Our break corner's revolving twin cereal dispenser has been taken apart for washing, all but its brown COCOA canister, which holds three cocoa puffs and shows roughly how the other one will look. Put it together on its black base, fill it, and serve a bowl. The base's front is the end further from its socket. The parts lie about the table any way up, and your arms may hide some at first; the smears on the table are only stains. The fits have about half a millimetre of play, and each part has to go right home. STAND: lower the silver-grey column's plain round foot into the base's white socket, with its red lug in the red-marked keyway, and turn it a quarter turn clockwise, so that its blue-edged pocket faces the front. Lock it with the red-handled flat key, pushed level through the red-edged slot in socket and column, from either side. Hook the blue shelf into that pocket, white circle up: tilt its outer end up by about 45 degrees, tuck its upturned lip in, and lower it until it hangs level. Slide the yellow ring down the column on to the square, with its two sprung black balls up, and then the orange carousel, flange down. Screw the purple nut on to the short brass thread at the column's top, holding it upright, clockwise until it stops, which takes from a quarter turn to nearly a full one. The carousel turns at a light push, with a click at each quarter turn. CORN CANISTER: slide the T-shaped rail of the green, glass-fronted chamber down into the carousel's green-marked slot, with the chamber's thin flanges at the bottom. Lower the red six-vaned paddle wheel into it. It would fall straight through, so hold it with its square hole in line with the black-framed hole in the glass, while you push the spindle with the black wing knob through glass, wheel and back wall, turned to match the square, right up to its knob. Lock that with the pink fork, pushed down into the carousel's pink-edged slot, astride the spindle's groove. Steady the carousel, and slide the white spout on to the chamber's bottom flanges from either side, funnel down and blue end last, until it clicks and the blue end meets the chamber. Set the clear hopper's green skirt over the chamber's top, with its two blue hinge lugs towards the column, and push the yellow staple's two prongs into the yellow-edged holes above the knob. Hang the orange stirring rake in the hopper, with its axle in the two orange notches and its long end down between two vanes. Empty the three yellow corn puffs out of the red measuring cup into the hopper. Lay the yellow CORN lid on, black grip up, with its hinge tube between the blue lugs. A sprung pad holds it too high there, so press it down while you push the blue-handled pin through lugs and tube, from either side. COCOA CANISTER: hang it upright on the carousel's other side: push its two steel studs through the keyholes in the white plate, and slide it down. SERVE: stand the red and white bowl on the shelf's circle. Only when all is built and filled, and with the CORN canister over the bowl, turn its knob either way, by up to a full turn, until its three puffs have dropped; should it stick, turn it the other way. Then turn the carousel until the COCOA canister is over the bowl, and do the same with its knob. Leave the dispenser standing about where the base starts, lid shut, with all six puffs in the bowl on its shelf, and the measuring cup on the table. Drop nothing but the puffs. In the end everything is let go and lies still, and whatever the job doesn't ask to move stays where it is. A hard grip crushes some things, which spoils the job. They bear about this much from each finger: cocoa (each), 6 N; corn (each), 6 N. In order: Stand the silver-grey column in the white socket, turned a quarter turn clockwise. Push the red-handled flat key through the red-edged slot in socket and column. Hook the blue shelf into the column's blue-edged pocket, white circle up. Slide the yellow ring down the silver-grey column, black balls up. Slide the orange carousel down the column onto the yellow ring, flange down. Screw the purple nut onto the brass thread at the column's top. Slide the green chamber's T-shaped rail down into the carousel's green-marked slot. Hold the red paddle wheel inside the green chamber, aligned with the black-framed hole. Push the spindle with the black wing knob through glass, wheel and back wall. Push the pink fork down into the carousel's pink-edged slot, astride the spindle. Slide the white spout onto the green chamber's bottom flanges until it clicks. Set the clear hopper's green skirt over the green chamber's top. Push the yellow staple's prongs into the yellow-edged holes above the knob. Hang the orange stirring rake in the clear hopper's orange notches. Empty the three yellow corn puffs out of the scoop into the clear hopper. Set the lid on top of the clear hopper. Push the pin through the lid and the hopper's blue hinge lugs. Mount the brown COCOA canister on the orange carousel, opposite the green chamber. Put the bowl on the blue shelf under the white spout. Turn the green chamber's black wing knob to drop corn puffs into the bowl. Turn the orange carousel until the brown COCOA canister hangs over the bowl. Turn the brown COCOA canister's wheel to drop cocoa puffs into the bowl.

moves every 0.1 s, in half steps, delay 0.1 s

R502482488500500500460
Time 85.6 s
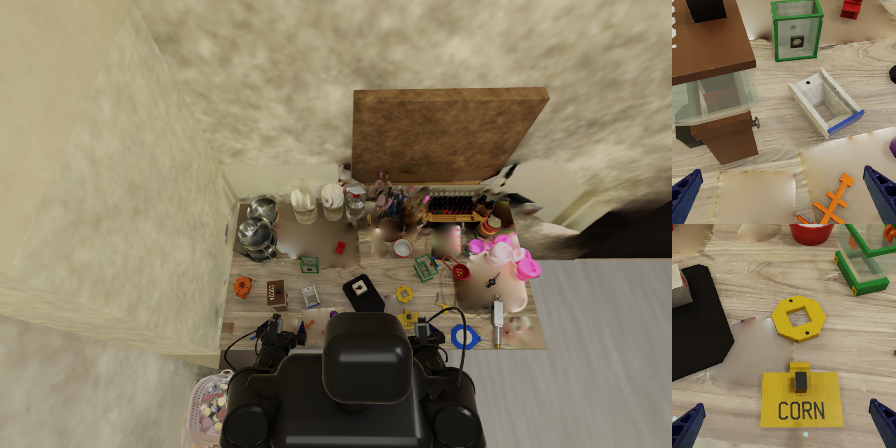C562 R558815316489560579599500513104e573746199 L449811320515555582599498483104e431751200

R503464476500500500460
R532474485491504501467
R561492498481506500486
R553494506486504498495
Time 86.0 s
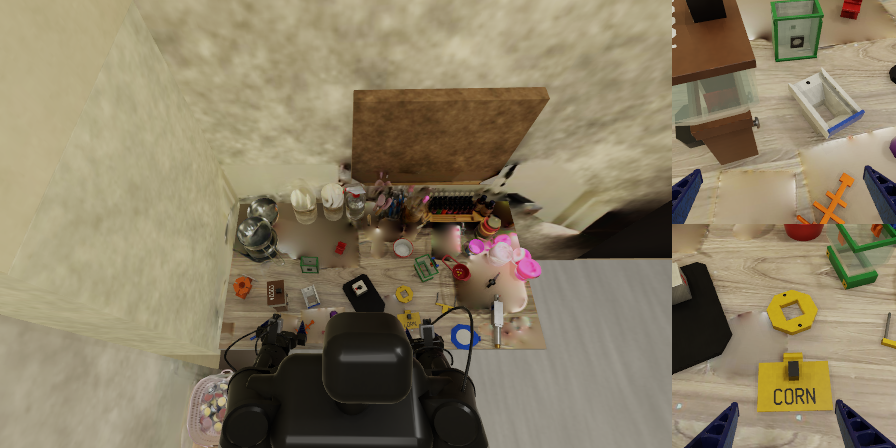C562 R564811312491566574599503510058e578743199 L449811320515555582599498483104e431751200

R551498510488504498500
R562508509481506500500
R575510515480506498500
R547506511490502497500
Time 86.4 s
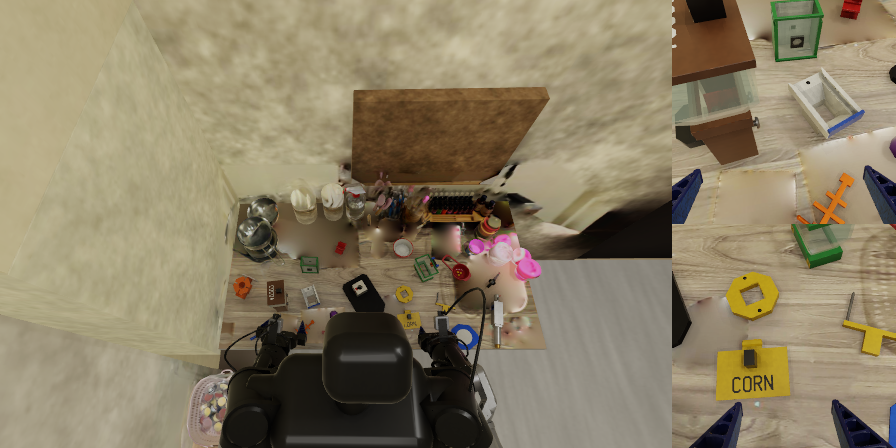C562 R576812314493575566600504506057e590744205 L449811320515555582599498483104e431751200

R548506509490504497500
R559512506481506500500
R577510516480506498500
R549506511488504498500
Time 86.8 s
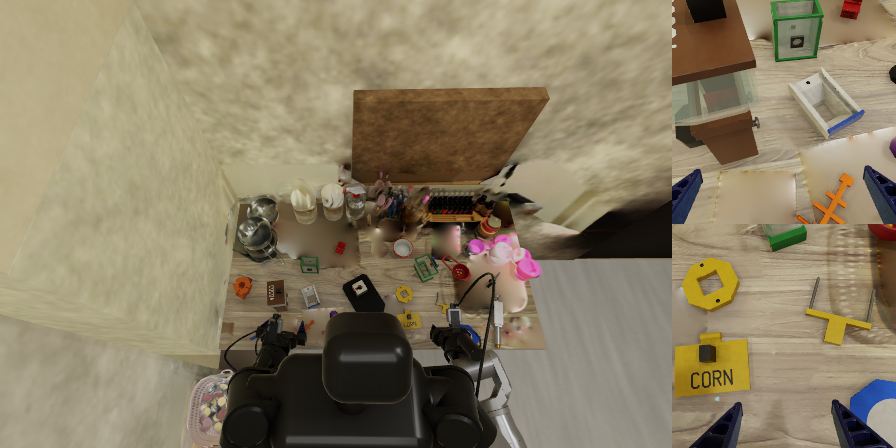C562 R587814315495582557600504502057e600744214 L449811320515555582599498483104e431751200

R549506509488506498500
R561512507481506500500
R577510514480508498500
R549506509486506498500
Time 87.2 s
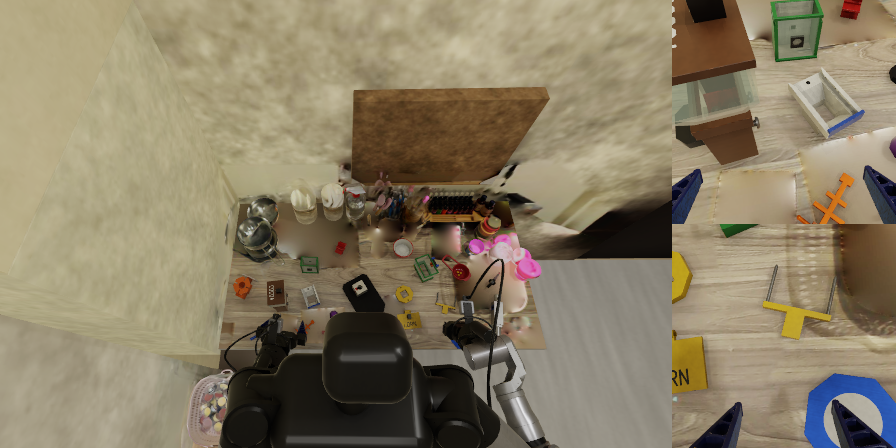C562 R598816317497588547600504498057e608741223 L449811320515555582599498483104e431751200

R548506509487504500500
R561510507481506500500
R580510513480508498500
R548506509487504500500
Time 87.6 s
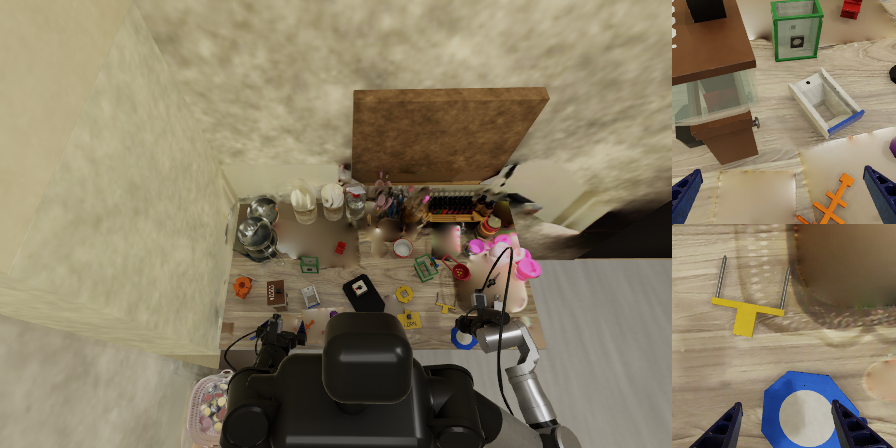C562 R610818319499593536600504494057e615739233 L449811320515555582599498483104e431751200

R548508507485506500500
R559512506481506500500
R574512511479508500500
R547508504485506500500
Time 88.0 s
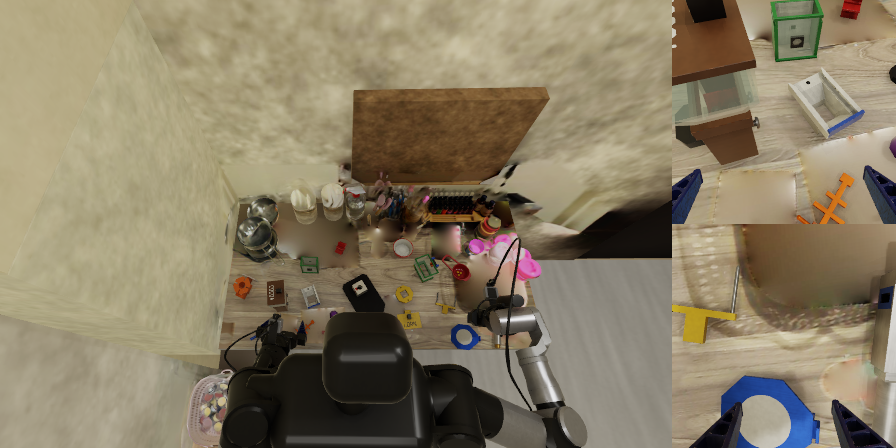C562 R621820320499597524599503489057e618737243 L449811320515555582599498483104e431751200

R546506506486506498500
R559512506481506500500
R568510511481508500500
R539506504489506501500
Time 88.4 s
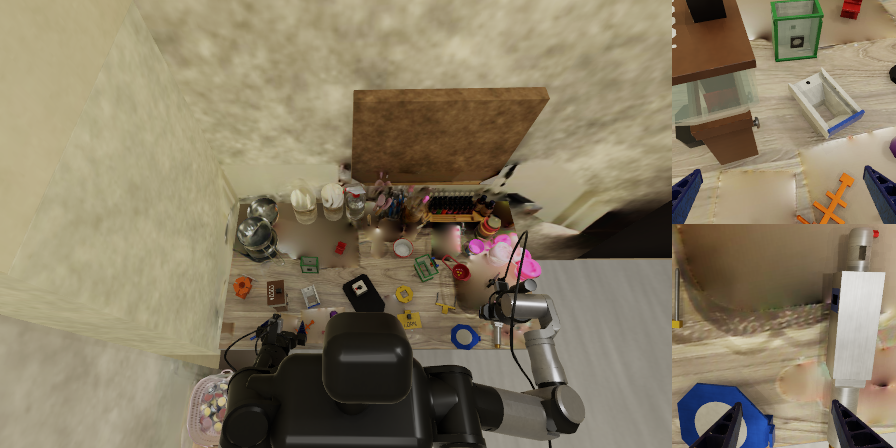C562 R632822322500599513599502485057e620737254 L449811320515555582599498483104e431751200

R530504503492504499500
R535508503487502500500
R536506505489504501500
R529504503492504499500
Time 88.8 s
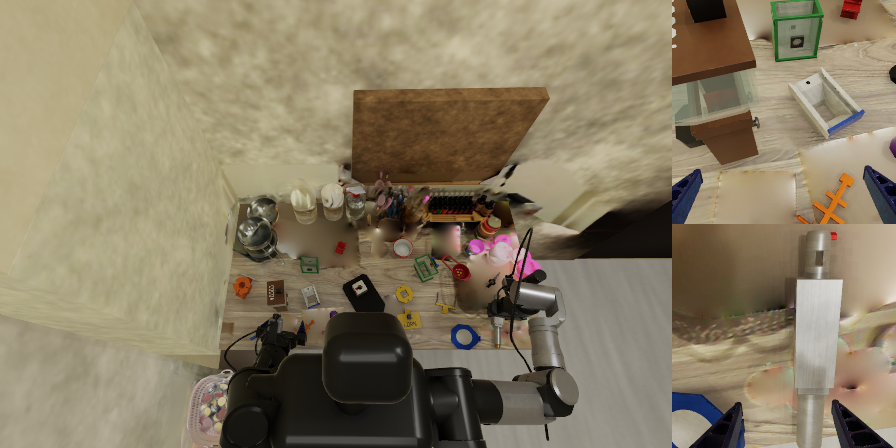C562 R639823323500600506598501483057e619737263 L449811320515555582599498483104e431751200

R518506502494504500500
R512510502
R509512499496500501500
R506512500
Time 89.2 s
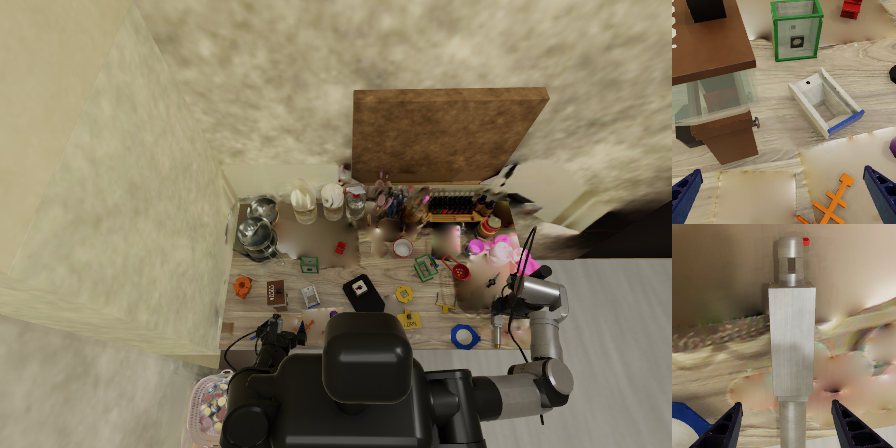C562 R642824323500600503598500482057e618737268 L449811320515555582599498483104e431751200

R504510501
R504510499
R504512499498502499500
R504512499
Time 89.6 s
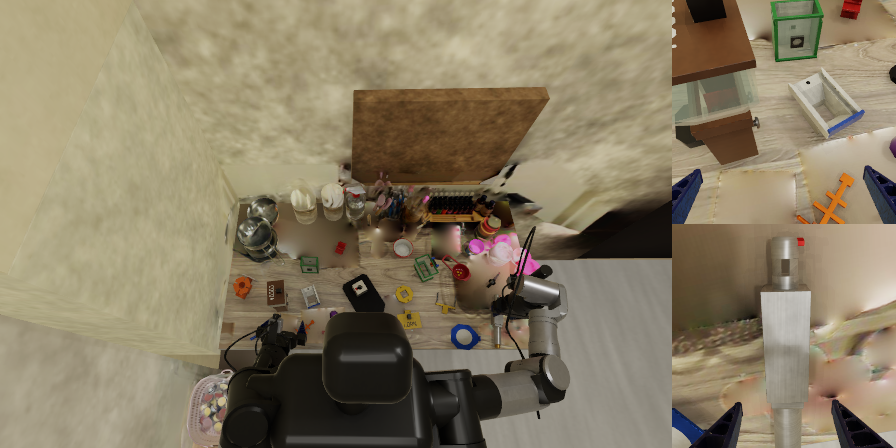C562 R643826323500600501598500481057e617738270 L449811320515555582599498483104e431751200

R502506501
hold
hold
hold
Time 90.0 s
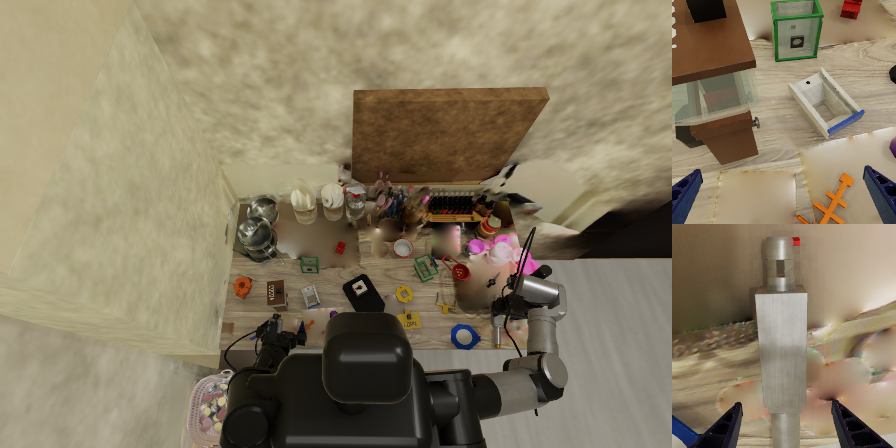C562 R643827323500600501598500481057e617739271 L449811320515555582599498483104e431751200

R500506500
R500510500
R498512499
R498506499
R498506499
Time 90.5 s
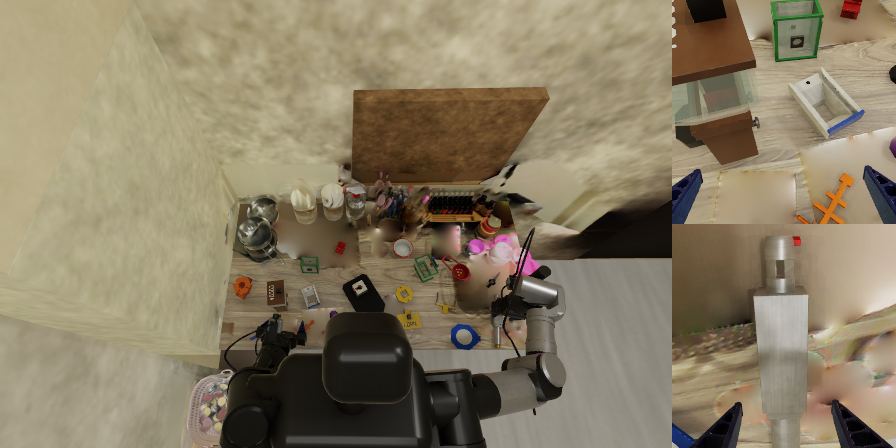C562 R643829323500600501598500481057e616740271 L449811320515555582599498483104e431751200

R501508498
R499512497
R498506499
R498506499
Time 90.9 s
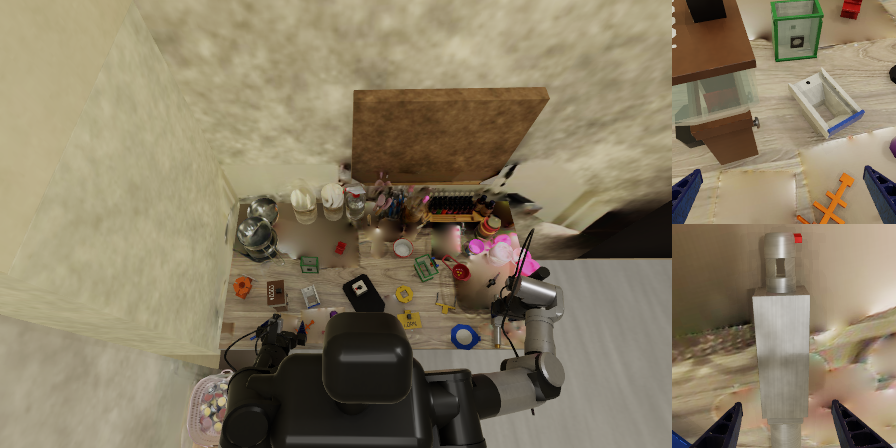C562 R643830323500600501598500481057e616740271 L449811320515555582599498483104e431751200

R500508500
R498512499
R500508500
R500508500
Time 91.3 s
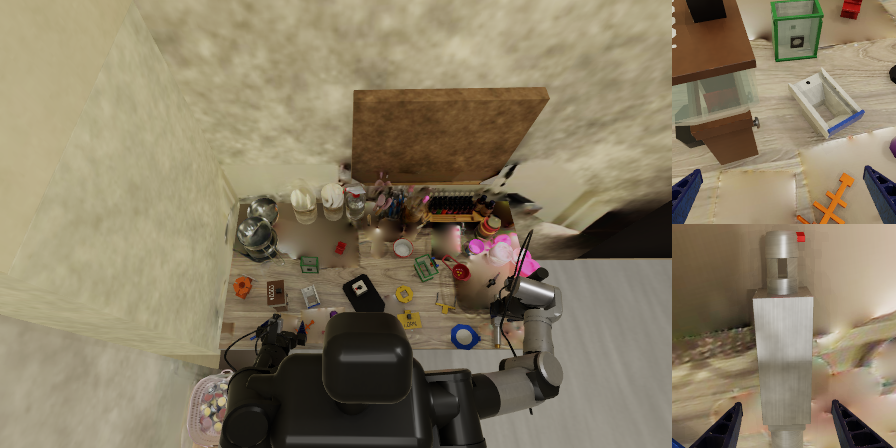C562 R643832323500600501598500481057e615741271 L449811320515555582599498483104e431751200

R500508500
R499510497498500499500
R498506499
R498508499
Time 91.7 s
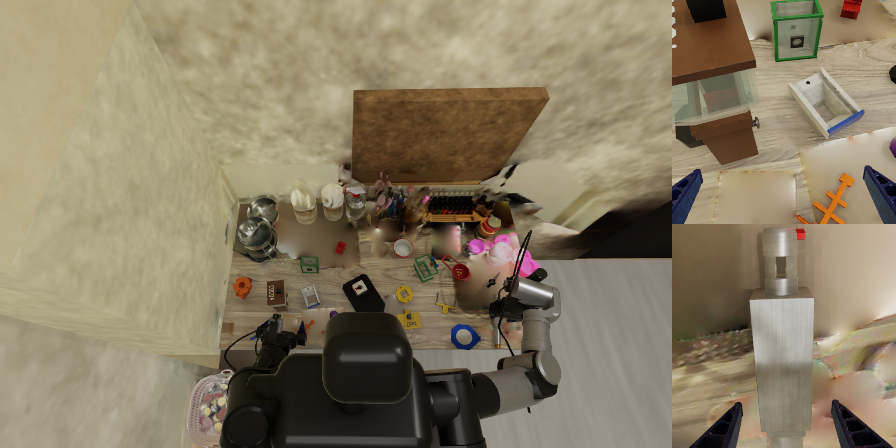C562 R643834323501600500598499481057e615742272 L449811320515555582599498483104e431751200

R500510500
R500512500
R500506500
R500506500
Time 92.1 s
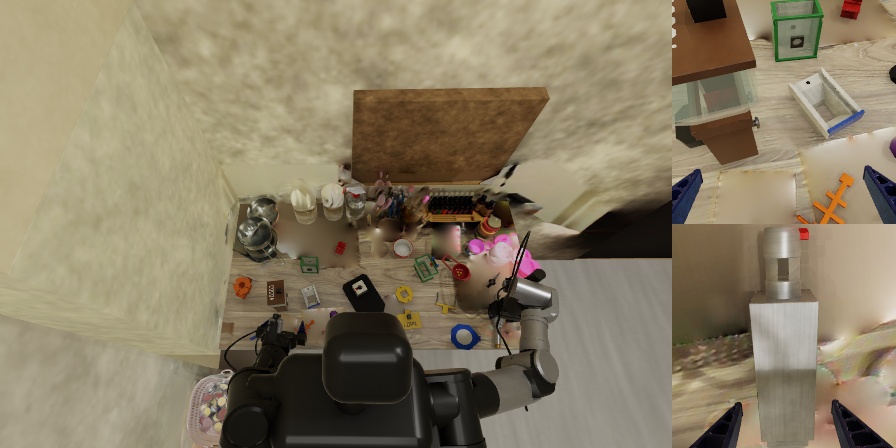C562 R643835323501600500598499481057e614743273 L449811320515555582599498483104e431751200

R500510500
R498512499
R500508500
R500506500
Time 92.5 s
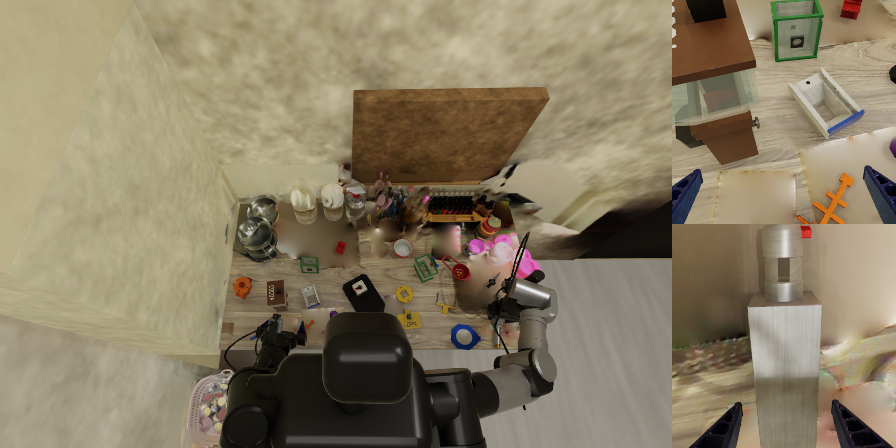C562 R643837323501600500598499481057e613743274 L449811320515555582599498483104e431751200

R500508500
R500512500
R500508500
R500506500
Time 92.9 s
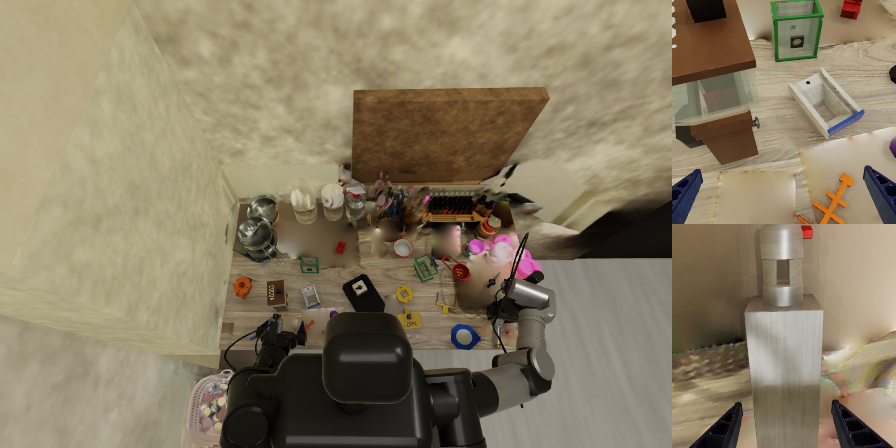C562 R643839323501600500598499481057e613744274 L449811320515555582599498483104e431751200

R500506500
R498508499
R500508500
R500508500
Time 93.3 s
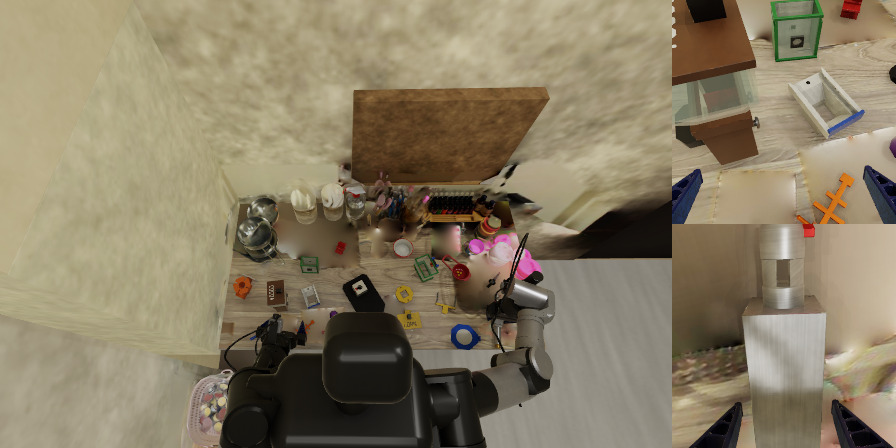C562 R643840323501600500598499481057e612744275 L449811320515555582599498483104e431751200

R500500500
R500500500
hold
hold
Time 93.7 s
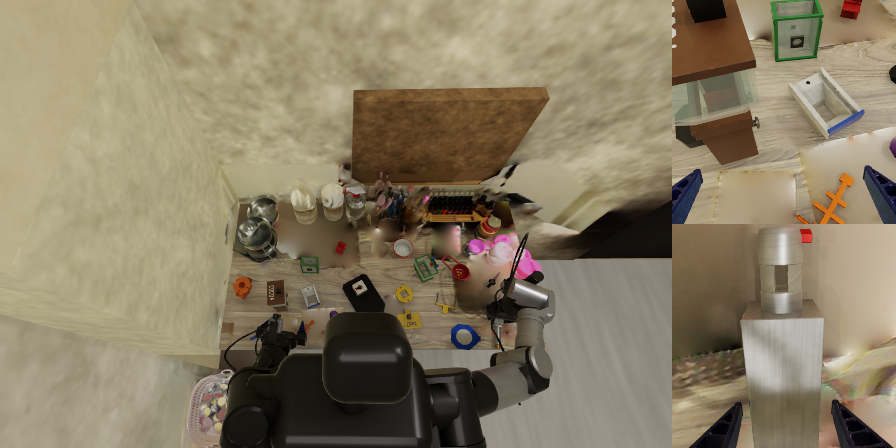C562 R643840323501600500598499481057e612744275 L449811320515555582599498483104e431751200

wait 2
R499504497
R499506497
R497508497
R500500500
hold
R500498500
R498498499
R497500497
R497500495
R499498496
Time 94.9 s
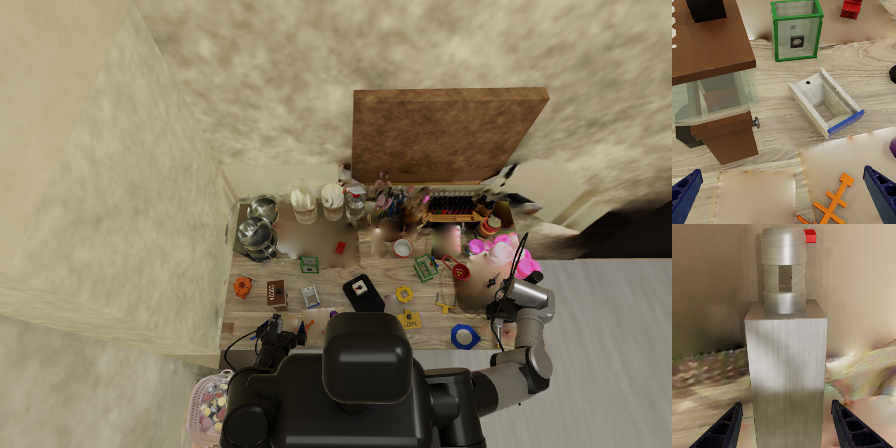C562 R643840323501600500598499481057e612744275 L449811320515555582599498483104e431751200

R499498496
hold
hold
hold
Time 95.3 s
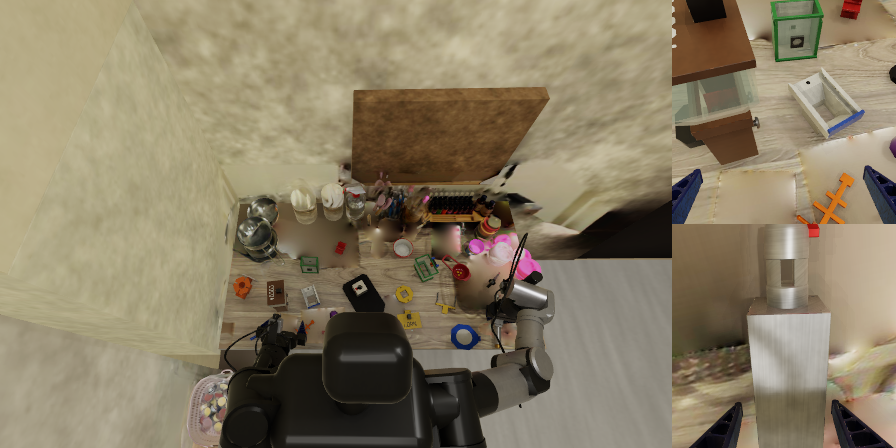C562 R642840322501600500598499481057e612744274 L449811320515555582599498483104e431751200

hold
hold
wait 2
R502500501499500502460
R502500501499500502460
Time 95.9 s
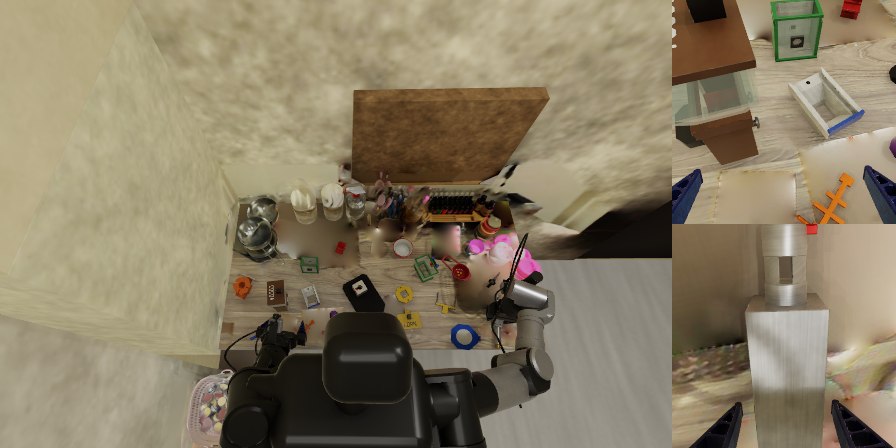C562 R643840322500600500598500481043e612744274 L449811320515555582599498483104e431751200

R500500500500500500460
R498502499500500500470
R498502499500500500470
R500502500500500500470
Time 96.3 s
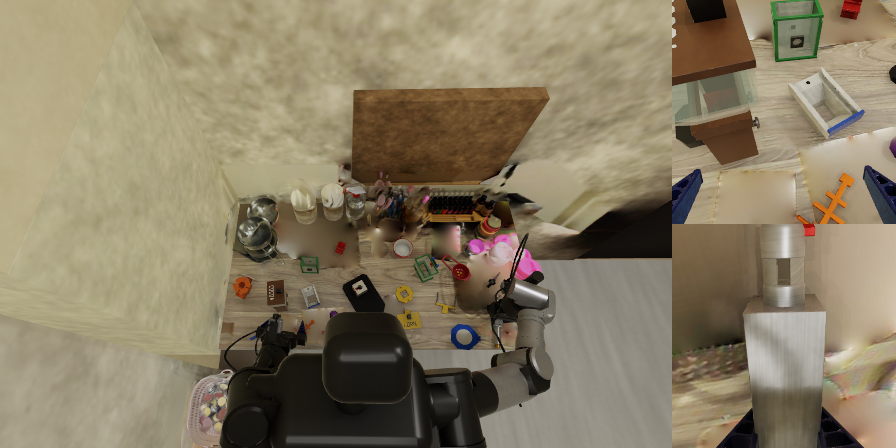C562 R643839322500600500598500481032e612744275 L449811320515555582599498483104e431750200

hold
R500478500 L498482487500500500460
R499456497 L497466476500500500460
R482450505502508507490 L514466483500500487460
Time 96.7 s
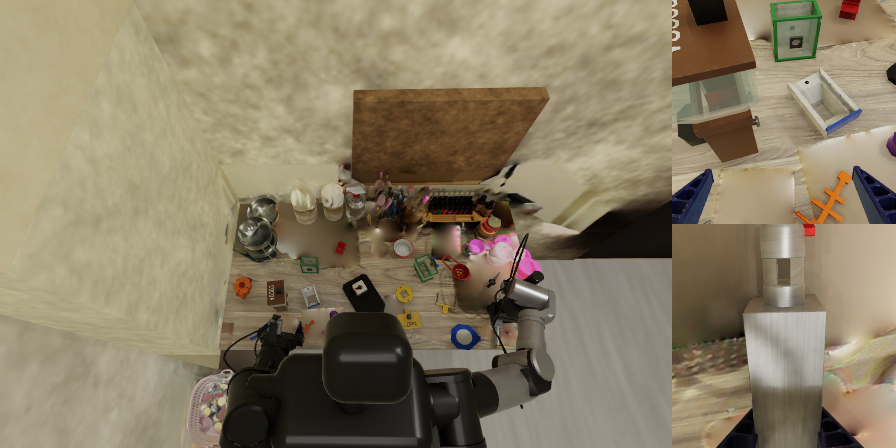C562 R642836322500600500598500480032e613743273 L449808317515556582599498483070e430749199

R459458510502518513490 L531470495499500477479
R444470512503524518490 L542476505497500470491
R439474514504526520490 L551480510494502465500
R463484509503516511490 L532488510498502480500
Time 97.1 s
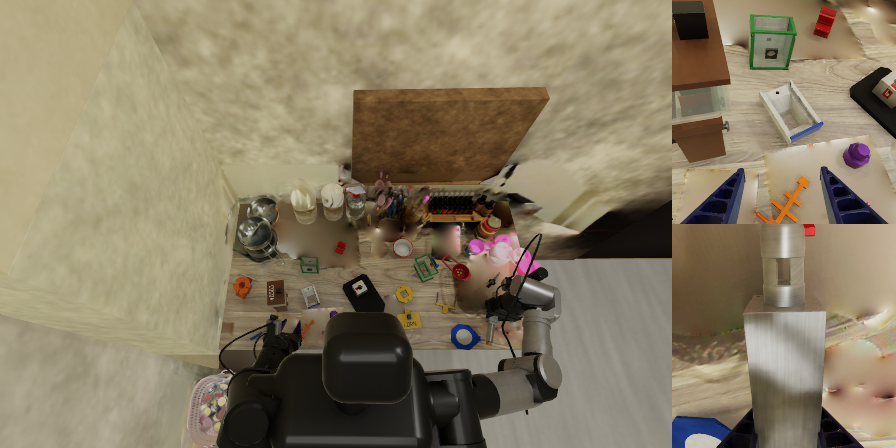C562 R631829323487599502592513464032e615742270 L457803318527553580596475484049e426747199

R460486508502516513490 L534488511497504482500
R443482509502524520490 L553486511493506470500
R460486508502516513490 L537488510496504480500
R462484509501516511490 L537488510493504481500
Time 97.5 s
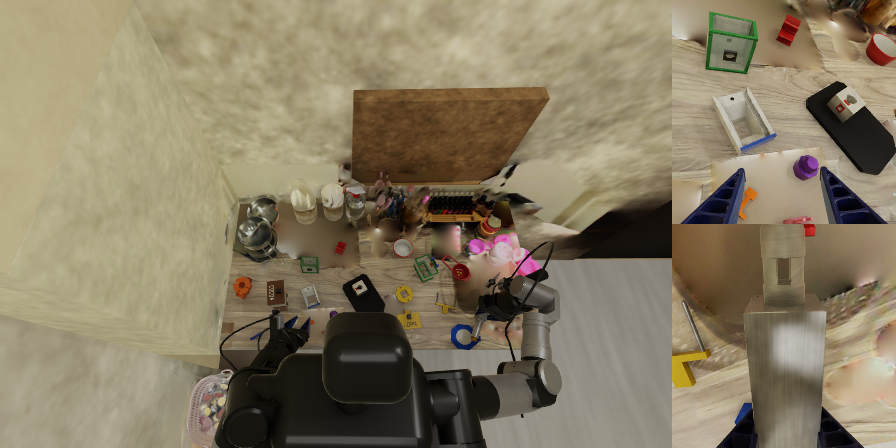C562 R622827325478597505585522453032e615744267 L465800320537551578590461482049e421750204

R442480511503526518490 L555486511488508471500
R457486510504516514490 L539486510493506481500
R462488507502514513490 L539488510490508484500
R442482511503524518490 L559484512485510474500
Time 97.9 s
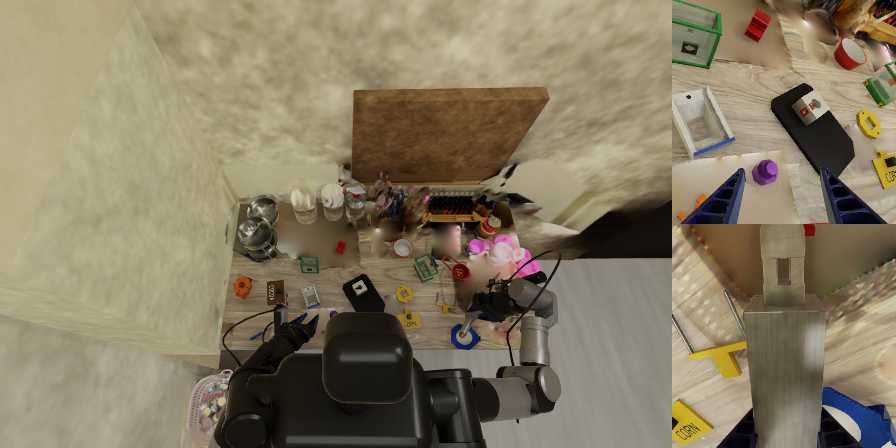C562 R613825326469594510574531441032e614746264 L474798321549550571582445483049e418755210

R456486507502516513490 L541484515493508483500
R463486509503514511490 L541490511490508486500
R450480513503522516490 L560486510483512482500
R455484509504516514490 L550482514490510486500
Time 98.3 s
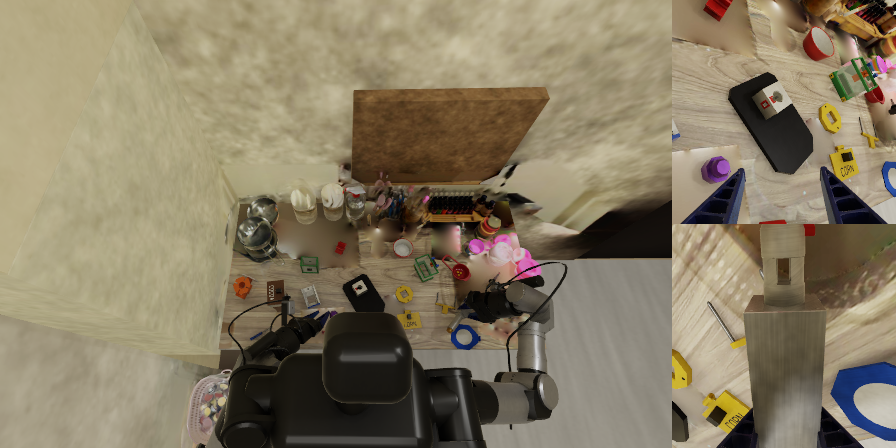C562 R602822328460590517560539431032e613749260 L485795323560549563572433483049e417763220

R460486508502516513490 L550484514487510489500
R452484512502522515490 L562484511481512488500
R455484511504518514490 L558478516485512489500
R459484510504516514490 L558482514483510493500
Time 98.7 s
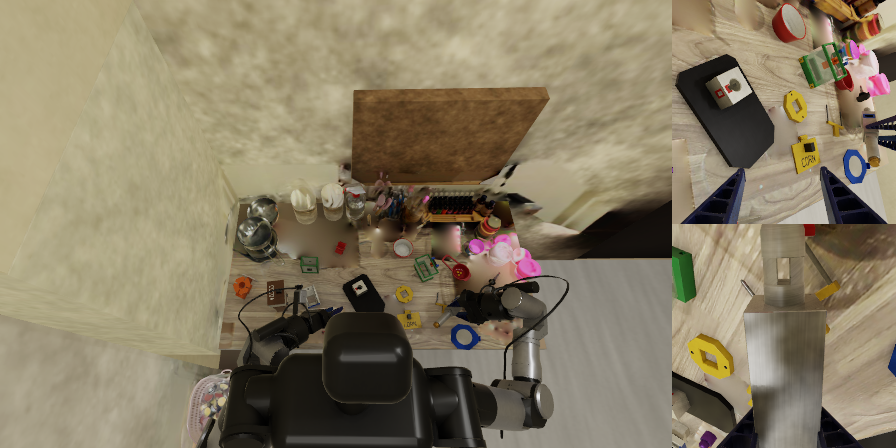C562 R593820329454586523547545424032e610752255 L496792326569551552565425487049e420771235

R455482511504518514490 L566482517480510496500
R453482510504520514490 L570478516480512496500
R453482510503520516490 L568478517482512503500
R450482512503520516490 L569480515481510507500e529504622
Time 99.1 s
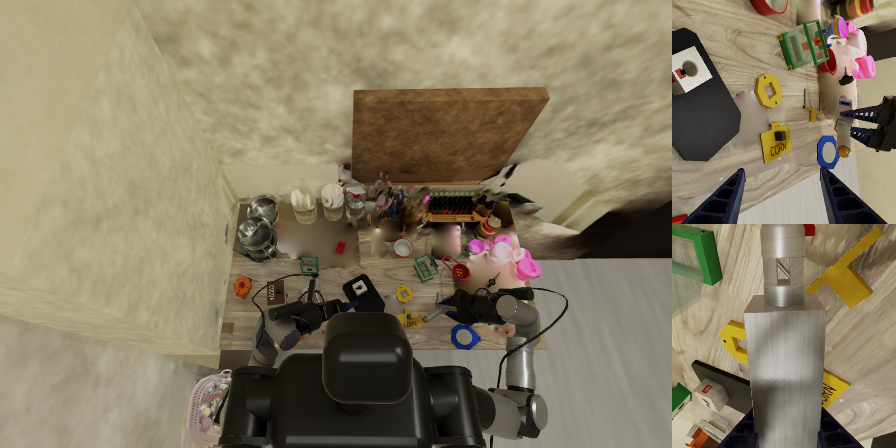C562 R583817331449580531529550419032e607756249 L509789329572557538564423494049e426776255

R453482510504518514490 L565480514484508505500e523494612
R446480510503522518490 L560486515486506510500
R437478514504528520490 L567488515486506512500
R460484508505516512490 L546490508492504506500e516478574
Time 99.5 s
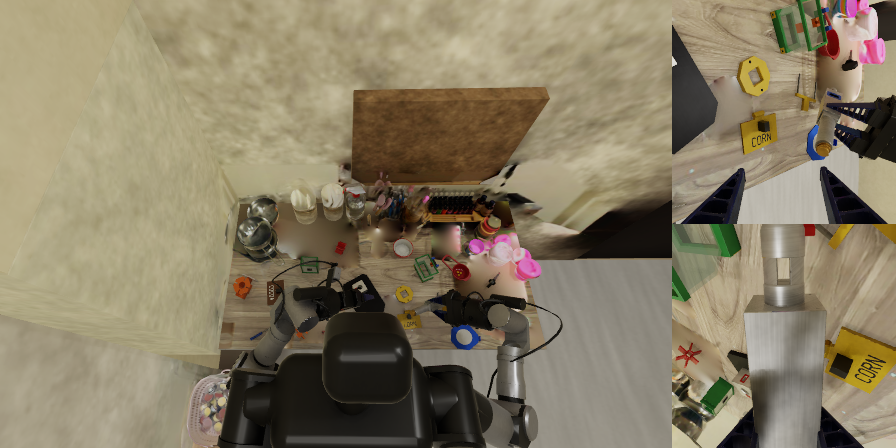C562 R572814333446573542508554416032e601760243 L522785332570566528568427501049e432775275

R460482508504516514490e481510473 L529508509e491482543
R443478514502526520490 L528524511499502504500
R453484504502514513490 L522516505
R456484507505514512490 L508504502
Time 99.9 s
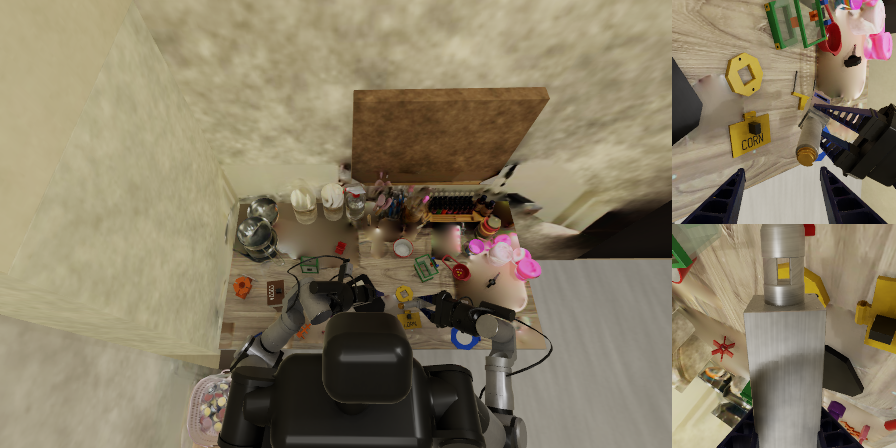C562 R563811334444567549492555417032e594764237 L528787333569567526569428501049e434772283

R445480514505526518490 Le480488517
R454482506502516513490 Le475486519
R460484506503514511490
R459482510504518514490
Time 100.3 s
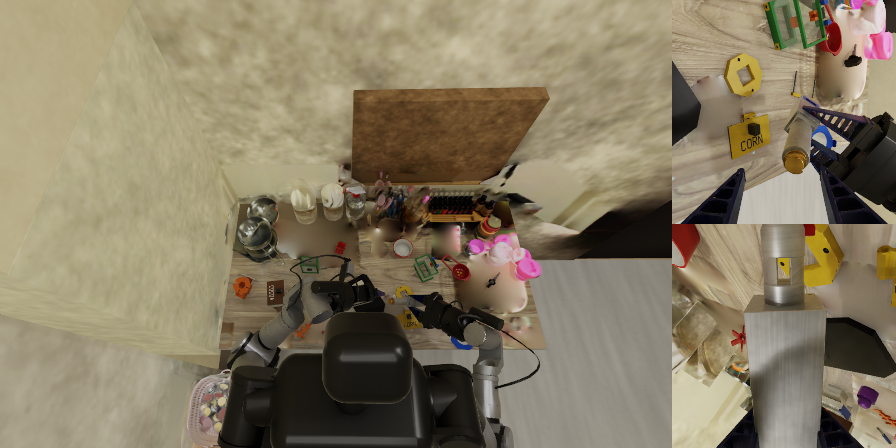C562 R555809336446561558475554420032e586767232 L528787334569567526569428501049e432771286

R456484505502514513490
R468486507503514509490 Le483488515
R470486507503512509490 Le480486517
R474486504501510509490e492496485
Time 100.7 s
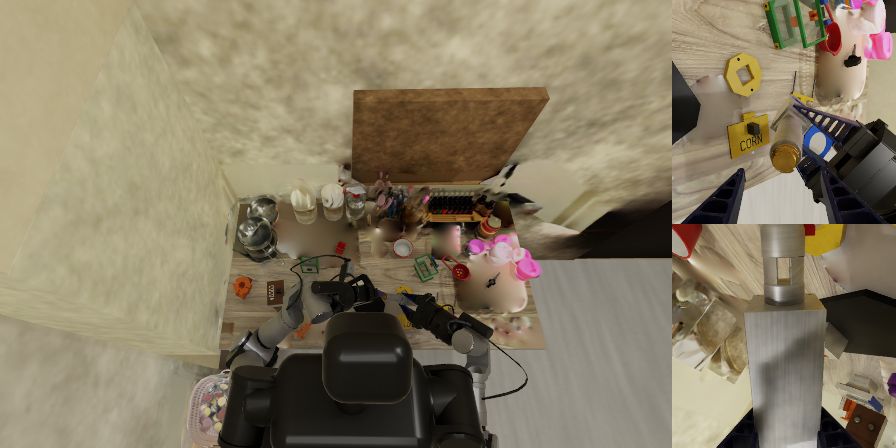C562 R547807337447556564462552424032e580769228 L528787334569567526569428501049e431770286

R479488506502508507490e502492486
R487492502
R489492503501504503490
R491490503503506503490
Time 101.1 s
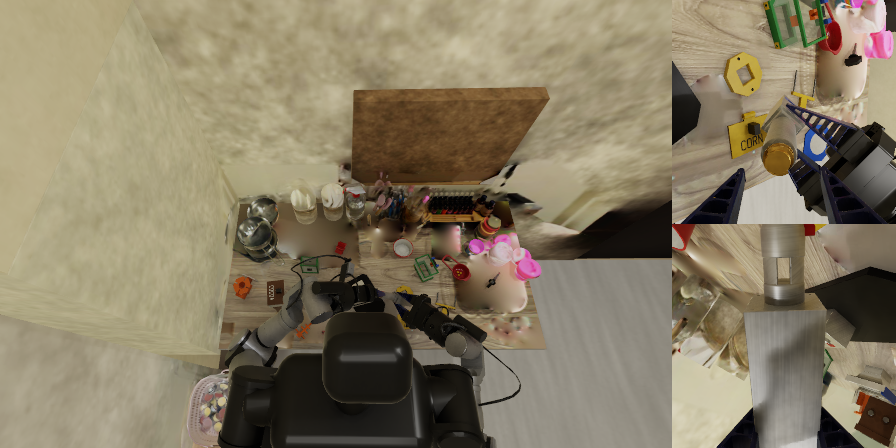C562 R544806338449554567457551426032e579768226 L528787334569567526569428501049e430770287

R486490504503504505490e509492492
R488492505e516490495 Le491492510
R487492502501502503490 Le491492510
R489490503503504503490
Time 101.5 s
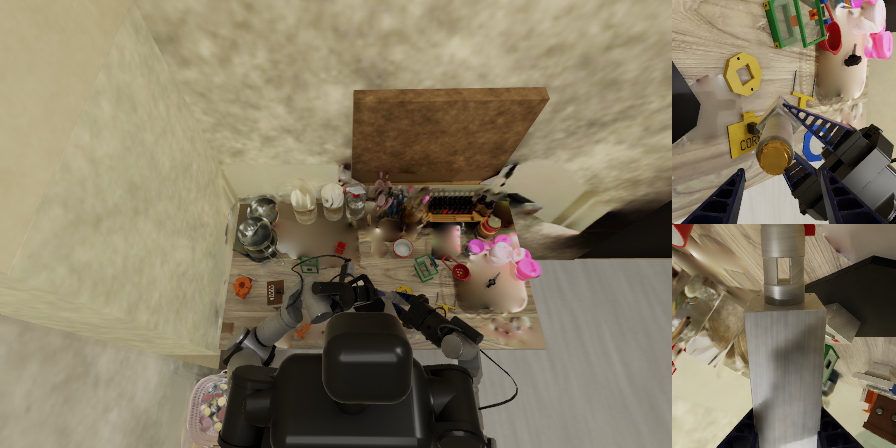C562 R542806338449553568454550427032e579767224 L528787334569567526569428501049e429769288

R493492502
R497494501e511494499
R499494504e513496500
R499494502
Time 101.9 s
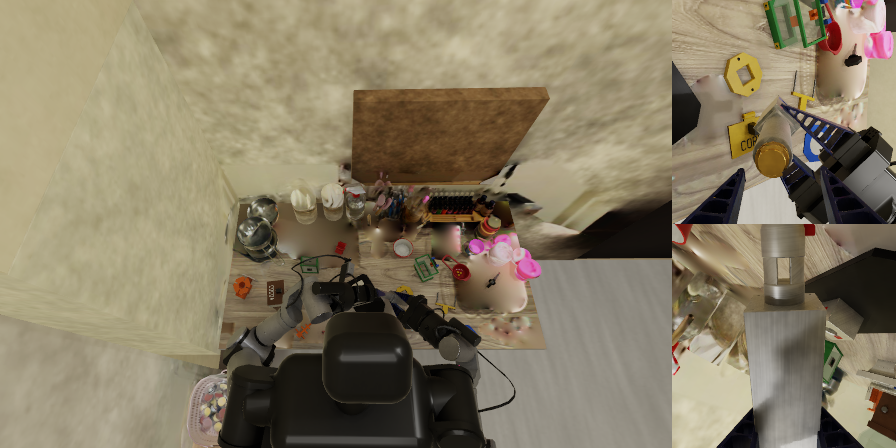C562 R541805338450552569453551428032e578767224 L528787334569567526569428501049e429769288

R499494502
R499494502
R499496502
hold
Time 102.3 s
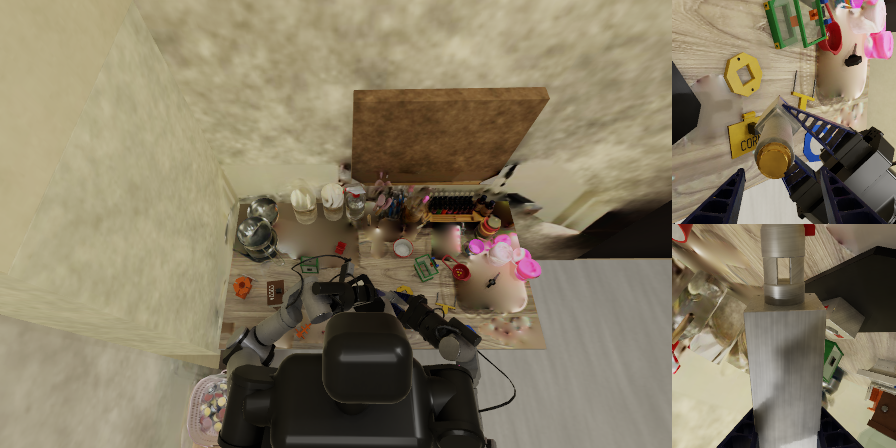C562 R541805338450551570452551428032e579767224 L528787334569567526569428501049e429769288

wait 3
L504504501
L505508504
L506508506
L505504504
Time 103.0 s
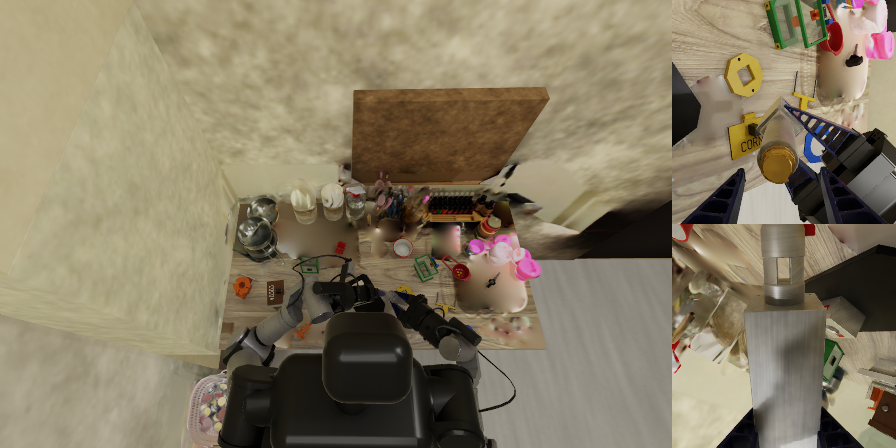C562 R541805339450551570452551428032e579767224 L528789334569567526569428502049e429769288

L505504504
L507506504502500501500
L506508506
L506504502
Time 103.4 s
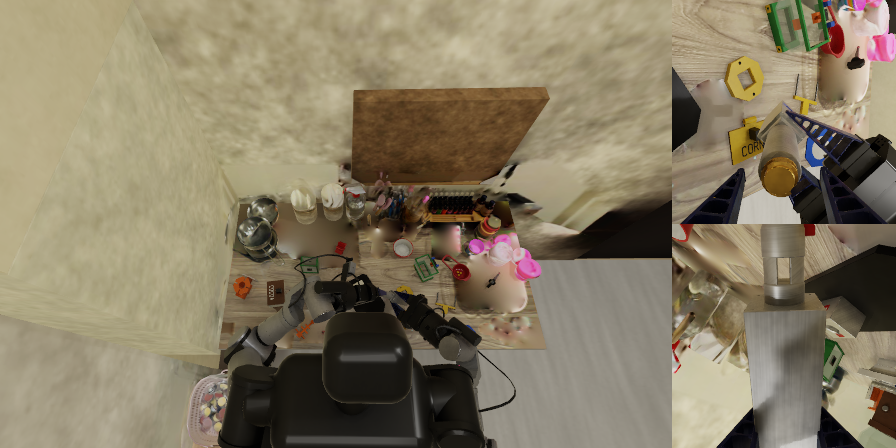C562 R541805339450551570452551428032e579767224 L529790335569567527570428501049e430769288

L505506504
L507506504e499494510
L506508506e498492512
L503506503
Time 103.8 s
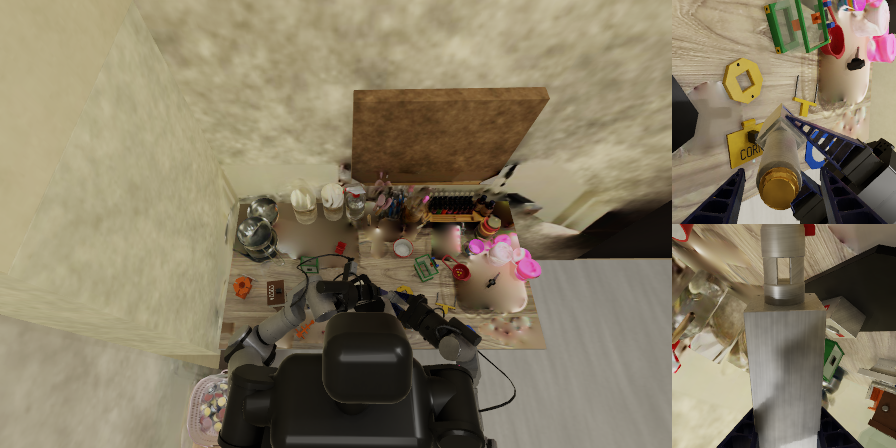C562 R541805339450551570452551428032e579767224 L531791336569567527570428501049e430768289

L504506501
L506506502
L510508503
L508506502
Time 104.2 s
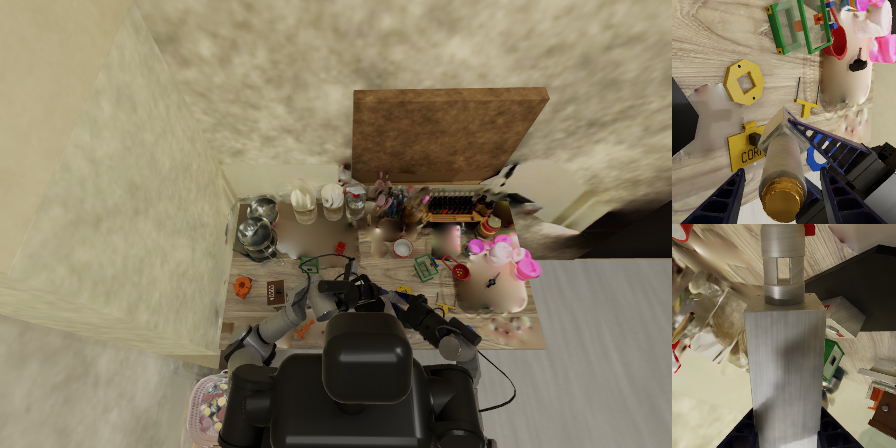C562 R541805339450551570452551428032e579767224 L532793337569567527570428501049e430768290

L506504502
L508506502
L510508503e501494511
L506504502e498492512
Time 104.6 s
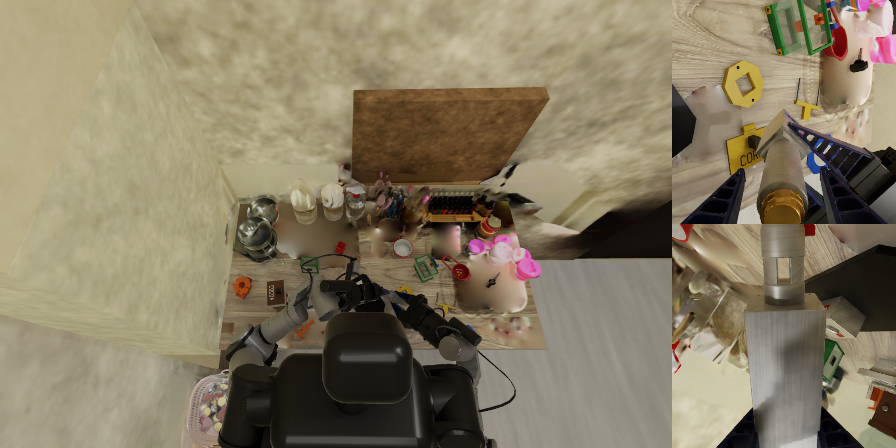C562 R541805339450551570452551428032e579767224 L533794337569567527569428501049e431768290

L503504503
L508506502
L510508503
L506506502
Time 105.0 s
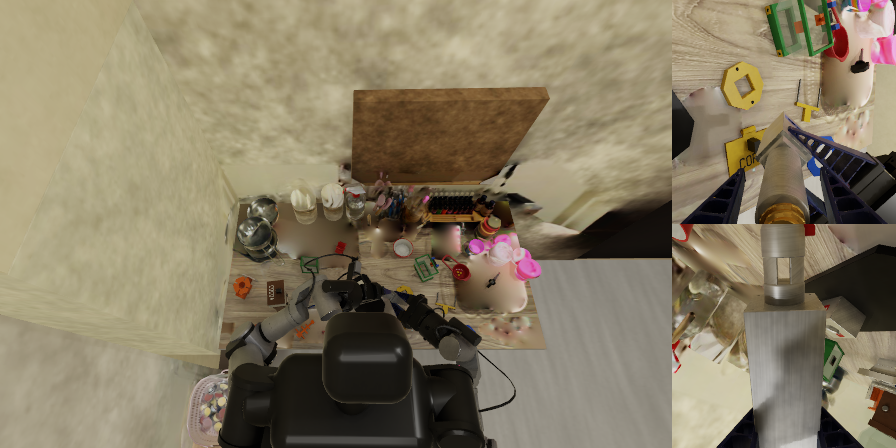C562 R541805339450551570452551428032e579767224 L534795338569567527570428501049e431768291

L506506502
L508506502
L510508503e503494511
L506504502e498492512
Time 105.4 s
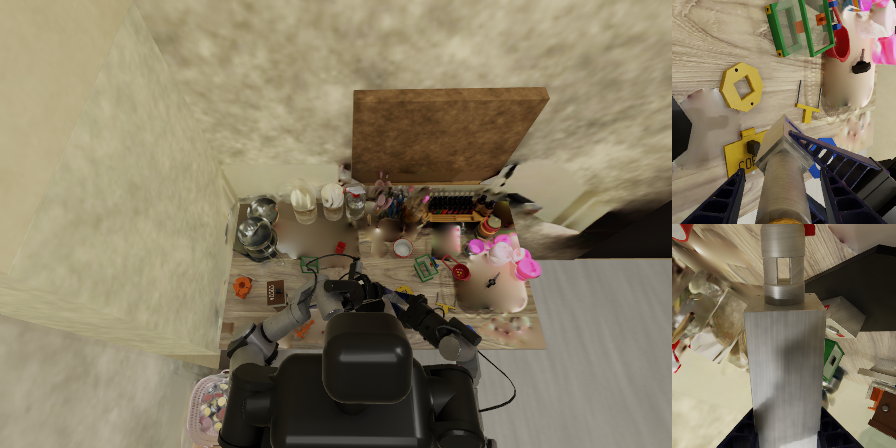C562 R541805339450551570452551428032e579767224 L536796338569567527569428501049e432768291

hold
hold
hold
hold
L500500500501500503460
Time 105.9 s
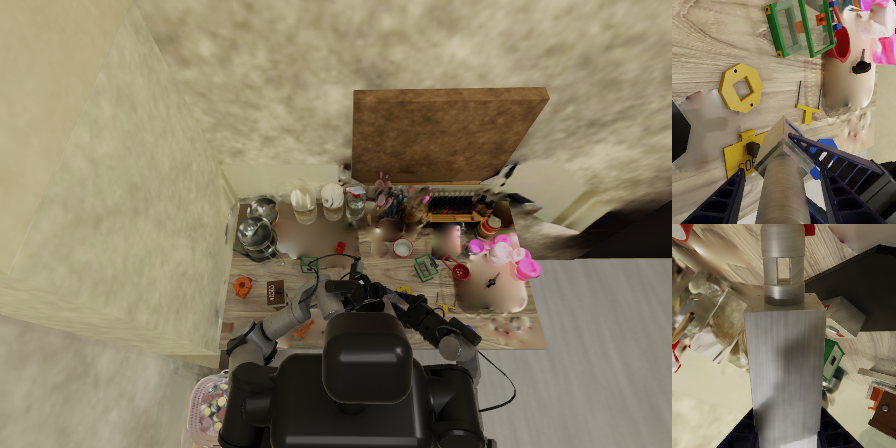C562 R541805339450551570452551428032e579767224 L536797338569567527570428501049e432767292

L500500500501500503460
L503498499500500500465
L501500498500500500476
L501500498500500500476
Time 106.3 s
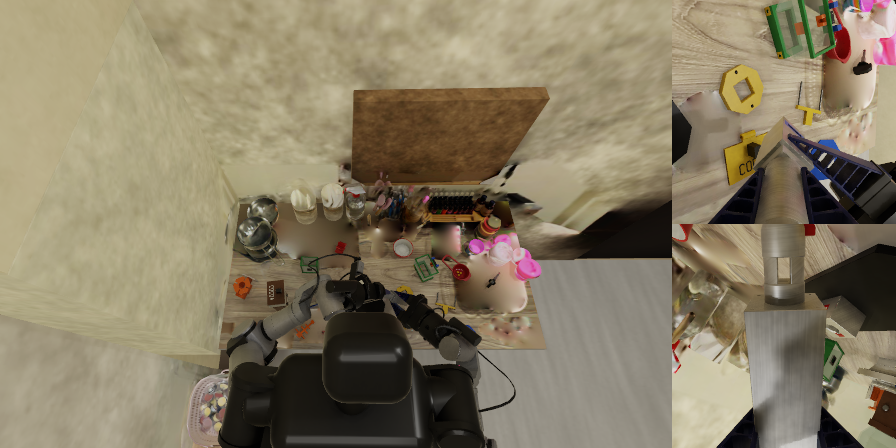C562 R541805339450551570452551428032e579767224 L536796338568568527570429501025e432767292

L501500498500500500476
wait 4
R500500500500500500514
R500500500500500500512
R500500500498500499510
L501496504
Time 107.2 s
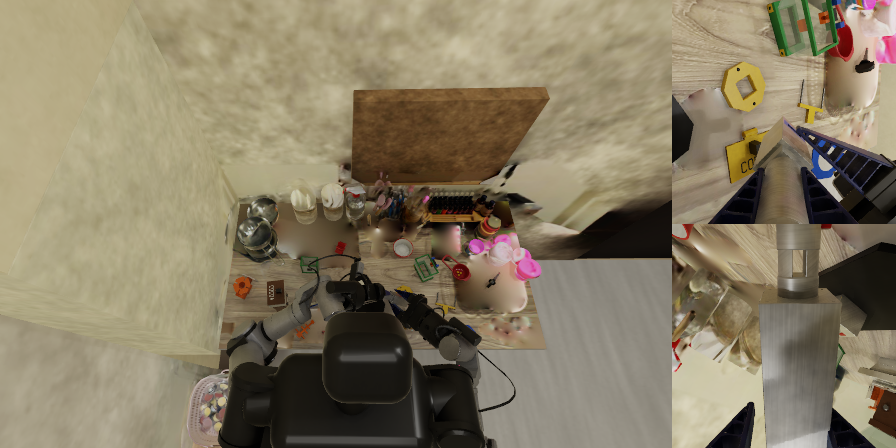C562 R541804339450551570452551428043e579767224 L536797338568568527571429501025e432767292

L501496504
R501504498 L501496504
R501504498 L501498504
L501498504
R509492486
R519482474
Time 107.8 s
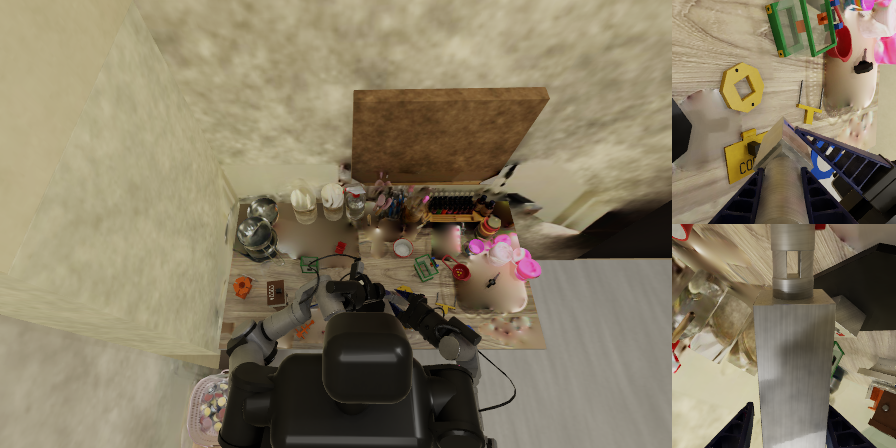C562 R542804338449552569453550428043e580766222 L536797338568568527570429501025e432767292

R527474462
R531470455
R521482473
R507496492
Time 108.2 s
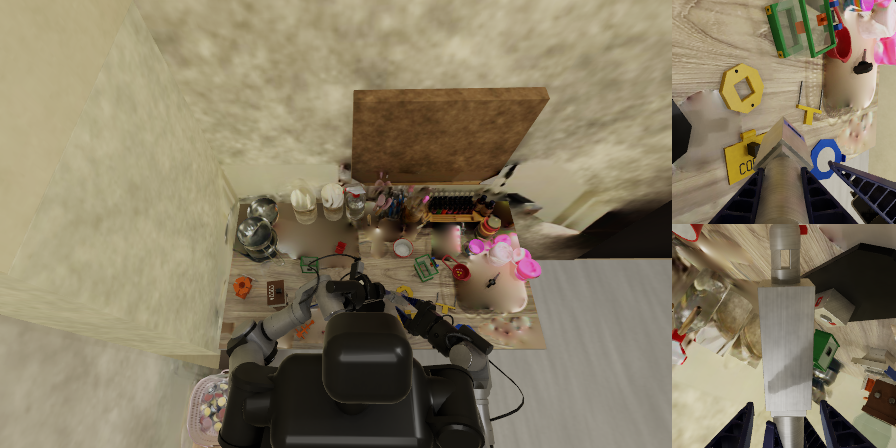C562 R547799331450552569452550428043e582762217 L536797338568568527570429501025e432767293

hold
hold
L494498505500502506490
L489496509502504515490
L480494517504508522490
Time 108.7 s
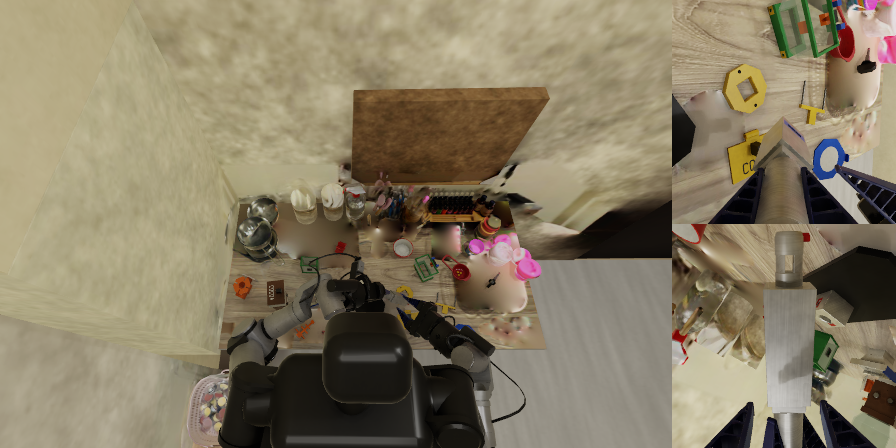C562 R547799331450552569453550428043e582761216 L535796339565571526574433499025e433764296

L477492520502510526490
L471492526505510531490
L468490530506512533490
L467490525504512535490
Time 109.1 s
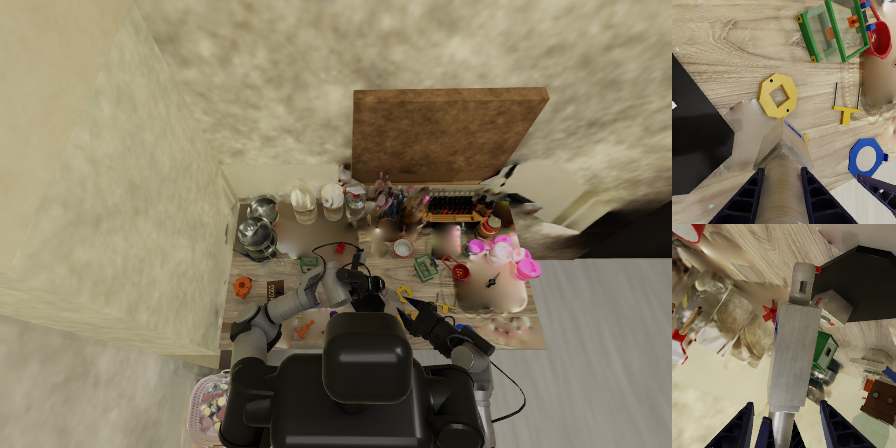C562 R547799331450552569453550428043e582761216 L529795344551583524586450491025e437756306

L466490527503512537490
L466490527505514537490
L464492528505512537490
L464492526503510537490e527428540
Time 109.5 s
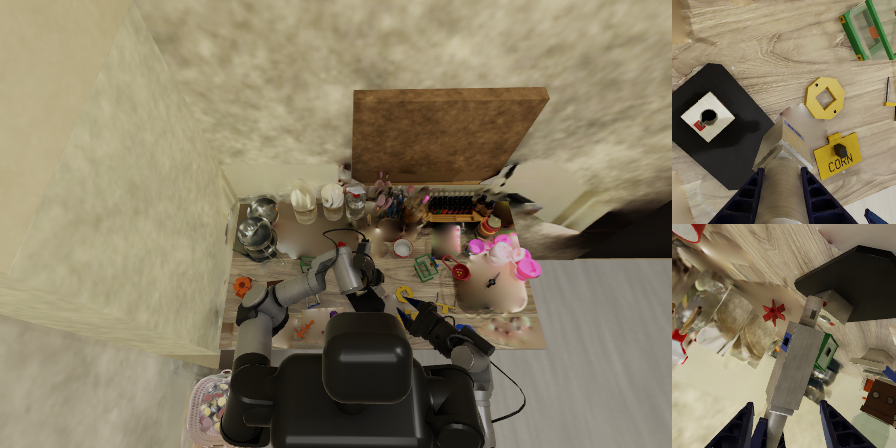C562 R547799331450552569453550428043e582761216 L522792349530593523595474481025e444745315

L469492524504510533490e522428536
L474494521506506521490
L476500516503504518490
L477500514500504519490
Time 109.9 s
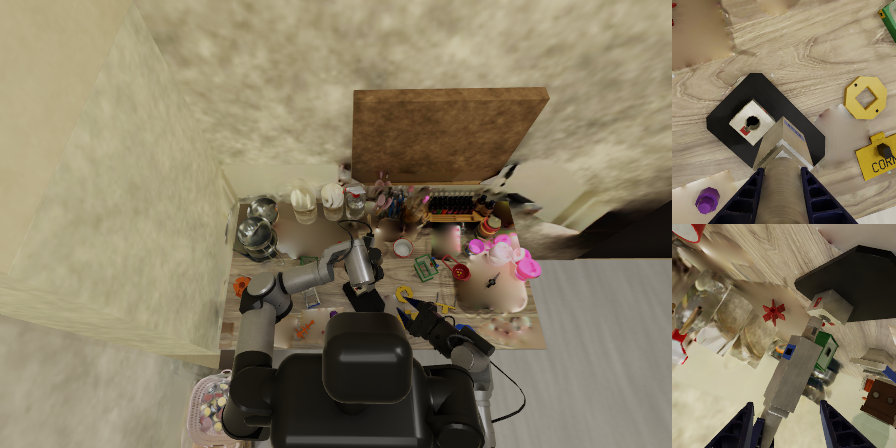C562 R547799331450552569453550428043e582761216 L518791353515596524596491475025e448734320

L481498513501504517490e512456514
L485506508501502511490e500460513
L486510510502500507490
L489514503
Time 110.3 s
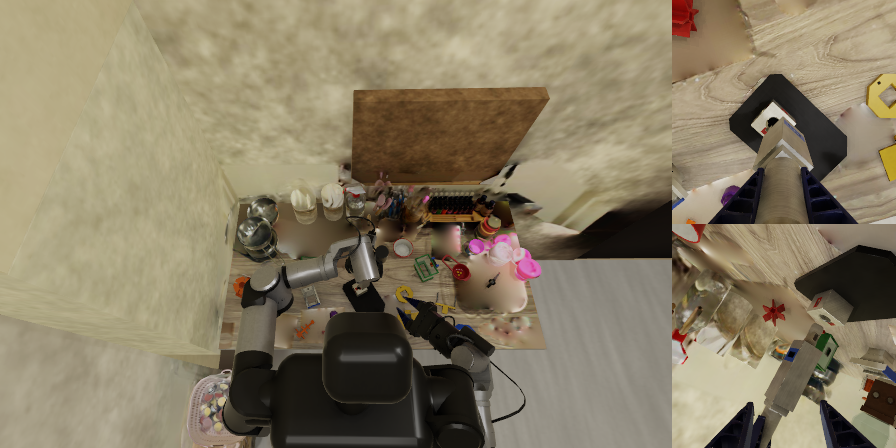C562 R547799331450552569453550428043e582761216 L516791355509597524596498473025e450729321

L491514501501500504490
L491516503e499486504
L493514502e498482506
L489504507
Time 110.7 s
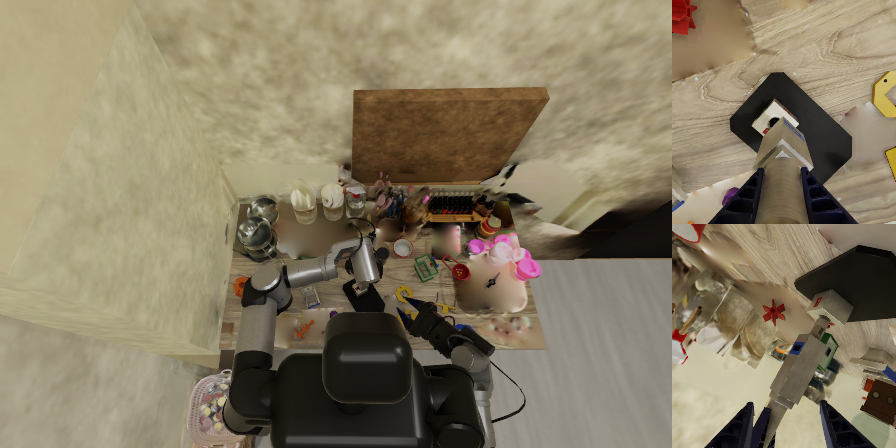C562 R547799331450552569453550428043e582761216 L516794355508597524596499472025e450728322

L491502501
L493502502
L493502502
L493502502
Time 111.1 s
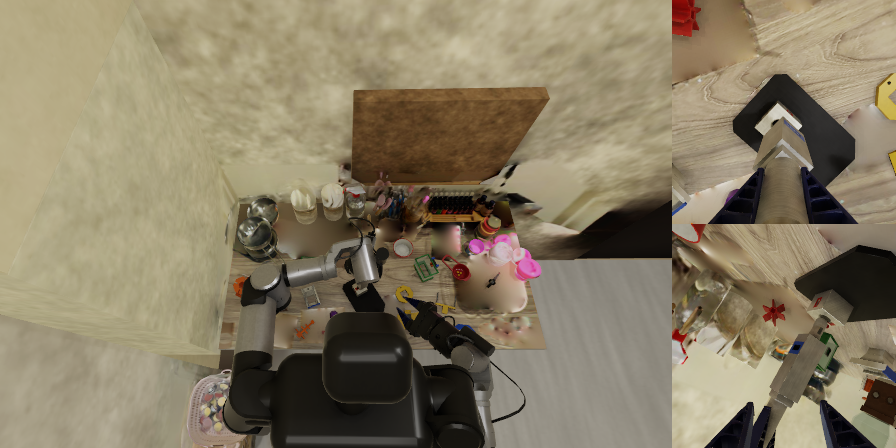C562 R547799331450552569453550428043e582761216 L515794355507597524596500472025e449727322

L496502501
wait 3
L497500501
L494500500502500501490
L496500501
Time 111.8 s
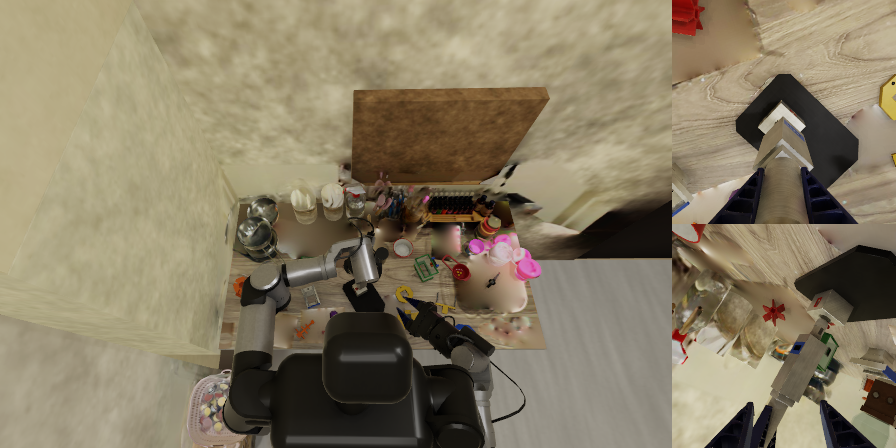C562 R547799331450552569453550428043e582761216 L514794355507597525596500473025e449727322

hold
L500504500
L500510500
L500512500
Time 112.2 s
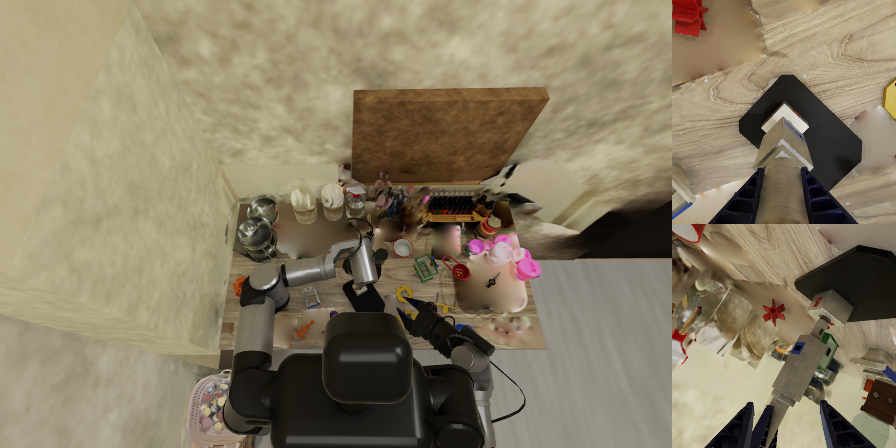C562 R547799331450552569453550428043e582761216 L514795355507597525596501473025e449727322

L502512501
L502512501e497494501
L500512500e497494501
L499510502
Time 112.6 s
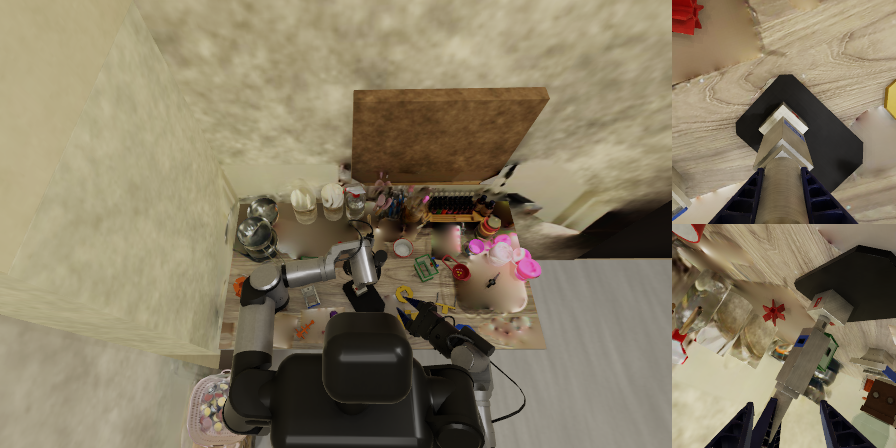C562 R547799331450552569453550428043e582761216 L514797355507597525596500472025e449728322

L500512500
L498512499
L498512499
L500512500
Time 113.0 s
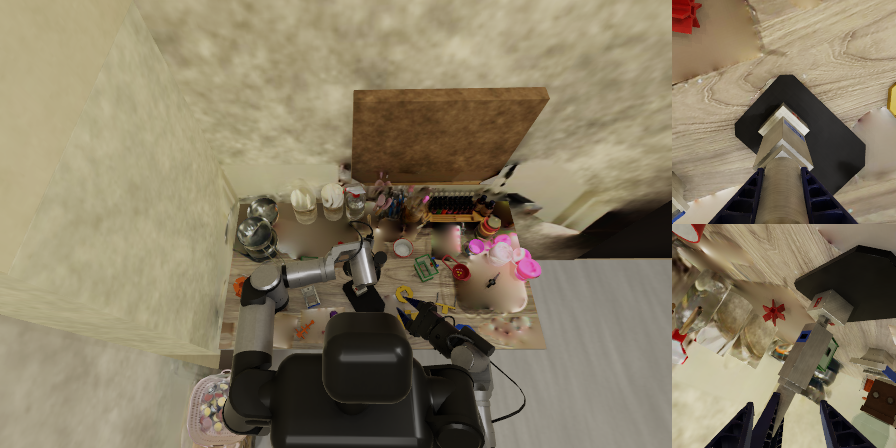C562 R547799331450552569453550428043e582761216 L514799355507597525596500472025e449728322

L500512500
L499512502
L499512502
L500512500
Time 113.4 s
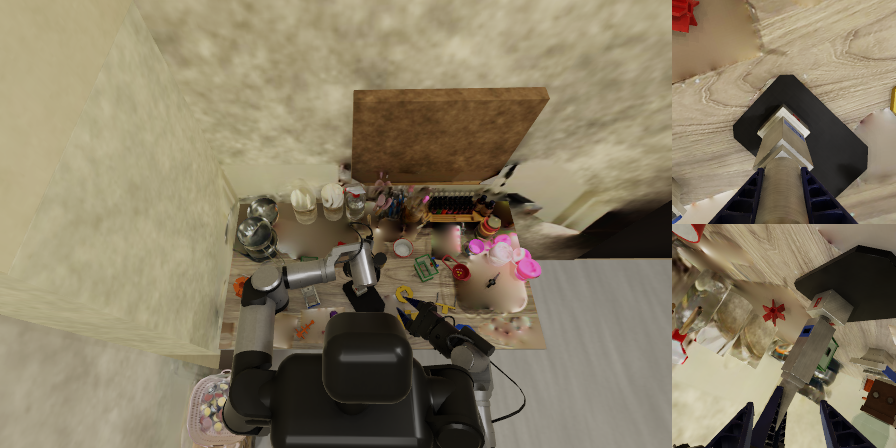C562 R547799331450552569453550428043e582761216 L514801355507597525596500473025e449729321

L500512500
L500512500
L500512500
L500508500
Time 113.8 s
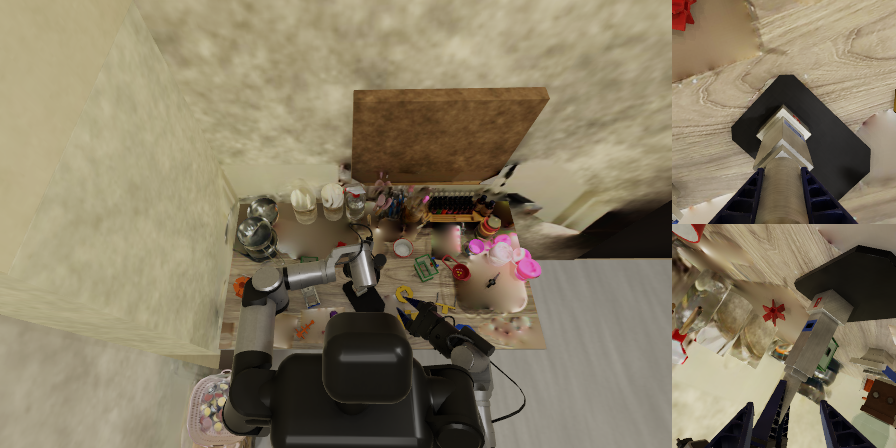C562 R547799331450552569453550428043e582761216 L514803355507597525596500473025e449730321

L500500500
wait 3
L500500500500516500490
L503500499500530500490
L501500498500534500490
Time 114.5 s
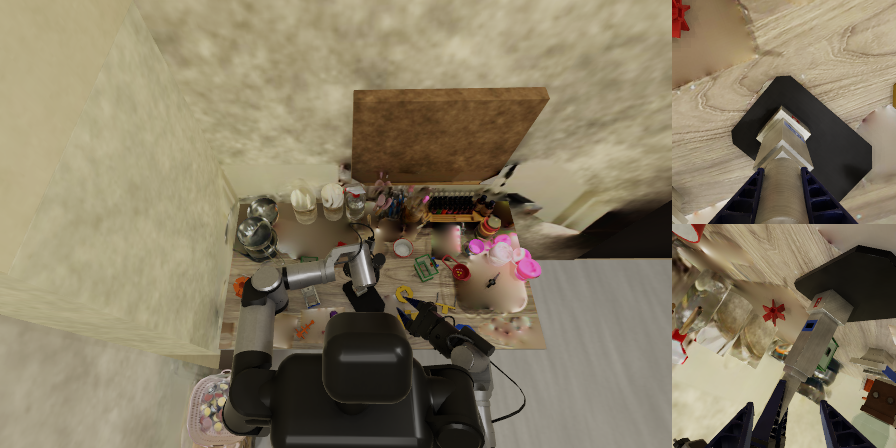C562 R547799331450552569453550428043e582761216 L515803355510597524592500462025e448730321

L501500498500534500490
L501500498500534500490
L501500498500534500490
L501500498500532500490
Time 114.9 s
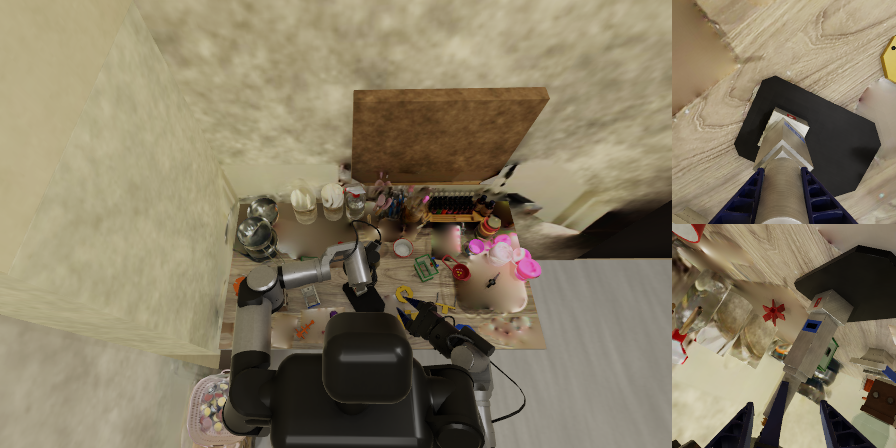C562 R547799331450552569453550428043e582761216 L515803355516597521579500439025e445729322

L501500498500534500490
L501500498500534500490
L500500500500532500490
L500500500500534500490
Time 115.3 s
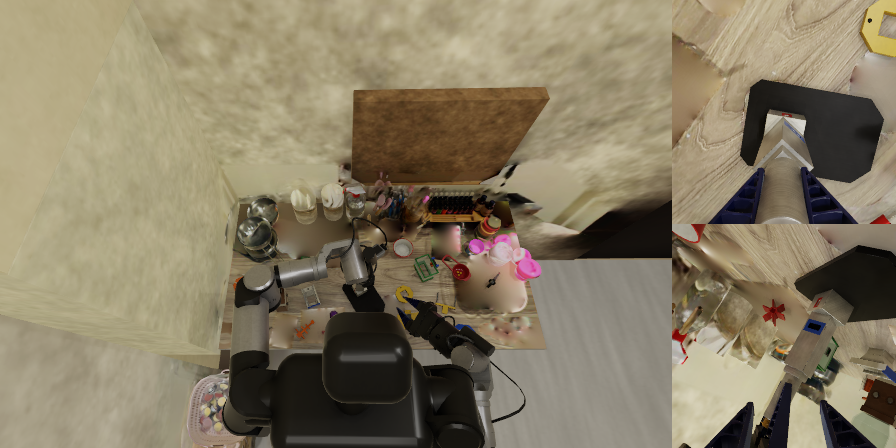C562 R547799331450552569453550428043e582761216 L515803354520597516561501420025e443729322

L500500500500534500490e494508498
L500500500500532500490e497508497
L500500500500532500490
L500500500500532500490
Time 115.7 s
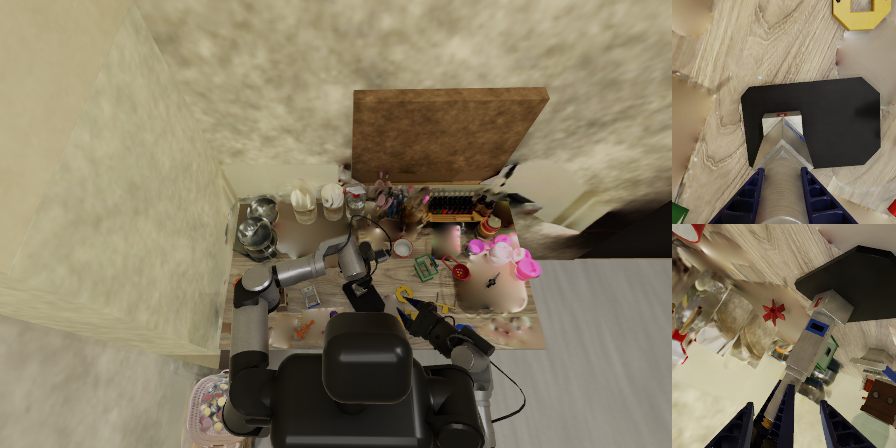C562 R547799331450552569453550428043e582761216 L516803354524597510538501407025e443729321

L498500499500532500490
L498500499500532500490
L498500499500534500490
L498500499500534500490
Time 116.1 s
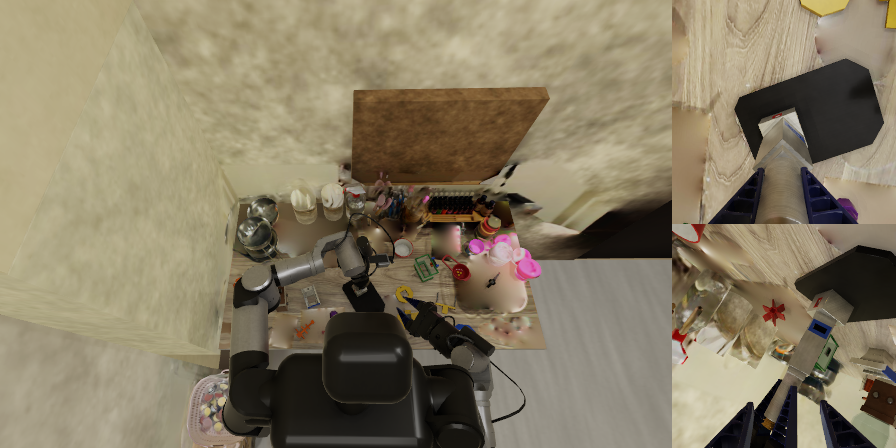C562 R547799331450552569453550428043e582761216 L516803353526597504512501401025e443729322

L497500501500532500490
L497500501500532500490
L498500499502532501490
L498500499502534501490
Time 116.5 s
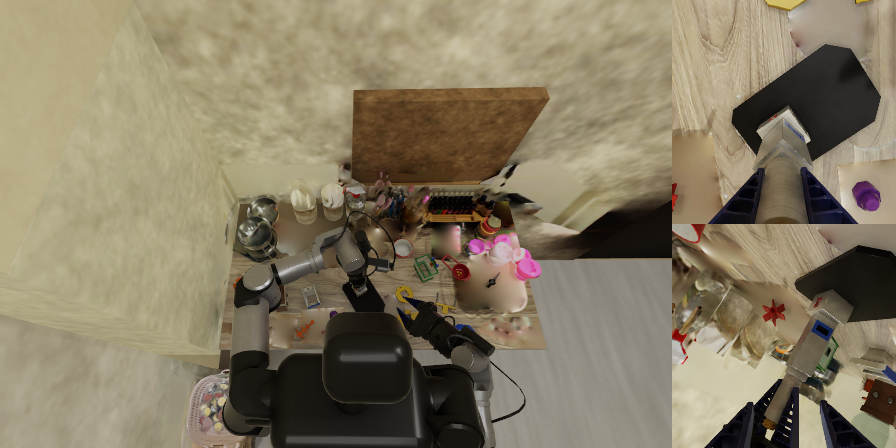C562 R547799331450552569453550428043e582761216 L516803353526597497487501401025e444728322

L499500502500534500490
L499500504499516502490
L499500504
hold
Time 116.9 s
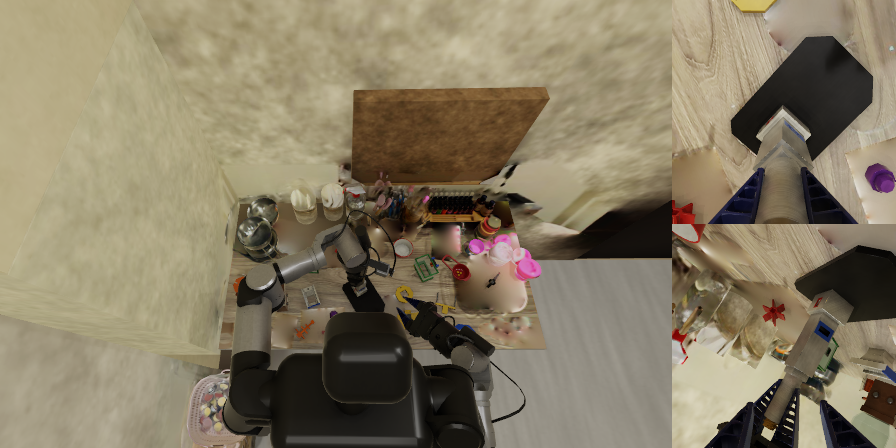C562 R547799331450552569453550428043e582761216 L516803352525597493472501404025e446728322

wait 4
L499500502502500501521
L499500502500500500521
L500500500501502498517
hold
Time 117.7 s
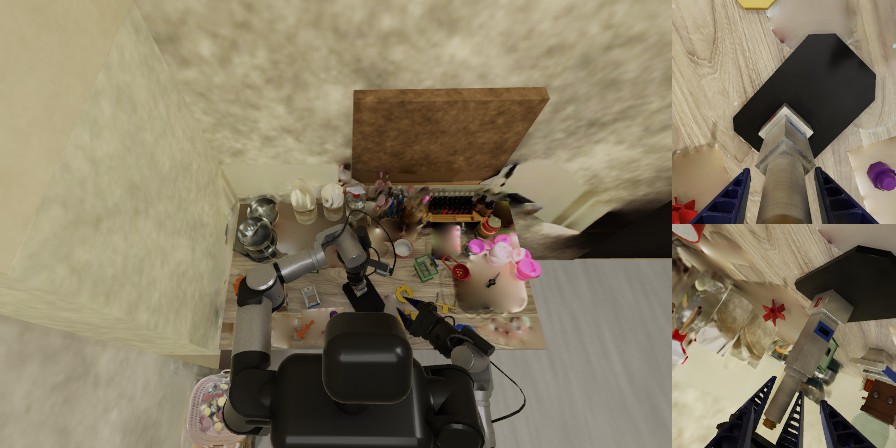C562 R547799331450552569453550428043e582761216 L515803353525597494472501404045e446728322

hold
hold
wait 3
L498482499
L494466500
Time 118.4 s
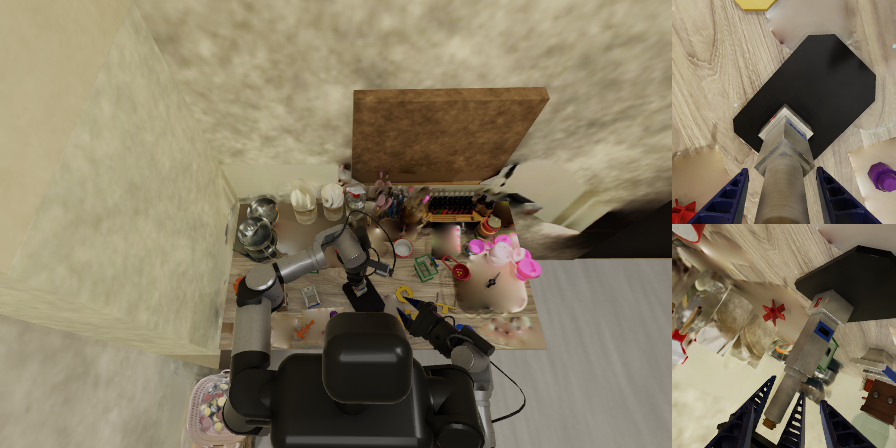C562 R547799331450552569453550428043e582761216 L515802353525597494472501404045e445726322

L491444503500498500500
L489432503
L490428505
L490430505
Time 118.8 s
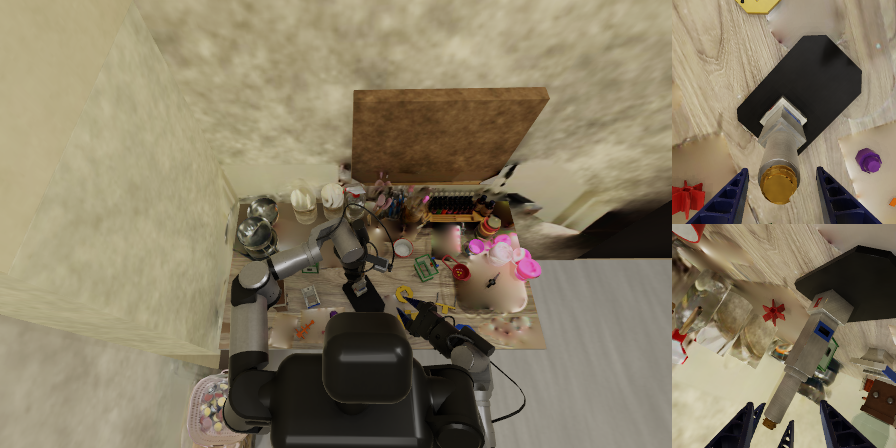C562 R547799331450552569453550428043e582761216 L513790353525597494472501404045e443722323

L494458505
L499486502
hold
hold
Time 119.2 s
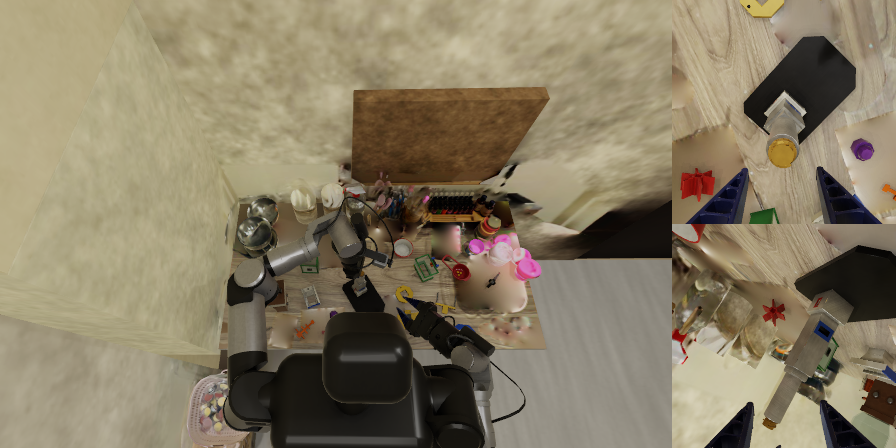C562 R547799331450552569453550428043e582761216 L512784353526597494472501404045e441718324

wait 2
L496478501500500500494
L493456502500500500494
L501468490496490499500
L507494473488478498500
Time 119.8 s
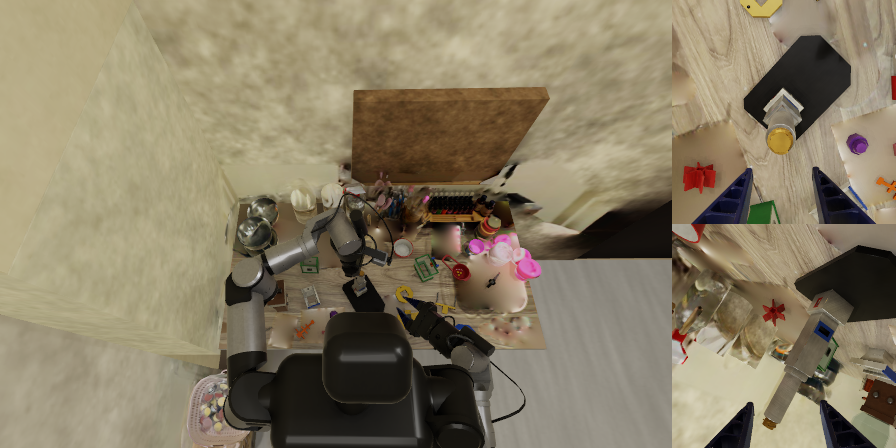C562 R547799331450552569453550428043e582761216 L512779353526596494476500403039e441717324

L509516459484472497500
L509524457484468497500
L512528456482468498500
L511528457482468498500
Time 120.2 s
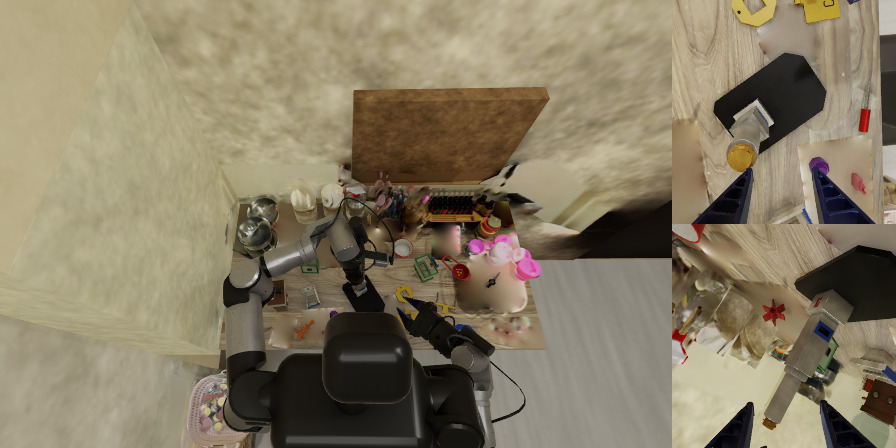C562 R547799331450552569453550428043e582761216 L514783344529595488499488401039e438720323

L513526458482468498500
L511524459482468498500
L510522463484468499500
L509522465484468499500
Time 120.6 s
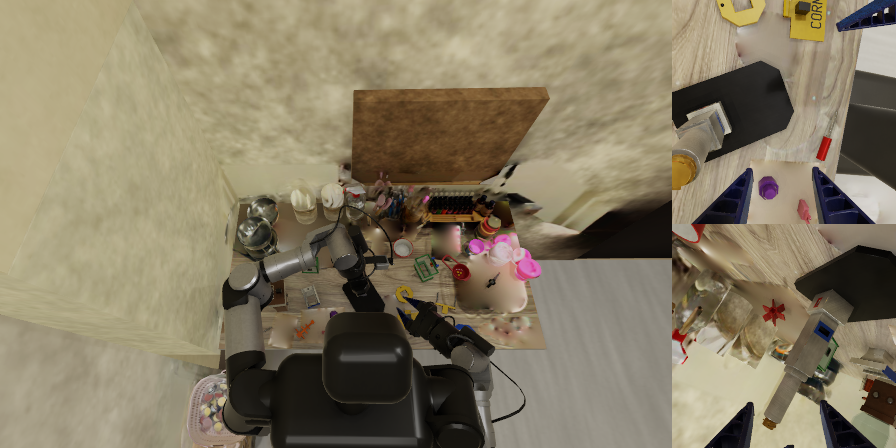C562 R547799331450552569453550428043e582761216 L516788336534593484524475406039e436725322

L508520469484468499500e485534489
L507520471484466499500e485534489
L510514469484466497500
L508514475484468499500
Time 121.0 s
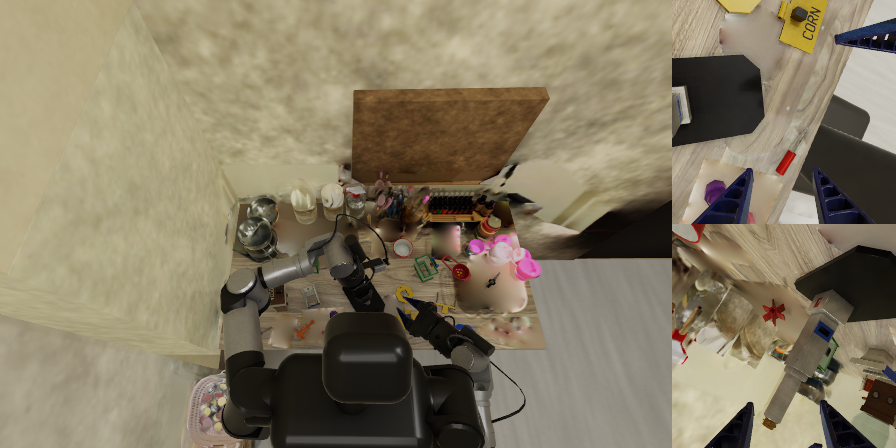C562 R547799331450552569453550428043e582761216 L518791329539590482547464419039e433730320

L505514477484466499500
L505514478484466499500
L502514480484468499500
L504512482484466499500
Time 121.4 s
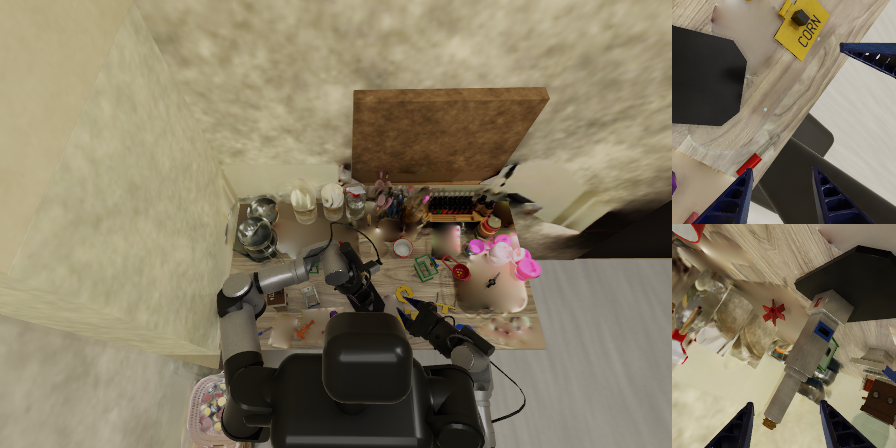C562 R547799331450552569453550428043e582761216 L519794325544588481565455439039e429734318

L501512484483466501500
L500512485483468501500
L500514487485466502500
L498514487485466502500e483528480
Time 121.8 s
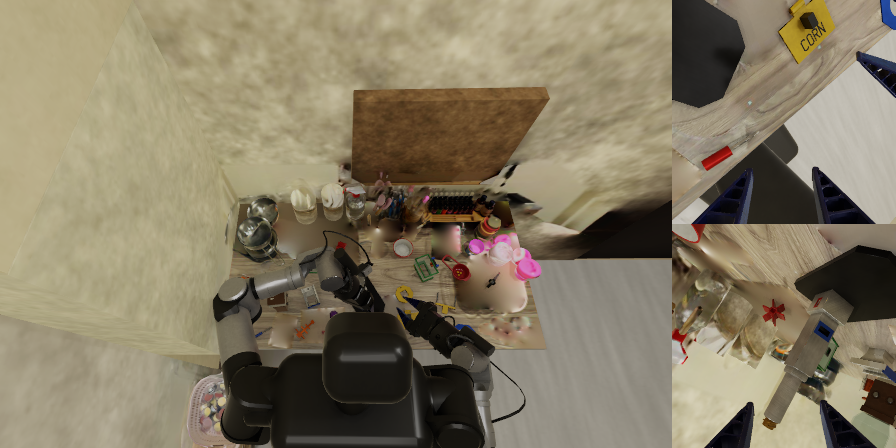C562 R547799331450552569453550428043e582761216 L519797322548586482578449464039e426738315

L496514486483468501500e483530480
L496514486481466500500
L495516490483466501500
L493516489483468501500
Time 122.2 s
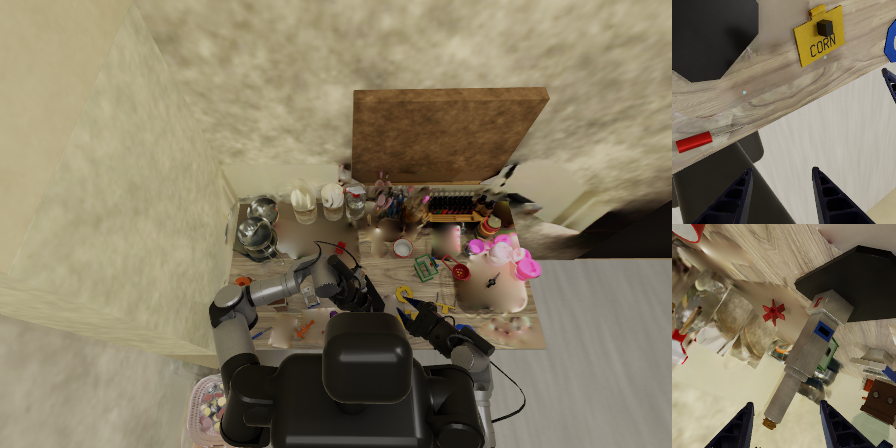C562 R547799331450552569453550428043e582761216 L518800320551585484585448492039e422743311

L492516491482468503500
L490516493482466503500
L490516493484466503500
L488518492482466503500
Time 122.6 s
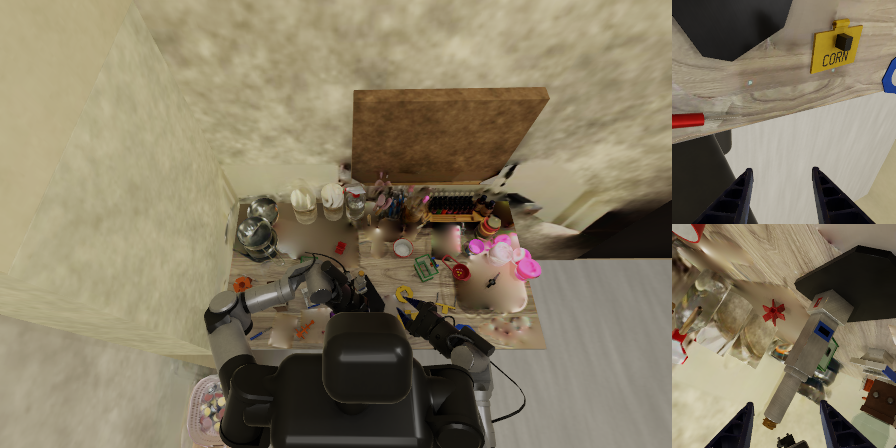C562 R547799331450552569453550428043e582761216 L516804318552584486585451520039e418746307

L488518492482468503500
L483520493482468503500
L483520493482468503500
L483522493482466505500
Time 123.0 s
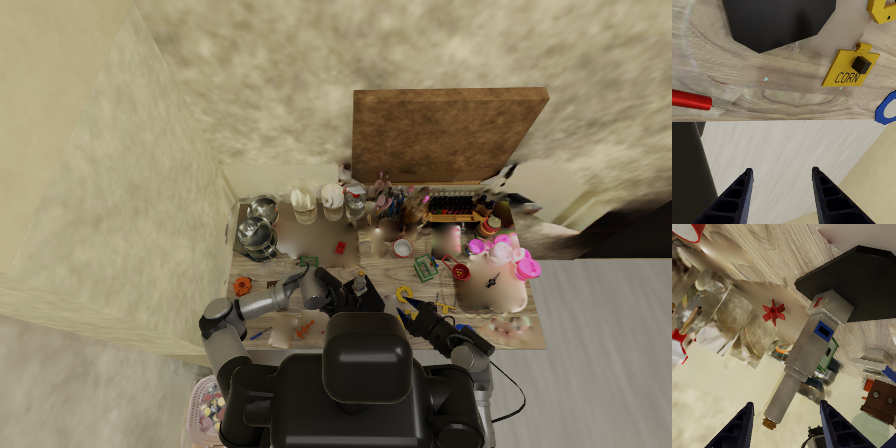C562 R547799331450552569453550428043e582761216 L512808316554584487578457547039e414749302

L483520493482466505500e485524468
L482520490482468505500e484524465
L480522490482468505500
L478522491482468505500
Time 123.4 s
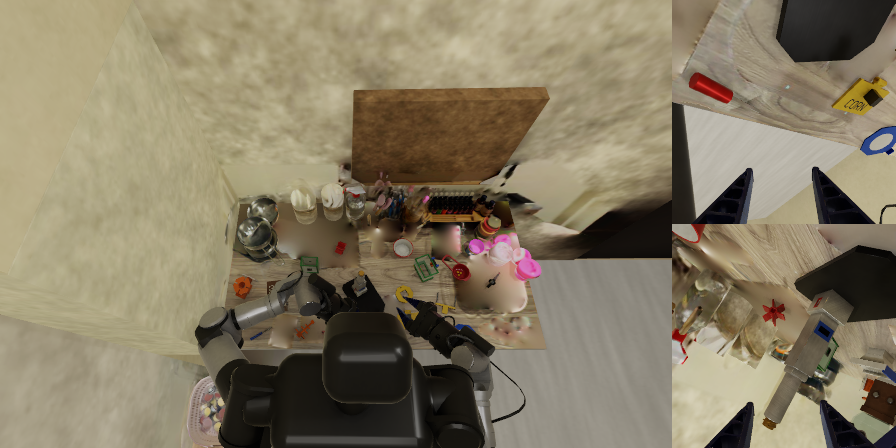C562 R547799331450552569453550428043e582761216 L509812314553584489565468570039e411753296

L476524490482466505500
L476524488484466505500
L477526486482468505500
L477526486482468505500
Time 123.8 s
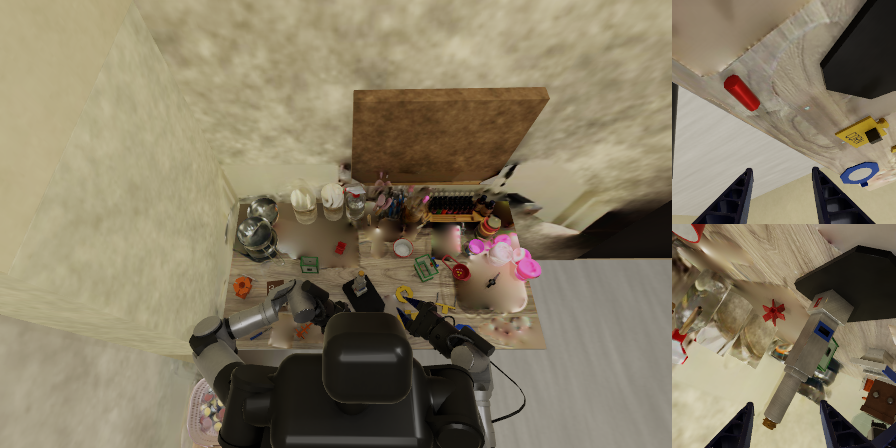C562 R547799331450552569453550428043e582761216 L504818312552585491546482587039e407755290

L474528490484468505500
L477524486484472505500
L484516491491482503500
L487512494493486502500
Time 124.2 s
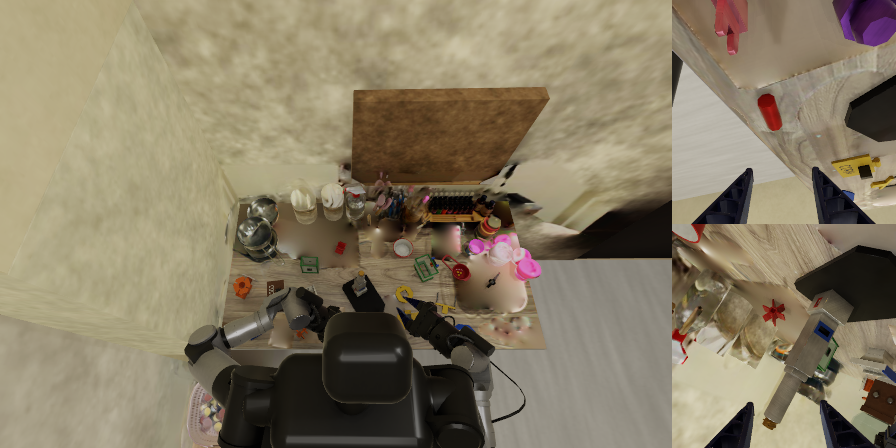C562 R547799331450552569453550428043e582761216 L499822310550586491528493596039e404756285

L487514494491484503500
L489514494492486504500
L495514496496492501500e503512484
L501512498e506514487
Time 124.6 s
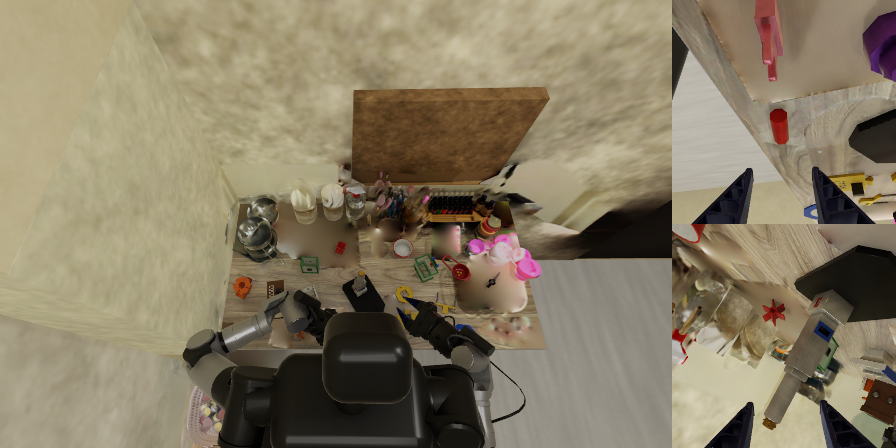C562 R547799331450552569453550428043e582761216 L497825308550586492520498598039e404758283

L503512499497496501500
L503512499
L503514497
L503512497498498499500
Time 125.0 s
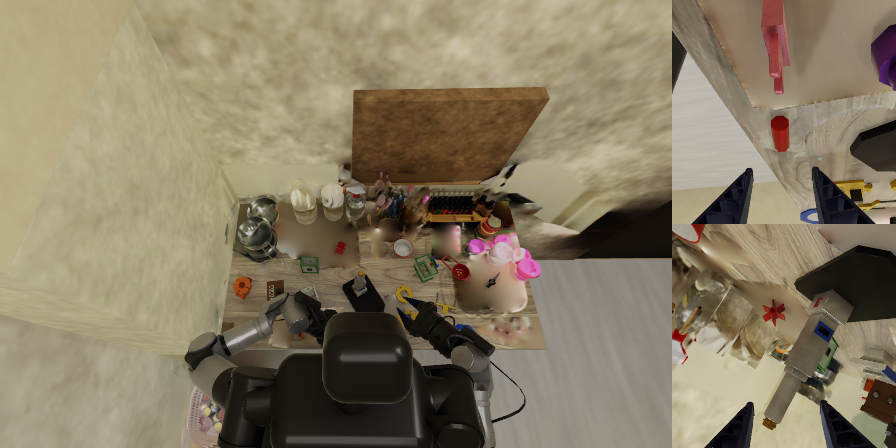C562 R547799331450552569453550428043e582761216 L497827308549587492518499598039e405759281

L503506499
hold
hold
hold
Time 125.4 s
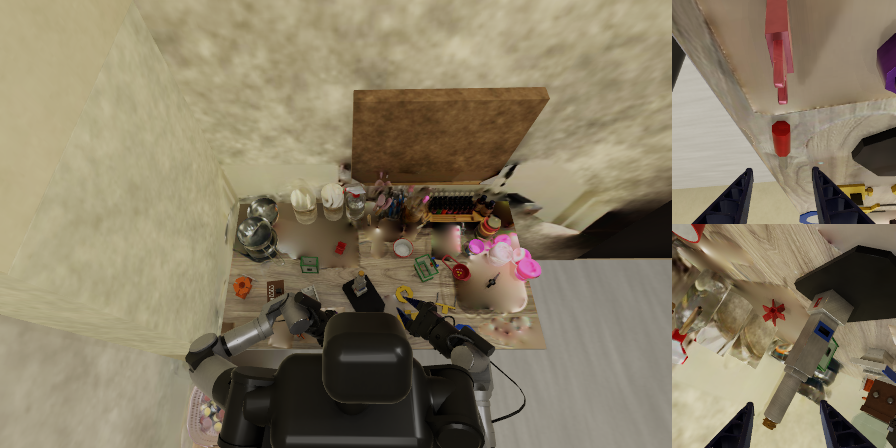C562 R547799331450552569453550428043e582762218 L498828308550586491517500598039e404759281

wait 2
R483506507495500496500 L494482500
R467512513488498490500 L487464502
R448510513483494486500 L488458511508508502500
R441516513480494483500 L495460515512516502500
R432518508477492480500 L500468519516524503500
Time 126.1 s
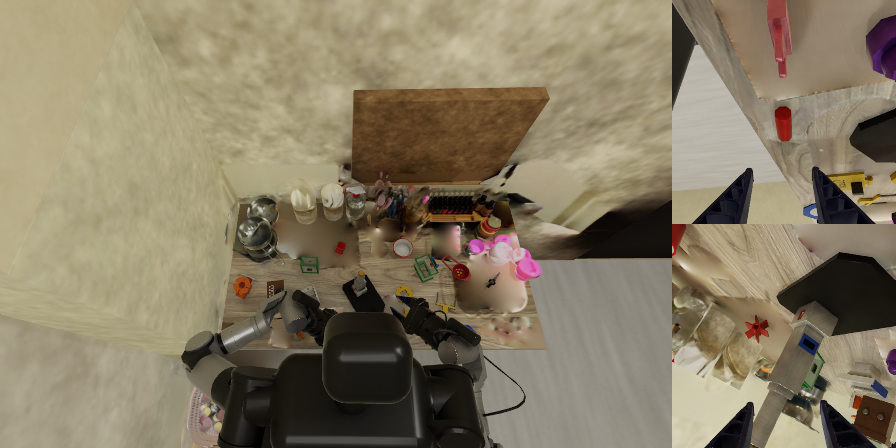C562 R539804333455566561458545421043e581766225 L496821309549587491523497597039e403757283

R429522500475492480500 L500480521518528504500
R453508502487494488500 L501490511510518501500
R456510494485494487500e500516559 L496492511511516506500
R452526485475496480500e494520584 L493490517517524507500
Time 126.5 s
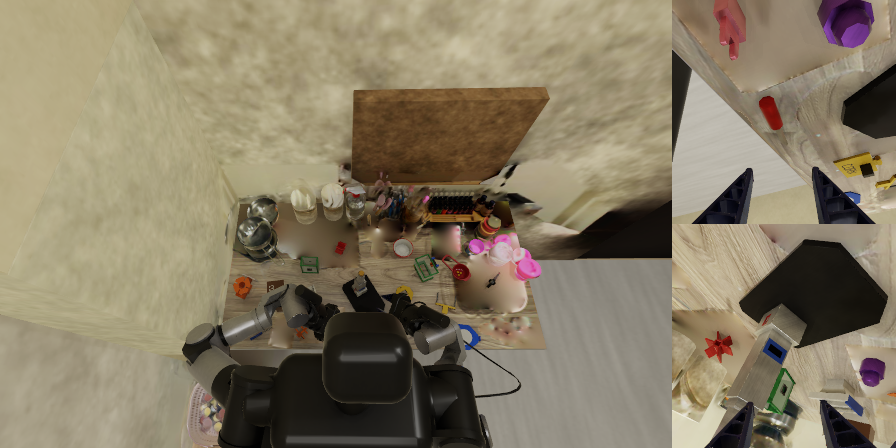C562 R529808332463580548466536413043e577773240 L496818312545589492538489592039e404754288

R439524474474490477500 L493484523519530506500
R441526467472492476500 L488484524518530508500
R446528460472492476500 L481486528520528510500
R452528453472492476500e481500586 L478486529520526510500e506486521
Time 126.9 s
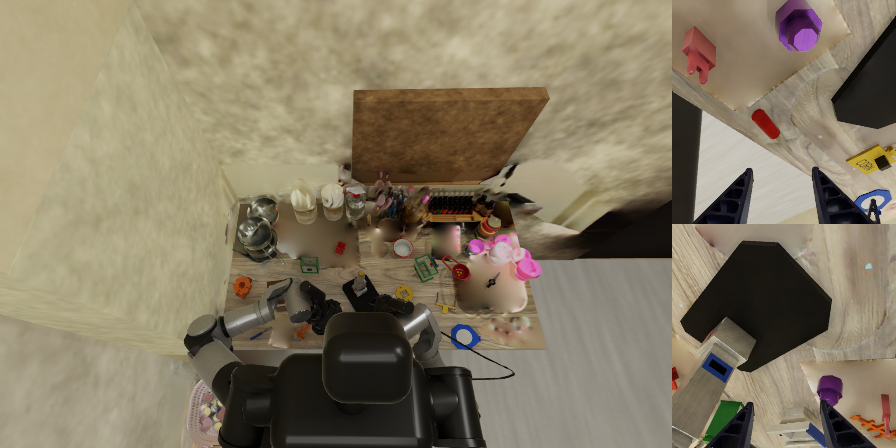C562 R518814325476593528475522406043e572776255 L494815316539592496558479579039e405751293

R472516470483496486500e511492564 L486490519510516507500e505494510
R481516467486494485500 L486486523510514507500
R479522454478494483500 L478484531516520509500
R476516463483494486500e525476581 L481486526512516508500
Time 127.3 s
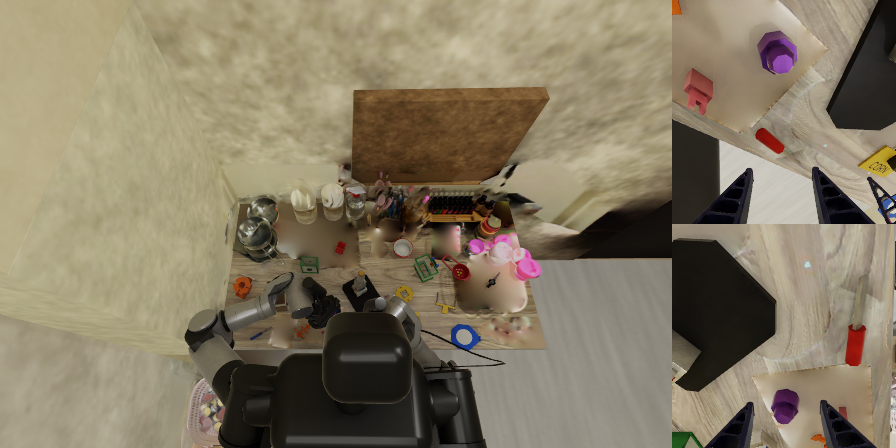C562 R510818315485598512479509403043e571775269 L490813321533594500570476568039e406748297

R495516475490496484500 L483488520510512507500
R493514468489496488500 L480488523510512507500
R494514471490496491500 L481486521510512507500
R496512480492498491500 L486490519509510505500
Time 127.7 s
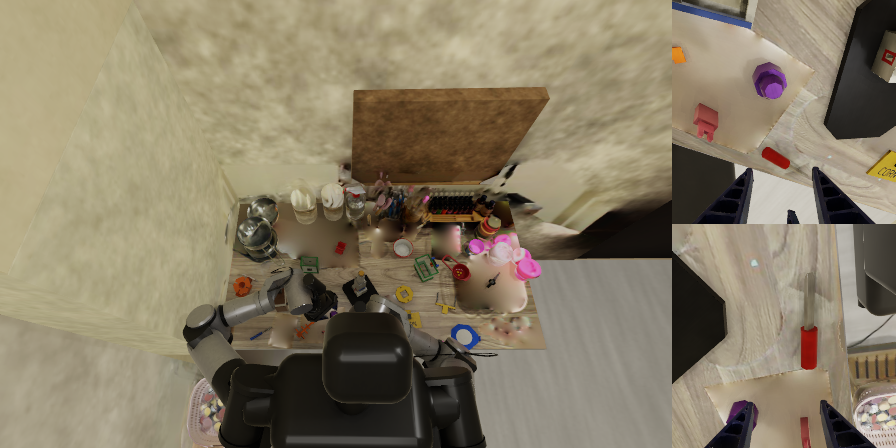C562 R509821310493600504482503402043e573771281 L486811325528596503576475560039e405745299

R500512487495498494500e509482532 L487490515507508504500
R504514495e515482526 L488492513505504504500
R503514497499500497500 L490492512505504504500
R501512496 L493492510505504504500
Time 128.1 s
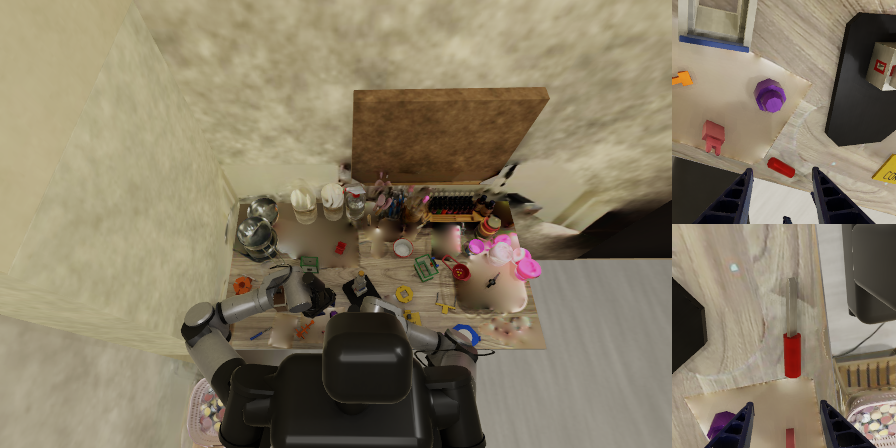C562 R508823307496600501483501401043e575768286 L484809327526596506580475555039e405743300

R499510496e511484524 L493492510503504503500
R499510496499500497500e513478531 L491494508503504503500
R504510499 L491494510503504503500
R501508498 L493494508
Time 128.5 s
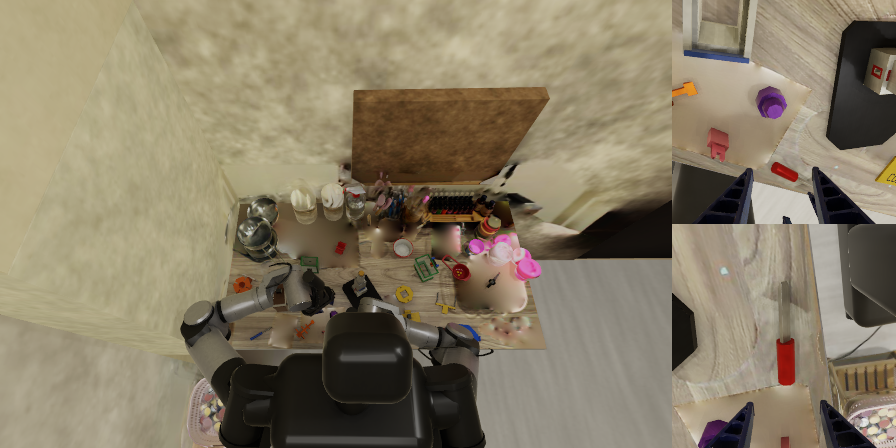C562 R508825306497600500483500401043e576766289 L483808329525597507582475552039e405742301

R502504501e509486518 L496496507
Re509486518 L496498505
R505500504 L499498504
L499498504
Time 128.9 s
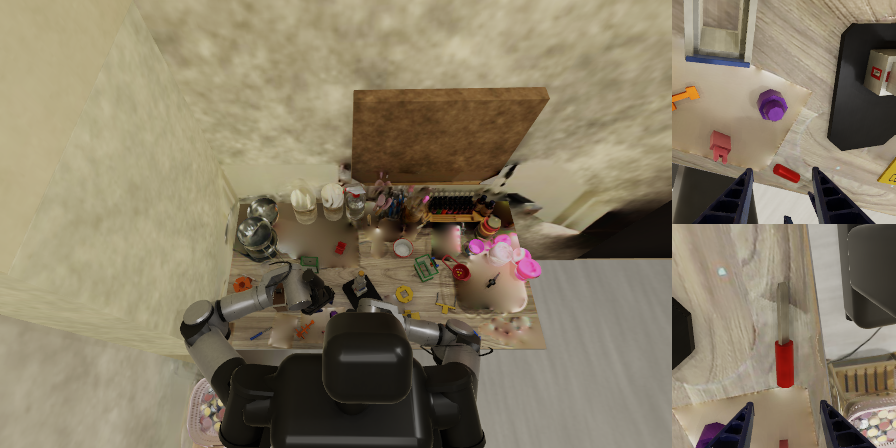C562 R508826306497600501483500401043e577764291 L483808329524597507582476552039e405741301

L499498504
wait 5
R500504500
R500510500498500499500
R504512501e506484521
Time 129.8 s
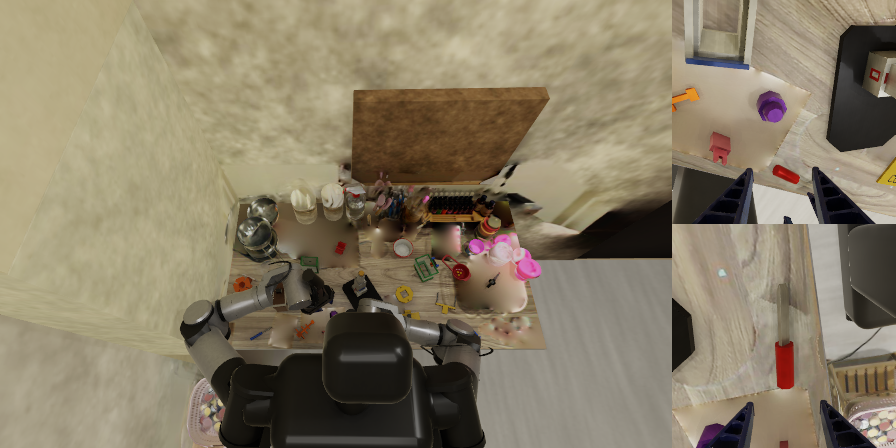C562 R508826306497600500483500401043e577764292 L482808330524597507582476552039e405741301

R503508499499500497500e506478527
R506508502
R502510501
R504512501501500498500
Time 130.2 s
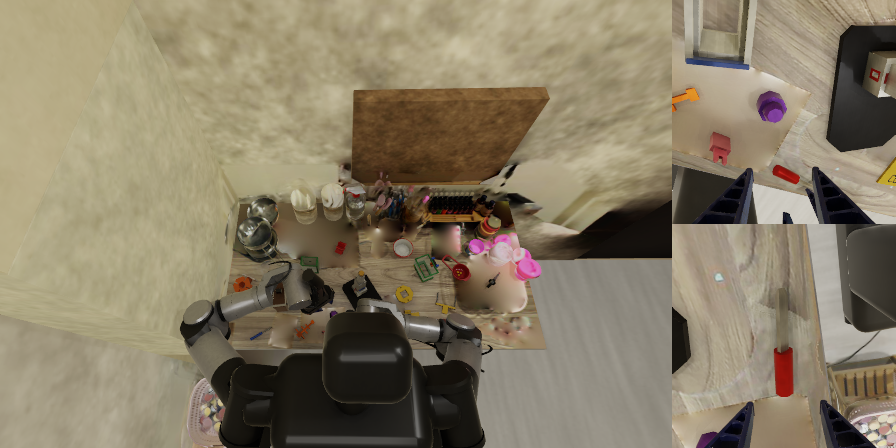C562 R509828306498600500483500401043e578761295 L482808330524597507582476552039e405741301

R503508499e502482521
R501508498e502478526
R505510504501498496500
R504512501
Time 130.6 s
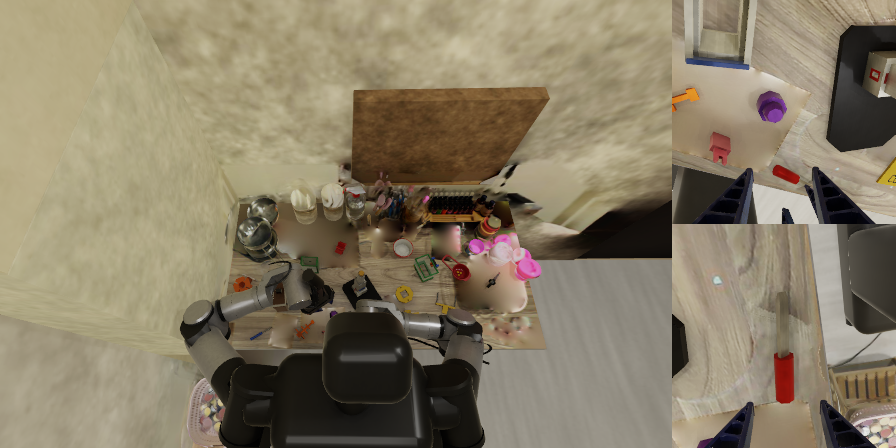C562 R509830306500600500483500401043e579759297 L482808330524597507582476552039e405741301

R502508501
R500508500
R503510499499500497500e497488516
R503512499e496486518
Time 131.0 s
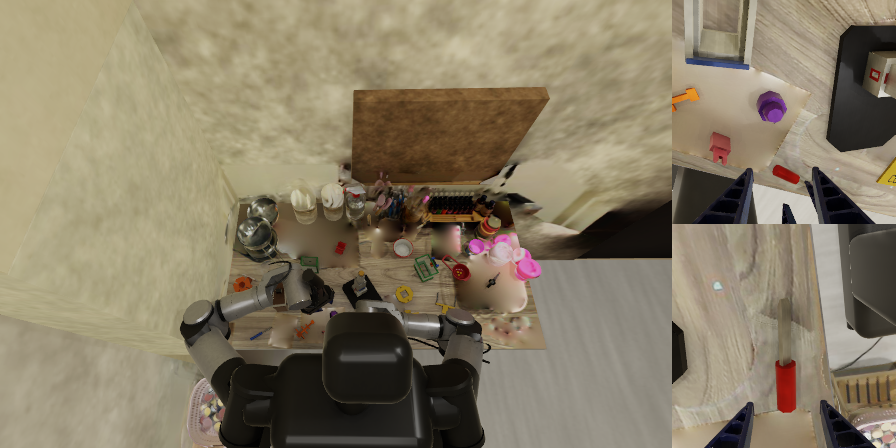C562 R509832305500600499483499401043e578759298 L482808330524597507582476552039e405741301

R503508503
R502508501
R501510503
R502512501
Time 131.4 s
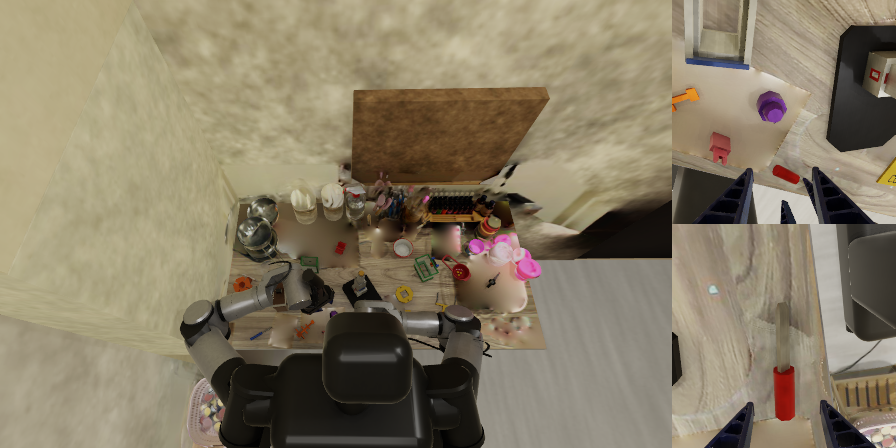C562 R510833306501600500483500401043e578757299 L482808330524597507582476552039e405741301

R501510498
R500510500e498494508
R500510500e498494508
R504510501
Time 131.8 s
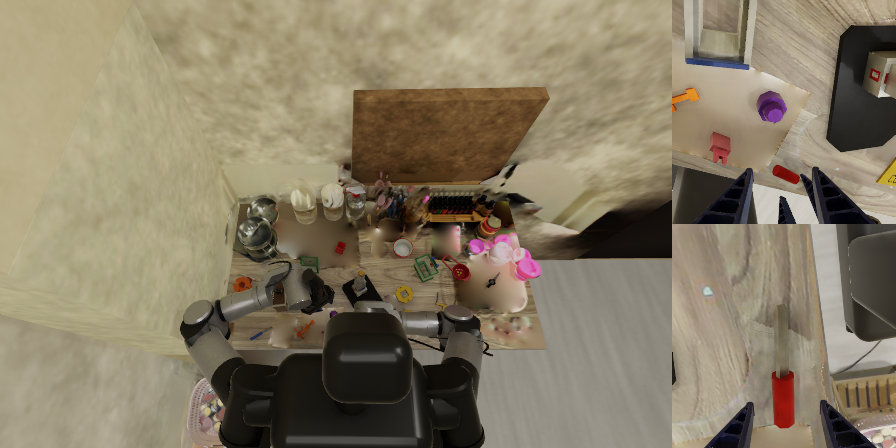C562 R510835306501600499484499401043e578757299 L482808330524597507582476552039e405741301

R502508501
R500510500
R500512500
R498512499
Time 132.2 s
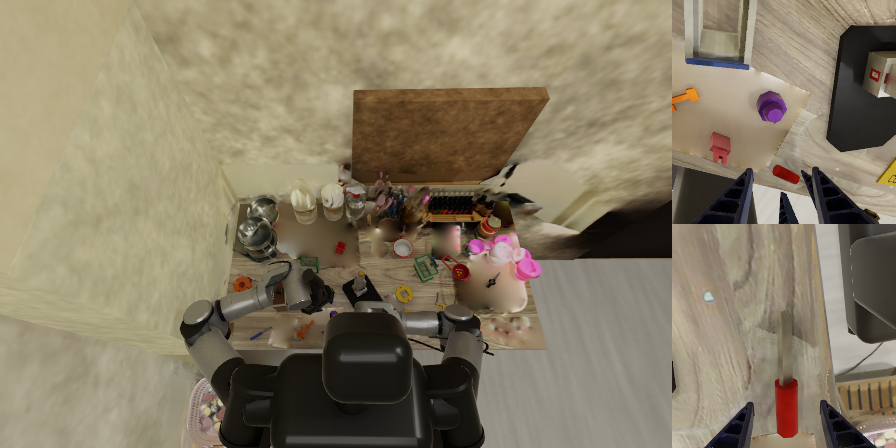C562 R510837306501600500483500401043e578757299 L482808330524597507582476552039e405741301

R498508499
R498506499
R499508497
R499508497
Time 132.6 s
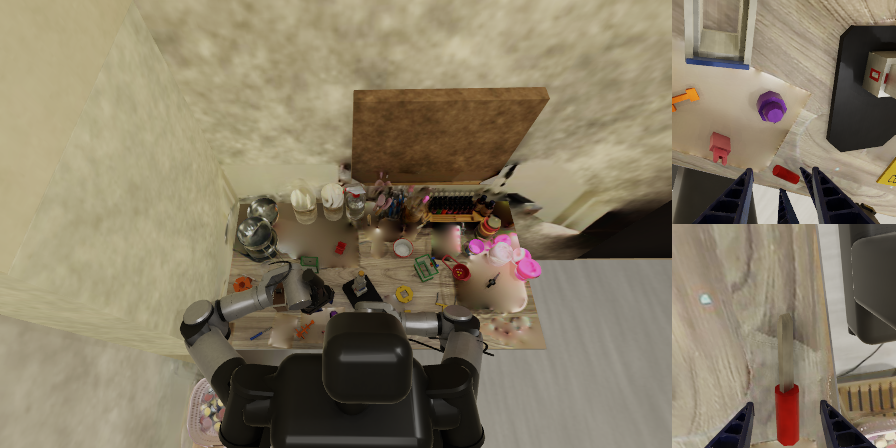C562 R510838306501600500483500401043e578758299 L482808330524597507582476552039e405741301

R499508497
R498508499
R498510499
R498508499
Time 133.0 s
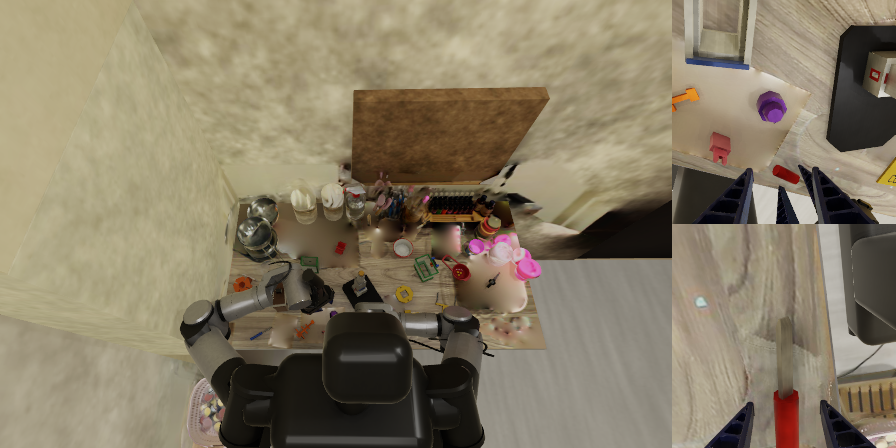C562 R510840306501600500483500401043e578758299 L482808330524597507582476552039e405741301

R498508499
R498506499
R500500500
hold
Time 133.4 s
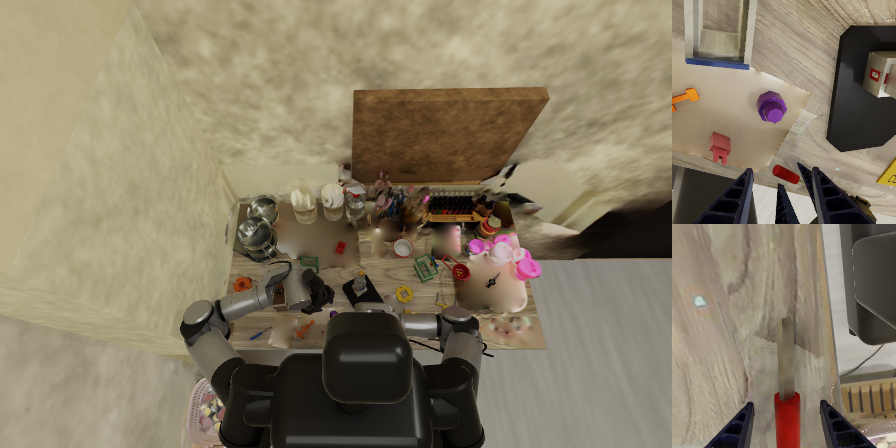C562 R510840306501600500483500401043e578758299 L482808330524597507582476552039e405741301

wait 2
R500500500500500500460
R501500498501500498460
R501500498501500498472
R499500497500500500487
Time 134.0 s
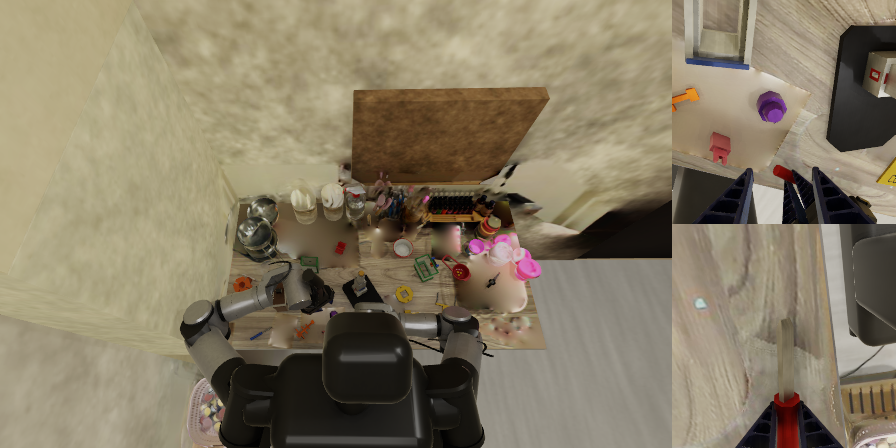C562 R510840306502600500483500401014e578758299 L482808330524597507582476552039e405741301

R500500500500500500487
R500500500500500500487
R500480500
R500460500
R498440518506492500490
R497428530511484499490
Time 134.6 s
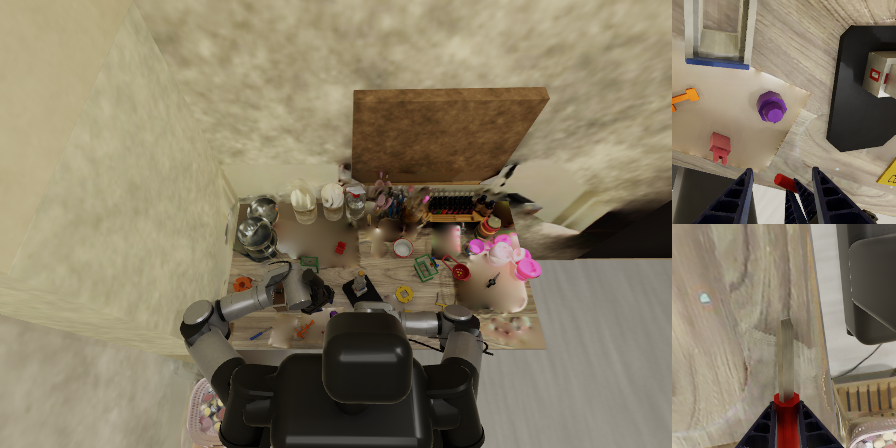C562 R510833306502600500486501401015e578756301 L482808330524597507582476552039e405741301

R494422546517478499490
R493422555521474498490
R494424559521470498490
R492424558521470498490
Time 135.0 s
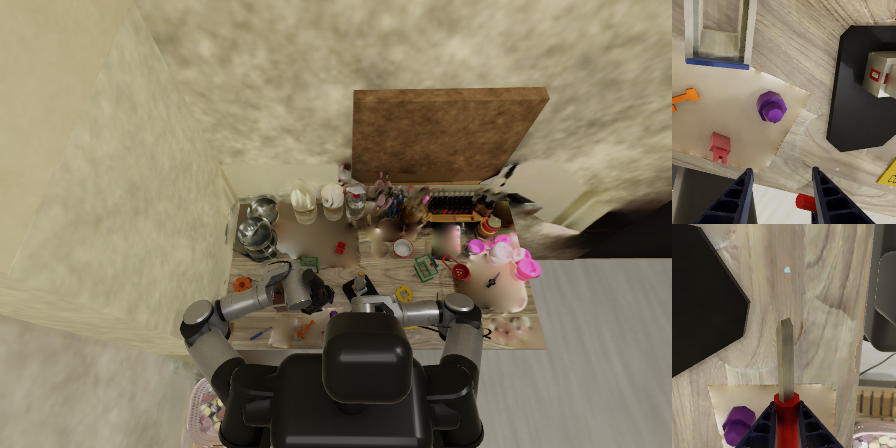C562 R509817316502599514505514401014e577747308 L482808330524597507582476552039e405741301

R494426559522472496490e497432541
R495430557522470496490e500426540
R494432559523470499490
R493434556521470498490
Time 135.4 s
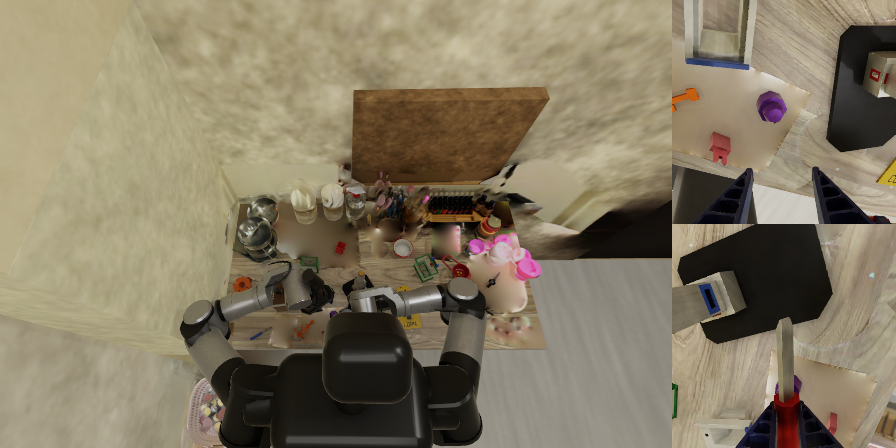C562 R508803328499596529526529408014e577735315 L482808330524597507582476552039e405741301

R491436556521470498490
R491438556521472498490
R493442556521472498490e515444511
R493442556521472498490e519446506
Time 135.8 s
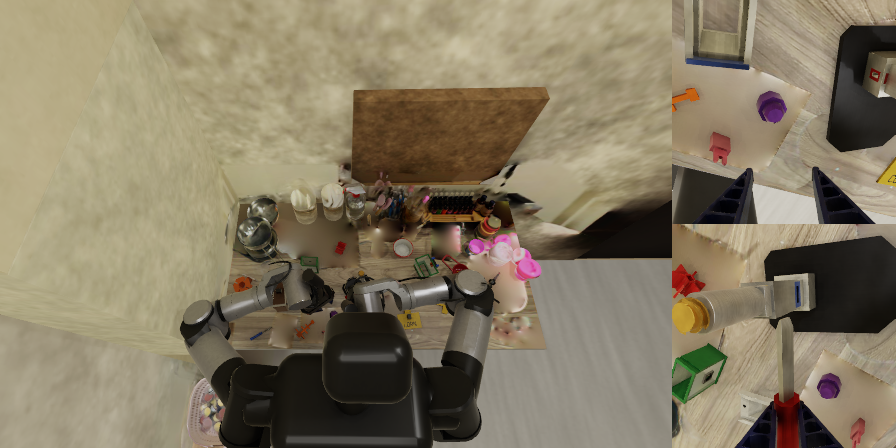C562 R506791339492590543546541421014e580726317 L482808330524597507582476552039e405741301

R495446555522470496490
R491448554521470498490
R491450556521472498490
R493452556521472498490
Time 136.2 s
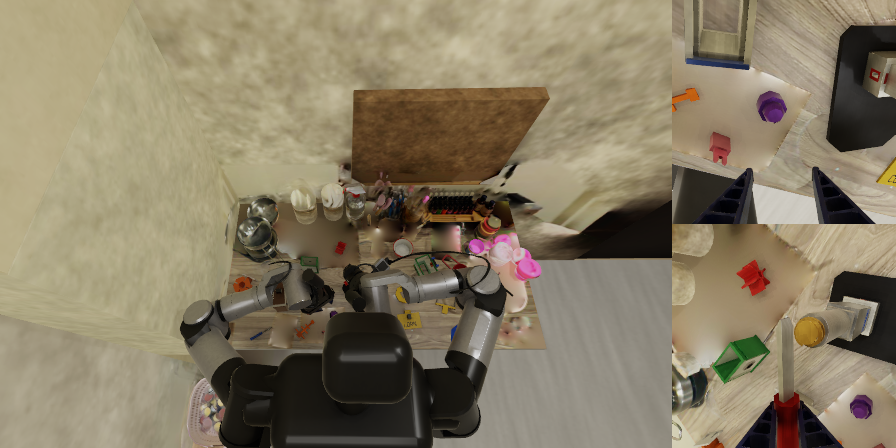C562 R504781350484583553563550441014e584717317 L482808330524597507582476552039e405741301

R495458555520474498490
R496460551519476500490
R494466544517478499490e520498490
R496472541515482498490e516502490
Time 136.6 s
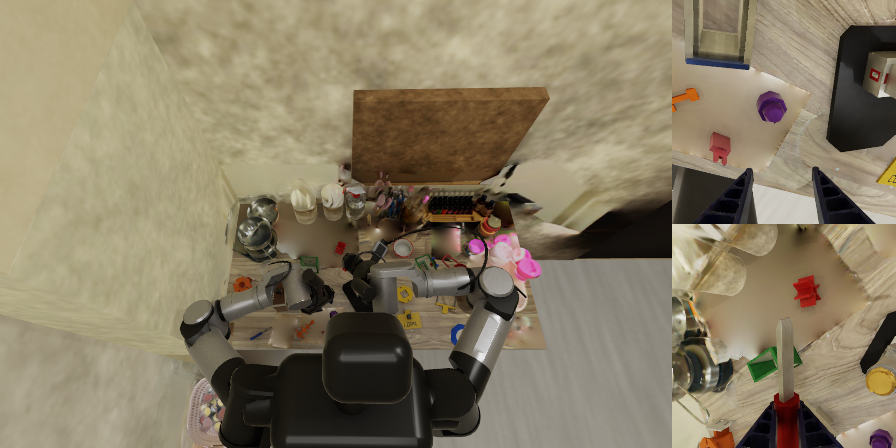C562 R503773360474576560574556462015e589714315 L482808330524597507582476552039e405741301

R498484527508490501490
R503490518504496499490
R500494513504496499490
R498492512504494501490
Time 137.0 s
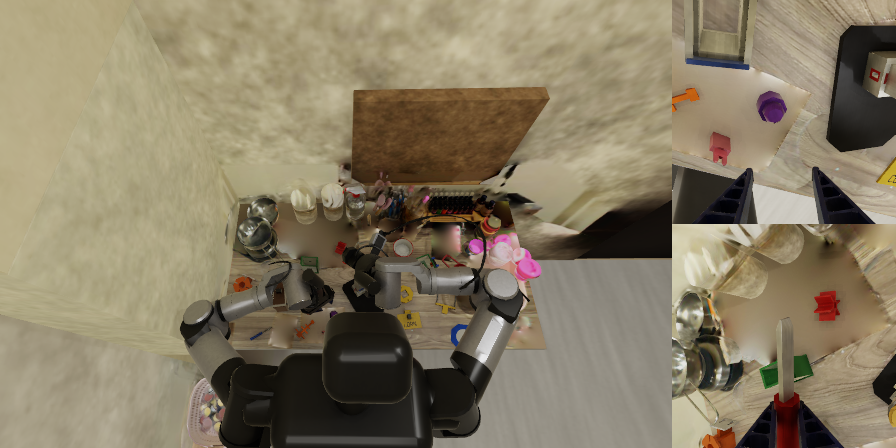C562 R502770364470573562576557470015e591714314 L482808330524597507582476552039e405741301

R501494511504496501490
R501498509
R501498504
hold
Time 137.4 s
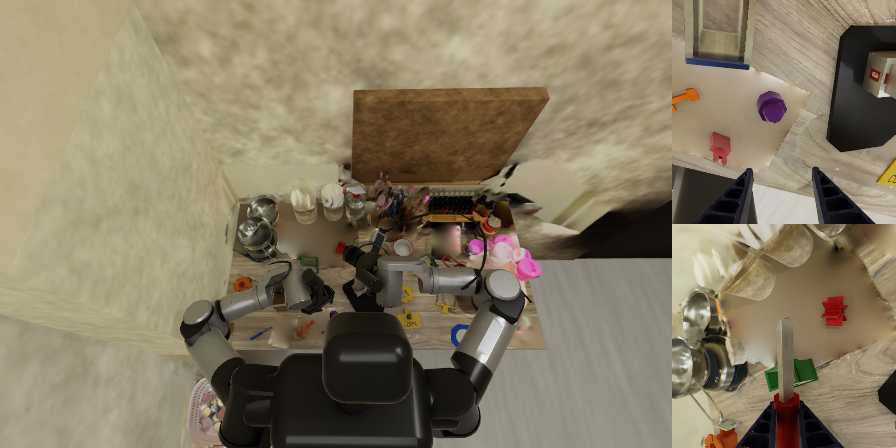C562 R502770365469572562577558472015e591714314 L482808330524597507582476552039e405741301

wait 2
L497486501500494500500
L497472503497488501500
L502470507494480500500
L503476509492476499500
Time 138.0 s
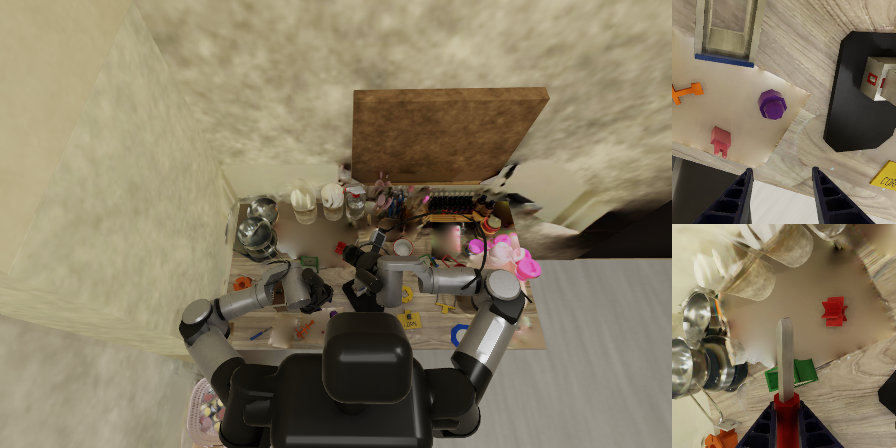C562 R502770365468572562577558472015e591714314 L482804330523597507577478560039e405740302

L504480514490470499500
L505480518487466500500
L510474528487468496500
L515468540488468492500
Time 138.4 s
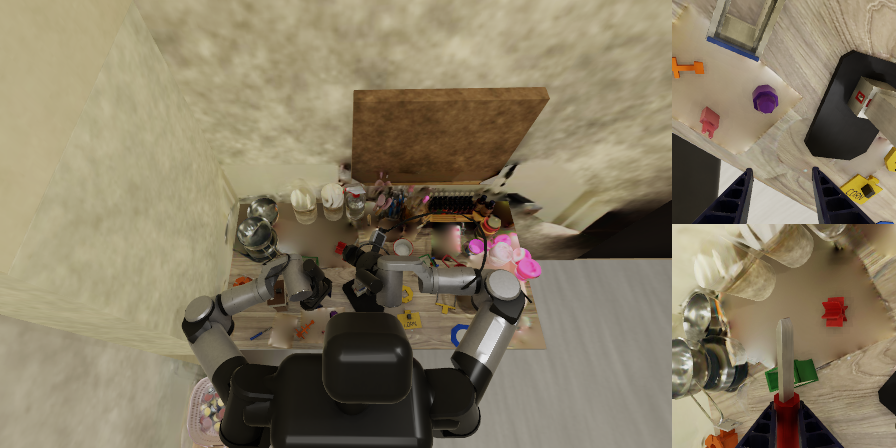C562 R502770365469572562576558472015e592713314 L483799334523597503560483578039e407739305

L511466552487468488500
L510466556484468484500
L505466556481468486500
L502466553481470486500
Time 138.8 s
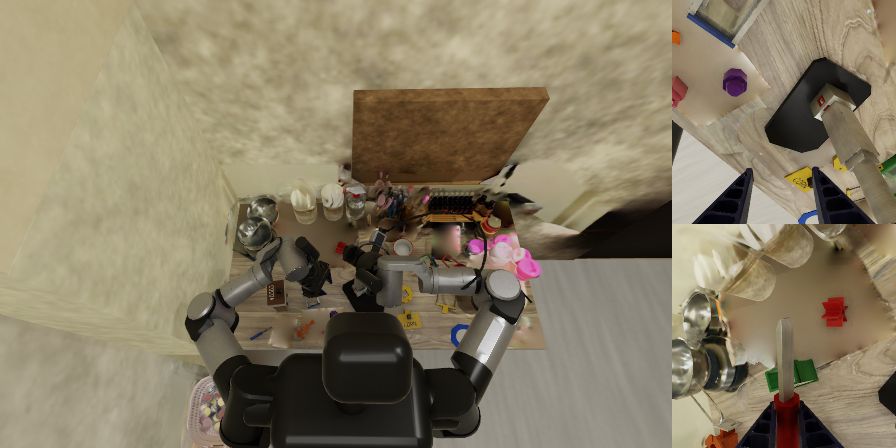C562 R502770365469572562576558472015e592713314 L485792344531595498539489591039e410737307

L498468547481470486500
L495470542481470486500
L496470539481470488500
L497468537481470488500
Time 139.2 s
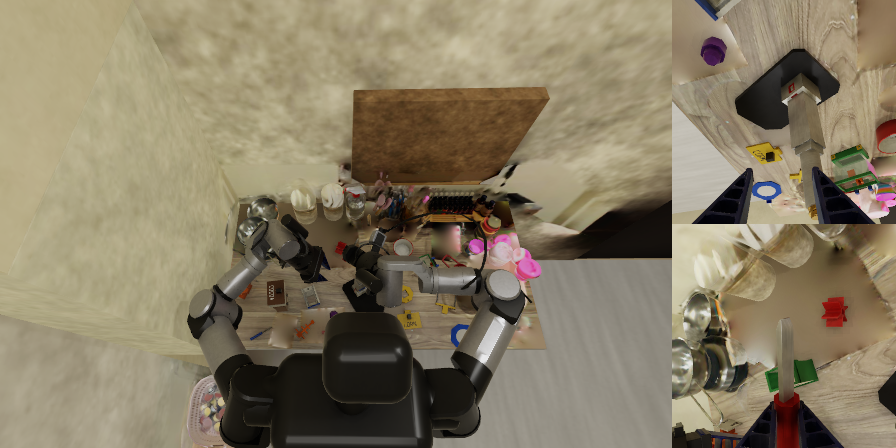C562 R502770365469572562576558472015e592713314 L484786353542591493518500598039e412735309

L497466535481470486500
L496468532482468484500
L499468529484468484500
L499466529484470484500
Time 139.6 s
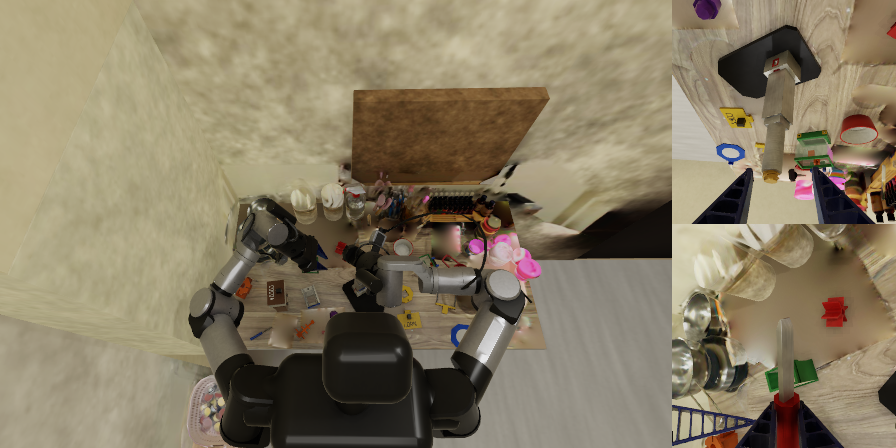C562 R502770365469572562576558472015e592713314 L483779360553585492495512599039e412734310

L500464527485470483500
L502462528487470481500e487494494
L502464526486472479500
L500466525486474479500
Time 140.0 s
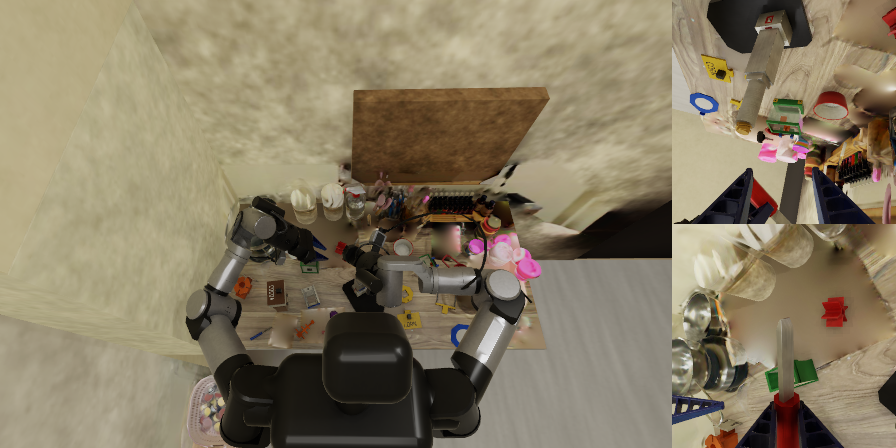C562 R502770365469572562576558472015e592713314 L484771365565576496477525594039e410734309

L498472520484474476500
L497476516483476476500
L498486506479480474500
L501490498479480472500
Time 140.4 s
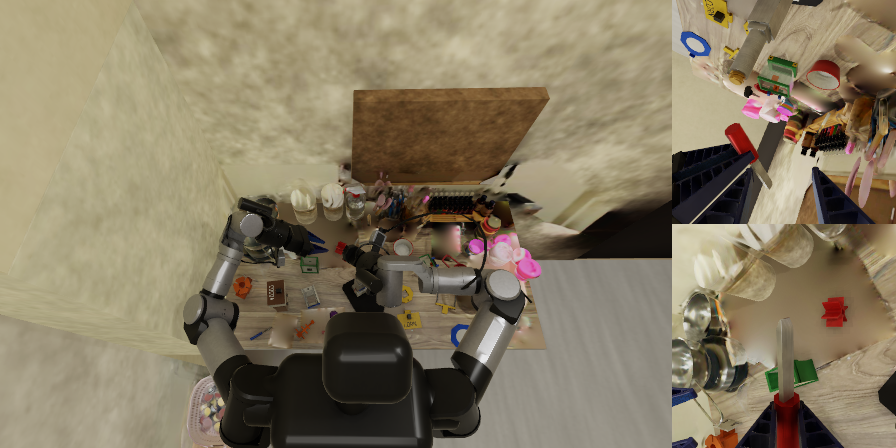C562 R502770365469572562576558472015e592713314 L484765368578562499468541585039e408737306

L505502485481480473500
L508504473483480474500
L510506468485482474500
L510506469488484477500
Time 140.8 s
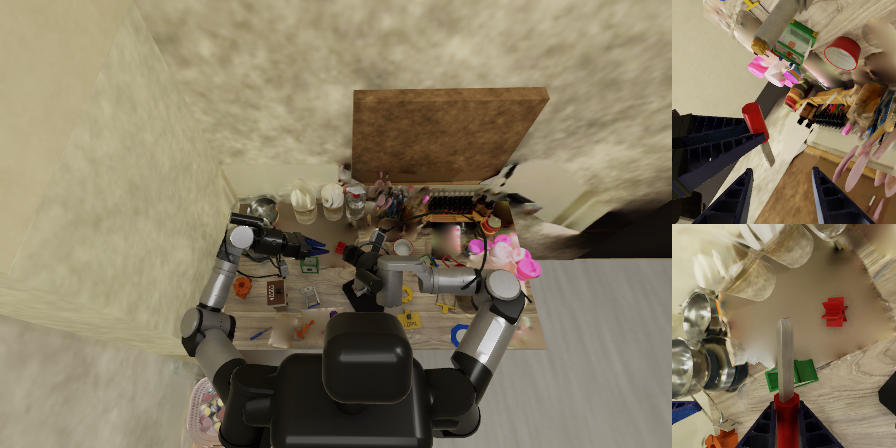C562 R502770365469572562576558472015e592713314 L485765364589546505466558574039e404744298

L507504477490490484500
L508502482493492487500
L509502486493490487500
L507504483493492489500
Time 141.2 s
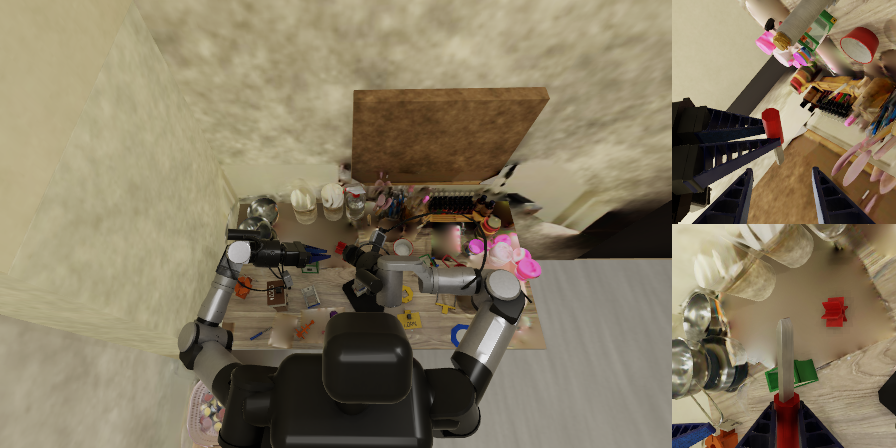C562 R502770365469572562576558472015e592713314 L487766360592537509467566567039e402750291

L506502489496496492500
L506502494498496493500
L508502494496496492500
L511502493495496494500
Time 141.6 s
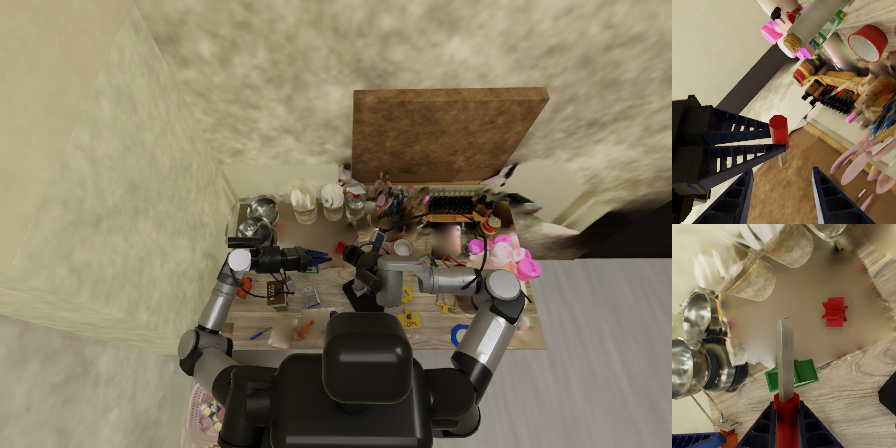C562 R502770365469572562576558472015e592713314 L488767359594533511468570564039e402753287

L511502493497496495500
L508502494
L503502497
hold
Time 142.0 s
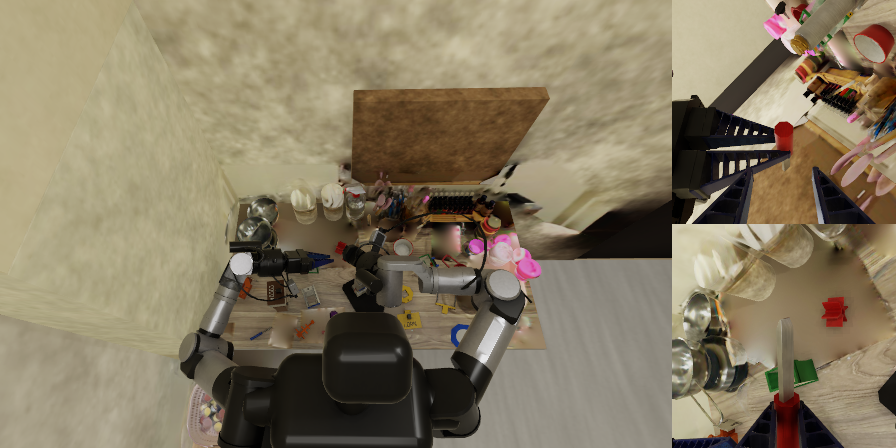C562 R502770365469572562576558472015e592713314 L489767358594531512468571563039e402755285

hold
R505480491
R510460482
R496450472497496510490
R484456465494492519490
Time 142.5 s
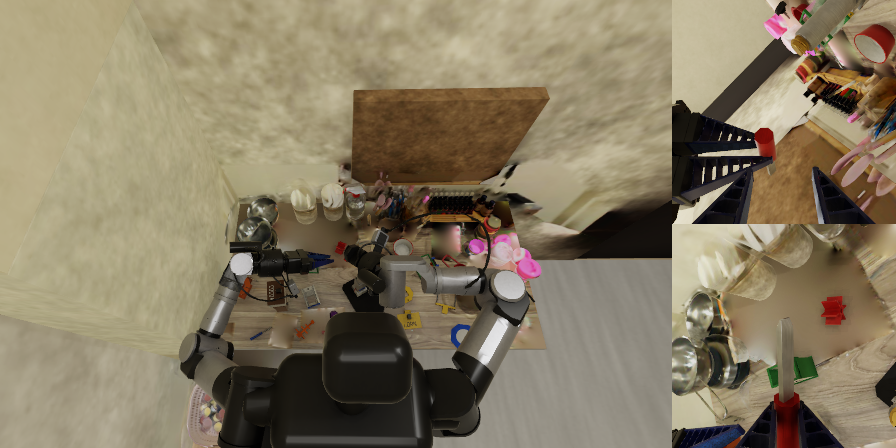C562 R503764362466572561575560471015e594712312 L489767358594531512468571563039e402755285

R476498463492496527490
R473538460490502531490
R481542467491502520490
R488548473492504512490e506558487
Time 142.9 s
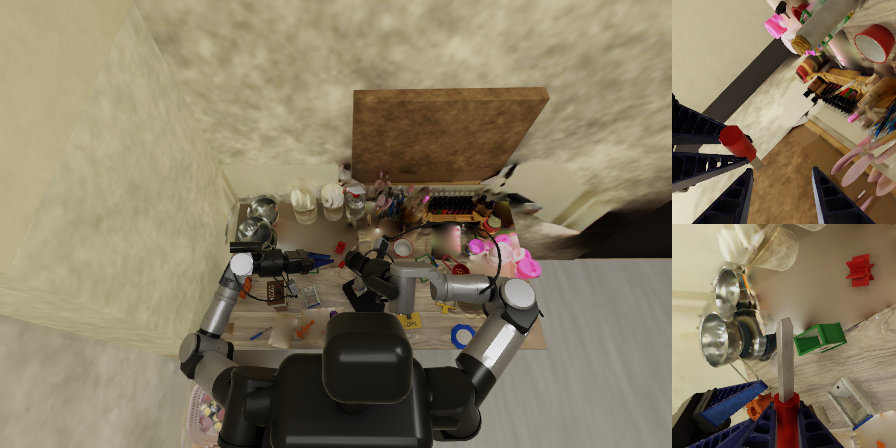C562 R499766355453567557563571468015e599717308 L489767358594531513468571563039e402755285

R486558479494508513490e498572487
R484572472491510514490
R488550477493506508490
R490550478494506506490
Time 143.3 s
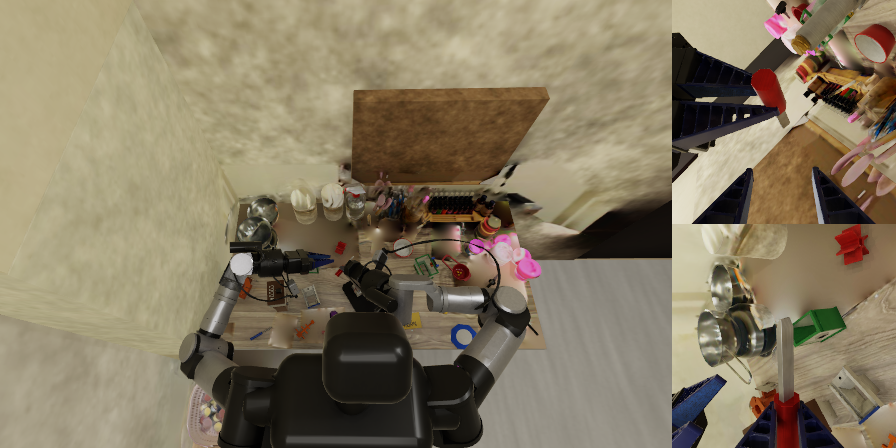C562 R496777352451566557555574462015e599730305 L489767358594531513468571563039e402755285

R488560484496510507490
R488578477492510506490
R494552486495506503490
R494552486495508503490e487554475
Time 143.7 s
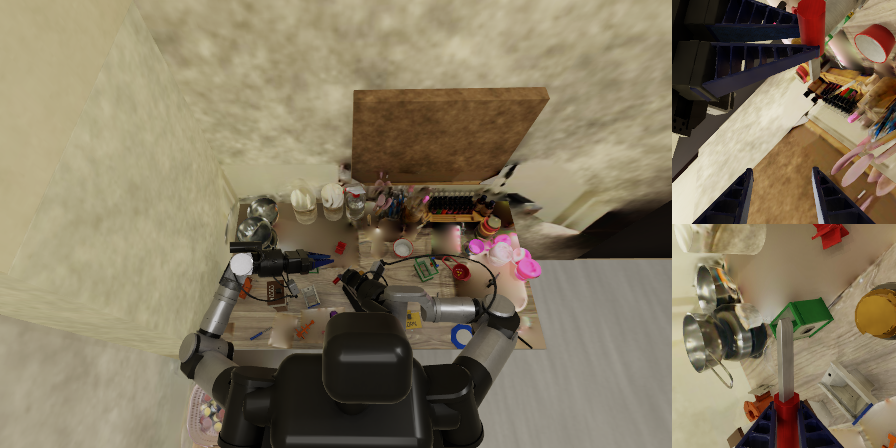C562 R495789349452565559550575457015e596740301 L489767358594531513468571563039e402755285

R489560488495510503490e481566469
R491576482492512504490
R497550491495508503490
R496554486494506500490
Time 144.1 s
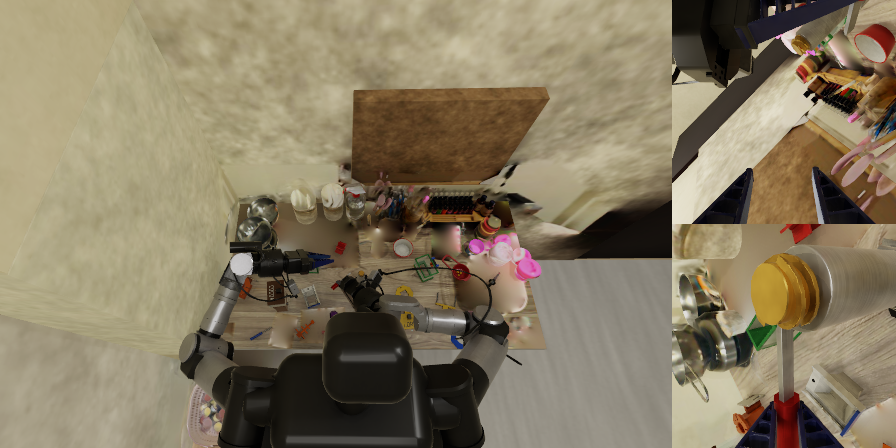C562 R493801347455566560545575451015e593751296 L489767358594531513468571563039e402755285

R491560489496510501490
R491576482494512500490
R495552488496506501490
R495552488494506500490
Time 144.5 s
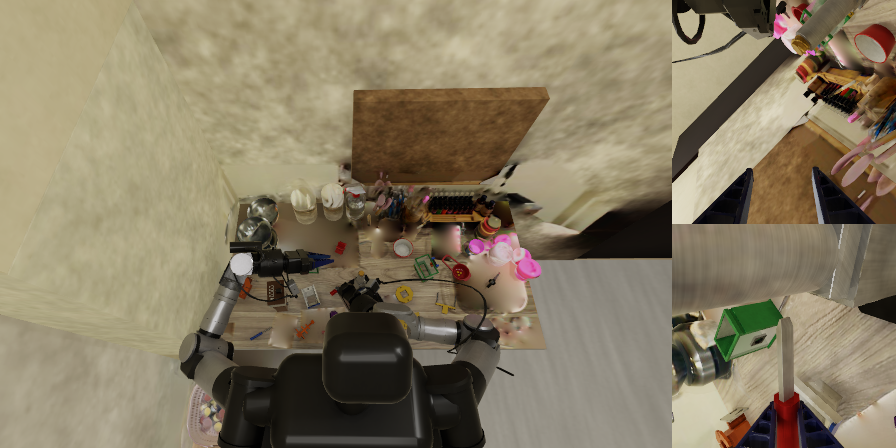C562 R492813345459568561541574446015e589758291 L489767358594531513468571563039e402755285

R494562492494510498490e472542464
R492570485494508498490e469544459
R496542492496506501490
R499534496496506499490
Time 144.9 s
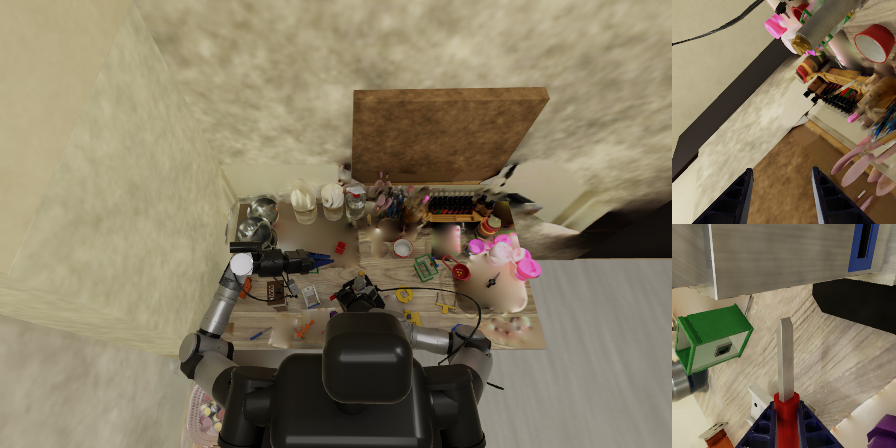C562 R491824344463570561539571442015e584764286 L489767358594531513468571563039e402755285

R495536494
R496538492496504499490
R498530493
R497522497497502501490
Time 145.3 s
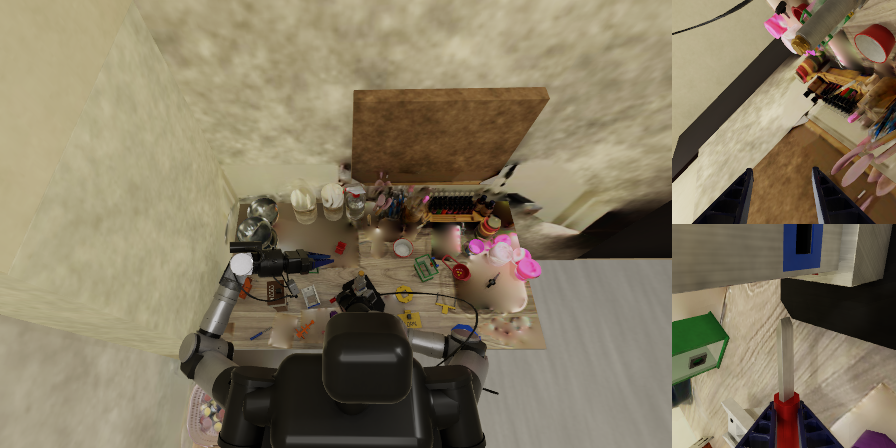C562 R491830343465571561538570440015e582767284 L489767358594531513468571563039e402755285

R497514495
R502508501e495508490
R504506501500502500490e497506491
R505508504
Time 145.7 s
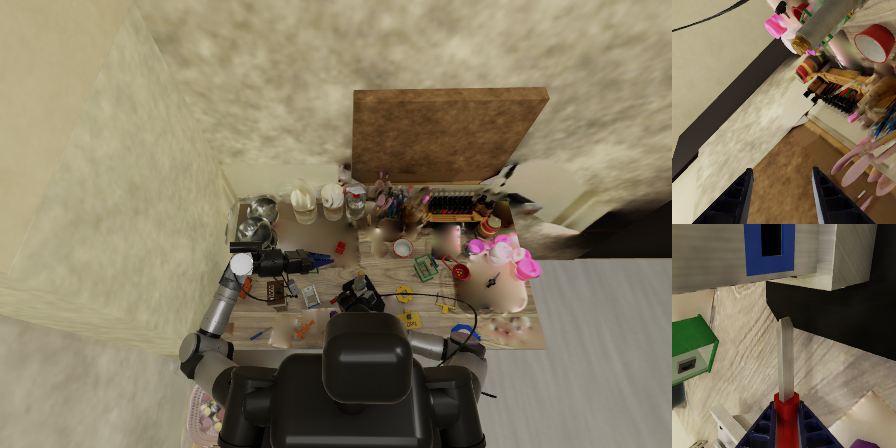C562 R492833344465572561537570439015e582767282 L489767358594531513468571563039e402755285

R504508501
R504506501
R506506502
R506506502
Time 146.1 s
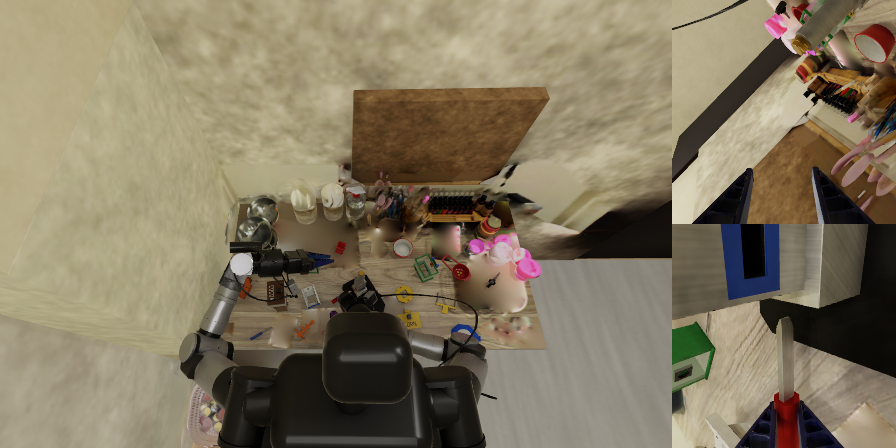C562 R493834344466572561537570439015e582767282 L489767358594531513468571563039e402755285

R504504501
hold
hold
hold
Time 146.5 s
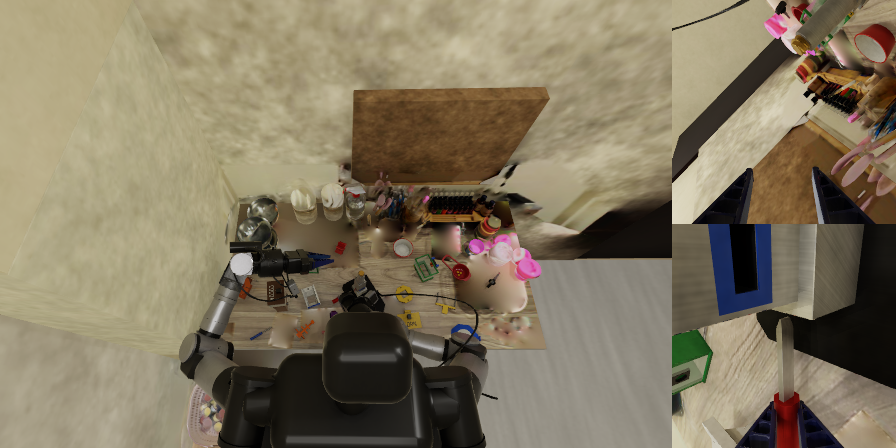C562 R494835344466572561537570439015e582768281 L489767358594531513468571563039e402755285

R501500496500502500508
R502502494502504501500
R499500496
R495500494
R500498500
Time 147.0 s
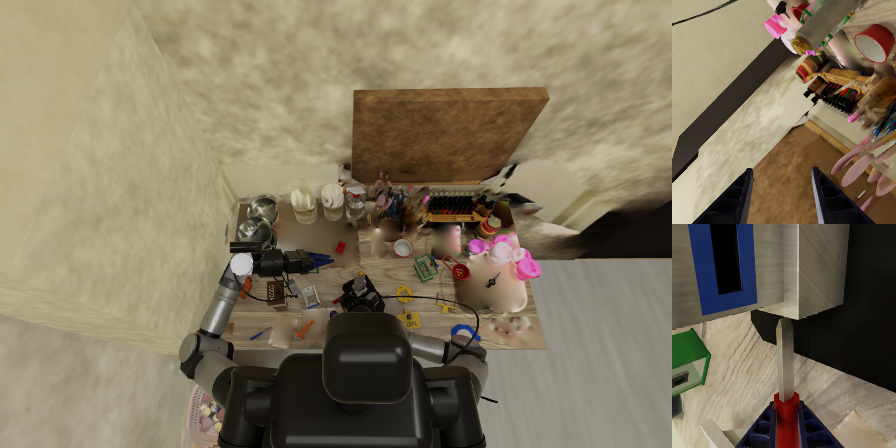C562 R494835344467571562536570438015e582768280 L489767358594531513468571563039e402755285

R503498503
R507496504
R508496507
R506496506
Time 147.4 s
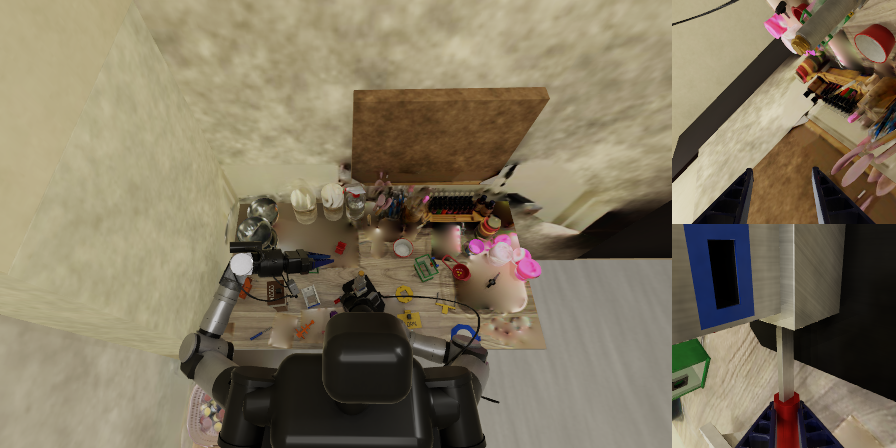C562 R496835344467571562536570438015e583768280 L489767358594531513468571563039e402755285

R506496506
R505498506
R505498506
R505498506
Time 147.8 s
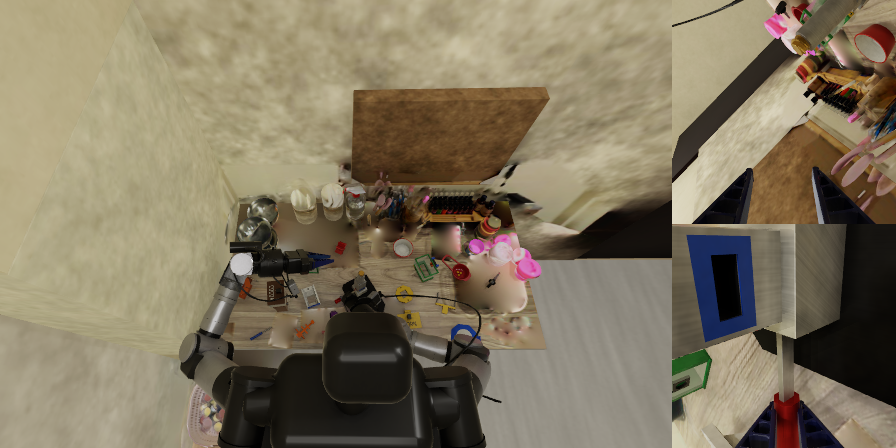C562 R496835344466571561535570438015e584767281 L489767358594531513468571563039e402755285

R505498506
R503498505
R505498506
R503498505
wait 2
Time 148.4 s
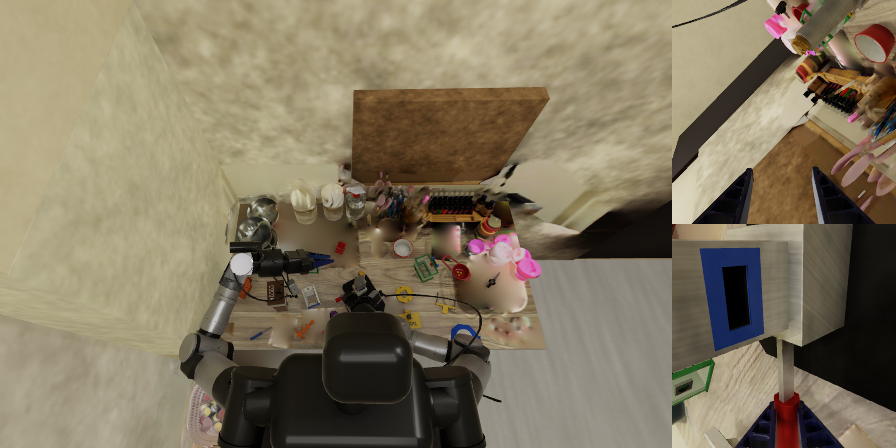C562 R497835345467571562535570438015e584767281 L489767358594531513468571563039e402755285

hold
R501502498
hold
R504500501
R508500502
R511500506
R504500501
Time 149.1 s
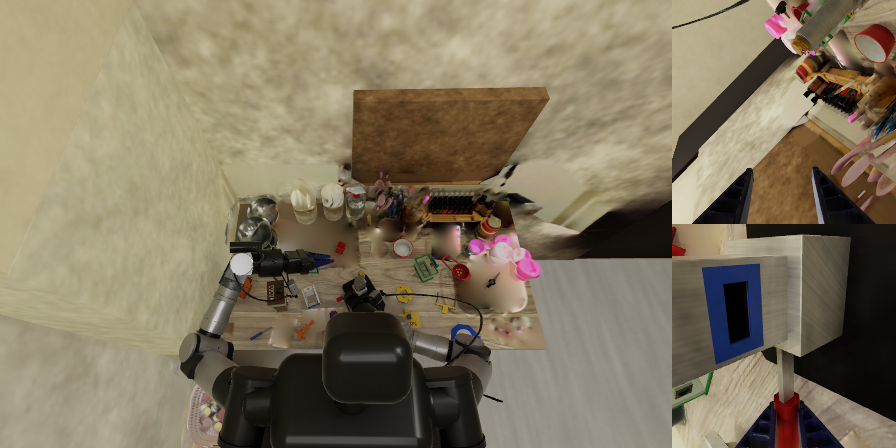C562 R498835346467571562536570439015e585766281 L489767358594531513468571563039e402755285

R504500501
R506500502
R507500504
R504500501
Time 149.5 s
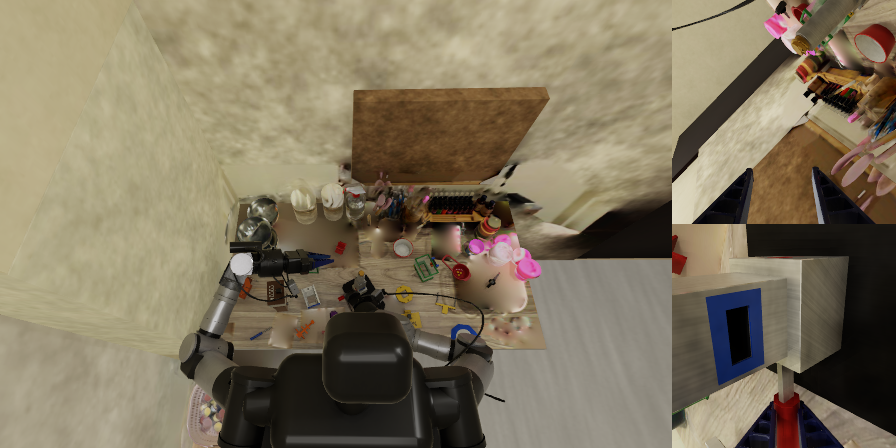C562 R500835347467571562536570439015e586766281 L489767358594531513468571563039e402755285

hold
hold
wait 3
R500500500
R504500501
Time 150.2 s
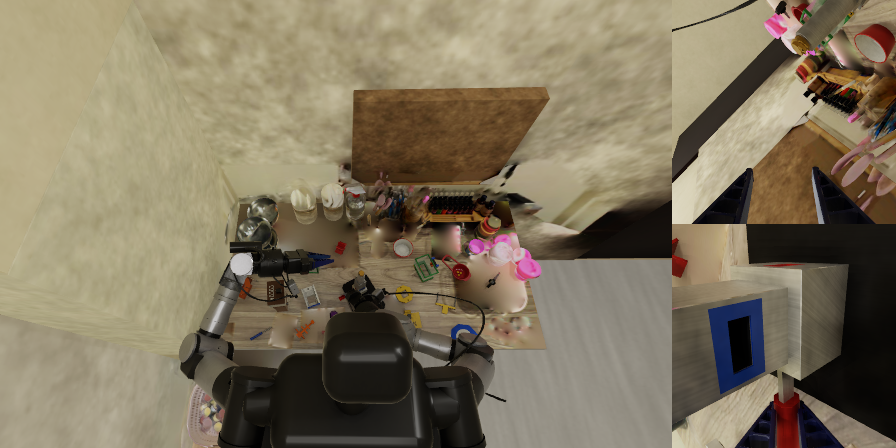C562 R500835347467571562536570439015e587765281 L489767358594531513468571563039e402755285

R508500502
R511500506
R509500505
R510500507
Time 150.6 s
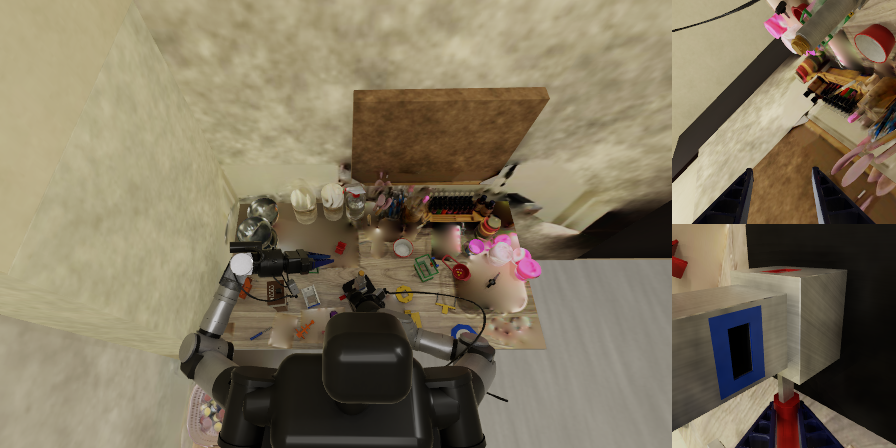C562 R501835347466571562535570438015e588765281 L489767358594531513468571563039e402755285

R514500509
R516500509
R512502508
R512502508
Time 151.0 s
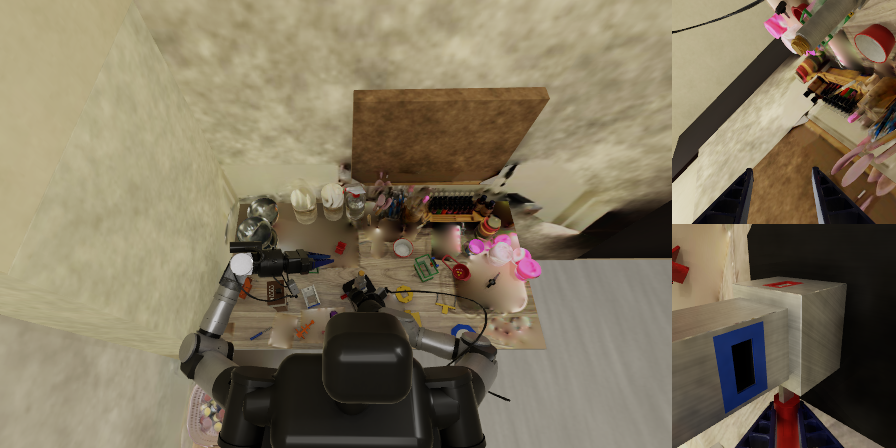C562 R502834348466571562535570438015e589764282 L489767358594531513468571563039e402755285

R516502509
R518502510
R514502509
R512502508
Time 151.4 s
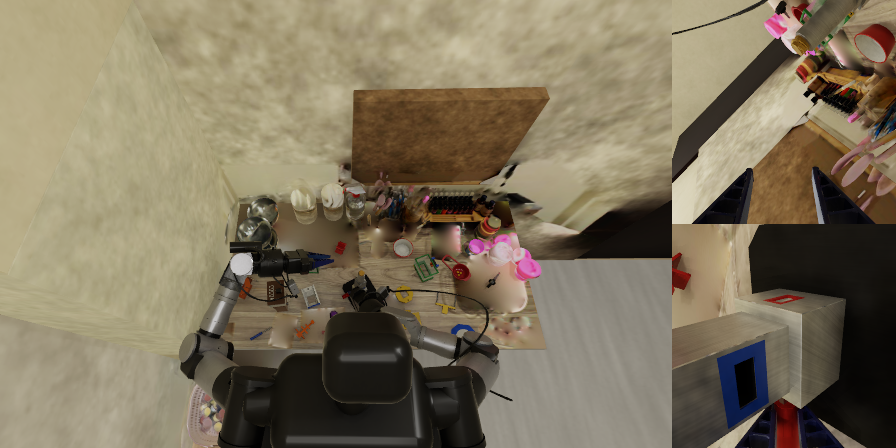C562 R504834349466571562535571438015e590763282 L489767358594531513468571563039e402755285

R516502509
R518502510
R516502509
R509502505
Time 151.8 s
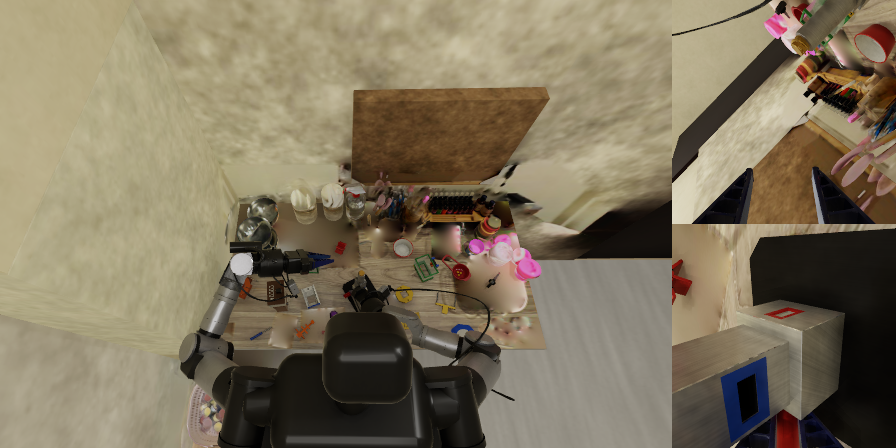C562 R505834350466571562535571439015e591763282 L489767358594531513468571563039e402755285

R505502504
R505502504
R505502504
R505502504
R505502504
R505502504
R505502504
R502500501
R501500498
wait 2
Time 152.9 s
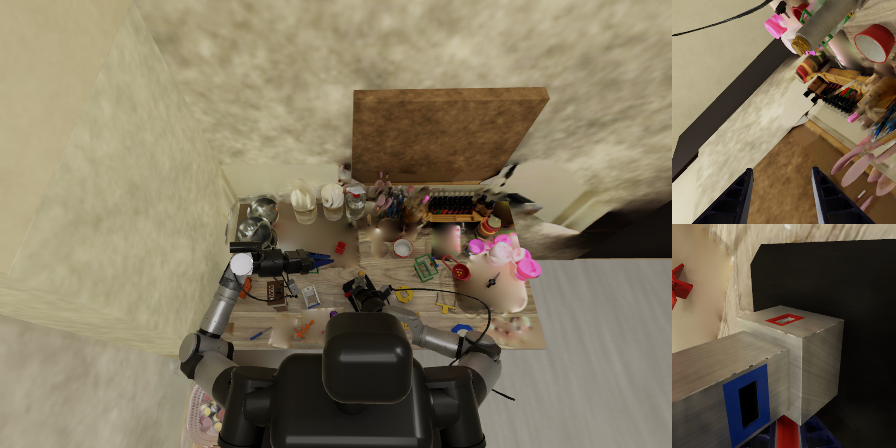C562 R506834350466571562536570439015e591762282 L489767358594531513468571563039e402755285

R502500501499500502500
R505500504
R509500505499502504500
R507500504
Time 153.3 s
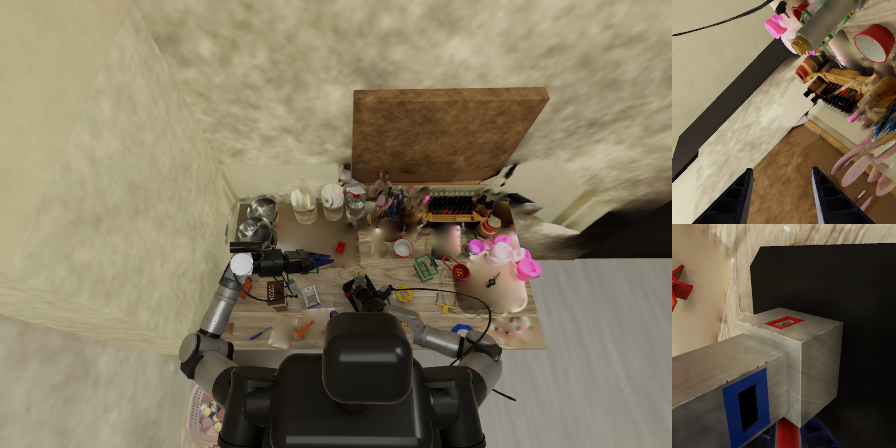C562 R507834351466571562534571438015e591762282 L489767358594531513468571563039e402755285

R504500501
hold
hold
hold
R502502501500500500514
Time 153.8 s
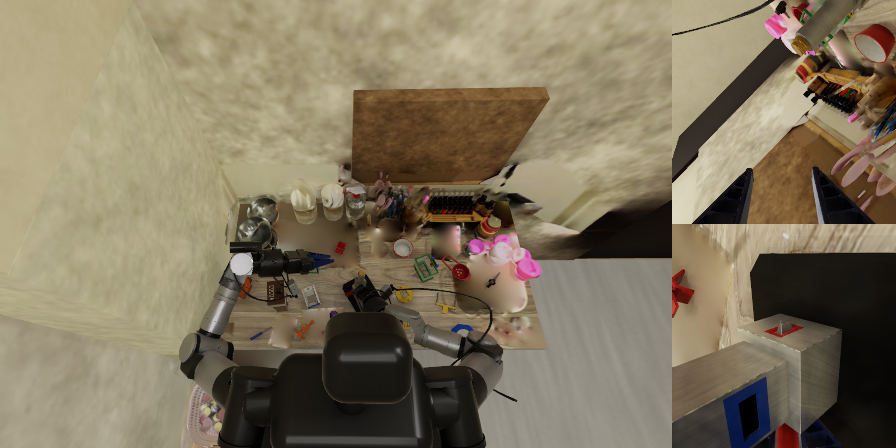C562 R507834351465571562534571438015e592762282 L489767358594531513468571563039e402755285

R502502501500500500514
R500500500500500500509
hold
hold
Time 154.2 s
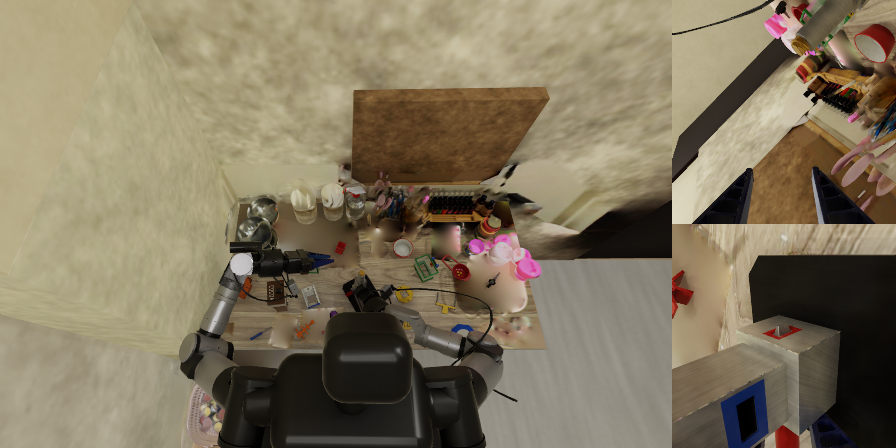C562 R507834351466571562534571438028e593761282 L489767358594531513468571563039e402755285

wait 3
R505486491
R507470483
R510454476
R512444470
R504464480
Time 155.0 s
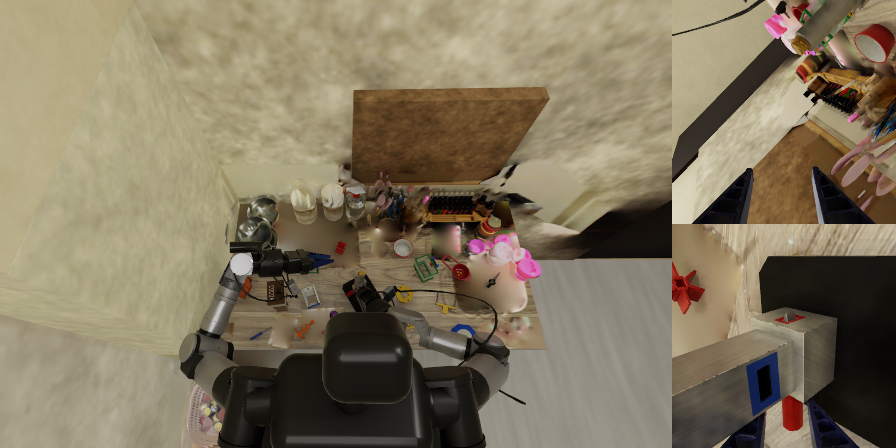C562 R510826346466571562534570438028e596760281 L489767358594531513468571563039e402755285

R496488492
hold
hold
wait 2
R497482489500500500540
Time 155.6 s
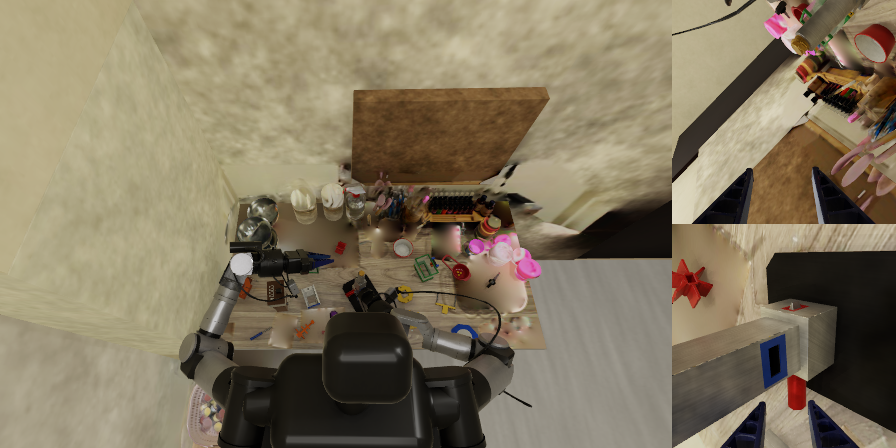C562 R510825345466571562534571438028e598758280 L489767358594531513468571563039e402755285

R498466479500500500540
R520472462494504498540
R541486450489508494540
R529494467493506496530
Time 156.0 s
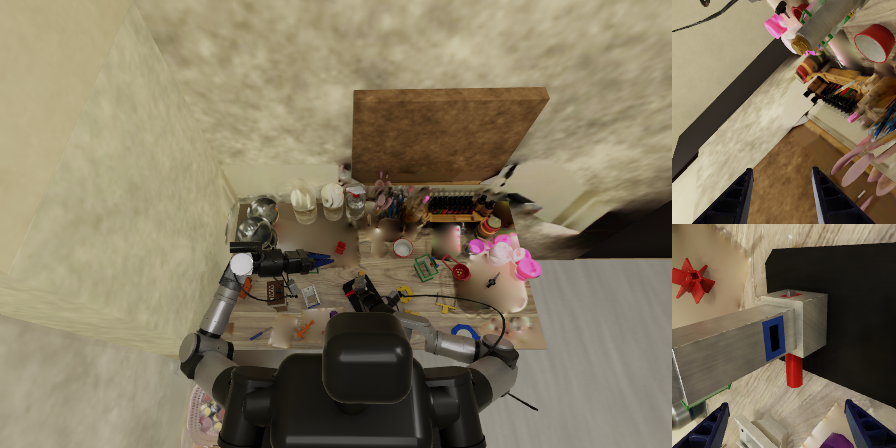C562 R514820338470574560534567434090e601756277 L489767358594531513468571563039e402755285

R532502472493506496514e514496477
R553510466487510494500
R561512460486512491500
R560510464488512492500
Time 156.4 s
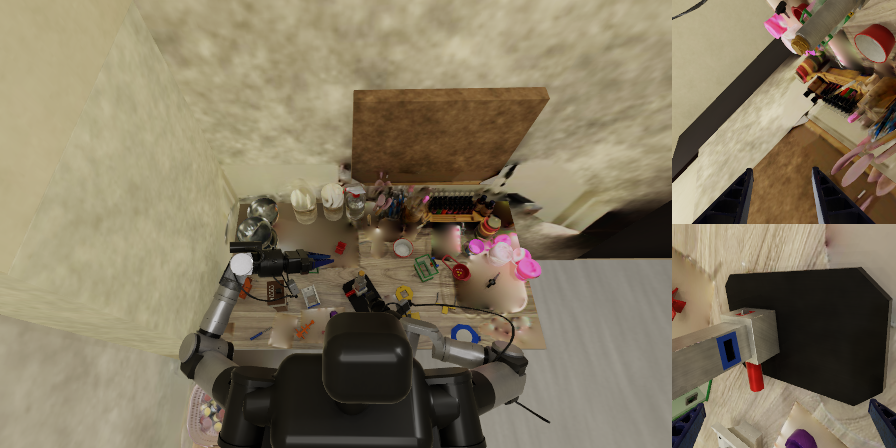C562 R524822332477579556532561427103e606754273 L489767358594531513468571563039e402755285

R558512462485512493500
R563512465486512491500
R536504480491508495500e513492479
R538504480491508495500e511492478
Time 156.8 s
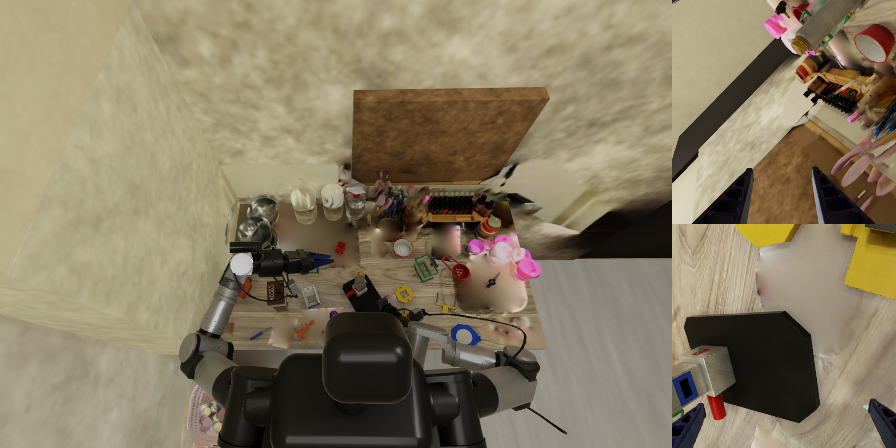C562 R535824325485585550529552420103e611749269 L489767358594531513468571563039e402755285

R553506473487510494500
R567510469486512491500
R537506482493508496500
R539504483490508497500
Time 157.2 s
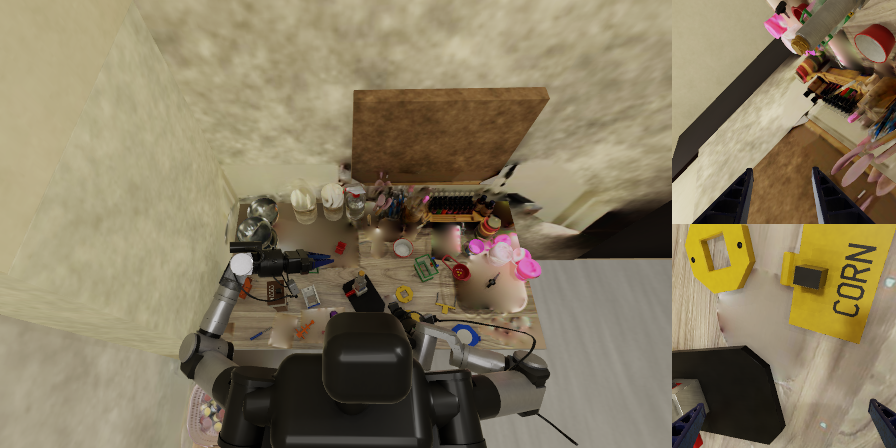C562 R544825320492590544525544414103e614745266 L489767358594531513468571563039e402755285

R556506476487512494500
R569506476488514492500e521468479
R539504483491508495500
R540502485491508495500
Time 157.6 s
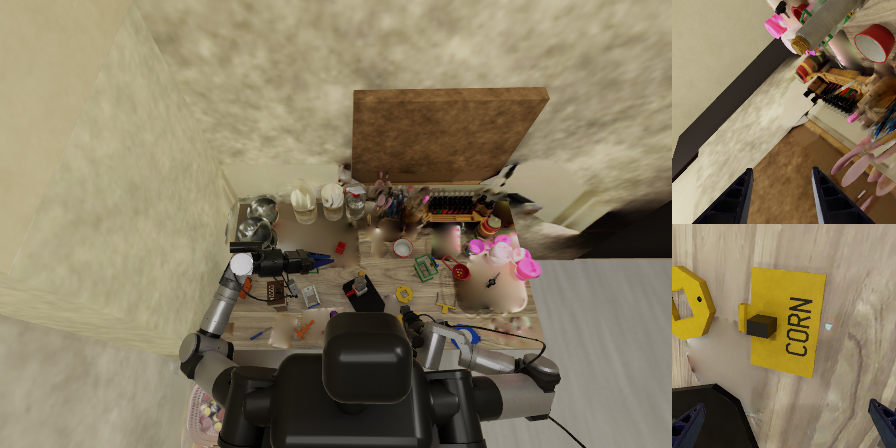C562 R555827315499593536519536409103e618739264 L489767358594531513468571563039e402755285

R557502480487512496500
R572502479487514494500
R543502490493508496500
R543502490491508495500
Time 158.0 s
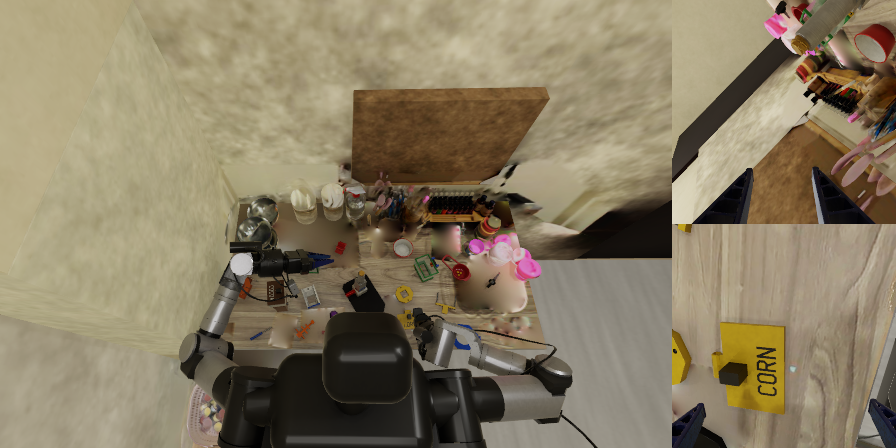C562 R566827311504596528513527405103e621732263 L489767358594531513468571563039e402755285

R559500487487512496500
R575498488487514494500
R544500493493508496500e506482489
R545498495493508496500e505484491
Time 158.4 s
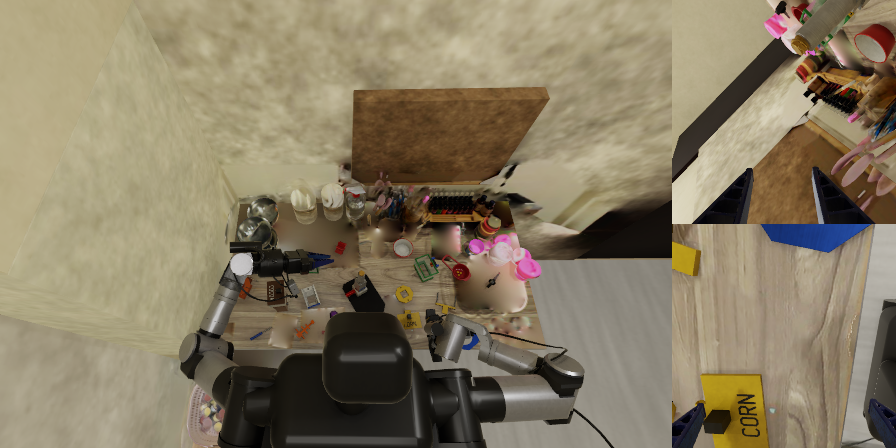C562 R577827308509598520506519402103e623725263 L489767358594531513468571563039e402755285

R559498491489514496500
R578496493488514492500
R575494494487514494500
R573492500487514496500
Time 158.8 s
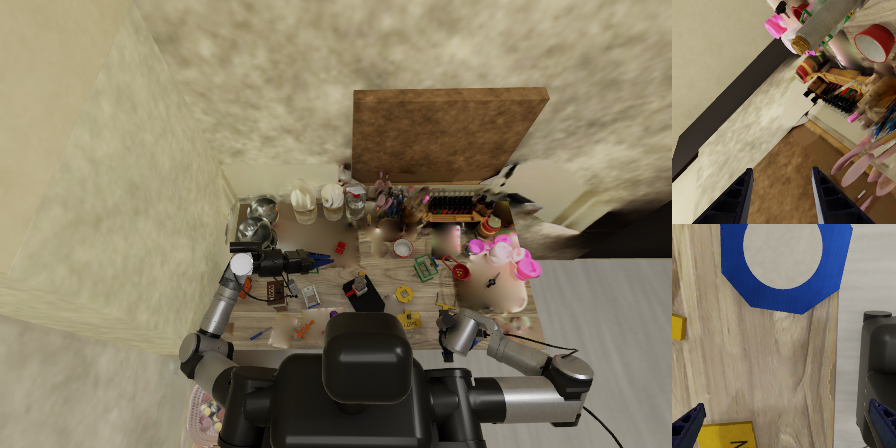C562 R590826305513599509497509400103e624719262 L489767358594531513468571563039e402755285

R568492505489512494500
R538494506495508496500
R530496505496506499500
R534494505496506499500
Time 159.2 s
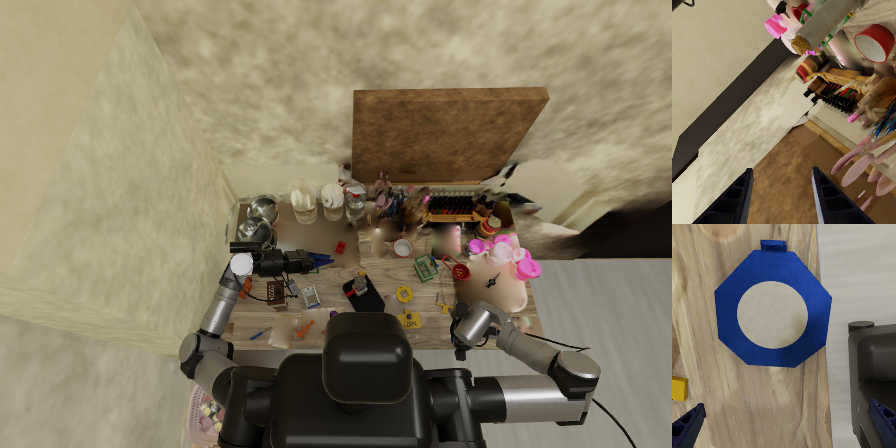C562 R599825305515599501490503400103e625715263 L489767358594531513468571563039e402755285

R537494510497506497500
R527496507496506499500
R523496505496504499500
R520502504
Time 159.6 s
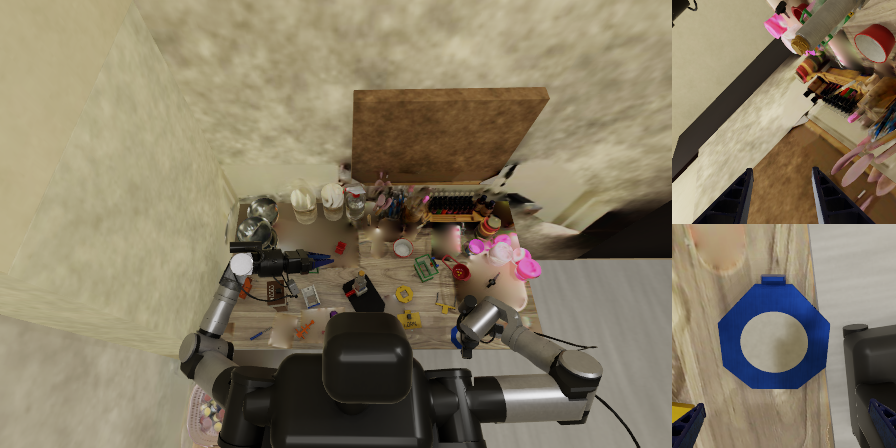C562 R605824306516599498487500401103e625713263 L489767358594531513468571563039e402755285

R513506504499502497500
R508508502
R508508502
R510510503
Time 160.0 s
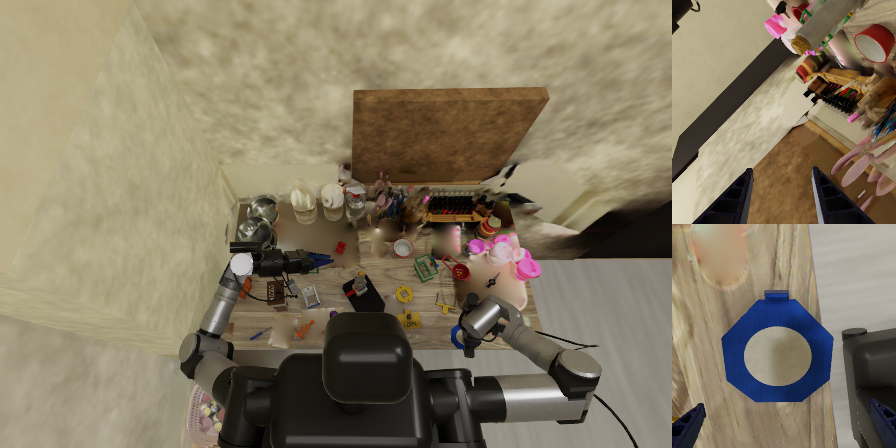C562 R607826307517598497486499401103e625714264 L489767358594531513468571563039e402755285

R507510504500502500500
R505506504
hold
hold
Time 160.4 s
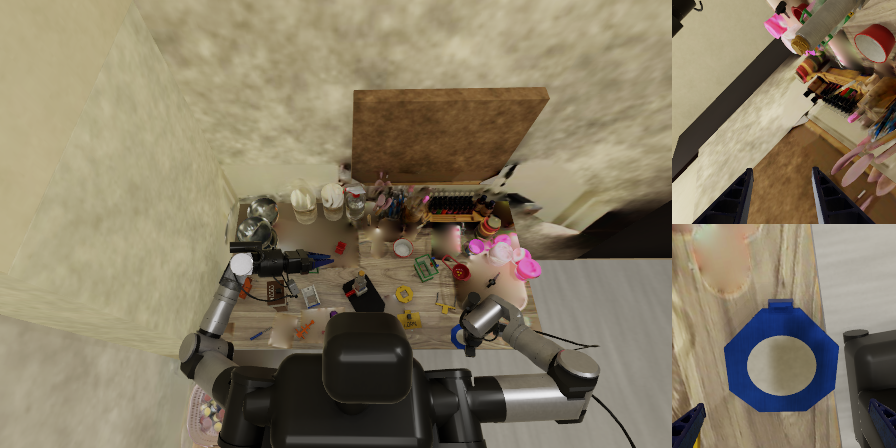C562 R608827307517598497485499401103e624716264 L489767358594531513468571563039e402755285

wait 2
R500506500
R500510500
R502510501
R504508501
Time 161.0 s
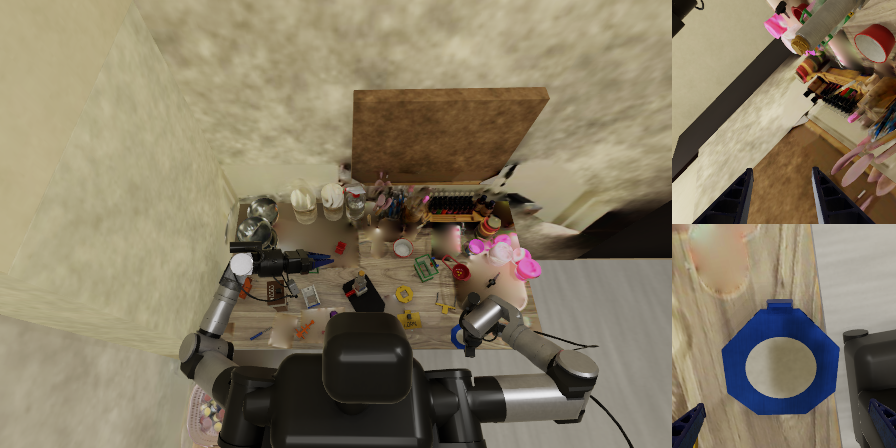C562 R608828307517598496485499401103e624717264 L489767358594531513468571563039e402755285

R504510501
R501512503500502500500
R501510503
R504508501
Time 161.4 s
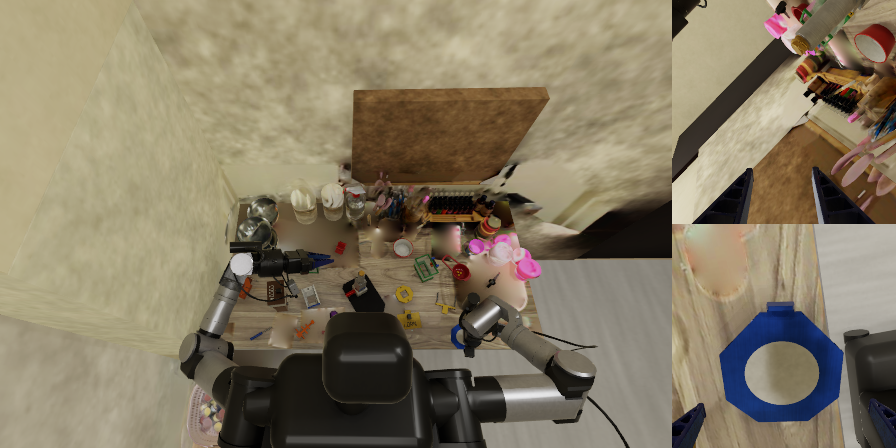C562 R608830307517599496484499401103e624719264 L489767358594531513468571563039e402755285

R504510501
R502510501503502499500
R501510503
R500510500
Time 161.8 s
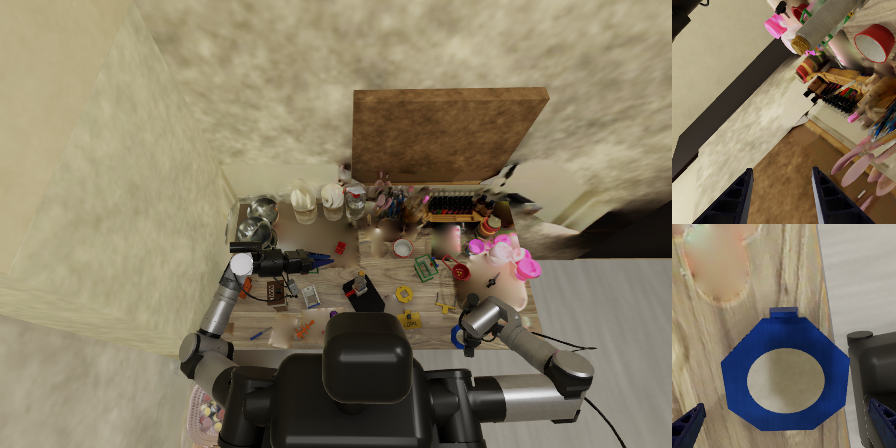C562 R609832308518598497483500401103e624720264 L489767358594531513468571563039e402755285

R502510501
R504510501
R502512501
R502508501
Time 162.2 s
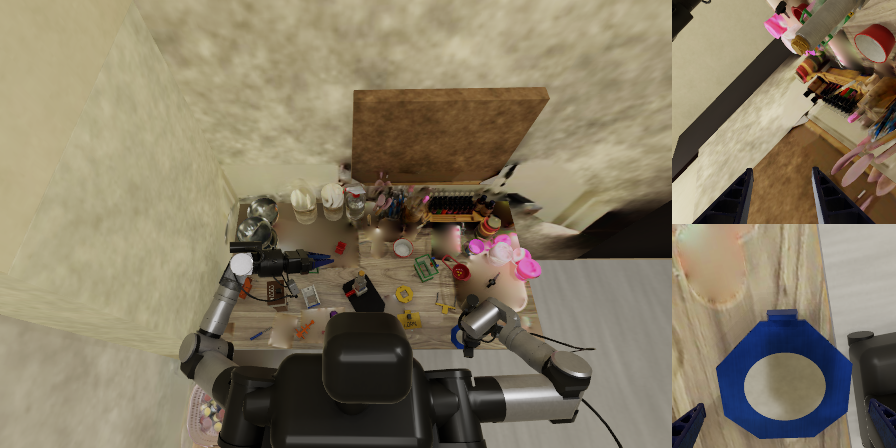C562 R609834307518598497483500401103e624722264 L489767358594531513468571563039e402755285

R502506501
R502508501
R502512501
R502508501
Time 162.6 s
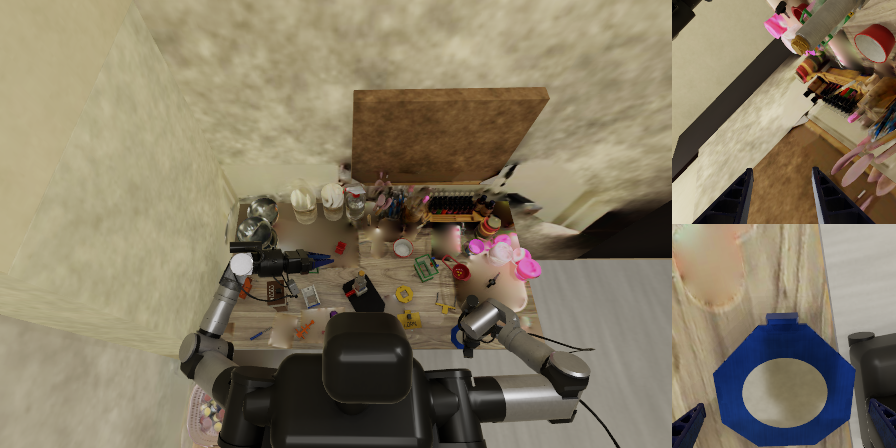C562 R610836307518598497483500401103e623723264 L489767358594531513468571563039e402755285

R502508501
R502508501
R502510501
R502508501
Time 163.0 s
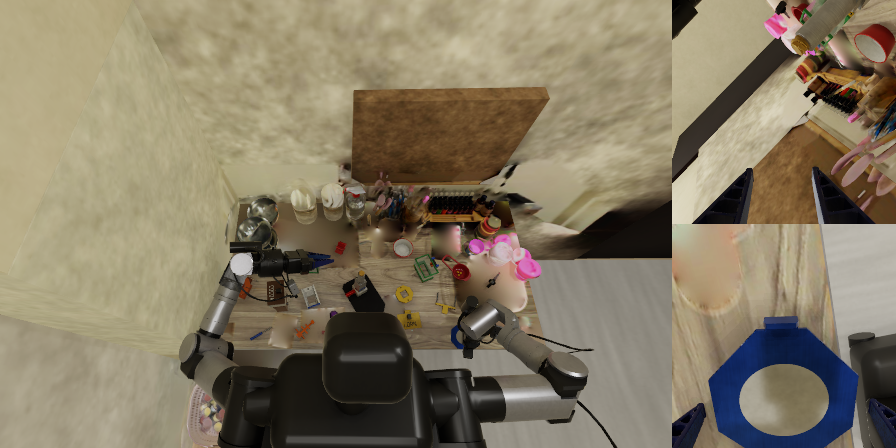C562 R610838307518598497483500401103e623724263 L489767358594531513468571563039e402755285

R502506501
R501506503
R499508502
R499508502
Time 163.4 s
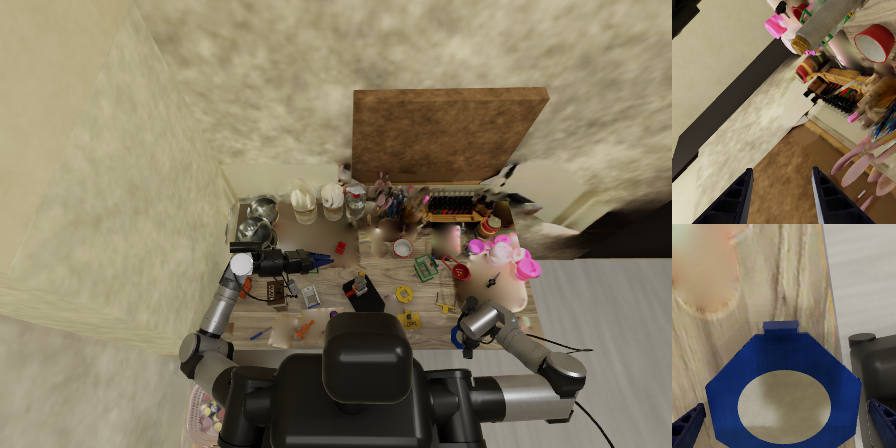C562 R610839307518598497483500401103e623726263 L489767358594531513468571563039e402755285

R502508501
R502506501
R500500500
R500500500
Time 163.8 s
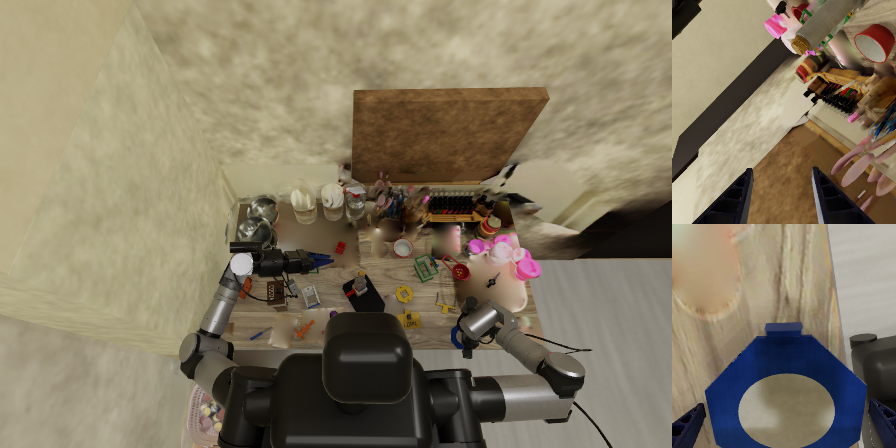C562 R610840307518598497483500401103e623726264 L489767358594531513468571563039e402755285

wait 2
R500500500500500500460
R500500500500500500460
R500500500500500500460
R500500500500500500460
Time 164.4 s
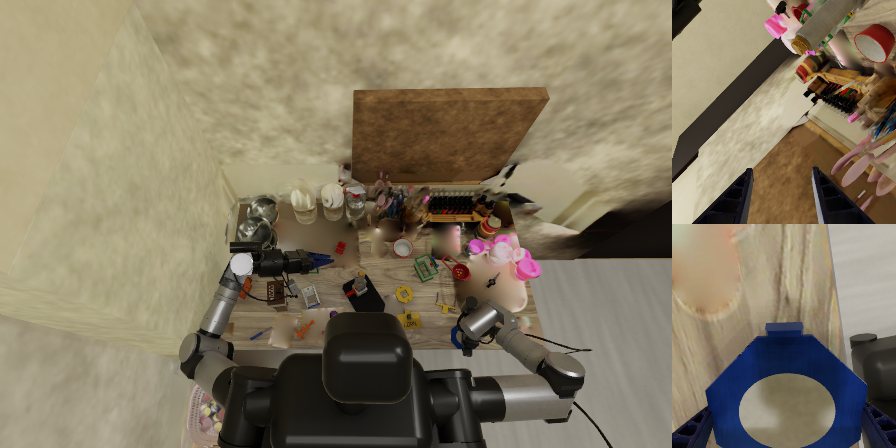C562 R610840307518598497483500401090e623726264 L489767358594531513468571563039e402755285

R502500501500500500460
hold
R497480501
R496458501
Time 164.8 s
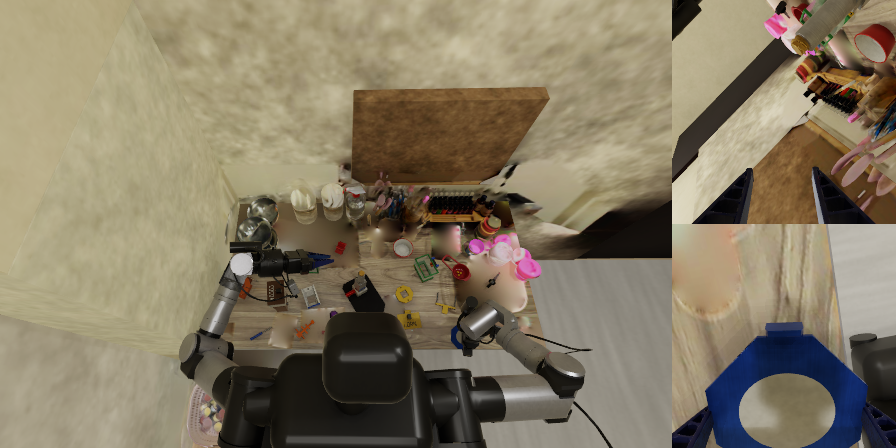C562 R610839307517598497483500401090e623725264 L489767358594531513468571563039e402755285

R514458515500488500490
R530472524500476500490
R547484536503472499490
R554492540503468499490
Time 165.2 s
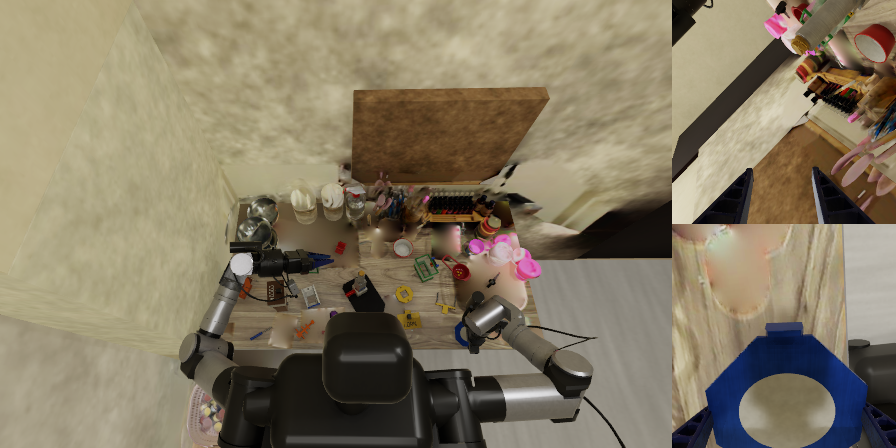C562 R614833311517599499498499400090e624720265 L489767358594531513468571563039e402755285

R561496540503466499490
R561496540501466498490
R559496540501466498490
R554498540502466501490
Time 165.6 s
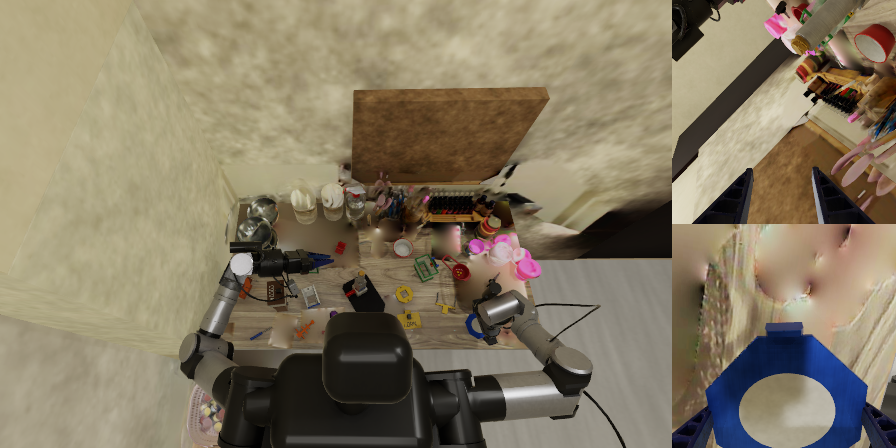C562 R626832319517599504526500403090e623720266 L489767358594531513468571563039e402755285

R535498523500484500490
R531498522501486498490
R530500524500478500490
R528498519502486501490
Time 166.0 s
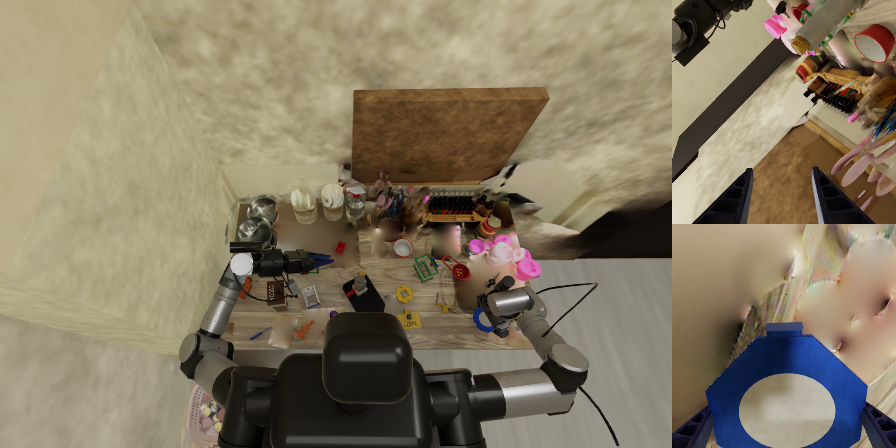C562 R633832324516599507542499409090e623722269 L489767358594531513468571563039e402755285

R522502515502490501490
R522504517501488498490
R520504517501490498490
R512502510500494500490
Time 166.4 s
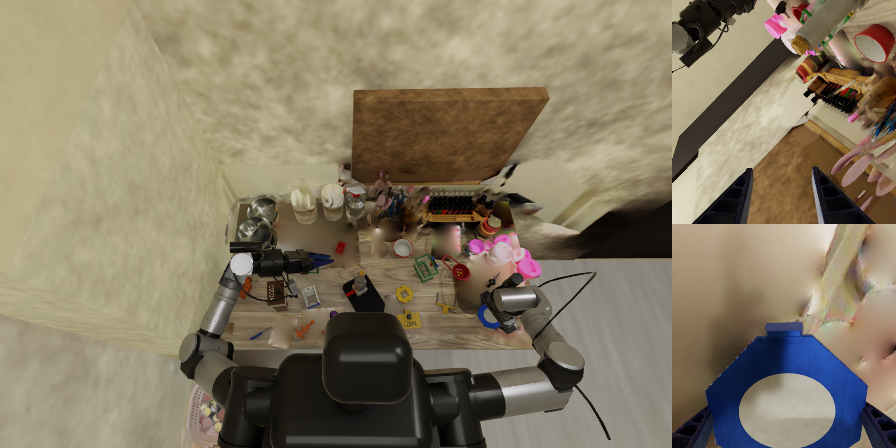C562 R637833327515598509549500413090e622724270 L489767358594531513468571563039e402755285

R506506502
R502510501
R499512502
R501510503
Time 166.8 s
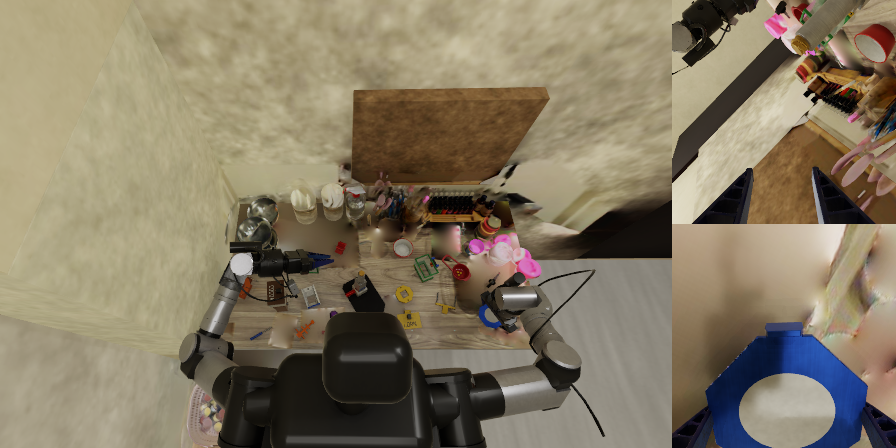C562 R638835327515599508550500413090e621726271 L489767358594531513468571563039e402755285

R501510503
R501510503
R499506502
hold
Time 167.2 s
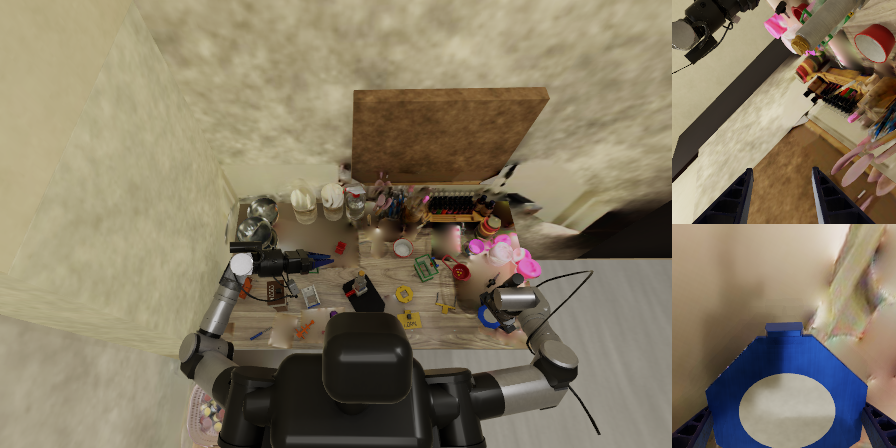C562 R638837327515599508550500413090e621728271 L489767358594531513468571563039e402755285

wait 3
R501504503
R501508503
R499510502
R501510503
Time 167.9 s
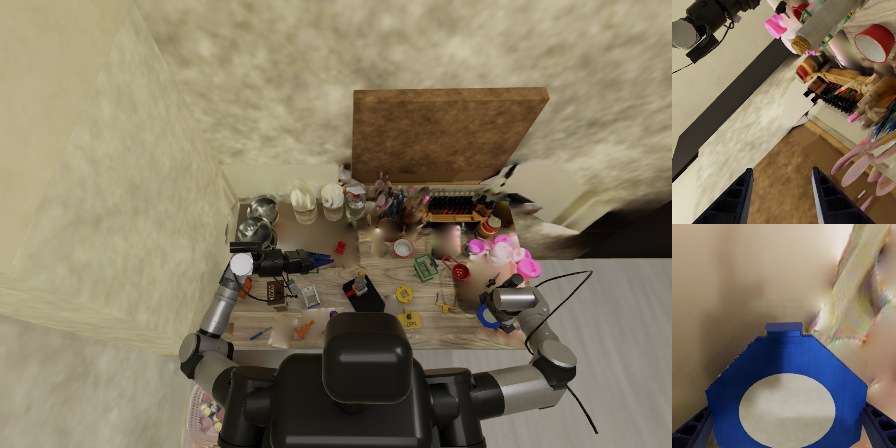C562 R638838327515599508550500413090e620729272 L489767358594531513468571563039e402755285

R502510501
R500508500
R500508500
R500508500
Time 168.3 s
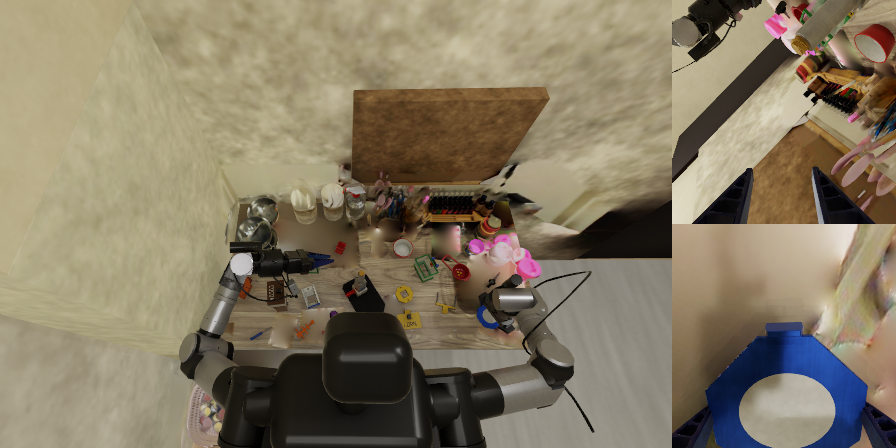C562 R638840327515599508550500413090e620730272 L489767358594531513468571563039e402755285

R500508500
R500500500
R500500500
R500498500
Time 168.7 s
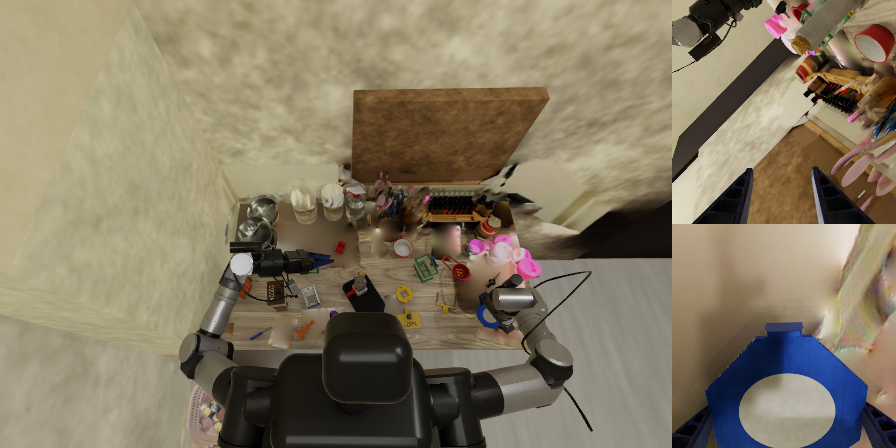C562 R639840328515598509550500413090e620730272 L489767358594531513468571563039e402755285

hold
hold
R500500500500500500515
R500500500500500500515
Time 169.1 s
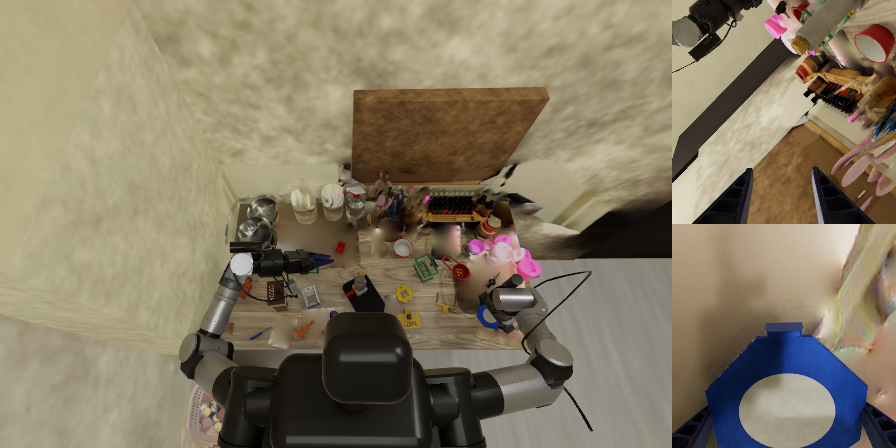C562 R639840327515598509550500413091e620730272 L489767358594531513468571563039e402755285

R500498500500500500512
hold
hold
hold
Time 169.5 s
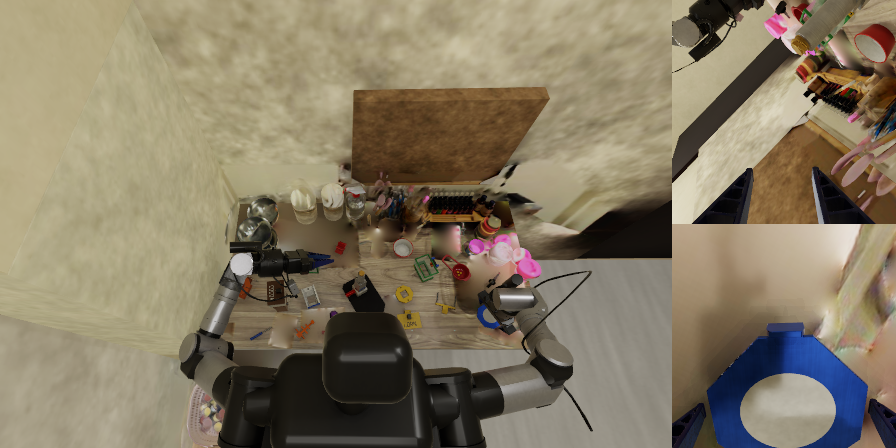C562 R639840328515598509550500413103e620729272 L489767358594531513468571563039e402755285

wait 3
R497484497
R495466496
R494448498
R492440498
R494462500
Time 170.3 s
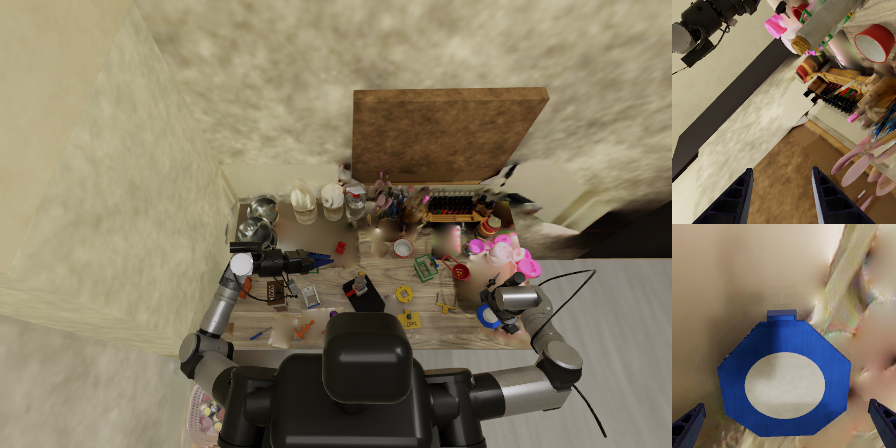C562 R638830327515598508549500413103e622724270 L489767358594531513468571563039e402755285

R496490501
R499502497
hold
hold
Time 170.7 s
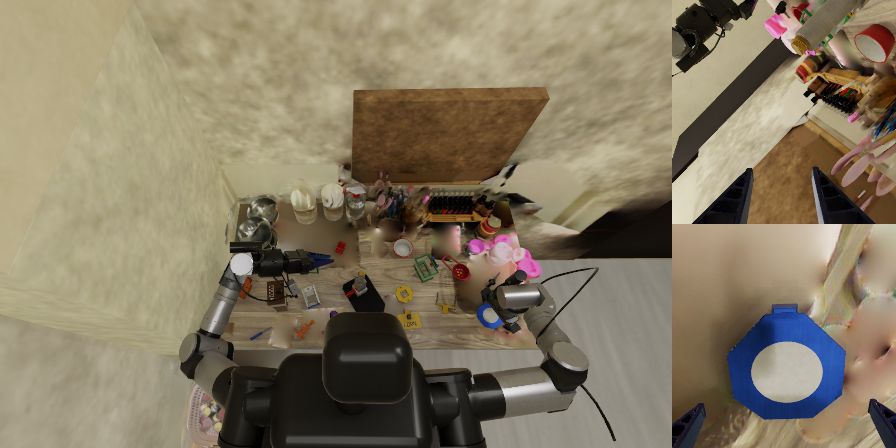C562 R637828327515598509550500413103e623720269 L489767358594531513468571563039e402755285

R498480499
R494458498
R490462497506500489500
R487480494510500480500
R476502488514496475500
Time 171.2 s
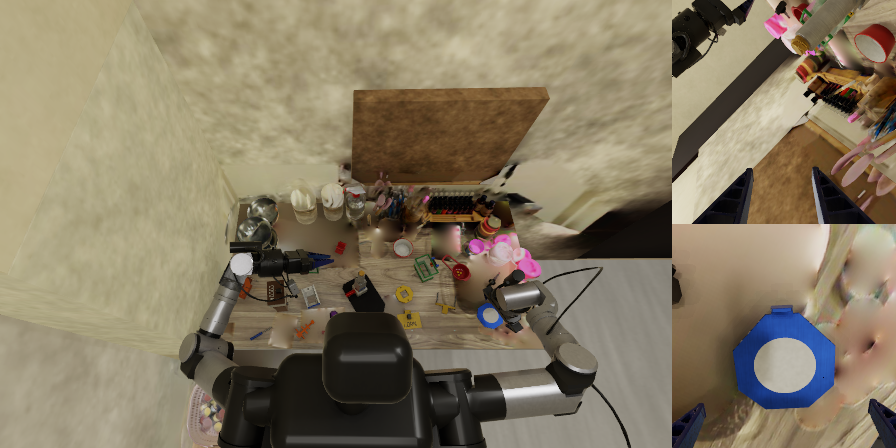C562 R637822326523597512548499412103e624715267 L489767358594531513468571563039e402755285

R476514488518496470500
R469520486517496472500
R469520484515498471500
R471522485515498471500
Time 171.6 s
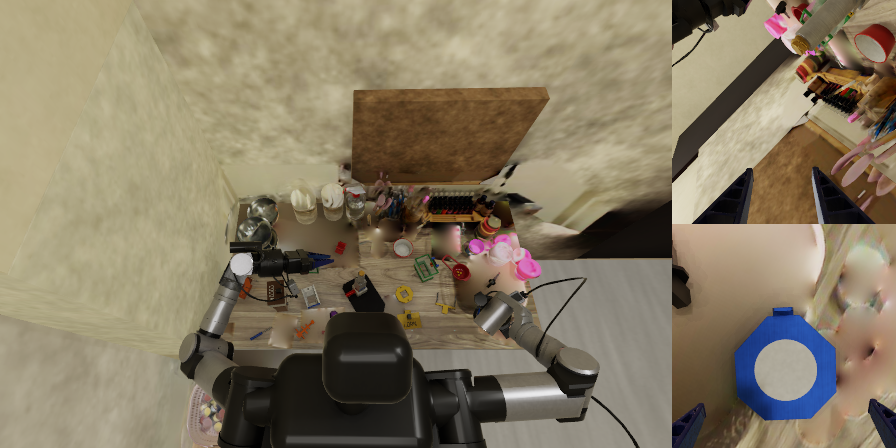C562 R634824325546585525549500413103e624718264 L489767358594531513468571563039e402755285

R473522487515498471500
R473520485515498471500
R473520485518498470500
R476522484518500470500e463596478
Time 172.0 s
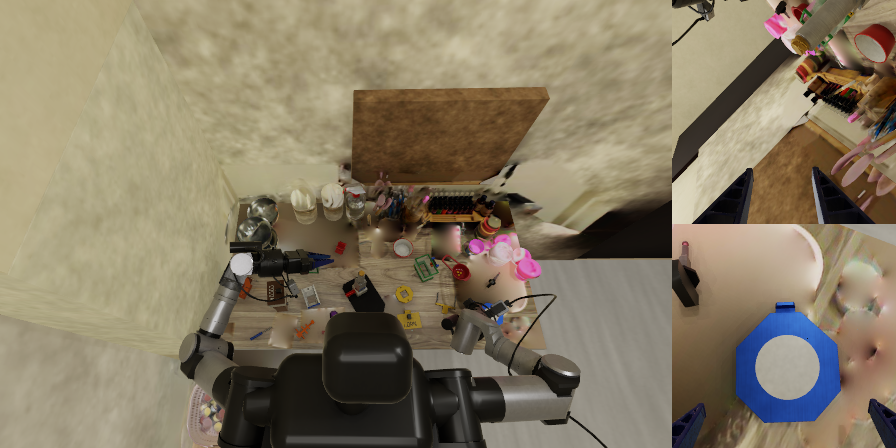C562 R630827323564568537550500413103e620734262 L489767358594531513468571563039e402755285

R478522483516502469500
R483520482515502471500
R482520484515500471500
R490512491507500483500
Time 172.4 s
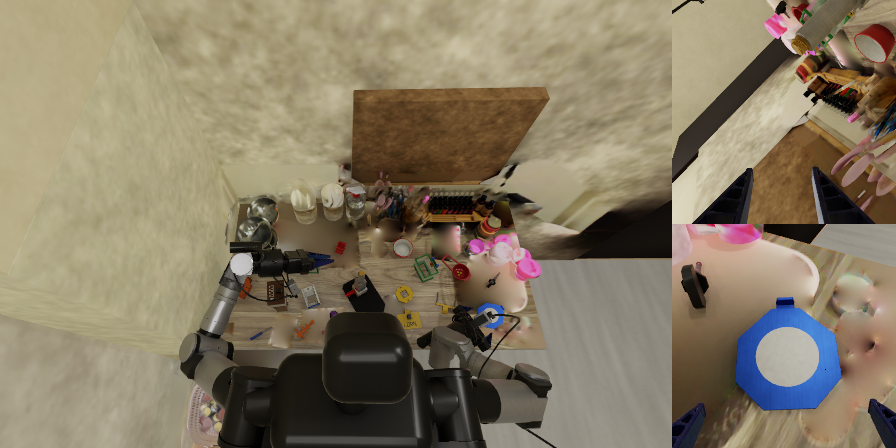C562 R626830321577547544549501413103e612750259 L489767358594531513468571563039e402755285

R492512493506500487500
R496506499510500480500
R492512493506500487500e467536485
R502506501e484518484
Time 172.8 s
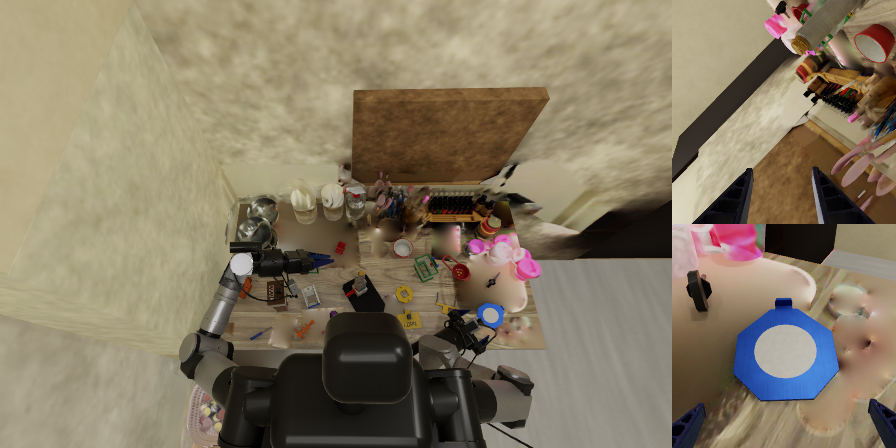C562 R624832320581536546550500413103e606758258 L489767358594531513468571563039e402755285

R510506503
R508504507501500498500
R506504506
R506506508503500497500
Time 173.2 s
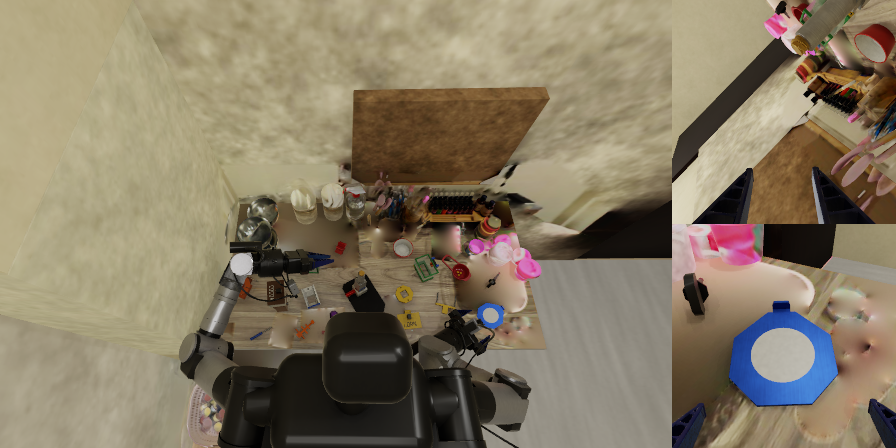C562 R626833320581535546549500413103e604759256 L489767358594531513468571563039e402755285

R506506506e490510493
R501504503e493506489
hold
hold
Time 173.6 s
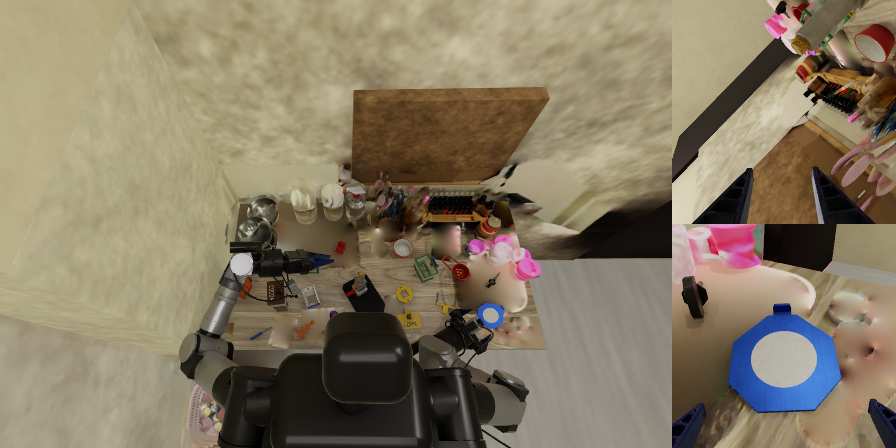C562 R627833321582534546549500413103e603761256 L489767358594531513468571563039e402755285

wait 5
R503502503
R507504504
R511502506
R511502506
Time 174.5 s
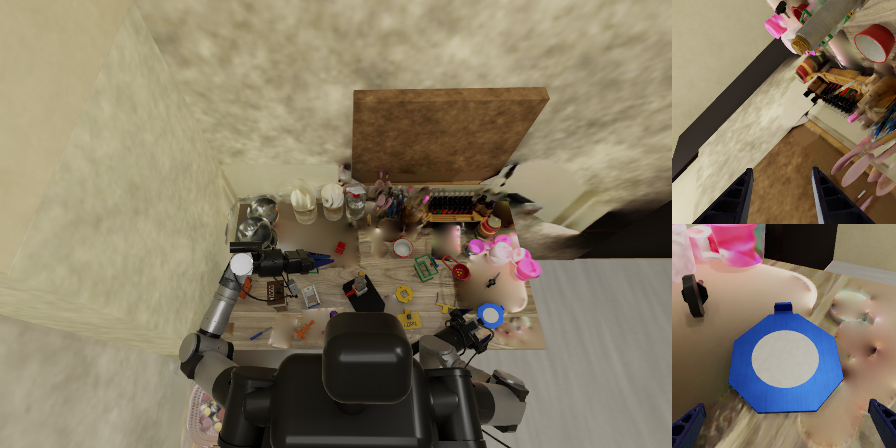C562 R628834321582534546549500413103e603761256 L489767358594531513468571563039e402755285

R511502506
R513502506
R513502506501500498500
R513500506e496504492
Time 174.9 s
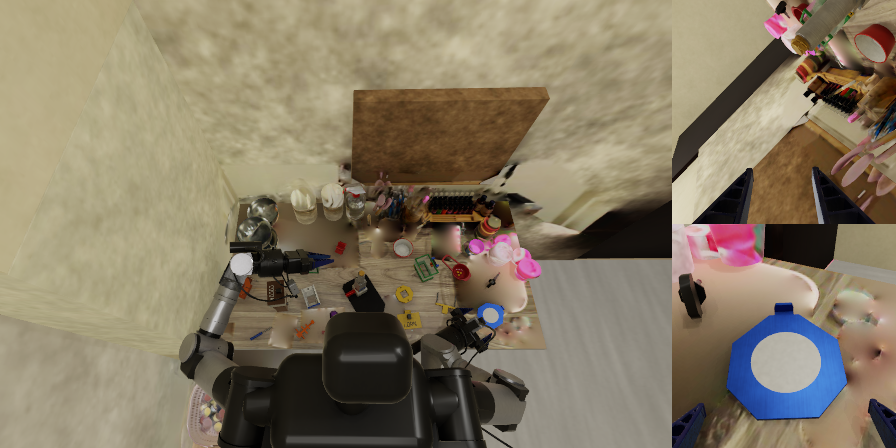C562 R630835322582534546549500413103e602761256 L489767358594531513468571563039e402755285

R511502506e496504492
R510504501
R511504504
R511504506501498498500
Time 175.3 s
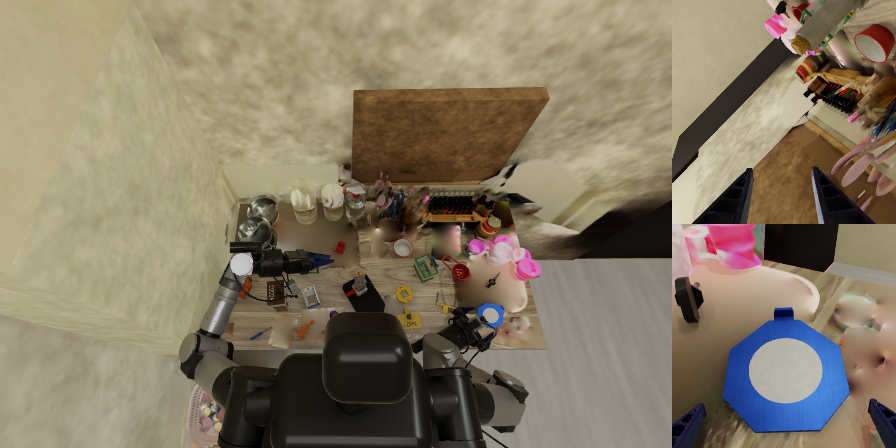C562 R631836323582534547550500413103e602761256 L489767358594531513468571563039e402755285

R511502506
R511502506
R511500506
R511498506
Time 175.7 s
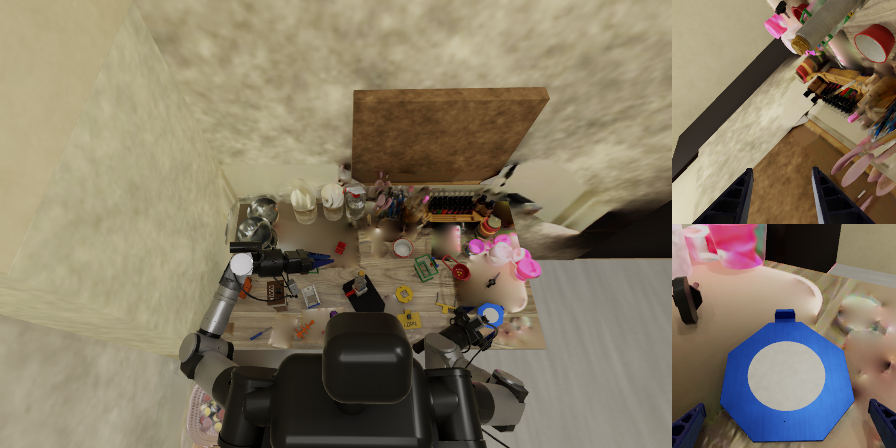C562 R633836324582533548551499414103e602761256 L489767358594531513468571563039e402755285

R511500506
R513500506
R513500506
R511498506
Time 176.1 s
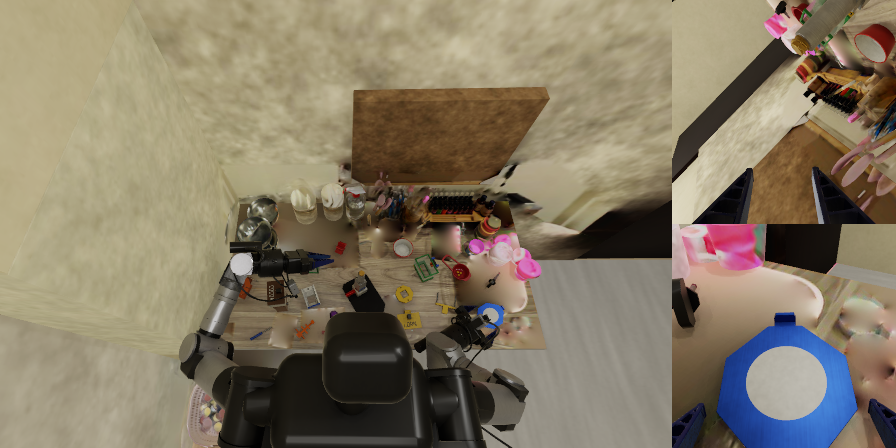C562 R635837325582533548551499414103e602761257 L489767358594531513468571563039e402755285

R511500506
R513500506
R513500506
R511498504
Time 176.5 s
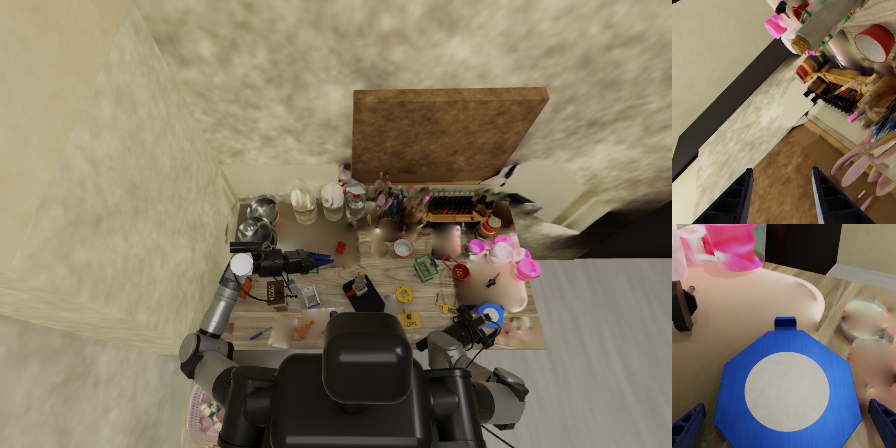C562 R636837326582533548551499414103e602761257 L489767358594531513468571563039e402755285

R510500503
R508502502
R505504504
R503504503
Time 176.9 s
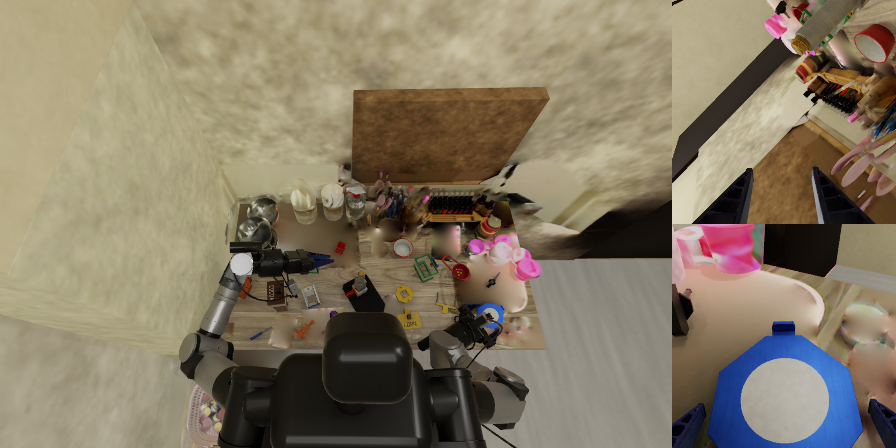C562 R638838327582533547550499414103e602761258 L489767358594531513468571563039e402755285

R503504503
R504504501
R501504503
hold
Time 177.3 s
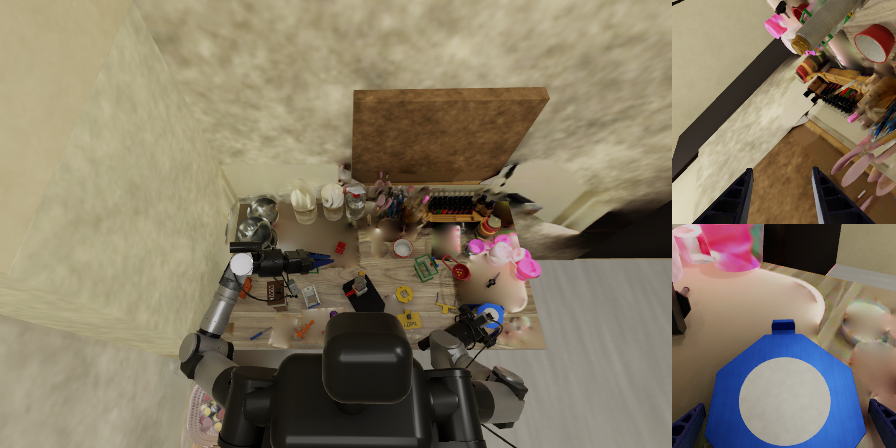C562 R638839327582533547550499414103e602761258 L489767358594531513468571563039e402755285

hold
hold
hold
R500498500502500501460
R500498500502500501460
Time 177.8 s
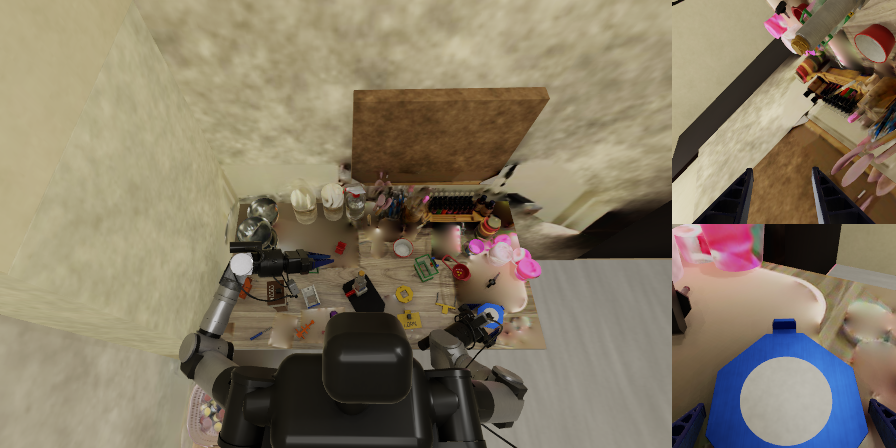C562 R638839327582533548550500414090e602761258 L489767358594531513468571563039e402755285

R501500498500500500460
R501500498500500500460
R501500498500500500460
hold
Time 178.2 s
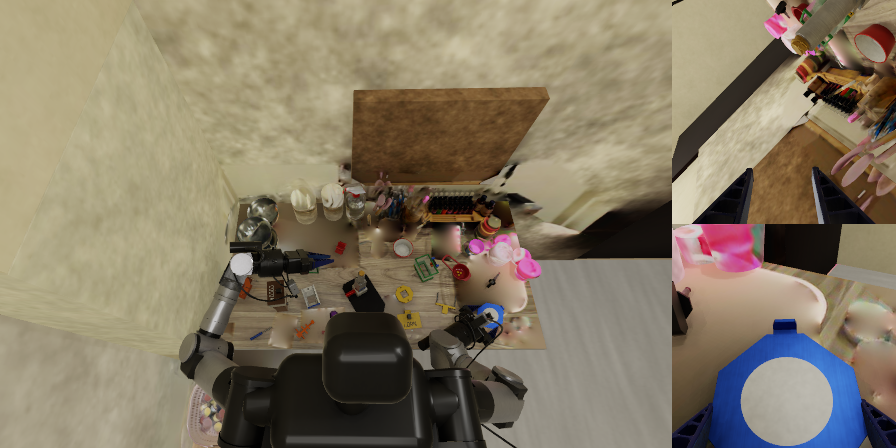C562 R638839327582533548550500414090e602761258 L489767358594531513468571563039e402755285

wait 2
R487486494
R473470485
R452470491493492502490
R437474499486484504490
R431478506484478505490
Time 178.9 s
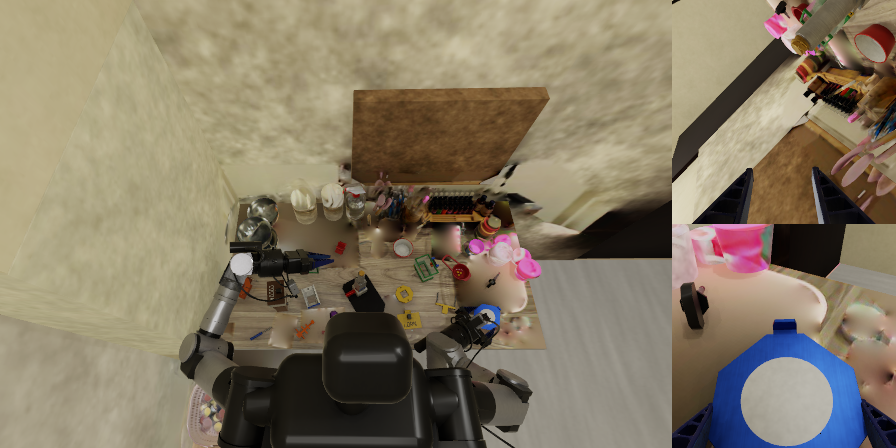C562 R629833325578536550555496417090e605758256 L489767358594531513468571563039e402755285

R431482507481476507490
R452490506488484505490
R451488508488484505490e505494491
R438486510482478505490e508490494
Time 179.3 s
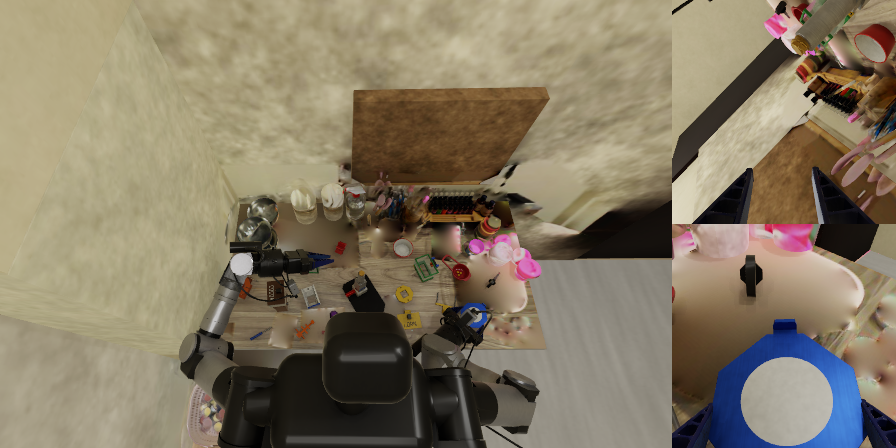C562 R617831326569545556567488427090e608755255 L489767358594531513468571563039e402755285

R451488510490484505490
R451488510488482505490
R440486510482478505490
R453486510490484505490
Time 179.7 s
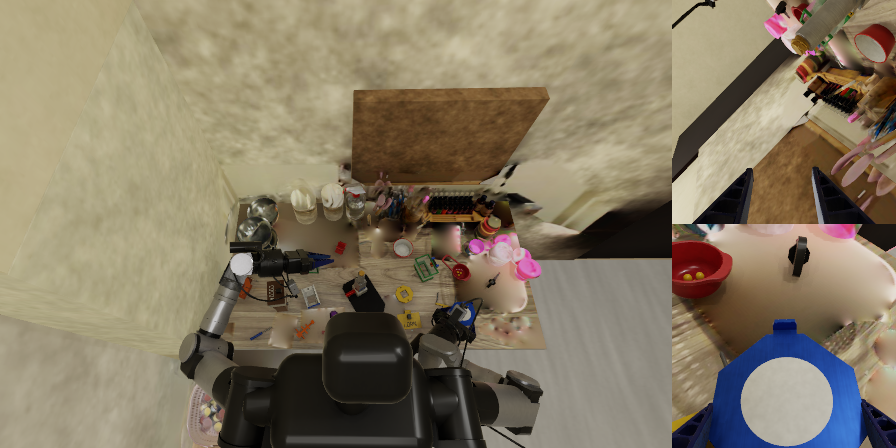C562 R605829327559555560578483439090e610753256 L489767358594531513468571563039e402755285

R451486510488484505490
R438486510482478505490
R452486514490482505490e501500504
R453486508489482503490e499502504
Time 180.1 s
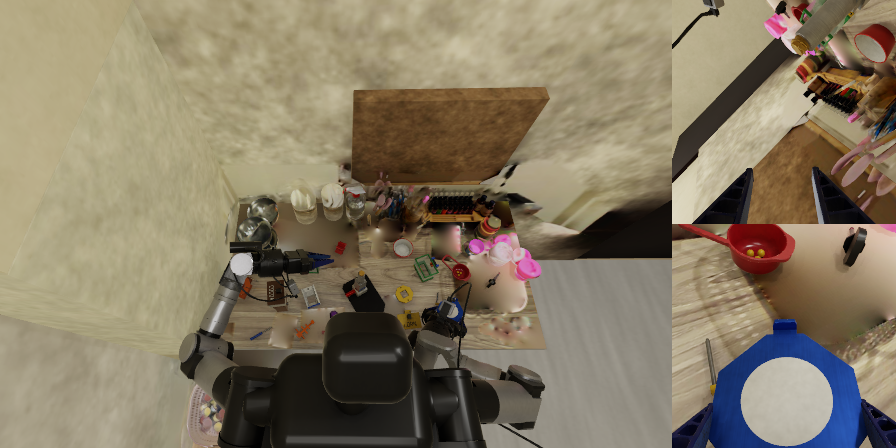C562 R595826329549562561585480452090e611752259 L489767358594531513468571563039e402755285

R437488507484478505490
R448486511490484505490
R453486510488484505490
R439486508482478505490
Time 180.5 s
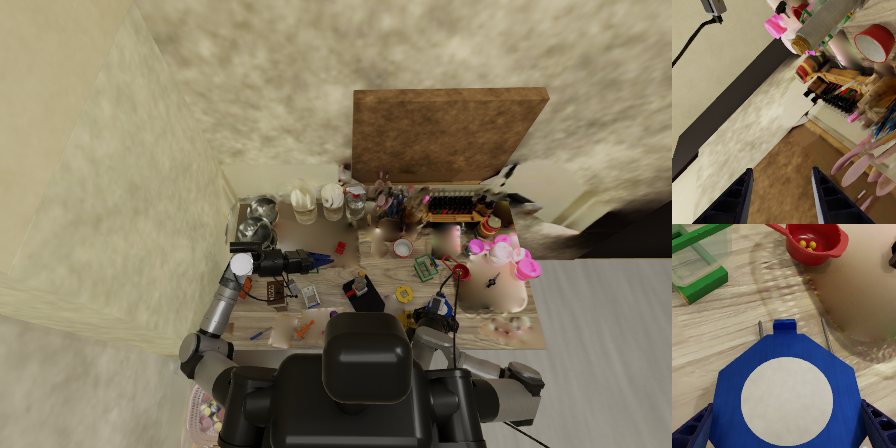C562 R584825329539571559592478466090e610752261 L489767358594531513468571563039e402755285

R452484514490484505490
R452484514490484505490
R438486510482478505490e485512527
R450484513491484503490e486512519
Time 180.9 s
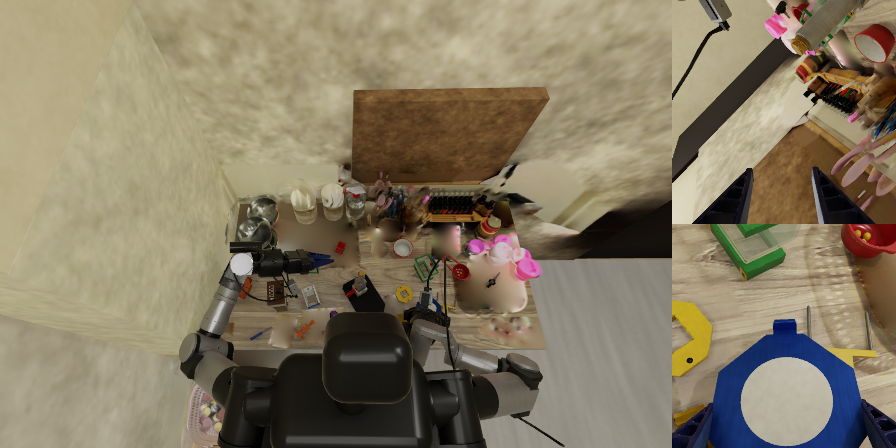C562 R573823331528579555596478484090e609752267 L489767358594531513468571563039e402755285

R452484512490484505490
R439486508482478505490
R451484516490484505490
R450484513490484505490
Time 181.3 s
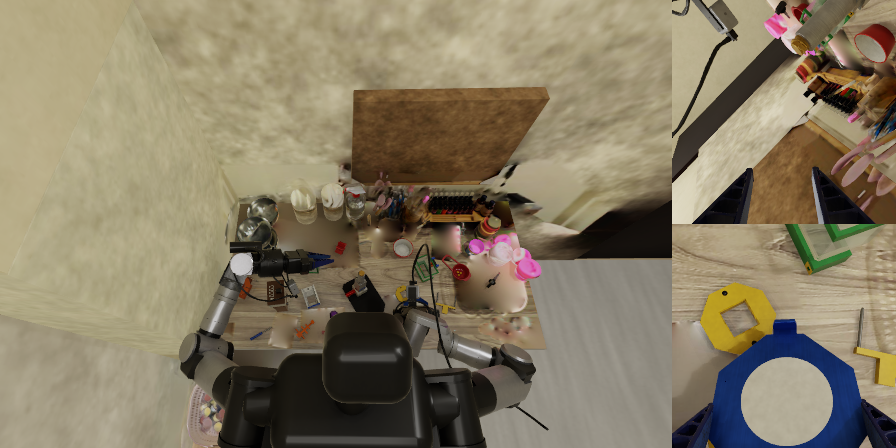C562 R563820332519585550598480497090e606753274 L489767358594531513468571563039e402755285

R436486509484478505490
R452486514491484503490
R454486513489484503490
R439486508482478505490
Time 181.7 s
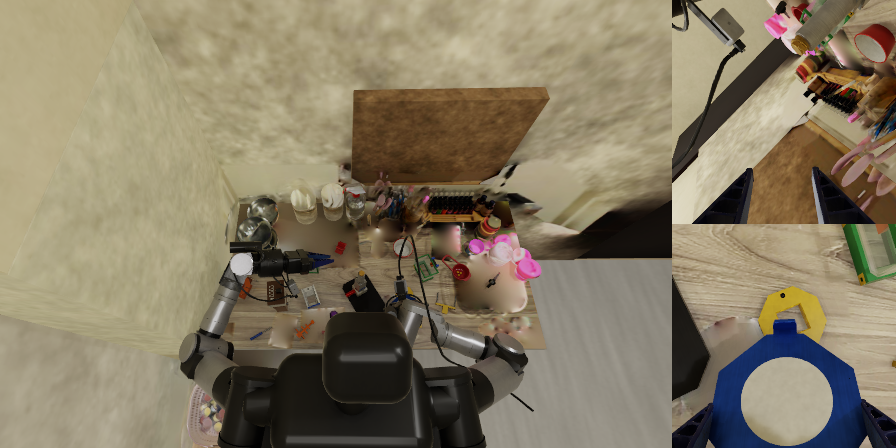C562 R552819332510591541598483514090e602753281 L489767358594531513468571563039e402755285

R453484515490484505490
R456486513488484505490e481482548
R439486508482478505490e470478562
R452486514491484503490
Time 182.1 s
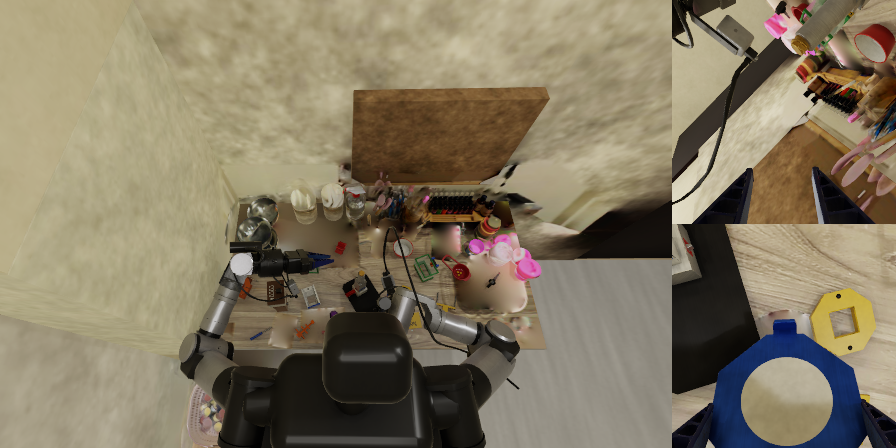C562 R540816333500595531595490530090e597752290 L489767358594531513468571563039e402755285

R455488511489484503490
R450490507484480503490
R458488514491488503490e478472543
R467492511493490502490e485468539
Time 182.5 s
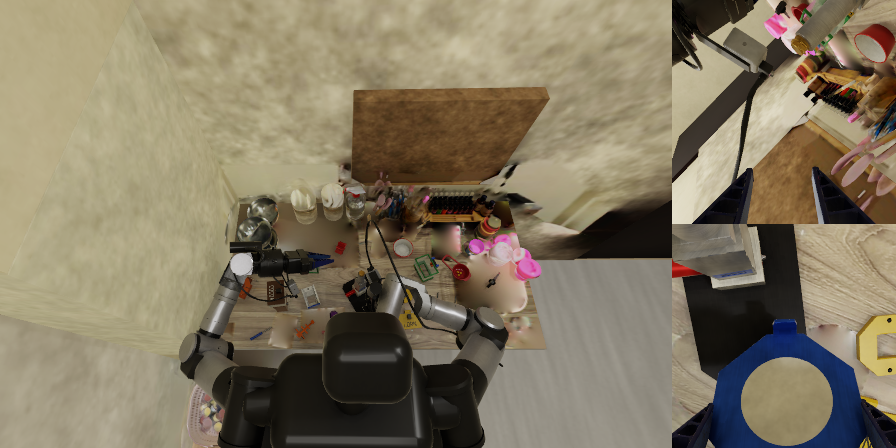C562 R530814334495597522591496540090e591750299 L489767358594531513468571563039e402755285

R470494509493488502490
R470494509493490502490
R477496507495494503490
R484500510e491480520
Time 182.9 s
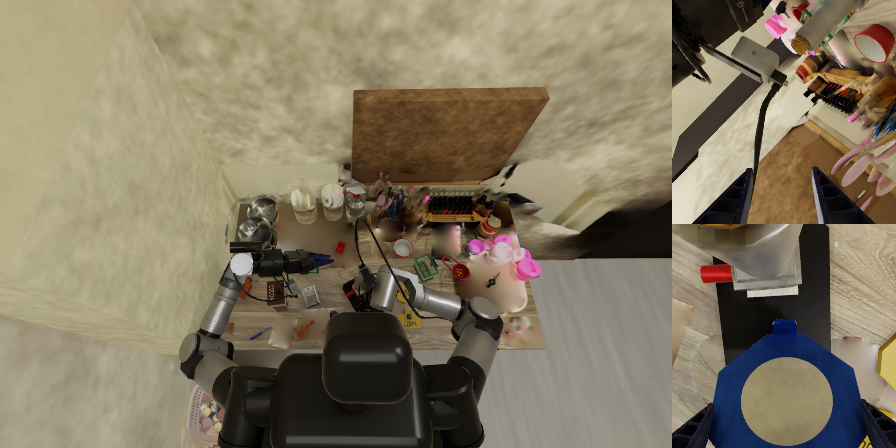C562 R525813335492598517588499547090e588746304 L489767358594531513468571563039e402755285

R488504511497498501490e494478519
R496506513
R494506511
R491504508
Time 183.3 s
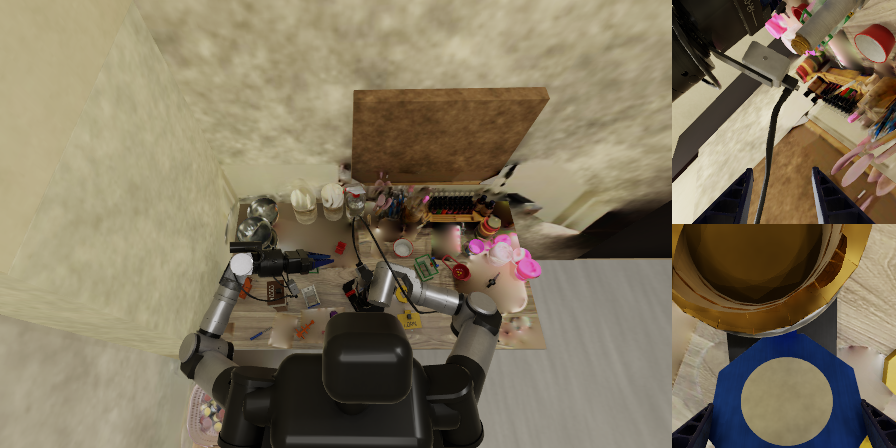C562 R524814337492598515588500548090e586744306 L489767358594531513468571563039e402755285

R491504508
R491504510e494486513
R492502506e496484511
R500500506
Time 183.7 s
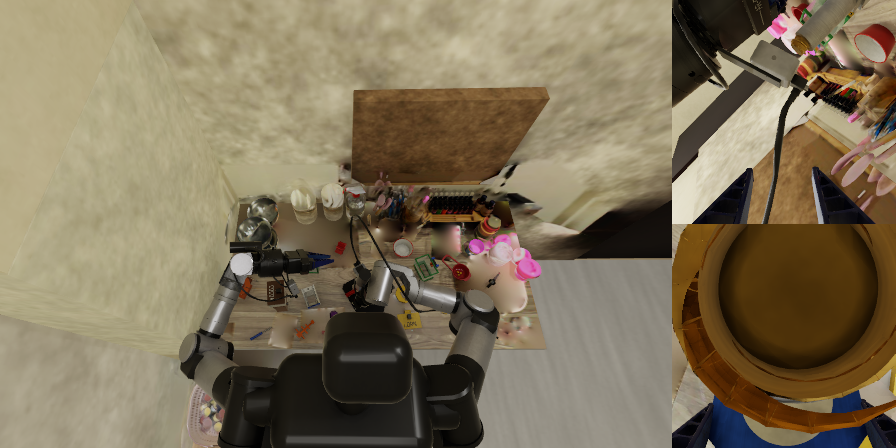C562 R522815338492598515588500548090e585743308 L489767358594531513468571563039e402755285

hold
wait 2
L499494502506504500500
L499490502512506502500
L509494505518510502500
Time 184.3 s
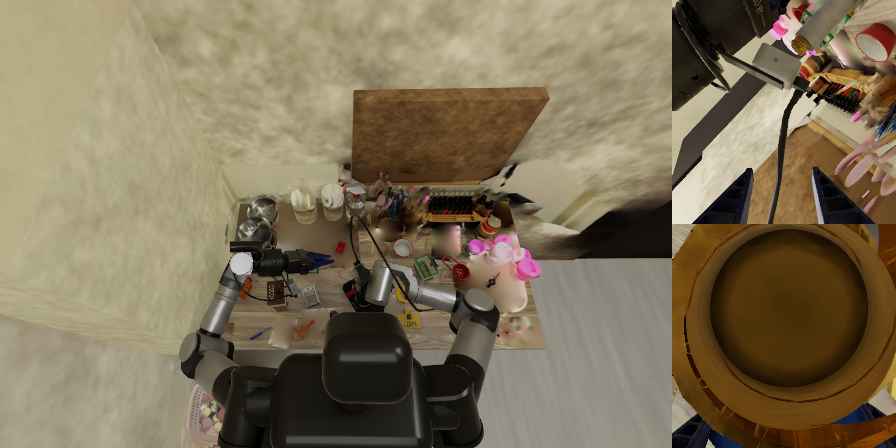C562 R522815338492598515588500548090e585742308 L489766358594531512469568566039e403755286

L519502506522514503500
L527508508526518504500
L529510507530520505500
L520508502529520507500
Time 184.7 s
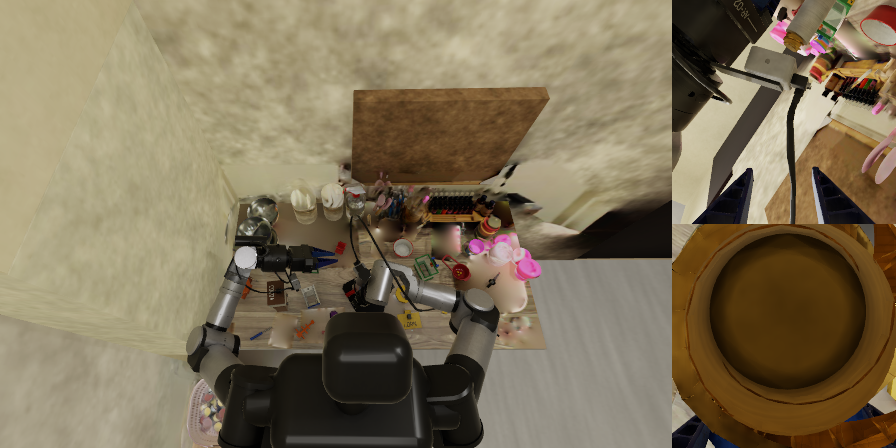C562 R522815339492598515588500548090e585742308 L494767359595532506477552582039e407755291

L512504495529520507500
L504502489529520509500
L499504483529520509500
L499508483531520510500
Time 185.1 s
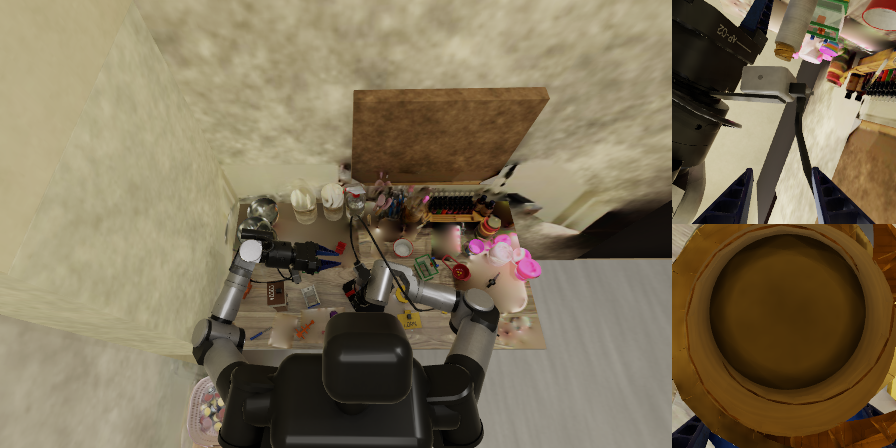C562 R522815339492598515588500548090e585742308 L495768357593537499488531594039e409753295

L501512484531518510500
L504516487531518508500
L506522487531518508500
L509530490532516510500
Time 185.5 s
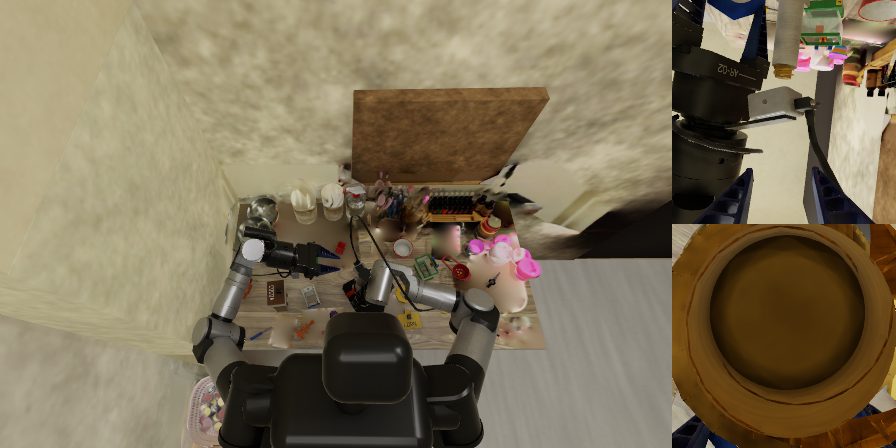C562 R522815339492598515588500548090e585742308 L496772354590543497500508600039e410753296

L513536492532516510500
L515540492532514512500
L514546494532512512500
L511546493532516512500
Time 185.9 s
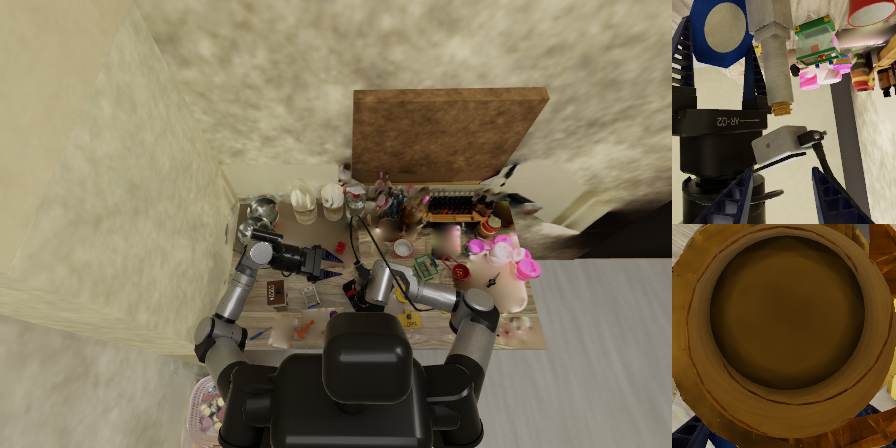C562 R522815339492598515588500548090e585742308 L498780353586552500510483598039e411754295

L508548494529516513500
L508546494530518512500
L507546490531520510500
L506554487529518509500
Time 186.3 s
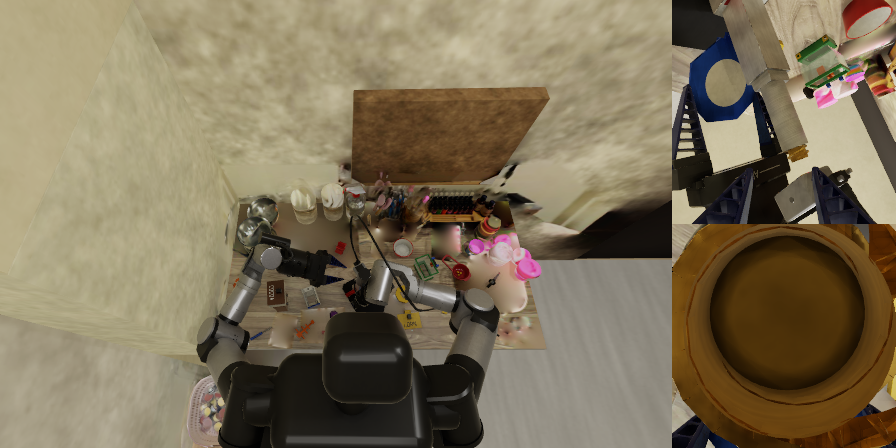C562 R522815339492598515588500548090e585742308 L499790352581559501526462589039e412756294

L505558483529518509500
L509556480527516508500
L509550480525512506500
L508538482518508504500e506522475
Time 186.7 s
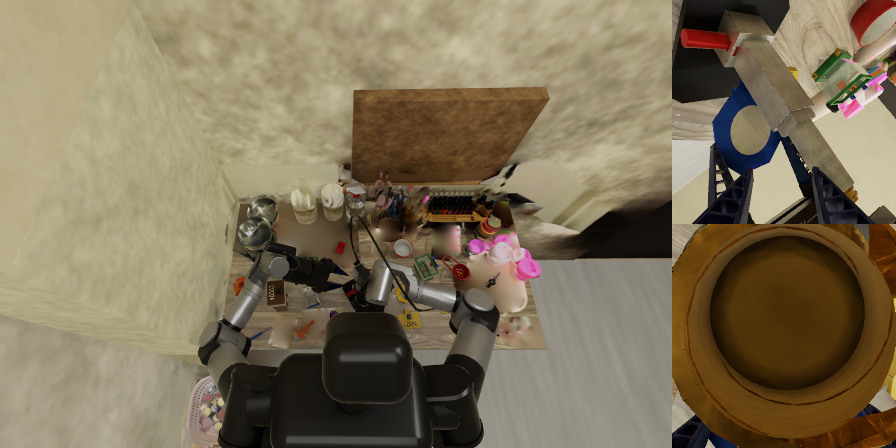C562 R522815339492598515588500548090e585742308 L501801349578563506538447576039e413759291

L505530485513506504500
L505522491512506502500
L505522491510506501500
L502520492508504502500
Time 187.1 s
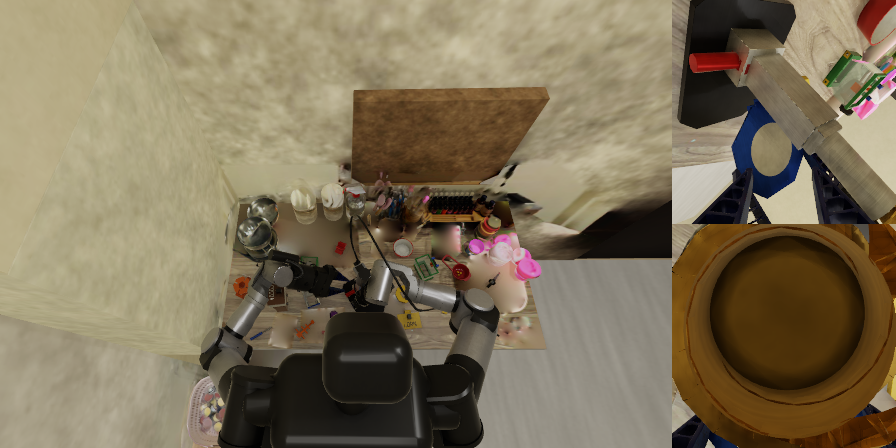C562 R522815339492598515588500548090e585742308 L502806347577564508542441569039e414762287

L502514494506502502500
L504510495506502502500
L504510495506504502500
L502510494506504502500
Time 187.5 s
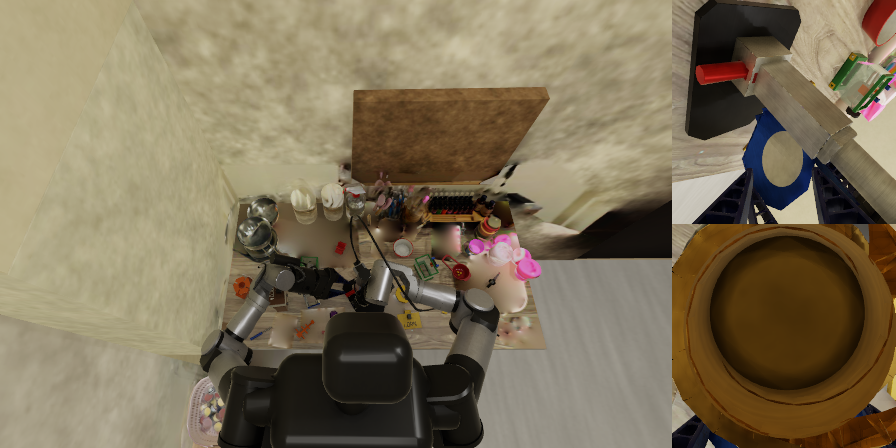C562 R522815339492598515588500548090e585742308 L502809346576564509544439565039e414763286

L501512496506502502500
L502512494506504502500
L502508494
L501504498
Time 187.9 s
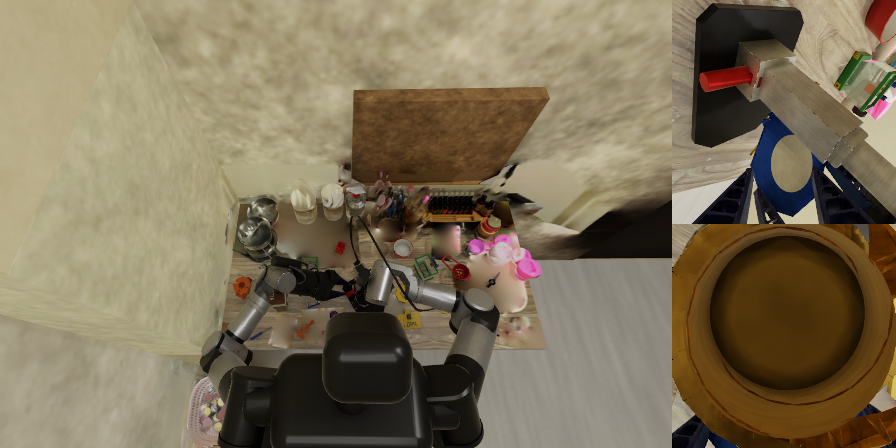C562 R522815339492598515588500548090e585742308 L502811346575565510546437562039e414764285

hold
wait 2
R502500501502494501490
R506500502503492499490
R504500499
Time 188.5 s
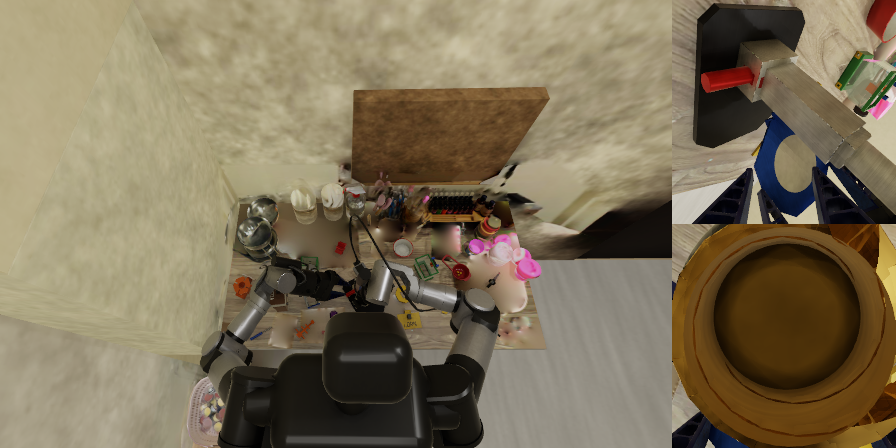C562 R523815339491598516586499550090e586742308 L502811346575565510546437562039e414764285

hold
R499500502
R499500504
R497500503
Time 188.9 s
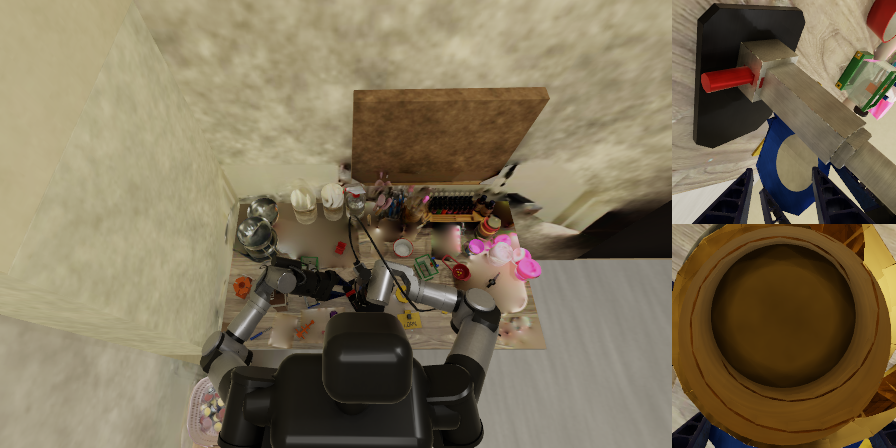C562 R523815340492598517586499551090e586742308 L502811346575565510546437562039e414764285

R495500503
R494498505
R494498505
R491496508
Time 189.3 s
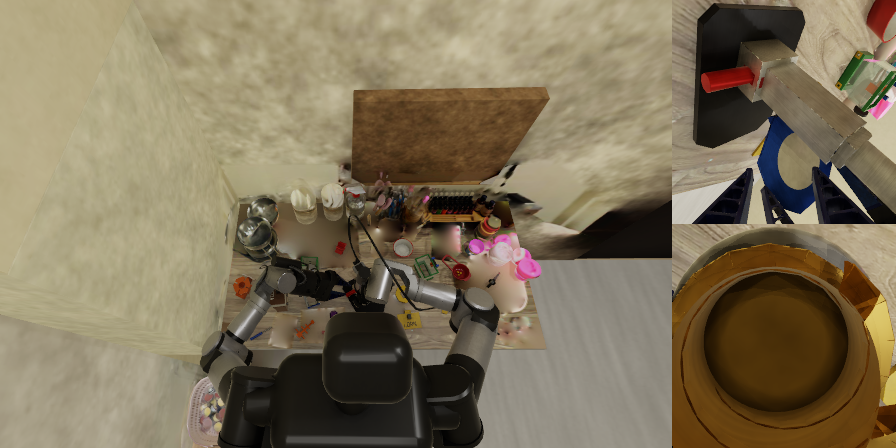C562 R522815340492598516586499551090e585742309 L502811346575565510546437562039e414764285

R491496508
R491494508
R493494508e499488508
R494496506507500504490e508490501
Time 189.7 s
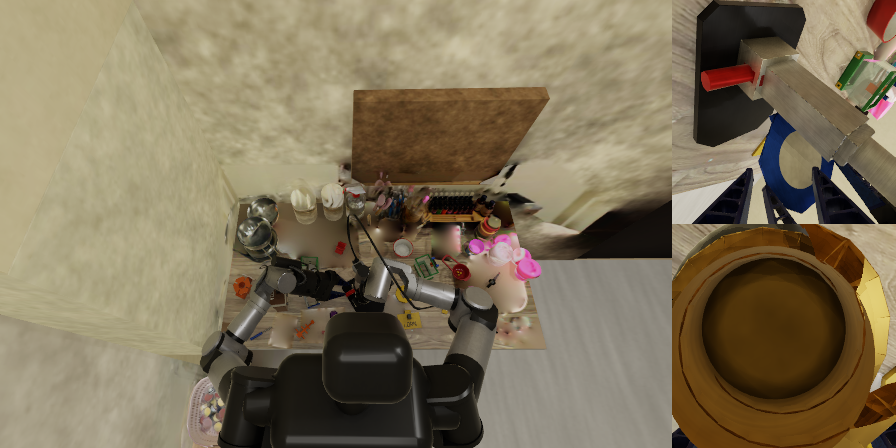C562 R521814341492598516586499551090e585741309 L502811346575565510546437562039e414764285

R499500502511500506490
R501502498511498506490
R501502498511500506490
R501502498510500507490
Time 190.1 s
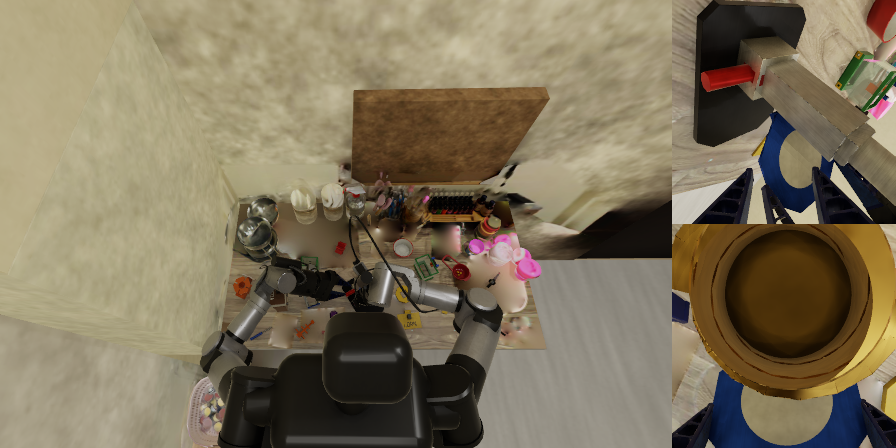C562 R521815341488597523586499551090e588741307 L502811346575565510546437562039e414764285

R501502498510498507490
R501504498511500506490
R501504498511500506490
R501504498511500506490
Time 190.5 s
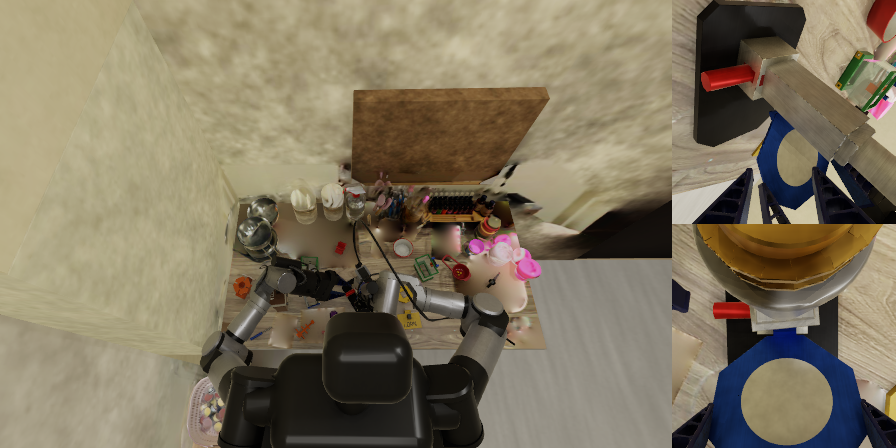C562 R522816341483594530586499551090e592742304 L502811346575565510546437562039e414764285

R501504496511500506490
R501504496513500506490
R503504499510500507490
R503504499510500507490
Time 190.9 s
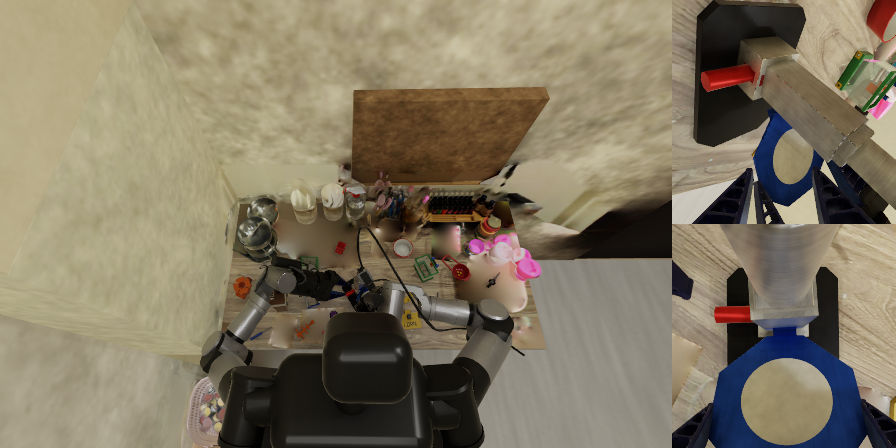C562 R522817340479591537586499551090e596744299 L502811346575565510546437562039e414764285

R503504499511500506490
R501504496511500506490
R503502499511500506490
R503504499511500506490
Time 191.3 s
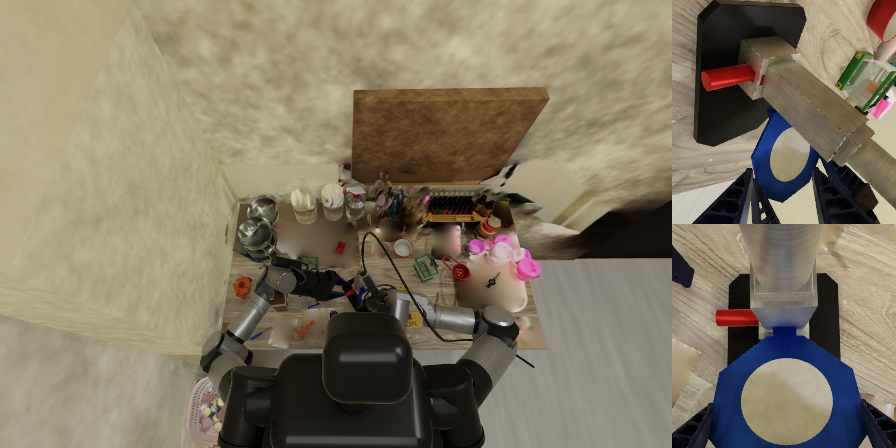C562 R522818340475587543586499551090e599745295 L502811346575565510546437562039e414764285

R501504498511500506490
R501504498511500506490
R500506500510500507490
R500506500510500507490
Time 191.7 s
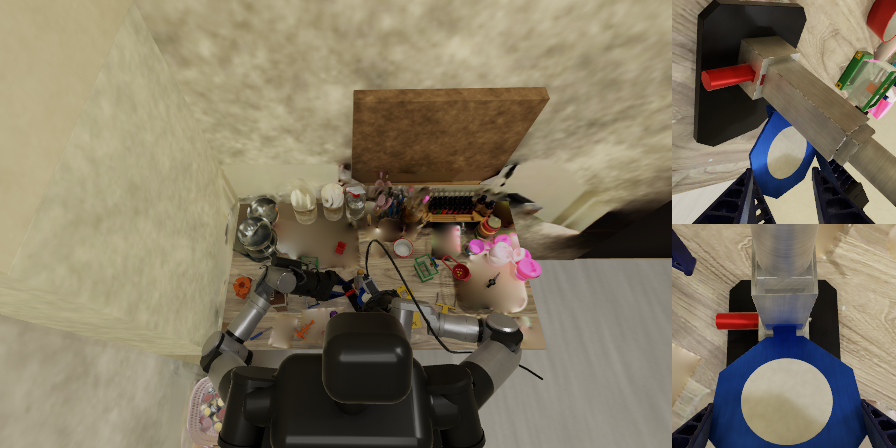C562 R522819339472582550586499551090e602747290 L502811346575565510546437562039e414764285

R501506498511500506490
R501506496511500506490
R501506498510500507490
R501506498510500507490
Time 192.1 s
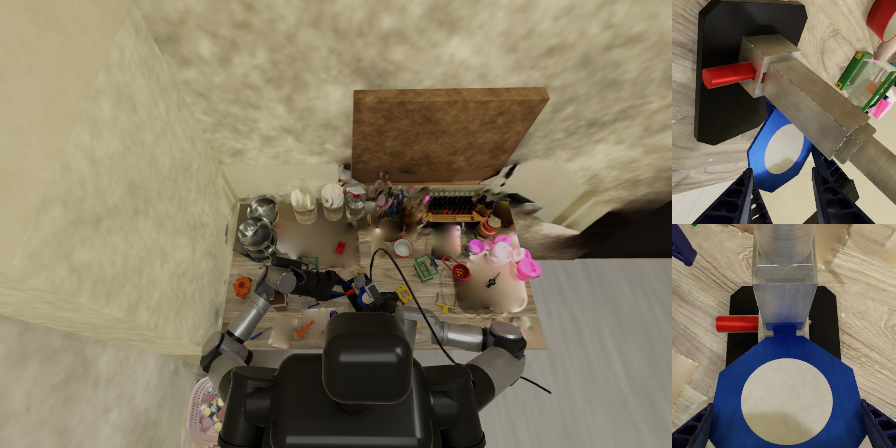C562 R523821339468576556586499551090e604749284 L502811346575565510546437562039e414764285

R501506498511502506490e507516464
R501506498509502505490
R501506498508500507490
R501506498510500507490
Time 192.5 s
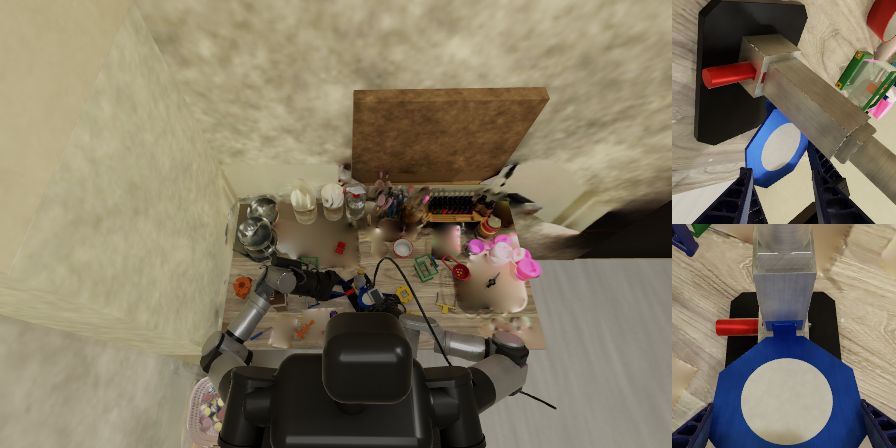C562 R523822339465570562586499551090e606751278 L502811346575565510546437562039e414764285

R501506498511500506490
R501506498509500505490
R498506499508502507490
R498506499510502507490
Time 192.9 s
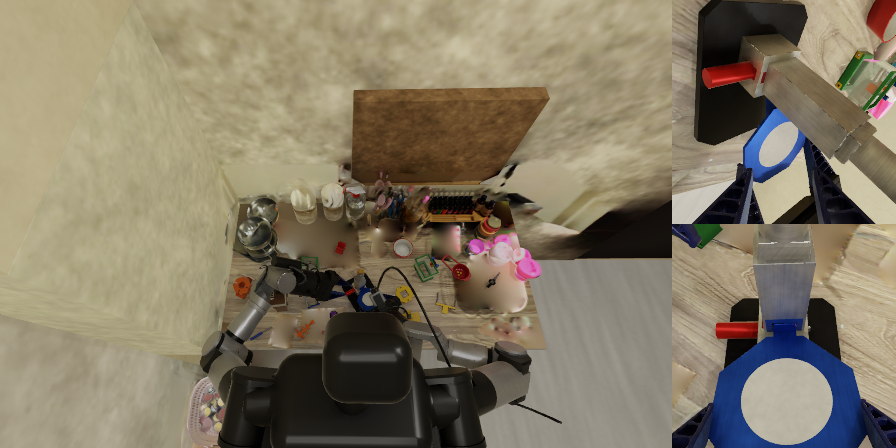C562 R523823339462564567586499551090e607753272 L502811346575565510546437562039e414764285

R500508500510500507490
R500508500511500506490
R500506500511502506490
R500506500508502507490
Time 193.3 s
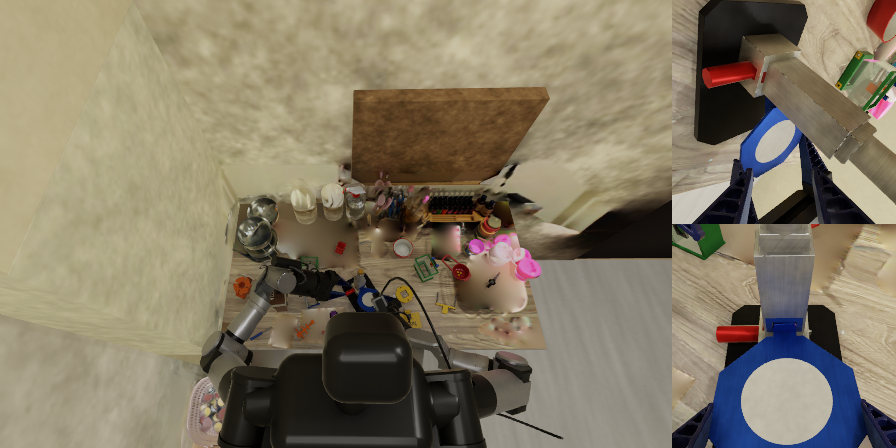C562 R523824339459557572586498550090e606755266 L502811346575565510546437562039e414764285

R500506500508500507490
R500506500511500506490
R500506500511502506490
R500504500505502504490
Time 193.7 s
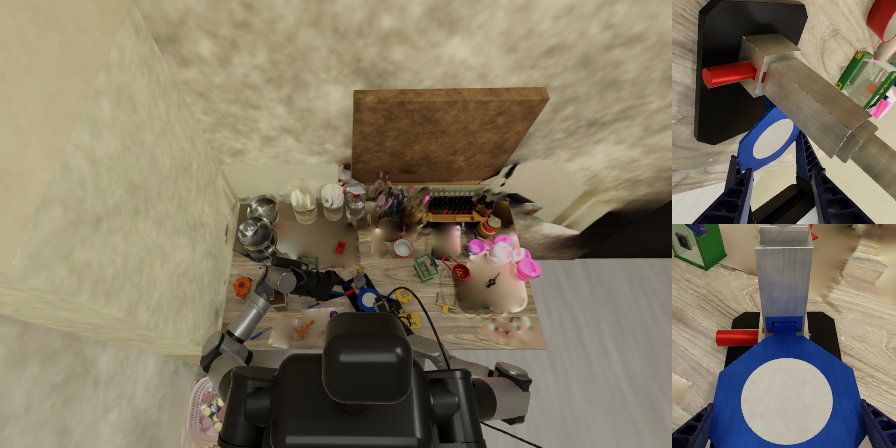C562 R523825339457549576586498550090e605757260 L502811346575565510546437562039e414764285

hold
hold
hold
R498500499499500502515
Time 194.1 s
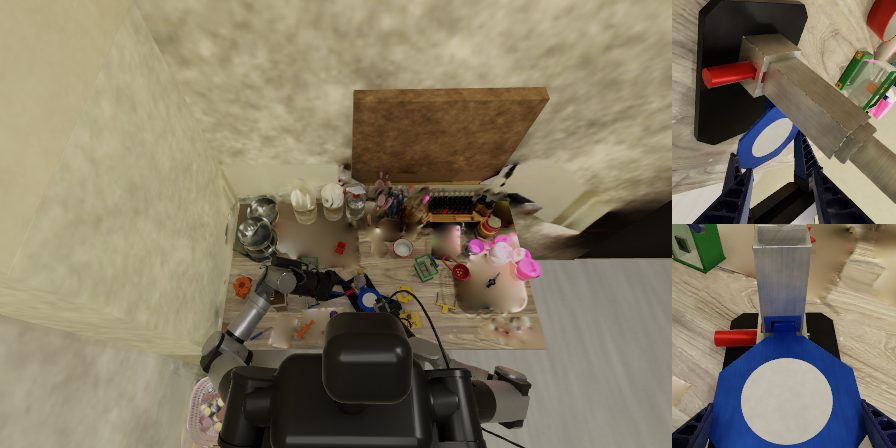C562 R523826339457549576587498550090e605758258 L502811346575565510546437562039e414764285

R498500499499500502515
R498500499500500500513
hold
hold
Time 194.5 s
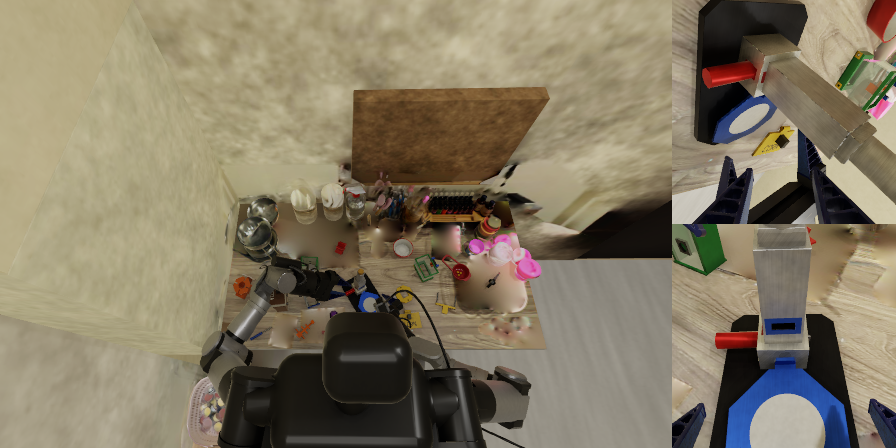C562 R523826339457549576587499550103e605758258 L502811346575565510546437562039e414764285

hold
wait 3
R507486490
R512474481
R520462469
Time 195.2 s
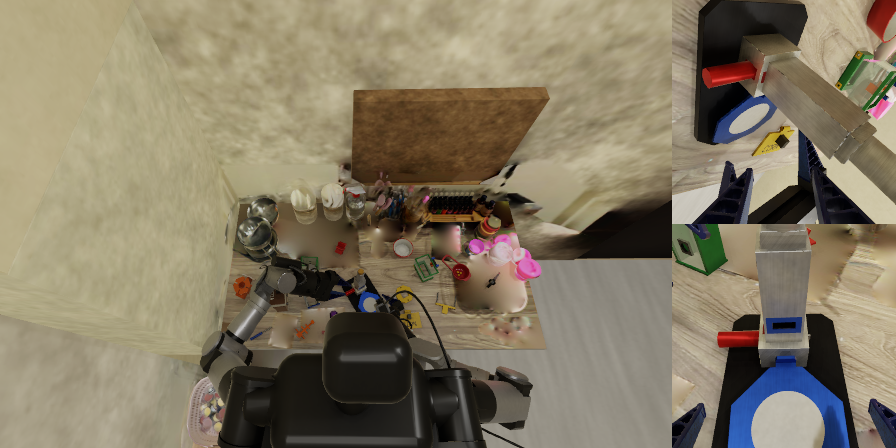C562 R524823337457549576587499550103e607756257 L502811346575565510546437562039e414764285

R522454463
R514472477
R504490495
hold
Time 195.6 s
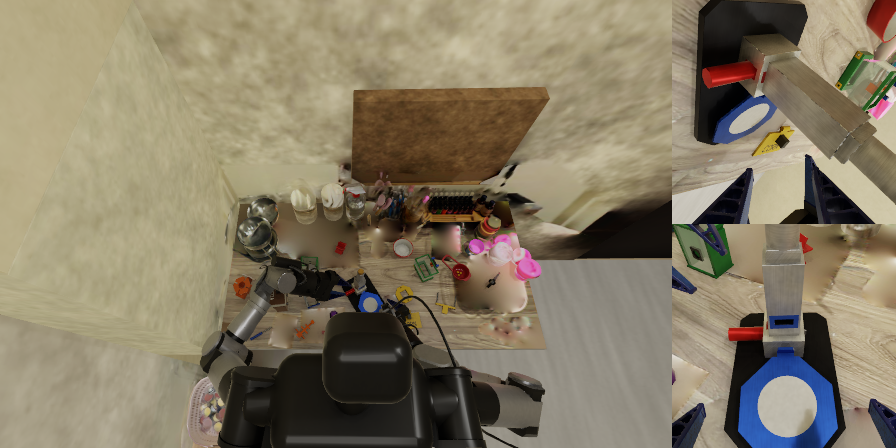C562 R527818332457549576587499550103e611751254 L502811346575565510546437562039e414764285

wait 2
R507482490
R514466477
R514480483502486501500
R511500493504474499500
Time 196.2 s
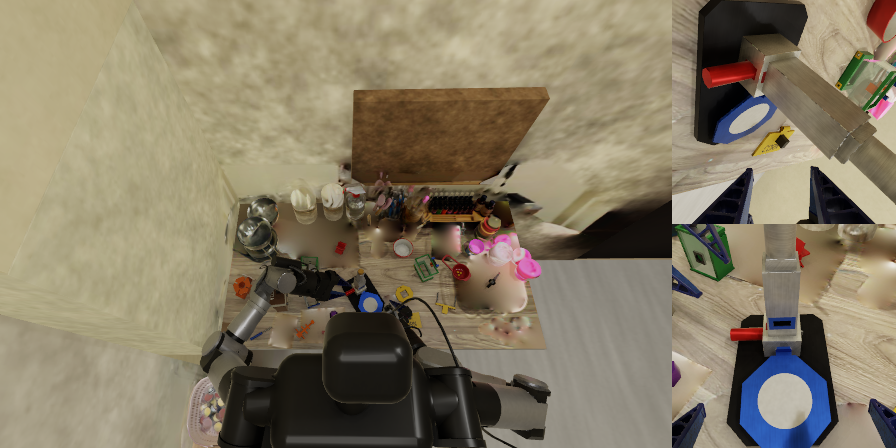C562 R528813329453548574584499554103e614747253 L502811346575565510546437562039e414764285

R517518505508468496500
R514526509507464498500
R520532510508464496500
R522532511508464496500
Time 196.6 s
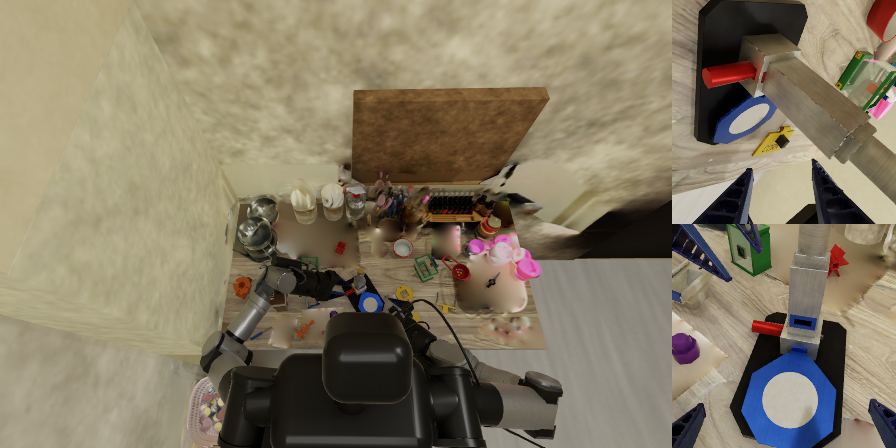C562 R530817330435545562567495574103e616744253 L502811346575565510546437562039e414764285

R522532511505466497500
R523530514507466498500
R519528512507468498500
R519528512506470500500
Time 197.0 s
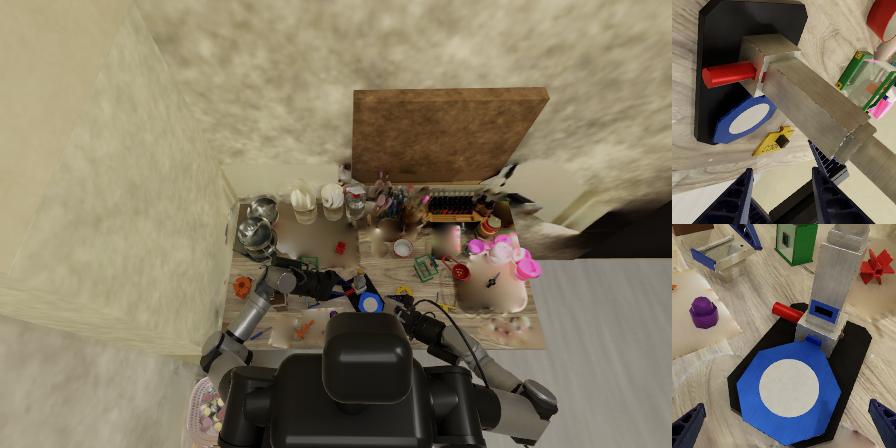C562 R533823331421543544545490589103e612750251 L502811346575565510546437562039e414764285

R512516510504482499500
R510514509503486499500e495508530
R505516504503480499500
R506514506503486499500
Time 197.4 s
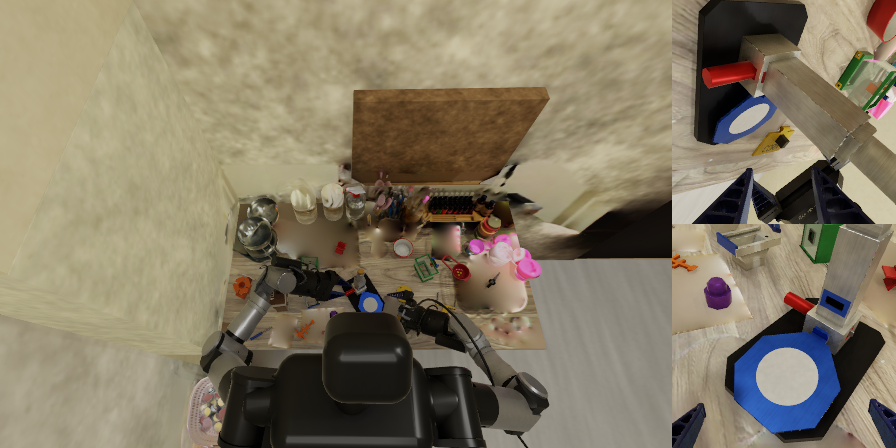C562 R535826332416542533530487594103e610753256 L502811346575565510546437562039e414764285

R496510505
R491508503
R491508501500496500500
R493508502
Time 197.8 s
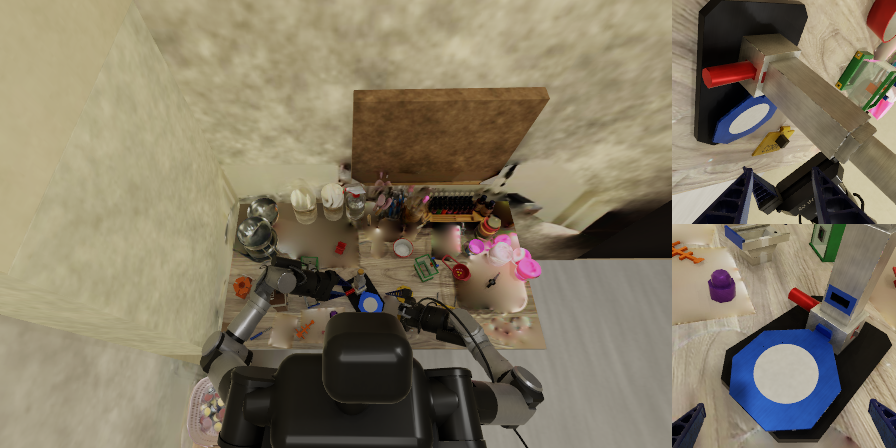C562 R534828333415542531528486595103e608755259 L502811346575565510546437562039e414764285

R491508503
R491508501500498500500
R495506503
R498504499
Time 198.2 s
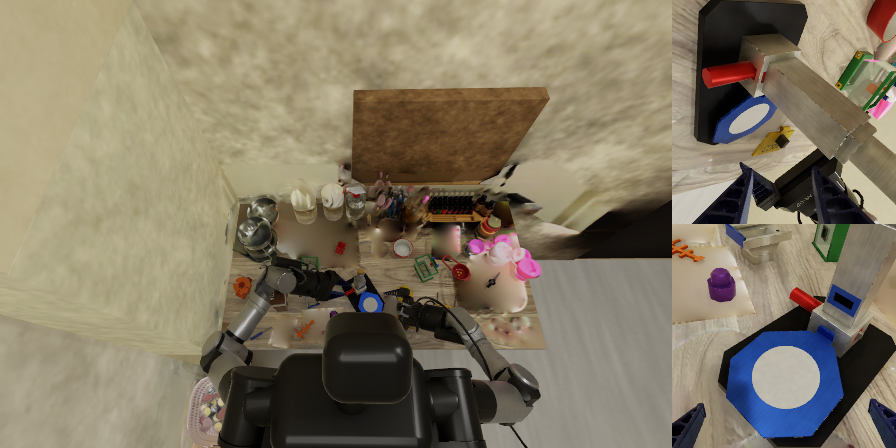C562 R532829334414542530527486595103e607756260 L502811346575565510546437562039e414764285

hold
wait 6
R496502501
R491504501499498502500
R490504505
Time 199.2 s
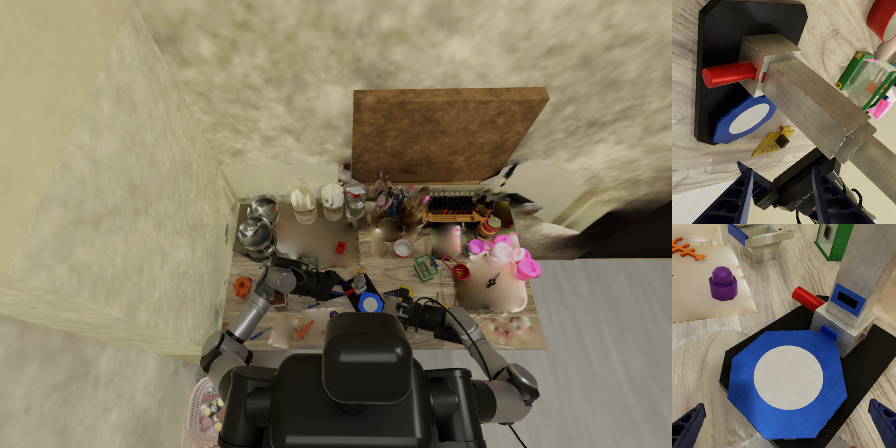C562 R531830334414542529526486596103e606757261 L502811346575565510546437562039e414764285

R494502506501500504500
R492502506
R494504506
R492504506499500502500
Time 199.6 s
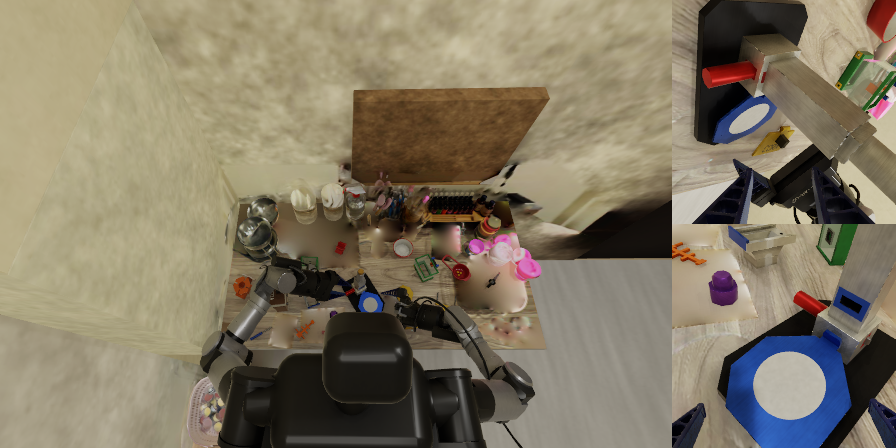C562 R529830335413540529526487596103e604758262 L502811346575565510546437562039e414764285

R492504504
R492502504501500503500
R492504506501500504500
R491504508
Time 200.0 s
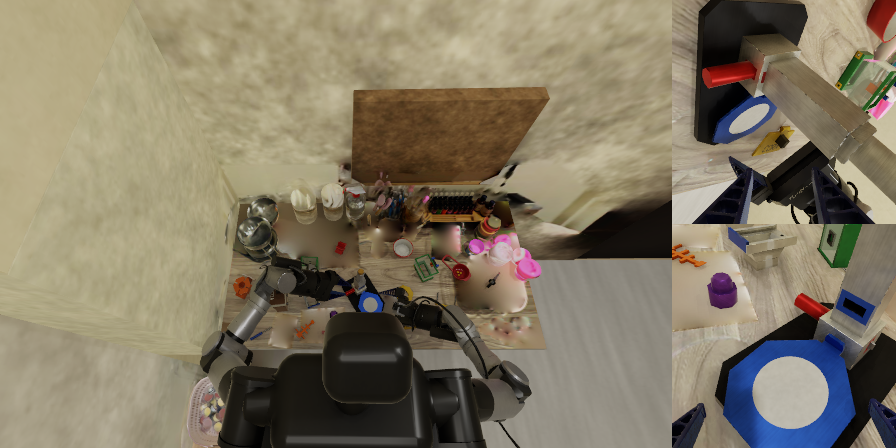C562 R528831335412538528525487596103e603760263 L502811346575565510546437562039e414764285

R493502508
R492502506
R492502506
R492502506
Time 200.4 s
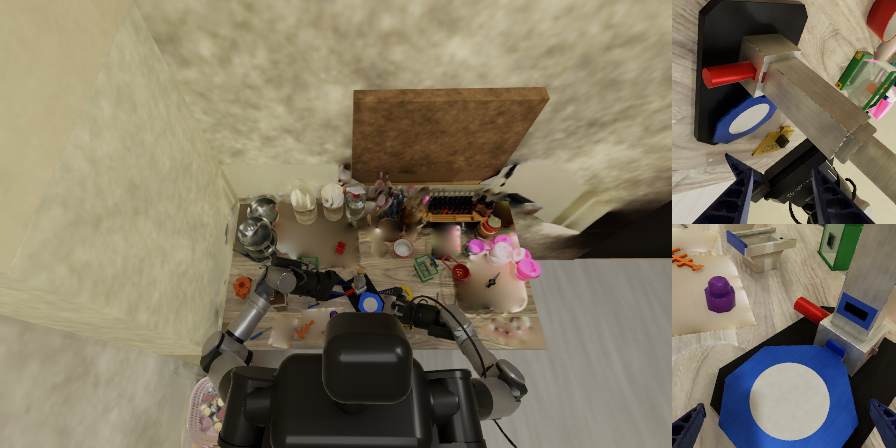C562 R526832336412538529526487596103e601761264 L502811346575565510546437562039e414764285

R494502505
R492502504
R492502506
R490502505
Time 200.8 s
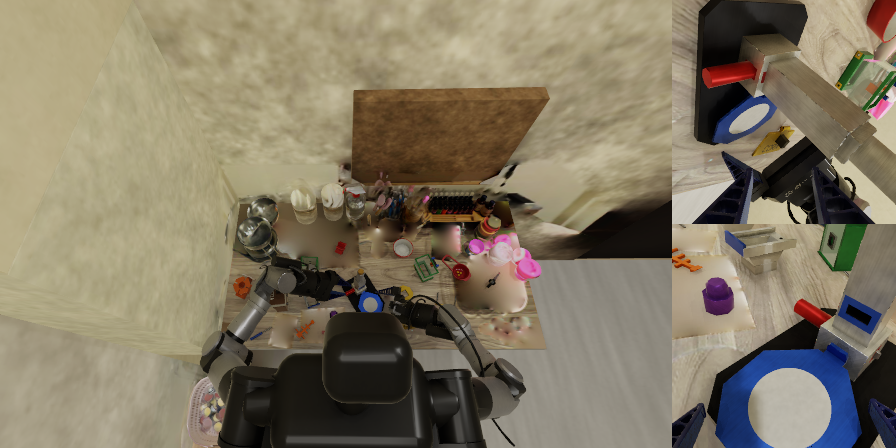C562 R524832336412538528526487596103e600762265 L502811346575565510546437562039e414764285

R494502506
R494502505
R492502506
R490504505
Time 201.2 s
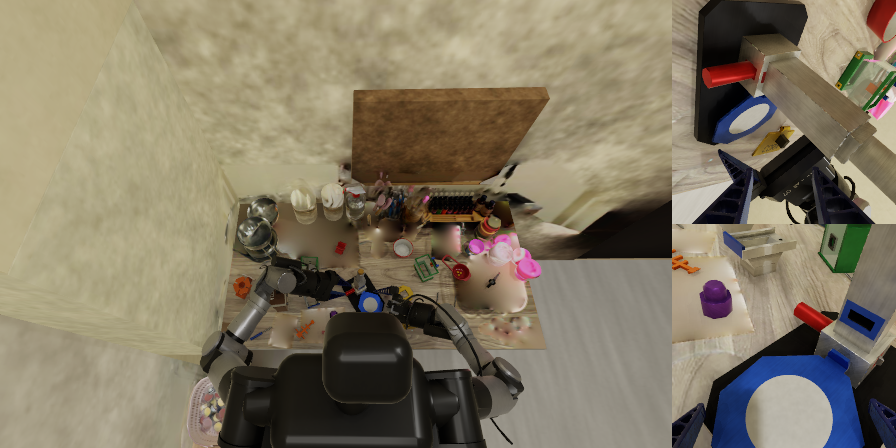C562 R522833337412538529526487596103e600762265 L502811346575565510546437562039e414764285

R492502506
R497504503
R497504503
R497506503
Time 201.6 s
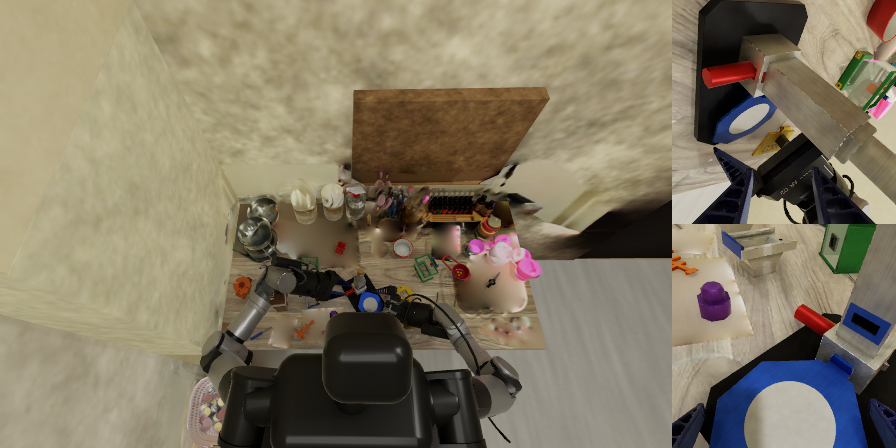C562 R521834337412538529526487596103e599763266 L502811346575565510546437562039e414764285

R499504504
R499504504
R497504503
hold
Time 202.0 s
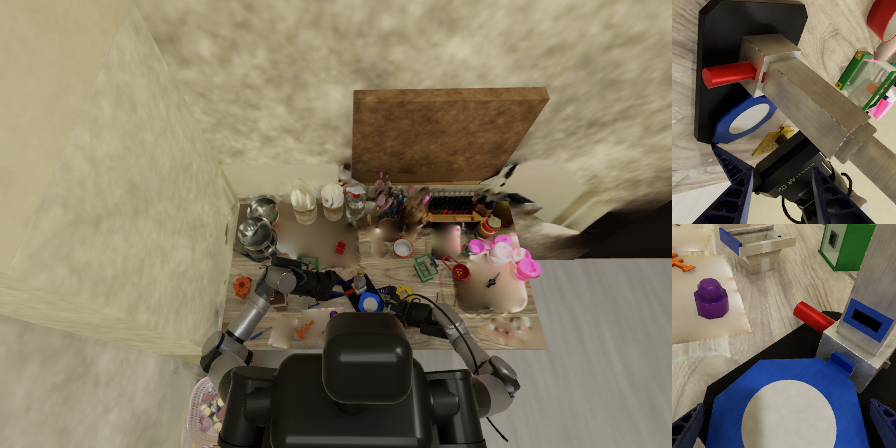C562 R521835338412538529526487596103e598763266 L502811346575565510546437562039e414764285

hold
hold
hold
R500500500501500503460
R500500500501500503460
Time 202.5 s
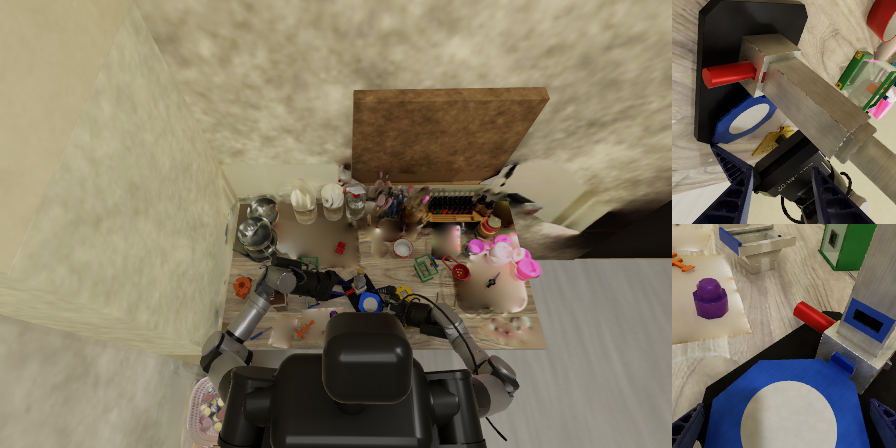C562 R520835338412537529525487596091e597764266 L502811346575565510546437562039e414764285

R502502501500502500460
R502500501500500500460
R503500499500500500460
hold
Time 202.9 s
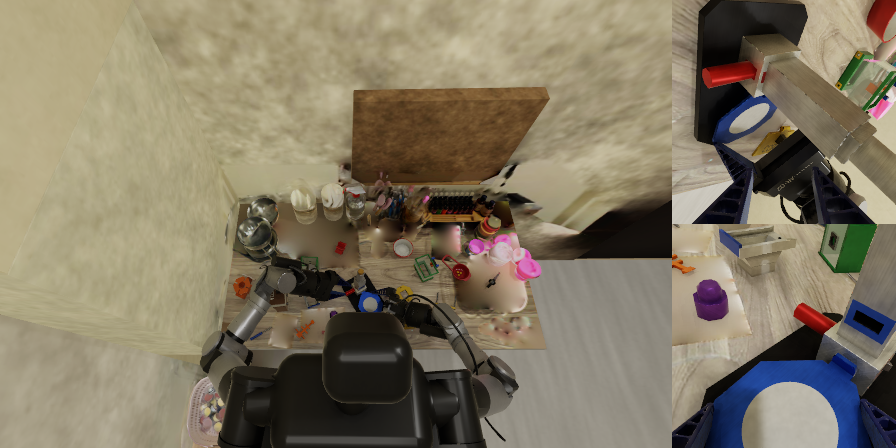C562 R520835338412537529526487596091e598763266 L502811346575565510546437562039e414764285

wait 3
R514486496
R526470491
R533448494494500498490
R535434494489498494490
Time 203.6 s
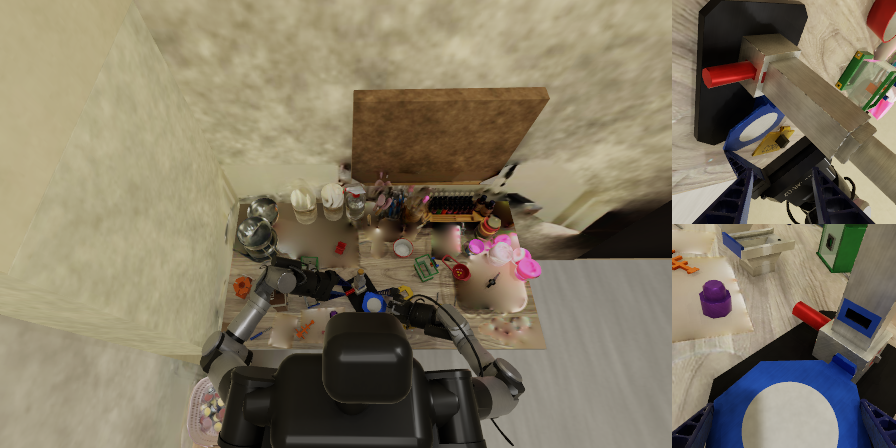C562 R526829336412539529527490596091e604758265 L502811346575565510546437562039e414764285

R539422497483498488490
R536414499475498486490
R527416500474496483490
R521428500474496483490
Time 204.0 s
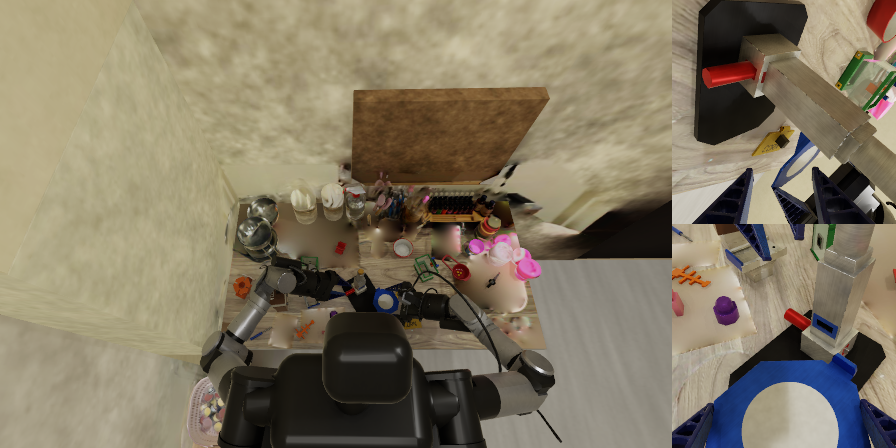C562 R535814336417552520527505596092e615741270 L502811346575565510546437562039e414764285

R514440502474496483490
R512452502472496481490
R503464505470496482490
R496474507470496482490
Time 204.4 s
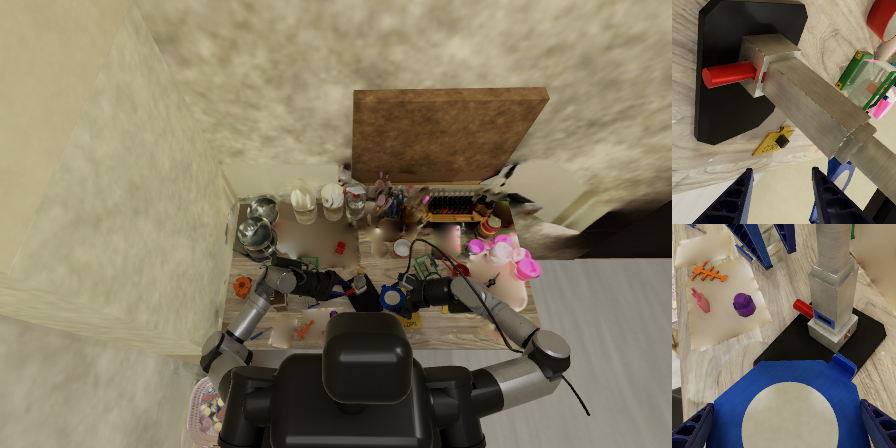C562 R538804336425565506527523593092e617728281 L502811346575565510546437562039e414764285

R488490511472498483490
R481498513472498483490
R473512512470498482490
R468522515470498482490
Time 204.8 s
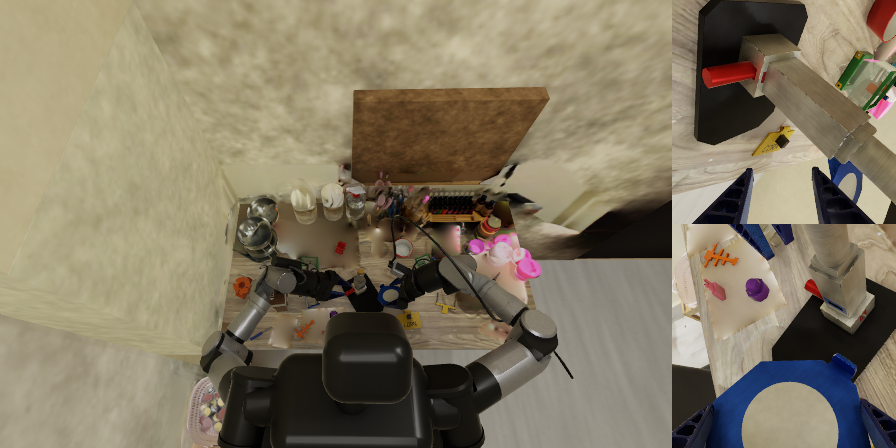C562 R535804338434574490531539587092e609728294 L502811346575565510546437562039e414764285

R460534513472500483490
R460538515476500484490
R474524509484498491490
R481520509490500493490
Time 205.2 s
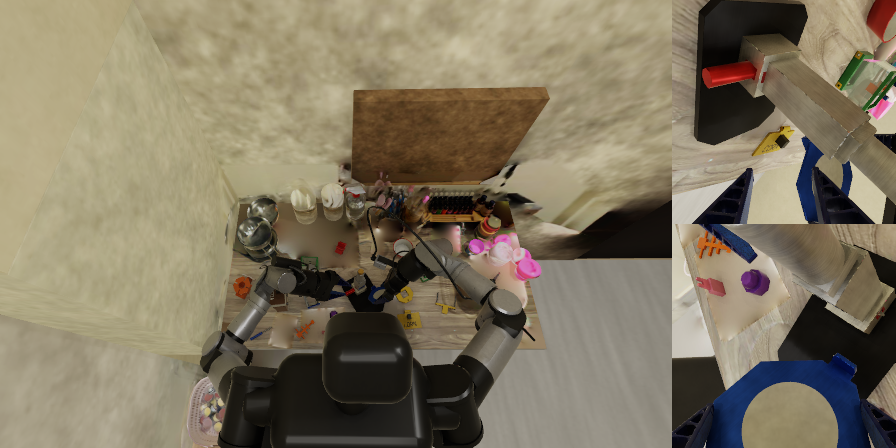C562 R527810340442578476535550579092e596732306 L502811346575565510546437562039e414764285

R479522506490500493490e457500530
R474522502489500494490e455498530
R483518507494500494490
R489510503
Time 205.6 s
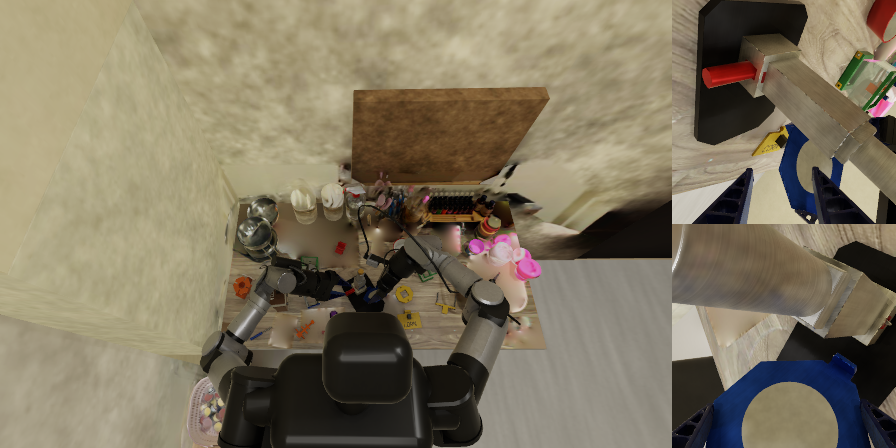C562 R523815341445579471537554576092e589733311 L502811346575565510546437562039e414764285

R490504499
R488506498498500499490
R484506497
R486504498
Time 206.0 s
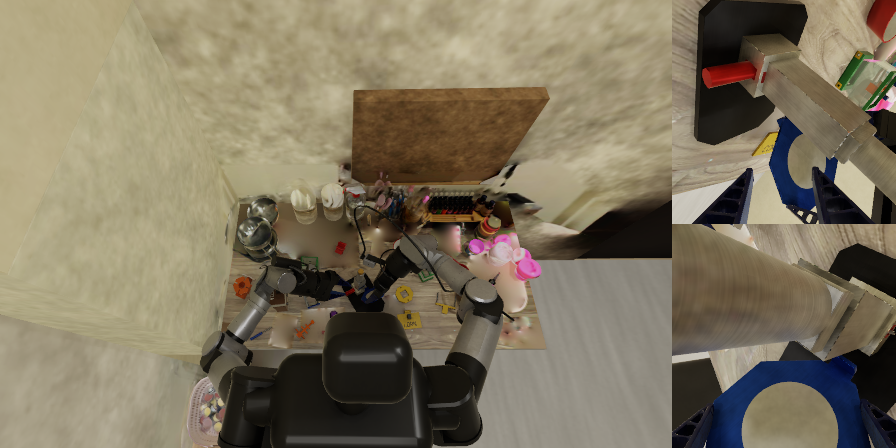C562 R521816341446579470538554575092e586733312 L502811346575565510546437562039e414764285

R488502498e489490509
R488502498e488488511
R492504499499498497490
R492502498
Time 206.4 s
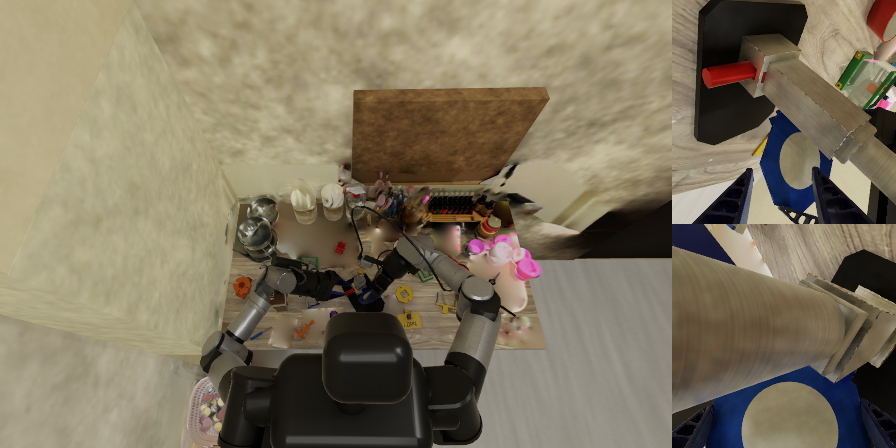C562 R519817341446579470538554575092e585732313 L502811346575565510546437562039e414764285

R494500498
hold
hold
R497498497
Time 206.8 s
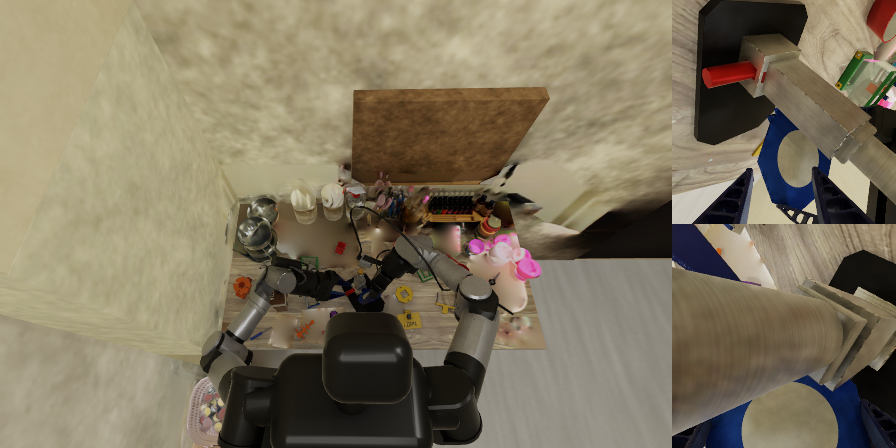C562 R519817341446579469538555575092e584732314 L502811346575565510546437562039e414764285

R497498497
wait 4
R499500502501498498490
R497500503
R498500506
R501502503
R501502504
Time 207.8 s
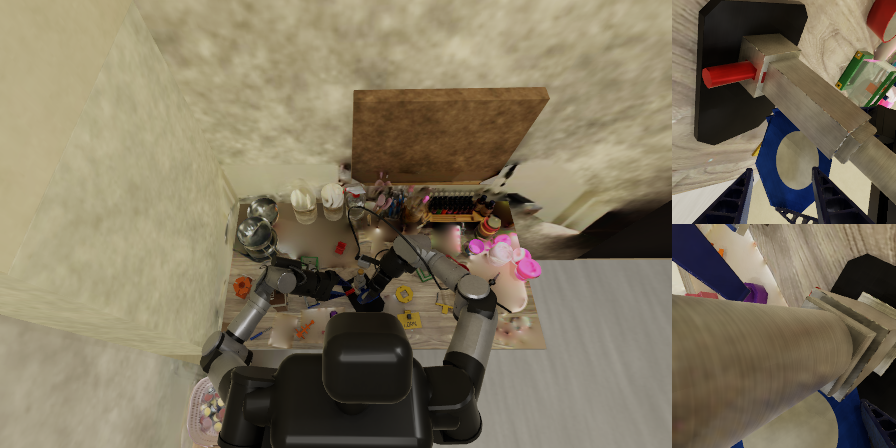C562 R518817341447579469537554575092e582732314 L502811346575565510546437562039e414764285

R499500508
R497500510
R495498509
R496498507
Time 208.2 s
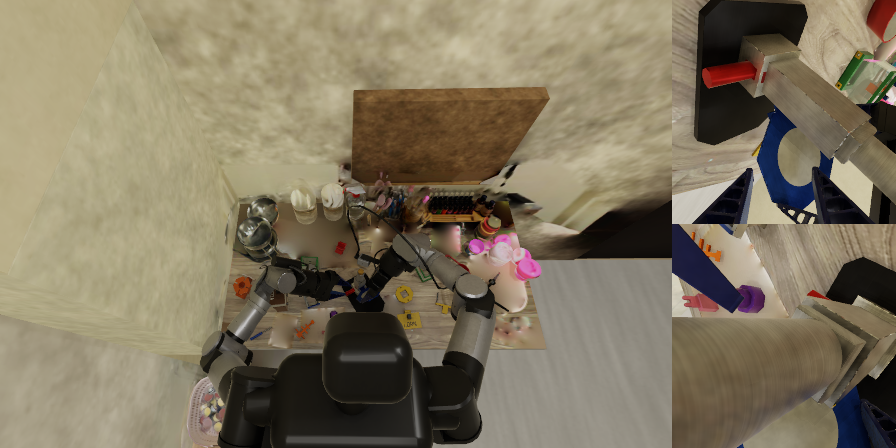C562 R517817342447579469537554575092e581732315 L502811346575565510546437562039e414764285

R498496508e491488508
R498496508e491486508
R500500500
R500500500
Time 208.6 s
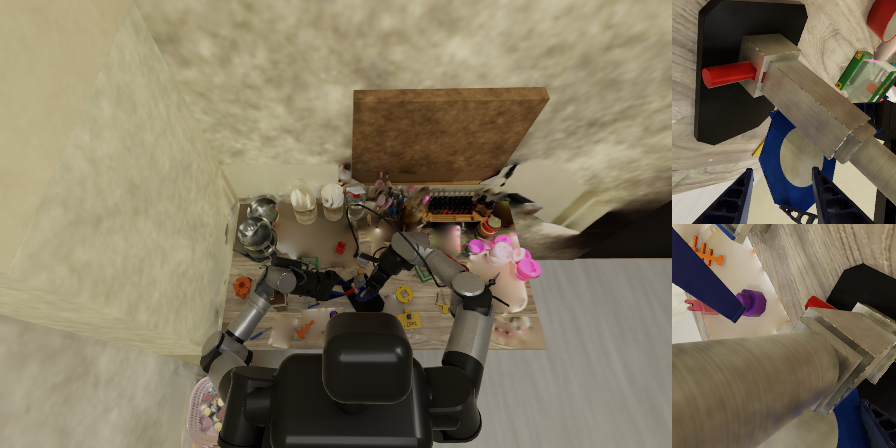C562 R517816343447579469537554575092e580731316 L502811346575565510546437562039e414764285

hold
hold
hold
R503502503
R503502503500498500490
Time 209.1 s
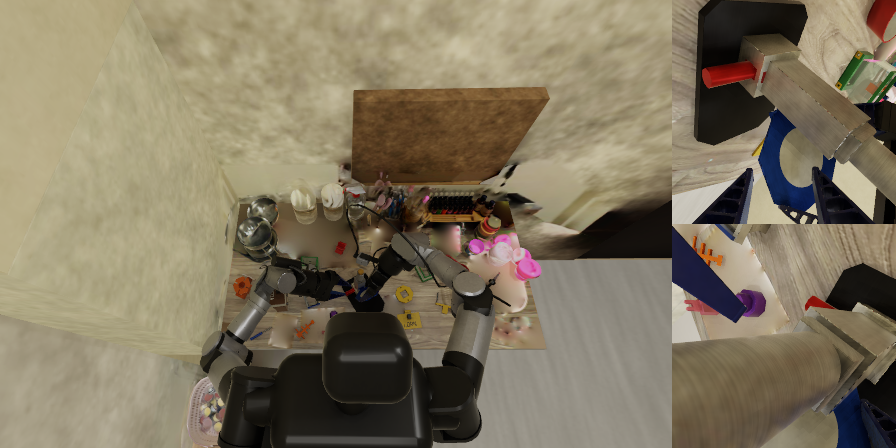C562 R517816343447579469537554575092e580730316 L502811346575565510546437562039e414764285

R503502503
hold
R501500504
R501498504
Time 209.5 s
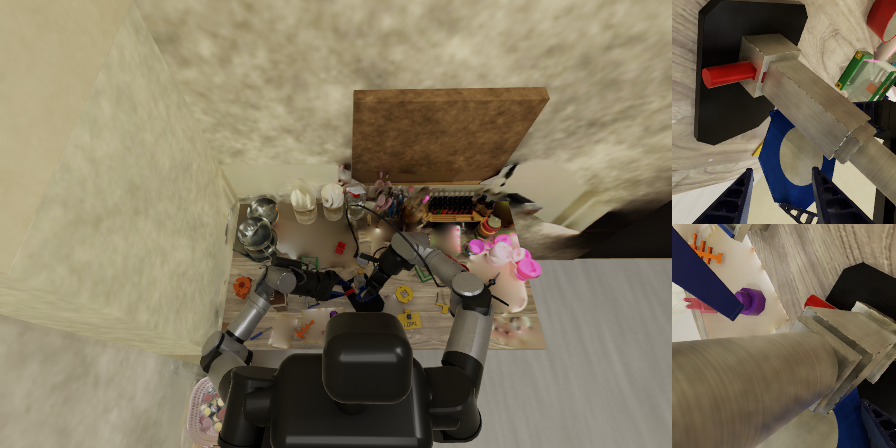C562 R517816343448579468537555575092e579731316 L502811346575565510546437562039e414764285

R500498506
R498498506
R498496506
R498496506
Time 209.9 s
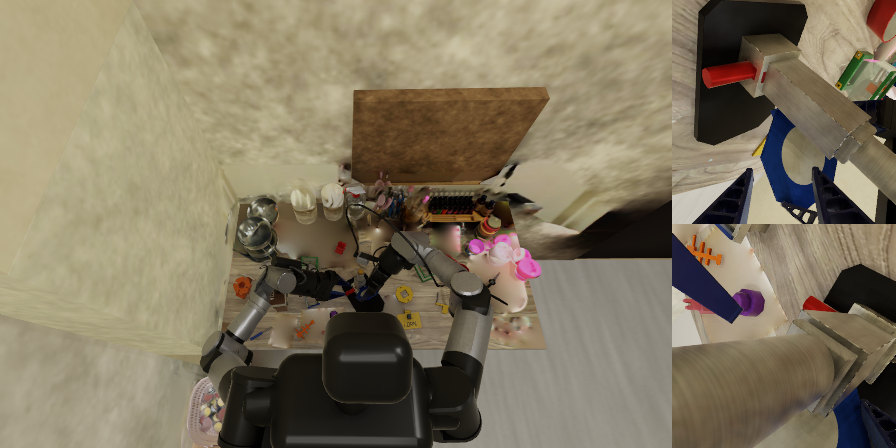C562 R517816344448579468537554575092e580730316 L502811346575565510546437562039e414764285

R499498504506500502490
R500500500509500505490e525486495
R501502498511500506490e530488493
R506504495509500505490
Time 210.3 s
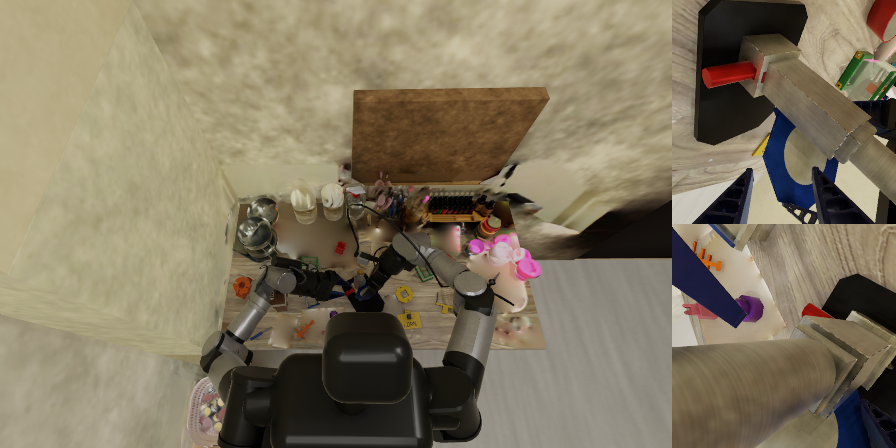C562 R517816344446579473535551578092e583729315 L502811346575565510546437562039e414764285

R503504497508500507490
R503504497511500506490
R501504496511500506490
R501504496511500506490
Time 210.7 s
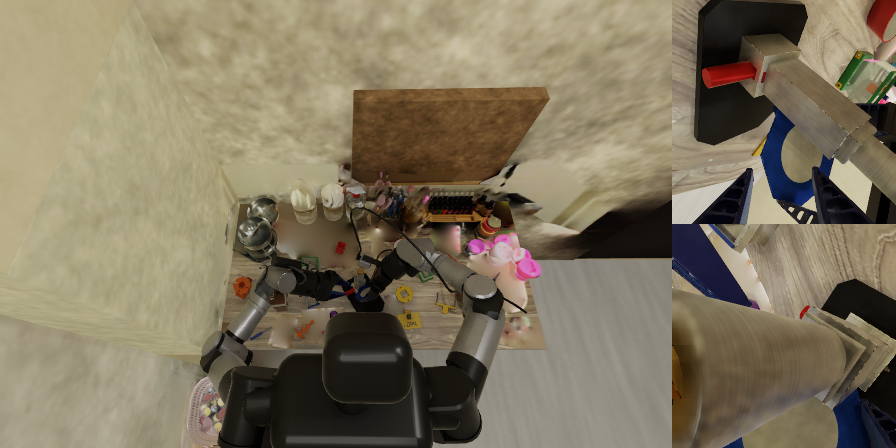C562 R517817343442579479533547582092e588729313 L502811346575565510546437562039e414764285

R503504497510500507490
R503504497508500507490
R501504498509500505490
R501504498511500506490
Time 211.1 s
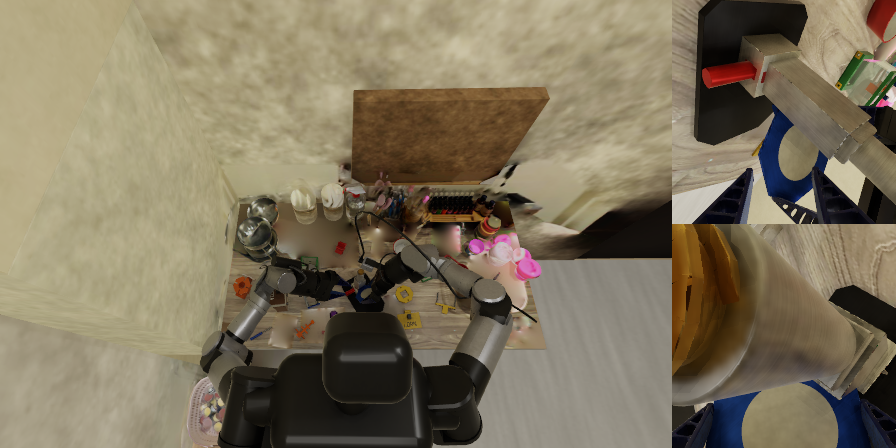C562 R517817343439577484531542585092e593729310 L502811346575565510546437562039e414764285

R503502497510500507490
R503502497510500507490
R503504499511500506490
R501504498509500505490
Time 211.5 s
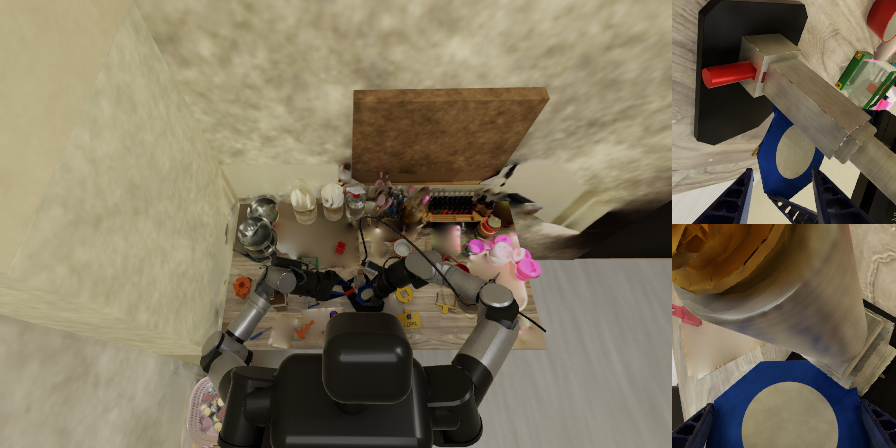C562 R518818343435575490529537588092e597730307 L502811346575565510546437562039e414764285

R501504498508502507490
R501504498510502507490
R503506499511500506490
R503506499511500506490
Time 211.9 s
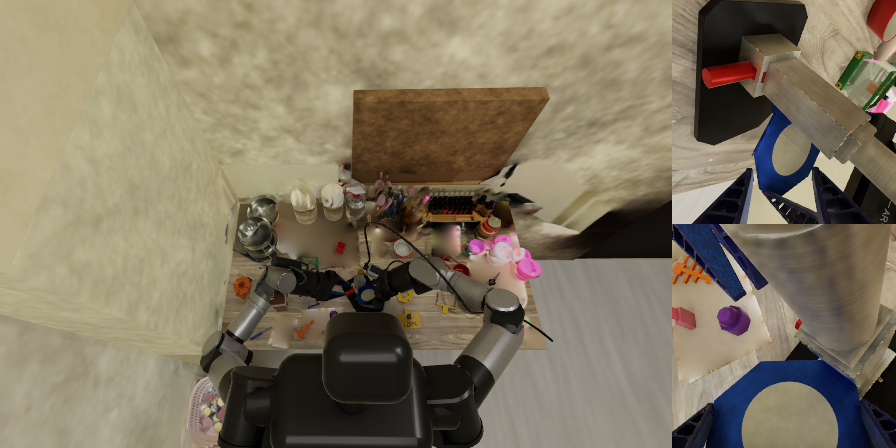C562 R518819342432573495528532591092e600731303 L502811346575565510546437562039e414764285

R503504499511500506490
R503504499511500506490
R503506499510500507490
R501506498508502507490
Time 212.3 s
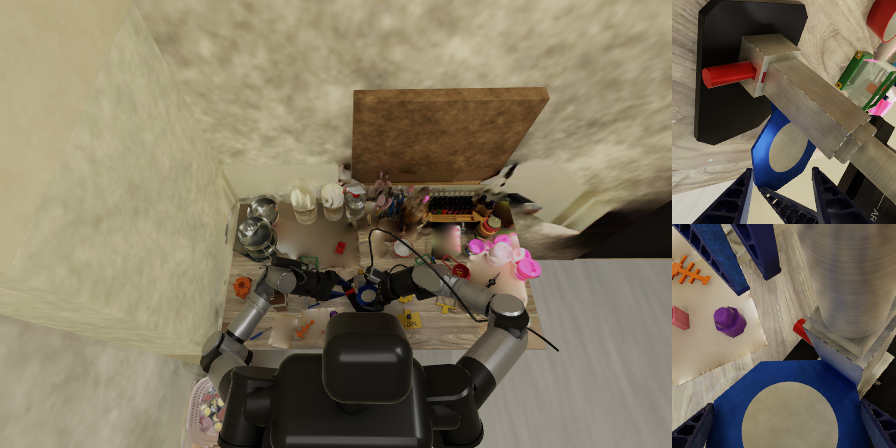C562 R518820342428570501526526593092e603732300 L502811346575565510546437562039e414764285

R500506500509502505490
R500500500500500500490
R500500500500500500490
hold
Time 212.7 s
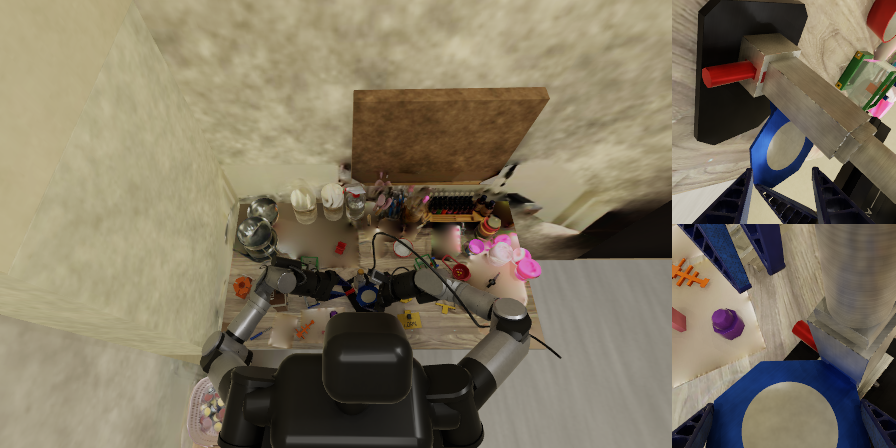C562 R518820342427568503526524594092e604733298 L502811346575565510546437562039e414764285

hold
hold
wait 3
R500502500505500504490
R503504499511500506490
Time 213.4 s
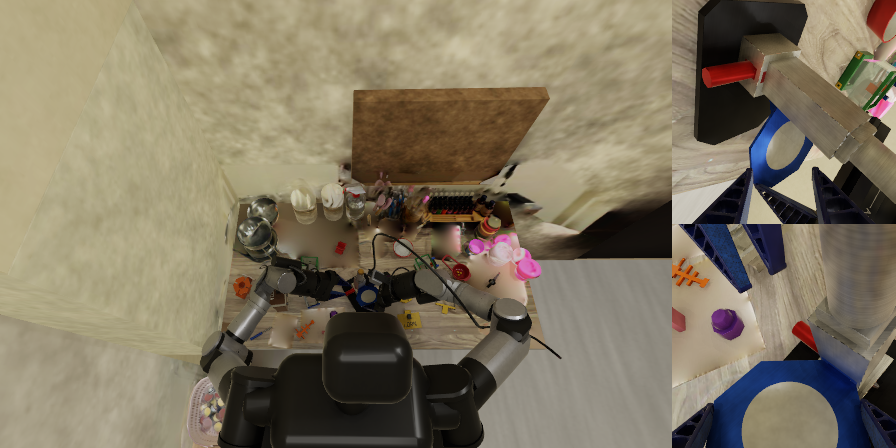C562 R518821342426568504525522594092e605734297 L502811346575565510546437562039e414764285

R503504499511502506490
R503504499510502507490
R501504498510502507490
R500506500510502507490
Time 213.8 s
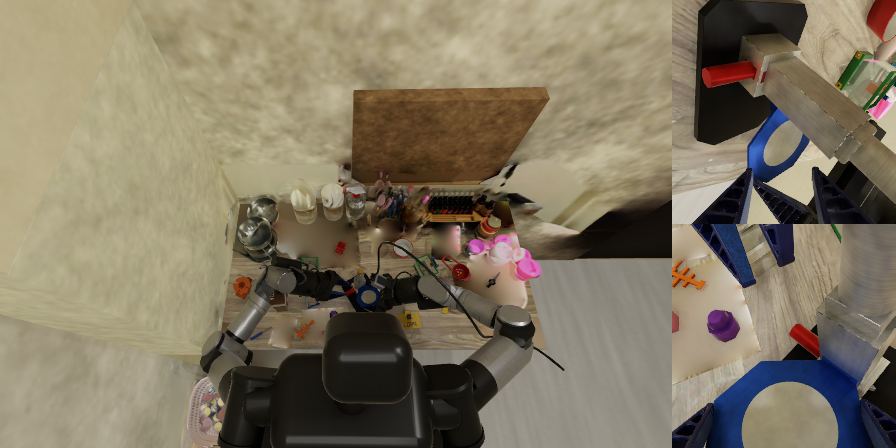C562 R518822341423563510525515596092e607737293 L502811346575565510546437562039e414764285

R500506500511500506490
R500506500510500507490
R500504500510500507490
R500506500510502507490
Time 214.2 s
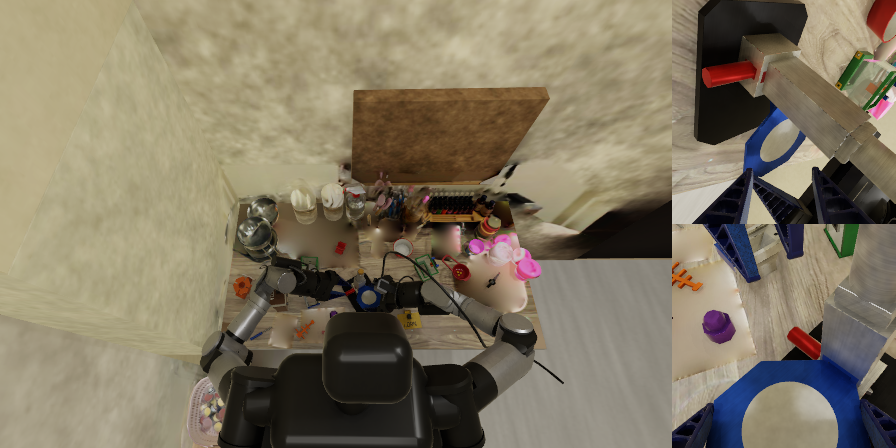C562 R518823341420558515524509597092e608741288 L502811346575565510546437562039e414764285

R499506502510502507490
R500506500510502507490
R500506500510502507490
R500506500510502507490
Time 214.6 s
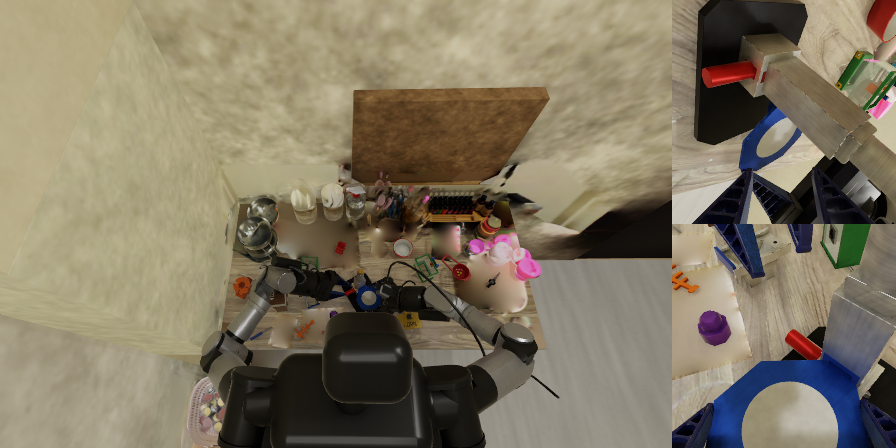C562 R518824341417553520524501597092e608745283 L502811346575565510546437562039e414764285

R499504502505500504490
hold
hold
hold
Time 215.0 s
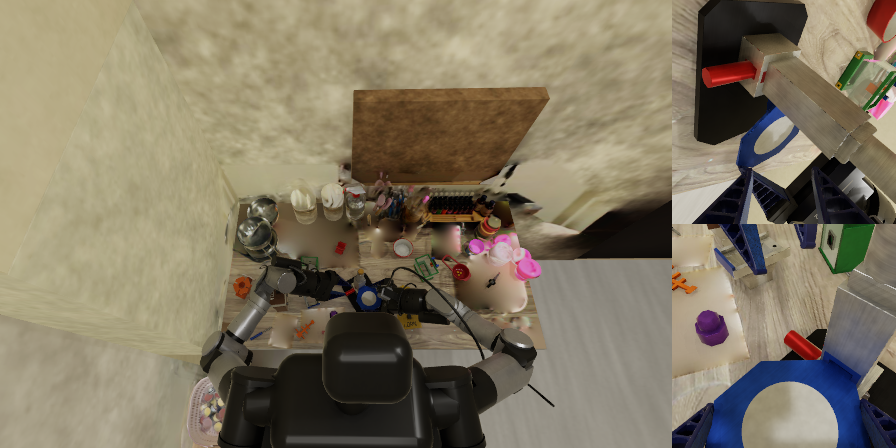C562 R518824341417551521524499597092e608747281 L502811346575565510546437562039e414764285

hold
R499500502500500500514
R499500502500502500513
R500500500500502500511
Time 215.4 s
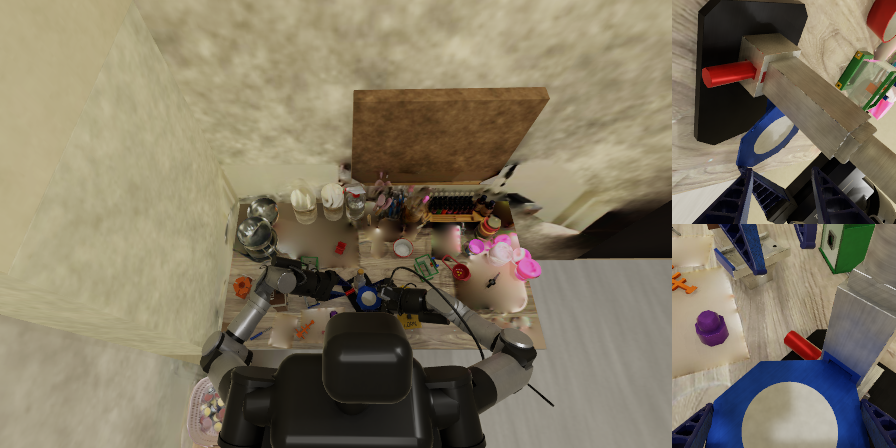C562 R519824342417551522525499597102e608747281 L502811346575565510546437562039e414764285

R499500496
R501502496
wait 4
R511488497
R525474493
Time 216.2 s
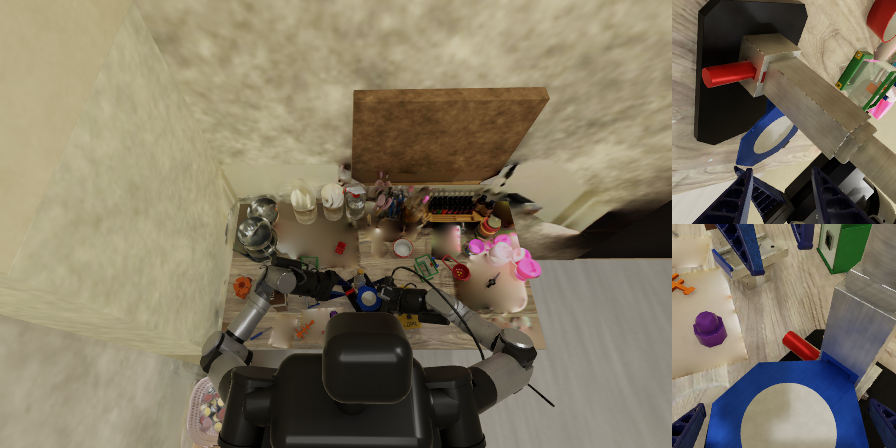C562 R519824341417551521525499597103e609745280 L502811346575565510546437562039e414764285

R536460492
R539454489
R523470495
R504490499
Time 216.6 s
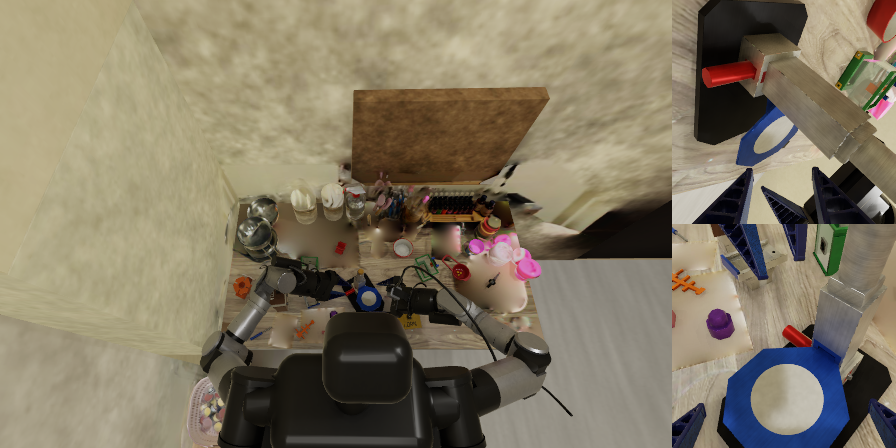C562 R526816339417551522525499597103e613740278 L502811346575565510546437562039e414764285

hold
hold
hold
R511484497500500500488
R525468493500500500488
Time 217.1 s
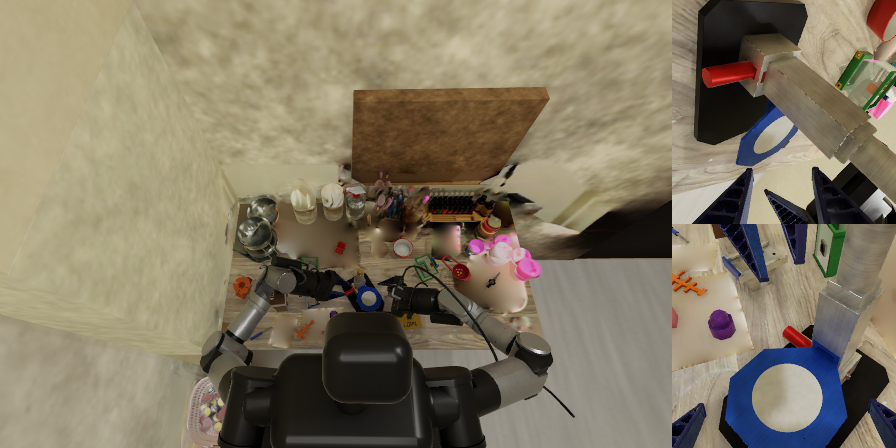C562 R527815339417551521525500597098e615738277 L502811346575565510546437562039e414764285

R534476498495508494492
R533490502491516489500
R530502503488520484500
R528508505487522481500
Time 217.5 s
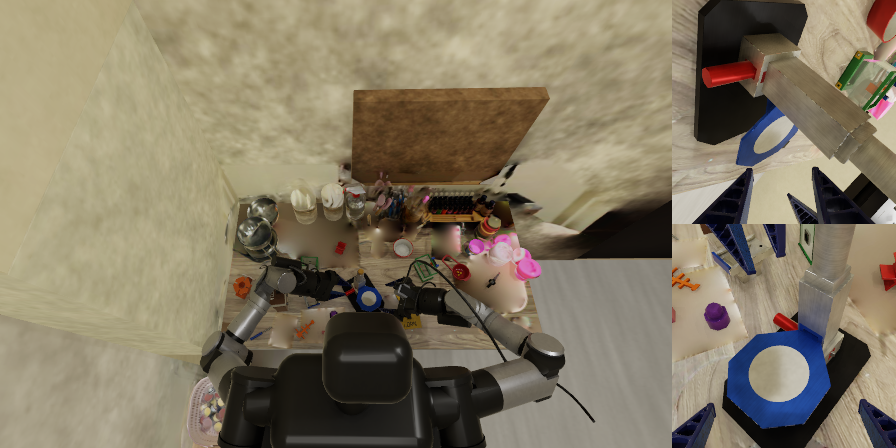C562 R535813339424559527536504593091e618729278 L502811346575565510546437562039e414764285

R528512505485522481500
R528512505485522481500
R524510503490518484500
R518504504493514489500
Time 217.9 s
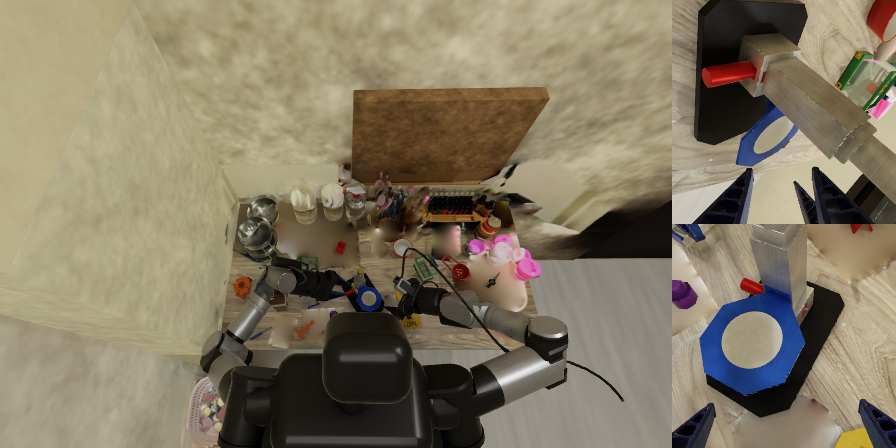C562 R541816341437571532552508585091e618718284 L502811346575565510546437562039e414764285

R518506502491512489500
R513504504495510490500
R519506506492516487500
R527510507486524483500
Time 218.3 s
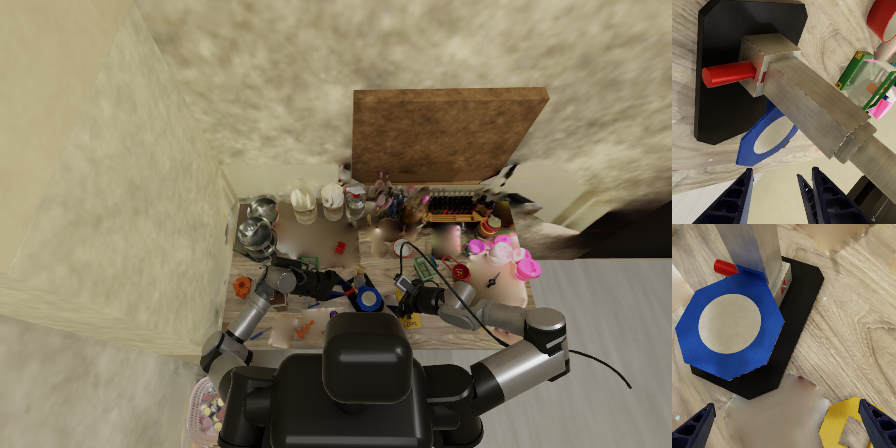C562 R545817341448578533562508578091e617715287 L502811346575565510546437562039e414764285

R529510507487524481500
R525512506485522483500
R527512507485524483500
R530510512487526481500
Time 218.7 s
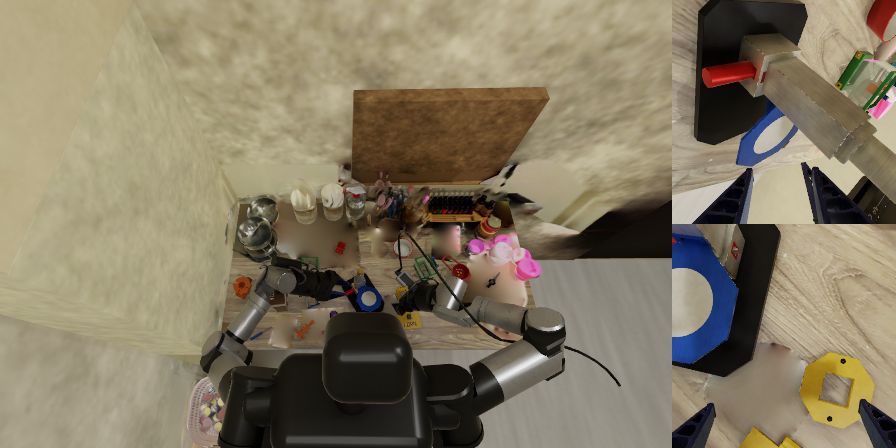C562 R552820342465588531576507564091e616716289 L502811346575565510546437562039e414764285

R529510509487524481500
R526508510486520483500
R514504509492512491500
R512504510496510492500
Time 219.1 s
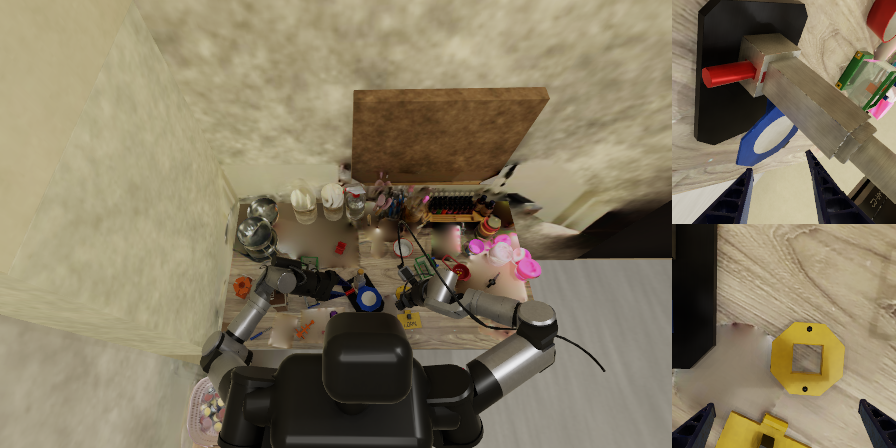C562 R557822343480594527585503552091e613718293 L502811346575565510546437562039e414764285

R515508505493512489500
R511506506496510492500
R505508506499506497500
R503512505
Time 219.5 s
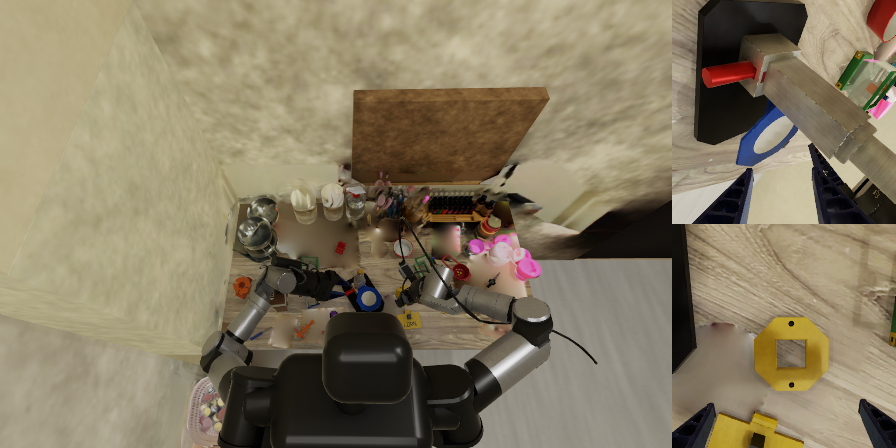C562 R559823344486596526589500547091e611719296 L502811346575565510546437562039e414764285

R501514503
R499512502498502499500
R499510504
R501510503
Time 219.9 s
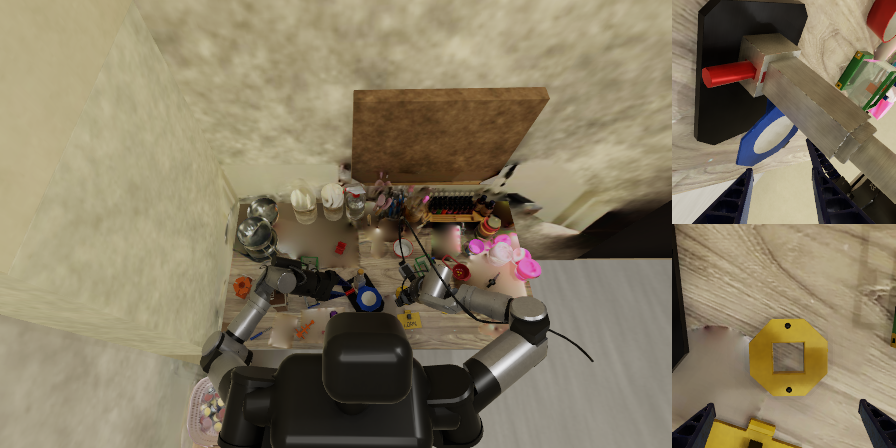C562 R560826345487596525589500545091e610721296 L502811346575565510546437562039e414764285

R501508503499500497500
R497504501e498512499
Re501510496
hold
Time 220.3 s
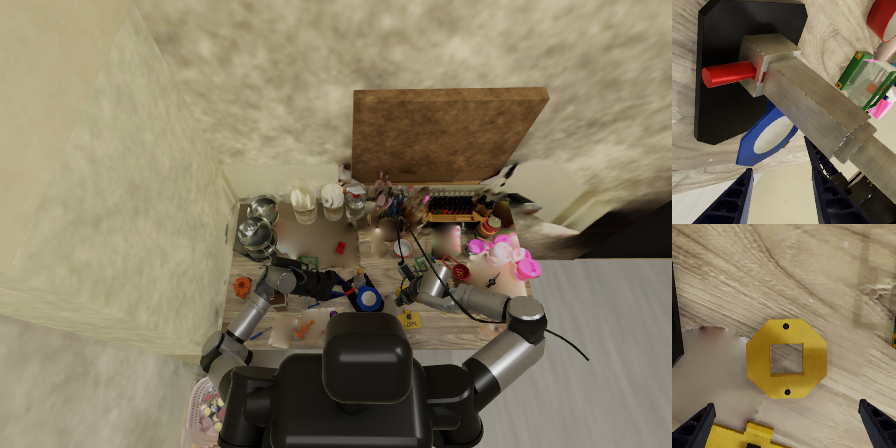C562 R560827345488596524589500545091e610722297 L502811346575565510546437562039e414764285

hold
hold
R499504502
R499508502
R499512502
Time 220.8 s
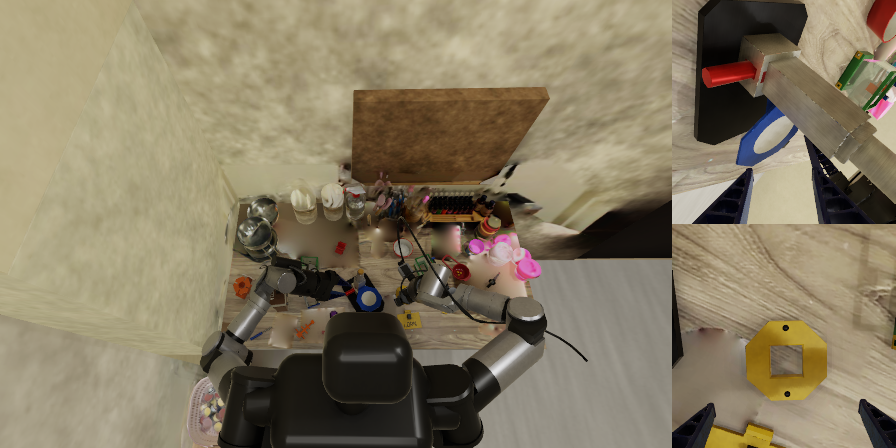C562 R560827345488596524589500545091e609723297 L502811346575565510546437562039e414764285

R499512502
R499512502
R499512502
R500512500
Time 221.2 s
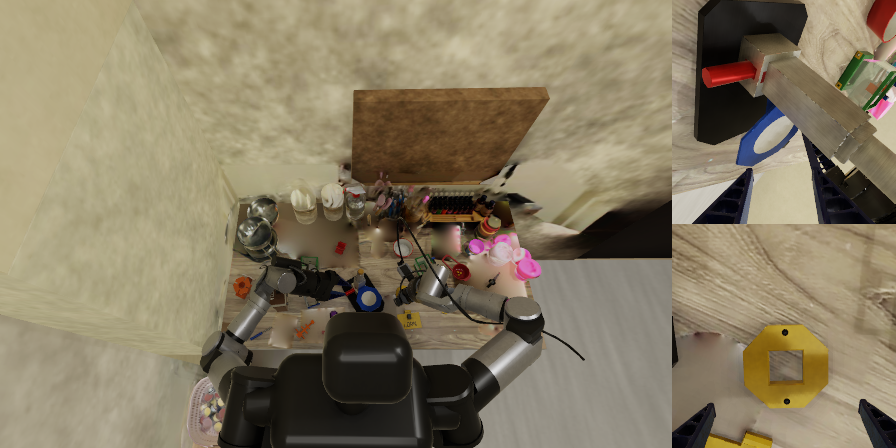C562 R560830346488596524589500546091e609725297 L502811346575565510546437562039e414764285

R500510500
R500510500
R499512502
R499512502
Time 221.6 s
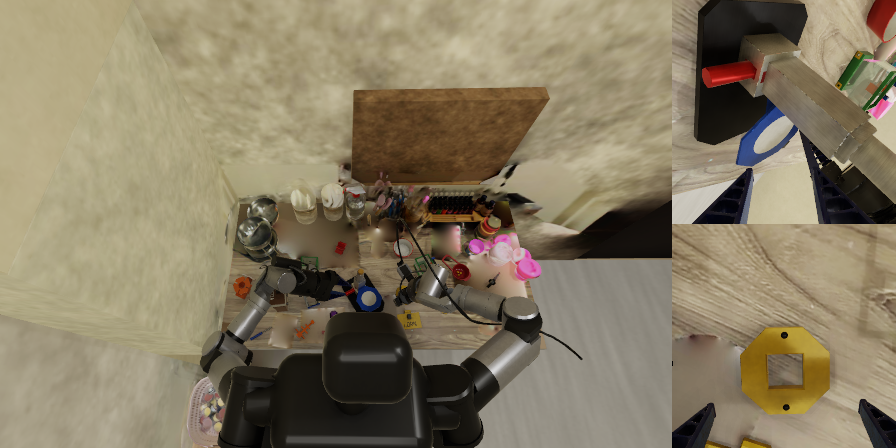C562 R560832346488596524589500545091e608726297 L502811346575565510546437562039e414764285

R499512502
R499512502
R497512501
R497510501
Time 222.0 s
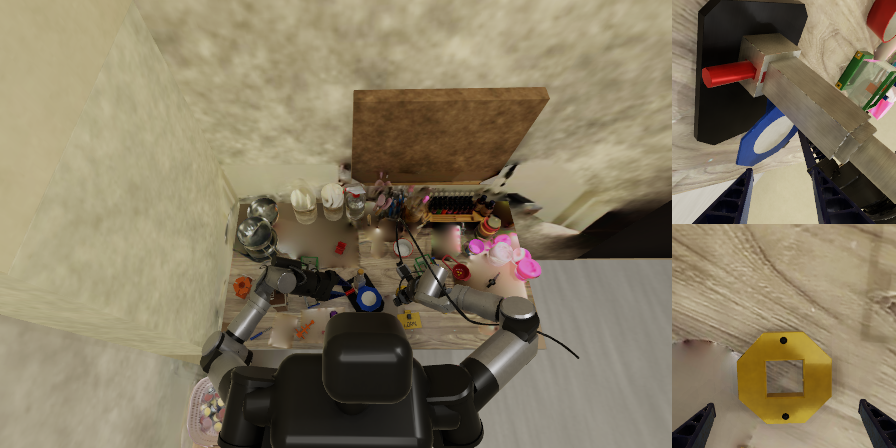C562 R559834347488596524589500545091e607727298 L502811346575565510546437562039e414764285

R498508499
R500508500
R499510502
R499512502
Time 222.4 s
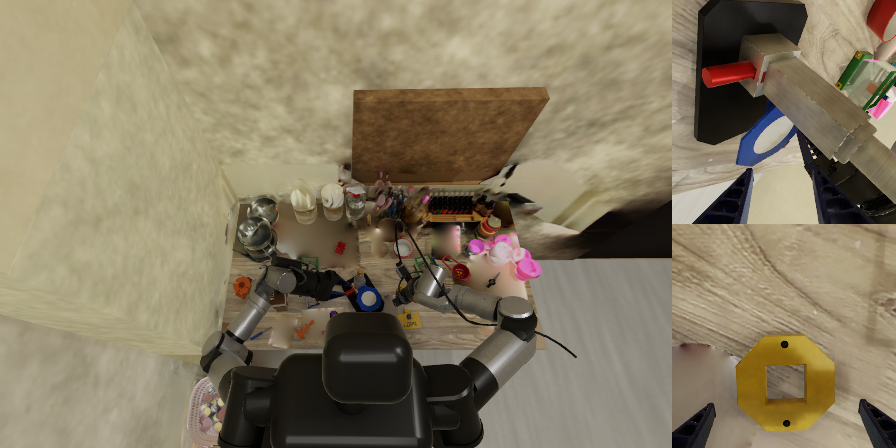C562 R559835347488596524589500546091e606729298 L502811346575565510546437562039e414764285

R498508499
R498508499
R497510501
R499512502
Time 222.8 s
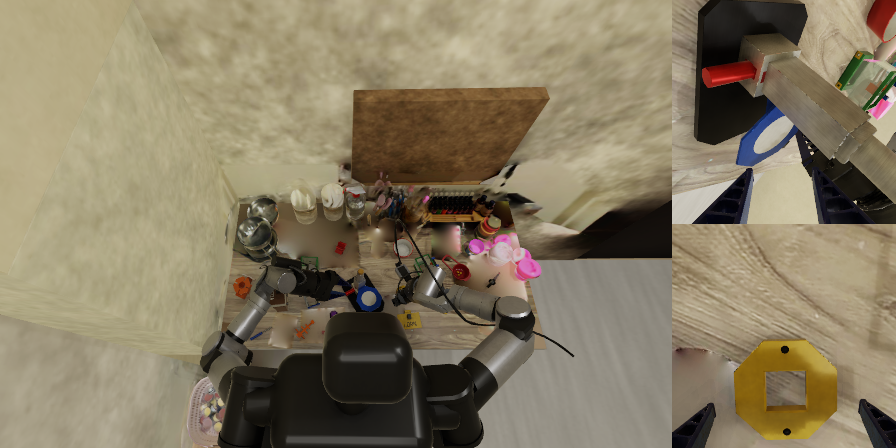C562 R559837347488596524589500545091e606730299 L502811346575565510546437562039e414764285

R499508502
R500506500
R498508499
R501508498
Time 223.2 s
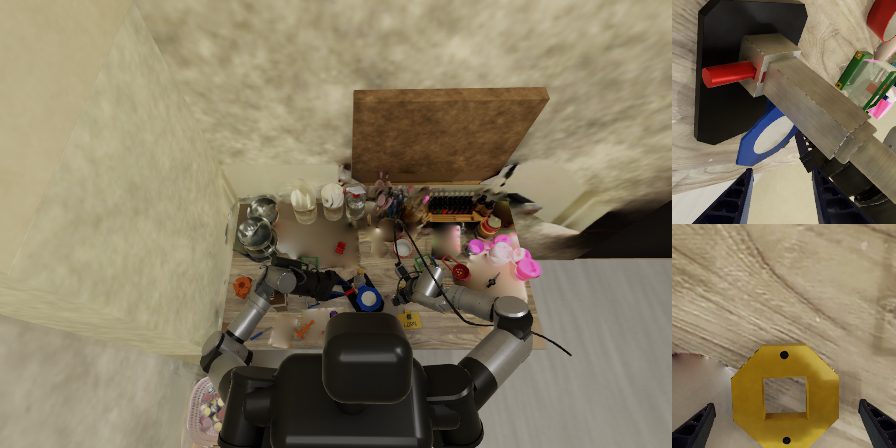C562 R559839348488596524589500545091e605731299 L502811346575565510546437562039e414764285

R501508498
R500508500
R498510499
R498506499
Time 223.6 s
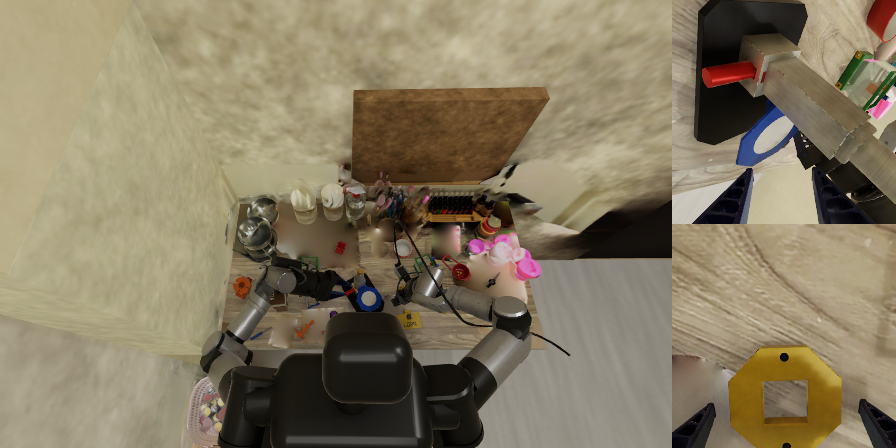C562 R559840348488596524589500545091e605731299 L502811346575565510546437562039e414764285

R500500500
R500500500
hold
hold
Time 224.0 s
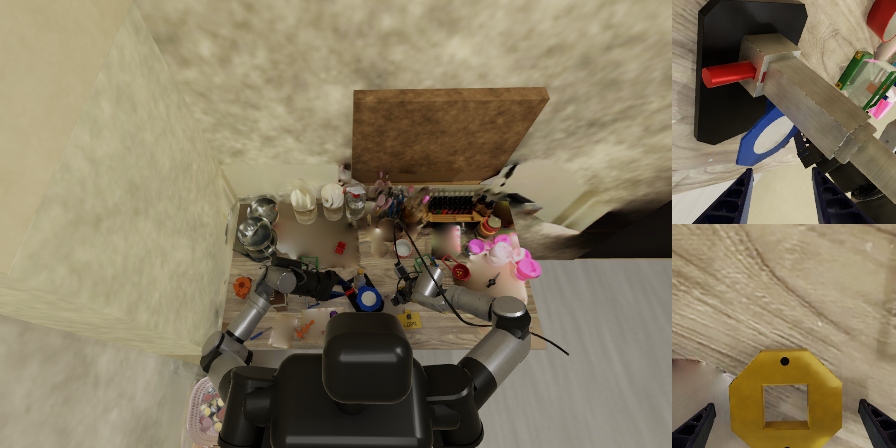C562 R558840348488596524589500546091e604732299 L502811346575565510546437562039e414764285

hold
hold
R501500496
R502500494498502499500
R502500494
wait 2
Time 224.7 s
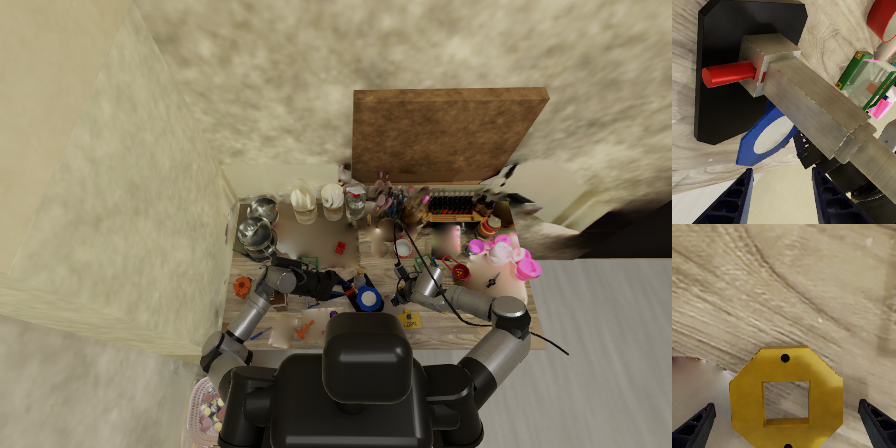C562 R559840348488596524589500545091e604732299 L502811346575565510546437562039e414764285

hold
R501500498500500500460
R501500498500500500460
R502500501500500500460
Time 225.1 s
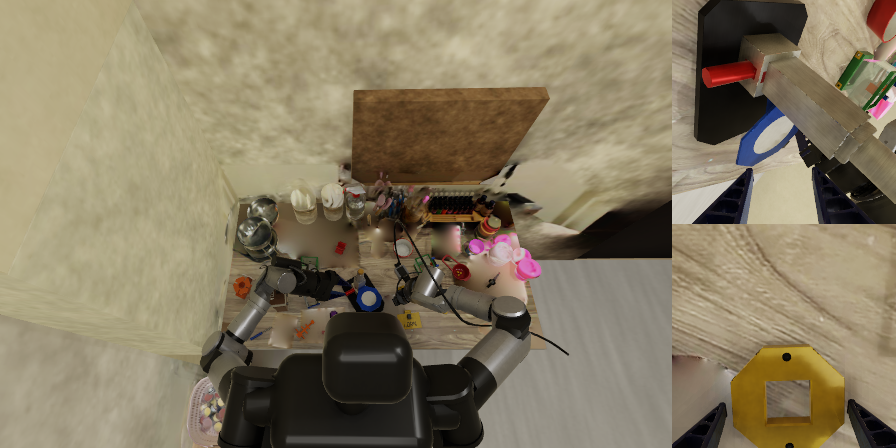C562 R558840348488596523589500545066e604732299 L502811346575565510546437562039e414764285

R502500501500500500460
R502500501500500500460
R500500500500500500460
hold
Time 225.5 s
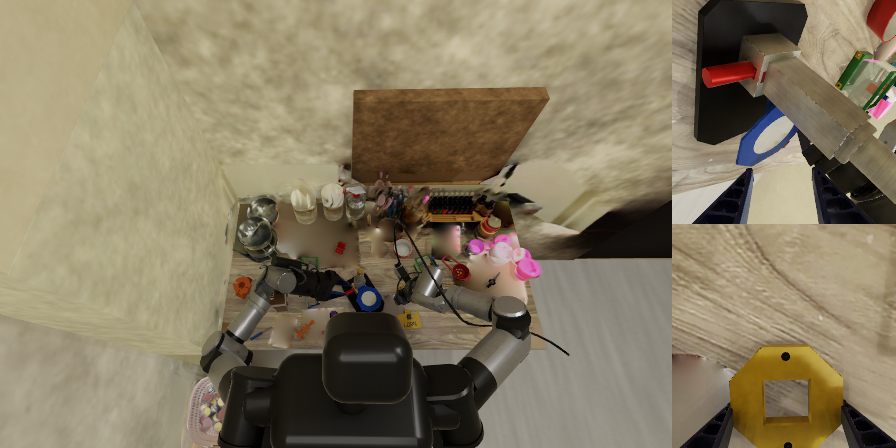C562 R559840348488597523589500545066e605730299 L502811346575565510546437562039e413763285

hold
R501478496 L490482499
R504458493 L480462498
R490434499 L475448500500490494500
R476420503 L479446500498480487500
R460406508502496501490 L475444498498474485500
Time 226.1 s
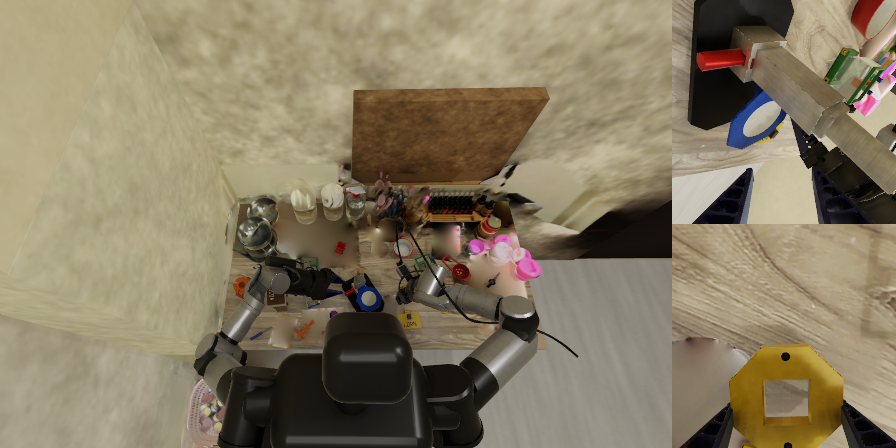C562 R558828346489597523590500544066e607725299 L498802345577562515539436566039e409762281

R453400510 L473438500499470483500
R444398512501494503490 L466434495499468483500
R443398514502494501490e485474520 L461434492501468484500
R441400515e477476526 L458432487502468486500
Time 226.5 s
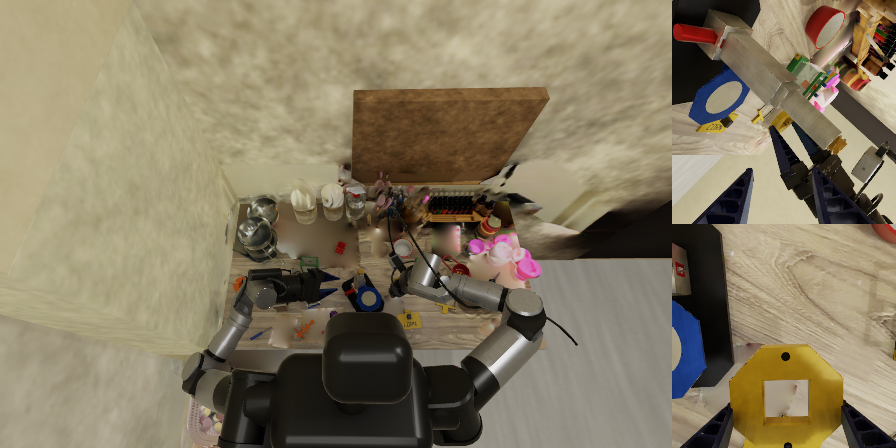C562 R549808348489597522588499547066e605717303 L491788345579552533514433573039e402762268

R431404514501494503490 L458432480502470486500
R439420514501494503490 L467444479503478490500
R445436514 L474460481502482494500
R448446511500496500490 L480462483502486494500e501500452
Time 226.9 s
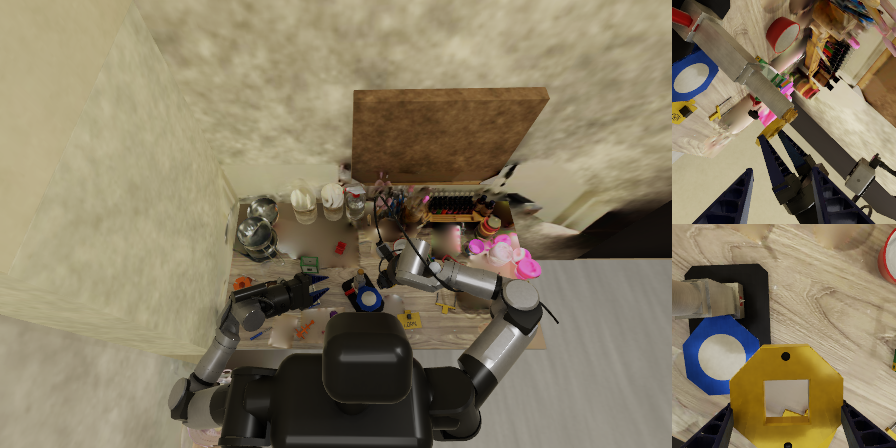C562 R536792350487597522587500549066e600712308 L484777341575546547495432573039e399761254

R466464508e472466521 L487476488501492496500
R463470511e470462522 L495492496
R452468512501498498490
R442464511
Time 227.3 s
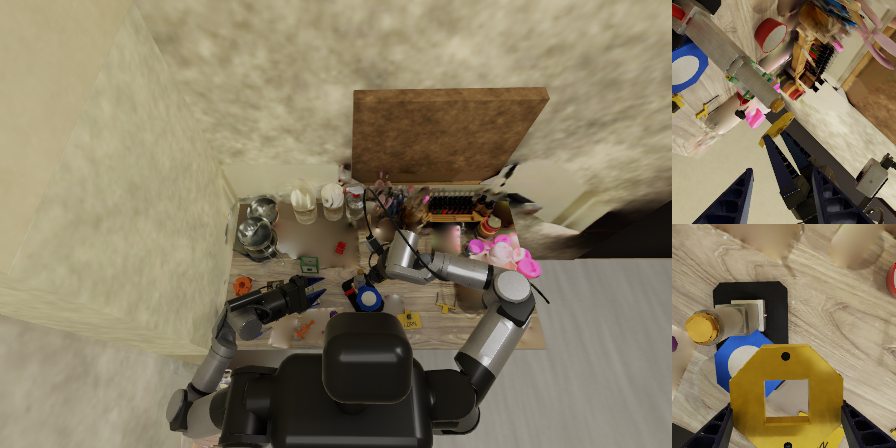C562 R527785352487597521586500551066e593706313 L483774340574544550492432573039e399761250

R468478507
R470490507500498500490e474472511
R465494506e466470514
R463492509502496501490
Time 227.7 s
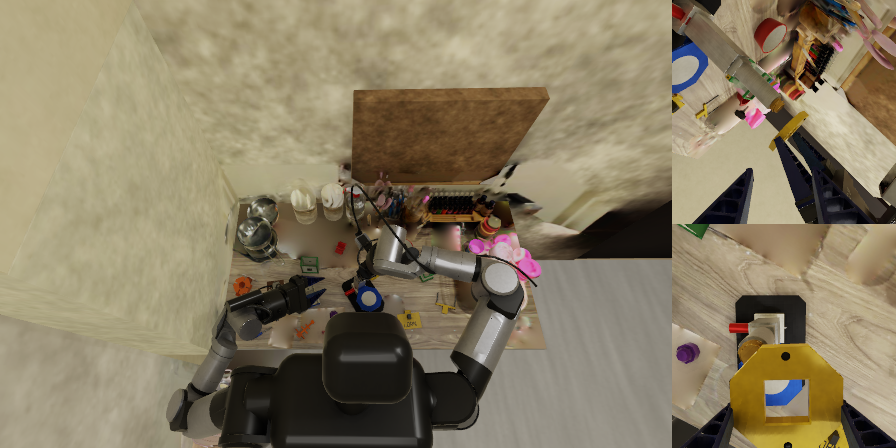C562 R520781353487597521586501552066e586703317 L483774340574544550492432573039e399761250

R471496506
R480498504
R487504502e484480505
R491510501e487480502
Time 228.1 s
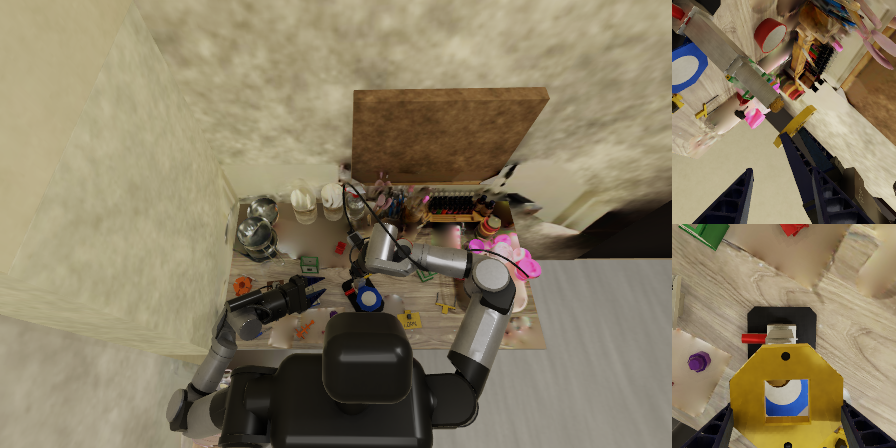C562 R515782354486597521585501553066e582702318 L483774340574544550492432573039e399761250

R497512501
R496510501
R494510500
R494510500
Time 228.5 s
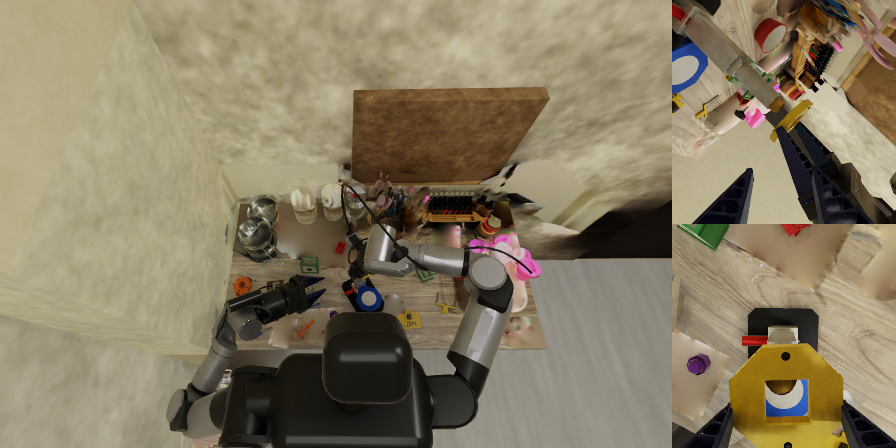C562 R515784354486597521585501553066e581700319 L483774340574544550492432573039e399761250

R494512500e491492503
R496508501e491488501
hold
hold
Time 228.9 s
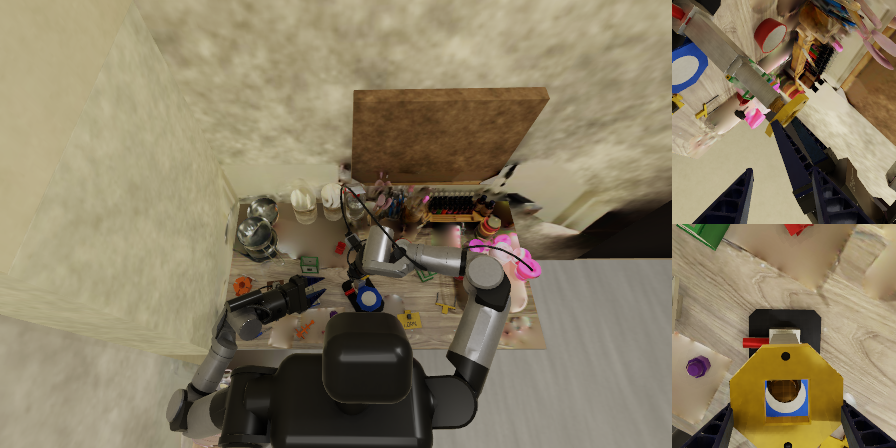C562 R514785354486597521585501553066e580699319 L483774340574544550492432573039e399761250

hold
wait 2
R497500497503500497490
R497500497506500495490
R499504496
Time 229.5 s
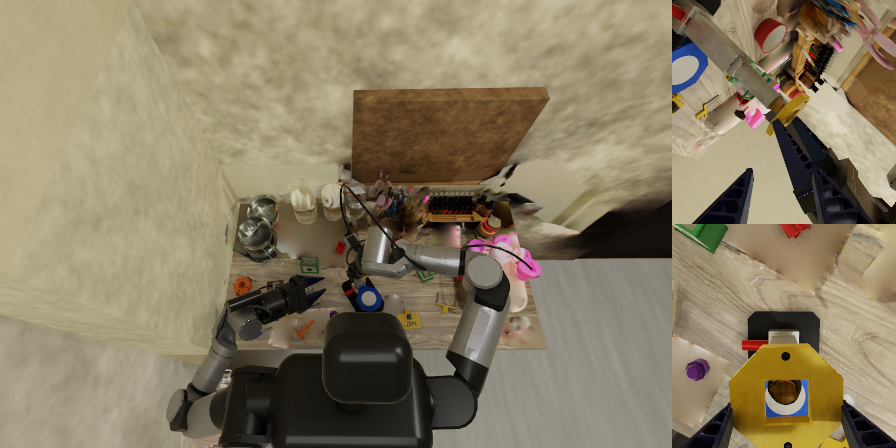C562 R514785354487596523585499553066e579699319 L483774340574544550492432573039e399761250

R503508497
R503512499
R501514498
R501512498
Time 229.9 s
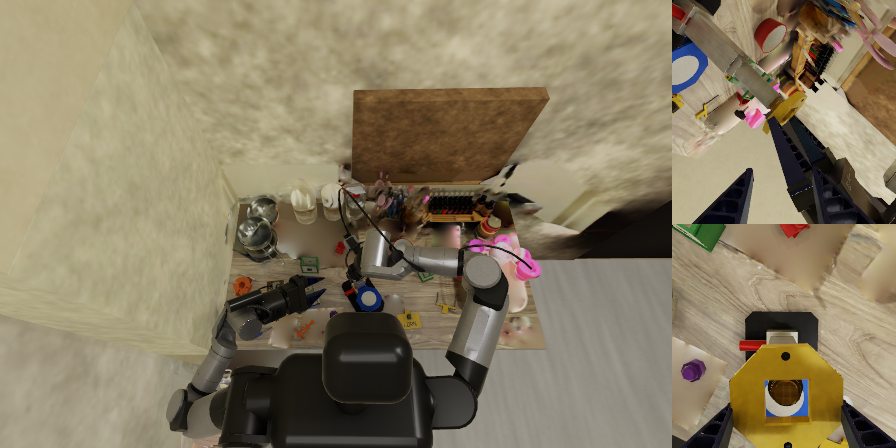C562 R514787354488596524585498553066e579699319 L483774340574544550492432573039e399761250

R500512500
R500512500
R501512498
R501512498
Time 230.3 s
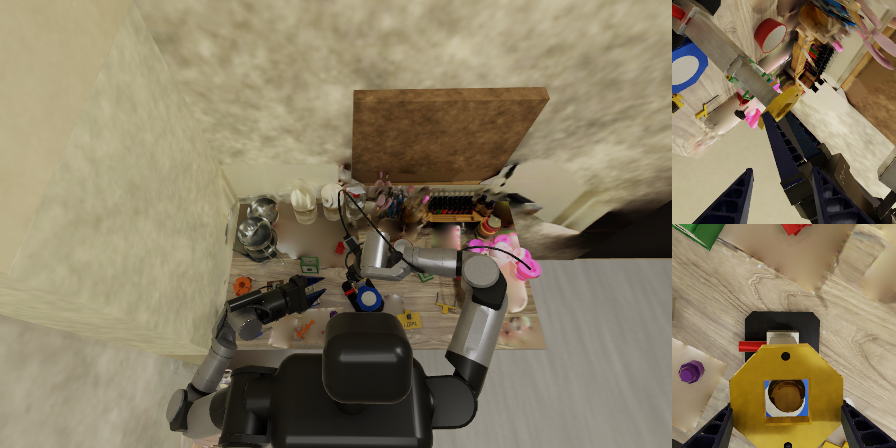C562 R514789354488596524585498553066e578700320 L483774340574544550492432573039e399761250

R501512498
R500512500
R500512500
R500512500
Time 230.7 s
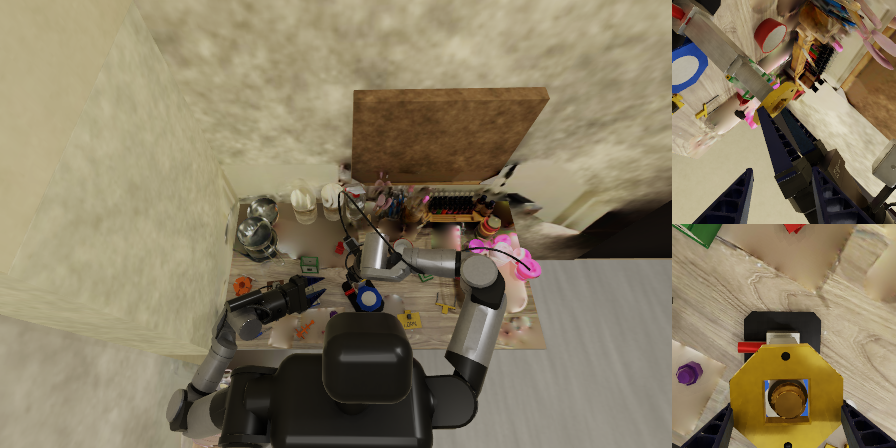C562 R514791354488596524585498553066e578702320 L483774340574544550492432573039e399761250

R501512498
R501512498
R501512498
R500512500
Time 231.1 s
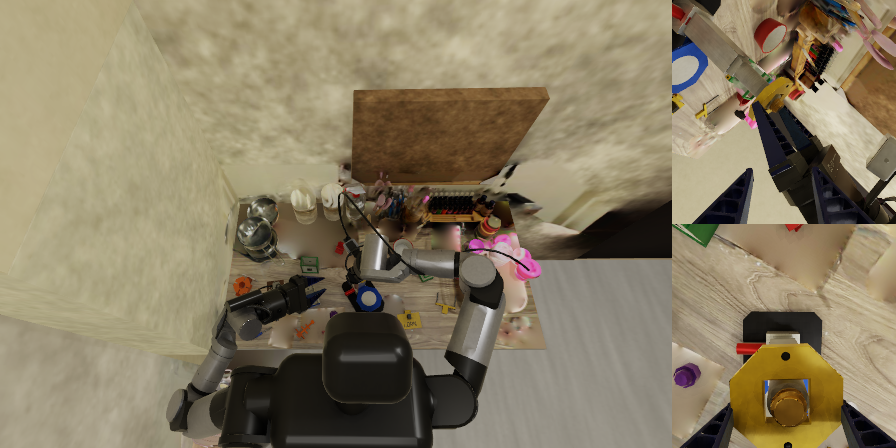C562 R514793354488596524585498553066e578703320 L483774340574544550492432573039e399761250

R500512500
R500510500
R501510498
R500512500
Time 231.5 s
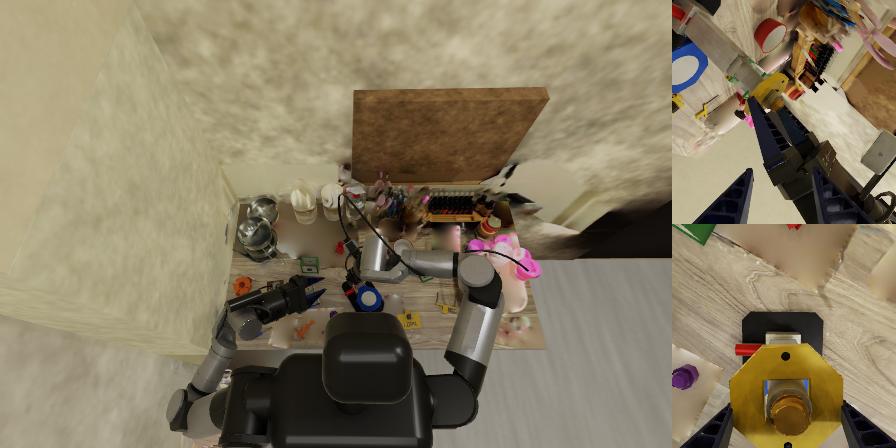C562 R514795354488596524585498553066e578704320 L483774340574544550492432573039e399761250

R501512498
R501510498
R501510498
R500512500
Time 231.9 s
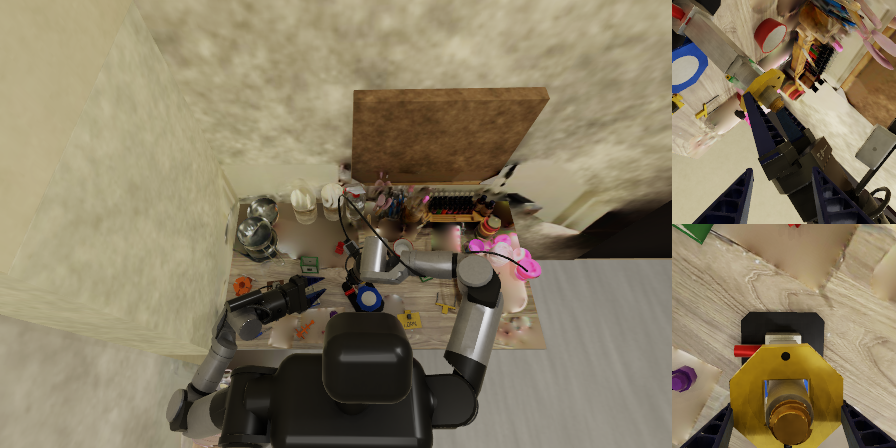C562 R514797354488596524585498553066e577705320 L483774340574544550492432573039e399761250

R500512500e502520501
R501508498e504520499
R501508498
R500510500
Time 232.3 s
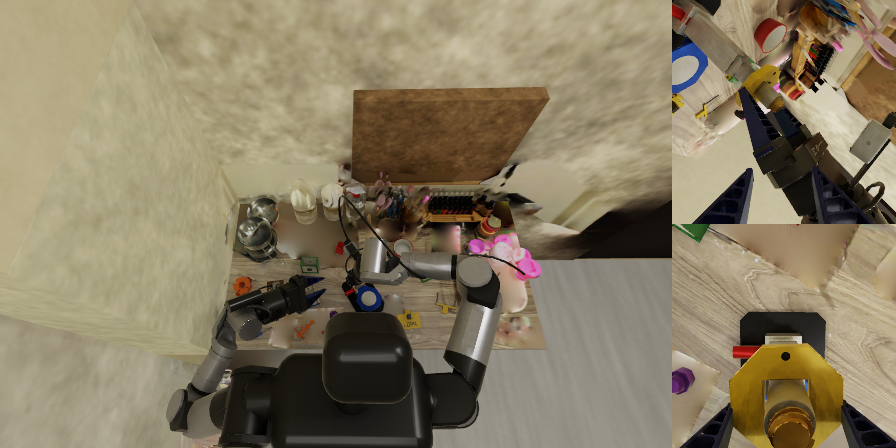C562 R514799354488596524585498553066e578708320 L483774340574544550492432573039e399761250

R500512500
R501510498
R501510498
R500512500
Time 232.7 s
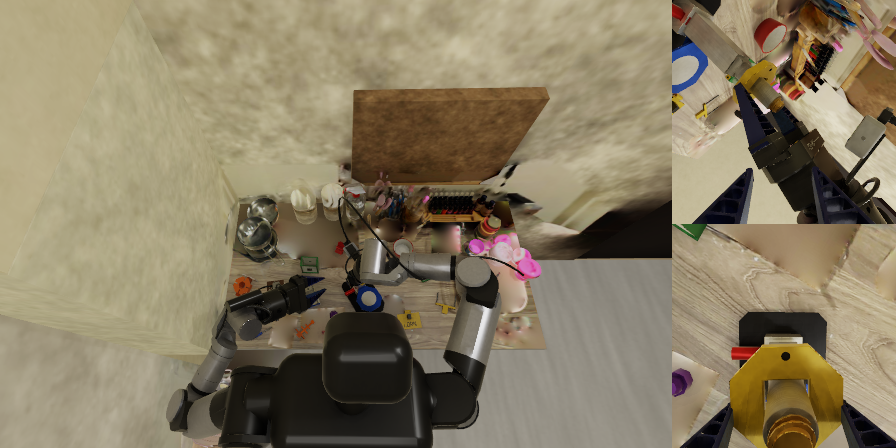C562 R514801354488596524585498553066e578709321 L483774340574544550492432573039e399761250

R500512500
R501512498e503520499
R501512498e503522499
R501512498
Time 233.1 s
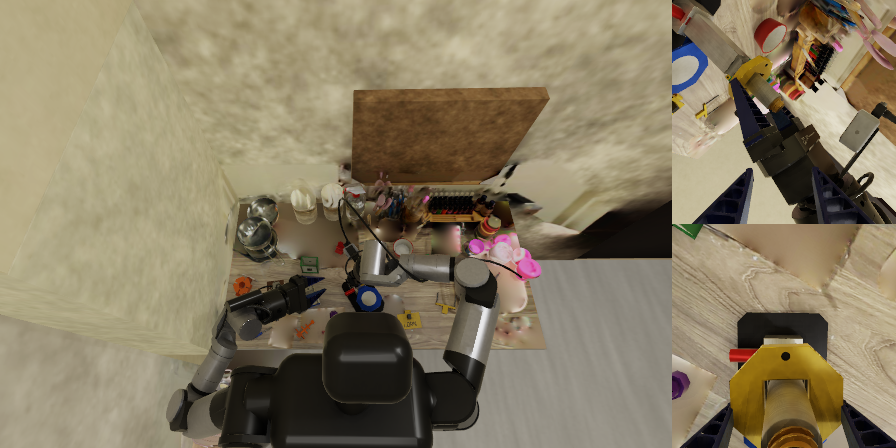C562 R514803354488596524585498553066e577711321 L483774340574544550492432573039e399761250

R500510500
R500510500
R500512500
R501512498
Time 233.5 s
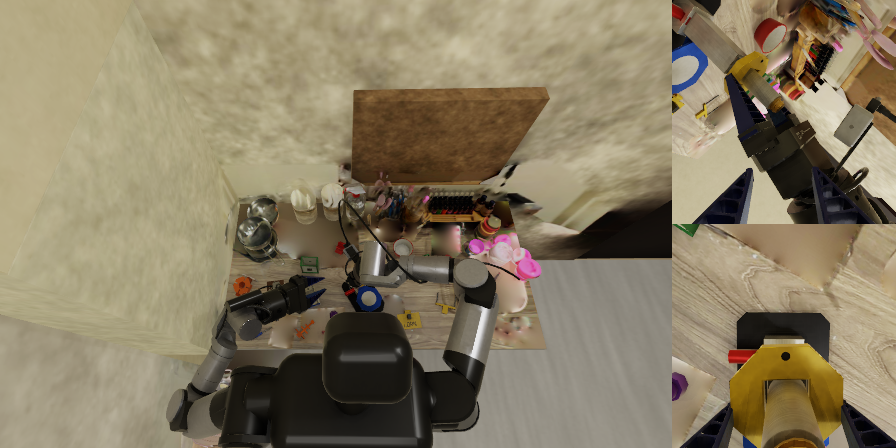C562 R514805354488596524585498553066e577713320 L483774340574544550492432573039e399761250

R501512498
R500512500e503522497
R500512500e503524497
R499512497
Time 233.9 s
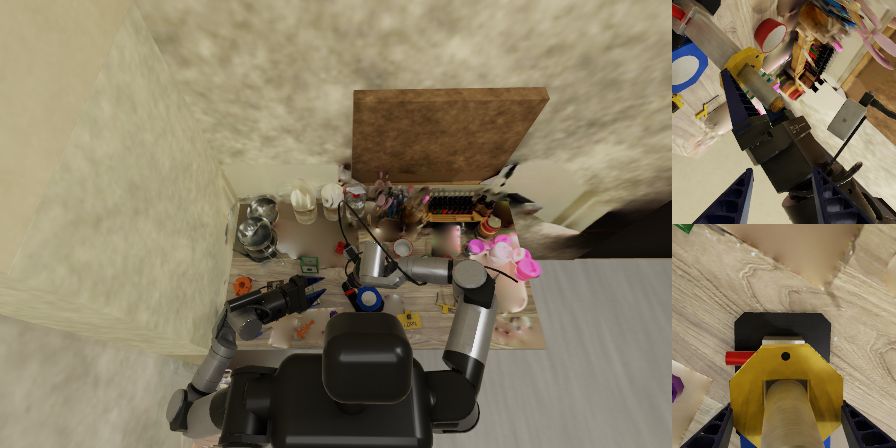C562 R514807354488596524585498553066e577716320 L483774340574544550492432573039e399761250

R501510498
R500506500
R500500500
hold
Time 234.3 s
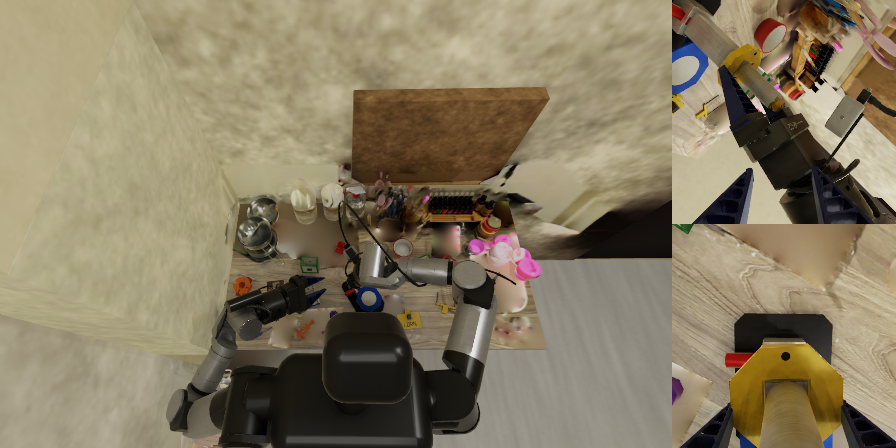C562 R514808354488596524585498553066e578717320 L483774340574544550492432573039e399761250

hold
hold
R500500500500500500521
R500500500500500500521
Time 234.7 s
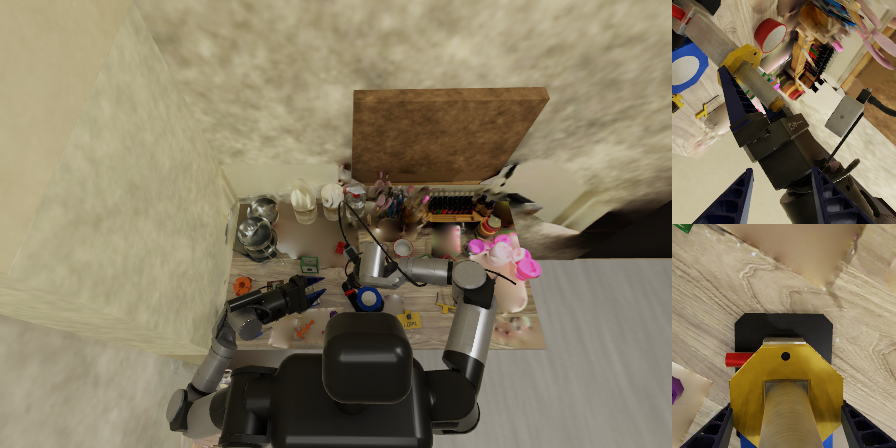C562 R514808354488596524585498553068e578717320 L483774340574544550492432573039e399761250

R500500500500500500517
hold
hold
hold
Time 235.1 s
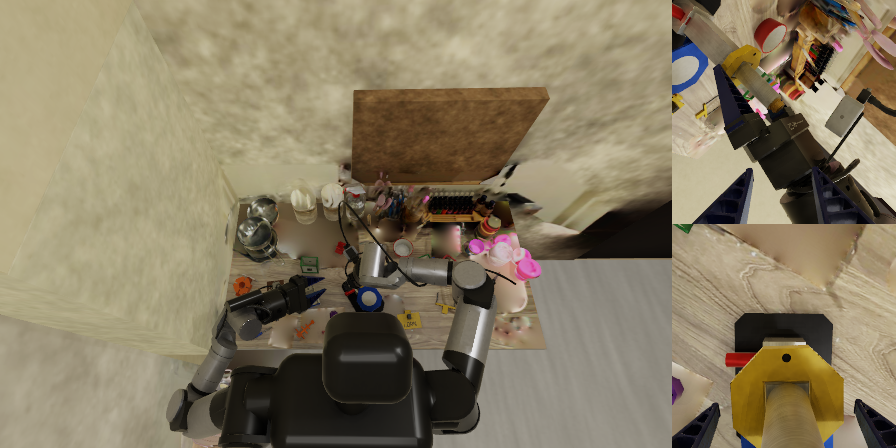C562 R514808354488596524585498553085e578716320 L483774340574544550492432573039e399761250

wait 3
R501488498
R503476497
R504460495
R504450493
R505440491
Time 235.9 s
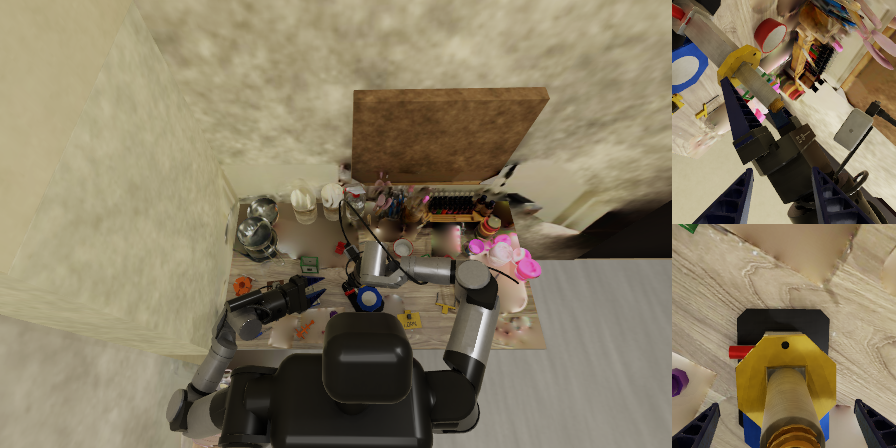C562 R514801353488597523585498553085e579713320 L483774340574544550492432573039e399761250

R505434491
R505436491
R502442492
R501466496
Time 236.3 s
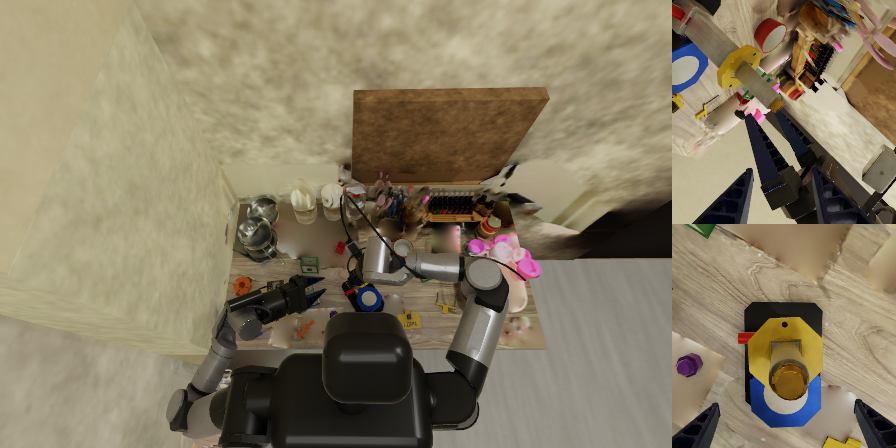C562 R515788350488597523585498553085e582707319 L483774340574544550492432573039e399761250

R500488500
hold
hold
L489500515501496498540
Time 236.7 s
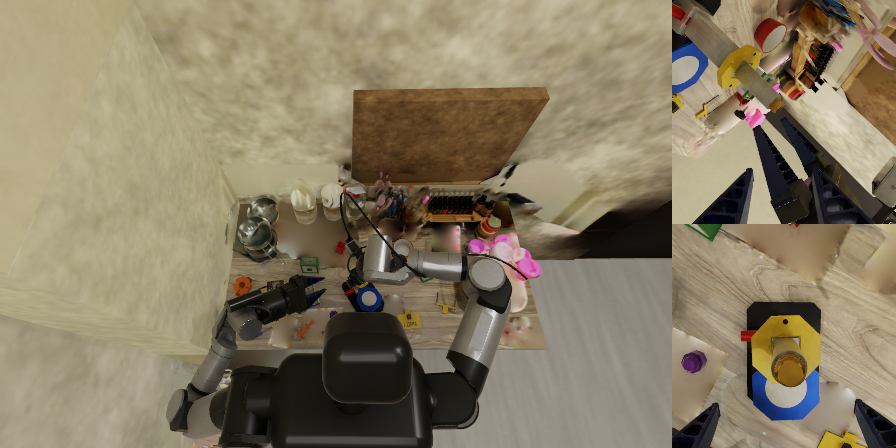C562 R515787350488596524585498553085e582705319 L483774340574544550492432573039e399761250

L480500531502492494540
L477508552504488493528
L481518565504486493509
L487518555502488494500
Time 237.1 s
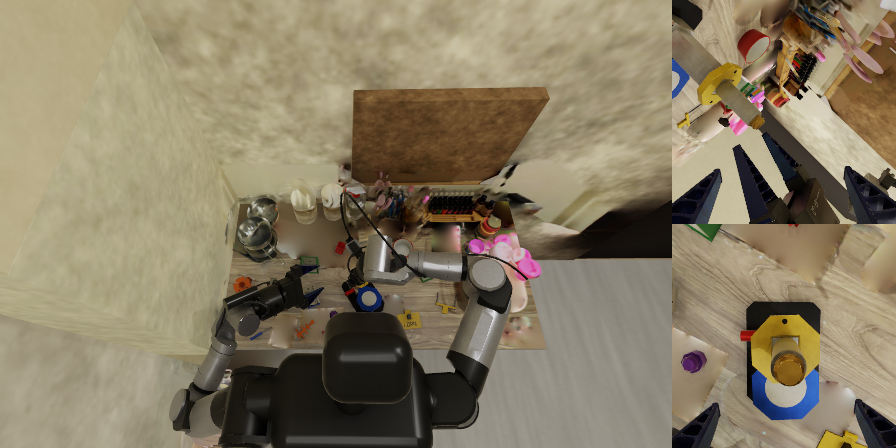C562 R515787350488596524585498553085e582705319 L479776350572540557483431570081e401763251

L474508548501486498500
L458500552500480500500
L449496555500476500500
L470498535500486500500
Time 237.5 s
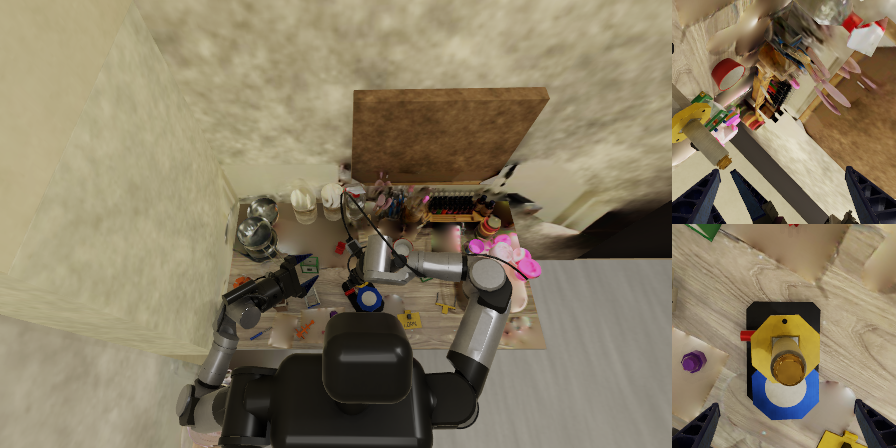C562 R515787350488596524585498553085e582705319 L471777360564539566473431567081e403764254

L466488527500486500500
L449480534499480502500
L440476538501476503500
L463482524501484503500
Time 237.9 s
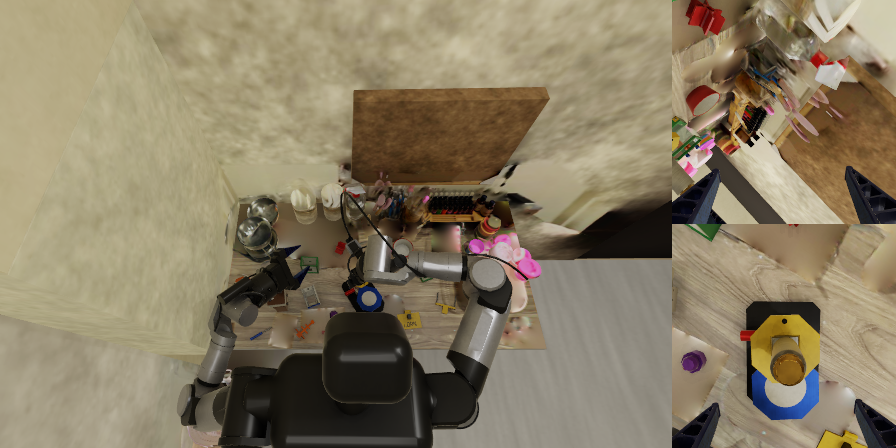C562 R515787350488596524585498553085e582705319 L462774367554540574465431563081e403765254

L462486521498484499500
L447482529496478499500
L439480535498476499500
L439484533494474498500
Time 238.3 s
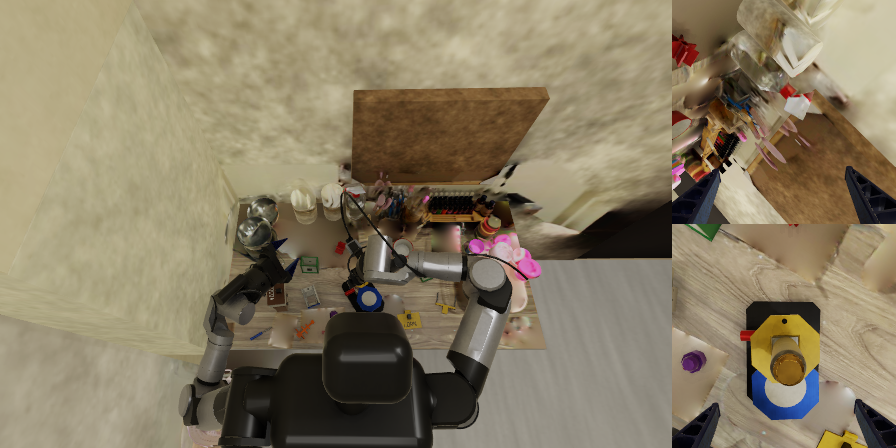C562 R515787350488596524585498553085e582705319 L452771372543542580456432559081e404765256

L433494531489472496500
L449494524492480498500
L448506517488478498500
L438518516480472496500e510504528
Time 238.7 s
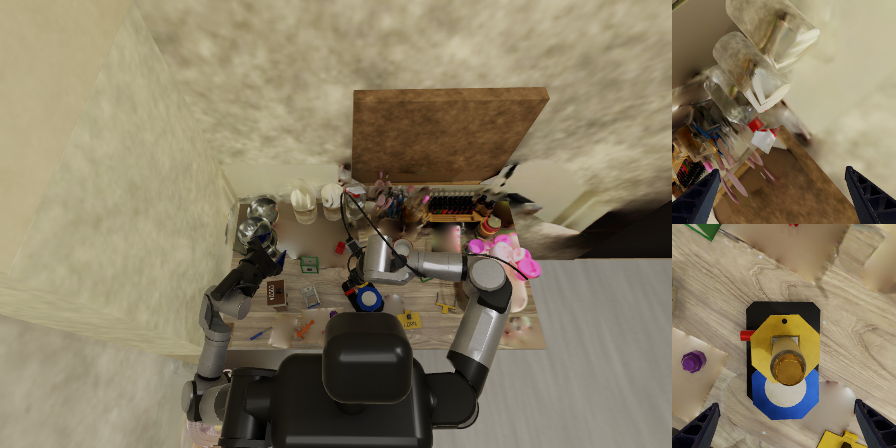C562 R515787350488596524585498553085e582705319 L439771377529549583444439555081e404766260

L461508511488484498500
L463514503485484500500
L448528498475476498500
L443532495473474500500
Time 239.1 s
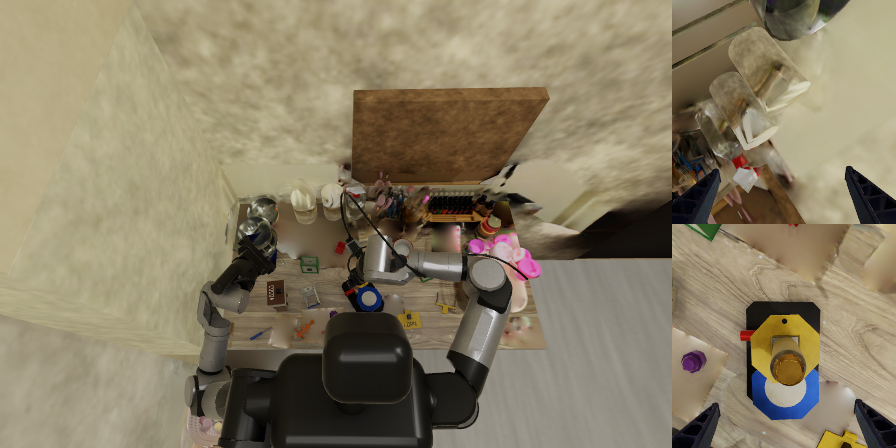C562 R515787350488596524585498553085e582705319 L429776377517560578434448554081e405765264

L444534491473476500500
L449540484470476501500
L447540481470476503500
L452542479472476504500
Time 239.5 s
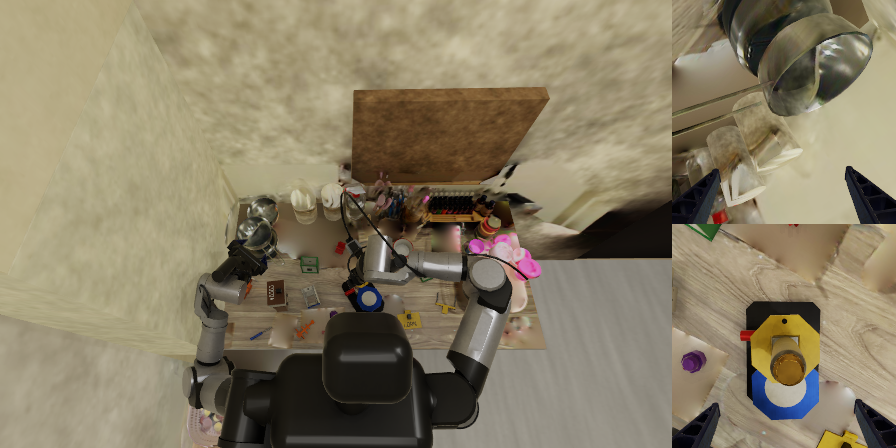C562 R515787350488596524585498553085e582705319 L418784374503576565425459551081e403763270

L452544479472476504500
L458548480470478503500
L461548485470478503500
L473554487466482502500
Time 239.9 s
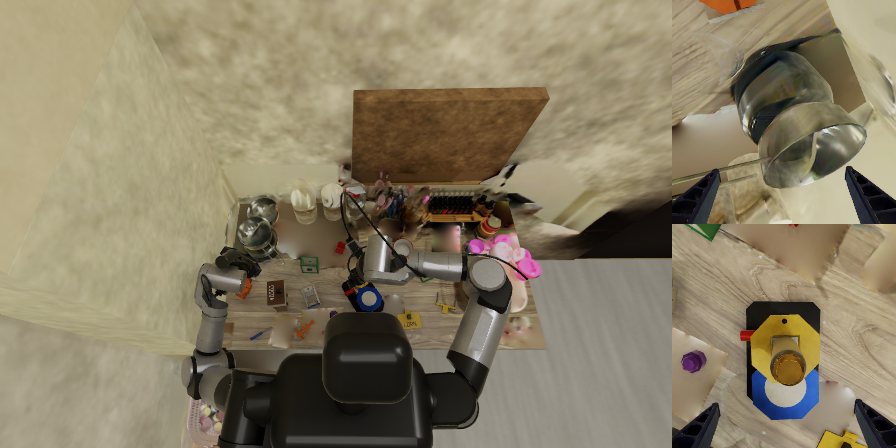C562 R515787350488596524585498553085e582705319 L409794369491588546417468545081e403760277

L478558489465484499500
L486558491463488497500
L490558491462490494500e504462560
L494554494464490495500e506458561
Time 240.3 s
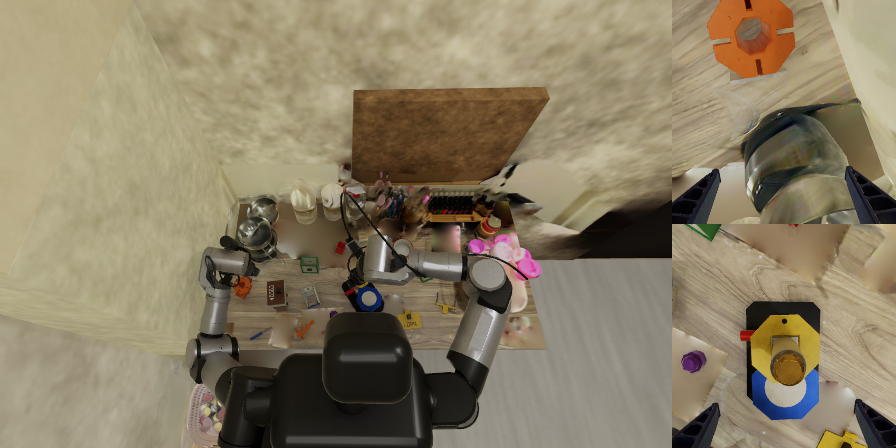C562 R515787350488596524585498553085e582705319 L406807367491598520412483544081e406756288

L489548494469490499500
L495532496480494498500
L497528497482496496500
L497526497484496497500
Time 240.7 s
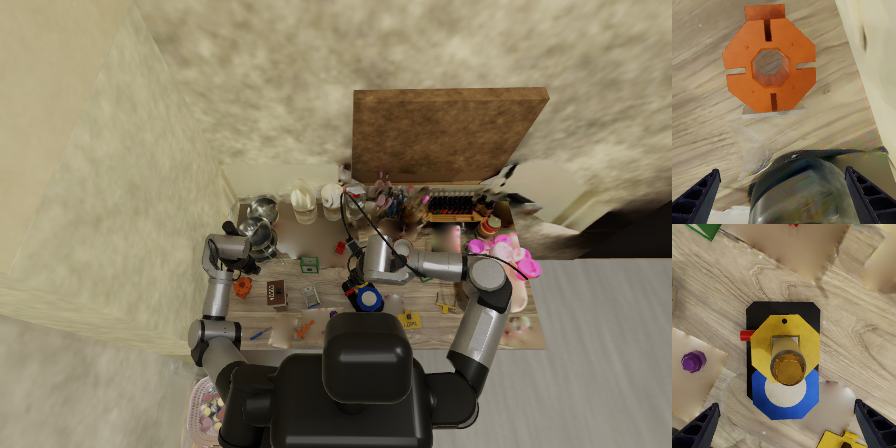C562 R515787350488596524585498553085e582705319 L404815366492600502410492542081e408750297

L499524497486496498500e511472533
L498516499490498499500e505474525
L492512499491498501500
L496512499494498500500
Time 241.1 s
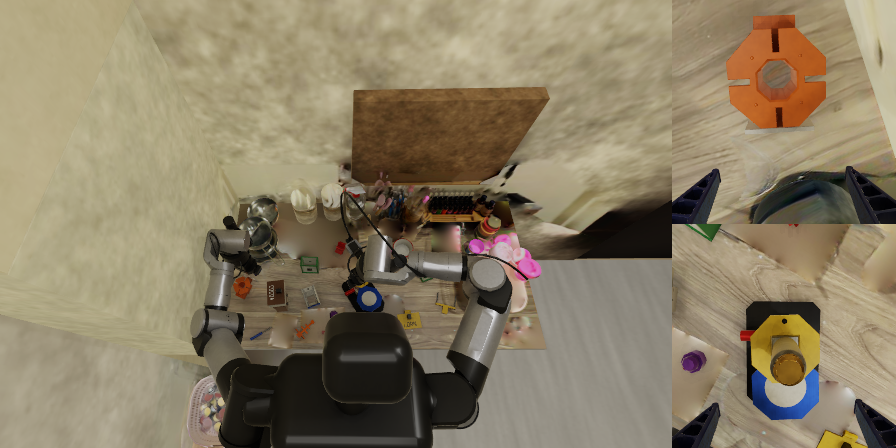C562 R515787350488596524585498553085e582705319 L404818366493600494409496540081e411746302

L500512500496498501500
L498512499496500501500
L500510500494500498500
L498510499
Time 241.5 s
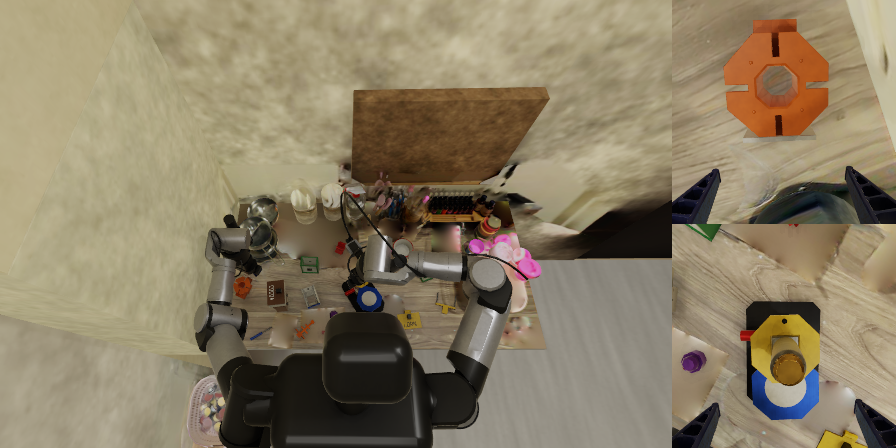C562 R515787350488596524585498553085e582705319 L404821365494599490408498540081e413745305

L498506499
L498502499
Le498490506
hold
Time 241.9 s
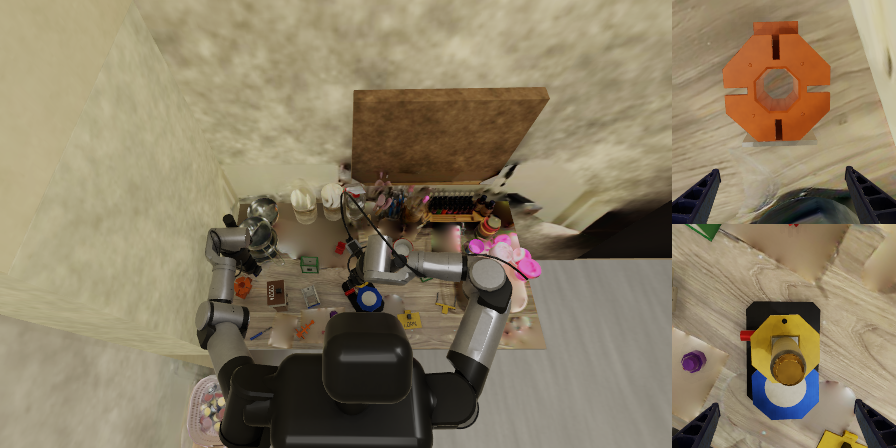C562 R515787350488596524585498553085e582705319 L404822365495599490408499540081e413744306

L496498501
hold
hold
hold
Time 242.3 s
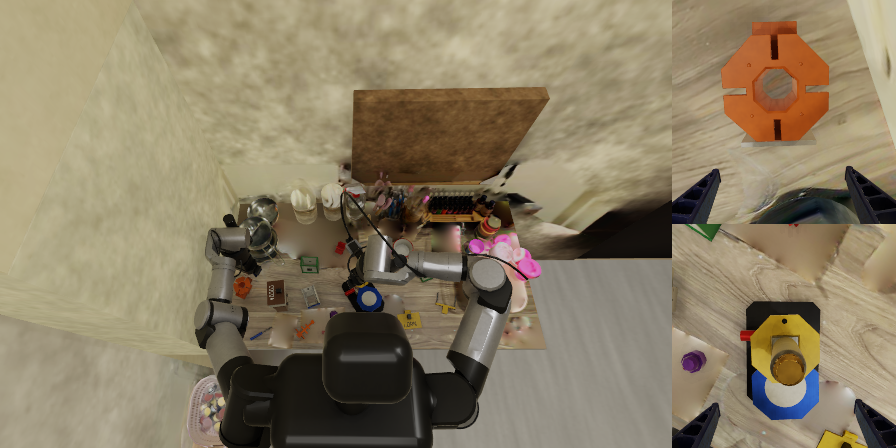C562 R515787350488596524585498553085e582705319 L404822365494599490408499540081e413743306

hold
hold
hold
L500504500497498501500
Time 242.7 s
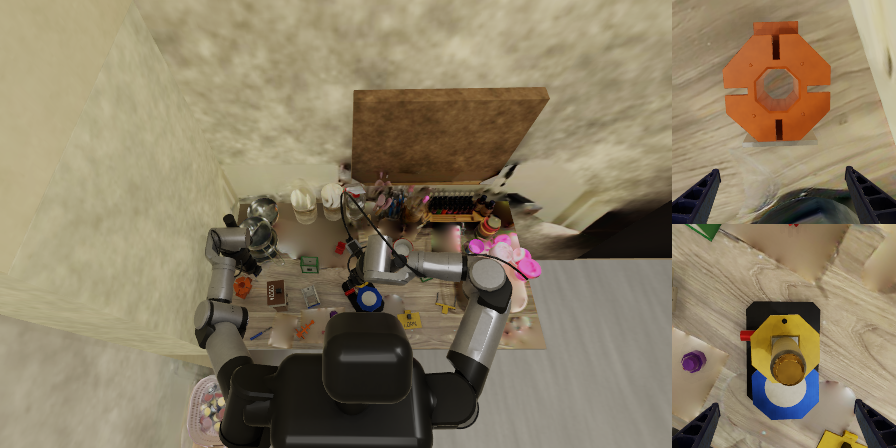C562 R515787350488596524585498553085e582705319 L404822365494599490408499540081e413743306

L499510497
L501512496496500499500
L500512494
L501512496496500499500
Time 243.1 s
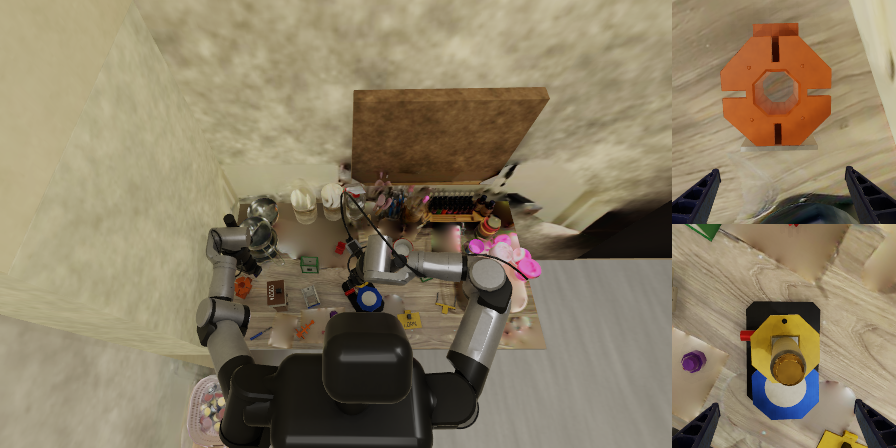C562 R515787350488596524585498553085e582705319 L404823365494599488408499539081e415742308

L499512496
L499512496
L499514496
L502514494
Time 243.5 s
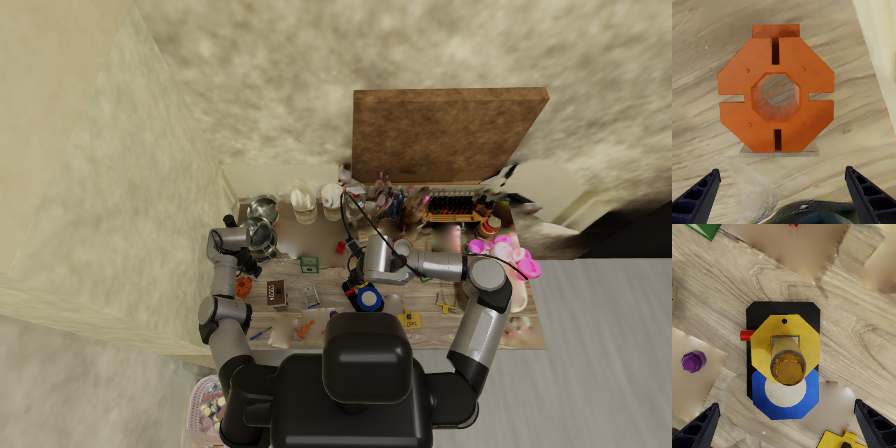C562 R515787350488596524585498553085e582705319 L404825365494599487408500539081e416742309

L500510494
L499512496
L499514496
L501514496
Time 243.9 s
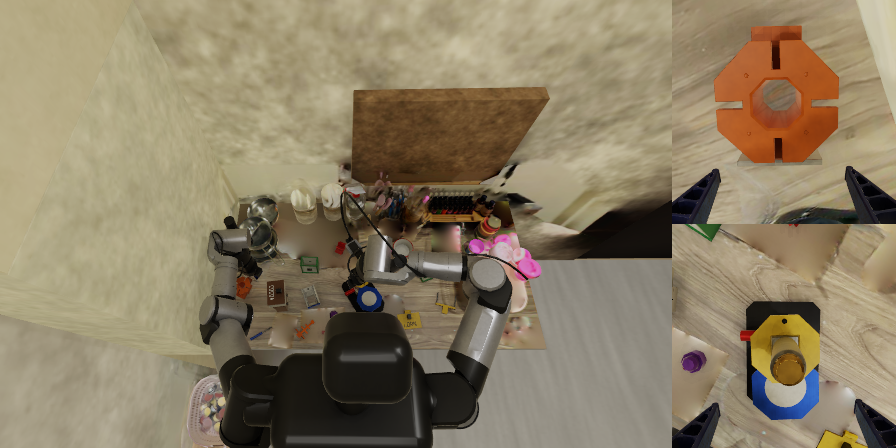C562 R515787350488596524585498553085e582705319 L404827364494599487408500539081e416742309

L501510498
L499510496
L499512497
L499514496
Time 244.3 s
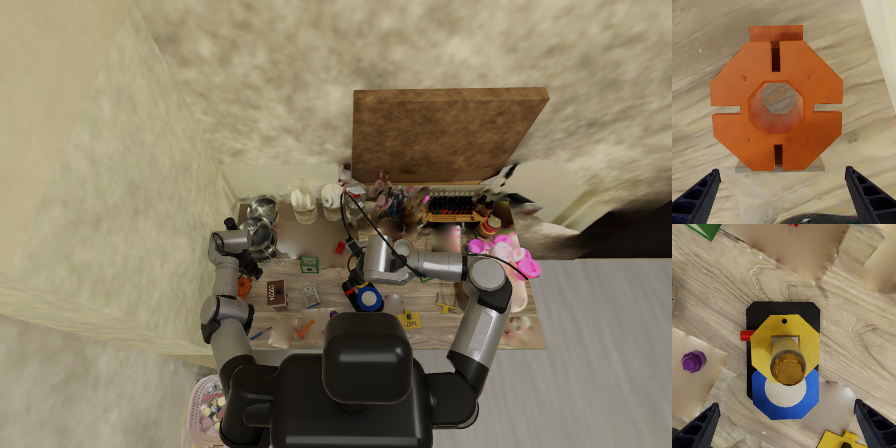C562 R515787350488596524585498553085e582705319 L403829364494599487408500539081e417743309

L501510496
L501506498
L501506498
L501506498
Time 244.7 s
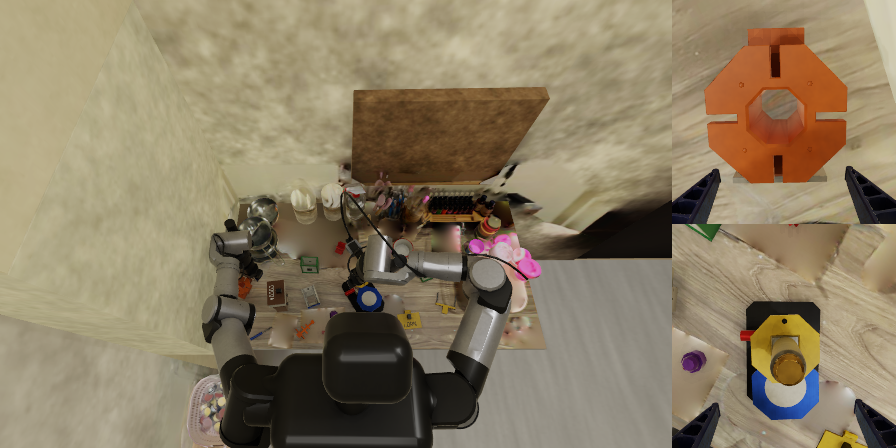C562 R515787350488596524585498553085e582705319 L403831364494599487408500539081e418743309

L501508496
L501506498
L501504496
hold
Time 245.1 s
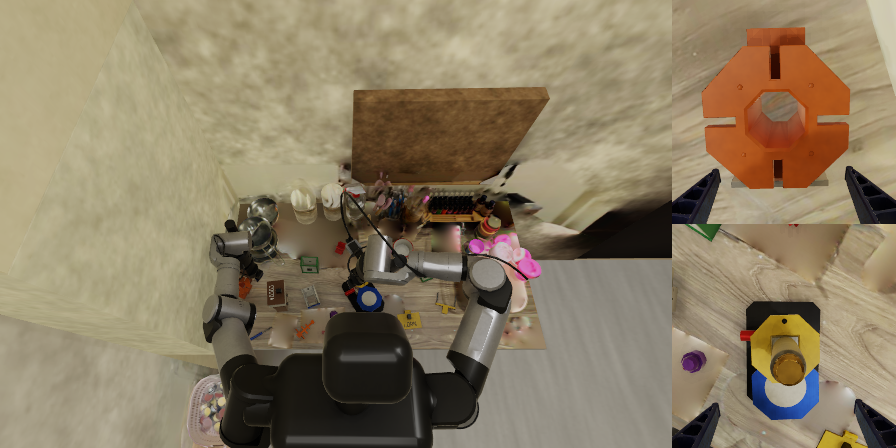C562 R515787350488596524585498553085e582705319 L403832364494599487408500539081e418743309

hold
hold
hold
hold
hold
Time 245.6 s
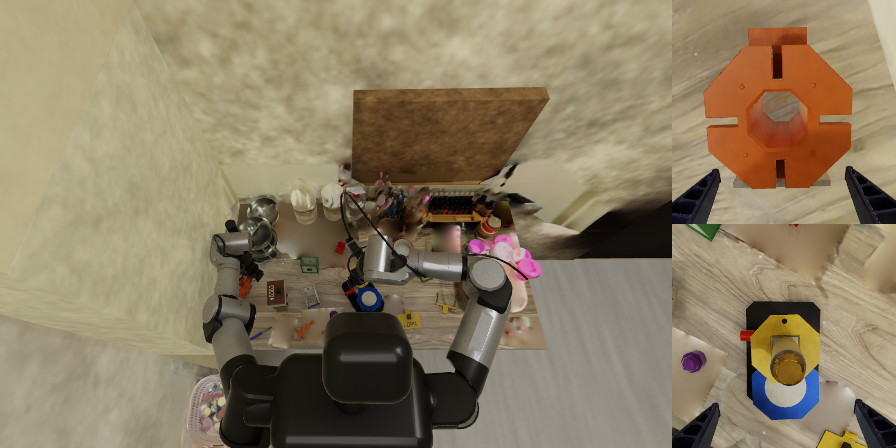C562 R515787350488596524585498553085e582705319 L404832363494599487408500539081e418743309

hold
hold
L500500500499500502460
L499500502499500502460
L501500503500500500460
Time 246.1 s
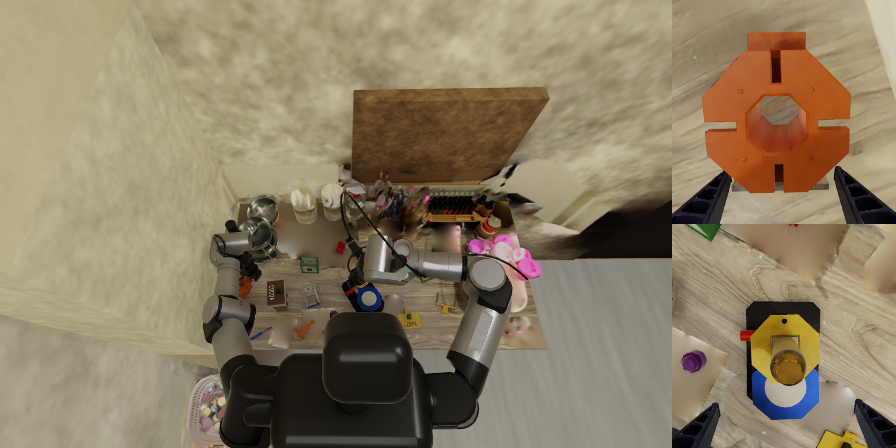C562 R515787350488596524585498553085e582705319 L403832363494599486408500539056e418743309

L499498502500500500460
L500500500500500500460
L499500502500500500460
R503480497500500500475 L501478503
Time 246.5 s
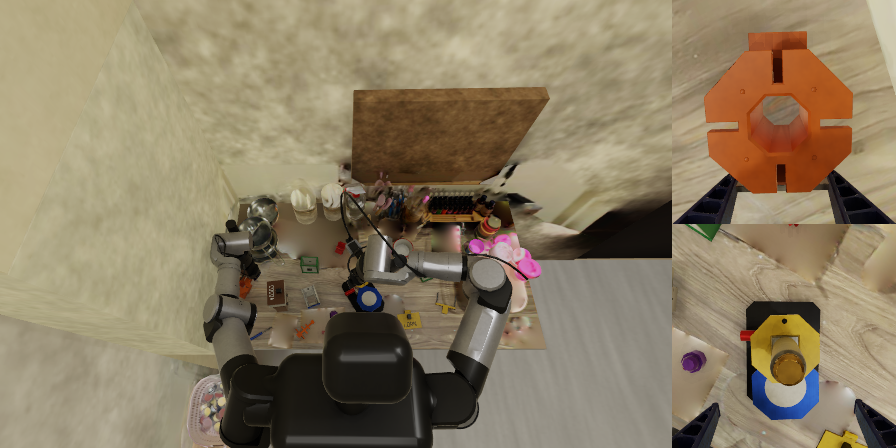C562 R515787350488596524585498553085e583704318 L403832363494599486408500539056e418743309

R504458493500500500475 L503458503
R501454498501504509486 L508442507501498496490
R499462502499506516500e533470481 L517434505502496492490
R500476500497506516500e528474484 L515448507504496495490
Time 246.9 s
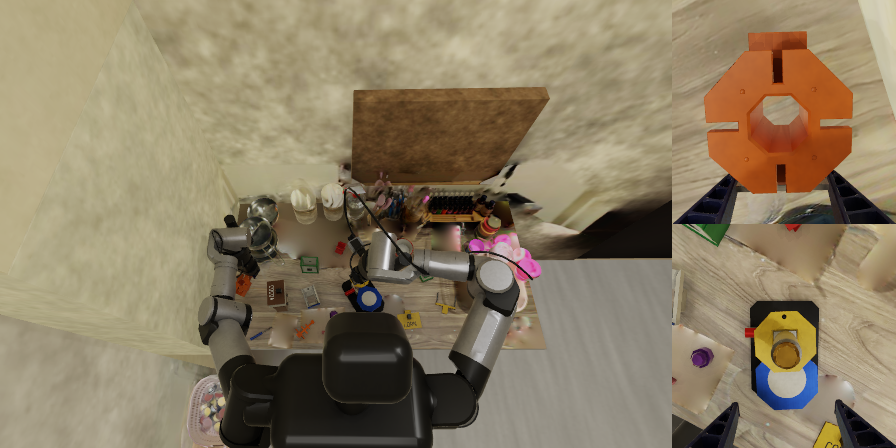C562 R516779349483596523586504550061e586701316 L406821364497599486407502537056e414742308

R501480504499506516500 L517450505504496493490
R497484501498508520500 L524442503502494488490
R499482504497510522500 L525432508504494489490
R498490499498504514500 L517458507504496493490
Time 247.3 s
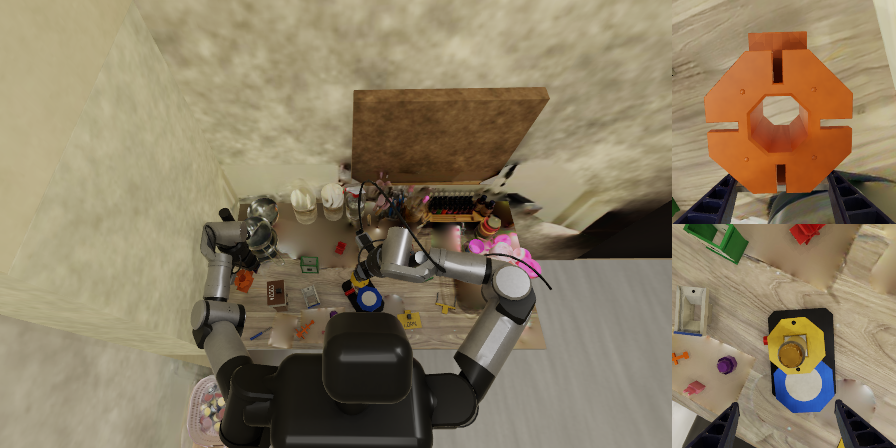C562 R516775350471593523588516545061e593699312 L410809364504599487406508534056e410740306

R499490502498504512500 L519460506505496491490e478478497
R497486501496508518500 L527448502502494488490e475472498
R500484506497510522500 L523436507503494490490
R499490502500506515500 L520458504502496492490
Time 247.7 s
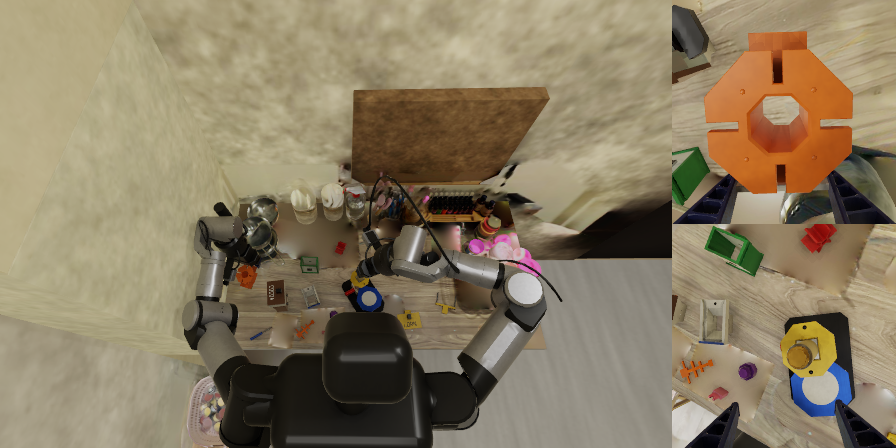C562 R516772351461589523587527540061e599700308 L416799365512599490406515530056e407736306

R499490502498506514500 L519458506503496490490
R497484503498508520500 L530446505502494486490e483470501
R500484506497510522500 L533432508503492484490e480462502
R499492502498504514500 L513460504502496494490
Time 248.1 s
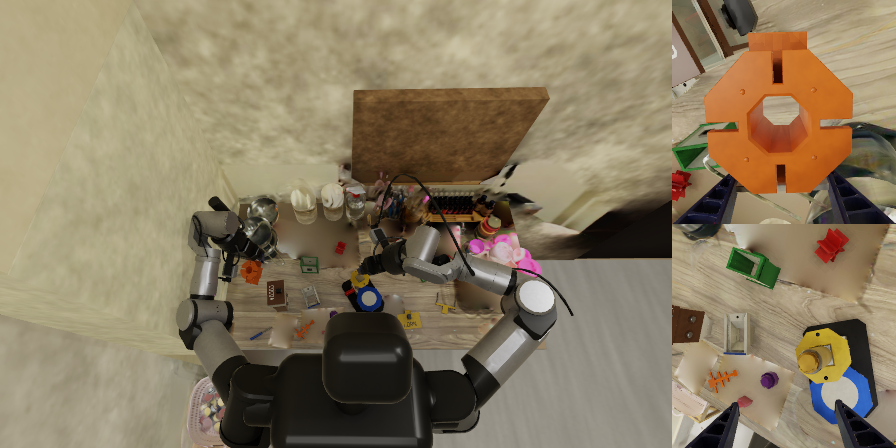C562 R516770351452584524585539535061e604701304 L421788366522597492406523526056e405733306

R499490502498506514500 L520462504501496492490
R499484504498508520500 L532448506500494485490
R501484504497508522500 L537434510504492482490e487466502
R501490503498506514500 L522458505503494490490e482468496
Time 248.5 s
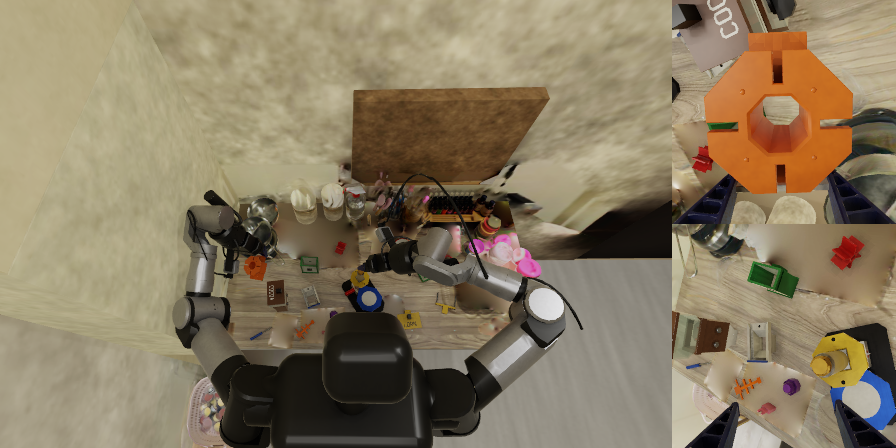C562 R516767352442578525581550530061e608702300 L428778367532595493408532523056e404728307

R501490504498506514500 L519462506501496492490
R499484504498508518500 L534452505500494485490
R502484507498510520500 L541438509502492482490
R499490502498506514500 L523460505502496488490e490472499
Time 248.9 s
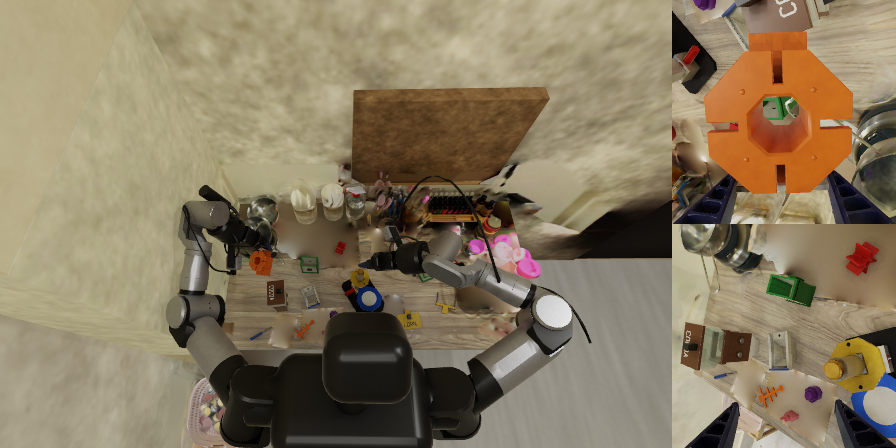C562 R516764353435571527576560525061e611703296 L434769367540592495410540519056e402724307

R501492503498506514500 L527460508502496486490e489468496
R501484504498508520500 L532454506498492485490
R502484507497510522500 L543442509500492481490
R501490504498506512500 L527462507500496487490
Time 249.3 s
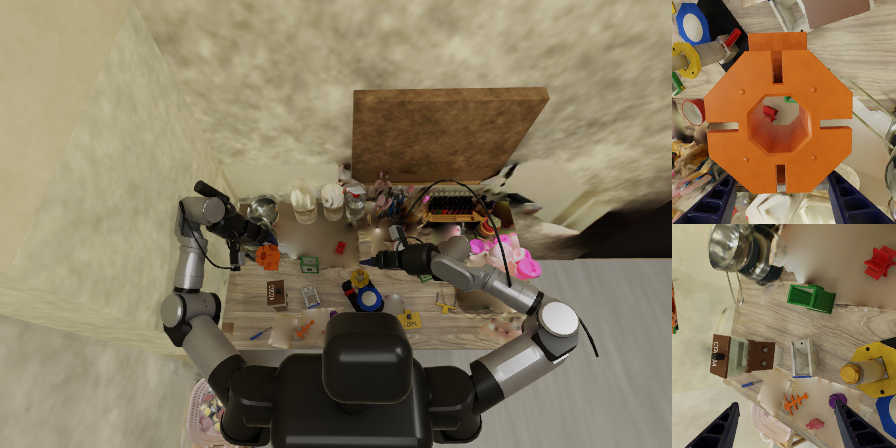C562 R516761353427562529568570520061e614704292 L441759368550586497415550515056e401719307

R501490503498506512500 L530464505500496485490e494478498
R499484504498508520500 L542454507498494479490e492476498
R503486505497510522500 L543448509500492481490
R503492503498508514500 L529468507500494487490
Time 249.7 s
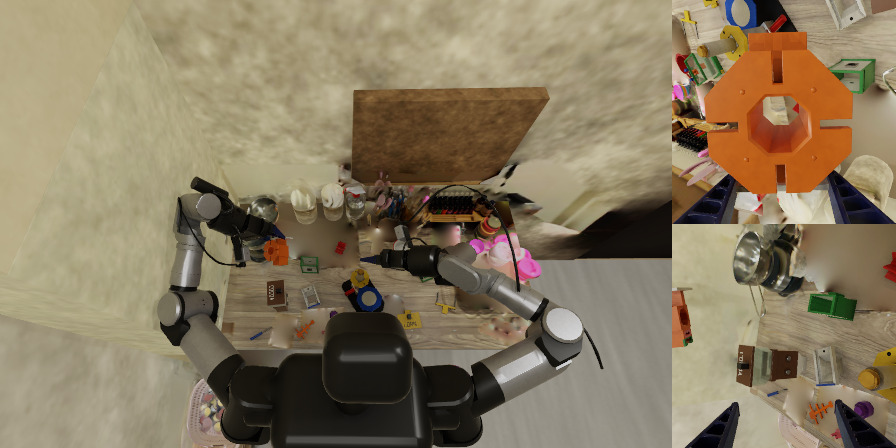C562 R516758354422553532560579515061e617706288 L449751369561579498422561512056e401717307

R501490503498508514500 L534468506501496484490
R499482504498508520500 L550458507497496476490
R503484505497508522500 L552456508497496476490e501490503
R504484508497510524500 L555458511498494474490e500494500
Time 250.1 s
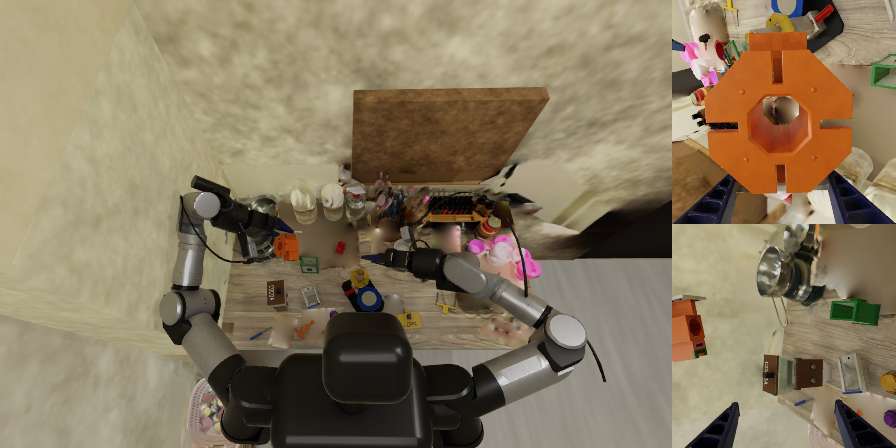C562 R516755354417543535550586511061e618709285 L458743370573569499432572509056e402717308

R503482509496512526500 L555466511496494474490
R502484507495510522500 L550474507497496476490
R502484507495512522500 L552478508495496475490
R502480507495512528500 L562478509494498471490
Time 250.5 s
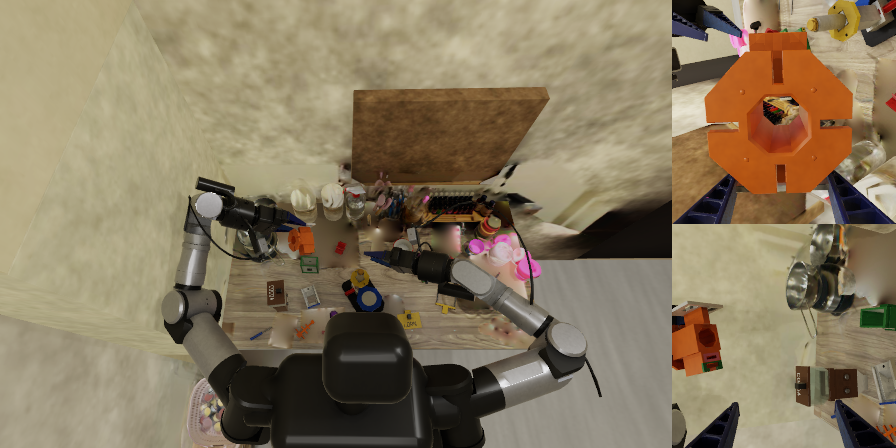C562 R516751356414530541535593505061e620716280 L469737372584555500445583505056e403719308

R501486503497508522500 L550484507496500478490
R503484505497510522500 L549490509495498475490
R501478509496514526500 L563492512493498468490
R503486505496510520500 L549500505495500477490
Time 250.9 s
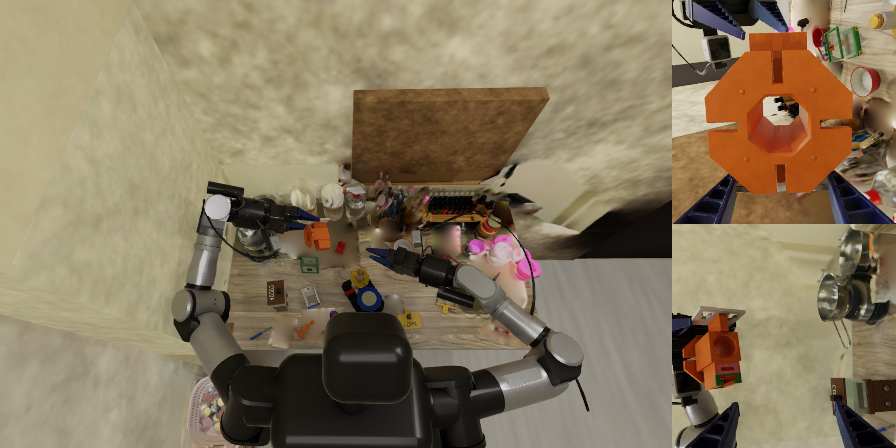C562 R517747357413516547518598500061e620724276 L482735373593537498463593501056e407725310

R503484505498508520500 L546502506496500478490
R502480507498510525500 L556504509496502474490
R503486505496508520500 L544510508494502479490
R501488504497508516500 L531510510495500484490
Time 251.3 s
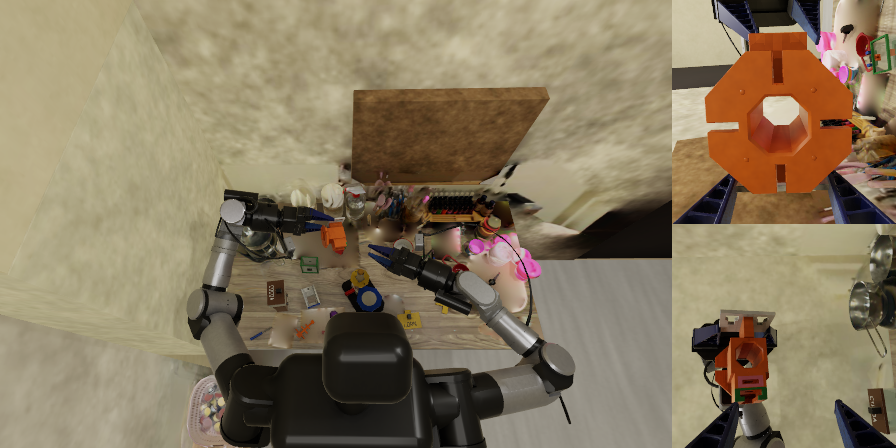C562 R517744358415504552504600498061e619733272 L492736374597523495477597499056e413733311

R498488506498506514500 L529510509497500484490
R499492504498506512500 L527514507496500486490
R501492504499504510500 L521508507497500489490
R494496506500502506500 L515510505499500491490
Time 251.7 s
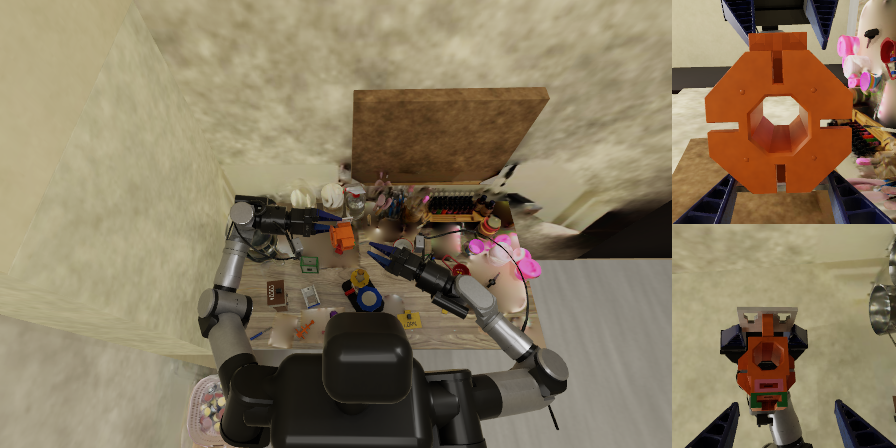C562 R517742359416497555495600496061e617738270 L497738375599514494486599497056e418737312

R491498510 L511510506498500493490
R491498510 L507508504
R493498508499502502500 L507506504499500496490
R493500508 L508506502
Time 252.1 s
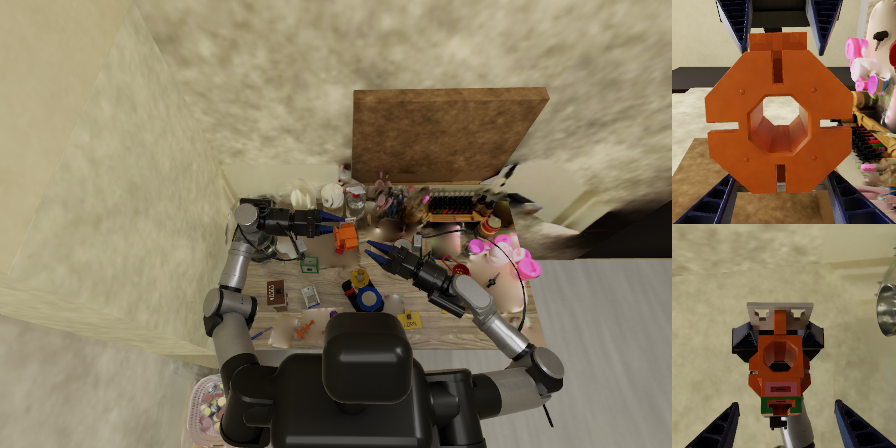C562 R515742360417496555493600497061e616740271 L499740375599510493490599496056e420738313

R494502506 L508506502499500496490
R493500508 L507506504
R494500506 L505506504
R497500503
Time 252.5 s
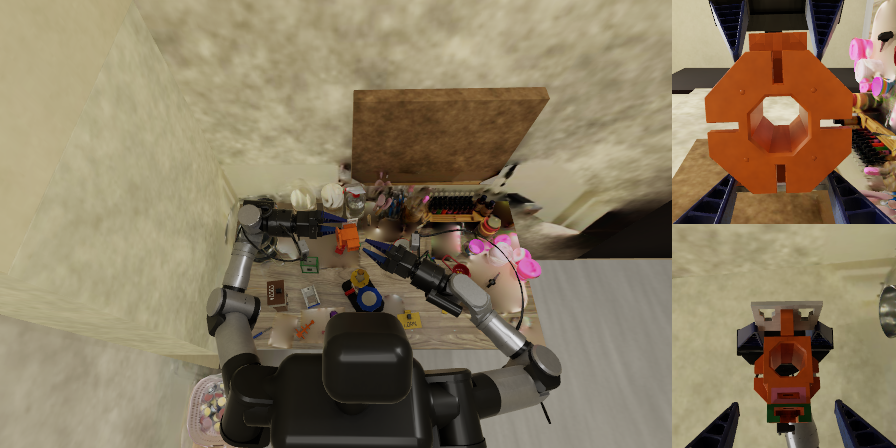C562 R513741361417496555493600497061e615740272 L501742375599508493491600496056e422739313

hold
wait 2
R496500505
R493502508
R493502508499500502500
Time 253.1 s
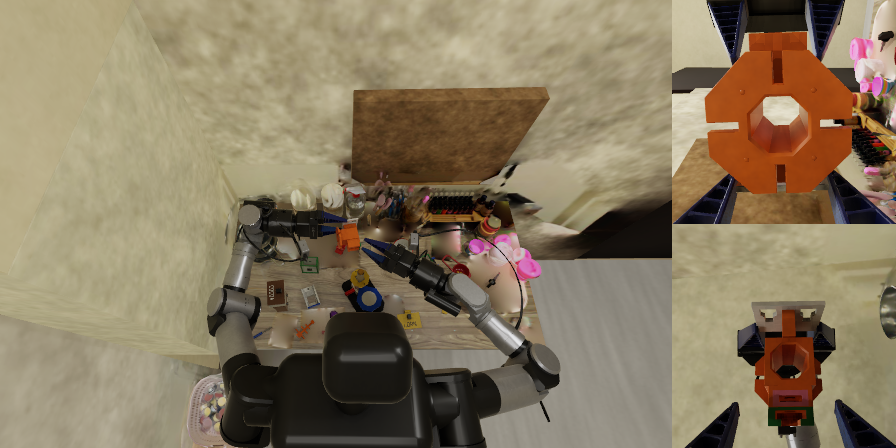C562 R512742362417496556493600497061e615741273 L501742376599508493491600496056e422739313

R498502506
R496500505
R494500506
R493502508
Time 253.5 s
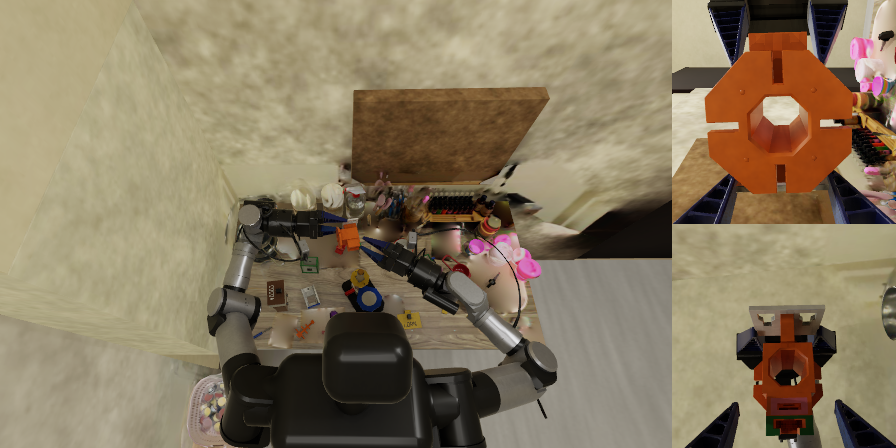C562 R511742363417495555492600496061e614741275 L501742376599508493492600496056e422739313

R496502505
R496500505
R494500506497500501500
R493502508
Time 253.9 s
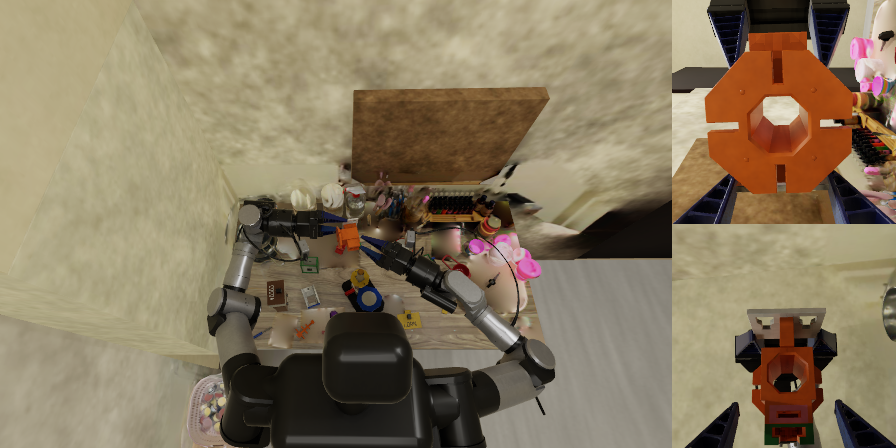C562 R510742364417495556492600496061e613742276 L501742376599508493492600496056e422739313

R493502508
R493500508
R493500508
R496502507
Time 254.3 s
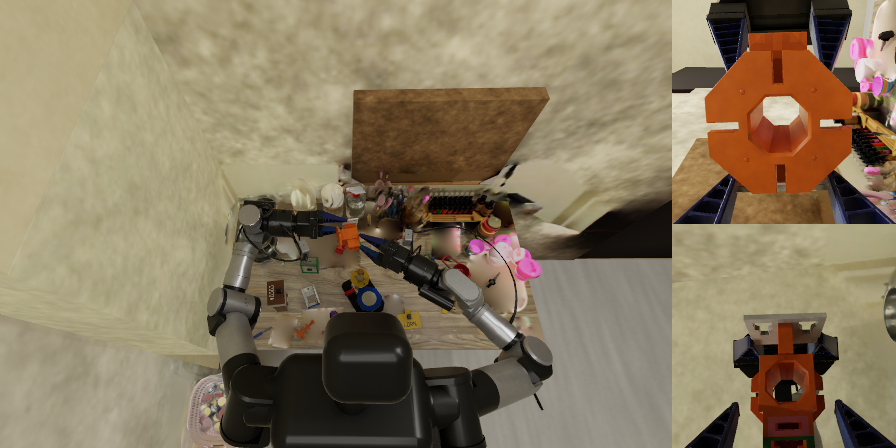C562 R509742365417495555491600495061e612742278 L501742376599508493492600496056e422739313

R494502505
R494500506
R491500508
R494500506
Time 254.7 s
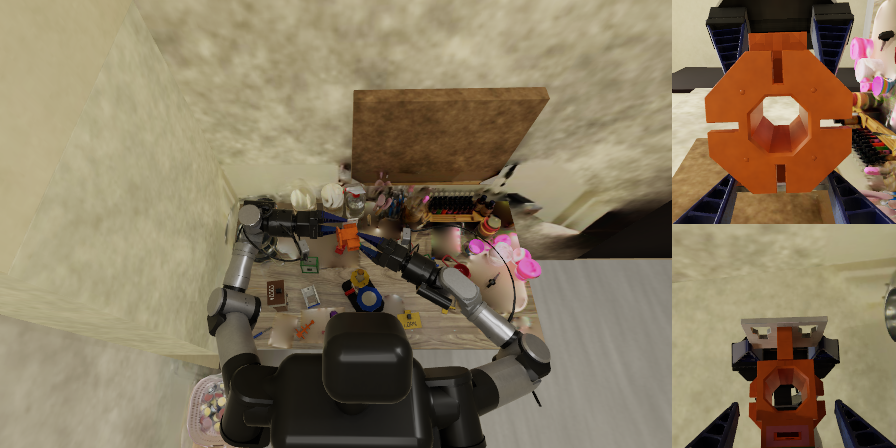C562 R507742366417495556491600495061e612742280 L501742376599508493492600496056e422739313

R494500505
R494500506
R491500508
R494500506
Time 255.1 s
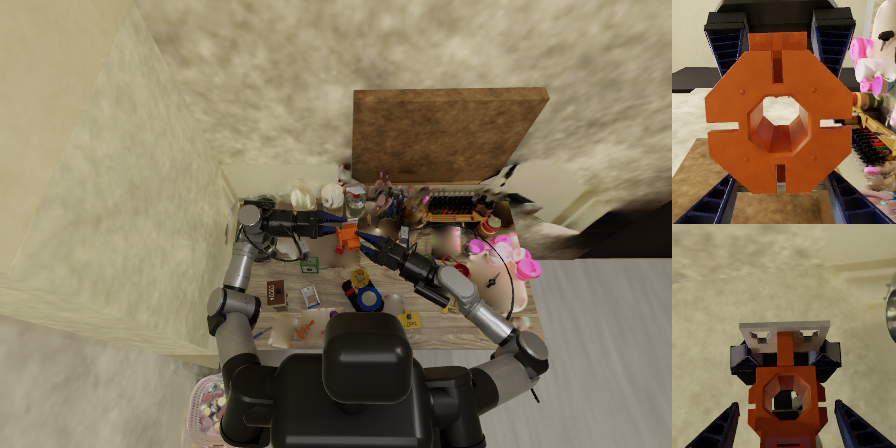C562 R506742367417495556491600495061e611742281 L501742376599508493492600496056e422739313

R494500505
R494500506
R491500508
R494500506
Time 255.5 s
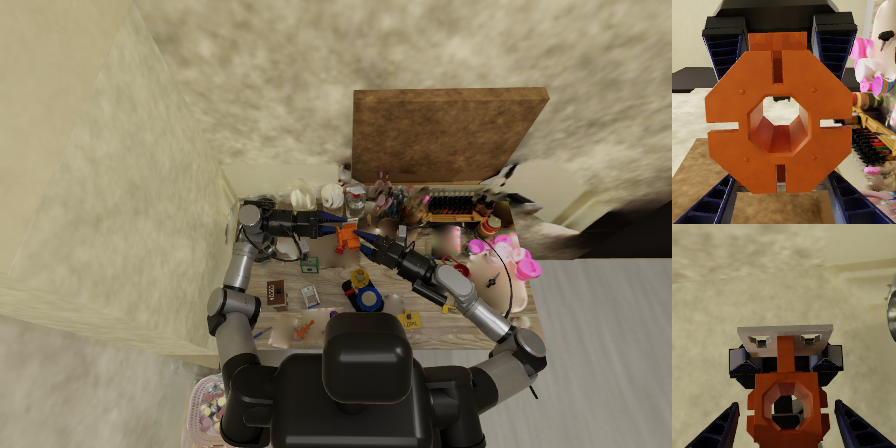C562 R504742369417495556491600495061e610742283 L501742376599508493492600496056e422739313

R494500505
R492500506
R491500508
R494502506
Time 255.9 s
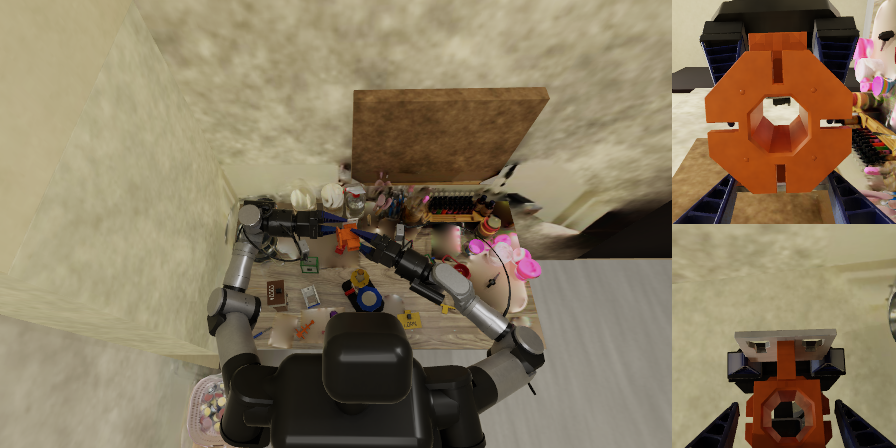C562 R503741369417495555491600495061e609742284 L501742376599508493492600496056e422739313

R499502504
hold
hold
hold
R500500500500502500460
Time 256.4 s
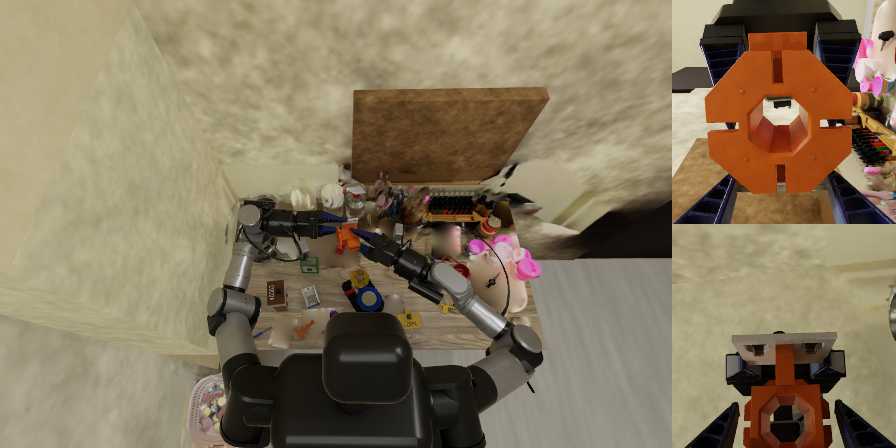C562 R502742370417495556491600495061e609743285 L501742376599508493492600496056e422739313

R500500500500500500460
R499500497500500500460
R500500500500500500466
R500500500500500500466
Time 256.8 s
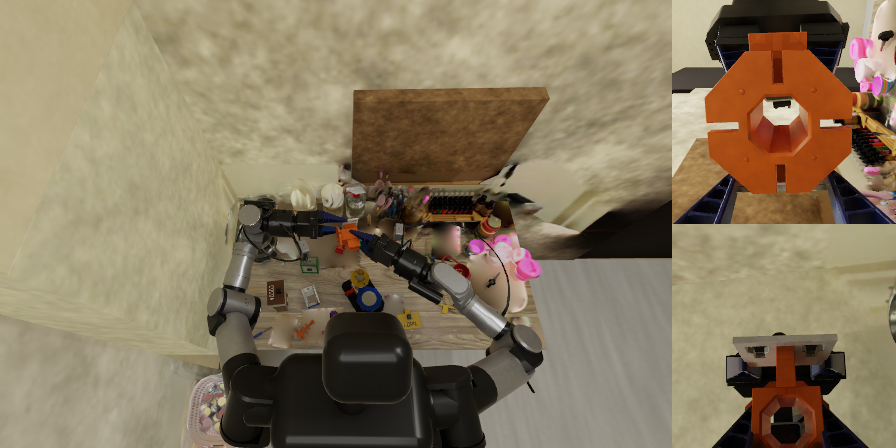C562 R502742370417496556491600495036e609743285 L501742376599508493491600496056e422739313

R500500500500500500466
hold
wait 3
L500498500499500497514
L500498500499500497512
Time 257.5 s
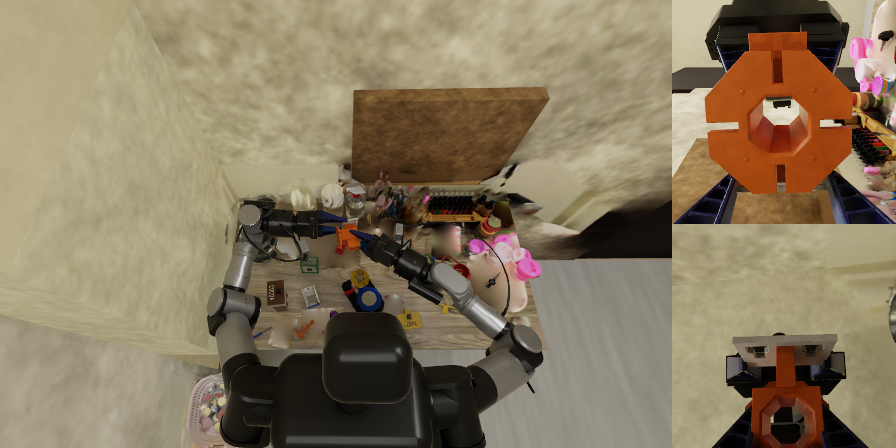C562 R502742370417495556491600495036e609743285 L501742376599508493492600496057e422739313

L500500500500500500510
L500504500
hold
hold
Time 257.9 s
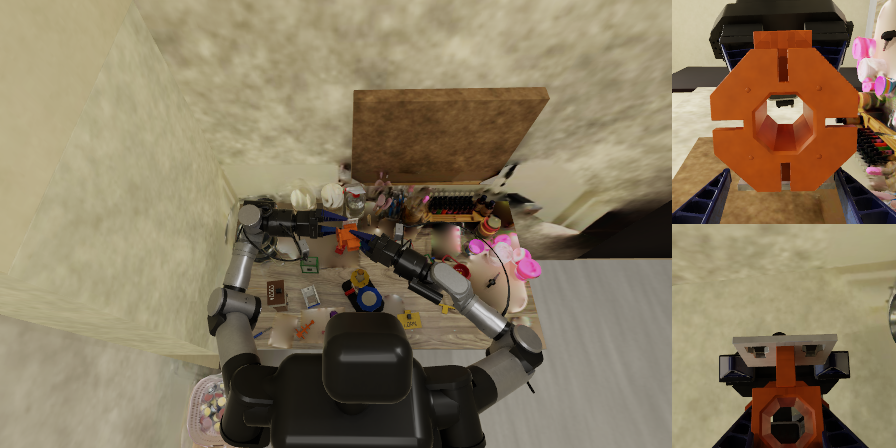C562 R502742370417496556491600495036e609743285 L501741376599507493492600496067e422739313

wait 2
L481500500
L466498502
L474496504
L480496504
L479496502
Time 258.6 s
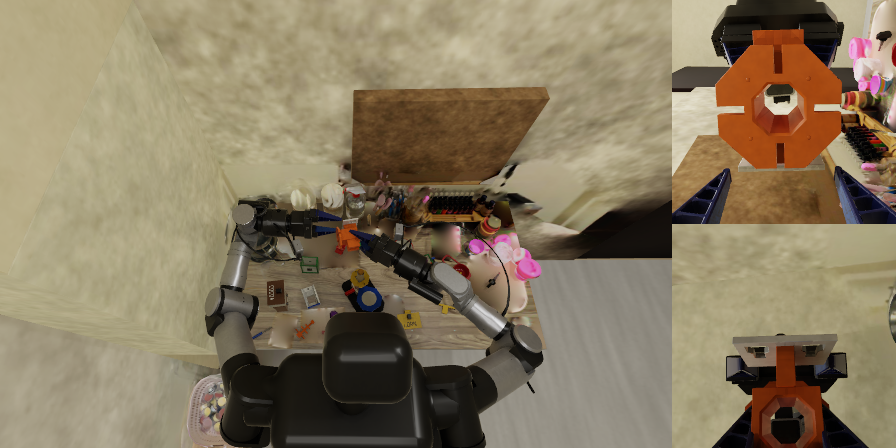C562 R502742370417496556491600495036e609743285 L496742376599508493492600496067e421738313

L478494504
L484494503
L487496502
L487496502
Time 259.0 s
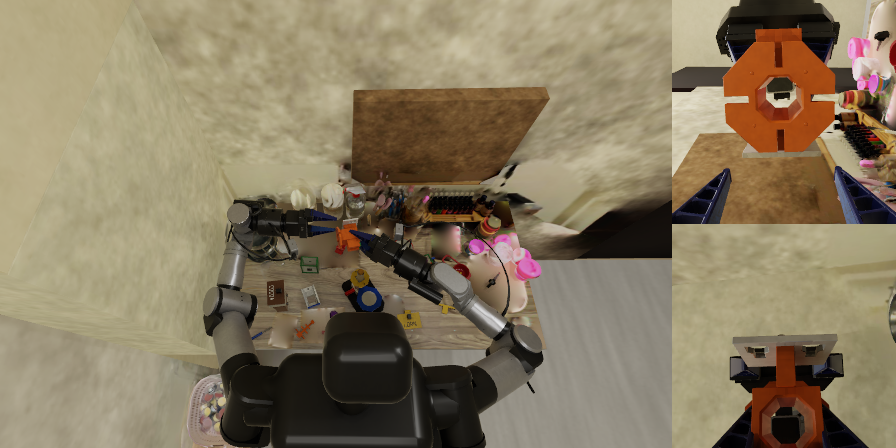C562 R502742370417496556491600495036e609743285 L492741376599508493492600496067e420737313

L487496502
L487496502
L489496503
L495496503
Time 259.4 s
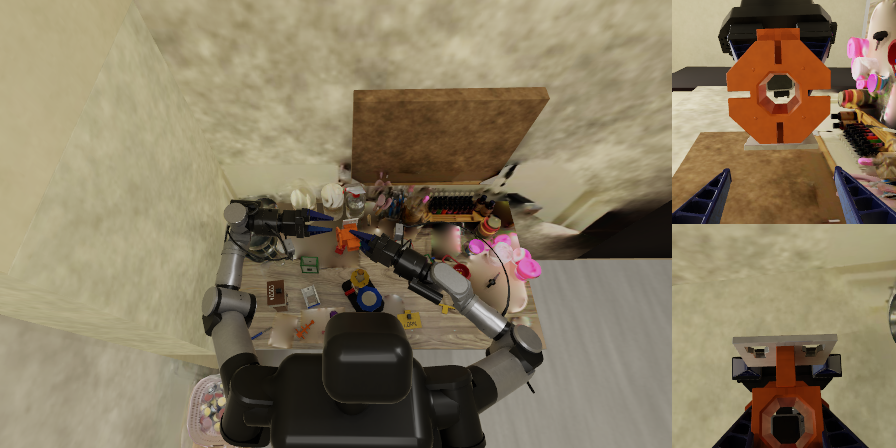C562 R502742370417496556491600495036e609743285 L490741376599508493492600496067e419736314

L499496502
hold
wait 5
R501504498502498494490 L484492499
R503510497506498487490 L467484498
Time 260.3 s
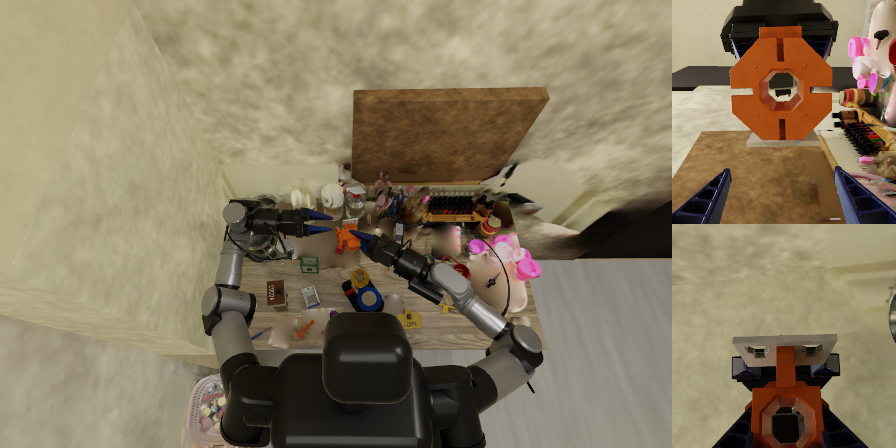C562 R502742370417496556493600496036e609741285 L489740376599508493492600496067e419736313

R504514495508496482490 L474506475498506499500
R503514490509496478490 L491530449497510497500
R502510492507496483490 L498536453499510497500
R501510492507496483490 L497536455500508500500
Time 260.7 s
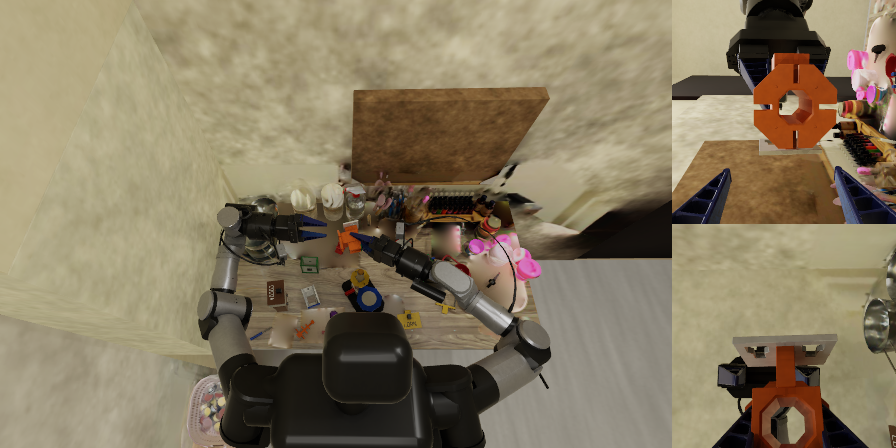C562 R503745369416504554506600502036e612734287 L485744369599506488493600496067e416739310

R502516492507496479490 L500540448501508498500
R504514493509496478490 L500548441499508497500
R502508494507496485490 L501530463
R502510494505496485490 L499530464
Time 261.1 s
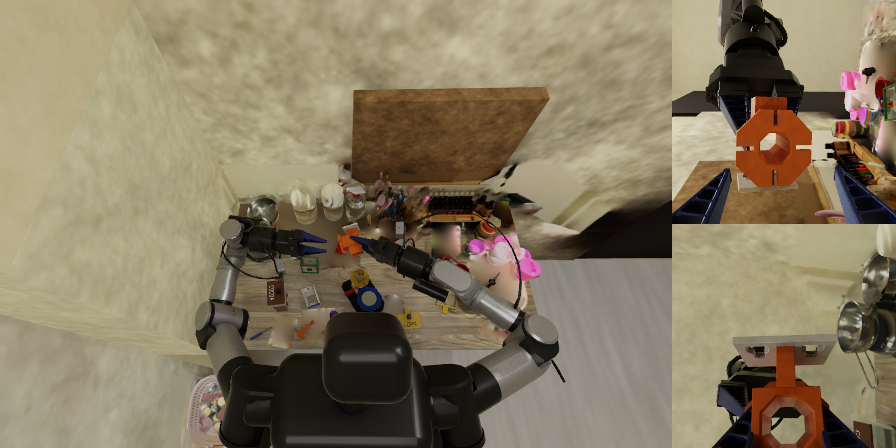C562 R504747368416513552519598507036e614726289 L485751360598505483494600496067e412746303

R502514492509496480490 L498540453503502499500
R504514493509496478490 L497552444
R502510494504496487490 L498532466e480514471
R504510495507496485490 L493536468499494502500e470514455
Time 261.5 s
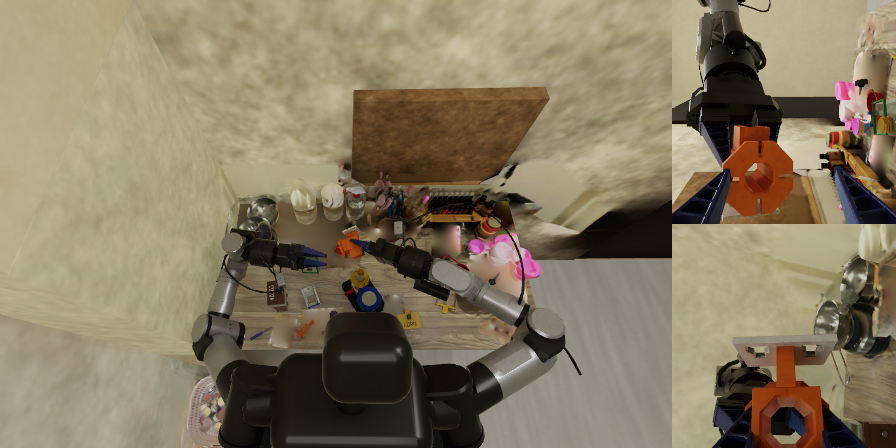C562 R504750367416521551531594513036e614718291 L485758351598504483495600497067e408752295

R504516493509496478490 L489552461500488506500
R504514493509496478490 L488560452498486506500
R505518491511494472490 L485544468496480507500
R507524490513494466490 L481540481492472512500
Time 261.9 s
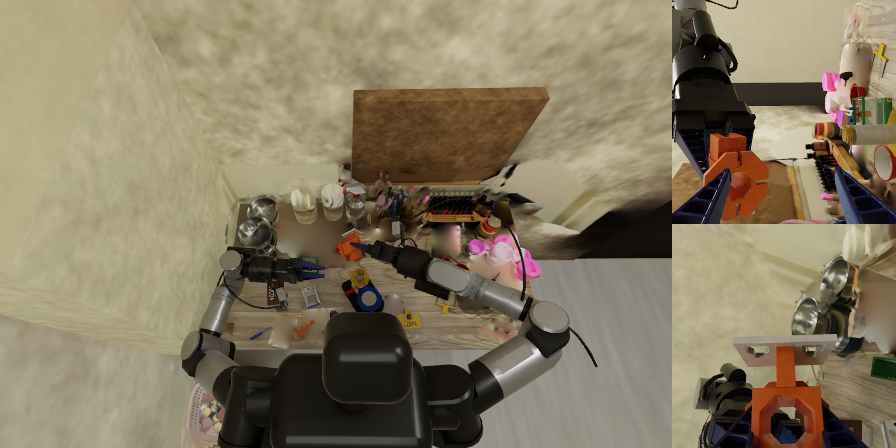C562 R505754365419532550546586520036e613707294 L482768345600508495491600495067e401755283

R507522490515494465490 L482526496492474512500
R508524488515494465490 L485516502493480510500
R510524488515492465490 L492506504496490505500
R510526488513492464490 L499502497
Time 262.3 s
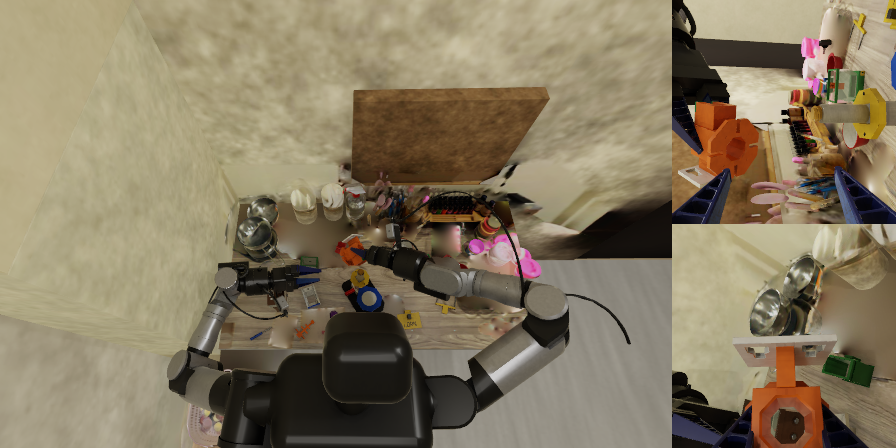C562 R507759363427546550565569531036e607690298 L479772345598515509486598489067e396755273

R509524490513494464490
R508526488515494461490
R512534483517492453490e476478511
R514542477517490445490e470476516
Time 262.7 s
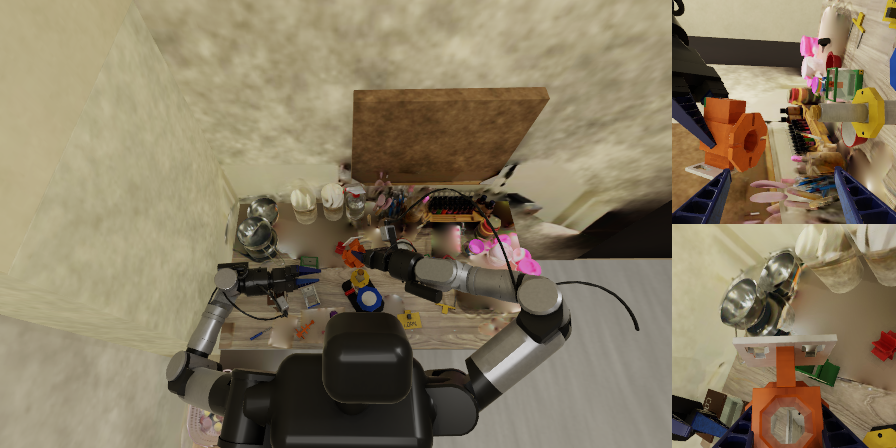C562 R508761363433552553574555538036e601683300 L479772345598515509486598489067e396755272

R517550472517488440490e462476521
R516548469517486440490e459478525
R510538474516488450490
R504524482513492466490
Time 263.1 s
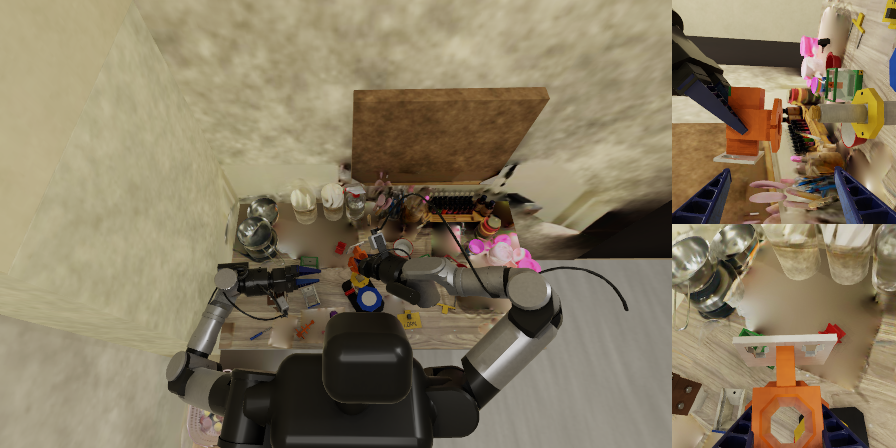C562 R511769359452567557585521548036e595680304 L479772345598515509486598488067e396755272

R504518489511494472490
R505518491510494476490e485518520
R504512495506496487490e506532514
R499512496
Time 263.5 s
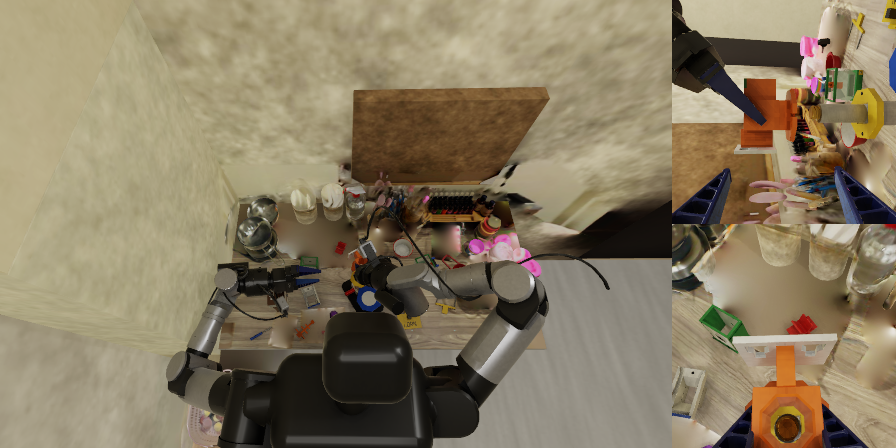C562 R512773358460570560585503552036e590680308 L479772345598515509486598488067e396755272

R502510501501500498490
R502512501
R502510501e514538509
R502512501501502496490e518546508
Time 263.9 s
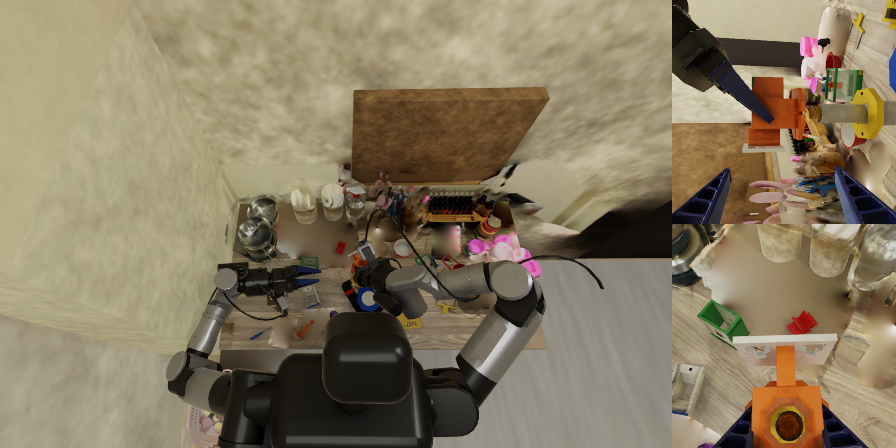C562 R512775357461570560585502553036e591684309 L479772345598515509486598488067e396755272

R500510500
R498508499
hold
Re506512500
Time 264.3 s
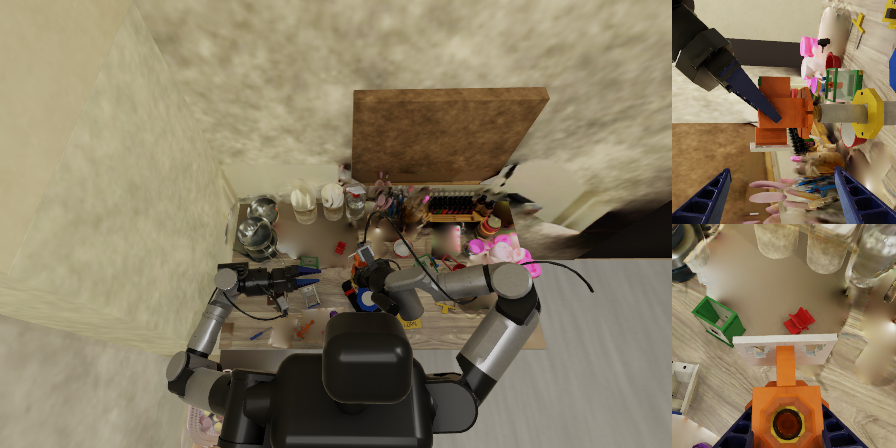C562 R512777358462570560585501552036e592689310 L479772345598515509486598488067e396755272

Re506512500
hold
hold
hold
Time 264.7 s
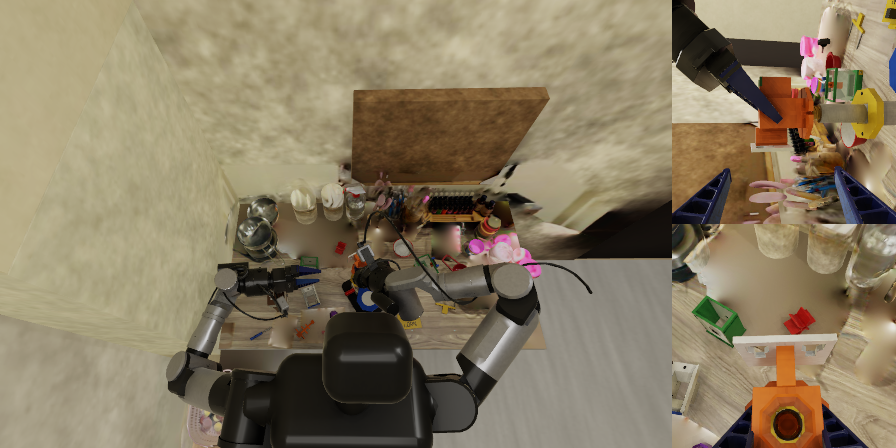C562 R512777358462570560585501552036e593690310 L479772345598515509486598488067e396755272

hold
hold
hold
hold
R499498497501498498490
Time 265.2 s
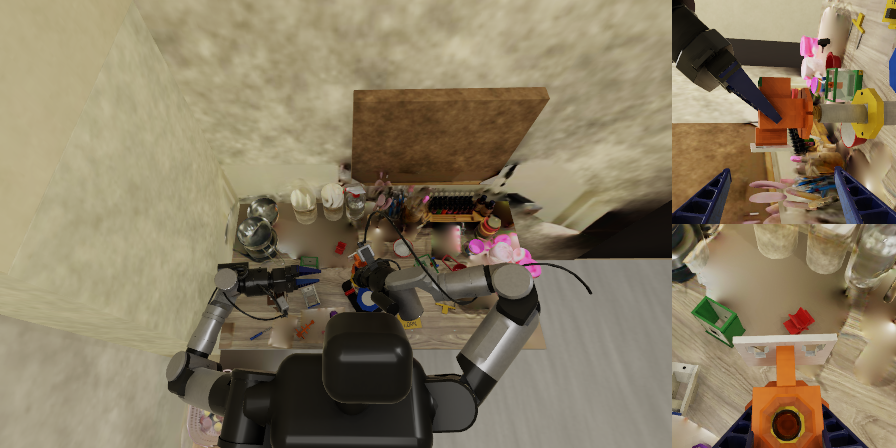C562 R512777358462570560585501552036e593690310 L479772345598515509486598488067e396755272

R499496496
R497496497
Re506512500
R499504497e508520502
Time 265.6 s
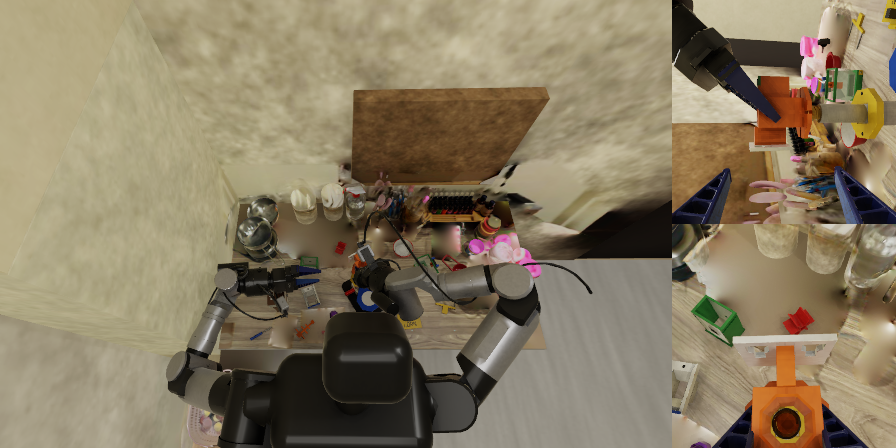C562 R512776357463570560585500553036e593690310 L479772345598515509486598488067e396755272

R499510497
R499512497
R496508499
R498508499
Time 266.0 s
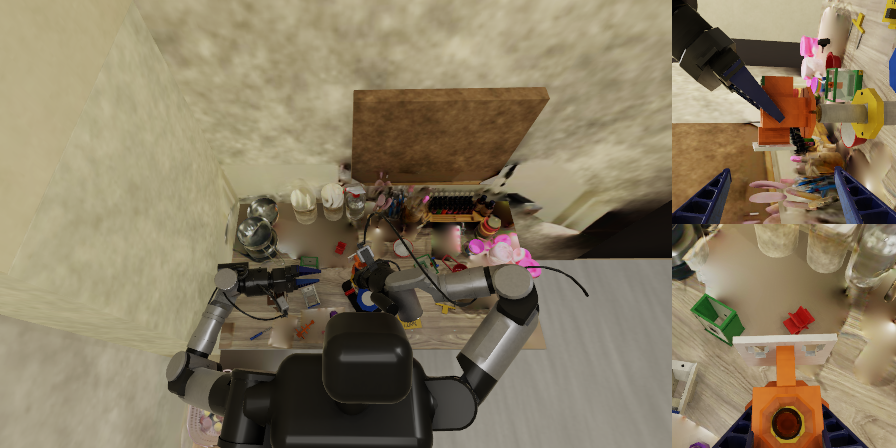C562 R512778357463570560585500553036e594693310 L479772345598515509486598488067e396755272

R498510499e506520502
R499512497e506524502
R497508497
R497508497
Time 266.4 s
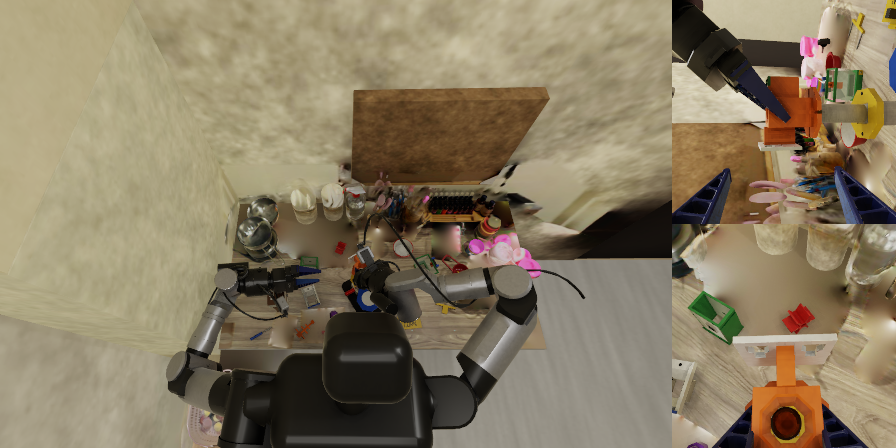C562 R512780357463571560585500552036e595696311 L479772345598515509486598488067e396755272

R498510499
R498512499
R499508497
R497508497
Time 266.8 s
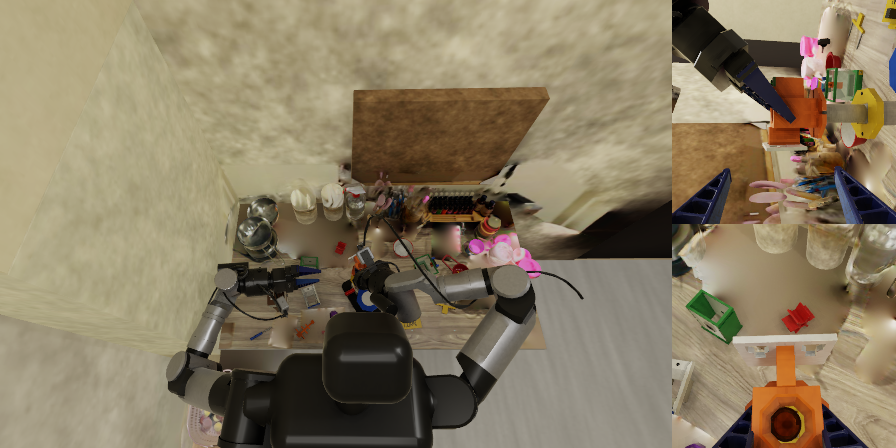C562 R512781357463570560585500553036e595698311 L479772345598515509486598488067e396755272

R497510497
R499514497
R499510497
R499510497e502516501
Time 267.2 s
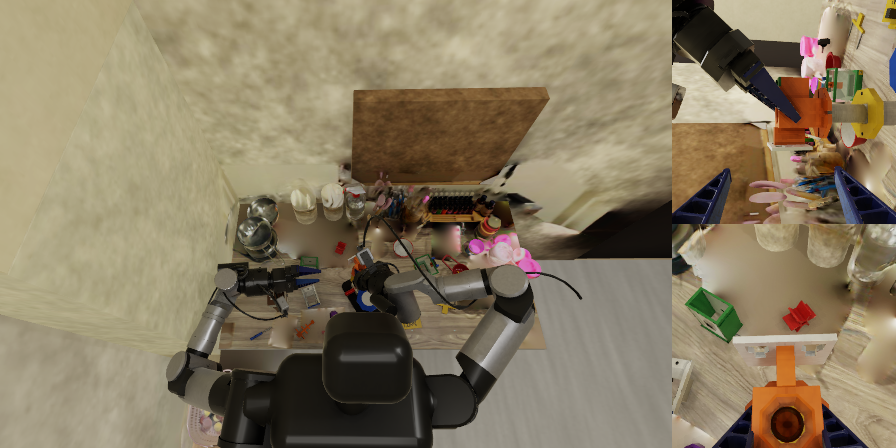C562 R512783357463570560585500553036e595699311 L479772345598515509486598488067e396755272

R499510497e504520501
R498512499
R498508499
R498508499
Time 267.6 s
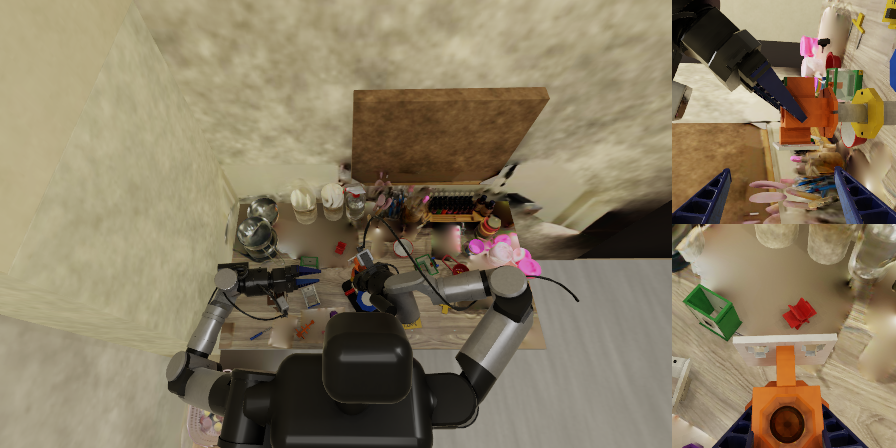C562 R512785357463570560585500553036e595702312 L479772345598515509486598488067e396755272

R497510497
R499512497
R499510497
R499510497
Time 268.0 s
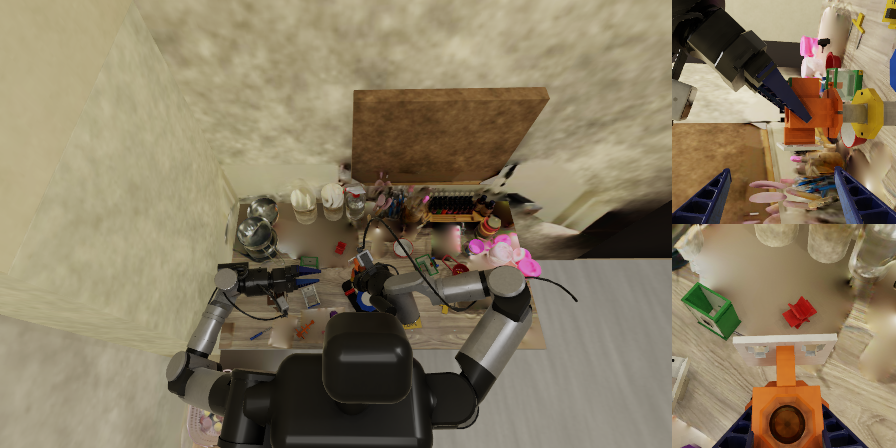C562 R512786357463570561585500553036e595703312 L479772345598515509486598488067e396755272

R499512497
R499514497
R497510497
R497508497
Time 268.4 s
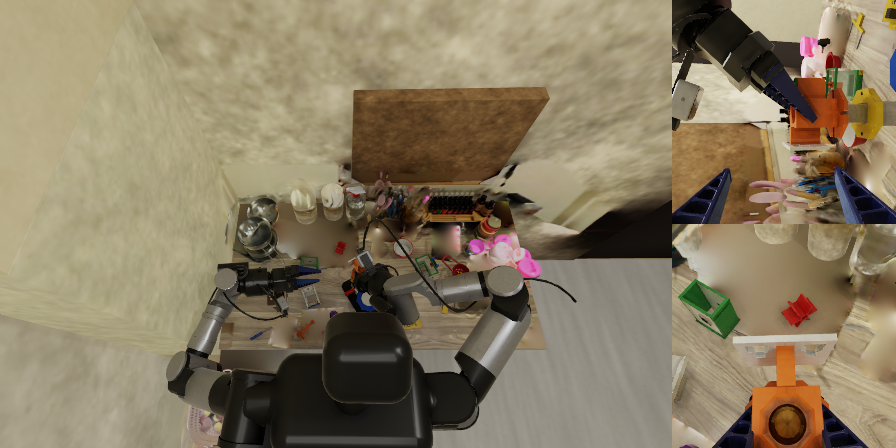C562 R512788357463570560585500553036e595704312 L479772345598515509486598488067e396755272

R498510499
R499514497
R499510497
R497510497
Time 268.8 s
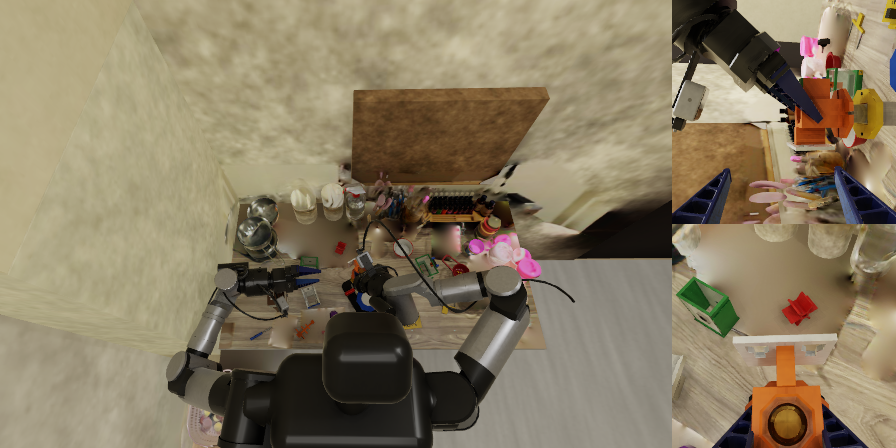C562 R512790357463570560585500553036e594706312 L479772345598515509486598488067e396755272

R497512497
R499514497
R499508497
R499508497
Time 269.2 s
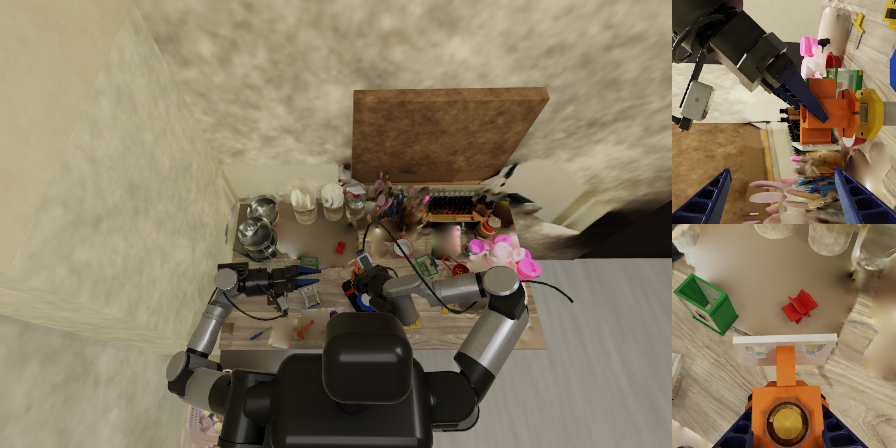C562 R512791358463570561585500552036e594707312 L479772345598515509486598488067e396755272

R497512497
R499514497e503520499
R499510497e503516499
R498508499
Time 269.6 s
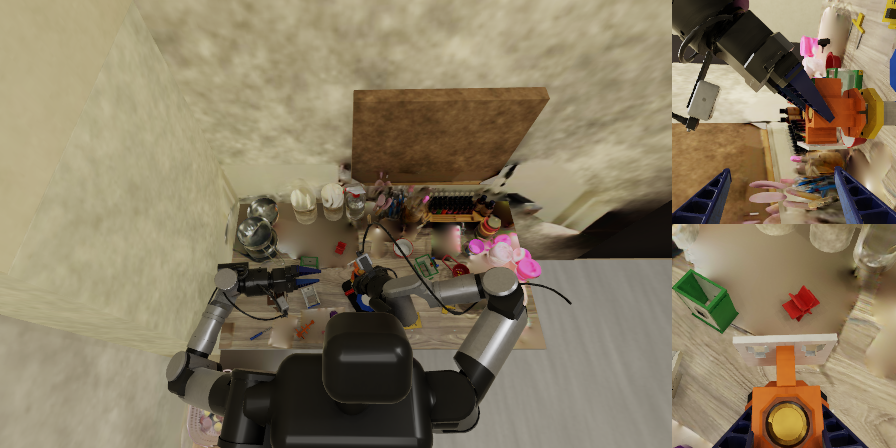C562 R512793357463570560585500553036e594709312 L479772345598515509486598488067e396755272

R498510499
R499512497
R499508497
R497510497
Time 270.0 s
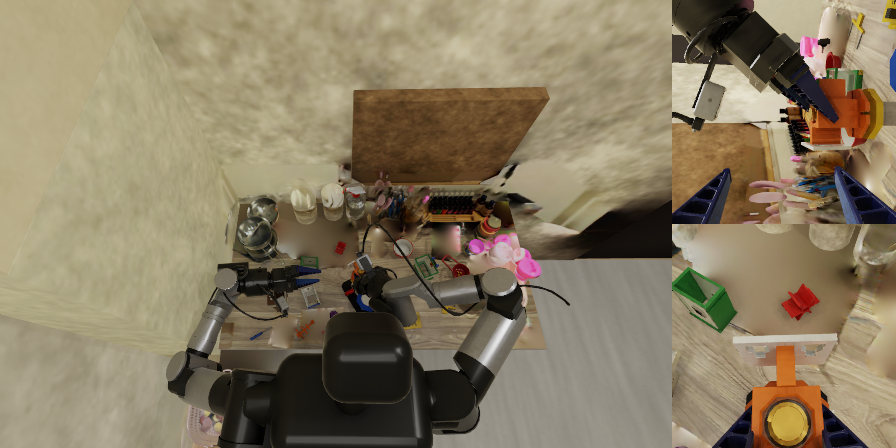C562 R512795357463570560585500553036e594711312 L479772345598515509486598488067e396755272

R497512497
R499514497
R499508497
R499504497
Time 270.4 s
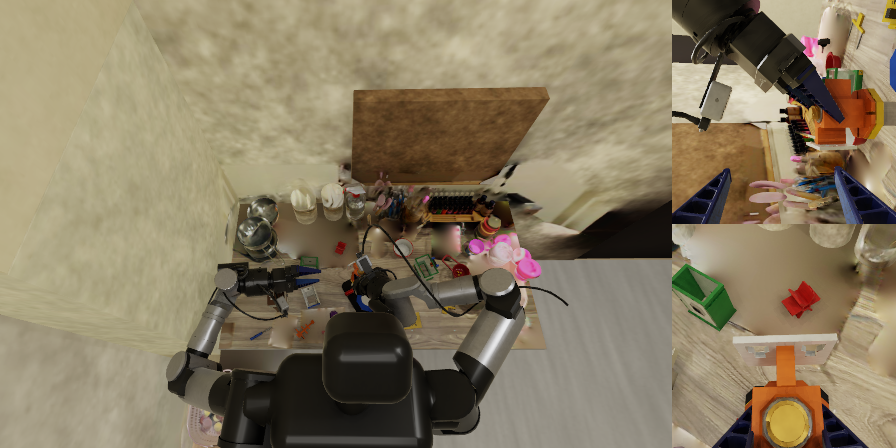C562 R512796358463570561585500553036e594712313 L479772345598515509486598488067e396755272

R499504497
R499504497
R499504497
R500500500
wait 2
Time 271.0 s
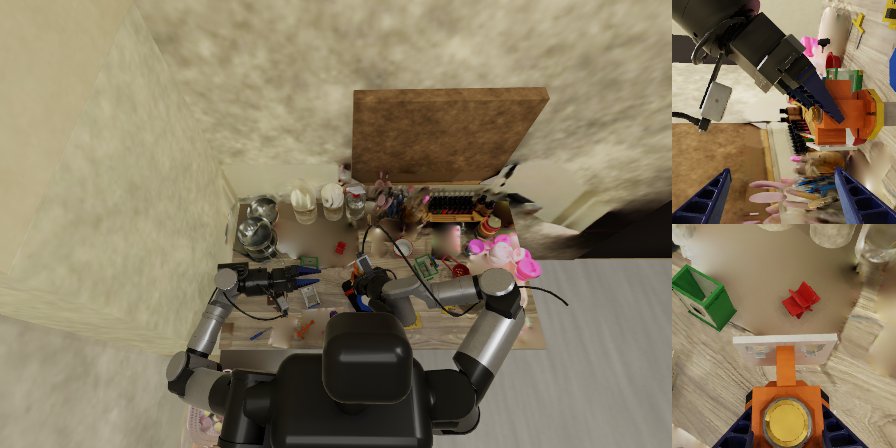C562 R512796358463570560585500553036e594712313 L479772345598515509486598488067e396755272

hold
hold
R500500500500500500521
R500500500500500500521
R500500500500500500517
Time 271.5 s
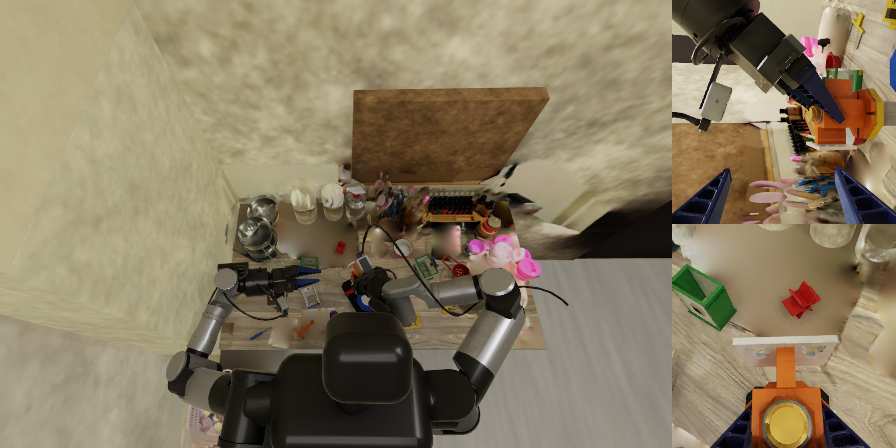C562 R512796358463570560585500553053e594712313 L479772345598515509486598488067e396755272

hold
hold
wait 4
R504490495
R506480489
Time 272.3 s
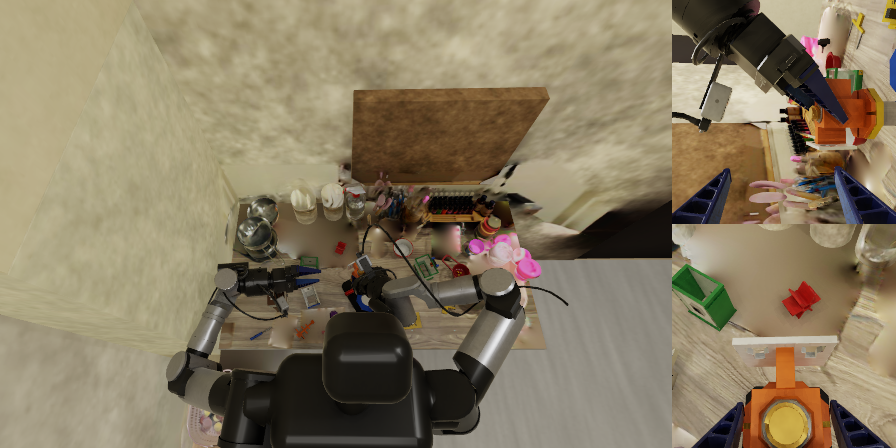C562 R512796357463571560585500553055e595711312 L479772345598515509486598488067e396755272

R510468482
R511462478
R512456476
R512454476
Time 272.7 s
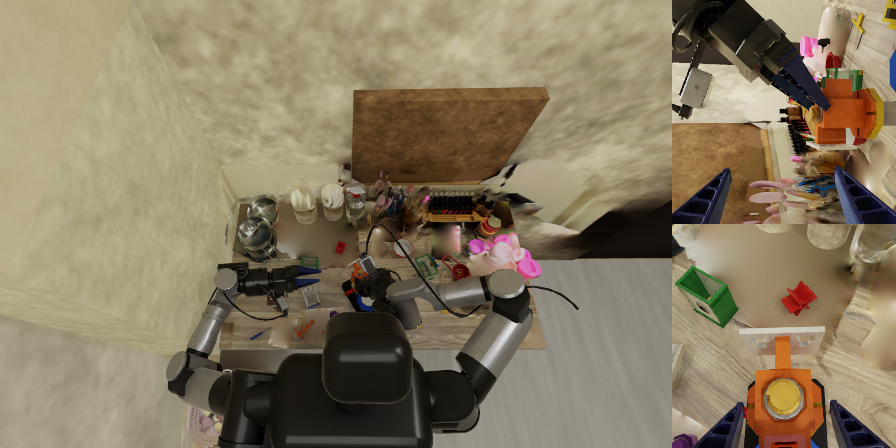C562 R515789353463571560585500552055e597707310 L479772345598515509486598488067e396755272

R507472485
R499492496e506504495
hold
hold
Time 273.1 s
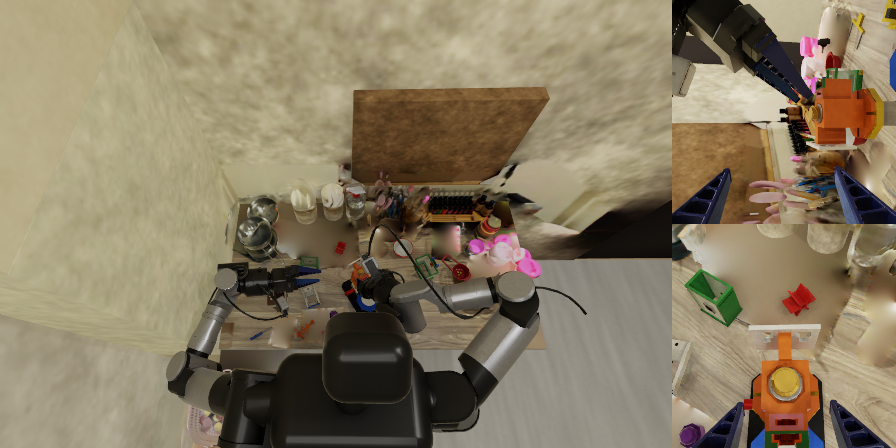C562 R515785352462570560585500553055e600704308 L479772345598515509486598488067e396755272

hold
hold
R508486488
R514472475
R504460468497506497500
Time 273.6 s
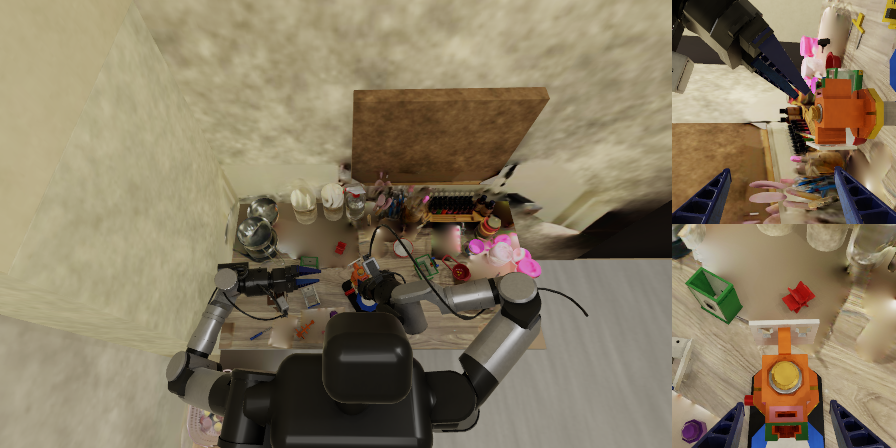C562 R517783349463571560585500552055e599702309 L479772345598515509486598488067e396755272

R491460463494512494500
R463476470488514492500
R450498474482520490500
R445514481480522491500
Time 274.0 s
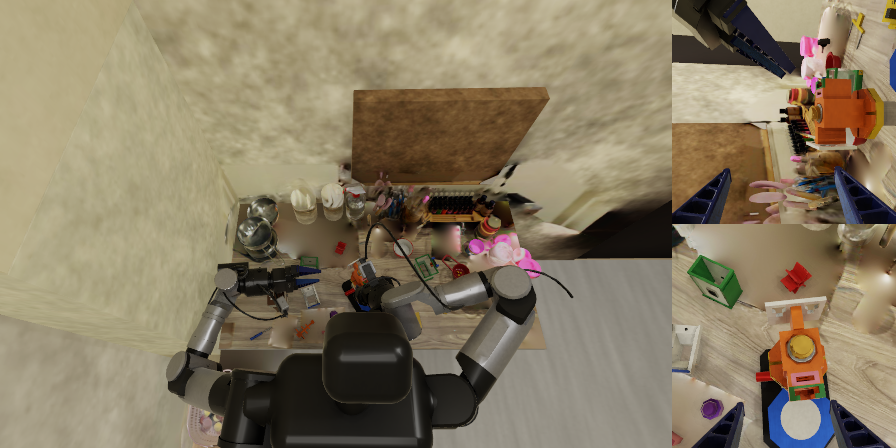C562 R513780342476579556591499541055e589700314 L479772345598515509486598488067e396755272

R450528480477520493500e413526542
R455540482475520494500e425538531
R457550482473520493500
R475532492484512497500
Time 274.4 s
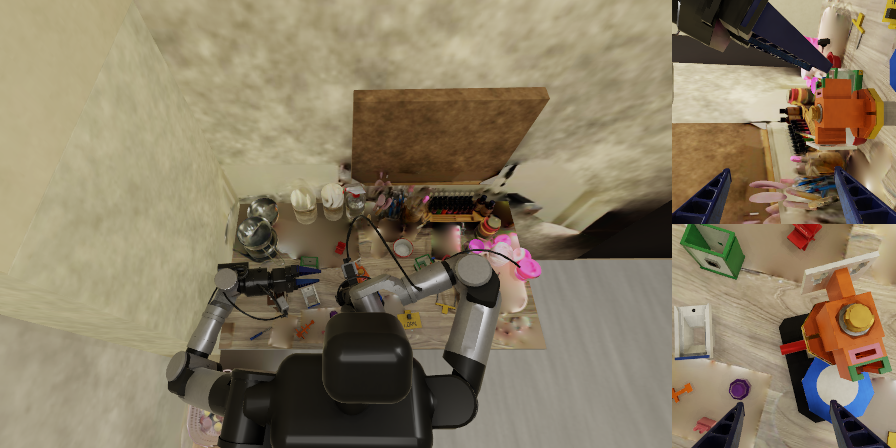C562 R503788337488590542596500527055e573704322 L479772345598515509486598488067e396755272

R477536493486510498500
R471554485478514497500
R473548485480512498500
R478550491482510498500
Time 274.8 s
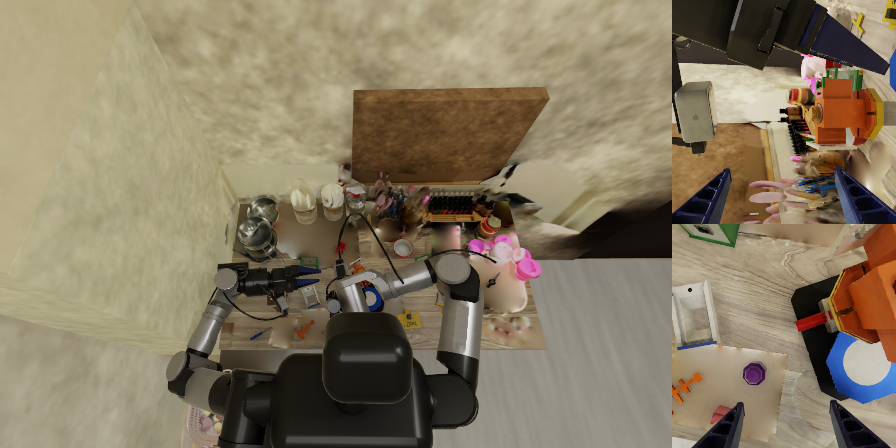C562 R498796334492595532598501519055e564710323 L479772345598515509486598488067e396755272

R475560488478510497500
R479558487478510497500
R478556489480510498500e472556495
R478562489478508497500e469560490
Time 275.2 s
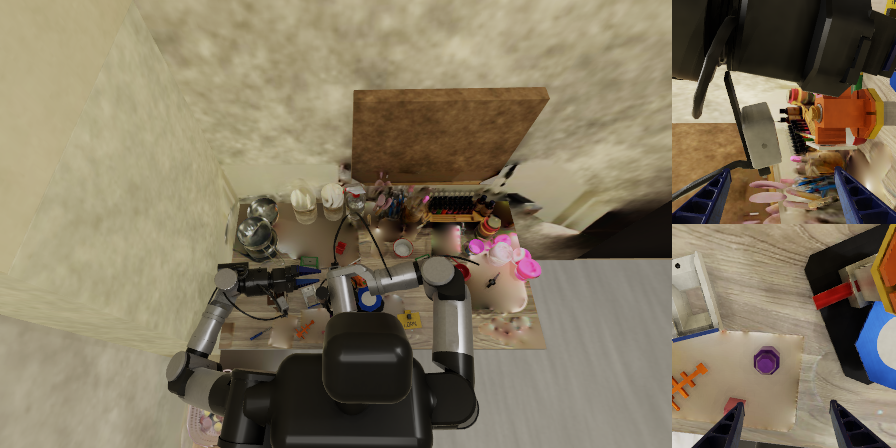C562 R493808331496598517599502513055e557718323 L479772345598515509486598488067e396755272

R481556488480508498500
R485546495485508500500
R487540494487504500500
R491534495490504499500
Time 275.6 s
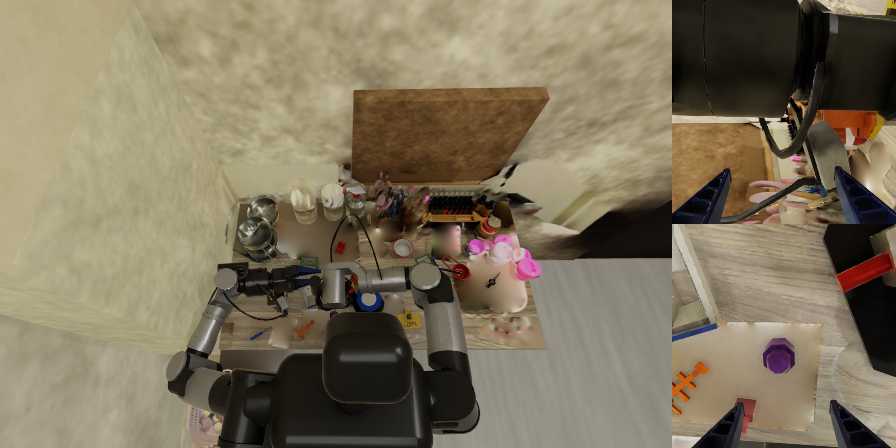C562 R490818329497600505600502509055e552727322 L479772345598515509486598488067e396755272

R491528495492504499500
R494516498
R498514499
R496516499
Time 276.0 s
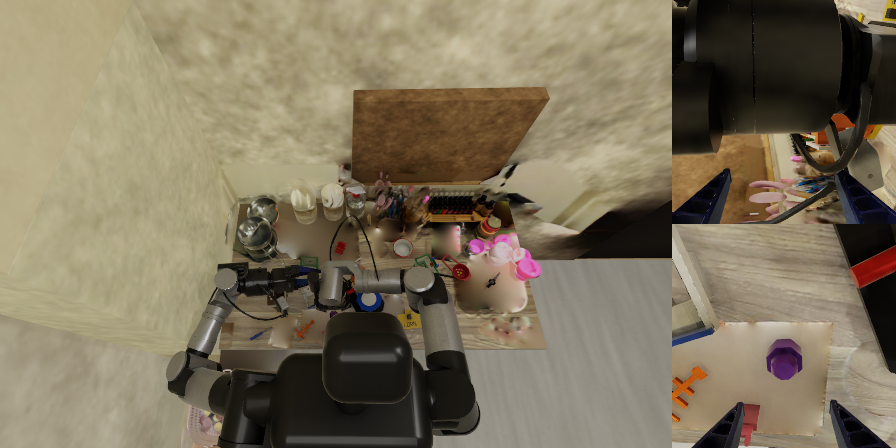C562 R489822329498600502600502508055e550730321 L479772345598515509486598488067e396755272

R497516497
R498512499
R498512499
R498512499497500501500
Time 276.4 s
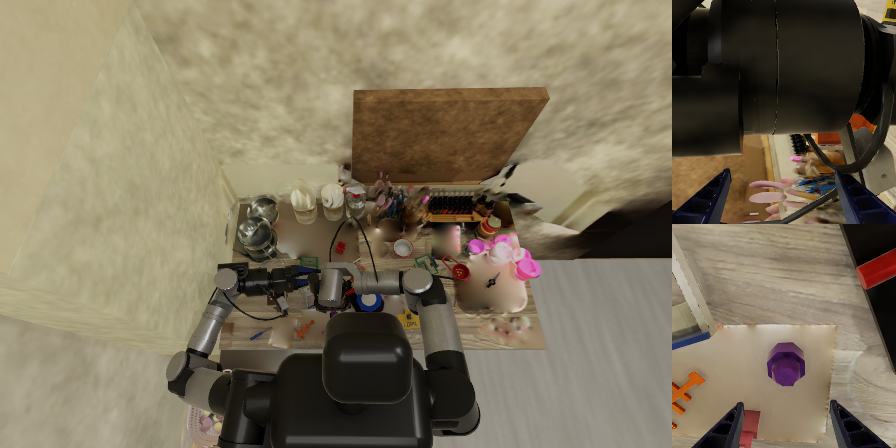C562 R489825329498600501600502508055e549731320 L479772345598515509486598488067e396755272

R498512499
R498508499
R498504499
hold
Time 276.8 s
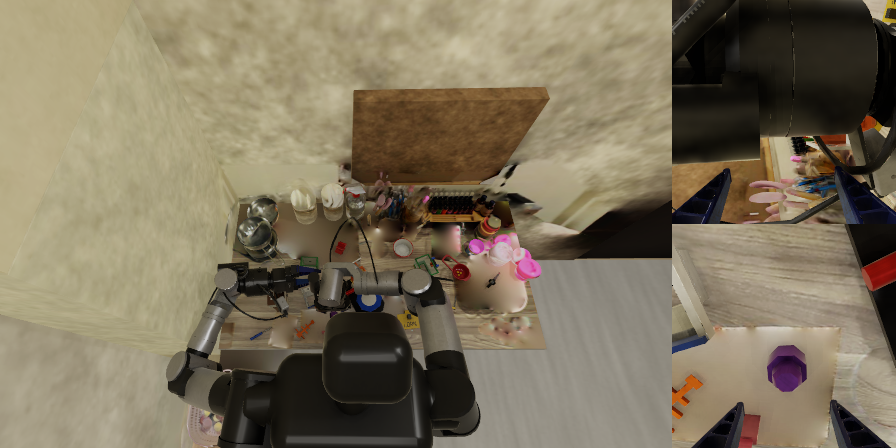C562 R489826328498600500600502508055e549732320 L479772345598515509486598488067e396755272

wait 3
R500480500
R500458500
R500442500500510500500
R501438498500520500500
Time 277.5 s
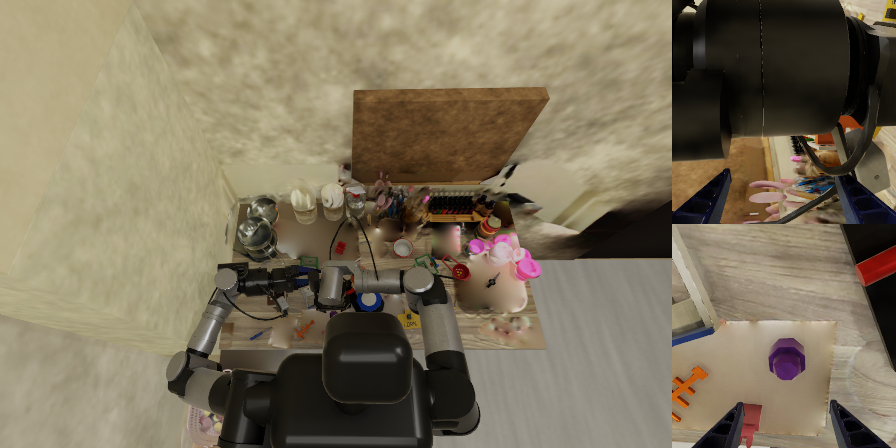C562 R489820328498600500600502504055e550729321 L479772345598515509486598488067e396755272

R499446497500526500500
R499456497500532500500
R499466496501534498500
R499470496501534498500
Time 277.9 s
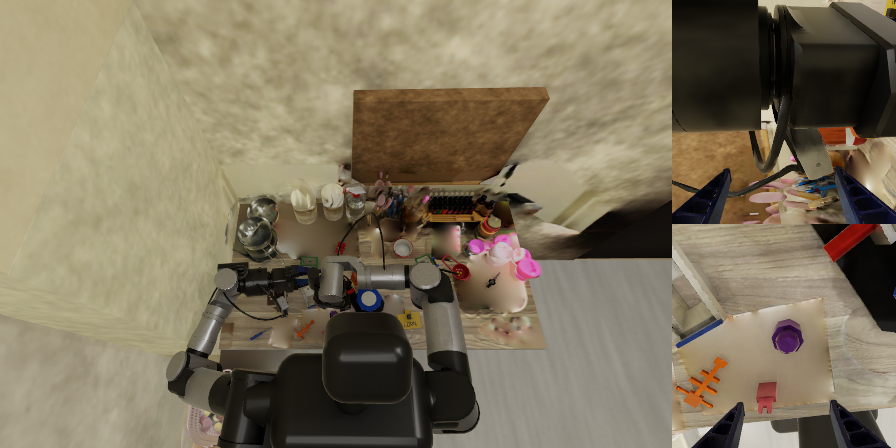C562 R489810327498600501598502481055e552725322 L479772345598515509486598488067e396755272

R499474496498534499500
R501478498498536499500e511506499
R500484500500536500500e511510499
R499490496500536500500
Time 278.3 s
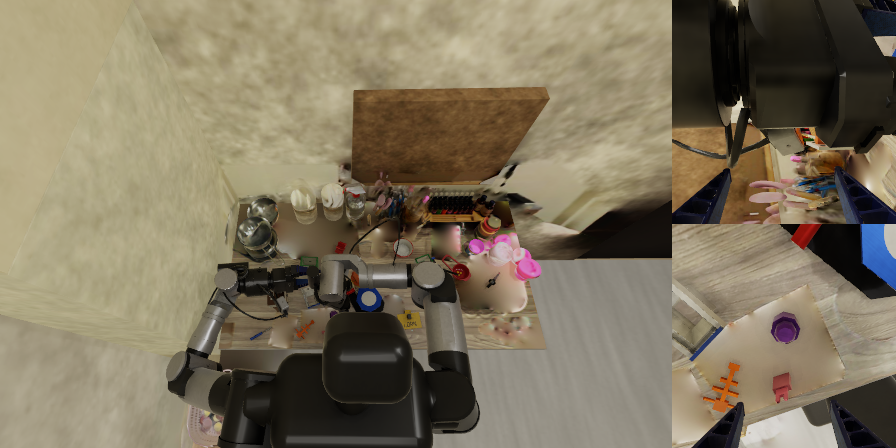C562 R488806327499600500589501455055e554724322 L479772345598515509486598488067e396755272

R503494499500536500500
R503498499498534499500
R502504501498534499500
R502506501500536500500
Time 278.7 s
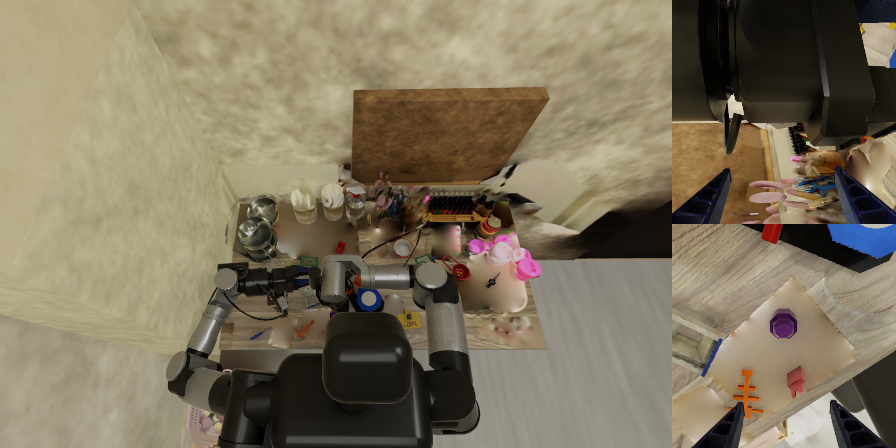C562 R488806326499600500574500433055e555726322 L479772345598515509486598488067e396755272

R502512501500536500500
R502514501498536499500
R502520501498536499500
R501524503500536500500e505530491
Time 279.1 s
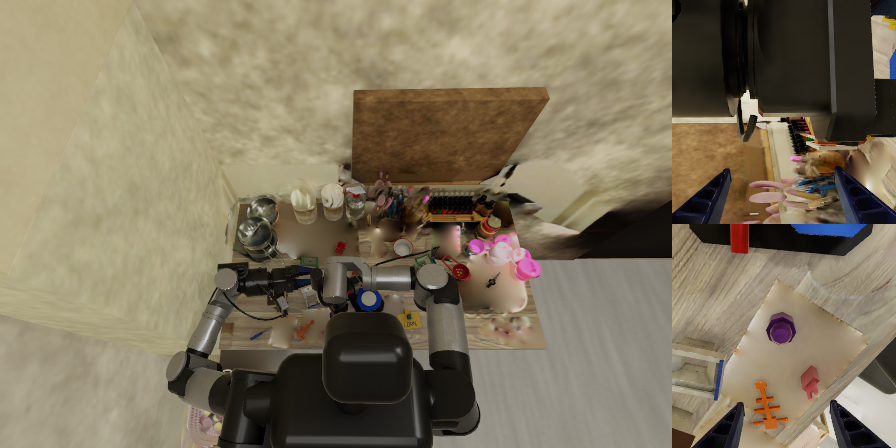C562 R488809327499600499553500415055e556728321 L479772345598515509486598488067e396755272

R502530501498536499500e506534489
R501532498497536501500
R501534503498534499500
R504536501498532499500
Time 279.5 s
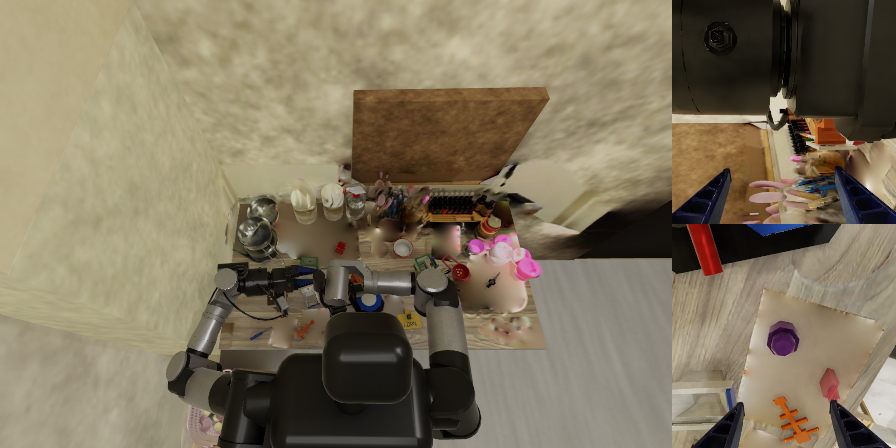C562 R489816327499600499529499404055e557734319 L479772345598515509486598488067e396755272

R504536501500528500500
R504532499498520499500
R501524498498514499500
R499518502500508500500
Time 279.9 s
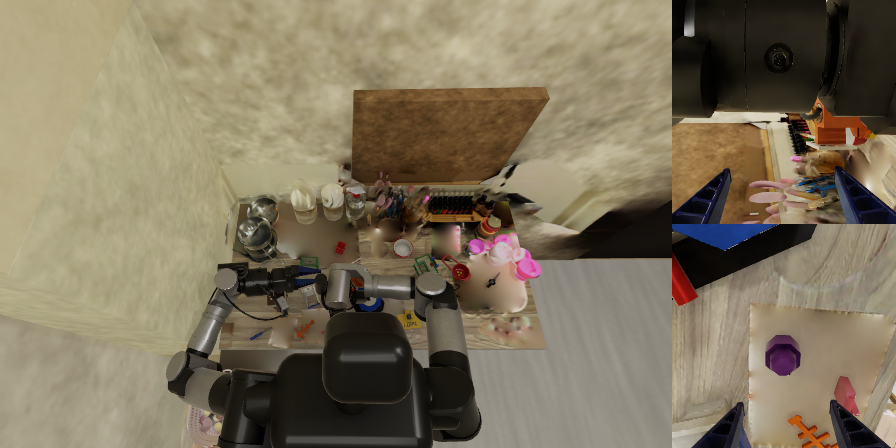C562 R489822328499600498513498401055e557737318 L479772345598515509486598488067e396755272

R500516500
R500514500500502500500
R501512498
R500512500500504500500
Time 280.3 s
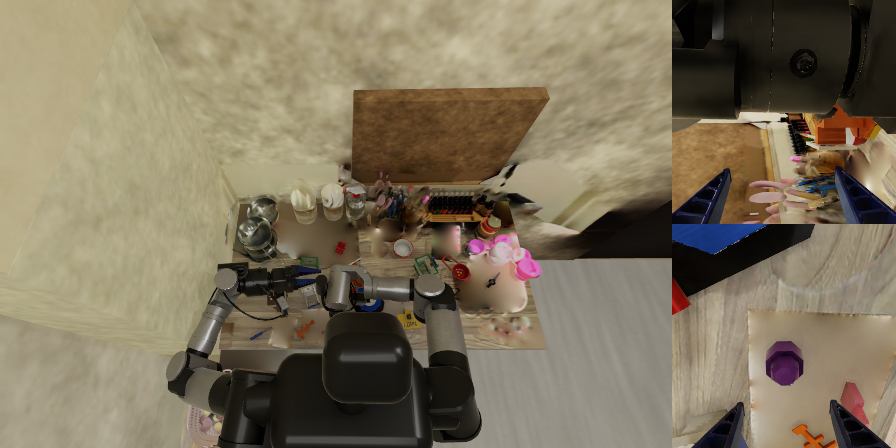C562 R489825328499600498512499401055e557739317 L479772345598515509486598488067e396755272

R500512500
R500510500
R500508500
hold
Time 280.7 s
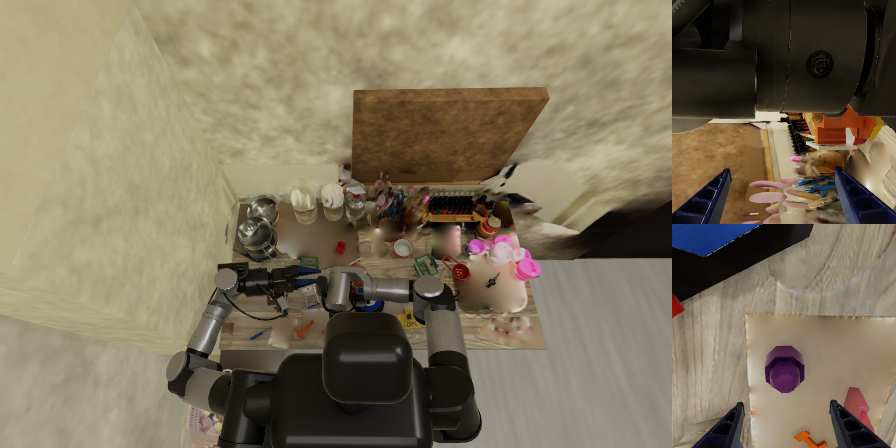C562 R489827328499600499510499401055e556740317 L479772345598515509486598488067e396755272

hold
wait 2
R500504500
R498508499
R498510499
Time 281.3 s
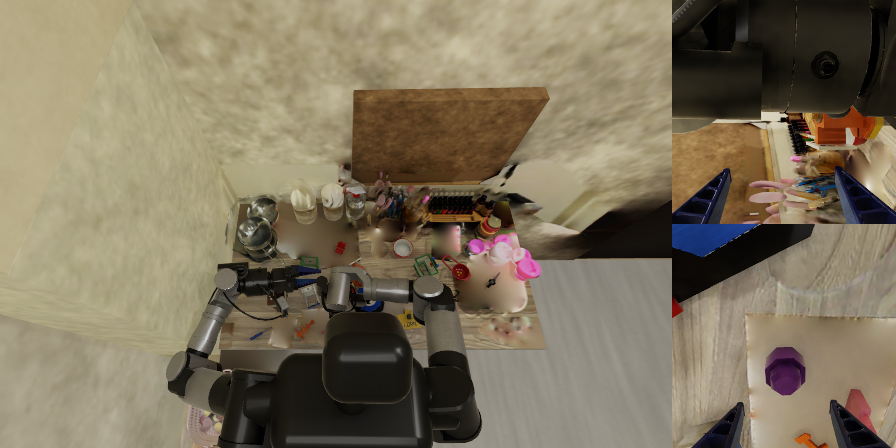C562 R489828328499600499510499401055e556741316 L479772345598515509486598488067e396755272

R500510500
R502512501
R500512500
R498510499
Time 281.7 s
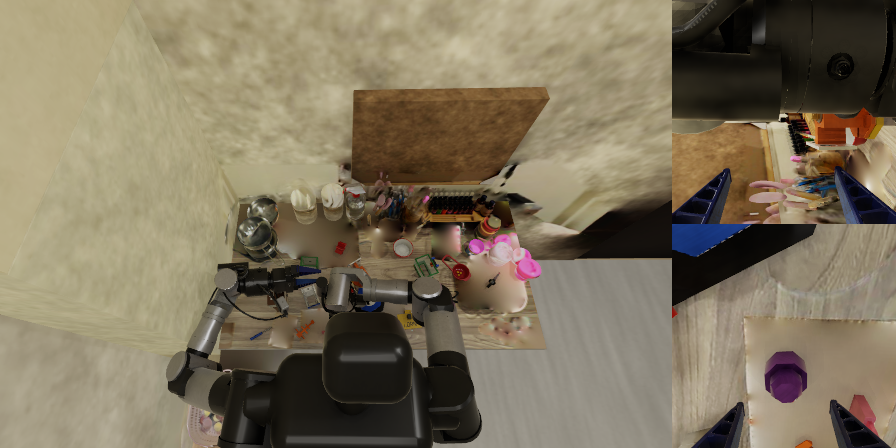C562 R489830328499600499510499401055e556741316 L479772345598515509486598488067e396755272

R498510499
R500510500502500501500
R500510500
R501510498
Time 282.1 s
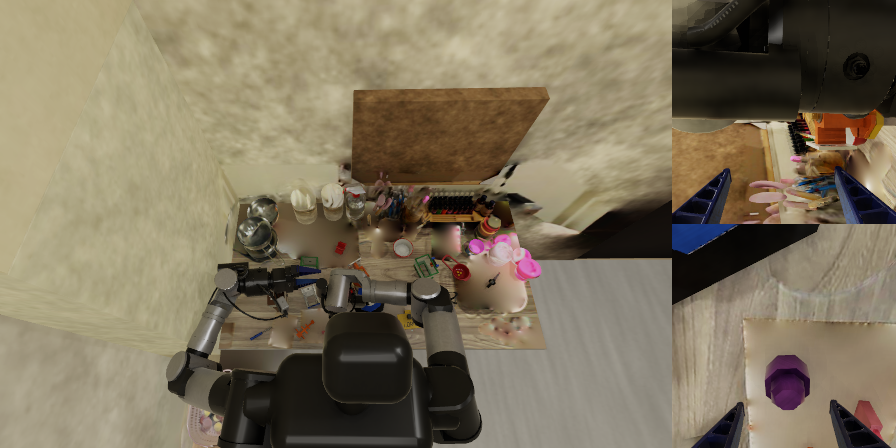C562 R489832328499600499510499401055e555743315 L479772345598515509486598488067e396755272

R500512500
R500512500
R500510500
R500510500
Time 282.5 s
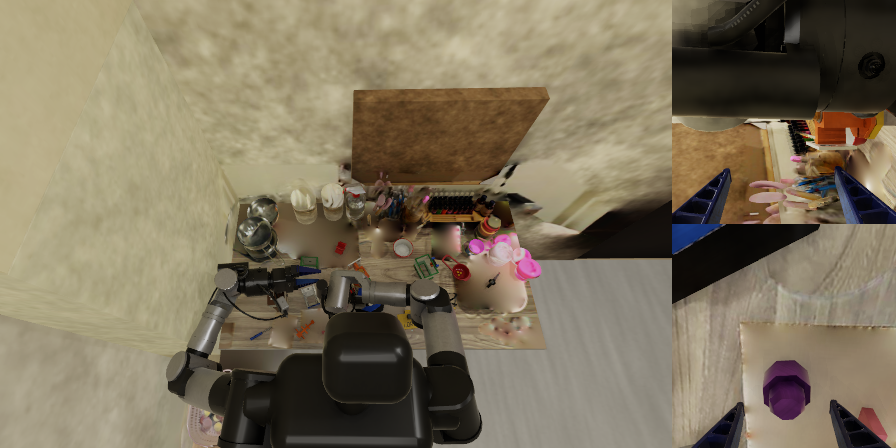C562 R489834328499600499510500401055e555743315 L479772345598515509486598488067e396755272

R500508500
R501508498
R500510500
R500510500
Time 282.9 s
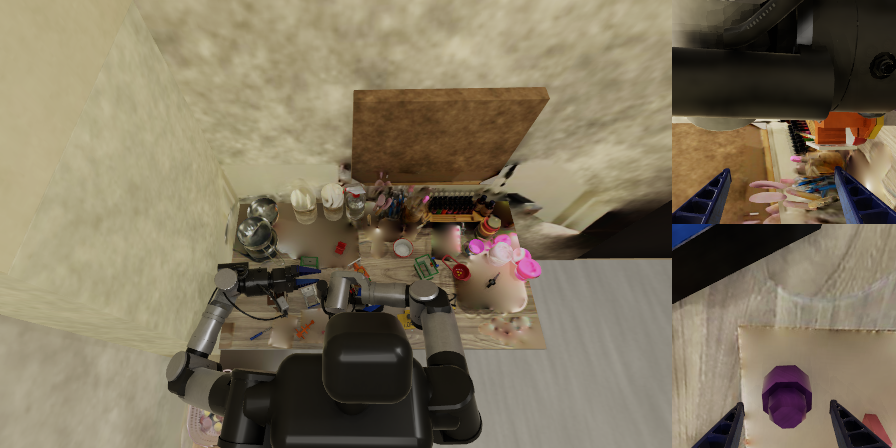C562 R489836328499600499510499401055e554744314 L479772345598515509486598488067e396755272

R502506501
R500508500
R500510500
R501512498
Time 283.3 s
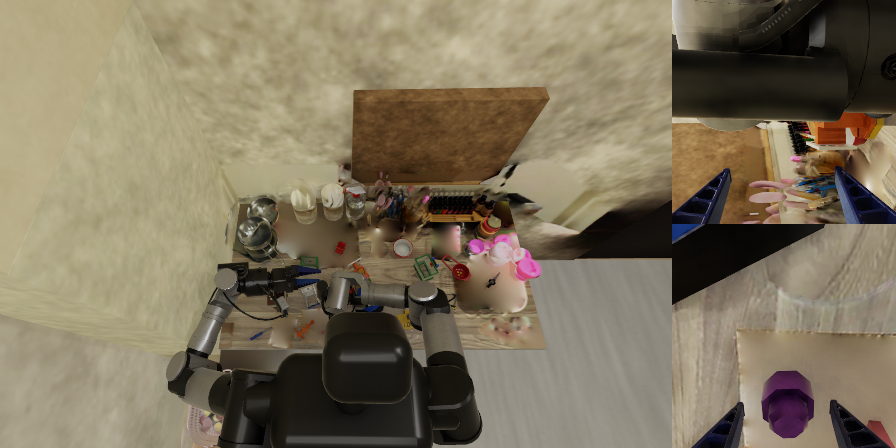C562 R489838328499600499510499401055e554745314 L479772345598515509486598488067e396755272

R500508500
R500506500
R500506500
R502508501
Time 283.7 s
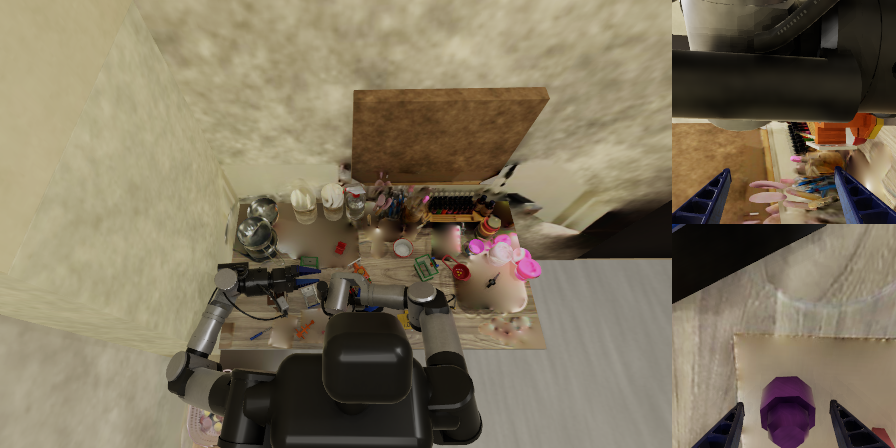C562 R489839328499600499510500401055e553745314 L479772345598515509486598488067e396755272

R500508500e495494503
R500506500e496494505
R503504499
R500500500
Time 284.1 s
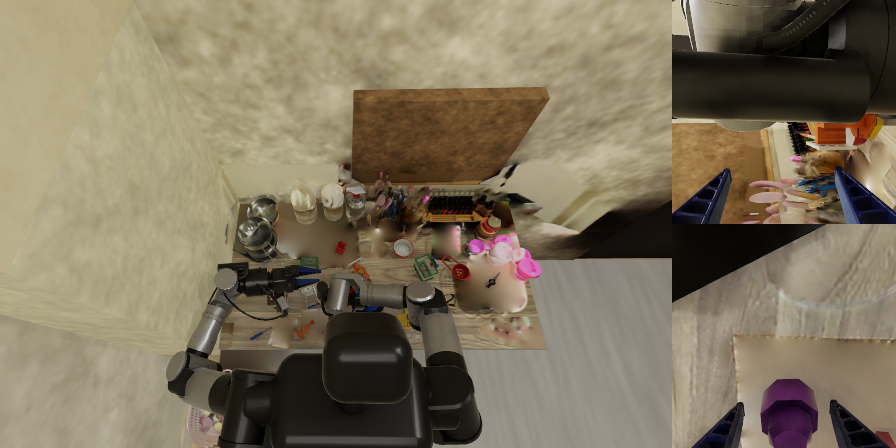C562 R488840328499600500510500401055e553745314 L479772345598515509486598488067e396755272

hold
hold
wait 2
R504496499
R507494498
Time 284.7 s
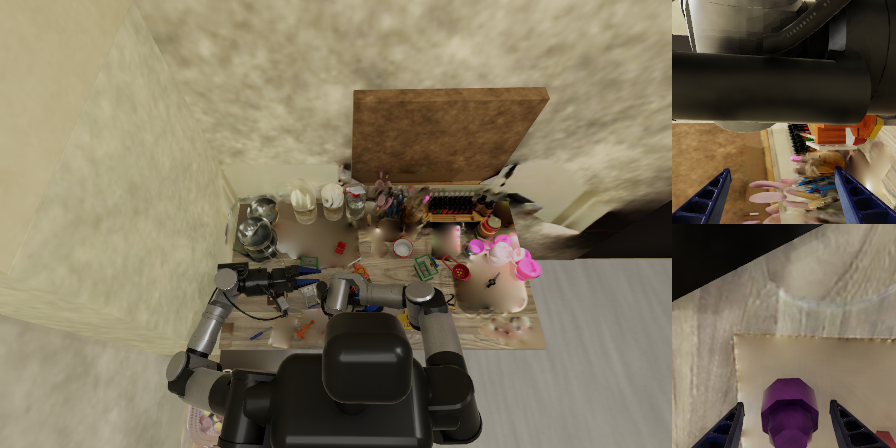C562 R488840328499600499510499401055e553745314 L479772345598515509486598488067e396755272

R504494499
hold
hold
hold
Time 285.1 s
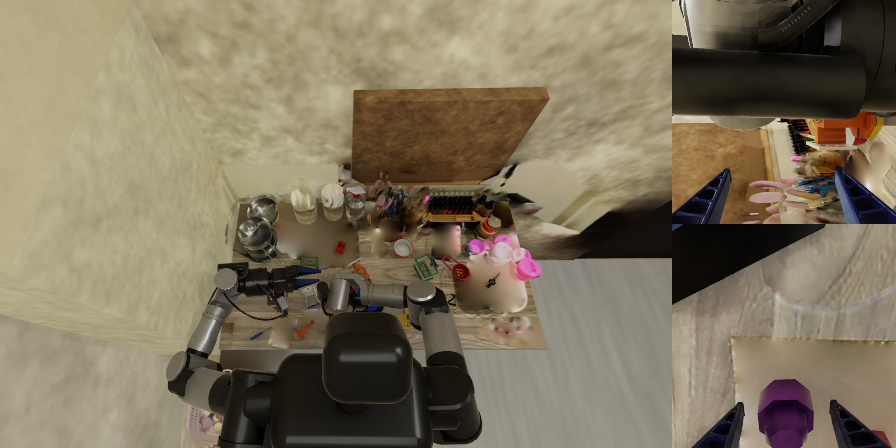C562 R489839328499600499510499401055e553745314 L479772345598515509486598488067e396755272

R501498503500498500460
R501498503500498500460
R501498503500500500460
R502500501500500500471
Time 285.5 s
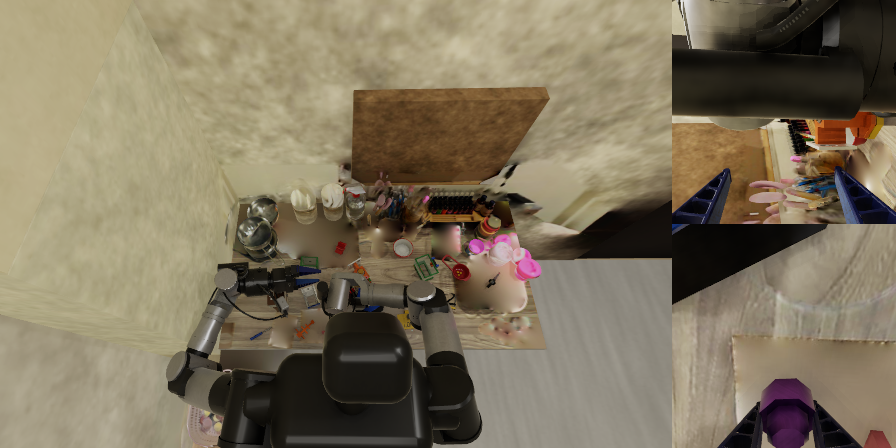C562 R489839328499600499511499401031e553744314 L479772345598515509486598488067e396755273

R500500500500500500471
R498500499500500500471
hold
L500504519
L501510538
L503516558
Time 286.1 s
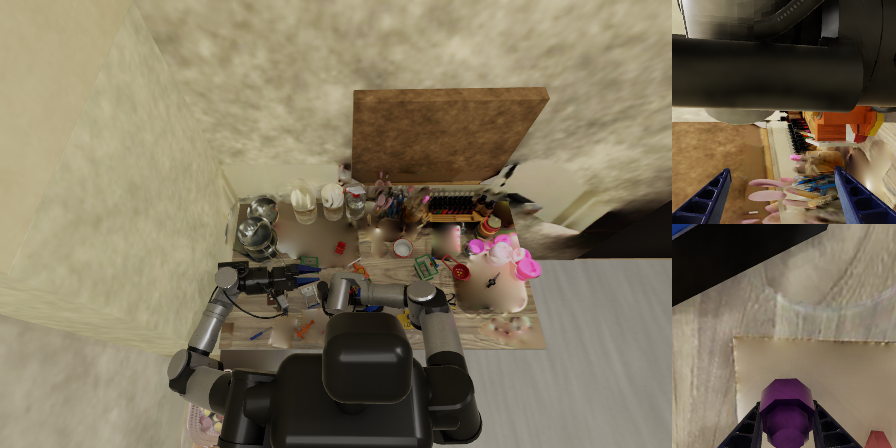C562 R489839328499600499511499401031e553744314 L479773349598515509486598489067e398755276

L503518564
L502512547
L501510538
L501510536
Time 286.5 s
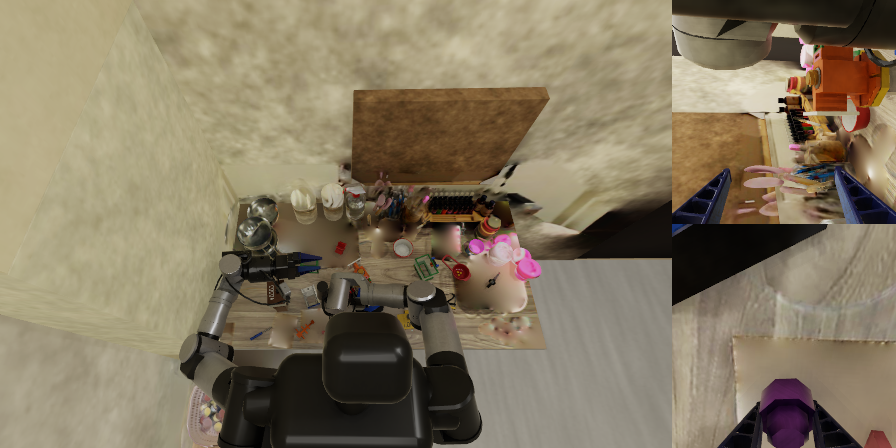C562 R489839328499600499511499401031e553744314 L480776359598515509486598488067e403755286

L504508535
L502508528
L501506517
L500504515
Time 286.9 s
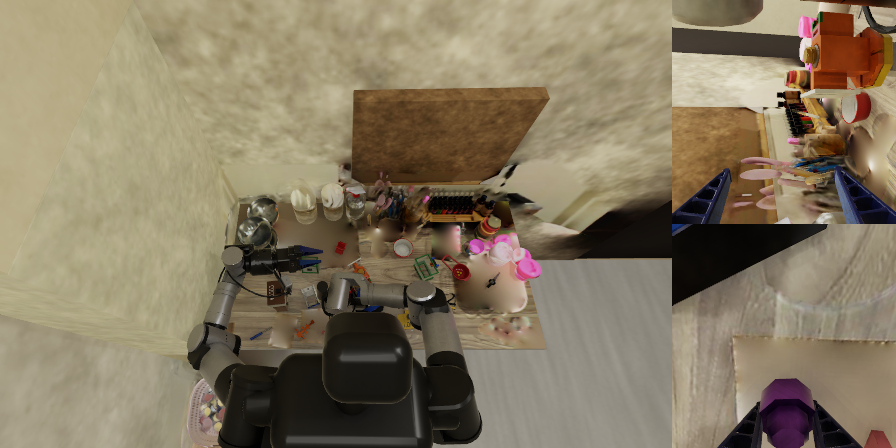C562 R489839328499600499511499401031e553744314 L480777365598515509486598488067e407754291

L500504513
L502504513
L501504511
L501504511
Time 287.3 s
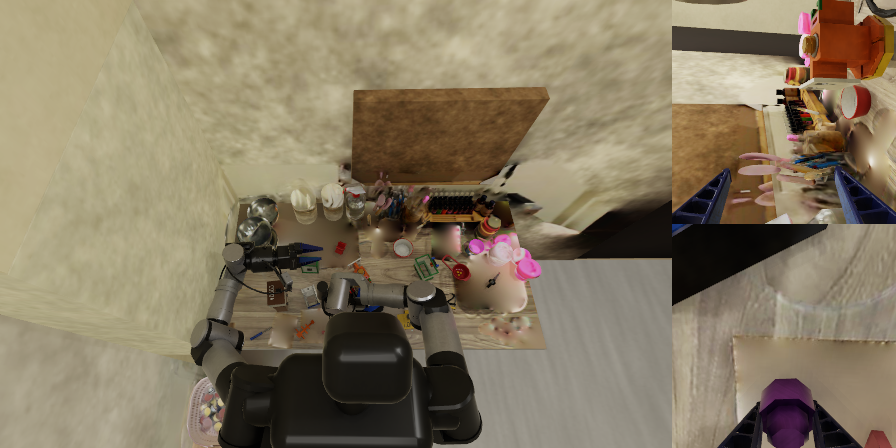C562 R489839328499600499511499401031e553744314 L480778367598515509486598488067e409754294

L500504513
L501504511
L500502506
hold
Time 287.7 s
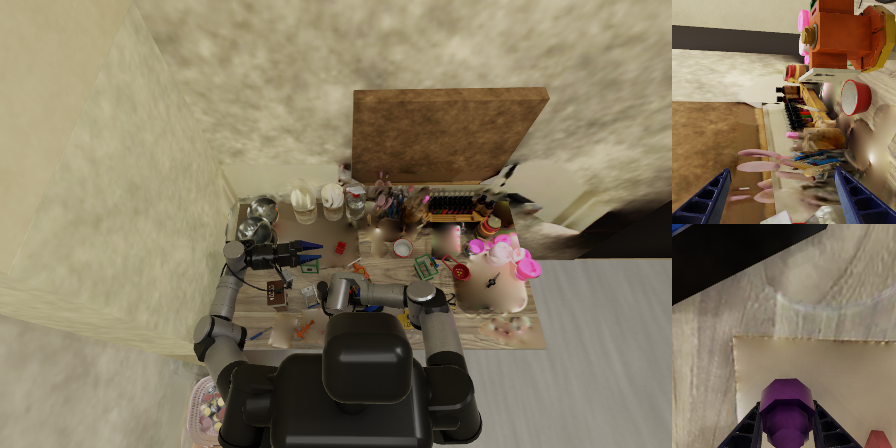C562 R489839328499600499511499401031e553744314 L480778369598515509486598488067e411753296

hold
hold
R499482496500494500490
R499464491501486498490
R497454484503478499490
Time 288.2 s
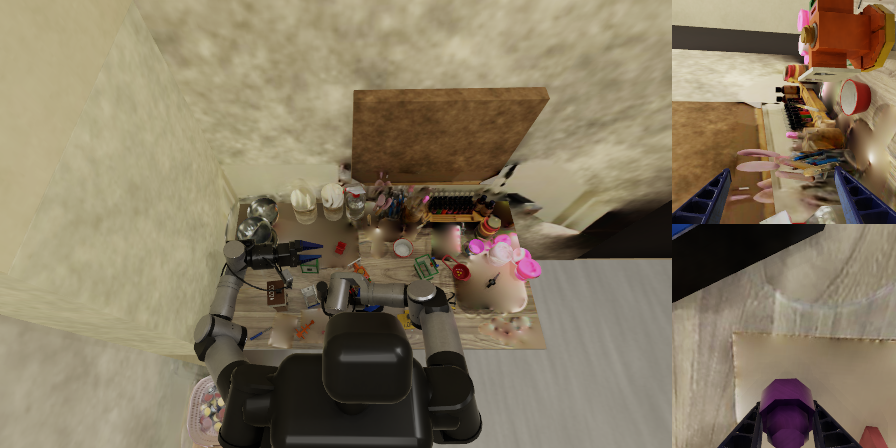C562 R489836327500600499515499401031e554743315 L480779369598515509486598488067e411753297

R496452480503472499490
R495448475503466499490
R494444473503464499490
R494444473503462499490
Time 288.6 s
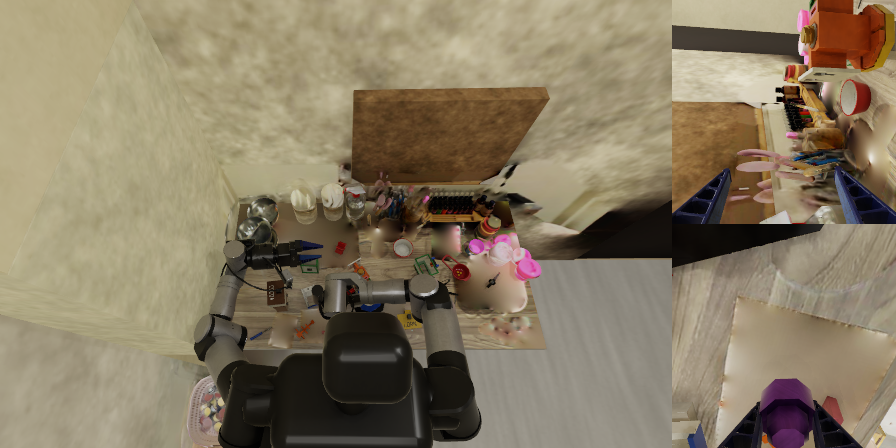C562 R488825322501600501538501407031e554737318 L480779369598515509486598488067e411753297

R496448480503460499490
R501452492503460497490
R504454499503462497490
R506458506503464499490e505482506
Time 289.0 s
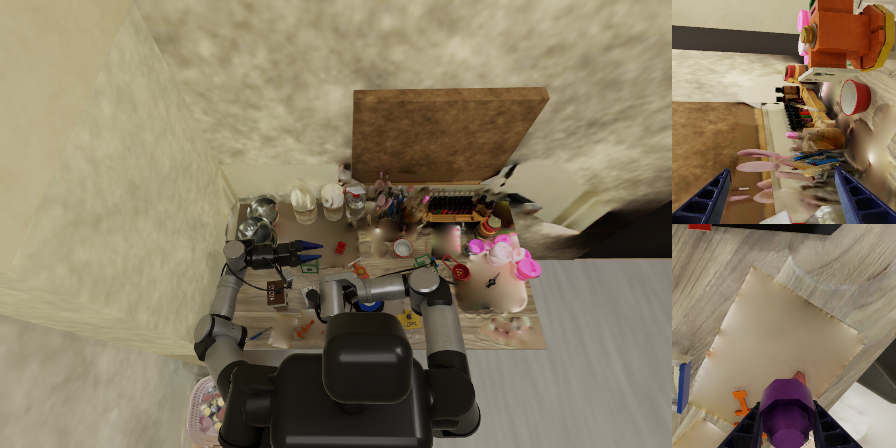C562 R487815319502600504563501422031e553731320 L480779369598515509486598488067e411753297

R509460511503464499490e507484504
R510462514501464498490
R510462516501462498490
R511462518501464498490
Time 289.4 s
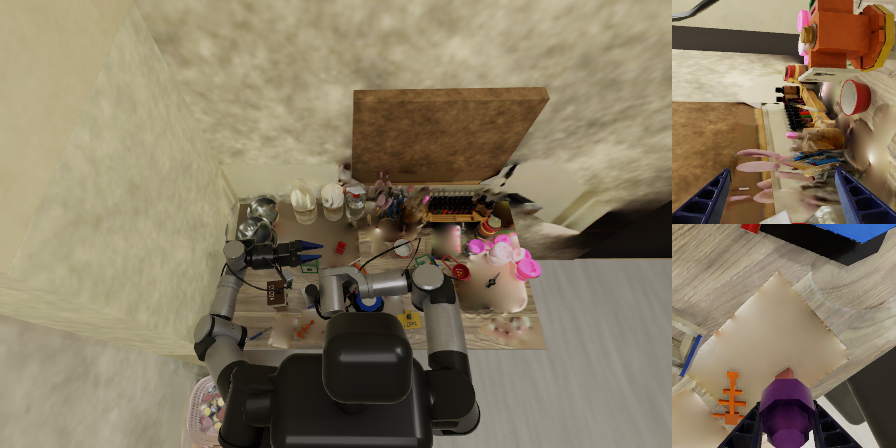C562 R489807322502600505582501443031e554726322 L480779369598515509486598488067e411753297

R511464518501464498490
R509464518501462498490
R509466518501464498490
R511468518501464498490
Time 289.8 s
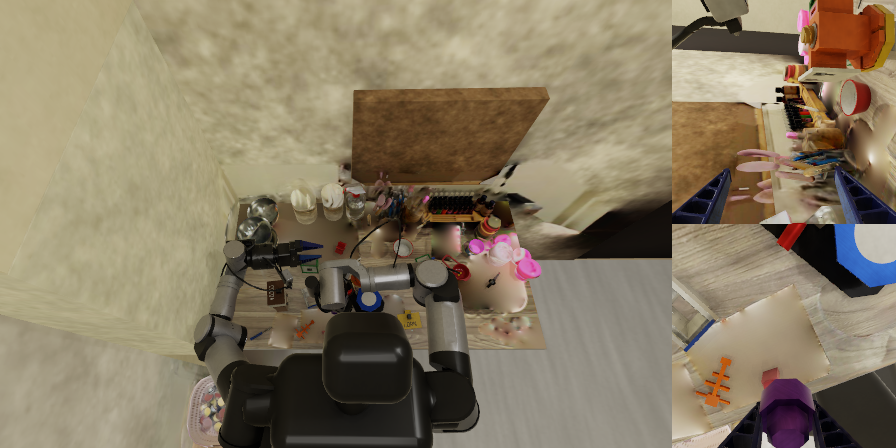C562 R491800325502600506595500469031e554721323 L480779369598515509486598488067e411753297

R514470517499464497490
R512472516499464497490
R511474518500464500490
R512474516500464500490
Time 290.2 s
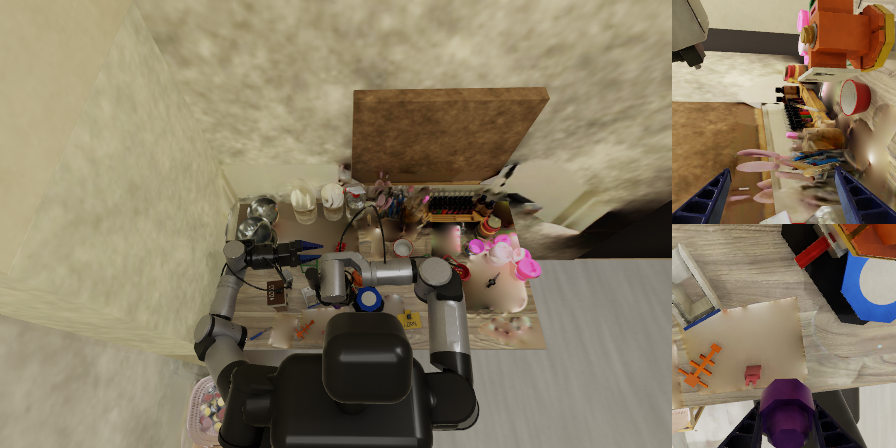C562 R493794328502600506600499497031e555716324 L480779369598515509486598488067e411753297

R514476517501464498490
R512478516499464497490
R514480517498464499490
R514482517500464500490
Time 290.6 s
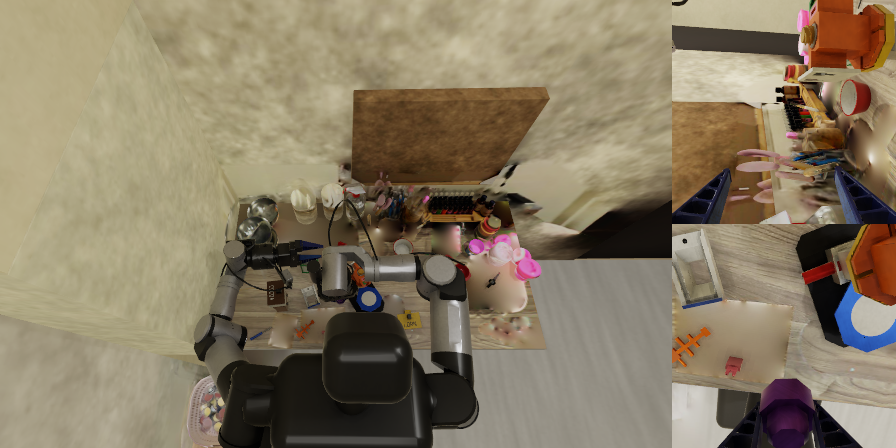C562 R496789332501600506597498525031e557713324 L480779369598515509486598488067e411753297

R514482517501464498490
R514484517501464498490
R515484519500464500490
R517486520498464499490
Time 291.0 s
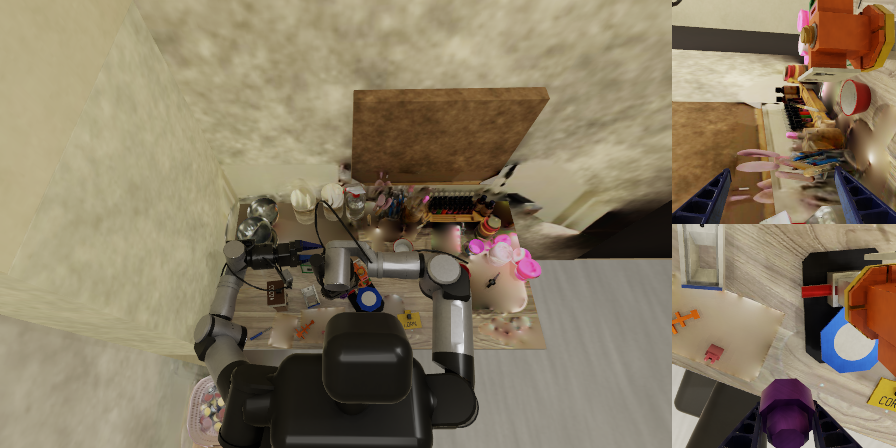C562 R499786335500600506586497552031e559711324 L480779369598515509486598488067e411753297

R515488519501464498490
R517488520501464498490e511478499
R517488520501464498490e513476500
R518490522501466498490
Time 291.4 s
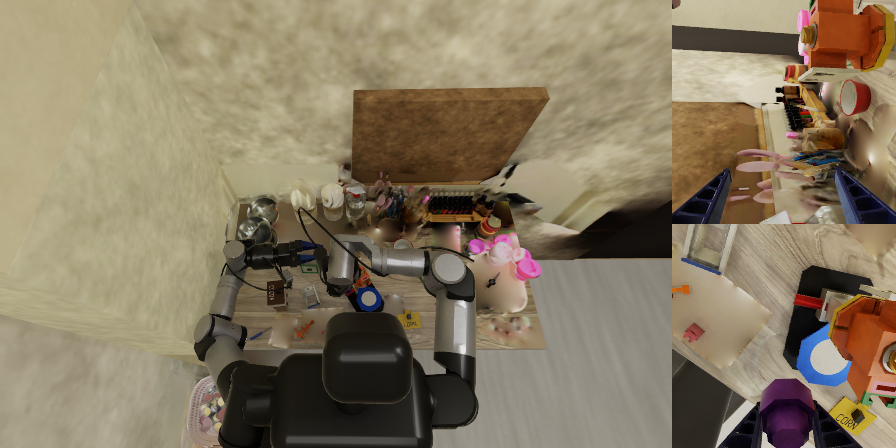C562 R502783339500600506568496573031e561708324 L480779369598515509486598488067e411753297

R517492520500464500490
R517492520500464500490
R517492520498464499490
R517492520499464497490
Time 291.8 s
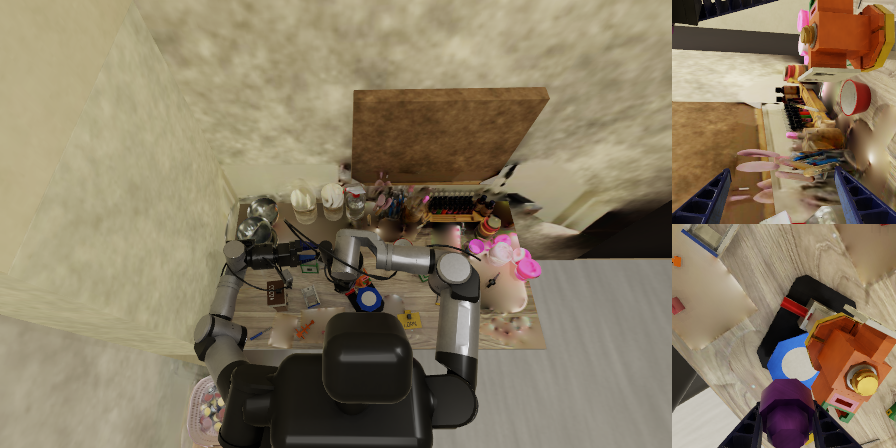C562 R505782343498600506544496590031e563706324 L480779369598515509486598488067e411753297

R519492521501464498490
R517490518501464498490
R517492518501464498490
R515494517499464497490
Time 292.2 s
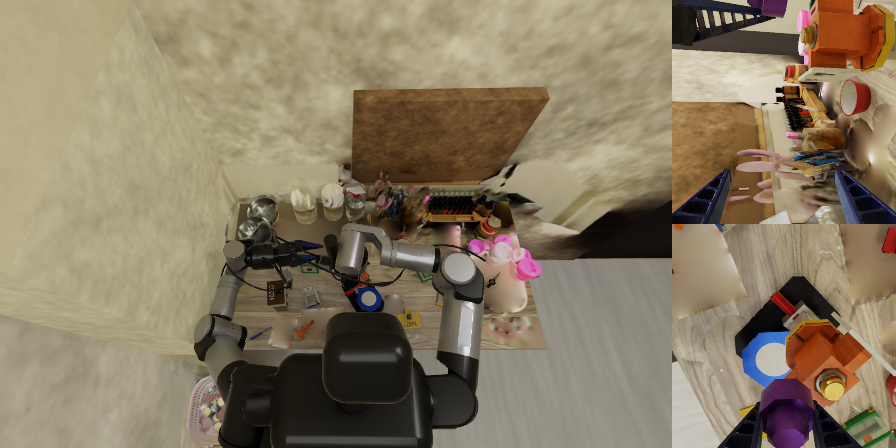C562 R508780347499600505517495598031e565705323 L480779369598515509486598488067e411753297

R515494519499464497490e509486497
R514496517499464497490e509486497
R514500517501466498490
R511506512498464499490
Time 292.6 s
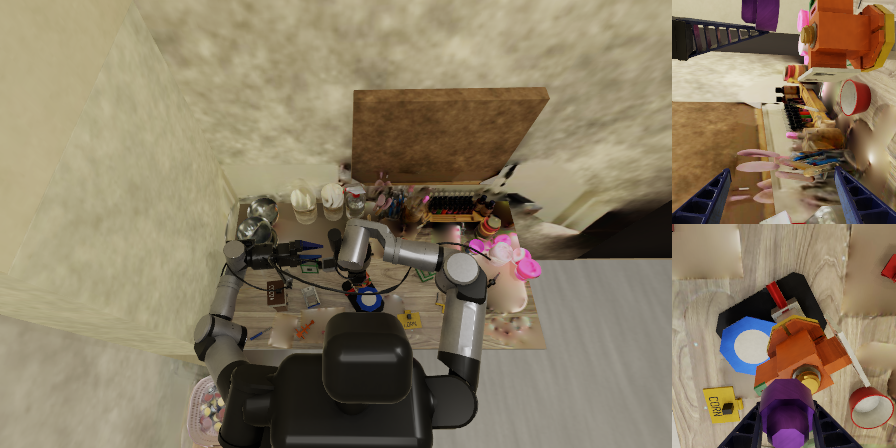C562 R511779350499600504489495599031e566704323 L480779369598515509486598488067e411753297

R511508512496464499490
R510510509496466499490
R508512509498468499490
R505510506500482500490
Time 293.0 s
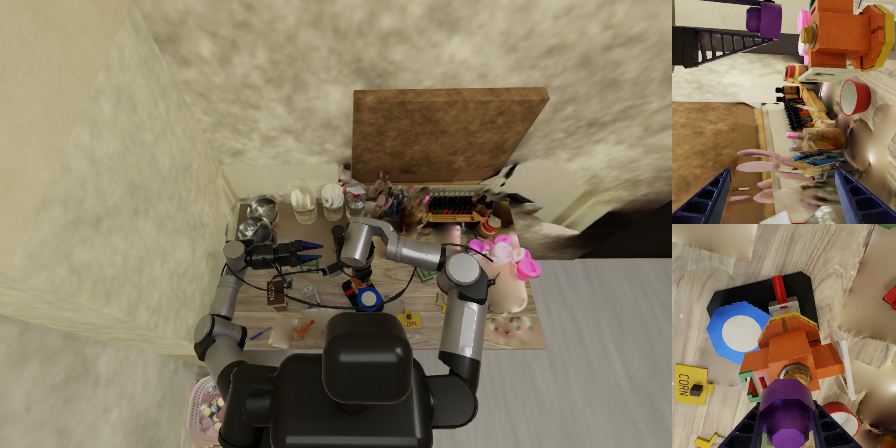C562 R512781352499600502463498593031e567704323 L480779369598515509486598488067e411753297

R505508504498486499490
R505508504498478499490
R503508503498486499490
R503508503498492499490
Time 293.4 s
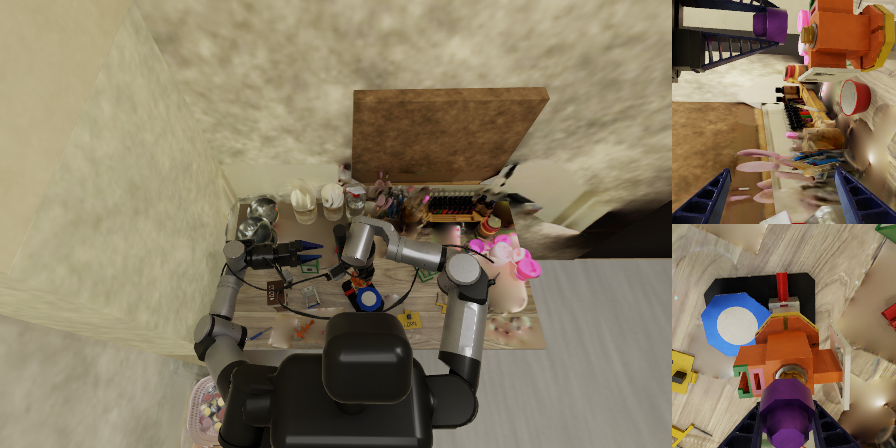C562 R513782353500600502452498588031e568705323 L480779369598515509486598488067e411753297

R504510501498492499490
R502514501500490500490
R500510500500494500490
R501504498
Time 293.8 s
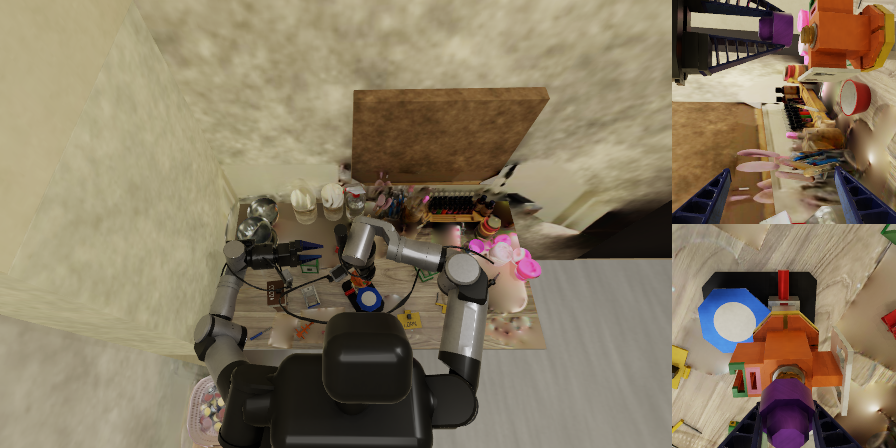C562 R513783354500600501448499585031e568706323 L480779369598515509486598488067e411753297

hold
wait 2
R503502503
R504500508
R503500505
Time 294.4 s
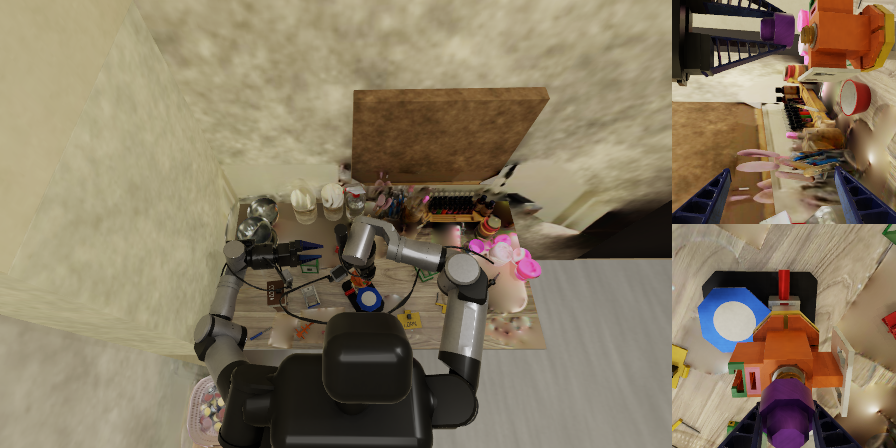C562 R513783355500600501447499585031e568706323 L480779369598515509486598488067e411753297

hold
hold
R500506500
R500510500
R500512500
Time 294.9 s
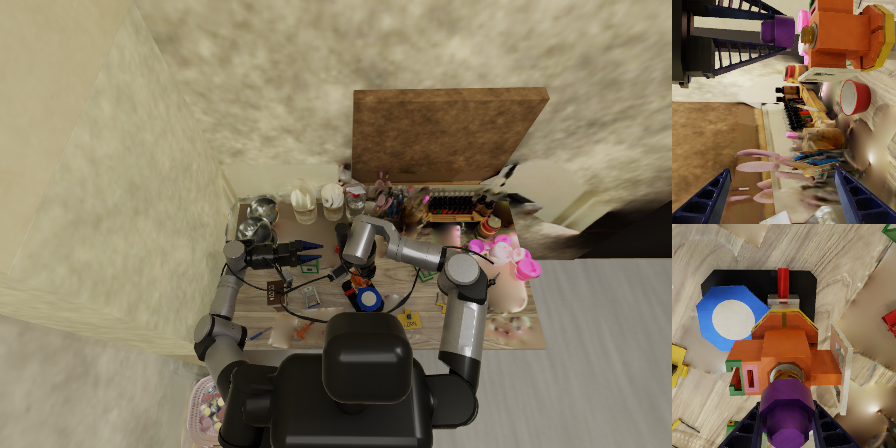C562 R514784355500600501447499585031e568706323 L480779369598515509486598488067e411753297

R500512500
R500512500
R500512500
R500512500
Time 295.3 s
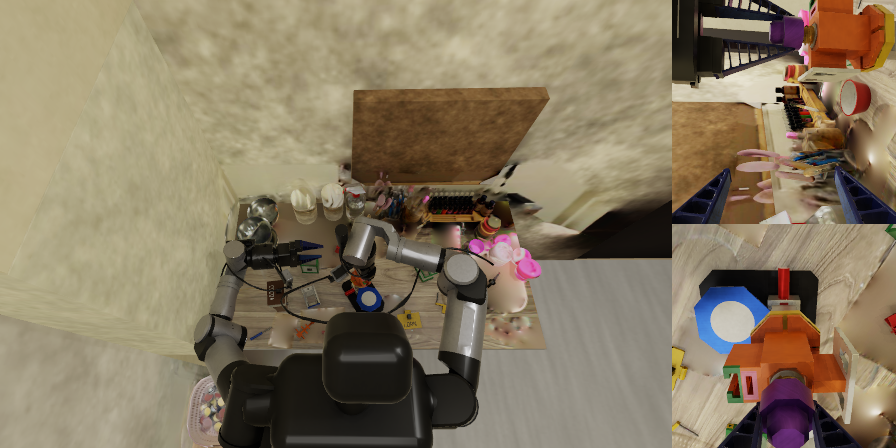C562 R514786355500600501447499585031e568707323 L480779369598515509486598488067e411753297

R500512500
R500512500
R500512500
R500500500
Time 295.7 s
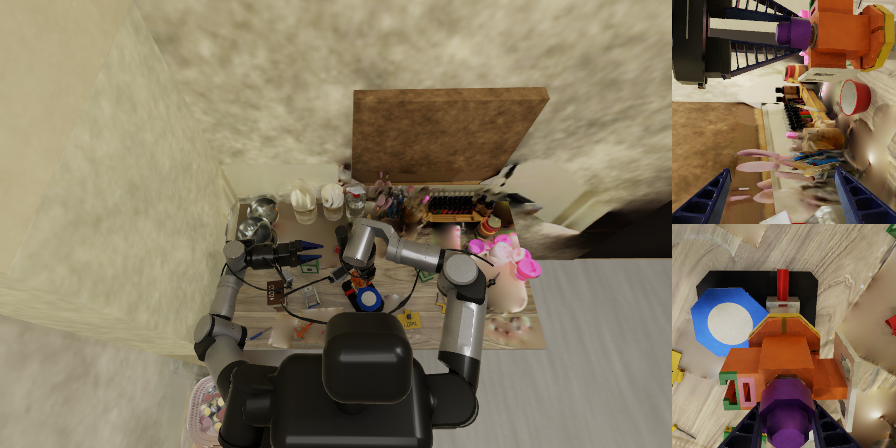C562 R513788355500600501447499585031e568708323 L480779369598515509486598488067e411753297

hold
R500500500
hold
R500500500500522500490
R500500500500546500490
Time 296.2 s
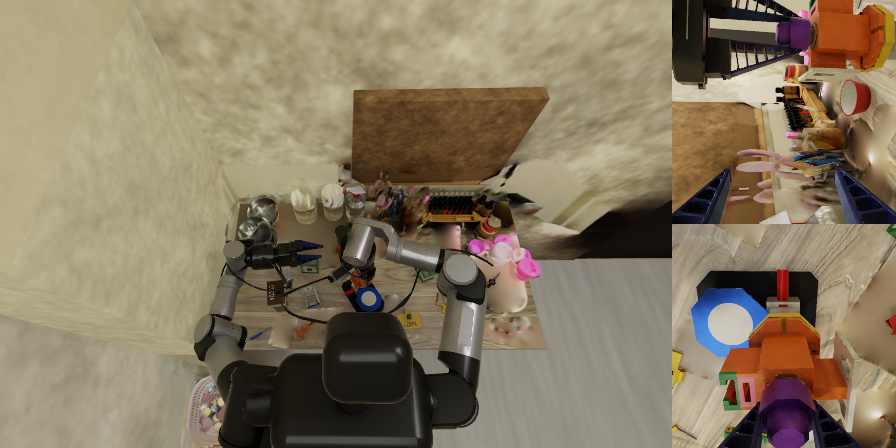C562 R513788355500600501454499589031e567708323 L480779369598515509486598488067e411753297

R500502500500552500490
R499506502500552500490
R500504500500552500490
R500502500500552500490
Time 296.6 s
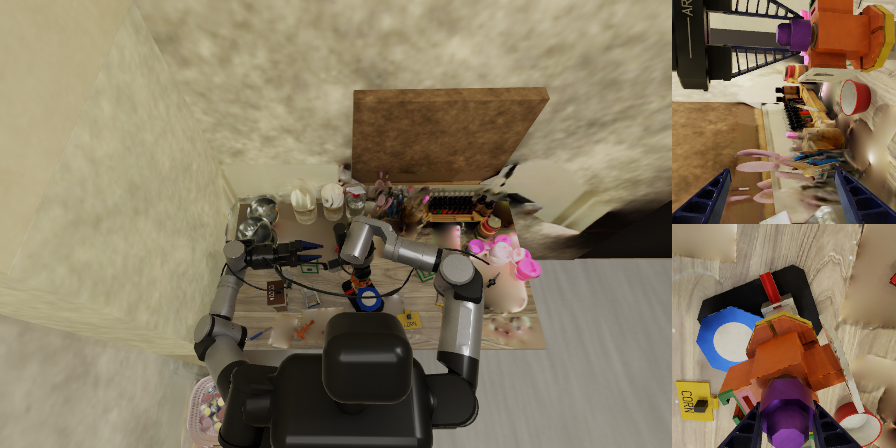C562 R513788355500600501492499600031e566709323 L480779369598515509486598488067e411753297

R500500500500554500490
R500500500500554500490
R500500500500552500490
R500498500500552500490
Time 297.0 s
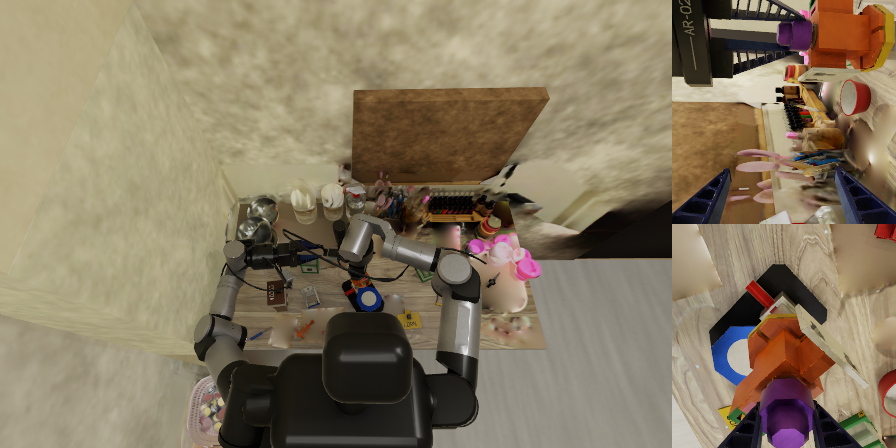C562 R514788355501600501532499595031e564709323 L480779369598515509486598488067e411753297

R500502500500552500490
R499506502500552500490
R500508500499552502490
R500506500499552502490
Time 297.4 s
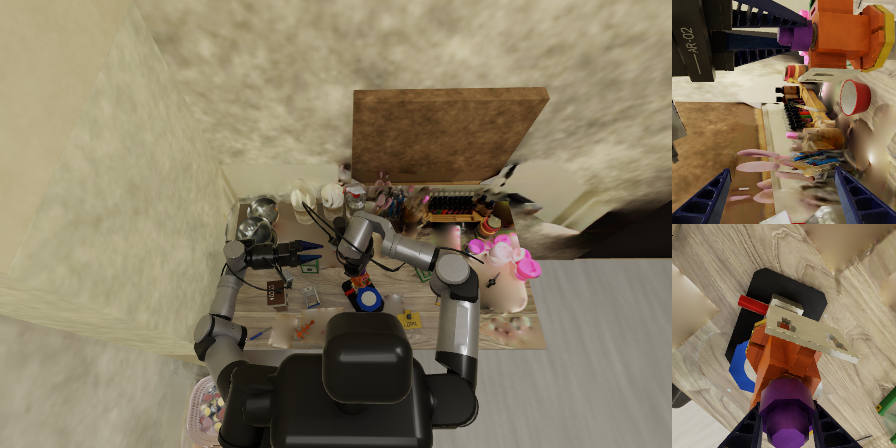C562 R513788355501600501567499575031e563709324 L480779369598515509486598488067e411753297

R502504501500552500490
R502502501500554500490
R500502500500554500490
R500502500499552502490
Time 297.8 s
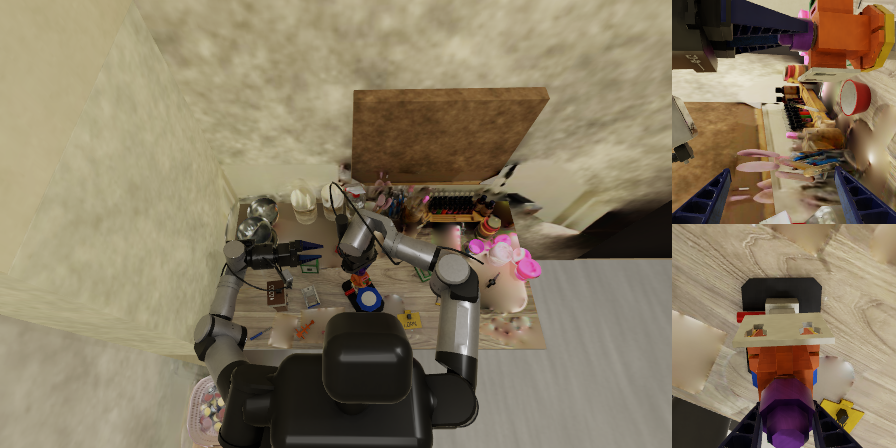C562 R513788355501600501591499542031e564710324 L480779369598515509486598488067e411753297

R500502500499552502490
R502504501500554500490
R501504503500552500490
R502504501499552502490
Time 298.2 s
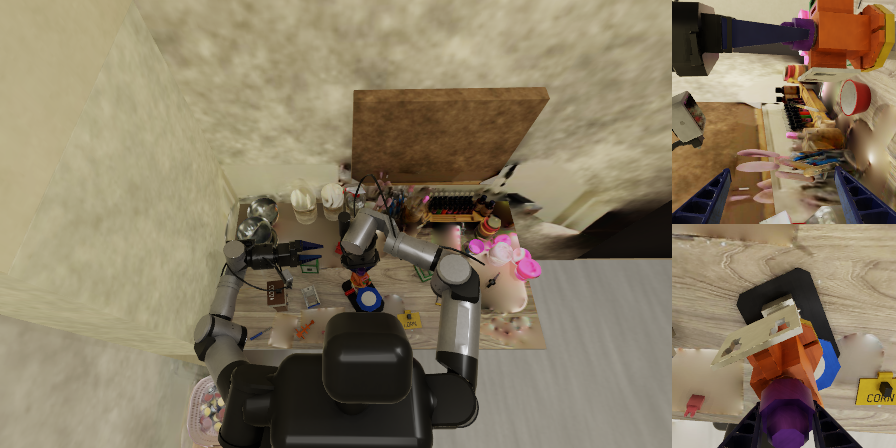C562 R513789355501600500600499504031e565710323 L480779369598515509486598488067e411753297

R502502501499554502490e513514498
R502500501500552500490e511514497
R500500500500552500490
R500500500500552500490
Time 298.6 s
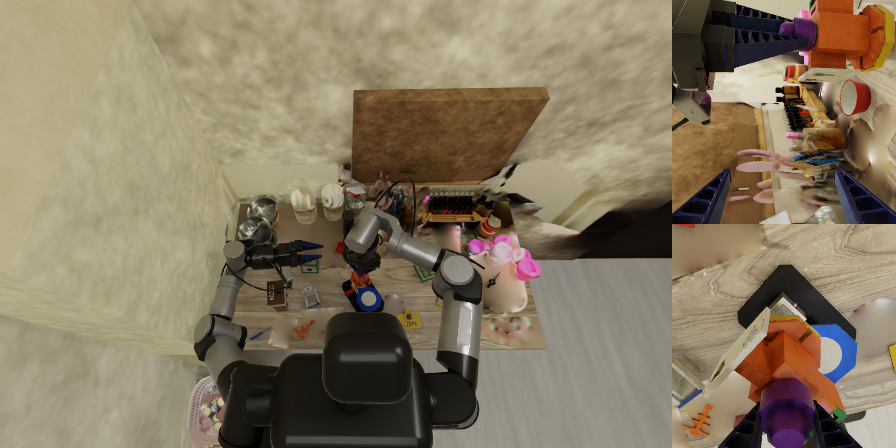C562 R513789355501600500593499464031e567712323 L480779369598515509486598488067e411753297

R502504501501552503490
R502506501501552503490
R502506501500552500490
R500504500500552500490
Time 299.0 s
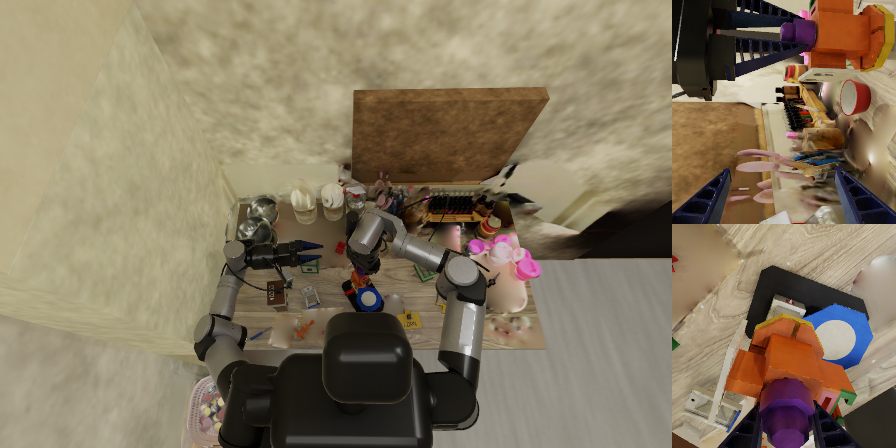C562 R513789355500600500571500430031e569712323 L480779369598515509486598488067e411753297

R500502500500542500490
R503502499500530500490
R502500501500528500490
R502500501500526500490
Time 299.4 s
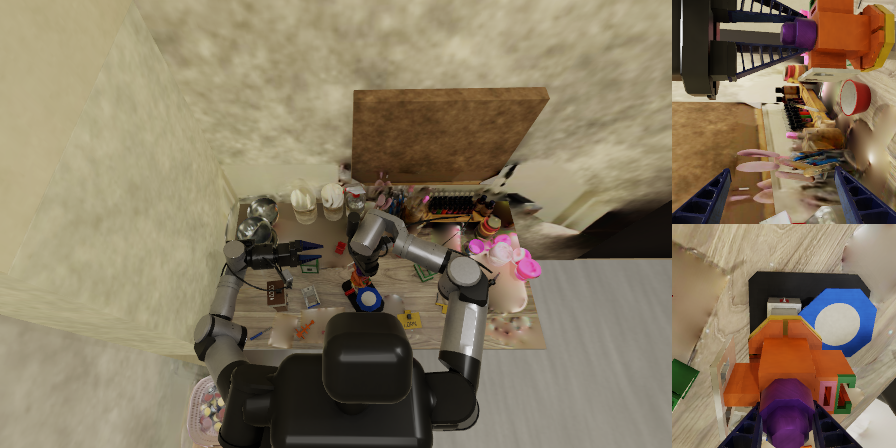C562 R513789355500600499550499413031e570712322 L480779369598515509486598488067e411753297

R500504500502526501490e509514497
R502508501502528501490e509516497
R501506498499528502490
R503504499500528500490
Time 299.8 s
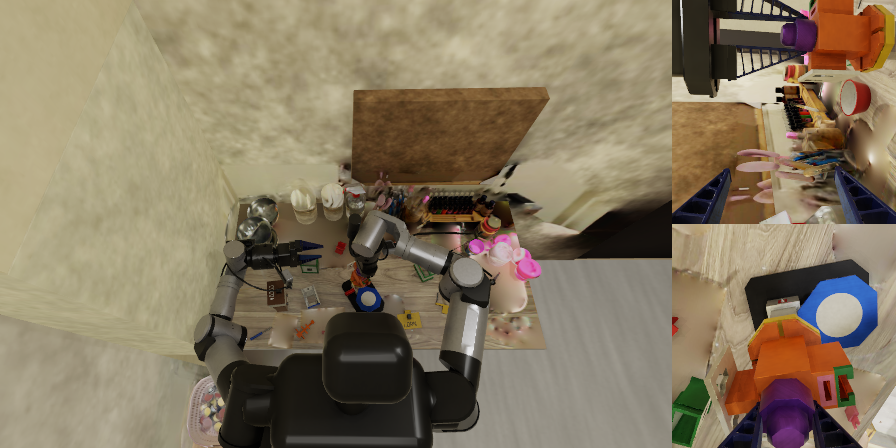C562 R513789355500600500531500405031e572713322 L480779369598515509486598488067e411753297

R502502501500526500490
R502500501500526500490
R500500500500528500490
R500504500500528500490
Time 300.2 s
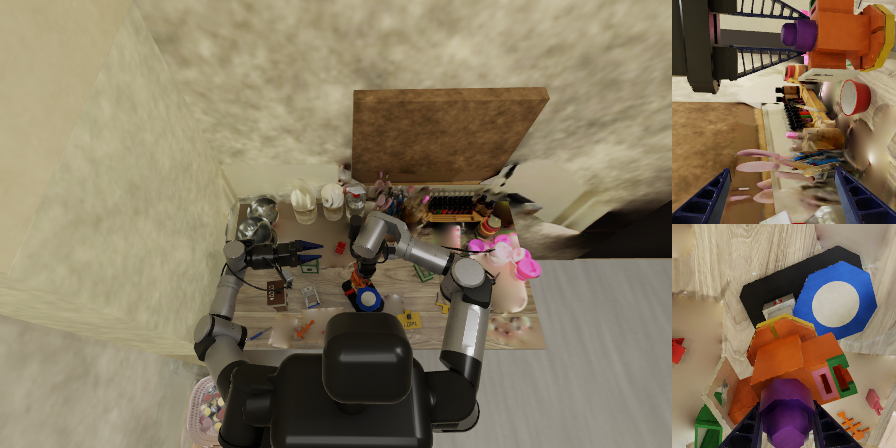C562 R513789355500600500510500401031e573713322 L480779369598515509486598488067e411753297

R502508501500528500490
R502506501500526500490
R503504499500526500490
R503502499500528500490
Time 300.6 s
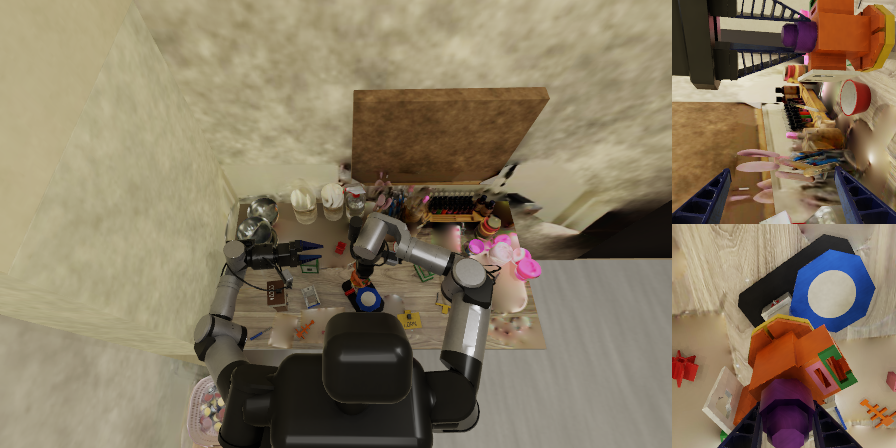C562 R513789355500600499490499401031e573714322 L480779369598515509486598488067e411753297

R502500501500528500490
R502500501502526501490e507512498
R502504501502526501490e508514496
R501504498500528500490
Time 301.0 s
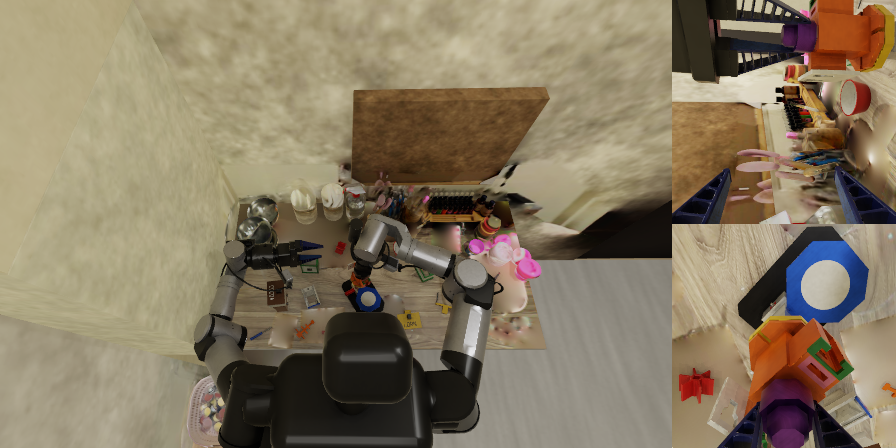C562 R513789355499600500469500405031e574715321 L480779369598515509486598488067e411753297

R502502501500528500490
R502502501500526500490
R504502501500528500490
R500500500500500500490
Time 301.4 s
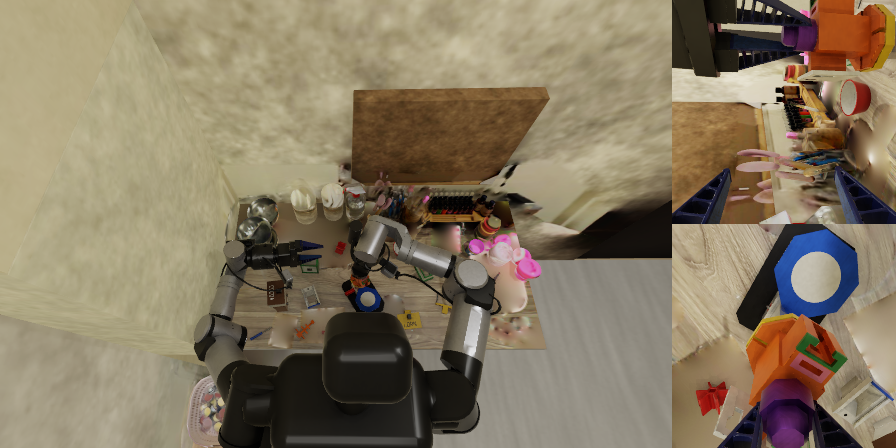C562 R513789355499600500450499413031e574715321 L480779369598515509486598488067e411753297

R500500500500500500490
R500500500500508500490
hold
hold
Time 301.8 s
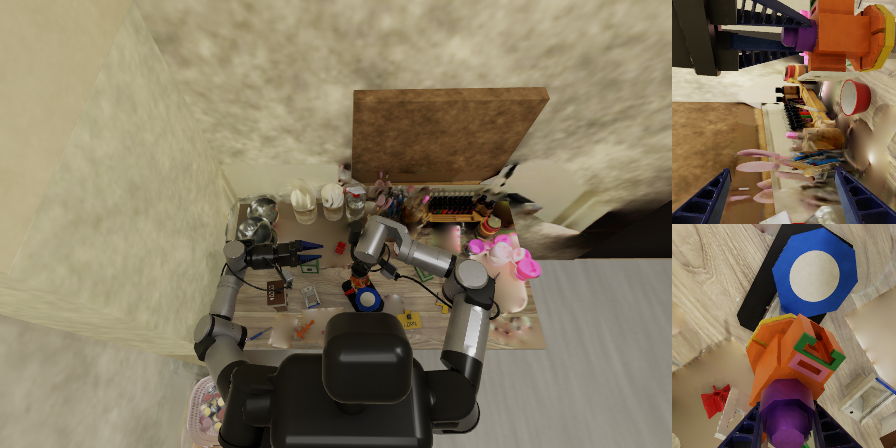C562 R513789355499600500450499413031e574715321 L480779369598515509486598488067e411753297

hold
R500500500500500500521
R500500500500500500521
R500500500500500500517
hold
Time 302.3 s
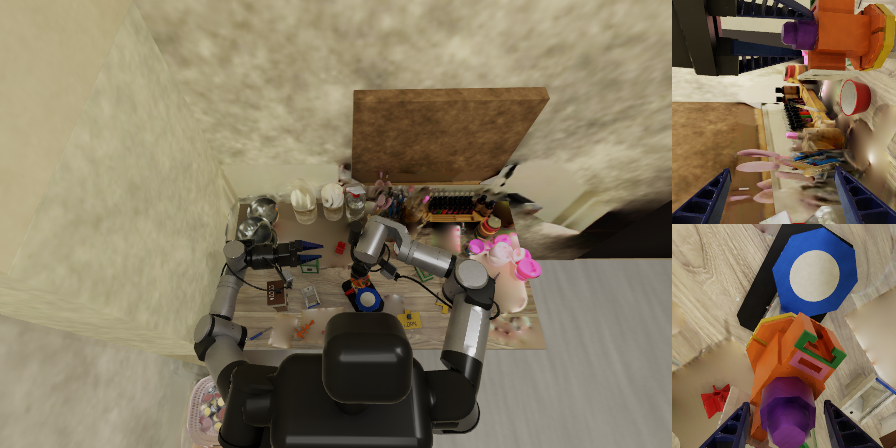C562 R513789355499600500450499413050e574715321 L480779369598515509486598488067e411753297

hold
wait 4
R500482500
R500466500
R499446502
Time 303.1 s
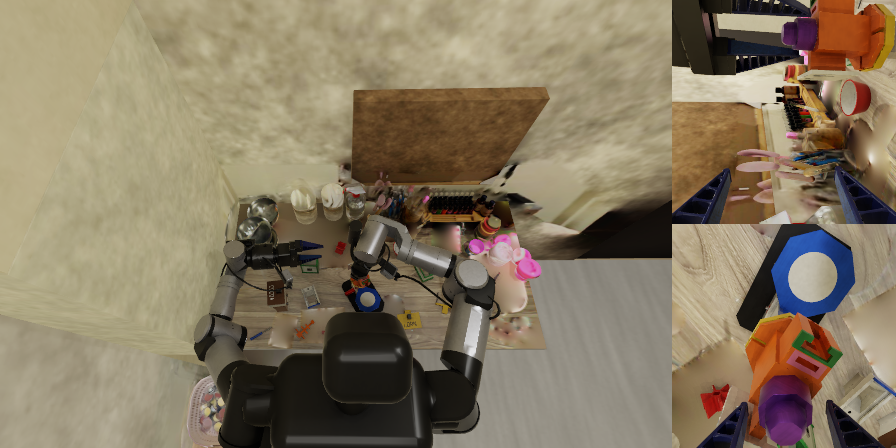C562 R513786354499600500451499413050e574713321 L480779369598515509486598488067e411753297

R501436503
R501458504
R501486504
hold
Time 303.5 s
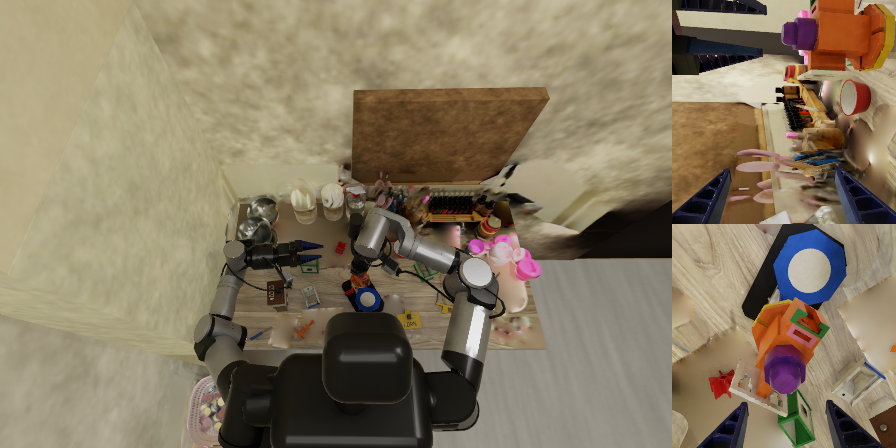C562 R513778355499600500451500413050e574709322 L480779369598515509486598488067e410753296

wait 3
R500482500 L490488499499500502500
R498466499 L478478495501500504500
R515470500504496501500 L500492500508498515500
R537482497508494502500 L530512503511496524500
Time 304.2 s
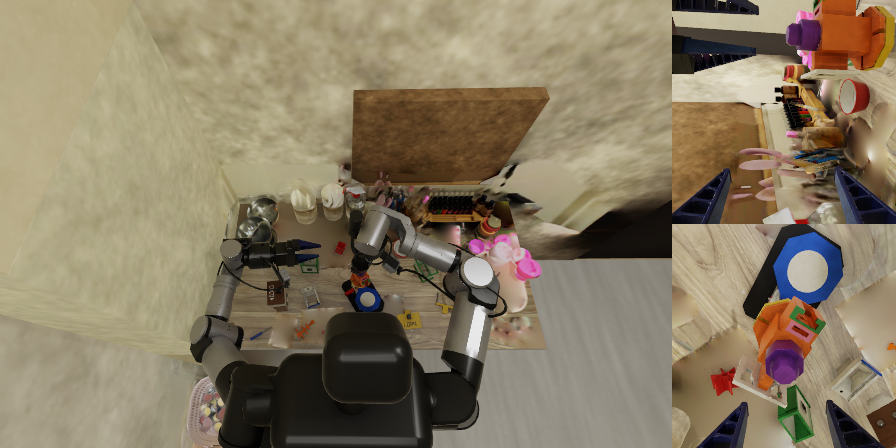C562 R514773355499600501451500413050e577708320 L479777370597521511480598490067e408752295

R553508492507490504500 L540520500513498525500
R556526490509488505500 L532524499513500525500
R549528490508490502500e559504472 L523520501510500522500
R547528490507490504500 L520516504510500520500
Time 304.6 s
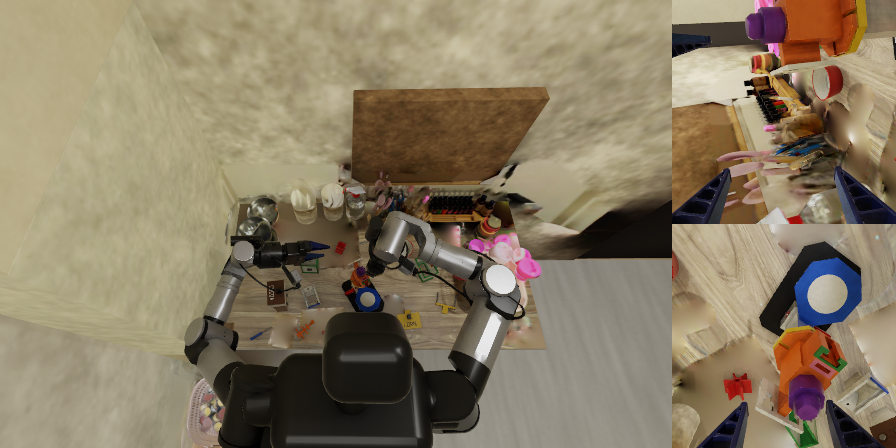C562 R526776354497600507457505410050e589708315 L485781370592537514463593497067e405750294

R555532492507488504500 L517520507514500523500
R556532490506490502500 L517518507512500523500
R551530491507490504500 L513516511514500523500
R556530490509488505500 L512518514517500526500
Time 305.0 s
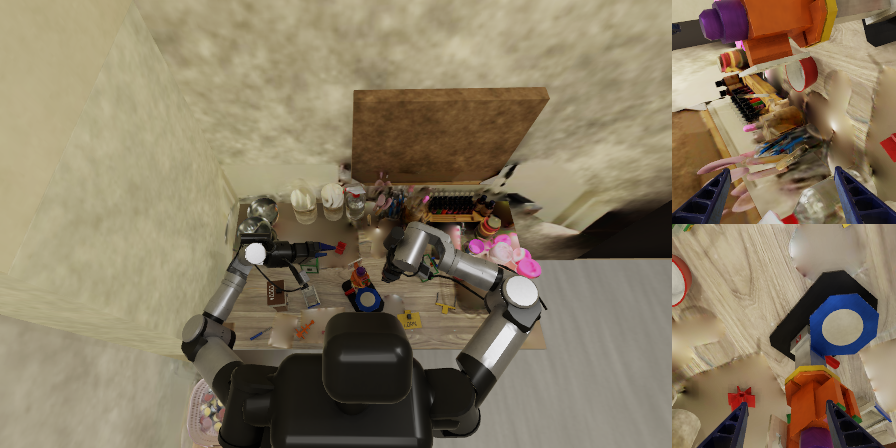C562 R537782352493599512465509407050e600709308 L488786373584550519448585505067e404748295

R542524492506492502500 L510512507513502519500
R536522492505494504500 L508510509514502521500
R542524492507492504500 L502516520518502529500
R532516493504496501500 L506508521522504530500
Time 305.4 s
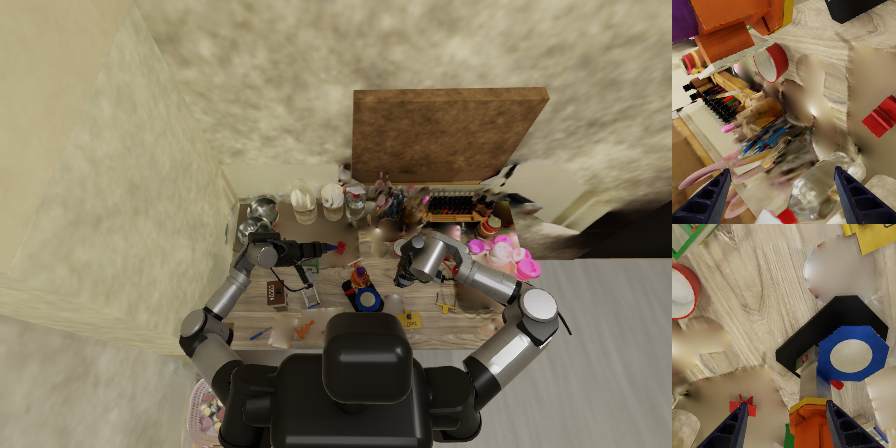C562 R547787351491598516470513405050e608709301 L489789376574562525433573515067e404744298

R505506497 L501508523522504530500
R496500501 L499504523524506531500
L497500524524506531500
L498494525522506530500
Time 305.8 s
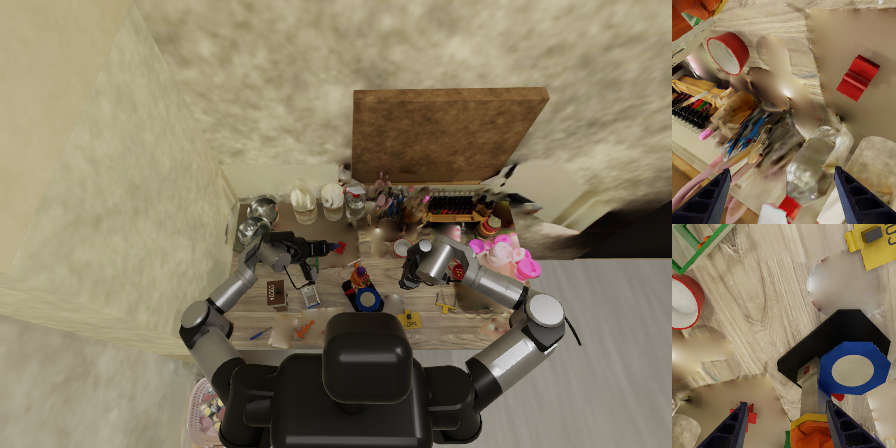C562 R548788351490598516470513405050e610709298 L489791382559572535419552528067e405740302

L496492526522508530500
L497488529524508529500
L495488528523508528500e516496516
L498482527523510528500
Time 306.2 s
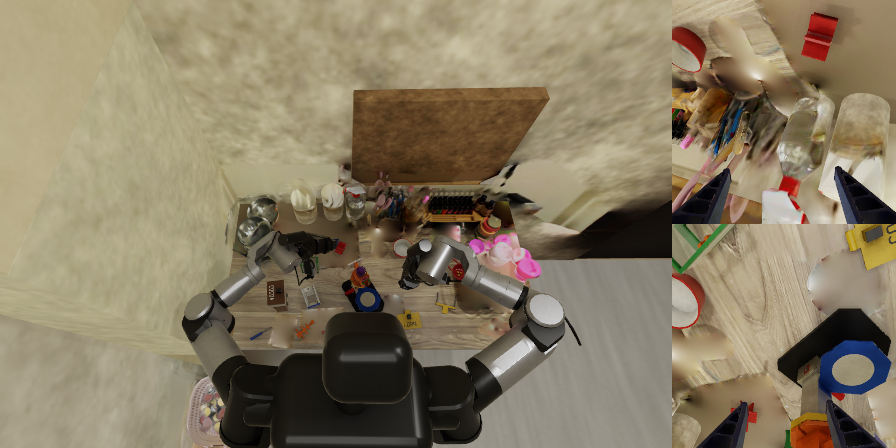C562 R548788351490598516471513405050e610709298 L487789388544577546412527539067e408737306

L497476530525510527500
L499472531525512527500
L499474529523512528500
L501468530523512528500
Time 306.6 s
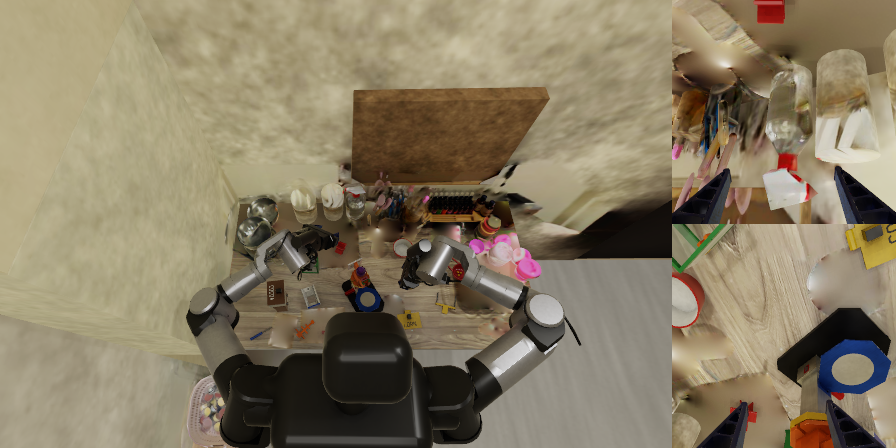C562 R548788351490598516471513405050e610709298 L486783395532576557413501549067e411734310

L501466530523512526500
L503464530525512527500
L506464529525514527500
L508462528523514526500
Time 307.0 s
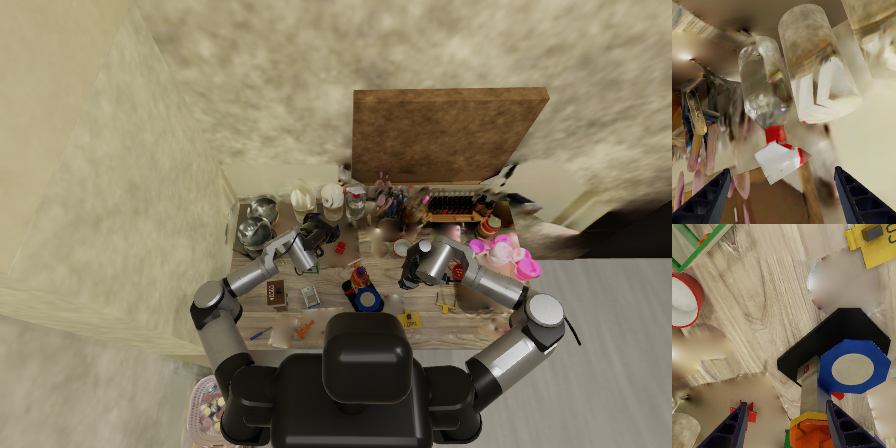C562 R548788351490598516471513405050e610709298 L486776402523570568420474554067e415731313

L508460528523514526500e517494512
L511458526523516526500e518496510
L512456527522514524500
L514454528523514526500
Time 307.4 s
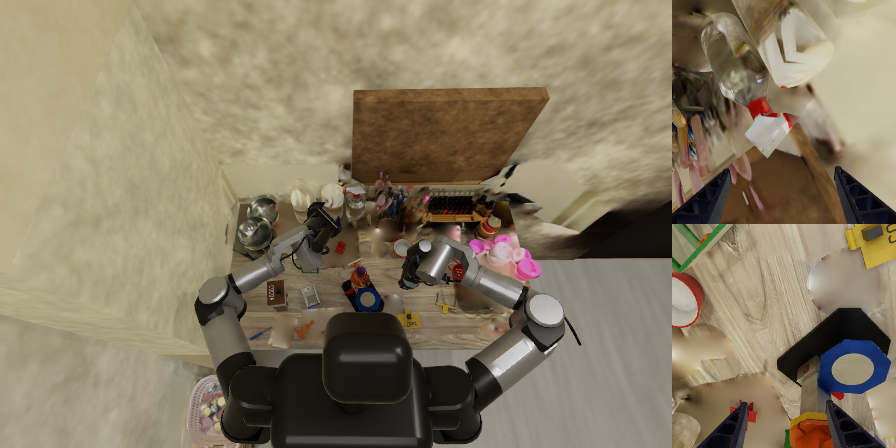C562 R548788351490598516471513405050e610709298 L488767408519561577433450556067e418729315

L517458524523516526500
L518456522523518526500
L519456521523518526500
L523456520522518524500
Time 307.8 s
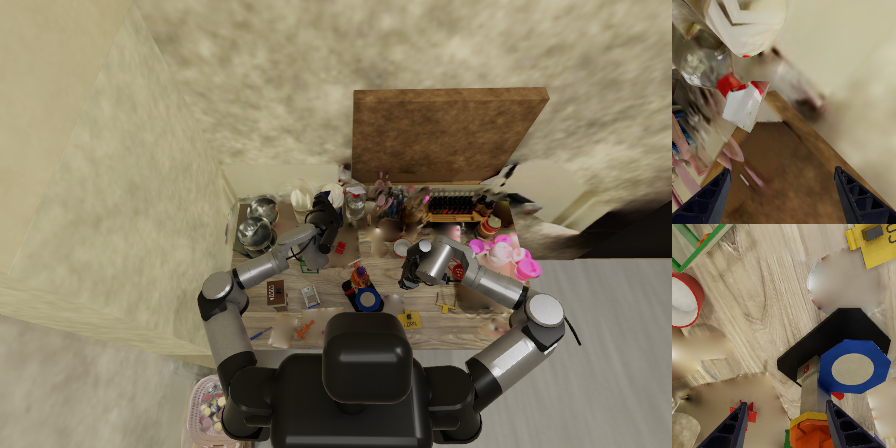C562 R548788351490598516471513405050e610709298 L492757412518551584452429552067e421725318

L526458517522518524500
L529458515522518524500e513496506
L530462512521518526500e513498504
L530462512522518524500
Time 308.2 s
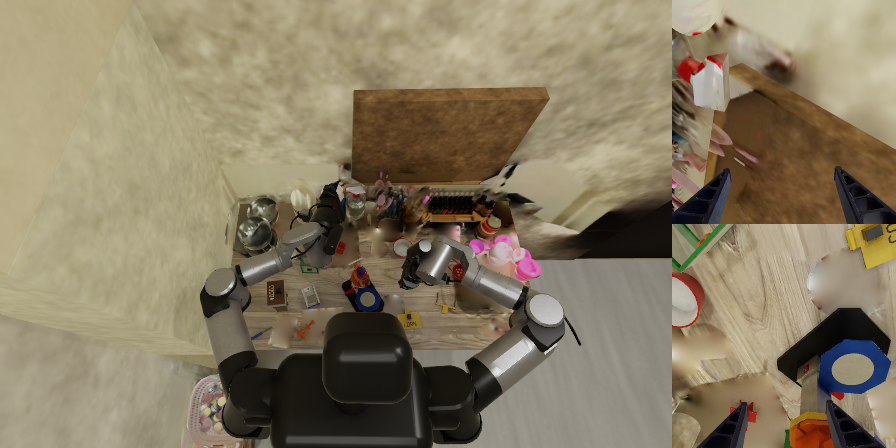C562 R548788351490598516471513405050e610709298 L498749416521540589473415545067e423722319

L532462510522520524500
L534466505520520523500
L535468503519520525500
L535472503521522526500
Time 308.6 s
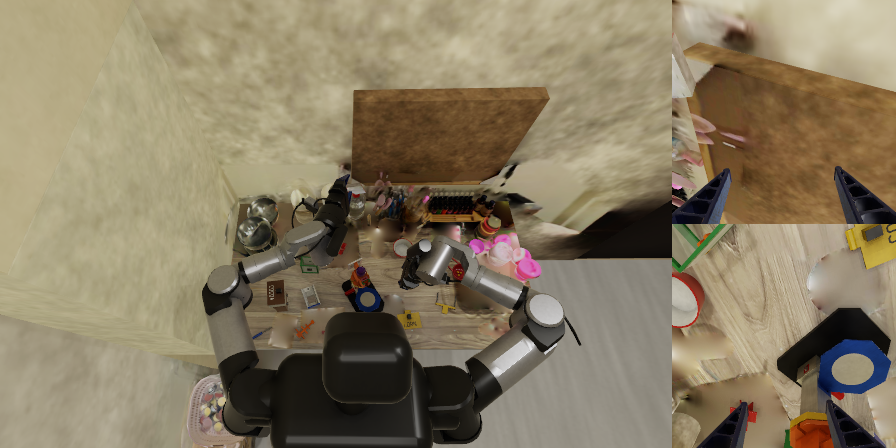C562 R548788351490598516471513405050e610709298 L505741417529531591496406533067e425720320

L533474502522522524500
L532478498519520525500
L535478496519520525500
L536482492519522525500e504494501
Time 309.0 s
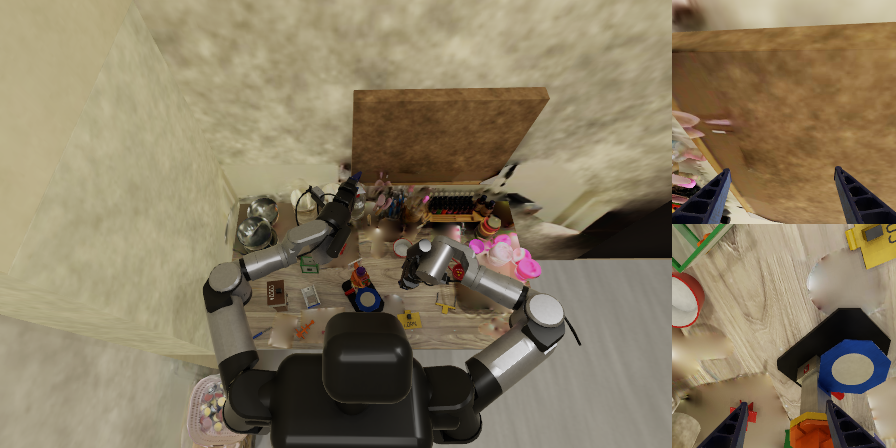C562 R548788351490598516471513405050e610709298 L513736416539523589518403517067e426716321

L534490492517522524500e502496501
L535492488516524522500
L536494486517524524500
L530498486517522524500
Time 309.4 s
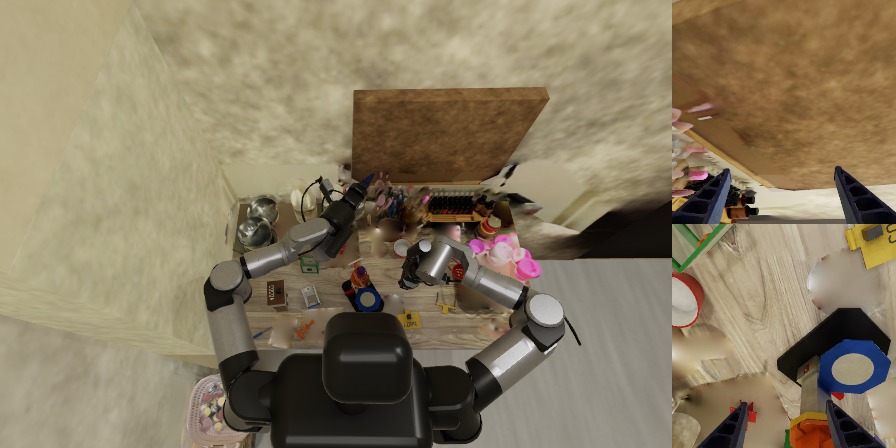C562 R548788351490598516471513405050e610709298 L521734413551519584537407499067e427714321

L530500484517522524500
L527506481517524524500
L526510479516524524500
L519516481514522523500
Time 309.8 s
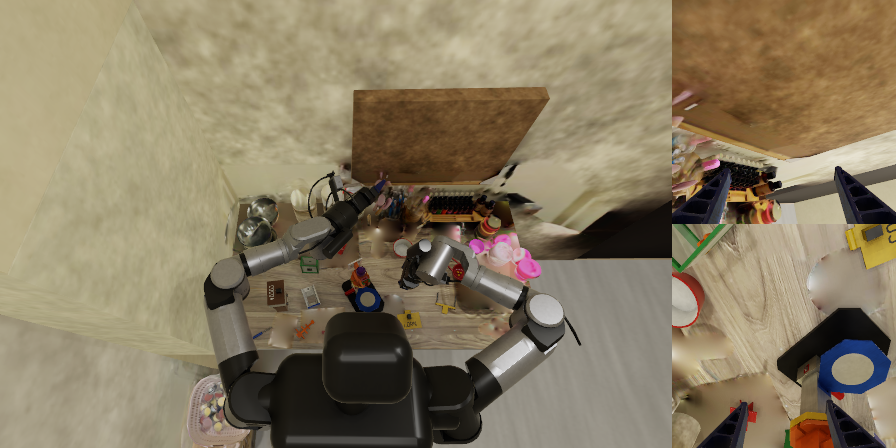C562 R548788351490598516471513405050e610709298 L528735409562519576551416480067e427710322

L516514484512518521500
L510512488510514516500
L508510488507512513500
L502510492505510510500
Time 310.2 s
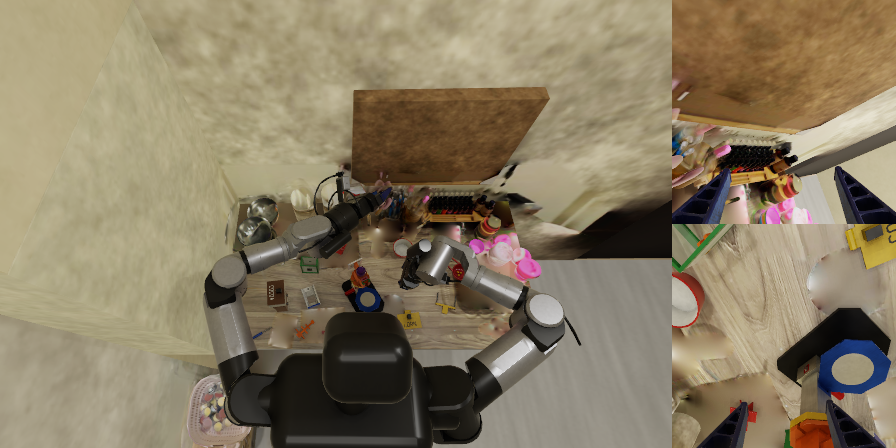C562 R548788351490598516471513405050e610709298 L531738406568522570557424468067e428706322

L502508494506508508500
L501508496504506508500
L502506494504506508500
L502506494505506506500
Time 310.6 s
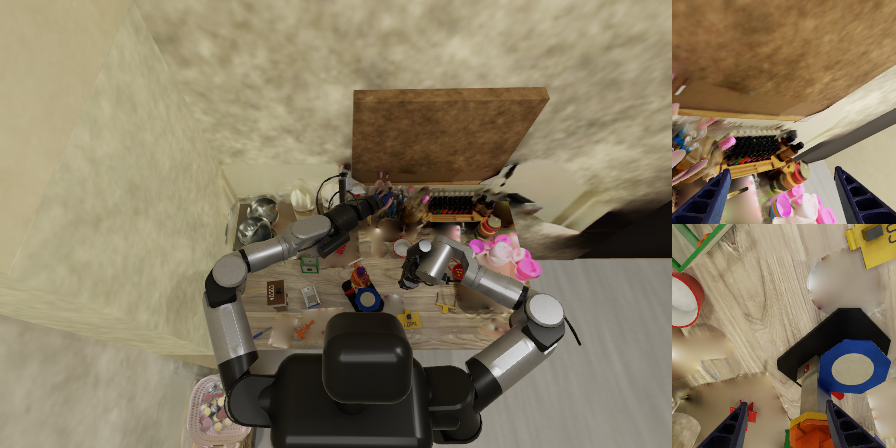C562 R548788351490598516471513405050e610709298 L532739404571524567559429463067e428705322

L502508494505506506500
L501506498
hold
hold
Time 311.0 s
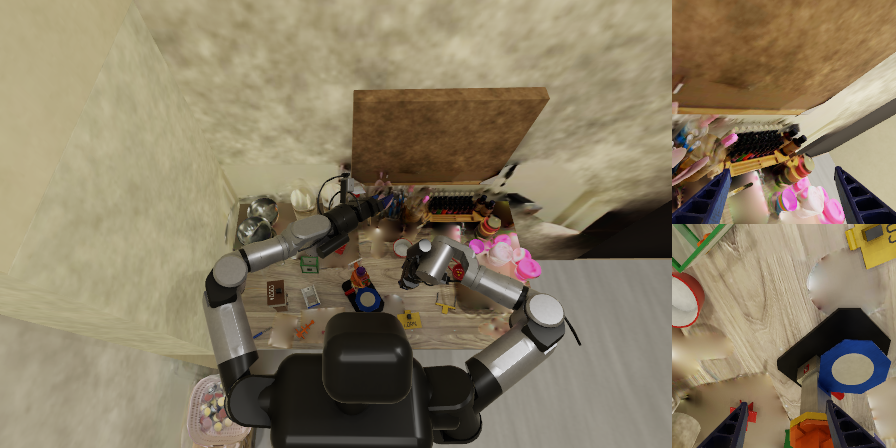C562 R548788351490598516471513405050e610709298 L532740403572524565560431460067e428704322

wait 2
L502516486505512512500
L506530475510522522500
L500536475513524525500
L498540474513524525500
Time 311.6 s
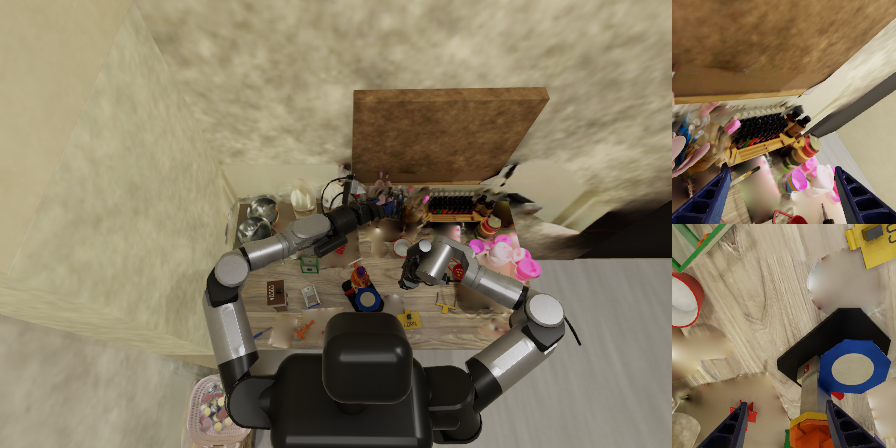C562 R548788351490598516471513405050e610709298 L534745399577530557562441447067e429701321

L492544472512526527500
L490544472511526526500
L484548472511524526500
L479552472511526526500
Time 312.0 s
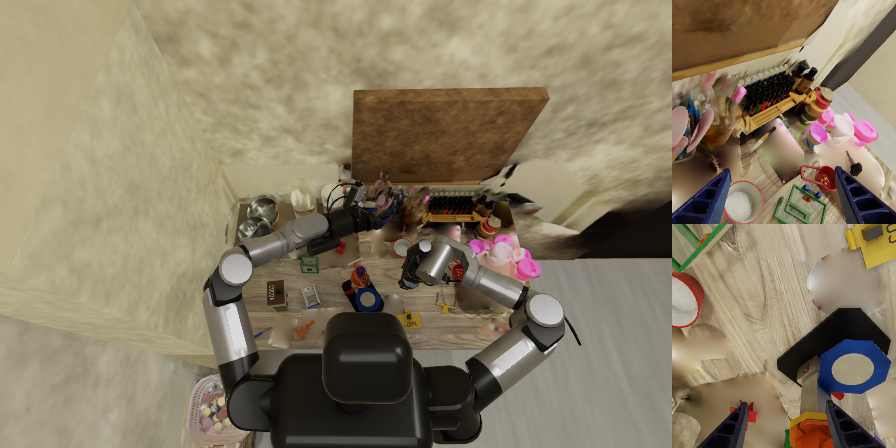C562 R548788351490598516471513405050e610709298 L532754392580540545560459431067e431698321

L473554473509526526500
L470554476509524526500
L464556476507524525500
L459556477506524527500
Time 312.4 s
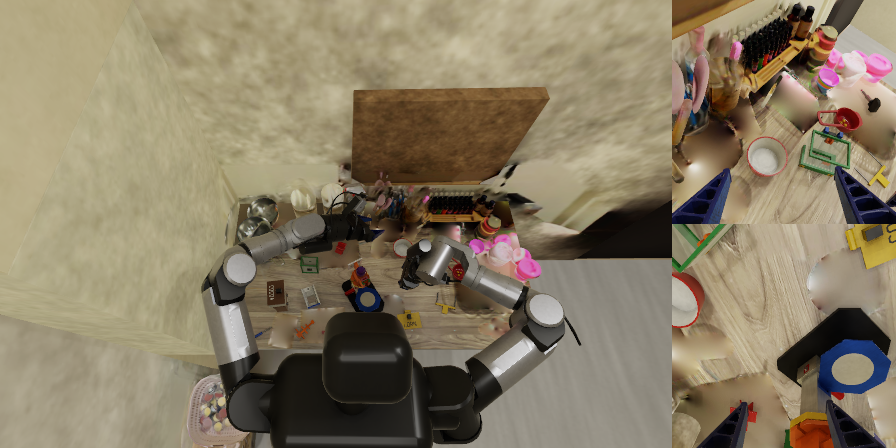C562 R548788351490598516471513405050e610709298 L526766386578553532551474418067e432696321

L473534487505514516500
L473532487503514516500
L457544482504520520500
L464538489503514518500e487518500
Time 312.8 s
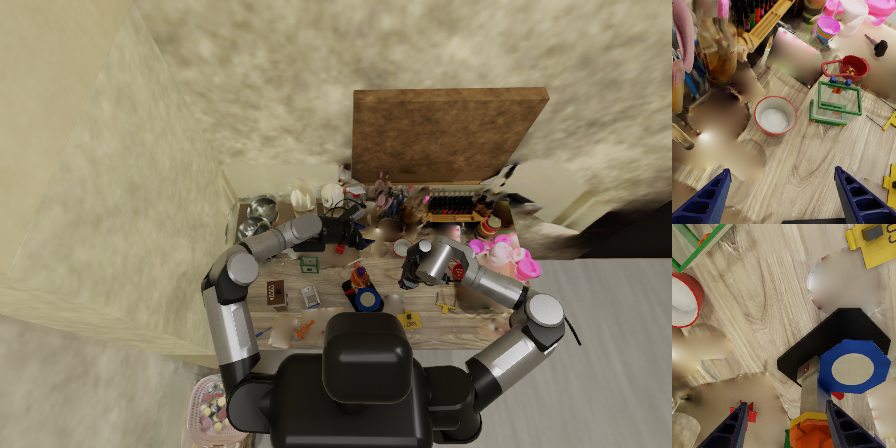C562 R548788351490598516471513405050e610709298 L519775382574563524542484411067e432696321

L461536490502512515500e485520502
L456538486503518518500
L456538492503516518500
L454536492503514518500
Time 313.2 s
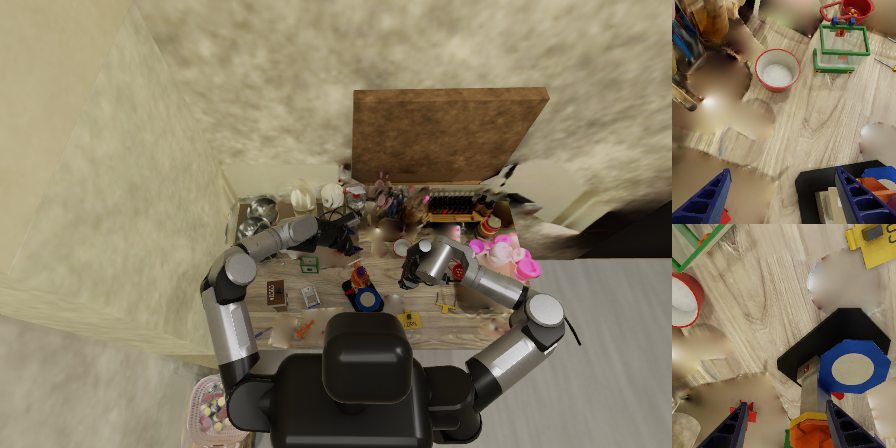C562 R548788351490598516471513405050e610709298 L510783380567572517533491406067e430699321

L447540489502516520500e485520500
L446540491500516519500e484526499
L449534494500512515500
L445534495503514518500
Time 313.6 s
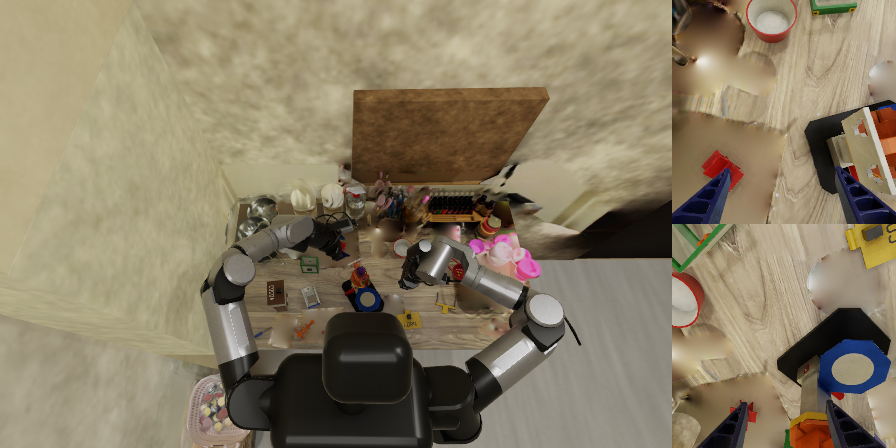C562 R548788351490598516471513405050e610709298 L499791378558581510523496403067e429702321

L439538493502514520500
L435538494500514519500e488526498
L434538496498514518500e485532500
L439532500499512516500
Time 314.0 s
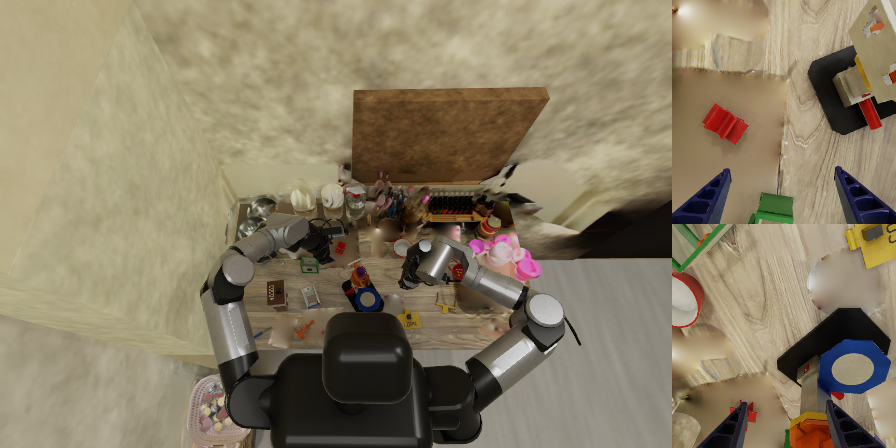C562 R548788351490598516471513405050e610709298 L486799376546588505512499401067e428705321

L462518501501508511500
L458520499501508511500
L439528500499510516500e490528499
L433532500498510518500e490532497
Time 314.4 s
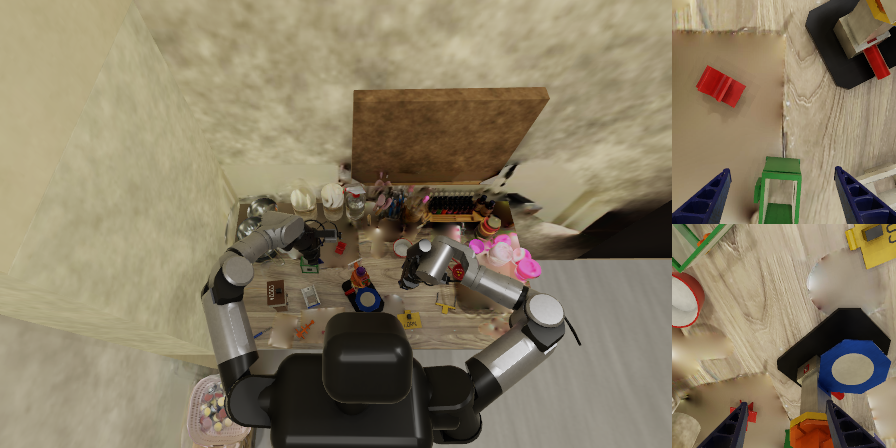C562 R548788351490598516471513405050e610709298 L474804376536593502503501400067e427708321

L470516501498504506500
L474512502501504504500
L468514501500506506500
L464516501499504508500
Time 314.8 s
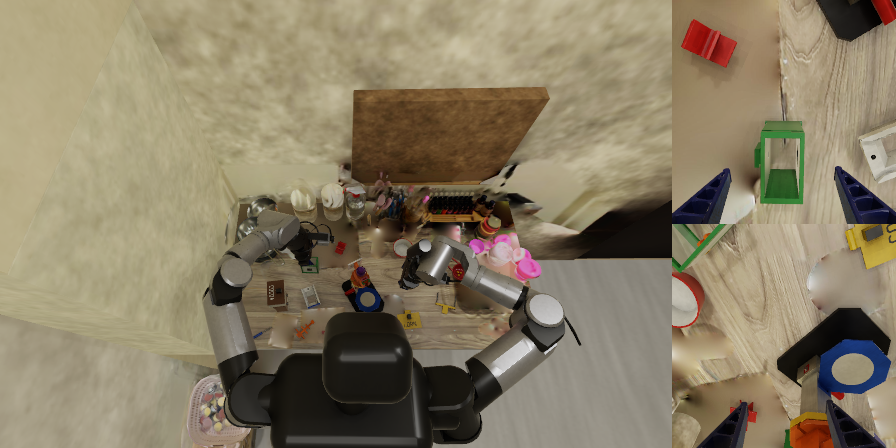C562 R548788351490598516471513405050e610709298 L467807377531595500498500400067e426712321

L470514501499504508500
L479512500498504506500
L485514502e498522499
L491514501e497522497
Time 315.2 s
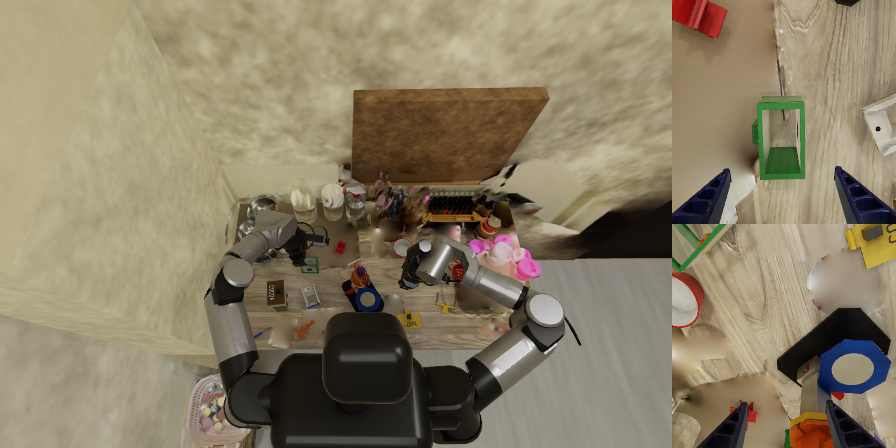C562 R548788351490598516471513405050e610709298 L462810377526596499495500400067e427713321

L500512500
L500510500499500502500
L496510501
L496510501
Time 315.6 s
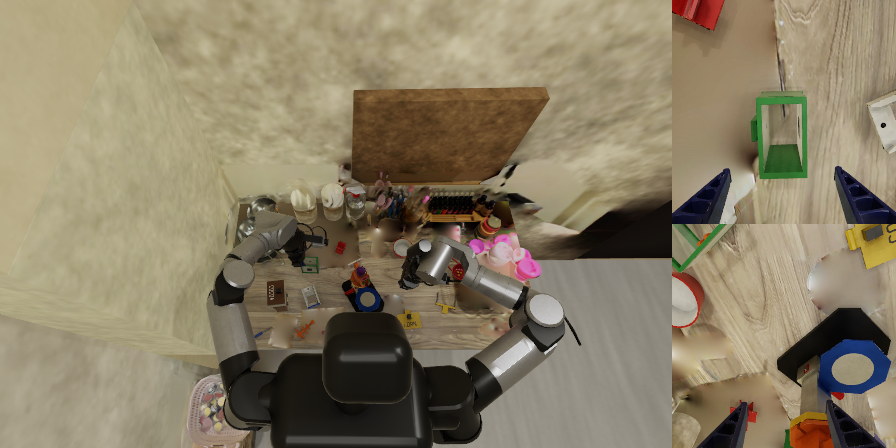C562 R548788351490598516471513405050e610709298 L462812377526596498496500400067e427716321

L494512500
L499508497
hold
hold
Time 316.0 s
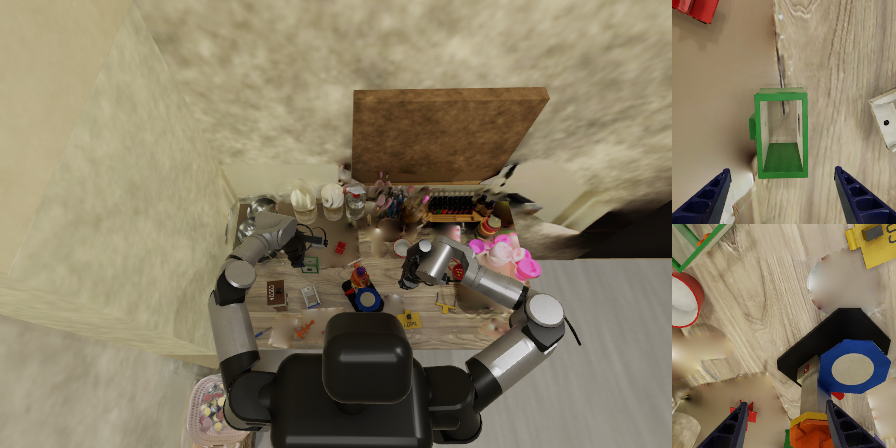C562 R548788351490598516471513405050e610709298 L461813377526597498496499400067e428717321

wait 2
L500504500
L500510500
L504512501
L504508499
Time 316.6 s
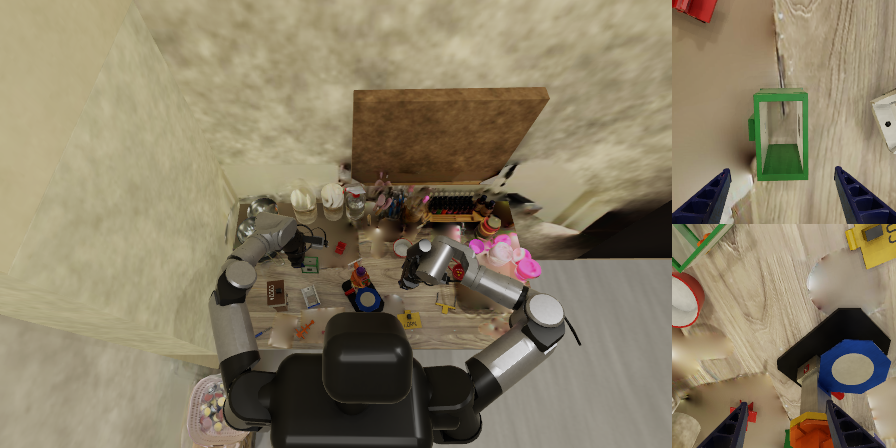C562 R548788351490598516471513405050e610709298 L462815377526597498496499400067e428718321

L504508501503502499500
L503510499
L501512498
L502508501
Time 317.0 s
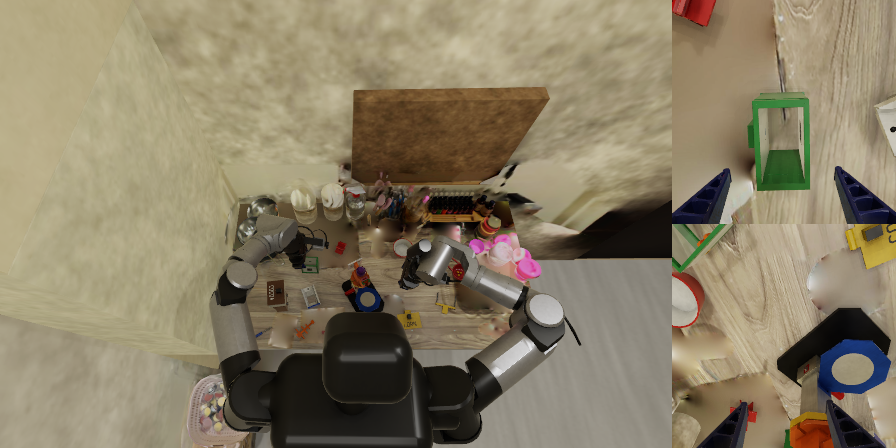C562 R548788351490598516471513405050e610709298 L462816377526596499495500400067e428719321

L502508501
L504510501
L504512499
L504508501501500498500
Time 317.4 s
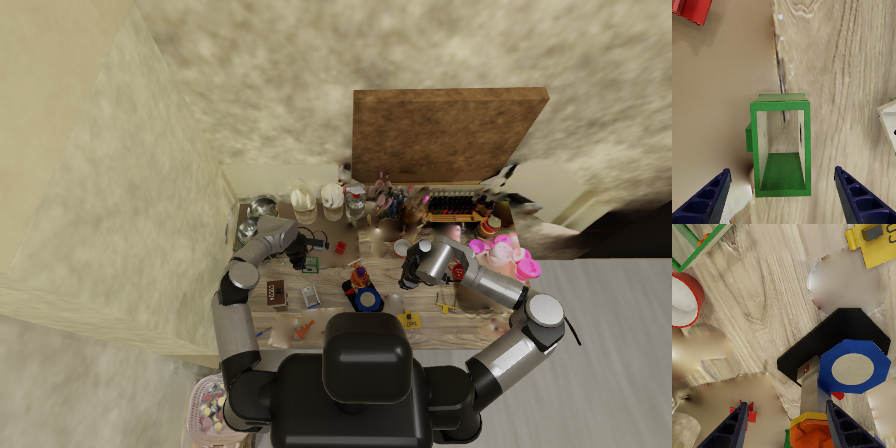C562 R548788351490598516471513405050e610709298 L463818377526596499495500400067e429721321

L502508501
L504510501
L506510500
L504506501
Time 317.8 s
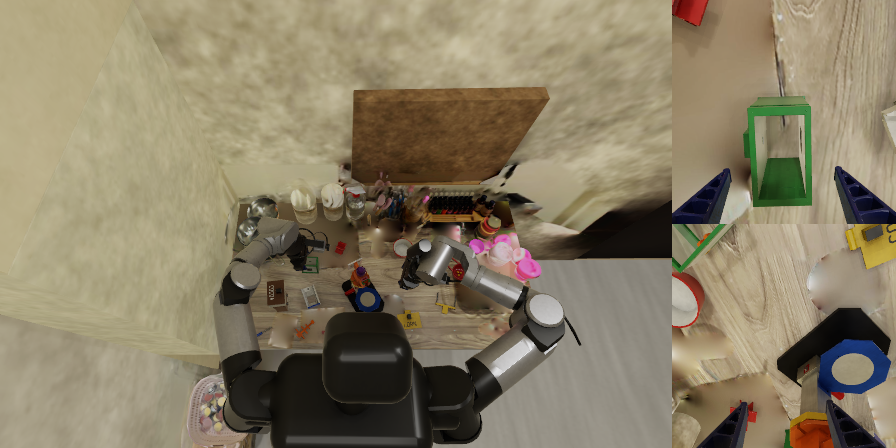C562 R548788351490598516471513405050e610709298 L463820377527596499495500400067e430722321

L504508501
L504510501
L506512500
L504508501
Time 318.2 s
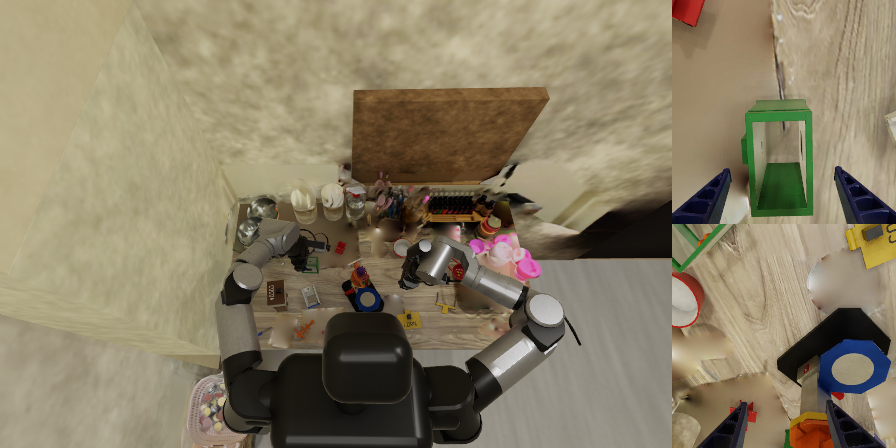C562 R548788351490598516471513405050e610709298 L464822377527596499495500400067e431724321

L504508501
L504508501
L506510500
L504508501
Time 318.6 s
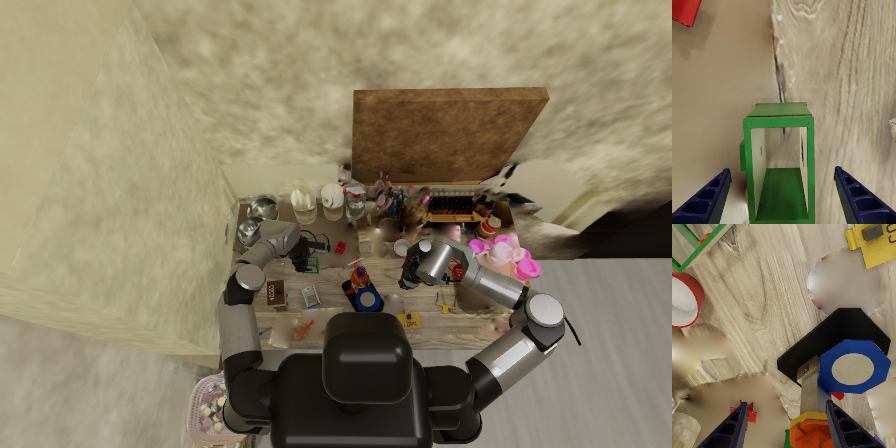C562 R548788351490598516471513405050e610709298 L464824377527596499495500400067e432725321

L504506501
L502504501
L504504501
L504504501
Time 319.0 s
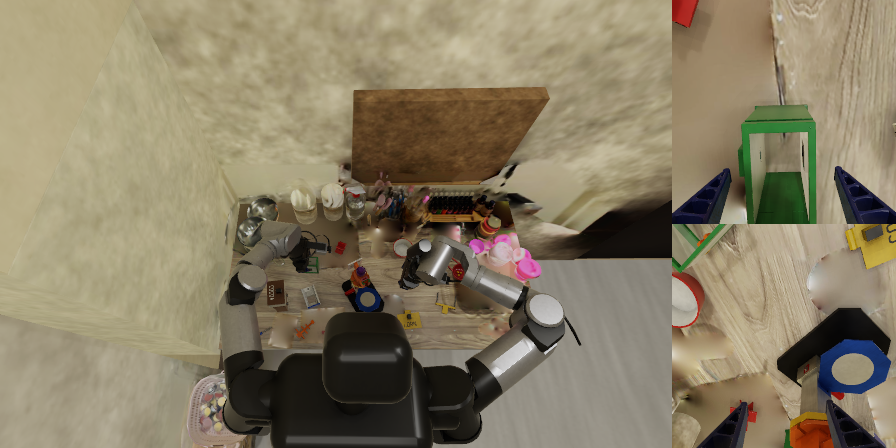C562 R548788351490598516471513405050e610709298 L464825377527596499495501400067e433726321

hold
hold
hold
hold
L500500500500500500460
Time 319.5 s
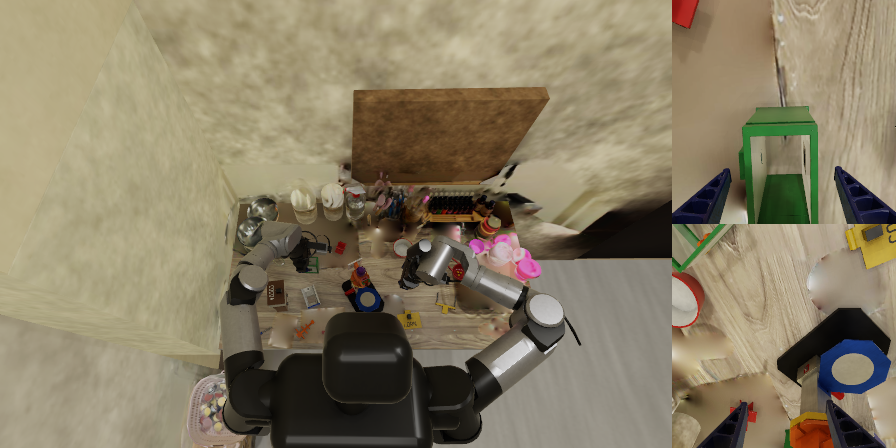C562 R548788351490598516471513405050e610709298 L465826377527596499495501400067e433727321

L500500500500500500460
L500500500500500500460
L500500500500500500461
L500500500500500500461
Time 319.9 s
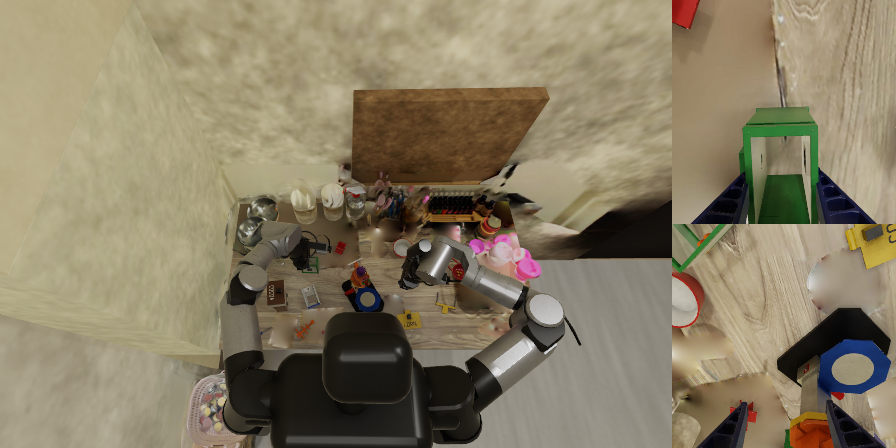C562 R548788351490598516471513405050e610709298 L465826377527596499495501400040e433726321

L500500500500500500461
R501478496 L496478499
R502456494 L492458499
R502440494497500510500 L491440481502498501490
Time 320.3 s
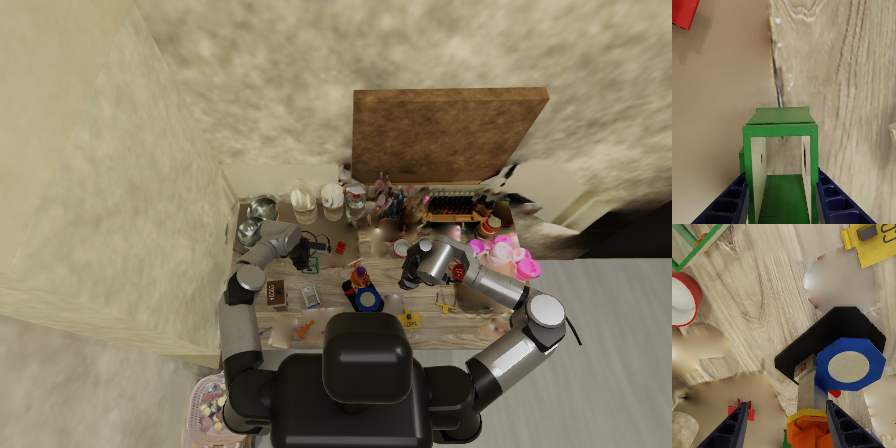C562 R548784350490598516471512405050e611707297 L464822377527596499496500400040e429722321

R502438488490500518500 L496438453500494500490
R504450493490504520500 L507444439500496500490
R504466493490504520500 L514450442500494500490
R504472493489504522500 L516452444500494500490e457458478
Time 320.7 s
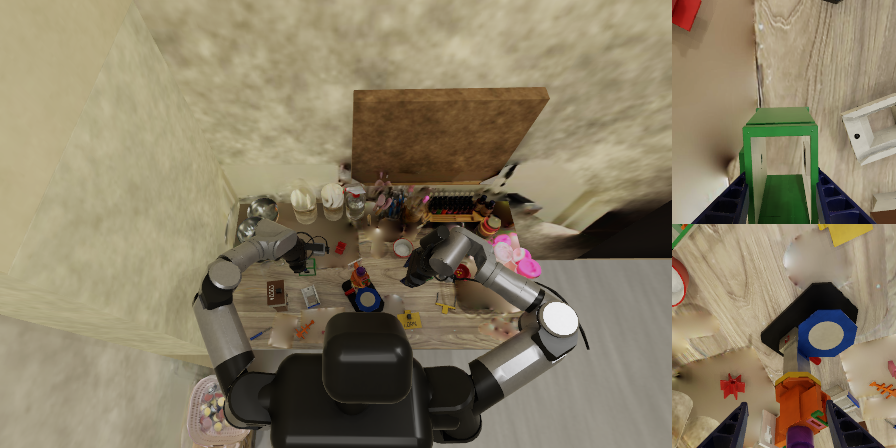C562 R547774347476597508470500405050e613704293 L464810367527596501503501400040e418710318

R504482499494504513500 L509470465e469484484
R504484499494506513500 L517468466499496497490
R499480489490506518500 L518460455498492499490
R505476491490508520500 L524450451500492500490
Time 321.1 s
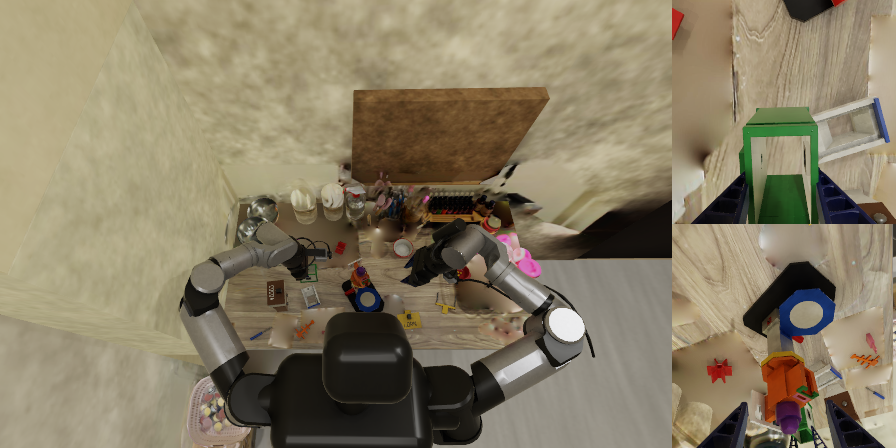C562 R547770345464593502468490406050e615703290 L467802359527596502508500400040e412703315

R503486497494504513500 L515470467
R505488497496506513500 L518470470500496500490e487488489
R499482491492506518500 L525462462500490500490e485484487
R505480491490508520500 L538452453501490498490
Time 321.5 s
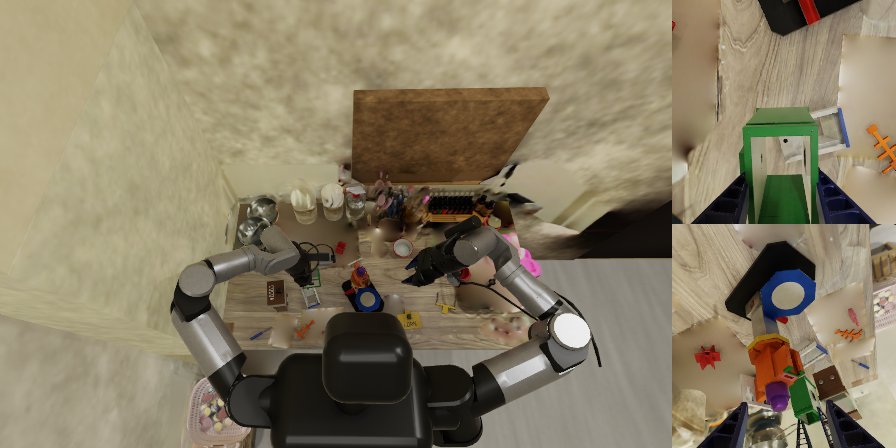C562 R546766343453588498467480408050e617703287 L471795351526596504514500401040e409698312

R504488495494506513500 L522468469
R506490495494508511500 L528470477502496501490
R501486492495510517500 L538462472502490501490
R503486490492512518500 L549456463500490500490
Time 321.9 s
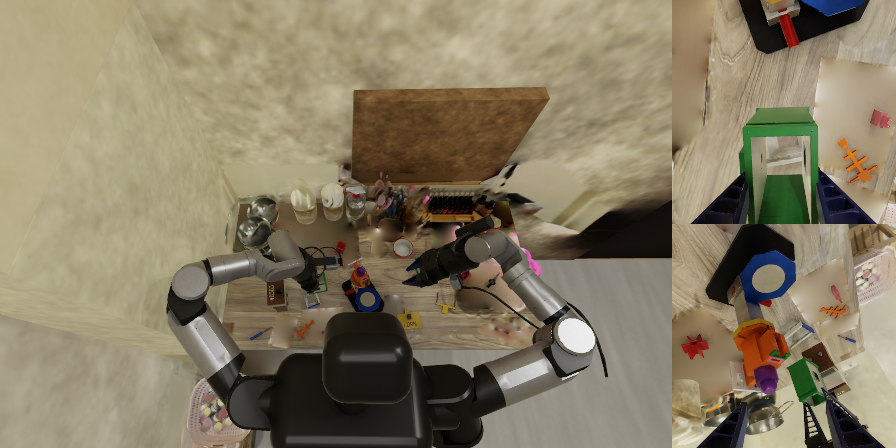C562 R546763341442582497465472411050e619702283 L477788345526596506521500402040e410693311

R504492493494508511500 L531472476
R504492495496508511500 L535474484502496501490
R501488492495512517500e510502474 L548470482500490500490
R504492489492514518500e511502472 L564462478501490498490
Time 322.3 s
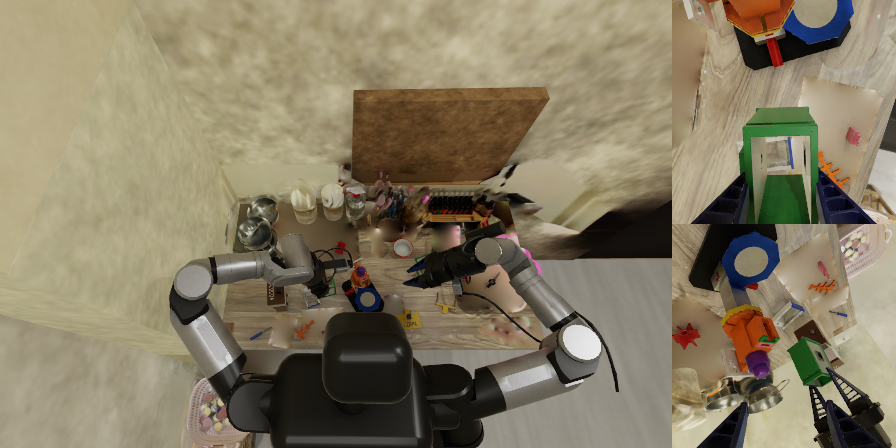C562 R546761339433575497462463415050e620702279 L486782340526596507527500404040e414689312

R502496492496508511500 L538476487502494501490
R502498492494510511500 L540478492502496501490
R499494489495514515500 L554476494500490500490e541498517
R504498487493514517500 L569470494501490498490e549498518
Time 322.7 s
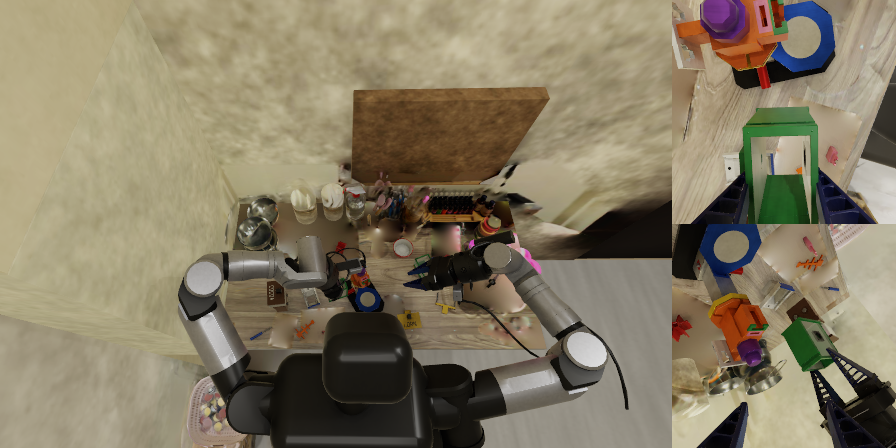C562 R546760337425567501460456420050e622701274 L496777337525597509533500406040e422686315

R503498490495508509500 L543482497501494498490
R502502492497512510500 L544484501502494501490
R499498489495518515500 L558482504502490501490
R503506484491518514500 L568478503503492499490
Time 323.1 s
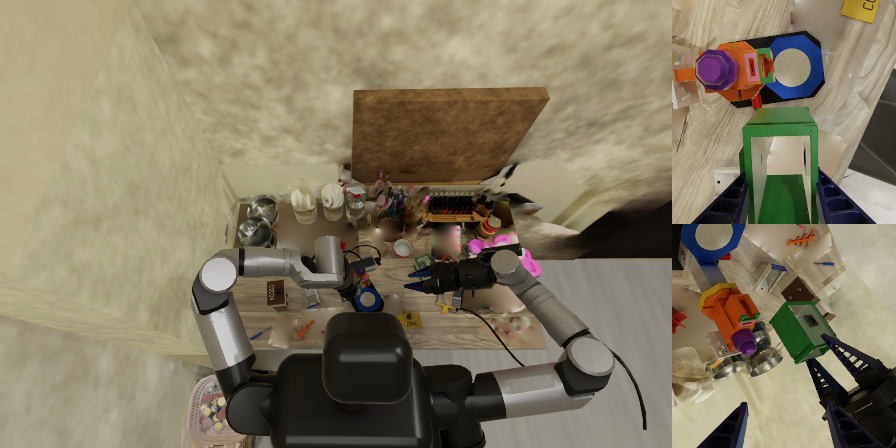C562 R546759335419558506457449425050e623697270 L507773337524596510539500408040e431686318

R502510482493522515500 L564484510500490500490e556514516
R502512480493526517500 L563488512500490500490e556522516
R504514480493518510500 L546492508501494498490
R500522485489514509500 L526508510
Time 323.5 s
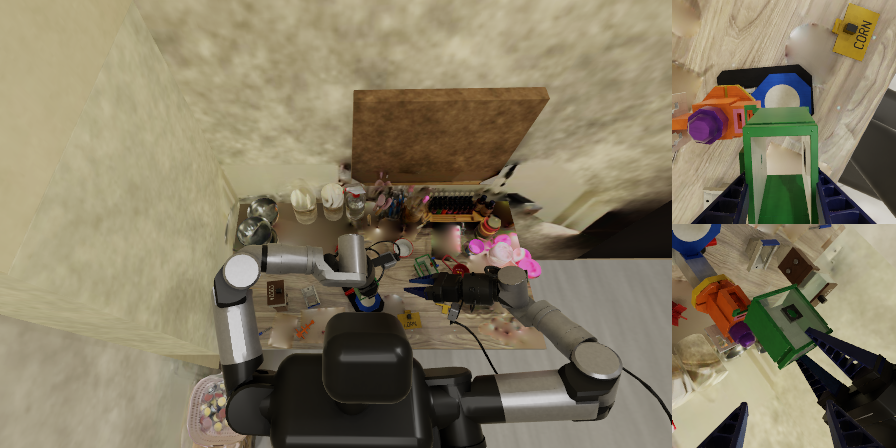C562 R546760332415550516453441434050e623693265 L519771338524596512544500410040e441687320

R501514492495512509500 L512510510
R502502494501512503500 L503506503
R504504489501524504500e516554417 L506514506500498500490
R502506488501520504500e515558421 L506514506e506522506
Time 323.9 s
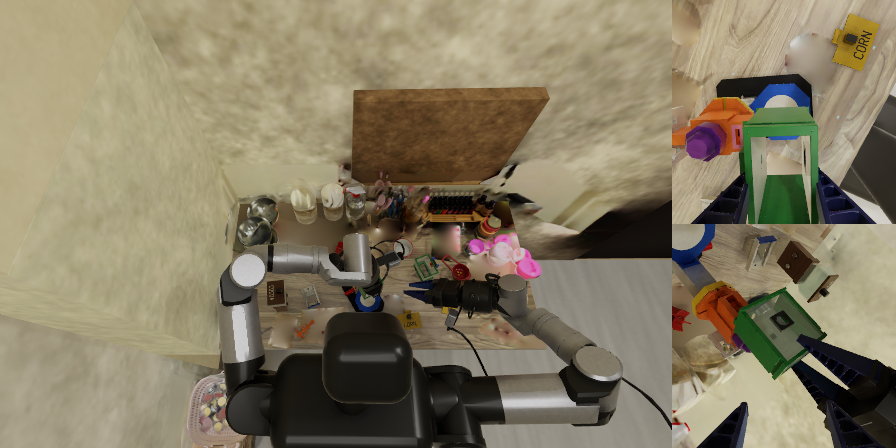C562 R545763331414547520451437440050e624696259 L521773339524596512544500410040e444689321

R510510488500528506500e508556408 L501508503e500518506
R507514490498526506500
R498516485496518505500
R499514489497514503500e496530459
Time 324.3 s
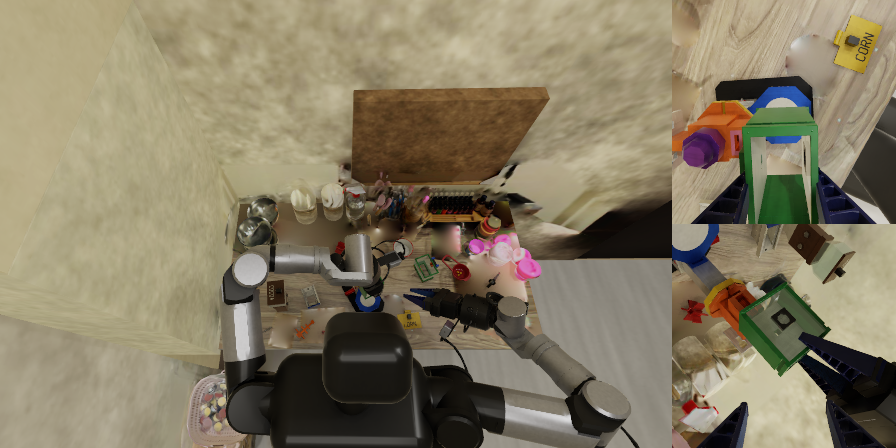C562 R546766328417544535444434450050e625705246 L521774339524596512545500411040e445691321

R500512494499510502500e496530465
R499508497501508503500
R499510496499506502500
R500510494497506501500
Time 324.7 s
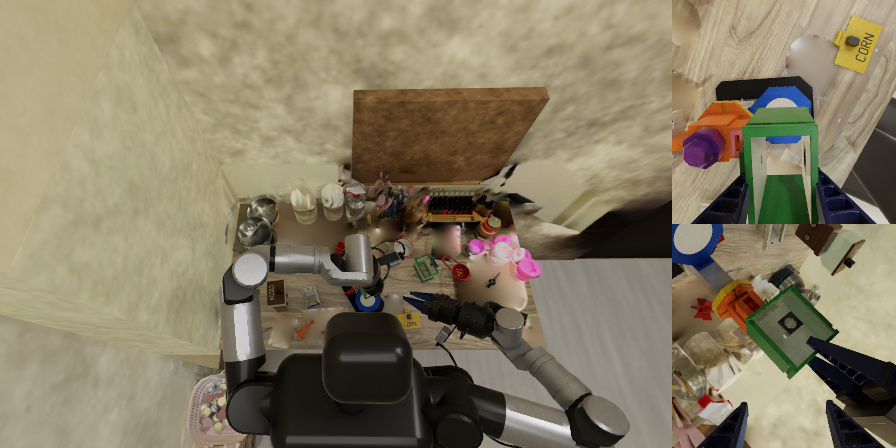C562 R547768327419543540442433454050e624709241 L521774339524596512545500411040e445691321

R499510496497506501500
R499508496500506500500
R499504497
hold
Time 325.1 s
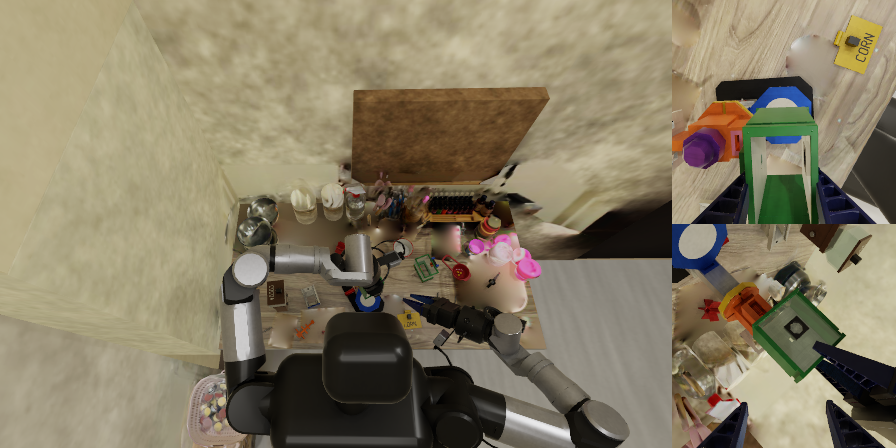C562 R547770327420543543440433457050e624710239 L521774339524596512545500411040e445691321

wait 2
L499498502
L499498504502498501490
L499500504
hold
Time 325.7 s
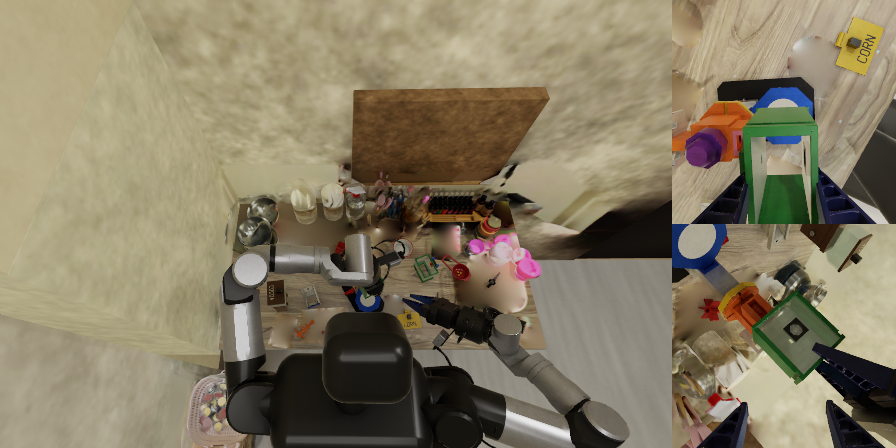C562 R547769327421543543440433457050e624710239 L521774340524596513546501411040e445691321

L497506501
L499510502
L499512502
L497512501
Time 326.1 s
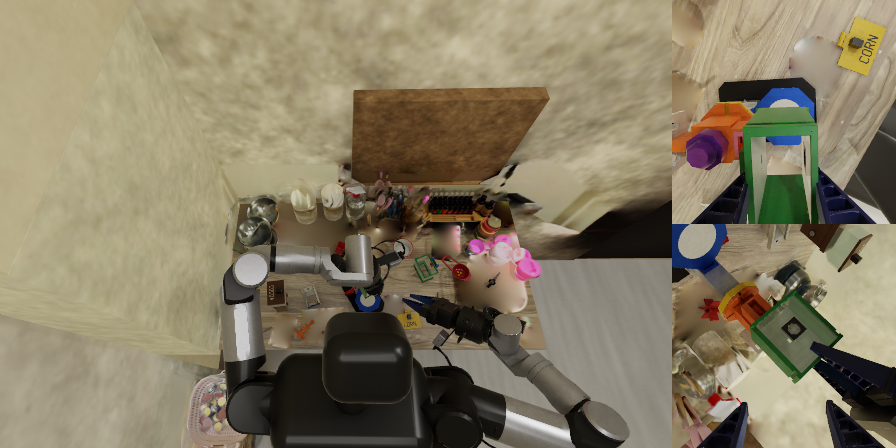C562 R547769327421543543440433457050e624710239 L521775340524596513545501411040e445691322

L497512501
L497510501
L497512501
L497514501
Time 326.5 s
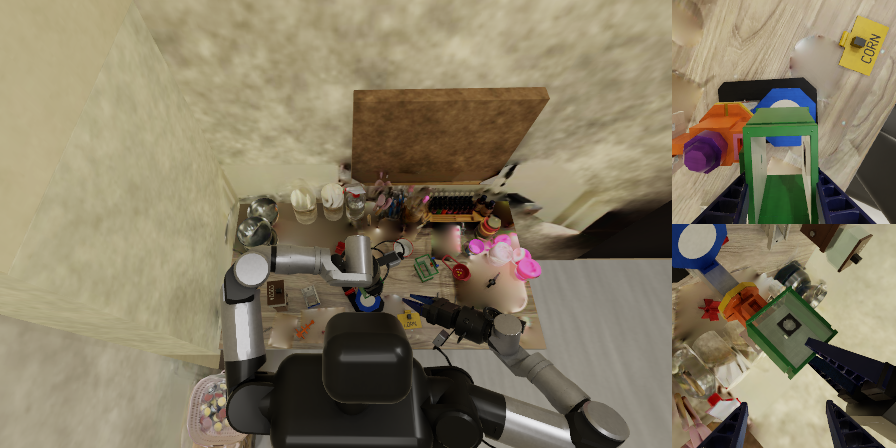C562 R547769327421543543440433457050e624710239 L521777341524596513546501411040e445692322

L497514501
L497514501
L499514502
L498516499
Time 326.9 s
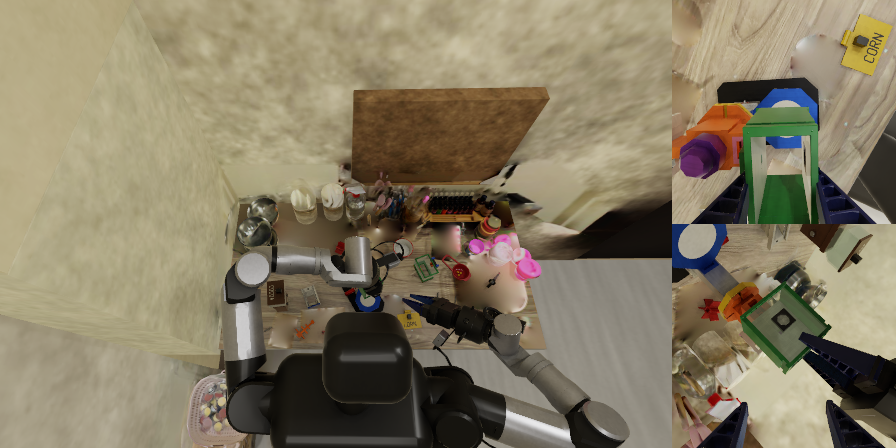C562 R547769327421543543440433457050e624710239 L521779341524596513545501411040e445693322

L498510499
L498510499
L500514500
L498516499
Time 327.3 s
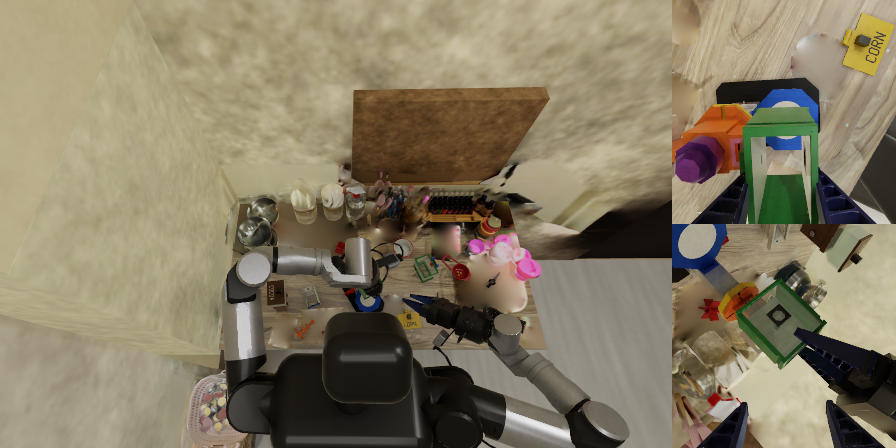C562 R547769327421543543440433457050e624710239 L521781341524596513545501411040e445694322

L497510501
L498510499
L500514500
L498516499
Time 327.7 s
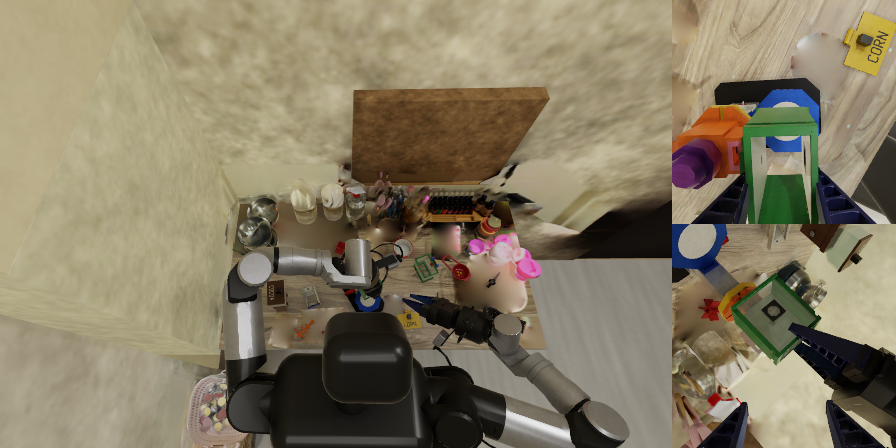C562 R547769327421543543440433457050e624710239 L521783341524596513545501411040e445695323

L498510499
L497510501
L500514500
L498516499
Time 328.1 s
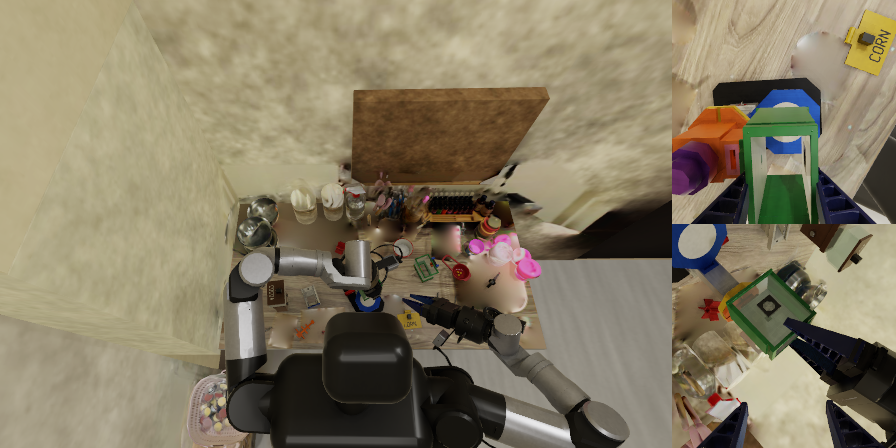C562 R547769327421543543440433457050e624710239 L521785341524596513545501411040e446696323

L498510499
L497510501
L500512500
L498516499
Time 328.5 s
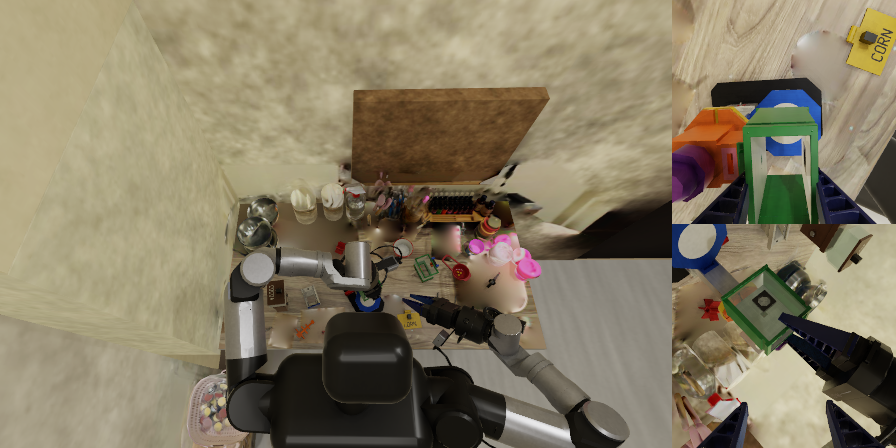C562 R547769327421543543440433457050e624710239 L521787341524596513545501411040e446697323

L498510499
L497506501
L498504499
L498504499
L498504499
L498504499
hold
L500500500
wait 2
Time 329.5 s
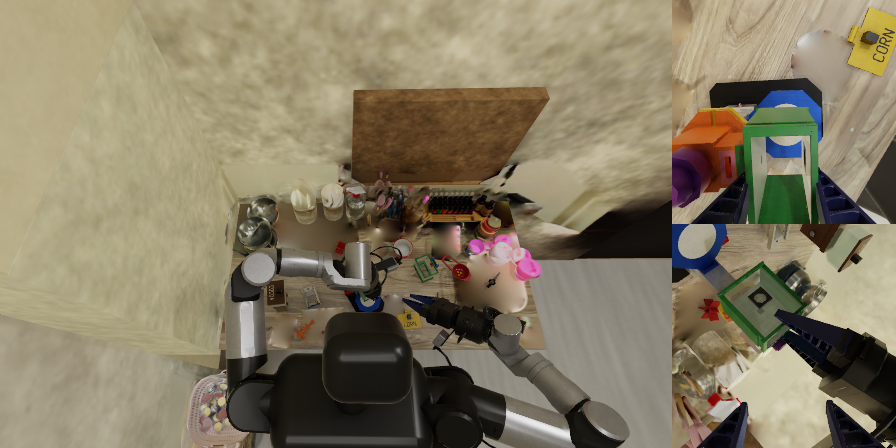C562 R547769327421543543440433457050e624710239 L521788341524596513546501411040e446698323

hold
L500500500500500500521
L500500500500500500521
L500500500500500500517
hold
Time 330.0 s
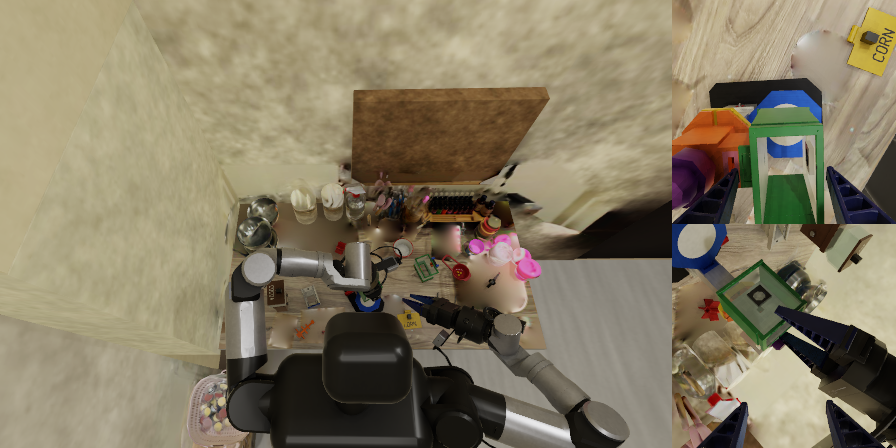C562 R547769327421543543440433457050e624710239 L521788341524596513546501411059e446698323

hold
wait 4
L496484499
L493466496
L493444496
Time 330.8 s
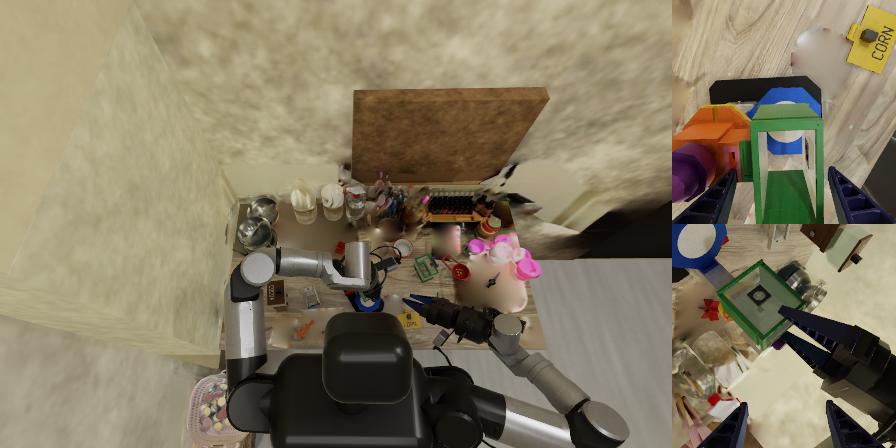C562 R547769327421543543440433457050e624710239 L520785340523596513546501411059e445696323

L492436493
L496458499
L502486501
hold
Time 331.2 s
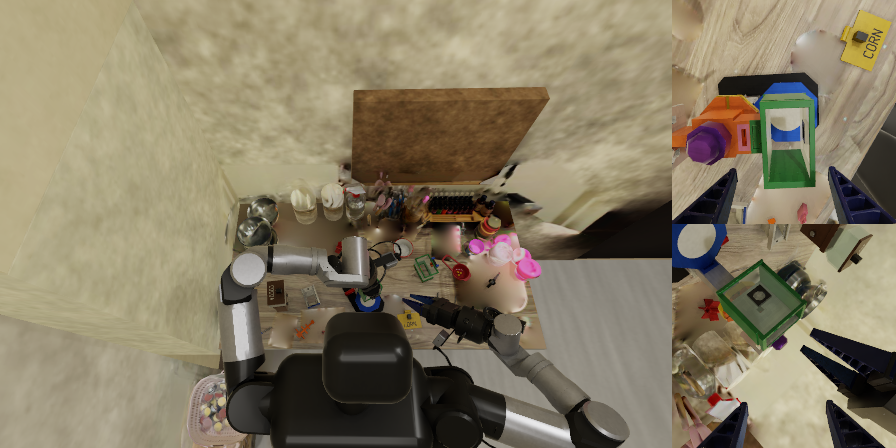C562 R547769327421543543440433457050e624710239 L519777340524596513546501411059e443692322

hold
L497478497500500500460
L493456496500500500460
L498460512492502491474
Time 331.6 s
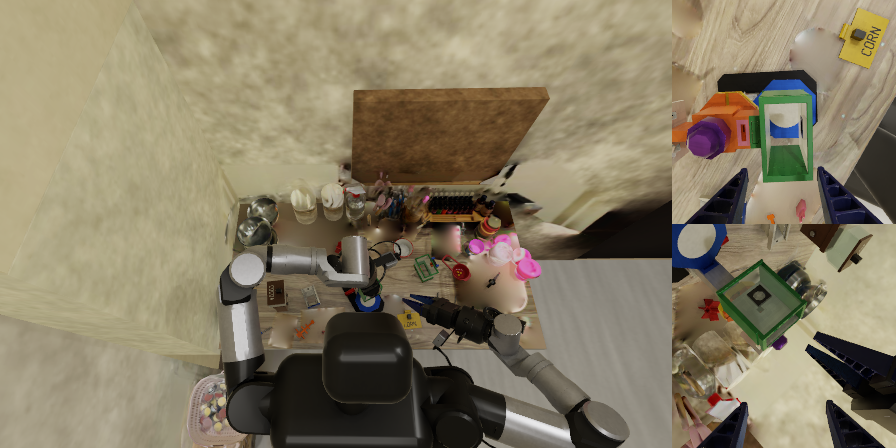C562 R547769327421543543440433457050e624710239 L518773339523596513546501411026e441692321

L501478523482504484493
L499494535476498478500
L501500538472496475500
L498504539473494473500
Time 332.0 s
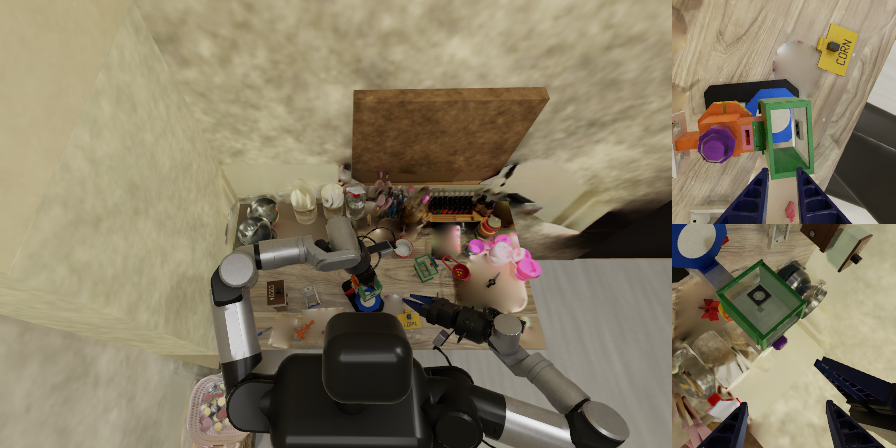C562 R547769327421543543440433457050e624710239 L519770344537593496542479412020e436697322

L496506539476494471500
L497510537476492471500
L497512537476490471500
L497512535478488470500
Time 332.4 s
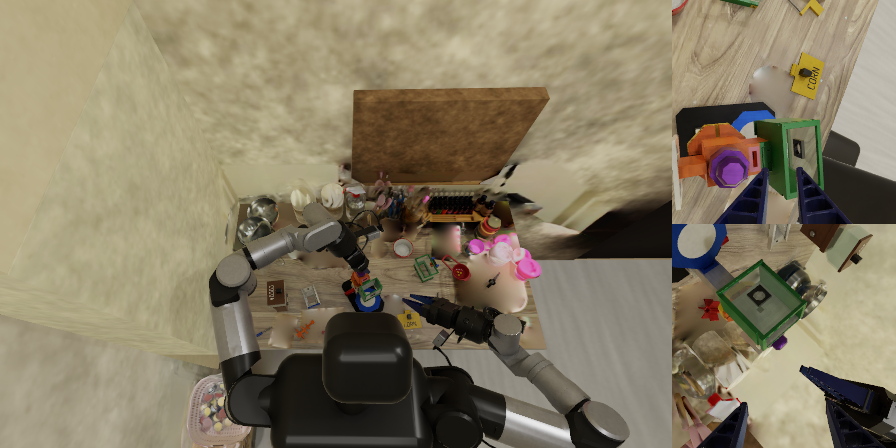C562 R547769327421543543440433457050e624710239 L518772351556581482538456419020e432709323

L497512535478486470500
L495512534480484471500
L495514534480482471500
L494514534482480471500
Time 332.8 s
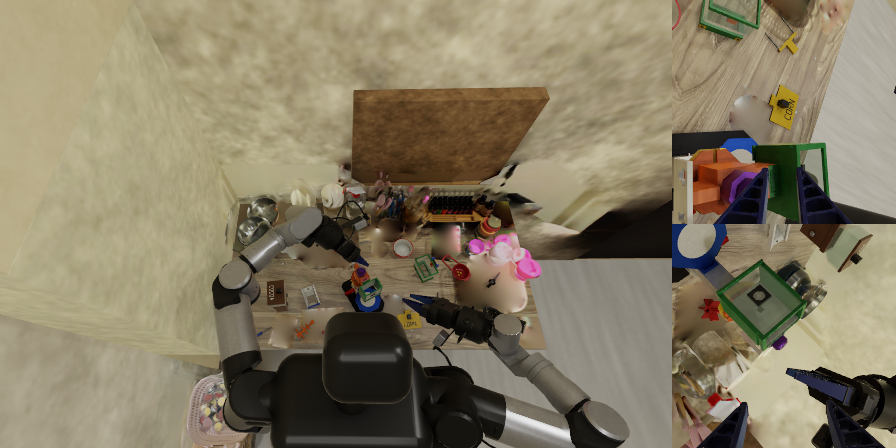C562 R547769327421543543440433457050e624710239 L518774358575563478534436431020e431720322

L494516534484478472500
L492516533484476472500
L492516531483474474500
L490518532486472477500
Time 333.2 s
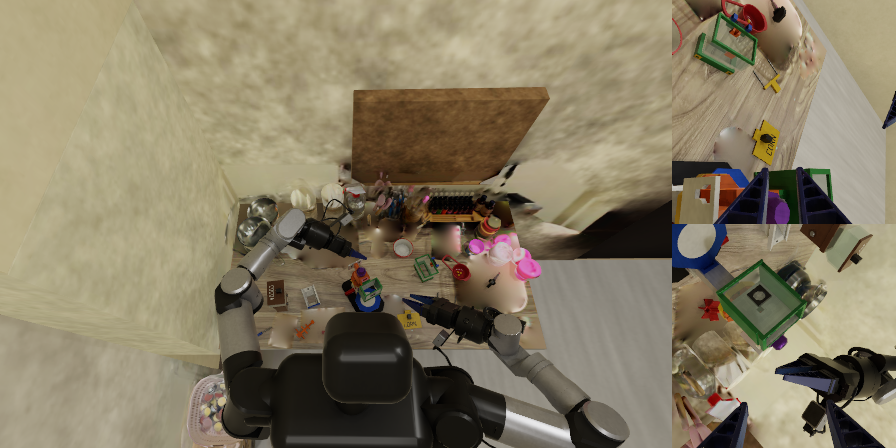C562 R547769327421543543440433457050e624710239 L517777365589544486530422444020e429730319

L490518531488470477500
L489518528488470479500
L488518524487470481500
L488518524488468484500
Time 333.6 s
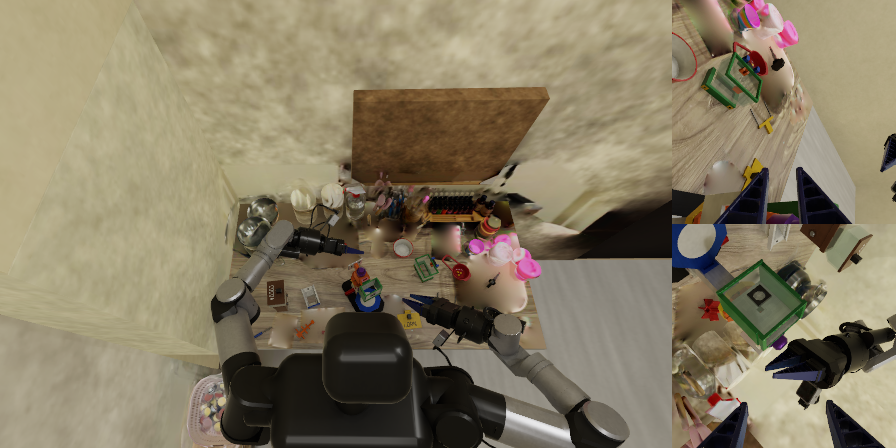C562 R547769327421543543440433457050e624710239 L515781371596529503528414458020e424739313

L488520524488466486500
L489520522487466488500
L487522521487466489500
L486522519487466494500
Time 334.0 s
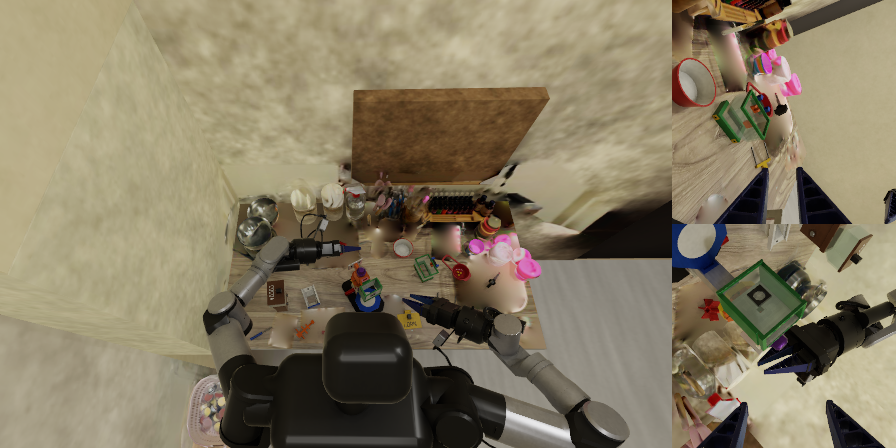C562 R547769327421543543440433457050e624710239 L512785377594522526529408474020e417746306

L486522517487464496500e465512470
L487522515486466498500
L487528508485468502500
L486526512484466503500
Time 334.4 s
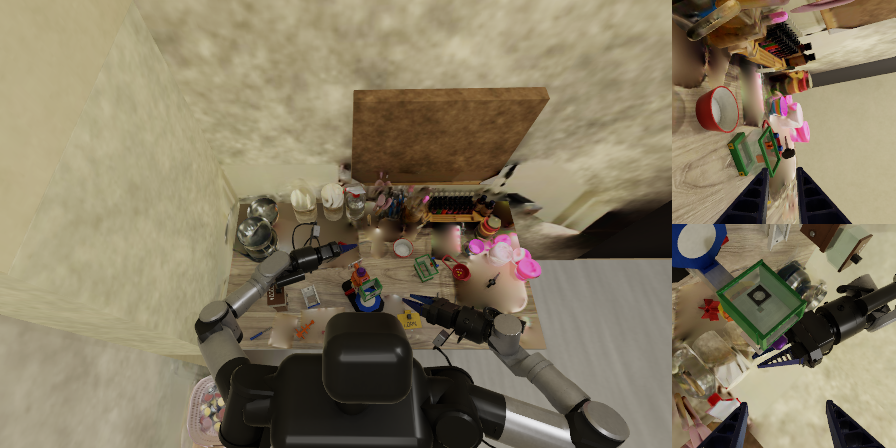C562 R547769327421543543440433457050e624710239 L509790382584525548533406492020e411748302

L487528508482468503500
L487526508484470505500
L486526510482470509500
L487526508480474510500
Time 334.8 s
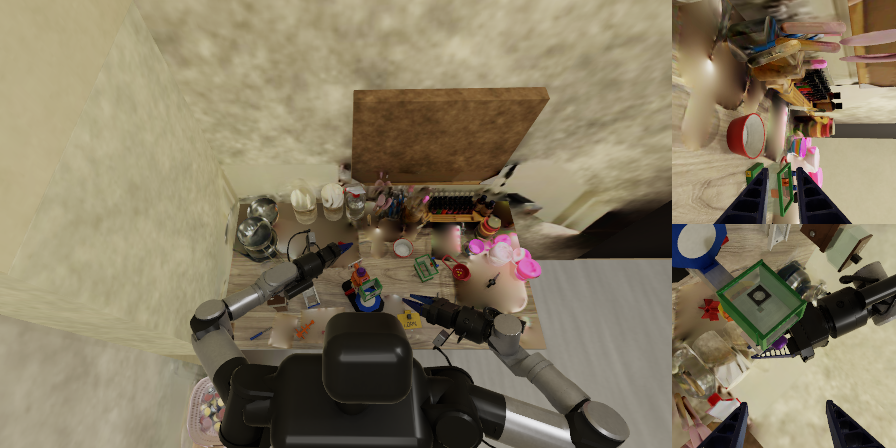C562 R547769327421543543440433457050e624710239 L505796385569536563536408514020e409742304

L487528507479476512500
L483530507479474514500
L484528505477476514500
L486528506474478515500
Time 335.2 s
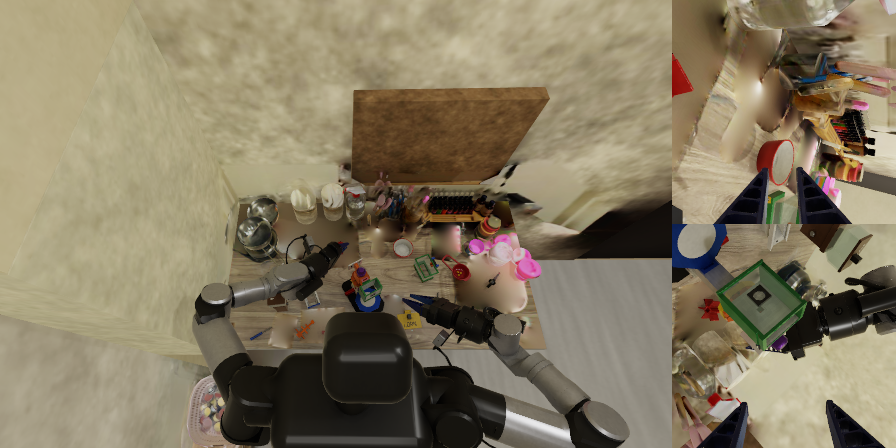C562 R547769327421543543440433457050e624710239 L501803386552553567539415537020e413731312

L485528508474480515500
L482526509476482516500e545456531
L478530510474482517500e546460527
L481528507472486514500
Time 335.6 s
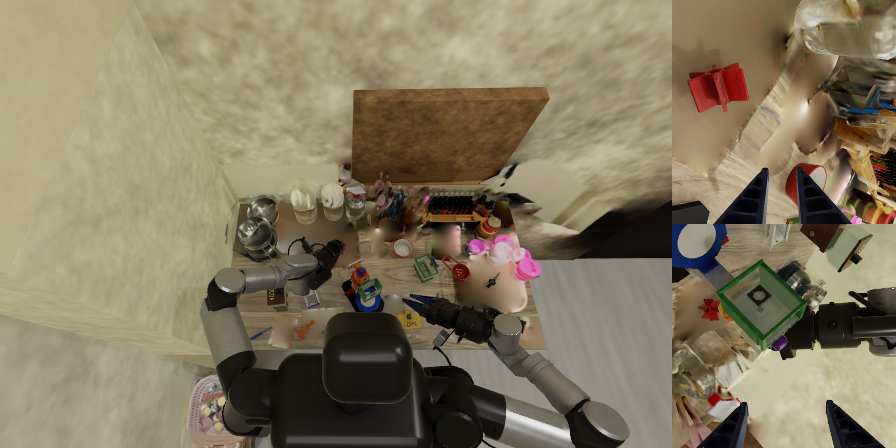C562 R547769327421543543440433457050e624710239 L497810387535572560540430560020e422721319

L481524509475488513500
L484514510487492508500
L489512509489494507500e514508502
L487520500483494507500e510520501
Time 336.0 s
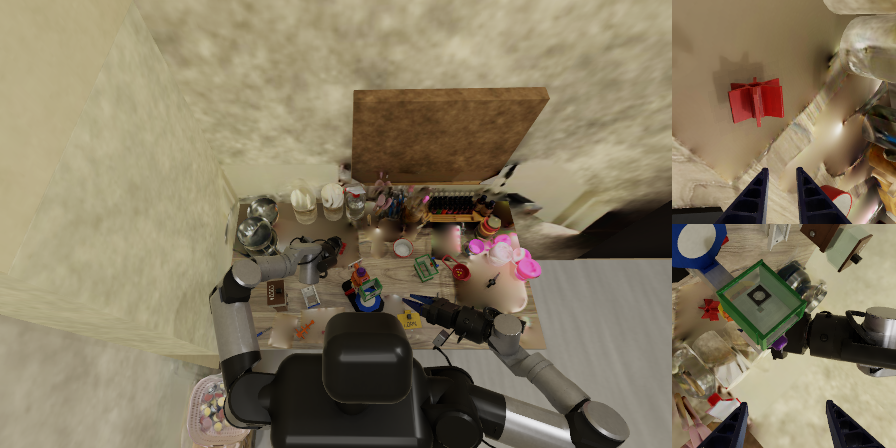C562 R547769327421543543440433457050e624710239 L494815388525582551541443571020e430716322

L495514503486494504500
L498510508493496502500
L499510508
L498512506e497524495
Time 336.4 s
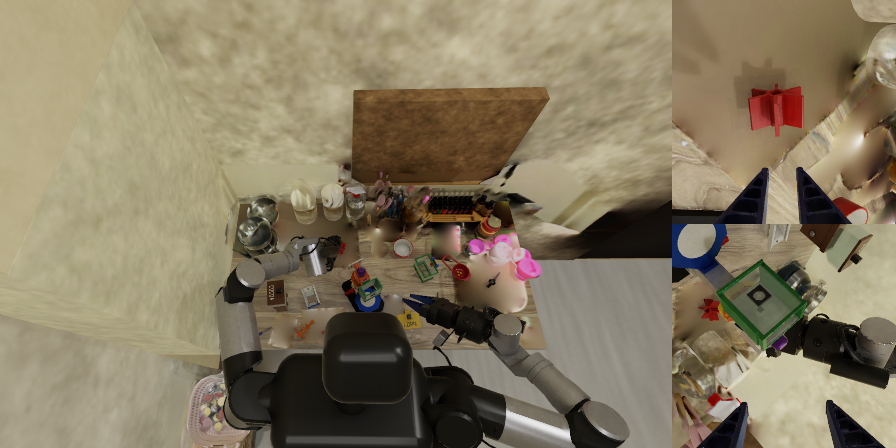C562 R547769327421543543440433457050e624710239 L493817389523586546540448576020e433719322

L497514501497500501500e497528495
L501512503496498501500
L503510505
L501506503
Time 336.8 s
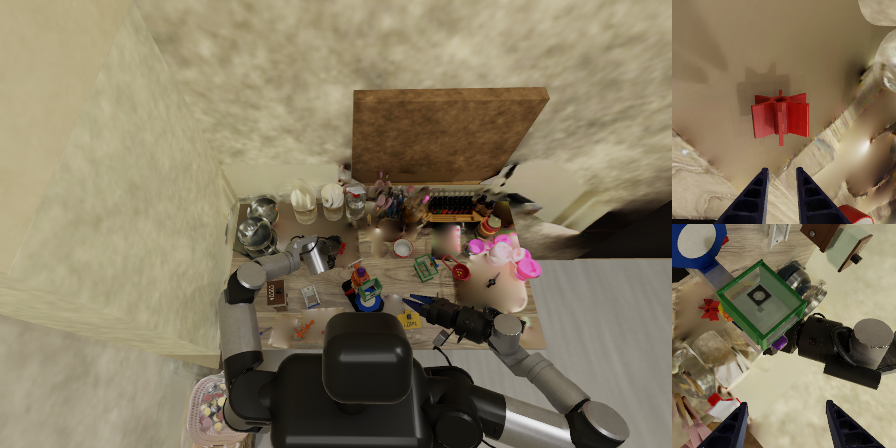C562 R547769327421543543440433457050e624710239 L493820389522587545540450577020e433722322

hold
hold
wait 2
L501504503
L501508504
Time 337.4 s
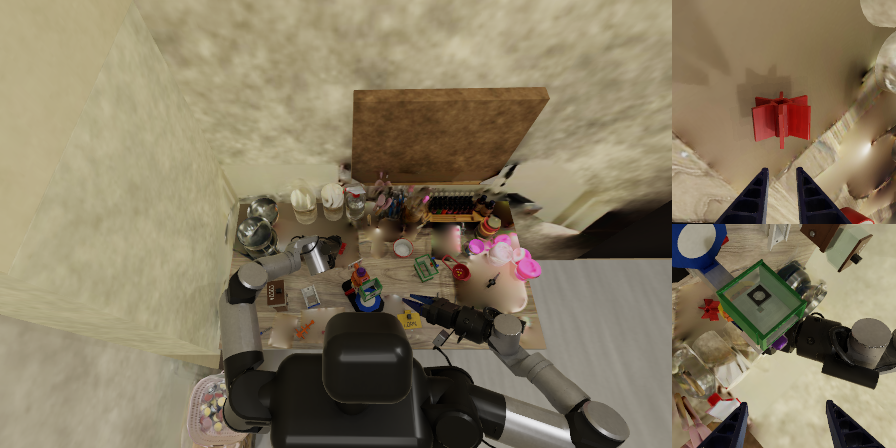C562 R547769327421543543440433457050e624710239 L493821389522587545540450577020e434723322

L500510506499498497500
L501508504
L500508506
L503508505
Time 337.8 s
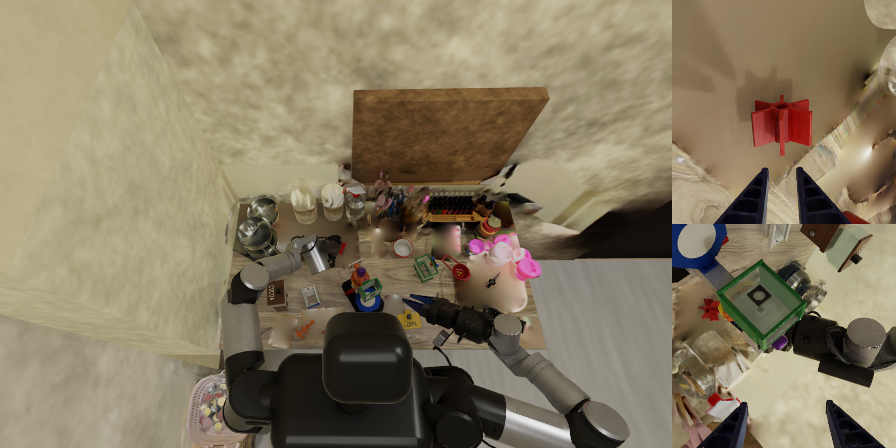C562 R547769327421543543440433457050e624710239 L493822390522587545539450577020e435725322

L500510506
L501508504
L499508504
L501508504
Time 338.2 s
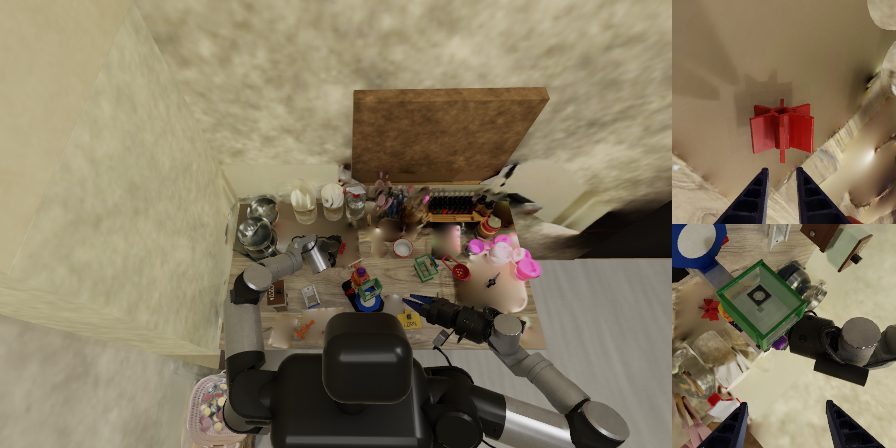C562 R547769327421543543440433457050e624710239 L493824391522587545539450577020e436727321

L500510506
L501508504
L501508504
L503508505
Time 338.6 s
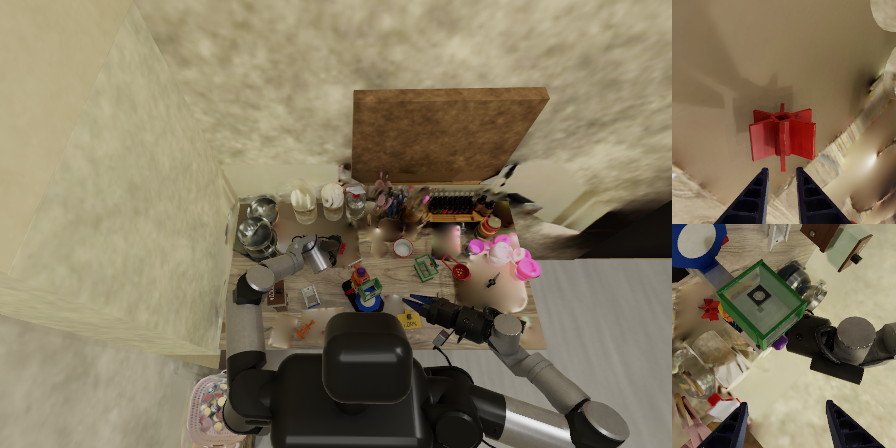C562 R547769327421543543440433457050e624710239 L493826392522587545539450577020e438728321

L502510507
L501506504
L501506504
L503508505
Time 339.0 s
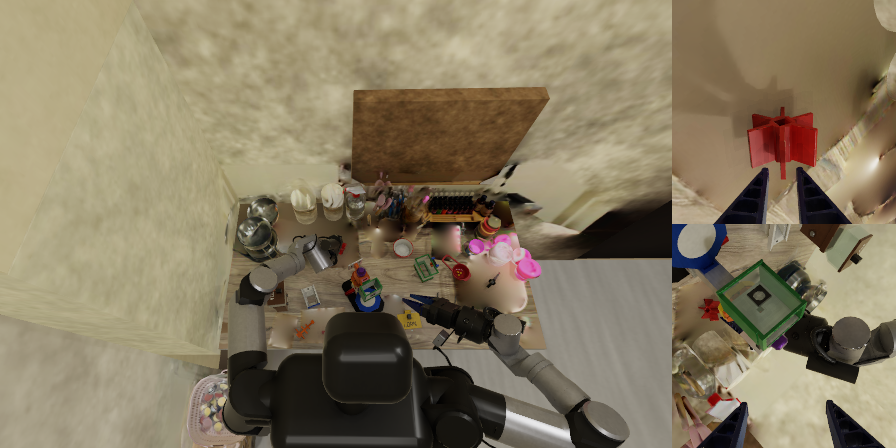C562 R547769327421543543440433457050e624710239 L494828393522587545539450577020e440730321

L503510505
L501508504
L503508505
L503508505
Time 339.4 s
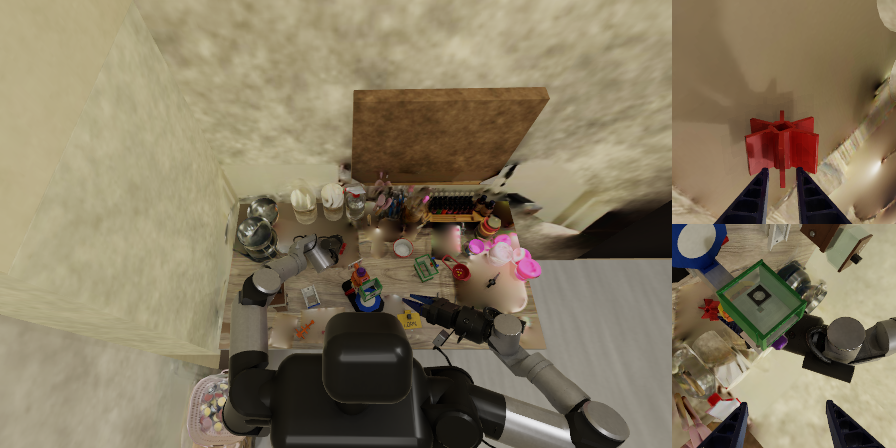C562 R547769327421543543440433457050e624710239 L494829394522587545539450577020e442732320

L503510505
L501508504
L501504503
L501502504
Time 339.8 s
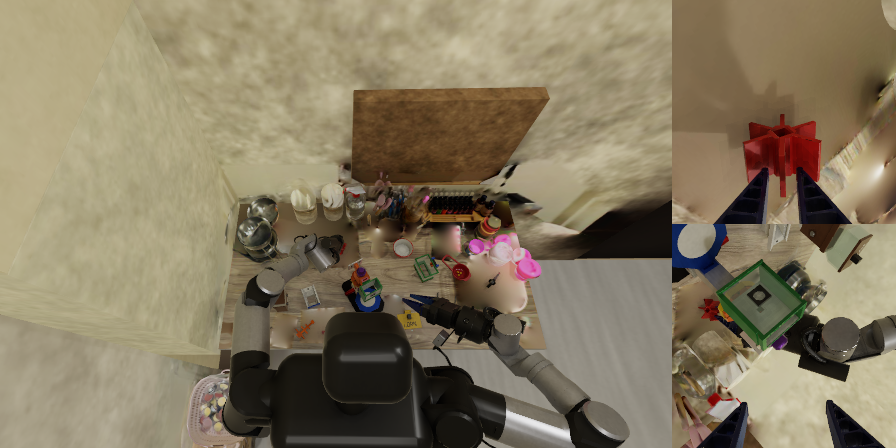C562 R547769327421543543440433457050e624710239 L495831395522587545539450577020e444734320

L501504503
L499506502
hold
hold
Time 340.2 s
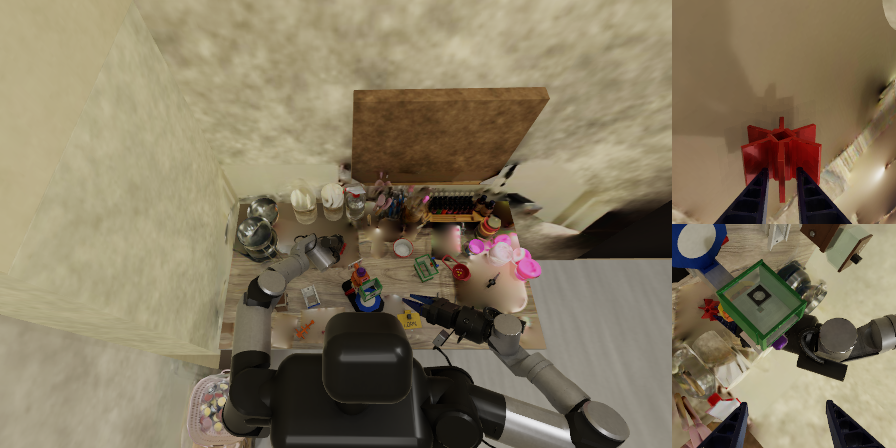C562 R547769327421543543440433457050e624710239 L495832395522587545539450578020e444735320

hold
hold
L500500500501500498480
L500500500501500498481
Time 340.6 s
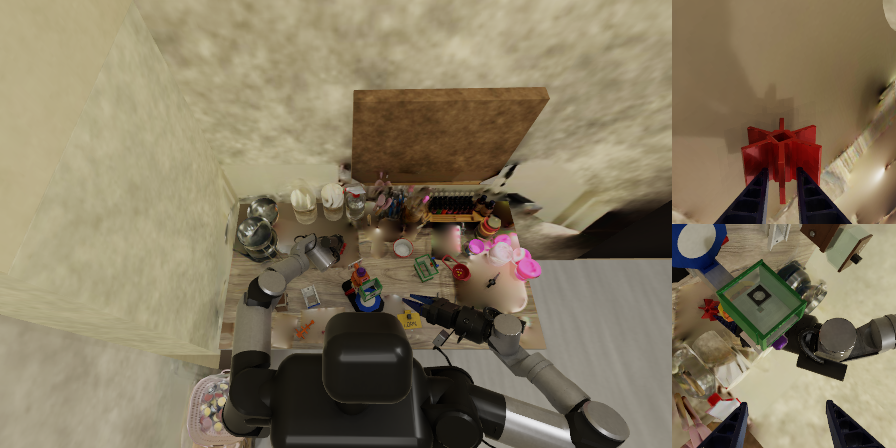C562 R547769327421543543440433457050e624710239 L495832395523586545539450577008e444735320

L498500499500498500493
hold
hold
hold
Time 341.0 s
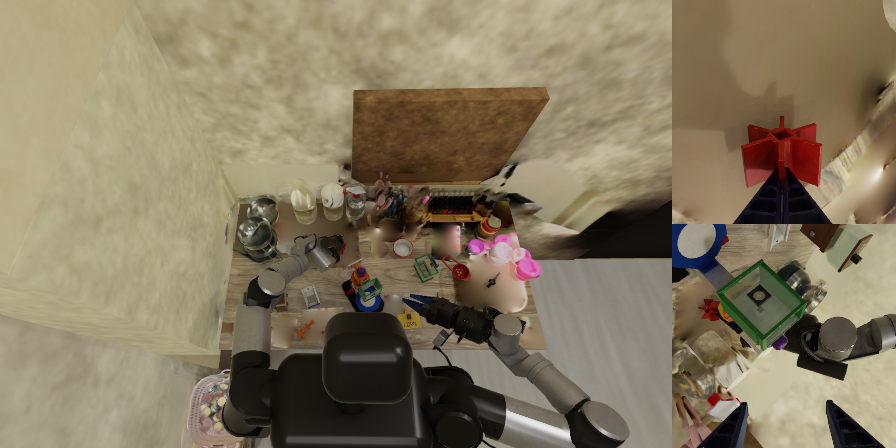C562 R547769327421543543440433457050e623709238 L495832395523586545538450578003e442733320

hold
R513484493 L493484487504502499498
R525468487 L487468475508502501498
R521474494507492498500 L485464453516506501498
R513488504514484494500 L487464441523508501498
R510496507512488495500 L488476446516508501498e423506480
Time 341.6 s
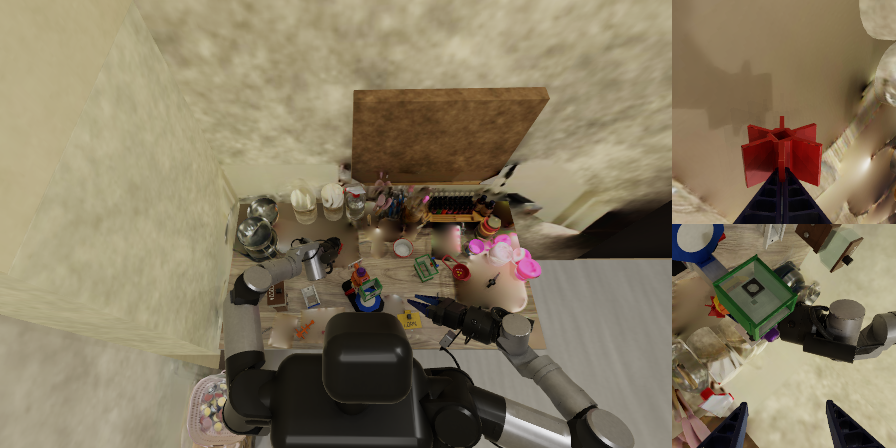C562 R550765325419543540442436449050e623708237 L490825390522581554540442571003e431729320

R506500508510486495500 L491472443517506499498e424520470
R503502509514482494500 L485468441521504498498
R504502514517482493500e504522526 L483472436521504500498
R505504512514482494500 L491470434515504505498
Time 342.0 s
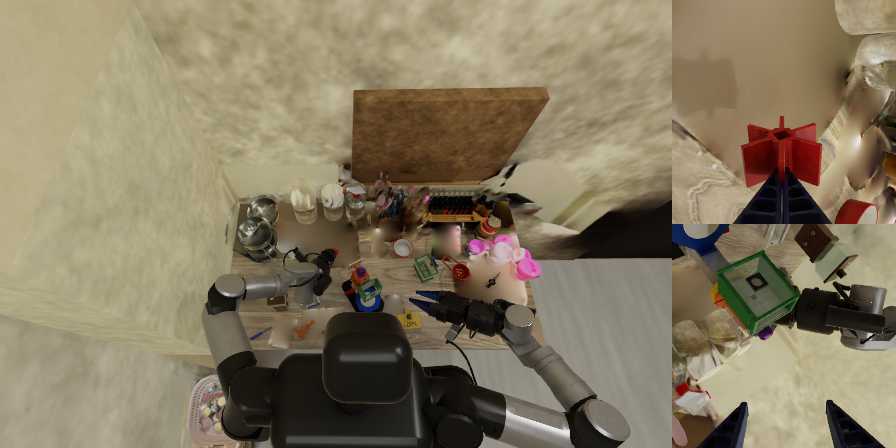C562 R551765327416543534446445437050e624710242 L486819379523572566544432559003e417730314

R504502514514482494500 L498464434510502507498
R504504514515482492500 L501460437510502507498
R501502509509490497500 L500478460507502504498e487510488
R503502509509490497500 L511482457496498511498e511508504
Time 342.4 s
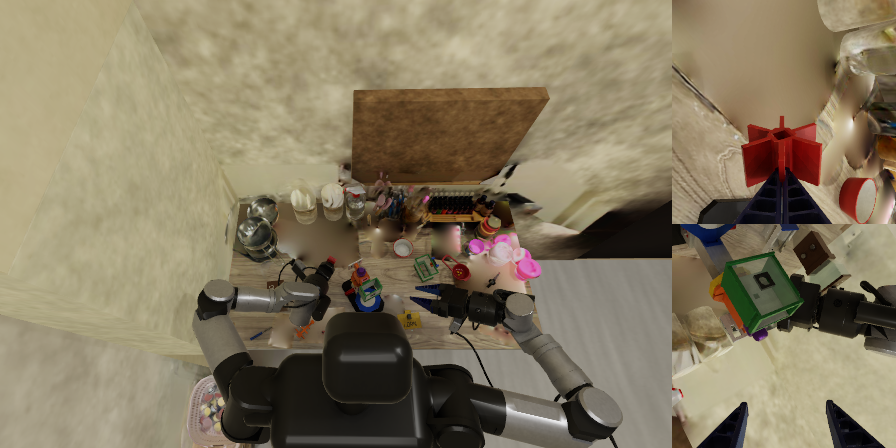C562 R551765329414543529452453426050e625714248 L485812368520568571549431553003e413731312

R503502509514482494500 L516470449491492520498
R505502512514482494500 L534458446492496518498
R505502512514482494500 L528458450492496518498
R502504513515482492500 L529456448490496518498
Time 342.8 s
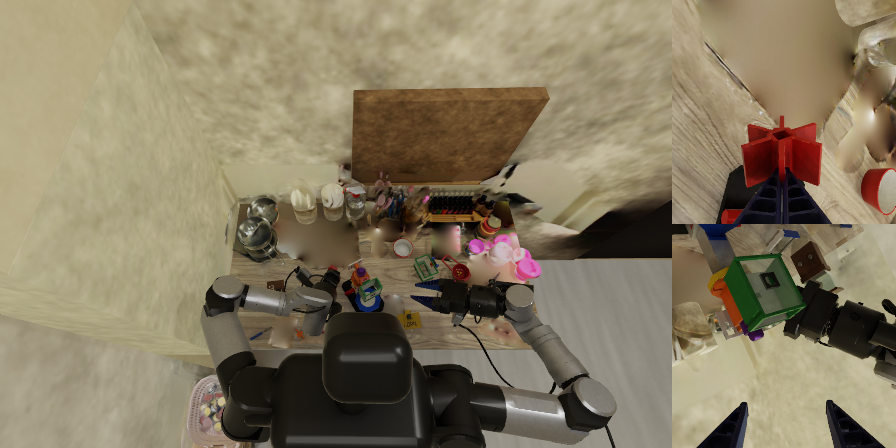C562 R552766331413544521461464416050e625716253 L487806357504575566556444561003e421731316

R502502515516482495500 L531454449490498518498e562496522
R502500507509490499500 L519470472495500509498e536498511
R503502509508490496500 L520466475492502506498
R501504509513484493500 L520454464486502510498
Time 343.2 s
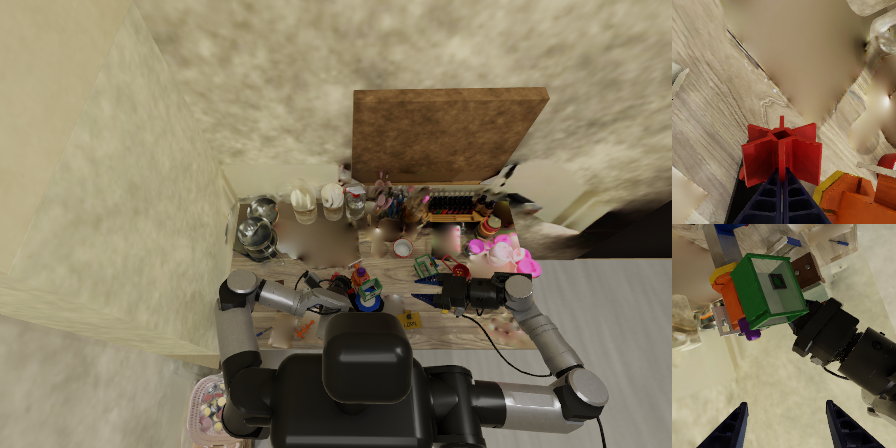C562 R552766333413546516469472409050e625719258 L491800348495580560561455566003e430728320

R502500513516482495500 L532440464486504510498
R501500509509490497500 L519460479492502506498e537450516
R501502511509490497500 L519456487491504503498e521436513
R503504509514484496500 L516444482483510507498
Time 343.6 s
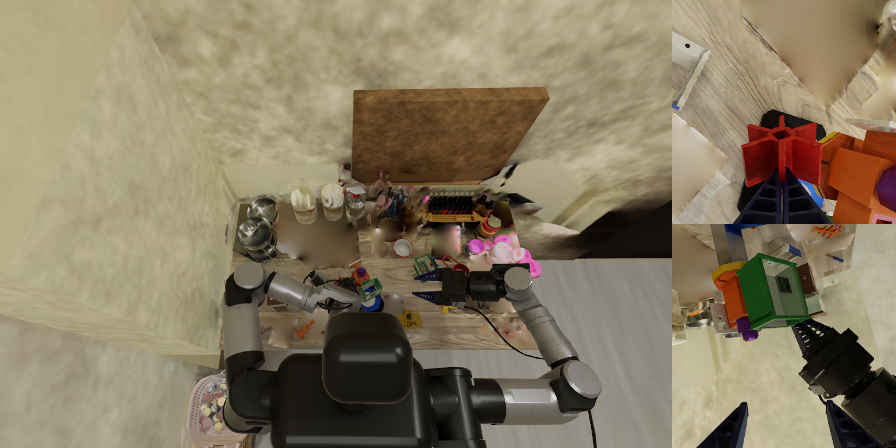C562 R552767335413548511478482404050e624722264 L494791341491585551565466568003e437720323

R502502513514482494500 L528432486482510503498
R502502513514482494500 L523430488481510500498
R502500513516482495500 L521428492479512500498e500424500
R503502511514484496500 L520434496482512498498e501422496
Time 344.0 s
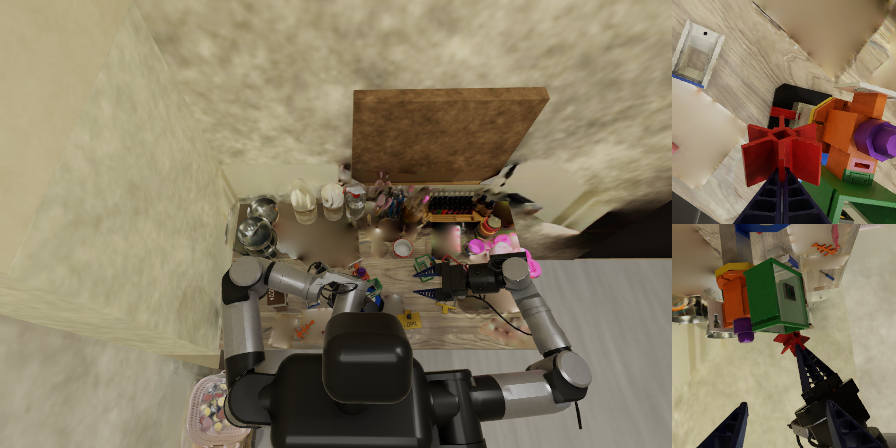C562 R553767337414551505490494401050e622725270 L499777336493593537573479565003e439709324

R501502511512484495500 L530436499482514498498
R501502511513482493500 L538440493475518500498
R499500508509490497500 L529460501485510500498
R499500504 L541486511486510498498e528476498
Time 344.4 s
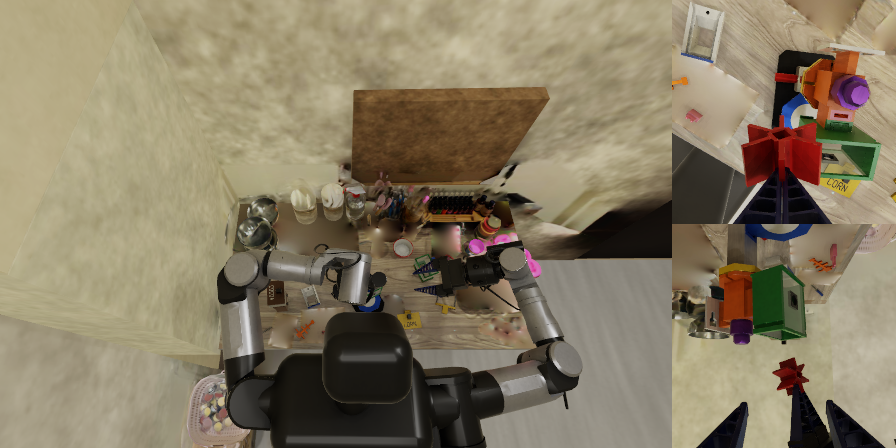C562 R553767339416554501501503400050e620726275 L505766336496597524580488559003e442700323

L554502509480516498498e542484499
L541500517488508498498
L532506512490506499498
L533508508487508500498
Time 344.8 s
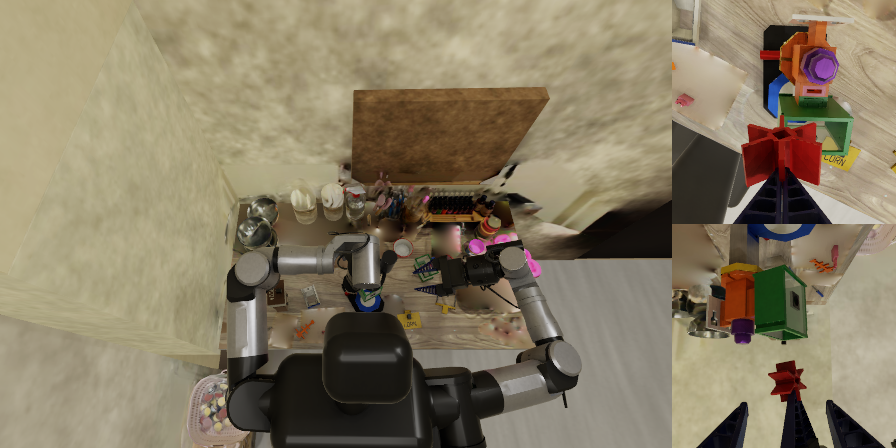C562 R553767339416554501501503400050e620727275 L513767337499599513585494552003e449698323

L531508508489506501498
L523504507492504499498e526492496
L515506505494502498498e516490497
L510510507498500499498
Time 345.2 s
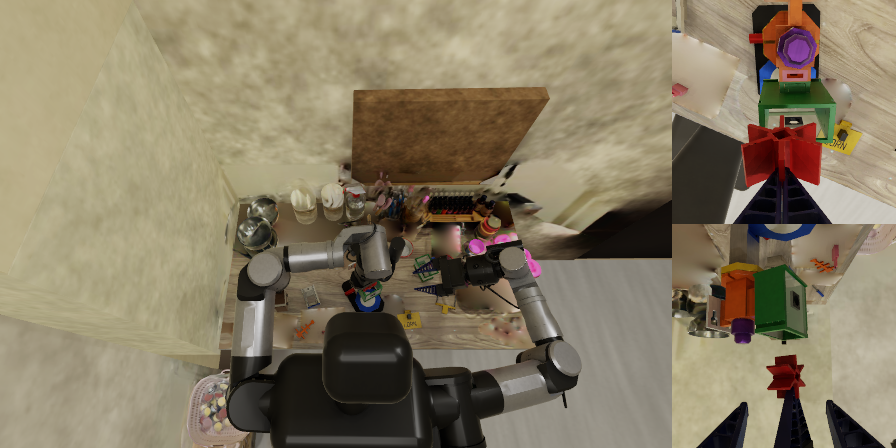C562 R553767339416554501501503400050e620727275 L518768338500600507587497548003e454699323

L510512501497502501498
L510510501
L508508502496500499498
L508508502496502499498
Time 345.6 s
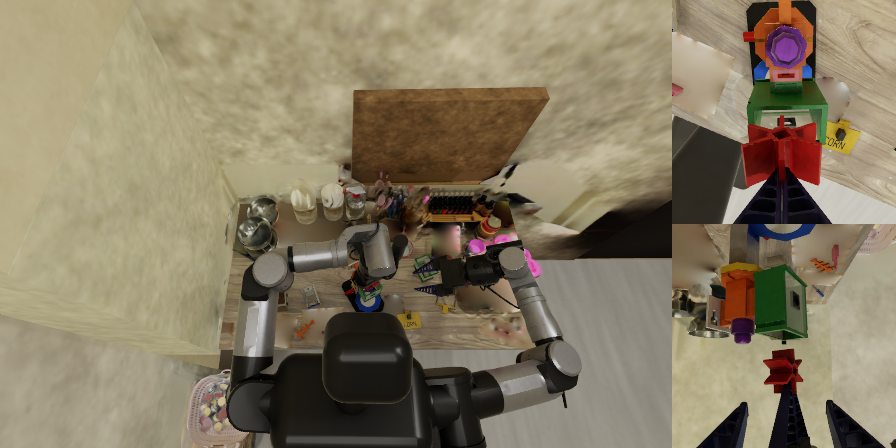C562 R553767339416554501501503400050e620727275 L520770339500600505588498547003e457699322

L508510502
L506506500e508492496
Le505490497
L499500504
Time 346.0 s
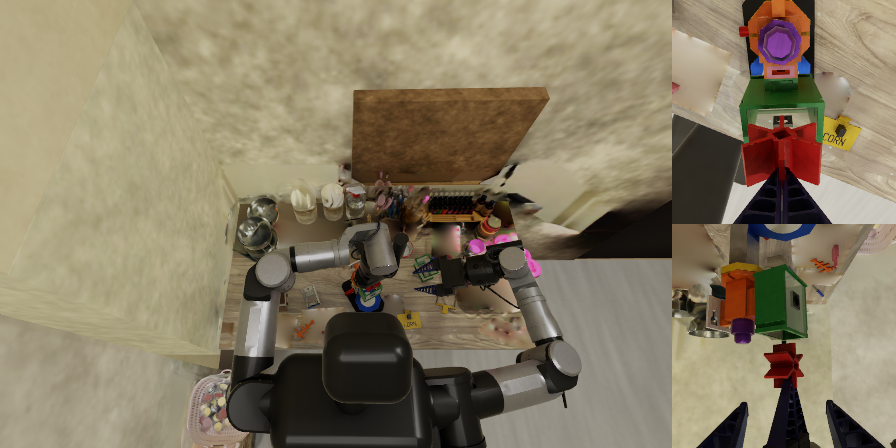C562 R553767339416554501501503400050e620727275 L521771339500600504589498546003e458699322

hold
hold
hold
hold
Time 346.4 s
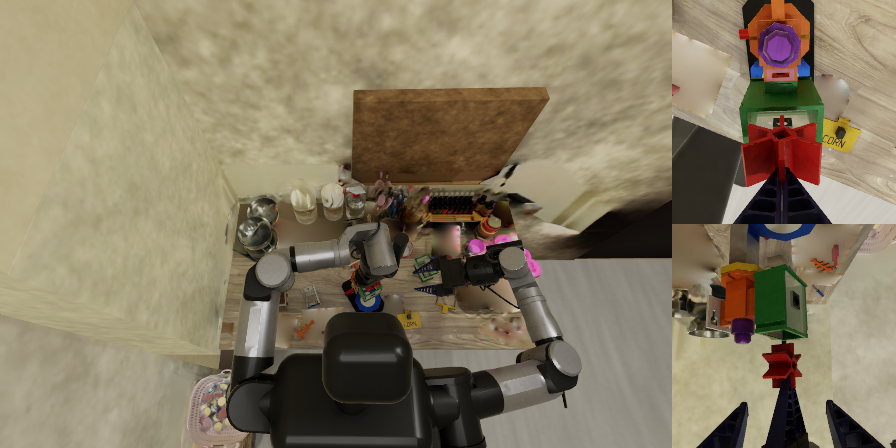C562 R553767339416554501501503400050e620727275 L521771339500600504589498546003e458699322

L503502499497500501498
L503504497
L501504498
hold
L500508500
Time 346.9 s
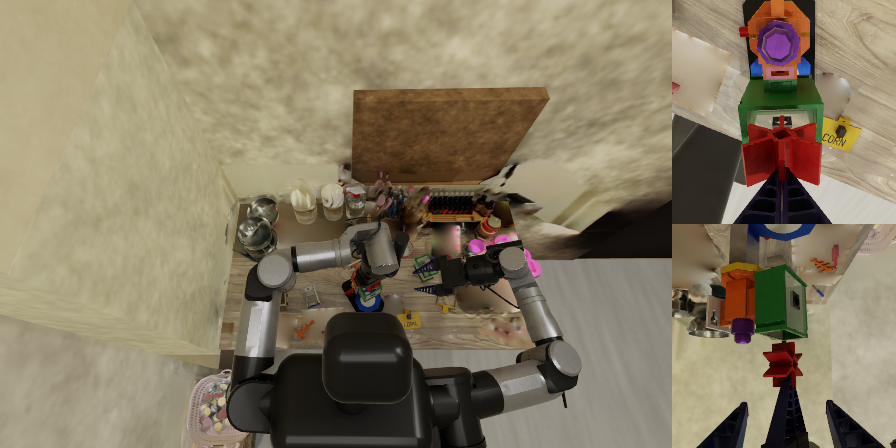C562 R553767339416554501501503400050e620727275 L521772339500600503589499547003e458700322

L500512500
L499514497
L499510497
L500510500
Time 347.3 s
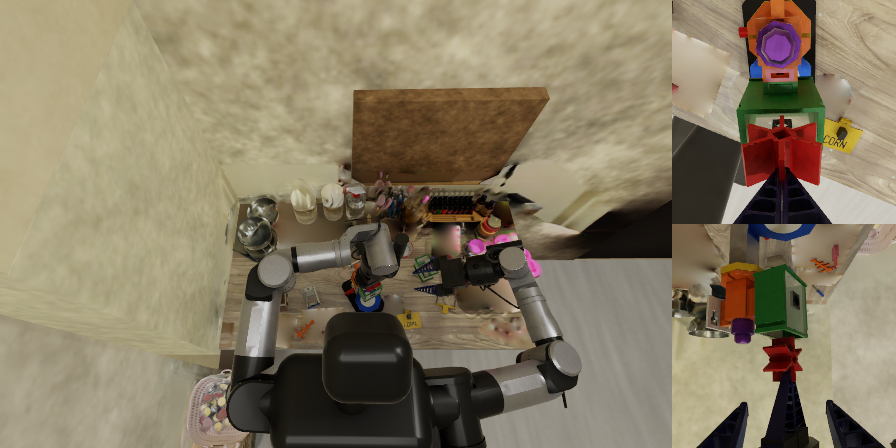C562 R553767339416554501501503400050e620727275 L521774339500600503589499546003e458700322

L500512500
L500514500
L500510500
L501510498
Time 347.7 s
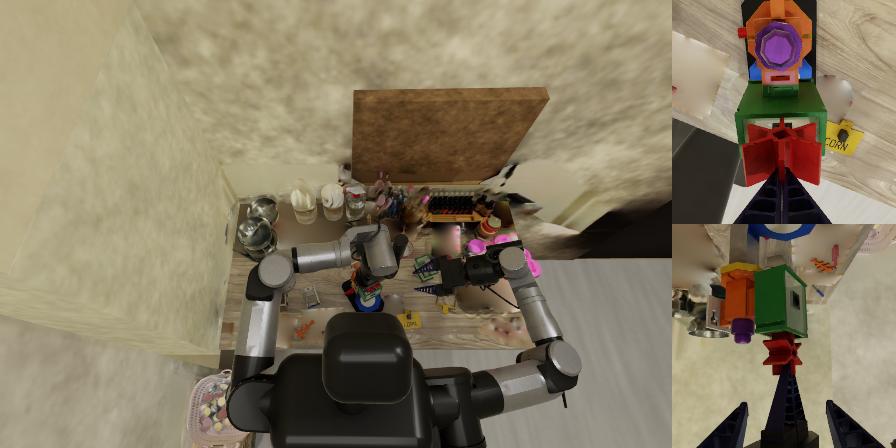C562 R553767339416554501501503400050e620727275 L521776339500600503588499547003e458701322

L500512500
L498514499
L499510497
L501510498e507496498
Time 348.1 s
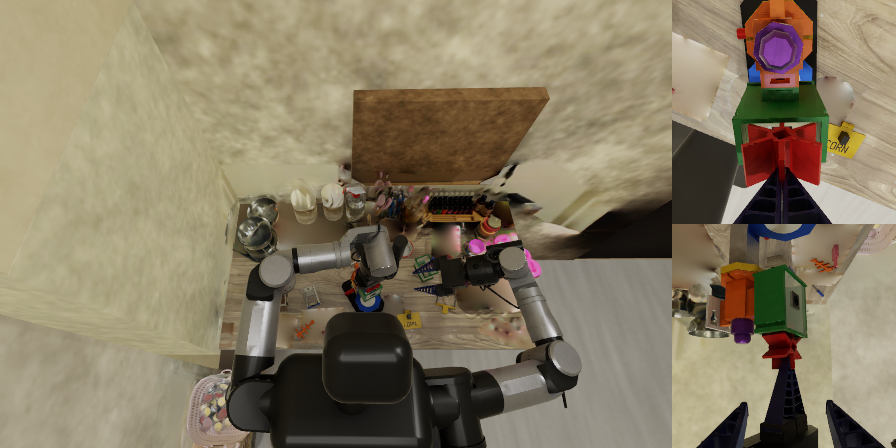C562 R553767339416554501501503400050e620727275 L521777339500600503588499547003e458702323

L500512500e507498498
L497512501
L500508500
L501510498
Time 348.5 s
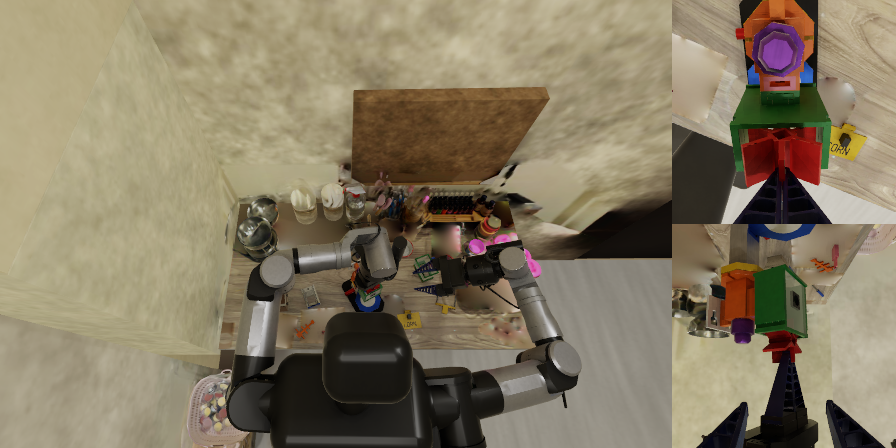C562 R553767339416554501501503400050e620727275 L521779339500600503588499547003e458702323

L500512500
L498514499
L500510500
L501510498
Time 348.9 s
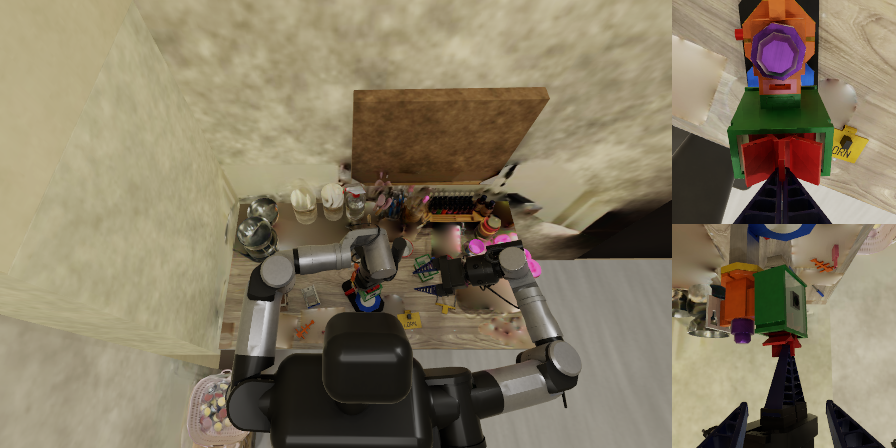C562 R553767339416554501501503400050e620727275 L521781339500600503588499547003e458703323

L500512500
L498514499
L500510500
L501510498
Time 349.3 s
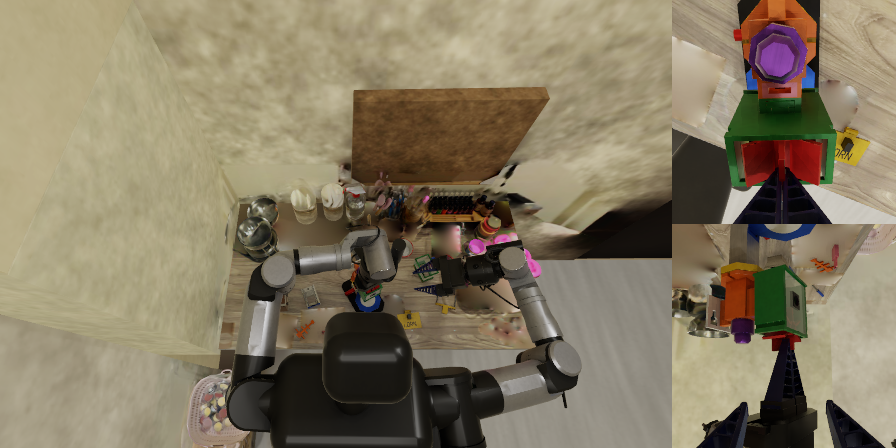C562 R553767339416554501501503400050e620727275 L521783339500600503588499547003e459704323

L501512498
L498514499
L499510497
L501510498
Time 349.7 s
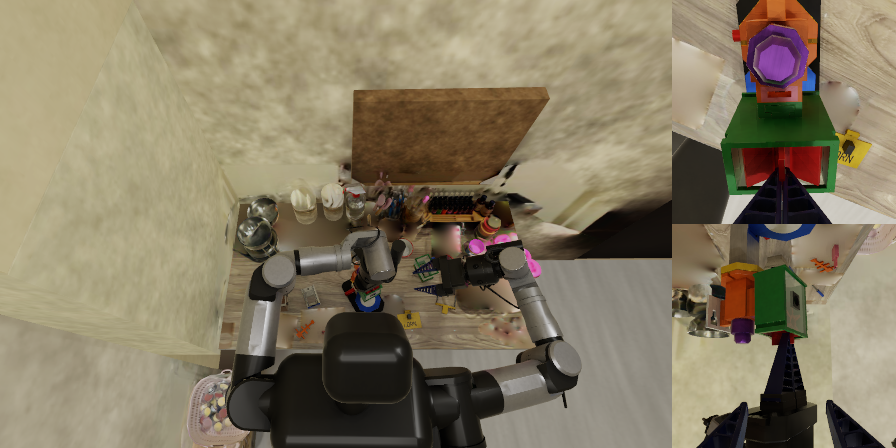C562 R553767339416554501501503400050e620727275 L521785339500600503588499547003e459705323

L501512498
L500514500
L500510500
L500510500
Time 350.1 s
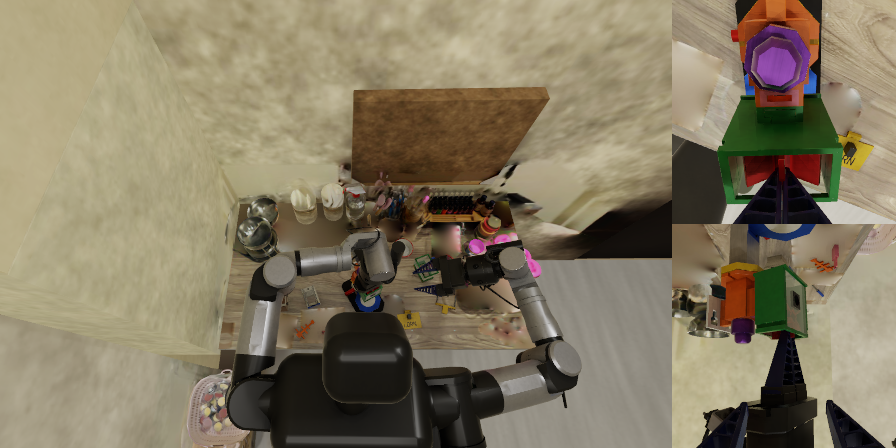C562 R553767339416554501501503400050e620727275 L521787339500600503588499547003e459706323

L500512500
L498514499
L498510499
L501512498
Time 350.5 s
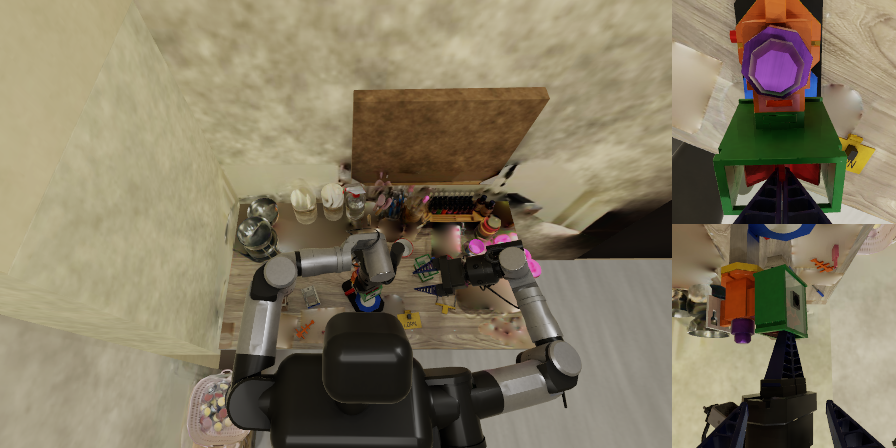C562 R553767339416554501501503400050e620727275 L521789339500600503588499547003e459707323

L501514498
L498514499
L500510500
L500504500
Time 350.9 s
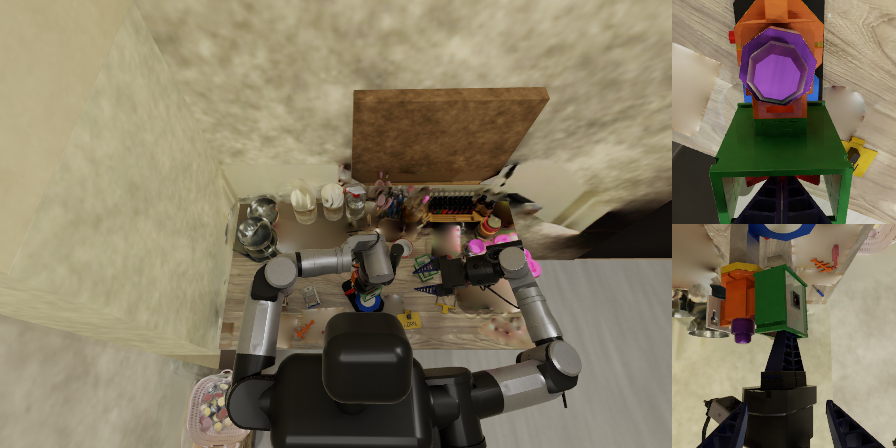C562 R553767339416554501501503400050e620727275 L521791339500600503588499547003e459708323

hold
hold
hold
R513484500500500500484
R525466500500500500484
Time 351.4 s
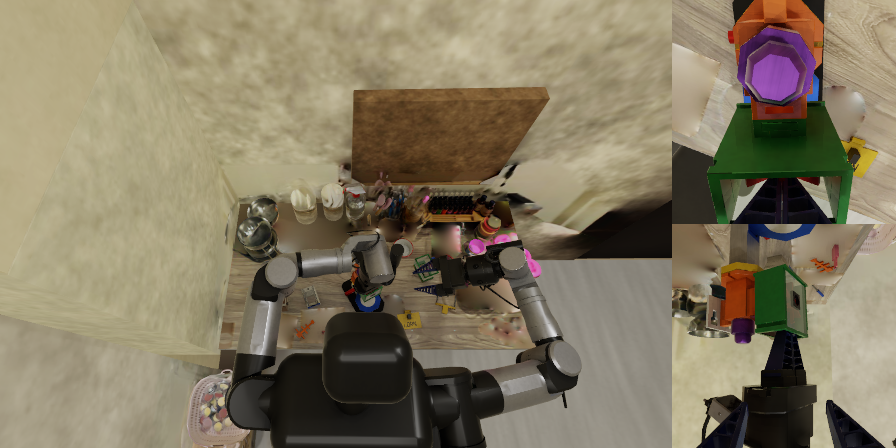C562 R554766339415553501501503400044e620726275 L521791339500600503589499546003e459708323

R542486505504496487491
R550512507509494478500
R555530507511492472500
R557540505512490468500
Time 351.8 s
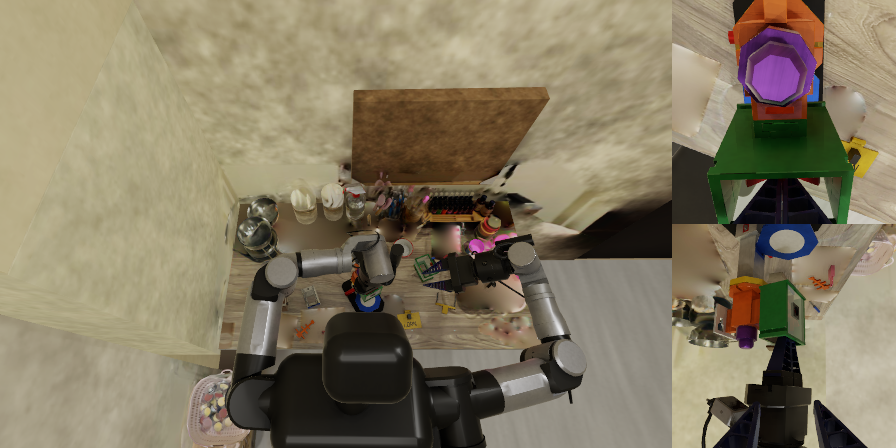C562 R563767340424564501506508401035e621722276 L521791339499600503589499546003e459708323

R556542507513490466500
R556542507513490466500
R555542507513490466500
R555542507513490466500
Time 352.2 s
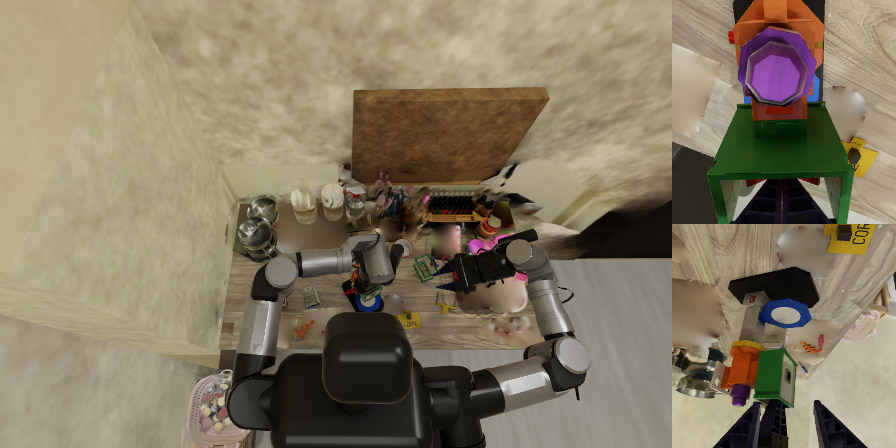C562 R575777341442581503516515403035e621718277 L521791339499600503589499546003e459708323

R555542507513490466500
R555542507513490466500
R553542506512490468500
R553544504512490468500
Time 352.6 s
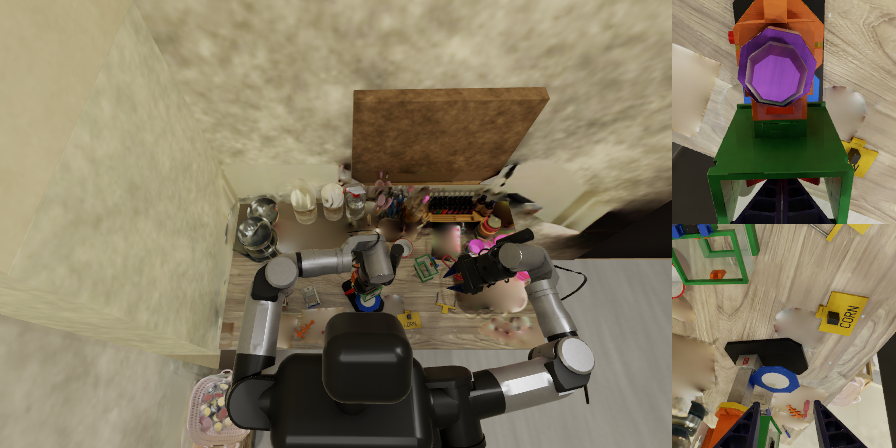C562 R586786343463592508528519406035e622716275 L521791339499600503589499546003e459708323

R555544505511490466500
R556542503511490466500
R553542504513490466500
R553542504513490466500
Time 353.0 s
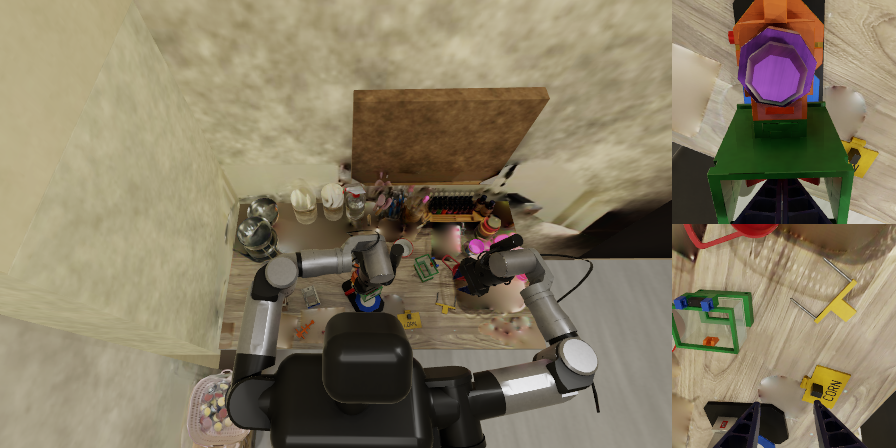C562 R598795345486598516539520410035e623714274 L521791339499600503589499546003e459708323

R551542504510488468500
R554542502510488468500
R553544504512490468500
R552544502512490468500
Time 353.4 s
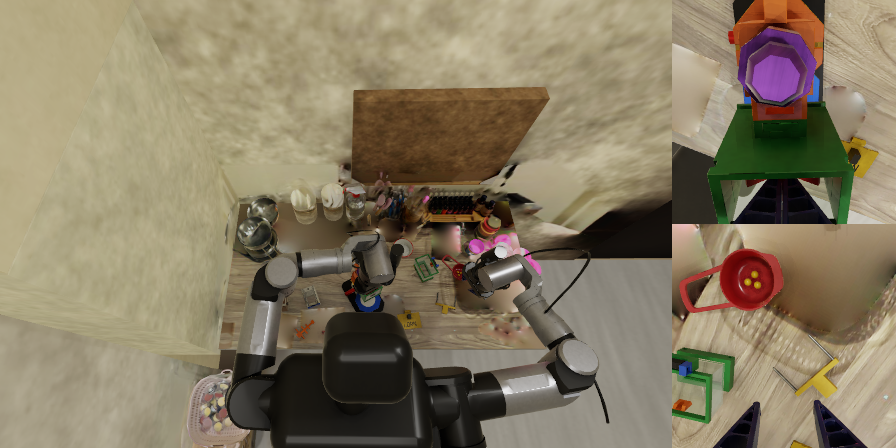C562 R610804347509596525551517416035e623715272 L521791339499600503589499546003e459708323

R550542501512490468500
R547544502510490468500
R549544503510490468500e497542491
R547546502512490468500
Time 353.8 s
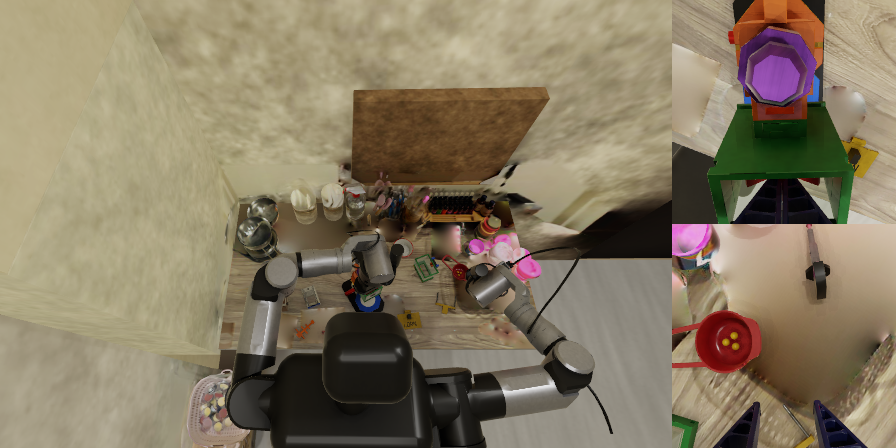C562 R622812349530589535561511421035e623720270 L521791339499600503589499546003e459708323

R548544501512490470500
R540540500508492475500
R528526498505496485500
R523520499504496487500
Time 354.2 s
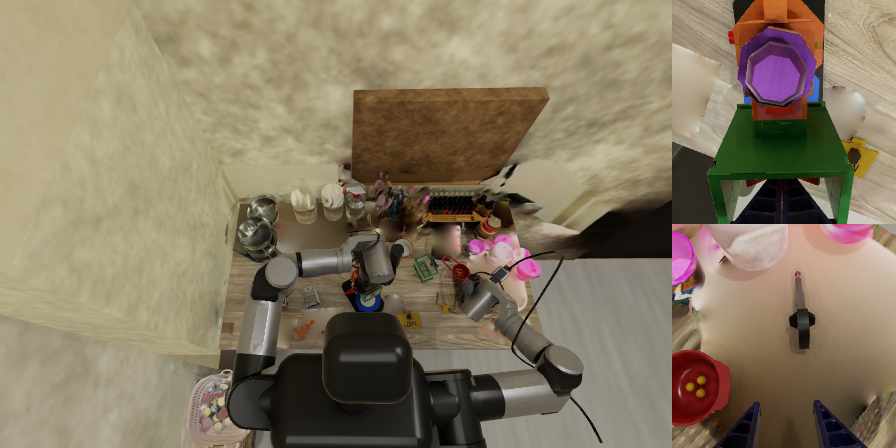C562 R630819349543579544567505426035e621728268 L521791339499600503589499546003e459708323

R527518502505496485500
R523522499504498489500
R516514501502500492500
R512512502
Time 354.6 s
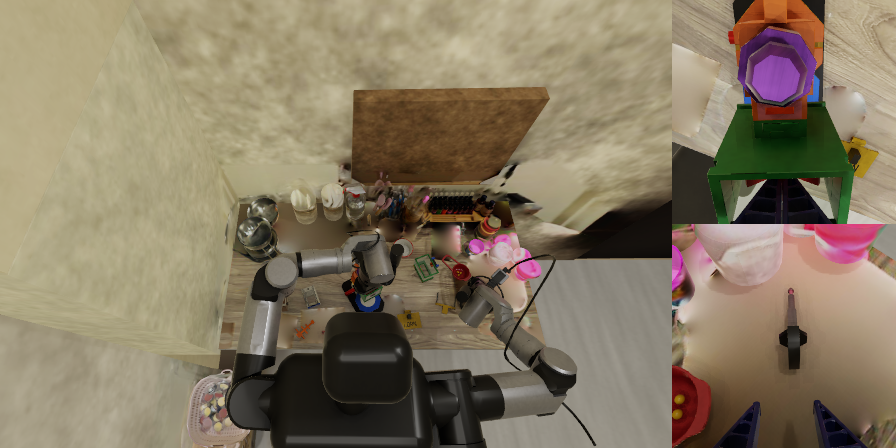C562 R634823350548574547569501428035e620732267 L521791339499600503589499546003e459708323

R511510504501500496500
R511508506
R510508503
R510506503501500498500
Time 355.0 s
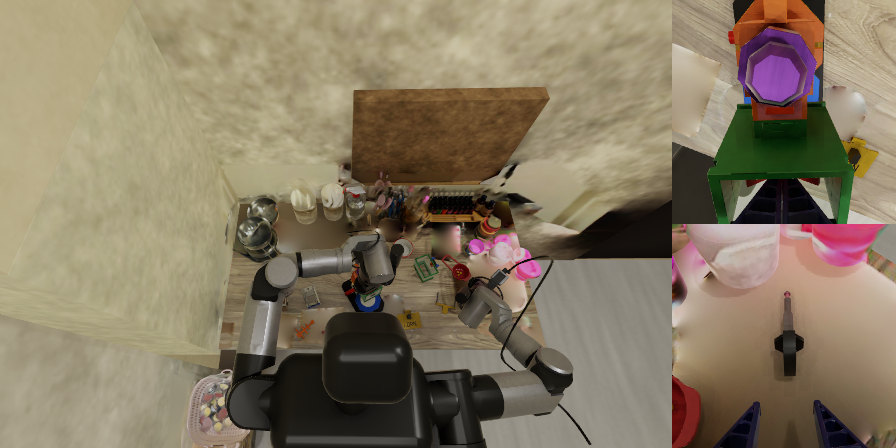C562 R635825351549573548569501428035e620734268 L521791339499600503589499546003e459708323

R509506505
R507508504501498498500
R507504504
R504502499
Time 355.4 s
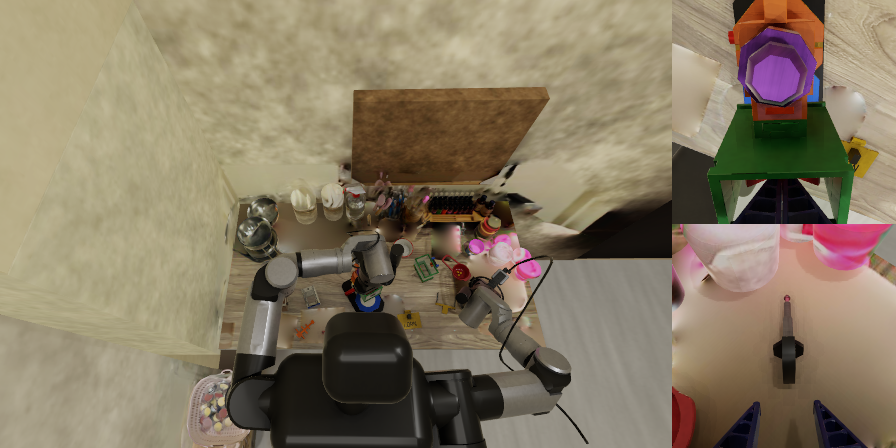C562 R637826352550572548570500428035e619735268 L521791339499600503589499546003e459708323

hold
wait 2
R505502504
R507506504
R507508504501502498500
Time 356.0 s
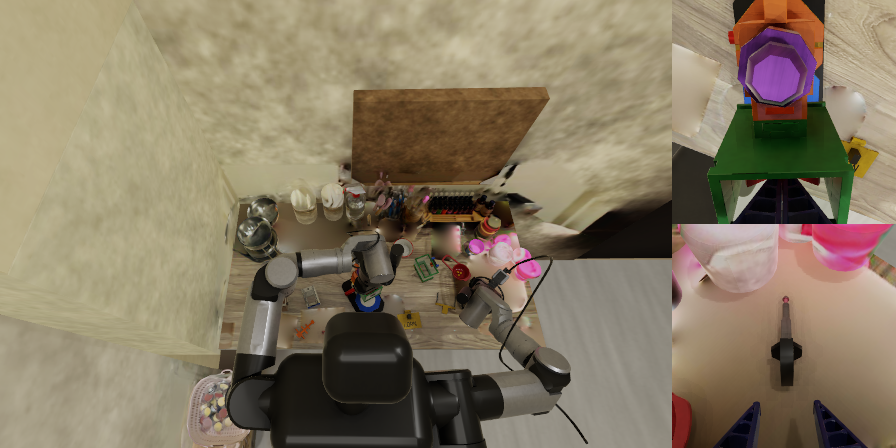C562 R637827352550572548570500428035e619735268 L521791339499600503589499546003e459708323

R505506504
R505506504
R507506504
R506508506
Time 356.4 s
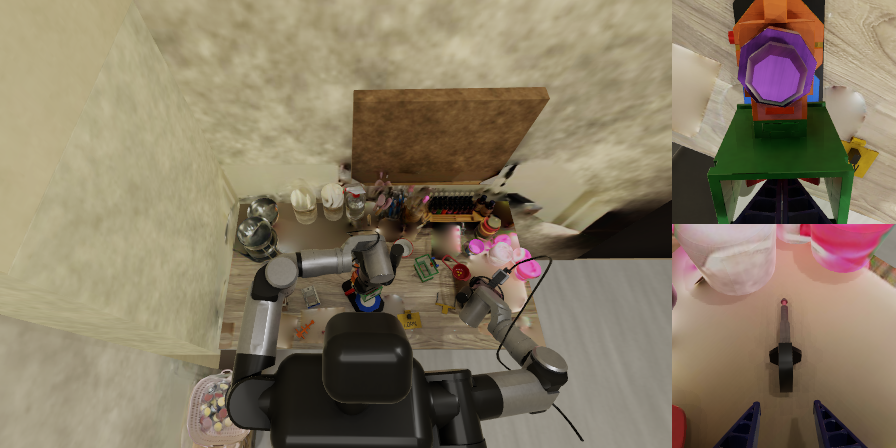C562 R638828353551572548569500428035e618737269 L521791339499600503589499546003e459708323

R505506506
R505506506
R505508506
R506508506
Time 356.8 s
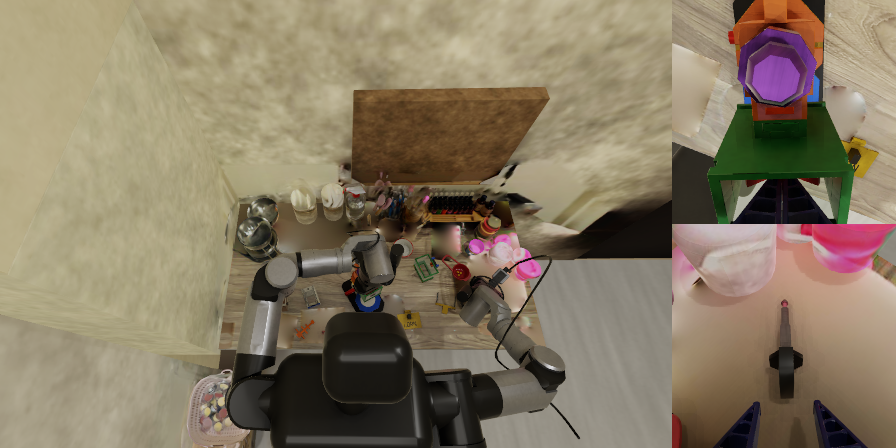C562 R639829354551572548569500428035e617738269 L521791339499600503589499546003e459708323

R507506504501502498500
R507506504
R505508504
R506506506
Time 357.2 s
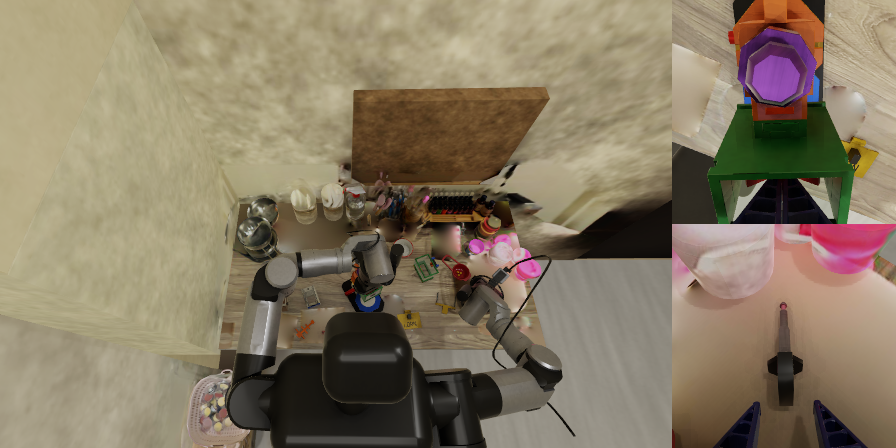C562 R640831355551571548568500427035e616739270 L521791339499600503589499546003e459708323

R505506506
R505506506
R505508506
R506508506
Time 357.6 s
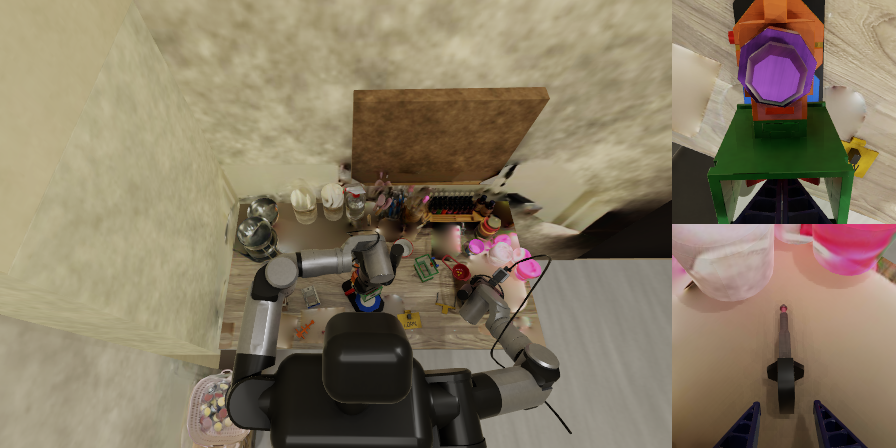C562 R641832356551571548568500427035e616740271 L521791339499600503589499546003e459708323

R505506504
R505506504
R505508506
R506508506
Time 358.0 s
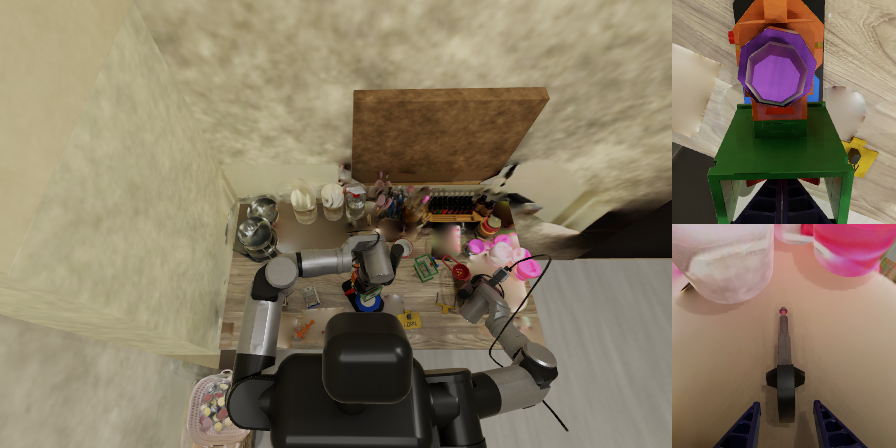C562 R642834357551571548568500427035e615741272 L521791339499600503589499546003e459708323

R506506506
R505504504
R501504503
R501504503
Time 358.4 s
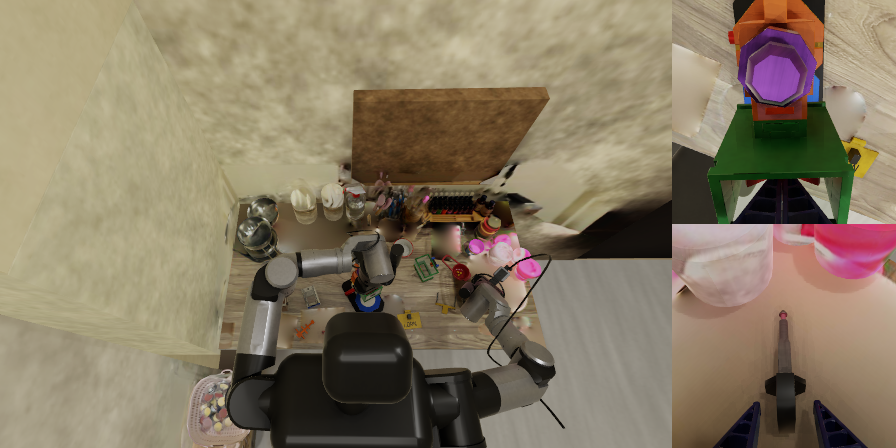C562 R643835357552571548568499427035e614742273 L521791339499600503589499546003e459708323

R501504503
hold
hold
hold
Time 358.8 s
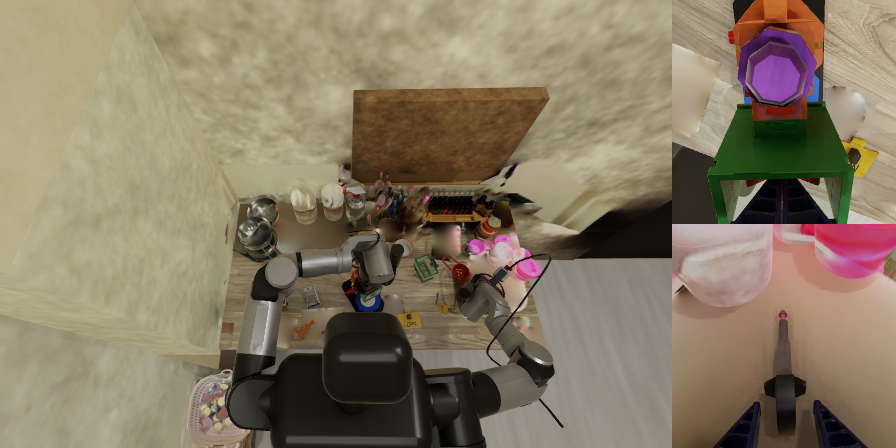C562 R644835358552571548568500427035e614743273 L521791339499600503589499546003e459708323

hold
R500500500500500500466
R500500500500500500466
R500500500500500500480
R500500500500500500492
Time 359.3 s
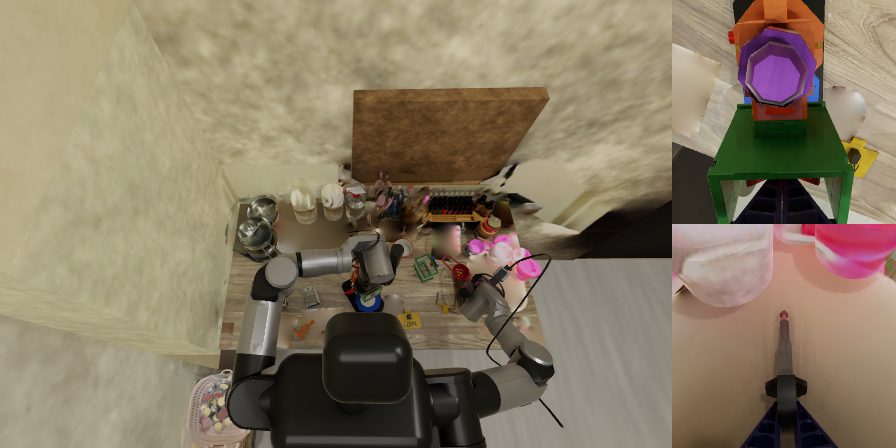C562 R644835358552571548568499427010e614742273 L521791339499600503589499546003e459708323

R500500500500500500492
R500500500500500500492
R494482494
R487464488
R468458482503492503492
R446464477505486506492
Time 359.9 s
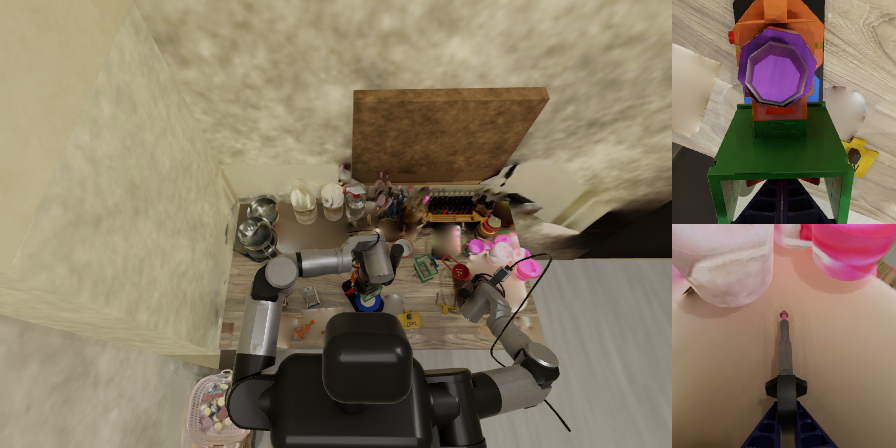C562 R640830356550571550570501428010e617739270 L521791339499600503589499546003e459708323

R458478480503488503492
R455482482505486506492
R445480476506482508492
R434478475506480508492
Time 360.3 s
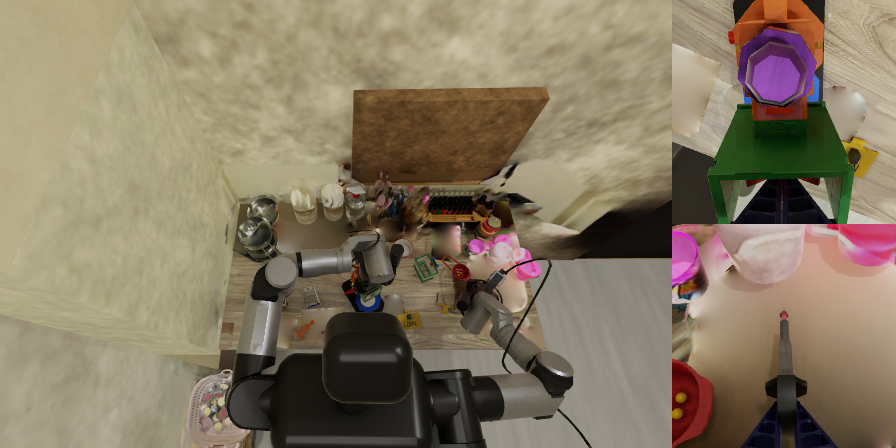C562 R630825351541571557577506437010e621733263 L521791339499600503589499546003e459708323

R434478475508478509492
R434478475508478509492e509478459
R435480473506480508492e506482462
R461486485505488506492
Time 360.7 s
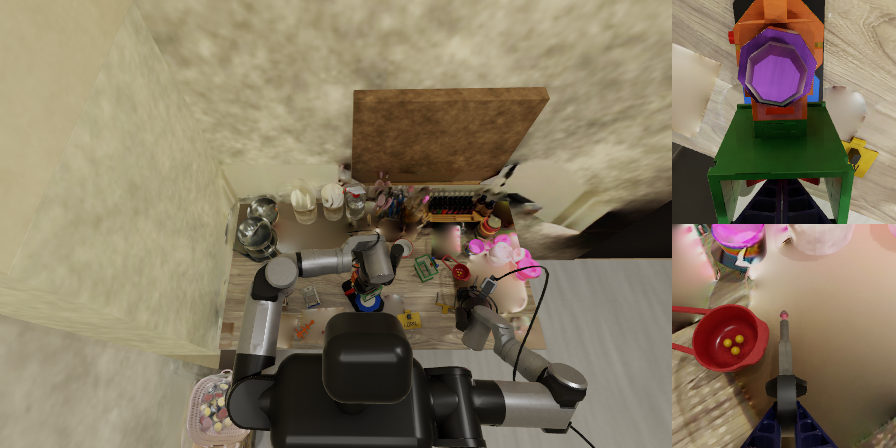C562 R616821346527570566585514450010e623727257 L521791339499600503589499546003e459708323

R461486484505488506492
R446480479506482506492
R433480475506478508492
R461488484503488505492
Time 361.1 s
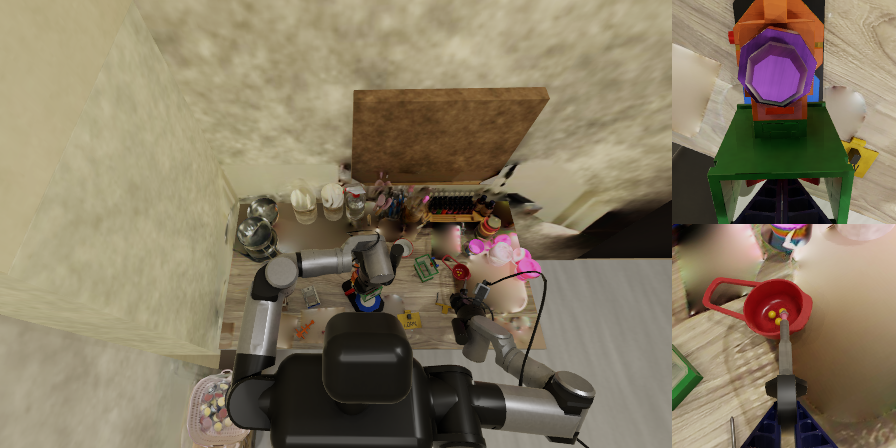C562 R605818342515568571590520461010e624724252 L521791339499600503589499546003e459708323

R461488484503488505492
R445480481506482506492
R433478473507480511492
R461488484505488506492
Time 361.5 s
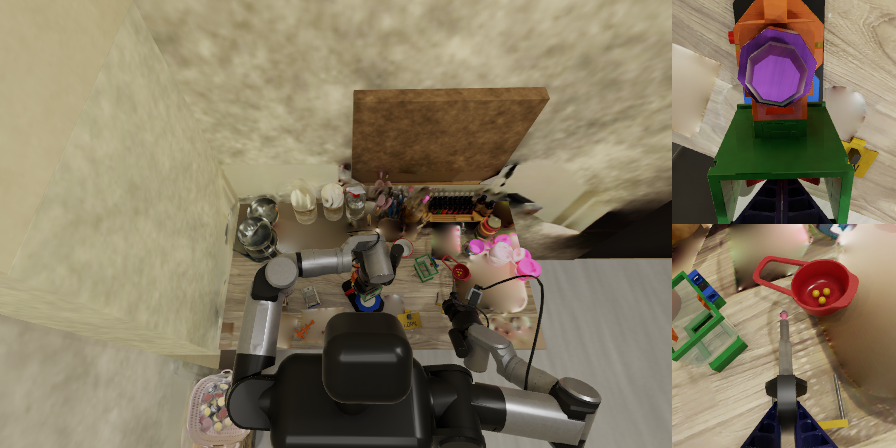C562 R595815338504566575592526472010e624722248 L521791339499600503589499546003e459708323

R463488484503488505492e497498476
R446480479506482508492
R433478475508480509492
R461488484503488505492
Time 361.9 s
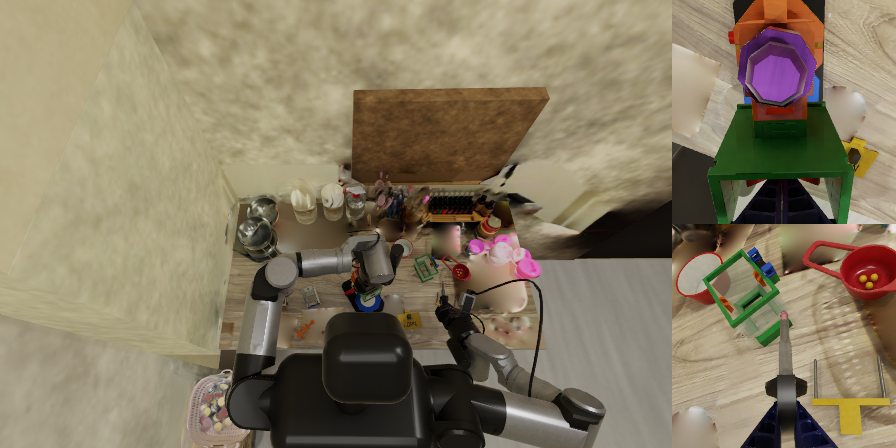C562 R585812334492563577594531485010e623721242 L521791339499600503589499546003e459708323

R459486483505488506492
R446480479506482506492
R433480473505480510492
R461486485505488506492
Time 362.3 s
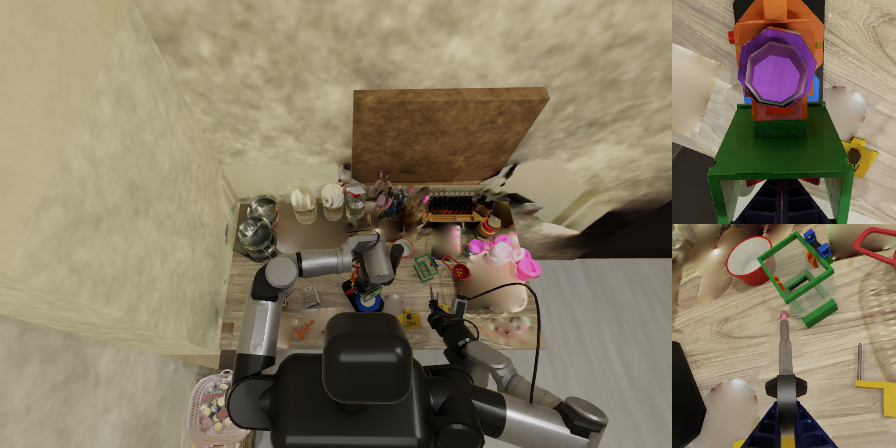C562 R574808330480560578593536497010e622721238 L521791339499600503589499546003e459708323

R461488484505490506492
R444482478506484508492
R433478475507480511492
R462486486505488506492
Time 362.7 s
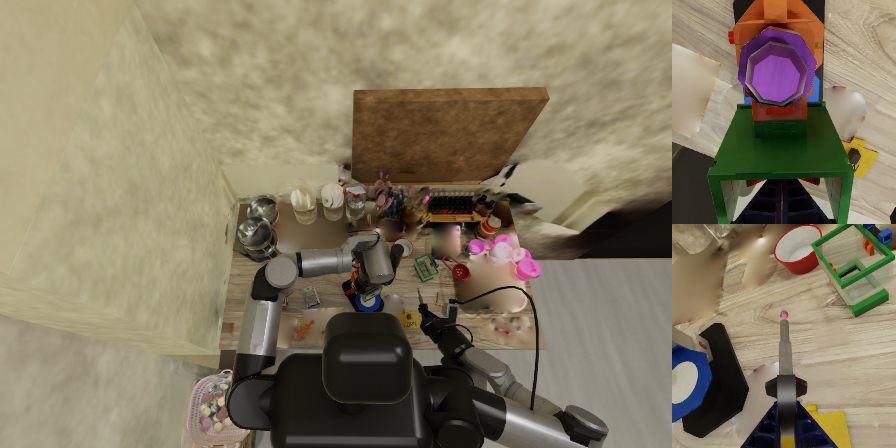C562 R564805326468555577591541509010e621721234 L521791339499600503589499546003e459708323

R463486484505488506492
R444480478506482506492
R433478475506480508492
R459486485505488506492
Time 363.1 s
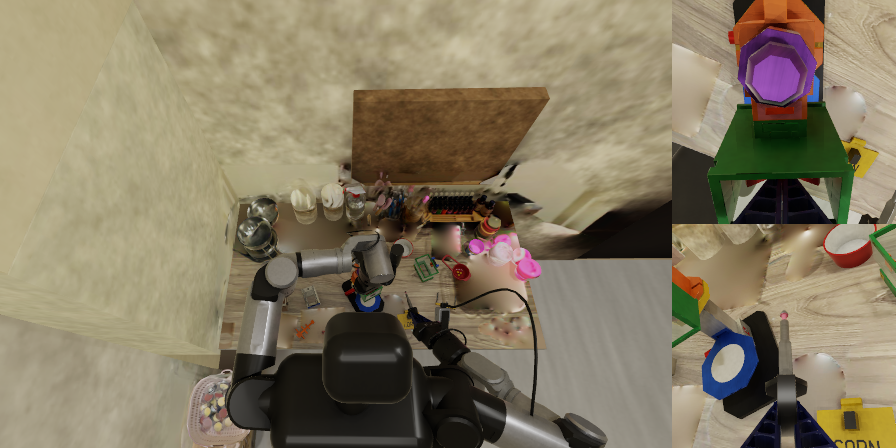C562 R553802322457551575587544521010e620723230 L521791339499600503589499546003e459708323

R461486484505488506492e492510485
R446482479506482508492
R442478478505482510492
R451482482505486506492
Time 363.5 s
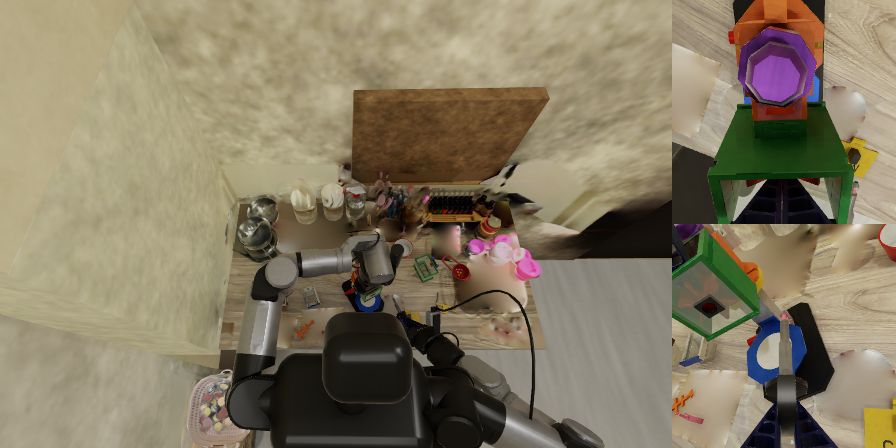C562 R544799318446546571582547532010e618725228 L521791339499600503589499546003e459708323

R460486487505488506492
R468488490505490506492
R475492492503492503492
R483494495502494501492
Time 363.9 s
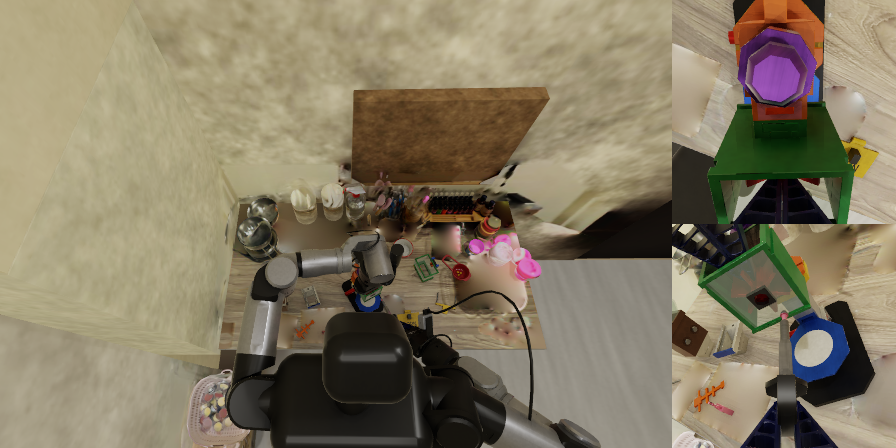C562 R537797316440542568578549539010e618727229 L521791339499600503589499546003e459708323

R485494500
R486496504502496501492
R487496507
R492498506
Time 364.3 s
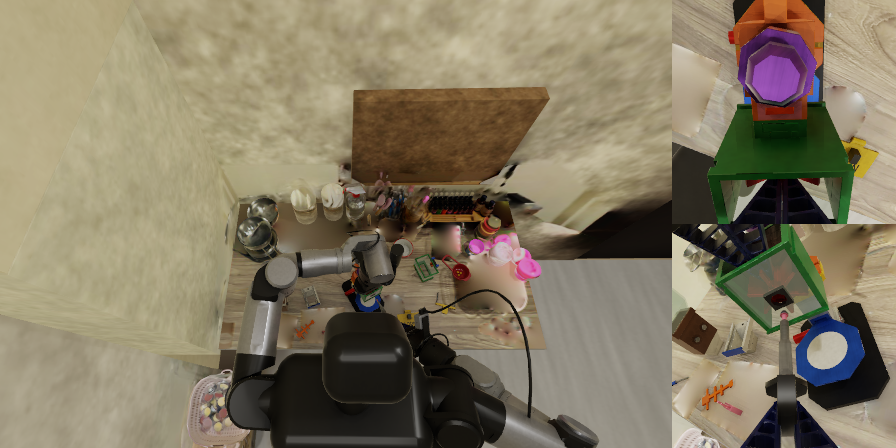C562 R534796316438541567577549541010e619728231 L521791339499600503589499546003e459708323

R492498506
R490496505499498502492
R492496506
R497498503
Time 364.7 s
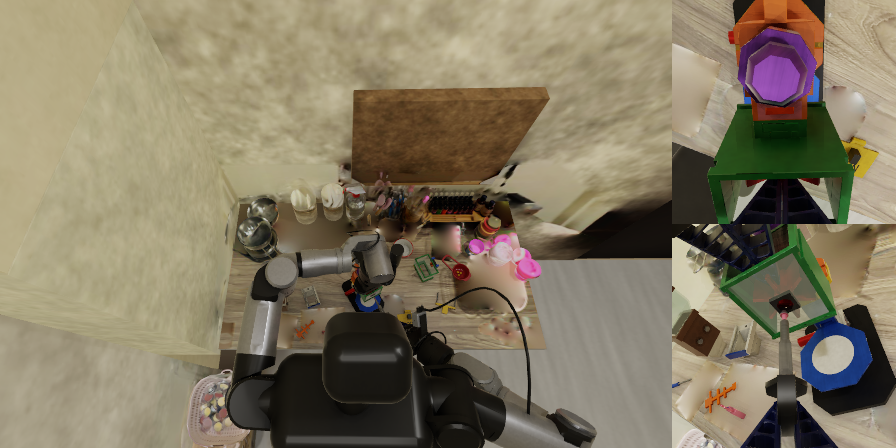C562 R532795317437540566576550542010e619728233 L521791339499600503589499546003e459708323

hold
hold
hold
R504504501502500501507
R504506499
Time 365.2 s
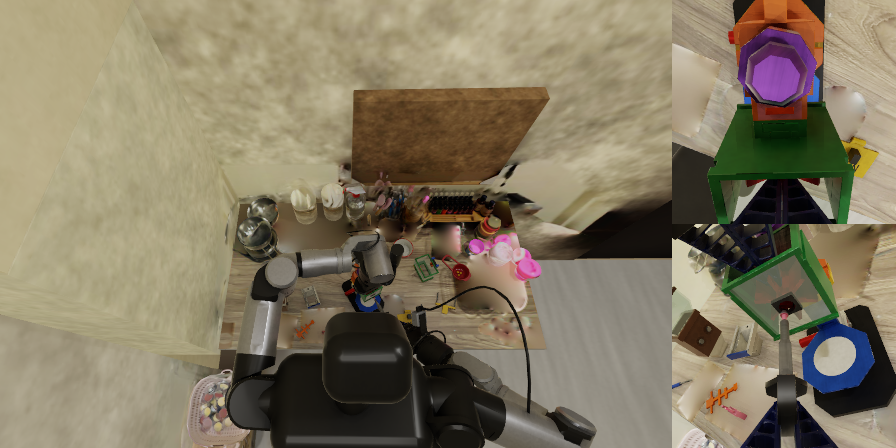C562 R532796317437540566576550542010e619728234 L521791339499600503589499546003e459708323

R504504499
hold
R499500504
R496500507
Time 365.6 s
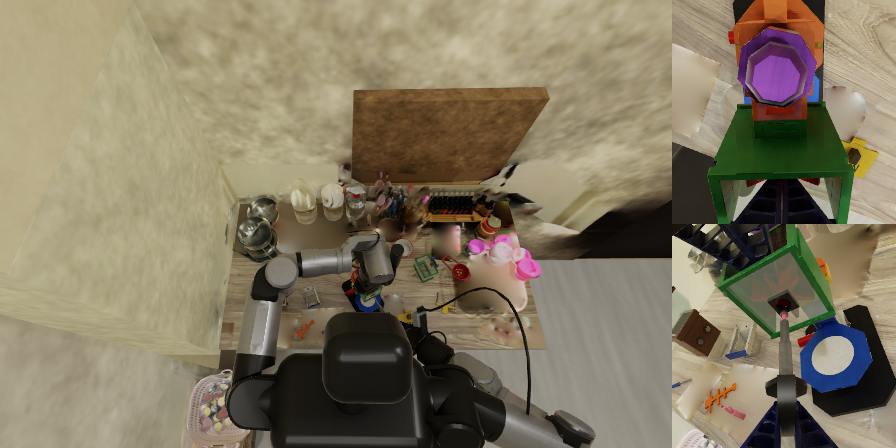C562 R532796317437540566576550542010e619729233 L521791339499600503589499546003e459708323

R497500510
R497500510
R497500510
R496500507
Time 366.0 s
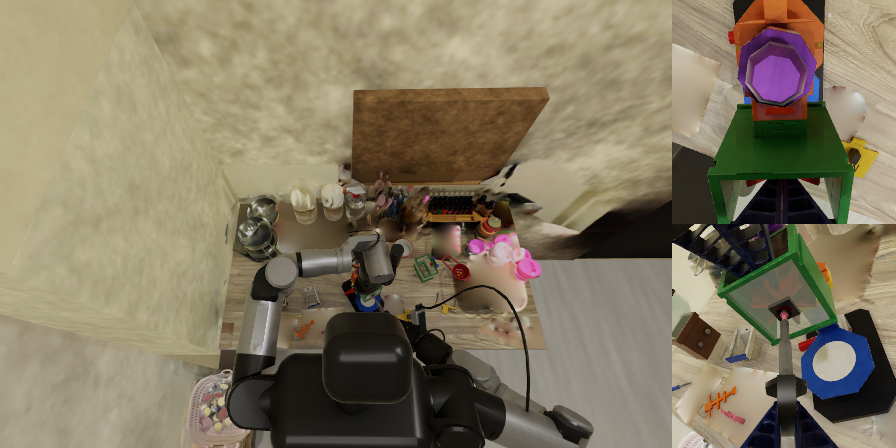C562 R531796319437540567576550542010e619730235 L521791339499600503589499546003e459708323

R496500507
R495500509
R498500508
R501500504
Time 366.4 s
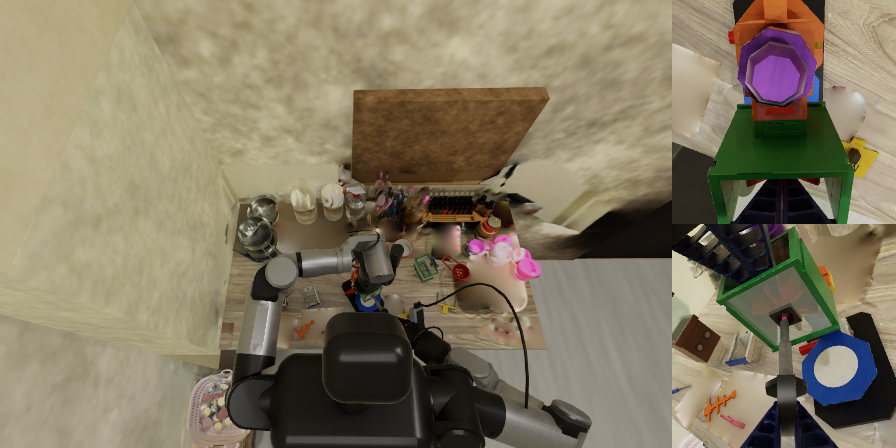C562 R531796321437540567576550543010e620730238 L521791339499600503589499546003e459708323

hold
hold
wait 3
R499500504
R496500507
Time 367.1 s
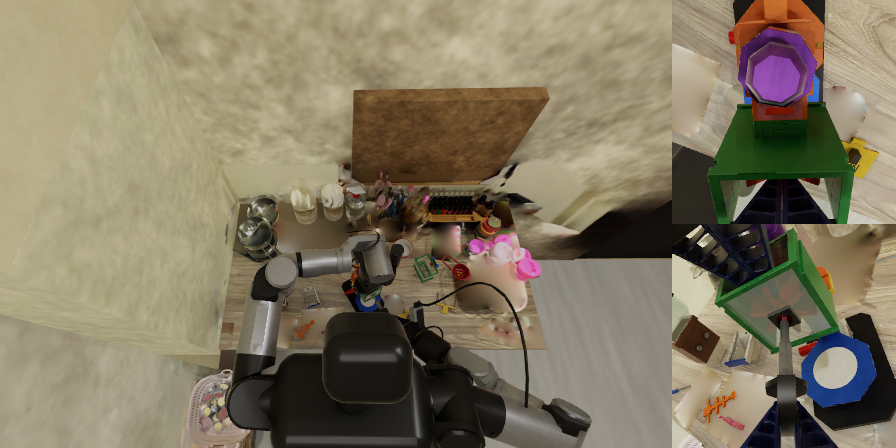C562 R531796321437540567576550542010e620731239 L521791339499600503589499546003e459708323

R493500508
R496500505
R496500505
R496500507
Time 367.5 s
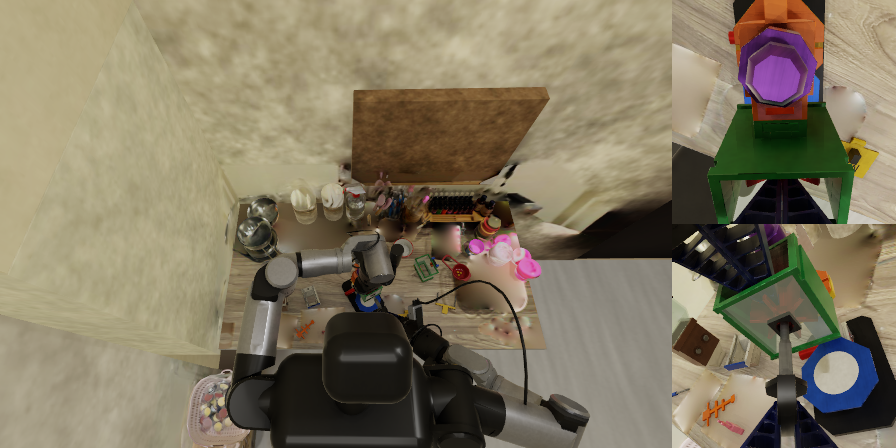C562 R530796323437540567576550542010e620731241 L521791339499600503589499546003e459708323

R495500509
R496500505
R496500505
R496500507
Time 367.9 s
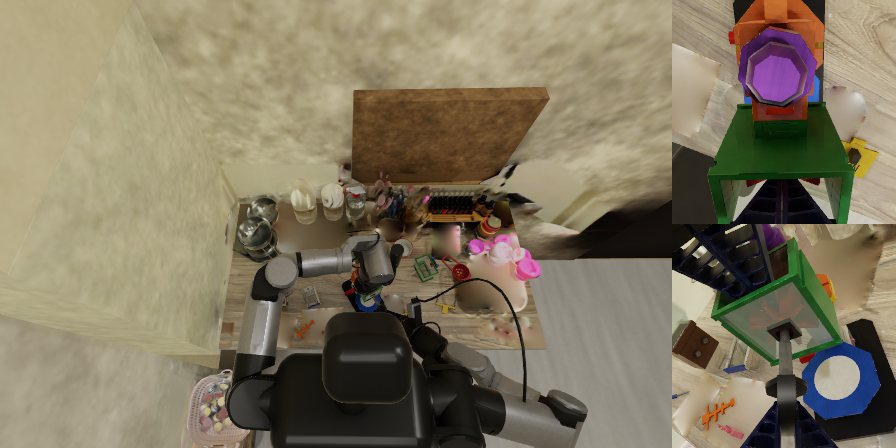C562 R529796324437540567576550542010e621732243 L521791339499600503589499546003e459708323

R495500509
R496500505
R496500505
R496500507
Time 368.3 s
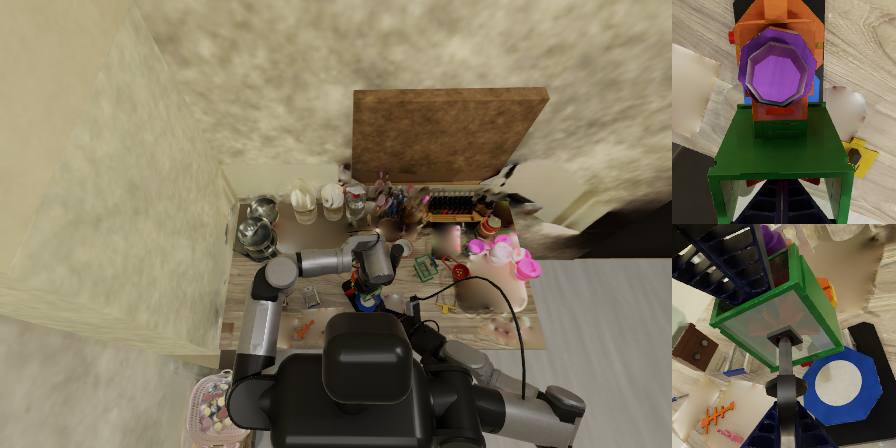C562 R528796326437540567576550542010e621732246 L521791339499600503589499546003e459708323

R495500509
R496500507
R496500507
R495500509
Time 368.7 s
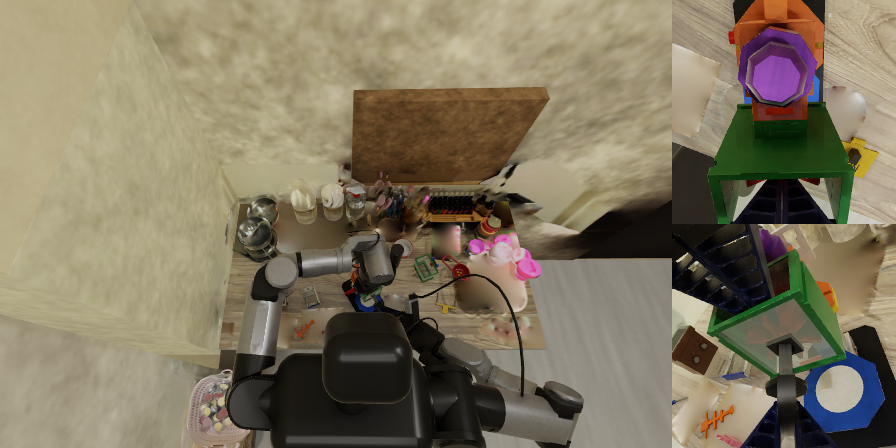C562 R527796327437540567576550542010e621733248 L521791339499600503589499546003e459708323

R495500509
R496500507
R499500504
hold
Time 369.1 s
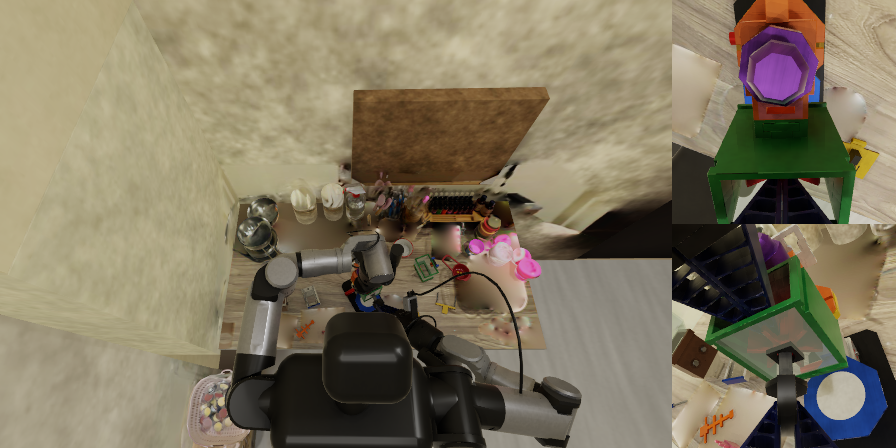C562 R526795329437540567576550542010e621733250 L521791339499600503589499546003e459708323

hold
hold
L501500498499500502514
L501500498499500502507
hold
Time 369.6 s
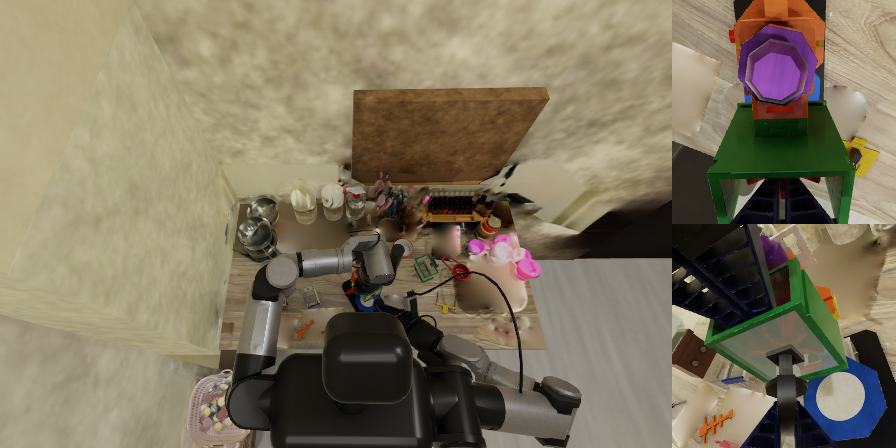C562 R527796329437540567576550542010e621733250 L521791339499600502589500546012e459708323

hold
hold
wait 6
R501500498
R501500496
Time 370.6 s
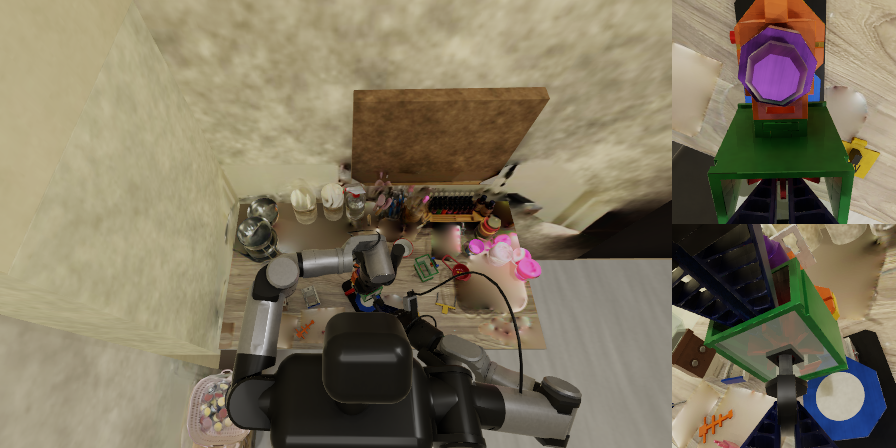C562 R527796329437540567576550542010e621733250 L521791339499600502589500546009e460708323

hold
hold
R497500503
R496500507
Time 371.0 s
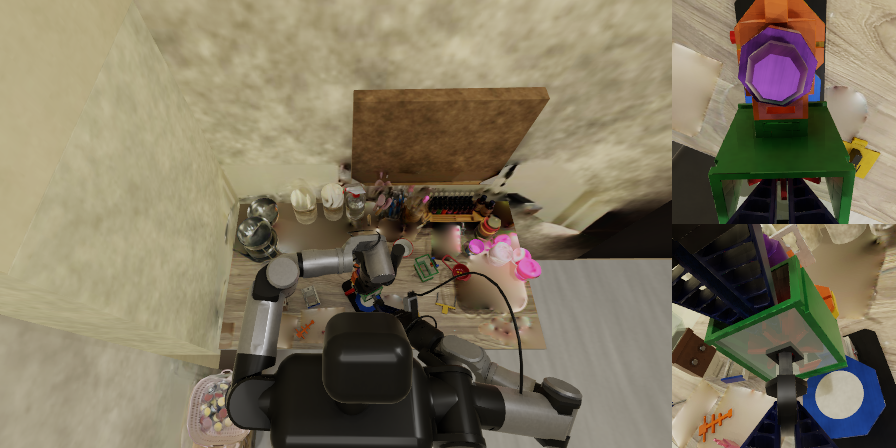C562 R526796329437540566576550543010e621733250 L521791339499600502589500546009e460708323

R494500511
R495500509
R495500509
R495500509
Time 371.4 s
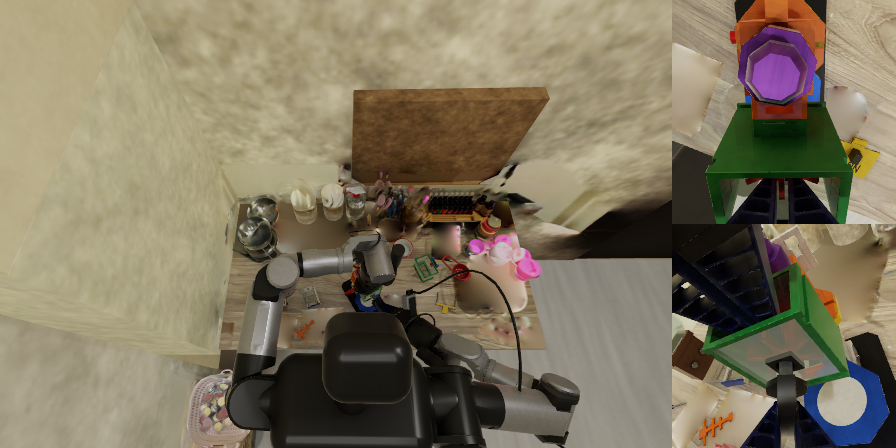C562 R526795330437540566576550543010e621734253 L521791339499600502589500546009e460708323

R494500511
R497500510
R497500510
R495500509
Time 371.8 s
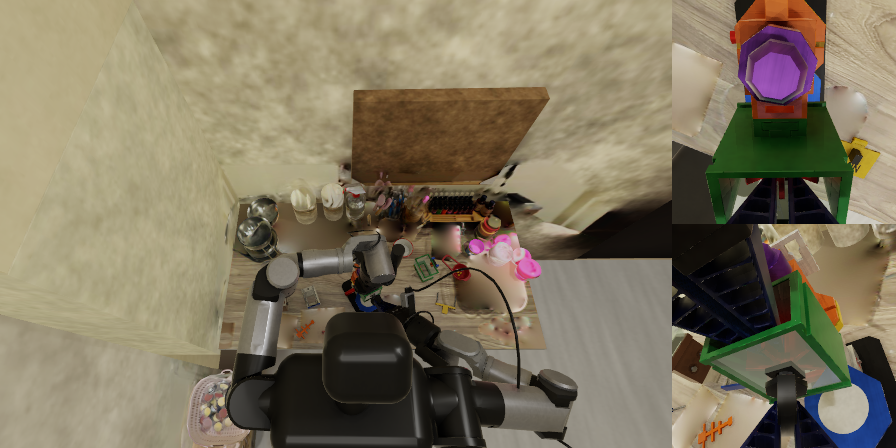C562 R525795332437540566576550543010e621734255 L521791339499600502589500546009e460708323

R494500511
R495500509
R498500506
hold
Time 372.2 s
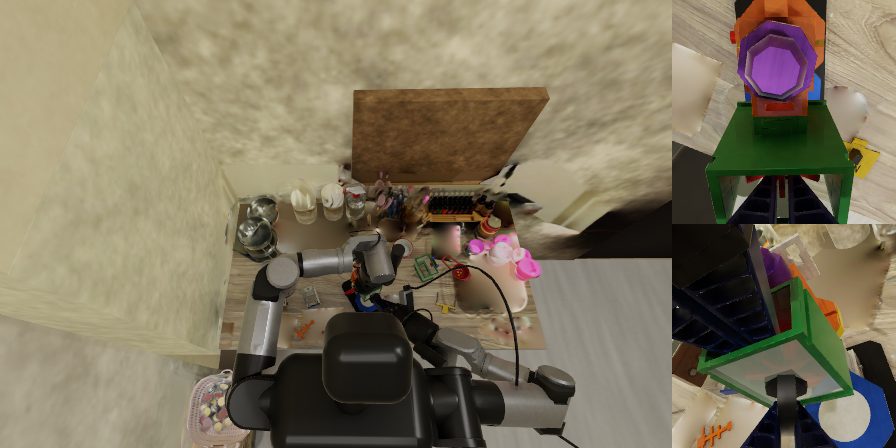C562 R524795334437540566576550543010e620735256 L521791339499600502589500546009e460708323

hold
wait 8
L500484500
L500466500
L504444501
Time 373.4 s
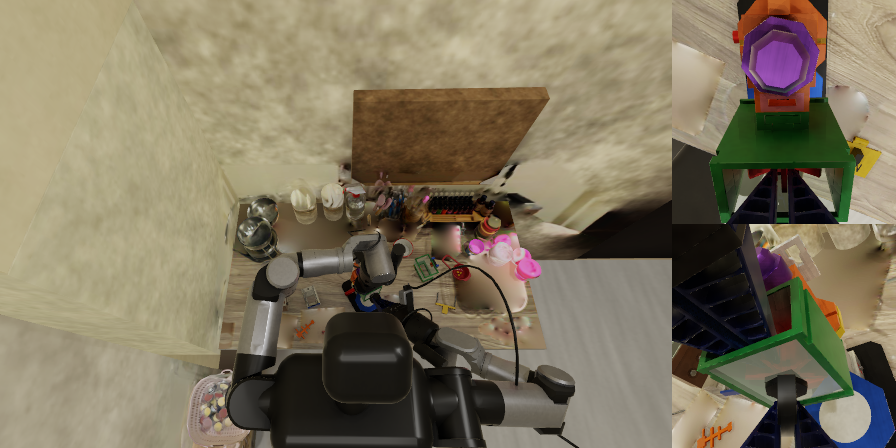C562 R524795334437540566576550543010e620735257 L521788339498600502588501547009e460707323

L503434499
L504458499
L502488501
hold
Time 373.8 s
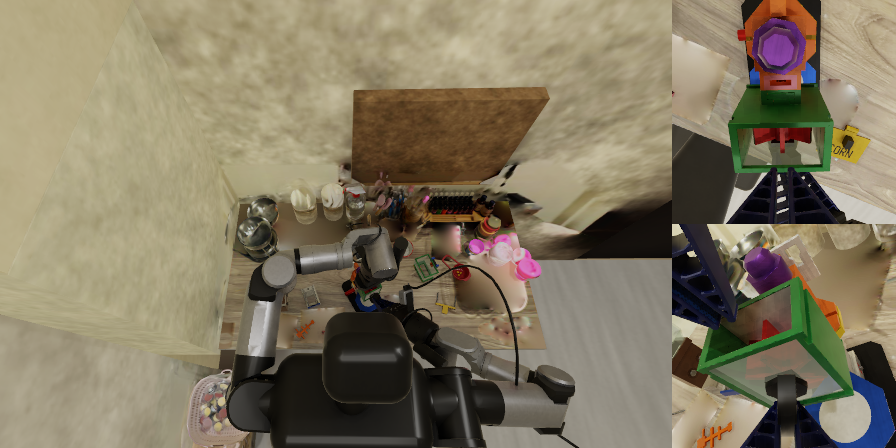C562 R524795334437540566576550543010e620735256 L521780339498600503589500546009e459702322

hold
R500502500494502511500
R500502500489502522500
R502502501488500525500
R504502501488500525500
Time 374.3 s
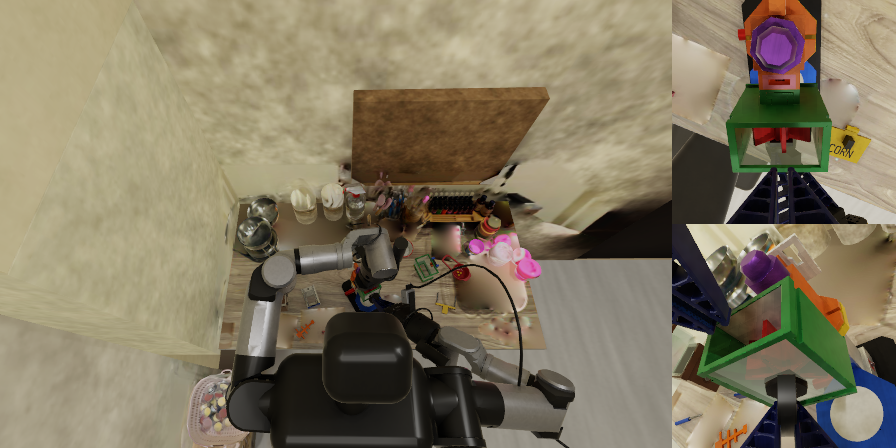C562 R523795333432535564568562539010e619737253 L521780339498600502589500546009e459703322

R504502501486500525500
R504502501486500525500
R504502501486500525500
R502502501486500525500
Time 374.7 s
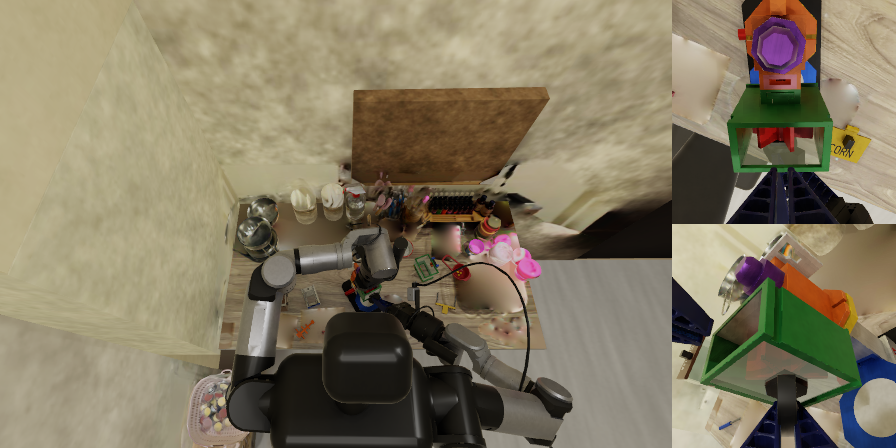C562 R523795333425528560555577532010e618741250 L521780339498600502589500546009e459703322

R502502501493500515500
hold
hold
hold
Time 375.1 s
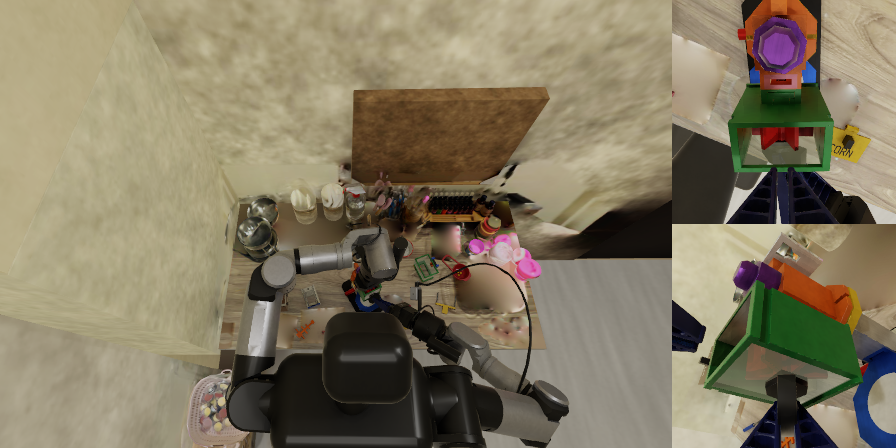C562 R523795333423525559549582530010e616743249 L521780339498600502589500546009e459703322

hold
R502502501500500500521
R502502501500500500521
R500500500500500500512
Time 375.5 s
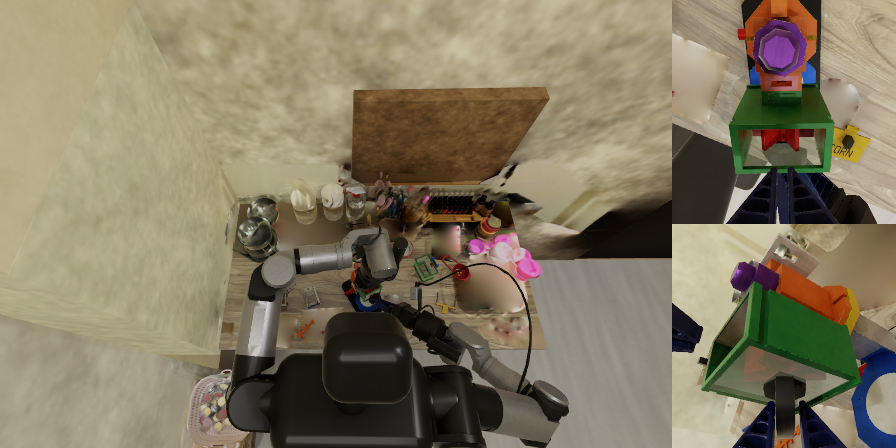C562 R524795334424525560550582530029e617743249 L521780339498600502589500546009e459703322

hold
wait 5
R511490491
R522480482
R534472471
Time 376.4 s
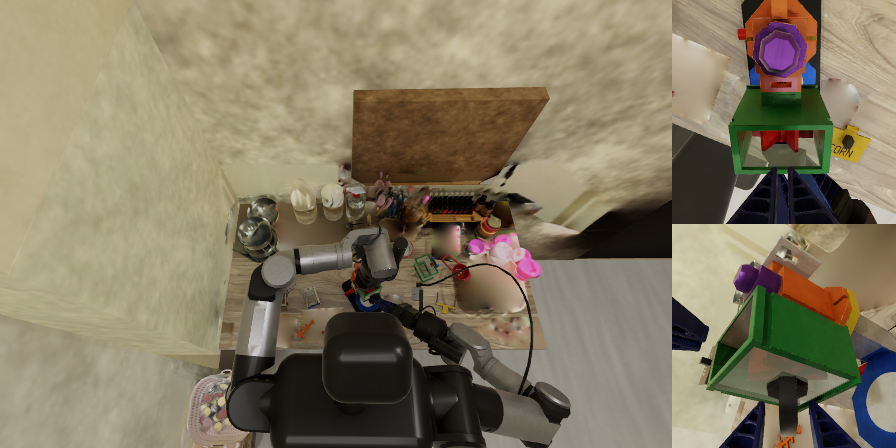C562 R526793332424525560550582530029e617740246 L521780339498600502589500546009e459703322

R540466466
R525478481
R508494494
hold
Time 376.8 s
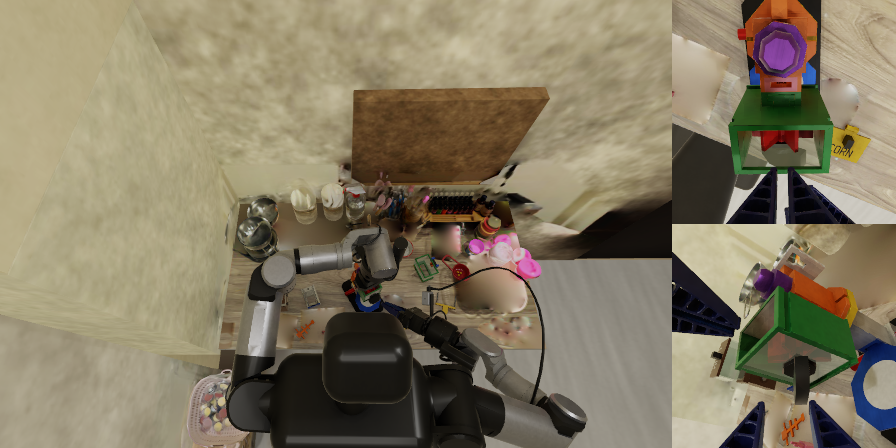C562 R531789328424525560550582530029e619734241 L521780339498600502589500546009e459702322

hold
hold
L500478500500500500524
L500456500500500500524
L486466491501488503514
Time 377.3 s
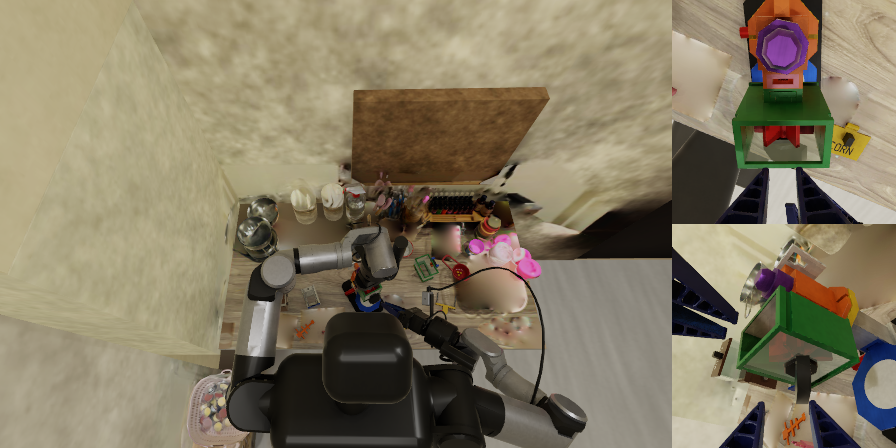C562 R531789328424525560549582530029e619734241 L521776338499600502588500547031e458701323

L469488480501476504500
L453514468499472504500
L448532467499468504500
L463528478499482504500
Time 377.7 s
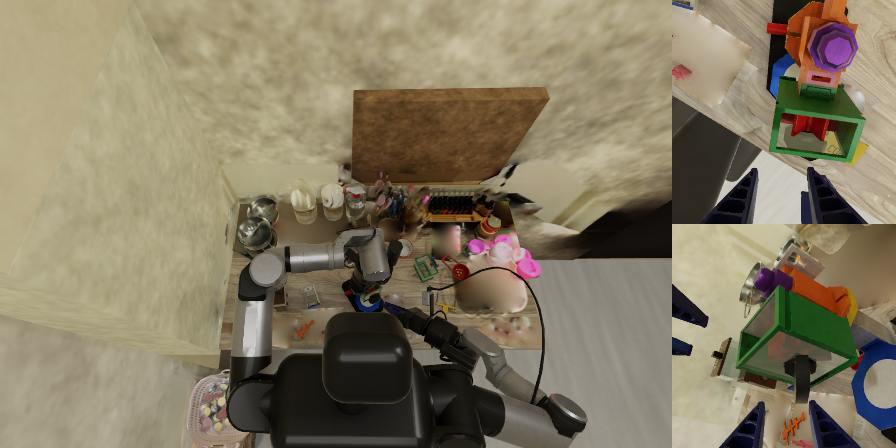C562 R531789328424525560550582530029e619734241 L513777333496600501575502566033e452699323

L467530479501482503500
L458540474501470503500
L462536473499480504500
L465536477499482502500
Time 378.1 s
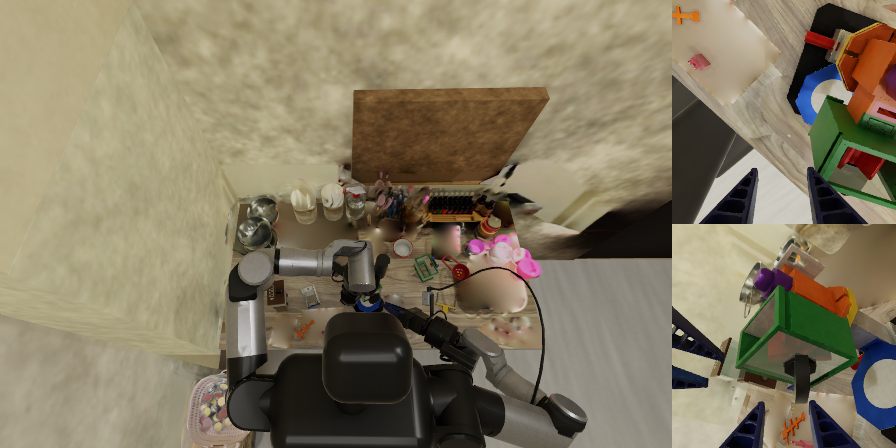C562 R531789328424525560550582530029e619734241 L506784329494600501564503577033e444701323

L460544475500474500500
L460542473499478502500e465528499
L462544473499480502500e466532500
L463550471500474500500
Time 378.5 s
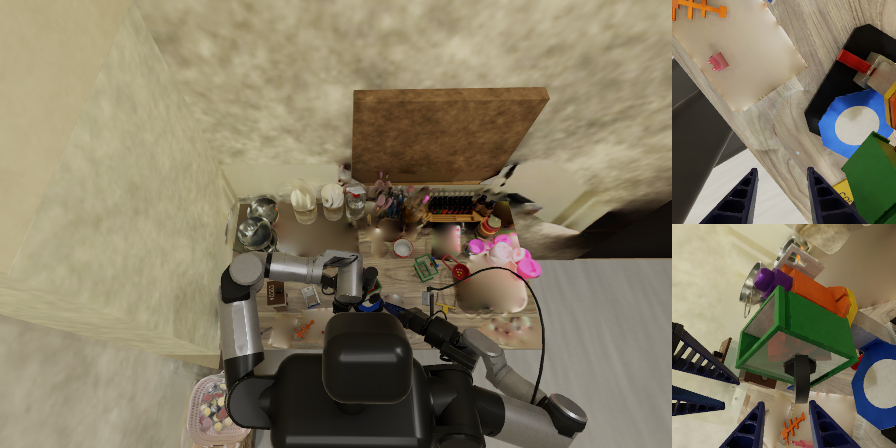C562 R531789328424525560550582530029e619734241 L499792325495600501549502587033e437705323

L462548473500476500500
L462550473498478499500
L460556473498476499500
L461556471498476499500
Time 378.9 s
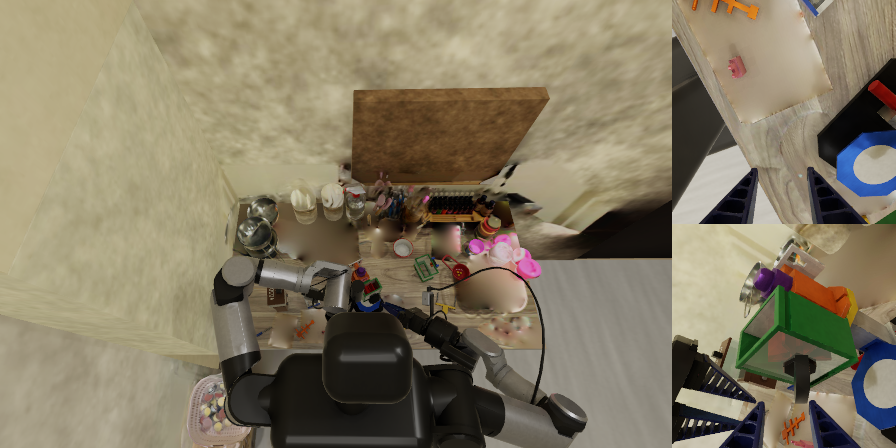C562 R531789328424525560550582530029e619734241 L492802320496600500531501595033e430711322

L463556471498478499500
L462558473498478499500
L464556474498478499500e464546482
L469550478498482499500e467546483
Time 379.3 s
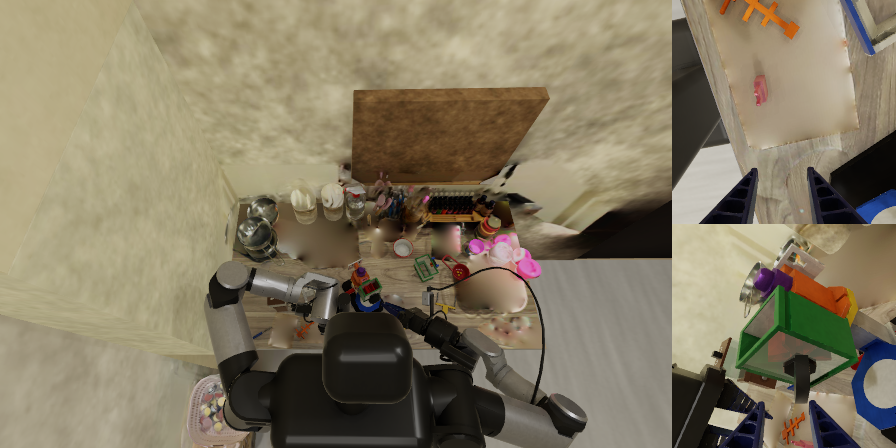C562 R531789328424525560550582530029e619734241 L484814315497600500515501599033e424718320

L477542480499484497500
L482534484499488497500
L483528486498492499500
L488518492
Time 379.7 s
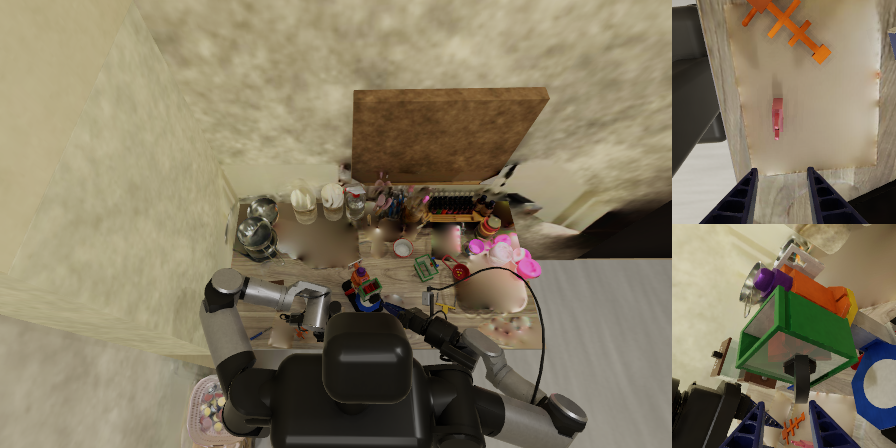C562 R531789328424525560550582530029e619734241 L481821312499600499505501600033e419724317

L494516494499496502500
L495516496
L495516496
L496514499
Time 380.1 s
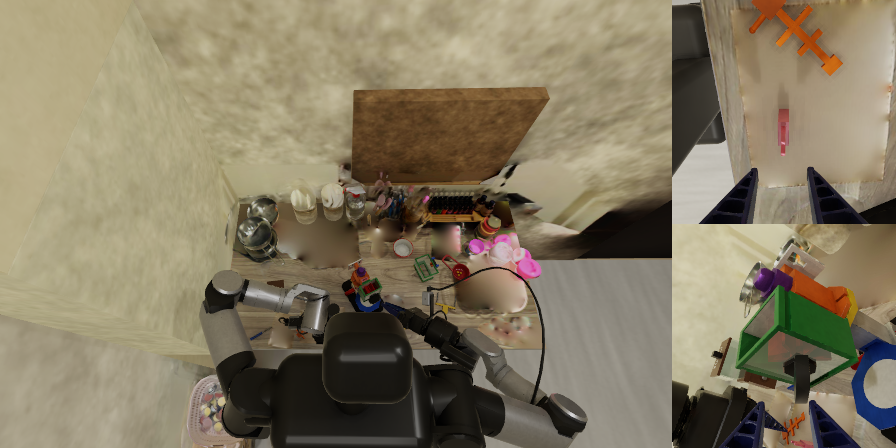C562 R531789328424525560550582530029e619734241 L480824312498600499503501600033e419726317

L497514497
L497514497500498500500
L497514497
L496510499
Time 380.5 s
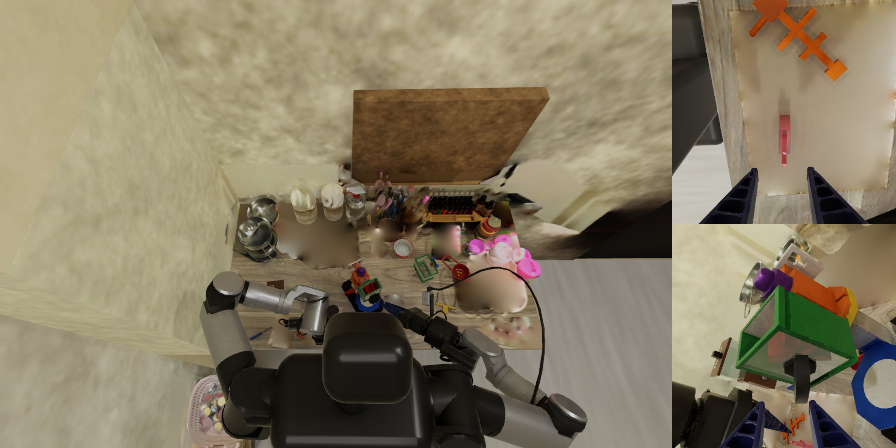C562 R531789328424525560550582530029e619734241 L480826311499600499502501600033e418727316

L498506499
hold
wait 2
L498506499
L498510499
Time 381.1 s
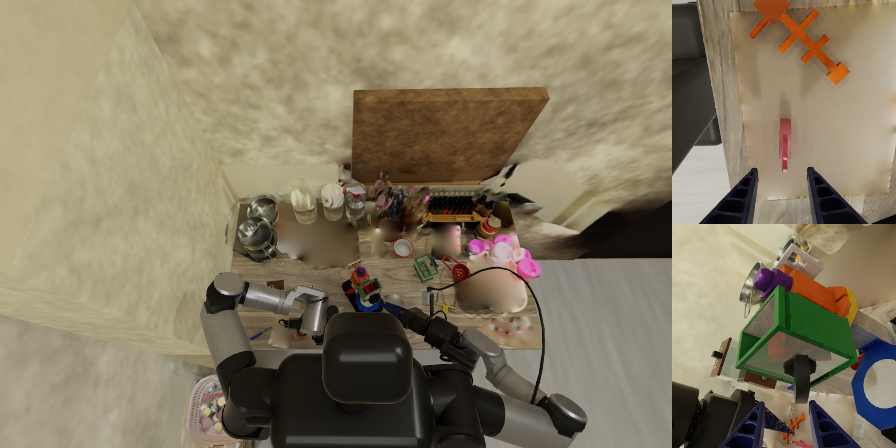C562 R531789328424525560550582530029e619734241 L479827311499600499502501600033e419728316

L498512499500502500500
L498510499
L498510499501502498500
L497512501
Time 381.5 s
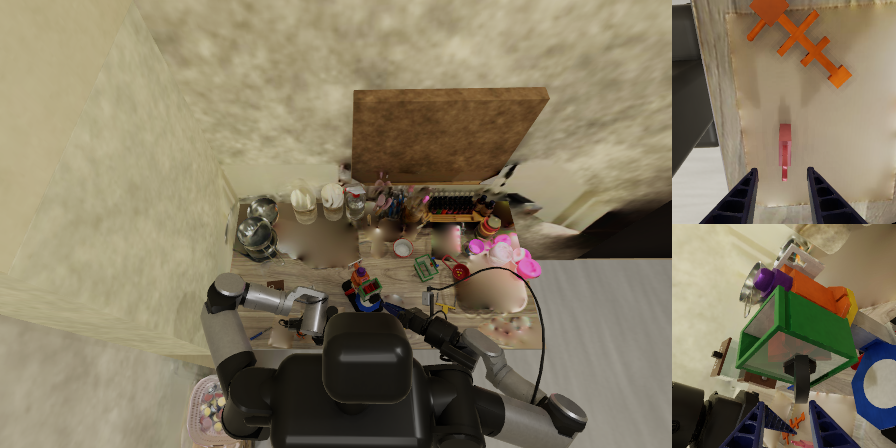C562 R531789328424525560550582530029e619734241 L480829311500600499504501600033e418729316

L496514501500502500500
L497510501
L498510499500504500500
L500510500
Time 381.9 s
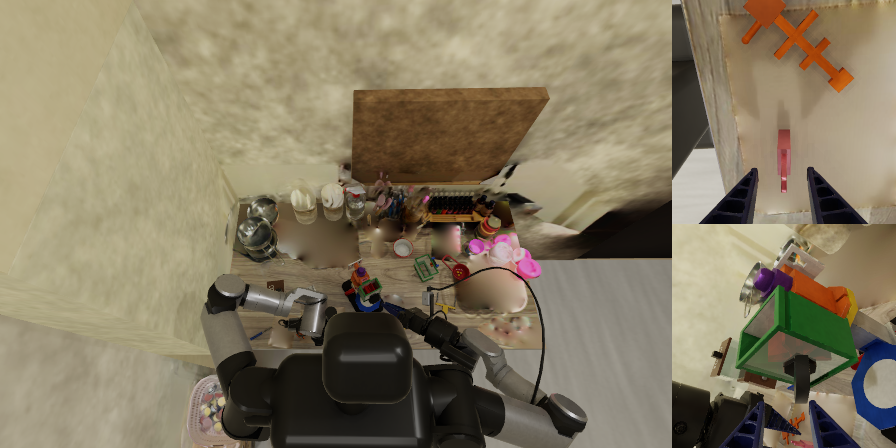C562 R531789328424525560550582530029e619734241 L479831312500600499505501600033e418730315

L498512499
L500510500502502501500
L498510499
L498510499
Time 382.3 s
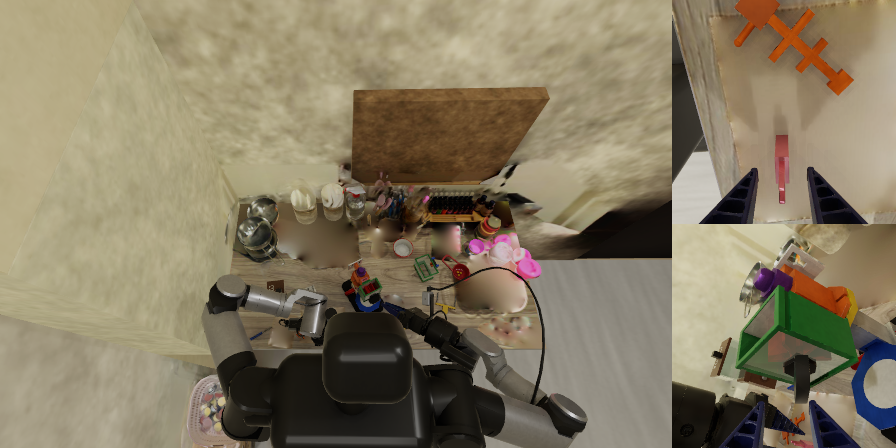C562 R531789328424525560550582530029e619734241 L479833312500600500507500600033e419731315

L498512499
L500512500
L498512499
L498512499
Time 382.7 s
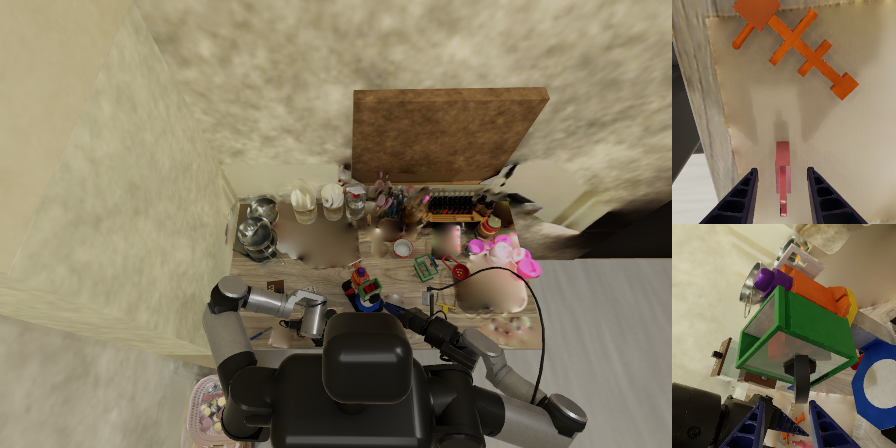C562 R531789328424525560550582530029e619734241 L479836312500600500506500600033e419733315

L498512499
L500512500
L500512500e498514493
L501510498e496514492
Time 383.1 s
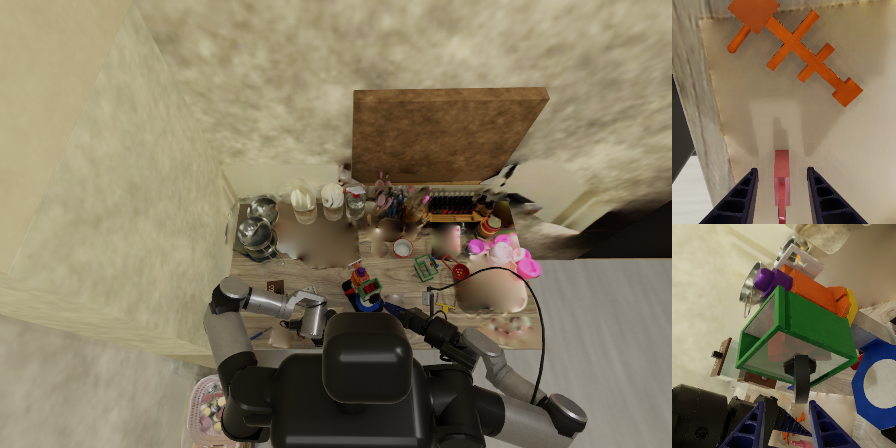C562 R531789328424525560550582530029e619734241 L479838312500600500507500600033e419734314

L500508500
L501508503
L501508503
L500506500
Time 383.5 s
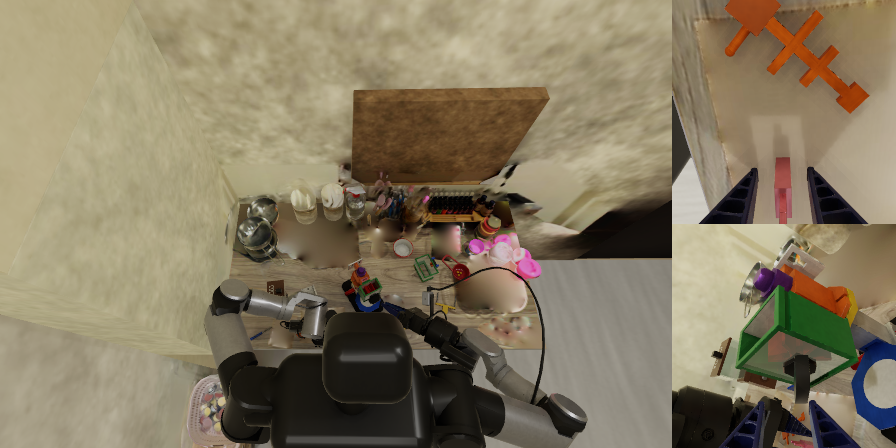C562 R531789328424525560550582530029e619734241 L479840312500600500506500600033e419736313

L498508499
L500500500
hold
L500498500
L500496500
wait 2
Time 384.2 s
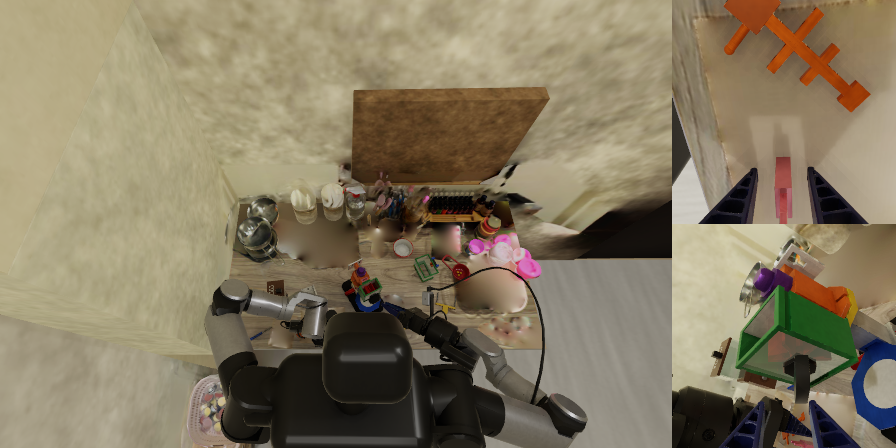C562 R531789328424525560550582530029e619734241 L479840311500600500507500600034e419736313

hold
L499500502
L499504502
L499504502
L500506500
L501504498
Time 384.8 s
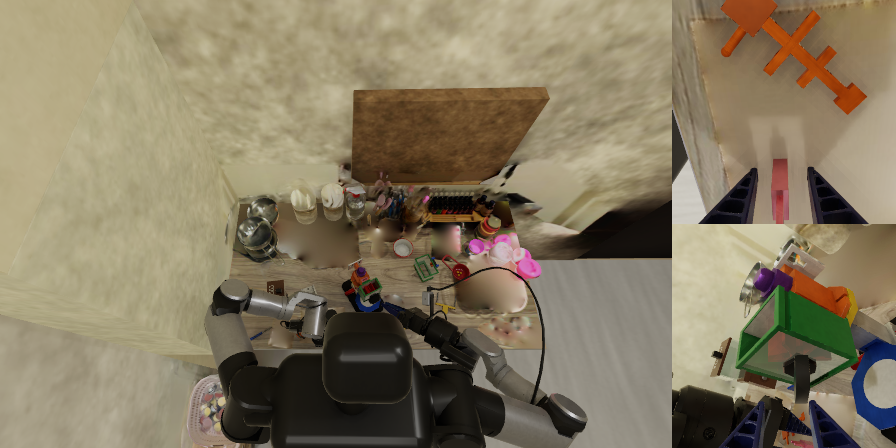C562 R531789328424525560550582530029e619734241 L479840312499600500506500600034e419736313

L500500500
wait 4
L500500500500500500467
L503500499501500498467
L503500499501500498481
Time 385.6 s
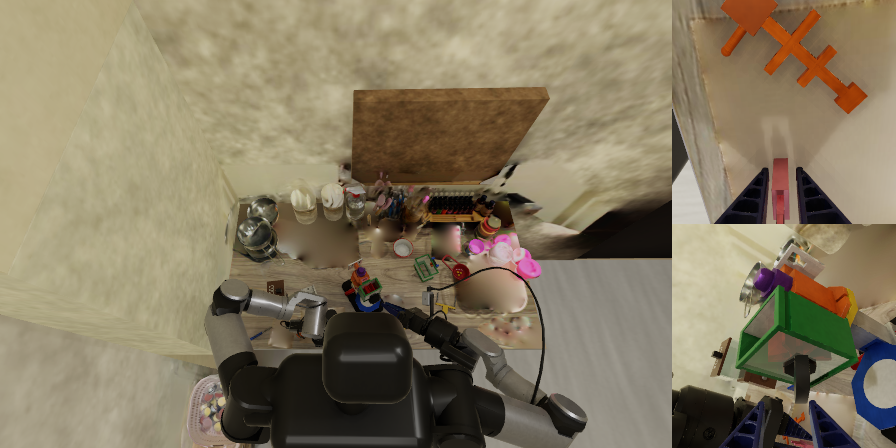C562 R531789328424525560550582530029e619734241 L479840312500600500507500600009e419736313

L501500496500500500493
L501500498500500500492
L501500498500500500492
R513484492500500500517 L501480498
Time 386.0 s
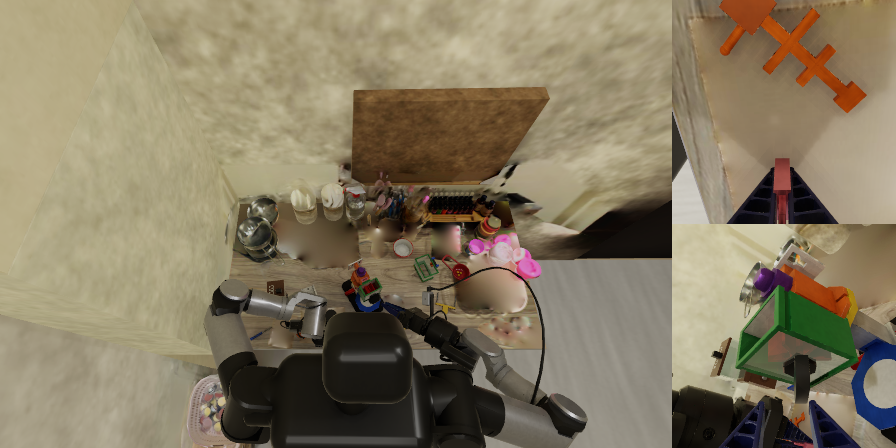C562 R531789328424525560550582530029e620733242 L479840312500600500507500600009e419735314

R524470483500500500517 L500458500
R507450511491494508509 L510438522497498495492
R489438543483488514500 L518430535494498492492
R477426566481484515500 L527420555492496487492
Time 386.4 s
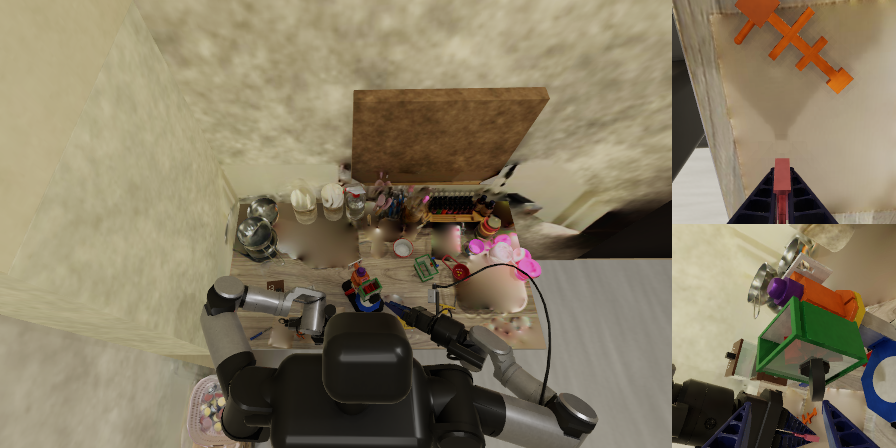C562 R533780330420524555544586525046e622726247 L480829314503600497506503600009e417729314

R470424574478482518500 L531416560488496484492e483464501
R469422578478482518500 L530412570488494479492e478472495
R470424581478482518500 L530412566484492476492
R470422581479482519500 L526412571486492472492
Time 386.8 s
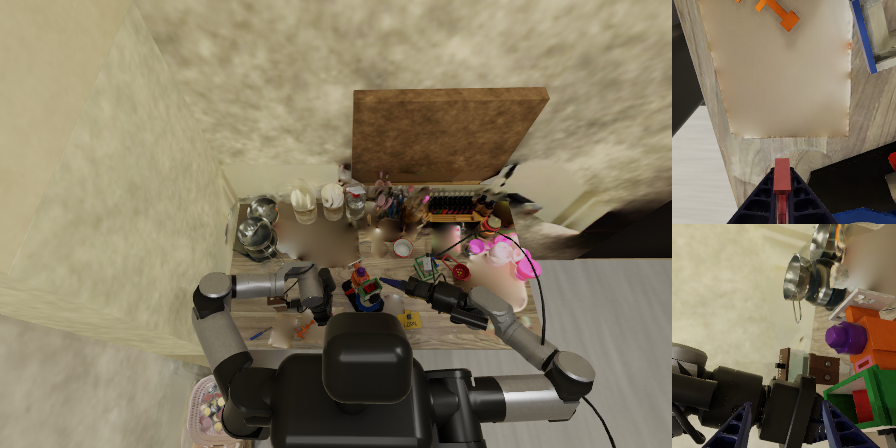C562 R526764345410521539528595512046e622721269 L487811325517597485504515599009e413723315

R470420583478484518500 L528412572487492469492
R471424579478484518500 L523418566489490469492
R471426577479484519500 L521422561489492467492
R474438569481486515500 L518428556490492465492
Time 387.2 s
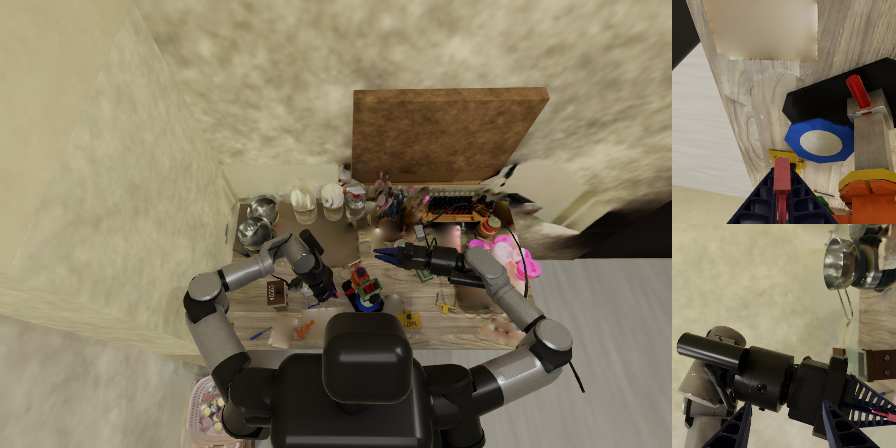C562 R520748361404513524513599497046e615723288 L493793337541588476506523597009e411720314

R474444561483490514500 L519432554490490465492
R468468540491494508500 L515436547494492467492
R461488523 L515440545496492467492
R472500510 L508464528496494480492e503522497
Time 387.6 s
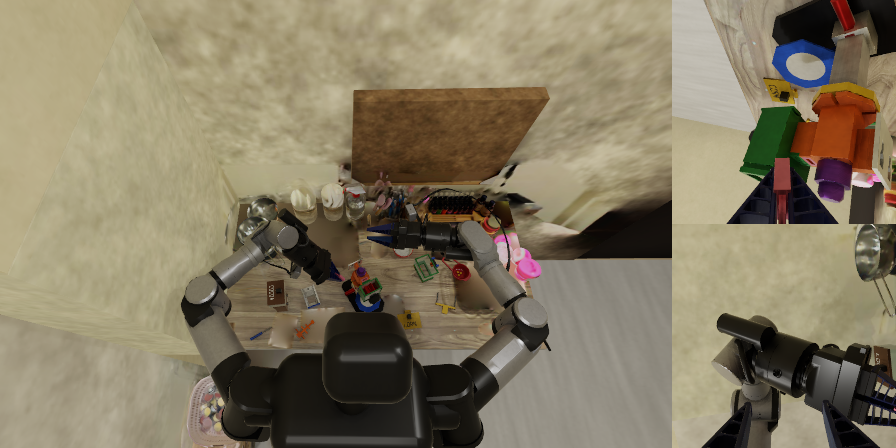C562 R514740369402509518507599490046e607724299 L497779347563574475507527596009e411723313

R488500505 L508466528496494478492e503524497
L514450534498494468492
L510444541498490466492
L511446537501488465492
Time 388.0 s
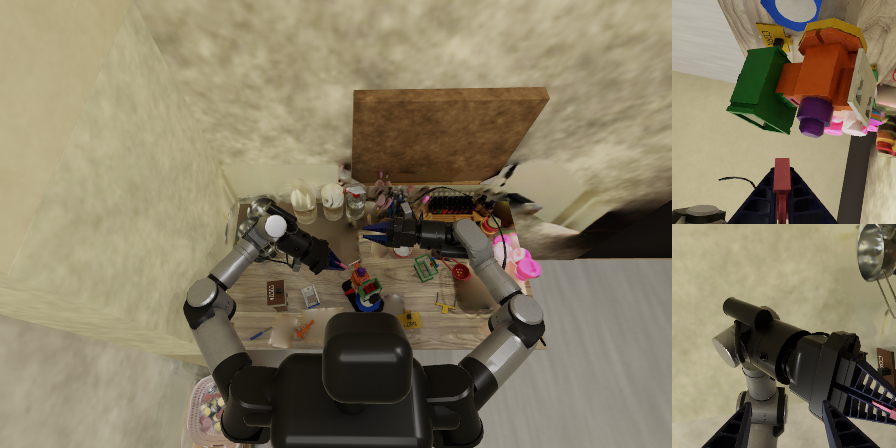C562 R512740370402509518507599490046e605724301 L499770353578559477508527596009e411727312

L509448537503488465492
L510450535503488465492
L508450534503488465492
L506454533505486466492
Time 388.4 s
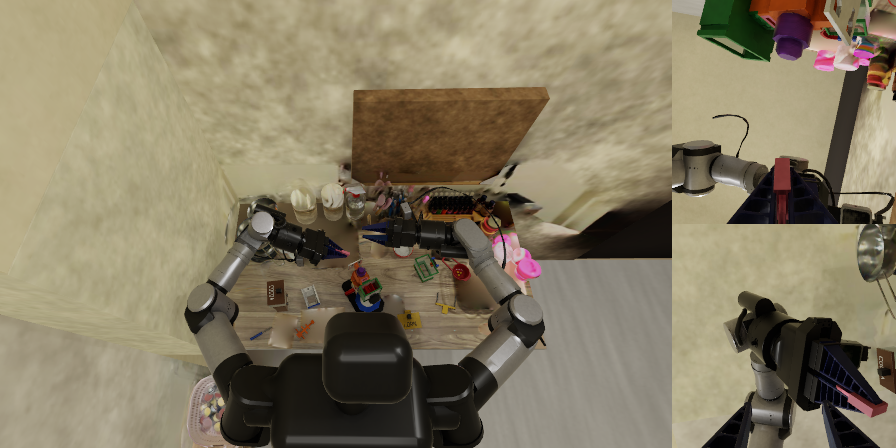C562 R512740370402509518507599490046e605724301 L501759360592537485507523597009e411732310

L506454533506484466492
L506458529506486468492
L505474516504492480492
L503478516503492484492
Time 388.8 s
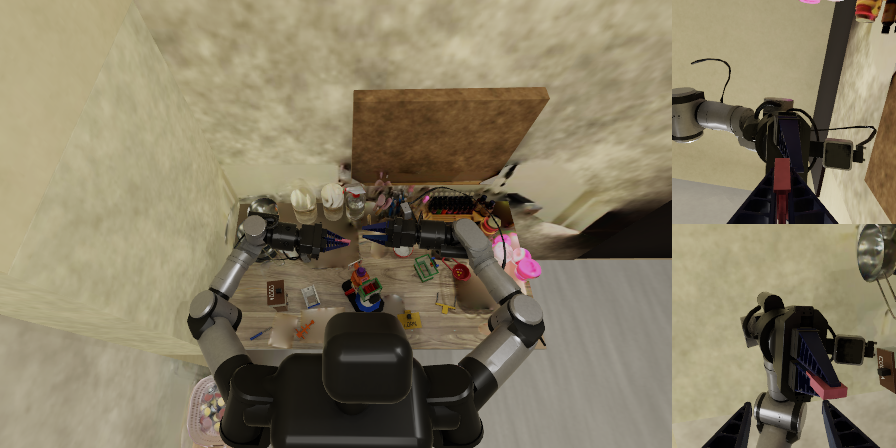C562 R512740370402509518507599490046e605725301 L503751366598518495502518598009e411738308

L503472518504490480492
L502476513504490480492e508530488
L503480511505492485492
L501482511504494487492
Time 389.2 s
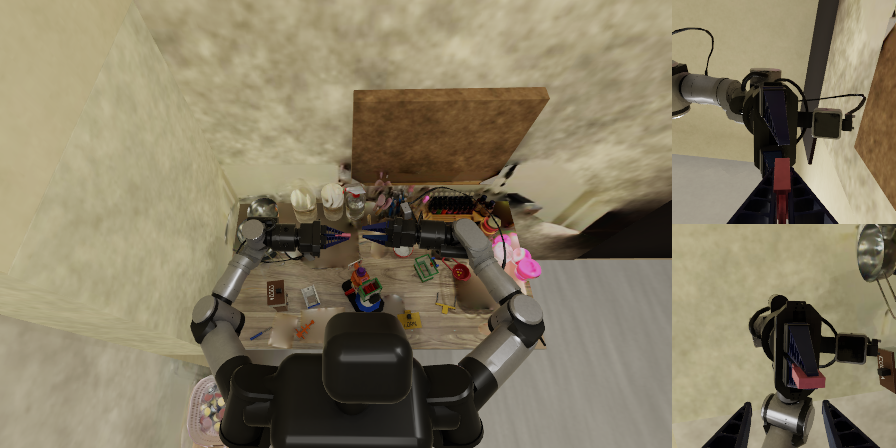C562 R512740370402509518507599490046e605725301 L503746369600505502497515599009e412742306

L501484509503494490492
L499490508502494492492
L501490503502498494492
L501492504502498494492
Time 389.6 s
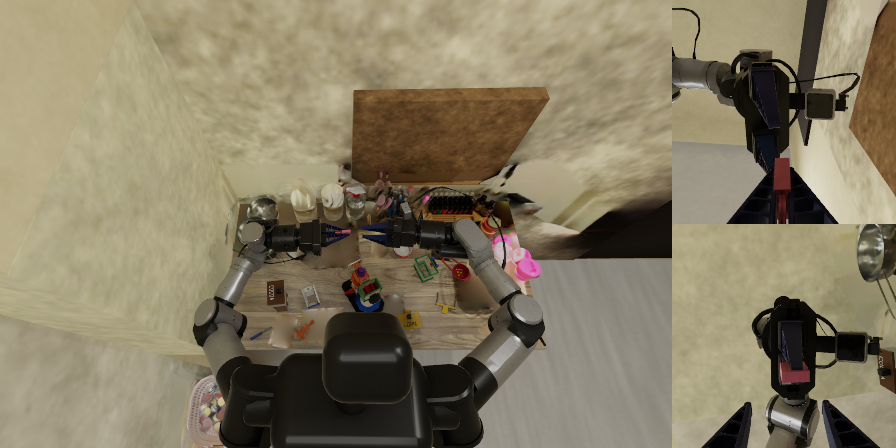C562 R512740370402509518507599490046e605725301 L503744370600500505495513599009e413745305

L500490506502496492492
L499492508502494492492
L501492504502496494492
L500494500
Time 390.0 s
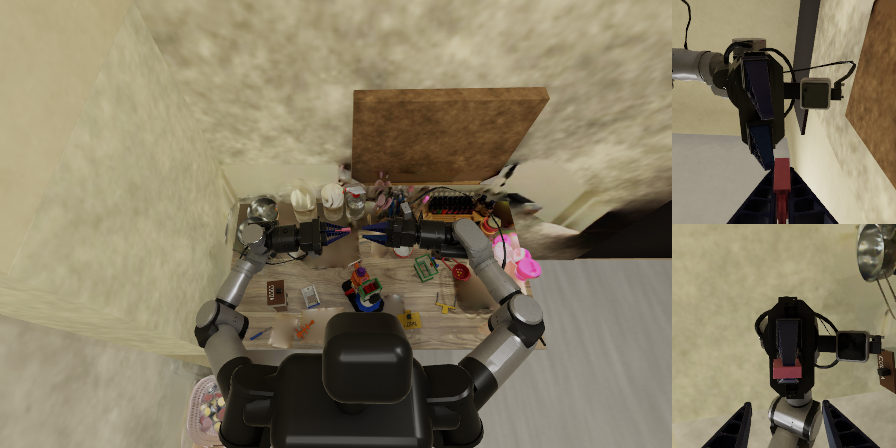C562 R512740370402509518507599490046e605725301 L503742371600495508493512599009e413746304

hold
hold
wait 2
R496500501
R491500501
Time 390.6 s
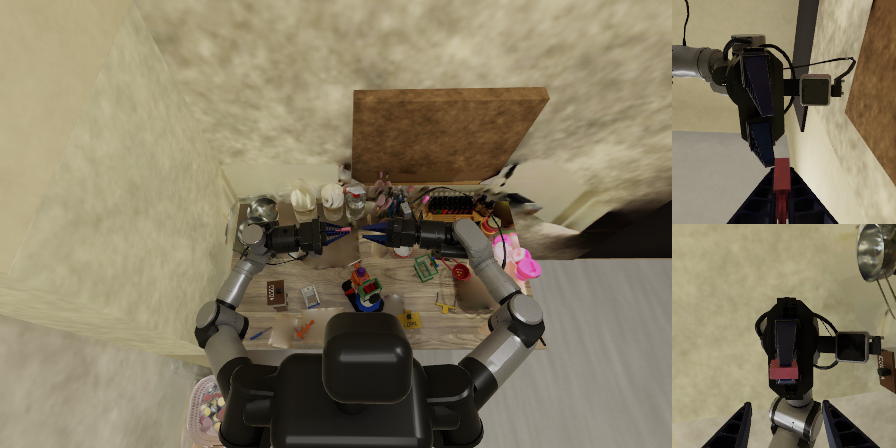C562 R512740370402509518507599490046e605725301 L503742371600494508493512599009e413747304

R489500501
R492500499
R492500498
R490500499
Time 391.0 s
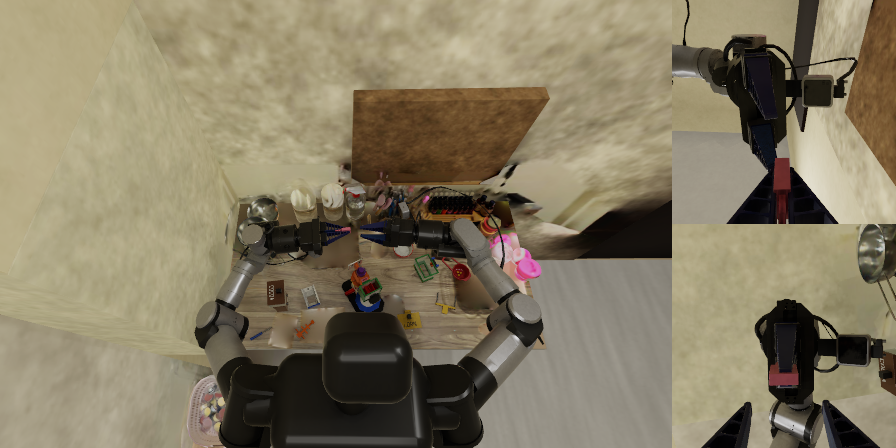C562 R510740371402509519507599490046e604725302 L503742371600494508493512599009e413747304

R487500500
R492500499
R494500500499500502500
R491500501
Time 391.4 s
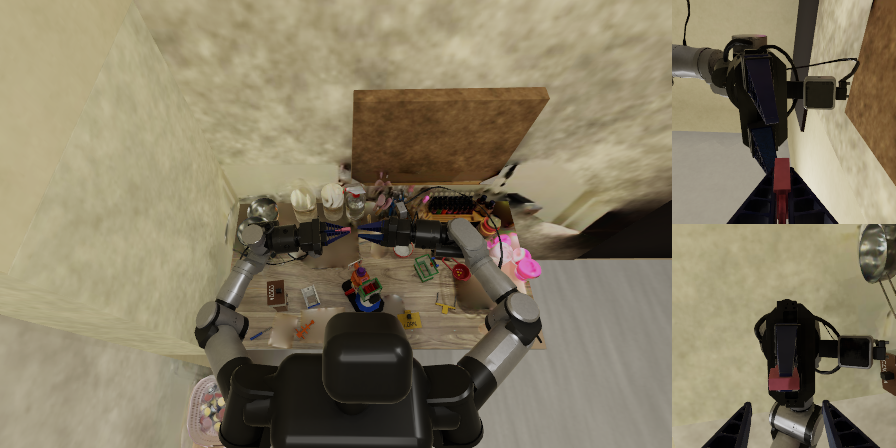C562 R509741371402509518507599490046e604725302 L503742371600494508493512599009e413747304

R489500501
R494498500
R494500500
R490500499
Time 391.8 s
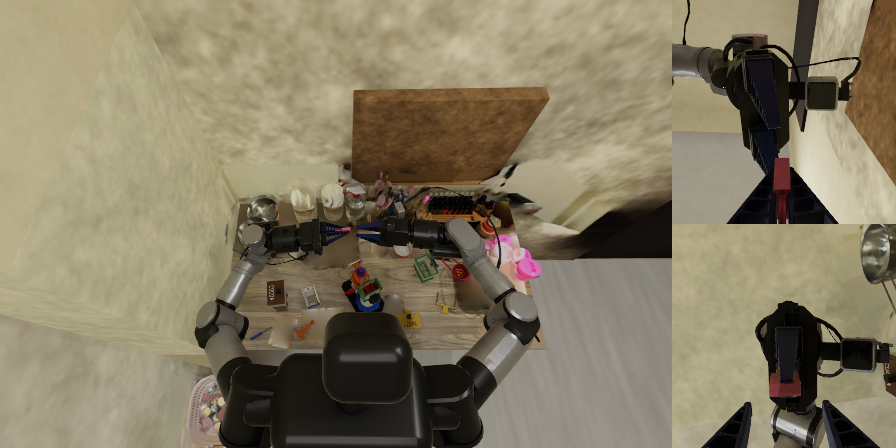C562 R507741371402508519507599490046e603726303 L503742371600494508493512599009e413747304

R489500501
R492500499
R492500499
R489500501
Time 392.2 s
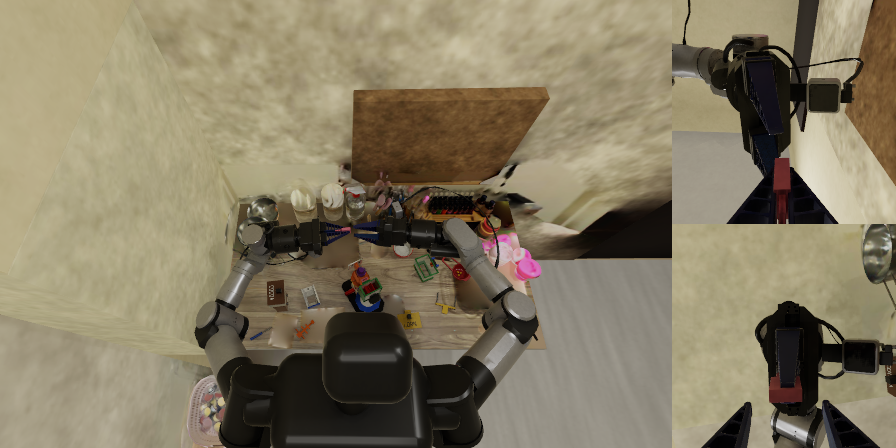C562 R505741371402509519507599490046e602726303 L503742371600494508493512599009e413747304

R487500500
R492500499
R492500499
R489500501
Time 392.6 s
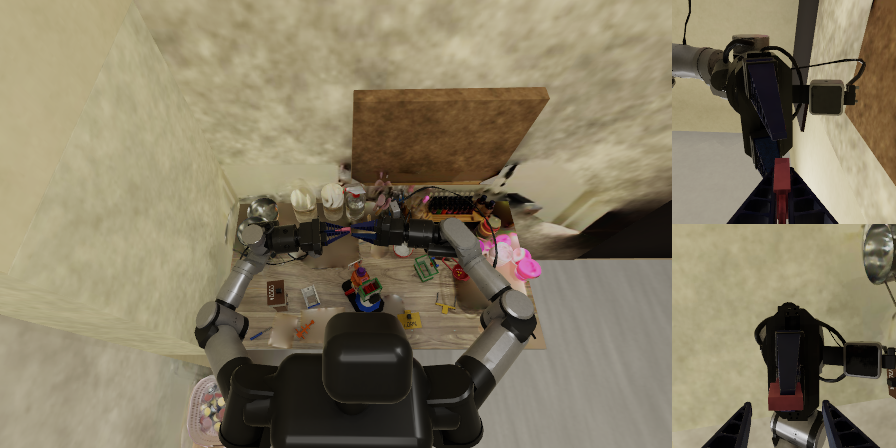C562 R503741372402508519507599490046e601726304 L503742371600494508493512599009e413747304

R489502501
R491502501
R491500501
R491500501
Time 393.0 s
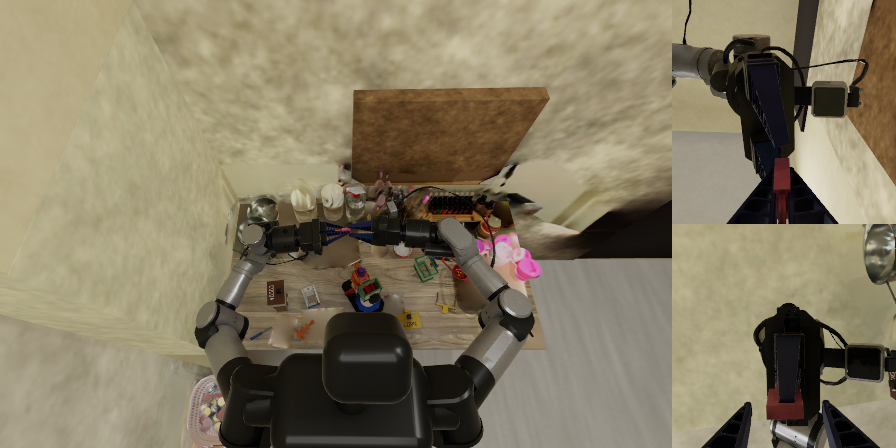C562 R501741372402508519507599490046e600727305 L503742371600494508493512599009e413747304

R491500501
R491500501
hold
hold
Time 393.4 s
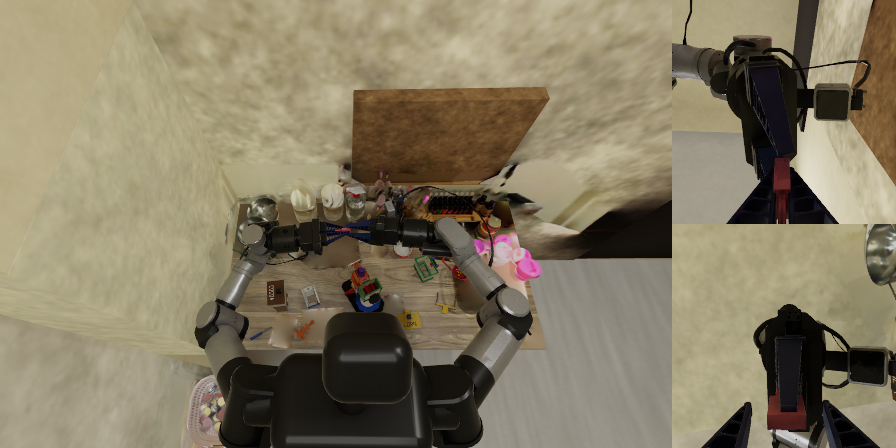C562 R500741372402508518507599490046e600727306 L503742371600494508493512599009e413747304

hold
hold
R500500500500500500460
R500500500500500500460
R500500500500500500469
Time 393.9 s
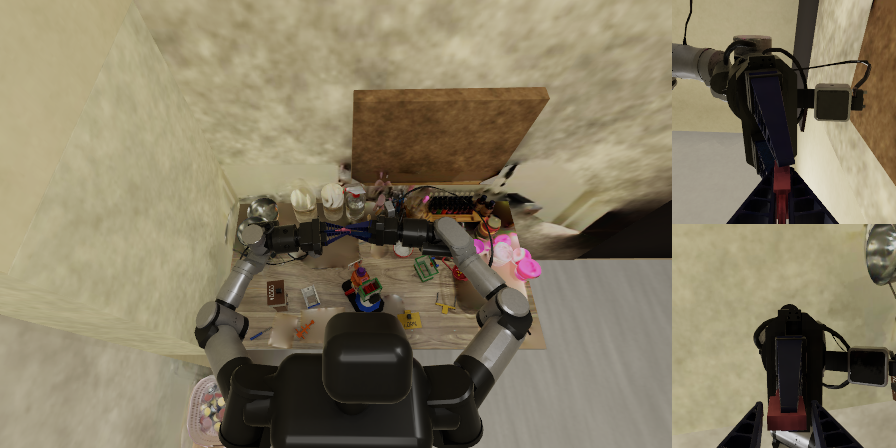C562 R500741372402508518507599490021e600727306 L503742371600494508493512599009e413747304

R500500500500500500480
R500500500500500500480
R500500500500500500480
R500500500
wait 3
L500500500500500500514
L500500500500500500512
R500500500 L500500500500500500508
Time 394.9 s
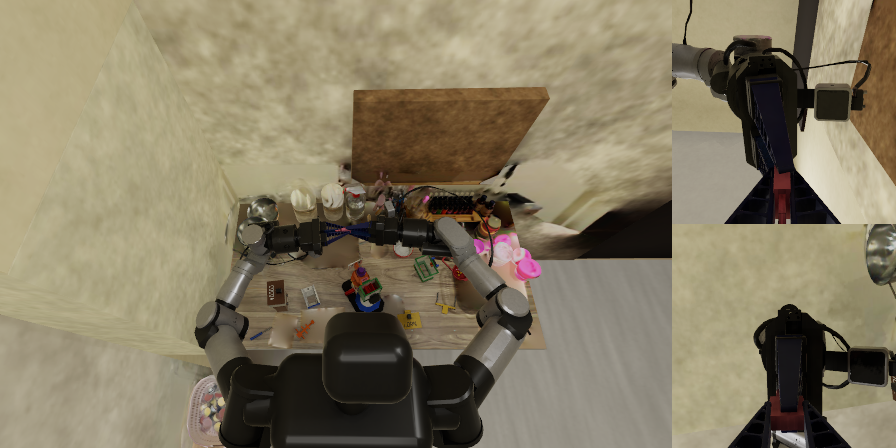C562 R500741372402508518507599490021e600727306 L503741371600494508493512599019e413747304

R500500500 L500502500
R500500500 L500502500
R501500498 L500500500
R501500498
R501500498
L481502500
L467502498
L472504502
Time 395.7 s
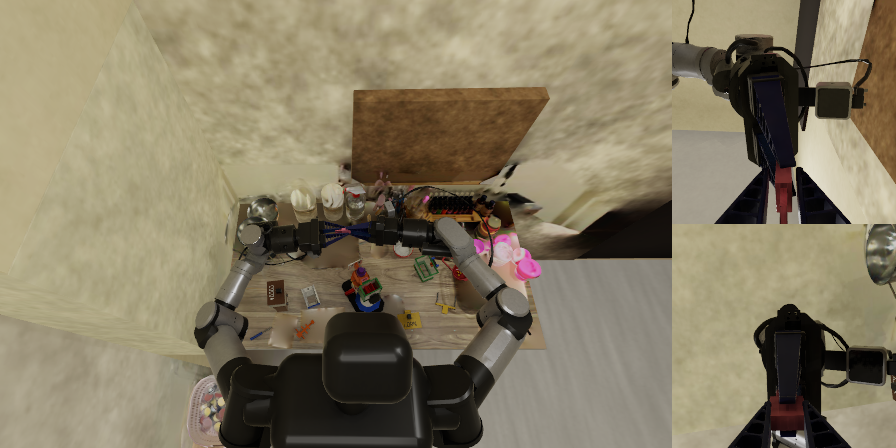C562 R500741372402509518507599489021e600727306 L500742371600494508493512599019e412747303

L479502500
L480500498
L479502500
L484502499
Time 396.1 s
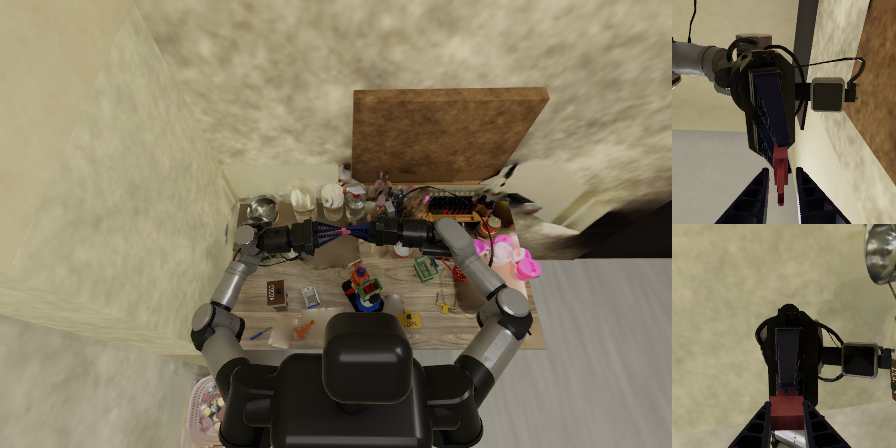C562 R500741372402509518507599490021e600727306 L496742371600494508493512599019e410746302

L485500500
L485500500
L485502500
L485502500
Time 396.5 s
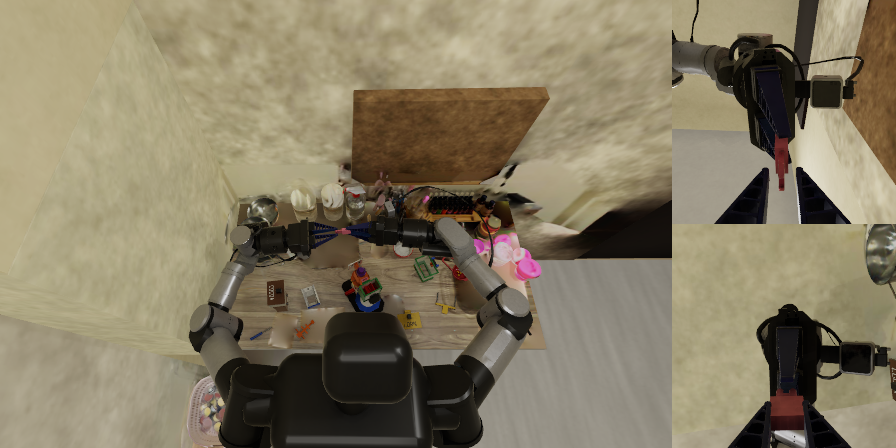C562 R500741372402508518507599490021e600727306 L494742371600494508493512599019e409746302

L489500501
L494500500
hold
hold
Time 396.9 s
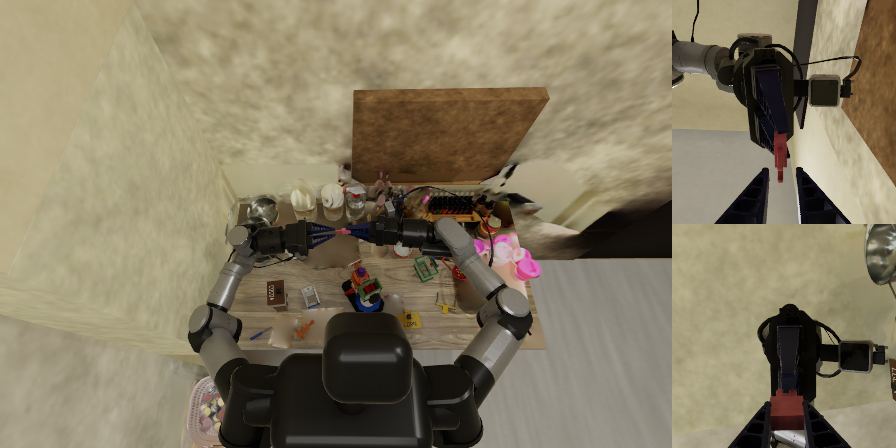C562 R500741372402508518507599490021e600726306 L492742371600494508493512599019e408746301

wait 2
R503504497502498494490 L483494488
R505510491504496487490 L467490479
R507512485506494481490 L470504474492502506500
R505514483507492477490 L482516471486504510500
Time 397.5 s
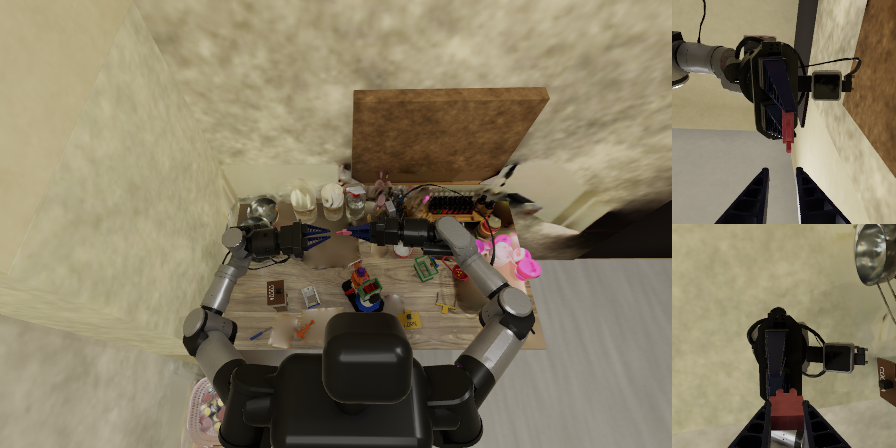C562 R501743371403516517515599492021e601723306 L487742367600496508493514599019e405744299

R508518482511492472490 L502532475480506517500
R509520478512490468490 L517546480474508521500
R509520478511490466490 L524548483472510523500
R510520476511490466490 L524546484472508523500
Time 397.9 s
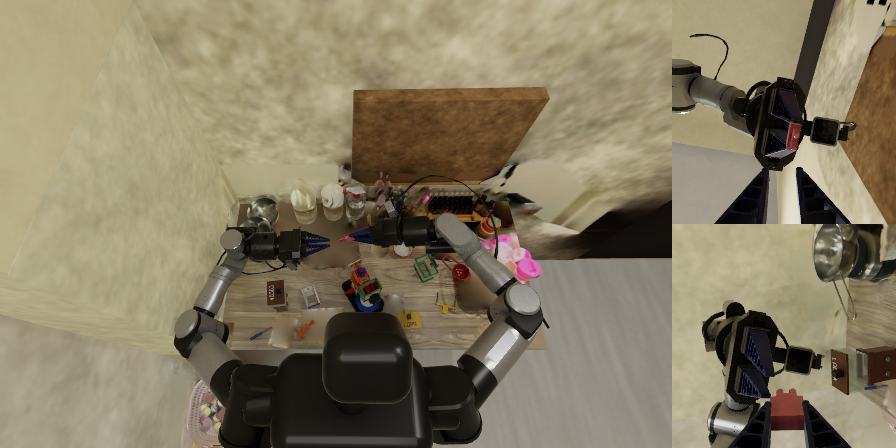C562 R503747367408536513537593501021e602715306 L489750363599510502495530595019e402741298

R510520476512490468490 L521546486474508523500
R511522478512490468490 L522548484474510523500
R511522478513490466490 L521548486474510523500
R512520476511490466490 L521546486474508523500
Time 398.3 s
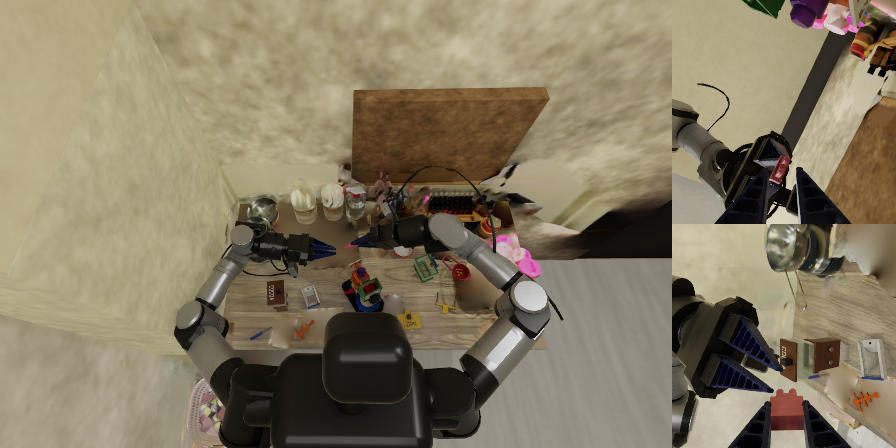C562 R506752363418557512558581513021e602705306 L493759359596526492494548588019e404737303

R512520476511490466490 L522546484472508523500
R511520478513490466490 L522546484472510521500
R512520476510488468490 L519544485474508521500
R514520477510488468490 L518542489477508520500
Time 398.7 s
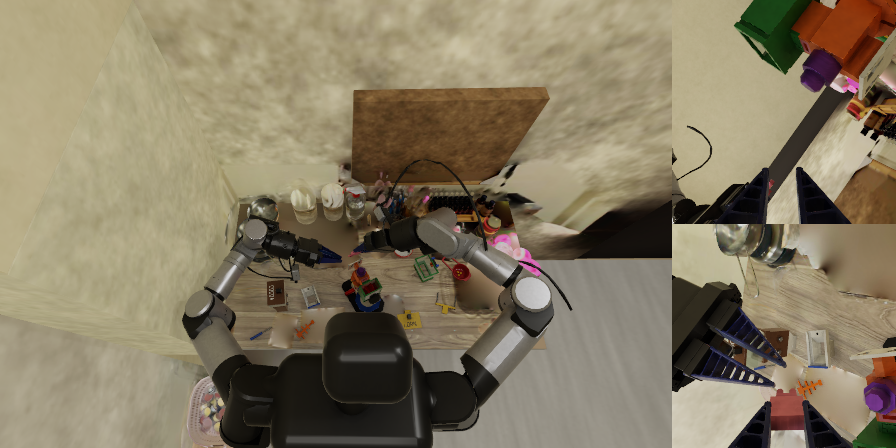C562 R509756359434574512574563523021e600697307 L498768356590538480491563577019e410735309

R511522478513490466490 L516536488480508517500
R510522476511490466490 L513532492482504517500
R510520476511490466490 L508518496491502510500
R511520478513490466490 L503506499e511506504
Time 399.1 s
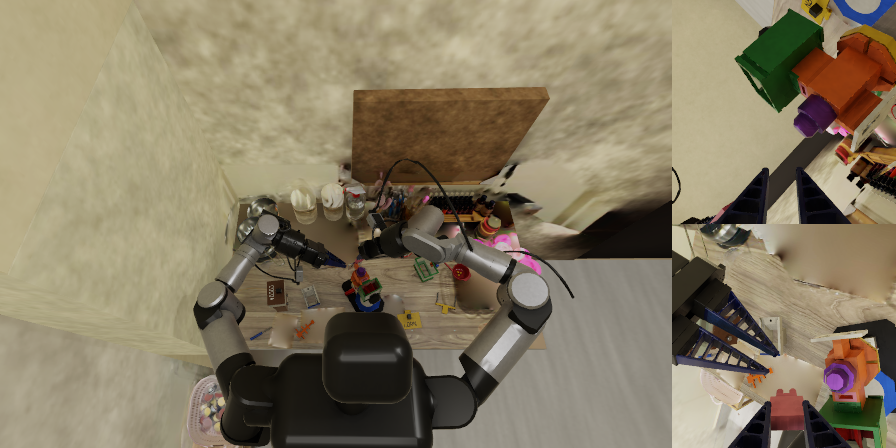C562 R512760355453587516586541532021e595691309 L500774354585544471487571569019e416734313

R512520476511488466490
R514522477511488466490
R512520481512490468490
R513520479510490469490e459472510
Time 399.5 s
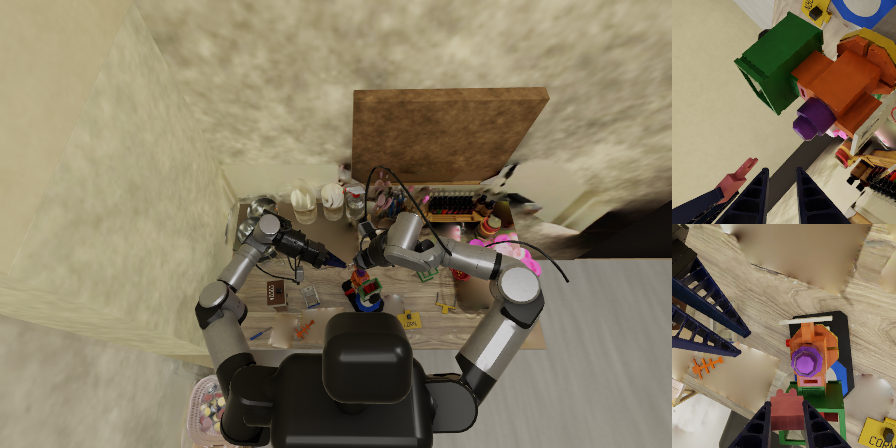C562 R514765351473594521590516541021e589686311 L500774354585544471487571570019e416734313

R509524484508492475490e463480511
R507528490506496481490
R507524492504496487490
R504518495502498492490
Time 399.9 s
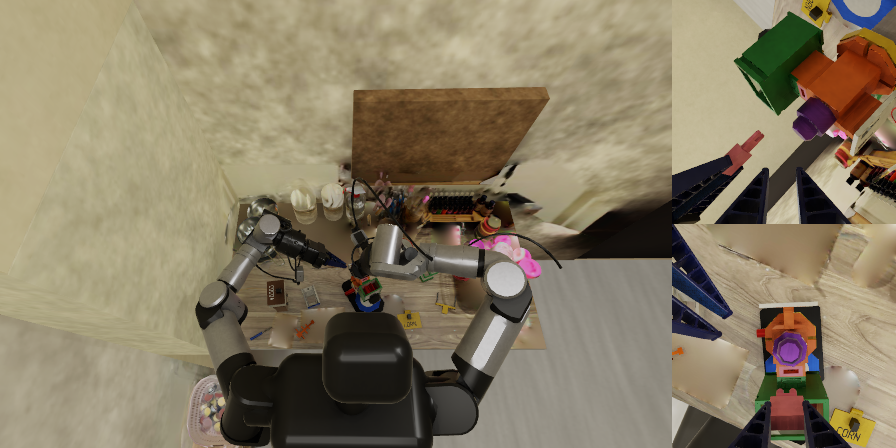C562 R516769349485596525589502545021e583684313 L500774354585544471487571569019e417734313

R503516499
R500516500
R500514500
R500512500
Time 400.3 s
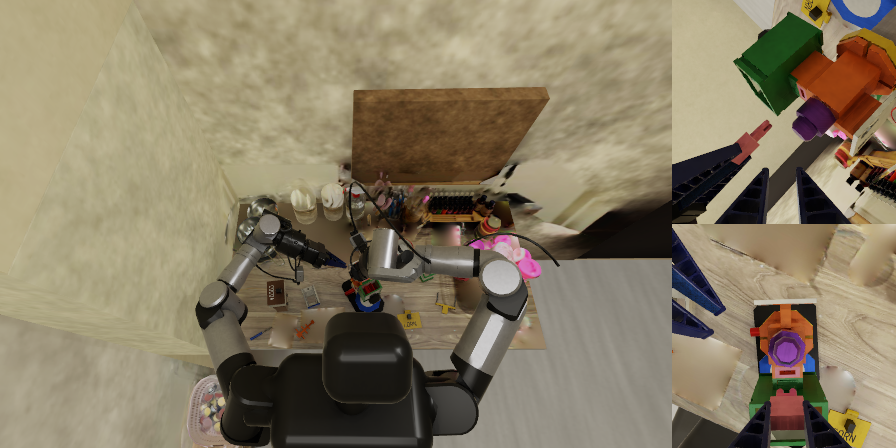C562 R516772349487596525589501545022e582685314 L500774354585544471487571569019e417734313

R500514500e503514505
R500514500e503516505
R501510498
R501504498
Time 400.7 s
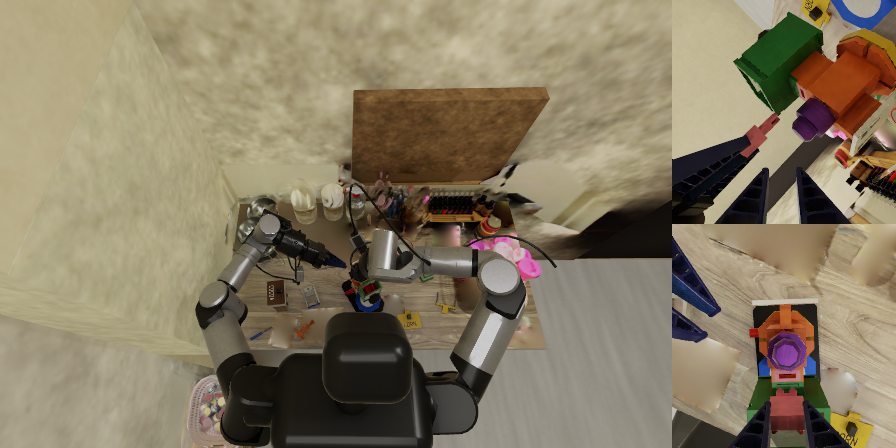C562 R516774349487596525589501545022e582686315 L500775354585544471487571569019e417734313

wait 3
R499500502
R501498503503498499490
R501498503
hold
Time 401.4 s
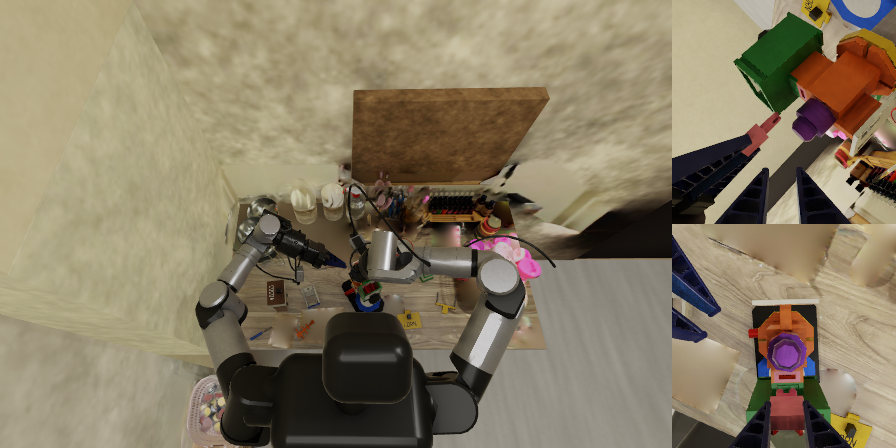C562 R516774349487596526589500546022e582687315 L500775354585544471487571569019e417734313

R501504503
R501508503
R500510500
R500512500
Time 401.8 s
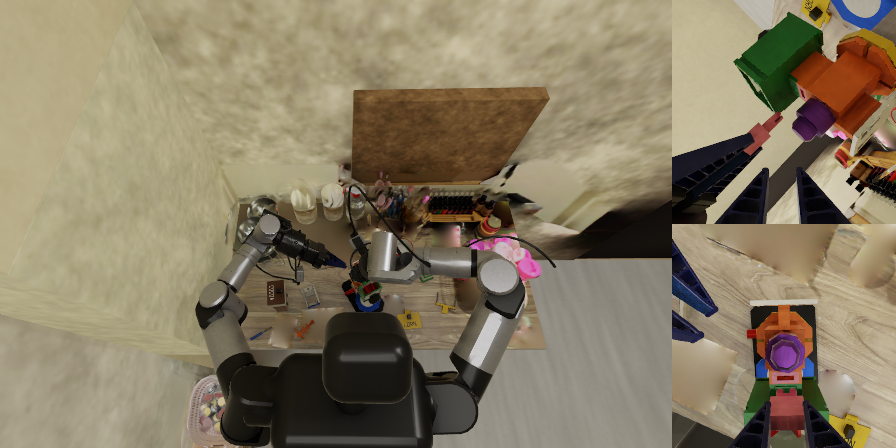C562 R516775349487596526589499546022e582687315 L500775354585544471487571569019e417734313

R500512500
R498512499
R498512499
R500512500
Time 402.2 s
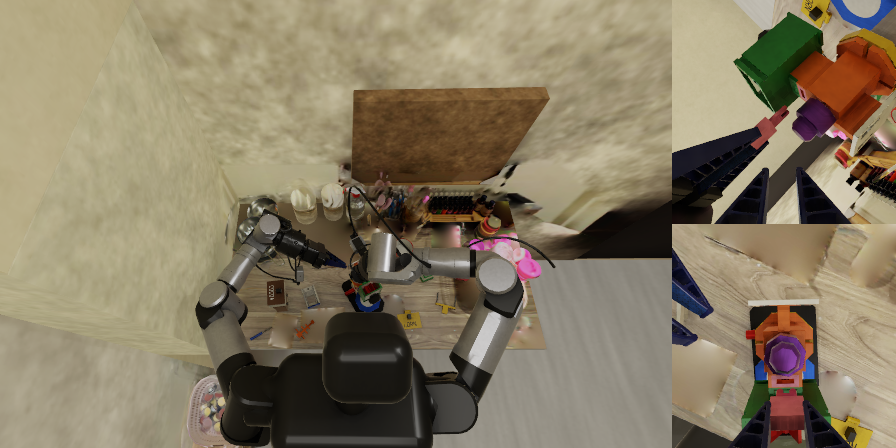C562 R516778349487596526589499546022e582688315 L500775354585544471487571569019e417734313

R500512500
R498512499
R498512499
R498512499
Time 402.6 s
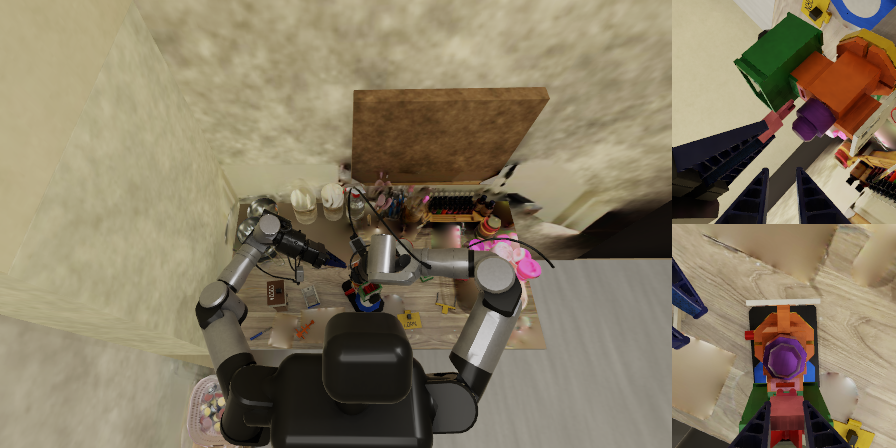C562 R516780349487596526589499546022e582689316 L500775354585544471487571569019e417734313

R500512500
R500512500
R498512499
R498510499
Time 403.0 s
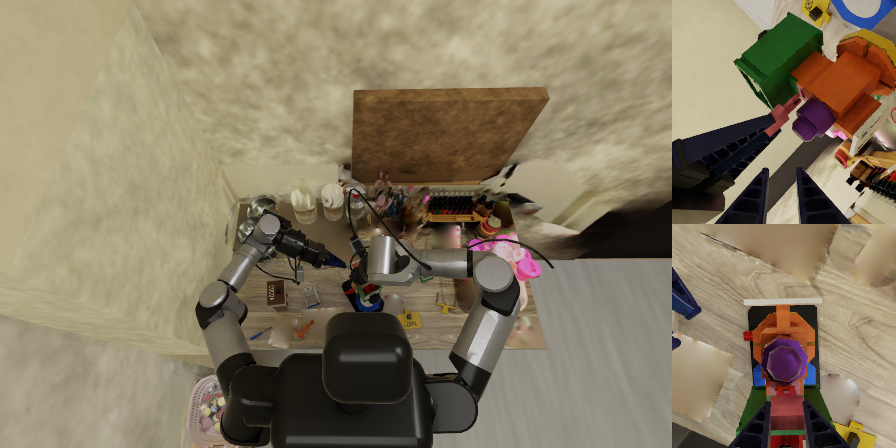C562 R516782349487596526589499546022e582690316 L500775354585544471487571569019e417734313

R500510500
R500512500
R500512500
R498510499
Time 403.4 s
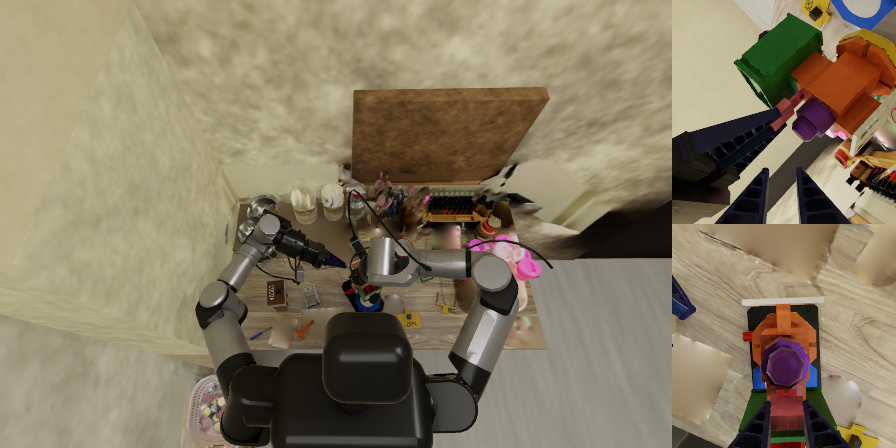C562 R516784349487596526589499546022e581691317 L500775354585544471487571569019e417734313

R498510499
R499510502
R499512502
R500510500
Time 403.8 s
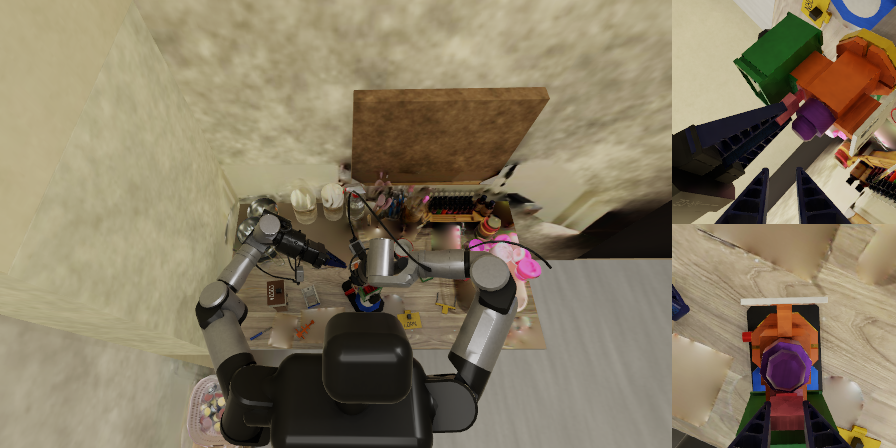C562 R516786349487596526589499546022e581692317 L500775354585544471487571569019e417734313

R500510500
R500510500
R498512499
R497510501e503520503
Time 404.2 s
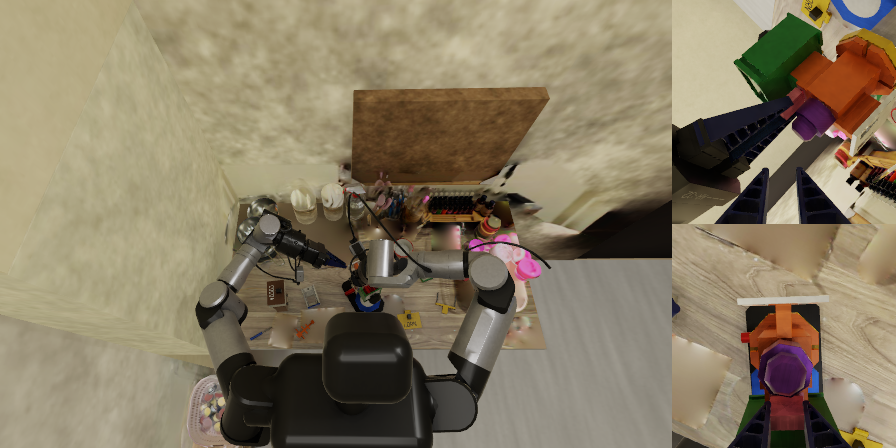C562 R516788349487596526589499546022e581693317 L500775354585544471487571569019e417734313

R500506500e503518503
R500500500
hold
hold
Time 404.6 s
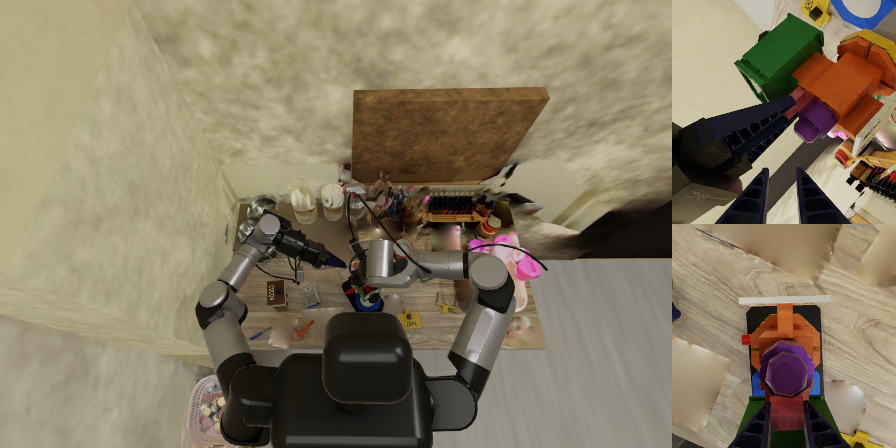C562 R516787350487596526589500546022e581695318 L500775354585544471487571569019e417734313

hold
hold
R500500500502500501521
R500500500502500501521
R501500498500500500517
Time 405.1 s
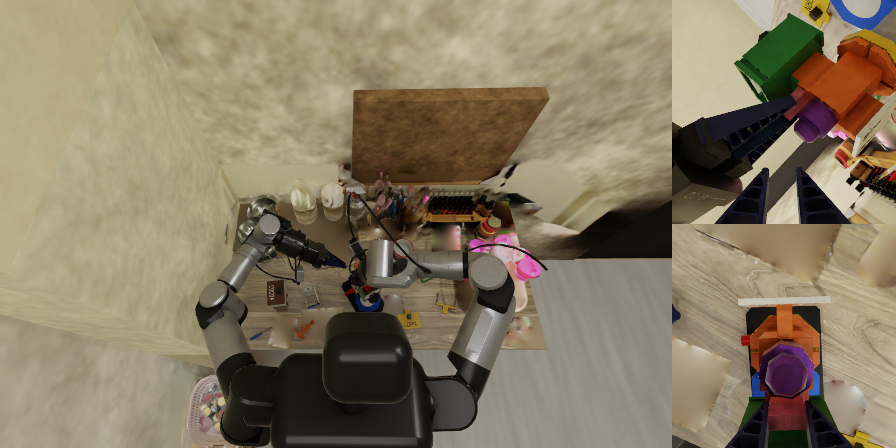C562 R516788350487595527589499546039e581695318 L500775354585544471487571569019e417734313

hold
hold
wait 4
R501484496
R502466494
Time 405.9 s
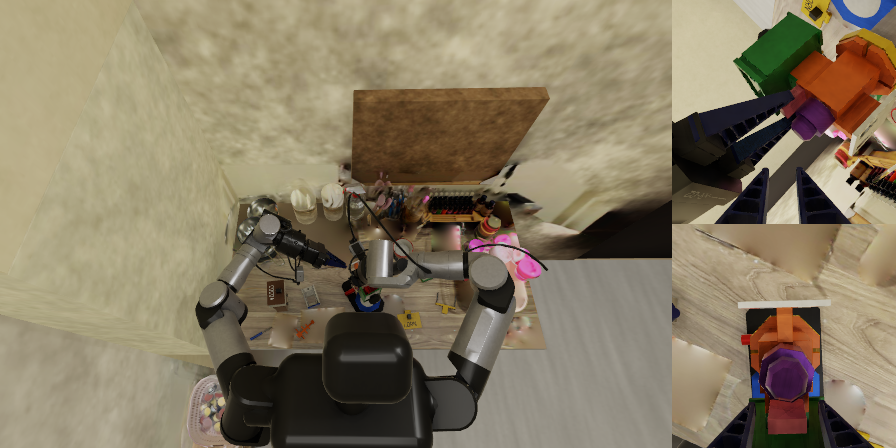C562 R516787349487596527589499546041e582693317 L500775354585544471487571569019e417734313

R503448490
R504438489
R502460494
R500488500
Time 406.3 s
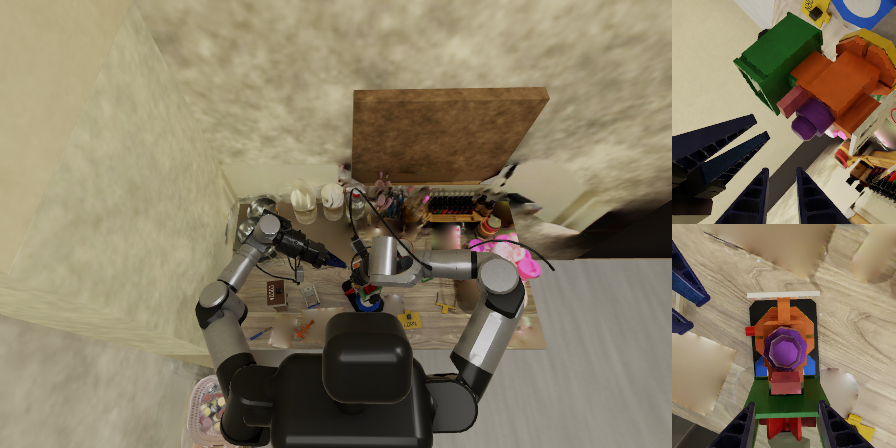C562 R517777348487595527589500546041e583689315 L500775354585544471487571569019e417734313

hold
hold
L488484505500500500540
L474468509500500500540
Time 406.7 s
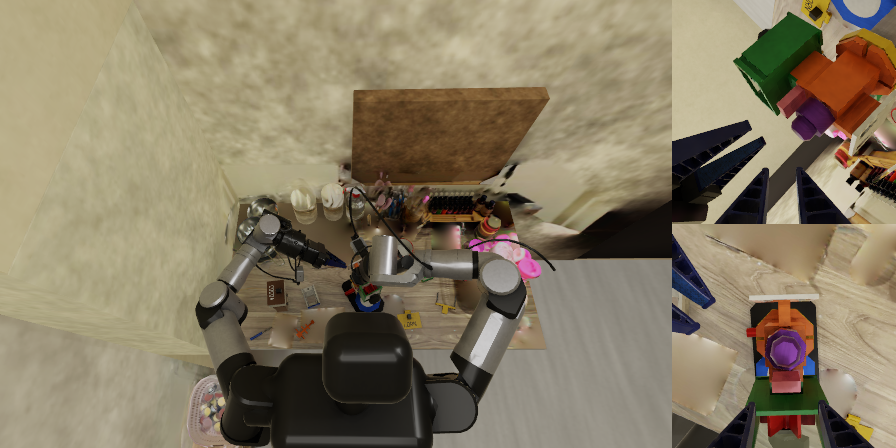C562 R517777348487595527589499546041e584689315 L499774354585544470487571569033e417733313

L472480508509508505540
L478504497517518507525
L482518490520524510512
L483526488521526513500
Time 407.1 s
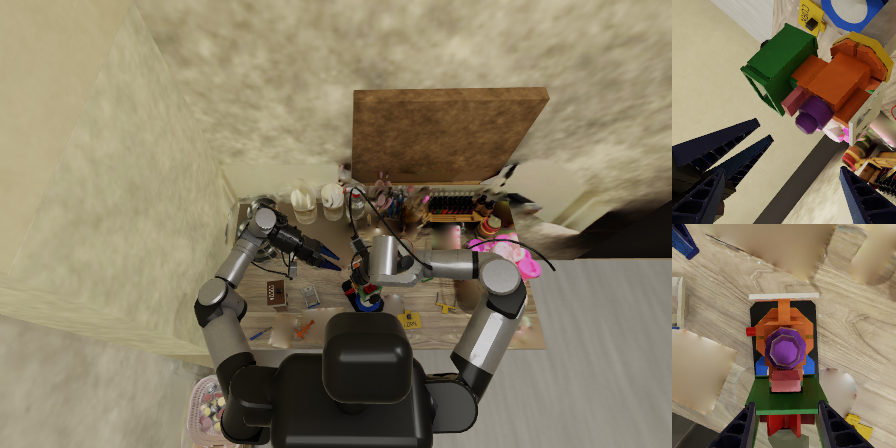C562 R517777348487595527589499546041e584689315 L494773354579551466492563577077e418730315

L485526487521528513500
L484528484521528513500
L485528487522528511500
L486530485522528511500
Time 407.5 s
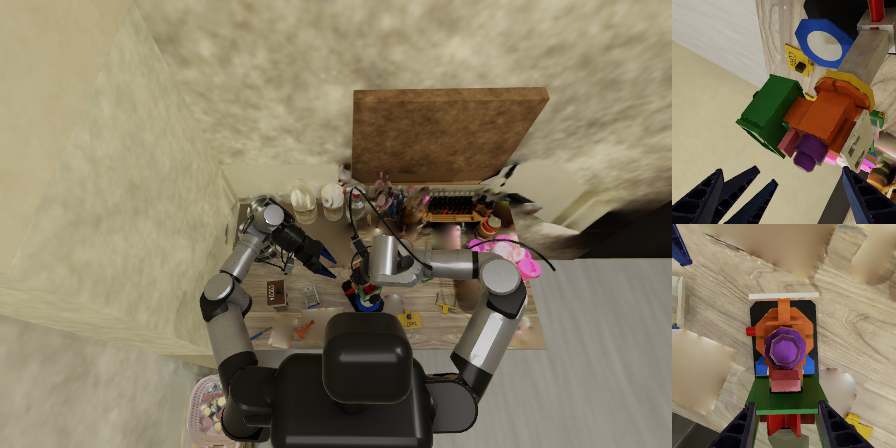C562 R517777347487595527589499546041e584689315 L491779351566564460504550587077e421728317

L486528485521528513500
L484528484523528514500
L484526484524528512500
L484528484524528512500
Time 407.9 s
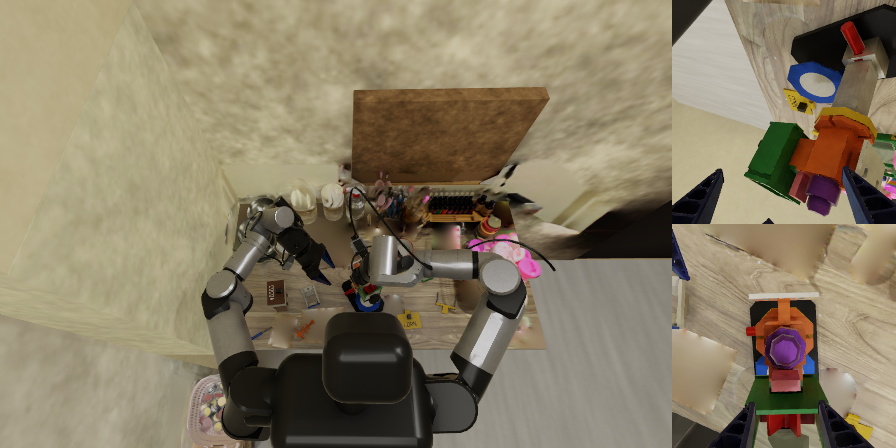C562 R517777347487595527589499546041e584689315 L487785348552576460518536592077e422726318

L485528487523530514500
L486528485521530513500
L486528485522528511500
L483528486524528512500
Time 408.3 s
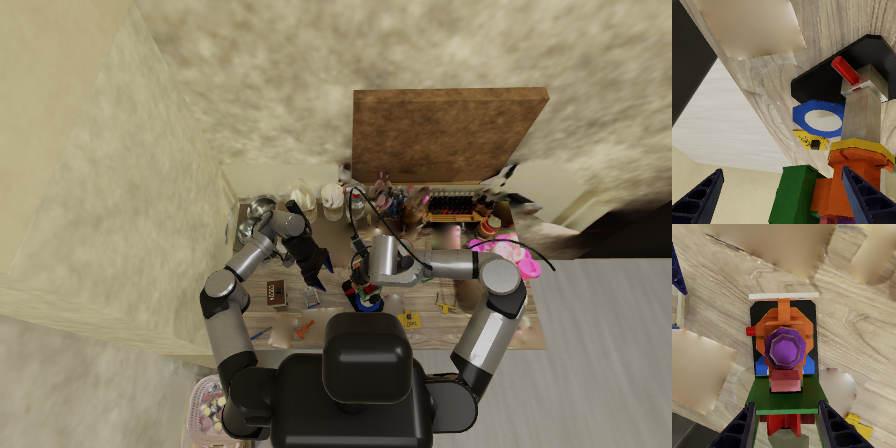C562 R517777347487595527589499546041e584689315 L484792345536586464535523591077e421725318

L484528484524530512500
L485528483522530511500
L484528484521528513500
L484528484521528513500
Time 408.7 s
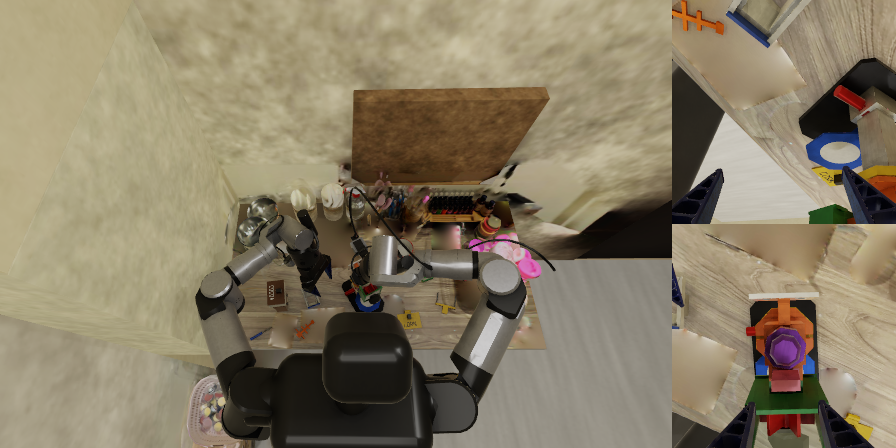C562 R517777347487595527589499546041e584689315 L480798342521594473551512585077e418724317

L486526485522530511500
L486526485524530512500
L486526485524530512500
L486528483521530513500
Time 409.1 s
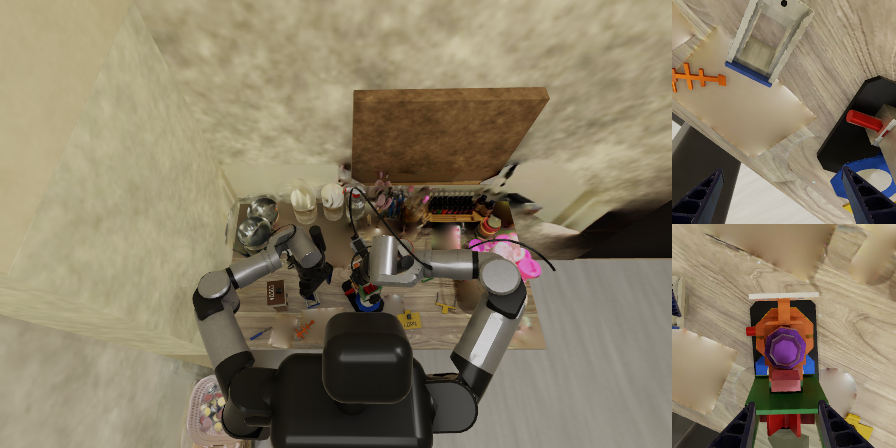C562 R517777347487595527589499546041e584689315 L477803340509599487568504574077e416723316

L485528483521528513500
L486526483522528511500
L485526483522530511500
L485528481519530512500
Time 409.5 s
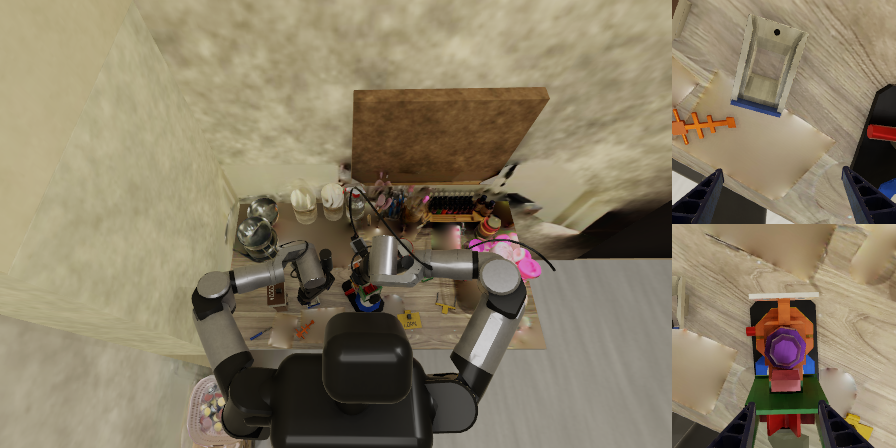C562 R517777347487595527589499546041e584689315 L474809338498600504581499558077e415723316

L486528479519528512500
L487528481519526512500
L493518483508516507500
L493516487507512504500
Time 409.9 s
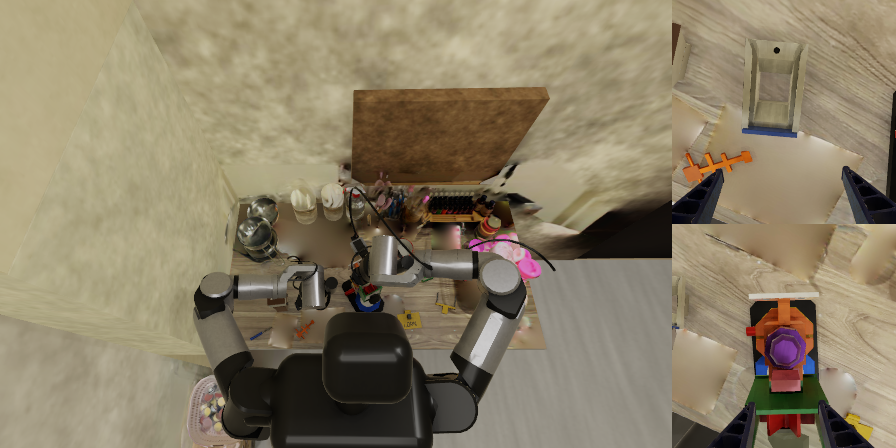C562 R517777347487595527589499546041e584689315 L472814335493598516590499544077e415724315

L492516493511514506500
L493516487506512506500
L496514492503506503500
L497512497
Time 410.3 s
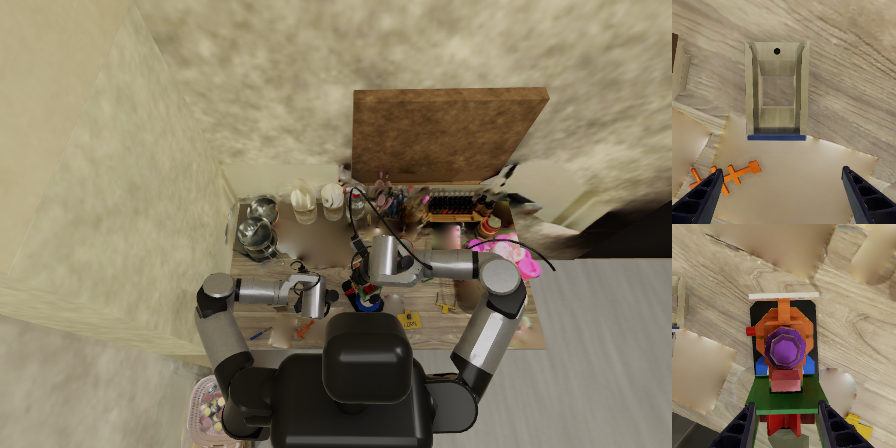C562 R517777347487595527589499546041e584689315 L471817335491597523593500538077e415726315

L496514499500502500500
L497514501
L496514499501502503500
L498512499
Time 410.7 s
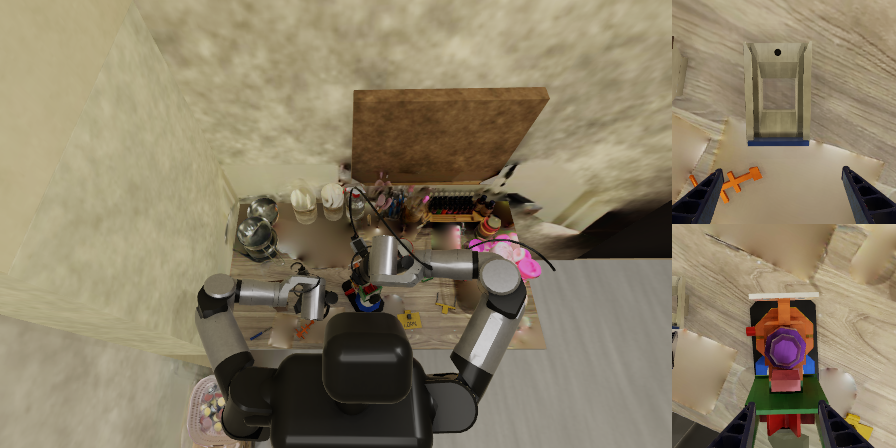C562 R517777347487595527589499546041e584689315 L471819335491597524593500537077e415727315

L497508497
L496504499e495508494
hold
hold
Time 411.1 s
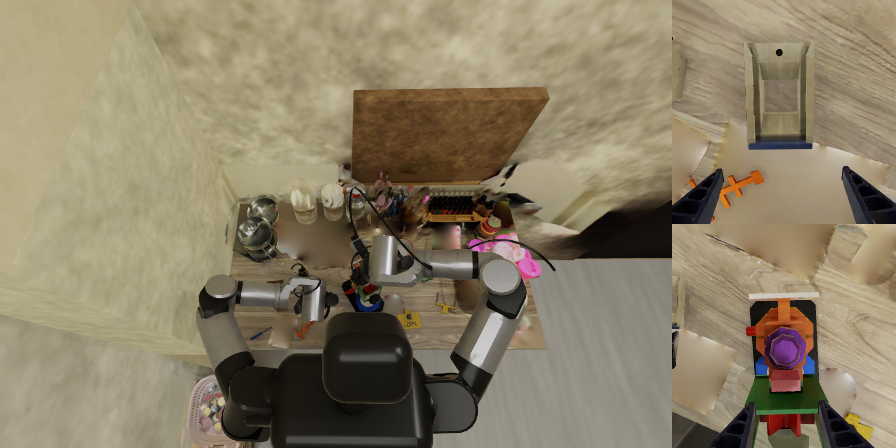C562 R517777347487595527589499546041e584689315 L470820335490597524593500537077e415728314

hold
hold
L499504502500502500500
L499508504
L497512503498502499500
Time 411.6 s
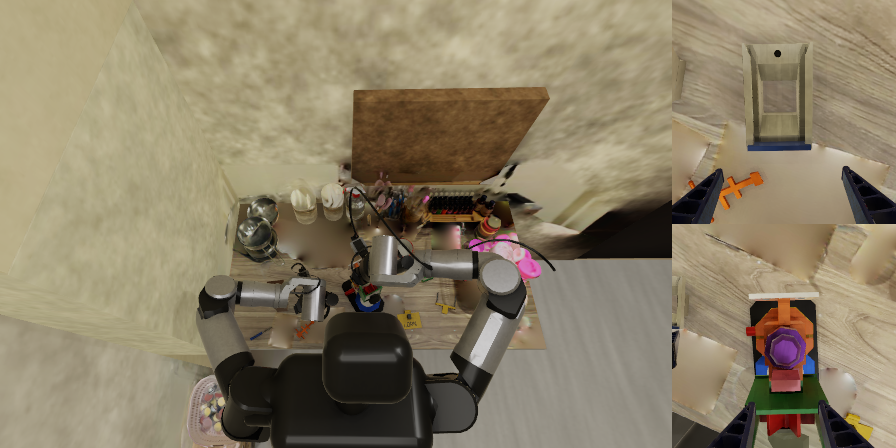C562 R517777347487595527589499546041e584689315 L470821335491597524593500536077e415729314

L497510501
L495510503
L495512503498500499500
L495512503
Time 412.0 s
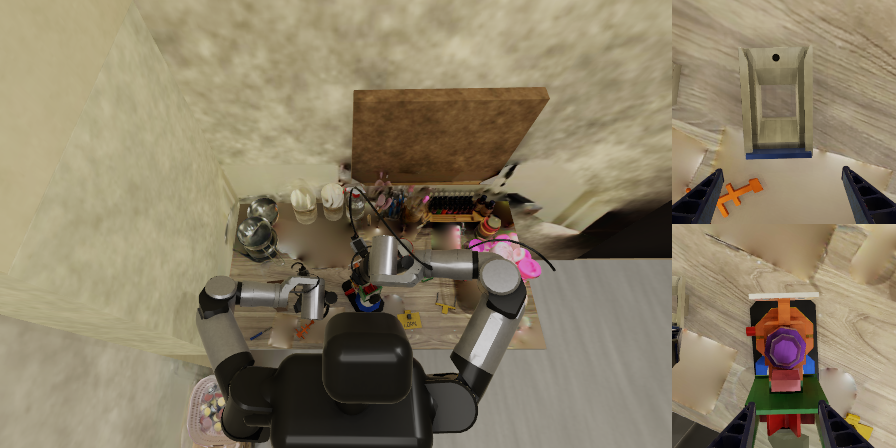C562 R517777347487595527589499546041e584689315 L470822336492597523594500535077e415729314

L496510501
L496510501498500499500
L497512503
L495512503496500501500
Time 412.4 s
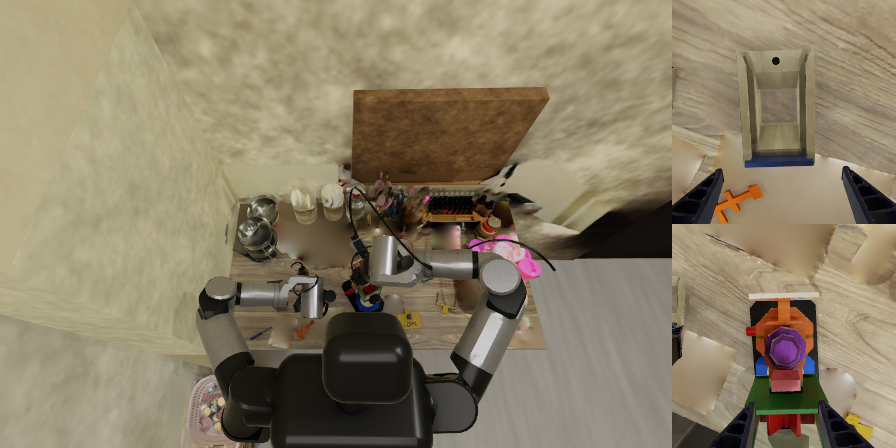C562 R517777347487595527589499546041e584689315 L469824337492597523594499535077e415730314

L496510501
L497510501
L500512500
L498514499
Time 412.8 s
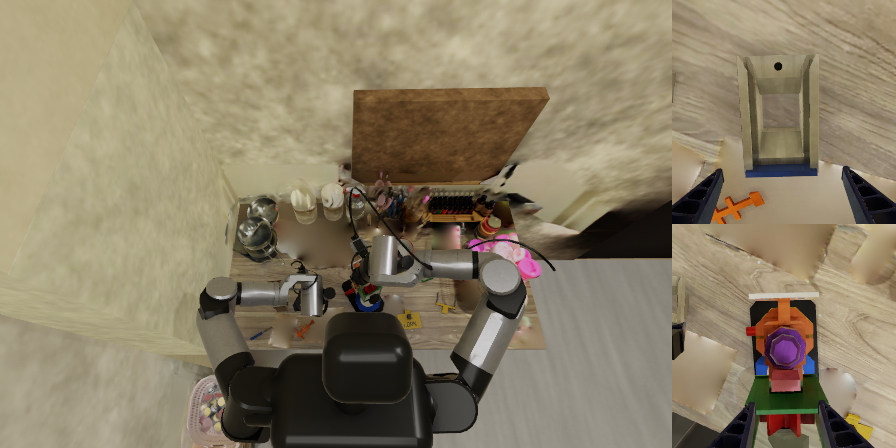C562 R517777347487595527589499546041e584689315 L469826338492597521594500535077e415731313

L498510499
L498512499
L500512500
L498514499
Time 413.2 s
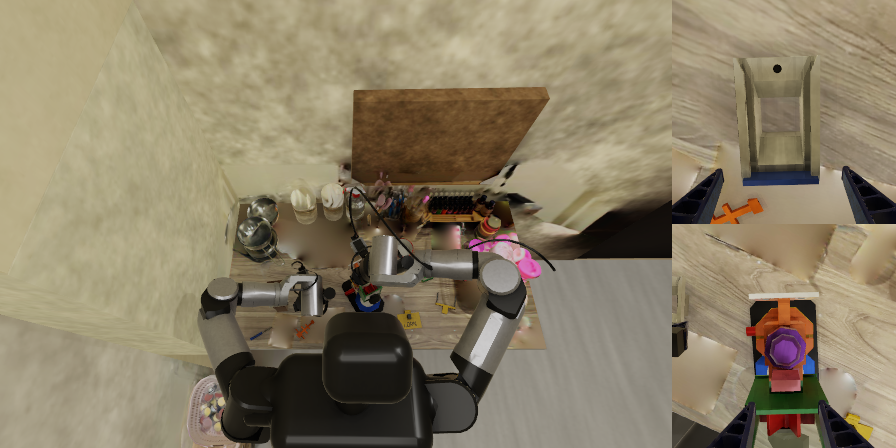C562 R517777347487595527589499546041e584689315 L469828338492597521594500535077e416732313

L498510499
L498510499
L499512502
L497514501
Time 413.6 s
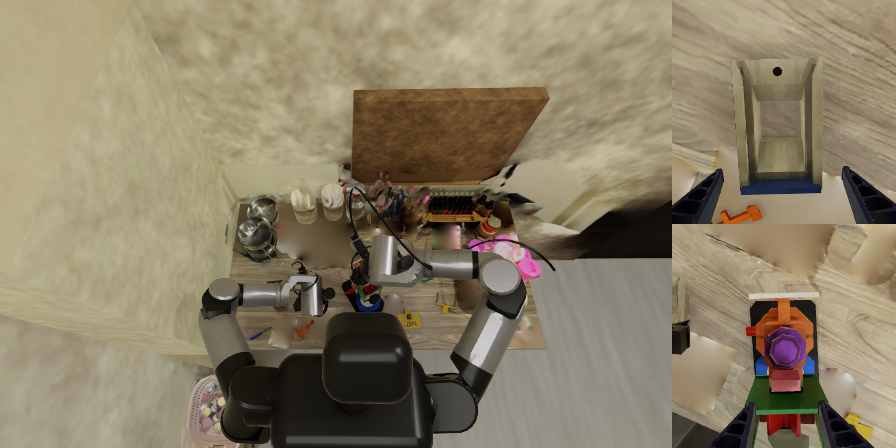C562 R517777347487595527589499546041e584689315 L469830338492597521594500535077e416733313

L498510499
L499508497
L501506498
L498506499
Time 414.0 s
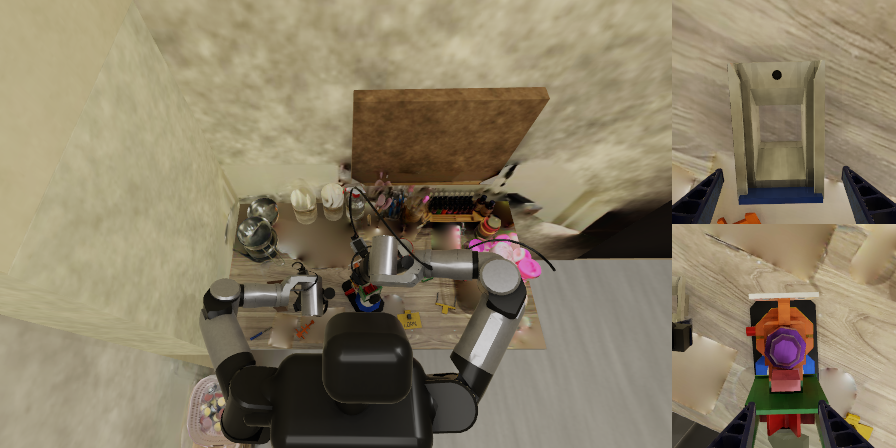C562 R517777347487595527589499546041e584689315 L468832339492597521594500535077e416734313

L498506499
L499506497
L501504498
hold
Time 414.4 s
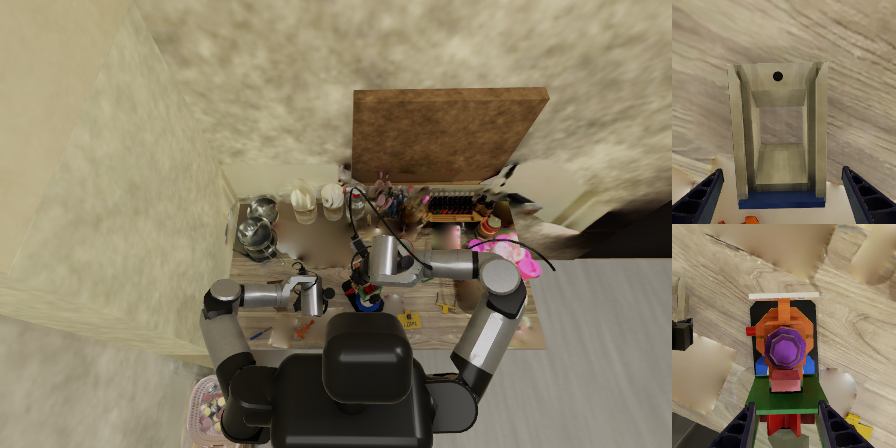C562 R517777347487595527589499546041e584689315 L468832339492597521594500535077e416734313

hold
hold
L499502497500500500460
L499502497500500500460
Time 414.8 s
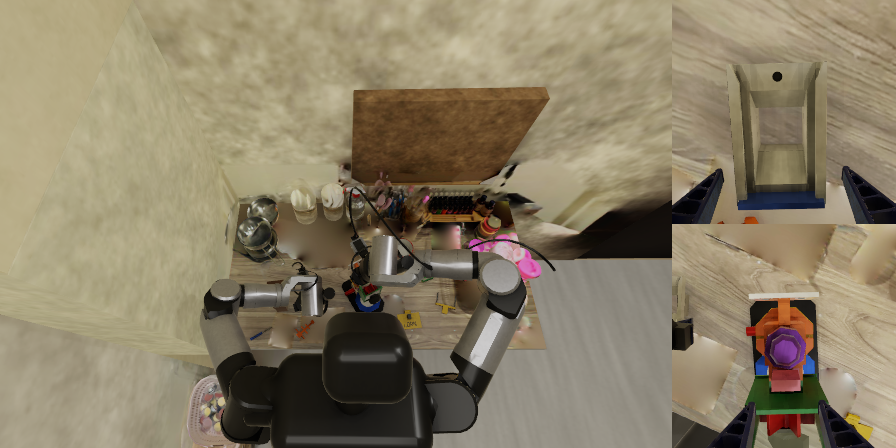C562 R517777347487595527589499546041e584689315 L468833339492597521594500535063e417734313

L501500498500500500460
L500500500500500500460
L500500500500500500460
L500500500500500500460
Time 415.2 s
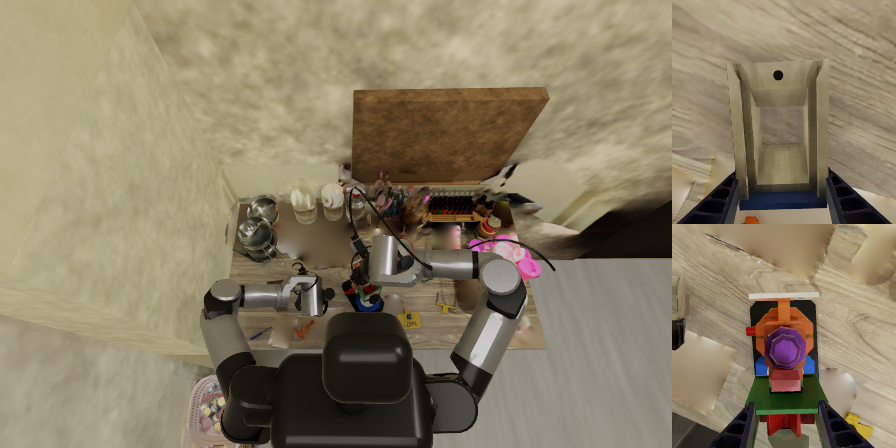C562 R517777347487595527589499546041e584688315 L468833339492597521594500535053e416734313

R501478496500500500483 L501478496
R502458492500500500483 L504458495
R500460500503488499491 L511454497503512499490
R499476508503476499500 L518460495503524499490
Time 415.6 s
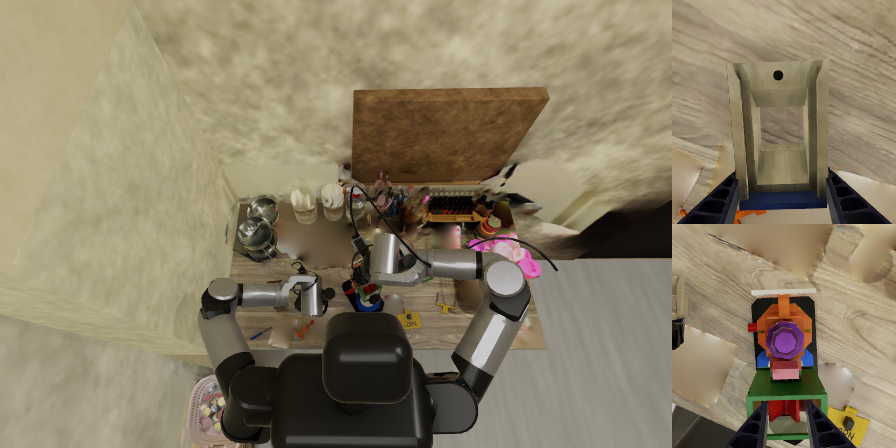C562 R517771346486596526587499549025e585687314 L469827337492597521595500532053e416731314

R500490515501468498500 L521470492502532501490
R498498518499466497500 L521476494502536501490
R496502520499466497500 L519478491502536501490
R496504520501464496500 L521478492502536501490
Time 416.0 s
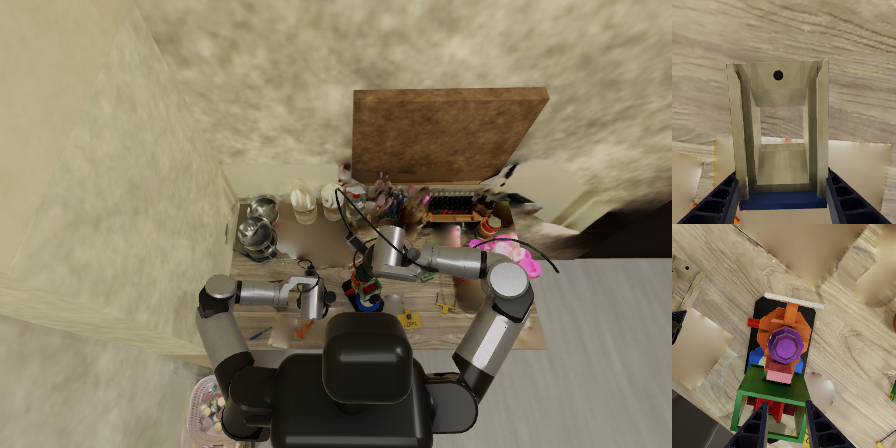C562 R517770350482596522571497570025e586687313 L473821335498597524600501507053e415728314

R496504518501464496500 L524480491502538501490e500496500
R496504518499464497500 L521480492502538501490e498498499
R498504518499466497500 L522480490502536501490
R498506518499466497500 L523478493502536501490
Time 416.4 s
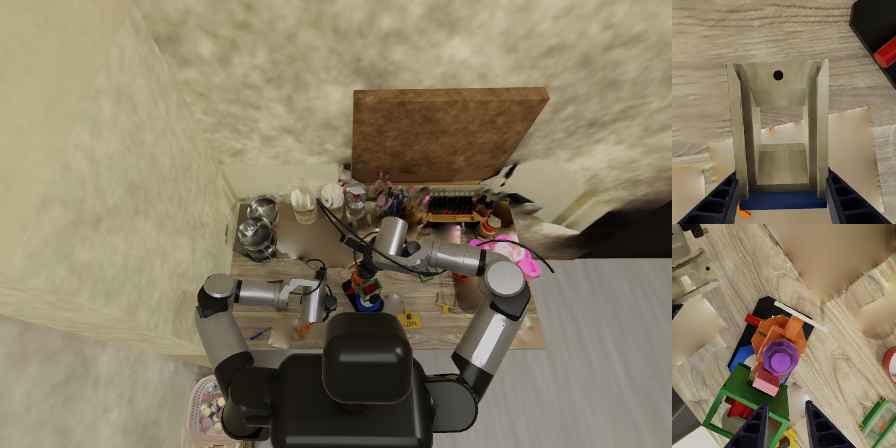C562 R517771353479596517549495587025e585690315 L478818333504597524598502479053e415725315

R496506518499464496500 L524478491502536501490
R498504520501464496500 L521480492502536501490
R496504518501464498500 L522480490500538500490
R498504518499466497500e483500507 L521480492502536501490
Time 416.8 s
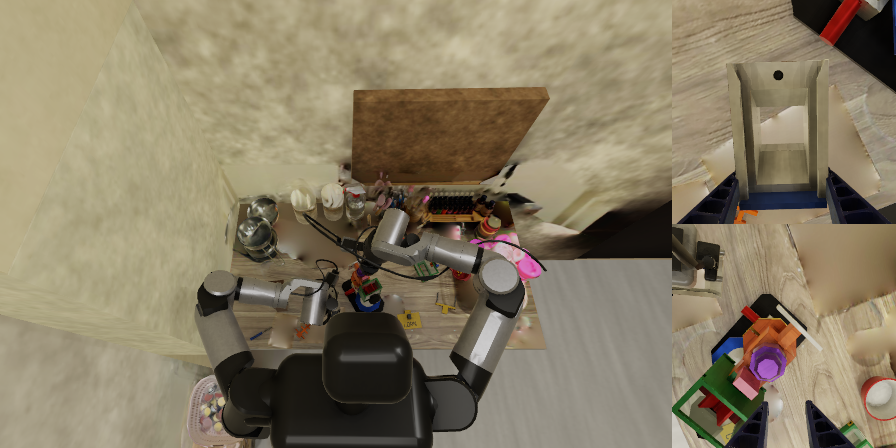C562 R517772357478597511522494597025e583692316 L483814331510597522588502452053e416723316

R498506518499466496500e479498508 L521480492503536499490e499494502
R499504523501464496500 L522480490502538501490e500494500
R498504518499464496500 L524478491502536501490
R498504518499466496500 L526478491503536499490
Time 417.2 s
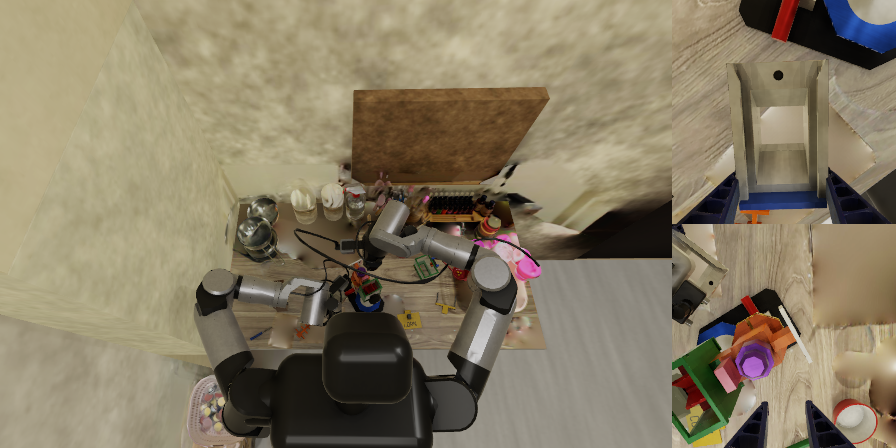C562 R517773361479598505494494600025e579693318 L487810328515597520572503430053e417720317

R496504518499464497500 L525478493503534499490
R498504518499464497500 L521480494502534501490
R498506518501468498500e473494506 L521482494502530501490
R499506516501472498500e474488504 L520484496501524498490
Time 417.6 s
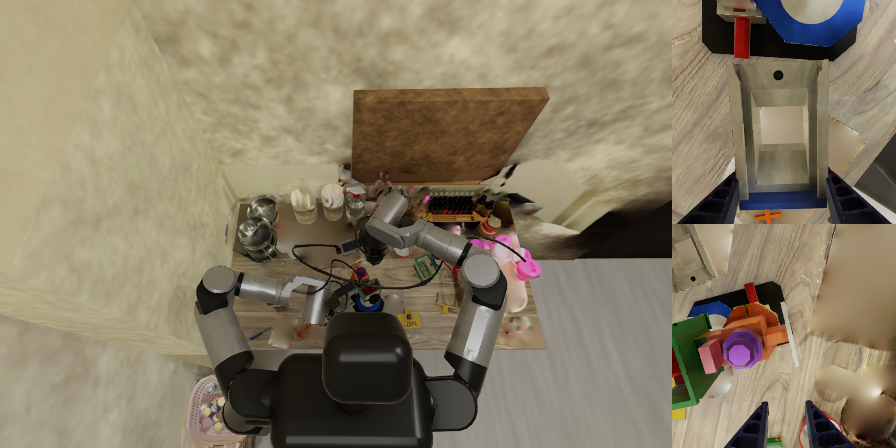C562 R516774364480598498467495594025e575695320 L491806327520597517553504415053e418717318

R502504513501484496500 L513490498501514498490
R498506506501492498500 L511494506
R497510501501494498500 L512496508502502501490
R499512502501496498500 L512496508
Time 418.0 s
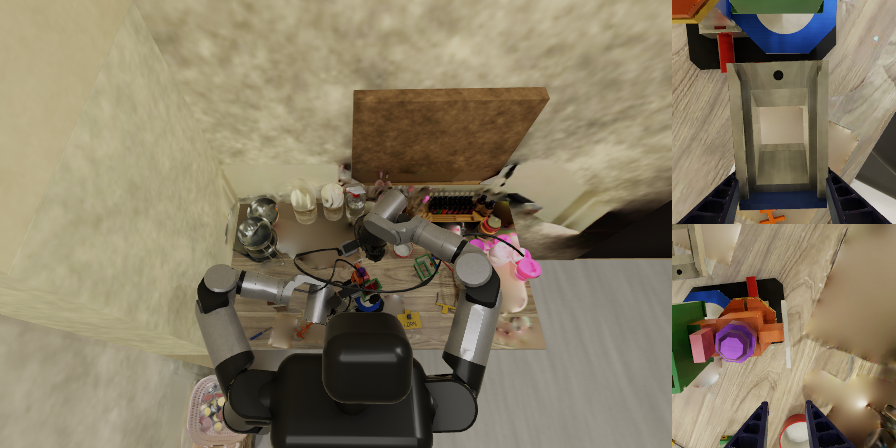C562 R516775365482598497458495591025e572694320 L494805326521597515547504412053e419716318

R497512503500496500500 L510496507500504500490e506508502
R496512505500496500500e487492500 L510496507
R497512503500494500500e485490500 L513498506
R501508504 L509498505
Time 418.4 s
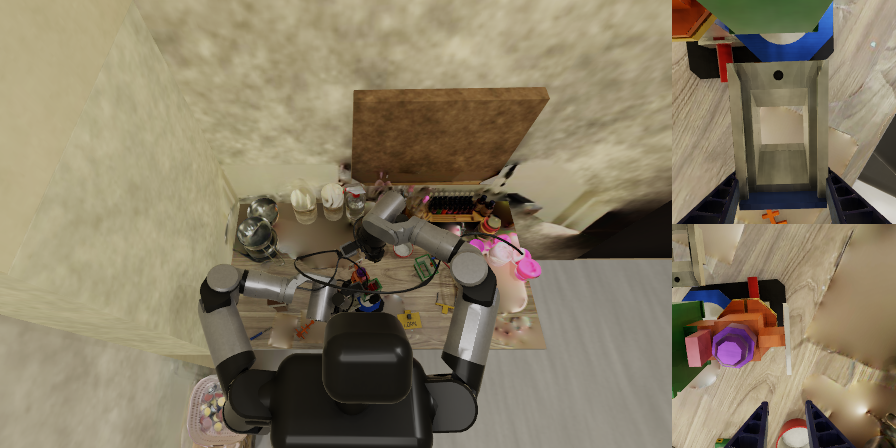C562 R516777366482598496455495589025e571694321 L496805327521597514545503411053e421717319

R499504502 L505496506
L503496505
L501498503
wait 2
R496514501
R495528503499500502500
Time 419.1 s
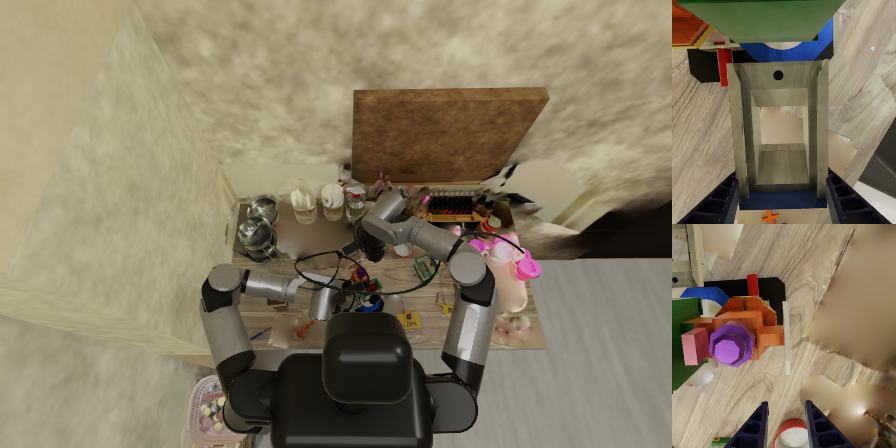C562 R515778366482598496454495589025e570694321 L496805327521597515545504411053e422717319

R496538501497502503500
R496536501
R496524499
R498518499
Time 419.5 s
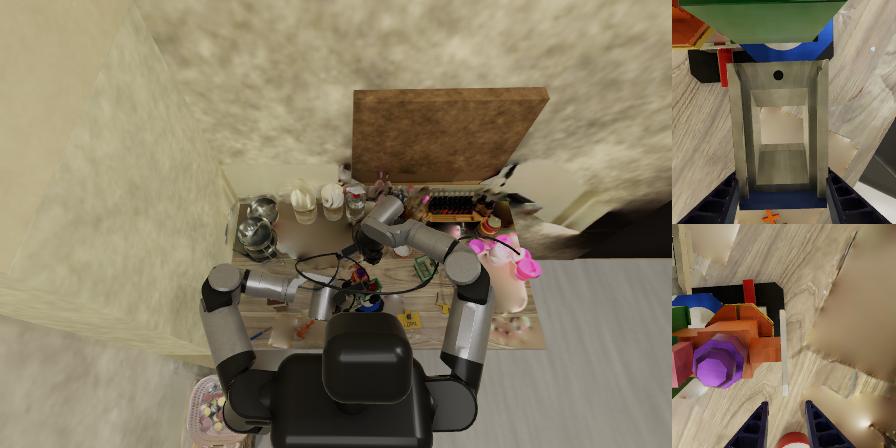C562 R514785366481598495455496589025e569698322 L496805327521597515545504411053e422717319

R498518499
R498520499
R498516499
R498510499
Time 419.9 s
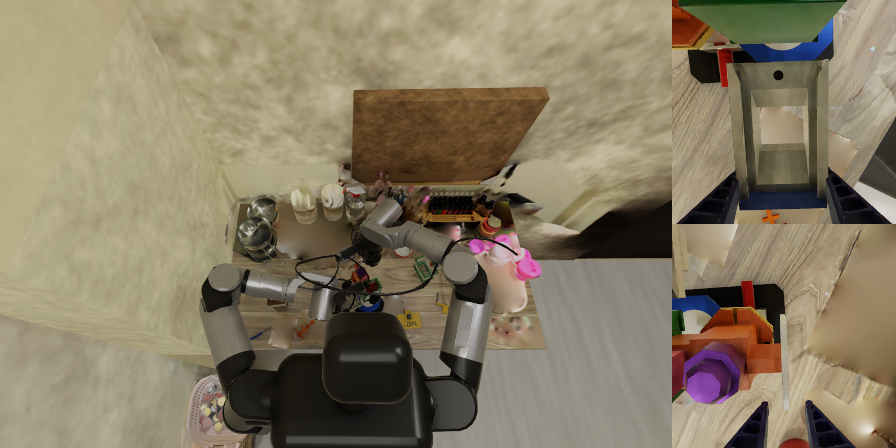C562 R514788366481598495455495589025e568699322 L496805327521597515545504411053e422717319

R498508499
R498510499
R500512500
R500512500
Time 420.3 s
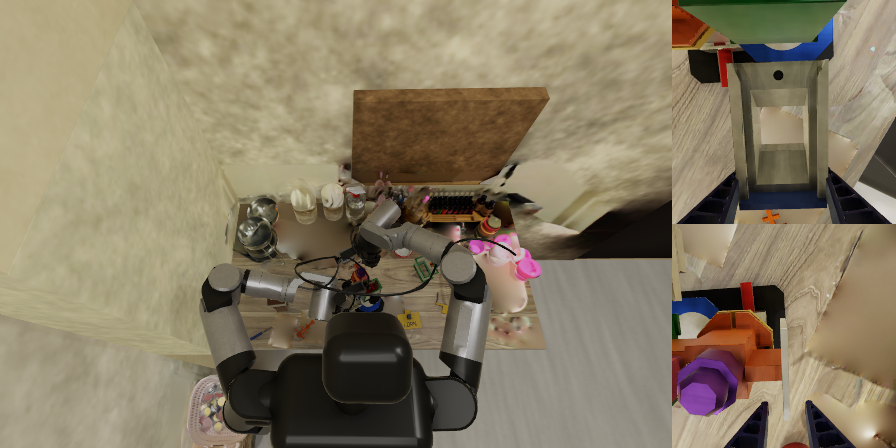C562 R513790366481598495455496589025e568700322 L496805327521597515545504411053e422717319

R500510500
R500506500
hold
hold
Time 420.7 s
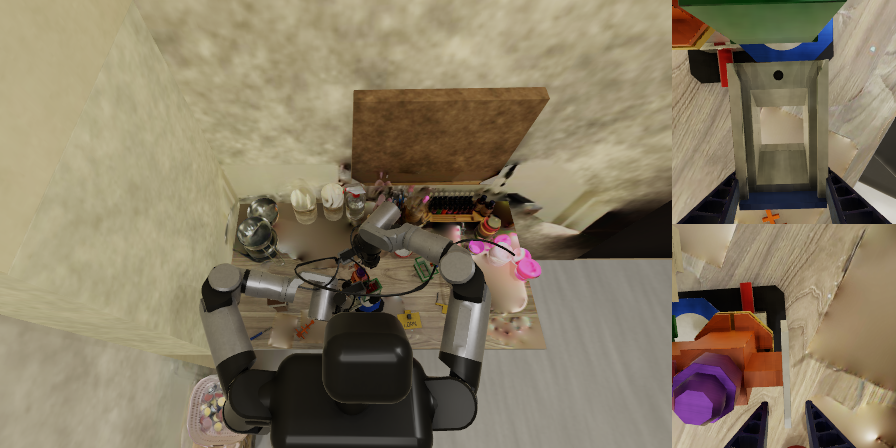C562 R513791366481598495455496589025e568701322 L496805327521597515545504411053e422717319

hold
R500500500499500502476
R500500500499500502476
R499498502500500500489
hold
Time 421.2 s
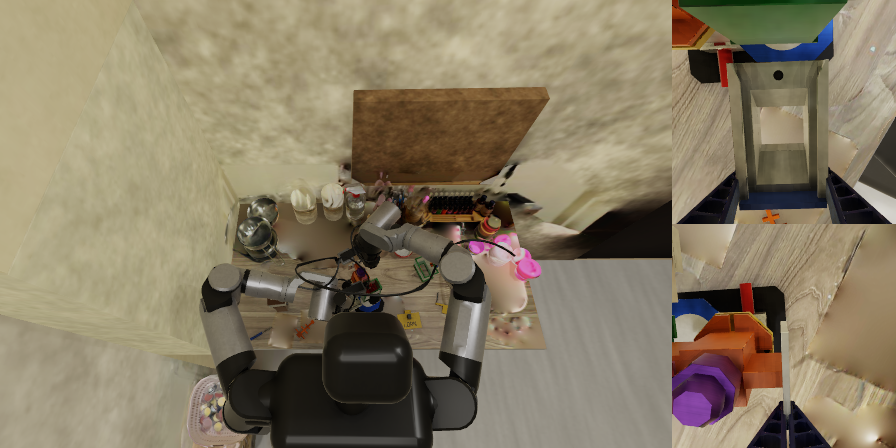C562 R513791365480598495455496589004e568701322 L496805327521597515545504411053e421717319

hold
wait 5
L501500503503502499490
L501498504
hold
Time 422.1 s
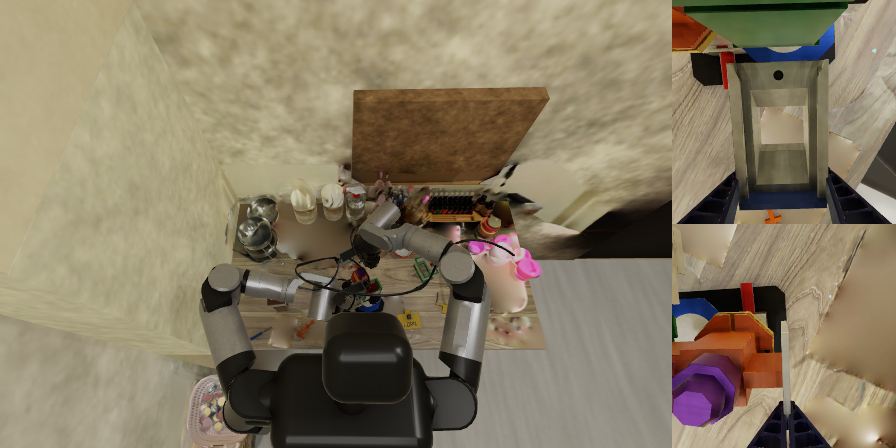C562 R513791365481598495455496589004e568701323 L496804328522596516545504411053e421717319

hold
L505500504
L511500506
L513500506
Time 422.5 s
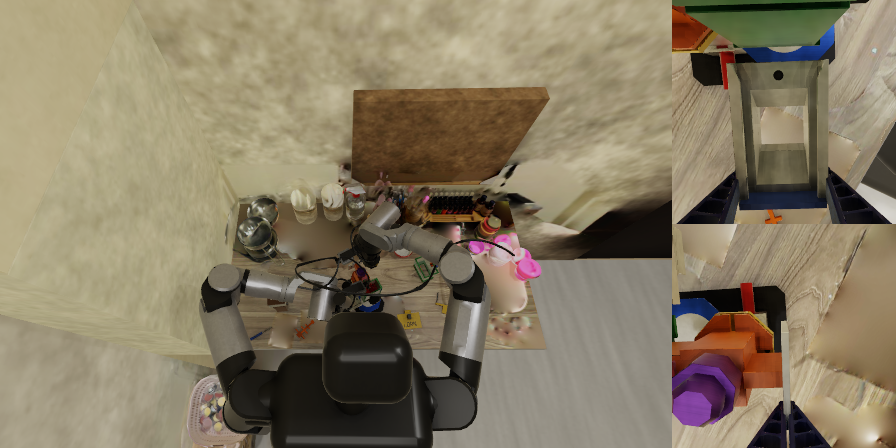C562 R513791365481598495455496589004e568701323 L497805328522596515545504411053e422717319

L512498508
L510498507
L510500507
L512500508
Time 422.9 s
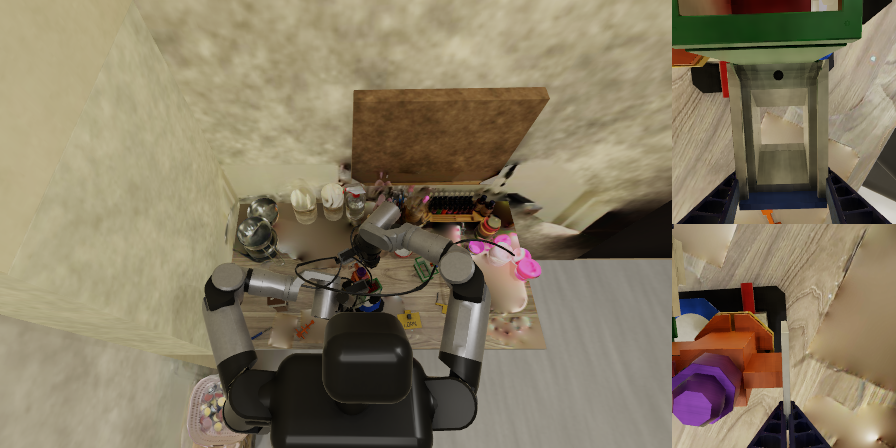C562 R513791365481598495455496589004e568701323 L499805329522596515545504411053e424718320

L512498508
L513498506
L514498509
L514498509
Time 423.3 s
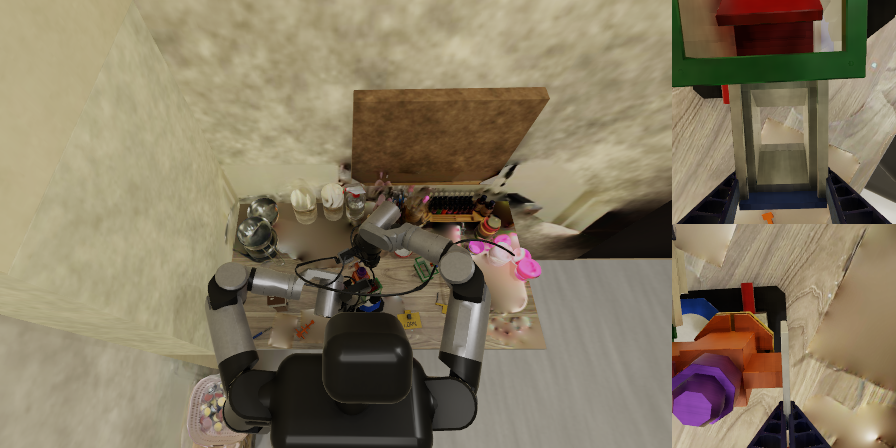C562 R514791366481598495455496589004e568701322 L501805330521597515545504411053e426718321

L517498507
R497500497 L518496508
R497500497 L500500500500500500490
R497500497 L500500500
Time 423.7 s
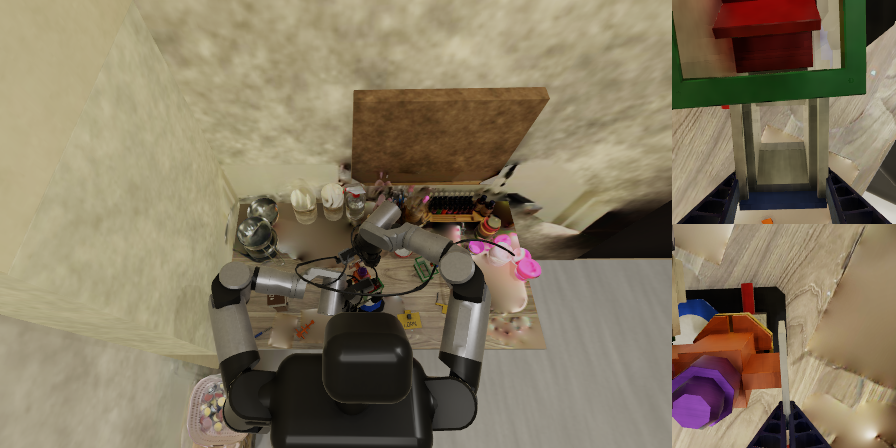C562 R514791366481598495455496589004e568701322 L502805331521597515545504411053e428718321

R497500497
hold
hold
hold
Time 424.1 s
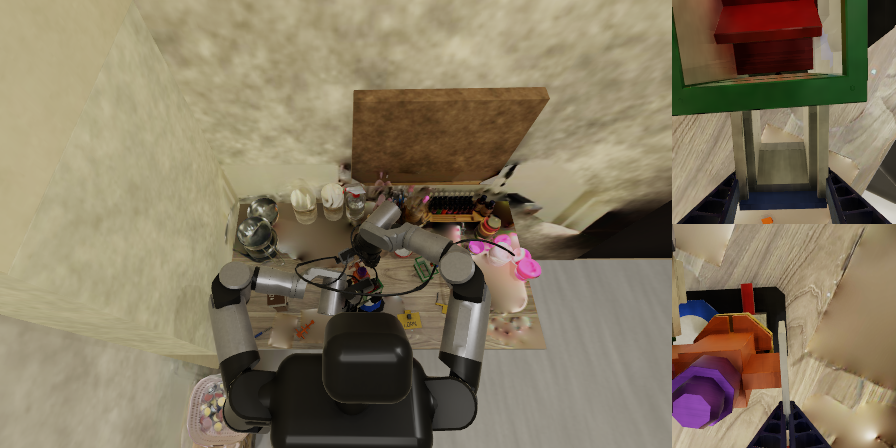C562 R513791366481598495455496589004e568701322 L502805331521597515545504411053e427718321

L498498499
L494496500501500496490
L492496498
L490500497
R504502501 L494500498
R504502501
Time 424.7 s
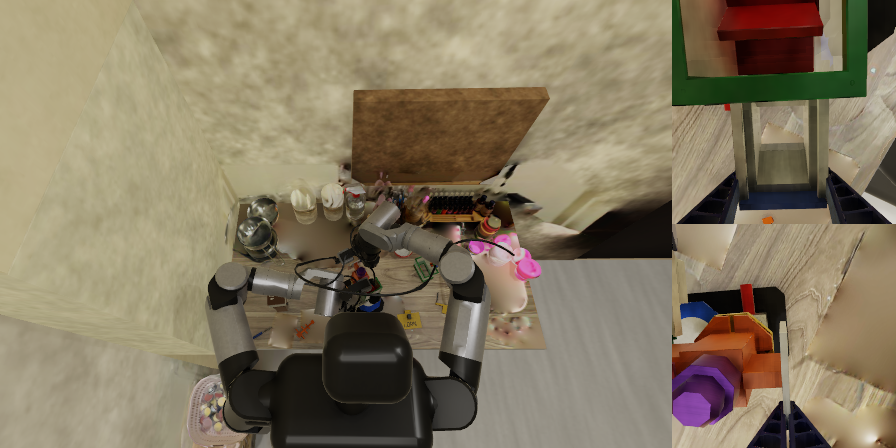C562 R513791365480598495455496589004e568701322 L501804330523596516545504411053e425718321

R504502501
R504502501
R504502501
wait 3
L500496500497500501490
L500492500
L503488503497500501490
L505486506497500501490
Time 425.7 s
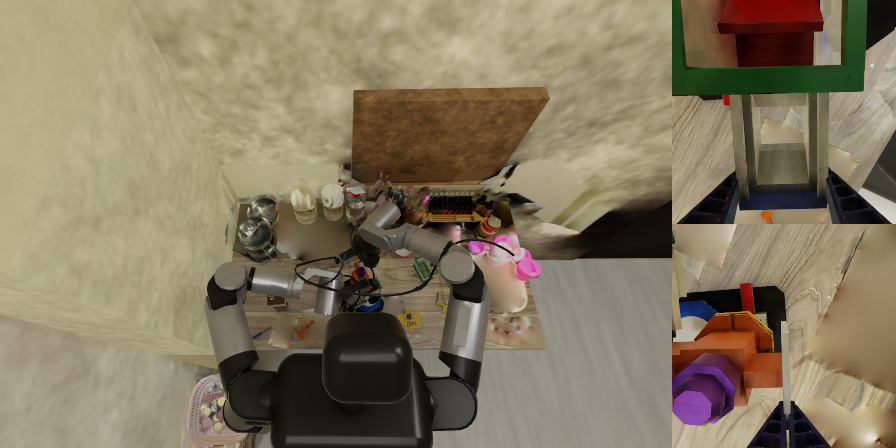C562 R513791365480598495455496589004e568701322 L500804330521597513545502411053e425717321

L506490506
L506494506
L510496507
L514496509
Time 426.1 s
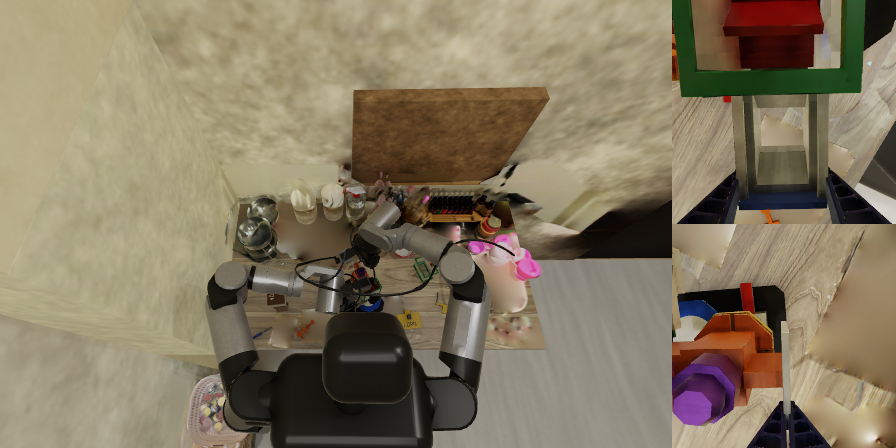C562 R513791366480598495455496589004e568701322 L501803330520597513545502411053e426717321

L513496511
L513496511
L515494511
L515494511
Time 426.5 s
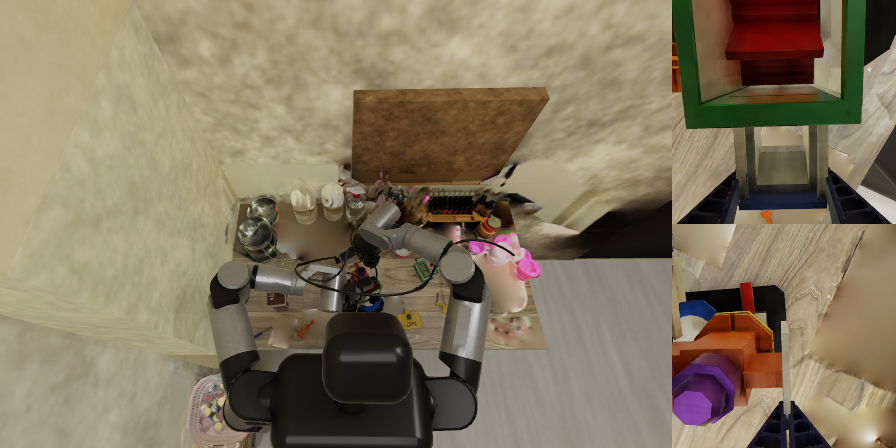C562 R513791366480598495455496589004e568701322 L502803331520597512545502411053e428717321

L517496512
L517496512
L515494511
L515494511
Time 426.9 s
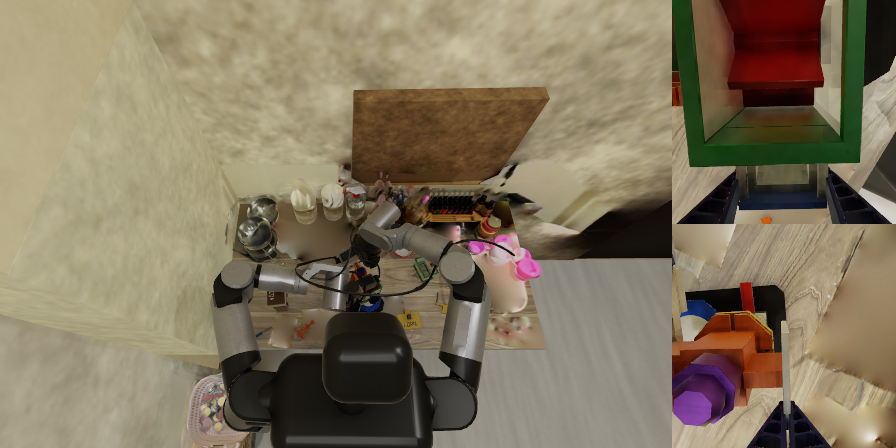C562 R513791366480598495455495589004e568701322 L504803332520597512545502411053e430717322

L517494512
L519494512
R497500497 L515494511
R495500496 L500500500500500500490
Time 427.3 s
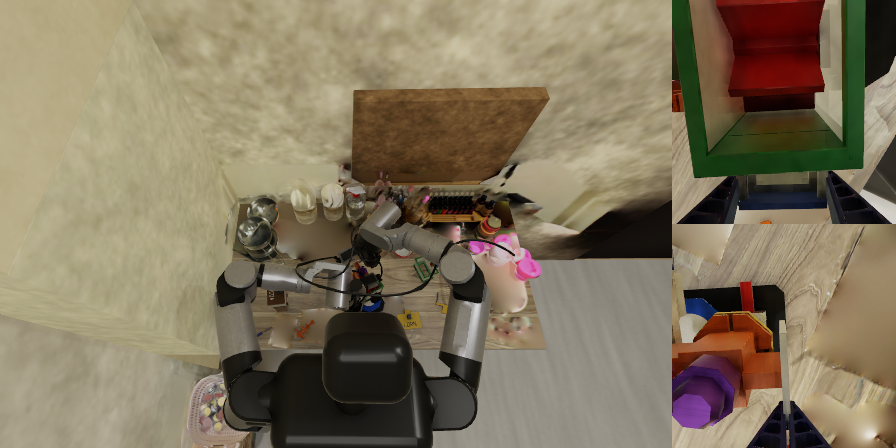C562 R514791366481598496455495589004e568701322 L506803333520597512545502411053e432717322

R495500496 L500500500
R497500497
R497500497
R497500497
L503498505
L500494506503502499490
L501494504
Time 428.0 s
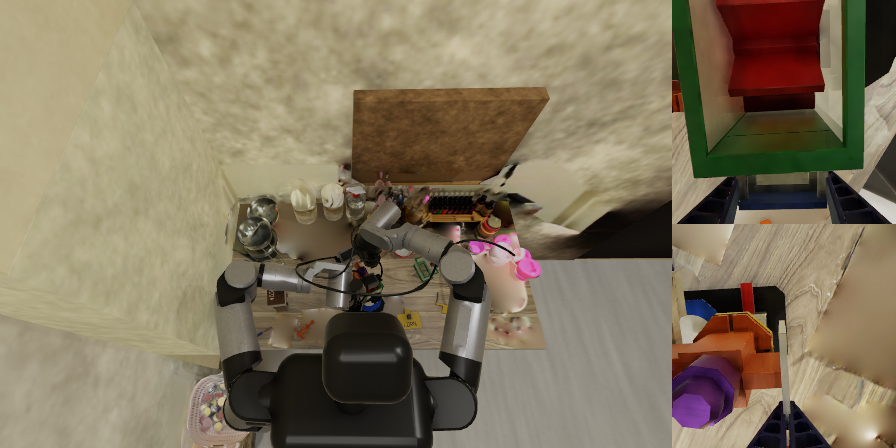C562 R514791366481598495455495589004e568701322 L506803333520597512545502411053e432717322

L501496504
L506496506
L512496510
L515496511
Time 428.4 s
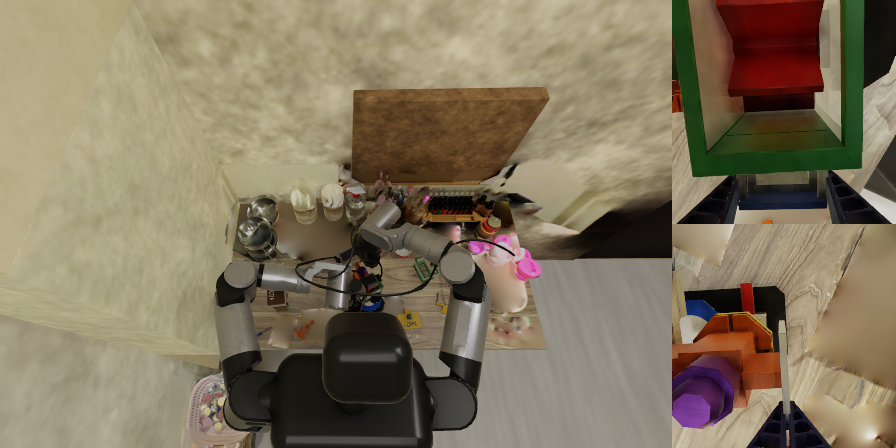C562 R514791366481598495455495589004e568701322 L506803333520597512545502411053e432717322

L513496511
L513494511
R497500497 L500500500500500500490
R497500497 L500500500
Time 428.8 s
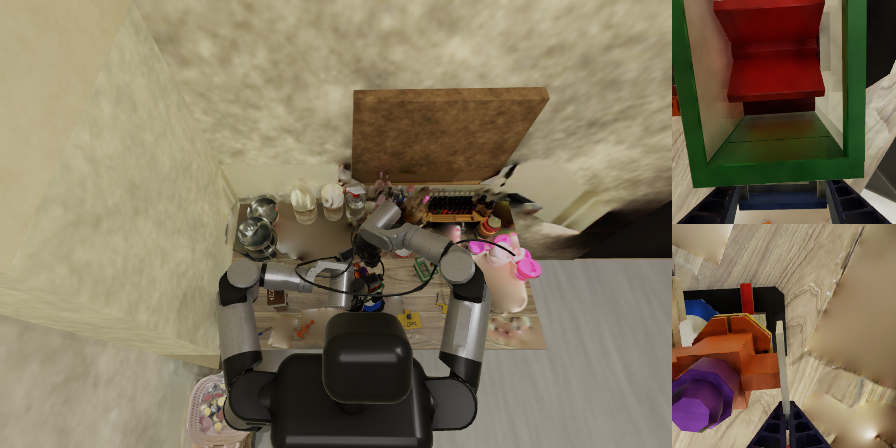C562 R514791366481598496455495589004e568701322 L507803333519597512545502411053e433718322

R497500497
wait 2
L501496504
L500492506503500497490
L501492504
L501494504
L506496506
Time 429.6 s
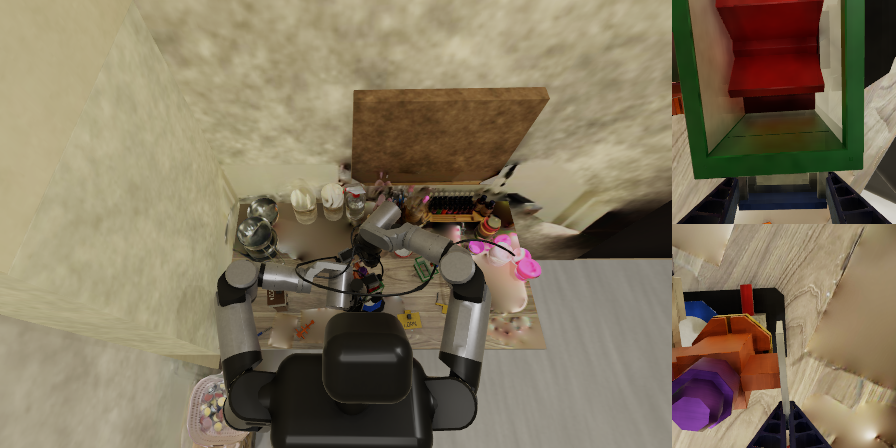C562 R514791366481598495455495589004e568701322 L506803333520597512545502411053e432717322

L512496510
L513496511
L515494513
L500500500500500500490
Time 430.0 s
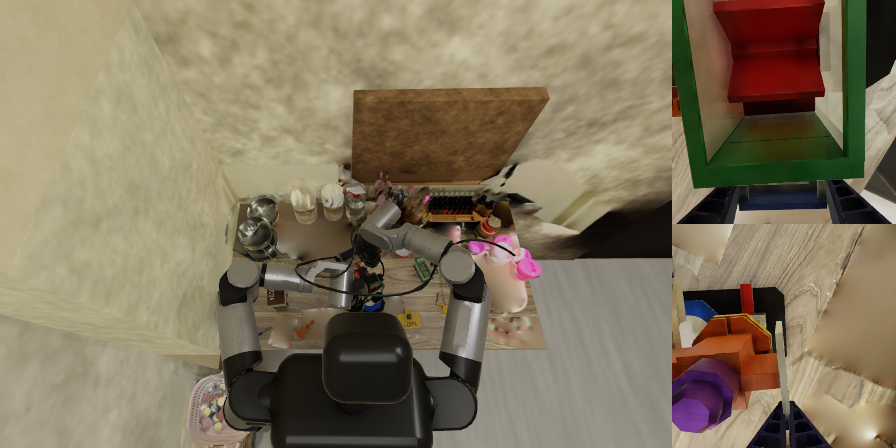C562 R514791366481598496455495589004e568701322 L507803333519597512545502411053e433718323

R497500497 L500500500
R497500497
hold
hold
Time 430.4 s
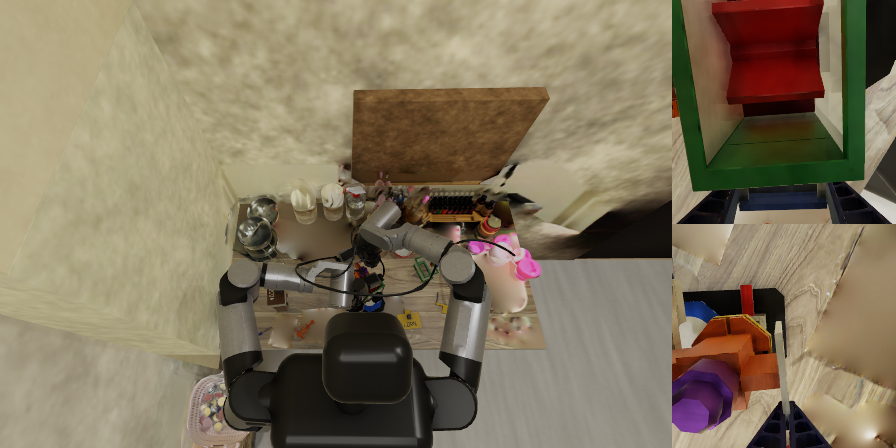C562 R514791366481598496455495589004e568701322 L507803333519597512545502411053e433718322

L497496503
L492494504501500496490
L491494501
L491496501
L492496499
L490496499
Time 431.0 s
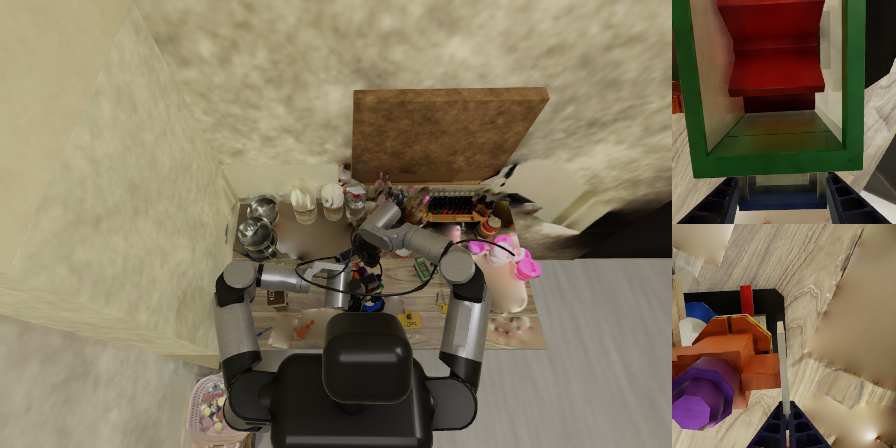C562 R513791366480598495455495589004e568701322 L506803333521597512545501411053e431717322

L490498499
L490498499
L490498499
L490498497
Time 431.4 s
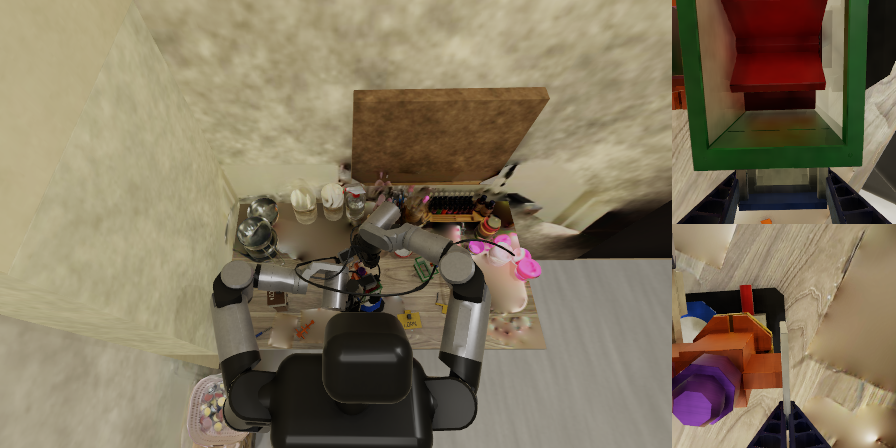C562 R513791365480598495455496589004e568701322 L504803332521597512545501411053e429717322

L489498496
L489500496
R503500503 L487500496
R503498503 L487500496
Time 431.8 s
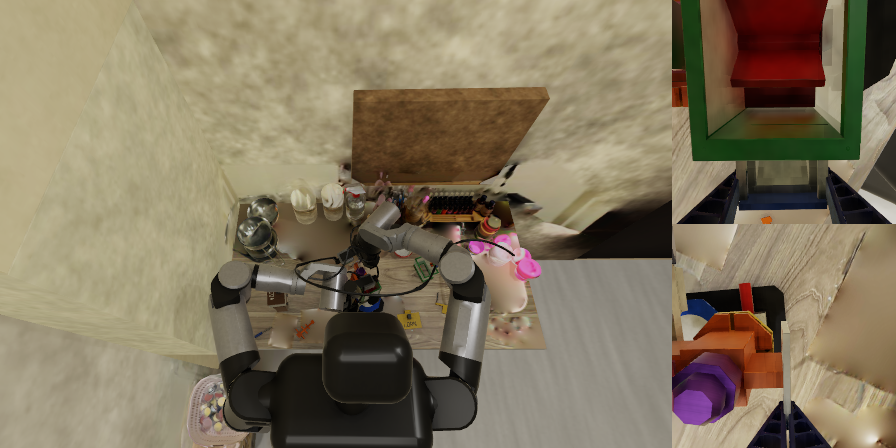C562 R513791365480598495455496589004e568701323 L503802332522597513545501411053e428717321

R503498503 L485500493
R503500503 L485502493
R503498503 L483502493
R503498505 L483502493
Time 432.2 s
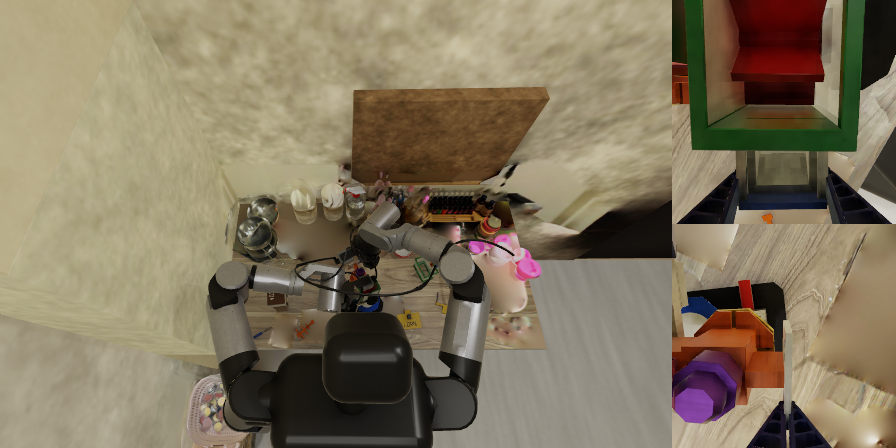C562 R513791365480598494455496589004e568701323 L502802331522597513544502410053e426717321

R505498506 L482504492
R506498506 L482504492
R506498506 L480504491
R506498508 L478504489
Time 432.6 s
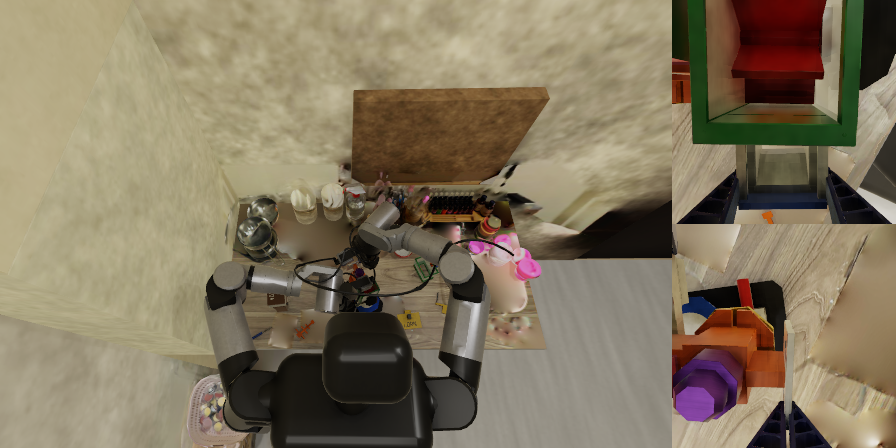C562 R512791364480598494454496589004e567701323 L501802331523596513544502410053e425716321

R508498509 L478504489
R510498509 L478506489
R511498512 L478506489
R511498512 L476508488
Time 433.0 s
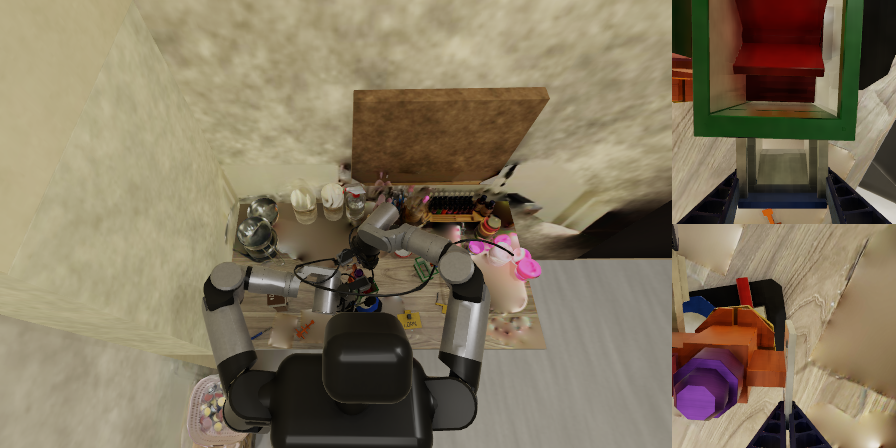C562 R512791364480598494454496589004e567701323 L500801330523596514544502410053e423716320

R511498512 L475508488496498505490
R511498512 L475508486496498505490
R511498512 L477508486496498505490
R513498512 L477510486496498505490
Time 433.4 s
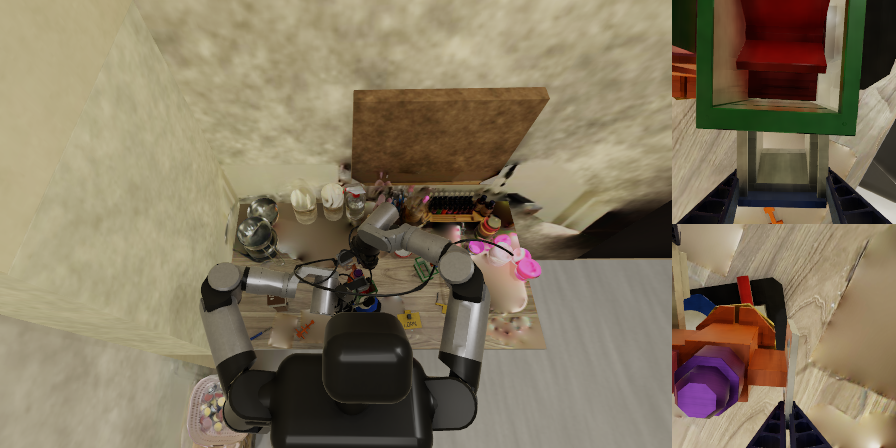C562 R511791364480598493454496589005e567701323 L499801330524596514544502410053e422716320

R512498514 L479510487496498505490
R512498514 L481510486496498507490
R512498514 L481510486496498507490
R514498515 L481510488496500507490
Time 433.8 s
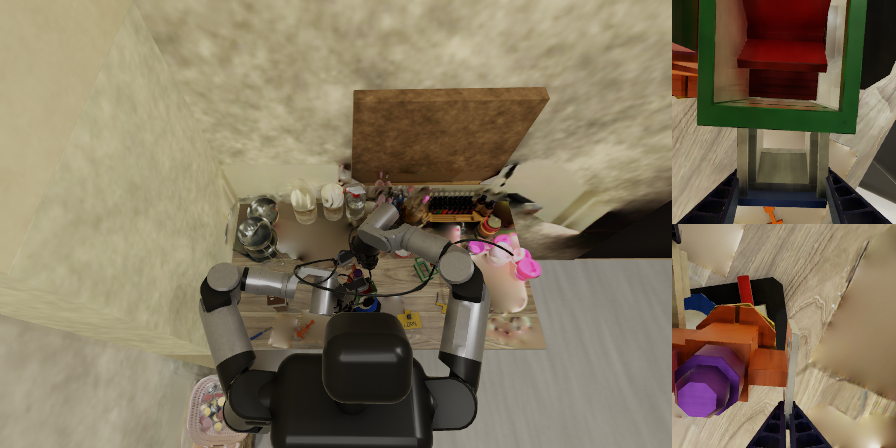C562 R511791364480598493454497589005e567701323 L499801330524596514545502411053e422716320

R514498515 L481510488496500505490
R512498514 L481510488496500505490
R512498514 L481510486496498507490
R512498514 L481510486496498507490
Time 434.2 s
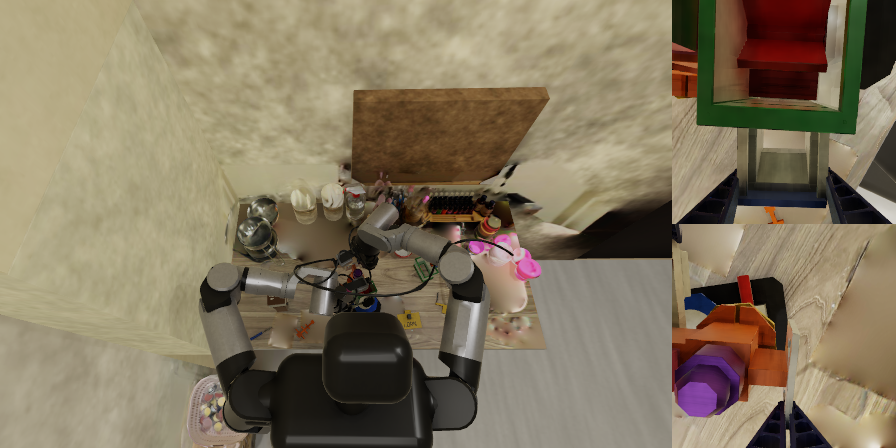C562 R511791364480598493454497589005e567701323 L499801330524596515545503411053e422716320

R512498514 L481510488496500505490
R512498514 L481510488496500505490
R512498514 L483510486496498505490
R512498514 L483510486494498506490
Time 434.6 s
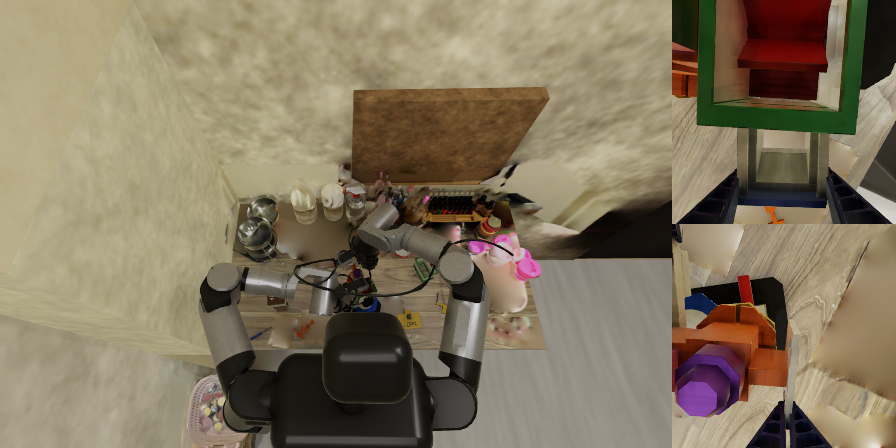C562 R511791364480598493454497589005e567701323 L499801330524596515545503411053e422716320

R512498514 L483510486494500506490
R512498514 L483508488496500505490
R514498515 L483508486496498505490
R512498514 L483508486496498505490
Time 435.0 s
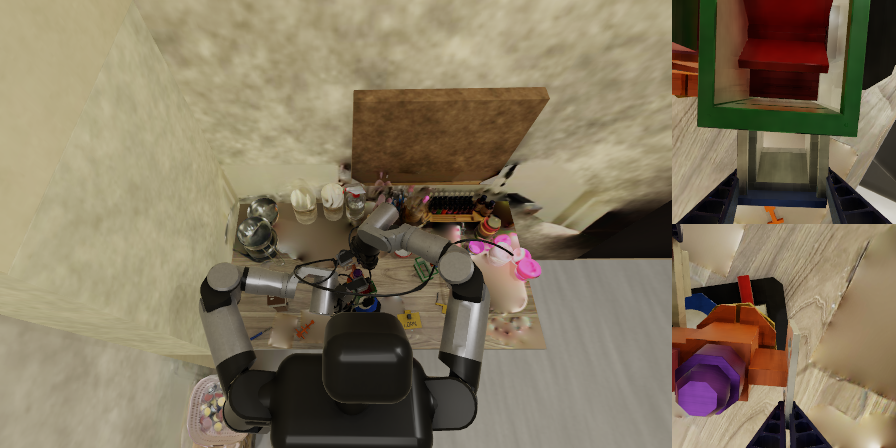C562 R511792364480598493454497589005e567701323 L498801330523596514545502411053e422716320

R512498514 L483510486496500505490
R514498515 L483510486496500505490
R514498515 L483510486499496502490
R512498514 L483512486501494498490
R512498514 L484514484501494496490
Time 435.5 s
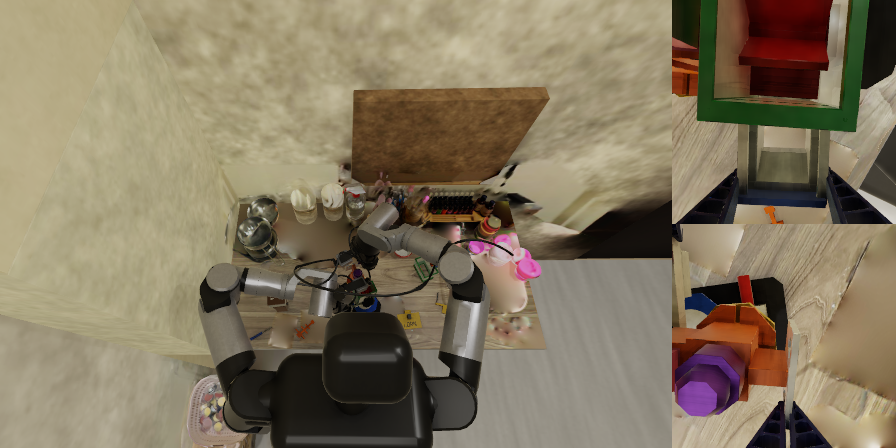C562 R511792364480598493454497589005e567701323 L498801330525595517546503411053e420716319

R514498515 L484516484502492494490
R514498515 L484514484
R514498515 L484512484494498505490
R514498515 L487512488494498505490
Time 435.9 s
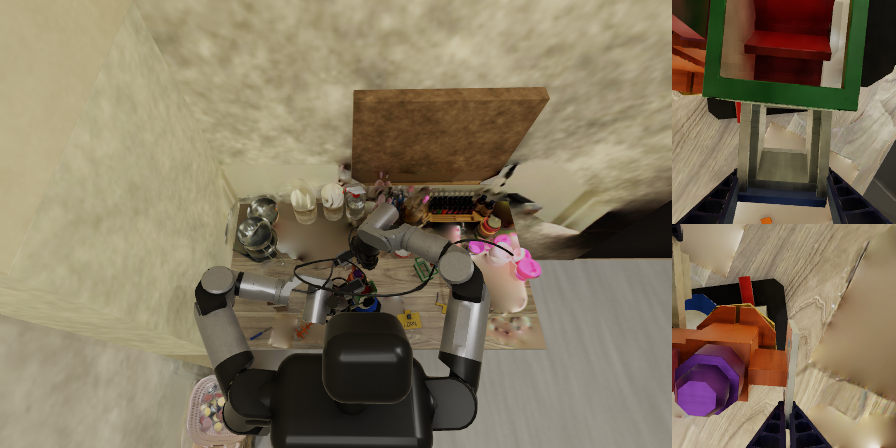C562 R511791364480598493454497589005e567701323 L499802330529593520549504413054e418718318

R514498515 L492512491496498505490
R514498515 L496512492496498505490
R513498512 L495510490496500505490
R511498512 L497510491
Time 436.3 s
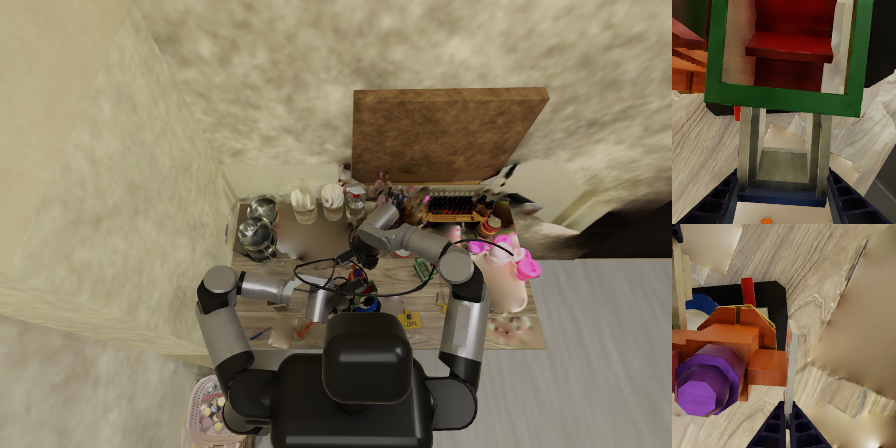C562 R512791364480598494454496589005e567701323 L499802330528594520549504413054e419718318

R512498510 L501510492
R510498509 L502508494
R508498509 L498508493
R506498508 L500506494
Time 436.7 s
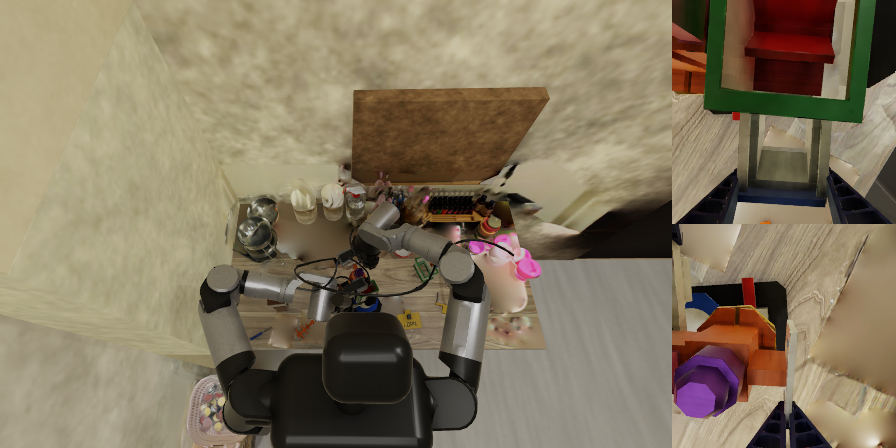C562 R512791364480598494454496589005e568701323 L500803331527594520549504413054e421718319

R506498508 L504506495
R505498506 L507506498
R501498504 L504504495
L504504495
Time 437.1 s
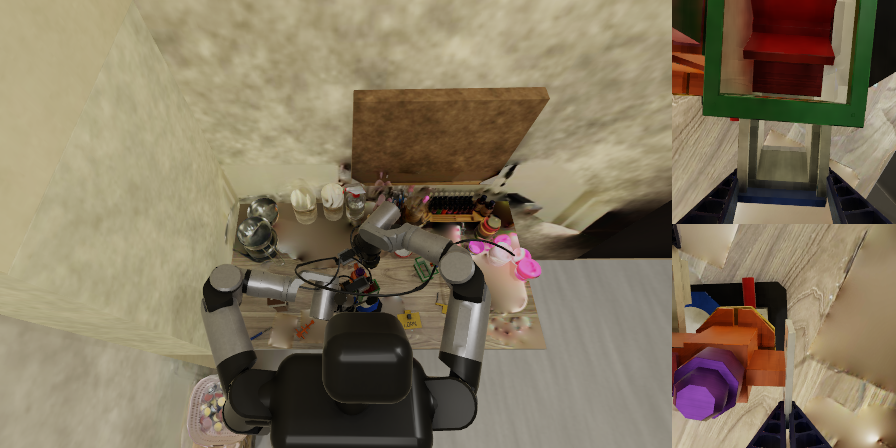C562 R513791365481598495455496589004e568701322 L502803332527594520549504413053e423719320

L505504497
L507504498
L503504497
L505502497
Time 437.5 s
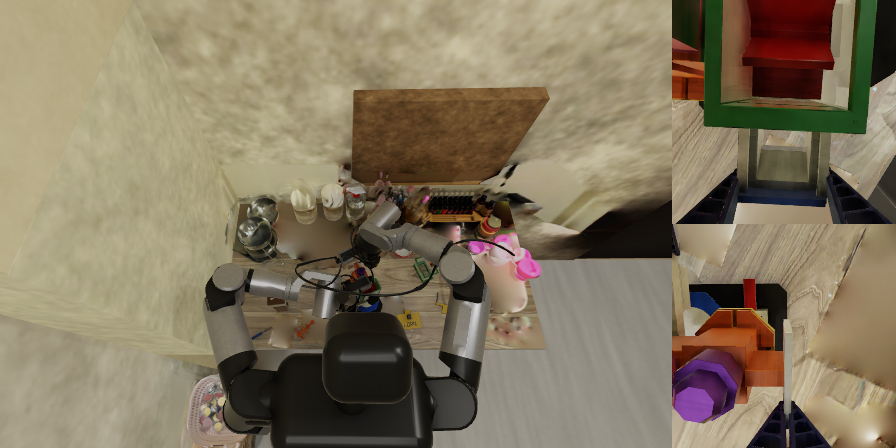C562 R513791366481598495455496589004e568701322 L503803332527594519549504413053e424719320

L507502498
L508502501
L507502498
L507502498
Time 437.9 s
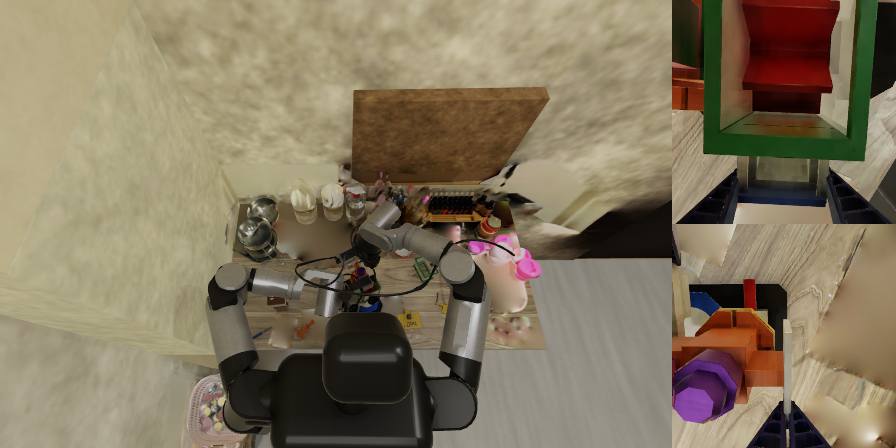C562 R513791366481598495455496589004e568701322 L505803333527594519549504413053e426719321

L508502501
L508502501
L505502497
L504502499
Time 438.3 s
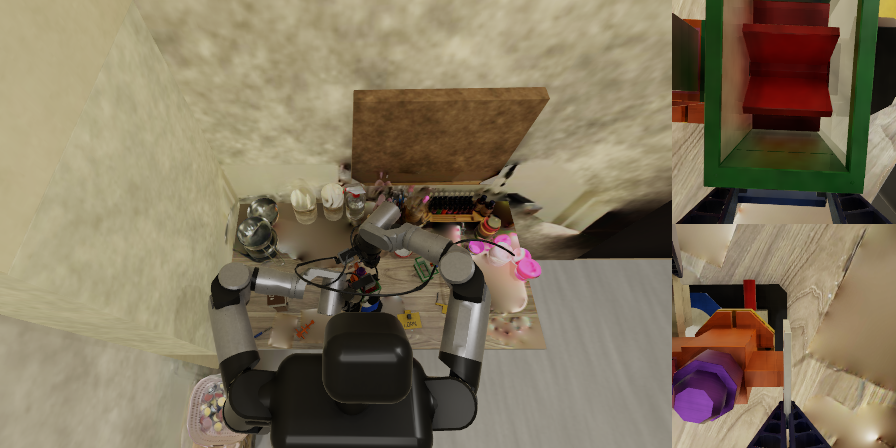C562 R513791366481598495455496589004e568701322 L507804334527594519549504413053e428719321

L508502501
L510502501
L506502500
L504502499
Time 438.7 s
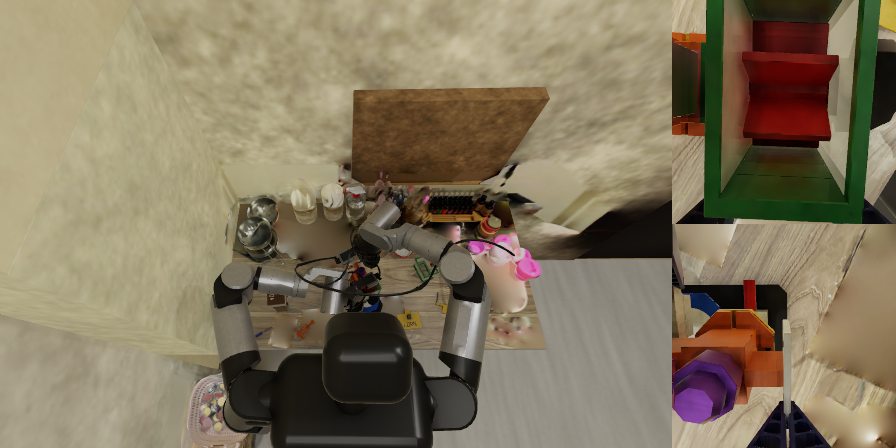C562 R513791365481598495455496589004e568701322 L509804335527594519549504413053e429720321

L506502500
L508502501e508512501
L506502500e504512499
L506502500
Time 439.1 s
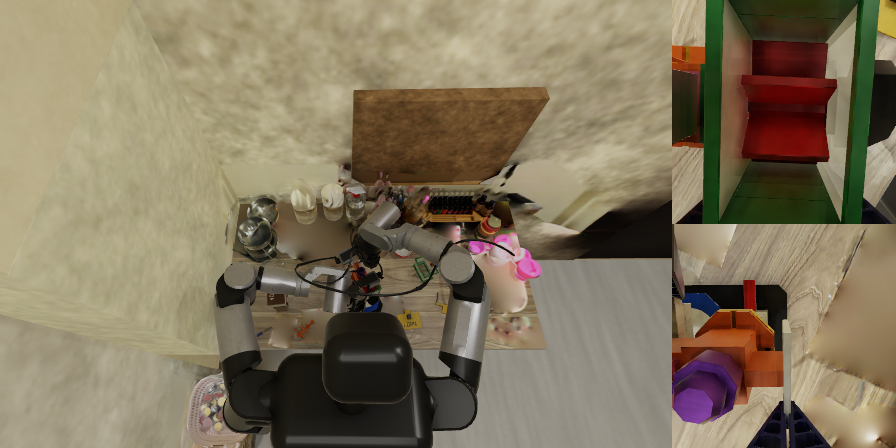C562 R513791365481598495455496589004e568701322 L510804336527594519549504413053e431721322

L506502500
L508502501
L504502499
L504502499
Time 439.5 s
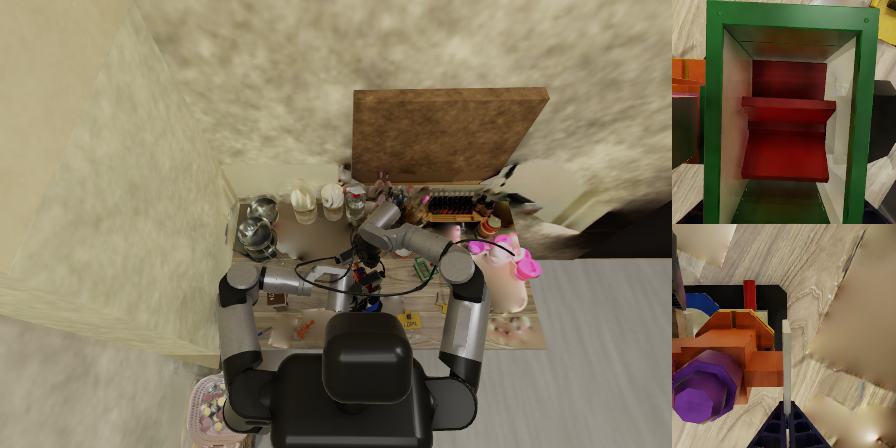C562 R513791365481598495455496589004e568701322 L512804336527594519549504413053e432721322

L506502500
L510502501
L508502501
hold
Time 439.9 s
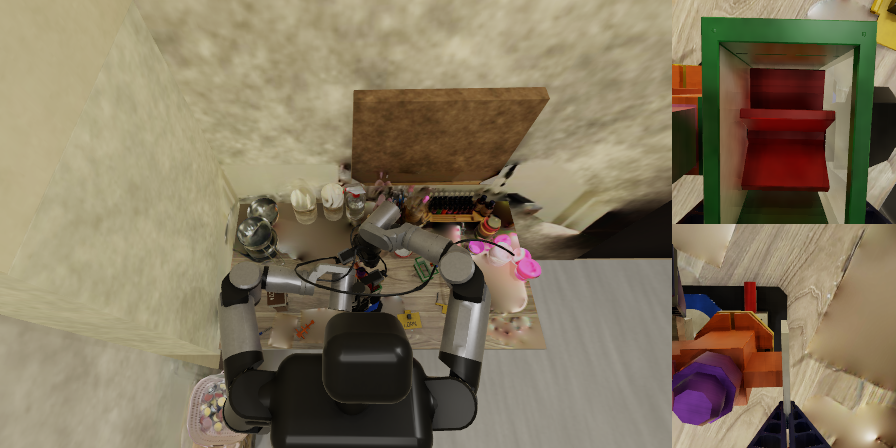C562 R513791366481598495455496589004e568701322 L514804337526595519549504413053e434721322

hold
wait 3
L495500494
L490498493
L492500493
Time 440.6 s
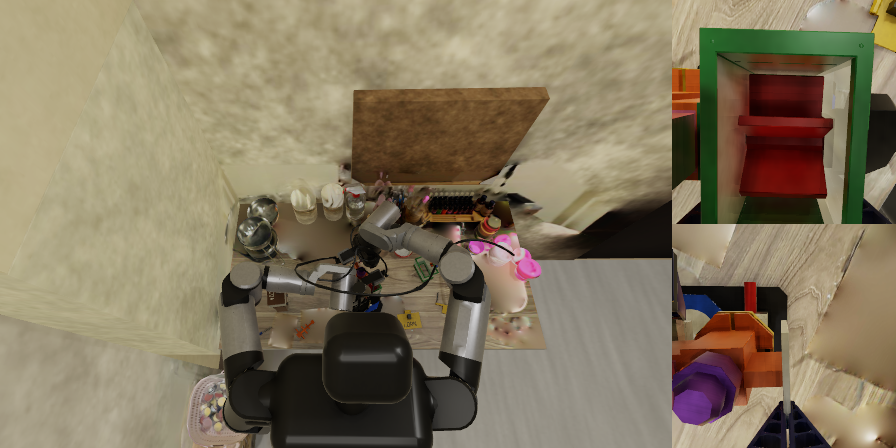C562 R513791366480598495455496589004e568701322 L513804337527594519549504413053e434721322

L492500493
L488500492
L490500493
L495502496
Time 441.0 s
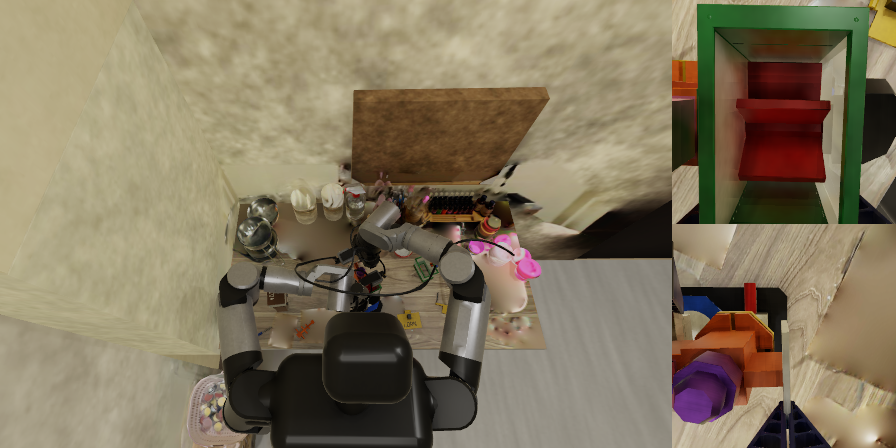C562 R513791365480598495455496589004e568701322 L512803336527594519549504413053e432721322

L497502497
L500502500
L506502502
L506502502
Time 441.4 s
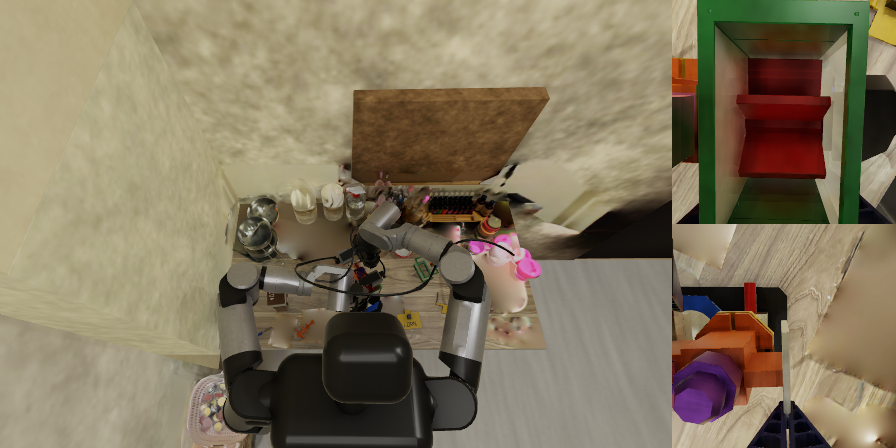C562 R513791366480598495455496589004e568701322 L512804336526595519549504413053e433721322

L506500502
L510500503
L508500502
hold
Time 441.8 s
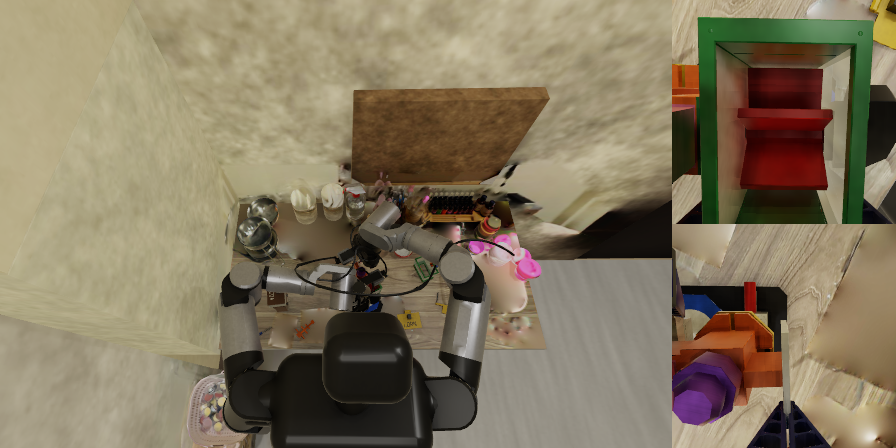C562 R513791366481598495455496589004e568701322 L513804337526595519549504413053e434721322

hold
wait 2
L497498497
L493498496
L489498494
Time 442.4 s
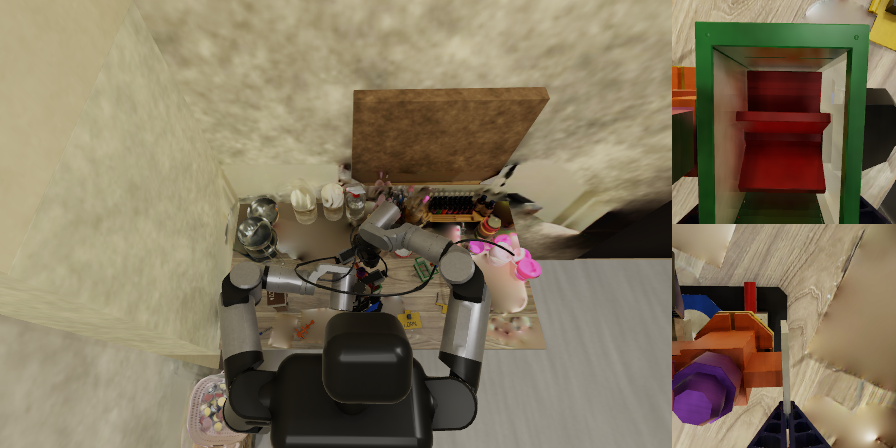C562 R513791366480598495455496589004e568701322 L513803337527595519549504413053e434721322

L488500492
L485500493
L483500493
L485500493
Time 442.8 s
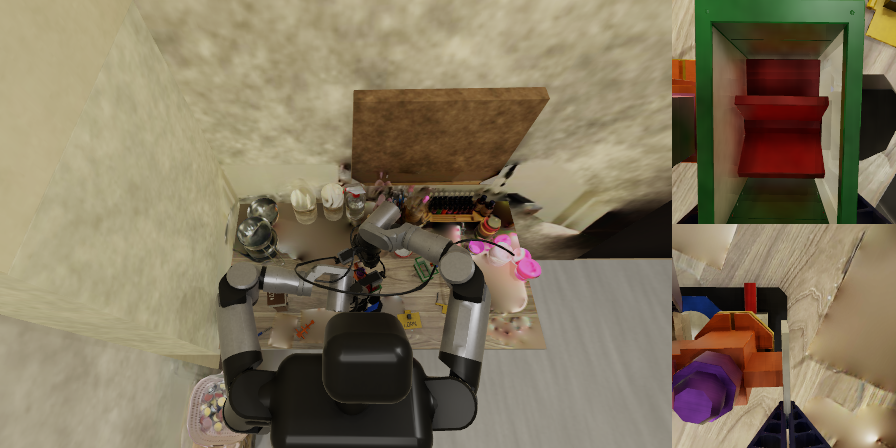C562 R513791365480598495455496589004e568701322 L511803336527594519549503413053e432721322

L487502494
L491502495
L493502496
L492502498
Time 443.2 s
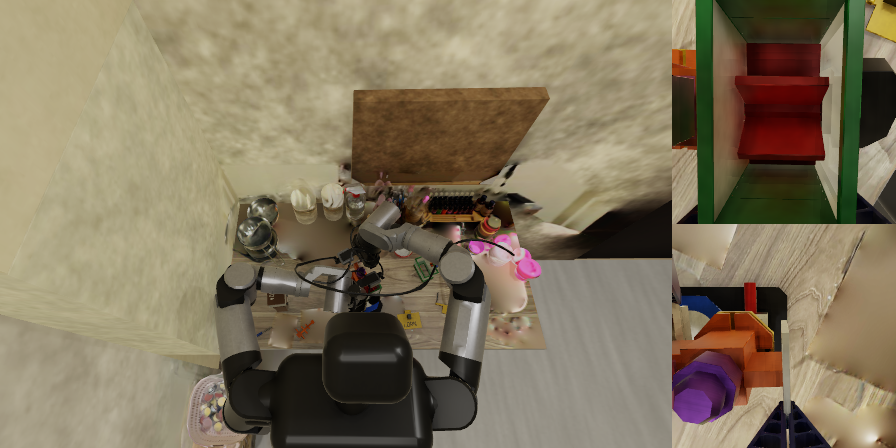C562 R513791365480598495455496589004e568701322 L511803335527594519549504413053e431721322

L492502498
L494502498
L494502498
L494502498
L494502498
L494502498
L494502498
L493504496496500505490
L490504493495502509490
L488506492494504511490
L487508489494504513490
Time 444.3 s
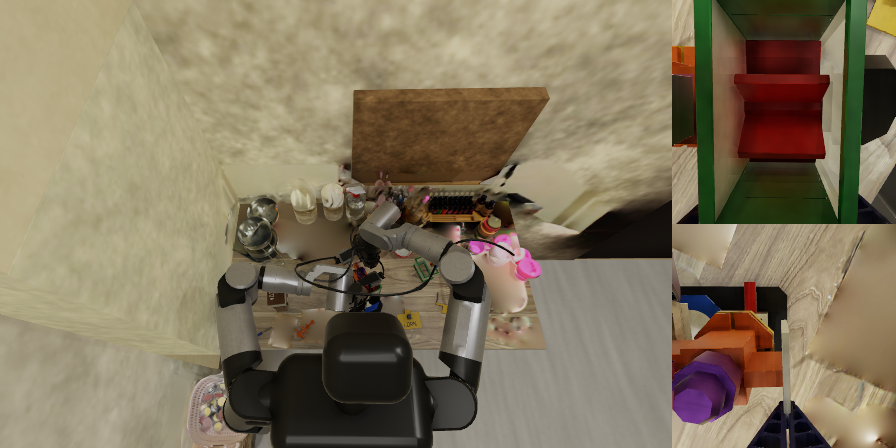C562 R513791365480598495455496589004e568701322 L510803335524596517547503412053e433720322

L487510489494502513490
L485510487494504513490
L485510487495502509490
L487510488496500505490
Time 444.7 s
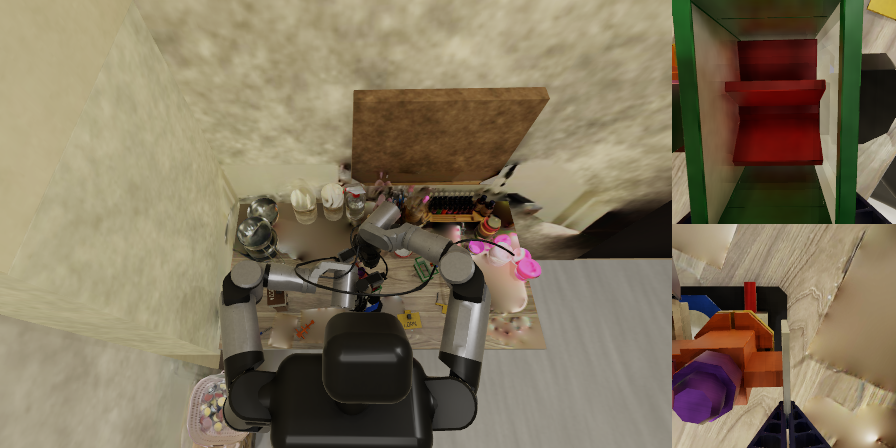C562 R513791365480598495455496589004e568701322 L510803335519597515545504411053e435719323

L492510491
L496510492
L499508496
L500500500500500500490
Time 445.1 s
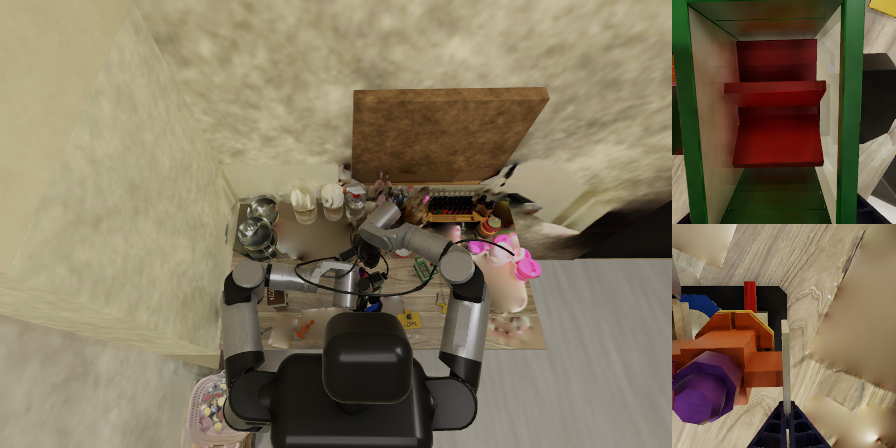C562 R513791365481598495455496589004e568701322 L510804335518597514545504411053e436719323

L500500500
hold
hold
hold
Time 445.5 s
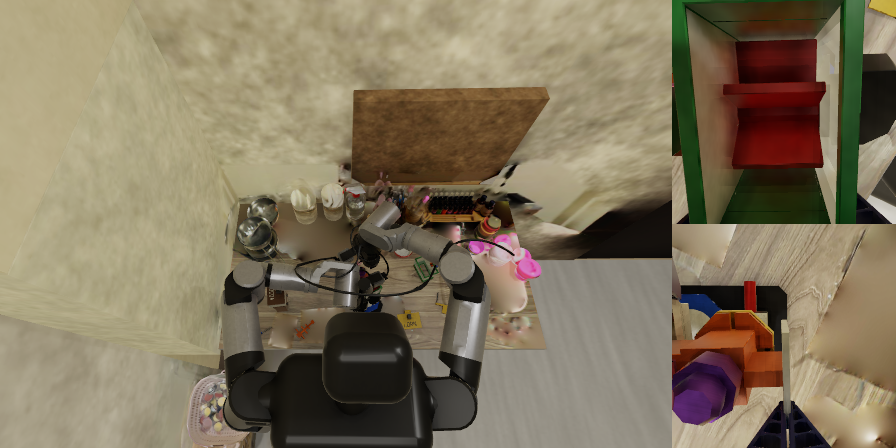C562 R513791366481598495455496589004e568701322 L510803335518597514545504411053e436719323

L501498498
L501494498503500499490
L501494498
L501496498
L504496501
L510496503
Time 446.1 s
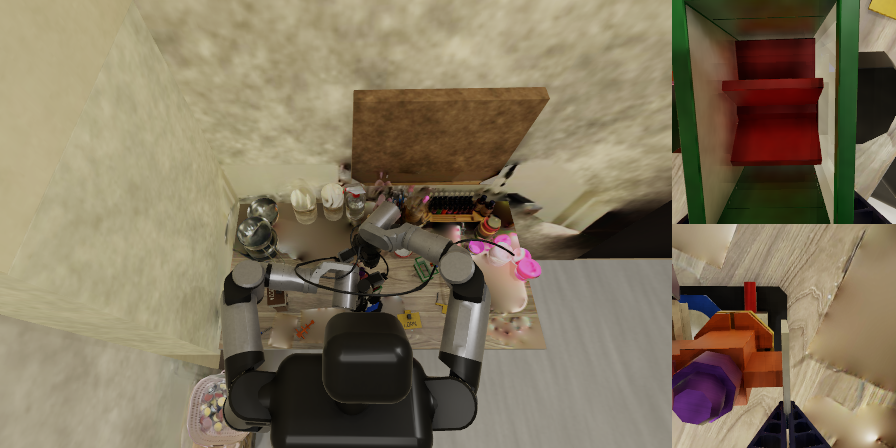C562 R513791365481598495455496589004e568701322 L510803335519597515546505411053e436719323

L511496504
L515496505
L515498507
L517496507
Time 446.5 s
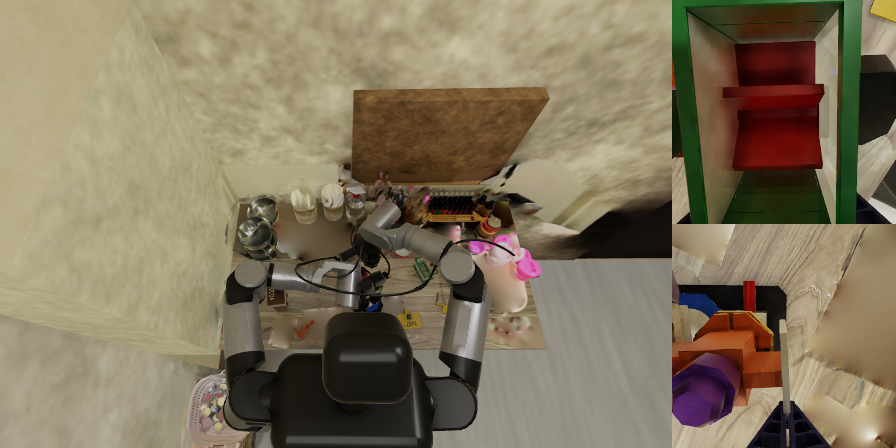C562 R514791366481598495455496589004e568701322 L511803336518597515546505411053e438719323

L517496505
L517496507
L515496507
L515496507
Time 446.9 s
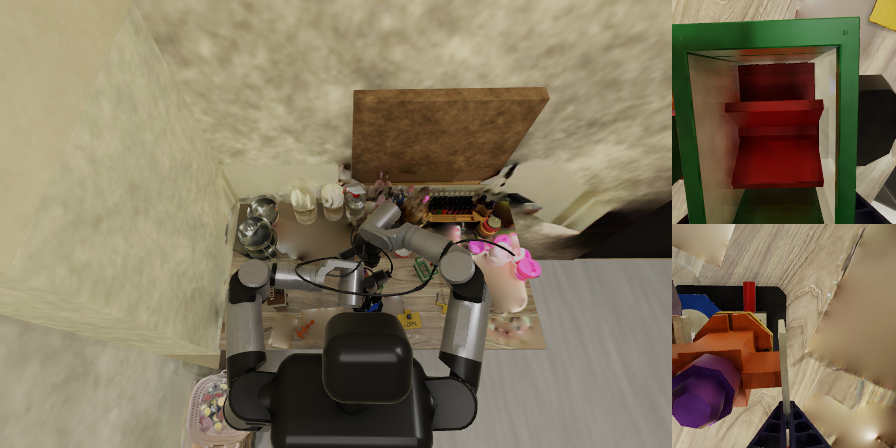C562 R513791366481598495455496589004e568701322 L513804337518597515546505411053e440720323

L517494507
L517494507
L511494504
L510496503
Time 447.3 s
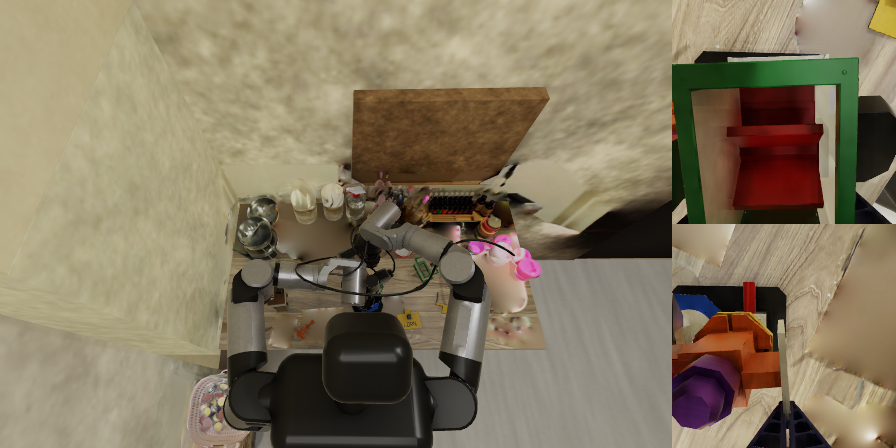C562 R513791366481598495455496589004e568701322 L515804337518597515546505411053e442720323

L508496502
L506494502
L506494502
L506496502
L506496502
L506494502
L506494502501502498521
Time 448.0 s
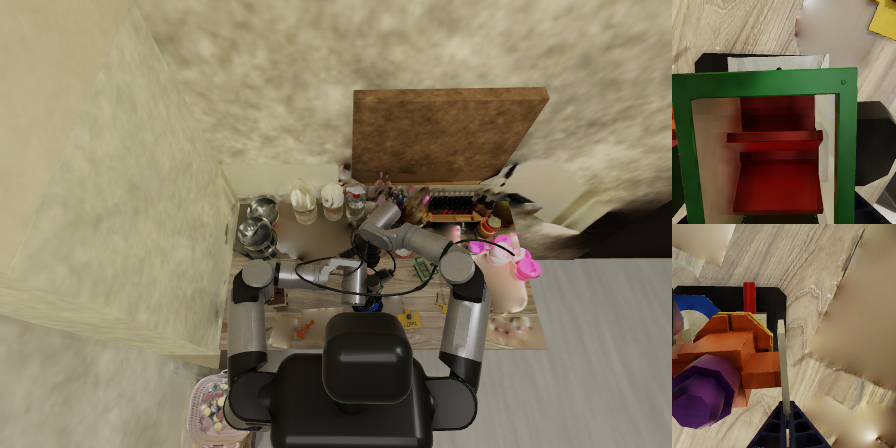C562 R513791366481598495455496589004e568701322 L515804337518597515546505411053e442720323

L506496502501502498521
L504496501500500500517
L495502503
L494500505
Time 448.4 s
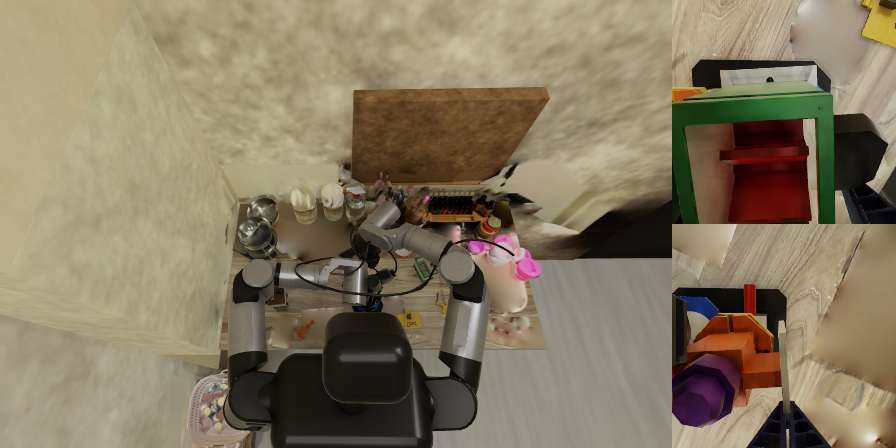C562 R513791365480598495455496589004e568701323 L517803337519597515545504411072e442720323

L495500503
L497500501
L498502499
hold
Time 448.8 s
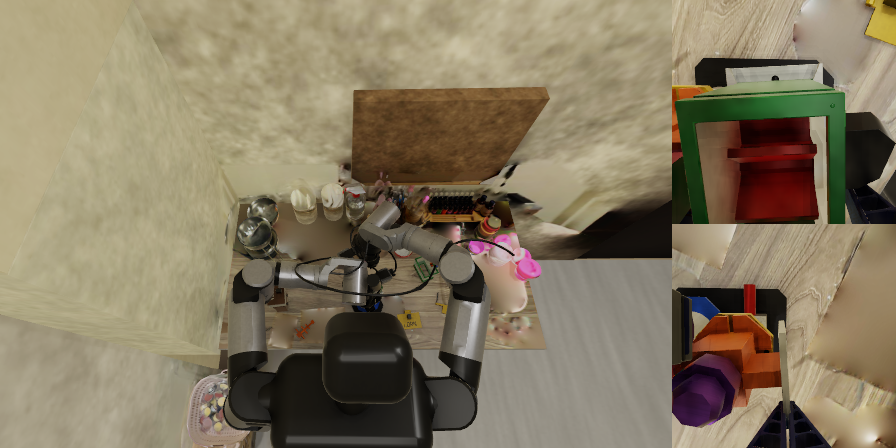C562 R513791365480598495455496589004e568701323 L516803338519597515545505411072e442719323

L496488499
L495474496
L495456496
L494448494
L494436494
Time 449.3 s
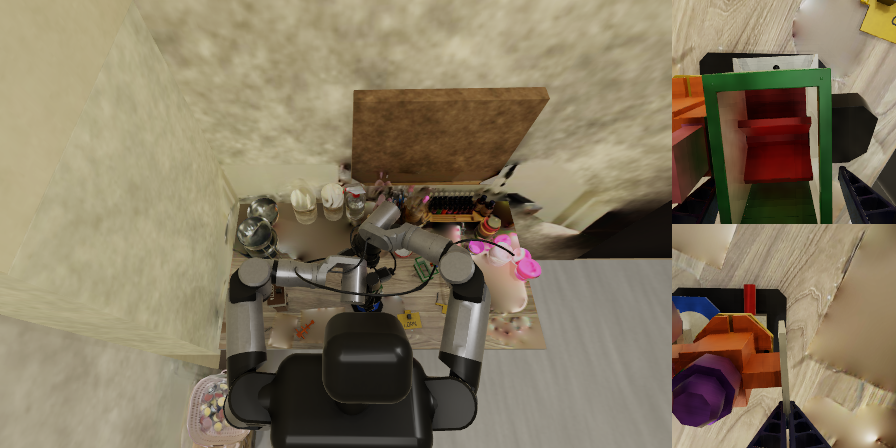C562 R513791365480598495455496589004e568701323 L514795336518597514545505411072e440715324

L492430493
L493432496
L493438496500498500500
L497464497e498494499
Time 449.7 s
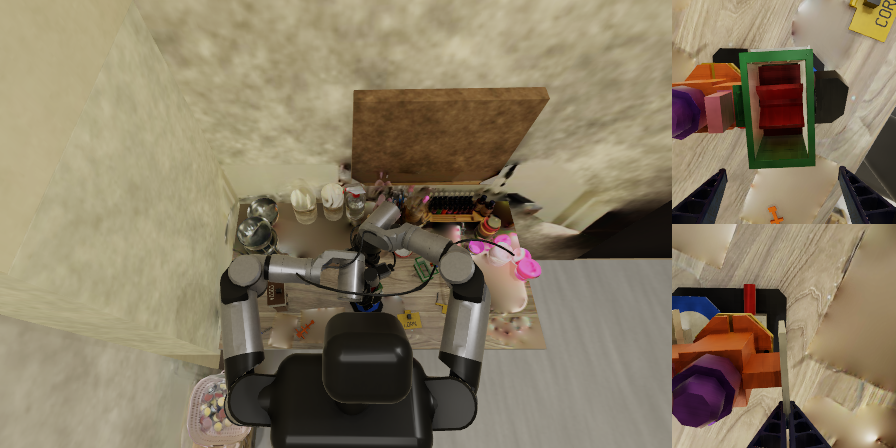C562 R513791366480598495455496589004e568701323 L512782335518597514546504411072e438709324

L500488500e500506500
L501502496
hold
hold
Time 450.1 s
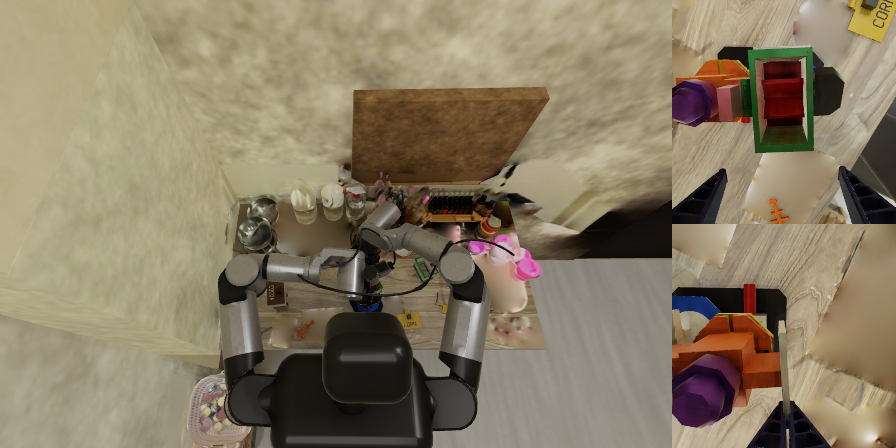C562 R513791366480598495455496589004e568701322 L512781335518597514546505411072e438709324

R502500501500500500519
R502500501500500500519
R501500498500500500514
hold
hold
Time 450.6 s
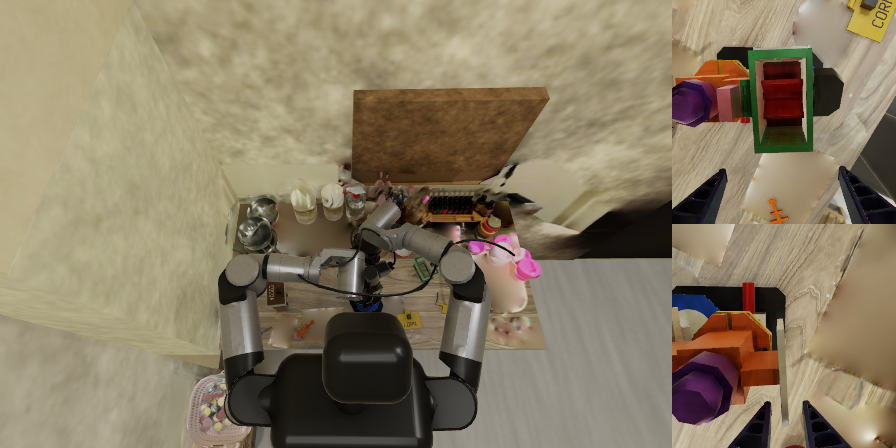C562 R513791366480598495455495589022e568700322 L512781335518597514546504411072e438709324

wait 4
R502484501
R504466501
R505446504
R505436504
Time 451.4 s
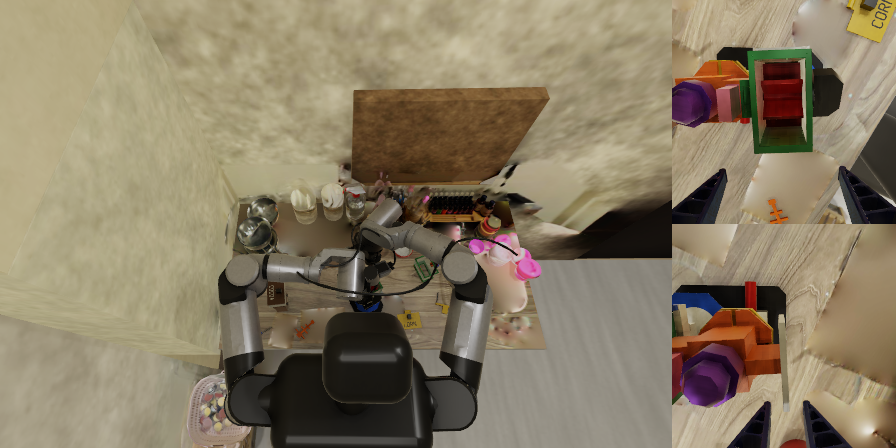C562 R514785366481598495455496589022e569698322 L512781335518597514546504411072e438709324

R501460503
R499488502
hold
hold
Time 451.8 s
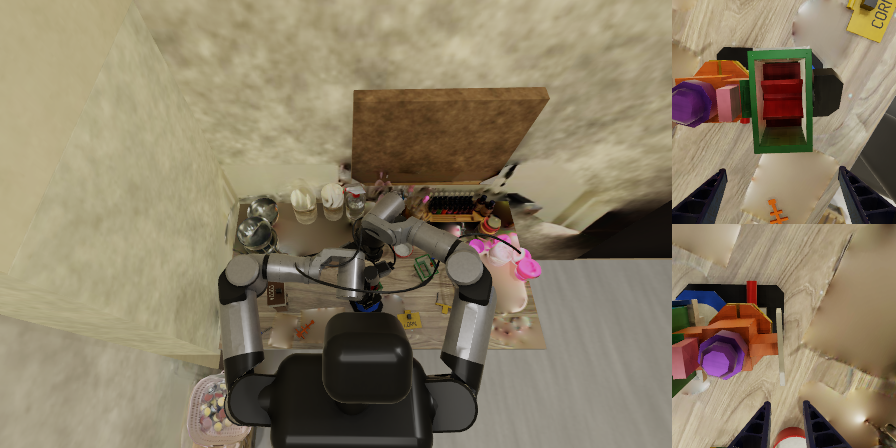C562 R514780366480598495455495589022e569695321 L512781335518597514546504411072e438708324

R502478501500500500540 L499478497
R504458501500500500540 L495456494
R517464514504490501540 L474458483
R531484520504480499540 L451472468
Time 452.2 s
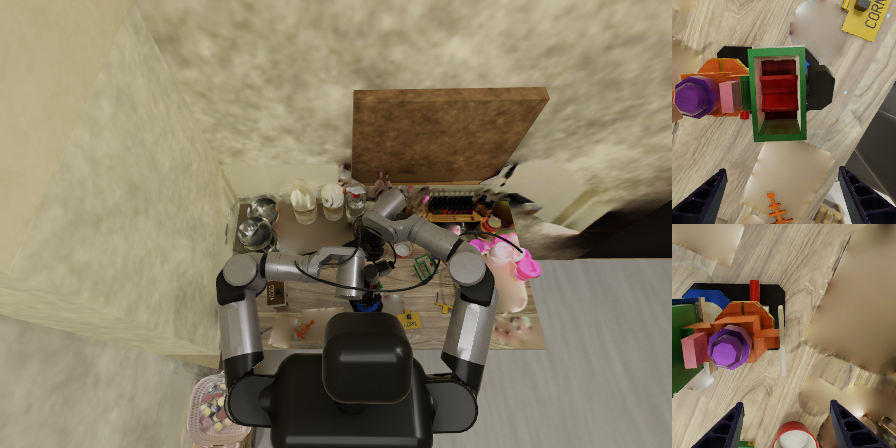C562 R516775367480598495452494587068e570693321 L510775333519597514546504411072e436706323

R529496515503486499529 L458486472
R527502513503480497512e501492498 L461494484508510507500
R536510513505468497500e503494497 L451496489519518514500
R539512516506466495500 L445496495523524520500
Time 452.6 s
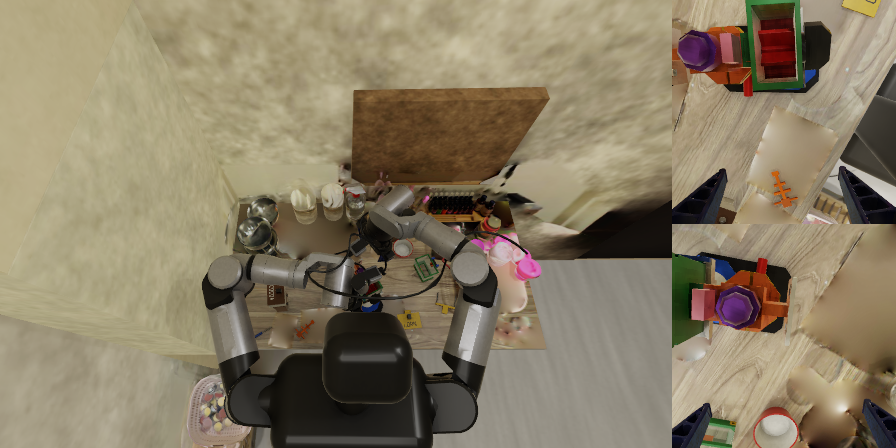C562 R523775370483598495436493576096e572693320 L501772329515597520540512409072e429702322

R534512511506466495500 L445496502522524522500
R529510503505464497500 L439494514521524521500
R526510498505464497500 L431494524521524521500
R513506498503480499500 L455496517512512514500
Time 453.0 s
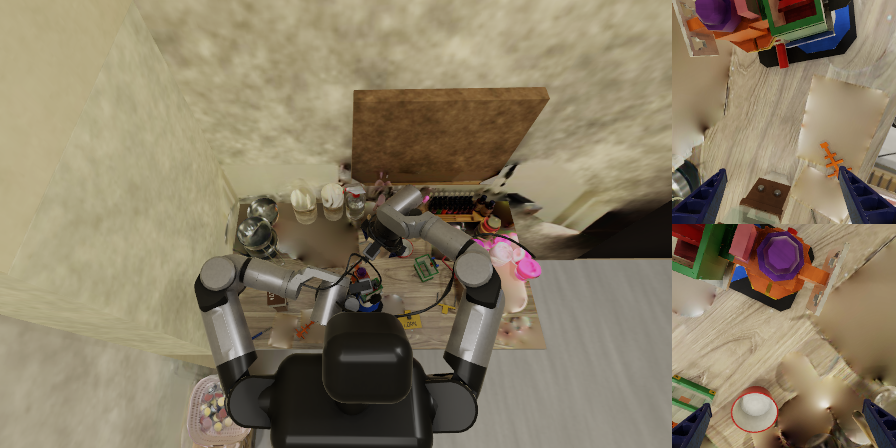C562 R529777371488599495418493556096e574693320 L489771332506594533520531407072e425699320

R508504496503484499500 L459496523507510511500
R508502494503478499500e504488495 L448492538507512511500
R509504492503476499500e506486495 L440492544509512511500
R507502498503486499500 L462496526506508506500
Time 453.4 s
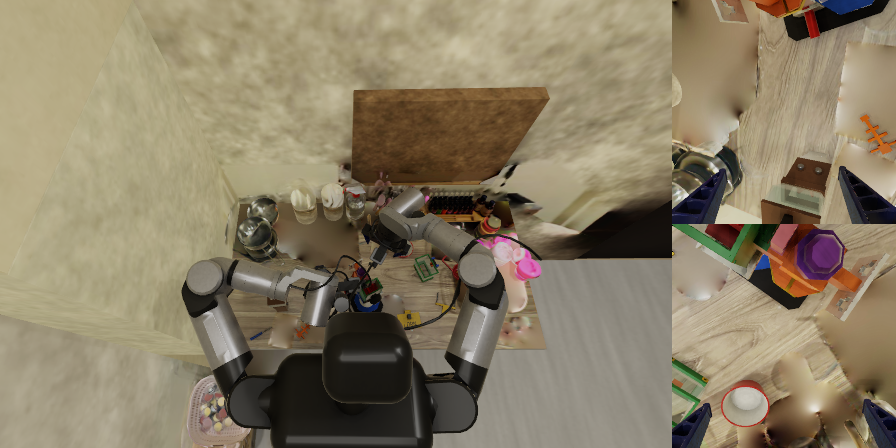C562 R531778370489599494410493544096e576692319 L480769338502592539509538408072e418697317

R506502494503486499500 L464498528
R505502491505478497500 L456494545e458490474
R504502489505474497500 L452492552e458490472
R502500482504470499500 L454492553
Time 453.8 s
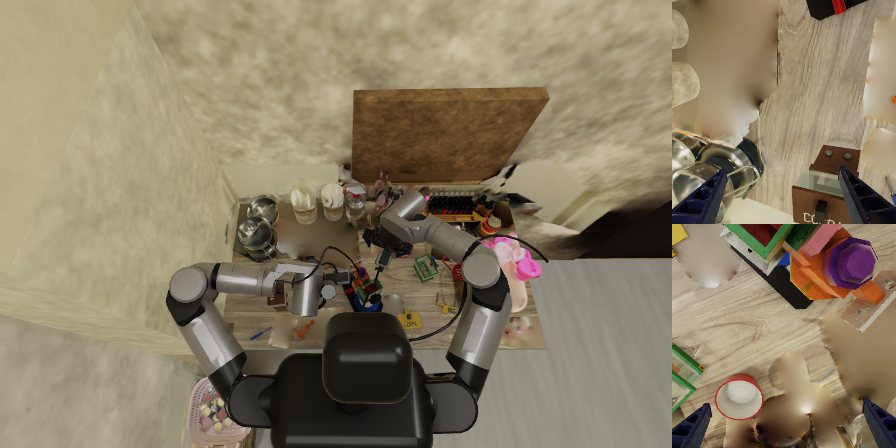C562 R532779368492600495405493530096e578691318 L472768346502592540508539408072e410696312

R500500475505466497500 L455494557
R497500482503478499500 L472496535
R492498479503476499500 L488500511
R493496470505468497500
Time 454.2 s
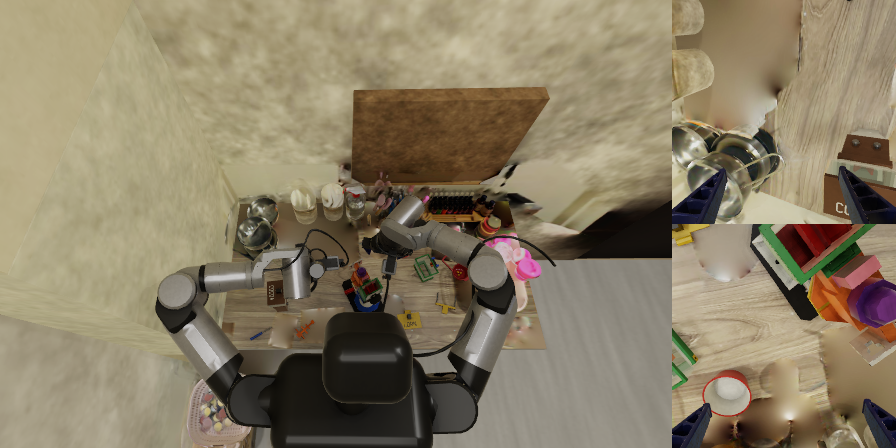C562 R532779364494600496401494511096e581689316 L467767353502592540508539408072e406695310

R485494460505462497500
R482494457507462498500
R478492451507462498500
R475492446505462497500
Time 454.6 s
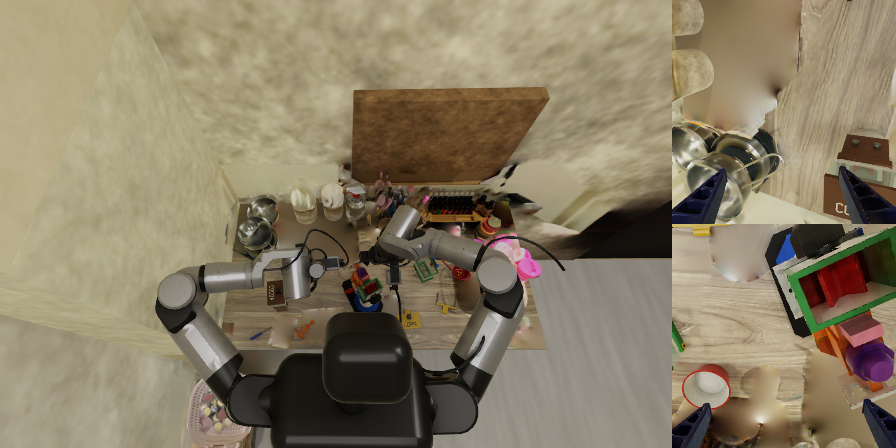C562 R529778355497600499401497483096e583687314 L467767353502592539508539408072e406695310

R471490445505462497500
R471490447505466497500
R481494467503478499500
R483498474502484501500
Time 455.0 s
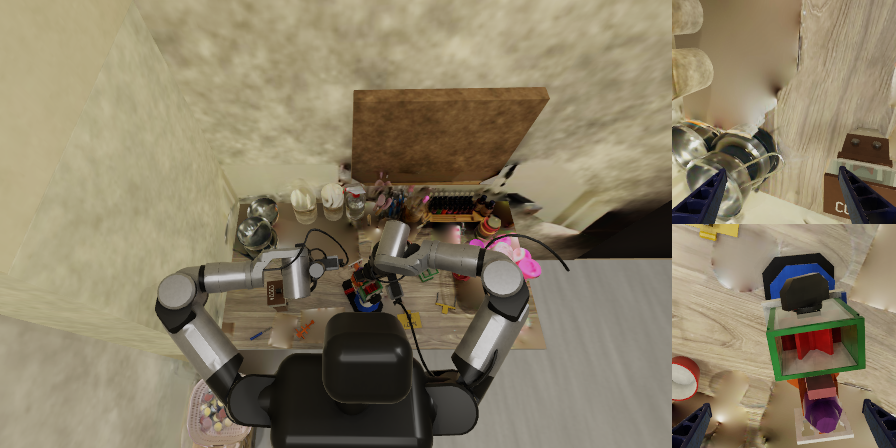C562 R525776345499600501408500462096e584684313 L466767353502592539508539408072e406695310

R481498473502486501500
R480498471503486499500
R486500479503488499500e499510504
R489508488502494501500e503516505
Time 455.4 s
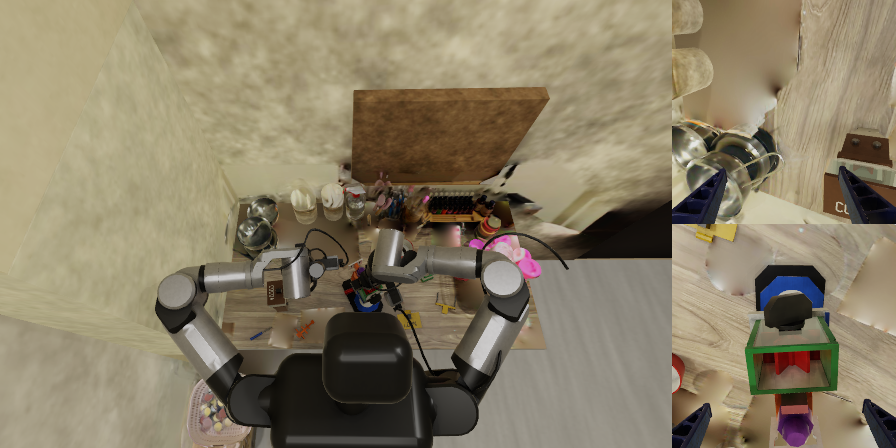C562 R522776340499600503412501453096e583684313 L466767353502592539508539408072e406695310

R495514494
R497514497
R497514497
R497512497
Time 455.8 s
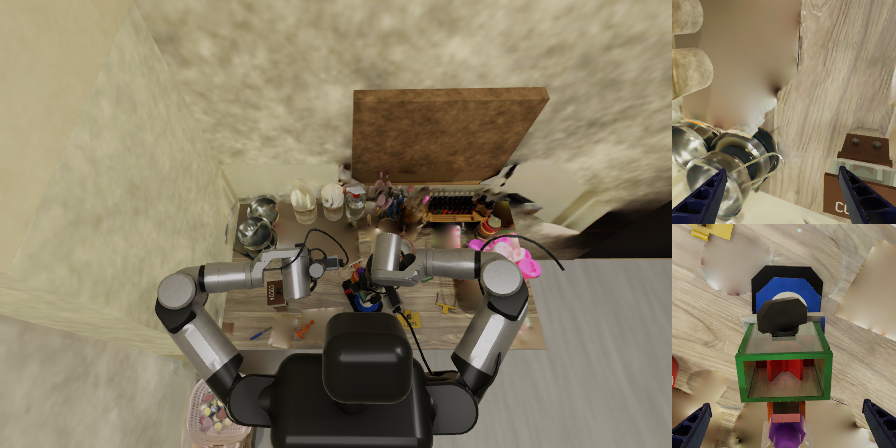C562 R521778339499600504412501453096e584686314 L466767353502592539508539408072e406695310

R499512497
R498512499
R497510497
R496506499
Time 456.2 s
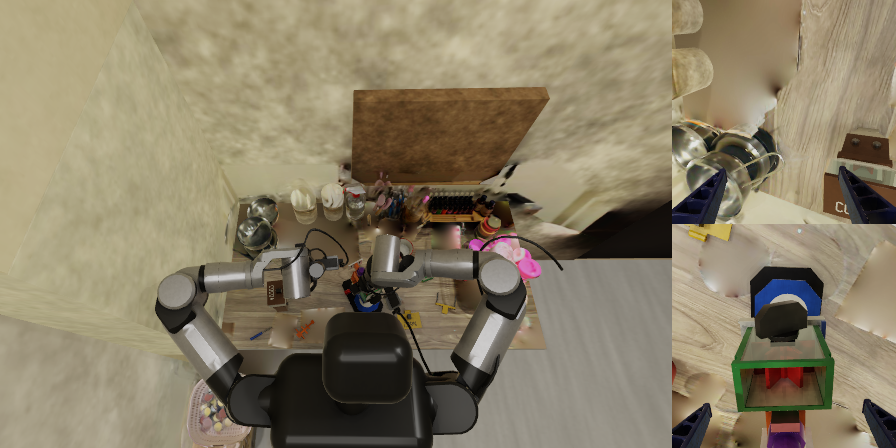C562 R521780339499600503412501453096e583687314 L466767353502592539508539408072e406695310

hold
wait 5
R502524501500498500495
R503548499500498500495
R504560495
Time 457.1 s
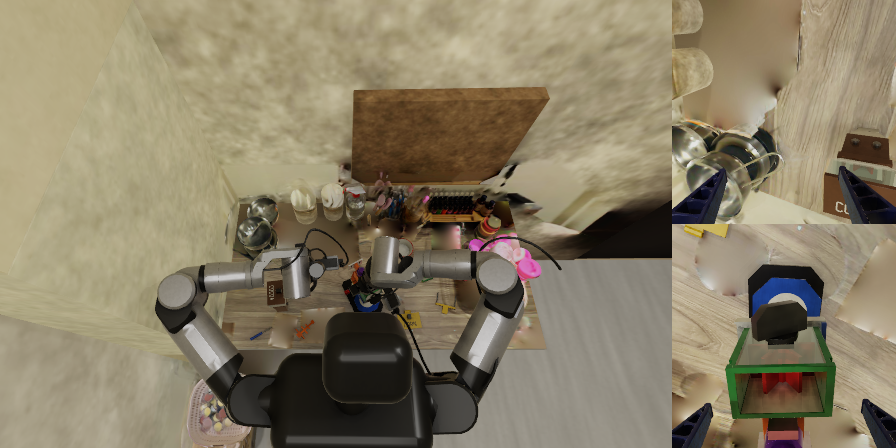C562 R521785339499600504412501452092e583689315 L466767353502592539508539408072e406695310

R501556496
R501540498
R502532501
R499528502
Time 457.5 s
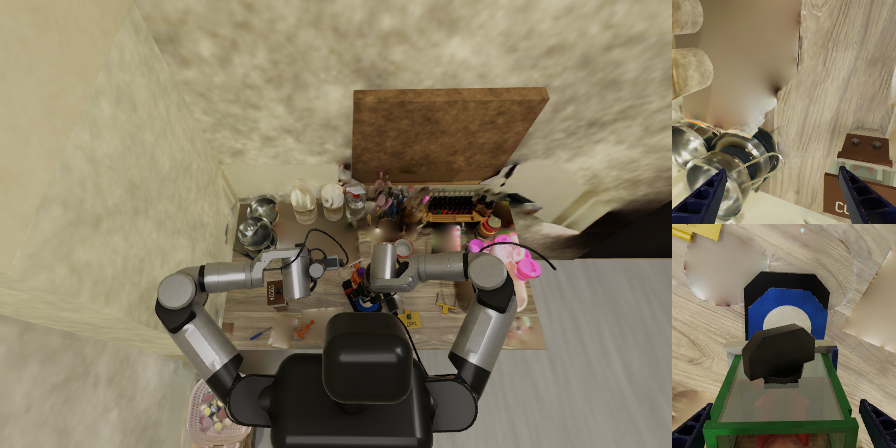C562 R521795339499600504412501452091e581694317 L466767353502592539508539408072e406695310

R501526498
R500522500
R502516501e503522503
R500512500e504520501
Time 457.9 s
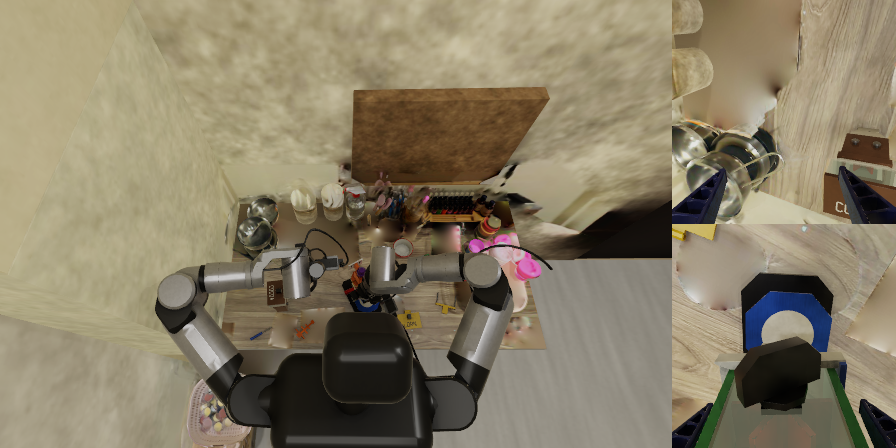C562 R521799339499600503412501452091e581697318 L466767353502592539508539408072e406695310

R498510499
R500510500
R500510500
R500510500
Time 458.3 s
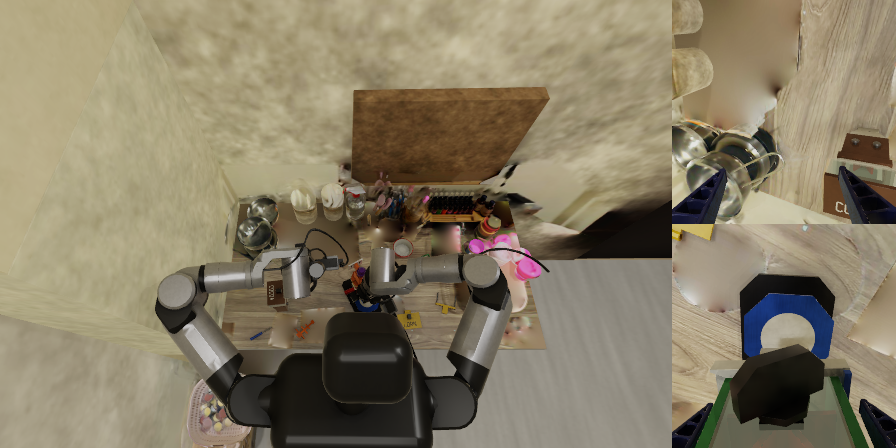C562 R521801339499600503412501452091e581699319 L466767353502592539508539408072e406695310

R500508500
R500504500
hold
hold
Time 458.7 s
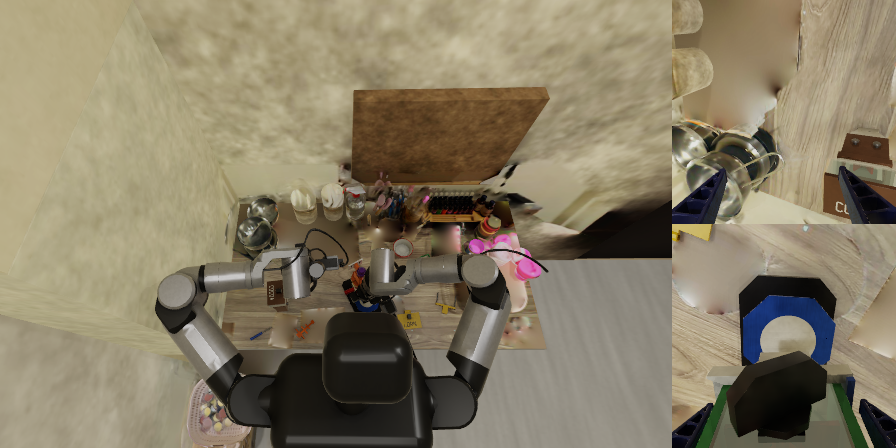C562 R521802339499600503412501452091e581700319 L466767353502592539508539408072e406695310

hold
R500500500500500500460
R500500500500500500460
R500500500500500500460
R500500500500500500460
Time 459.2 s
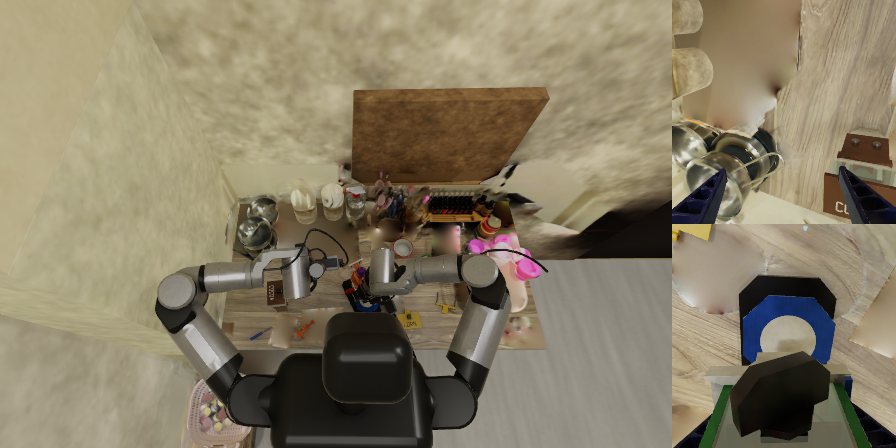C562 R521802339499600503412501452072e581700319 L466767353502592539508539408072e406695310

R500500500500500500460
R500500500500500500460
hold
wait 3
R500500500500500500522
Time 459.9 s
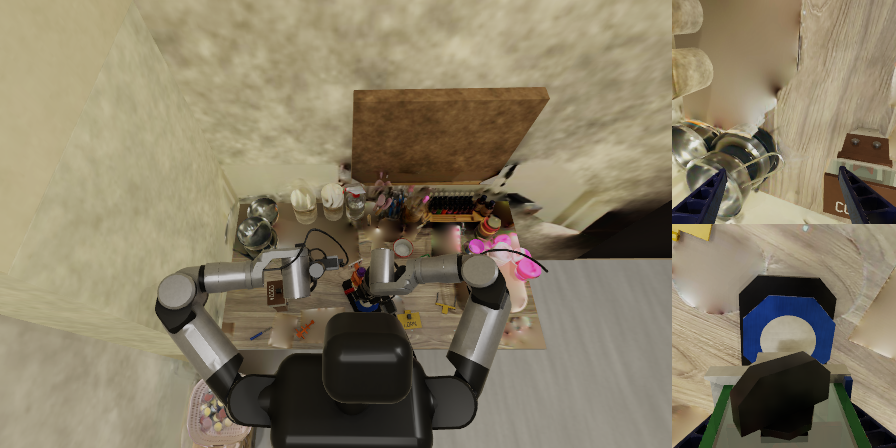C562 R521802339499600503412501452072e581700319 L466767353502592539508539408072e406695310

R500500500500500500522
R500500500500500500518
hold
hold
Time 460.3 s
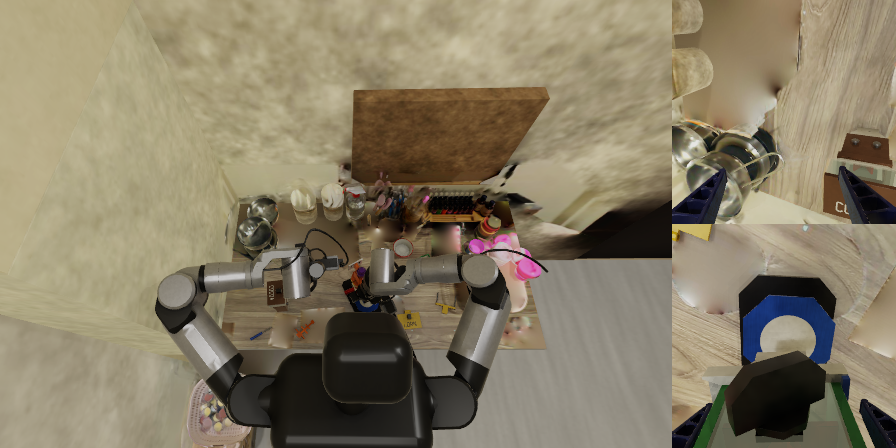C562 R521802339499600503412501452092e581699319 L466767353502592539508539408072e406695310

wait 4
R500486500
R501472498
R500454500
R500448500
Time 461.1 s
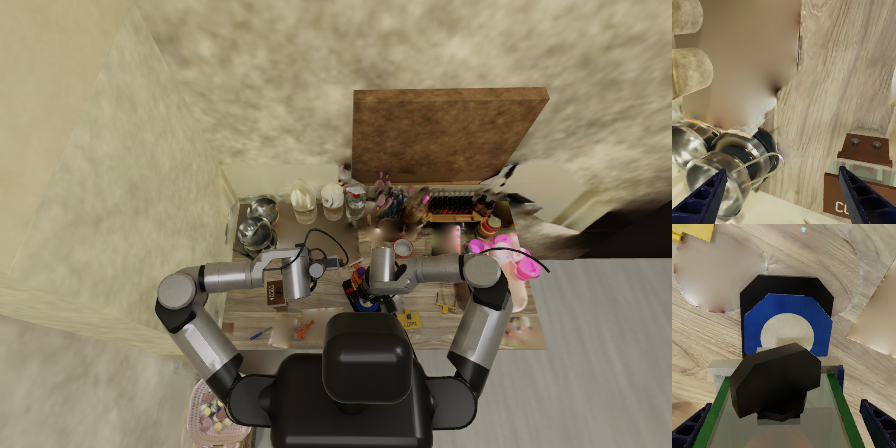C562 R521798339499600503412500453092e582697318 L466767353502592539508539408072e406695310

R499438502
R502432501
R500434500
R500440500
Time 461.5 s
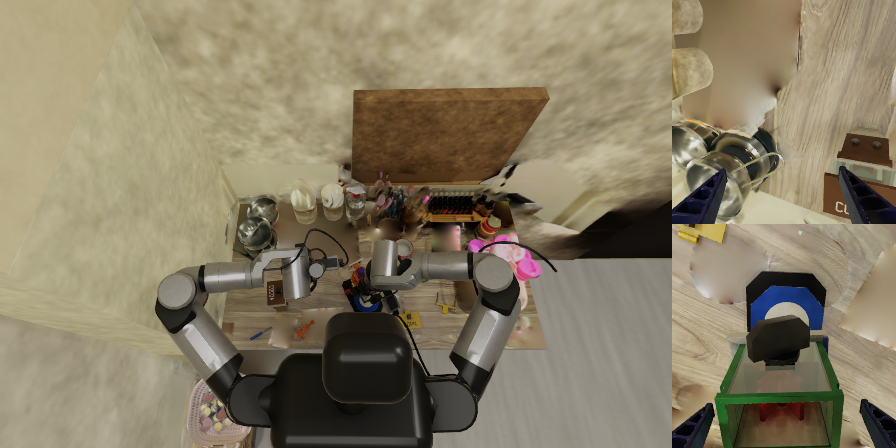C562 R521785339499600503412500453092e583691316 L466767353502592539508539408072e406695310

R500466500
R501488503
hold
hold
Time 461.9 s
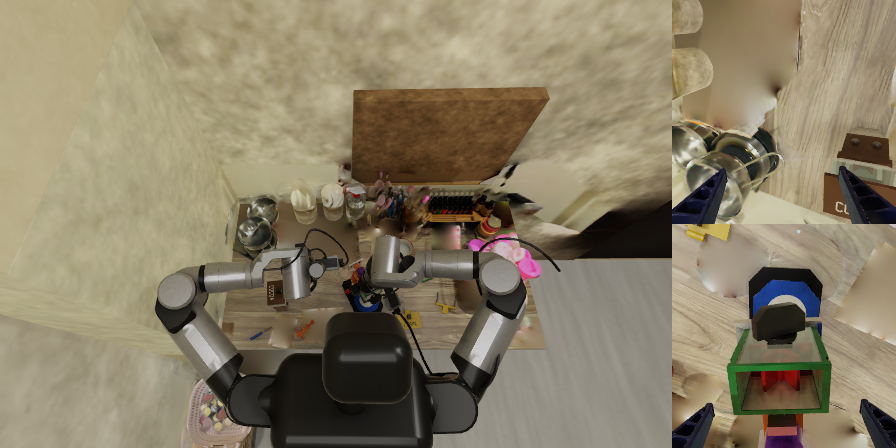C562 R521781339499600503412501452092e584688314 L466767353502592539508539408072e406695310

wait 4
R498480499500500500490
R498462499500500500490
R522468515501500504494
R548482528500502506500
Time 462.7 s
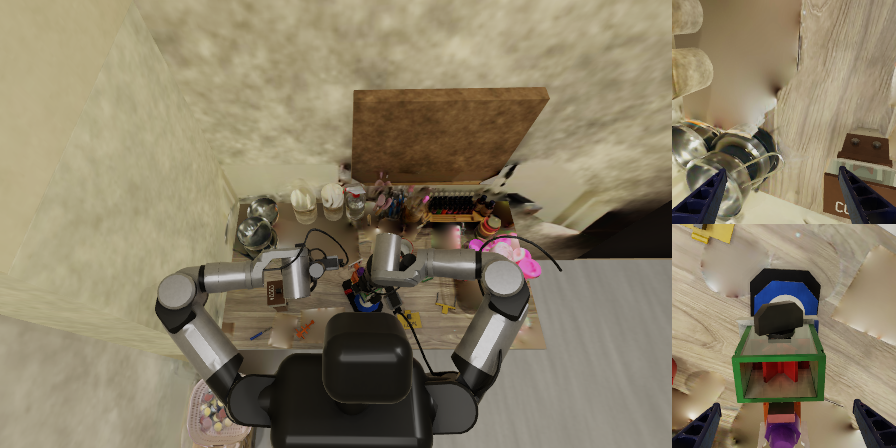C562 R523775339498600503413500451083e587687312 L466767353502592539508539408072e406695310

R559506531498506506500
R557520531498504506500
R556526528498504506500
R556528528499504504500
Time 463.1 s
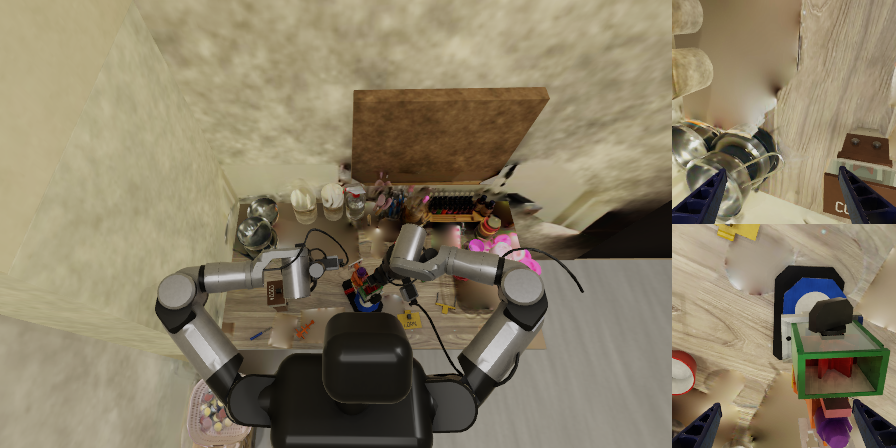C562 R535777345494600502412496453083e596689308 L466767353502592539508539408072e406695310

R561530528499504504500
R561530528501506504500
R559534527501506503500
R557536526499506502500
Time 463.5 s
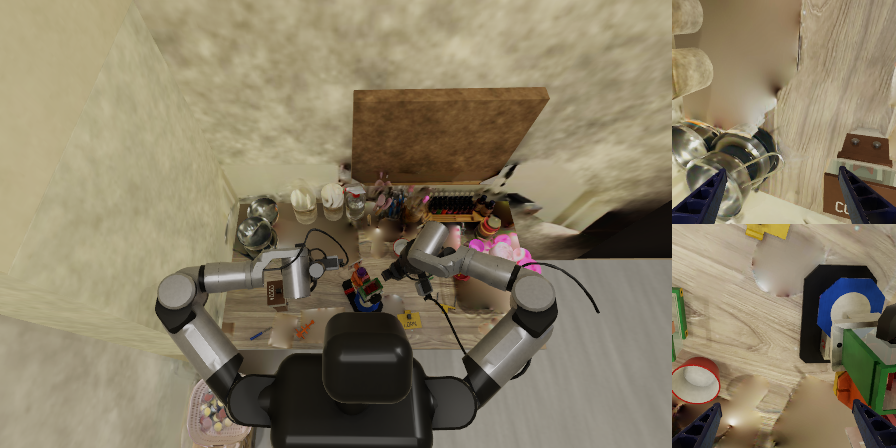C562 R546783351492600503411494454083e602692304 L466767353502592539508539408072e406695310

R557536524499506502500
R557538524500506500500
R558540522
R558540522501506498500
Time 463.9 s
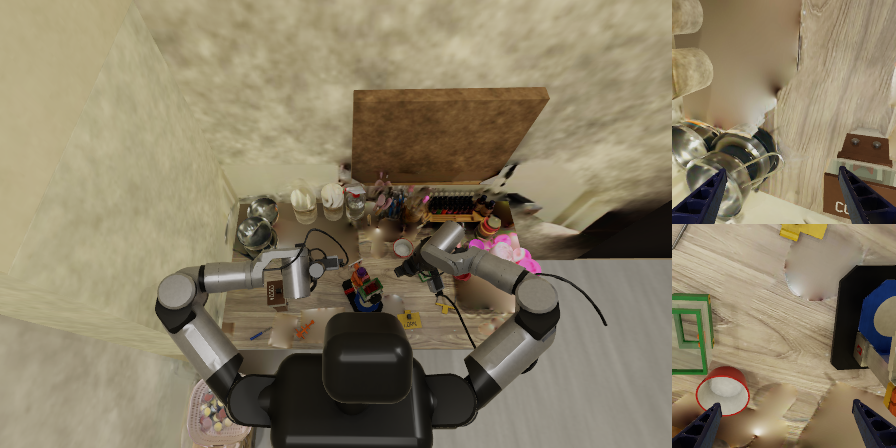C562 R558791356491600503410493456083e605696302 L466767353502592539508539408072e406695310

R557542520499508497500
R557546520499506496500
R553546519499506496500
R551548516499504496500
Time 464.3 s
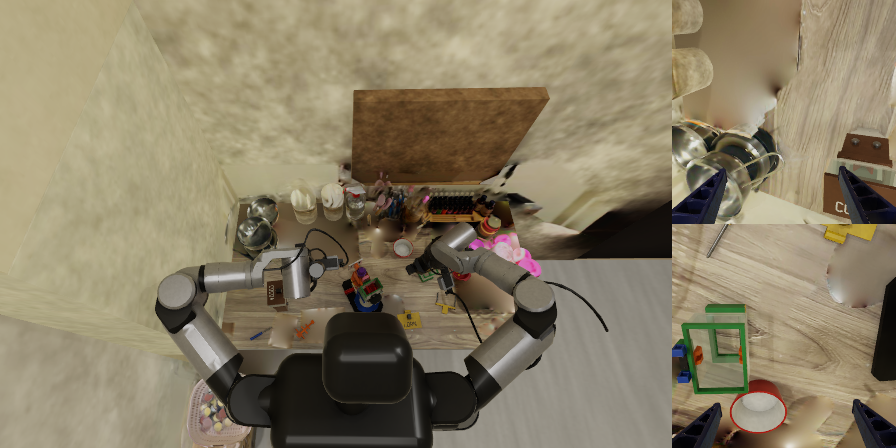C562 R569799360494600503408495460083e605700303 L466767353502592539508539408072e406695310

R550550516497504495500
R542544513497504495500
R534538511499504496500
R527532507499504496500
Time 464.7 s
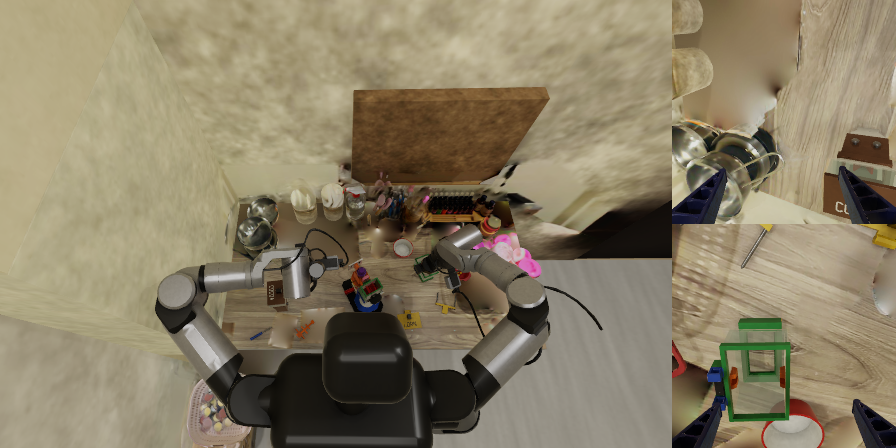C562 R578808363497600502407498462083e604705304 L466767353502592539508539408072e406695310

R523528505
R517524505499502497500
R511516504
R504514501
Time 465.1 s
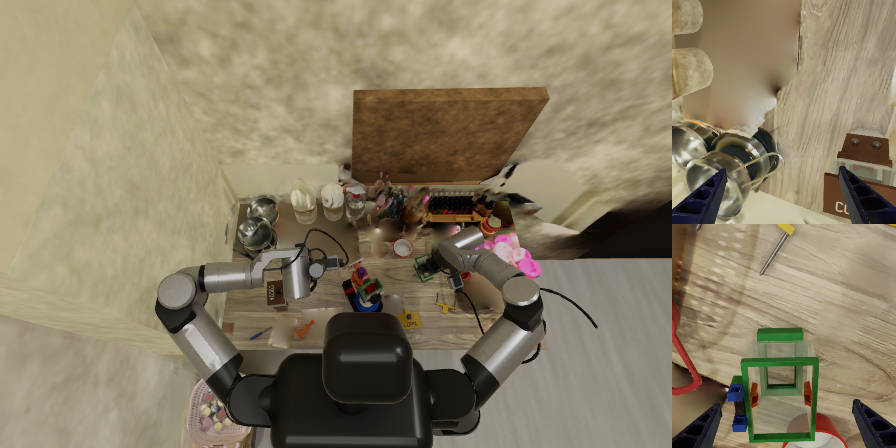C562 R581812364499600501407499463083e603707305 L466767353502592539508539408072e406695310

R504516501
R502518501
R502514501
R503514499
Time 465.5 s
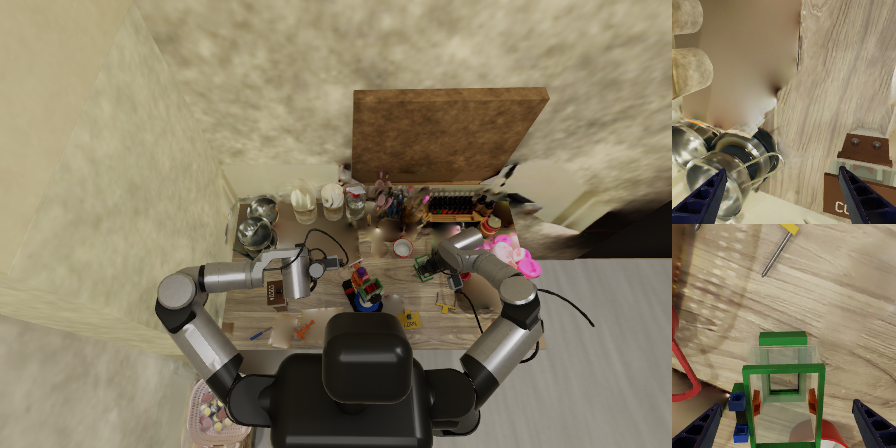C562 R582815364499600501407499464083e603709306 L466767353502592539508539408072e406695310

R504514501
R504514501
R502510501
R500506500
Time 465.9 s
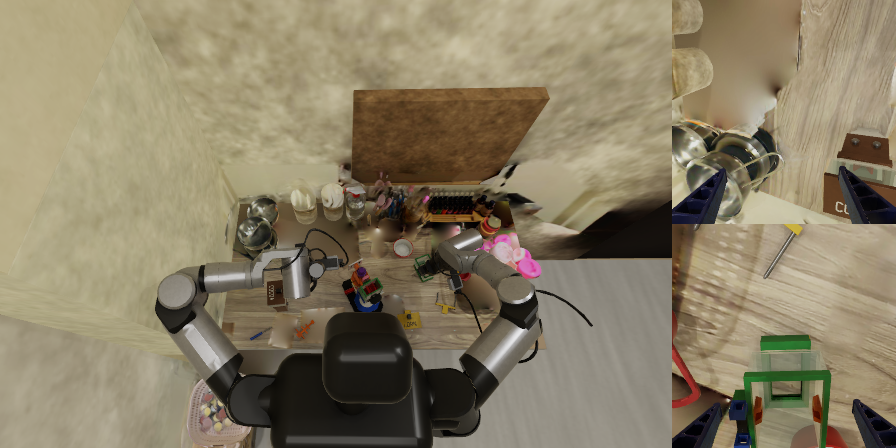C562 R582817364499600501407499464083e602710306 L466767353502592539508539408072e406695310

hold
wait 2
R498506499501500498500
R500510500
R498512499
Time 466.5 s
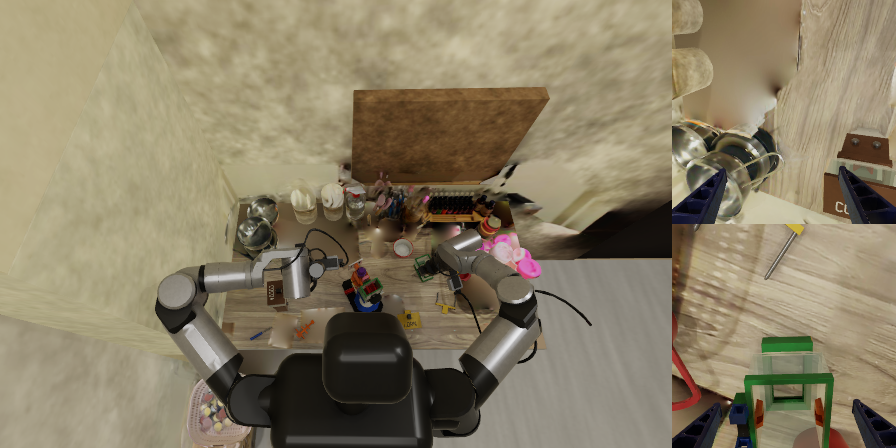C562 R582818364500600501407500464083e602711306 L466767353502592539508539408072e406695310

R500512500
R501512498
R500512500
R500512500498502499500
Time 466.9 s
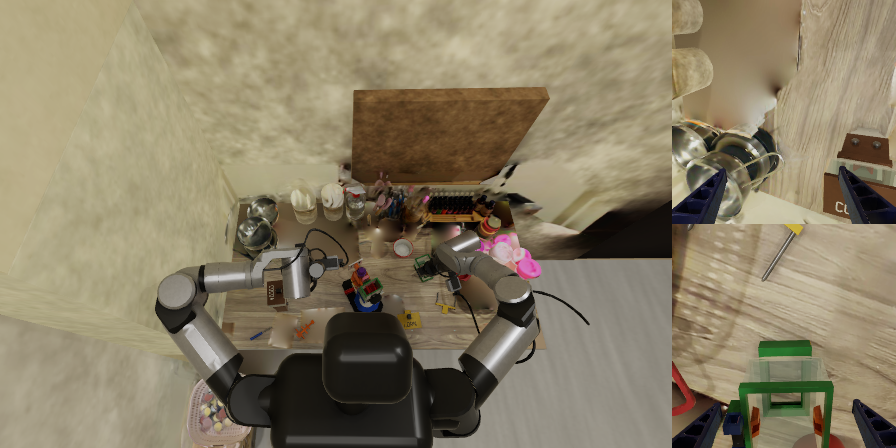C562 R582820364500600501407500464083e602712307 L466767353502592539508539408072e406695310

R502512501
R503510499
R501510498
R500512500
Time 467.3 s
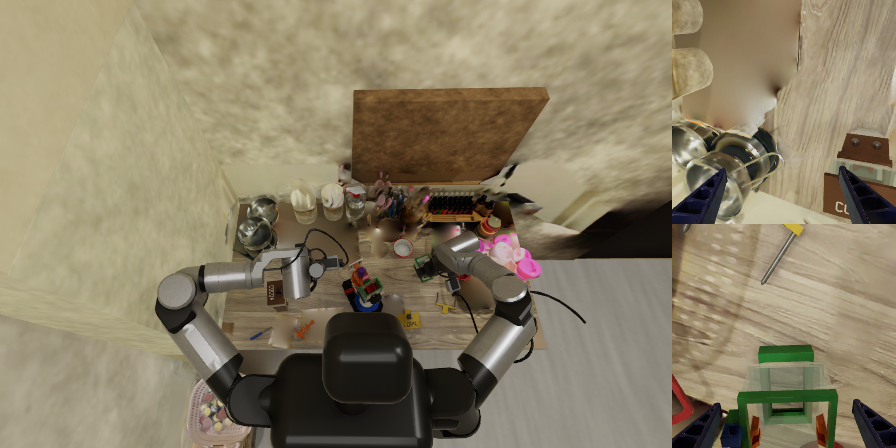C562 R582822364500600500407500465083e601713307 L466767353502592539508539408072e406695310

R500512500
R500512500
R500512500
R502512501
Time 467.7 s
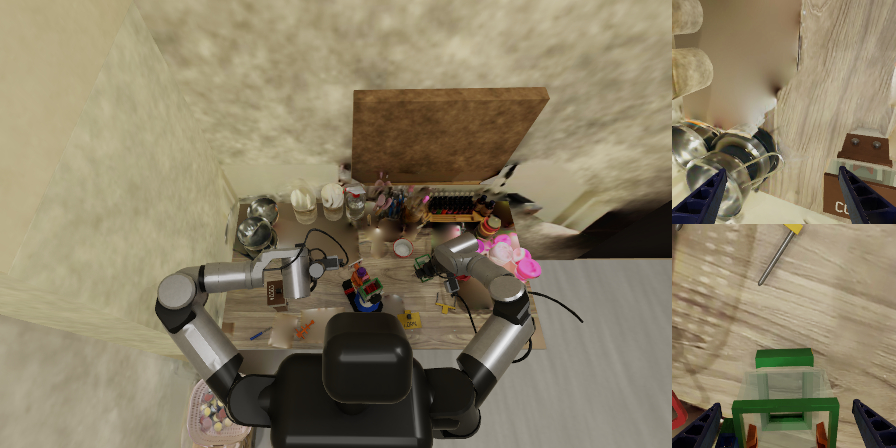C562 R582824364500600500406500465083e600715308 L466767353502592539508539408072e406695310

R502510501
R500510500
R500510500
R502512501
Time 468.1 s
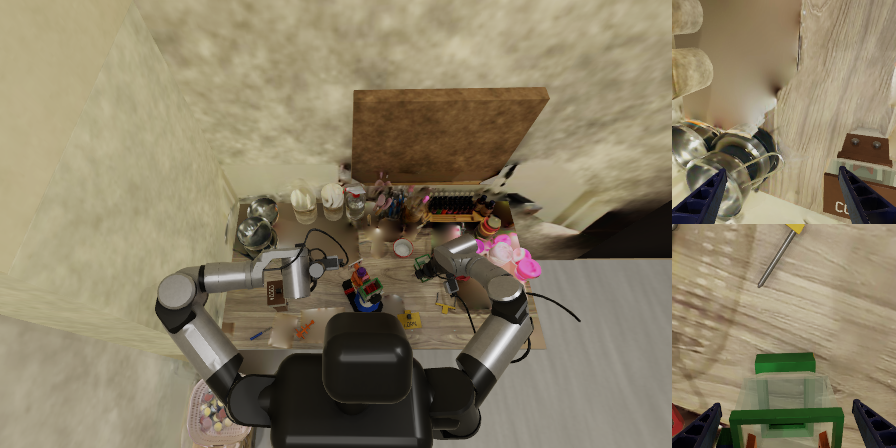C562 R582826364500600500407500465083e600716308 L466767353502592539508539408072e406695310

R502510501
R500510500
R500512500
R500512500
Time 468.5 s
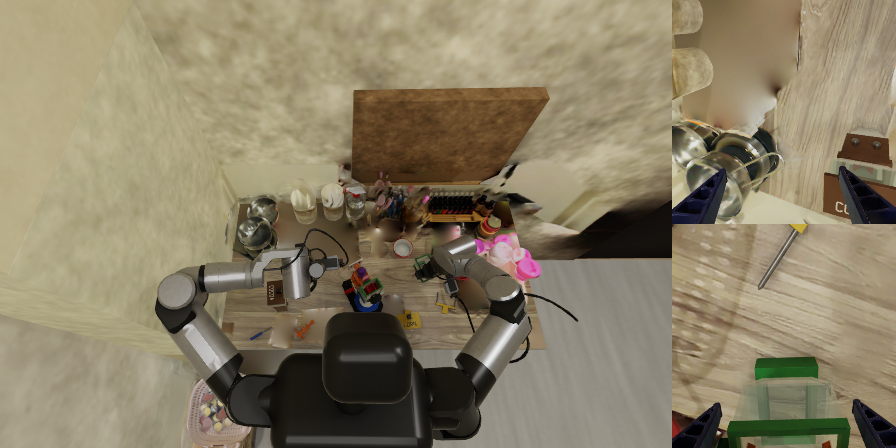C562 R582829364500600500407500464083e599718308 L466767353502592539508539408072e406695310

R500510500
R500508500
R500506500
R500506500
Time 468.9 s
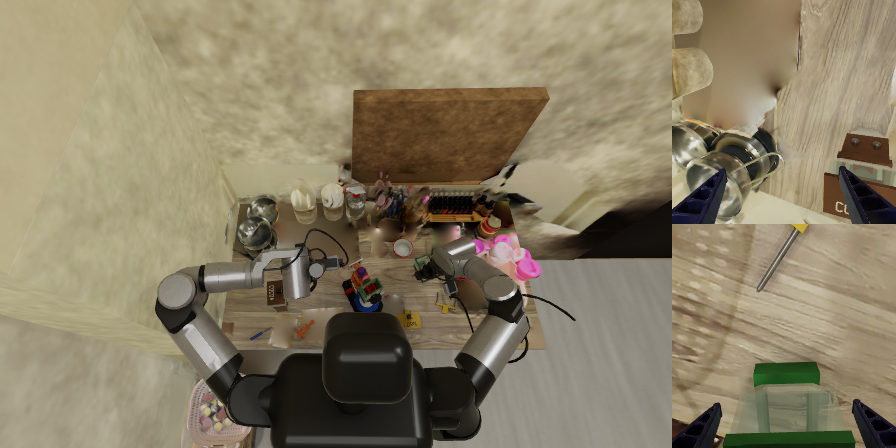C562 R582830364500600500407500464083e598719309 L466767353502592539508539408072e406695310

R500506500
hold
hold
hold
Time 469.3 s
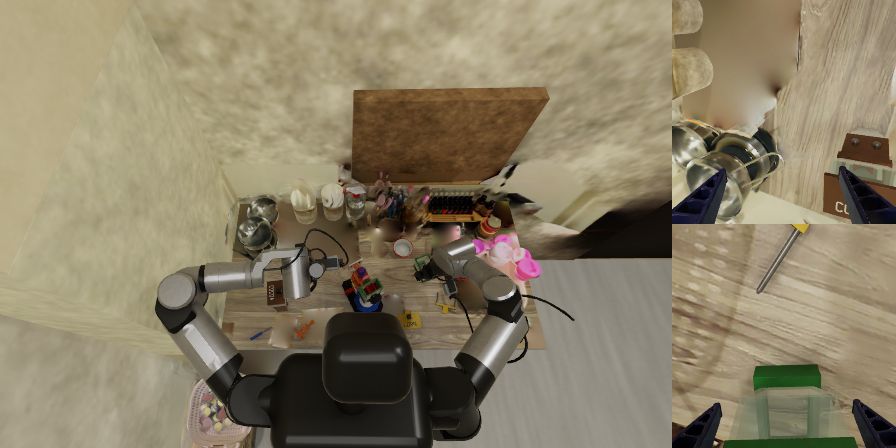C562 R582831364500600500407500465083e598719309 L466767353502592539508539408072e406695310

hold
R500500500501500498460
R500500500501500498460
R496498501500500500460
R497500501500500500460
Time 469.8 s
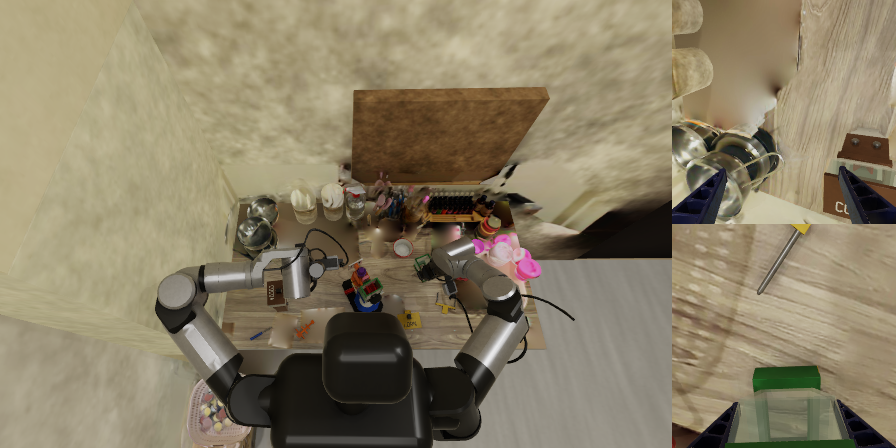C562 R582831364501600500406501465060e598719309 L466767353502592539508539408072e406695310

R499500502500500500460
R500498500500500500460
hold
hold
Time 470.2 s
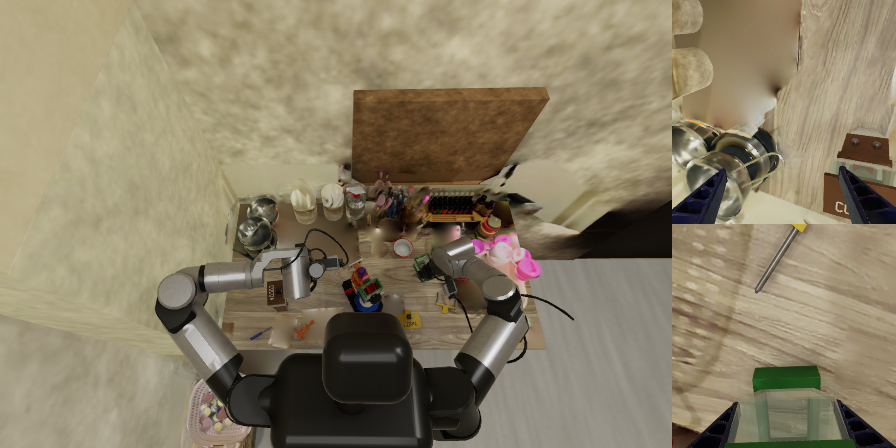C562 R582831364500600500407500464060e598719309 L466767353502592539508539408072e406695309

hold
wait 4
R500480500 L500480494
R500460500 L501458490
R495442503502490501490 L515458507496502492500
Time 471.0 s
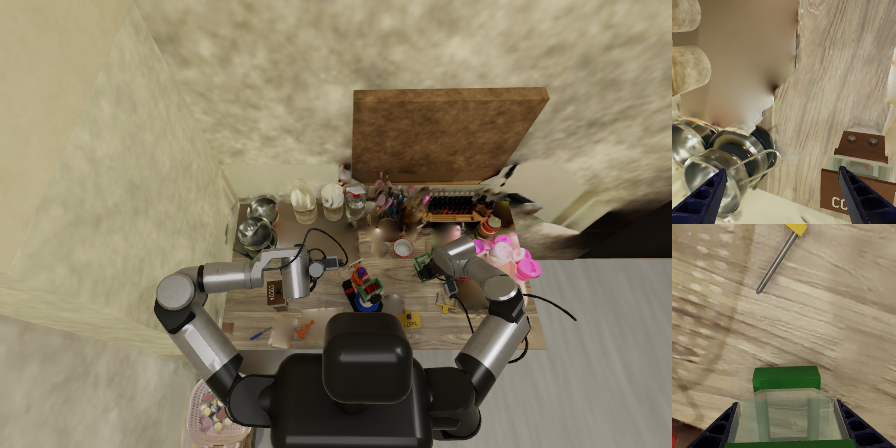C562 R583827364501600500406501465060e599716308 L466764352501592539509538408072e406694309

R487432500501480503490 L523474520490500484500
R489452501501486503490 L517486520492498485500
R483454501501482503490 L519496521491498482500
R478444497501472504490 L526502523484498476500
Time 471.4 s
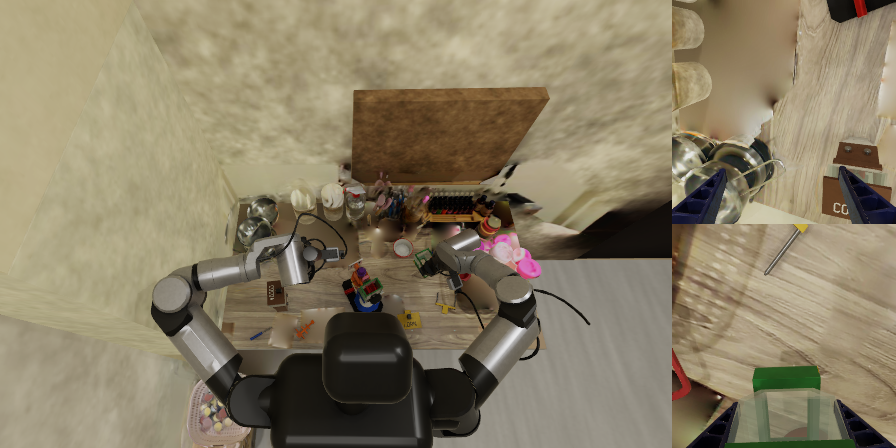C562 R581816363500600501412500453060e602709306 L471761355512594532512531405072e405693308

R478450504503478505490 L519500521487496481500
R477452499501478503490 L519502519487496481500
R471442493501470503490 L529502520483498476500
R477456499503478503490 L519502519487498481500
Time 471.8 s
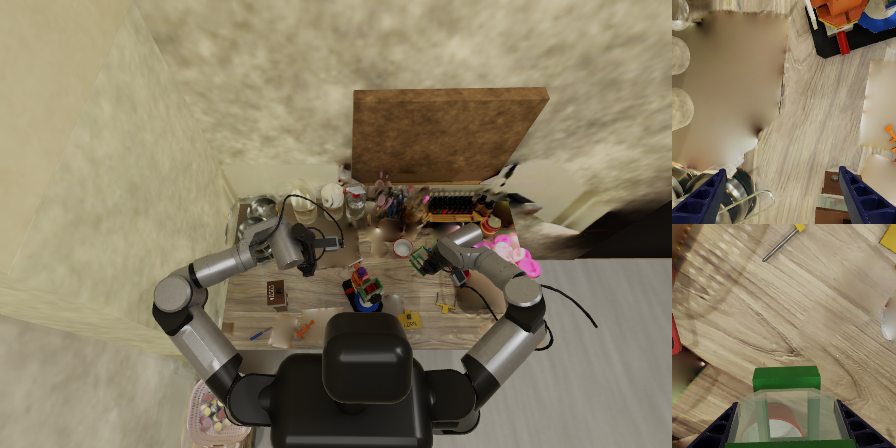C562 R576804363497600502423499436060e604704304 L476761359527594521517517403072e405697309

R477458495503476503490 L518502516488498479500
R469448490501468503490 L525502512481498473500
R475458498501480503490 L515502511489496482500
R475462494502478501490 L516502509489496482500
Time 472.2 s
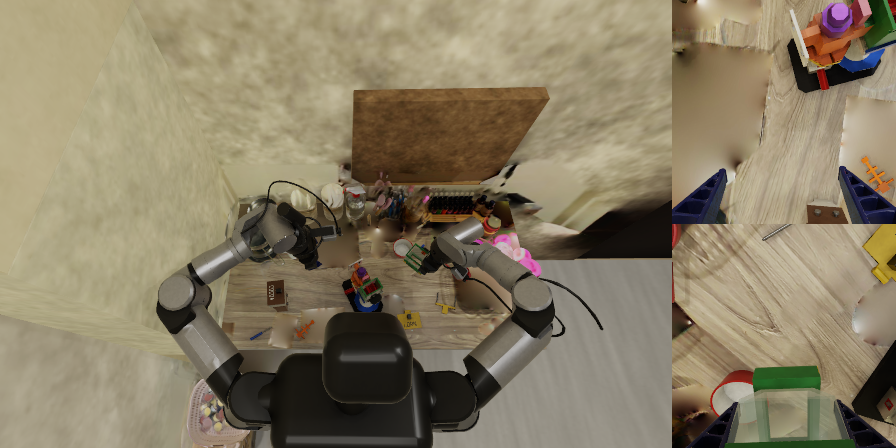C562 R571795362495600503435499424060e605700303 L479762361540591513520505402072e405701310

R469452486502468501490 L525502506481498473500e504538508
R458442487503462503490 L523504505478496470500e504546508
R459446485504462501490 L523504501479496468500
R457450482504464501490 L521502498479496468500
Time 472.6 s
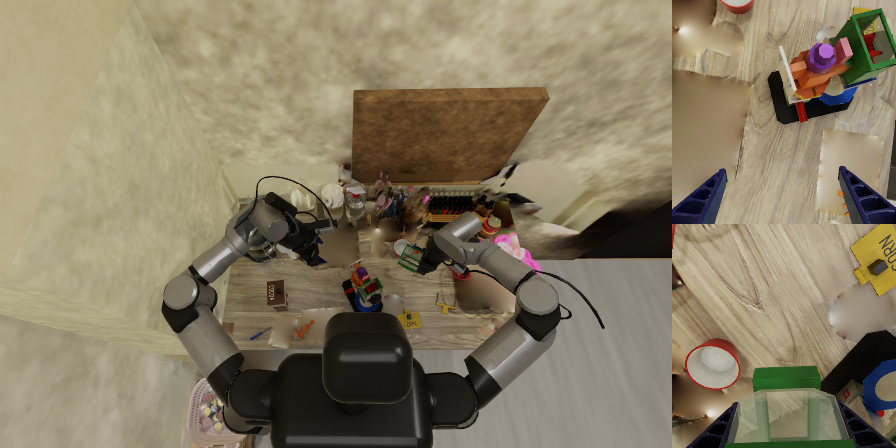C562 R564785359494600503456500410060e605696302 L484762361558582500520486403072e406708311

R455454482502464501490 L518504495478496470500
R458458480503462499490 L518504489478498470500
R454462479503462499490 L517504485478498470500
R450466478503462499490 L515504480478496470500
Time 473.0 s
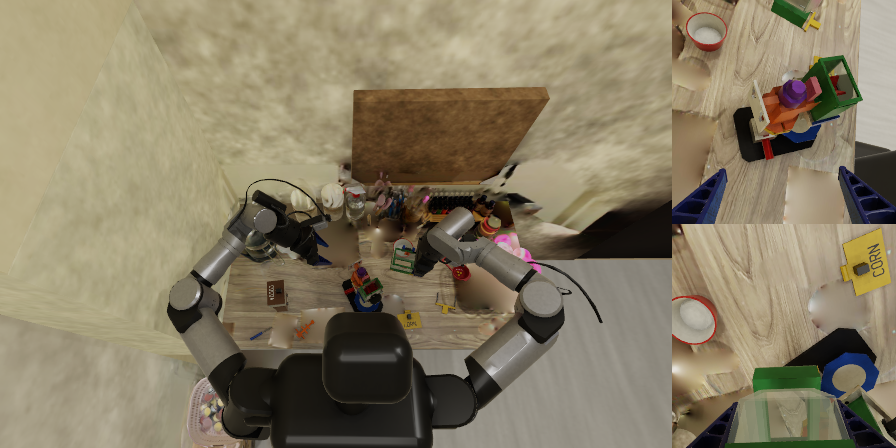C562 R556776355494600503482502402060e603692302 L489762359575565489516467407072e405716311

R450470478503462499490 L514504477478496470500
R449476476501462498490 L512504475480498471500
R449478476501462498490 L509502471479498472500
R449482476501462496490 L505502470482498478500
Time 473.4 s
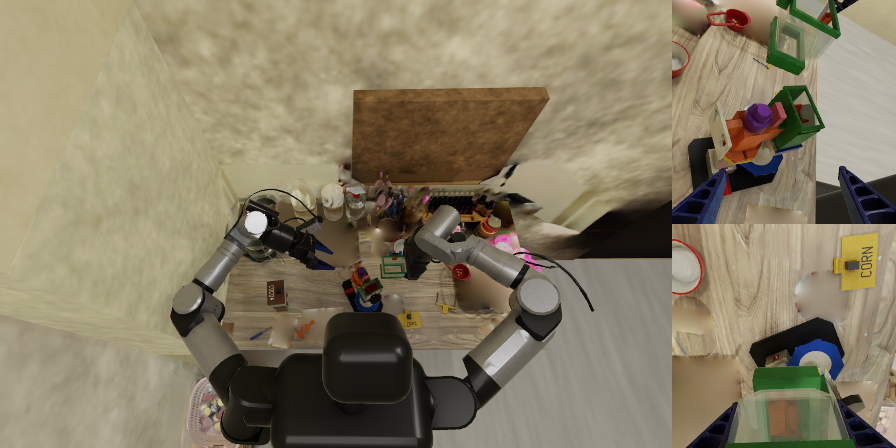C562 R546770350495600503509503400060e600690305 L491763353587546482509450414072e404725308

R449486476501464496490 L505504470486498479500e493548477
R449492476501464496490 L504502482493500487500e498536485
R454496479501468496490e467482517 L502500494
R471500487501480498490e476480509 L502494501
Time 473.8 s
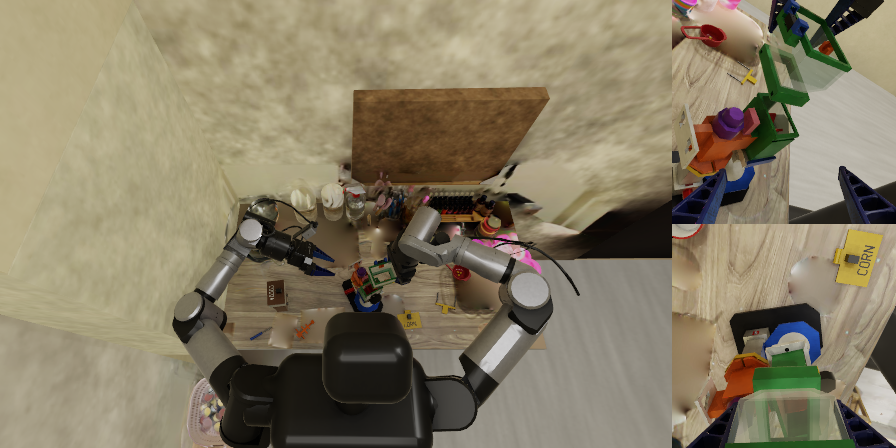C562 R536768345497600503534504406060e595688308 L491763350591537480505444417072e403731305

R478504491501484498490
R476508490499484497490
R474506490499484497490
R485504495501492498490
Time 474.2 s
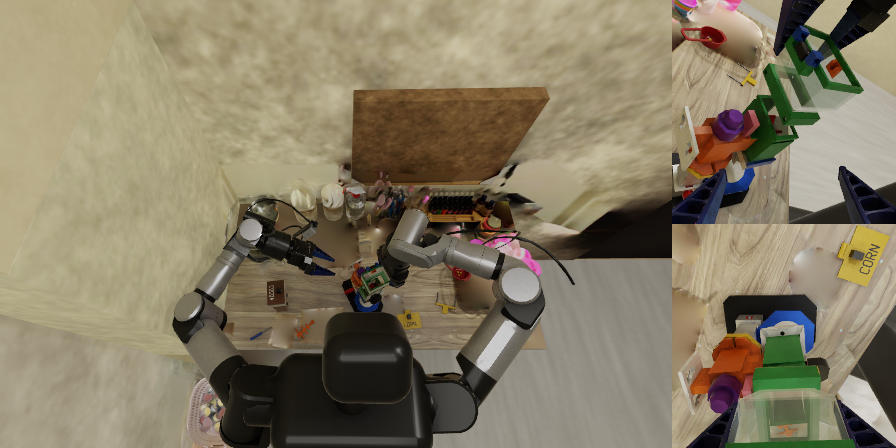C562 R531769343499600502544503410060e591687310 L492763350591536480505444417072e403731305

R492508499500496500490
R492512498
R494514498500498500490e491492503 Le505512497
R494512500e491490501 Le505514497
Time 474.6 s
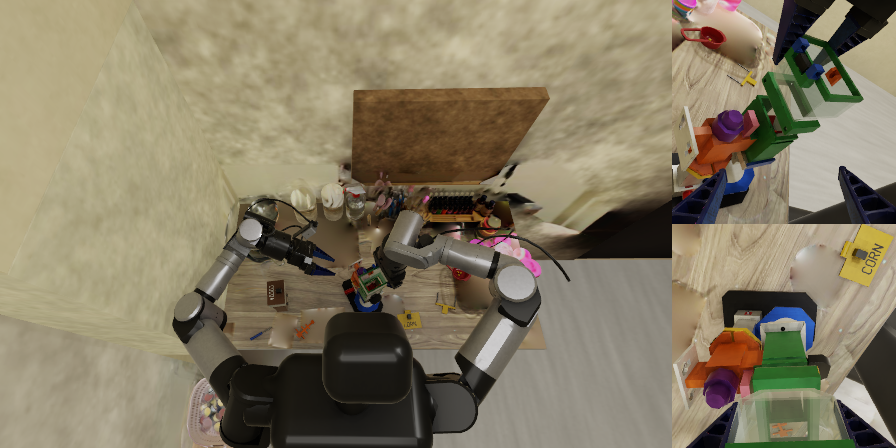C562 R530771343499600503546503411060e589687311 L492763350591537480505444417072e404731305

R494512498500496500490
R494512498
R494512498
R497508497
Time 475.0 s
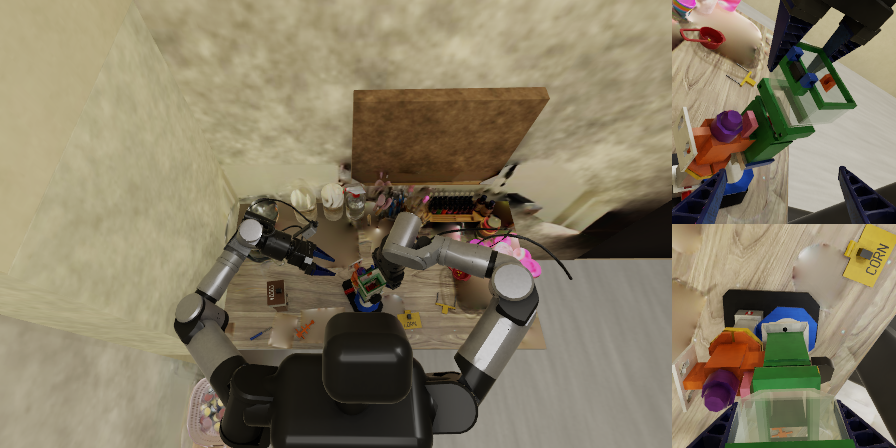C562 R529772344499600503547503412060e588686311 L492763350591536480504444417072e404733305

R499504497
hold
hold
hold
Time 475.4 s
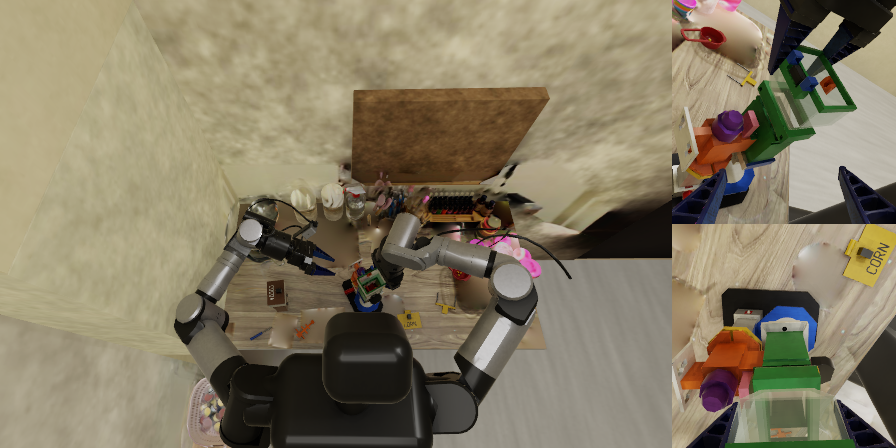C562 R529773343499600503547503412060e588686312 L492763350591536480504444417072e404733305

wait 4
R500498500503502499490
R499502502
R499506502
R500510500
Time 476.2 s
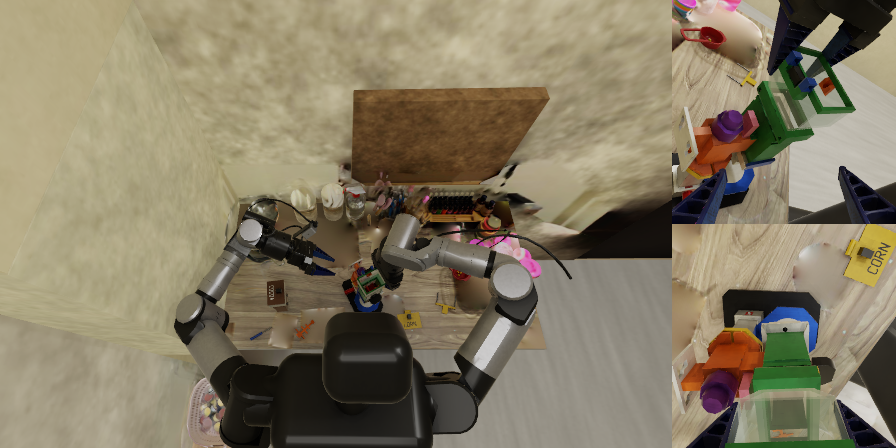C562 R529773343499600504547504412060e588686312 L492763350591536480504444417072e404733305

R500510500
R500510500
R500512500
R500512500
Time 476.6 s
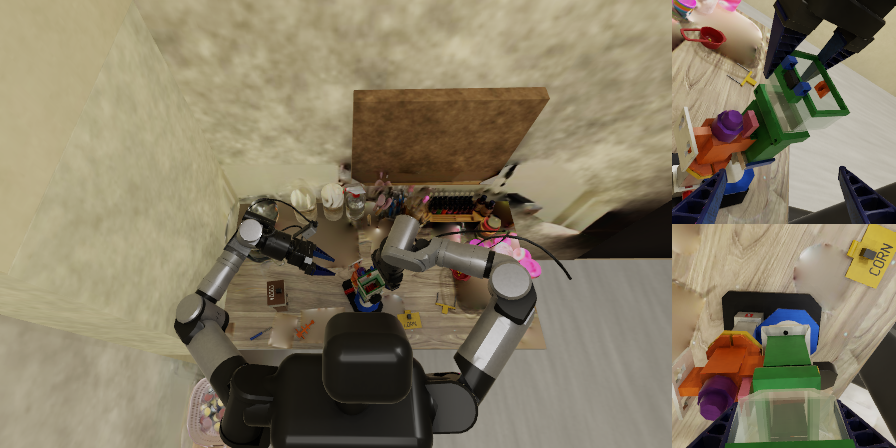C562 R529775344499600504547504412060e588687312 L492763350591536480504444417072e404733305

R498510499
R498510499
R498510499
R500510500
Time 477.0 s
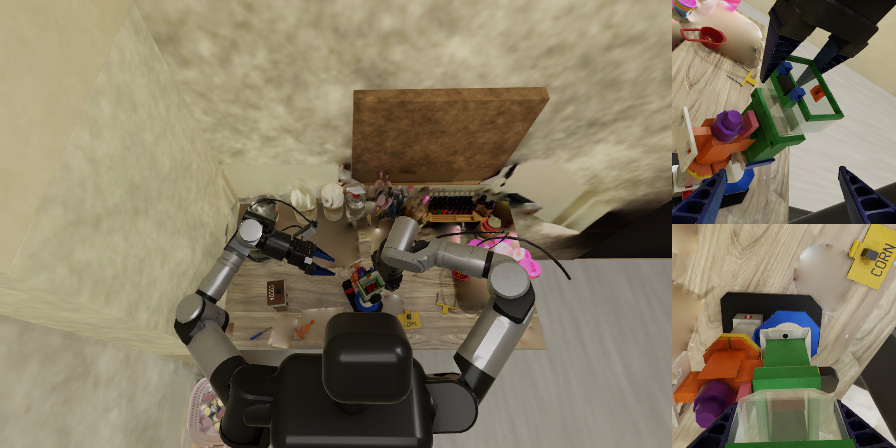C562 R529777344499600504547504412060e588688312 L492763350591536480504444417072e404733305

R500510500
R498506499
hold
R500500500
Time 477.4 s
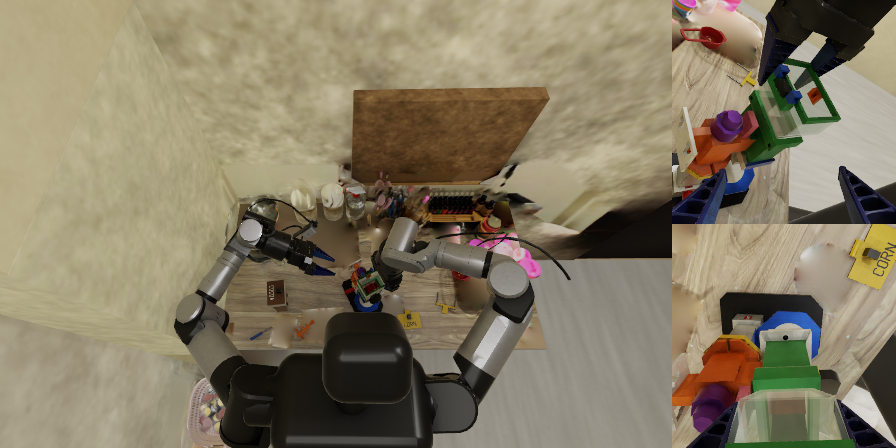C562 R529778344499600504547504412060e588688313 L492763350591536480504444417072e404733305

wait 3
R500500500500500500521
R500500500500500500521
R500500500500500500517
hold
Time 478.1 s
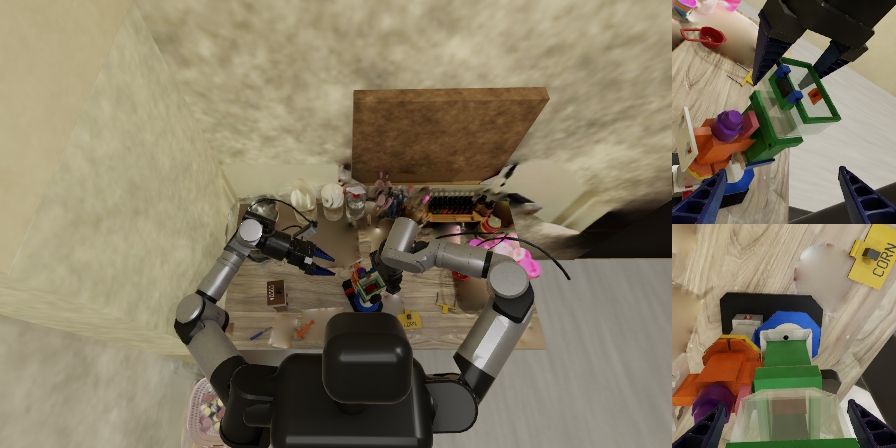C562 R529778344499600504547504412079e588688313 L492763350591536480504444417072e404733305

hold
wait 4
R500488500
R500476500
R499462502
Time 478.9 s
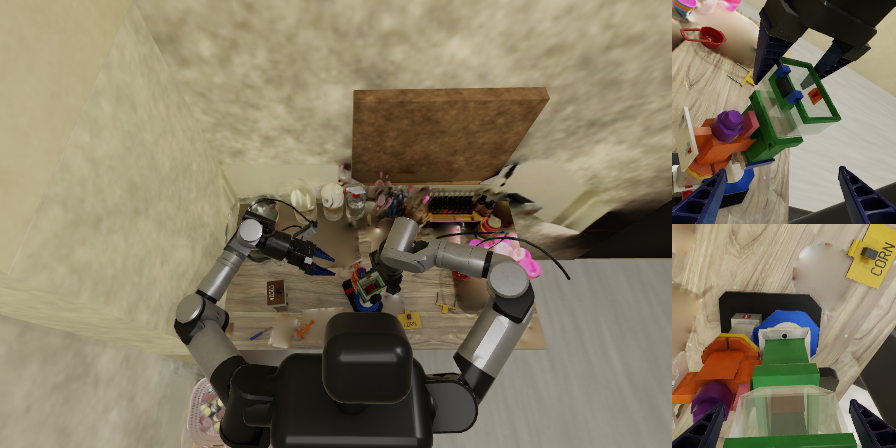C562 R529776343499600504547504412079e588687312 L492763350591536480504444417072e404733305

R502454501
R502448501
R501446503
R499468502
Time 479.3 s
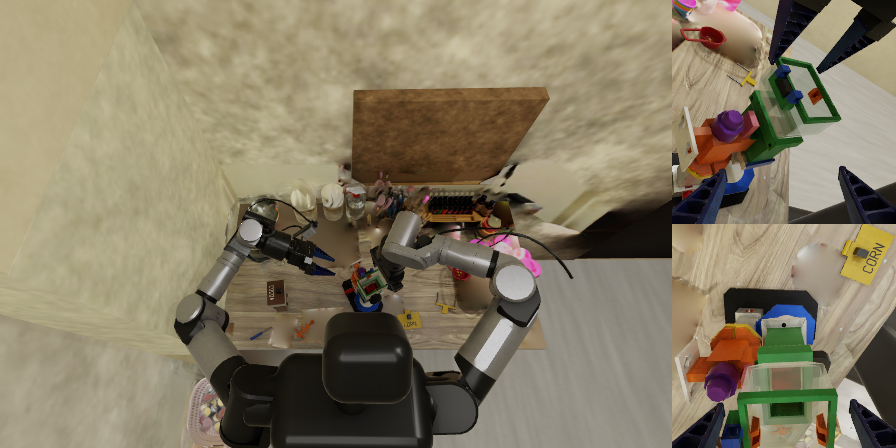C562 R529766343499600503547503412079e588684311 L492763350591536480504444417072e404733305

R499490502
hold
hold
R501478498500500500465
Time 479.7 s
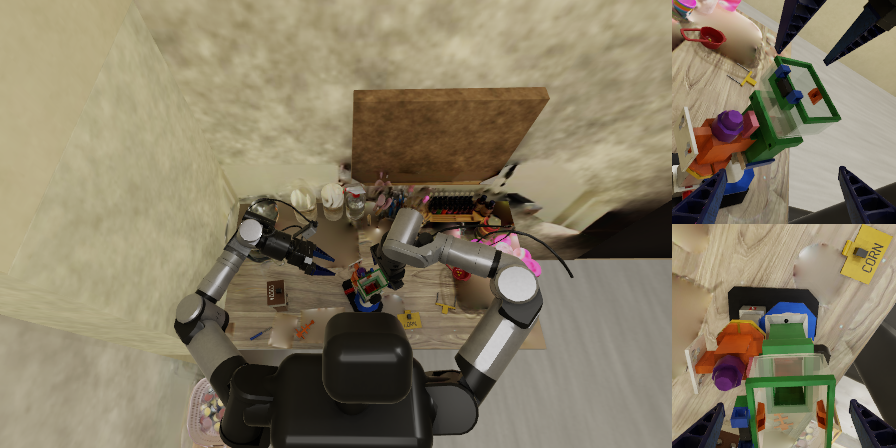C562 R529765343499600504547504412079e589683310 L492763350591536480504444417072e404733305

R501456498500500500465
R504468501500510506479
R511492497498522512500
R518512491495528517500
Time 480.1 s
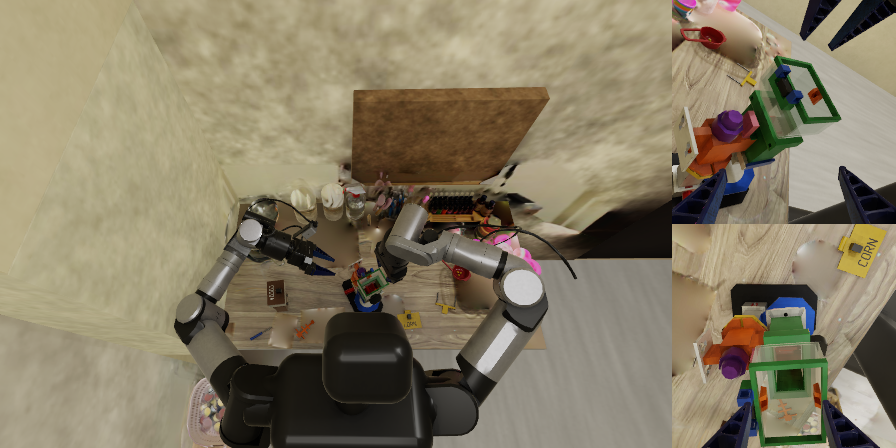C562 R530759343495600503539505408046e592682307 L492763350591536480504444417072e404733305

R518520489494530519500
R518524489492530518500
R517524486490530518500
R518524489490532518500
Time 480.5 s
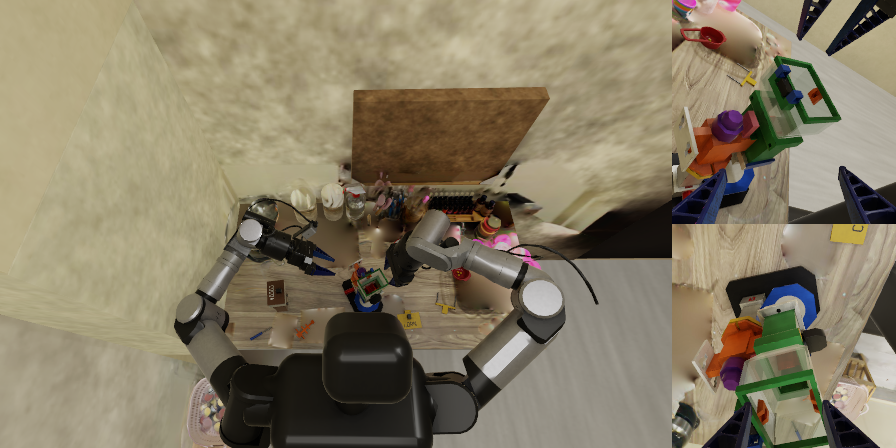C562 R534763341481598501517504402046e601685301 L492763350591536480504444417072e404733305

R518526489488532517500
R518526489488530519500
R518526489488530519500
R518524489486532517500
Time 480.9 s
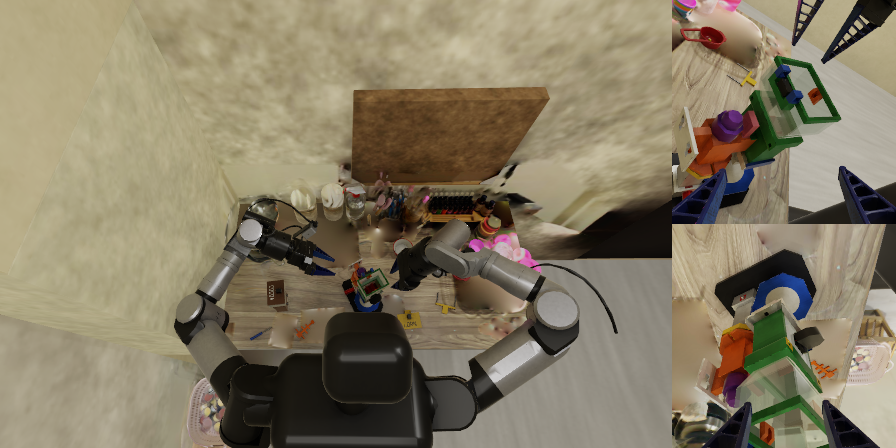C562 R537768339468595499494496400046e609688294 L492763350591536480504444417072e404733305

R518524489486532517500
R516524490486530517500
R516524490484530516500
R516522490484530518500
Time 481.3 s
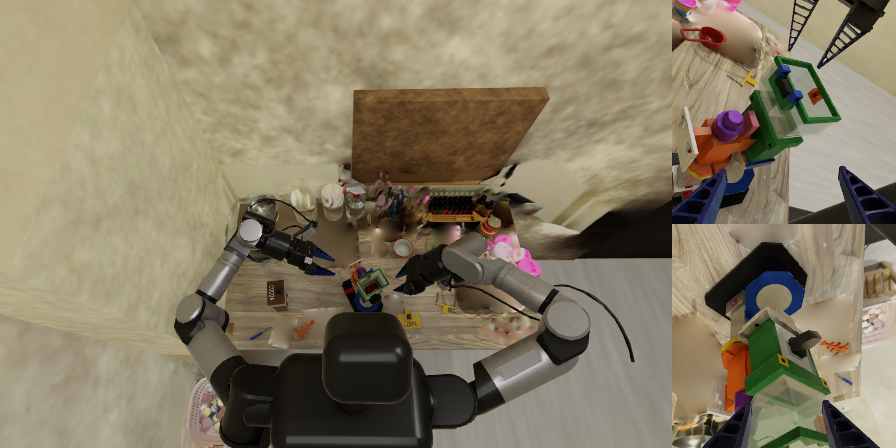C562 R540773337456590498473484405046e614691288 L492763350591536480504444417072e404733305

R519524491484530518500
R521524494483530515500
R519522493483532515500
R516522495484530516500
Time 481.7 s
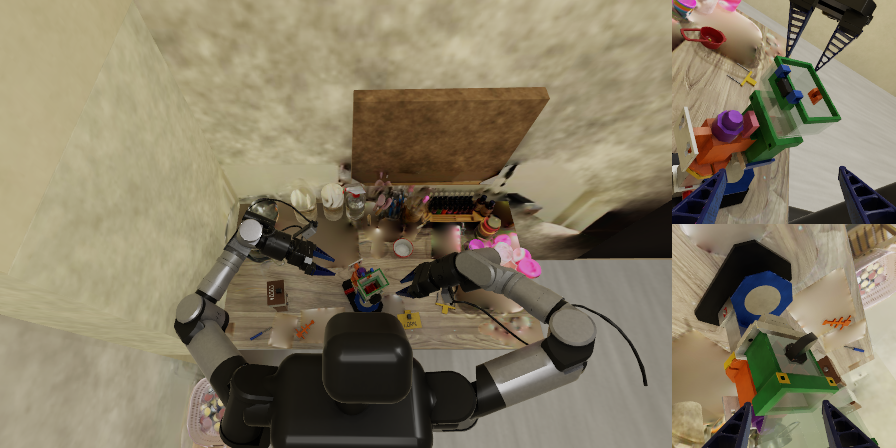C562 R543777336444583498456468416046e617693283 L492763350591536480504444417072e404733305

R517524493483530515500
R519522493483530515500
R519522493483530515500
R519524493481530515500
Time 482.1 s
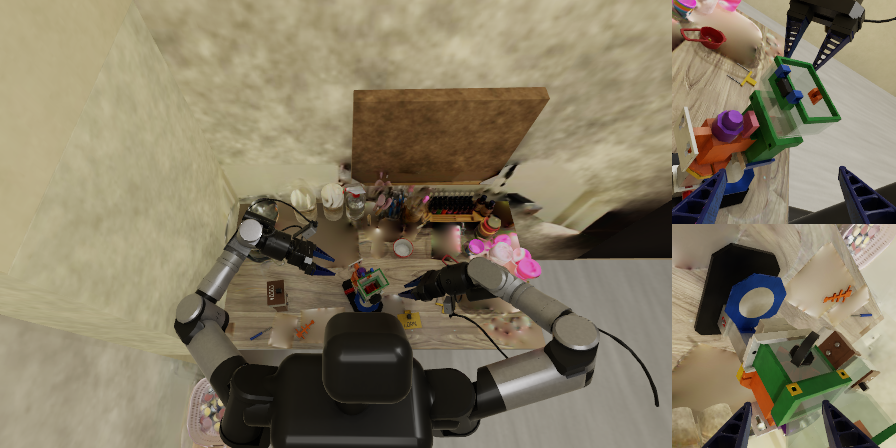C562 R546781334434575501444452432046e619695279 L492763350591536480504444417072e404733305

R519522493481528515500
R521522494481528515500
R521522494481530515500e510520482
R519524493481530515500e510522482
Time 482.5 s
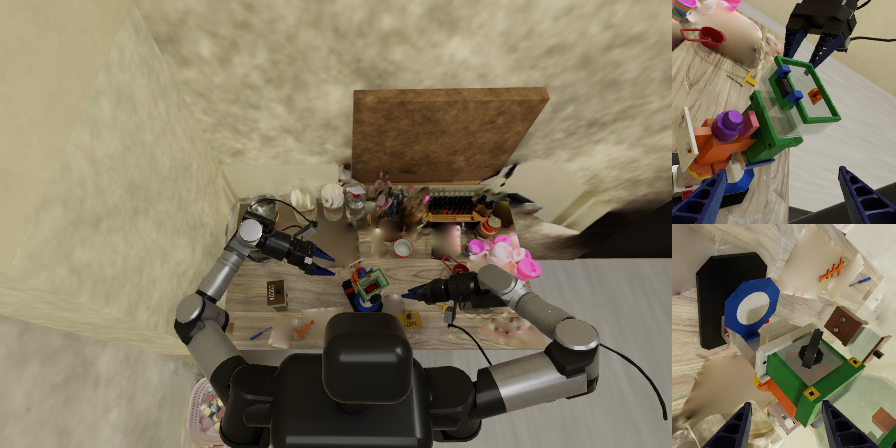C562 R549785333426567505439437453046e621698277 L492763350591536480504444417072e404733305

R516520497480528517500
R518522495480528517500
R517522493480528517500
R516522490480526517500
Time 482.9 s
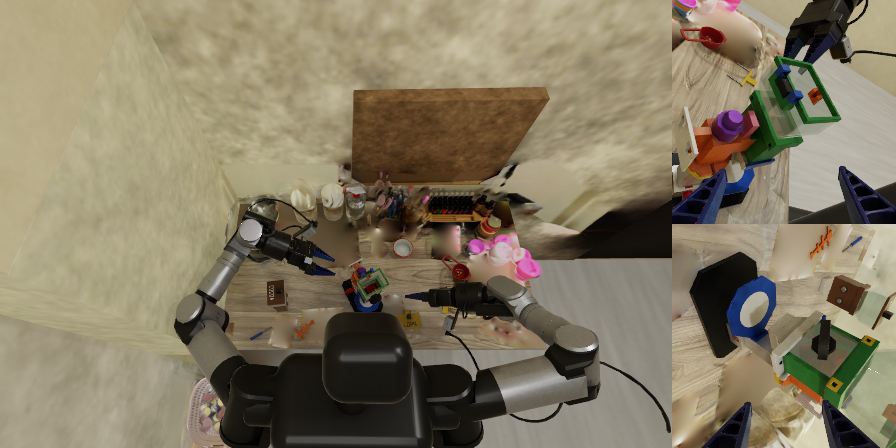C562 R553788332420558513440423476046e622701274 L492763350591536480504444417072e404733305

R515522492480526517500
R515522492478526516500
R516522490478526516500
R515522492480526517500e506524481
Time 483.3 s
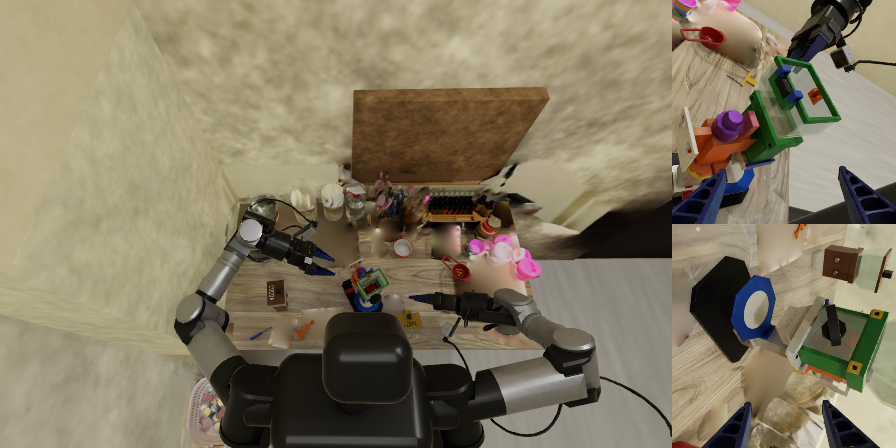C562 R556792331416550521448414499046e623705272 L492763350591536480504444417072e404733305

R516522490480526517500e507526479
R514518494480528517500
R514520494480526517500
R514520494479526519500
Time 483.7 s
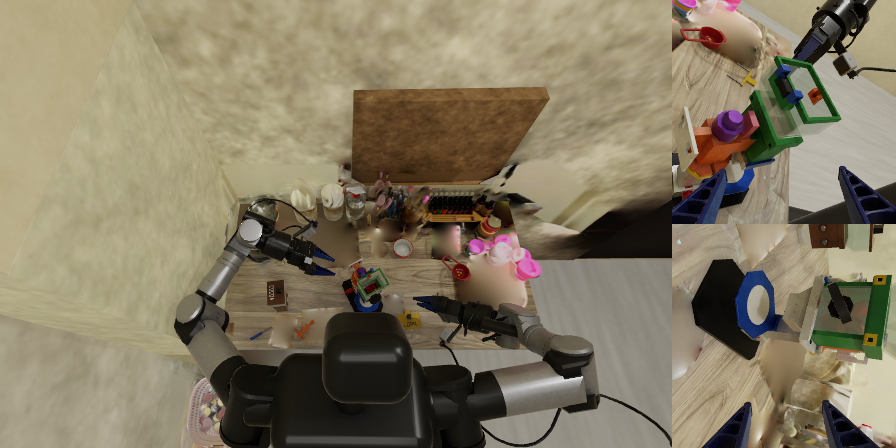C562 R559796330415543531462410521046e624709269 L492763350591536480504444417072e404733305

R515522492479526519500
R516522490479526519500
R515520492479526519500e503526476
R515520492481526519500e503526471
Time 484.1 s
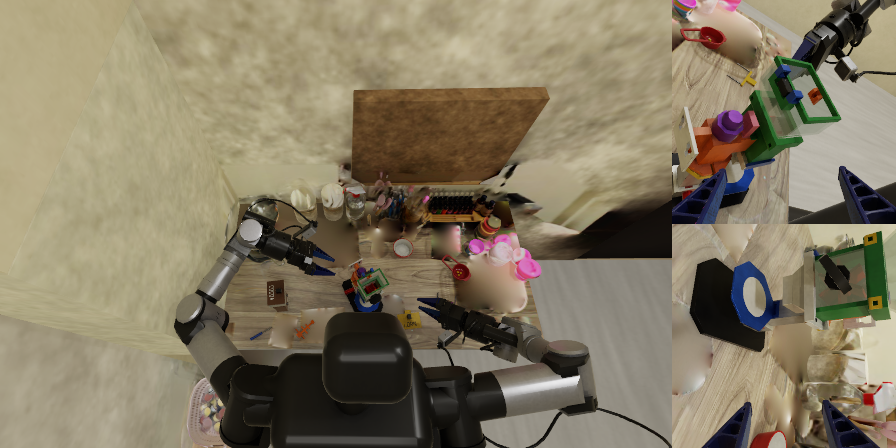C562 R562800329417537541481411541046e624714267 L492763350591536480504444417072e404733305

R518520495482528517500
R517522493481528519500
R514520494481526519500
R514520494481526519500
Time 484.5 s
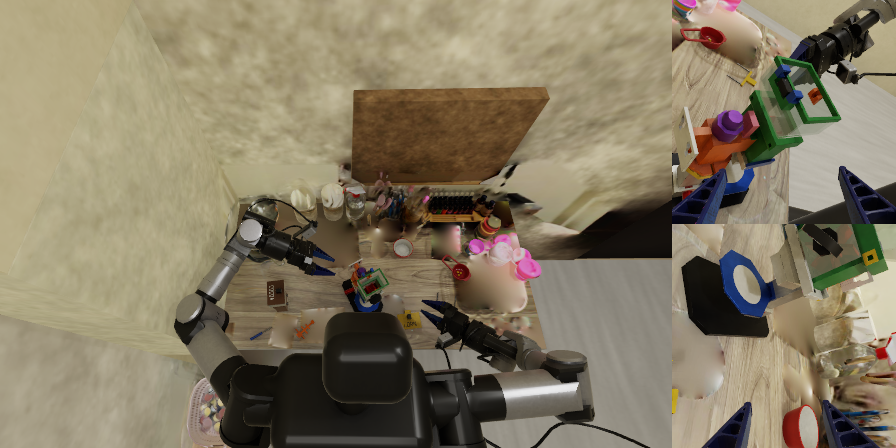C562 R566803328422532553503416554046e624718263 L492763350591536480504444417072e404733305

R517520493483528520500
R515520492483528520500
R515520492483526520500
R514518494485526520500e498526468
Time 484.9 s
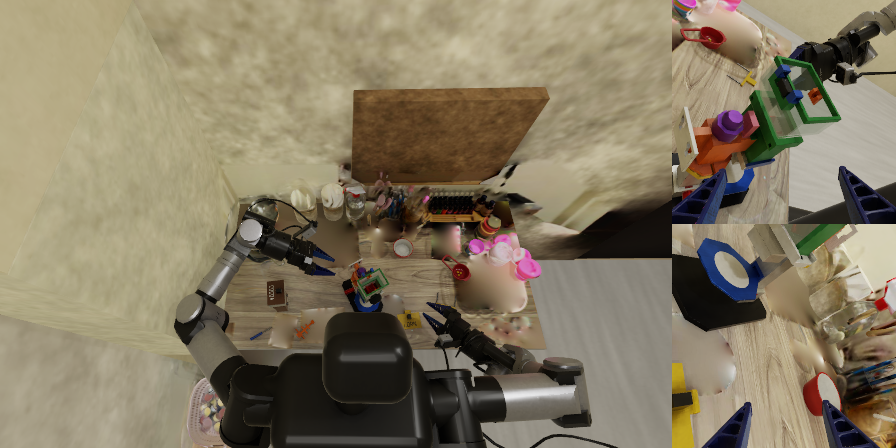C562 R569807327429528565526425561046e624723259 L492763350591536480504444417072e404733305

R517520493483528520500e496526465
R519522493485530520500
R514522494485528520500
R514520494488526519500
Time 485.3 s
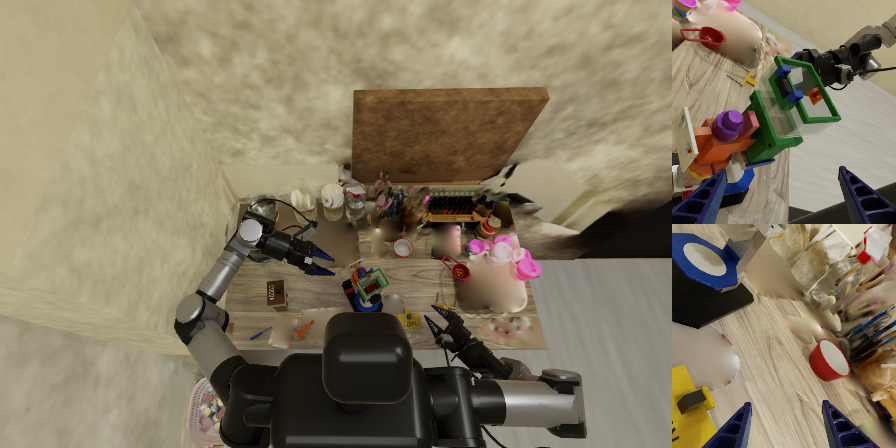C562 R573812326440526576550438561046e623727254 L492763350591536480504444417072e404733305

R514514496491522516500
R510512495491518514500
R505506497496510507500
R501504498498506506500
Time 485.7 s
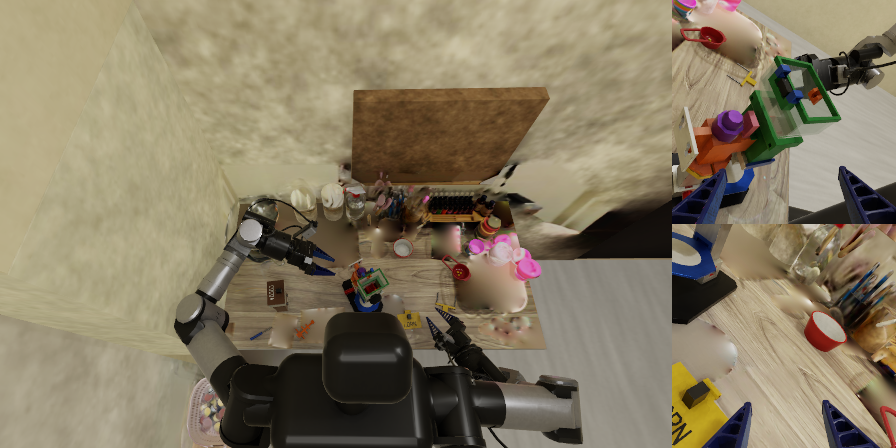C562 R576814325448526581562447557046e622730251 L492763350591536480504444417072e404733305

R504506499498510508500
R507508498495512509500
R507508498495512509500
R505506497495510509500
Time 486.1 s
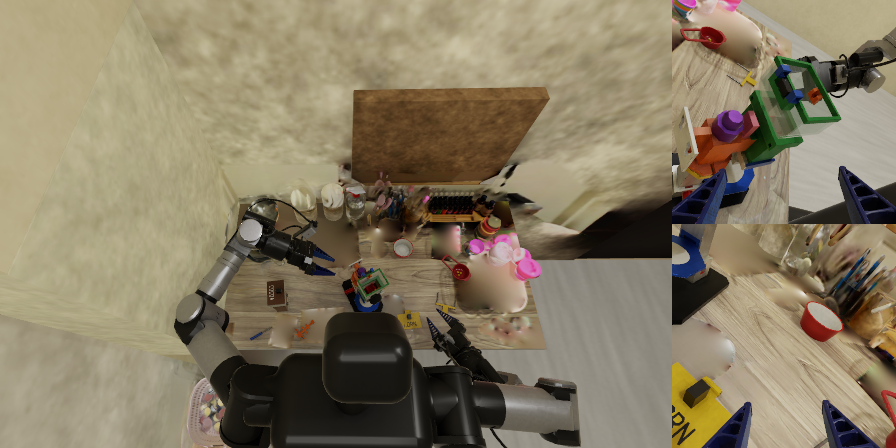C562 R577816325453525584569452553046e622731250 L492763350591536480504444417072e404733305

R501504496496508505500
R500502500e498506487
hold
hold
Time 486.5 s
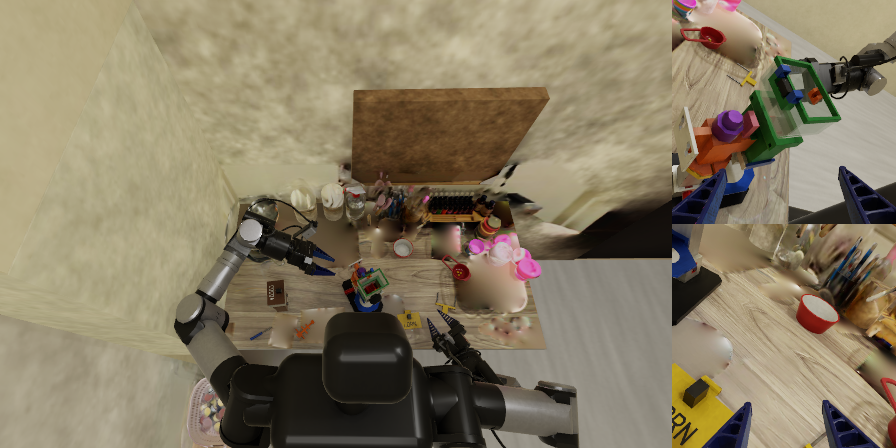C562 R577816325455525586572454552046e621732248 L492763350591536480504444417072e404733305

hold
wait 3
R509508499497512510500
R516518495492526518500
R519522491491530520500
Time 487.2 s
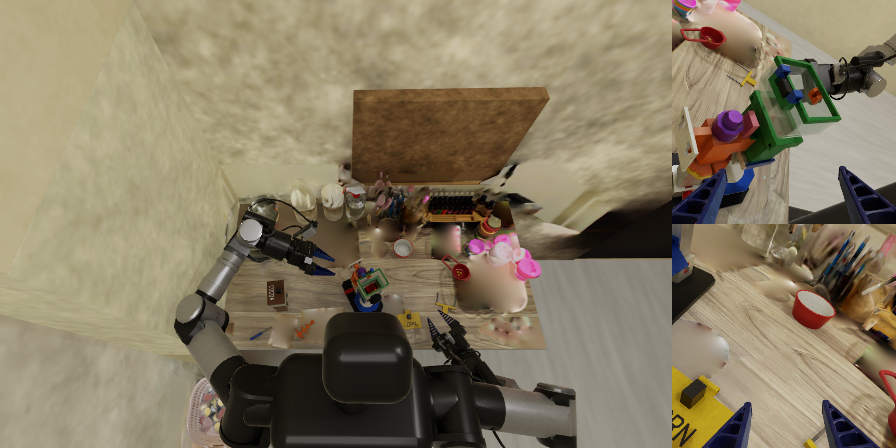C562 R579818325462526589580461546046e620734246 L492763350591536480504444417072e404733305

R519518493491530520500
R521520494493532521500
R519520493493532521500
R521522492494532519500
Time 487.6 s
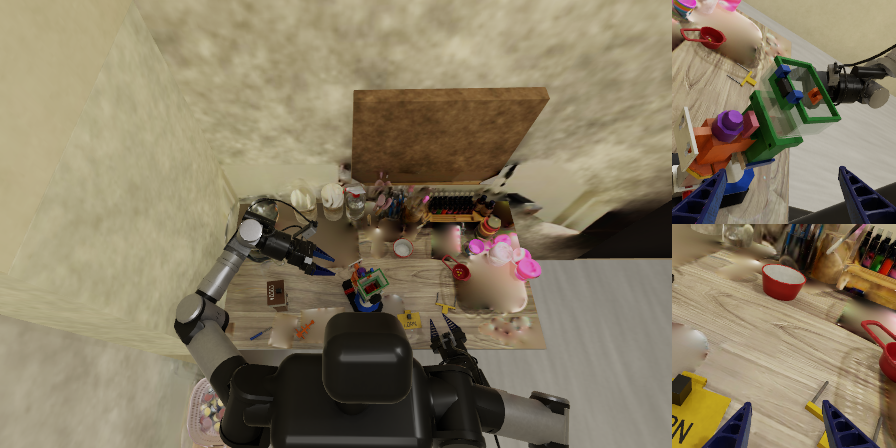C562 R584823323479527594593476528046e617739242 L492763350591536480504444417072e404733305

R521520494496532520500
R521522492498532520500
R523522493498532518500
R525522493499532516500e470532469
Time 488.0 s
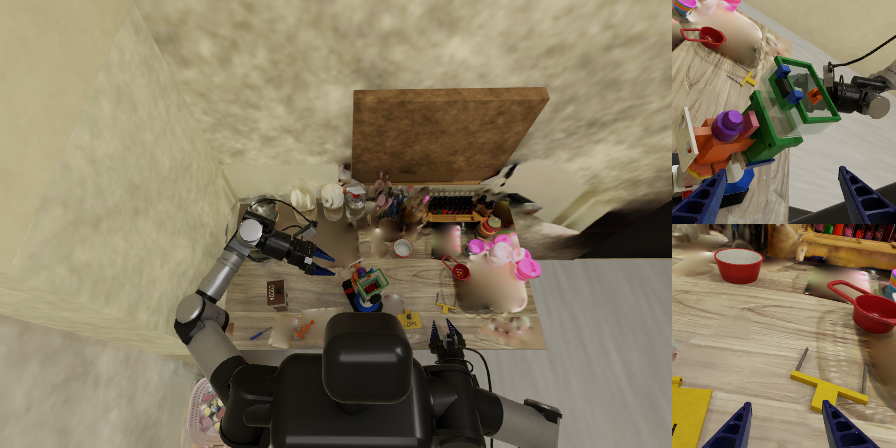C562 R588828322498528596599491505046e613745237 L492763350591536480504444417072e404733305

R523520495502530515500e467532471
R516514495499520508500
R516512497500516506500
R515510498502516507500
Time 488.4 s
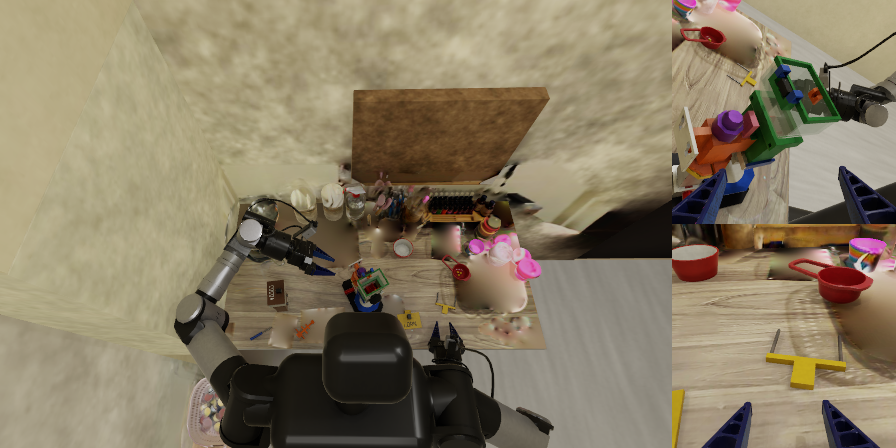C562 R591831321511528595599499489046e608750233 L492763350591536480504444417072e404733305

R511510497502514507500
R509506505501508503500
R508506509500504500500
R507504511502504501500
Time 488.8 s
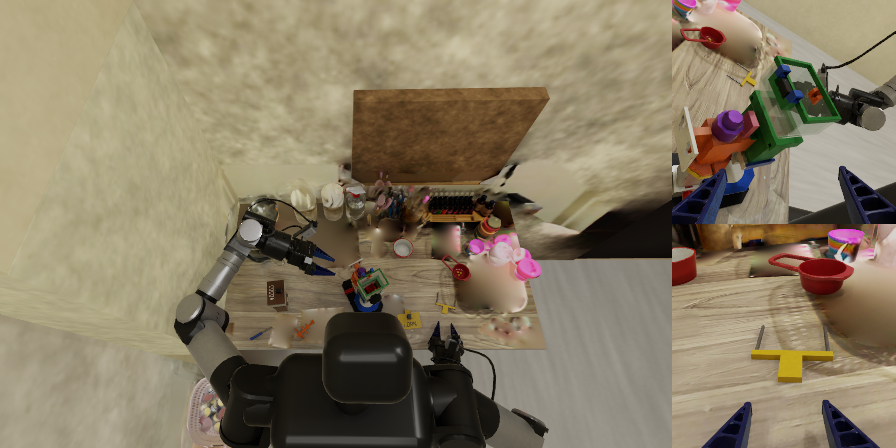C562 R593833321517528595598502482046e606752233 L492763350591536480504444417072e404733305

R503504509
R505504510499504502500
R505502510
R500500506
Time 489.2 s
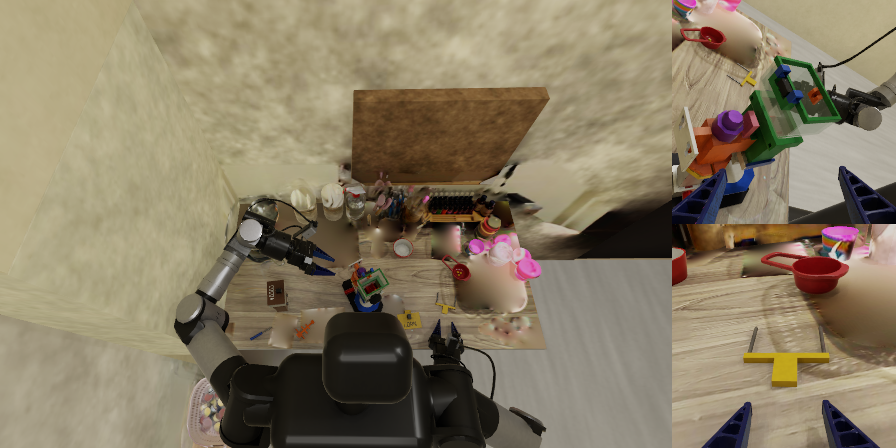C562 R594834323519528594598503480046e605754234 L492763350591536480504444417072e404733305

hold
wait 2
R501500504
R501500509500502500500
R503502511
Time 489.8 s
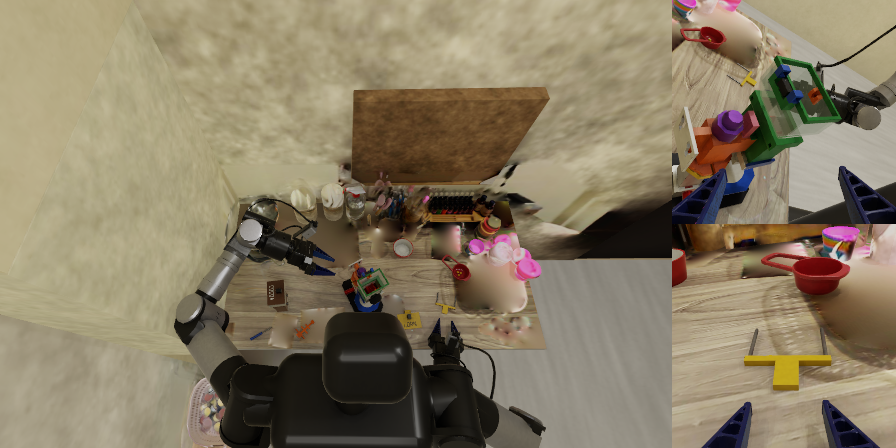C562 R594834324519528594598503479046e605754234 L492763350591536480504444417072e404733305

R499500508
R502500507498502499500
R501502509
R500500513498502499500
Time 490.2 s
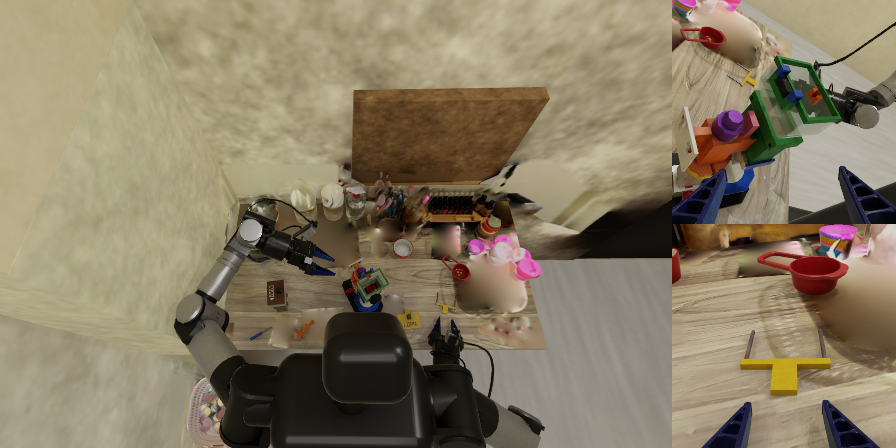C562 R595835326520529594598502478046e605754235 L492763350591536480504444417072e404733305

R502500507
R499498508
R499502510498502499500
R500502513
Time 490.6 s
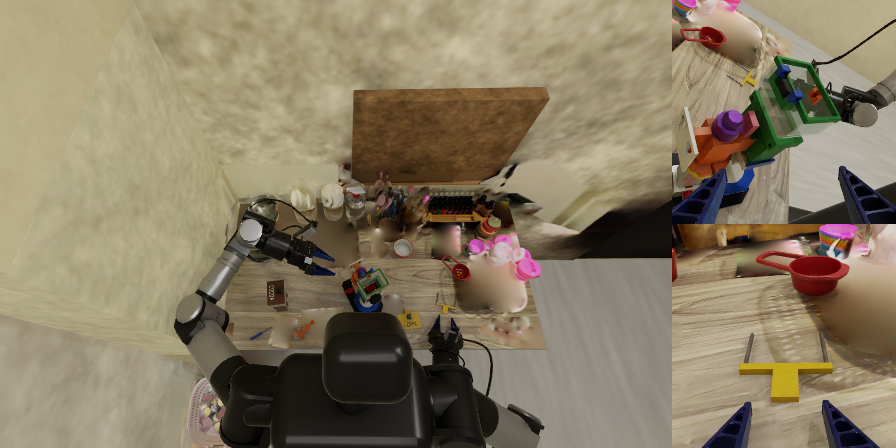C562 R595835327522530593597501477046e604755235 L492763350591536480504444417072e404733305

R499498508
R502498507500502500500
R501500509498504499500
R498500512
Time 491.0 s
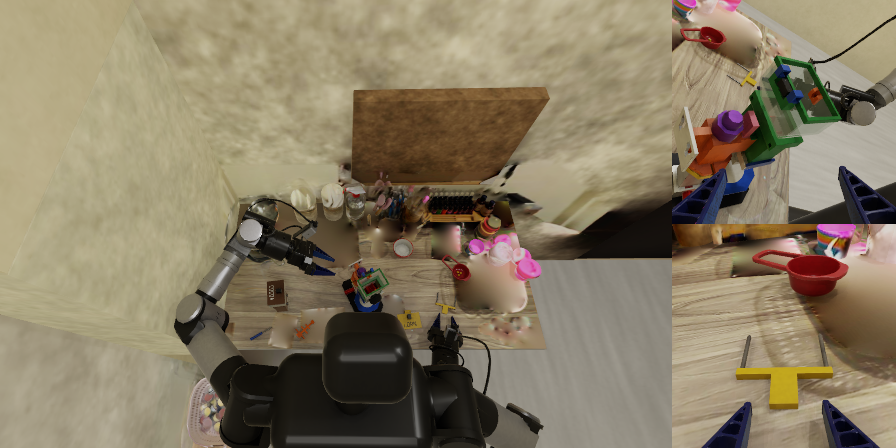C562 R595836329524531592597500475046e604756236 L492763350591536480504444417072e404733305

R498500508
R502500507
R503502509
R505502512
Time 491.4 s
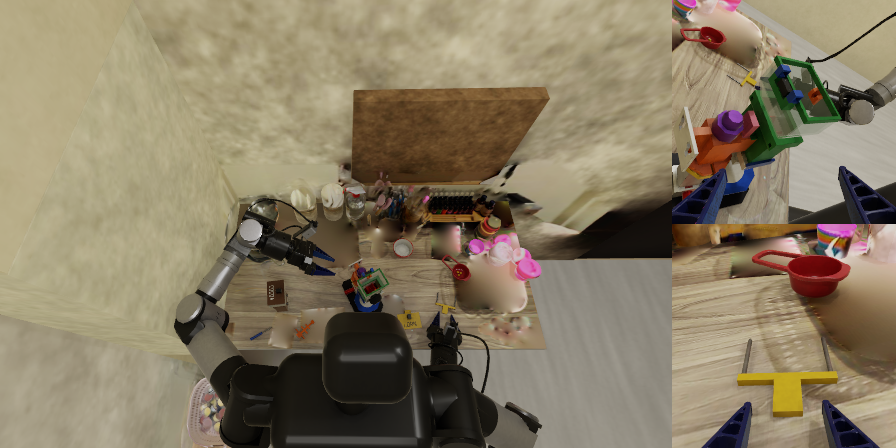C562 R595836330524531592597501475046e604756237 L492763350591536480504444417072e404733305

R503502509
R504502508
R503502509
R503502511
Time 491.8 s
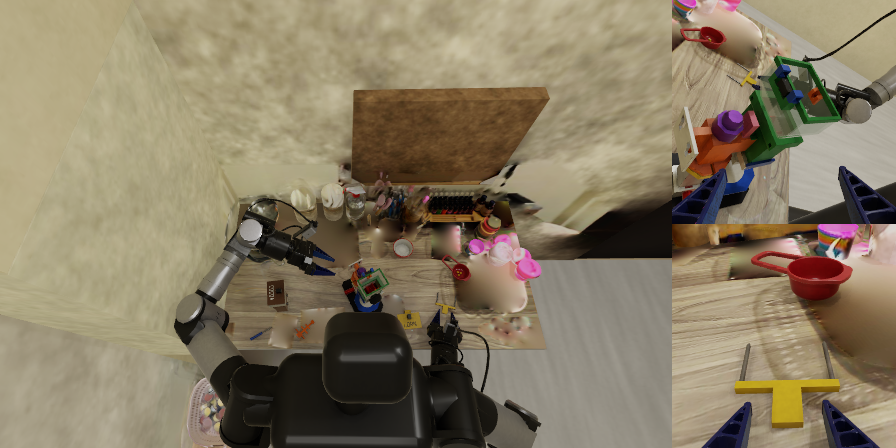C562 R596836332524531592597501475046e604757238 L492763350591536480504444417072e404733305

R501500509
R504500508
R503502509
R505502512
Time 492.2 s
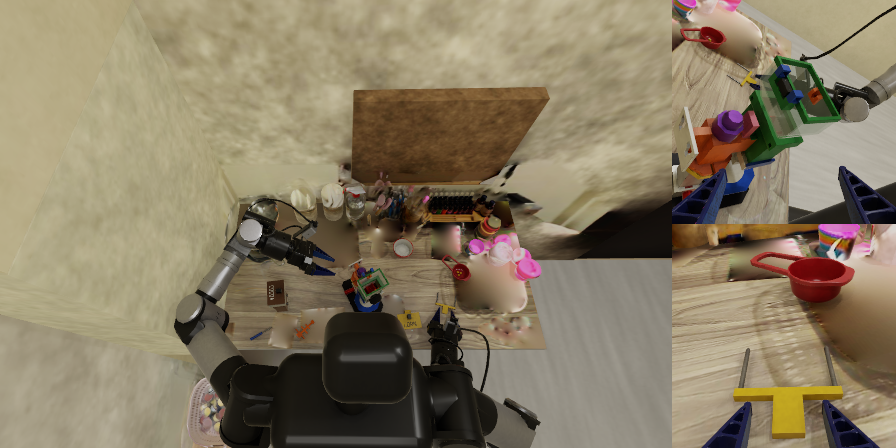C562 R596836334524531592597501475046e604757239 L492763350591536480504444417072e404733305

R503502509
R503502505
R501504504
R501506504
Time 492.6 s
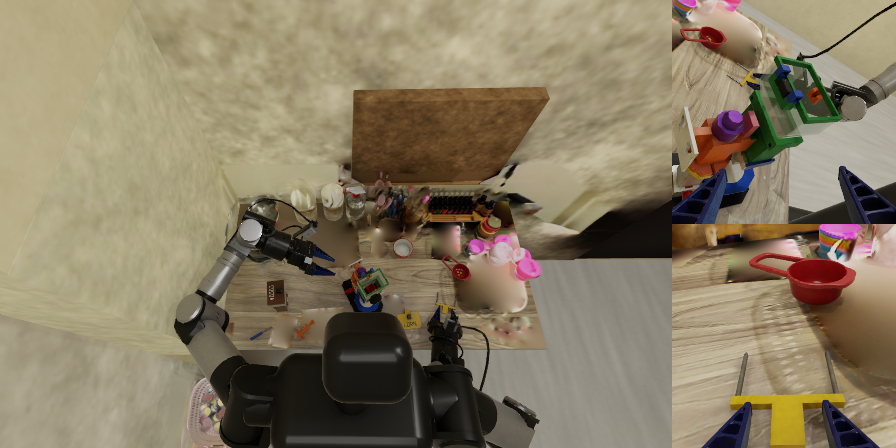C562 R597837336524531592597501475046e603758240 L492763350591536480504444417072e404733305

R501506504
Re503500511
Re505498510
hold
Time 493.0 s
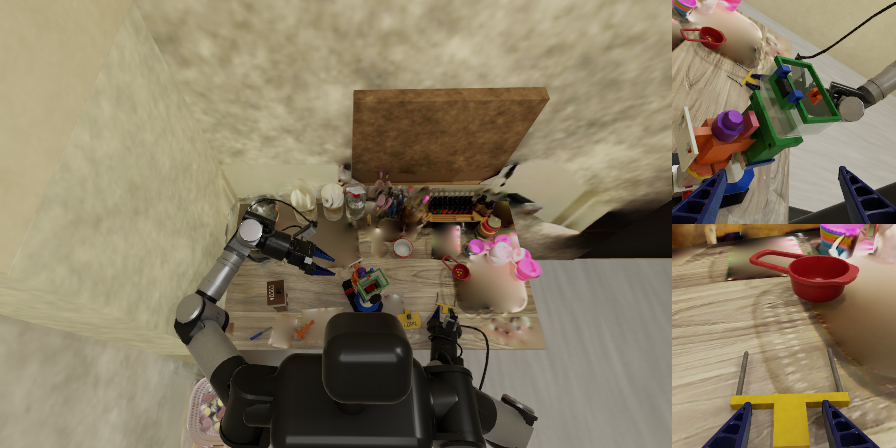C562 R596838336524531592597501475046e603758241 L492763350591536480504444417072e404733305

R504498499
R504498499
hold
hold
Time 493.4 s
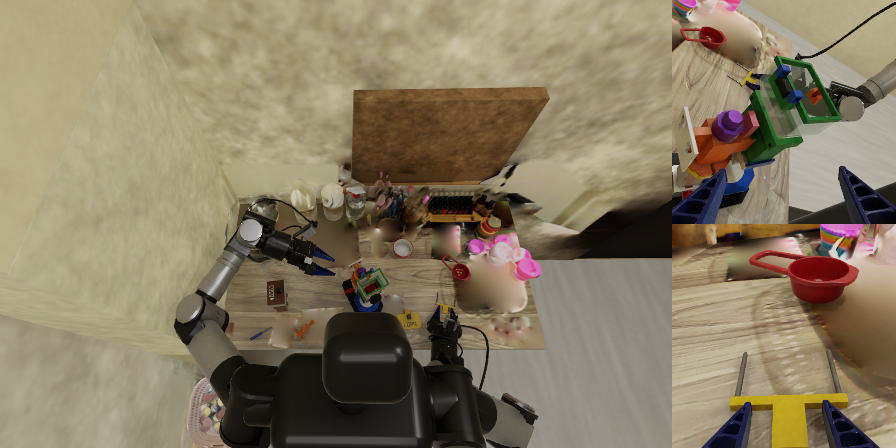C562 R597838336524531592597501475046e604758242 L492763350591536480504444417072e404733305

hold
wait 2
R500500500500500500460
R500500500500502500460
R500500500500502500470
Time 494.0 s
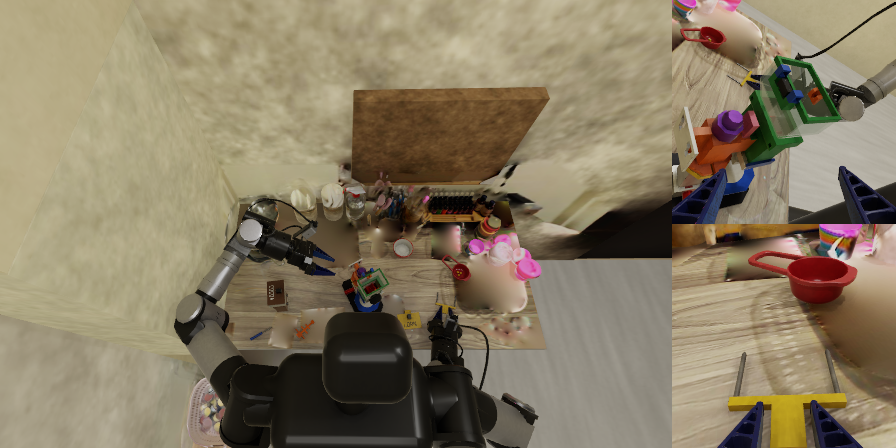C562 R597838336524531592597501474012e604758242 L492763350591536480504444417072e404733305

R497500501500500500489
hold
hold
R500500500500500500540
R500500500500500500540
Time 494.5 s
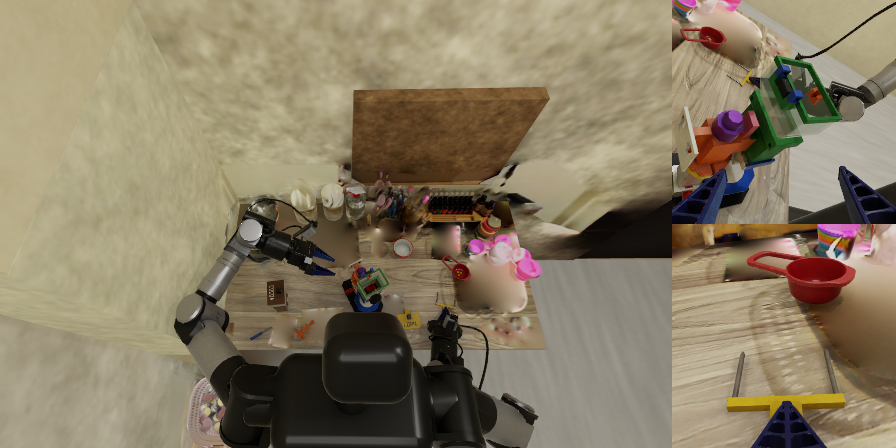C562 R597838336524531592597501474011e603758242 L492763350591536480504444417072e404733305

R500500500500500500533
R500502500500500500514
R500502500
hold
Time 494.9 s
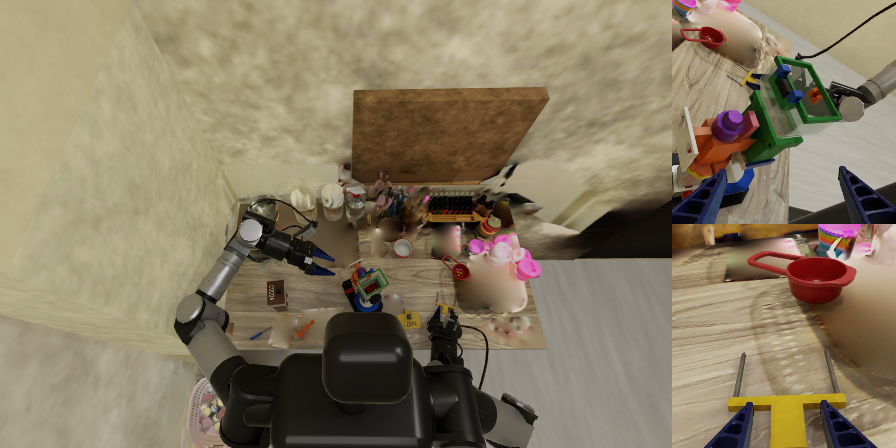C562 R597838336524531592597501474044e603758241 L492763350591536480504444417072e404733305

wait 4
R495496488
R493492477
R492488466
R492488464
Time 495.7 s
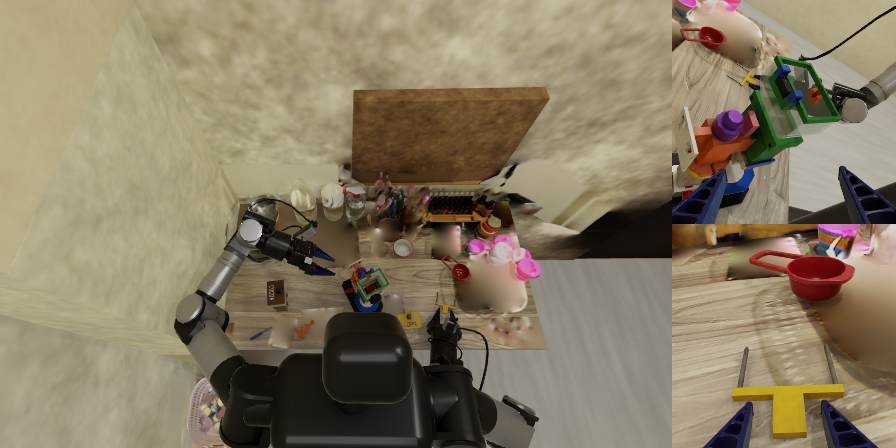C562 R596836332524531592597501474044e604757239 L492763350591536480504444417072e404733305

R493490468
R496494480
R498494485
R498494485
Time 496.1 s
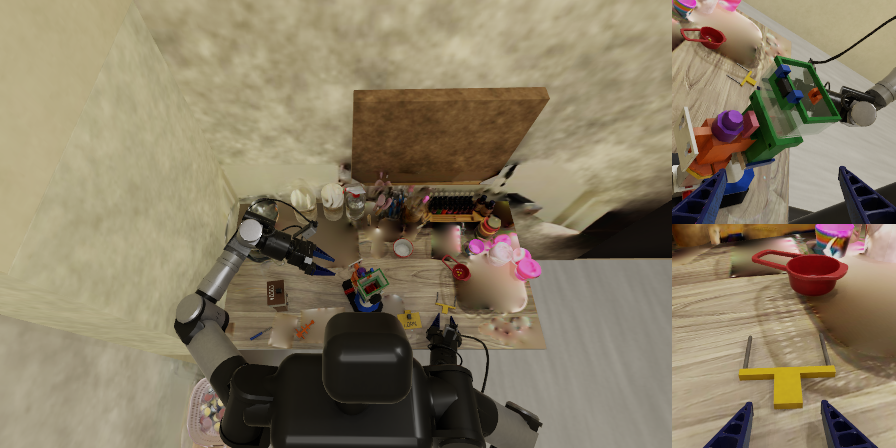C562 R594835328524531592597501474044e604755236 L492763350591536480504444417072e404733305

R498494485
R498494487
R497494489
R499496489
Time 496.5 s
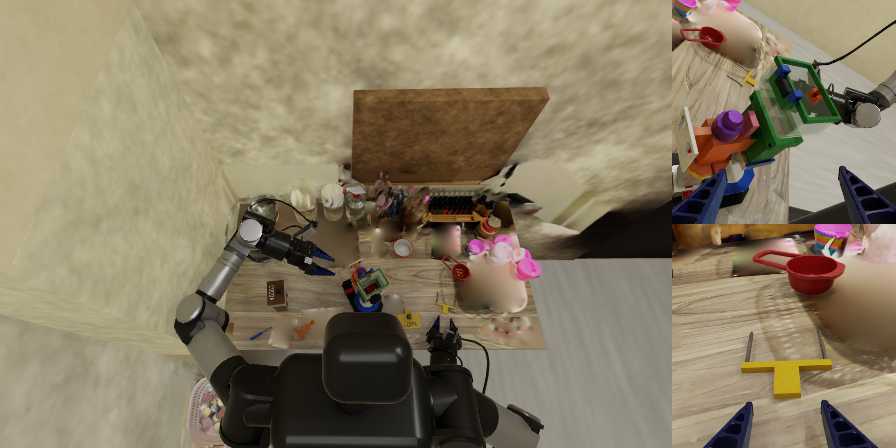C562 R594834325524531592597501474044e605755235 L492763350591536480504444417072e404733305

R499496489
R499496489
R500496494
hold
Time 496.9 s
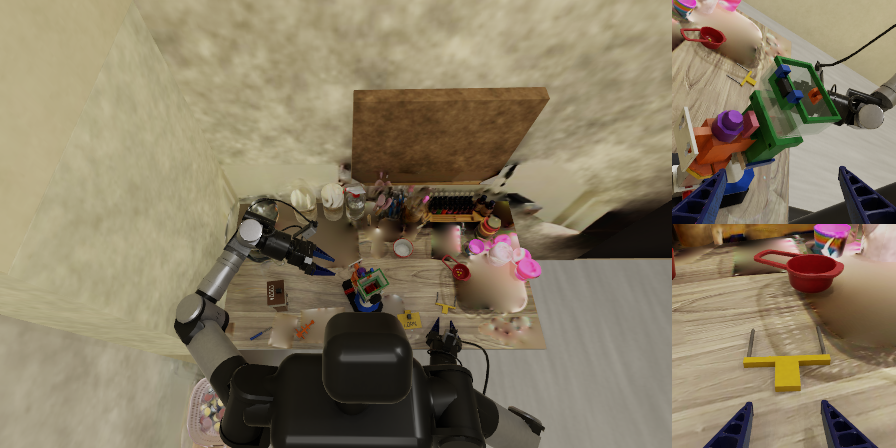C562 R593834324524531592597501474044e605754234 L492763350591536480504444417072e404733305

hold
hold
R497488489
R493478477
R495492482
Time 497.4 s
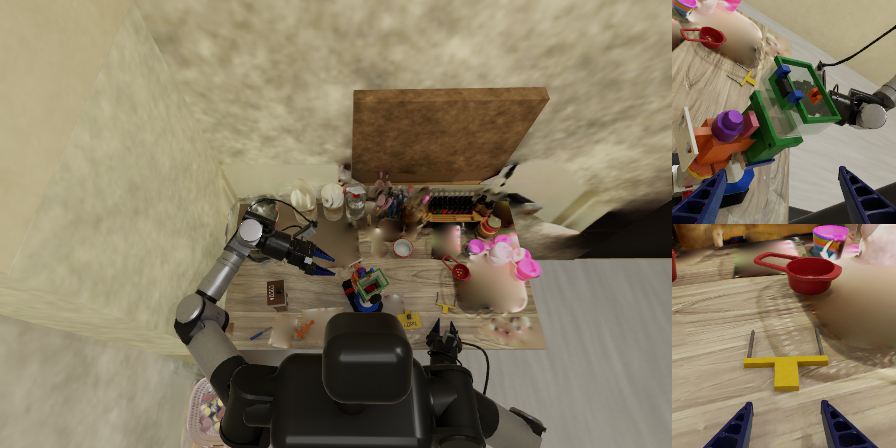C562 R593831321525531592597500474044e605753233 L492763350591536480504444417072e404733305

R499510489
R502512501
R501508509
R502506513
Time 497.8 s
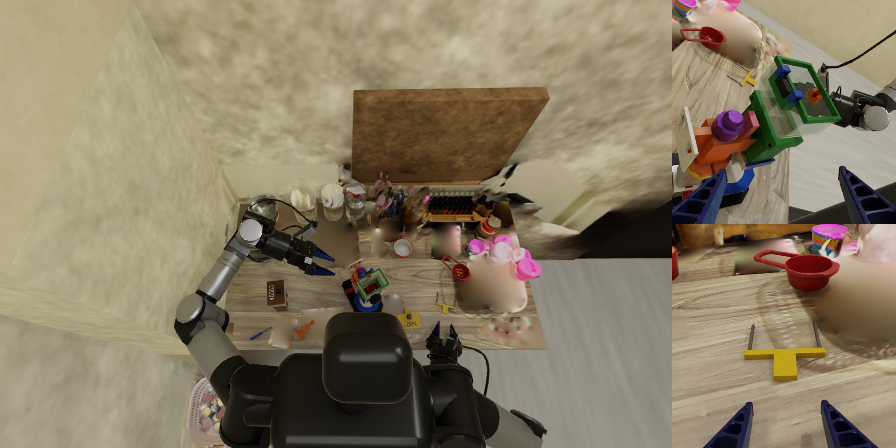C562 R593833321524531592597500474044e605753232 L492763350591536480504444417072e404733305

R503506511
R503504509
R503504509
R503504509
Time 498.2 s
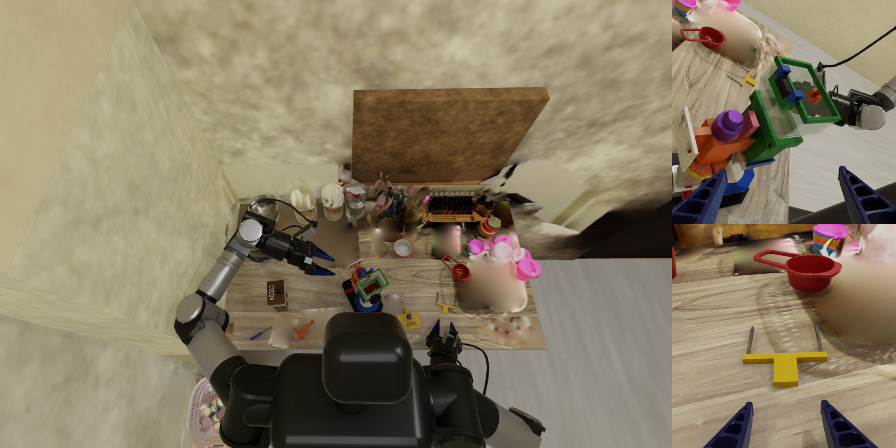C562 R594833323524531592597500474044e605754233 L492763350591536480504444417072e404733305

R500502506
hold
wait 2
R501502504
R501504509
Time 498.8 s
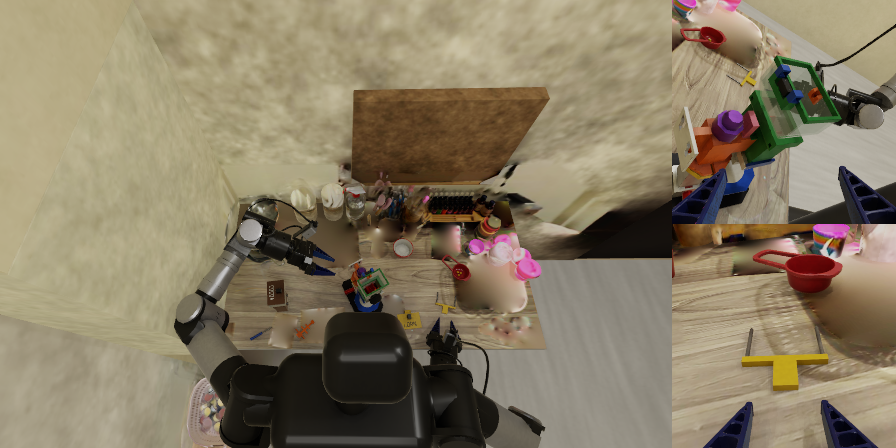C562 R594834324524531592597501474044e605754234 L492763350591536480504444417072e404733305

R503504511
R502502507
R502502507498498499500
R504504508
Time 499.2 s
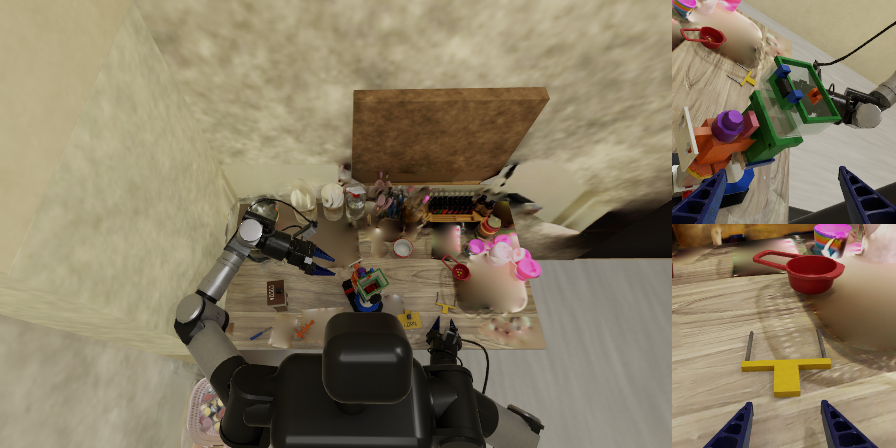C562 R594835325524531592597500475044e605755235 L492763350591536480504444417072e404733305

R505500512
R504502508
R505502506
R504504508
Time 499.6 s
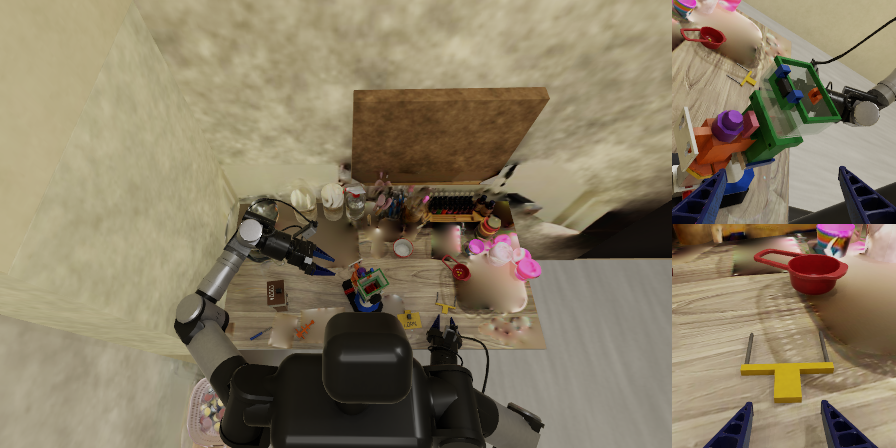C562 R594835327524531592597500475044e605755236 L492763350591536480504444417072e404733305

R503502509
R502502507
R502502507
R501504509
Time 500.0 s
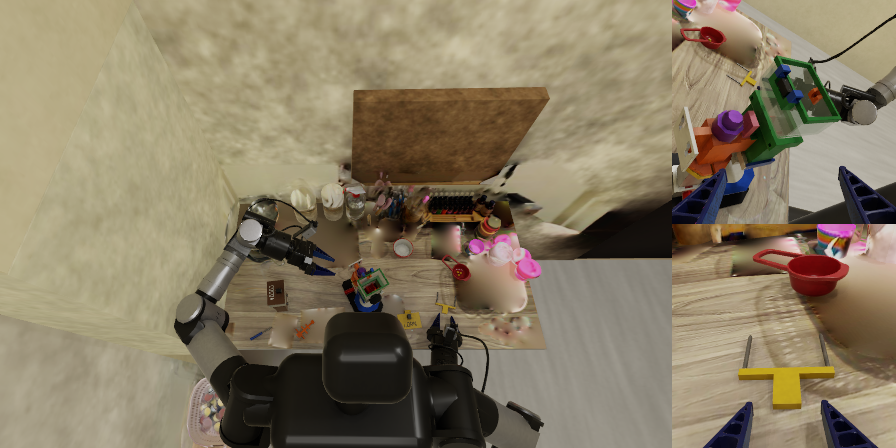C562 R595835329524531592597500475044e605755237 L492763350591536480504444417072e404733305

R503504511
R502502507
R503500505
R502502507
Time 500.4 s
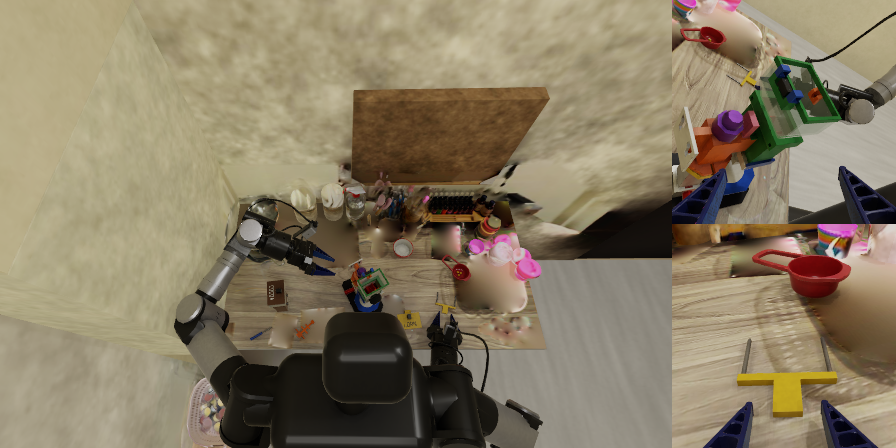C562 R595836330524531592597500475044e605756238 L492763350591536480504444417072e404733305

R503502511
R503502509
R503502509
R503504509e503502516
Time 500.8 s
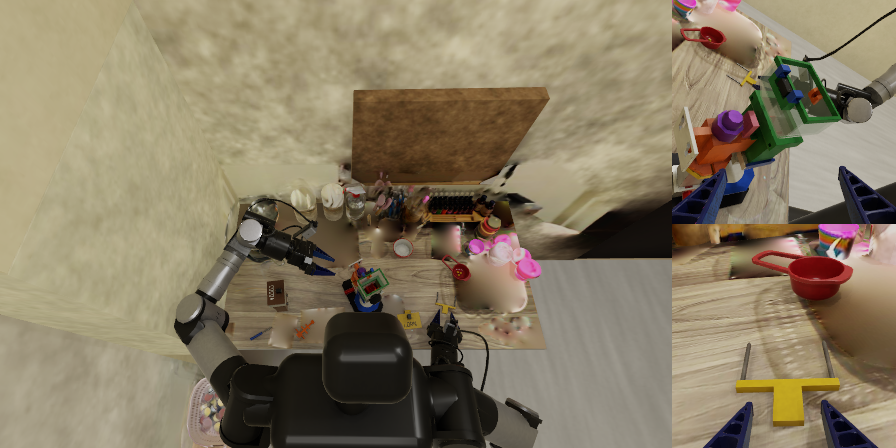C562 R596836332524531592597500475044e605756239 L492763350591536480504444417072e404733305

R503502509e503502518
R504500508
R504502508
R506502508
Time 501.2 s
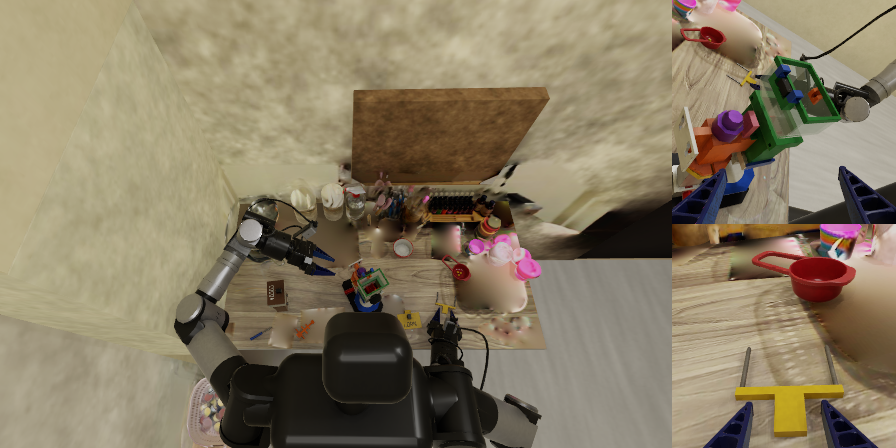C562 R596836334524531592597500475044e605756241 L492763350591536480504444417072e404733305

R503504509
R503502509
R502504507
R503504505
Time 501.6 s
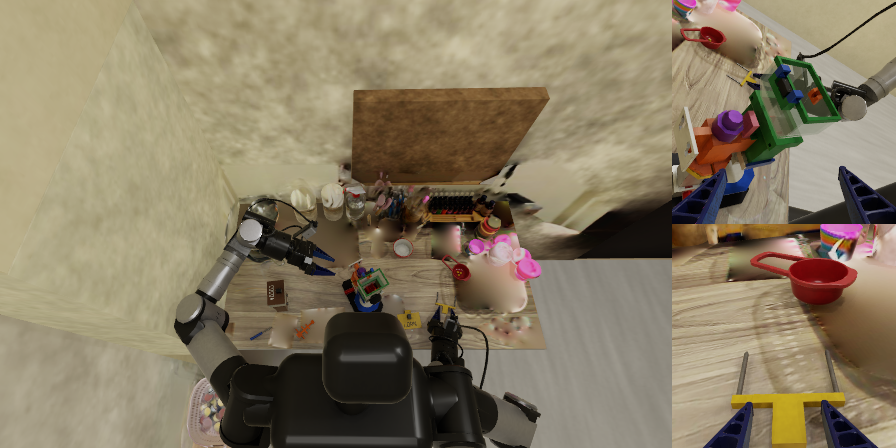C562 R597837336524531592597500475044e605757242 L492763350591536480504444417072e404733305

R501506504
R501506504
R501504503
hold
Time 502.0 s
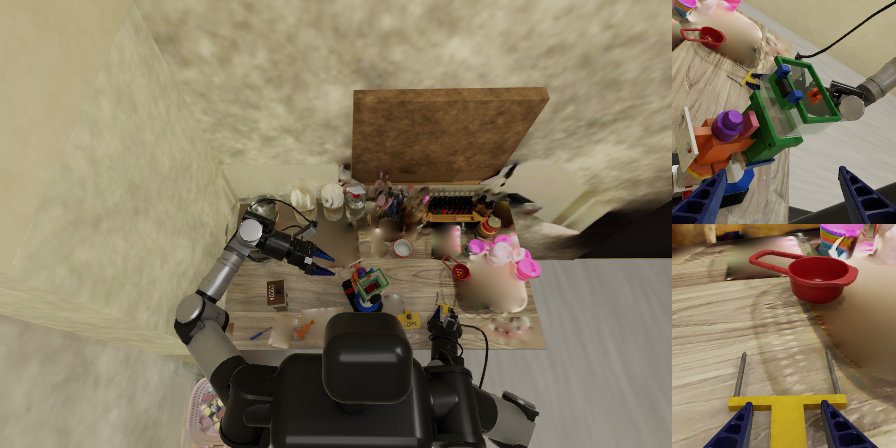C562 R597838336524531592597500475044e605757243 L492763350591536480504444417072e404733305

hold
hold
R498500499502500501460
R498500499502500501460
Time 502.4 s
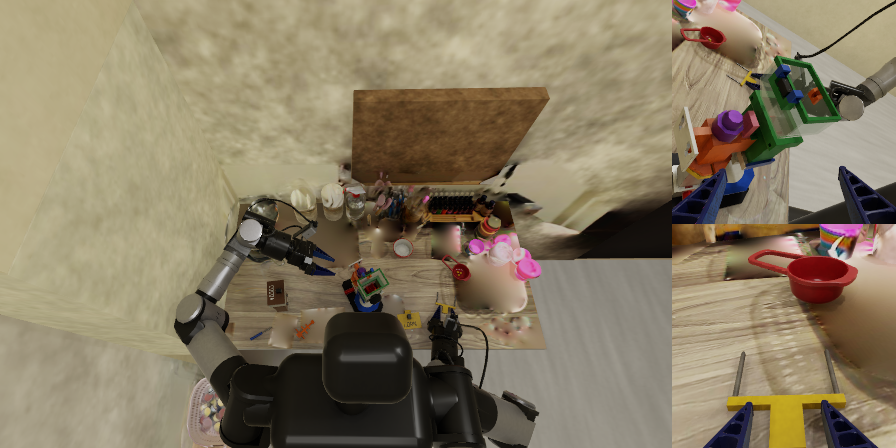C562 R597838336523531592597501475030e604757243 L492763350591536480504444417072e404733305

R500500500500500500471
R500500500500500500483
R500500500500500500483
R500500500500500500483
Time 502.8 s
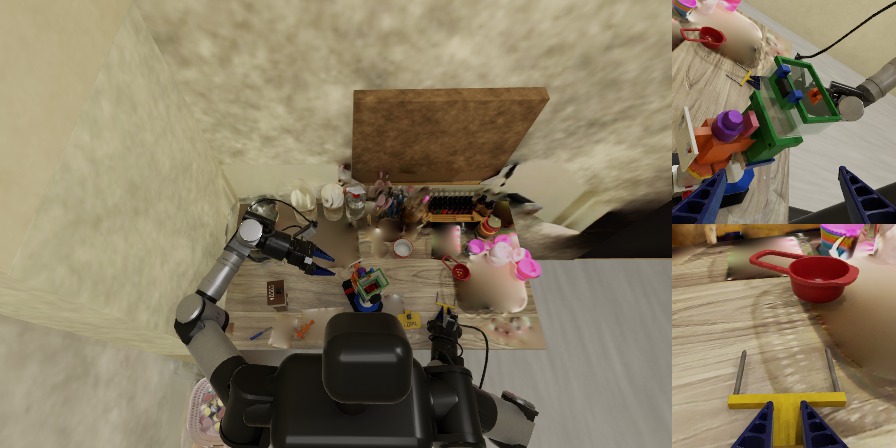C562 R597838336524531592597500475019e604758243 L492763350591536480504444417072e404733305

R500500500500500500514
R500500500500500500512
R500500500500500500509
hold
hold
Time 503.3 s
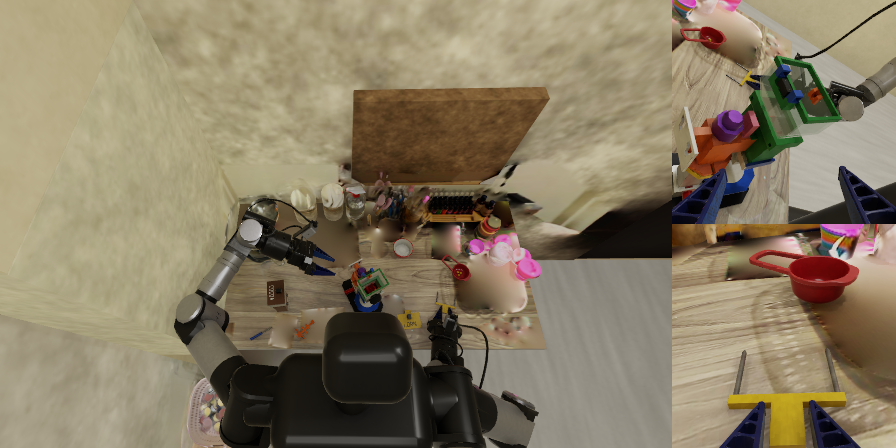C562 R597838336524531592597500475029e604758243 L492763350591536480504444417072e404733305

hold
hold
R500502500
R500504500
R500506500
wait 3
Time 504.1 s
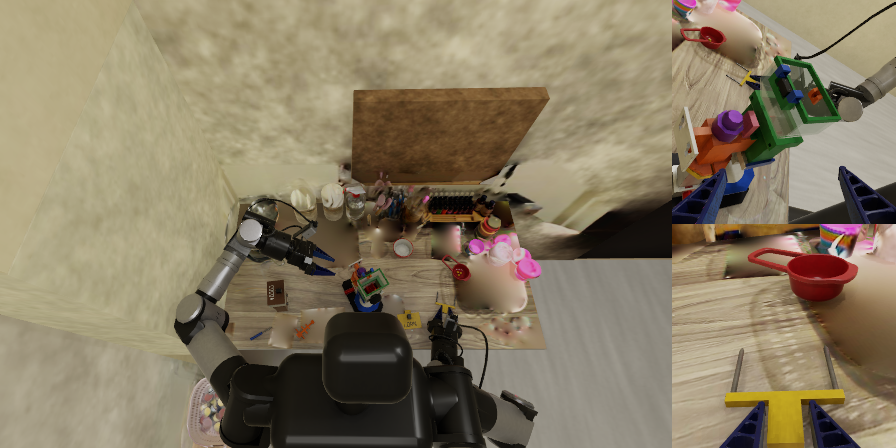C562 R597839336524531592597500475029e604758243 L492763350591536480504444417072e404733305

hold
R498500499500500500471
R500500500500500500471
R500500500500500500482
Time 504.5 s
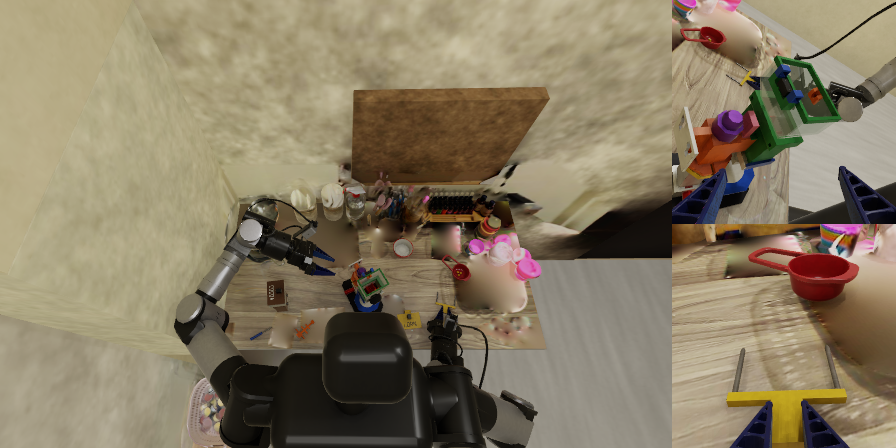C562 R597839336524531592597500475019e604758243 L492763350591536480504444417072e404733305

R500500500500500500482
R500500500500500500482
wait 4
R496486486 L487486502
R493470470 L474472504
R484468457502492507490 L476482503505502510500
R473472454505484516490 L487502496509506518500
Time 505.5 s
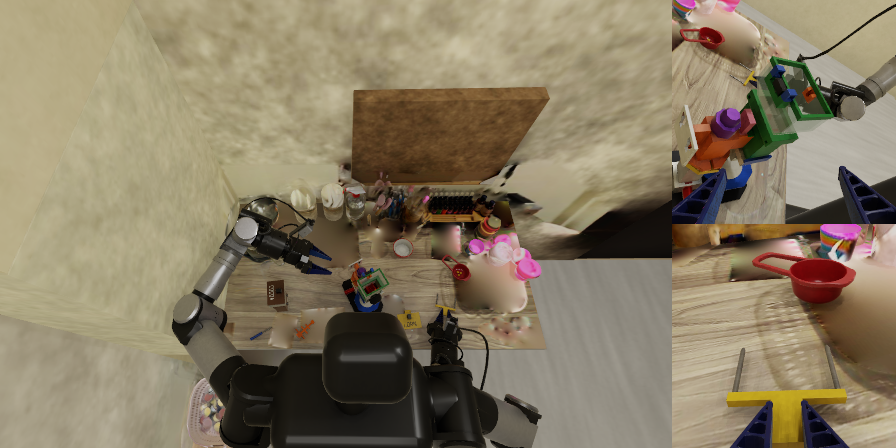C562 R594834332520530593597503478019e607754240 L488760350590539480506445417072e403730305

R463476451504478520490 L496516486511510524500
R454474454505474523490 L498526480512512529500
R451472457506472521490 L502526480514512530500
R452470460507474519490 L502528482514512528500
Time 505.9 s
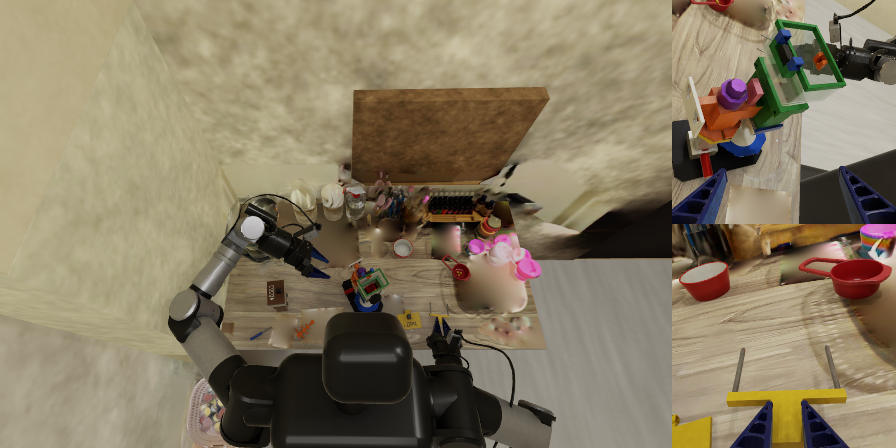C562 R585828322498527596598520497019e612747238 L487765347579558478509454412072e403726307

R472480476505484510490 L502516488509508518500e506496506
R469478480506484508490 L501514490506506514500
R455466475507478511490 L502516488507508517500
R463472478506480508490 L502514488508508515500
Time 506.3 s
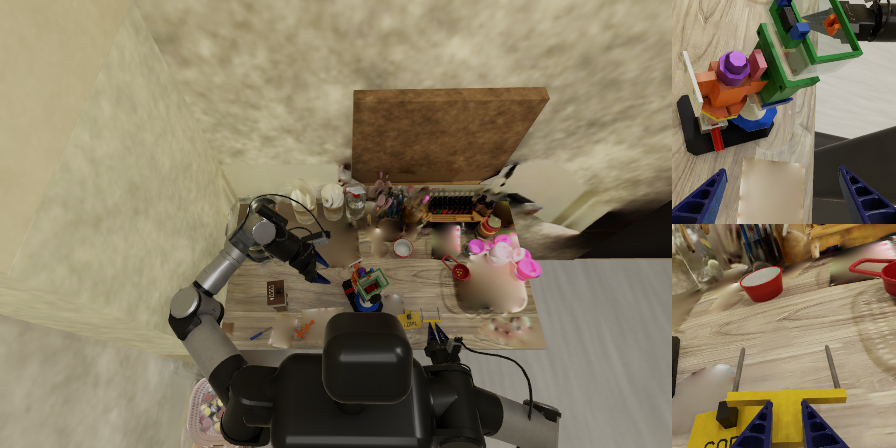C562 R576823317481522596595528512019e614743238 L487769345569569478510461408072e404724308

R459468483507482504490 L504512489507506513500
R450460484508480502490e508484494 L501512492507504513500
R444456484508478502490e508482494 L501512492507506513500
R449456490507482498490 L499506496504504508500
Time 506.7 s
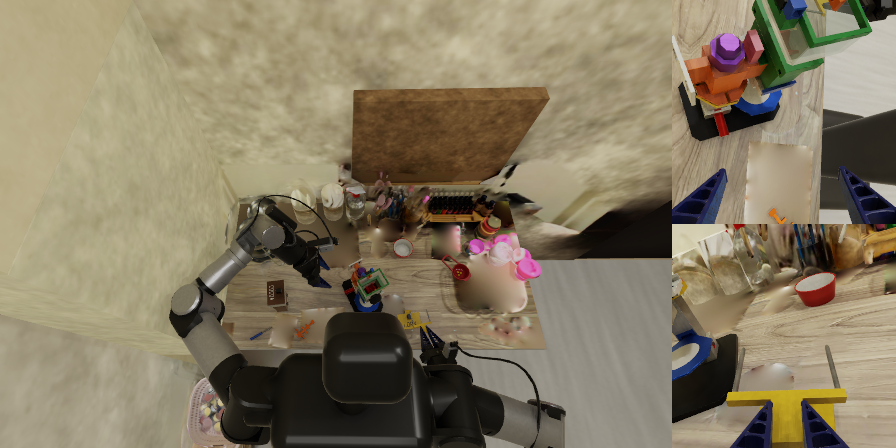C562 R566815313466516593591529528019e616739238 L487772343561576479510467406072e405722309

R447454494506484495490
R445450495506482495490
R467468498503488497490
R468470502502492492490
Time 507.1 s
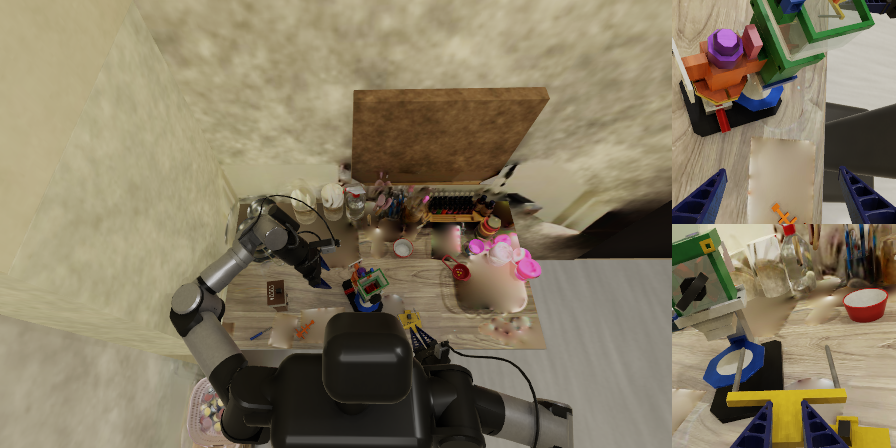C562 R556807312457514589589525539019e618735239 L488772343560577479509467406072e405721310

R455460505504492487490
R446448506504490489490
R467466504502494494490
R468464509501496492490
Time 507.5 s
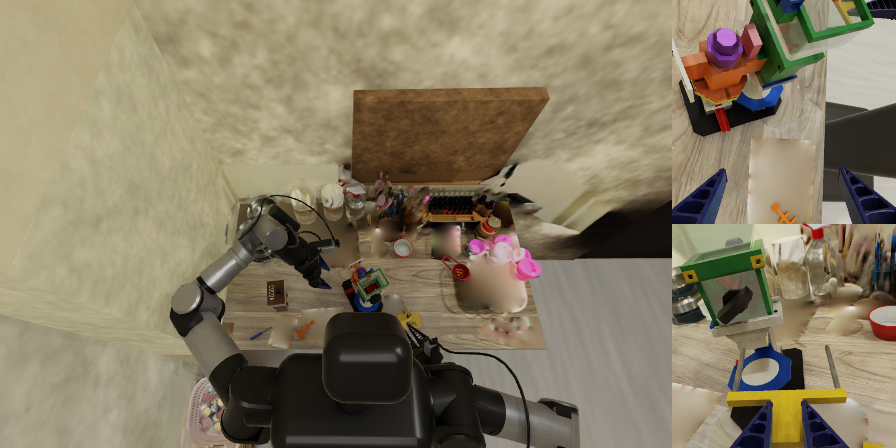C562 R547799313453516587588517545019e620732239 L488772342560577479509467406072e405721310

R457460510499496483490
R450448512500496485490
R458456514501498490490e492500472
R468464515501498492490e490506472
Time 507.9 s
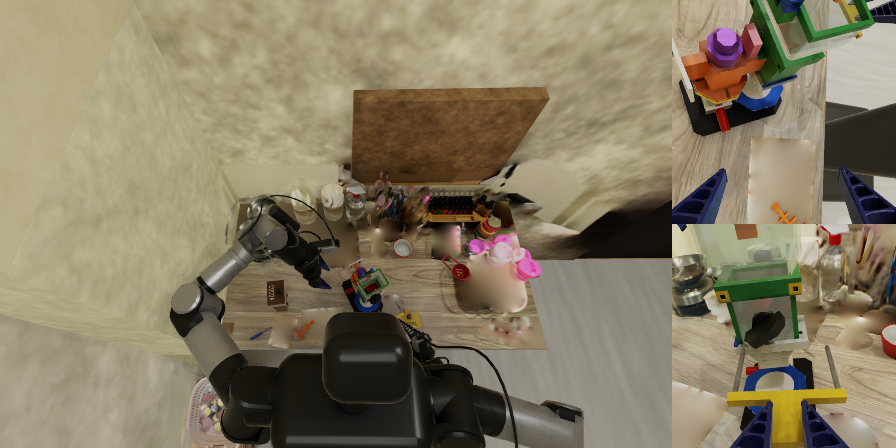C562 R538792315453522585588506547020e619730236 L488772342560577479509467406072e405721310

R477472514500500494490
R482476509503498499490
R490486505499502496490
R494492505498504493490e312546273
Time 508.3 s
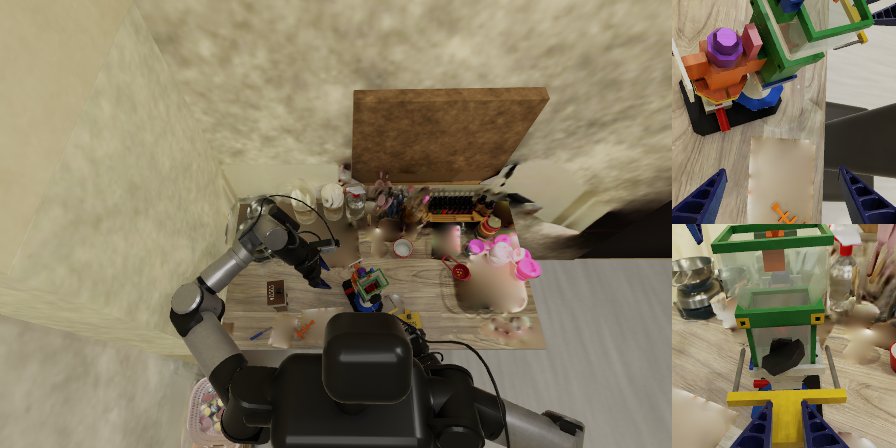C562 R534788317451522584587504550020e611733225 L488772342560577479509467406072e405721310

R501496511496506492490e296552297
R524506516493510487490e332536367
R525508514497508491490e399520441
R507498511
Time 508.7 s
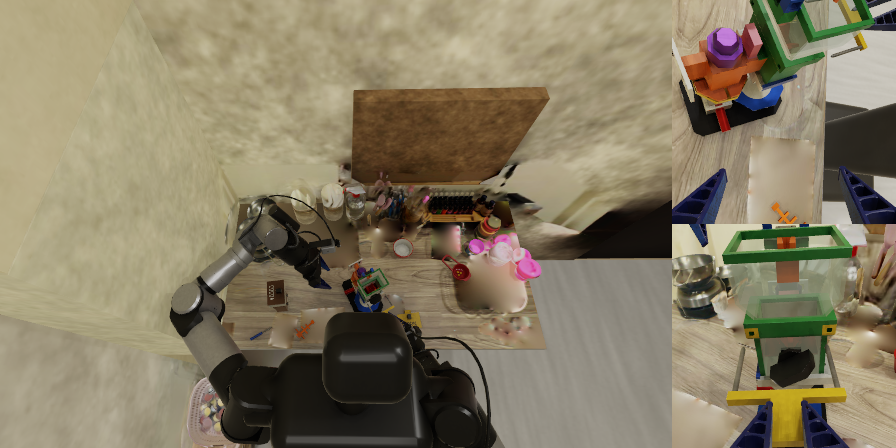C562 R533787319454525585588501548019e587740201 L488772342560577479509467406072e405721310

R497496510501502498490
R497496510
R497494510e503508505
R496496507e520502510
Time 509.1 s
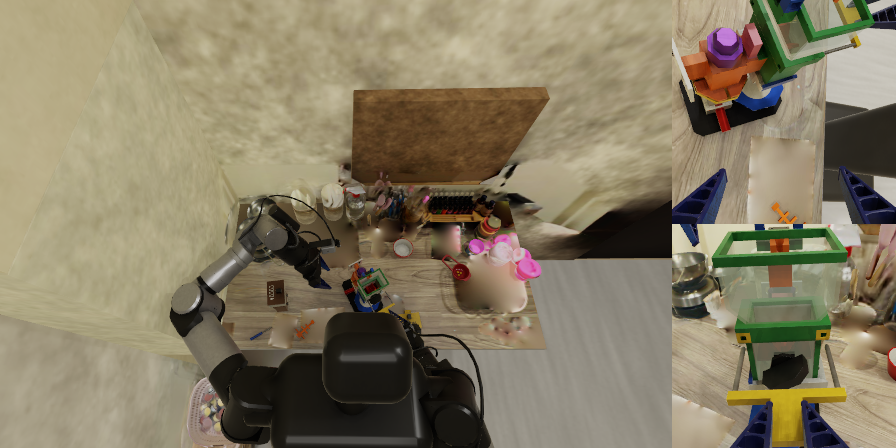C562 R532787321455526586589501546019e581743199 L488772342560577479509467406072e405721310

R495494503
R497494501
R500496500
hold
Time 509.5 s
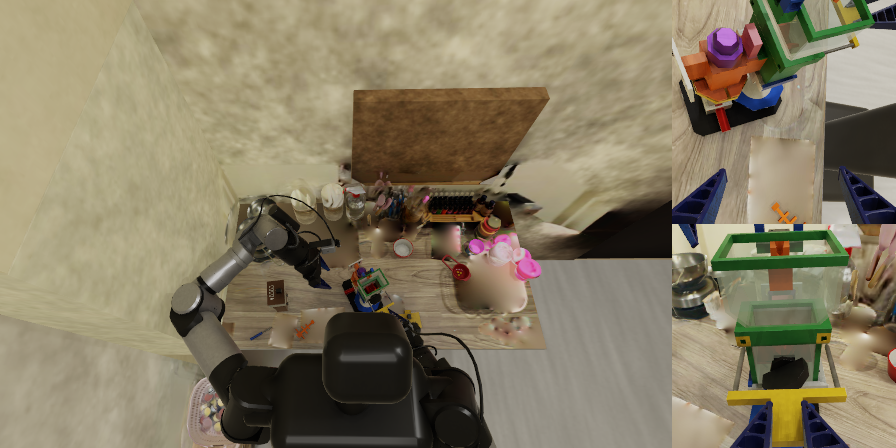C562 R532786321455525585588500547019e582743200 L488772342560577479509467406072e405721310

hold
hold
hold
L503482505498502499460
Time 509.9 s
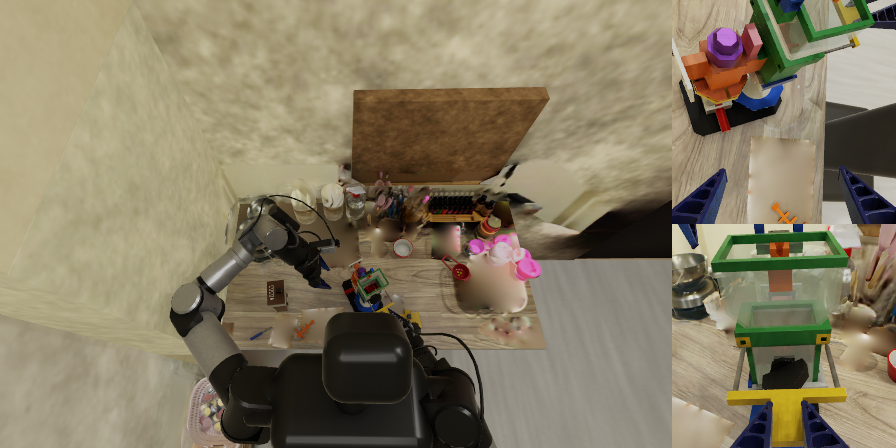C562 R532786321455525585588500547019e583743200 L488772342560577479509467406072e406721310

L505462510499504497460
L522442522500508494466
L535434528501510490485
L545432537502510482494
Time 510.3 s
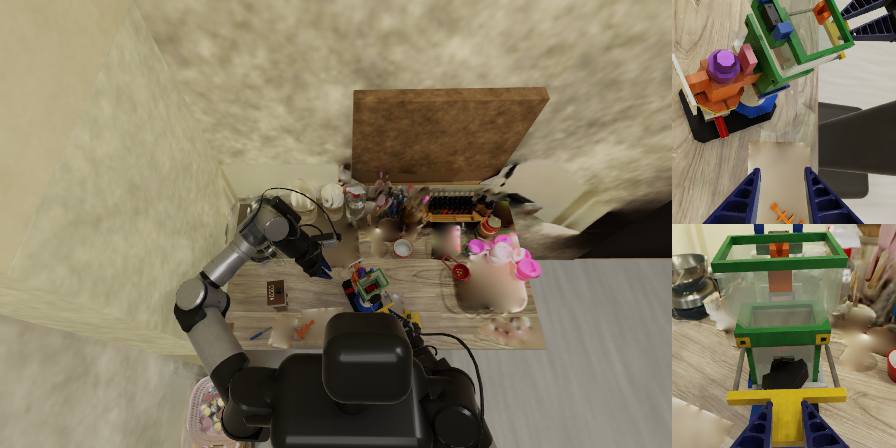C562 R532786321455525586588500547019e583743200 L491762346561575475503466406026e410719314

L543436543501510477500
L523470541503500471500
L505502537505492466500
L488522532503488465500
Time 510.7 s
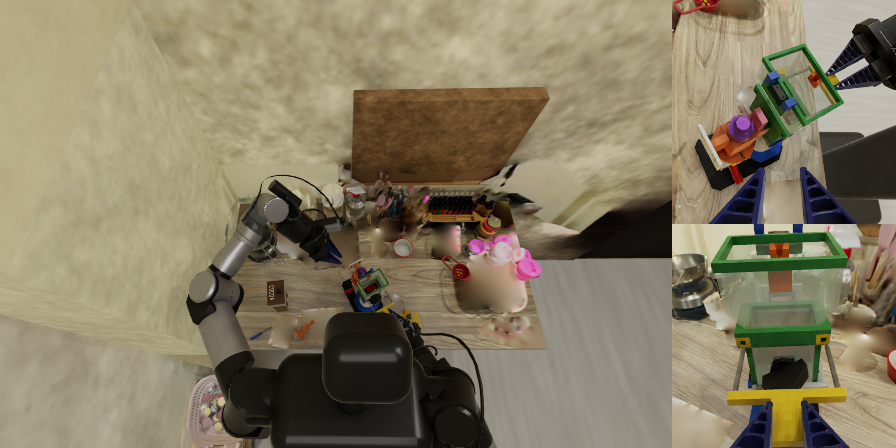C562 R532786321455525586588500547019e583743200 L497755353575562475494469405024e415720316

L488518532501486465500
L488514532503484465500
L490514531504484468500e493568470
L495516530503482470500e496574467
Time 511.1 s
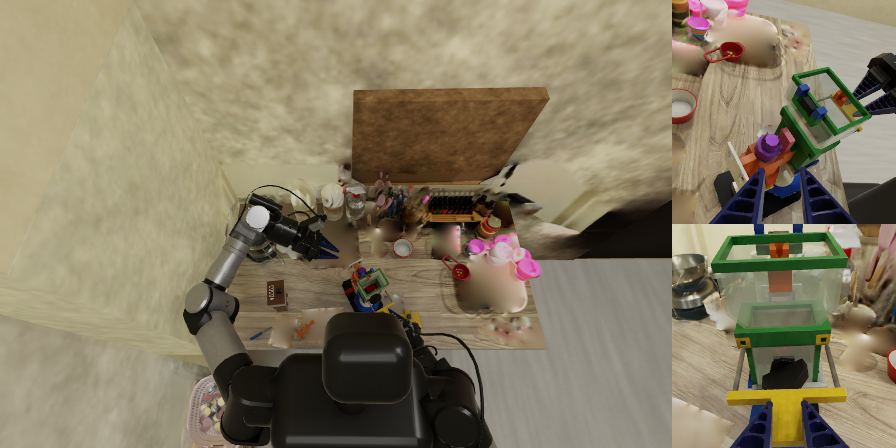C562 R532786321455525586588500547020e583743200 L494758360589542485496473404024e410732310

L499516529504478468500
L496526526507474471500
L495534522508474475500
L488536519508470482500e505582437
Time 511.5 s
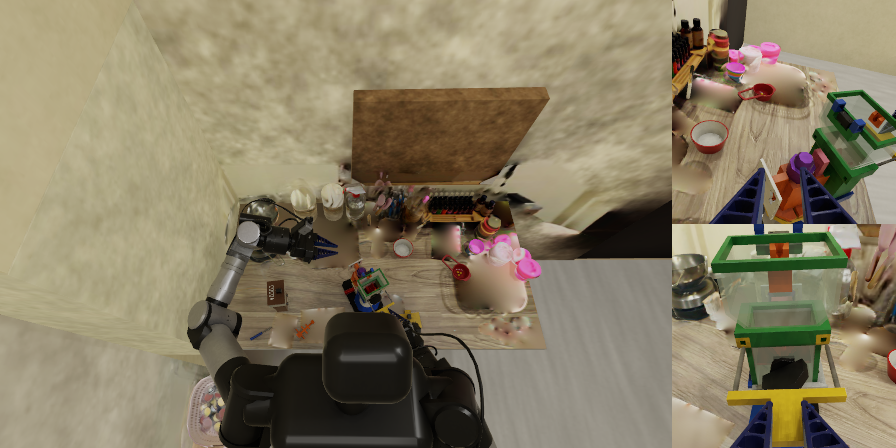C562 R532786321455525586588500547020e583743200 L494764365597524502508478403024e409746300

L477534520511466487500
L483538495513470500500
L496544472515472513500e485552407
L507540458514478517500e488542412
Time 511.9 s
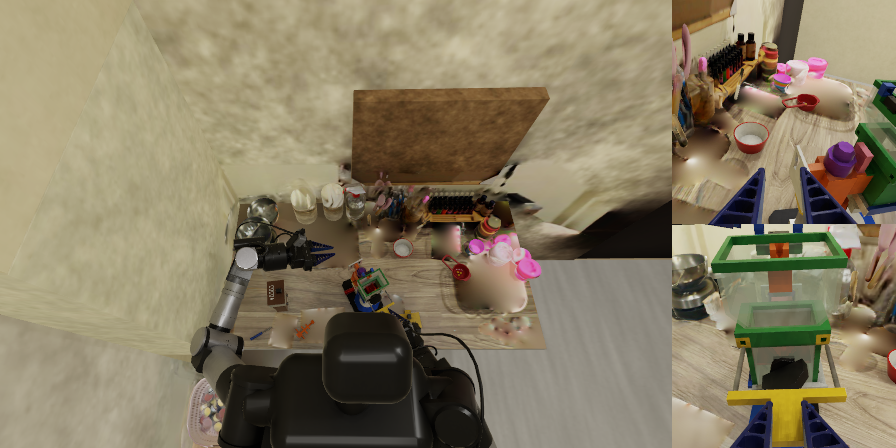C562 R532786321455525586588500547020e583743200 L491774365593524527530487406024e407758286

L511530459510482514500
L510522469509488511500
L511520472508492509500
L507520477506492508500
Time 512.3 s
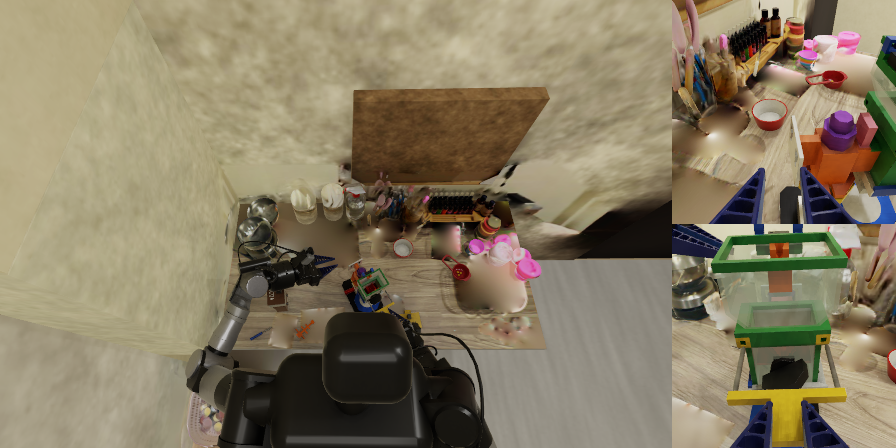C562 R532786321455525586588500547020e583743200 L493779359588529538541497409024e405763273

L507518479504492508500
L507514485503494505500
L505506491
L504506495501498503500
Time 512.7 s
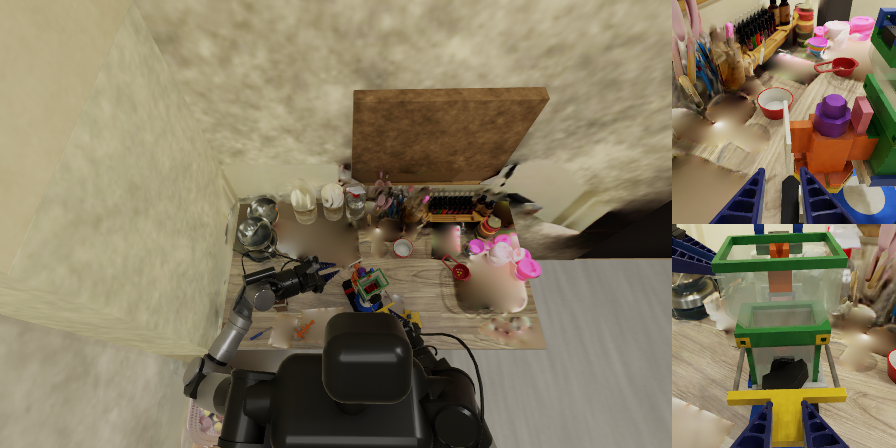C562 R532786321455525586588500547020e583743200 L494782356585532542544501410024e404764269

L506508495501496503500
L507508492501496503500
L507508492501496503500
L509508492501496503500
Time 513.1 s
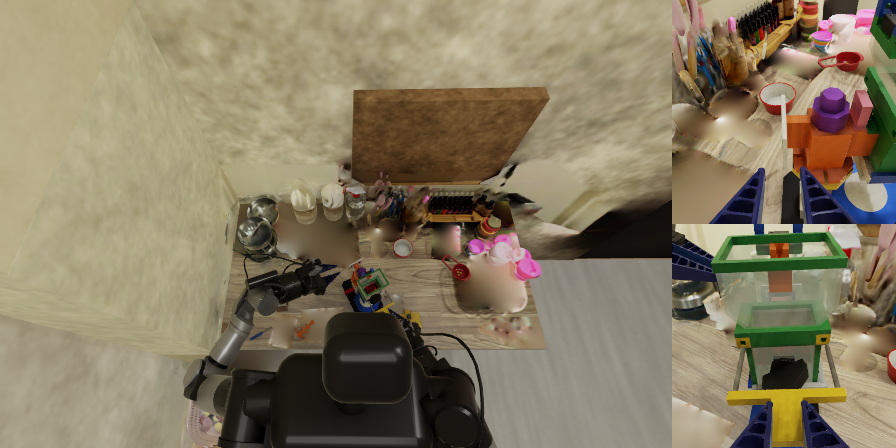C562 R532786321455525586588500547020e583743200 L494784355582534545547503412024e405765267

L508506494
L503502497
hold
hold
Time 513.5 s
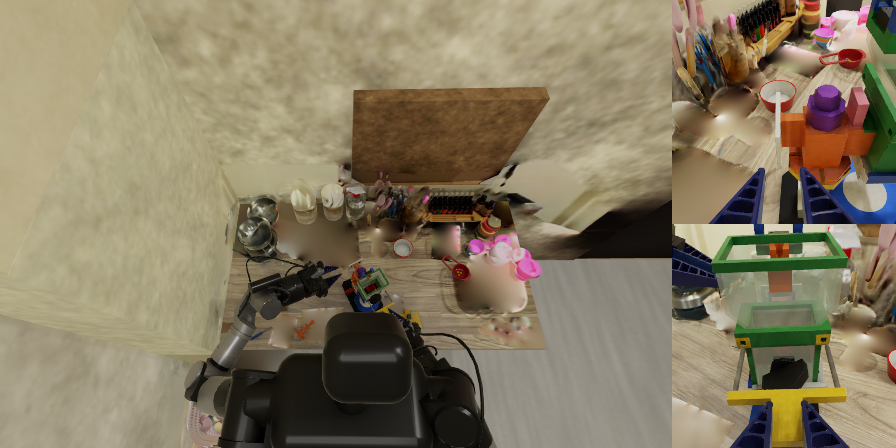C562 R532786321455525586588500547020e583743200 L495784354582535546548504412024e406766267

hold
L510506509
L522510517
L529510520
L528510519
L517506512
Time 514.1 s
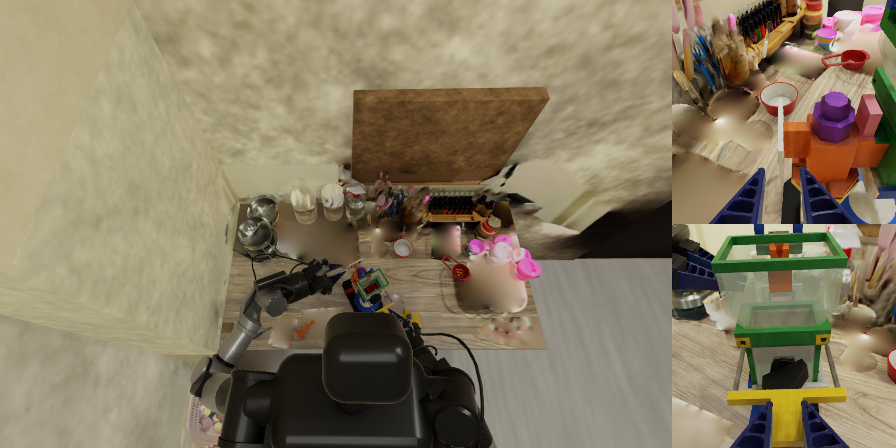C562 R532786321455525586588500547020e583743200 L500787358582535546548504412024e409767269

L514506509
L515506511
L516506509
L512504508
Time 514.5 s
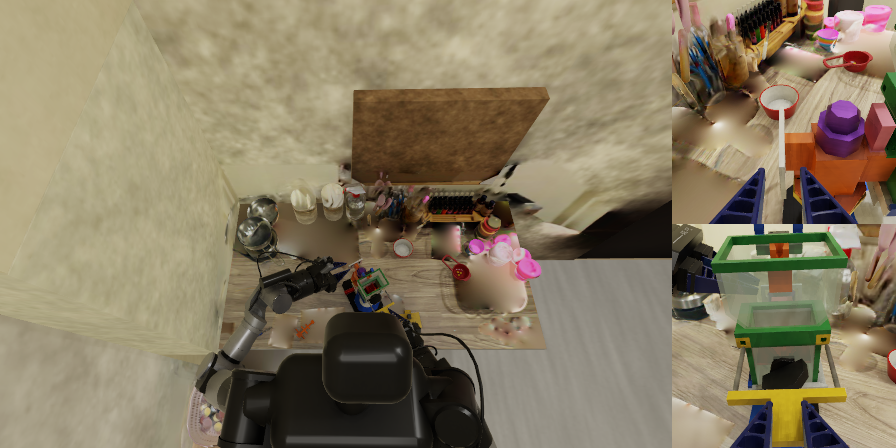C562 R532786321455525586588500547020e583743200 L503788360582535546548504412024e412768272

L507502504
L507502504
L509504505
L511504506
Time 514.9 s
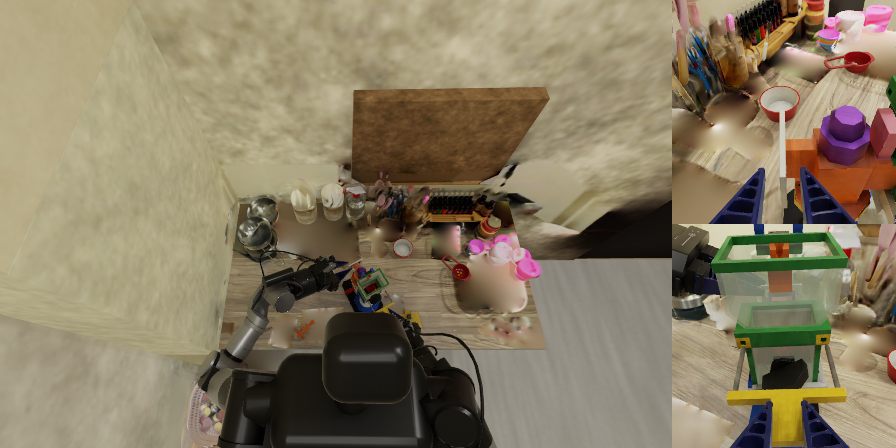C562 R532786321455525586588500547020e583743200 L505788361582535546548504412024e413769273

L511504506
L507502504
hold
hold
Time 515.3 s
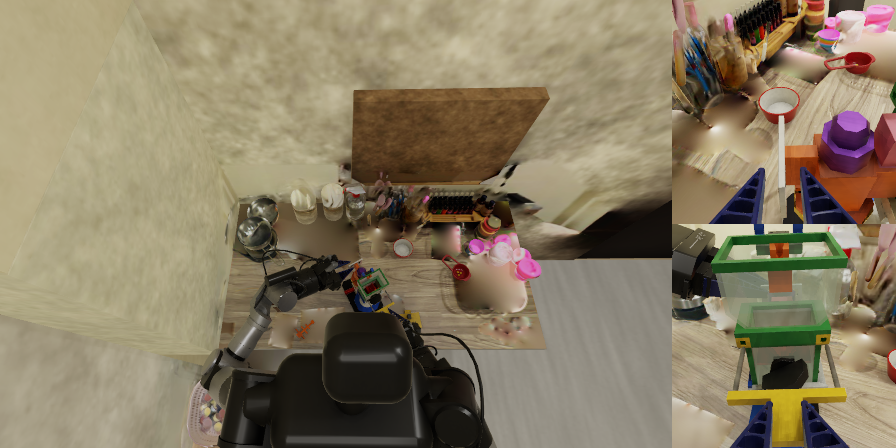C562 R532786321455525586588500547020e583743200 L506789361582535546548504412024e414769274

hold
hold
L502500501500500500476
L500500500500500500476
L500500500500500500490
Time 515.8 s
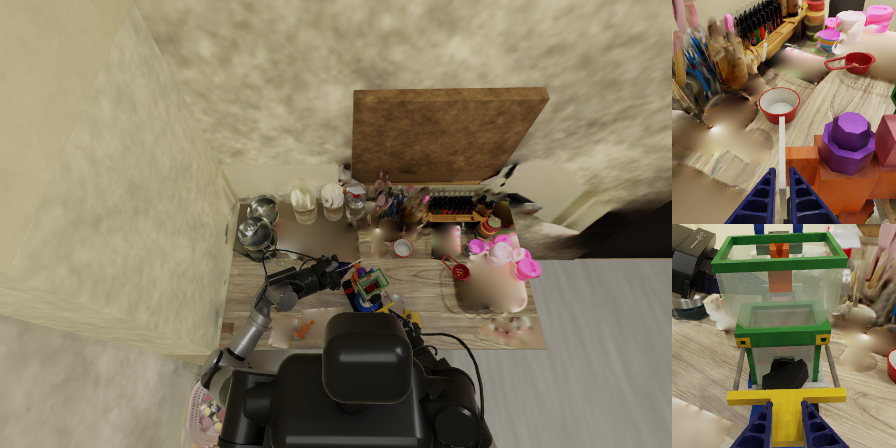C562 R532786321455525586588500547020e583743200 L506789362582535546548504412004e414769274

hold
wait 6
R501502498500498500507
R499502496502498501500
R499504497
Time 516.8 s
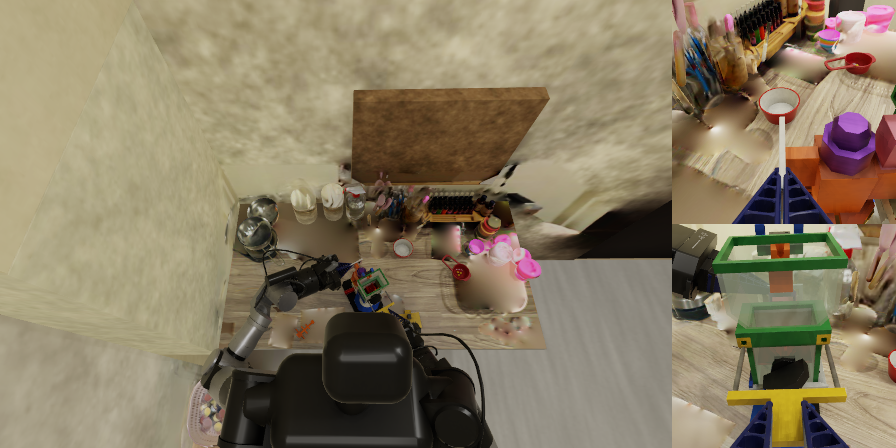C562 R532786321454524585588500547020e584743201 L506789362582535546548504412004e414769274

R499504497e515498507
R499500504e506504506
R496500507
R494500511
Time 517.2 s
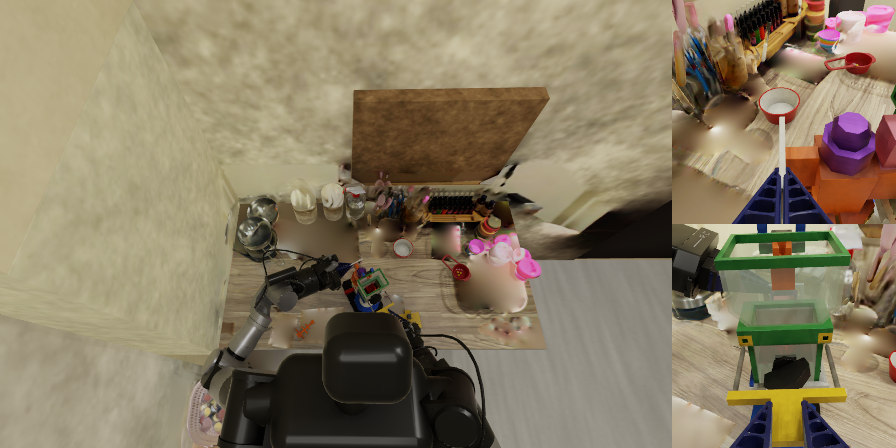C562 R531786321454524585588500548020e586743202 L506789362582535546548504412004e414769274

R498498508
R498500508
R497500510
R496498511
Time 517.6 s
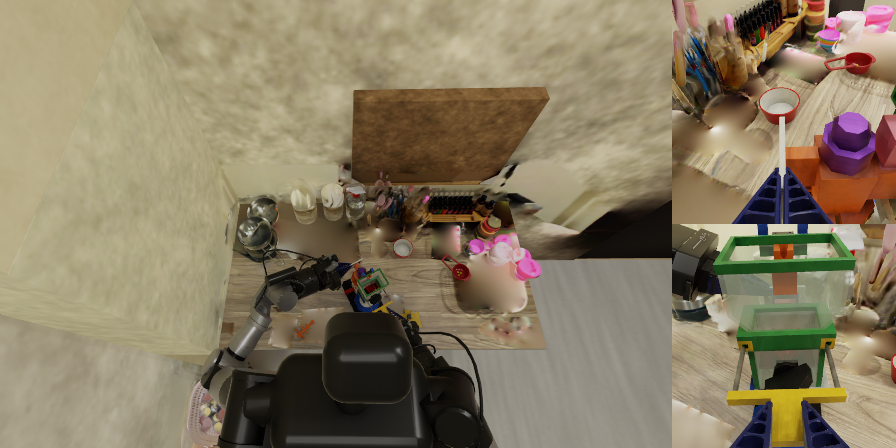C562 R530786323454524585588500548020e583745202 L506789362582535546548504412004e414769274

R498500506
R498500506
R495500509
R494500511
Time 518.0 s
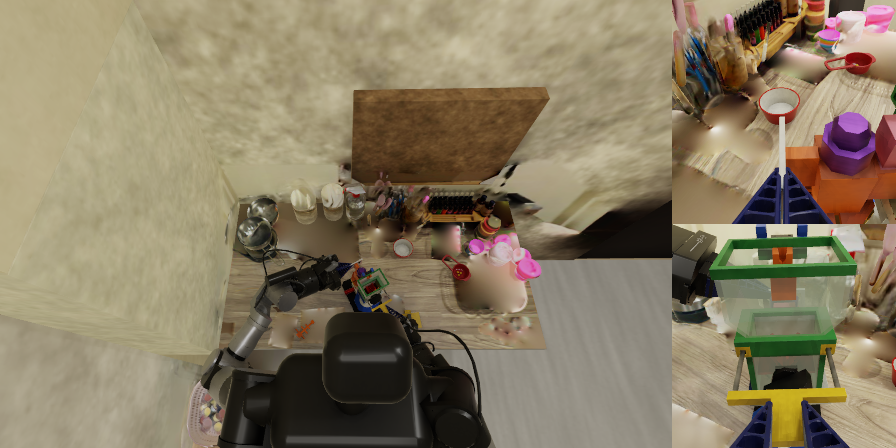C562 R530786324454524585588500548020e582747202 L506789362582535546548504412004e414769274

R498500506e503506505
R498500506e503506505
R496500507
R494500511
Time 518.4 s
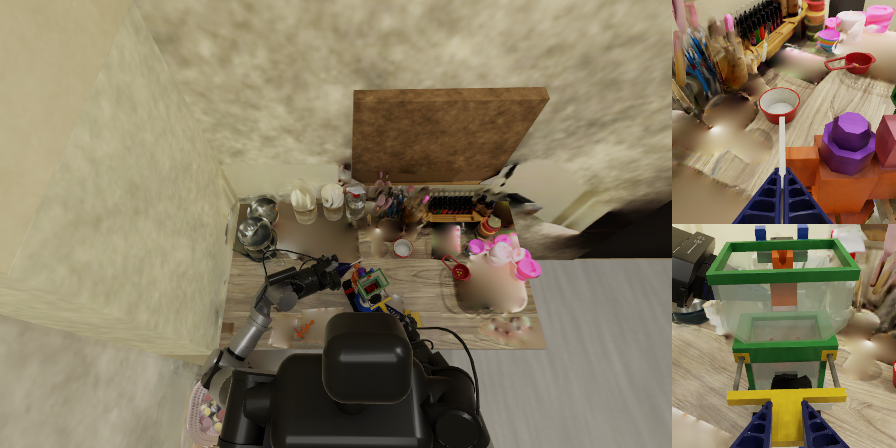C562 R529786326454524585588500548020e580749203 L506789362582535546548504412004e414769274

R496500507
R496500505
R496500507
R494500511
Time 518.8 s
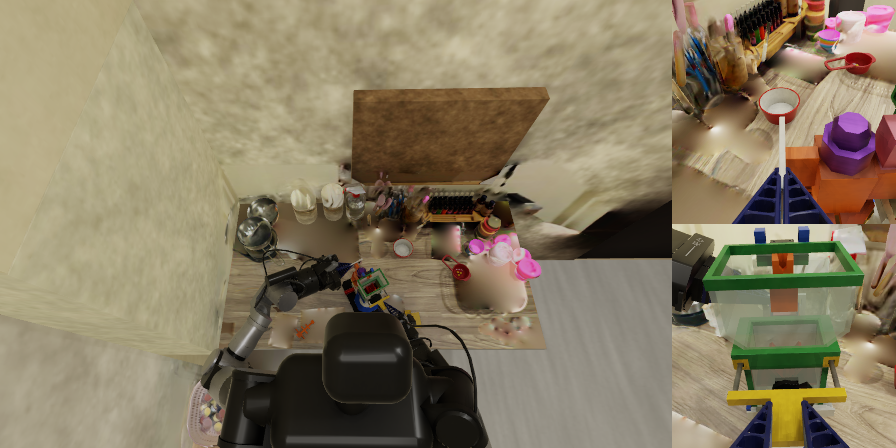C562 R528786327454524585588500548020e578751204 L506789362582535546548504412004e414769274

R497500510
R498500508
R495500509
R494500511
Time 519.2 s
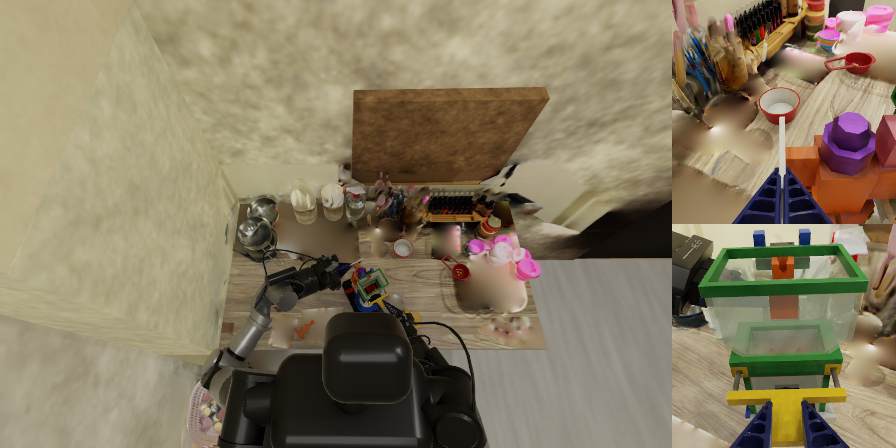C562 R527786329454524585588500548020e576753205 L506789362582535546548504412004e414769274

R495500509
R496500507
R495500509
R494500511
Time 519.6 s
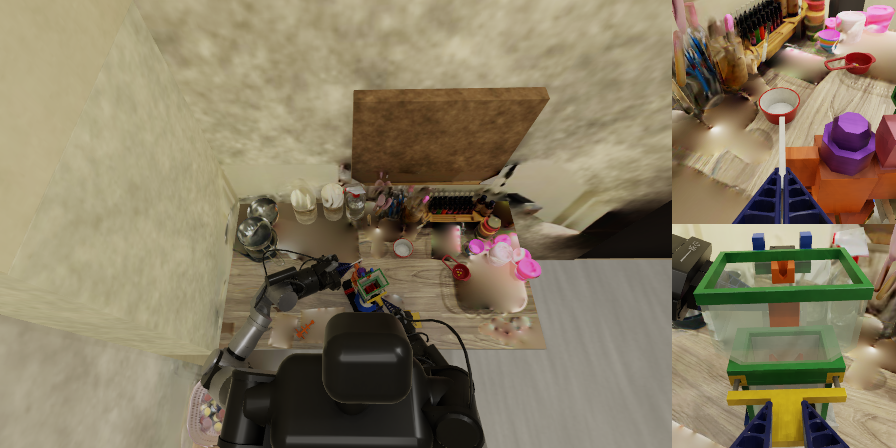C562 R526786330454524585588500548020e573755206 L506789362582535546548504412004e414769274

R496500507
R496500507
R495500509
R494500511
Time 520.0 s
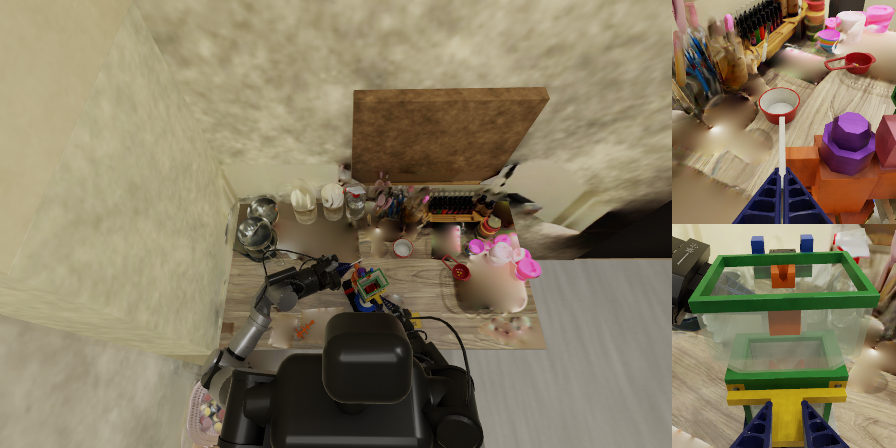C562 R525786332454524585588500547020e572757207 L506789362582535546548504412004e414769274

R495500509e507508511
R498500506e512504508
R500500500
L503498497
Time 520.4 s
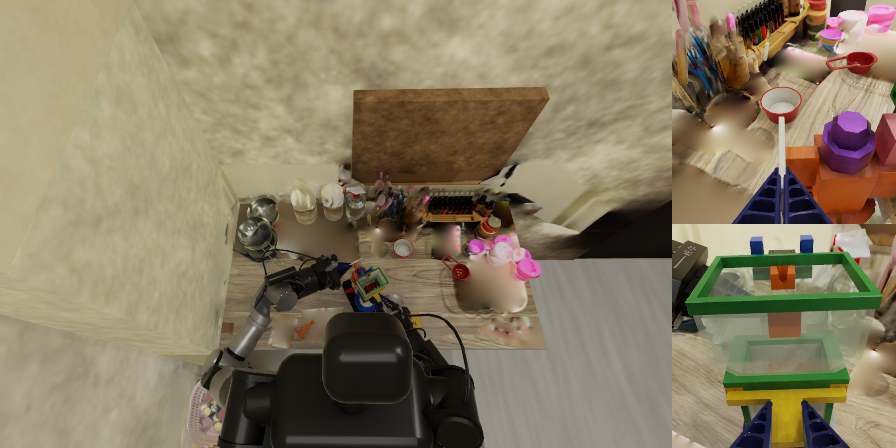C562 R525785333454524585588500547020e572758208 L506789362582535546548504412004e414769274

L503498497
hold
hold
R499500502500500500521
R499500502500500500521
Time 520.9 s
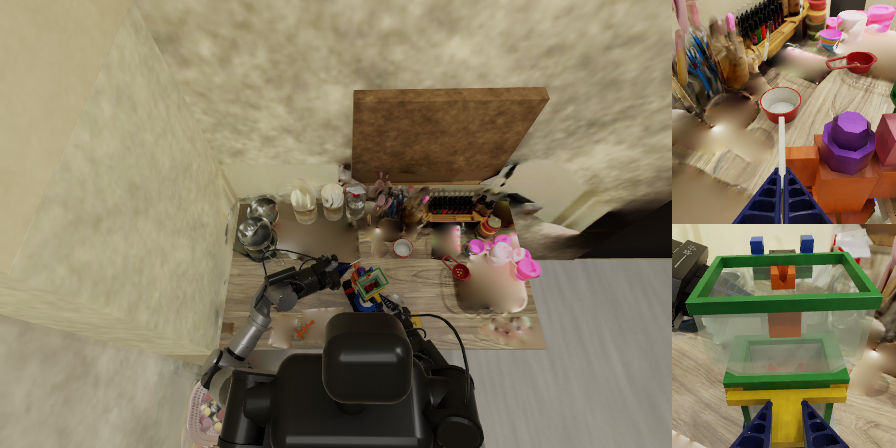C562 R525786333454524585588500547027e572758208 L506789362582535546548504412004e414769274

R500500500500500500513
hold
hold
hold
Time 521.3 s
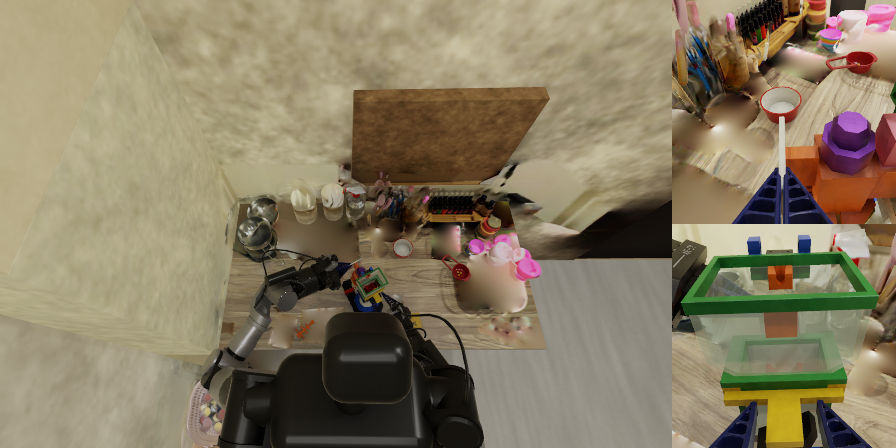C562 R525786333454524585588500547039e573758208 L506789362582535546548504412004e414769274

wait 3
R507496485
R513492473
R511494478
R510494482
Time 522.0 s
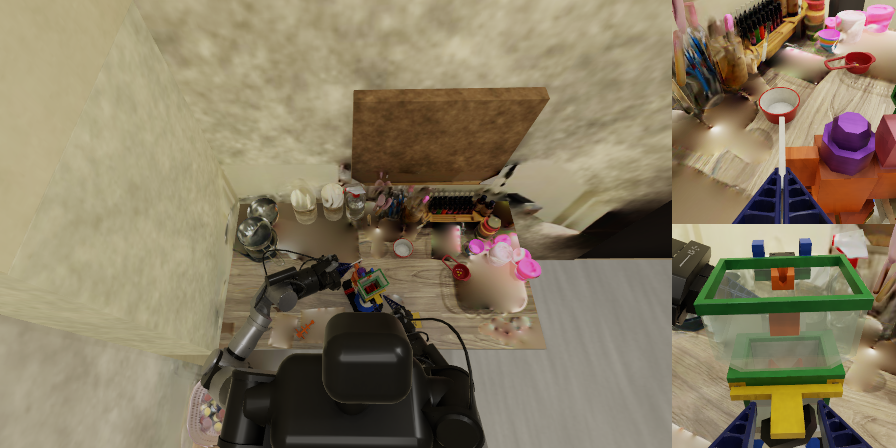C562 R527785330454524585588500547039e576754206 L506789362582535546548504412004e414769274

R510494482
R510496482
R509496486
R508496488
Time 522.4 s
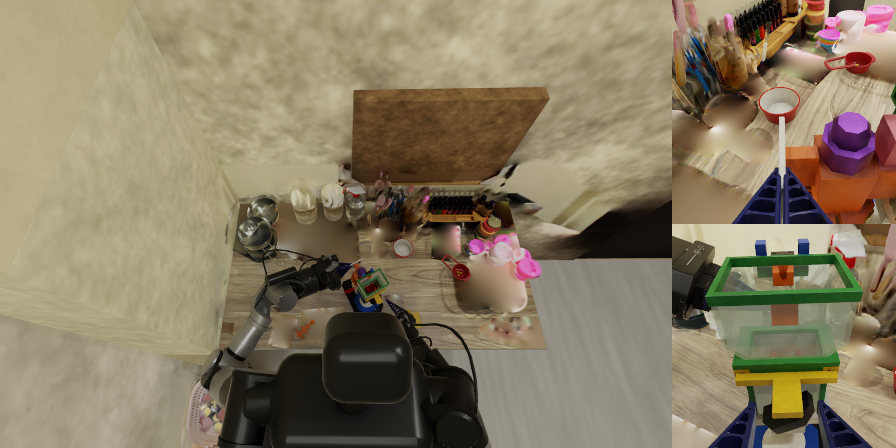C562 R529784326454524585588500547039e579750203 L506789362582535546548504412004e414769274

R506496489
R506496489
R505496491
R505498491
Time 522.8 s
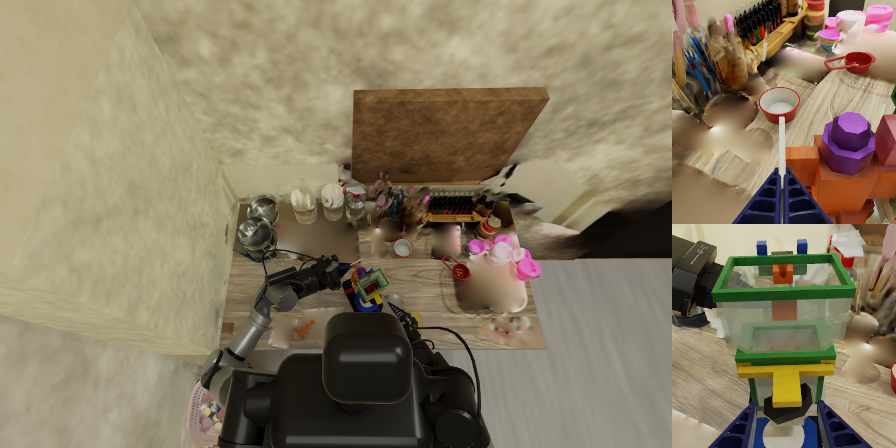C562 R530783324454524585588500547039e581747202 L506789362582535546548504412004e414769274

R504498493
hold
hold
hold
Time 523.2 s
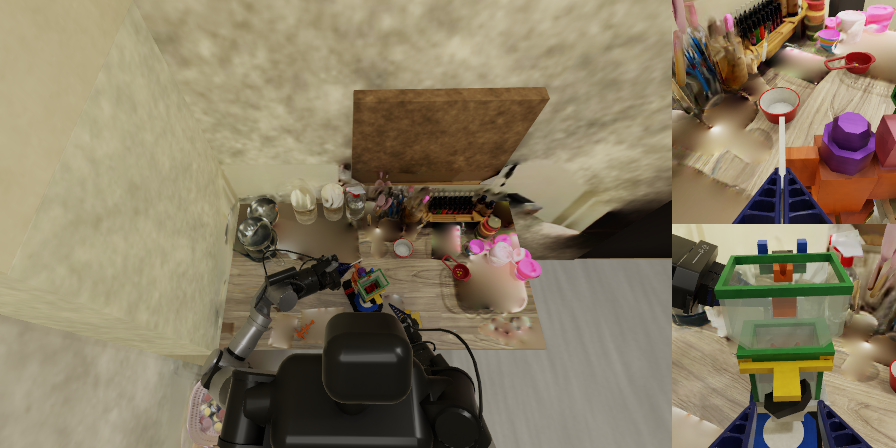C562 R530783324454524585588500547039e582746202 L506789362582535546548504412004e414769274

hold
L500500500500500500526
L500500500500500500526
L497502501502500501518
L497504501
L496504501
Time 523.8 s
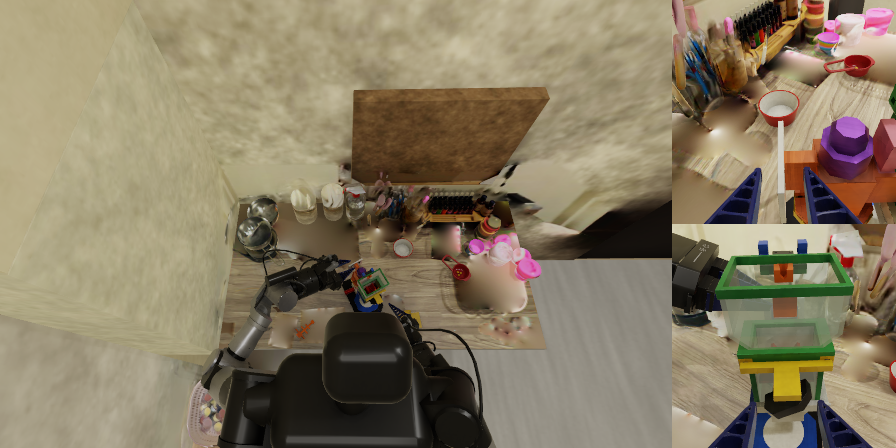C562 R530783323454524585588500547039e582746202 L506789361582534546548504412029e414769274

L497502501
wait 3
L487490494
L475478486
L464466480
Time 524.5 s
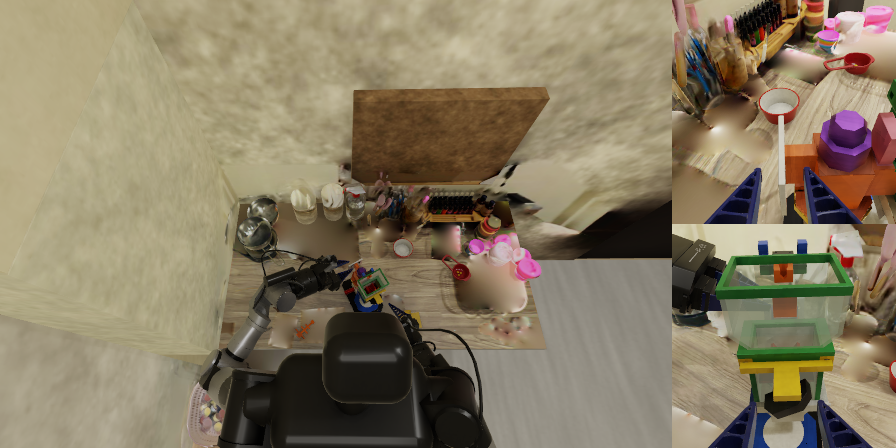C562 R530783323454524585588500547039e582746202 L504787360582534546548504412029e412768272

L460458475
L473474485
L493492496
hold
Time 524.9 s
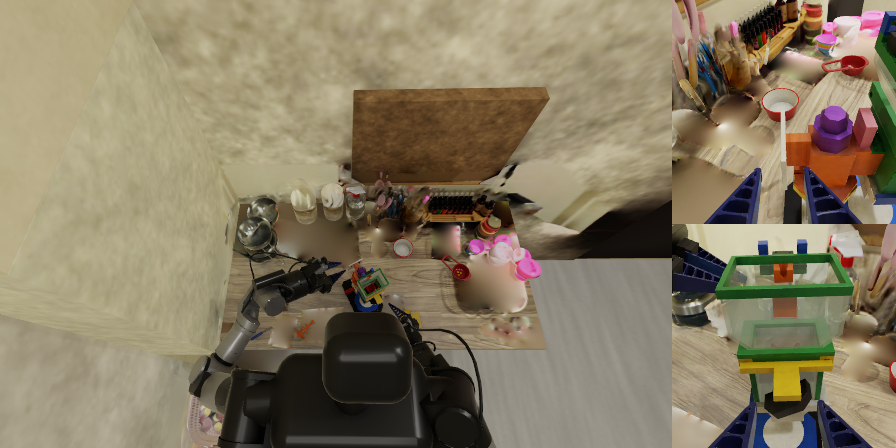C562 R530783323454524585588500547039e582746202 L498782357582534546548504412029e407766270

hold
R499504504500500500461
R498506508500500500461
R495512509500500500476
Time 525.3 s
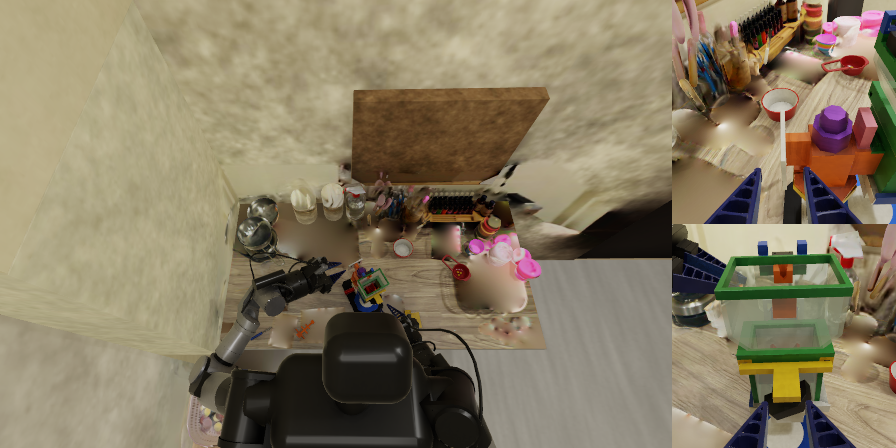C562 R530783324454524585588500547005e582746202 L498782357582534546548504412029e407766269

R495514509
R496514507
R496512507
R494508506
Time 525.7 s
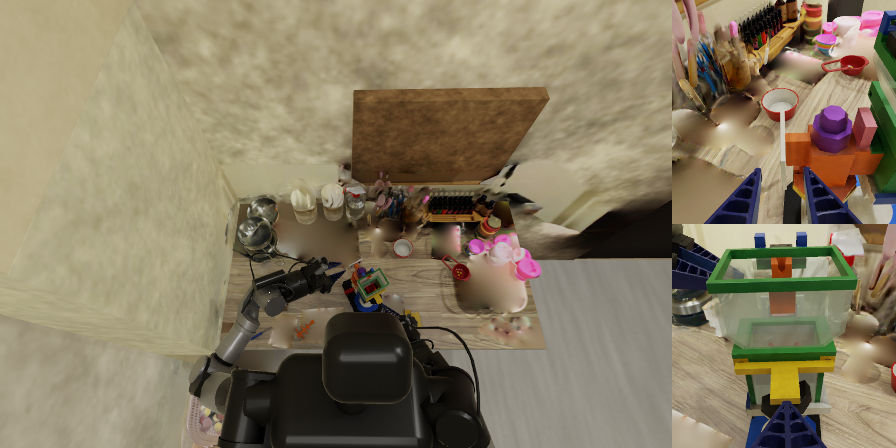C562 R529785326454524586588500547000e581749204 L498782357582534546548504412029e407766269

R493504508
R493502508
R494502511
R496502507
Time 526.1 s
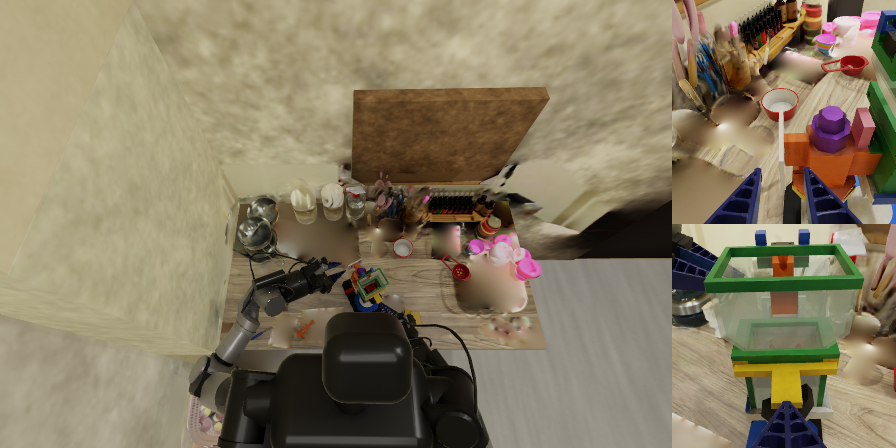C562 R528785328454524585588500548000e579751204 L498782357582534546548504412029e407766269

hold
R502504494
R506504489
R507500483
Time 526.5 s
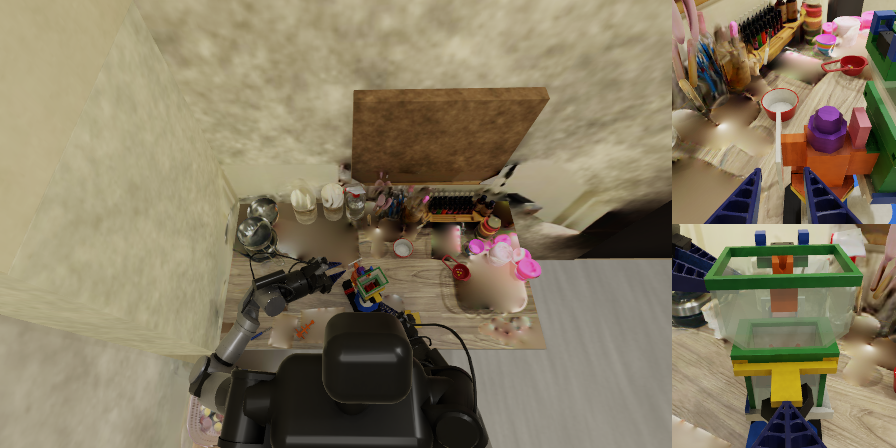C562 R529785327454524586588500547000e580750204 L498782357582534546548504412029e407766269

R508498482
R505496485
R504498489
R503496490
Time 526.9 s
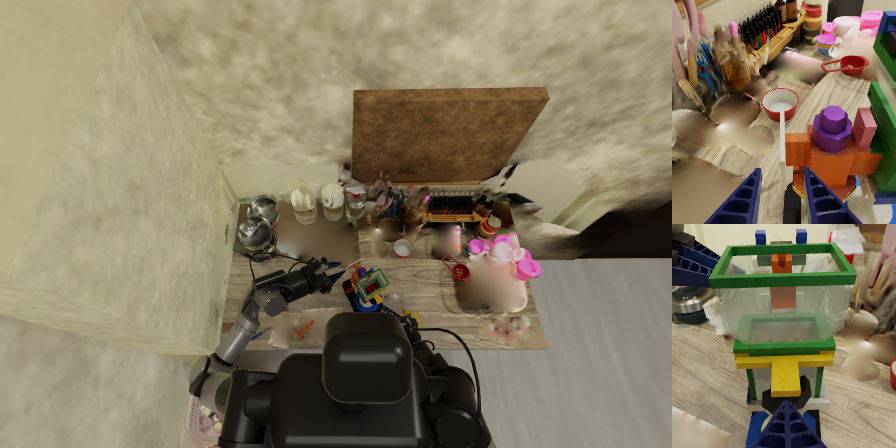C562 R530785324454524586588500547000e583746203 L498782357582534546548504412029e407766269

R503496490
R505496491
R505498491
R505498491
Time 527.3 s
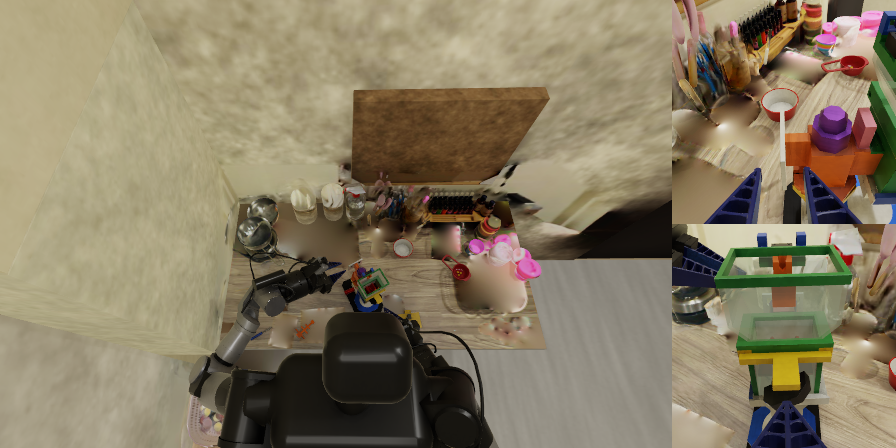C562 R531784322454524585588500547000e585744202 L498782357582534546548504412029e407766269

R502498494
hold
hold
hold
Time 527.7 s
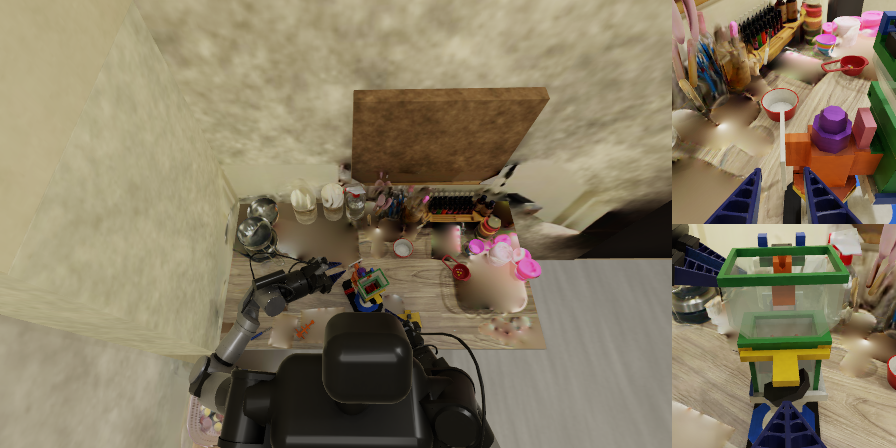C562 R531784321454524585588500547000e586743202 L498782357582534546548504412029e407766269

L486484491500500500514
L474470483500500500514
L460484468496496505507
L454504454493494508500
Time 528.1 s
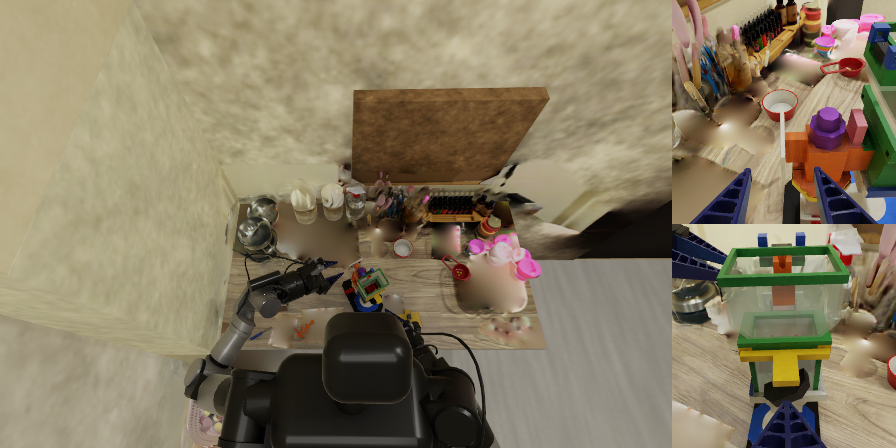C562 R531784321454524585588500547000e586743202 L493778354581535547549504413042e404764266

L464510461494496506500
L466518462494496506500
L459526456493494508500
L456532448491492510500
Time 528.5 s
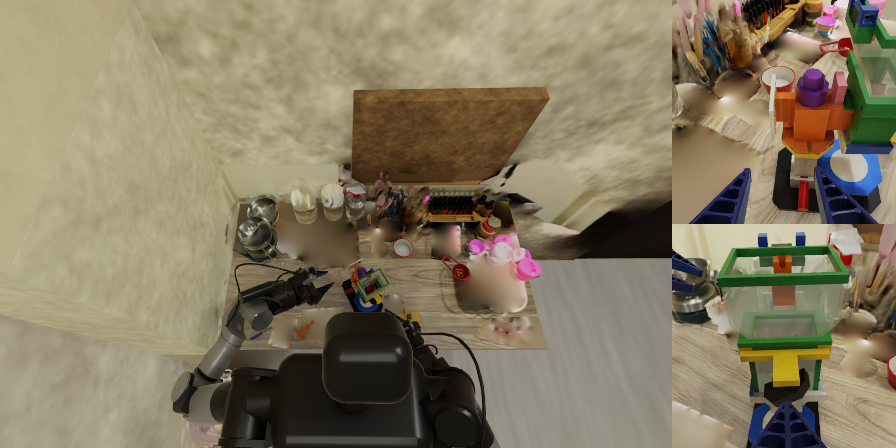C562 R531784321454524585588500548000e586743202 L485782345577542548552502415042e399761257

L472518468494496505500
L474520469496496505500
L464530461493494508500
L457538451491492508500
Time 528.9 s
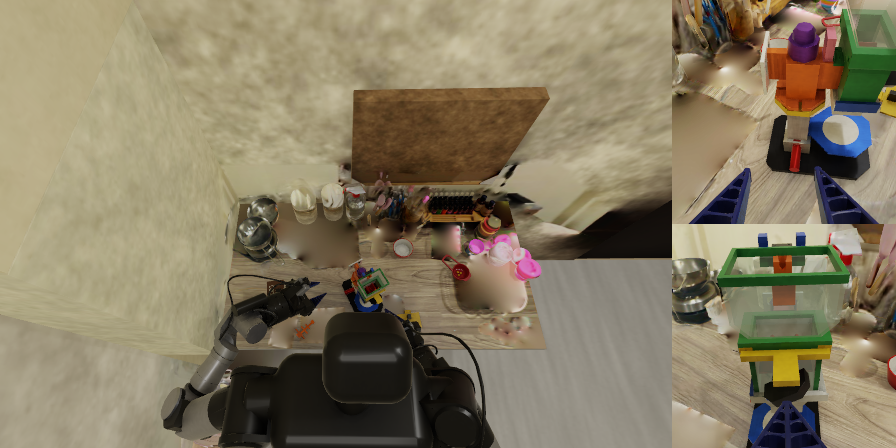C562 R531784321454524585588500548000e586743202 L479787337573548549555501417042e396757247

L472522470496496505500
L474526469494496506500
L466532462494494506500
L458542453491492508500
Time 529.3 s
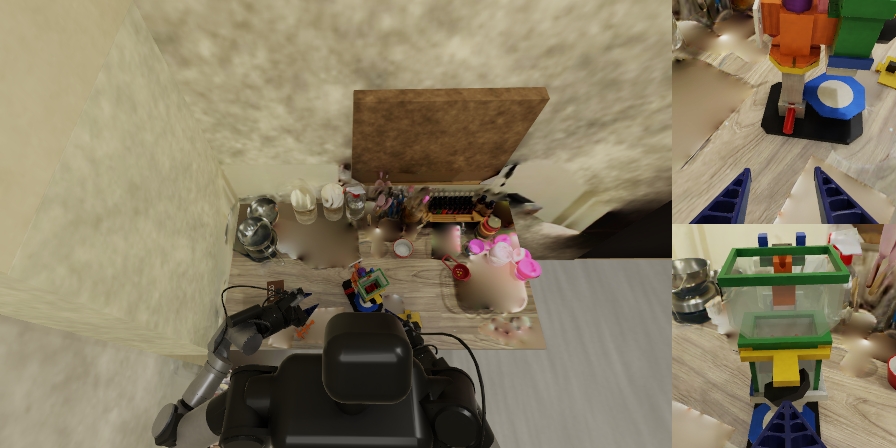C562 R531784321454524585588500548000e586743202 L472793330569553550558501419042e395753237

L474528471494496505500
L476528471496496505500
L465538464494494506500
L462546454491494508500
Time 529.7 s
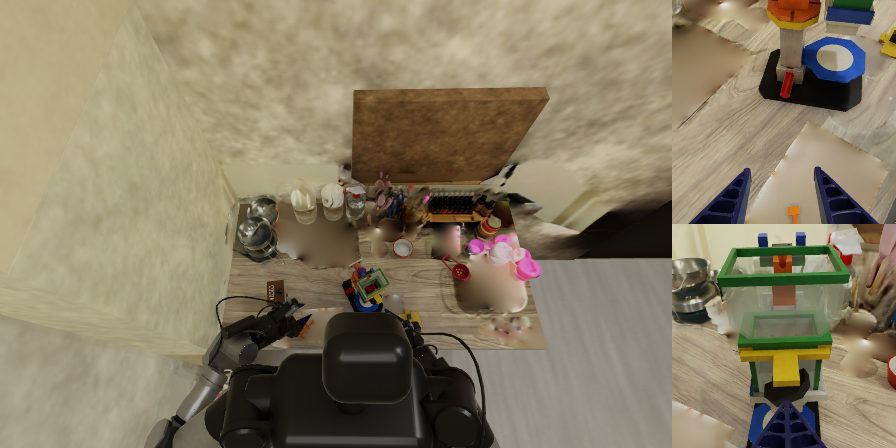C562 R531784321454524585588500548000e586743202 L466800322565558550561500421042e395749229

L473530473494496506500
L473532473494496505500
L467542466496494507500
L461554456491492508500
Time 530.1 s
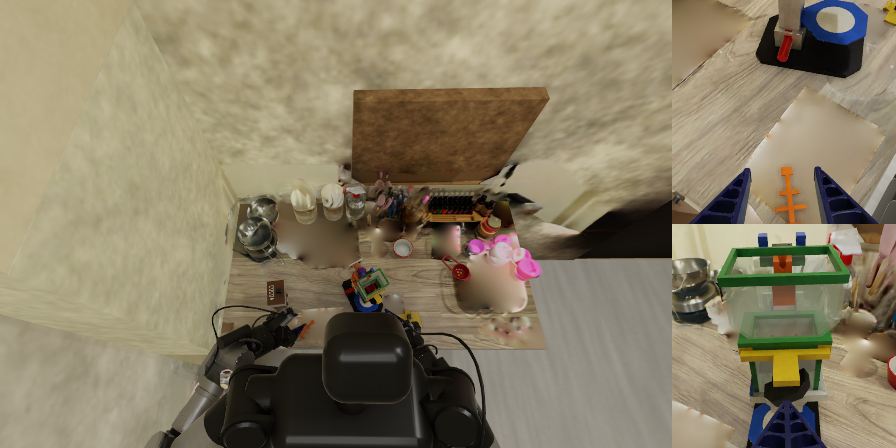C562 R531784321454524585588500548000e586743202 L459808316560562550564501423042e396745222

L478532470494496505500
L477534472494496505500
L471544466494496505500
L468552461492494506500e493476489
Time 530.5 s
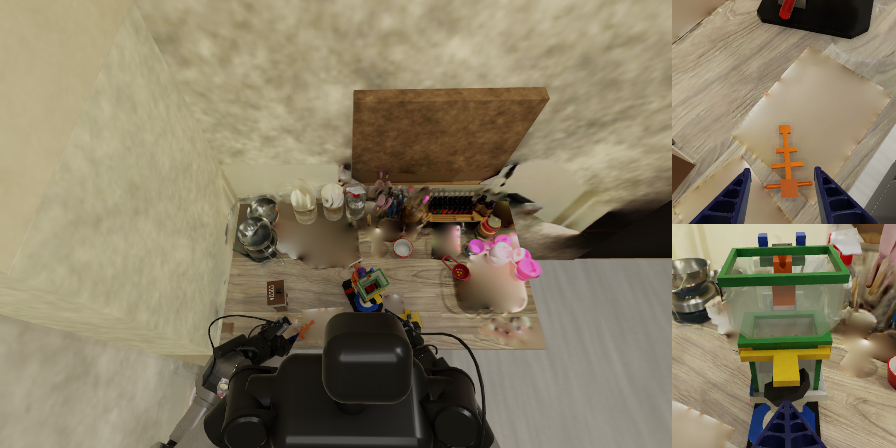C562 R531784321454524585588500548000e586743202 L454815309556566550566500425042e396742218

L481532475494496505500e487480500
L488526479495498503500
L485528481
L484530478495498503500
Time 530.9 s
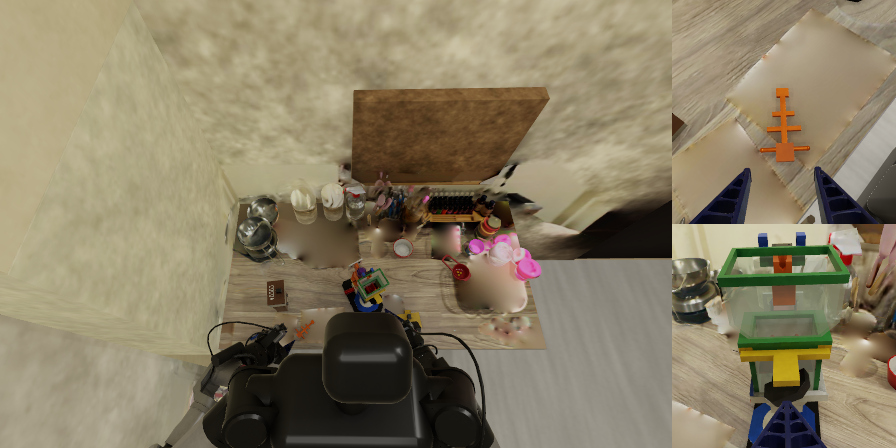C562 R531784321454524585588500548000e586743202 L450822305553569549568500427042e395739217

L487526481495496503500
L492520487e487488508
L496518492e484492516
L501516498497500501500
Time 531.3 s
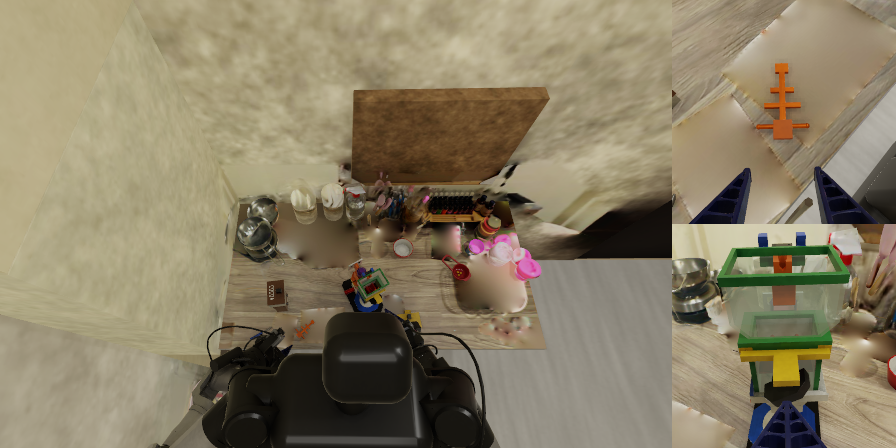C562 R531784321454524585588500548000e586743202 L448826303551570549569499428042e395738217

L504514501
L504512501
L502514501e492502512
L502514501e492502512
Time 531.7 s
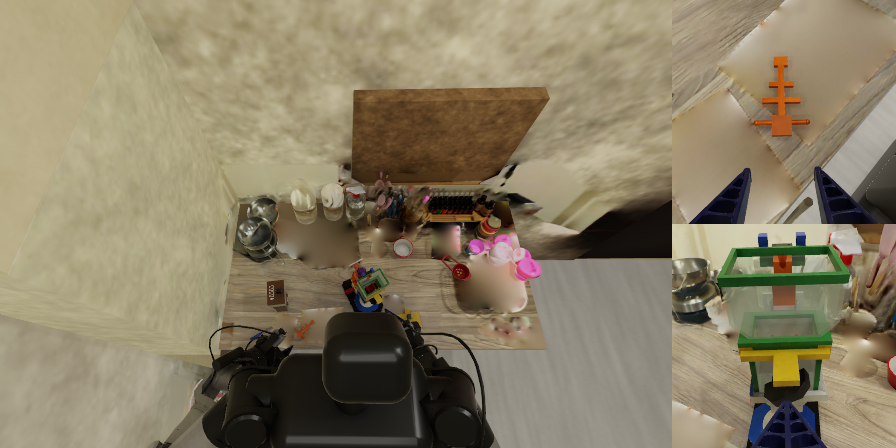C562 R531784321454524585588500548000e586743202 L448828303551571549570499428042e395739218

L503510499
L503506499
hold
hold
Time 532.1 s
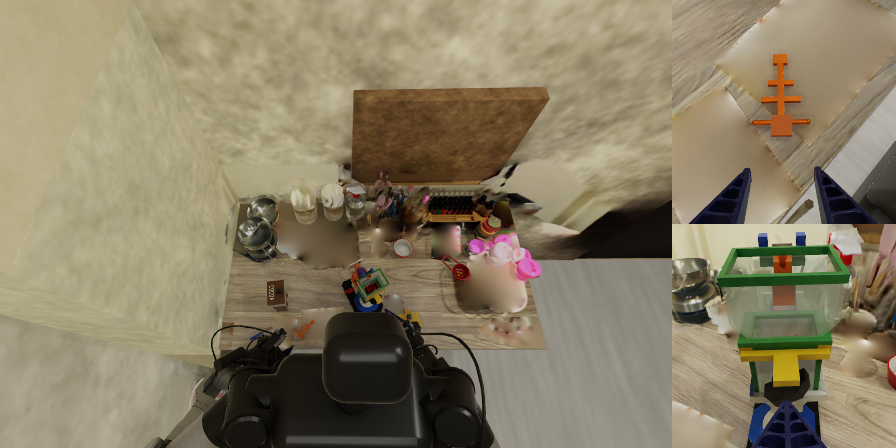C562 R531784321454524585588500548000e586743202 L449829303551571549570499428042e394740219

hold
L501504503
L505508506499500502500
L506508506
L505504504
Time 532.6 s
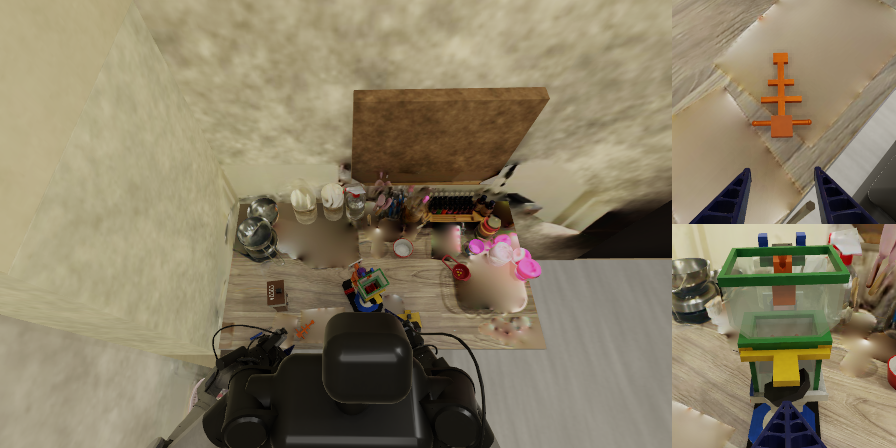C562 R531784321454524585588500548000e586743202 L450831304550571549570500428042e395742219

L505504504
L505506504
L506508506
L506510506
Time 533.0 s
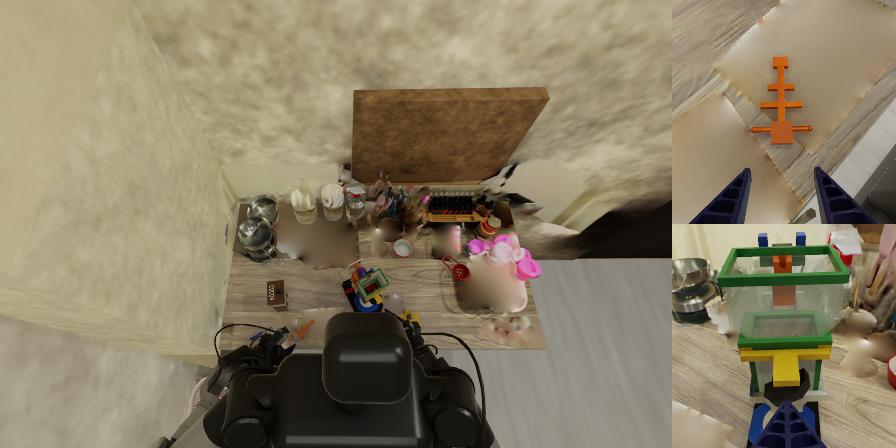C562 R531784321454524585588500548000e586743202 L450832305550571549570500428042e396744220

L506508506
L506508506
L505504504
L505504504
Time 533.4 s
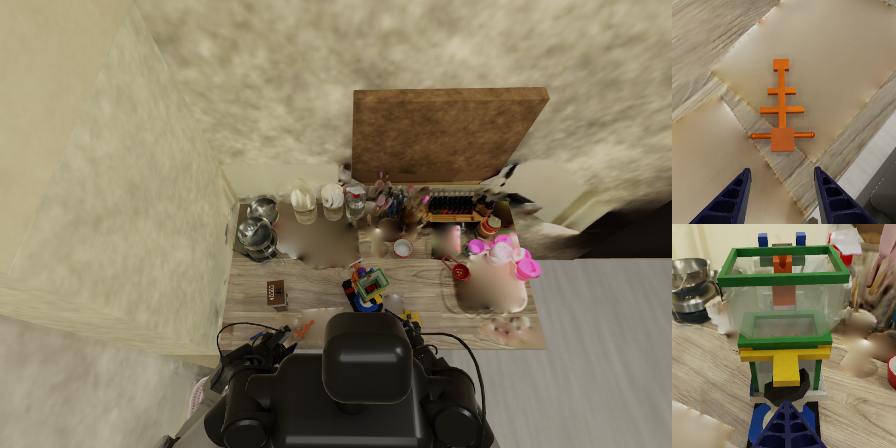C562 R531784321454524585588500548000e586743202 L452833306550571549570500428042e398746220

L506506506
L506508506
L503506503
L503506503
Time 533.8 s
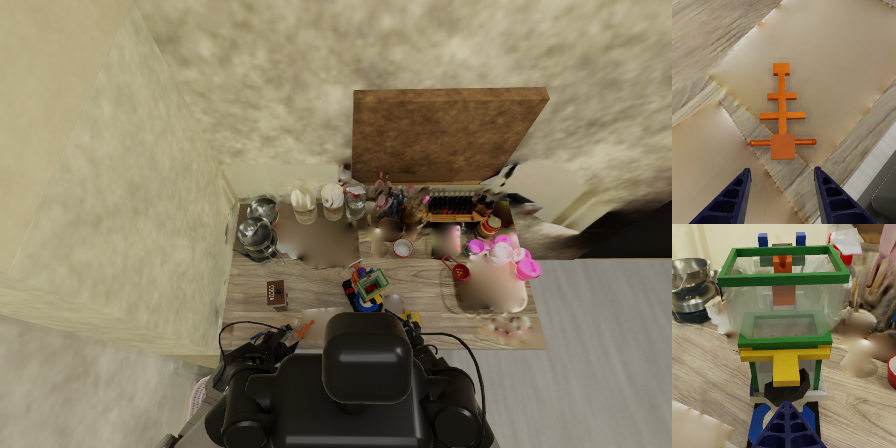C562 R531784321454524585588500548000e586743202 L453834307550571549570500428042e399748221

L507508504
L507508504
L503504503
L503506503
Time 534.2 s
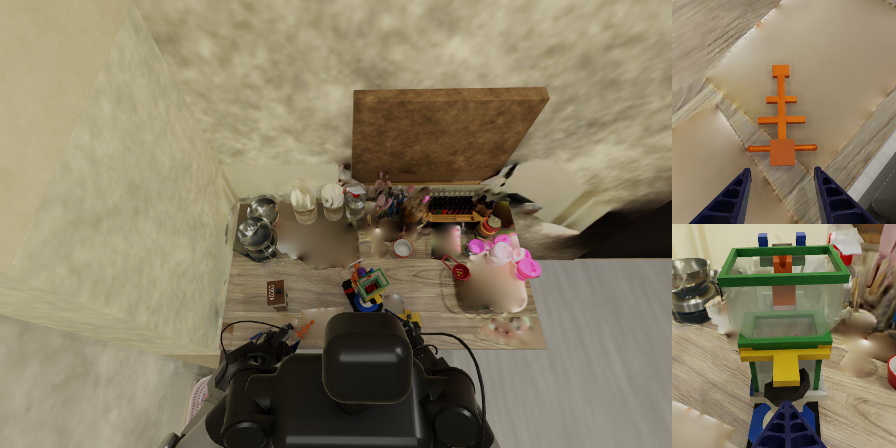C562 R531784321454524585588500548000e586743202 L454835308550571549570500428042e400750222

L507508504
L509508505
L505504504
L503506503
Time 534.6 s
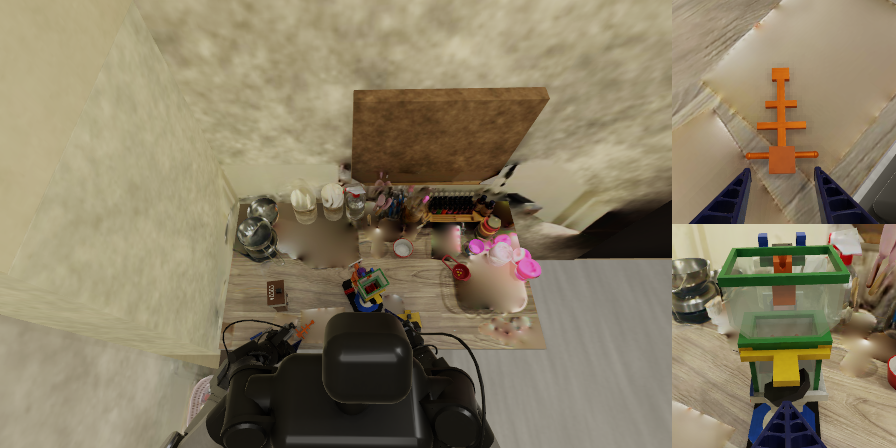C562 R531784321454524585588500548000e586743202 L455836309550571549570500428042e401751222

L505508506
L506508506
L505504504
L502504501
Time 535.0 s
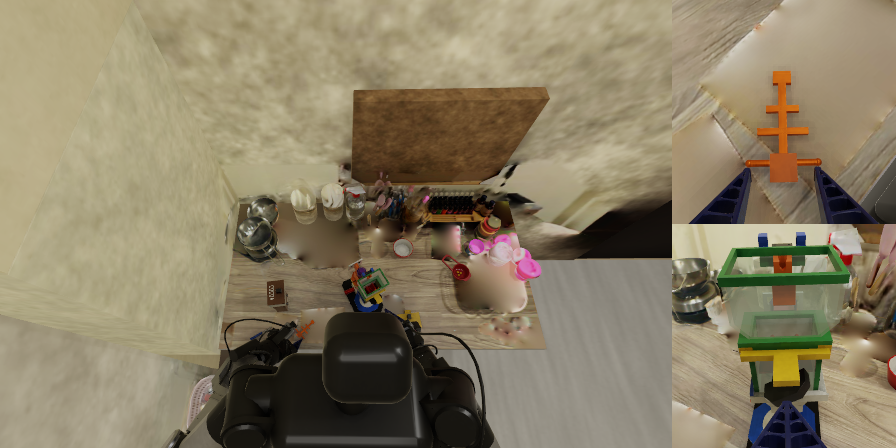C562 R531784321454524585588500548000e586743202 L456838310550571549570500428042e401753223

L502506501
L502508501
L502506501
L502506501
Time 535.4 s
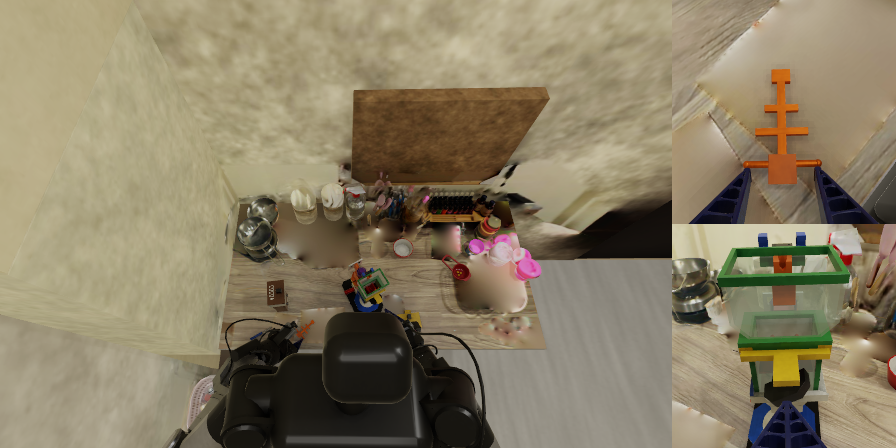C562 R531784321454524585588500548000e586743202 L456839310550571549570500428042e402754224

L502506501
L501506503
L502508501
L501508498
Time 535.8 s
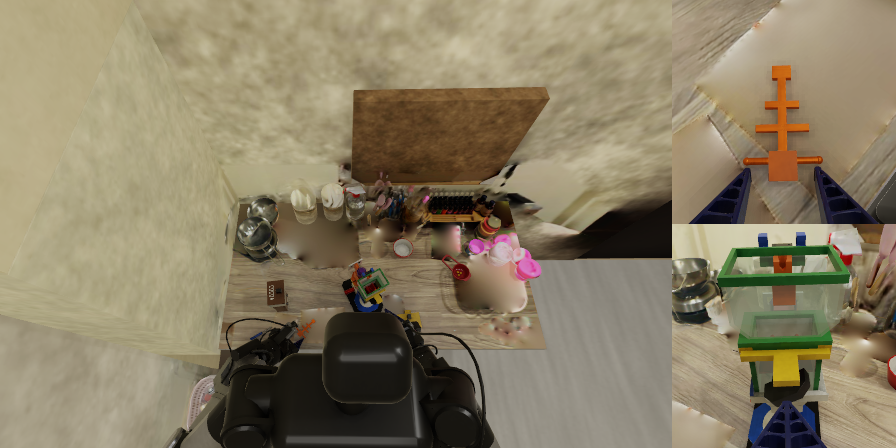C562 R531784321454524585588500548000e586743202 L457839311551571549570500428042e402754224

L500500500
L500500500500500500500
hold
hold
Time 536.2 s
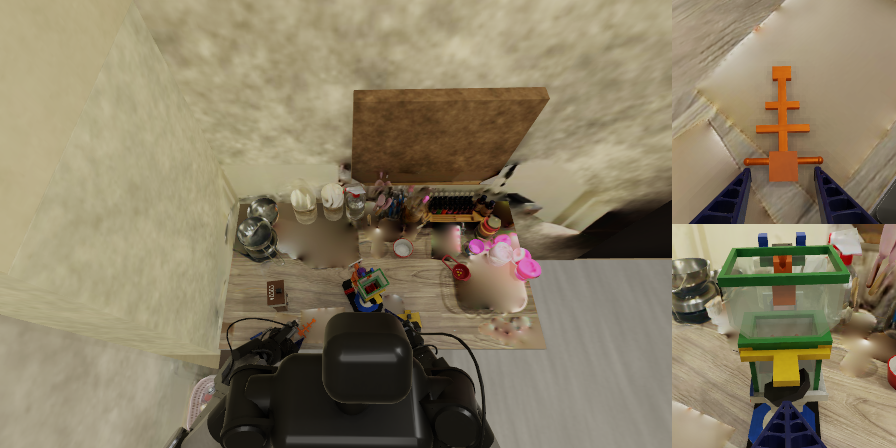C562 R531784321454524585588500548000e586743202 L457839312551571549570500428042e402754224

hold
hold
L497500495
L496500492
L497500495
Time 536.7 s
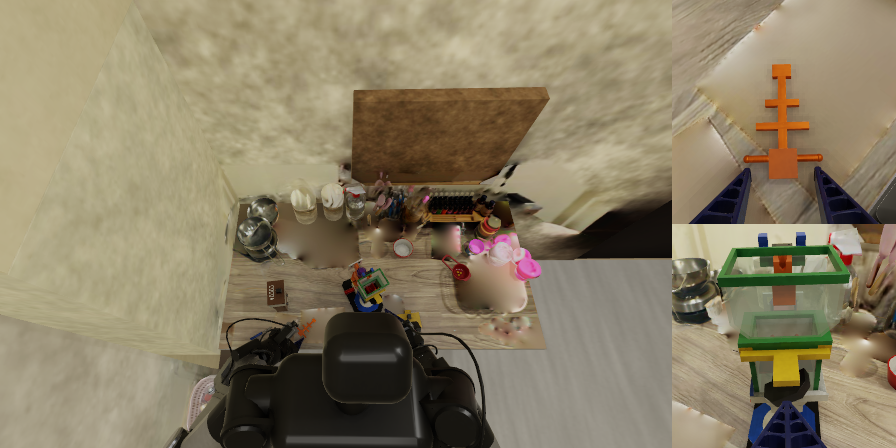C562 R531784321454524585588500548000e586743202 L456839311551571549570500428042e402754224

hold
hold
hold
L501500498499500502460
L501500498499500502460
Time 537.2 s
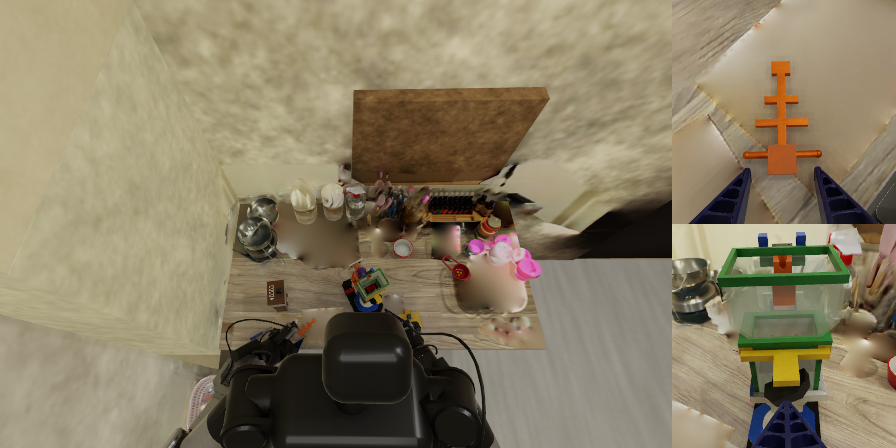C562 R531784321454524585588500548000e586743202 L456839310550571549569500428027e402754224

L497500501500500500473
L497500501500500500484
L499500502499500502484
L499500502499500502484
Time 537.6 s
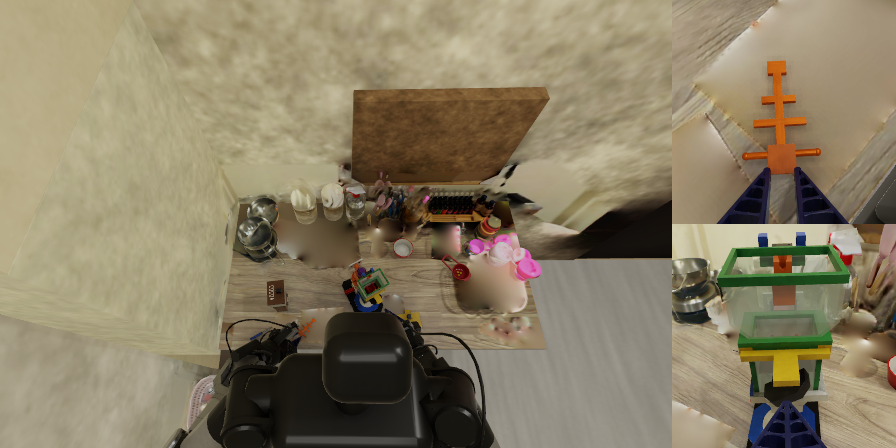C562 R531784321454524585588500548000e586743202 L456839311550571549570500428017e402754223

hold
hold
hold
L492482493
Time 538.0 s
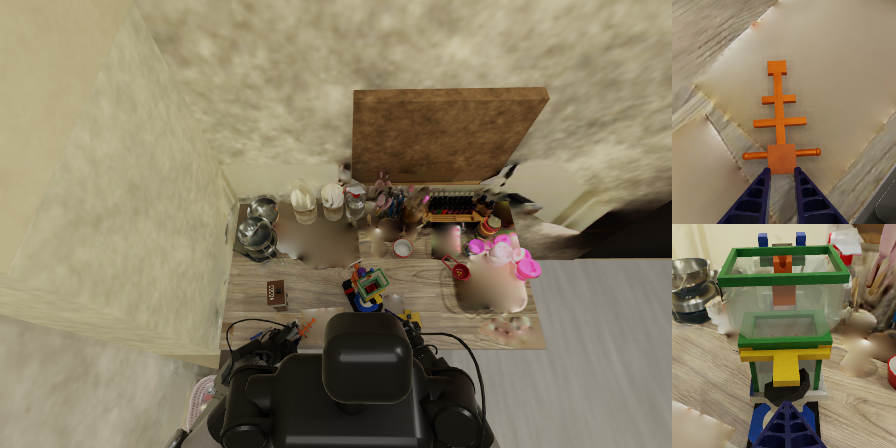C562 R531784321454524585588500548000e586743202 L456839311550571549570500428017e402753223

L486462485
L504444501494492492490
L522432522491486482490
L535424541490482478490
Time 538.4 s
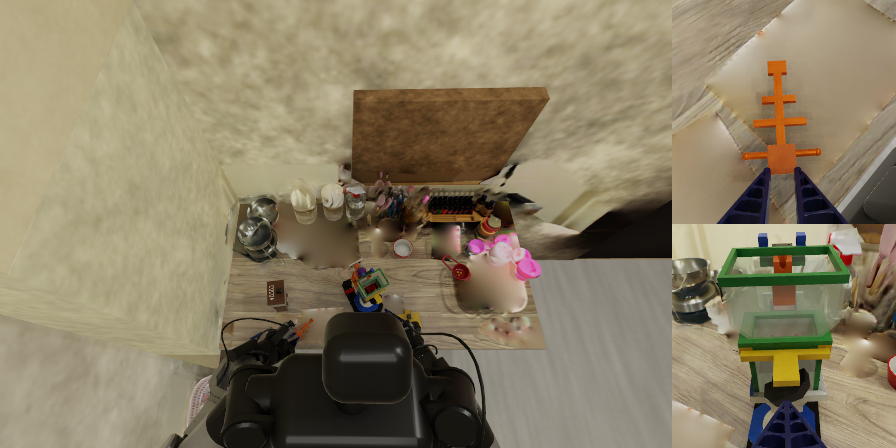C562 R531784321454524585588500548000e586743202 L457830311552571548573493432017e401752222

L541426544487480475490
L544424547487480475490
L544428545485480474490
L546428546485482474490
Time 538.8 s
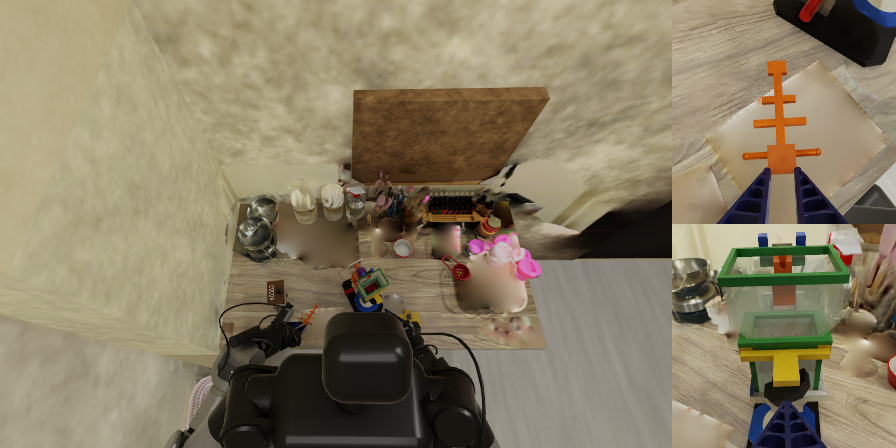C562 R531784321454524585588500548000e586743202 L465815319557567548579471447017e403757226

L545428544484482476490
L546428542484482476490
L546430540483482476490
L545430537480482477490
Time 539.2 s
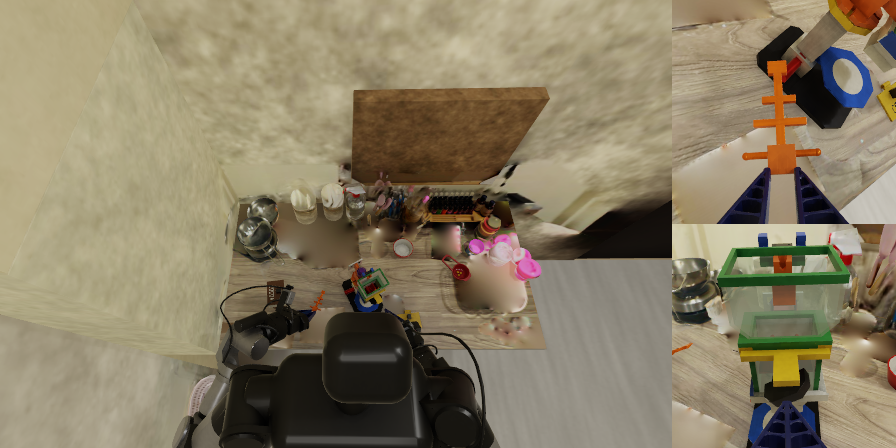C562 R531784321454524585588500548000e586743202 L474802327562563547579450464017e406764236

L545430535480482477490
L544430533480484477490
L545430531480484477490
L543432528479482479490
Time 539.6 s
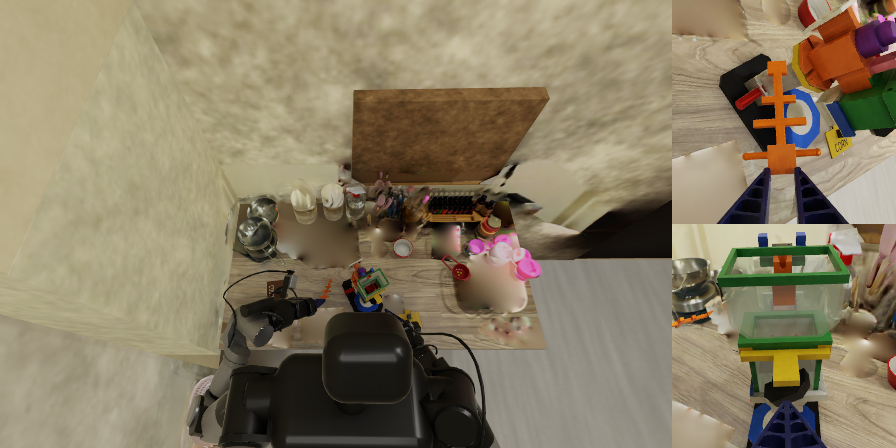C562 R531784321454524585588500548000e586743202 L483788333566560545572432485017e410769250

L545434525477484480490
L543434524477484480490
L541436523477484480490
L540440519474484481490
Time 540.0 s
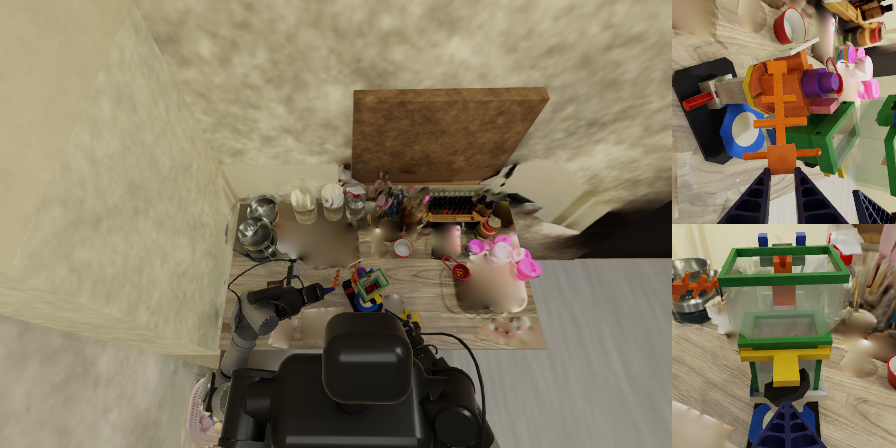C562 R531784321454524585588500548000e586743202 L491776338569559542562422508017e416771266

L538440518474484483490
L539442516476484484490
L538444514474484483490
L537448510473484485490e509474566
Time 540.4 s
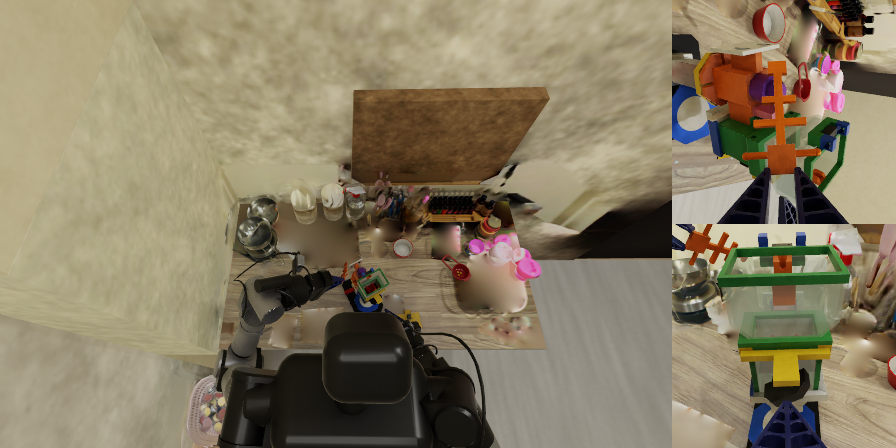C562 R531784321454524585588500548000e586743202 L499764341571559539549419533017e422770281

L537450510473482487490e500466565
L536456505472484489490
L535456503473484487490
L533458502473482487490e505466550
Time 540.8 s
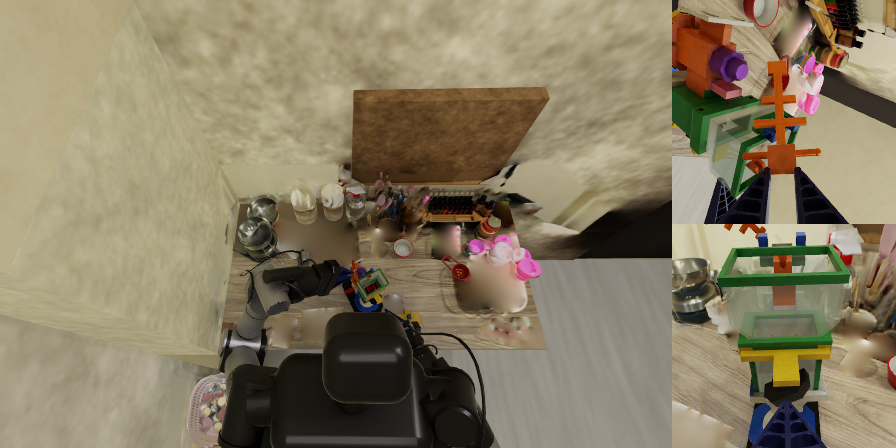C562 R531784321454524585588500548000e586743202 L506755342572560535535425556017e424764293

L531462501472482489490e495458549
L527468500473482493490
L528470496473480493490
L528472496473480492490e505464537
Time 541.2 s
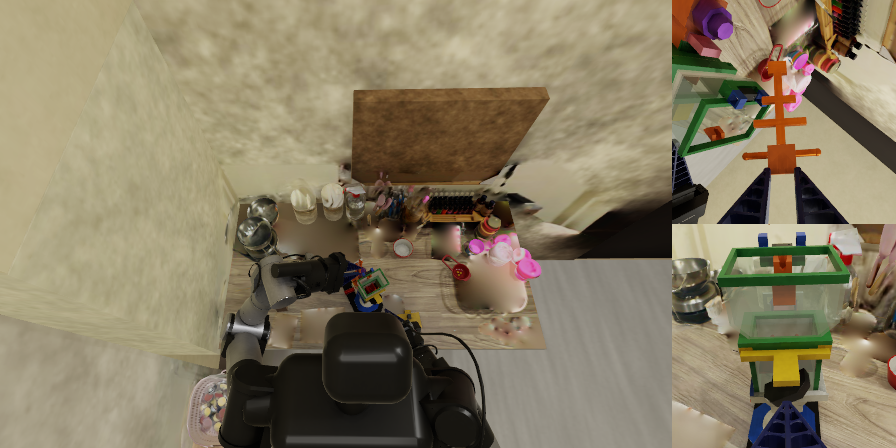C562 R531784321454524585588500548000e586743202 L512748342571563533520437575017e427757302

L526474496473480492490e494460534
L520480496473478493490
L521482492473478493490
L521486492475476494490e502466526
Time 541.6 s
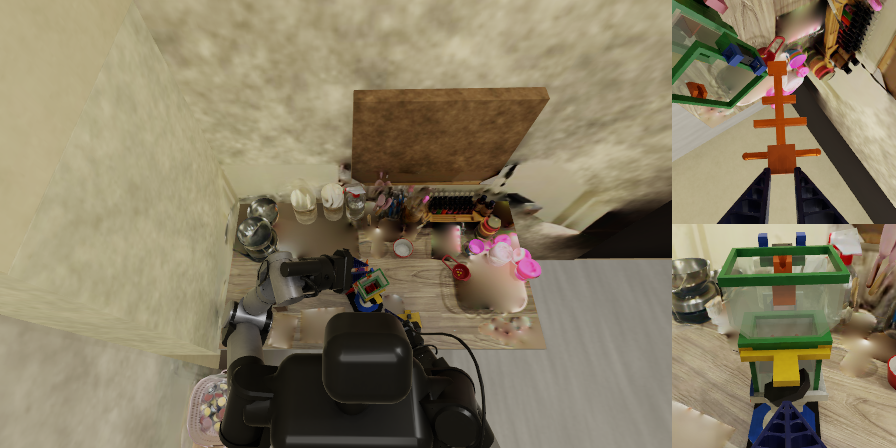C562 R531784321454524585588500548000e586743202 L516743341569565531502455589017e429751308

L519488491475476494490e492462525
L515492492477476495490
L515494492477476495490
L516496490477476495490e501472517
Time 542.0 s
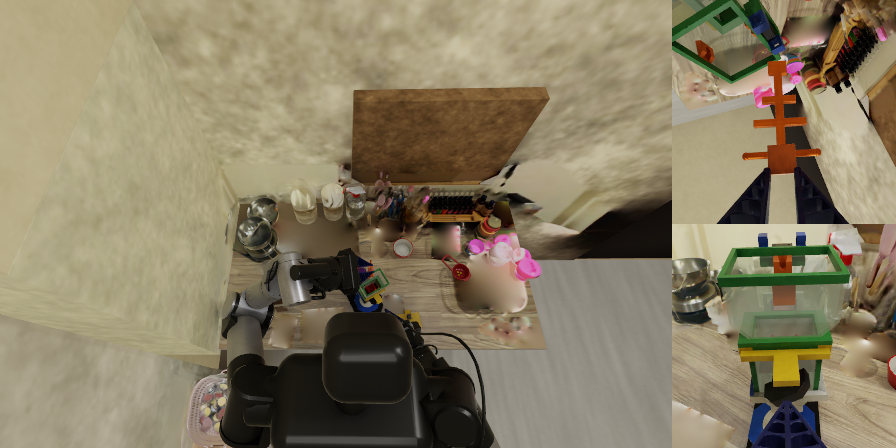C562 R531784321454524585588500548000e586743202 L519741340566568532483473595017e430745312

L514500490479474493490e491466516
L509506492481472494490
L509508490481474494490
L509510490485478495490e495482509
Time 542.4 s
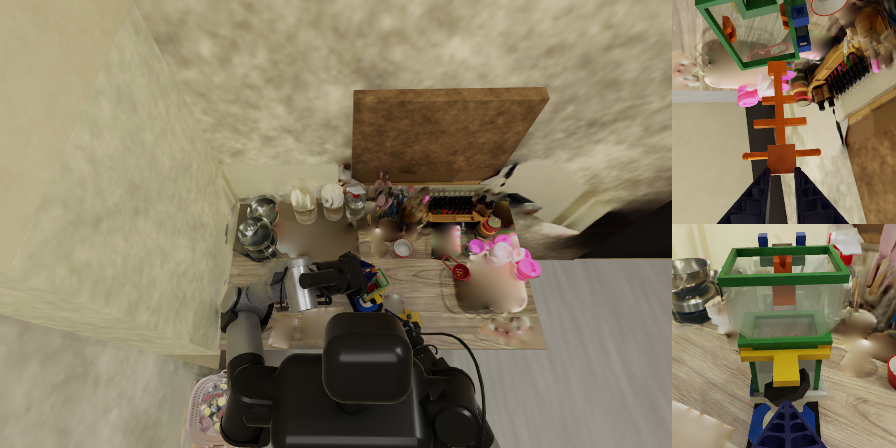C562 R531784321454524585588500548000e586743202 L521742339563570534462490592017e430742315

L507514490487480496490e483476507
L504516495494490498490
L503514497498498499490
L501514498e479490500
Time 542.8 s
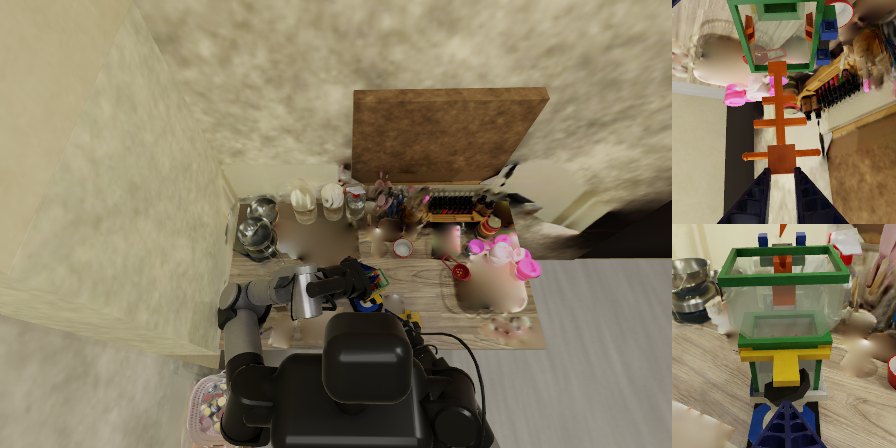C562 R531784321454524585588500548000e586743202 L522745338561571535454496588017e429739315

L501512496e475484500
L501512496500498500490
L501514496
L501510496
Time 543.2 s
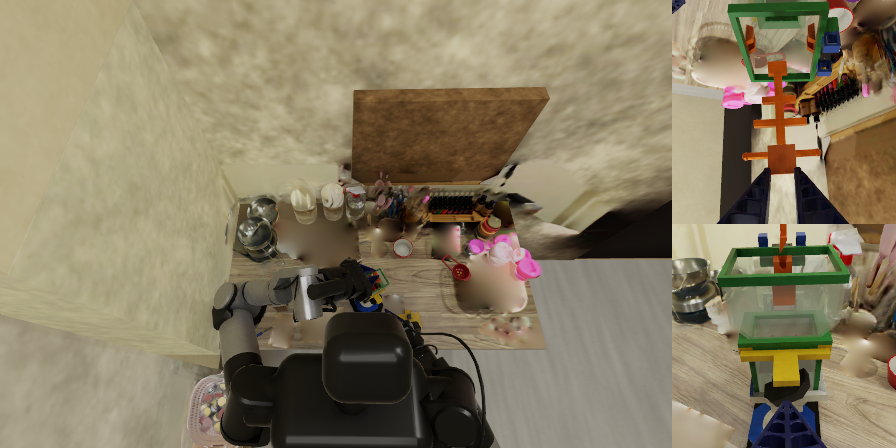C562 R531784321454524585588500548000e586743202 L522747338561571536452497588017e426738315

L501504496e491492501
Le491488501
hold
hold
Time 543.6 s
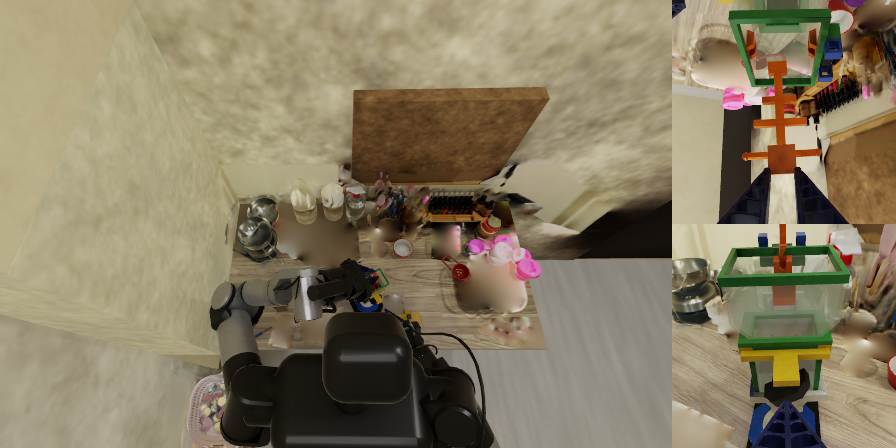C562 R531784321454524585588500548000e586743202 L522748338560571536452497588017e425737315

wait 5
L499496502501500503490
L497490503505500504490
L495490503505500504490
L497496501
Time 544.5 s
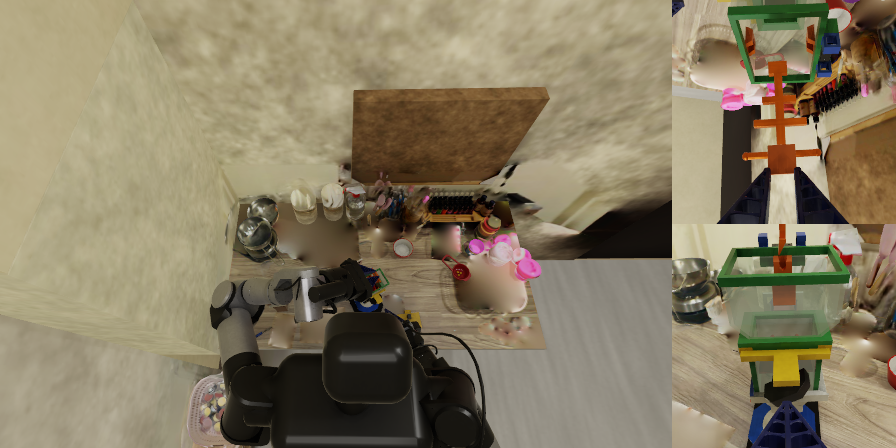C562 R531784321454524585588500548000e586743202 L522746338559571537453494588017e425736316

Le494486505
L497506501e489488501
L497510501
L498514499
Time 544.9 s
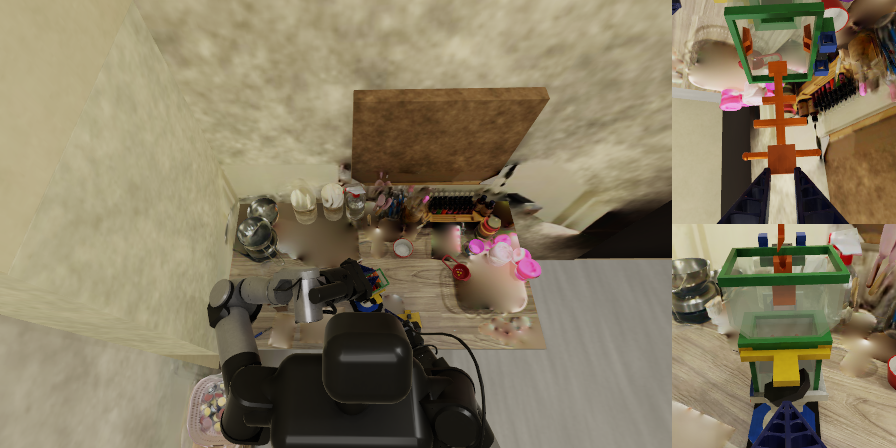C562 R531784321454524585588500548000e586743202 L522747338559571537453493588017e424735316

L498514499
L497512501
L497510501
L497512501
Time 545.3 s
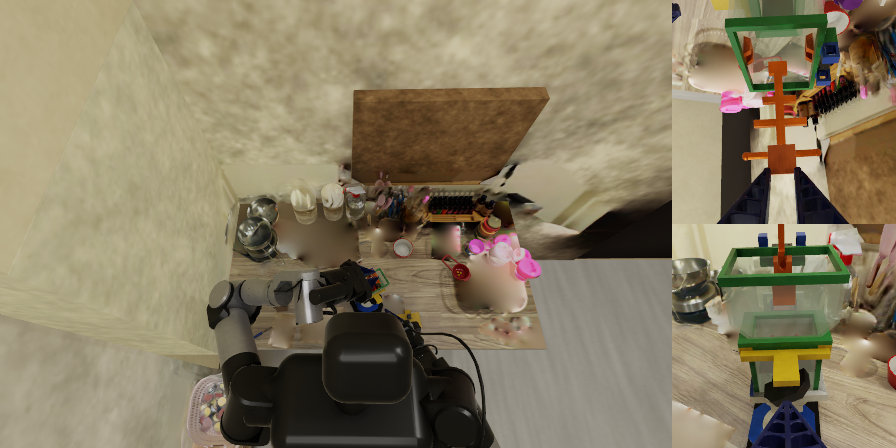C562 R531784321454524585588500548000e586743202 L522749338559571537453493588017e424736315

L497514501
L497514501
L497512501
L498512499
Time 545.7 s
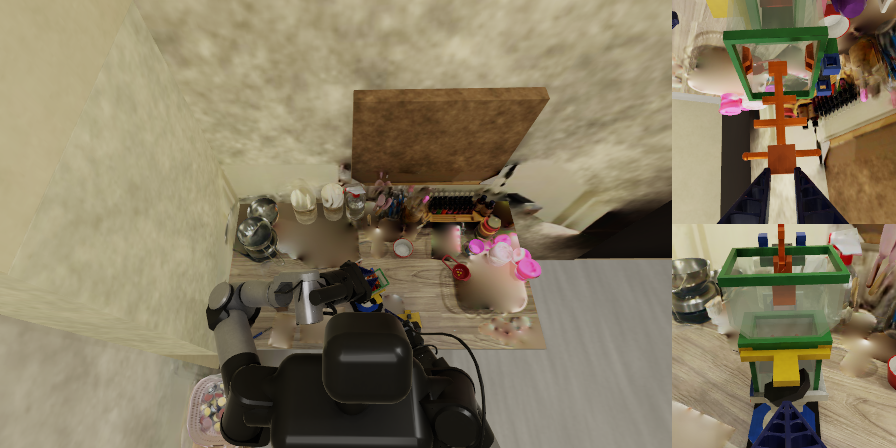C562 R531784321454524585588500548000e586743202 L522751338559571537453493588017e423738314

L498512499
L497514501
L497514501
L497512501
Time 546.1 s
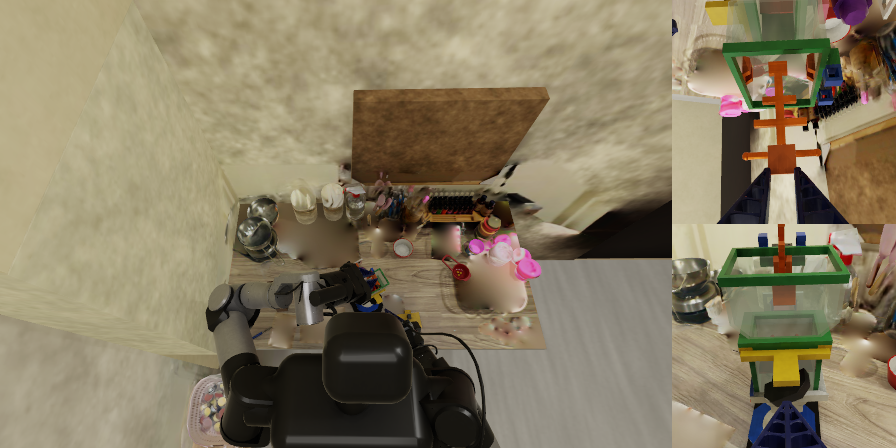C562 R531784321454524585588500548000e586743202 L522754338559571537453493588017e422739313

L500510500
L499512502
L498514499
L498514499
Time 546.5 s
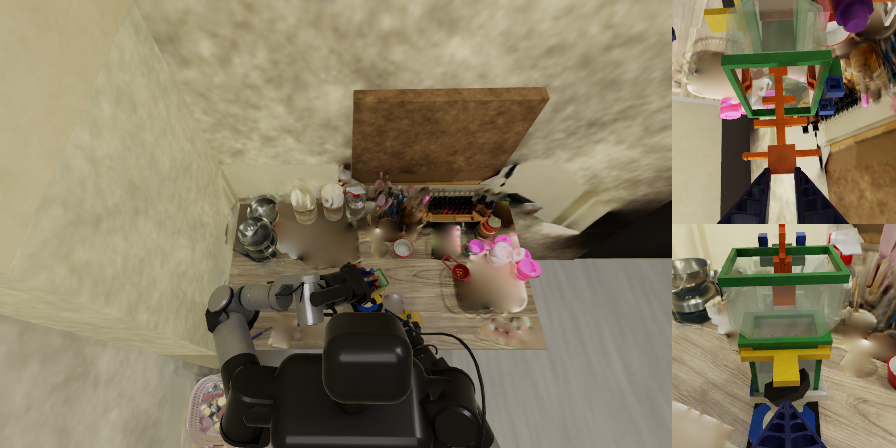C562 R531784321454524585588500548000e586743202 L522756338559571537453493588017e422740312

L497512501
L497512501
L497512501
L497514501
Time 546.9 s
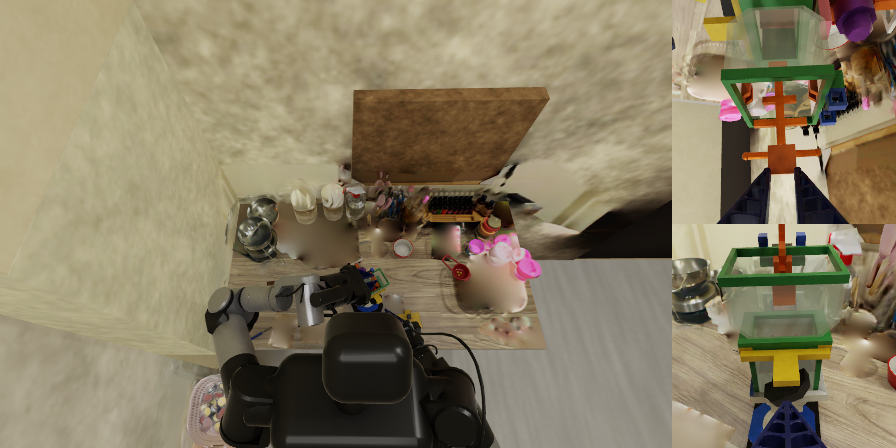C562 R531784321454524585588500548000e586743202 L522758338559571537453493588017e421742311

L497512501
L497512501
L497512501
L497514501
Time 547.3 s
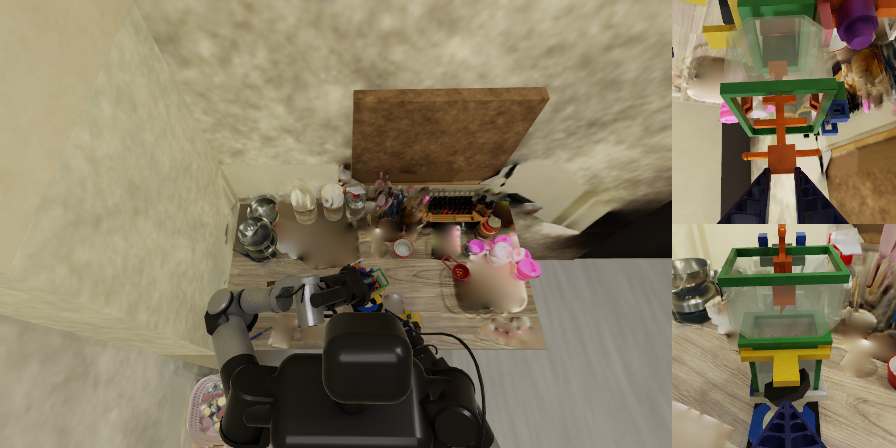C562 R531784321454524585588500548000e586743202 L522760338559571537453493588017e420743310

L497512501
L497512503
L497514503
L497516503
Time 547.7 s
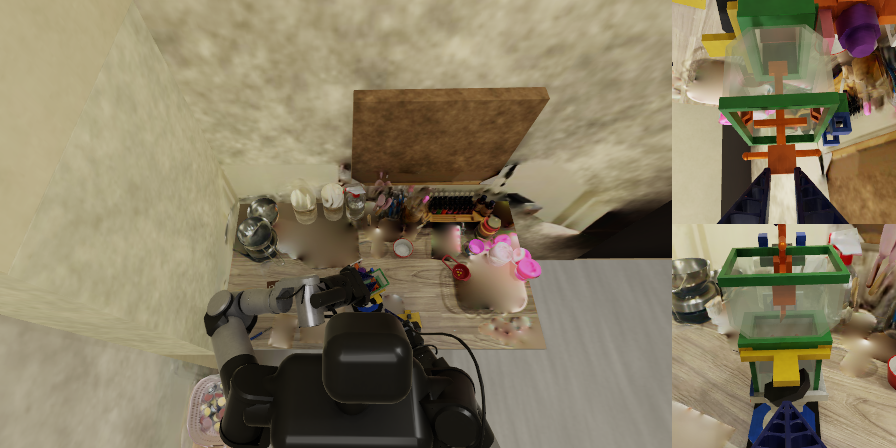C562 R531784321454524585588500548000e586743202 L522762339559571537453493588017e420744309

L497514501
L497508501
L497504501
hold
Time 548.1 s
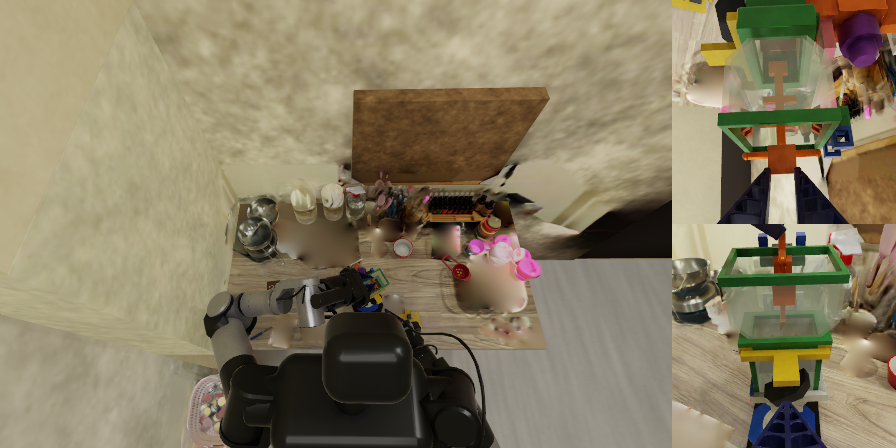C562 R531784321454524585588500548000e586743202 L521764339559571537453493588017e419745308

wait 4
L500502500
L503506499501500496490
L503506499
L501504496
L501502498
L501506498
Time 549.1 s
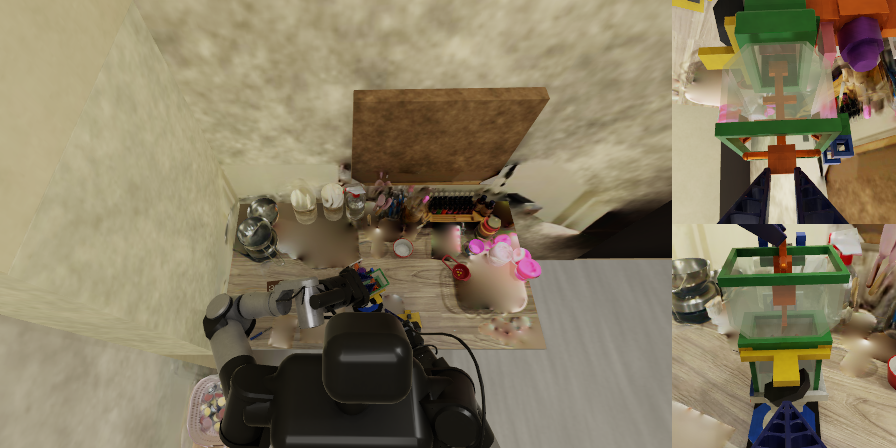C562 R531784321454524585588500548000e586743202 L522765339560570538452494588017e419746307

L501510498
L501510498
L500512500
L500512500
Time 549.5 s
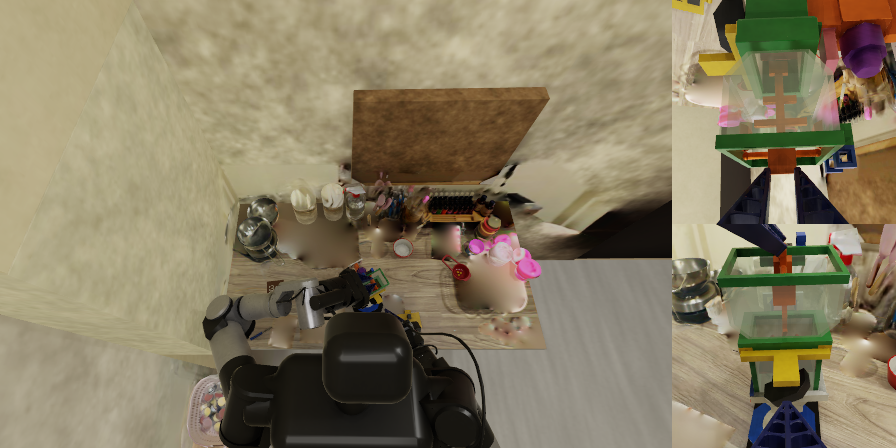C562 R531784321454524585588500548000e586743202 L522767339560570538453493588017e418747306

L501510498
L501508498
L501510498
L501510498
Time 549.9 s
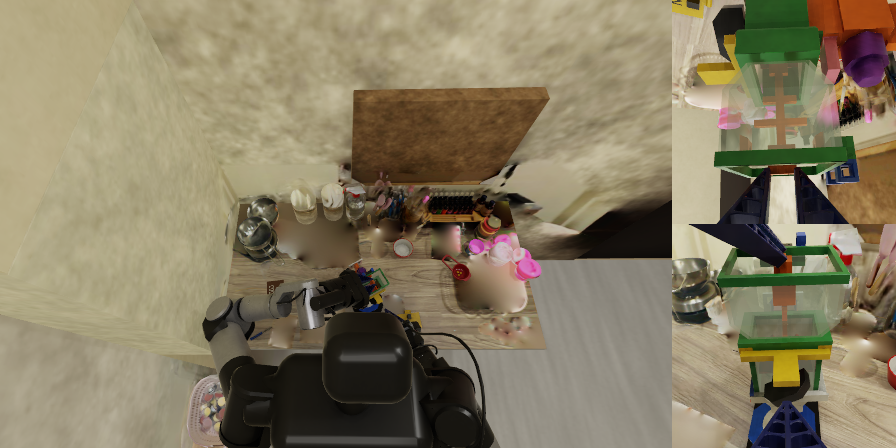C562 R531784321454524585588500548000e586743202 L522769339560570538452493588017e418748306

L500506500
hold
hold
hold
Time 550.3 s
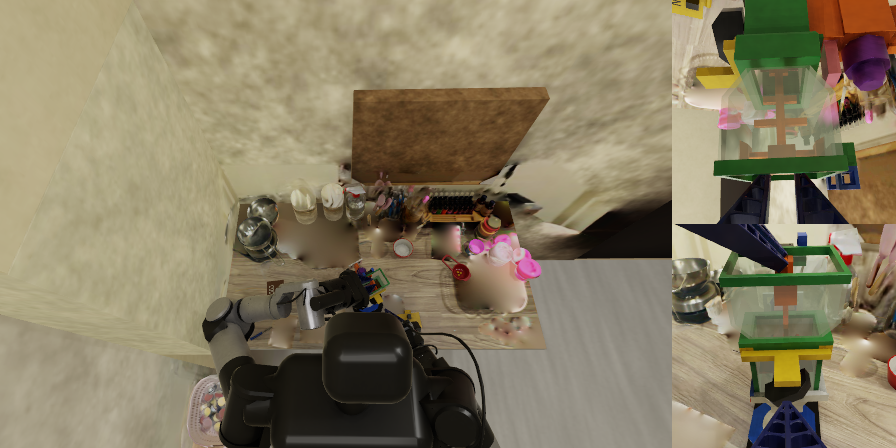C562 R531784321454524585588500548000e586743202 L522769339561570538453493588017e418749305

L501502498500500500514
L501502498500500500509
L501502498500500500506
hold
hold
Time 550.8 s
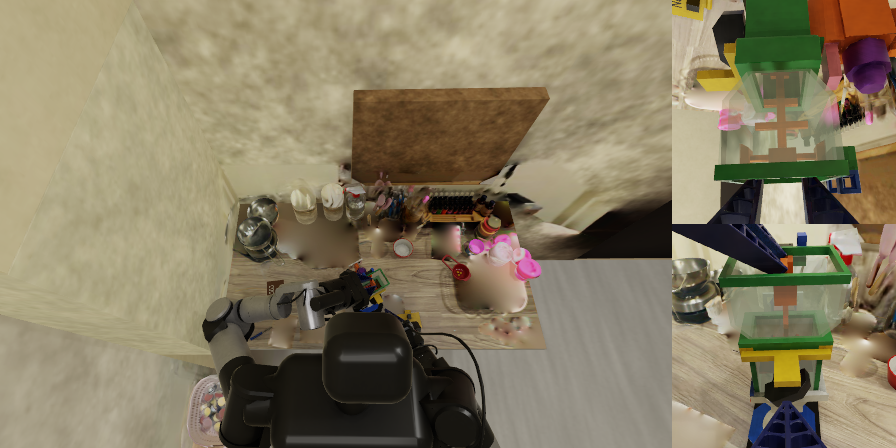C562 R531784321454524585588500548000e586743202 L522770339560570538452493588026e417748305

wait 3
L491484495
L484470491
L476450490
L473442487
L483460495
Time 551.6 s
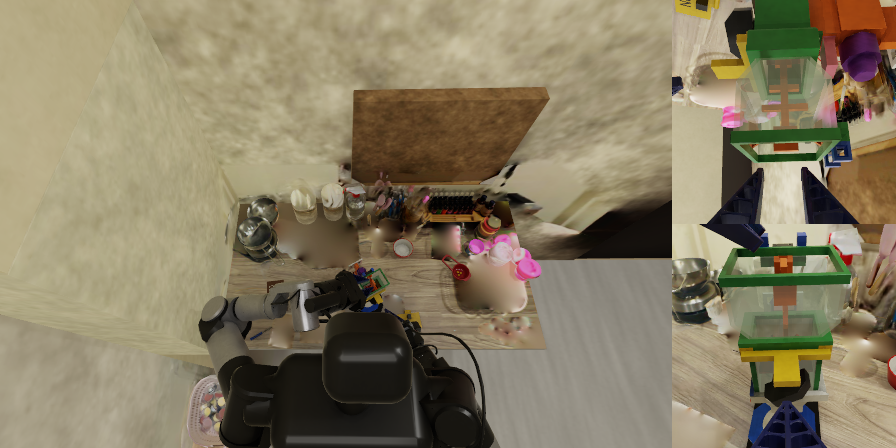C562 R531784321454524585588500548000e586743202 L517762335560571537453494588026e416746306

L496484501
hold
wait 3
R517506499503500505540 L493482496
R534512498508500509540 L485468489
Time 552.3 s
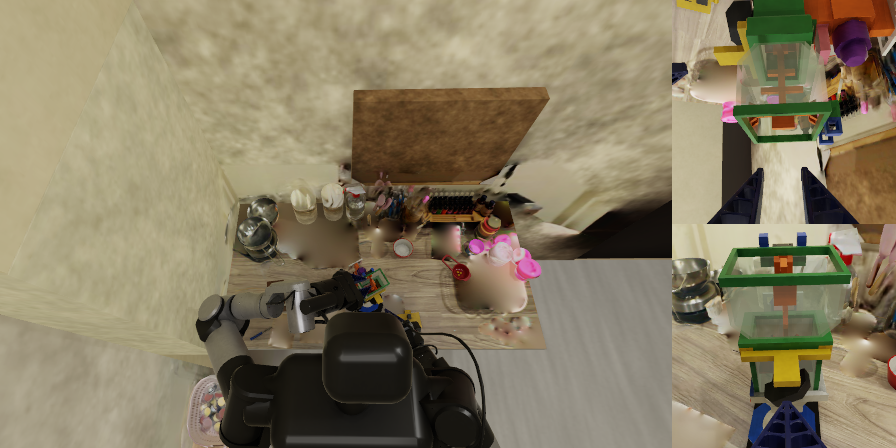C562 R533783322454522586588501547011e591741206 L516759335560570538452494588026e414743307

R544534506511498512540 L471484497502502507500
R548546513512498514540 L460508508503504516500
R536542511508498509540 L467512511504502514500
R534542513506498508531 L469522513504502514500
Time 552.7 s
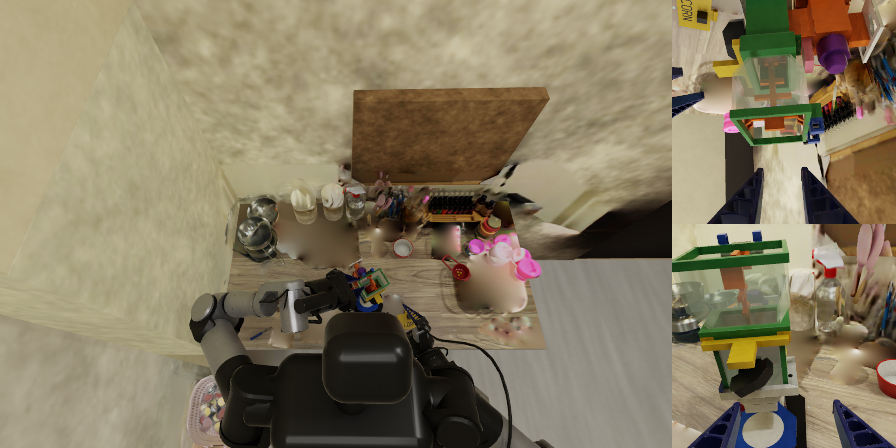C562 R542790324452511587588506547075e609739221 L510758335556574538455489588026e411739307

R543544518507500511515 L462538515505504518500
R550552520508500509505 L457550518504504522500
R530534512 L474532511502502513500
R530530518492504493500 L471532512502502513500e491508489
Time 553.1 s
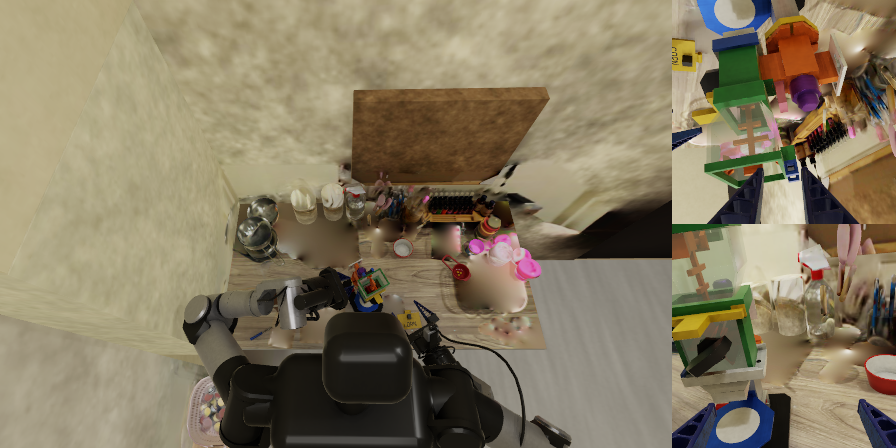C562 R550798327452503588587510548090e612741229 L503765338547579539459481589026e407738305

R542532528482508490500 L457546516504506520500e488508486
R545528531484506491500 L455550517504504522500
R549520532483508493500 L459546516502504520500
R558516537482512492500 L460544515502504520500
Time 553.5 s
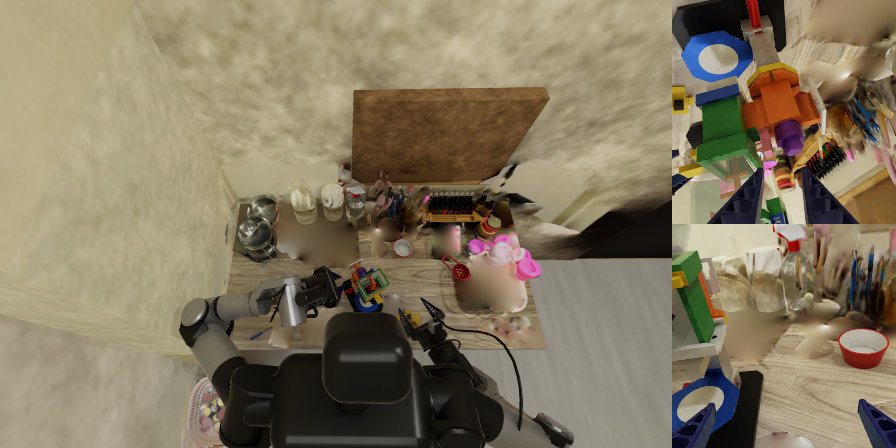C562 R559804333458518589591511541090e613740230 L495774341538583540466472590026e405738303

R557510539482512492500 L459542516502504520500
R558510537483512495500 L467538513503504518500
R559510538485512495500 L469534511504502514500
R561514538483512493500 L470534507502504513500
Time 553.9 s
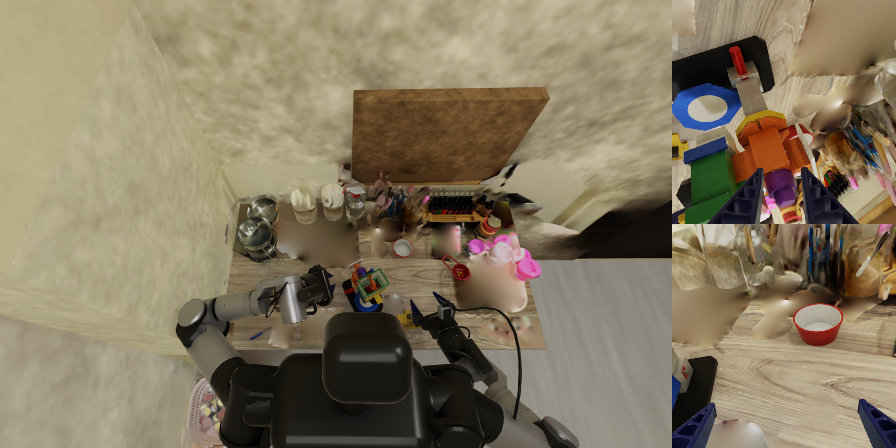C562 R571808341467532589594511531090e612741229 L487781344528586542472465590026e403738302

R540506525491508495500 L482522505499502508500
R543506524491508495500 L493508502
R554520528483510493500
R567514540485512493500e470546509
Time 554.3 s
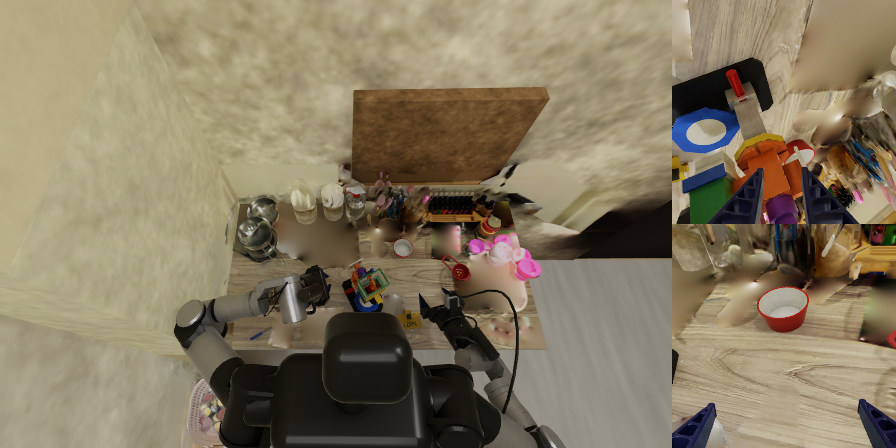C562 R580811346474543586596510524090e607747227 L485783345526587542474464590026e402738301

R544506527491508495500e495518517
R543510524490508493500
R552518529483512493500
R562514536482514490500
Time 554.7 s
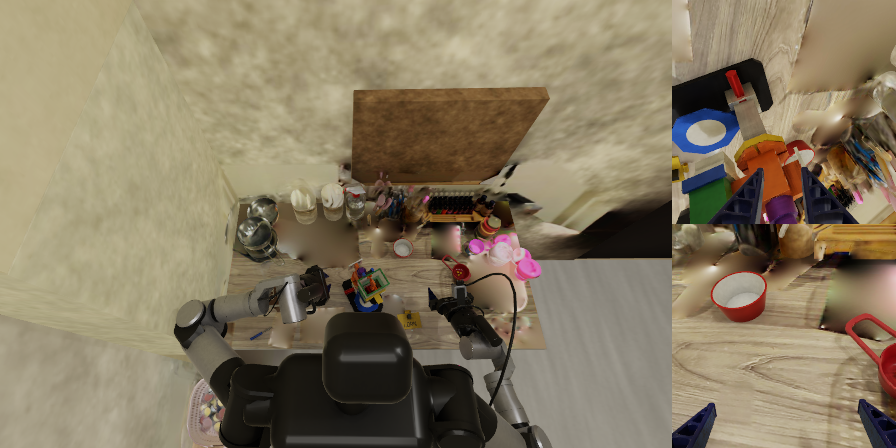C562 R591814351482553583598507516090e604753231 L485783345525587542474464590026e402738301

R563514533482516492500
R564516529483518495500
R552512523487514496500
R541512515491512495500
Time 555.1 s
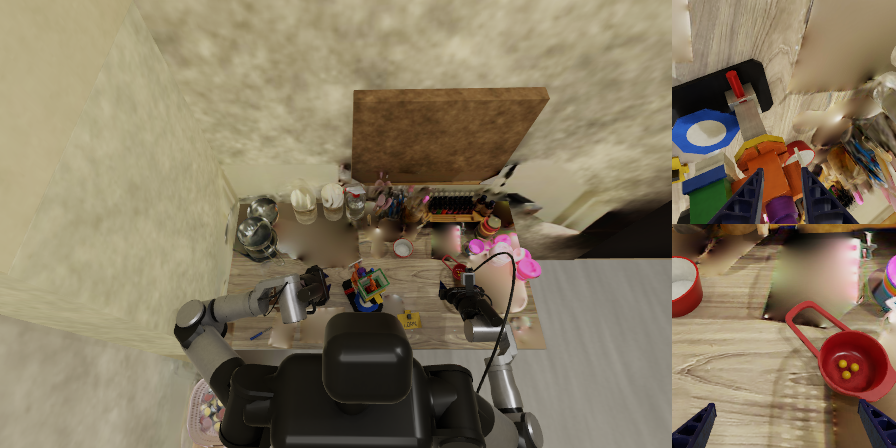C562 R602818357494563577600504504090e603758239 L485784345525587542474464590026e402738301

R539514510491510495500
R534516506492508498500
R532510506495508496500
R520506502495506496500
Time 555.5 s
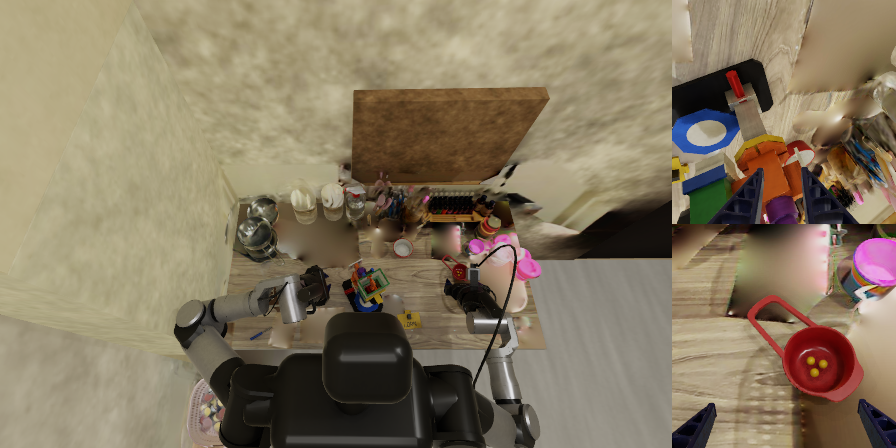C562 R610821358501567574600501498090e603759243 L485784345525587542474464590026e402738301

R513506506
R513508506498502499500
R513508504
R511506506498502499500
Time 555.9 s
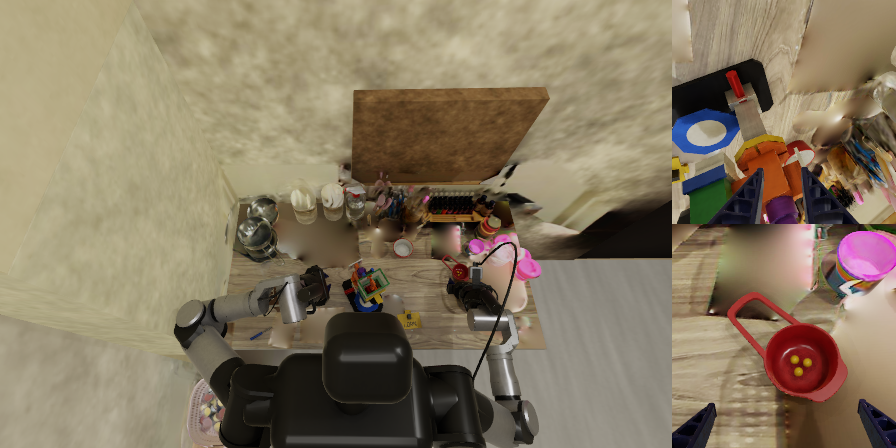C562 R612822359502569573600501496090e603759245 L485784345525587542474464590026e402738301

R511506506498504499500
R509504505
R508506502496502499500
R508506502
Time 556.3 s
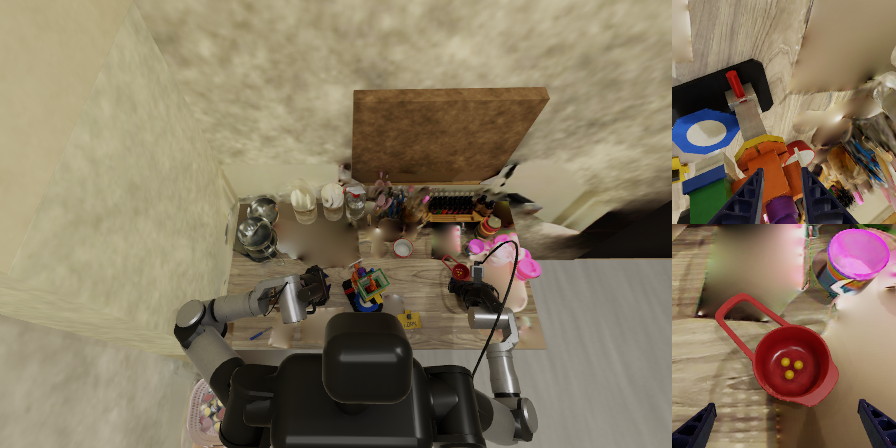C562 R614823360504570571600500494090e603760247 L485784345525587542474464590026e402738301

R503502503
hold
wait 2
R503502503
R504506508
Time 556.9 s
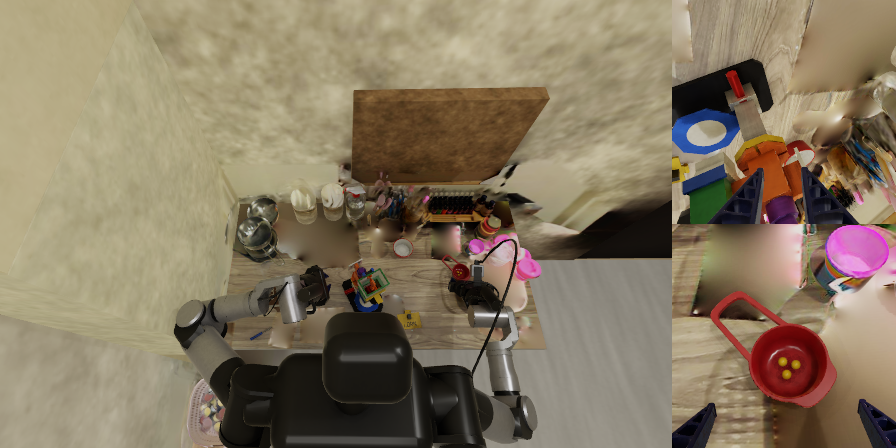C562 R614824360505570571600500494090e603760248 L485784345525587542474464590026e402738301

R503506509
R500504506
R500504506502500501500
R501506509
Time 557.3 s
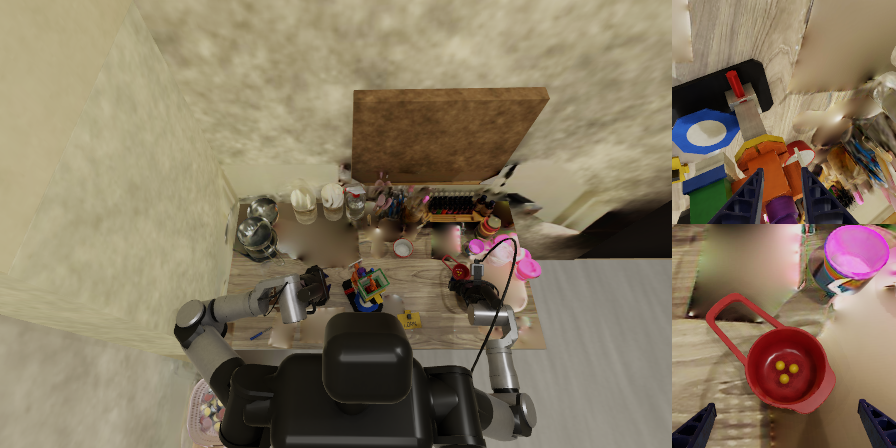C562 R615825362505570571600499494090e603760250 L485784345525587542474464590026e402738301

R499508508
R500504506
R500506506502498501500
R499506508
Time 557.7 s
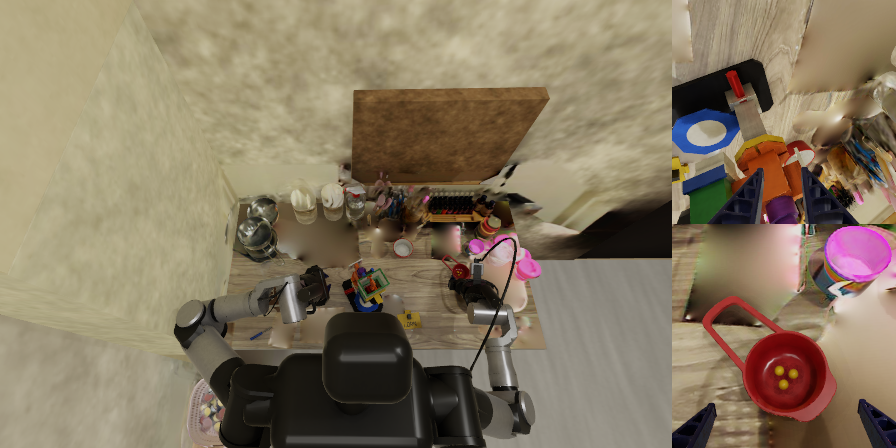C562 R615826363504569572600500495090e603760251 L485784345525587542474464590026e402738301

R502508507
R502504507
R502504507
R501504509
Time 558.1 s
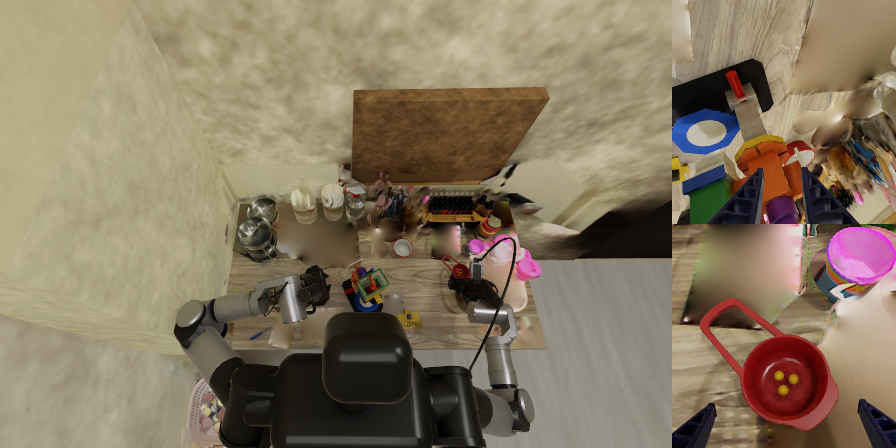C562 R615827364504569572600500495090e603761252 L485784345525587542474464590026e402738301

R501506509
R500506506
R498506506
R498506508
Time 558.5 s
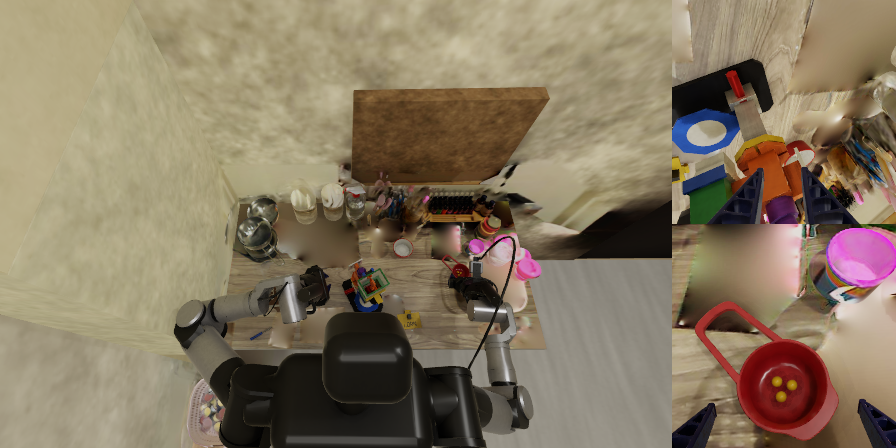C562 R615828366504569572600500495090e602761254 L485784345525587542474464590026e402738301

R499508508
R499506508
R499506508
R499508508
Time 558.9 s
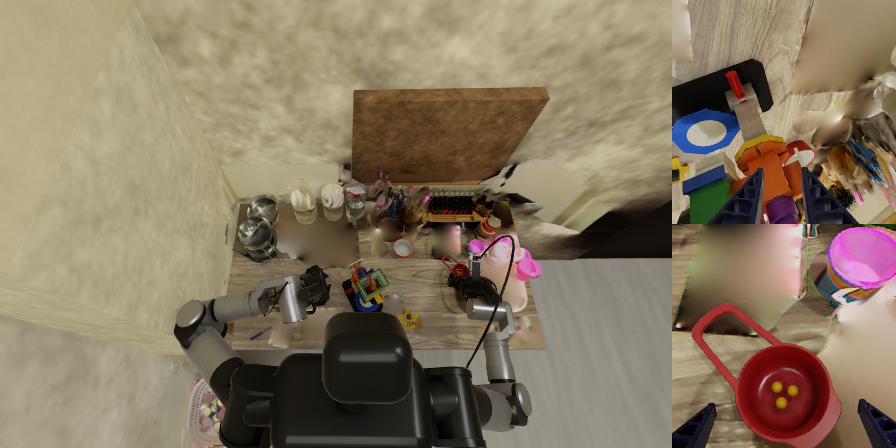C562 R616829367504569572600500495090e602761256 L485784345525587542474464590026e402738301

R498508508
R498508506
R499506508
R499508508
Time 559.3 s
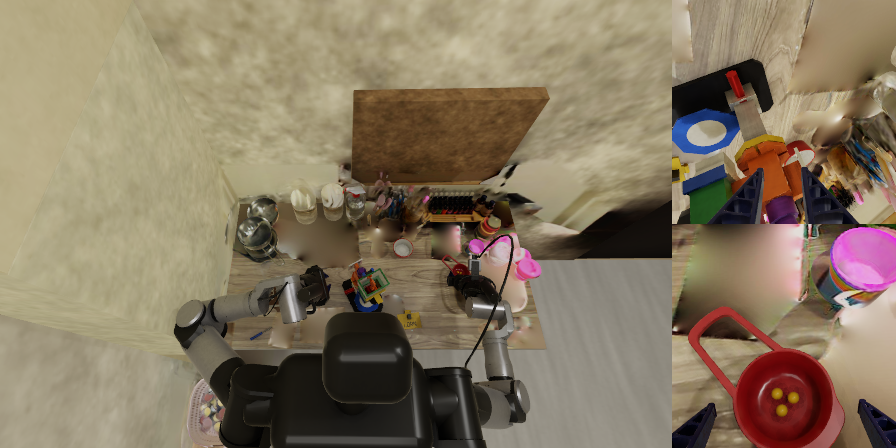C562 R616831369504569572600500495090e601762257 L485784345525587542474464590026e402738301

R497508510
R498508506
R498504506
R499504504
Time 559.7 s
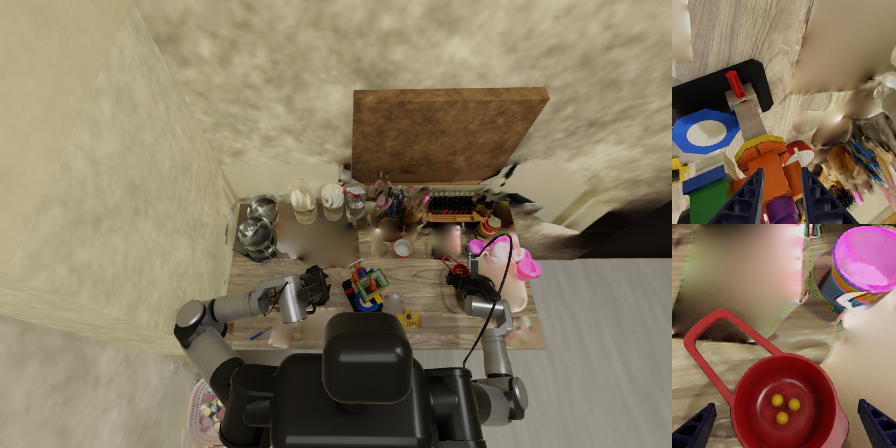C562 R616832370504569572600500495090e601762259 L485784345525587542474464590026e402738301

R499504504
R499504504
R499502504
hold
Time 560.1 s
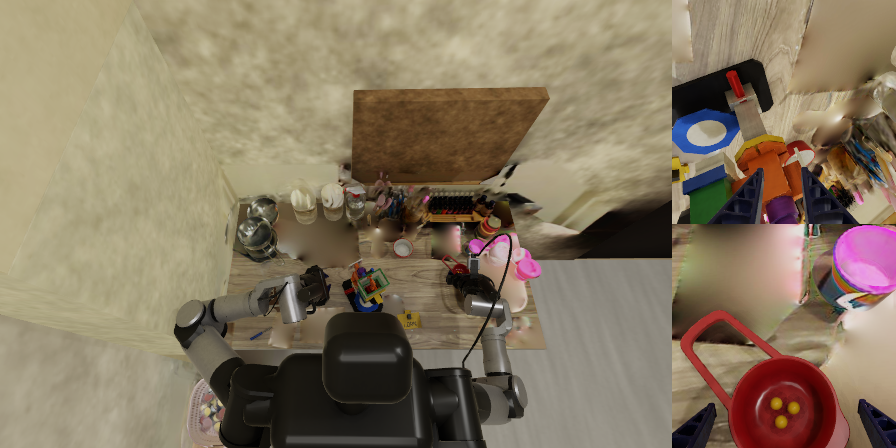C562 R616833371504569572600500495090e601762260 L485784345525587542474464590026e402738301

hold
hold
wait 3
R500500500502498501460
R498500499502498501460
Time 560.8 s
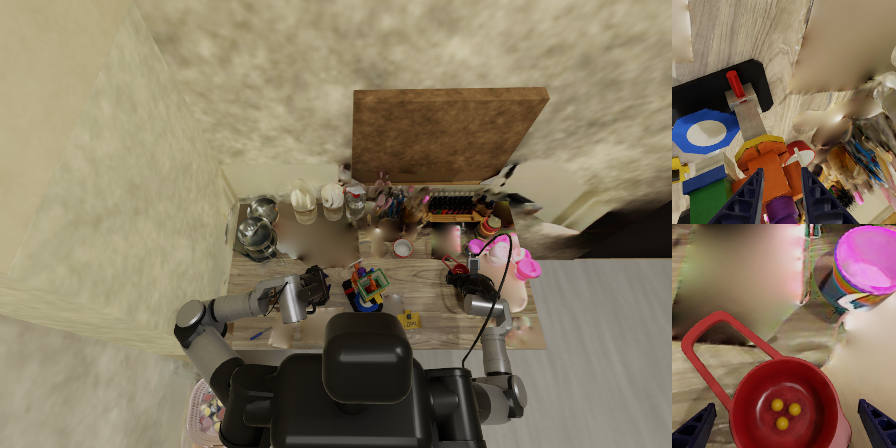C562 R615833371503569573600501495077e601762260 L485784345525587542474464590026e402738301

R503502497500500500460
R503502499500500500460
R501502498500500500460
R501500498500500500460
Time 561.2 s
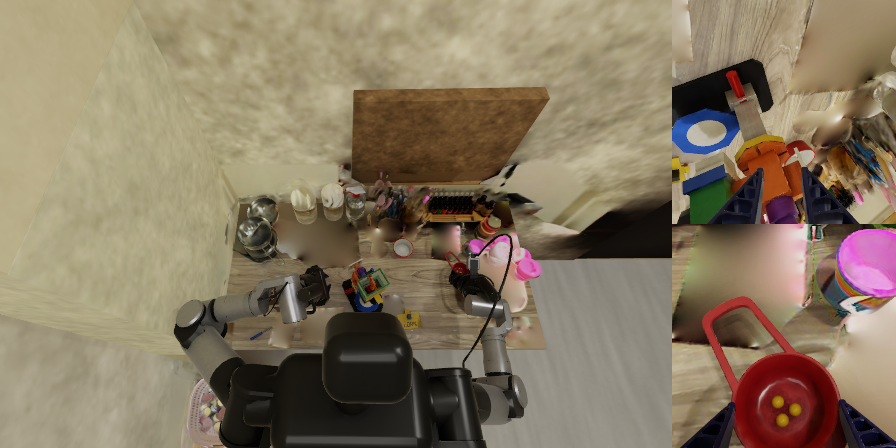C562 R615833371503569573600500495065e601762259 L485784345525587542474464590026e402738301

R499482489
R498462480
R489430488504498508490
R477414495508496515490
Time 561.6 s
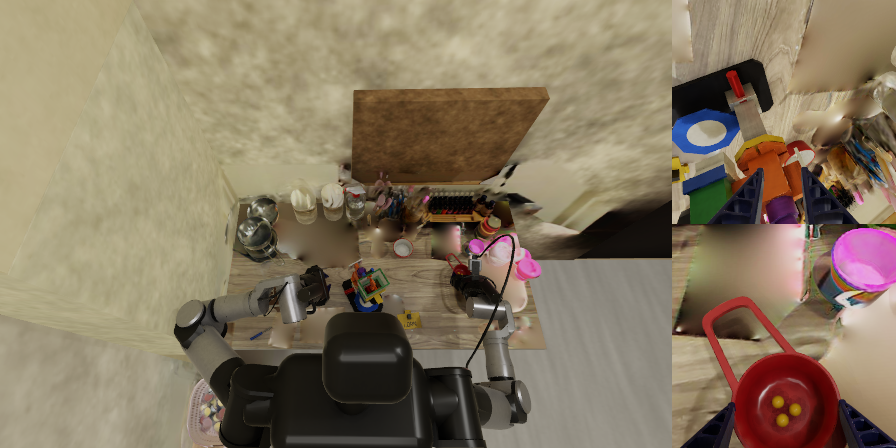C562 R614826367501569572600503495065e603760255 L485784345525587542474464590026e402738301

R464402495510494520490
R452398491509492526490
R446396491506490527490
R442398490506488527490
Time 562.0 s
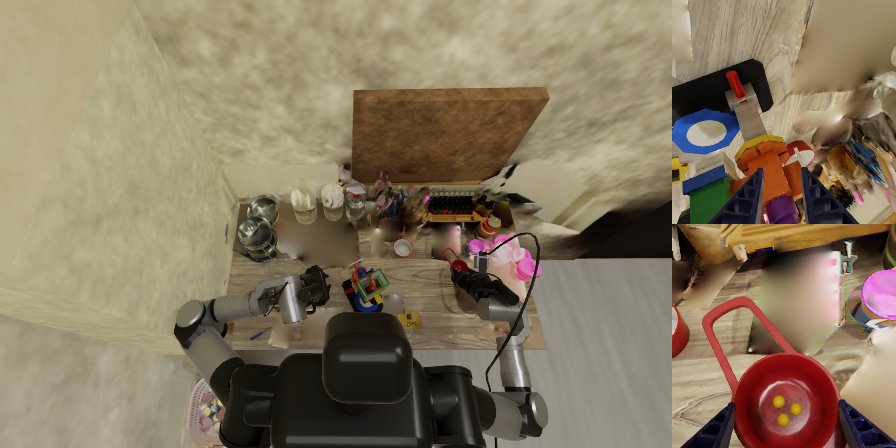C562 R605806365485564575598522501065e609754250 L485784345525587542474464590026e402738301

R437402488504486526490
R435404486500486525490
R430406482497484522490
R427410479495482522490
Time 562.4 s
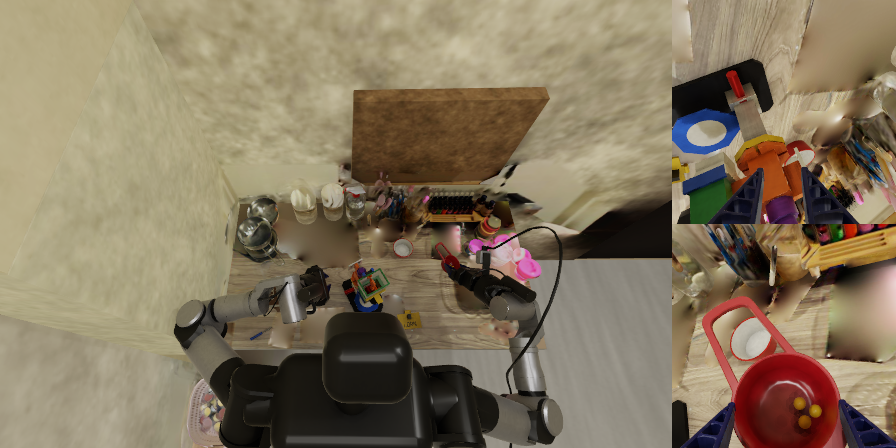C562 R591787361465560572591541510065e614747248 L485784345525587542474464590026e402738301

R421418477492482518490
R419420477491482516490
R412426472488480513490
R413430470486480510490
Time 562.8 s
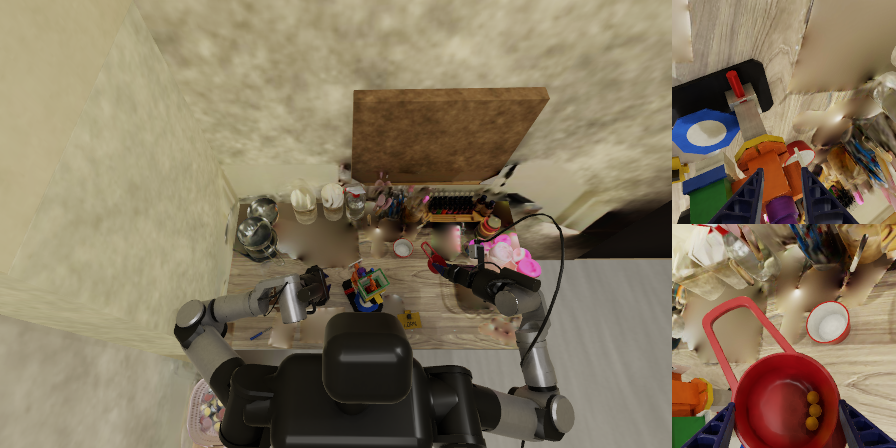C562 R574772355448560561582554516065e617741252 L485784345525587542474464590026e402738301

R421446473487484507490
R433460475489486501490
R437466474489486501490
R459476485494492500490e502492526
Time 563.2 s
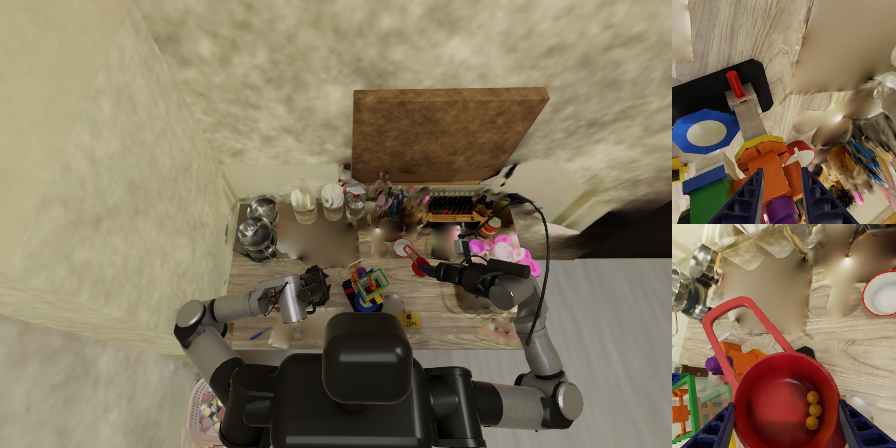C562 R559763350440564549579559519065e620735259 L485784345525587542474464590026e402738301

R457482484494492498490e502490528
R440478477490490499490
R434472471489488496490
R457482482492492498490
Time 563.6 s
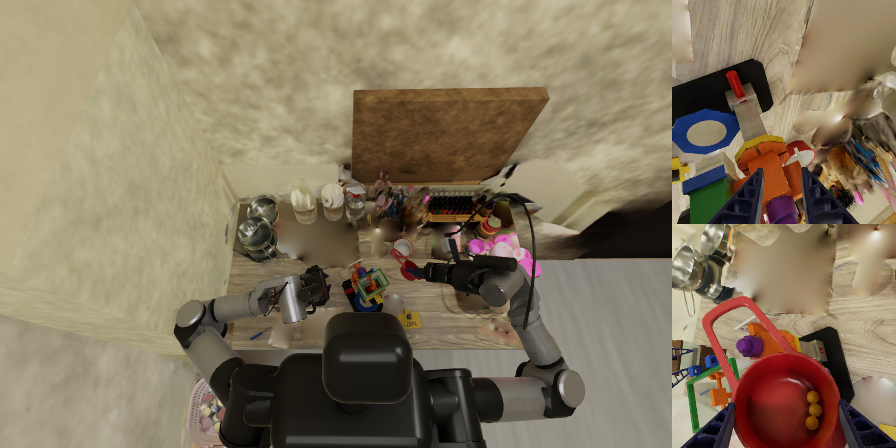C562 R549759345439568540578559518065e621731266 L485784345525587542474464590026e402738301

R456486480493492496490
R443484474489492494490
R432480468490490493490
R456488480493492496490
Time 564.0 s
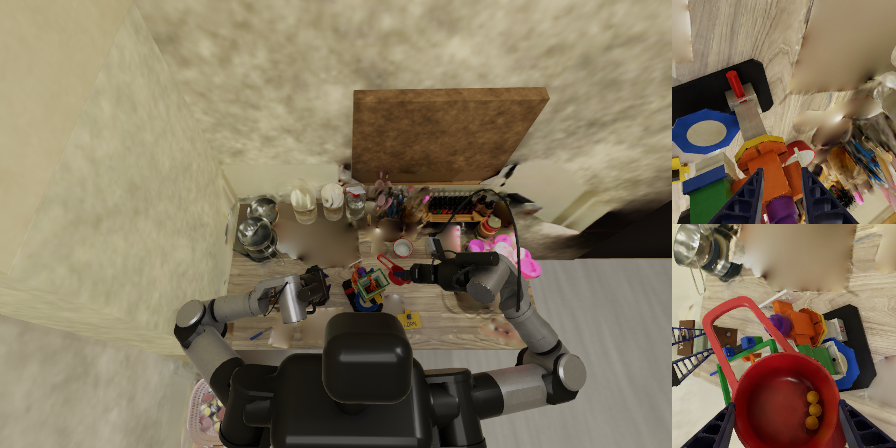C562 R538756340440573532580558517065e620725275 L485784345525587542474464590026e402738301

R456490480494492494490
R445490474490494491490
R441488473492492491490
R460492481495494494490
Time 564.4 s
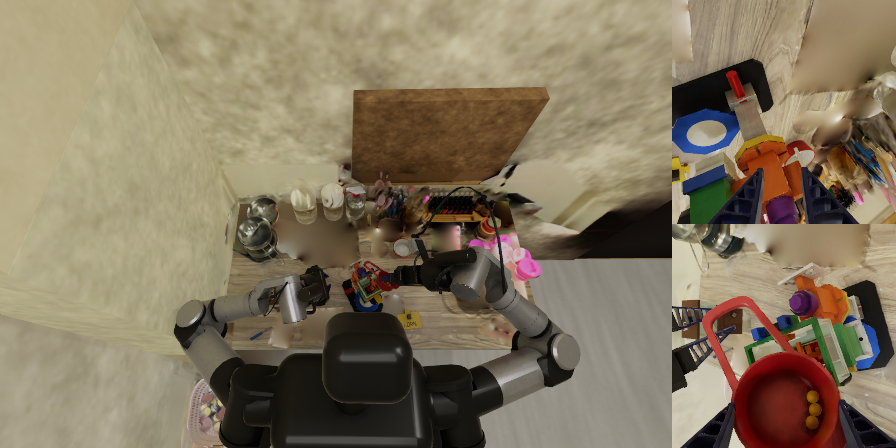C562 R529754336443578525582555516065e617721285 L485784345525587542474464590026e402738301

R467496485495496494490
R467498485495498494490
R469498486497496495490
R475498488497496495490
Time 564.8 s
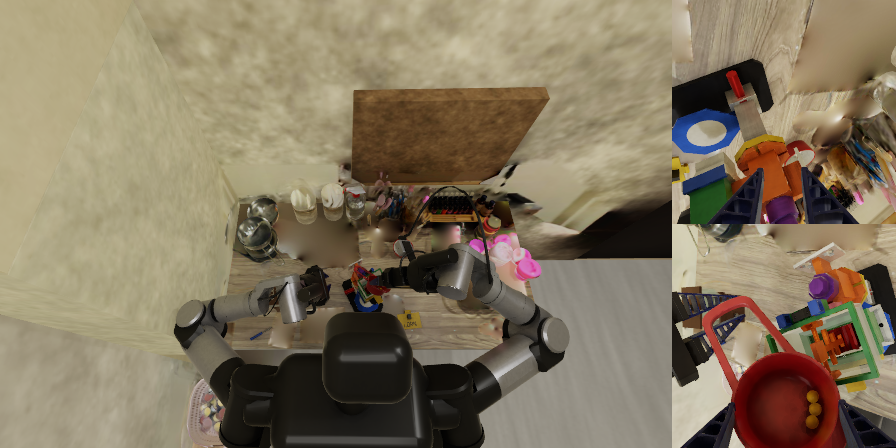C562 R523754333446581521584552515065e613720293 L485784345525587542474464590026e402738301

R478498489
R482498492499498497490
R487498494
R491498501
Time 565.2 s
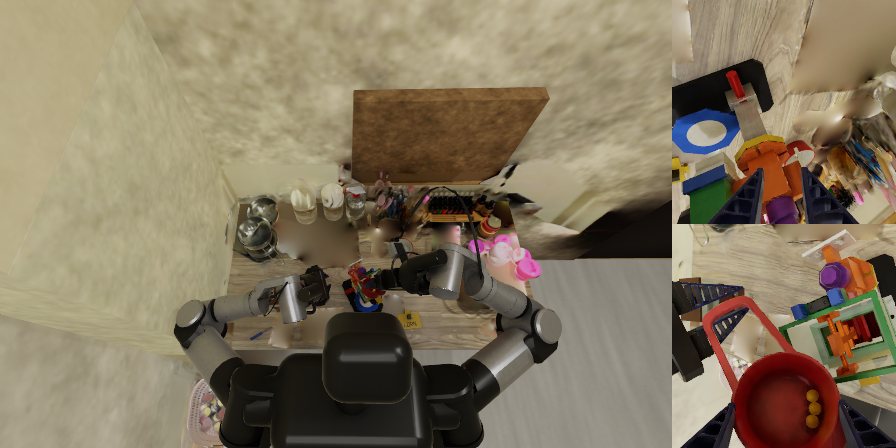C562 R520754331447583519585550515065e610720297 L485784345525587542474464590026e402738301

R492500506498498499490
R491500508
R491500508499500497490
R492500506
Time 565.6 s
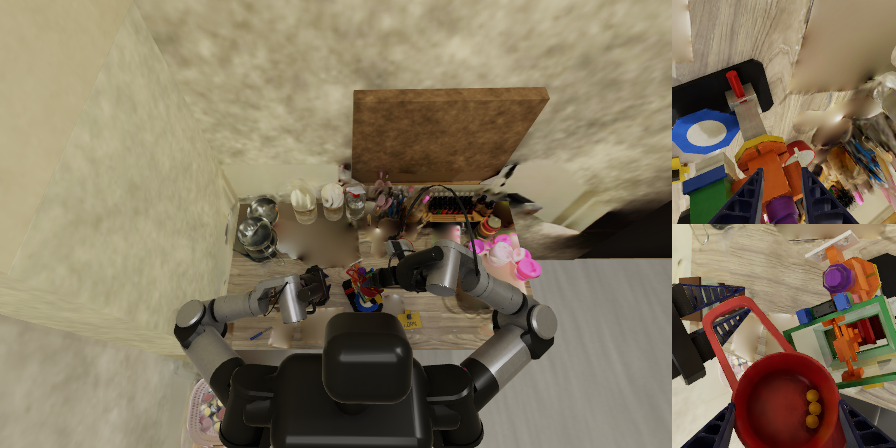C562 R519755333449584518586550514065e608720299 L485784345525587542474464590026e402738301

R493500502
hold
hold
hold
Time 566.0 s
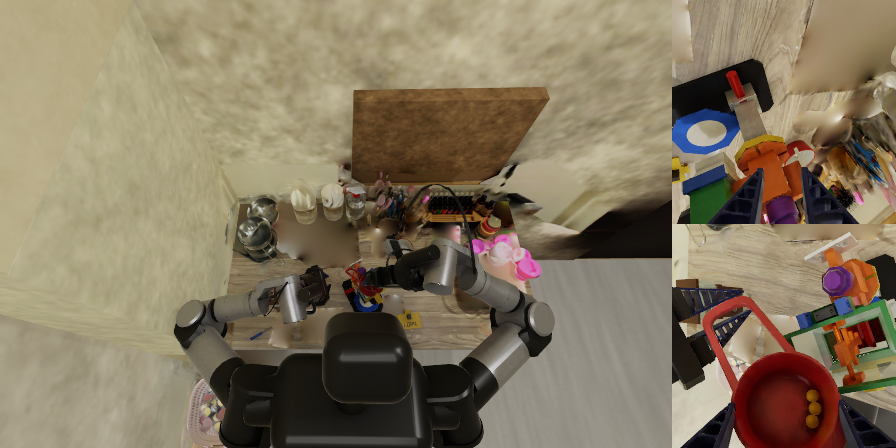C562 R518755333449584518586549514065e608720300 L485784345525587542474464590026e402738301

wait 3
R502498501494498506490
R504500499488500513490
R508500502484502516490
R510500503484502516490
R508502507481506513490
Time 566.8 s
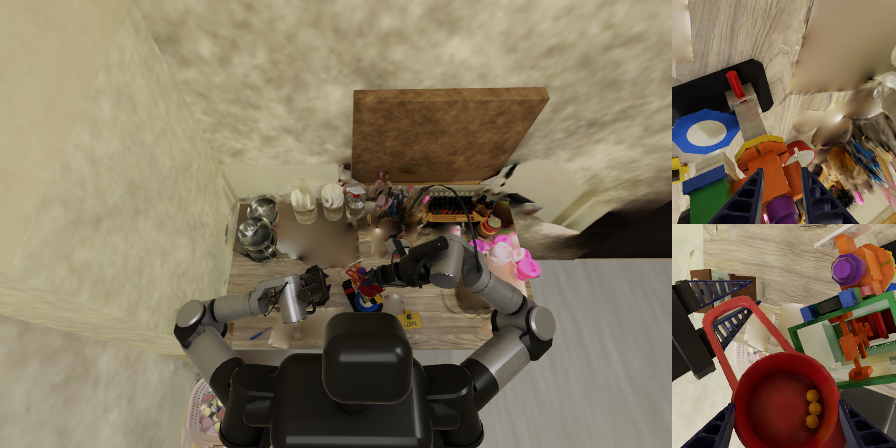C562 R519755332440580509580559510065e609723298 L485784345525587542474464590026e402738301

R504502508480506510490
R502502507479506512490
R503504505479506512490
R504504508479506512490
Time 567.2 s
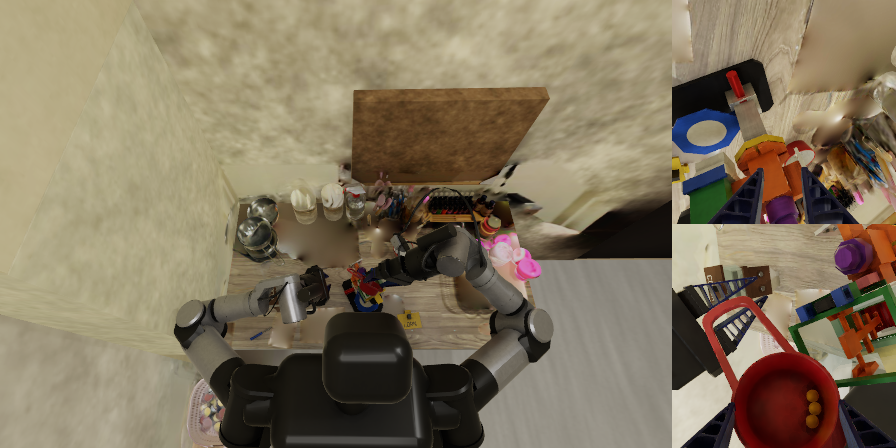C562 R519755334434575500575566497065e608726297 L485784345525587542474464590026e402738301

R504502508481506513490
R504502508481508513490
R505504506479506512490
R505504506479506512490
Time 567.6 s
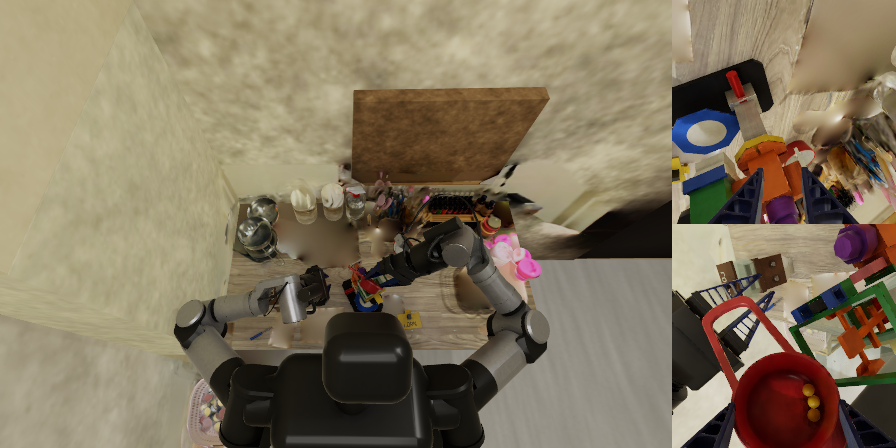C562 R520755335427568493568572484065e608730296 L485784345525587542474464590026e402738301

R505504506481506513490
R505504506481506513490
R506504508481506513490
R505502506484506512490
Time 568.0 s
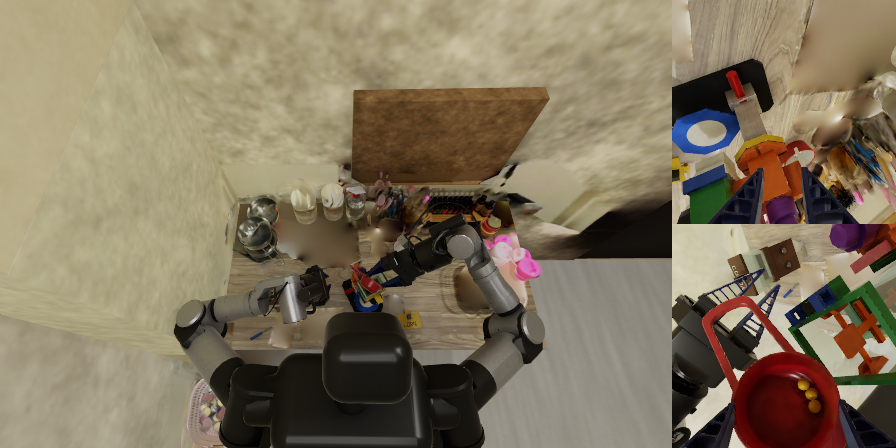C562 R520756336420559487560575471065e607733296 L485784345525587542474464590026e402738301

R505500506486506510490
R505500504488504511490
R505500504488504511490
R503500503486504510490
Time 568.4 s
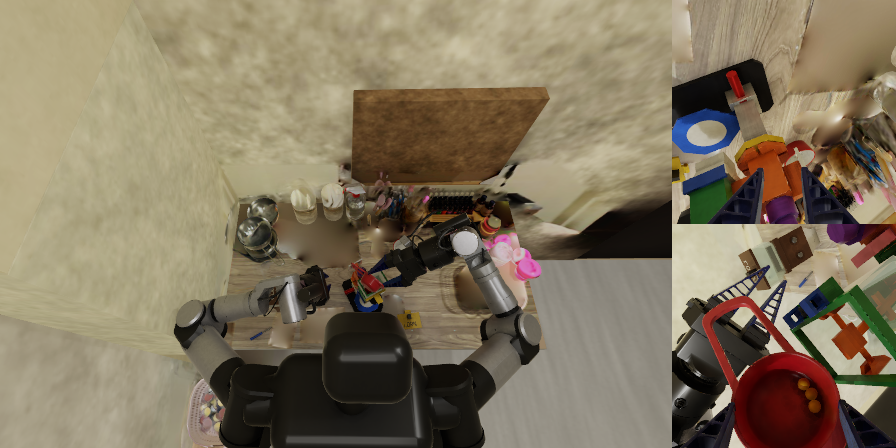C562 R521756337416552485553576462065e606736295 L485784345525587542474464590026e402738301

R503500503486504510490
R505500504489504509490
R505500504489504509490
R503500503488504511490
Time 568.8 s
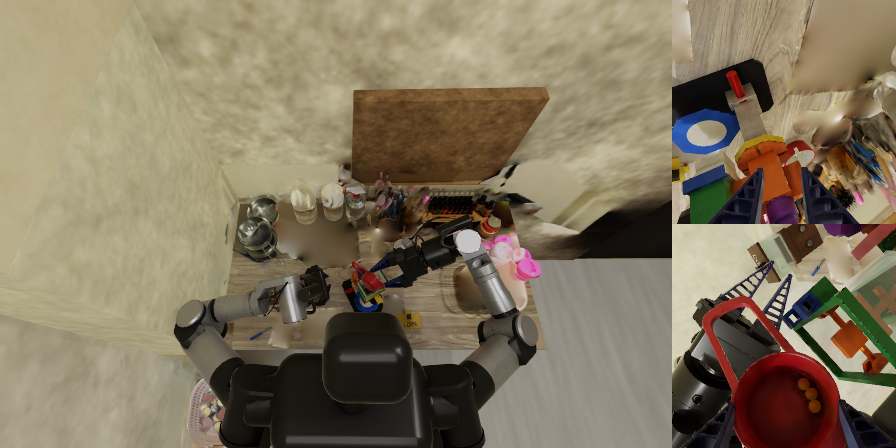C562 R521756337412544483547576454065e605738294 L485784345525587542474464590026e402738301

R503502503488504511490
R505502504488504511490
R505500504488504511490
R505500504488504511490
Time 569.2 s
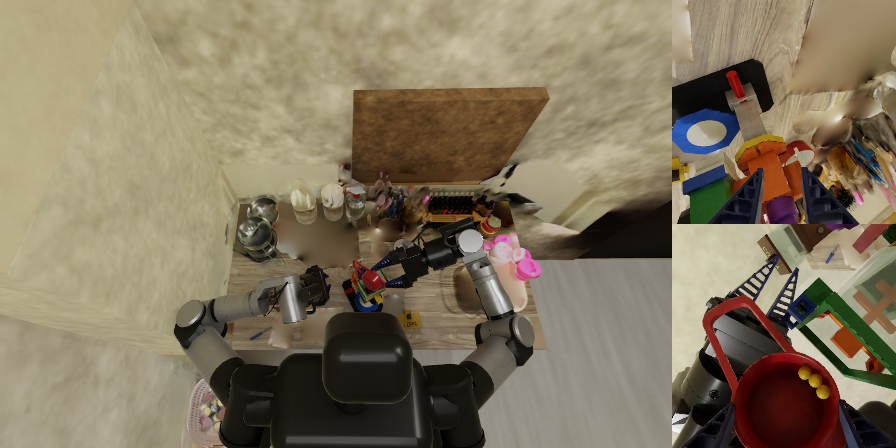C562 R522756338408536482539575446065e604741294 L485784345525587542474464590026e402738301

R505502504490504512490
R505502504490504512490
R505502504488504511490
R505500504488504511490
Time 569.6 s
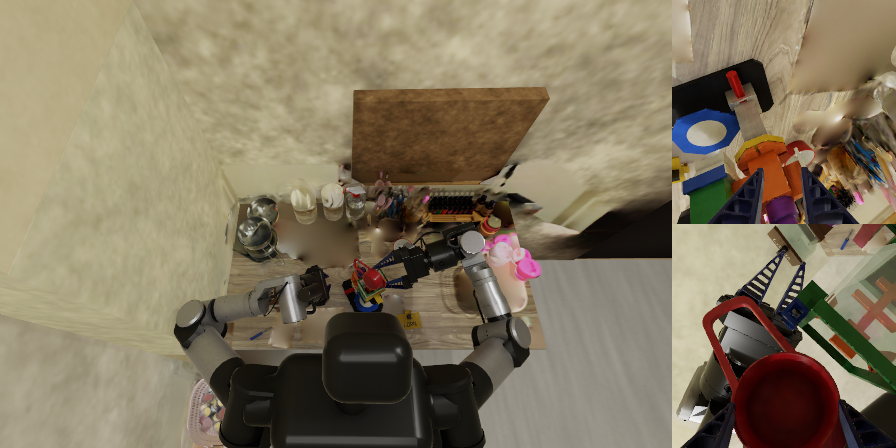C562 R522756339405527482532573440065e602744293 L485784345525587542474464590026e402738301

R505500504488504511490e501504496
R505502504490504512490e501502496
R505506504489506509490
R505504504488506511490
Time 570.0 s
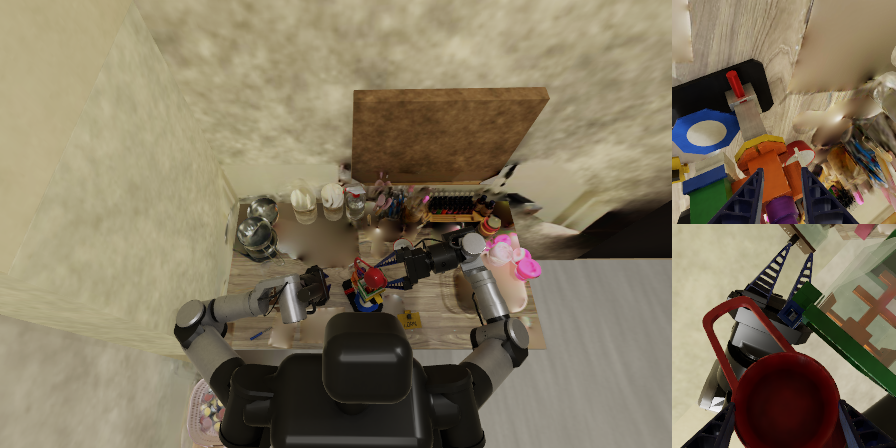C562 R523757339403518483525570433065e602745292 L485784345525587542474464590026e402738301

R505502504489504513490
R505502504490504512490
R505502504488504511490
R504502501494502506490
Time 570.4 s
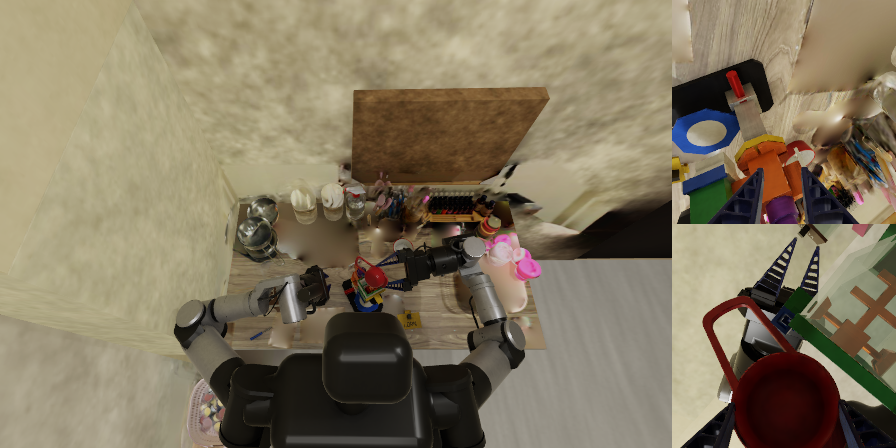C562 R524757340401508485517566427065e601748291 L485784345525587542474464590026e402738301

hold
hold
hold
hold
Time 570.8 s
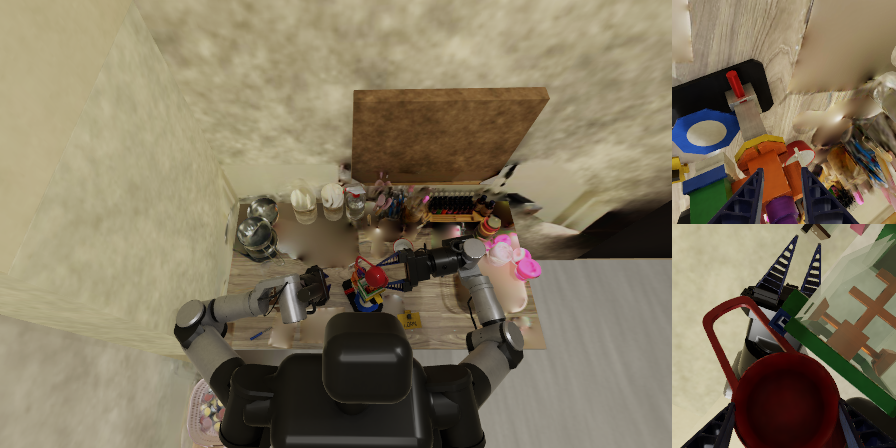C562 R524757340401507485516566427065e600748291 L485784345525587542474464590026e402738301

hold
hold
hold
hold
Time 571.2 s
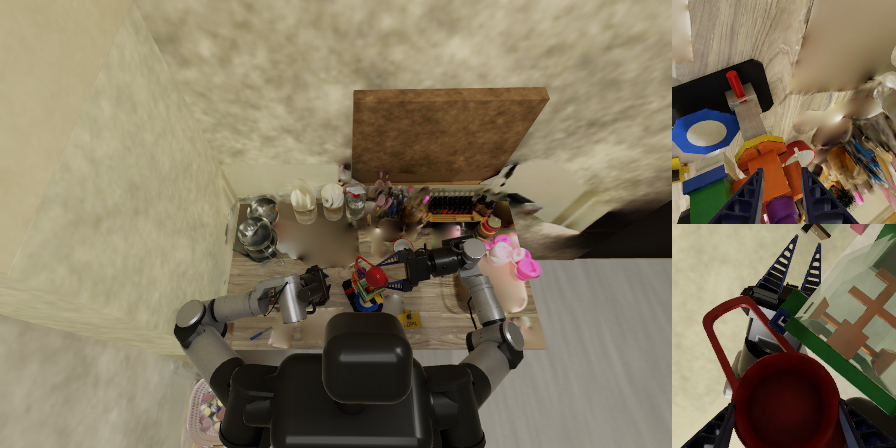C562 R524757340401507485516566427065e600748291 L485784345525587542474464590026e402738301

hold
hold
hold
hold
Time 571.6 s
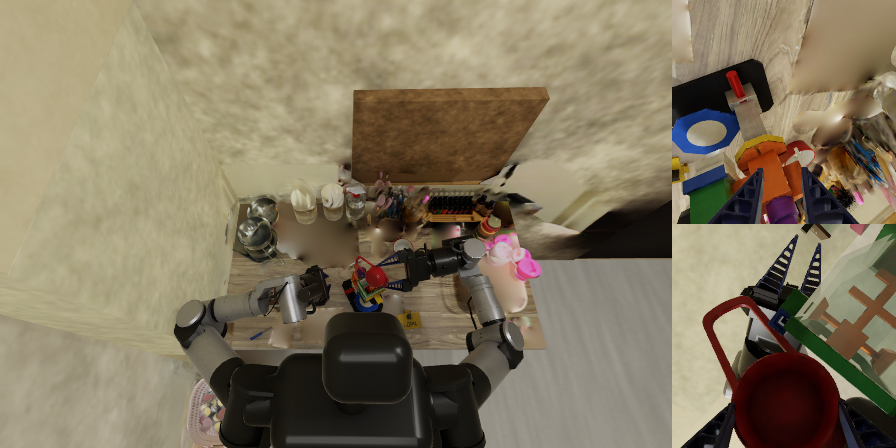C562 R524757340401507485516566427065e600748291 L485784345525587542474464590026e402738301

hold
hold
hold
R500478500
R500456500
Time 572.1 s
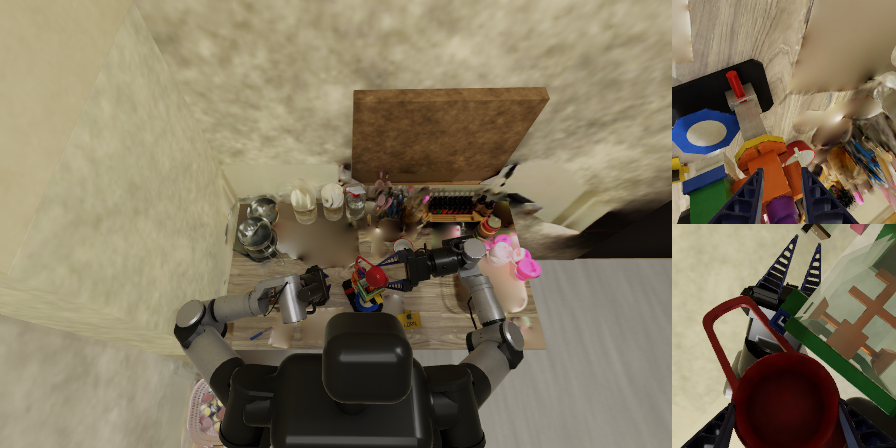C562 R524756340401507485516566426065e601747291 L485784345525587542474464590026e402738301

R513464506509500492490
R528482511516500484490
R543504516520500477490
R551522516523500474490
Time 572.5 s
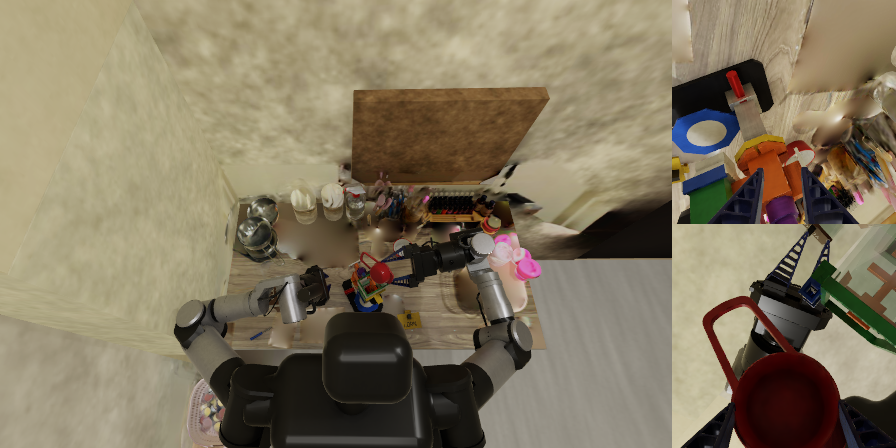C562 R530752342403519486523570433065e605742291 L485784345525587542474464590026e402738301

R557530520523502474490
R557534520524502472490
R557536520524500472490
R557536520524500472490e522460496
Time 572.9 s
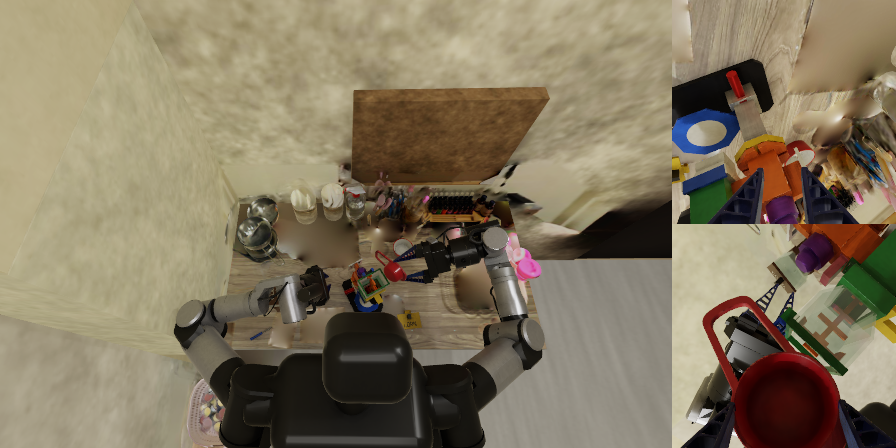C562 R542759346409540492538575446065e609735291 L485784345525587542474464590026e402738301

R556538522524502472490e524462491
R557542520522502471490
R553542519522500471490
R553542519524502472490
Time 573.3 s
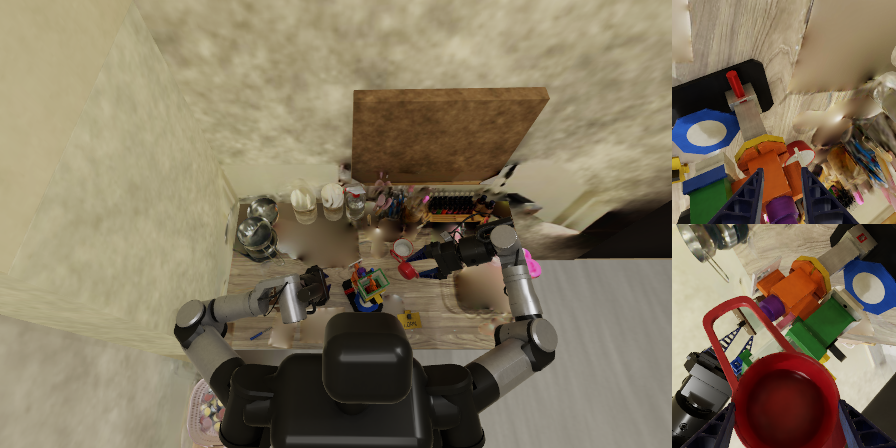C562 R554768350419559502553574458065e612729290 L485784345525587542474464590026e402738301

R531524510514502483490
R532524510513500485490
R547538517520500477490
R534526511514502483490
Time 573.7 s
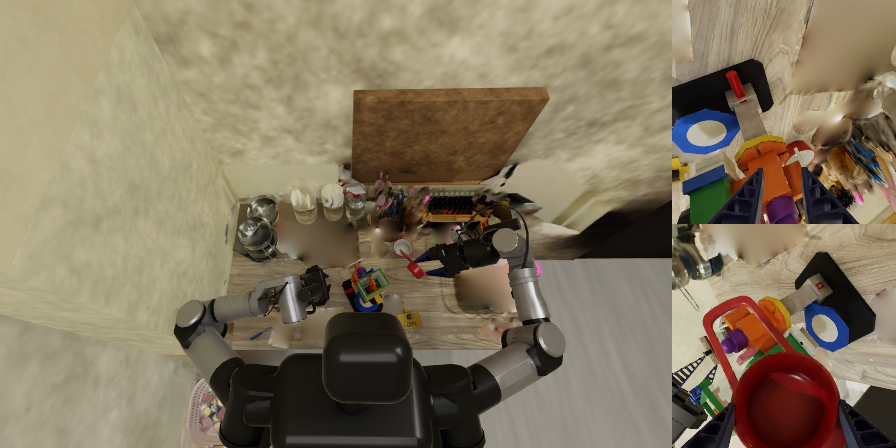C562 R563775353429570511564570467065e615727286 L485784345525587542474464590026e402738301

R531526510514500483490
R545538518520500477490
R532526512514500483490
R532528510514500483490
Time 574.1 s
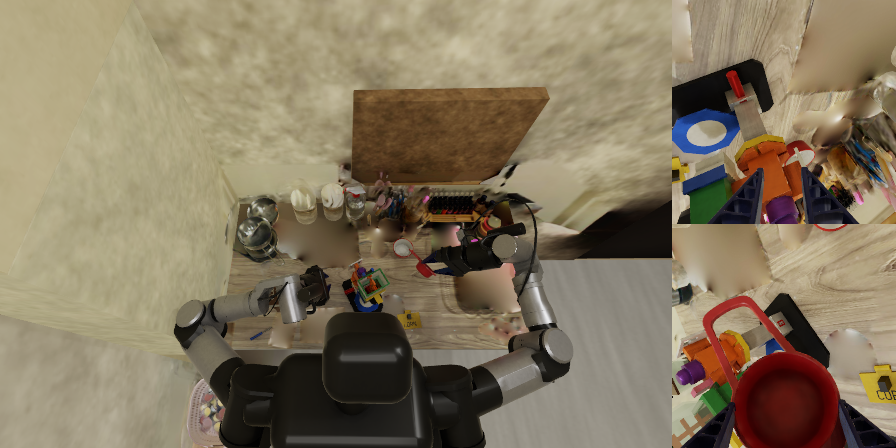C562 R570781356438577518572564474065e617725282 L485784345525587542474464590026e402738301

R545538516520500477490
R533530508514500483490
R531530510515500486490
R545540518519502479490
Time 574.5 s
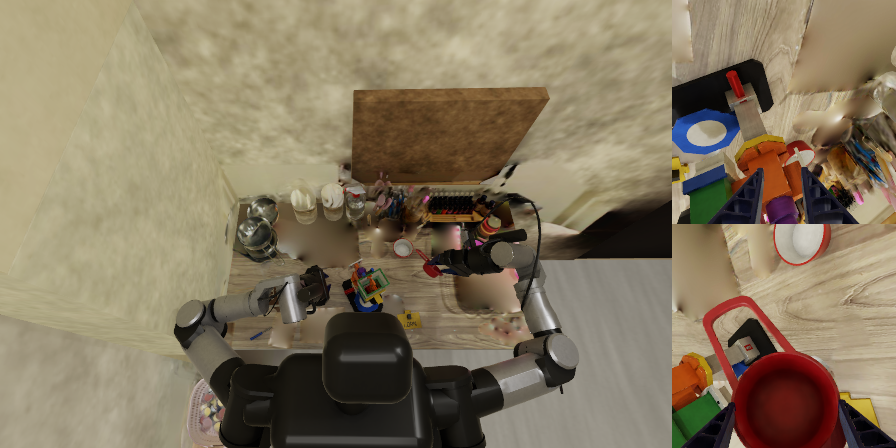C562 R578788359449581529580557481065e619725278 L485784345525587542474464590026e402738301

R532532510514502483490
R531530510514500483490
R543540516520500477490
R532532510514500483490
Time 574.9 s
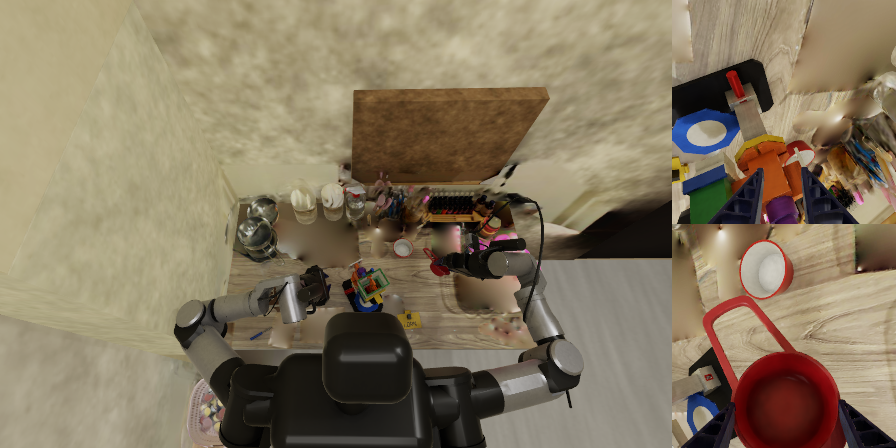C562 R587796362463584540588546487065e621725274 L485784345525587542474464590026e402738301

R531534508514500483490
R543542516519500479490
R532538506514500483490
R529538507514500483490
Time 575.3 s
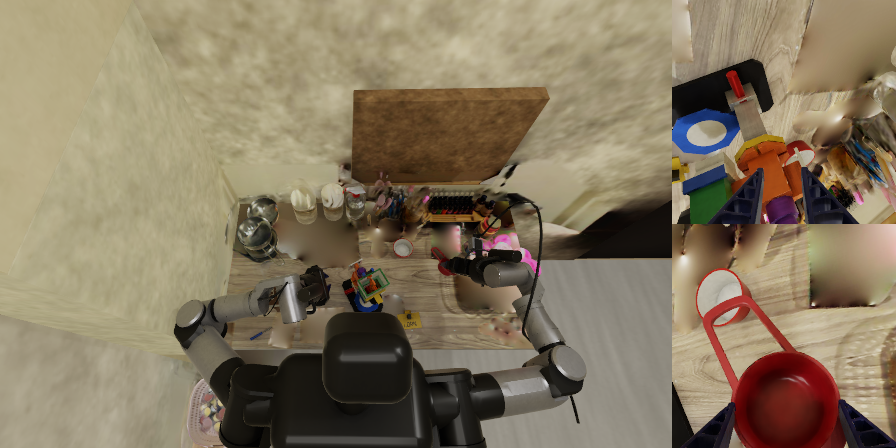C562 R595803364474583549593535491065e621726270 L485784345525587542474464590026e402738301

R538544514517500478490
R529540509513500485490
R527538508513500485490e494532486
R541546515519500479490
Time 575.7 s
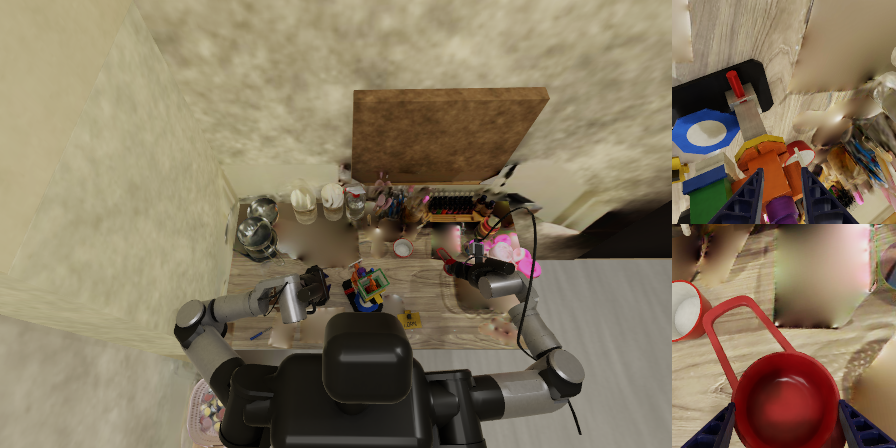C562 R603811367486580558597522494065e621730267 L485784345525587542474464590026e402738301

R529538509515500486490
R529538507512502487490
R532540512514502483490
R522538505510502488490
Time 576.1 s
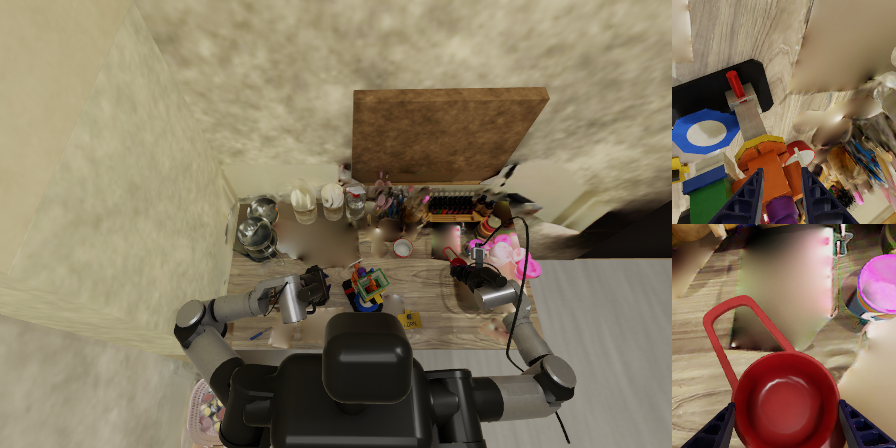C562 R611819370496574567599510495065e619737265 L485784345525587542474464590026e402738301

R515528505509500492490
R517526507506500494490
R513526504506500494490
R509518505506500494490
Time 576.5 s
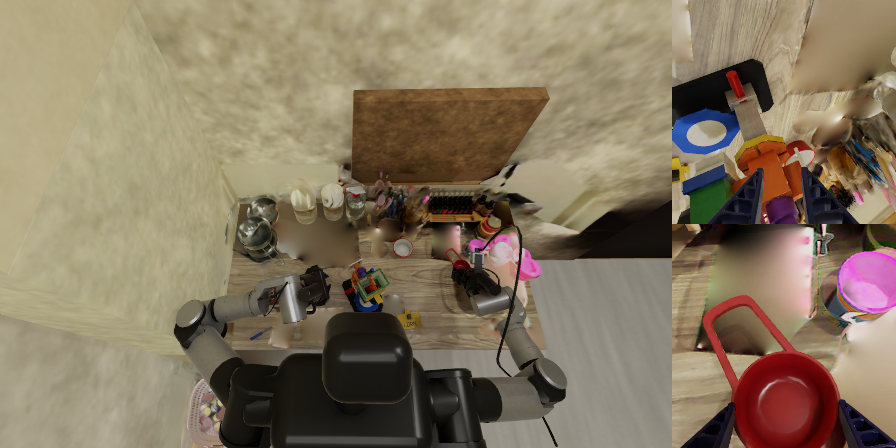C562 R615824371500571571600504496065e617742264 L485784345525587542474464590026e402738301

R503512503
R501510504
R497510503
R496512501
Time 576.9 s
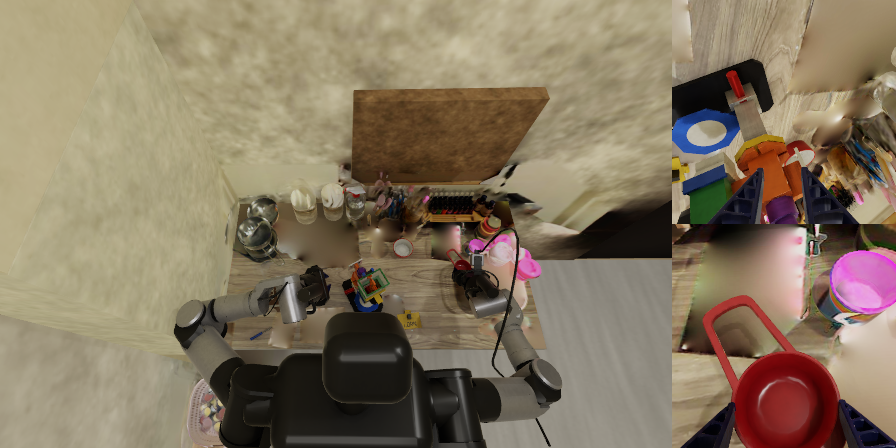C562 R616827371502570571600503495065e615744264 L485784345525587542474464590026e402738301

R497510503
R497510503
R495510503
R495508503
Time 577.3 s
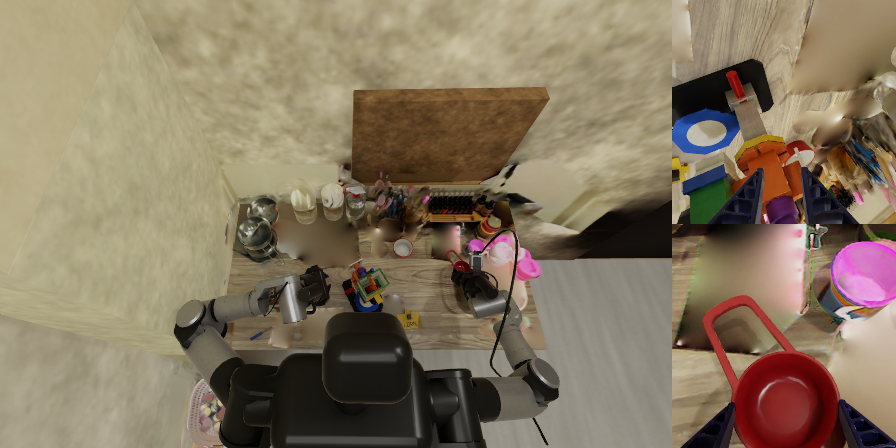C562 R616829371502570571600503495065e615745264 L485784345525587542474464590026e402738301

R495504503
R495500503
R495500503
R495500503
R495500503
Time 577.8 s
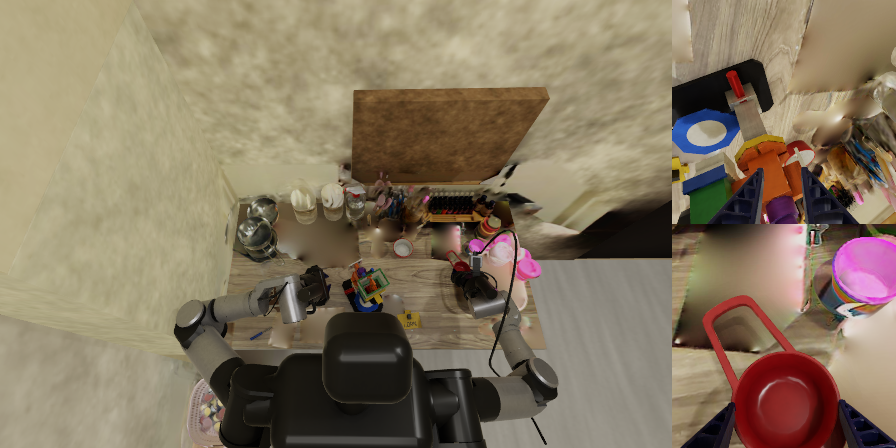C562 R616830371501570571600503495065e614746265 L485784345525587542474464590026e402738301

hold
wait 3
R500504500
R500508500
R501506498
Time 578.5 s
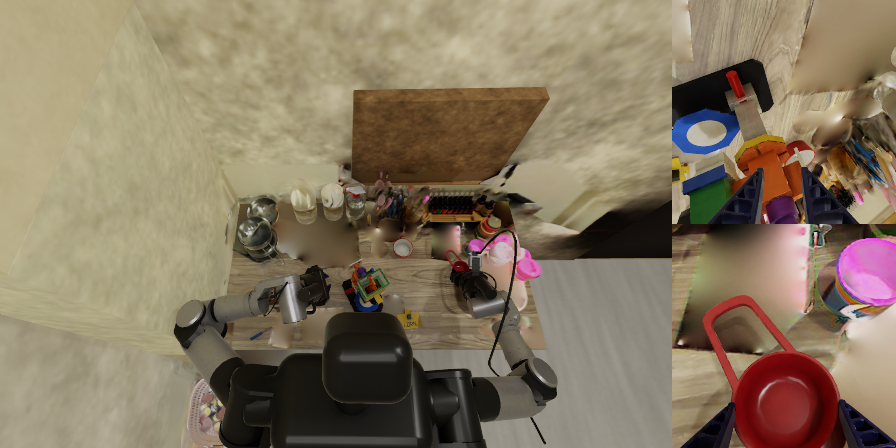C562 R615830371501570572600503496065e614746265 L485784345525587542474464590026e402738301

R501506498
R503510499
R503508499
R500506500
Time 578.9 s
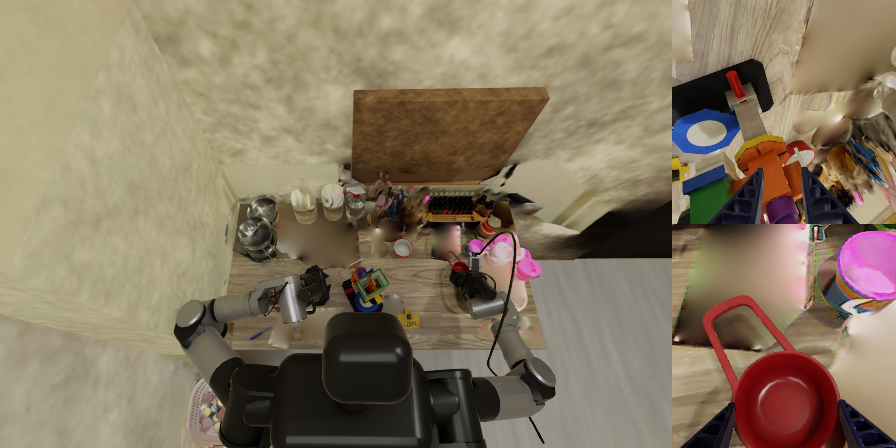C562 R615832371501570572600503496065e613747265 L485784345525587542474464590026e402738301

R500506500
R501508498
R503508499
R500500500
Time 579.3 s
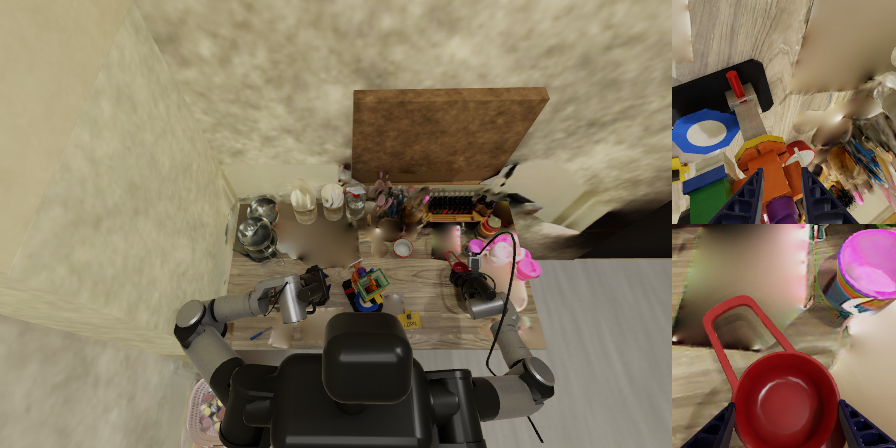C562 R615832372501569572600503496065e613747265 L485784345525587542474464590026e402738301

R500500500
hold
hold
hold
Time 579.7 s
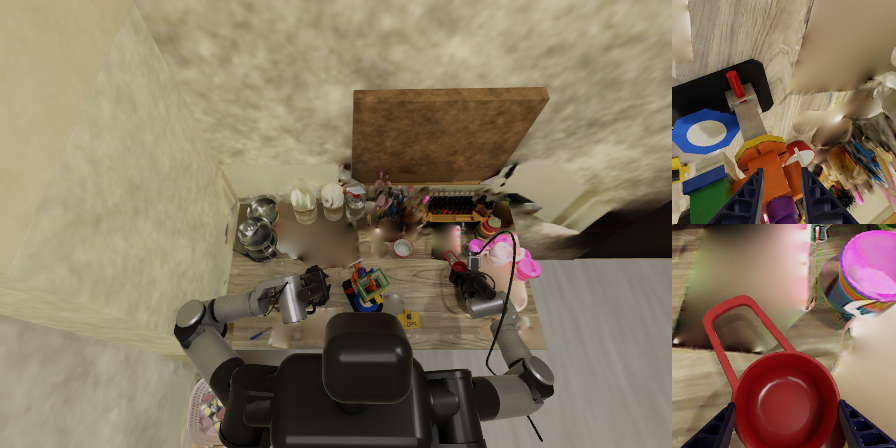C562 R615832372501569572600503496065e613747266 L485784345525587542474464590026e402738301

hold
R503500499500500500521
R503500499500500500521
R503500499501500498517
hold
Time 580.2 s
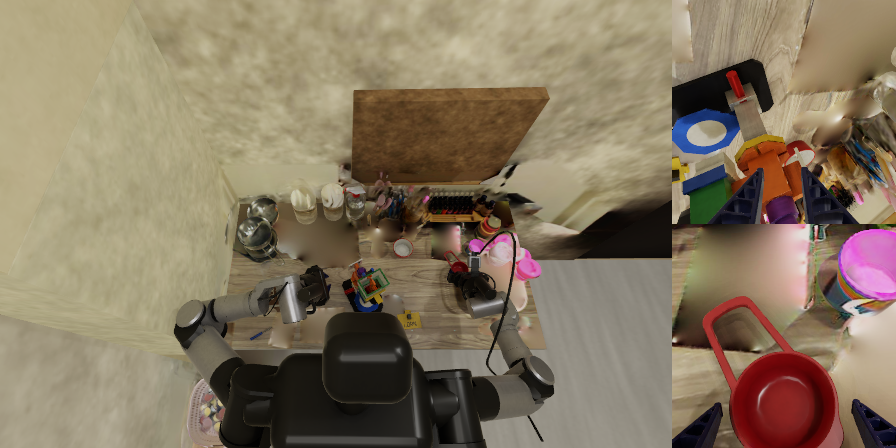C562 R616832372502569572600502496084e613747266 L485784345525587542474464590026e402738301

R496500501
hold
hold
hold
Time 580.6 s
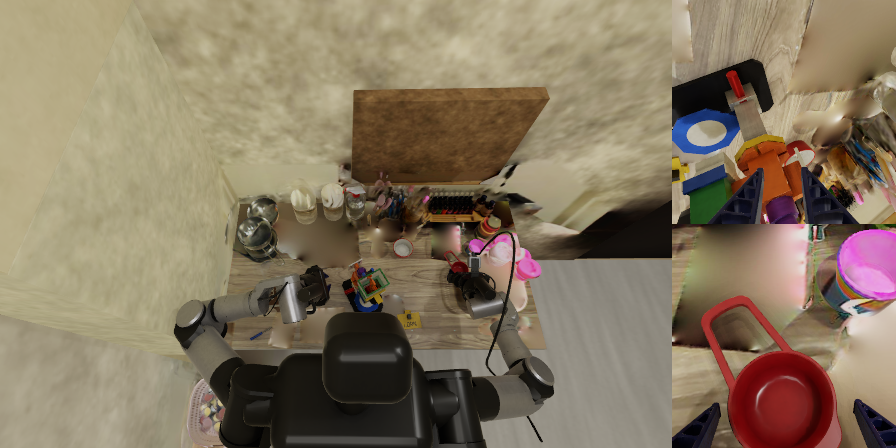C562 R615832372501569572600502496084e613747265 L485784345525587542474464590026e402738301

hold
R499486489
R500472481
R502456473
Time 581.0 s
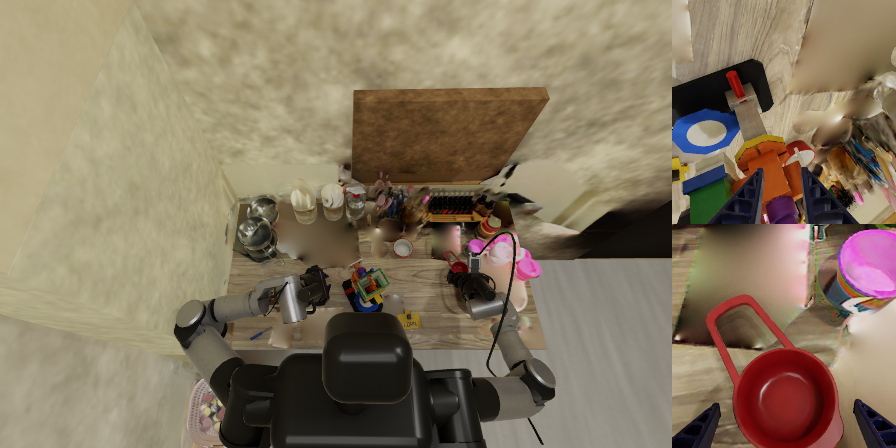C562 R615830370501569572600503495085e614746263 L485784345525587542474464590026e402738301

R500446466
R500466479
R500488494
hold
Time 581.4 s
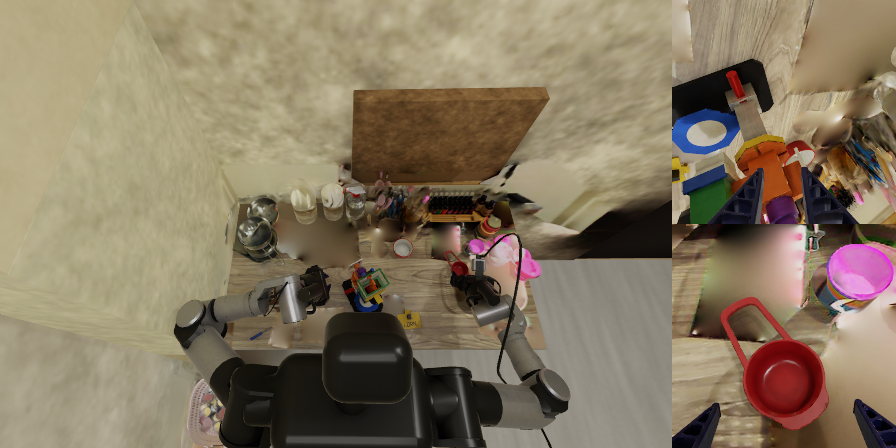C562 R615823366501569572600503496085e617742258 L485784345525587542474464590026e402738301

hold
hold
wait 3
R501484490500500500460
R500466479500500500460
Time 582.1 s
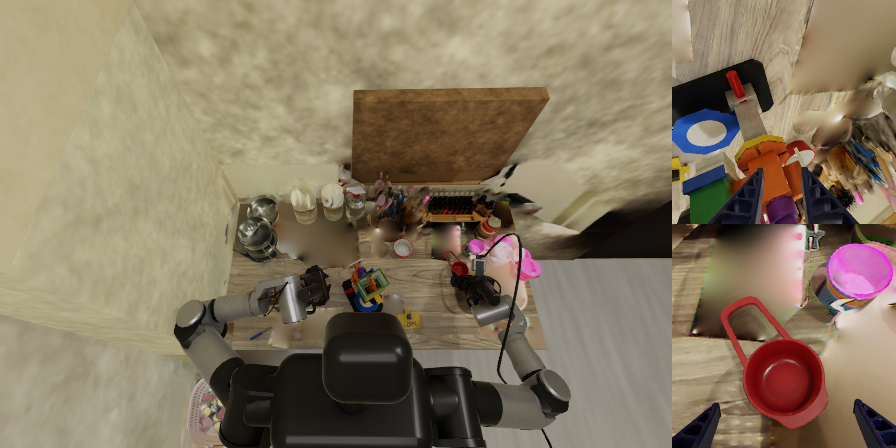C562 R615822365502569572600503495071e618741256 L485784345525587542474464590026e402738301

R488470473496508505471
R476482471491516510490
R462492473485520514500
R460496475484524516500
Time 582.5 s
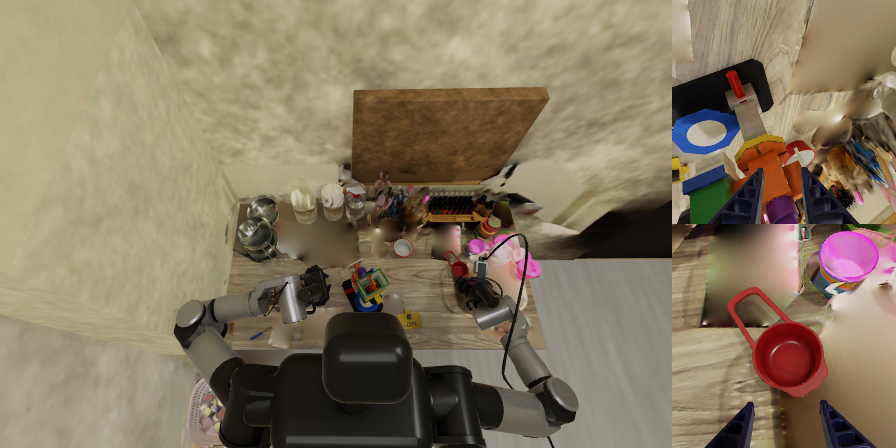C562 R612818358505575566598508484043e618740253 L485784345525587542474464590026e402738301

R457500478484524518500
R457502478484524518500
R459500479484526518500
R457500478484526518500
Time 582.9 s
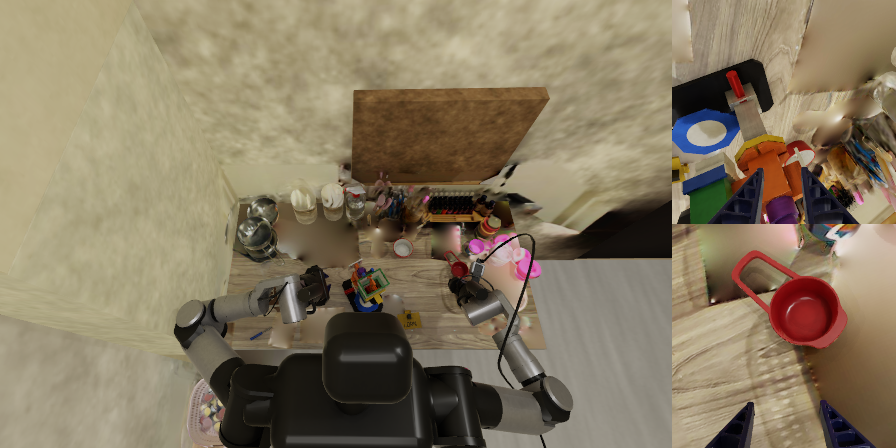C562 R604819352507583555592517463043e617742255 L485784345525587542474464590026e402738301

R457500478484524516500
R457502478484524518500
R455502475484524518500
R457502476484526518500
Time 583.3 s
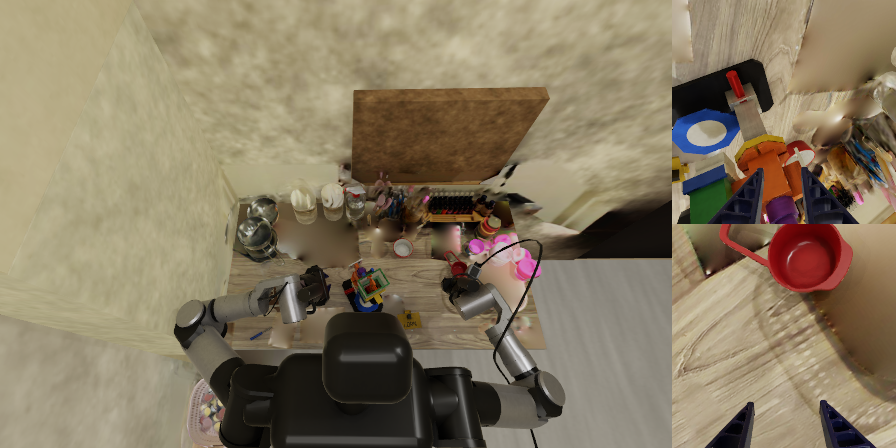C562 R596819347505590542580522444043e615746259 L485784345525587542474464590026e402738301

R457502478484526518500
R457502478482524517500
R457502476482524517500
R460504475484526518500
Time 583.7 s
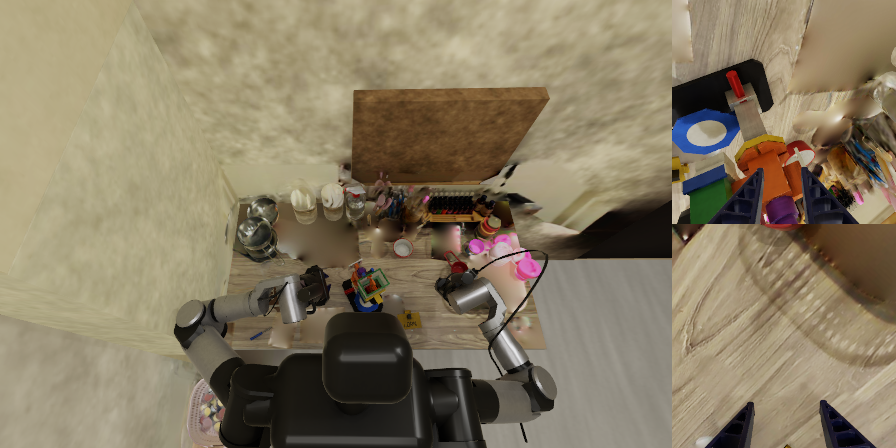C562 R587819341501596529564522427043e612749263 L485784345525587542474464590026e402738301

R458504474484526518500
R459504477482526517500
R459502477482526517500e480522510
R459502477484526518500
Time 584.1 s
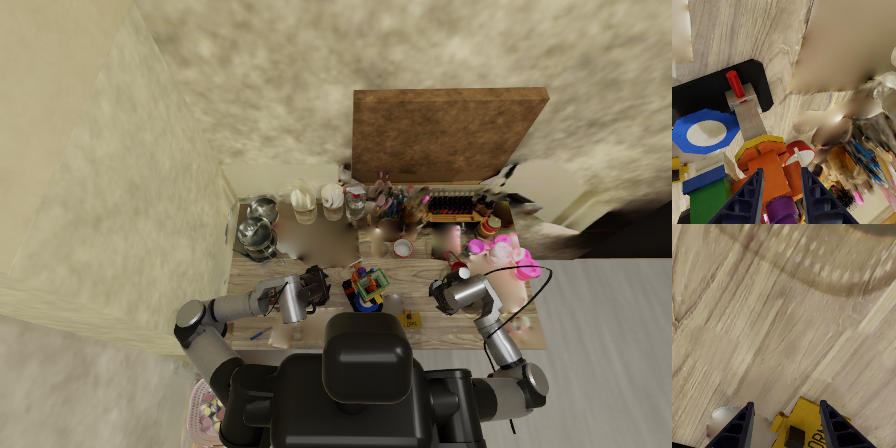C562 R579820335493598517546519413043e609752265 L485784345525587542474464590026e402738301

R457502476484526518500
R460504475482526517500
R462504475483524515500
R465502478485522514500e501498503
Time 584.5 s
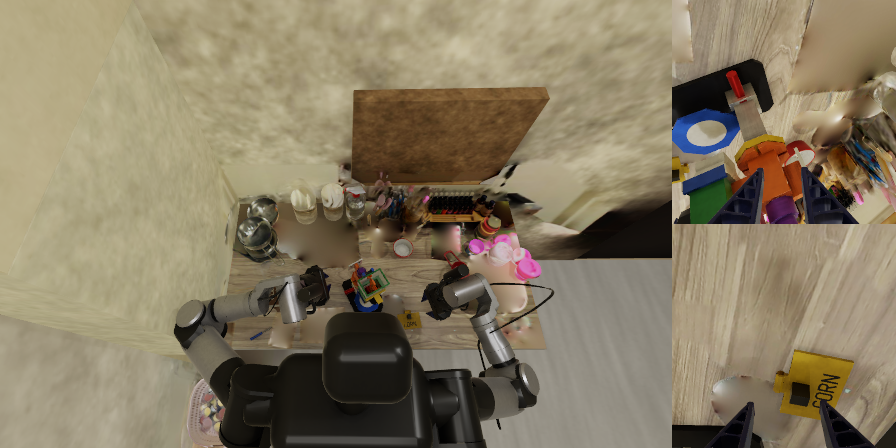C562 R571821330483598507526511404043e607755265 L485784345525587542474464590026e402738301

R476502488493514510500e510488501
R484504491494510506500
R481506488491512508500
R481504488491510508500
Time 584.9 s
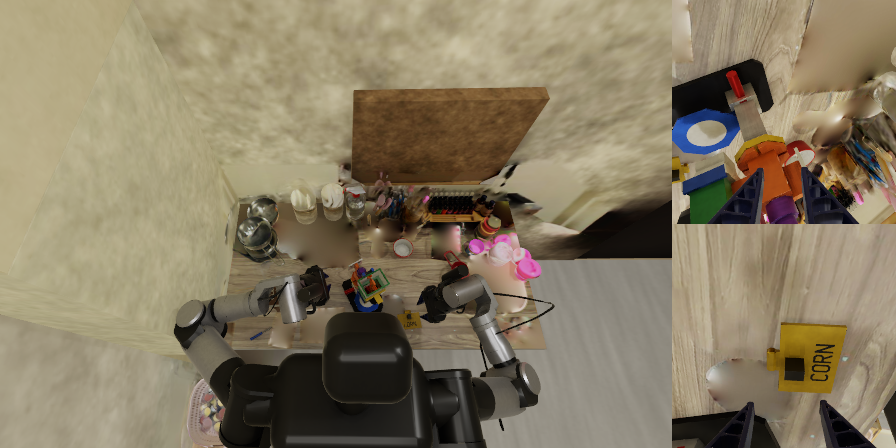C562 R566821327477597503515507401043e607755265 L485784345525587542474464590026e402738301

R488508492494506505500
R490510497e506494500
R492512498e508492501
R496512499499502502500
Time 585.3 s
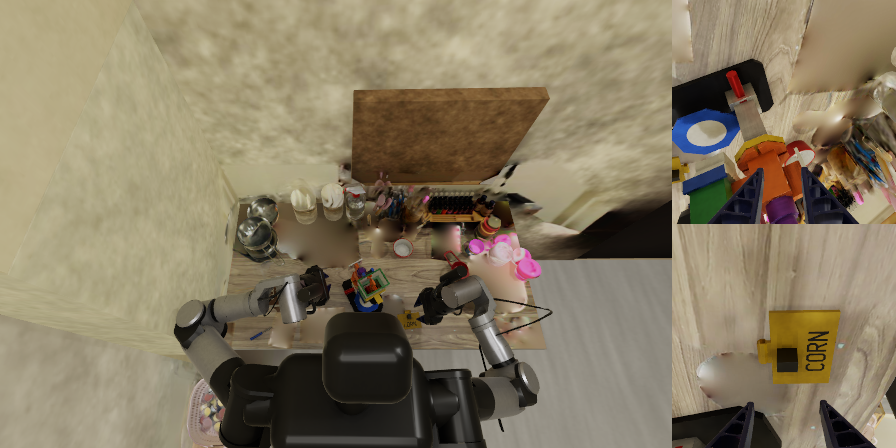C562 R564823326476597501513504401043e607755265 L485784345525587542474464590026e402738301

R494510500
R492510498
R494508500
R496506499
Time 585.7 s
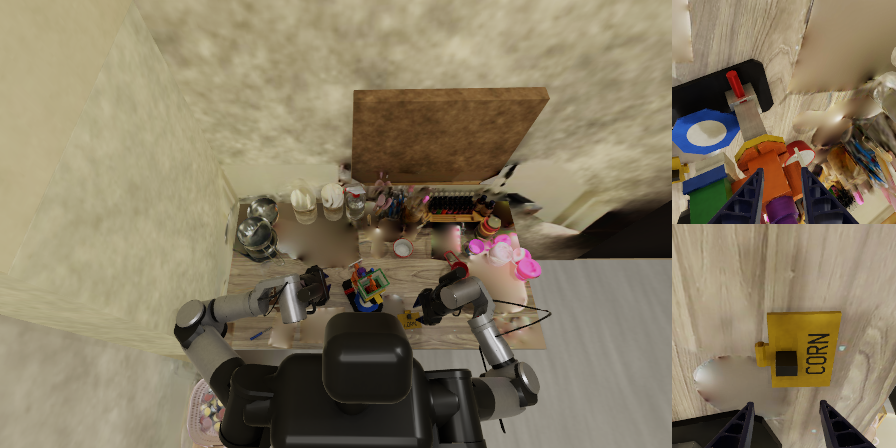C562 R564824326475597501511504401043e607755265 L485784345525587542474464590026e402738301

R497502501
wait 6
R498504499
R496510499
R498512499
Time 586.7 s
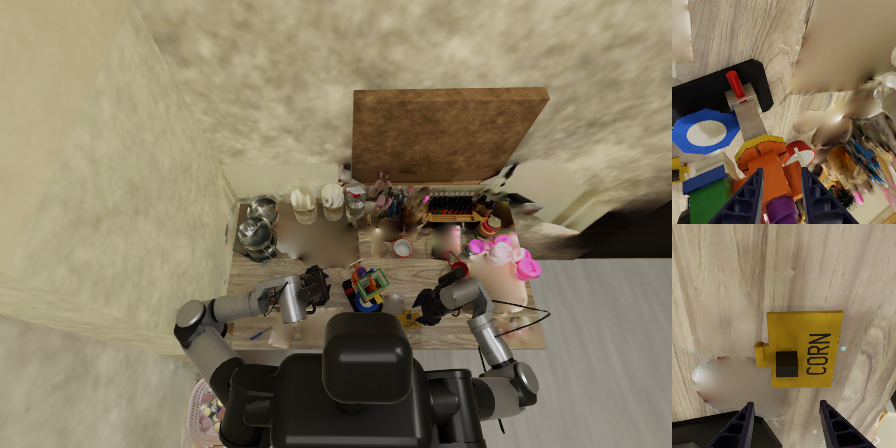C562 R563825326474597501511504401043e606756265 L485784345525587542474464590026e402738301

R499510497
R499510497
R499510497
R499512497
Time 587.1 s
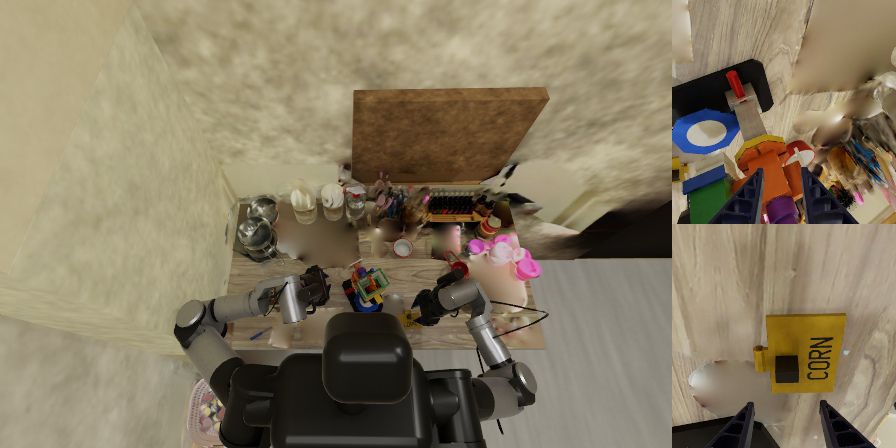C562 R562827326474597501512504401043e606757265 L485784345525587542474464590026e402738301

R498510499
R499510497
R498510499499502502500
R498512499
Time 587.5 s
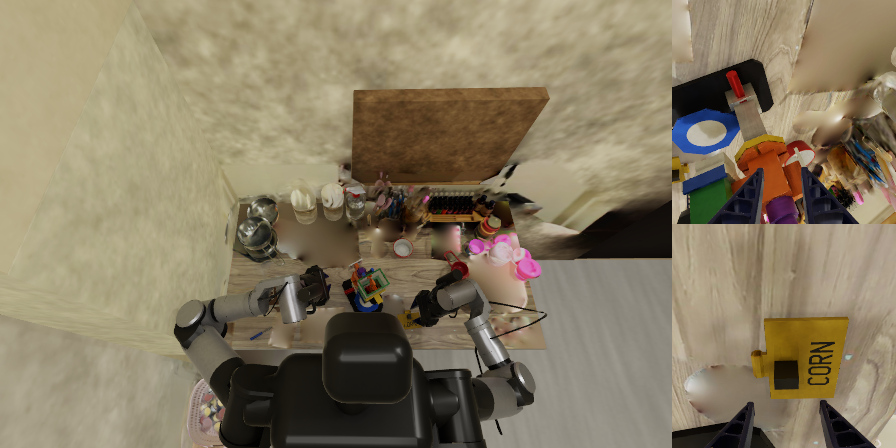C562 R562829326474597501511504401043e605757265 L485784345525587542474464590026e402738301

R499510497
R499510497
R499512497
R499512497
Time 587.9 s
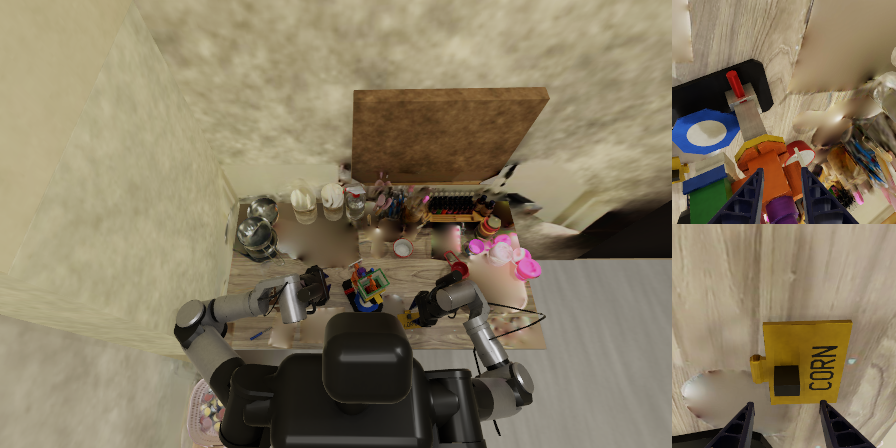C562 R561831326474596501511504401043e604758265 L485784345525587542474464590026e402738301

R499510497
R498510499
R498510499
R498510499
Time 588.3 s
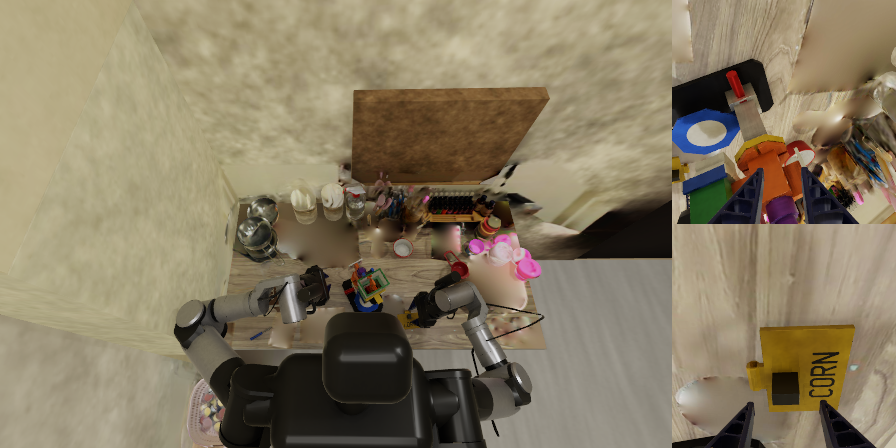C562 R561833326474596501511504401043e603759265 L485784345525587542474464590026e402738301

R500508500
R498510499
R498510499
R498510499
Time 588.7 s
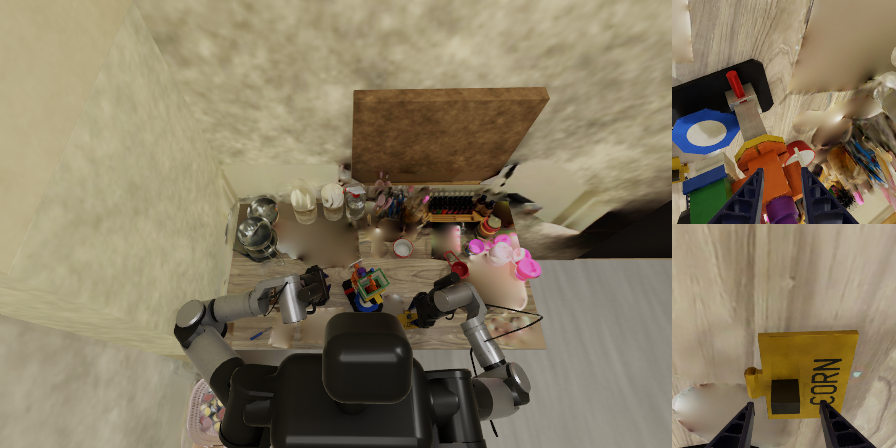C562 R560835326474596501511504401043e603759265 L485784345525587542474464590026e402738301

R499510502
R497508501
R498504499
R500504500
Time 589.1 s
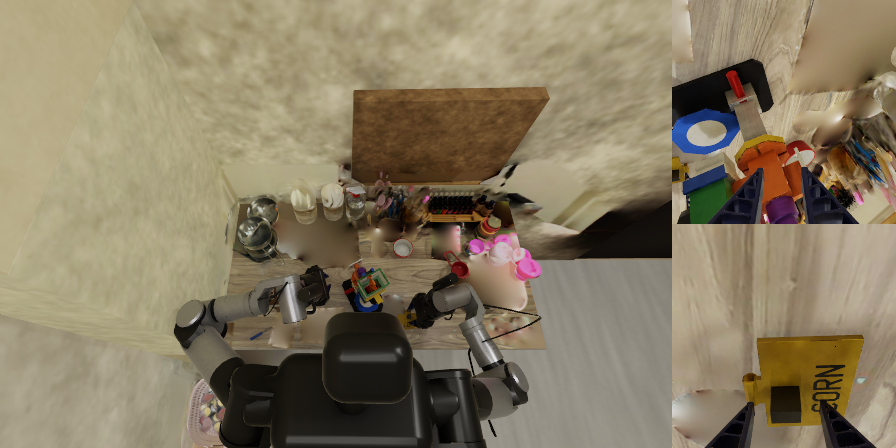C562 R560837326474596501511504401043e602760265 L485784345525587542474464590026e402738301

R500506500
hold
hold
hold
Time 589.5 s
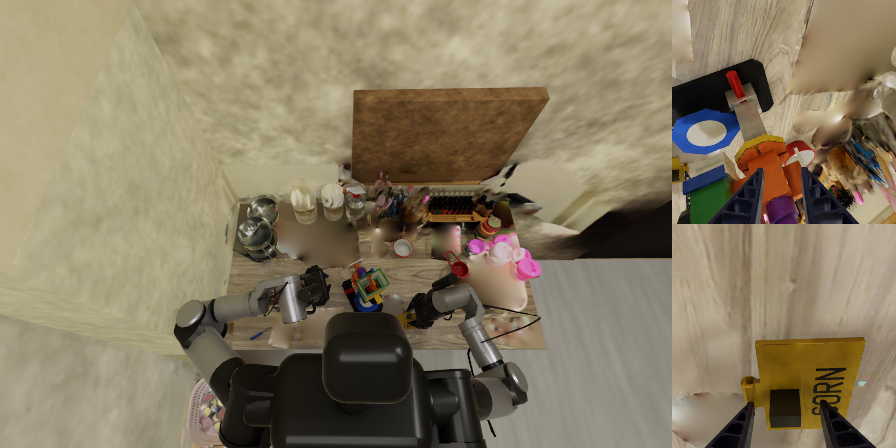C562 R560837326474596501511504401043e602760265 L485784345525587542474464590026e402738301

hold
R500500500499500497460
R500500500499500497460
R500498500500500500473
R501498498500500500484
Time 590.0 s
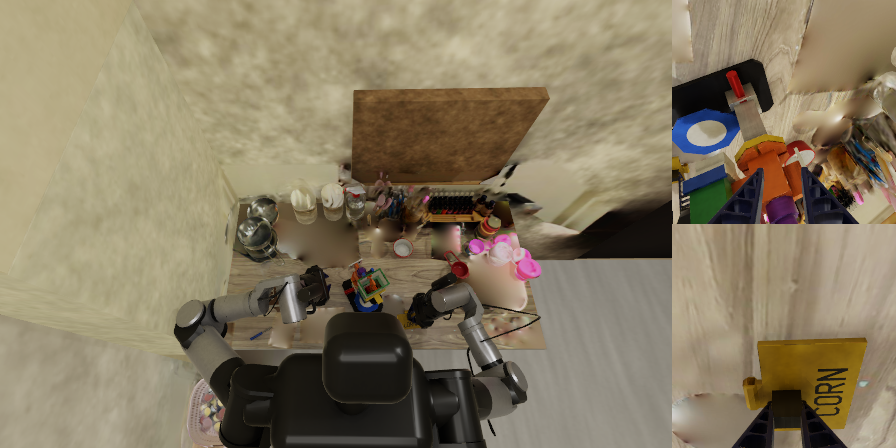C562 R560837326474597501511504401018e602760265 L485784345525587542474464590026e402738301

R500500500500500500484
R502500501500500500484
hold
R504478499 L497482495
R507458498 L493462487
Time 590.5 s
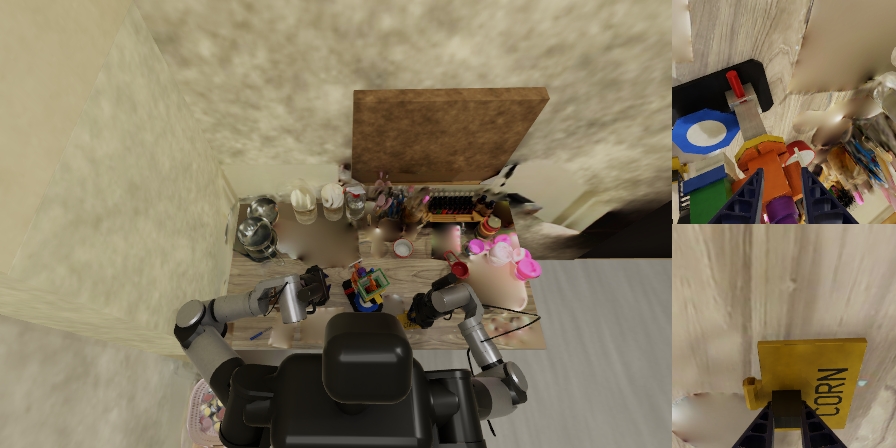C562 R560836325474597501510503401018e603759265 L485783344525588541474465590026e402736302

R505434491501496503490 L508442507505508497500
R501420477503490505490 L522436524508516496500
R496422478505488506490 L526444531508518494500
R491430481505488506490 L526456529506520494500
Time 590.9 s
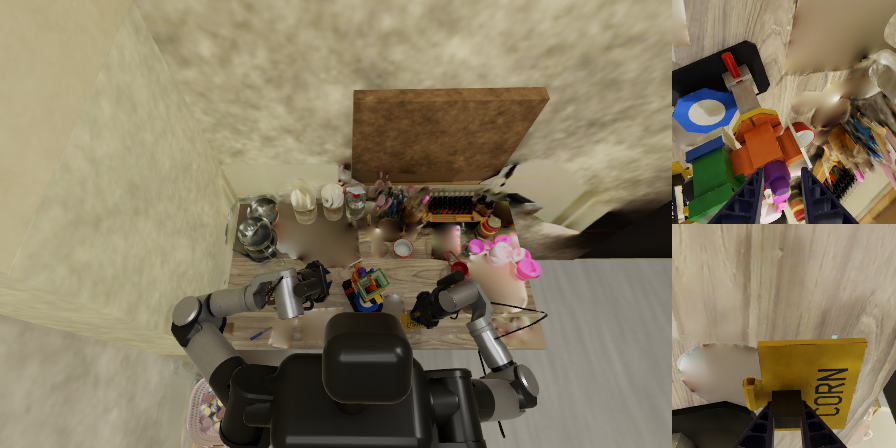C562 R560821322471596500516505401018e607755263 L488771347531585541483462591026e402732304

R491432482505488506490 L525464527506520495500
R495456488503492505490 L517476520505512497500
R494456492501492503490 L516478516504512495500
R490442486501490503490e528460511 L522472515504518493500
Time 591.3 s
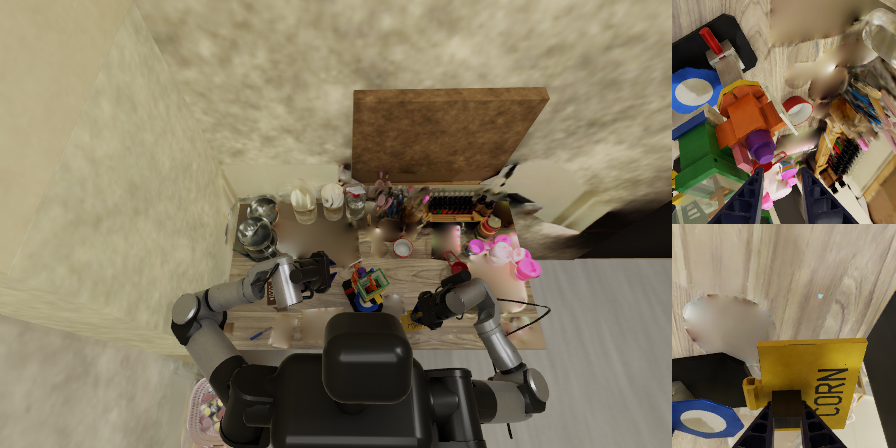C562 R558810319467594499522507403018e611750262 L492766350539583539493460591026e403730306

R487430489503488503490e533450515 L523466520506518494500
R492456493501492503490 L515478513506512495500
R489456496501490503490 L513480511506514495500
R483440495501488503490 L517478507506518495500
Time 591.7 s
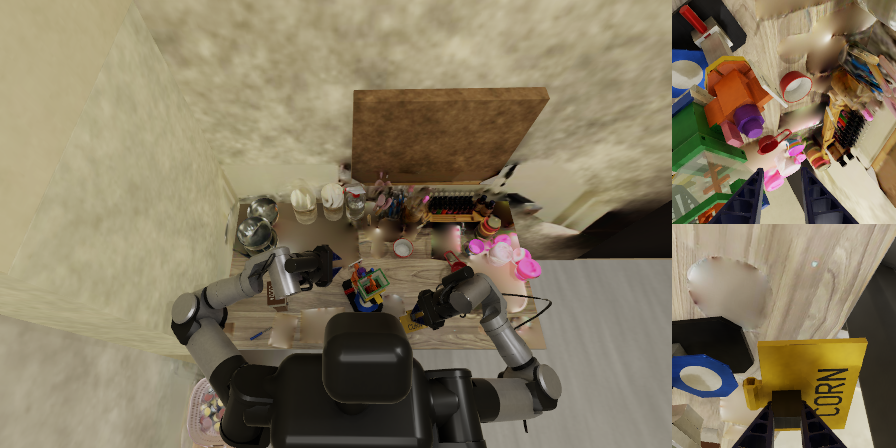C562 R555799317465594497529508405018e615743265 L496761353547580537503456590026e403729306

R482430498504488501490e522448530 L517474512506518495500
R488454498502492501490e523448520 L512482508503512497500
R485458502501492498490 L511484506504512495500e506510502
R476444503500490500490 L514482502506520494500e504512499
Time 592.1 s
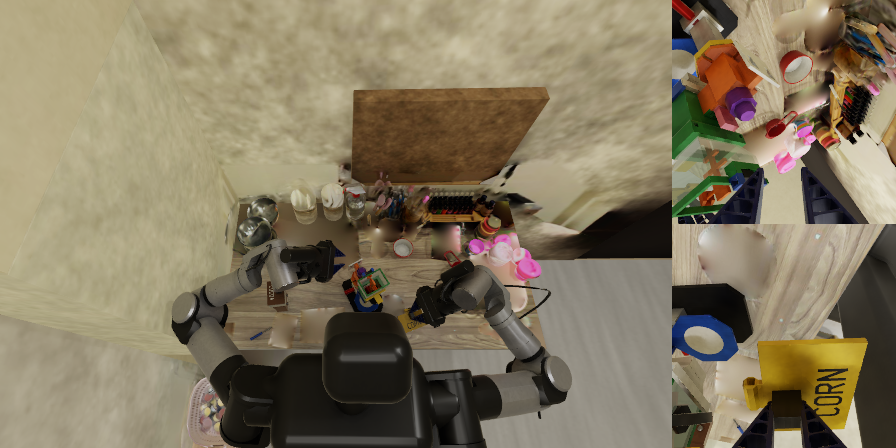C562 R552787316464593496535509407018e618736271 L499757354553578534513453587026e404729307

R472434508503486499490 L516480503506520494500
R484458505503490499490e506452533 L510486503504512495500
R479462512501492498490e504446539 L509488499504512495500
R470452516499492496490 L510488495504518495500
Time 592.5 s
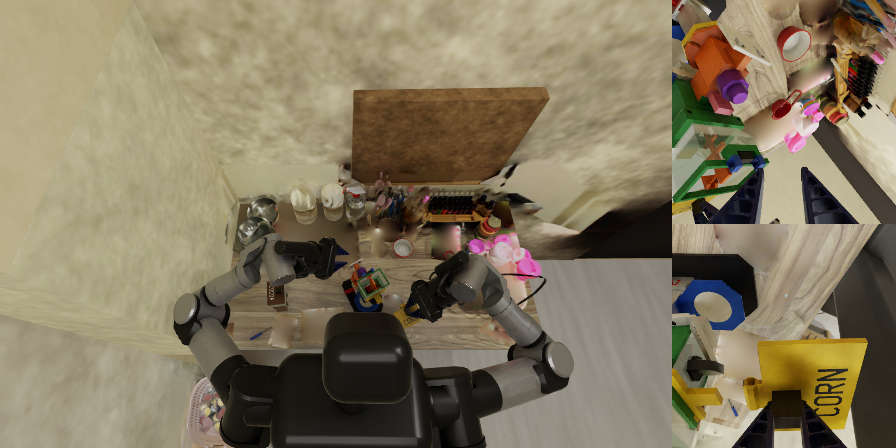C562 R547777317465593493542509410018e617729280 L501754354560574530522449583026e404730307

R463442524501492496490 L511486493506520495500
R474464515501494498490 L507490498503512497500
R472470521501496498490e484460543 L506492494504512495500
R461464530497496495490e473450559 L506490487506520494500
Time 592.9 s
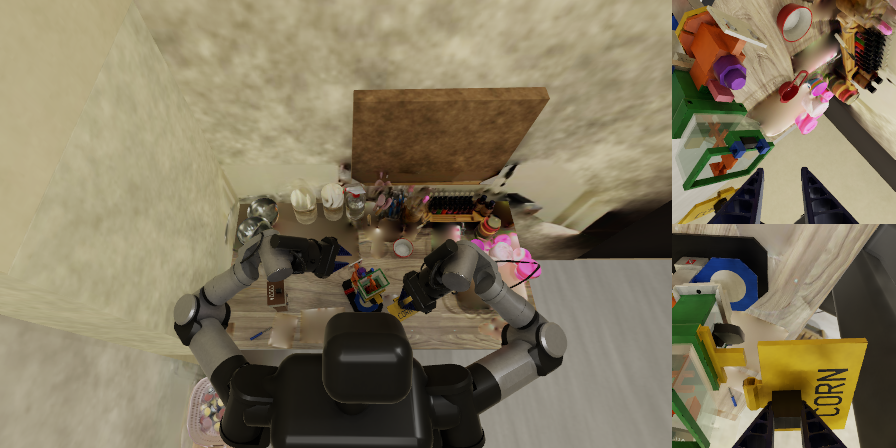C562 R540768321467594492546508412018e613724291 L503752352565572525530446578026e404731306

R458456539500496494490 L507492485506520494500
R471472524 L504494493503512497500
R470478528501498498490 L504496489501512496500
R460476540499498496490e458462547 L503494484504518495500
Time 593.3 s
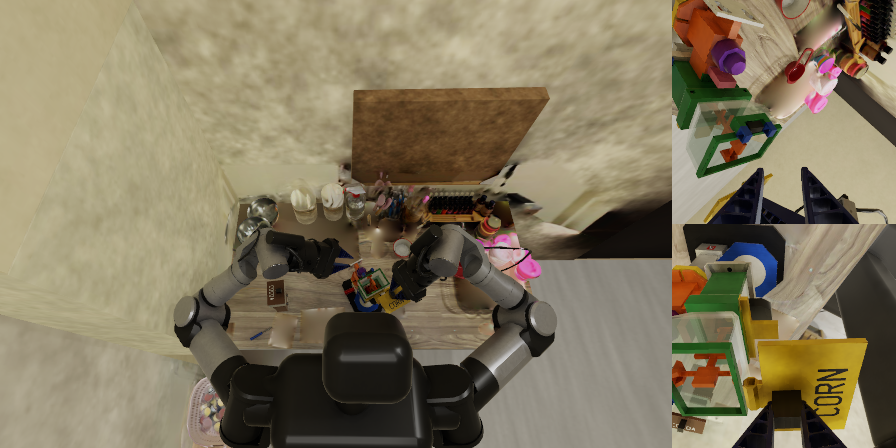C562 R534761328471595491548507413018e606717302 L504751349570569518538442572026e404732306

R455472544e455450549 L502496482506518495500
R475484528499500497490 L501498490503508497500
R478492522499500497490 L500502487501508496500
R477496526 L499502483503512497500
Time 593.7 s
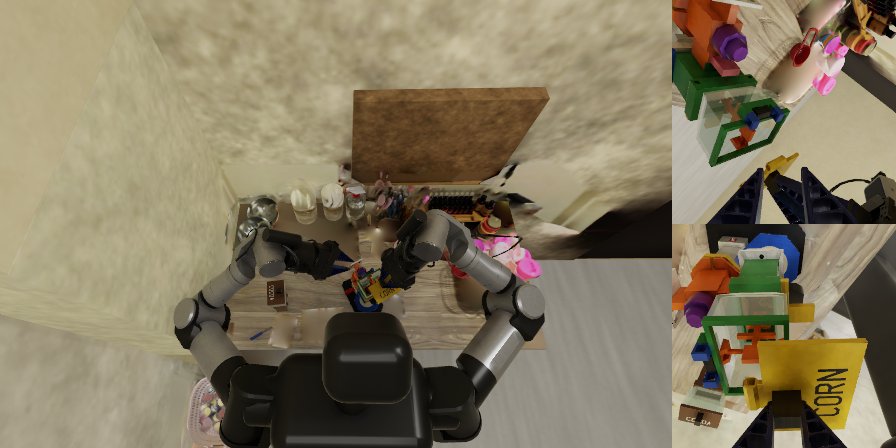C562 R527757334473596490549505413018e599711309 L504751346574566513543439566026e404733305

R475494526501502498490e476470517 L498502485503510497500
R481496521e483464514 L500500487503506499500
R488498519 L499500489501504498500
R490504512 L499498496
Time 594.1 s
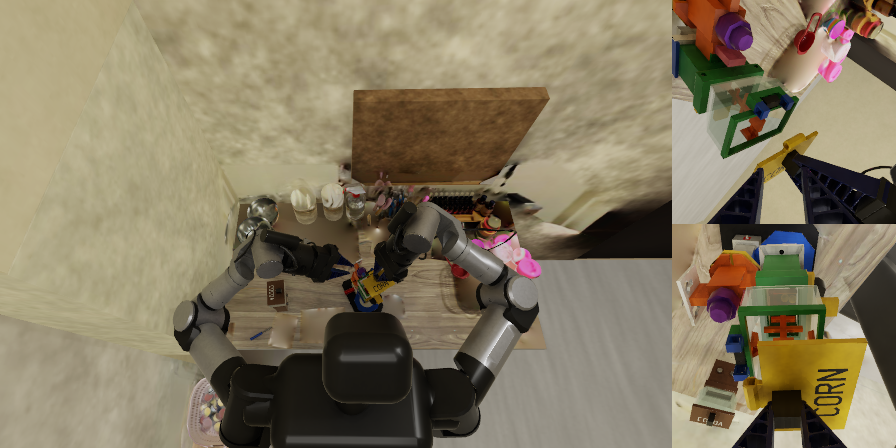C562 R523757339474596491548505412018e595708312 L504751343575565510546437563026e403734303

R493510508
R496510507e497486501
R494510505e497482501
R498508506
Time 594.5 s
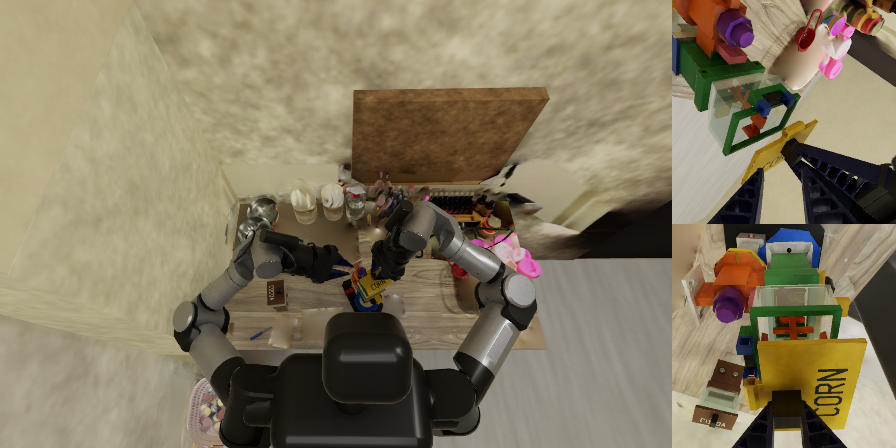C562 R521758340474596491548505413018e594707313 L504751343575565510546437563026e403735303

R496510505
R496510507501500498490
R497506503
hold
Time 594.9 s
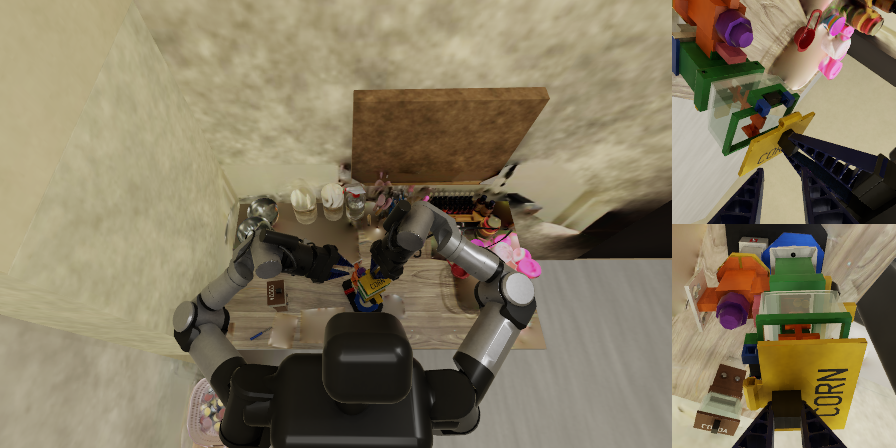C562 R521760341474596491548505413018e593706313 L504751343575565510546437563026e403735303

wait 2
R498502499
R498506499501500498490
R498504499
hold
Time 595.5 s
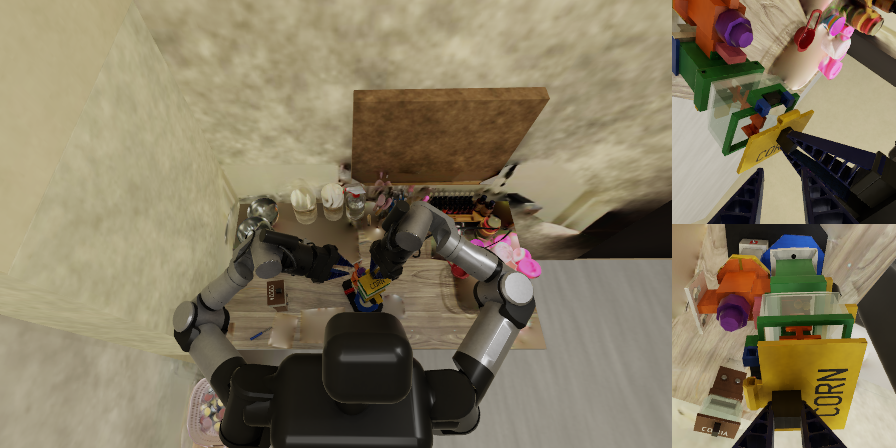C562 R521761341475597491548504412018e593706313 L504751343575565510546437563026e403735303

R498504499
R498510499
R498512499
R498508499e503492497
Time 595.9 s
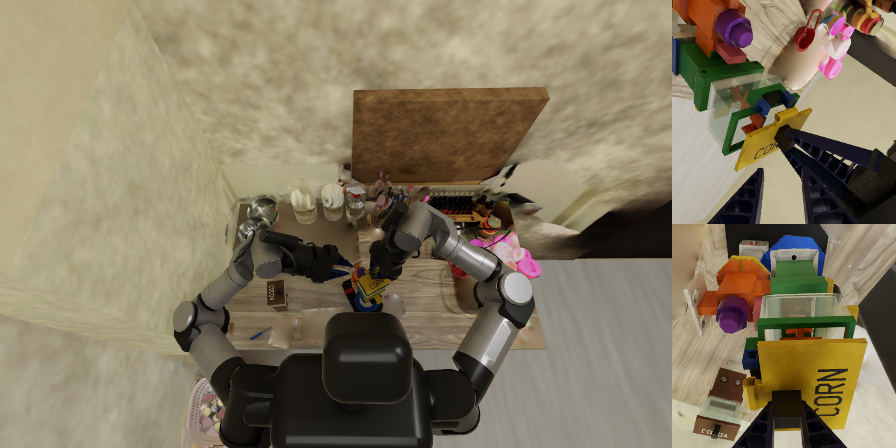C562 R521762341476597491548504412018e593706313 L504751343575565510546437563026e403735303

R498508499e503490497
R502508501
R500510500
R500508500
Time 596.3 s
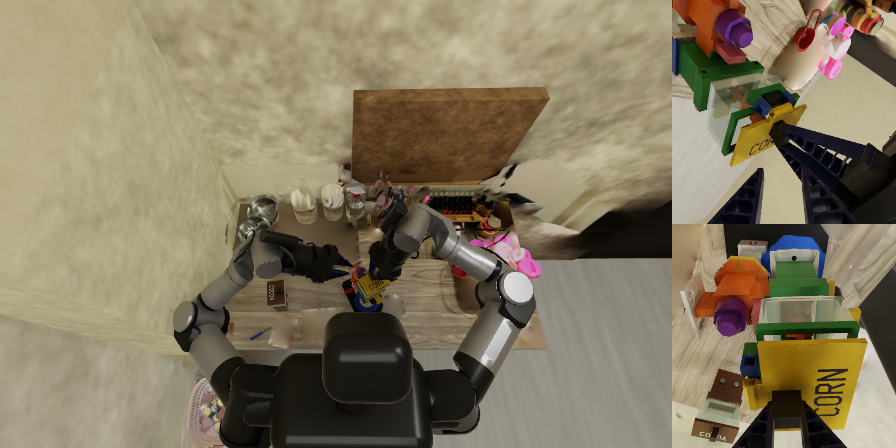C562 R520763341475597491548504412018e593706313 L504751343575565510546437563026e403735303

R500508500
R500510500
R500512500
R500508500
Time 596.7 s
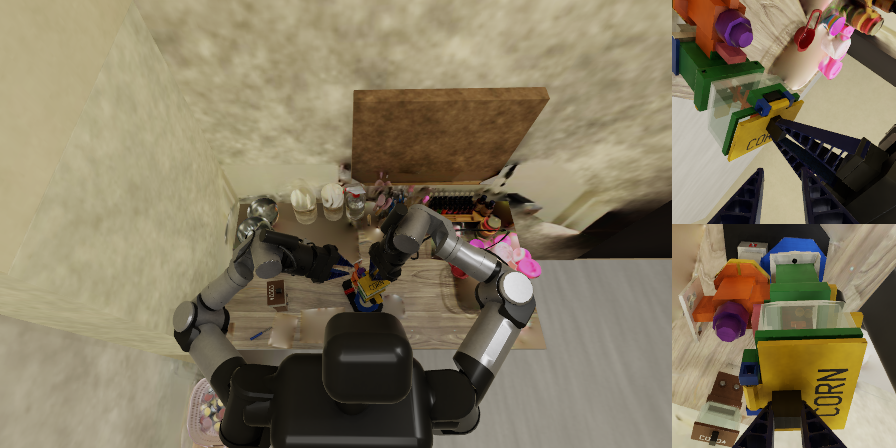C562 R521765342475597492548505412018e593706313 L504751343575565510546437563026e403735303

R498504499
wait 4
R500504500
R500504500
R501504498
R501504498
hold
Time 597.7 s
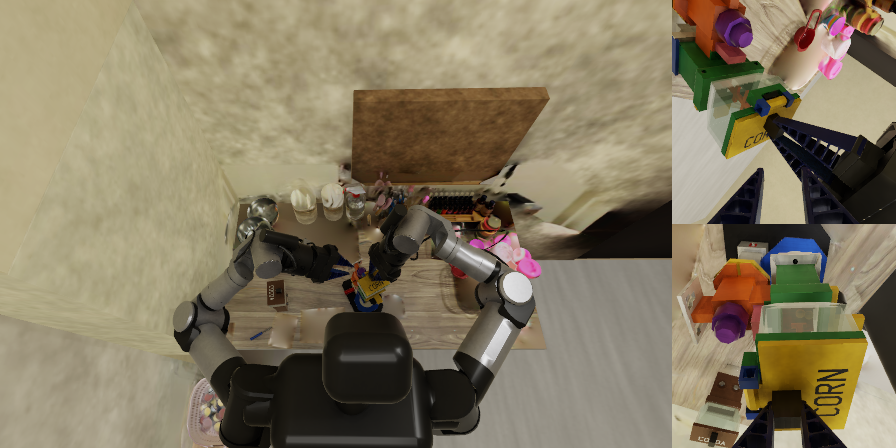C562 R520765341475597492548505413018e593707313 L504751343575565510546437563026e403735303

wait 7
L498496506497502495507
L494492513495504488507
L495498523491502481505
L499506529489502476500
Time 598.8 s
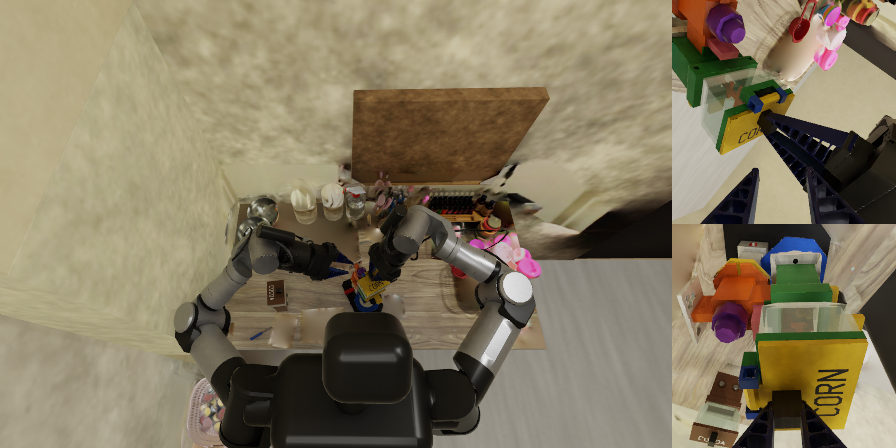C562 R520765341475597492548505413018e593707313 L503750346581559506542435563033e404738303

L502512534489504469500
L504514539487504467500
L504518541486504466500
L504516539488506465500
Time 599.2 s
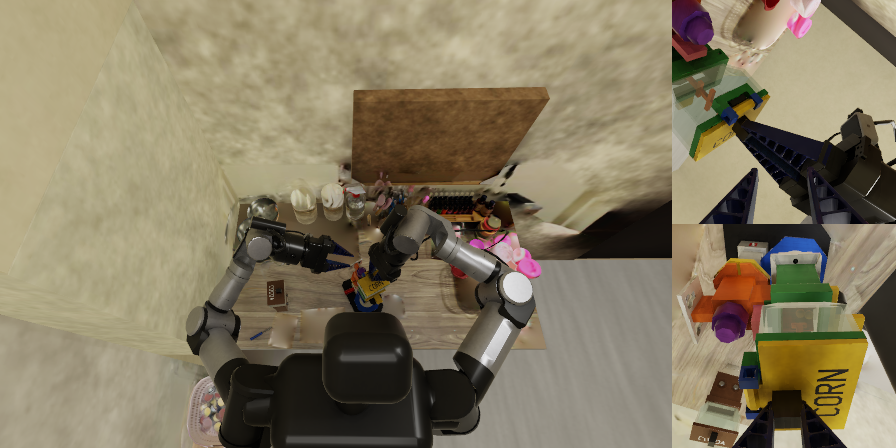C562 R520766341475597492548505413018e593707313 L505751352593538498530431566033e410746302

L501520538488504465500
L497520537488502465500
L474526509498488479500
L454532481508474494500
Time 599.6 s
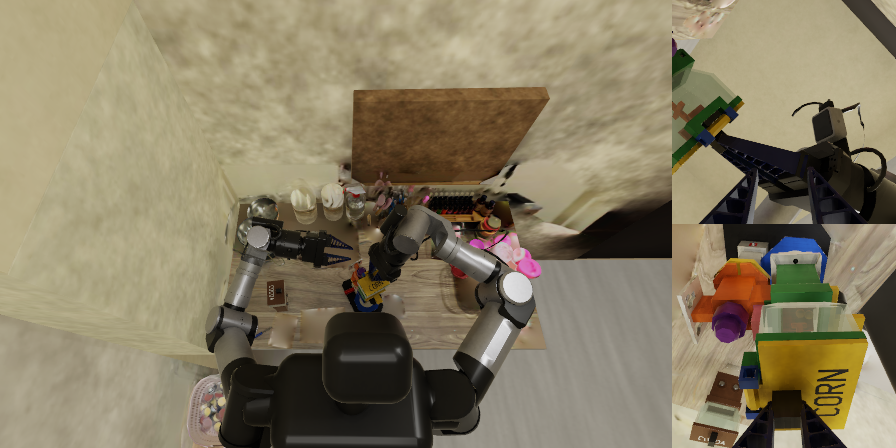C562 R520766341475597492548505413018e593707313 L504755358599515497513429569033e416753299

L462524473508482501500
L469514465510482503500
L461514456515476507500
L468516456511482506500
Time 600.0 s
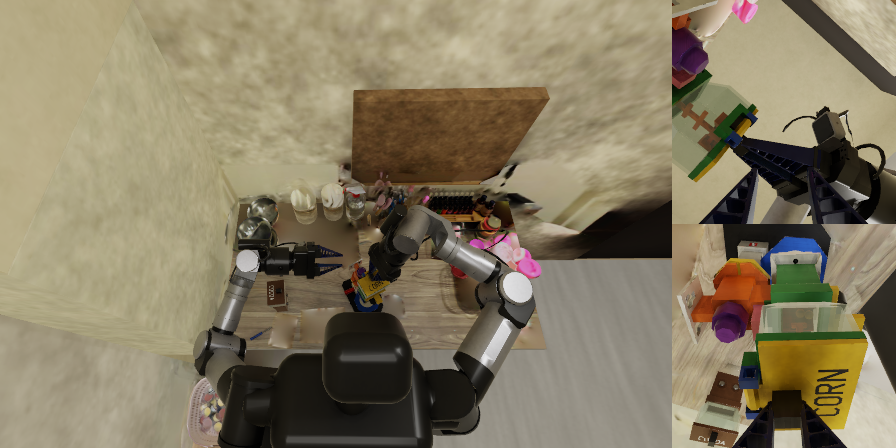C562 R520766341475597492548505413018e593707313 L495760351597517515504423564033e408760283

L470512457510482503500
L460516454510476503500
L461520452507478504500
L462520454506480502500
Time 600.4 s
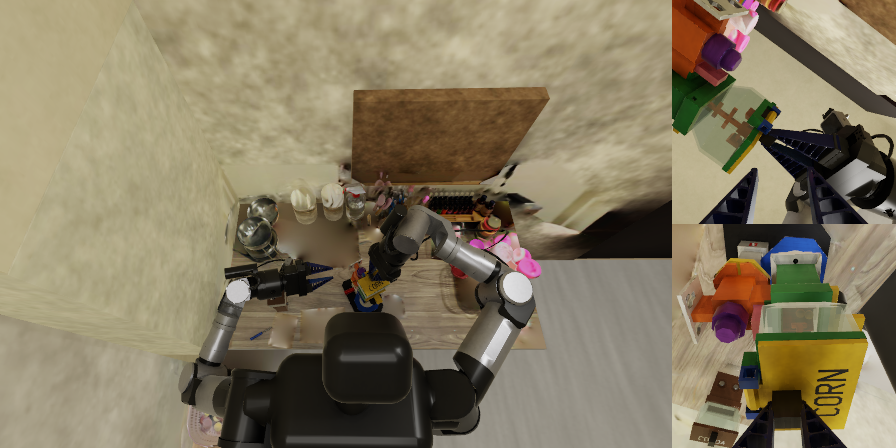C562 R520766341475596492548505413018e593707313 L488763343593518531496419559033e402763262

L456524453506478502500
L454530452502478501500
L474518471500488500500
L472522475496488501500
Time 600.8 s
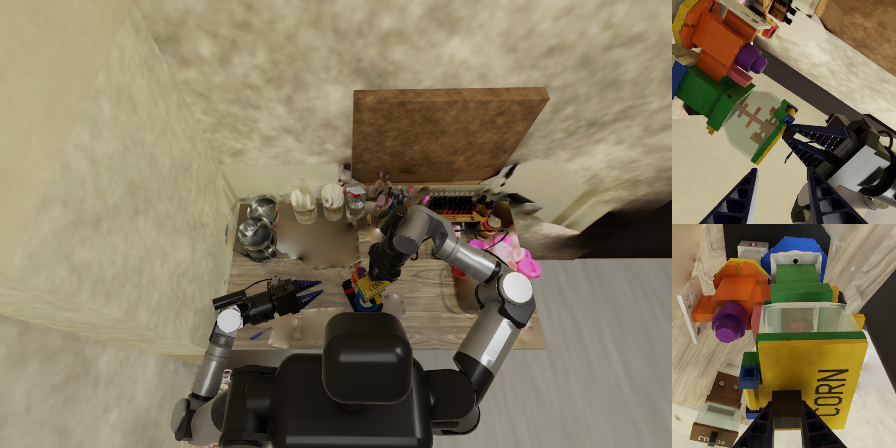C562 R520766341475596492548505413018e593707313 L480768334589518543489418556033e402762242

L460532468495482503500
L451542462491480501500
L470526476494488500500
L472530481491490501500
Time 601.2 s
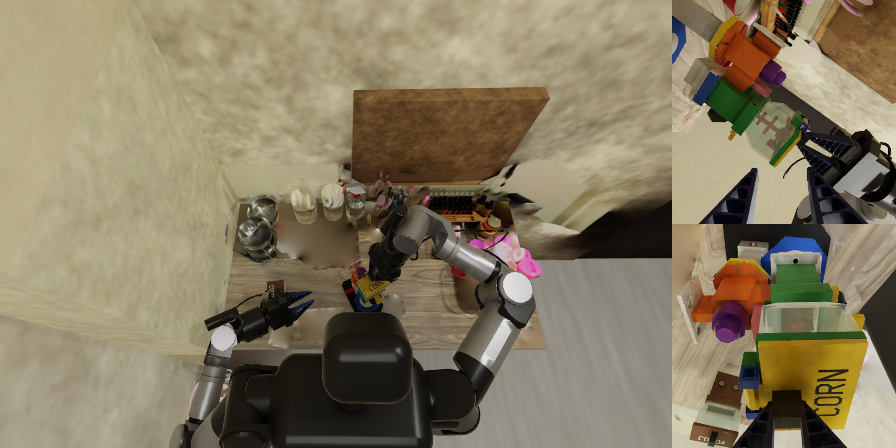C562 R520766341475596492548505413018e593707313 L472774329583520552483420558033e405760229

L464540476486488504500
L455550469482484505500
L472532481489490503500
L474534483486492504500
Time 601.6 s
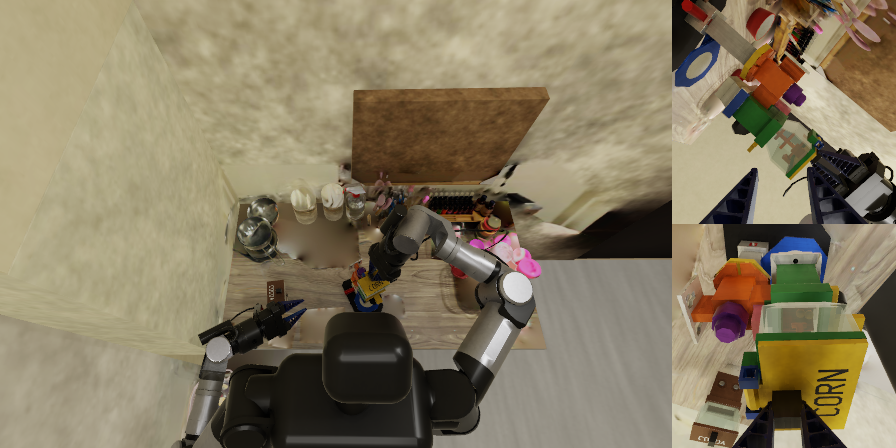C562 R520766341475596492548505413018e593707313 L466782324578527556480425564033e406756221

L462548482479488506500
L460552481479488508500
L464552482478488510500
L460556481474488511500
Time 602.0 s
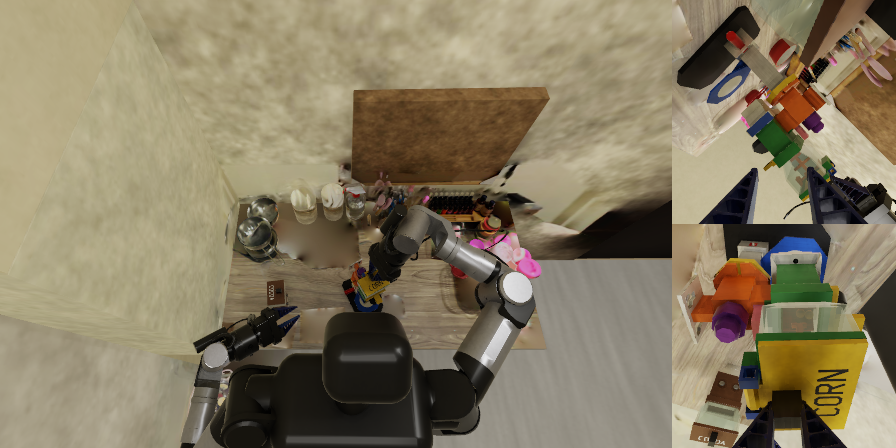C562 R520766341475596492548505413018e593707313 L458792321571540558478435572033e405752217

L470544482481492509500
L471546485480492510500
L466556481473488512500
L476540484481492509500
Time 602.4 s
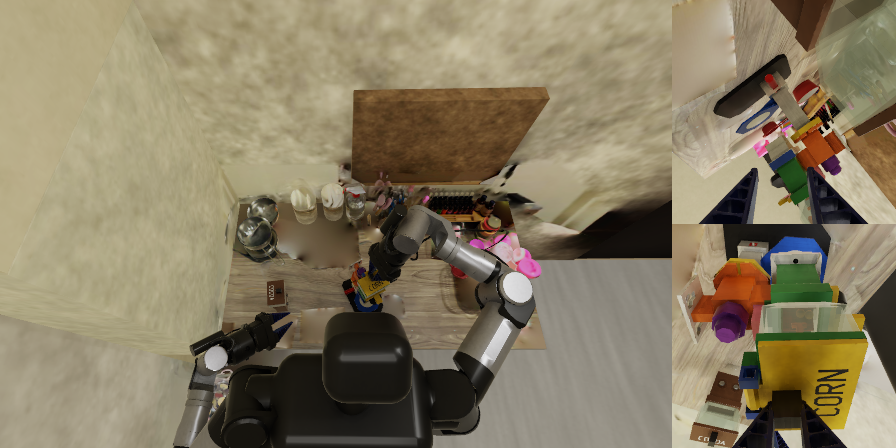C562 R520766341475596492548505413018e593707313 L451802317563555555477446581033e402748217

L478540483481494509500
L468556482475490513500
L478540485482494509500
L478538485482494511500
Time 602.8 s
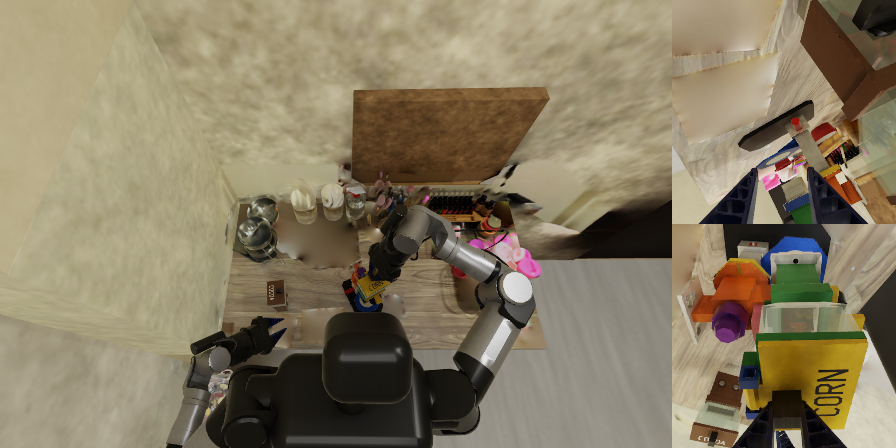C562 R520766341475596492548505413018e593707313 L445811314556566549476456587033e399745218

L469554480474490517500
L483534486482494509500
L482532484482494509500
L465548477474488517500
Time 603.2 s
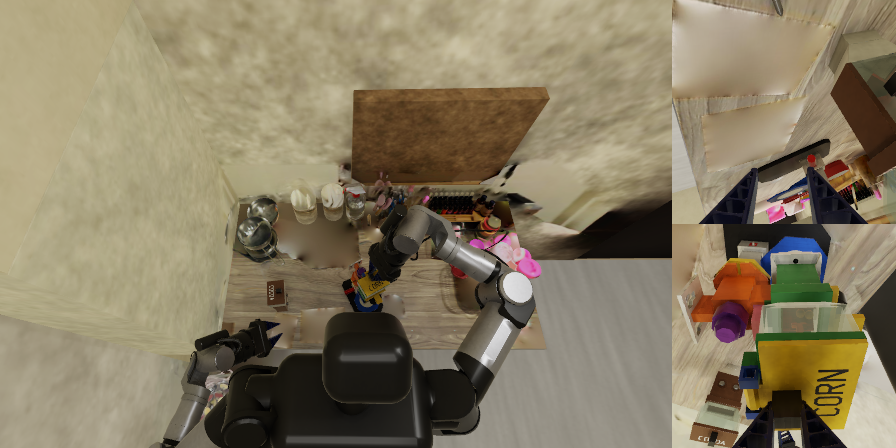C562 R520766341475596492548505413018e593707313 L439820311546578541473468591033e396744220

L462550473472488521500
L464544476474488521500
L462532480474486521500
L461522484475486519500
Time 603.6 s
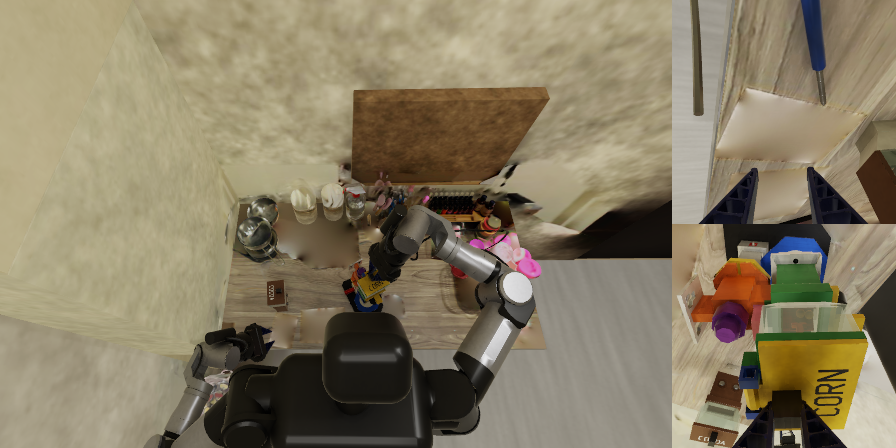C562 R520766341475596492548505413018e593707313 L430829306528592528467482593033e394745225

L458506495477486520500
L455494503476484522500
L459486510479486521500
L467484511483490515500
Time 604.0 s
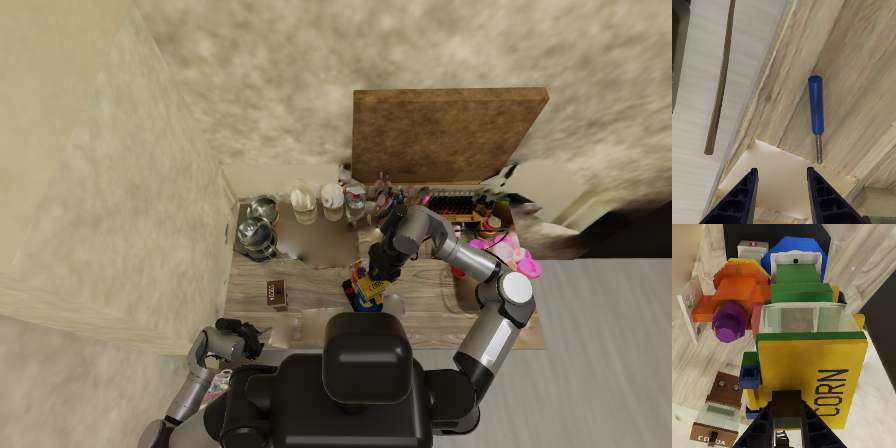C562 R520766341475596492548505413018e593707313 L421829305512598513458493590033e392747233

L477488507488492511500
L480492504491492510500e498510527
L480494502491494510500
L484494505492494506500
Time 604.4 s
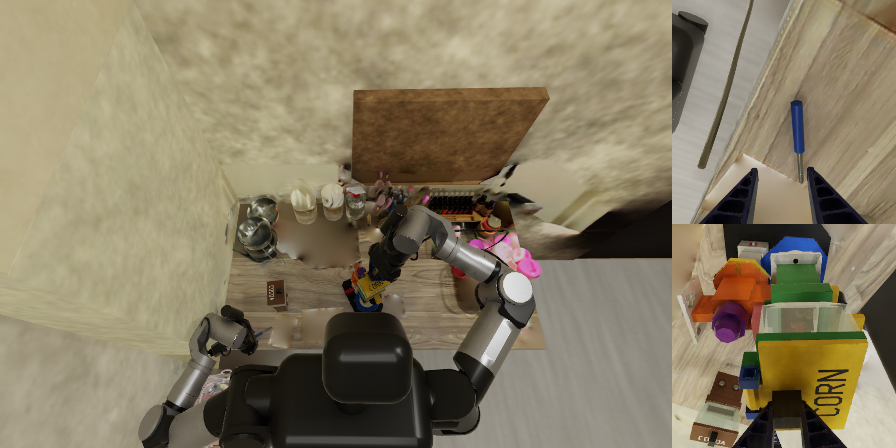C562 R520766341475596492548505413018e593707313 L416827306503600505453497588033e390748240

L486496504494494506500
L491498501496496505500
L494500500497498503500
L490502499494496505500
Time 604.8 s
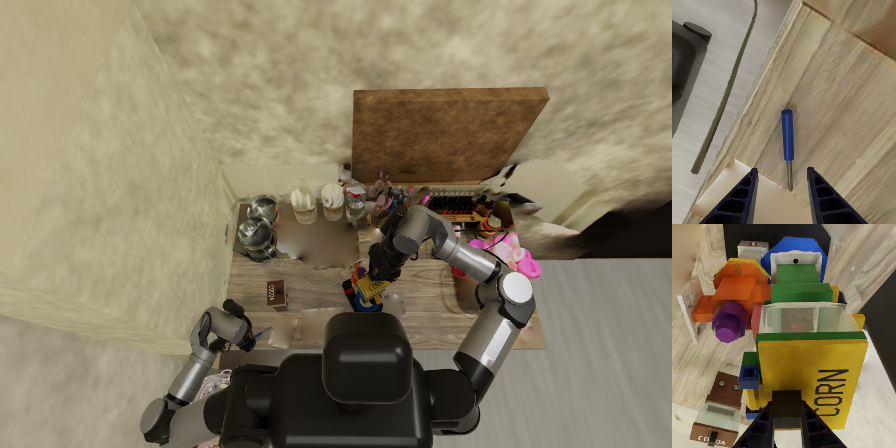C562 R520766341475596492548505413018e593707313 L414826307500600502450498587033e389749244

L487502500494496505500
L487500502494496505500
L492500499
hold
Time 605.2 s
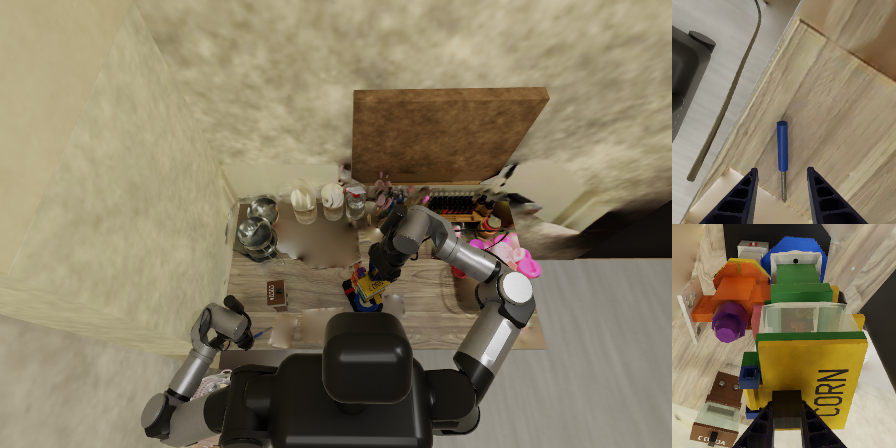C562 R520766341475596492548505413018e593707313 L412826307497600499448500585033e389749246

hold
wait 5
L501506498
L499510497
L500510500
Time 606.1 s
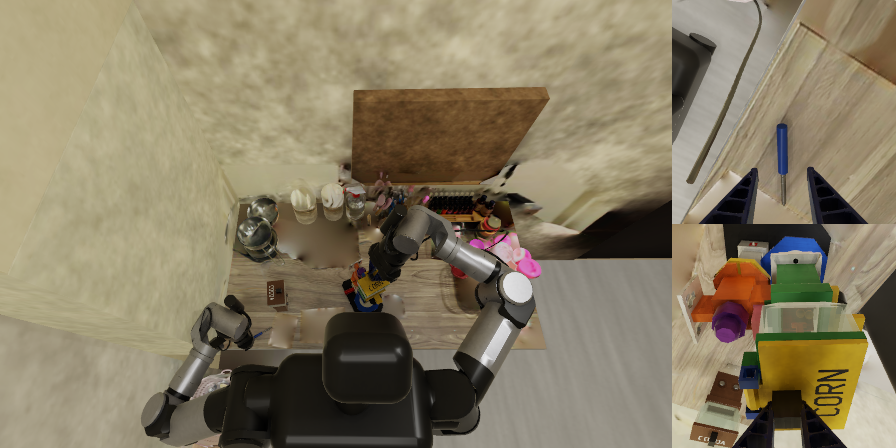C562 R520766341475596492548505413018e593707313 L411827307497600498448500585033e389749246

L500512500
L500512500
L500510500e497494497
L498510499503502499500
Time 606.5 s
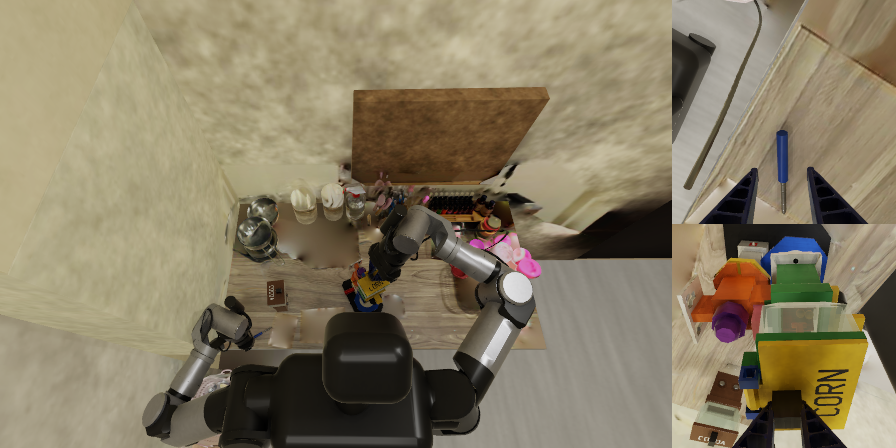C562 R520766341475596492548505413018e593707313 L411830307497600498448500585033e390750246

L499512497
L497512497
L501512498
L499512497
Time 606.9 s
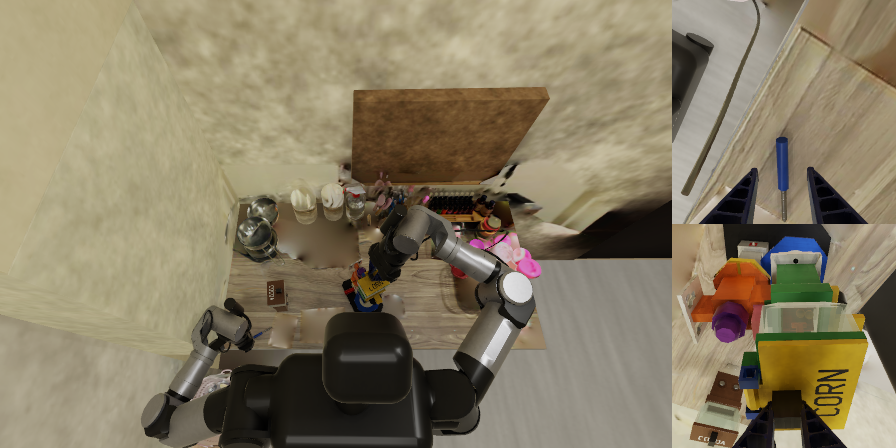C562 R520766341475596492548505413018e593707313 L411832306497600499448499585033e389749245

L501510498
L500510500
L502512501
L501512503
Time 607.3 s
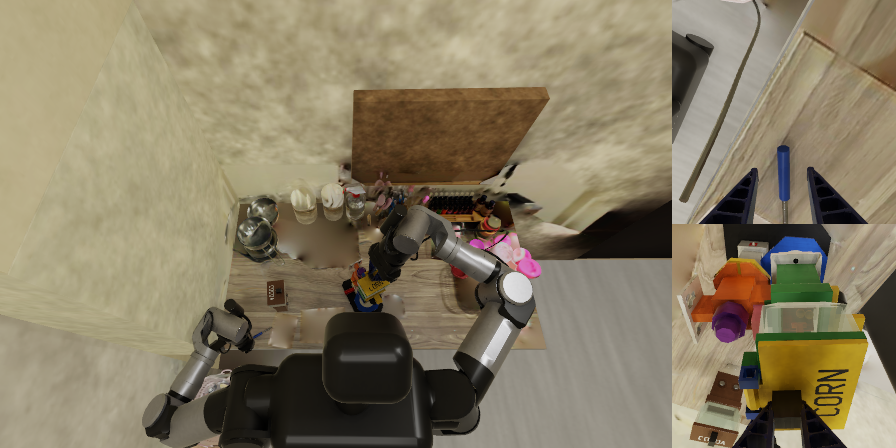C562 R520766341475596492548505413018e593707313 L410834306497600499448500585033e390750245

L501512503
L501512503
L502512501
L502510501
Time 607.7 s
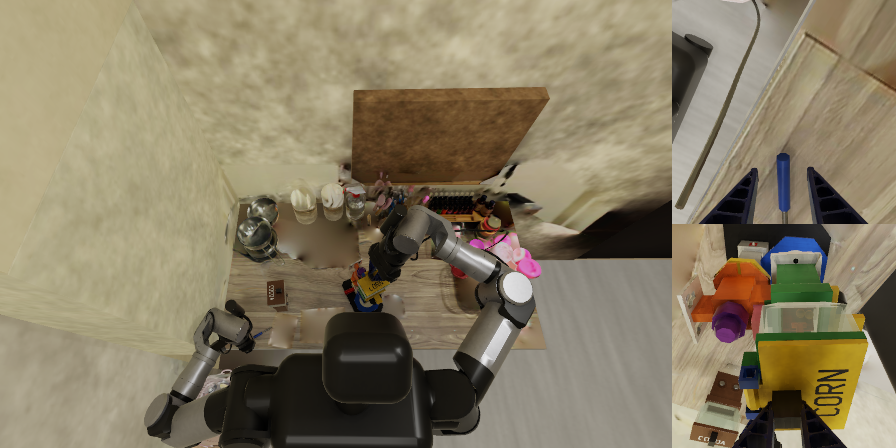C562 R520766341475596492548505413018e593707313 L410836306497600499448500585033e391751245

L501512503
L501512503
L501510503
L501508503
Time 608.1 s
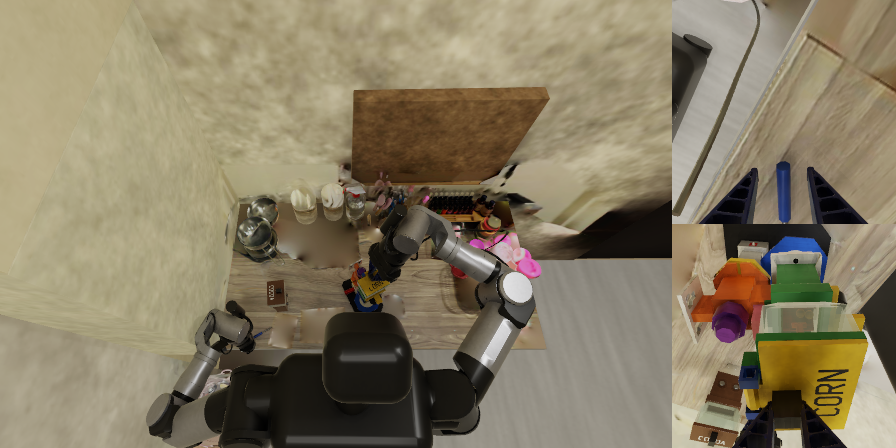C562 R520766341475596492548505413018e593707313 L410839306497600499448500585033e391752245

L501506503
L502506501
L501508503
L502508501
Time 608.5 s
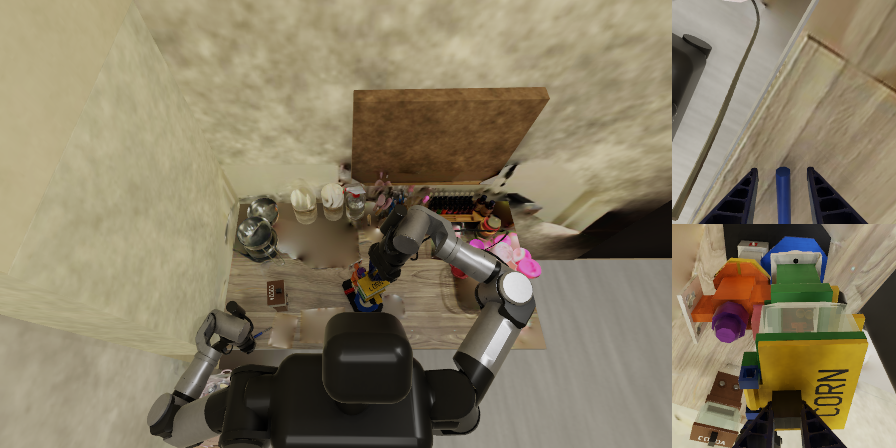C562 R520766341475596492548505413018e593707313 L410840306497600499448500585033e392752245

L501508503
L500500500
hold
L500498500
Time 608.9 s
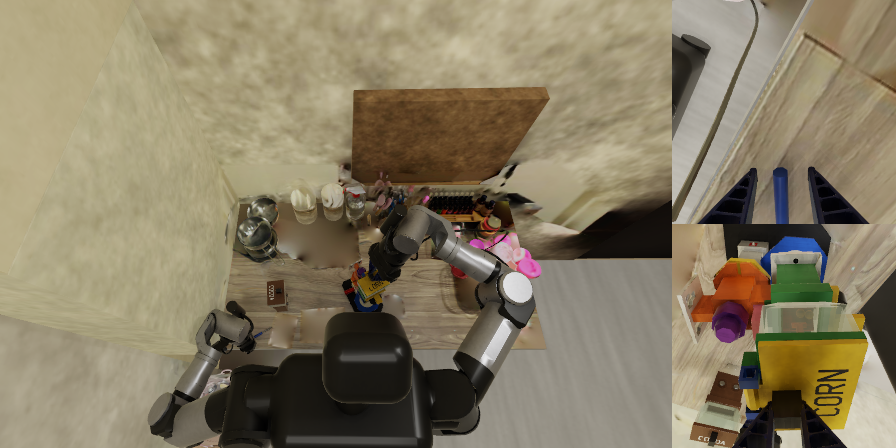C562 R520766341475596492548505413018e593707313 L410840306497600499448499586034e392752245

hold
hold
hold
hold
L500500500500500500466
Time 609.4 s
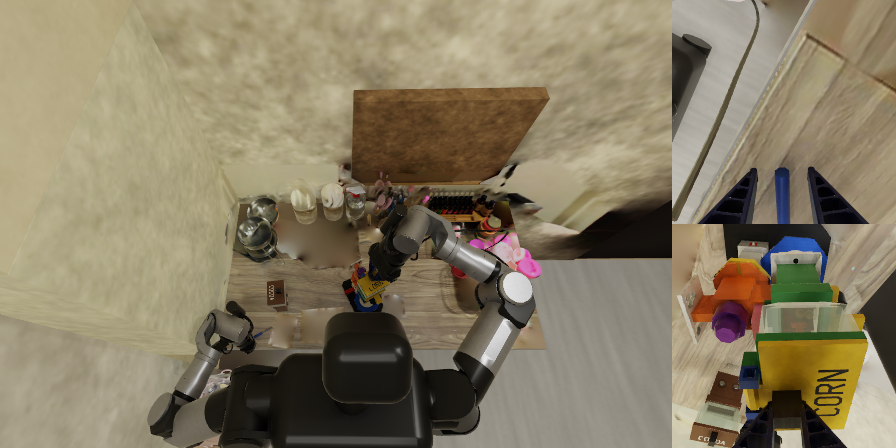C562 R520766341475596492548505413018e593707313 L410840306498600499448500586034e392752245

L500500500500500500466
L500500500500500500481
L500500500500500500493
L500500500500500500493
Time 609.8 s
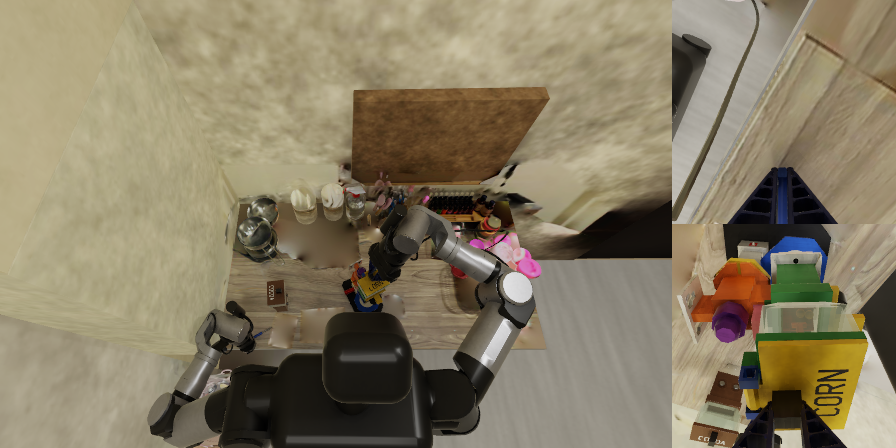C562 R520766341475596492548505413018e593707313 L410840306498600499448500586008e392752245

L500500500500500500493
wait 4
L511482497496496499493
L523466493495494496493
L542460494494490494493
L555462486488484492493
L544472493492488493493
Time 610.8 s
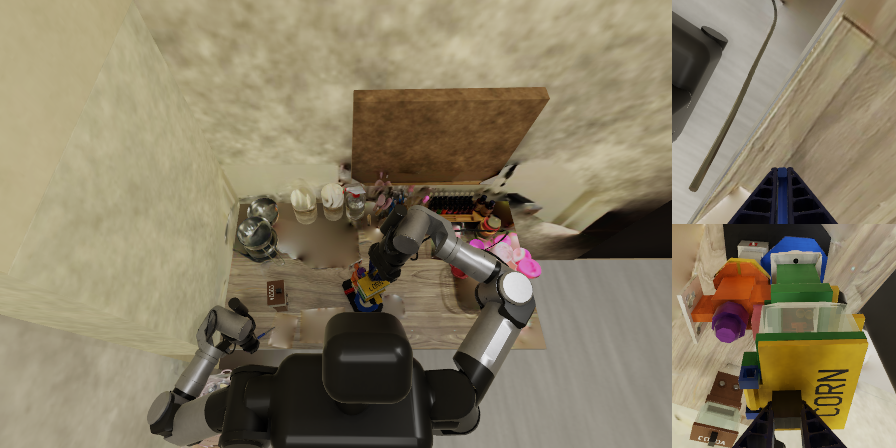C562 R520766341475596492548505413018e593707313 L418832303502600491441508580008e392753247

L546478494494488492493
L561476488488484490493
L567474488489486488493e495496528
L568482496493490487493e490490526
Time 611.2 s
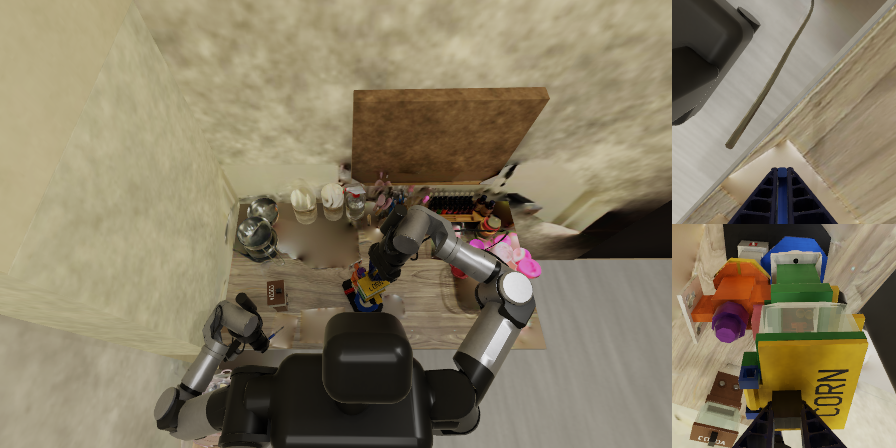C562 R520766341475596492548505413018e593707313 L429827301511598485433518572008e394755250

L567490500496494486493
L575490503498494485493
L548494501499496489493
L547500502499498489493e497496516
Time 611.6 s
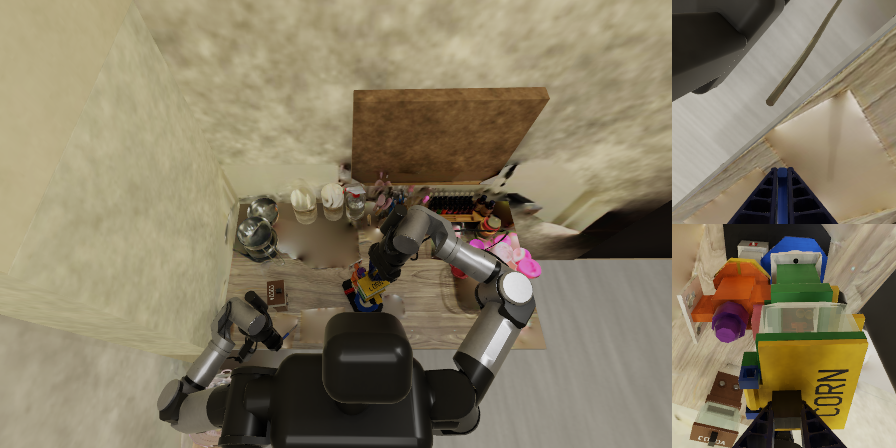C562 R520766341475596492548505413018e593707313 L442825301520597484432525568008e394756254

L563504507500496485493e500502519
L571506508501498484493
L547504504499498489493
L546500506499498491493
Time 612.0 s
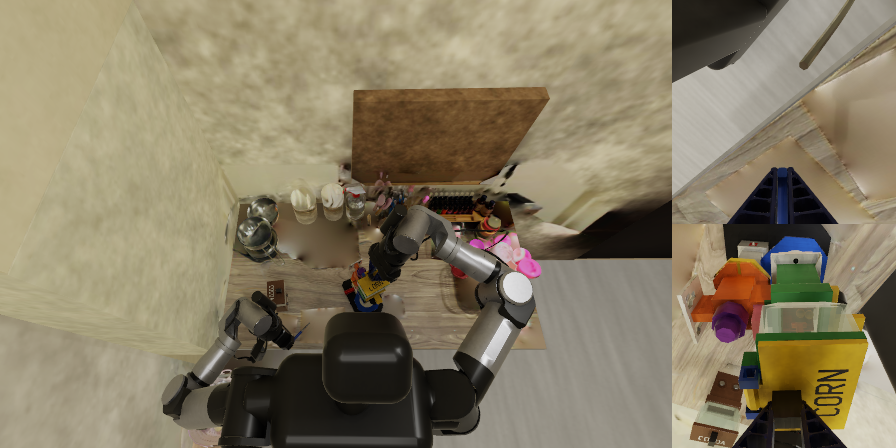C562 R520766341475596492548505413018e593707313 L453826302529594485433532567008e396759257

L562496511499498489493
L574494513500498487493
L545496510501498492493e510508516
L541486515e508502528
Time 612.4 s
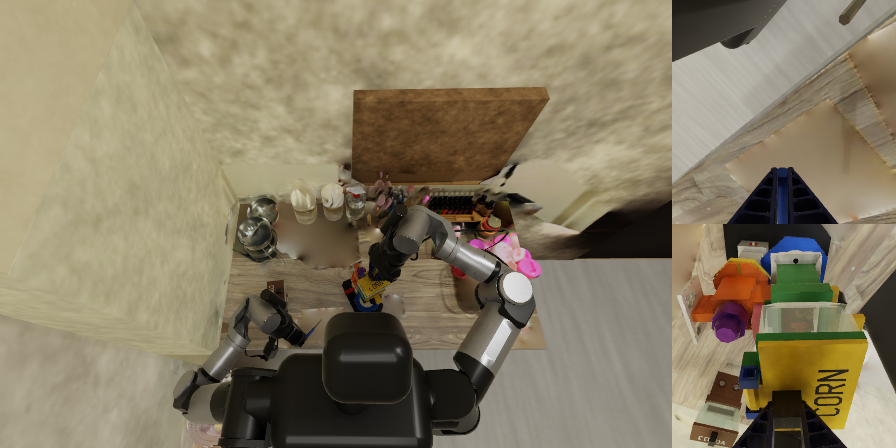C562 R520766341475596492548505413018e593707313 L465825304537592485434537565008e401763261

L550476522503500499493
L563466526
L538480514
L533460529503506505493
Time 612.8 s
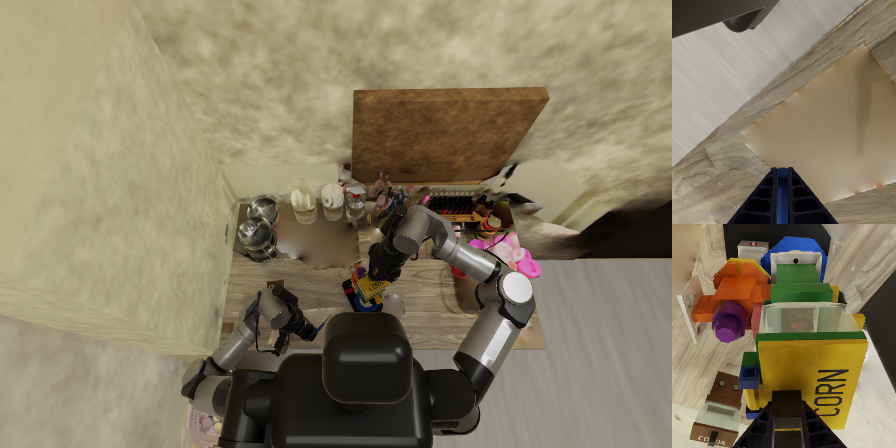C562 R520766341475596492548505413018e593707313 L475820309537592486434537566008e405763271

L540434546502508513493e525476615
L540414567506514521493e533452647
L518416569508516528493
L513412571507514530493
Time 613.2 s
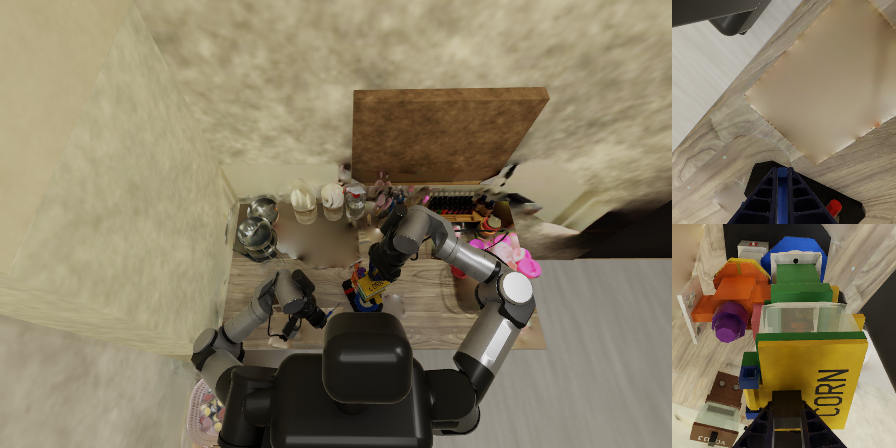C562 R520766341475596492548505413018e593707313 L480804320522596486434525571008e412755293

L508412568505514531493
L507410569505514531493e541360616
L502410572507514532493
L514412555512516523493
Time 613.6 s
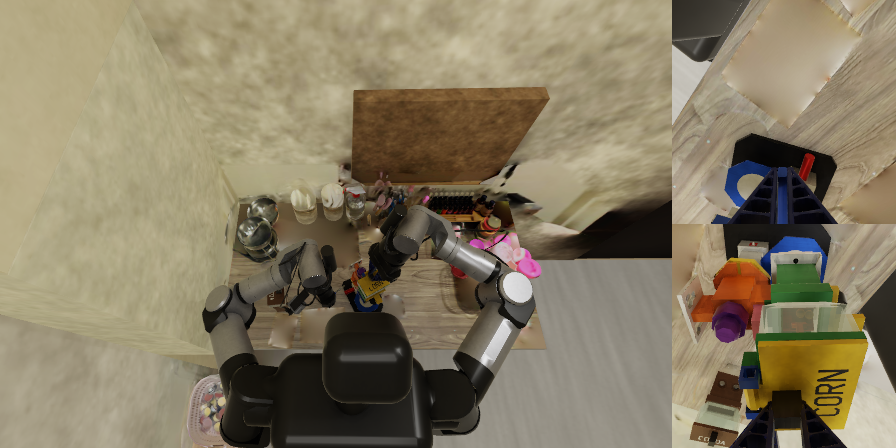C562 R520766341475596492548505413018e593707313 L482786333499599487438509578008e422734314

L528414532514518515493e547388542
L535434501517518505493e526418523
L536450484518516495493
L528474479510514495493
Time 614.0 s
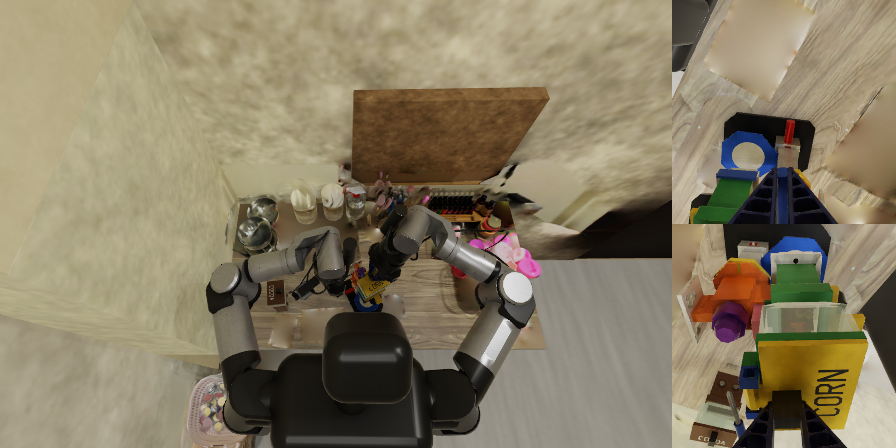C562 R520766341475596492548505413018e593707313 L488772334494600499448498585008e429716322

L517486493506506495493
L514494496e496458501
L511494497503502497493e494448500
L506494500506504500493
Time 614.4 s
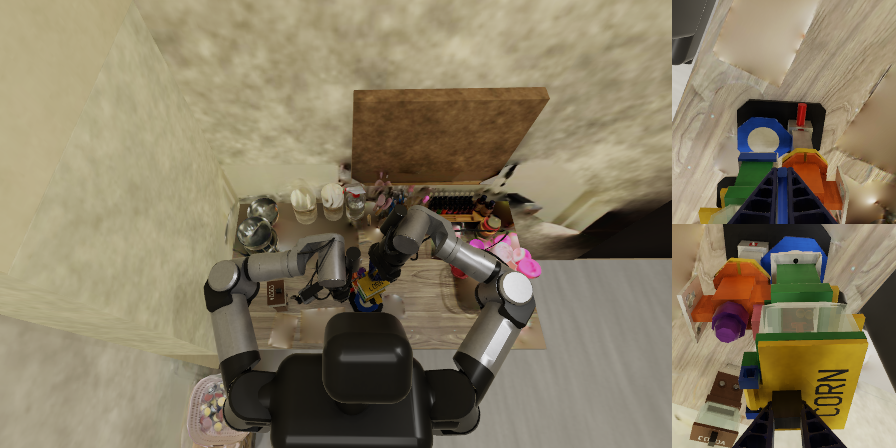C562 R520766341475596492548505413018e593707313 L492769333497600502451497587008e429712322

L508496496
L509496497
L507498498e499470497
Le495472496
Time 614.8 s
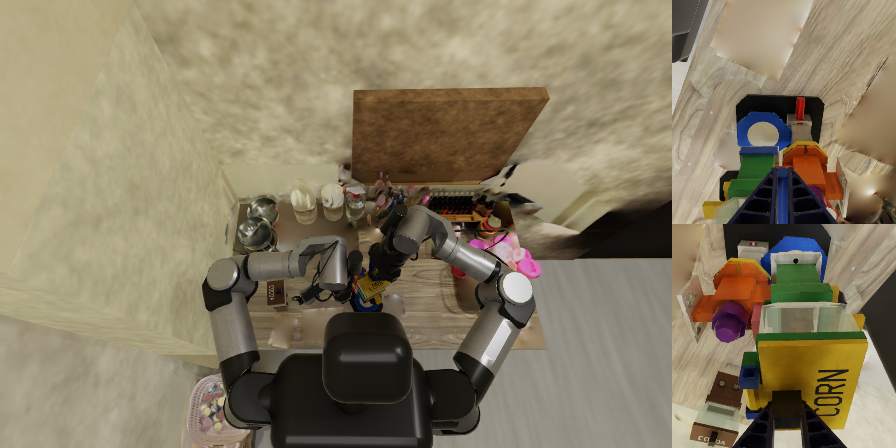C562 R520766341475596492548505413018e593707313 L493769332497600503452496588008e429708322

hold
hold
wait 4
L497498503501502496508
L494496505
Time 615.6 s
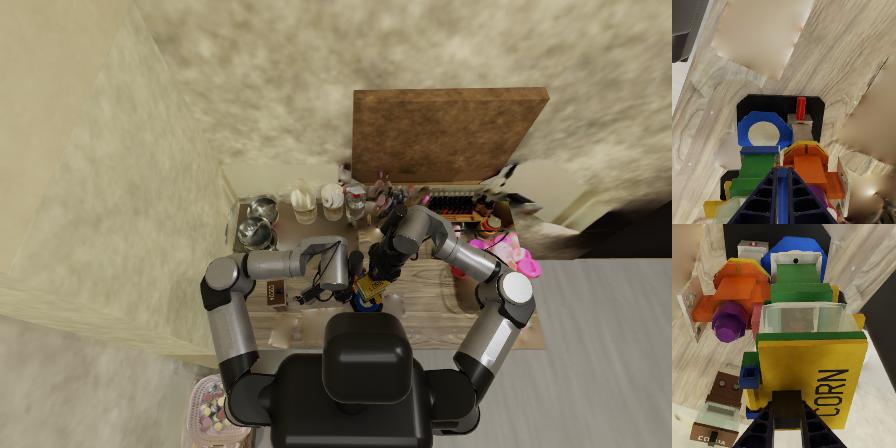C562 R520766341475596492548505413018e593707313 L493768333498600504452496588009e428705322

L497498501
Le495484496
L506500502e499478497
L506498506
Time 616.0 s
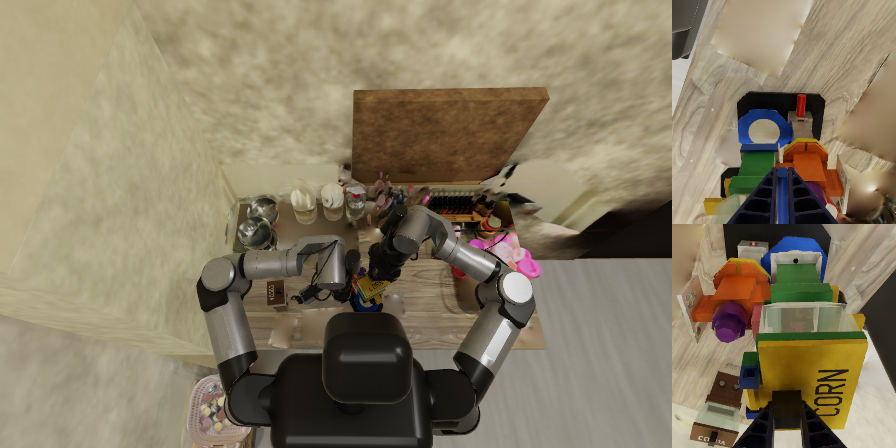C562 R520766341475596492548505413018e593707313 L493768333499600504452496588009e427704321

L507500504
L510500503
L511500506e506482500
L509500505e505478497
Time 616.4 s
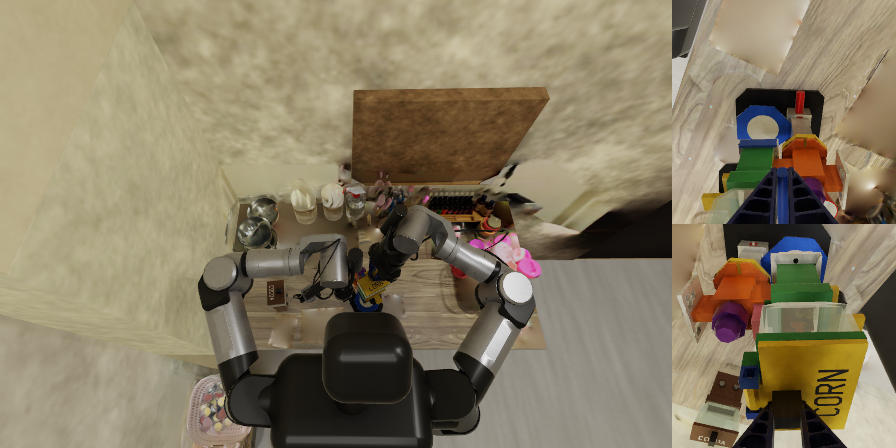C562 R520766341475596492548505413018e593707313 L495768334499600504453496588009e429702321

L506500506
L507500504
L509500505
L506500502
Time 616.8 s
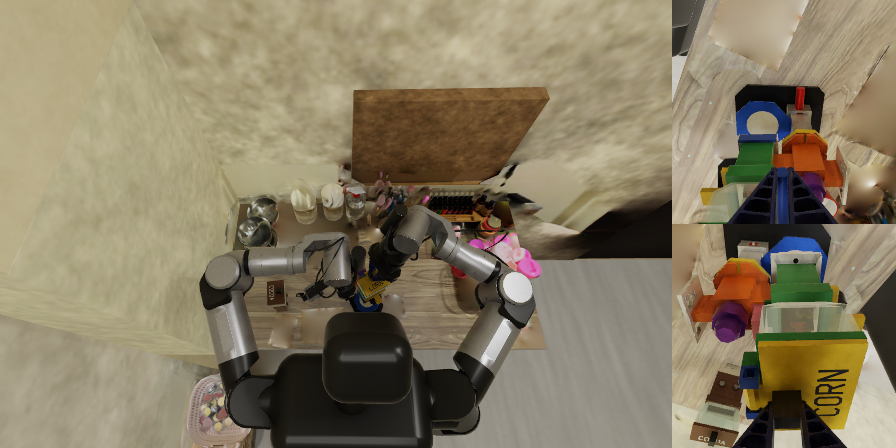C562 R520766341475596492548505413018e593707313 L496768335499600504452496588009e430700322

L502502501
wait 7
L500500500
L504500501
L506500502
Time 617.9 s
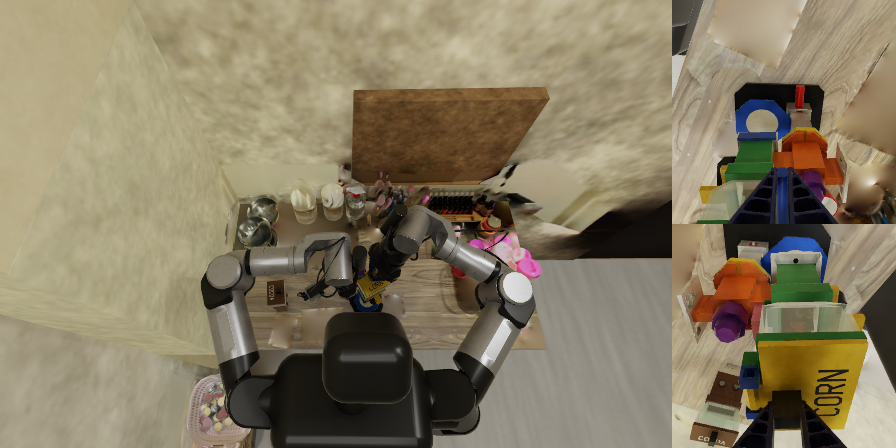C562 R520766341475596492548505413018e593707313 L497768335499600504452496588009e431699322

L509498505
L510498507e509484499
L508498507e507482498
L508498507
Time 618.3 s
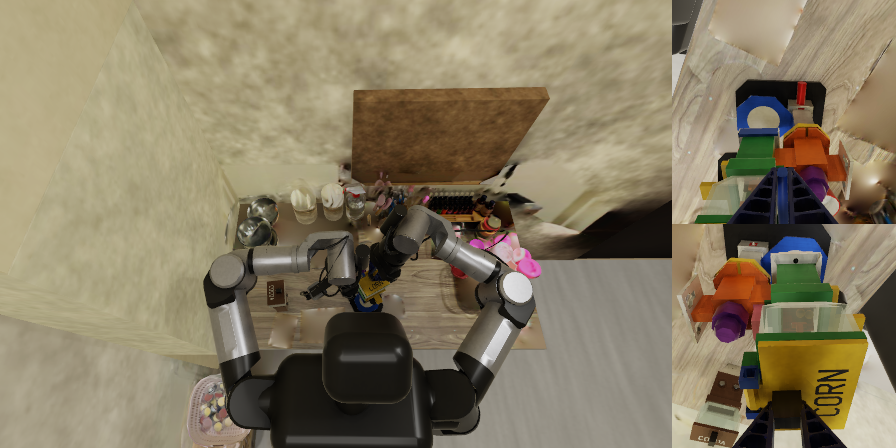C562 R520766341475596492548505413018e593707313 L499768336499600504453496588009e433699322

L510498507
L510498507
L510498507
L510498507
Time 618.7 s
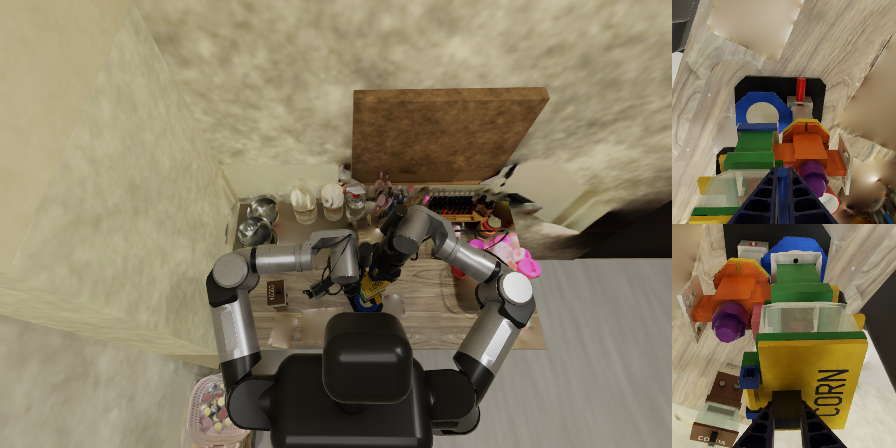C562 R520766341475596492548505413018e593707313 L500768337498600504452496588009e435698322

L500500500
R501504498 L500500500500500500500
R501504498
R503504499
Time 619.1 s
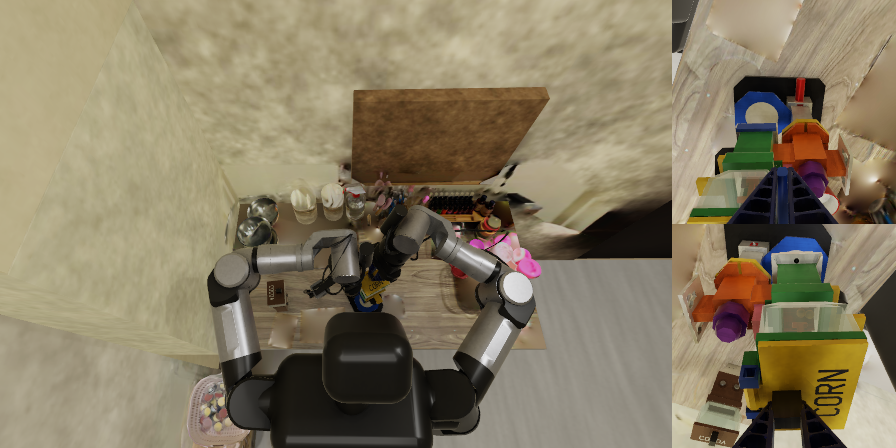C562 R520765341475596492548505413018e593707313 L500769337498600503452496588009e435698322

R503504499
R503504499
R503504499 L501494503
R503504499 L501492503501502498500
R503504499 L499492502
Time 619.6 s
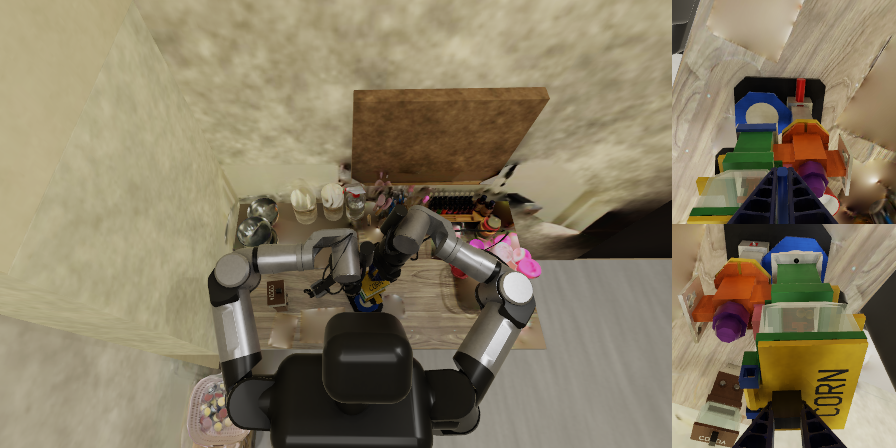C562 R520765341475596492548505413018e593707313 L500768337498600503453496588009e435698322

R502504501 L500494500
R502504501 L505498504
R503504499 L509498505
R503504499 L511498506
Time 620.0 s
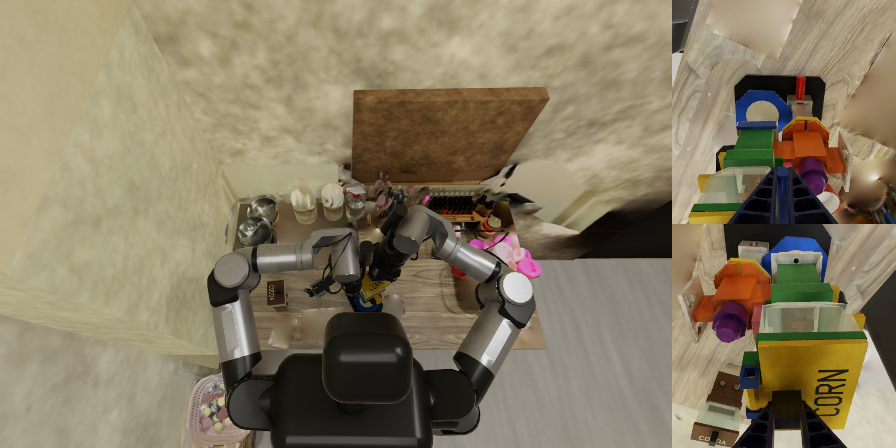C562 R520765341475596492548505413018e593707313 L501768338499600503453496588009e436698322

R503504499 L511498506
L510498507
L510498507
L507498504e504488499
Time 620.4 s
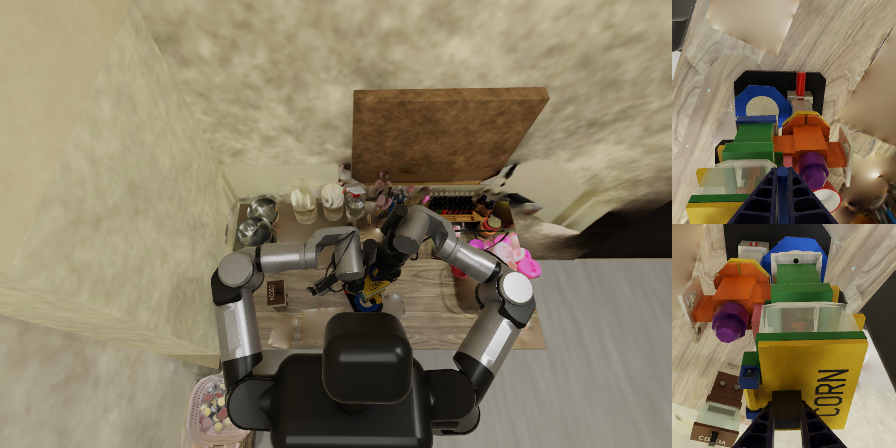C562 R520765341475596492548505413018e593707313 L503768339498600503453496588009e438698322

L503498503e501488498
L503496503
L503496503
L503496503
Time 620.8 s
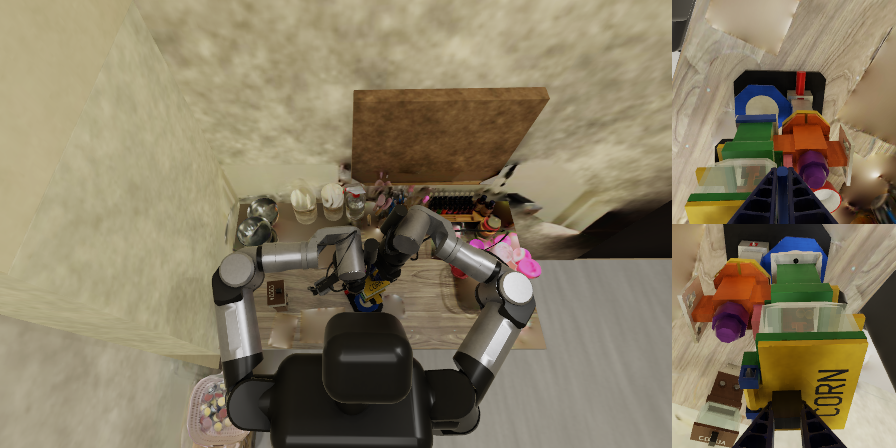C562 R520766341475596492548505413018e593707313 L503768339498600503453496588009e438697322

L503496503
L503498503
L500500500
hold
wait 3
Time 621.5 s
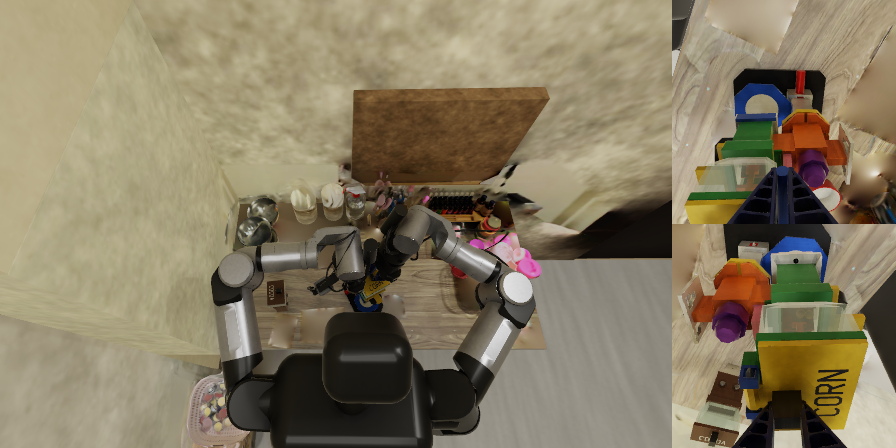C562 R520766341475596492548505413018e593707313 L503768339499600504453496588009e438696322

L500500500499500502521
L500500500499500502521
L498500499499500502512
hold
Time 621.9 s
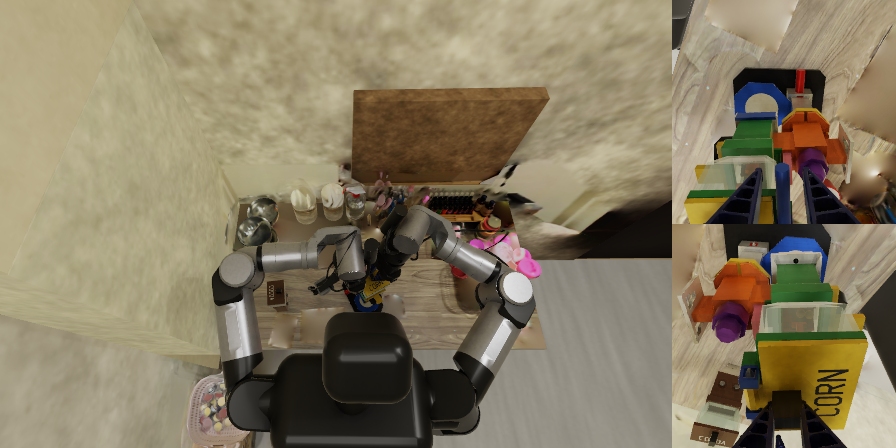C562 R520766341475596492548505413018e593707313 L503768339498600504453496588029e438696322

hold
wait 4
L500484500
L501466498
L504444501
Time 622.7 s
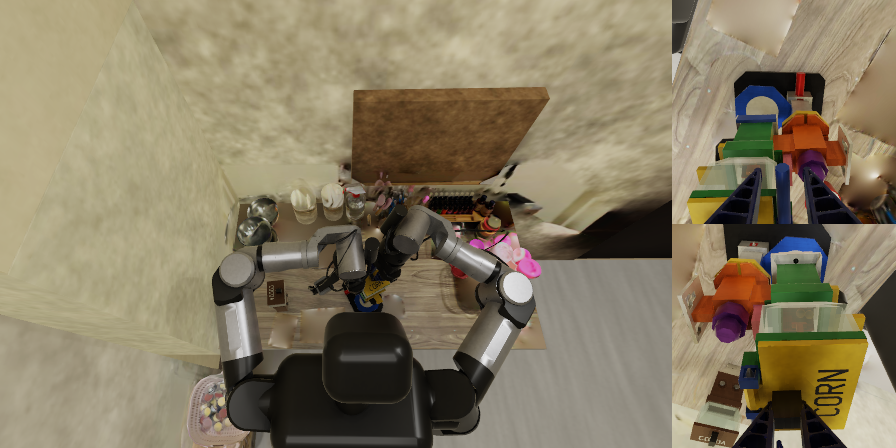C562 R520766341475596492548505413018e593707313 L503765338497600503453496588029e439695322

L502434501
L503458503
L503488503
hold
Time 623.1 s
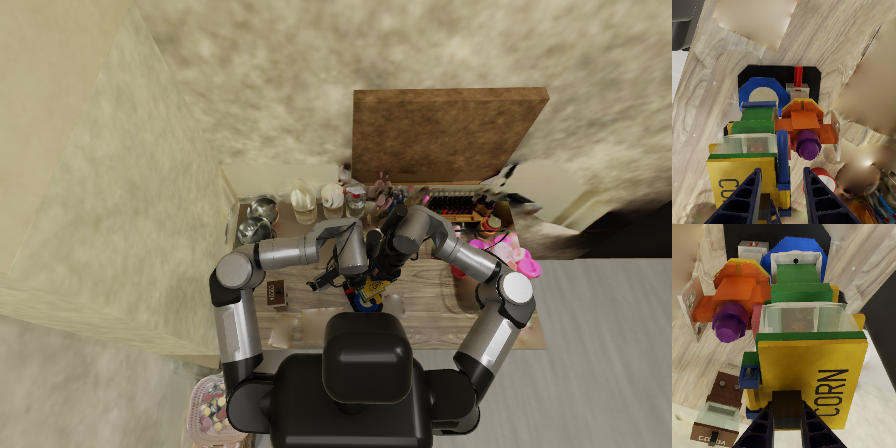C562 R520766341475596492548505413018e593707313 L503757339498600503453496588029e439691321

hold
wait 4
R502504501500500500514
R502504501500500500514
R503502499498502499511
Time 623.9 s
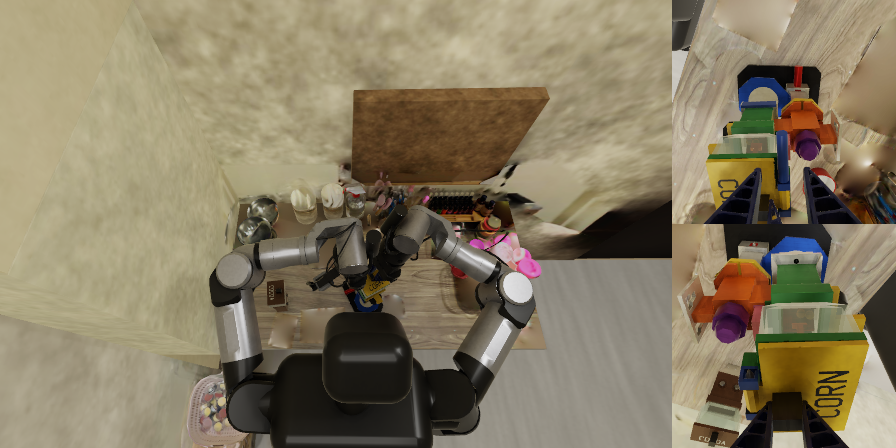C562 R520766341475596492548505413029e593707313 L503757339498600503453496588029e439691321

hold
hold
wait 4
R502482501
R505466504
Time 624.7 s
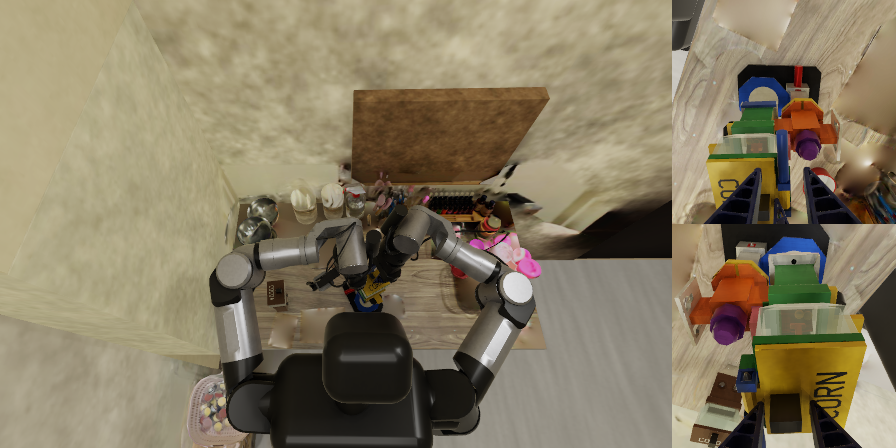C562 R521765341476596490548503412030e593706313 L503757339498600503453496588029e439691321

R508446509
R508434507502498501500
R505456506
R501486504
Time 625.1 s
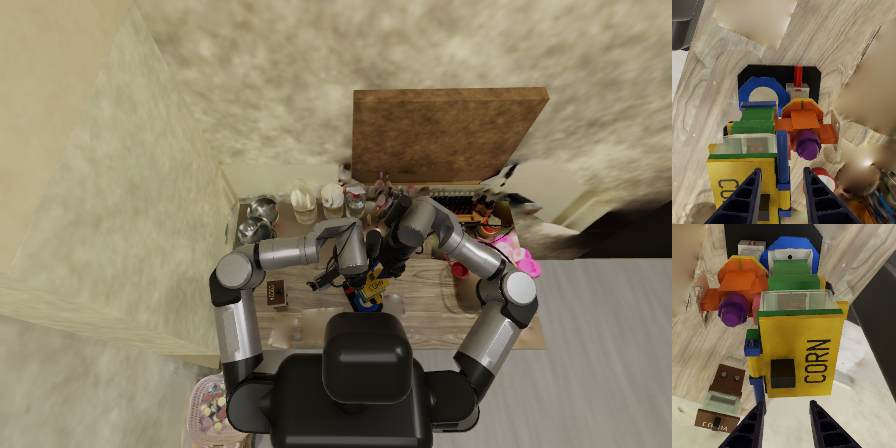C562 R522755342476597491548504413030e593702313 L503757339498600503453496588029e439691321

hold
hold
R502482501
R506462502
R520480509503506499500
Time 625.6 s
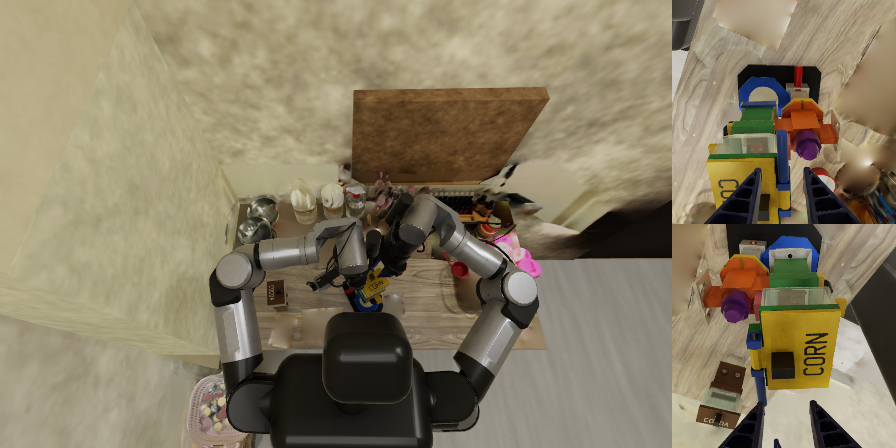C562 R523751342476597490548504413030e594701312 L503757339498600503453496588029e439691321

R536508513505512497500
R541538511506514495500e538496472
R539554508506514495500e539502470
R537554508505514497500
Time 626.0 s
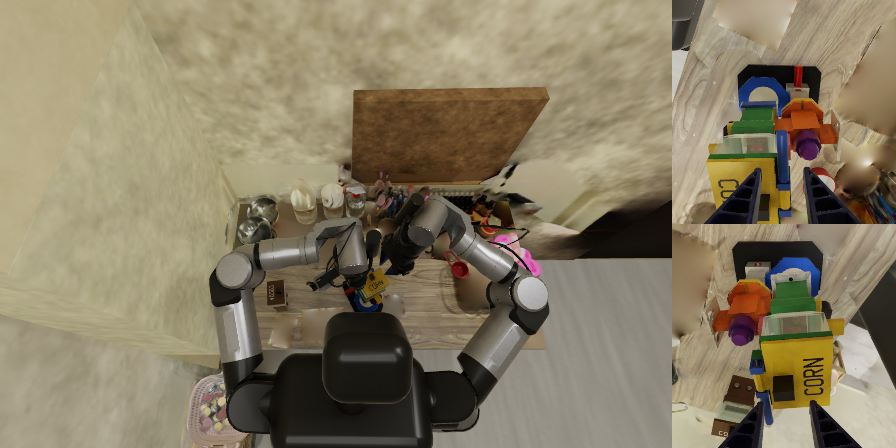C562 R531757345478597497540506408030e599700308 L503757339498600503453496588029e439691321

R534550506504514499500
R532544506503514499500
R526538504502510501500
R518530504502508501500
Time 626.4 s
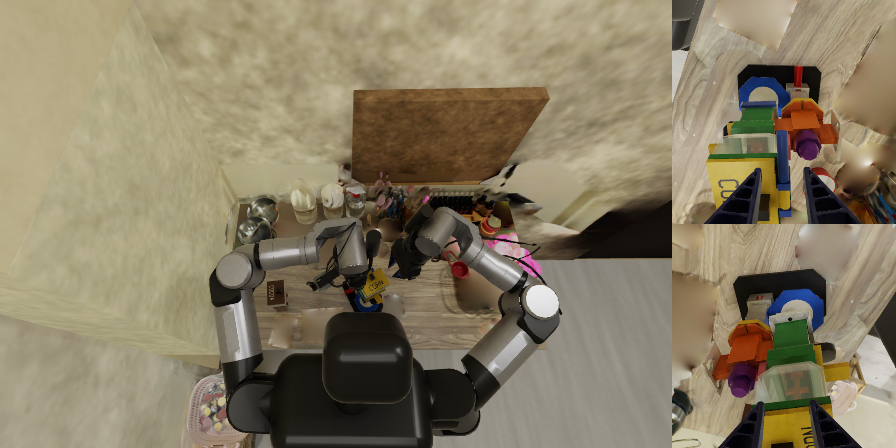C562 R538766346478598501531508405030e604702304 L503757339498600503453496588029e439691321

R516524503502508501500
R512520502501506503500
R510516501501504503500
R508514502500504500500
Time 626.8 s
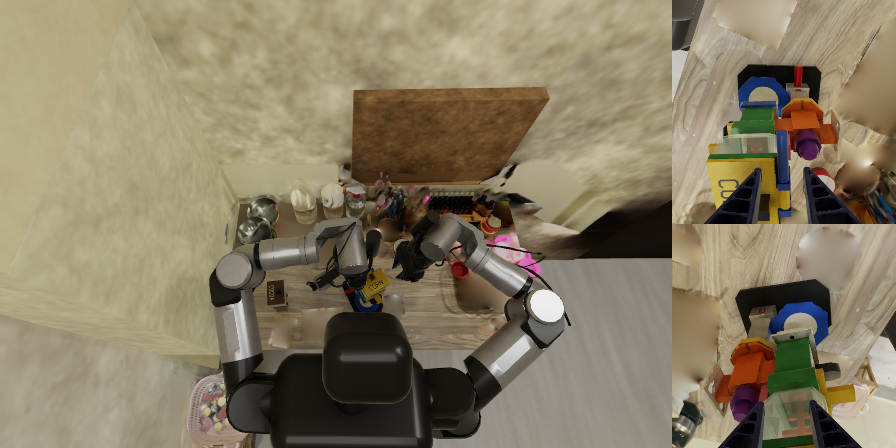C562 R541771347477597503526509404030e607703301 L503757339498600503453496588029e439691321

R506510502
R506508502502504501500
R505508504
R504510501
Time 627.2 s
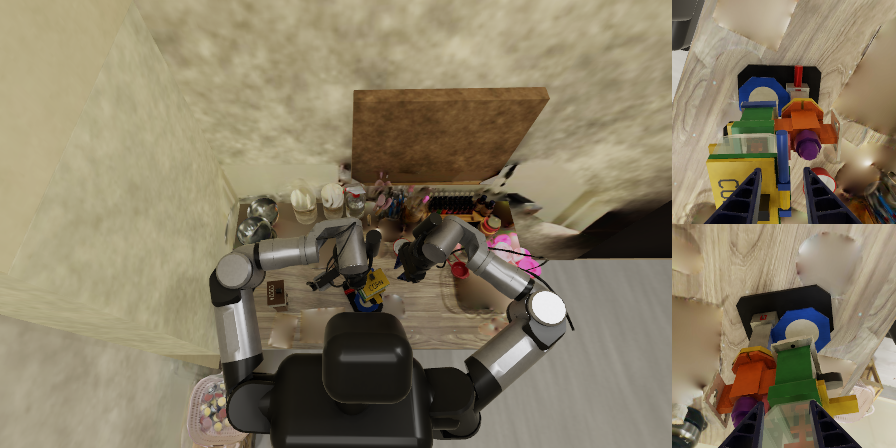C562 R542772347478597504523510403030e608704300 L503757339498600503453496588029e439691321

R504510501499502502500
R504506501
hold
hold
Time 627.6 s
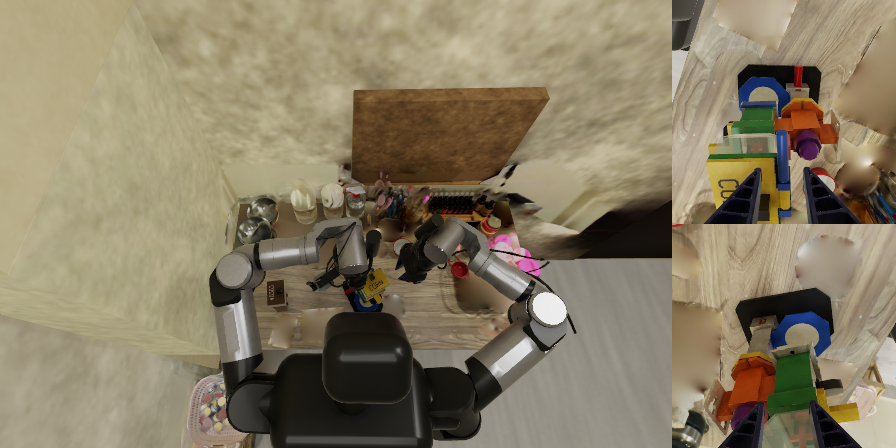C562 R543774347477597504523509403030e609704300 L503757339498600503453496588029e439690321

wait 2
Le497472491
Le498444480
L494498506e502432473
L494498505e503450478
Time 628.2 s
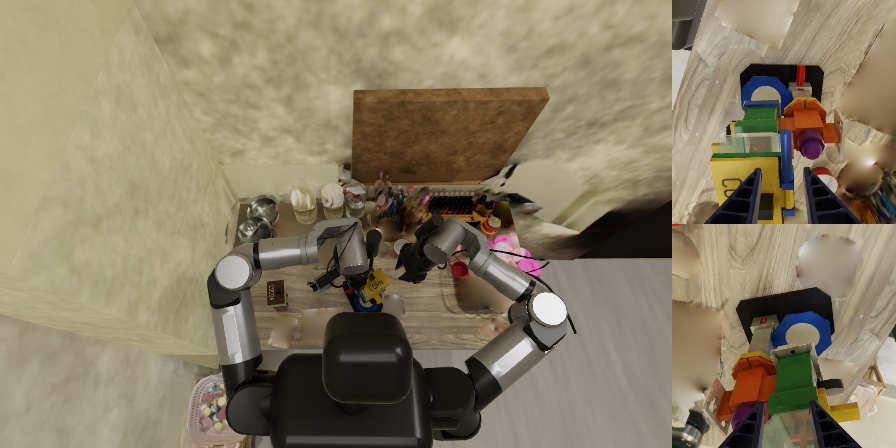C562 R543774347477597504523509403030e609704300 L504757338497600503454496589029e440685319

L499496504
L504496501
hold
hold
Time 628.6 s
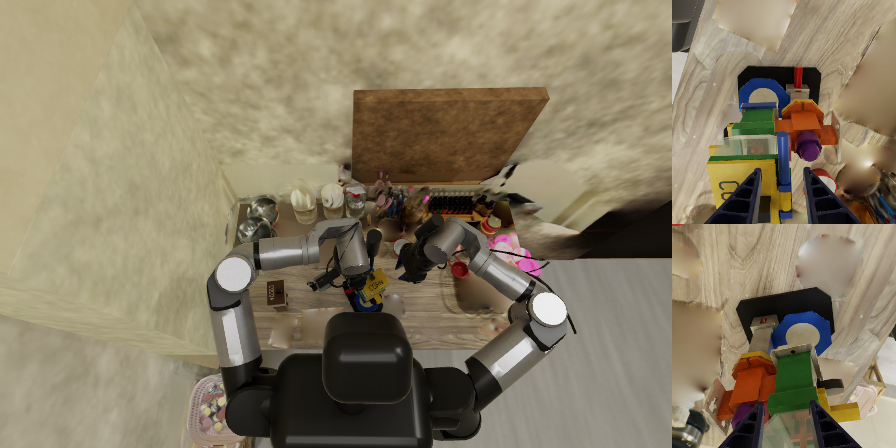C562 R543774347477597504523509403030e609704300 L503757338497600503453496588029e440681318

hold
hold
hold
hold
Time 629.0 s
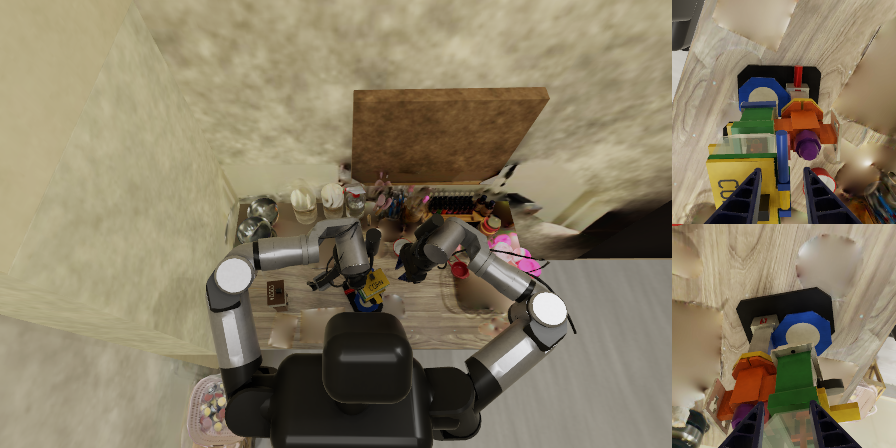C562 R543774347477597504523509403030e609704300 L503757339498600503453496588029e440680317

hold
hold
L502482501499494496540
L504464499500488494540
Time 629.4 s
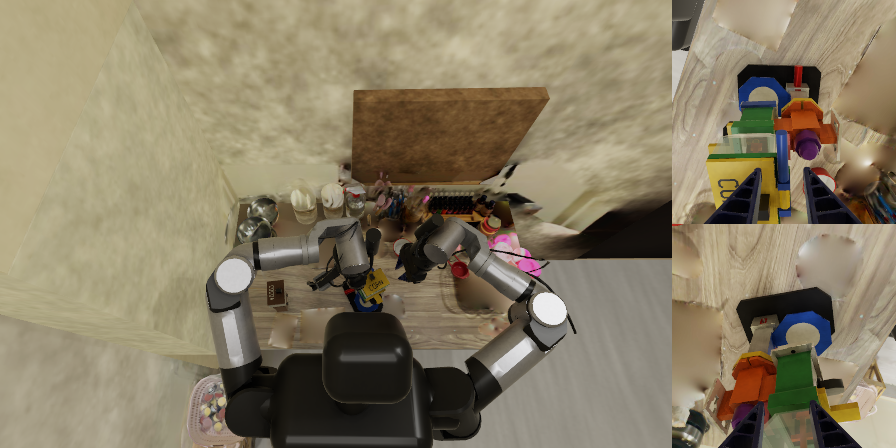C562 R543774347477597504523509403030e609704300 L503756338499600503452497588043e439679317

L508454502499482489540
L511454504498476487521e482510503
L516452509498470485509e483518507
L522454509495470482500
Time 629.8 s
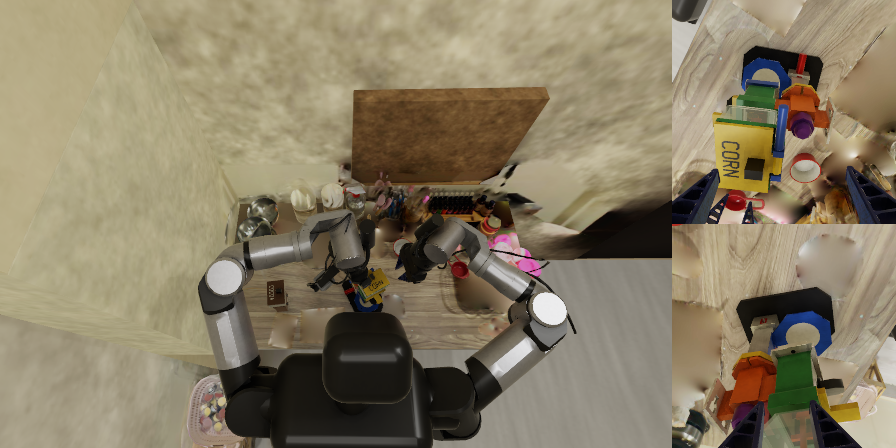C562 R543774347477597504523509403030e609704300 L506746339507600502437502578083e436679316

L521460519493476475500
L521468526491480468500
L515486532490492465500
L514500534492502464500e453552510
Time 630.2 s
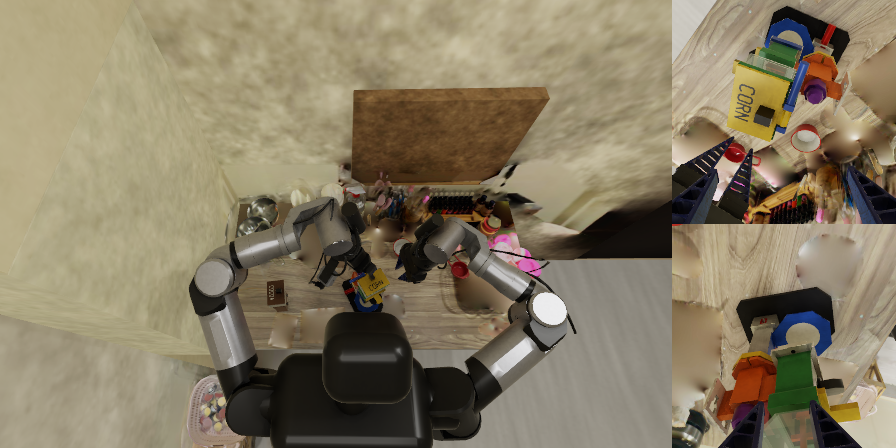C562 R543774347477597504523509403030e609704300 L510739344528596499431521569083e430683316

L512510535493504462500e455562511
L514512534491506462500
L511516537491504462500
L512518542493504462500
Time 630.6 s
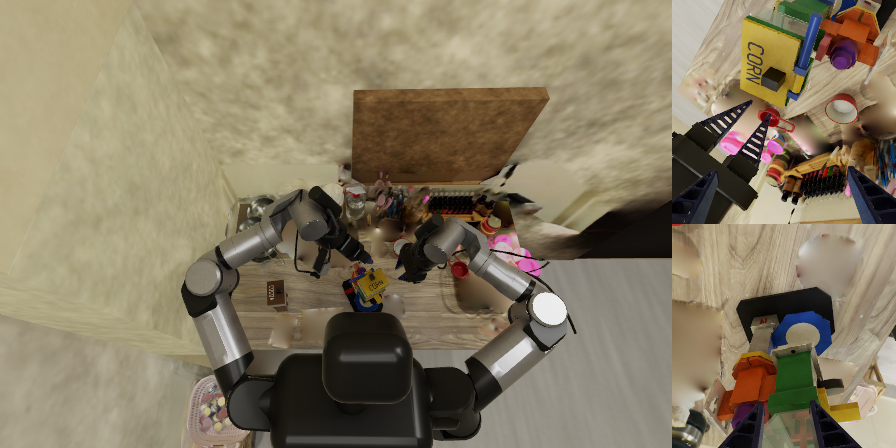C562 R543774347477597504523509403030e609704300 L513742352553584492443542570083e422695318

L511520543493502462500
L514518542493500462500
L514520542493498462500
L515520545493498462500
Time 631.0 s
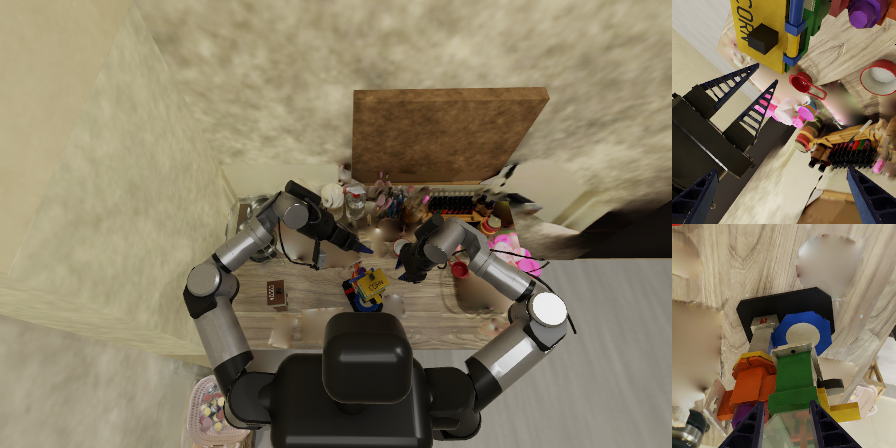C562 R543774347477597504523509403030e609704300 L516745361574566488459559570083e419709318

L511524543493494462500
L511522545493490462500
L510524543492488464500
L508524542492484464500
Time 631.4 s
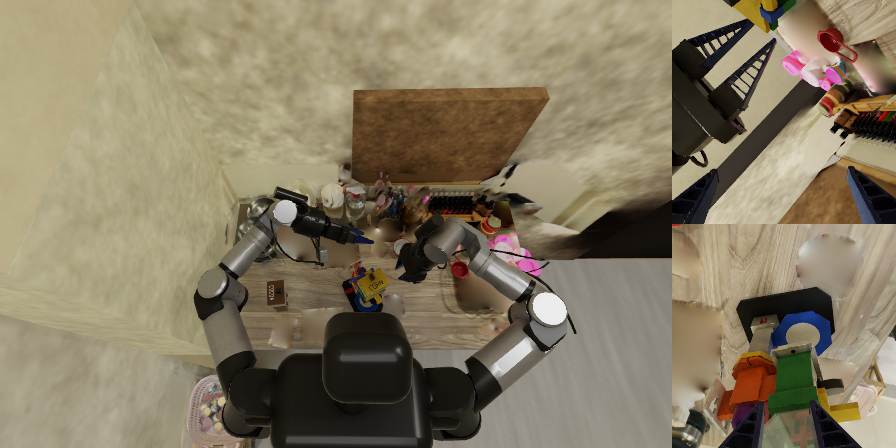C562 R543774347477597504523509403030e609704300 L519750370590543490473571565083e420723318

L503526539492480466500
L502528534491478468500
L497530529493476470500
L494532525494472473500
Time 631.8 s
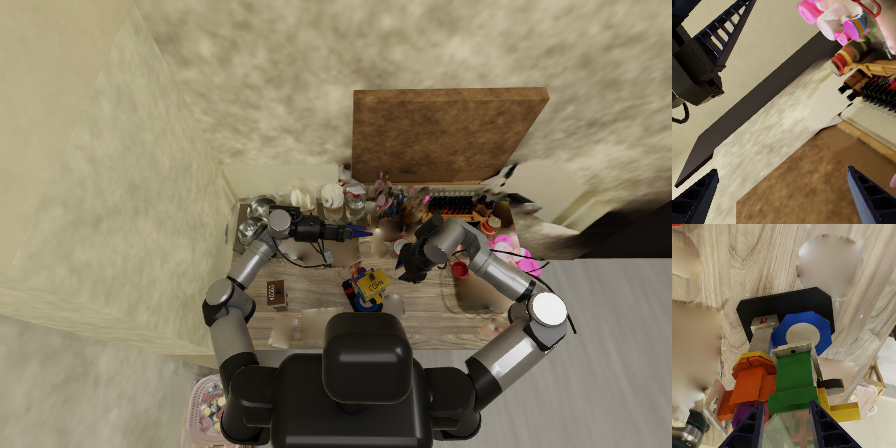C562 R543774347477597504523509403030e609704300 L519755377598520504481579558083e420737313

L487534515495470477500
L484534503494468479500
L477536495495466484500
L473540487493466487500
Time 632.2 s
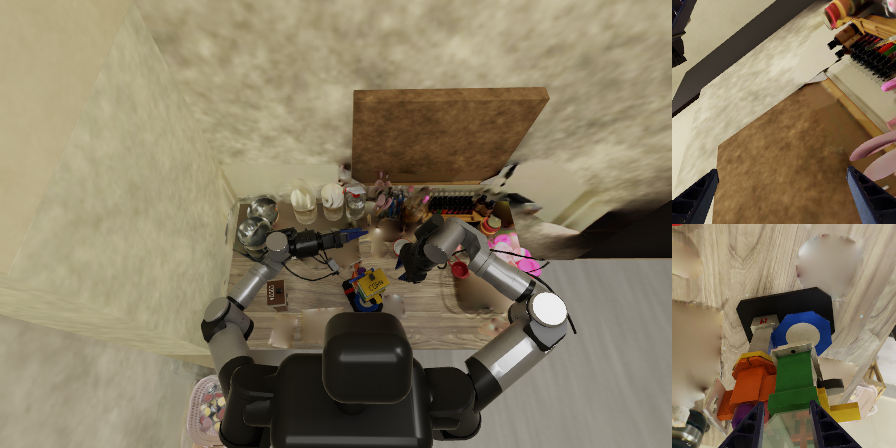C562 R543774347477597504523509403030e609704300 L515763380596507528479584551083e415751301

L465542477495464494500
L461544471496462499500
L460540462496466501500
L459538458495470503500
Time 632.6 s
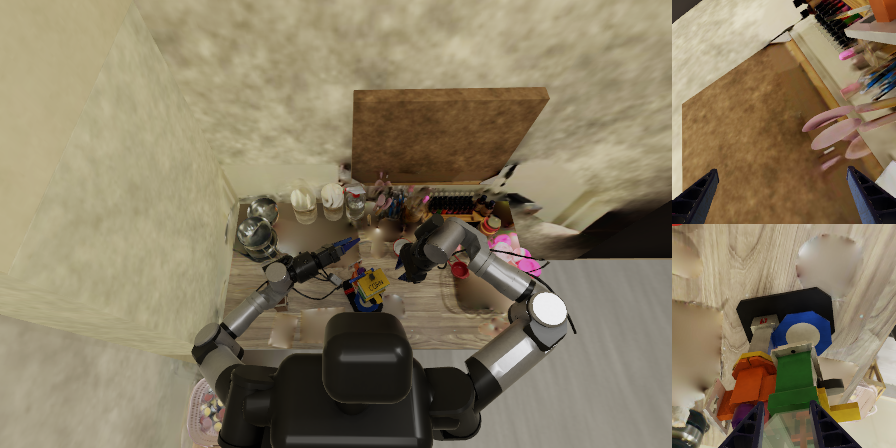C562 R543774347477597504523509403030e609704300 L507772376584507553468585541083e408759286

L471528466497480503500
L474528464499480504500
L462534461498476508500
L465536458494478506500
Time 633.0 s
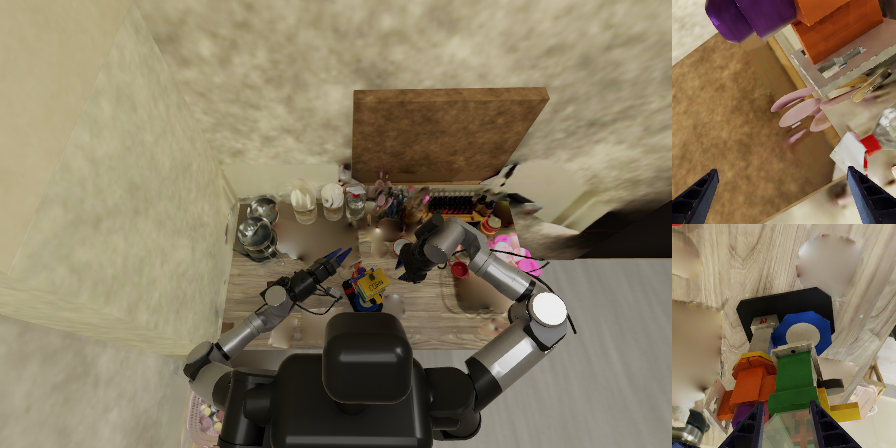C562 R543774347477597504523509403030e609704300 L499779369573512567457584532083e404762273

L467532458496480507500
L463534453497478510500
L461538452494478511500
L463536453494480511500
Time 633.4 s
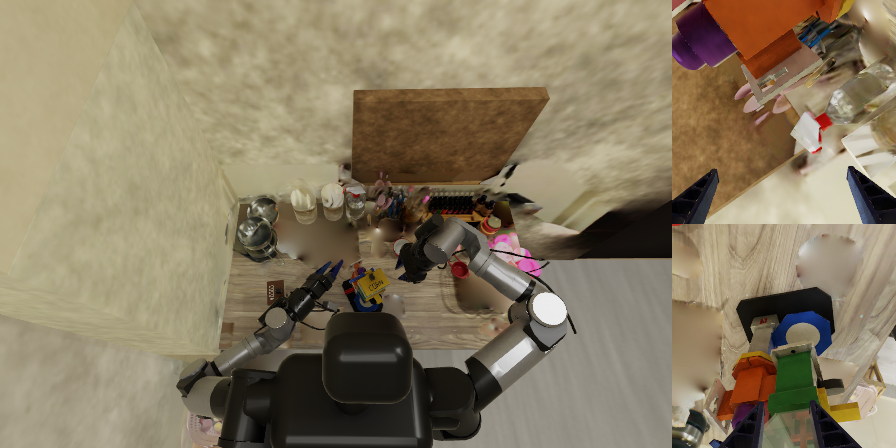C562 R543774347477597504523509403030e609704300 L490787361560519578446582522083e401762261

L461534452494480511500
L459536449494480511500
L477522466496488505500
L477524467494488505500
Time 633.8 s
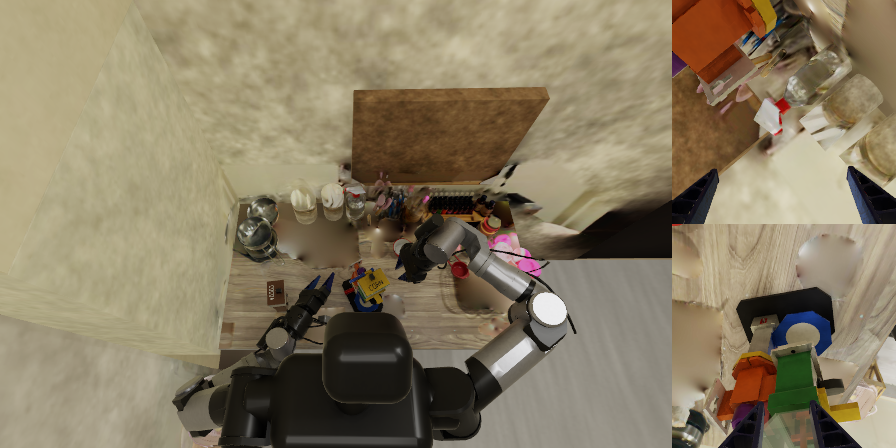C562 R543774347477597504523509403030e609704300 L483793352548525584438578512083e400762250

L465528459494482511500
L461536450492482512500
L477522466496488507500
L475524467496488507500e513500458
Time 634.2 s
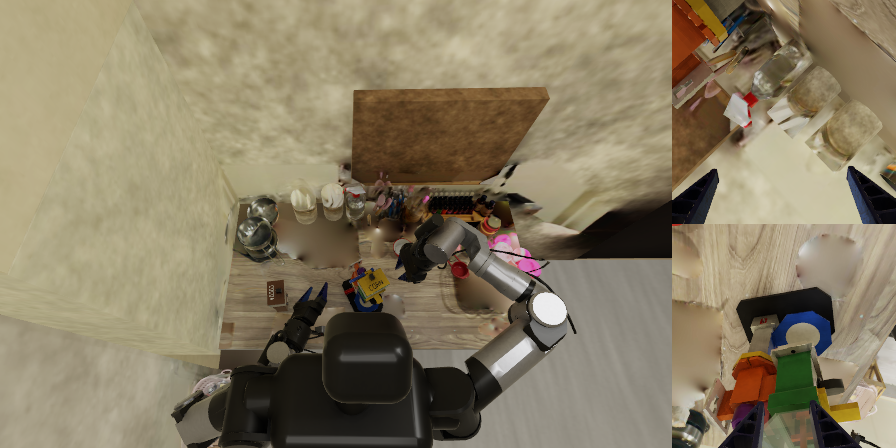C562 R543774347477597504523509403030e609704300 L476799345536531588431573502083e402762241

L465530458493484510500
L459536451491482514500
L475522467495488509500
L475524467493488508500
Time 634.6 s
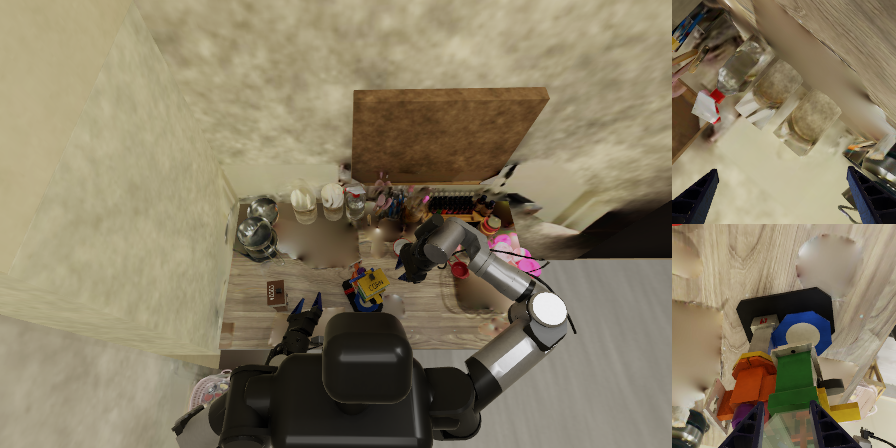C562 R543774347477597504523509403030e609704300 L469805337524538589426566492083e404761233

L463530459492484512500
L459534449489484513500
L475524467493490508500
L474522469493490510500
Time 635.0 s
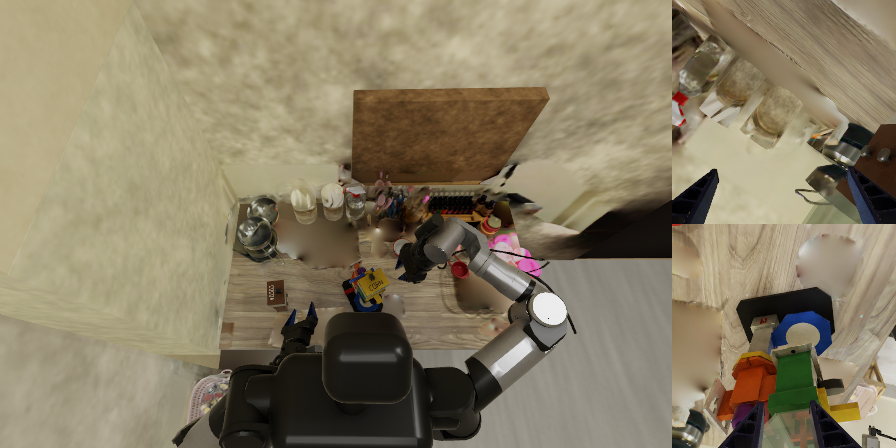C562 R543774347477597504523509403030e609704300 L462811329512544589421559481083e407760226

L463528459491486516500
L459532451491484516500
L456532453490484520500
L452532453488486524500
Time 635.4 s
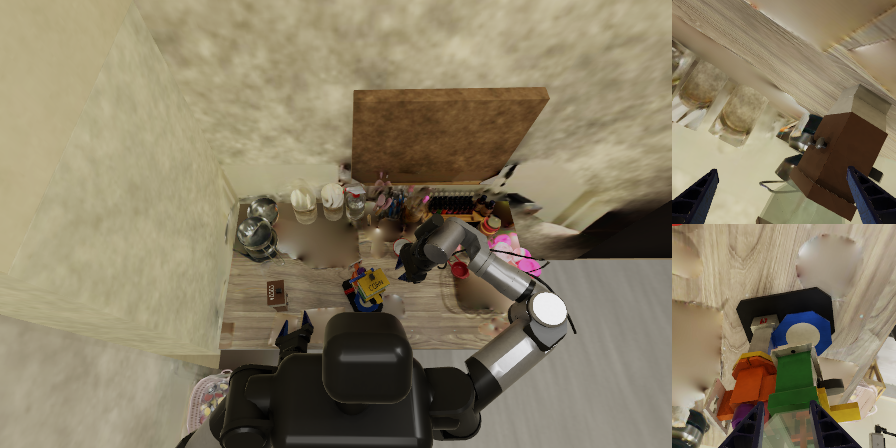C562 R543774347477597504523509403030e609704300 L453817320496550586417546469083e409758221

L463524465492488518500
L466504481498496525500
L463488492504502533500
L468474507511508533500
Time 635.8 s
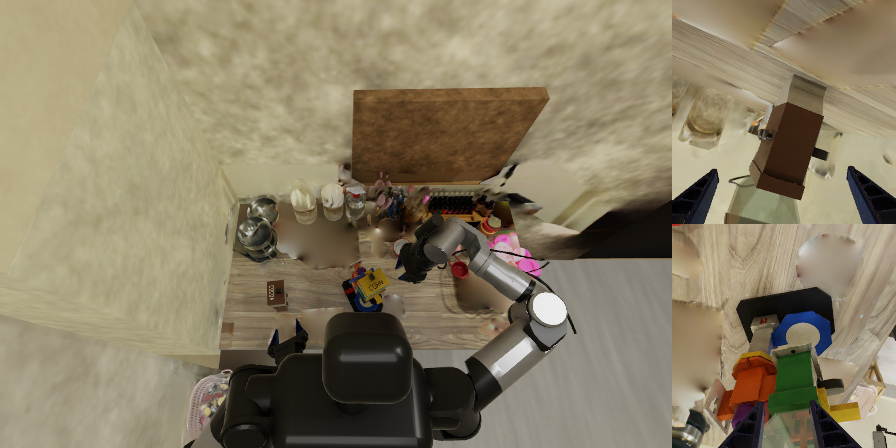C562 R543774347477597504523509403030e609704300 L445818316482549586411529465083e411757218

L479462519514514530500
L487454529516518528500
L487452534517518526500
L489458534516516524500
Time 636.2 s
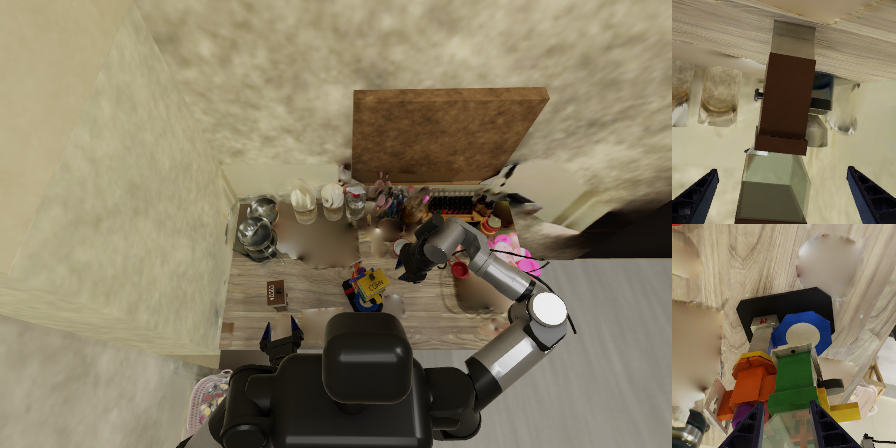C562 R543774347477597504523509403030e609704300 L441809321484535592403512479083e407756220

L492462533512514521500
L494470532510510516500
L496474532509508511500
L498486520506504506500
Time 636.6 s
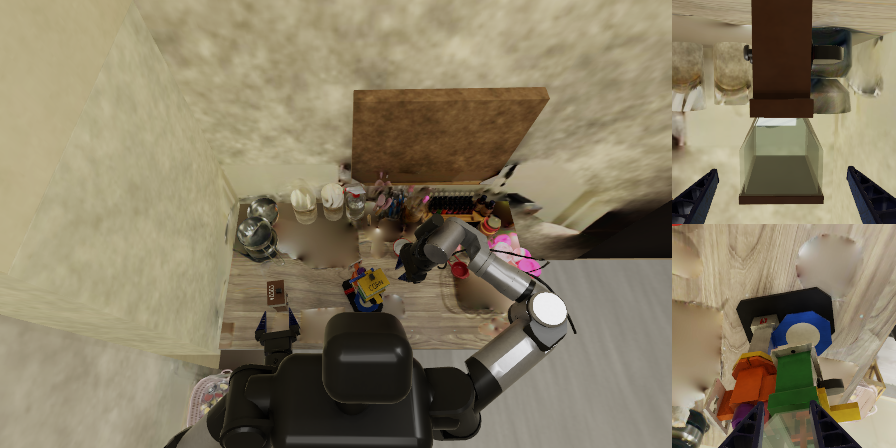C562 R543774347477597504523509403030e609704300 L440803327488527596401501487083e403755223

L498494508
hold
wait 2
L498498506
L499500510498500499500
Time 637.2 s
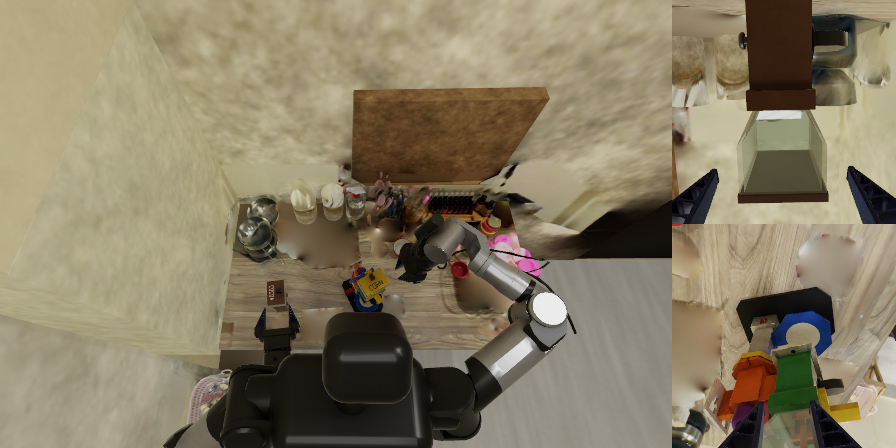C562 R543774347477597504523509403030e609704300 L440802328488525596401500488083e403755225

L500500513
L500498513
L500500513
L500502513498502499500
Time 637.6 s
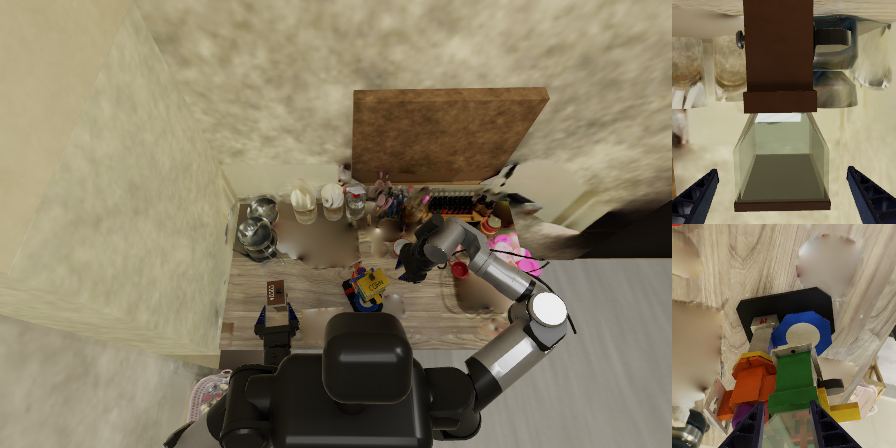C562 R543774347477597504523509403030e609704300 L439802331488526596401500488083e402756226

L498502512
L498498514
L500500513497500501500
L500500513
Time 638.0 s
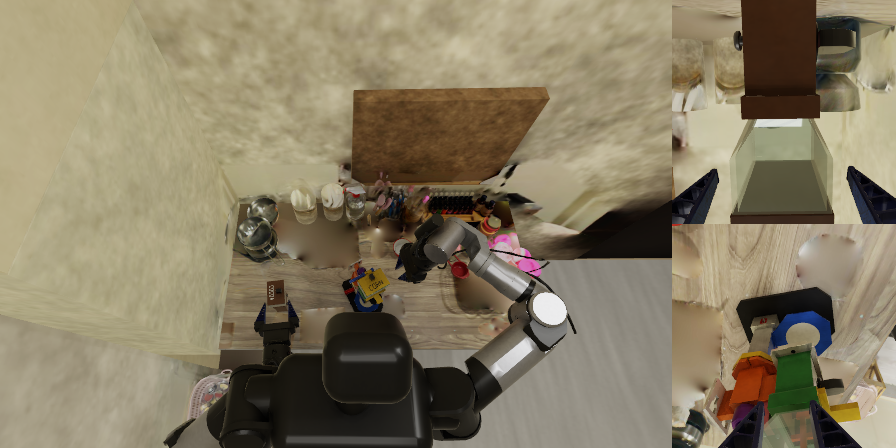C562 R543774347477597504523509403030e609704300 L439803333489528595401500488083e402756227

L502498513
L500500513
L498502512
L498502512
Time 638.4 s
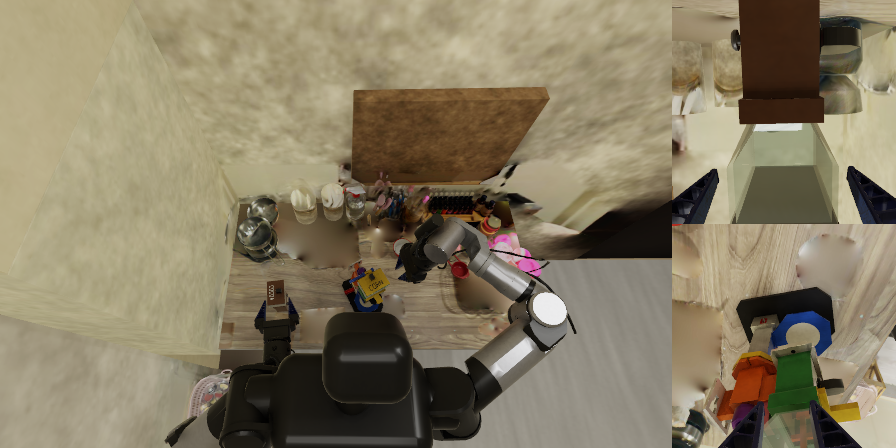C562 R543774347477597504523509403030e609704300 L439803335489528595401500488083e402757228

L500502513
L499502508
L499502508
L499504510
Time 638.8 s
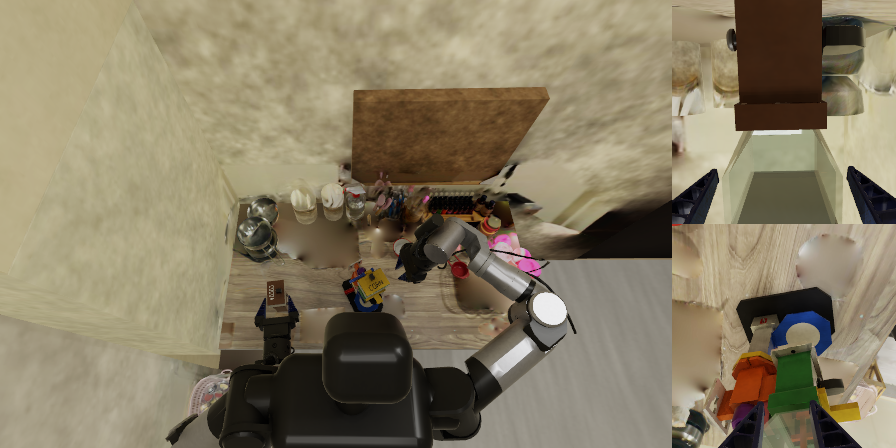C562 R543774347477597504523509403030e609704300 L439804337489528595401500488083e402758230

L500504515
L499502510
L499502508
L499504510
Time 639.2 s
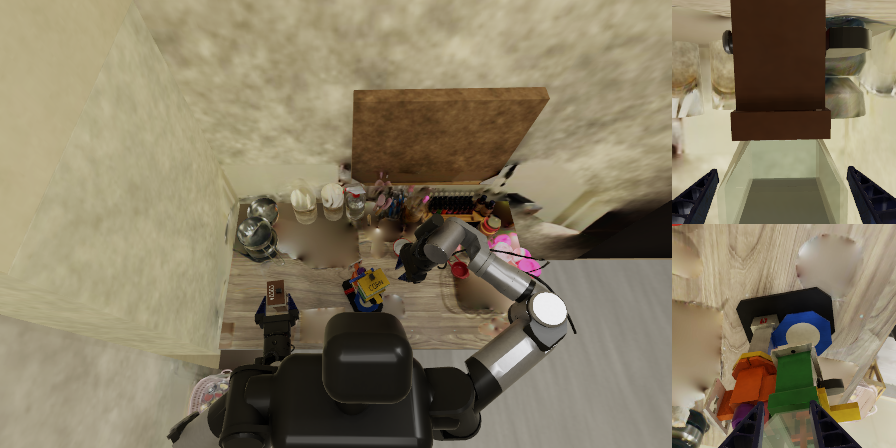C562 R543774347477597504523509403030e609704300 L439804339489528595401500488083e403759231

L498504512
L499502508
L500500506
L500502506
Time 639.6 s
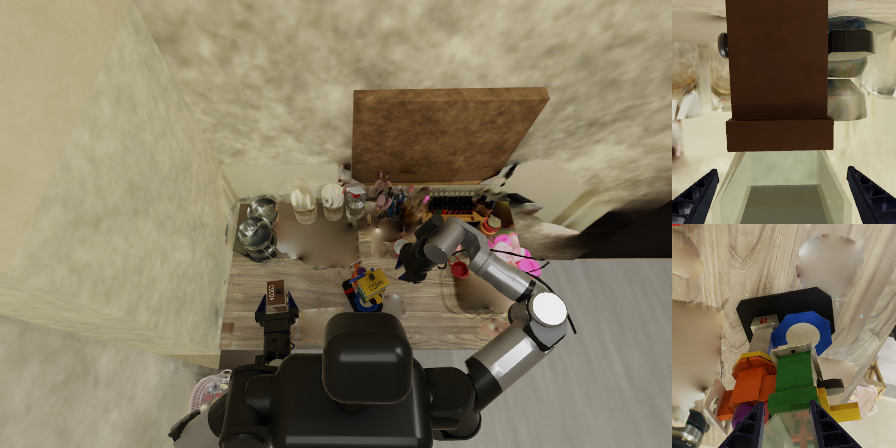C562 R543774347477597504523509403030e609704300 L438805341489528595401500488083e403760232

L500502506
L501502504
hold
hold
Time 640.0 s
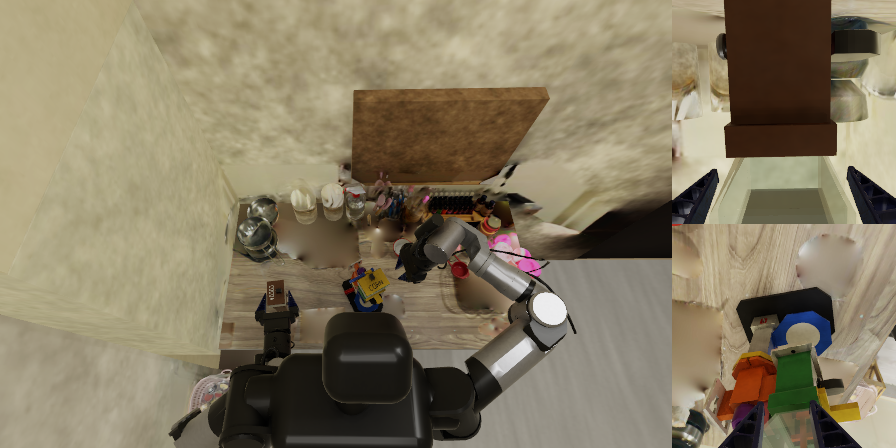C562 R543774347477597504523509403030e609704300 L438805342489528595401500488083e403760233

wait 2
L499500502500500500460
L500500500498500499460
L500500500500500500460
L500498500500500500460
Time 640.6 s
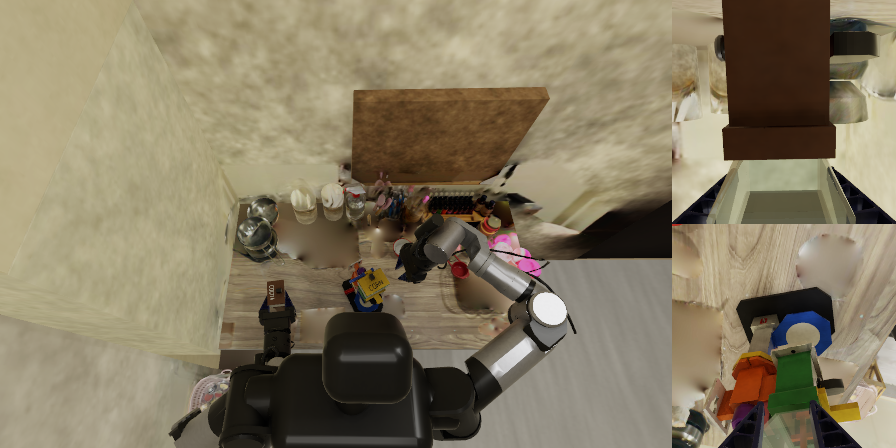C562 R543774347477597504523509403030e609704300 L438805342489529595401500488058e403760233

L500498500500500500460
L500498500500500500460
hold
hold
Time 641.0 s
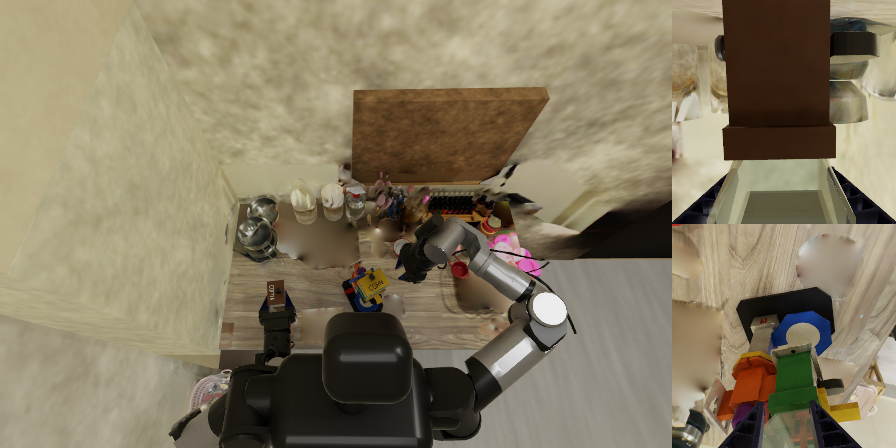C562 R543774347477597504523509403030e609704299 L438805342489529595401500488058e401759233

R502480501 L503486499501506496490
R504462499 L505472497502512494490
R495454509501508504500 L505462506502518492490
R485458514499516508500 L506458514504522489490
R475470519498522512500 L505452523506528487490
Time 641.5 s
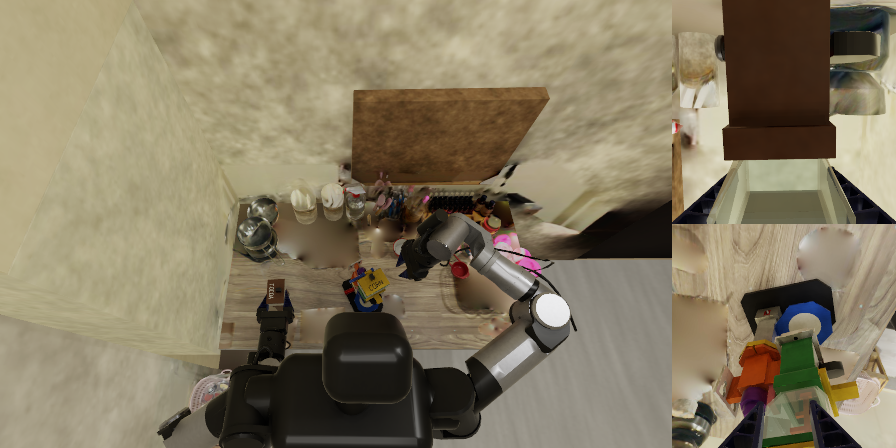C562 R542766348474596505516509402030e609702299 L440799343503528596400507501058e394751235

R467480525497526516500 L505450525509532486490
R462484528495528517500 L504450528509532486490
R460484527494528519500 L503454530506532487490
R461484525496526518500 L513454531509530486490
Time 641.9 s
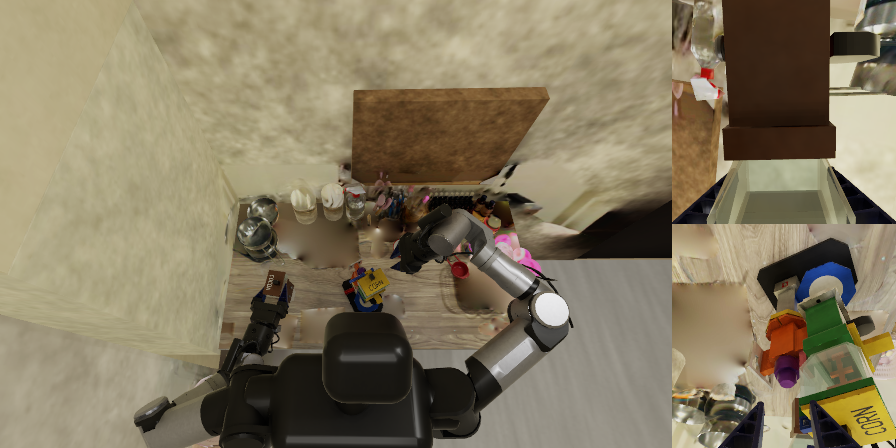C562 R534762354464593508495507400030e608702300 L442789348529521593405519526058e385741242

R466486523495526515500 L521456532511528487490
R472490516496520511500 L541472530514522488490
R479492512497514510500 L557484531518514491490
R482494509498510508500 L561490528516510488490
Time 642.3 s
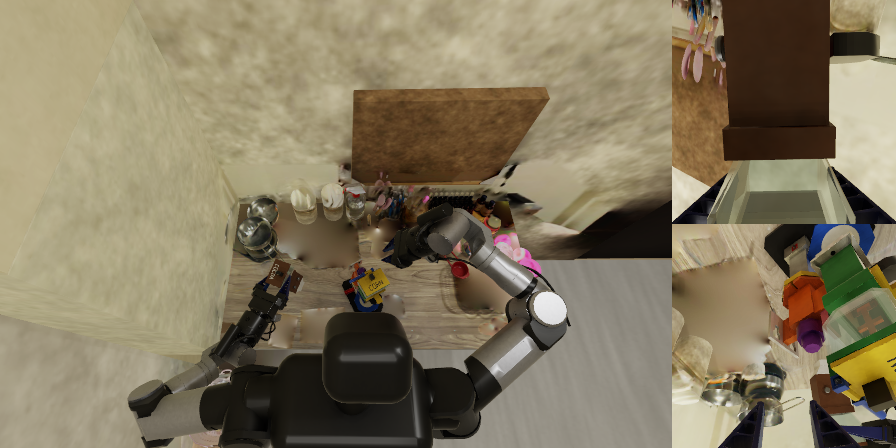C562 R529759358457589512479503402030e607703301 L450782353546509588413523543058e383739250

R488496505499506504500 L557484533514512494490
R493500502 L556482535512512502490
R496500501 L560476536513512504490
L537484522508508502490
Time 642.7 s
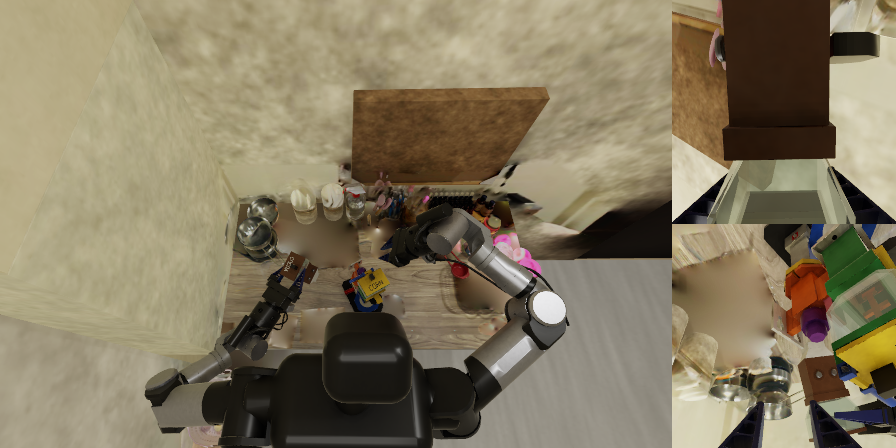C562 R528759359456589513476502403030e607703301 L463779360554500584417520553058e387747257

L535484523505506506490
L549480530505508512490
L560464536508510513490
L535474523506506506490
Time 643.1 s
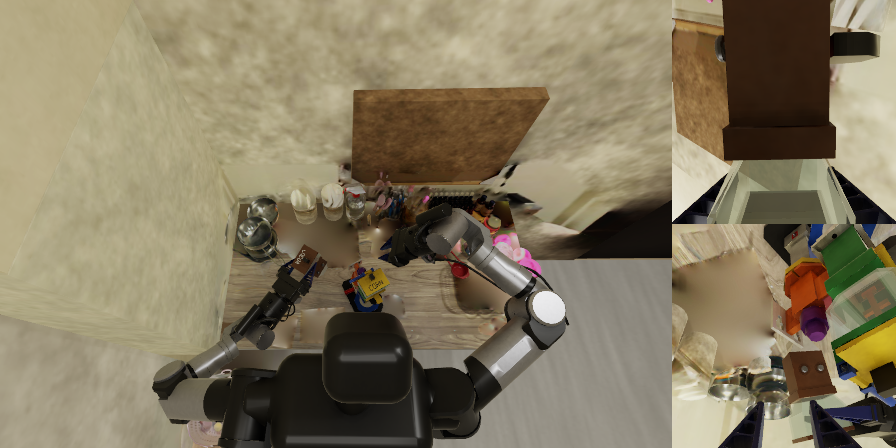C562 R527759359456589513476502403030e607703301 L472776365559502581420511558058e391751262

L535476523502504507490
L549476530500504515490
L557460533505506512490
L527470521502502507490
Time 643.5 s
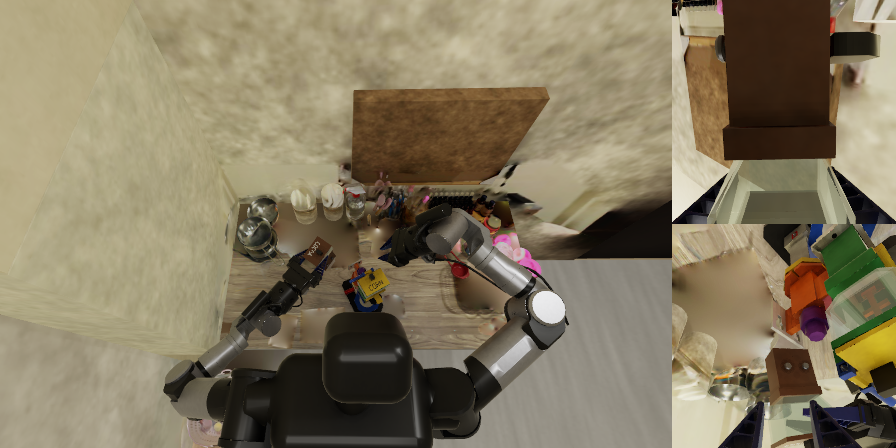C562 R527759359456589513476502403030e607703301 L483772370562507578422503562058e399760262

L500486513e566556464
L512484523498498506490
L547474532499504516490
L556458536499504516490
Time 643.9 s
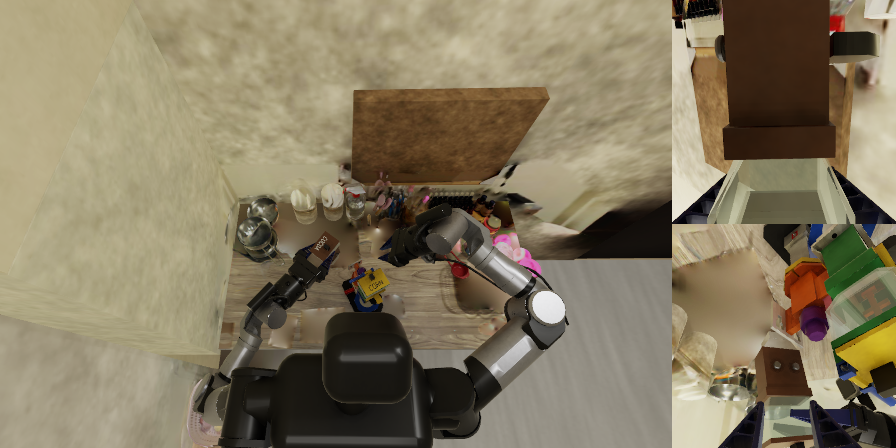C562 R527759359456589513476502403030e607703301 L488770373563514577423497563058e413771260

L530468524502502507490
L539480515498514506490
L553494512494522513490
L544486512497518510490
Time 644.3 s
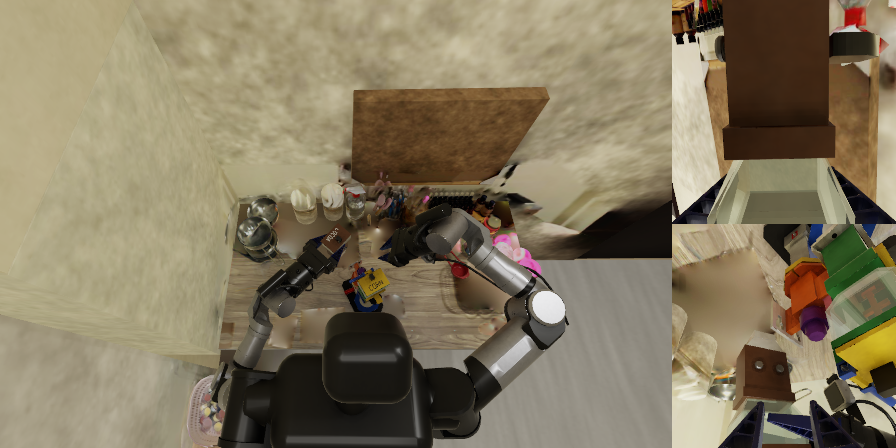C562 R527759359456589513476502403030e607703301 L497766377568521571429493570058e419772269

L530504497495520503490
L525518487494524500490
L515516492495518503490
L513510493497514501490
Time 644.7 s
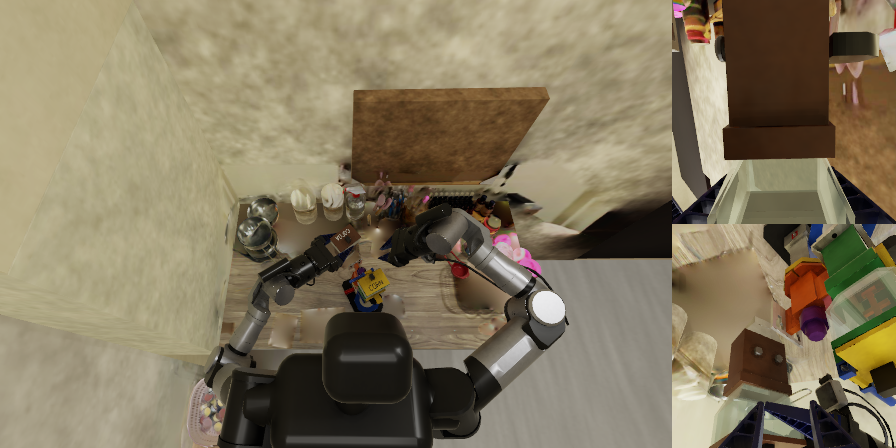C562 R527759359456589513476502403030e607703301 L502769376577525559440494580058e415768278

L514510490498516499490
L513512492496514499490
L508506496498508499490
L506502495498506499490
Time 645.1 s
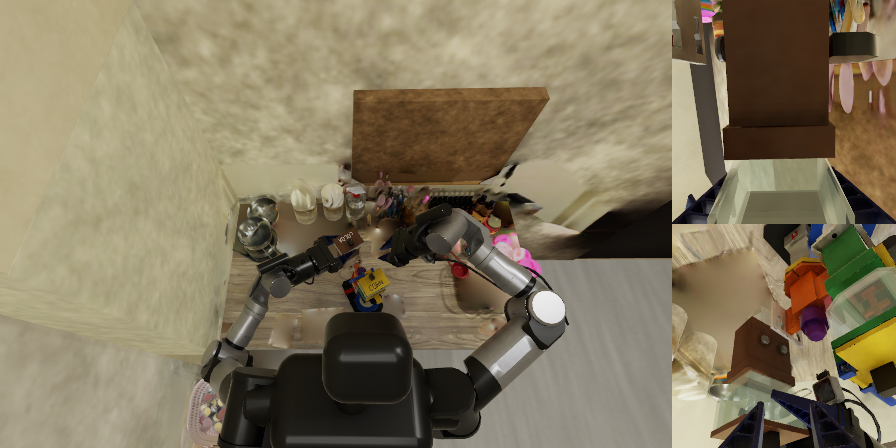C562 R527759359456589513476502403030e607703301 L505771374582525551448495585058e414766280

L506502494
L508502494500504500490
L509502492498506499490
L509502492498506499490
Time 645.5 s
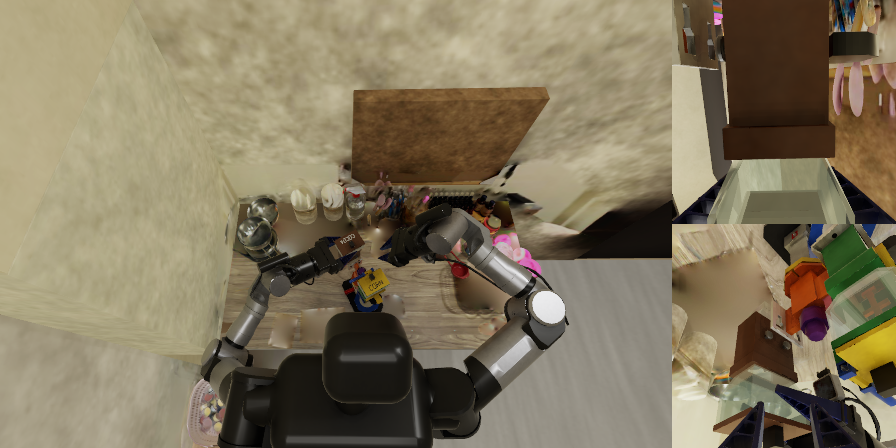C562 R527759359456589513476502403030e607703301 L506772372584526548451496587058e414766281

L506500495
hold
hold
hold
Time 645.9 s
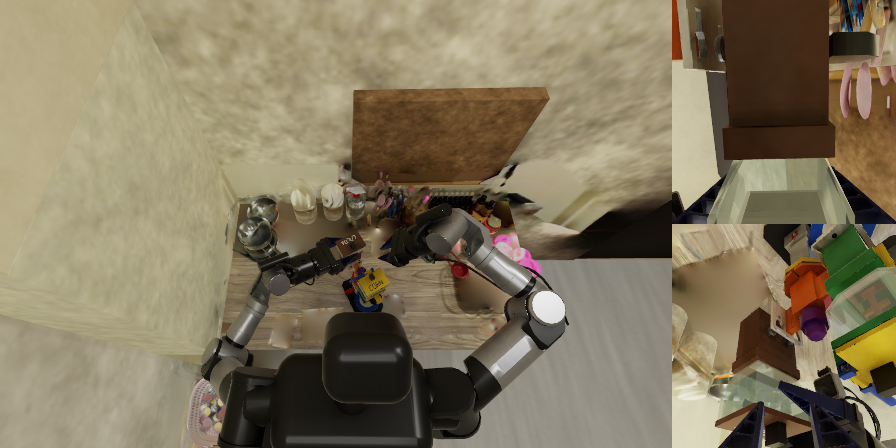C562 R527759359456589513476502403030e607703301 L507772372584526547452496588058e414766282

hold
L502502501498502499490
L501506503
L501504503
hold
L504498495
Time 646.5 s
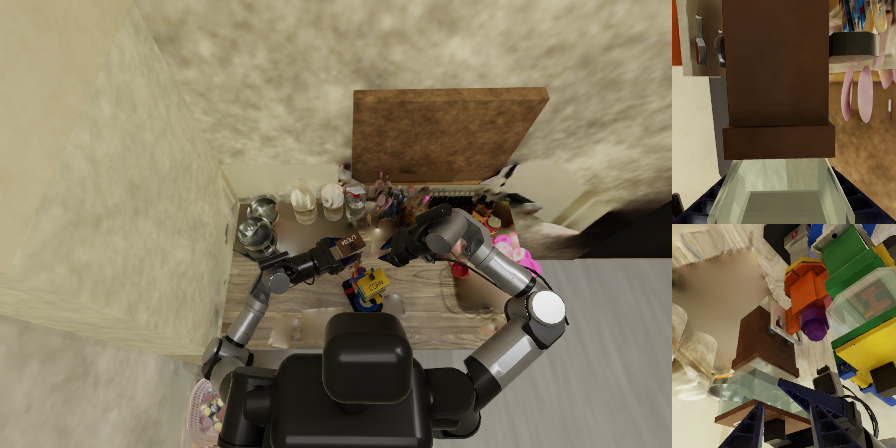C562 R527759359456589513476502403030e607703301 L507773372585527546453497588058e414766282

L505498491
L505498491
L504498493
L505500491
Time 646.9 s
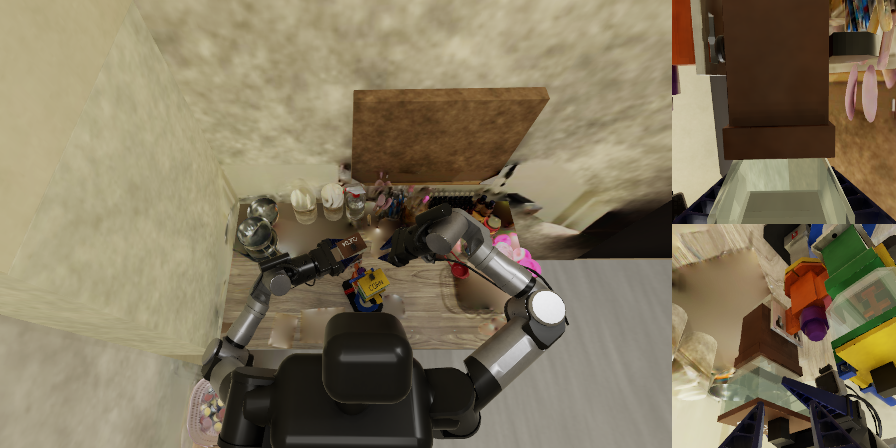C562 R527759359456589513476502403030e607703301 L507773370585527546453497588058e414766281

L505500491
L505498491
L505498491
L505498491
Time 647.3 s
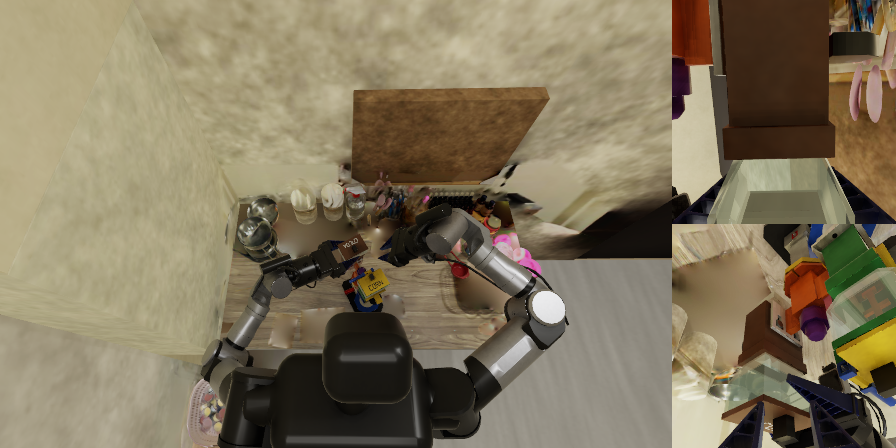C562 R527759359456589513476502403030e607703301 L508773369585527546453497588058e414766280

L503498497
L503498497
L503498497
L503498497
L503498497
L503498497
L500500500
hold
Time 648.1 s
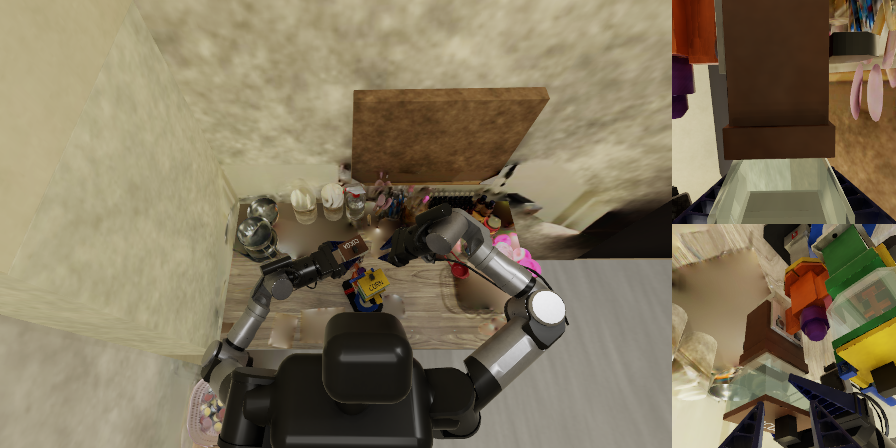C562 R527759359456589513476502403030e607703301 L508772368585527546453497588058e414766280

L499500502
hold
L499504502
L499508502
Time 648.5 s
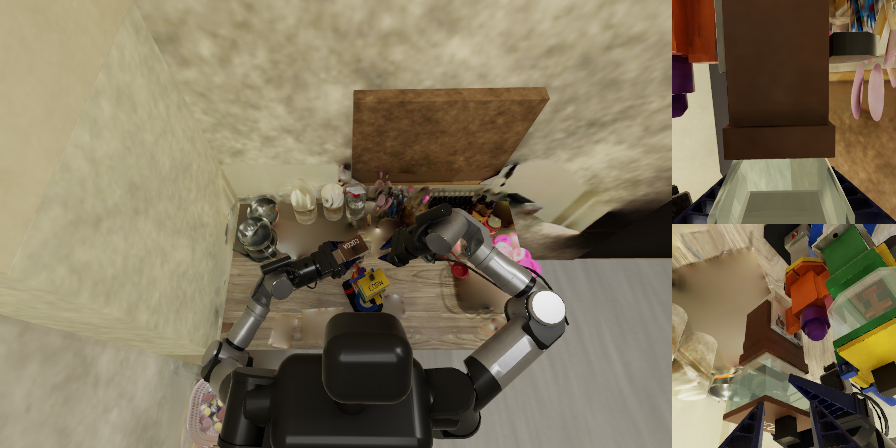C562 R527759359456589513476502403030e607703301 L508772368585526546453497588058e414766280

L497512503
L497514503
L497514503
L497512503
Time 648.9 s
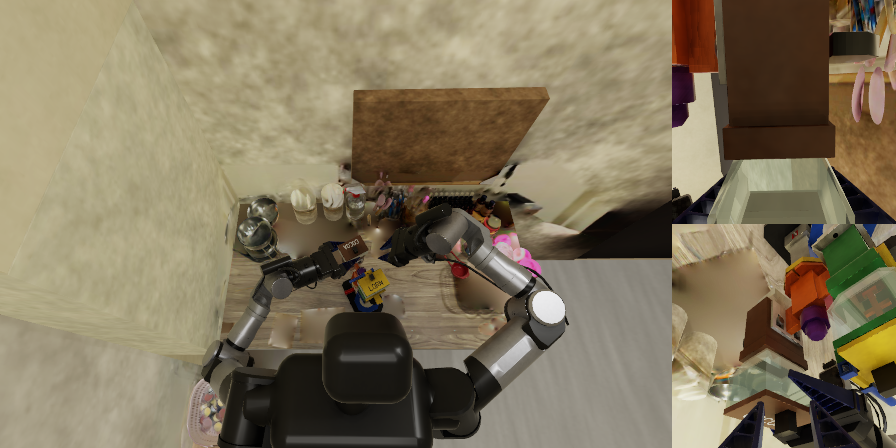C562 R527759359456589513476502403030e607703301 L509774369585526546453497588058e414767280

L497514503
L497512503
L497512503
L499512504
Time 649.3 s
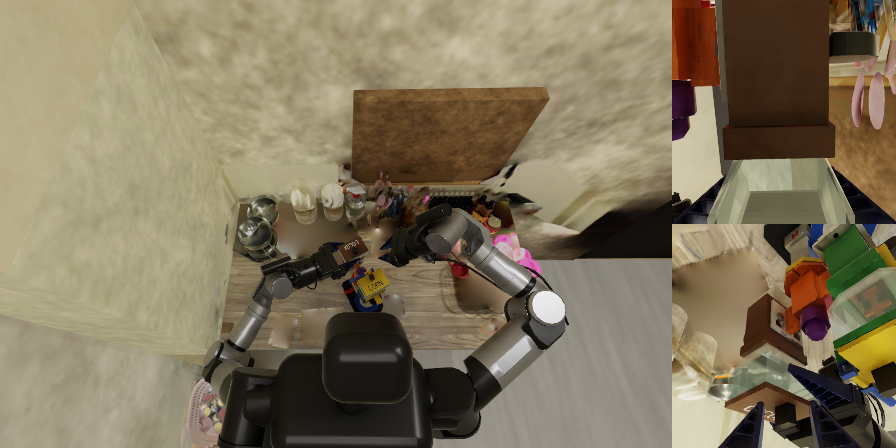C562 R527759359456589513476502403030e607703301 L509776369585526546453497588058e415767279

L497510501
L497510501
L500500500500500500490
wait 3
L500502500500500500521
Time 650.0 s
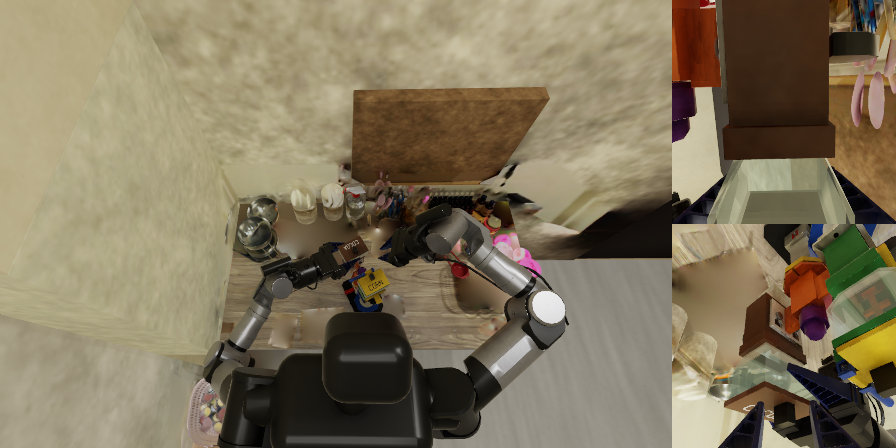C562 R527759359456589513476502403030e607703301 L509776369585526546453497588058e415767279

L500502500500500500521
L497502501500500500517
L497504503
L497504503
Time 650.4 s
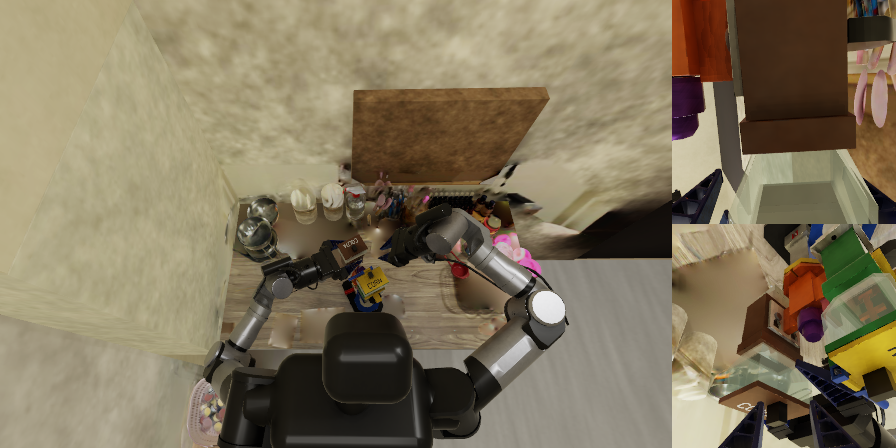C562 R527759359456589513476502403030e607703301 L509775369585525546454497588078e415768279

hold
hold
hold
hold
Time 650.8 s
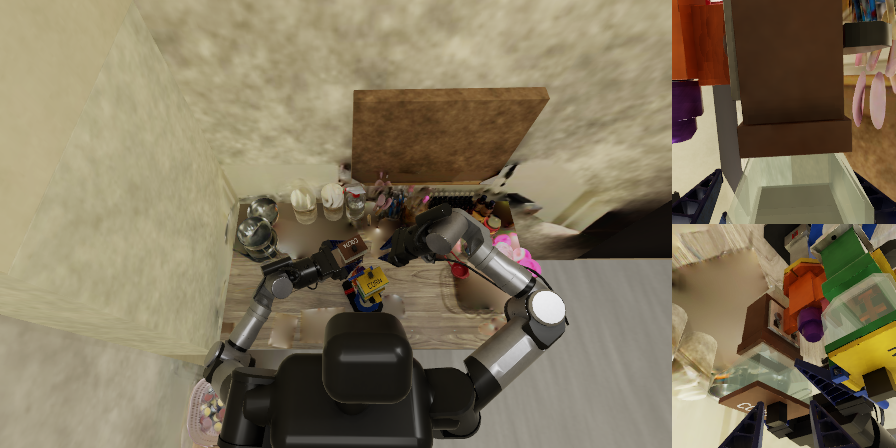C562 R527759359456589513476502403030e607703301 L509776369585526546453497588078e415767279

L487490494
L475480488
L459470479
L450462472
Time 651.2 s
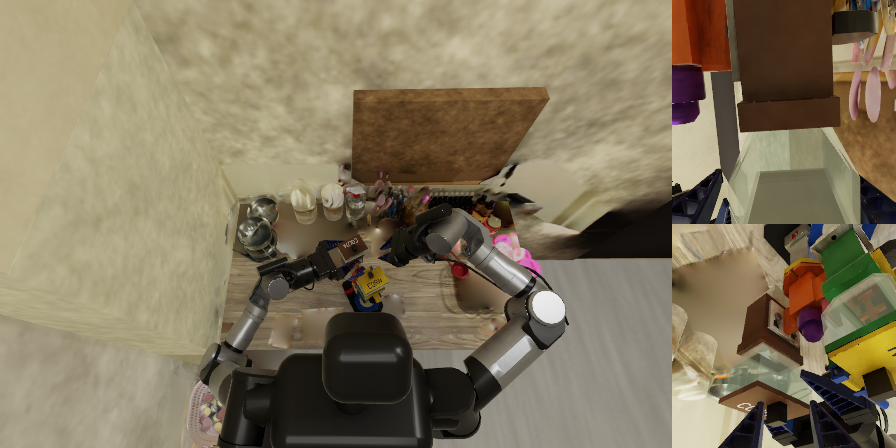C562 R527759359456589513476502403030e607703301 L504772367585525546453497588078e411766277

L447460469
L449460469
L472476483
L493492496
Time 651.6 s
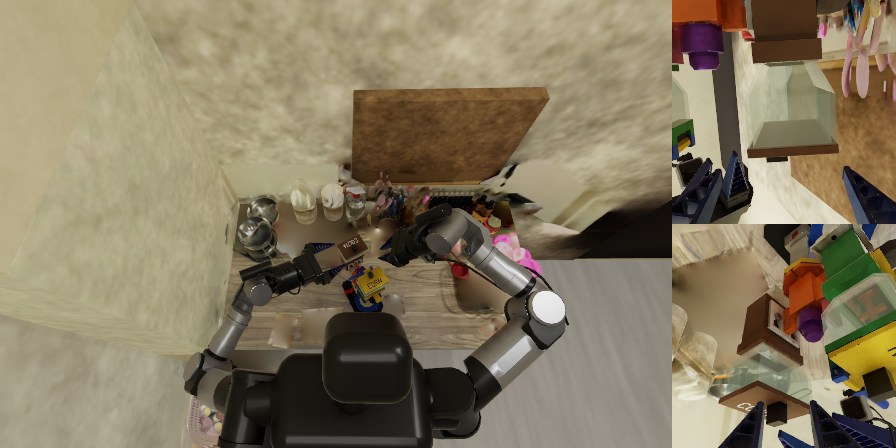C562 R527759359456589513476502403030e607703301 L495765362585525546453497588078e404763272

hold
hold
hold
hold
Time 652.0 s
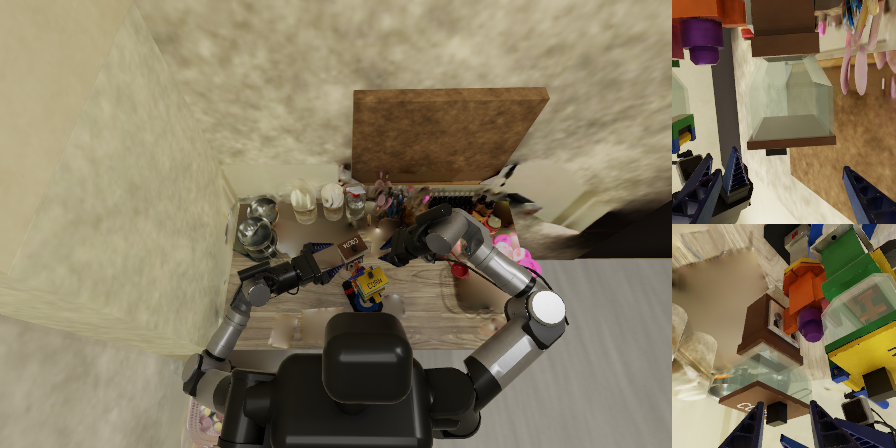C562 R527759359456589513476502403030e607703301 L495765361585525546453497588078e404762272

R507480498
R512458495
R523476505509494492500
R528508511516488484500
R531534510517482478500
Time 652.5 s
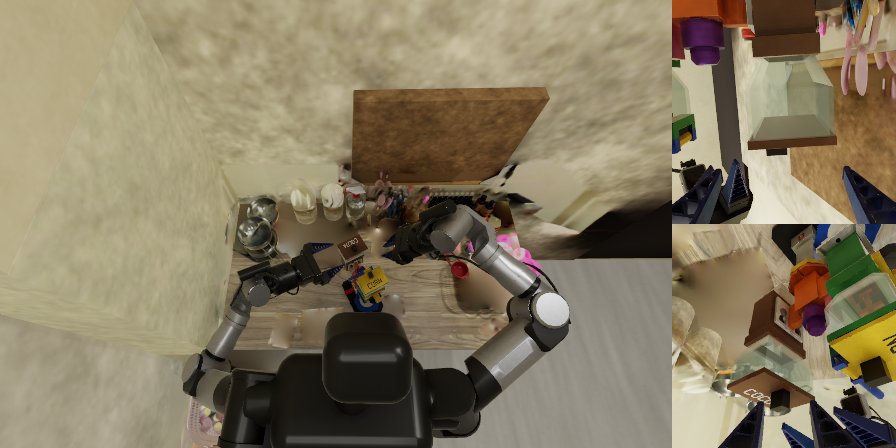C562 R531756360460590516480509402030e607701300 L495765361585525546453497588078e403762272

R531544510518480476500
R529550509518480476500
R526552510520478477500
R526554510520478475500
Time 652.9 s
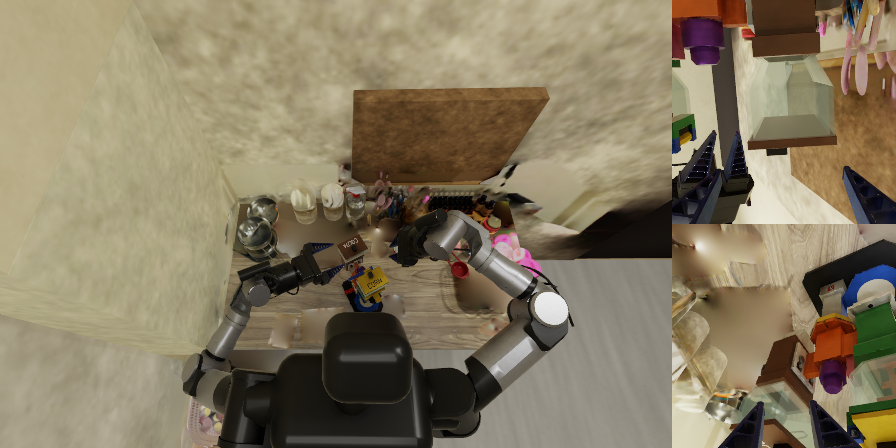C562 R538765363473593525498526403030e608702300 L495765361585525546453497588078e403762272

R527554508519480474500
R525554508518480476500
R527554508518478476500
R527554508518478476500e505528497
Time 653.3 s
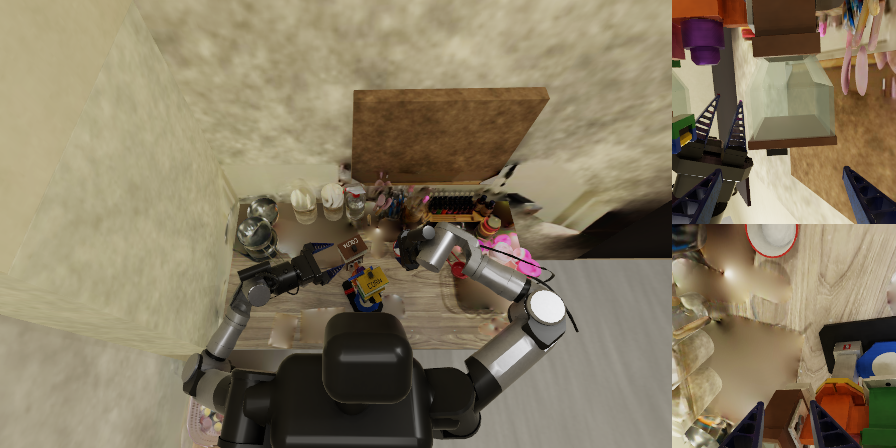C562 R544776366486592537518539410030e608705300 L495765361585525546453497588078e403762272

R525554508518478476500e505532497
R523554507518480476500
R525554508518480476500
R525554506518478476500
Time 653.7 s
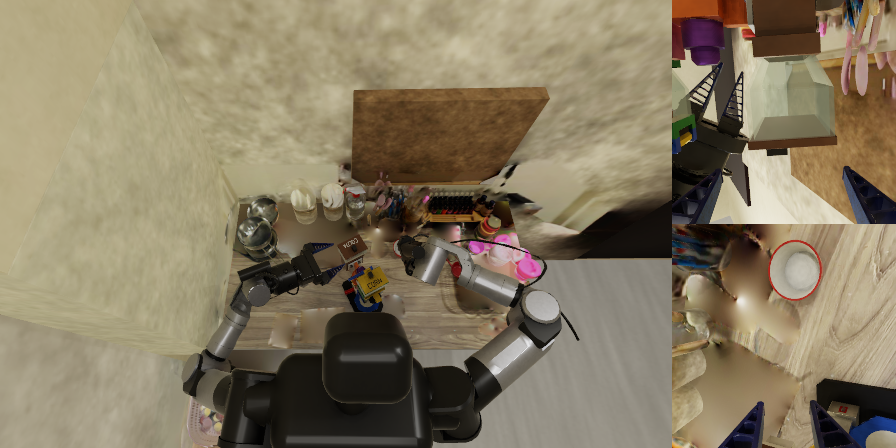C562 R550786370496587549539546421030e609710300 L495765361585525546453497588078e403762272

R525554506518478476500
R523556505518478476500
R523556507518480476500
R525556506518480476500
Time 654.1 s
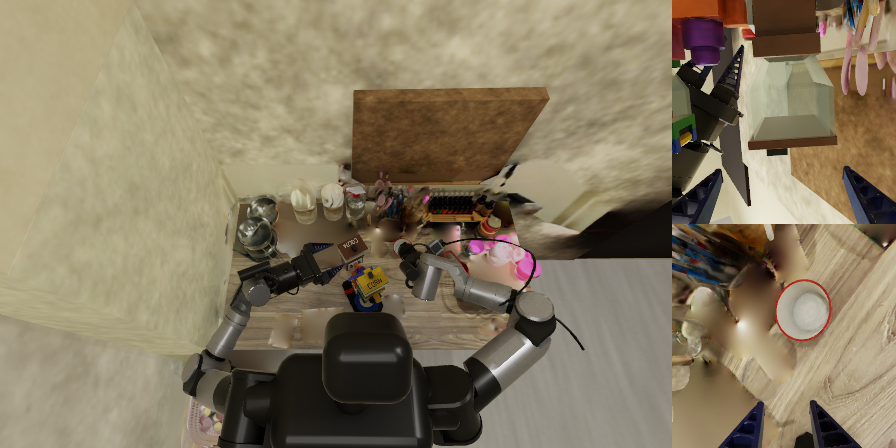C562 R556796373503578562559549436030e609716298 L495765361585525546453497588078e403762272

R525556506518480476500
R527558507518480476500
R527558507518480476500e502554480
R530558505517480474500e501556477
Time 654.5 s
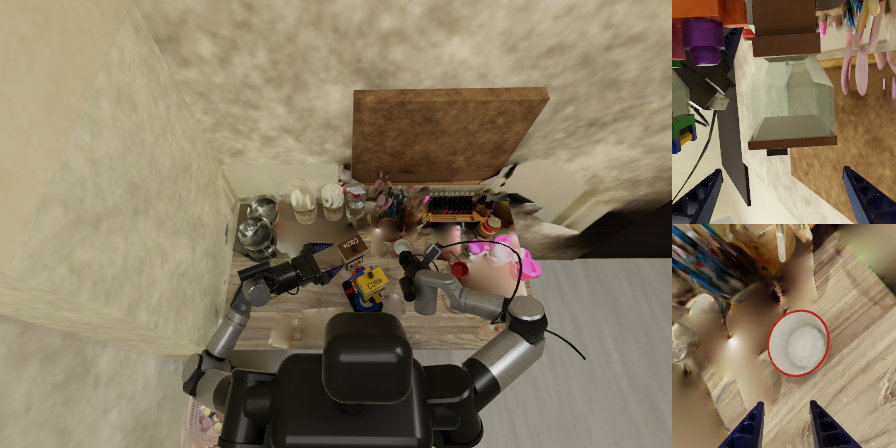C562 R561807376505566575577545454030e609725296 L495765361585525546453497588078e403762272

R529556507518482476500
R529554509518482476500
R529552507515484480500
R520534502508492488500
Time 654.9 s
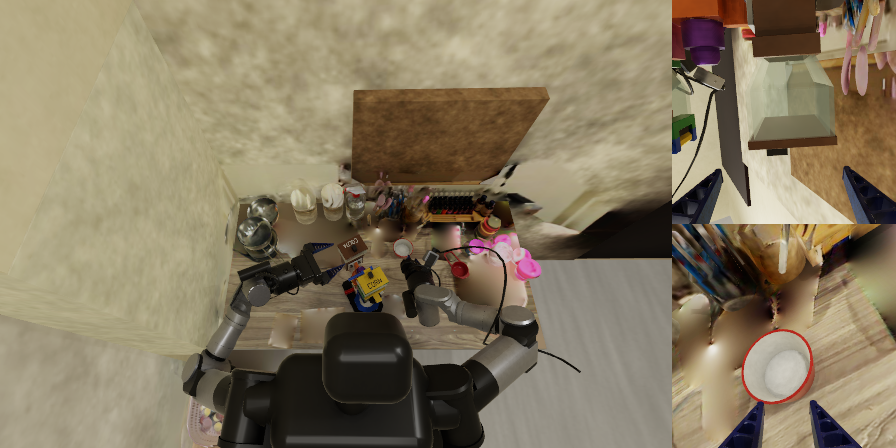C562 R565816379504554584589536472030e608734293 L495765361585525546453497588078e403762272

R516528503506494489500
R510524507508492488500
R516526503507492490500
R510518501504496495500
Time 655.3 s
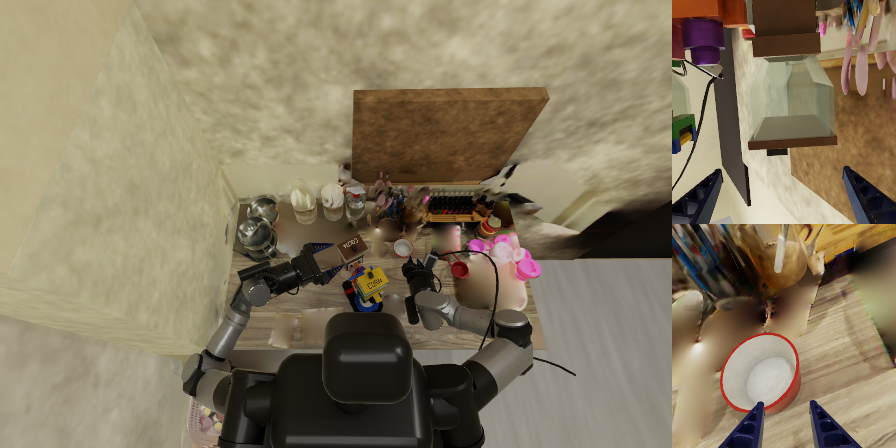C562 R568821380503549587593531479030e607738291 L495765361585525546453497588078e403762272

R508514502
R501510509501498498500
R503508509
R504508508503500499500
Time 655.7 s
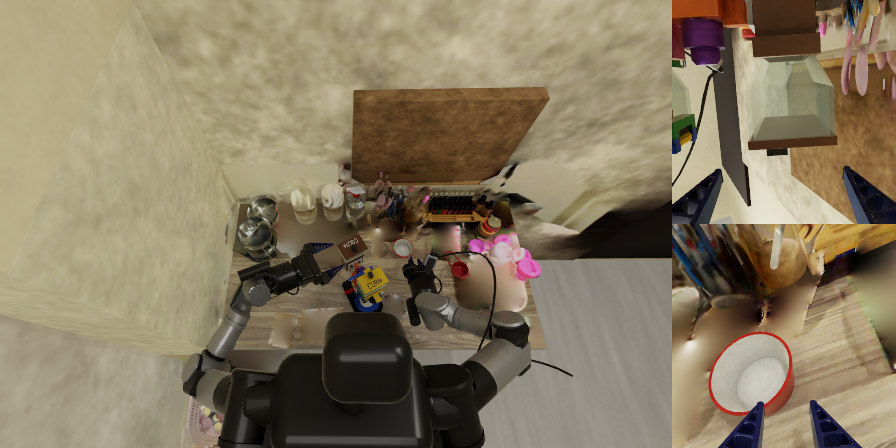C562 R569823382503549587593529480030e606740291 L495765361585525546453497588078e403762272

R502506507
R505508506501498498500
R504506508
R503504505
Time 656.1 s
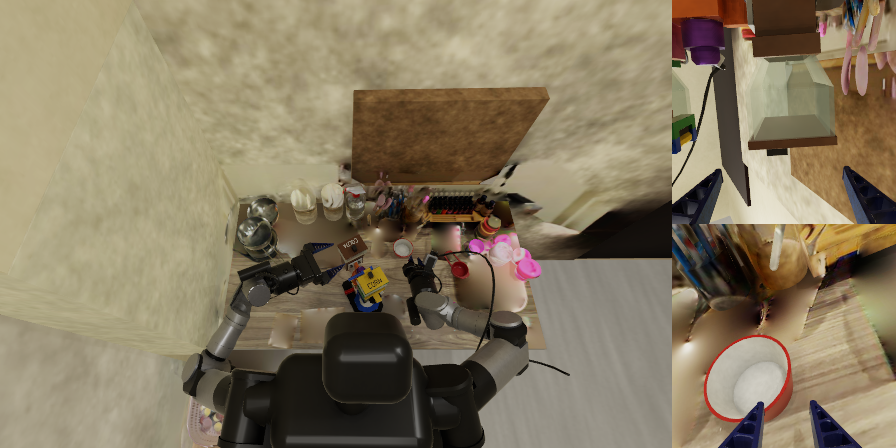C562 R569824383503547588594529481030e605741291 L495765361585525546453497588078e403762272

hold
hold
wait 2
R501504503
R500506506
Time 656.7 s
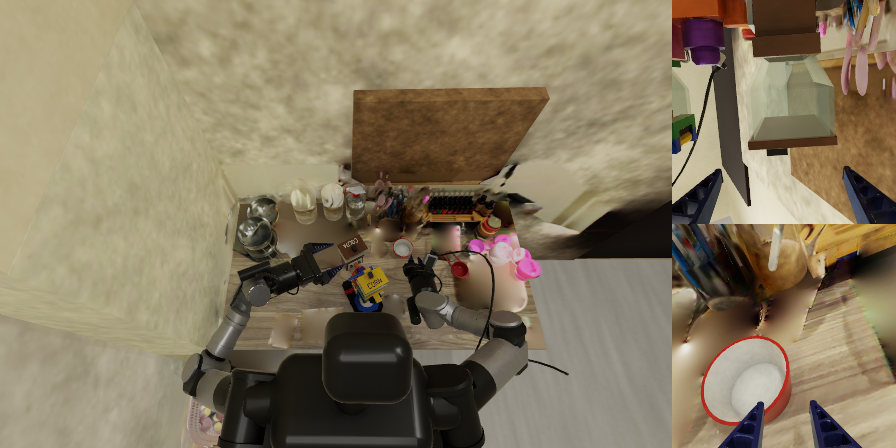C562 R569825384503548588594529481030e605742292 L495765361585525546453497588078e403762272

R501504509501498498500
R501502509
R503504509
R501504511
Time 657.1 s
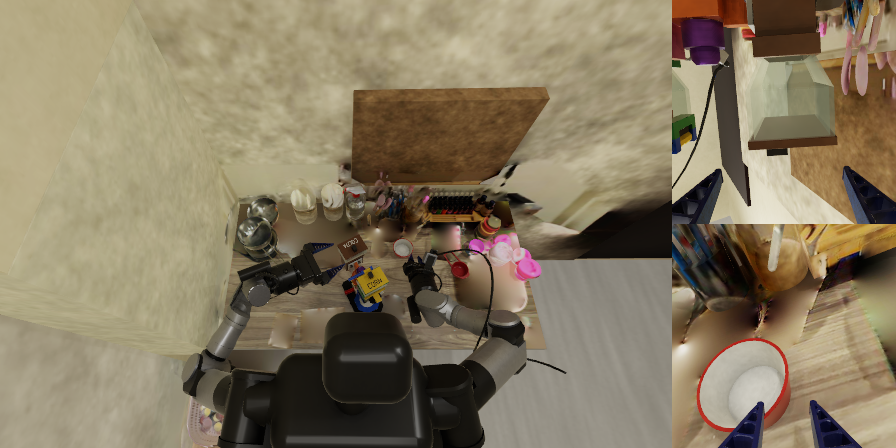C562 R570826385502547588594528482030e604742292 L495765361585525546453497588078e403762272

R501504511500498500500
R501504509
R503504509
R501502509499498497500
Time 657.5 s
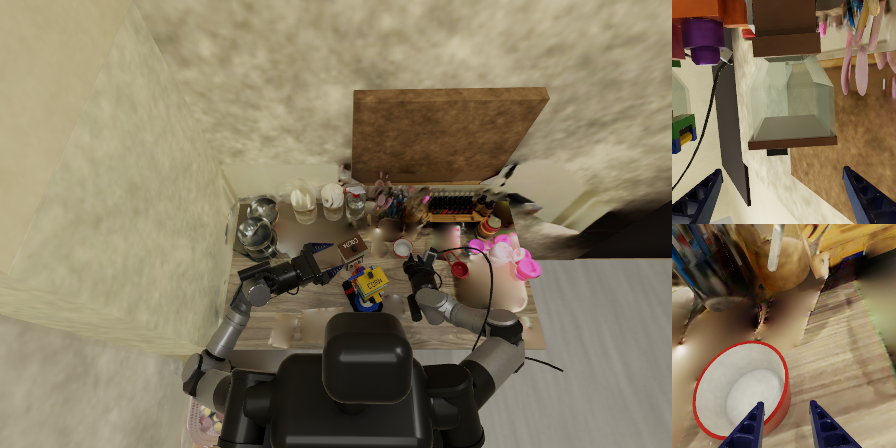C562 R570827387501548588594528483030e603743293 L495765361585525546453497588078e403762272

R501502511
R503504509
R501506509
R501504509
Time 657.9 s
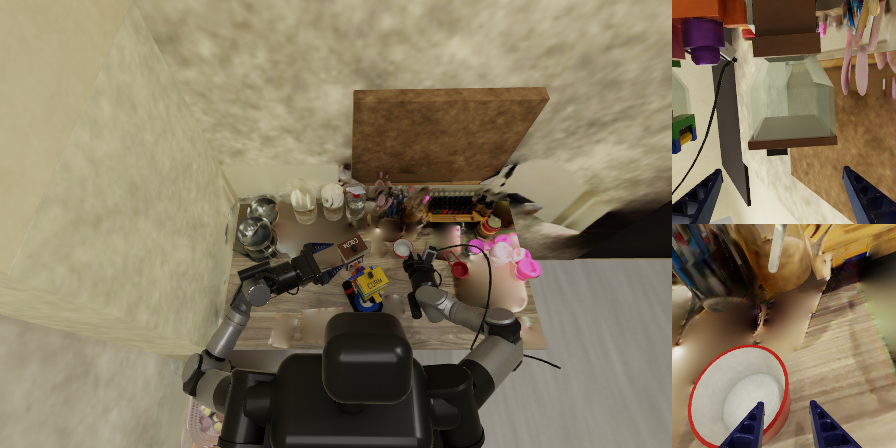C562 R570828389501548588595527484030e602743294 L495765361585525546453497588078e403762272

R501504511
R501504509
R501502509
R501502511
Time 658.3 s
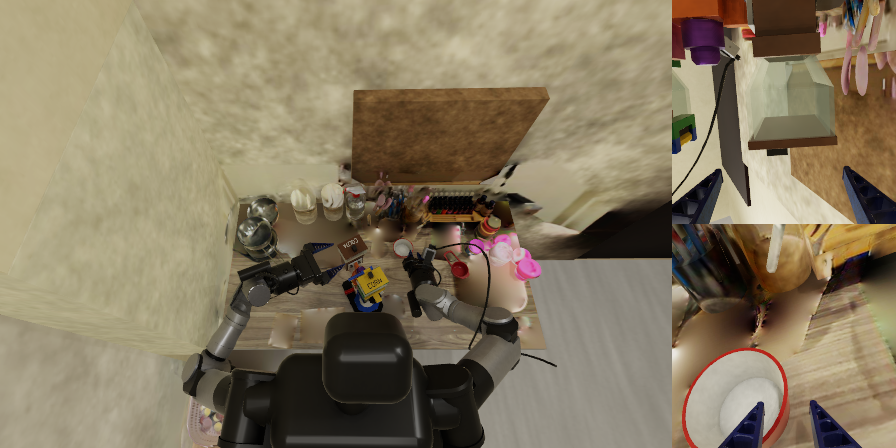C562 R570829391501548588595527484030e601744295 L495765361585525546453497588078e403762272

R500502513
R499502510
R501502509
R501504509
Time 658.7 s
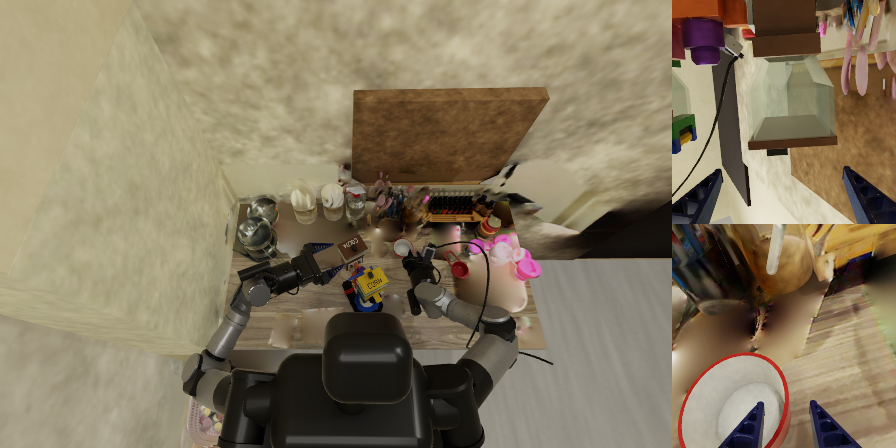C562 R570830392501548588595527484030e599745296 L495765361585525546453497588078e403762272

R501504511
R501502511
R501500509
R500500506
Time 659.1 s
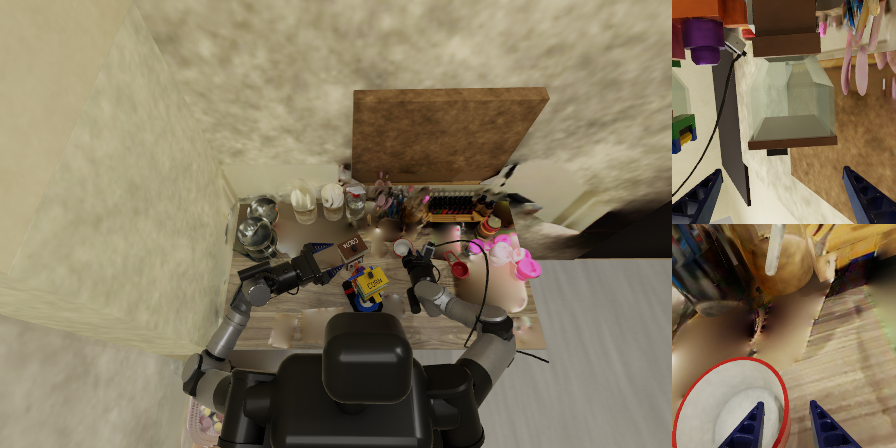C562 R570831394501548588595527484030e598745296 L495765361585525546453497588078e403762272

R499500504
R500500506
R501500504
hold
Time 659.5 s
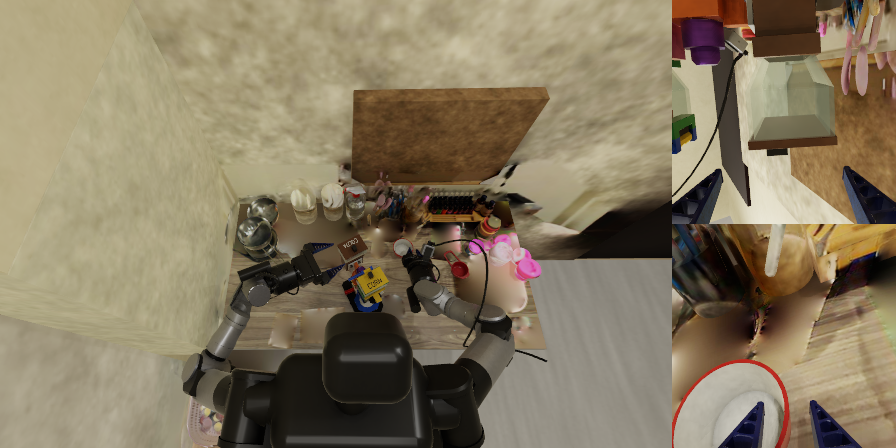C562 R570831395501548588595527484030e598746296 L495765361585525546453497588078e403762272

hold
hold
R500498500502500501470
R500500500502500501470
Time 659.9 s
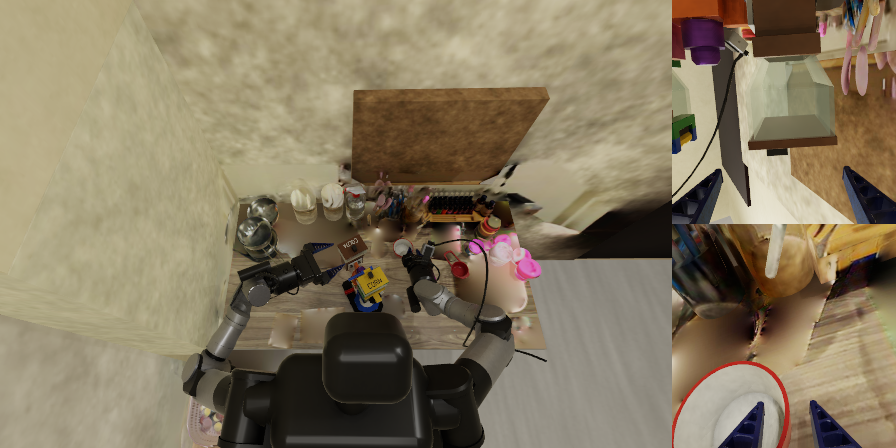C562 R570831395501548588595527484017e598746296 L495765361585525546453497588078e403762272

R503502499500500500484
hold
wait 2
R500500500500500500526
R500500500500500500526
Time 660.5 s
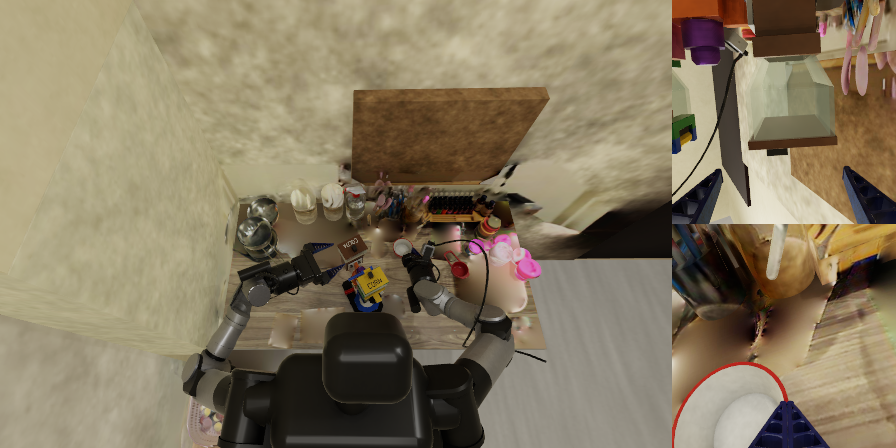C562 R570831395501548588595527484010e598746296 L495765361585525546453497588078e403762272

R500500500500500500517
hold
hold
hold
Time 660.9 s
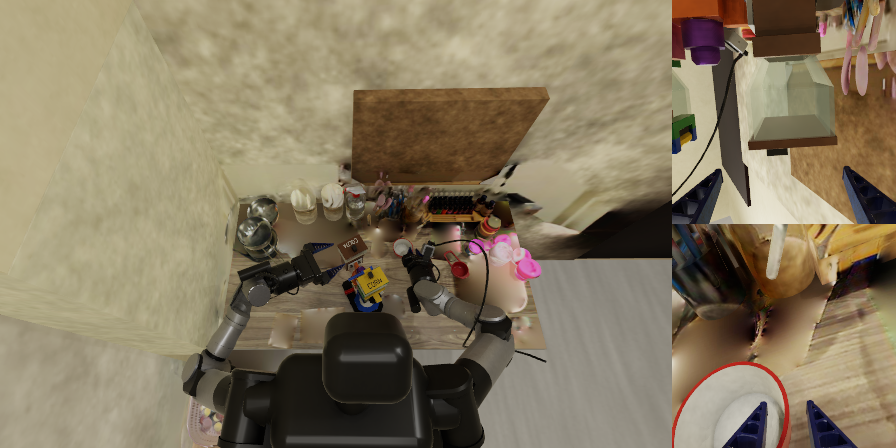C562 R570831395501548588595527484027e598745296 L495765361585525546453497588078e403762272

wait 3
R502494488
R501488477
R499484468
R496484467
R496486472
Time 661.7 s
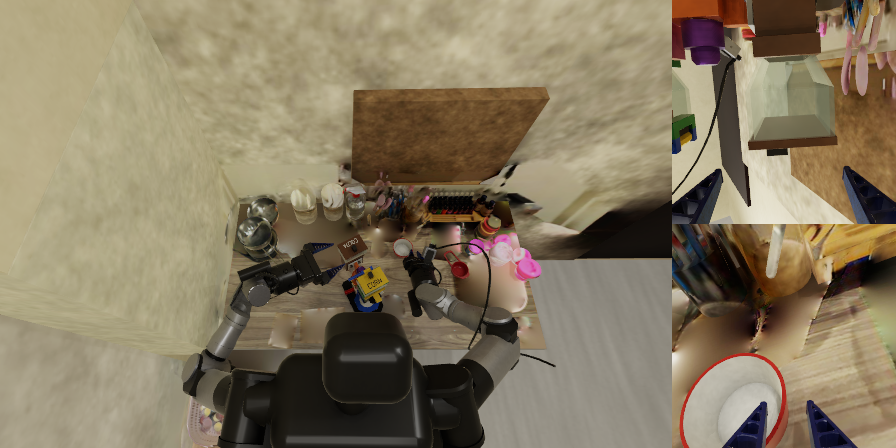C562 R570828390501547588595527484027e602743294 L495765361585525546453497588078e403762272

R495492482
R498492485
R500492485
R500494485
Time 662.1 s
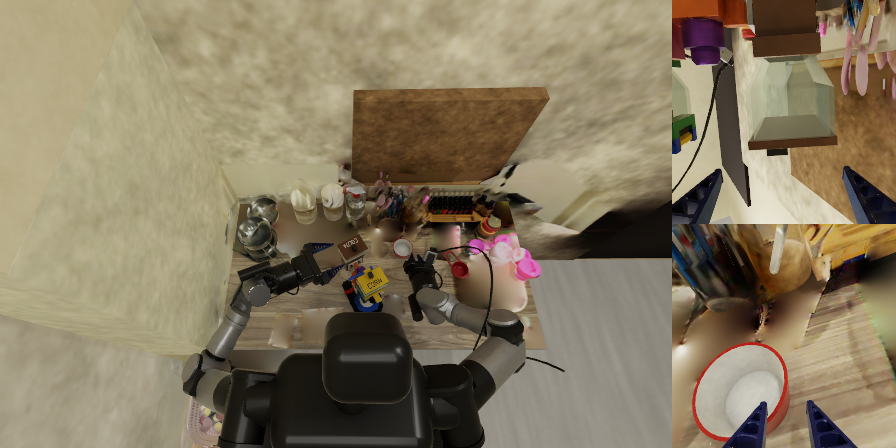C562 R570826386501547588595527484027e604742292 L495765361585525546453497588078e403762272

R498496487
R499496489
R499494491
R499494489
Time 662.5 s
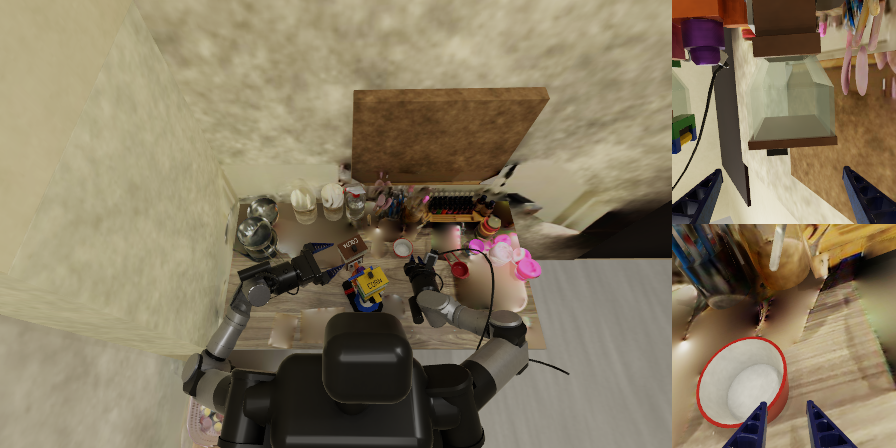C562 R570825384501548588595527484027e605741291 L495765361585525546453497588078e403762272

R501496492
R499498496
hold
hold
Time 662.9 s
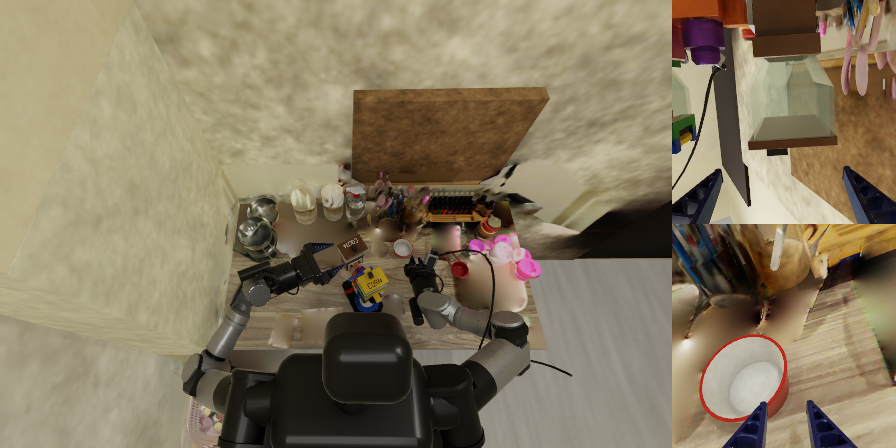C562 R570824383501548588595527484027e606740291 L495765361585525546453497588078e403762272

hold
hold
R500486487500500500540
R499472477500500500540
R491480482504496493540
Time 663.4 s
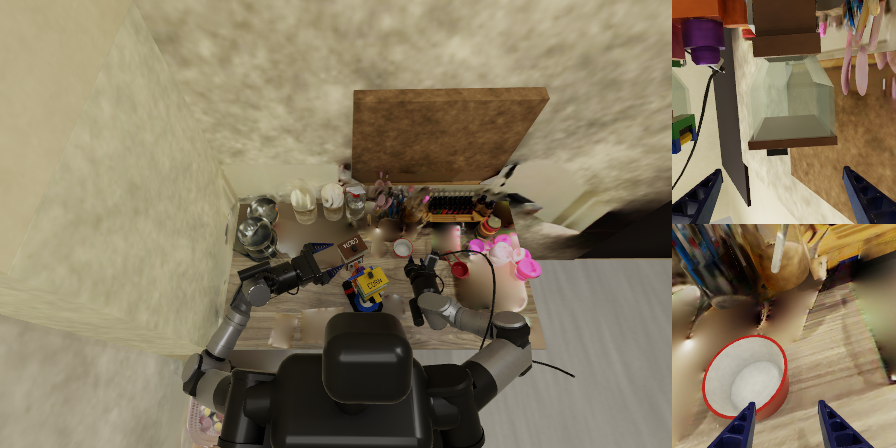C562 R570821381501547588595527484060e607740290 L495765361585525546453497588078e403762272

R482494490510494488540
R475512498514492483532
R474524504515490478515
R474526502515492478500
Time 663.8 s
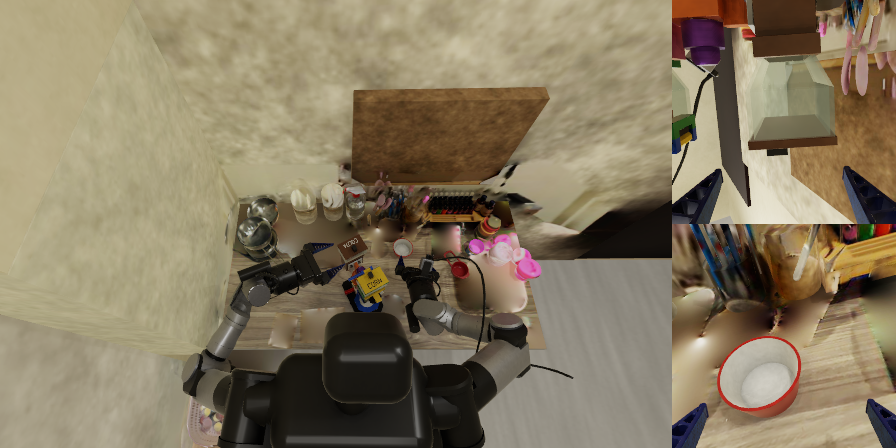C562 R565822381501538592598516492103e604744290 L495765361585525546453497588078e403762272

R477522499515494480500
R485514500510496488500
R490512499507498490500
R488510498511498487500
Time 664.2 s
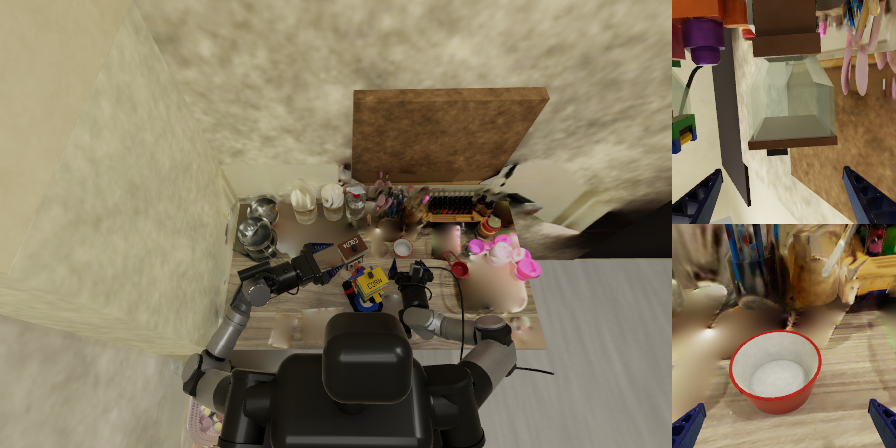C562 R562825381502530595600505496103e598751290 L495765361585525546453497588078e403762272

R484512497507498490500
R494510505
R499504510
R496502511
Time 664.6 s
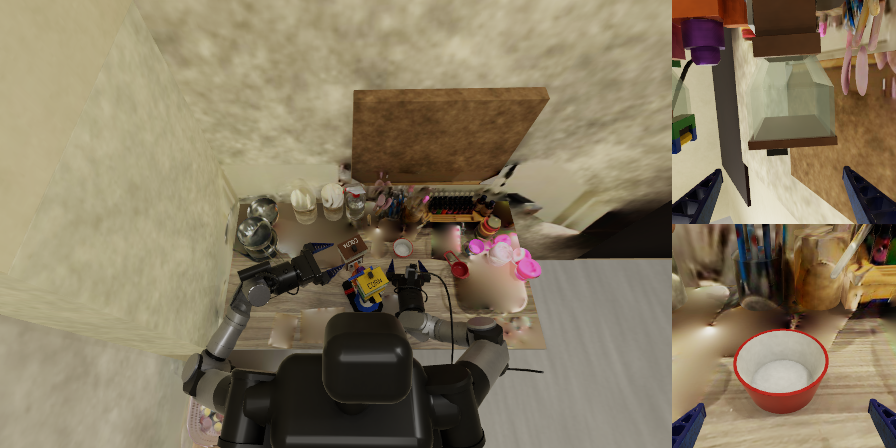C562 R561827381503527596600501497103e595754290 L495765361585525546453497588078e403762272

R494502511501498498500
R496504511e493510496
R496504511e493510496
R498504508
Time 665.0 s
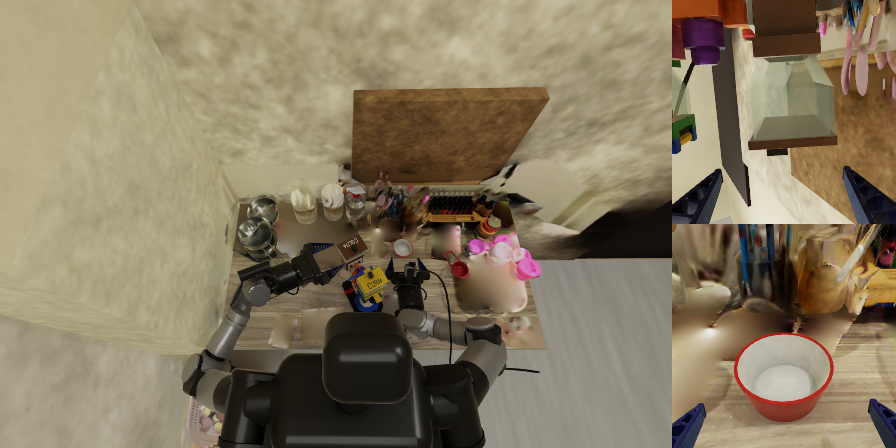C562 R560827383502526596600500498103e594755290 L495765361585525546453497588078e403762272

R497500503
hold
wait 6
R499502504
R499504508
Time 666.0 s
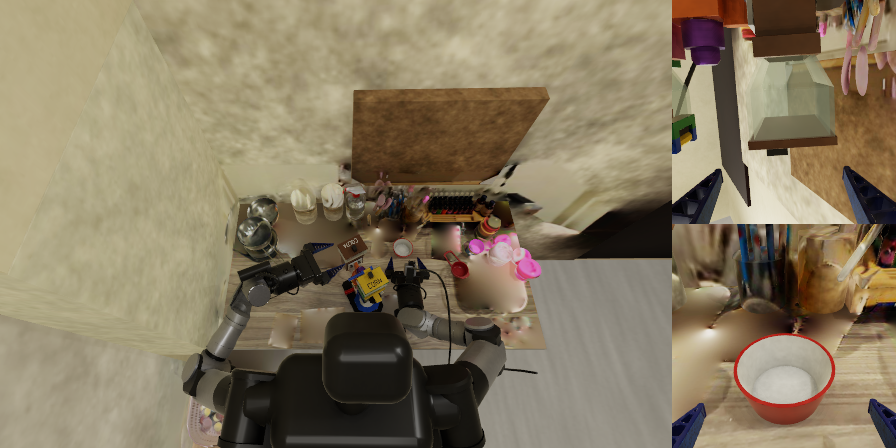C562 R560827384502526596600500498103e593755290 L495765361585525546453497588078e403762272

R501504511502498501500
R503502511
R503504511
R499504510
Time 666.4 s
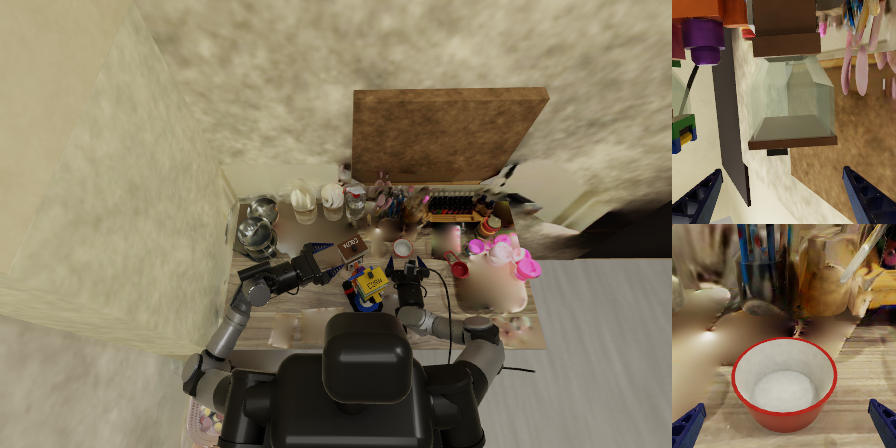C562 R560828386501526597600500499103e592756291 L495765361585525546453497588078e403762272

R499504510500498500500
R501504511
R501502511
R499504510500498500500
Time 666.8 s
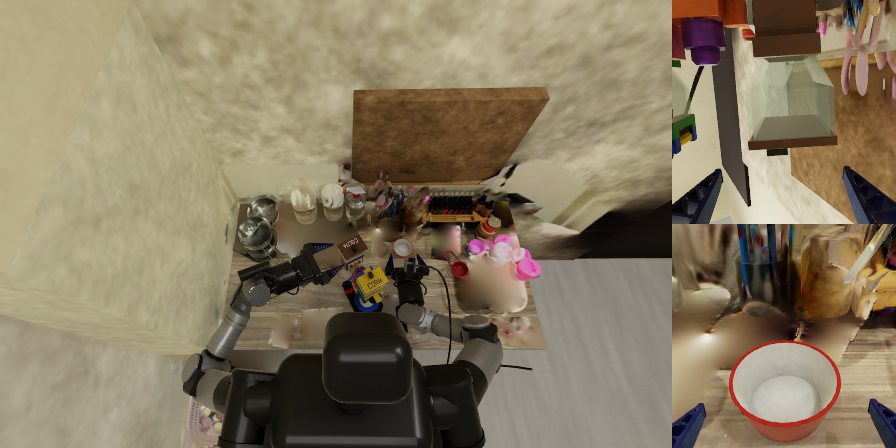C562 R560829388500526597600500500103e591756292 L495765361585525546453497588078e403762272

R501504511
R501504509
R499504508
R499504510
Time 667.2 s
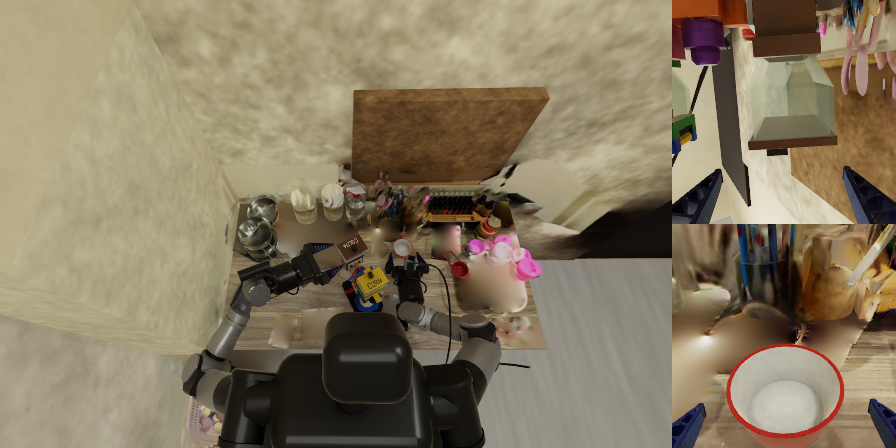C562 R560829390499526597600500501103e590756293 L495765361585525546453497588078e403762272

R501502511
R499502508
R499502508
R499504510
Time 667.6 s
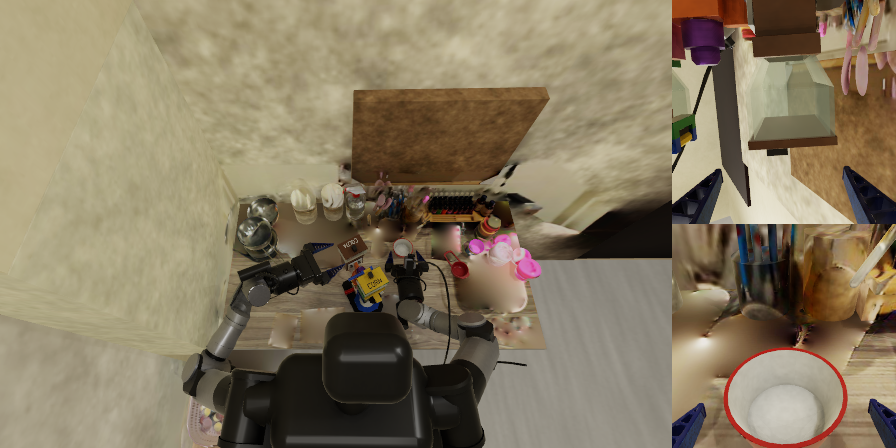C562 R560830392499526597600500501103e589756294 L495765361585525546453497588078e403762272

R500502513
R501502511
R501502509
R499502510
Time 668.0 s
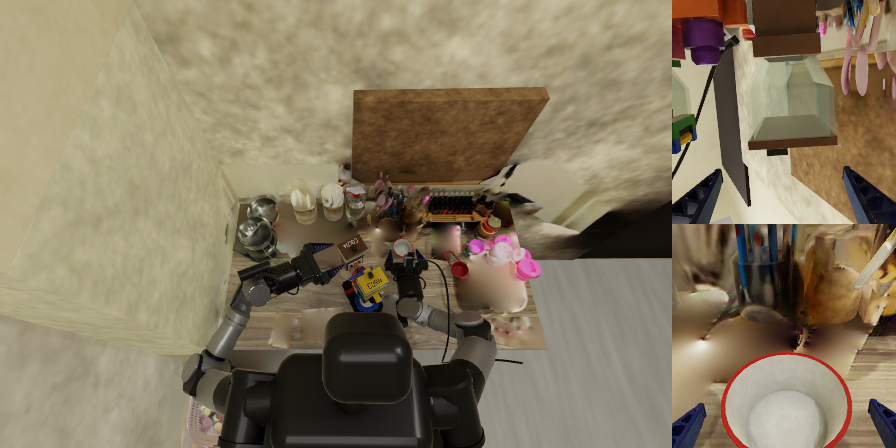C562 R560830394499526597600500501103e587757294 L495765361585525546453497588078e403762272

R499502510
R499502510
R502502507
R500500506
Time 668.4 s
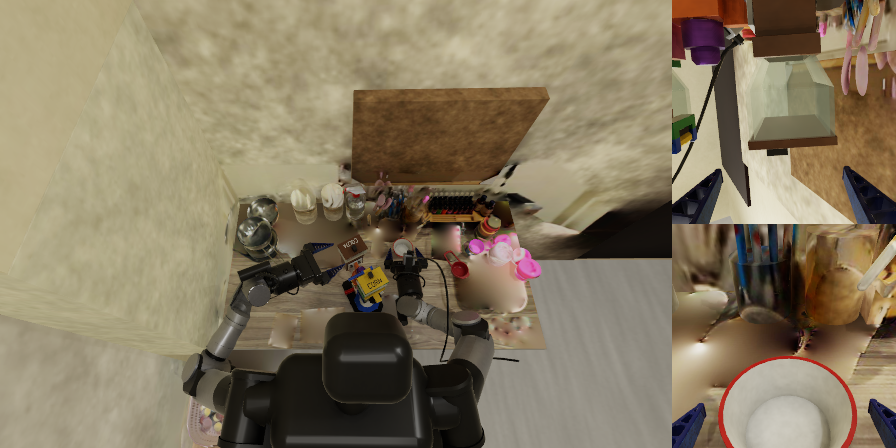C562 R560831396499526597600500501103e586757295 L495765361585525546453497588078e403762272

R501502504
R499502504
hold
hold
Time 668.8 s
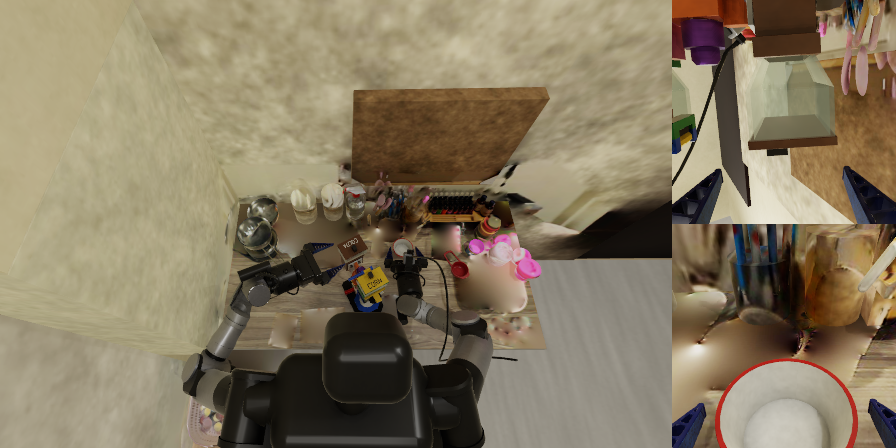C562 R560831397499526597600500501103e585757295 L495765361585525546453497588078e403762272

hold
hold
R499500502500498500460
R499500502498498499460
R502500501498500499460
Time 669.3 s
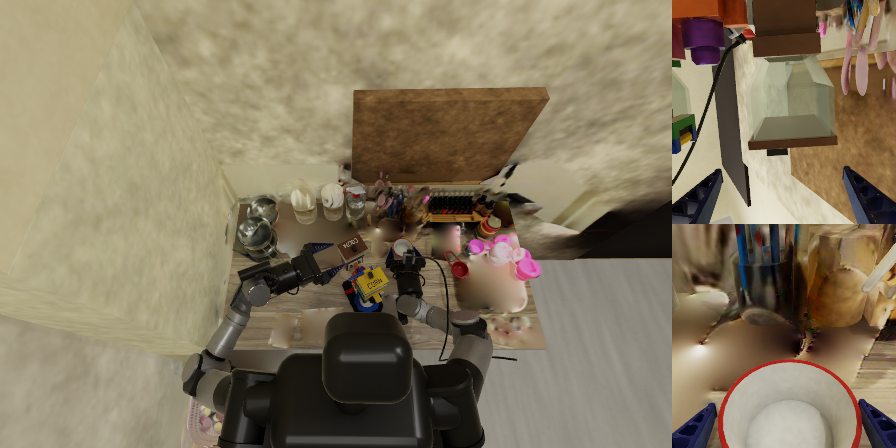C562 R560831397499526597600500501083e585757295 L495765361585525546453497588078e403762272

R503500499500500500460
R503500499500500500460
R502500501500500500460
hold
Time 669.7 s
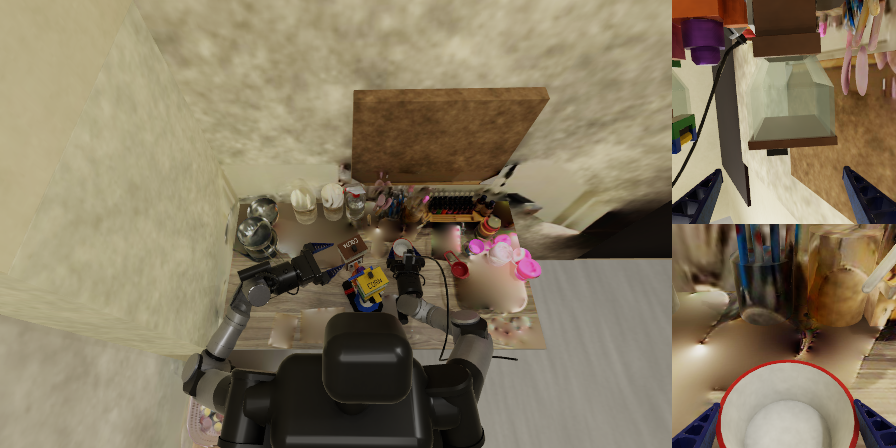C562 R560831397499526596600500501083e587756295 L495765361585525546453497588078e403762272

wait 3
R501486484
R499472468
R499470449
R498470439
R501480450
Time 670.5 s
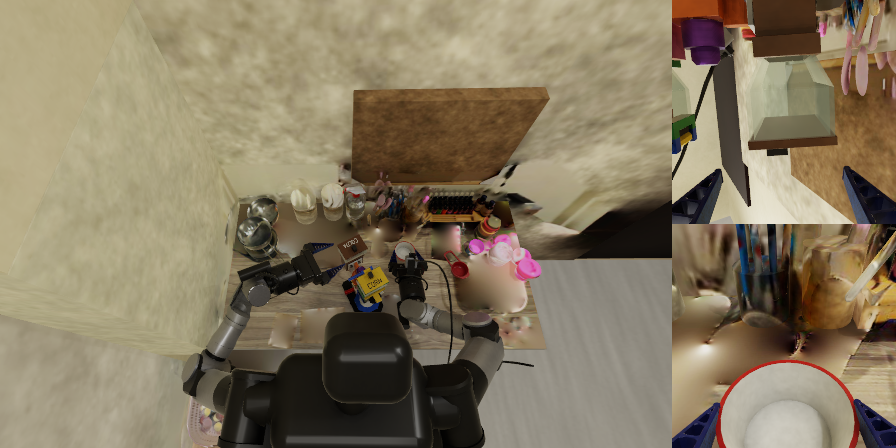C562 R561825388499526597600499501083e594753292 L495765361585525546453497588078e403762272

R493484448
R495482437
R493482429
R495488456e520500471
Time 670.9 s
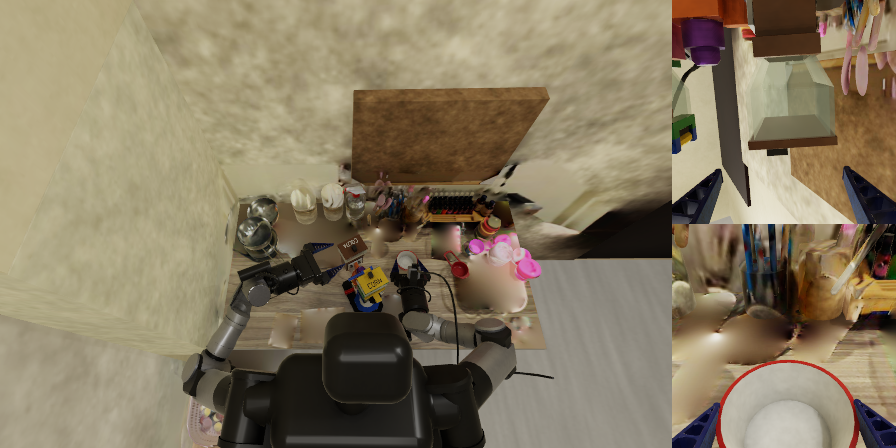C562 R561821376499526597600500501083e601751287 L495765361585525546453497588078e403762272

R490490457e516504469
R491482443
R487482429
R489490455
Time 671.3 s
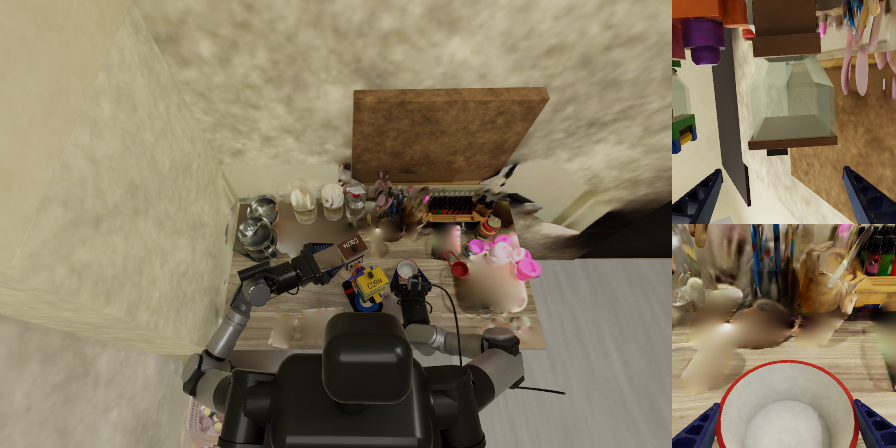C562 R559818365499526597600500501083e605751281 L495765361585525546453497588078e403762272

R484492457496492499490
R480486443497484495490
R480488437495484494490
R476490438495482496490
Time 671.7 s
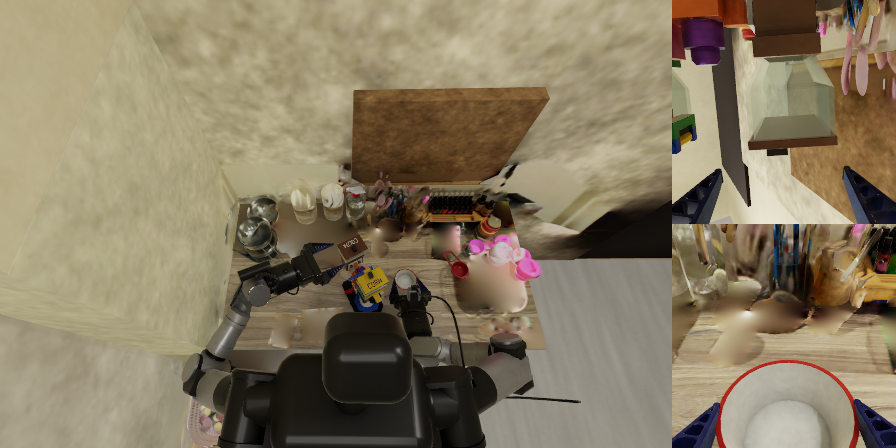C562 R556816355491529595599497510083e609748277 L495765361585525546453497588078e403762272

R467486437497476497490e527478469
R468492435495476496490e525480468
R467492439496480499490
R459492439497480501490
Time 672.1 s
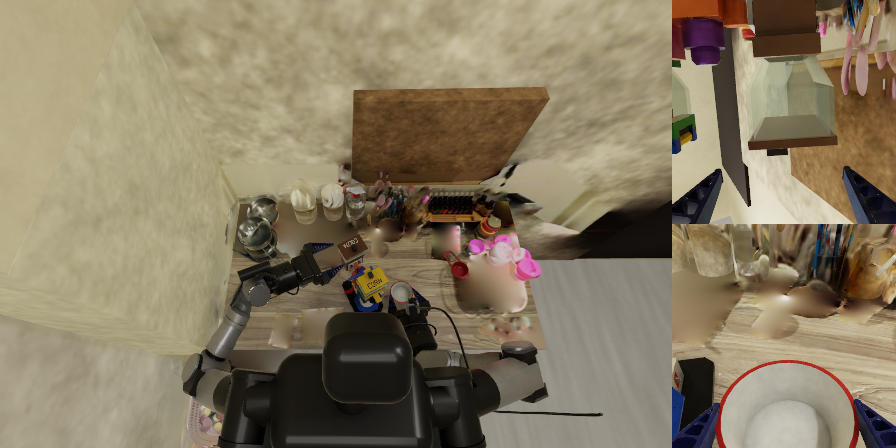C562 R549813342477531592596495526083e613744272 L495765361585525546453497588078e403762272

R457494438497480501490
R475496461499488502490
R472496464501490503490
R459494451503488505490
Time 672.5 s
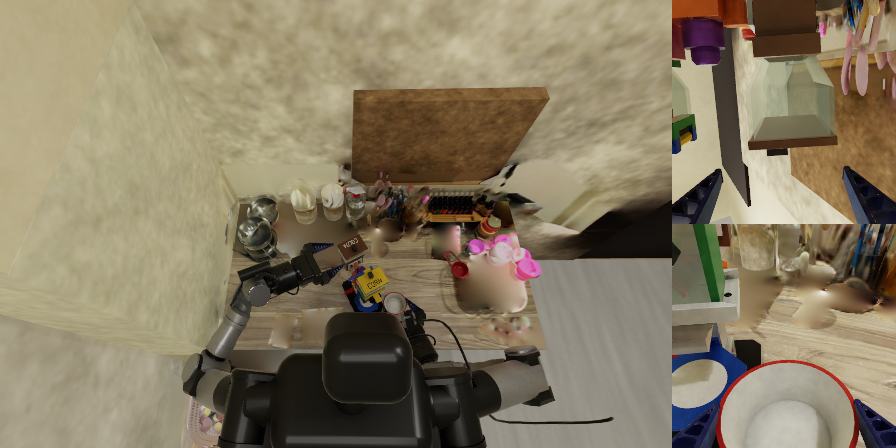C562 R543812333466530589593496537083e614744270 L495765361585525546453497588078e403762272

R454496446500488506490
R461498458501492504490
R465498470503494505490
R469500478503496505490e490520480
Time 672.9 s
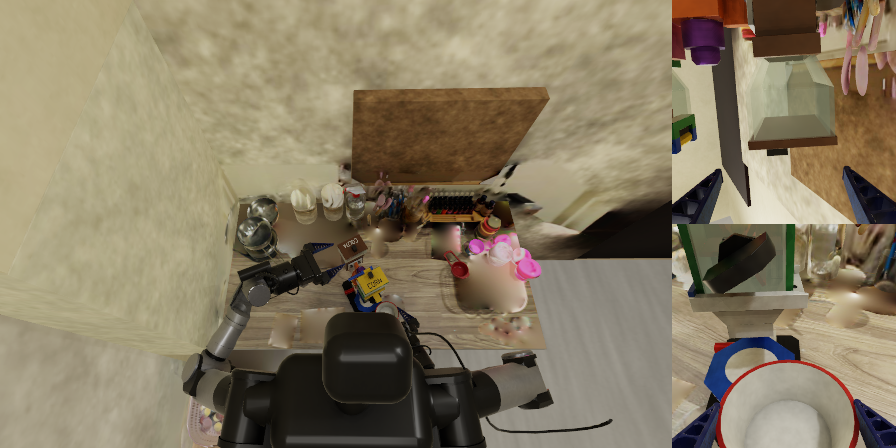C562 R534812324459528587590499543083e613746267 L495765361585525546453497588078e403762272

R476502482e491518481
R483500488501498503490
R489500501
R491504508
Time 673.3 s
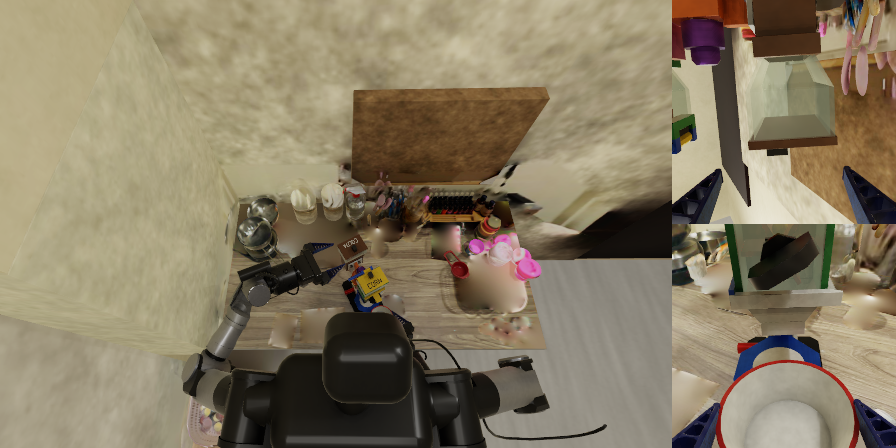C562 R531812322457526587590499544083e612749265 L495765361585525546453497588078e403762272

R488502511
R489500509
R491500510
R491502510
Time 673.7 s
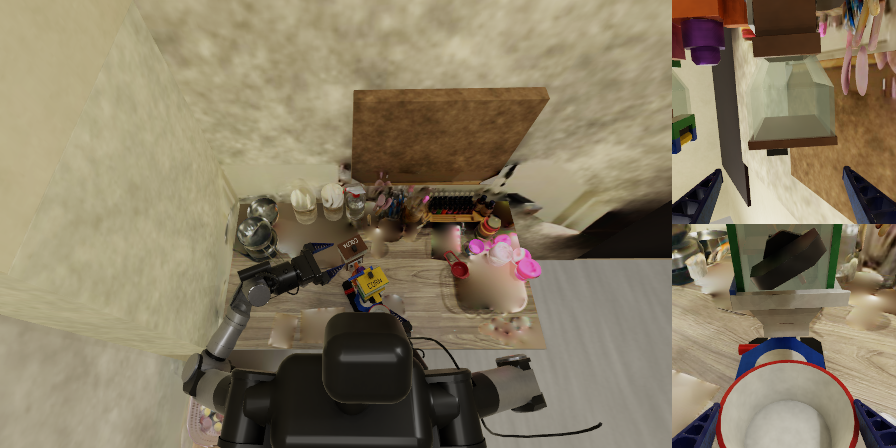C562 R529813323457527586590500544083e611750266 L495765361585525546453497588078e403762272

R491502510
R492500506
R497498503
hold
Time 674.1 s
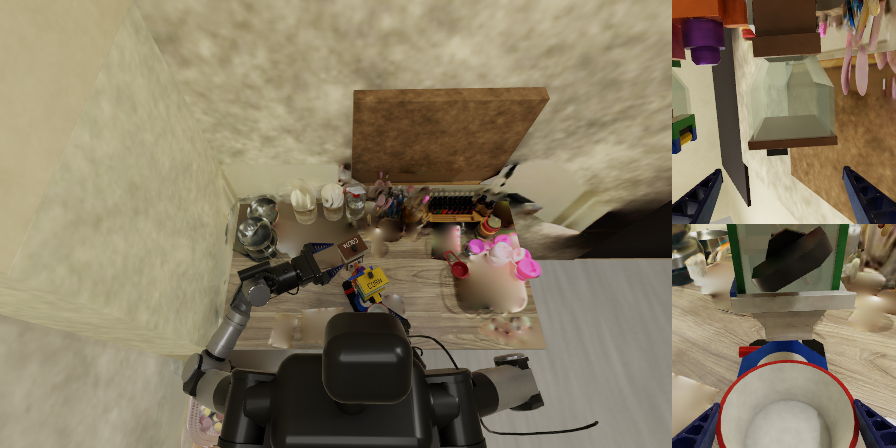C562 R528813324457526586590499544083e610751266 L495765361585525546453497588078e403762272

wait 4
R495502503501504503490
R493504502501506503490
R493506502499508502490
R495506503500510500490
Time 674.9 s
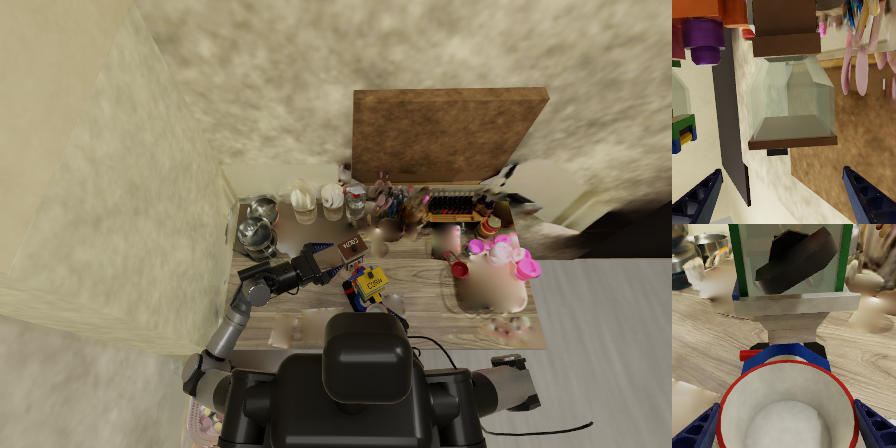C562 R527814325460525588591501541083e608753266 L495765361585525546453497588078e403762272

R496502501500506500490
hold
R501500504
R498500508
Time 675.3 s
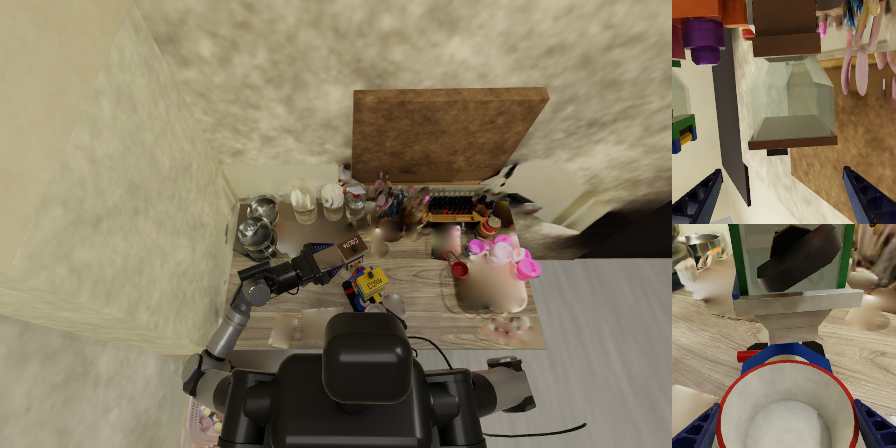C562 R526814325462526589592501539083e607755266 L495765361585525546453497588078e403762272

R495500509
R496500507
R498500508
R495500509
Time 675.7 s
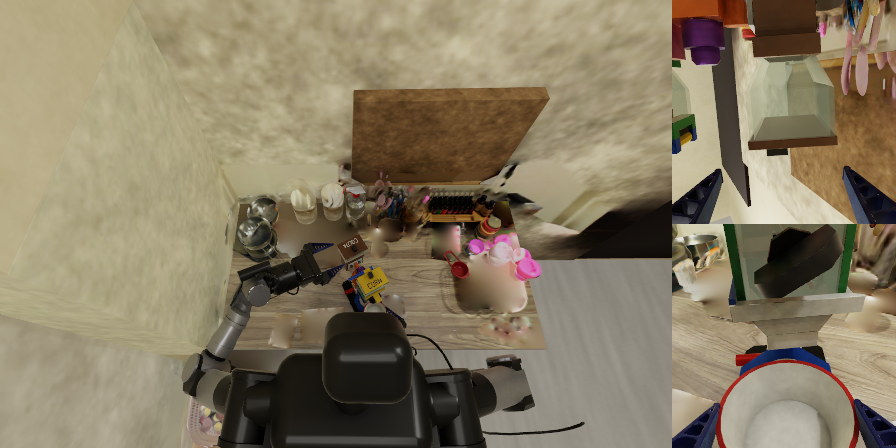C562 R526814327462526589592501539083e606756266 L495765361585525546453497588078e403762272

R494500511
R495500509
R498500508
R495500509
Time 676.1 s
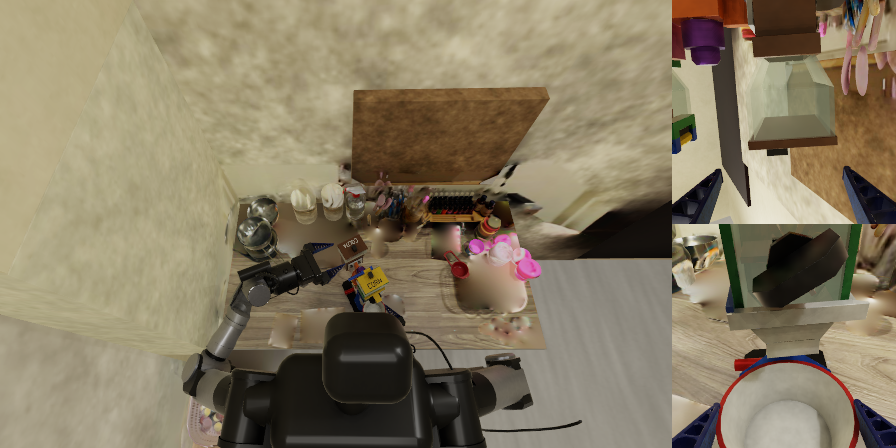C562 R525814329462525589592501539083e606756267 L495765361585525546453497588078e403762272

R494500511
R496500507
R498502508
R495502509
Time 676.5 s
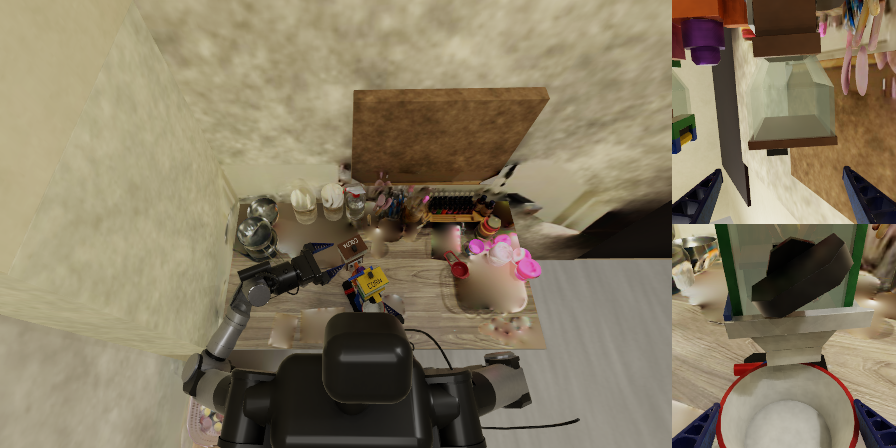C562 R524814331462526589592501539083e605756268 L495765361585525546453497588078e403762272

R494500511
R496500507
R498500508
R495500509
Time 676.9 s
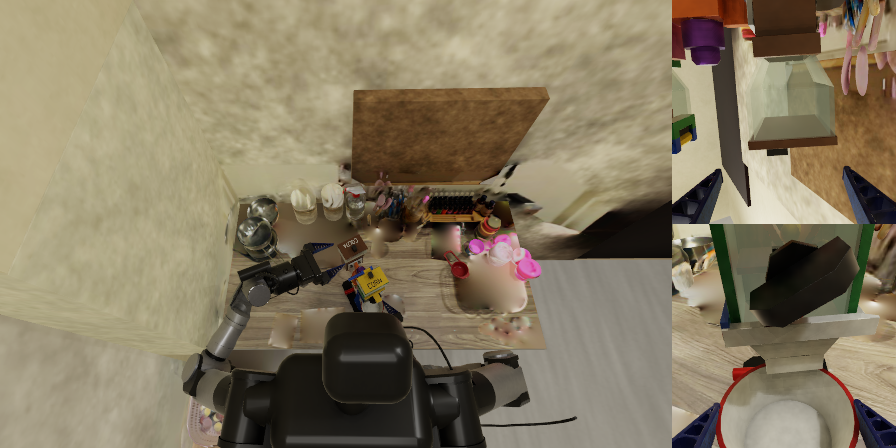C562 R523814332462526589592501539083e605756269 L495765361585525546453497588078e403762272

R494500511
R495500509
R497500510
R495500509
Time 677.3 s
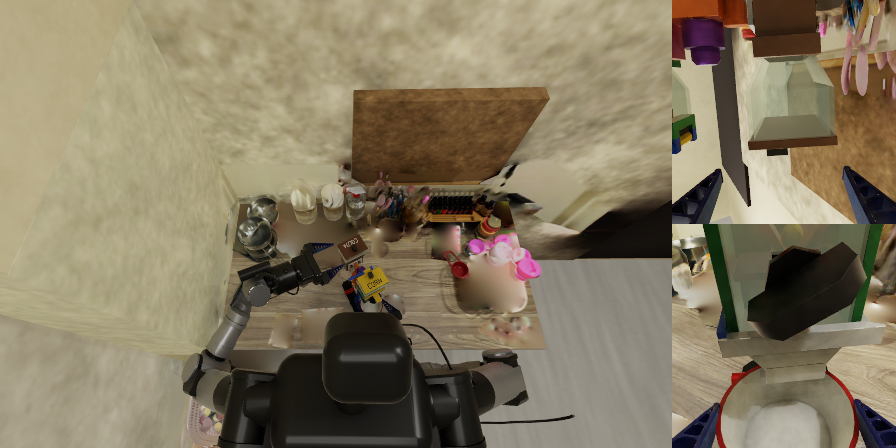C562 R523814334462526589592501539083e604757270 L495765361585525546453497588078e403762272

R495500509
R496500507
R498500508
R495502509
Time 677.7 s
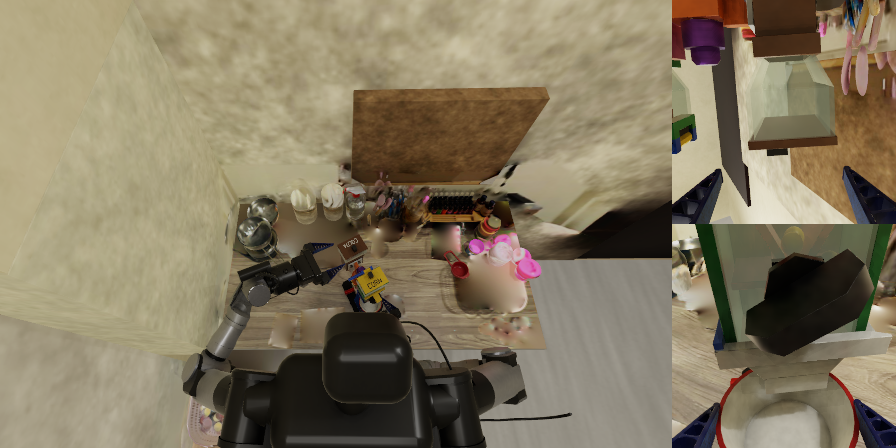C562 R522814336462525589592501539083e603757271 L495765361585525546453497588078e403762272

R494502511
R495500509
R498500508
R495500509
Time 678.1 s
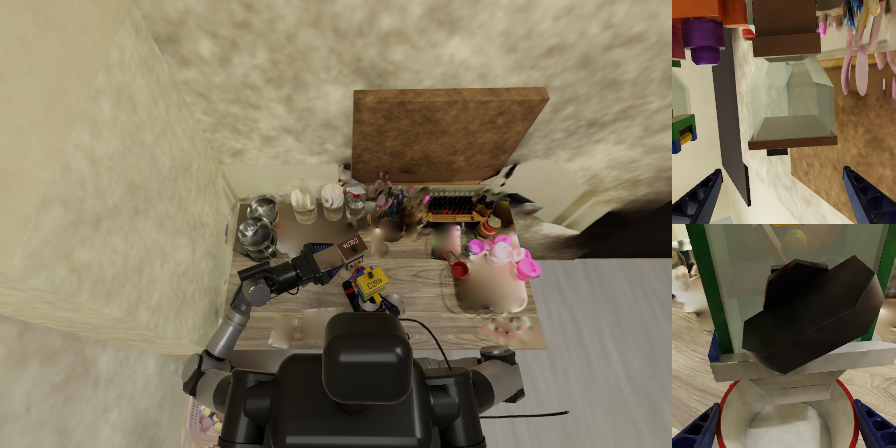C562 R521814338462525589592501539083e603757272 L495765361585525546453497588078e403762272

R494500511
R495500509
R498500508e497504495
R495500509e497506495
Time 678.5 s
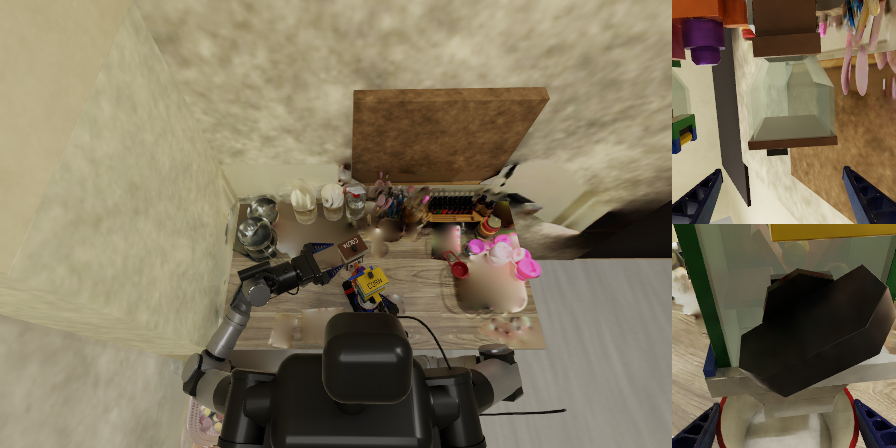C562 R520813340462525589592501539083e602757273 L495765361585525546453497588078e403762272

R497502510
R496502507
R499506504
R500510500
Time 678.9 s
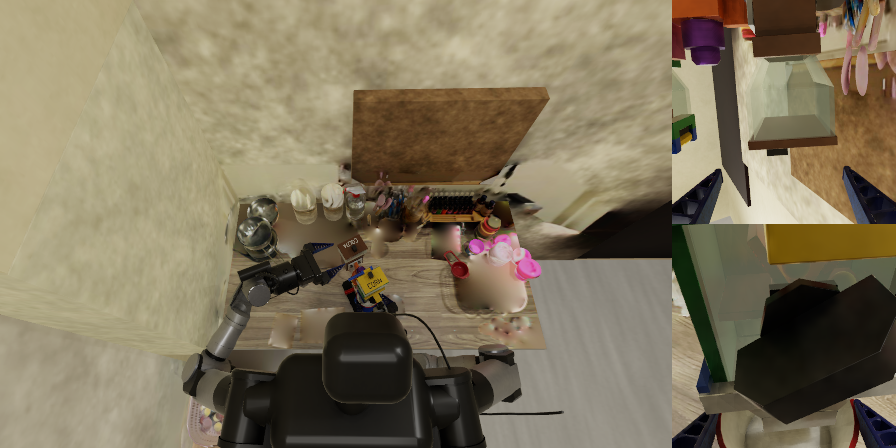C562 R519814341462525589592501539083e602758273 L495765361585525546453497588078e403762272

R500508500
R499508497
R499510497
R499508497
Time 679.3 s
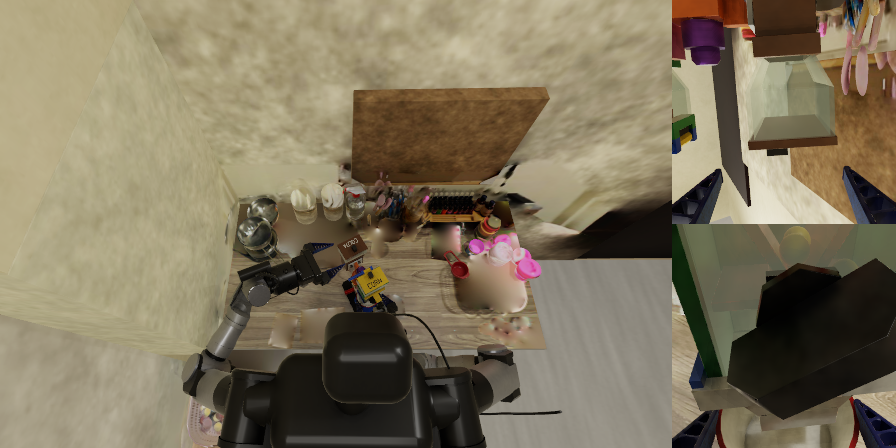C562 R520815342462525589592501539083e601759273 L495765361585525546453497588078e403762272

R499504497
R499504496
R499504496
R501504498
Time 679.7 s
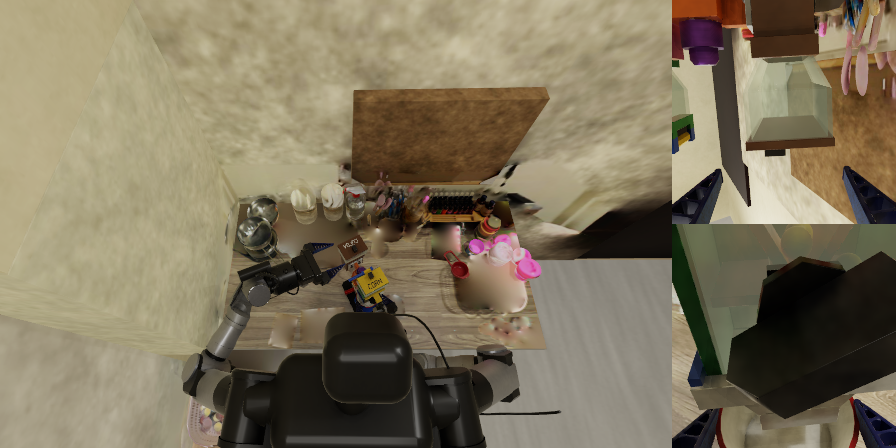C562 R519815342462525589592500539083e601759273 L495765361585525546453497588078e403762272

hold
R500500500
hold
hold
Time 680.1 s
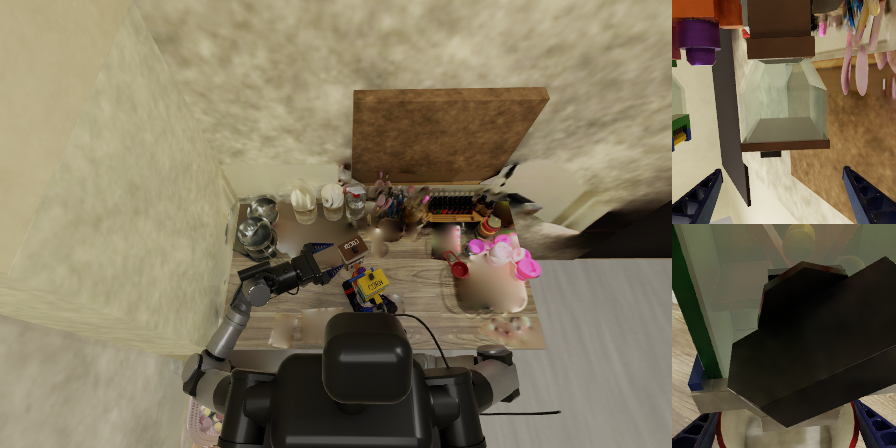C562 R519816341462525589592501539083e601759273 L495765361585525546453497588078e403762272

hold
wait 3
R500500500500500500521
R500500500500500500521
R500500500502500501517
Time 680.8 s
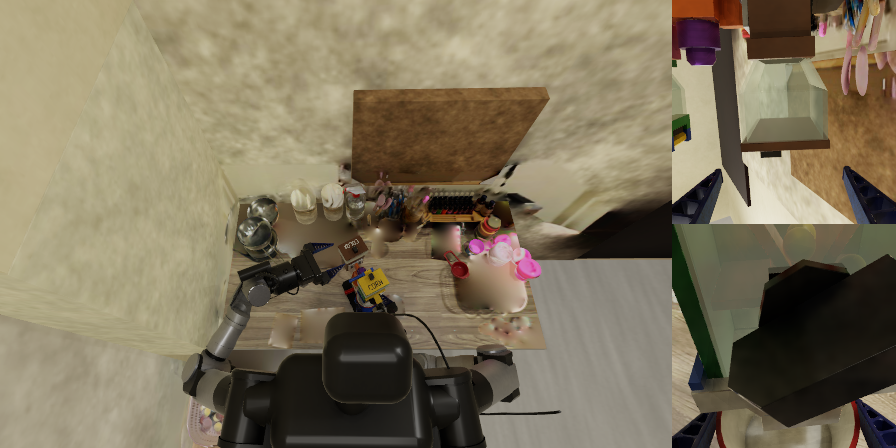C562 R519816341462526589592501539100e601759273 L495765361585525546453497588078e403762272

hold
hold
hold
hold
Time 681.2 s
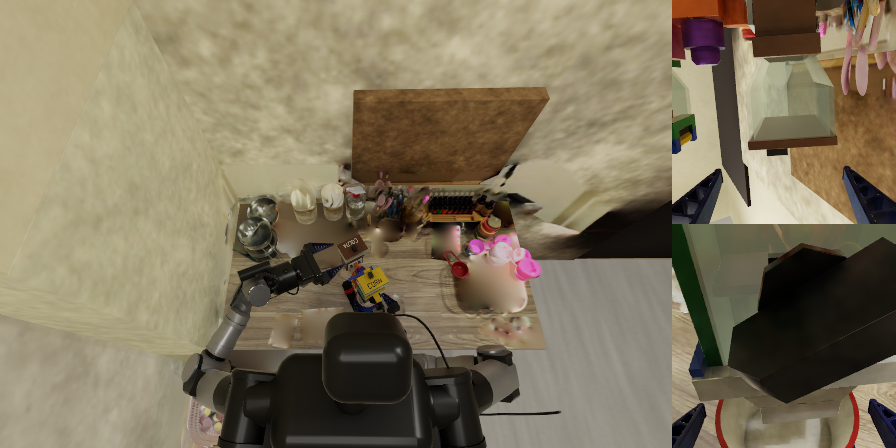C562 R519816341462525589592501539103e601759273 L495765361585525546453497588078e403762272

hold
hold
R506490487
R512480475
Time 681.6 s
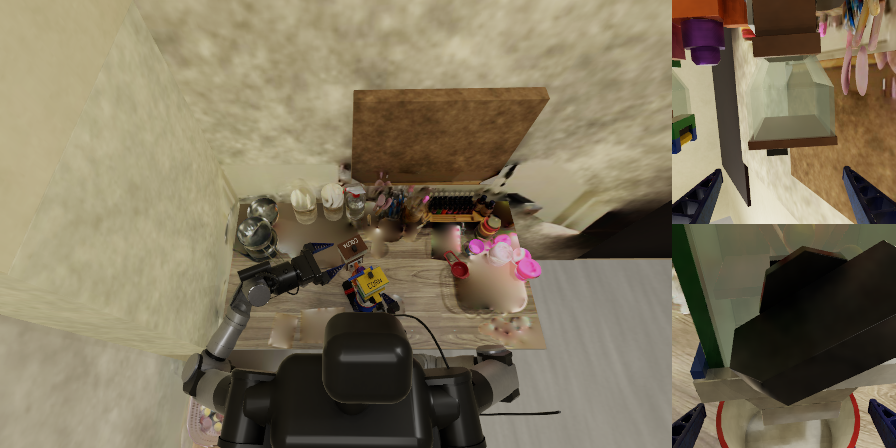C562 R520815341462525589592501539103e602758272 L495765361585525546453497588078e403762272

R517470459
R519464452
R512480468
R504494489
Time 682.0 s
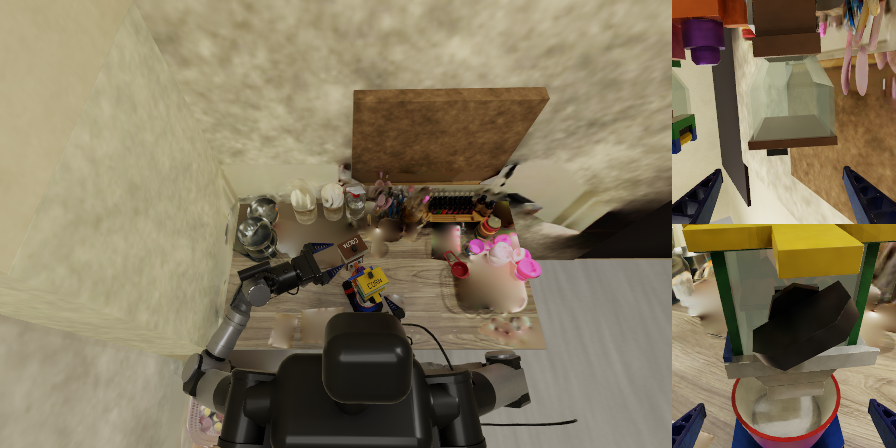C562 R523810333462525589592501539103e606756269 L495765361585525546453497588078e403762272

hold
hold
hold
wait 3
R507486485501500498460
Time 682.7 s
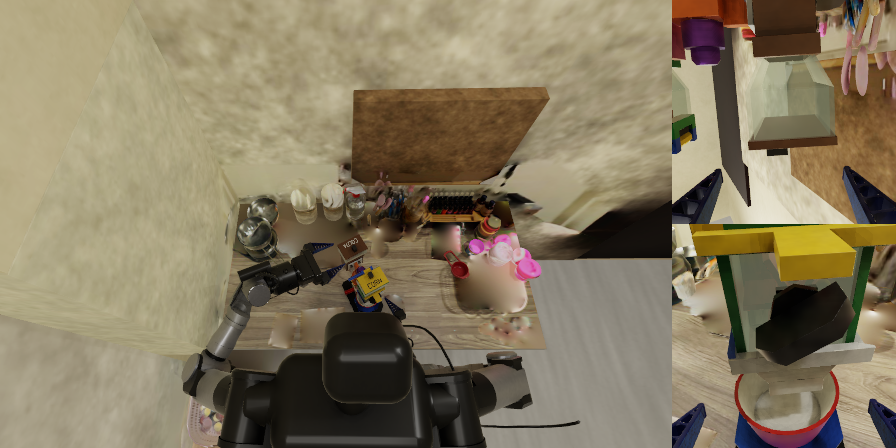C562 R523809333462525589592501539103e607755268 L495765361585525546453497588078e403762272

R511474472501500498460
R508478473506498489460
R505486483513496479460
R506492489515496473465
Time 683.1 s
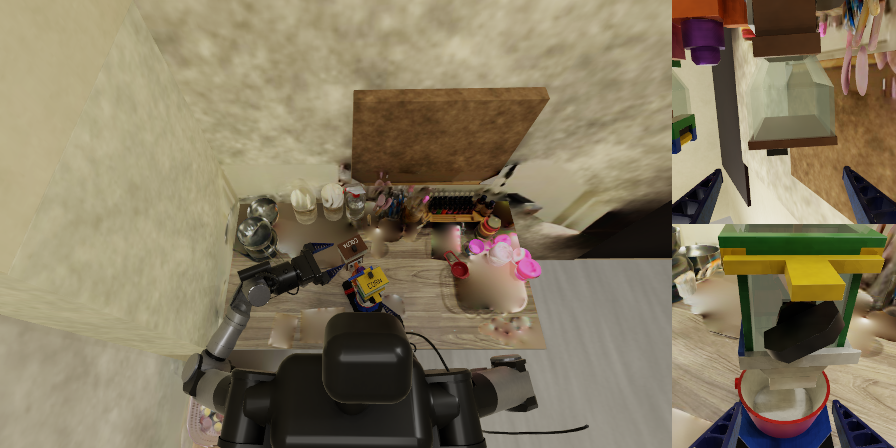C562 R525805328463523590591490540042e608754266 L495765361585525546453497588078e403762272

R502494492516496469481
R502494494518496470494
R502496492518496470500
R504498493517496467500
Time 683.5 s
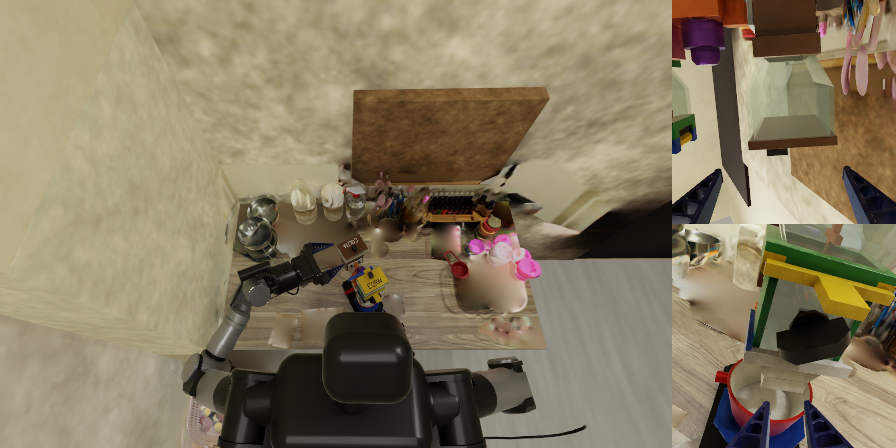C562 R526803327465519592584464540023e606756265 L495765361585525546453497588078e403762272

R502498492517494467500
R502496494518494468500
R502496494518496468500e495510482
R502496494517496467500e495508482
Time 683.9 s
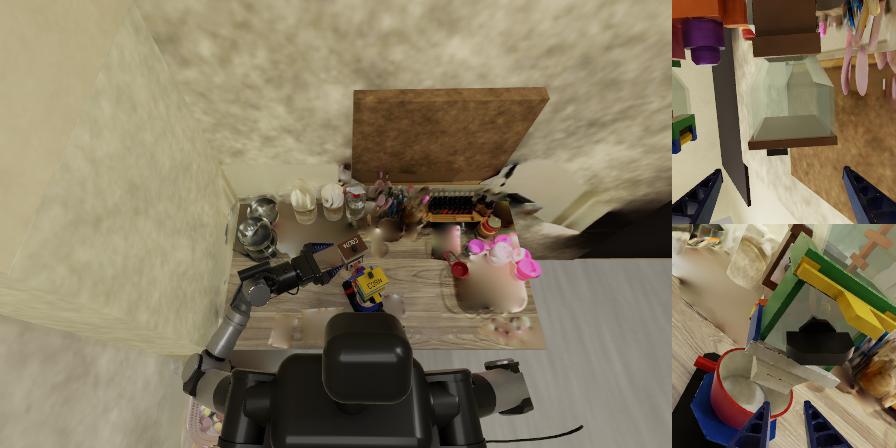C562 R527802326466515593571439536023e605757263 L495765361585525546453497588078e403762272

R504498495516496469500
R506496495518496470500
R504498493518494468500
R502498492517494467500
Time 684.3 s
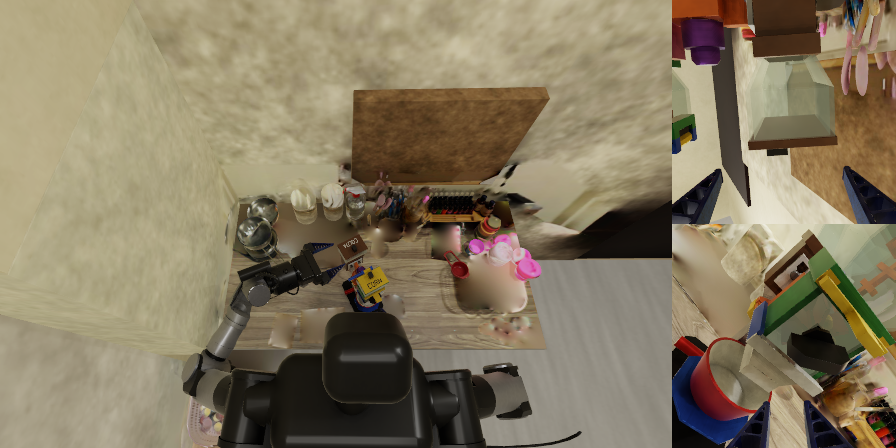C562 R528800325466511593552420528023e604759261 L495765361585525546453497588078e403762272

R502498494517496467500
R502496494518496468500
R504496493518494468500
R504498493518494468500
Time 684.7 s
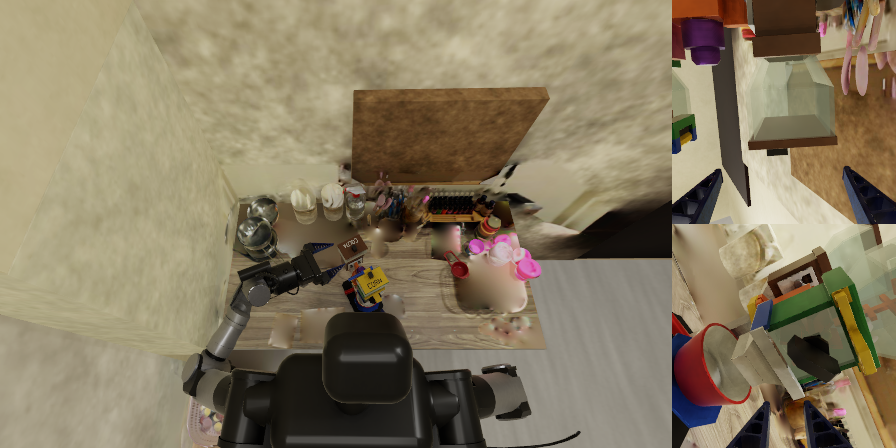C562 R529799323464506593530406518023e604759261 L495765361585525546453497588078e403762272

R506498495518496468500
R504498495517496467500
R502496494517494467500
R504498493518494468500e504496489
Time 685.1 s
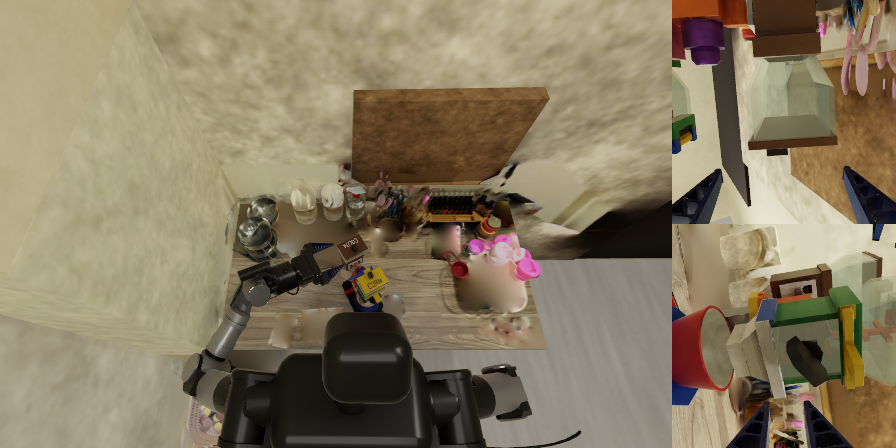C562 R529798322462503592506400506023e604759260 L495765361585525546453497588078e403762272

R508498496519496466500e504496487
R508500496517496466500
R506496495518494468500
R504498495518494468500
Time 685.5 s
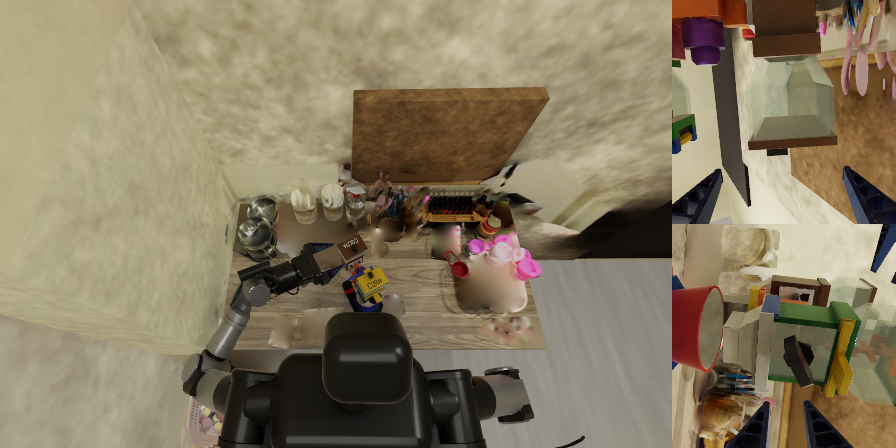C562 R530797321459499591481402491023e605758259 L495765361585525546453497588078e403762272

R504498495517496467500
R505496497517496467500
R505496497516496469500
R503498497515494473500
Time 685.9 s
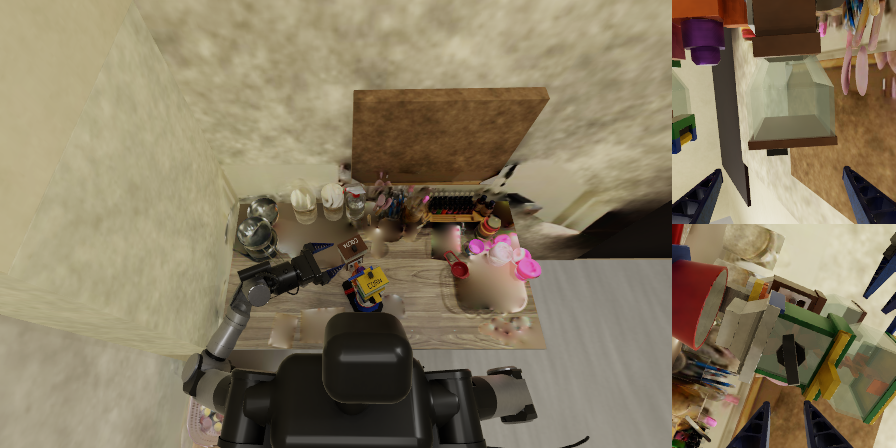C562 R531795320456498590459411478023e607756259 L495765361585525546453497588078e403762272

R501498498514494477500
R498502506509498486500
R494502511502500494500
R494500513
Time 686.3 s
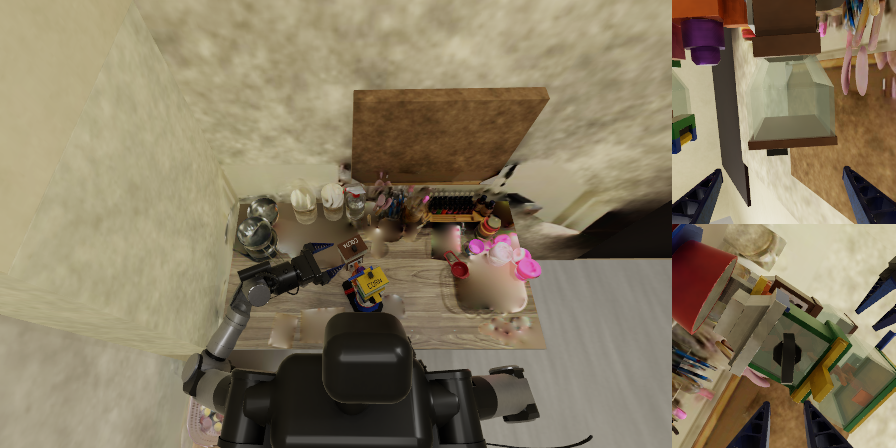C562 R531796320454498589450418472023e607756260 L495765361585525546453497588078e403762272

R493498510503498499500
R494500511
R494500511501500496500
R496500507
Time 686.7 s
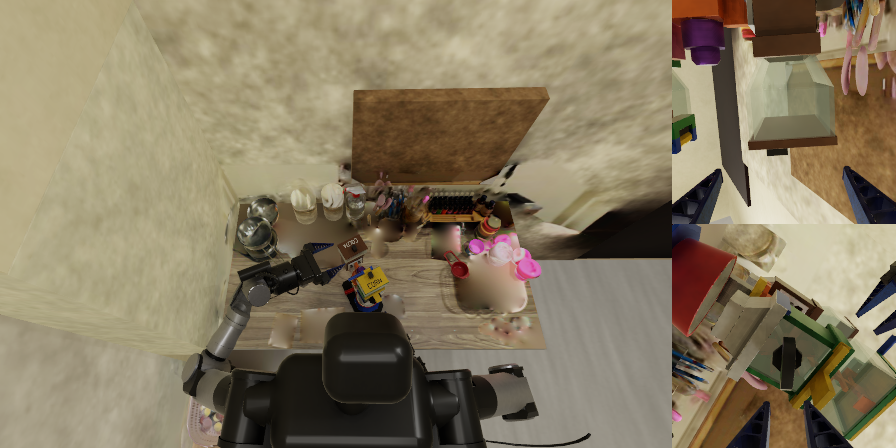C562 R531795322454498589448419471023e607756260 L495765361585525546453497588078e403762272

R497498503
hold
hold
R491498514498498506500
R487496527495498509500
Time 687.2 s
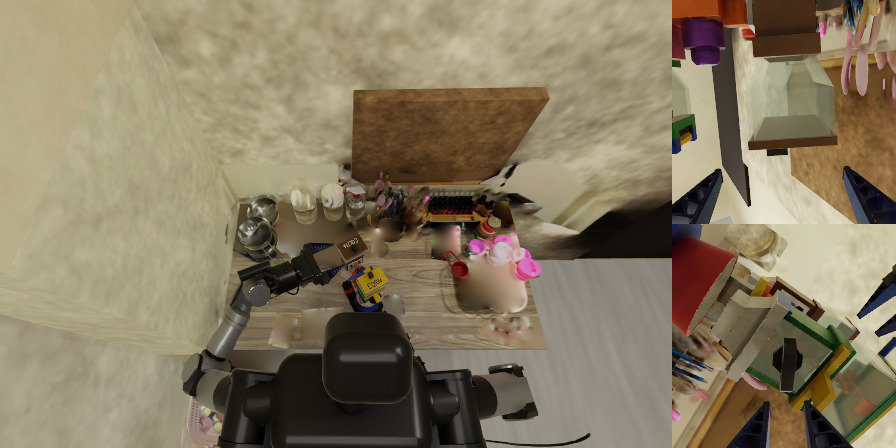C562 R530795323453498588450419471023e607756261 L495765361585525546453497588078e403762272

R483494533495498509500
R484494531496498507500
R489496522
R488496517
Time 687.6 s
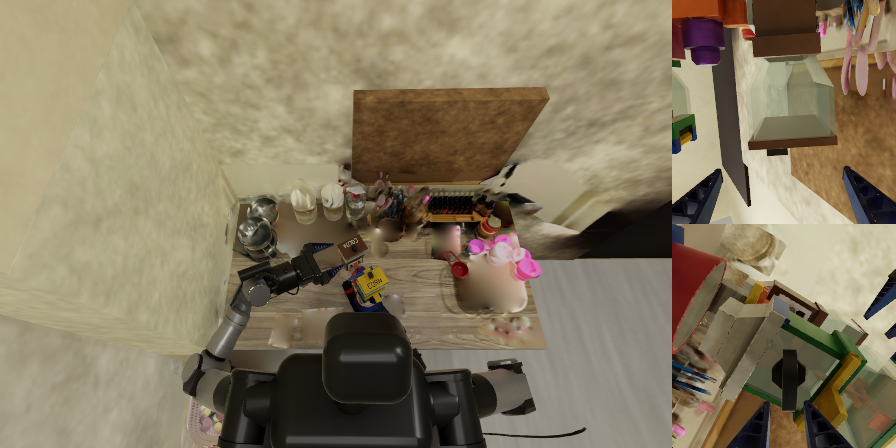C562 R528794329453498588453416473023e606756264 L495765361585525546453497588078e403762272

R488500517
R488498517
R491500514
R495500509
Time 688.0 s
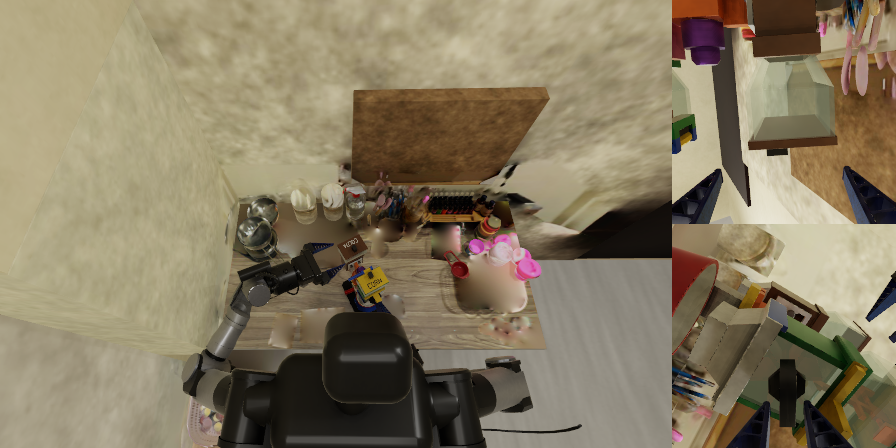C562 R526794332453498588454415473023e606756266 L495765361585525546453497588078e403762272

R496500507
R495500509
R493500510
R493500510
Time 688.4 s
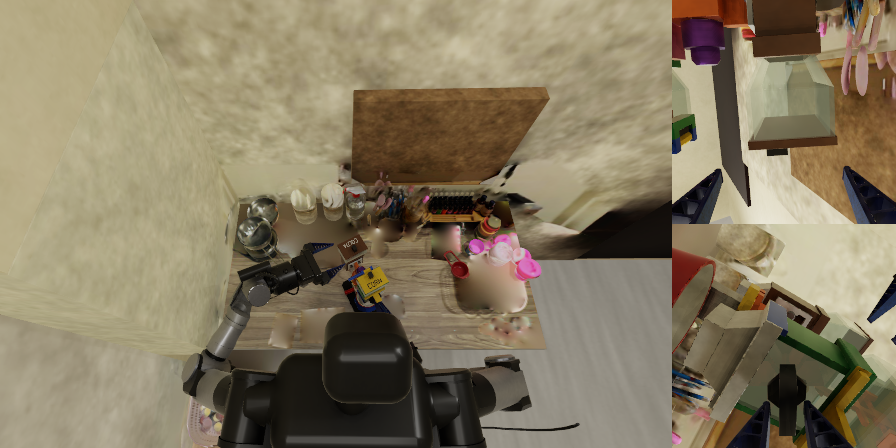C562 R525794333453498588454415473023e605757267 L495765361585525546453497588078e403762272

R495500509
R498500506
R497502503
hold
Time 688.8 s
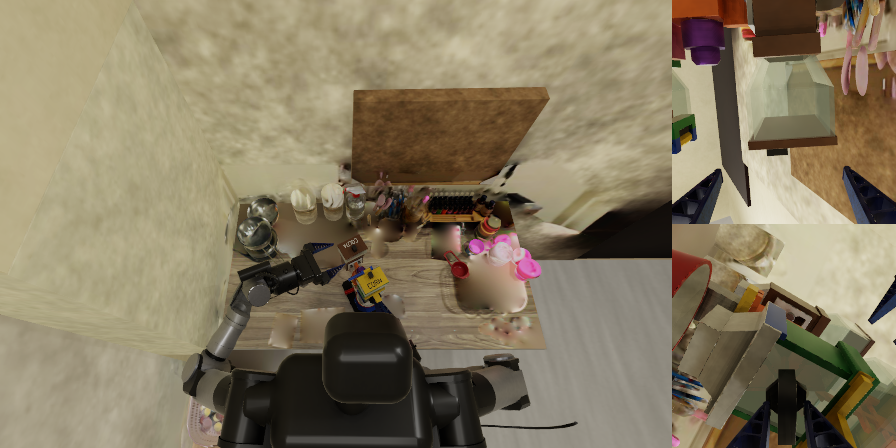C562 R524794334453498588454415473023e605757267 L495765361585525546453497588078e403762272

hold
hold
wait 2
R500500500500500500478
R500500500499500502478
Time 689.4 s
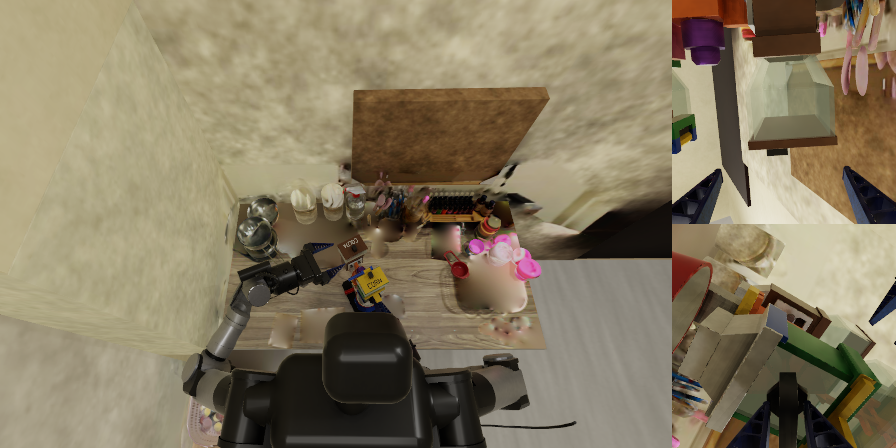C562 R524794334453498588454415473010e604757267 L495765361585525546453497588078e403762272

R500500500499500502491
R500500500500500500492
R500500500500500500492
hold
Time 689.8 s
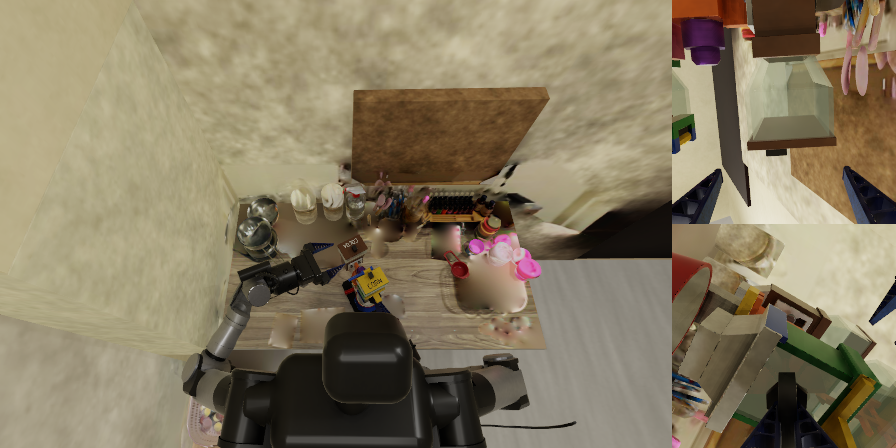C562 R524794334453498588454415474010e604757267 L495765361585525546453497588078e403762272

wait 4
R500500500490500520492
R500498500479498541492
R501498498475498547492
R501498498473498544492
R499498497473500546492
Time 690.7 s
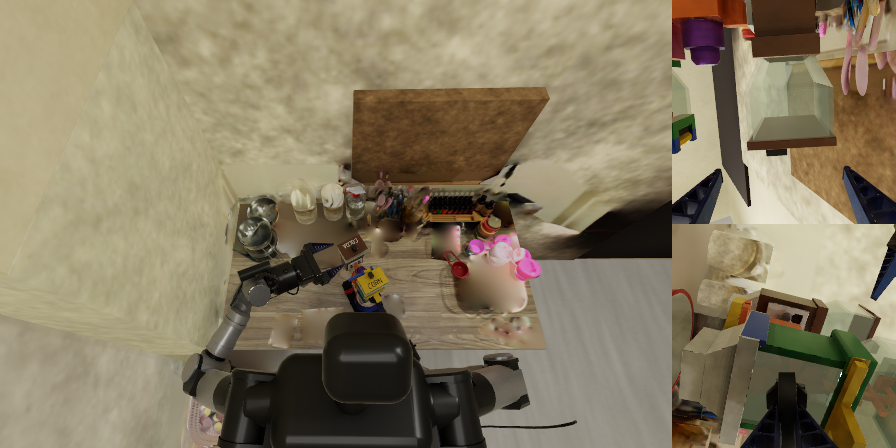C562 R524794334452498588485402490010e605757267 L495765361585525546453497588078e403762272

R498498499475500547492
R501498498475498547492
R501498498475498547492
R501498498475500547492
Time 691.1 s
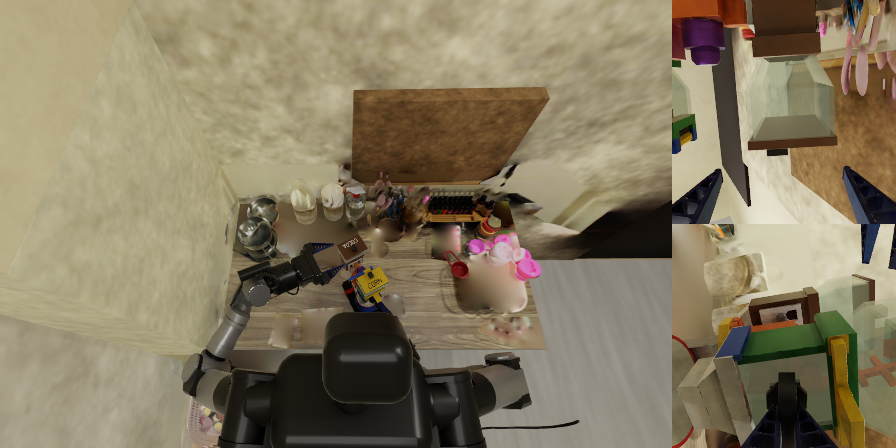C562 R524794334452498588521403509010e606756268 L495765361585525546453497588078e403762272

R500498500475500547492
R500498500475498545492
R500498500475498545492e509492490
R501498498475498547492e508494488
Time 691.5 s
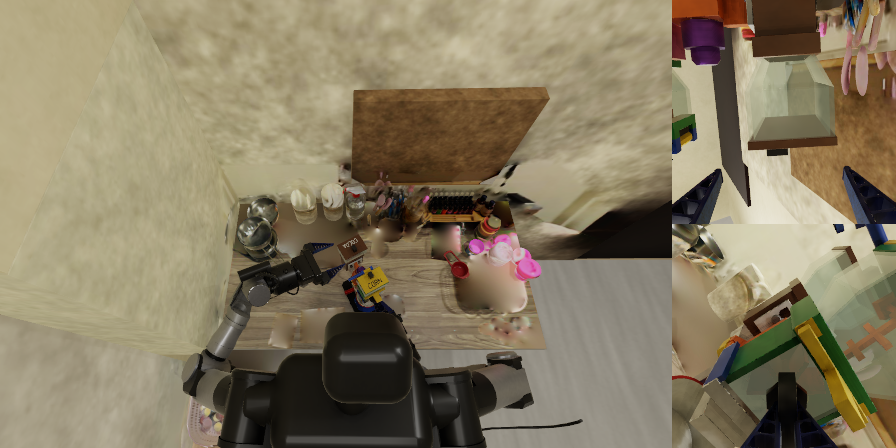C562 R524794335452498588553420527010e607755268 L495765361585525546453497588078e403762272

R503498499475500547492
R503498499475500545492
R500498500475498547492
R500498500475498547492
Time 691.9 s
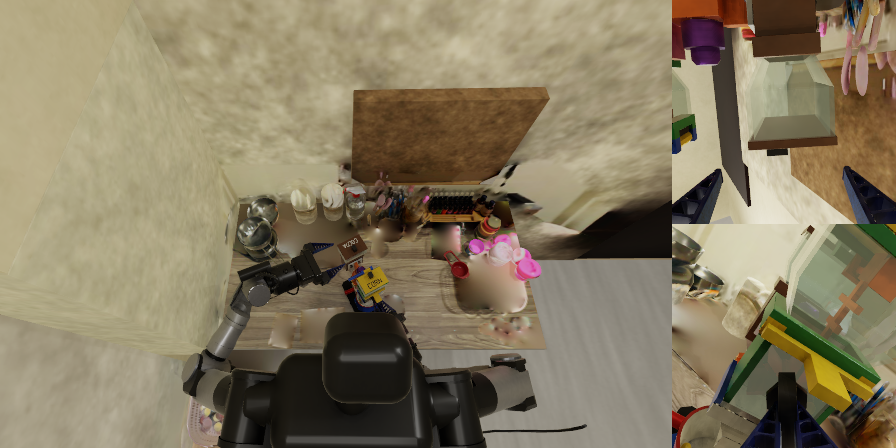C562 R524794335453498588577450540010e608753267 L495765361585525546453497588078e403762272

R502498501475498545492
R503498499475498545492
R503498499475500547492
R500500500475500547492
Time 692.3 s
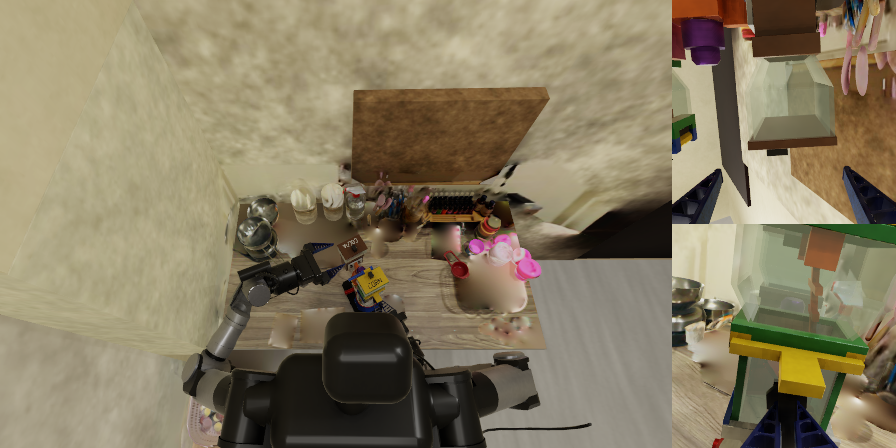C562 R524794335453498588588489547010e610751268 L495765361585525546453497588078e403762272

R500500500475498545492
R502498501475498545492
R503498499475498545492
R501500498475498545492e505496491
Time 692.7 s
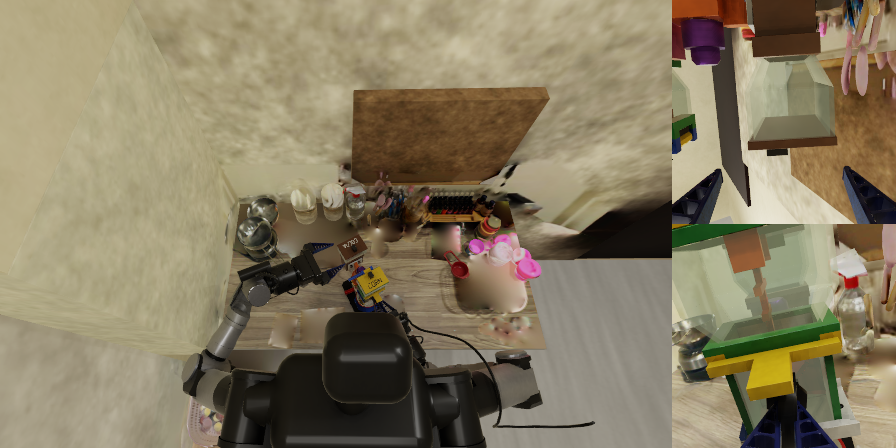C562 R524794335452499588584529546010e610750268 L495765361585525546453497588078e403762272

R500500500475498545492e505498491
R502500501475500547492
R502500501475500545492
R502500501477498545492
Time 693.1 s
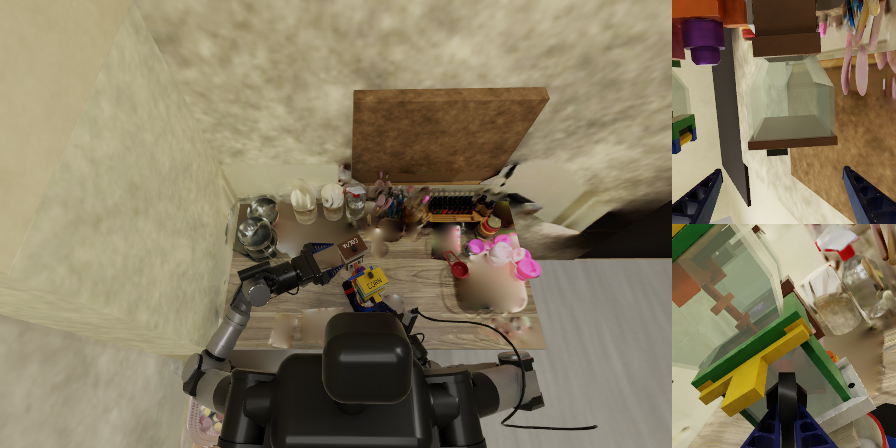C562 R524794335453499588567564537010e611749268 L495765361585525546453497588078e403762272

R503500499477498545492
R503500499475500545492
R502500501475500545492
R502500501477498545492
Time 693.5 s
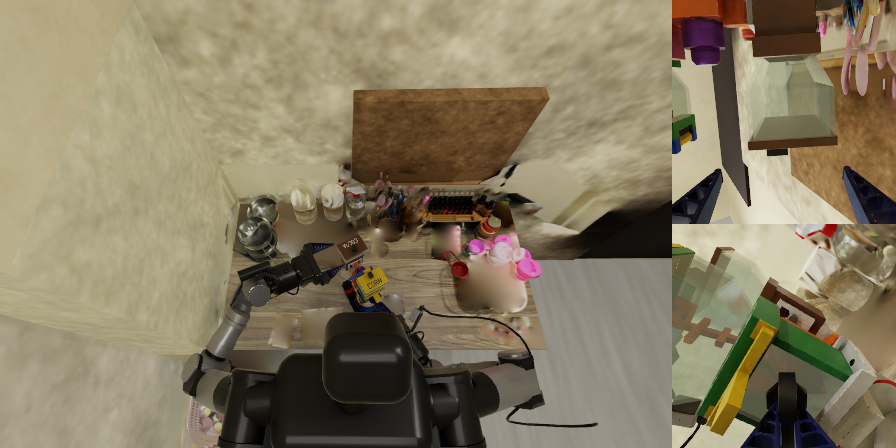C562 R525794335452499588539589522010e611749269 L495765361585525546453497588078e403762272

R502500501475498547492
R502500501475500545492
R500500500477500545492
R500500500488500525492
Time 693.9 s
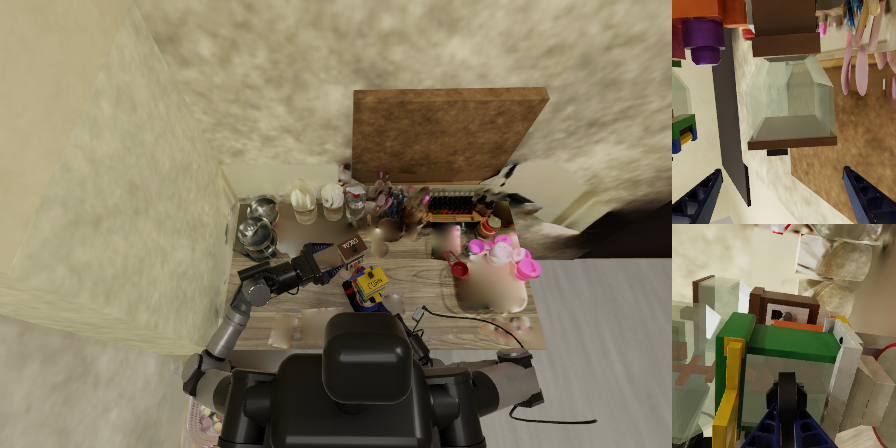C562 R525794335452498588504600504010e611749270 L495765361585525546453497588078e403762272

hold
hold
hold
L488484492
L478468485
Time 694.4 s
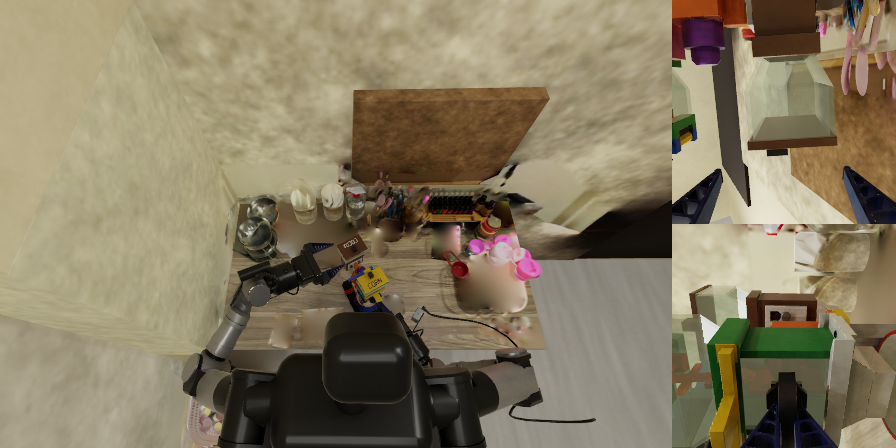C562 R525794335452498588502600503010e610749270 L494764361585526546453498588078e403761273

L514456483496510501500
L556452482489520503500
L570454478490524505500
L562466476489522507500
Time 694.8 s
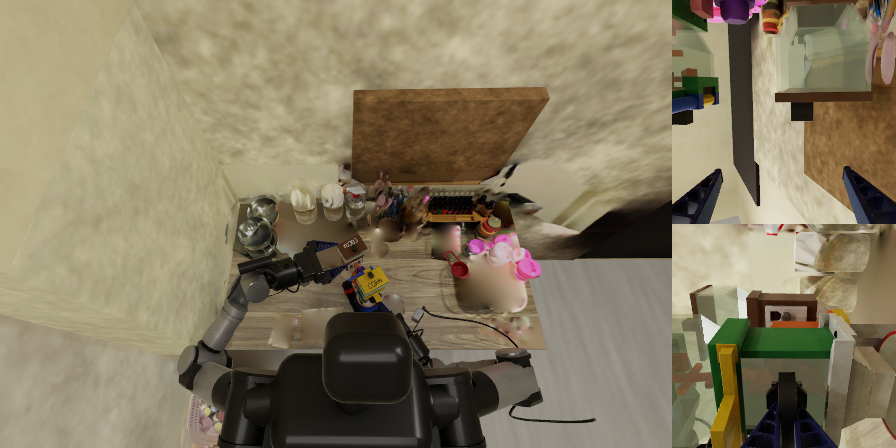C562 R525794335452498588502600503010e611749270 L501755357589530534463503593078e402757280

L560470475487520507500
L538480485494512505500
L537486476493512510500
L547488463484518516500
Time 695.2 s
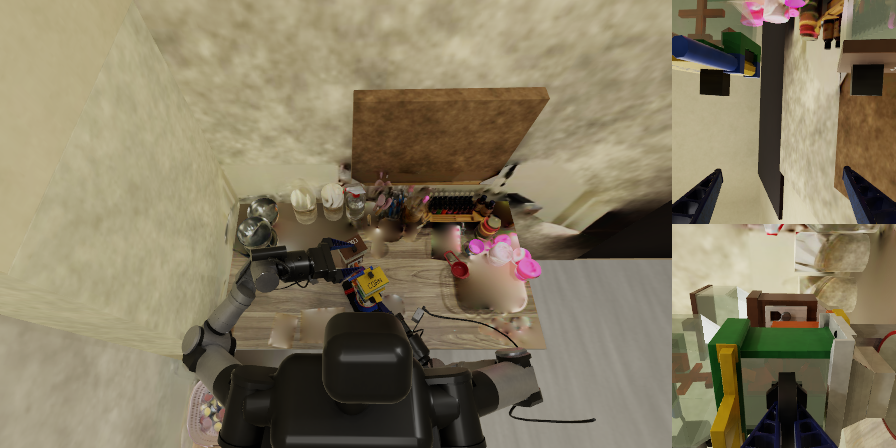C562 R525794335452498588502600503010e611749270 L511751352590537522473509596078e405751292

L544482468489518513500
L535492463488514519500
L533500450483516526500
L521504446486514531500
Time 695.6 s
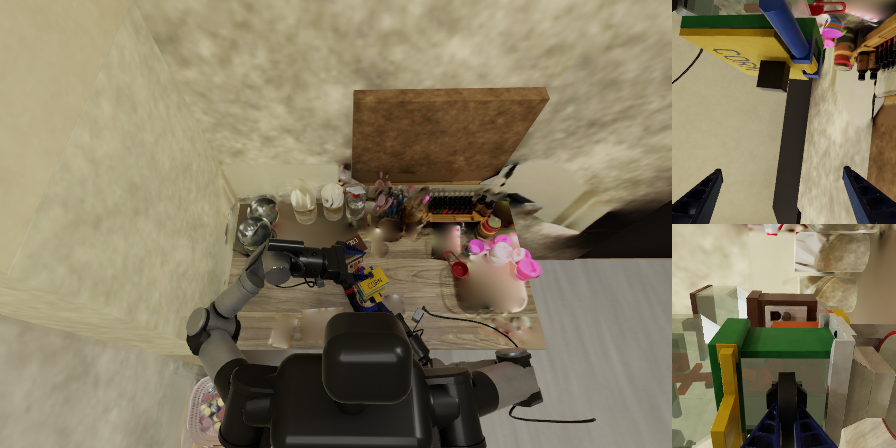C562 R525794335452498588502600503010e611749270 L519749343586551506483517597078e409743303

L508514448485510533500
L492522451489506536500
L481526454490500537500
L466530460494496538500
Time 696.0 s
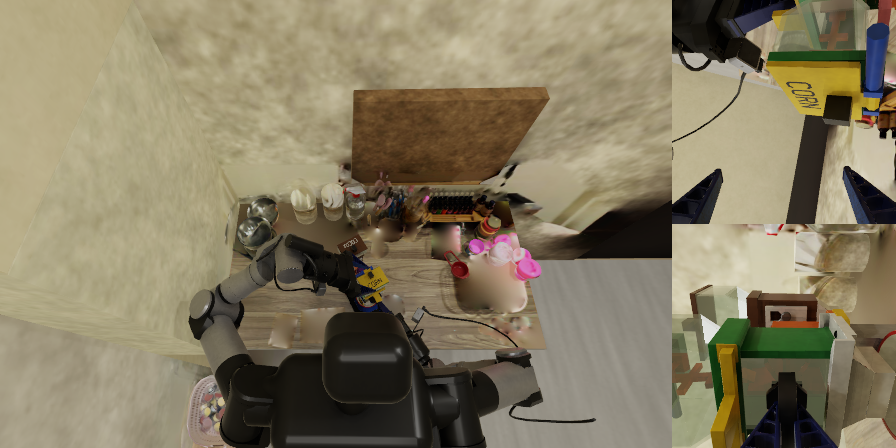C562 R525794335452498588502600503010e611749270 L517753333570572497481523595078e412733311

L459532464496494539500
L451532470501488536500
L444532472504486535500
L441530475502486532500
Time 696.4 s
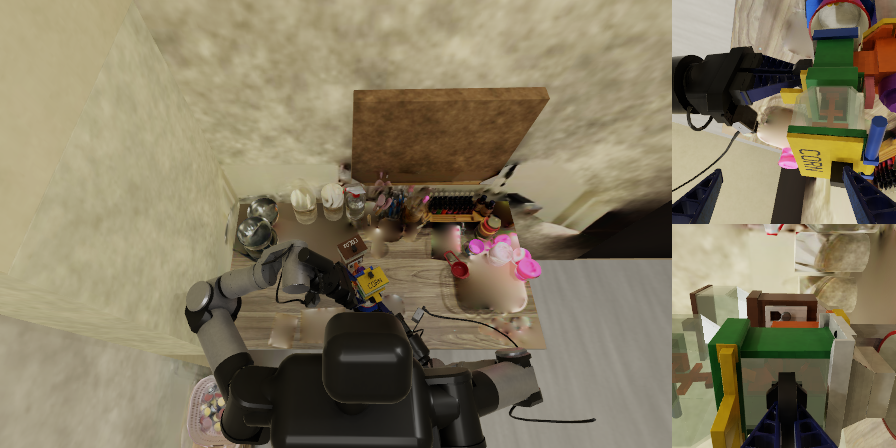C562 R525794335452498588502600503010e611749270 L507760326548588501467517593078e412725313

L447524483504486526500
L462516488505490518500e490470499
L468510490504492514500e490472499
L469510492505492512500
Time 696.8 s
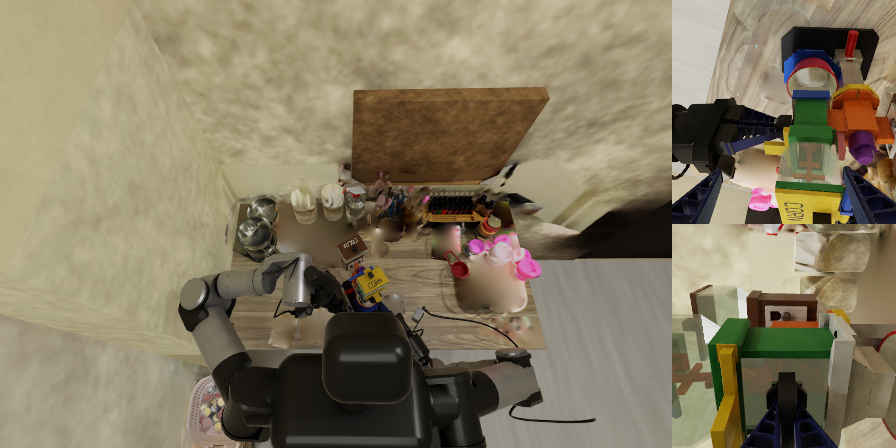C562 R525794335452498588502600503010e611749270 L498763324534594507456509589078e410719314

L473510493503492511500
L479508493503494509500
L483506495502496507500
L485504495503496505500e490480497
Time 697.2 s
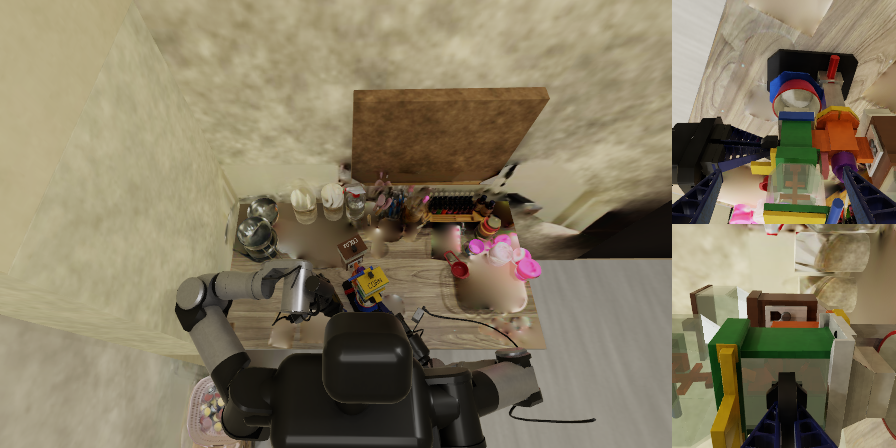C562 R525794335452498588502600503010e611749270 L493765323527596511452504587078e409717313

L489504496503496503500e490478497
L489504494501498503500
L489504494501496504500
L489504496501496504500
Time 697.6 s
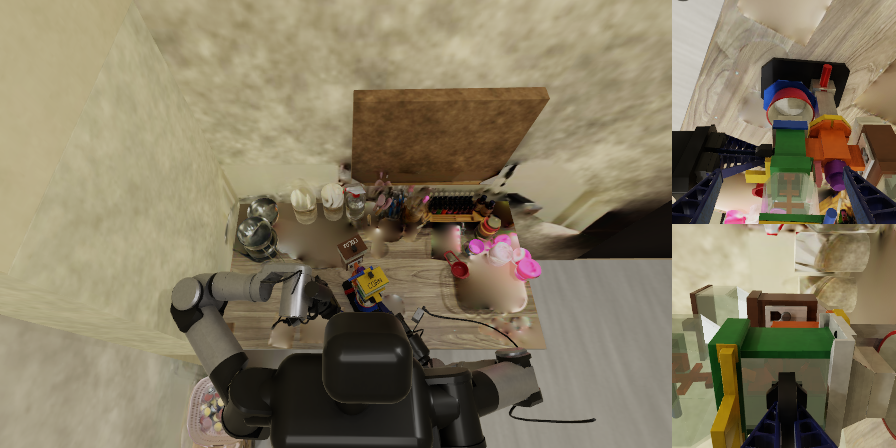C562 R525794335452498588502600503010e611749270 L491766322524596513448502586078e408714313

L492504498
L496502499
Le498490499
Le498490499
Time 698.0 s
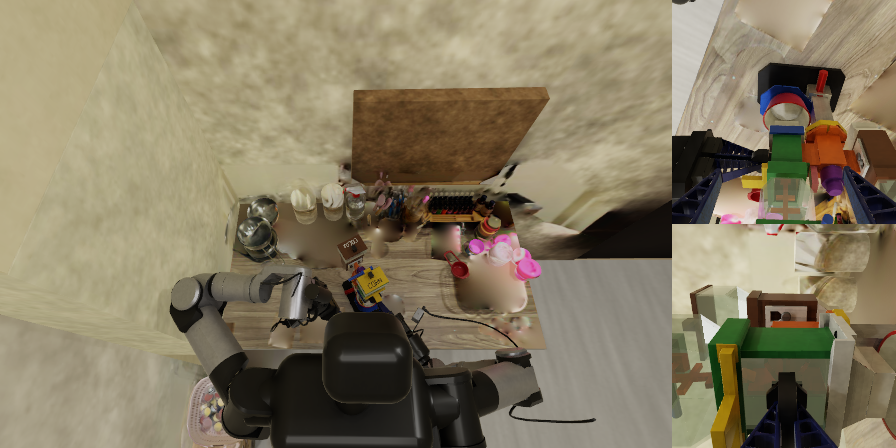C562 R525794335452498588502600503010e611749270 L490766322524596513448501586078e408714313

hold
hold
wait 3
R500500500500500500514
R500500500500500500514
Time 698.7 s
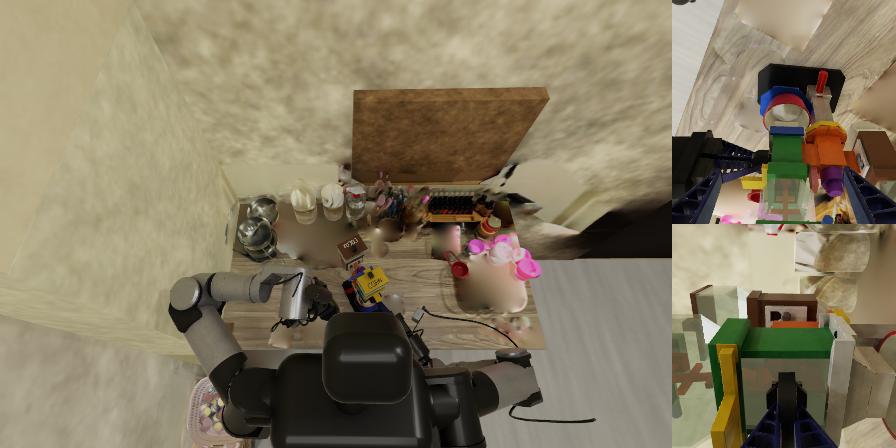C562 R525794335452498588502600503011e611749270 L490766322524596513448501586078e408713312

R500502500500500500511
hold
hold
hold
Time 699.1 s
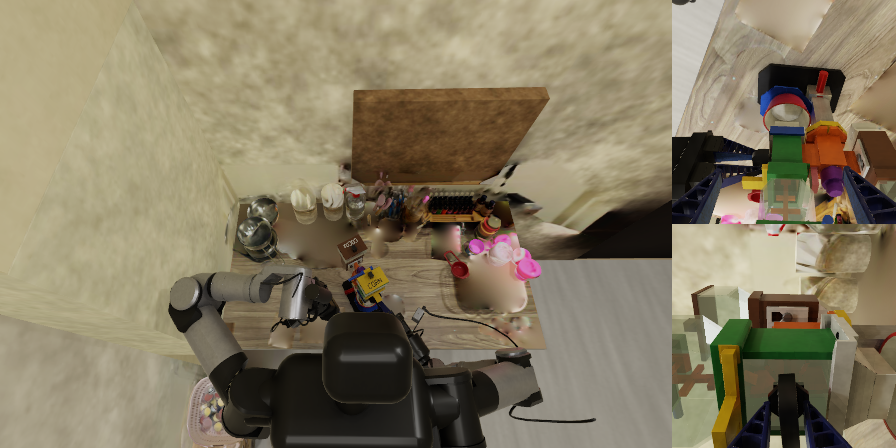C562 R525794335452498588502600504022e611749269 L490766322523596513448501585078e408713312

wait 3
R510500480
R520500462
R525504460494498492500
R526504464492496485500
R521502481489494476500
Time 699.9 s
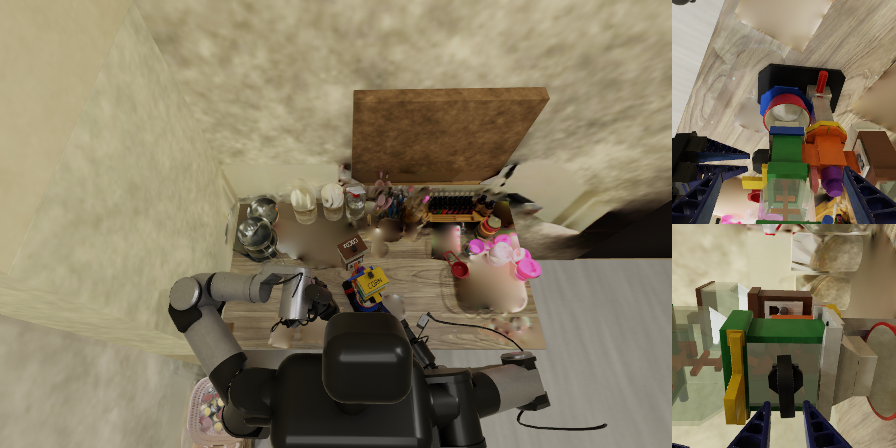C562 R530794328451502587508600501022e614744267 L490766322523596513448501585078e407713312

R514502496484492470500
R506494506486492470500
R506494508484490470500
R508494509481488473500
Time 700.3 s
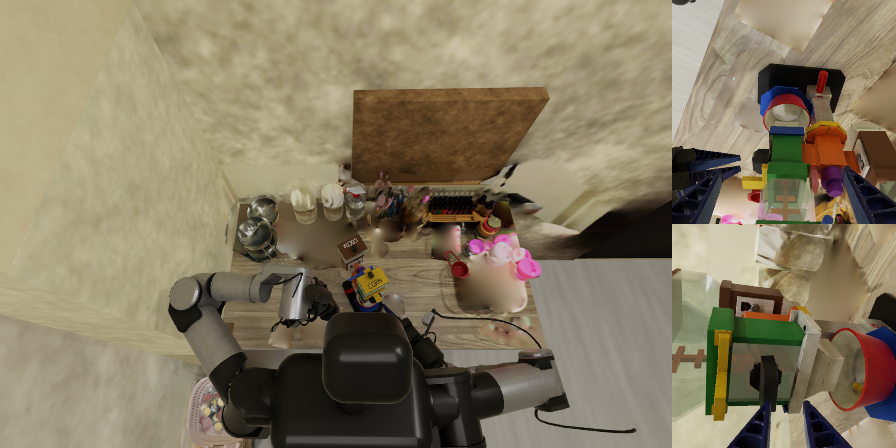C562 R532796328450525583532594490022e620731268 L490766322523596513448501585078e407713312

R509490511483486474500
R507492511483484476500
R507492511480484477500
R509492511479480479500
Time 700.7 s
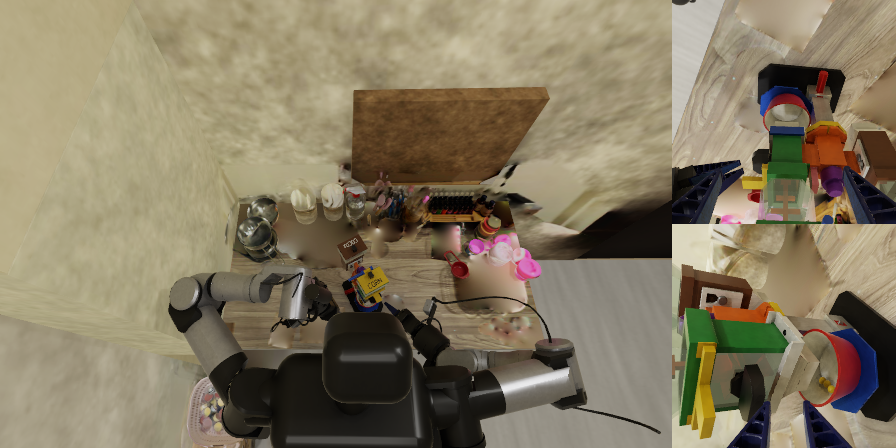C562 R535797329449548571551584480022e623717271 L490766322523596513448501585078e407713312

R508490513480478483500
R514492517481476488500
R515494517480472491500
R521496519483470495500
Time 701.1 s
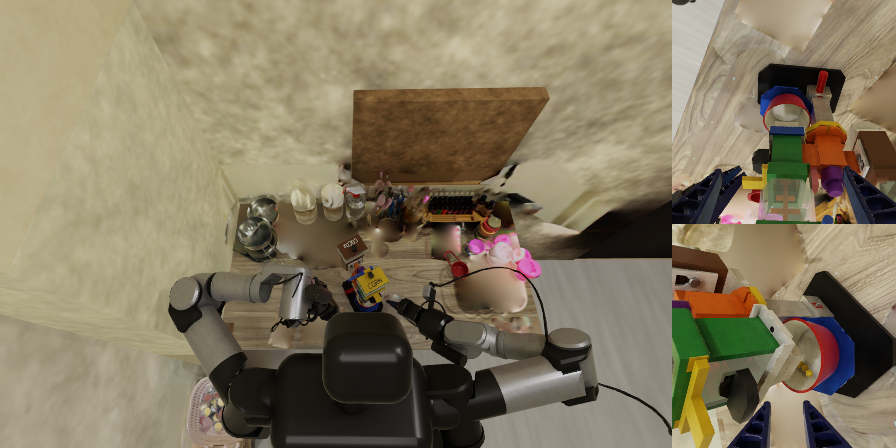C562 R537796331442563551562575477022e622705274 L490766322523596513448501585078e407713312

R519494519487472500500
R517498514492484499500
R510498514495484503500
R506500506494480506500
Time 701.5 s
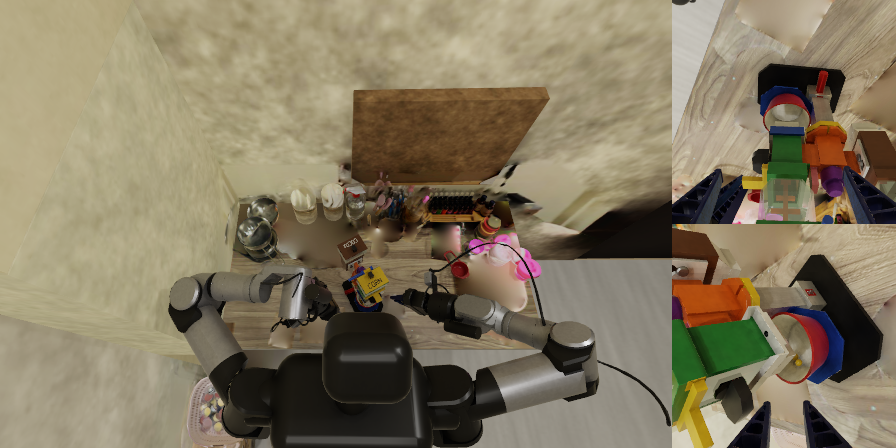C562 R539795333434566535565574483022e621702277 L490766322523596513448501585078e407713312

R513500512494484505500
R510500507496482507500
R508498509497480510500
R510502509498490506500
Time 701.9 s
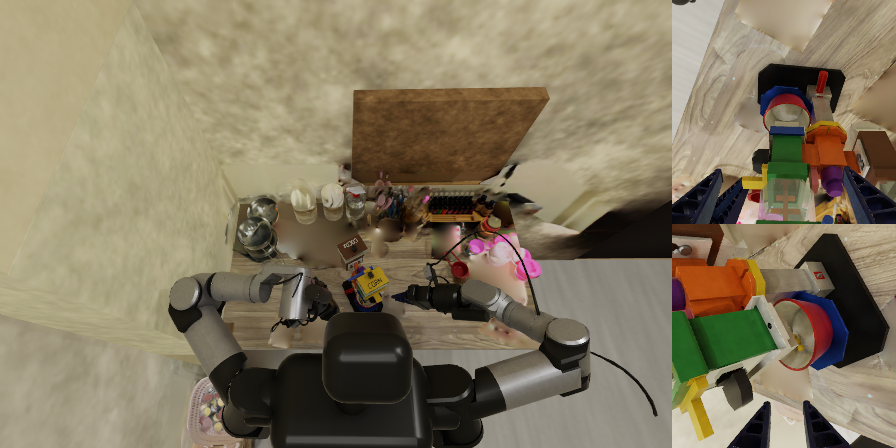C562 R541795334426563523562577489022e621705280 L490766322523596513448501585078e407713312

R508502507499492504500
R506500502498488506500
R505498506501492504500
R503500503
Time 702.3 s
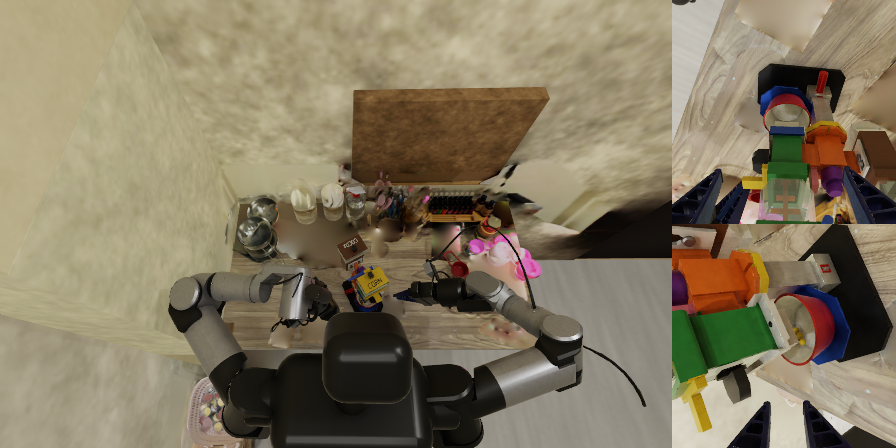C562 R542795335423561518560579492022e620708282 L490766322523596513448501585078e407713312

hold
Re498492506
Re498492506
hold
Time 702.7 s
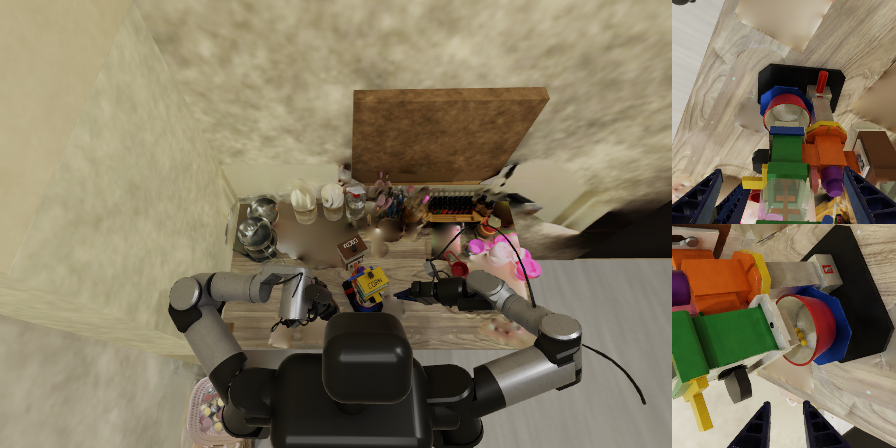C562 R542795335422560518560580493022e620708282 L490766322523596513448501585078e407713312

hold
hold
R513482500500502500514
R524464497500502500514
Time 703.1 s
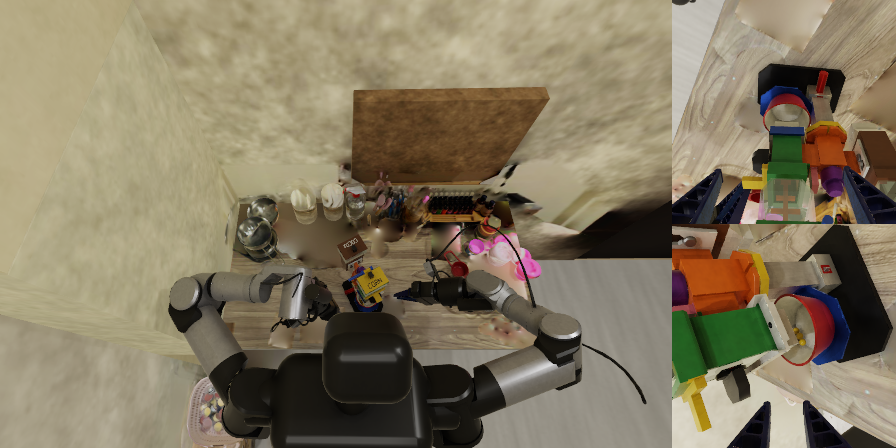C562 R543794335423561518560579492028e620707282 L490766322523596513448501585078e407713312

R511462524501512504508
R491466554501522509500
R490482537500514506500
R489484536500516506500
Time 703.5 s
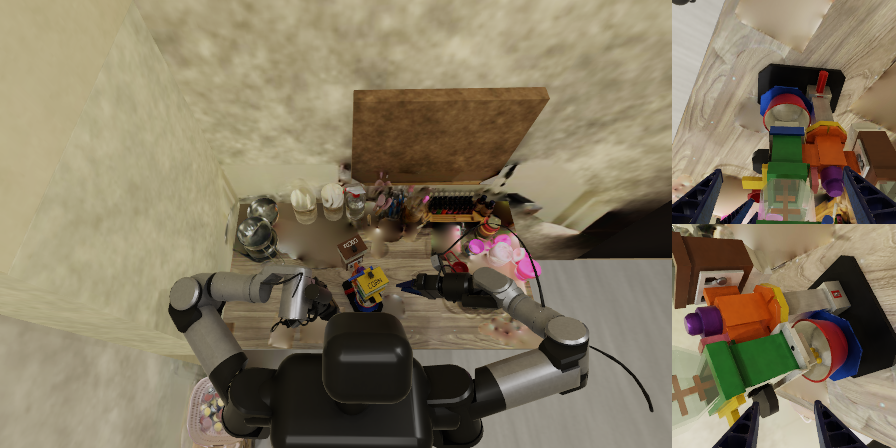C562 R544788342423558526556581487036e620704280 L490766322523596513448501585078e407713312

R486478557499524508500
R486480552499522508500
R488480553499522508500
R490476560497526510500
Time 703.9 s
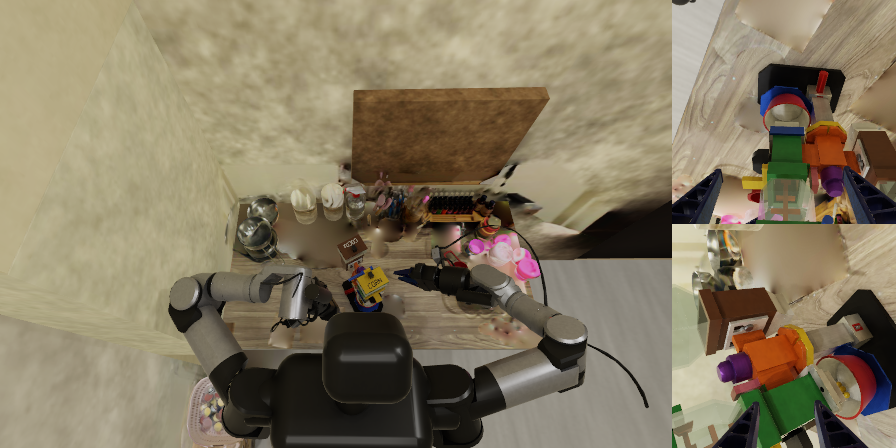C562 R542784353426554540548584477036e620705281 L490766322523596513448501585078e407713312

R489480549498522508500
R490480551497522510500
R491476560496526511500
R498482547498520508500
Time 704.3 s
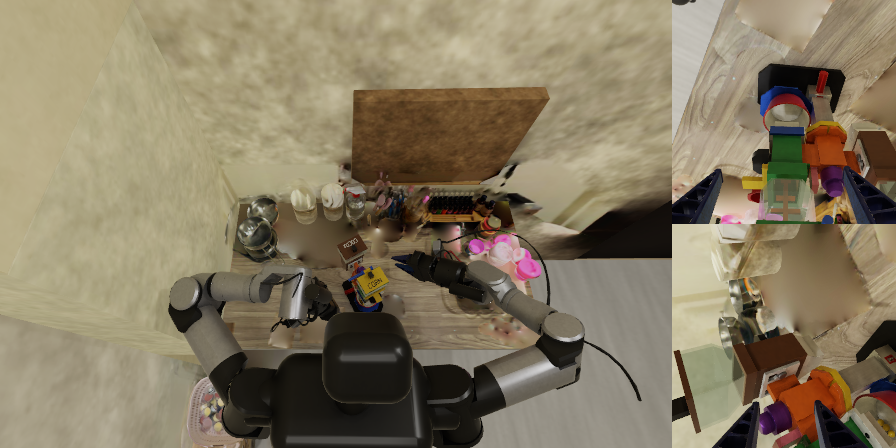C562 R541779366431550552537587466036e619706283 L490766322523596513448501585078e407713312

R498482547495522509500
R500478561493530510500
R497482541498520508500
R498484539496520507500
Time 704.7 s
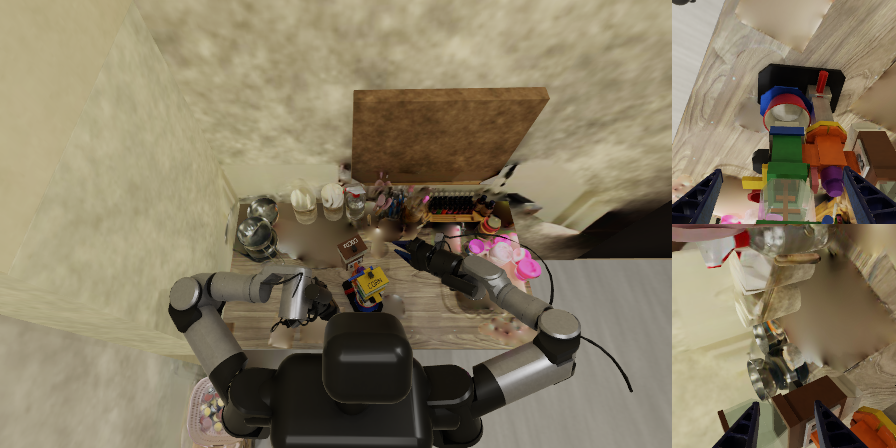C562 R541775376437547562525587459036e618707286 L490766322523596513448501585078e407713312

R502484553490530512500
R501478557489532513500
R502482553488532513500
R504486547486530510500
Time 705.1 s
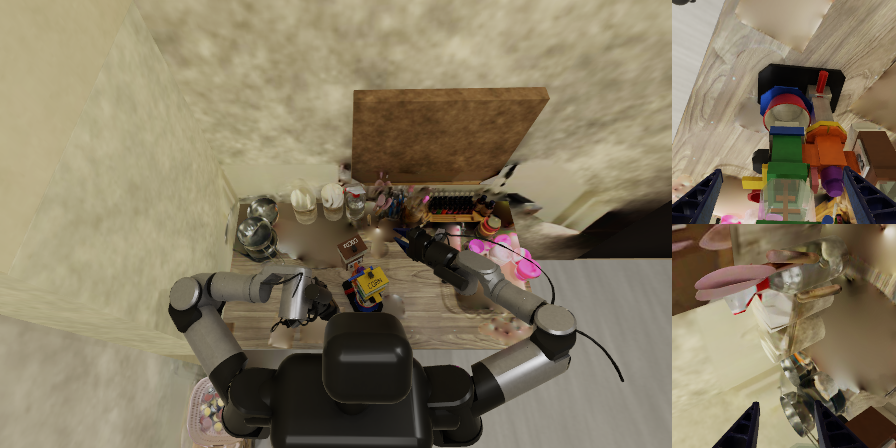C562 R543772387449548572506585447036e616707290 L490766322523596513448501585078e407713312

R503488543486530510500
R506490540484532512500
R504494533482530511500
R504496528482530509500
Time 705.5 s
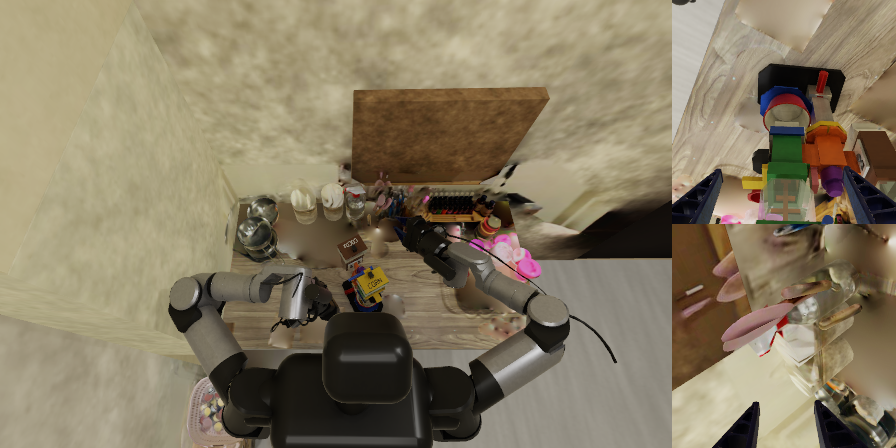C562 R544770396462553576485577438036e612704295 L490766322523596513448501585078e407713312

R503496524482530509500
R501498517480528510500
R500500513478528510500
R498500508479528508500
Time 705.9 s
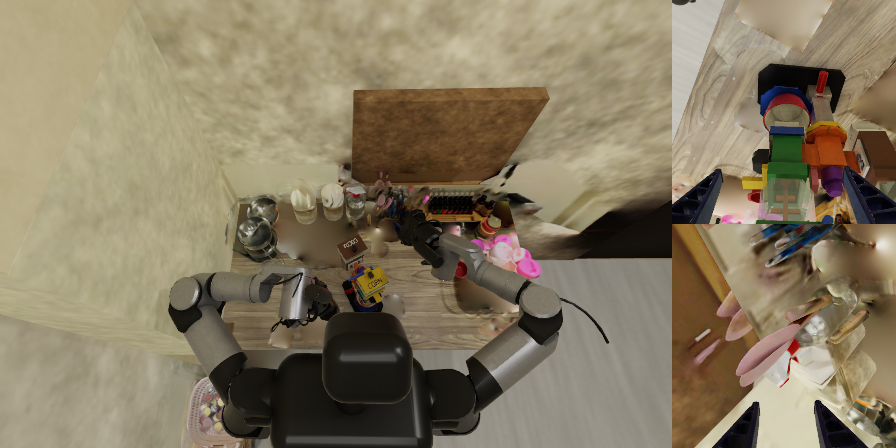C562 R545770400475562574464565433036e607701300 L490766322523596513448501585078e407713312

R493500502479526508500
R492502493477526507500
R491502489475526505500e476498522
R485500481474526504500e474498523
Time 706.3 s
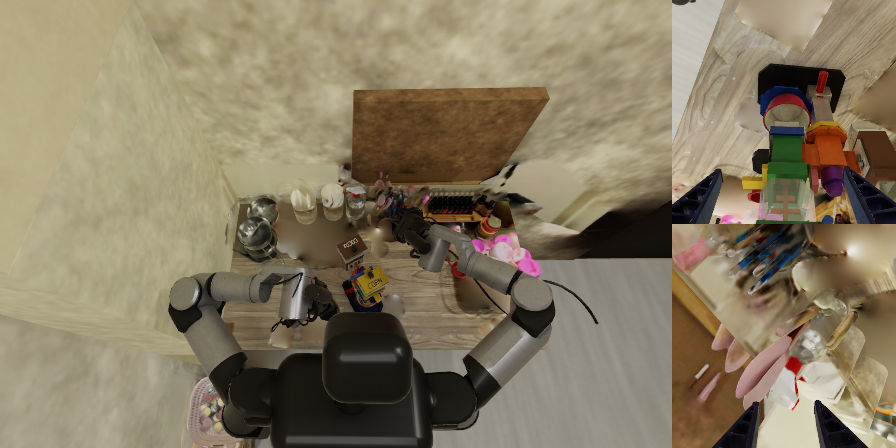C562 R544770398486574566447550432036e602698305 L490766322523596513448501585078e407713312

R480498477473524506500
R478496470474522504500
R479494466472524504500
R473490458470522501500
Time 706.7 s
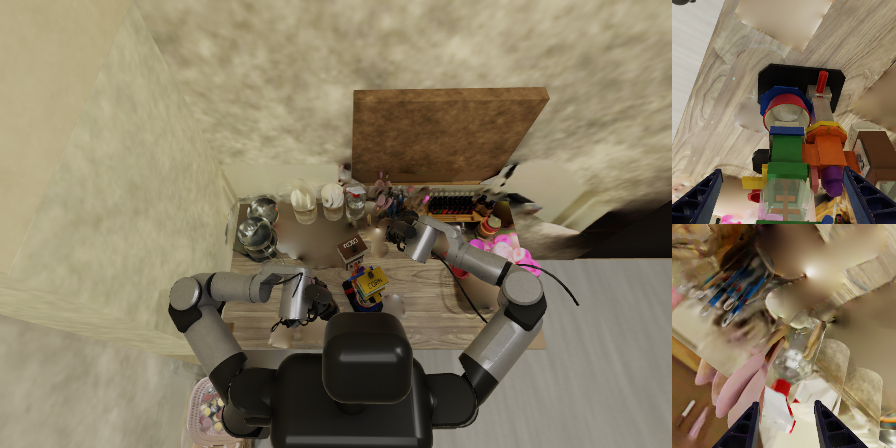C562 R540771391493586550432533434036e596697310 L490766322523596513448501585078e407713312

R471486453470522501500
R469482446470520501500
R470480442471518499500
R479486466484510499500
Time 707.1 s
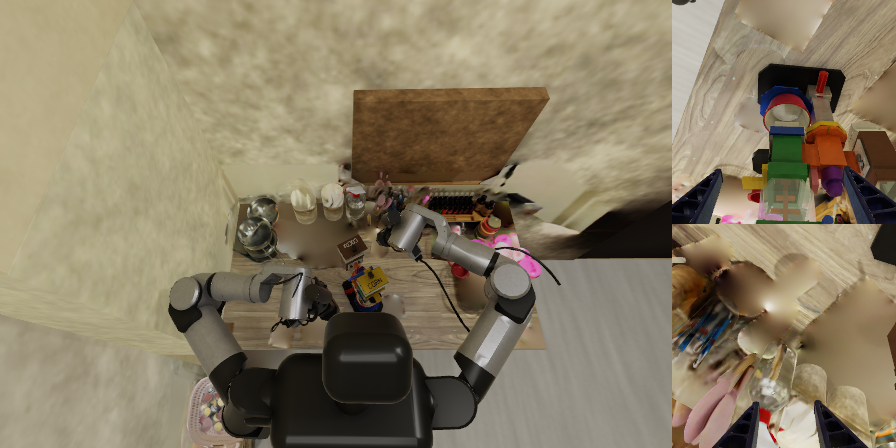C562 R534768380499595530422518440036e589694314 L490766322523596513448501585078e407713312

R479484466484508497500e477500512
R477480447476512497500e468498515
R472478456479510500500
R480476458480508498500
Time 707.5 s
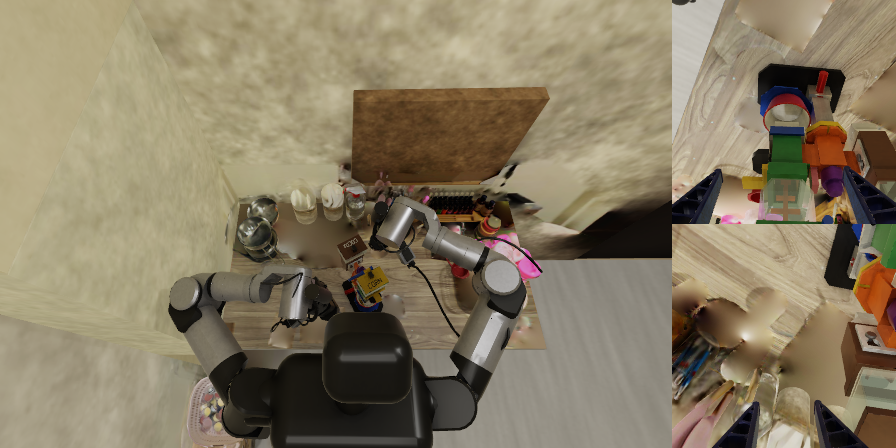C562 R529765371502599517418511444036e583692316 L490766322523596513448501585078e407713312

R477472447477510495500
R475470448480508496500
R476466449480506496500
R477464447478508495500
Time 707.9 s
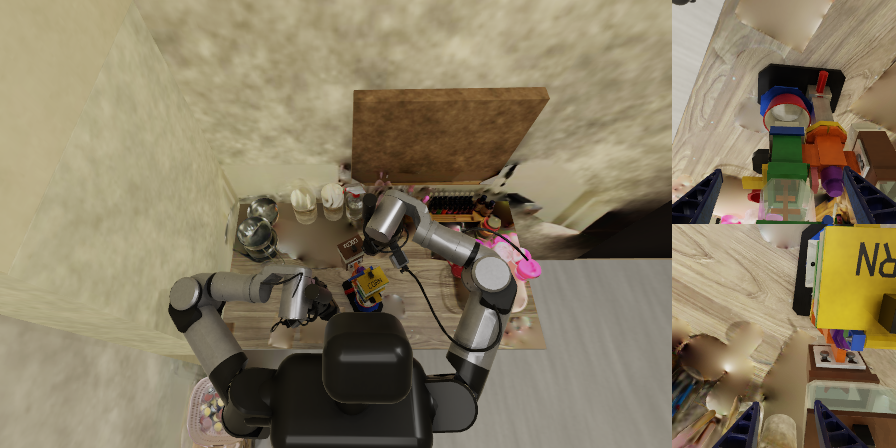C562 R525759360506600500414505448036e576690318 L490766322523596513448501585078e407713312

R478466451481506494500
R488480473489502496500
R486474466487504496500
R481460446479506493500e459470497
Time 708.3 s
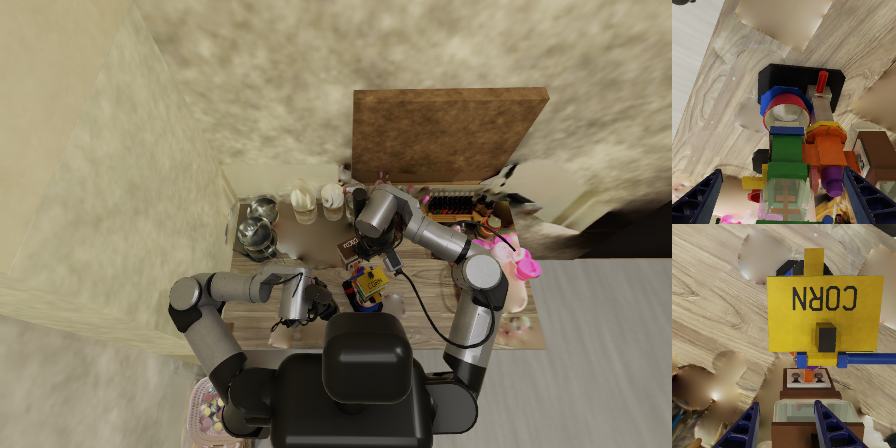C562 R522754351509599487412501452036e570687319 L490766322523596513448501585078e407713312

R483472461485502495500e468470494
R497496489495502496500
R501506492
R497504491498500499500
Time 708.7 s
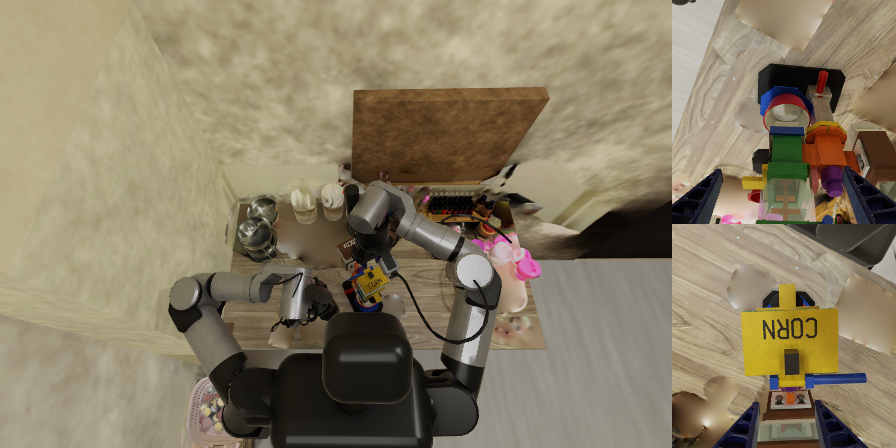C562 R519751346510597480411500454036e567684318 L490766322523596513448501585078e407713312

R499504489496498499500
R501504492
R501502496e495488496
Re495486496
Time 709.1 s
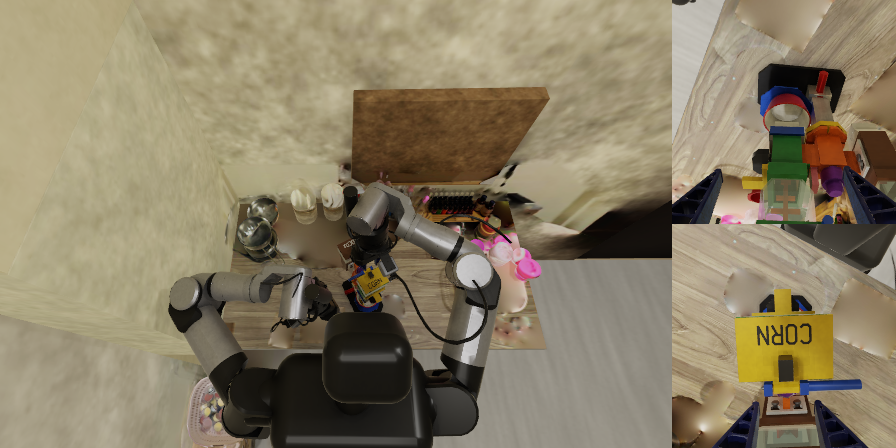C562 R519752344510597478412499453036e566684318 L490766322523596513448501585078e407713312

hold
hold
hold
hold
hold
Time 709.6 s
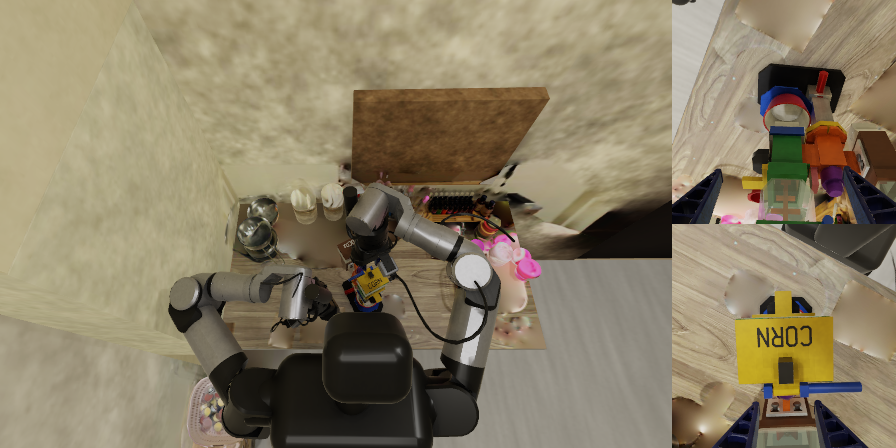C562 R519752344511597478412499453036e566683318 L490766322523596513448501585078e407713312

hold
hold
R501514496499500497500
R502528494
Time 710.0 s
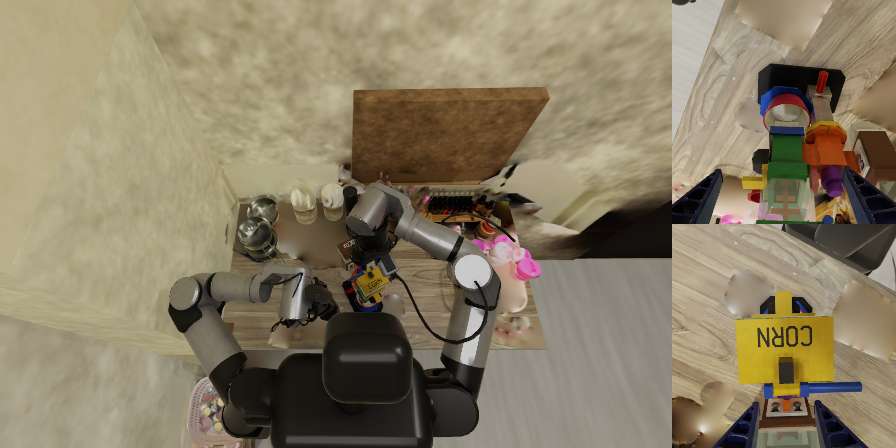C562 R519752344511597478412500453036e566683318 L490766322523596513448501585078e407713312

R503538490
R503536490
R504522493
R504518495
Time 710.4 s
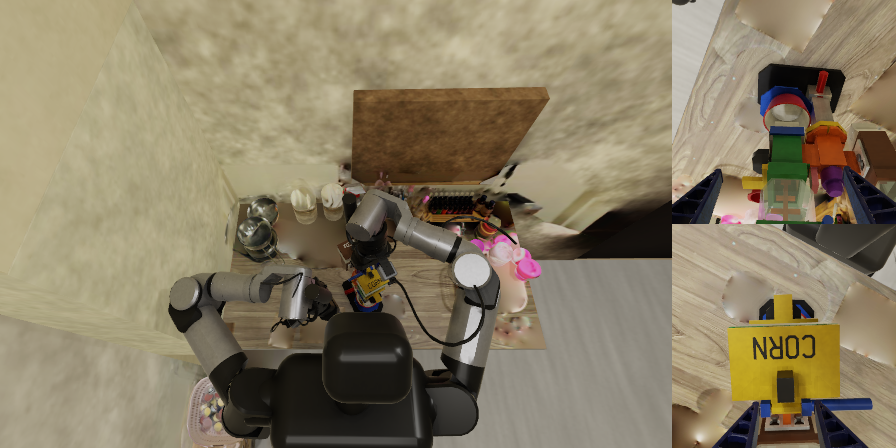C562 R520758343512597478412500453036e567685319 L490766322523596513448501585078e407713312

R504520495
R504520493
R504516495
R503510499
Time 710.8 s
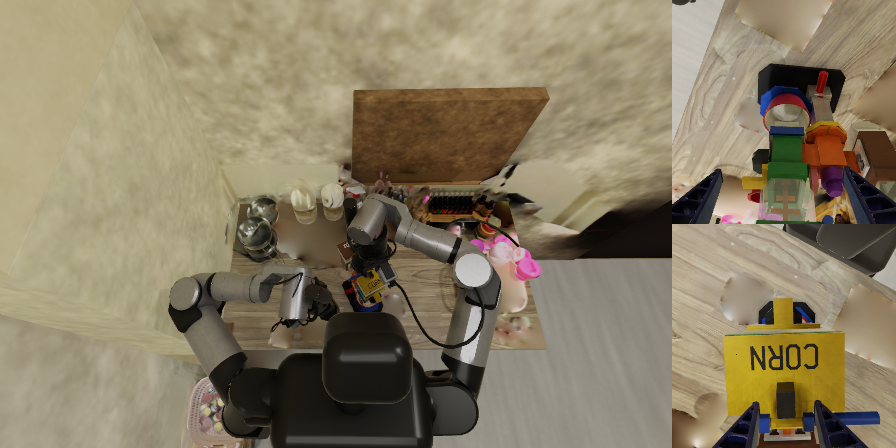C562 R520762342512597478412500453036e568686319 L490766322523596513448501585078e407713312

R503508499
R501510496e496494499
R504512495e498496499
R503510497
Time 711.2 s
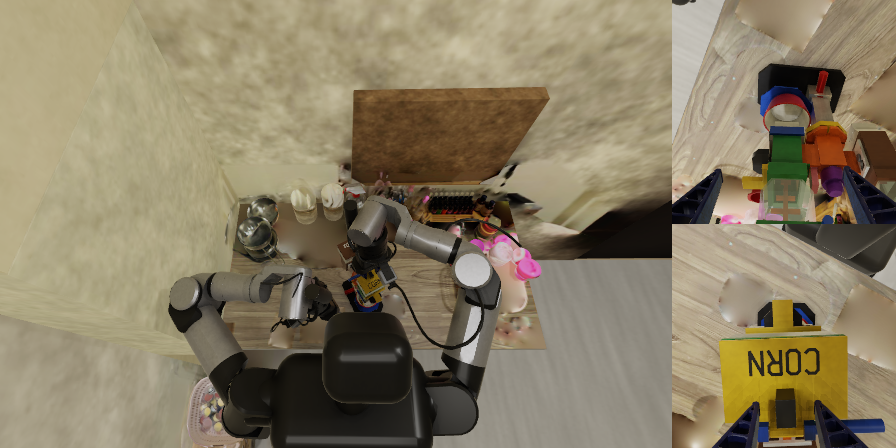C562 R520763342512597478412500453036e569686319 L490766322523596513448501585078e407713312

R501510498
R501506498
R501504498
hold
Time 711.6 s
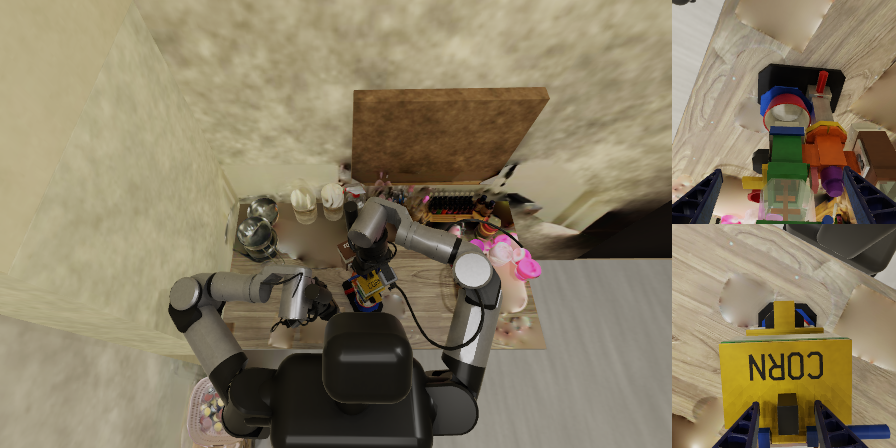C562 R521765342512597478412500453036e569686319 L490766322523596513448501585078e407713312

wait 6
R501500498501500498465
R501500498501500498465
R500498500500500500479
R502498501500500500490
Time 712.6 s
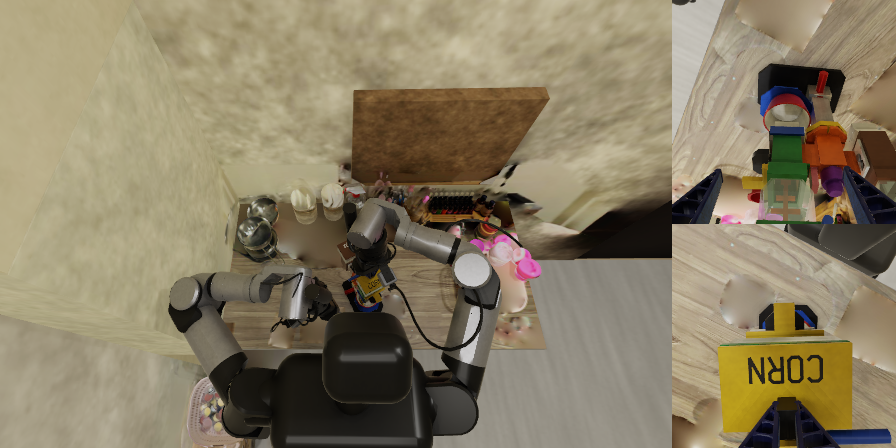C562 R521765341512597478412501453012e569686319 L490766322523596513448501585078e407713312

R500498500500500500490
R500498500500500500490
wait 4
R506500506500484500490
R515500511500468500490
R517500512500464500490
R515500513500462500490
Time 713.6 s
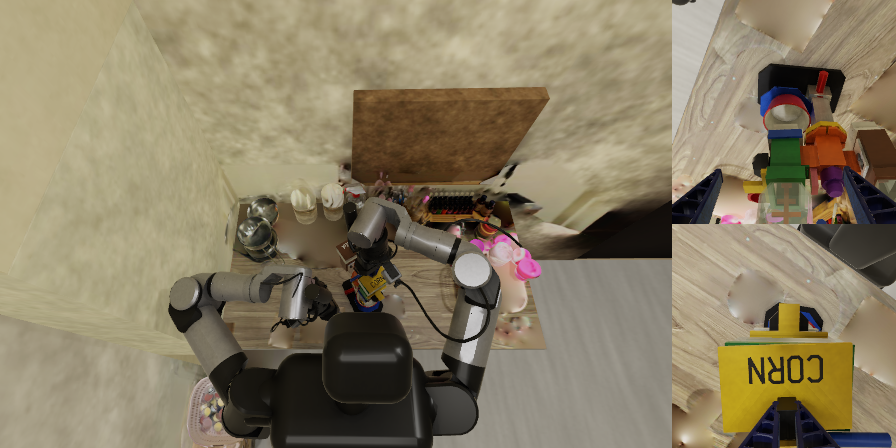C562 R523765343516597481423500437012e569687319 L490766322523596513448501585078e407713312

R514502515500462500490
R512502514500464500490
R510502516500464500490
R510500516500464500490
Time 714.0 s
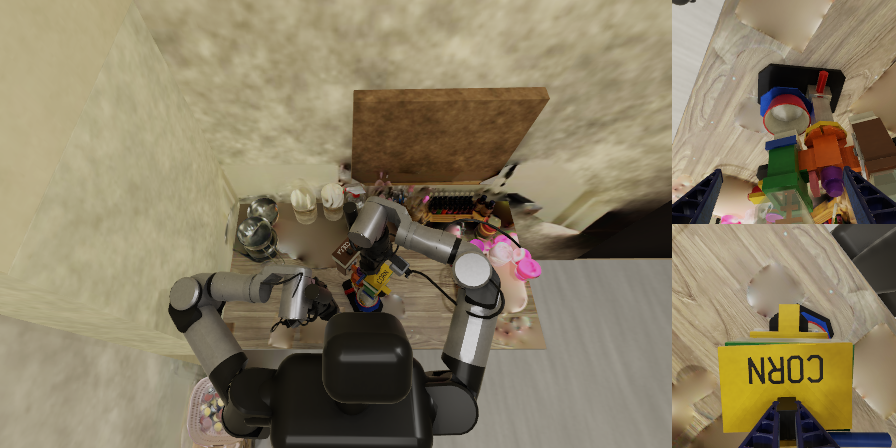C562 R526765346521597486444500417012e569687319 L490766322523596513448501585078e407713312

R509500518500464500490
R507502519500462500490
R505502518500462500490
R505500518500462500490
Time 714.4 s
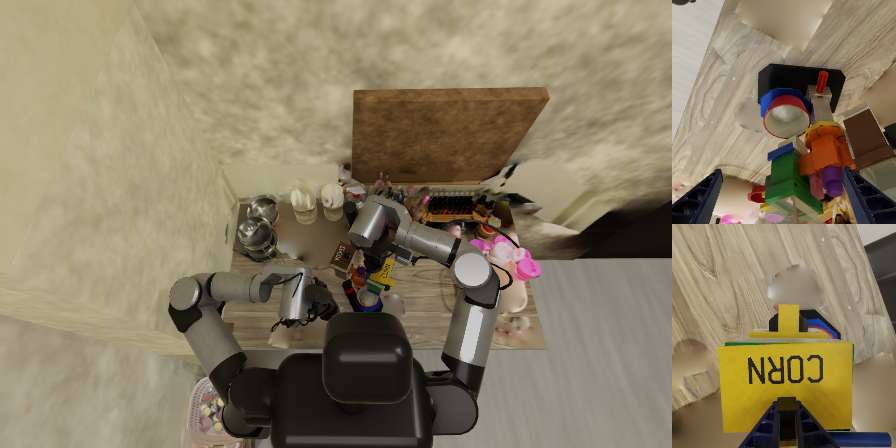C562 R528765350524597492469500405012e569688319 L490766322523596513448501585078e407713312

R503500518500462500490
R500502519500464500490
R498502520500464500490
R498502520500462500490e496492499
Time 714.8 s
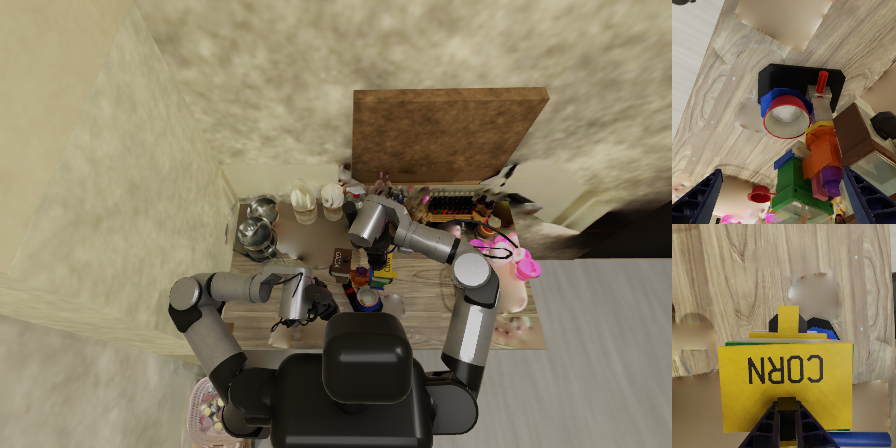C562 R529764354526597499497500400012e568688320 L490766322523596513448501585078e407713312

R496502520500462500490e497492497
R496500520502464501490
R494502519502464501490
R492502518499462502490
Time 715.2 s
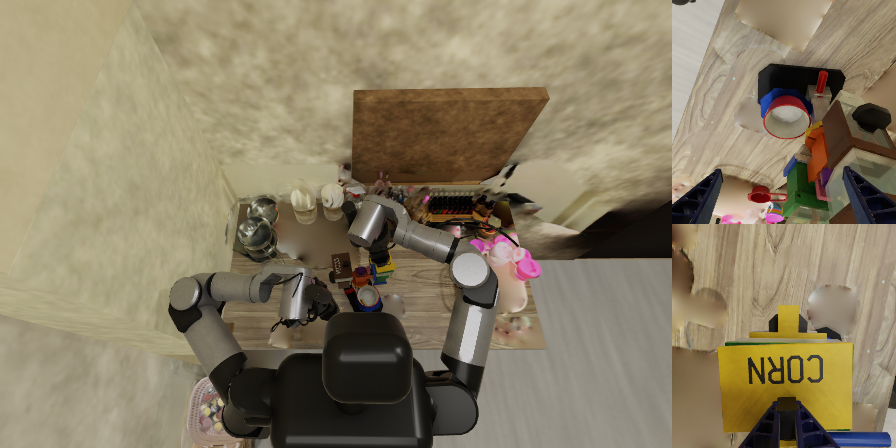C562 R528764358525597507525500403012e568687319 L490766322523596513448501585078e407713312

R490502518499462502490
R490502518500462500490
R488502517500462500490
R486502517500464500490
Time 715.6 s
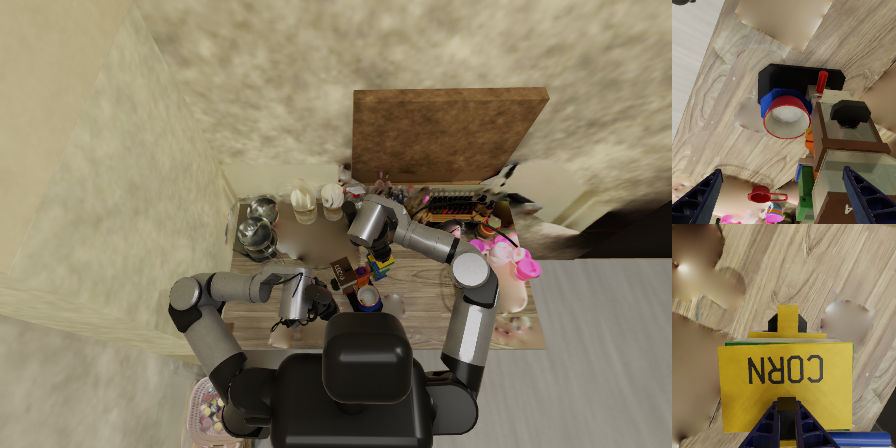C562 R527765362522597513552500415012e568688320 L490766322523596513448501585078e407713312

R484502516500464500490
R485502514499462502490
R483502514499462502490
R483500514500462500490
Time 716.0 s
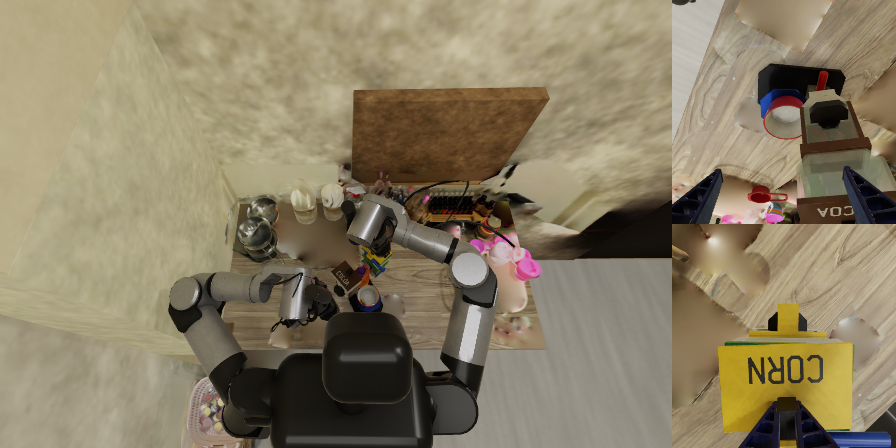C562 R524765365517597519574500432012e567689320 L490766322523596513448501585078e407713312

R482500511500462500490
R480502510499462502490
R480502510499462502490
R481502509502464501490
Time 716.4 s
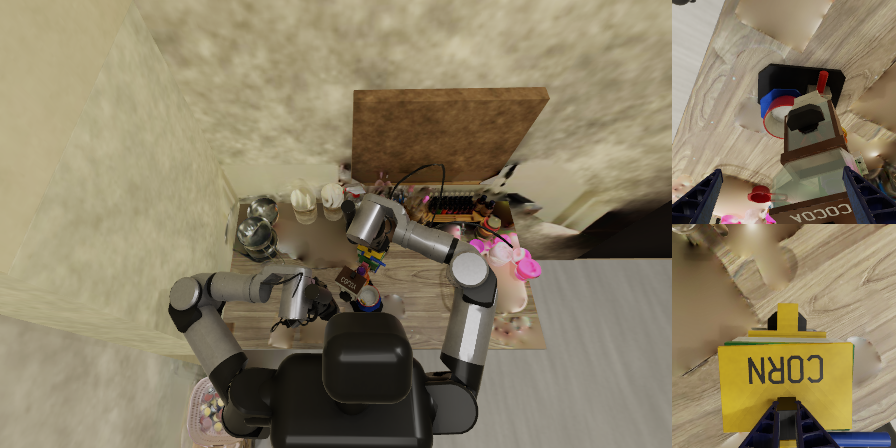C562 R521765368511597522590500456012e567690320 L490766322523596513448501585078e407713312

R479502508502464501490
R478502504500462500490e501518504
R478502504500462500490e501518504
R477502501497462501490
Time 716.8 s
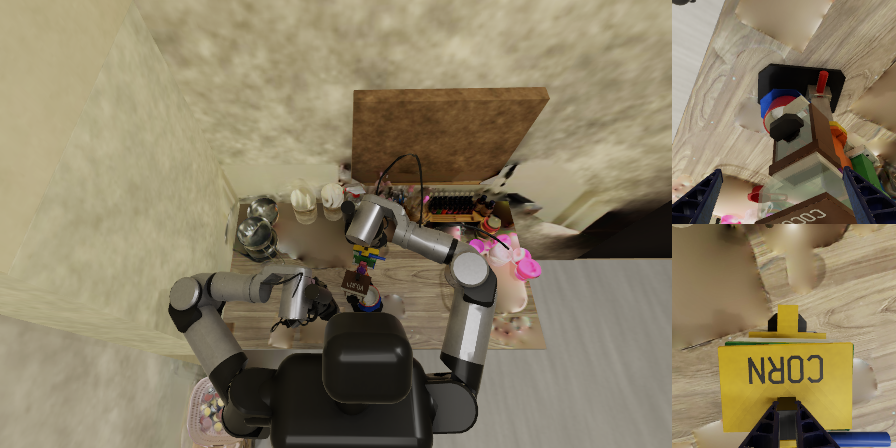C562 R517765369505597525598500483012e568691321 L490766322523596513448501585078e407713312

R477502501499462502490
R477502499499462502490
R478502497500462500490
R478502497500462500490
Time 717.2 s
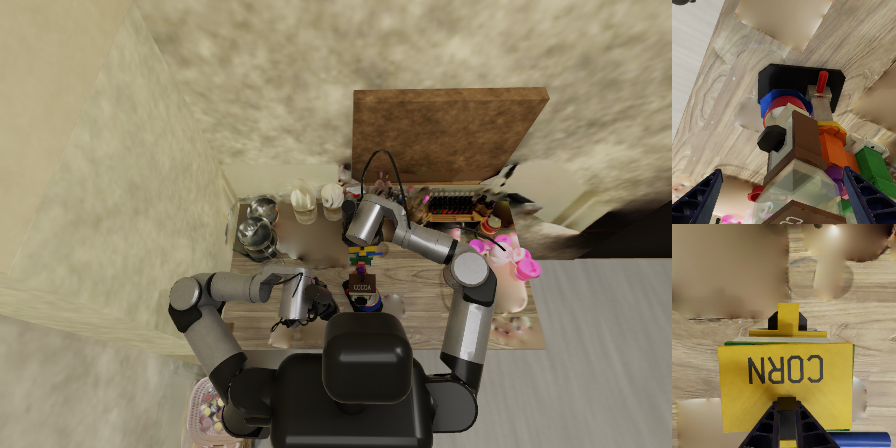C562 R513765369497597525599500511012e568693321 L490766322523596513448501585078e407713312

R478502495500466500490
R481502494499472502490
R483502495499476502490
R490502497500486500490
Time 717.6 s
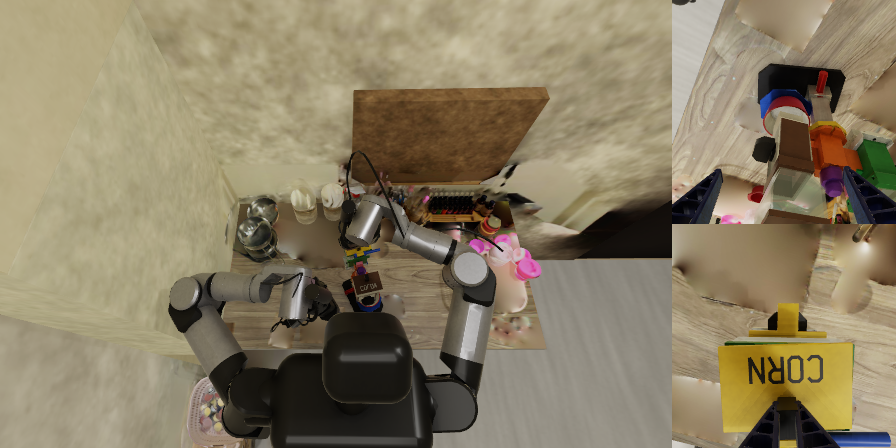C562 R509765369492597524594500533012e568694321 L490766322523596513448501585078e407713312

R491502495500488500490
R489502494500482500490
R487502494500478500490e501514503
R487502494500480500490e501516503
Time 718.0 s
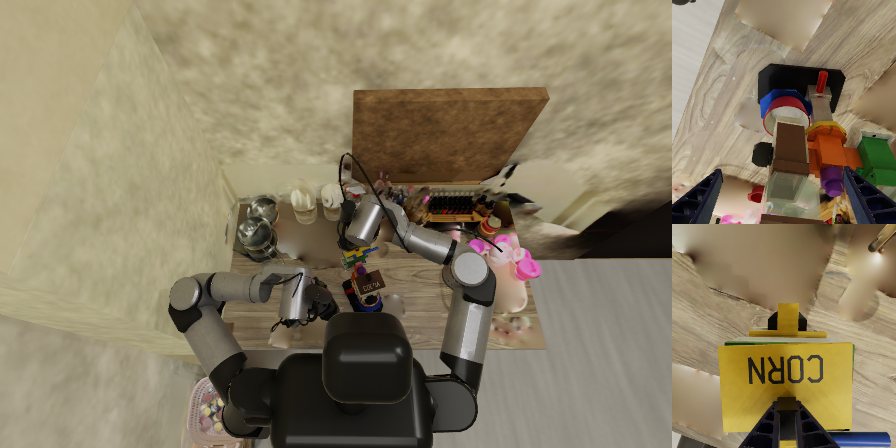C562 R508765368489597523590500544012e568694321 L490766322523596513448501585078e407713312

R491502495499490502490
R497502497
hold
hold
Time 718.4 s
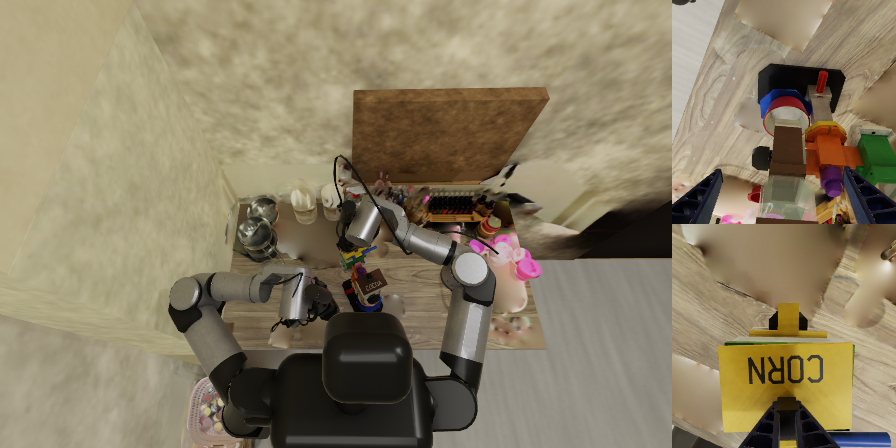C562 R507765368488597522588500547012e568696322 L490766322523596513448501585078e407713312

hold
R498500499500500500521
R498500499500500500521
R498500499500500500516
hold
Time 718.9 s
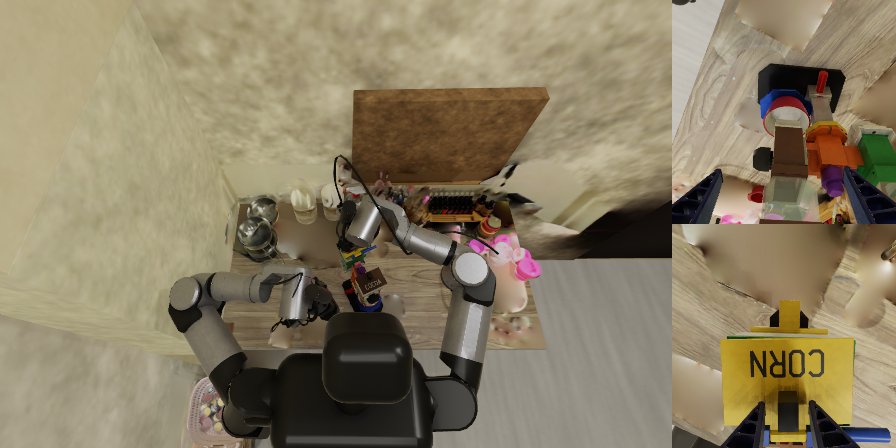C562 R507765368488597522588500547031e568696322 L490766322523596513448501585078e407713312

hold
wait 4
R503484497
R504466495
R506446494
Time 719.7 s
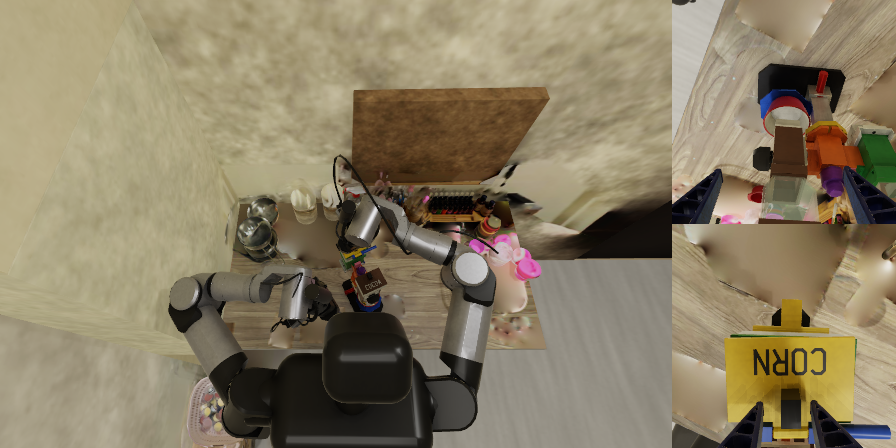C562 R507762367488597522588500547031e568694321 L490766322523596513448501585078e407713312

R509436492
R507460498
R504488501
hold
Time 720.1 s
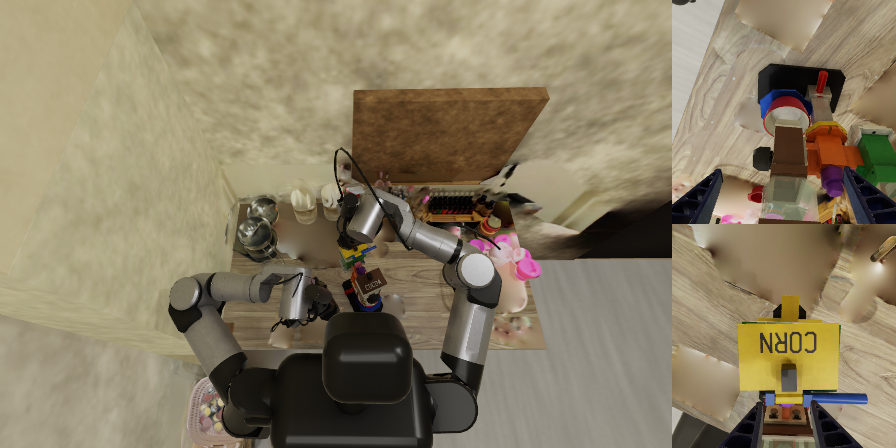C562 R508753366487597523588501547031e569690320 L490766322523596513448501585078e407713312

hold
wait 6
R510490503503504503491
R518480508506510506491
R532484518512516508495
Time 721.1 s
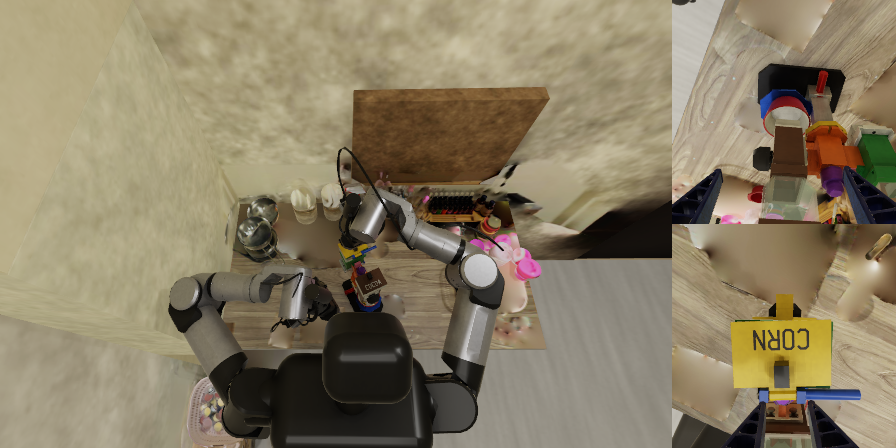C562 R510752366487596525590501544024e573690319 L490766322523596513448501585078e407713312

R543494524513520511500
R552502529515524511500
R556506536518526510500
R537506522511516506500
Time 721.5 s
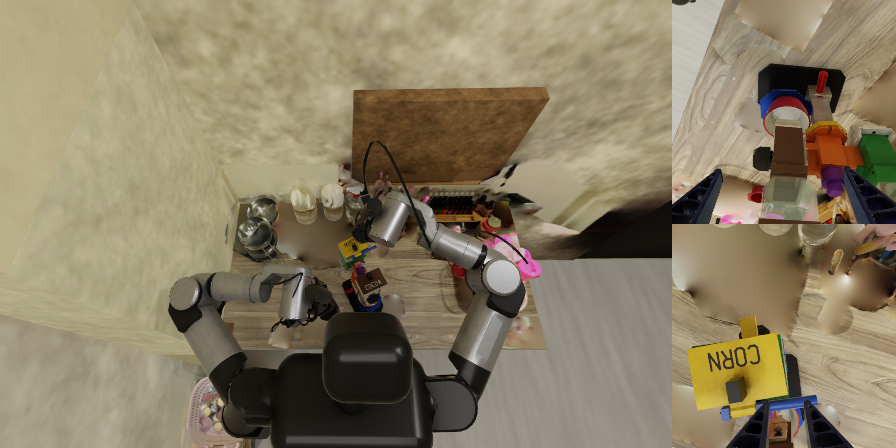C562 R521751373485591538596504527023e583690315 L490766322523596513448501585078e407713312

R533514521512516510500
R541520530516524516500
R549536532519528514500
R538544531519526512500
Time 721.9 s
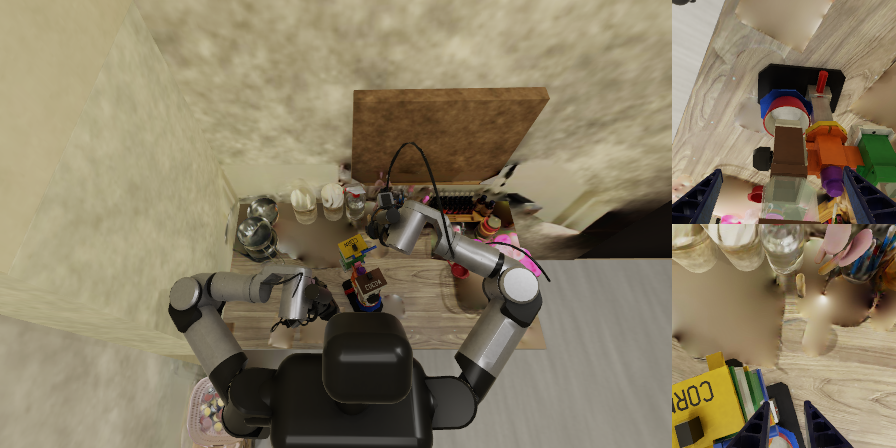C562 R530755380485585551599510511023e593693311 L490766322523596513448501585078e407713312

R520532515510512507500e524530491
R522532517512512508500e527534488
R528538530523520514500
R520534515514512509500
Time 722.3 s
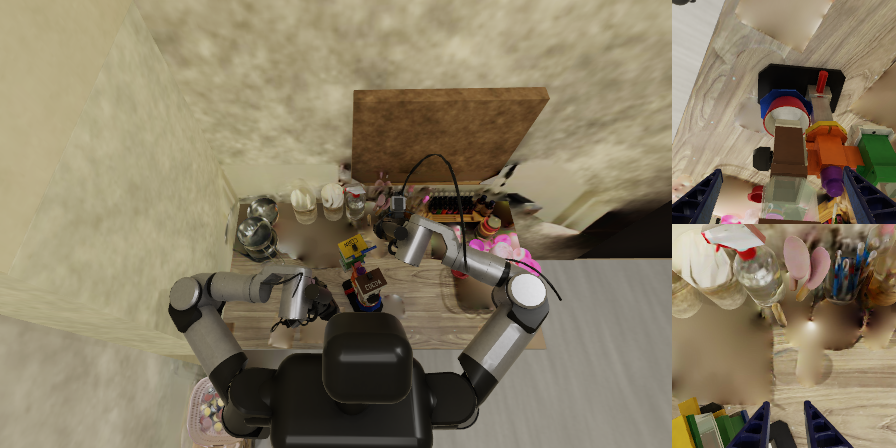C562 R536762386487576564598517499023e599699308 L490766322523596513448501585078e407713312

R515532505513508511500
R520530517524514518500
R525546502522512522500
R519540493524510524500
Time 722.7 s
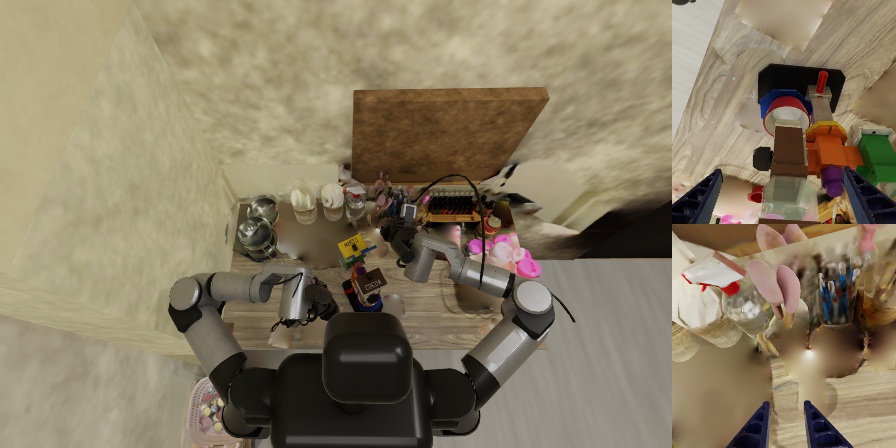C562 R541769389485563576595529494023e606707303 L490766322523596513448501585078e407713312

R515536486521508526500
R510532482520506529500
R509528478519506531500
R508528473518506531500
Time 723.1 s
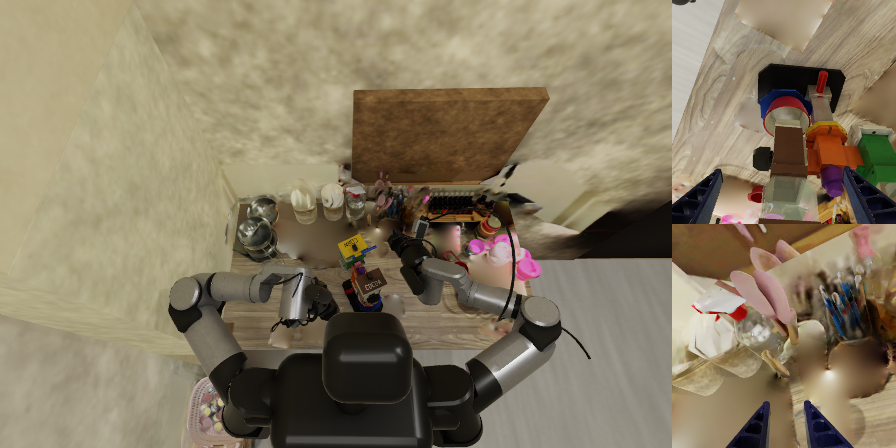C562 R544774387479545587587550495023e613717293 L490766322523596513448501585078e407713312

R507524471516506530500
R505524470515506532500
R502522467514506534500e510578430
R506524466513506533500e501584423
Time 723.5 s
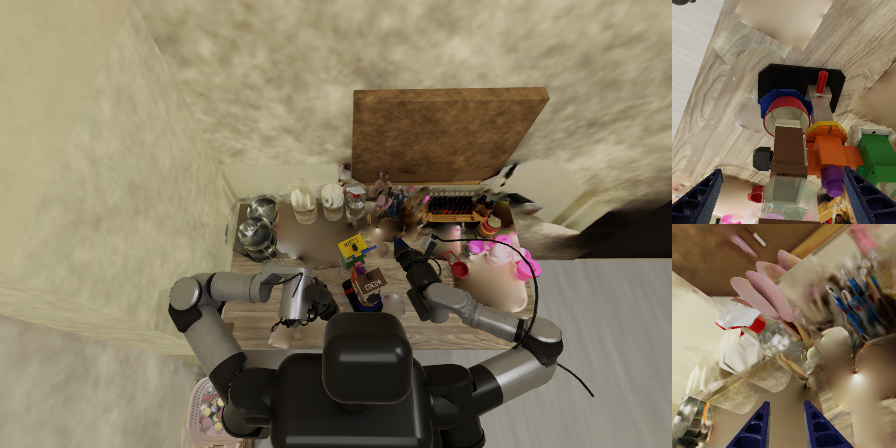C562 R545778381474528592573569500023e616730280 L490766322523596513448501585078e407713312

R510526455509504532500
R510534440504502528500
R507526458501500517500
R506524456498498514500
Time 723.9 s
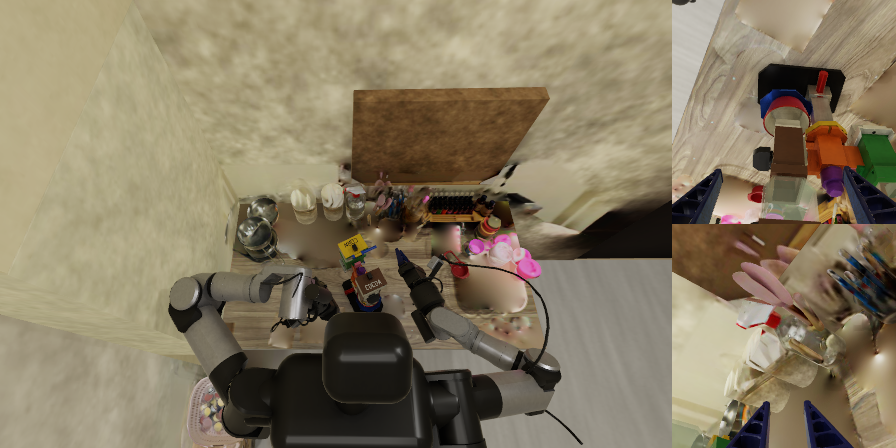C562 R546783371471519594558581502023e617741264 L490766322523596513448501585078e407713312

R503520444498496518500
R503530432496496520500
R503518459498498512500
R505520458498498514500e486518439
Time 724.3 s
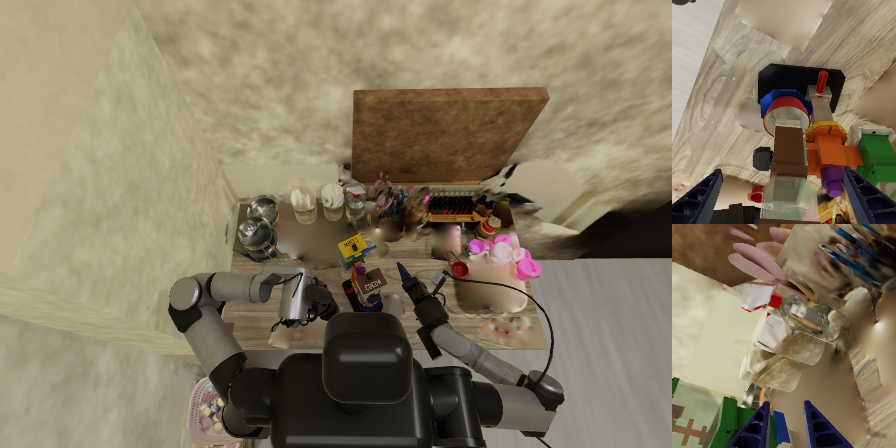C562 R547787360466516593548588502023e616744252 L490766322523596513448501585078e407713312

R503518444498496520500
R507532431494496519500
R503520459496498511500
R495520456496498511500
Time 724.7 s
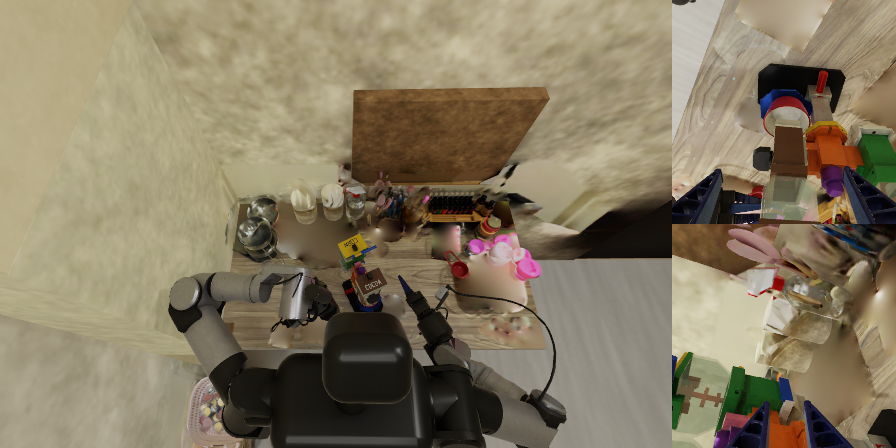C562 R547791349462513592537593502023e615744243 L490766322523596513448501585078e407713312

R485514443498498518500
R482524431498498520500
R488516458498498514500
R479510462496498513500
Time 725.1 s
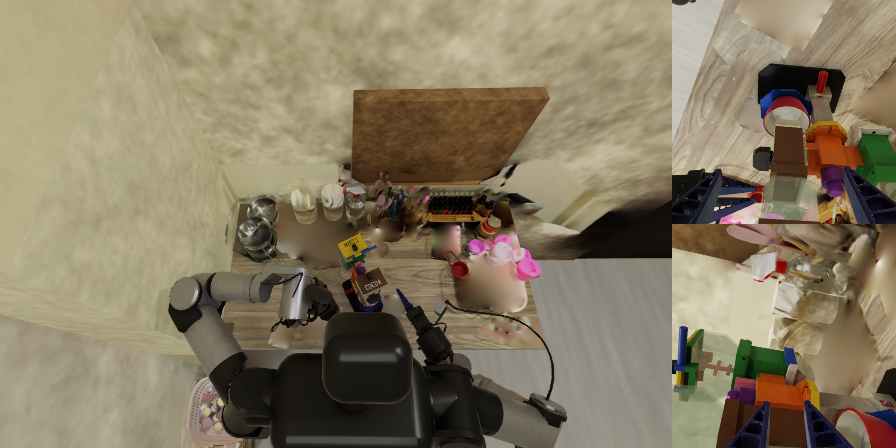C562 R544794338459509591524597501023e614744240 L490766322523596513448501585078e407713312

R465500451498500518500
R459502445498500520500
R476502469498500512500
R480502477499500508500
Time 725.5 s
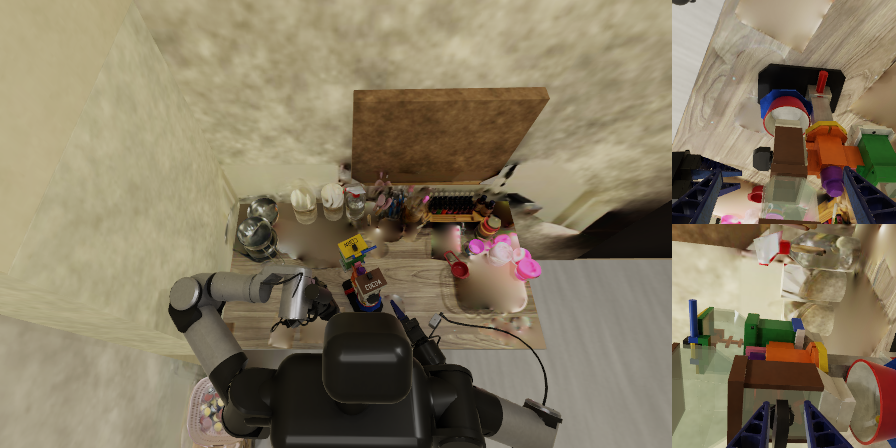C562 R538794330458505591513599501023e613746238 L490766322523596513448501585078e407713312

R475500473501500511500
R474502471498500512500e493510502
R480502477498500508500e496508505
R485500487499500504500
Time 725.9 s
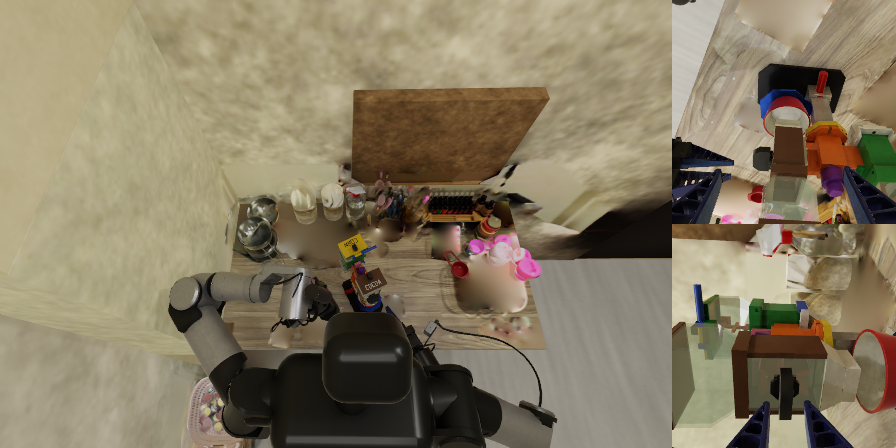C562 R533794324458503591507600500023e611748237 L490766322523596513448501585078e407713312

R488498492501500504500
R486498491500500506500
R488500492
R489500494501500504500
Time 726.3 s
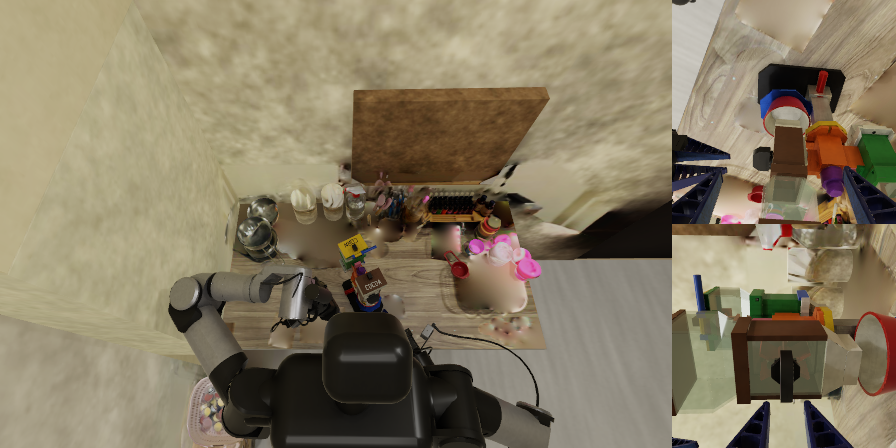C562 R531794323458502591504600500023e610749237 L490766322523596513448501585078e407713312

R489498494e498506512
R489500494499500504500e500506513
R489500494
R492498498501500504500
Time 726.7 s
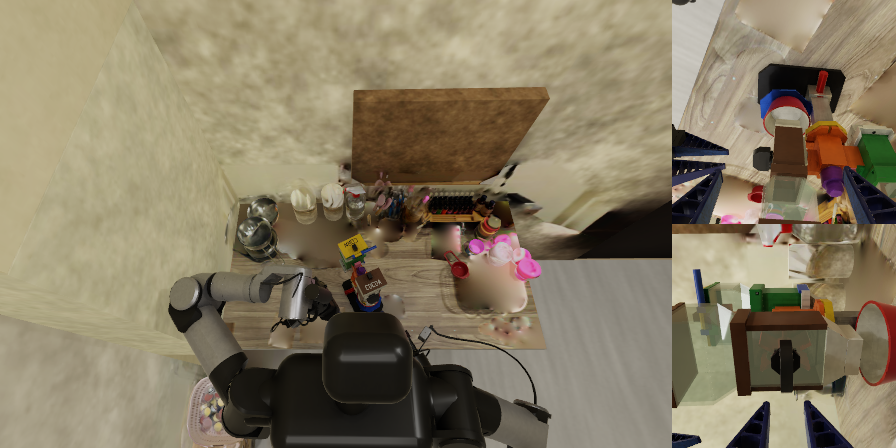C562 R529794321458501591502600499023e610750238 L490766322523596513448501585078e407713312

R494498500
hold
hold
hold
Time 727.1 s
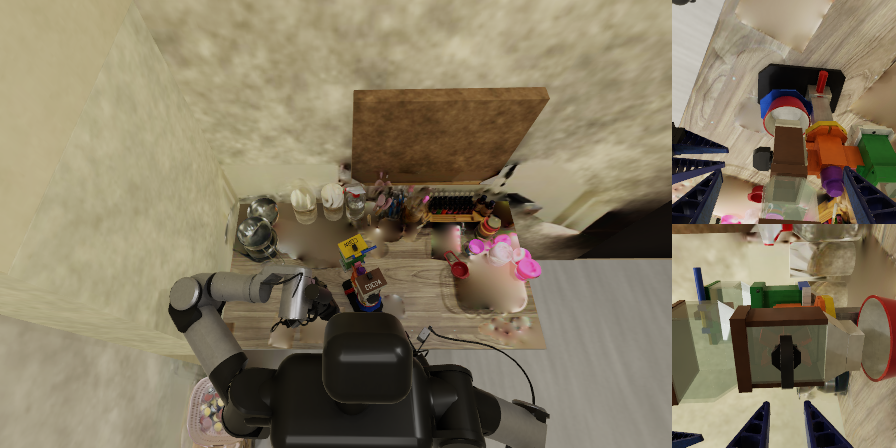C562 R529794321458500591500600500023e609751238 L490766322523596513448501585078e407713312

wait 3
R495500517
R487500534500502500500
R492500527
R491500520
R490502524
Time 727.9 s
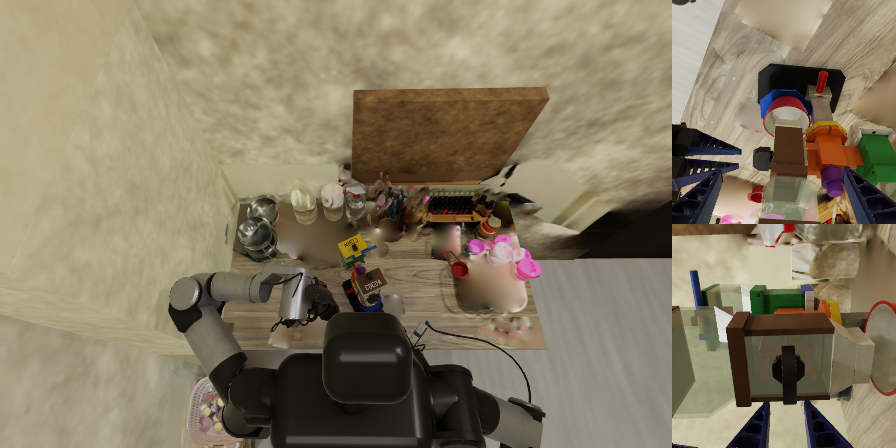C562 R527794326459500591500600500023e607753240 L490766322523596513448501585078e407713312

R490498524
R494500519
R495500515
R496500513
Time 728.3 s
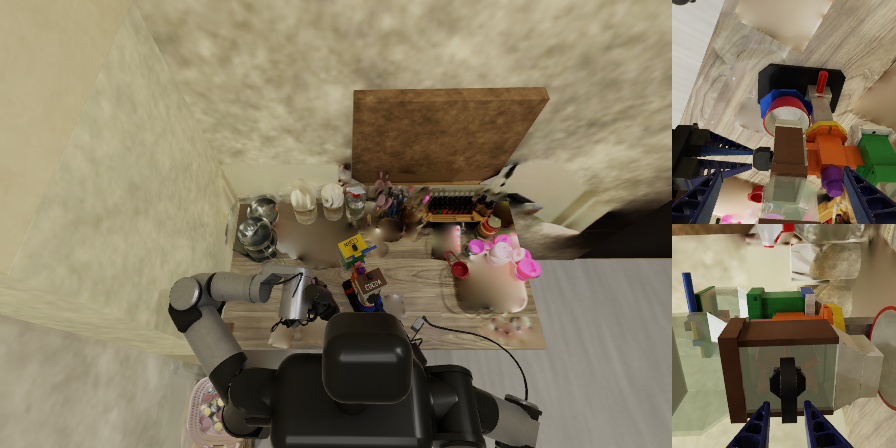C562 R525794331459500591500600500023e606755241 L490766322523596513448501585078e407713312

R494500511
R494502511
R496502511
R496500511
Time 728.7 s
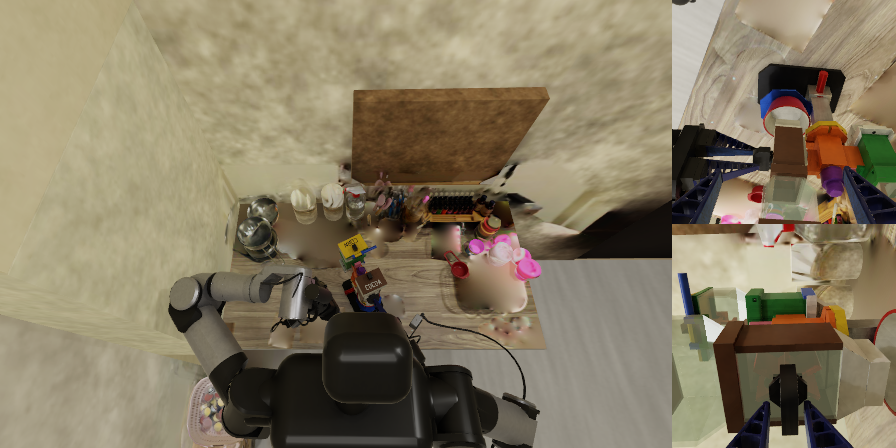C562 R524794333459500591500600500023e605756242 L490766322523596513448501585078e407713312

R498500508
hold
hold
hold
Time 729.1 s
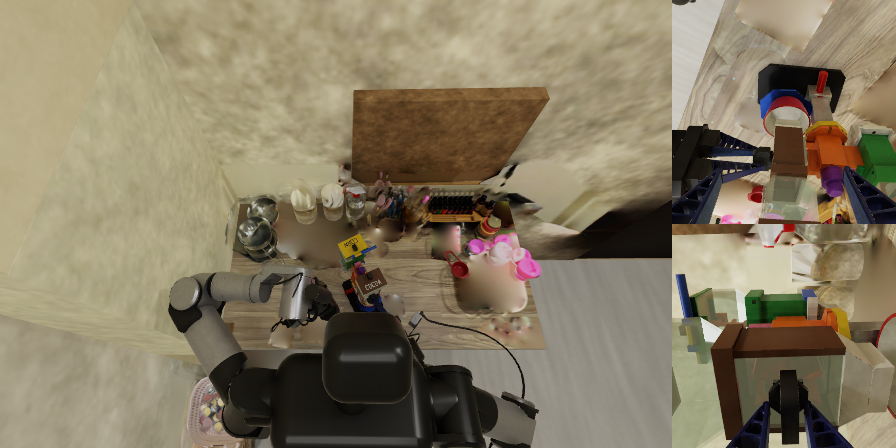C562 R523794333459500591500600500023e605757242 L490766322523596513448501585078e407713312

hold
R500500500500502500478
R500500500500502500478
R501500498500500500491
R501500498500500500492
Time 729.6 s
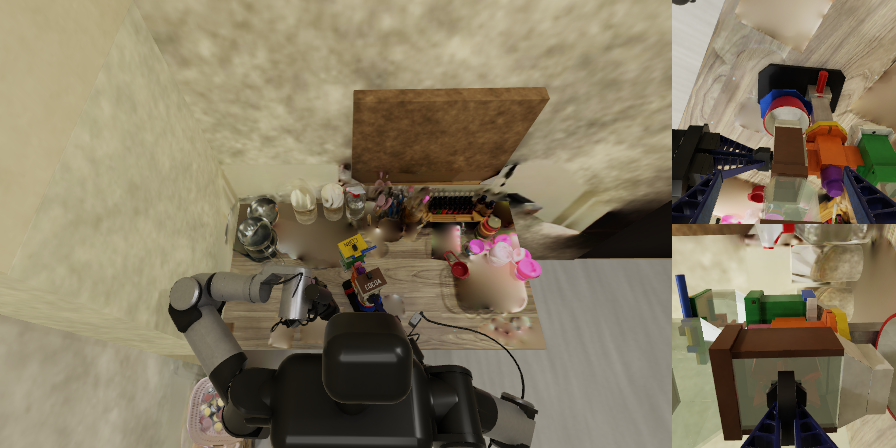C562 R523794334460500591500600500010e605757242 L490766322523596513448501585078e407713312

R500500500500500500492
R500500500500500500492
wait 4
R500500500511500478492
R500498500520500456492
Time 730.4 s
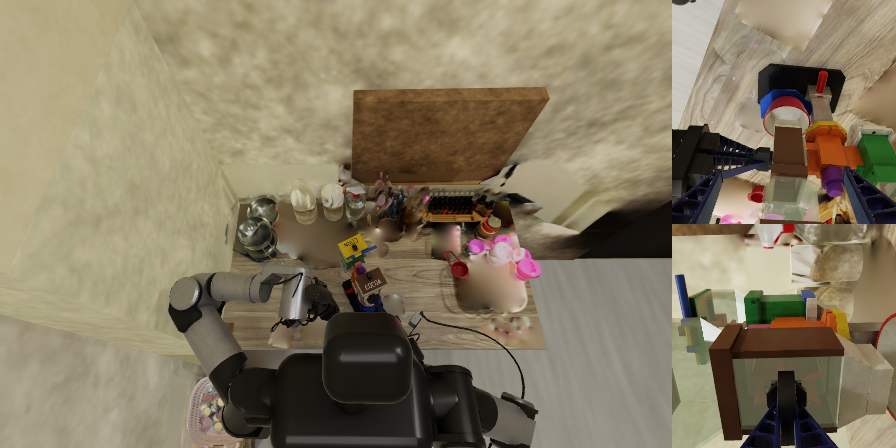C562 R524794334459499591507600504010e604757241 L490766322523596513448501585078e407713312

R500498500521500452492
R500498500521500454492
R500498500521502452492
R500498500521502452492
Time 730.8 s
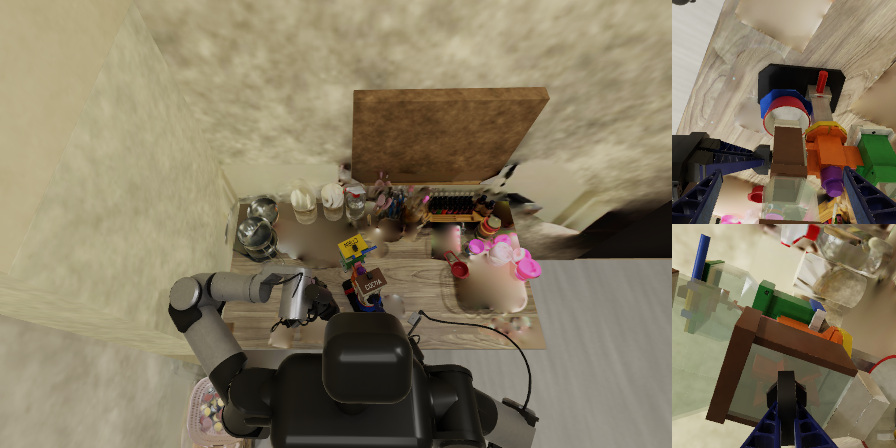C562 R523794333459499591543588520010e603757237 L490766322523596513448501585078e407713312

R500498500519500452492
R500498500519500452492
R500500500521502454492
R500500500521502452492e488504486
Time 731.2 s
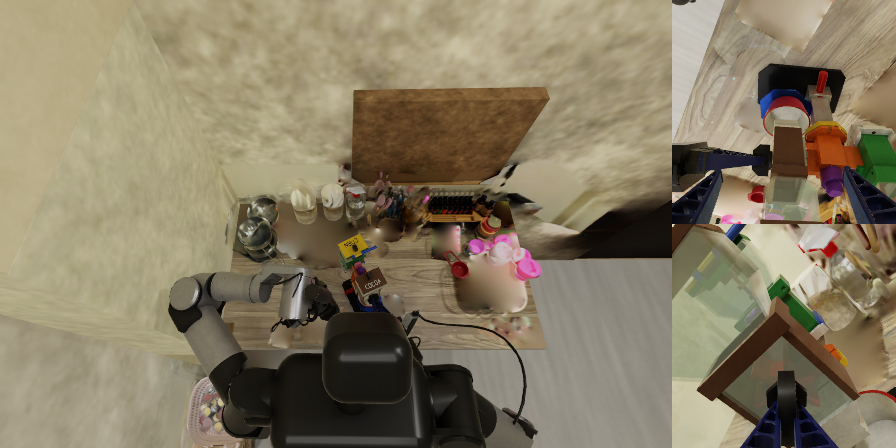C562 R523793333460500591572562532010e600758232 L490766322523596513448501585078e407713312

R500500500521500452492e489504488
R498500499521500454492
R500500500521502452492
R500500500519500452492
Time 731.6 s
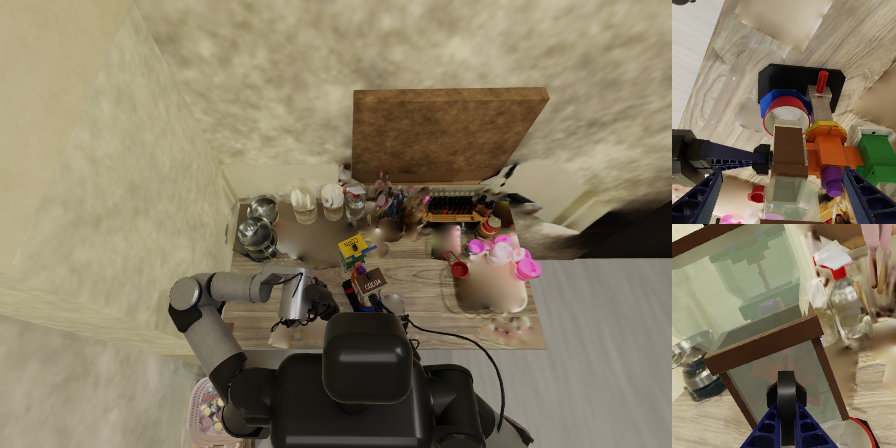C562 R523793333460499592588526539010e596759228 L490766322523596513448501585078e407713312

R500500500519500452492
R500500500521502452492
R500502500521502452492e483506488
R502502501522500450492e486504491
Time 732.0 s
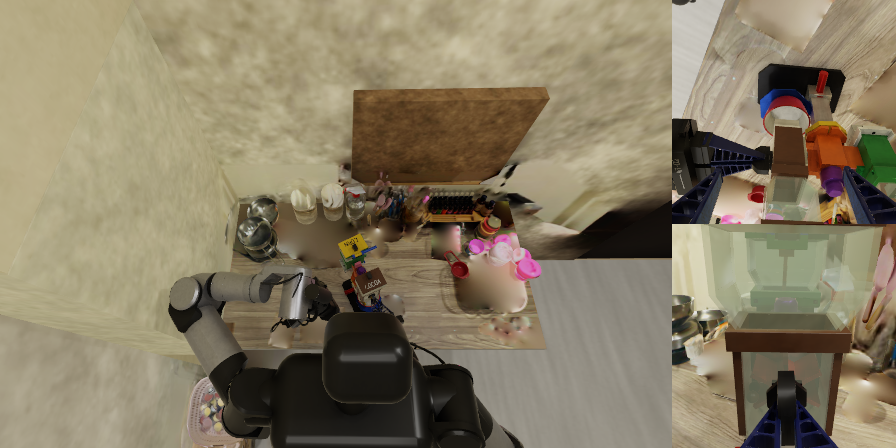C562 R523793333460500592591485540010e591760223 L490766322523596513448501585078e407713312

R500502500521500452492
R502502501521502452492
R502502501521502452492
R502502501522500450492
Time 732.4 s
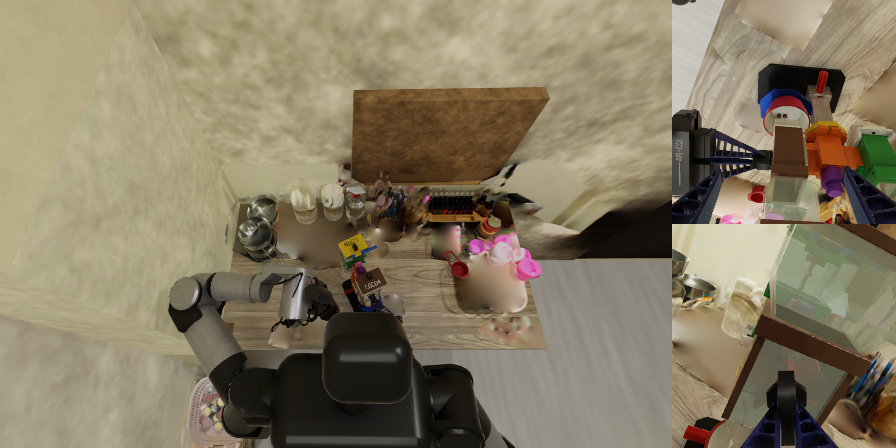C562 R523793333460499591578447534010e587761221 L490766322523596513448501585078e407713312

R502502501520500450492
R502502501519502452492
R502502501521502452492
R502502501521502452492e493504502
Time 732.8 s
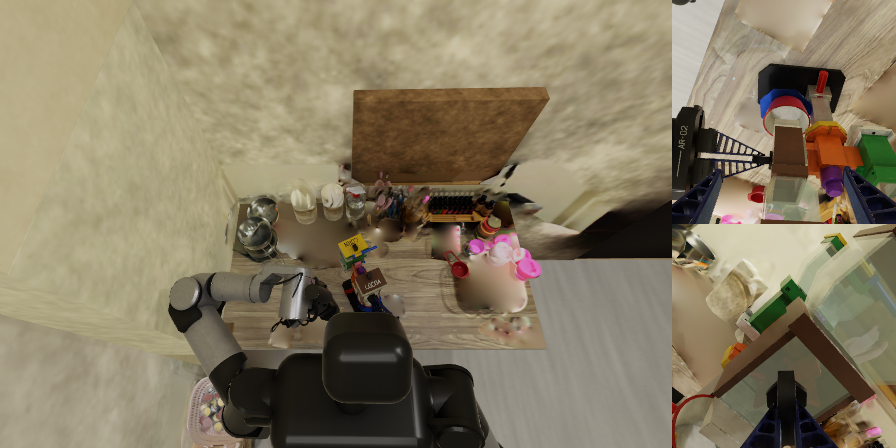C562 R522793333459500591552417523010e583762218 L490766322523596513448501585078e407713312

R502502501521502452492e495504503
R500502500521500452492
R502502501522500450492
R504502501522500450492
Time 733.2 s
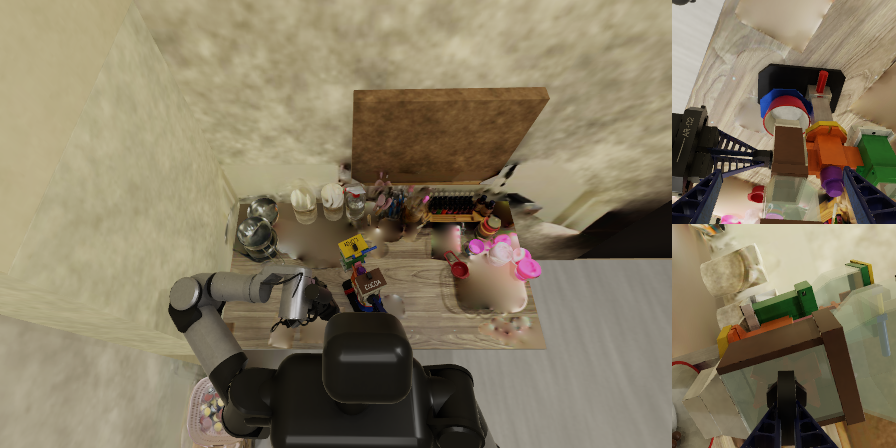C562 R522794333459500591517402507010e581763218 L490766322523596513448501585078e407713312

R504502501521502452492
R504502501521502452492
R502502501521502452492
R504502501522502450492
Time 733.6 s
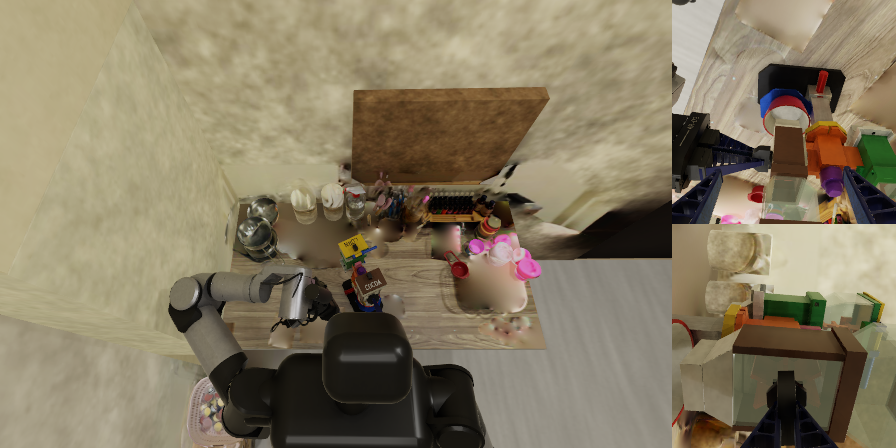C562 R522794333459499591480402491010e578763217 L490766322523596513448501585078e407713312

R504502501513500473492
Re507500504
hold
hold
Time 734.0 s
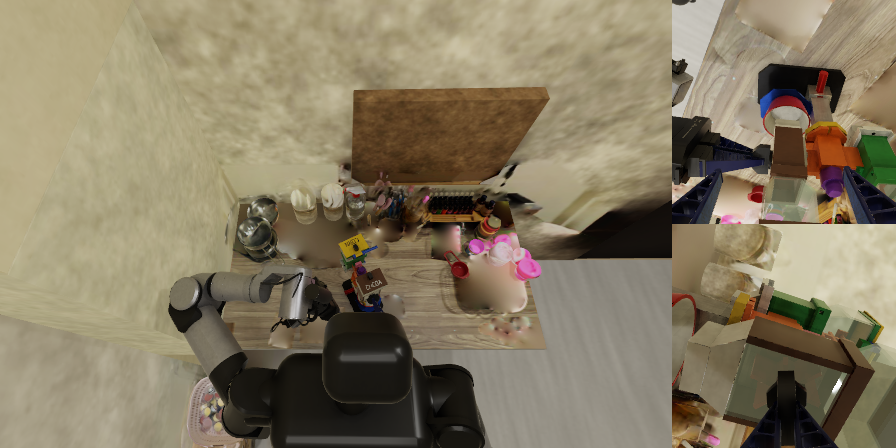C562 R523794333459499591469406485010e578764217 L490766322523596513448501585078e407713312

hold
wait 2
R502500501500500500522
R502500501500500500522
R500500500500500500516
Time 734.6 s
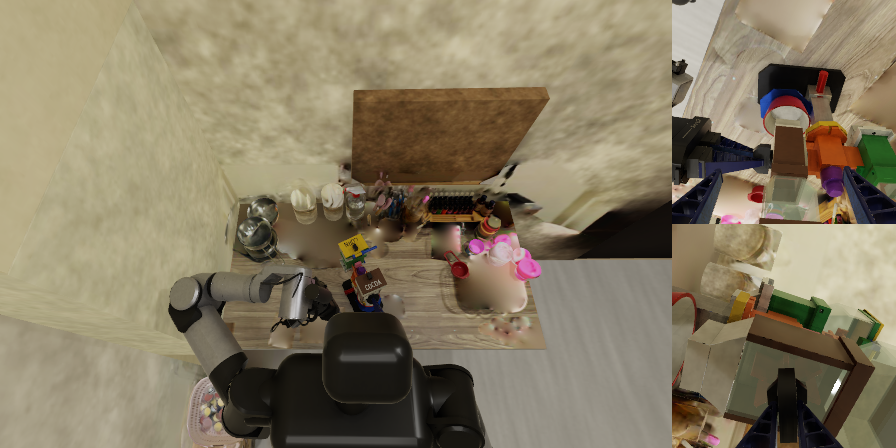C562 R523794333459499591469406485028e578764217 L490766322523596513448501585078e407713312

hold
hold
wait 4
R506500481
R515500461
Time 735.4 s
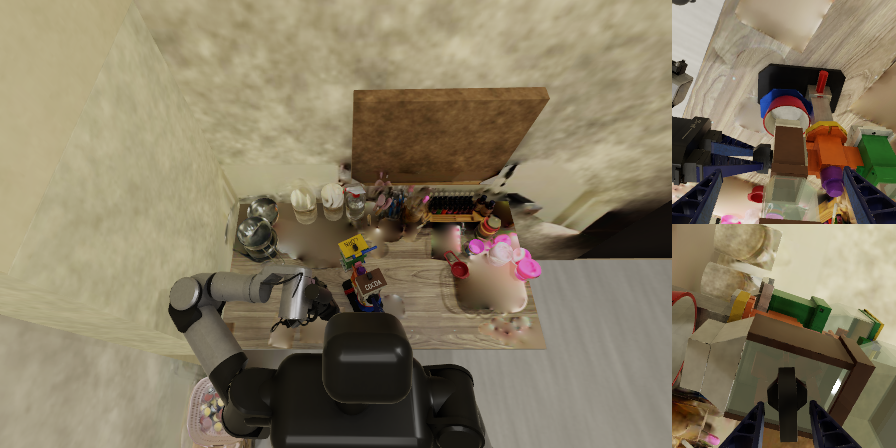C562 R524794332460499591469406485030e579762216 L490766322523596513448501585078e407713312

R520498458490496497500
R521494467484492497500
R519488487478486497500
R514490502471482493500
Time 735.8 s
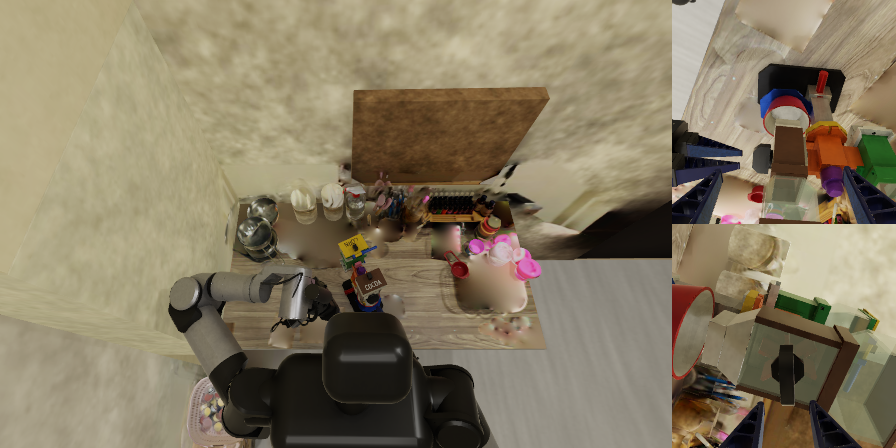C562 R527794325454510588468405494030e586755213 L490766322523596513448501585078e407713312

R511484512471482491500
R508486513473482492500
R510488514473480492500
R510488514474478490500
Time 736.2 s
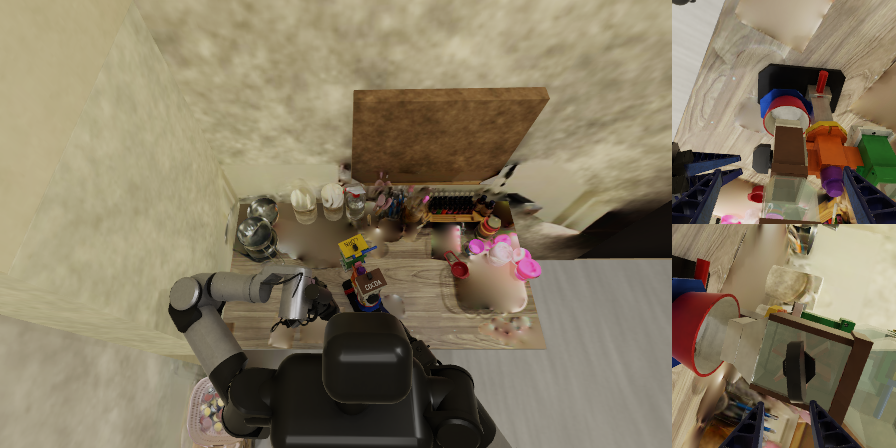C562 R529793327444532576462408511030e597749216 L490766322523596513448501585078e407713312

R510490516475478488500
R510490516475478488500e556486568
R510492516475478488500e556480581
R512494516475478486500
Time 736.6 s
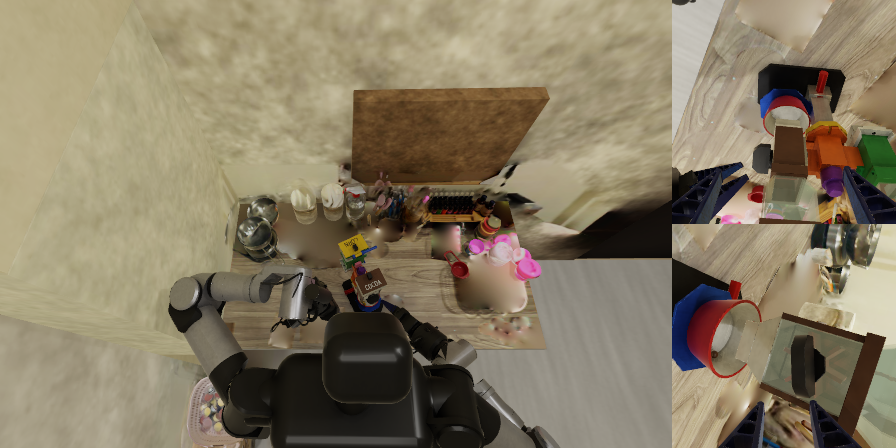C562 R531793329436551557453415524030e610744231 L490766322523596513448501585078e407713312

R512498516475478486500
R515500519475478488500
R517504520474480490500
R517506520475480488500
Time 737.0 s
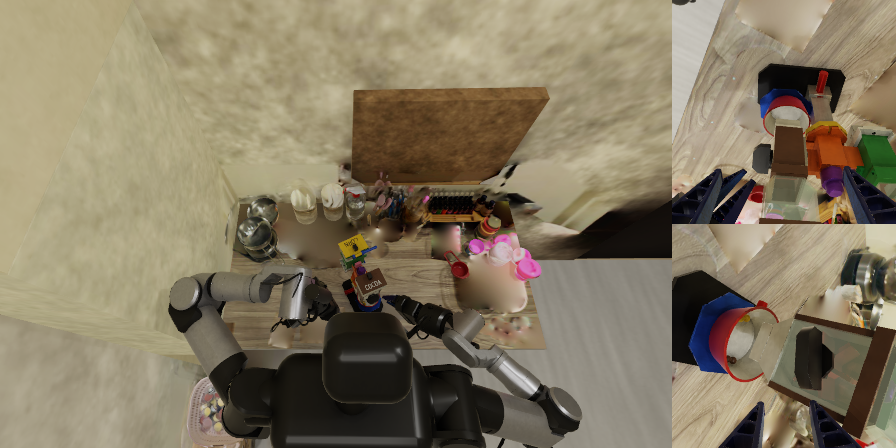C562 R533793332433566535442425532030e619737251 L490766322523596513448501585078e407713312

R517510518472480489500
R519510521471480493500
R521516526470480497500
R520520529470482501500
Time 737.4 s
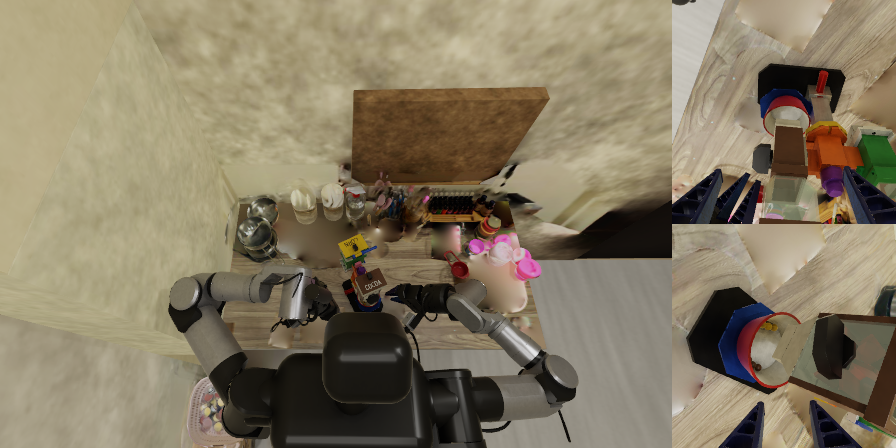C562 R537796335433574508433435537030e618735269 L490766322523596513448501585078e407713312

R522524530473484506500
R521524528478488510500
R514520521485494508500
R510516516491496510500
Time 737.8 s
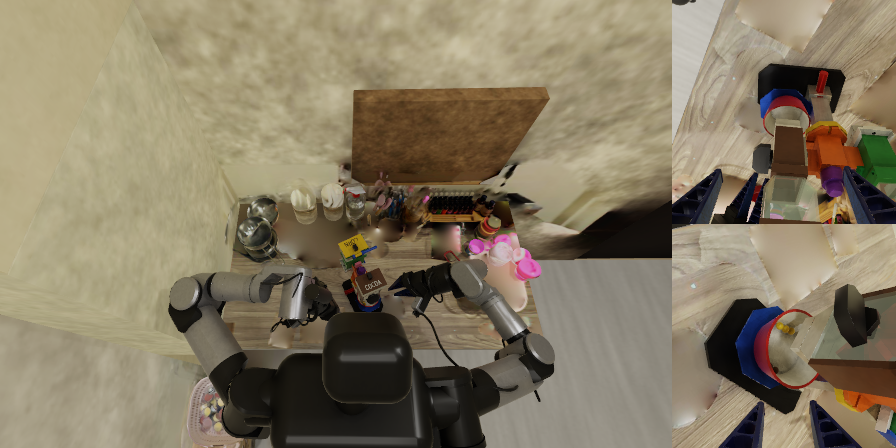C562 R540800340429570490433438540030e612740281 L490766322523596513448501585078e407713312

R507516511494494513500e485502527
R510516509494496511500e488496525
R512514510496498507500
R505508506
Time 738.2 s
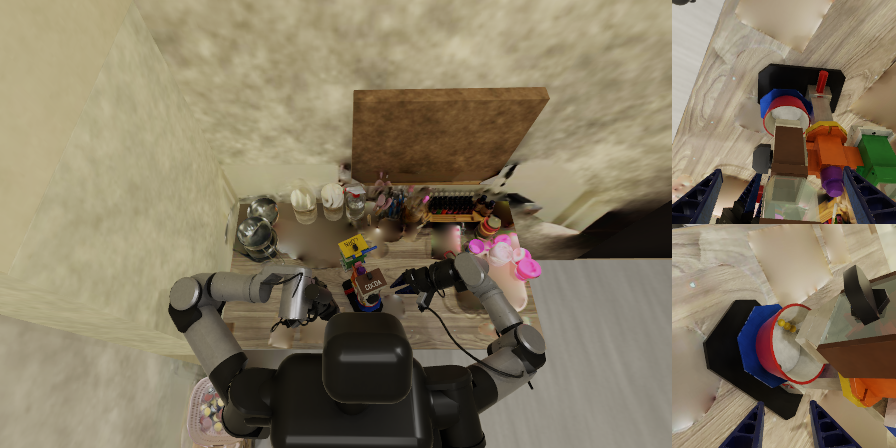C562 R542803342424564485437434540030e609741286 L490766322523596513448501585078e407713312

R501506503497500503500
R501506503498498506500e496492513
R503508503500498506500e495490515
R509512505499498504500
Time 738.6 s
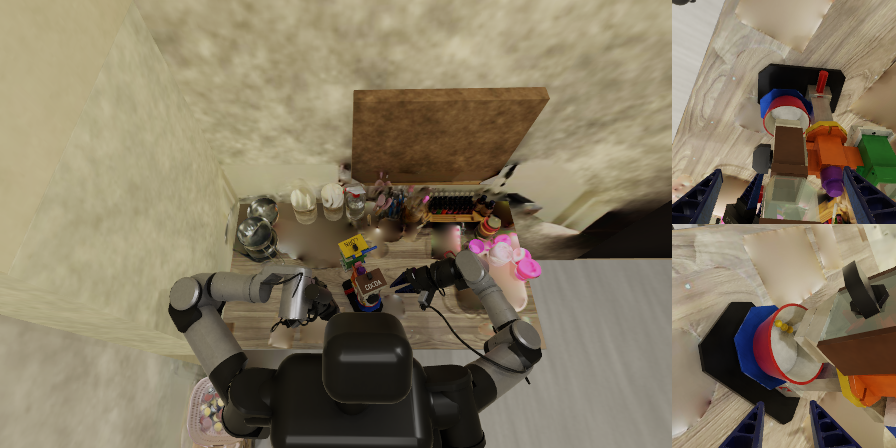C562 R542804343422560484439432540030e607741288 L490766322523596513448501585078e407713312

R505510504
R501506503
hold
hold
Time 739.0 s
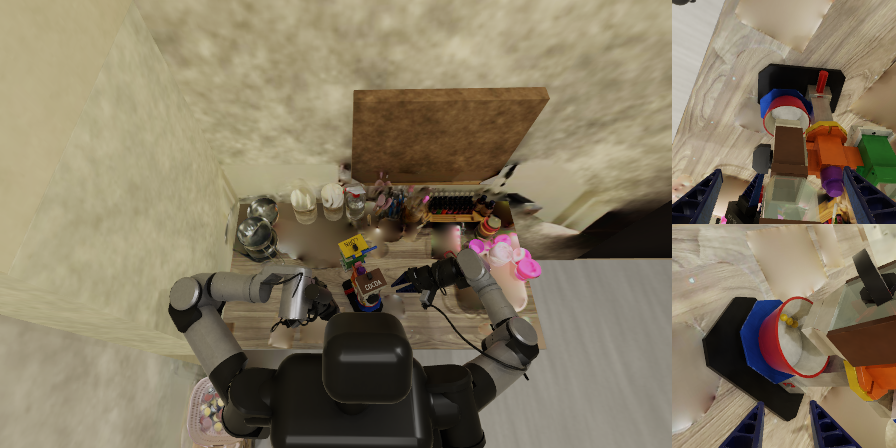C562 R543805344421559483439431540030e606741290 L490766322523596513448501585078e407713312

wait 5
L501514498
L499528496
L499536491
L500532494
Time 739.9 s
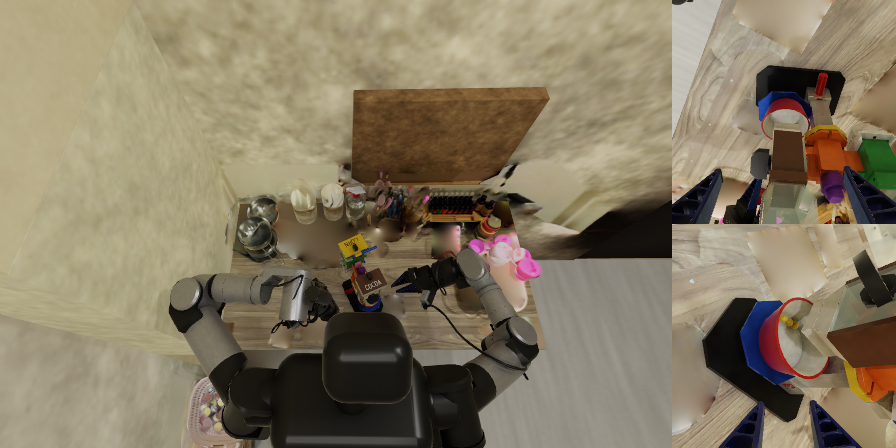C562 R542805343421559483439431540030e606741290 L490770322523596514448501585078e407715312

L500526494
L500518494
L502516494
L501514496
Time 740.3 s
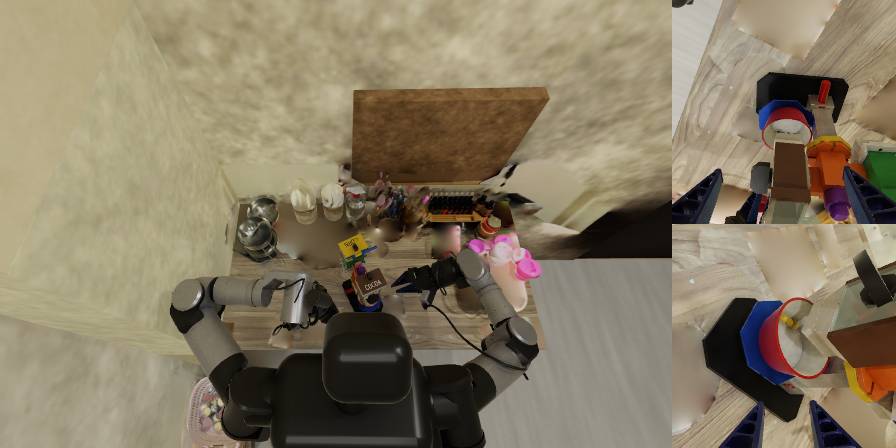C562 R542805343421559483439431540030e606741290 L490774321523596514448501585078e407717311

L502514494
L501514496
L501514496
L499510496
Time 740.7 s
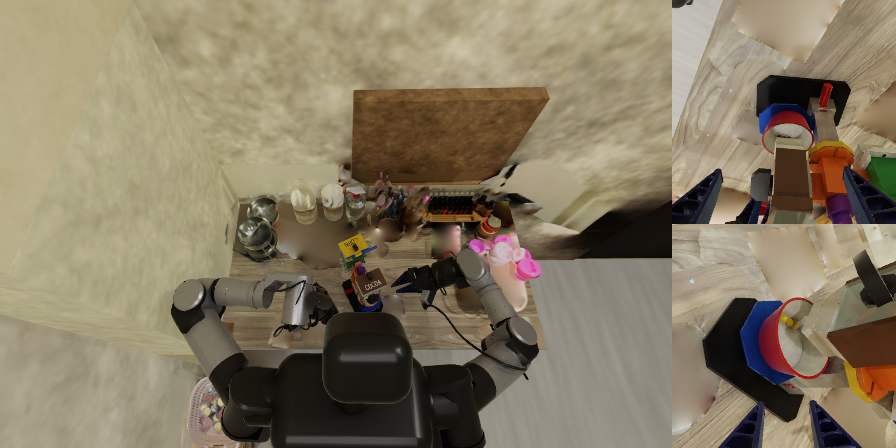C562 R542805343421559483439431540030e606741290 L490777321523596513448501585078e406719311

L501504496
hold
hold
hold
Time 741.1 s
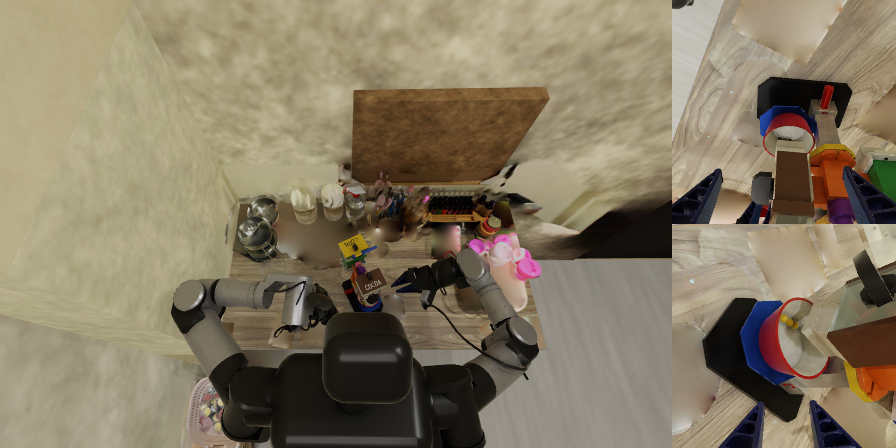C562 R542805343421559483439431540030e606741290 L490777321523596513448501585078e406719311

hold
hold
hold
hold
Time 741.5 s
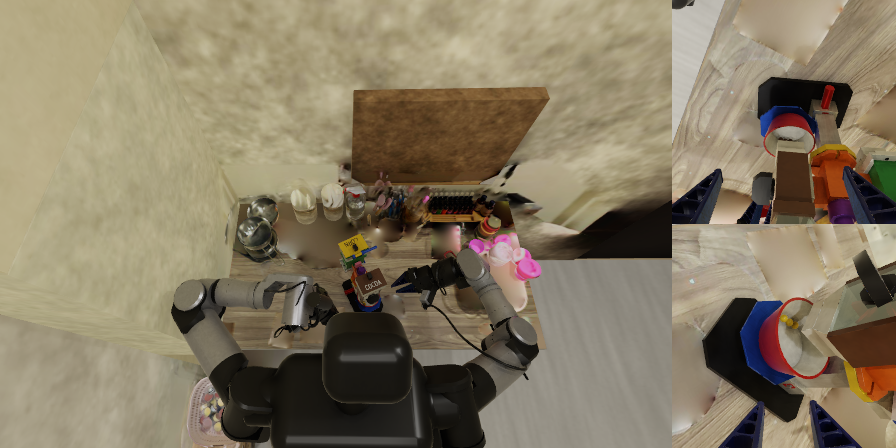C562 R542805343421559483439431540030e606741290 L490777320523596513448501585078e406719311

hold
hold
hold
hold
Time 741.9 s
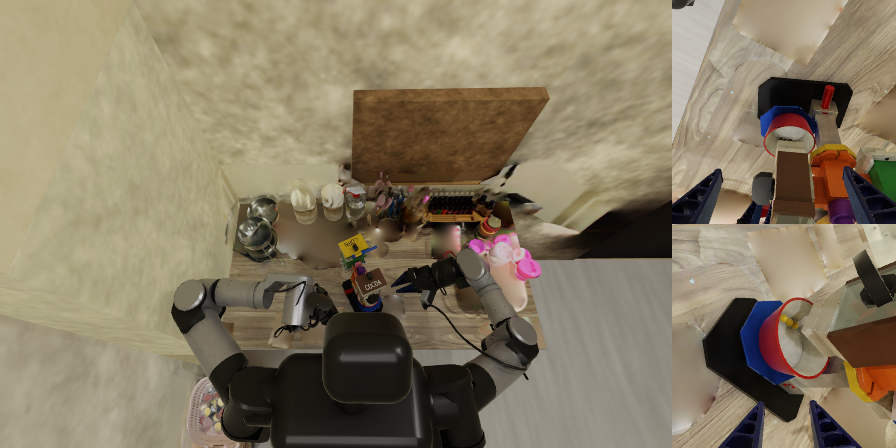C562 R542805343421559483439431540030e606741290 L490777320523596513448501585078e406719311

hold
hold
hold
hold
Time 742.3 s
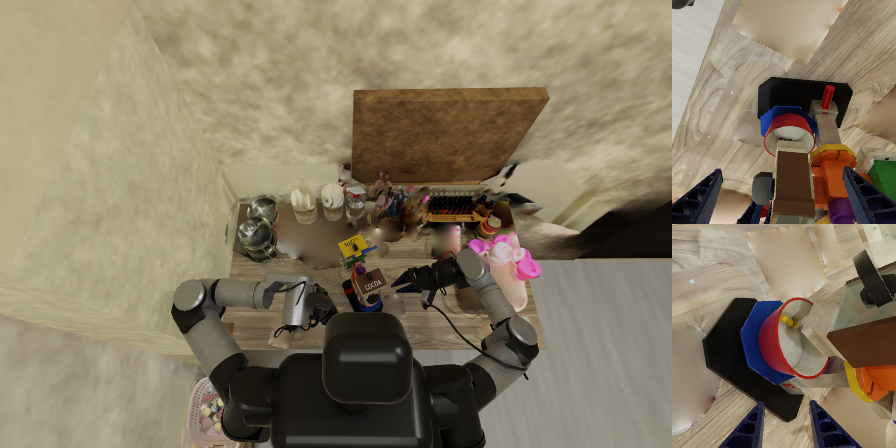C562 R542805343421559483439431540030e606741290 L490777320523596513448501585078e406719311

done
